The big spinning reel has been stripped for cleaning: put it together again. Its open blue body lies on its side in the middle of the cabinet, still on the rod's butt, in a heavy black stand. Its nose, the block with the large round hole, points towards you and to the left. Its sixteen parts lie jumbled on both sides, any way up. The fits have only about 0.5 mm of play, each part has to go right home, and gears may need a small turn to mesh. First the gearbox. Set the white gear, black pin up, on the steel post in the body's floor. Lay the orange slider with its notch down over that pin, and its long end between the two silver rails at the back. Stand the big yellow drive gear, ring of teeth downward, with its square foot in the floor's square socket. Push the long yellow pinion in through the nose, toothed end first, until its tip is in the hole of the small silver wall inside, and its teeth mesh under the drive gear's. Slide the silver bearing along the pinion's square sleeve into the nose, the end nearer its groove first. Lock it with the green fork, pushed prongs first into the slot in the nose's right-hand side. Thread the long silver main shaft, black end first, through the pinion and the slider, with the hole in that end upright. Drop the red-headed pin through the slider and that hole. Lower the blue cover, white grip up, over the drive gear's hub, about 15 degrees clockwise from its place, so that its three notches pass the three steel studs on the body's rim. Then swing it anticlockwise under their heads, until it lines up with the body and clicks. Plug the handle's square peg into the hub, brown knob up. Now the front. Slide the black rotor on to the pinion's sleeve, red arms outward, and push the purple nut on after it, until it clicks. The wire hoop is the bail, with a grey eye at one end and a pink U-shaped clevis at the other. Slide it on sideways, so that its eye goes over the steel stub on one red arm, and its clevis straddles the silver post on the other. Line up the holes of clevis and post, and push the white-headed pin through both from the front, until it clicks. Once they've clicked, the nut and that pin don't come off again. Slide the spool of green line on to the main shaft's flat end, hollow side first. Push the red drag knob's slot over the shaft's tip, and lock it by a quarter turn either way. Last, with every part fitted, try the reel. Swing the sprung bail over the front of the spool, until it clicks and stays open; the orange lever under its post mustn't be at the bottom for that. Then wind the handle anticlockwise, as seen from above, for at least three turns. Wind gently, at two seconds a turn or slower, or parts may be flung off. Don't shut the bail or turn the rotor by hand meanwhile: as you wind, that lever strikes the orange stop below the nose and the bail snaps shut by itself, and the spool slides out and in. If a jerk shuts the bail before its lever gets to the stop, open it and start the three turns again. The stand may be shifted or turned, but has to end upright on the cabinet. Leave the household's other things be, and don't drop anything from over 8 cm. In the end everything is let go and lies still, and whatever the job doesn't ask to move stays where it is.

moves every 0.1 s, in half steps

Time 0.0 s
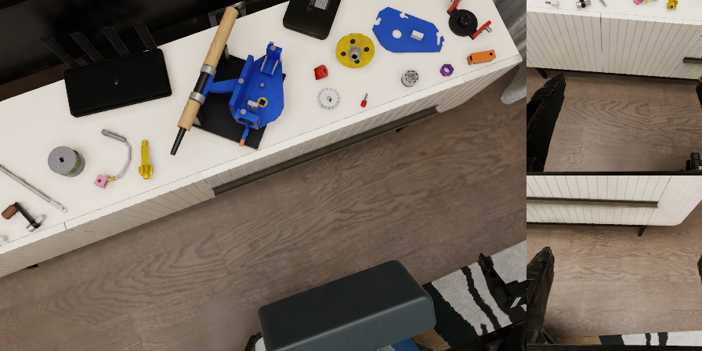C581 R600675249474550582594495533097 L440672195466543584591493541098

R497494508 L498496506
R494486517502500501500 L495490513
R487474538504500501500 L490482528499502502500
R481464555506498502500 L485472542
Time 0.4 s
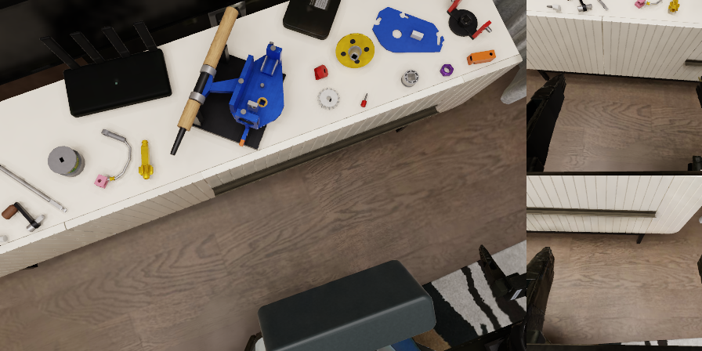C581 R599671254474546585595495532097 L438670198465543583591494541098

R472462569505498504500 L487470555502504501500
R460466573502494505500 L486470563501504503500
R456472578501498503500 L487476567499504502500
R453478581501500503500 L488478570501502503500
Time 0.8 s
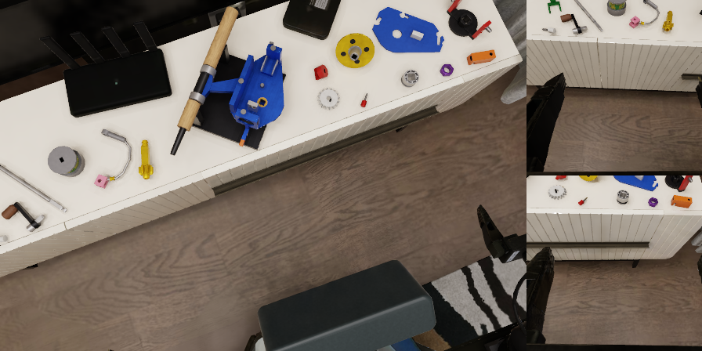C581 R595663266475540588595495530097 L436665208467542585592495539098

R430490573499492508500 L496486573501504504500
R429500570499492508500 L515492579500512500500
R433510564499494504500 L512498576500506500500
R439514559499498502500 L512500576500504500500
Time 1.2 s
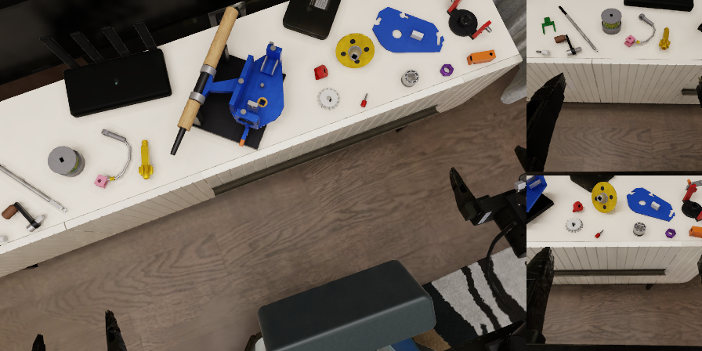C581 R582659281470534589595500532097 L435662224467540585593498537098

R452516540 L517508572499506502500
R464516525496498501500 L517508565
R481512512 L515508548
R489504507 L512504532
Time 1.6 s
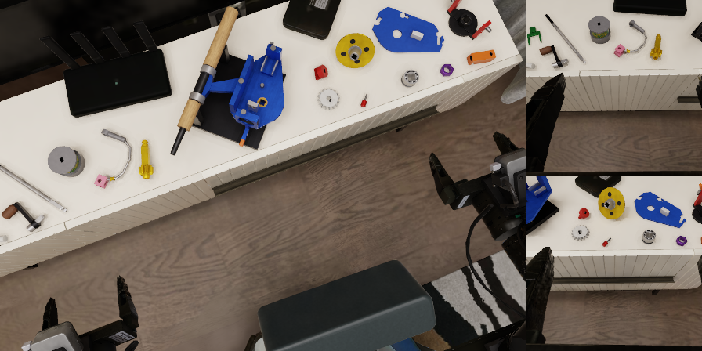C581 R577660286469535589595501532097 L437664234468541585594500535098

R497504503 L507502515
L506498508
L503498503
L503498503
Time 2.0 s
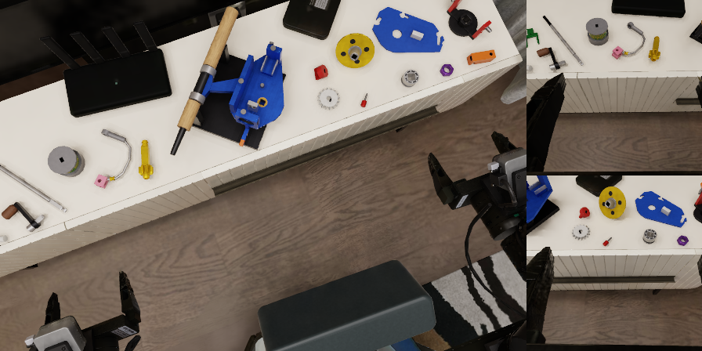C581 R577661286469535588595501533097 L438664236468541586594500535098

hold
hold
hold
hold
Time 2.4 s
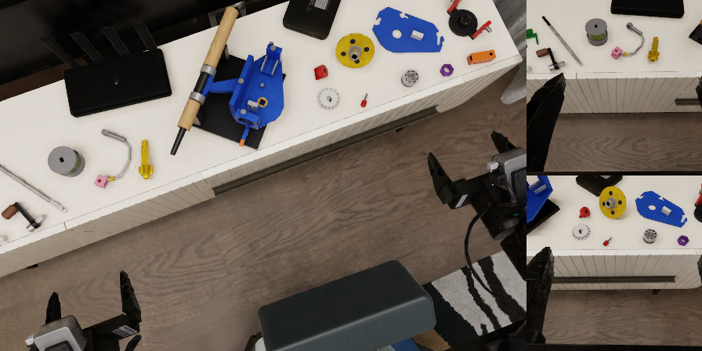C581 R577661286469535588594501533097 L438664236468540586594499535098

hold
R497506503501496498500
R494514506501492498500
R490532516498486495487
R488548523496482494487
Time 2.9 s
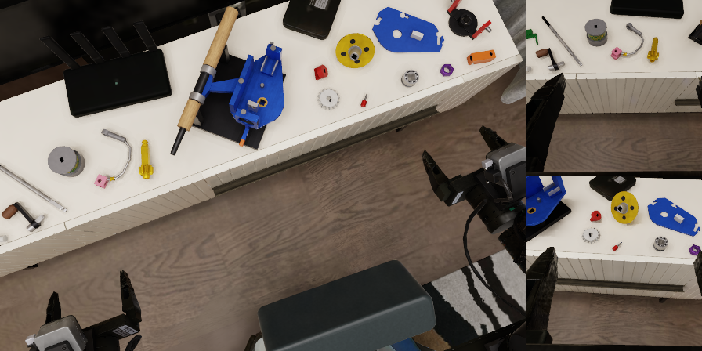C581 R573662288460533585591502542089 L438664236468540586594499535098

R486560535494480492480
R481570542495476490486
R477580547493472489479
R477586549491472490485
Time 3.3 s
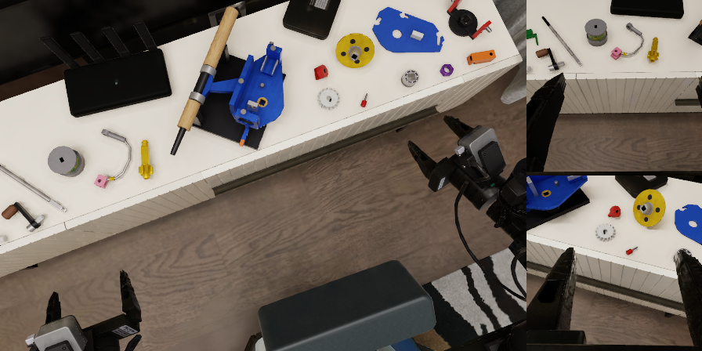C581 R567672295444535575580500560063 L438664236468540586594499535098

R475590553491470490476
R473592554491466490483
R472594556490466492475
R472594556490466492483
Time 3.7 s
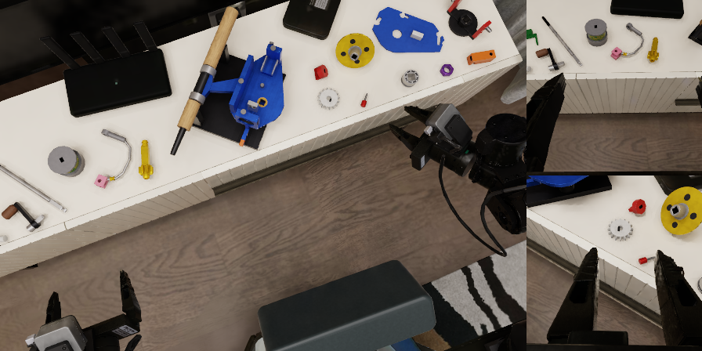C581 R560686305428540557561498579033 L438664236468540586594499535098

R471594553492466493482
R469590553492466493490
R470586549492468493493
R471580547493470495500
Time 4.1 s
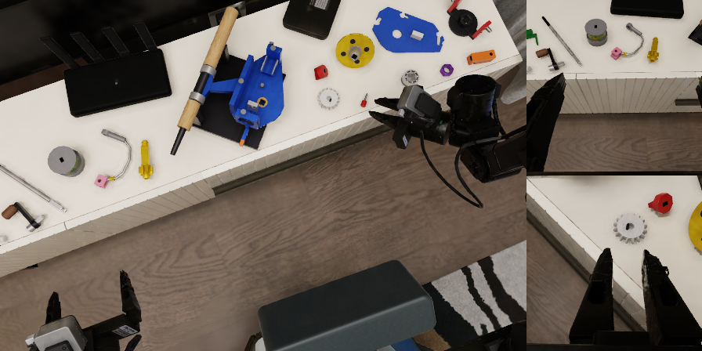C581 R553700314418544536540498592018 L438664236468540586594499535098

R475568540493474495500
R479562535493476495500
R486544523494484498500
R490530516496492499500
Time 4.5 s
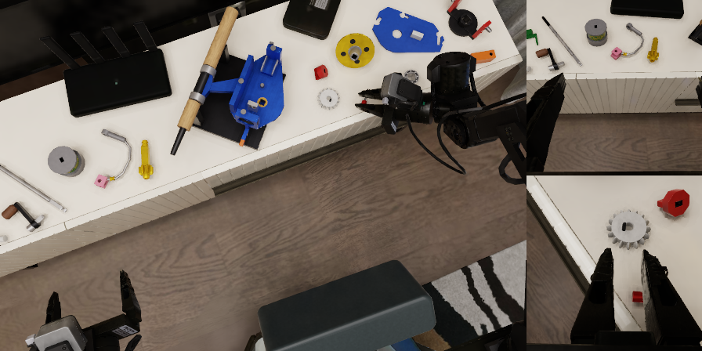C581 R550709320415547523526500597018 L438664236468540586594499535098

R496518505
R497506501
R499504497
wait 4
R489504500
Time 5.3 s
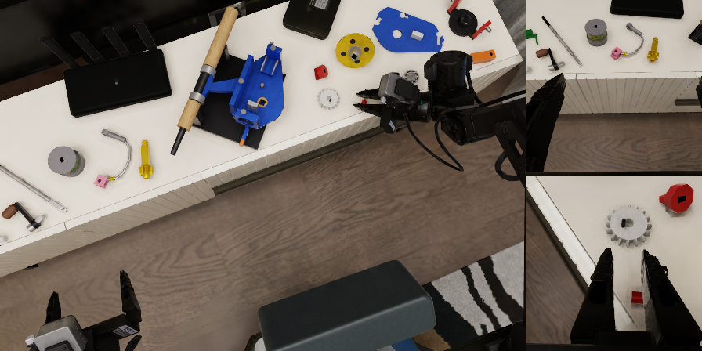C581 R549711321415547522525500597018 L438664236468540586594499535098

R480508503
R466516507498504499500
R454522509
R453524507498502499500
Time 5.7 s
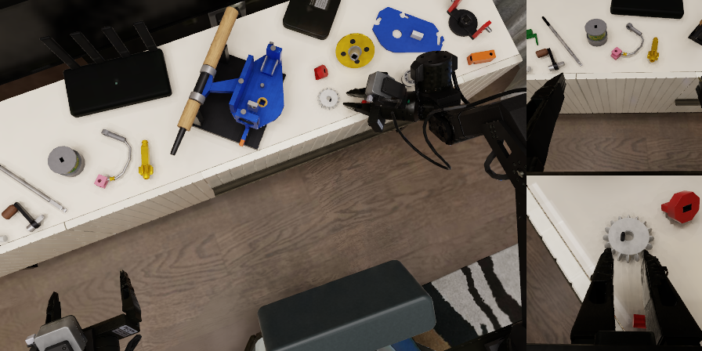C581 R544714322416548524527501596018 L438664236468540586594499535098

R455524508496502499500
R465520505
R471516503
R482512502
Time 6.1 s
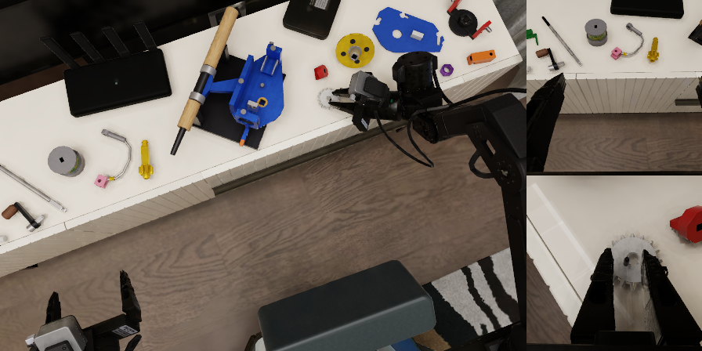C581 R538717324416548524528502596018 L438664236468540586594499535098

R486510504
R493506502
R496502501
R497500501500502500482
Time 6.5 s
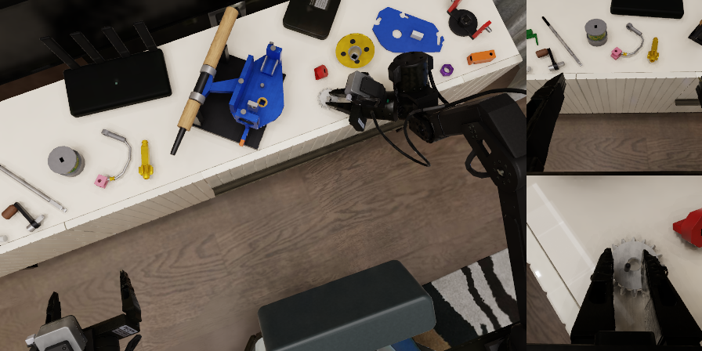C581 R536718324416549523528502596012 L438664236468540586594499535098

R497500501500502500482
R498500499500500500494
hold
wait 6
R500494500 L511500512498508506500
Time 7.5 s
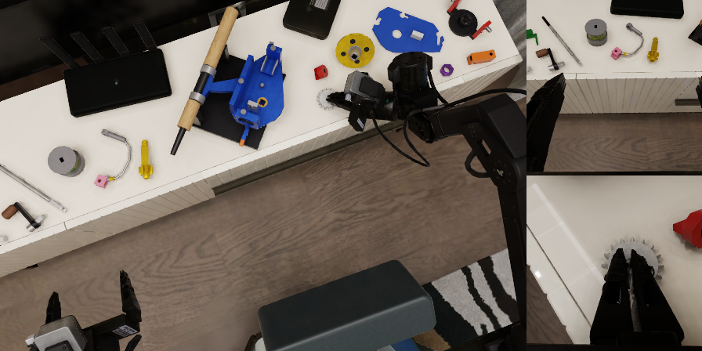C581 R536718324416549524528502596002 L438664236469540586594500534098

R501486498 L521500524498518512500
R493464502 L544504551496534524500
R484440503502502501498 L560508572494544534500
R449424506504506501498 L575516590496552541500
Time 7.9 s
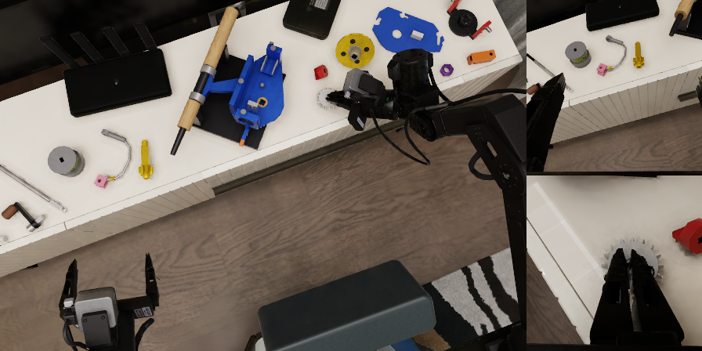C581 R536715323417550523529504596002 L446665245481538590598517513098

R418412510506508502498 L579522595499554544500
R386418505506508502498 L581534596504554544500
R372426502504508501498 L581540596506554544500
R372452497503506503498 L578552593509552546500
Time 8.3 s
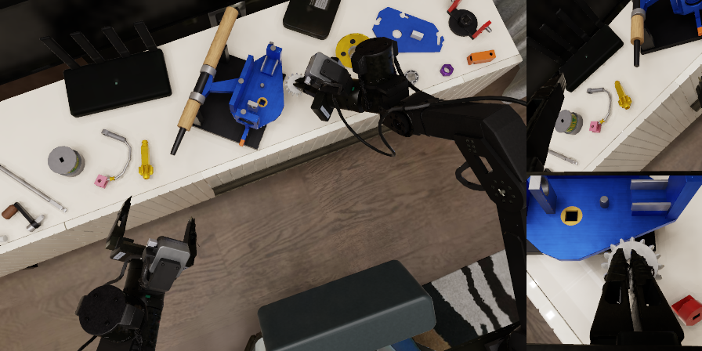C581 R518701326420551532538501593002 L462670264506534594584549476098

R380472498503506503498 L576556590514550545500
R415504496500504500498 L574566585518548546500
R443520493498502499498 L575570583522548546500
R473520497 L572578578527548545500
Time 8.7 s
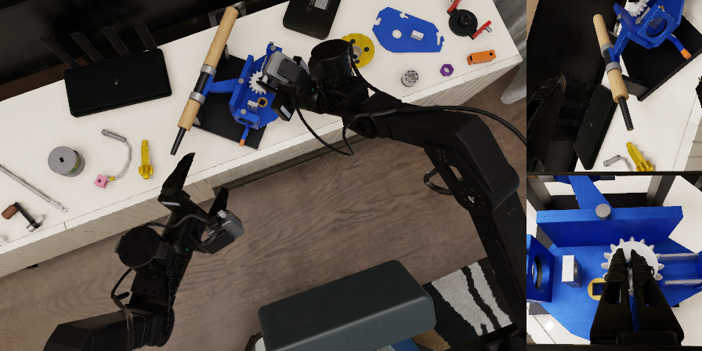C581 R500698326421550536542500591002 L481683282535527590543581459098

R492512499 L567584574529546544500
L560586565531540538500
L556584558532538535500
R501496503 L537566538523526525500
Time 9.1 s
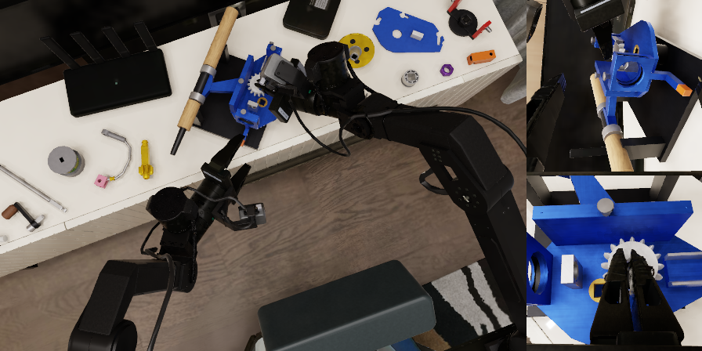C581 R500700326421550536542500591002 L495698294555520581508596472098

R501496503 L520544528516516516500
R501496503 L505516515510508508500
R501496503 L495504509
L492500504
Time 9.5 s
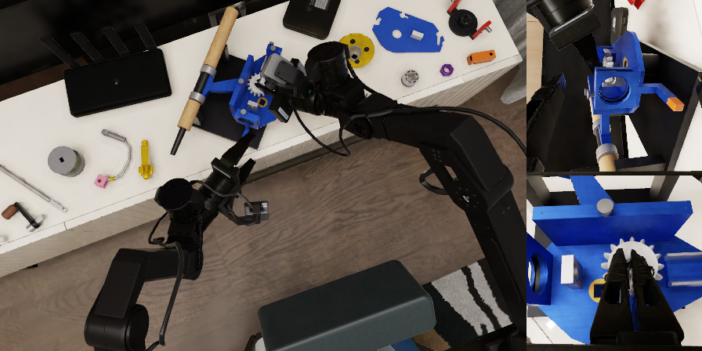C581 R500700326421550536542500591002 L497702296558518579502597476098

L492498504
L493500502
L493500502
L496500501
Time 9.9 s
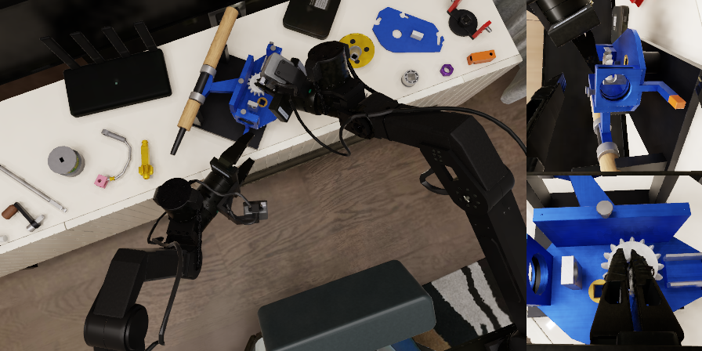C581 R500699326421550536542500591002 L497702296558518579502597477098

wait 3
R503502503
R507504505
R509504503
R510508501500502500498
R508506501
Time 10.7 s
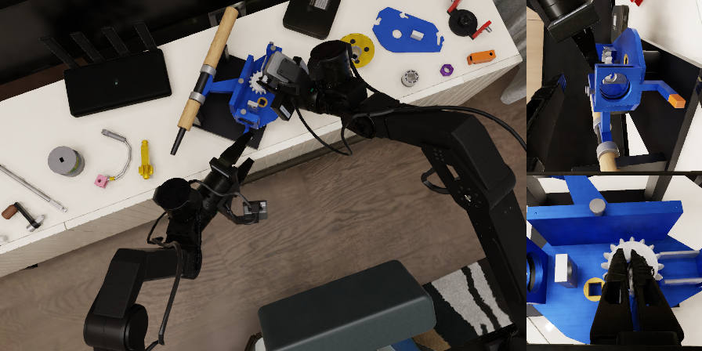C581 R501700326421550537542500591002 L496702296558518579502597477098

R504506499
R503504499
hold
hold
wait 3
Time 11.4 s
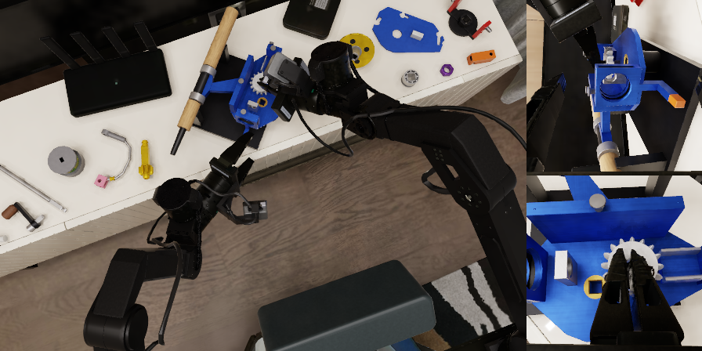C581 R501700326422550537543500590002 L496702296558518579502597477098

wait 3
R500506500
R498512499
R499512497
R499518496
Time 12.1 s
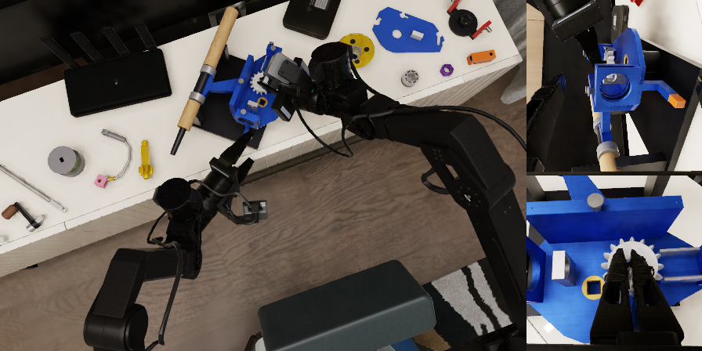C581 R501700327421549537543500590002 L496702296558518579502597477098

R501520496
R501518498
R501518498
R499518497
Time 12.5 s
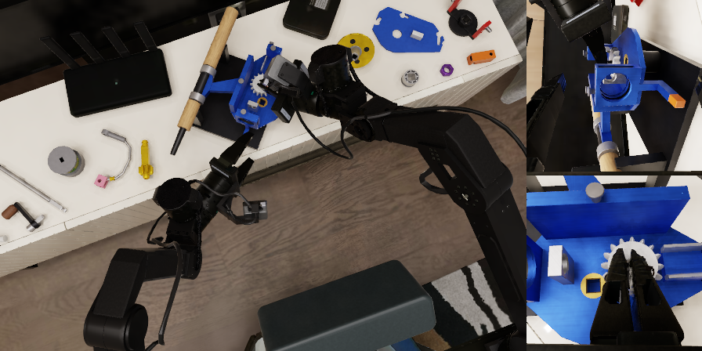C581 R501702326421549537543500590002 L496702296558518579502597477098

R501516496
R501512496
R501506498
R501506498
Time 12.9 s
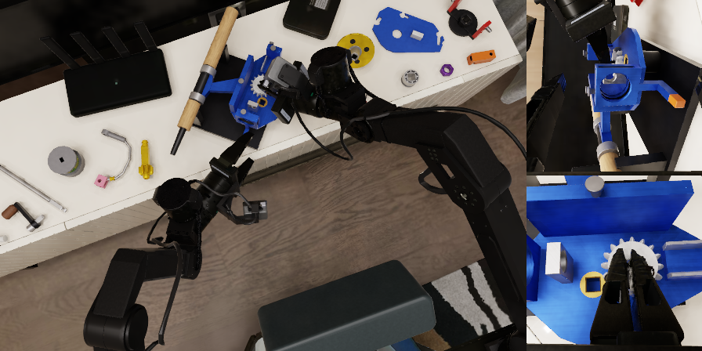C581 R501703326421549538543500590002 L496702296558518579502597477098

R501506498
R501506498
R501506498
R501504498
R501504498
R501504498
R501504498
R501504498
R501504498
hold
R501504498
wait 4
R497496501502500501498
R496488505
R497488503501500503514
R497490503503500503512
R496488505504500501508
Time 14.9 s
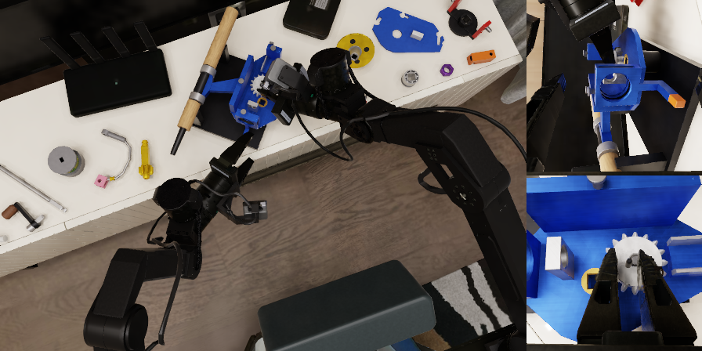C581 R501705326422550537543500590013 L496702296558518579502597477098

R495482507
R495478509505500504500
R495478509505500504500
R501480504
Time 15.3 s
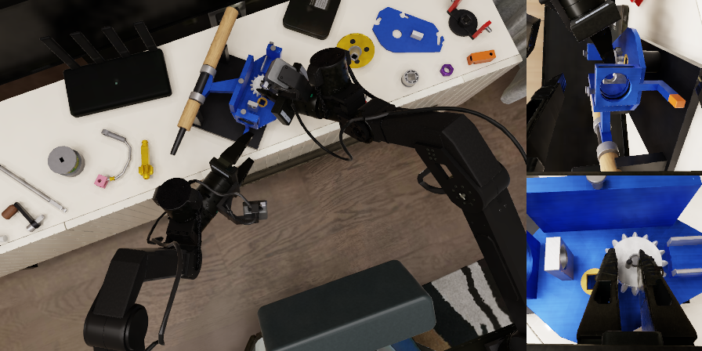C581 R501704326422550537543500590013 L496702296558518579502597477098

R506484500
R519480494
R527478488
R529476491
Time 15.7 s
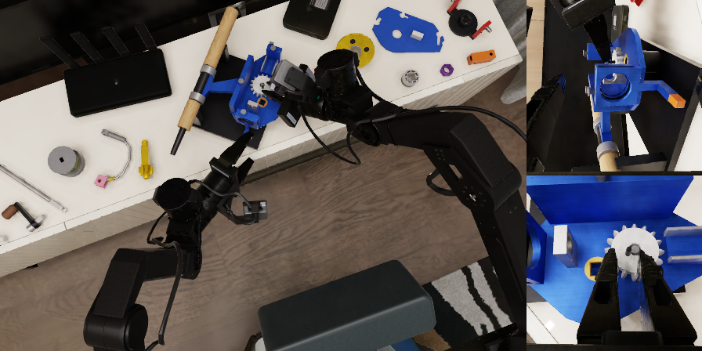C581 R504703324421550537543500590013 L496702296558518579502597477098

R525474494
R516480497
R506486500
R502492501
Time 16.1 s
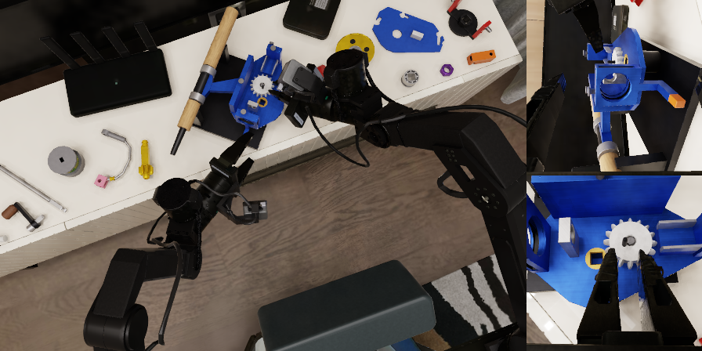C581 R507700323421549538543500590013 L496702296558518579502597477098

R502496501
R500496500
R499496502
R499496502
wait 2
R514500503500504500500
R528502505500508500500
R562508509498516499509
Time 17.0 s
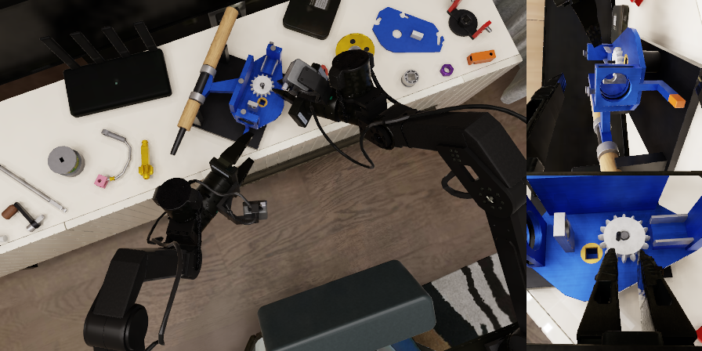C581 R510700324422548540545499589015 L496702296558518579502597477098

R590512515498522499509
R617514518501528498513
R627512519501530498509
R633514519501530498512
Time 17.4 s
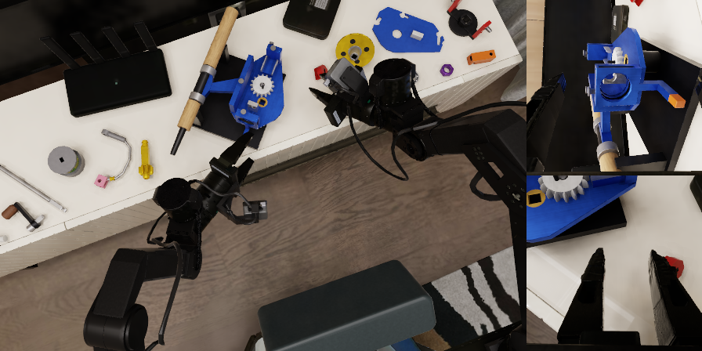C581 R531703327430548553560500580030 L496702296558518579502597477098

R633514519500530500508
R634514517500532500512
R634516517501532498509
R632518516501530498513
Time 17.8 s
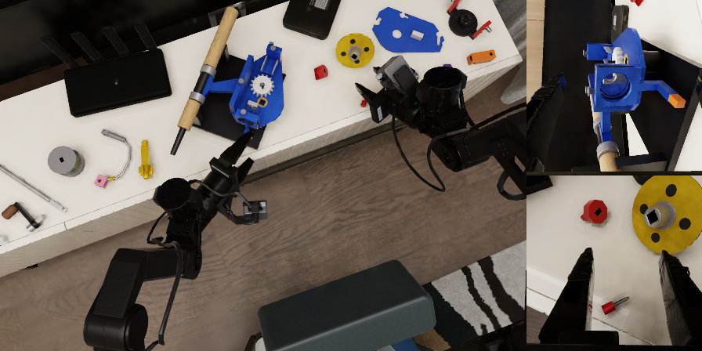C581 R556705331442547567575499566045 L496702296558518579502597477098

R632522516499530497509
R635522515499532497512
R635524515498532499509
R635526515498532499509
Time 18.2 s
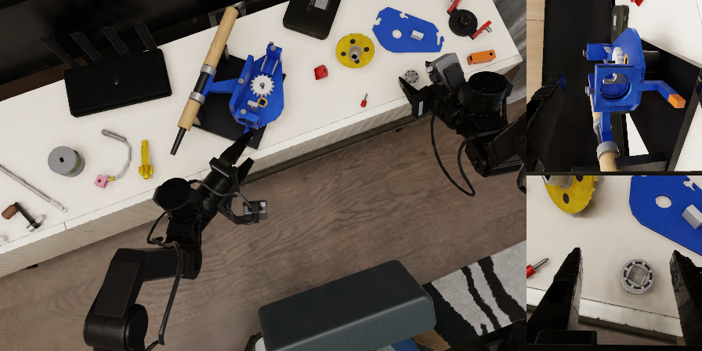C581 R580707335457546577587499549059 L496702296558518579502597477098

R636526516498532499505
R635524515498530499500
R636524516499530497500
R629524513499530497500
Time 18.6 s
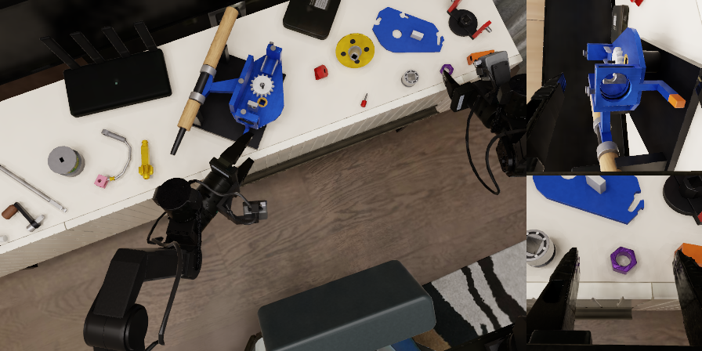C581 R602710337471546584594499533062 L496702296558518579502597477098

R623522513498530499500
R590518510500522500500
R563514507500514500500
R530510504498506499500
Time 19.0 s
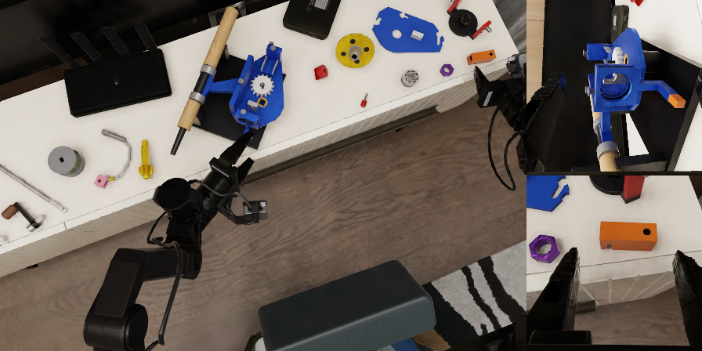C581 R620712339484546587598499519062 L496702296558518579502597477098

R512506502
R502504501
hold
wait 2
R497508509
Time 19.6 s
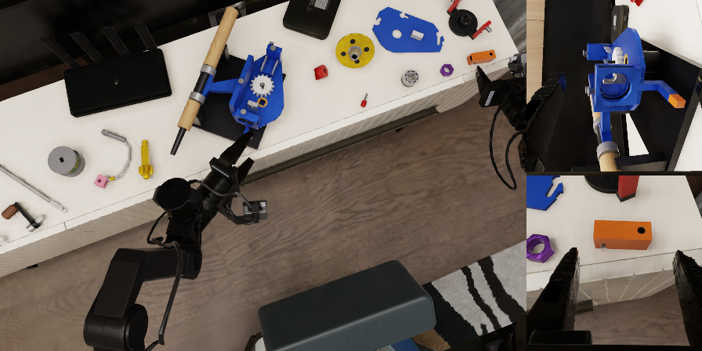C581 R621713340484547587598499518062 L496702296558518579502597477098

R492514516
R491522526497502501500
R487530531
R488526530
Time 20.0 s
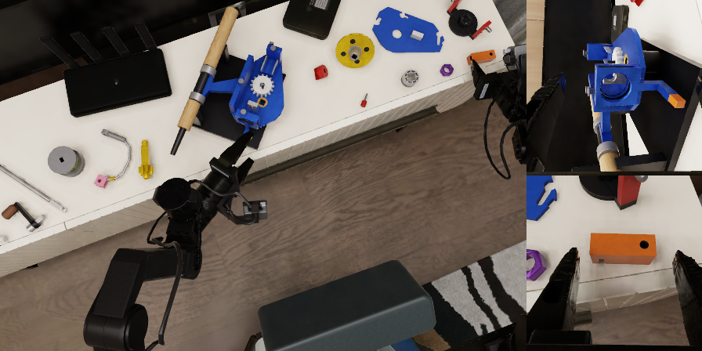C581 R620715344485547587598499517062 L496702296558518579502597477098

R490522522
R495516515
R496510511
R496506505
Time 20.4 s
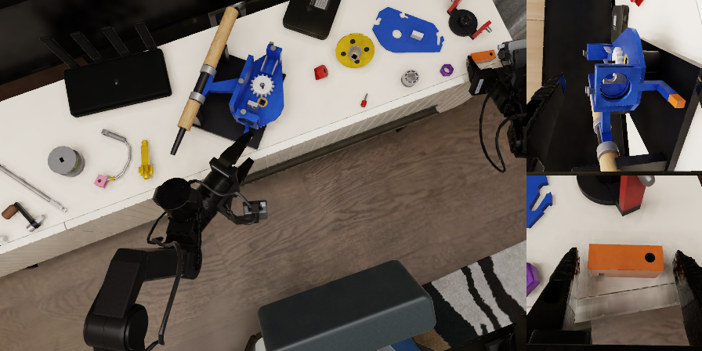C581 R619718348485547587598499518062 L496702296558518579502597477098

R497504503
R497504501498500499460
R497502501498500499460
R498500499500500500460
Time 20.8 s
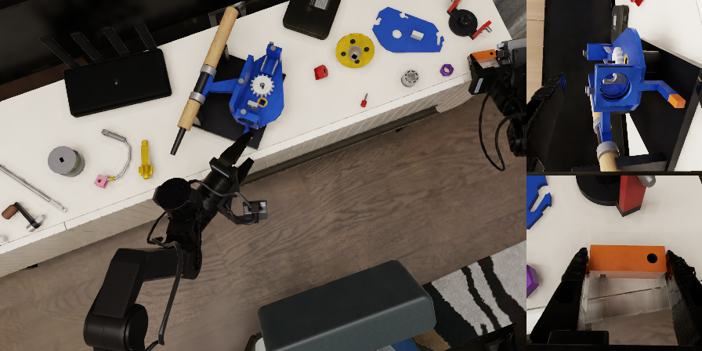C581 R619718348485548587598500518050 L496702296558518579502597477098

R498502499499500502460
R498502499500500500460
hold
hold
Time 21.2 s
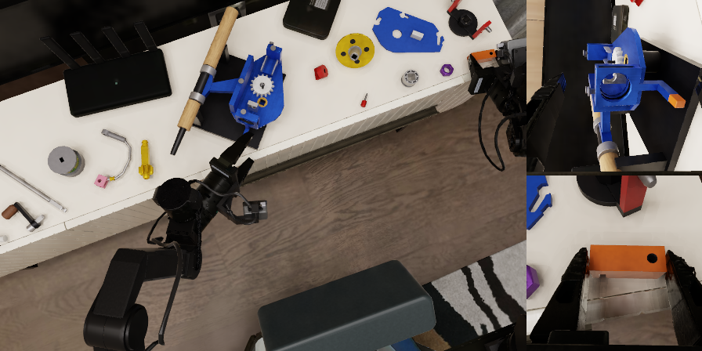C581 R619718348485548587598500518050 L496702296558518579502597477098

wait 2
R501494498 L499498502496496492500
R503488499 L497496503493494485500
R498470495 L495492507486490468500
R494454492500496500490 L495490509480486453500
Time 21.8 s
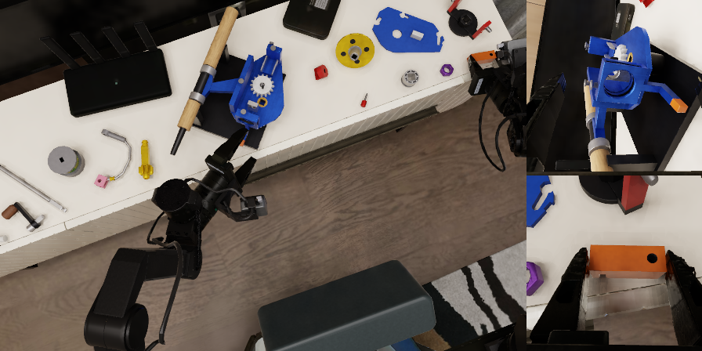C581 R618717347484549586598500518050 L496700297556514581520593470098

R465444484503488499490 L497492509479484446500
R443440474504484499490 L499492510478484441500
R411452465502476501490 L499490508476484441500
R388462463502470501490 L497488509476482441500
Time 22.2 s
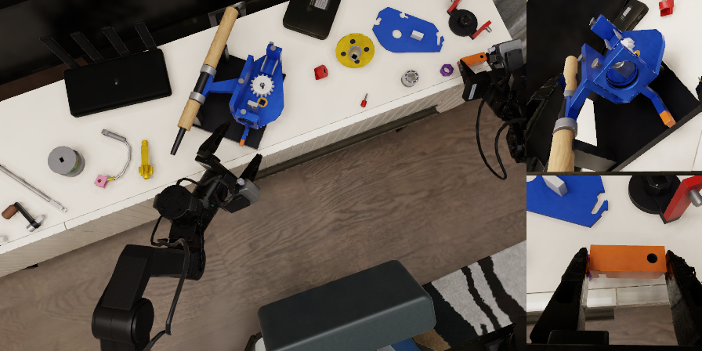C581 R607710342474550583595499530050 L493698300549507587561568460098

R377470465502468501490 L500486511478482441500
R375474469502468501490 L503488510478484441500
R371472474502468501490 L501486509477484439500
R373472477502468501490 L499482508477484439500
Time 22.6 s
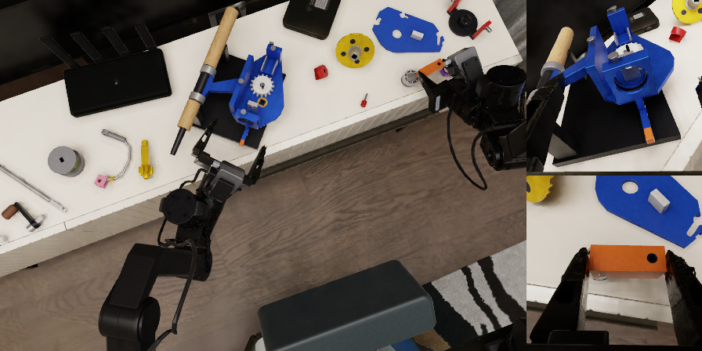C581 R584707335458550575587499550050 L492696302539503592589526462098

R371470480503468503490 L501482509478484441500
R371470482503468503490 L500484511478484441500
R370470484504468501490 L500480511477484439500
R368472484501468503490 L500478511477482439500
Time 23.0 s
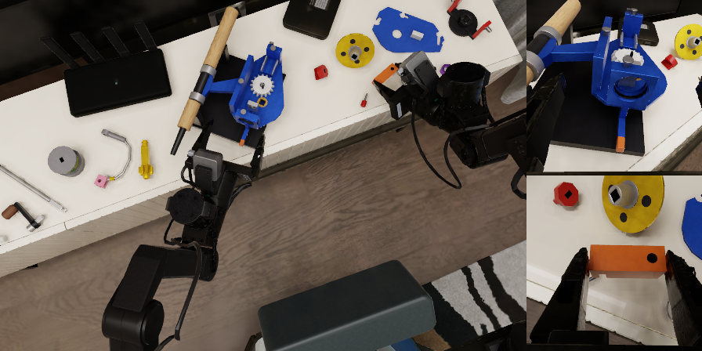C581 R560704331442550564574499567050 L490695304527506596594478474098

R367474485501468503490 L500478511478482441500
R369476488501468503490 L502480511478484441500
R370476491501470503490 L500480511477484439500
R370480491502470501490 L499478510477484439500
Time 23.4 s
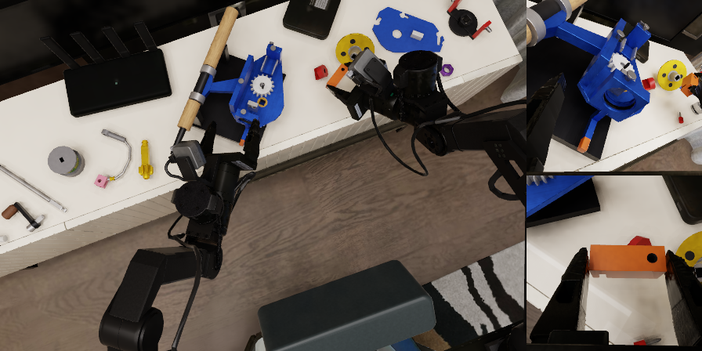C581 R538700329431550553561500580050 L489693306519512597580441492098

R376482491501470503490 L499478510479484444500
R382484493499472502490 L500480511482486449500
R396488500499476502490 L504484508487490464500
R406490503499478502490 L502486505491494478500
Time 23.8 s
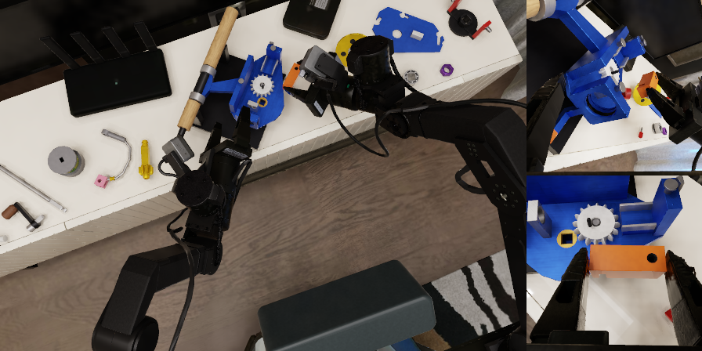C581 R514697328422550538543499590050 L488690307514520597553416510098

R423494507500482500490 L506490502496498488500
R435496511500486500490 L504492501
R456498510499492502490 L506494500
R473500510 L506496500
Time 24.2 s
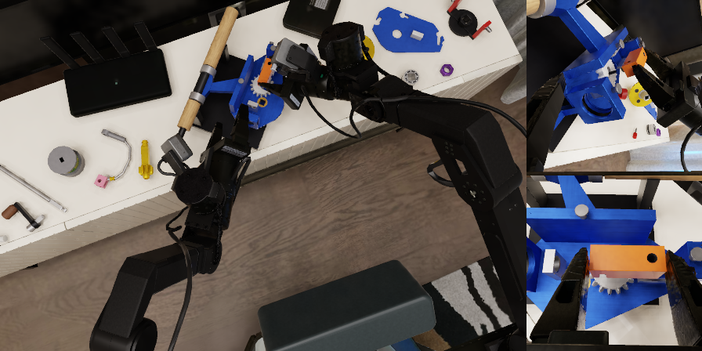C581 R503695330419550531536500593050 L488690308514521597550414511098

R488504504 L504496499
R495500502 L504496499
L504496499
R501496503 L503496499
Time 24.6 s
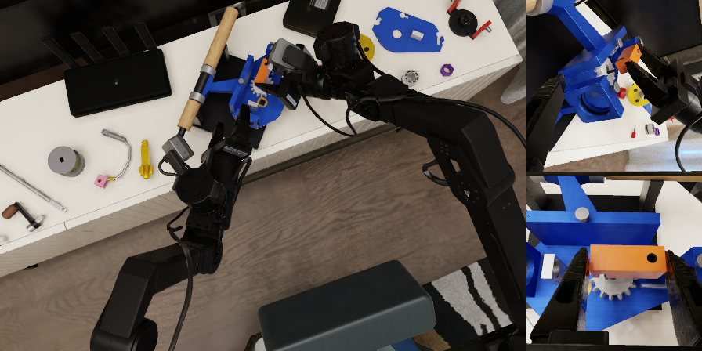C581 R502696330419550531535500593050 L489689308514521597550414511098

R501496503
R501496503
R501496503
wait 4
R504502501
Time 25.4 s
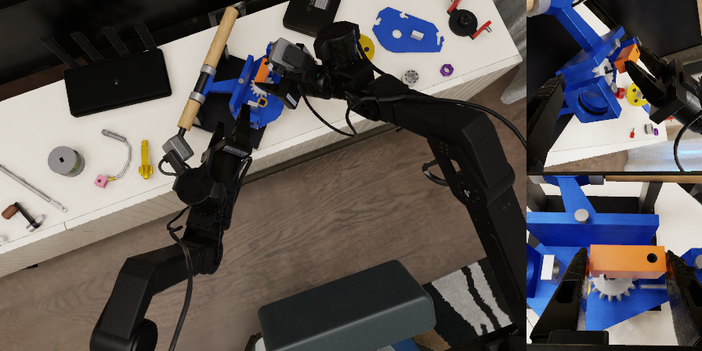C581 R502696330419550531536500593050 L489689308514520597550414511098

R506506502501500503490
R506510500
R506514500499500504490
R504510499
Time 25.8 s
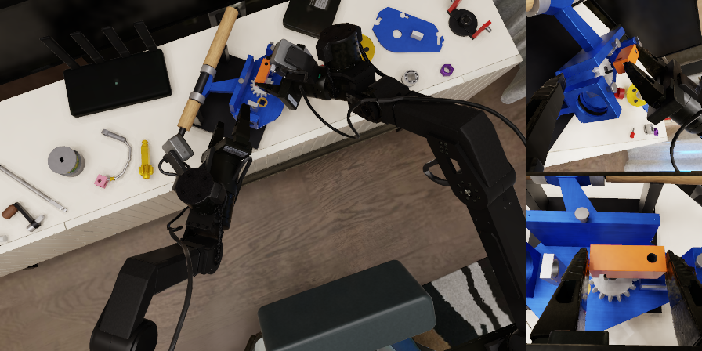C581 R502696330417547531535500594050 L489689308514520597550414511098

R504508501
R504506499
R503504499
R503504499
R504504499
R502504501
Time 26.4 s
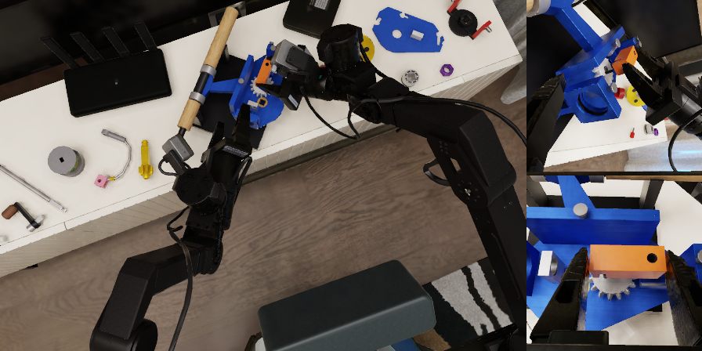C581 R503697330417547531535501594050 L489689308514520597550414511098

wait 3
R499504497501500498490
R495508496503500499490
R496512499
R501518498
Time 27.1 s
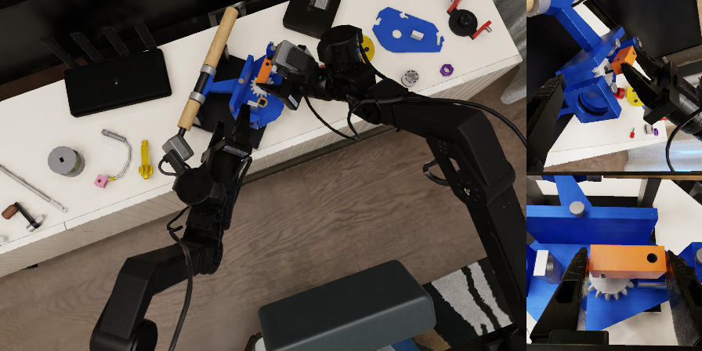C581 R503698330417547531535500593050 L489689308514520597550414511098

R501516498
R501516498
R501516498
R501514498
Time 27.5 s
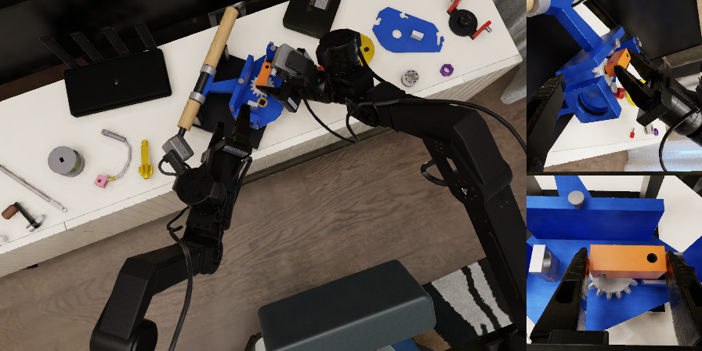C581 R503700330417547531535500594050 L489689308514520597550414511098

R501514498
R501516498
R501514498
R501508498
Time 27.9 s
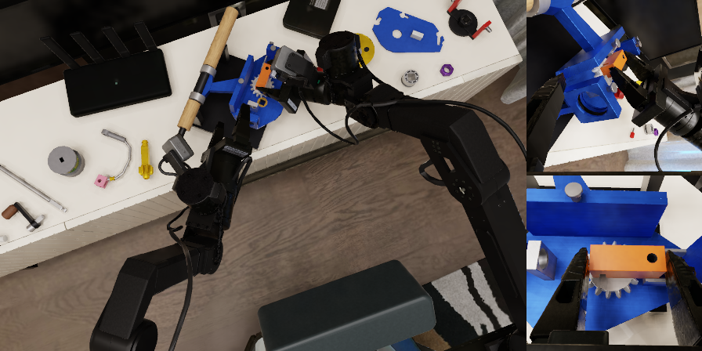C581 R503702330417547532535500593050 L489689308514520597550414511098

R501506498
R501506498
R501506498
R501506498
R501504498
R501504498
R501504498
R501504498
R501504498
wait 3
R499496502502500501490
R498488506
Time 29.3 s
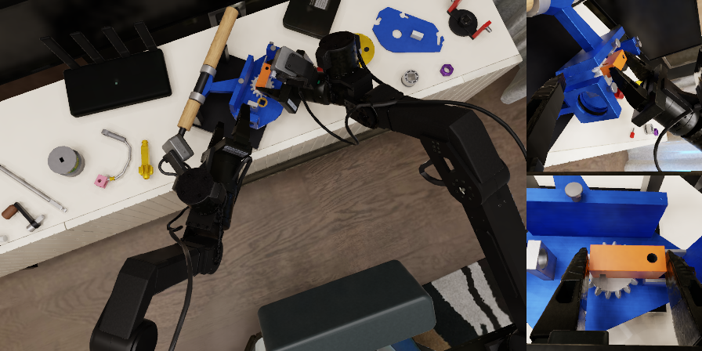C581 R503702330417546532535499594050 L489689308514520597550414511098

R498488506504500501514
R498490506504500501512
R498490506503500503509
R498488506
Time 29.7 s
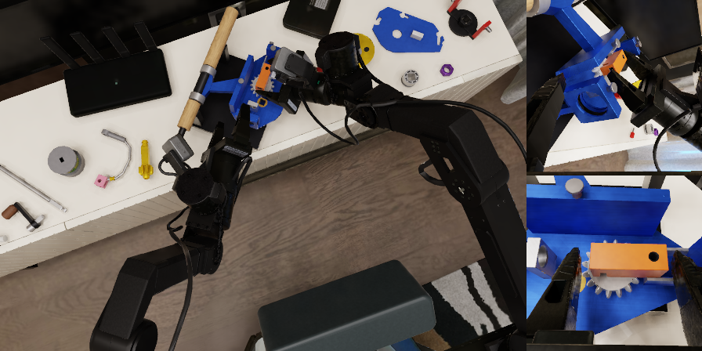C581 R503702330417547531535499594060 L489689308514520597550414511098

R500486506
R498486506
R503488503
R507490498
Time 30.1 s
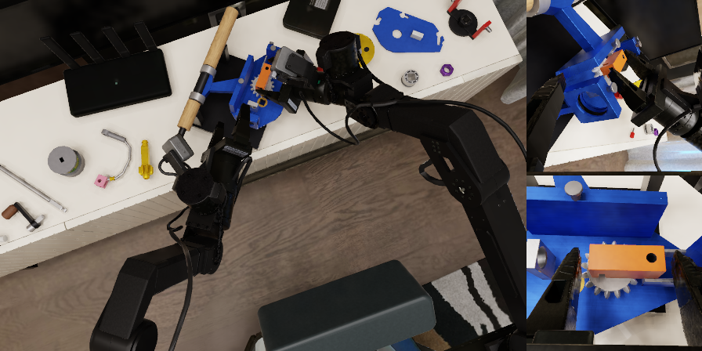C581 R503702330417546532535498594060 L489689308514520597550414511098

R519484494
R529478491
R530474493
R527472495
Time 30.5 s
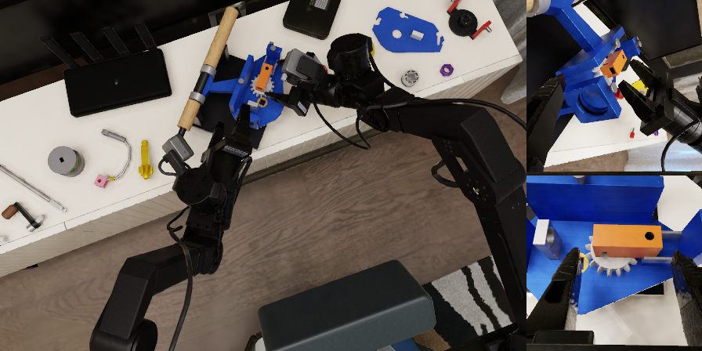C581 R508700328417546531535499594060 L489689308514520597550414511098

R516480497
R504486499
R499492502
R499494502
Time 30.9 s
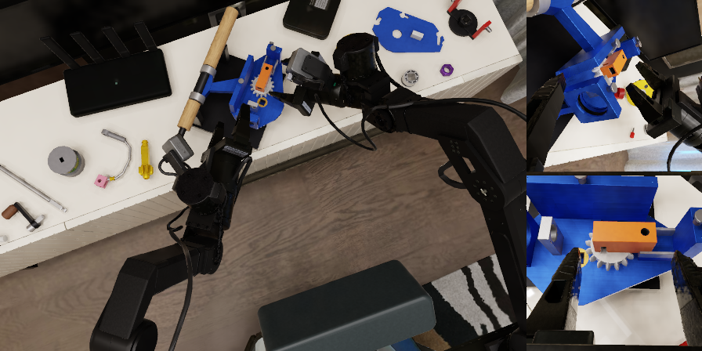C581 R509698328417546532535499594060 L489689308514520597550414511098

R499494502
R500494500
R500496500
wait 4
R508500503503496492500
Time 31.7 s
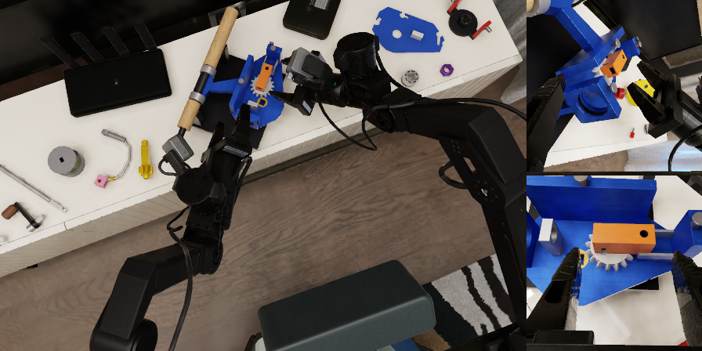C581 R509698328417546531534498594060 L489689308514520597550414511098

R515500505508490488500
R535500516519482477494
R553500525527474465494
R566502529530470457490
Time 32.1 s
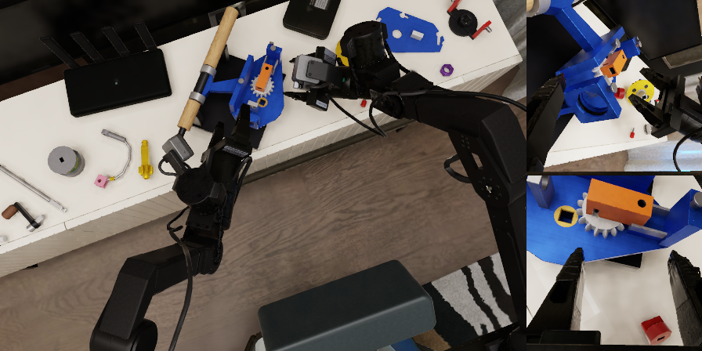C581 R516700329423559525514478596054 L489689308514520597550414511098

R571504533532470456492
R571506533533470454490
R572508531533468454493
R570508529531468454491
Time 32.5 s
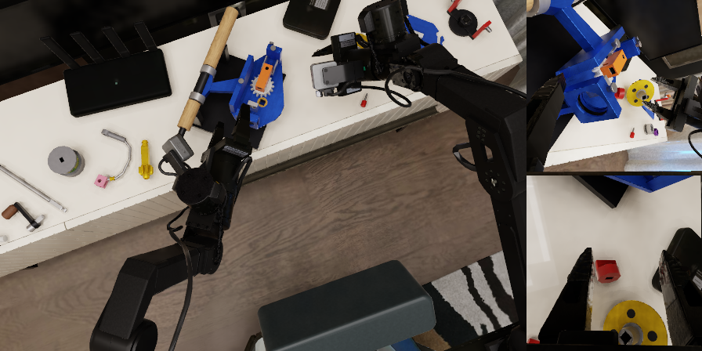C581 R528700334436573524483456588043 L489689308514520597550414511098

R570510529531468454493
R569508528533466454493
R570508529533468454500
R568508524530470457500
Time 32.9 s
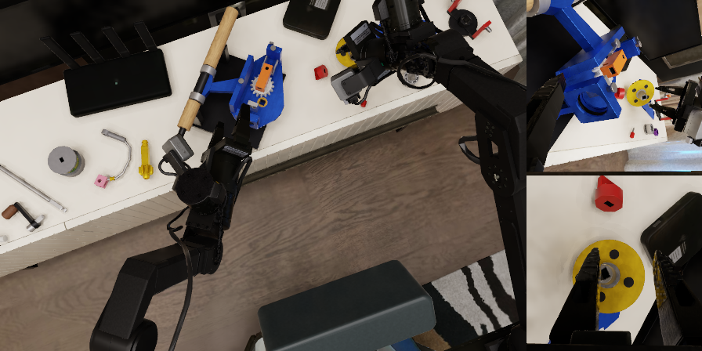C581 R543703339459586531442449564034 L489689308514520597550414511098

R562508522529472459500
R545502516521482471500
R529500508512490483500
R515498505507494492500
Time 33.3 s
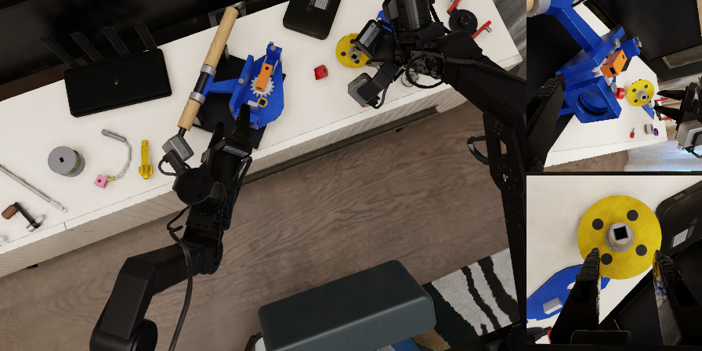C581 R551704342470588538426454548034 L489689308514520597550414511098

R508500503
hold
hold
hold
R499510504
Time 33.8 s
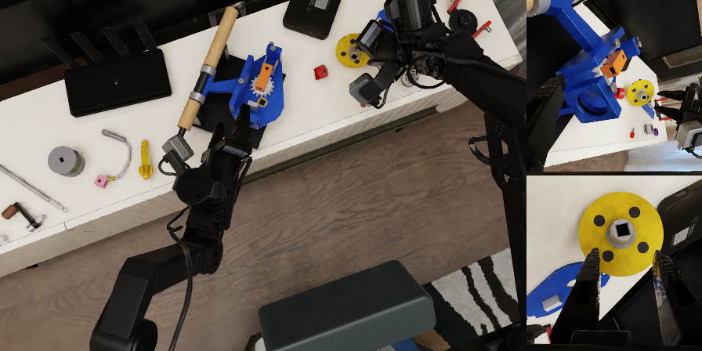C581 R552704342470588538425454548034 L489689308514520597550414511098

R495520507498500499500
R490536511497498501500
R485548514
R486548510
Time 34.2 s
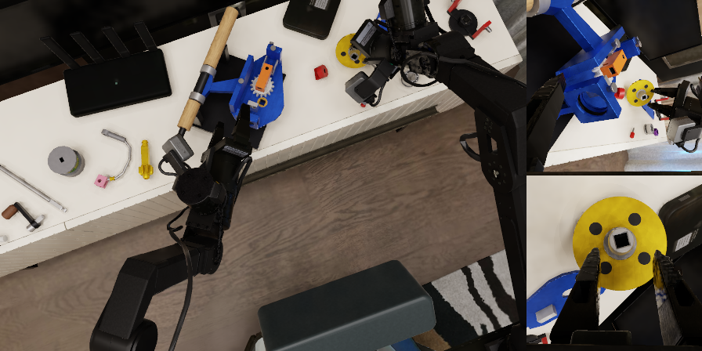C581 R550708345470587538425454547034 L489689308514520597550414511098

R487540508496500501500
R490528505
R490518505
R492512499
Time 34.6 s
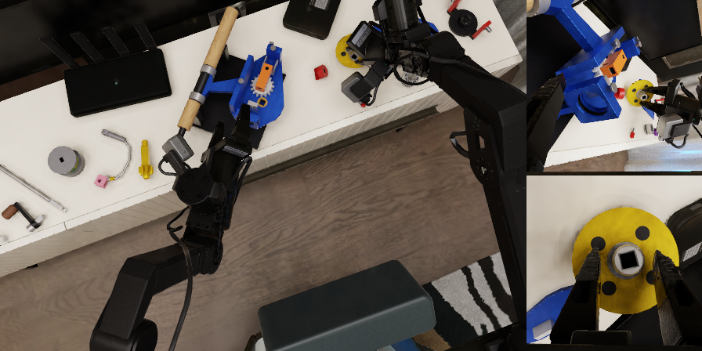C581 R550713346470588537425454548034 L489689308514520597550414511098

R494506498
R494504498499500502466
R494502498499500502466
R494502498500500500480
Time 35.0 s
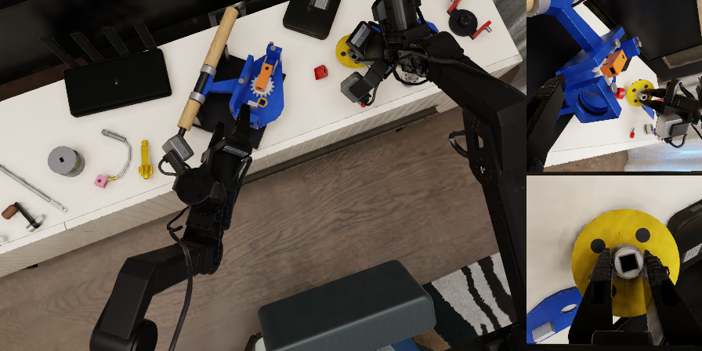C581 R549713346470588537425454548020 L489689308514520597550414511098

R496502499500500500481
R496502499499500502481
hold
hold
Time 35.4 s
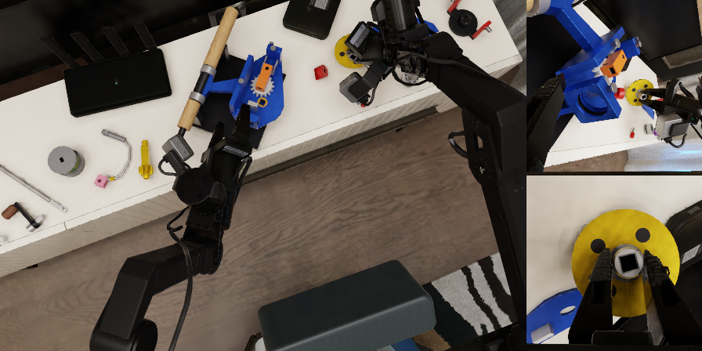C581 R549713346469588537426454548020 L489689308514520597550414511098

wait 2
R500494500 L498506493496498492500
R500484500 L496512486491494482500
R495462496499504502490 L492524468480486461500
R489440496498508506490 L490530456472480446500
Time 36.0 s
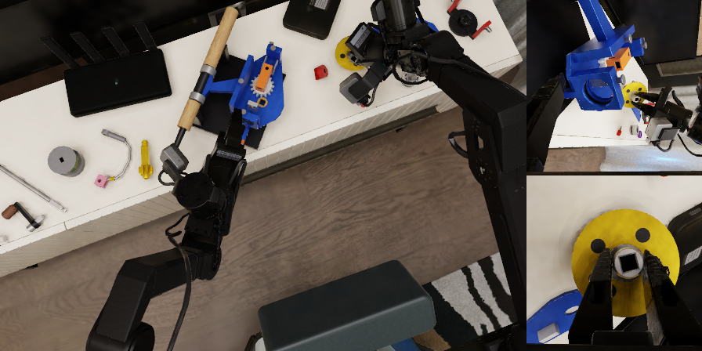C581 R549712345470589535426455550020 L487691305512525596534408520098

R466420488493526519490 L490532450471480443500
R448408484492544529490 L488532449471480443500
R428416470489554538490 L490526461476486460500
R418428463485562543490 L492516474483492475500
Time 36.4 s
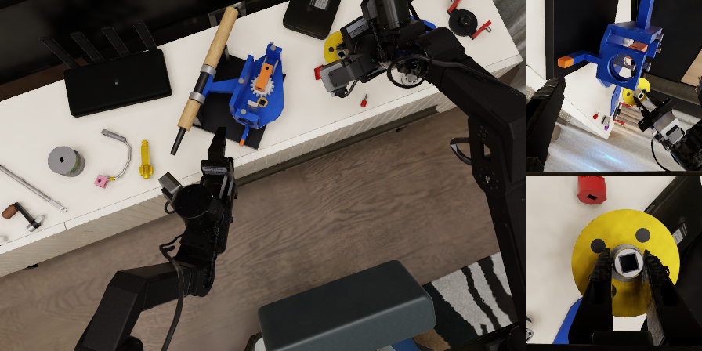C581 R539699340464585538462450578020 L486697296512539591491409540098

R416442456482564545490 L496506488494496487500
R414446455482562545490 L498504495
R415448453482562545490 L497506497
R414452455484564545490 L498504499
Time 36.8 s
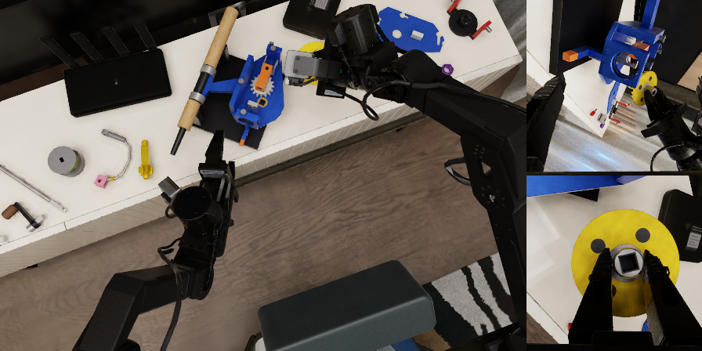C581 R525693333459580543514459590020 L485697294512540591487410542098

R415460453484564547490 L498504499
R413466451482562547490 L498504499
R417474454481558542490 L498504499
R419482459484554541490 L498502499
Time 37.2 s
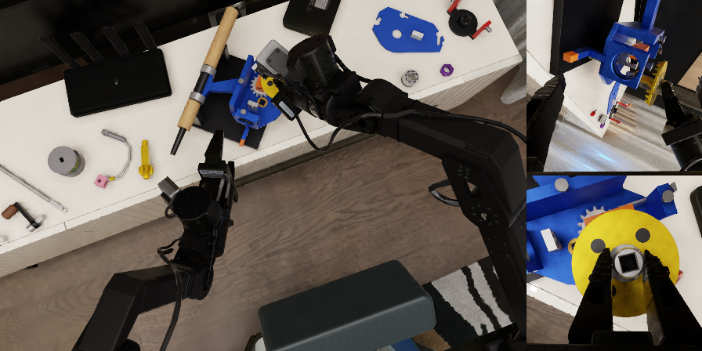C581 R509688324458573554570488570020 L485697294512540591487410542098

R437490469489538530490
R457498478493524519490
R479498493499512510490
R491492501
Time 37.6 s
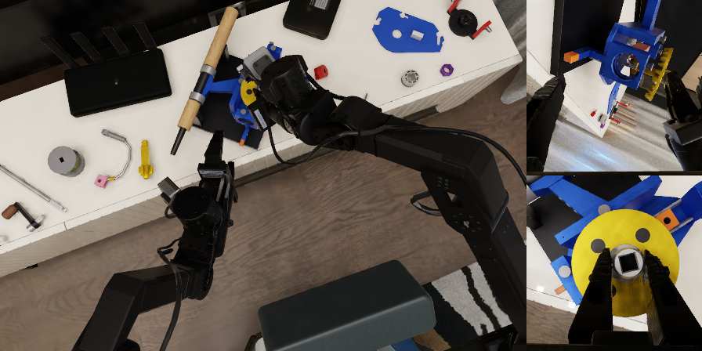C581 R501689320459571556581500559020 L485697294512540591487410542098

R498488506
R501488504
R501490504
R501488504
R501490504
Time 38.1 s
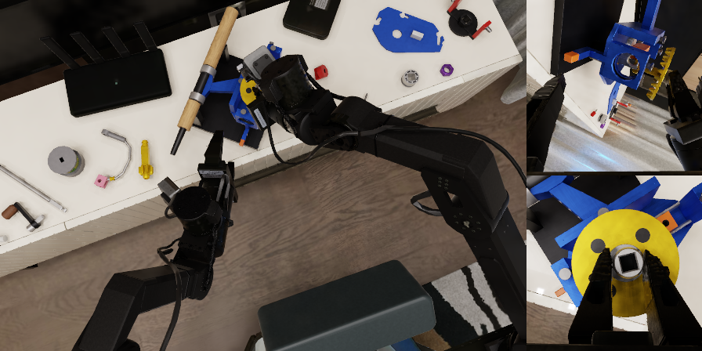C581 R501689320458571557581500559020 L485697294512540591487410542098

R499492502
R499496502
hold
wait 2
R502504501499500497490
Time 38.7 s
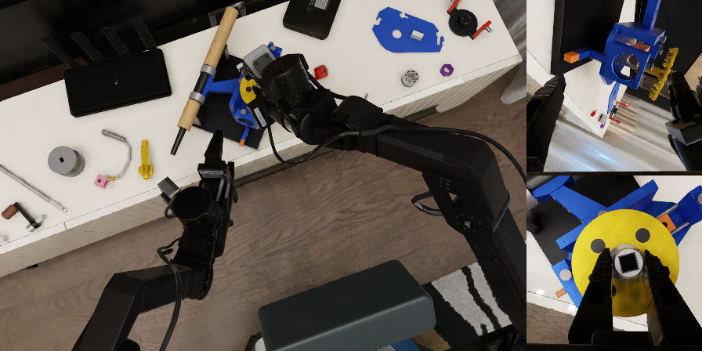C581 R501688320458571557581500559020 L485697294512540591487410542098

R504510499
R503512497499498497490
R503514497499498496490
R503512499
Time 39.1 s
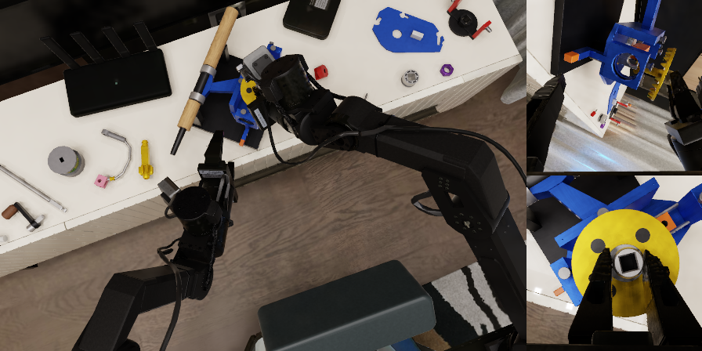C581 R502689320459571557580499559020 L485697294512540591487410542098

R503510499
R504508499
R504506501
R504504501
R502504501
R502504501
R503506499
R500504500
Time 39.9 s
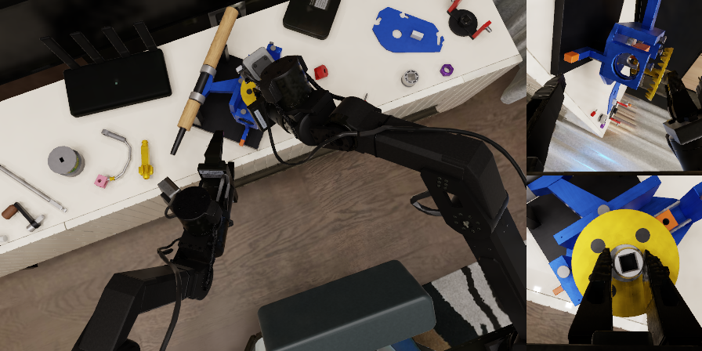C581 R502689320459571557580499560020 L485697294512540591487410542098

hold
hold
hold
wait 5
R500506500
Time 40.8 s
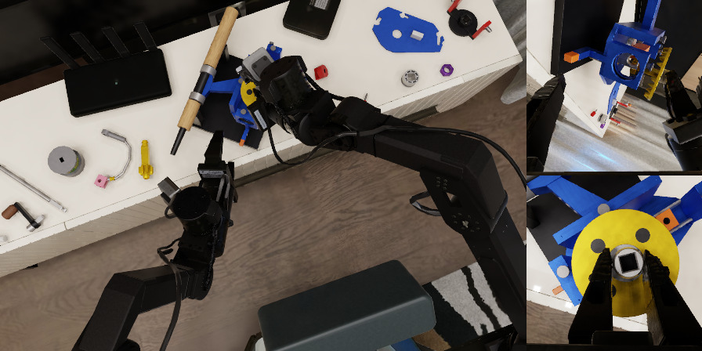C581 R502690320459572557580499560020 L485697294512540591487410542098

R500510500499500502490
R500516500
R503520499
R501516498
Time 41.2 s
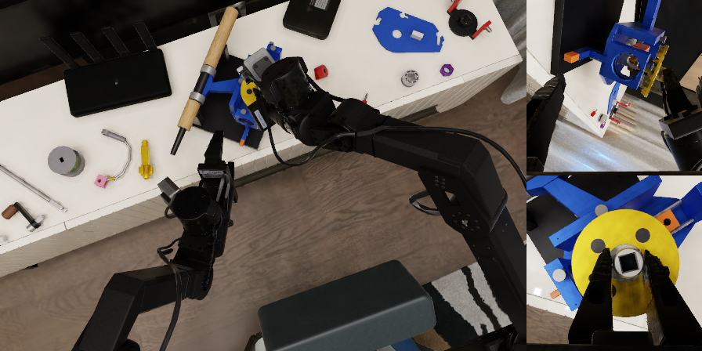C581 R502691320459571557581499559020 L485697294512540591487410542098

R501518496
R502522494
R504524495
R504528495
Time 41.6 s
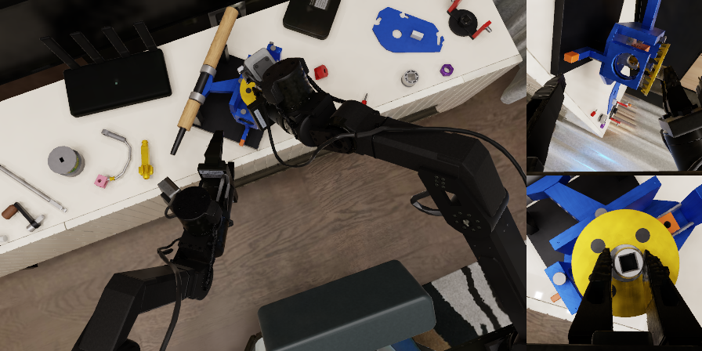C581 R501691321458569558581500559020 L485697294512540591487410542098

R500500500500500500490
hold
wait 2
R500506494497502497490
R501508490495506496490
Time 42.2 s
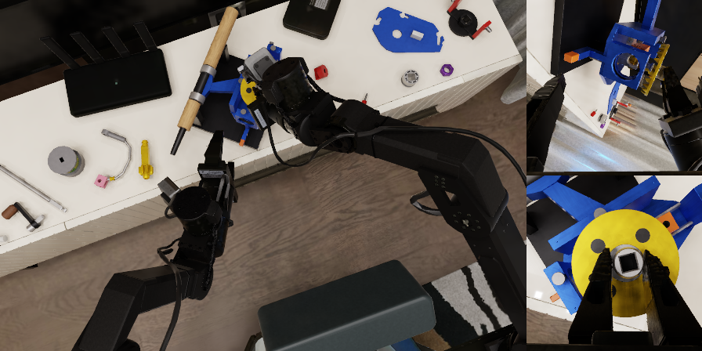C581 R502691321459570559582500558020 L485697294512540591487410542098

R501508490495510496490
R499508491497512497490
R499510491499510497490
R501510490498508499490
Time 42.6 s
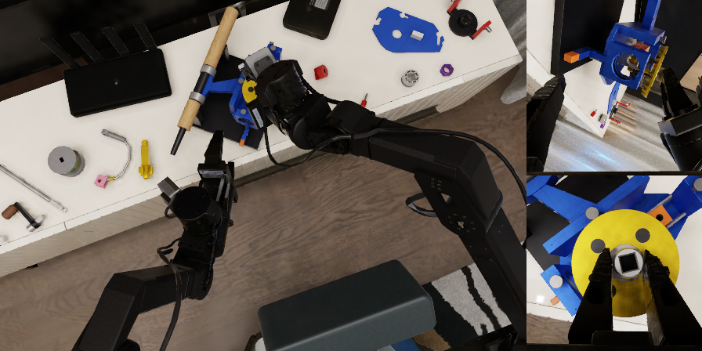C581 R502691321465571561586499551020 L485697294512540591487410542098

R500508489498500499490
R499506491499490497490
R496506492499484497490
R496506494498480499490
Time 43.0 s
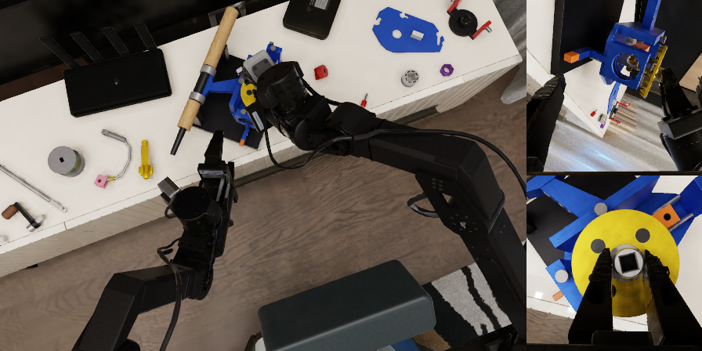C581 R501691320461571559582499557020 L485697294512540591487410542098

R500506500498480499490
R501506503497482501490
R504506501497484501490
R506506500498486499490
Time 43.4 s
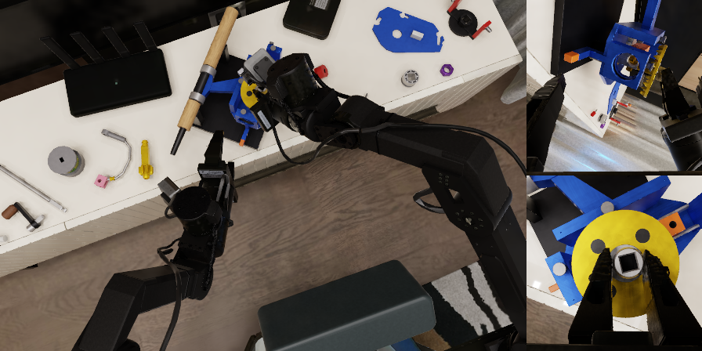C581 R501692320453571552574500567020 L485697294512540591487410542098

R507506498500494500490
R506506496
R503506492499508497490
R501506492497516497490
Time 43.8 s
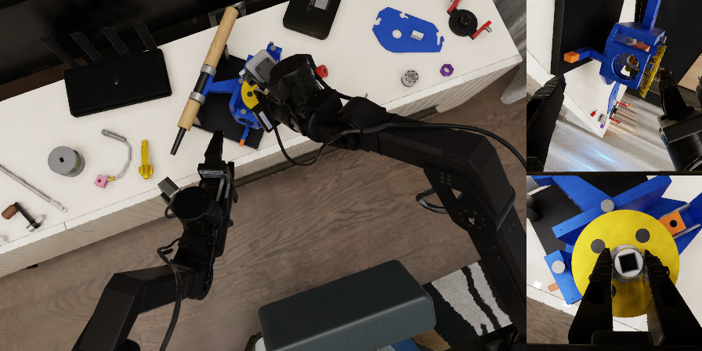C581 R502692320453570553575500567020 L485697294512540591487410542098

R500506494499516497490
R498508495499512497490
R498508495499506497490
R499508496
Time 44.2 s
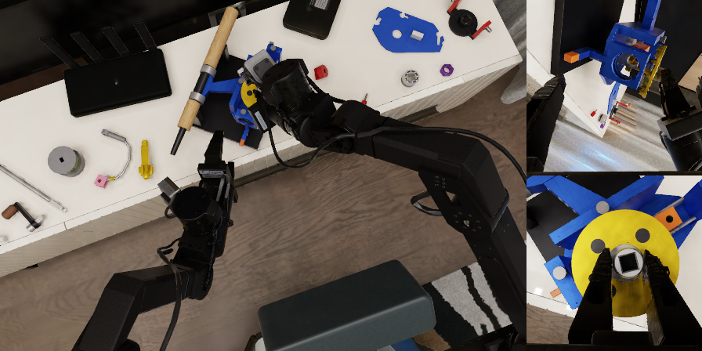C581 R502692320458571557580499559020 L485697294512540591487410542098

R499508496
R499508496
R499508496
R499508496
R501506496
R501504498
R501506498
R501504498
R501504498
R499504497
R499504497
R501504498
R501504498
R501504498
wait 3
R501508498
R503514499
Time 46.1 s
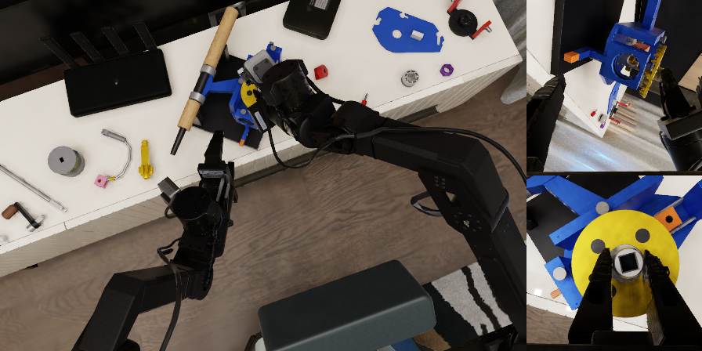C581 R502692320459571558581499559020 L485697294512540591487410542098

R503516499
R503522497
R506528496
R506532494496498494490
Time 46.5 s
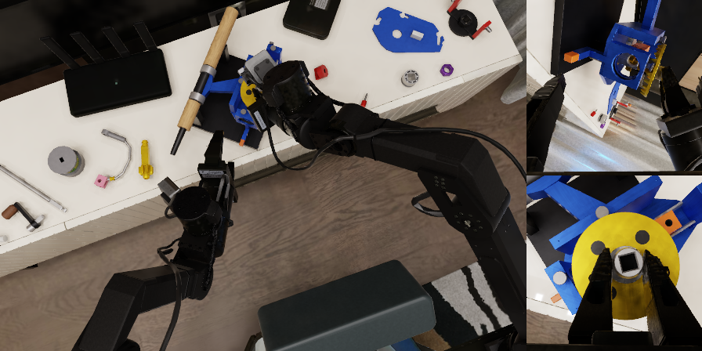C581 R501692320458569559581500558020 L485697294512540591487410542098

R507536492494498494490
R509542493494498494490
R507542492494496494490
R500500500500500500490
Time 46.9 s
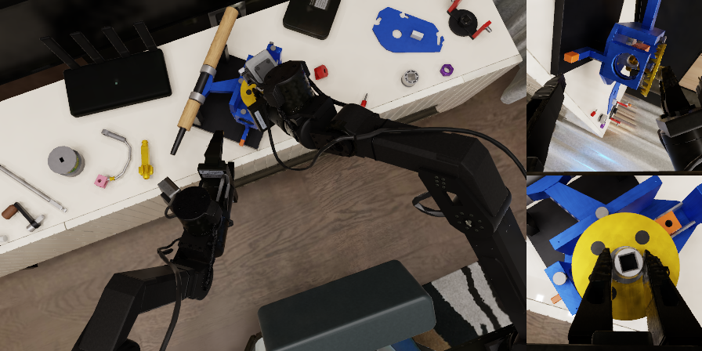C581 R501692320457568559581501558020 L485697294512540591487410542098

hold
R501502498
hold
R500496500500498500490
R500490500
R501488498506500502490
R501486496509498503490
R503486499508498503490
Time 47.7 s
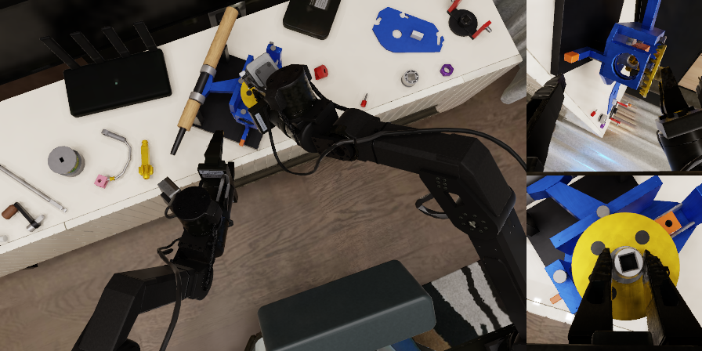C581 R501692320456566561581499559020 L485697294512540591487410542098

R502486501
R501486503
R501486503
R501486503
R501488503
R501490503
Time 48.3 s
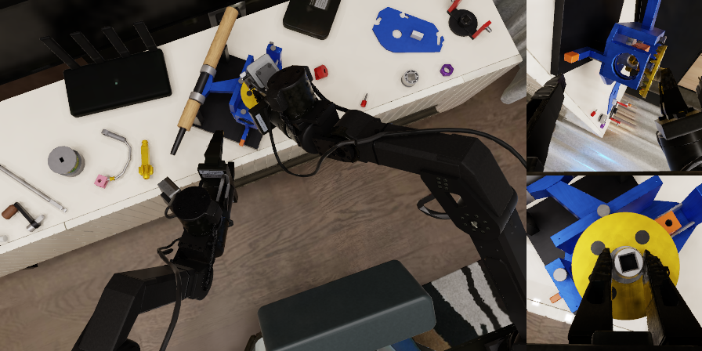C581 R501692320456566561581499559020 L485697294512540591487410542098

R501490503
R499492502
R499494502
R499494504
R499496504
R499496502
hold
R499496502
R499496502
hold
R499504502497502501490
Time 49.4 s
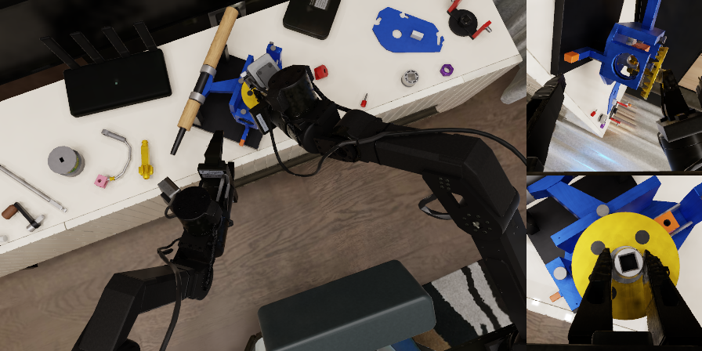C581 R502691320456566561581499559020 L485697294512540591487410542098

R501510504
R501512503
R500516500
R501520498
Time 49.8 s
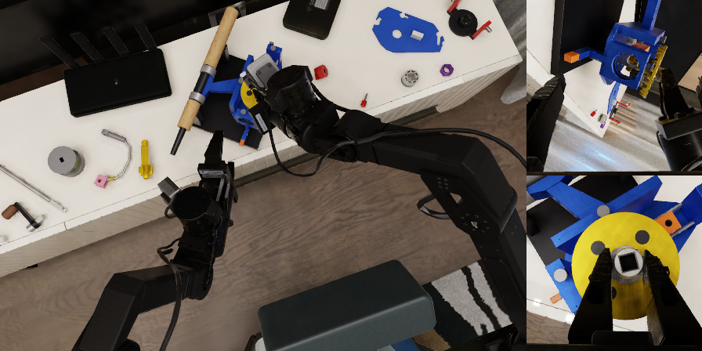C581 R501692320456566561581499559020 L485697294512540591487410542098

R503520499
R503522499
R503528497
R503528497
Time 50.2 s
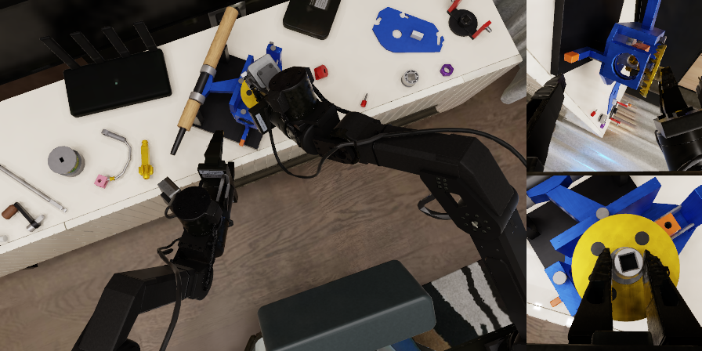C581 R501692320455564562581500558020 L485697294512540591487410542098

R500500500500500500490
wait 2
R501506498
R501512496500506500490
R501516496501512503490
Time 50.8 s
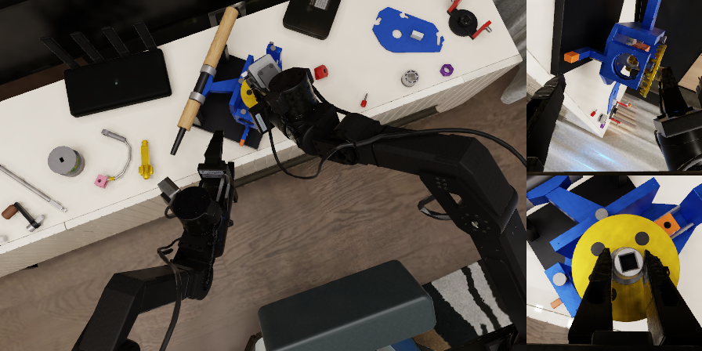C581 R501692320456563564583501556020 L485697294512540591487410542098

R504512499502522501490
R502510501500530500490
R503512497499528497490
R506514496499524496490
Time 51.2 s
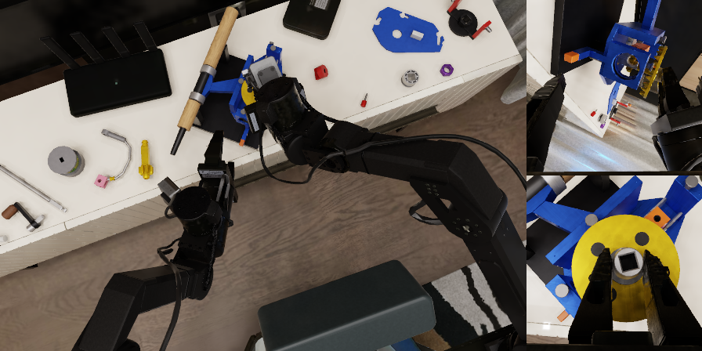C581 R502691320468562572592502539020 L485697294512540591487410542098

R504514495499502496490
R503514492499480496490
R499512496499466497490
R499512497496460499490
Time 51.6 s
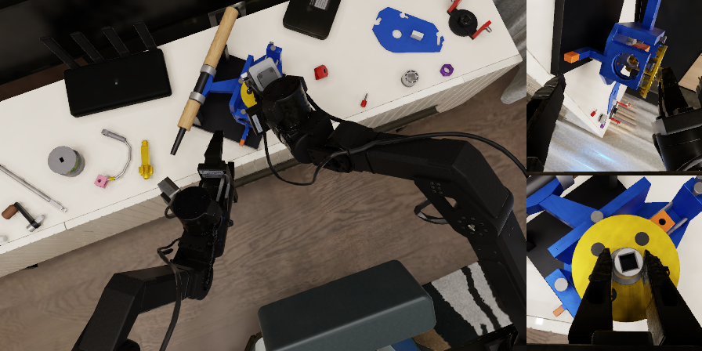C581 R501691320459562567585500553020 L485697294512540591487410542098

R500512500496458499490
R503512503496456499490
R508512503498464499490
R511512504498472499490
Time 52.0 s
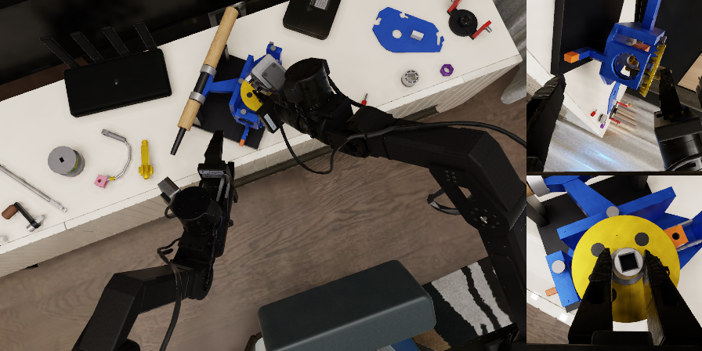C581 R501692320441562552567500574020 L485697294512540591487410542098

R511512500499486497490
R510510497
R505510493499518497490
R503514491497536497490
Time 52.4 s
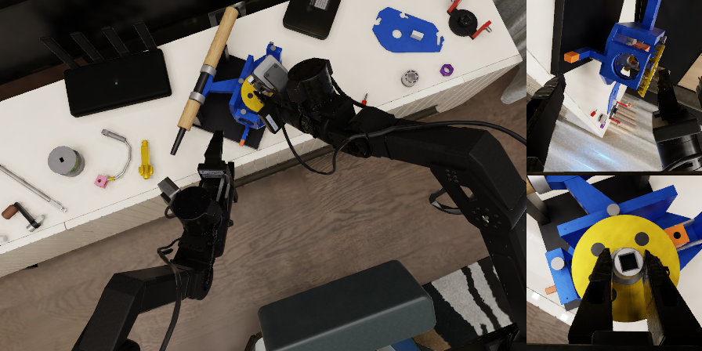C581 R501692320443562555570501571020 L485697294512540591487410542098

R500512494497536497490
R499510497499528497490
R499512496499514496490
R499514496
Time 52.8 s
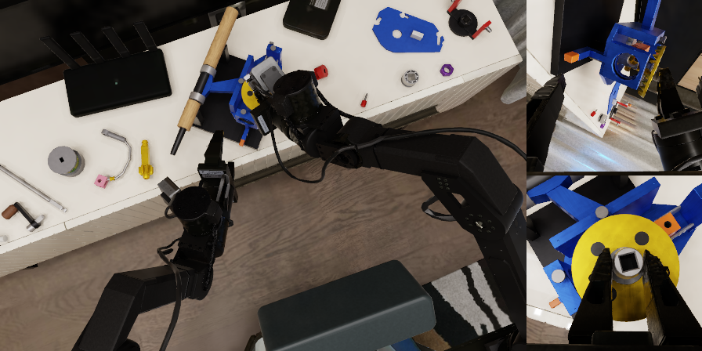C581 R502692320454562563581501559020 L485697294512540591487410542098

R499512496
R499514496
R501514498
R501514498
R499512496
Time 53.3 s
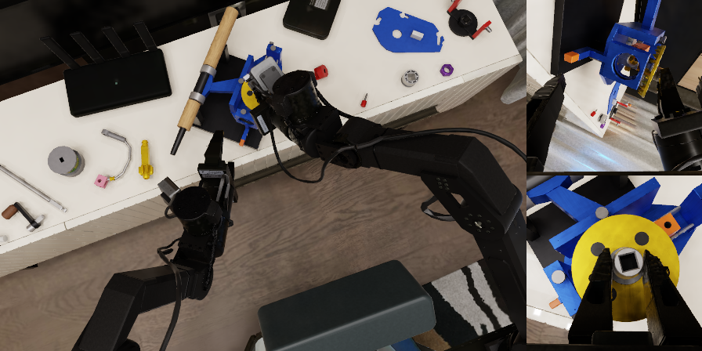C581 R502692320454562564581500558020 L485697294512540591487410542098

R499512496
R501510498
R501510498
R501502498
R500494500500500500490
R500492500
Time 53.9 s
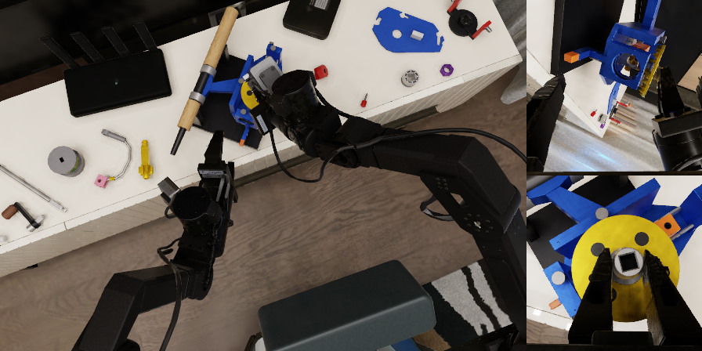C581 R501692320454562564581500558020 L485697294512540591487410542098

R499490497
R500490500
R502490501
R502490501
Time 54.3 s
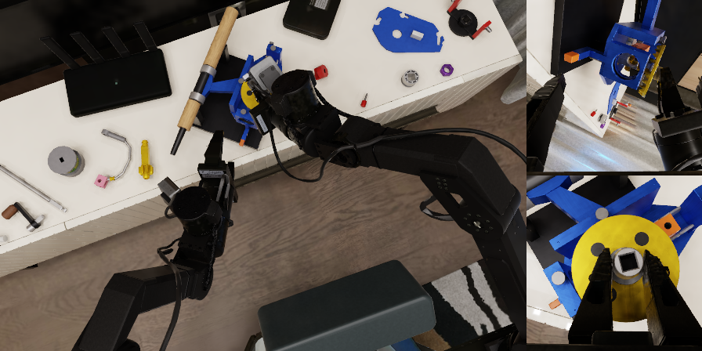C581 R501692320454562564581500558020 L485697294512540591487410542098

R502490501
R502490501
R502490501
R502490501
R500494500
R500494500
R499494502
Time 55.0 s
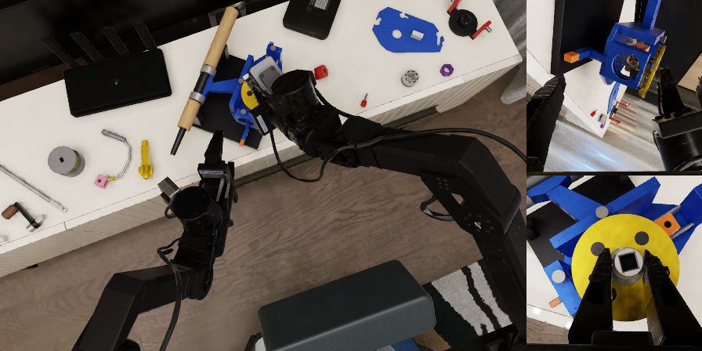C581 R502692320455563563581500558020 L485697294512540591487410542098

R499494502
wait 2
R500504500
R501510498499500497490
R501510498
R501516498
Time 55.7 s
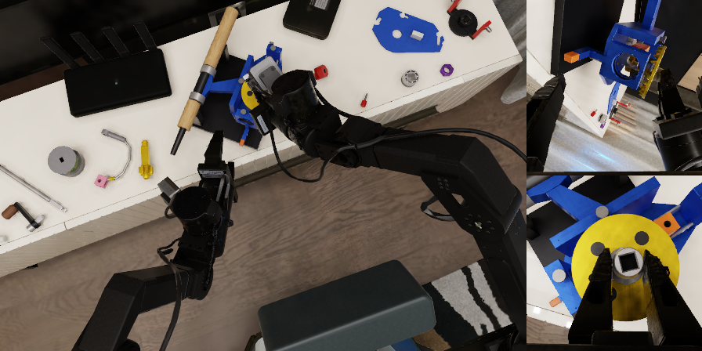C581 R502692320455563563581500558020 L485697294512540591487410542098

R503520499
R503520499
R501524496
R502530494
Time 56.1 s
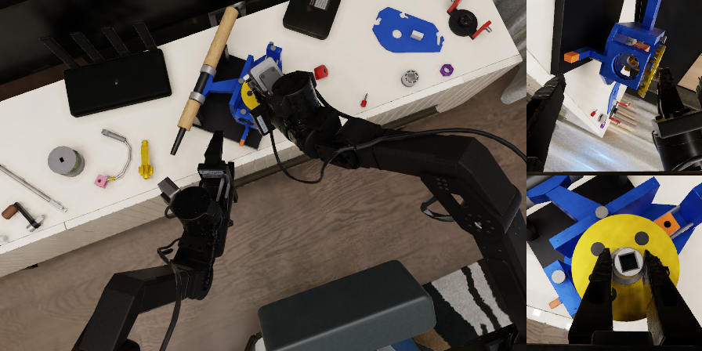C581 R502692320454562564582500558020 L485697294512540591487410542098

R500500500500500500490
hold
hold
R501506498
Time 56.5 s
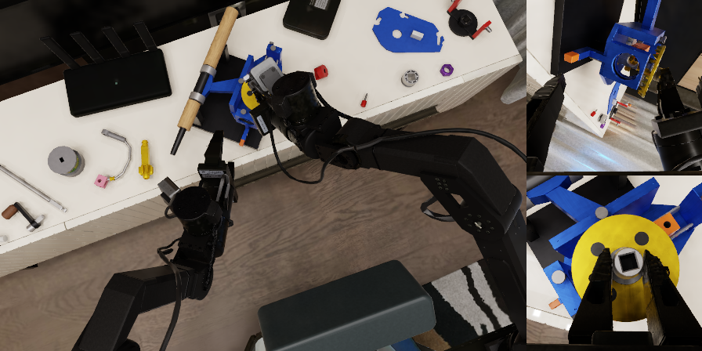C581 R502692320454562564582500558020 L485697294512540591487410542098

R501508498
R498504499
R497498501
hold
R496498501499500497490
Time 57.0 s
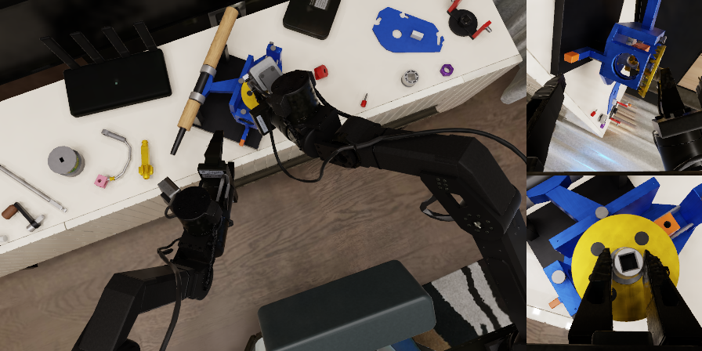C581 R502692320455563564581500558020 L485697294512540591487410542098

hold
hold
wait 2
R500506500
R502510501
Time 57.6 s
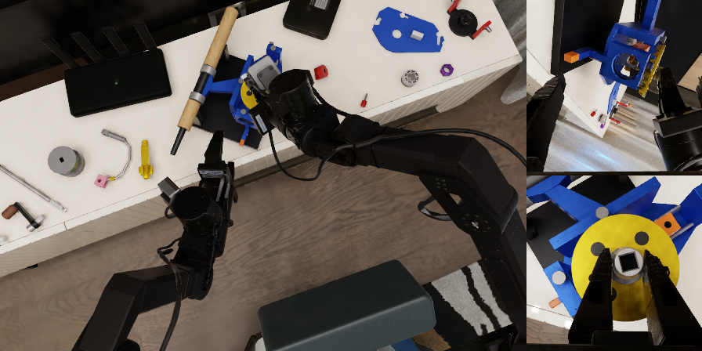C581 R501692320456563563582499558020 L485697294512540591487410542098

R502514501
R501520498
R501520496
R502524494
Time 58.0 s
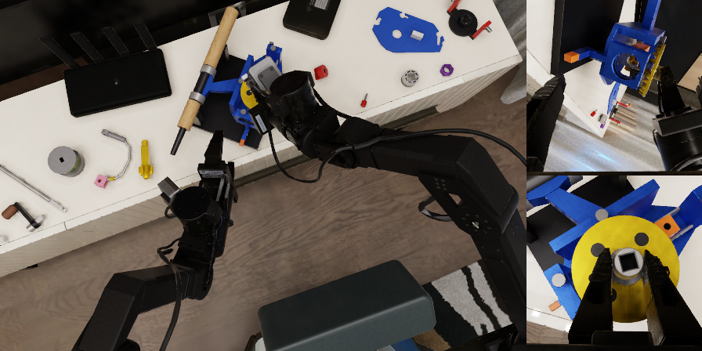C581 R501692320455562565582499557020 L485697294512540591487410542098

R500500500500500500490
hold
hold
R501504498
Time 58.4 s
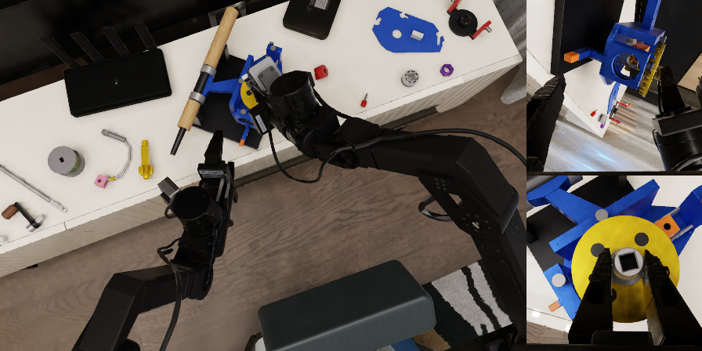C581 R501692320455562565582500557020 L485697294512540591487410542098

R501504498
R501506498502508501490
R499508496503516503490
R503508499502532501490
R502508501500544500490
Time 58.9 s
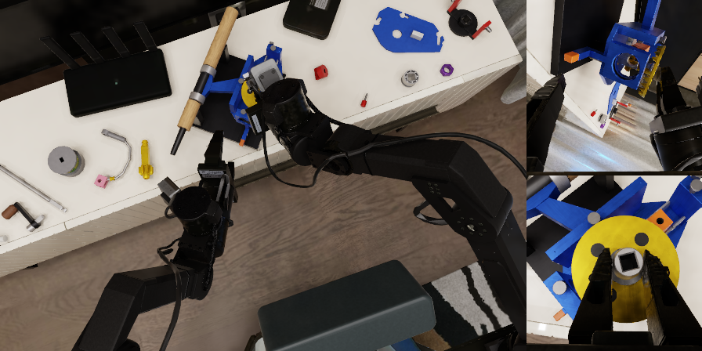C581 R502692320466560572591501542020 L485697294512540591487410542098

R503510497501542498490
R506510496501538496490
R502508494499504496490
R499510491500470494490
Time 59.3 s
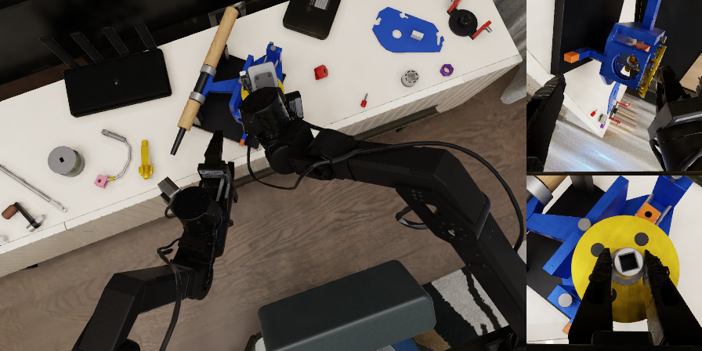C581 R502692320476560577595500530020 L485697294512540591487410542098

R499508496498448499490
R497506497497436501490
R499502502499436502490
R500494506499436502490
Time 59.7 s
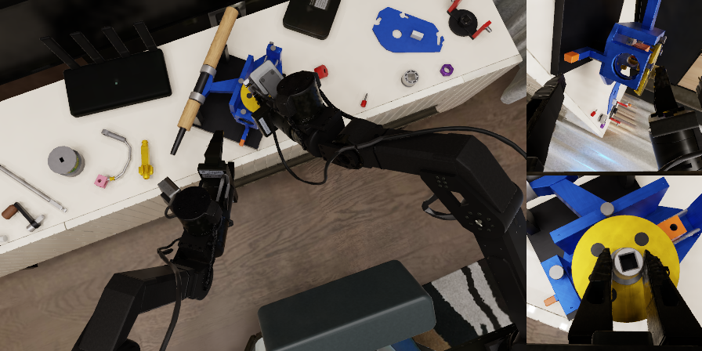C581 R501693320446561559573498568020 L485697294512540591487410542098

R504496508499446504490
R510498508499456504490
R511498504502478501490
R513500500
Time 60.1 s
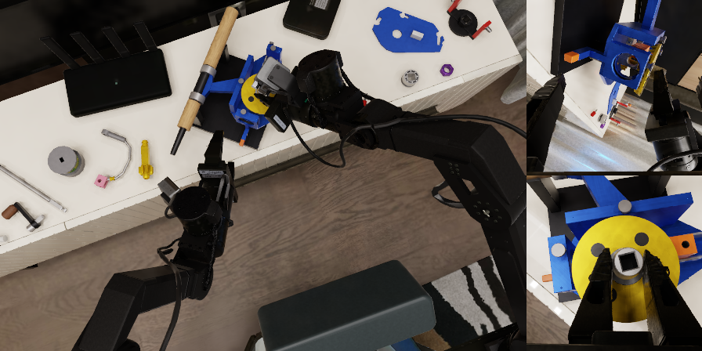C581 R501693320432560542553500585020 L485697294512540591487410542098

R504502495501526498490
R501504492498554499490
R498502495501554498490
R497500497501544498490
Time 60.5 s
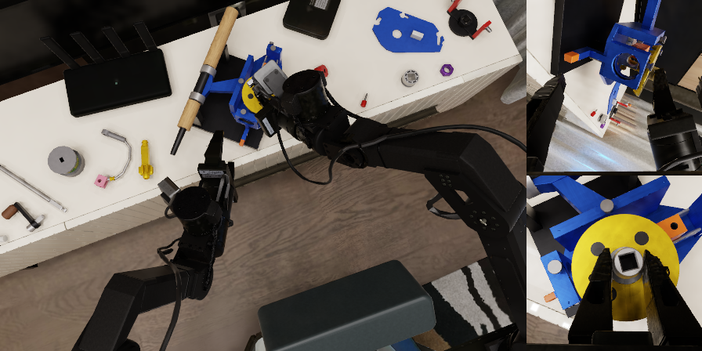C581 R502694320449560562578500563020 L485697294512540591487410542098

R496500499500524500490
R496502499
R498500499
hold
R499506502497500497490
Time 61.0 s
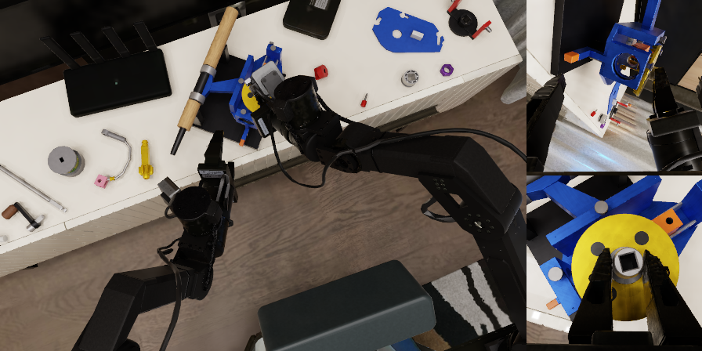C581 R502694320454561565582500558020 L485697294512540591487410542098

R501510503496500494490
R502514501495500496490
R501518496
R503514497
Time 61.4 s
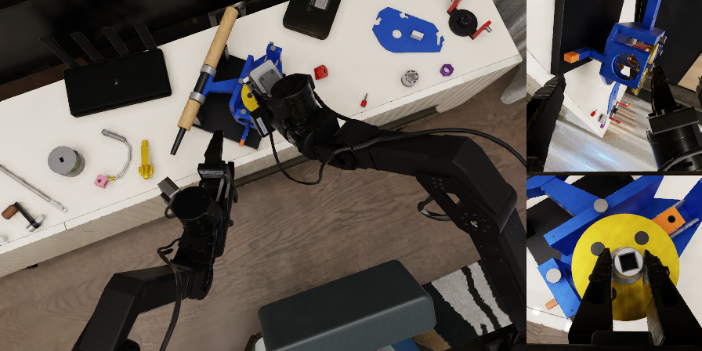C581 R502694320455563564582500558020 L485697294512540591487410542098

R503514497
R503518497
R503516497
R503514497
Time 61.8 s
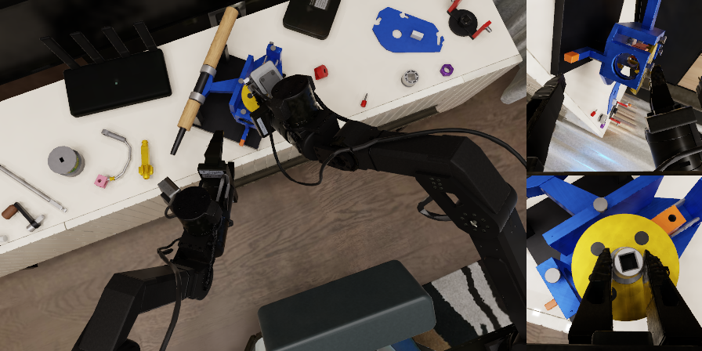C581 R502695320455562564582500558020 L485697294512540591487410542098

R503514497
R503514497
R503514497
R503514497
R503514497
R503512497
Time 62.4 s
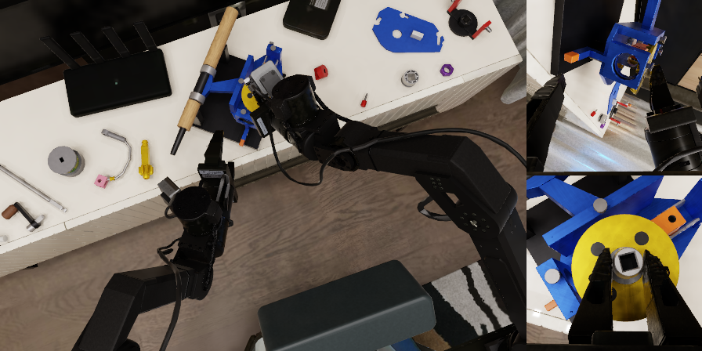C581 R502695320455562564582500558020 L485697294512540591487410542098

R503506499
R502498501500500500490
R502498501500500500514
R502500501500500500512
R502500501500500500509
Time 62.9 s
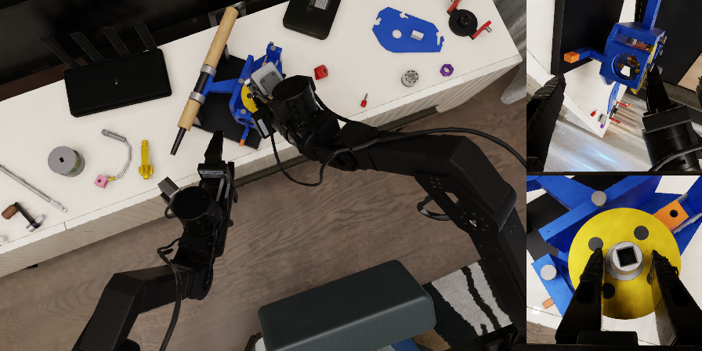C581 R502696320455563564582500558030 L485697294512540591487410542098

R499490504
R499490504
R499490504
R500488500
R499484496
R508478484
R514468477
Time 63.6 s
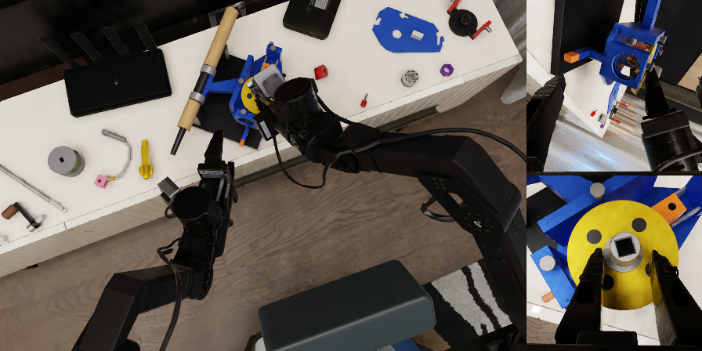C581 R504696318456564563582500558030 L485697294512540591487410542098

R512464477
R508462482
R503472492
R501480498
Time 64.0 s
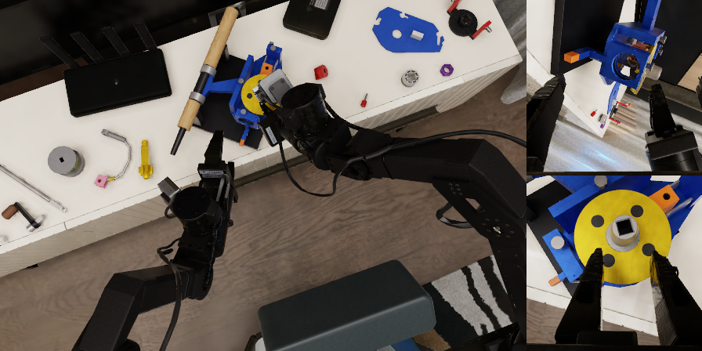C581 R506692315455563563581500558030 L485697294512540591487410542098

R498488499
R498490499
R497490501
R497490501
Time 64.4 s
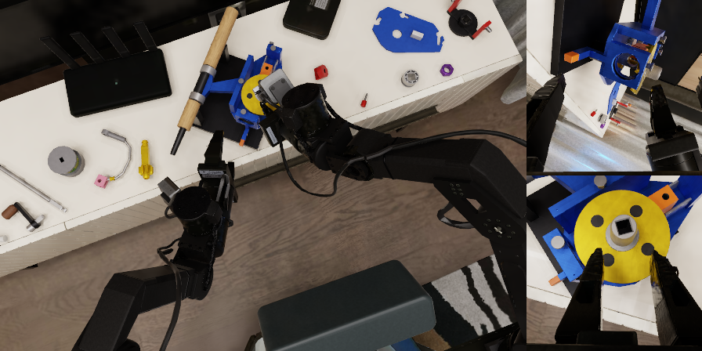C581 R506692315455563563582500558030 L485697294512540591487410542098

R497490501
R497492501
R498496499
hold
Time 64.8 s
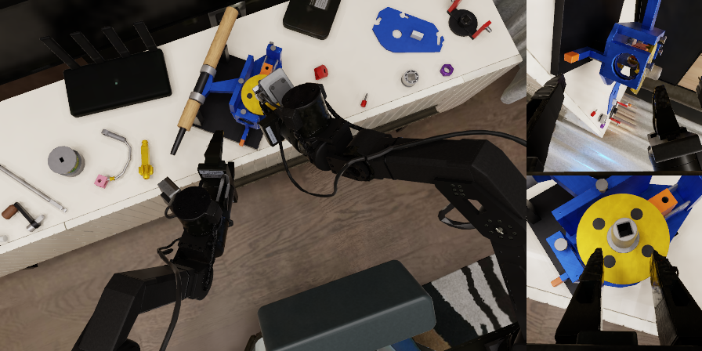C581 R505691315455563564582500558030 L485697294512540591487410542098

hold
L492502497497506508495
L485504495493512514495
L465504490488522530485
L452500485484532541487
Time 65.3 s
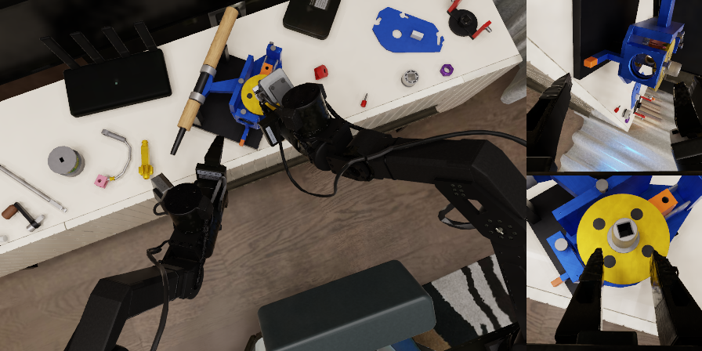C581 R505691315455563564582500558030 L482700292517549585508413549085

L438500483482536547478
L434500481478540550484
L434504481478540552477
L436502482478540550484
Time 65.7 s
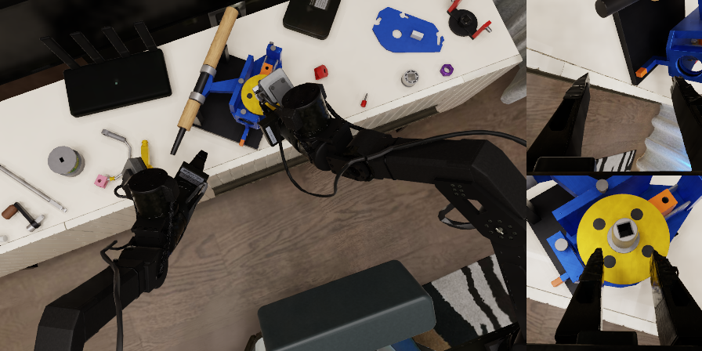C581 R505691315455562564582500558030 L470702287519569570553433552057

L436504484478540550478
L433506485476540551485
L431504491476540551484
L432504495478540550490
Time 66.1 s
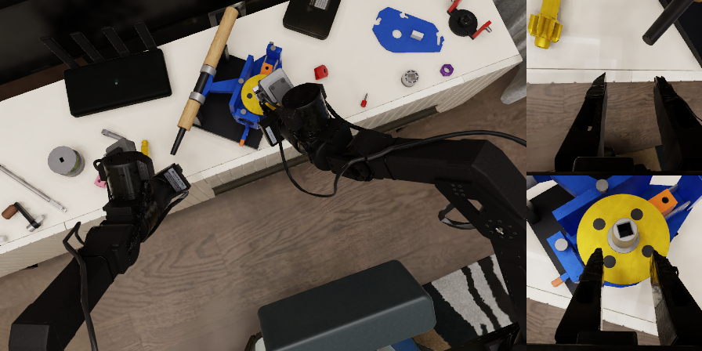C581 R505691315455562564582500558030 L457703283510585552587467537033

L432508506479538548494
L435512511478536545500
L445508525484528535500
L452504534489520526500
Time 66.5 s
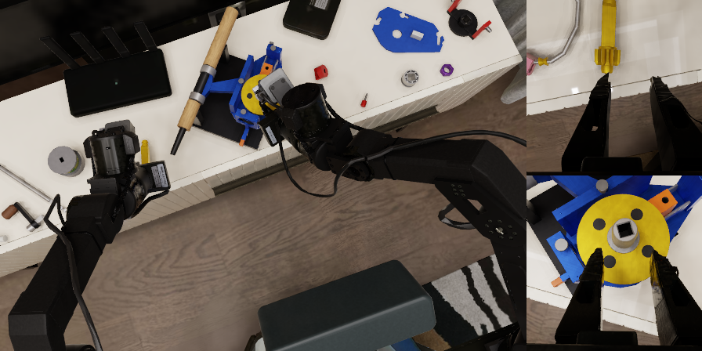C581 R505691315455562564582500558030 L446705285495592539599499516030

L466502530494512517500
L478502522497506509500
L490500511
L494500506
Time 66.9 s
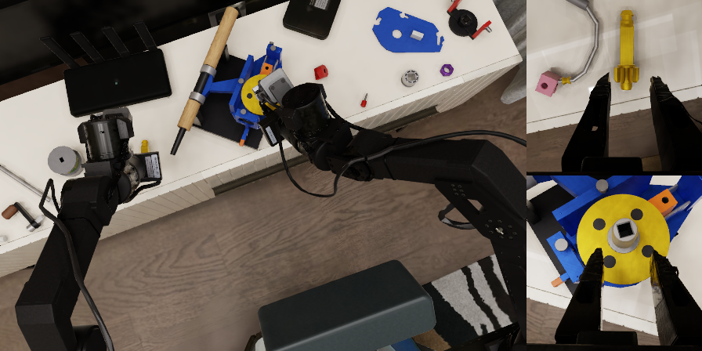C581 R505691315455562564582500558030 L442706289491592537599505512030

hold
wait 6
L502510501
L503522503501500496500
L502538505
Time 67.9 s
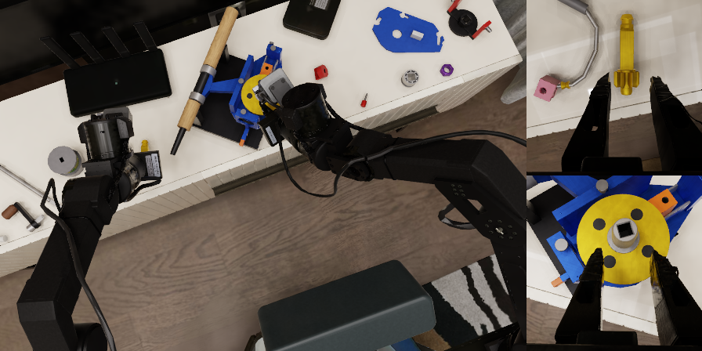C581 R505691315455562564582500558030 L442708290492592538599504512030

L499552504499498496500
L501552504
L500548506499498496500
L501536509
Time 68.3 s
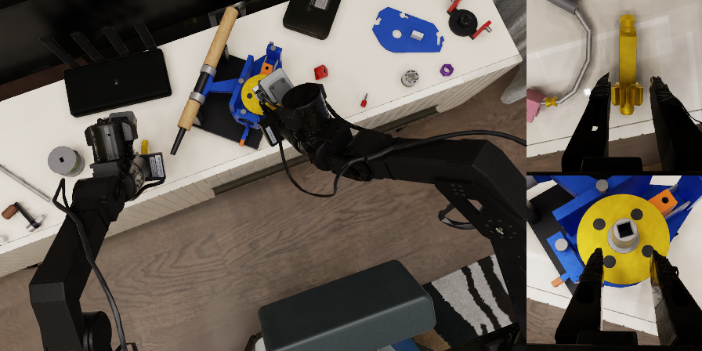C581 R505691315455562564582500558030 L442717291493592538599502512030

L499528508
L499516508
L499510508
L500504506
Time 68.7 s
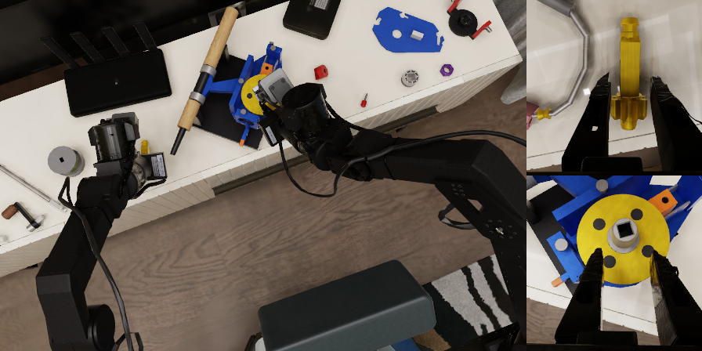C581 R505691315455562564582500558030 L441721292494593537599502512030

L501500504
L501500503501502498471
L501498503501502498471
L500500500500500500486
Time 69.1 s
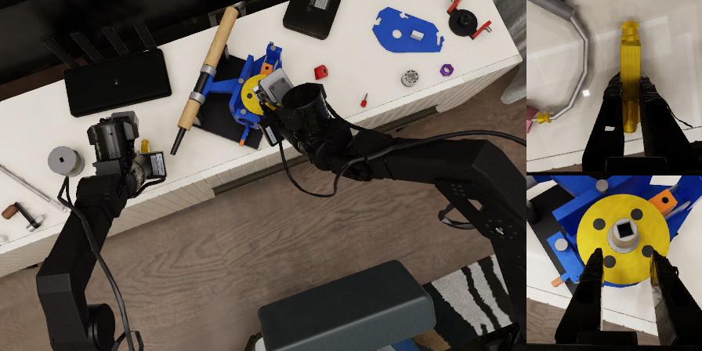C581 R505691315455562564582500558030 L441720292494592538599501512014

L502500501500500500488
L502500501500500500488
L502500501500500500488
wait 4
R508490496494500504500 L503492499
R517480493490500511500 L503484499
R538452483478502522500 L506460500
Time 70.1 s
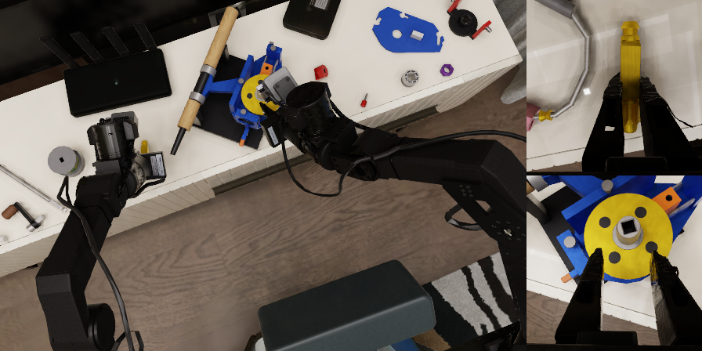C581 R506689313450563559581509558030 L441720291494593536599502512014

R556432473467504529500 L510436501503500497490
R571408461461506533500 L529406508510502491490
R579396451458508536500 L544390507513504488490
R582398440455510533500 L575394503517506481490
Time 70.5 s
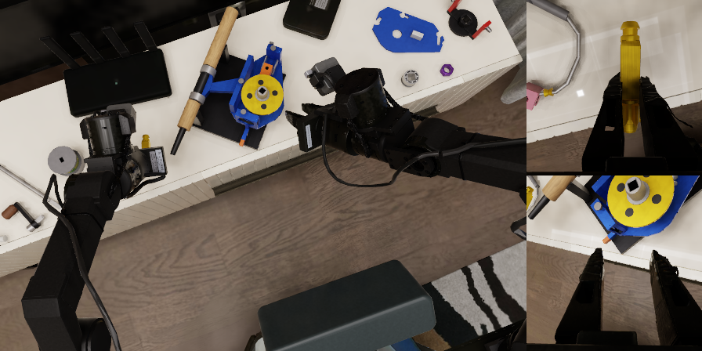C581 R516677304438566543577541548030 L445707292498592539599497511014

R585402432453510530500 L598408498519508475490
R569430437462508525500 L613430491521512471490
R552458448470508519500 L620446489522512467490
R517512470480504510500 L624460486520510467490
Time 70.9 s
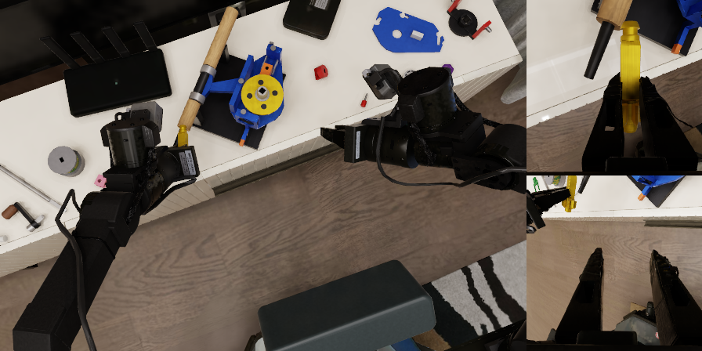C581 R528664291427563527569567527030 L469691292521582553596474503014

R489552488488500504500 L624466486519510469490
R477562498494500500500 L624472486521512469490
R481560500495500496500 L624474486522512467490
R489536500 L624480486520512467490
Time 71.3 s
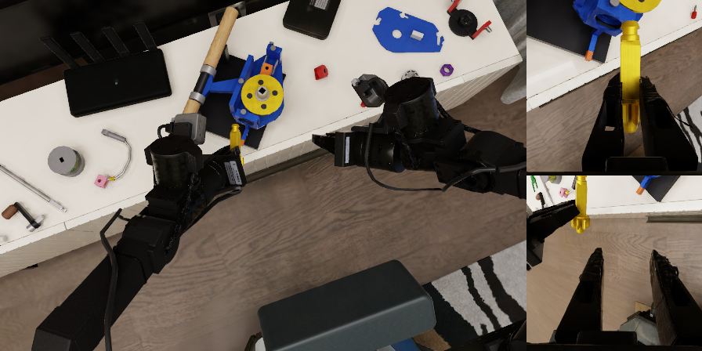C581 R525672291427563525568569524030 L493686290541566563588453491014

R496518499 L624484486520512467490
R500508500 L617484488521510469490
R500506500 L612492484518510472490
L583494487511510481490
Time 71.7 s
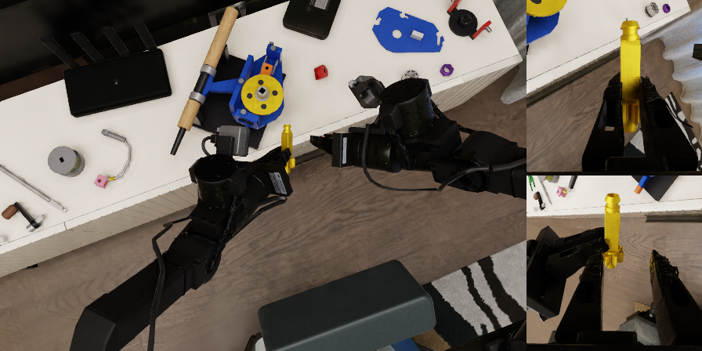C581 R524674291427564525568569524030 L514682289557547567576439479014

L556494490507506486490
L525494496505502493490
L510494497
L503494499
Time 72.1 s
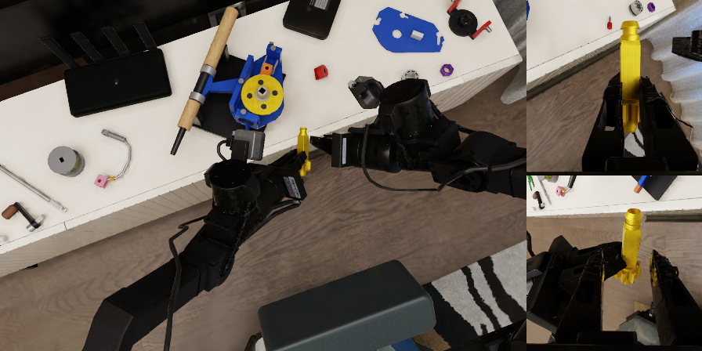C581 R524674291427564524568569524030 L519683288559544568574436477014

L503496499
L503496497
L503496497
L503496499
L502494501
L500496500
hold
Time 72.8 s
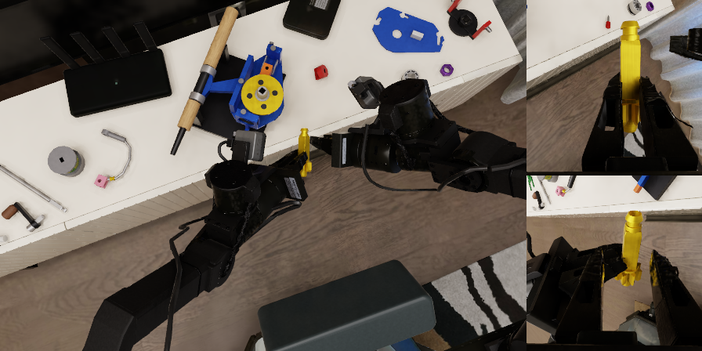C581 R524674291427564524568569524030 L519682288560544567573436476014

hold
hold
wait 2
R497506501
R492512504503502499500
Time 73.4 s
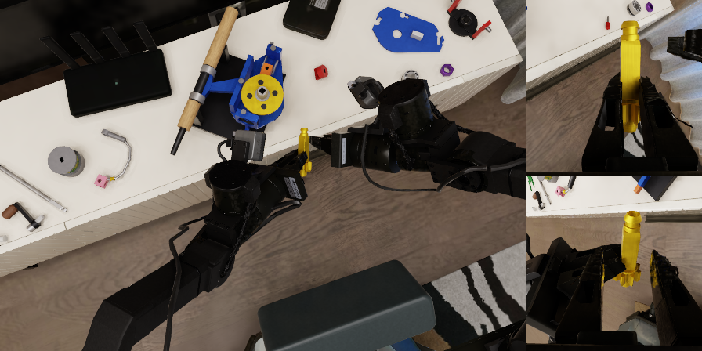C581 R524674291427564525569569524030 L519682288560543567573436476014

R487522506
R482528504503502499500
R481526506
R480520503502500501500
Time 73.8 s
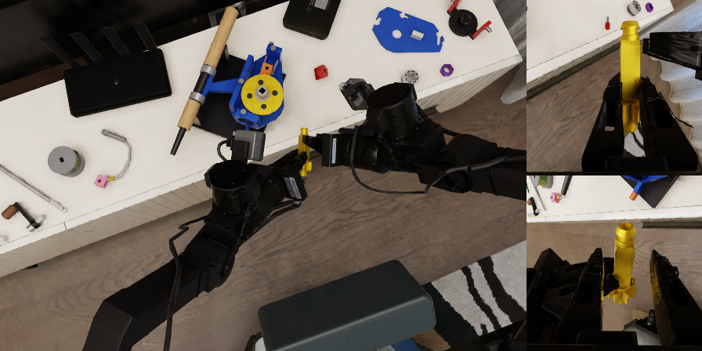C581 R522679293428564527569568524030 L519682288560543567573436476014

R481514506
R482512504
R486510504
R488506504
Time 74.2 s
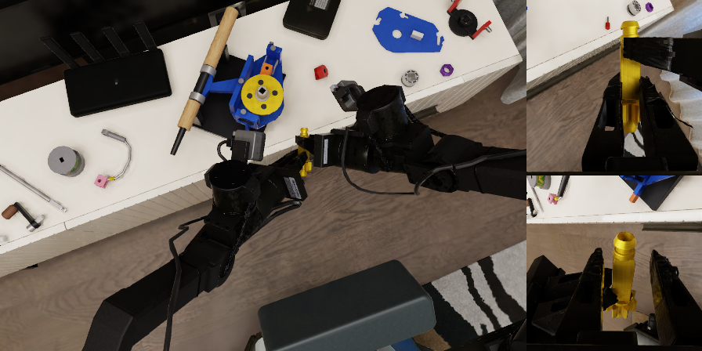C581 R519681293428564527569568524030 L519682288560543567573436476014

R492500506
R494498504
R497496503500500500470
R497496501500500500470
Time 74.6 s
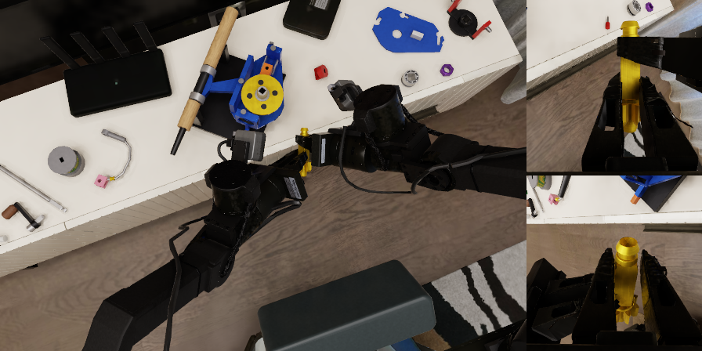C581 R518682293428564527569568525017 L519682288560543567573436476014

R499496504502500501483
R499498504502500501487
R499498502500500500487
R499498502500500500487
hold
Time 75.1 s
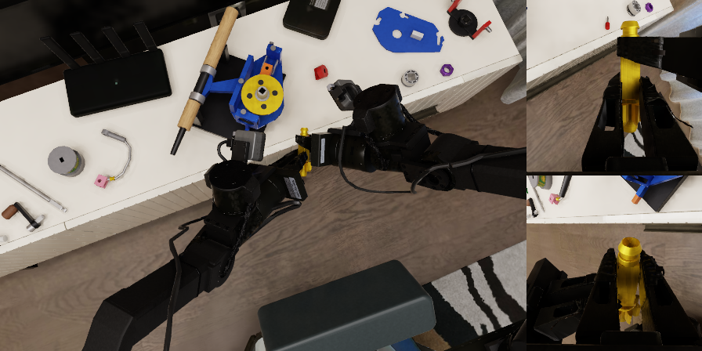C581 R518681293428564527569568525014 L519682288560543567573436476014

hold
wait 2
L500500500500500500514
L500500500500500500514
L500500500500500500511
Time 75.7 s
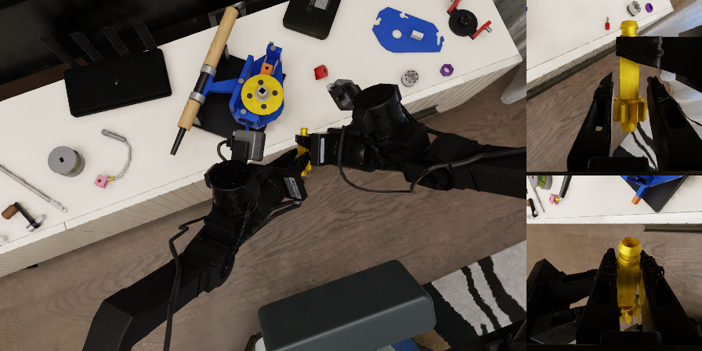C581 R518681293428564527569568525014 L519682288560543568573436476026

hold
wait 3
L495498496
L487494493
L476486479
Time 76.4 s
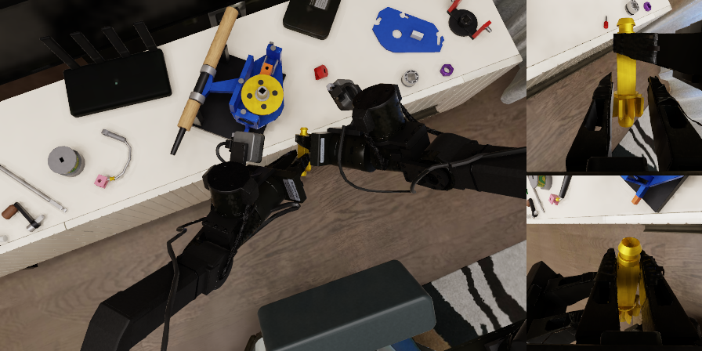C581 R518681293428564527569568525014 L519681286560543567573436475026

L465480467
L463480466
L467484474
L480496485
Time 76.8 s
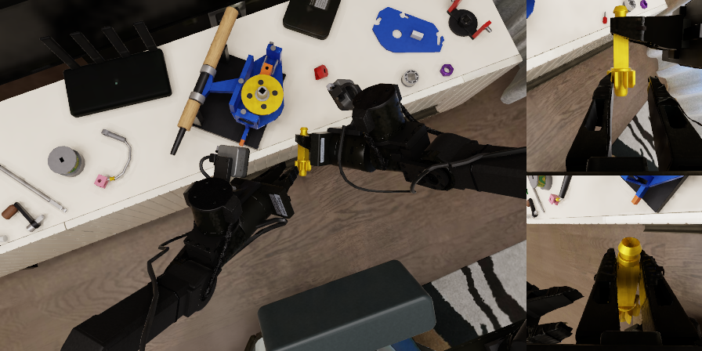C581 R518681294428564527569568525014 L514676281561542567572436475026

L489504496
L494506500
L496506501
L496506501
L495506502
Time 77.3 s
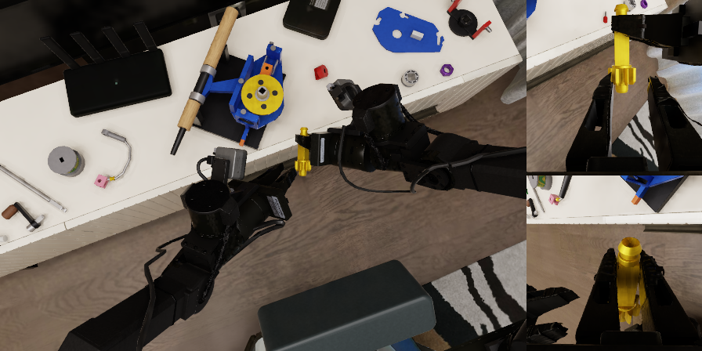C581 R518681294428564527569568525014 L513676280560542567573436476026

L496504501
hold
hold
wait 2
R497504497510496497490 L488498509499498502510
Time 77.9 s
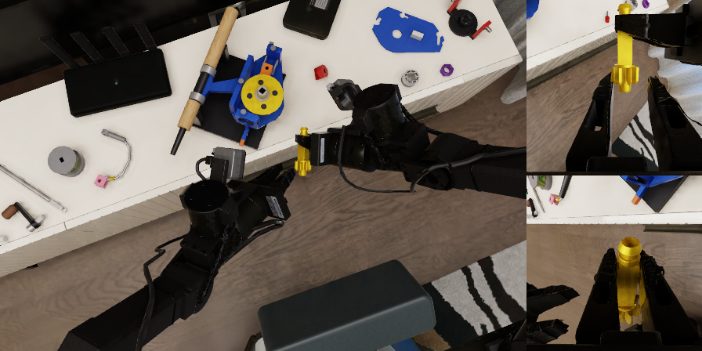C581 R518681294428563528569567526014 L512677280560543567573436476028

R494508494517492493490 L477494517499498502510
R486516487531482490490 L449496537497496503533
R477520481545474486490 L429500551494496504529
R473526476553470482490 L410514564492494504540
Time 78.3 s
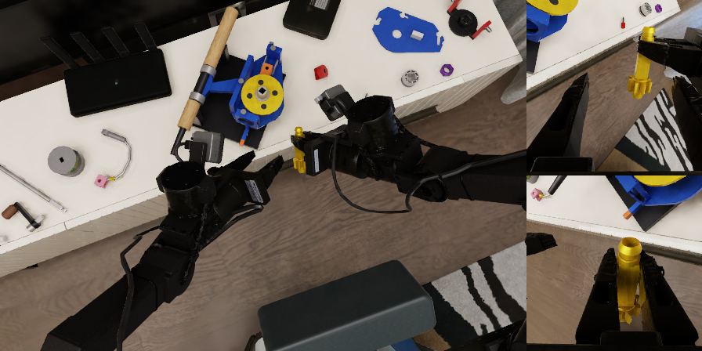C581 R516683294429560537569550552014 L502677287558546567574436479068

R469528472557468482490 L404526568492492504528
R468530470557468482490 L411546560492492506523
R468532470557470482490 L423550551492494506511
R468532470556468479490 L449540537495496502505
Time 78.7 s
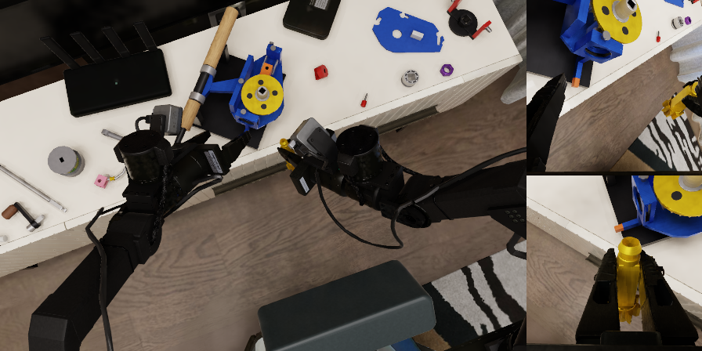C581 R510686291428551546559510580014 L486685298554552566577438486097

R468534472556468479490 L468528525
R467534474557470482490 L488512511
R467536474557470482490 L496502505
R468538472556468479490 L499498502
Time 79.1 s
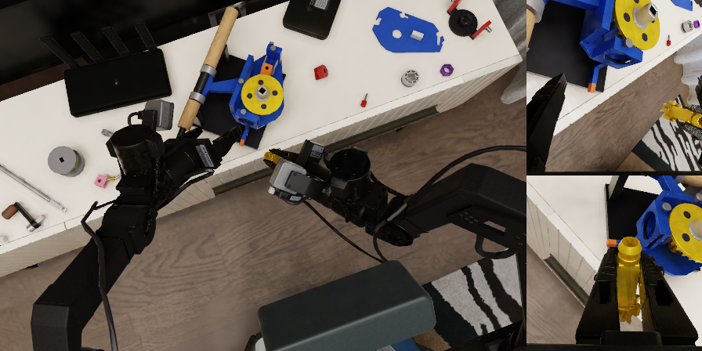C581 R505689288424541551541470586014 L483687300554552566577438487097

R469538474556468479490
R469536481557468482490
R467536486557470482490
R468538489558470480490
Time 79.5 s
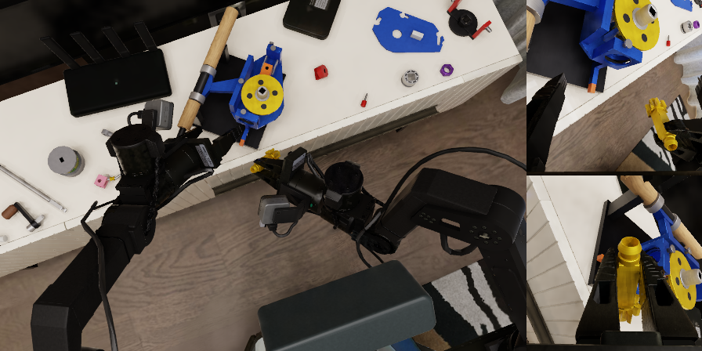C581 R499693285418530549516430570014 L483687300554552566577438486097

R467538493558470480490
R466534501557472482490
R462532506557472482490
R462530517552474484490
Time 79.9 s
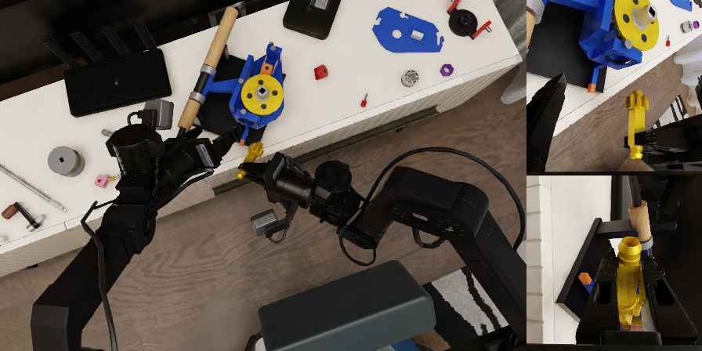C581 R491699285411521540490405529014 L483687300554552566577438486097

R463528527545476486490
R472522531531484490490
R480514527519492494490
R488508515507496498490
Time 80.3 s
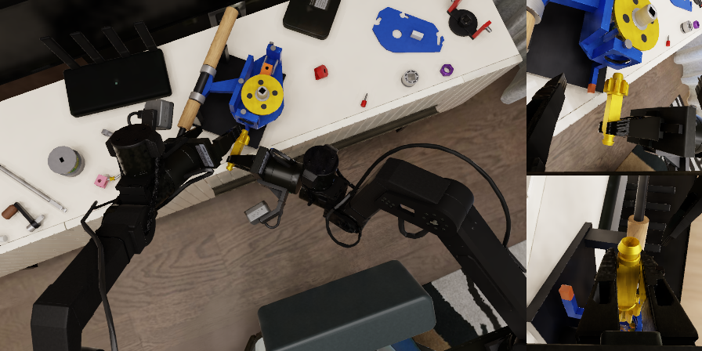C581 R486702290408520535482402507014 L483687300554552566577438486097

R494504504
hold
hold
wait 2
R502498507
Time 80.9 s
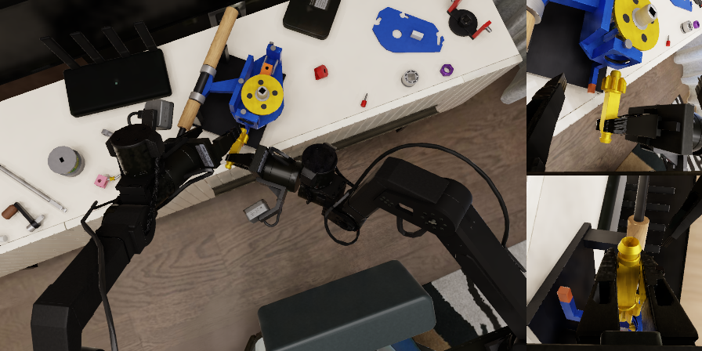C581 R485702290408519534482402507014 L483687300554552566577438486097

R504498514
R508498520499500502490
R508498520
R505498515
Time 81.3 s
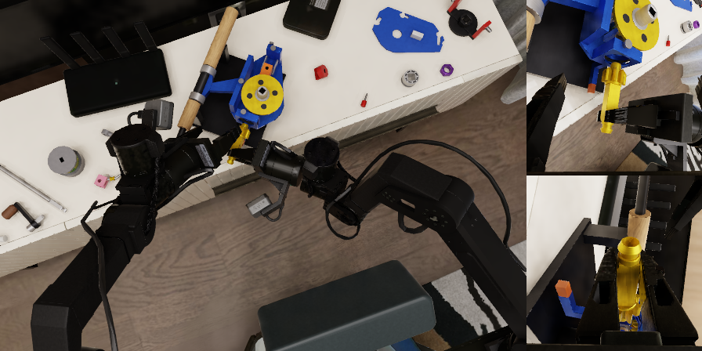C581 R486702293408519534482402507014 L483687300554552566577438486097

R502498507
hold
hold
R502496505499498502490
R505494510
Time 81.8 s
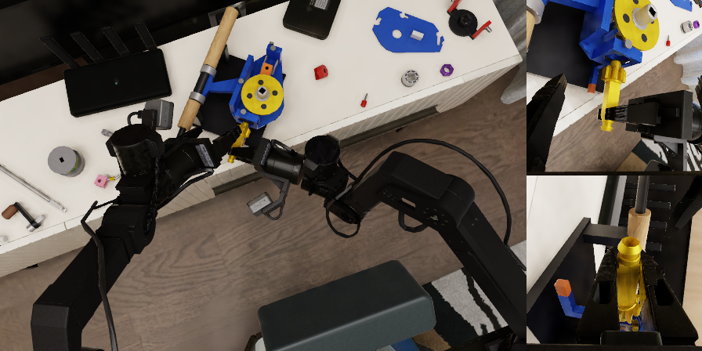C581 R487702293407519533483402508014 L483687300554552566577438486097

R507494517
R506494519
R504494514
R505496515
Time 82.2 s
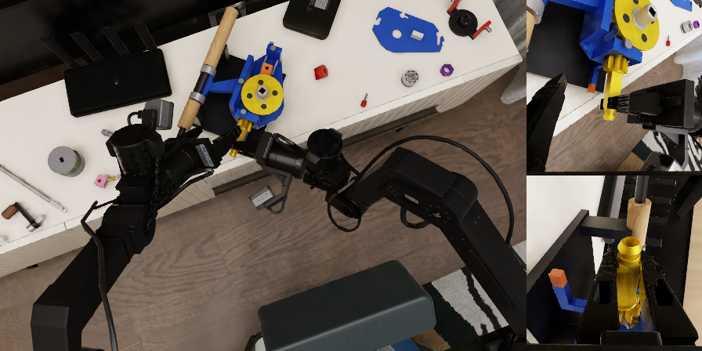C581 R488702296407519533483402508014 L483687300554552566577438486097

R505496515
R505496515
R505496515
R505498515
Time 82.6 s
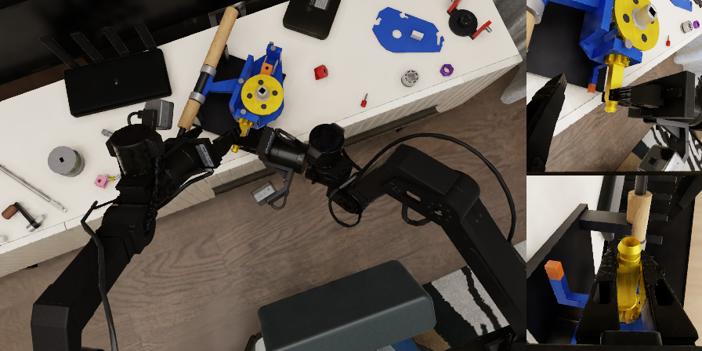C581 R488702298407519533483402508014 L483687300554552566577438486097

R504498514
R505498515
R505498515
R505496517
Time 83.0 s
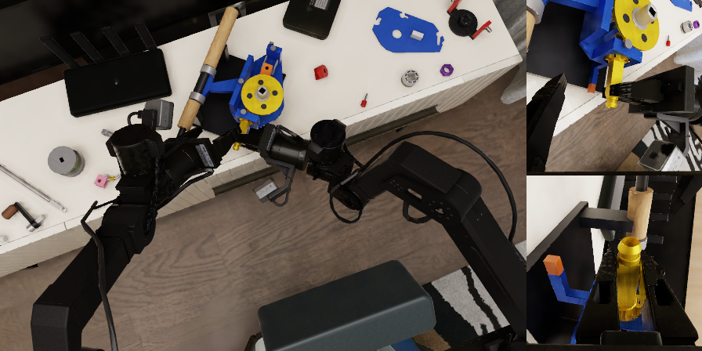C581 R489702299407519531483402508014 L483687300554552566577438486097

R500500500500500500490
hold
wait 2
R502502505
R505502510503504499490
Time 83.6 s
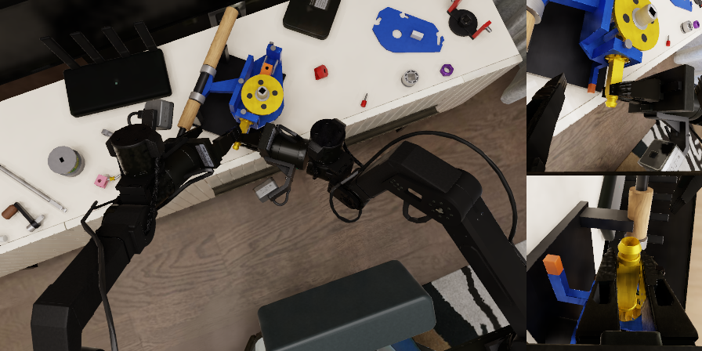C581 R489702299407519531483402508014 L483687300554552566577438486097

R505502515
R505500515
R505498517
R505498517
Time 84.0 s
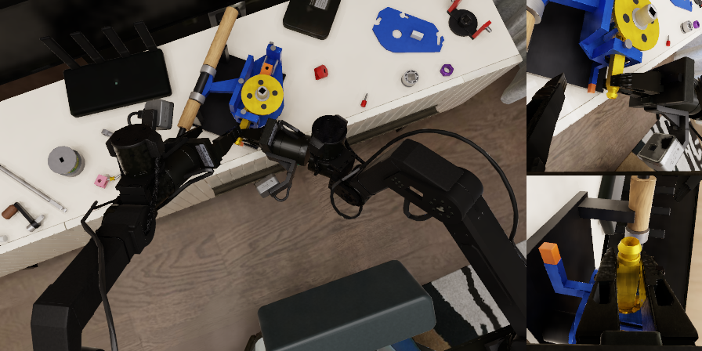C581 R490702302407519533482402508014 L483687300554552566577438486097

R504500512
R504500512
R504500512
R505500510
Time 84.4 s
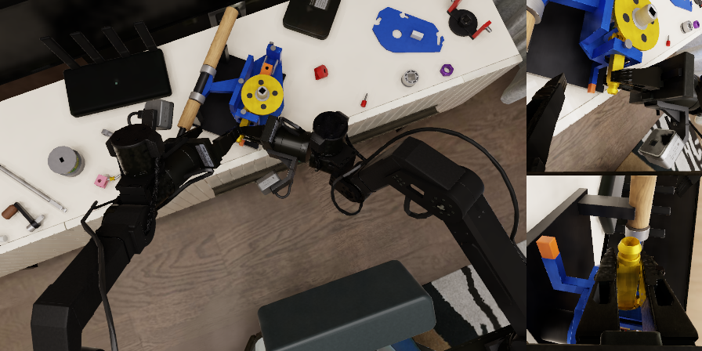C581 R490702303407519531482402508014 L483687300554552566577438486097

R503498510
R503498510
R503500510
R503500510
R500500500500500500490
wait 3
R500500500500500500514
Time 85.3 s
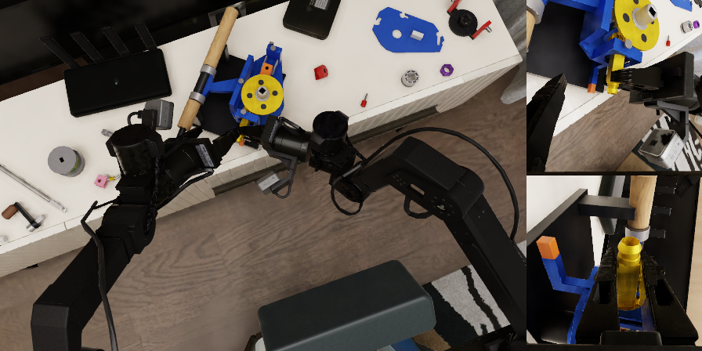C581 R490702303407519531482402508015 L483687300554552566577438486097

R499498502499500502512
R504498499500500500509
R508500494
R521498488
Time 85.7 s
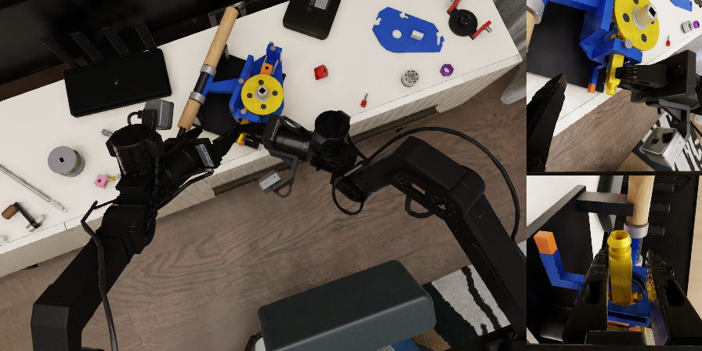C581 R491702303407519532483402508024 L483687300554552566577438486097

R533496484
R532494486
R527492488
R516494491
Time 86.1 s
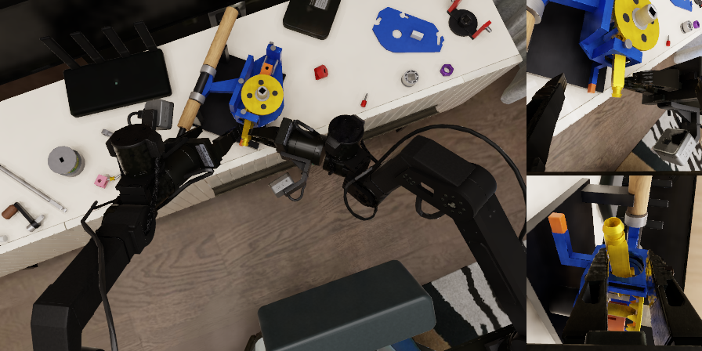C581 R497701301407519533483402507024 L483687300554552566577438486097

R506498494
R500500494
R500500494
R500500494
R500500494
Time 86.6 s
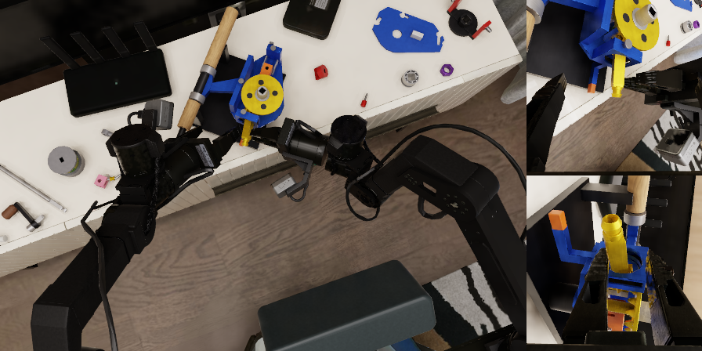C581 R497701301407519532482402507024 L483687300554552566577438486097

R499502496
hold
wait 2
R515500501491502501500
R529498502485506501500
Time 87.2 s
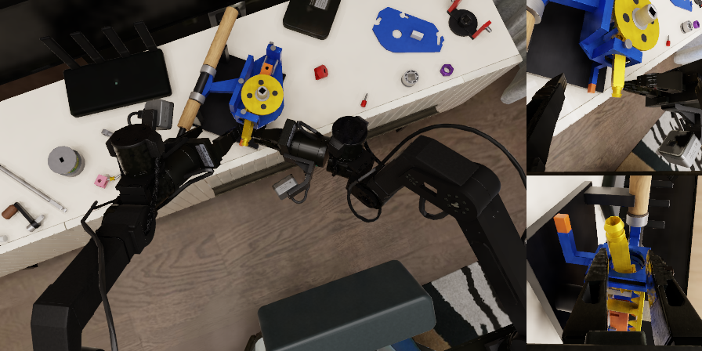C581 R498701300407520531483402510024 L483687300554552566577438486097

R564498516471516503505
R591498530460524505505
R617506547451530506507
R627510555446534509505
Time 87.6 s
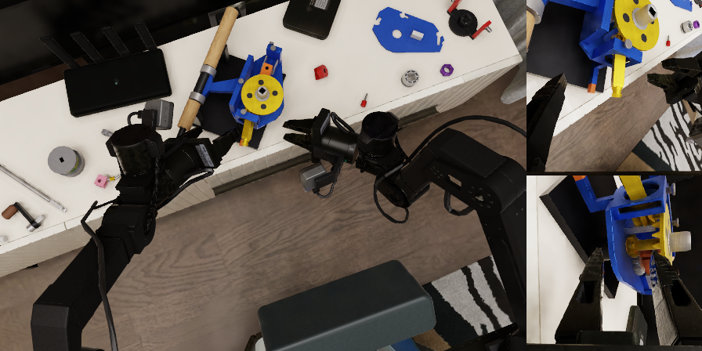C581 R516703305411527538493411546031 L483687300554552566577438486097

R635512558448538509507
R635512558450540510505
R634512553449542512507
R635512549449544514505
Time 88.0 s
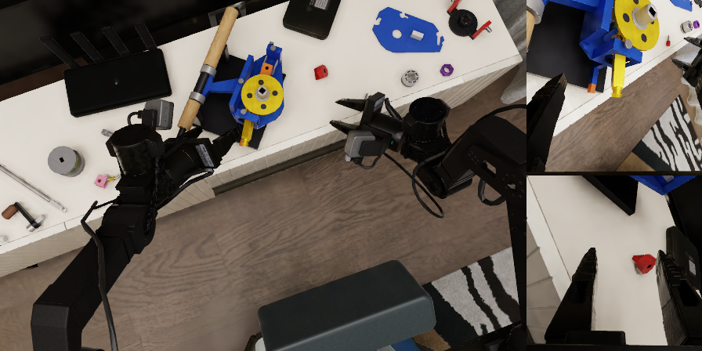C581 R540706315420535548518437575039 L483687300554552566577438486097

R637512546452546517507
R637512544454548518505
R637512537453550520500
R636510535455552520500
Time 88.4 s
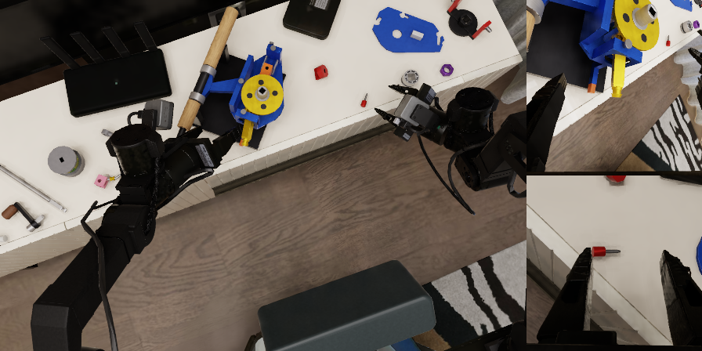C581 R565709322432543559552472581044 L483687300554552566577438486097

R625514537461550520500
R615518540465548522500
R581518535476536515500
R556518528485524507500
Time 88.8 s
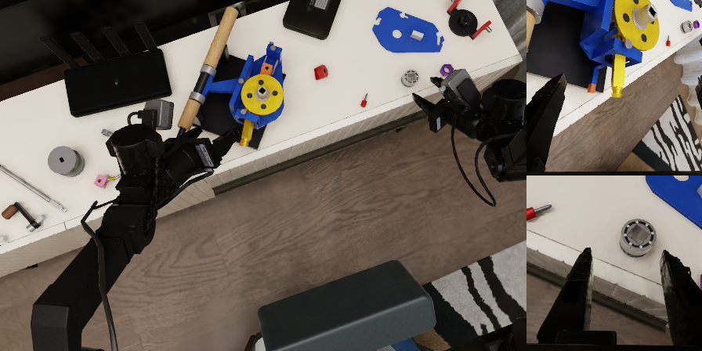C581 R583711327443548566574496567044 L483687300554552566577438486097

R526510516492510504500
R512504508
R504502506
R501500504
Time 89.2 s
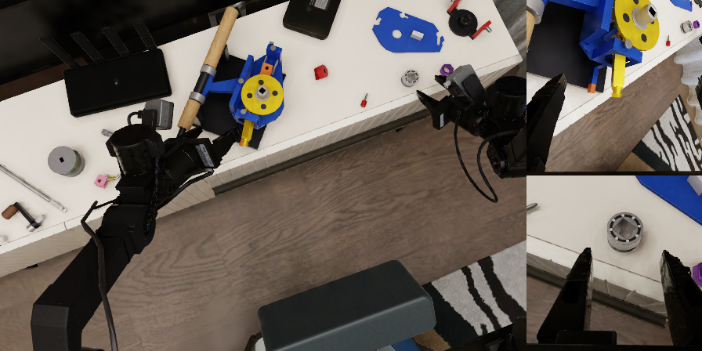C581 R586712329445550567577500564044 L483687300554552566577438486097

hold
hold
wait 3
R499502502500494500500
R496504505500486500500
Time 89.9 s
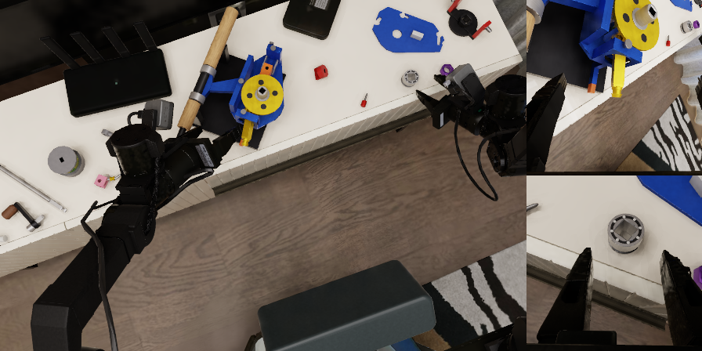C581 R585712329443550566576500565044 L483687300554552566577438486097

R492510510499480502500
R490514516499474502500
R486520521499482502500
R485522524497492501500
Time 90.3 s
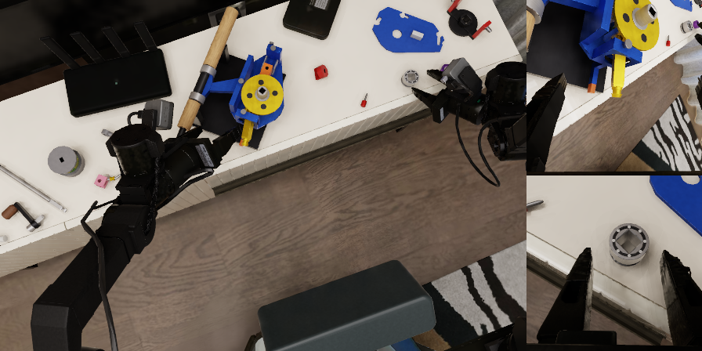C581 R583715333434549557565501576044 L483687300554552566577438486097

R481522519
R480518514
R484514509
R487510506
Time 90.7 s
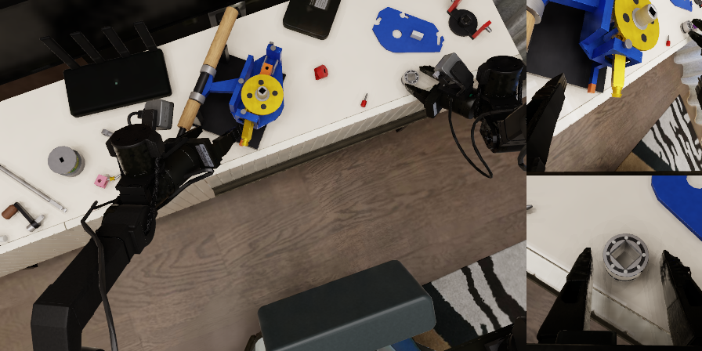C581 R581717336433549555564501577044 L483687300554552566577438486097

R490506503
R494502500
R496502499500502500460
R498500499500502500460
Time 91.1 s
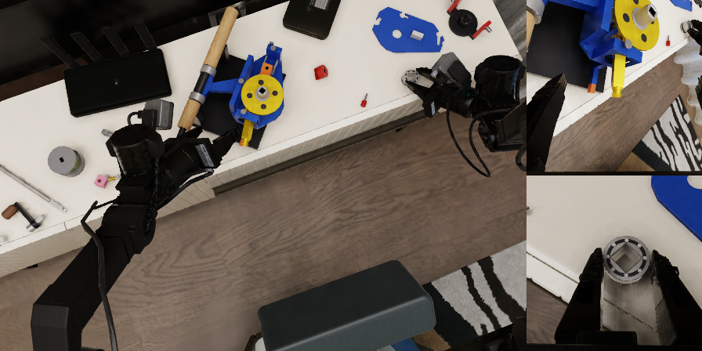C581 R580718336433549556565501576030 L483687300554552566577438486097

R496500499500500500470
R496500499500500500470
R496500499500500500470
hold
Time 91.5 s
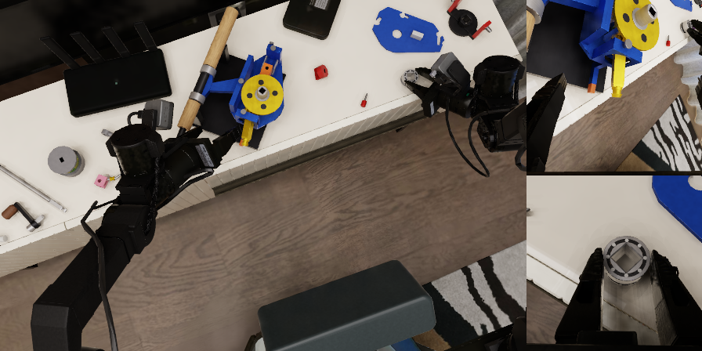C581 R580718336433549556565501576030 L483687300554552566577438486097

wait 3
R501494498 L498504499491496497500
R503486497 L494506498486492493500
R496468494503496497490 L489508496474486483500
R487452495506494494490 L483512494464480477500
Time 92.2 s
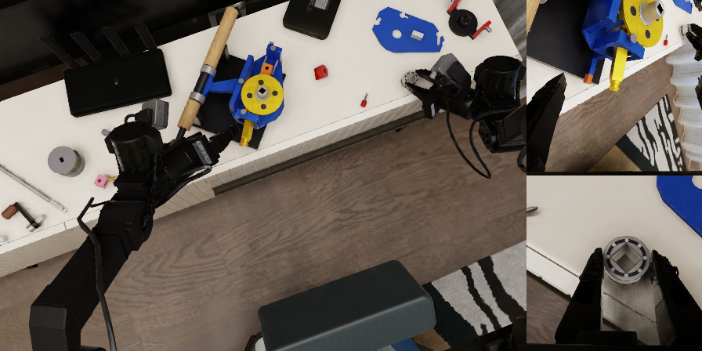C581 R580716335434551555564501577030 L482689299554556562571430502097

R458448481515488482490 L477516492456476474500
R432452464523480470490 L477518492451474470500
R402466440526470462490 L475518491452472468500
R388476431528464455490 L475518493452472468500
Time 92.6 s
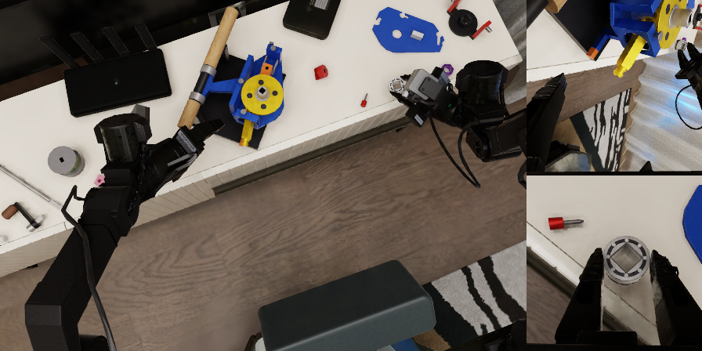C581 R568711327440559554549472583030 L478692296557564552550423540097

R378482425528462455490 L477516494455476472500
R374482424530462456490 L478514497460478475500
R374482424530464456490 L484510498472484484500
R374482424530464457490 L490508499482490490500
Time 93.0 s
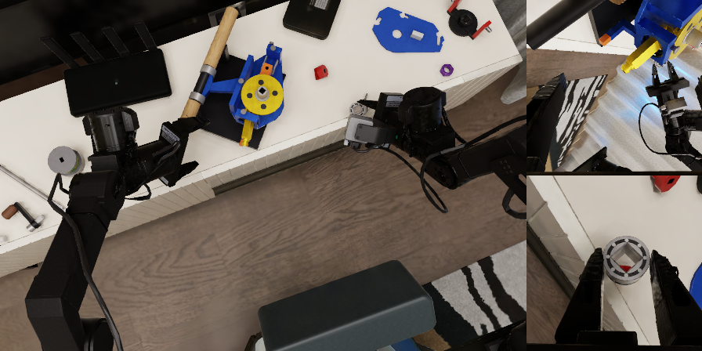C581 R547710314452568556513443581030 L475695295561567543531430565097

R371484425528462457490 L496502501491494495500
R373490426527462454490
R370490429528462457490
R368494429528462457490
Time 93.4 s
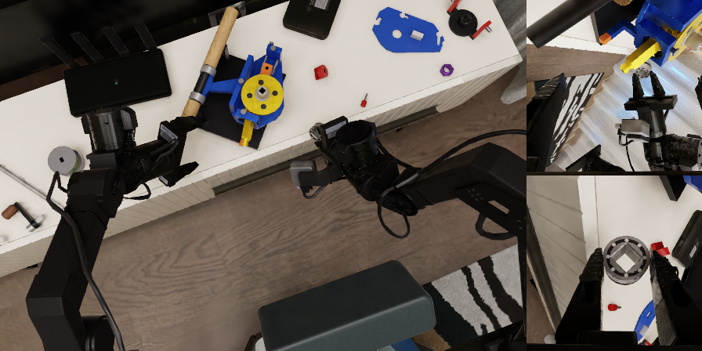C581 R526708302464571560471430565030 L475695295561567542529431567097

R369498431527462454490
R366500434527462454490
R370502446525466458490
R377504453525468460490
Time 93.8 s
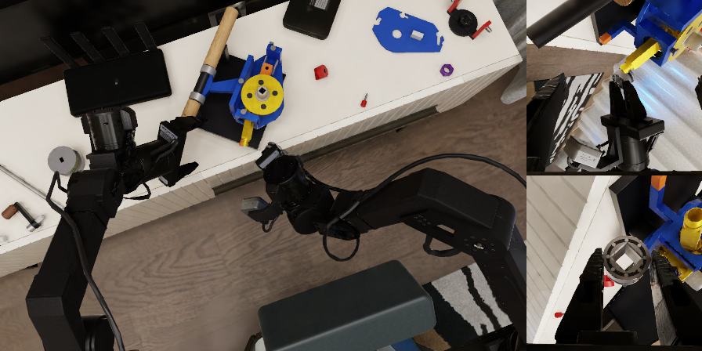C581 R503706292473569567434436540030 L475695295561567542529431567097

R397508473520474467490
R411508488515480476490
R440508502509490486490
R463508508505496493490
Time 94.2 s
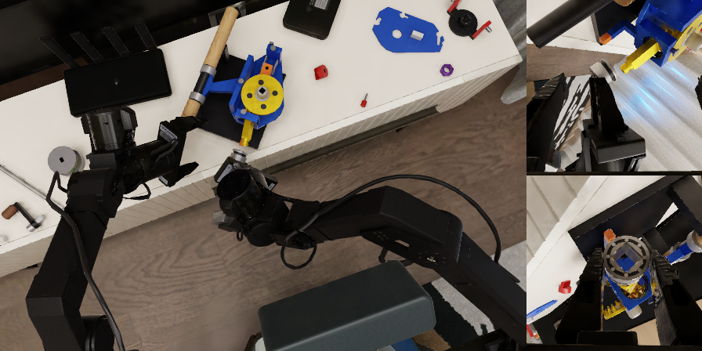C581 R489707290476567570421445526030 L475695295561567542529431567097

R485506507
R492502504
R497498503
R499496504
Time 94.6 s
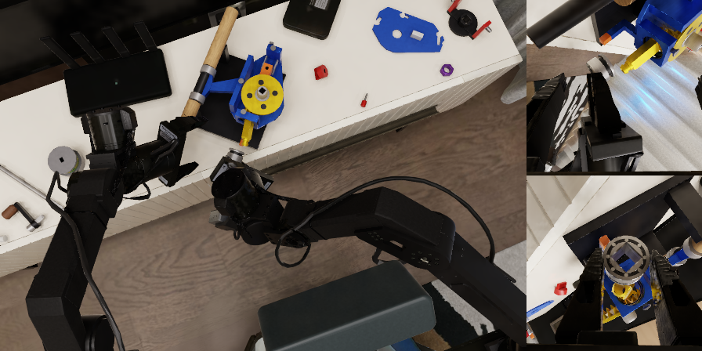C581 R488708290476567570420446525030 L475695295561567542529431567097

R499496504
R499498504
R499498504
hold
hold
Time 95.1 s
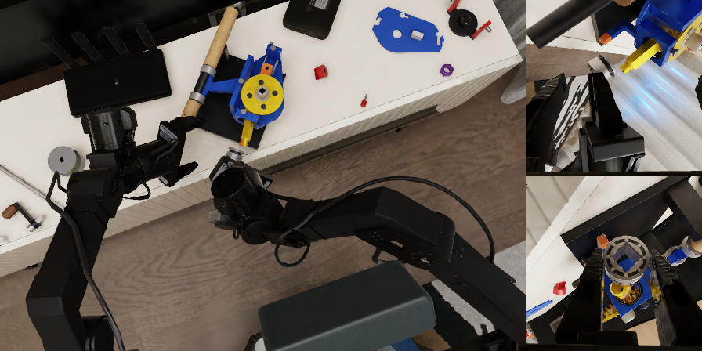C581 R488707290476567570420445525030 L475695295561567542529431567097

hold
R501498503497500497490
R502498505494502494490
R502494507492502493490
R501494509492502493490
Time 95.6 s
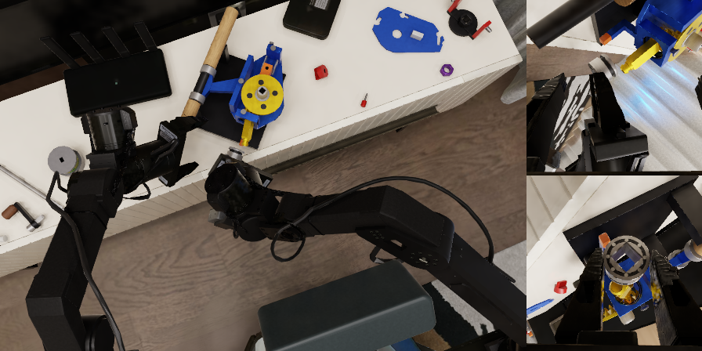C581 R488707291479571567418450527030 L475695295561567542529431567097

R500496506495502496490
R501500504
R501504503
R502504501
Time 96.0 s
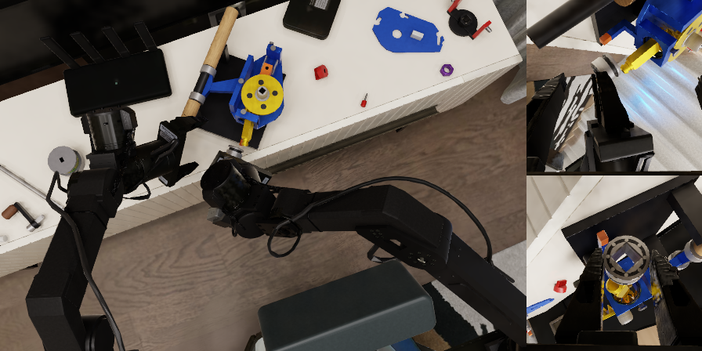C581 R488706291480572567417452528030 L475695295561567542529431567097

hold
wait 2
R502498505
R504496512499498497490
R505496515498498495490
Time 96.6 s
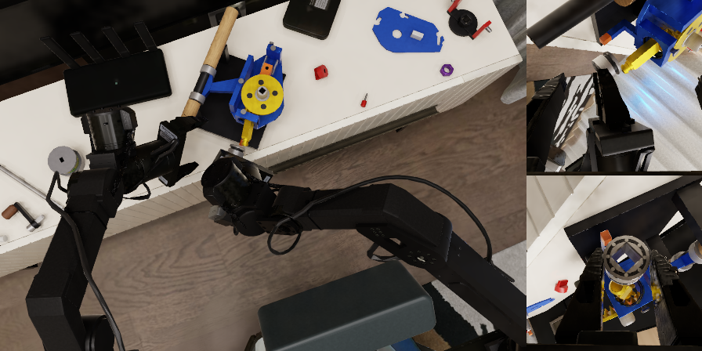C581 R488707292481573566417453528030 L475695295561567542529431567097

R503494516
R502494513499500497490
R504490514496502499490
R505488515495502502490
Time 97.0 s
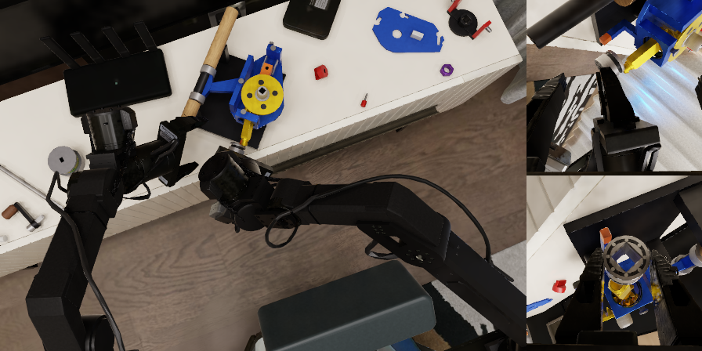C581 R488706293482576563415456528030 L475695295561567542529431567097

R505482517494502504490
R507484517
R506480519499504504490
R508478520496504505490
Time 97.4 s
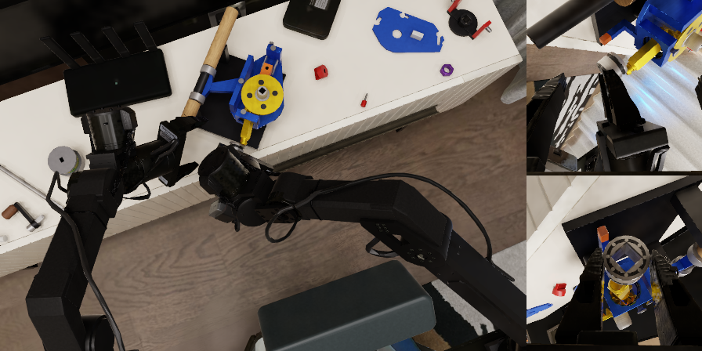C581 R488705293480578559415456530030 L475695295561567542529431567097

R510478520494504504490
R510478525497504503490
R513480530499504504490
R513484530501506503490
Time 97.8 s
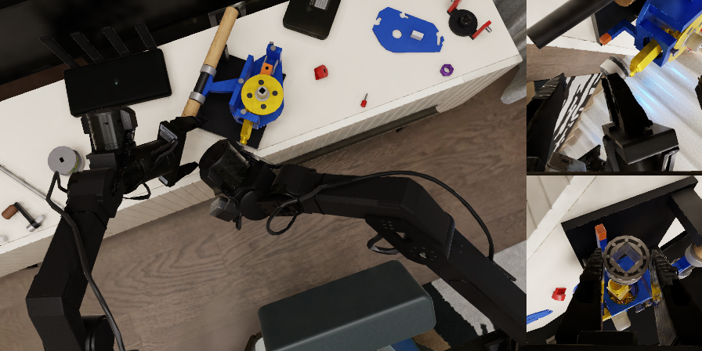C581 R488704293478581555415456531030 L475695295561567542529431567097

R515484535504506501490
R500500500500500500490
R500500500
R501498503
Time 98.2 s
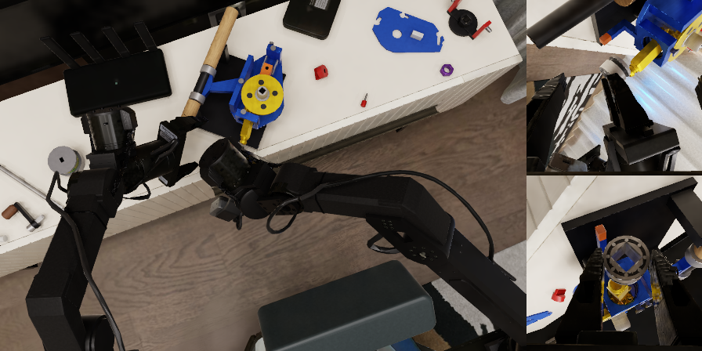C581 R488704293478581554415456531030 L475695295561567542529431567097

R501498503
R501496504
R501496504
R501496498
R498498493
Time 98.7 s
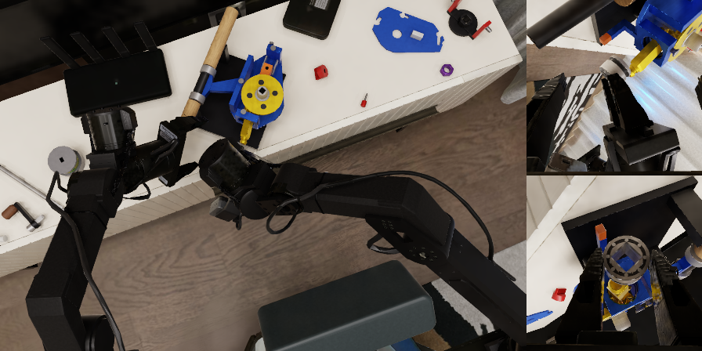C581 R488704293478581554415456531030 L475695295561567542529431567097

R496498488
R495500483
R495500485
R495500490
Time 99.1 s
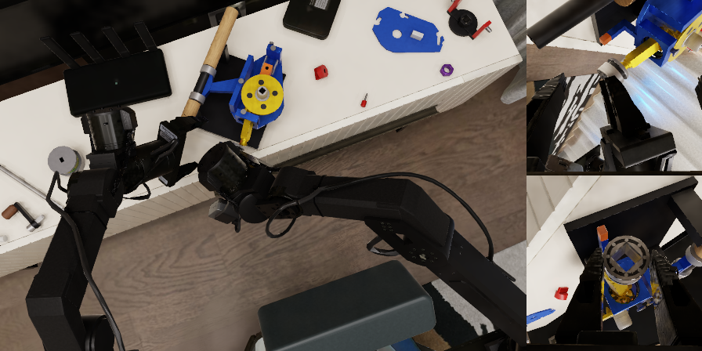C581 R488704292479581555416456532030 L475695295561567542529431567097

R498500493
R498500493
R498500495
R498500495
R498500495
R498500495
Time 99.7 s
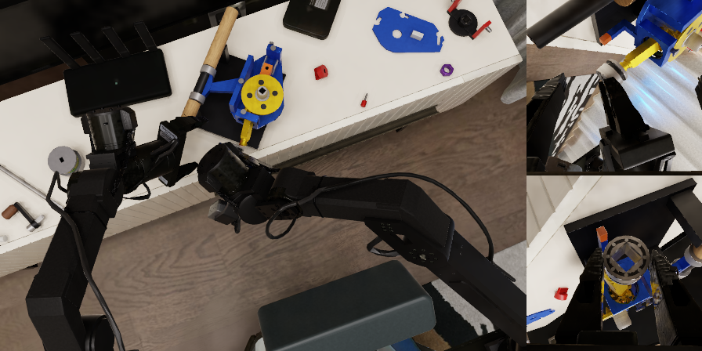C581 R488704291478581555416456531030 L475695295561567542529431567097

hold
hold
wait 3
R499500497503500499490
R503500497508500494490
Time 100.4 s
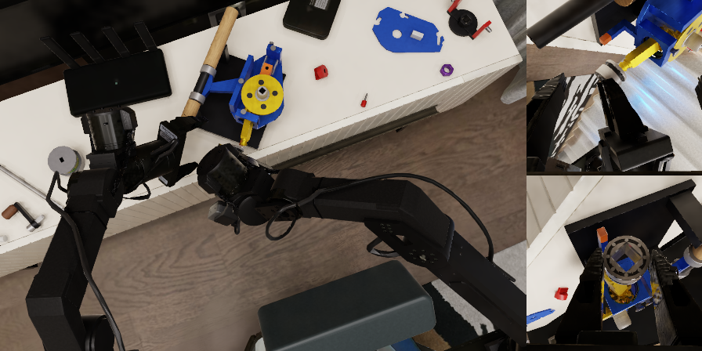C581 R488704291478580555416456531030 L475695295561567542529431567097

R507500498512500491490
R509502499509500493490
R506502500508500494490
R504500501506500496490
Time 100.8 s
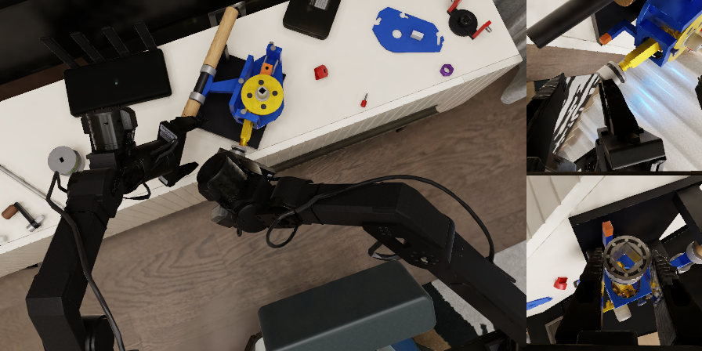C581 R489704291483578561414458528030 L475695295561567542529431567097

hold
hold
hold
R500500500499500497490
R500500500499500496490
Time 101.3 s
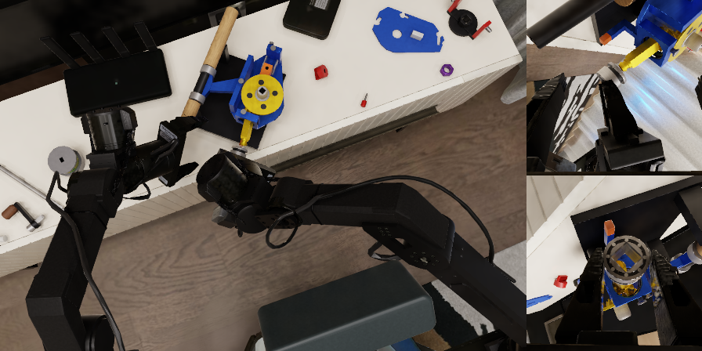C581 R490704290483578561413460528030 L475695295561567542529431567097

R499502502497500490490
R502506501495500485490
R504508501496500486490
R502508501495498490490
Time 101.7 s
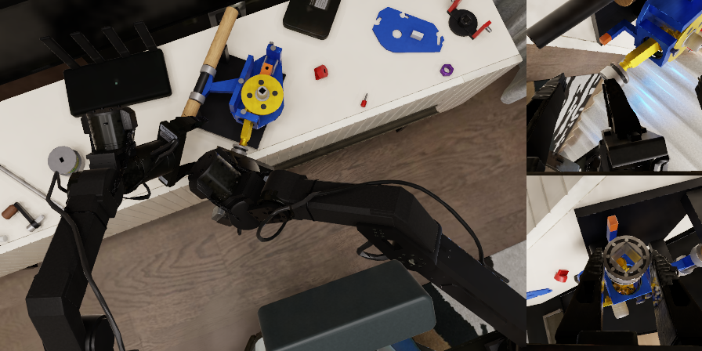C581 R490704291490580559410467528030 L475695295561567542529431567097

R503508499496498492490
R500504500
hold
hold
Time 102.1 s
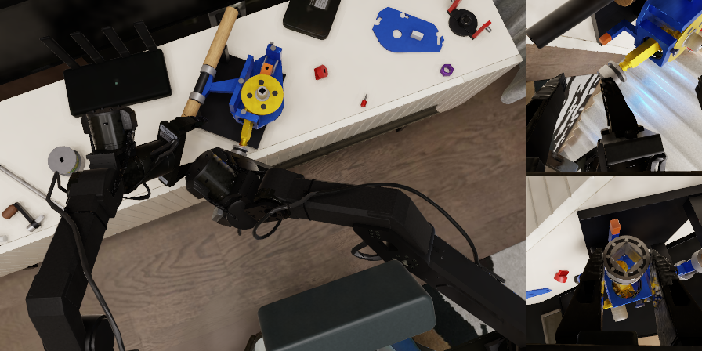C581 R490704291491581558409470528030 L475695295561567542529431567097

hold
hold
hold
R504500508502502501490
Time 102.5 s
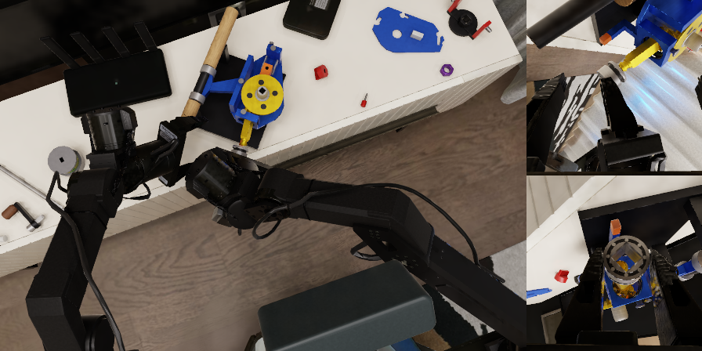C581 R490704291491581558409470528030 L475695295561567542529431567097

R506498513504502501490
R507498511
R510496514504502499490
R509494518506502500490
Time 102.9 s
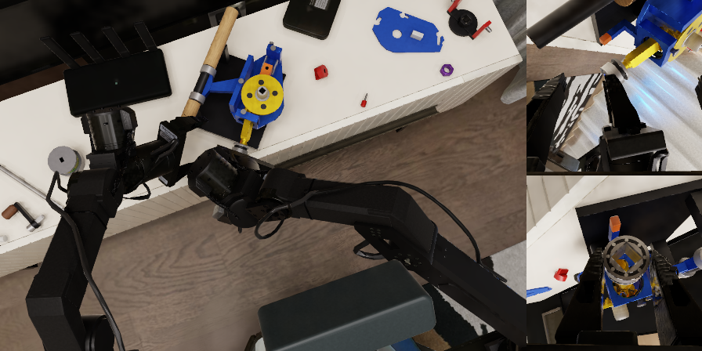C581 R490704292491579560409468528030 L475695295561567542529431567097

R506496513
R504492514500504500490
R500488519495508502490
R498492516497506503490
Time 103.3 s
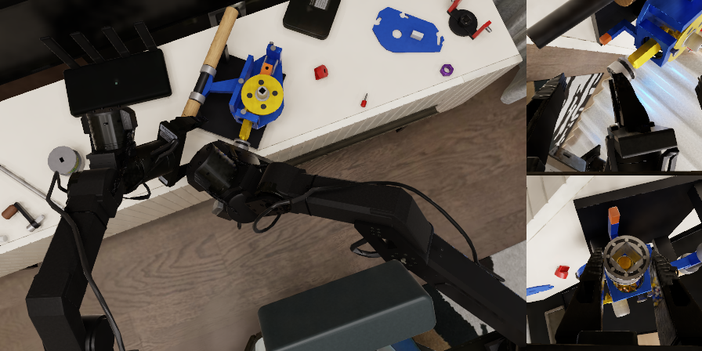C581 R491702294492580560410468531030 L475695295561567542529431567097

R496496511497504503490
R495498507493504502490
R495496509493504502490
R496502511
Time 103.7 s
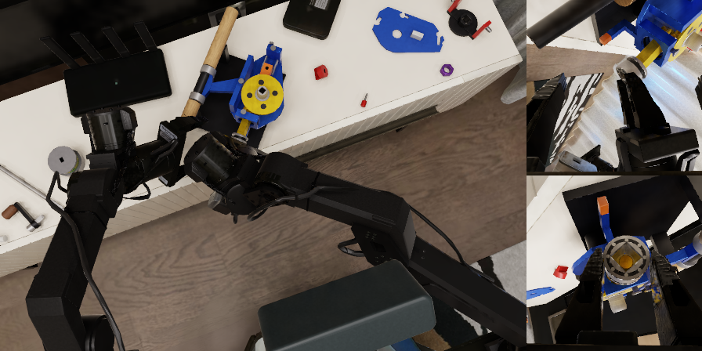C581 R490701296491581557412466533030 L475695295561567542529431567097

R502506511500502500490
R505502510
R502500505
hold
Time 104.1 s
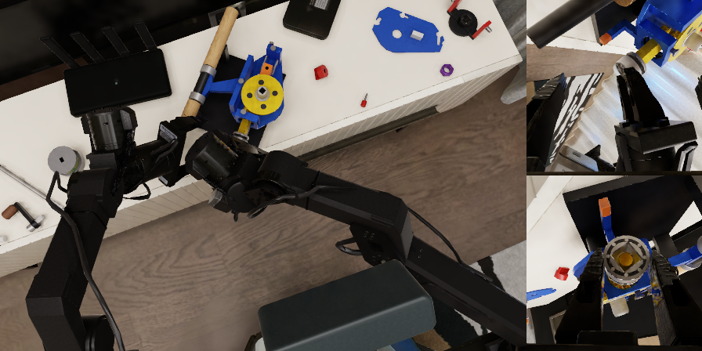C581 R490702297491581557412467534030 L475695295561567542529431567097

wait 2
R501498504496498505490
R502500507492498510490
R505498515497498508490
R510494518501500504490
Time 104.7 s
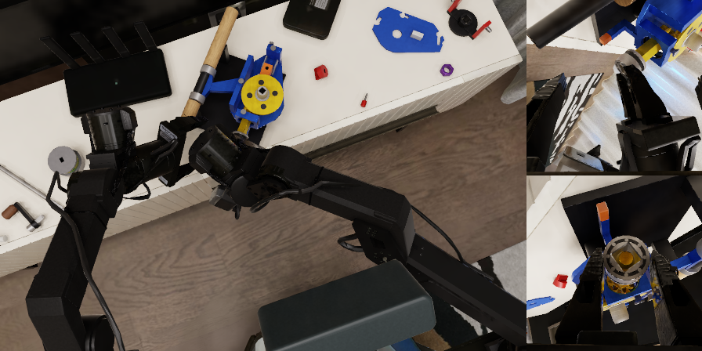C581 R490702297488583554413465534030 L475695295561567542529431567097

R507496515
R510498520
R512500525
R512502527
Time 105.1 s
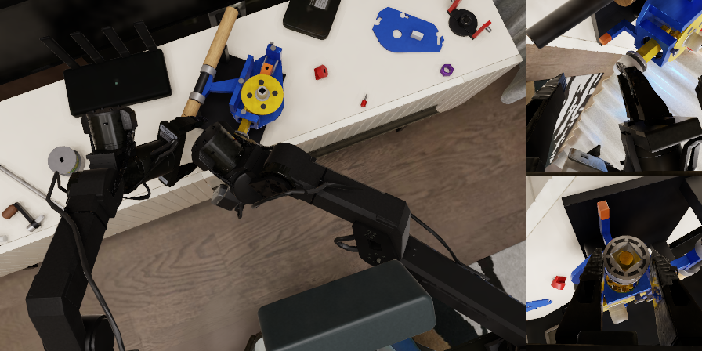C581 R490702297486584552412465533030 L475695295561567542529431567097

R512502532506504502490
R500500500500500500490
R500500500
R501498504
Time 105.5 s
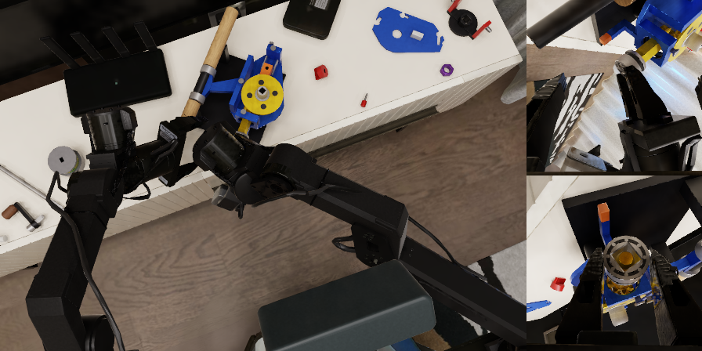C581 R490702297485584552412465532030 L475695295561567542529431567097

R501498504
R501498504
R501498504
R501496504506504506490
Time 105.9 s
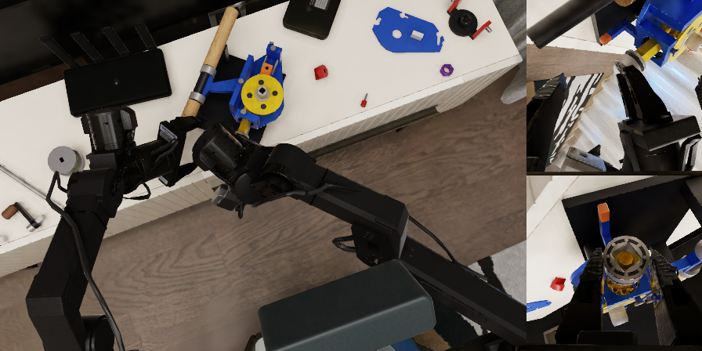C581 R490702297485584553412464532030 L475695295561567542529431567097

R500492506513510511490
R499502504513508517490
R495508502506504508490
R497506501
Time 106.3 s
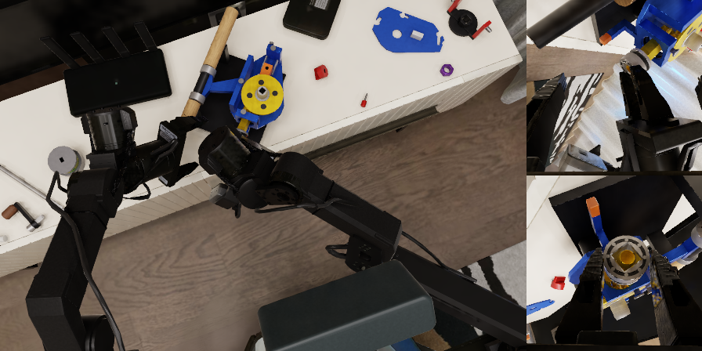C581 R490701298482580558417457534030 L475695295561567542529431567097

hold
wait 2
R505502504498498499490
R510504508497496497490
R510506508
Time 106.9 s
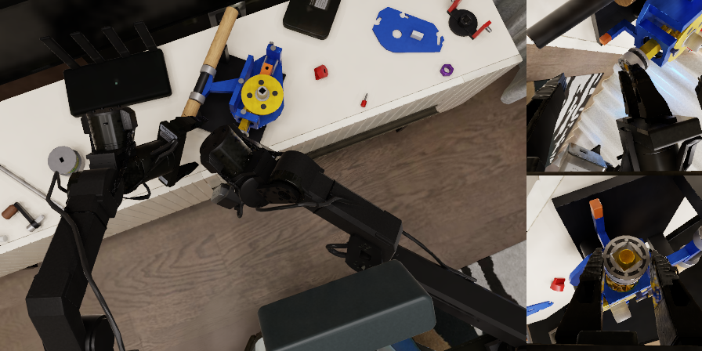C581 R490702298482581556416458533030 L475695295561567542529431567097

R510504514
R510502520
R512500521
R514498528
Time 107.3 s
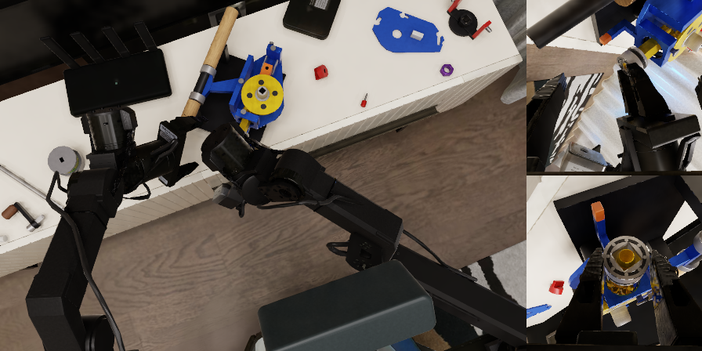C581 R490702298480581555415458532030 L475695295561567542529431567097

R500500500500500500490
R500500500
hold
hold
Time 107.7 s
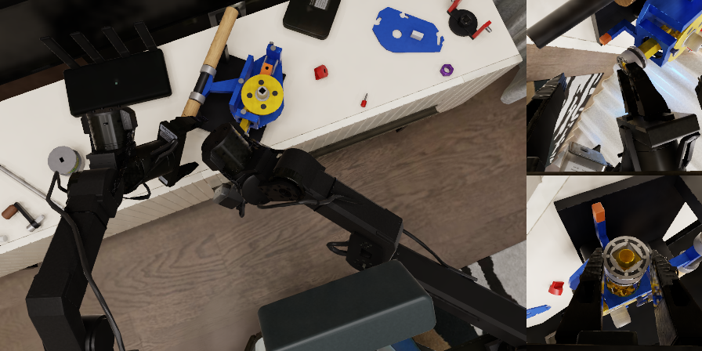C581 R490702298480582554415458532030 L475695295561567542529431567097

hold
R499500497499500497490
R497500490
R497496490498502493490
R499494491498504489490
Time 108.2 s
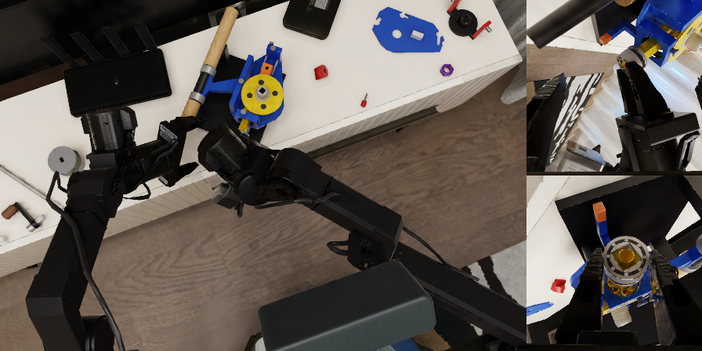C581 R490703298483582555415460533030 L475695295561567542529431567097

R501492492497500490490
R501490492
R498494493
R496496492
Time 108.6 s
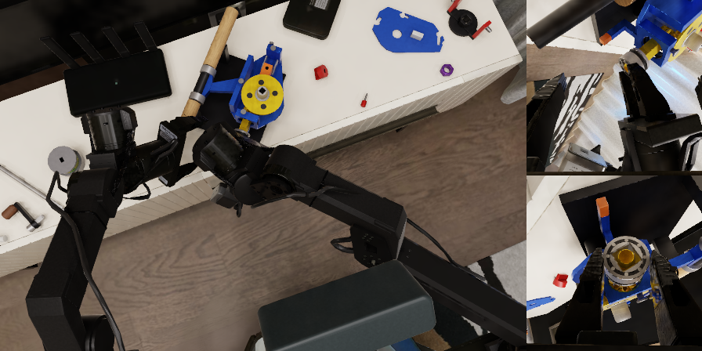C581 R491702298487583555413464534030 L475695295561567542529431567097

R496498492
R496498492
R498498495
R499500496
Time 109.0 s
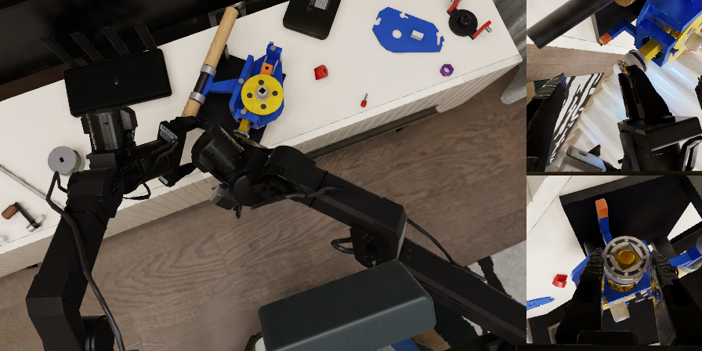C581 R490702297487583554413464534030 L475695295561567542529431567097

hold
hold
hold
hold
R502500505
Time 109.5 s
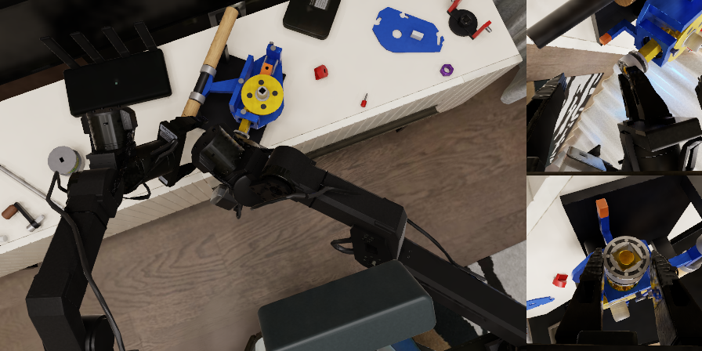C581 R490701297487583554413464534030 L475695295561567542529431567097

R505500510499500502490
R505500510
R507502515
R509504518
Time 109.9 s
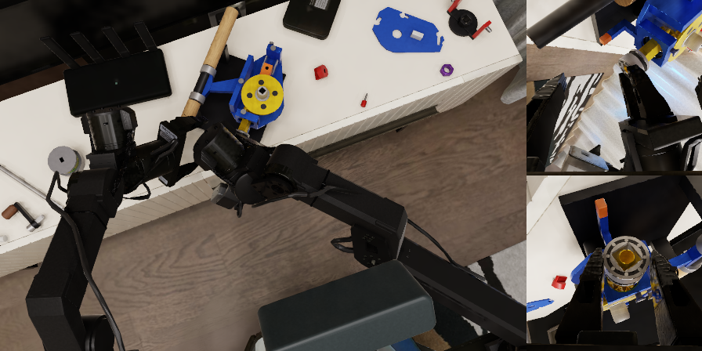C581 R491702298485583554413463534030 L475695295561567542529431567097

R507502515
R507500515
R507500515
R507500515
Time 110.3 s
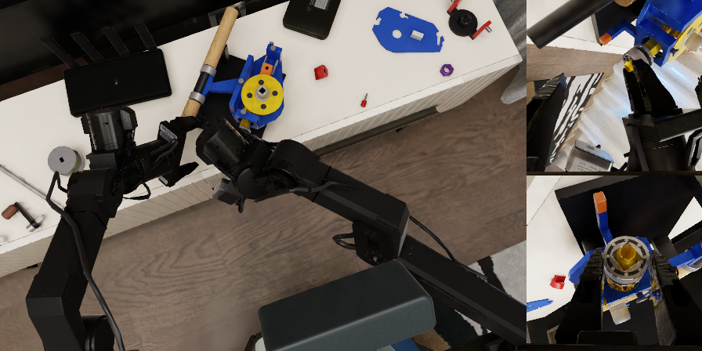C581 R491702300485583554413463534030 L475695295561567542529431567097

R507498515
R507498515
R508498513
R507498509
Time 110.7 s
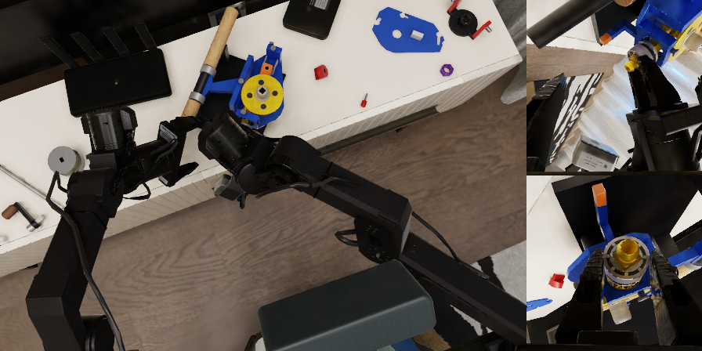C581 R492702302485583554414463534030 L475695295561567542529431567097

R504500506
R503502503
R503502503
R503502503
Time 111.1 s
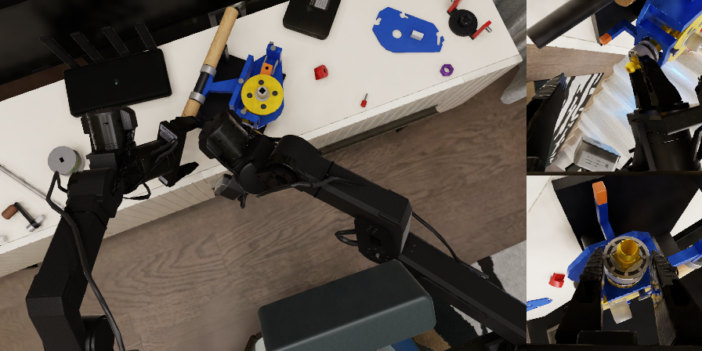C581 R492702302486583554413463534030 L475695295561567542529431567097

R503502503
hold
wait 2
R502500501497498501490
R499498502497498503490
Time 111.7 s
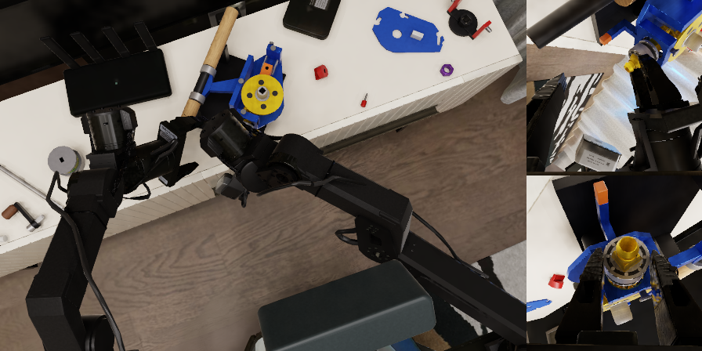C581 R492702302485583553413463534030 L475695295561567542529431567097

R501496503496498505490
R499496502496498505490
hold
hold
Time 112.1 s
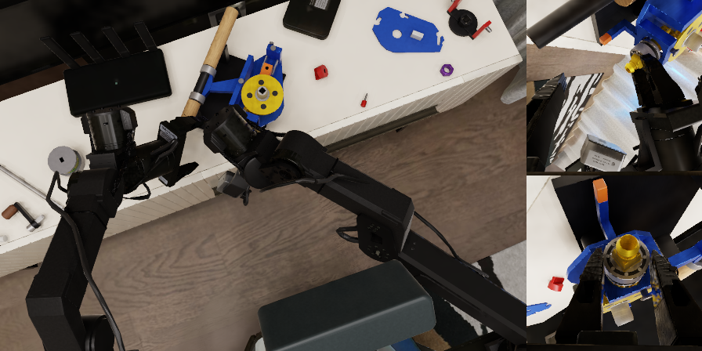C581 R493702302483584551414462534030 L475695295561567542529431567097

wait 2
R501500504
R503502510
R505500515
R505500517
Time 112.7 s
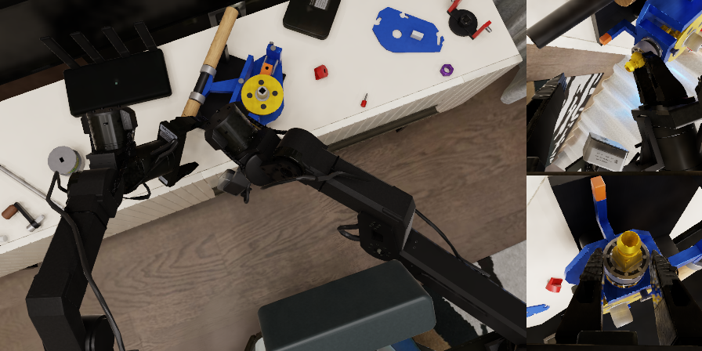C581 R493702303482584551414462533030 L475695295561567542529431567097

R507498517
R509498522
R510498527
R500500500500500500490
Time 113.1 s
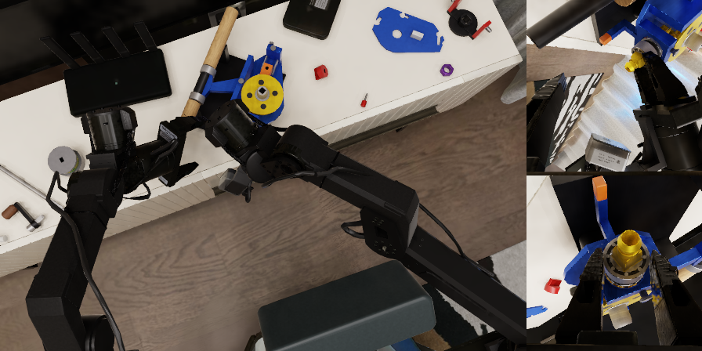C581 R493702303482585549413463532030 L475695295561567542529431567097

hold
hold
hold
hold
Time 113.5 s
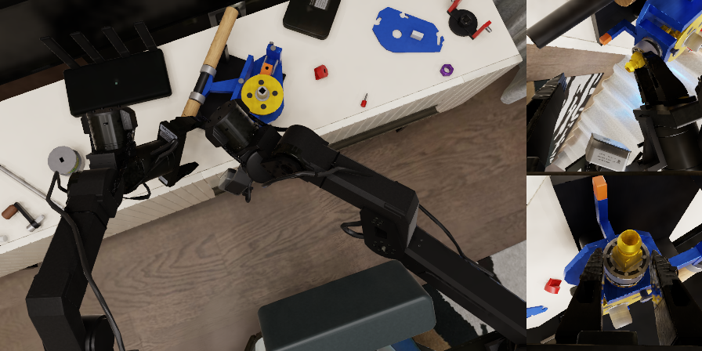C581 R493702303482585549413463532030 L475695295561567542529431567097

R502498505502504501490
R503498510503506503490
R504498512
R505502515
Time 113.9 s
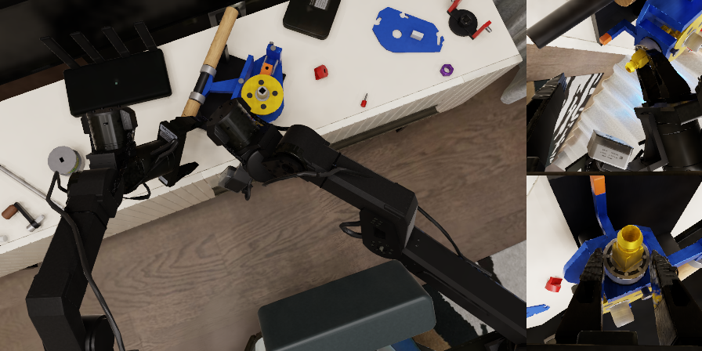C581 R493702305482584551414461534030 L475695295561567542529431567097

R505502515
R504498512
R505498510
R503498510
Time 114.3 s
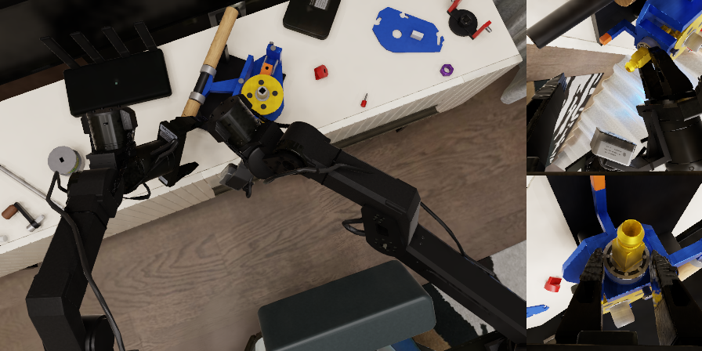C581 R494702306482585550414462534030 L475695295561567542529431567097

R503500510
R503498510
R503498510
R503500510
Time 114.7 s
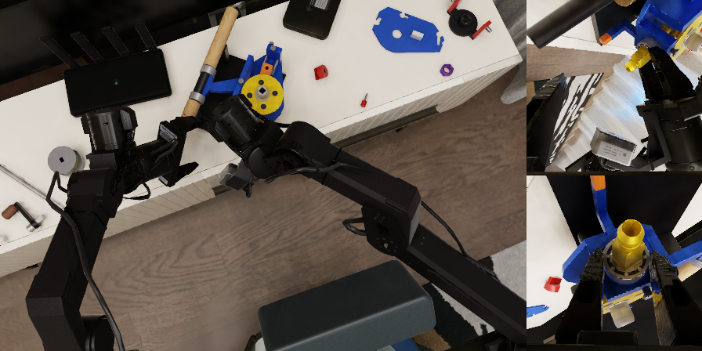C581 R494702306482585550414462534030 L475695295561567542529431567097

R504500508
R500500500500500500490
hold
hold
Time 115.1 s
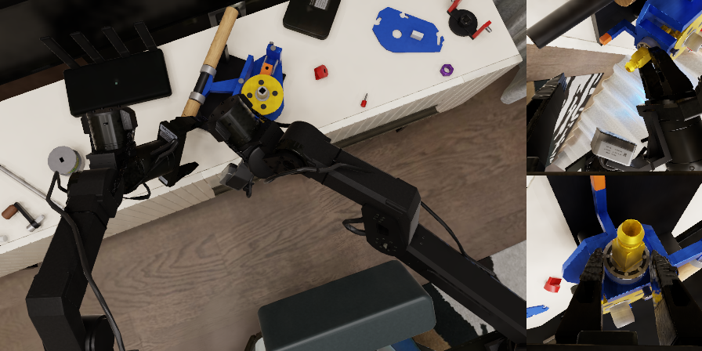C581 R494702306482585550414462533030 L475695295561567542529431567097

hold
R499500502500500500514
R499498502500500500512
R500498500500500500509
R502500494
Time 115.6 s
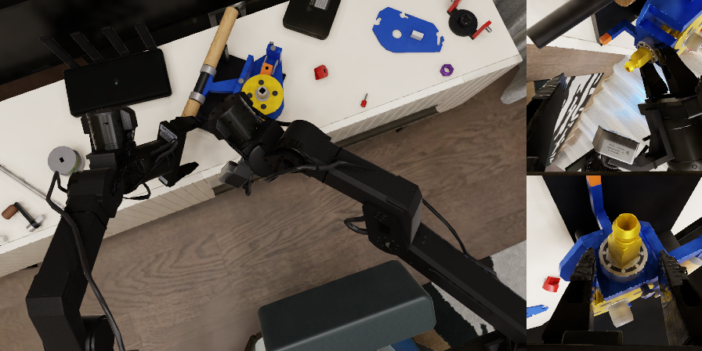C581 R494701306482584551414461534040 L475695295561567542529431567097

R500500494
R499502496
R498496493
R497490490
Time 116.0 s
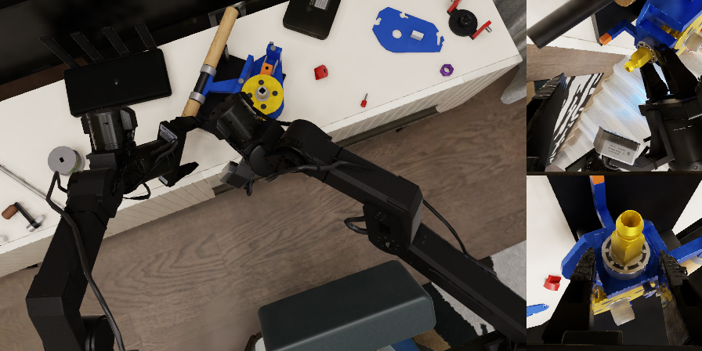C581 R494701306482585550414462534040 L475695295561567542529431567097

R501480485
R503468478
R501468479
R498476480
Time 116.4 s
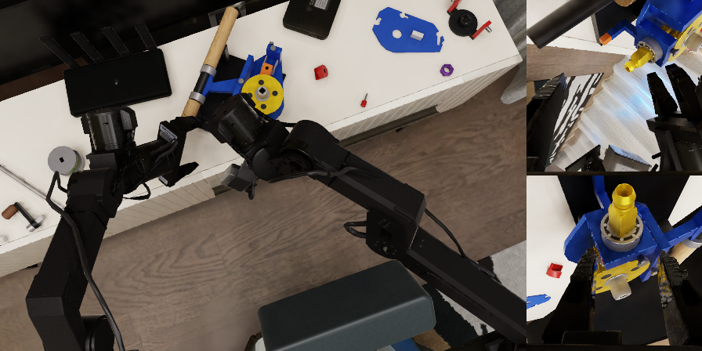C581 R495695304482584551414461534040 L475695295561567542529431567097

R499492485
R497500490
R498504495
R498506495
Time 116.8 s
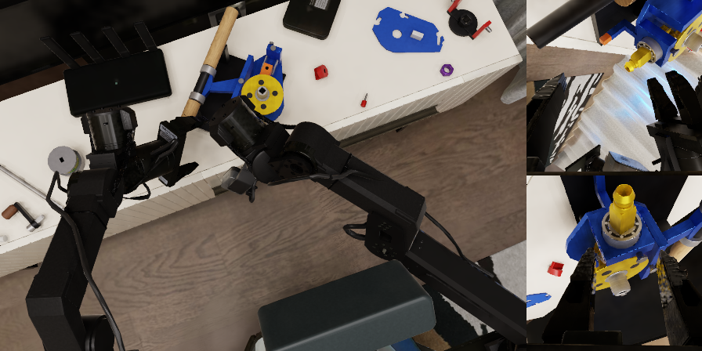C581 R495694303482584551414461534040 L475695295561567542529431567097

R499504496
R499504496
R499504497
hold
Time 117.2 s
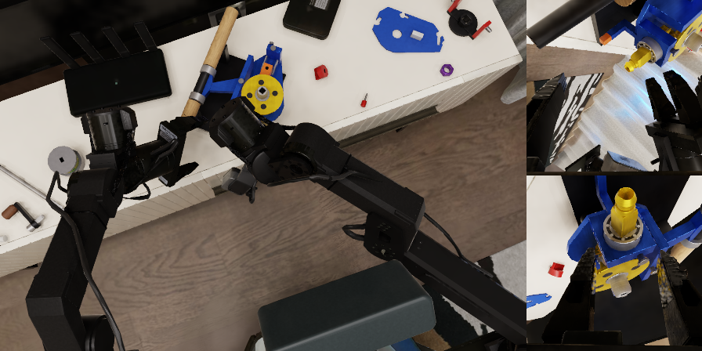C581 R495695303482584550414461534040 L475695295561567542529431567097

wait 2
L484502497501502504500
L469504491501502509500
L431510486502500520492
L404514479501498528492
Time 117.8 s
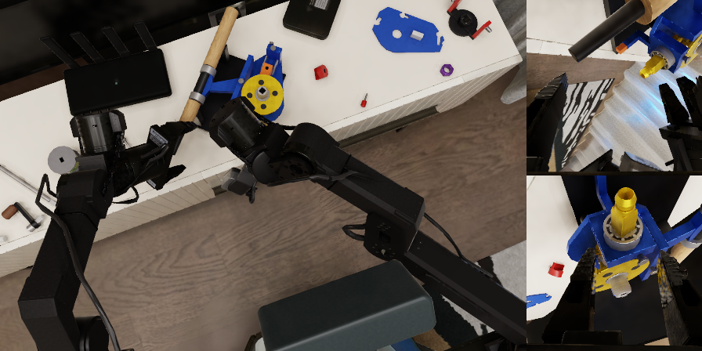C581 R495694303482584550414461534040 L466697293555572542536434566092

L384514474501496534488
L378514472503498535492
L376516472501500534489
L375518471500498536492
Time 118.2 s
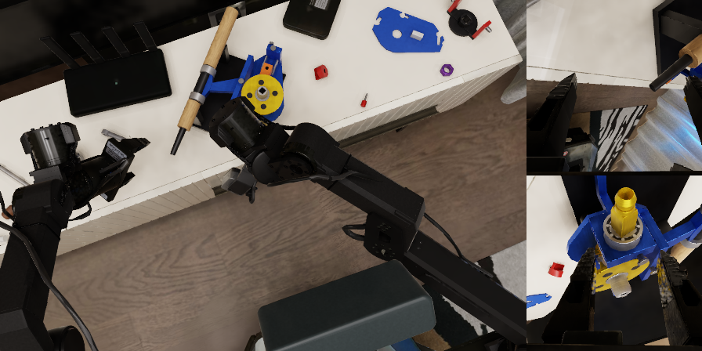C581 R495694303482584550414461534040 L442701288536583543552444565078

L376518472501498534489
L376514472503498535492
L374516473502498537488
L376518472503498535492
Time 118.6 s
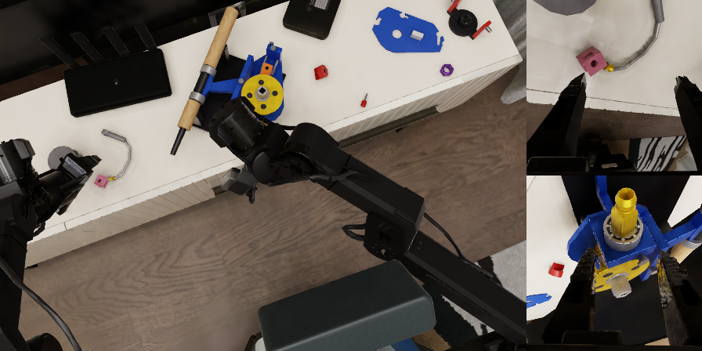C581 R495695302482584550414462534040 L418705283514589544565458564064

L378518472503498535489
L375520469500498536492
L377518470501498534492
L377522470501498534495
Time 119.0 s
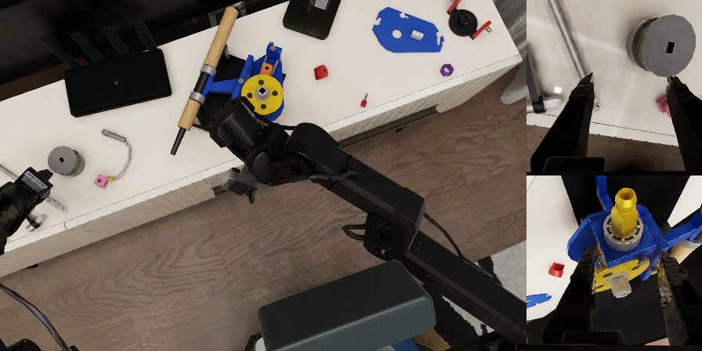C581 R495695302482584550414462534040 L396707279494588546573472563054

L376526467501498534500
L378524468501498534500
L383520470501498534500
L390518474501498532500
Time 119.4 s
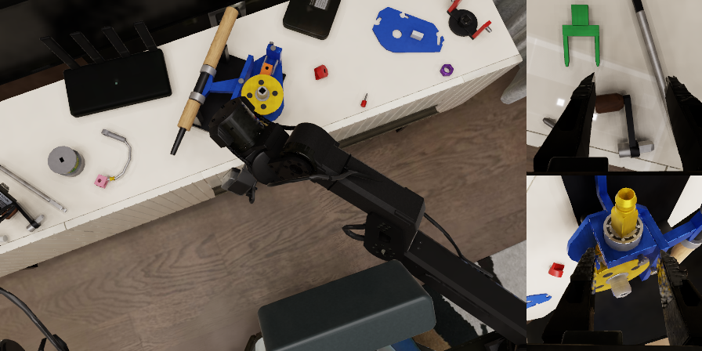C581 R495695302482584550414462534040 L370711273470583547578492563051

L420514480503498522500
L446512485502498513500
L477504494500500506500
L492500499
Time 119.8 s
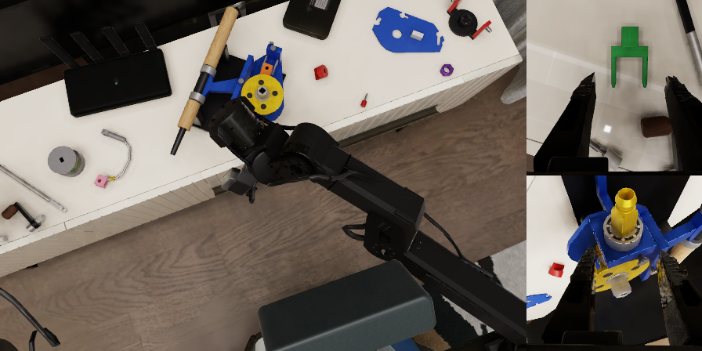C581 R495695302482584550414462534040 L361713270463580547577498563051

hold
hold
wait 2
L501504504
L499508508
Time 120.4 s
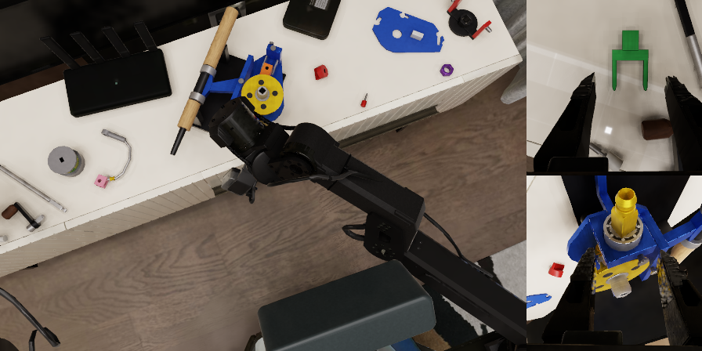C581 R495695302482584550414462534040 L360713270462579548577499563051

L501510509
L501512509499502502500
L500512511
L502512513
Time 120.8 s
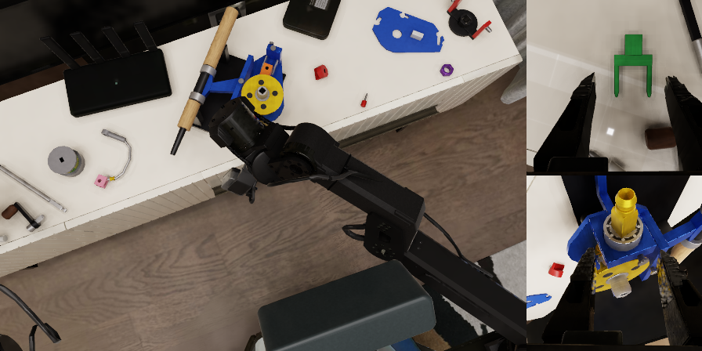C581 R495695302482584550414462534040 L359715271461579547577500563051

L502510513
L502510513499500502500
L502512513
L504512514
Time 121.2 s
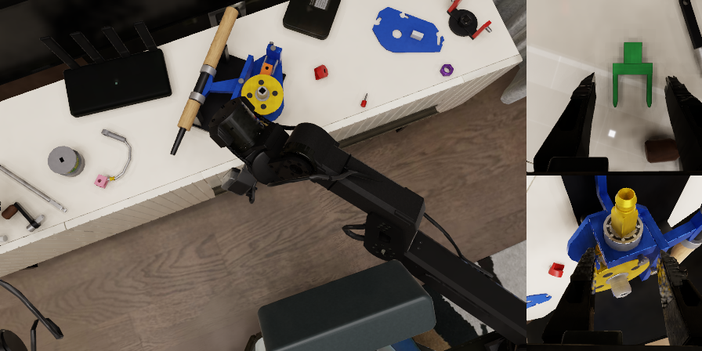C581 R495695302482584550414462534040 L358716273460579547577501563051

L502510511
L500510511
L500512513499502502500
L502514513
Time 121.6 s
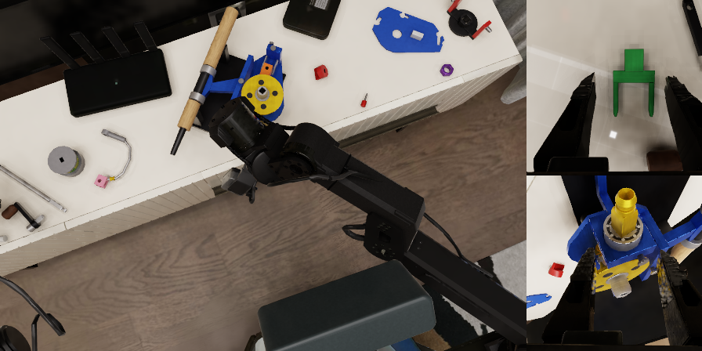C581 R495695302482584550414462534040 L357718274459578547577502563051

L504516512
L502514511
L501510509
L504508508
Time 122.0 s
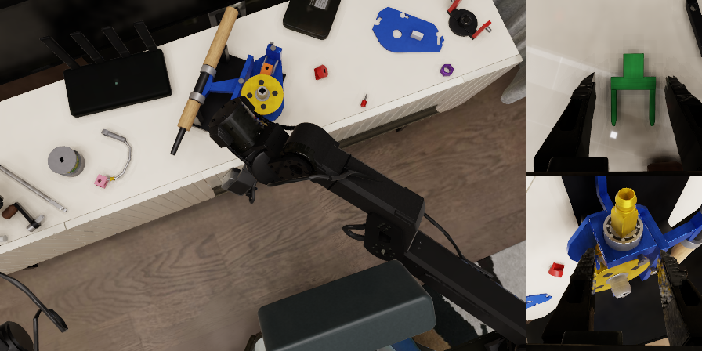C581 R495695302482584550414462534040 L356721276459579547578502563051

L504508506503500499500
L507510505
L508514503
L508512501499500497460
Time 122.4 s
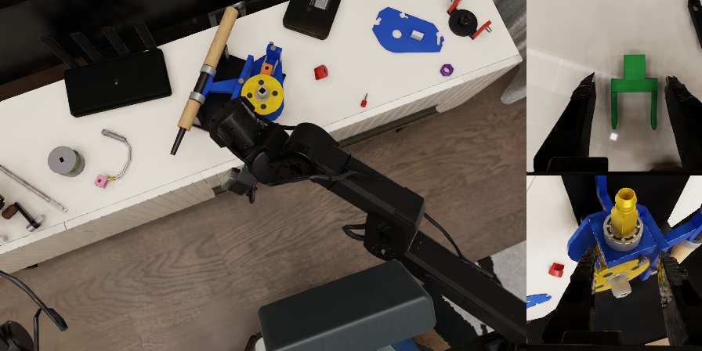C581 R495695302482584550414462534040 L356722276459578547578502563044

L508508503499500497460
L508504503499500497464
L508504503499500497466
L508504503500500500466
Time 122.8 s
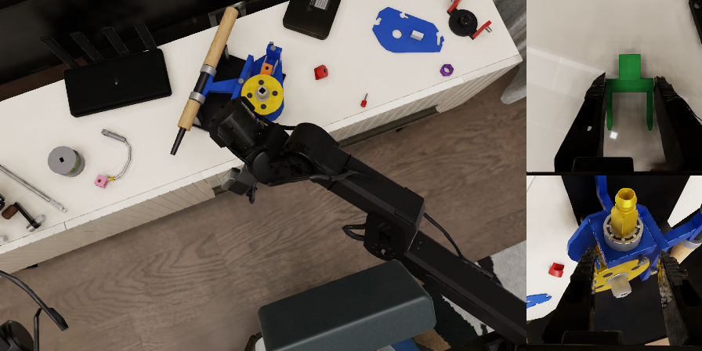C581 R495695302482584550414462534040 L356722276459578547578503563035

L508504503500500500466
L508504503
L506502502
L504502501
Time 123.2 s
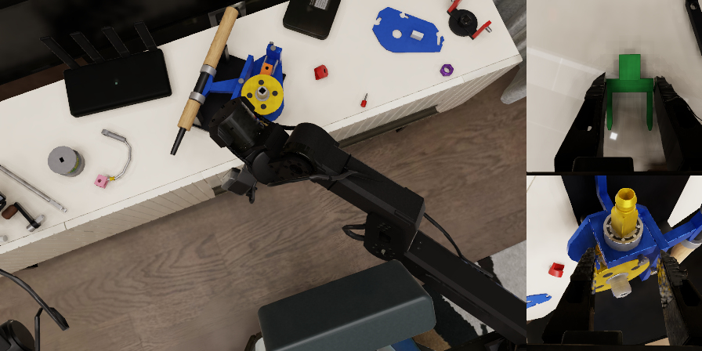C581 R495695302482584550414462534040 L356722276459578547577503563035

hold
hold
R497500501497506508500 L500492500
R495500502493508514500 L498482499
R488498504486516529500 L500464500502502501490
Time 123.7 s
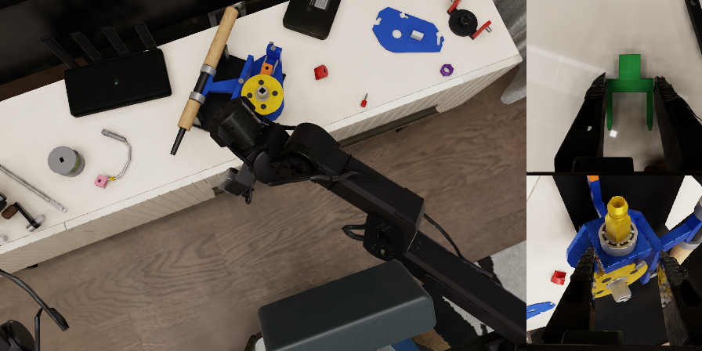C581 R493695302477585547419456539040 L357722276460579546578502563035

R485498507480524540500 L502450501501504503490
R488496511476526545495 L514442503504508508490
R490496509473528546495 L525446507507514511490
R495496507472528545494 L541462504506520513490
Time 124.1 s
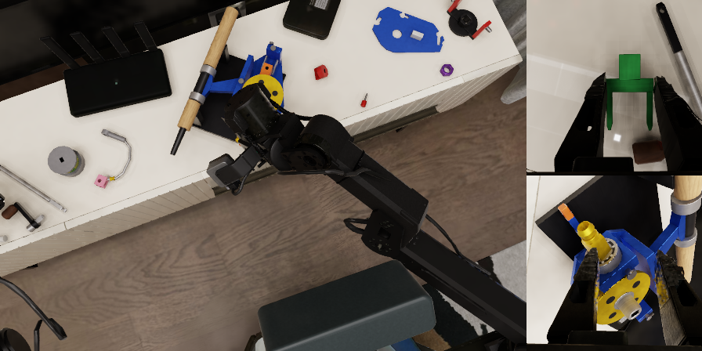C581 R490693302457582537446444562036 L361714276460576551582504557035

R495494507467528541500 L554478502506522513490
R502498507480516521500 L536488500504514508490
R506500508496504505500 L511492498
R503498503 L494490500
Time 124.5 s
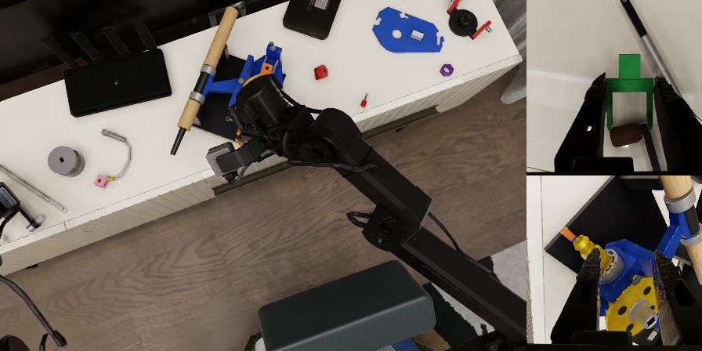C581 R489693302449580532459446573034 L368713277462574555586506551035

R501498503 L492490499
R502498505 L492490499
R502498505 L492488499
L494490500
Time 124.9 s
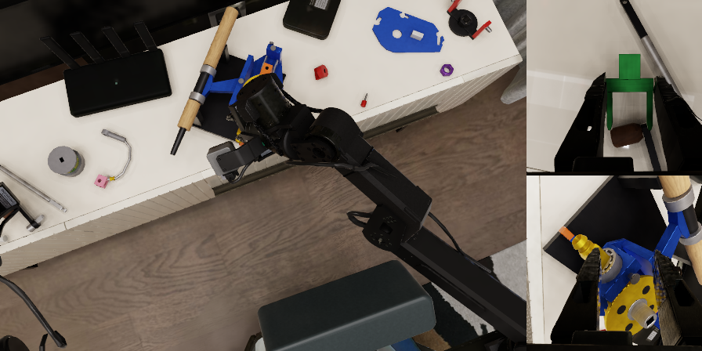C581 R489692303449580532460445573034 L368713277462574555586506550035

L494492500
L496496499
hold
hold
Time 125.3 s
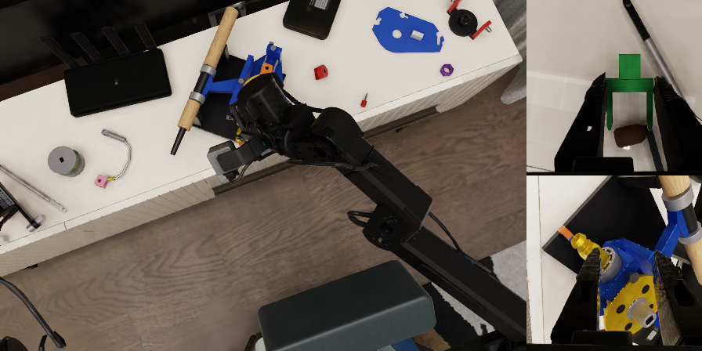C581 R489692303449580532460445573034 L367712277461574556586507550035

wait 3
R498500499
R496498501499502502500
R492498504497502503500
R487498506495504507500
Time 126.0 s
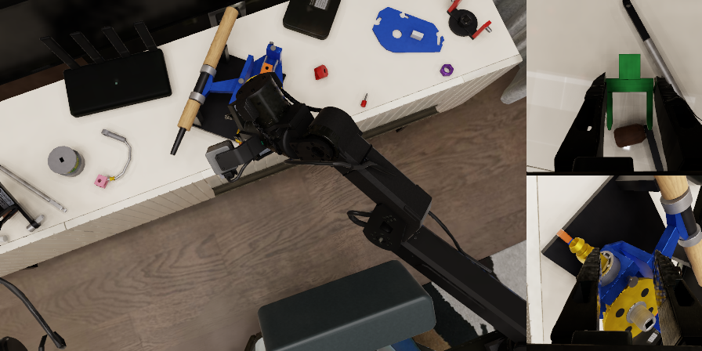C581 R488693303448579531461445574034 L367712277461574556586507550035

R484496509495506509500
R482494515494506511500
R480494514493506513500
R480492516491508514500
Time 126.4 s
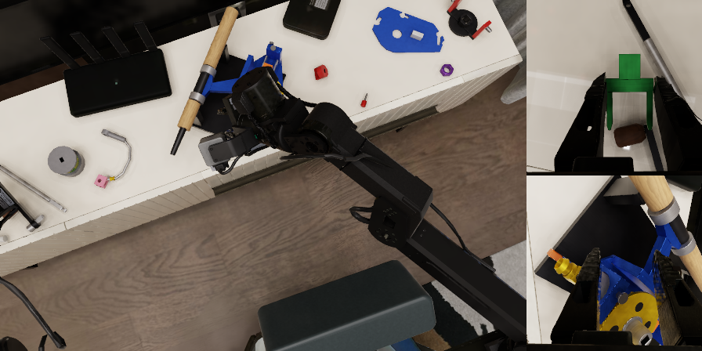C581 R484692305442576530469446578034 L367712277461574556586507550035

R480492516490508516500
R482490515490508518500
R481490517489510519500
R482492515489510519500
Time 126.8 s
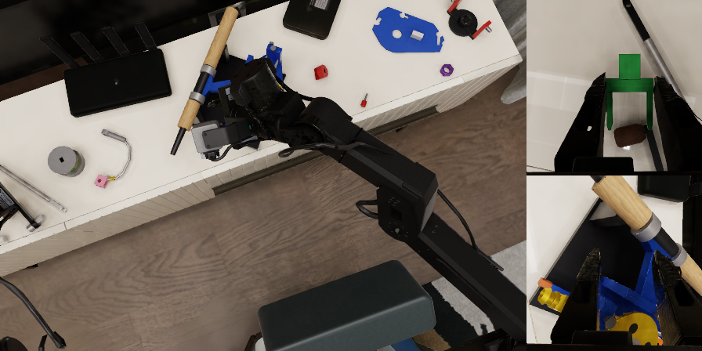C581 R479691308434570528481449584034 L367712277461574556586507550035

R486496510487510519500
R488494509486510521500
R491498507486508523500
R493506502484508522500
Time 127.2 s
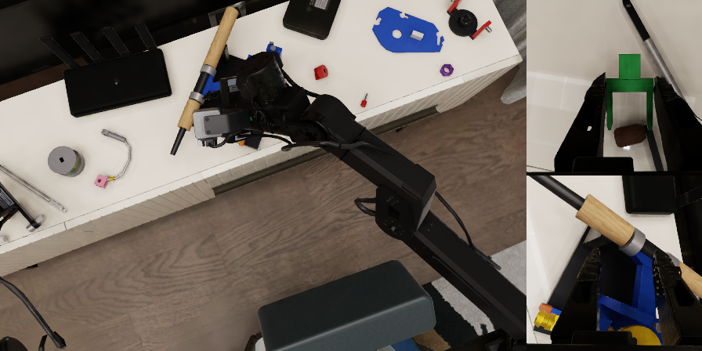C581 R477688309425561525494456590034 L367712277461574556586507550035

R499516496483508519500
R503516491483508519500
R507512487484506522500
R512512483484506522500
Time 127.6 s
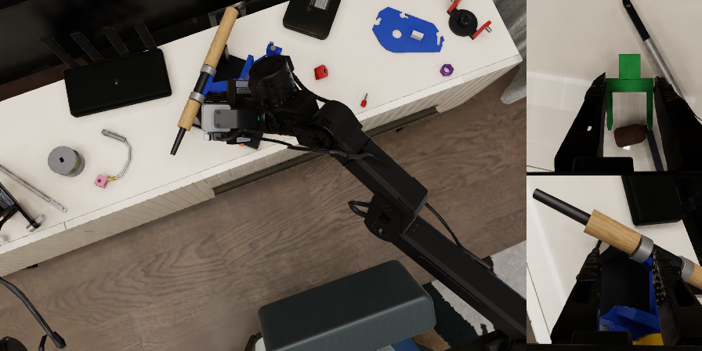C581 R477688308418553520503468595034 L367712277461574556586507550035

R522508480484508522500
R532500475487510525500
R541494468491512531500
R550488454487514538500
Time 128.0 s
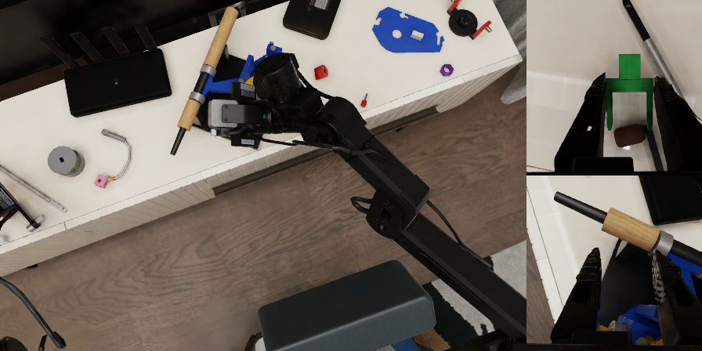C581 R479690306415552511501481598034 L367712277461574556586507550035

R565486447487518542500
R575482437487522549500
R588478418481522555500
R602476409480526559500
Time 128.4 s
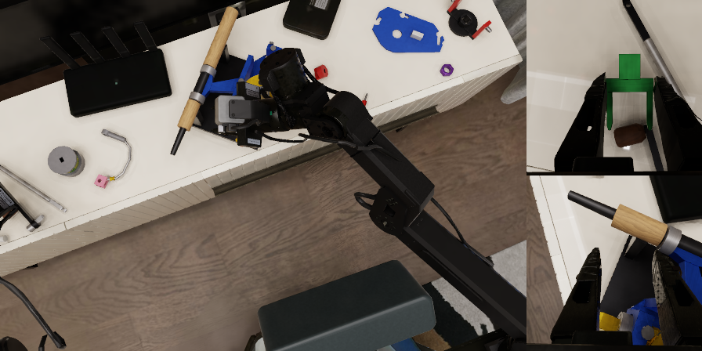C581 R481689305415552506499487599034 L367712277461574556586507550035

R615470394478528564500
R630466376471528570500
R646460360465526575500
R646462360466526573500
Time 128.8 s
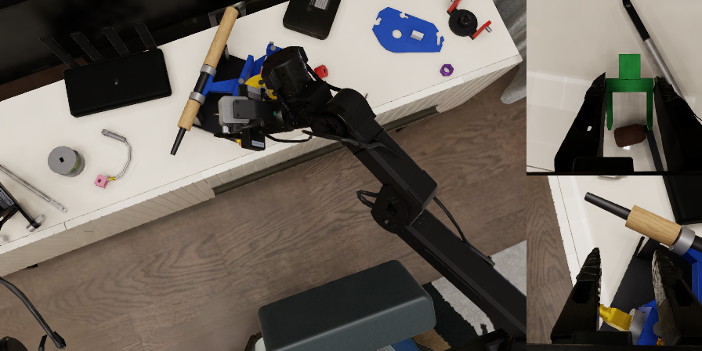C581 R482688302414551498494494600034 L367712277461574556586507550035

R654458368472540575500
R654454357473544577500
R651456354472542579500
R650458351472542579500
R650458351472542579500
R651458352472542579500
R651458352470542579500
R651458352470542579500
R651458352470542579500
R651458352470542579500
R651458352470542579500
R651458352470542579500
R651458352470542579500
R651458352470542579500
R651458352470542579500
R651458352470542579500
R651458352470542579500
R651458352470542579500
R651458352470542579500
R651458352470542579500
R651458352470542579500
R651458352470542579500
R651458352470542579500
R651458352470542579500
R651458352470542579500
R651458352470542579500
R651458352470542579500
R651458352470542579500
R651458352470542579500
R651458352470542579500
R651458352470542579500
R651458352470542579500
R651458352470542579500
R651458352470542579500
R651458352470542579500
R651458352470542579500
R651458352470542579500
R651458352470542579500
R651458352470542579500
R651458352470542579500
R664452339467542582500
R675448328465542583500
R684444321461542586500
R690442314459540587500
R694440309459540587500
R696438308458540589500
R696438308458540589500
R696438308458540589500
R696438308458540589500
R694438307458540589500
R696438308458540589500
R696438308458540589500
R696438308458540589500
R696438308458540589500
R694438307458540589500
R696438308458540589500
R696438308458540589500
R696438308458540589500
R696438308458540589500
R696438308458540589500
R694438307458540589500
R696438308458540589500
R696438308458540589500
R696438308458540589500
R696438308458540589500
R696438308458540589500
R696440308458540589500
R696438308458540589500
R696438308458540589500
R696438308458540589500
R696438308458540589500
R696438308458540589500
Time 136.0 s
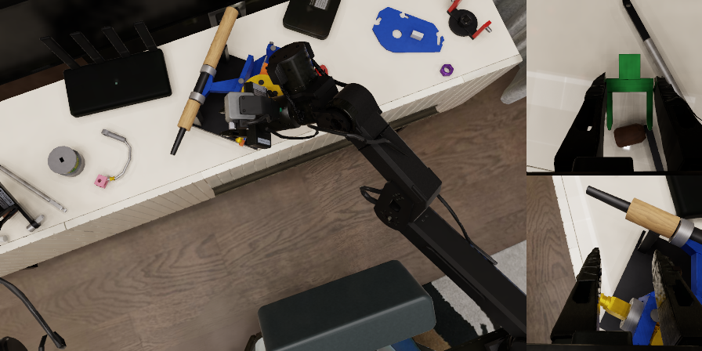C581 R484687302414552497494495600033 L367712277461574556586507550035

R497484508500500500488
R494468517500500500488
R494452523500500500493
R496442524
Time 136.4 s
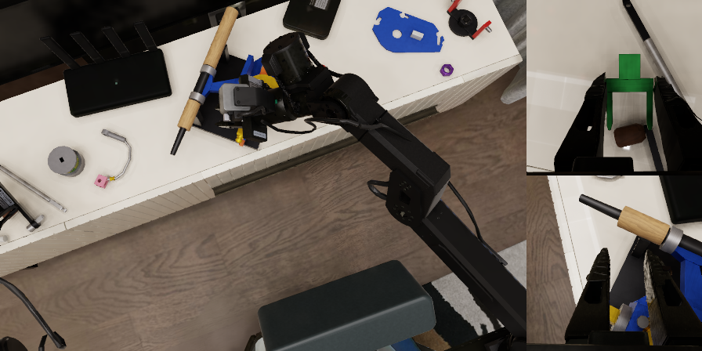C581 R482685305415552496493496600022 L367712277461574556586507550035

R501450515
R504464508
R500482506
hold
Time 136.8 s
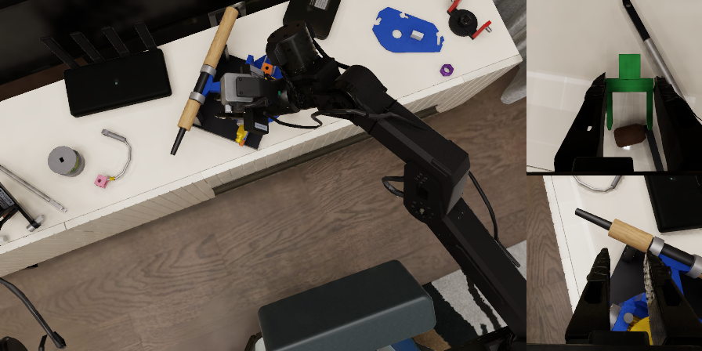C581 R483678306414550498494494600022 L367712277461574556586507550035

R497504501
R497502503
R497500503
R497500503
R497500503
R497500503
R497500503
R497500503
R497500503
R497500503
R497498503
R497500503
R497500503
R497498503
R497498503
R497498503
R497498503
R497498503
R497498503
R497500503
R497500503
R507500492497500501500
R514502484498504506500
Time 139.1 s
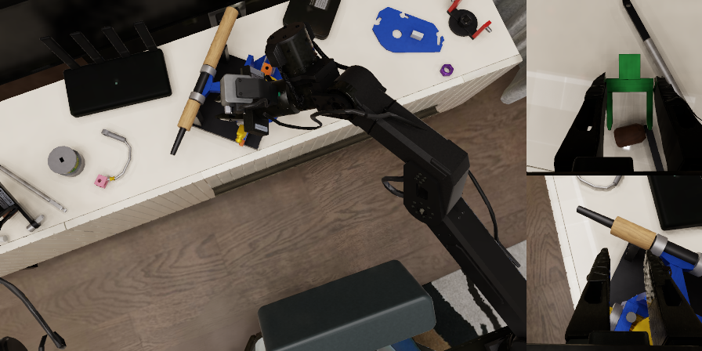C581 R483680306414551498494495600022 L367712277461574556586507550035

R527502471497508514500
R542492458496508518500
R555480447495510521500
R561478441495510521500
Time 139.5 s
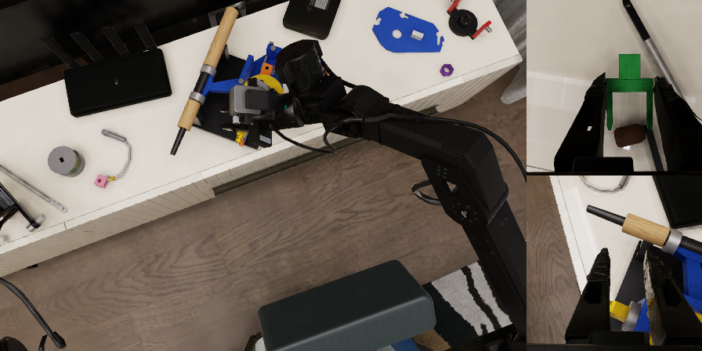C581 R485682302411545500499498600022 L367712277461574556586507550035

R563482440493508521500
R562484443493508521500
R555486451494508517500
R546488459497506516500
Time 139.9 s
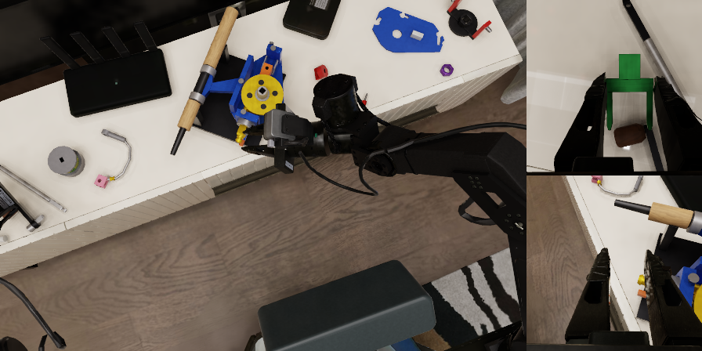C581 R495681292406533503504504600022 L367712277461574556586507550035

R538488463497504516500
R538494464495506513500
R538496464493506513500
R535496466495504513500
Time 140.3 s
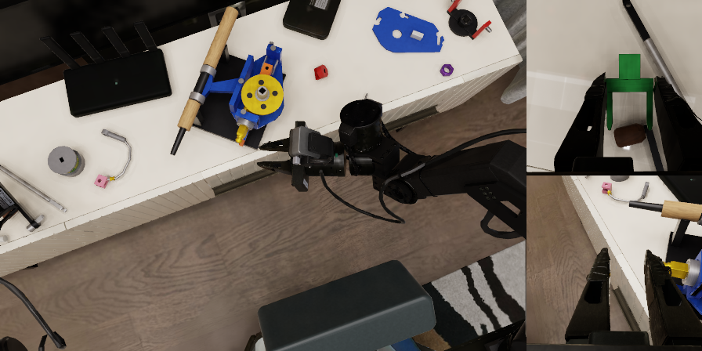C581 R501680285403524505508509599022 L367712277461574556586507550035

R530496470496504511500
R525498477497504508500
R515498486
R512496489499500504500
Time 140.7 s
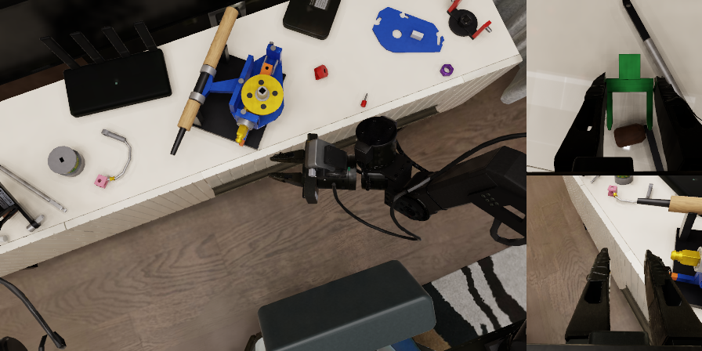C581 R505681281402521507509511599022 L367712277461574556586507550035

R510494489498500506500
R513496488498502506500
R513498488500502506500
R513498488
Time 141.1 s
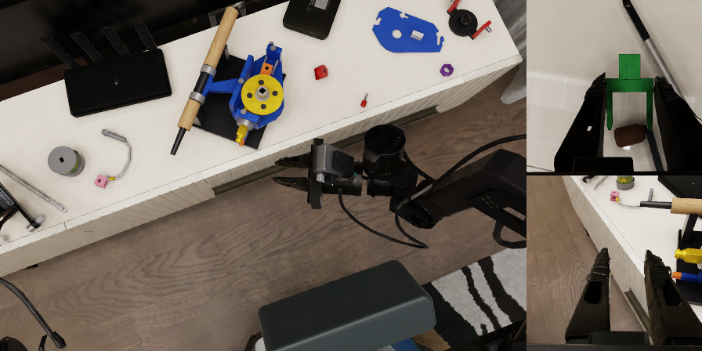C581 R507680279402516508510513599022 L367712277461574556586507550035

R513500488499500504500
R507500492
R503500497
hold
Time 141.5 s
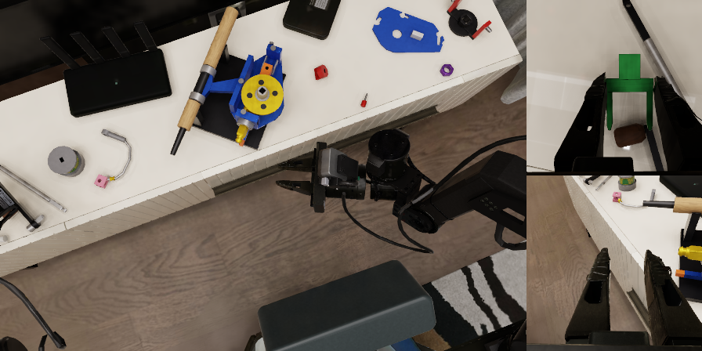C581 R508680278401515508510513599022 L367712277461574556586507550035

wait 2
R502496501 L508496501501502503490
R501496503 L515492501502506505490
R501496504 L537480502506514513490
R501494504 L558470503509522518490
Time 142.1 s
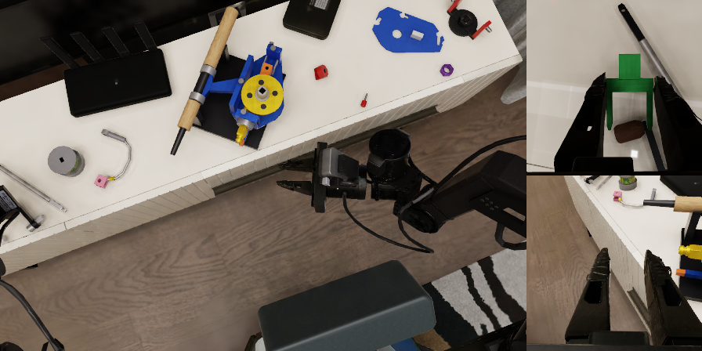C581 R509680278402515508510514599022 L370709276460569560588512545035

R501494504 L583462506510528520490
R501492504499500502500 L590458504511532523490
R501492504 L603456502514536528490
R499494504 L612456501515540531490
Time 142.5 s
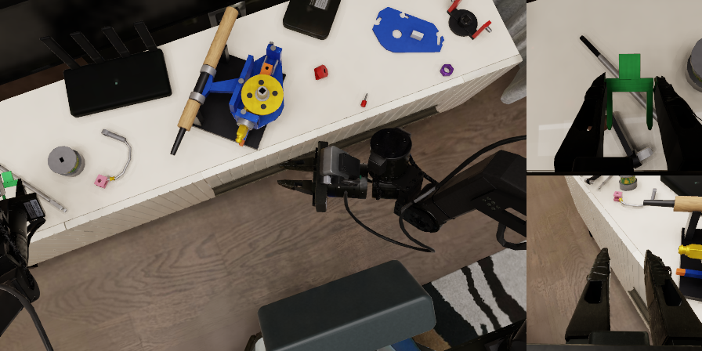C581 R509680278401515507510515598022 L387699278463555575593527525035

R499494504 L625458501516544533490
R499496504 L629456501518546534490
R499496502 L633458502518548534490
R499496502 L633460500517548536490
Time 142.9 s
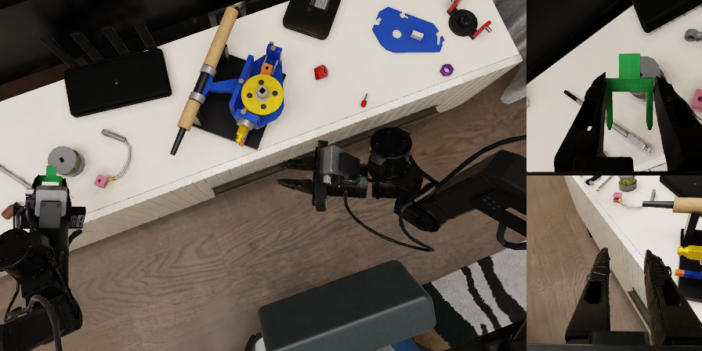C581 R509679278401515508510514598022 L411690279478537590586551500035

L633466500517548536490
L633472500517548536490
L631476501517548536490
L633478502517548536490
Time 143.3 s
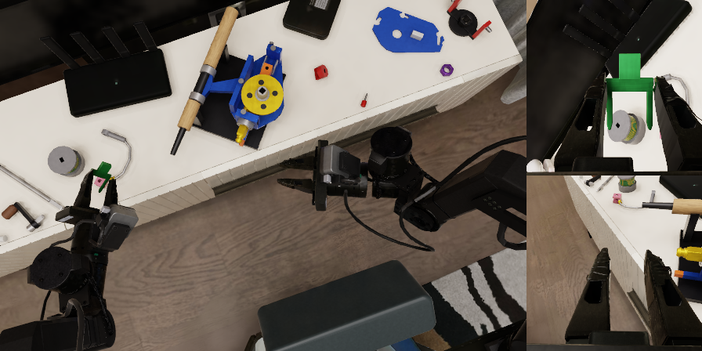C581 R509679278401515508510514599022 L436682279502522598564575482035

L633484500517548536490
L633488500517550536490
L631492501515550535490
L630492503518548534490
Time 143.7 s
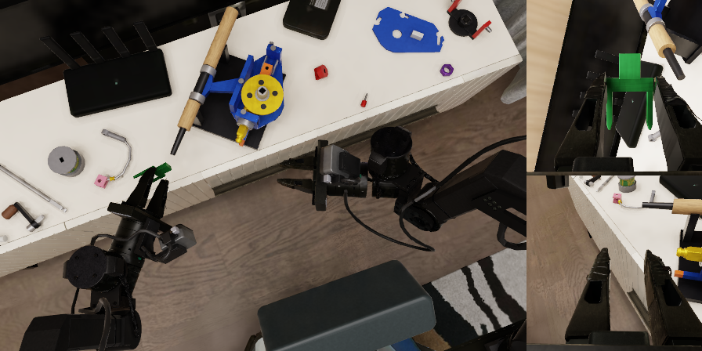C581 R509679278401515508510514599022 L461679279531514594532591476035

L630496503518548534490
L633502502517548536490
L625504501516546533490
L620504502515544531490
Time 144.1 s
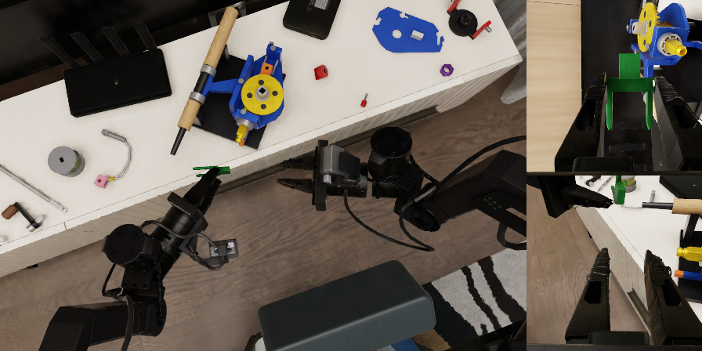C581 R509679278401515508510514599022 L486680279556515581499598482035

L588506503509532522490
L561502502506522513490
L529500502504510506490
L515500501
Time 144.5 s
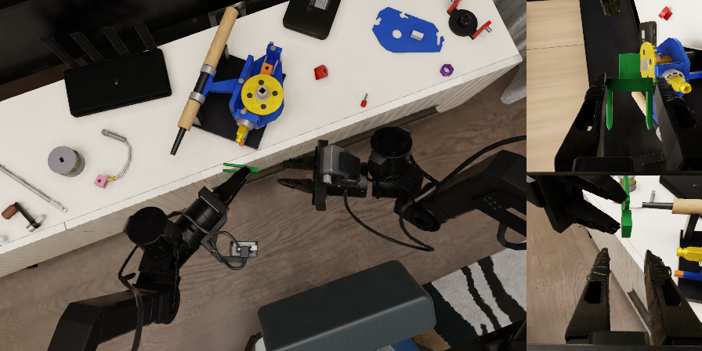C581 R509679278401515508510514599022 L495680280564517574488598487035

L509502499
L507502498
L506502500
L506502500
L506500500
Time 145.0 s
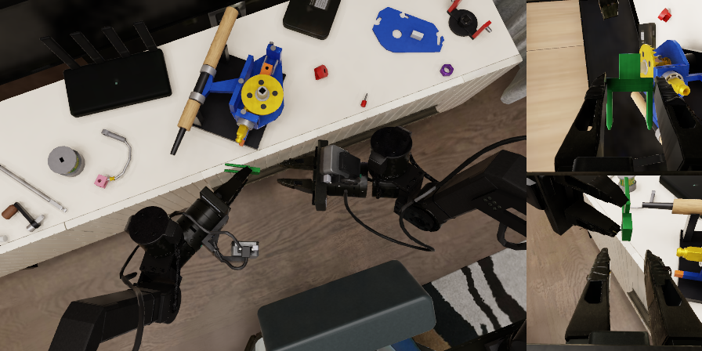C581 R509679278401515508510514599022 L496681280565517574488598487035

hold
hold
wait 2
R489504500
R478510501
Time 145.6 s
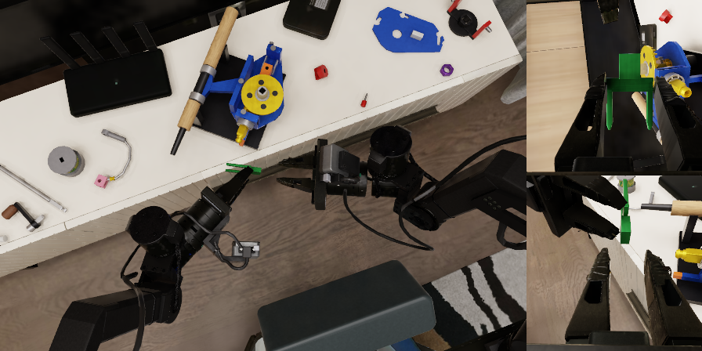C581 R508679279401514508510514599022 L496680280565517574488599488035

R468512501
R465516498
R466514499
R469512498
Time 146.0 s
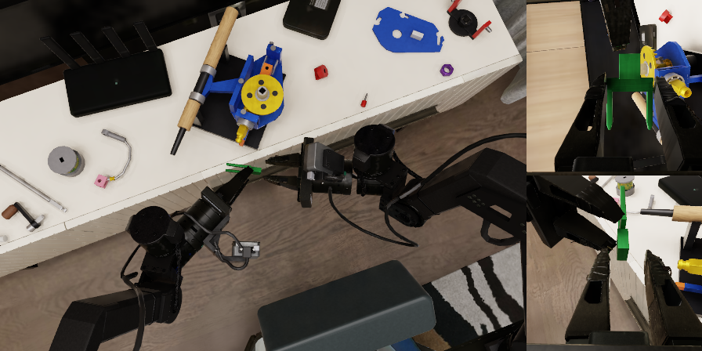C581 R502680280401514508510514599022 L496680280565517574488599488035

R476508496
R480508495
R489506496
R495504496
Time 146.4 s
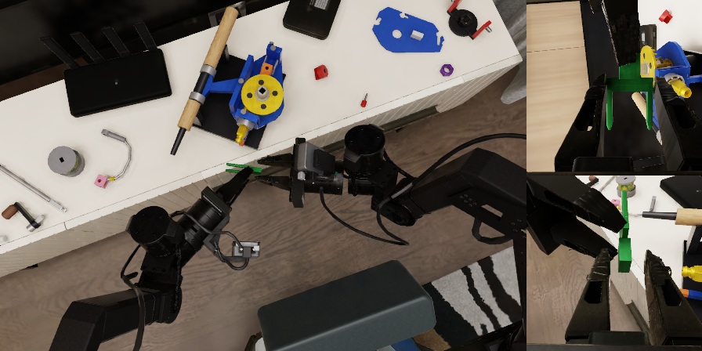C581 R500681280401514508510514599022 L496680280565517574488599488035

R497504497498500499478
R497504497500500500478
R497504497500500500491
R498504499500500500493
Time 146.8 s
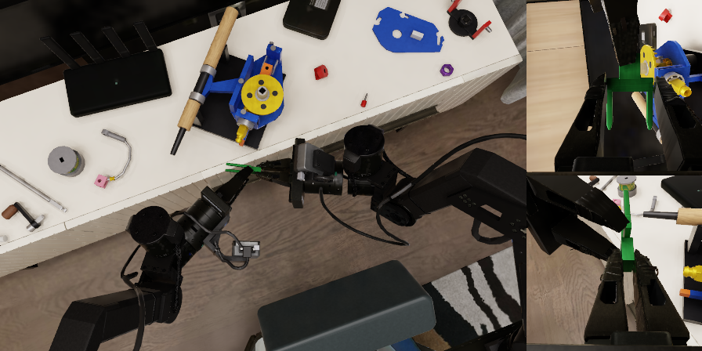C581 R499681280401514508510514598007 L496681280565517574488598487035

R499504497500500500494
R499504497500500500494
hold
hold
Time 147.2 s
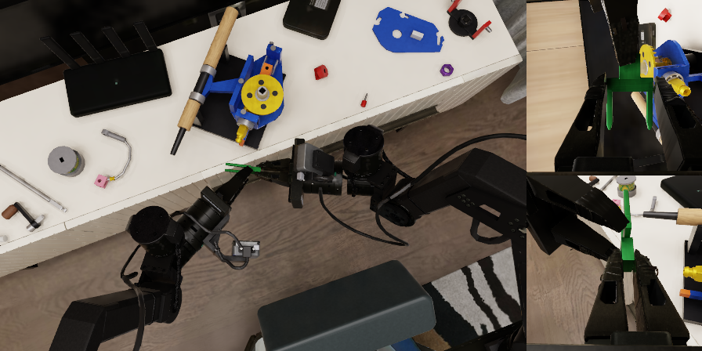C581 R499681280401514508510514598007 L496681280565518574488598487035

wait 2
L501500498500502500514
L501500498500500500514
L500498500500500500511
L497502503
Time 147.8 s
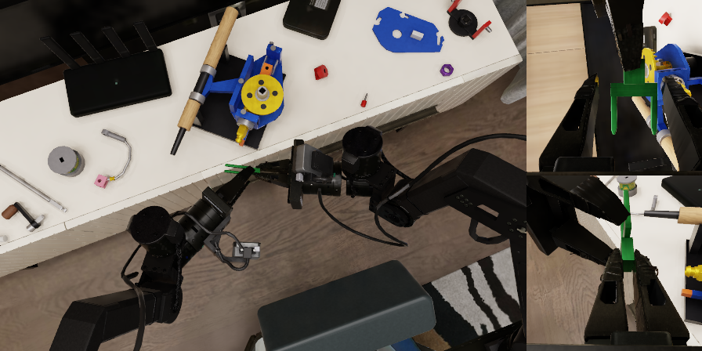C581 R499682279401514508510514598007 L496680280566517573488599488047

R501496503 L495502502
R501496503 L496502501
R501496503 L497502501
L491500497
L484498490
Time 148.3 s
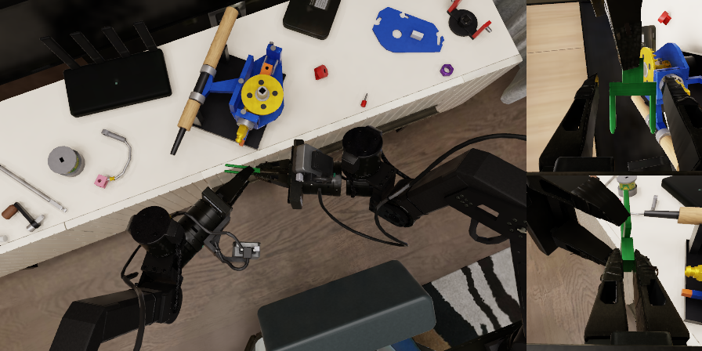C581 R499682279401514508510514598007 L496681279565518573488598487047

L473494476
L462490463
L462490463
L469494468
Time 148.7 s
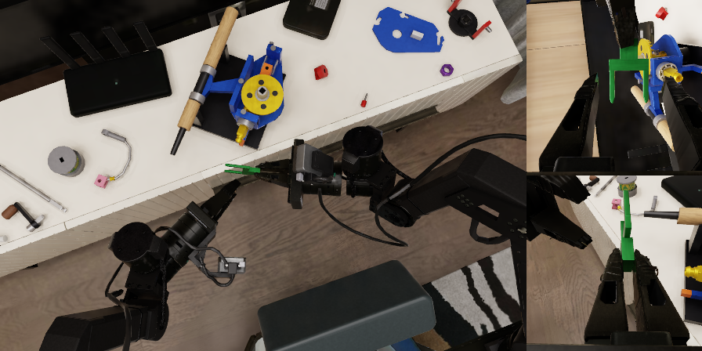C581 R499681279401514508510514598007 L490679273566517573488598488047

L483498483
L492500493
hold
hold
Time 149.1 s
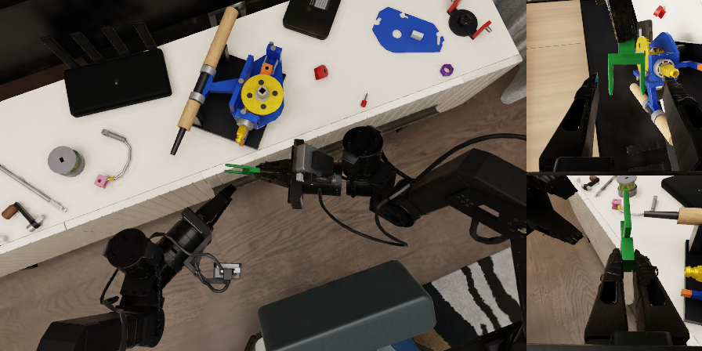C581 R499681279401514508510514598007 L489679272565518574488598487047

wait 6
R507496509501504498494 L500502506492496493500
R516492520504506495494 L502506511486494487500
R532478543507514492494 L505510521473492474514
R544468562510522491494 L507514530461490461514
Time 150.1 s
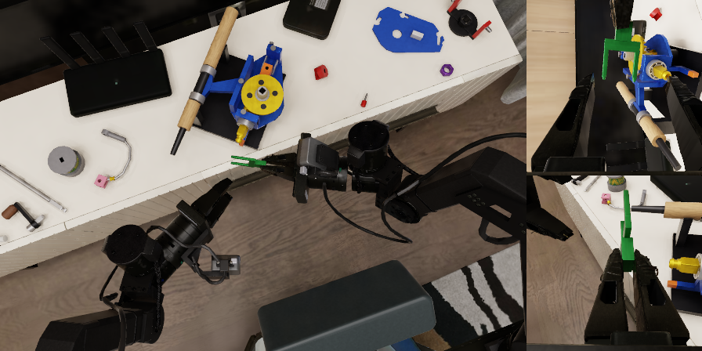C581 R503680284403519514516512598007 L488680274564519574504596472057

R551480571512524489494 L506520536454486456518
R555498572512524489494 L506520538453486454512
R547548561510522489494 L506520538453486454517
R539586547508518490494 L503522539451486453512
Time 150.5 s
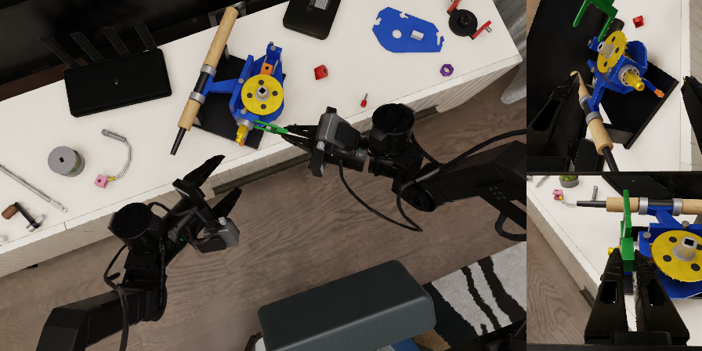C581 R511681297407521530531502595007 L489683281563523574540572443079

R525618526501510492494 L506520538451486453517
R519630513497506490494 L506520538453486454512
R511604506496502492494 L506520538453486454511
R506574502498502495494 L503522539451486453505
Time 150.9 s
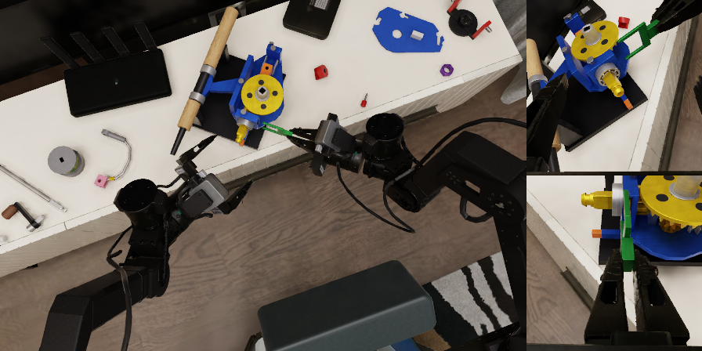C581 R514699300409525534535501594007 L490687288565527571566528430096

R503538503 L502520537454488454500
R501516503 L502518537458488458500
R501504503 L501516528469490472500
L502512520481494483500
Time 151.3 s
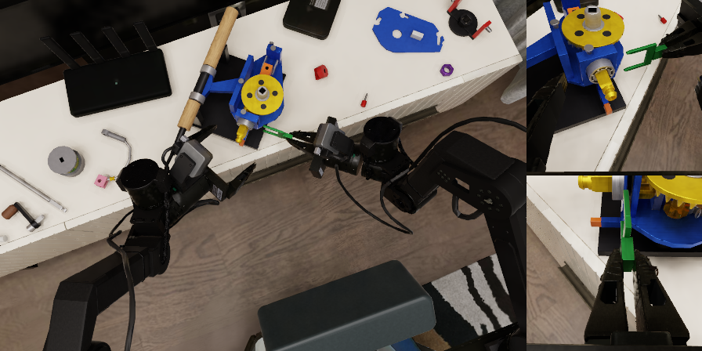C581 R515702300410525534536501593007 L490689294566528569574491433096

L501506509491498490500
L501506504
L502506501
L502504501
L502504501
L502504501
L502504501
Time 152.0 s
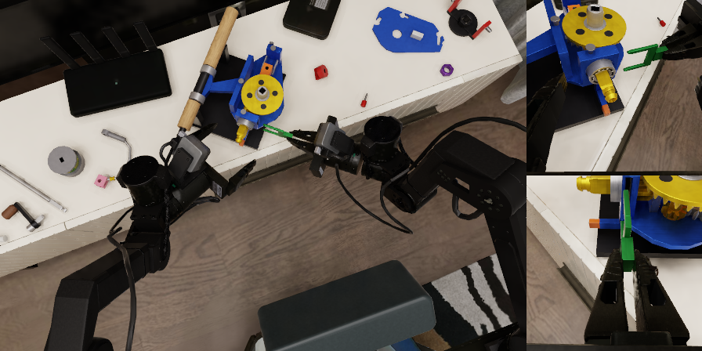C581 R515702300410525535536500593007 L490690294567528569574487434096

hold
hold
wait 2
R497500503
R494500504
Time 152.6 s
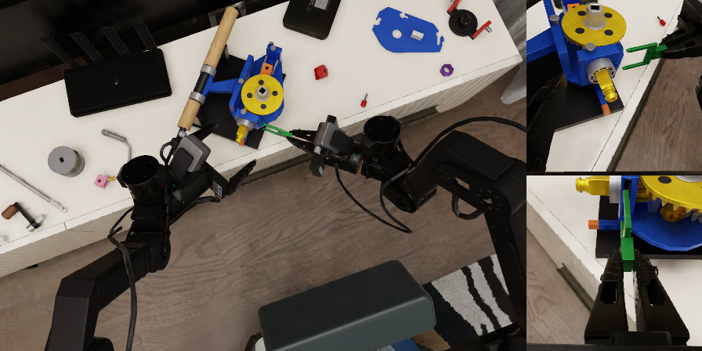C581 R514702301410525535536500593007 L490690294567528569574487434096

R494498504502500501494
R494500504
R496500501
R498500499
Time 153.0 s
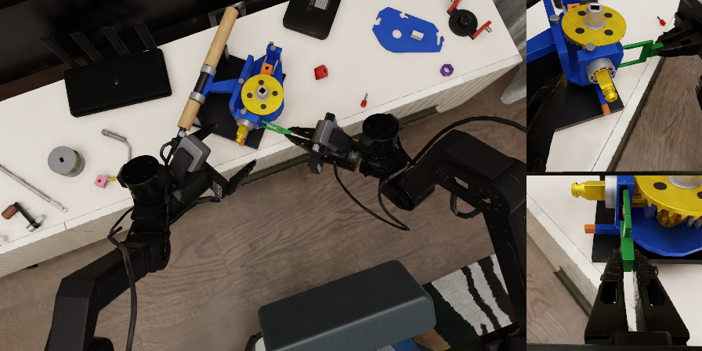C581 R514701302410524535536499593007 L490690294567528569574487434096

hold
hold
hold
R497502497
R496504499
R496502499
R496502499
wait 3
R494498500
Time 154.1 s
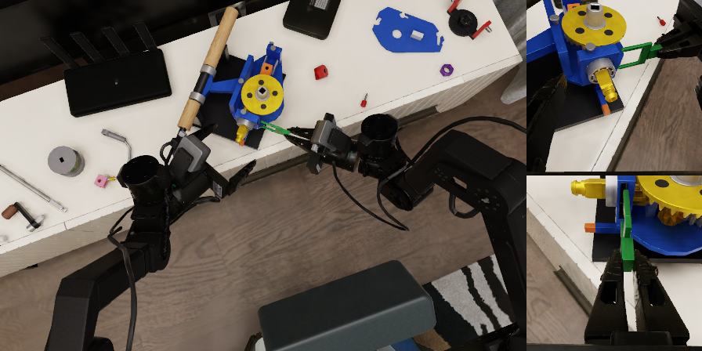C581 R513702302410524535536499593007 L490690294567528569574487434096

R489498502
R486498504
R483498505
R488500504
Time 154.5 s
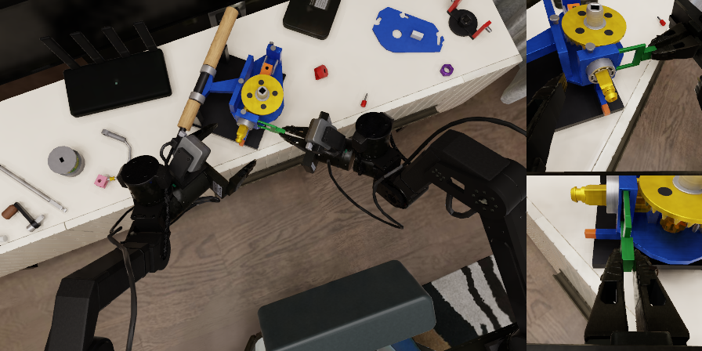C581 R511702302410525535536499593007 L490690294567528569574487434096

R487498506
R485498505
R487498506
R487498506
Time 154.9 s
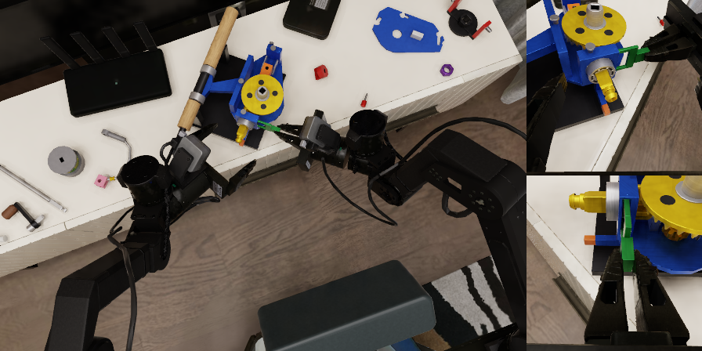C581 R508702303410525535536499593007 L490690294567528569574487434096

R487498506
R487498506
R487498506
R485498505
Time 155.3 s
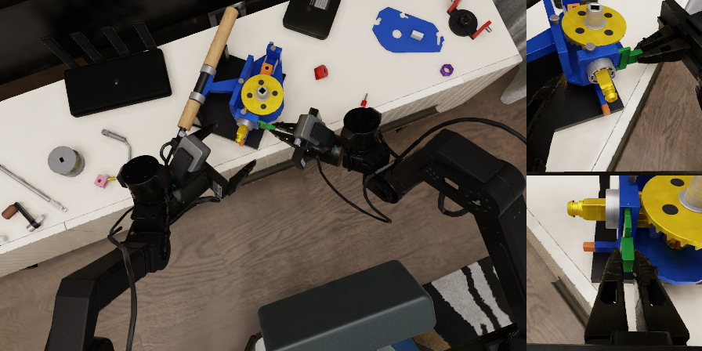C581 R506702304410525535536499593007 L490690294567528569574487434096

R487498506
R487498506
R485496505
R487496506
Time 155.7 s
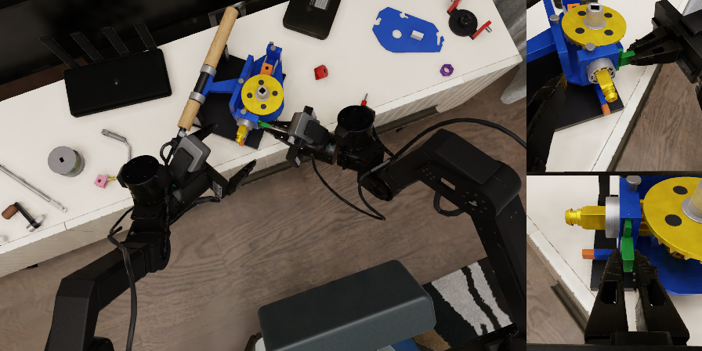C581 R504702305410525535536499593007 L490690294567528569574487434096

R487496506
R485496507
R490496505
R500500500500500500494
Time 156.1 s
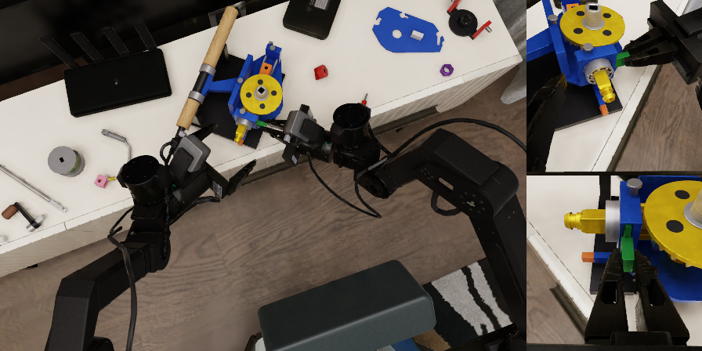C581 R502702306410525535536499593007 L490690294567528569574487434096

R500500500
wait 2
R503500499
R507502498
R506500500500498500514
R504500499500498500510
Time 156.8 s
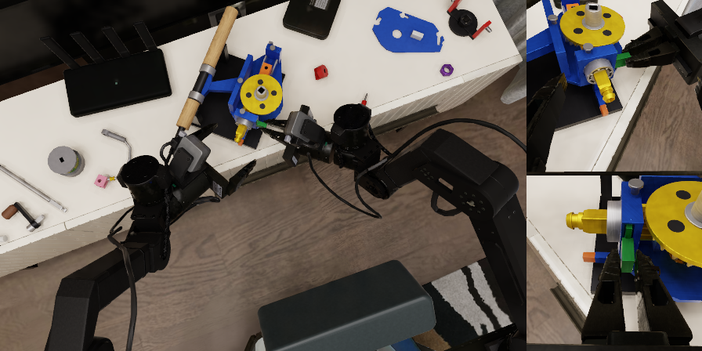C581 R502702305409525534535499594013 L490690294567528569574487434096

R504500501500500500506
R504502501
R504502501
R504502501
R508498501
R511496498
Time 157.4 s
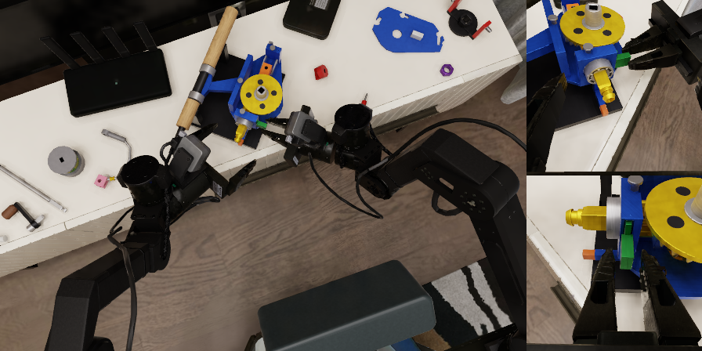C581 R503702305410526534535499594016 L490690294567528569574487434096

R522492493
R531486490
R533488490
R528488493
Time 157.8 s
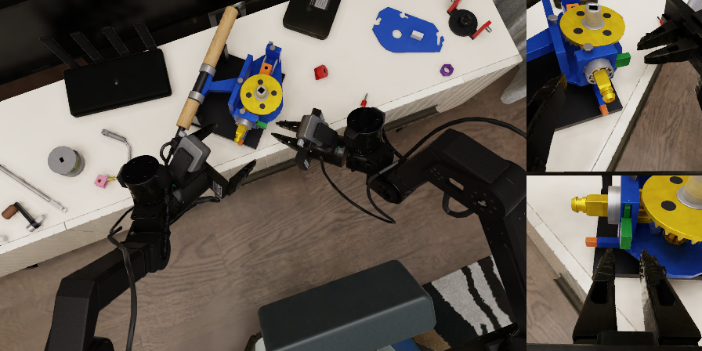C581 R508701303410526534535499594016 L490690294567528569574487434096

R515490495
R507494498
R502496501
hold
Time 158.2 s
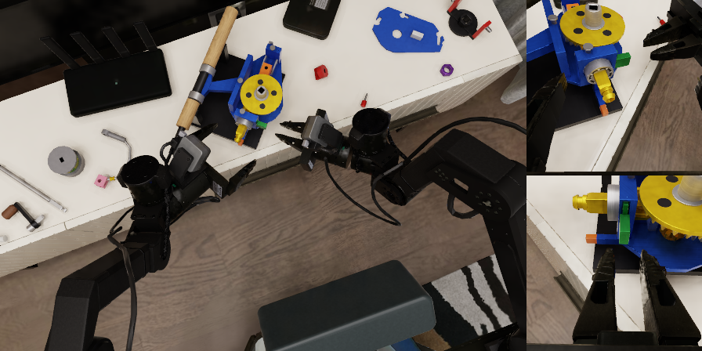C581 R510700303410526534535499594016 L490690294567528569574487434096

hold
L484500497497492501500
L468502493497484501500
L436508484493470502486
L407510480490456503486
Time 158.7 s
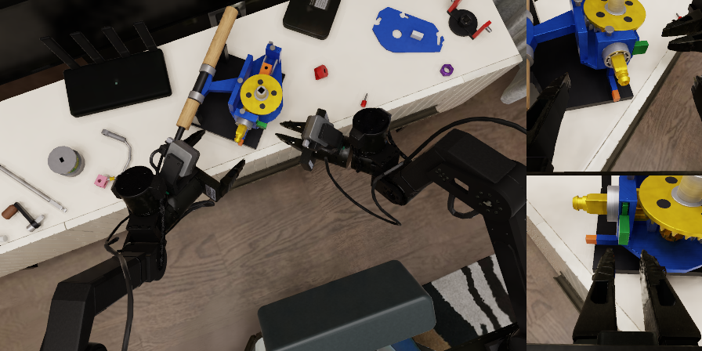C581 R510700303410525534535499594016 L482692293555532577583485447087

L388512474488448504479
L384512468486446504486
L382514467486444504480
L382512467486444504486
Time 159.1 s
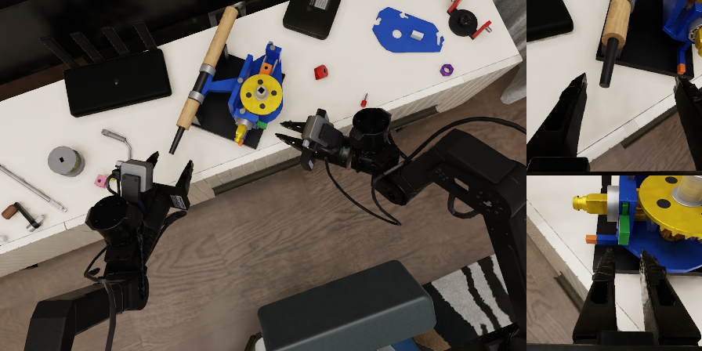C581 R510700303410525534535499594016 L459695288521541589597483485062

L382514467486446504480
L380514467485444505486
L380512469485444505480
L383508472488444504486
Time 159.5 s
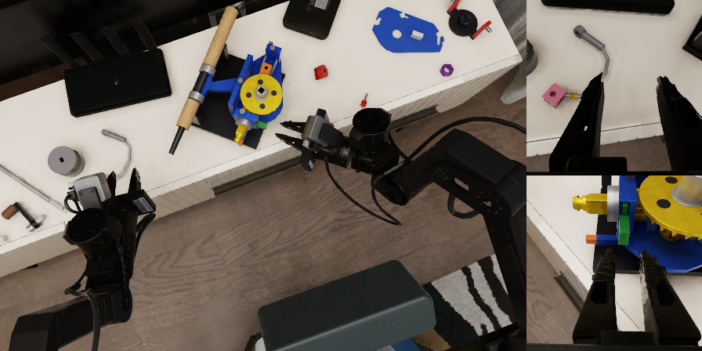C581 R510700303410525534535499594016 L435699282484551585595487526036

L381510471488444504484
L383512472486444504490
L381510471486444504493
L382508474488444504500
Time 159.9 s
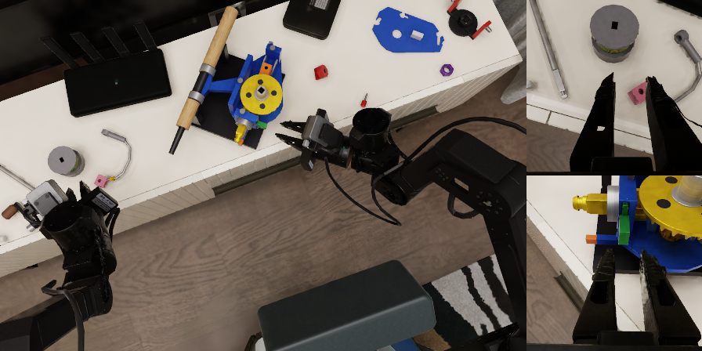C581 R510700303410525534535499594016 L415701276455558568580492559023

L388508476488448504500
L396512476486452504500
L423508484490466503500
L448502492495478502500
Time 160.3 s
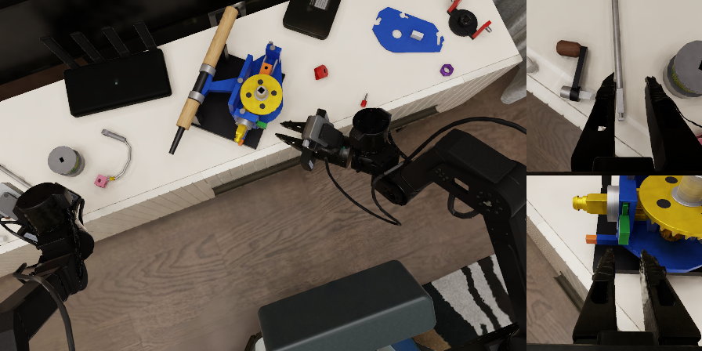C581 R510700303410525534535499594016 L395703271434561544555500583022

L476500496497490501500
L490500499
L496500499
hold
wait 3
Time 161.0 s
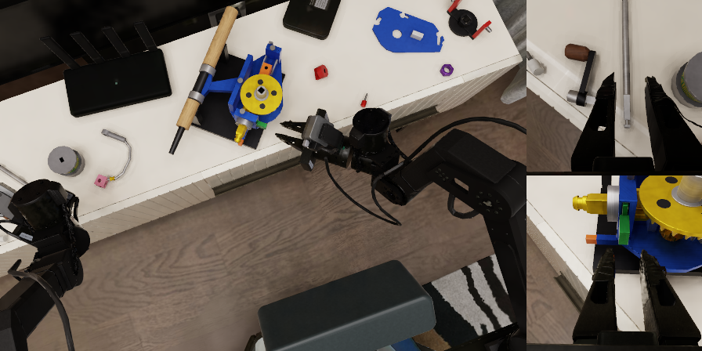C581 R510700303410525534535499594016 L393704271433561542553500585022

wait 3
L502506501
L504510499
L507516498
L508510501
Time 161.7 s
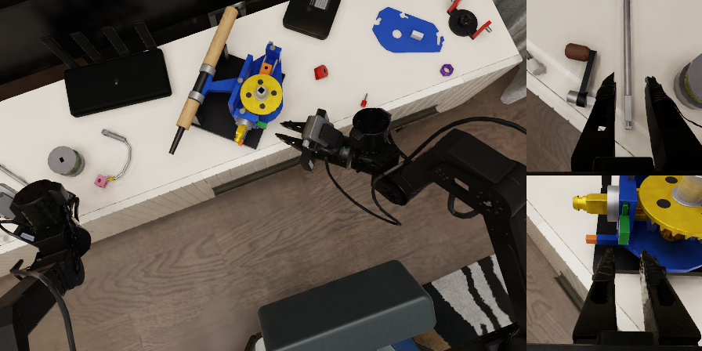C581 R510700303410525534535499594016 L392705271432561541553501585022

L507512498
L508514501
L509518499
L511518500
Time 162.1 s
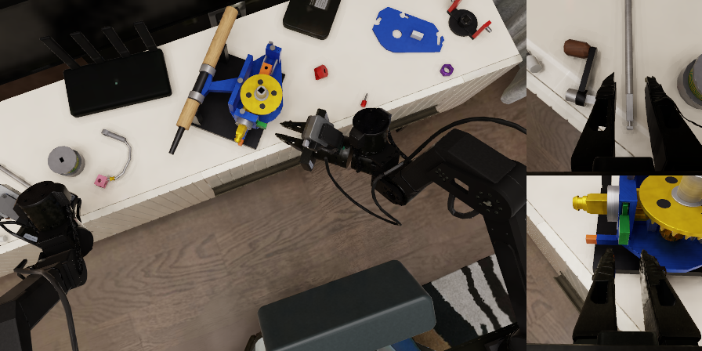C581 R510700303410525534535499594016 L392707270432561541552501585022

L511518500
L510516501
L511518500
L511518500
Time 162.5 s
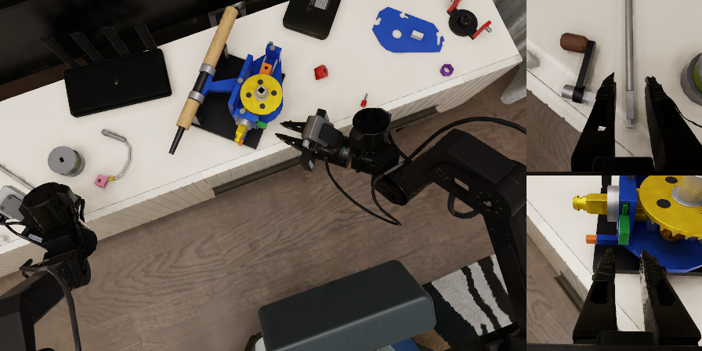C581 R510700303410525534535499594016 L393710270432561541552501585022

L511518500
L511518500
L511518500
L511516500
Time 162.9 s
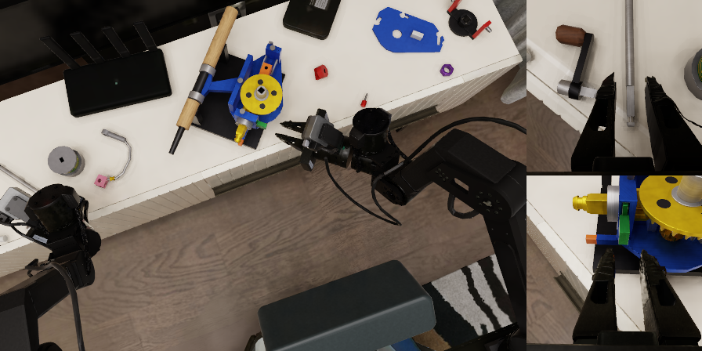C581 R510700303410525534535499594016 L393713270432561541552501585022

L511516500
L511516500
L510518501
L510518501
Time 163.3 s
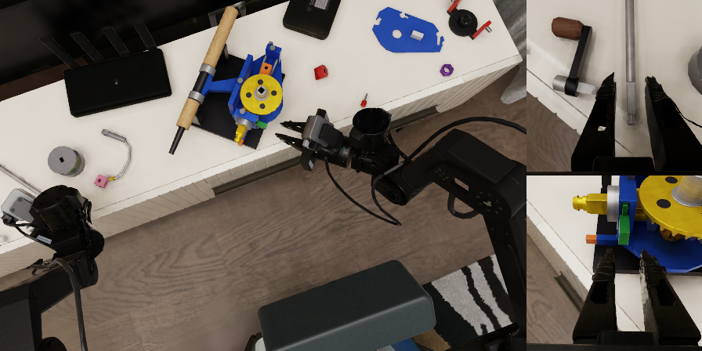C581 R510700303410525534535499594016 L394716270432561541552501585022

L513518500
L513516500
L511516500
L508516501
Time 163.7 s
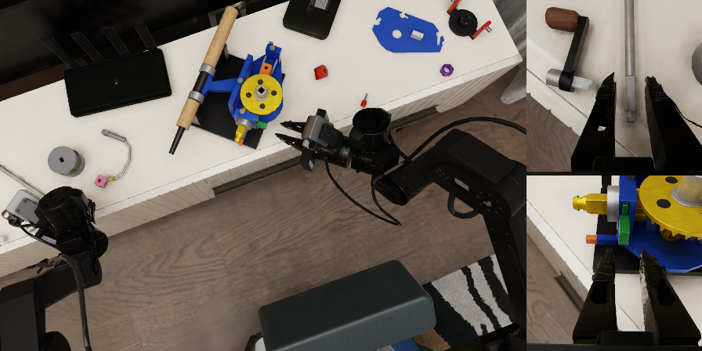C581 R510700303410525534535499594016 L394718270432561541552501585022

L505514504
L501514504
L498510506
L498508506
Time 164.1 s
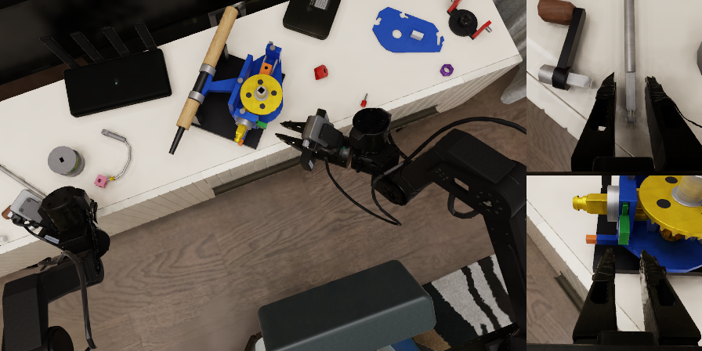C581 R510700303410525534535499594016 L394721270432561541553501585022

L498510506
L499510504
L499510502
L499506502502502501479
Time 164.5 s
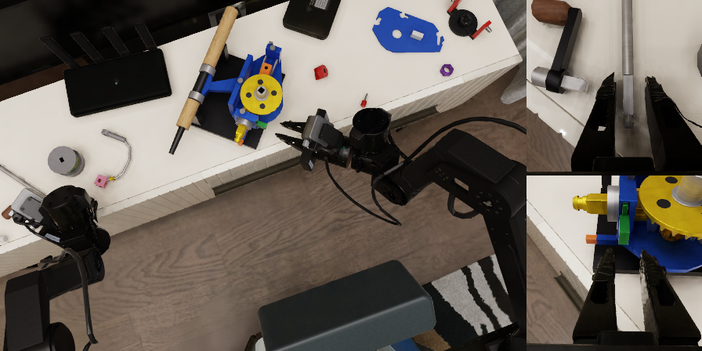C581 R510700303410525534535499594016 L394722271432561542553500585016

L500504500500502500479
L501504496500500500492
L503502497500500500493
L503504497498500499493
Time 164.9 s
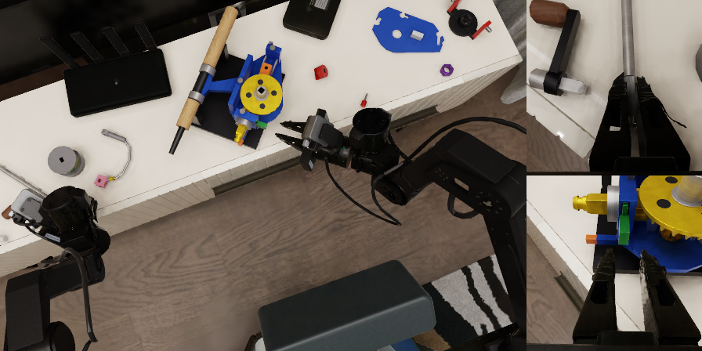C581 R510700303410525534535499594016 L394722271432560543553499585008

L503504499498500499493
hold
L500500500
hold
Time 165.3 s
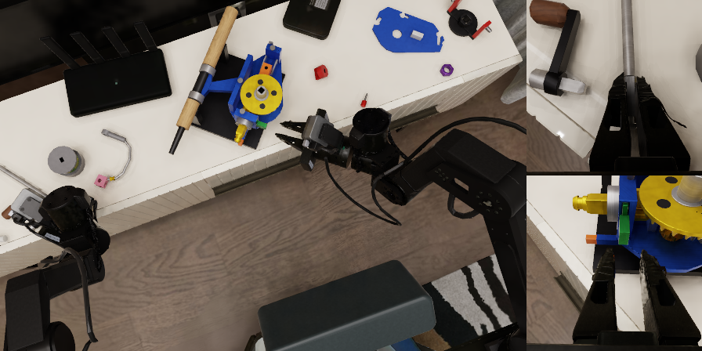C581 R510700303410525534535499594016 L394722271432560542553500585008

hold
hold
R496496499490502505504 L501494498
R493494495482504509500 L501486498
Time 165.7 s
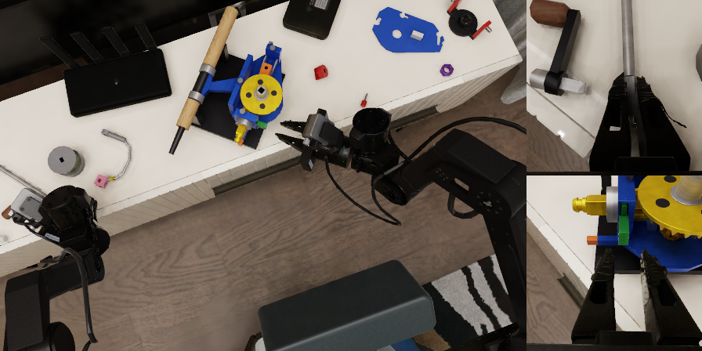C581 R510700303410525534537504593018 L394722271432561542553500585008

R490486492468508514516 L507464498500504500493
R488482492454510518515 L513444500502506501493
R485478488446512521524 L534420501506516502493
R485476488441514522517 L554408498506526500493
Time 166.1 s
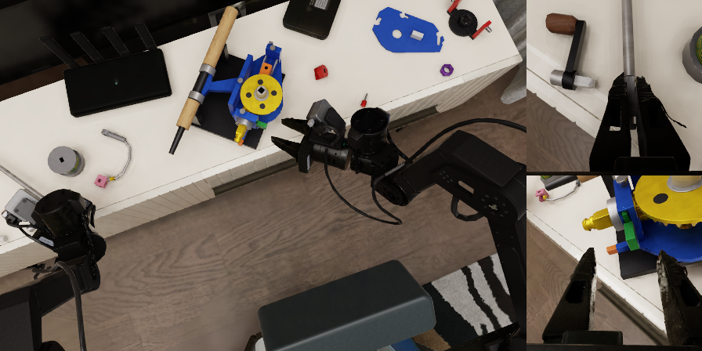C581 R509698301410526534542542581044 L398713269436562546559502581008

R485480488439514523524 L587416488504542499493
R484482490439514523517 L603428479504550499493
R484490490441514524525 L616446471504554499493
R483496488441514524518 L621456468503558499493
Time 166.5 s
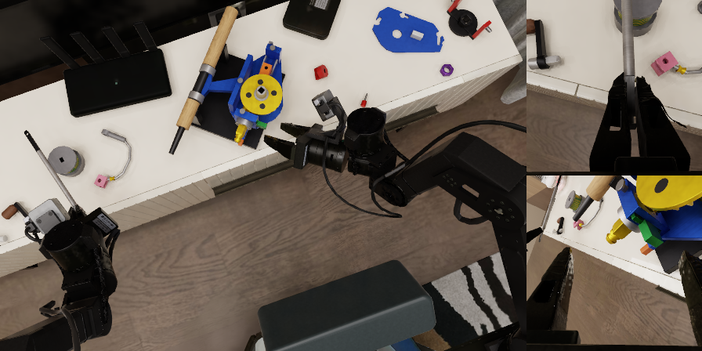C581 R507696300409525533539579547075 L418701265457562566584501554008

R484502486439514523522 L623466469503558499493
R484506486439514523514 L621468468504558499493
R483512488440514521511 L621476468504558499494
R483516488440512521505 L621480468503558499493
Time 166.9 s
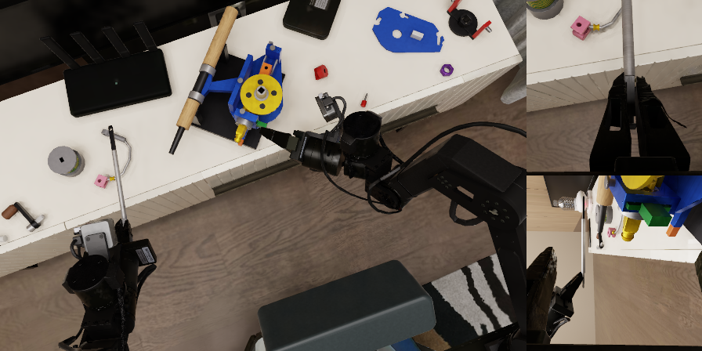C581 R505696298409525533529596507094 L439697260484562577598501520008

R485520488444512521500 L623490471503558497494
R487522489447512519500 L621496470503558497494
R489520490461508514500 L607514472503552499494
R491516490478504509500 L598524475503546499494
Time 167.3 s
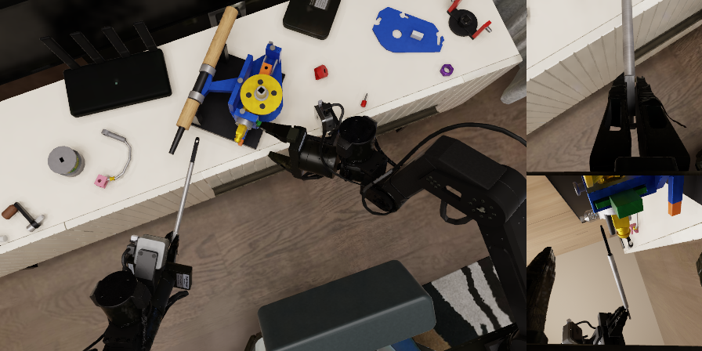C581 R503700297408524532514594468095 L465698253519561577597500476008

R493508495490502505500 L568530481501530498494
R495504496 L544524490501518498494
R495502496 L520508498503508499494
R495500496 L508498501
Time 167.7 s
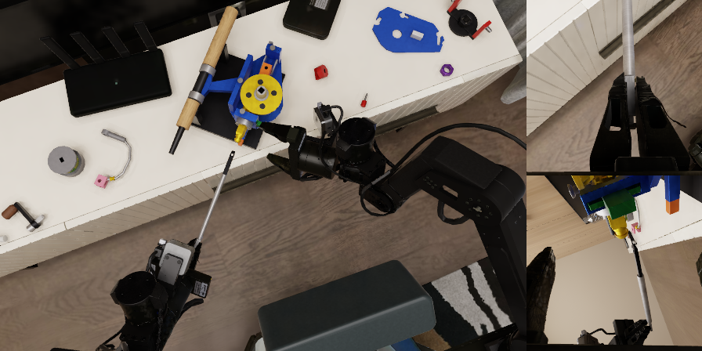C581 R503700297408524532512593465095 L472704251528562573594499465008

R495500496 L503494503
R497500497 L502492505
L502492505
L502492505
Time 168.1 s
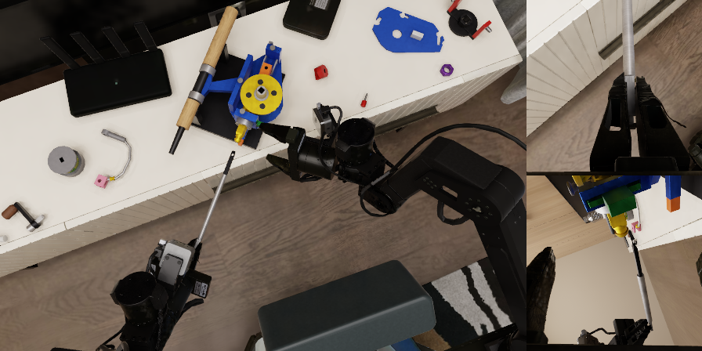C581 R502700296408524531512593465095 L472703251528562573594499465008

L501494503
L501496503
hold
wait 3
L499496504
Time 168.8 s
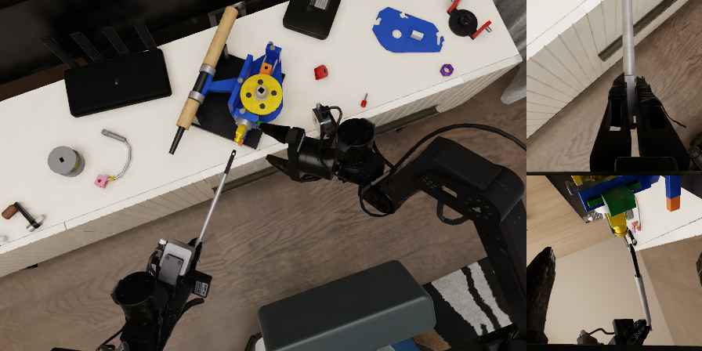C581 R502700296408524531512593465095 L473703251528561574594499465008

L497492508
L499492510
L499492510
L501496504
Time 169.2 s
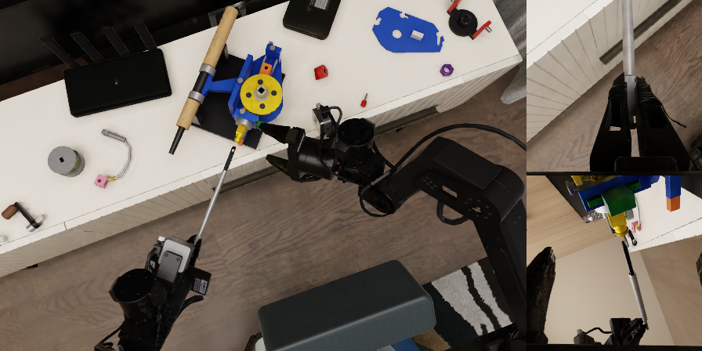C581 R502700296408524531512593465095 L472701252529561574594499465008

hold
hold
hold
hold
hold
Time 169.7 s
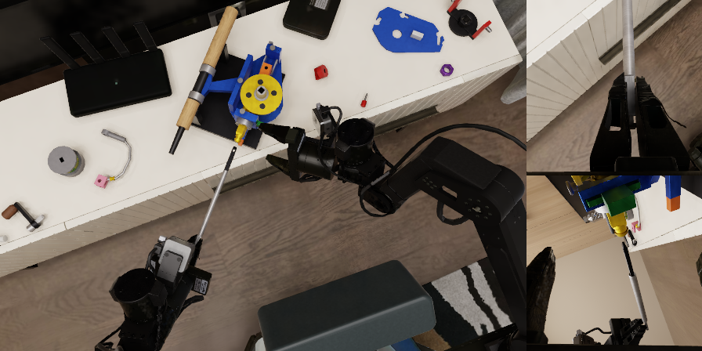C581 R502700296408524531512593465095 L473701252529561574593499464008

hold
hold
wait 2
L501500504
L501502509
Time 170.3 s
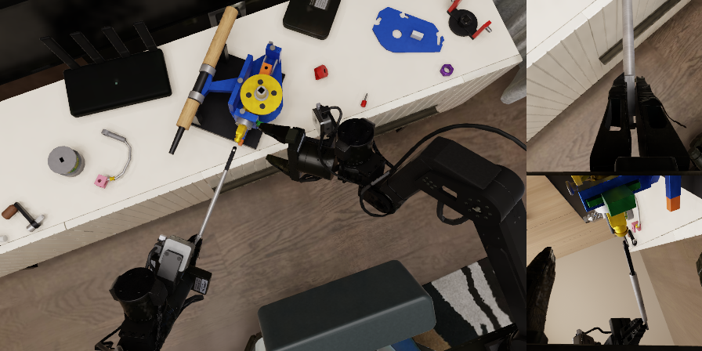C581 R502700296408524531512593465095 L473701253529561574593499465008

L504502514
L504502514
L503504510
L506504508
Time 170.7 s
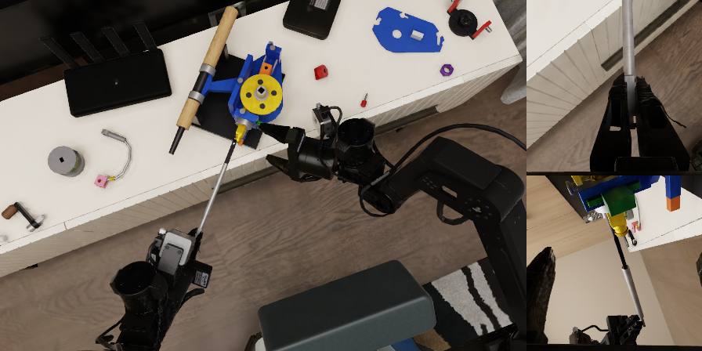C581 R502700296408524531512593465095 L473700256528560575594500465008

L507506511
L506506508
L504506508
L506506508
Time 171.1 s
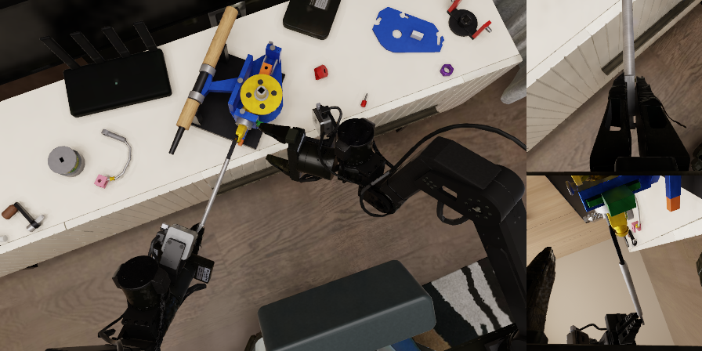C581 R502700296408524531512593465095 L474700258528560575594500465008

L506506506
L506506506
L506506508
L502508505
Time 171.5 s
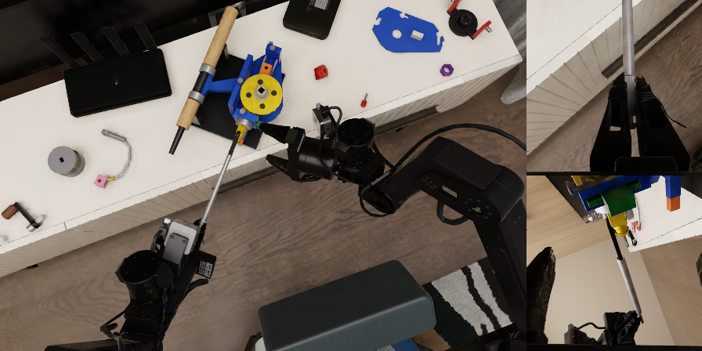C581 R502700296408524531512593465095 L475700260528560575593500464008

L502508501
L501508498
L501508496
L501508496
L501508496
L501506496
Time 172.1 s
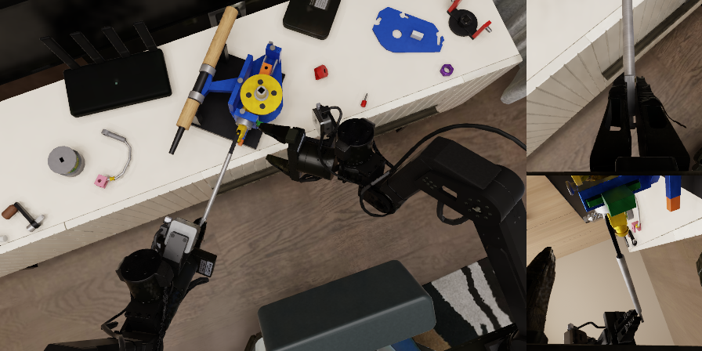C581 R502700296408524531512593465096 L475700260528560575593500465008

L501506498
L501504498
L501504498
L501504498
L501502498
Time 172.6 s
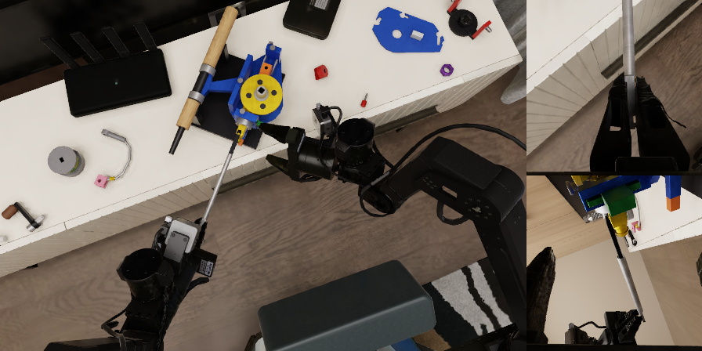C581 R502700296408524531512593465096 L475701260528560575593500464008

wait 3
L502500507
L505500515
L511502529
L515502541
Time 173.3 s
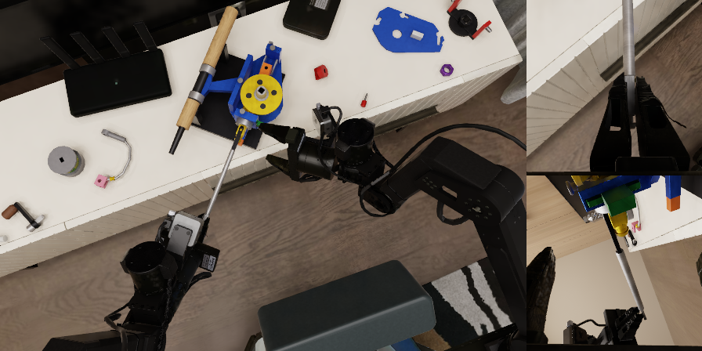C581 R502700296408524531512593465096 L476702262528562573593499464008

L516500546
L519494553
L523476567513500498494
L524464576518500498494
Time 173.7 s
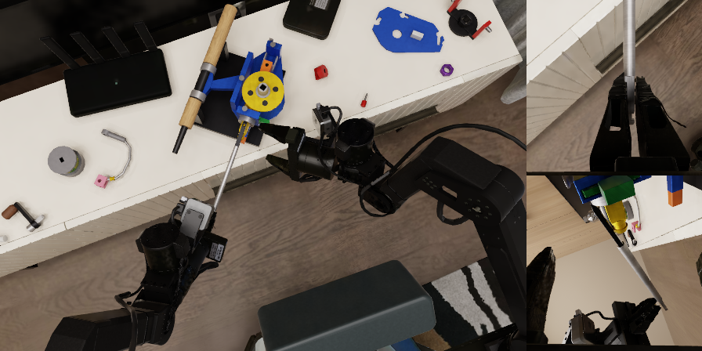C581 R502700296408524531512593465096 L479709266527569567593499464008

L524454583520498497494
L522452584522498497494
L515456573520498497494
L507484541509498499494
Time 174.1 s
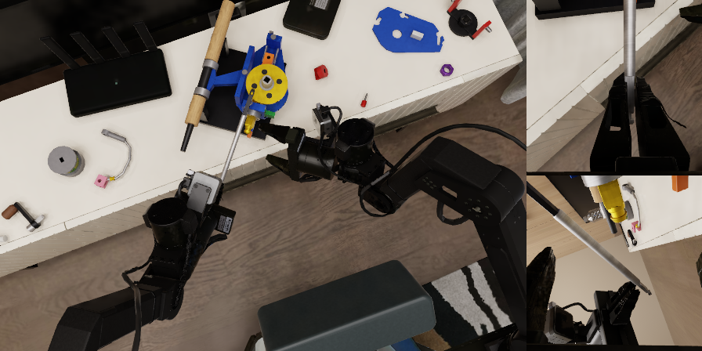C581 R502700296408524531512593465096 L482703278528562574593501464008

L504496518
L502492511
L499488508
L499486508
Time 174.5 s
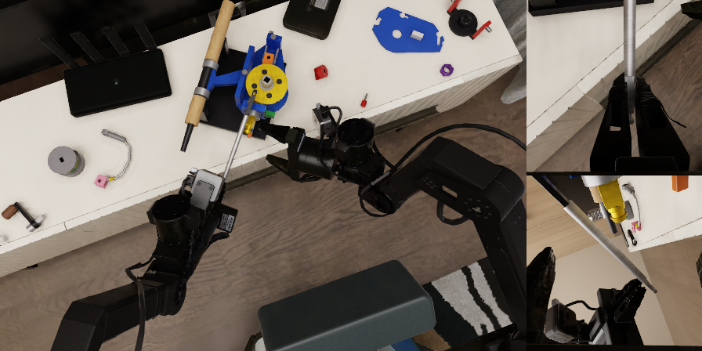C581 R502700296408524531512593465096 L483705279528563573593500464008

L499486508
L500488506
L498490506
L499494504
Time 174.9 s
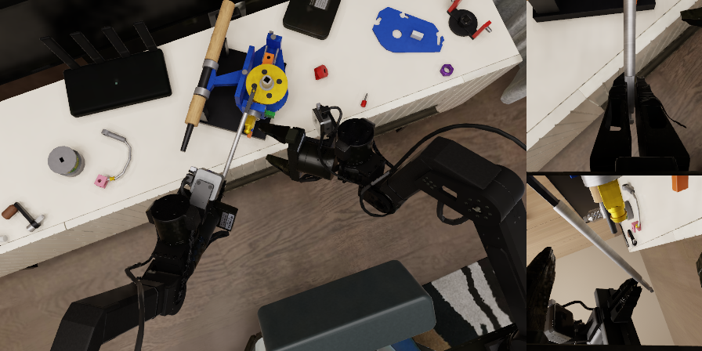C581 R502700296408524531512593465096 L483703280528561574593501464008

hold
hold
hold
L504496501498496499494
L506490500498492499494
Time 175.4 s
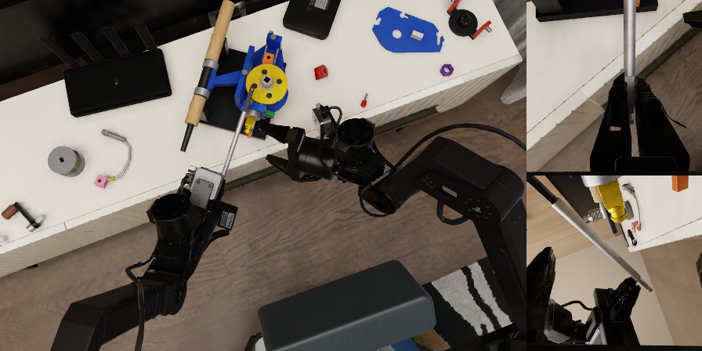C581 R502700296408524531512593465096 L482703280526562574594501466008

L508490501500494500494
L510492501500492500494
L512494502497488501494
L515494501498494499494
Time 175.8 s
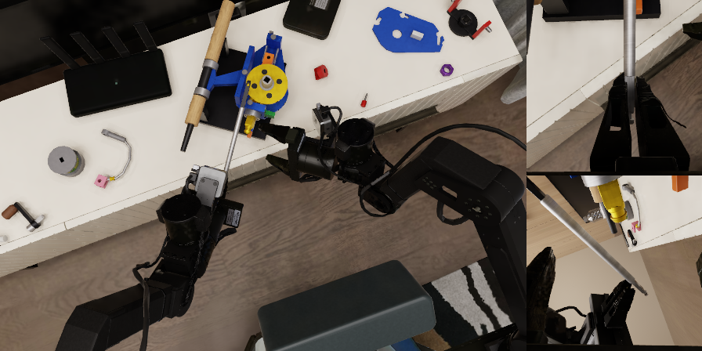C581 R502700296408524531512593465096 L484701280520562576596502473008

L511500504
L505504510
L503506510
L505506510
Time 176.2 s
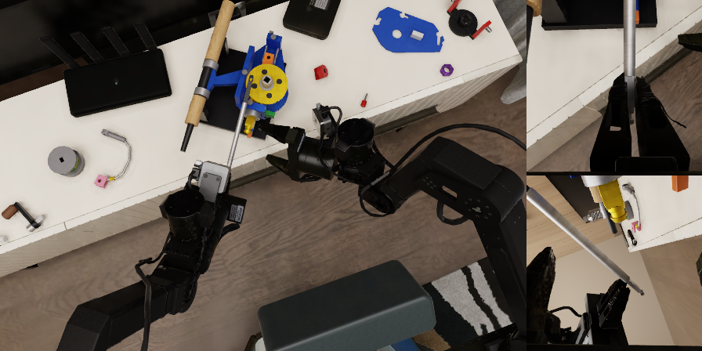C581 R502700296408524531512593465096 L485700282520561576596501473008

L505508510
L505506510
L505506510
L506504513
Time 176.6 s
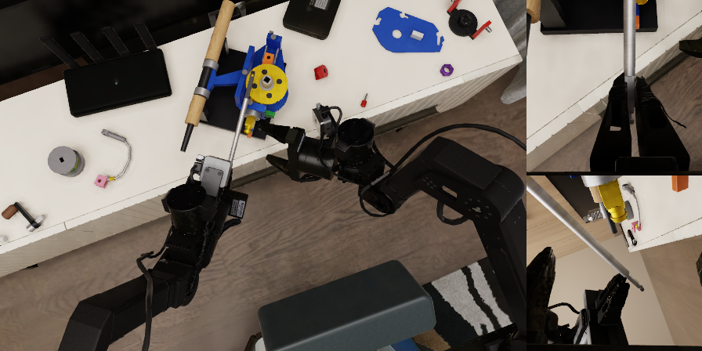C581 R502700296408524531512593465096 L486700285521562576596501473008

L505504510
L505506510
L507506511
L507506511
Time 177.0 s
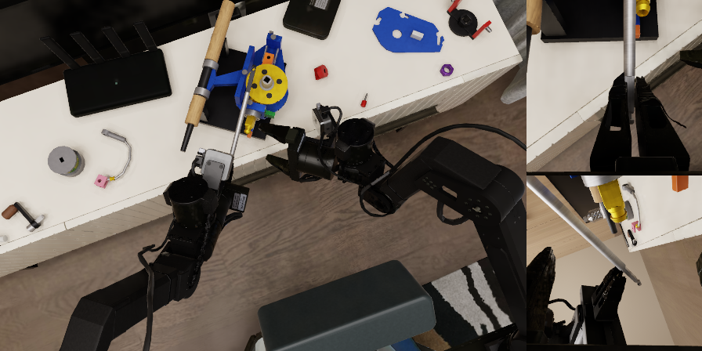C581 R502700296408524531512593465096 L486700287521561576596501473008

L507506511
L504506512
L505506510
L505504510
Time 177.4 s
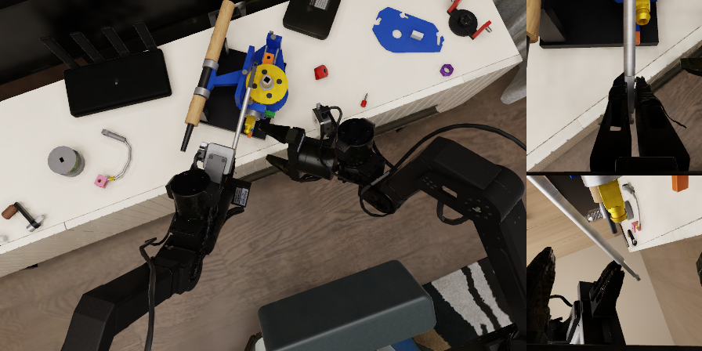C581 R502700296408524531512593465096 L487700290521562576596501473008

L507506511
L505506510
L505506510
L507506511
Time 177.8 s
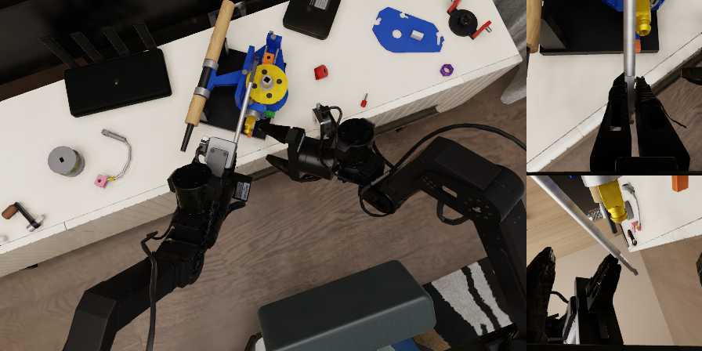C581 R502700296408524531512593465096 L488700292521562576596501473008

L505506510
L505506510
L504504512
L505506510
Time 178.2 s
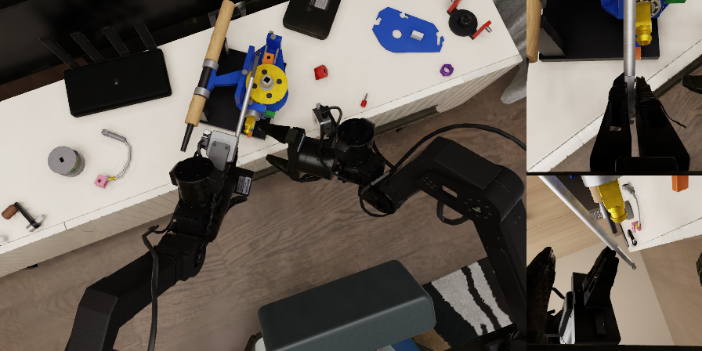C581 R502700296408524531512593465096 L488700294521562576596501473008

L505506510
L507506511
L506506506
L504506501
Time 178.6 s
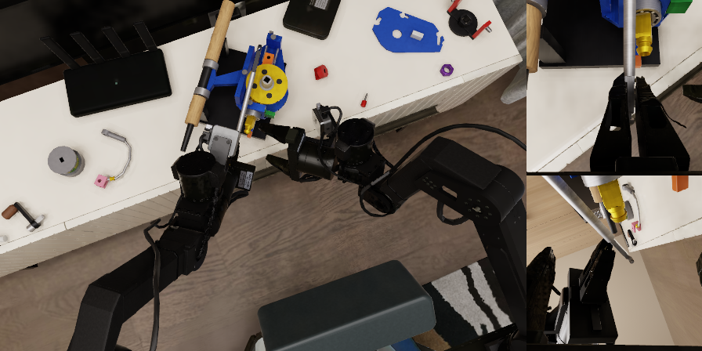C581 R502700296408524531512593465096 L489699296521561576596501473008

L503506499
L503506499
L501504498
hold
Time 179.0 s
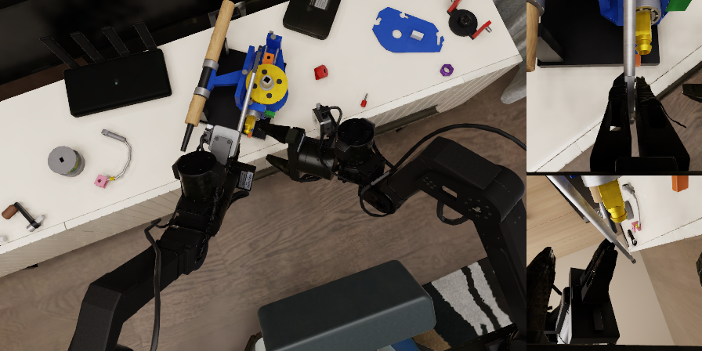C581 R502700296408524531512593465096 L489700296521562576596501473008

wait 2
L505504498
L511508498
L511506500500498500494
L511508498
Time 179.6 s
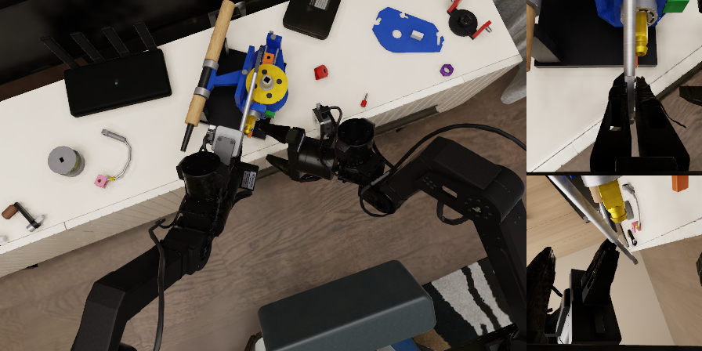C581 R502700296408524531512593465096 L490700296520561576597501474008

L513510498501498498494
L513510498
L510510501
L509506505
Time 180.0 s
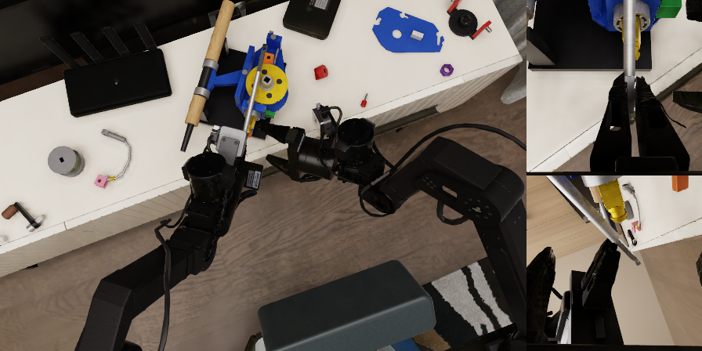C581 R502700296408524531512593465096 L492700297520560577597500475008

L506508506
L504506508
L500504511
L497502508
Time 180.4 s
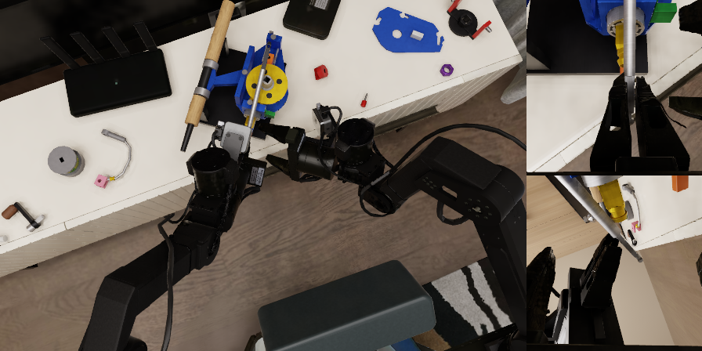C581 R502700296408524531512593465096 L494701298520561576597500474008

L496502505
L495502502
L495502502
L495502502
L495502502
L496502501
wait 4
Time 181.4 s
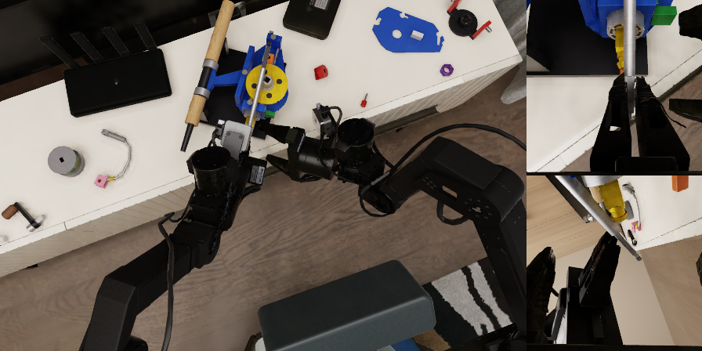C581 R502700296408524531512593465096 L494701299520561577597500474008

L498502499500498500514
L499500502500498500512
L501498496500500500508
L500492494
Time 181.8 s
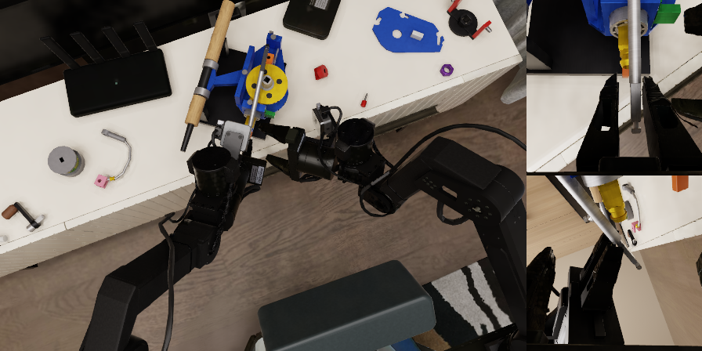C581 R502700296408524531512593465096 L493701298519562576597500475018

L496482482
L495470473
L494468475
L499472478
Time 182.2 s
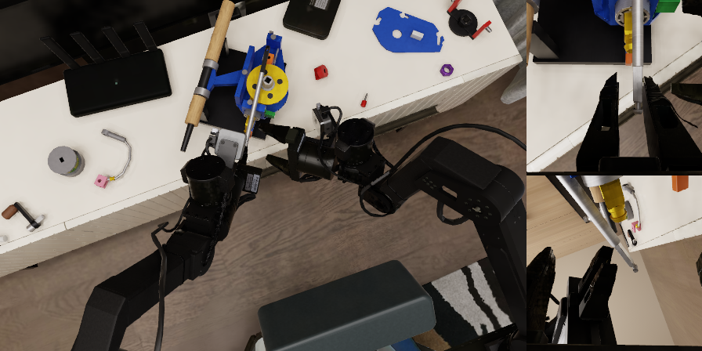C581 R502700296408524531512593465096 L491698294518562576597501476018

L503484486
L506490494
L507492498
L507492498
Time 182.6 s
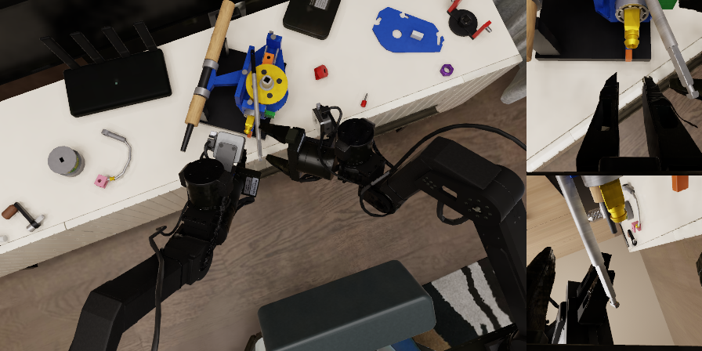C581 R502700296408524531512593465096 L491698293518562576597501476018

L507492498
L507492498
L506492500
L504496501
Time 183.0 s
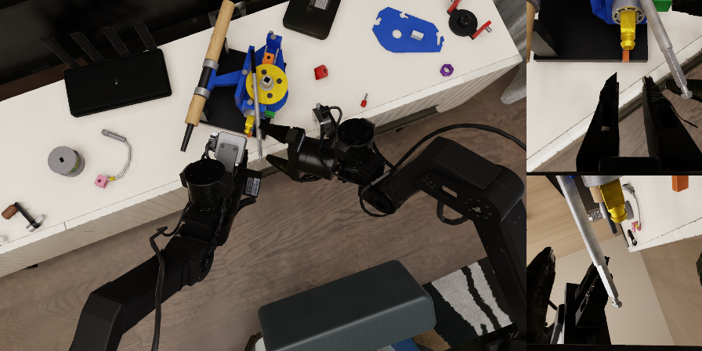C581 R502700296408524531512593465096 L492697293519562576597500475018

hold
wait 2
R502494507511500493500
R504488514520500486500
R505478527537498473492
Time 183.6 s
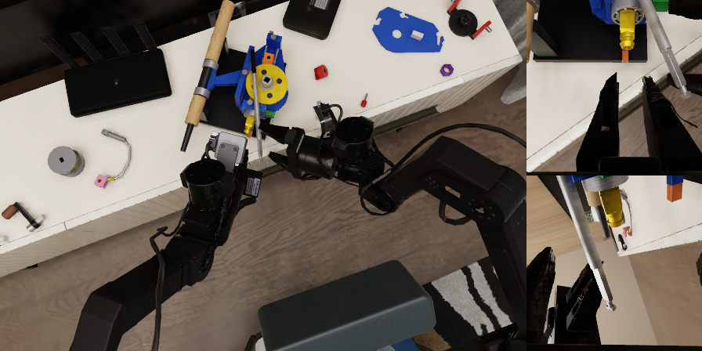C581 R503701298410529533521595475094 L492697293519562576597500475018

R506472536552494465492
R510476539554492462487
R514488539552492459491
R515496535551488456488
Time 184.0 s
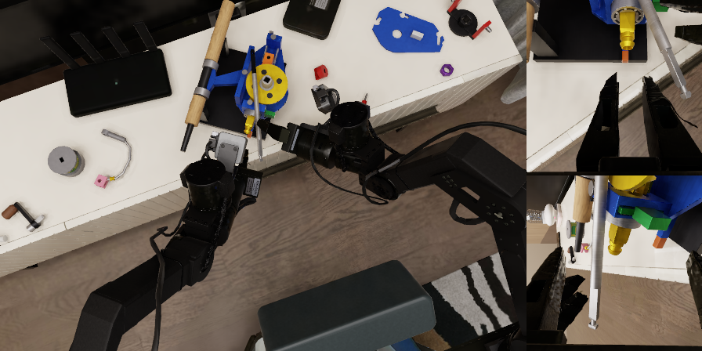C581 R505699304418540541549586515079 L492697293519562576597500475018

R517502531550484454492
R519504530549482451489
R522504529545480450492
R522506527543476449488
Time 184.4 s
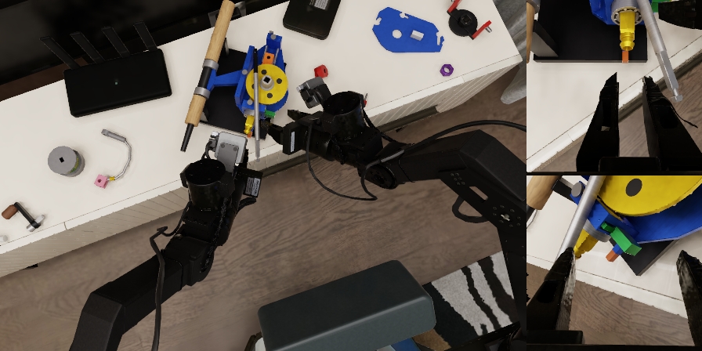C581 R509701309428553545570551550066 L492697293519562576597500475018

R524506528541474449491
R527508524538472446488
R530508523536470445492
R531508519534466446489
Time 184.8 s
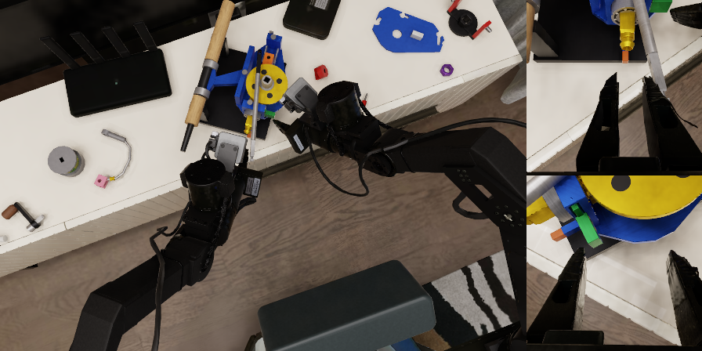C581 R514704313441566547566505575051 L492697293519562576597500475018

R534510518532466444492
R536512517529464442488
R535512514524460443492
R540510514522458442489
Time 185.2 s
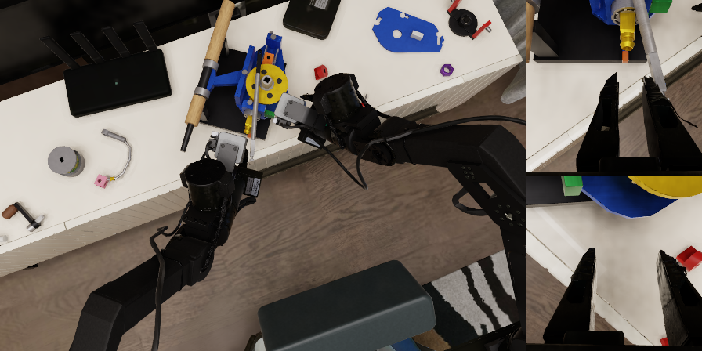C581 R521706315458577547534465587038 L492697293519562576597500475018

R544510513519458441492
R545510510515456439490
R547508510513454439493
R548508508510452440494
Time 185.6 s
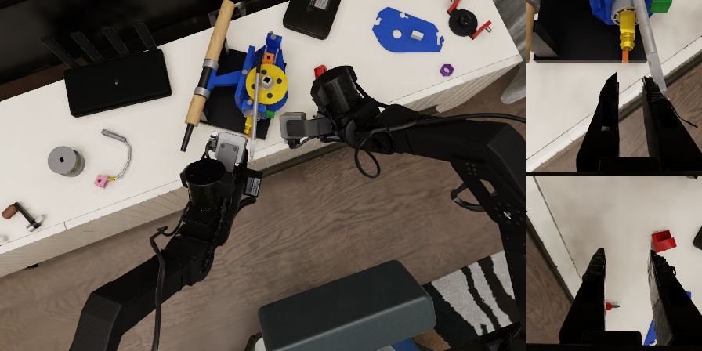C581 R530708317479586546482450585026 L492697293519562576597500475018

R550508507507452439500
R553506506503452437500
R554504504500450439500
R556502505496450439500
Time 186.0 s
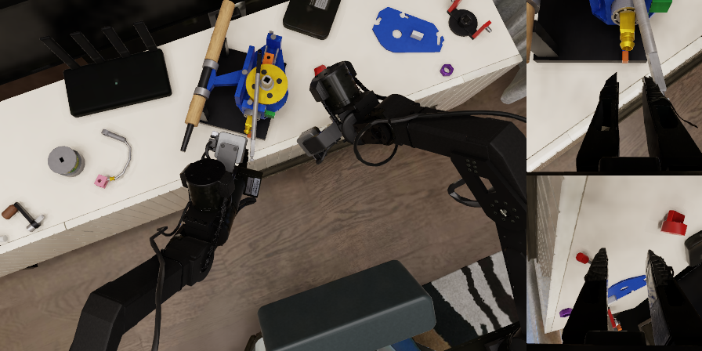C581 R540708317502590544433468567025 L492697293519562576597500475018

R558502503494450439500
R554508504493452442500
R550514503489456445500
R538520501491468459500
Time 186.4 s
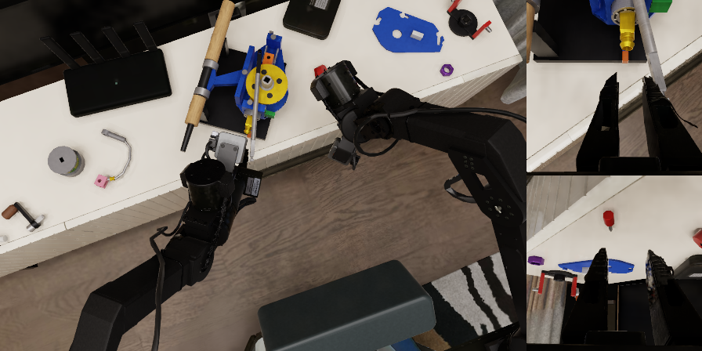C581 R550709318522587544408504539025 L492697293519562576597500475018

R527522501492480474500
R515514499496492488500
R509508499
R506504500
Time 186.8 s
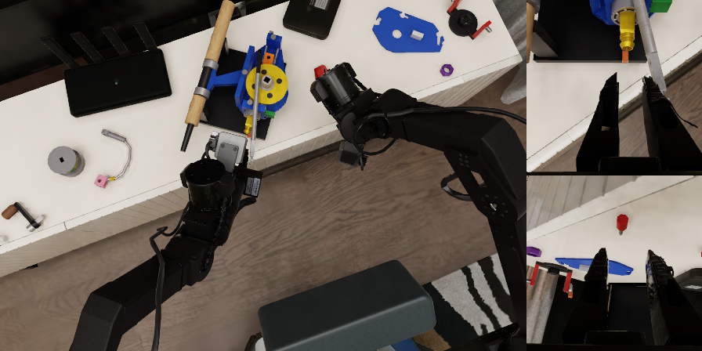C581 R552711318526586544406512533025 L492697293519562576597500475018

R504504499
R504502499
R504502499
R504502501
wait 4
R501504504
R502510507
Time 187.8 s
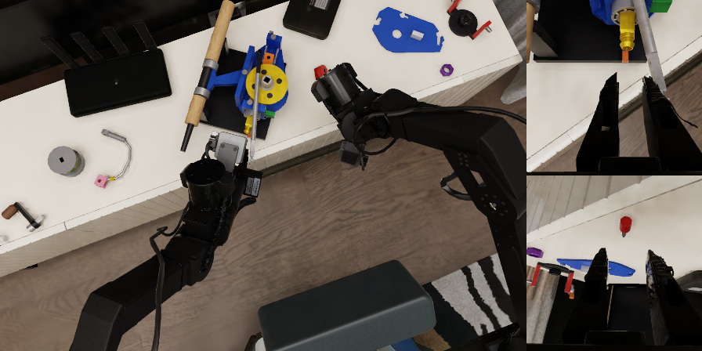C581 R553712318527586543407513533025 L492697293519562576597500475018

R502512507
R502512507497500501500
R501512509
R503512510
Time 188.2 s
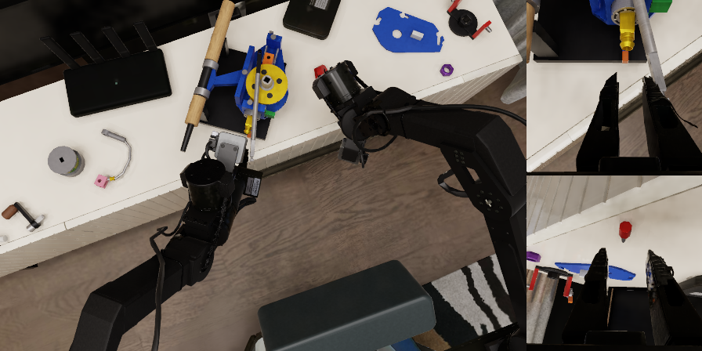C581 R553714319527586543407513534025 L492697293519562576597500475018

R502514507
R502514507
R502514507497500501500
R503514510
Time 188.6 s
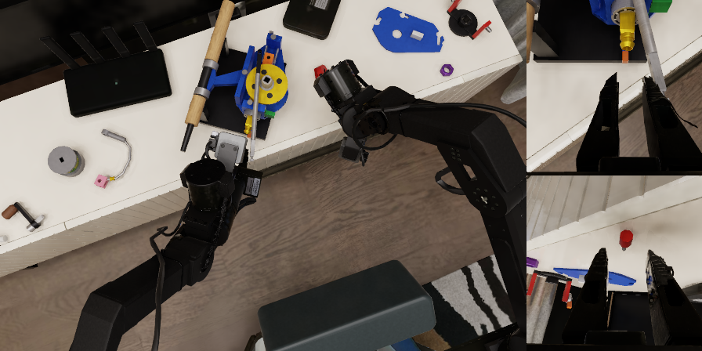C581 R554716320527587542407513534024 L492697293519562576597500475018

R503512510
R502514507
R500514506
R500512506
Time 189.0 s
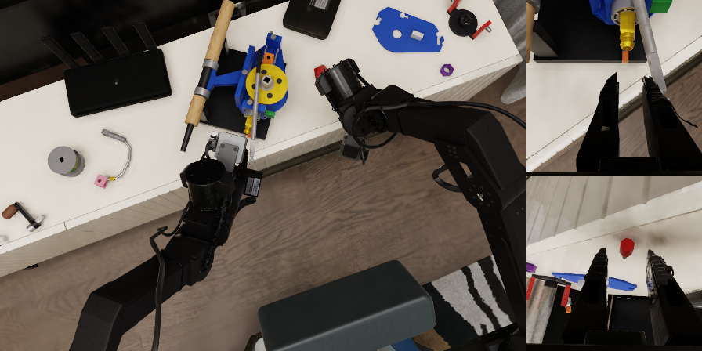C581 R555719322527587541407513534024 L492697293519562576597500475018

R501512504
R501514503497498501500
R500512500
R501510498
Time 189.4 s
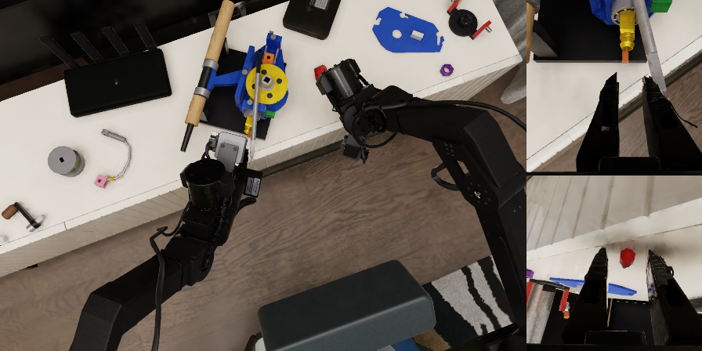C581 R555721322527587541407513533024 L492697293519562576597500475018

R498510499
R498508499499500502475
R499506497498500499475
R501506496498500499489
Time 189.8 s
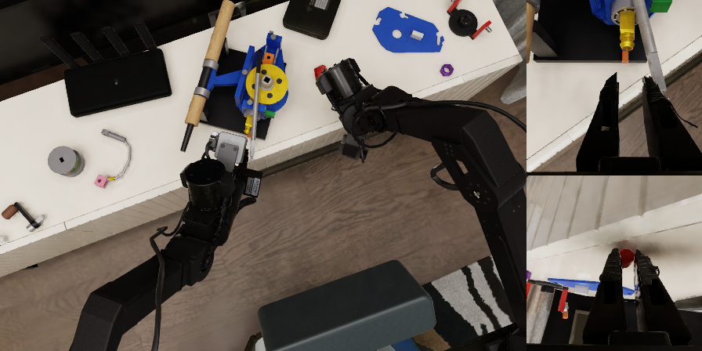C581 R555721323526587542407512533008 L492697293519562576597500475018

R501506496498500499492
R501506498498500499492
R501504498498500499492
R501504496
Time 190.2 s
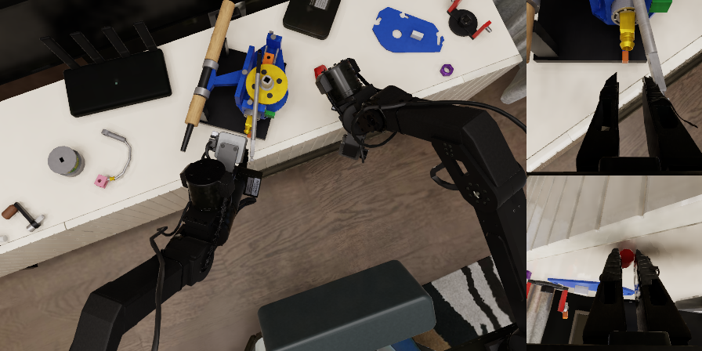C581 R555721323527587541407513533008 L492697293519562576597500475018

R500500500
hold
hold
hold
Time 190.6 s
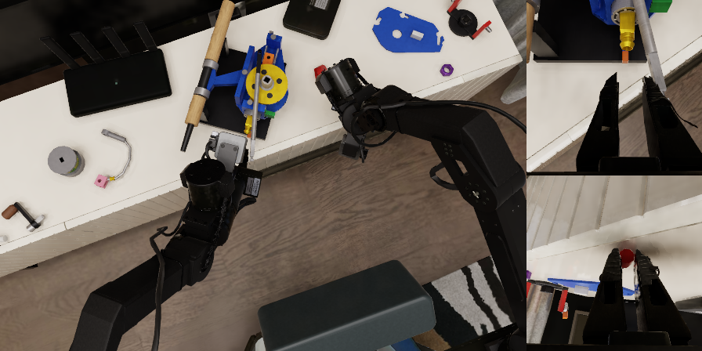C581 R555721323527587541407513533008 L492697293519562576597500475018

hold
R498492499 L497498503499496491506
R498484499 L493494508495492483506
R494466498501502503492 L488488517490482469520
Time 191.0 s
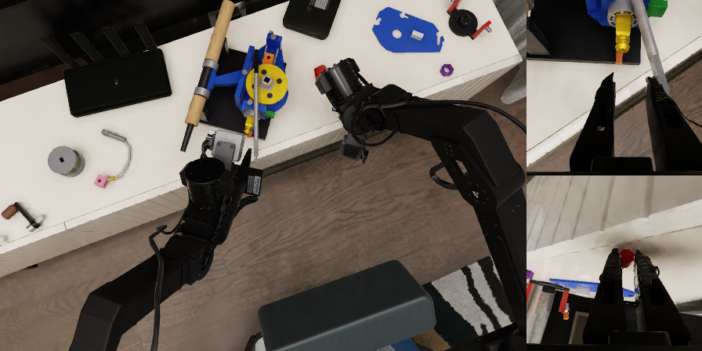C581 R556721322528588539407515533008 L493696293522562575597489480027

R491446501502504507492 L481482523485474457517
R478428509503514520492 L477478528485468452527
R464420517504524531492 L477478530482466447520
R455428520503534541492 L479478531483466445529
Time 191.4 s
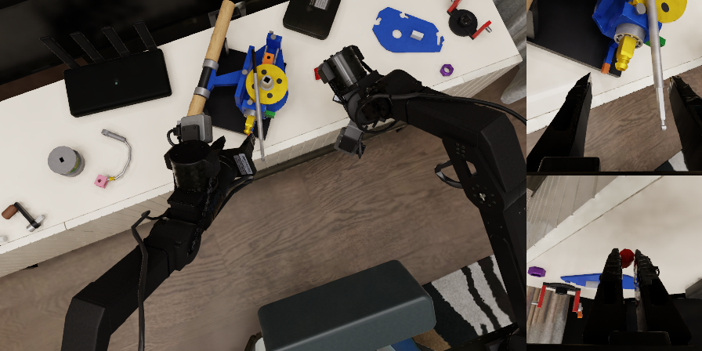C581 R553713321522591535410506543008 L491693297528562573590457502057

R448440520501542547492 L475478534482466447520
R446450521499546551492 L477480536481466447526
R444460521499546551492 L475482540481466445517
R448462520499546551492 L473484546484468448514
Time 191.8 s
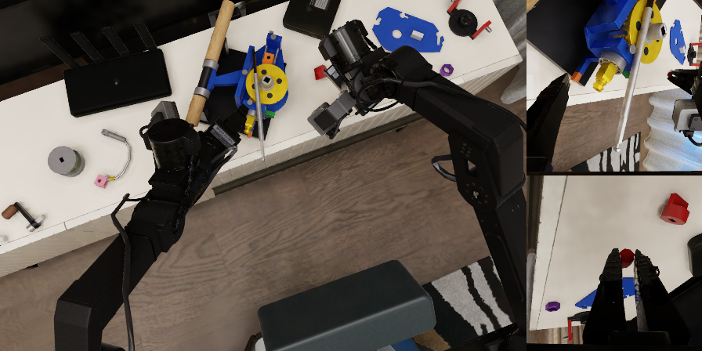C581 R541704324496596529437475573008 L488687305536558573556424532093

R448462520499546552492 L470484549484468450506
R447462518499546551492 L470488551487474459500
R445462517501544551492 L470490555490480469500
R443460516500544553492 L472494550493486478500
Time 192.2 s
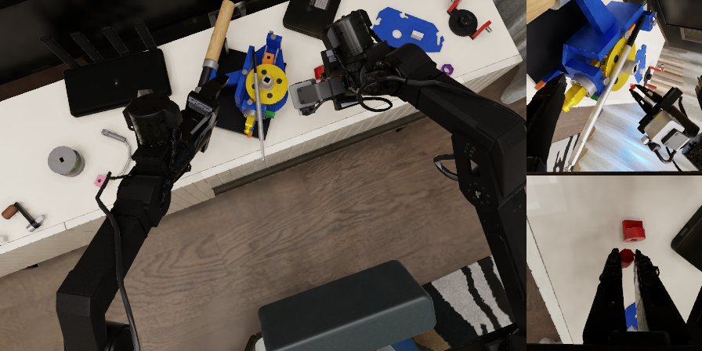C581 R531700327472591531478462590008 L483684314540554574526416547097

R447460513499544552492 L476496545496490486500
R447458513499544551492 L481498531498492493500
R445460511499544551492 L484500522499494496500
R445462511500544553492 L490502511
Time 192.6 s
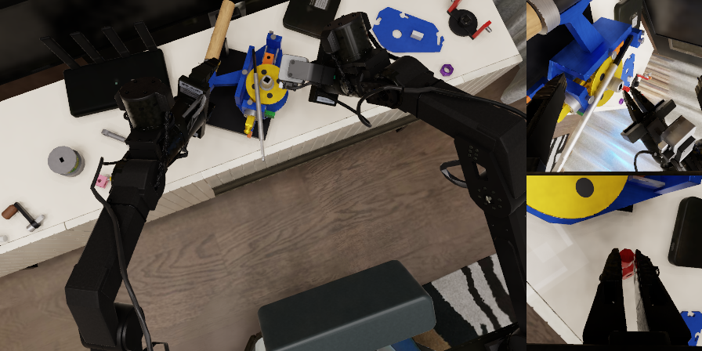C581 R521695331454578542524465591008 L481683320540553575519415549097

R445464511500544553492 L492504506
R444470508499544552492 L493504502
R442474507499544551492 L493504502
R447482507499542546492 L493506502
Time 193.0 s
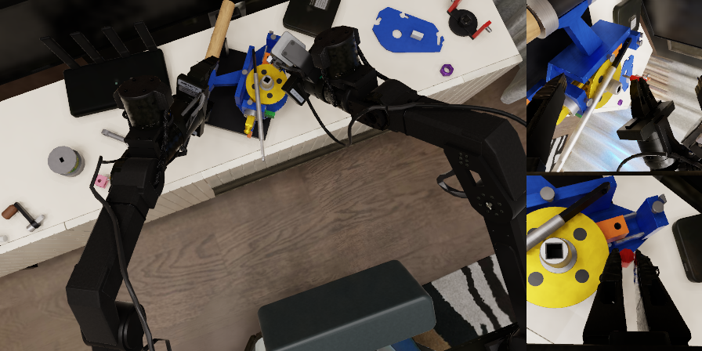C581 R511691334445560558564484576008 L481683320540553575519415549097

R448490503499538544492 L494506500
R462498499500526532492 L496504499
R472502496499514521492
R485498499500508511492
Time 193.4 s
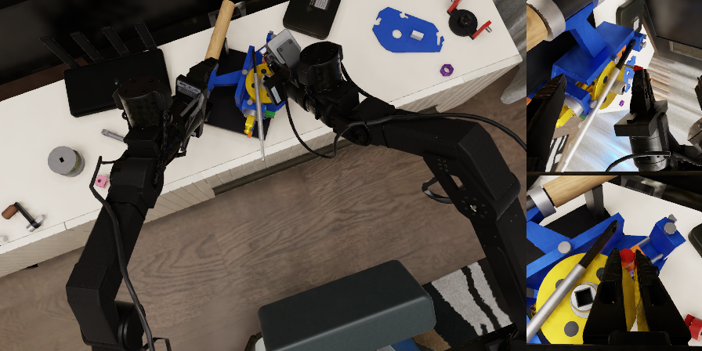C581 R505691335445550567577499563008 L480684320540553575519416550097

R492496497
R495494496
R497494497
R497494497
R497494497
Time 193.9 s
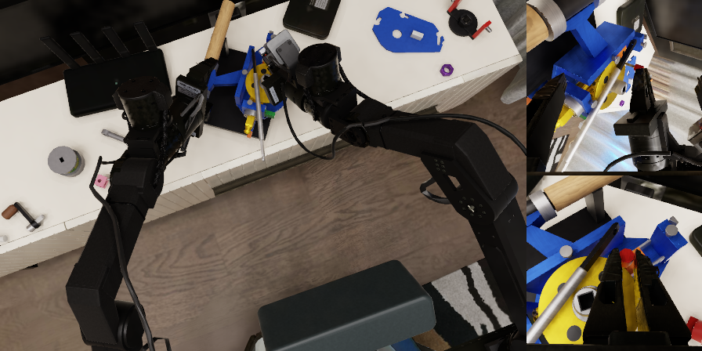C581 R504691335445549568578500563008 L480684320540553575519416550097

R497494497
R498494499
R500494500
R502496501
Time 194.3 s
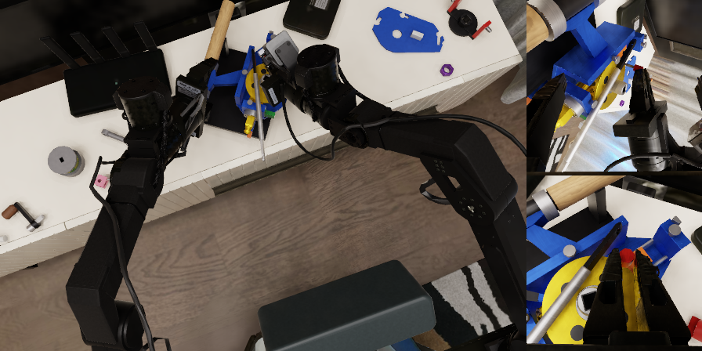C581 R504691334445549568578500563008 L480684320540553575519416550097

R500498500
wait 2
R502502505
R506504508499500502492
R506504506
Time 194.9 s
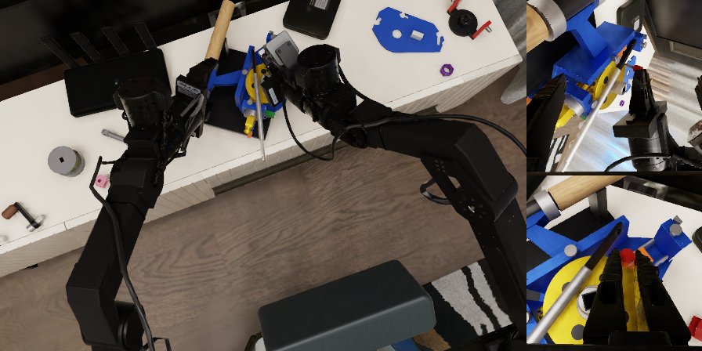C581 R504691334445549567578501563008 L480684320540553575519416550097

R506504506
R503502503
R503502503
R503502503
R503502503
R503502503
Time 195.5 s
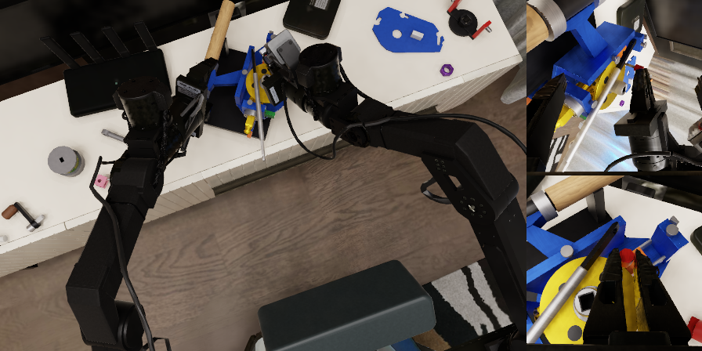C581 R505691335445549568578501563008 L480684320540553575519416550097

hold
hold
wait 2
R501500496
R503500492496498501492
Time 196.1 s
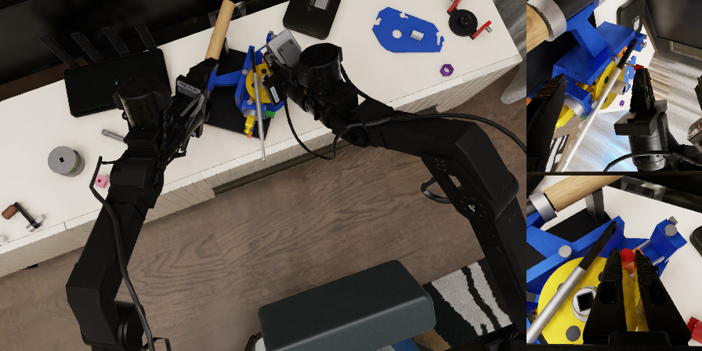C581 R505691335444549568578501563008 L480684320540553575519416550097

R503500491494498500492
R503502491492498497492
R503502492
R501502496
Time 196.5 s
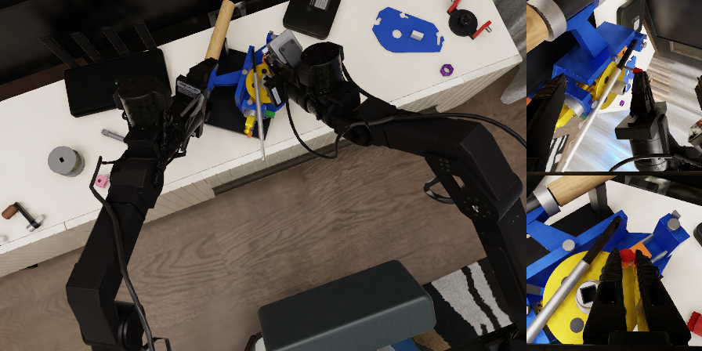C581 R505691334444551566577503564008 L480684320540553575519416550097

hold
hold
hold
R499492497
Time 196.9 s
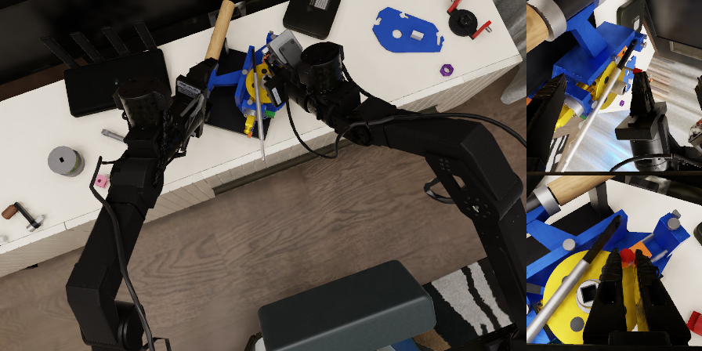C581 R505691334444551565577503564008 L480684320540553575519416550097

R496484499502500501492
R501486498502498501492
R507490498500498500492
R507492498
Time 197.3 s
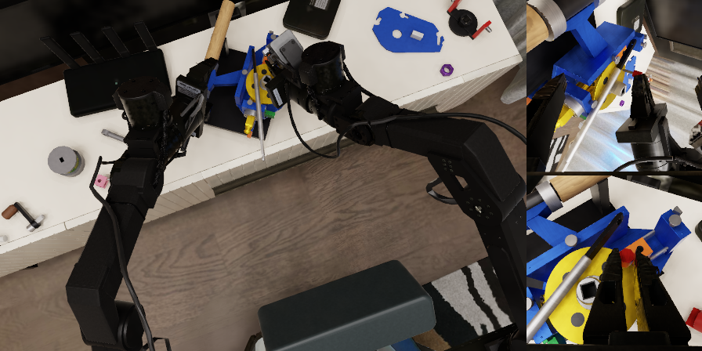C581 R506691333444553564576503564008 L480684320540553575519416550097

R502492501
R501490503
R499492502
R499492502
R499492504
R499492502
R499494502
R499496502
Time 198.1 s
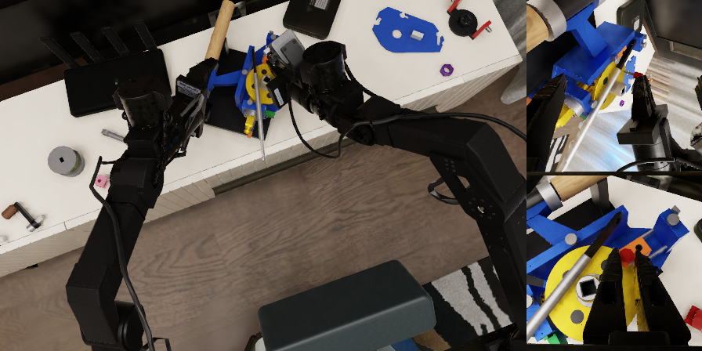C581 R506690333444553564576503564008 L480684320540553575519416550097

hold
hold
R502494494 L506496496
R503492491 L510492491502502501500
R512484477 L514490479504504499496
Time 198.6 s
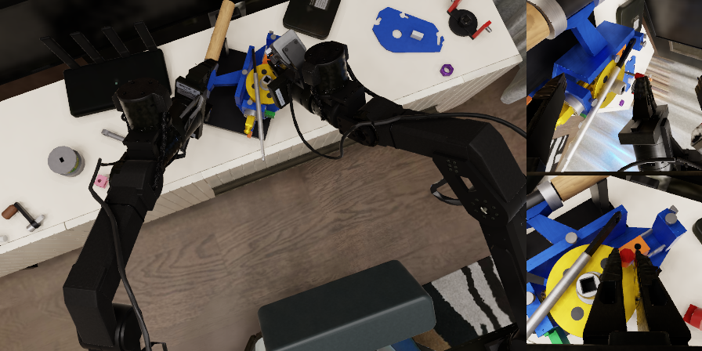C581 R507689332444552564577503564008 L480683319540553575519415550096

R523482466499500504492 L517490470505506498500
R526484443493502508492 L525494458505508498490
R529486430490502509492 L527496454507508498492
R523494415482502515492 L531502447510510497485
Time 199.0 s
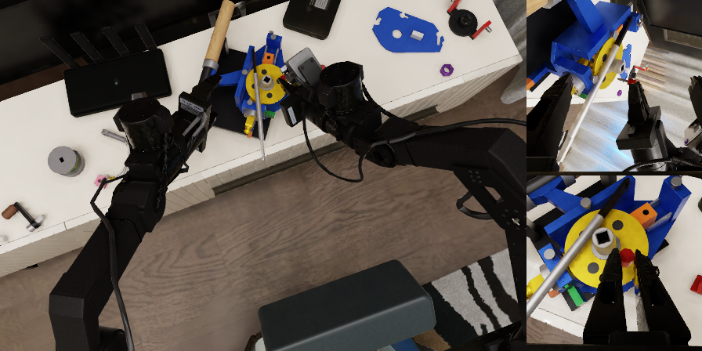C581 R512688321442553562577511562008 L483681312543547577519412544084

R522498408475504523492 L532506445511512498488
R516506417463508532492 L532512439511514498480
R512512428455510537492 L534514438514514496485
R505516449455510539492 L536518434517516495474
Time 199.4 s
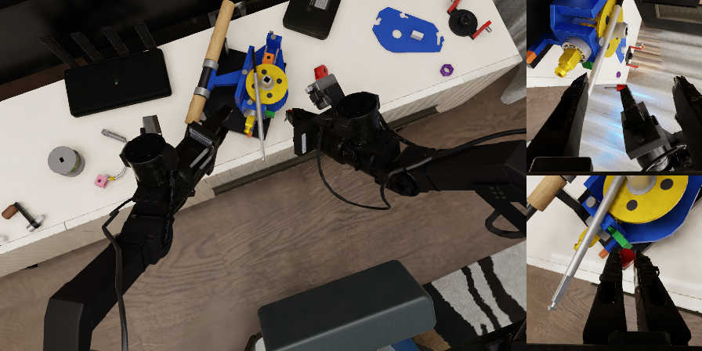C581 R514690306433553552574546549008 L488682302551537577520407532058

R501522462452510540492 L537524430519518494481
R496526475450512540492 L535536430521518495476
R495528485450514540492 L533544429523520495485
R491532490450512540492 L528554444520518497489
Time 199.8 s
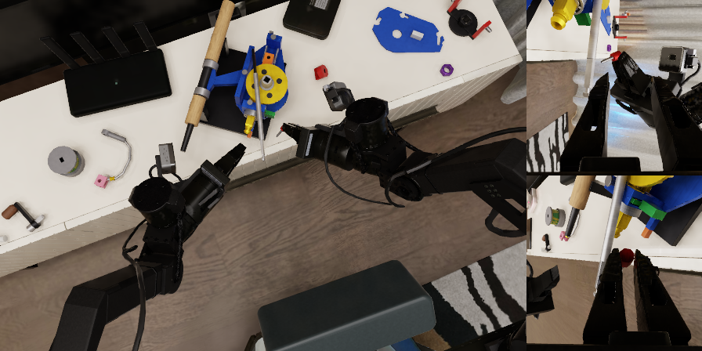C581 R512692301420545540556580521008 L495685289563520575518402512030

R489536494451512538492 L523564459518516496500
R488538498451512538492 L508552482513512498500
R485538499450512540492 L502540494506506500500
R488538498454510535492 L499518502
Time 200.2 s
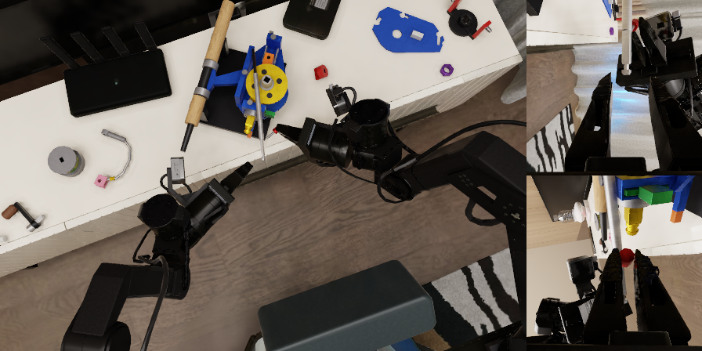C581 R509695301412533534532594489008 L497694285568514571517402504027

R491538497457510532492 L501504503
R493532495469506523492
R495528496480504514492
R499520497490502505492
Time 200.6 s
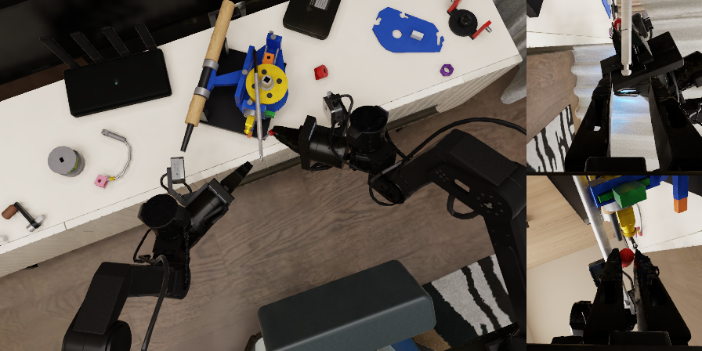C581 R507699301408524532513593466008 L497694285568514572517401503027

R501514496
R503508499
R503504499
R501504498
R501504498
R501504498
R501504498
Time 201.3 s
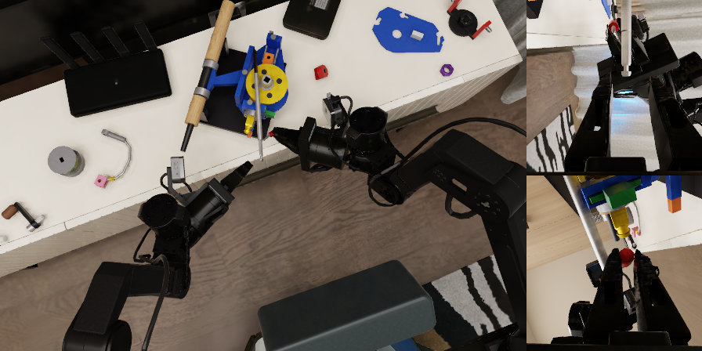C581 R507700301408524531513593465008 L497694285568514572517401502027

hold
hold
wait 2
L506500506501502492500
L515502512503502486500
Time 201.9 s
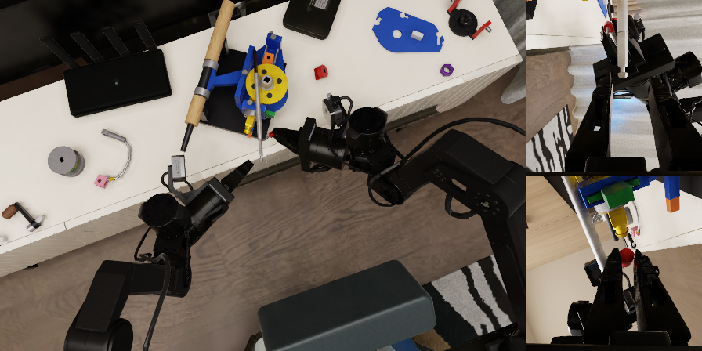C581 R507700301408524531513593465008 L498694286569510571514401501027

L521508520502500482500
L524510523502500477500
L524506521502500482500
L521504518502500488500
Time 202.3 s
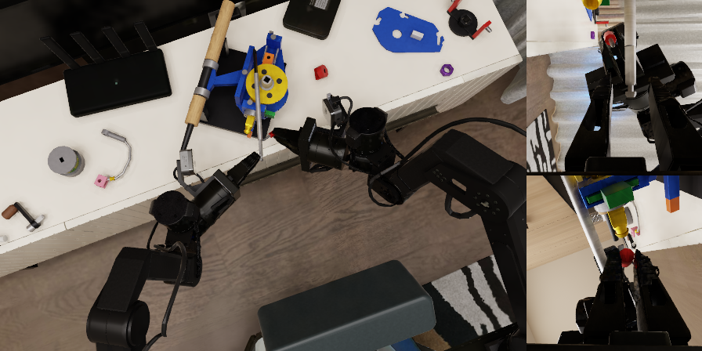C581 R507700301408524531513593465008 L501696291570501572501400500027

L515498512501500492500
L512496508500500494500
L507496505
L504498501
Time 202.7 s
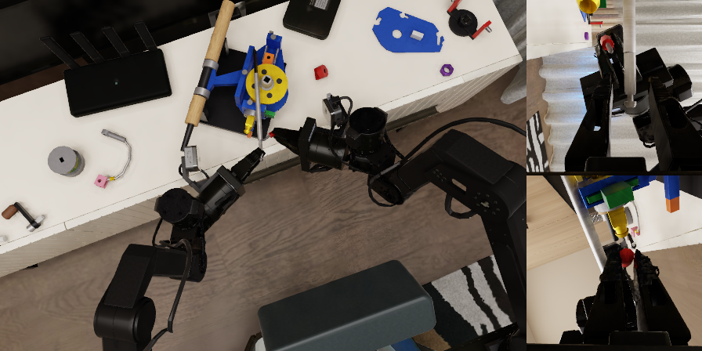C581 R507700301408524531513593465008 L503695292570499572498400500027

L502498501500500500474
L502500501500500500474
L502500501501500498488
L503500499500500500493
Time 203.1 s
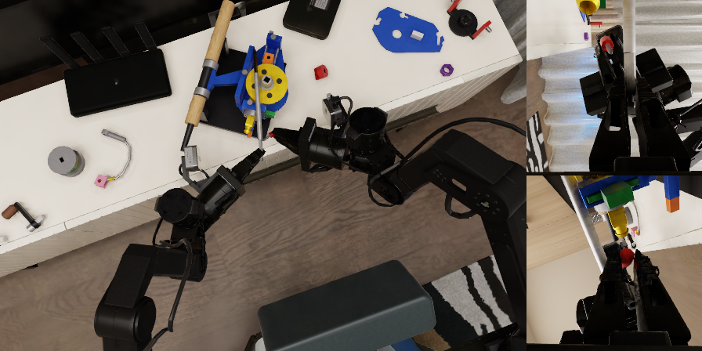C581 R507700301408524531513593465008 L503695292569498572498400499008

L503500499500500500493
L502498501498500499493
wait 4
L501498498499500504493
L501494498500502506493
L499484497499502515493
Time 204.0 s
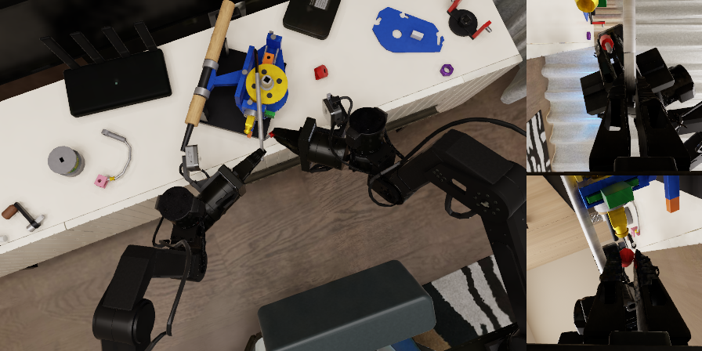C581 R507700301408524531513593465008 L503695292570502572502400501008

L498474499498500523493
L498460499498500529493
L498454499501500534493
L492462487503502541493
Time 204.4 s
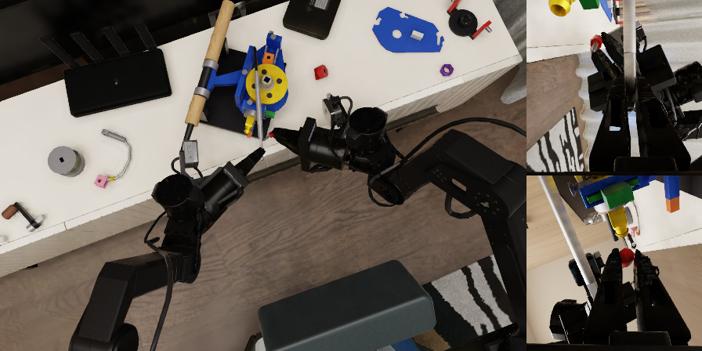C581 R507700301408524531513593465008 L503691291567520571526403502008

L486474474502506547493
L477488456502508556493
L471498443502510560493
L469500436504512563493
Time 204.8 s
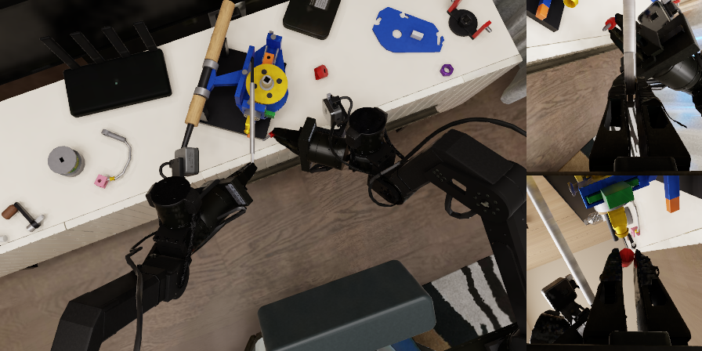C581 R507700301408524531513593465008 L498690283558545568564423497008

L467502436505512563493
L469504436505512563493
L470506434504512563493
L470508434504512563493
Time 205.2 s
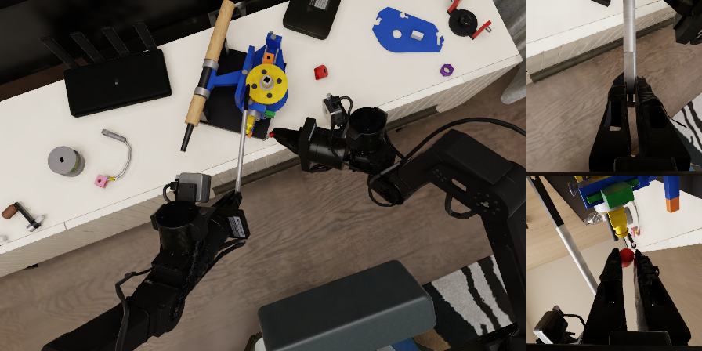C581 R507700301408524531513593465008 L490693270535566566592462489008

L470510434505514563493
L472516435505514563493
L472522435505512563493
L476532441504512556493
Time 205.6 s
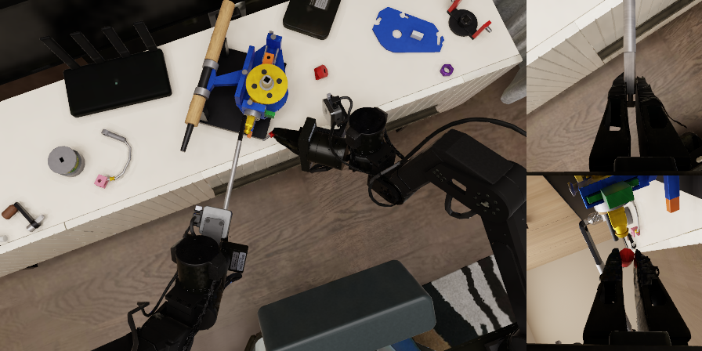C581 R507700301408524531513593465008 L483697258507574567597509479008

L481542445502510549493
L486538461503506535493
L495536471499506521493
L496516488501502509493
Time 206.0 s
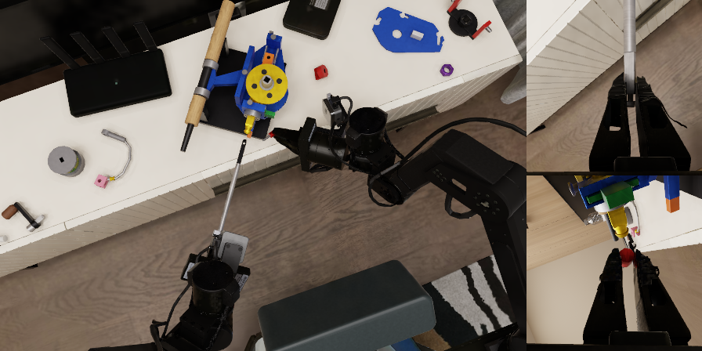C581 R507700301408524531513593465008 L480703251494574567592531475008

L499504497
hold
hold
hold
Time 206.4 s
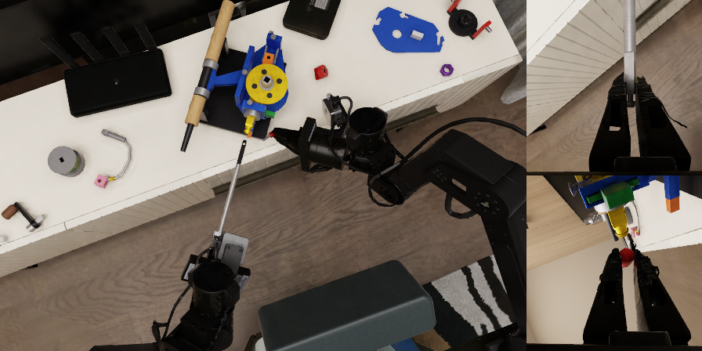C581 R507700301408524531513593465008 L480703251493573568592531475008

hold
hold
hold
L499502504501502498493
L496502505501502496493
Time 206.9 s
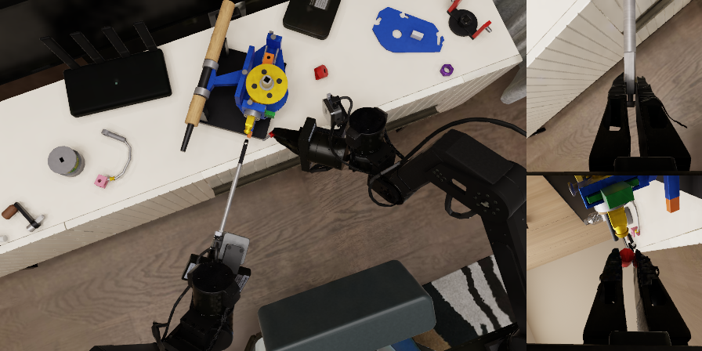C581 R507700301408524531513593465008 L481703251494573568592531474008

L494502506504502495493
L491504507
L492504504
L496504501
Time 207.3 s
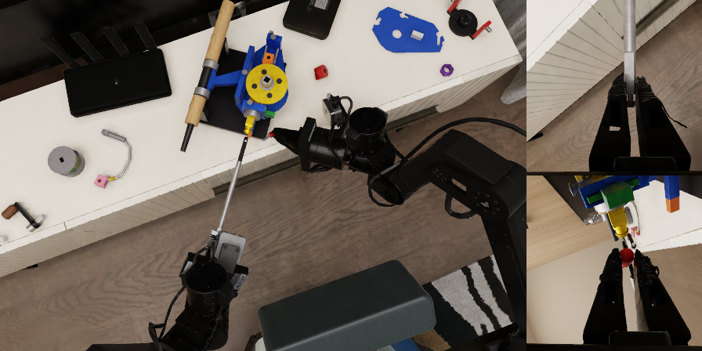C581 R507700301408524531513593465008 L480703252497572570592529474008

hold
hold
hold
hold
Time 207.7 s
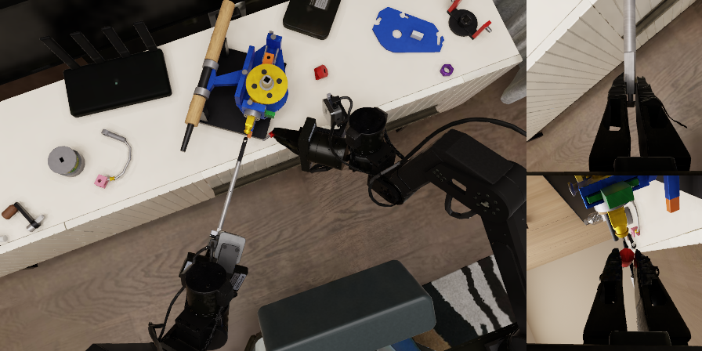C581 R507700301408524531513593465008 L480703252497572570592529474008

hold
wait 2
L501498498503500499493
L502498494
L502500494505502498493
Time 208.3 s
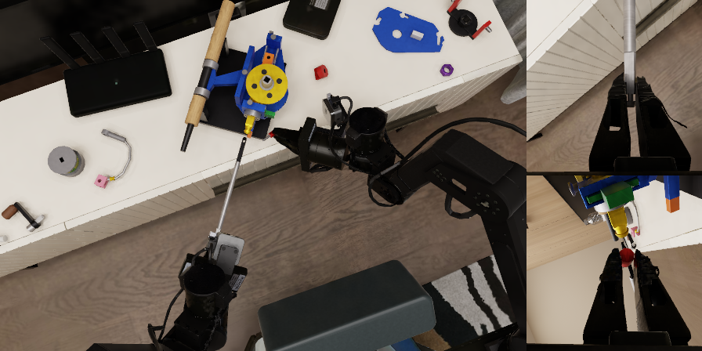C581 R507700301408524531513593465008 L480703252497571571592529475008

L503502499508502496493
hold
L499504497
hold
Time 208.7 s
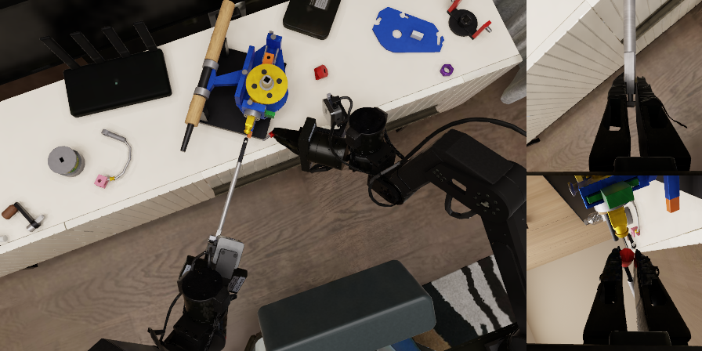C581 R507700301408524531513593465008 L480704251498569573592529475008

hold
hold
L499496496
L499494491
L502490494
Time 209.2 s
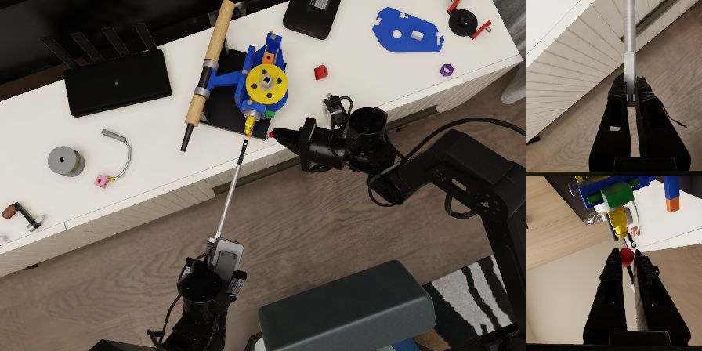C581 R507700301408524531513593465008 L480704250498569572592529474008

L504482501
L505484504
L505488504
L504494501
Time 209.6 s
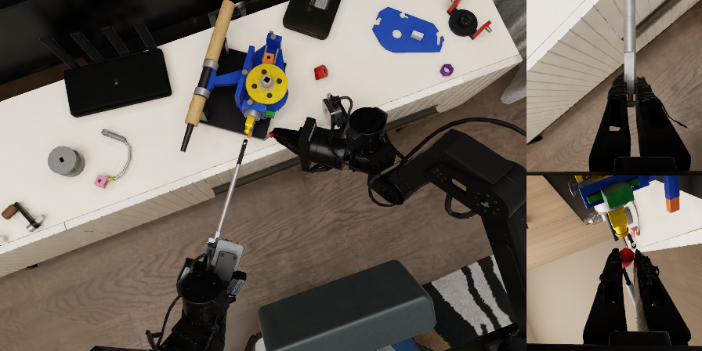C581 R507700301408524531513593465008 L480702250498569572592529474008

L504494501
L504496501
L504496501
L502496501
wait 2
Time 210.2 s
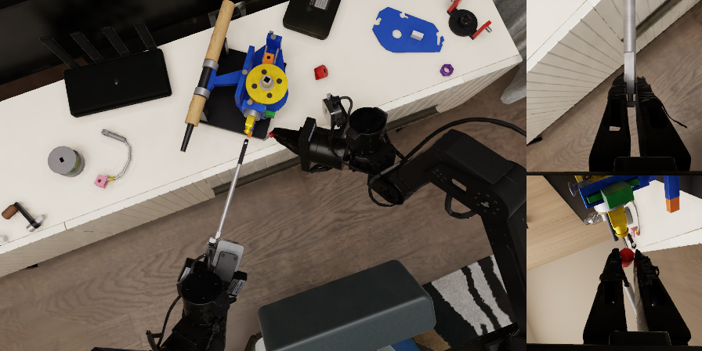C581 R507700301408524531513593465008 L480702250498569572592529474008

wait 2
L499506504497498503493
L497512509495498507493
L500512513496498505493
L500512513
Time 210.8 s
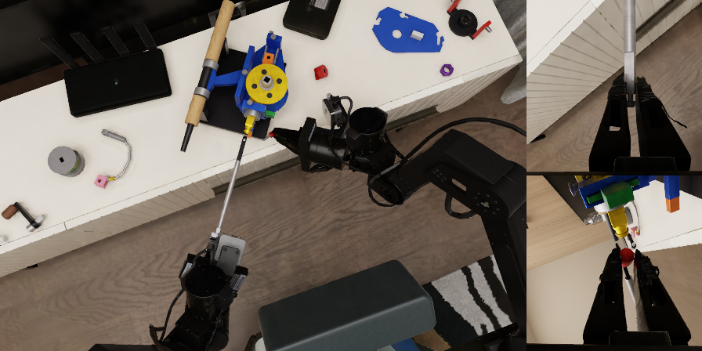C581 R507700301408524531513593465008 L480703252496570571592531475008

L498508506
L497506503
L496504501
L496504501
L496504501
L497504501
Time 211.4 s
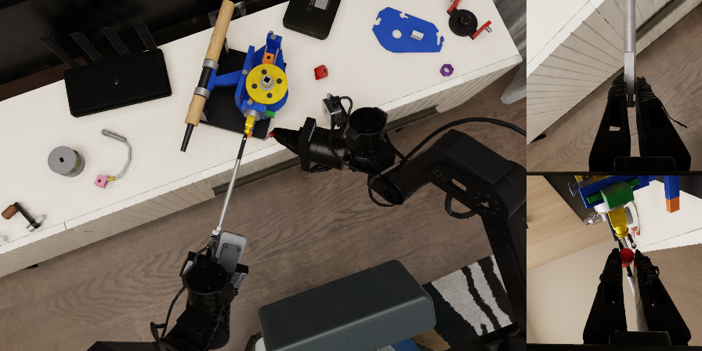C581 R507700301408524531513593465008 L480703253495570571592531475008

L498504499
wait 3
L503502503
L508502507501500498493
L508500513
L507500515
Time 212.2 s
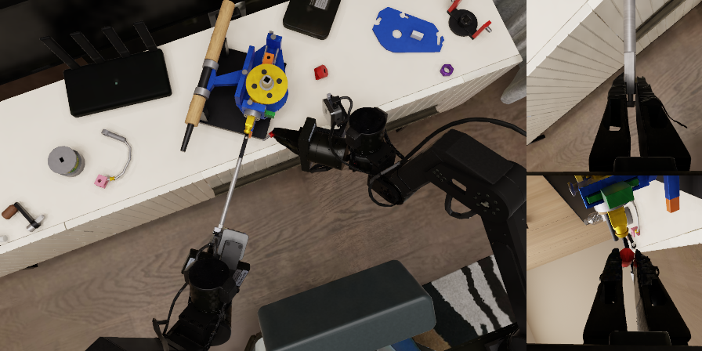C581 R507700301408524531513593465008 L481704254496571571592531475008

L504498514
L504500514
L503498516
L503498516
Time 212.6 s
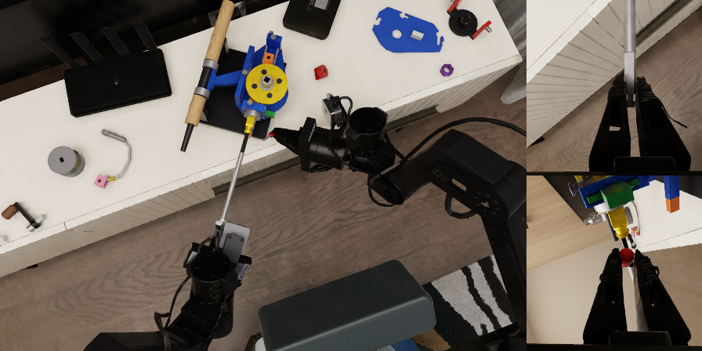C581 R507700301408524531513593465008 L481704257496570571592531475008

L503498516
L505500517
L504500512
L502498505
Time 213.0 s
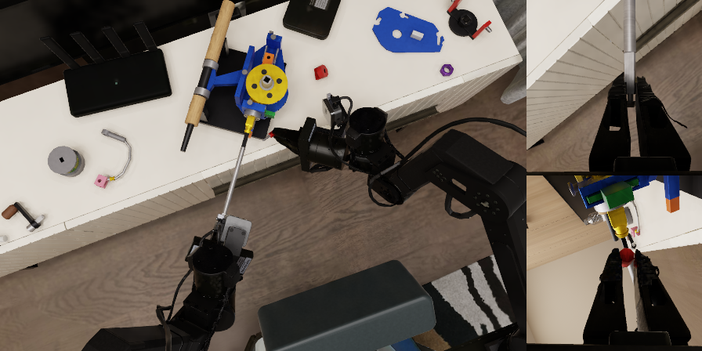C581 R507700301408524531513593465008 L482704259496570571592530475008

hold
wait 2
L500496506499500502493
L500496511
L503496516
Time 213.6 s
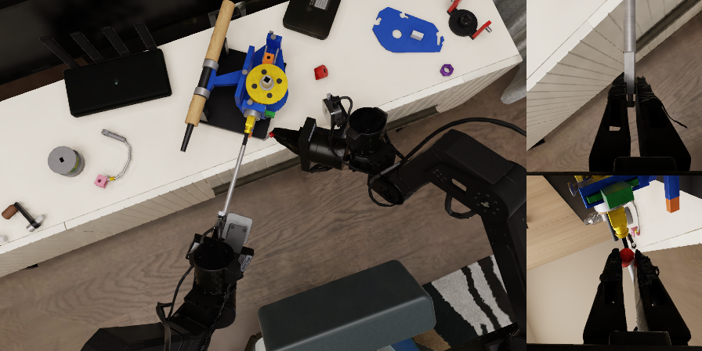C581 R507700301408524531513593465008 L482704260496571570592531475008

L505496517
L504498514
L504498514
L504500514
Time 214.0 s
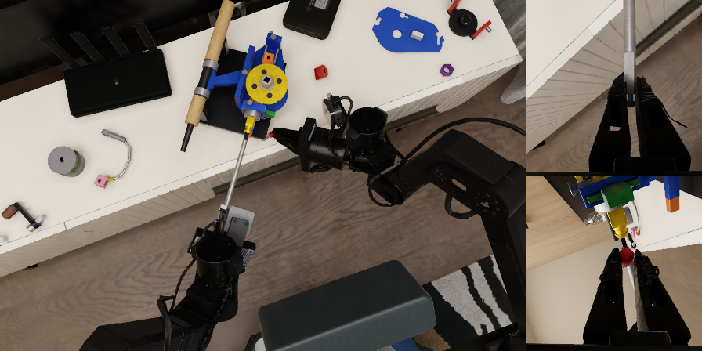C581 R507700301408524531513593465008 L483703262495571570592531475008

L504500514
L502500513
L503500516
L502498513
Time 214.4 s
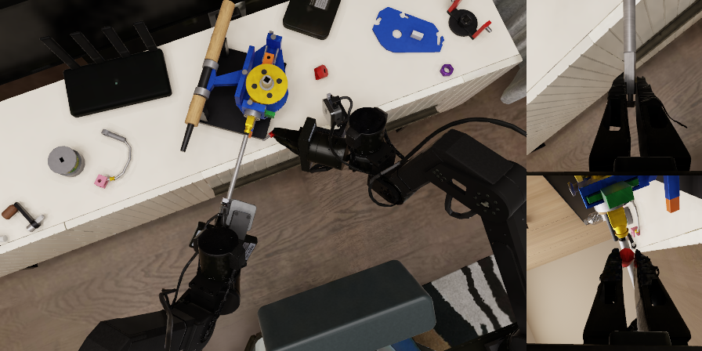C581 R507700301408524531513593465008 L484703265495571570592531475008

L504498514
L504500514
L502500511
L500500506
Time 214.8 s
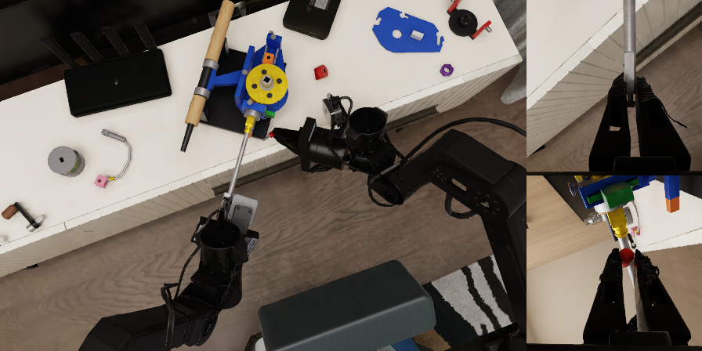C581 R507700301408524531513593465008 L484704267495571570592531475008

hold
hold
L501498509
L504498518
L508498530
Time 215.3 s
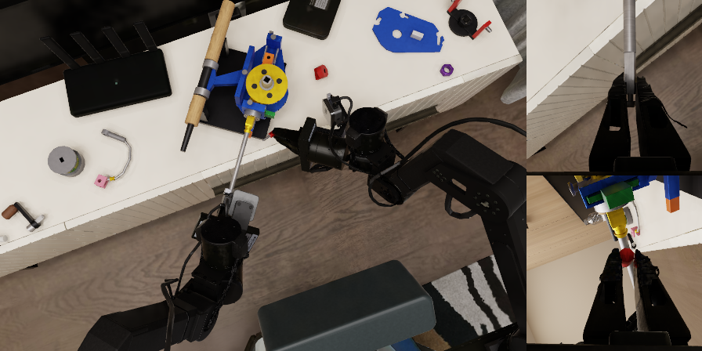C581 R507700301408524531513593465008 L484703268495571570592531475008

L511498540
L511498546
L511498546
L508498539
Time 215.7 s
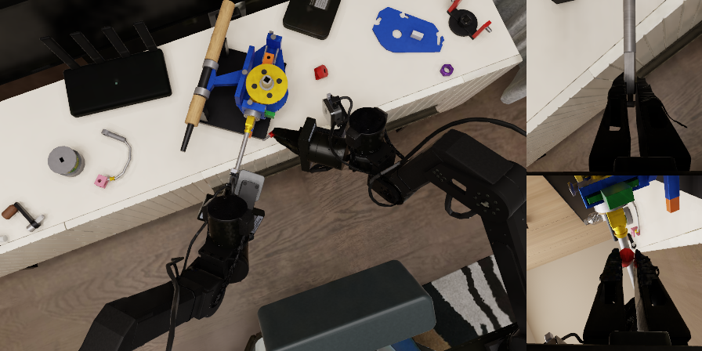C581 R507700301408524531513593465008 L487703277495571570592531475008

L507498530
L503498516
L502498507
hold
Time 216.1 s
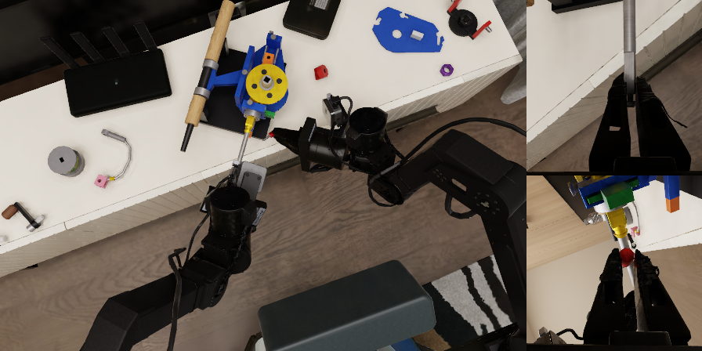C581 R507700301408524531513593465008 L488704280495571570592531475008

hold
L500498506498502499493
L500496513
L500496511
L502498511
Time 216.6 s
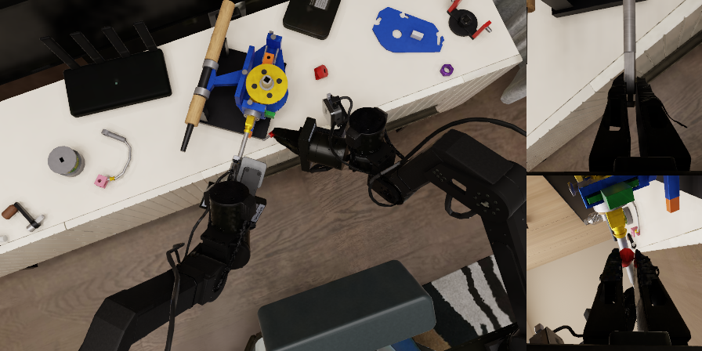C581 R507700301408524531513593465008 L488703281496572570592530474008

L504498514
L504498514499500502493
L504498514
L504498514
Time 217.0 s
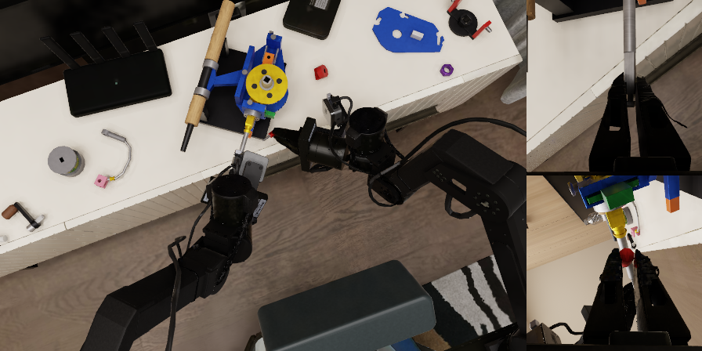C581 R507700301408524531513593465008 L488703283495572569591531474008

L505498517
L505498517
L505496517
L505496517
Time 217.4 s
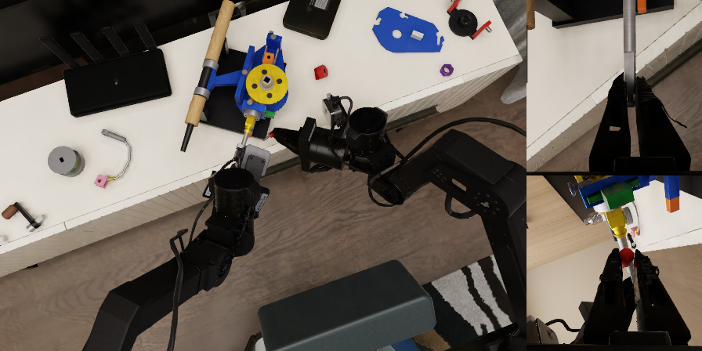C581 R507700301408524531513593465008 L489703286495573569591531473008

L505496517
L505494521
L506494519
L507494517
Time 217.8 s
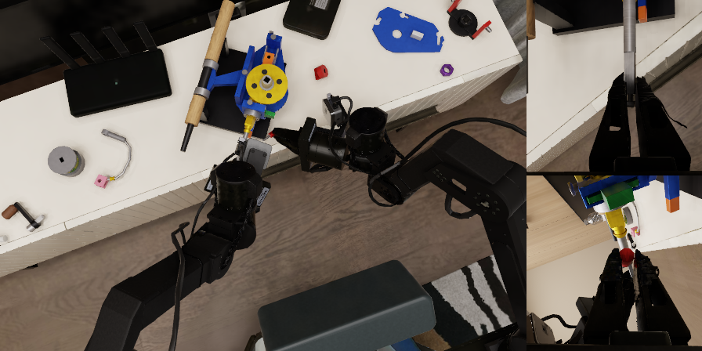C581 R507700301408524531513593465008 L489704288495573569591531473008

L507494517
L505494517
L505494517
L507494517
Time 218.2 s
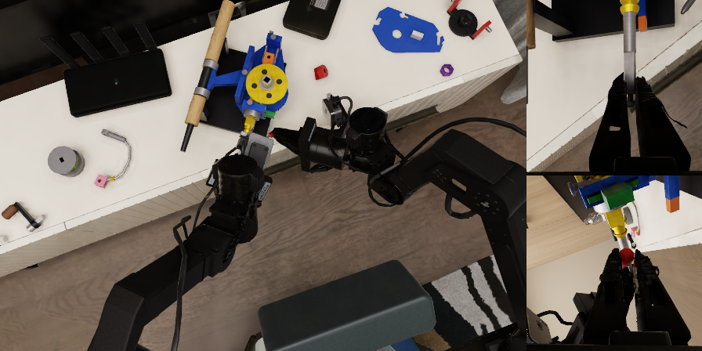C581 R507700301408524531513593465008 L490704290495572569591531474008

L505494517
L506492519
L506494519
L505494517
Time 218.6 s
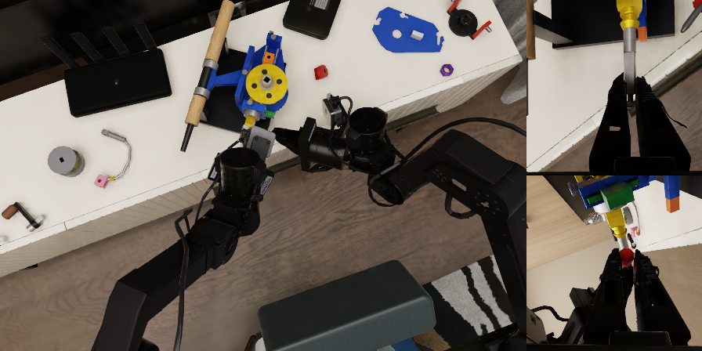C581 R507700301408524531513593465008 L491704293495573569591531473008

L505494517
L505494517
L505490517
L500500500500500500493
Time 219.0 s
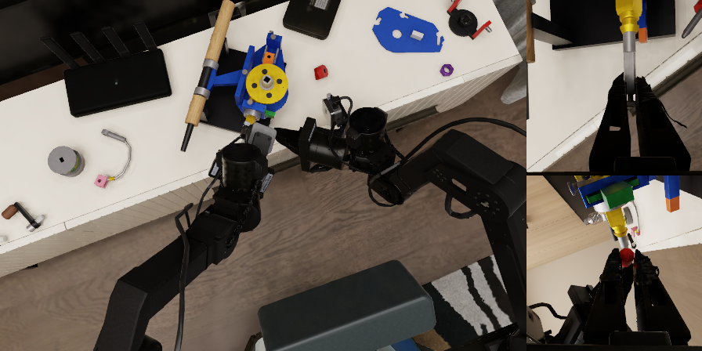C581 R507700301408524531513593465008 L491704294494574567591532472008

hold
hold
hold
hold
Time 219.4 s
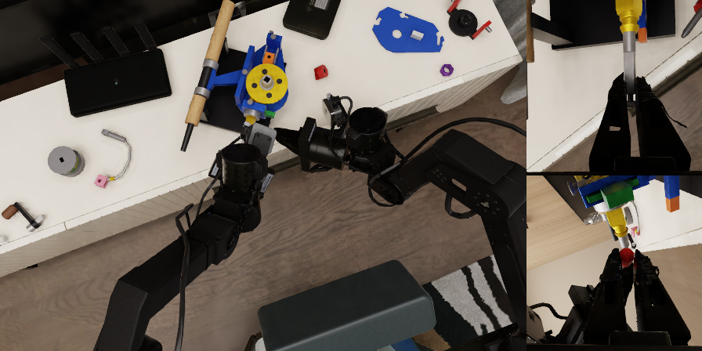C581 R507700301408524531513593465008 L491704294495574567591532473008

L502500501500500500514
L500500500500500500511
L500500500500500500508
hold
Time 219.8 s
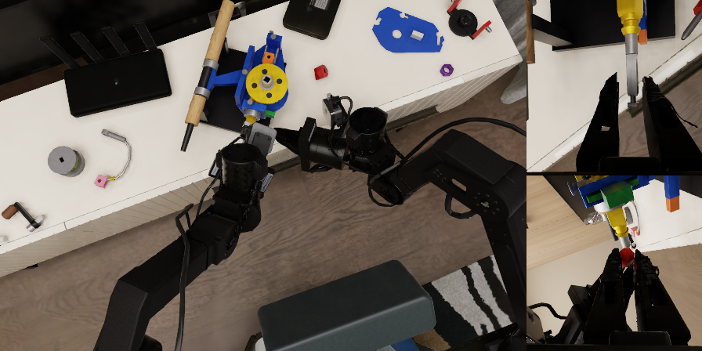C581 R507700301408524531513593465008 L491704294495573568591532473018

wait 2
L501496496
L505492493
L505480485
L505470474
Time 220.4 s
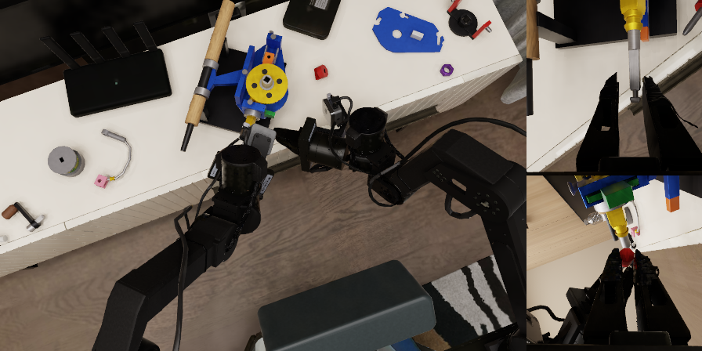C581 R507700301408524531513593465008 L491702293494574568591532473018

L507470473
L506476477
L505488487
L505496493
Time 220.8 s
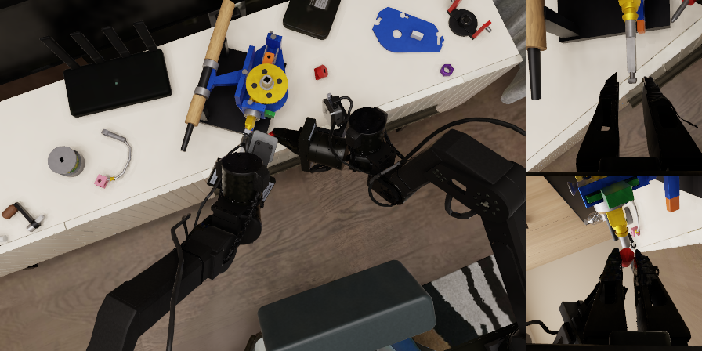C581 R507700301408524531513593465008 L491698289494574568591532472018

L503498497
L503498497
L503498497
L503498497
L503498499
hold
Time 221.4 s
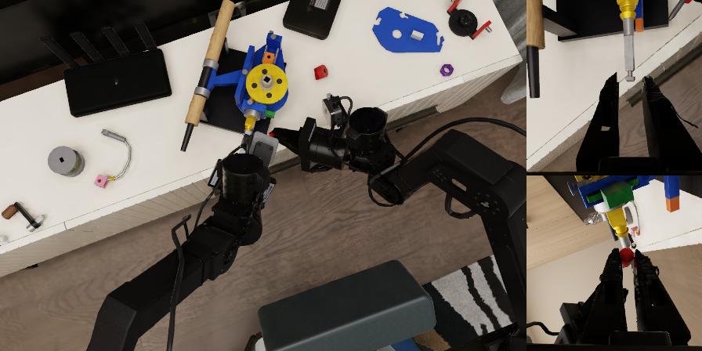C581 R507700301408524531513593465008 L491699289495574567591532472018

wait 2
R500492506506498496493 L500498506503496492506
R500484513514498490493 L498496512505494485506
R500464523528494480493 L496490524509486467518
R498442531541490474493 L491488533513480456515
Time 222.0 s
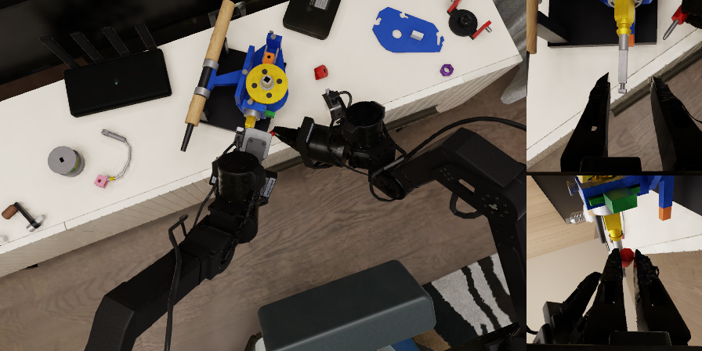C581 R508700302410532531527594478008 L493697292503570571597516480034

R499424538547488470493 L486488540517476451526
R500416542551488469493 L488490540517474445519
R498414542552488467493 L488490540518474443528
R499416540552488465493 L488490540518472443519
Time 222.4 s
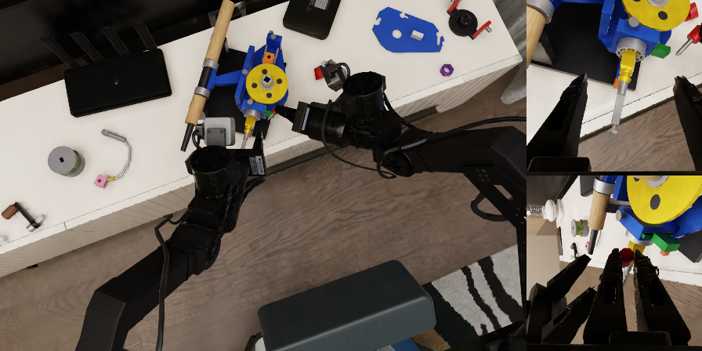C581 R509690309417542535548587511008 L492692300515558580598481496064

R497422539550486465493 L489496538517474445526
R496428541550486467493 L492496540517476445517
R496440543550486467493 L490494541517474445516
R496454543550486465493 L489492543518474443509
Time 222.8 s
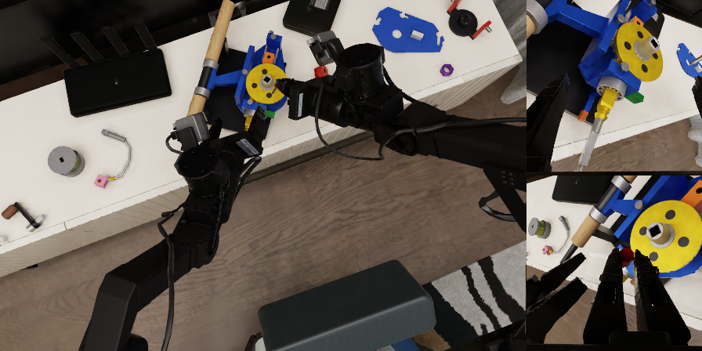C581 R509679317425550544566560545008 L492688307519539590580441509092

R494470549549488464493 L490492541518476447505
R490484552549488464493 L489492538516476453500
R488518557544488465493 L493498527511484468500
R488544564541490468493 L496500518508490482500
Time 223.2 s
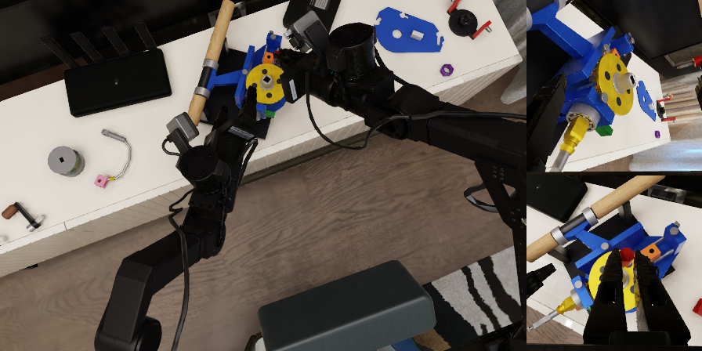C581 R508674329435549557571516568008 L491686315515522596552415511097

R487578561530492475493 L495502509503494491500
R488598559522496480493 L496504505
R490588541511498487493 L497504503
R491570525505498493493 L497506501
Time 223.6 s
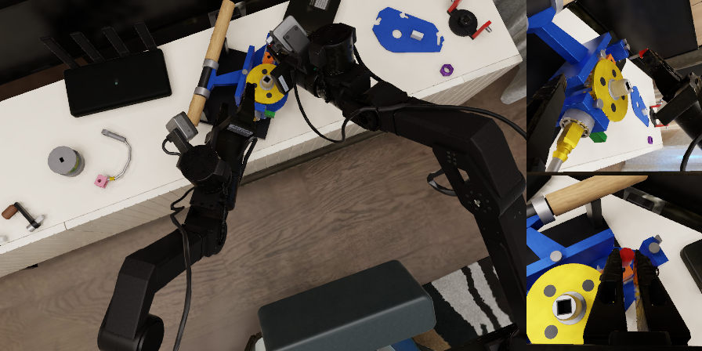C581 R506689338438549562570497572008 L491685315514520597549414511097

R496536511 L496506501
R499510508 L496508501
R499496504 L497506501
R499492504 L497506501
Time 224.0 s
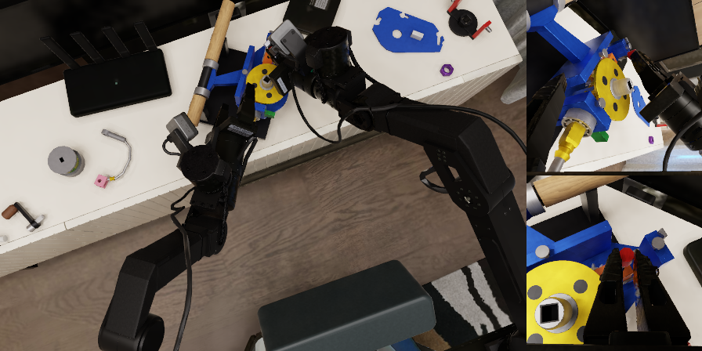C581 R506692339439549562570496572008 L491686315514521597549414511097

R499494502
R499494502
R499496502
hold
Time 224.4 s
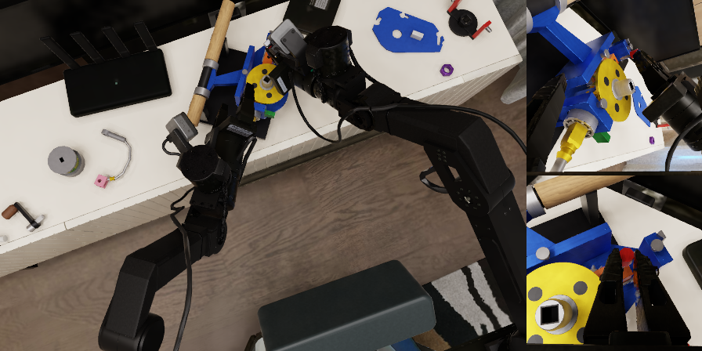C581 R506692340439549562569496572008 L491686316514521597549414511097

hold
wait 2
R501506498
R499512496
R499510496
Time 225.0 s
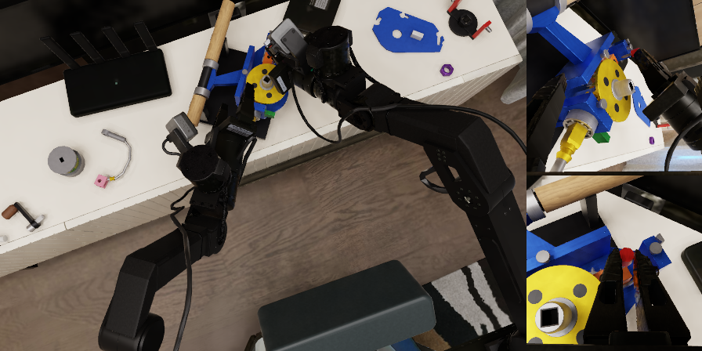C581 R506691340438548563570496572008 L490686316514521597549414511097

R501510496
R501506498
R501506498
R501506498
R501506498
R501504498
hold
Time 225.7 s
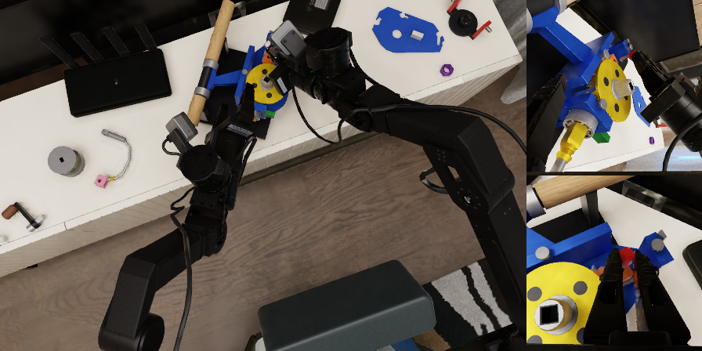C581 R506692340438548562570496572008 L490686316514521597549414511097

hold
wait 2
R500504500497500501493
R498508499
R500514500
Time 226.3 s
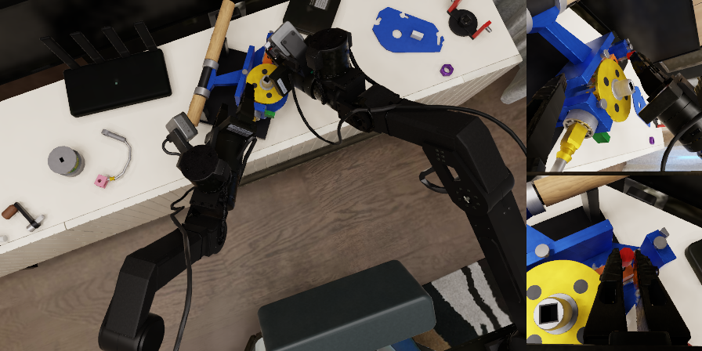C581 R506693339438548562569496572008 L491686316514521597549414511097

R500516500
R500514500
R501514498
R501508498
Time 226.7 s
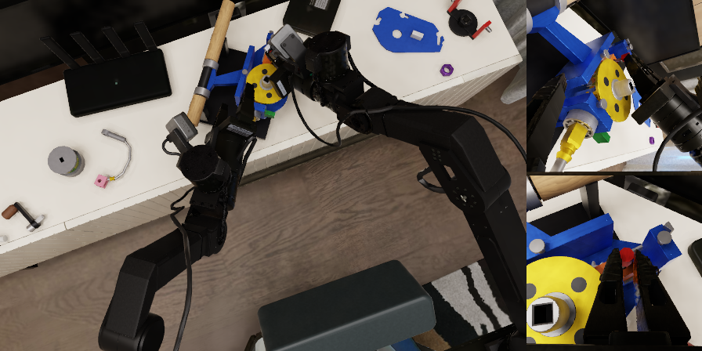C581 R506695339438548562569496572008 L490686316514521597549414511097

R500504500
hold
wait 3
R498498499499500502514
R496496499500500500506
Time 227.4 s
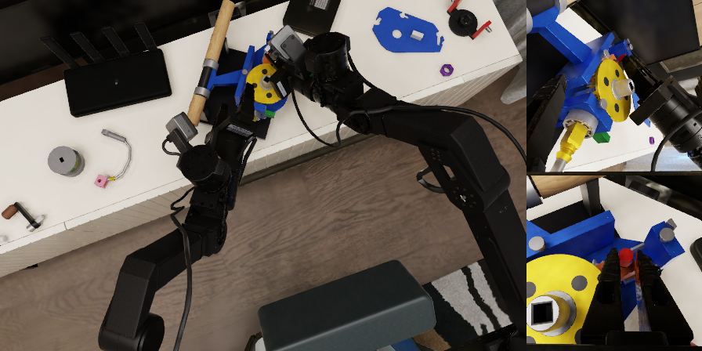C581 R506696339438549562569497572013 L490686316514521597549414511097

R499494496
R502490494
R513484486
R524478479
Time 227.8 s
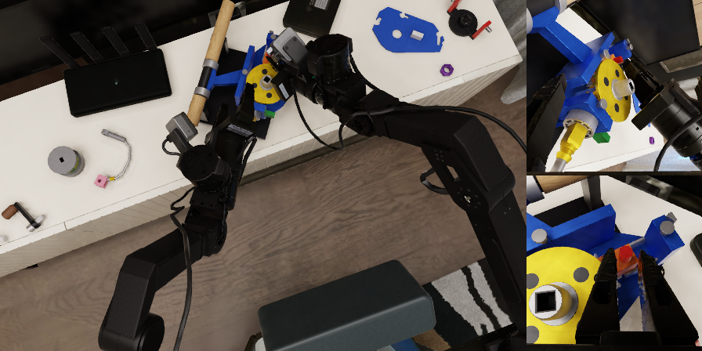C581 R507696337438549561569497572014 L490686316514521597549414511097

R524474479
R520472484
R511480493
R505488498
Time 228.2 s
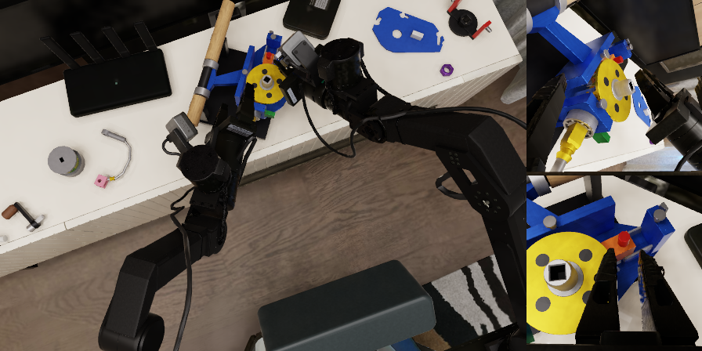C581 R510692335438549561569497572014 L490686316514521597549414511097

R502494501
hold
hold
R516498503502506501500
R530500506501514503500
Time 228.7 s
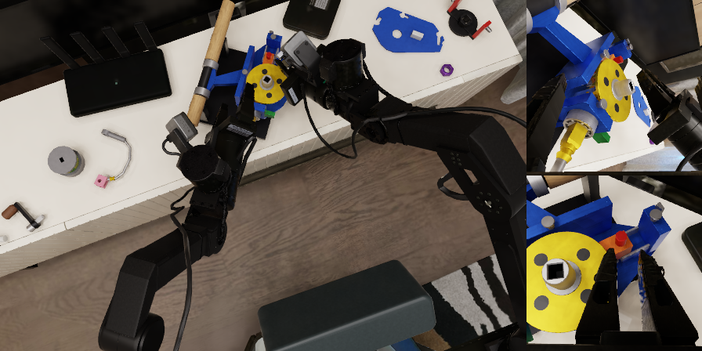C581 R512692335439548563571497570014 L490686316514521597549414511097

R561502513499530502506
R583504516498540499506
R603506521500546500509
R610508524500550500506
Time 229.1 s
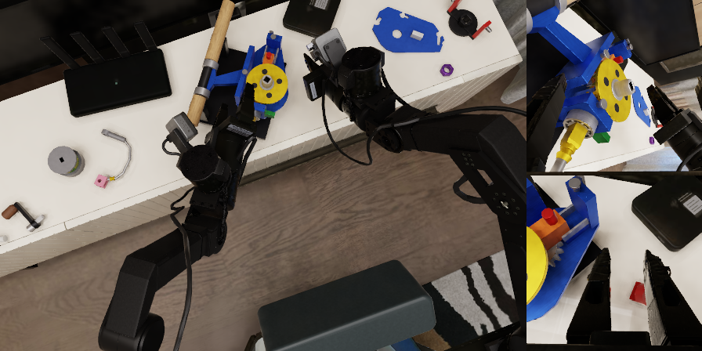C581 R528694339460548578588499547022 L490686316514521597549414511097

R617518522500552500509
R615522521500552500507
R615532521498554499509
R615540521498552499506
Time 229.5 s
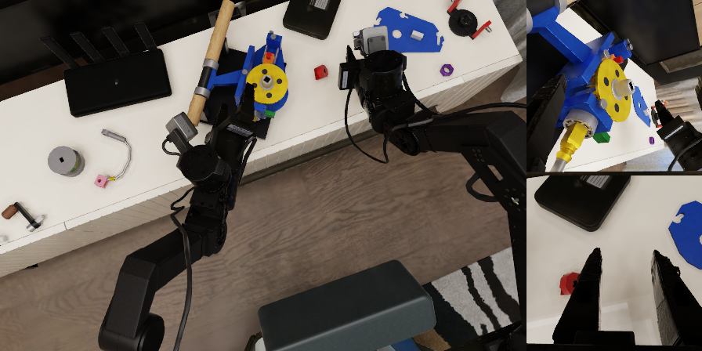C581 R551698343491548587599501510033 L490686316514521597549414511097

R615546523499552497505
R615556521497552497500
R608560519496548499500
R599556520496546499500
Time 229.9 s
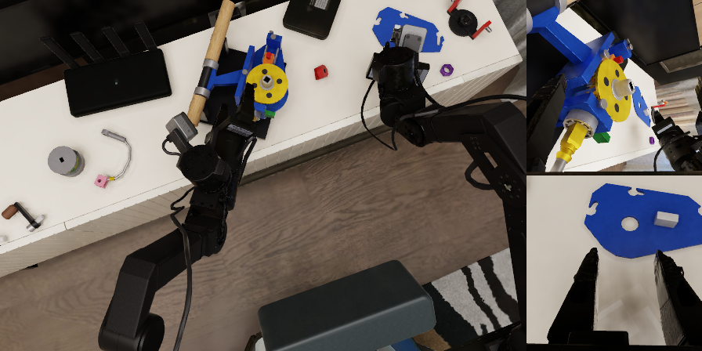C581 R572707347522549584597502474036 L490686316514521597549414511097

R573544515497532497500
R547532510499520497500
R524518504498510499500
R508508503
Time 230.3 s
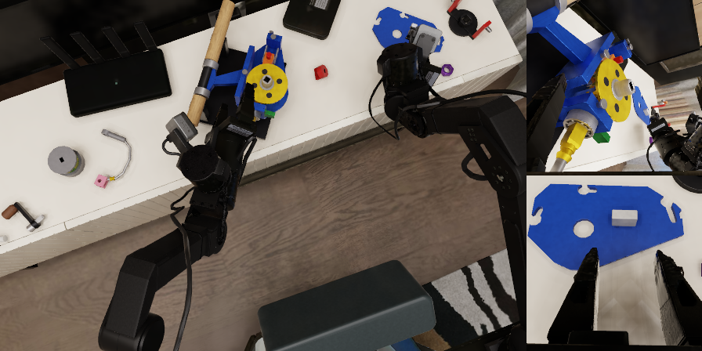C581 R581712349533550580593500462036 L490686316514521597549414511097

hold
hold
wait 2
R501506509
R504512514
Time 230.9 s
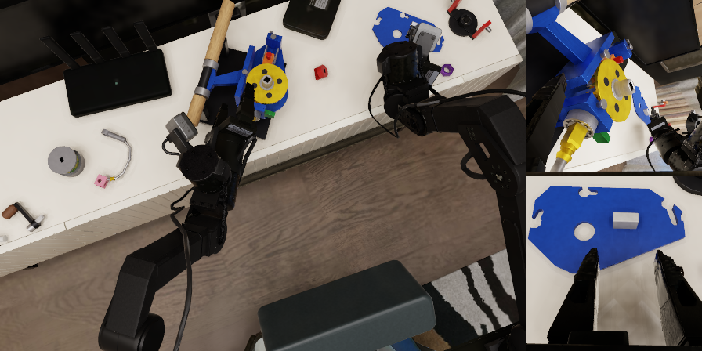C581 R581712350533550580593500462036 L490686316514521597549414511097

R512522525
R516530533
R520532534
R519532532
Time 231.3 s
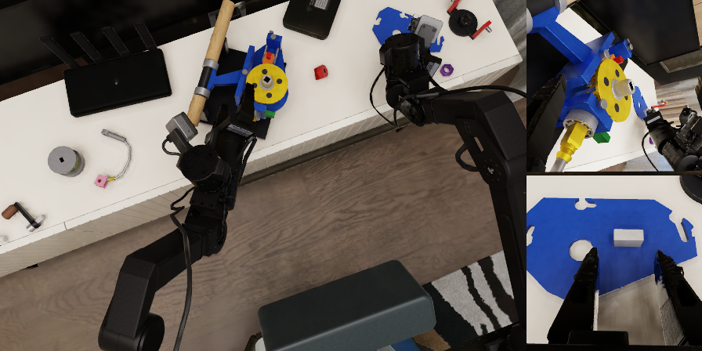C581 R583716355533550581592501462036 L490686316514521597549414511097

R514528526
R512522521
R507516515
R507512511
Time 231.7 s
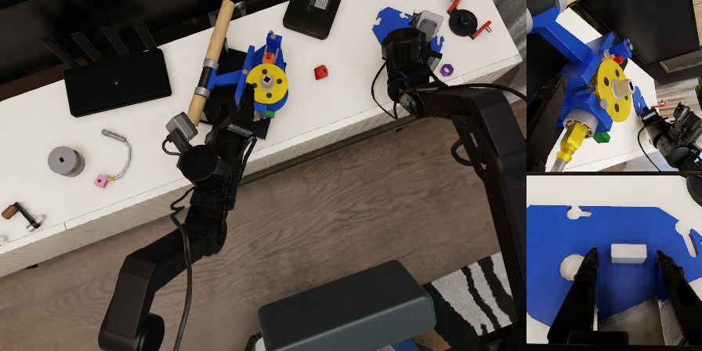C581 R585719360533550580592501462036 L490686316514521597549414511097

R504508506
R501504503
R500502500500498500464
R498500499500498500464
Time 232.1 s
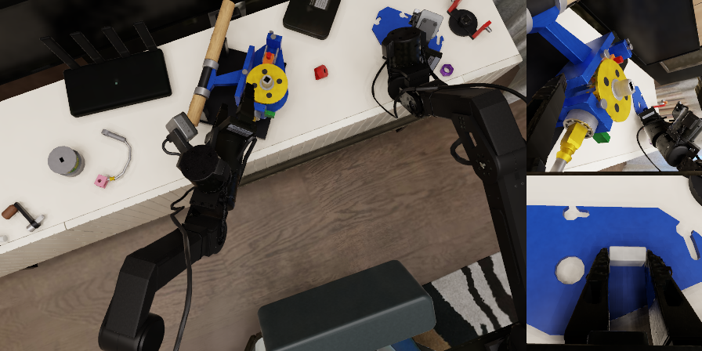C581 R585720360533550580592501462023 L490686316514521597549414511097

R500500500500498500478
R500500500500500500478
R500500500500500500477
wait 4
R501492498 L504494495496504494500
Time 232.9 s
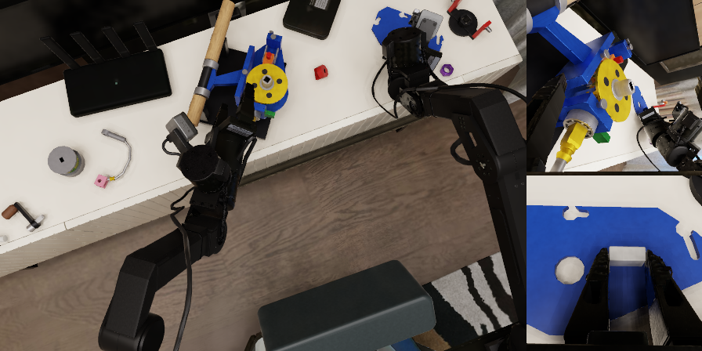C581 R585720360533550580593500462023 L491686315515521597549414512097

R501486498 L509488493489506488500
R492464497500496500490 L511480487478508478500
R484442497500494500490 L515470482472508471500
R458418492504482501490 L511468487478508478500
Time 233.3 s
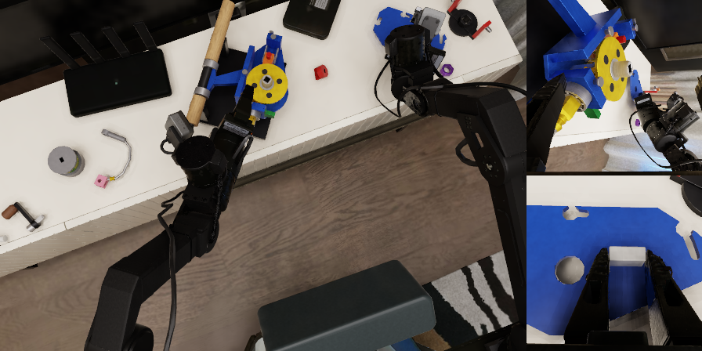C581 R585715359531551580594498465023 L492685313523534591536410525097

R436404488505470504490 L508472490486506485500
R409402477505456504490 L506486494493504491500
R394400471505448504490 L505494498
R383406465504444506490 L504496499
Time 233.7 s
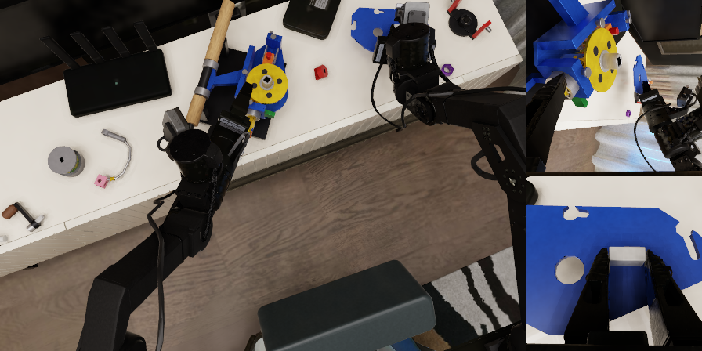C581 R568701354503552585600499497023 L493683312527537589532409528097

R378410462505442504490 L504496499
R376420461505442504490 L504496499
R376430461504440506490 L504496499
R379448460502440505490 L503496499
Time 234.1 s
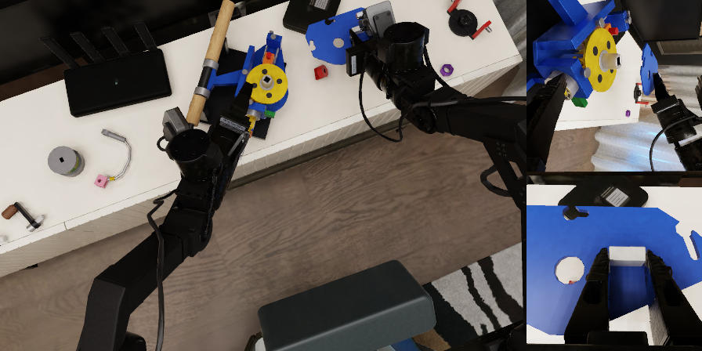C581 R544689346467551579592500539023 L493682312527537589532409528097

R379462460501442503490
R379476460501442503490
R376484461502440505490
R386500462501444503490
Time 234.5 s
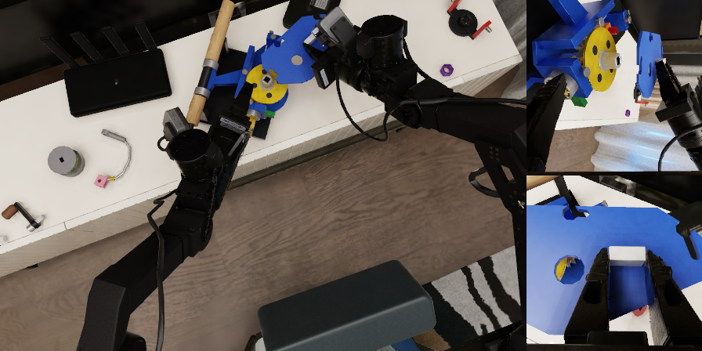C581 R521684339436549559568500573023 L493682312527537589532409528097

R394512465499450502490
R422516475497466501490
R448514484500478500490
R474510491500490500490
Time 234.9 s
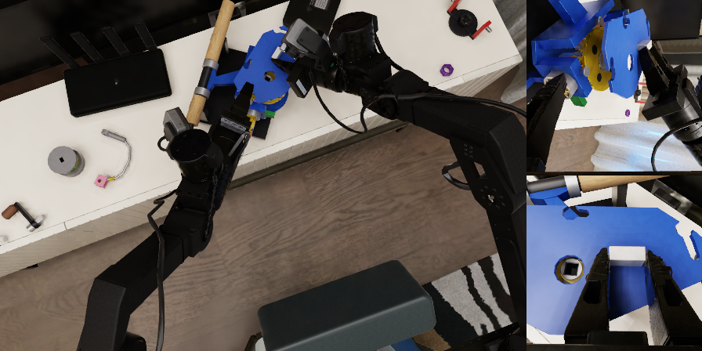C581 R509687334425550544550500586023 L493682312527537589532409528097

R486502497
R494496500
R496494501
R496494499
R496494499
R496494499
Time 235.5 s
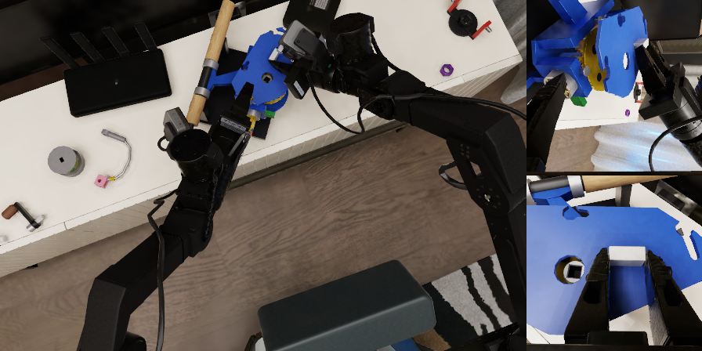C581 R508688334425550543550500587023 L493682312527537589532409528097

R496494499
R497496501
R499496502
hold
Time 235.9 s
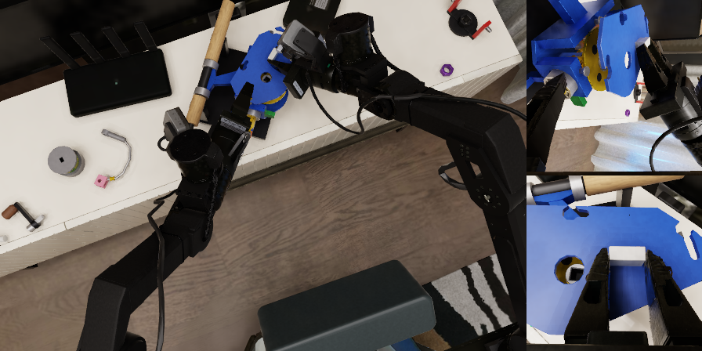C581 R507687334425550543550500587023 L493682312527537589532409528097

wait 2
R504504501
R505508504
R505510504498502499490
R506514502
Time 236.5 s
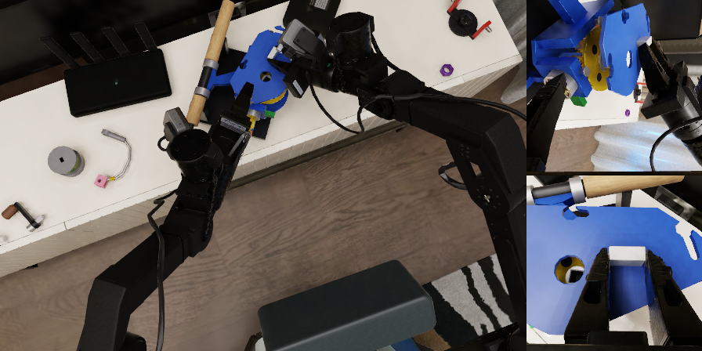C581 R507687334424549543550500587023 L493682312527537589532409528097

R506514502
R506510502
R504510501
R504510501
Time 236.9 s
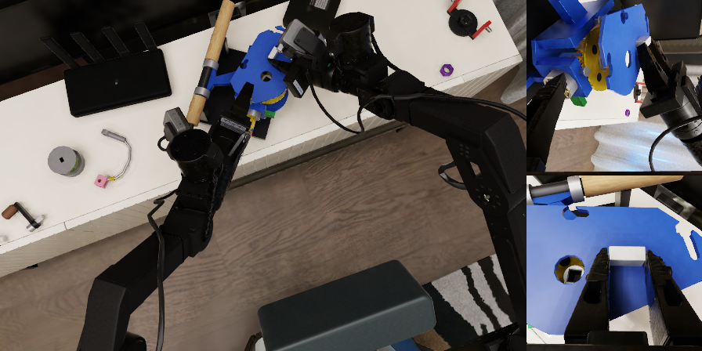C581 R507687334424549543550500587023 L493682312527537589532409528097

R504510501
R502508501
R503504499
hold
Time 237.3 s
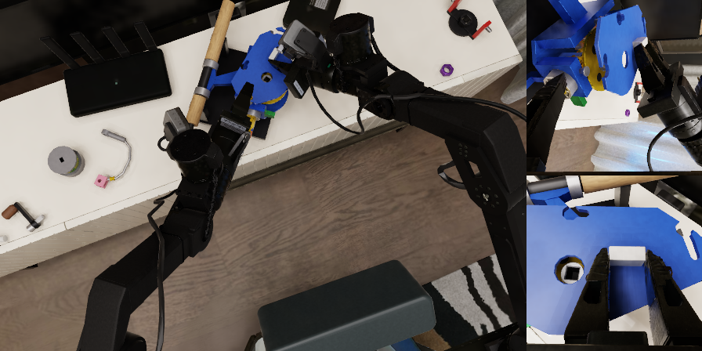C581 R508688334425550543550500587023 L493682312527537589532409528097

hold
hold
hold
R500504500
R500510500
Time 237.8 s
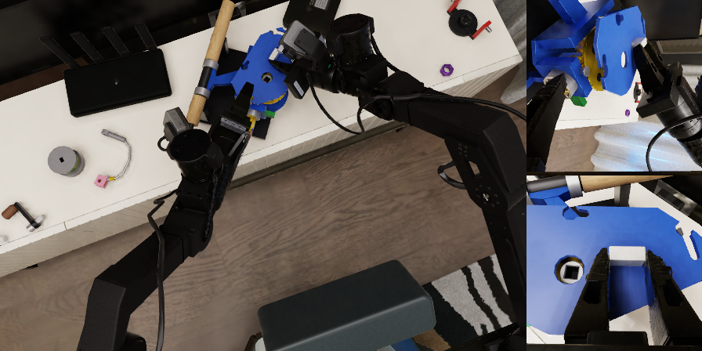C581 R508688334425550543550500586023 L493682312527537589532409528097

R501510498
R501514498
R501518498
R501518498
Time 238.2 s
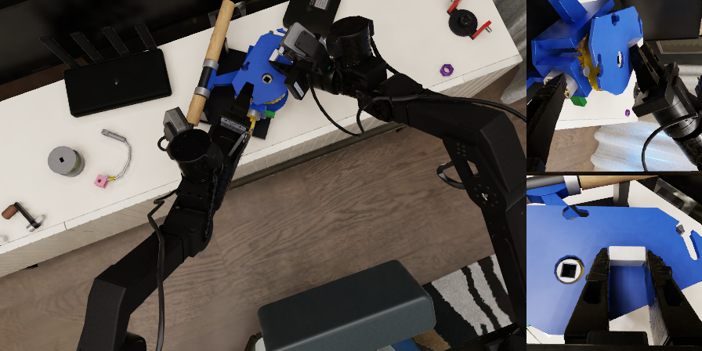C581 R508690334425549544550500586023 L493682312527537589532409528097

R501518498
R501518498
R499516497
R501518498
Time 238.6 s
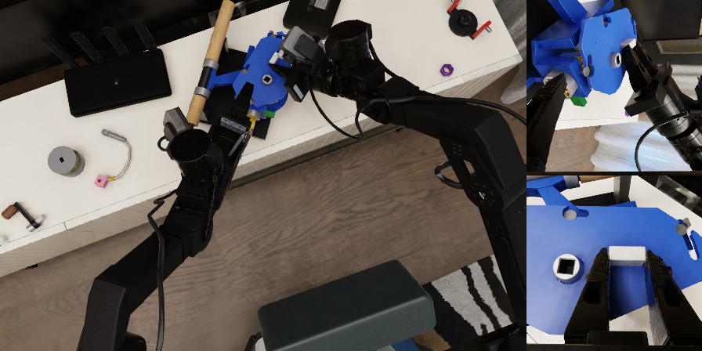C581 R508692334425549544551500586023 L493682312527537589532409528097

R501520498
R501518498
R501514498
R501506498
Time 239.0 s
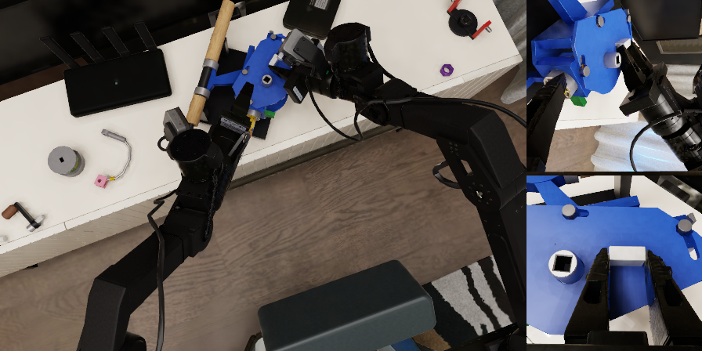C581 R508694334425549544550500586023 L493682312527537589532409528097

R501506498
R501504498
R501504498
R501506498
R501504498
R501504498
hold
R500502500500496500490
R497500501502492501490
R495500502500488500490
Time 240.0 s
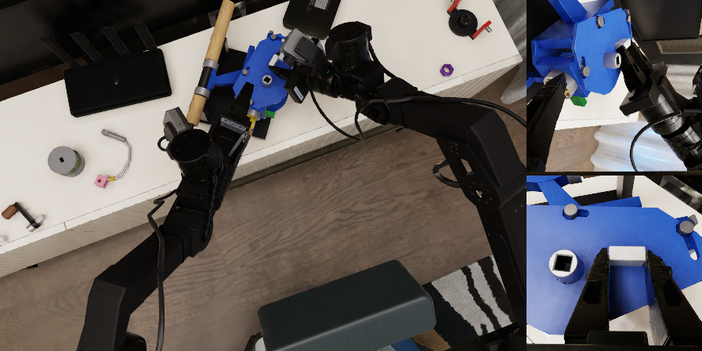C581 R508694334424549542548500587023 L493682312527537589532409528097

R494500504501484498490
R494498504501484498490
R492498504502484501490
R492498504501484503490
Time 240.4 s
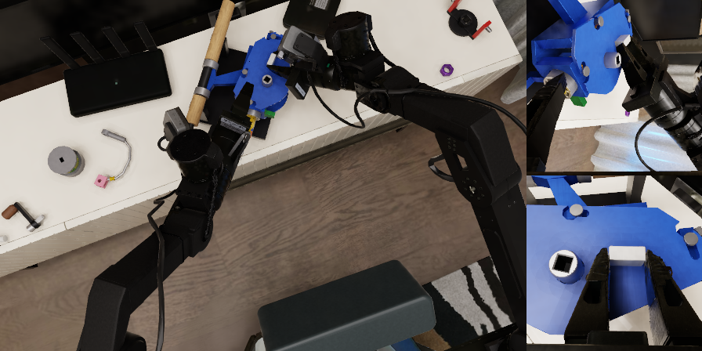C581 R506694334419549533538500593023 L493682312527537589532409528097

R492498504500482500490
R492498504500482500490
R493500502502482501490
R494500504502486501490
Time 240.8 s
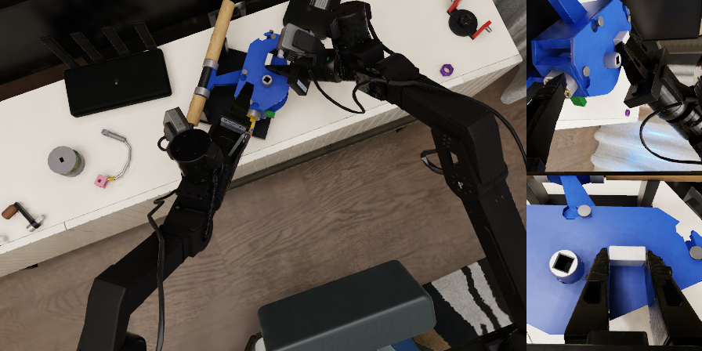C581 R505694335416550523527500596023 L493682312527537589532409528097

R495500502500490500490
R497498503501494503490
R497498501
R497500501
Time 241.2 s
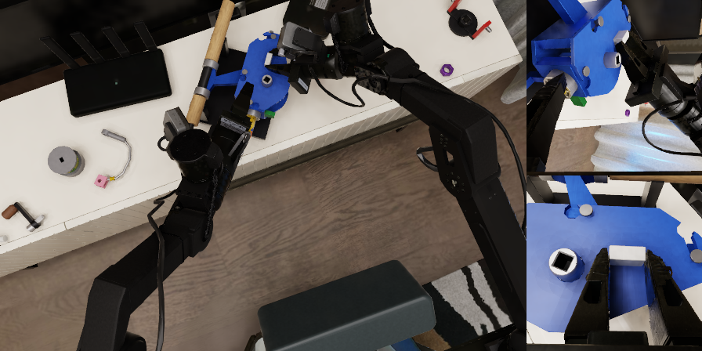C581 R505694335416550520524501597023 L493682312527537589532409528097

R497498503
R496498501
R497500501
R497498501
R497498501
R496498501
R497496501500500500490
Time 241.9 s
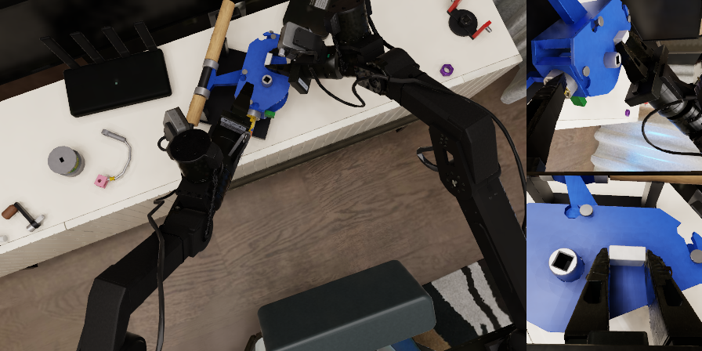C581 R505694335415549520523501597023 L493682312527537589532409528097

R502494501
R502496501500500500514
R500494500500500500512
R500494500500500500509
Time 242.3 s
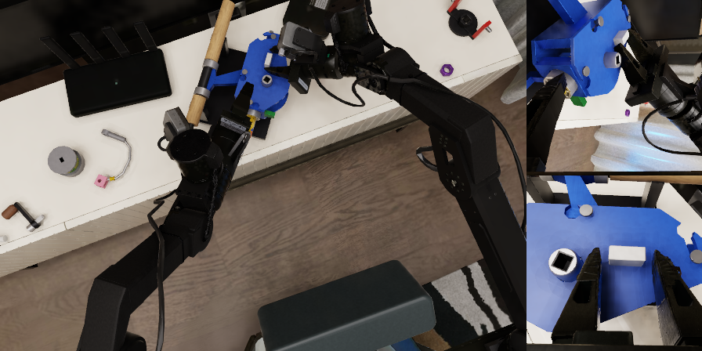C581 R505694335415549520523501597033 L493682312527537589532409528097

R500496500
R500494500
R500494500
R503492499
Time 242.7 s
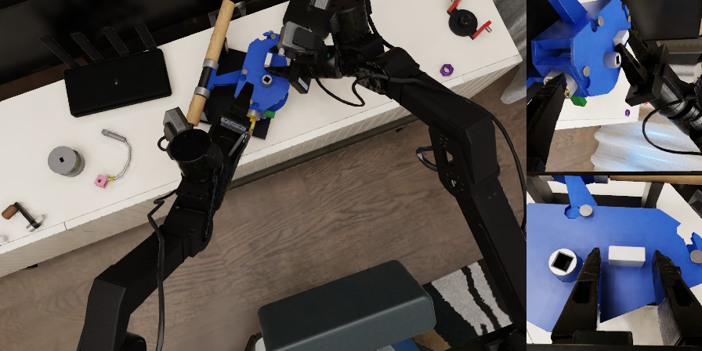C581 R505694335415549520523501597033 L493682312527537589532409528097

R507490498
R518484496
R532478494
R534476495
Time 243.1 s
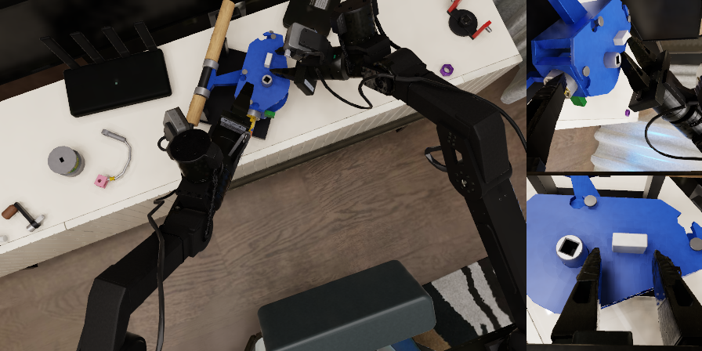C581 R509693334416550519523501597033 L493682312527537589532409528097

R530474498
R517480500
R508488501
R503496499
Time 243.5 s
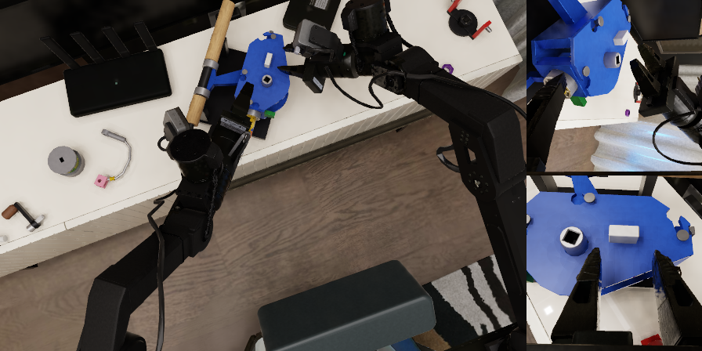C581 R511690334416550520524500597033 L493682312527537589532409528097

hold
hold
hold
hold
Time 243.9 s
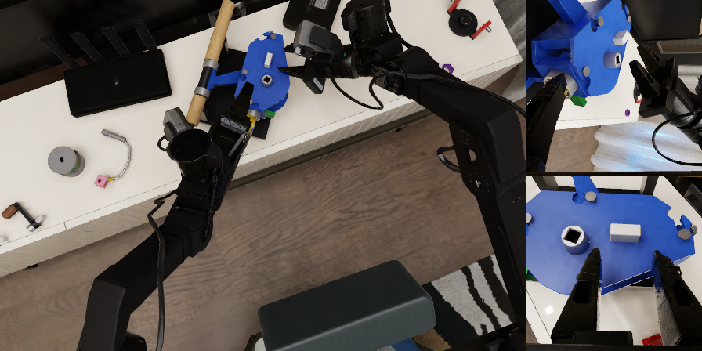C581 R511690333416550520523501597033 L493682312527537589532409528097

hold
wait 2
L486504493497500503500
L470506488494500506500
L441506475486500510489
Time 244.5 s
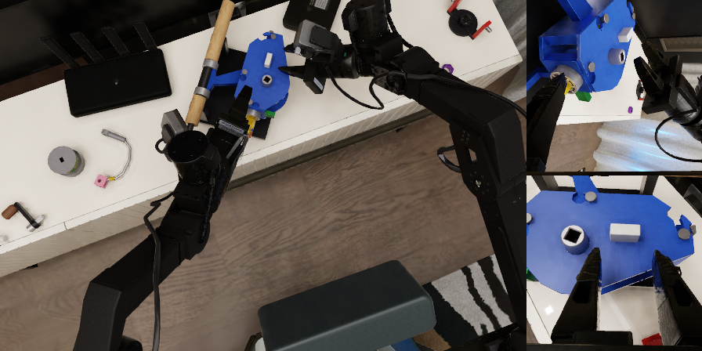C581 R511690333416550520523501597033 L491683309528541587533411531095

L410508466480500514489
L389506459476498519483
L382506455476498519488
L383508453476500519484
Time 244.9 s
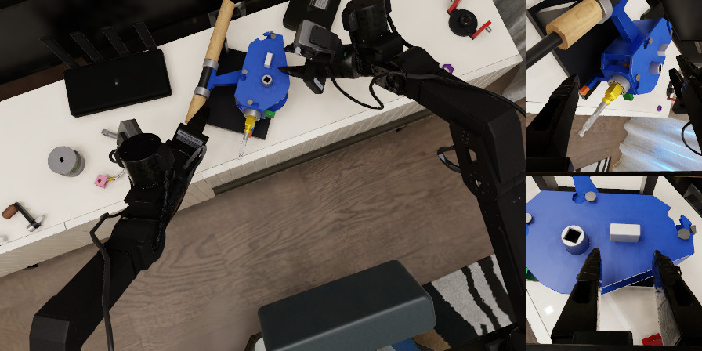C581 R511690333416550520523501597033 L475684302524555580542420542077

L380512454474500520489
L383516453474500519483
L384514455474500519488
L382516455474498519483
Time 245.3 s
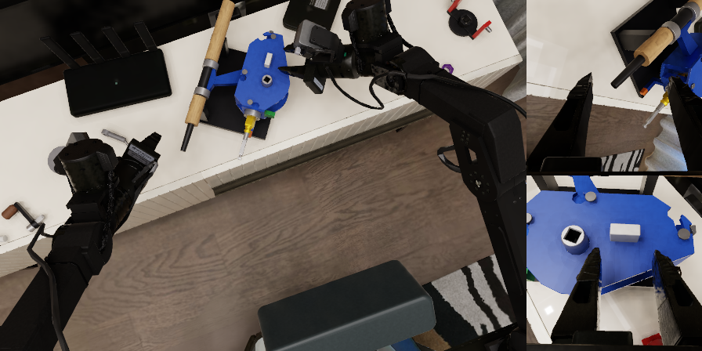C581 R511690333416550520523501597033 L451689291516573566554437556053

L382516457476498519489
L382520455476498521484
L383524453474498519488
L385528453474500519485
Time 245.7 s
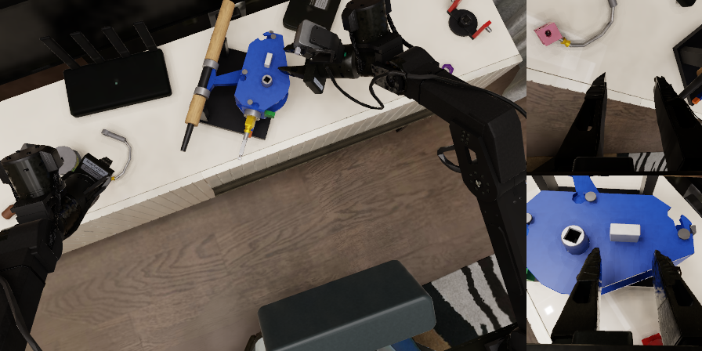C581 R511690333416550520523501597033 L429692282506585553562456564033

L381534452473500518490
L384536451473498518491
L381534452474498520495
L384536451474498520500
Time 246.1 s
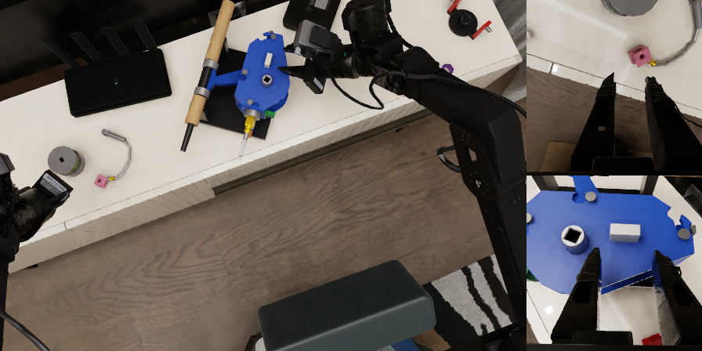C581 R511690333416550520523501597033 L408698272495593536568477569022

L384538451474498519500
L391538454475498517500
L397536455477498517500
L424526469485500512500
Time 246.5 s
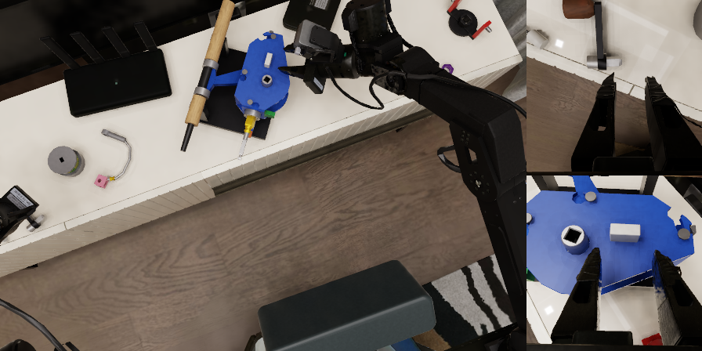C581 R511690333416550520523501597033 L389705264485597521570496571022

L448518478489498507500
L472510488494500504500
L487504495
L492502497
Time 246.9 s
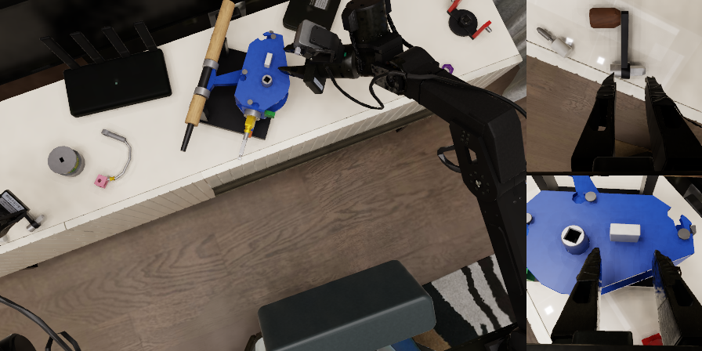C581 R511690333416550520523501597033 L385707262483597517570500571022

L492500497
L493502495
L493502495
L495502496
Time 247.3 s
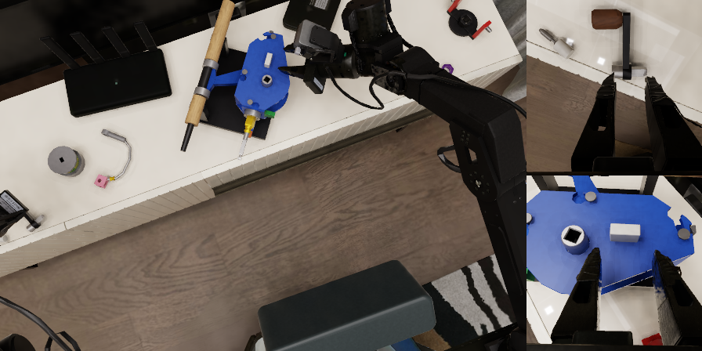C581 R511690333416550520523501597033 L384706262483597517570500571022

hold
hold
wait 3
L499506502
L499512504503498499500
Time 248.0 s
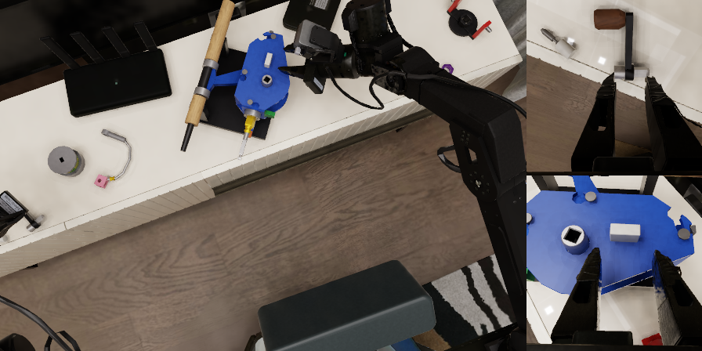C581 R511690333416550520523501597033 L384707262482597517570500571022

L501516504
L501516503
L501516503
L502518505503500499500
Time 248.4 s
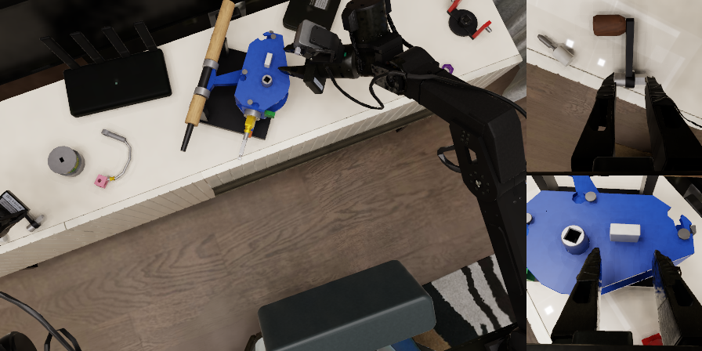C581 R511690333416550520523501597033 L383710262482597518570500571022

L502516505
L502516505
L502514507503500497500
L502516507
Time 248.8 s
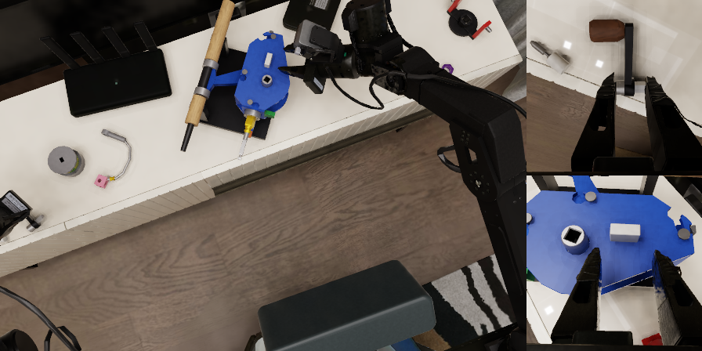C581 R511690333416550520523501597033 L383713263483597519570499571022

L502514507
L502516505
L502516505503500499500
L502516507
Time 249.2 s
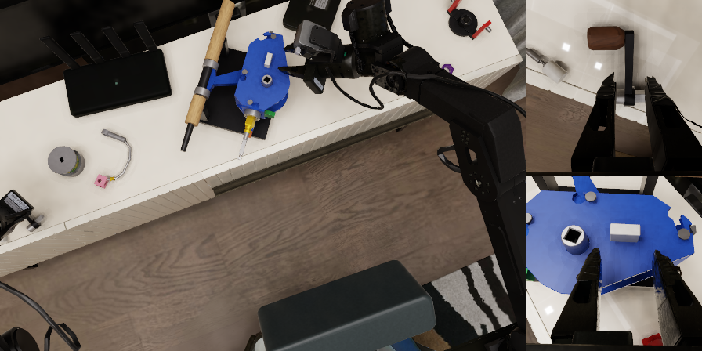C581 R511690333416550520523501597033 L382715264483596520570498571022

L504514506
L502516505
L502516507503500499500
L502516507
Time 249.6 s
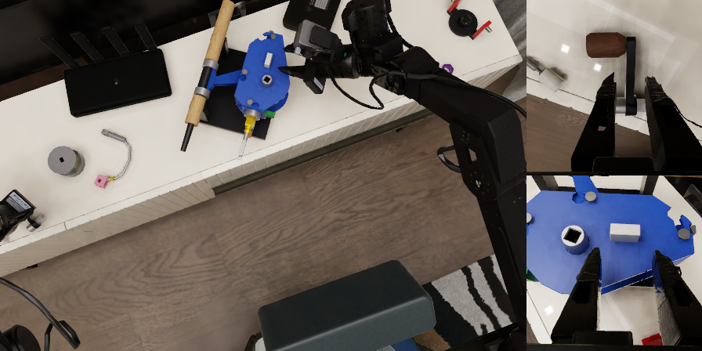C581 R511690333416550520523501597033 L381718264482596521570497571022

L504512506
L502512505
L502514507
L502512507
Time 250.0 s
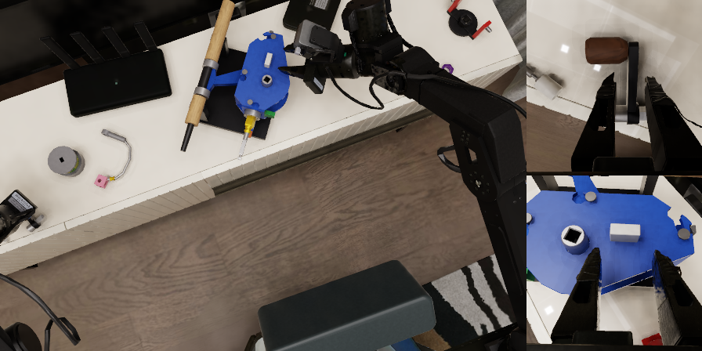C581 R511690333416550520523501597033 L381721264483596521570497571022

L505512504
L508512503
L508508503
L508506503
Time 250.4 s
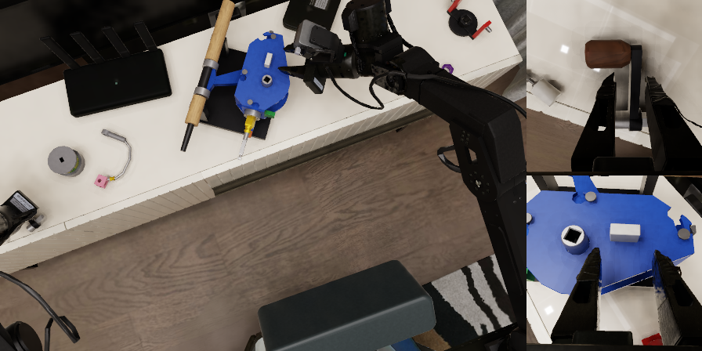C581 R511690333416550520523501597033 L380722264482596521570497571022

L507506505
L507506505503500499479
L508506503501500498479
L510504501499500497492
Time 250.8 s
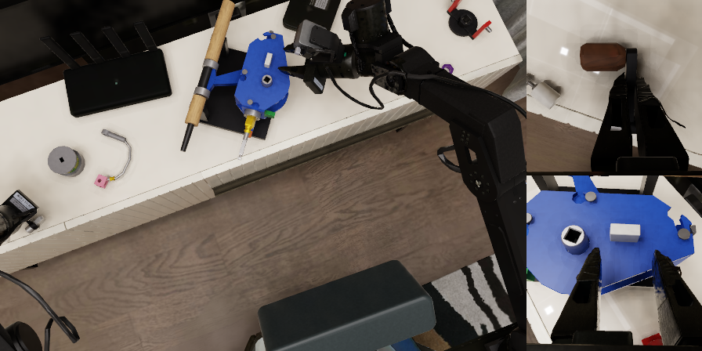C581 R511690333416550520523501597033 L380722265482596522570497571007

L509504503501500498495
L509506503501500498494
L510504501499500497495
L500500500500500500495
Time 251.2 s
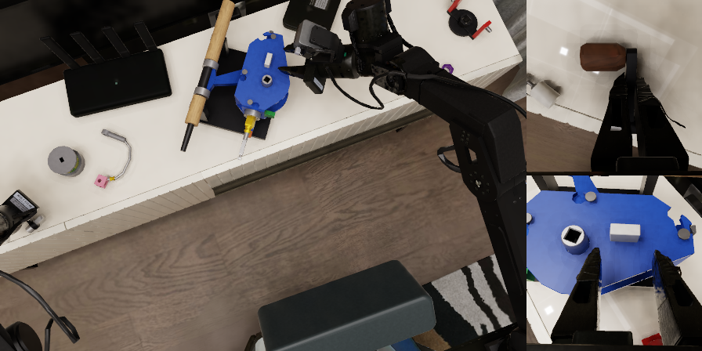C581 R511690333416550520523501597033 L380722265482596522570497571007

L500500500
hold
hold
hold
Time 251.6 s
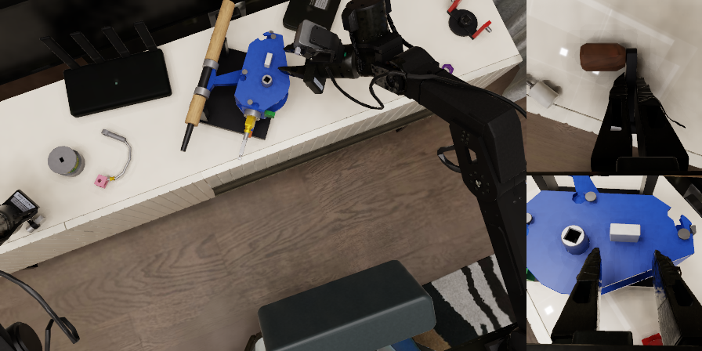C581 R511690333416550520523501597033 L380722265482596523570497571007

R496492492506498500500 L500494500
R492484487510496501500 L500486500
R486470472520492503500 L506468502499498497495
R480460459530488504500 L513450505501498496495
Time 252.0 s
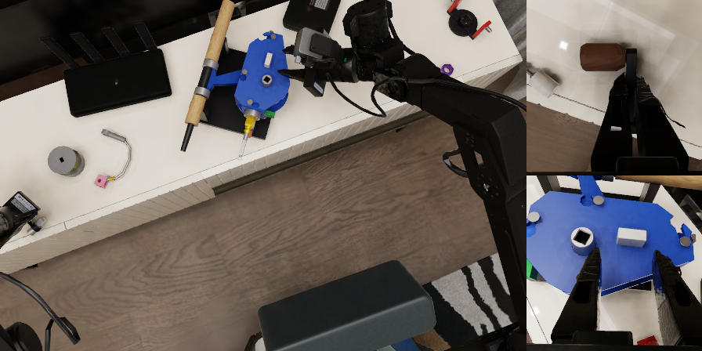C581 R511688331414547522520490598033 L382721263484597520569497572007

R477458445536486506500 L536436513503490491495
R475462438540484508500 L561428513503482484495
R473466427548480508500 L591434517502476477495
R469470419552478508500 L605442514499472472495
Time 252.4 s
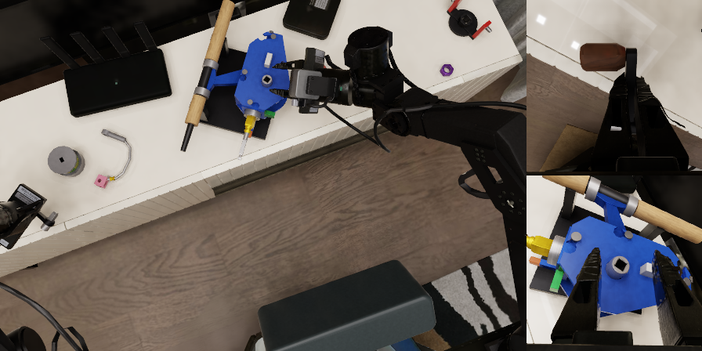C581 R506682319410536525509460591033 L396711265495598517555488583007

R465474405559474508500 L614448512498472470495
R460476397567472509500 L613448510498472470495
R456482385573470511496 L613448510500472470495
R454486378574466511500 L613446510500472470495
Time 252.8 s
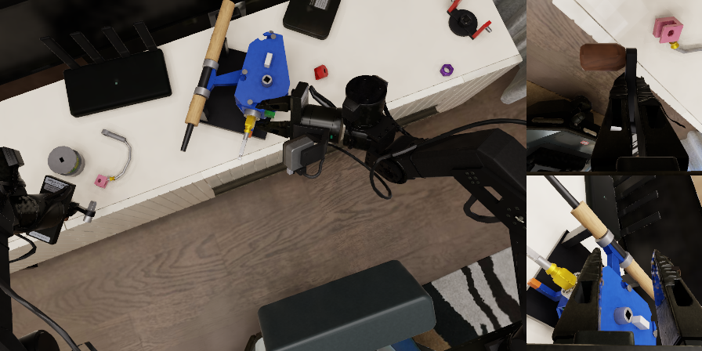C581 R500678303405521522498423564032 L416703266511598516534481592007

R452490371577464510500 L614448508500472470495
R452494371577464510500 L614450508500472470495
R454498376571466510500 L614450506500472470495
R456498385567468509500 L614450508500470470495
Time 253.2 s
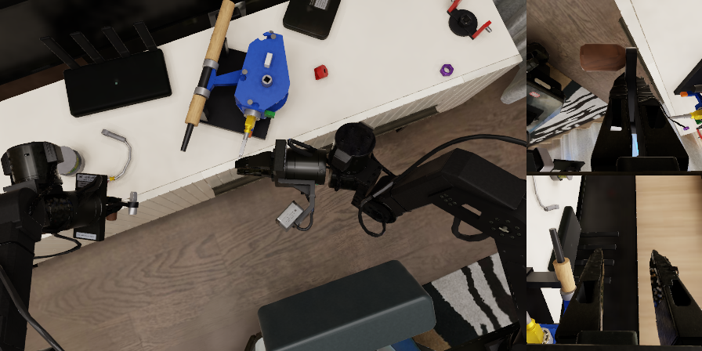C581 R490674278400505504495400502030 L442694268531593518503480598007

R466498414547476506500 L614448508500470470495
R477498439528484505500 L614448506500472468495
R488500468514492503500 L608452506502474471495
R494504487 L600456505501476473495
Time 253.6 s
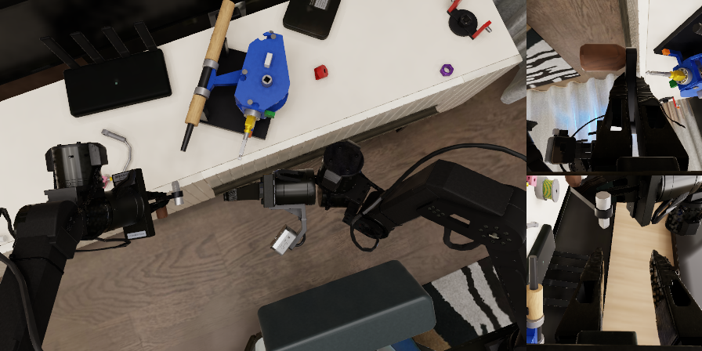C581 R487674269400503496498401483030 L461687269543587524479484596007

R498502495 L571466504502484482495
R498500495 L546474501502492488495
R498502495 L520484503502496494495
R499502497 L506490502
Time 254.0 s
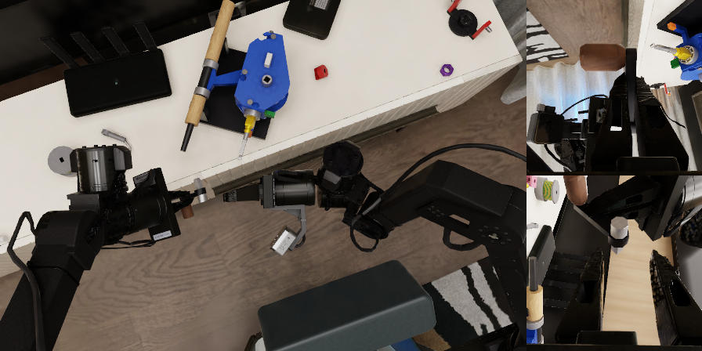C581 R487674268400503496498401483030 L472683269550583527470488595007

R499502497 L499492504
L497492503
L497490503
L497490503
L499492504
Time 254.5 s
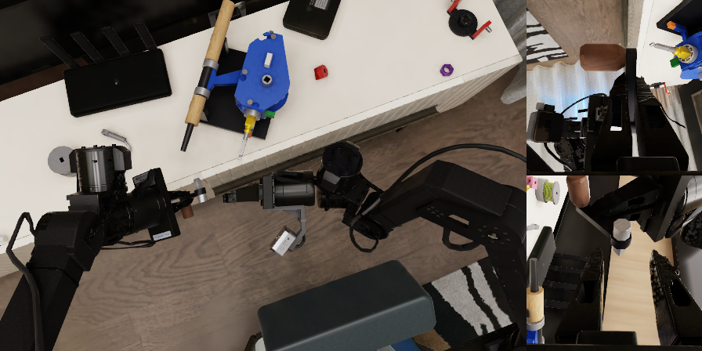C581 R487674268400503495498401483030 L472683269550582527470487594007

L499496502
hold
hold
hold
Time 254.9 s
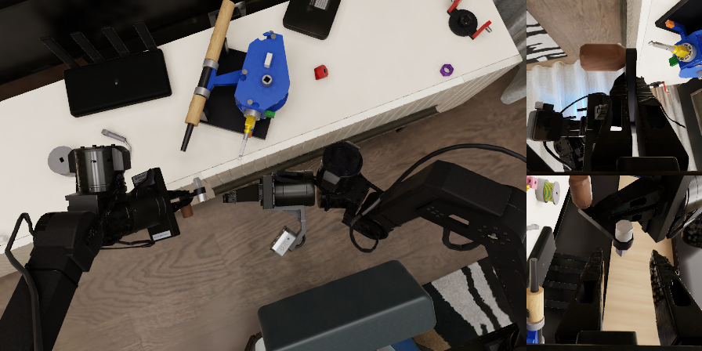C581 R487674268400503495498401483030 L472682269550582528469487594007

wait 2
R489500500498500499500
R479500499499502497500
R471500498
R469498498499500497500
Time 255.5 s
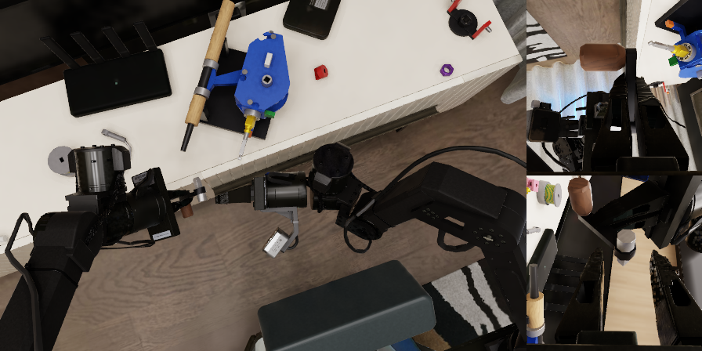C581 R483675267400504496496401484030 L472682269550582528469487594007

R471500498
R473498499
R478500501
R483502500
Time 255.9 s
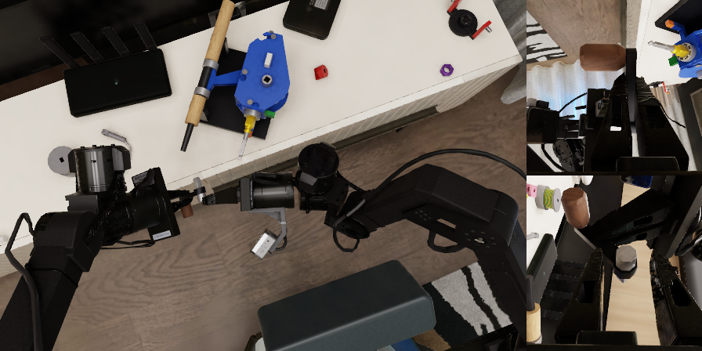C581 R478675267400505495496401485030 L472682269550582528469487594007

R491502501
hold
R499498502502502501470
R499498504502502501470
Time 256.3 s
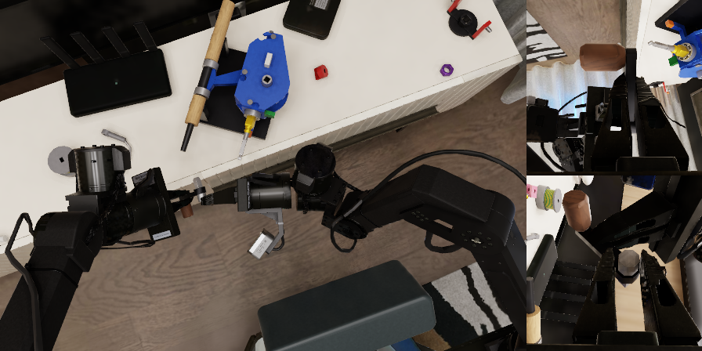C581 R478675267400505495496401484016 L472682269550582528469487594007

R499498502500502500484
R501500503500500500488
R501500503500500500488
R499500502500500500488
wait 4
L500500500500500500514
L500500500500500500514
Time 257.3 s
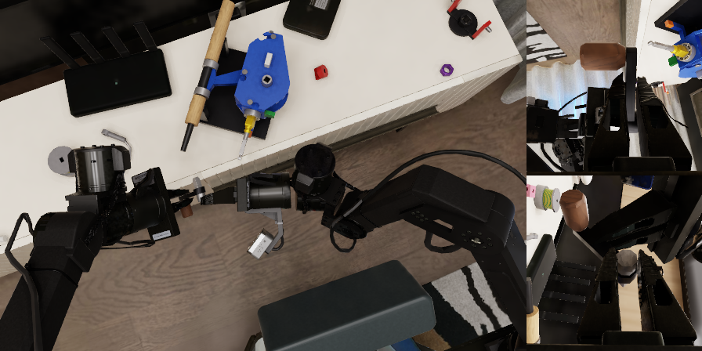C581 R477675267400505495496401484013 L472682270550582528469486594014

L500500500500500500510
hold
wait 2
L494494500
L488488498
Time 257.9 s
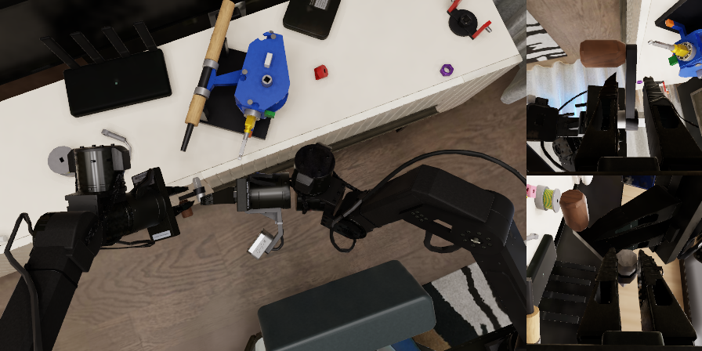C581 R477675267400505495496401484013 L472682269550582528469487594019

L479470493
L468458489
L467456491
L471462492
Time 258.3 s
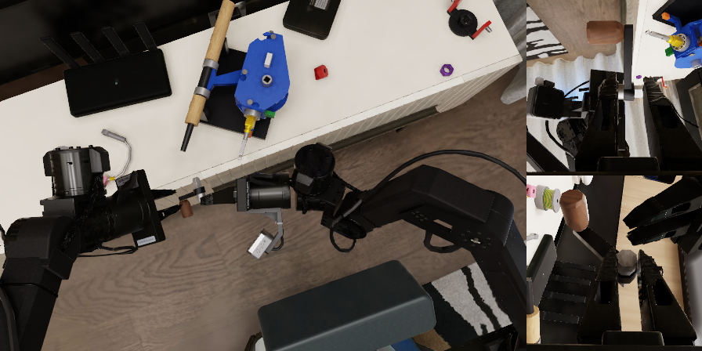C581 R477675267400505495496401484013 L468675267550582528469487594019

L483480494
L490494499
L496502501
L496502501
L496502501
L496504501
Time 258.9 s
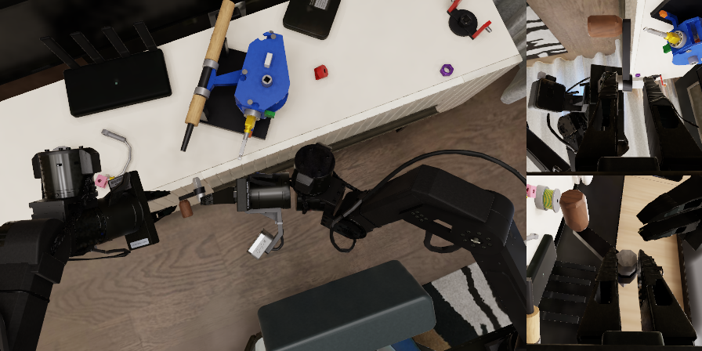C581 R477675267400505495496401484013 L466672267550582528469486594019

L497502501
hold
hold
R506500496492506499490 L503504516508504501509
R510502491482512498490 L508510530516508503509
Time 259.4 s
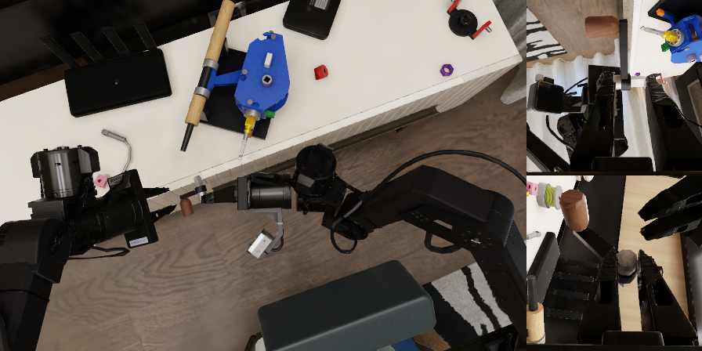C581 R478675267400506499495401488013 L466672269550581531471482594025

R519504481465524496490 L516518563536518506528
R524504474455534497490 L522524588550526509524
R529504476449538501490 L529526605559528508540
R531504483444542504490 L533528613564530510529
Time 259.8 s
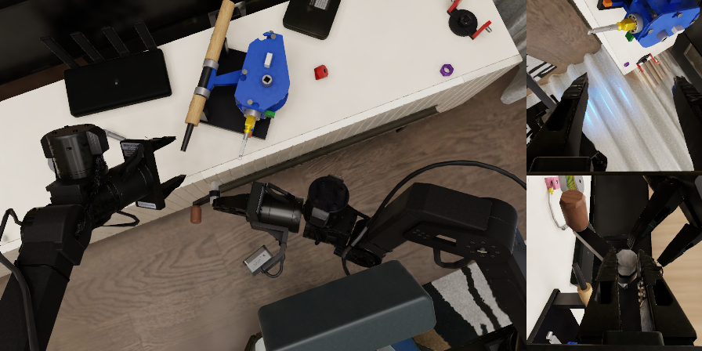C581 R483678266403511523495403525013 L469675287552569551490446583069

R532506500444544508490 L530530614564530510532
R530506511447544511490 L526532613562530509519
R530506530450548516490 L522528601556526509512
R528504542451550519490 L518522589550520509500
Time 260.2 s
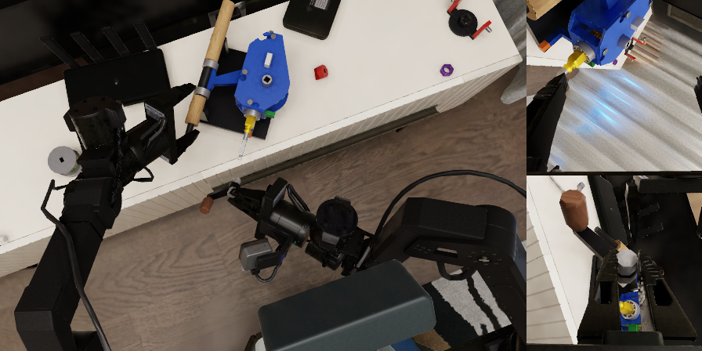C581 R490679271415517550519422559013 L475680308560547564510416553096

R530504559453552524490 L510514561534512506500
R530504572457554525490 L506508538520508503500
R530502589462556529490 L502504518508504501500
R531500600465558532490 L499498508
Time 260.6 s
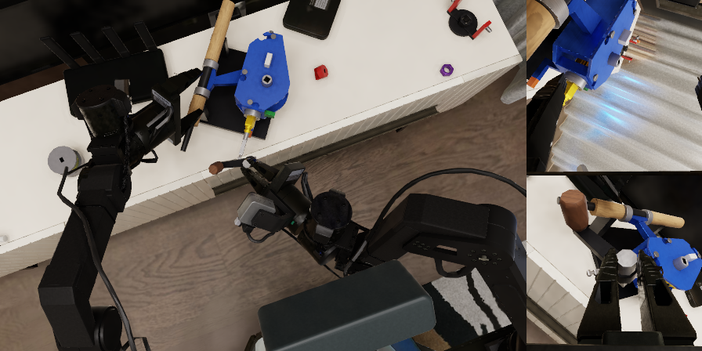C581 R496681286436522574558451565013 L476681315563540567514410541097

R531500612470560536490
R528500620474560538490
R525500621479556535490
R524498621484552535490
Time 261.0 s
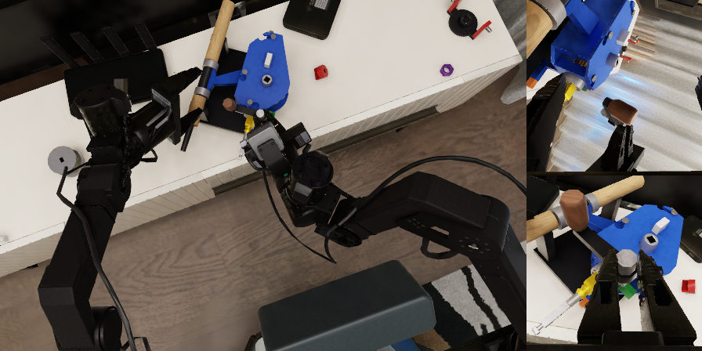C581 R502681308464524590589482541012 L476681315563540567514410541097

R517498608489546530490
R515498596491540525490
R509504567494526517490
R506504544499516508490
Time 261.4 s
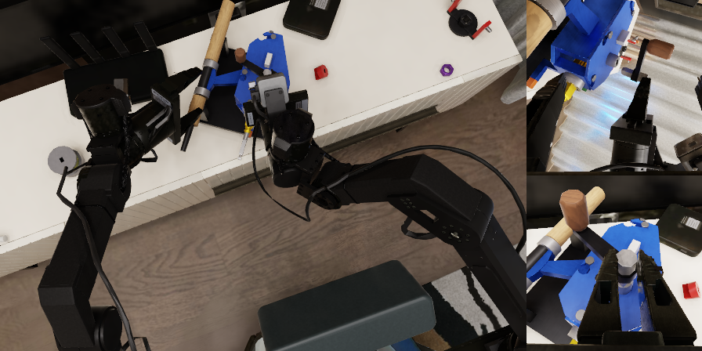C581 R504680323480525595598499520012 L476681315563540567514410541097

R502504520501508504490
R500504506
hold
hold
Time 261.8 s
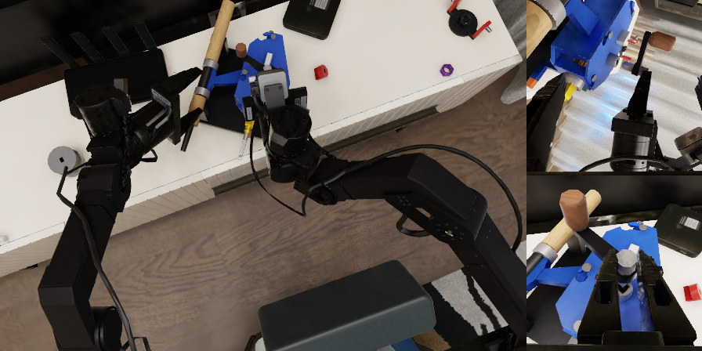C581 R504680325483525595598500517012 L476681315563540567514410541097

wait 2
R502504501500498500490
R503512499
R501510498501498498490
R501514498
R501516498
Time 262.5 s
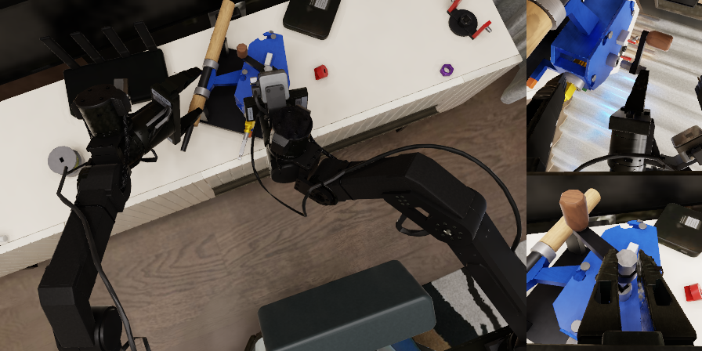C581 R505682325483524595598501518012 L476681315563540567514410541097

R501516498
R501518498
R499518497
R499516497
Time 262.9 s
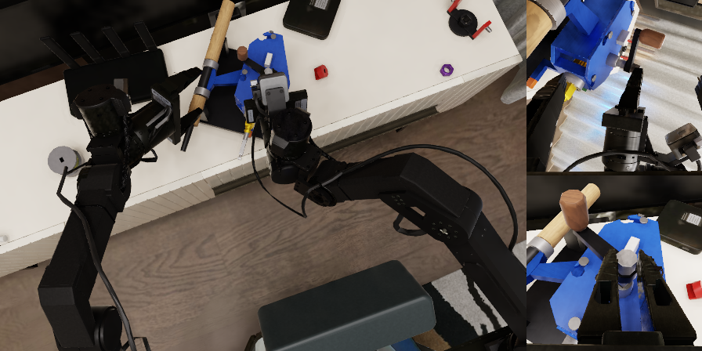C581 R505684325483524595598501518012 L476681315563540567514410541097

R501518498
R503520499
R503518499
R501518498
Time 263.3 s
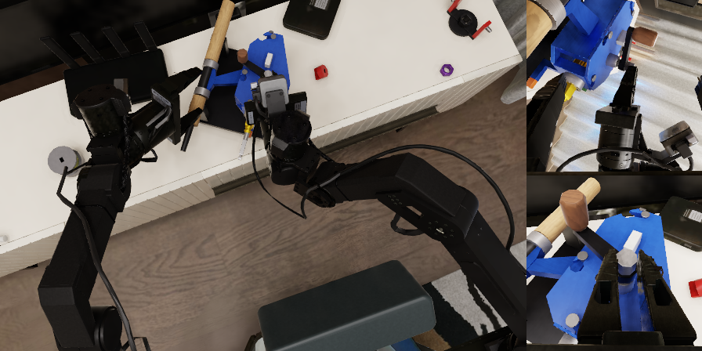C581 R505686325482524595598501518012 L476681315563540567514410541097

R501520498
R501516498
R503512499
R503510499
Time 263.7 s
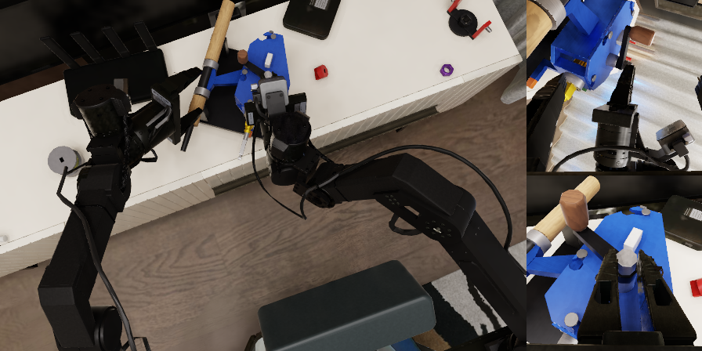C581 R505687325483524596598501518012 L476681315563540567514410541097

R503510499
R501510498
R503510499
R503508499
R501508498
R501508498
R501508498
R501508498
R501508498
R501506498
R501506498
R500500500500500500490
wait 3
R499494502
R497490501501500503490
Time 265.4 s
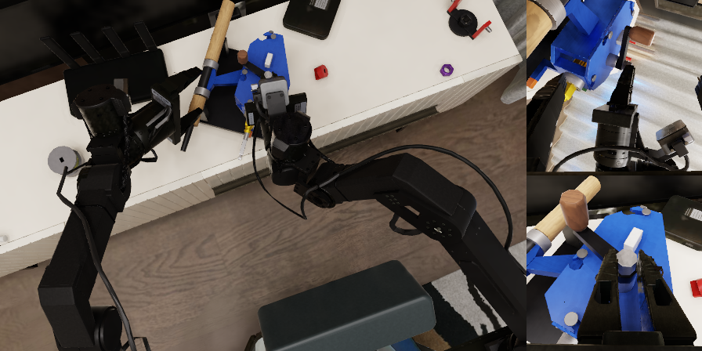C581 R505687325482524595598501518012 L476681315563540567514410541097

R497490501501500503514
R497492501501500503511
R497490501503500503508
R497478503504500506500
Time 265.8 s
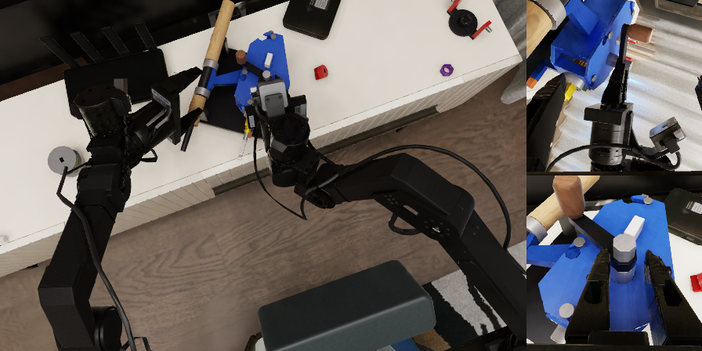C581 R505690324482526595598499519022 L476681315563540567514410541097

R496472505506500508500
R498468506506502508500
R496474499504502506500
R497482490
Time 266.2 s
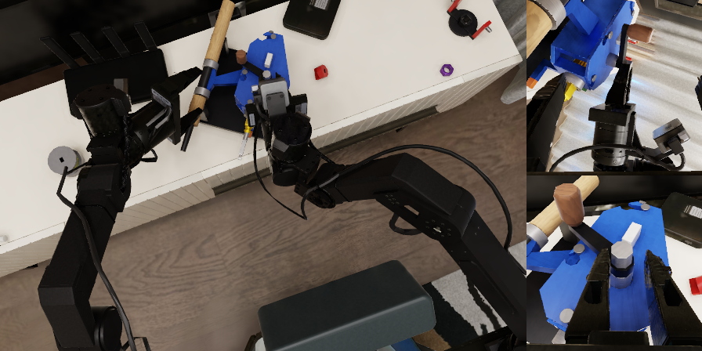C581 R505688325483524595598500518022 L476681315563540567514410541097

R502484477
R504486463
R502486463
R500486468
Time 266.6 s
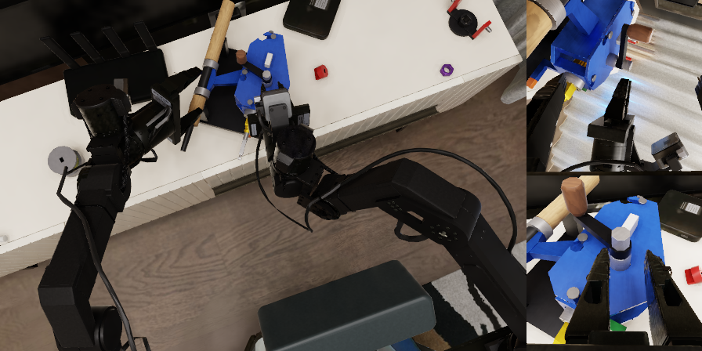C581 R506687319483524596598500518022 L476681315563540567514410541097

R500488483
R498490493
R499492497
R499494497
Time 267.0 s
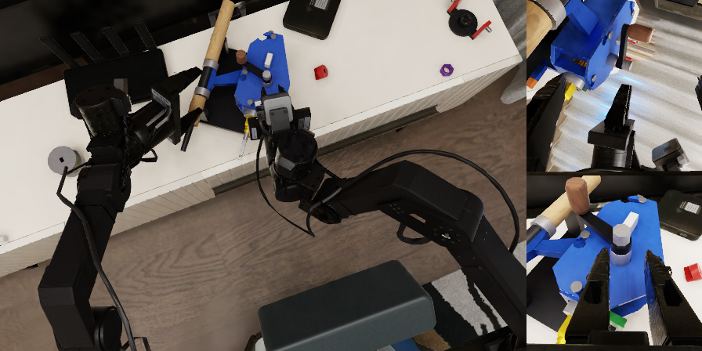C581 R506686318482524596598501518022 L476681315563540567514410541097

R499496497
R499496497
R498496499
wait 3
R516498508499504502500
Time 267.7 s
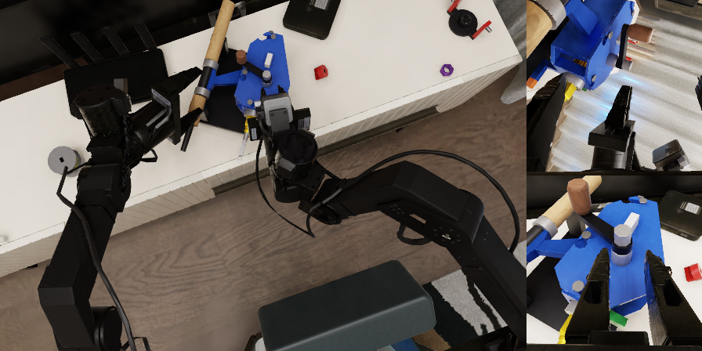C581 R506685318482523596598501518022 L476681315563540567514410541097

R531498513499508502500
R564498524500518500500
R591502536500528500500
R609508545500532500500
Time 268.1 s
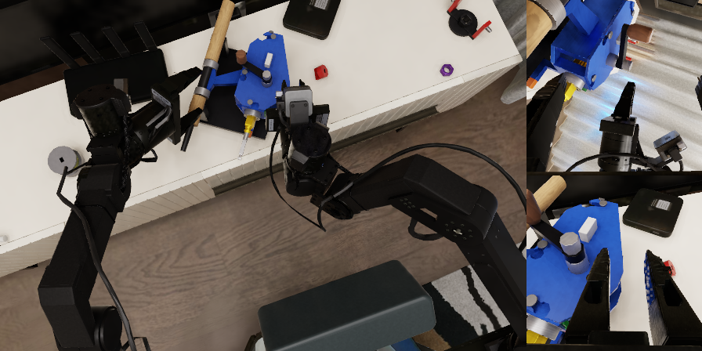C581 R515686321492524597600502508022 L476681315563540567514410541097

R619512548501534498500
R623520547499534497500
R624522545499534497500
R624524545499534497500
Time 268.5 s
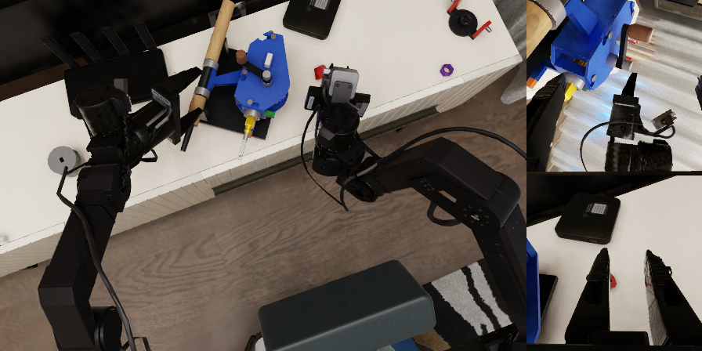C581 R537689329514524596599502485022 L476681315563540567514410541097

R622526545499536497500
R624528545499536497500
R621530547499534497500
R623530547499534497500
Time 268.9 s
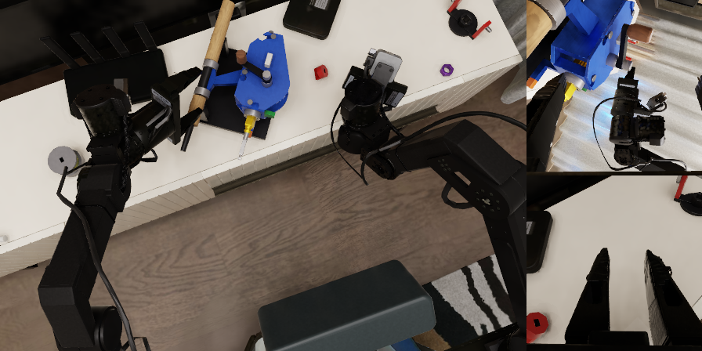C581 R562695338538525589592503460022 L476681315563540567514410541097

R623530547499536497500
R624534545498536495500
R625538544498536495500
R625542544499536497500
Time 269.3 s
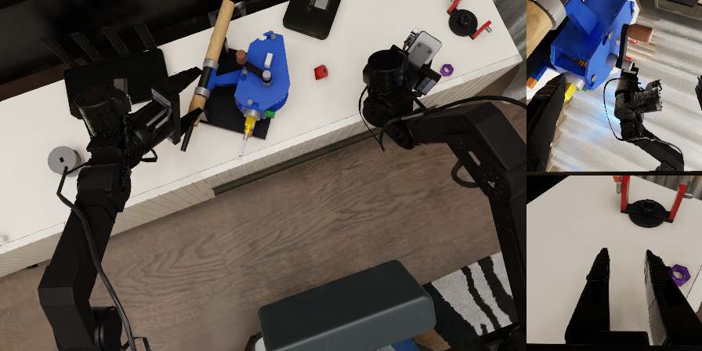C581 R585700346558526577580502440022 L476681315563540567514410541097

R625544544497534497500
R616548538497532497500
R606550535497530497500
R576544525497520497500
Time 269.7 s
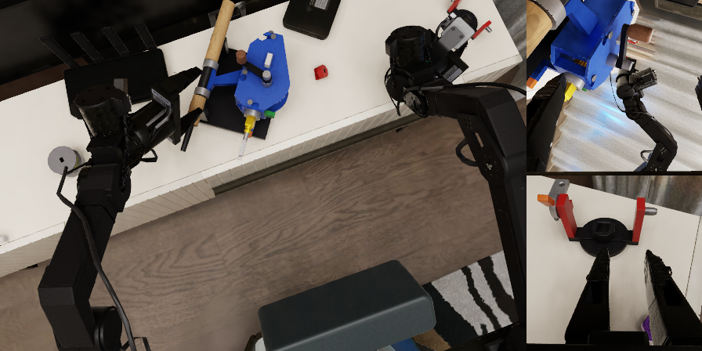C581 R604707353572526564566502425022 L476681315563540567514410541097

R552536516497514497500
R527522507498508499500
R511512504
R506506500
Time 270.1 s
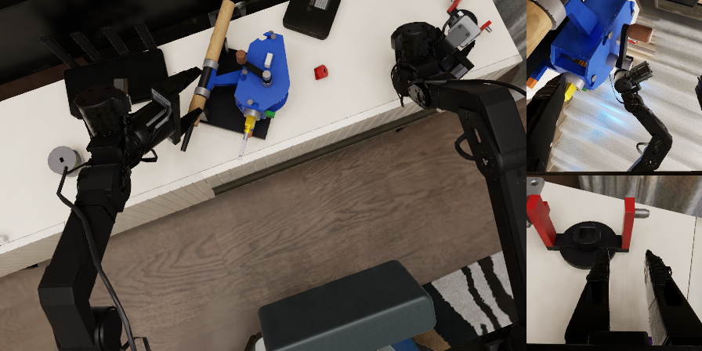C581 R609711354575526560563500422022 L476681315563540567514410541097

R504502501
R504502499
R504502501
R504502499
R503502499
R502502501
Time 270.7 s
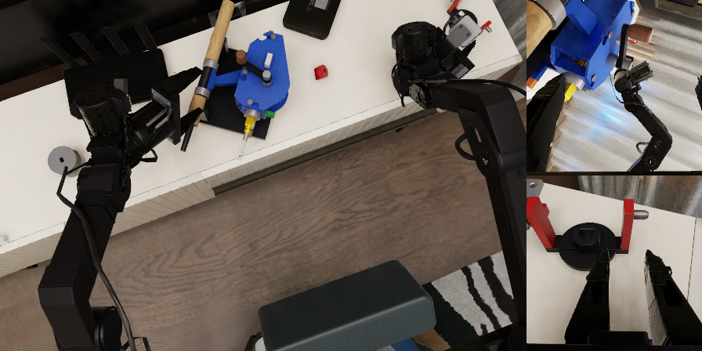C581 R609711354576526560562500422022 L476681315563540567514410541097

hold
hold
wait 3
R506504506
R513508511498498499500
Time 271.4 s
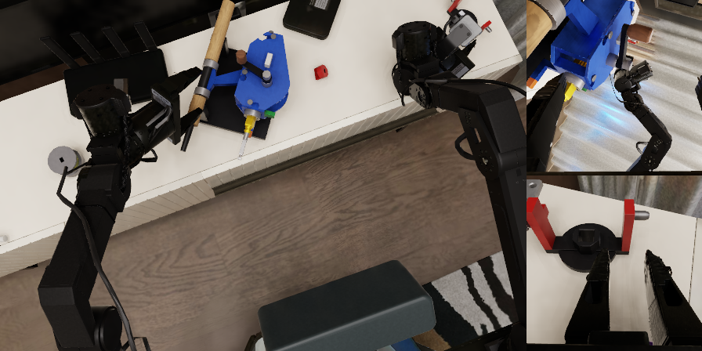C581 R610711355575526560562500422022 L476681315563540567514410541097

R527514520
R536518525
R540518525
R537520521
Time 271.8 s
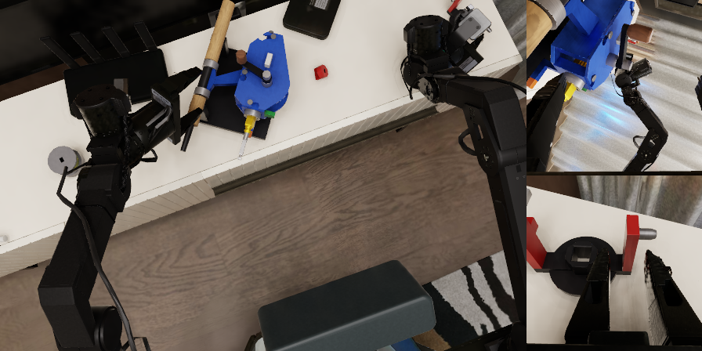C581 R615713359575526561563500422022 L476681315563540567514410541097

R529516519
R523512514
R513510511
R510508508
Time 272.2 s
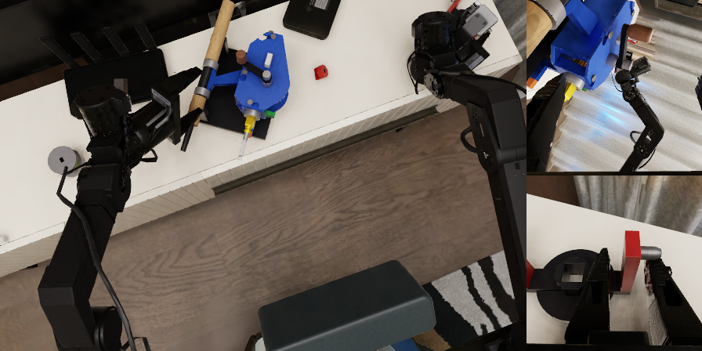C581 R620715362575526561563500422022 L476681315563540567514410541097

R505506504
hold
R500500500498500499477
R499500502500500500477
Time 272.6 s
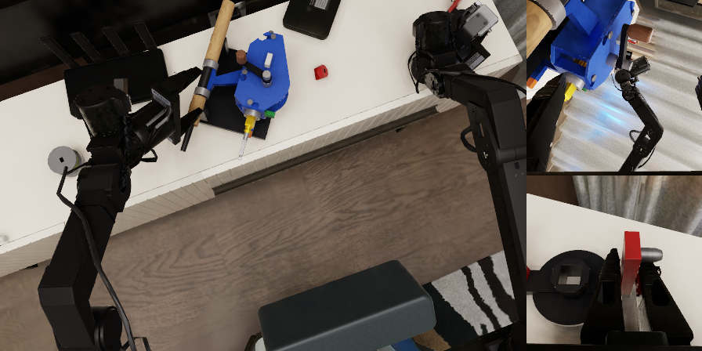C581 R620716363575526560562500422010 L476681315563540567514410541097

R499500502500500500490
R500500500500500500493
R500500500500500500493
R500500500500500500493
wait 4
R500492500 L498506487495500502500
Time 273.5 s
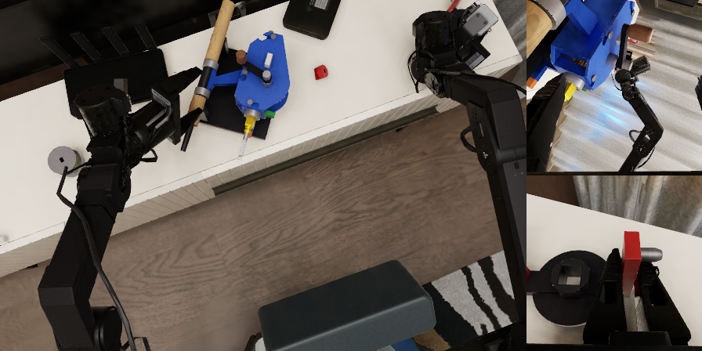C581 R620716363575526560562500422008 L476681315563540567514410541097

R500484500 L499510472490502505500
R499466496 L498522438476506509500
R498446493500498500493 L499530413469508510500
R495434483500496500493 L500534396462510512500
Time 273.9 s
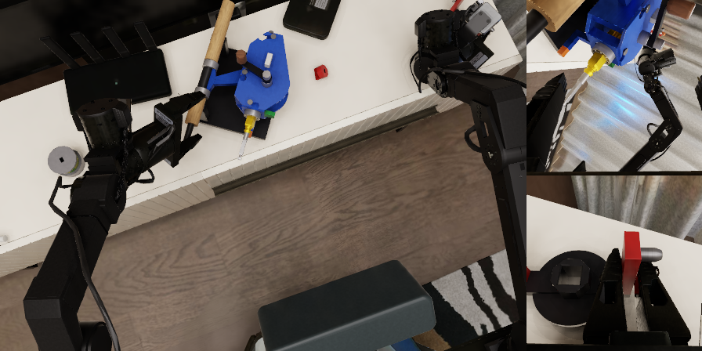C581 R620712361575527560563497423008 L476686302563554556521419554097

R490430473500494500493 L502538392459510513500
R482438460496488499493 L501528418471508509500
R475448451492482497493 L503516444482506504500
R451456445487472495492 L501508473490502503500
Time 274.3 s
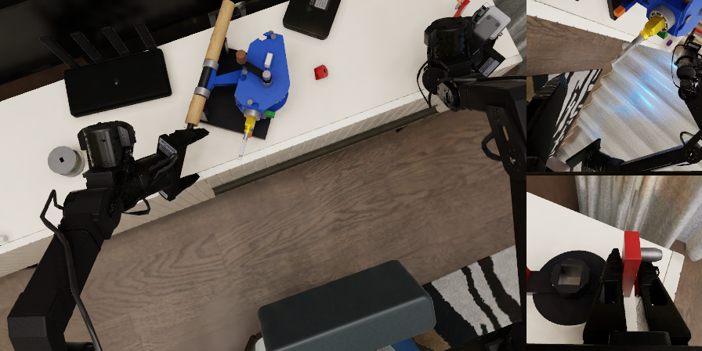C581 R618705353570530565570489430008 L476691288562566543528431567097

R431462444481464493492 L501502490
R402468442480454491492
R385472441477448488492
R369478439477442486492
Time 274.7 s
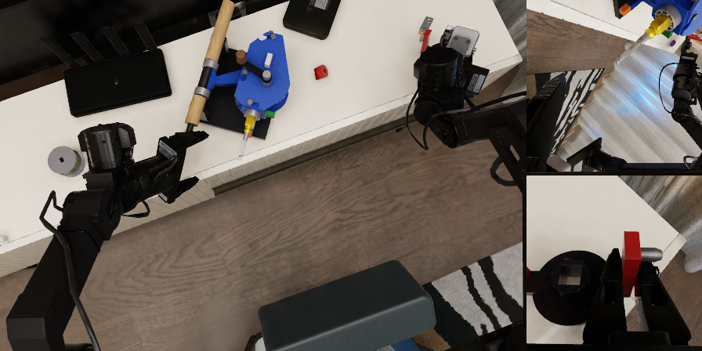C581 R600702342549538578587470460008 L475691287561567542528432567097

R362480439480440485492
R357480437483438483492
R355484435485436482492
R357482431490436480492
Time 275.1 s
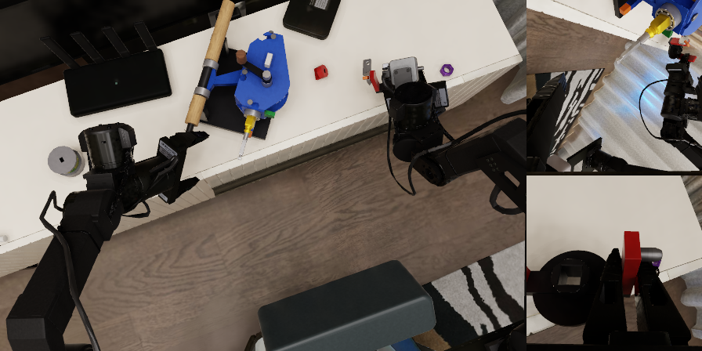C581 R573700330519544588587452505008 L476691287561567542529432567097

R358482427495436479492
R358484423498436480492
R361484420501436479492
R364482416506436477492
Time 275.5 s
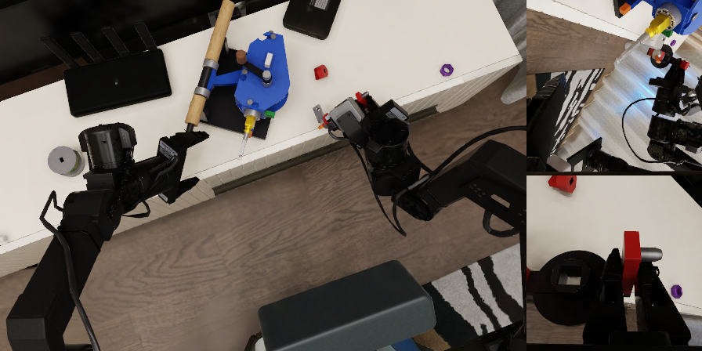C581 R547697316488544589565436541008 L476691287561567542529432567097

R367482413508436477492
R373482409512436479492
R377480408516436478493
R384476408522440480493
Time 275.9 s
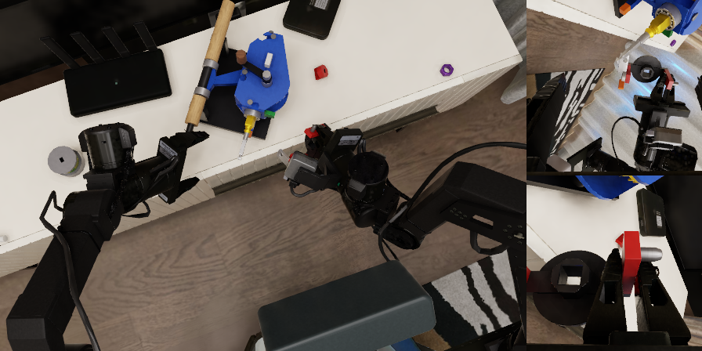C581 R523693300458541581529421555008 L476691287561567542529432567097

R387474410527442482493
R393478412531442483493
R399482414533444484493
R405486427537448485493
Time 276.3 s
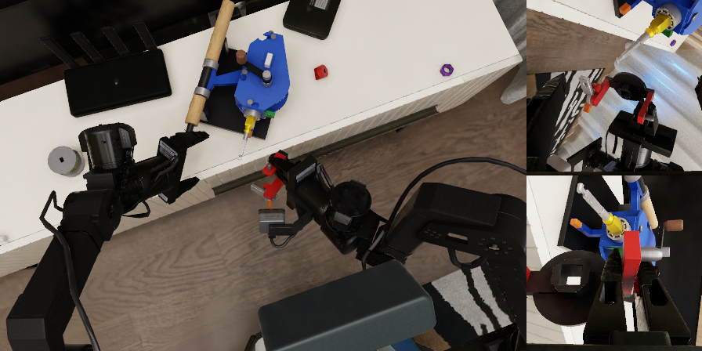C581 R504689284433532567495408539008 L476691287561567542529432567097

R408486436540450489493
R418506469537458492493
R423522496534464493493
R447532518523480495493
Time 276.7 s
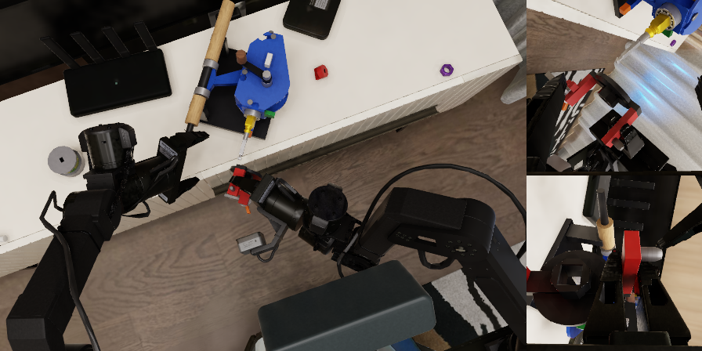C581 R488689278417521551481402510008 L476691287561567542529432567097

R467532527511492498493
R483520517505496498493
R493506508
R499496504
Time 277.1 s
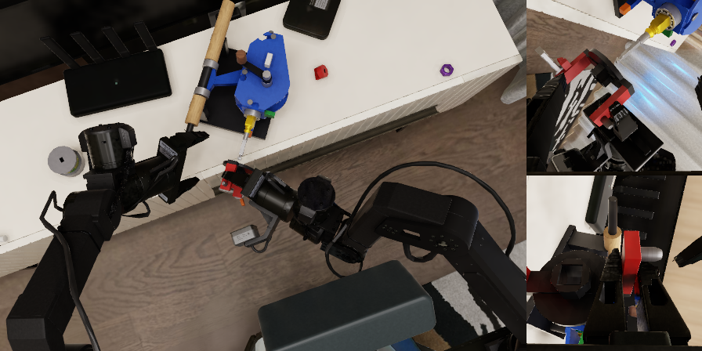C581 R485694281416522550479403506008 L476691287561567542529432567097

R499494502
R499494502
R499494502
R499494502
R499494502
R499496502
R499496502
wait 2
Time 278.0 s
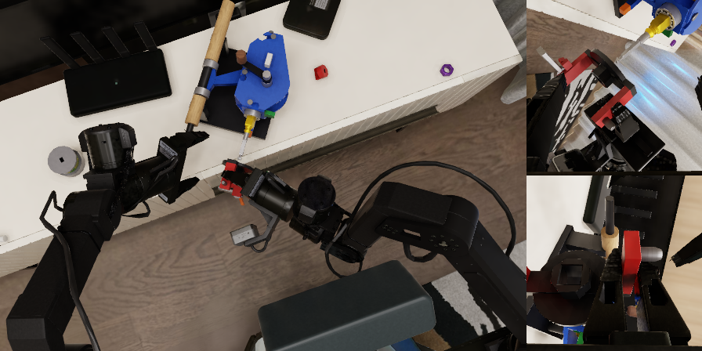C581 R485693281416521550479402506008 L476691287561567542529432567097

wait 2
R499500502501500504492
R501498503500502506492
R501502503500502506492
R499504502500500506492
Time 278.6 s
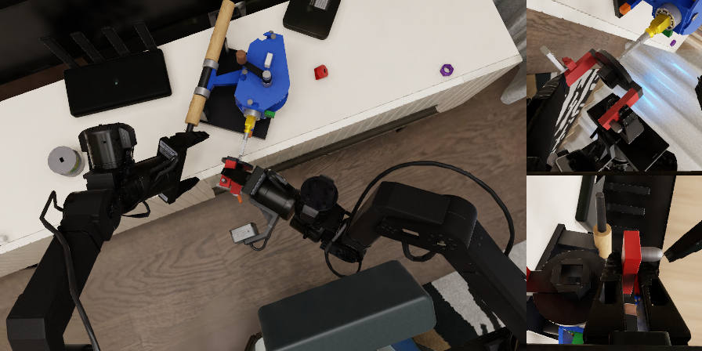C581 R485691282415516551484401505008 L476691287561567542529432567097

R500508500
R500506500
R501504498
hold
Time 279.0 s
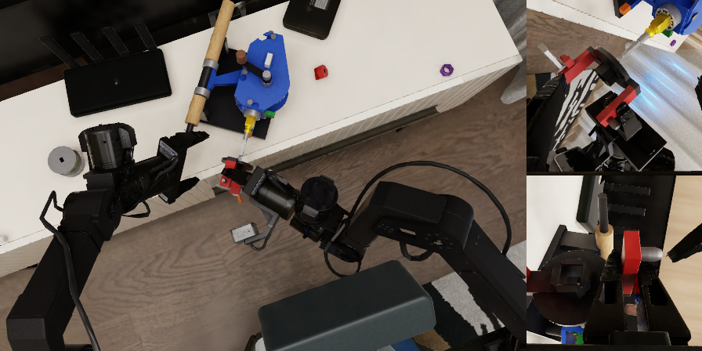C581 R485692282415516550484401505008 L476691287561567542529432567097

hold
hold
R501504498
R502502505
R502502511499500497492
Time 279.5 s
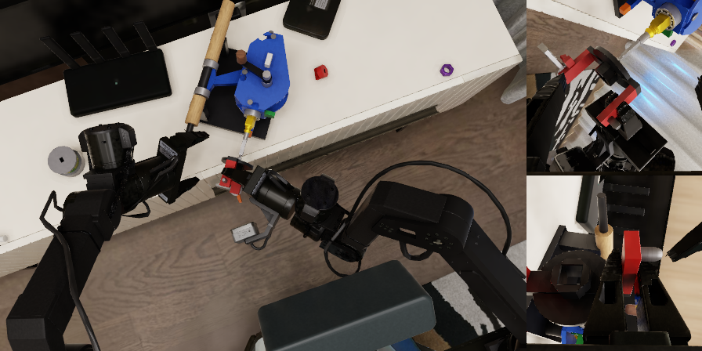C581 R485693282415516550484401505008 L476691287561567542529432567097

R506502525
R508496537501500496492
R515492554
R517490561
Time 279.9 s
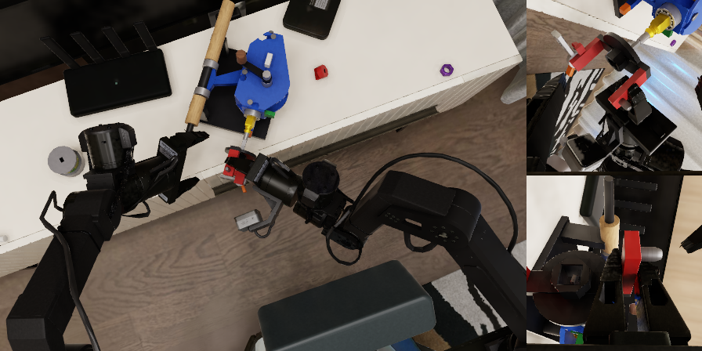C581 R486693289415519549482402505008 L476691287561567542529432567097

R515492554
R513492543
R507494523
R502494511
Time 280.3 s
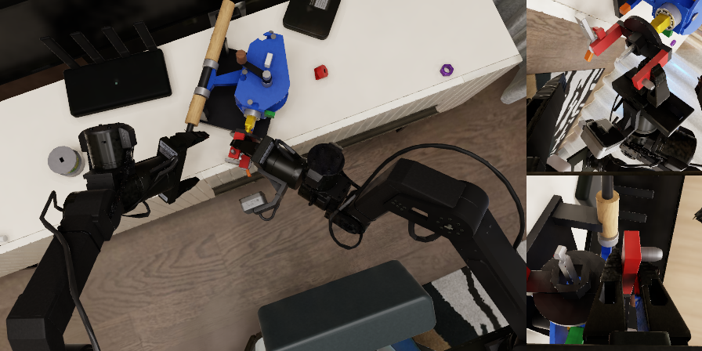C581 R488693295415518550482402505008 L476691287561567542529432567097

R499494504
R499496502
R499494502
R499496502
hold
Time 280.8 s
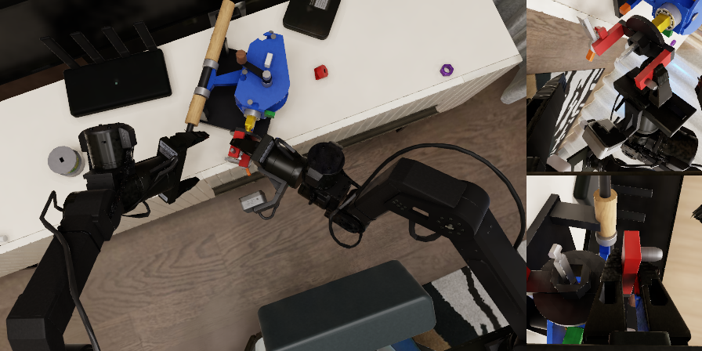C581 R488692296415518550482402505008 L476691287561567542529432567097

hold
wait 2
R502500505
R504502508
R505500515
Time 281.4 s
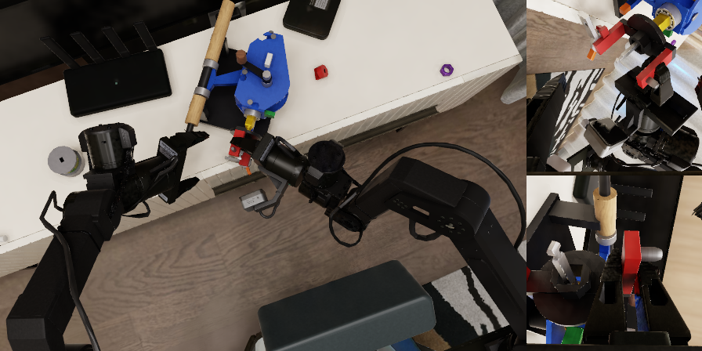C581 R489693296415518550482402505008 L476691287561567542529432567097

R505500517
R505500515
R505500515
R506498519
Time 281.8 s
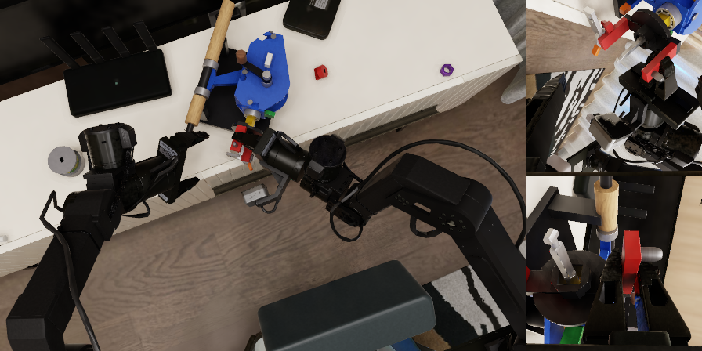C581 R489693299415518550482402505008 L476691287561567542529432567097

R505498517
R503498516
R503498516
R504498514
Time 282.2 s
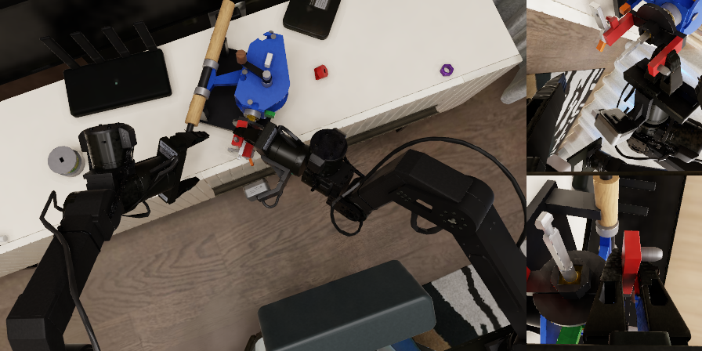C581 R490693301415519549482402505008 L476691287561567542529432567097

R500500500500500500492
hold
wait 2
R501500503501500503493
R505502504502500505493
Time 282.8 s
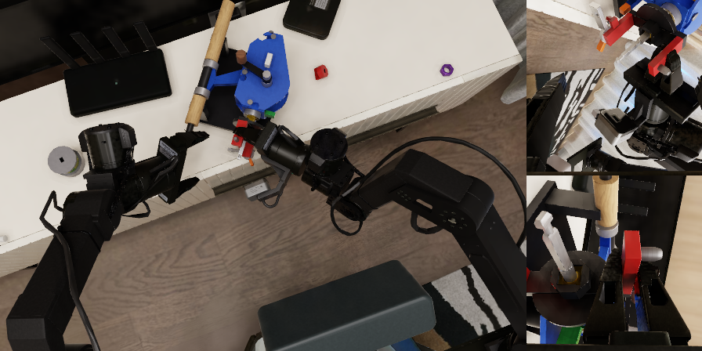C581 R490693301415518549483402505008 L476691287561567542529432567097

R505500504503500510493
R505500504504500512493
R505498504504500512492
R505496504505500510493
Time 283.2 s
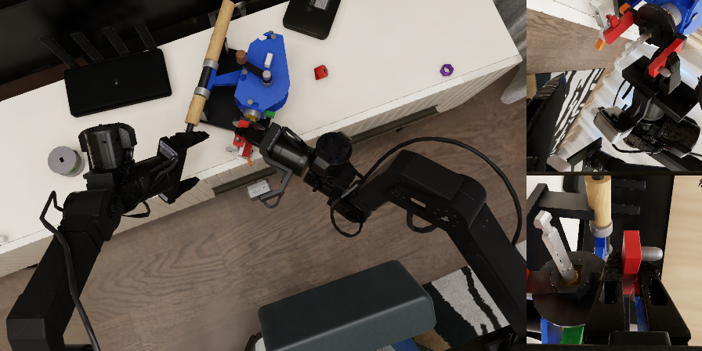C581 R490692301413511549490401504008 L476691287561567542529432567097

R503496503502502501493
R503498503500502494493
R499498504498500489493
R497500503496500486493
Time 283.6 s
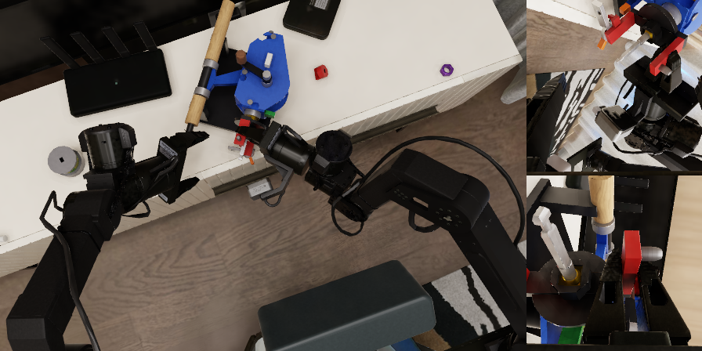C581 R491693301414515549486401504008 L476691287561567542529432567097

R492498506497500484493
R490500503495500483493
R490498503496500486493
R491494501498500489493
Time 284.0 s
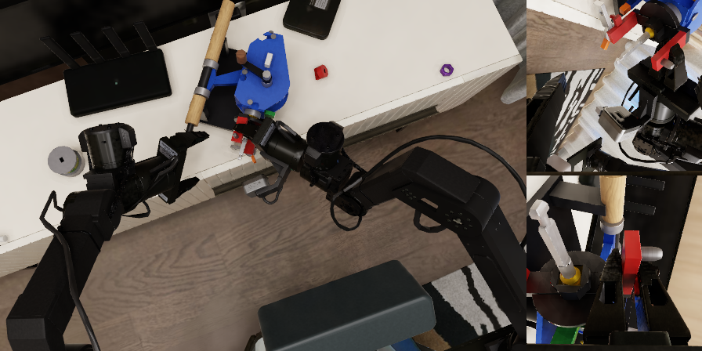C581 R490693303417525549475403507008 L476691287561567542529432567097

R496494499498500493493
R499494497
R503498497500498506493
R508498496502498513493
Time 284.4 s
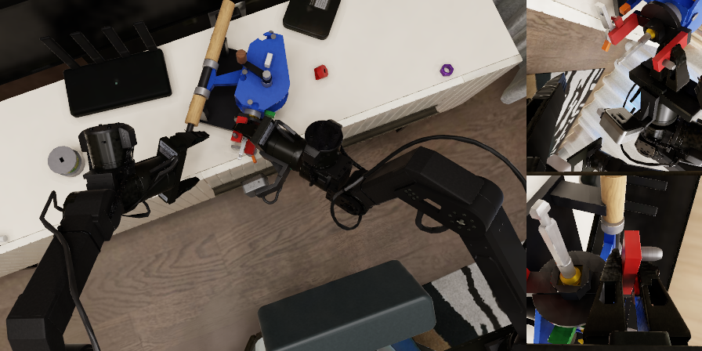C581 R490693302417525549475403507008 L476691287561567542529432567097

R507500498504498514493
R504504499504500512493
R501502498502500507493
hold
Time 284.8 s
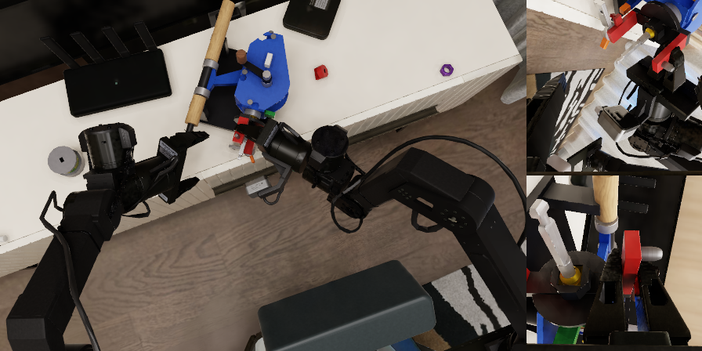C581 R490693302415518550482402505008 L476691287561567542529432567097

hold
hold
R501498503
R501494509499498502493
R503494510
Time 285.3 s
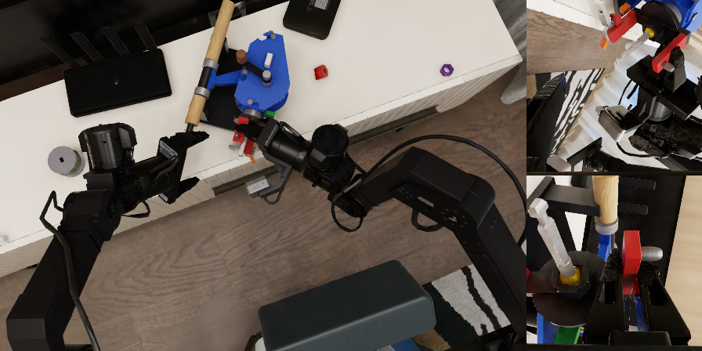C581 R490693302414518548482402505008 L476691287561567542529432567097

R504494514
R503494516
R503492516
R502492513
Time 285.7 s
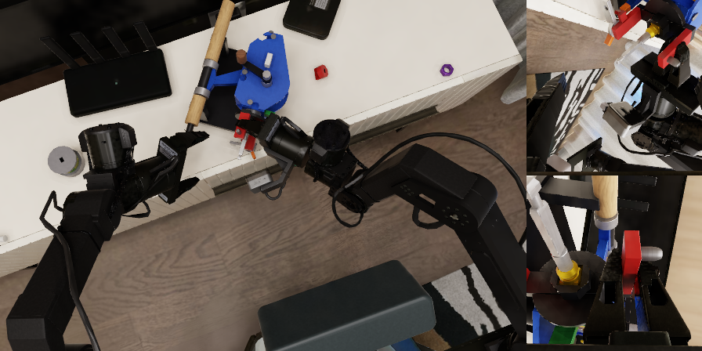C581 R491693304414518548482402506008 L476691287561567542529432567097

R502492513
R502492513
R500500500500500500493
hold
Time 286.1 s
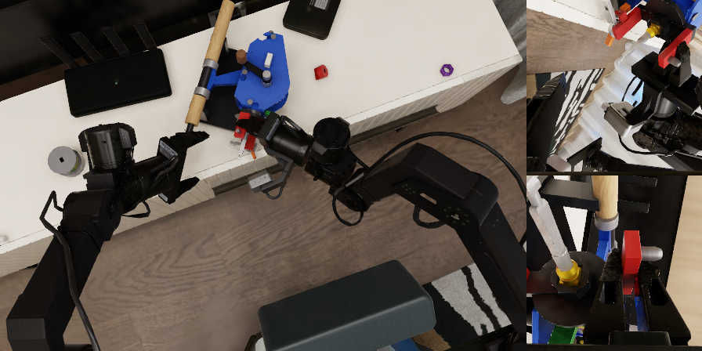C581 R491693304414519547482402506008 L476691287561567542529432567097

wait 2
R501498503
R501494503
R501494503502500501514
R499496502502500501512
R501496503502500501508
hold
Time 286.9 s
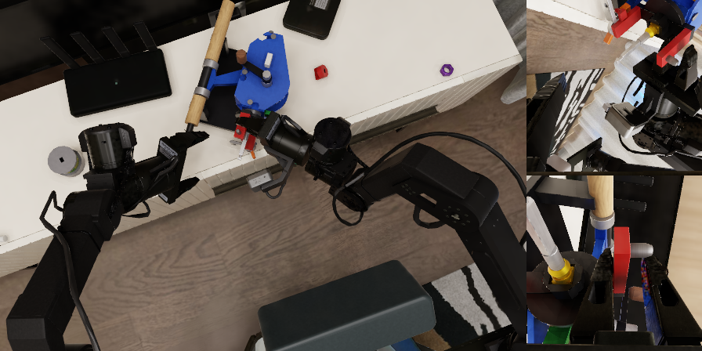C581 R491692305414517548483402505018 L476691287561567542529432567097

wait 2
R505502498
R508502496
R521498488
R530494481
R530494481
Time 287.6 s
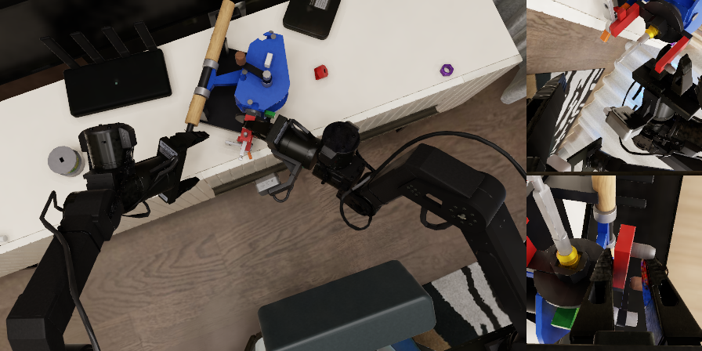C581 R495691302414518548482402505018 L476691287561567542529432567097

R526492486
R515492493
R507496498
hold
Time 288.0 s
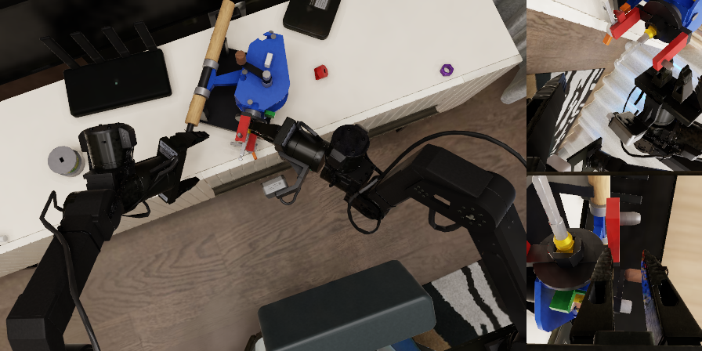C581 R497690302414517548483402504018 L476691287561567542529432567097

R501506496
R501506496
R501506496
R501504498
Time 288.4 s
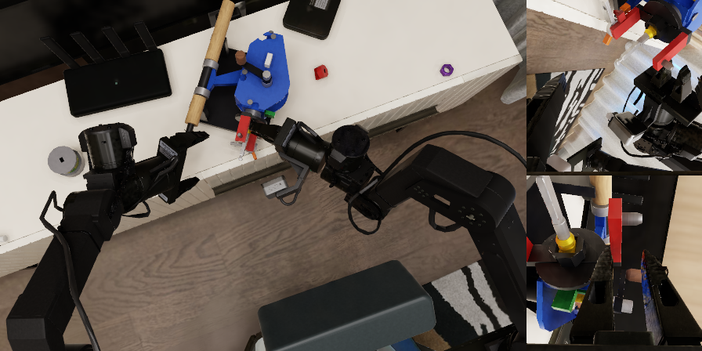C581 R497690301414517548483402505018 L476691287561567542529432567097

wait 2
R513506505498500495500
R528510510498502489500
R559512525495506477500
R585512536496508469500
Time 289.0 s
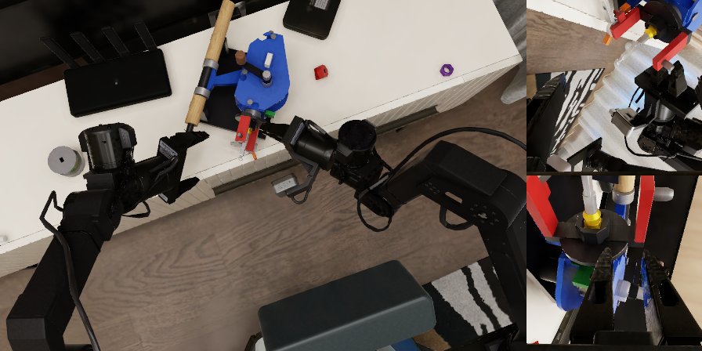C581 R504694303417529548471404508018 L476691287561567542529432567097

R607508546496510463506
R616506551497512461506
R617504554497514461507
R618504556497514461500
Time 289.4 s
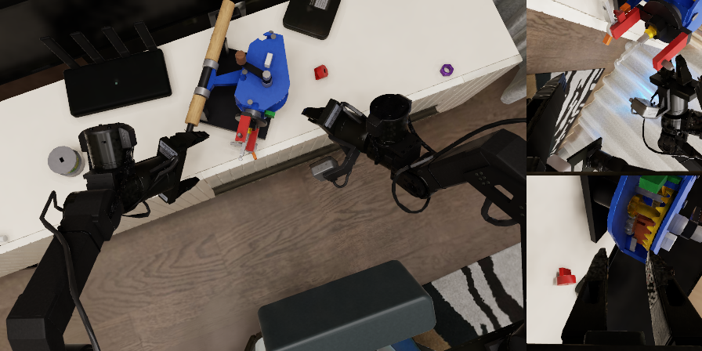C581 R526699311432553551446417514026 L476691287561567542529432567097

R619506554497512461505
R618504556497514461500
R616506555497514461505
R616508555497512461500
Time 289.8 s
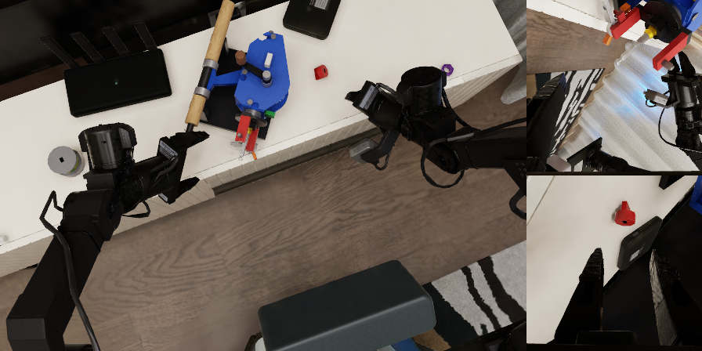C581 R548703320453572552426436521031 L476691287561567542529432567097

R617512554497512459505
R619516552496514458500
R618516550495512460500
R618518552495512460500
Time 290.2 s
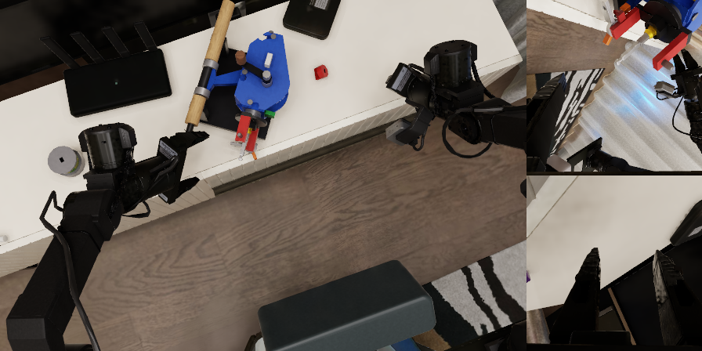C581 R571706329479583552413460528035 L476691287561567542529432567097

R618522550496514458500
R617524547494512458500
R610524543492512461500
R604524543494512464500
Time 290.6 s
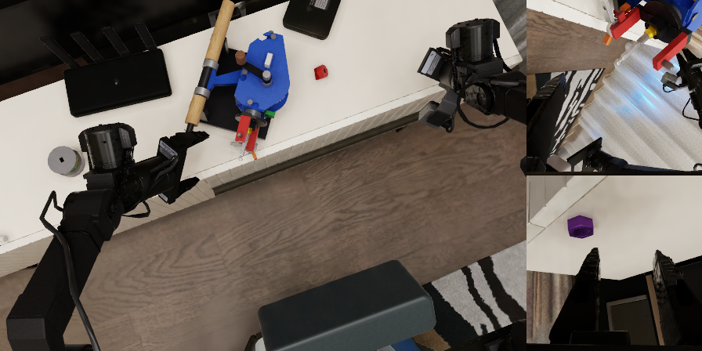C581 R592709337507587549407488536035 L476691287561567542529432567097

R576520531496508475500
R550516522497506484500
R525510509499502491500
R509504505
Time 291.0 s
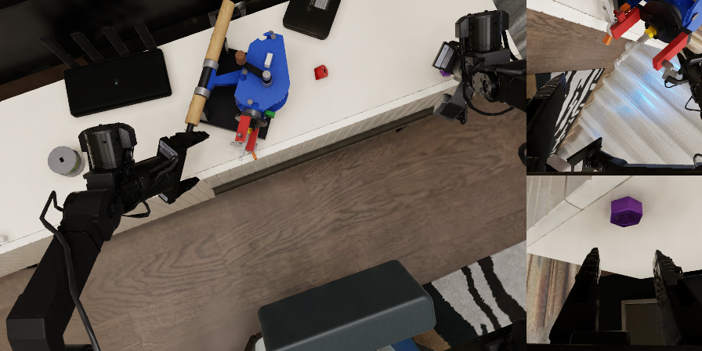C581 R601712340517587547408497538035 L476691287561567542529432567097

hold
hold
hold
R502506505500502500500
R504510508
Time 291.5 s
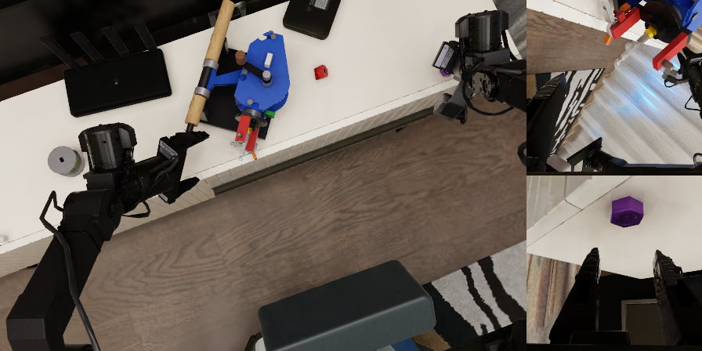C581 R601712341517586547408498538035 L476691287561567542529432567097

R502512507498502499500
R502512505
R502514507499504502500
R502516507
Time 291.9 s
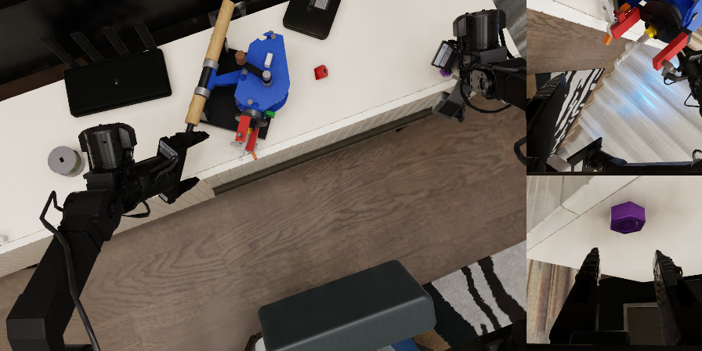C581 R601714342518587546408498540035 L476691287561567542529432567097

R504516508
R502514507498502499500
R502514507
R501514509500502500500
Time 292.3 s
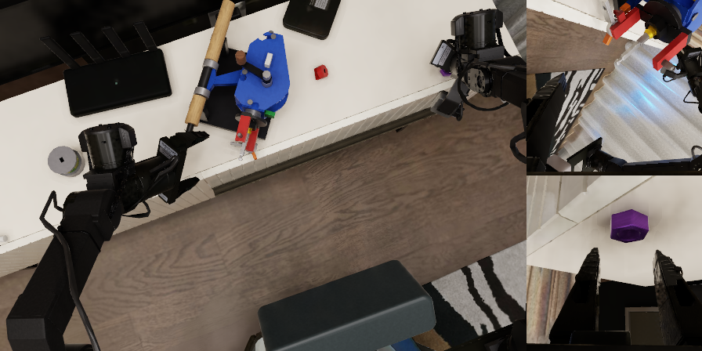C581 R602717343519587546409498541035 L476691287561567542529432567097

R502516507497504501500
R502516507
R501514509
R502514507
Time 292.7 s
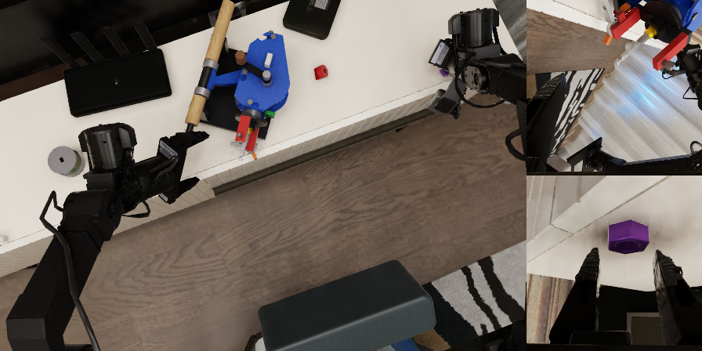C581 R602719345519587545409498542035 L476691287561567542529432567097

R501514504
R501514503
R499514502
R498514499
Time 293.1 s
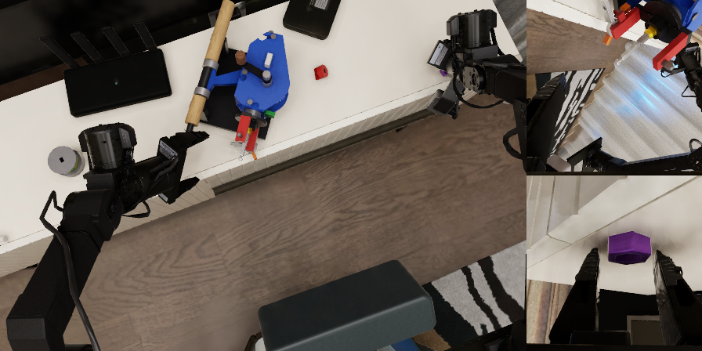C581 R602721345519587545409498542035 L476691287561567542529432567097

R499512497500500500465
R499510496497500501465
R498510493497500501479
R496510494
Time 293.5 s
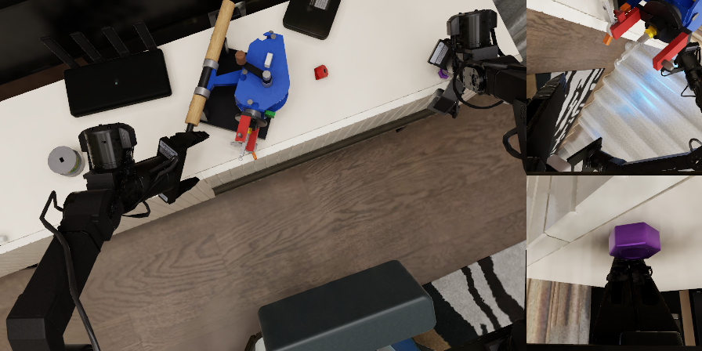C581 R603721346520587546409498542000 L476691287561567542529432567097

R498510495
R498510495
R499508496
R500500500500500500500
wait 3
R500500500500500500538
R500500500500500500538
R501500498500500500527
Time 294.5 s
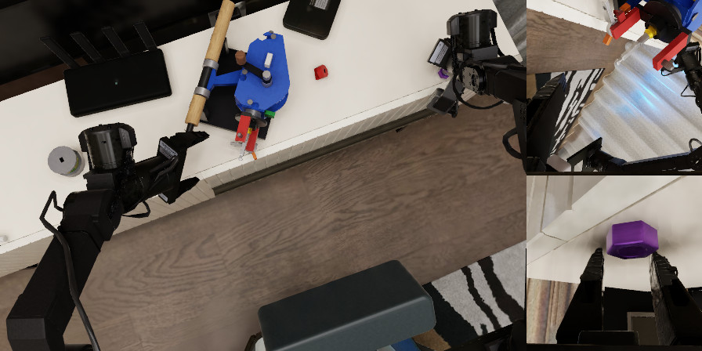C581 R603721346519586547409497542032 L476691287561567542529432567097

R501502498498500499508
hold
hold
hold
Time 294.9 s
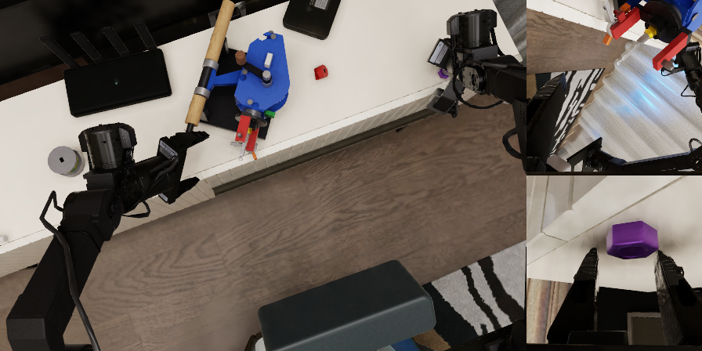C581 R603721346519586546409498542036 L476691287561567542529432567097

R498494493
R496486488
R492468480500496500500
R485448482504494501500
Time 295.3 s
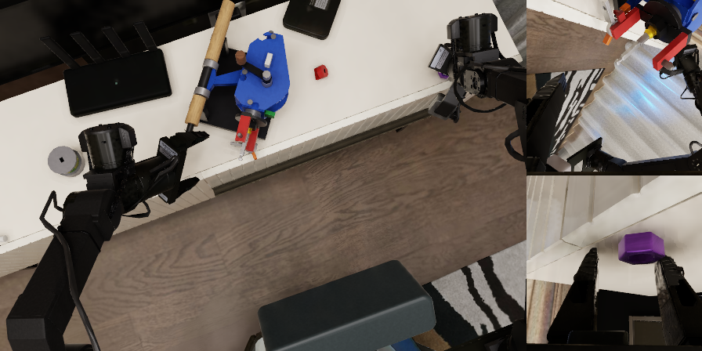C581 R603721342520588543409500542036 L476691287561567542529432567097

R483436488508492503500
R484430497510492501500
R488448504510494501500
R490466509508498501500
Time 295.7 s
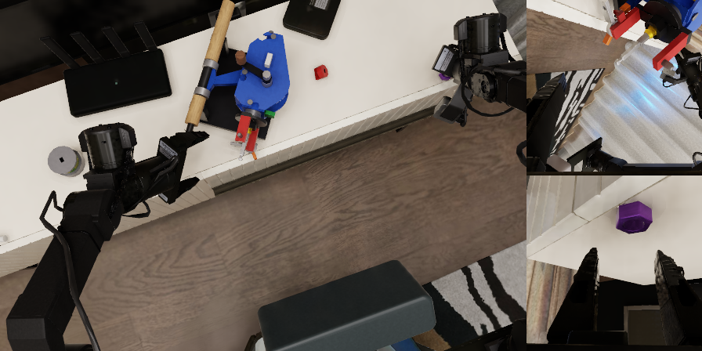C581 R602714339518588545408499539036 L476691287561567542529432567097

R492478510508498503500
R492482510506498502500
R494484511506498500500
R495482513506498500500
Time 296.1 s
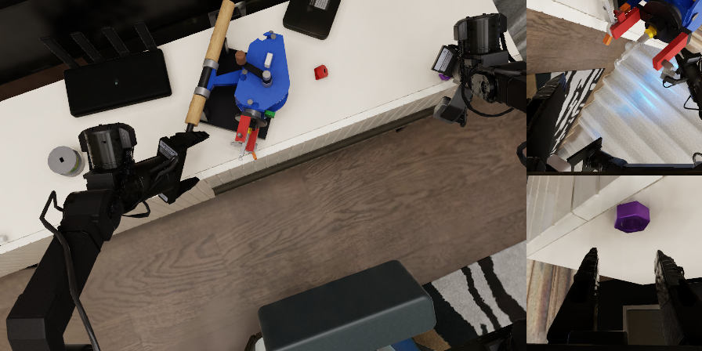C581 R601713339518587545408499539036 L476691287561567542529432567097

R495486509
R498490506
R499494504
R499496504
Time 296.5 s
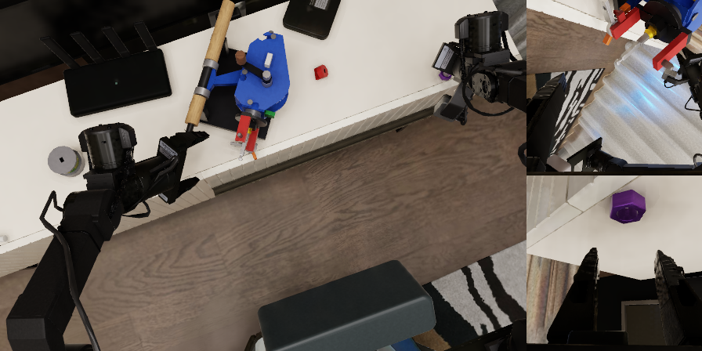C581 R601712340517587547408498538036 L476691287561567542529432567097

hold
hold
hold
hold
R504508499493508502500
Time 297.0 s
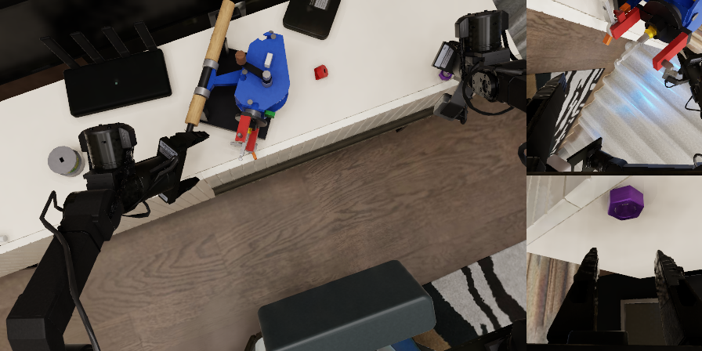C581 R601711340517587546408498539036 L476691287561567542529432567097

R506512500488516504500
R506510502490512503500
R506516502487510502500
R506518500483516505500
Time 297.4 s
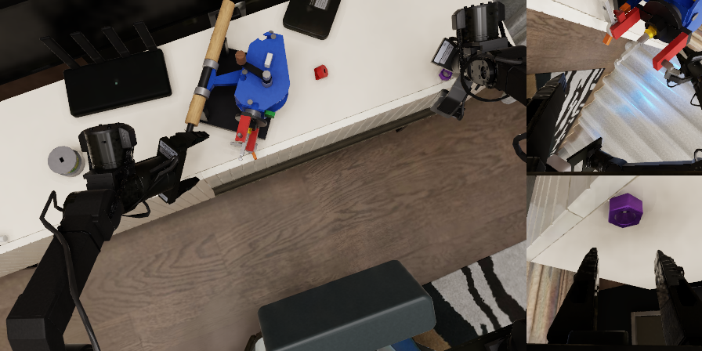C581 R601713340518591538411499547036 L476691287561567542529432567097

R507518505486514504500
R508520503491508501500
R508522503494504500500
R508522501496504501500
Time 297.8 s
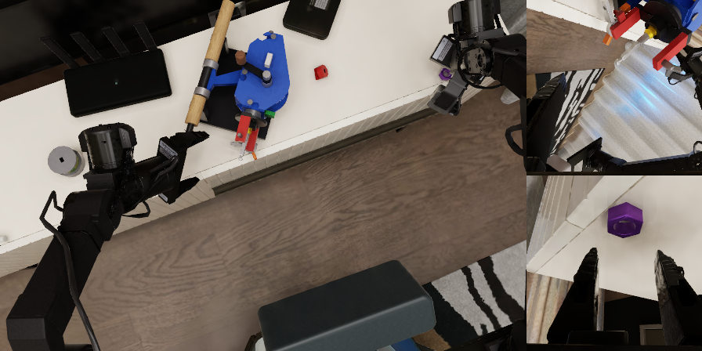C581 R601715341519593532414500551036 L476691287561567542529432567097

R508518501
R508516501
R508516503
R507518505
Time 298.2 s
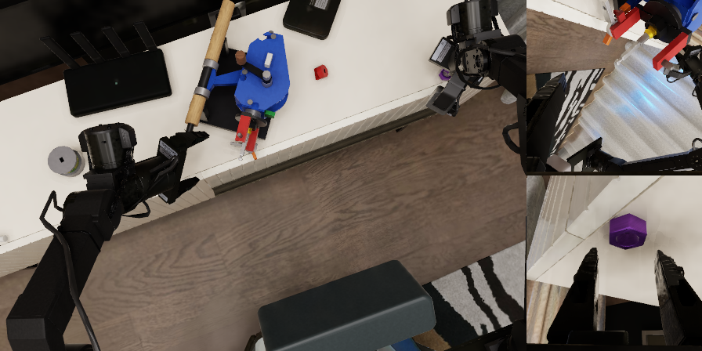C581 R601718341519593531414501551036 L476691287561567542529432567097

R508514503
R508514503
R508516503
R506514502
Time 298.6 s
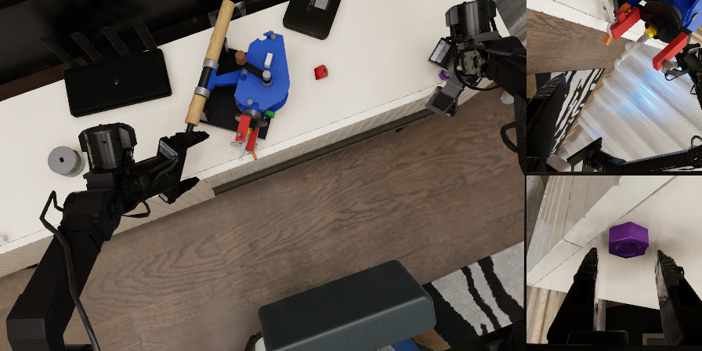C581 R602720342519593531414501551036 L476691287561567542529432567097

R506516500
R504516499
R503516497
R503514497
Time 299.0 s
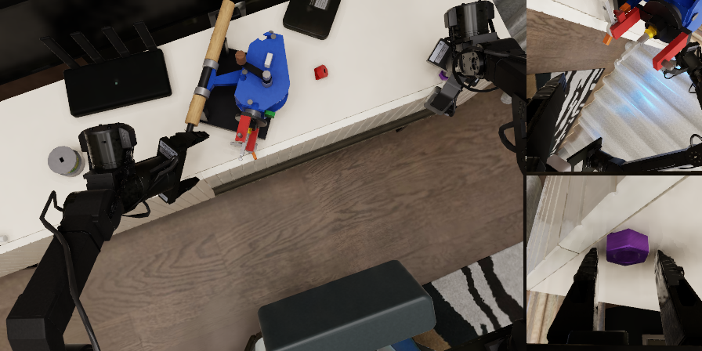C581 R602722343519593532414500551036 L476691287561567542529432567097

R504512495496500499463
R504512495496500499463
R500500500500500500477
R500500500500500500478
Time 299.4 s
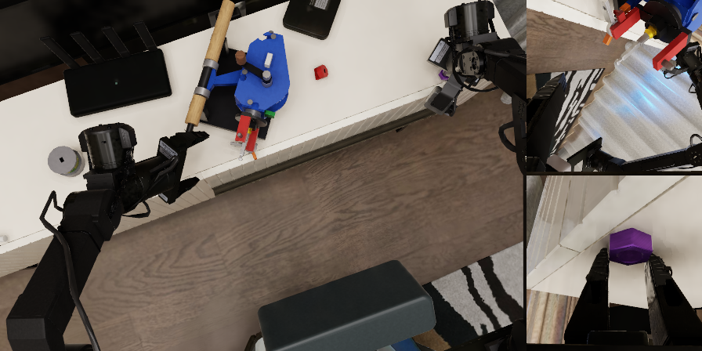C581 R602722343520593532414500551023 L476691287561567542529432567097

R500500500500500500478
hold
R502494501 L490492499509504505500
R504488499 L480484495517508512500
R503470497500502500490 L465466490528516523500
R503452492501504503490 L453454488538522530500
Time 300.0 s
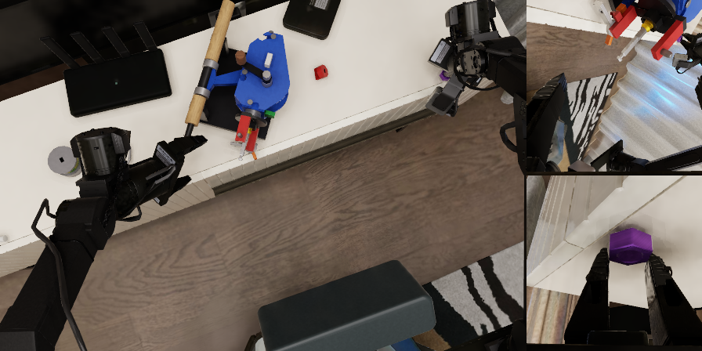C581 R602719342520593531414501551023 L473687286559567546544427552097

R498438482505506504490 L457458489532516524500
R499434472509508503490 L469470491524510517500
R490444456513516507490 L483488494512504508500
R479452450518522508490 L491502497
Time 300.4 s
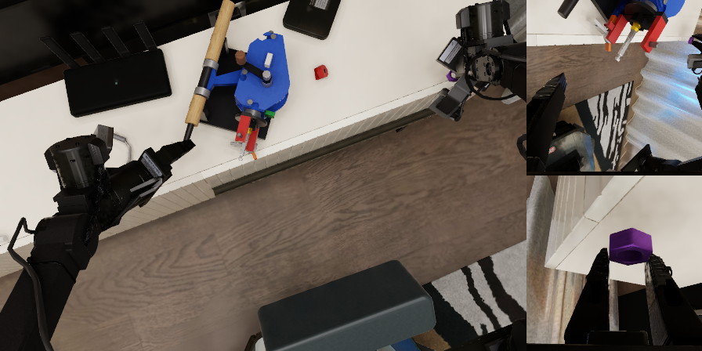C581 R601710336519592535420494559023 L468681285555565552554425537097

R447462452526530517490 L494504498
R420466455534538525490 L494504500
R390474457537542534490 L496504501
R372480460539544541490 L496504501
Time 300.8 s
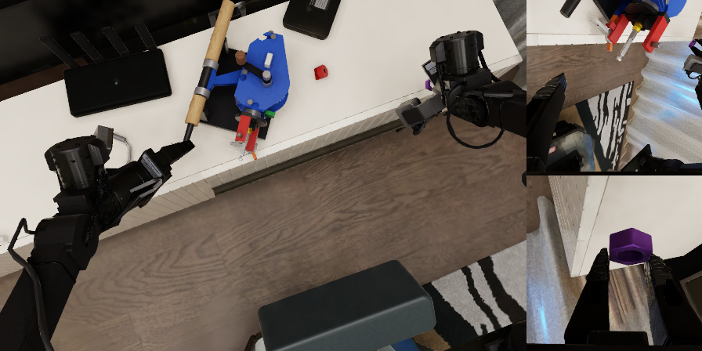C581 R589705330517585549442469575023 L468681284555565552554425538097

R360486459540544548490 L496502501
R355492456539544552490
R353494449535542557490
R352494446534540561490
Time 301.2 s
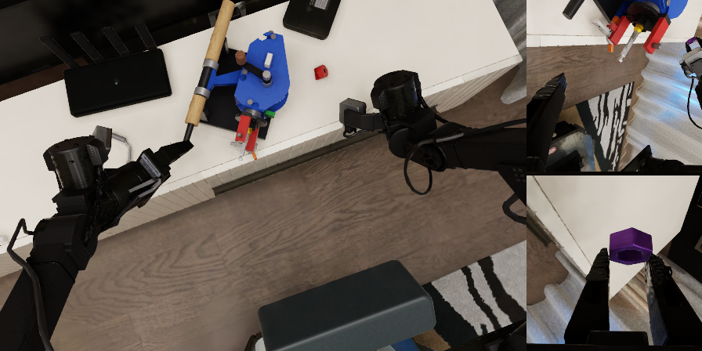C581 R560700323509570571498429570023 L467682284555566552554425538097

R361496443528538559490
R368498441524534557490
R381498441522530559490
R387498441522530559490
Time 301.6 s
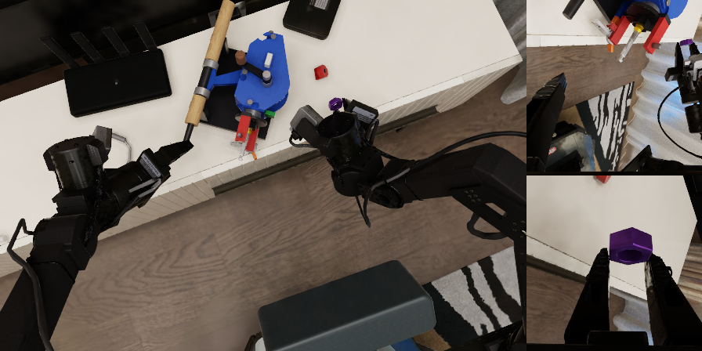C581 R537697313503557582548427549023 L467682284555566552554425538097

R397496438520530558490
R398498435519528562490
R404500430516528563490
R407502427514530564490
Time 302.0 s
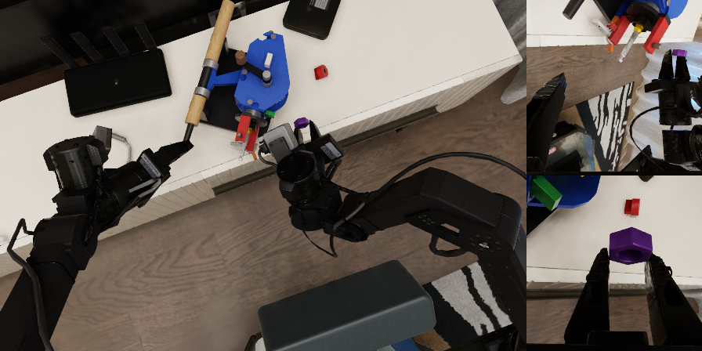C581 R520695302501545589586453522023 L467682284555566552554425538097

R411506427513528566490
R416508426513528566490
R423516429510530567490
R425522429509528567490
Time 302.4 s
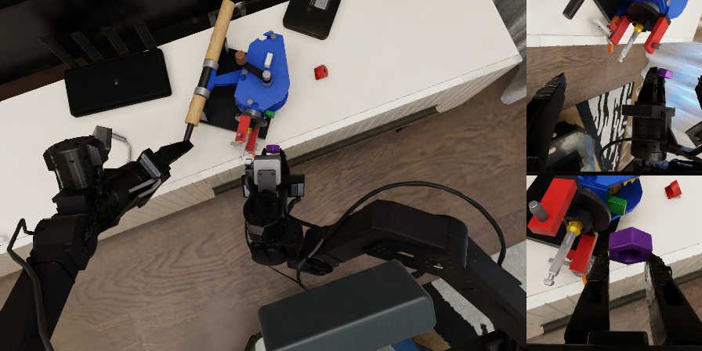C581 R505694290502537593600501497023 L467682284555566552554425538097

R429532443507528566490
R431542455505528563490
R440554483504522550490
R447562505503516539490
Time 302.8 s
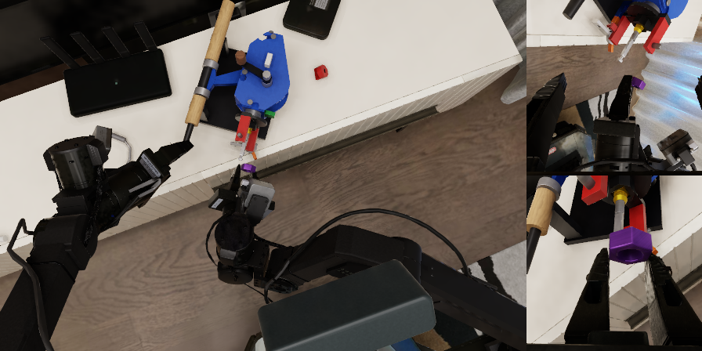C581 R493699284504535594588543480023 L467682284555566552554425538097

R466554513501510522490
R481544517501506509490
R492526510
R498514506
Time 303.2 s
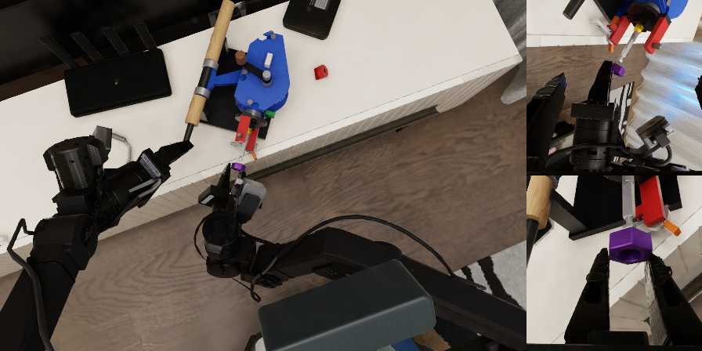C581 R489705286505534594584549478023 L467682284555566552554425538097

R501506503
R503504503
R503502503
R502502505
R501502503
hold
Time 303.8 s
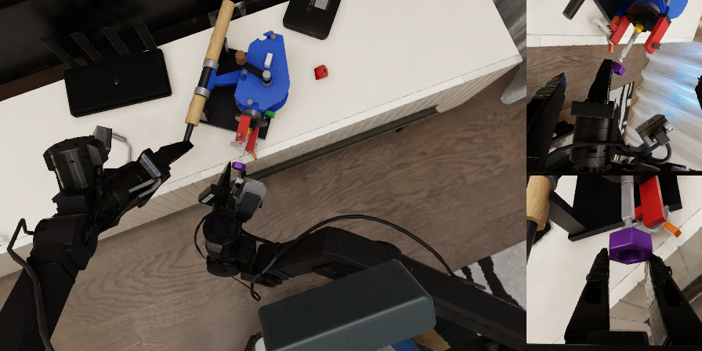C581 R489705286505534594584550477023 L467682284555566552554425538097

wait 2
R499500502495500502490
R497498503492498504490
R499492504
R500488506
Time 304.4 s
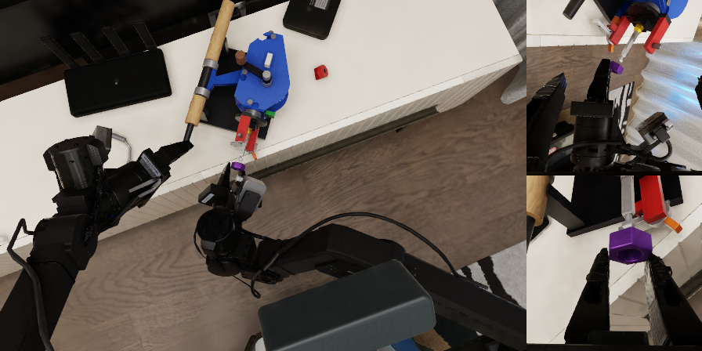C581 R488706286504537593584550477023 L467682284555566552554425538097

R501494503
hold
hold
R502500507
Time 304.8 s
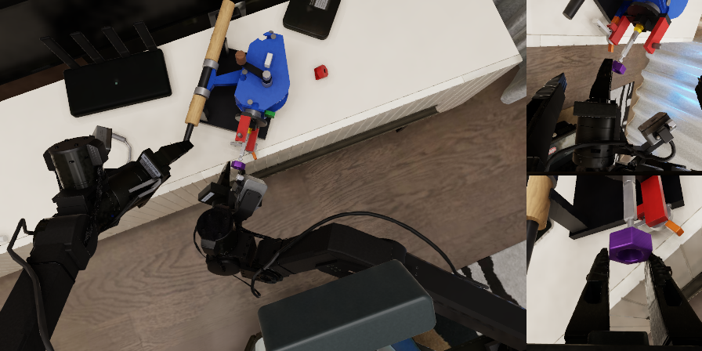C581 R488705287503537593583550477023 L467682284555566552554425538097

R504502514
R510500533
R514500550
R516496552
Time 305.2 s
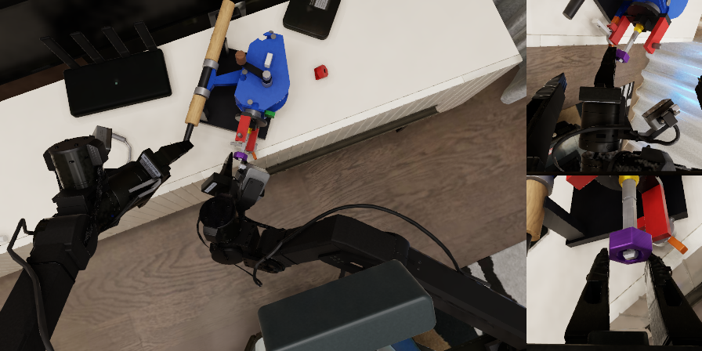C581 R490706292503538593584550477023 L467682284555566552554425538097

R514494545
R507494523
R503496510
hold
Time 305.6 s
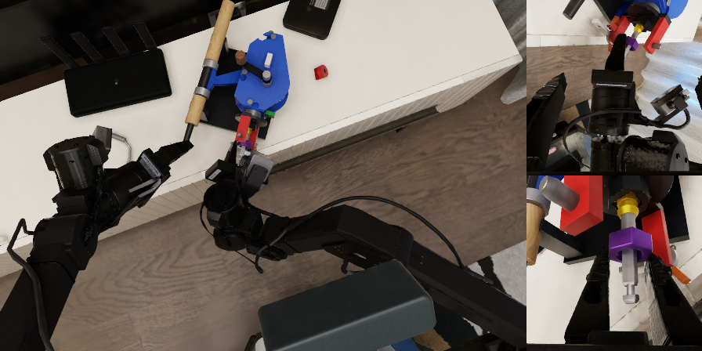C581 R491706297504537593583550477023 L467682284555566552554425538097

hold
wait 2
R499498504500498500490
R502500507
R504500512
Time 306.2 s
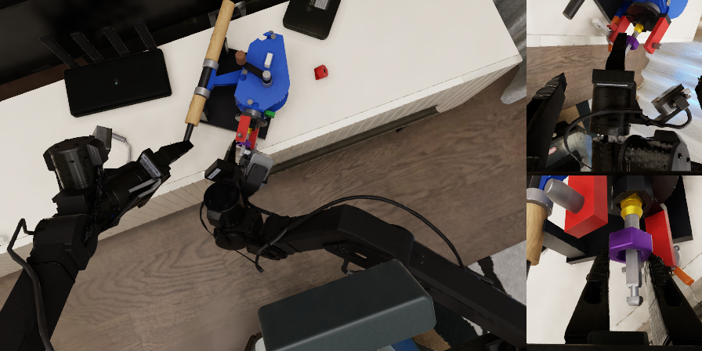C581 R491705297502537593583551477023 L467682284555566552554425538097

R507500517
R505500515500500500490
R505498515
R505498517
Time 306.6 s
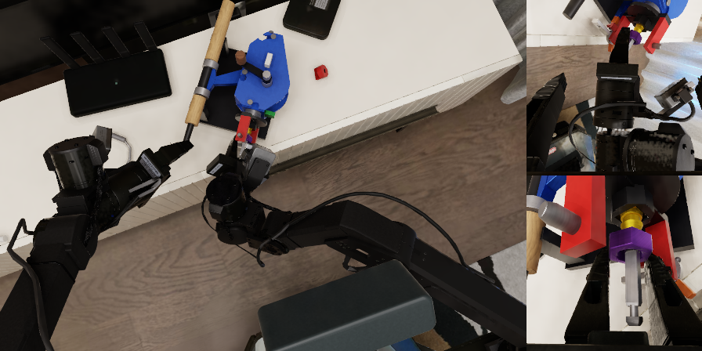C581 R492706300502538593583550478023 L467682284555566552554425538097

R505500515
R505500515
R505500515
R504500512
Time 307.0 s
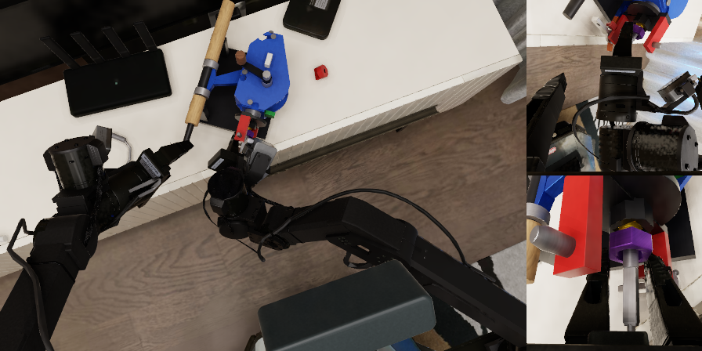C581 R492706302502538593584550478023 L467682284555566552554425538097

R505498515
R505498517
R507498517
R506498519
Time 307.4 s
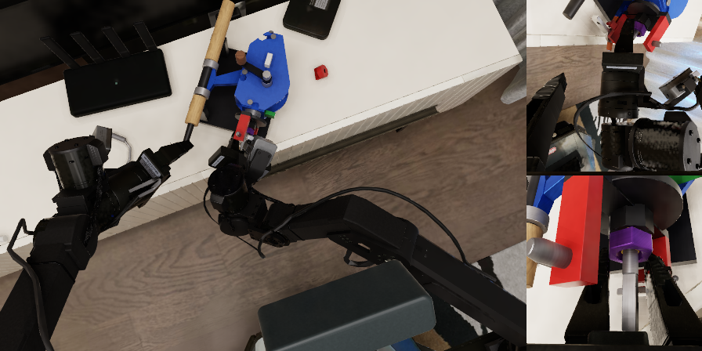C581 R493706303502538592584550478022 L467682284555566552554425538097

R507498522
R507498522
R500500500500500500490
hold
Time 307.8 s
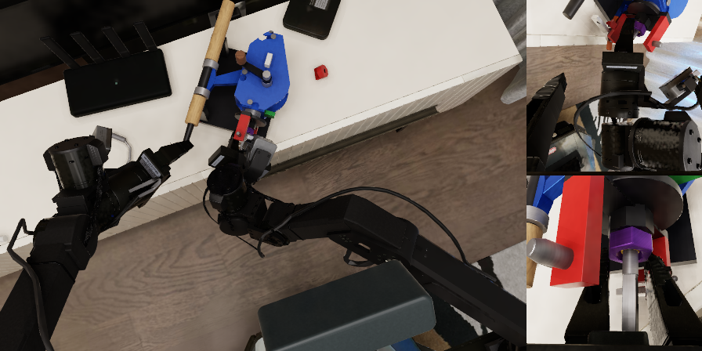C581 R492706303502538592584549478022 L467682284555566552554425538097

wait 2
R503502503503502499490
R507504505
R507502511
R507500515
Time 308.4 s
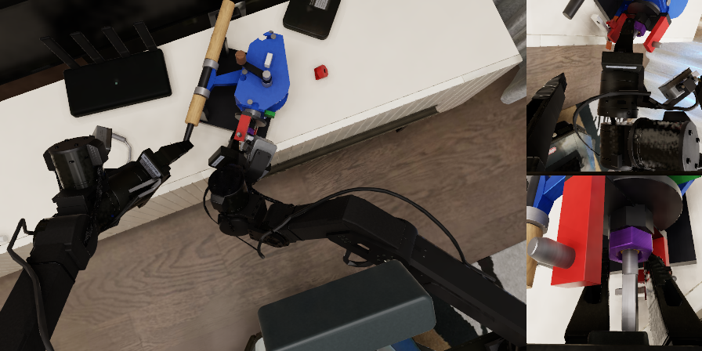C581 R493706303502537593584550478022 L467682284555566552554425538097

R507500515
R508498520502502501490
R509496524
R509496522
R509498522
R509498522
R509496522
R509496522
R509496522
R509496522
R509496522
R507500511502504494490
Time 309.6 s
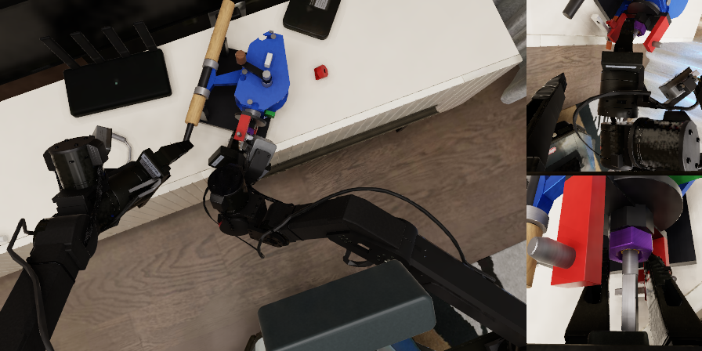C581 R493706303503538593585548478022 L467682284555566552554425538097

R504502499502508488490
R502500501503506492490
hold
R501498504
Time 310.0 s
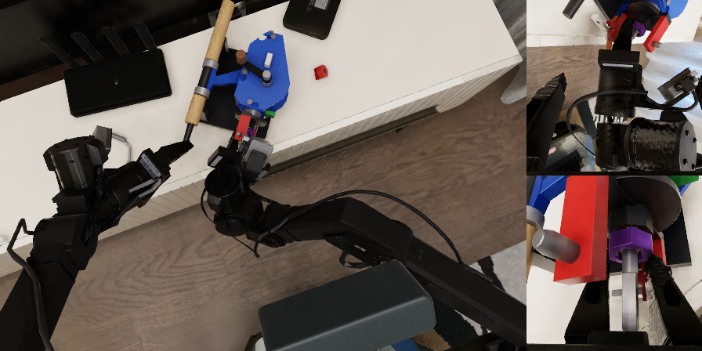C581 R493706303506537593586545477022 L467682284555566552554425538097

R502494505
R506496506
R508498507
R508500507
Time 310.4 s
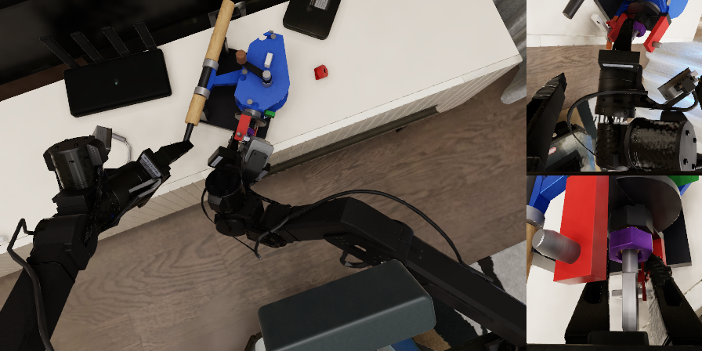C581 R493706303506537593586545477022 L467682284555566552554425538097

R508502507
R506502508
R503502510
R501502509
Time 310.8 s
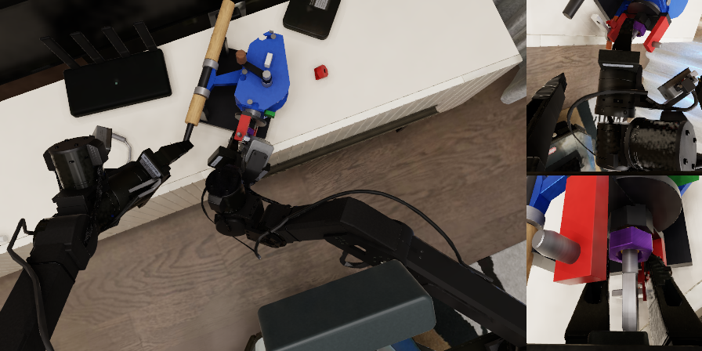C581 R493706303506536593586545477022 L467682284555566552554425538097

R500498506
R502496507
R504494506
R506496508
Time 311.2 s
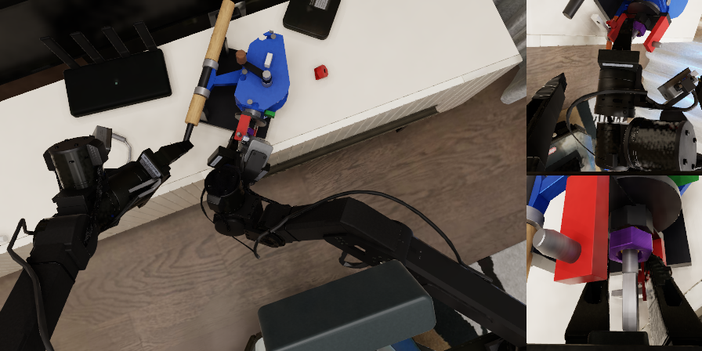C581 R493706303506537593586545477022 L467682284555566552554425538097

R509498510
R507500511
R505500510
R505500510
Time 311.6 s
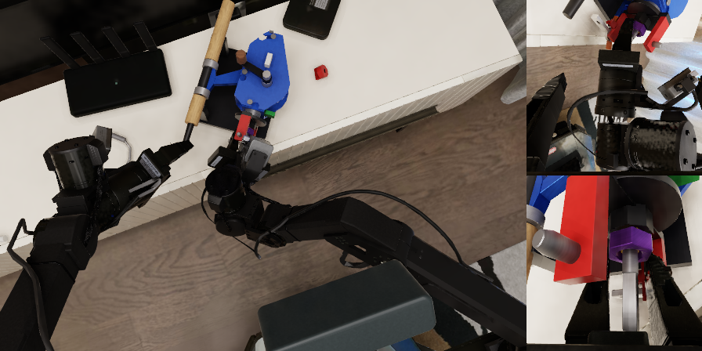C581 R493706303506537593586545477022 L467682284555566552554425538097

R507500511
R507500511
R505500510
R505500510
R505500510
R505500510
R505500510
R503500503
R499500496500498500490
R499498491501498503490
R500496489503500503490
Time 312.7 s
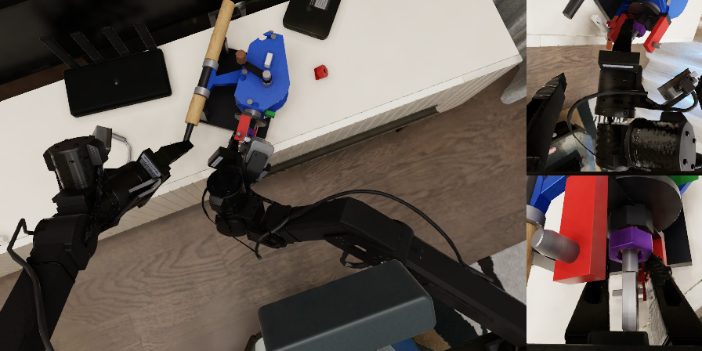C581 R493706303505536593586546477022 L467682284555566552554425538097

R501498492
R500498494
R499500496
R499500496
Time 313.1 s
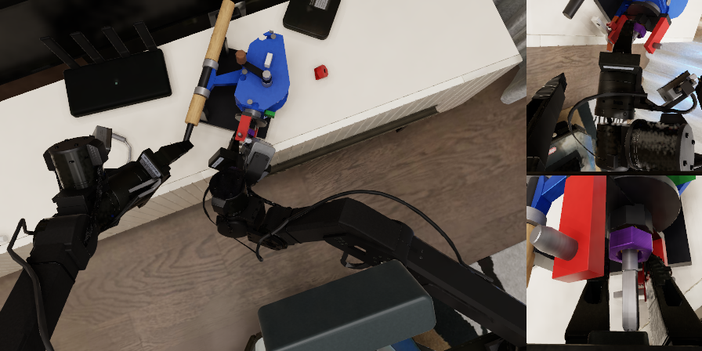C581 R493706303505535593585547478022 L467682284555566552554425538097

R499498496
R499498496
R499500496
R499500496
hold
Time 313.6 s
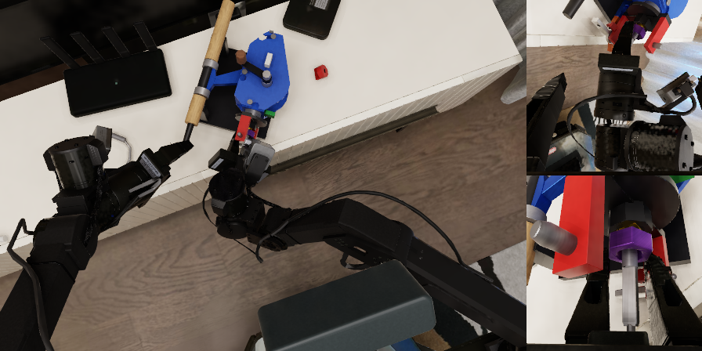C581 R493706302505535593585547478022 L467682284555566552554425538097

hold
hold
hold
R502500505501502496490
R502502507501504492490
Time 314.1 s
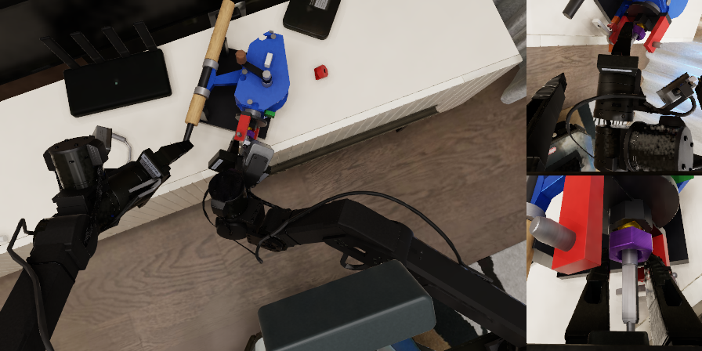C581 R493706302506535593586545478022 L467682284555566552554425538097

R504502512501506492490
R504502514501506492490
R505500517
R504500518502502501490
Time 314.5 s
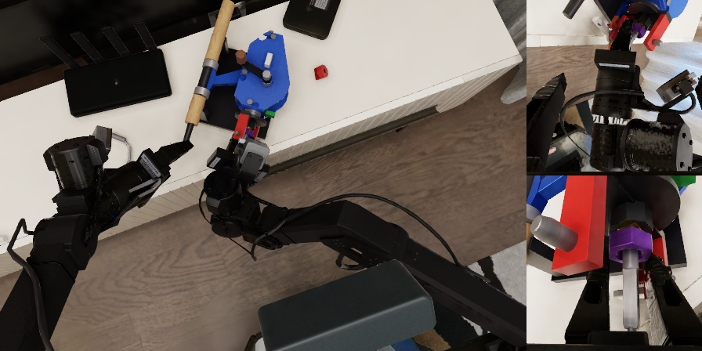C581 R493706303510535593588540476022 L467682284555566552554425538097

R505498521
R507496523
R510496527
R500500500500500500490
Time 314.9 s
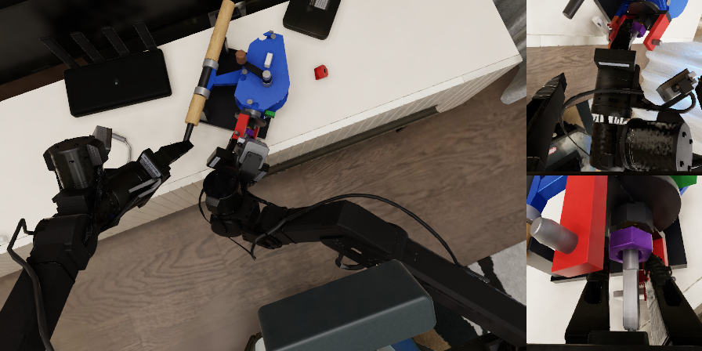C581 R493706303510535593588540476022 L467682284555566552554425538097

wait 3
R500500500
R499500496
R498500493501498503490
R498498493503498503490
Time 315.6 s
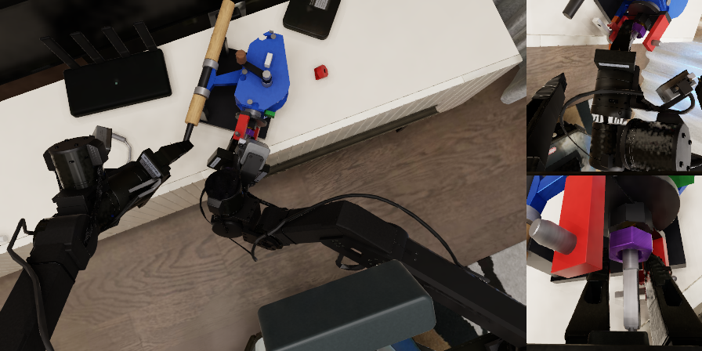C581 R493706303510534594588541476022 L467682284555566552554425538097

R499498496
R497500497
hold
hold
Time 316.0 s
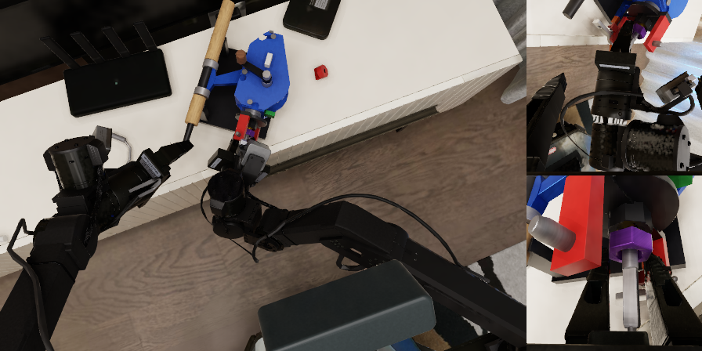C581 R493706302509533594588542476022 L467682284555566552554425538097

R497502497
R497502497
hold
hold
hold
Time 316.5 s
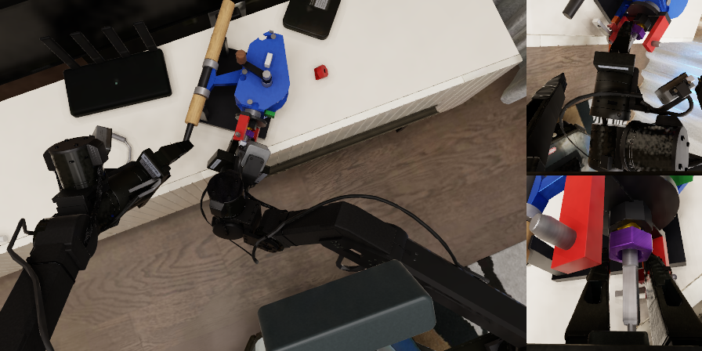C581 R493706302509533594588541477022 L467682284555566552554425538097

hold
hold
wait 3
R504498506
R505496510499502502490
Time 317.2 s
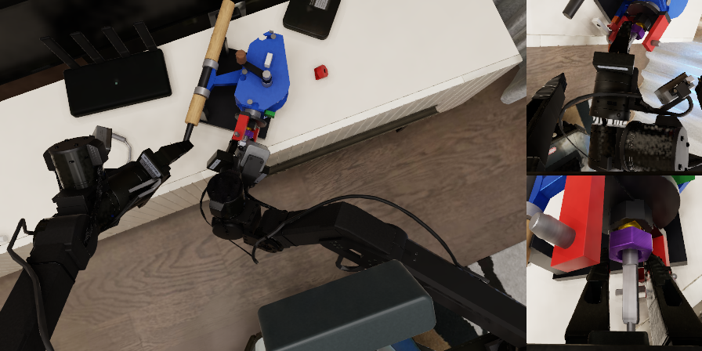C581 R493706302509534594588542477022 L467682284555566552554425538097

R507494515
R505492515
R509494518
R508494520
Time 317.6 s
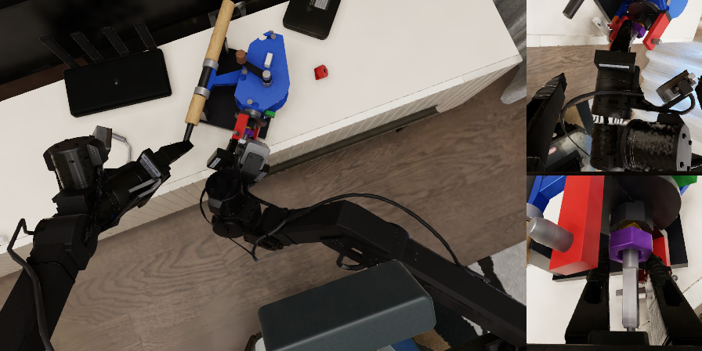C581 R493706303509534594588541477022 L467682284555566552554425538097

R509494522
R510492527
R512492532
R500500500500500500490
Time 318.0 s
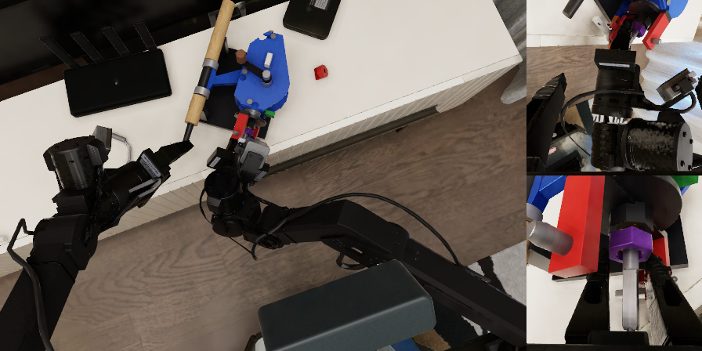C581 R493706303509535593588541477022 L467682284555566552554425538097

hold
hold
R501500503
R507498509501502498490
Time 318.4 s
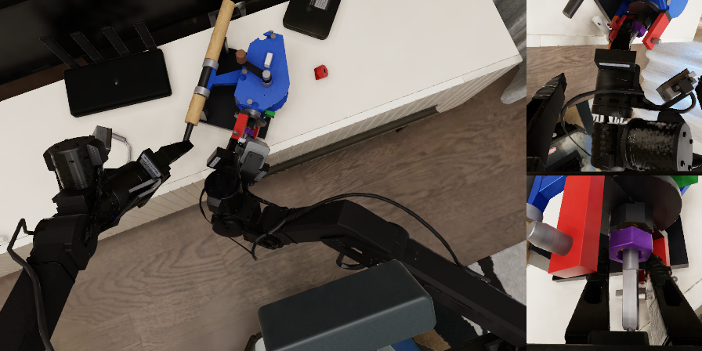C581 R493706303509535593588541477022 L467682284555566552554425538097

R512498515503504499490
R508496513
R506496513
R505492510
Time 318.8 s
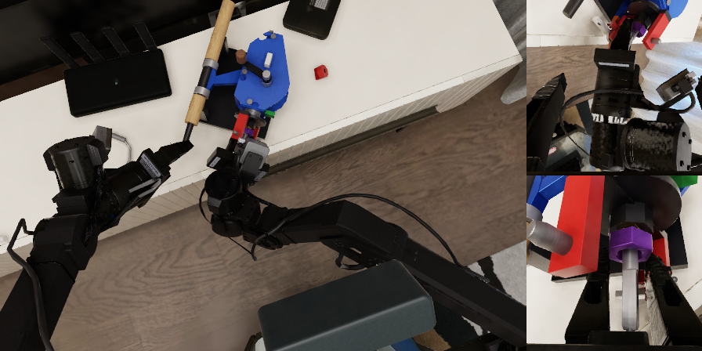C581 R493706303509534593588541476022 L467682284555566552554425538097

R505488510
R511490512
R514492513
R512496513
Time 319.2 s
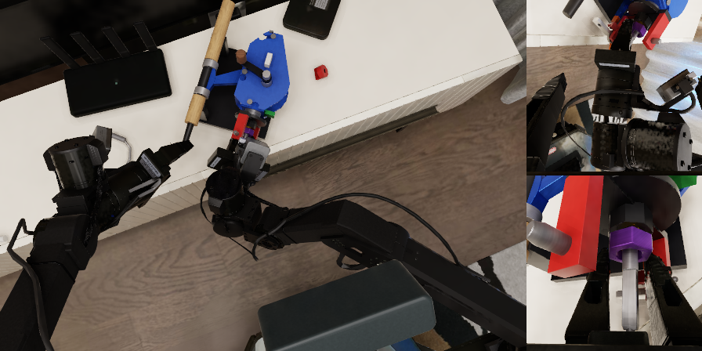C581 R493706303509534594588540477022 L467682284555566552554425538097

R512500513
R508500513
R505502515
R504498514
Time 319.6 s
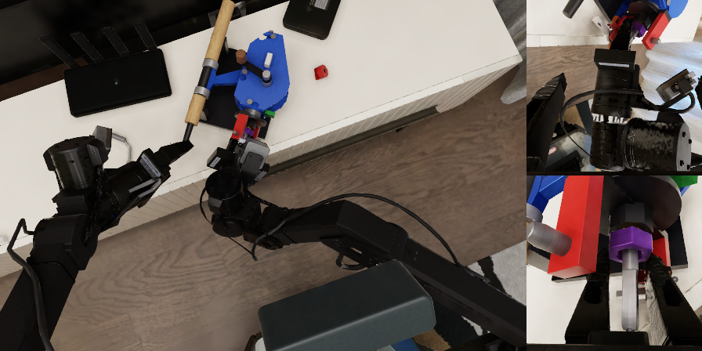C581 R493706303509534594588541477022 L467682284555566552554425538097

R502494513
R504492512
R506488513
R510490514
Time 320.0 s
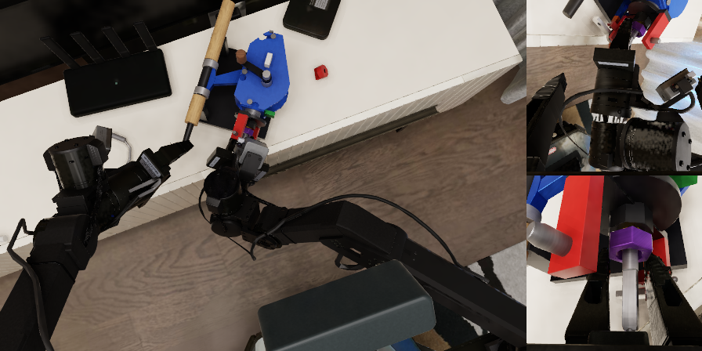C581 R493706303510534593589540476022 L467682284555566552554425538097

R514492515
R511494517
R509496516
R509496516
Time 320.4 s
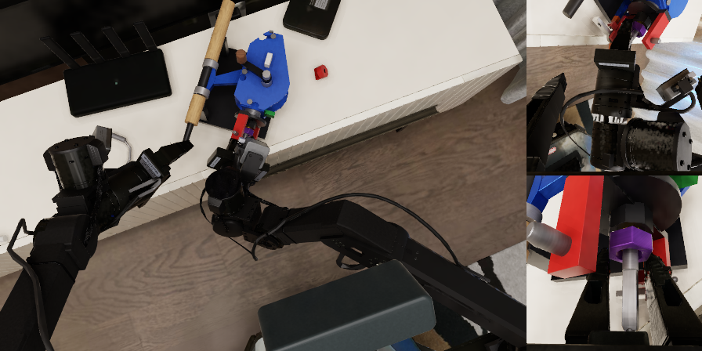C581 R493706303509534593589540477022 L467682284555566552554425538097

R509496516
R509496516
R509496516
R509496516
R509496516
R509496516
R509496516
R507496509
R504498499500502500490
R505494498501502503490
R506490496502502505490
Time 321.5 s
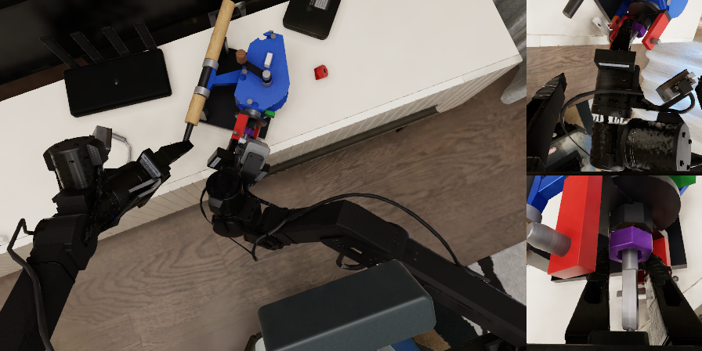C581 R493706303509534594588541477022 L467682284555566552554425538097

R503492497
R502492501
R504494501
R504494501
R504494501
R502494501
R502494501
R502494501
R504496506
R507500511
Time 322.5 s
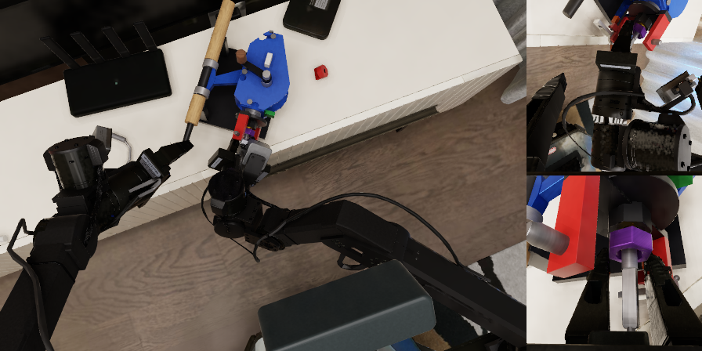C581 R493706303508534594588542477022 L467682284555566552554425538097

R506500513501502498490
R505500515
R507498522
R507500522
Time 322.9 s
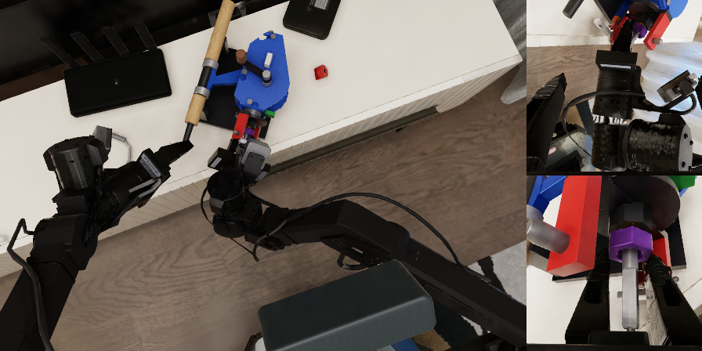C581 R493705303508534594588541477022 L467682284555566552554425538097

R510500525
R511500529
R513498530
R500500500500500500490
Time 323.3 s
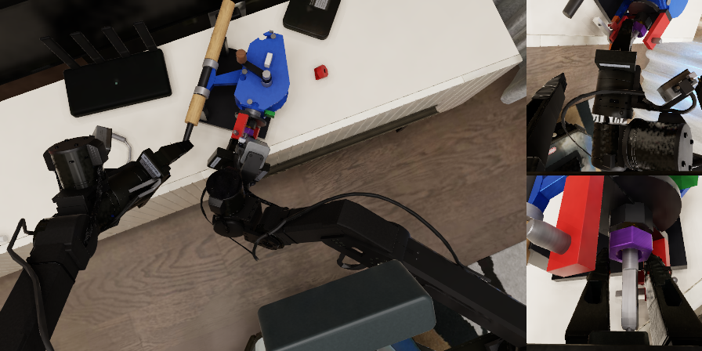C581 R493706303508534594589540478022 L467682284555566552554425538097

hold
hold
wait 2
R501500498
R500502494500502500490
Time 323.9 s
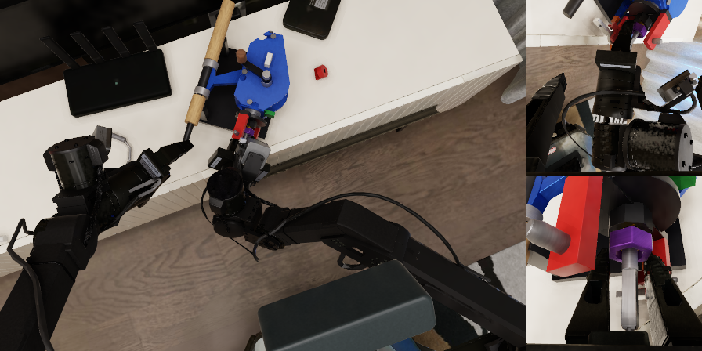C581 R493706303508534594588541477022 L467682284555566552554425538097

R498502495
hold
hold
hold
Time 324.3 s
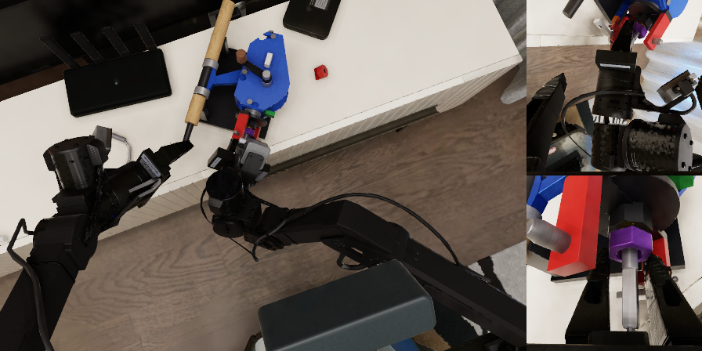C581 R493705303509534594588540476022 L467682284555566552554425538097

hold
hold
hold
R501504504
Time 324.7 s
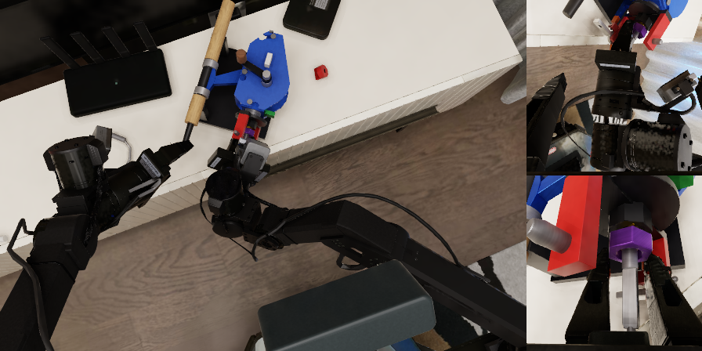C581 R493706303510534593588540476022 L467682284555566552554425538097

R503504510
R503504510501498498490
R504502514
R506500519
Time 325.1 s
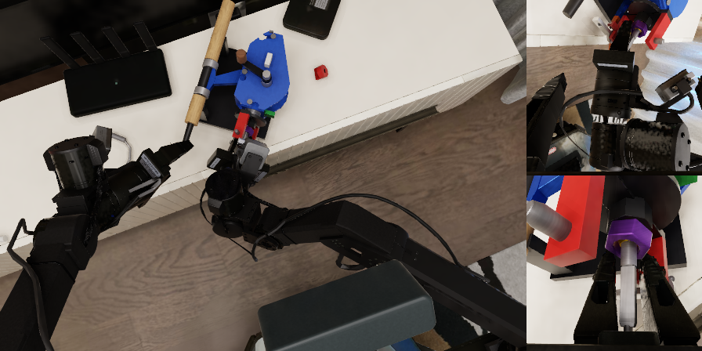C581 R493706303508534593589540477014 L467682284555566552554425538097

R508496520502502501485
R510494525501504503489
R513494530503504503489
R513494530504502501489
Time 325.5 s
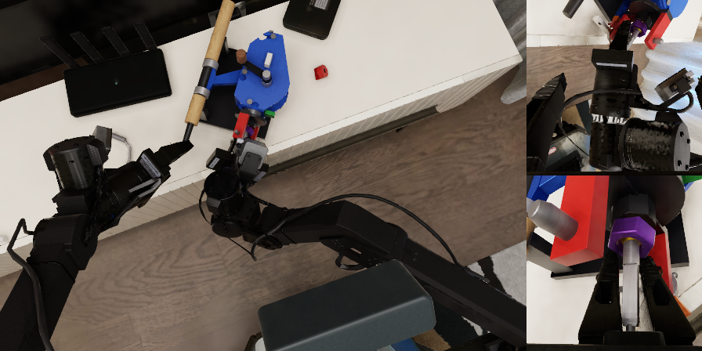C581 R492706303508535593589540477012 L467682284555566552554425538097

R500500500500500500490
hold
hold
hold
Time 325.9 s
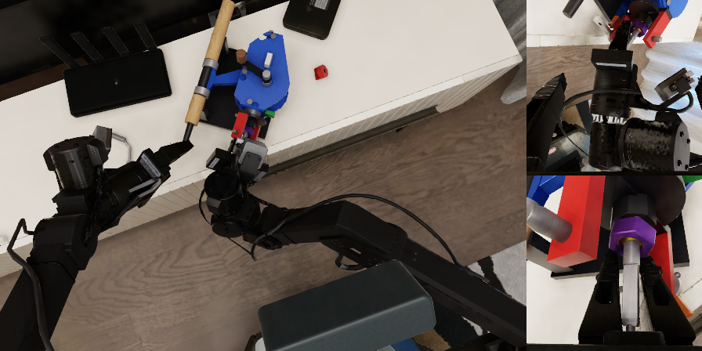C581 R492706303508535593589539478012 L467682284555566552554425538097

hold
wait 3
R504498506
R509498510497500503490
R506496508
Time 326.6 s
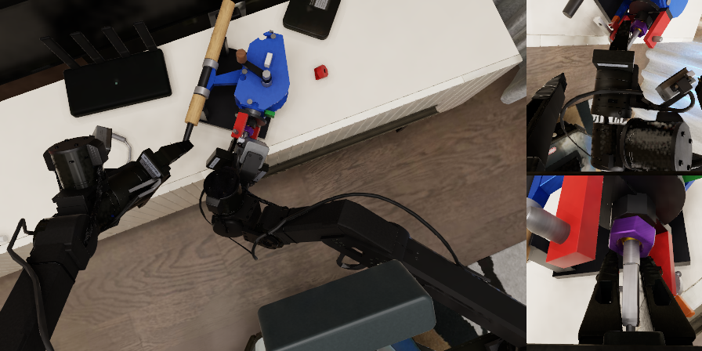C581 R492706303507536593589540478012 L467682284555566552554425538097

R503496510
R503492510
R506486508
R509488510
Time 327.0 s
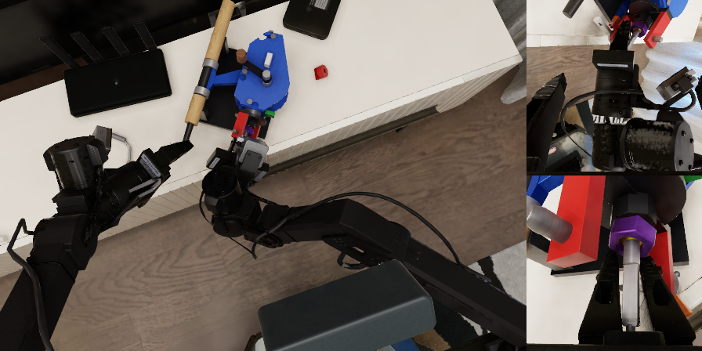C581 R492706303507537593589539478012 L467682284555566552554425538097

R513490511
R513496511
R511500510
R506502513
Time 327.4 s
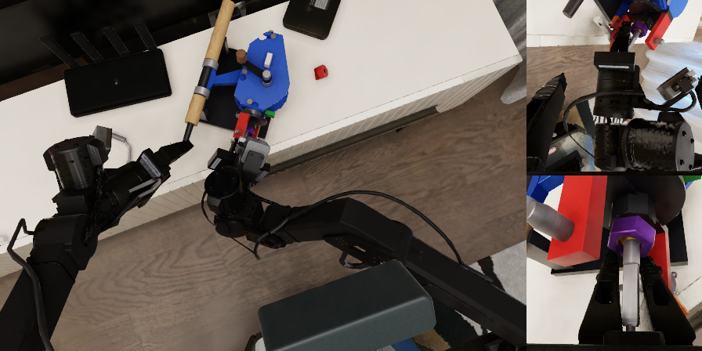C581 R493706302506537593589540479012 L467682284555566552554425538097

R504502514
R500498513
R500494511
R505490510
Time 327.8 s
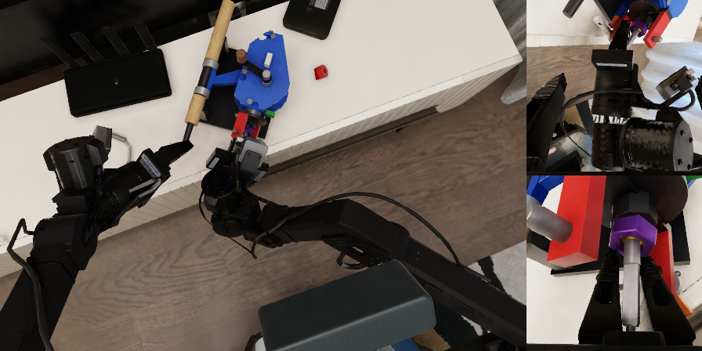C581 R492707303507537593589539478012 L467682284555566552554425538097

R507484511
R511488512
R514492513
R510494514
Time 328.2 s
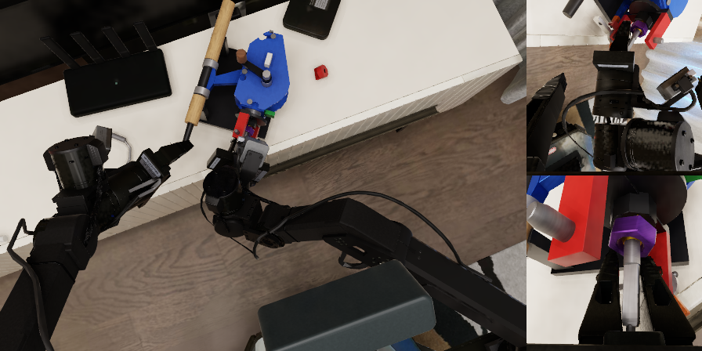C581 R492706303506537593589539479012 L467682284555566552554425538097

R507496515
R507496515
R508496513
R510496514
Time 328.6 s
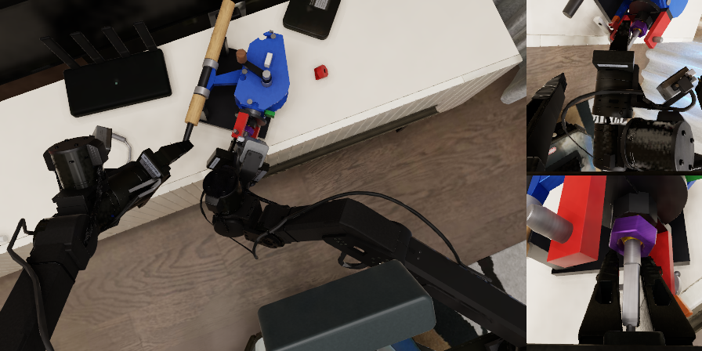C581 R492706303506537593589540479012 L467682284555566552554425538097

R510496514
R510496514
R510496514
R510496514
R510496514
R506496508502502501490
R502496501502500501490
R501498498503498499490
R498502493503494497490
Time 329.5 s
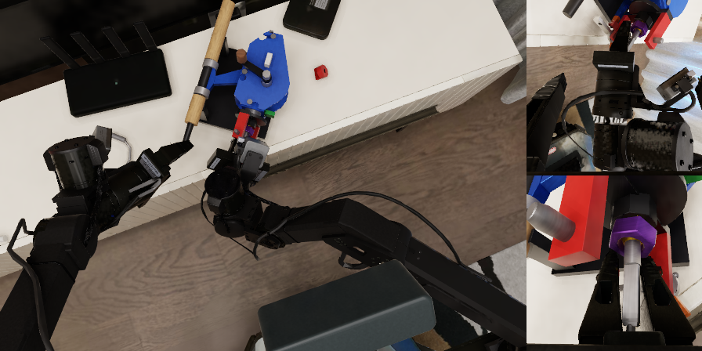C581 R492706303505536593590539480012 L467682284555566552554425538097

R499504496503494497490
R501506498506494496490
R499504497
R499506497
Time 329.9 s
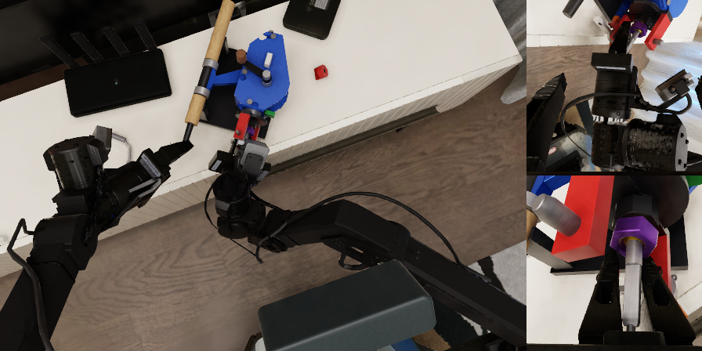C581 R492706303504533594591538483012 L467682284555566552554425538097

R499504497
R499504497
R499504497
R499504497
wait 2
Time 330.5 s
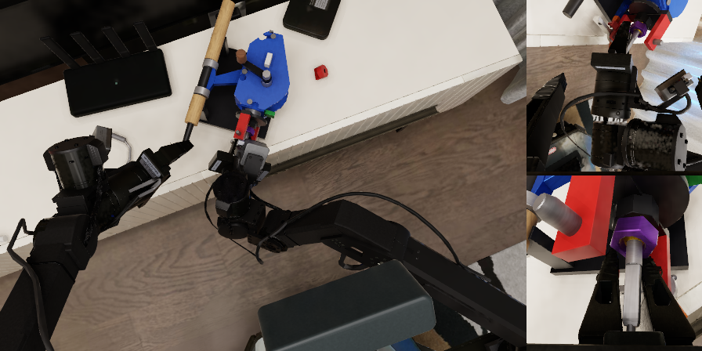C581 R492706303504533594591538483012 L467682284555566552554425538097

hold
R501502498498500499514
R501500498498500499513
R500498500500500500510
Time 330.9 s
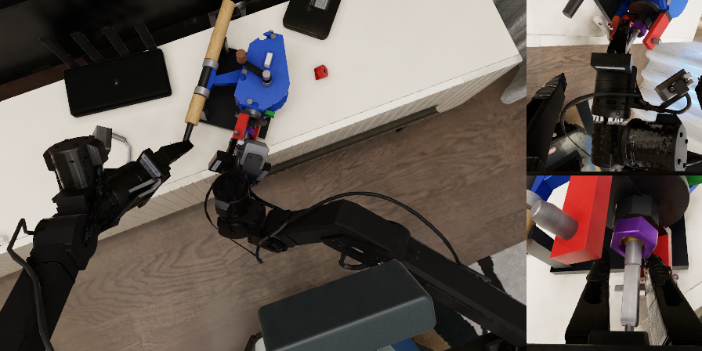C581 R492707303503533594591538483022 L467682284555566552554425538097

hold
hold
hold
R500498489
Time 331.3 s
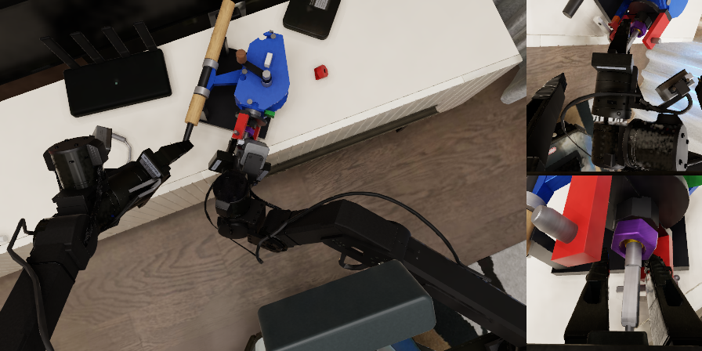C581 R492706303503533594591538483023 L467682284555566552554425538097

R498492482
R497490480
R495488477
R498492487
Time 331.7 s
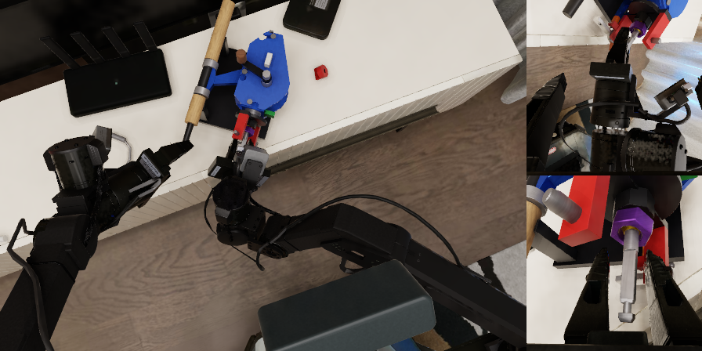C581 R492705299503533594591538483023 L467682284555566552554425538097

R498496493
hold
hold
R505496491
R512496485
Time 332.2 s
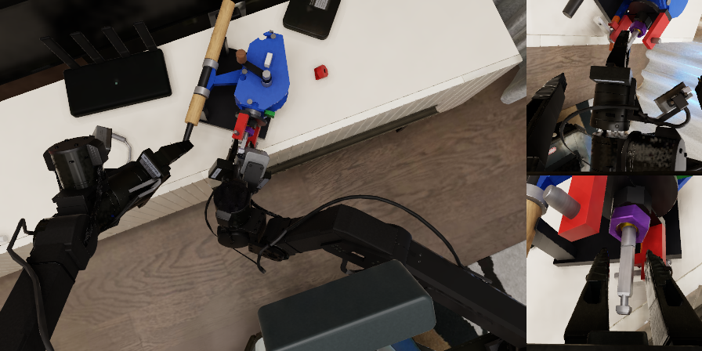C581 R493705299504533594591538483023 L467682284555566552554425538097

R522494467499496497500 L508502503503500503500
R531492454499494497500 L513506505507500505500
R542488447498492495500 L525514507516502508486
R549492445495490490500 L533520507524504510486
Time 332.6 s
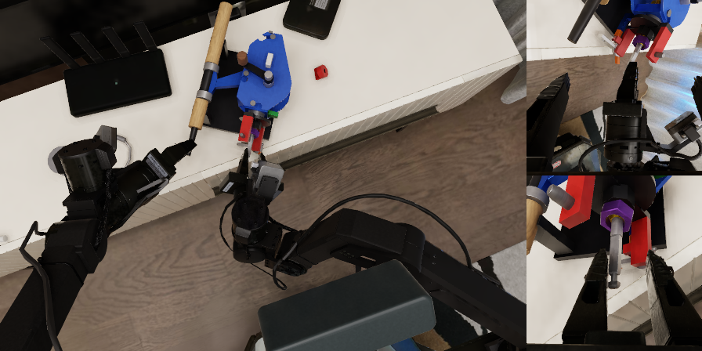C581 R499703291500533594591538487025 L469684287551564558558425532088

R559494459494488487500 L542526508530504512479
R562488475496484488500 L544532509533504516486
R569472497496480488500 L546534508533504516479
R576462512496480488500 L546536508531504515485
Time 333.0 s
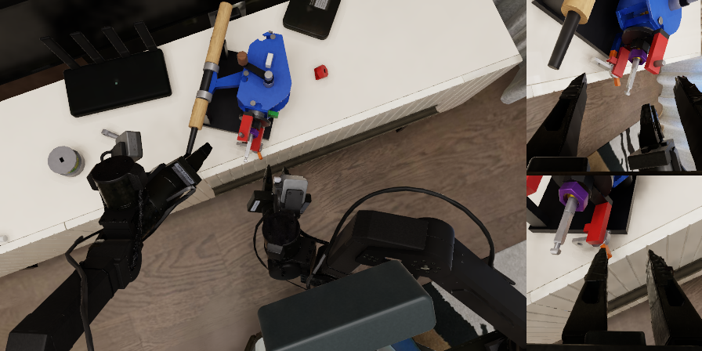C581 R510702285490538592596528499025 L476688290545553572567427513061

R586458528496478488500 L546540508531504515480
R589456537494476487500 L547538510533504516486
R591454549495476485500 L549540511535504516484
R590452557495476483500 L551542511536504517490
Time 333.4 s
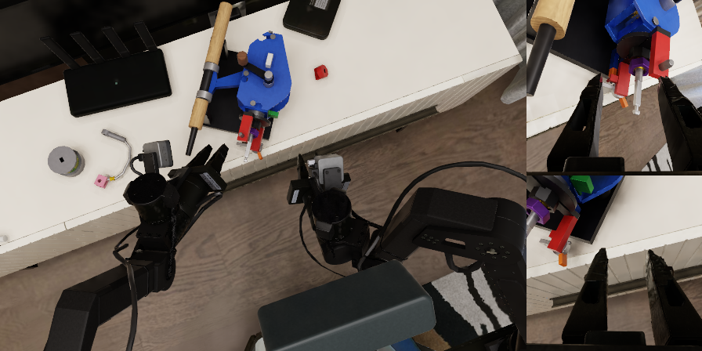C581 R524697291476544586597517518025 L483694294540538583576435493039

R592450564497478484500 L551542511536504517494
R591450568496478486500 L549538511535504516500
R589448572496478486500 L538528507526502511500
R590446576498480487500 L528520505517502506500
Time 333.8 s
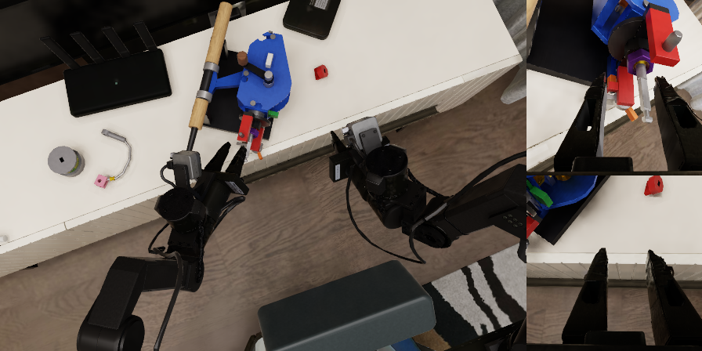C581 R539691301464553577592507539025 L490701296538524589582446479036

R585446572500482487500 L516508503508502503500
R581448571500484487500 L508498503
R562460553501490490500 L506492502
R546470539502496494500 L504494501
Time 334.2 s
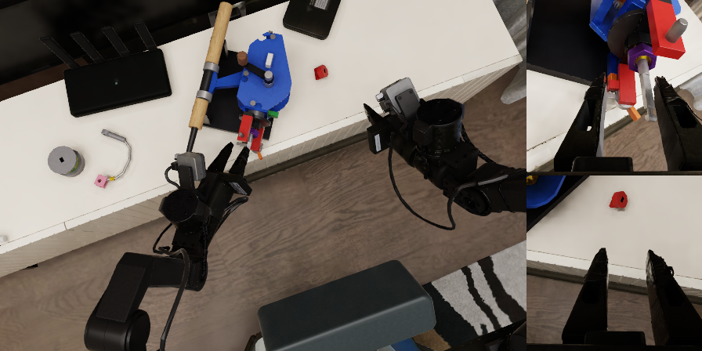C581 R551684311459557571587501550025 L491702296538523589582447478036

R523484519 L506494500
R511492510 L504494499
R502496505 L504494499
R501496504 L502496501
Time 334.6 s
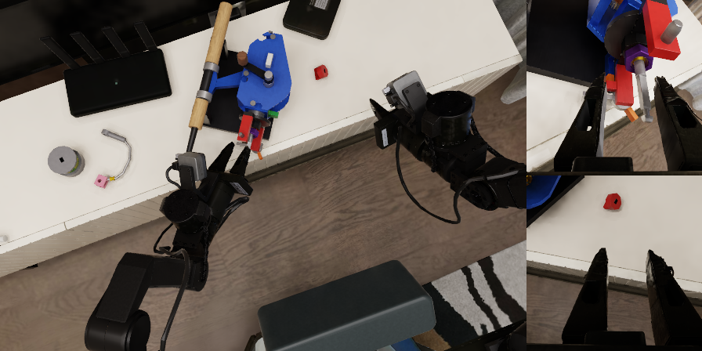C581 R553683312459557571586500550025 L492702296539523589582447478036

R501496503
R501496503
hold
hold
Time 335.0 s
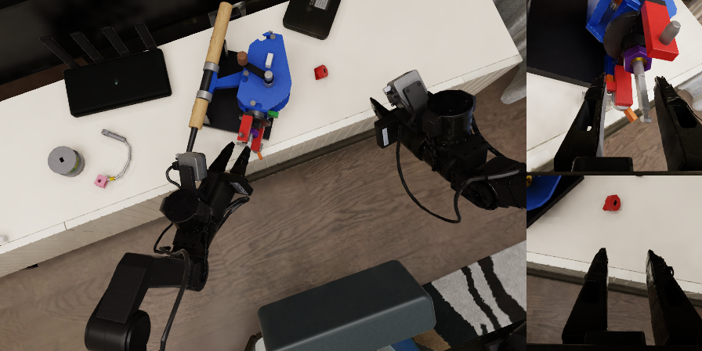C581 R553683313459557571586500550025 L492702296539523589582447478036

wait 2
L504500506504500499500
L509502512508500501500
L512506519509500499500
L515512522509500499500
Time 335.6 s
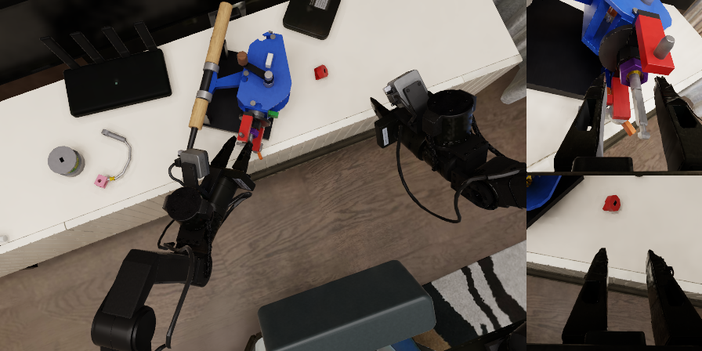C581 R553683313459557571586500550025 L493701299538517591582449475036

L514512522
L510510518
L507506515
L505506510
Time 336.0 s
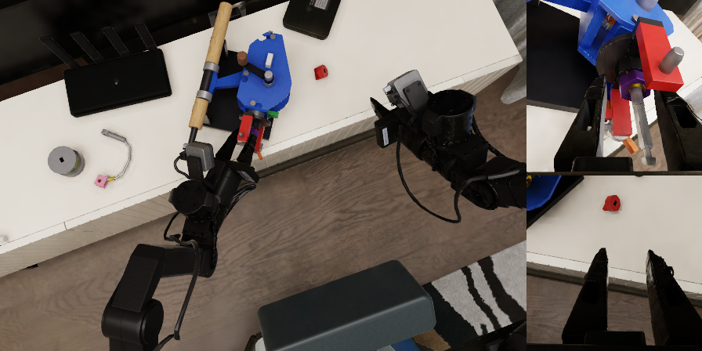C581 R553683313459557571586500550025 L495701303538514591582449473036

L505508504
L502508501
L500508500497500501465
L500506500497500501465
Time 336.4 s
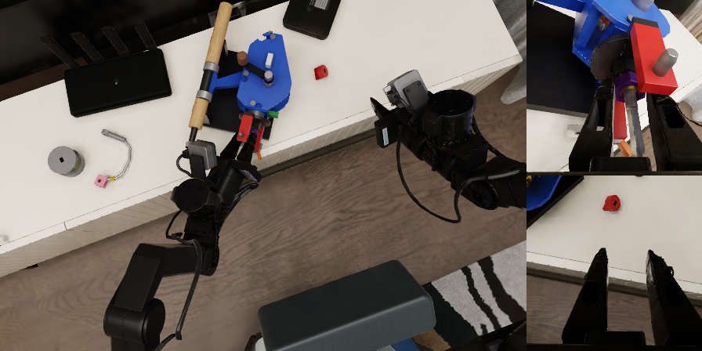C581 R553683313459557571586500550025 L496701303539514591582449472024

L496508499497498501477
L496508499497498501477
L498506499497498501477
L498506499
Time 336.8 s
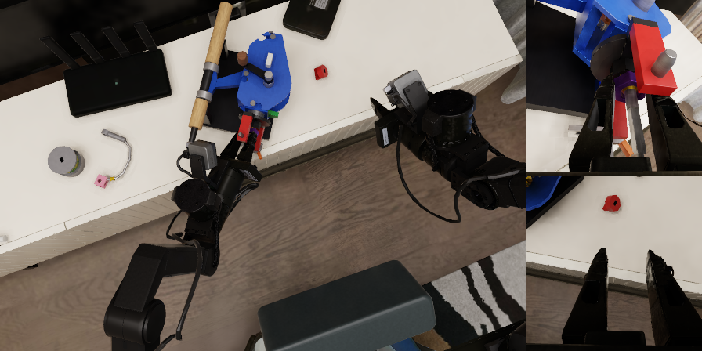C581 R553683313459557571586500550025 L496701303539514591582449473024

L498506499
L498506499
L498506499
L498506499
L498506499
L498506499
L498506499
L497506501493504502490
L495506502489508502490
L497506503486510504490
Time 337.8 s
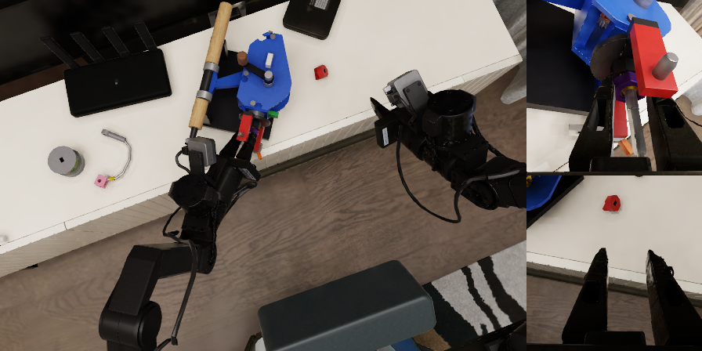C581 R553683313459557571586500550025 L496701303541517590582449473024

L497510503485512505490
L499510504485512505490
L499512504483512505490
L500500500500500500490
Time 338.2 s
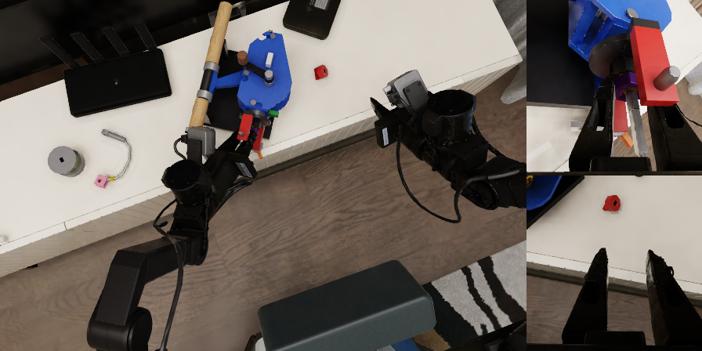C581 R553683313459557571586500550025 L496701304548527584581449470024

L500500500500500500490
hold
hold
hold
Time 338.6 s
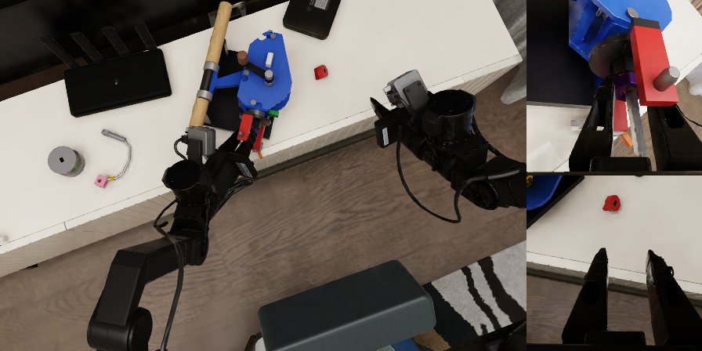C581 R553683313459557571586500550025 L496701304548527584581449470024

hold
L499506502496500501490
L499512504491500501490
L501514509489500500490
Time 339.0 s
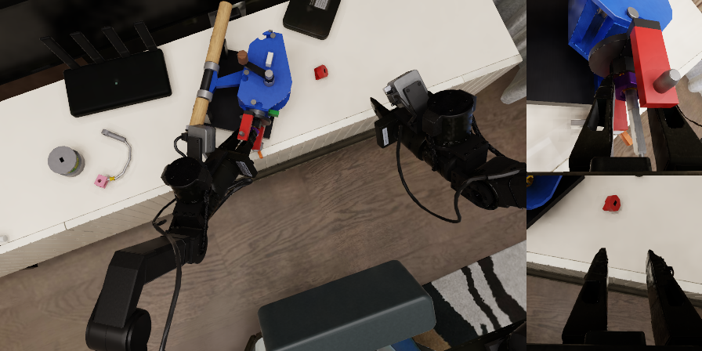C581 R553683313459557571586500550025 L496701304549529582581449471024

L502516511491500501490
L500500500500500500490
L500500500500500500490
hold
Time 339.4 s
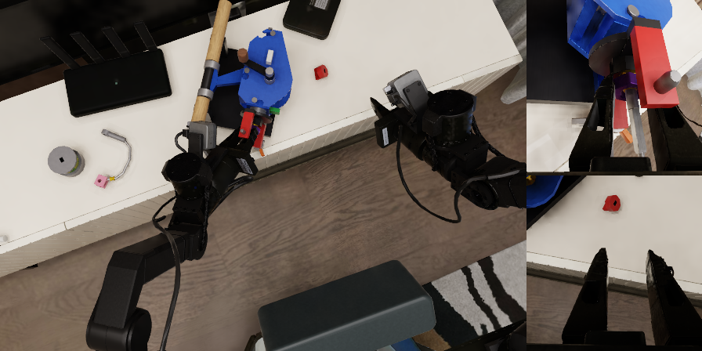C581 R553683313459557571586500550025 L497701305549531581580448471024

hold
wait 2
L498502495
L498504489
L496502486
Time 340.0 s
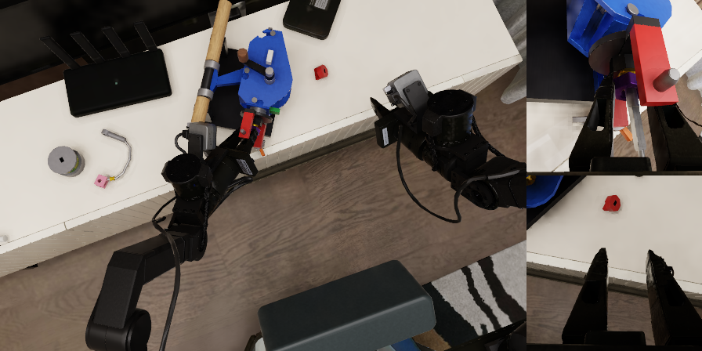C581 R553683313459557571586500550025 L497701304549530582580448471024

L495502485
L495502485
L496500486
L497498490
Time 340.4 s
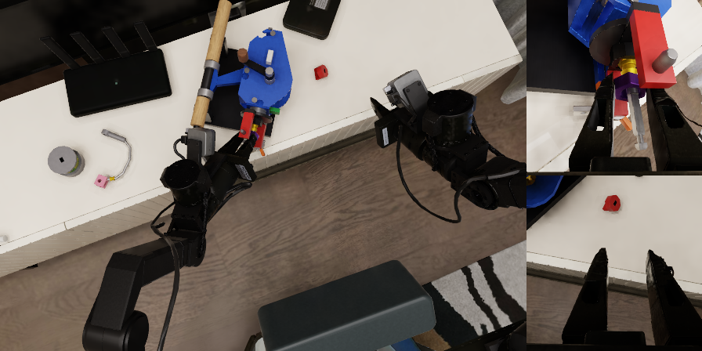C581 R553683313459557571586500550025 L496702302549531581580448471024

L498498495
hold
hold
hold
L495500502
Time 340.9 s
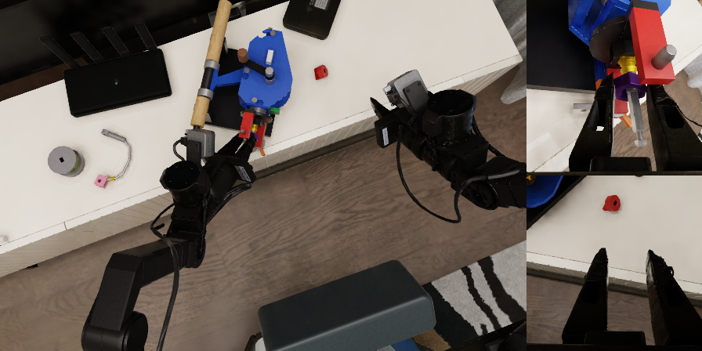C581 R553683313459557571586500550025 L496702301549531581580448471024

L493502508
L491502514501502498490
L492504518
L489504513
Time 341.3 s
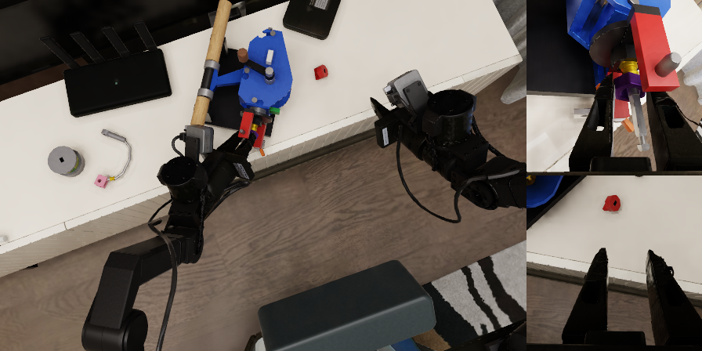C581 R553683313459557571586500550025 L496702303552530580579447469024

L493502514
L494500517
L495500515
L500500500500500500490
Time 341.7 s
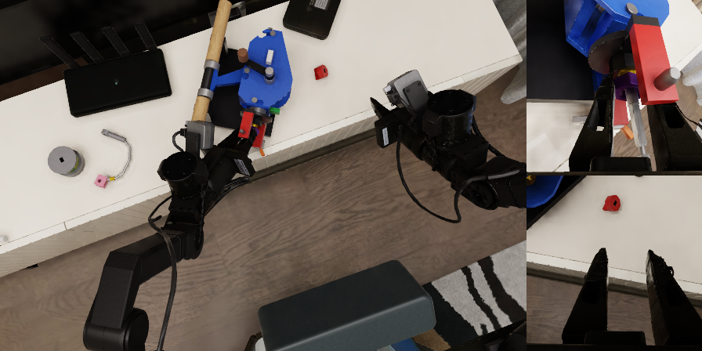C581 R553683313459557571586500550025 L496701304552530580579447468024

L500500500
hold
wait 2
L497500497
L494502492
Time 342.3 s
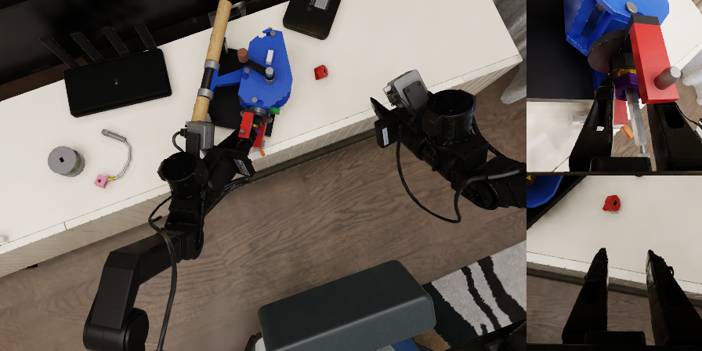C581 R553683313459557571586500550025 L497701304553530580579447468024

L493500491
L493500489
L494500494
L494500498
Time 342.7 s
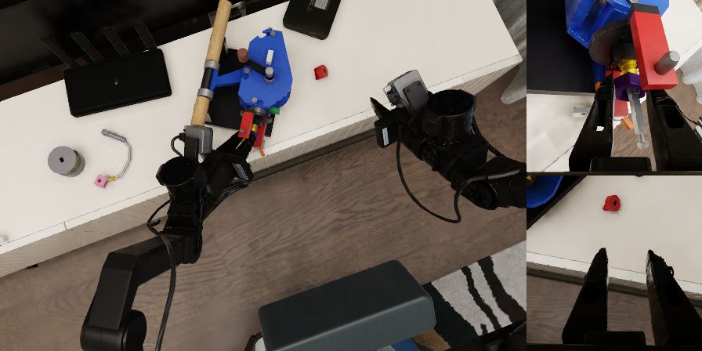C581 R553683313459557571586500550025 L496702302553530579578447468024

L496498501
L496498501
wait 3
L499506502499494502490
L503510503499488502490
L503508503499490502490
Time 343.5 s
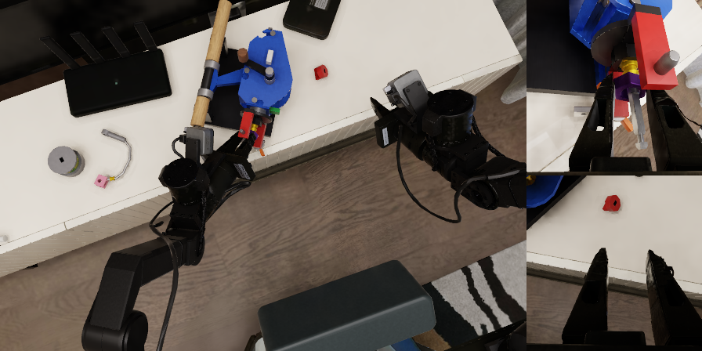C581 R553683313459557571586500550025 L496702302549531582580447471024

L504510506501492503490
L505510510501490504490
L506508513499492504490
L505510515
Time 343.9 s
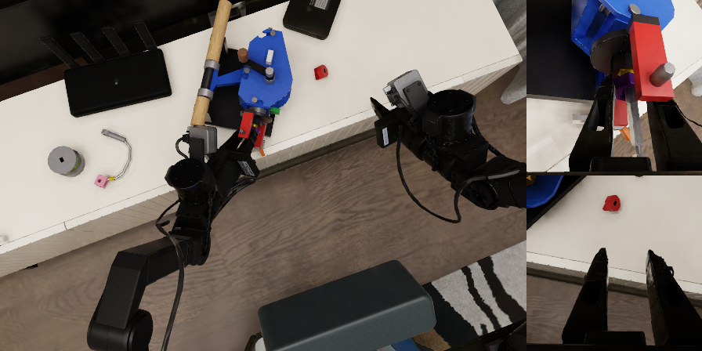C581 R553683313459557571586500550025 L497701304545530584582449474024

L503512510
L502510511
L502508513
L500500500500500500490
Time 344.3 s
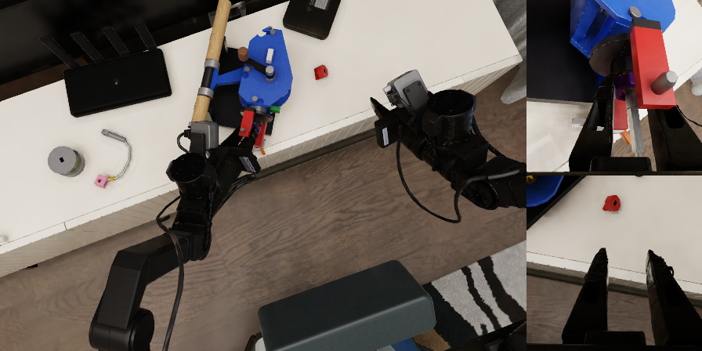C581 R553683313459557571586500550025 L497701305546531583582449474024

L500500500
hold
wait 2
L499502497
L496504492
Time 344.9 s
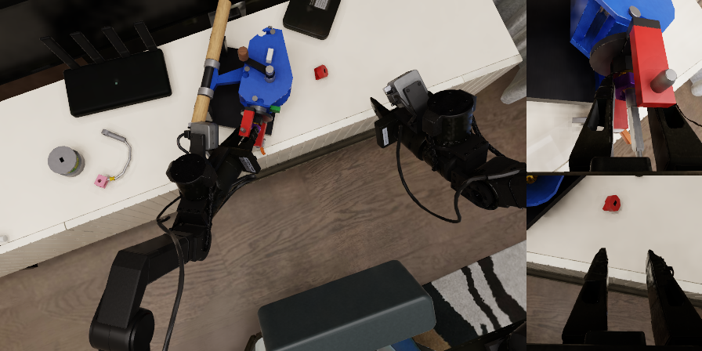C581 R553683313459557571586500550025 L497701305545530584582449474024

L494502492
L495502490
L496502494
L497502497
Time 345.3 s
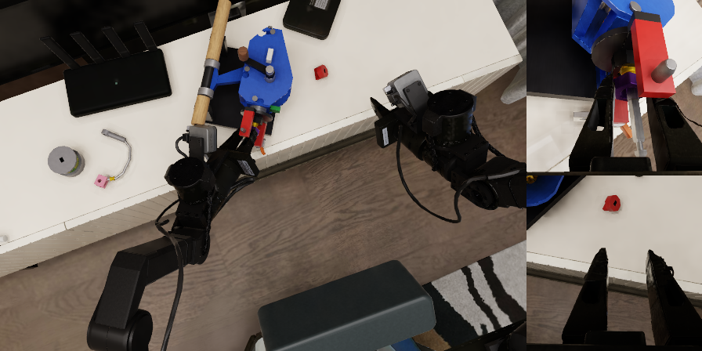C581 R553683313459557571586500550025 L496701304545530584582449474024

hold
hold
L502506501501498503490
L505510504
L505512504502498501490
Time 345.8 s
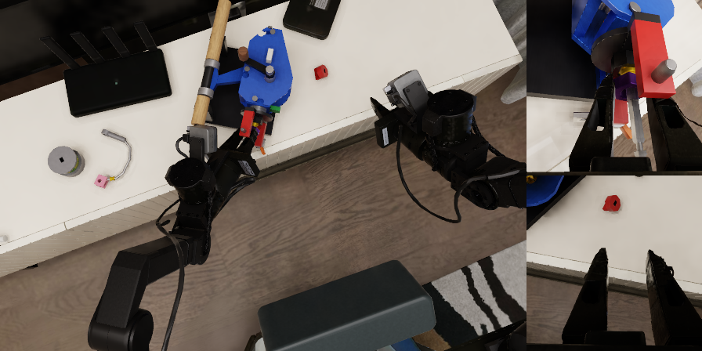C581 R553683313459557571586500550025 L497701304545529584582449474024

L506514506503498503490
L506518506503496503490
L505516510
L504512512
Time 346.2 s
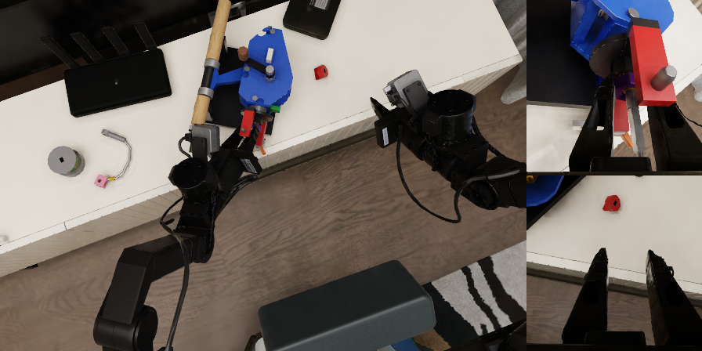C581 R553683313459557571586500550025 L497701306544527586583450473024

L500500500500500500490
L500500500
hold
hold
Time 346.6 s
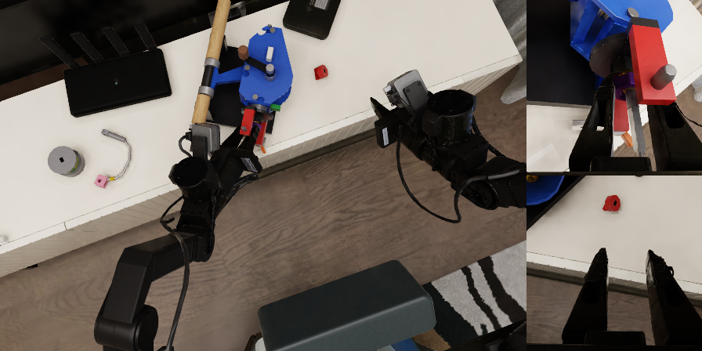C581 R553683313459557571586500550025 L497701306544527586583450473024

hold
L502506501498496495490
L506508502497492490490
L506508506499492491490
L507508511501494492490
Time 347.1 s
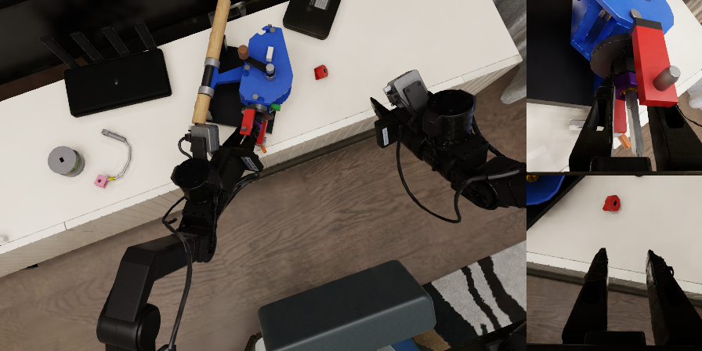C581 R553683313459557571586500550025 L498701307542525587581446476024

L507506515501496496490
L507506517
L500500500
L500500500
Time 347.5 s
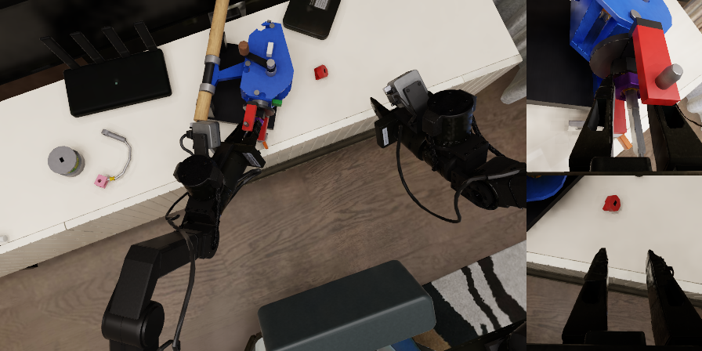C581 R553683313459557571586500550025 L498701308542524588580445477024

hold
hold
hold
hold
L488504487508510501490
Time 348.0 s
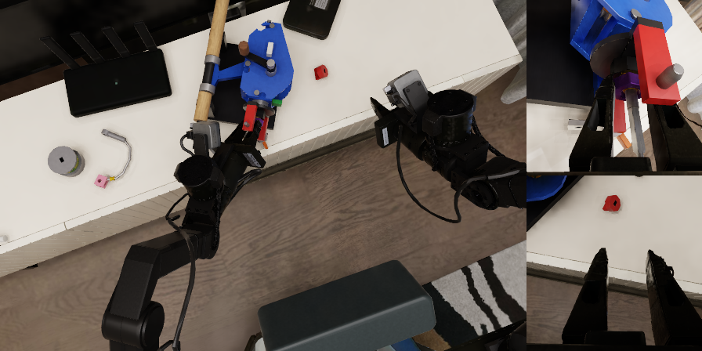C581 R553683313459557571586500550025 L498701308543524587580445476024

L476508472515520501490
L475508481510512501490
L480502495
L484496503
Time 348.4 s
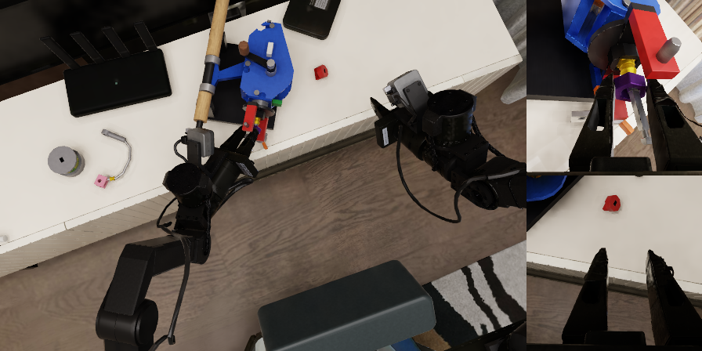C581 R553683313459557571586500550025 L497702305550519585577446466024

L488496504
L490500503
L493502502
L490504503
L490504503
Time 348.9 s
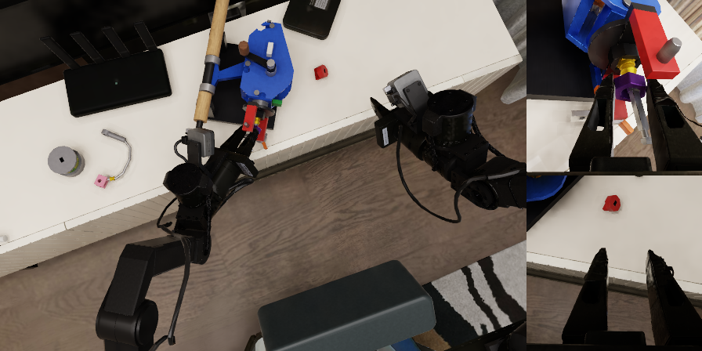C581 R553683313459557571586500550025 L497702305550519585577446467024

L488504504
L485506505
L483502505
L481498506
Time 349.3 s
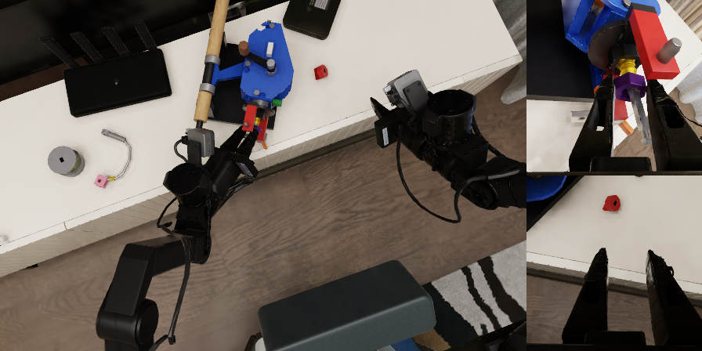C581 R553683313459557571586500550025 L497702305550519585577446466024

L485498505
L488496504
L490498503
L492502504
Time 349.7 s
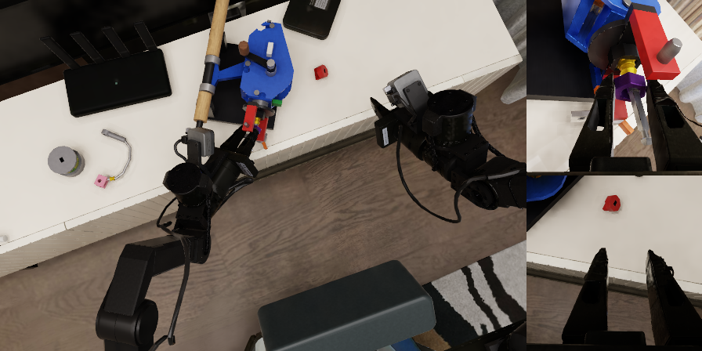C581 R553683313459557571586500550025 L497702305550519585577446466024

L490502505
L485502505
L485502505
L485502505
L488502504
L485502505
L488502504
L488502504
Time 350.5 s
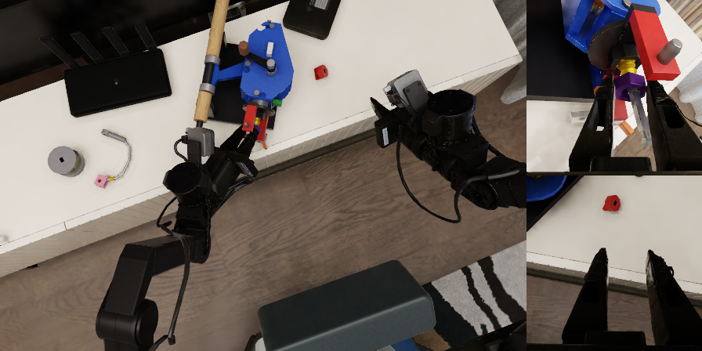C581 R553683313459557571586500550025 L497702305550519584577446466024

L488502504
L488502504
L484502497499502502490
L481500489499508502490
L474500483499512502490
L470502477499512502490
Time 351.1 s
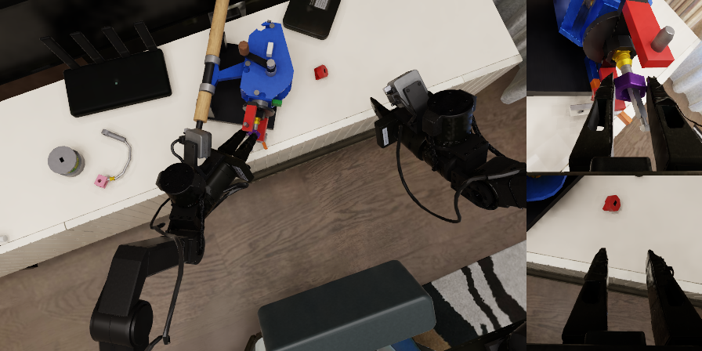C581 R553683313459557571586500550025 L497702302557518580574446459024

L474502483502504501490
L479504488502494501490
L488504492504486499490
L496504494505482498490
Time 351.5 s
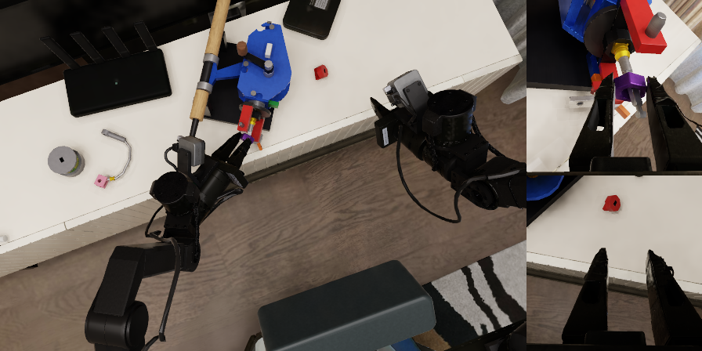C581 R553683313459557571586500550025 L494701300554516583576448461024

L502504494505484498490
L506504496504486499490
L506502496503492499490
L506502496
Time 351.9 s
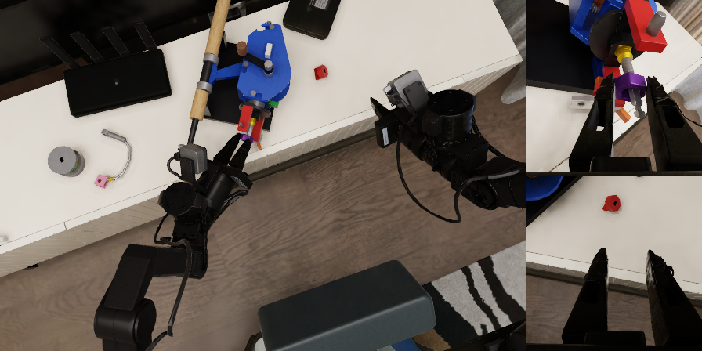C581 R553683313459557571586500550025 L494702300547513587579449466024

L506500496
L506500496
L506500496
L506500496
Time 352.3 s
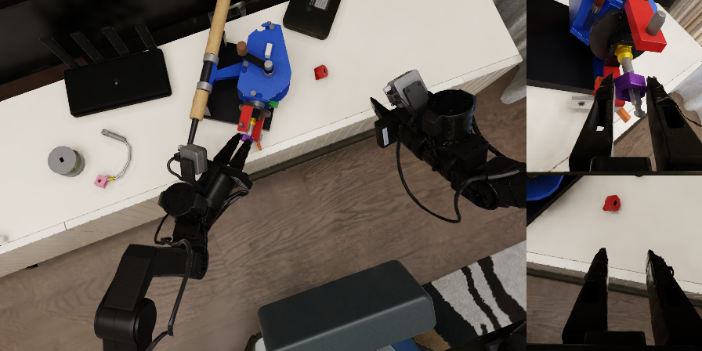C581 R553683313459557571586500550025 L494702300547512588579448466024

L505500498
L505500498
L505500498
L505500498
L504500499
L504500499
L504500499
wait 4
L504498501503496499490
L506498502504490499490
L506498502507486498490
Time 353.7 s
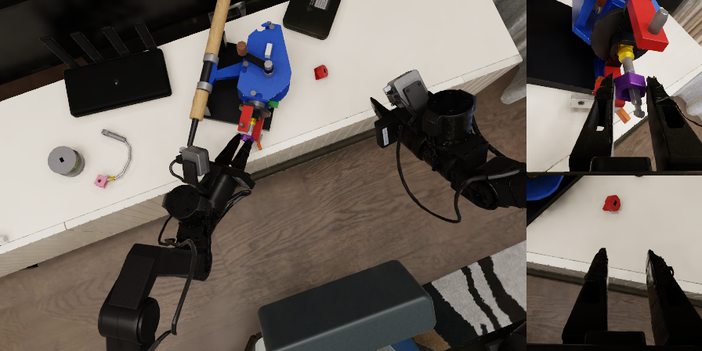C581 R553683313459557571586500550025 L494702300542512590580448469024

L508496503510486497490
L510496508507492498490
L511496512
L506492513
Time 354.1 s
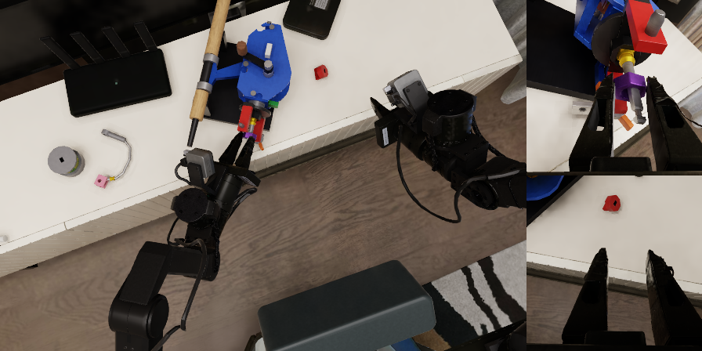C581 R553683313459557571586500550025 L495702301538509592581449472024

L504492512
L506492513
L506492513
L505490515
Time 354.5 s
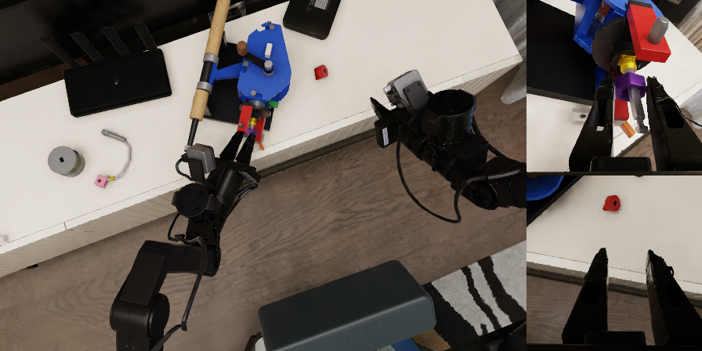C581 R553683313459557571586500550025 L495702304538509592581449472024

L507490517
L505490517
L502488518
L499488521
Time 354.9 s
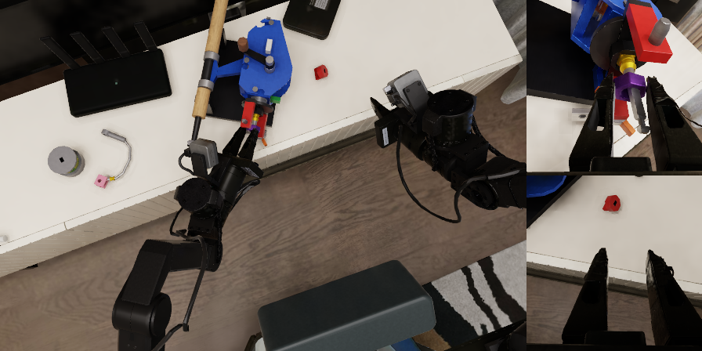C581 R553683313459557571586500550025 L497702306539509592580448471024

L499488521
L499486521
L497486520
L495486520
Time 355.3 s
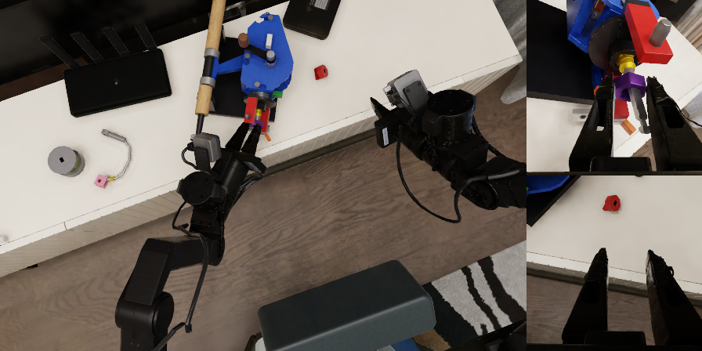C581 R553683313459557571586500550025 L498702308540510591580448471024

L495484521
L494484523
L492484523504496501490
L490482522504496501490
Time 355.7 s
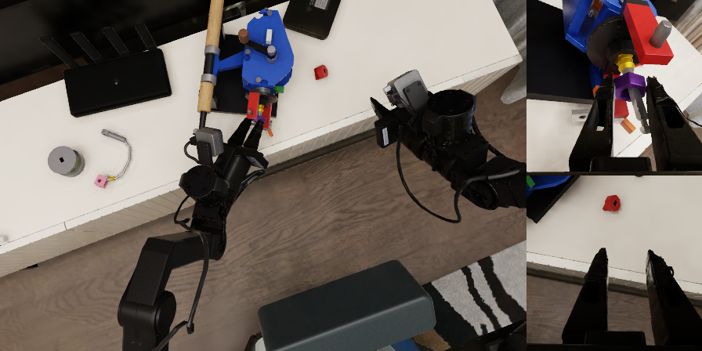C581 R553683313459557571586500550025 L499702310541510591580448470024

L490482524506494502490
L488482523506494500490
L488482523506494500490
L487482525504494501490
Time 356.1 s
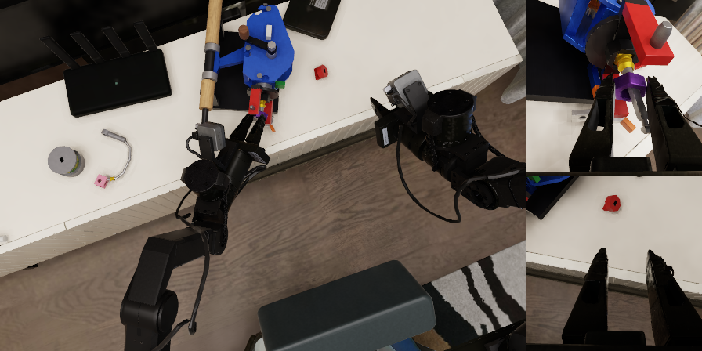C581 R553683313459557571586500550025 L500702312541511590580447470024

L486484521504494501490
L500500500500500500490
L500500500
hold
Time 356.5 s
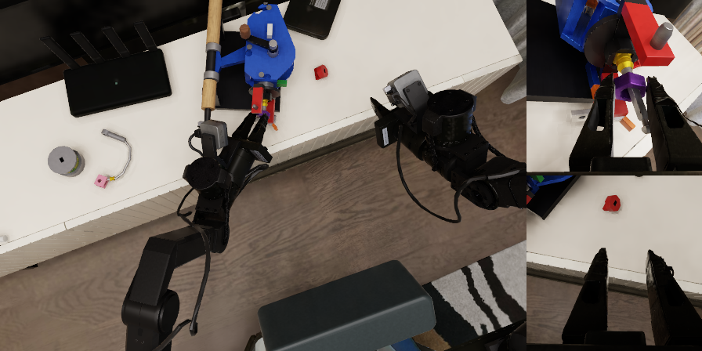C581 R553683313459557571586500550025 L501702312542511590579447470024

L497496503
L495496496
L493494491
L491496488
L492498487
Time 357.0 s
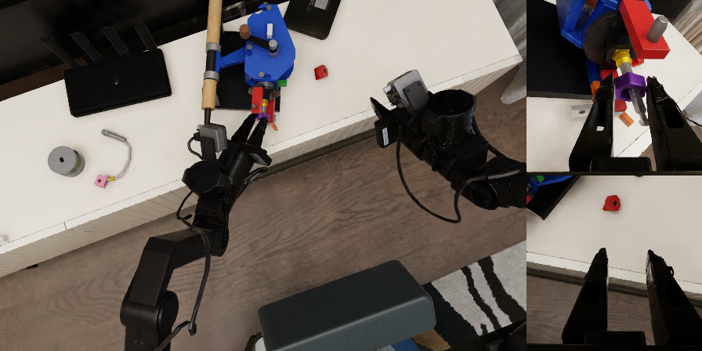C581 R553683313459557571586500550025 L501702311542511590579447470024

L492498493
L494498498
L494498500
L494498500
L494498500
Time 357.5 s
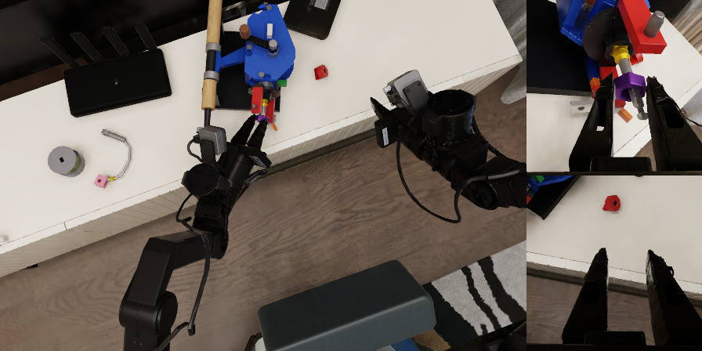C581 R553683313459557571586500550025 L501702310542511590579447469024

L493498502
L495498502
L495498502
L495498502
L495500502
L496500501
L496500501
L496500501
L496500501
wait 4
L499500502497494501490
L499500502496490501490
L501498504494486500490
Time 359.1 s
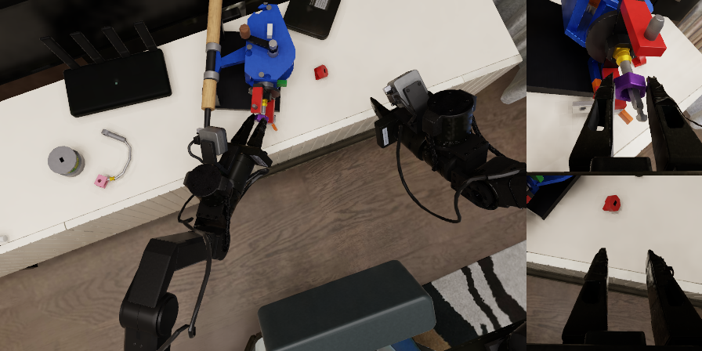C581 R553683313459557571586500550025 L501701310538512592581447474024

L503496503491484501490
L502492505493482502490
L502490505494484500490
L505492510496490499490
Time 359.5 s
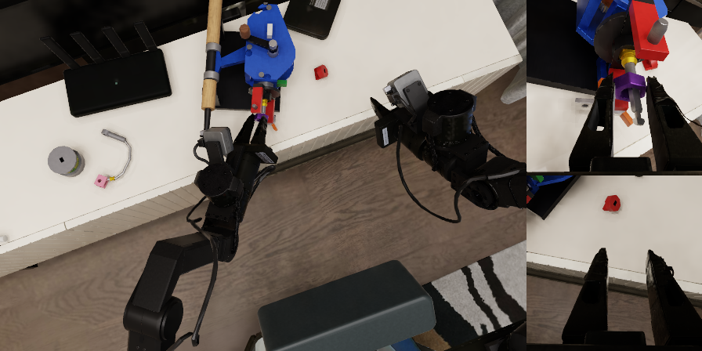C581 R553683313459557571586500550025 L500702311527519595584447486024

L505494515498494499490
L503496516
L503494516
L500494511
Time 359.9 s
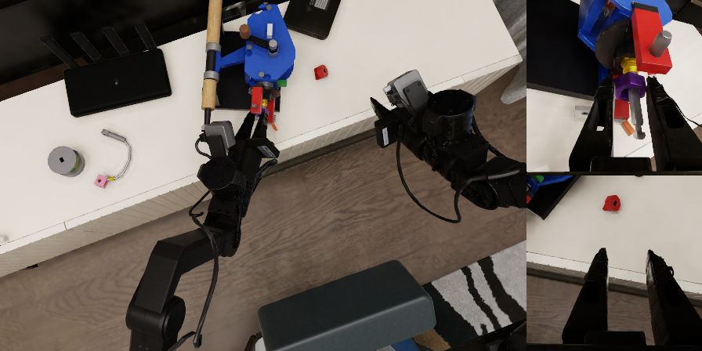C581 R553683313459557571586500550025 L500701313525520595584448489024

L500494506
L501496504
L501496504
L501494503
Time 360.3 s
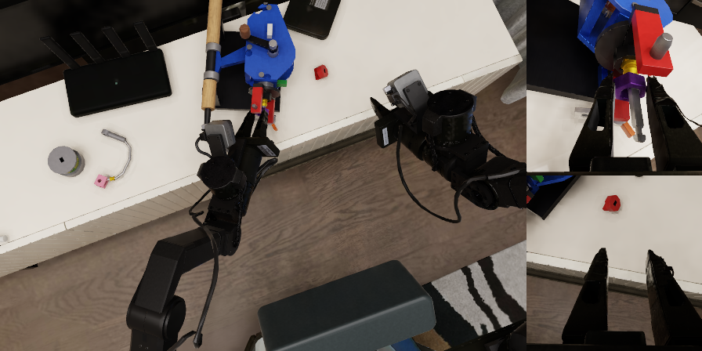C581 R553683313459557571586500550025 L500701313525520595584448489024

L501494503
L501496503
hold
hold
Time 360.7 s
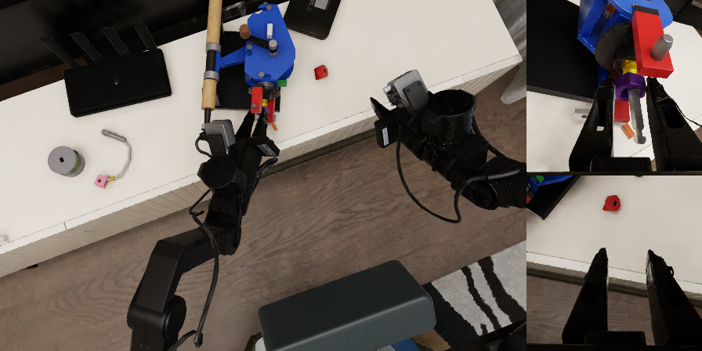C581 R553683313459557571586500550025 L501701314525519595584447489024

hold
L504498501501500498490
L506496502499500496490
L505494504500500494490
L508494503500500494490
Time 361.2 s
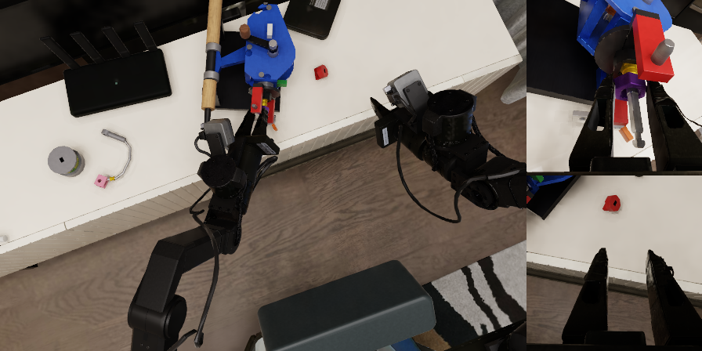C581 R553683313459557571586500550025 L500701314525519595583445489024

L508496501
L508496501
L509496499
L507496498
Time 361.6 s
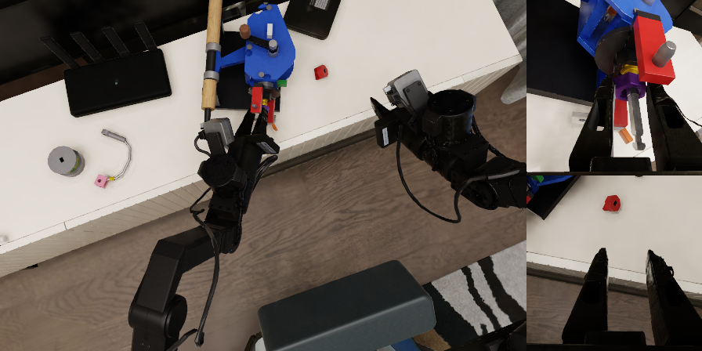C581 R553683313459557571586500550025 L501701315525519595582444490024

L507496498
L507496498
L507496498
L507496498
L507496498
L507498498
L504498499
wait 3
L504500499
L506500502
L504500506
L503502510
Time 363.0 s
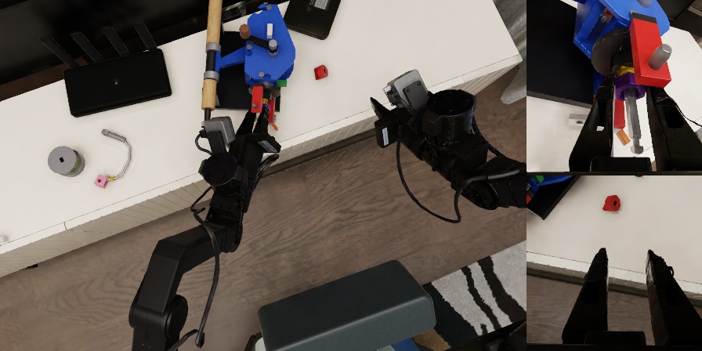C581 R553683313459557571586500550025 L501701315525519595582444490024

L502504511
L499502515
L497502514
L497500514
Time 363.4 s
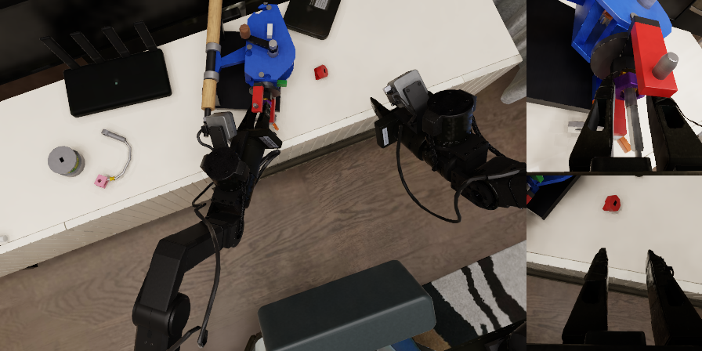C581 R553683313459557571586500550025 L502701317525519595582444490024

L499498515
L498498516
L497498516
L500500500500500500490
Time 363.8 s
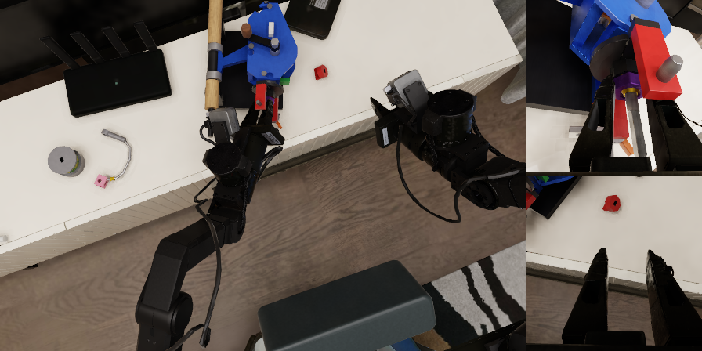C581 R553683313459557571586500550025 L503701319526520594582444489024

L500500500
hold
hold
hold
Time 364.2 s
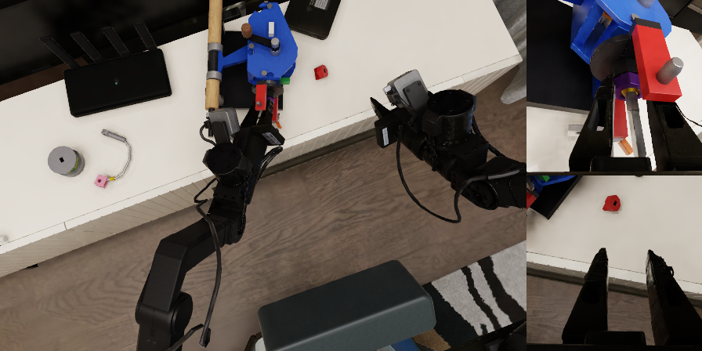C581 R553683313459557571586500550025 L503701319526520594582444489024

L497502501
L498502495
L497500490
L498500489
L500500500
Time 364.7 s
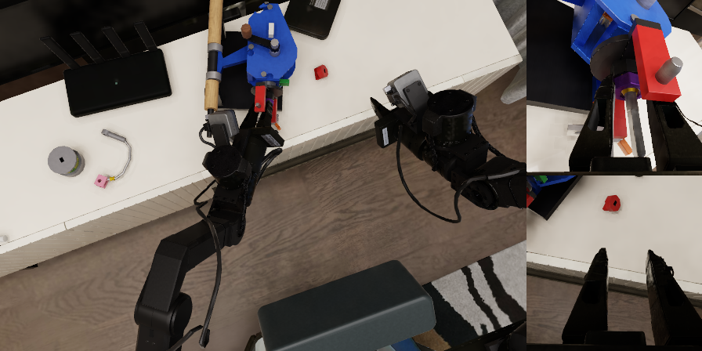C581 R553683313459557571586500550025 L503701318525519595582444489024

L500500500
hold
hold
L501498503
L504496506503502499490
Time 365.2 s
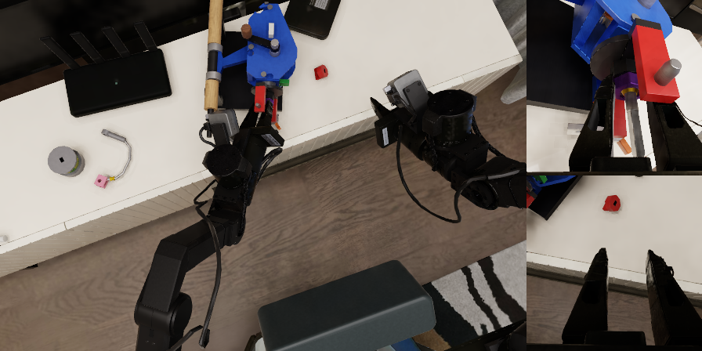C581 R553683313459557571586500550024 L503701318526520595582444490024

L504498506
L501500503
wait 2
L500498500
L498496499
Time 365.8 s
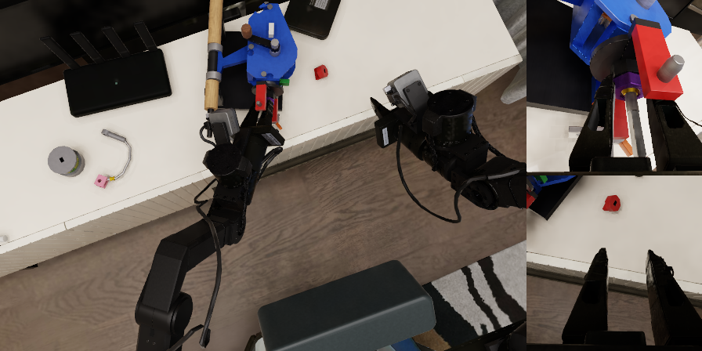C581 R553683313459557571586500550024 L503701318526520595582444489024

L499498497502500501514
L500498500502500501511
L500498500500500500509
hold
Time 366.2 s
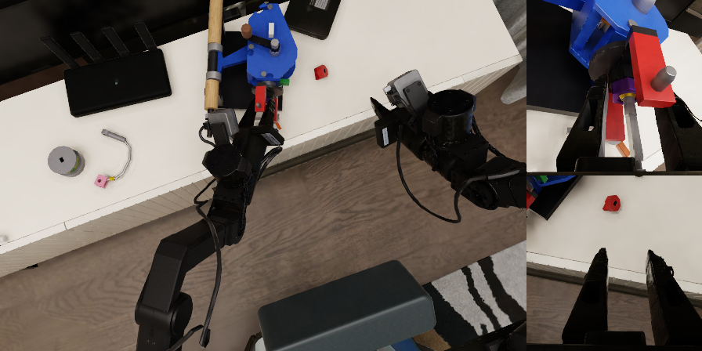C581 R553683313459557571586500550024 L503700318526518595582444489034

hold
hold
L499502496
L499500491
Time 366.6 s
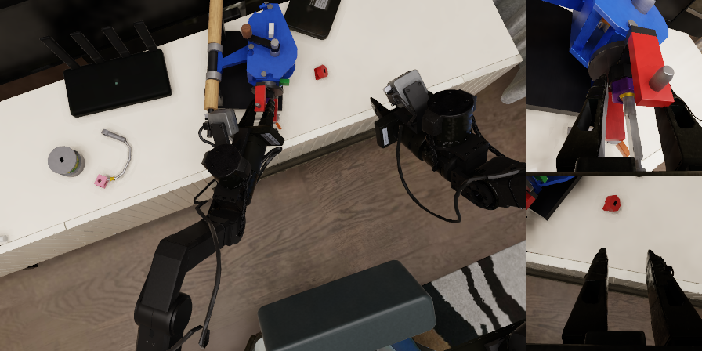C581 R553683313459557571586500550024 L503700318526519595582444489034

L495498477
L493496466
L491496465
L493498470
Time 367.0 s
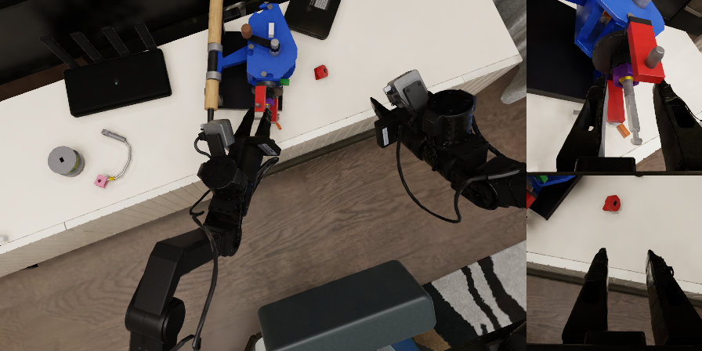C581 R553683313459557571586500550024 L501699313526518595582444489034

L497502484
L500504494
hold
hold
L497496490496500505500
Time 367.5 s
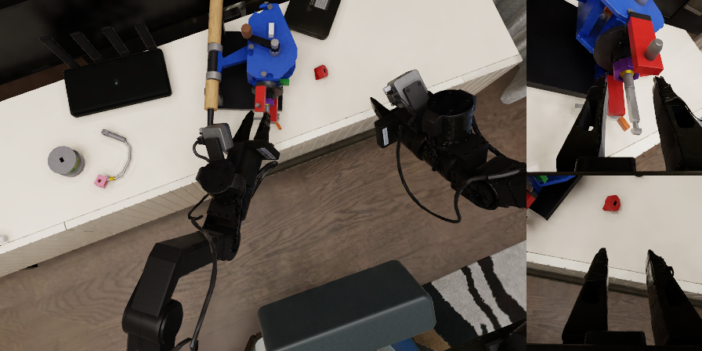C581 R553683313459557571586500550024 L501699311526519595582444489034

L494490481495500509500
L482476473486502523505
L472472465478504533505
L451468477473502539507
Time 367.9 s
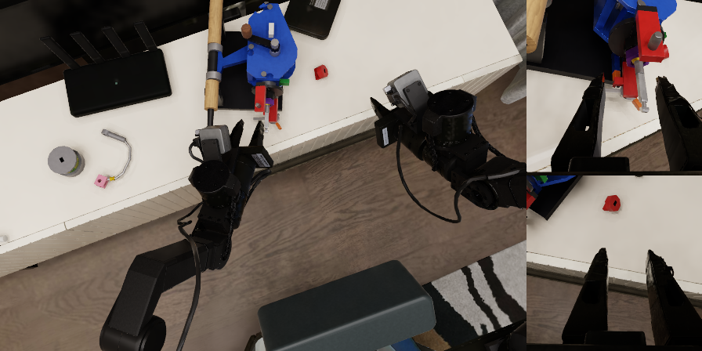C581 R553683313459557571586500550024 L496696306521535591591459494039

L436474488472502545505
L431490503470502543500
L426498519473500541500
L432510531477500534500
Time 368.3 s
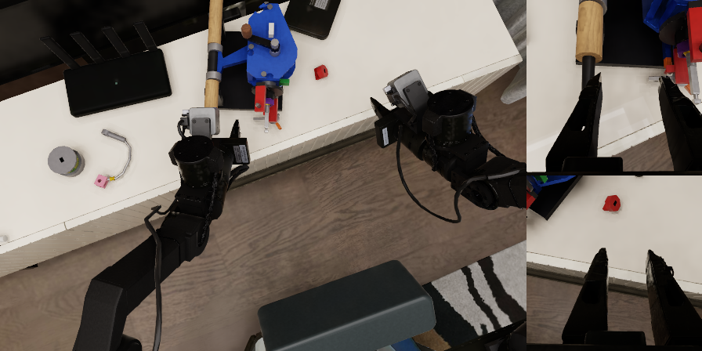C581 R553683313459557571586500550024 L484695306510555583599485498042

L445518536482500528500
L462522531488500517500
L476520521493500508500
L488512511
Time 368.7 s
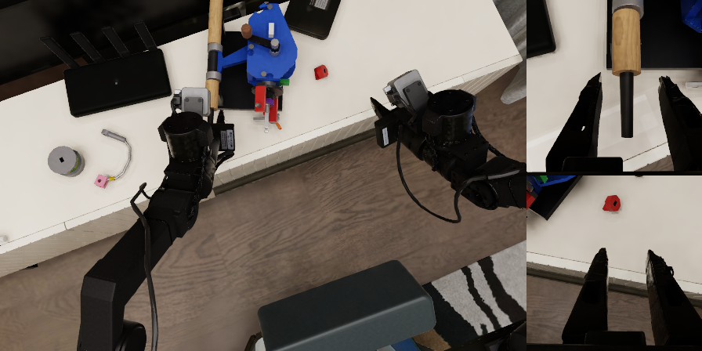C581 R553683313459557571586500550024 L476697311502564577600498498042

L494504504
L499504502
L499504502
L499504502
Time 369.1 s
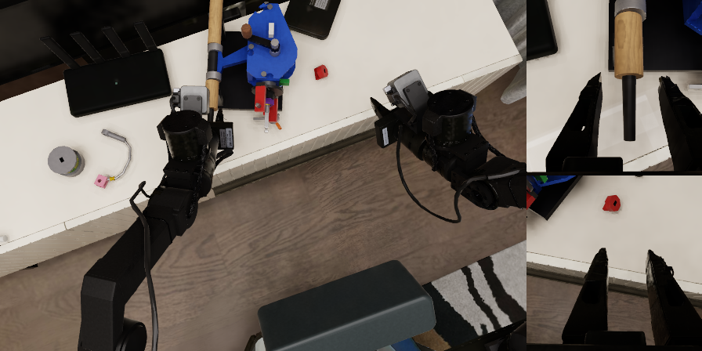C581 R553683313459557571586500550024 L476697312502563577600499498042

L498506499
L498504499
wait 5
L502506507
L504510512
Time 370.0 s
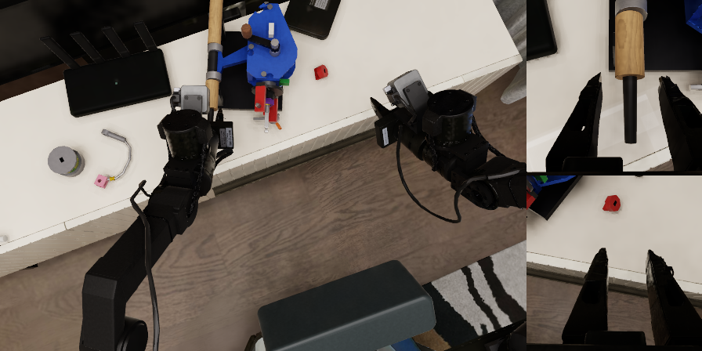C581 R553683313459557571586500550024 L476698312502564577600499498042

L506516519499502502500
L504520525
L502516524
L501514522
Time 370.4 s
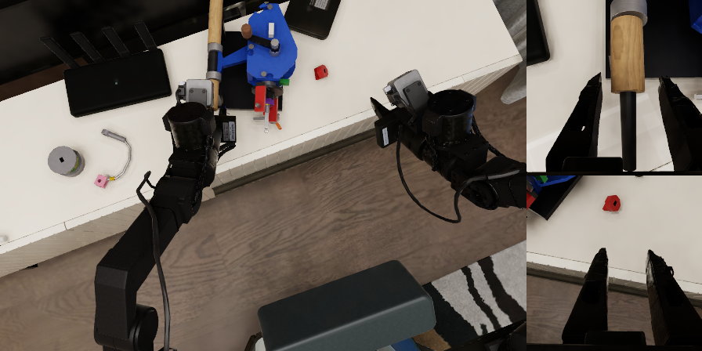C581 R553683313459557571586500550024 L477702316502564576600500497042

L501508515
L500504513
L499502508
L499498504
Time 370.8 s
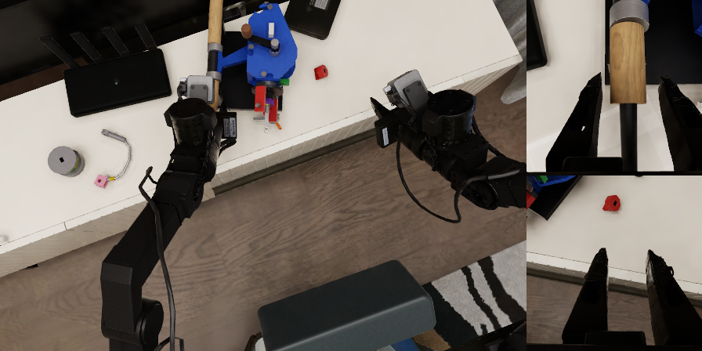C581 R553683313459557571586500550024 L477704318502564577600500497042

L499498502500500500460
L500496500500500500460
L500496500500500500473
L504496501501500498475
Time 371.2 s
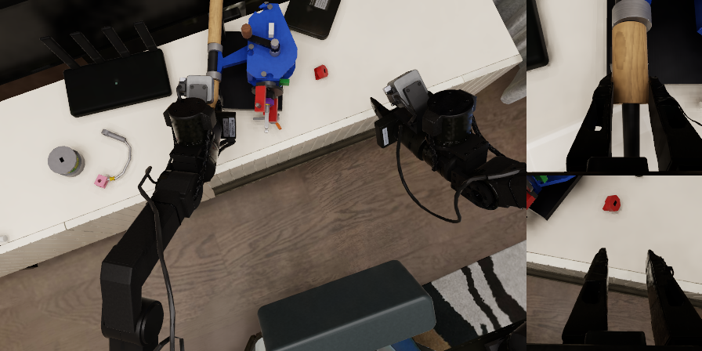C581 R553683313459557571586500550024 L477704318502564576600500497026

L502496501501500498475
L502496501502500501475
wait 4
L499500497
L497498497
L497500490
L494498487500502500490
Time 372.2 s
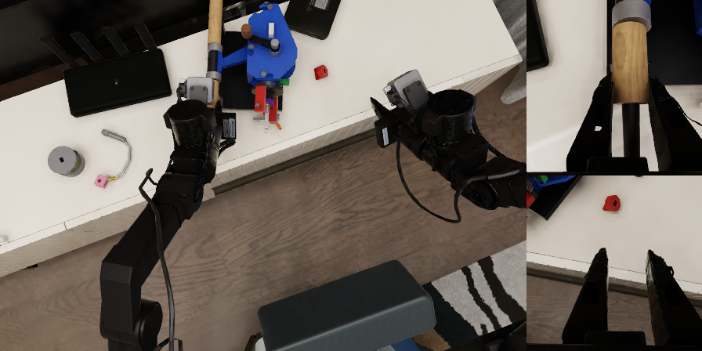C581 R553683313459557571586500550024 L477704318502563577600500497026

L491498478
L490498473496504501490
L488498468496504501490
L486498468
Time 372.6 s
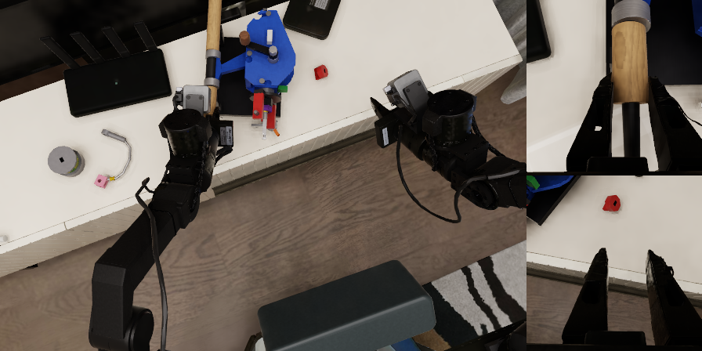C581 R553683313459557571586500550024 L476704315503563578600499496026

L484498467496504501490
L484498467495506502490
L484498467497504503490
L484498467
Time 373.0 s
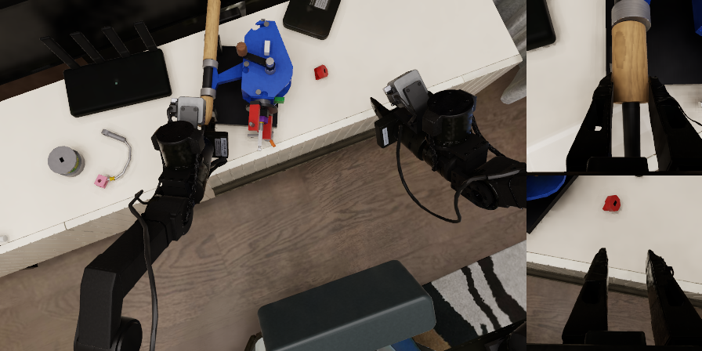C581 R553683313459557571586500550024 L474704310505563577600499494026

L483498469497504501490
L485498471
L487498476
L488498481497502503490
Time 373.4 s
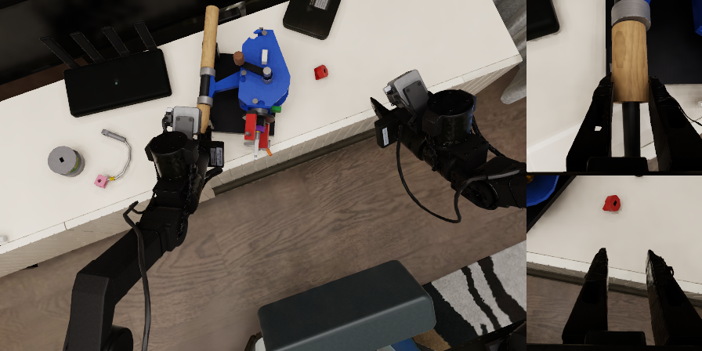C581 R553683313459557571586500550024 L472704305506563577600499493026

L488498481
L486498478
L488498481
L488498485497502503490
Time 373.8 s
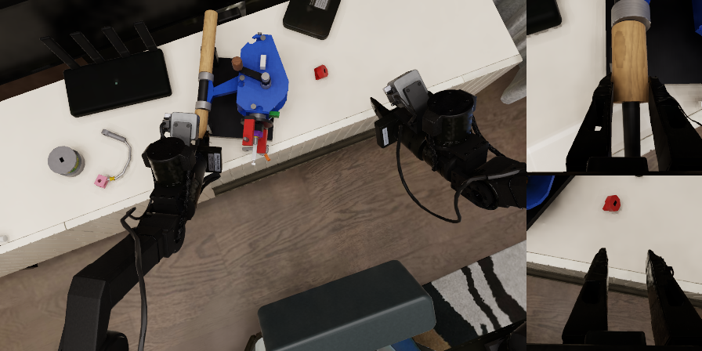C581 R553683313459557571586500550024 L471704303507563577600499492026

L488498485
L489498488
L491498490
L492498493
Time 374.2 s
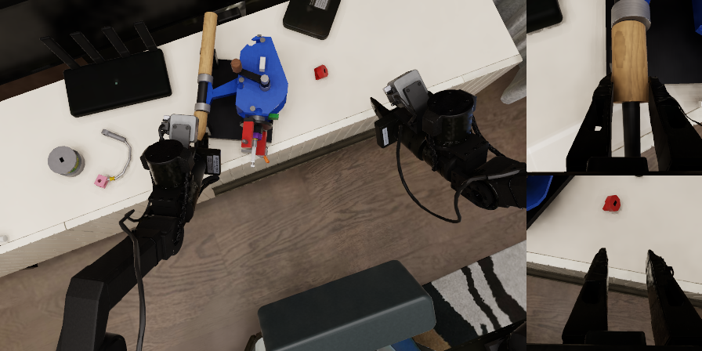C581 R553683313459557571586500550024 L471704302507563577600500492026

L492498493
L492498493
L492498493
L492498493
L492498493
L493498495
L494498500
L494498498497502501517
L494500498497502501517
L494498498499500502514
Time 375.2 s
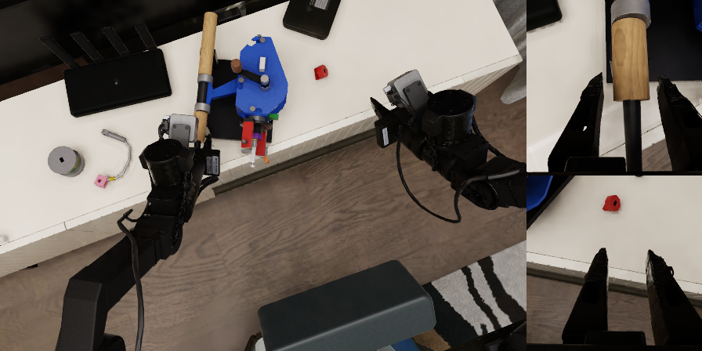C581 R553683313459557571586500550024 L471704302507564576600500490041

L496498501
L496498501
L496498501
hold
L496492494
L496488488
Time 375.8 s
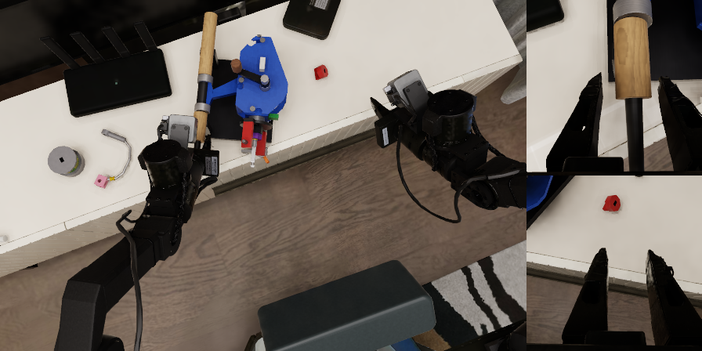C581 R553683313459557571586500550024 L470703301507564576600500491042

L496472475
L497460465
L499458466
L504462472
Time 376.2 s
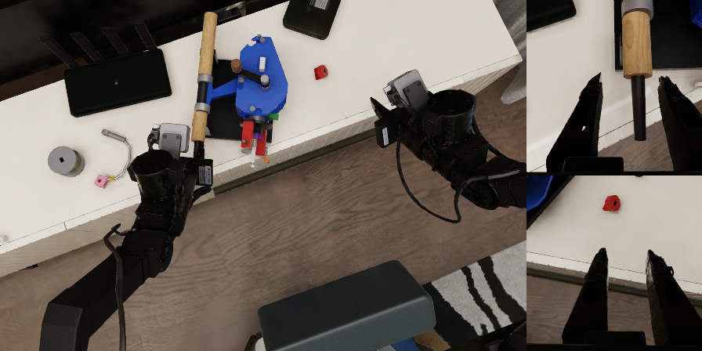C581 R553683313459557571586500550024 L468696295506564576600501491042

L508482484
L507496492
L508502496
L508504496
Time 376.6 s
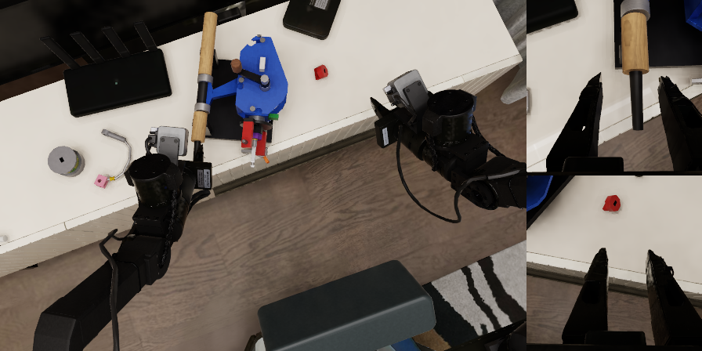C581 R553683313459557571586500550024 L468694294506564577600501491042

L507502498
L507502498
L504500499
hold
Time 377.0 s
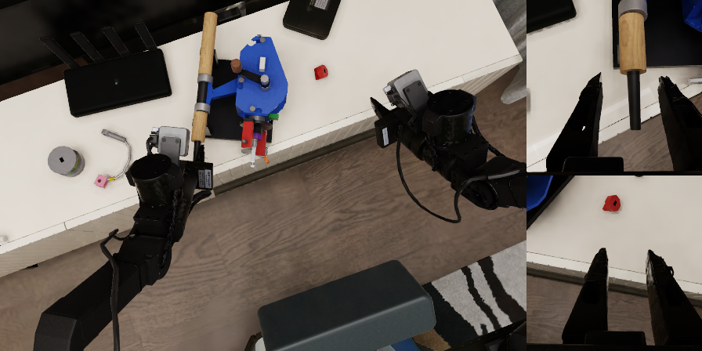C581 R553683313459557571586500550024 L469694294506564577600501491042

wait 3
R482502502500498500500
R465502505500496500500
R426500512502488501505
R397500517503482503505
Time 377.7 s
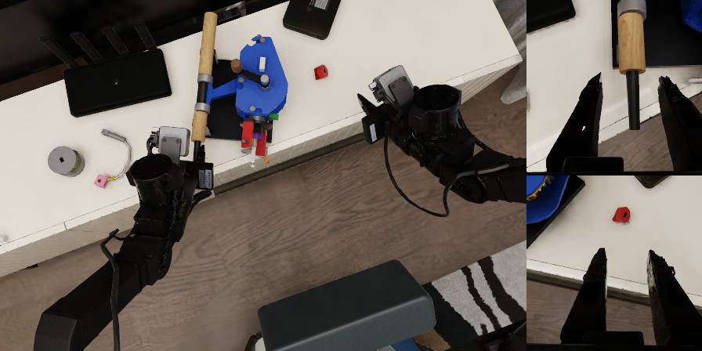C581 R545682315455556570584500554027 L469694294506564577600501491042

R374500520502480505508
R366506521501480503505
R366508519501478503507
R371508516501478503505
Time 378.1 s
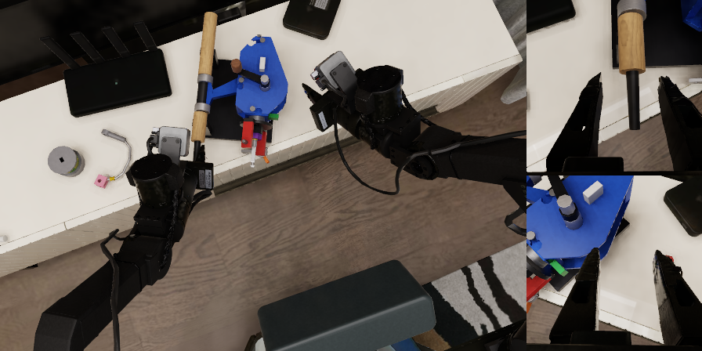C581 R521680320445552565577500564035 L469694294506564577600501491042

R385510515501482503500
R389508514501482503500
R403510511501484503500
R412510509501486503500
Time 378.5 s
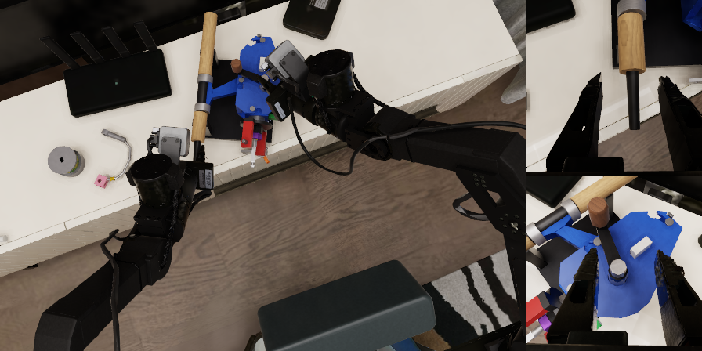C581 R502679323438550560570500572037 L469694294506564577600501491042

R437512505500490500500
R457512502500492500500
R477512498
R491508497
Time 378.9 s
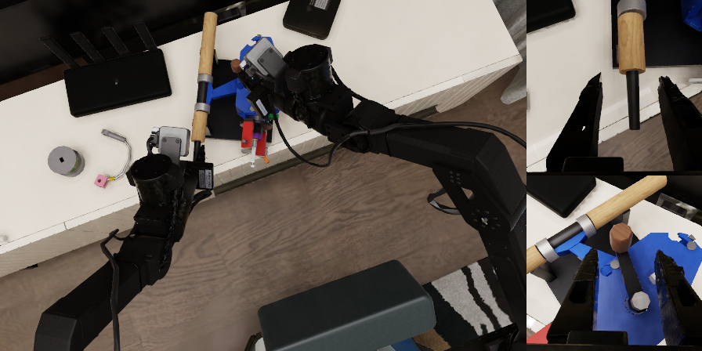C581 R496680325435549558567500574037 L469694294506564577600501491042

R495506496
R495502496
R495502496
R497502497
hold
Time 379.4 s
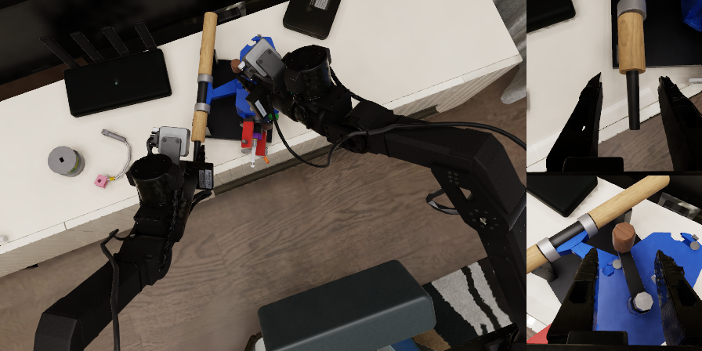C581 R495680324435549558566500575037 L469694294506564577600501491042

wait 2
R496506505498502499500
R493510513
R485514518
R482520521
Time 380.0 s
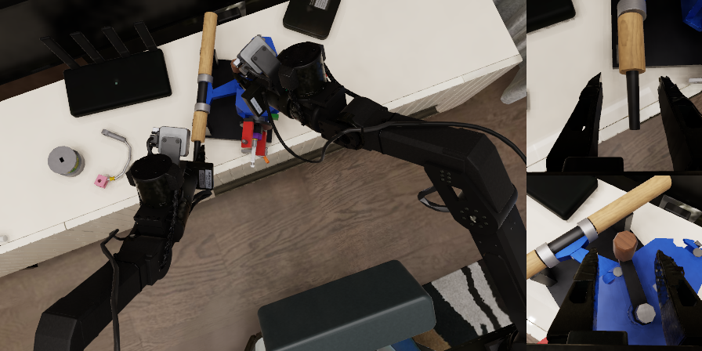C581 R493681326435550558566500575037 L469694294506564577600501491042

R483522519
R486524516
R491520514
R494514511
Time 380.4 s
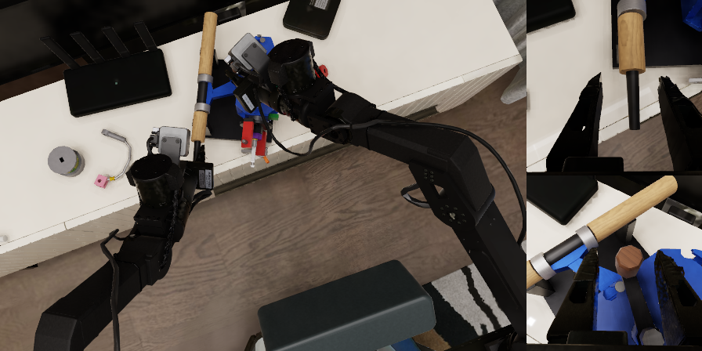C581 R490684328435550557566500575037 L469694294506564577600501491042

R499508508
R502504505
R504502506500502500475
R504500506500502500475
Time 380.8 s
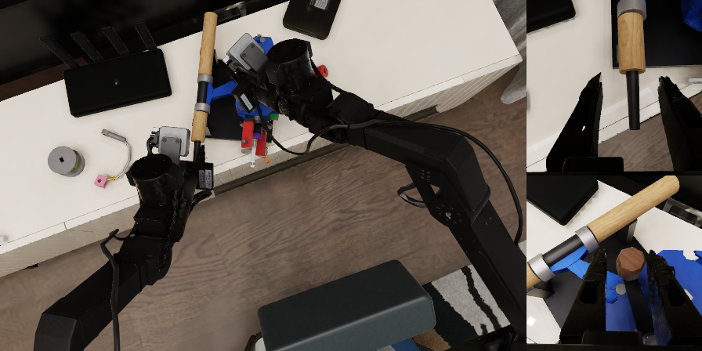C581 R489684329435550557566500575022 L469694294506564577600501491042

R504500506500502500486
R503500503500502500494
R502500501500502500494
R502500501500502500494
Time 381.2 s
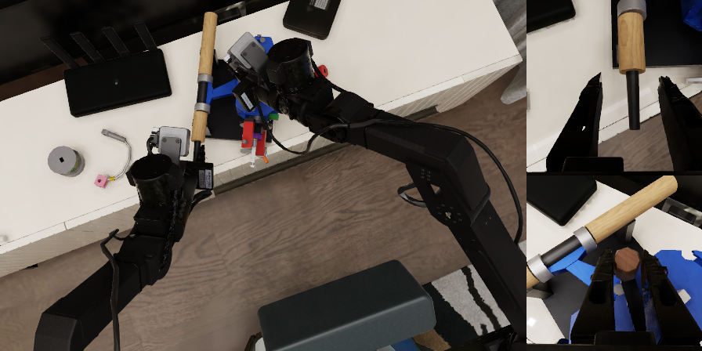C581 R490684329435550558567500575018 L469694294506564577600501491042

R502500501500500500504
hold
hold
hold
R498502495
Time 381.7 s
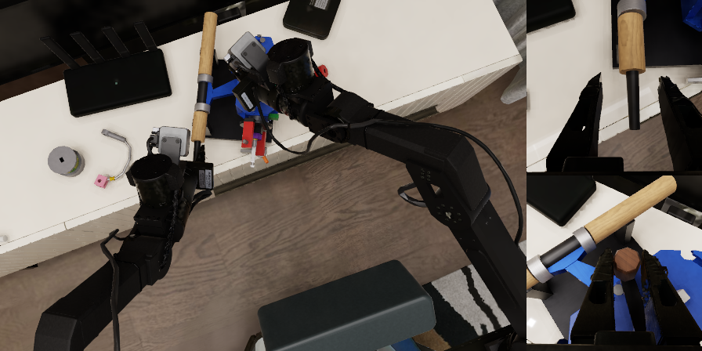C581 R490684329435550558567500574018 L469694294506564577600501491042

R495500490
R493498478
R492500470
R491500465
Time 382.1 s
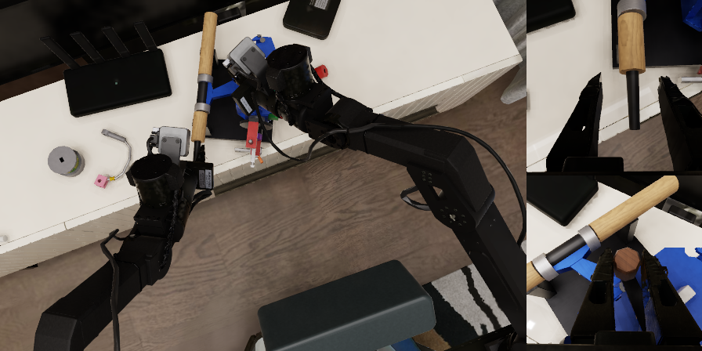C581 R489684327436549559568500574018 L469694294506564577600501491042

R495500466
R497502471
R497502478
R499502485
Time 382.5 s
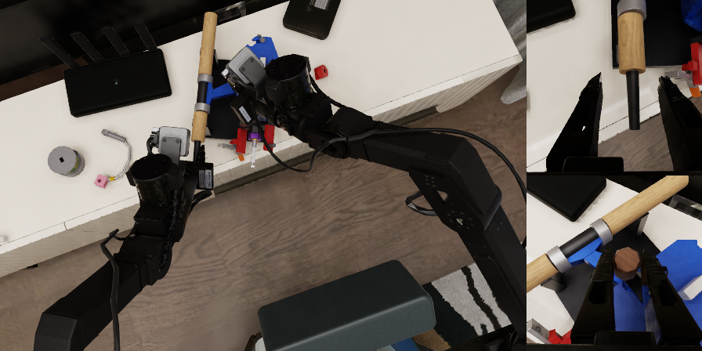C581 R489684323435549559567500574018 L469694294506564577600501491042

R499502491
R498504493
R498504493
R498502493
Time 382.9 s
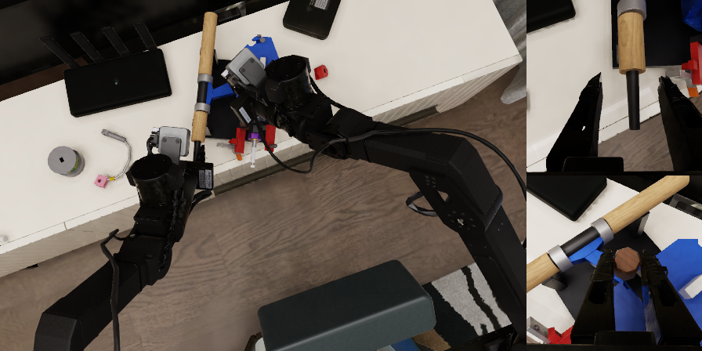C581 R489684323436549559567500574018 L469694294506564577600501491042

R498502493
R499502496
R499502497
hold
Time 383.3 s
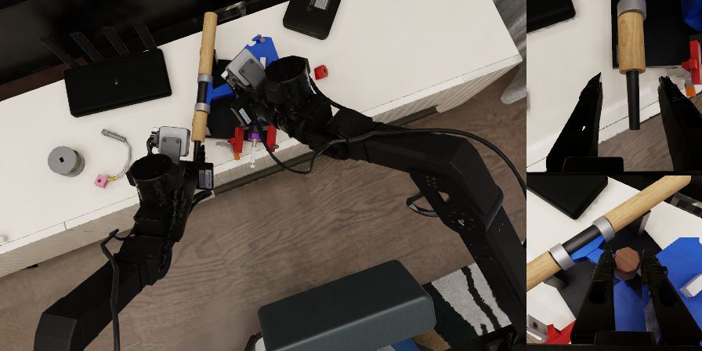C581 R489684322436550558567500574018 L469694294506564577600501491042

R499502497500500500515
R500500500499500502515
R499498502501500503510
R499494504
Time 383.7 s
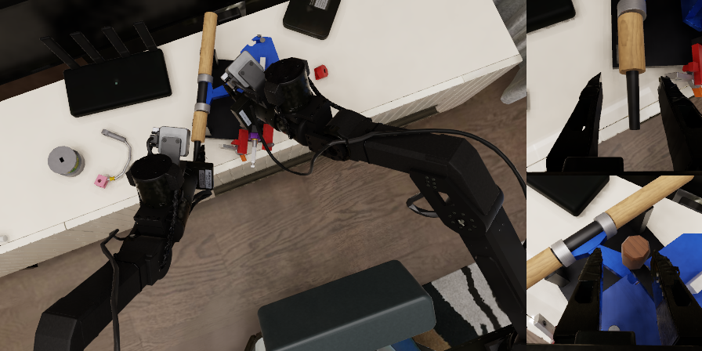C581 R489685322436550558567500574031 L469694294506564577600501491042

R499496504
hold
hold
R504494499
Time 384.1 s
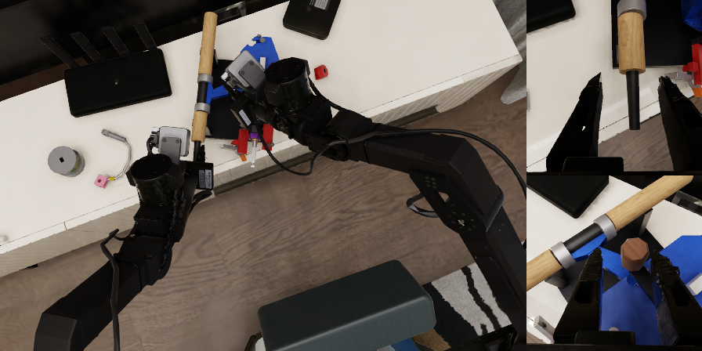C581 R489685322436550558567500574031 L469694294506564577600501491042

R508492494
R518482485
R524466481
R528446476
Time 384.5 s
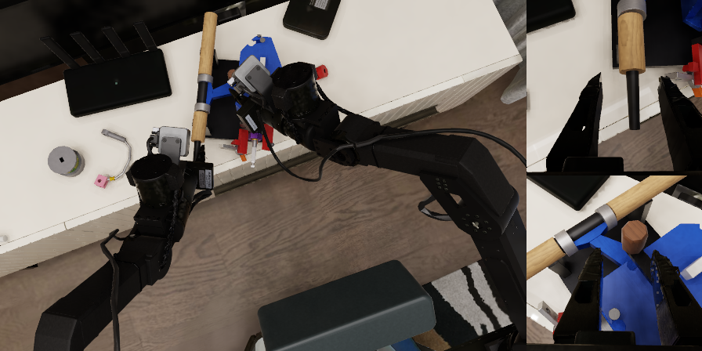C581 R492683319436551557567500575031 L469694294506564577600501491042

R530432475
R527436478
R522446485
R513468492
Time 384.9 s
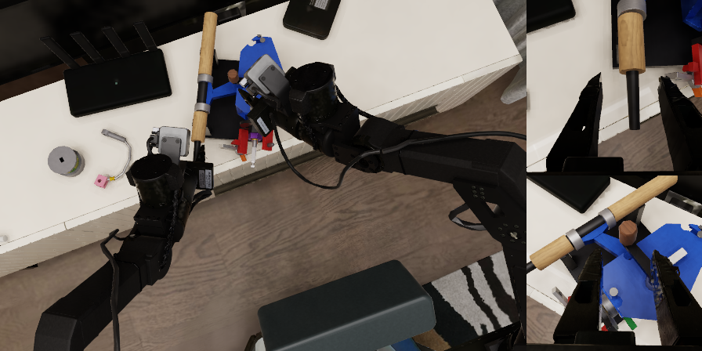C581 R496674315435549558567500574031 L469694294506564577600501491042

R506486496
R501498496
hold
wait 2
L486500497496502501500
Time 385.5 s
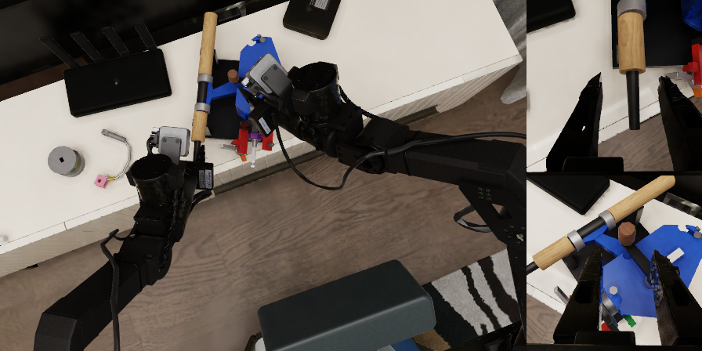C581 R497672315435549558567500574031 L469695294507565576600501490042

L472498495490504503500
L434498488480506508500
L403494481473508512500
L380502475466508513495
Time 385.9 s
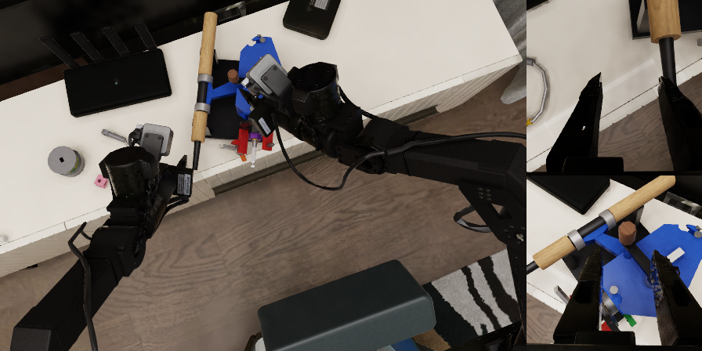C581 R497672315435549558567500574031 L458697289509578562598503482041

L375510471461510514495
L378522472463510515494
L384532474463508515500
L399540475466508512500
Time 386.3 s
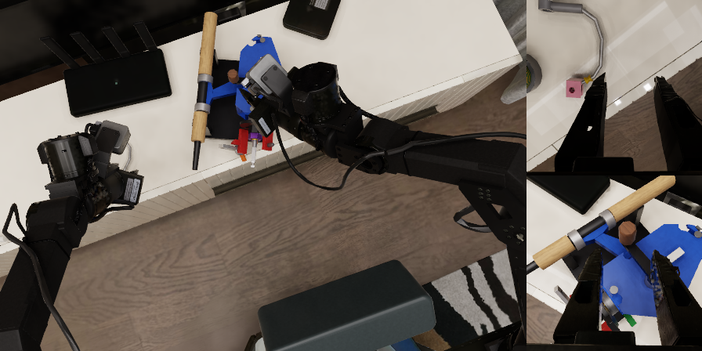C581 R497672315435549558567500574031 L439701283506591542596507473035

L406540478471508511500
L417538482475506510500
L427536485478504509500
L448526490485502505500
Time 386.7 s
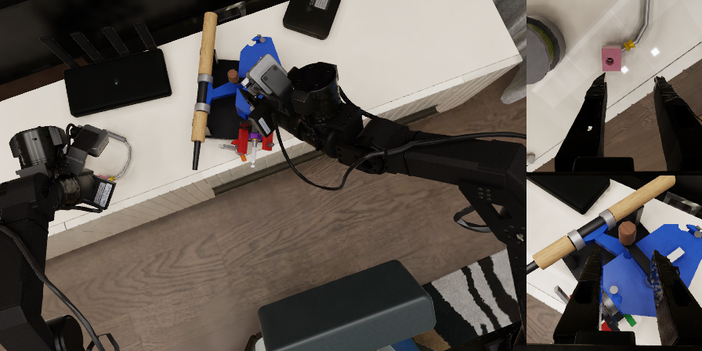C581 R497672315435549558567500574031 L422709278502598522593506465035

L463516496492500504500
L482504498
L489498500
L494498500
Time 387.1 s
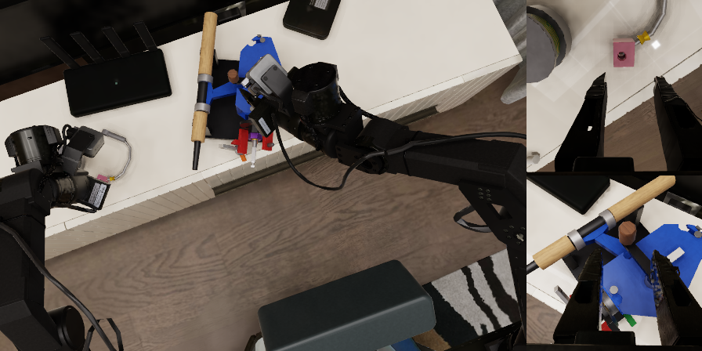C581 R497672315435549558567500574031 L420711278501598519593506464035

L494496500
L494496500
L494498500
L496498501
hold
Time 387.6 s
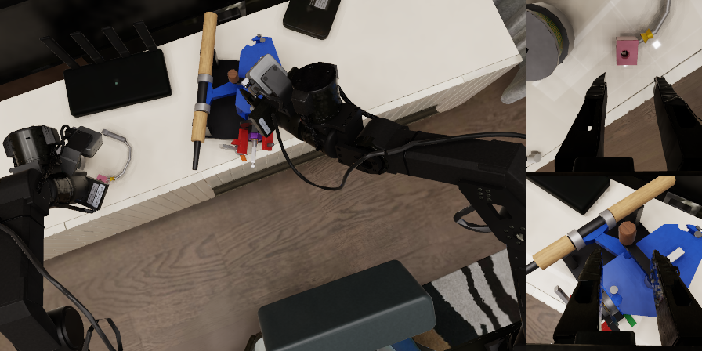C581 R497672315435549558567500574031 L419711278500598519593506465035

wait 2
L501508503
L504520506
L506534508
L506548506
L505548504
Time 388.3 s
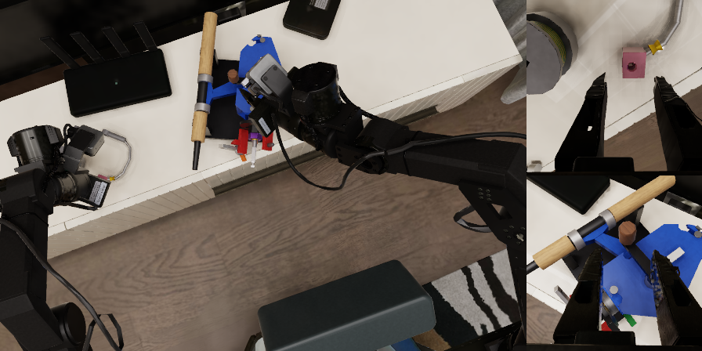C581 R497672315435549558567500574031 L418715279499598521593508465035

L506540502
L506526502
L505518504
L506512502
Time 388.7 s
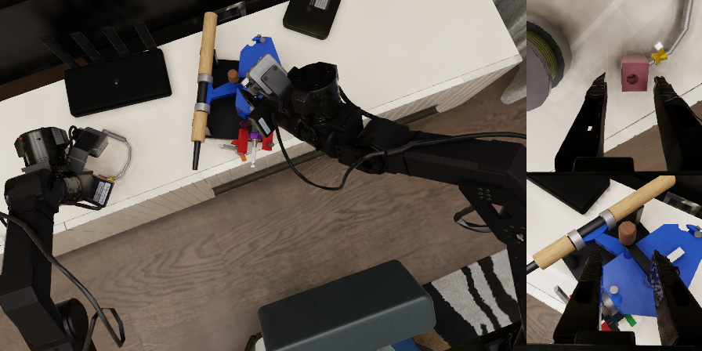C581 R497672315435549558567500574031 L418719280500598520593507465035

L506510500
L506506500498500499466
L506504500498500499466
L508506501498500499481
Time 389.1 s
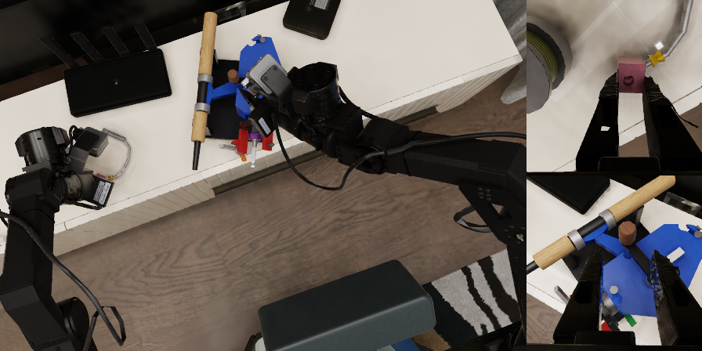C581 R497672315435549558567500574031 L418720280499598519593508465019

L508506501498500499483
L506506500499500497483
L505506498499500497483
L503504497
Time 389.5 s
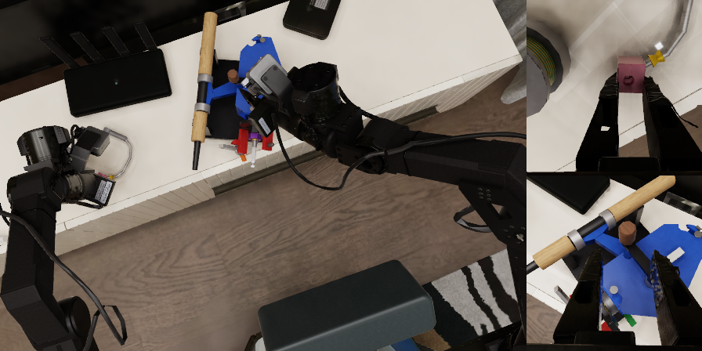C581 R497672315435549558567500574031 L419720280500598520593507465019

L501504498
hold
hold
hold
R503494491503498499500 L501496498
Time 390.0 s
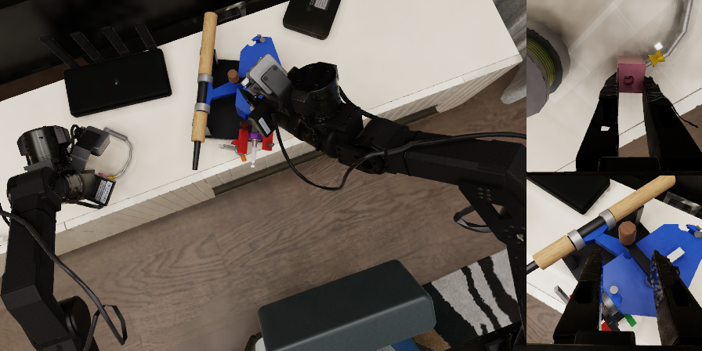C581 R497672314435549558567500574031 L419720280500598520593507465019

R506490483505496498500 L501488498
R511478462513492500500 L501470498499502502490
R517464445519488500500 L503454499501504503490
R520462431525482500500 L515442505506514502490
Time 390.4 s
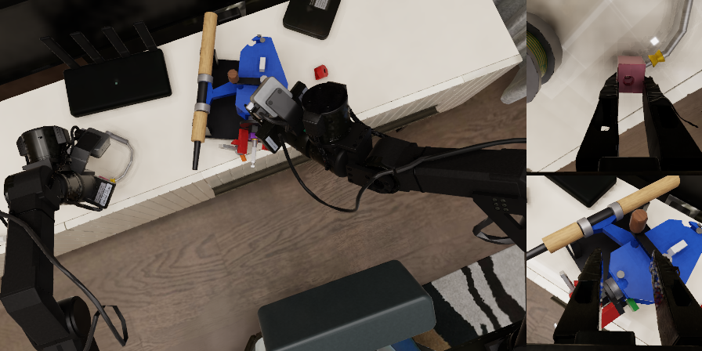C581 R499670306432545558561491578031 L420718278501599516593505463019

R521460429533478503500 L526434505508524501490
R521468427539472503500 L547434499512538502490
R520476424544468501500 L562440492512548502490
R520484424549466500500 L584440485511560500490
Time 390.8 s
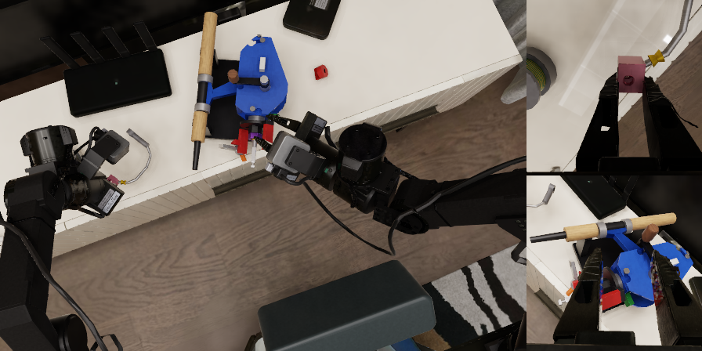C581 R502664292421528554544466583031 L430708277506598520578508437019

R519488422553462500500 L593436484513568500490
R517498428556460498500 L600430482515574501490
R517506434558460497500 L602426481515576499490
R514512441558462497495 L601424483515574499490
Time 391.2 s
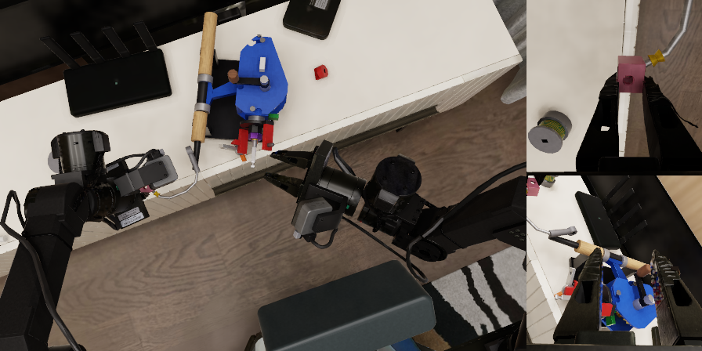C581 R505662277407509536520431570031 L450697273518596521534514407019

R513522445556462496495 L600426482515574501490
R511524451557462495495 L593432484515570501490
R508526458557462495500 L587436488515566501490
R506528466556462496500 L560448493513546500490
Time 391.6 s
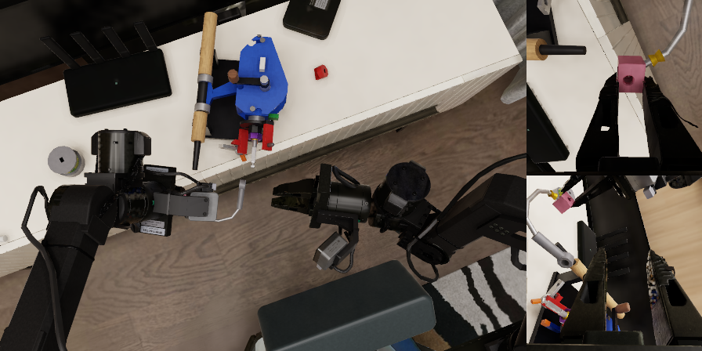C581 R506665266400501509502407537026 L468686269528595516487520403019

R504530472556462496500 L540460499509528499490
R498536482557462495500 L515478501506512500490
R494538494556464496500 L502486505506504500490
R488544515547468498500 L499490504
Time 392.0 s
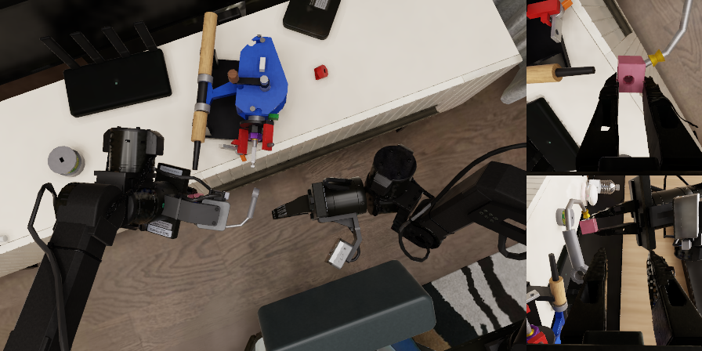C581 R506671261401505484496400499026 L472684268530594515479522405019

R483552530541472497500 L499490504
R483544536527484497500 L497490503
R486534533514492496500 L497488503
R493518519506496500500 L499490504
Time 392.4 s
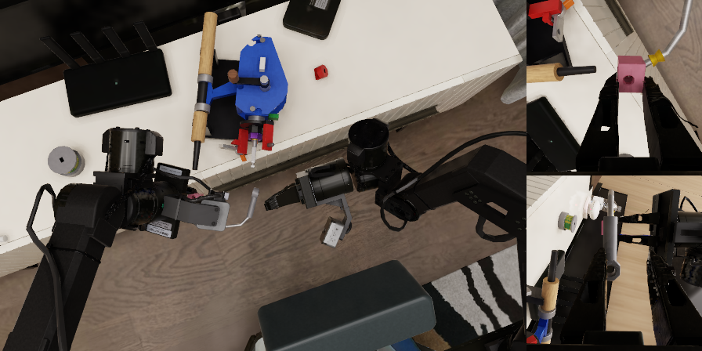C581 R503679266405511472496403477026 L472683269530594516478523405019

R499506510 L499494504
R501502504
R501500504
hold
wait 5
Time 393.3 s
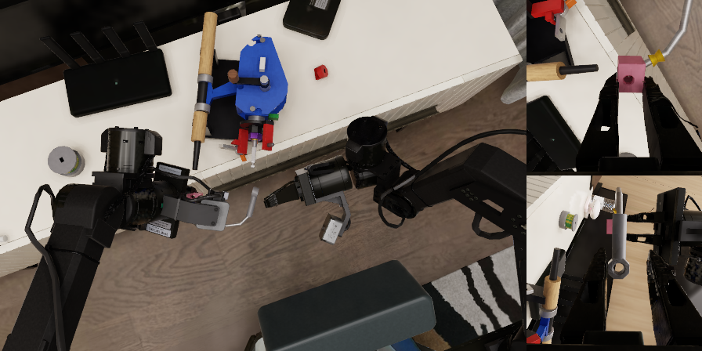C581 R503679266405511472496403476026 L472683269530594517478524405019

hold
R492504493500502500500
R484510484498506499500
R476514477496506499500
R471518469496504499500
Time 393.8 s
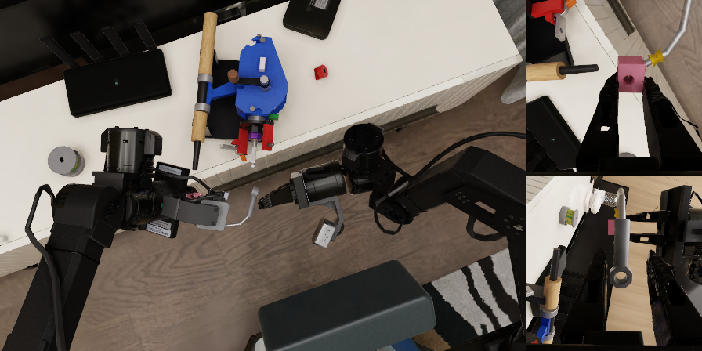C581 R500680266403511476495403477026 L472683269530594517478524405019

R471514475
R473510480
R477506488
R480502491
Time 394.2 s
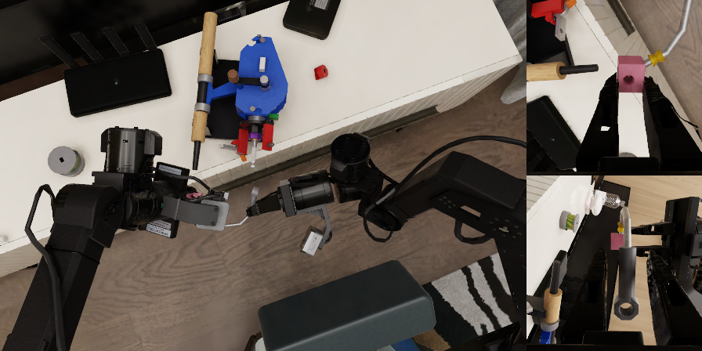C581 R496682263403511477495403477026 L472683269530594517478524405019

R489502494
R496502494
R497500497500500500474
R499500497500500500474
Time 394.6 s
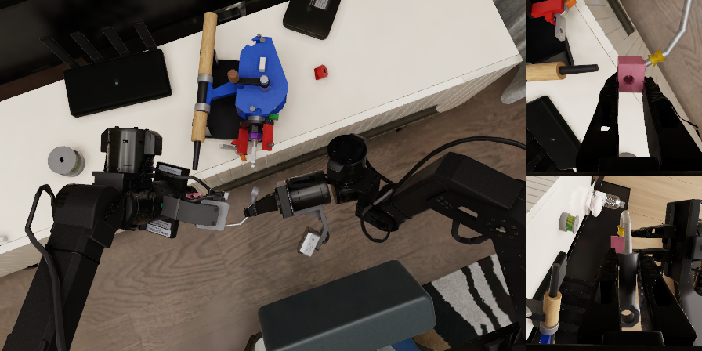C581 R494682263403510476495403477011 L472683269530594517478524405019

R499500497500500500488
R499500497500500500490
R499500497500500500490
R499500497500500500490
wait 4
L500500500500500500514
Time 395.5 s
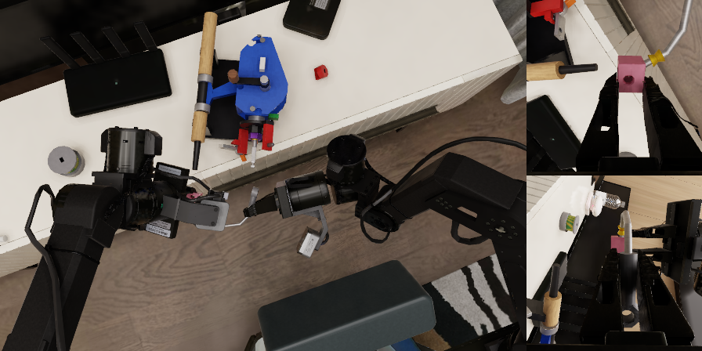C581 R494682262403511477495403477010 L471683269529594516478523405019

L500500500500500500514
L500500500500500500511
hold
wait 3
L497492497
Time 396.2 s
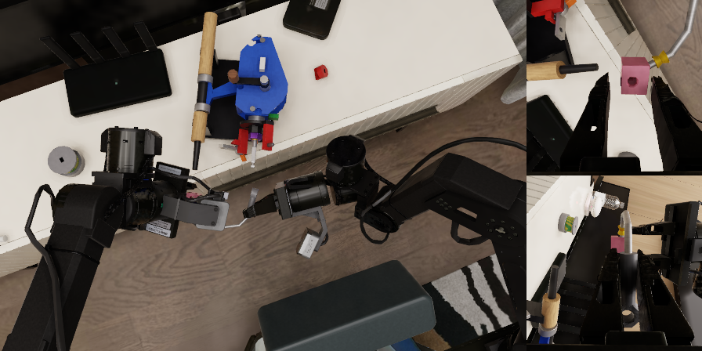C581 R494682262403510476495403477010 L471683269530594517478524405031

L494486498
L489466494
L484452492
L486452493
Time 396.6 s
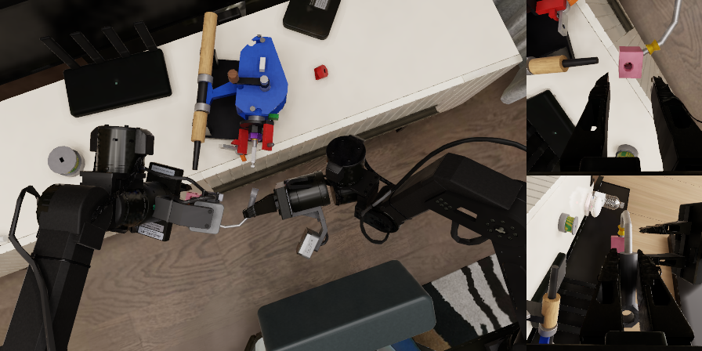C581 R494682262403510476495403477010 L470677267530594516478523405031

L484458497
L490476499
L493492502
L498506499
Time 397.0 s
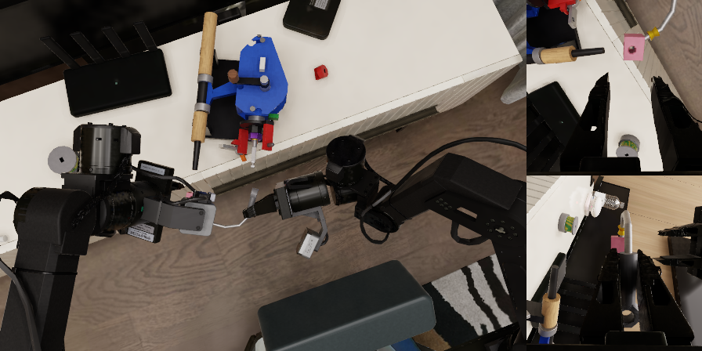C581 R494682262403510476495403477010 L468671267530594518478525406031

L499508497
L499504497
L499504497
hold
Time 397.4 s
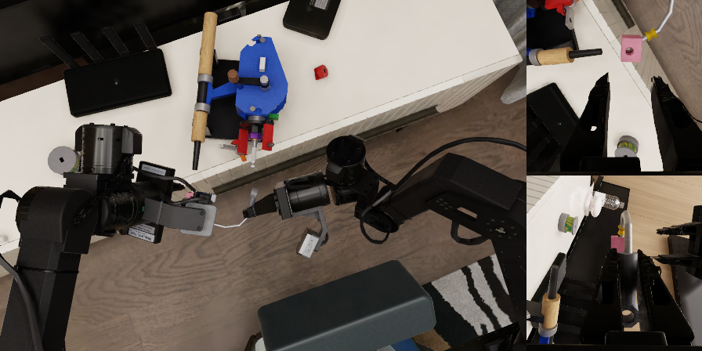C581 R494682262403510476495403477010 L468672267530594517478524405031

hold
R506500494491504497490 L502502501495494496500
R512500489480508495490 L503504503493486491500
R522500480465514492490 L510508508487472483512
R528498474450520491490 L516512510481462474512
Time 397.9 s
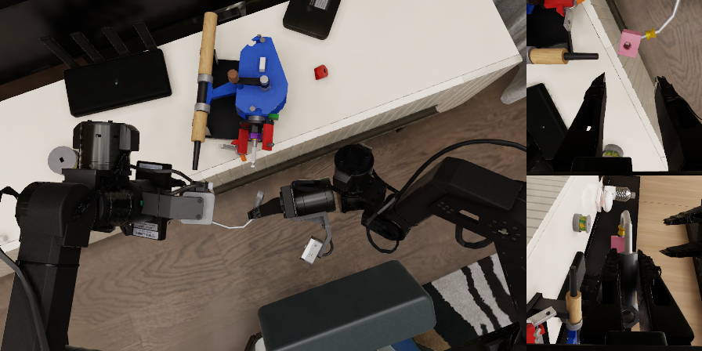C581 R497682261402511483489401499010 L470673268537592515494519402039

R531498477442522490490 L519514513479456469517
R531500483439522487490 L519516513477450469511
R527500501437524486490 L519516511475450468516
R524498515437526486490 L521518507475452468511
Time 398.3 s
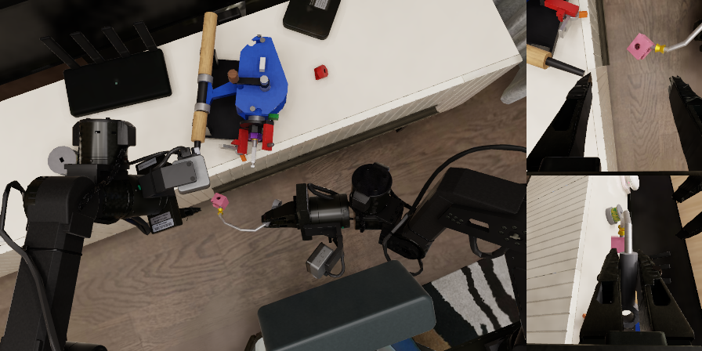C581 R502683260401515495485413547011 L475676270552584516532498405059

R518496534441528488490 L520514509477450469516
R511494546441526488490 L520512509475450468512
R505494563439526487490 L518514508476452466517
R499492580440528490490 L518516510478452467511
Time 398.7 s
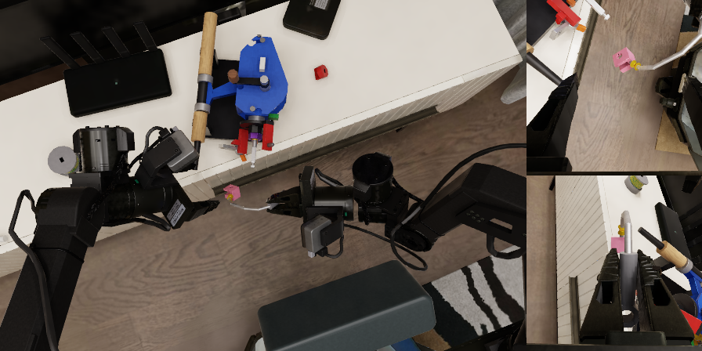C581 R504685268403525503489447584011 L479678273564573524560471426080

R495490594444528489490 L518516510475452468515
R493492599446526490490 L519514513475452468511
R491492599453524490490 L519514517477452469510
R489494593458520492490 L521514518478452467506
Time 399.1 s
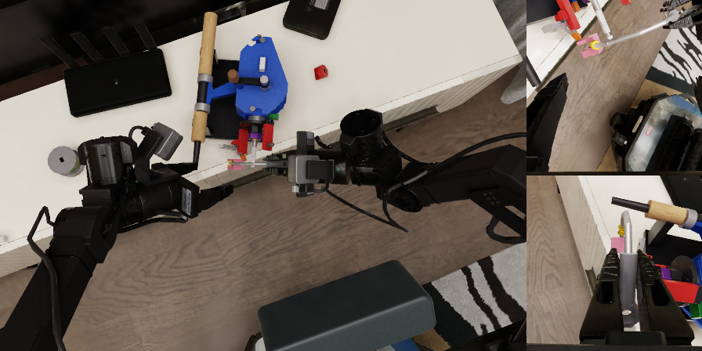C581 R502684285407535508502483599011 L482681277569562537572444460095

R489496568472514495490 L520516522478452467500
R492502546483508494490 L519518526478454467500
R497504520491502497490 L515514537481458470500
R499502510 L509510548483462475500
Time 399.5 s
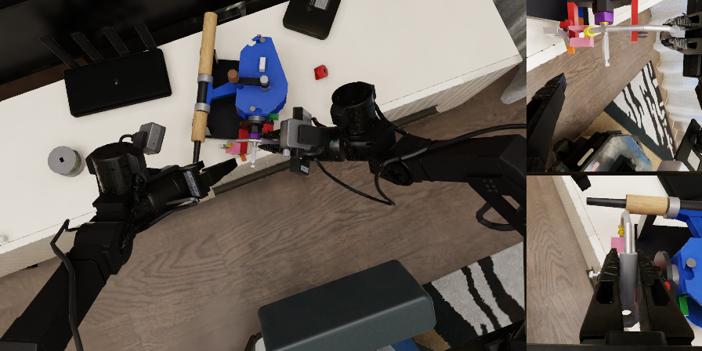C581 R501684293408538509507494600011 L484683284567554551565424495097

R501502504 L504510544489474483500
L501508534495484490500
L502502520498492495500
L501498509
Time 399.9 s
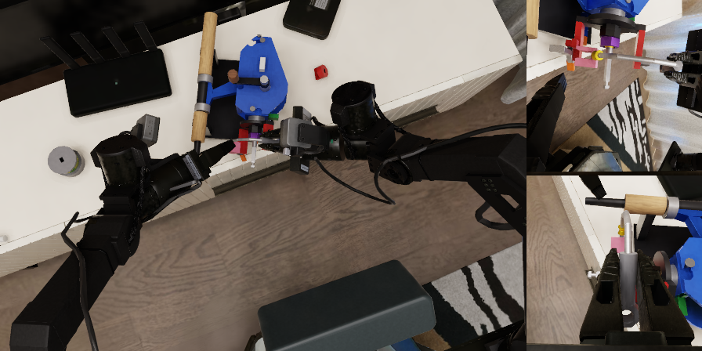C581 R501684293408538509507494600011 L483685290565552556560420505097

L503498503
L504498501
hold
hold
hold
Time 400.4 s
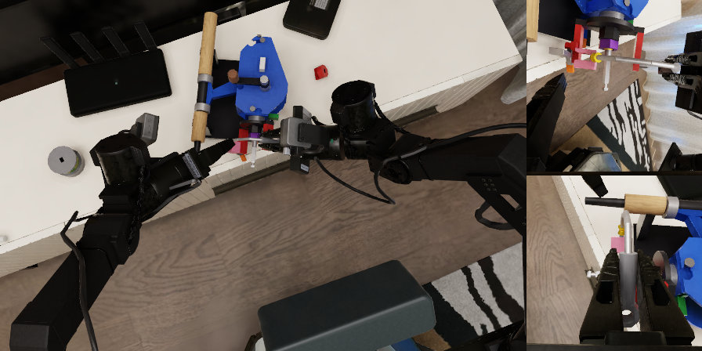C581 R501684293408538508507494600011 L483684290565552556560420505097

hold
R494502498503500499490
R491506497
R489508496503500497490
R489508496
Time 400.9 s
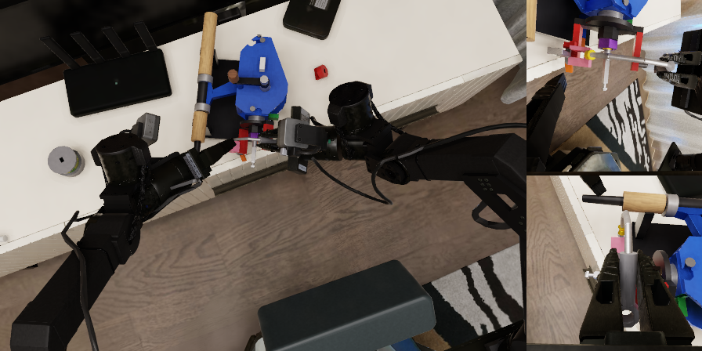C581 R500685294408539509507493600011 L484684290565552556560420505097

R491502497
R494502498
R497502497
hold
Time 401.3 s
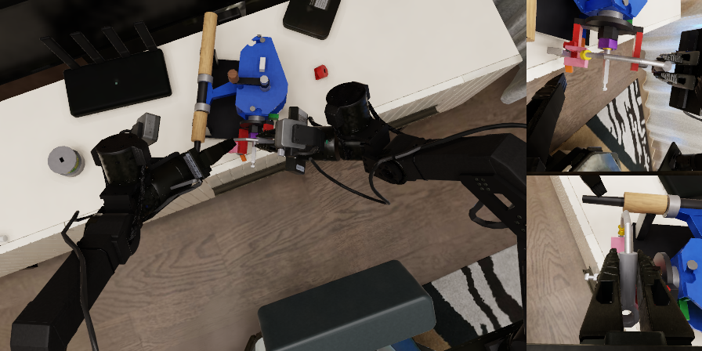C581 R500685294408539509507493600011 L484684290565552556560420505097

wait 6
R504502501499502502490
R506504502498502506490
R506506502497500508490
R506508502498500506490
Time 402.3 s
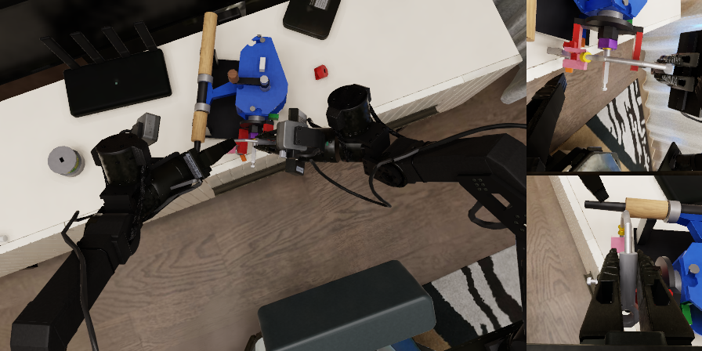C581 R499685293407536509507493600011 L484684290565552556560420505097

R505508504
R504506501
R504502501
R504502501
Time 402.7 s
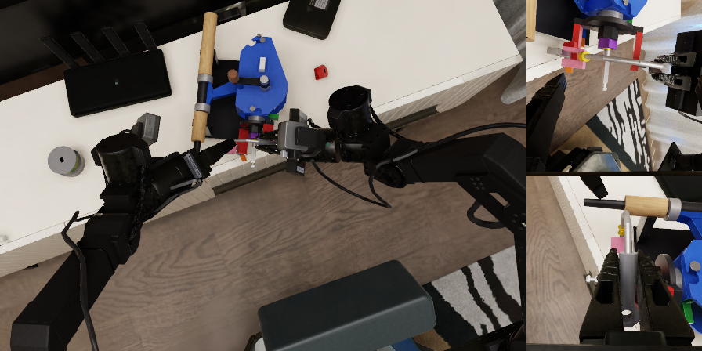C581 R500686293407535509508493600011 L484684290565552556560420505097

R503502503
hold
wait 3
R496500499
R491500497
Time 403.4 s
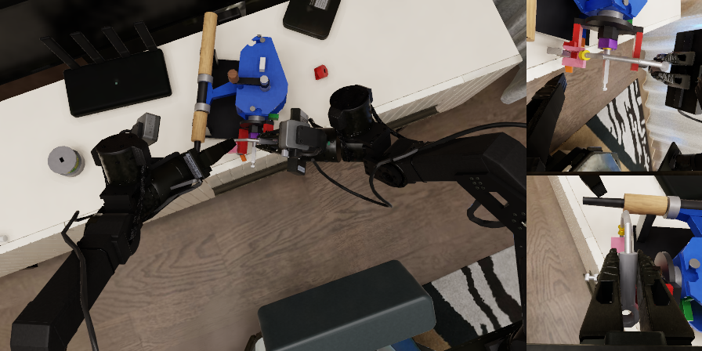C581 R500686293407535509508494600011 L484684290565552556560420505097

R488504498
R487506500
R490508499
R488508498
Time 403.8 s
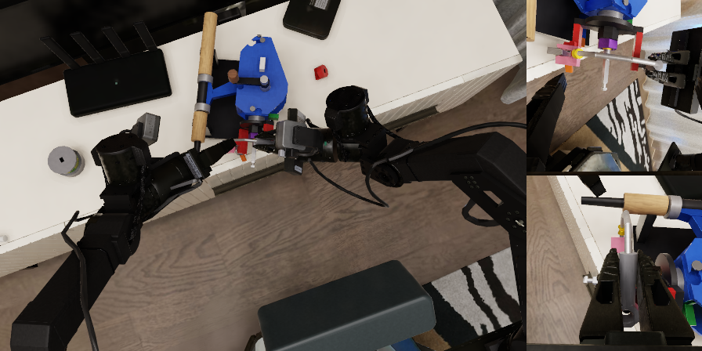C581 R499688294407535510508494599011 L484684290565552556560420505097

R488510498
R488510498
R490510499
R491508497
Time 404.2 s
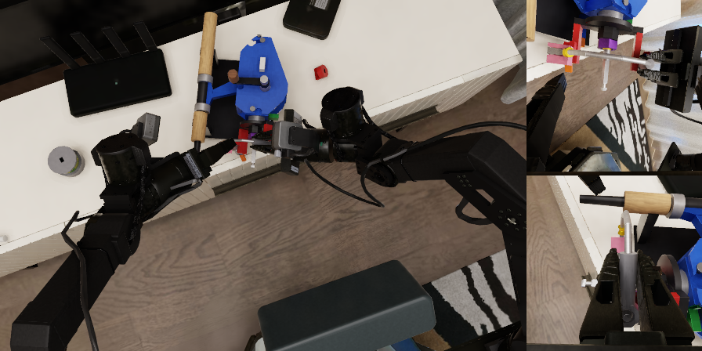C581 R497689294407535510508494599011 L484684290565552556560420505097

R492504497
R493502495
R495504496
R495504496
R500500500
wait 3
R499498502
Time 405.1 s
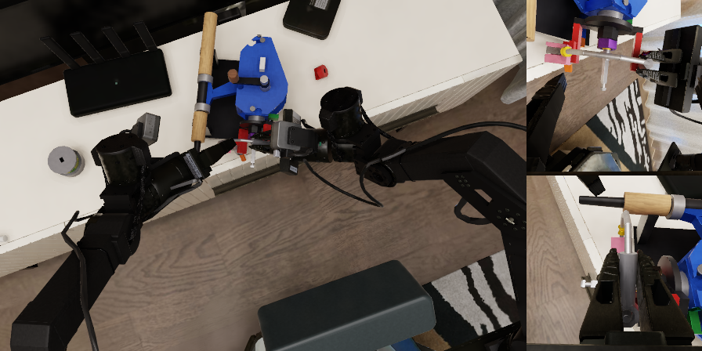C581 R497689294407535510508494599011 L484684290565552556560420505097

R499498504502502501490
R497498501502502501514
R497500501502500501512
R500502500501500498509
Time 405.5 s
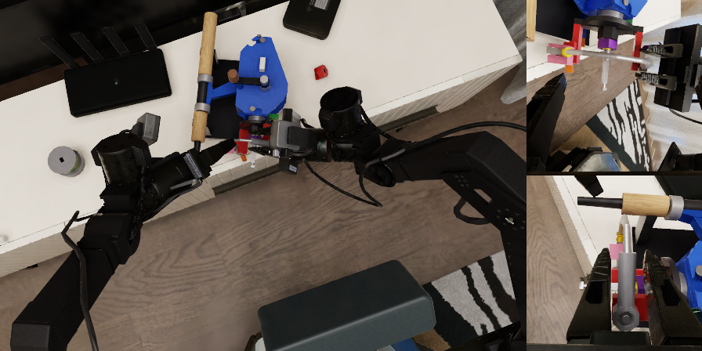C581 R497689294407535510508493599021 L484684290565552556560420505097

hold
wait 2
R504496499
R509494499
R522488497
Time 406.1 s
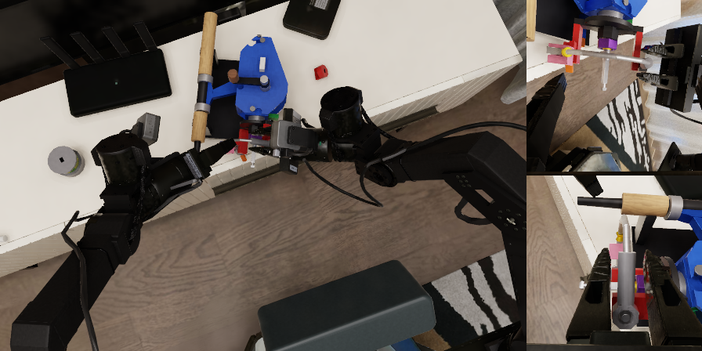C581 R497689294407535510508494599021 L484684290565552556560420505097

R535486495
R537486498
R534486501
R521490501
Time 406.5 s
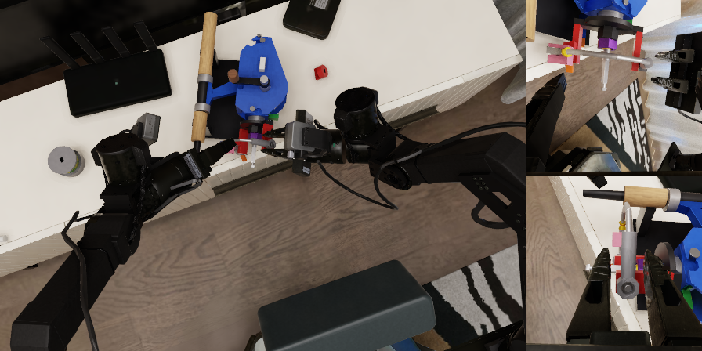C581 R503687293407536510508494599021 L484684290565552556560420505097

R510494501
R504498501
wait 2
R504502501
hold
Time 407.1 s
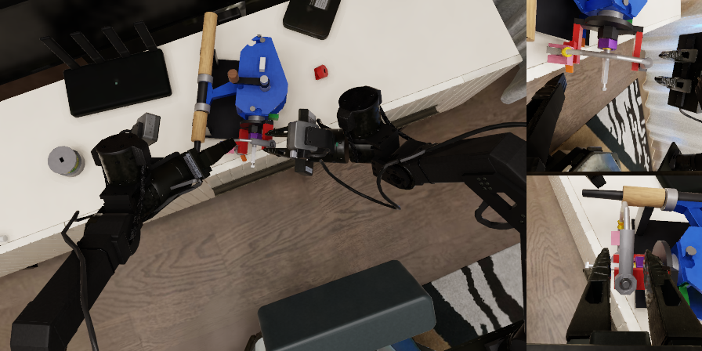C581 R503686293407536510508493599021 L484684290565552556560420505097

hold
hold
hold
L485502495499494504500
L470504489495488509500
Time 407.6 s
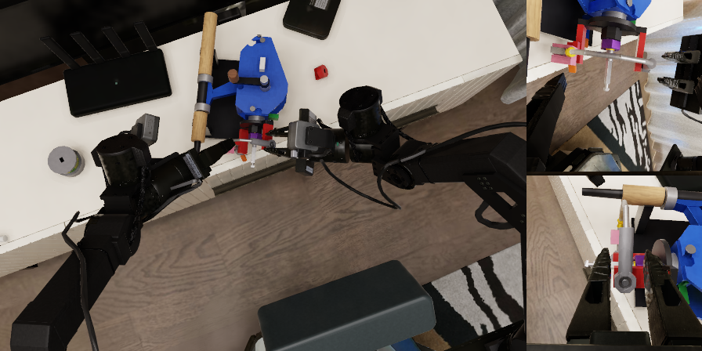C581 R504687293407536510508493599021 L483685290563553557561421507097

L435508475486474516488
L403508468481462523488
L385510460480456527482
L382514457479454529488
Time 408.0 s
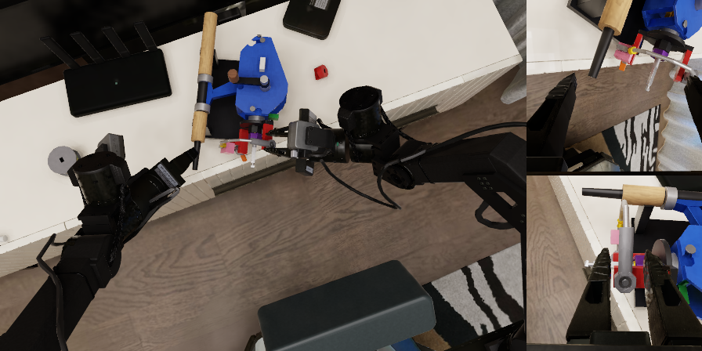C581 R504687293407536510508493599021 L464688284536569562568434534078

L380520454477454530483
L380522456477454530488
L379524458477454528483
L379526458477452528488
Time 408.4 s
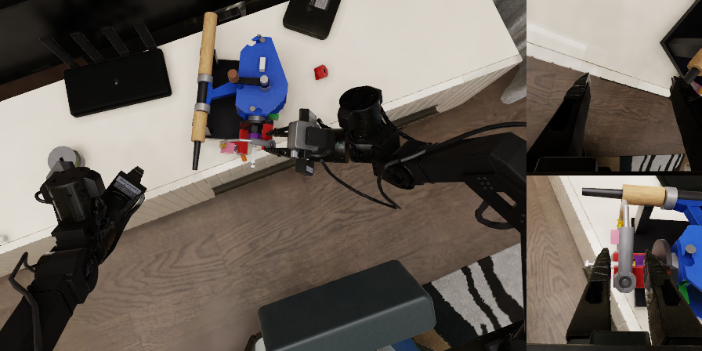C581 R504687293407536510508493599021 L441693276500583556563457565057

L380530456477452530483
L382530457477454530488
L381534458477454528484
L381540458476452527489
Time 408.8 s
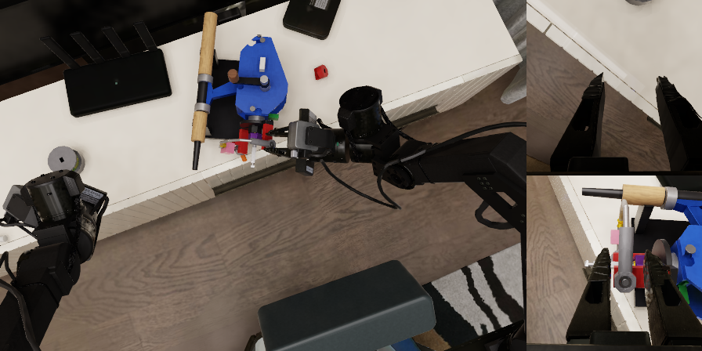C581 R504687293407536510508493599021 L417698267465587536543481588036

L382542457475452529490
L381544458477452530494
L381546458477454530500
L382548457477454528500
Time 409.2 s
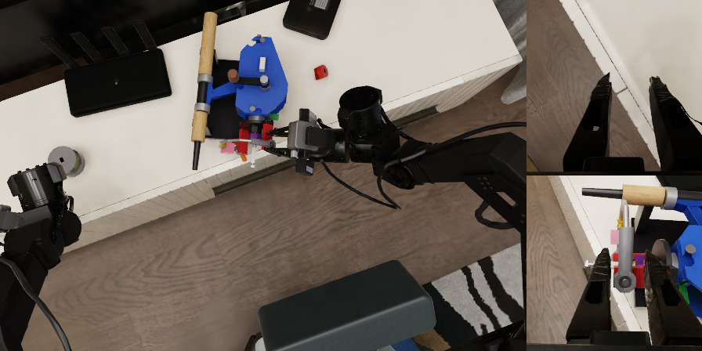C581 R504687293407536510508493599021 L394707259440580506513502599028

L395544461479458524500
L407540468482464521500
L437526480488476515500
L460516488492486510500
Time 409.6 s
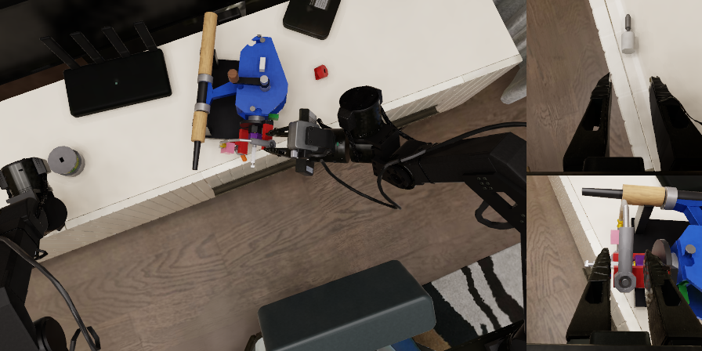C581 R504687293407536510508493599021 L379714253432571483490514599028

L480504495499494504500
L490498499
L492496497
L494496498
L494496498
L495496496
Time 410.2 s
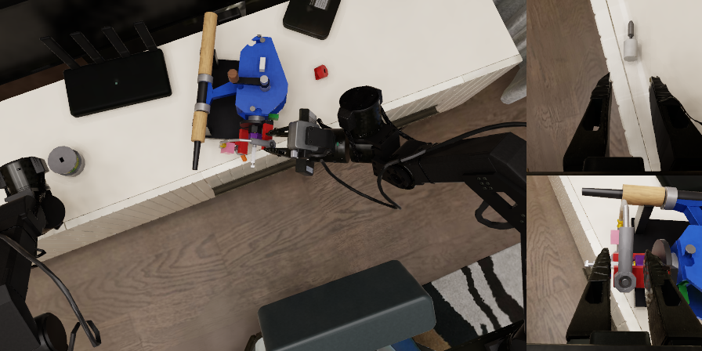C581 R504687293407536510508493599021 L378714252431570482488514598028

L496496499
hold
hold
hold
L496506499
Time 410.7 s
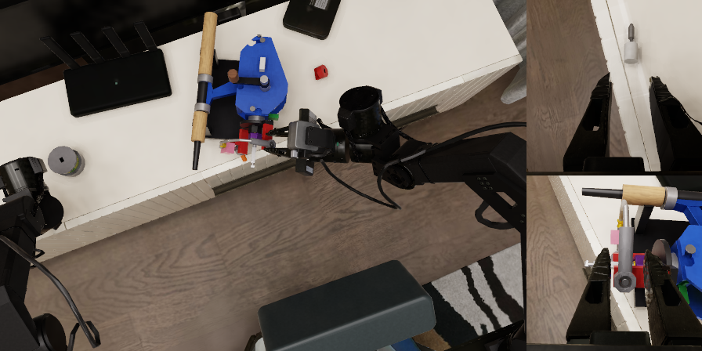C581 R504687293407536510508493599021 L378714252431570482488514598028

L492510499498502499500
L490510499
L491514497499502497500
L490514499
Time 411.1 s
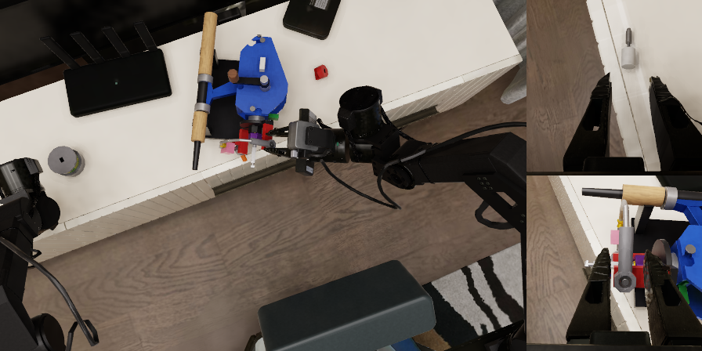C581 R504687293407536510508493599021 L376715253431571483489513599028

L486512497
L489514496498502499500
L490512499
L490512499499502497500
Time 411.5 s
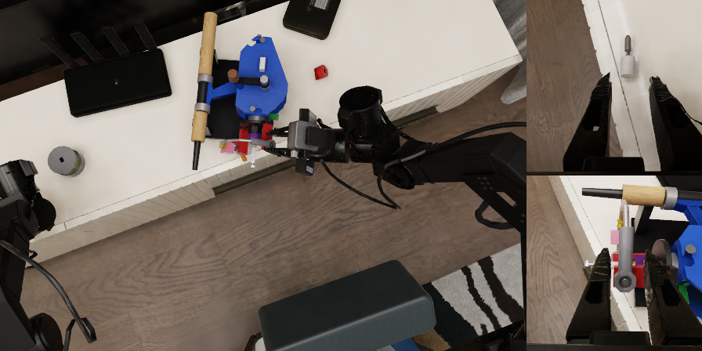C581 R504687293407536510508493599021 L374717252432571483490513599028

L488514498
L488512498498502499500
L490512499
L492514499500502500500
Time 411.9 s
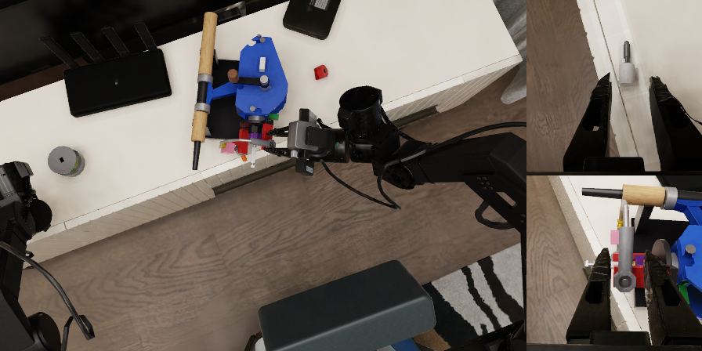C581 R504687293407536510508493599021 L371718253432571484491513599028

L492514499
L493514495
L495518496
L499516497
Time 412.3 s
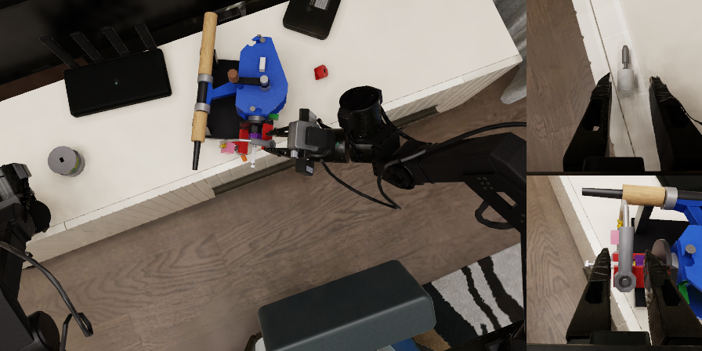C581 R504687293407536510508493599021 L370720252432571485491513599028

L501516496
L503512497499500497472
L503508499499500497472
L501504498498500499487
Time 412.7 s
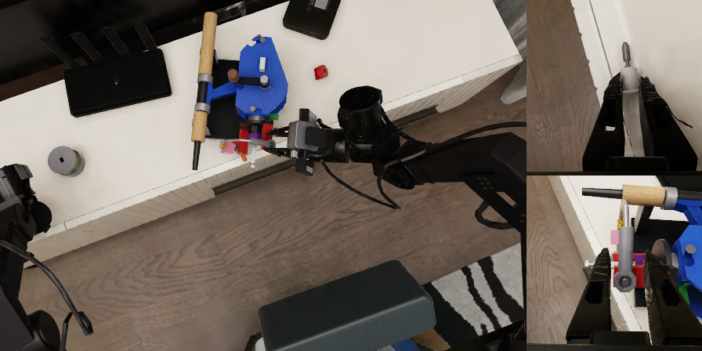C581 R504687293407536510508493599021 L370721252432572485491513599013

L501506498498502499488
L501506498498502499488
L501504496498500499488
L501504496
L501504498
L501504498
L501504498
L501504498
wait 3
L500500500
hold
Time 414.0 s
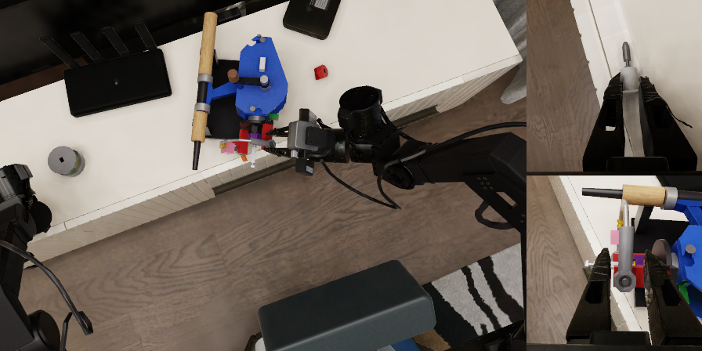C581 R504687293407536510508493599021 L370721252432571485492513599013

hold
hold
R502498494499504504509 L500492500
R501498492496508505509 L500484500
R506498483494516506528 L506466502503502499490
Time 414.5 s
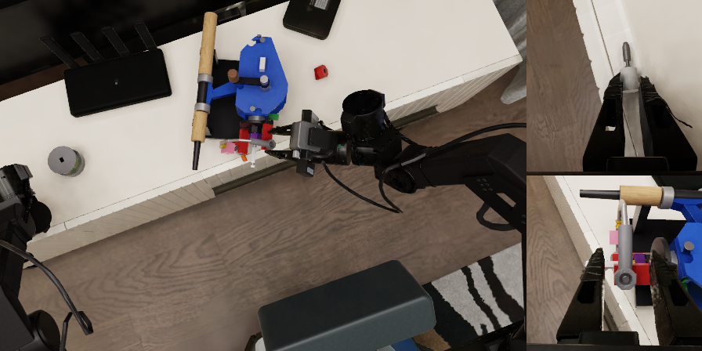C581 R504686293407534514514495599034 L370721252433572484492514599013

R509496475490522509524 L513450507503504499490
R513494464487528512540 L527444514506512500490
R516494461487532514531 L541450523511520500490
R515494457487530514532 L567466526512528496490
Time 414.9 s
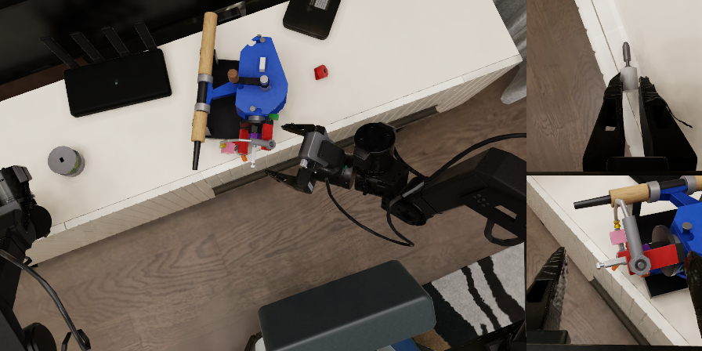C581 R507685290409528530533504594078 L374715252433573490499513599013

R513498458487528514518 L582480526513532492490
R507498467490520511509 L594486527514536490490
R504502472492512506500 L600484529516540491490
R502506484495506502500 L611482533518546490490
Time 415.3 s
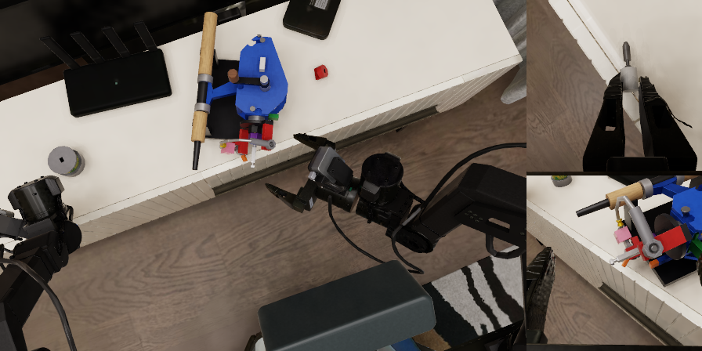C581 R510684285413523544547514587096 L391714258439578512524504597013

R499504491 L620482533518548490490
R499504496 L626482533519550488490
R499504497 L630482535521552488490
R499502497 L628480534521552488490
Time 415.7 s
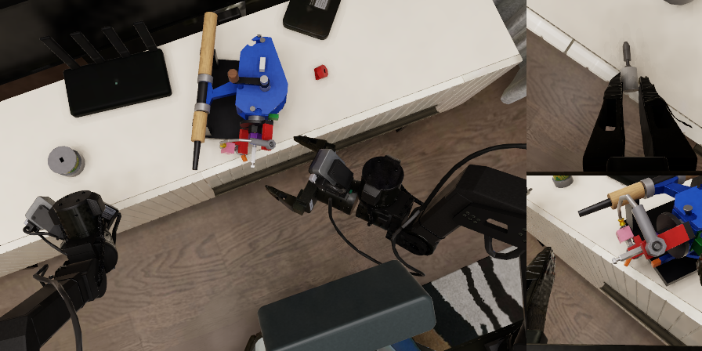C581 R510684284413523544548515587096 L418714265458580544560488579013

L630482535522550486490
L628484534520550486490
L630484533519552488490
L628482534521550488490
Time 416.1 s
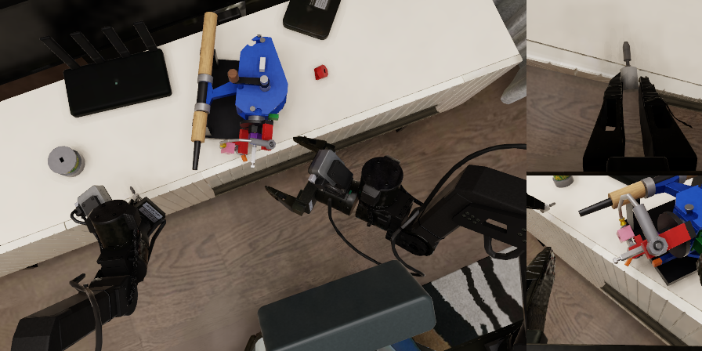C581 R510684284413523544548515587096 L443712272486575564582473550013

L630484535522550486490
L628486534520550486490
L627484536520550486490
L621482536519548488490
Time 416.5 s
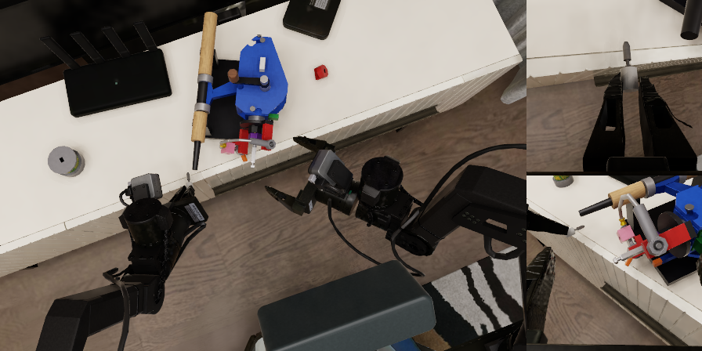C581 R510684284413523544548515587096 L469712278518567571590460515013

L615480536521546488490
L584482527516532491490
L555486519510520495490
L524484515507508498490
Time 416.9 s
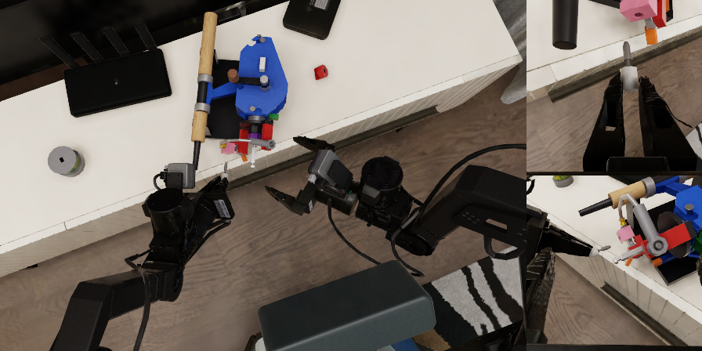C581 R510684284413523544548515587096 L483711281537561571589455493013

L509484510
L504484508
L502484505
L504484508
L502484507
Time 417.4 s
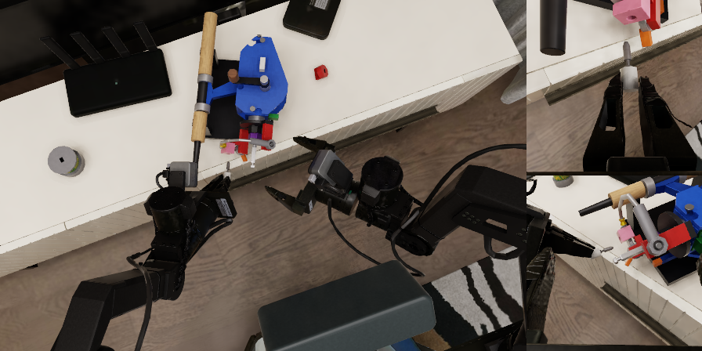C581 R510684284413523544548515587096 L484711282537560571589455492013

L502488505
L499492504
L499494502
L499496502
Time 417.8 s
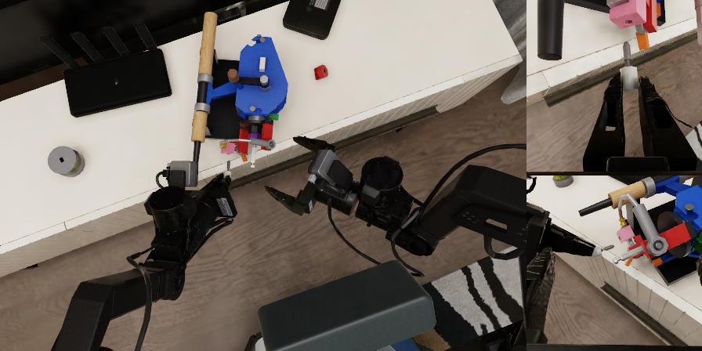C581 R510684284413523544548515587096 L484710282537560571589455492013

hold
hold
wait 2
L497500501504500499490
L496502501511498498490
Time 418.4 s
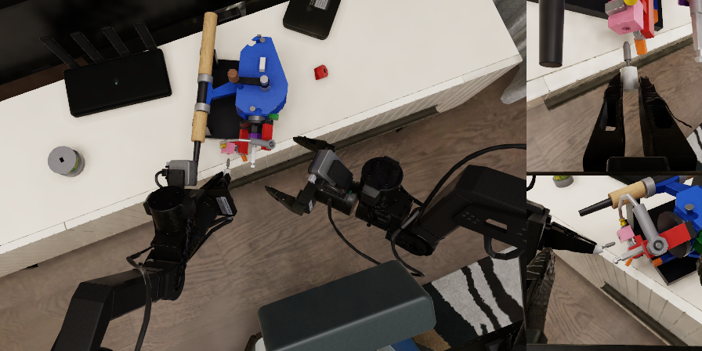C581 R510684284413523544548515587096 L484708283537557573588454490013

L496506501516496497490
L498512499517496500490
L497514497515498499490
L496512499513498498490
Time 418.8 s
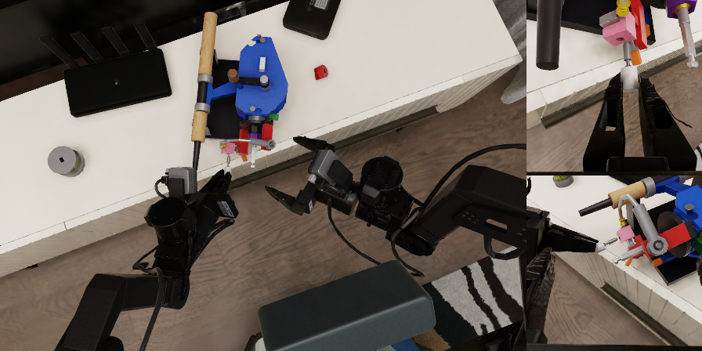C581 R510684284413523544548515587096 L485708284537546581588454486013

L494510498506498500490
L495510496
L494506498
L496506499
L496506499
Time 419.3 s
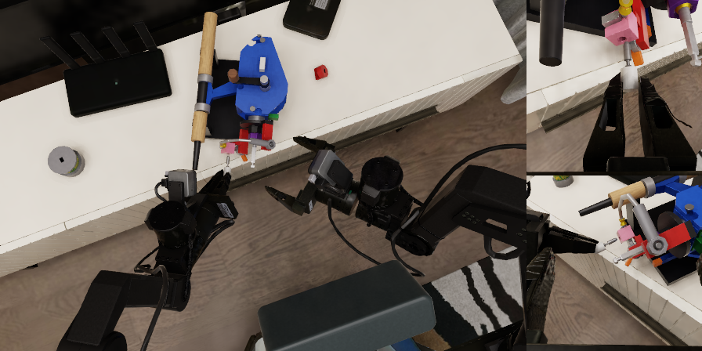C581 R510684284413523544548515587096 L484708284536545582588454486013

L496506499
L496504499
hold
hold
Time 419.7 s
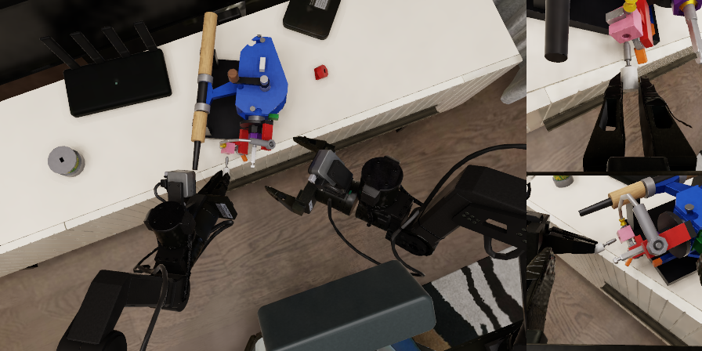C581 R510684284413523544548515587096 L484709284536545582588455486013

hold
L503498503498500499490
L506496506497500497490
L506496506
L504494506
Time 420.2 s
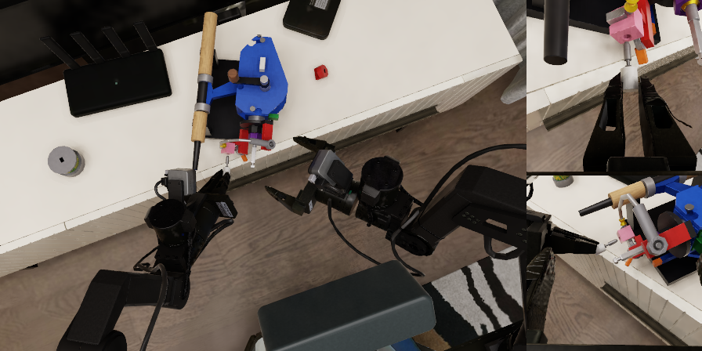C581 R510684284413523544548515587096 L484709284536546581588454487013

L503496503
L502496501
L504496501
L504496501
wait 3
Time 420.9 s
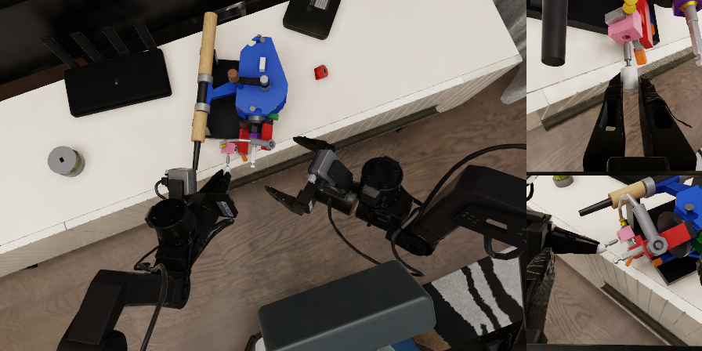C581 R510684284413523544548515587096 L484709284536546581588454487013

hold
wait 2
L497502503
L496504505497498501490
L495504509
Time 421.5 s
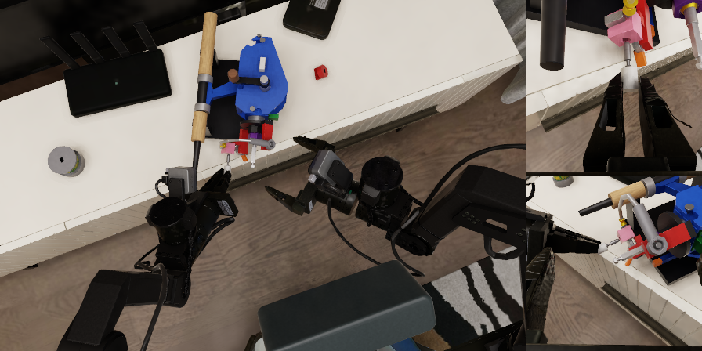C581 R510684284413523544548515587096 L484709285536547581588454487013

L494504511
L494502511
L495502509498498499490
L496504505
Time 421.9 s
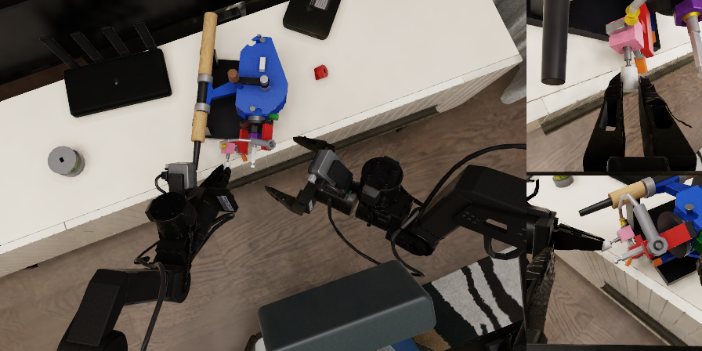C581 R510684284413523544548515587096 L484709287536547581588453488013

L495502502
L496502501
L496502501
L496502501
L496502501
L496502501
L496502501
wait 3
L500498500499502504490
L500494500499502508490
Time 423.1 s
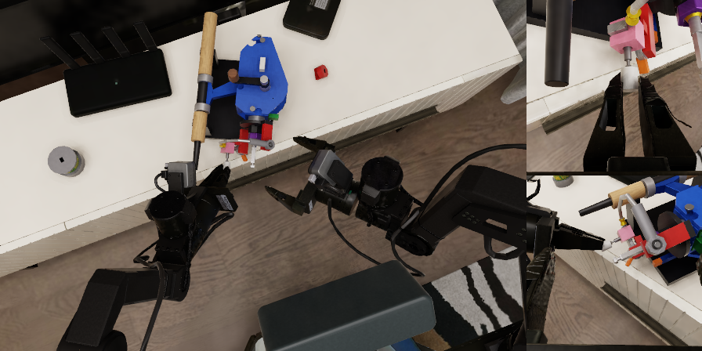C581 R510684284413523544548515587096 L484709287536548580588454488013

L498492499499502510490
L496490499497502509490
L501492498
L503494499
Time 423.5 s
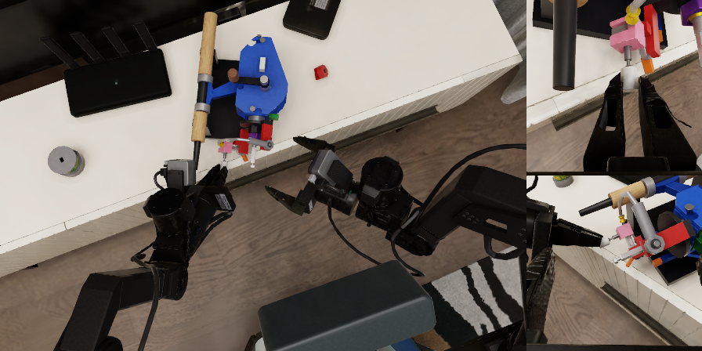C581 R510684284413523544548515587096 L483709287534551579590458489013

L503496499
L503496499
L504496499
L503498499
L503498499
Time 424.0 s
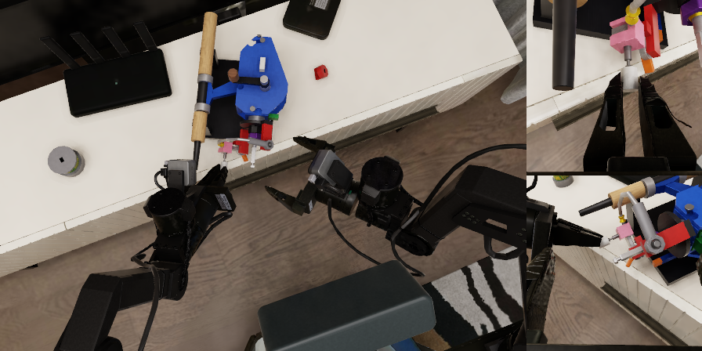C581 R510684284413523544548515587096 L483708287533551579590459489013

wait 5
L501504498499500496490
L501510496500498494490
L499510496
L499510496
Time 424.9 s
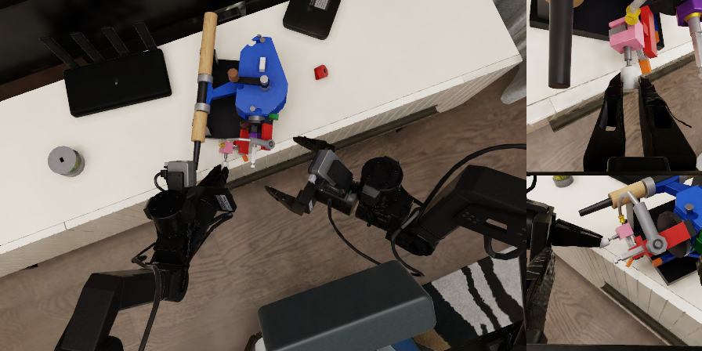C581 R510684284413523544548515587096 L483708286534550580590457488013

L499508497
L498506499
L498506499
L498506499
L498506499
hold
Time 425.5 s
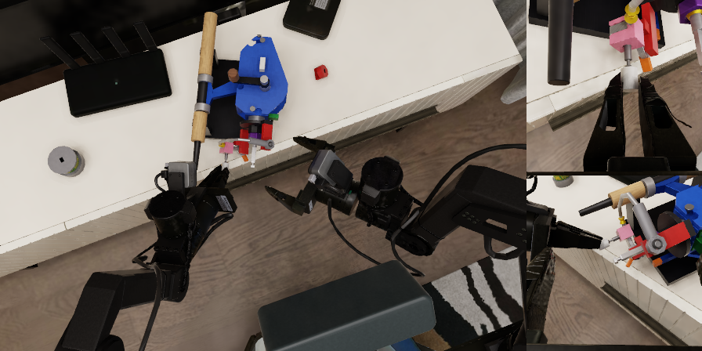C581 R510684284413523544548515587096 L483709286534550580589457488013

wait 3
L499500504
L499498510
L499496515498498499490
L498494516
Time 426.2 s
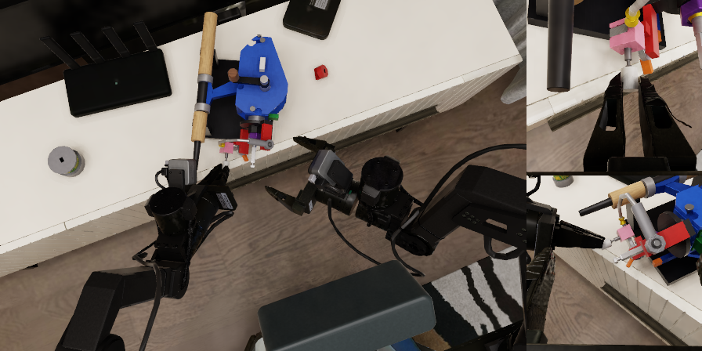C581 R510684284413523544548515587096 L484709287534551579589456489013

L498494516
L498494516501498498490
L498494512
L497496508
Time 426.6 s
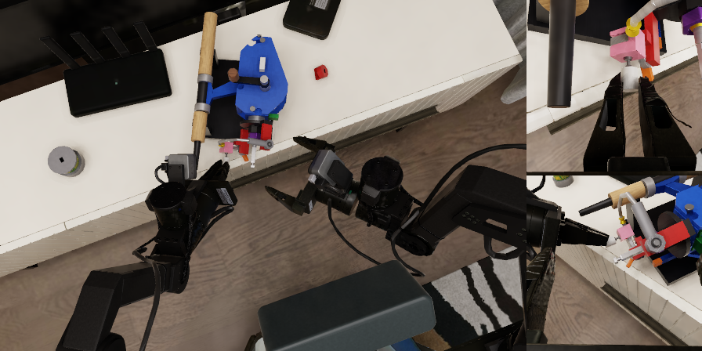C581 R510684284413523544548515587096 L484709289534551579589455490013

L499496504
L499496504
L499496504
L499496504
L499496504
L499496504
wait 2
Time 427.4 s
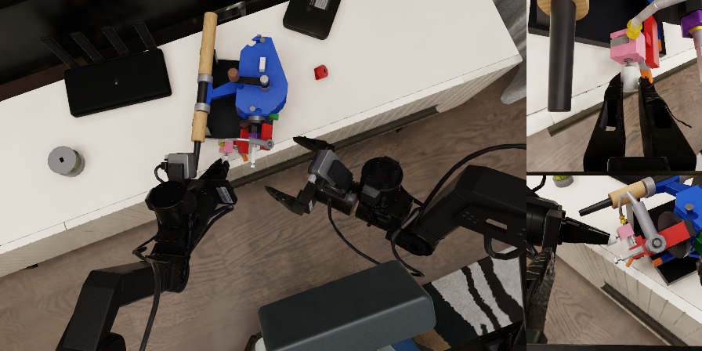C581 R510684284413523544548515587096 L483709289534551579589456490013

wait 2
L498498506502502501490
L499498510
L499498515
L501498515502502501490
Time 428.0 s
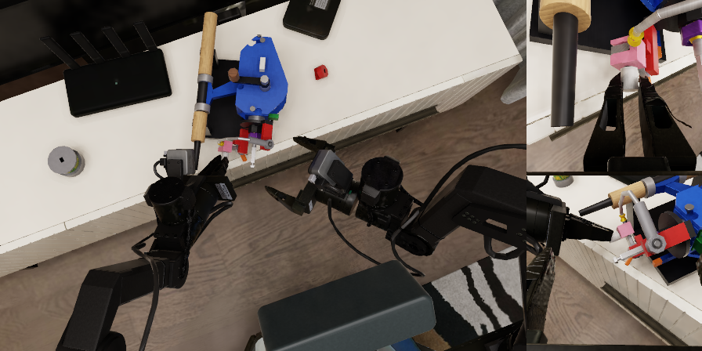C581 R510684284413523544548515587096 L483708291535551579589455490013

L500498511
L499492515
L499488521506500500490
L498486518506500500490
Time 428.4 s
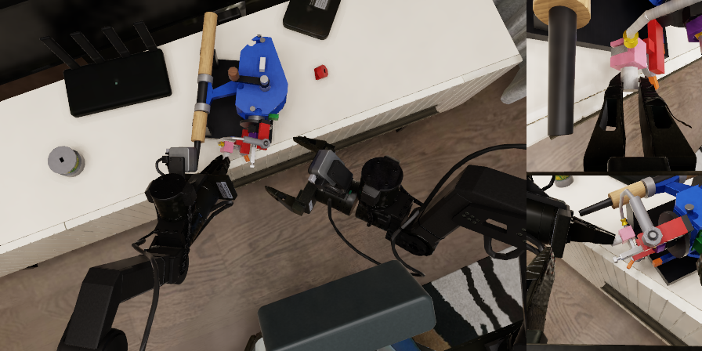C581 R510684284413523544548515587096 L484710292536552577589455489013

L500500500500500500490
L500500500
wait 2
L500500500
L501504498500500500490
L501502498501500498514
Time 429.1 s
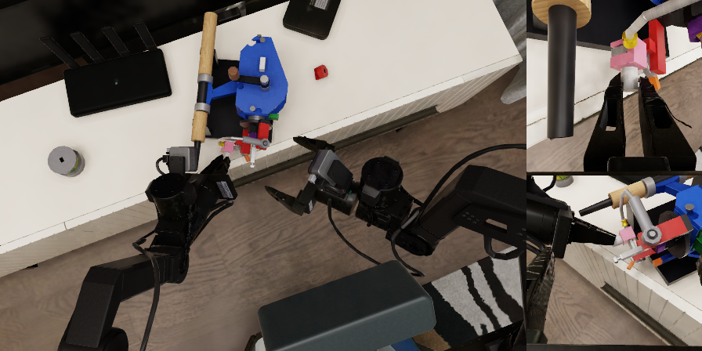C581 R510684284413523544548515587096 L484710292536552577589455489014

L499502497501500498509
L499502497500502500506
L499506496
L499506496
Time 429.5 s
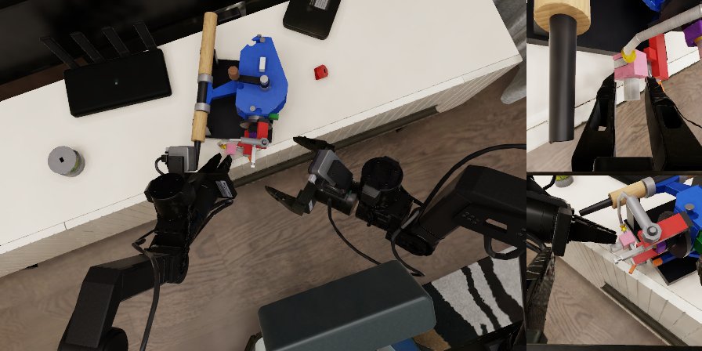C581 R510684284413523544548515587096 L484709292536551578588455488022

L499506496
L498500493
L496494492
L491488482
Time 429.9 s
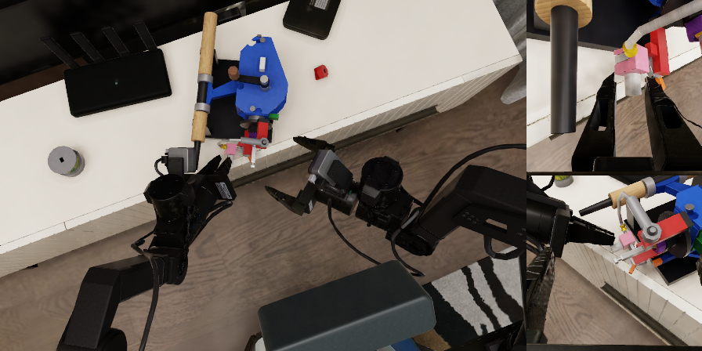C581 R510684284413523544548515587096 L484710291537552577588455489022

L486480474
L486482472
L489484477
L495492485
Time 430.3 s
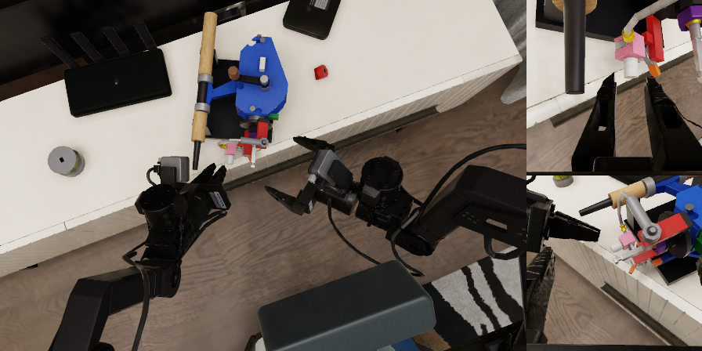C581 R510684284413523544548515587096 L481707287537552577588454489022

L498496493
hold
hold
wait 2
L507506498505498510492
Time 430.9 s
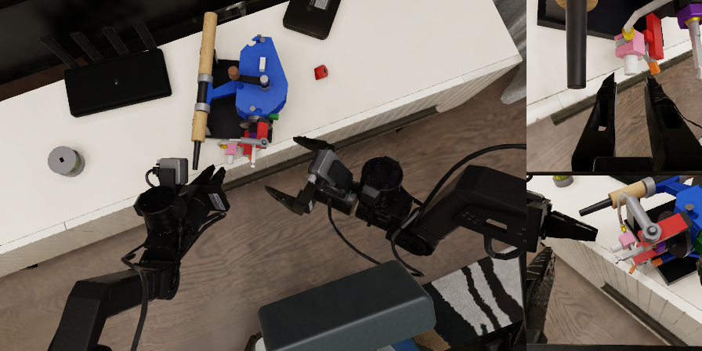C581 R510684284413523544548515587096 L480706286535552578589456489020

L512514496510494518492
L527524490517492529488
L535540485518492540492
L535536485513494530492
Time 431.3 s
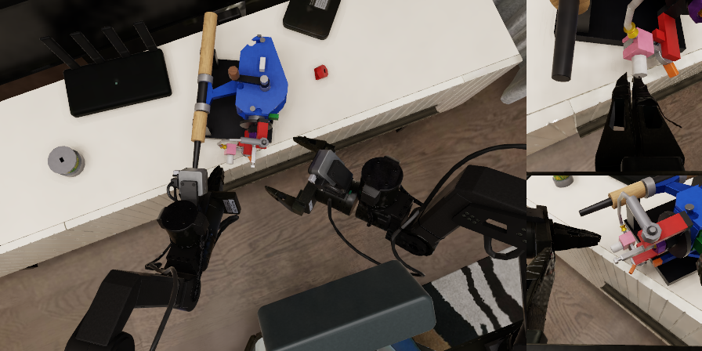C581 R510684284413523544548515587096 L483710286517547586597479492002

L529526489509498518500
L515514495504498508500
L510504497
L505502498
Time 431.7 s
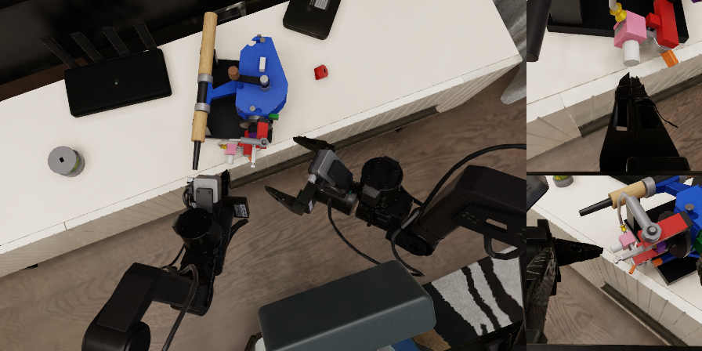C581 R510684284413523544548515587096 L485712285513546588599485493000

L505502498
L505502498
L504502499
L504500499
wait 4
L500500506
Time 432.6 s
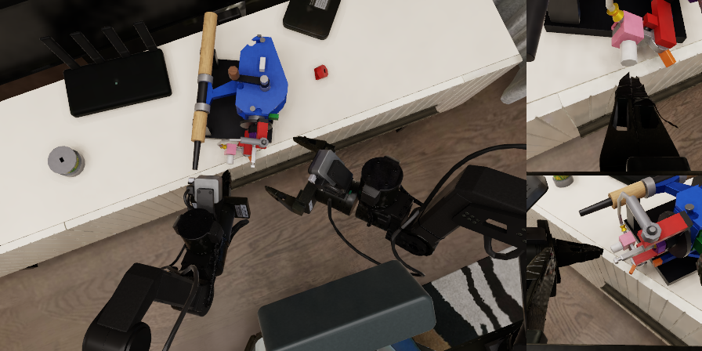C581 R510684284413523544548515587096 L485712285514546588599485493000

L500502513
L498500512
L498500512
L497500514
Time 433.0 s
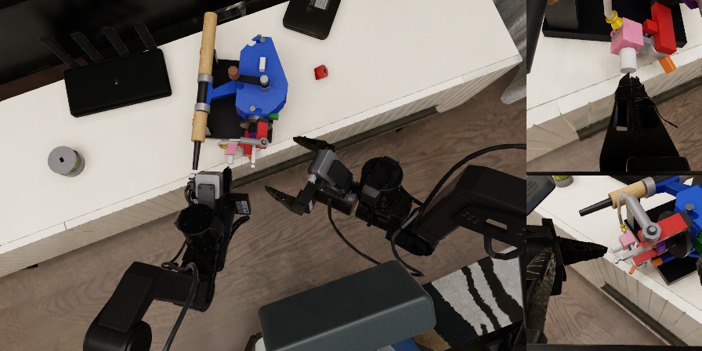C581 R510684284413523544548515587096 L485712287514546588599485493000

L498500516
L498500516
L498502516
L497500516
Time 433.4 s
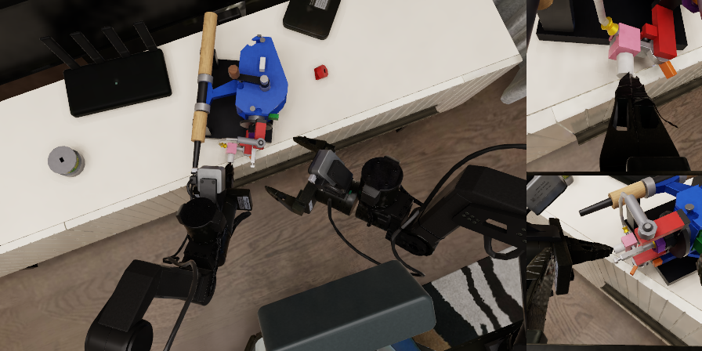C581 R510684284413523544548515587096 L486713289514547587599485492000

L495496520
L493490525
L500500500500500500500
L500500500
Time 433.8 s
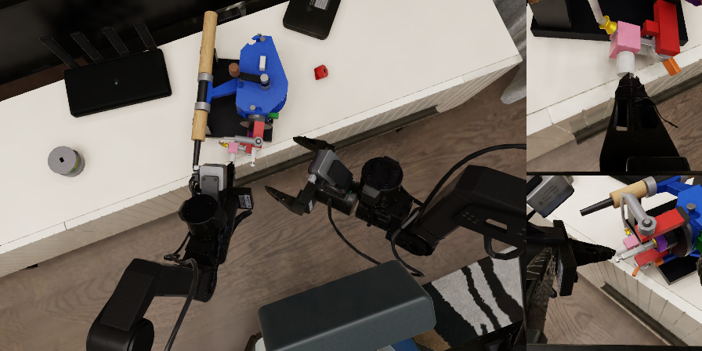C581 R510684284413523544548515587096 L487714289515549586598485491000

hold
hold
hold
L493496495
L489492488503498499500
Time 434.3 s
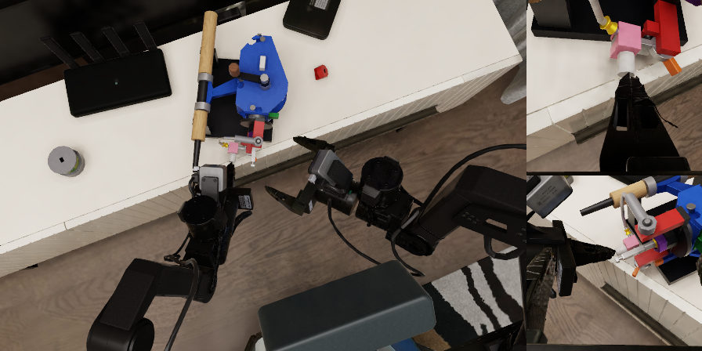C581 R510684284413523544548515587096 L487714289515548586598485492000

L489492471
L489490458503496499500
L491494459
L495498465
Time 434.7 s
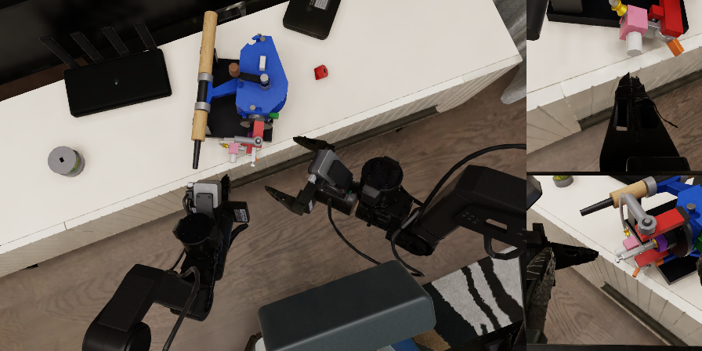C581 R510684284413523544548515587096 L484713283513547588599485493000

L501498479
L501498492
hold
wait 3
L484498498498500499514
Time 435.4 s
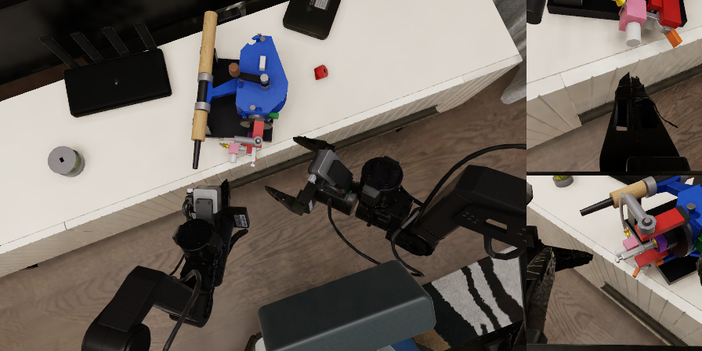C581 R510684284413523544548515587096 L484713280513547587599485493000

L469498498497498501507
L430496495494496506514
L403496492489494507509
L378490491487490508522
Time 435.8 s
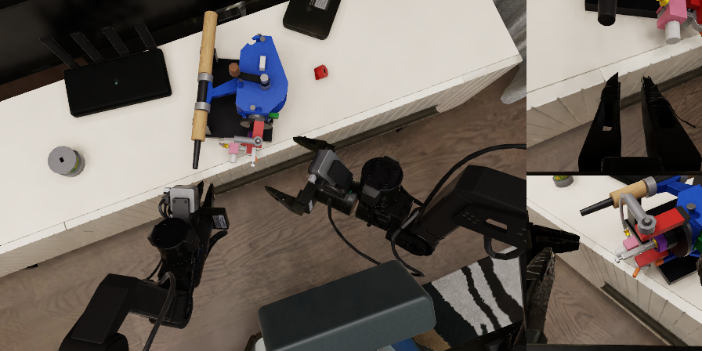C581 R510684284413523544548515587096 L472712279511552585599486496020

L372488489488492509516
L370488491488492509523
L370490491487490508516
L370488495488490509523
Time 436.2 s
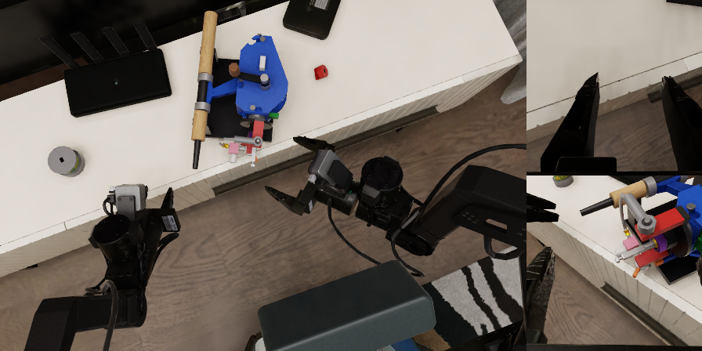C581 R510684284413523544548515587096 L448710276505560580599490501050

L367482498490490509516
L364484501488490509516
L365484506488492509509
L368486515488492509506
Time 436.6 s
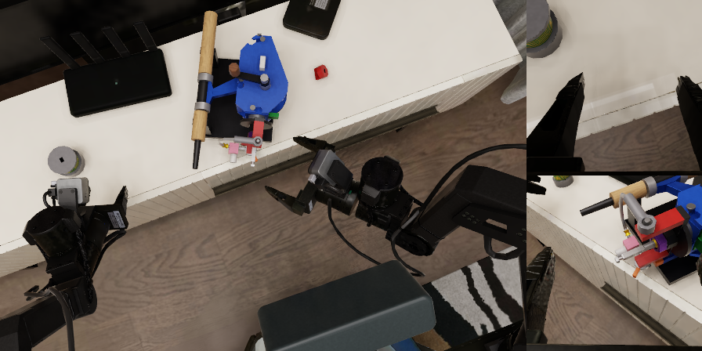C581 R510684284413523544548515587096 L424708276499567574600495506069

L371488523489490507500
L391490534494492506500
L409498536494496506500
L443500531
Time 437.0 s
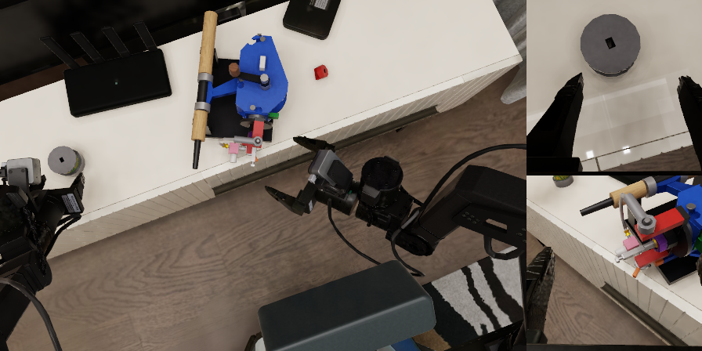C581 R510684284413523544548515587096 L405706282494570571599498510070

L460498522
L482500510
L489502502
L494504498
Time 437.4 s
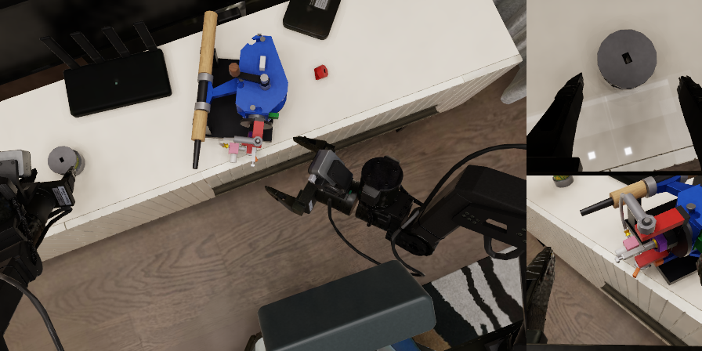C581 R510684284413523544548515587096 L403706285493570571599499510070

L494504498
L494504498
L494504498
L496504499
hold
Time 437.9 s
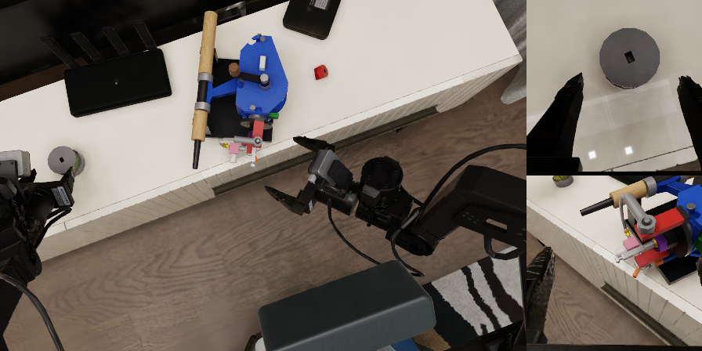C581 R510684284413523544548515587096 L402706284493570571599499510070

hold
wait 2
L502508507500498500500
L503516516502496501500
L505528527504496499500
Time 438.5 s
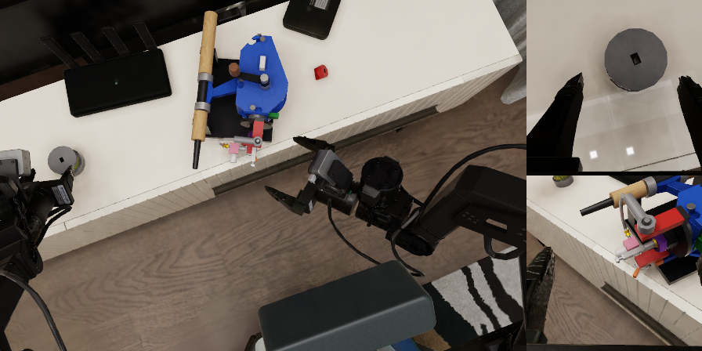C581 R510684284413523544548515587096 L401708285491570570599500512070

L510534533
L509530529
L507522523
L504512518
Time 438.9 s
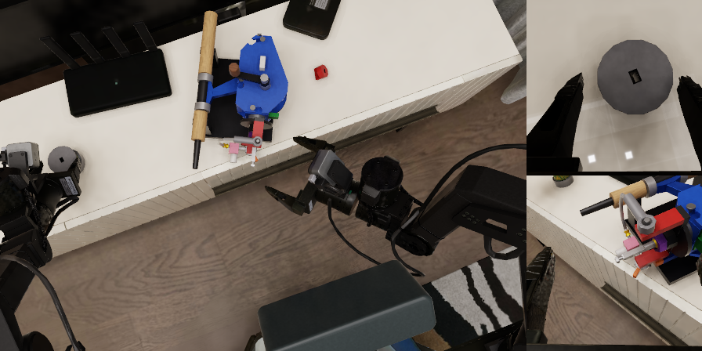C581 R510684284413523544548515587096 L401713290491570571599500512070

L505506517
L505504510
L506502506
L508500503500498500460
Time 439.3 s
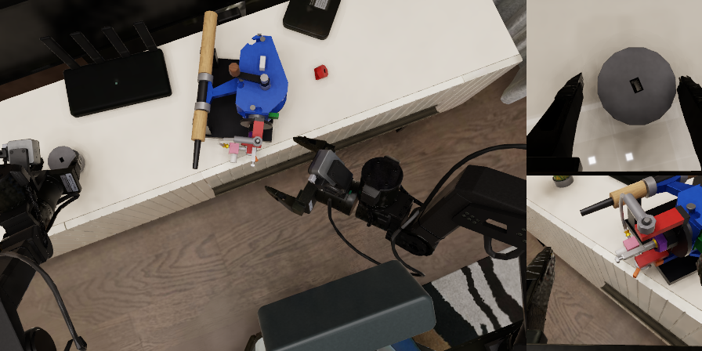C581 R510684284413523544548515587096 L401714292491569572599500513063

L508500503500498500460
L509498503501500498460
L506500502501500498460
L504500501500500500460
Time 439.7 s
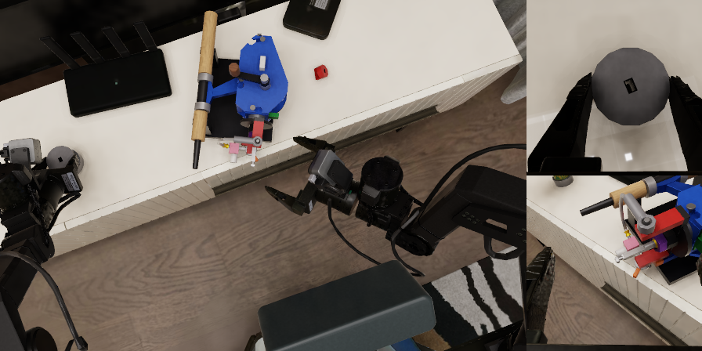C581 R510684284413523544548515587096 L401714292491569572599500513056

L504500501500500500460
hold
hold
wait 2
R504502501494502500500 L498492499
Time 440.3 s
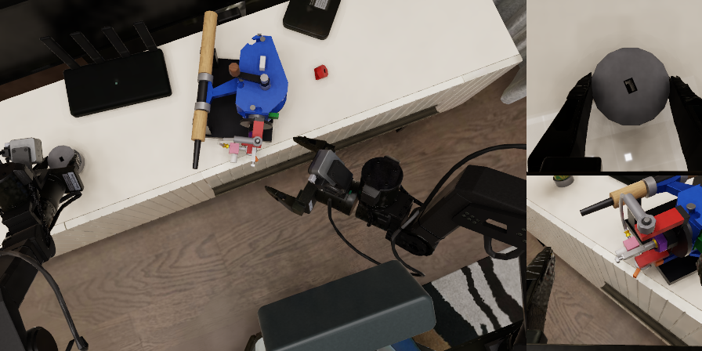C581 R510685284413523544548516586096 L402714292491569572599500513056

R508502503487504502500 L498482499
R512504502471508505500 L503466499501502503490
R517502500459510507500 L506450500504506506490
R519500500457512508500 L525440500511514517490
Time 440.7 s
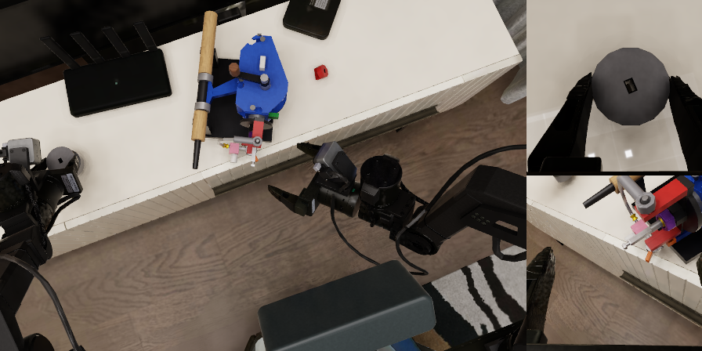C581 R512687283415531542551538577096 L403710291491569572599502511056

R518498504457512508500 L543440498517522525490
R513496505468508506500 L568452492520532533490
R511494506482506504500 L581460486523538538490
R506492506492504504500 L600460480527546543490
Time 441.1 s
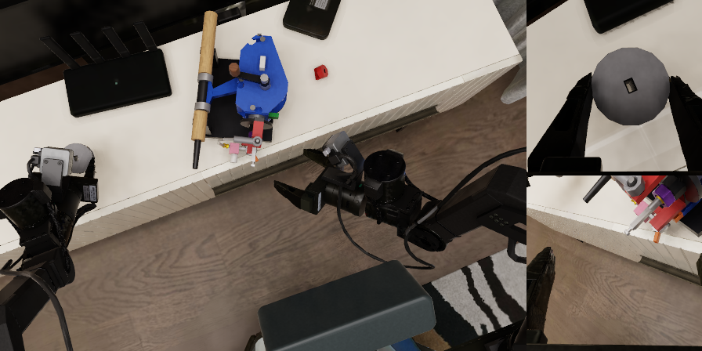C581 R514687282416536539553554565096 L417700290495555583596527488056

R502494505 L609454479530552549490
R501496504 L620450478532556554490
R501496504 L622448477535556557490
R501496504 L627450477536558555490
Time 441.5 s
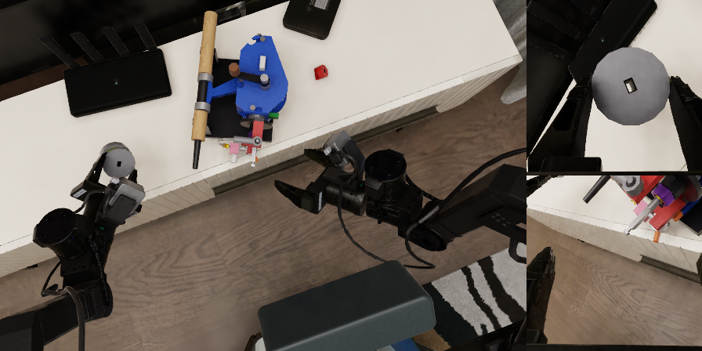C581 R514687282416537539554555564096 L441692286513537592566567465056

R501496504 L627454477536560555490
R501496504 L627460477535558557490
L624466478535558557490
L626478478536560555490
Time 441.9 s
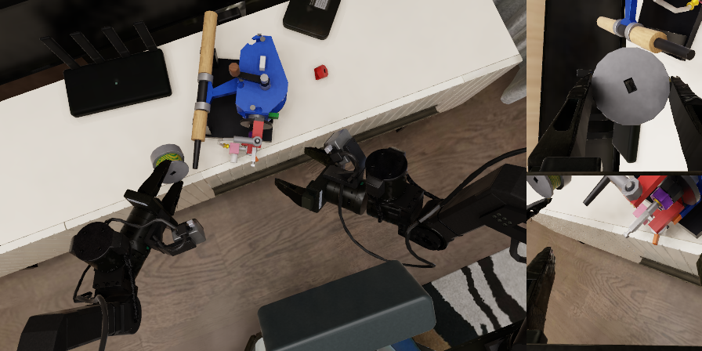C581 R514687283416536540554555564096 L466685281540526588514593467056

L624486480536558555490
L621514481532556554490
L617534481529554550490
L592566486522542540490
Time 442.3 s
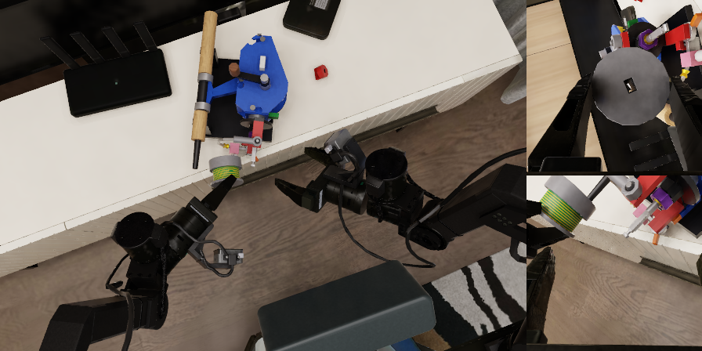C581 R514687283416536540554555564096 L489689277562527573468594493056

L573584492518532527490
L541578497510520518490
L522558499505510510490
L505520504505504504490
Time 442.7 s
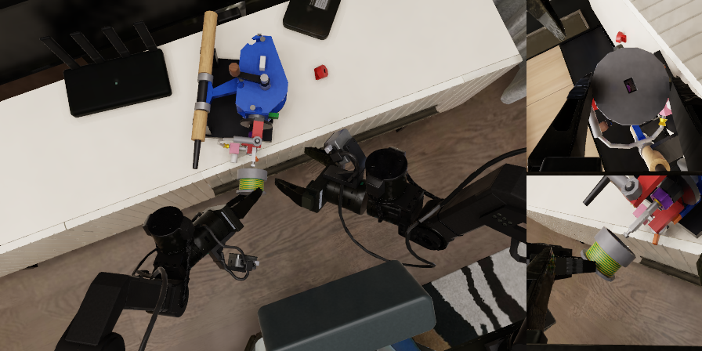C581 R514687283416536540554555564096 L498704275568532566456590502056

L500500506
L497492508
L497494508
L497494508
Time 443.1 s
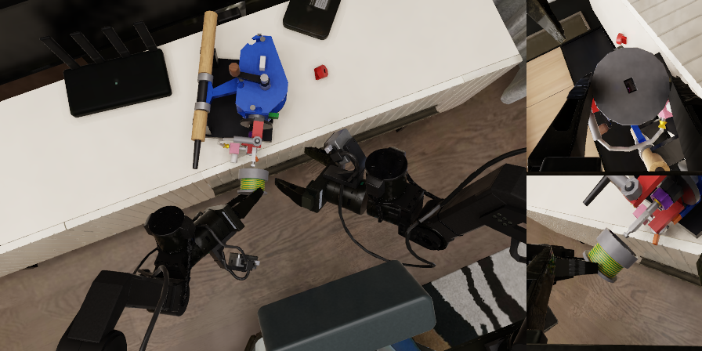C581 R514687283416536540554555564096 L498704275569531566457590503056

L496494505
L497496503
L497498503
L499498504
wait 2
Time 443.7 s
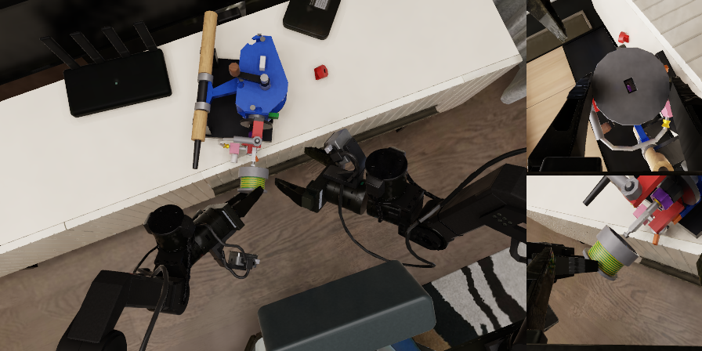C581 R514687283416536540554555564096 L498703275569530566456590504056

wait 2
L498498506
L496496511499502502490
L495498515
L494496517499502502490
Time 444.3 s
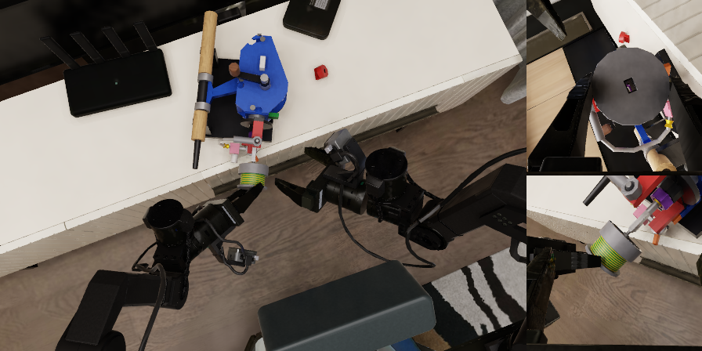C581 R514687283416536540554555564096 L498703277569531565456590504056

L497498509
L496498505
hold
hold
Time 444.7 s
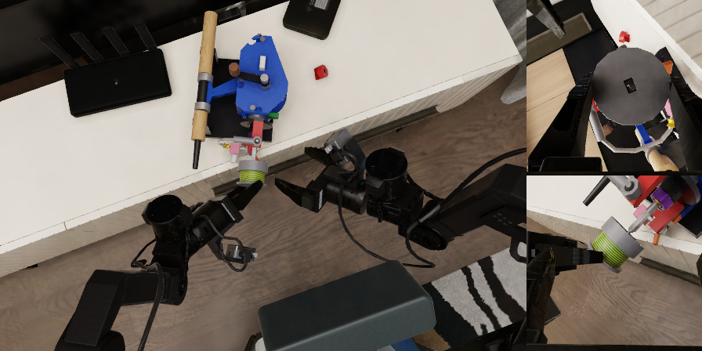C581 R514687283416536540554555564096 L498703278570531565455589505056

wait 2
L502500501498498499490
L504500499496496499490
L506500500496494501490
L508500501497494501490
L509498499
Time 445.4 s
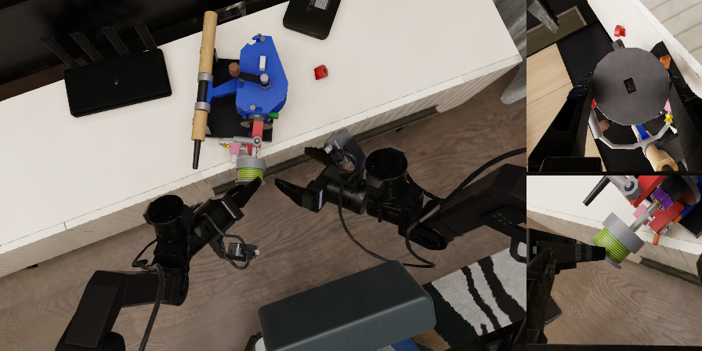C581 R514687283416536540554555564096 L497703279566533567454589502056

L508500496
L506502496
L506502496
L505500498
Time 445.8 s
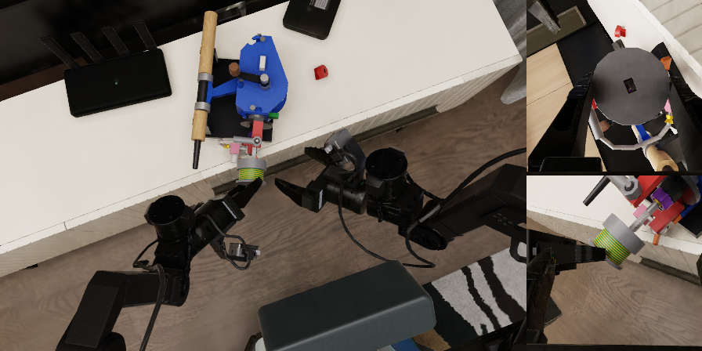C581 R514687283416536540554555564096 L497703279566533567454589502056

L505500498
hold
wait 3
L498502506
L496504511500502500490
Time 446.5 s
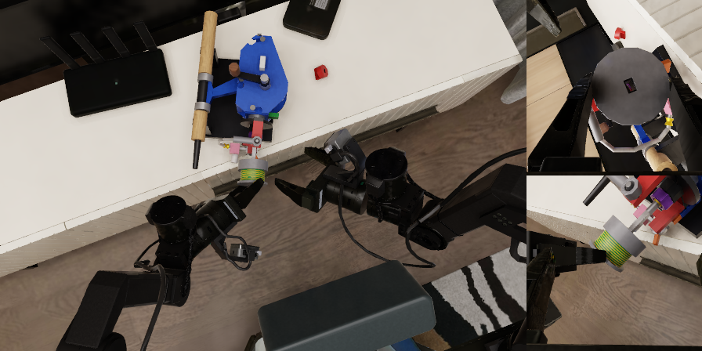C581 R514687283416536540554555564096 L498703279567533566454589501056

L496504511
L495502513
L495504515
L495502515
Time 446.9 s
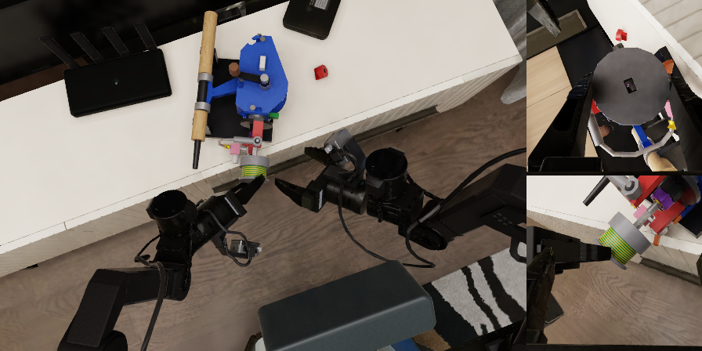C581 R514687283416536540554555564096 L499703281568533566455589501056

L493500519
L495500520
L500500500500500500490
L500500500
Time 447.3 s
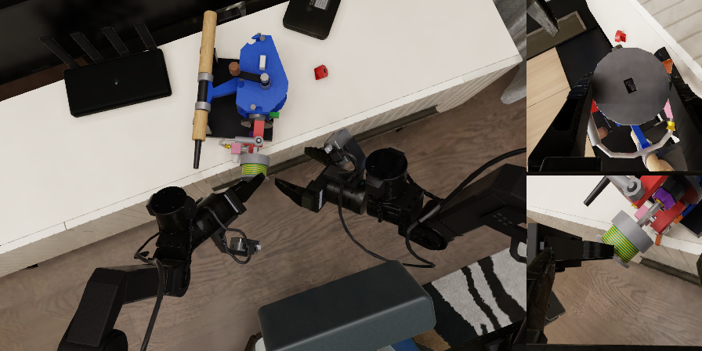C581 R514687283416536540554555564096 L499703281568534565455589501056

hold
hold
hold
L500500506503500499490
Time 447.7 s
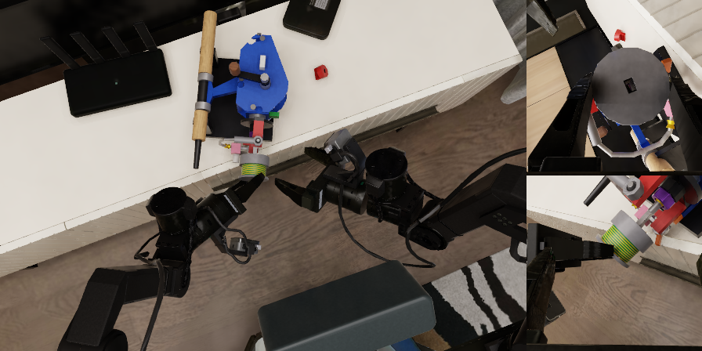C581 R514687283416536540554555564096 L498703281568534565455589501056

L500498513505500498490
L498498518
L496498524
L497500516
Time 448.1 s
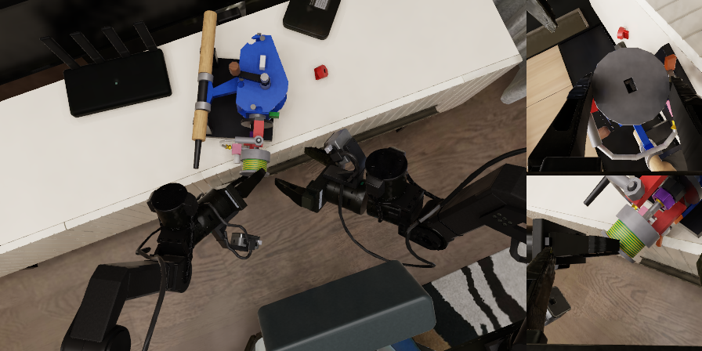C581 R514687283416536540554555564096 L499703284568532566456590503056

L497498516
L497498516
L497498514
L497498514
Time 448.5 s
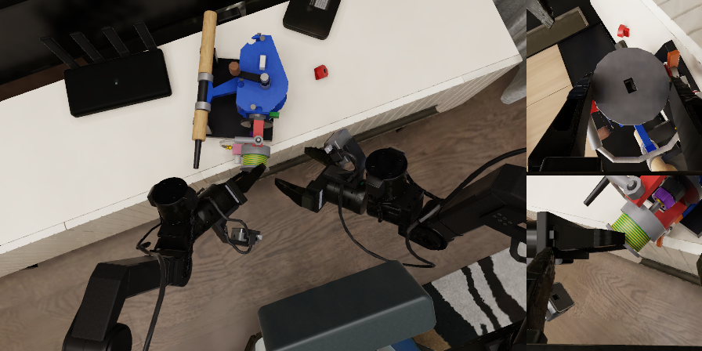C581 R514687283416536540554555564096 L499703286568532566456590503056

L498498516
L497498514
L497498516
L498500516
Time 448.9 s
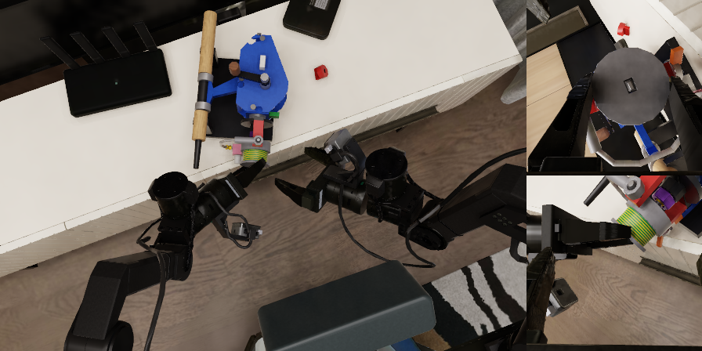C581 R514687283416536540554555564096 L499703289568532566456590503056

L497498514
L497498514
L498498516
L497498514
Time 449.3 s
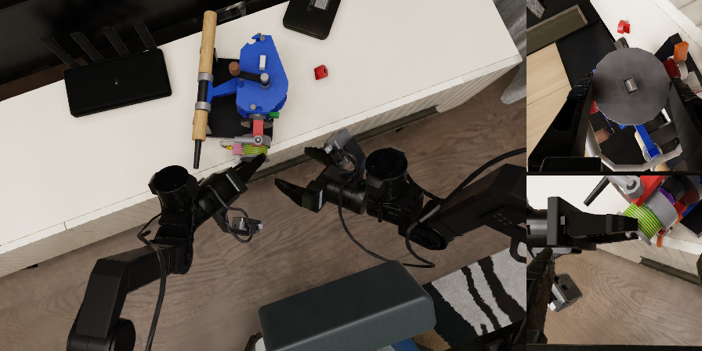C581 R514687283416536540554555564096 L499703291569532565456590502056

L497498514
L496498518
L500500500500500500490
L500500500
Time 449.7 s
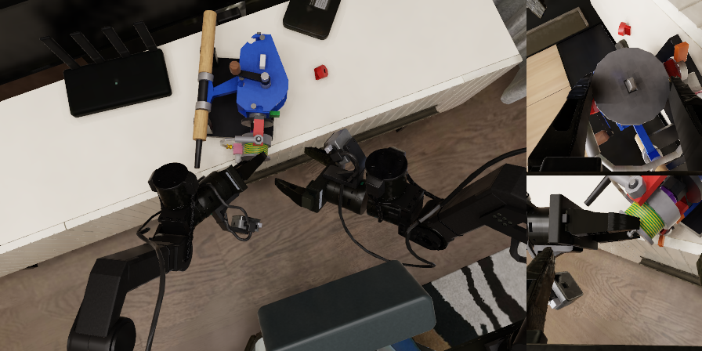C581 R514687283416536540554555564096 L499703291569532565456590502056

hold
hold
hold
L501502503500496500490
L502502505502492501490
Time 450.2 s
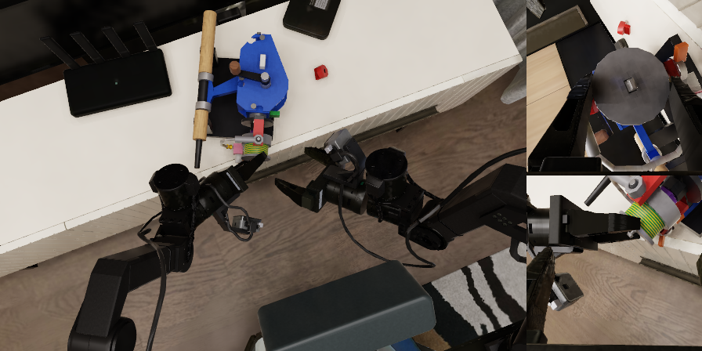C581 R514687283416536540554555564096 L500703291568532566456590502056

L500498511503492499490
L498496516
L500500500500500500490
L500500500
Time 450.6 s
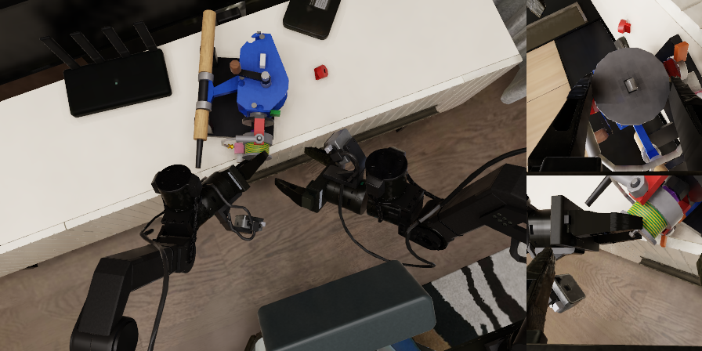C581 R514687283416536540554555564096 L500703292568531566457590501056

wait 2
L499500504501500504490
L499500508501500509490
L497498508500500513490
L497496508501498515490
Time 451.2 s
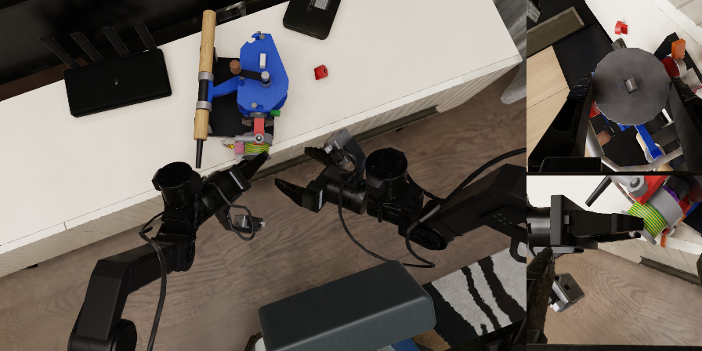C581 R514687283416536540554555564096 L500703292567535565452588502056

L497496508501496515490
L499494508502498513490
L500496506499498502490
L500500506500496489490
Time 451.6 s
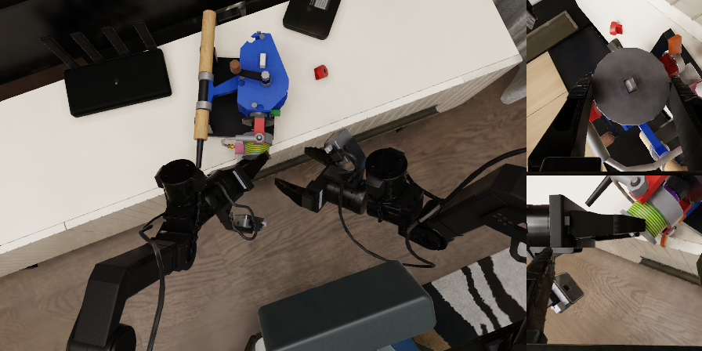C581 R514687283416536540554555564096 L500703292565539566447585502056

L500502506500498481490
L498504506501498479490
L495504507499498478490
L494504506501498479490
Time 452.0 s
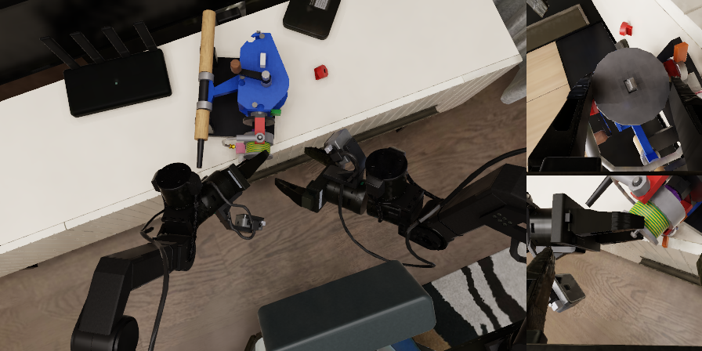C581 R514687283416536540554555564096 L501703292570529565461592501056

L492502506500498481490
L489500507501498485490
L493496508500498494490
L497492508
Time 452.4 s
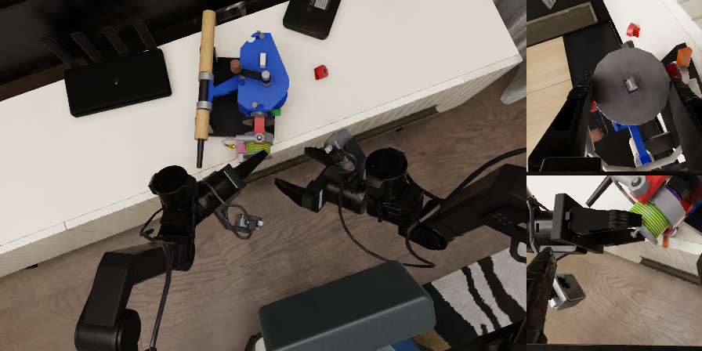C581 R514687283416536540554555564096 L501703292573524565469595501056

L499492508503496510490
L499496510504496518490
L497498509502496520490
L495496509503498516490
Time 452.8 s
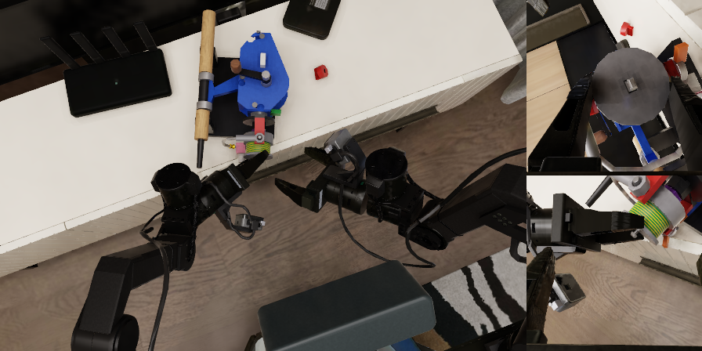C581 R514687283416536540554555564096 L501703292569531565459591501056

L494496511503498510490
L496494511
L497494509
L495494509
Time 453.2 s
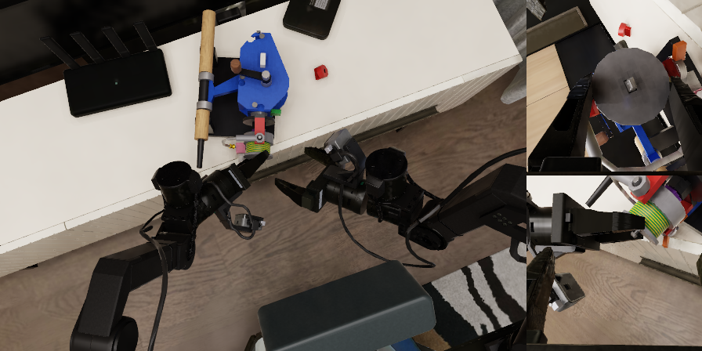C581 R514687283416536540554555564096 L501703292569532565457590501056

L495496509
L497496509
L495496509
L495494509
L495498502
L493502495500500500490
L496502494
L499502491500498500490
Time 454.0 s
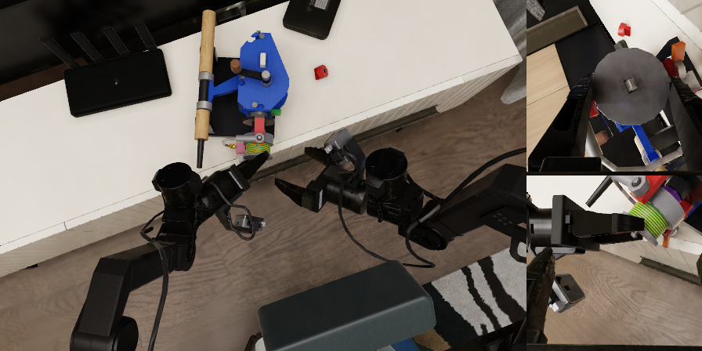C581 R514687283416536540554555564096 L501703291569532565457590501056

L498502493
L497500497
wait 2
L499498504498498499490
L499496508496496499490
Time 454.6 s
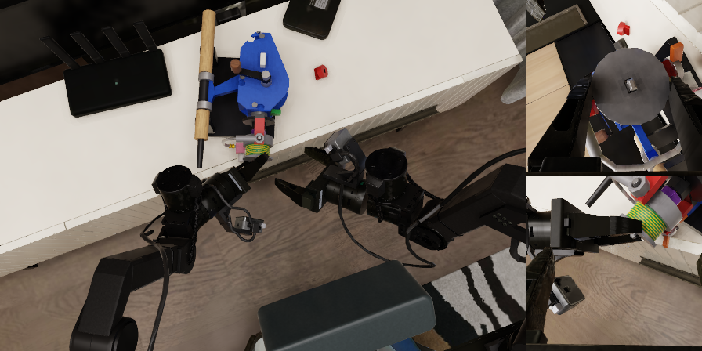C581 R514687283416536540554555564096 L500703291568532566457590501056

L500496513
L499496515
L498496516
L500500500500500500490
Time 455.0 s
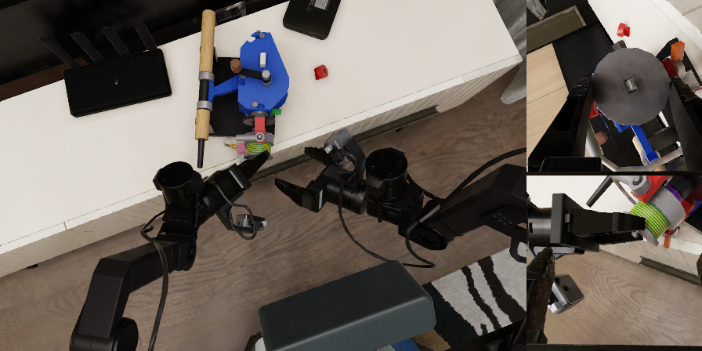C581 R514687283416536540554555564096 L501703292568533565457590499056

L500500500
hold
hold
hold
L499502497
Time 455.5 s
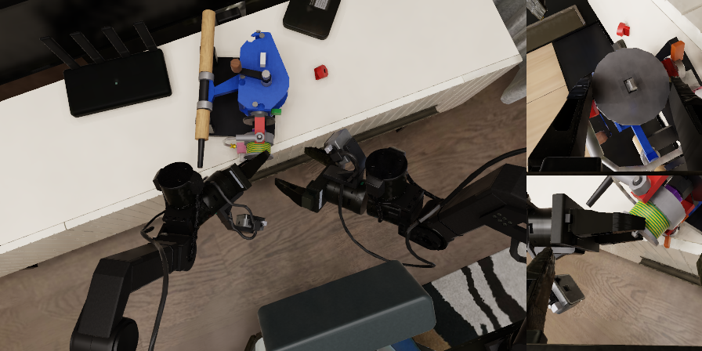C581 R514687283416536540554555564096 L501703292568533565457590499056

L498502495
L496504494502502501490
L496508494
L498506495
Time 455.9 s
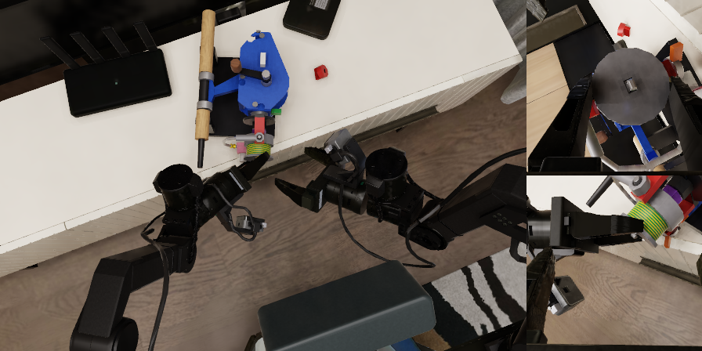C581 R514687283416536540554555564096 L501703291568532565457590500056

L499504497
L499502497
hold
L498504499
L498504499
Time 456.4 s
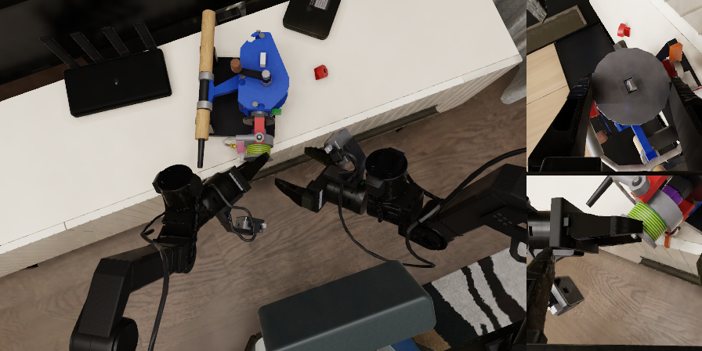C581 R514687283416536540554555564096 L501703291569532565457590500056

hold
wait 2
L499500504503500499490
L499498508504502499490
L500498513
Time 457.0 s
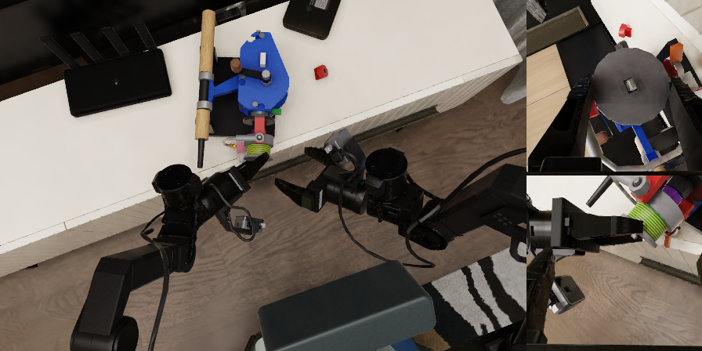C581 R514687283416536540554555564096 L501703291569531565457590502056

L498494516
L499494515
L499494515
L500494513
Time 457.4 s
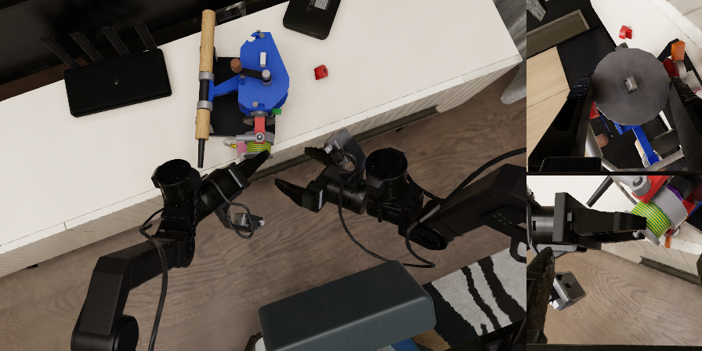C581 R514687283416536540554555564096 L501703292571532563458591502056

L500500500500500500490
hold
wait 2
L500496506502498507490
L499492510504496514490
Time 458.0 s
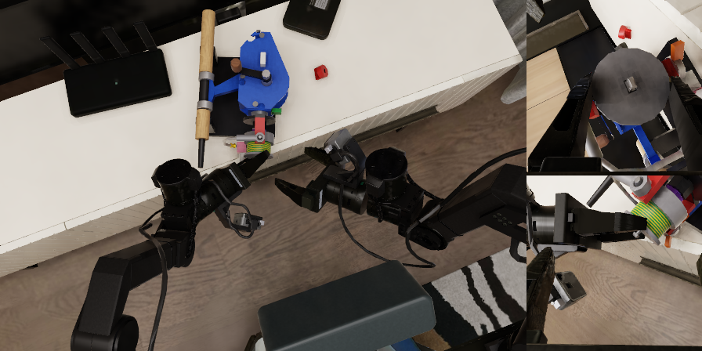C581 R514687283416536540554555564096 L501703292570534563455589502056

L497494509503494527490
L495492509503496533490
L497490508501498532490
L499488508501498528490
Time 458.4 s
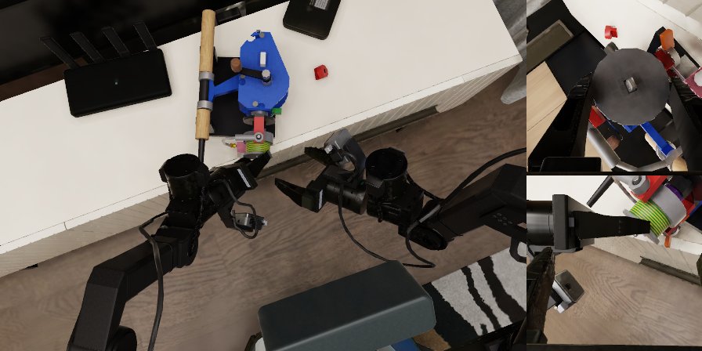C581 R514687283416536540554555564096 L500703292562546564438578504056

L504492508499496502490
L504496506499496478490
L504498506501498460490
L501502504501498454490
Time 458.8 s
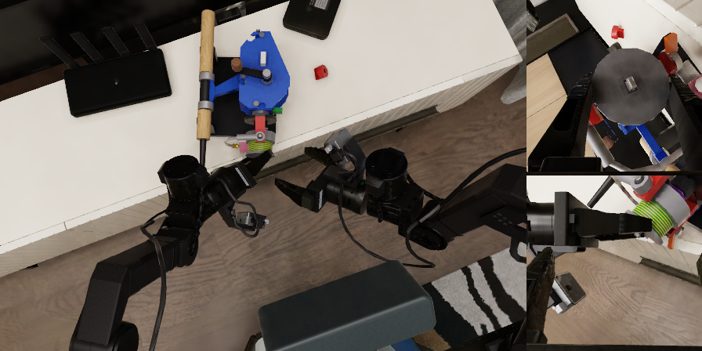C581 R514687283416536540554555564096 L502703293567537564451587501056

L494502506502498452490
L492500506502498452490
L489498507503498461490
L489496507502498469490
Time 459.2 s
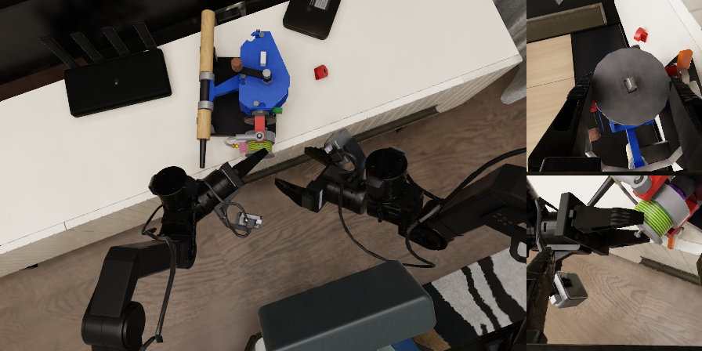C581 R514687283416536540554555564096 L502703292576516563479598501056

L494494506501498485490
L497492508
L497492508503496520490
L499494510505496540490
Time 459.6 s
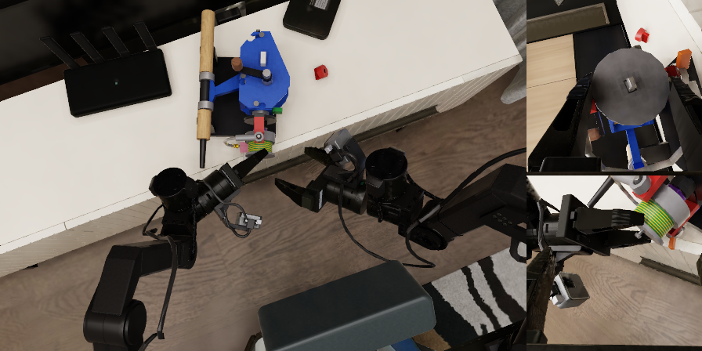C581 R514687283416536540554555564096 L502703292576515563480598502056

L497492509501496540490
L495492509501496534490
L497490509502496518490
L497492509
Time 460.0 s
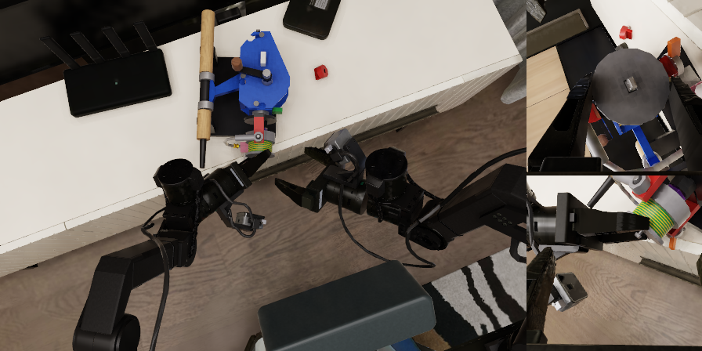C581 R514687283416536540554555564096 L502703292570532564458591502056

L497492509
L497492509
L497492509
L497492509
L497492509
L497492509
L493496502502502501490
L489500494500504500490
L494500492
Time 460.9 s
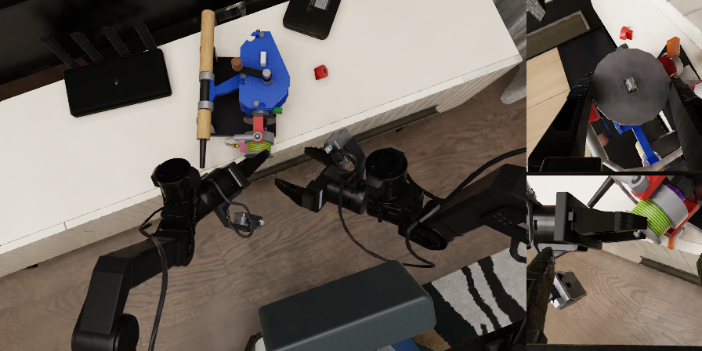C581 R514687283416536540554555564096 L501703292571531563458591502056

L503496492499502502490
L504498495
L503496497
L501496498
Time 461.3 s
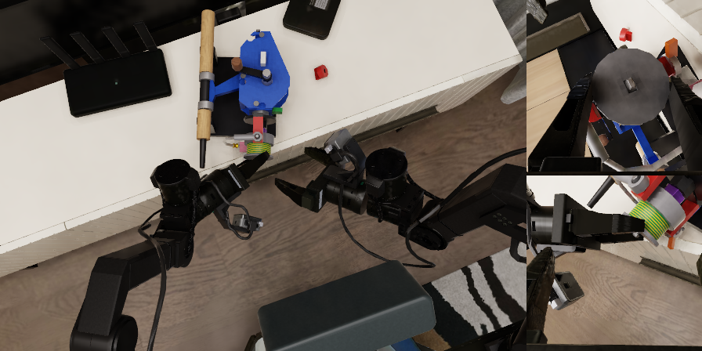C581 R514687283416536540554555564096 L501703291572532562457590502056

L500496500
L500496500
L502496501
L502496501
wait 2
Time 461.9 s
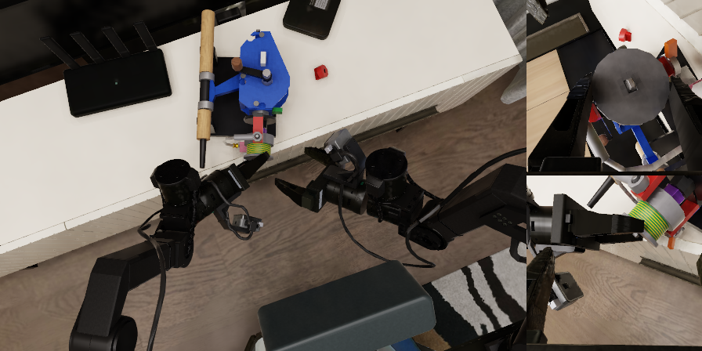C581 R514687283416536540554555564096 L501703291571533562457590502056

hold
hold
L503498503502494501490
L504496506502488501490
L505494510502490501490
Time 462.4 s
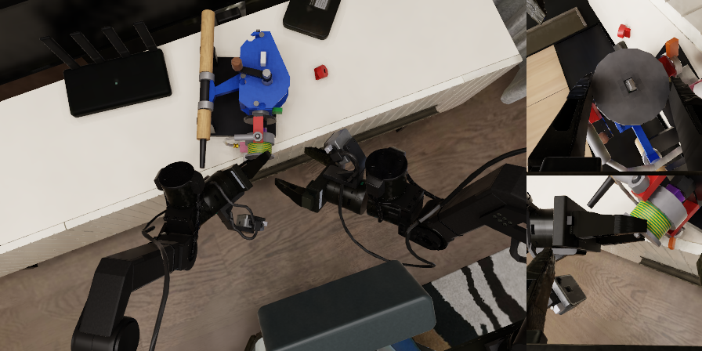C581 R514687283416536540554555564096 L502703292568533565456590501056

L504496514500494500490
L500496513
L498494516
L497494520
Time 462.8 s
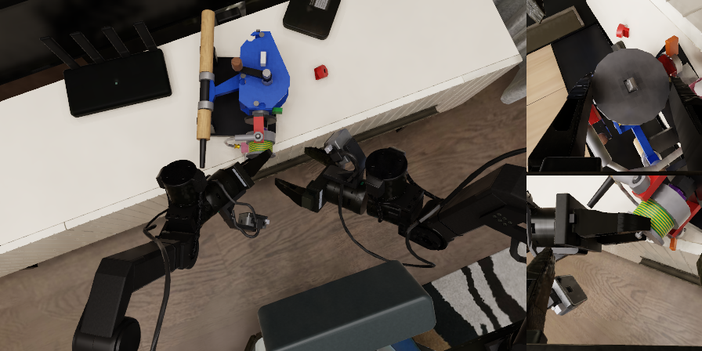C581 R514687283416536540554555564096 L502703292568534565456590499056

L498492518
L500500500500500500490
L500500500
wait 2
L497504497
L494506494
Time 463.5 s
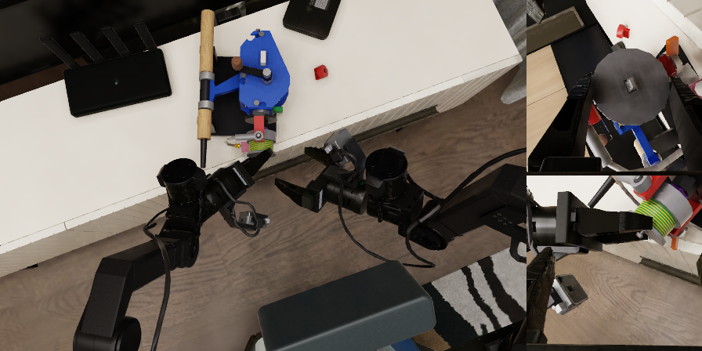C581 R514687283416536540554555564096 L502703293568534565456590499056

L496506494502498501490
L500506494503496499490
L502506494
L499506497
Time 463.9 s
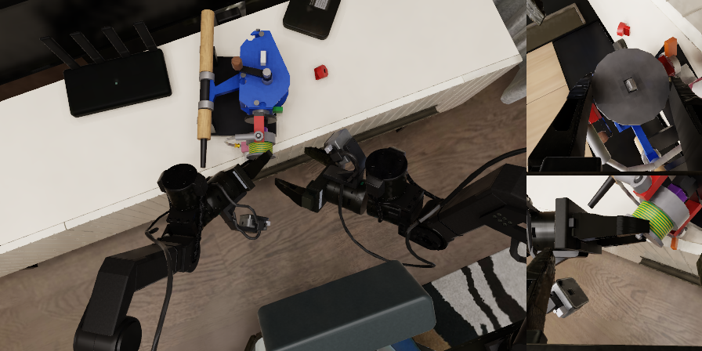C581 R514687283416536540554555564096 L502703292567533567456590500056

L498506499
L498506499
L498506499
L500506500
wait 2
L499502504
L498500506
L499502508
L496500511
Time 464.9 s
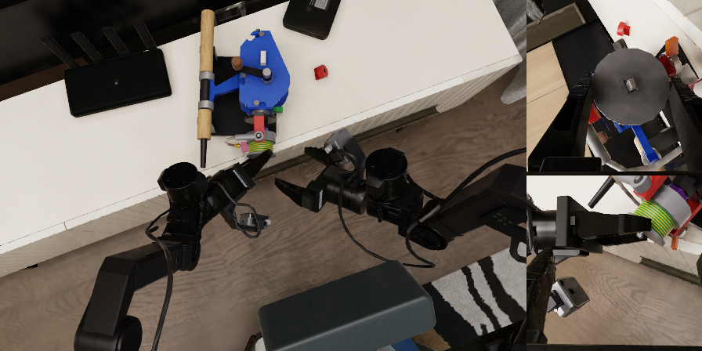C581 R514687283416536540554555564096 L502703292567533566456590500056

L496502511
L496502511
L500500500500500500490
hold
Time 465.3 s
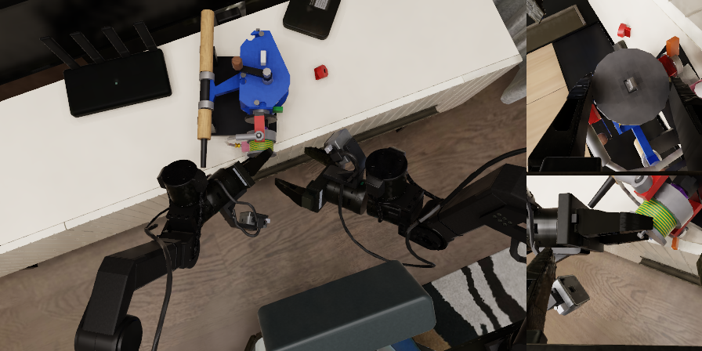C581 R514687283416536540554555564096 L502703293568533566457590500056

hold
hold
hold
L499500502500500500514
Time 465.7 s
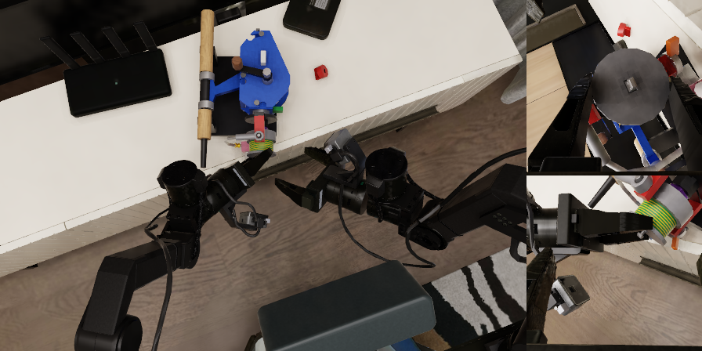C581 R514687283416536540554555564096 L502703293568533566457590500056

L499500502500500500512
L500500500500500500509
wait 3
L498500495
L494496492
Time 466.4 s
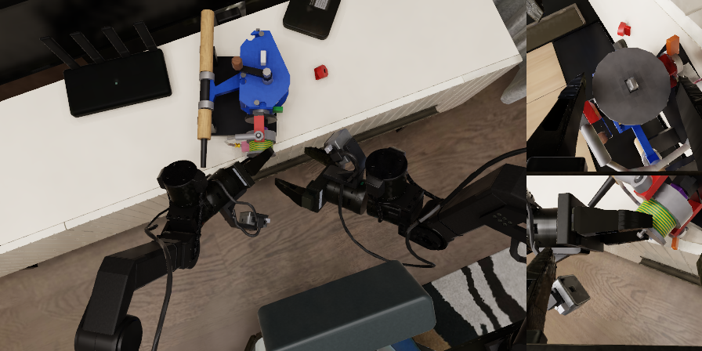C581 R514687283416536540554555564096 L502703293568533566457590500066

L484492484
L474486478
L471484479
L475488481
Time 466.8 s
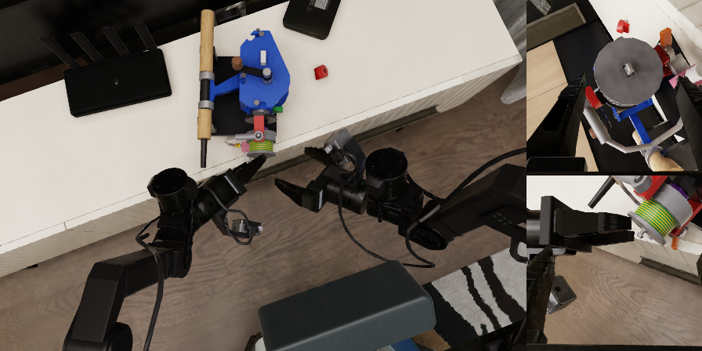C581 R514687283416536540554555564096 L498702289568533566457590499066

L487494489
L493496495
hold
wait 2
R505506515494508500495
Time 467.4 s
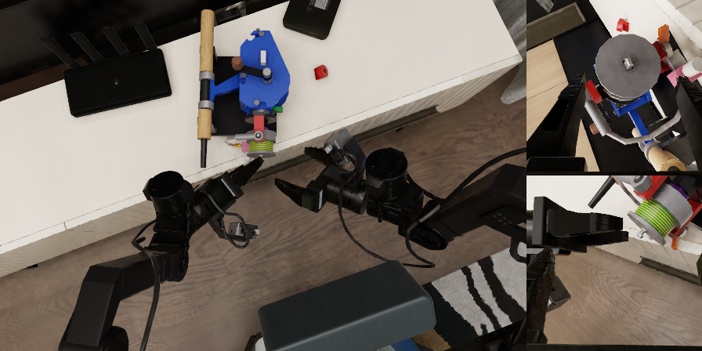C581 R514687283416536540554556563095 L497701288568533566457590499066

R512512532485514499495
R526526566472530496480
R535536593459542496482
R541540612453548494473
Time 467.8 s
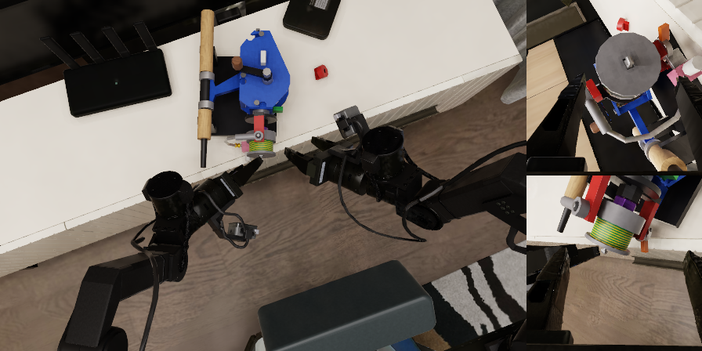C581 R519692295426548546565567534072 L497701288568533566457590499066

R544540617453550494481
R542538610457546496476
R537536600459542496484
R534536590461538495483
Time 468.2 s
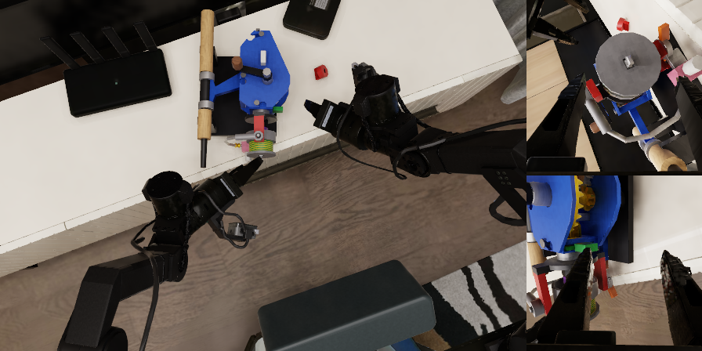C581 R527699315443566549571570490042 L497701288568533566457590499066

R530534583465534496490
R526532572470530496493
R524532565472526496500
R521530556475524498500
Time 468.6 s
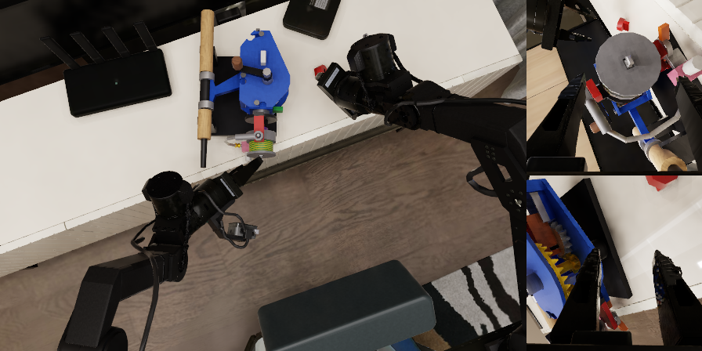C581 R532703328453576545566563461034 L497701288568533566457590499066

R520530552478522497500
R516528544480518497500
R514526539482516498500
R512522527488512498500
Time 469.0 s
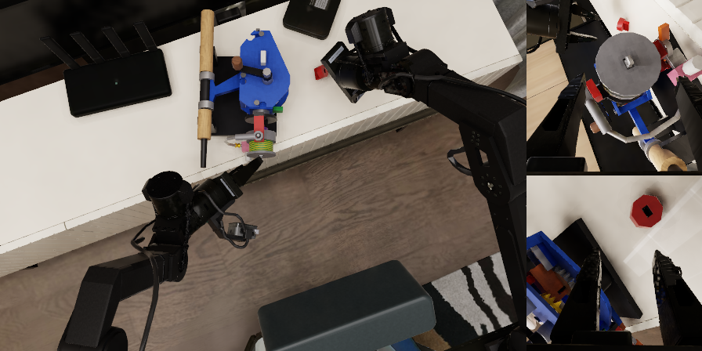C581 R535706336460582540561557445034 L497701288568533566457590499066

R507518517492506499500
R504514508
R501508504
R500506500
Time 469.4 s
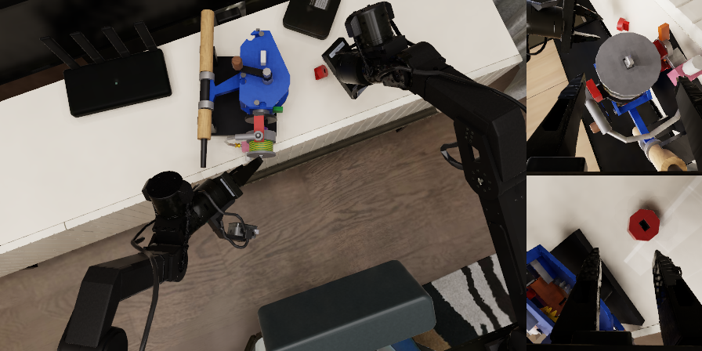C581 R536708338461584538560555442034 L497701288568533566457590499066

R500504500
hold
hold
hold
hold
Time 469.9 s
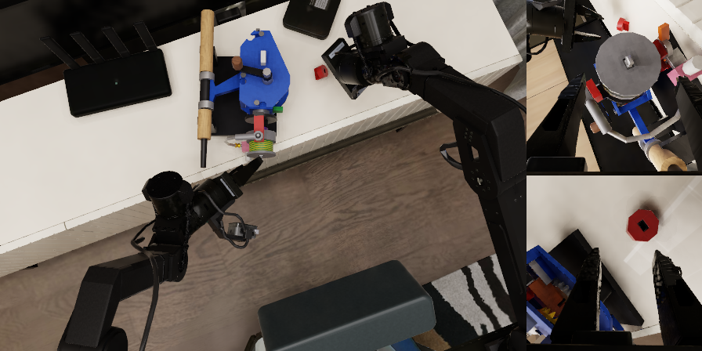C581 R536708338461584538560555442034 L497701288568533566457590499066

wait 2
R498506499500502500500
R496512499500504500500
R494514498
R497518497501504498500
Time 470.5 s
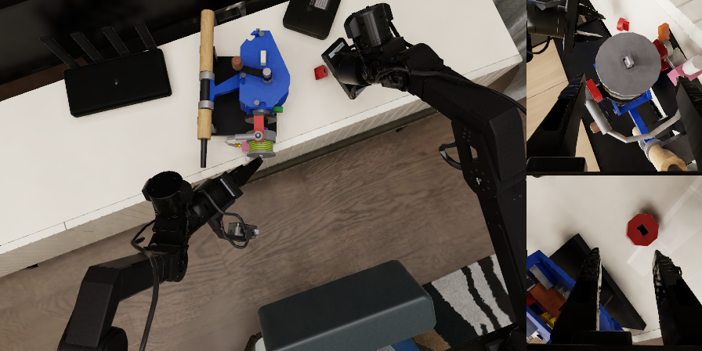C581 R536709338461583540558555441034 L497701288568533566457590499066

R496518499
R495518496498504499500
R494516498
R494516498500502500500
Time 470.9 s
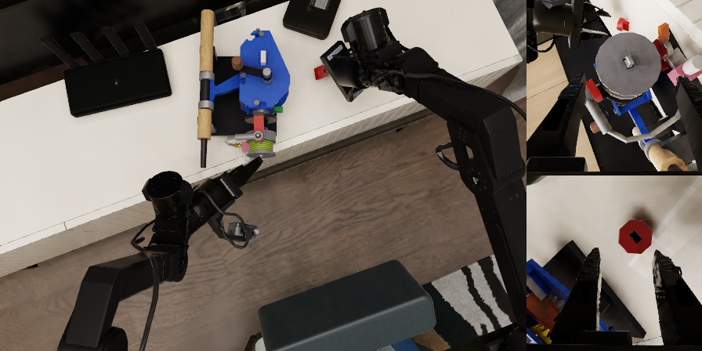C581 R536712339463584540557555439034 L497701288568533566457590499066

R494516500500504500500
R494516500501506498500
R494516498
R492514499
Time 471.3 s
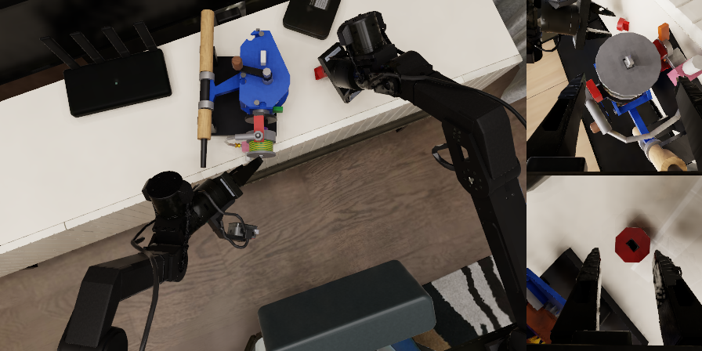C581 R535715339464584541555555437034 L497701288568533566457590499066

R493514502500502500500
R493514502
R493514502
R493514502
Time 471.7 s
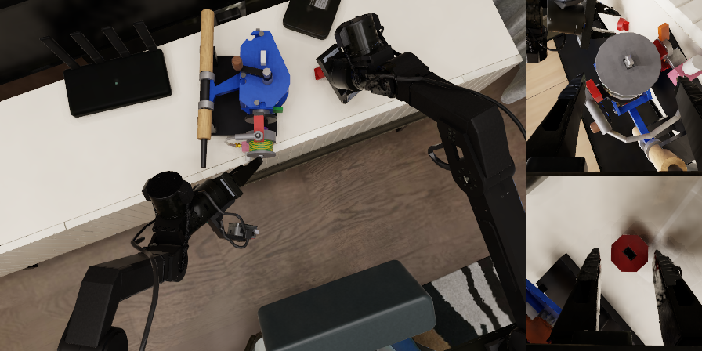C581 R535717340465584541554555436034 L497701288568533566457590499066

R493510502
R496512501
R497512501
R498512499
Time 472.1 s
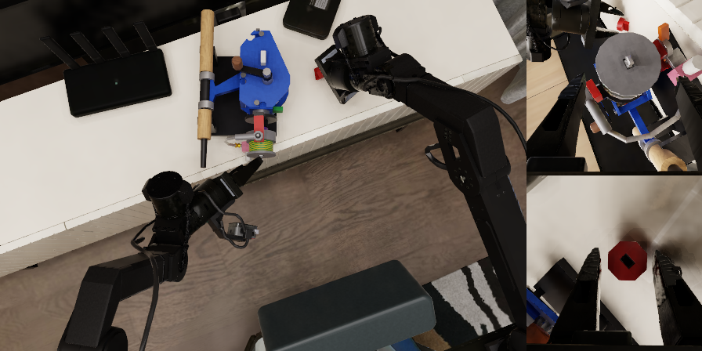C581 R534719340465584542554555436034 L497701288568533566457590499066

R501512498
R499506497
R499504497
R499504497
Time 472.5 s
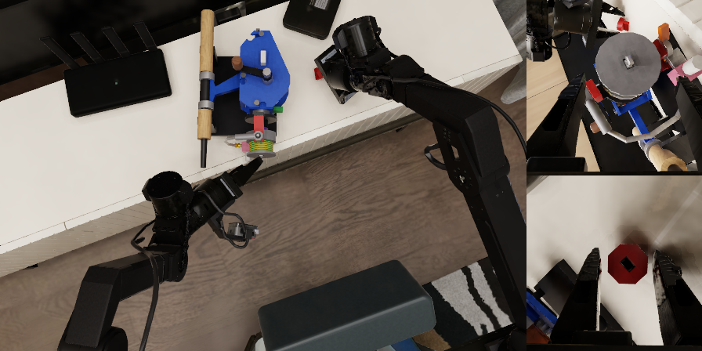C581 R534720340464583542554555437034 L497701288568533566457590499066

R499504497
R499506496
R499506496
R499504497
R501504498
R501504498
R501504498
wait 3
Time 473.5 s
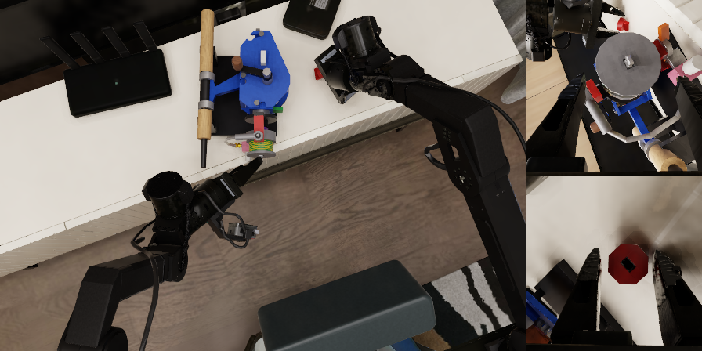C581 R534720340464583542554556437034 L497701288568533566457590499066

R501504498500502500488
R501506498500502500488
R500504500500500500493
hold
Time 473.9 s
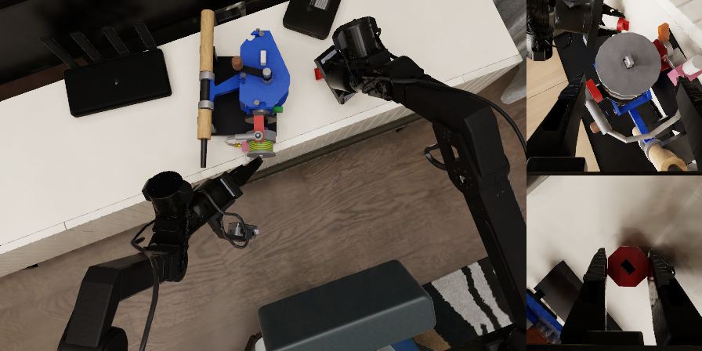C581 R534720340464583543554556437026 L497701288568533566457590499066

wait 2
R498494499500500500506
R496486499
R498484499500512500500
R498482499500522500500
R497482501502532501500
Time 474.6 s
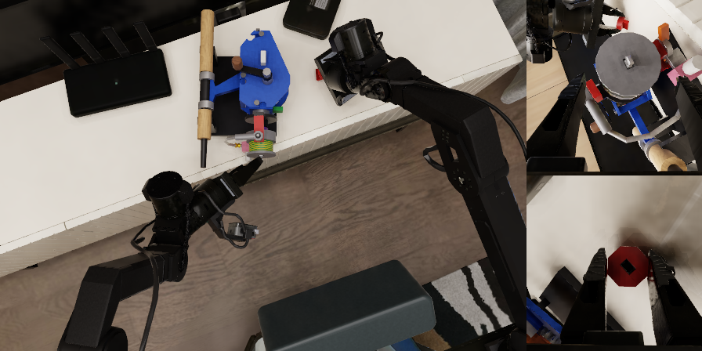C581 R535720340469584544549554432026 L497701288568533566457590499066

R497482503504538501500
R493484502504538501500
R493486502503538503500
R490486503503538503500
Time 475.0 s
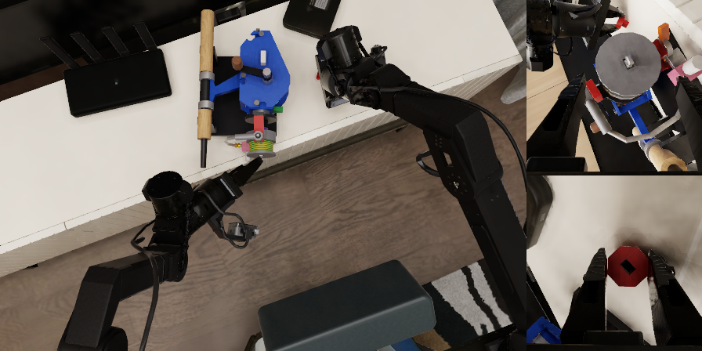C581 R536720340485584552524554419026 L497701288568533566457590499066

R492486504504538501500
R492488504504538501500
R490488505503538503500
R490490505503524503500
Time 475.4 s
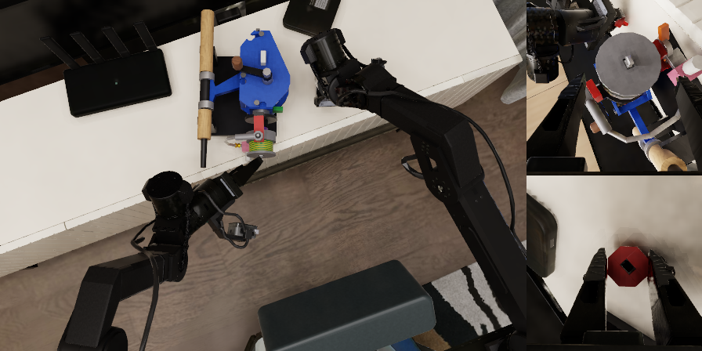C581 R536720340500584554501554416026 L497701288568533566457590499066

R490494505504512501500
R494494504504506501500
R494492504
R496490505
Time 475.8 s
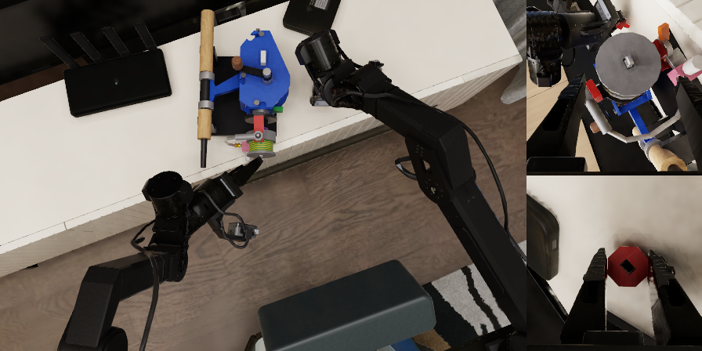C581 R535720340502584555498555416026 L497701288568533566457590499066

R497490503
R497490503
R497490503
R497492501
R497494501
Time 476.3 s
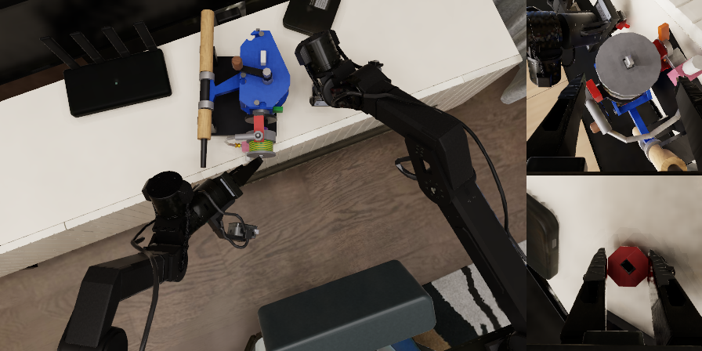C581 R535720340502584555498555416026 L497701288568533566457590499066

R499494502
R499496502
hold
hold
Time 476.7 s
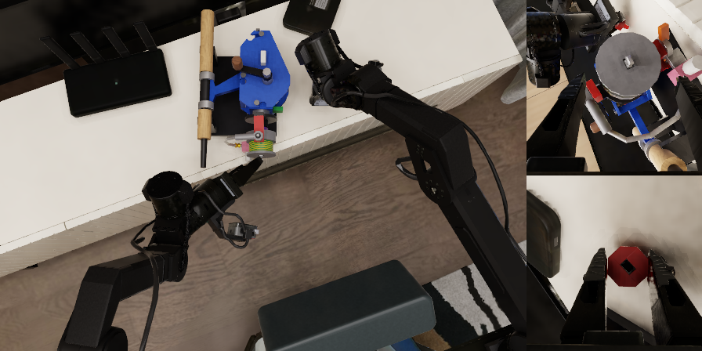C581 R535719340502584555498555417026 L497701288568533566457590499066

hold
R499494502500500500514
R499492502500500500507
R500492500
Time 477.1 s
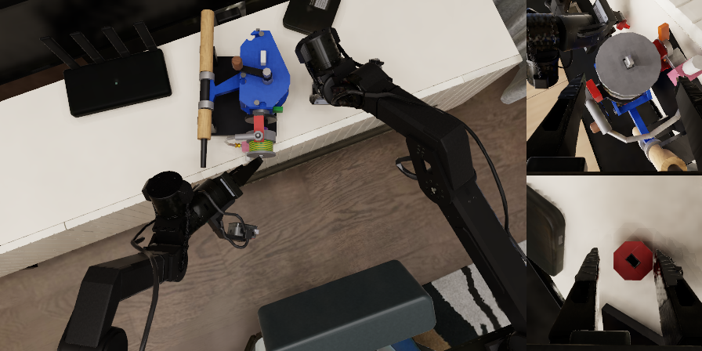C581 R535718340502583555498555417034 L497701288568533566457590499066

R501494496
R501486492
R499478491
R499462491
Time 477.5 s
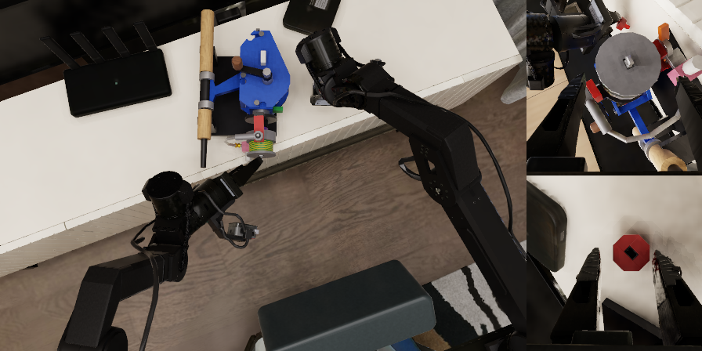C581 R535716339502584555498555416034 L497701288568533566457590499066

R500452489
R499454491
R499460496
R501478498
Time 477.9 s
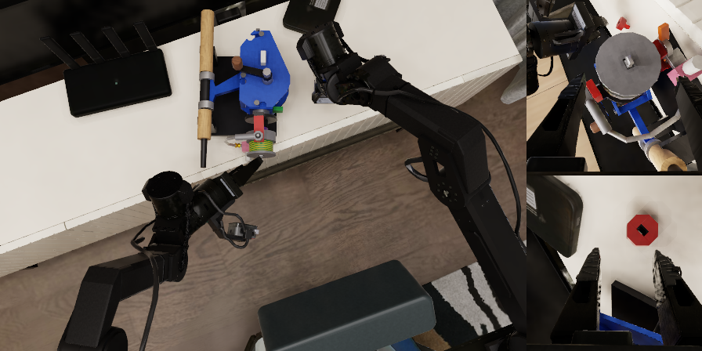C581 R535709337502584555498555416034 L497701288568533566457590499066

R500492500
hold
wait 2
R502502501501494498500
R504504501502490494500
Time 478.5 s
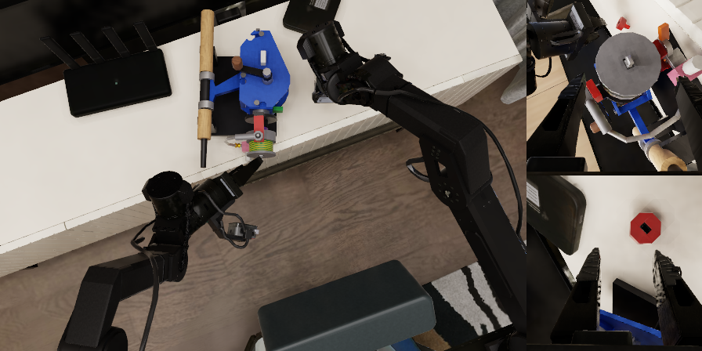C581 R535708338501583556500556417034 L497701288568533566457590499066

R506502500506476489500
R506500500509464486500
R510498497511450481500
R513494500515442476500
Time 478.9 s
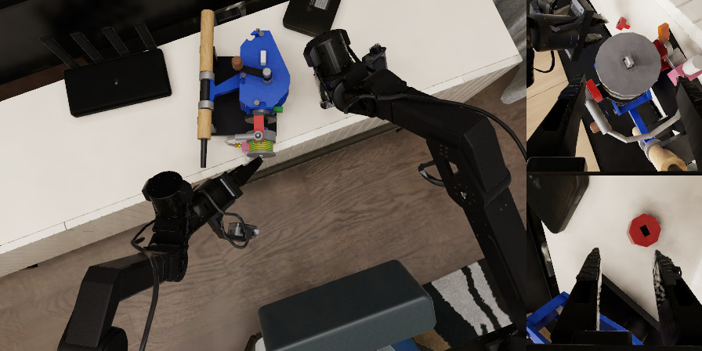C581 R534709337493579560533559426034 L497701288568533566457590499066

R515494501518436472500
R515496501519428471500
R517498500519426471500
R519498500519426471500
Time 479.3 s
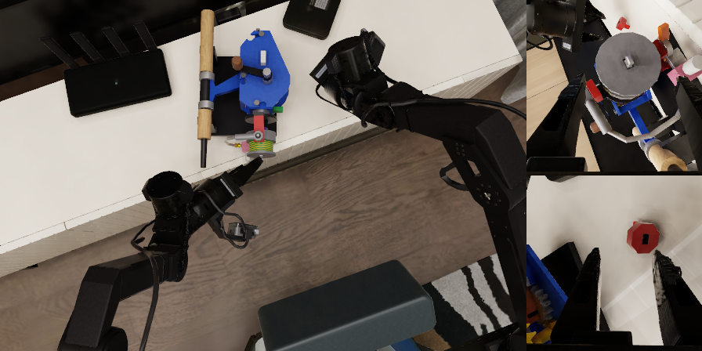C581 R535709337478575563573555460034 L497701288568533566457590499066

R519500500519426469505
R520500503519426469505
R518502502519424469500
R520504505518424468500
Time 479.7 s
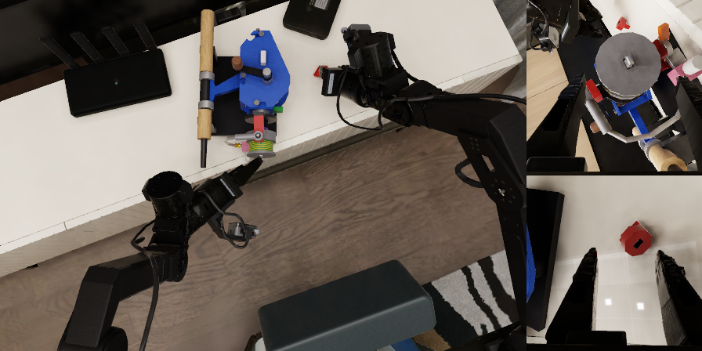C581 R536709336458573553591534525038 L497701288568533566457590499066

R518504504518426466500
R517502506519426469500
R515504505516430472500
R517508506514436471500
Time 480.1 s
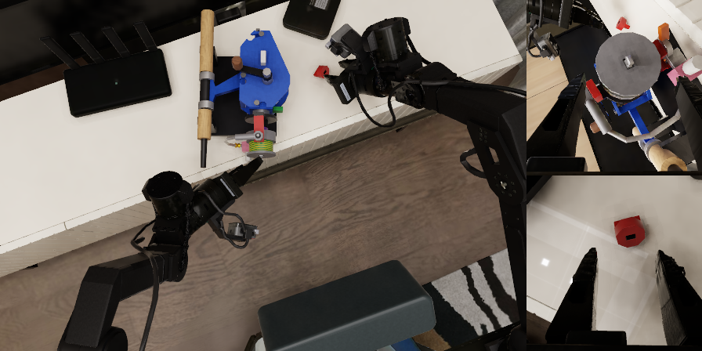C581 R538709335450577540571510569038 L497701288568533566457590499066

R513508507511456481500
R507506505507472487500
R506506502503486492500
R504504501
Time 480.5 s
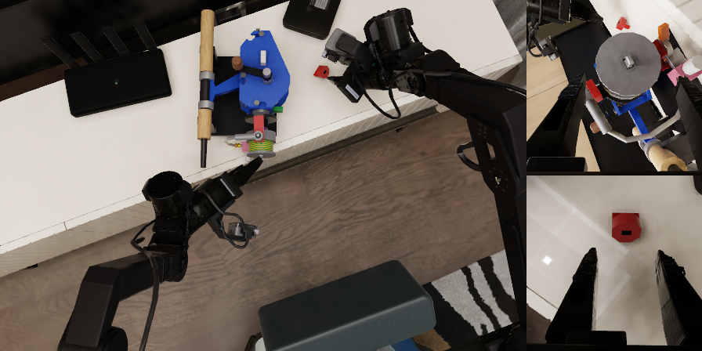C581 R539709336450580533553498585038 L497701288568533566457590499066

R504504501
R504504501
R504504501
R504504501
R504504501
hold
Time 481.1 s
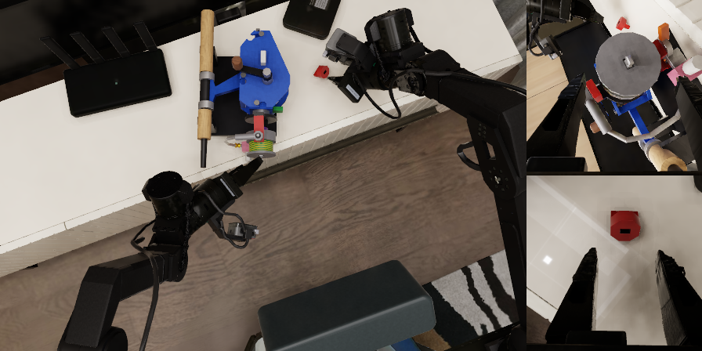C581 R539710336450581533553499585038 L497701288568533566457590499066

hold
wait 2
R492508504
R485516505498498499500
R480532510
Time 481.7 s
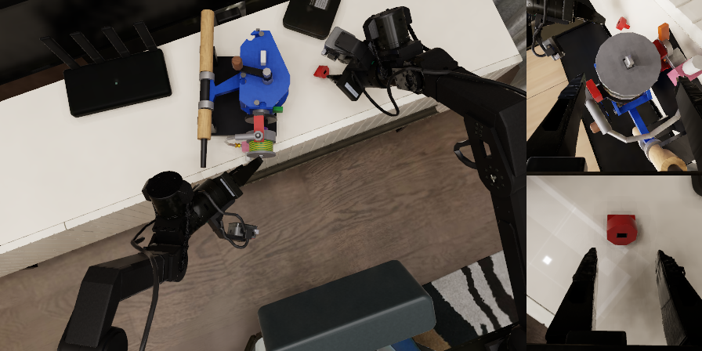C581 R539711338450580533553499585038 L497701288568533566457590499066

R475542512494496498500
R477544507494498498500
R479540505
R485530501
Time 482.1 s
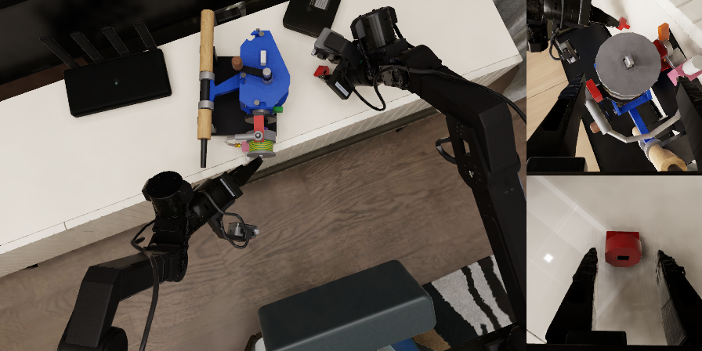C581 R535717340451581530552500585038 L497701288568533566457590499066

R489520502
R494510500
R494502498
R495502496500500500462
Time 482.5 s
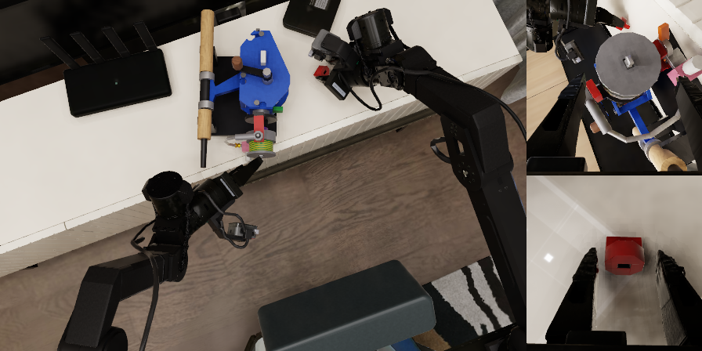C581 R534719340451582530552500585031 L497701288568533566457590499066

R496500499500500500462
R496500499500500500475
R497500497500500500476
R497500497500500500476
hold
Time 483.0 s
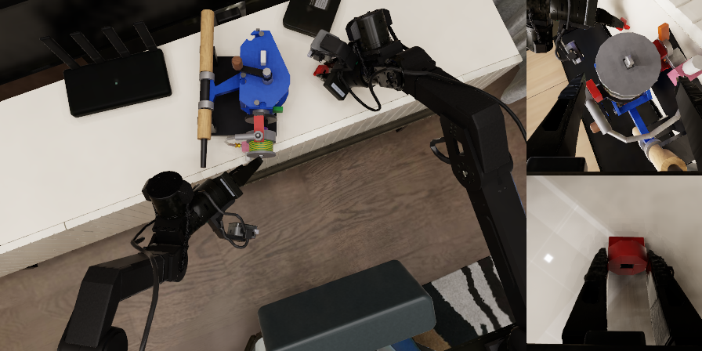C581 R534719340451582530552500585025 L497701288568533566457590499066

hold
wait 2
R500492500 L493510495
R499484502 L486518493
R498466499 L473530480496500499500
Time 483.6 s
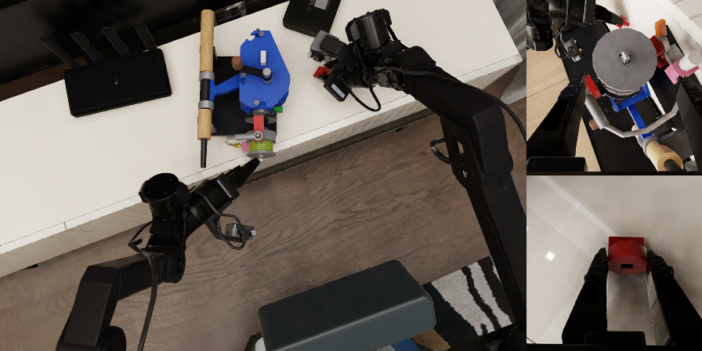C581 R534718339451582529552501586025 L495702287568532566457590500066

R496446499503496503490 L467540467492498497500
R490432486504490506490 L479528444486492493500
R486428474506488508490 L498510427481490487500
R477428450507480511490 L517486409475488481494
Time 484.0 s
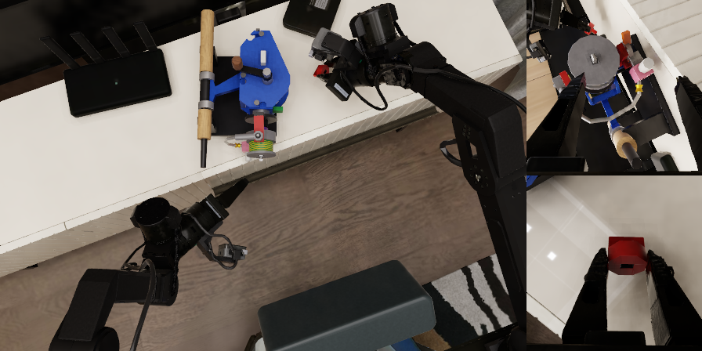C581 R532709335447581527546501589025 L491706276566535567464592487065

R472426435508472513490 L528470402470484477494
R464418420509468518490 L534460396463480472491
R460412414510464520490 L531456394458478468493
R454414408512460521490 L523450409455476465490
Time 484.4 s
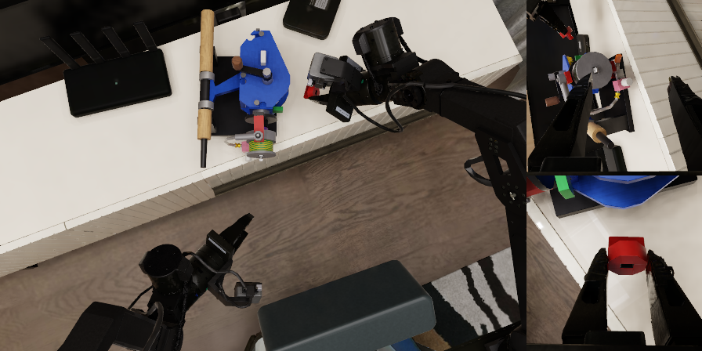C581 R525697319434573516524501597025 L496699258561541568489589456054

R449416404511458523490 L516448425451474464493
R441422401510452525490 L504442459452474462491
R439430400512450525490 L493440483454474463493
R435444407510450525490 L478442520457472466493
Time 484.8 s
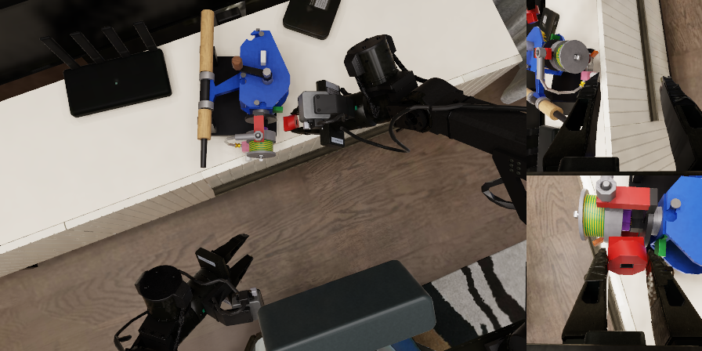C581 R516686302422563499495495600025 L496691250560548564519569430044

R432458409509450524490 L472442543459474465500
R429472418509450524490 L465446564464476468500
R425484423509450524490 L457452574469476474500
R429500435507454522490 L461460575473480480500
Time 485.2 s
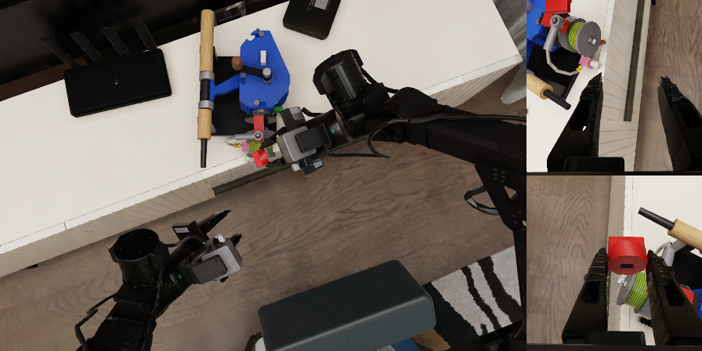C581 R501678284417548471459482589025 L489681260561553559547536420041

R433510443506458519490 L464468572476484483500
R449514463502470513490 L475480555485488488500
R466514477499482508490 L482490538492492493500
R482510492501492504490 L494496517495498496500
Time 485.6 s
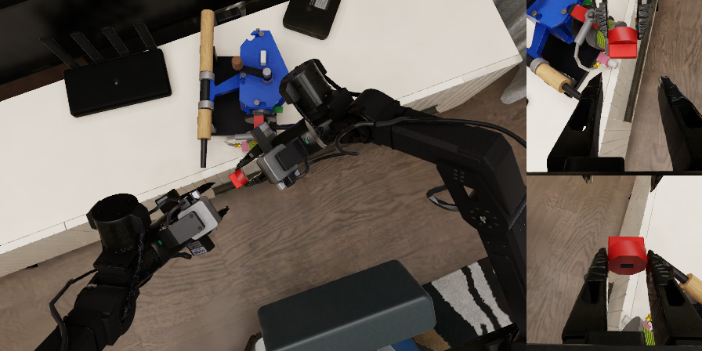C581 R493680277420543457445477580025 L485677269560554559556524420041

R492506497 L497500508
hold
R499496502
R499496502
R499496502
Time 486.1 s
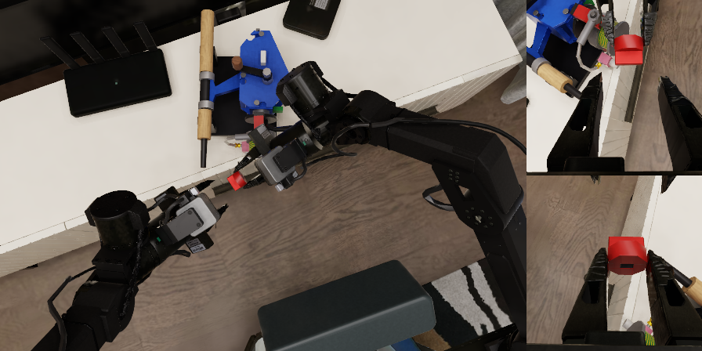C581 R492681276421542457444477580025 L484677270560554558556524420041

R499496502
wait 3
L507510505502498501500
L512518508503498503500
L519526511503498503500
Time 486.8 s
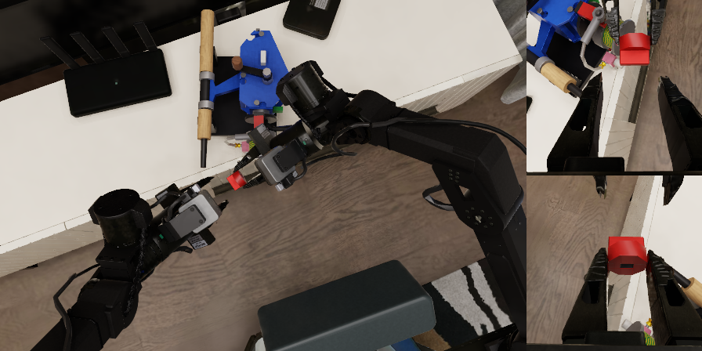C581 R492681276420542457444477580025 L485679272558554561557526422041

L526528511
L523522512502500501500
L521514514
L517506512
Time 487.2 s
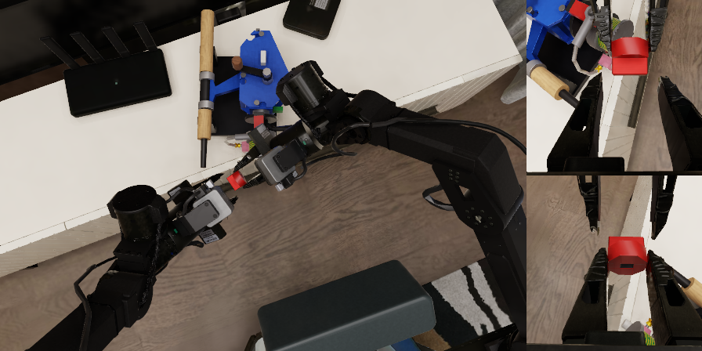C581 R492681276420542457444477580025 L488683274558554561557527422041

L515504512
L511500506
L508498501
L506496500500500500460
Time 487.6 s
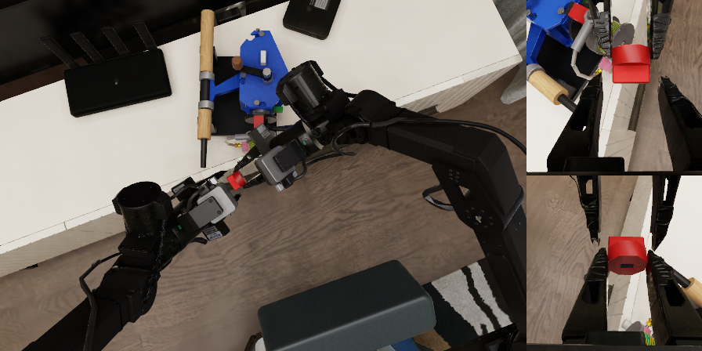C581 R492681276420542457444477580025 L489684275558554561557527422041

L504496499500500500460
L506496502503500499475
L506496502503500499476
L504496499500500500476
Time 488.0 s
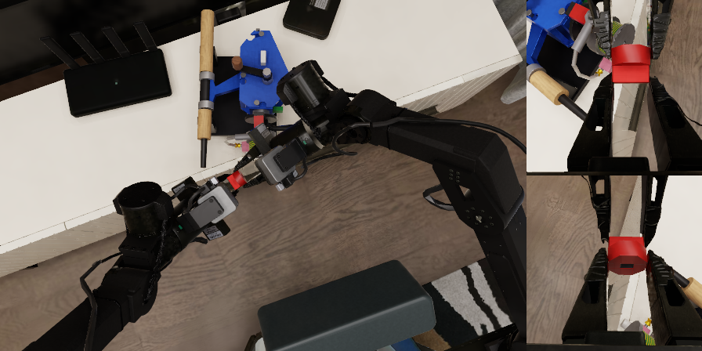C581 R492680277420542457444476579025 L489684275557554561557527422025

L504498499
L503496499
L503498499
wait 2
R498500499500500500514
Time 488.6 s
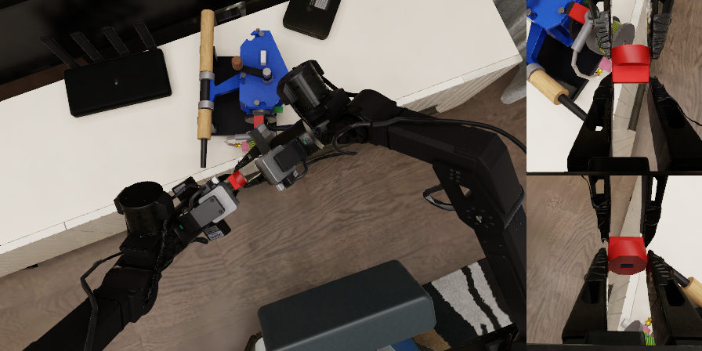C581 R493680277420542457444476579025 L489684275557555561557527423025

R498500499500500500514
R498500499500500500511
L495502502
L493502502
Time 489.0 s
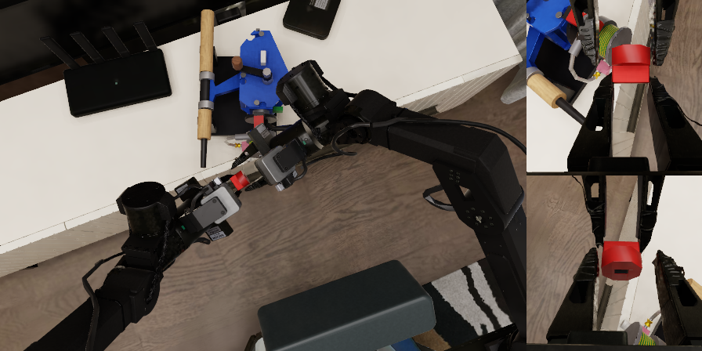C581 R492680276420542457444476579037 L490683275558554561557527422025

L495502502
hold
R509498505
R516494510
R531484519
R544474530
R544472532
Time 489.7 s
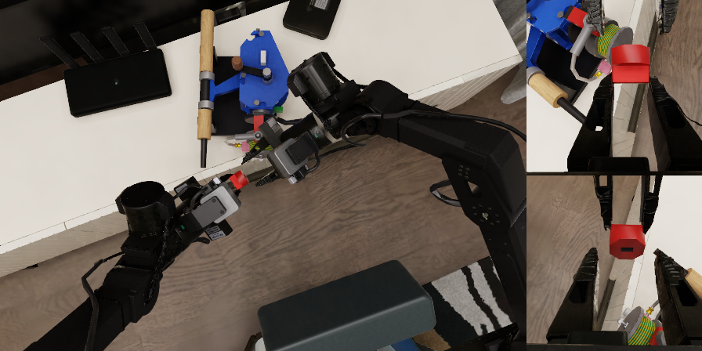C581 R498678279421542455443477579037 L490683275558554561557527422025

R537474528
R523484514
R510492508
R504498501
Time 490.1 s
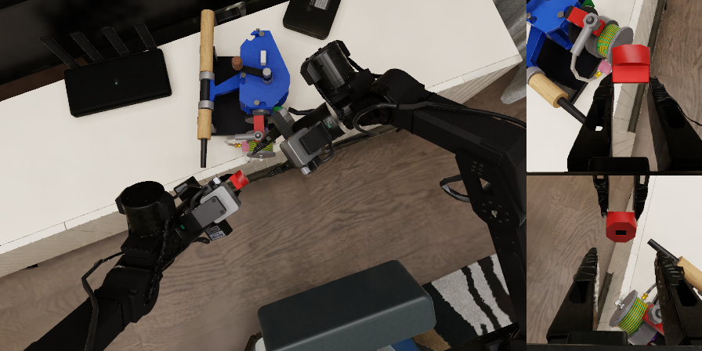C581 R501675281420542456444476579037 L490683275558554561557527422025

hold
hold
R503480497
R503462492498502499500
R507418487496506501500
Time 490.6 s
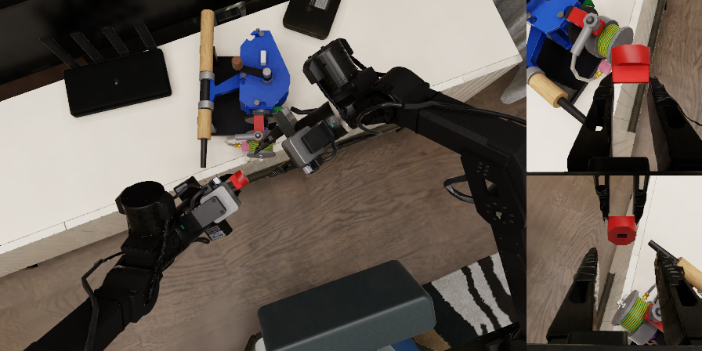C581 R502673281421542456444478580037 L490683275558554561557527422025

R510382484495506502500
R513352481492508504505 L503506499499494497490
R515344482490510505505 L506514500497486497490
R520358479480516503509 L516530502489470496490
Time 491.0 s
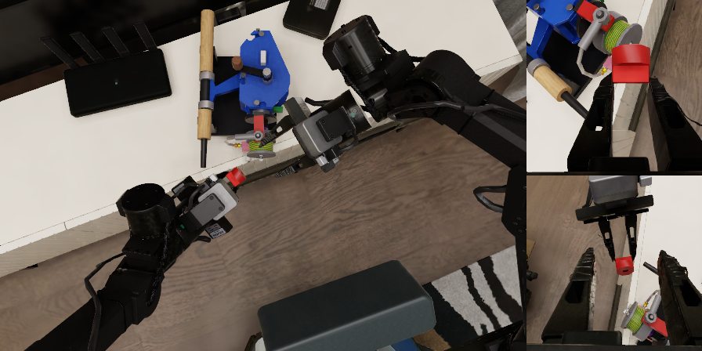C581 R504647278417538458451489587042 L489685277552555566565525428025

R523376483470522502507 L529540502484458492490
R528412486466526501510 L540548501484452490490
R530438492464528500507 L544552503482446490490
R532466492464526500510 L546554501481444489490
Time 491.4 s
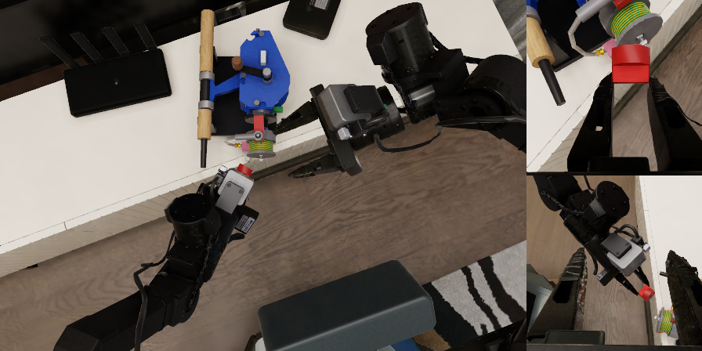C581 R509632276410528466469514594054 L493694279526561575590513459025

R531482496464526500507 L547552504482444490490
R532502500462528499510 L544544509486448491490
R532512500462528499508 L541538510486454491490
R531526502461530497511 L532528507489470494490
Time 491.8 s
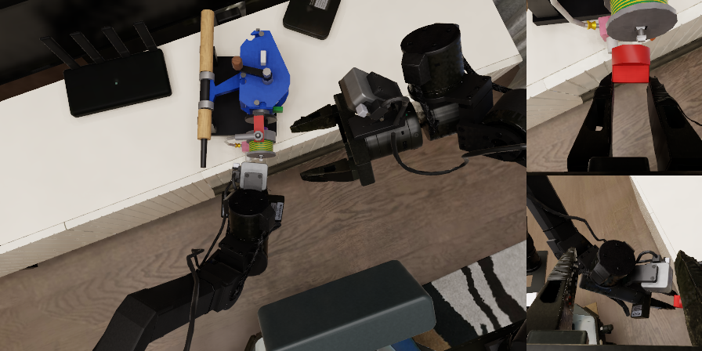C581 R513633277405521477488543590066 L498703281501568573600504495025

R530534504461532497508 L524516504494482498490
R530548506456532497512 L515508501496492499490
R531558509455534497509 L513500500
R532576511449538495514 L507498498
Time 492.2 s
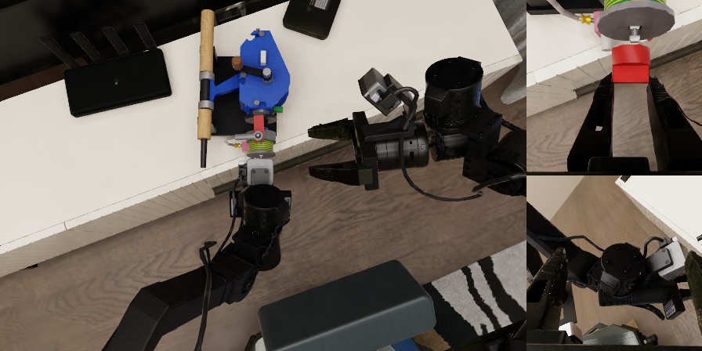C581 R518642279402517494508571570081 L500704281497570571600504501025

R534588512444540495510 L505498498
R536608513438544495512 L507500498
R537622515434546494508 L508500496
R537634515431546491505 L505498498
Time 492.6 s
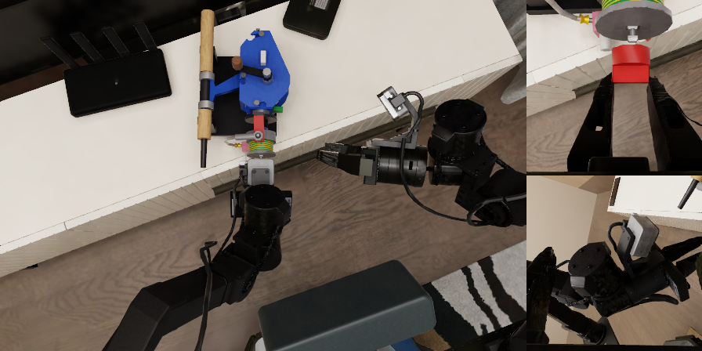C581 R524660283404521517525593526095 L500704281497570571600503500025

R536640517429546490500
R526634516435542492490
R518632515441538492490
R490620516460524494495
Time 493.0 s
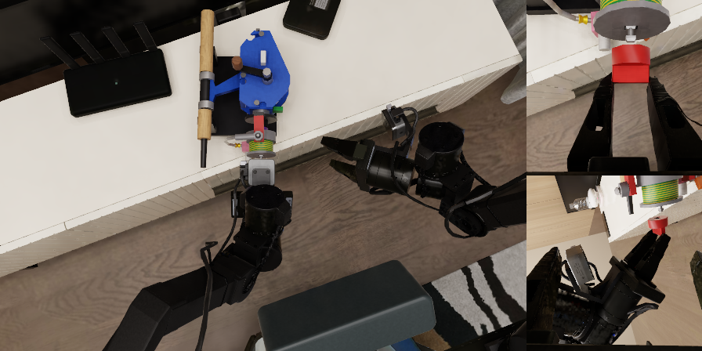C581 R528682287412533532527594478087 L500704281497570571600503500025

R467608516476512496500
R464584511487504495510
R469560504495500496510
R481532500498500499506
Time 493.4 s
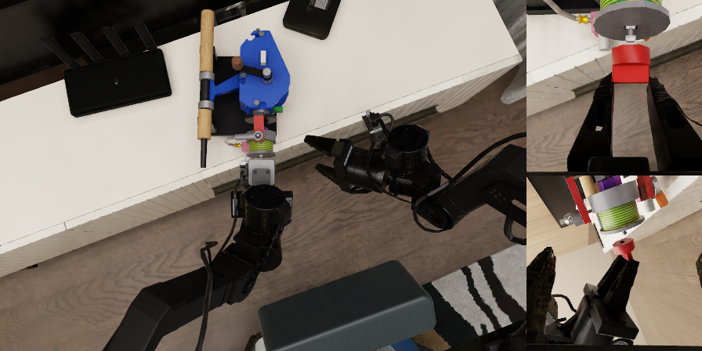C581 R524695290414538533528591469095 L500704281497570571600503500025

R490514499
R496506499
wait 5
L501502503
L501506504499500504490
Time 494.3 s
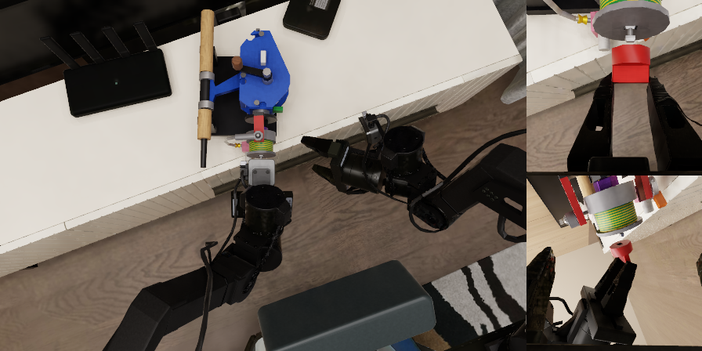C581 R523696290413538533528591469096 L500704281497570571600503500025

L501508504498498506490
L501508504498498506490
L501504503
hold
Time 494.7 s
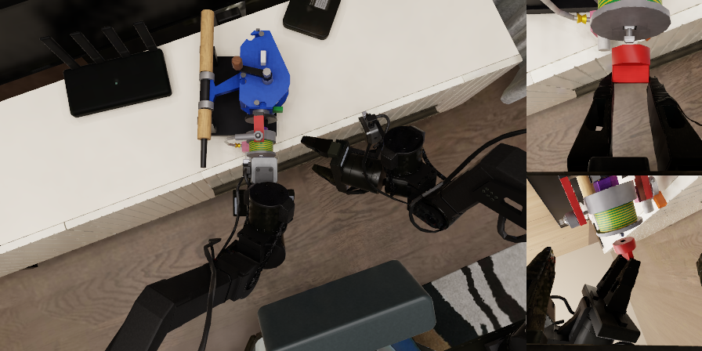C581 R523696290413538533528591469096 L501705282495571571600506501025

hold
hold
L497502508
L496502511
L496502511499498502490
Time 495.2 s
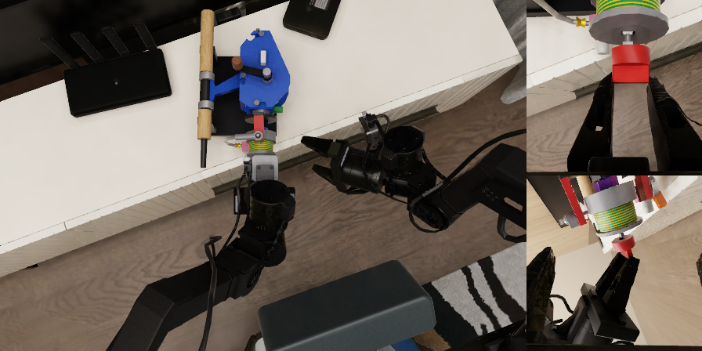C581 R523696290413538533528591469096 L501705283495571571600506501025

L495500513
L497500516
L497500516
L498498518
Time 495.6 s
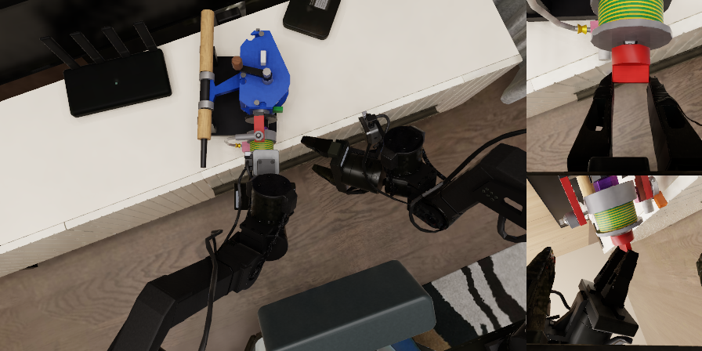C581 R523696290413538533528591469096 L501705285494571570600507502025

L498498518
L497498516
L497498509
L500500500500500500490
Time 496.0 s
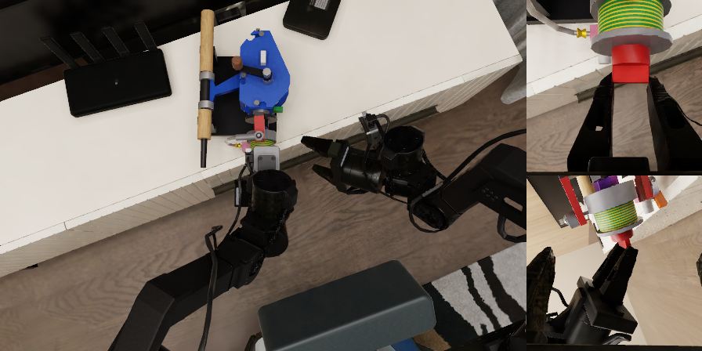C581 R523696290413538533528591469096 L501705286494572569600507501025

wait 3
L495502502500500489490
L496502501501500479490
L497502501501500466490
L497500501502500458490
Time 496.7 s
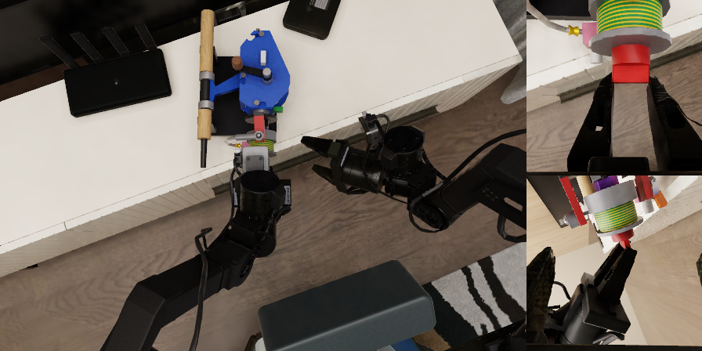C581 R523696290413538533528591469096 L502705286507571570599489501025

L497500501501500456490
L497500501501500456490
L497500501501500456490
L497500501501500456490
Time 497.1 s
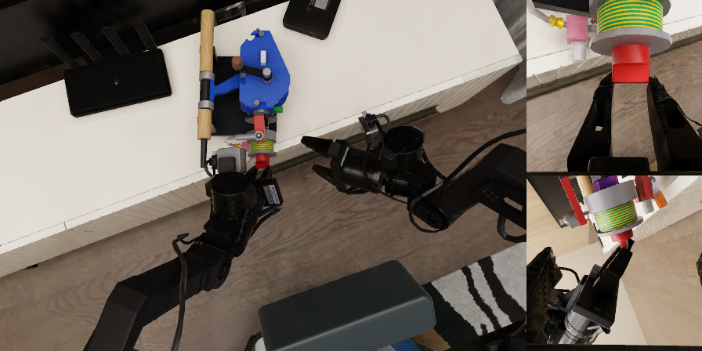C581 R523696290413538533528591469096 L502705286530565569590457501025

L498502499501502456490
L498504499501502456490
L498504499500500464490
L496504499500498475490
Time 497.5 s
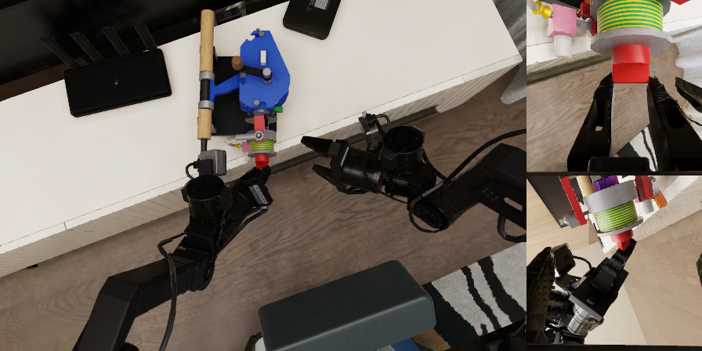C581 R523696290413538533528591469096 L503704285548554569574433500025

L496506501500500487490
L496506501
L497504501
L497504501
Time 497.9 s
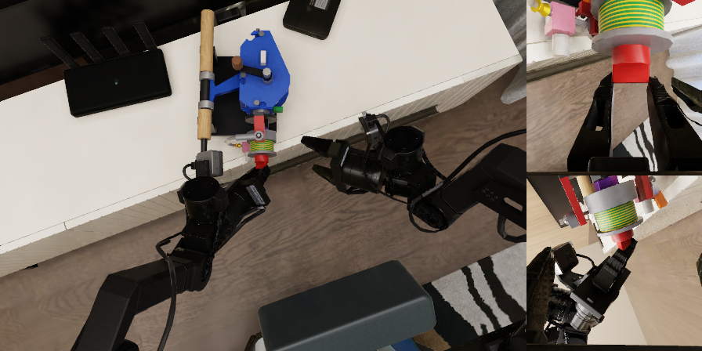C581 R523696290413538533528591469096 L503705285550552569572431499025

L497504501
L498504499
L497504501
hold
L496500501499502502490
L494496500501504503490
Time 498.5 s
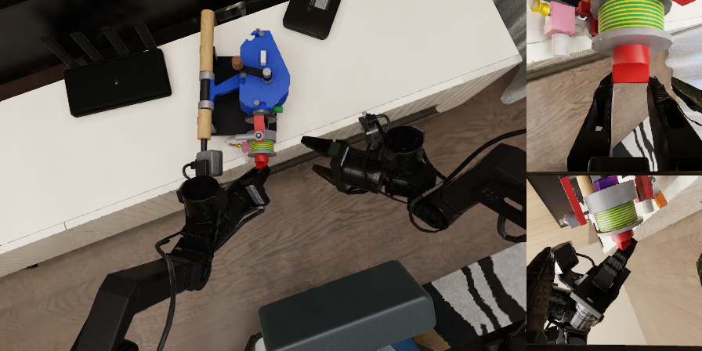C581 R523696290413538533528591469096 L503705285551552569572430499025

L494496500502502501514
L495496502502500501510
L496498501500500500507
hold
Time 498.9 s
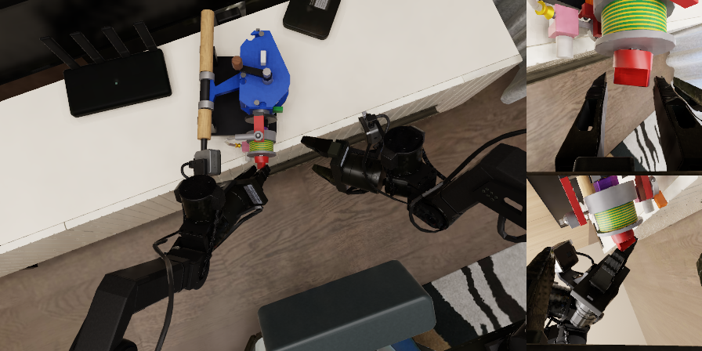C581 R523696290413538533528591469096 L502705286551552569572431498035

L500496500
L500496500
L499494496
L496494492
L492490487
L487486483
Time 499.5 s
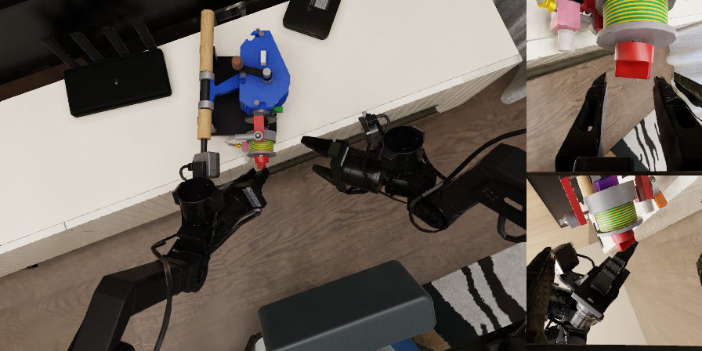C581 R523696290413538533528591469096 L501704284552552568572430499035

L486484485
L488486487
L494492492
L497496497
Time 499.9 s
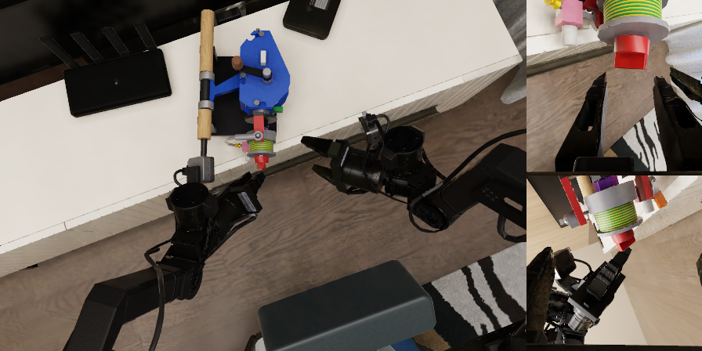C581 R523696290413538533528591469096 L500703282551552568572430499035

hold
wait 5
R508498507506498494500 L502496501501500509500
R515496512511496487500 L504498499502500520500
R528486523524494474500 L511496500500500536495
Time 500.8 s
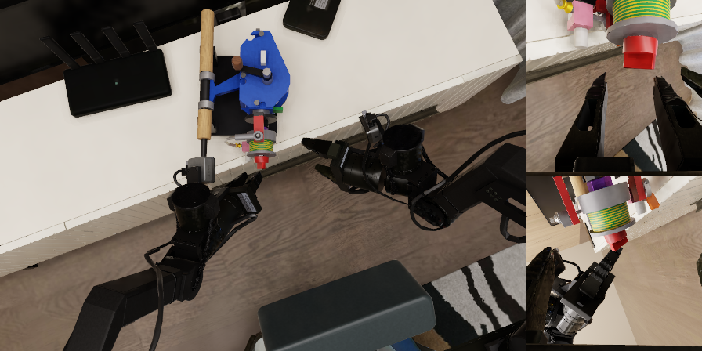C581 R524697290415542532536590476096 L498703282544558569580440499034

R537474534535492466500 L518492498502500549495
R545464541542492459500 L520488497503502558493
R550460545547490457500 L522490497502502562500
R551460543547490457500 L522492497501500564494
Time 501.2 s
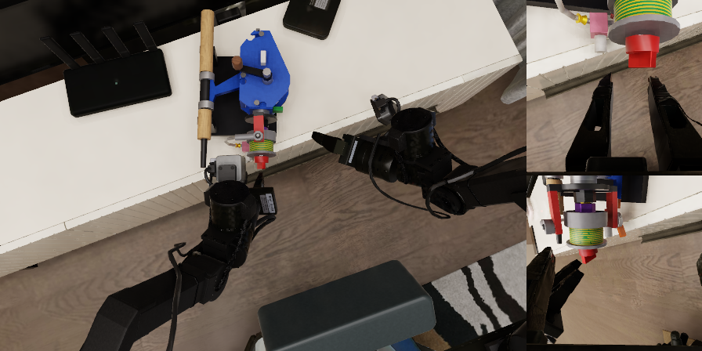C581 R533694297428556541563577506096 L498702282513570570598481500026

R551462543547490455500 L525496496501500564500
R551464541546488454500 L528502493501502564494
R552466539546490454500 L525500494501502564500
R552468539547490455500 L525500496501502564500
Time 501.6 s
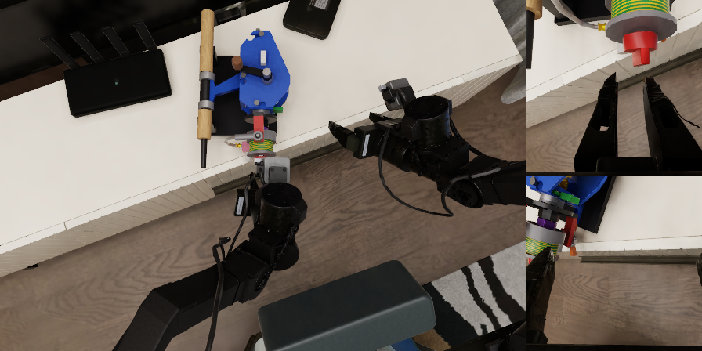C581 R542689305444562555583544534096 L499701281478567571595531501020

R551470537546488454500 L524498498501500564500
R549474534540490459500 L522500497502500556500
R546474533538492463500 L522502497502500547500
R534482523528496474500 L516502497502498530500
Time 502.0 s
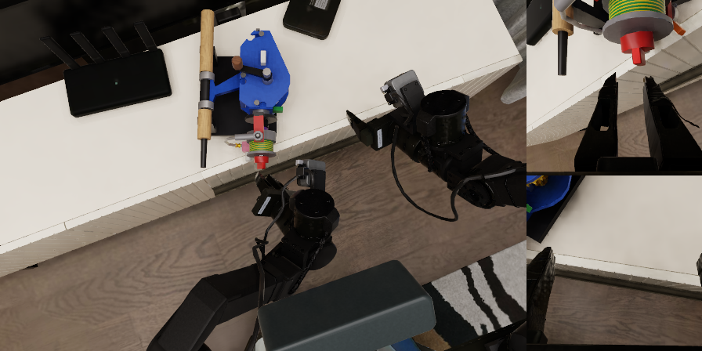C581 R551684312456558569587508549096 L501701281453553571576566501020

R523490512517498483500 L516504497503498516500
R513498505508498490500 L511500498502500507500
R508500501 L509498499
R507500498 L507498498
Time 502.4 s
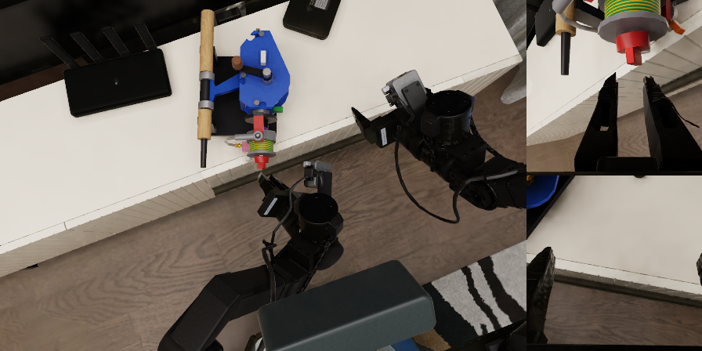C581 R553683313459557571587500550096 L501701281450550571572570501020

R505500498 L507500498
R504500499 L507500498
R504502499 L507500498
L507500498
L504500499
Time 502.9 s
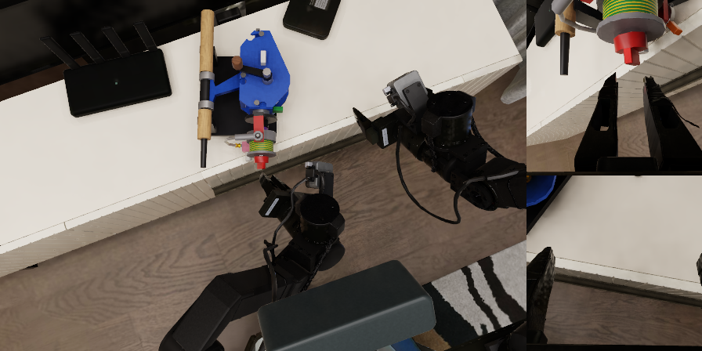C581 R553683313459557571587500550096 L502701281451550571572569501020

hold
hold
hold
L497504503502498505500
L493508508503496510500
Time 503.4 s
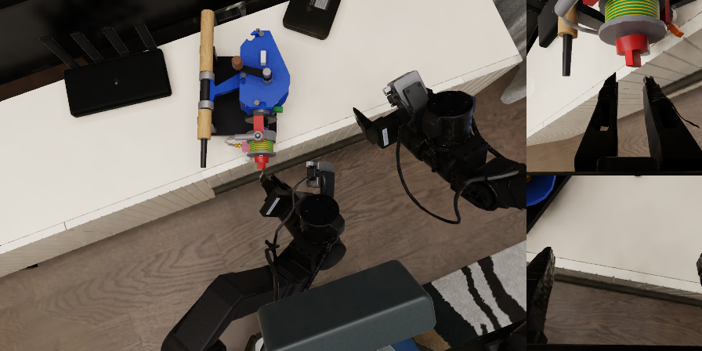C581 R553683313459557571587500550096 L502700281450549571571570502020

L490518511505492510500
L488518515507492511500
L483518517504494506500
L484516516
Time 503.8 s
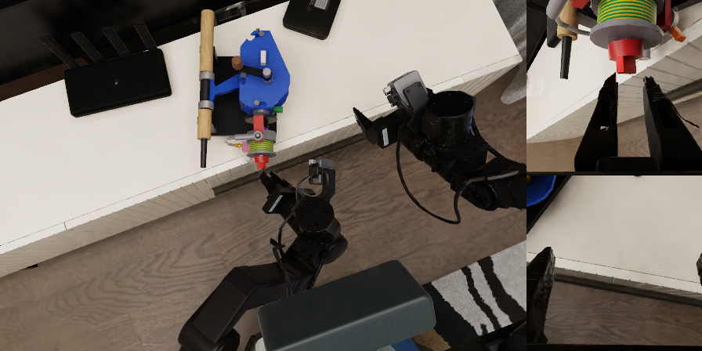C581 R553683313459557571587499550096 L501704283444543571566575506020

L485508514
L487504512
L489502507
L492500504
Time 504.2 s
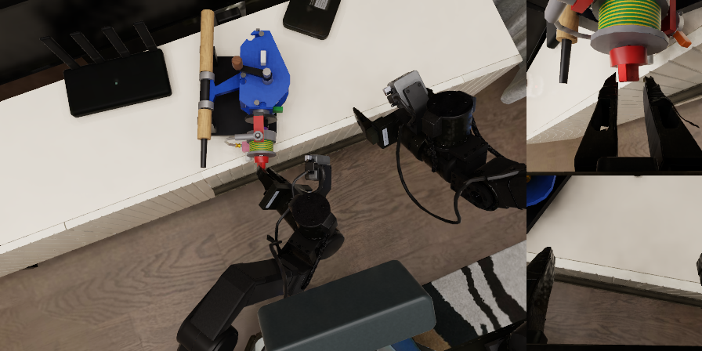C581 R553683313459557571587499550096 L500704285444543571566575507020

L492500504500500500481
L493500502500500500481
L495502502500500500494
L495502502500500500495
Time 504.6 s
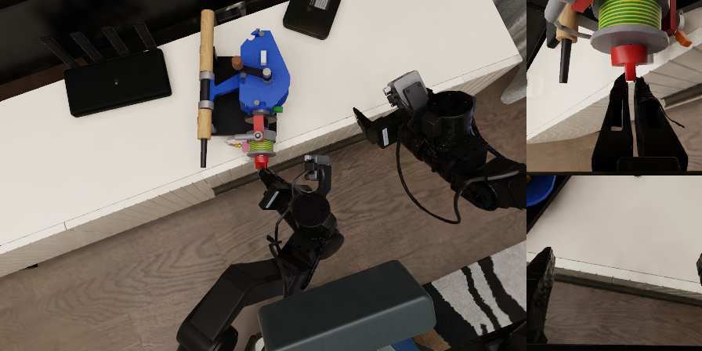C581 R553683313459557571587499550096 L500704285444543571566575507006

L495502502500500500495
L495502502500500500495
L495502502
L497502503
L497502503
L495502502
L495500502
L495502502
L497502503
L495502502
L497500503501500492495
L497500501500500483495
L499502502497502473495
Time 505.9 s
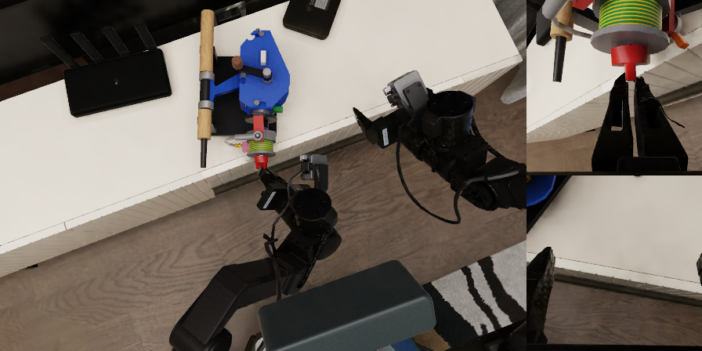C581 R553683313459557571587499550096 L500704285448548571574567508006

L499500502497502465495
L499500502498504463495
L499500502499504461495
L499500502499502460495
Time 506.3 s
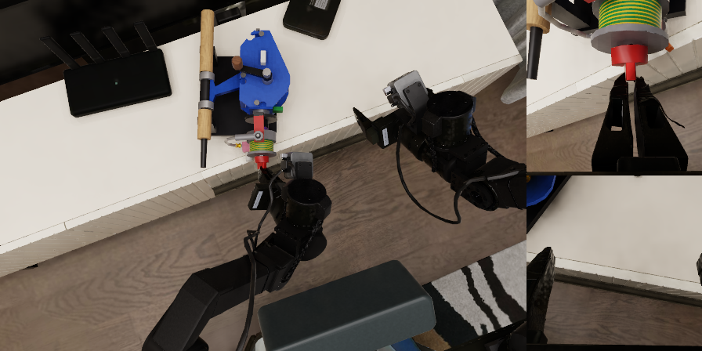C581 R553683313459557571587499550096 L501704285463559571588547507006

L499502502499502460495
L499500502499502460495
L499500502499502460495
L499500502501502460495
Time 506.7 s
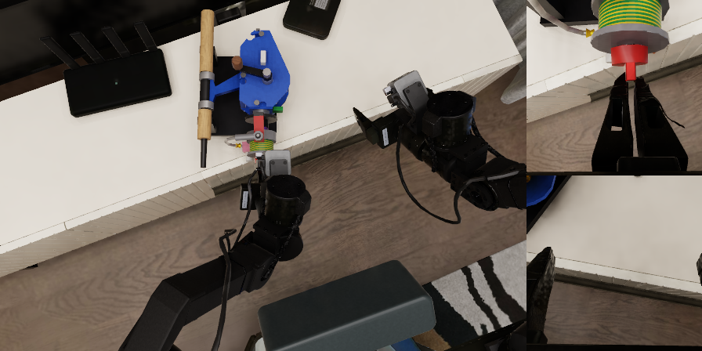C581 R553683313459557571587499550096 L501705285486569571599515505006

L499500502502500458495
L497500501501500466495
L497500501502500477495
L497500501501498490495
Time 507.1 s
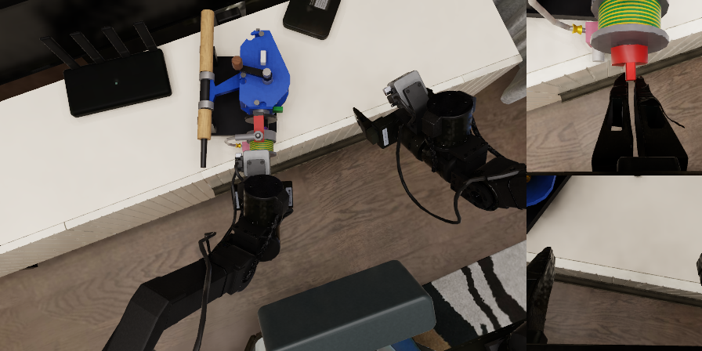C581 R553683313459557571587499550096 L502704285501570571600494504006

hold
hold
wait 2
L498502499500500500514
L501502498500500500512
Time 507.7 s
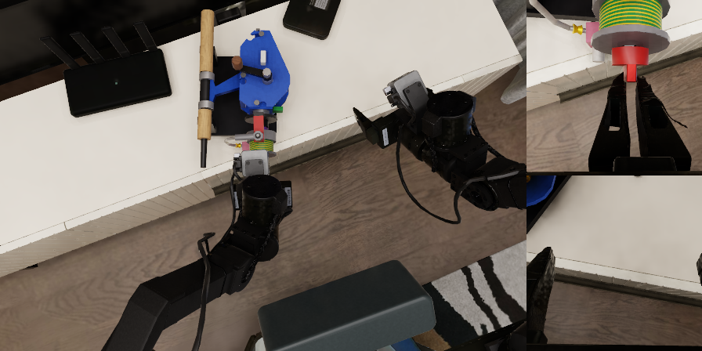C581 R553683313459557571587499550096 L501704285501570572600493505013

L501496496500500500508
L508492490
L509482480
L508472471
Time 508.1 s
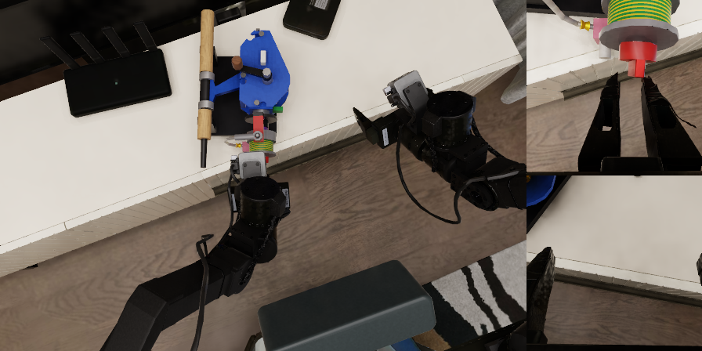C581 R553683313459557571587499550096 L500704283500570571600494506017

L511466470
L511472474
L510484482
L510492491
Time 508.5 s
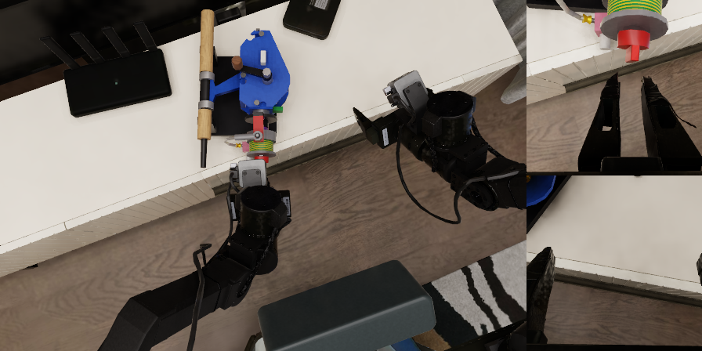C581 R553683313459557571587499550096 L500700280500570571600494506017

L508494494
L508494494
L510494495
L510494497
L508494496
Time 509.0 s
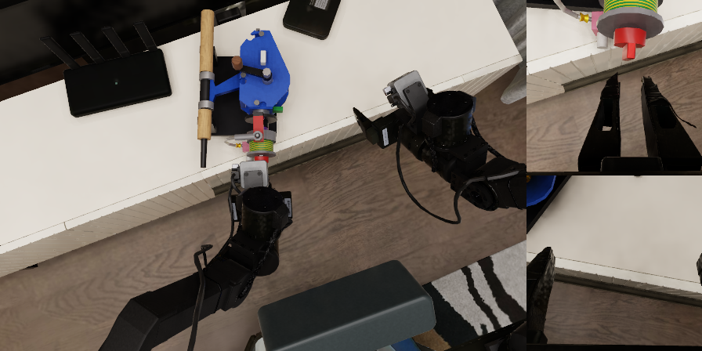C581 R553683313459557571587499550096 L501700280501570571600493505017

L504496499
hold
hold
hold
R487500502500498500496
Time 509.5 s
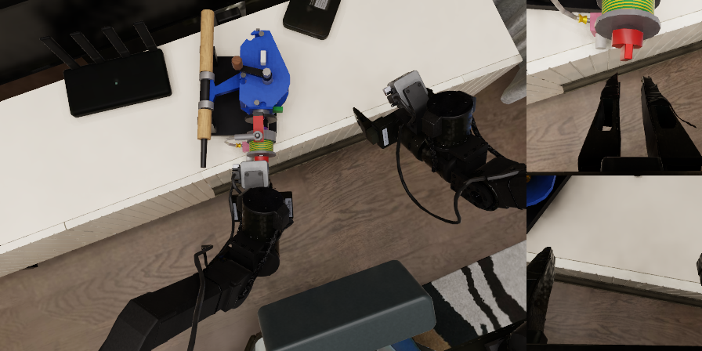C581 R553683313459557572587499550095 L501699280501570572600493505017

R473498503
R444496510501496503484
R421498513503494503486
R397500515503492503476
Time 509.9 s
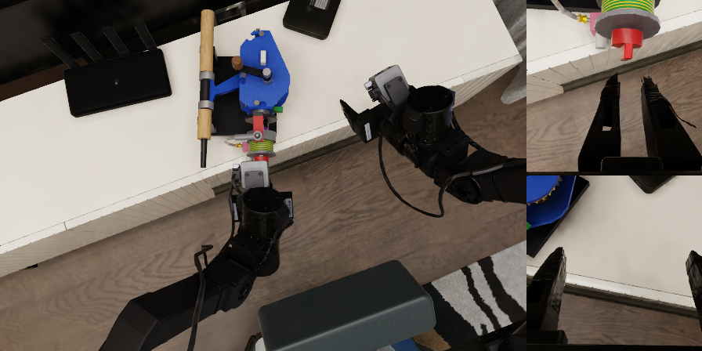C581 R543681315458555572586499551077 L501699280501570571600493505017

R384502517501490503482
R378502517501490503476
R380504517501490503484
R385508515501490503484
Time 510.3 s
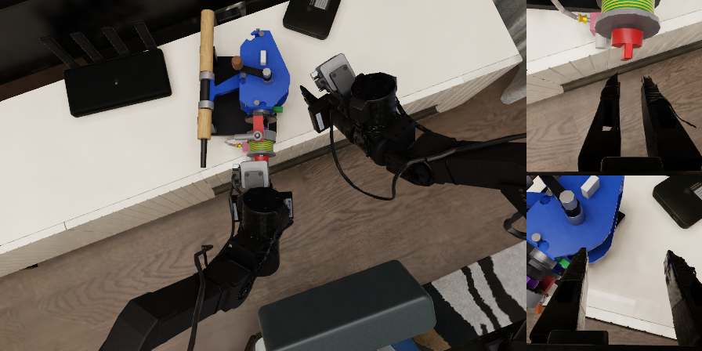C581 R522679320453552571583500555048 L501699280501570571600493505017

R390508517501492503491
R397510515502494501493
R402508514502494501500
R414510510499494502500
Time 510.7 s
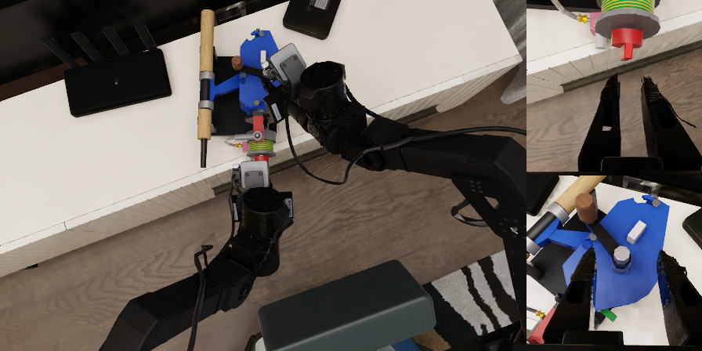C581 R505679323450550571581500558040 L501699280501570571600493505017

R425510510
R447510507500498500500
R461508501
R482510498
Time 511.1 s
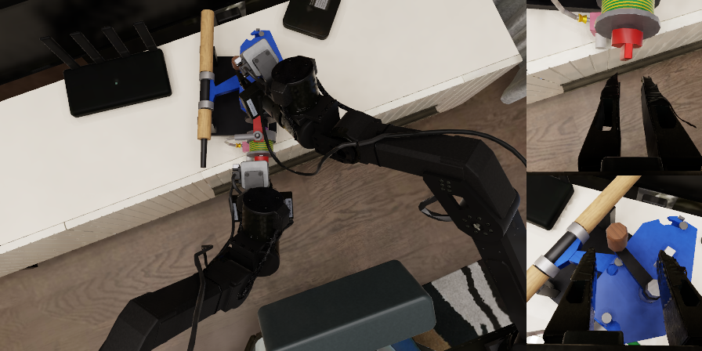C581 R496679325448549570581500559040 L501699280501570571600493505017

R491506497
R496502499
hold
hold
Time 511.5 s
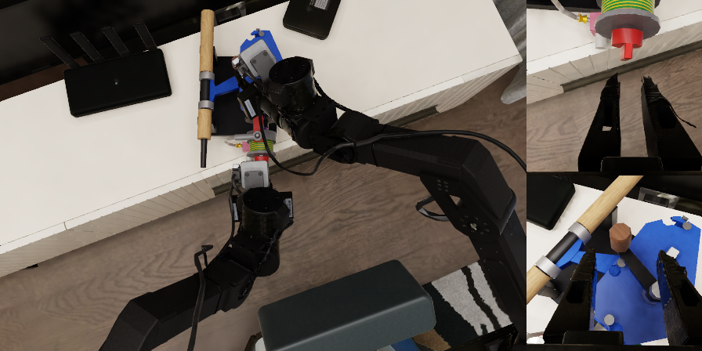C581 R495680325448550570581500559040 L501699280501570571600493505017

R497502497
hold
hold
hold
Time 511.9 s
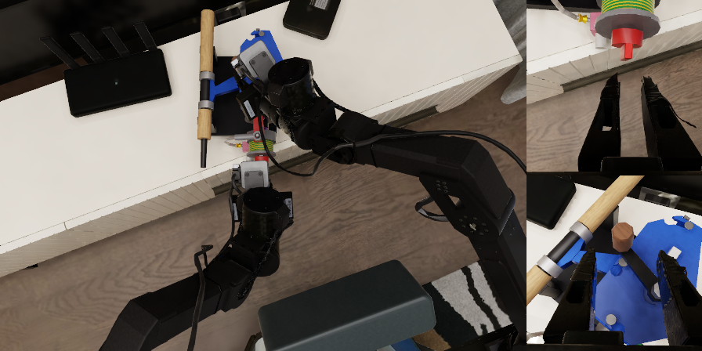C581 R495680325448550570581500559040 L501699280501570571600493505017

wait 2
R497504508
R495510515
R488516521
R485522524499500497500
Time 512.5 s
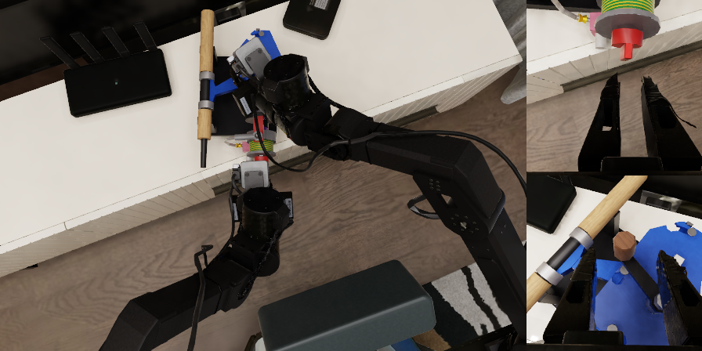C581 R493681327448550570580500559040 L501699280501570571600493505017

R487524525
R488524521
R492520516
R494514511
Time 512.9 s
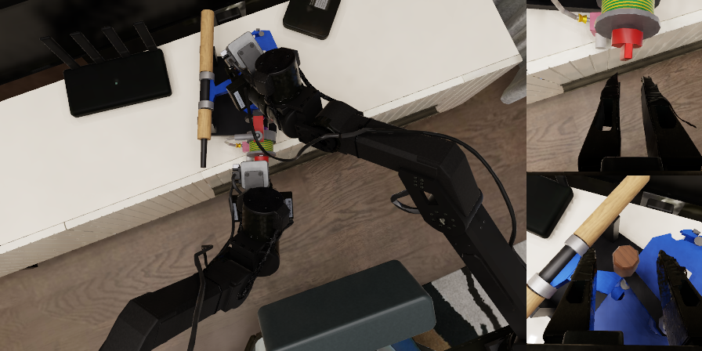C581 R491684330449550570580500559040 L501699280501570571600493505017

R497508508
R500504506
R502502505500500500472
R503502503500500500472
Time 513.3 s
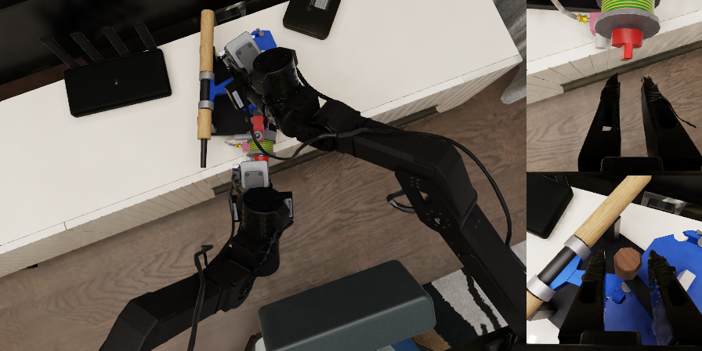C581 R490684330449550570580500559022 L501699280501570571600493505017

R503500503500500500485
R503500503500500500495
R503498503500500500495
R503500503500500500495
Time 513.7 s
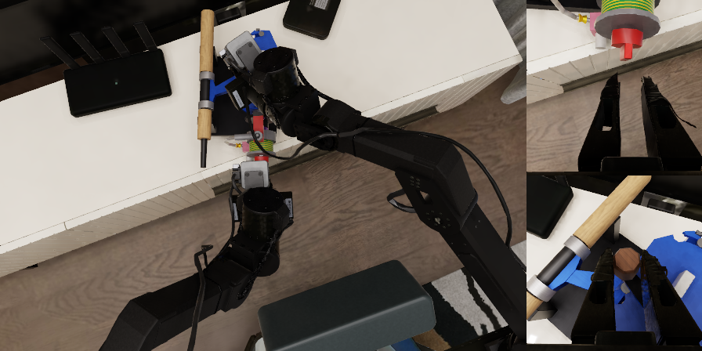C581 R490684331449550569580500560017 L501699280501570571600493505017

R501500503500500500505
hold
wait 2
R499498496
R497498490
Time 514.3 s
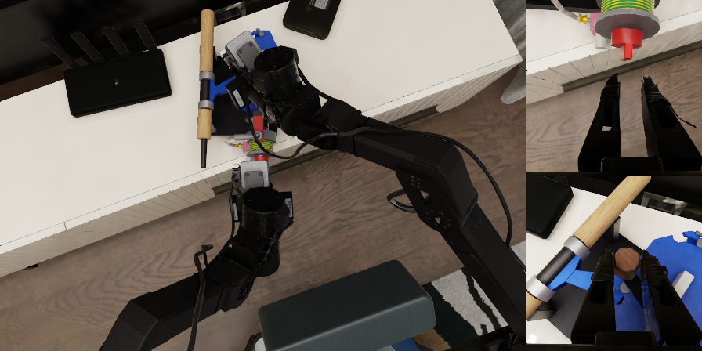C581 R490684331448550569580500560017 L501699280501570571600493505017

R497498480
R495500471
R496500469
R498502470
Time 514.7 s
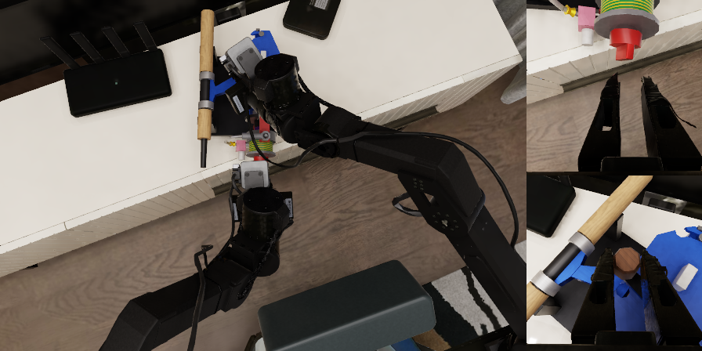C581 R491684328449549570581500559017 L501699280501570571600493505017

R498502474
R500504477
R500504483
R498504487
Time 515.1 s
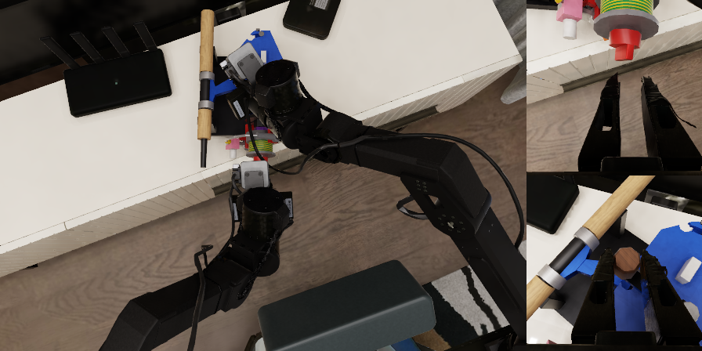C581 R491683326448549570581500559017 L501699280501570571600493505017

R498504489
R498506489
R498506489
R498504489
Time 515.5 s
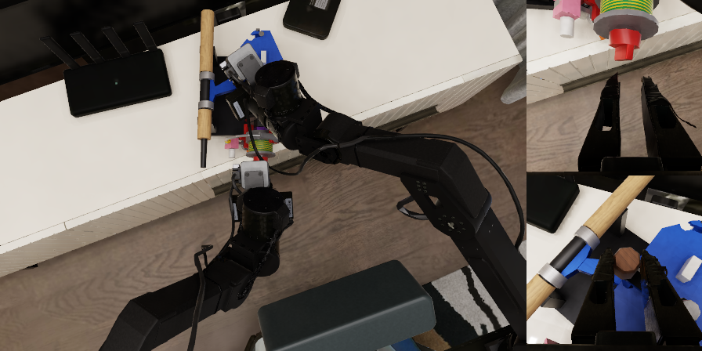C581 R491684326449549570581500559017 L501699280501570571600493505017

R499504491
R498504495
R499504496
R499502497
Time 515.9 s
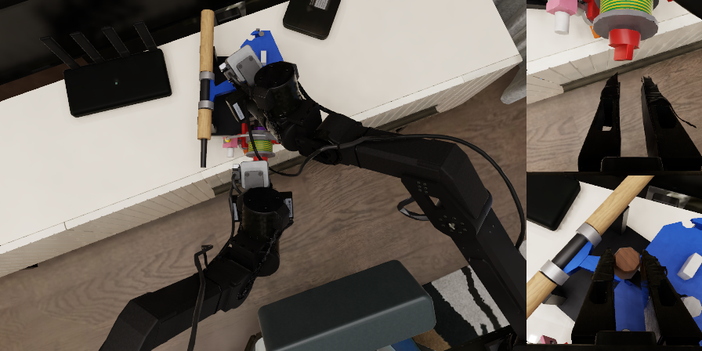C581 R491684325449550570580499559017 L501699280501570571600493505017

hold
hold
hold
L501498492502504505500
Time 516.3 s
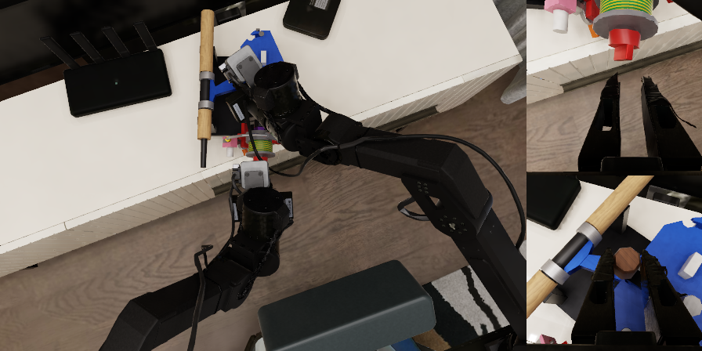C581 R491684325449550570580499560017 L501699279501570572600493505017

L503496486504508508500
L506490470509518516500
L506484460514524522500
L505478455519534530500
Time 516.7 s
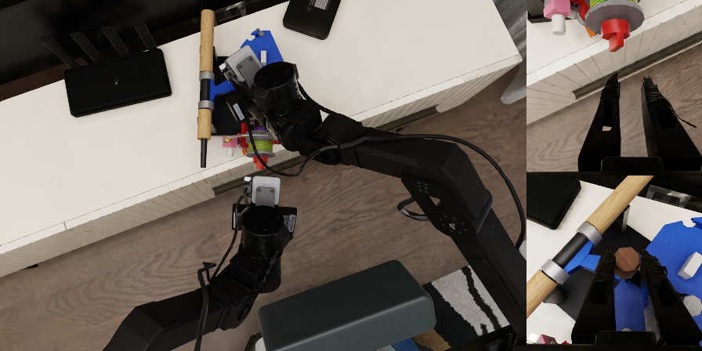C581 R491684325449550570580499560017 L503697274503564577599508490017

L502476458525544538500
L487472483528548542500
L475470506530550547500
L454468546531546545500
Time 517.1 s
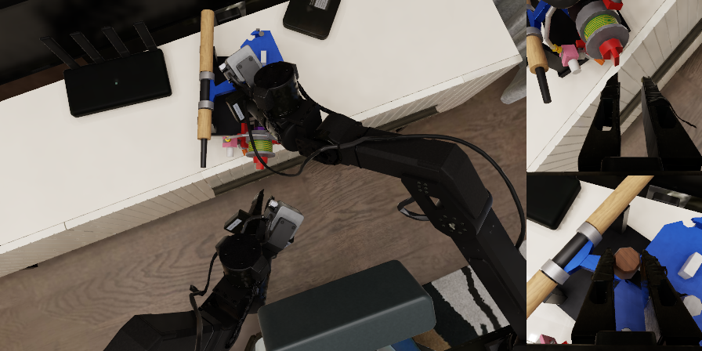C581 R491684325449550570580499560017 L502690273517550585580543459017

L443468571530544542500
L438472586525536536500
L441476590521528531500
L455484569515518522500
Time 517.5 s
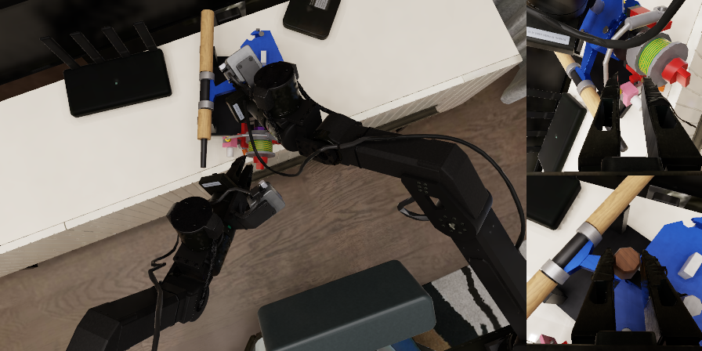C581 R491684325449550570580499560017 L493685288530540586554568450017

L466488549511508512500
L484500522502504505500
L491506507
L495504502
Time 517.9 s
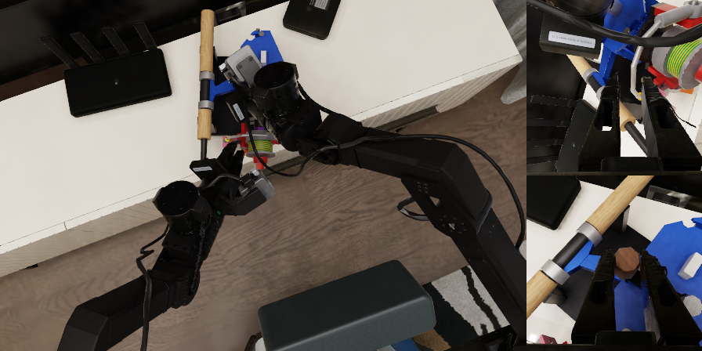C581 R491684325449550570580499560017 L491684292531539587550571450017

L495504502
L496506501
L496506501
L498504499
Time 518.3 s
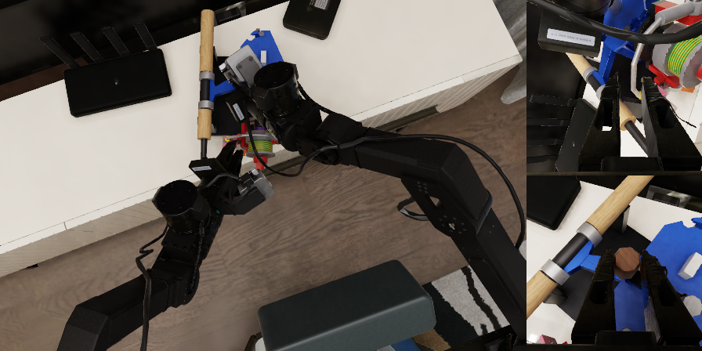C581 R491684325449550570580499560017 L490684292531539587550571450017

hold
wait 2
L499506504501500496500
L500514506505498491500
L500522513507498487500
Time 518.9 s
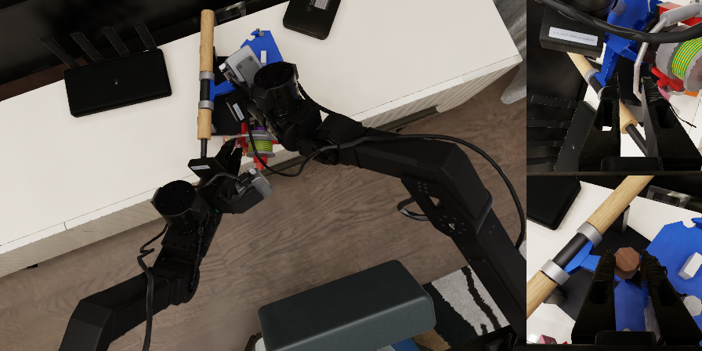C581 R491684325449550570580499560017 L490684293532536588551571452017

L503528516507498487500
L502524520503498492500
L504516518
L505504517
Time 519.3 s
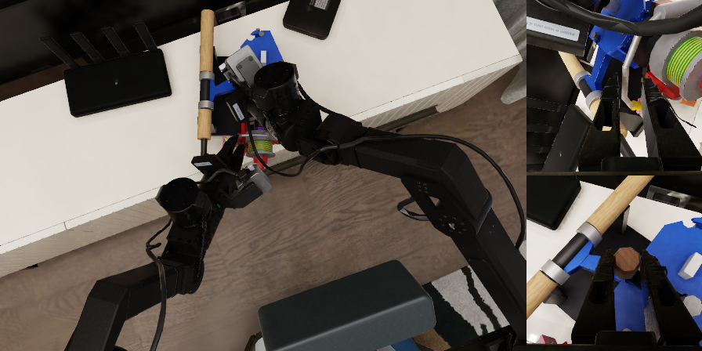C581 R491684325449550570580499560017 L491690297533533588555569454017

L506498513
L504498508
L504500501
L504500499501500498484
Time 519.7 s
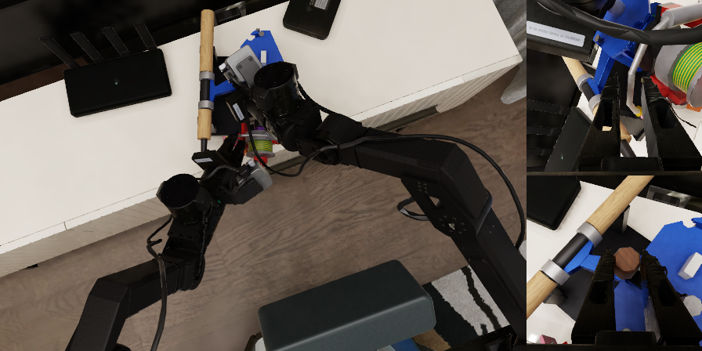C581 R491684325449550570580499560017 L491689298533532589556569454011

L503500499501500498484
L503500499501500498495
hold
hold
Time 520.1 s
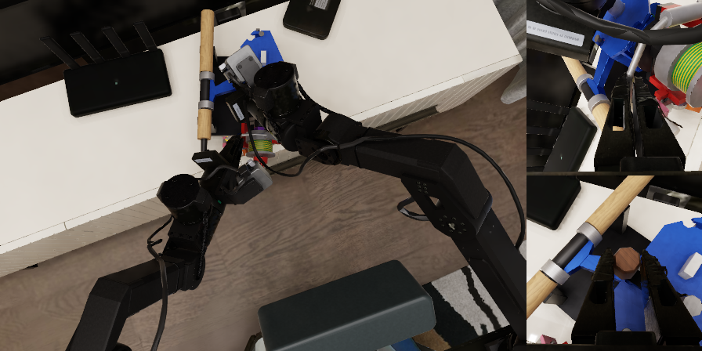C581 R491684325449550570580499560017 L491689298533532589556569454004

hold
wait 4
L501500490
L503500480
L506508464
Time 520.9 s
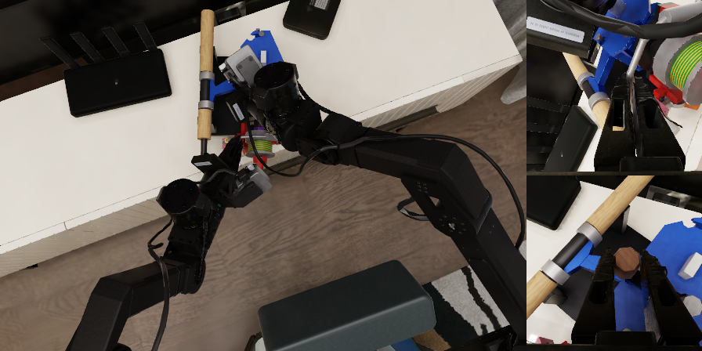C581 R490684325449550570580499560017 L491689296532530590557570456005

L513514451
L518524447
L524532449495504502497
L529538453495504502496
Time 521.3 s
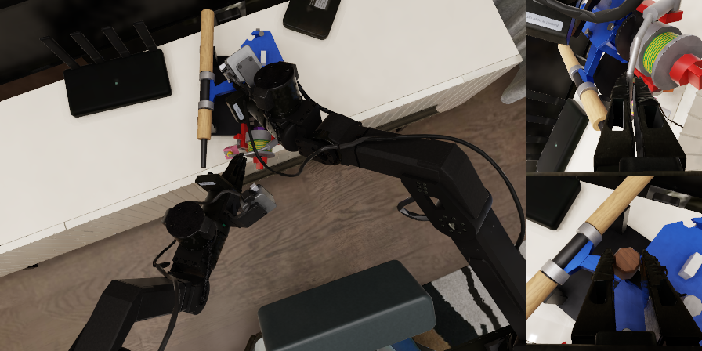C581 R490684325449550570580499560017 L493691289531529590557570458005

L533542459496504501496
L538548463493504502496
L542552466493506502496
L548558472491508501497
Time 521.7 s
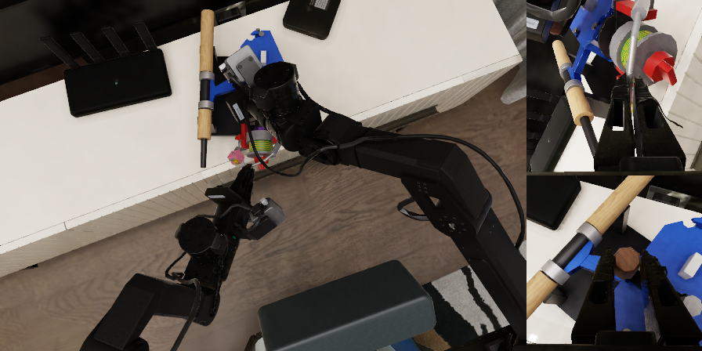C581 R490684325449550570580499560017 L496695285530527592558571460005

L552564478491508501497
L555570483489508502497
L551574488488508504497
L537558498490504503496
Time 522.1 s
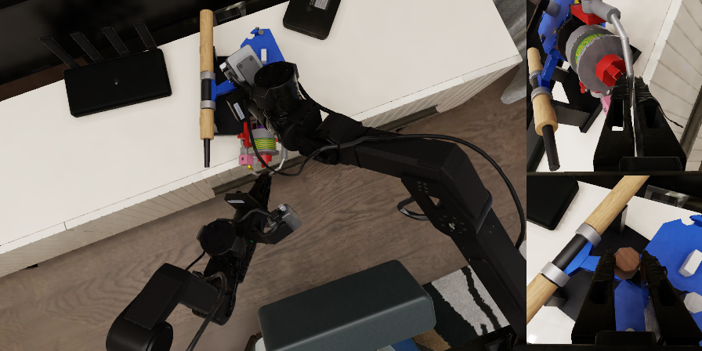C581 R491684325449550570581499559017 L504703283533529590557570457005

L526542505493502502496
L523534508
L519532511
L516526510
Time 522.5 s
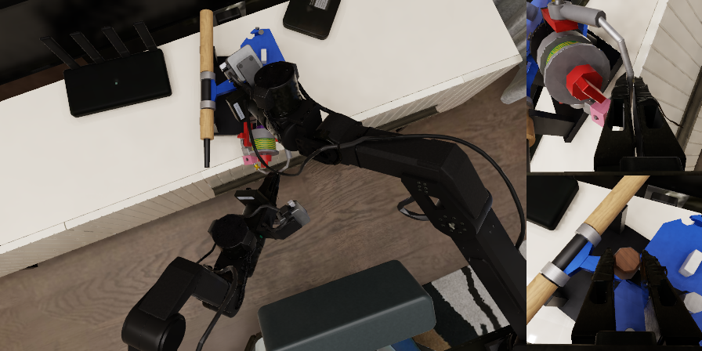C581 R491684325449550570581499559017 L508709285534530589557569455005

L512522508
L507516505
L504510501
L502508501
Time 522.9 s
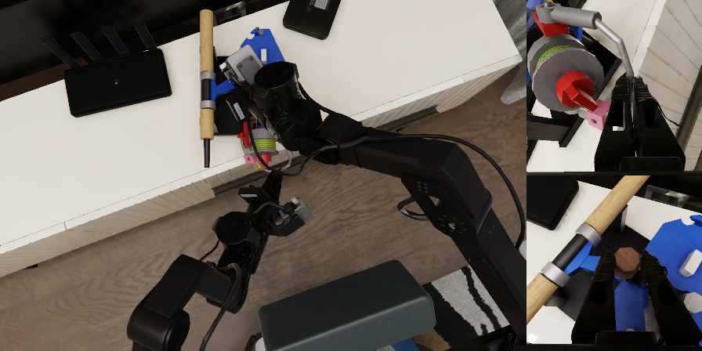C581 R491684325449550570581499559017 L509710286534530589557569455004

L501508498
L501508498
L501508498
L501508498
L501506498
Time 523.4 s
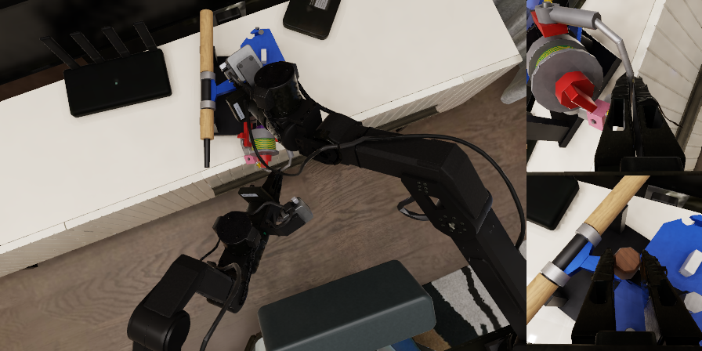C581 R491684325449550570581499559017 L510710286534531589556569455004

L501506498
L501506498
L501506498
L501506498
hold
L501502498499500502515
L501502498499500502515
L500498500501500498511
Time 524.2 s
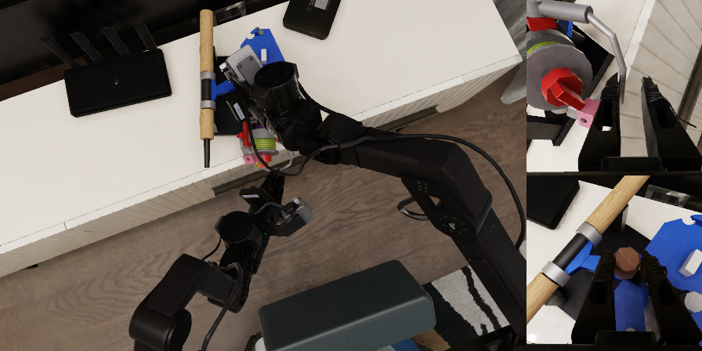C581 R491684325449550570580499559017 L510712286533533588555569453017

L499488504
L498488506
L499490504
L499492504
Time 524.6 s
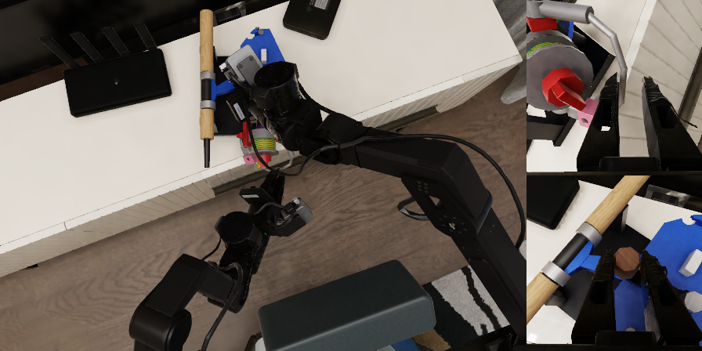C581 R491684325449550570580499559017 L510712286533533588556569453018

L496492499
L496492492
L493486483
L490484475
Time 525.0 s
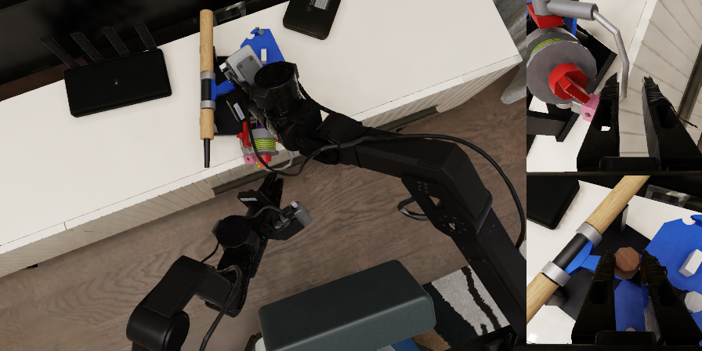C581 R491684325449550570580499559017 L509711284533532588556569454018

L487472464
L485466457
L492460455
L496460456
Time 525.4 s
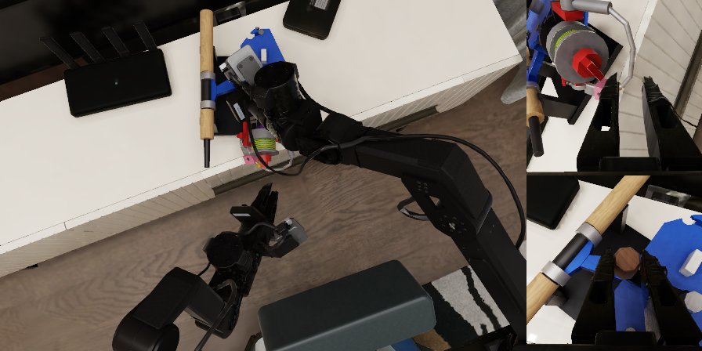C581 R491684325449550570580499559017 L506705276533533589556569454018

L502466465
L500472475
L500486487
L502494494
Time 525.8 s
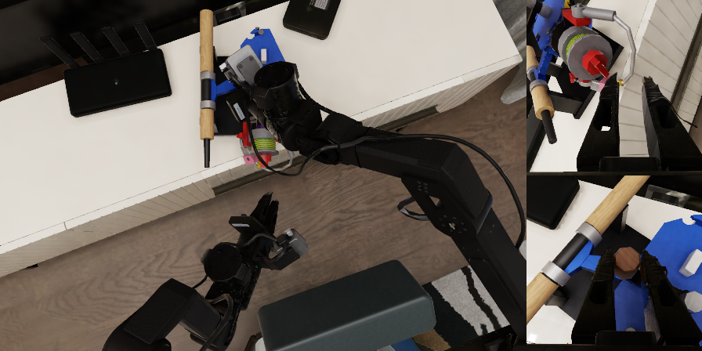C581 R491684325449550570580499559017 L506700272534533588556568453018

hold
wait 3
R503502497499498502500 L500498500500500500500
R505502491501494503500
R510500478499494502500
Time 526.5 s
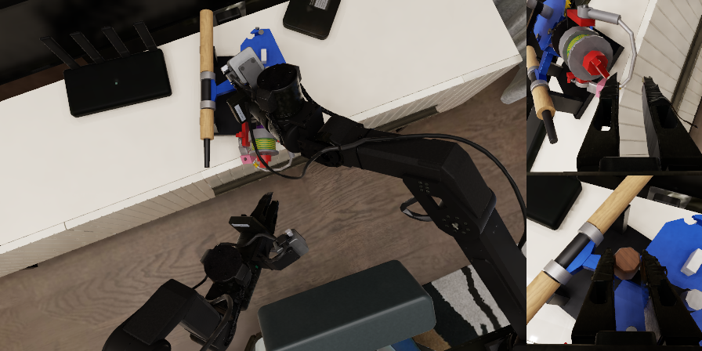C581 R491684324448549570580500560017 L506700272534533588556568453018

R513500469
R526500462
R535500459
R541500468
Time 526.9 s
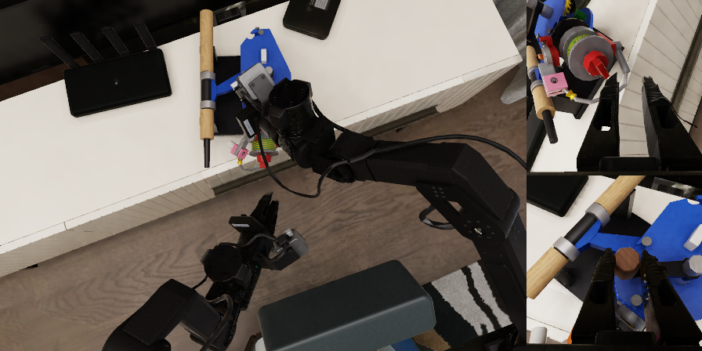C581 R495684317446548569579501562017 L506700272534533588556568453018

R544500477
R534500488
R527500495
R517500500
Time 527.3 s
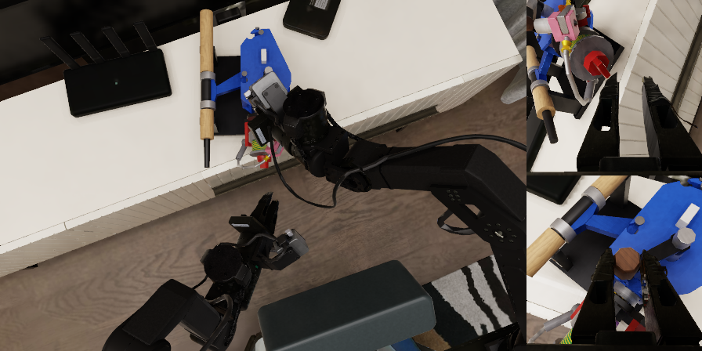C581 R499684314446549568579501562017 L506700272534533588556568453018

R512500502
R509500503
R509502503
R508502503
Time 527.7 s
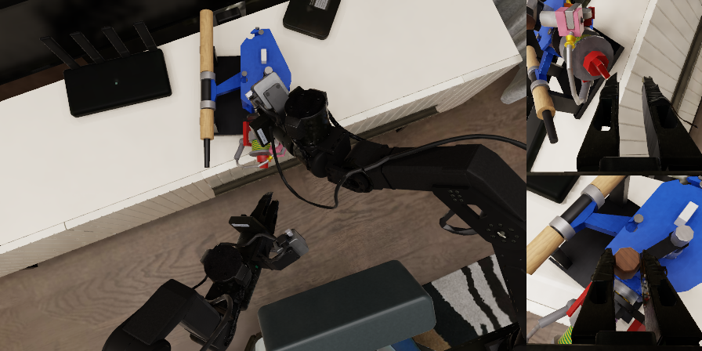C581 R500684314446549568579501562017 L506700272534533588556568453018

R507502505
R507502505
R505502504
R505502504
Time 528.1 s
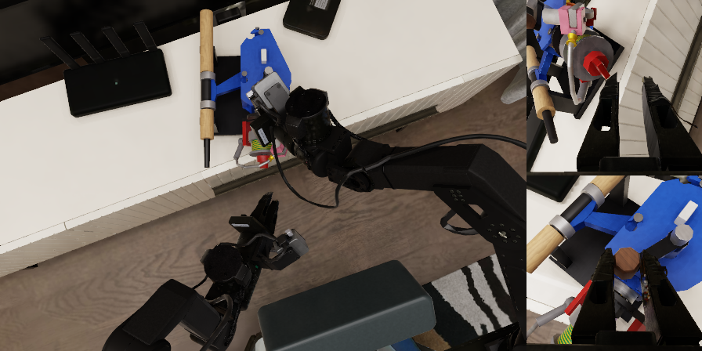C581 R500684314446549568578501562017 L506700272534533588556568453018

R505502504
R503502503
R503500503
hold
R506500502
R509500499
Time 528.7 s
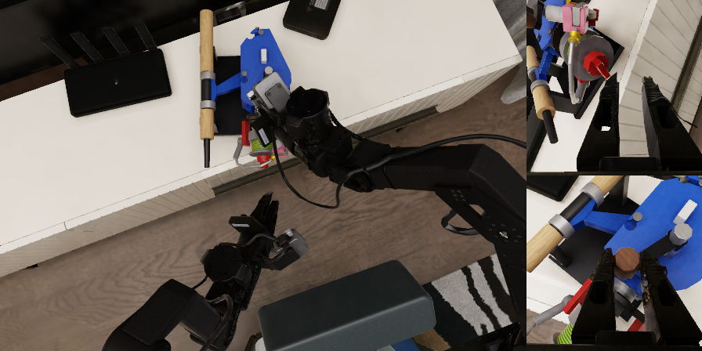C581 R500684314446550568578501562017 L506700272534533588556568453018

R522500497
R534500499
R547500506
R557500513
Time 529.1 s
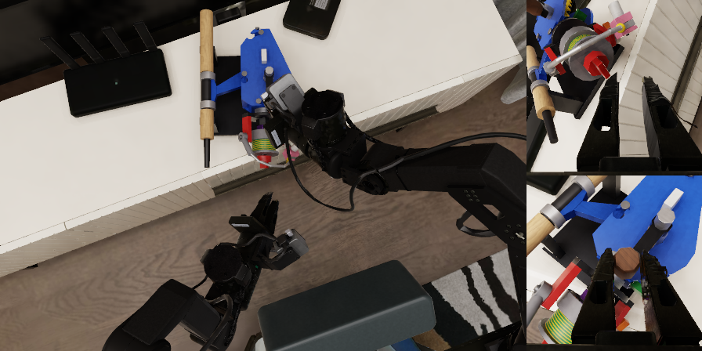C581 R506684314445549567578502563017 L506700272534533588556568453018

R560500527
R560500540
R550500556503504497500
R548500570504506495500
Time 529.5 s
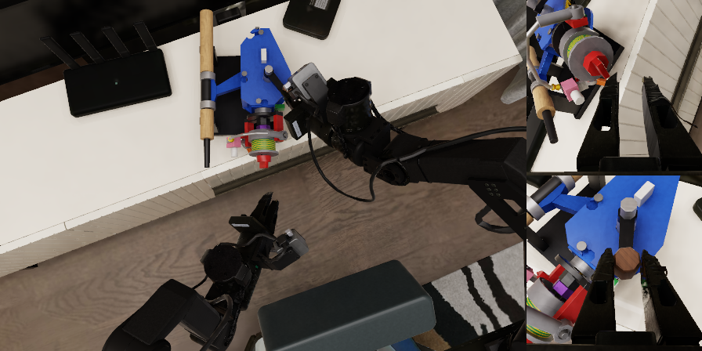C581 R513684317443550565576503565017 L506700272534533588556568453018

R536504578504508495500
R527506588505510498500
R504506584504508499500
R483506572
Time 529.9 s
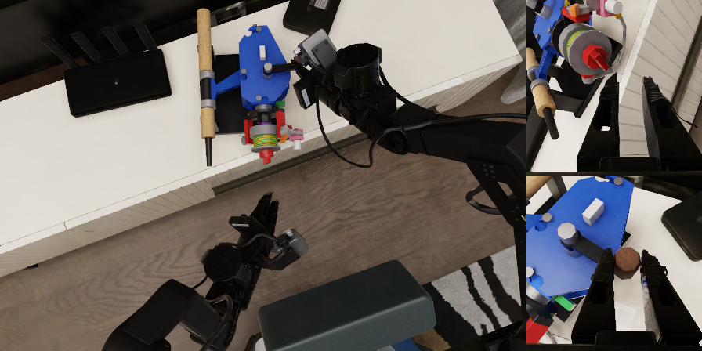C581 R518684331447550568579500562017 L506700272534533588556568453018

R464504555
R452504547
R439504534
R431506522
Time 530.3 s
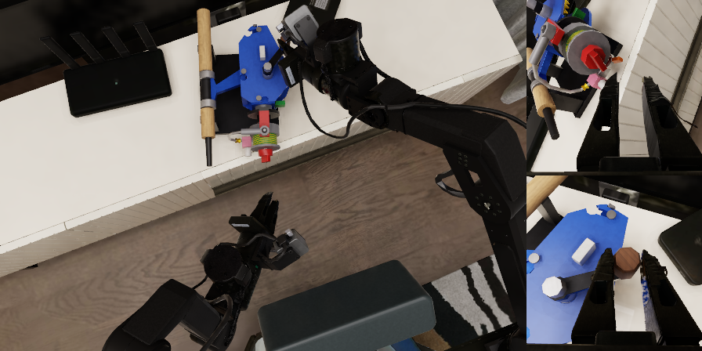C581 R511684341449551569580499560017 L506700272534533588556568453018

R424506505
R419506491501496504500
R418504474501494504500
R419504459501492504500
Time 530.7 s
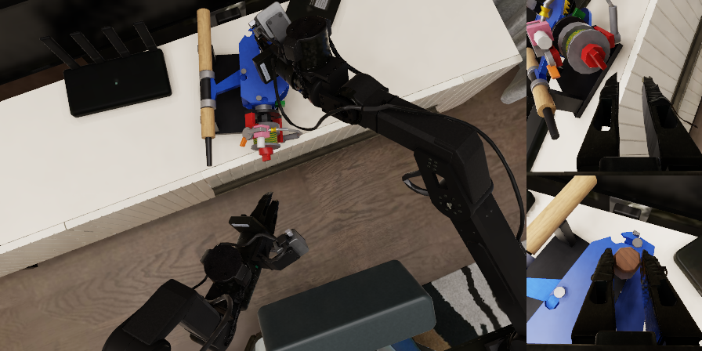C581 R502684342450550570581498559017 L506700272534533588556568453018

R430502446499494504500
R438502434497494503500
R456504425497494501500
R476504430
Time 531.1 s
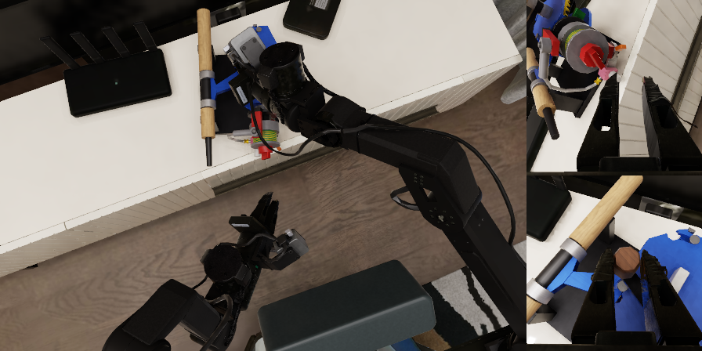C581 R491683331447549569579500561017 L506700272534533588556568453018

R497500435
R507500432
R522500436
R533500442
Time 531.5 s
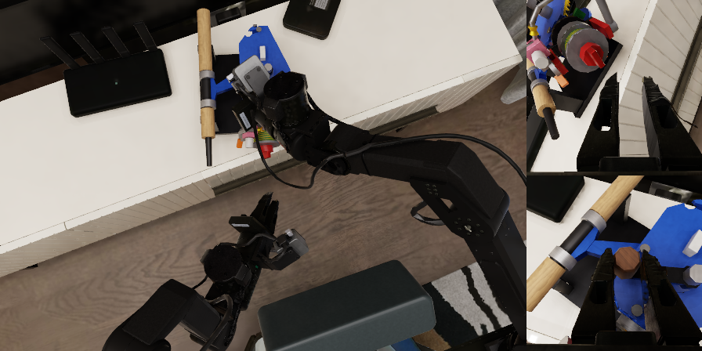C581 R494684320447549569579500561017 L506700272534533588556568453018

R546498454
R554498466
R560498481
R560498491
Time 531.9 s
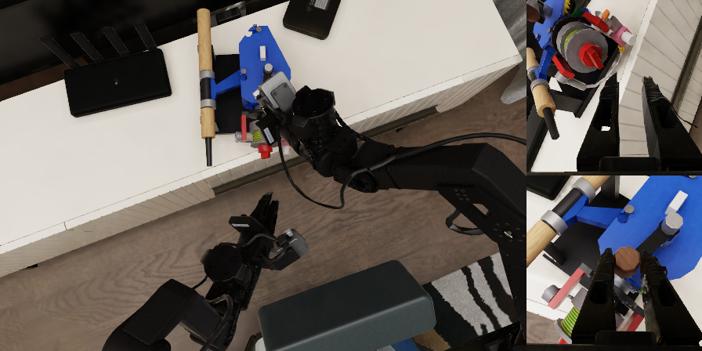C581 R503684315447549569579500561017 L506700272534533588556568453018

R559498506
R559496519
R554496534
R552496544
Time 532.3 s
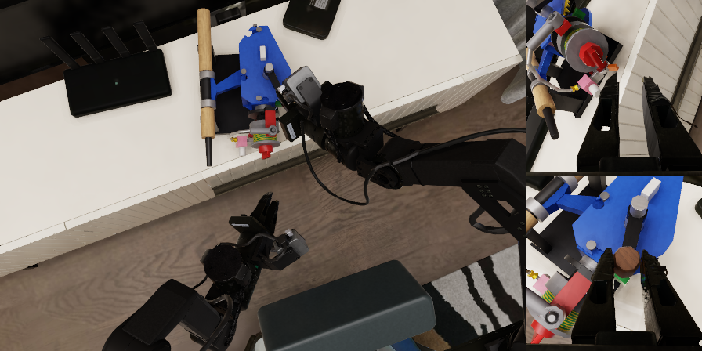C581 R511684316444549567577502563017 L506700272534533588556568453018

R545498560
R538500573503506497500
R525502581503506497500
R510506582505506498500
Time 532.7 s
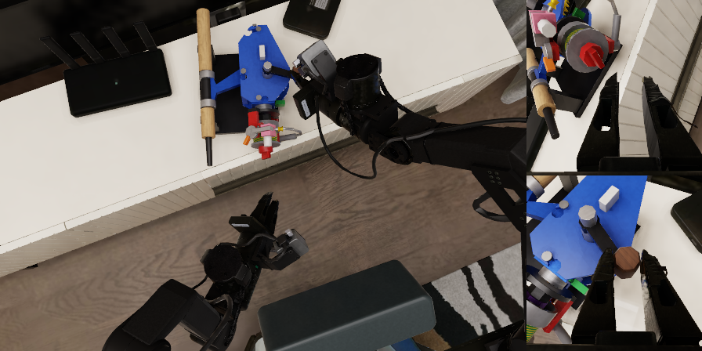C581 R518684328446551567578500562017 L506700272534533588556568453018

R485506573
R470506562
R454506546
R445506536499500502500
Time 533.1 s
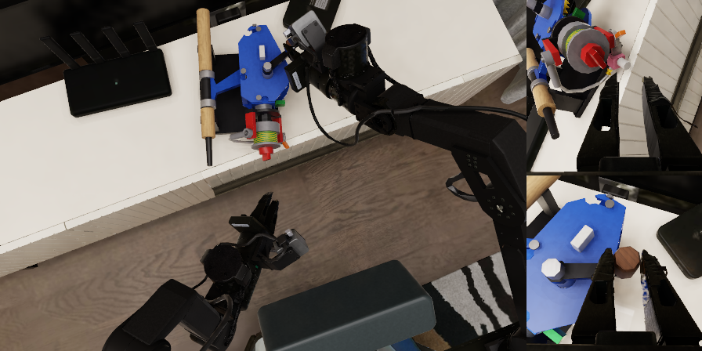C581 R515684338448551569579499561017 L506700272534533588556568453018

R443504523
R444504510
R455504501
R463504496501496504500
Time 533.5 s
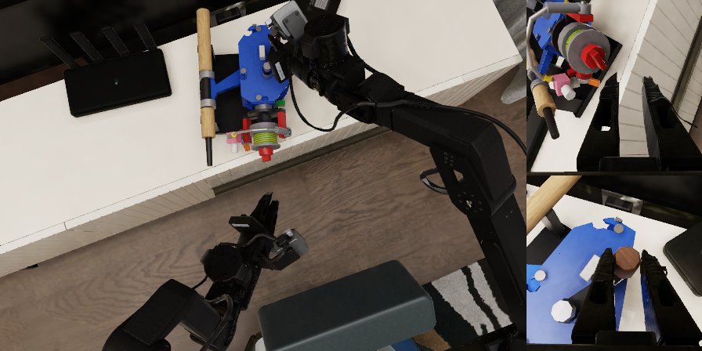C581 R508684343449551569580499560017 L506700272534533588556568453018

R473504493
R480504491
R482502490
R484500490
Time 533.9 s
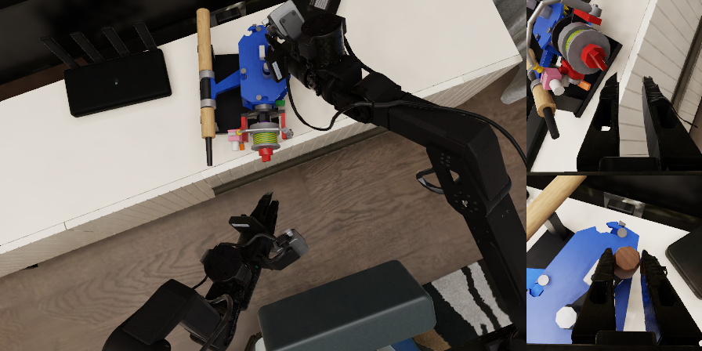C581 R507684343449550570580499560017 L506700272534533588556568453018

R484500490
R482500490
R484500492
R486502491
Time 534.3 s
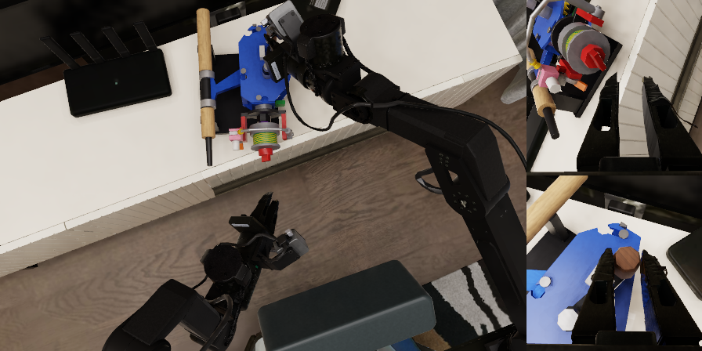C581 R506684343448550570580499560017 L506700272534533588556568453018

R488502492
R492502493
R494502494
R494502494
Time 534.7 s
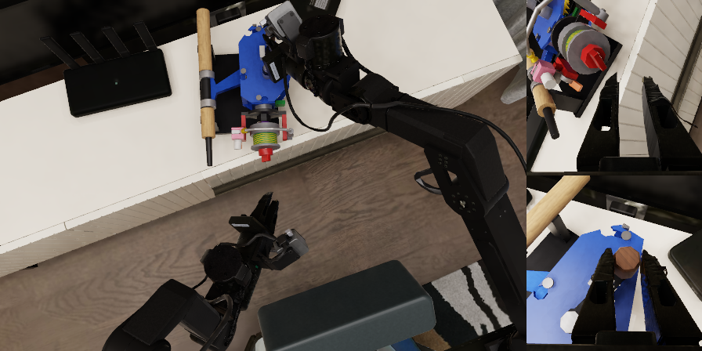C581 R506684343448549570580499560017 L506700272534533588556568453018

R489502494
R485502495
R472502490
R462502487
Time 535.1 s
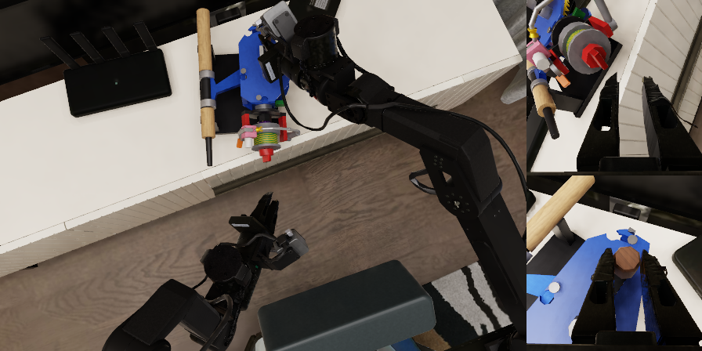C581 R503683342448549570580500560017 L506700272534533588556568453018

R453504477
R445504468
R448504454
R459504448
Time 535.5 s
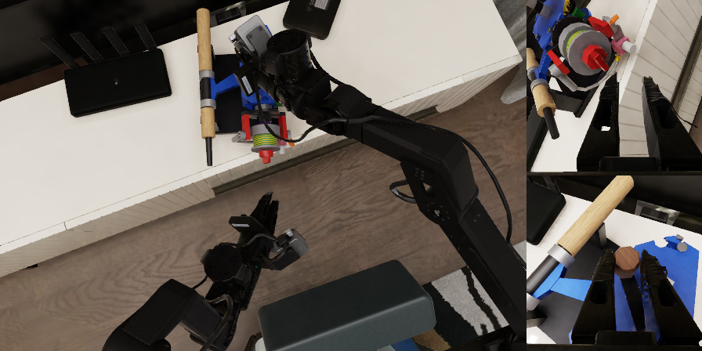C581 R492684335445549567578501563017 L506700272534533588556568453018

R483502452
R497498454
R505498444
R513498439
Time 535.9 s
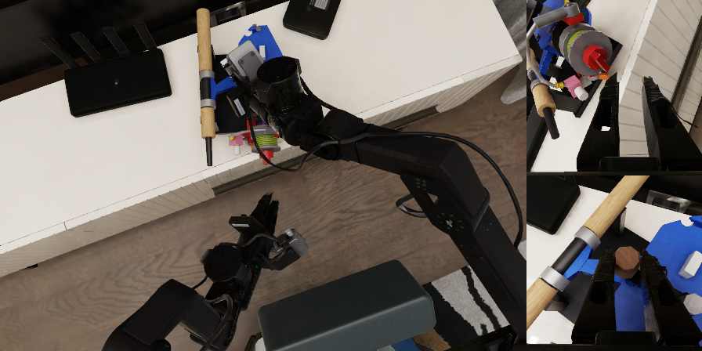C581 R491684326447549569580500561017 L506700272534533588556568453018

R527498442
R536498445
R548498453
R557498465
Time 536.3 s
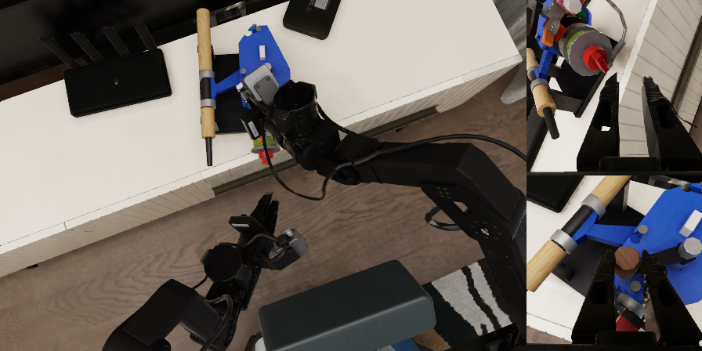C581 R496684317447549569579500561017 L506700272534533588556568453018

R563498478501498498500
R567498490
R568496507
R570496518
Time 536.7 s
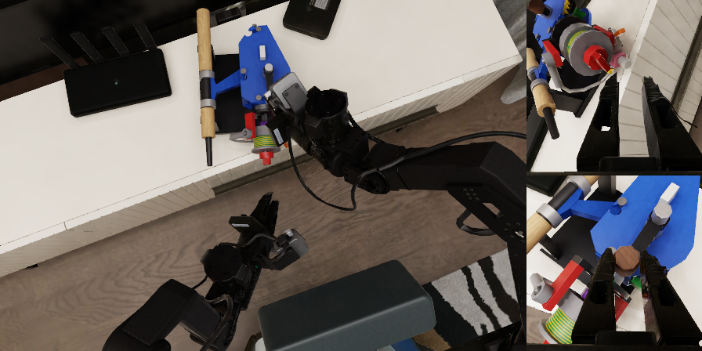C581 R507684315444548568578502563017 L506700272534533588556568453018

R566496536
R567496551500506494500
R560498565502508494500
R558500582505512493500
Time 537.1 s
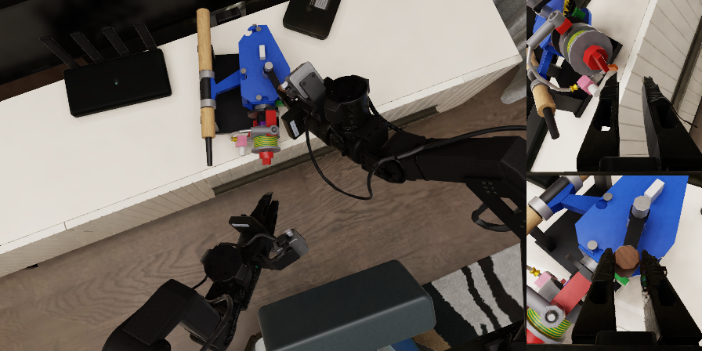C581 R511684317440549563574504567017 L506700272534533588556568453018

R548502593505514493500
R541506606507518492500
R525508604506516494500
R509508594506514496500
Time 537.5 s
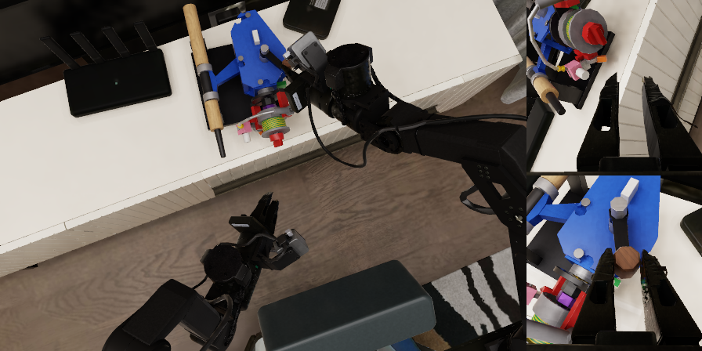C581 R513683330442551564575503566017 L506700272534533588556568453018

R489508579506512496500
R472508567505510498500
R459508549504508499500
R450510533504506499500
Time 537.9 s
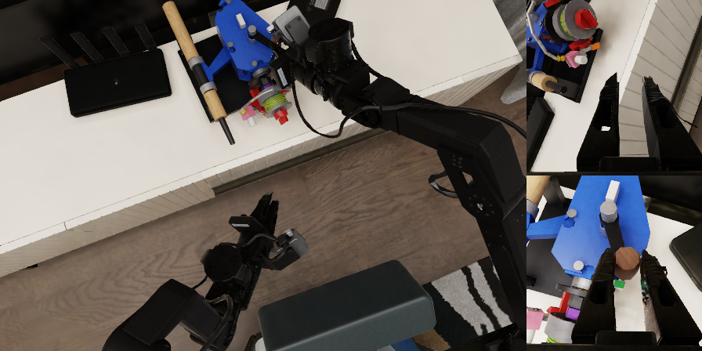C581 R507683340447551567578500562017 L506700272534533588556568453018

R443512512
R434512494
R438512478
R449512471
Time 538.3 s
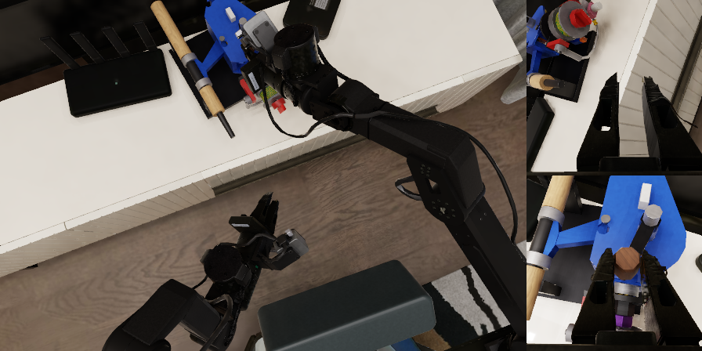C581 R495683337446550568578500562017 L506700272534533588556568453018

R470508466
R475498455
R478498435
R478496418497492501500
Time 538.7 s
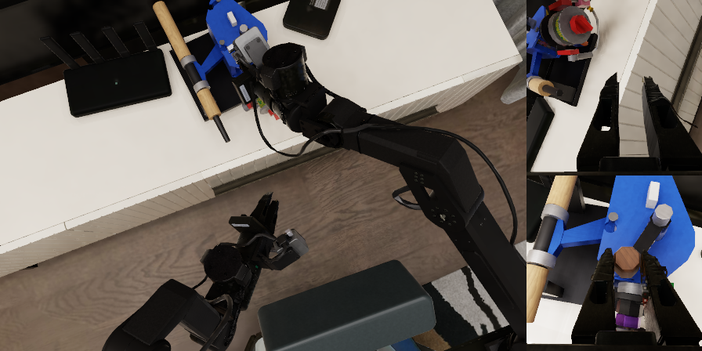C581 R494684334450548572581498558017 L506700272534533588556568453018

R490494414496492501500
R506494417496494501500
R526494431496494501500
R539494442
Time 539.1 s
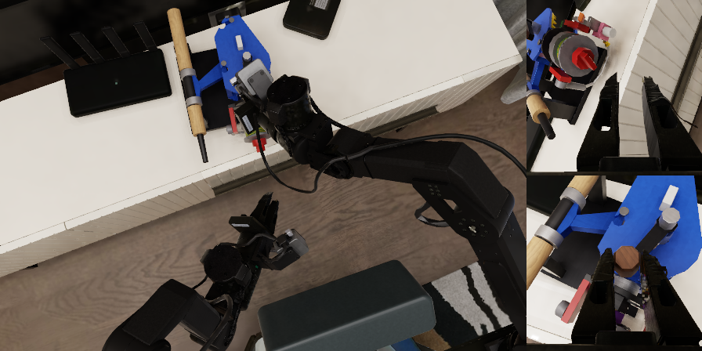C581 R495684319447548569579501561017 L506700272534533588556568453018

R554494462
R560496474499498496500
R559496489
R558498499
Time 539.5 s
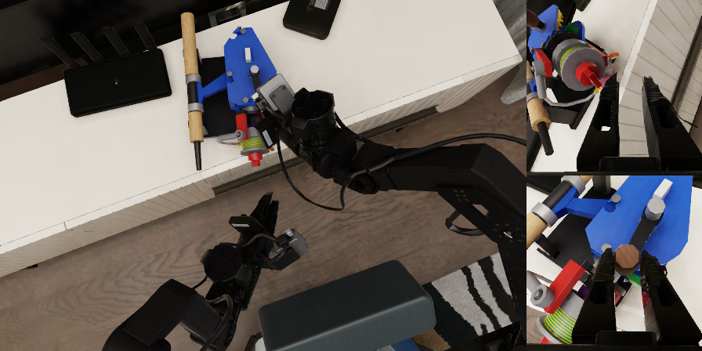C581 R502684313444549567578502563017 L506700272534533588556568453018

R546498508
R538500511501506496500
R531500513501506496500
R527500514502506494500
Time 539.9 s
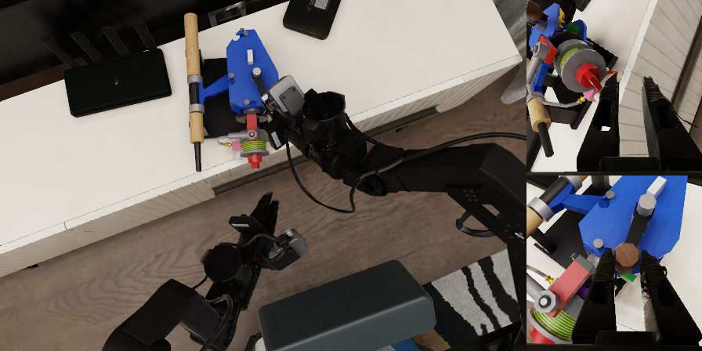C581 R505684313443548567577502564017 L506700272534533588556568453018

R525500513502506494500
R523500512502506494500
R523500512500506494500
R523500512500506494500
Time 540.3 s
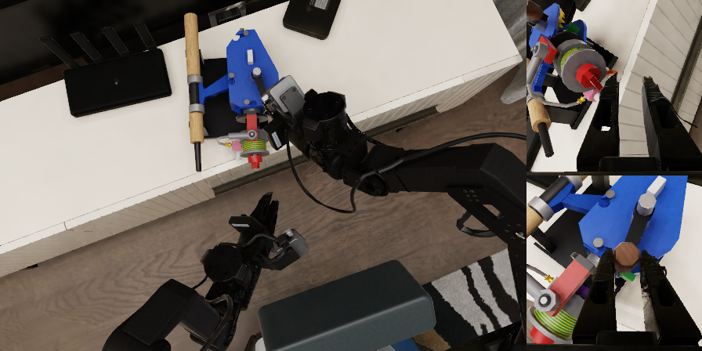C581 R505684313443549567577502564016 L506700272534533588556568453018

R523500512502506494500
R523500514501506496500
R523500514501506496500
R521500518502508494500
R522500522502508494500
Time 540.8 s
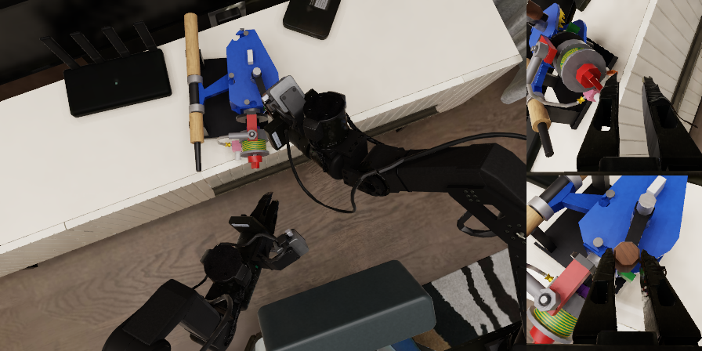C581 R505684313443549566577502564016 L506700272534533588556568453018

R520500522502508494500
R521498520501508496500
R521498520503508497500
R521498520503508497500
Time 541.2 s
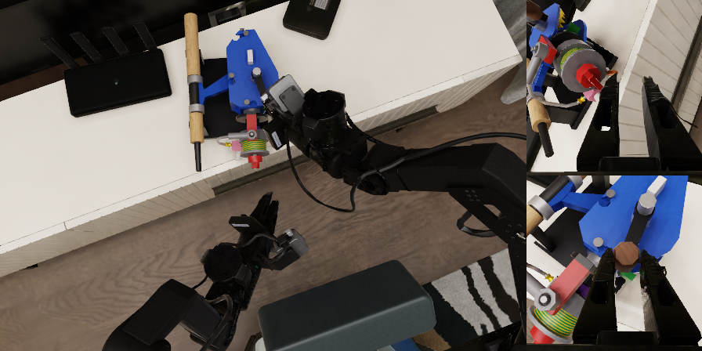C581 R505684313443549566577502564016 L506700272534533588556568453018

R521498520503508497500
R521498520503508497500
R519498517503506497500
R516498516503506497500
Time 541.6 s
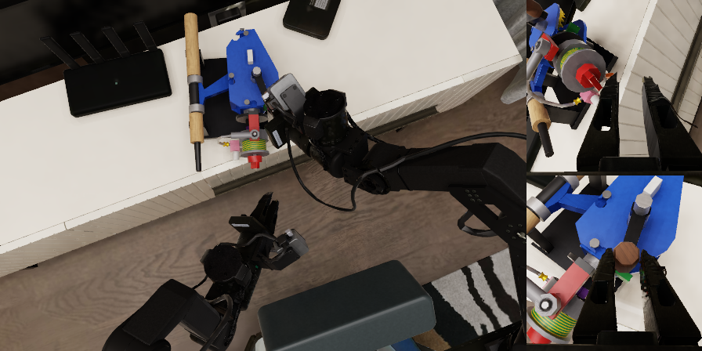C581 R506684314445549567578501563016 L506700272534533588556568453018

R512500513
R509502510
R504502506
R503502503
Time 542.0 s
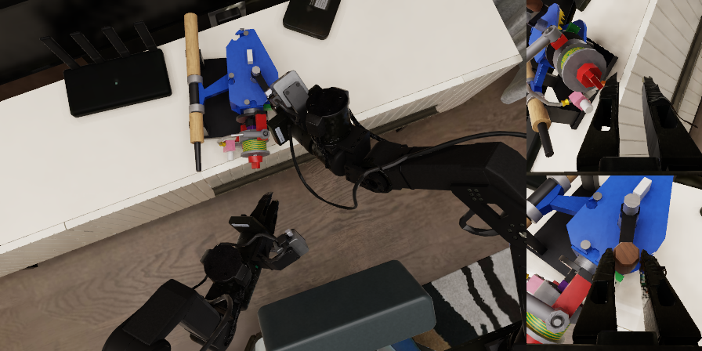C581 R507683315446549568578500562016 L506700272534533588556568453018

hold
hold
hold
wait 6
R499502497498498499517
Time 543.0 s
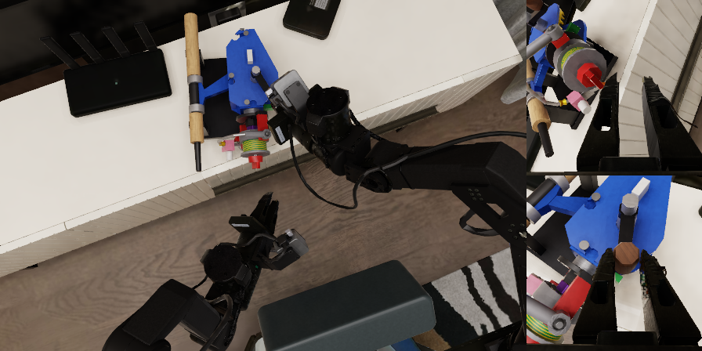C581 R507684315446549569579500562019 L506700272534533588556568453018

R496500494498498499517
R494498494499498502510
R488496492
R488496492
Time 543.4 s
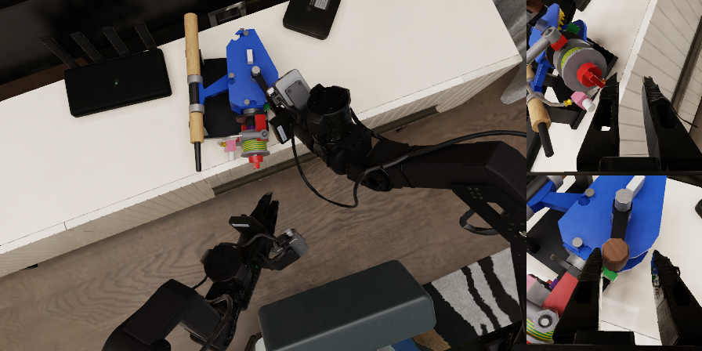C581 R508684316448550569579499561032 L506700272534533588556568453018

R489496490
R489496490
R489496490
R490496492
R492496493
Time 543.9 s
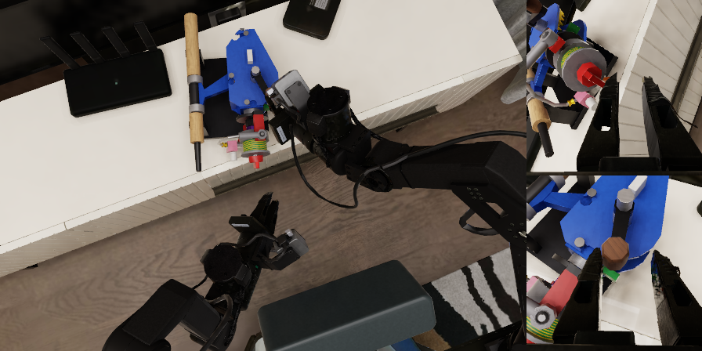C581 R508684315447550569579500561032 L506700272534533588556568453018

R495496496
R497498497
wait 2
R501496498
R503494497
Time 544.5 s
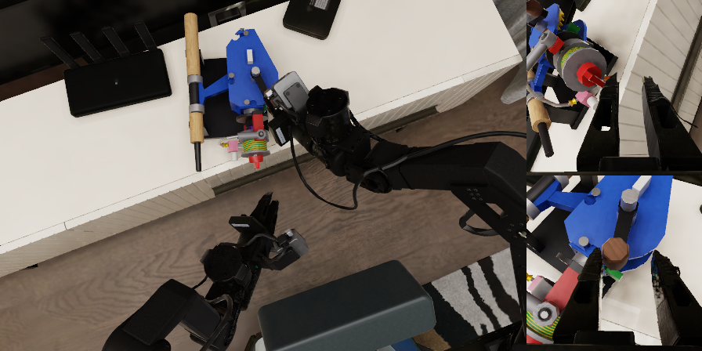C581 R507684314446550568579500562032 L506700272534533588556568453018

R507488492
R511480487
R517468481
R521458478
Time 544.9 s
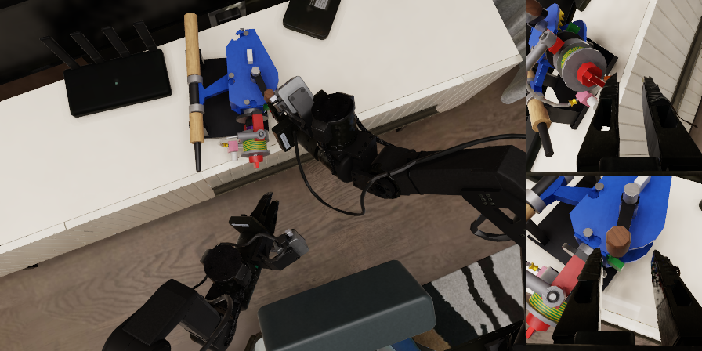C581 R509682311446550568578500562032 L506700272534533588556568453018

R529448476 L488494509496492494500
R535442478500502500500 L477486517491486488500
R558450493497500497500 L450472535485470476511
R576458507493498495500 L425464552478454465511
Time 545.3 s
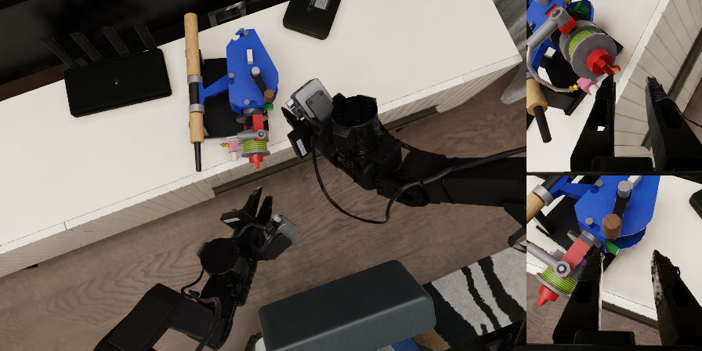C581 R516674307446553565577500564032 L500698275525539589571555456025

R606468531492500493500 L411468562475446462515
R622474545491502490500 L407472565474444459510
R621478547491504488500 L411486562473446461511
R610482543493504489500 L413490561475450464507
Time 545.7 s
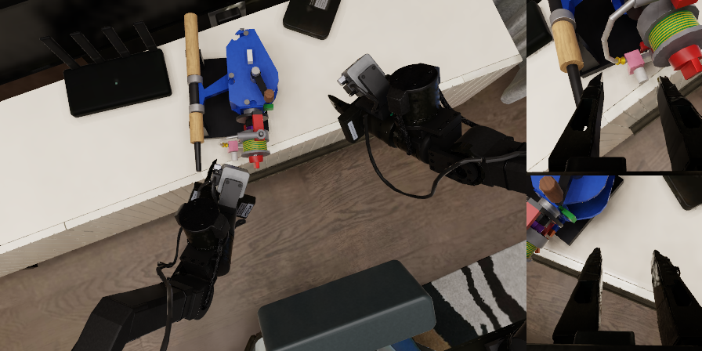C581 R536672312447562558575501566032 L483695287504553585596522481041

R579482534496504492500 L422504553476454466505
R555486525499504496500 L427512551478458471500
R527490514 L449514537484470480500
R514494507 L465516526489482488500
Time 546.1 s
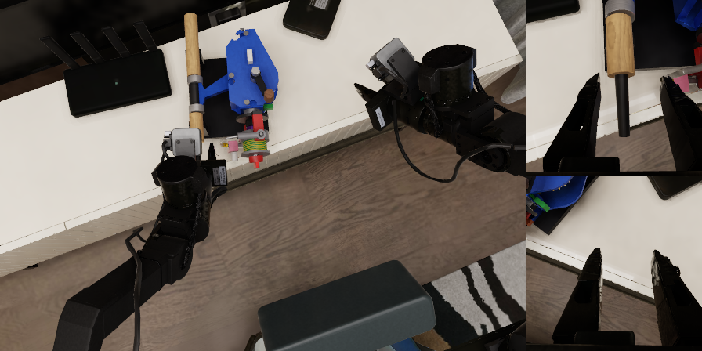C581 R544671316449564558576501566032 L471696295495564577600502505044

R505496504 L485514512494492494500
R503496503 L492510504
R503498503 L498504499
R503498503
R503496503 L497504501
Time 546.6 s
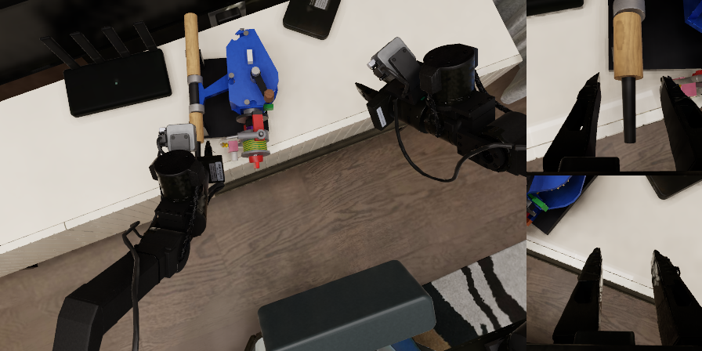C581 R545671316450564558576500565032 L470698296494565576600500507044

R501496503 L497504501
L498504499
hold
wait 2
L501504503
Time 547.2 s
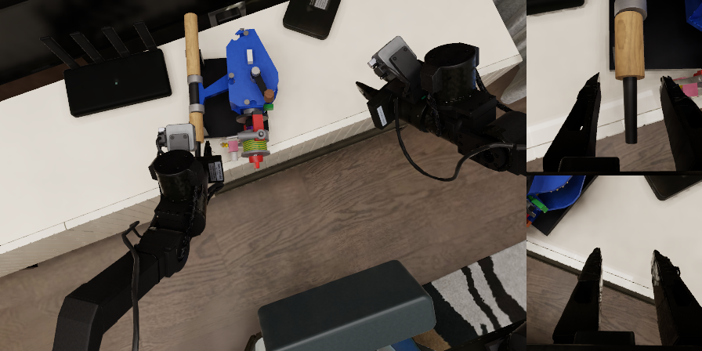C581 R545670316450564558576500565032 L470698296494565576600500508044

L502506507
L502512513500500500492
L500514517500500500492
L498514516500500500494
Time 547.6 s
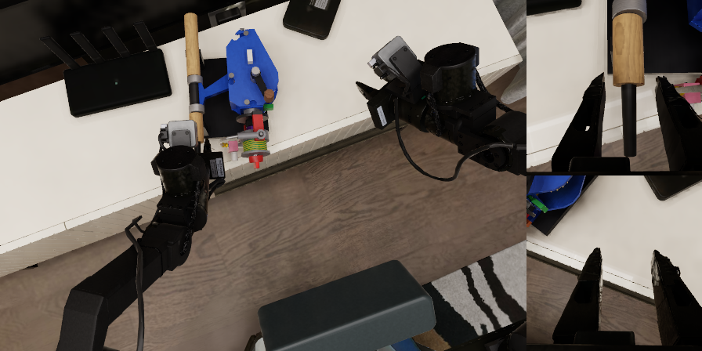C581 R545670316450564558576500565032 L470700298494565575600500508037

L498514516
L498512516
L498512516
L499508515
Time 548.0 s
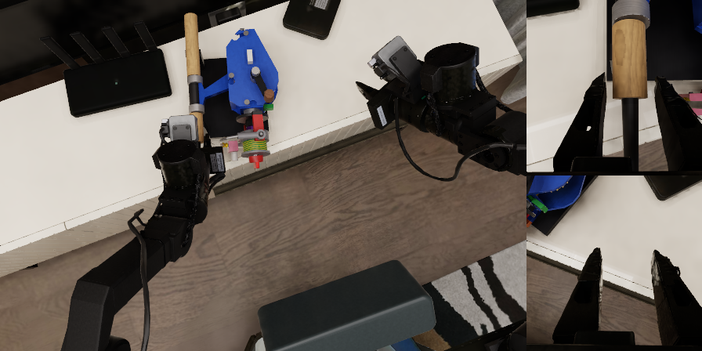C581 R545670316450564558576500565032 L470703301494566575600500508036

L499506510
L500502506
hold
L499498502502500501465
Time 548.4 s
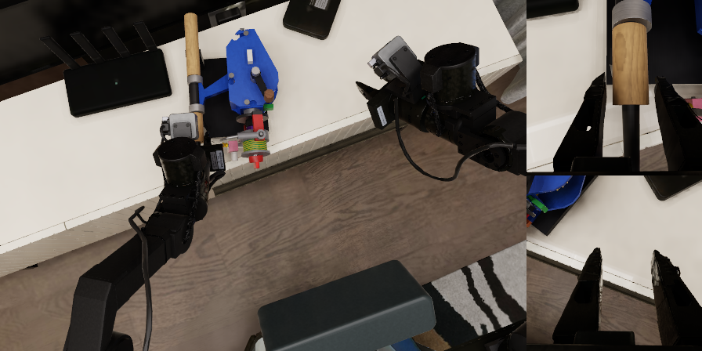C581 R545670316450564558576500565032 L470704302494566575600500508031

L499498502502500501465
L500498500500500500476
L500498500502500501475
L500498500502500501475
hold
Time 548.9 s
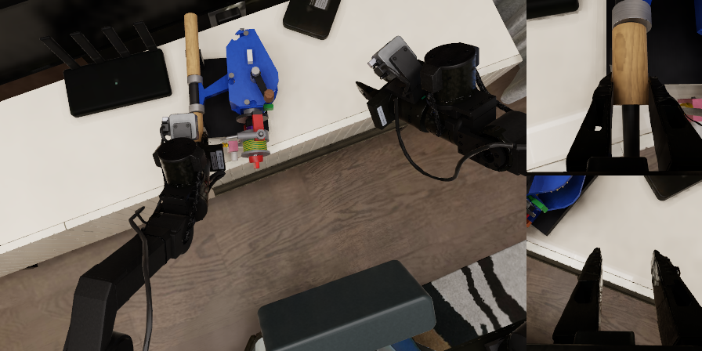C581 R545670316450564558576500565032 L470704302494565576600500508026

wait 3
L504498501
L508498501
L513498500
L513498500
L522498499
L528498499
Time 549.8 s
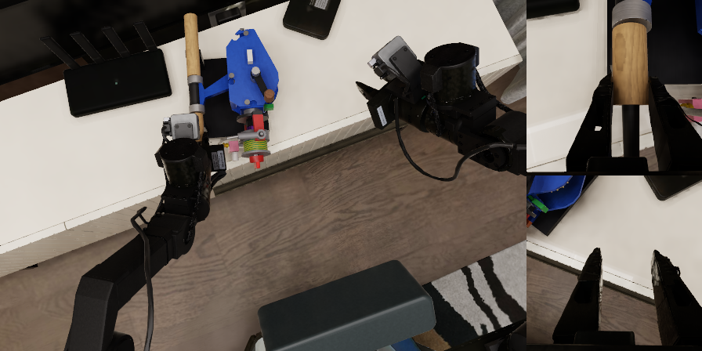C581 R545670316450564558576500565032 L470704302493565575600501509026

L536498500
L544500501
L551498501
L557498501501504496490
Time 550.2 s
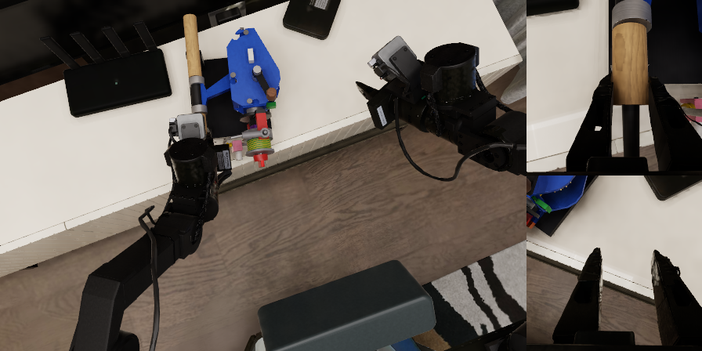C581 R545670316450564558576500565032 L472704301489565575599503512026

L561498500499506496490
L565498502500508494490
L570498501503510492490
L576498501503512492490
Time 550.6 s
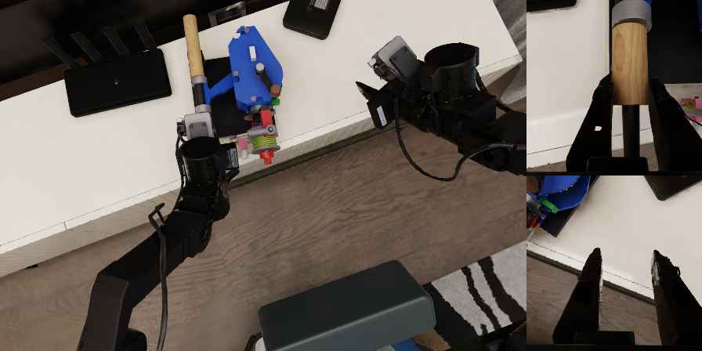C581 R545670316450564558576500565032 L474704302485565574599504516026

L581498499501514492490
L585498498501516492490
L590498498501516492490
L594498497501518490490
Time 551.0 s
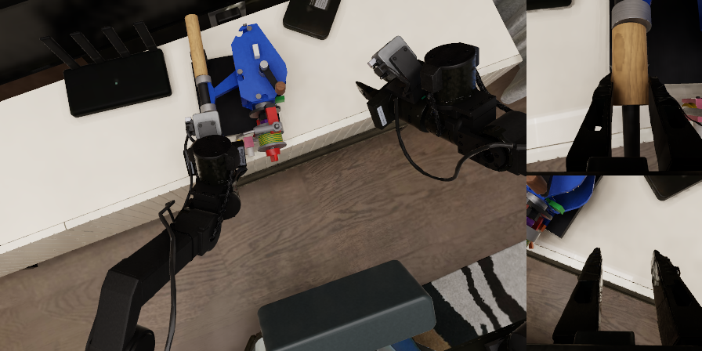C581 R545670316450564558576500565032 L477704302482565574598505519026

L597498496501518490490
L596498493501520490490
L591498494500520489490
L589498493500520489490
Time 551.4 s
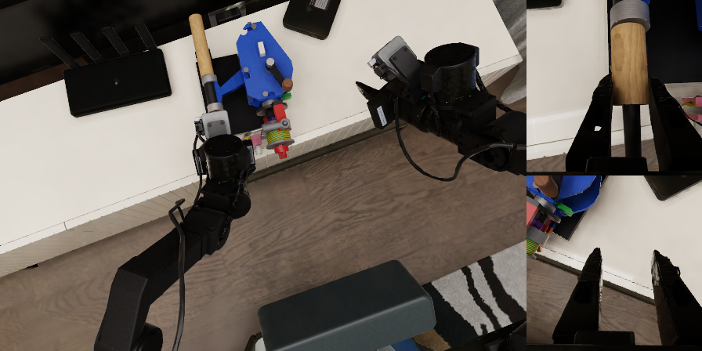C581 R545670316450564558576500565032 L481704303482565574598505519027

L589498493499520491490
L590498491499520491490
L586498492501522492490
L584498491501522490490
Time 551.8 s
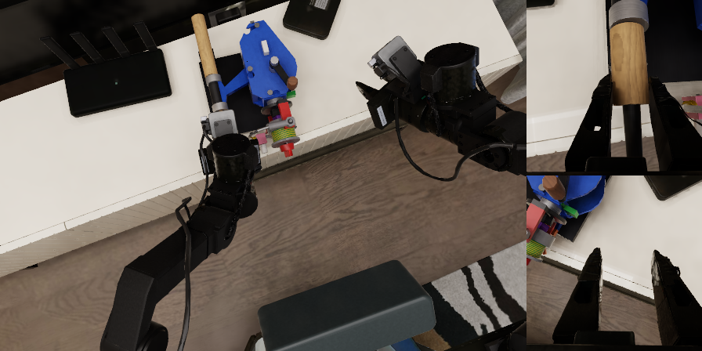C581 R545670316450564558576500565032 L483704303482565574598505520027

L582498490499520491490
L580498490499520491490
L578498489499520491490
L574498490499522491490
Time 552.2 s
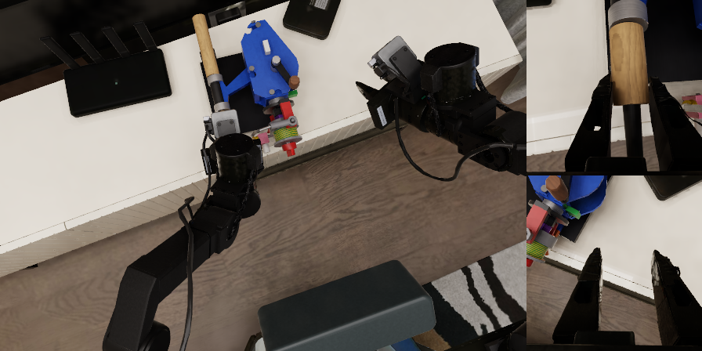C581 R545670316450564558576500565032 L484704303482565574598505520027

L574498490499520491490
L574498490501520490490
L574498490501520490490
L573498492499520491490
L573498492499522491490
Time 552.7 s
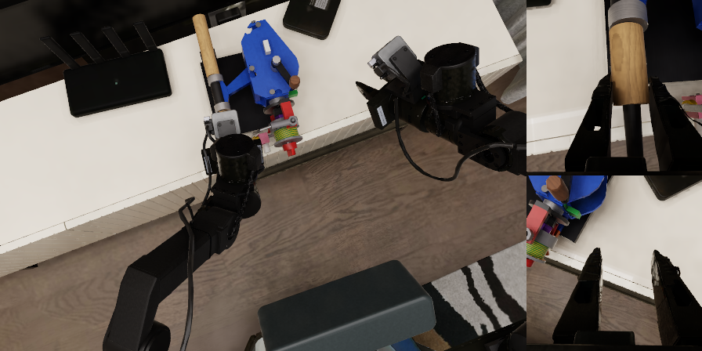C581 R545670316450564558576500565032 L484704303482564574598505520027

L573498492499520491490
L574498488499522491490
L576496484501522492490
L580496477501524492490
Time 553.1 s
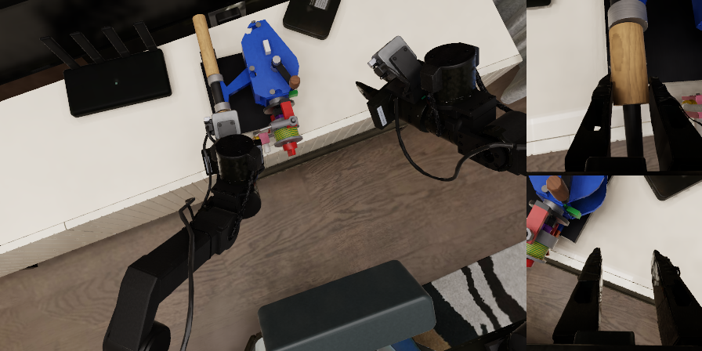C581 R545670316450564558576500565032 L485704303482564575598504520027

L584496472499524491490
L586494466496524492490
L587496465496524492490
L581496469496524492490
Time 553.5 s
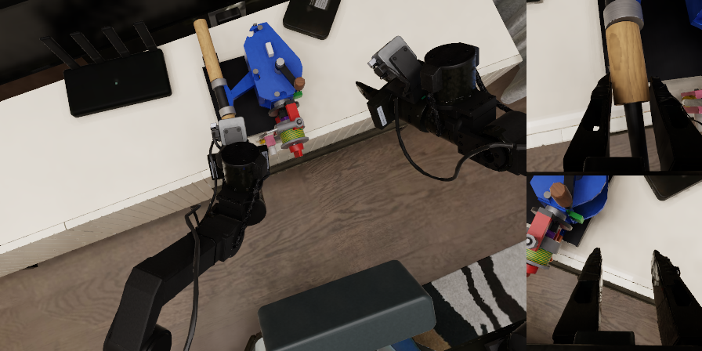C581 R545670316450564558576500565032 L488704300484563576598504518028

L576498471496522492490
L572498470496522494490
L573496468496522494490
L573498468496522494490
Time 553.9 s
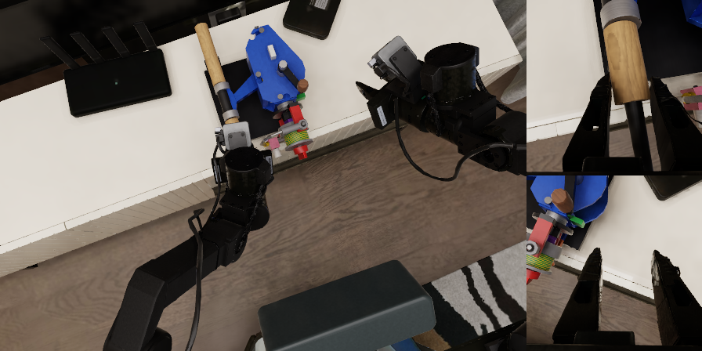C581 R545670316450564558576500565032 L490704299486563576599503516029

L569498471496520494490
L564498476496520494490
L560496479496520494490
L560498479496520494490
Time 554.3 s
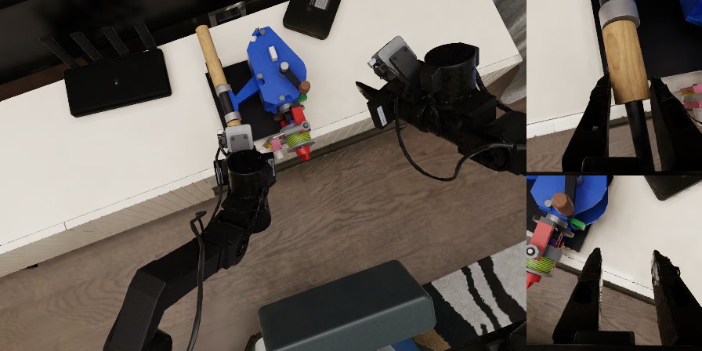C581 R545670316450564558576500565032 L491704298487563576599503515029

L560498479496520494490
L560498481495518496490
L560498481495518496490
L560496481498518495490
L560496481498518495490
L560496481498518495490
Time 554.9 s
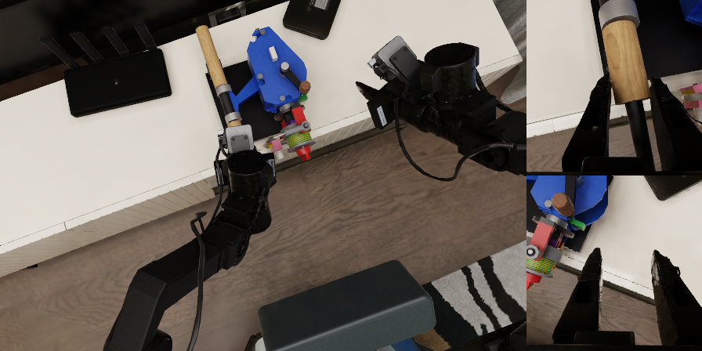C581 R545670316450564558576500565032 L491704298487563576599503515029

L558496480495518496490
L560498481495518496490
L559496478496518494490
L557496476498518495490
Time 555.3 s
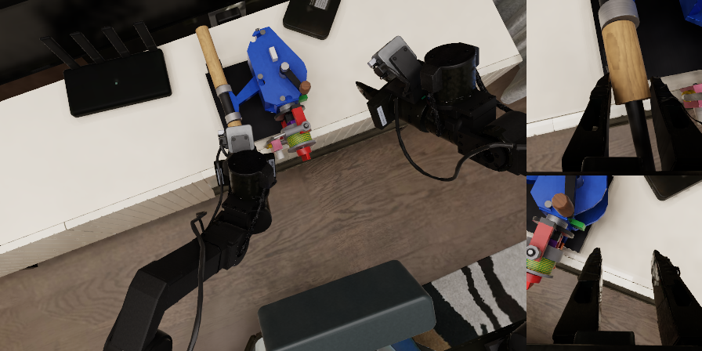C581 R545670316450564558576500565032 L491704297487563576599503515029

L557496469498518495490
L557498465496518494490
L555498469495518496490
L551496469495516496490
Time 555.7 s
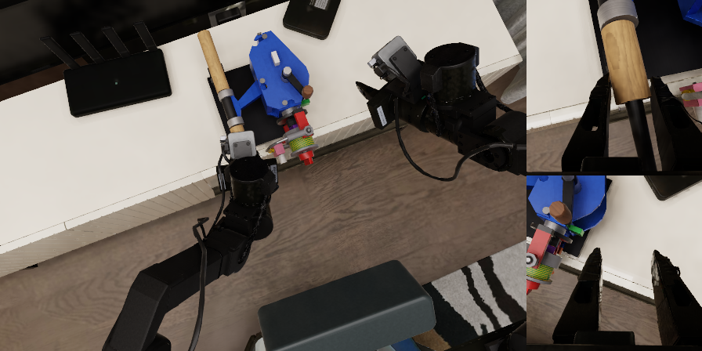C581 R545670316450564558576500565032 L492704295488563577599502514030

L550496467495516496490
L549498468495516496490
L546496472497516497490
L543496475497514497490
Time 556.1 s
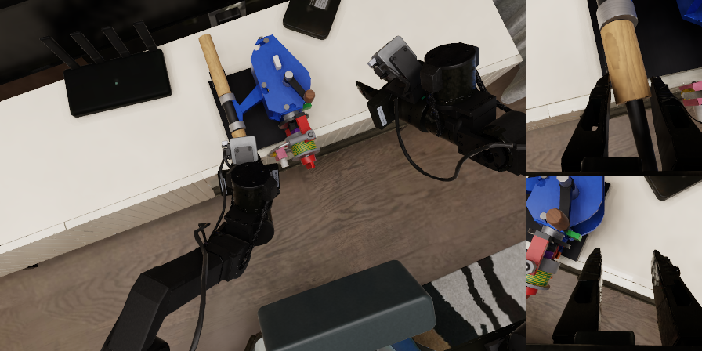C581 R545670316450564558576500565032 L493704293489563577599501513030

L542496477497514497490
L543498479497514497490
L543496481496514499490
L540496482494514498490
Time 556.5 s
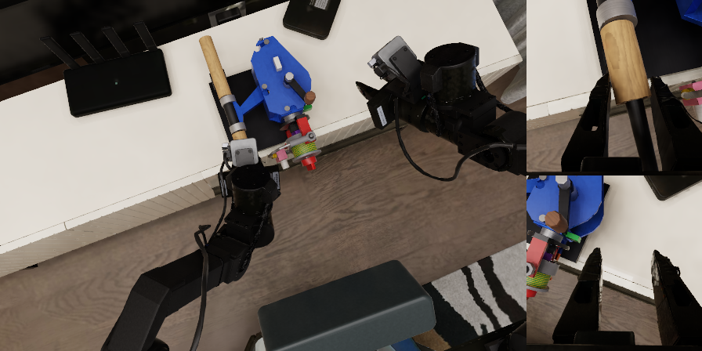C581 R545670316450564558576500565032 L493704292489563577599501513030

L542496483494514498490
L542496483497514497490
L540496482497514497490
L540496482497514497490
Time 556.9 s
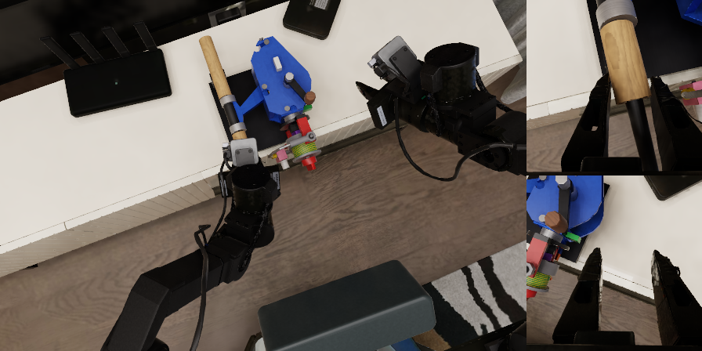C581 R545670316450564558576500565032 L493704292489563577599501513030

L540496482497514497490
L542496483497514497490
L536498487496506499490
L531498490496500499490
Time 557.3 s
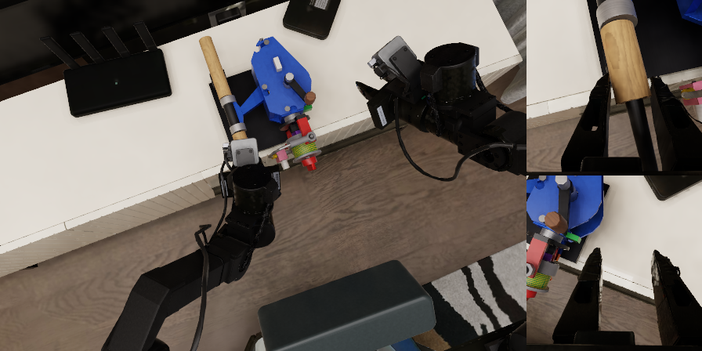C581 R545670316450564558576500565032 L494704292488564576599502514030

L523498493497492497490
L515496499499486497490
L509496503499484497490
L504496508499482497490
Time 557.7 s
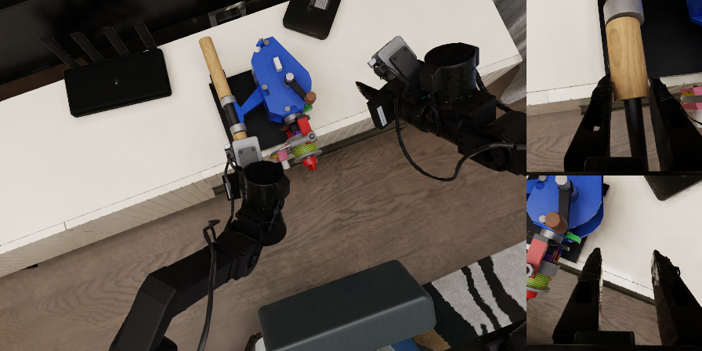C581 R545670316450564558576500565032 L494704292480565573597502525027

L499496510501484498490
L493496513503484499490
L499496510503490499490
L499496510
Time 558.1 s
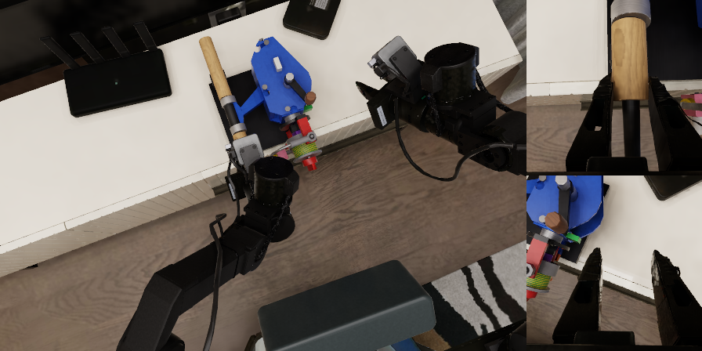C581 R545670316450564558576500565032 L493704292474566570594503533026

L499496510
L499494510
L499496510
L499496510
L499496510
L499494510
L498494506
L497494501
L499494502503498497514
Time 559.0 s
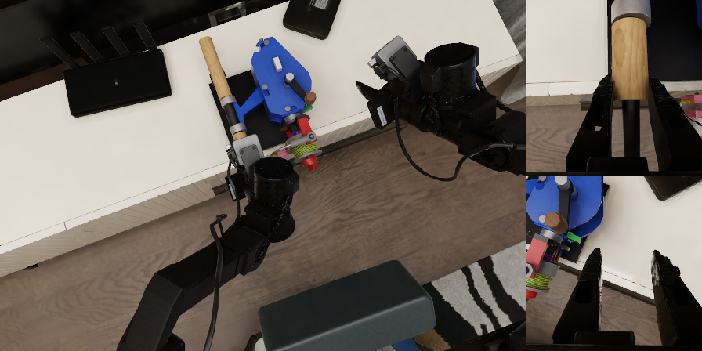C581 R545670316450564558576500565032 L493704292473565571594502533027

L500496500503500499509
L500496500501500498507
hold
hold
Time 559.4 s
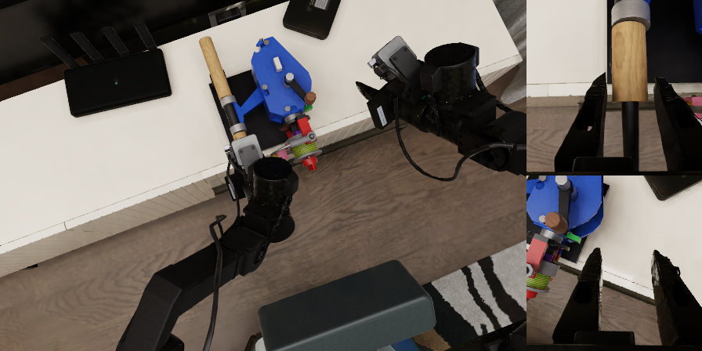C581 R545670316450564558576500565032 L493703292474565571594501534035

hold
L501496496
L503492491
L507480481
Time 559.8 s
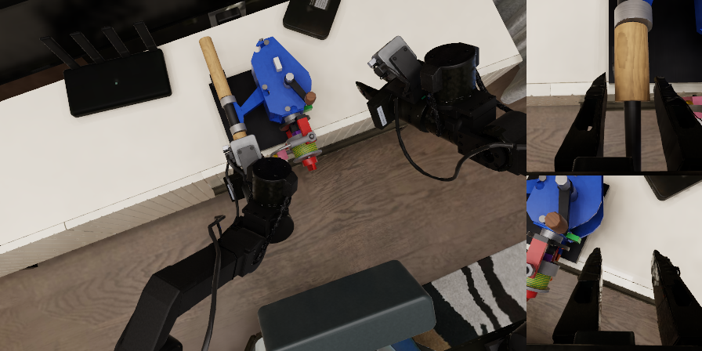C581 R545670316450564558576500565032 L493702291473565571594501534035

L512472472
L519456464
L520446460
L516452465
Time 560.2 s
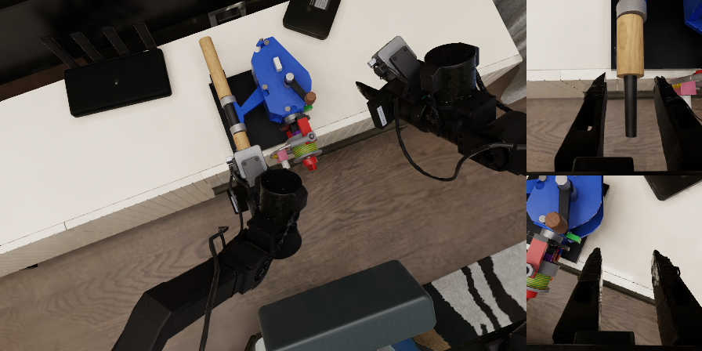C581 R545670316450564558576500565032 L495695286473565571594501535035

L514462473
L508484484
L506496494
L503502497
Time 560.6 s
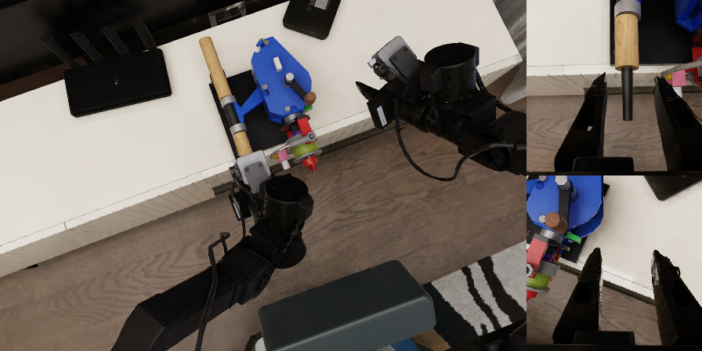C581 R545670316450564558576500565032 L496690283474565571594500534035

hold
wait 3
R491508495
R480514491500496500500
R458524481503488503505
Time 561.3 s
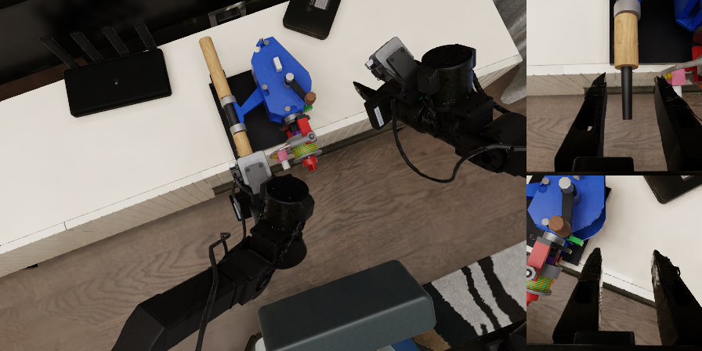C581 R542670316448562559575500566033 L497690283474565571594500534035

R443538476503484503505
R435546469502482505505
R431546467502480505500
R448538473501484503500
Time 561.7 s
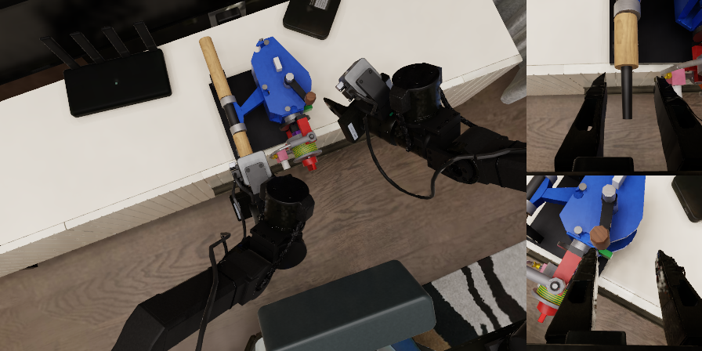C581 R531676312440558555567499574038 L497690283474565571594501534035

R462530480499490502500
R481518489
R492510493
R498506495
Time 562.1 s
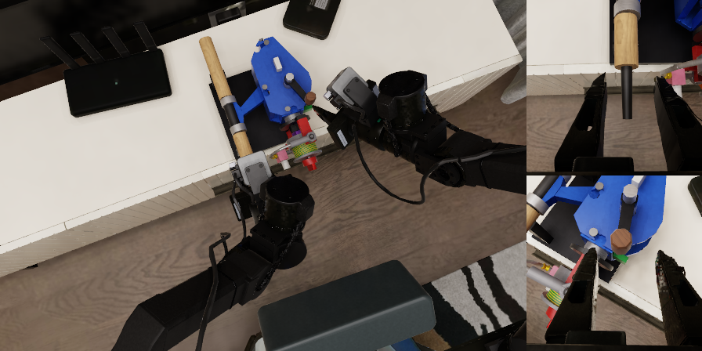C581 R528678310438558553565500576038 L497690283474565571594501534035

R499504497
R499504497
R499504497
R499504497
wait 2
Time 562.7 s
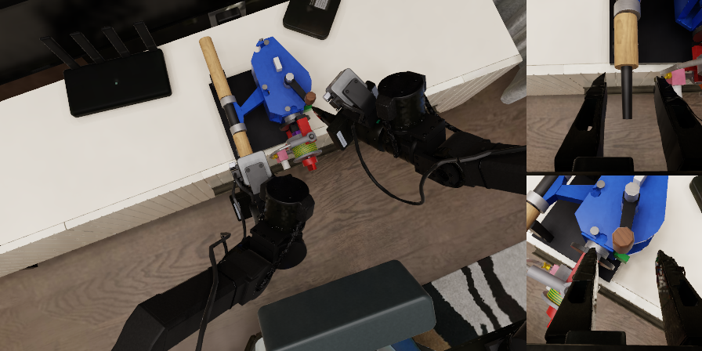C581 R528679310438558553565500576038 L497690283474565571594501534035

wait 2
R496504505
R493506513
R487514519502500501500
R481518523
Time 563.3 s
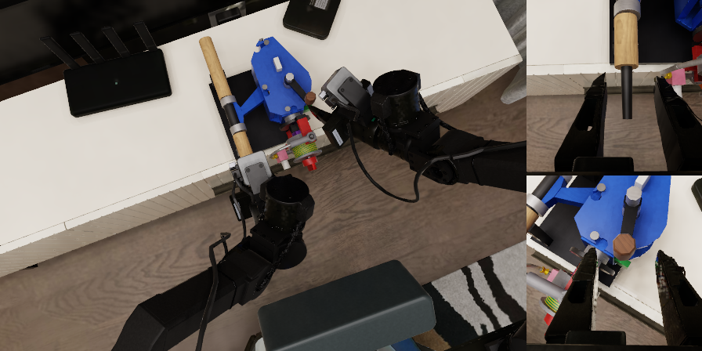C581 R526680311437558553564500577038 L497690283474565571594501534035

R483522519
R483520517
R487512514
R490508511
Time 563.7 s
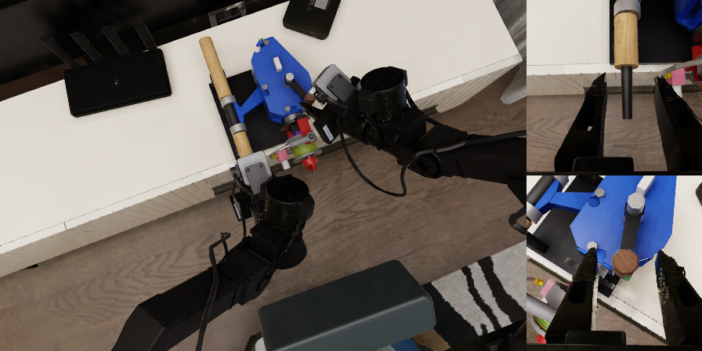C581 R523684314437557553564500577038 L497690283474565571594501534035

R495504507
R499500504
R501498504500502500474
R501496504500502500474
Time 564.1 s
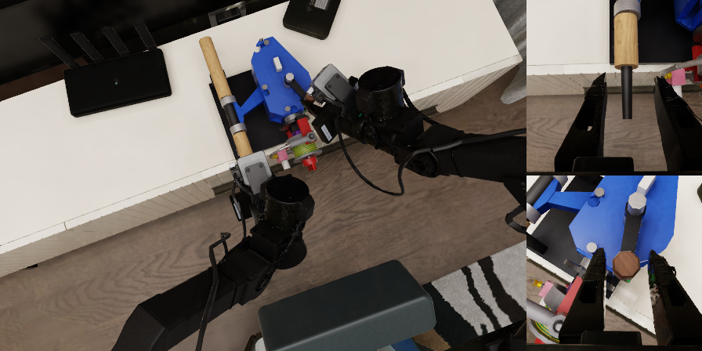C581 R522684314438558553564500577022 L497690283474565571594501534035

R501496504502500501485
R501496504502500501494
R501498503500502500494
R499498502500500500494
R499498502500500500504
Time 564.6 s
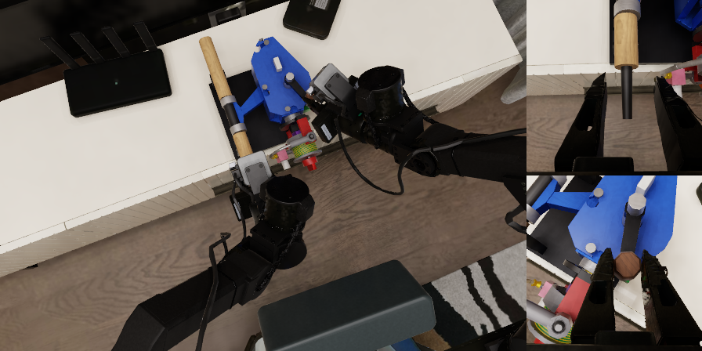C581 R522684314438558553564500576018 L497690283474565571594501534035

hold
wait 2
R502496505
R506494508
R511496512
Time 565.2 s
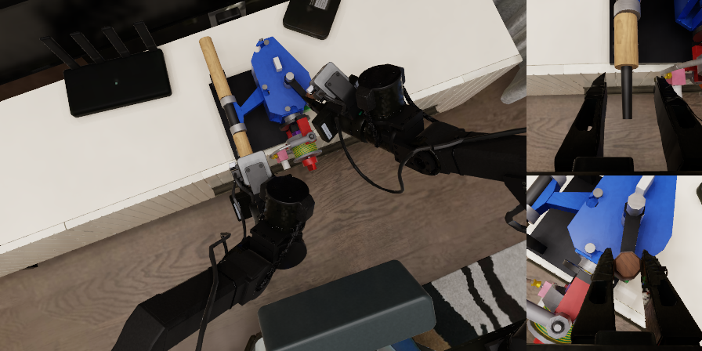C581 R523684315438558552564500577017 L497690283474565571594501534035

R515498518
R520500526
R524502534
R515500518
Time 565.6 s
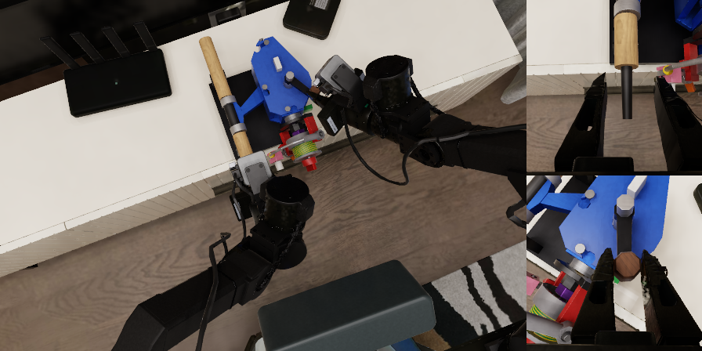C581 R524684317436558551563501578017 L497690283474565571594501534035

R502500501503506499500
R499500496
R499500496
hold
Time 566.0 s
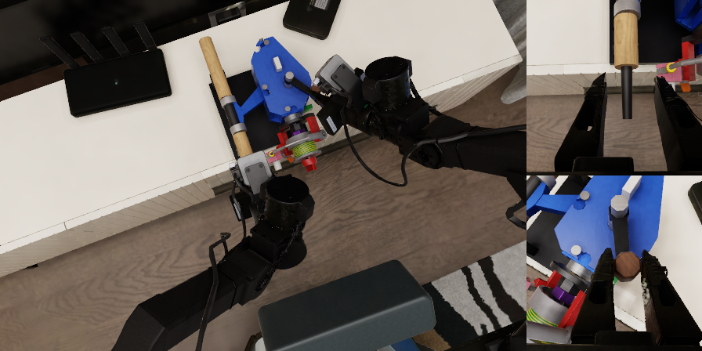C581 R524684317437558553564500577017 L497690283474565571594501534035

hold
L501498503501510504500
L504498506504520508500
L510494508506540513494
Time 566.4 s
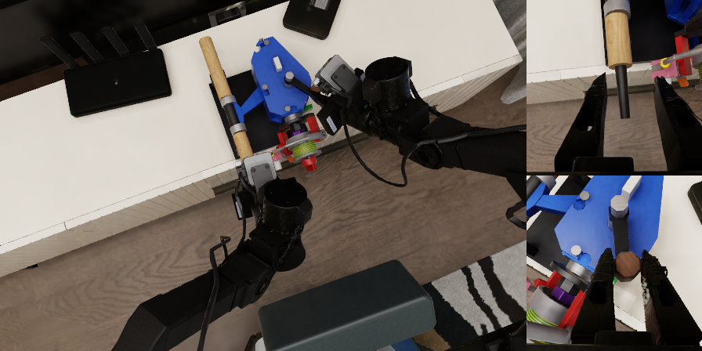C581 R524684317437557553564500576017 L499691283481563575598505521034

L513490511509556518494
L509490512510562518491
L509490512512564521494
L509490512511566523492
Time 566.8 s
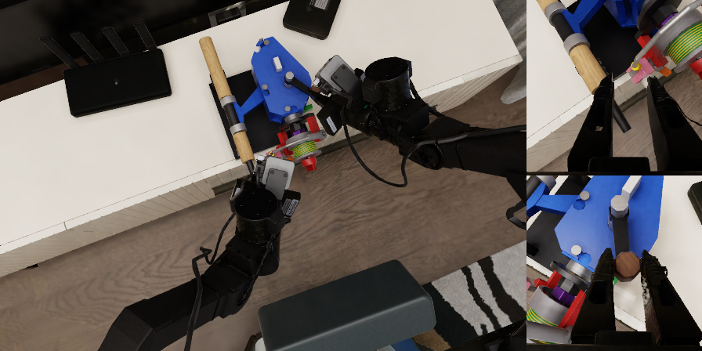C581 R525684317438557553565500576017 L504689285507558581596517480025

L510488514511566523495
L507488515512562521500
L507488515510558520500
L502492513507540515500
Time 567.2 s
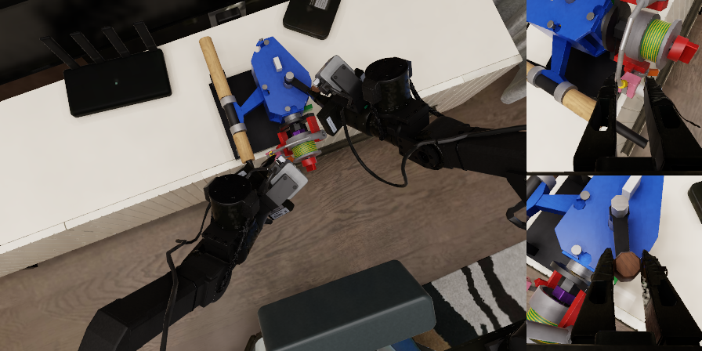C581 R525684317438557553565500576017 L509687286539556573569535437021

L497494514506524508500
L497496509503512503500
L493498508
L494498504
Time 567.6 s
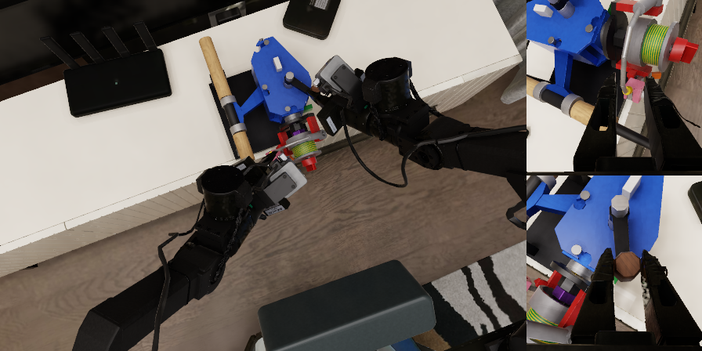C581 R525684317438557553565500576017 L509686287544555571563537432021

L494500504
L494500504
L494500504
L495498502
L497500501
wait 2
L502504505
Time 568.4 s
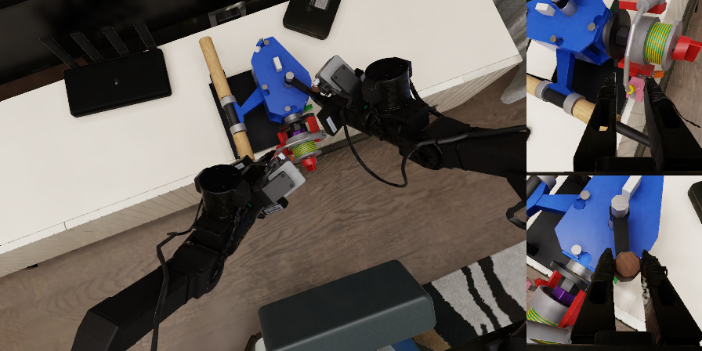C581 R525684317438558553565500576017 L508687287543555571563538432021

L505506510502498501500
L509512518
L512520519
L512518519
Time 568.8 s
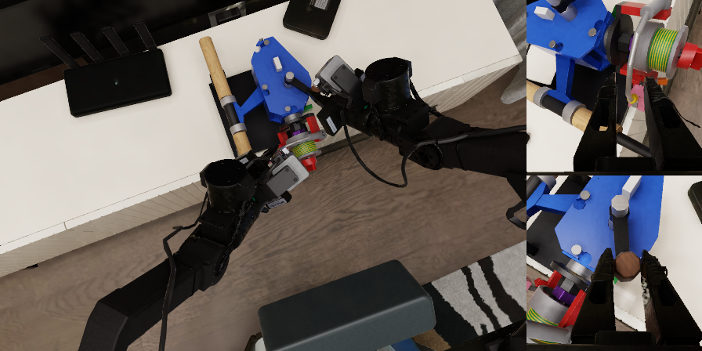C581 R525684317438558553565500576017 L510688290543554572564538433021

L509516516
L506512513
L506510508
L503506503
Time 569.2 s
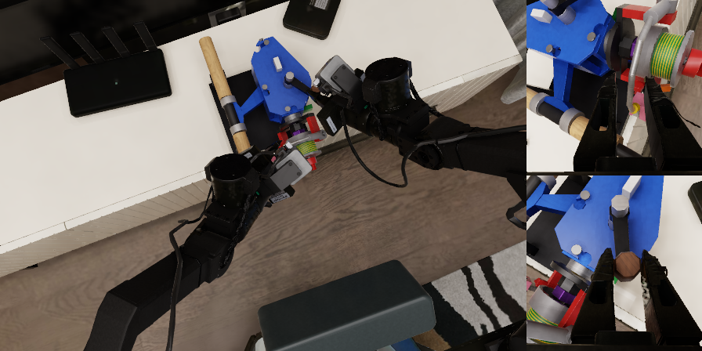C581 R525684317438558553565500576017 L511690292543554572564539433021

hold
L502502501500500500480
L502502501500500500480
L502502501500500500493
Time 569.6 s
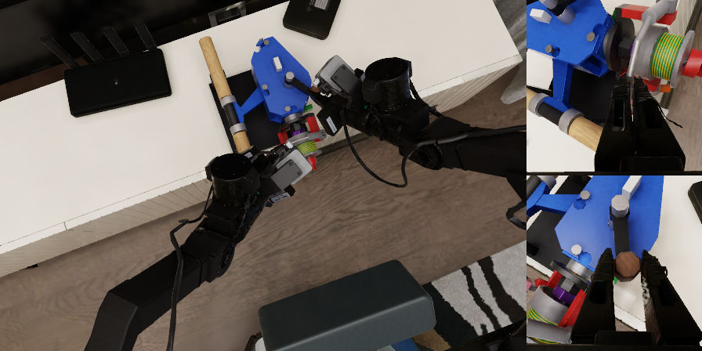C581 R525684317438558553565500576017 L511690293543554572564539433004

hold
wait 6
L506500489504496501497
L510500478506492502497
L518508466509490503497
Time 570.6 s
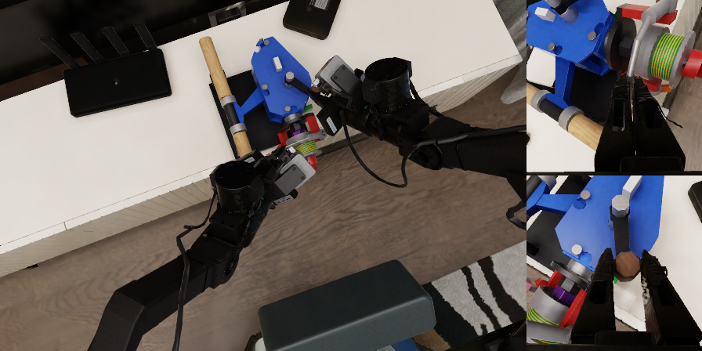C581 R525684317438558553564500576017 L511690292538552577567542439004

L528514457509490503497
L538520452509490503497
L547528451508492503497
L556536450507496505497
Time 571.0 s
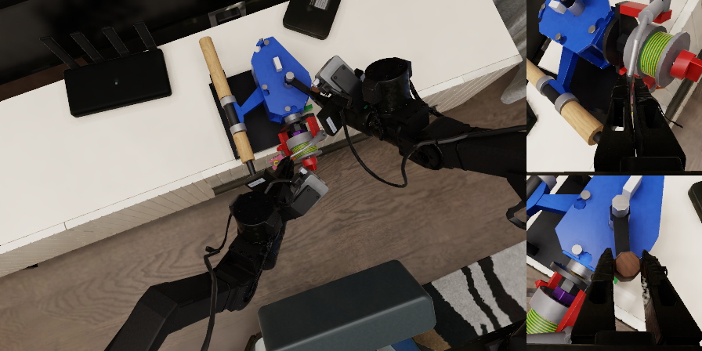C581 R524684317438558553564500576017 L514691287525543586573550454005

L561542453507496505497
L566548462505496504497
L568556469505498504497
L567562479505498504497
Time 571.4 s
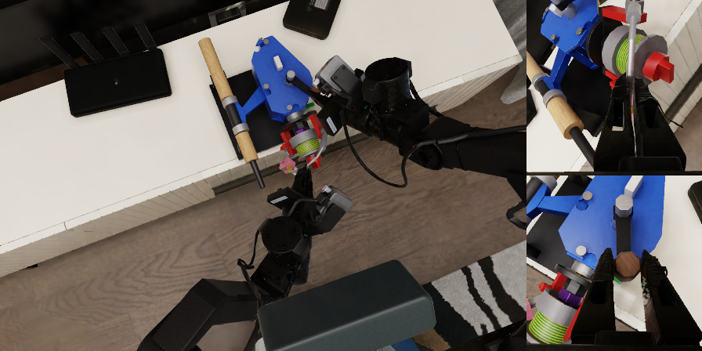C581 R525684317438558553565500576017 L522695284516535592576555466005

L560566487504496506496
L546560497504494508496
L532546507504490506496
L523536512505490504496
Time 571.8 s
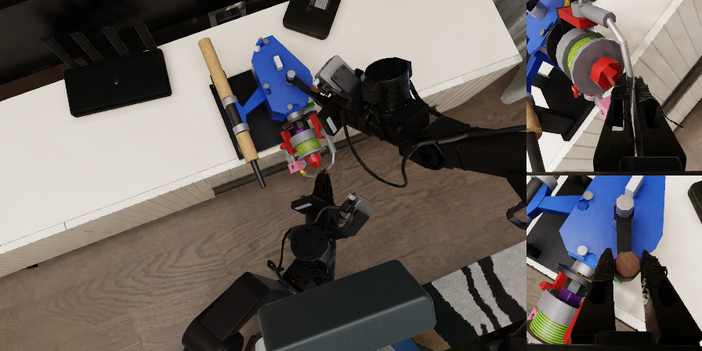C581 R525684317438558553565500576017 L531703284510531595576559473005

L521530514506492502496
L516526516505492504496
L512524519507492505497
L507522517506492502497
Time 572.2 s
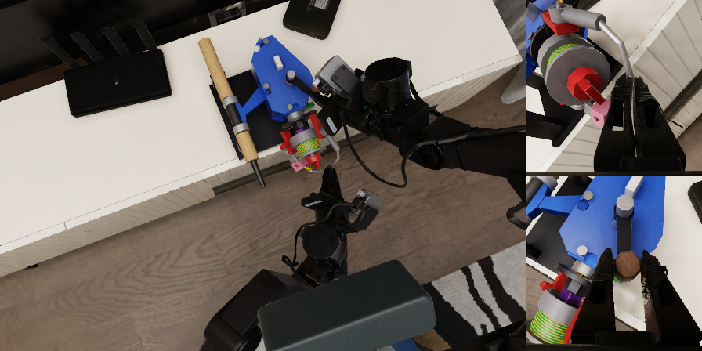C581 R525684317438558553565500576017 L534707287504526597577561480005

L500520517504494501497
L499514510
L494510506
L492508504
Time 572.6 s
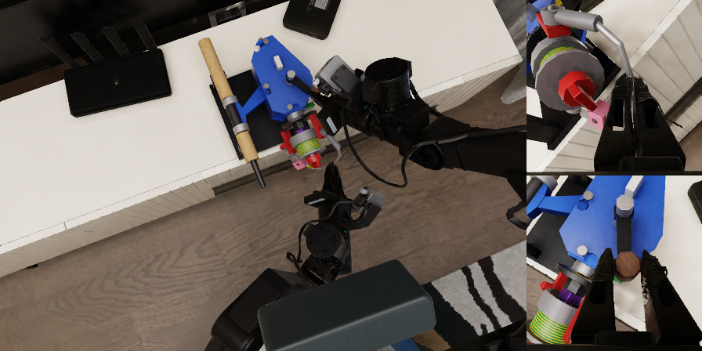C581 R525684317438558553565500576017 L535708289503524597577562483004

L492508504
L493508502
L492508504
L492508504
L493506502
L493504502
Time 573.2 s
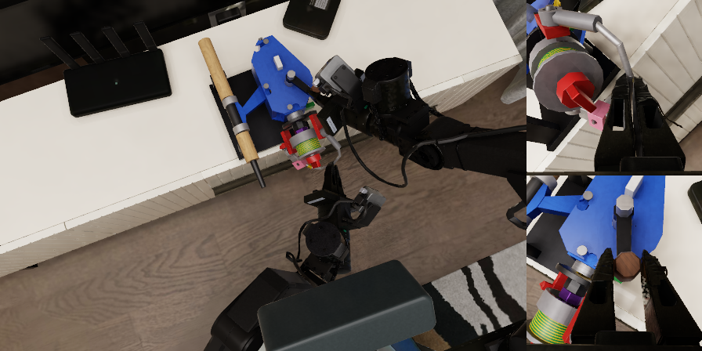C581 R525684317438558553565500576017 L535708289503524597577562482004

L493504502
L495504502
L496502501
L496502501
L496502501
L496502501
L496502501
L496502501
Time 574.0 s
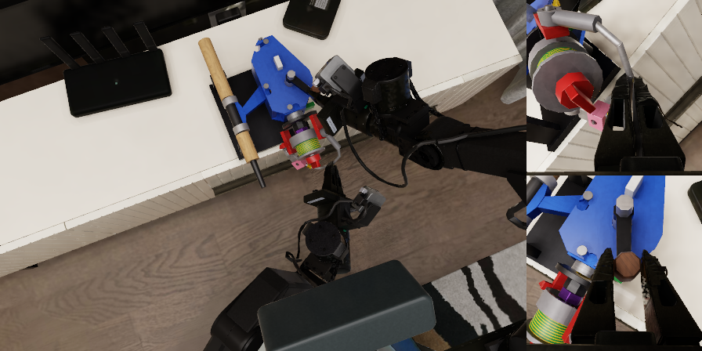C581 R525684317438558553565500576017 L535709289503524597576562482004

L496500501500498500515
L497502501500498500515
L502496501500500500511
L518484496503504497500
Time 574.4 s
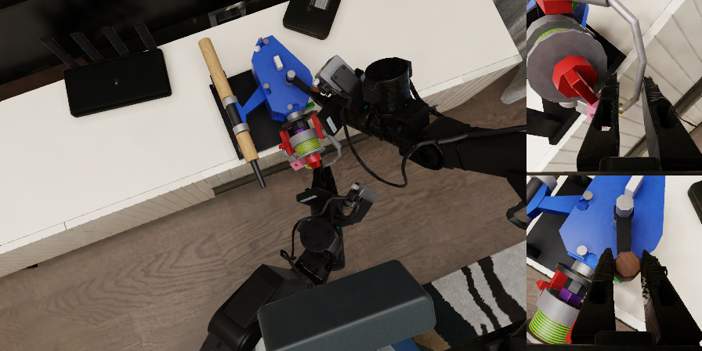C581 R525684317438558553565500576017 L531712290499527596575564483018

L523482493503504497500
L517488495
L509492499
L504494495
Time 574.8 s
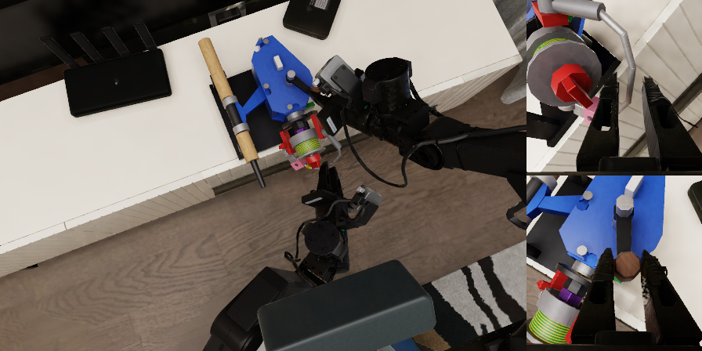C581 R525684317438558553565500576017 L533710289501526597576563482018

L504492489501502498500
L505488474
L502488465
L506478453
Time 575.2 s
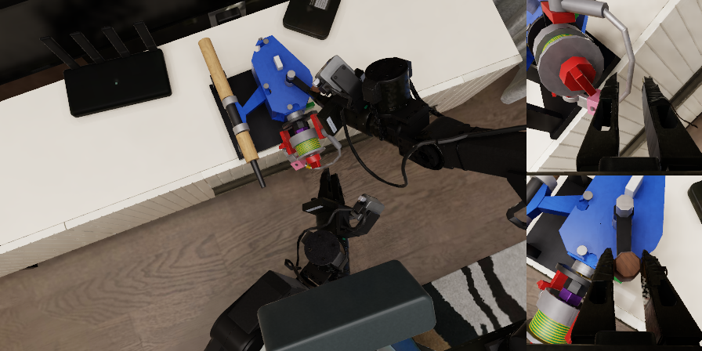C581 R525684317438558553565500576017 L534708284502525597576562482018

L510470448
L513466458
L511468470
L503484486
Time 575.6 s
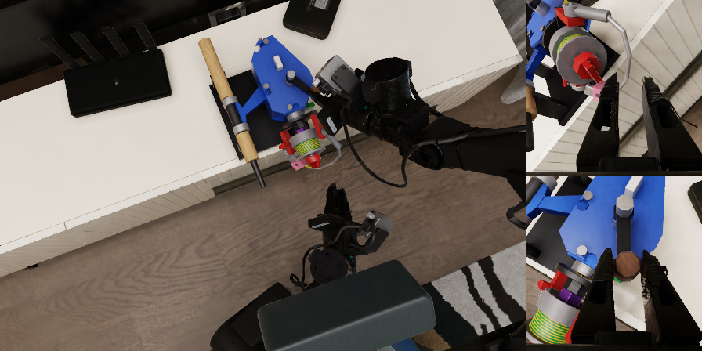C581 R525684317438558553565500576017 L536703277503527596576562481018

L500494494
hold
hold
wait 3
R507500509500496500500 L500498500500500500500
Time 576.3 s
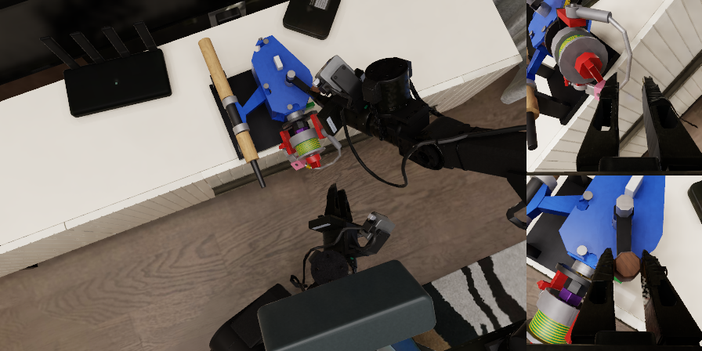C581 R525684317437558552564500577017 L536702277503527596576562481018

R517502519500490500500
R520500528
R517500531
R515502537
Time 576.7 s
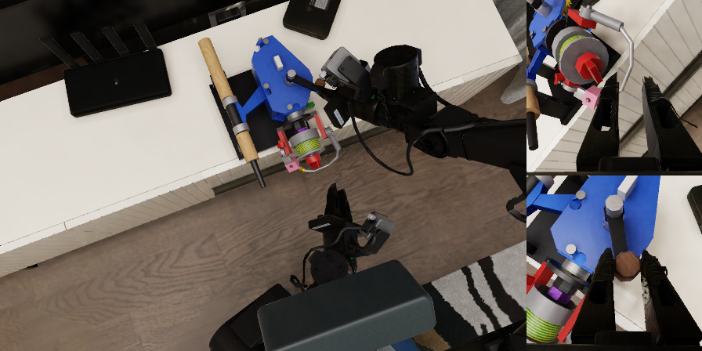C581 R527684320434558549560501580017 L536702277502527596576562481018

R515502548
R509502554
R502502556
R497502545
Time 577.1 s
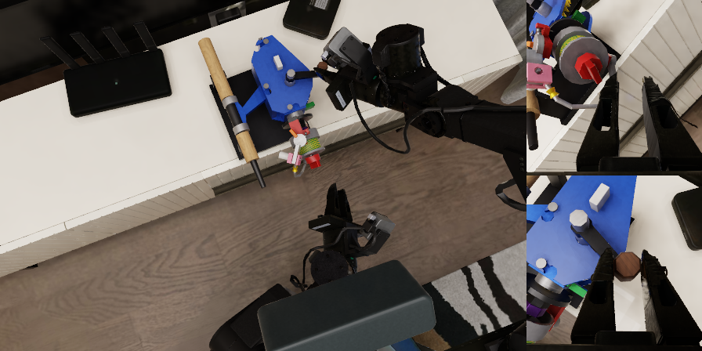C581 R528684327435558549561501580017 L536702277502527596576562481018

R491502537
R493502525
R494502517
R497500509
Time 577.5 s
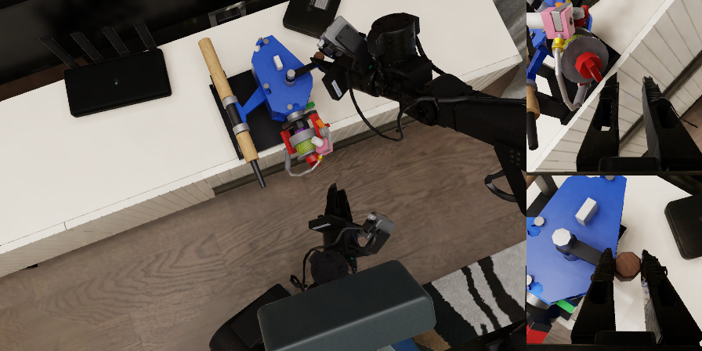C581 R526684332435558550561500579017 L536702277503527596576562481018

R500500506
hold
hold
hold
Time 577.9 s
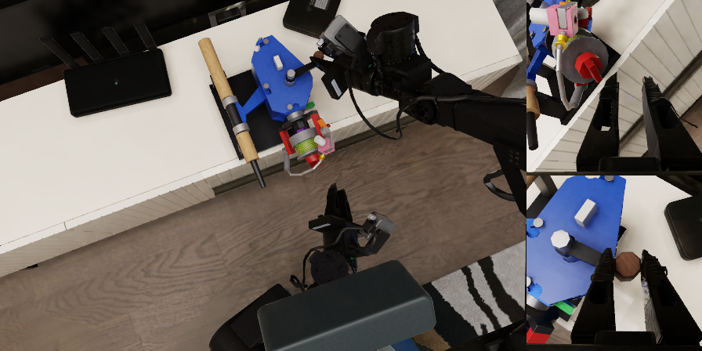C581 R526684333435558550561500579017 L536702277503527596576562481018

R498500506
R494500511
R485500518
R477500524
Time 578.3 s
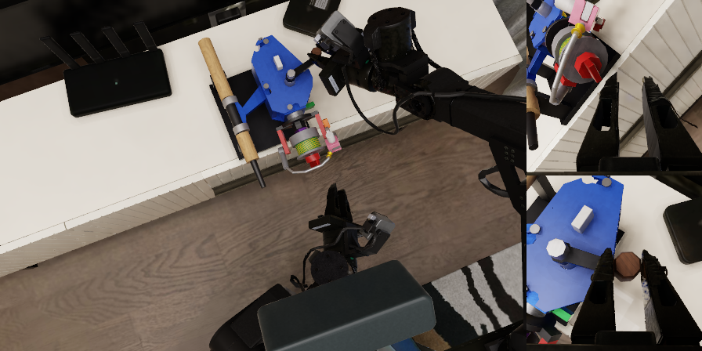C581 R525684334435558550561500579017 L536702277503527596576562481018

R463500527
R452500528
R442502520
R437502510
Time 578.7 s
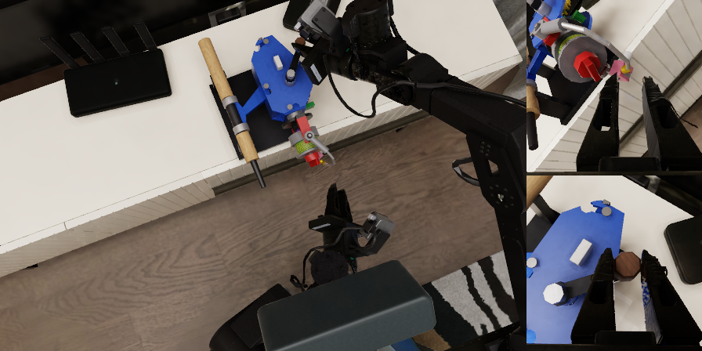C581 R517684339436559550562500579017 L536702277503527596576562481018

R434502494
R431500484
R433498468
R436498454501496504500
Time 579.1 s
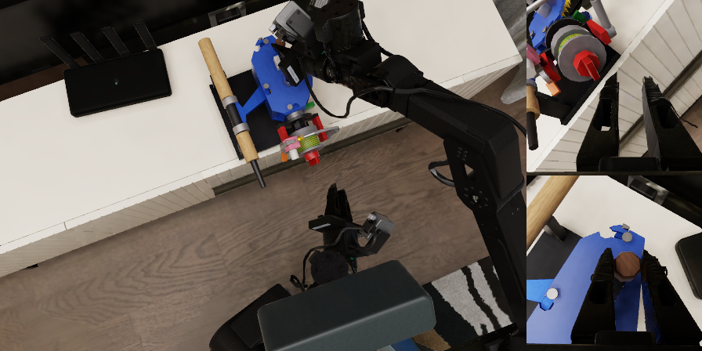C581 R508684338438558553564498577017 L536702277503527596576562481018

R445498440498496506500
R455500429497494503500
R473498425
R490498426
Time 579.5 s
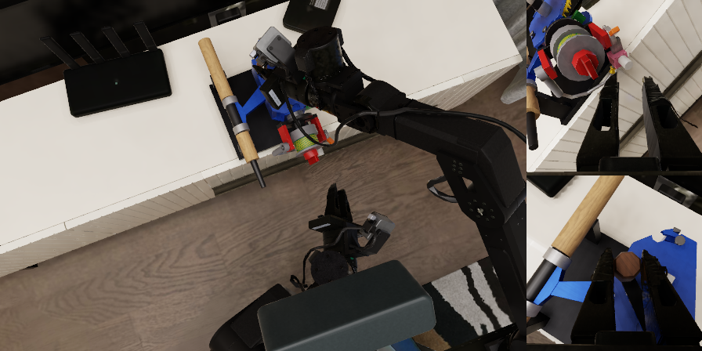C581 R501684327436556552562499578017 L536702277503527596576562481018

R509498433
R519498434
R527498446
R528498457
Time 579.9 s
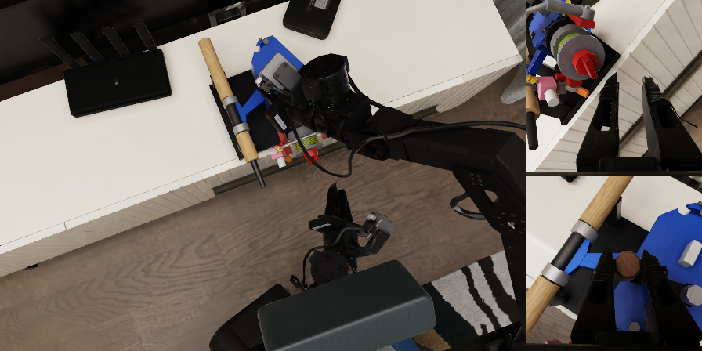C581 R503684317435556551562500579017 L536702277503527596576562481018

R524498474
R520498484
R512500491
R508500496
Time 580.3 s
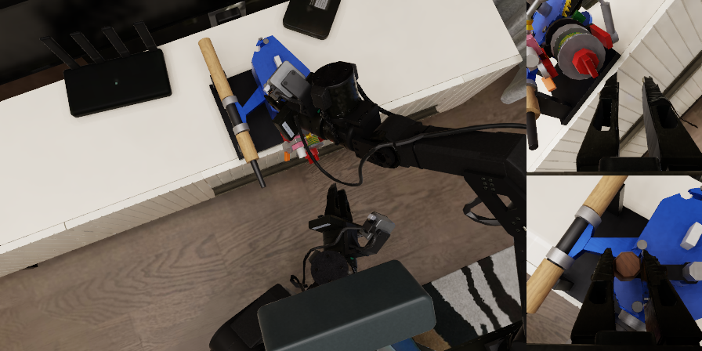C581 R506684315435557550561500579017 L536702277503527596576562481018

R505500498
R504498499
R504500499
R503500499
R503500499
hold
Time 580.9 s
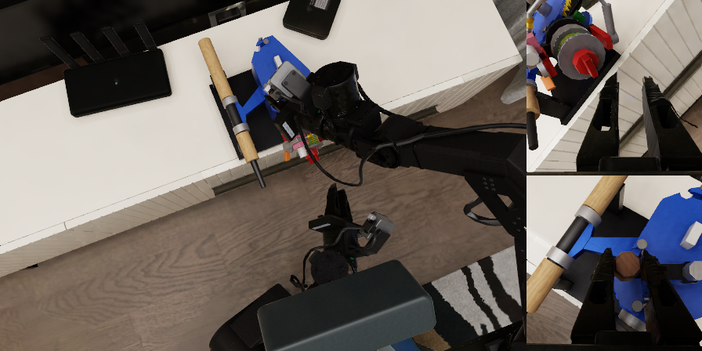C581 R506684315435557550561500579017 L536702277503527596576562481018

hold
hold
hold
hold
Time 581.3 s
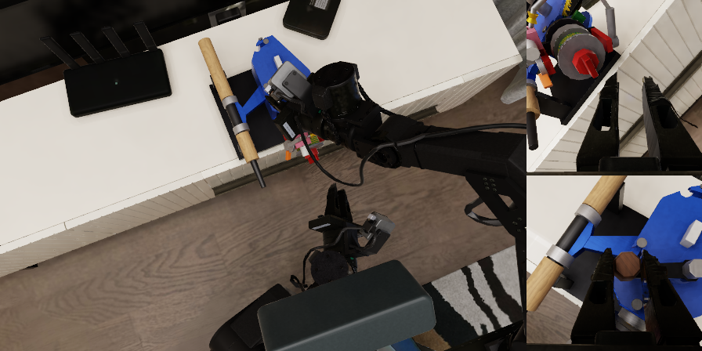C581 R506684315435557550561500579017 L536702277503527596576562481018

R505500498
R508498494
R518500490
R527500488
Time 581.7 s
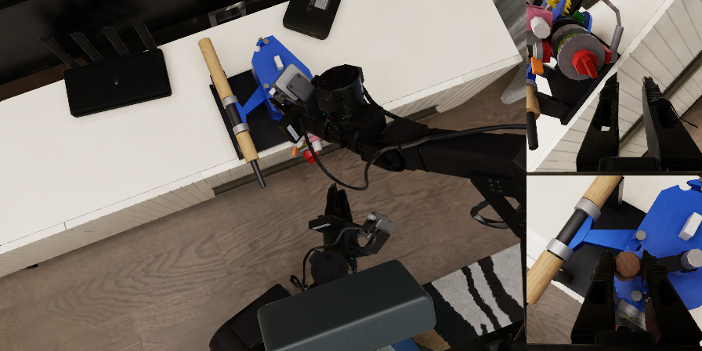C581 R508684314435557550561500579017 L536702277503527596576562481018

R541498491
R553498493
R559498506
R559498514
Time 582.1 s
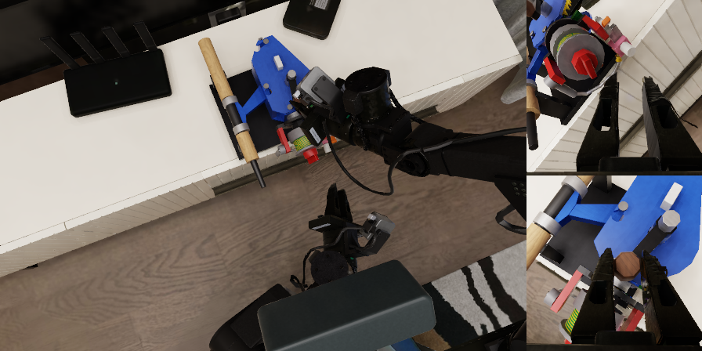C581 R518684313435558550561501579017 L536702277503527596576562481018

R553498529
R548498538
R541498552
R536502561
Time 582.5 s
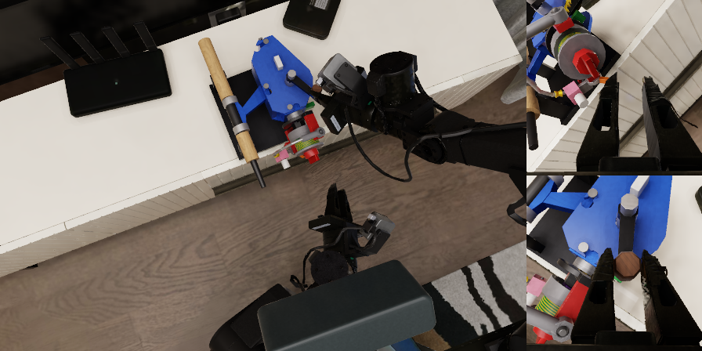C581 R526684318434558548560502580017 L536702277503527596576562481018

R523502567
R512500574504504499500
R496500573
R483500568
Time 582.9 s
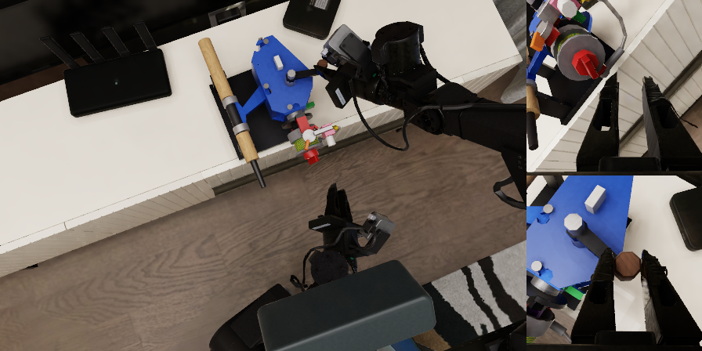C581 R527684330436558549561501579017 L536702277503527596576562481018

R466502556
R454504547
R443506535
R436504526
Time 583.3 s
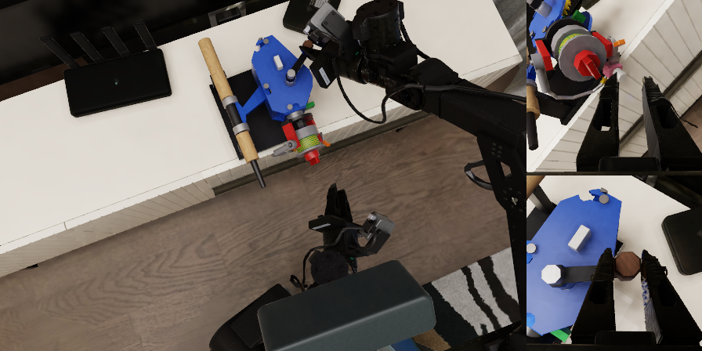C581 R520684338436559550562500579017 L536702277503527596576562481018

R432504512
R429504503
R428504488
R427502472
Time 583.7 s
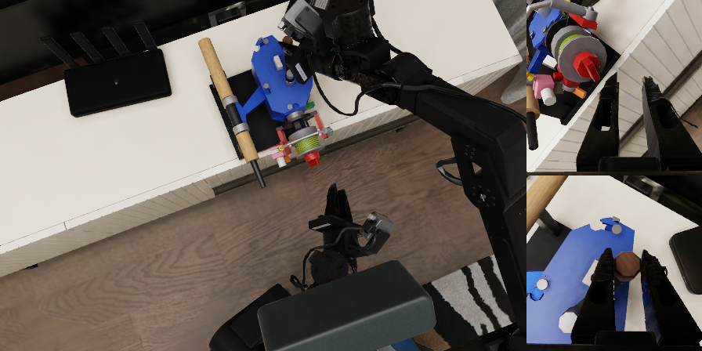C581 R511684339438559552564498577017 L536702277503527596576562481018

R430502457501496504500
R435500443498494506500
R447500428498492506500
R461502423497492503500
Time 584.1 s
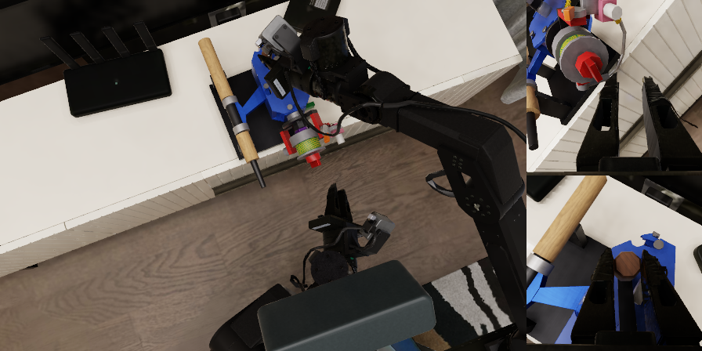C581 R502683331436556553563499577017 L536702277503527596576562481018

R482502424496494501500
R499502430
R516502436
R528502438
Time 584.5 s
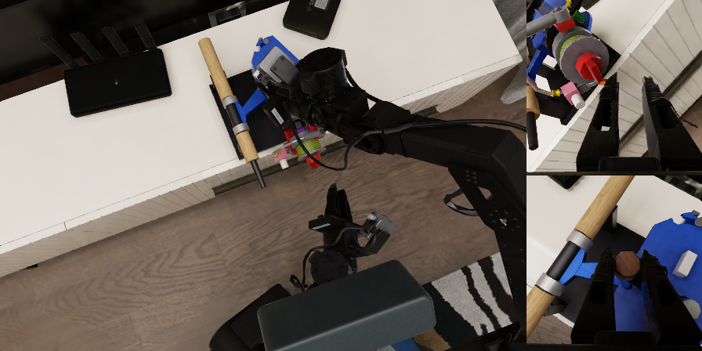C581 R502683319435555551562500578017 L536702277503527596576562481018

R541502449
R552502459
R560502474
R562500486
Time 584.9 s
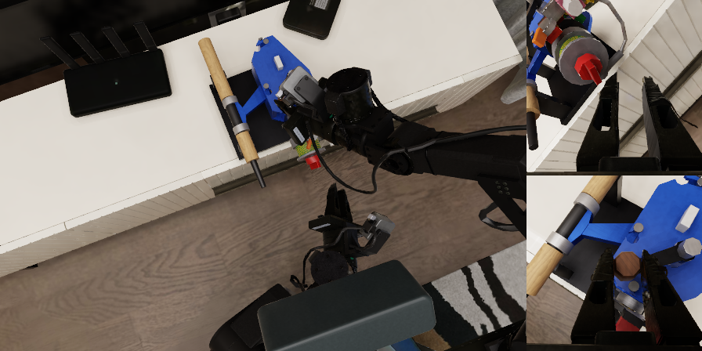C581 R512683312435557550562501579017 L536702277503527596576562481018

R561500502
R557500512
R547500516
R540500520
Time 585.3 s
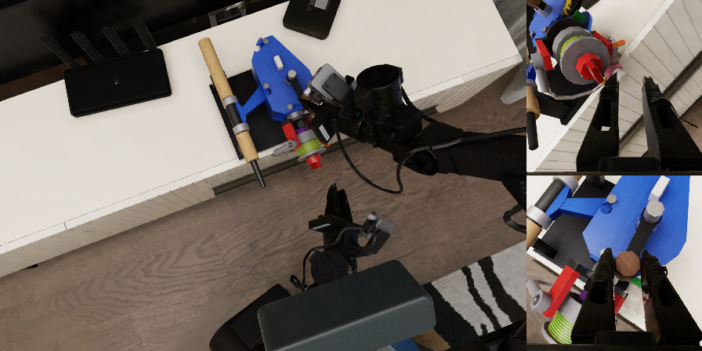C581 R521684314435557550561501579017 L536702277503527596576562481018

R526498517
R516496516
R509496512
R506498506
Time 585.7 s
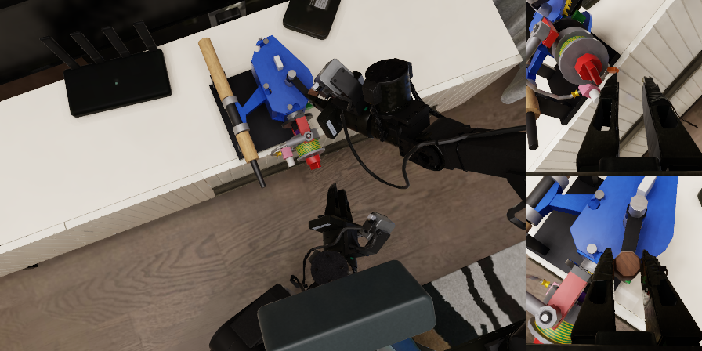C581 R523684315435557550561501579017 L536702277503527596576562481018

R504498506
R504498506
R504498506
R504498506
R504498506
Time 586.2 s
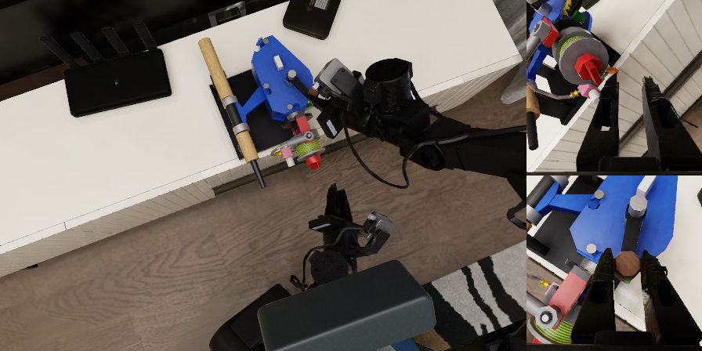C581 R524684316435557550561501579017 L536702277503527596576562481018

R502498505
R503498503
hold
hold
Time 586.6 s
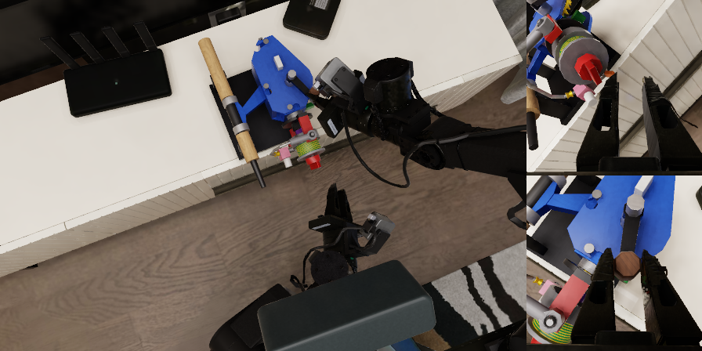C581 R524684316435557550561501579017 L536702277503527596576562481018

hold
hold
R502500505
R506502506
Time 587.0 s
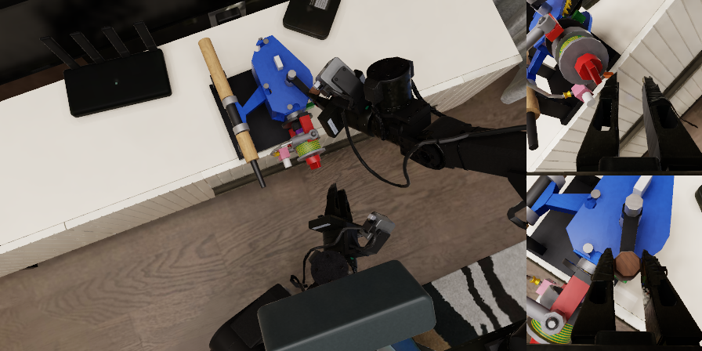C581 R524684316435557550562501579017 L536702277503527596576562481018

R513502517
R516502527
R519502543
R519504555
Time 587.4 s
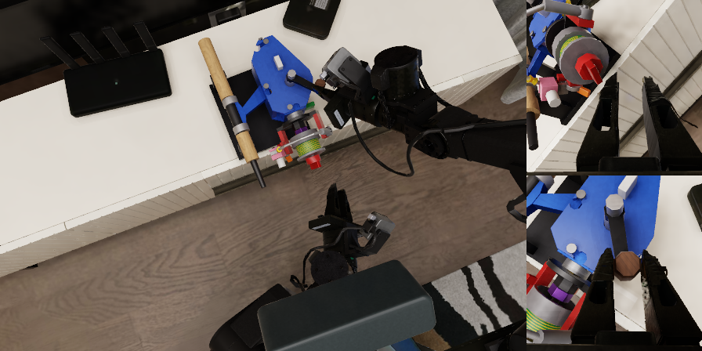C581 R527684321434558549561501580017 L536702277503527596576562481018

R509504565
R498504567
R480504563
R468504556
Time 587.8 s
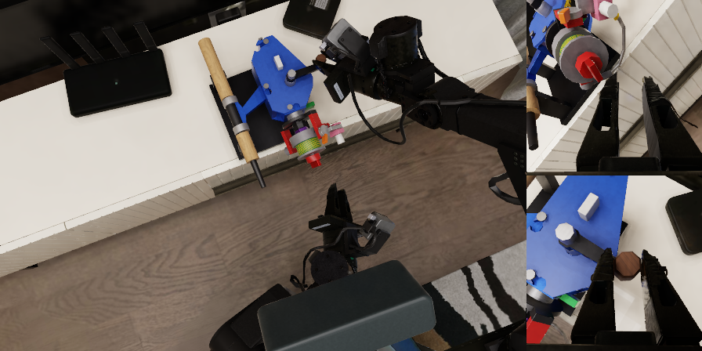C581 R526684332436558550562501579017 L536702277503527596576562481018

R454504547
R444506538
R436506526
R431506516
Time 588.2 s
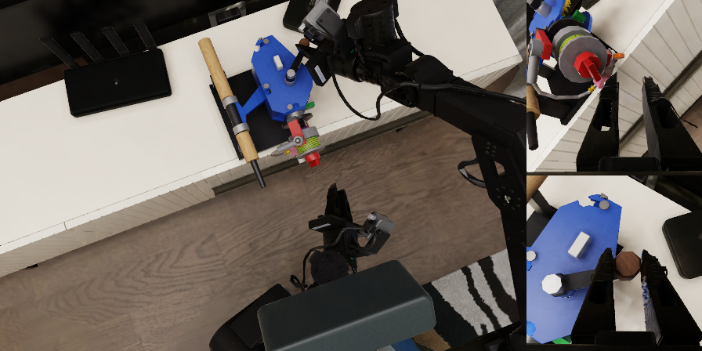C581 R519684339437559550562500578017 L536702277503527596576562481018

R425504501
R424504488
R425504472501496504500
R423504458501494504500
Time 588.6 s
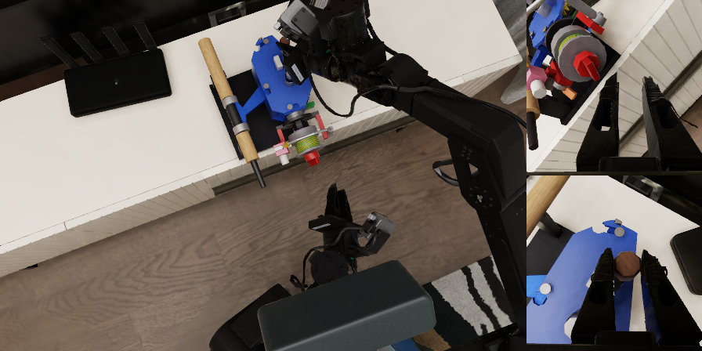C581 R510684339440559554565498576017 L536702277503527596576562481018

R431502442500492506500
R435500426497490508500
R451502415496490505500
R467504412493490502500
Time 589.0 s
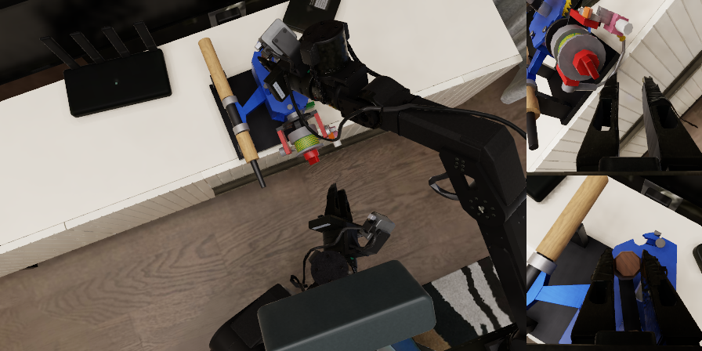C581 R502683330437555554564498577017 L536702277503527596576562481018

R488508413494492500500
R506506424494496500500
R524506432494496500500
R536506439494496498500
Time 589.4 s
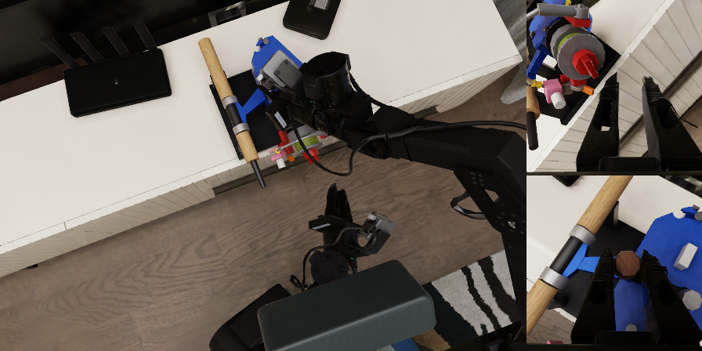C581 R504683318435555552562500578017 L536702277503527596576562481018

R550506454
R557506465499498497500
R561506483
R563504495
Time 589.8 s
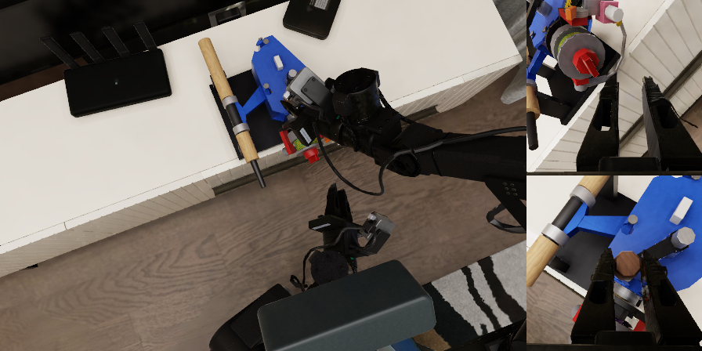C581 R514683312435557550561500579017 L536702277503527596576562481018

R560502510
R558502522
R547502535
R542502544
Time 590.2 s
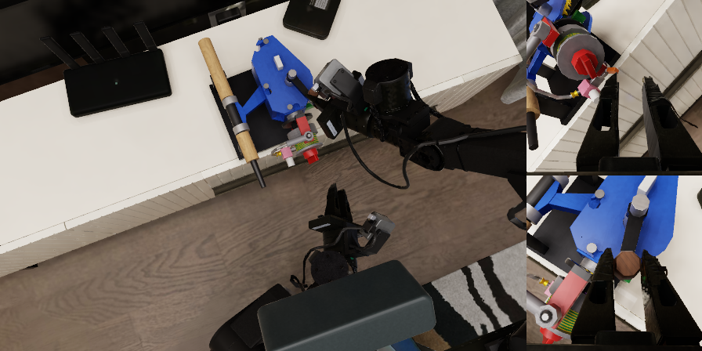C581 R524684315435557550561500579017 L536702277503527596576562481018

R530504553
R521504560
R507504566
R495502568
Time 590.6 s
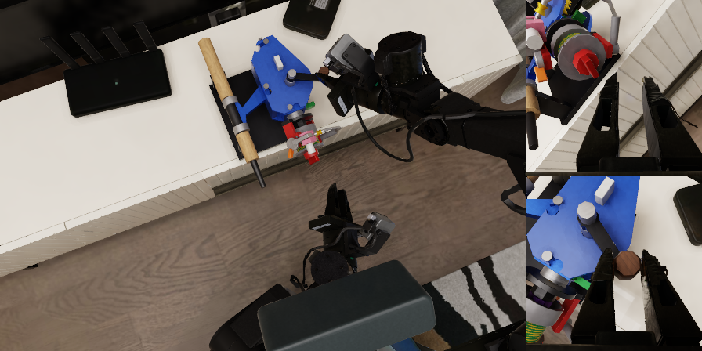C581 R528684327436558550561500579017 L536702277503527596576562481018

R479504560
R468504555
R465506541
R462506529
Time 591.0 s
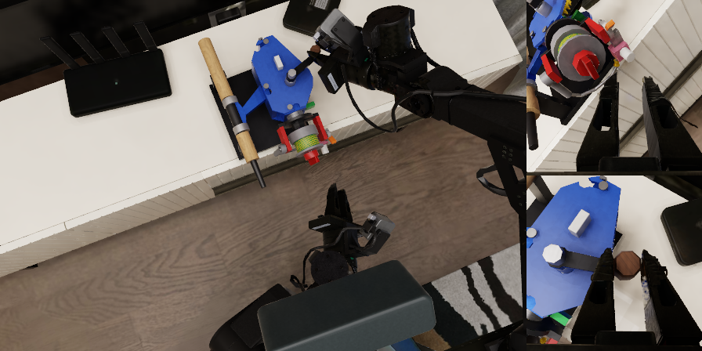C581 R524684336436558550562500579017 L536702277503527596576562481018

R469504517
R473504510
R482504504
R487502502
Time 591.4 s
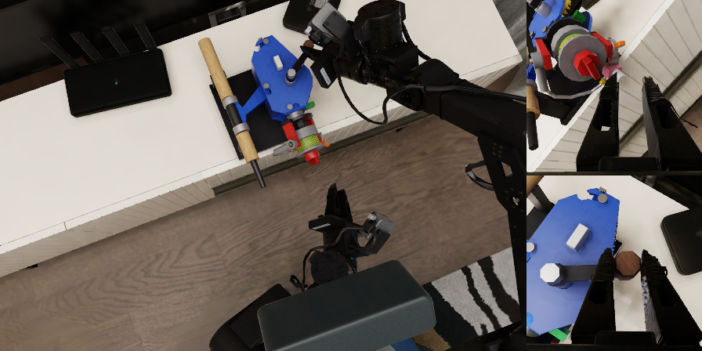C581 R522684338436558550562500579017 L536702277503527596576562481018

R489502500
R489502500
R489502500
R489502500
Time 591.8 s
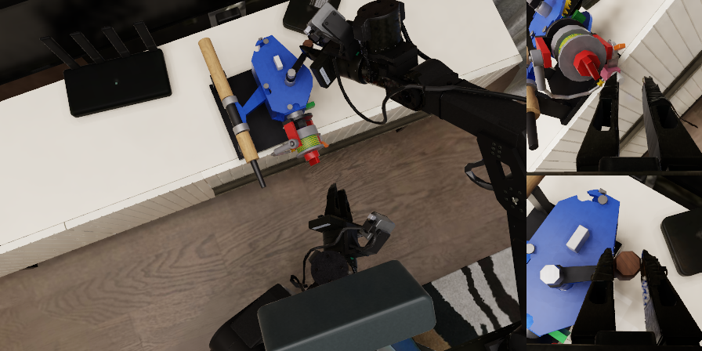C581 R522684338436558550562500579017 L536702277503527596576562481018

R492502499
R492502497
R494502498
R496502499
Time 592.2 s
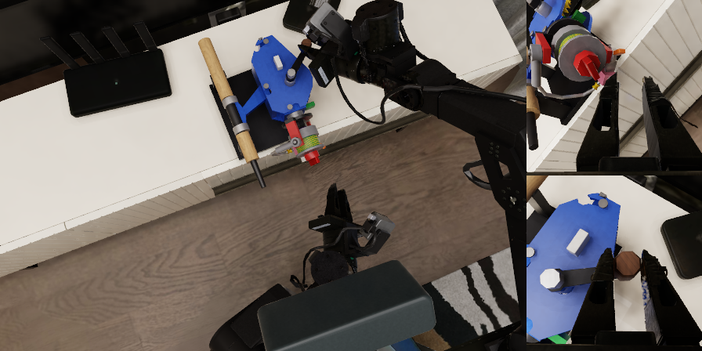C581 R521684338435557551562499579017 L536702277503527596576562481018

R499502497
R499502497
hold
hold
R501502498498500499516
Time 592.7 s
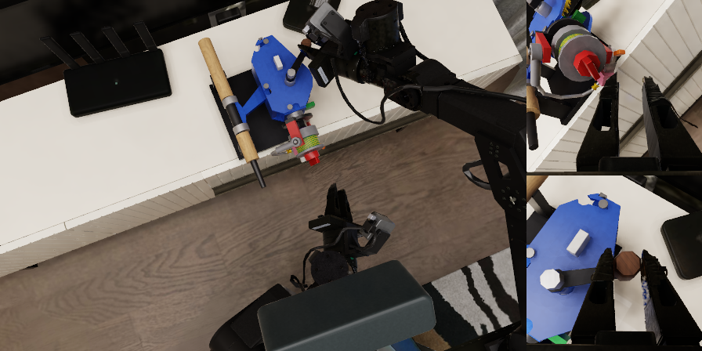C581 R521684338435557551562500579020 L536702277503527596576562481018

R501502498498500499516
R501502498498500499510
hold
hold
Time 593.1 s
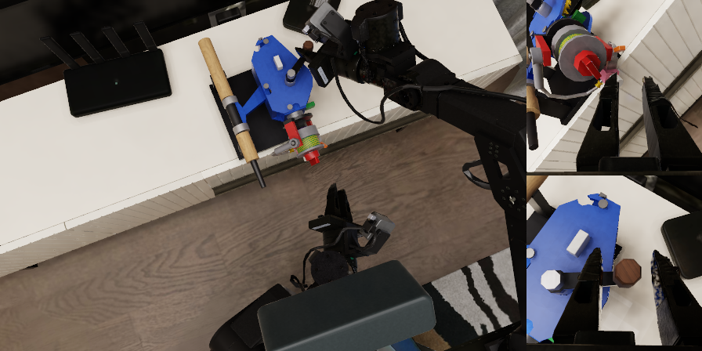C581 R521684338435557551562500579032 L536702277503527596576562481018

hold
R505496498
R510492495
R519478488
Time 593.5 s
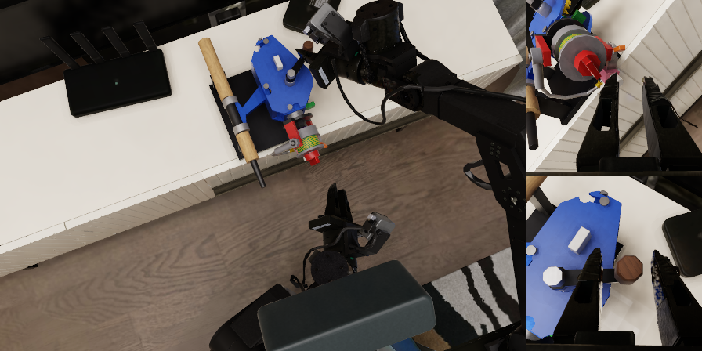C581 R521684337435558550562500579032 L536702277503527596576562481018

R526466481
R533444480
R533432478
R530436481
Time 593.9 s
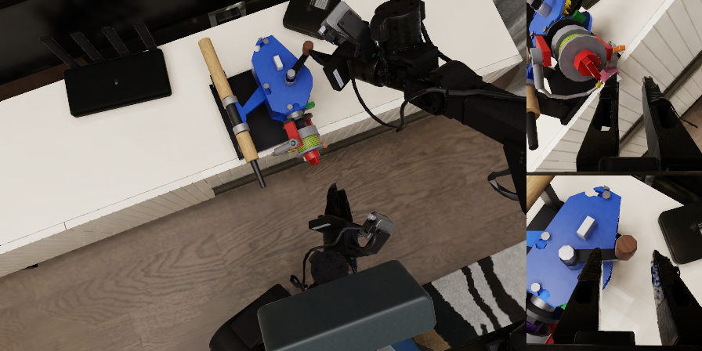C581 R526677334436558550562501579032 L536702277503527596576562481018

R524446485
R516470491
R508488496
R503500497
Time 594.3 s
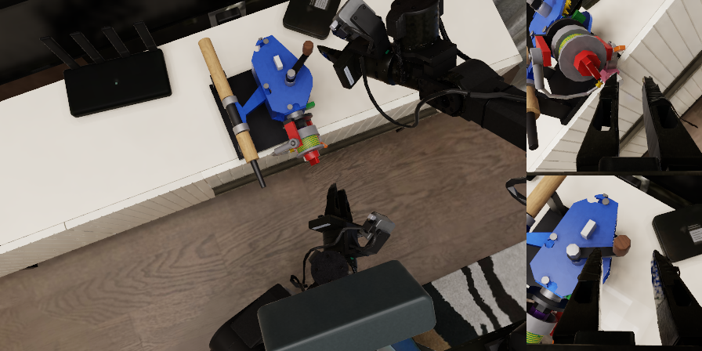C581 R529670332435556551562500579032 L536702277503527596576562481018

R503502497
R503502497
R503504499
hold
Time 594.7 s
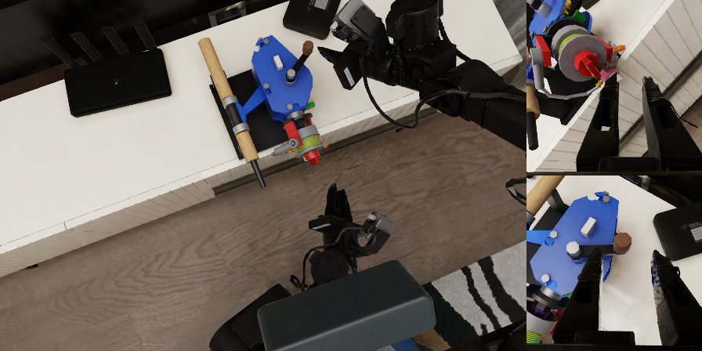C581 R529670332435557551562500579032 L536702277503527596576562481018

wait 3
L499500502499494496500
L497502503498486493500
L495498507498478489500
L498500506496474486500
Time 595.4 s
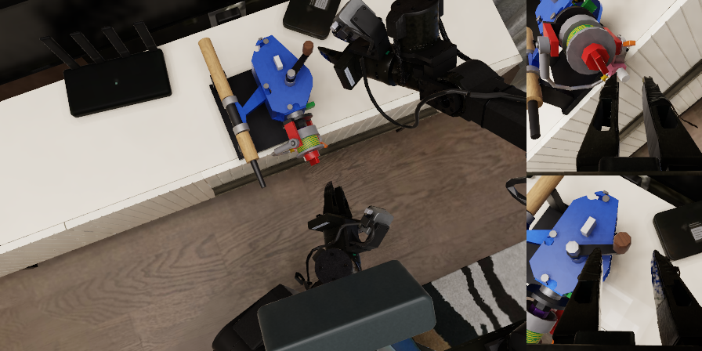C581 R529670332435557551562500579032 L534702278494528596580558488018

L498496506497472484500
L497494508498470482500
L497496508498470482500
L497496509497470484500
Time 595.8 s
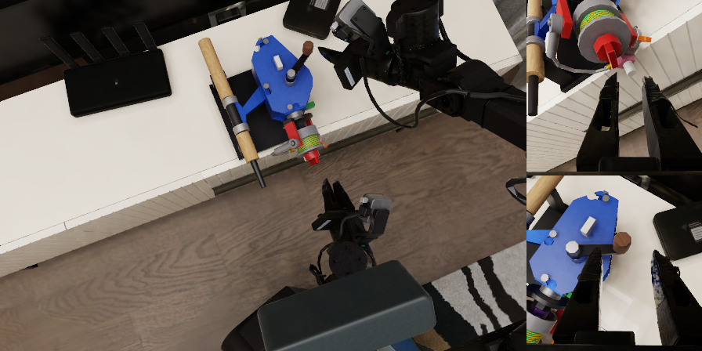C581 R529670332435557551562500579032 L532701279475533591588547508018

L497496509495470483500
L497496509497470484500
L497494509496470486500
L497496508497470484500
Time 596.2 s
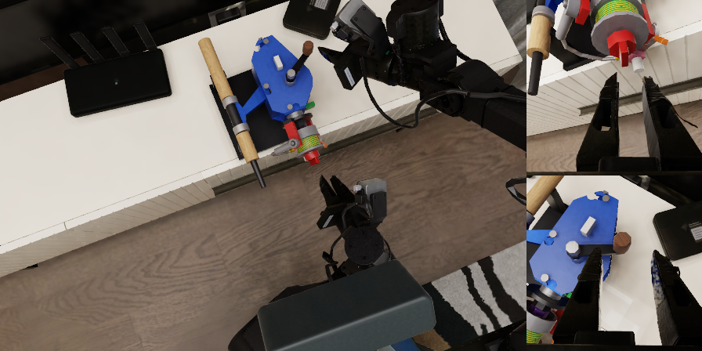C581 R529670332435557551562500579032 L530700281460538583589539524018

L500496506498478487500
L500496506499484491500
L501500503497492497500
hold
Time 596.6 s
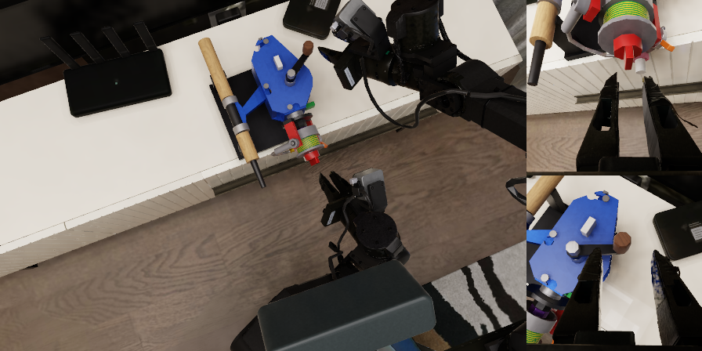C581 R529670332435557551562500579032 L529699282453542577588533535018

hold
hold
hold
L498504506502500501500
L494510511504498501500
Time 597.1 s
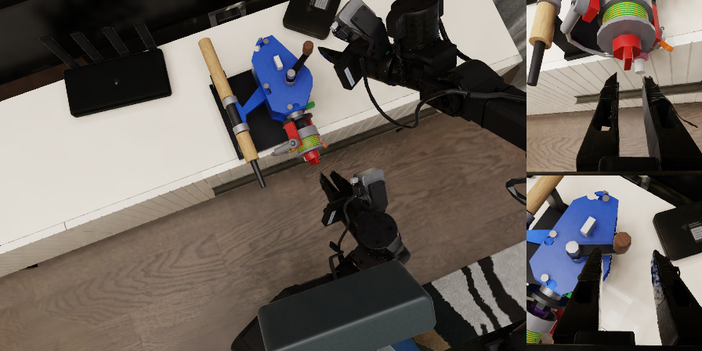C581 R529670332435557551562500579032 L530699282453542578588533535018

L490518518505498504500
L485524524506498506500
L481524525505496504500
L482520521
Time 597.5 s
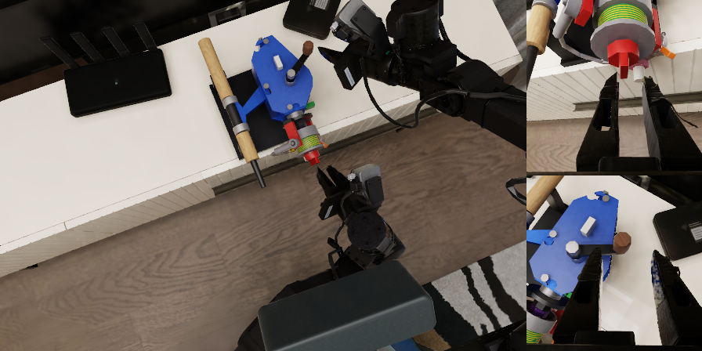C581 R529670332435557551562500579032 L528703286451538578586534537018

L486510516
L489506513
L490504509
L492502506
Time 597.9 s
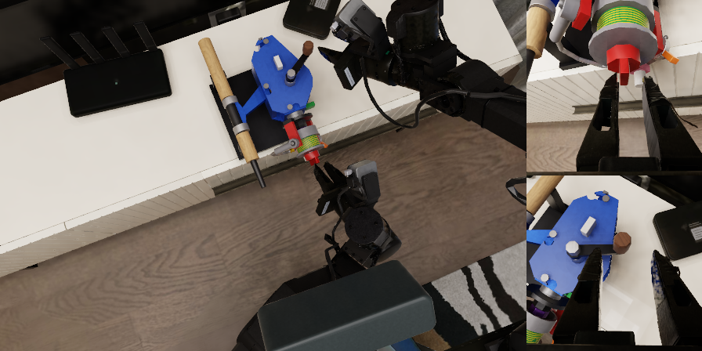C581 R529670332435557551562500579032 L527703287451538578586534537018

L494502504500500500482
L494504504500500500482
L496504505500502500494
L496504505499502502495
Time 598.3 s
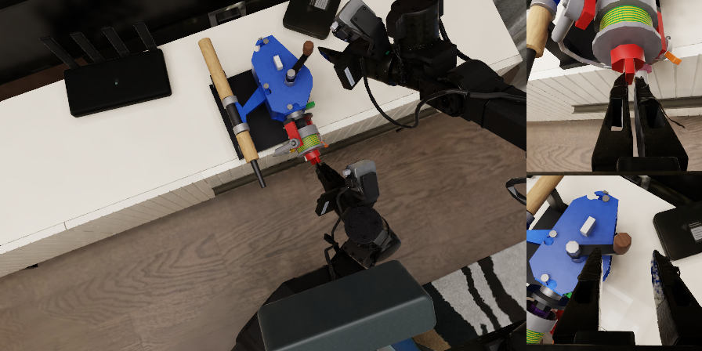C581 R529670332435557551562500579032 L527703287451538578586533538006

L497504503499502502495
L497502503500500500495
L496502505
L496502505
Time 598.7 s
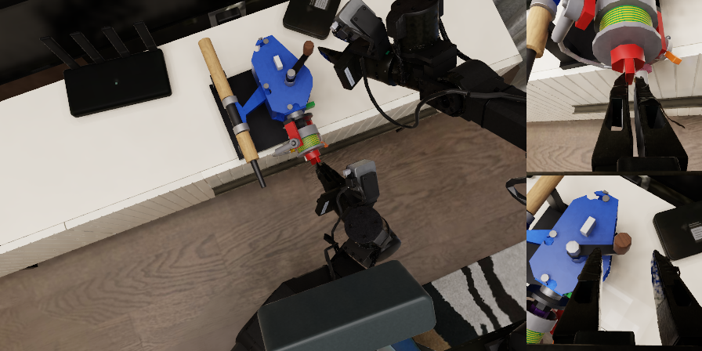C581 R529670332435557551562500579032 L527703287451538578586533538006

L496502505
L497502503
L497502503
L497502503
L497502503
L497502503
L496502505505500493495
L495502502507502486495
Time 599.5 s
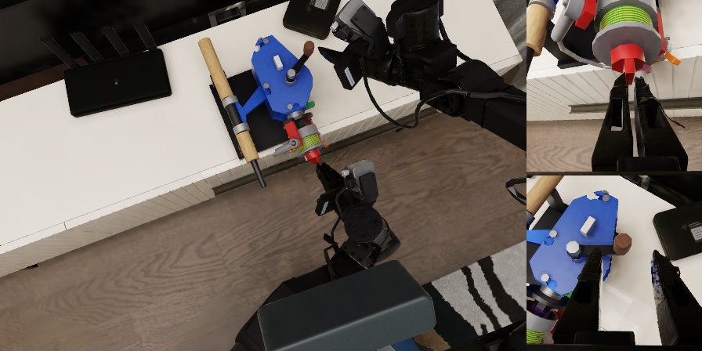C581 R529670332435557551562500579032 L527703287452538579588529539006

L495502502510504476495
L495502502511504468495
L496502501512504466495
L496504501513504469495
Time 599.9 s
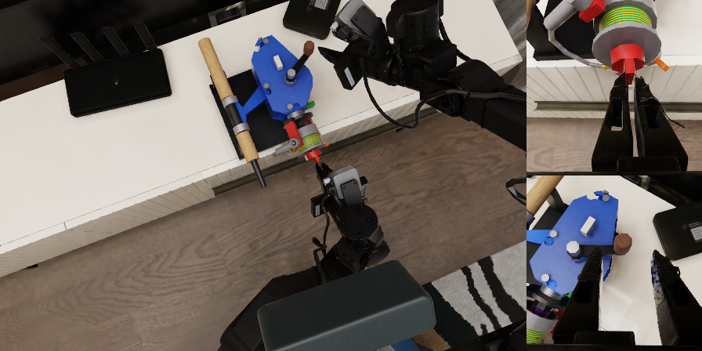C581 R529670332435557551562500579032 L527703288464540584592503539006

L493502502510502476495
L493502502507502481495
L493502502503500491495
L493502502
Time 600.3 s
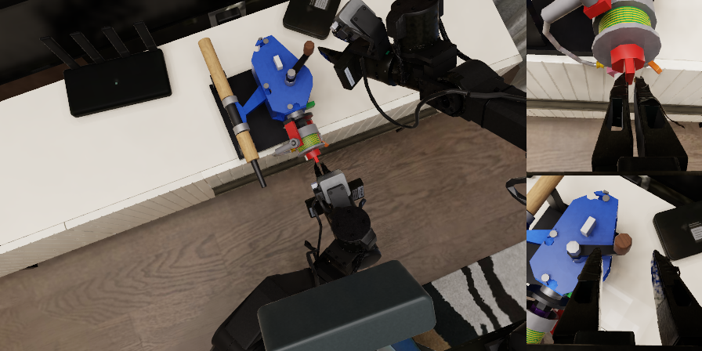C581 R529670332435557551562500579032 L527703288469540586592491537006

L495502502
L495504502
L495504502
L496502501
L496502501
L495504502
L496504501501500496495
L496502501503500491495
L495502502504500489495
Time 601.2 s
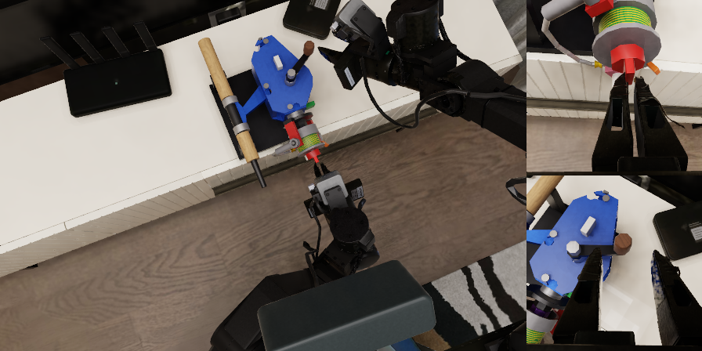C581 R529670332435557551562500579032 L527703288471540587592485537006

L495502502503500491495
L495502502
L495502502
L495502502
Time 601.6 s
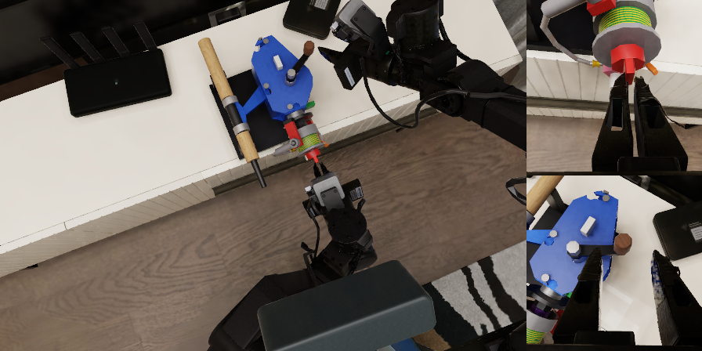C581 R529670332435557551562500579032 L527703288473540587591482537006

L495502502
L495502502
L495502502
L495502502
L495502502
R498512499 L495502502500500500514
R497526501 L495502502500500500514
R492544504501500498506 L496500501500498500510
R490558505499498497506 L506496496
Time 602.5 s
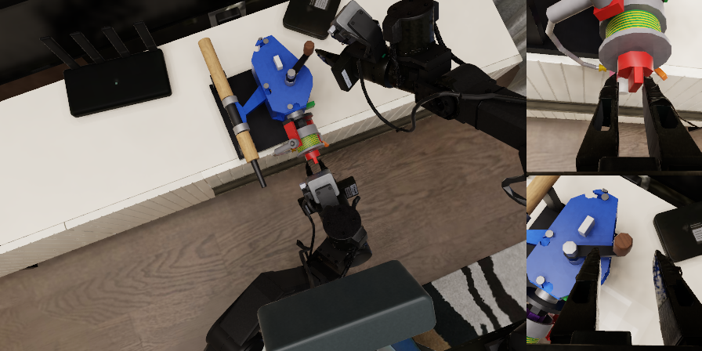C581 R528674333435556551562499579035 L525704289472540587591483538018

R480556510 L512492489
R473546516 L515490482
R473532518 L518484468
R474524514 L518478455
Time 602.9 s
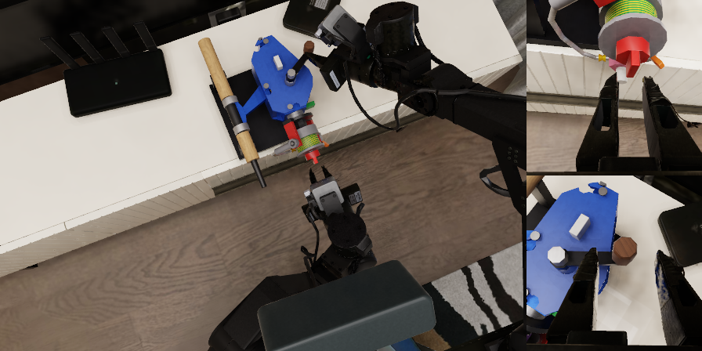C581 R525682336435557551561499579037 L527703284472540587591482538018

R480518510 L519474458
R485514507 L517478464
R490508505 L509488480
R493504502 L505494493
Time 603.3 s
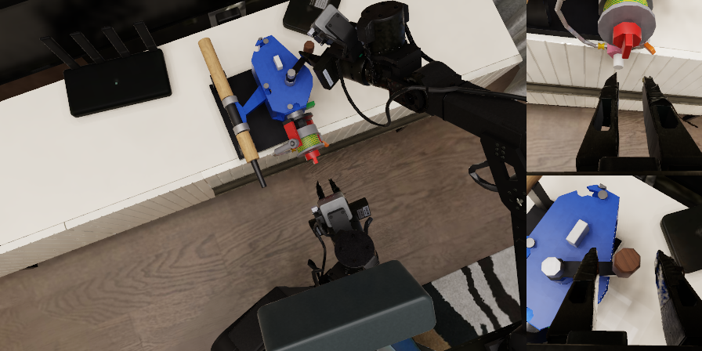C581 R523684337435557550561500579037 L530700279472540587591482537018

R496500499499502502475 L501494498
R496498499499502502475 L500494500
R496498499500500500485 L500494500
R496500499500500500495 L501496498
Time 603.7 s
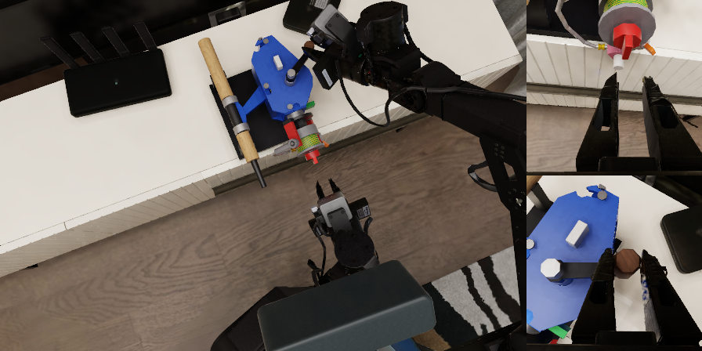C581 R523684337436557551562500579017 L529700279472540587591482537018

R496500499500500500495
R496498499500500500495
R498500499500500500505
hold
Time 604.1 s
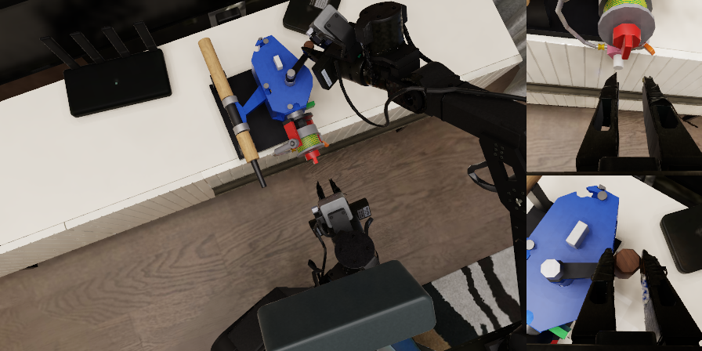C581 R522684337436557551562500578017 L529700279472540587591482537018

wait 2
R496500501
R492498504
R480500508
R470500513
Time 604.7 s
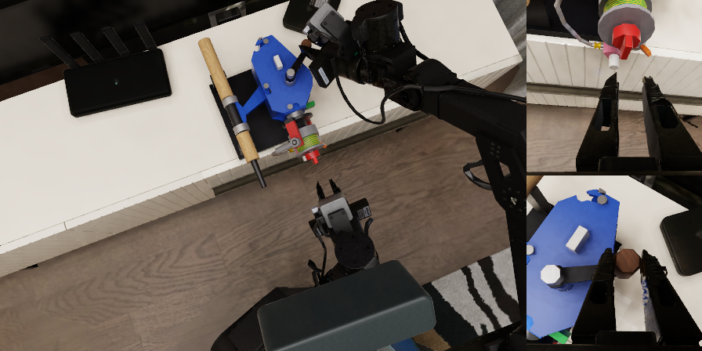C581 R521684338437558551562499578017 L530700279472540587591482537018

R467502510
R466502507
R471502503
R477502500
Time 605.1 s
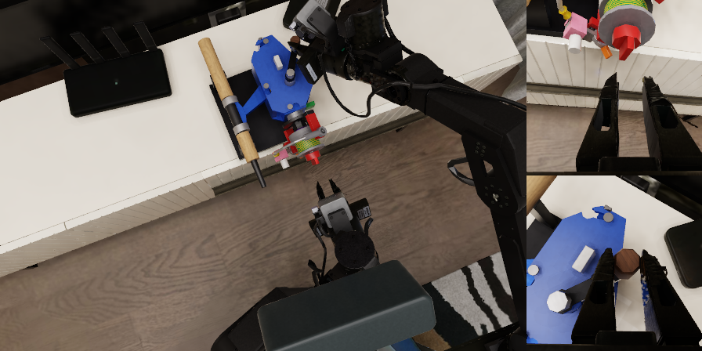C581 R516684340437558551562499578017 L530700279472540587591482537018

R485500499
R492500497
R492500497
R492500497
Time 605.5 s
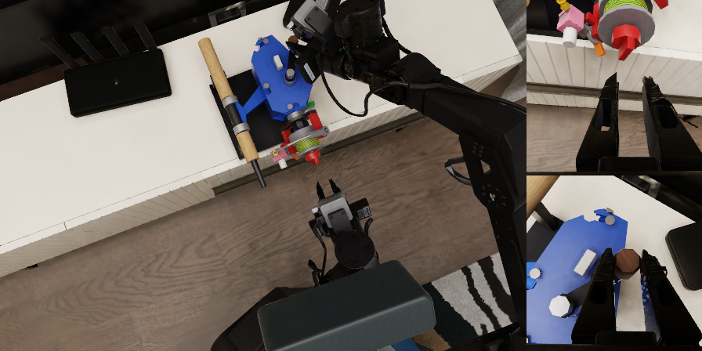C581 R515684340437558551562499578017 L530700279472540587591482537018

R494500498
R494500498
R496500499
R497500497
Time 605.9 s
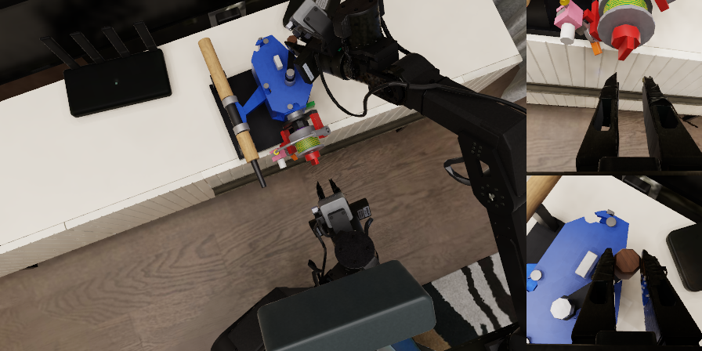C581 R515684340436558551562499578017 L530700279472540587591482537018

hold
hold
hold
L494498504500508506500
L487494508500514513500
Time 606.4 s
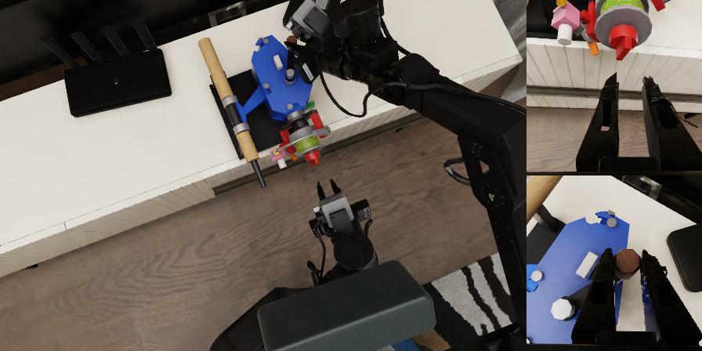C581 R515684340436558551562499578017 L530699279475539588593485533018

L472488514501528522500
L459484520502538530500
L443482523501544539500
L444482521503548541500
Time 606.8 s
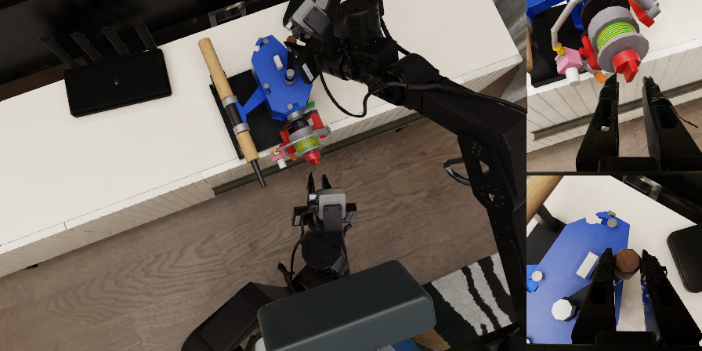C581 R515684340436557551562499578017 L526696281492535593600504507018

L440480519502550543500
L440480519502550543500
L440480521500548542500
L441480522500548542500
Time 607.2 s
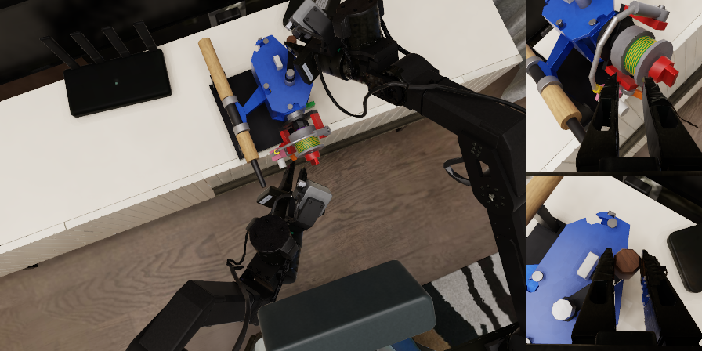C581 R515684340436557551562499578017 L516691285522535591586538465018

L444478521501546539500
L446478521503542535500
L458484517502528526500
L469488515501514515500
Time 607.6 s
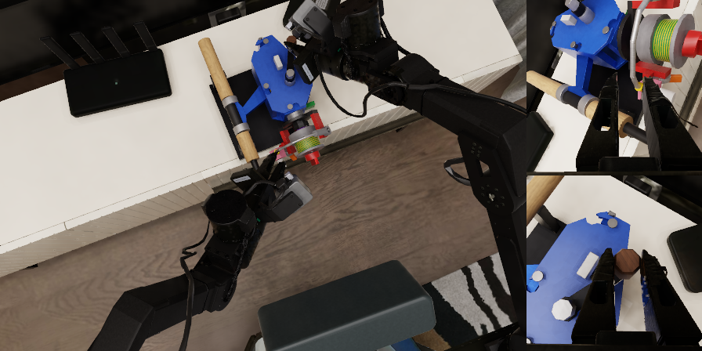C581 R515684340436557551562499578017 L509688288537540584564555446018

L485494507500508506500
L492500506
L492502506
L494500504
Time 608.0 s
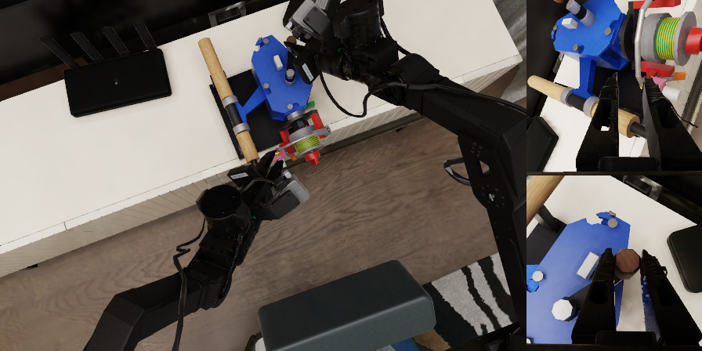C581 R515684340436557551562499578017 L508687288539541583561556444018

L494502504
L495502502
L495502502
hold
hold
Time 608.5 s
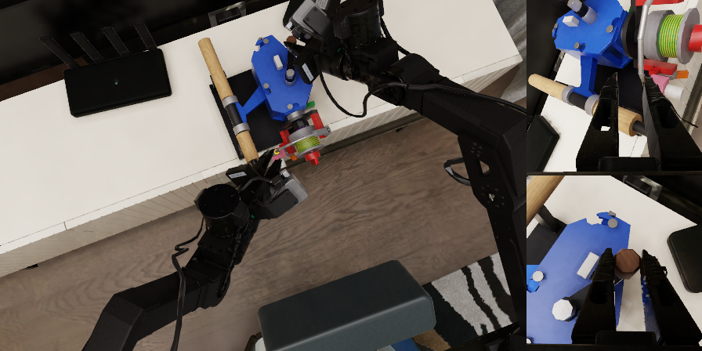C581 R515684340436557551562499578017 L507687289539541583561556444018

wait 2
L504508501504496495500
L508518501507492492500
L515534501510490489500
L522546499513490486500
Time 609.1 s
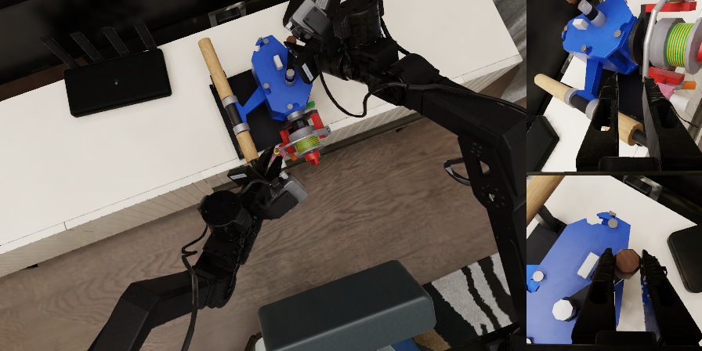C581 R515684340436557551562499578017 L508689291536531588567557453018

L519536507510494491500
L515526512504498495500
L509508516
L507498515
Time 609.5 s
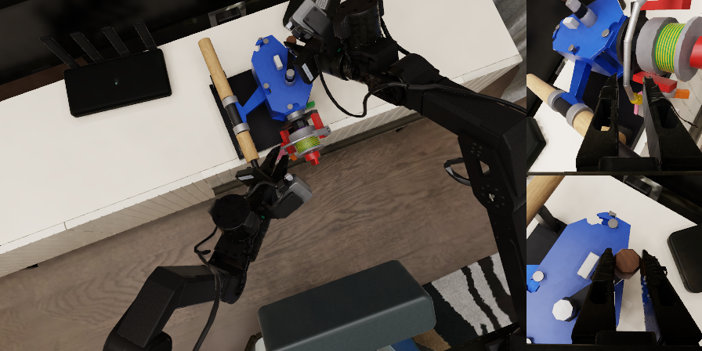C581 R515684340436557551562499578017 L510693293535527590570556456018

L504500508
L502504501
L503506499498500499482
L503506499498500499482
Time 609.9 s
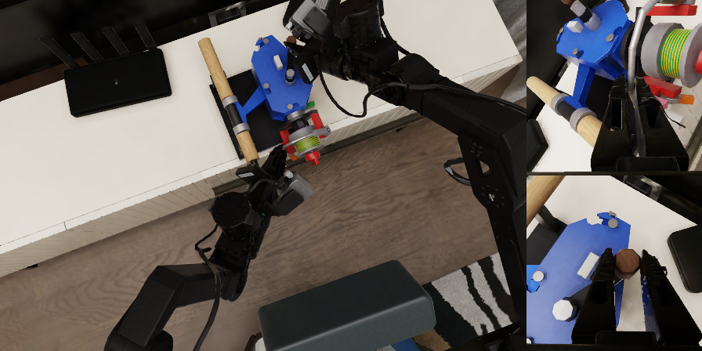C581 R515684340436557551562499578017 L510693293535526590570556456006

L503504499498500499494
L501504498
hold
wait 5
L508502490
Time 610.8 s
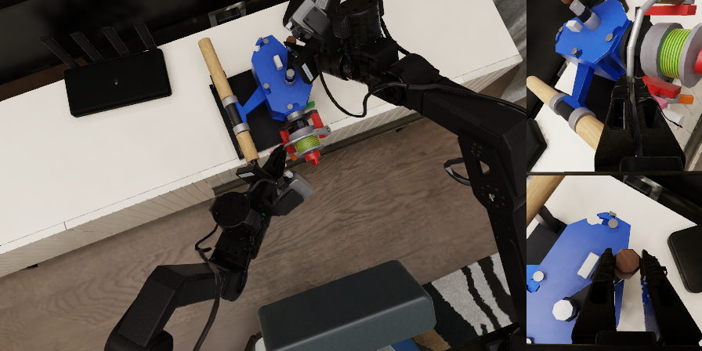C581 R515683340436557551562499578017 L511693293535526590571556456004

L514504477
L523510466
L532518456
L542526451497506503497
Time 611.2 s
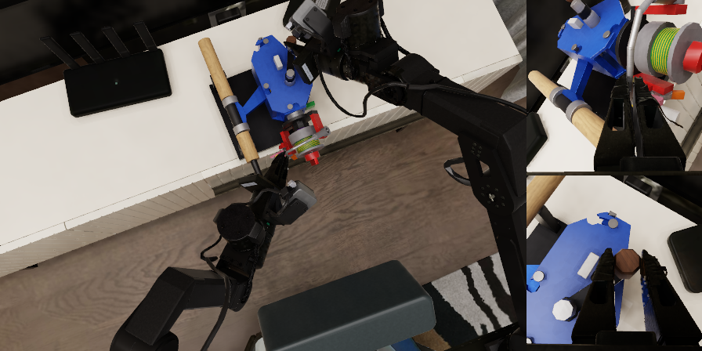C581 R515683340436557551562499578017 L511693290532524592572556460005

L549532451495508502497
L555538458496508501497
L557544463496508501497
L562550469495510502497
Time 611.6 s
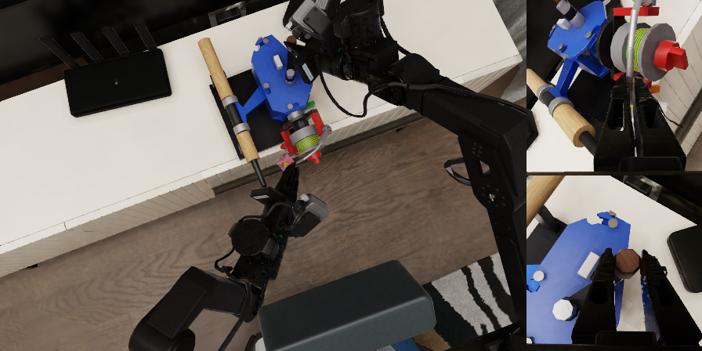C581 R515683340436557551562499578017 L517695286530522593574556463005

L565558472492512504497
L564566480490510505496
L555570489490508505496
L540556501494504504496
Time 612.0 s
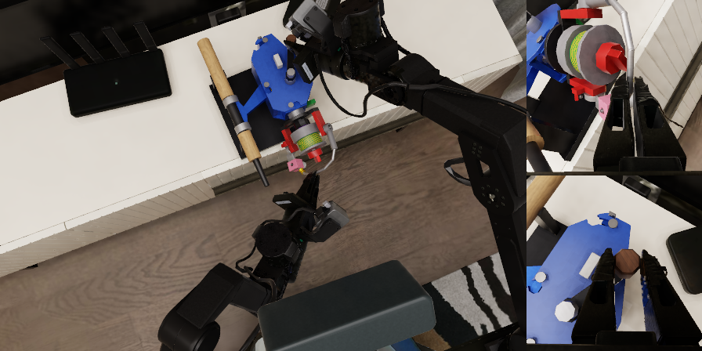C581 R515683340436557552562499578017 L527704284534524591572556458005

L532546507
L524538510
L519534513
L516530516
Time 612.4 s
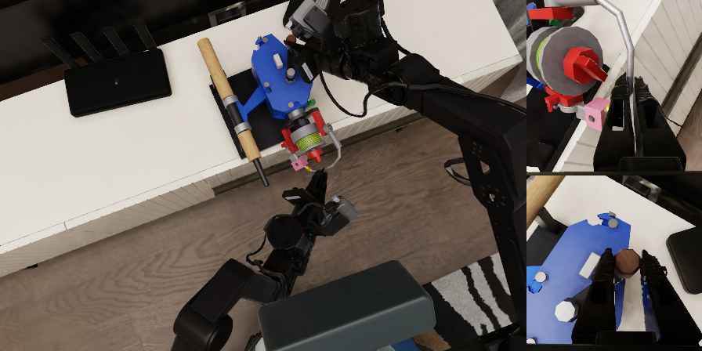C581 R515683340436557552562499578017 L531709286534525591571556458005

L513530517
L507526515
L504522512
L502516507
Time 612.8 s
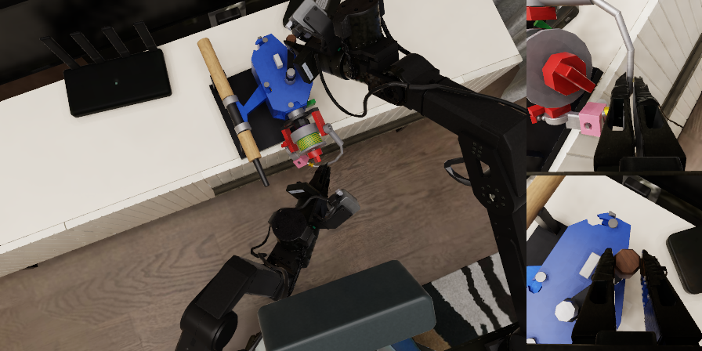C581 R515683340436557552562499578017 L533712289534525590571556457005

L499512502
L498510499
L498510499
L498510499
L498510499
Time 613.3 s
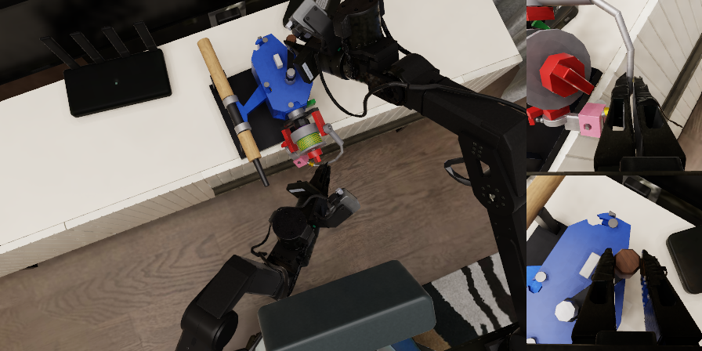C581 R515683340436557552562499578017 L533713290534525590571556457005

L498508499
L498506499
L498506499
L498506499
L501506498
L501504498
L501504498
L501504498
L501504498
L501504498
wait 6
L501502498499500497515
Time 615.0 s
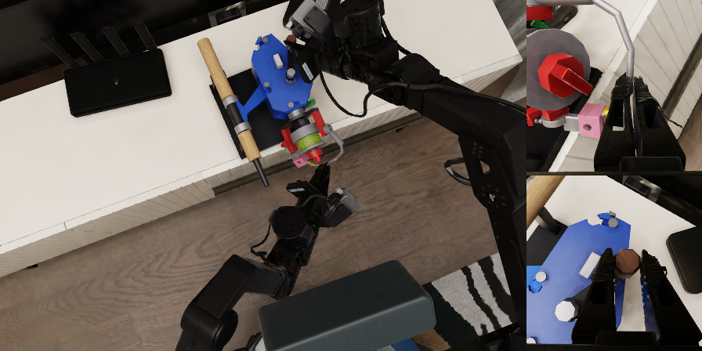C581 R515683340436557551562499578017 L533713290534526590571556457006

L500502500499500497515
L500498500500502500510
L499490504
L499490504
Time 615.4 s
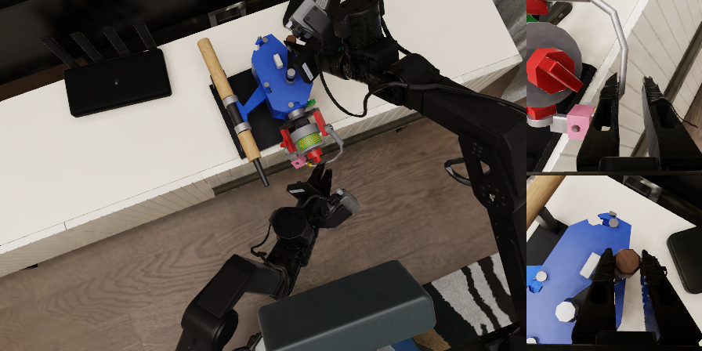C581 R514683340436557551562499578017 L533715289535527590570556456018

L499490504
L497486497
L495484490
L492476474
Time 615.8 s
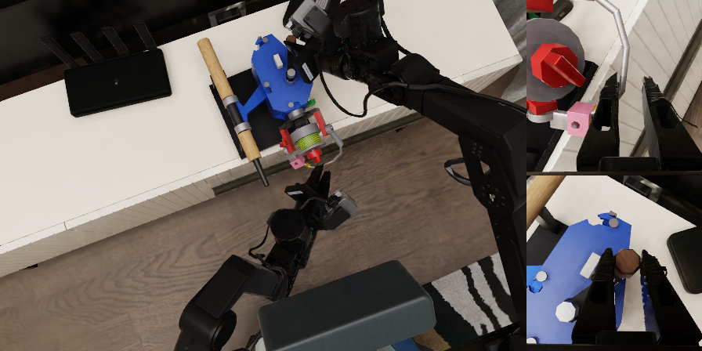C581 R514683340436557551562499578017 L532714288535528589570556455018

L488468462
L493452453
L503436450506500496500
L514428460508500494500
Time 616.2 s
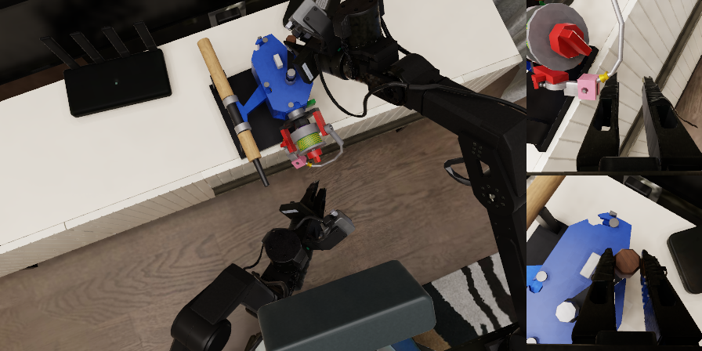C581 R514683340436557551562499578017 L530710278534530589570556455018

L517440470506500496500
L513458486506502496500
L510470497506502496500
L505476504508500496500
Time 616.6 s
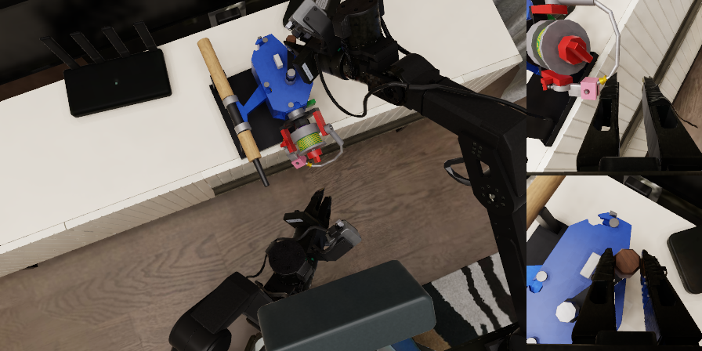C581 R514683340436557551562499578017 L531706275535530589569556454018

L502478505508498496500
L502478505506498496500
L504478506
L505484504
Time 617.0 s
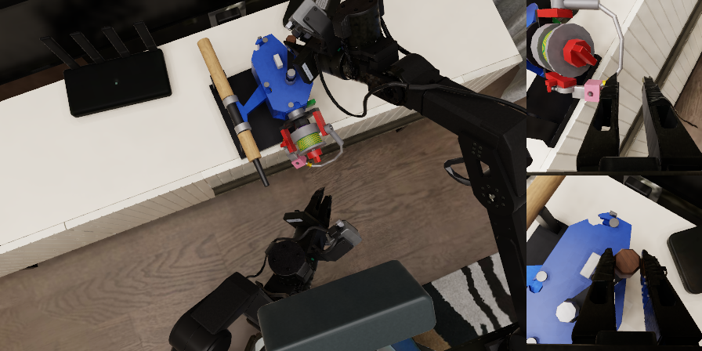C581 R514683340436557551562499578017 L531705275535528589570556455018

L503488503
L501492503
L501494503
hold
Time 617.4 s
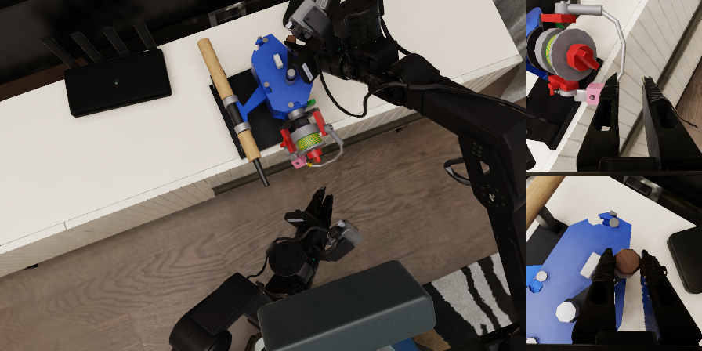C581 R514683340436557551562499578017 L532704275535527590570556456018

hold
hold
hold
R498500506500496500500
R497500509500492500500
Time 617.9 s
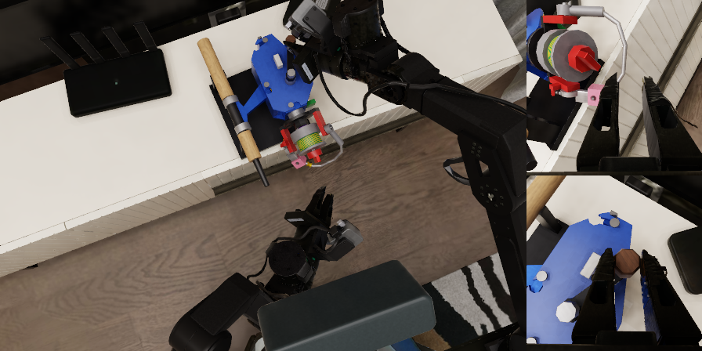C581 R514683340435557550561500579017 L532704275535527590570556456018

R487500508
R477500505
R465498496
R457498489
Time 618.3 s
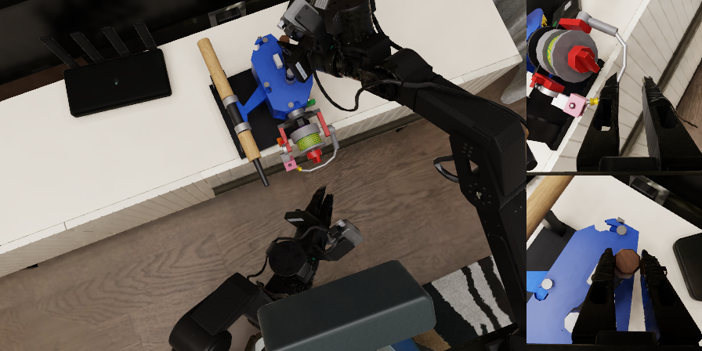C581 R511683340435558549560500580017 L532704275535527590571556456018

R456498480
R454498473
R463496472
R469496472
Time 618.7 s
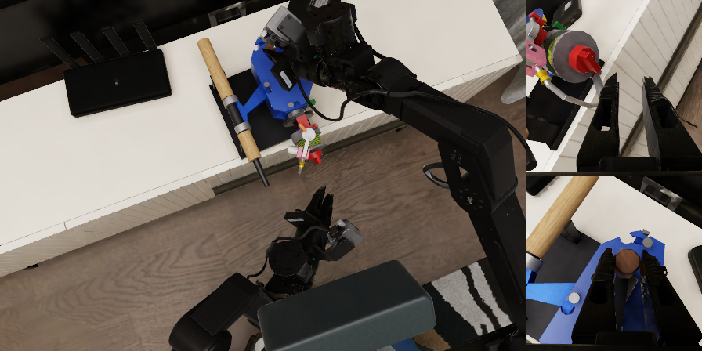C581 R504683336435558549560499580017 L532704275535527590571556456018

R481496481
R489496488
R496496499
R499496504
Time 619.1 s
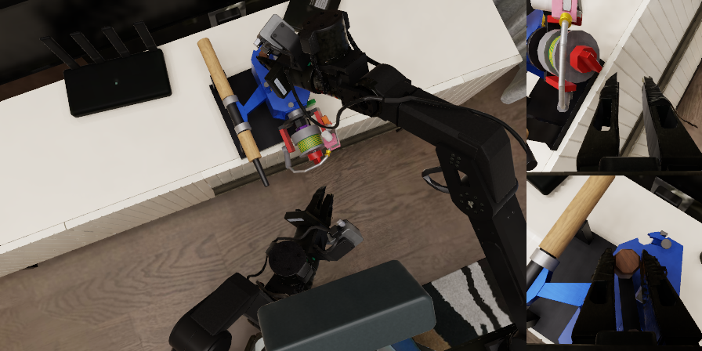C581 R502684333434558548559500581017 L532704275535527590571556456018

R501496504
R502496505
R501496504
R501496504
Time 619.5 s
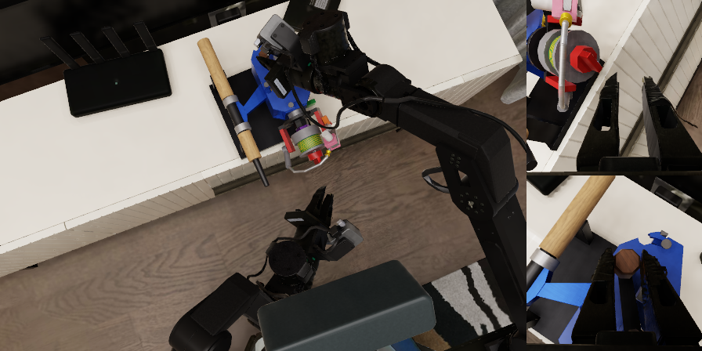C581 R502684333434558548559500581017 L532704275535527590571556456018

R501496504
R501496504
R501496504
R501496504
R501496504
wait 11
R499498496499502502500
R496498492
R492500480
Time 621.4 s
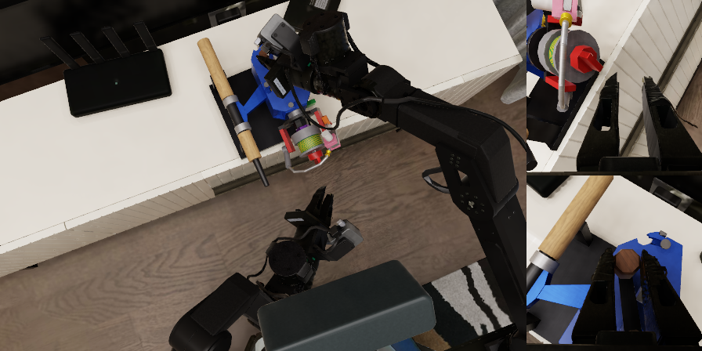C581 R502684333434557549560500580017 L532704275535527590571556456018

R488500466
R491498448
R493500436
R507500432
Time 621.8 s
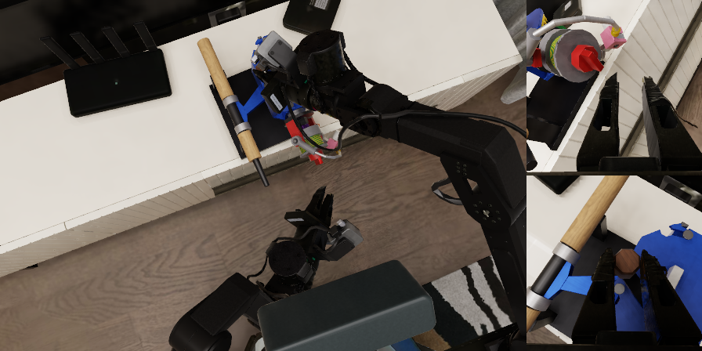C581 R501683325434556550560500580017 L532704275535527590571556456018

R518498436
R534498444
R546502448
R556500460
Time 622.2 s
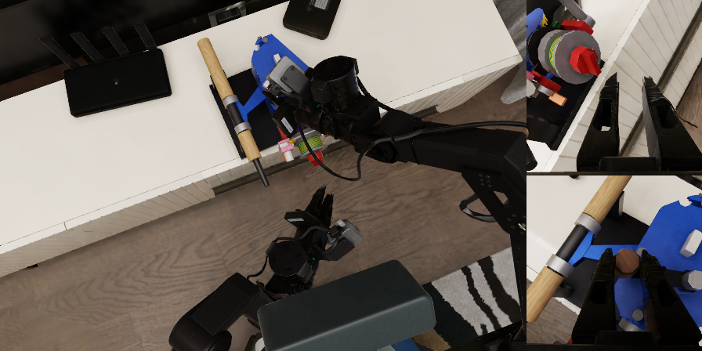C581 R505683317433555549560501580017 L532704275535527590571556456018

R562500469499500496500
R569500486
R570500499
R569500516
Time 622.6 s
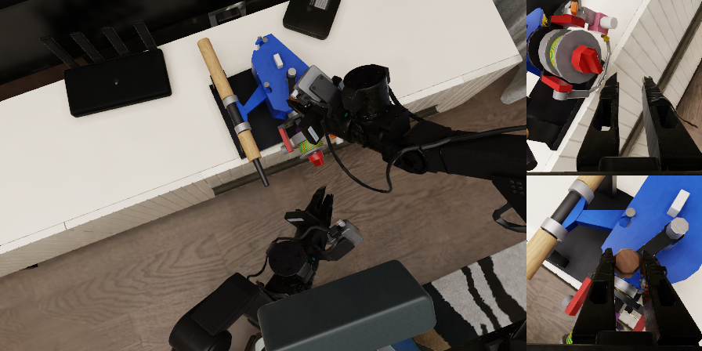C581 R515683313433556548559501581017 L532704275535527590571556456018

R565500525
R558500539
R552502552
R541502563501506496500
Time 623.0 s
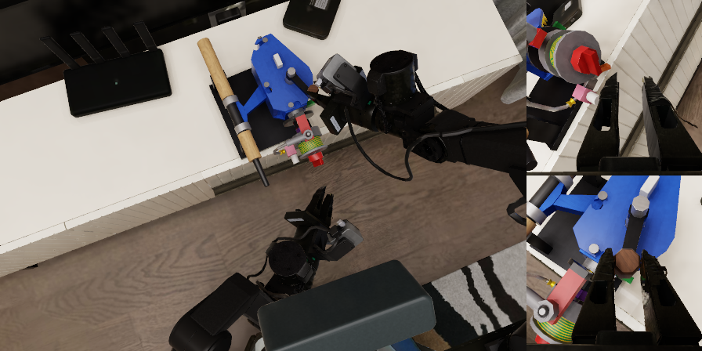C581 R525683317432557545557502582017 L532704275535527590571556456018

R534504573503506497500
R519504579505506498500
R505504578505506498500
R483506566
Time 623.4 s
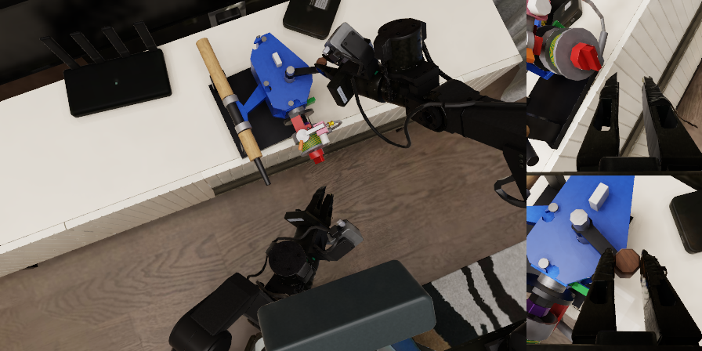C581 R527683331434558548560501580017 L532704275535527590571556456018

R470506555
R459506545
R451506536
R441506524
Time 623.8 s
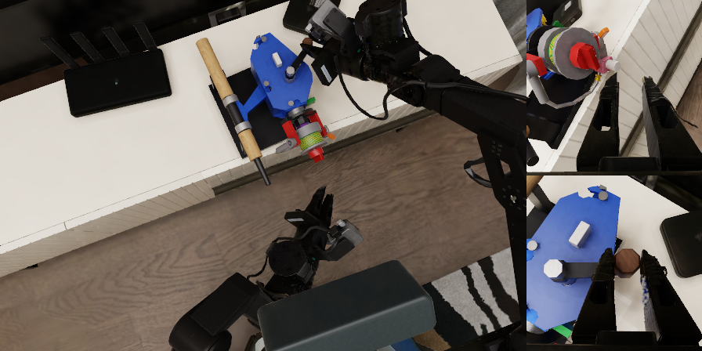C581 R522683339435558549560500580017 L532704275535527590571556456018

R436506514
R433504498
R431504486
R432504470
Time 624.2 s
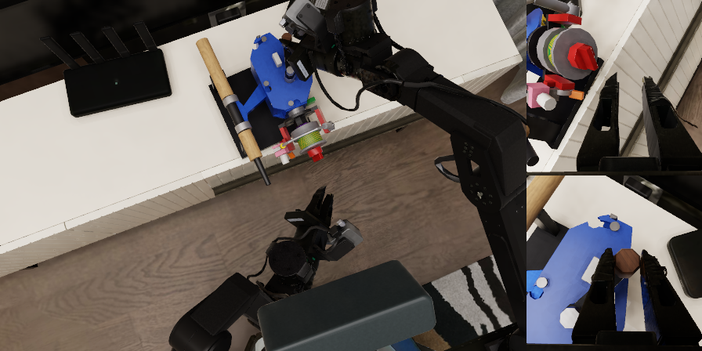C581 R511683341437558551562498579017 L532704275535527590571556456018

R433506455499494504500
R442502442497494503500
R451500434497494503500
R469500430
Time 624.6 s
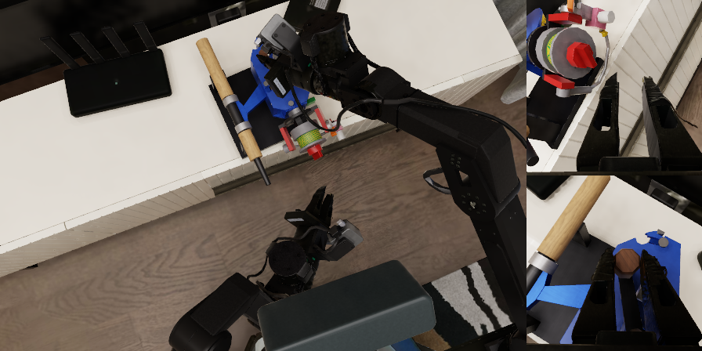C581 R502683332434556550560500580017 L532704275535527590571556456018

R486500431
R505498436
R514496435
R529500436
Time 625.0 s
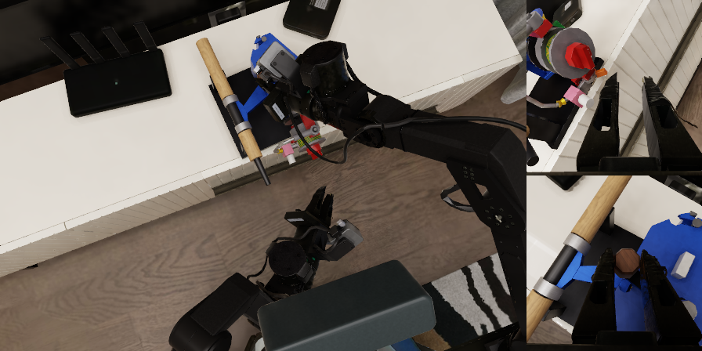C581 R501683323434555550560500580017 L532704275535527590571556456018

R539500442
R552502455
R559502465
R564500480
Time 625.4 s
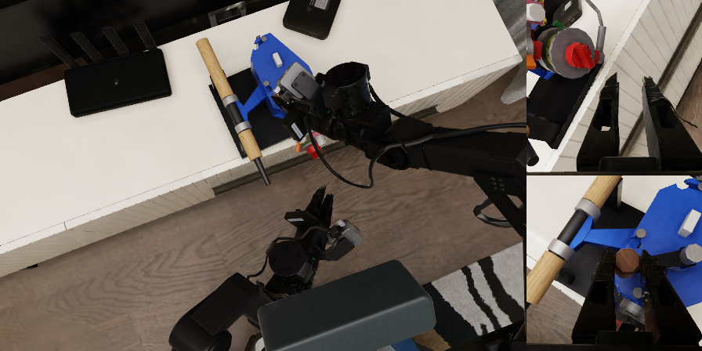C581 R510683314433556549559501580017 L532704275535527590571556456018

R567500490
R566500506
R564500518
R557500531
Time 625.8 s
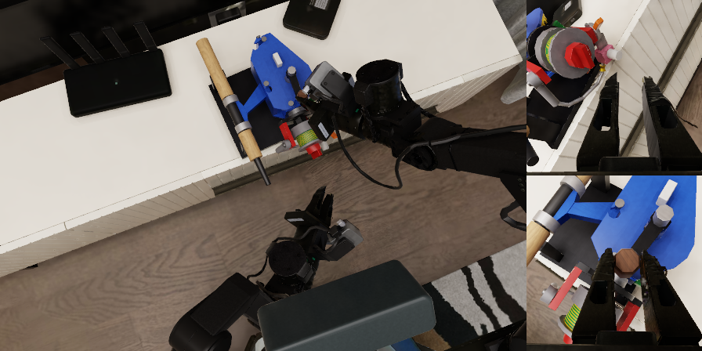C581 R519683314432556547558502581017 L532704275535527590571556456018

R554502540
R544502545502504494500
R535502546504506495500
R524504536503506497500
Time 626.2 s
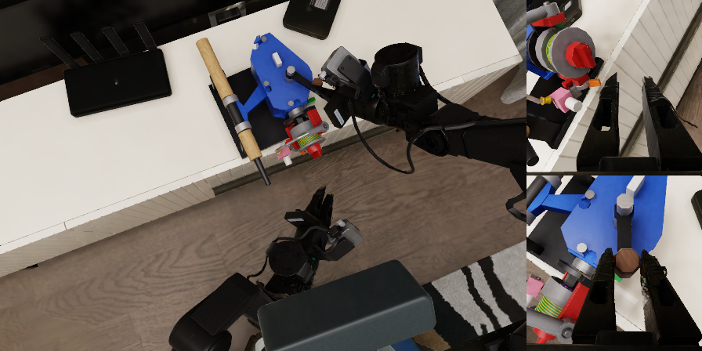C581 R526683320433557547558502581017 L532704275535527590571556456018

R518504527
R510504518
R508504513
R507504509
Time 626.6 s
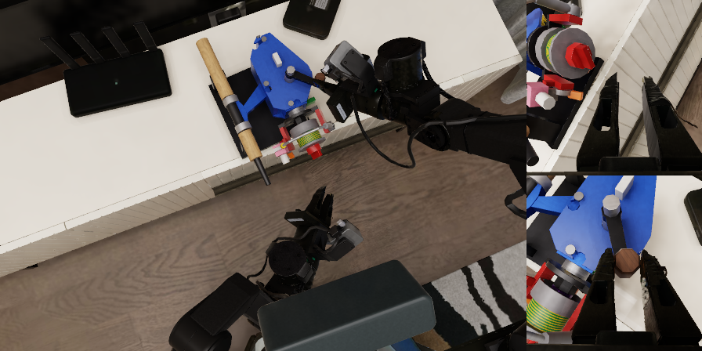C581 R527683322433557547558501581017 L532704275535527590571556456018

R507504509
R506504508
R506504506
R505504504
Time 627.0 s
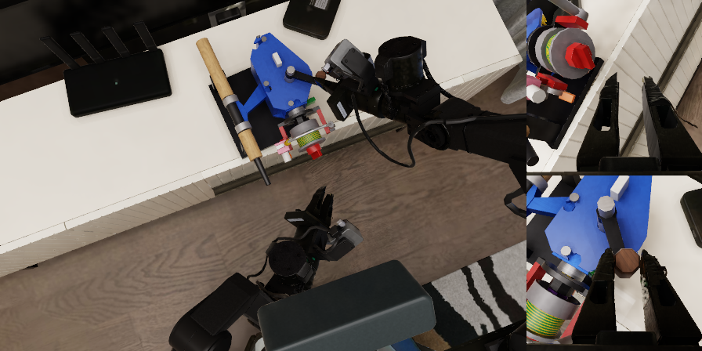C581 R527683323433557549559501581017 L532704275535527590571556456018

R504504501
R503504499
hold
hold
R502502505
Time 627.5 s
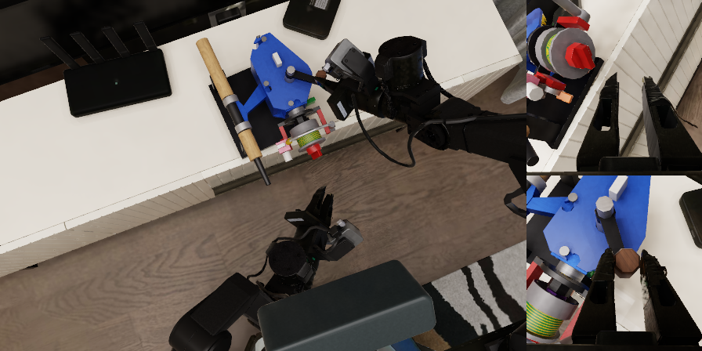C581 R528683323433557549559500581017 L532704275535527590571556456018

R503502510
R503502522
R503502533
R496502543
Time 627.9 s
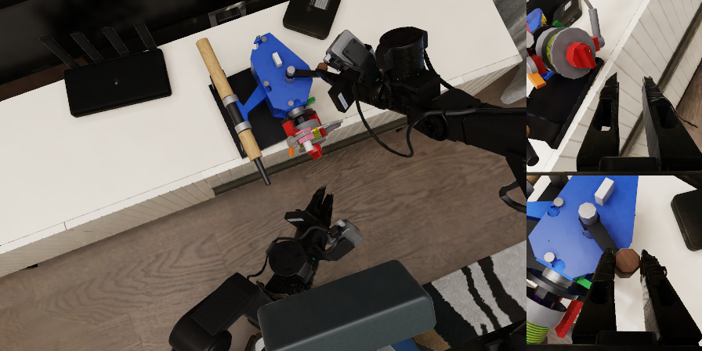C581 R528683327434557549560500580017 L532704275535527590571556456018

R487502549
R471502547
R460500543
R448500533
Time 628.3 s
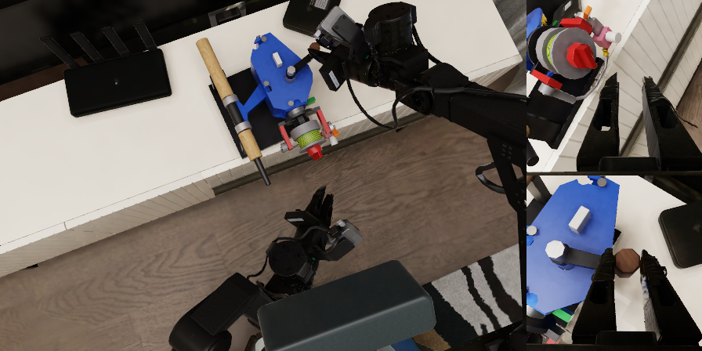C581 R524683337435558550560499580017 L532704275535527590571556456018

R440500526
R432502512
R427502502
R428502488
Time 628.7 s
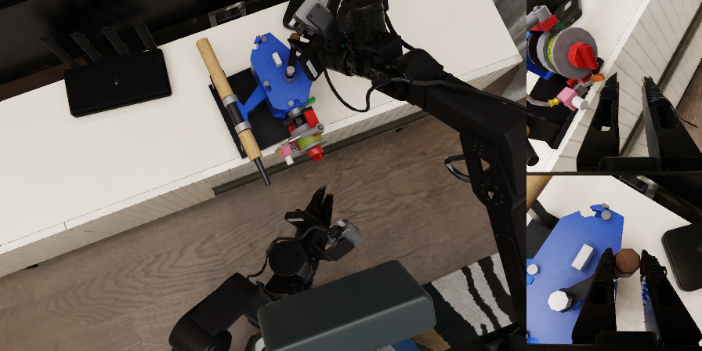C581 R515684341436558551561498579017 L532704275535527590571556456018

R426502476498496506500
R429500460496494505500
R430498446498492506500
R439498432496492505500
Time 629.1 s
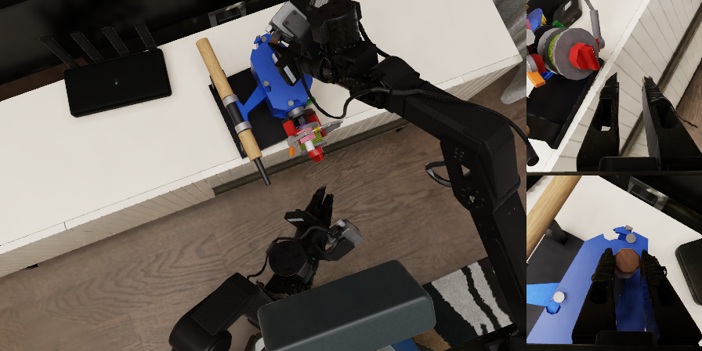C581 R506683338437557553563497578017 L532704275535527590571556456018

R447496422496492505500
R466496416494492504500
R483498416493492502500
R504496423494494500500
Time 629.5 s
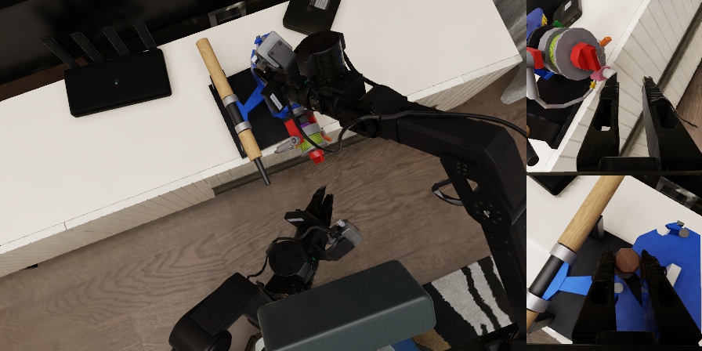C581 R501683326435556552561498579017 L532704275535527590571556456018

R516496429496496501500
R531498435496496501500
R543498443496496501500
R554498455494496498500
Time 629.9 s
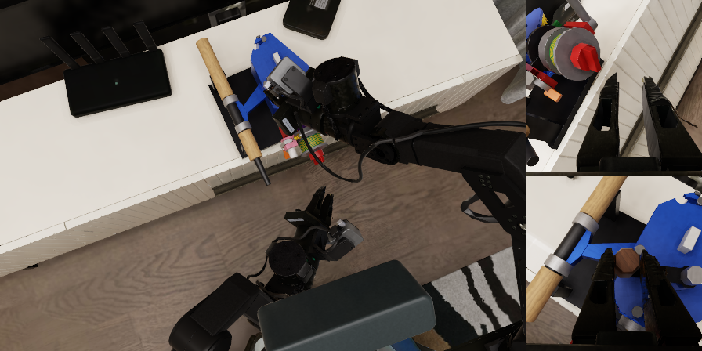C581 R505683317434555551560499580017 L532704275535527590571556456018

R558498467
R563498484
R563498495
R562498509
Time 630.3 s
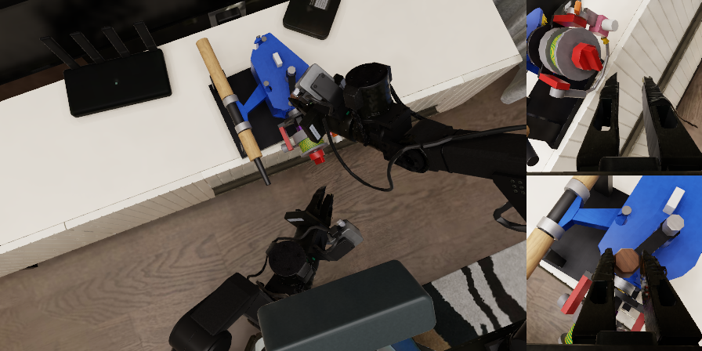C581 R517683314433557549559500581017 L532704275535527590571556456018

R559498520
R551500535
R544500545
R534502554
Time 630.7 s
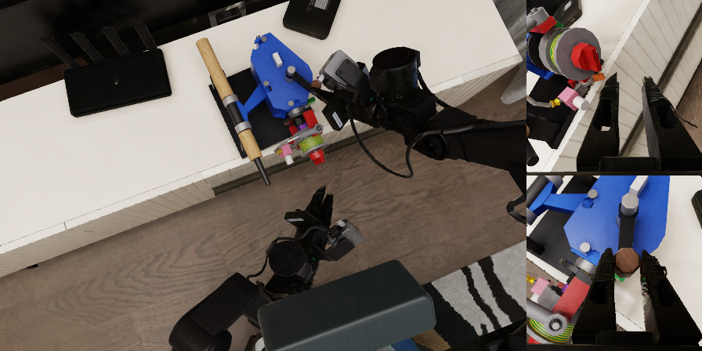C581 R526683320433557548558500581017 L532704275535527590571556456018

R523502561
R506502561
R493504561
R477502553
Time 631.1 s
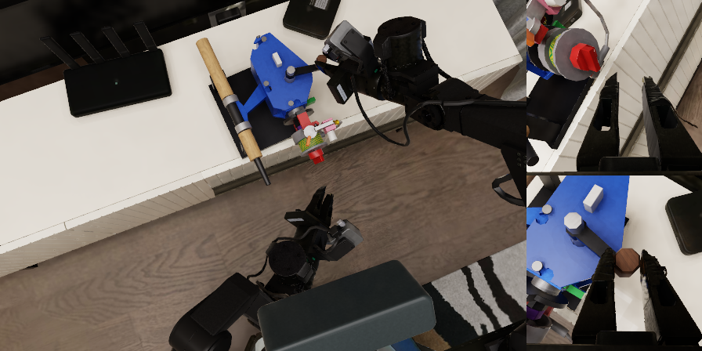C581 R528683332435558549560499580017 L532704275535527590571556456018

R465502547
R451500538
R443500531
R435502517
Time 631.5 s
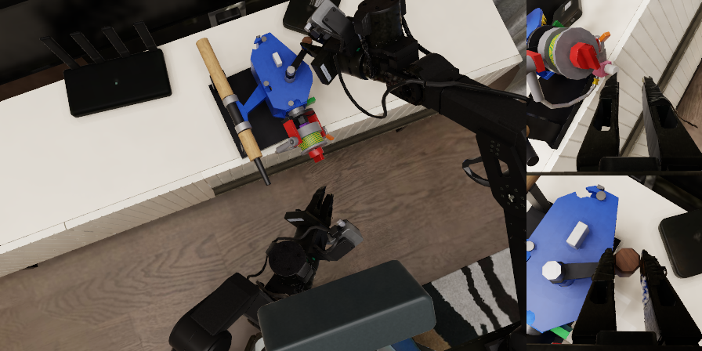C581 R522683339435558549560499580017 L532704275535527590571556456018

R430502507
R429502492
R426502481
R429500467498496506500
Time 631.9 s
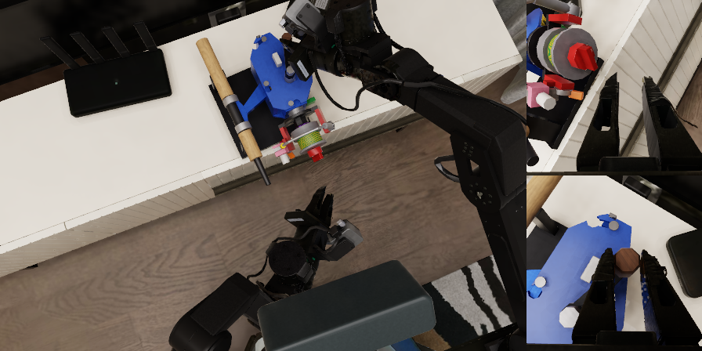C581 R513684341437559551562498579017 L532704275535527590571556456018

R427498453498494506500
R436498440498492506500
R442496429495490507500
R459496429494492504500
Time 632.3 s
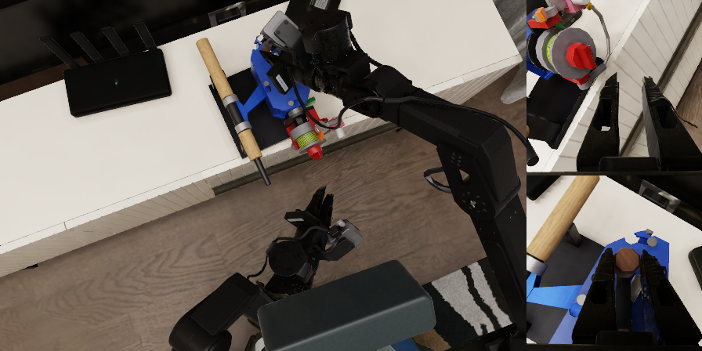C581 R503683334436556552562498579017 L532704275535527590571556456018

R474496436495494502500
R486496455496494501500
R492496468495494502500
R493496478
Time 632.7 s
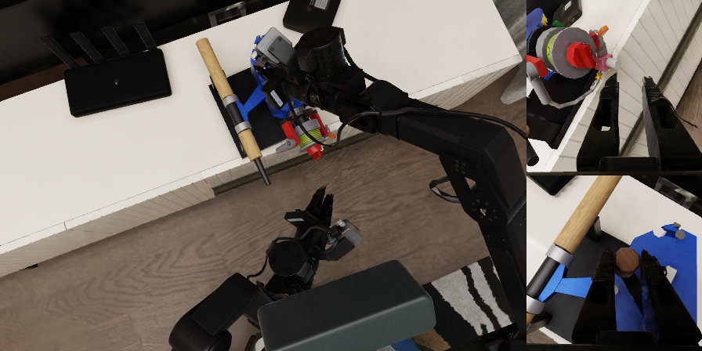C581 R501683328435556551561498579017 L532704275535527590571556456018

R494498481
R493498483
R493498485
R493498485
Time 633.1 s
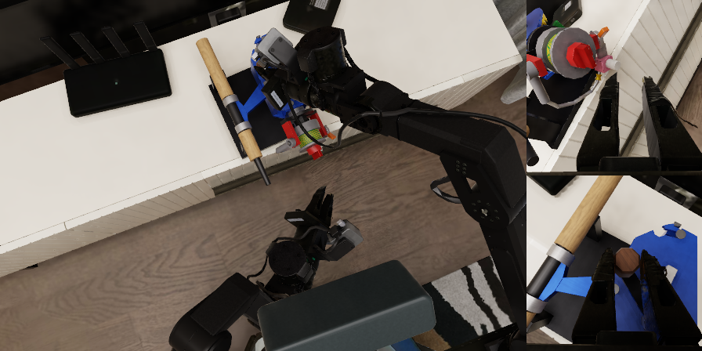C581 R501683328435556551561499579017 L532704275535527590571556456018

R493498485
R494498487
R494498492
R496500494
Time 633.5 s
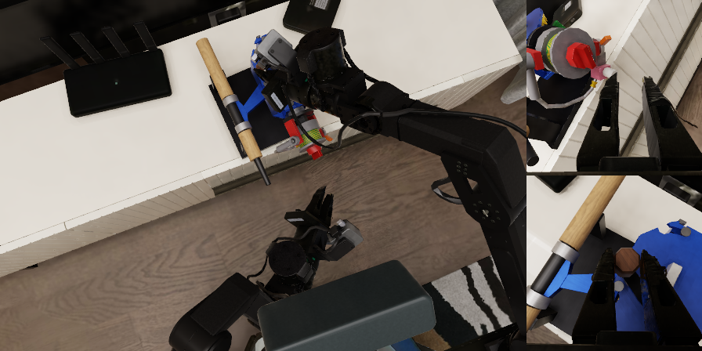C581 R501683327434557549560500580017 L532704275535527590571556456018

R495498496
R497498497
R497498497
R497498497
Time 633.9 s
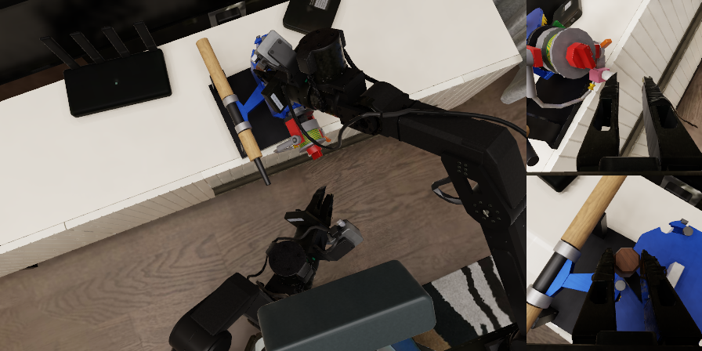C581 R501683326434557549560500580017 L532704275535527590571556456018

hold
hold
hold
hold
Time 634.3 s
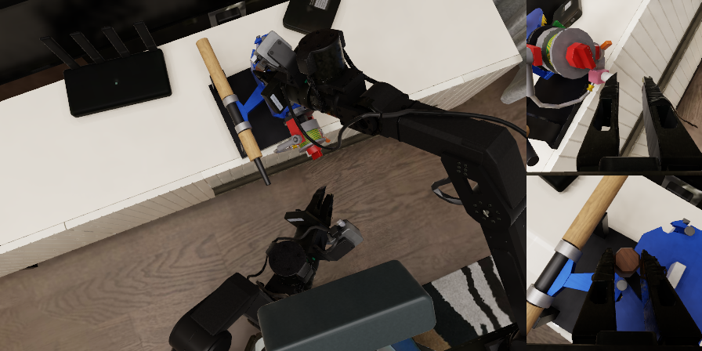C581 R501683326434557549560500580017 L532704275535527590571556456018

R499498502502500501516
R499498502502500501516
R501500503503502499511
R504498508
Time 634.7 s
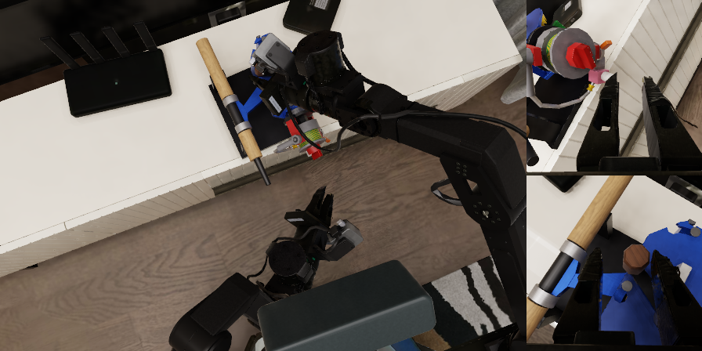C581 R500683325433557548559501581032 L532704275535527590571556456018

R504500506
R504500506
R502498505
R506498500
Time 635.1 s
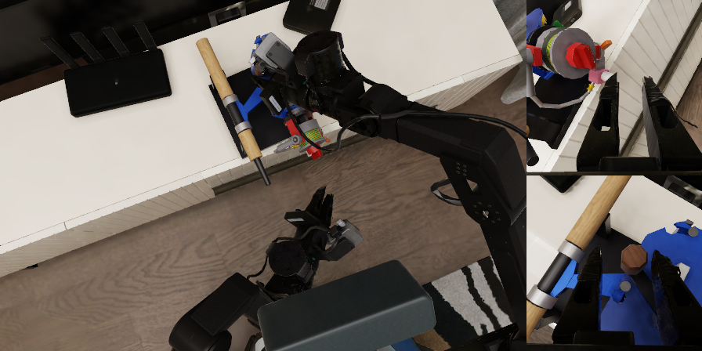C581 R500683326434557549560500580032 L532704275535527590571556456018

R510494495
R518480490
R524462485
R530442481
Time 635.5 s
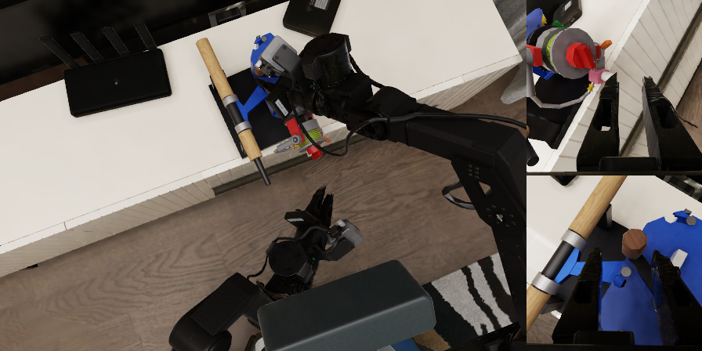C581 R503682323434558548559500580032 L532704275535527590571556456018

R534430480
R529436483
R522446485
R512468489
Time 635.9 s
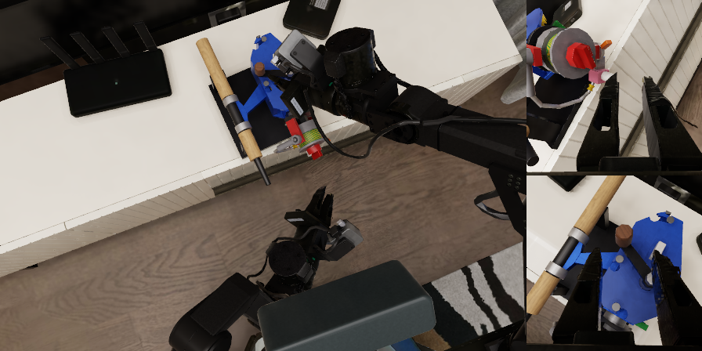C581 R509671320434556550560500580032 L532704275535527590571556456018

R506486496
R501498496
hold
hold
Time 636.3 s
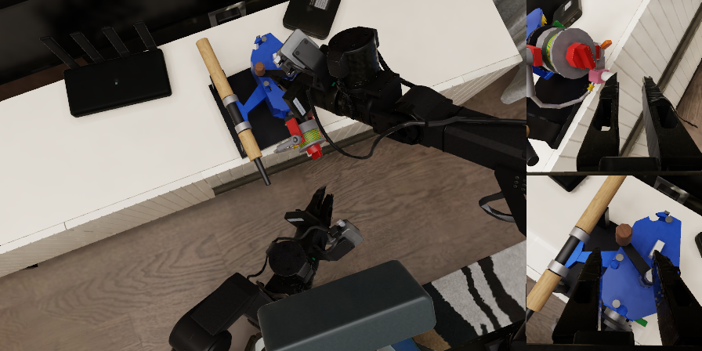C581 R509670320434557550560500580032 L532704275535527590571556456018

hold
hold
hold
hold
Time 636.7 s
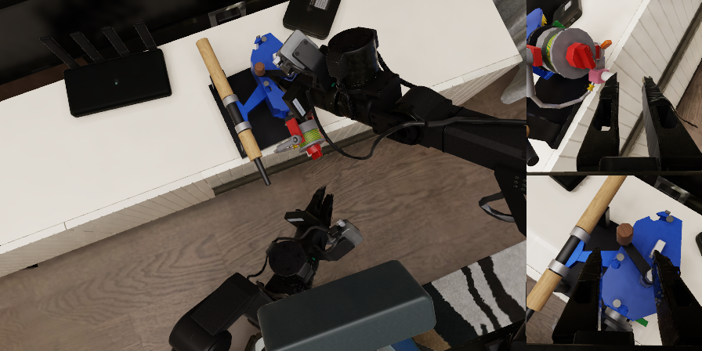C581 R509670320434557549560500580032 L532704275535527590571556456018

hold
hold
hold
hold
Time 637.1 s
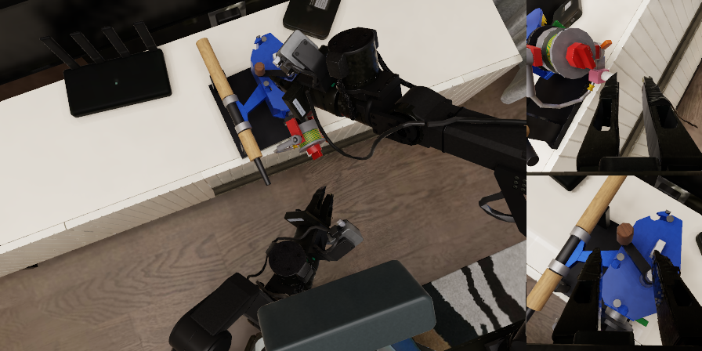C581 R509670320434557549560500580032 L532704275535527590571556456018

hold
hold
hold
hold
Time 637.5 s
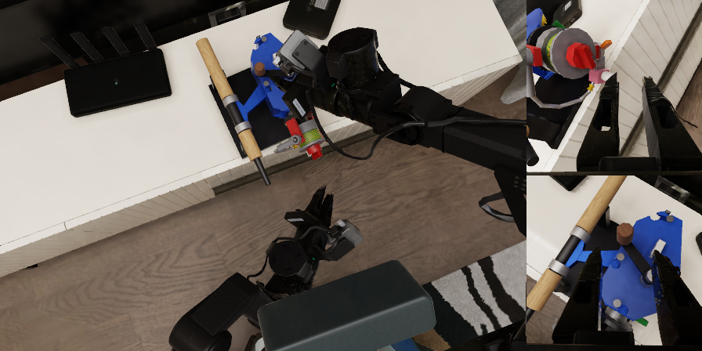C581 R509670320434557549560500580032 L532704275535527590571556456018

done
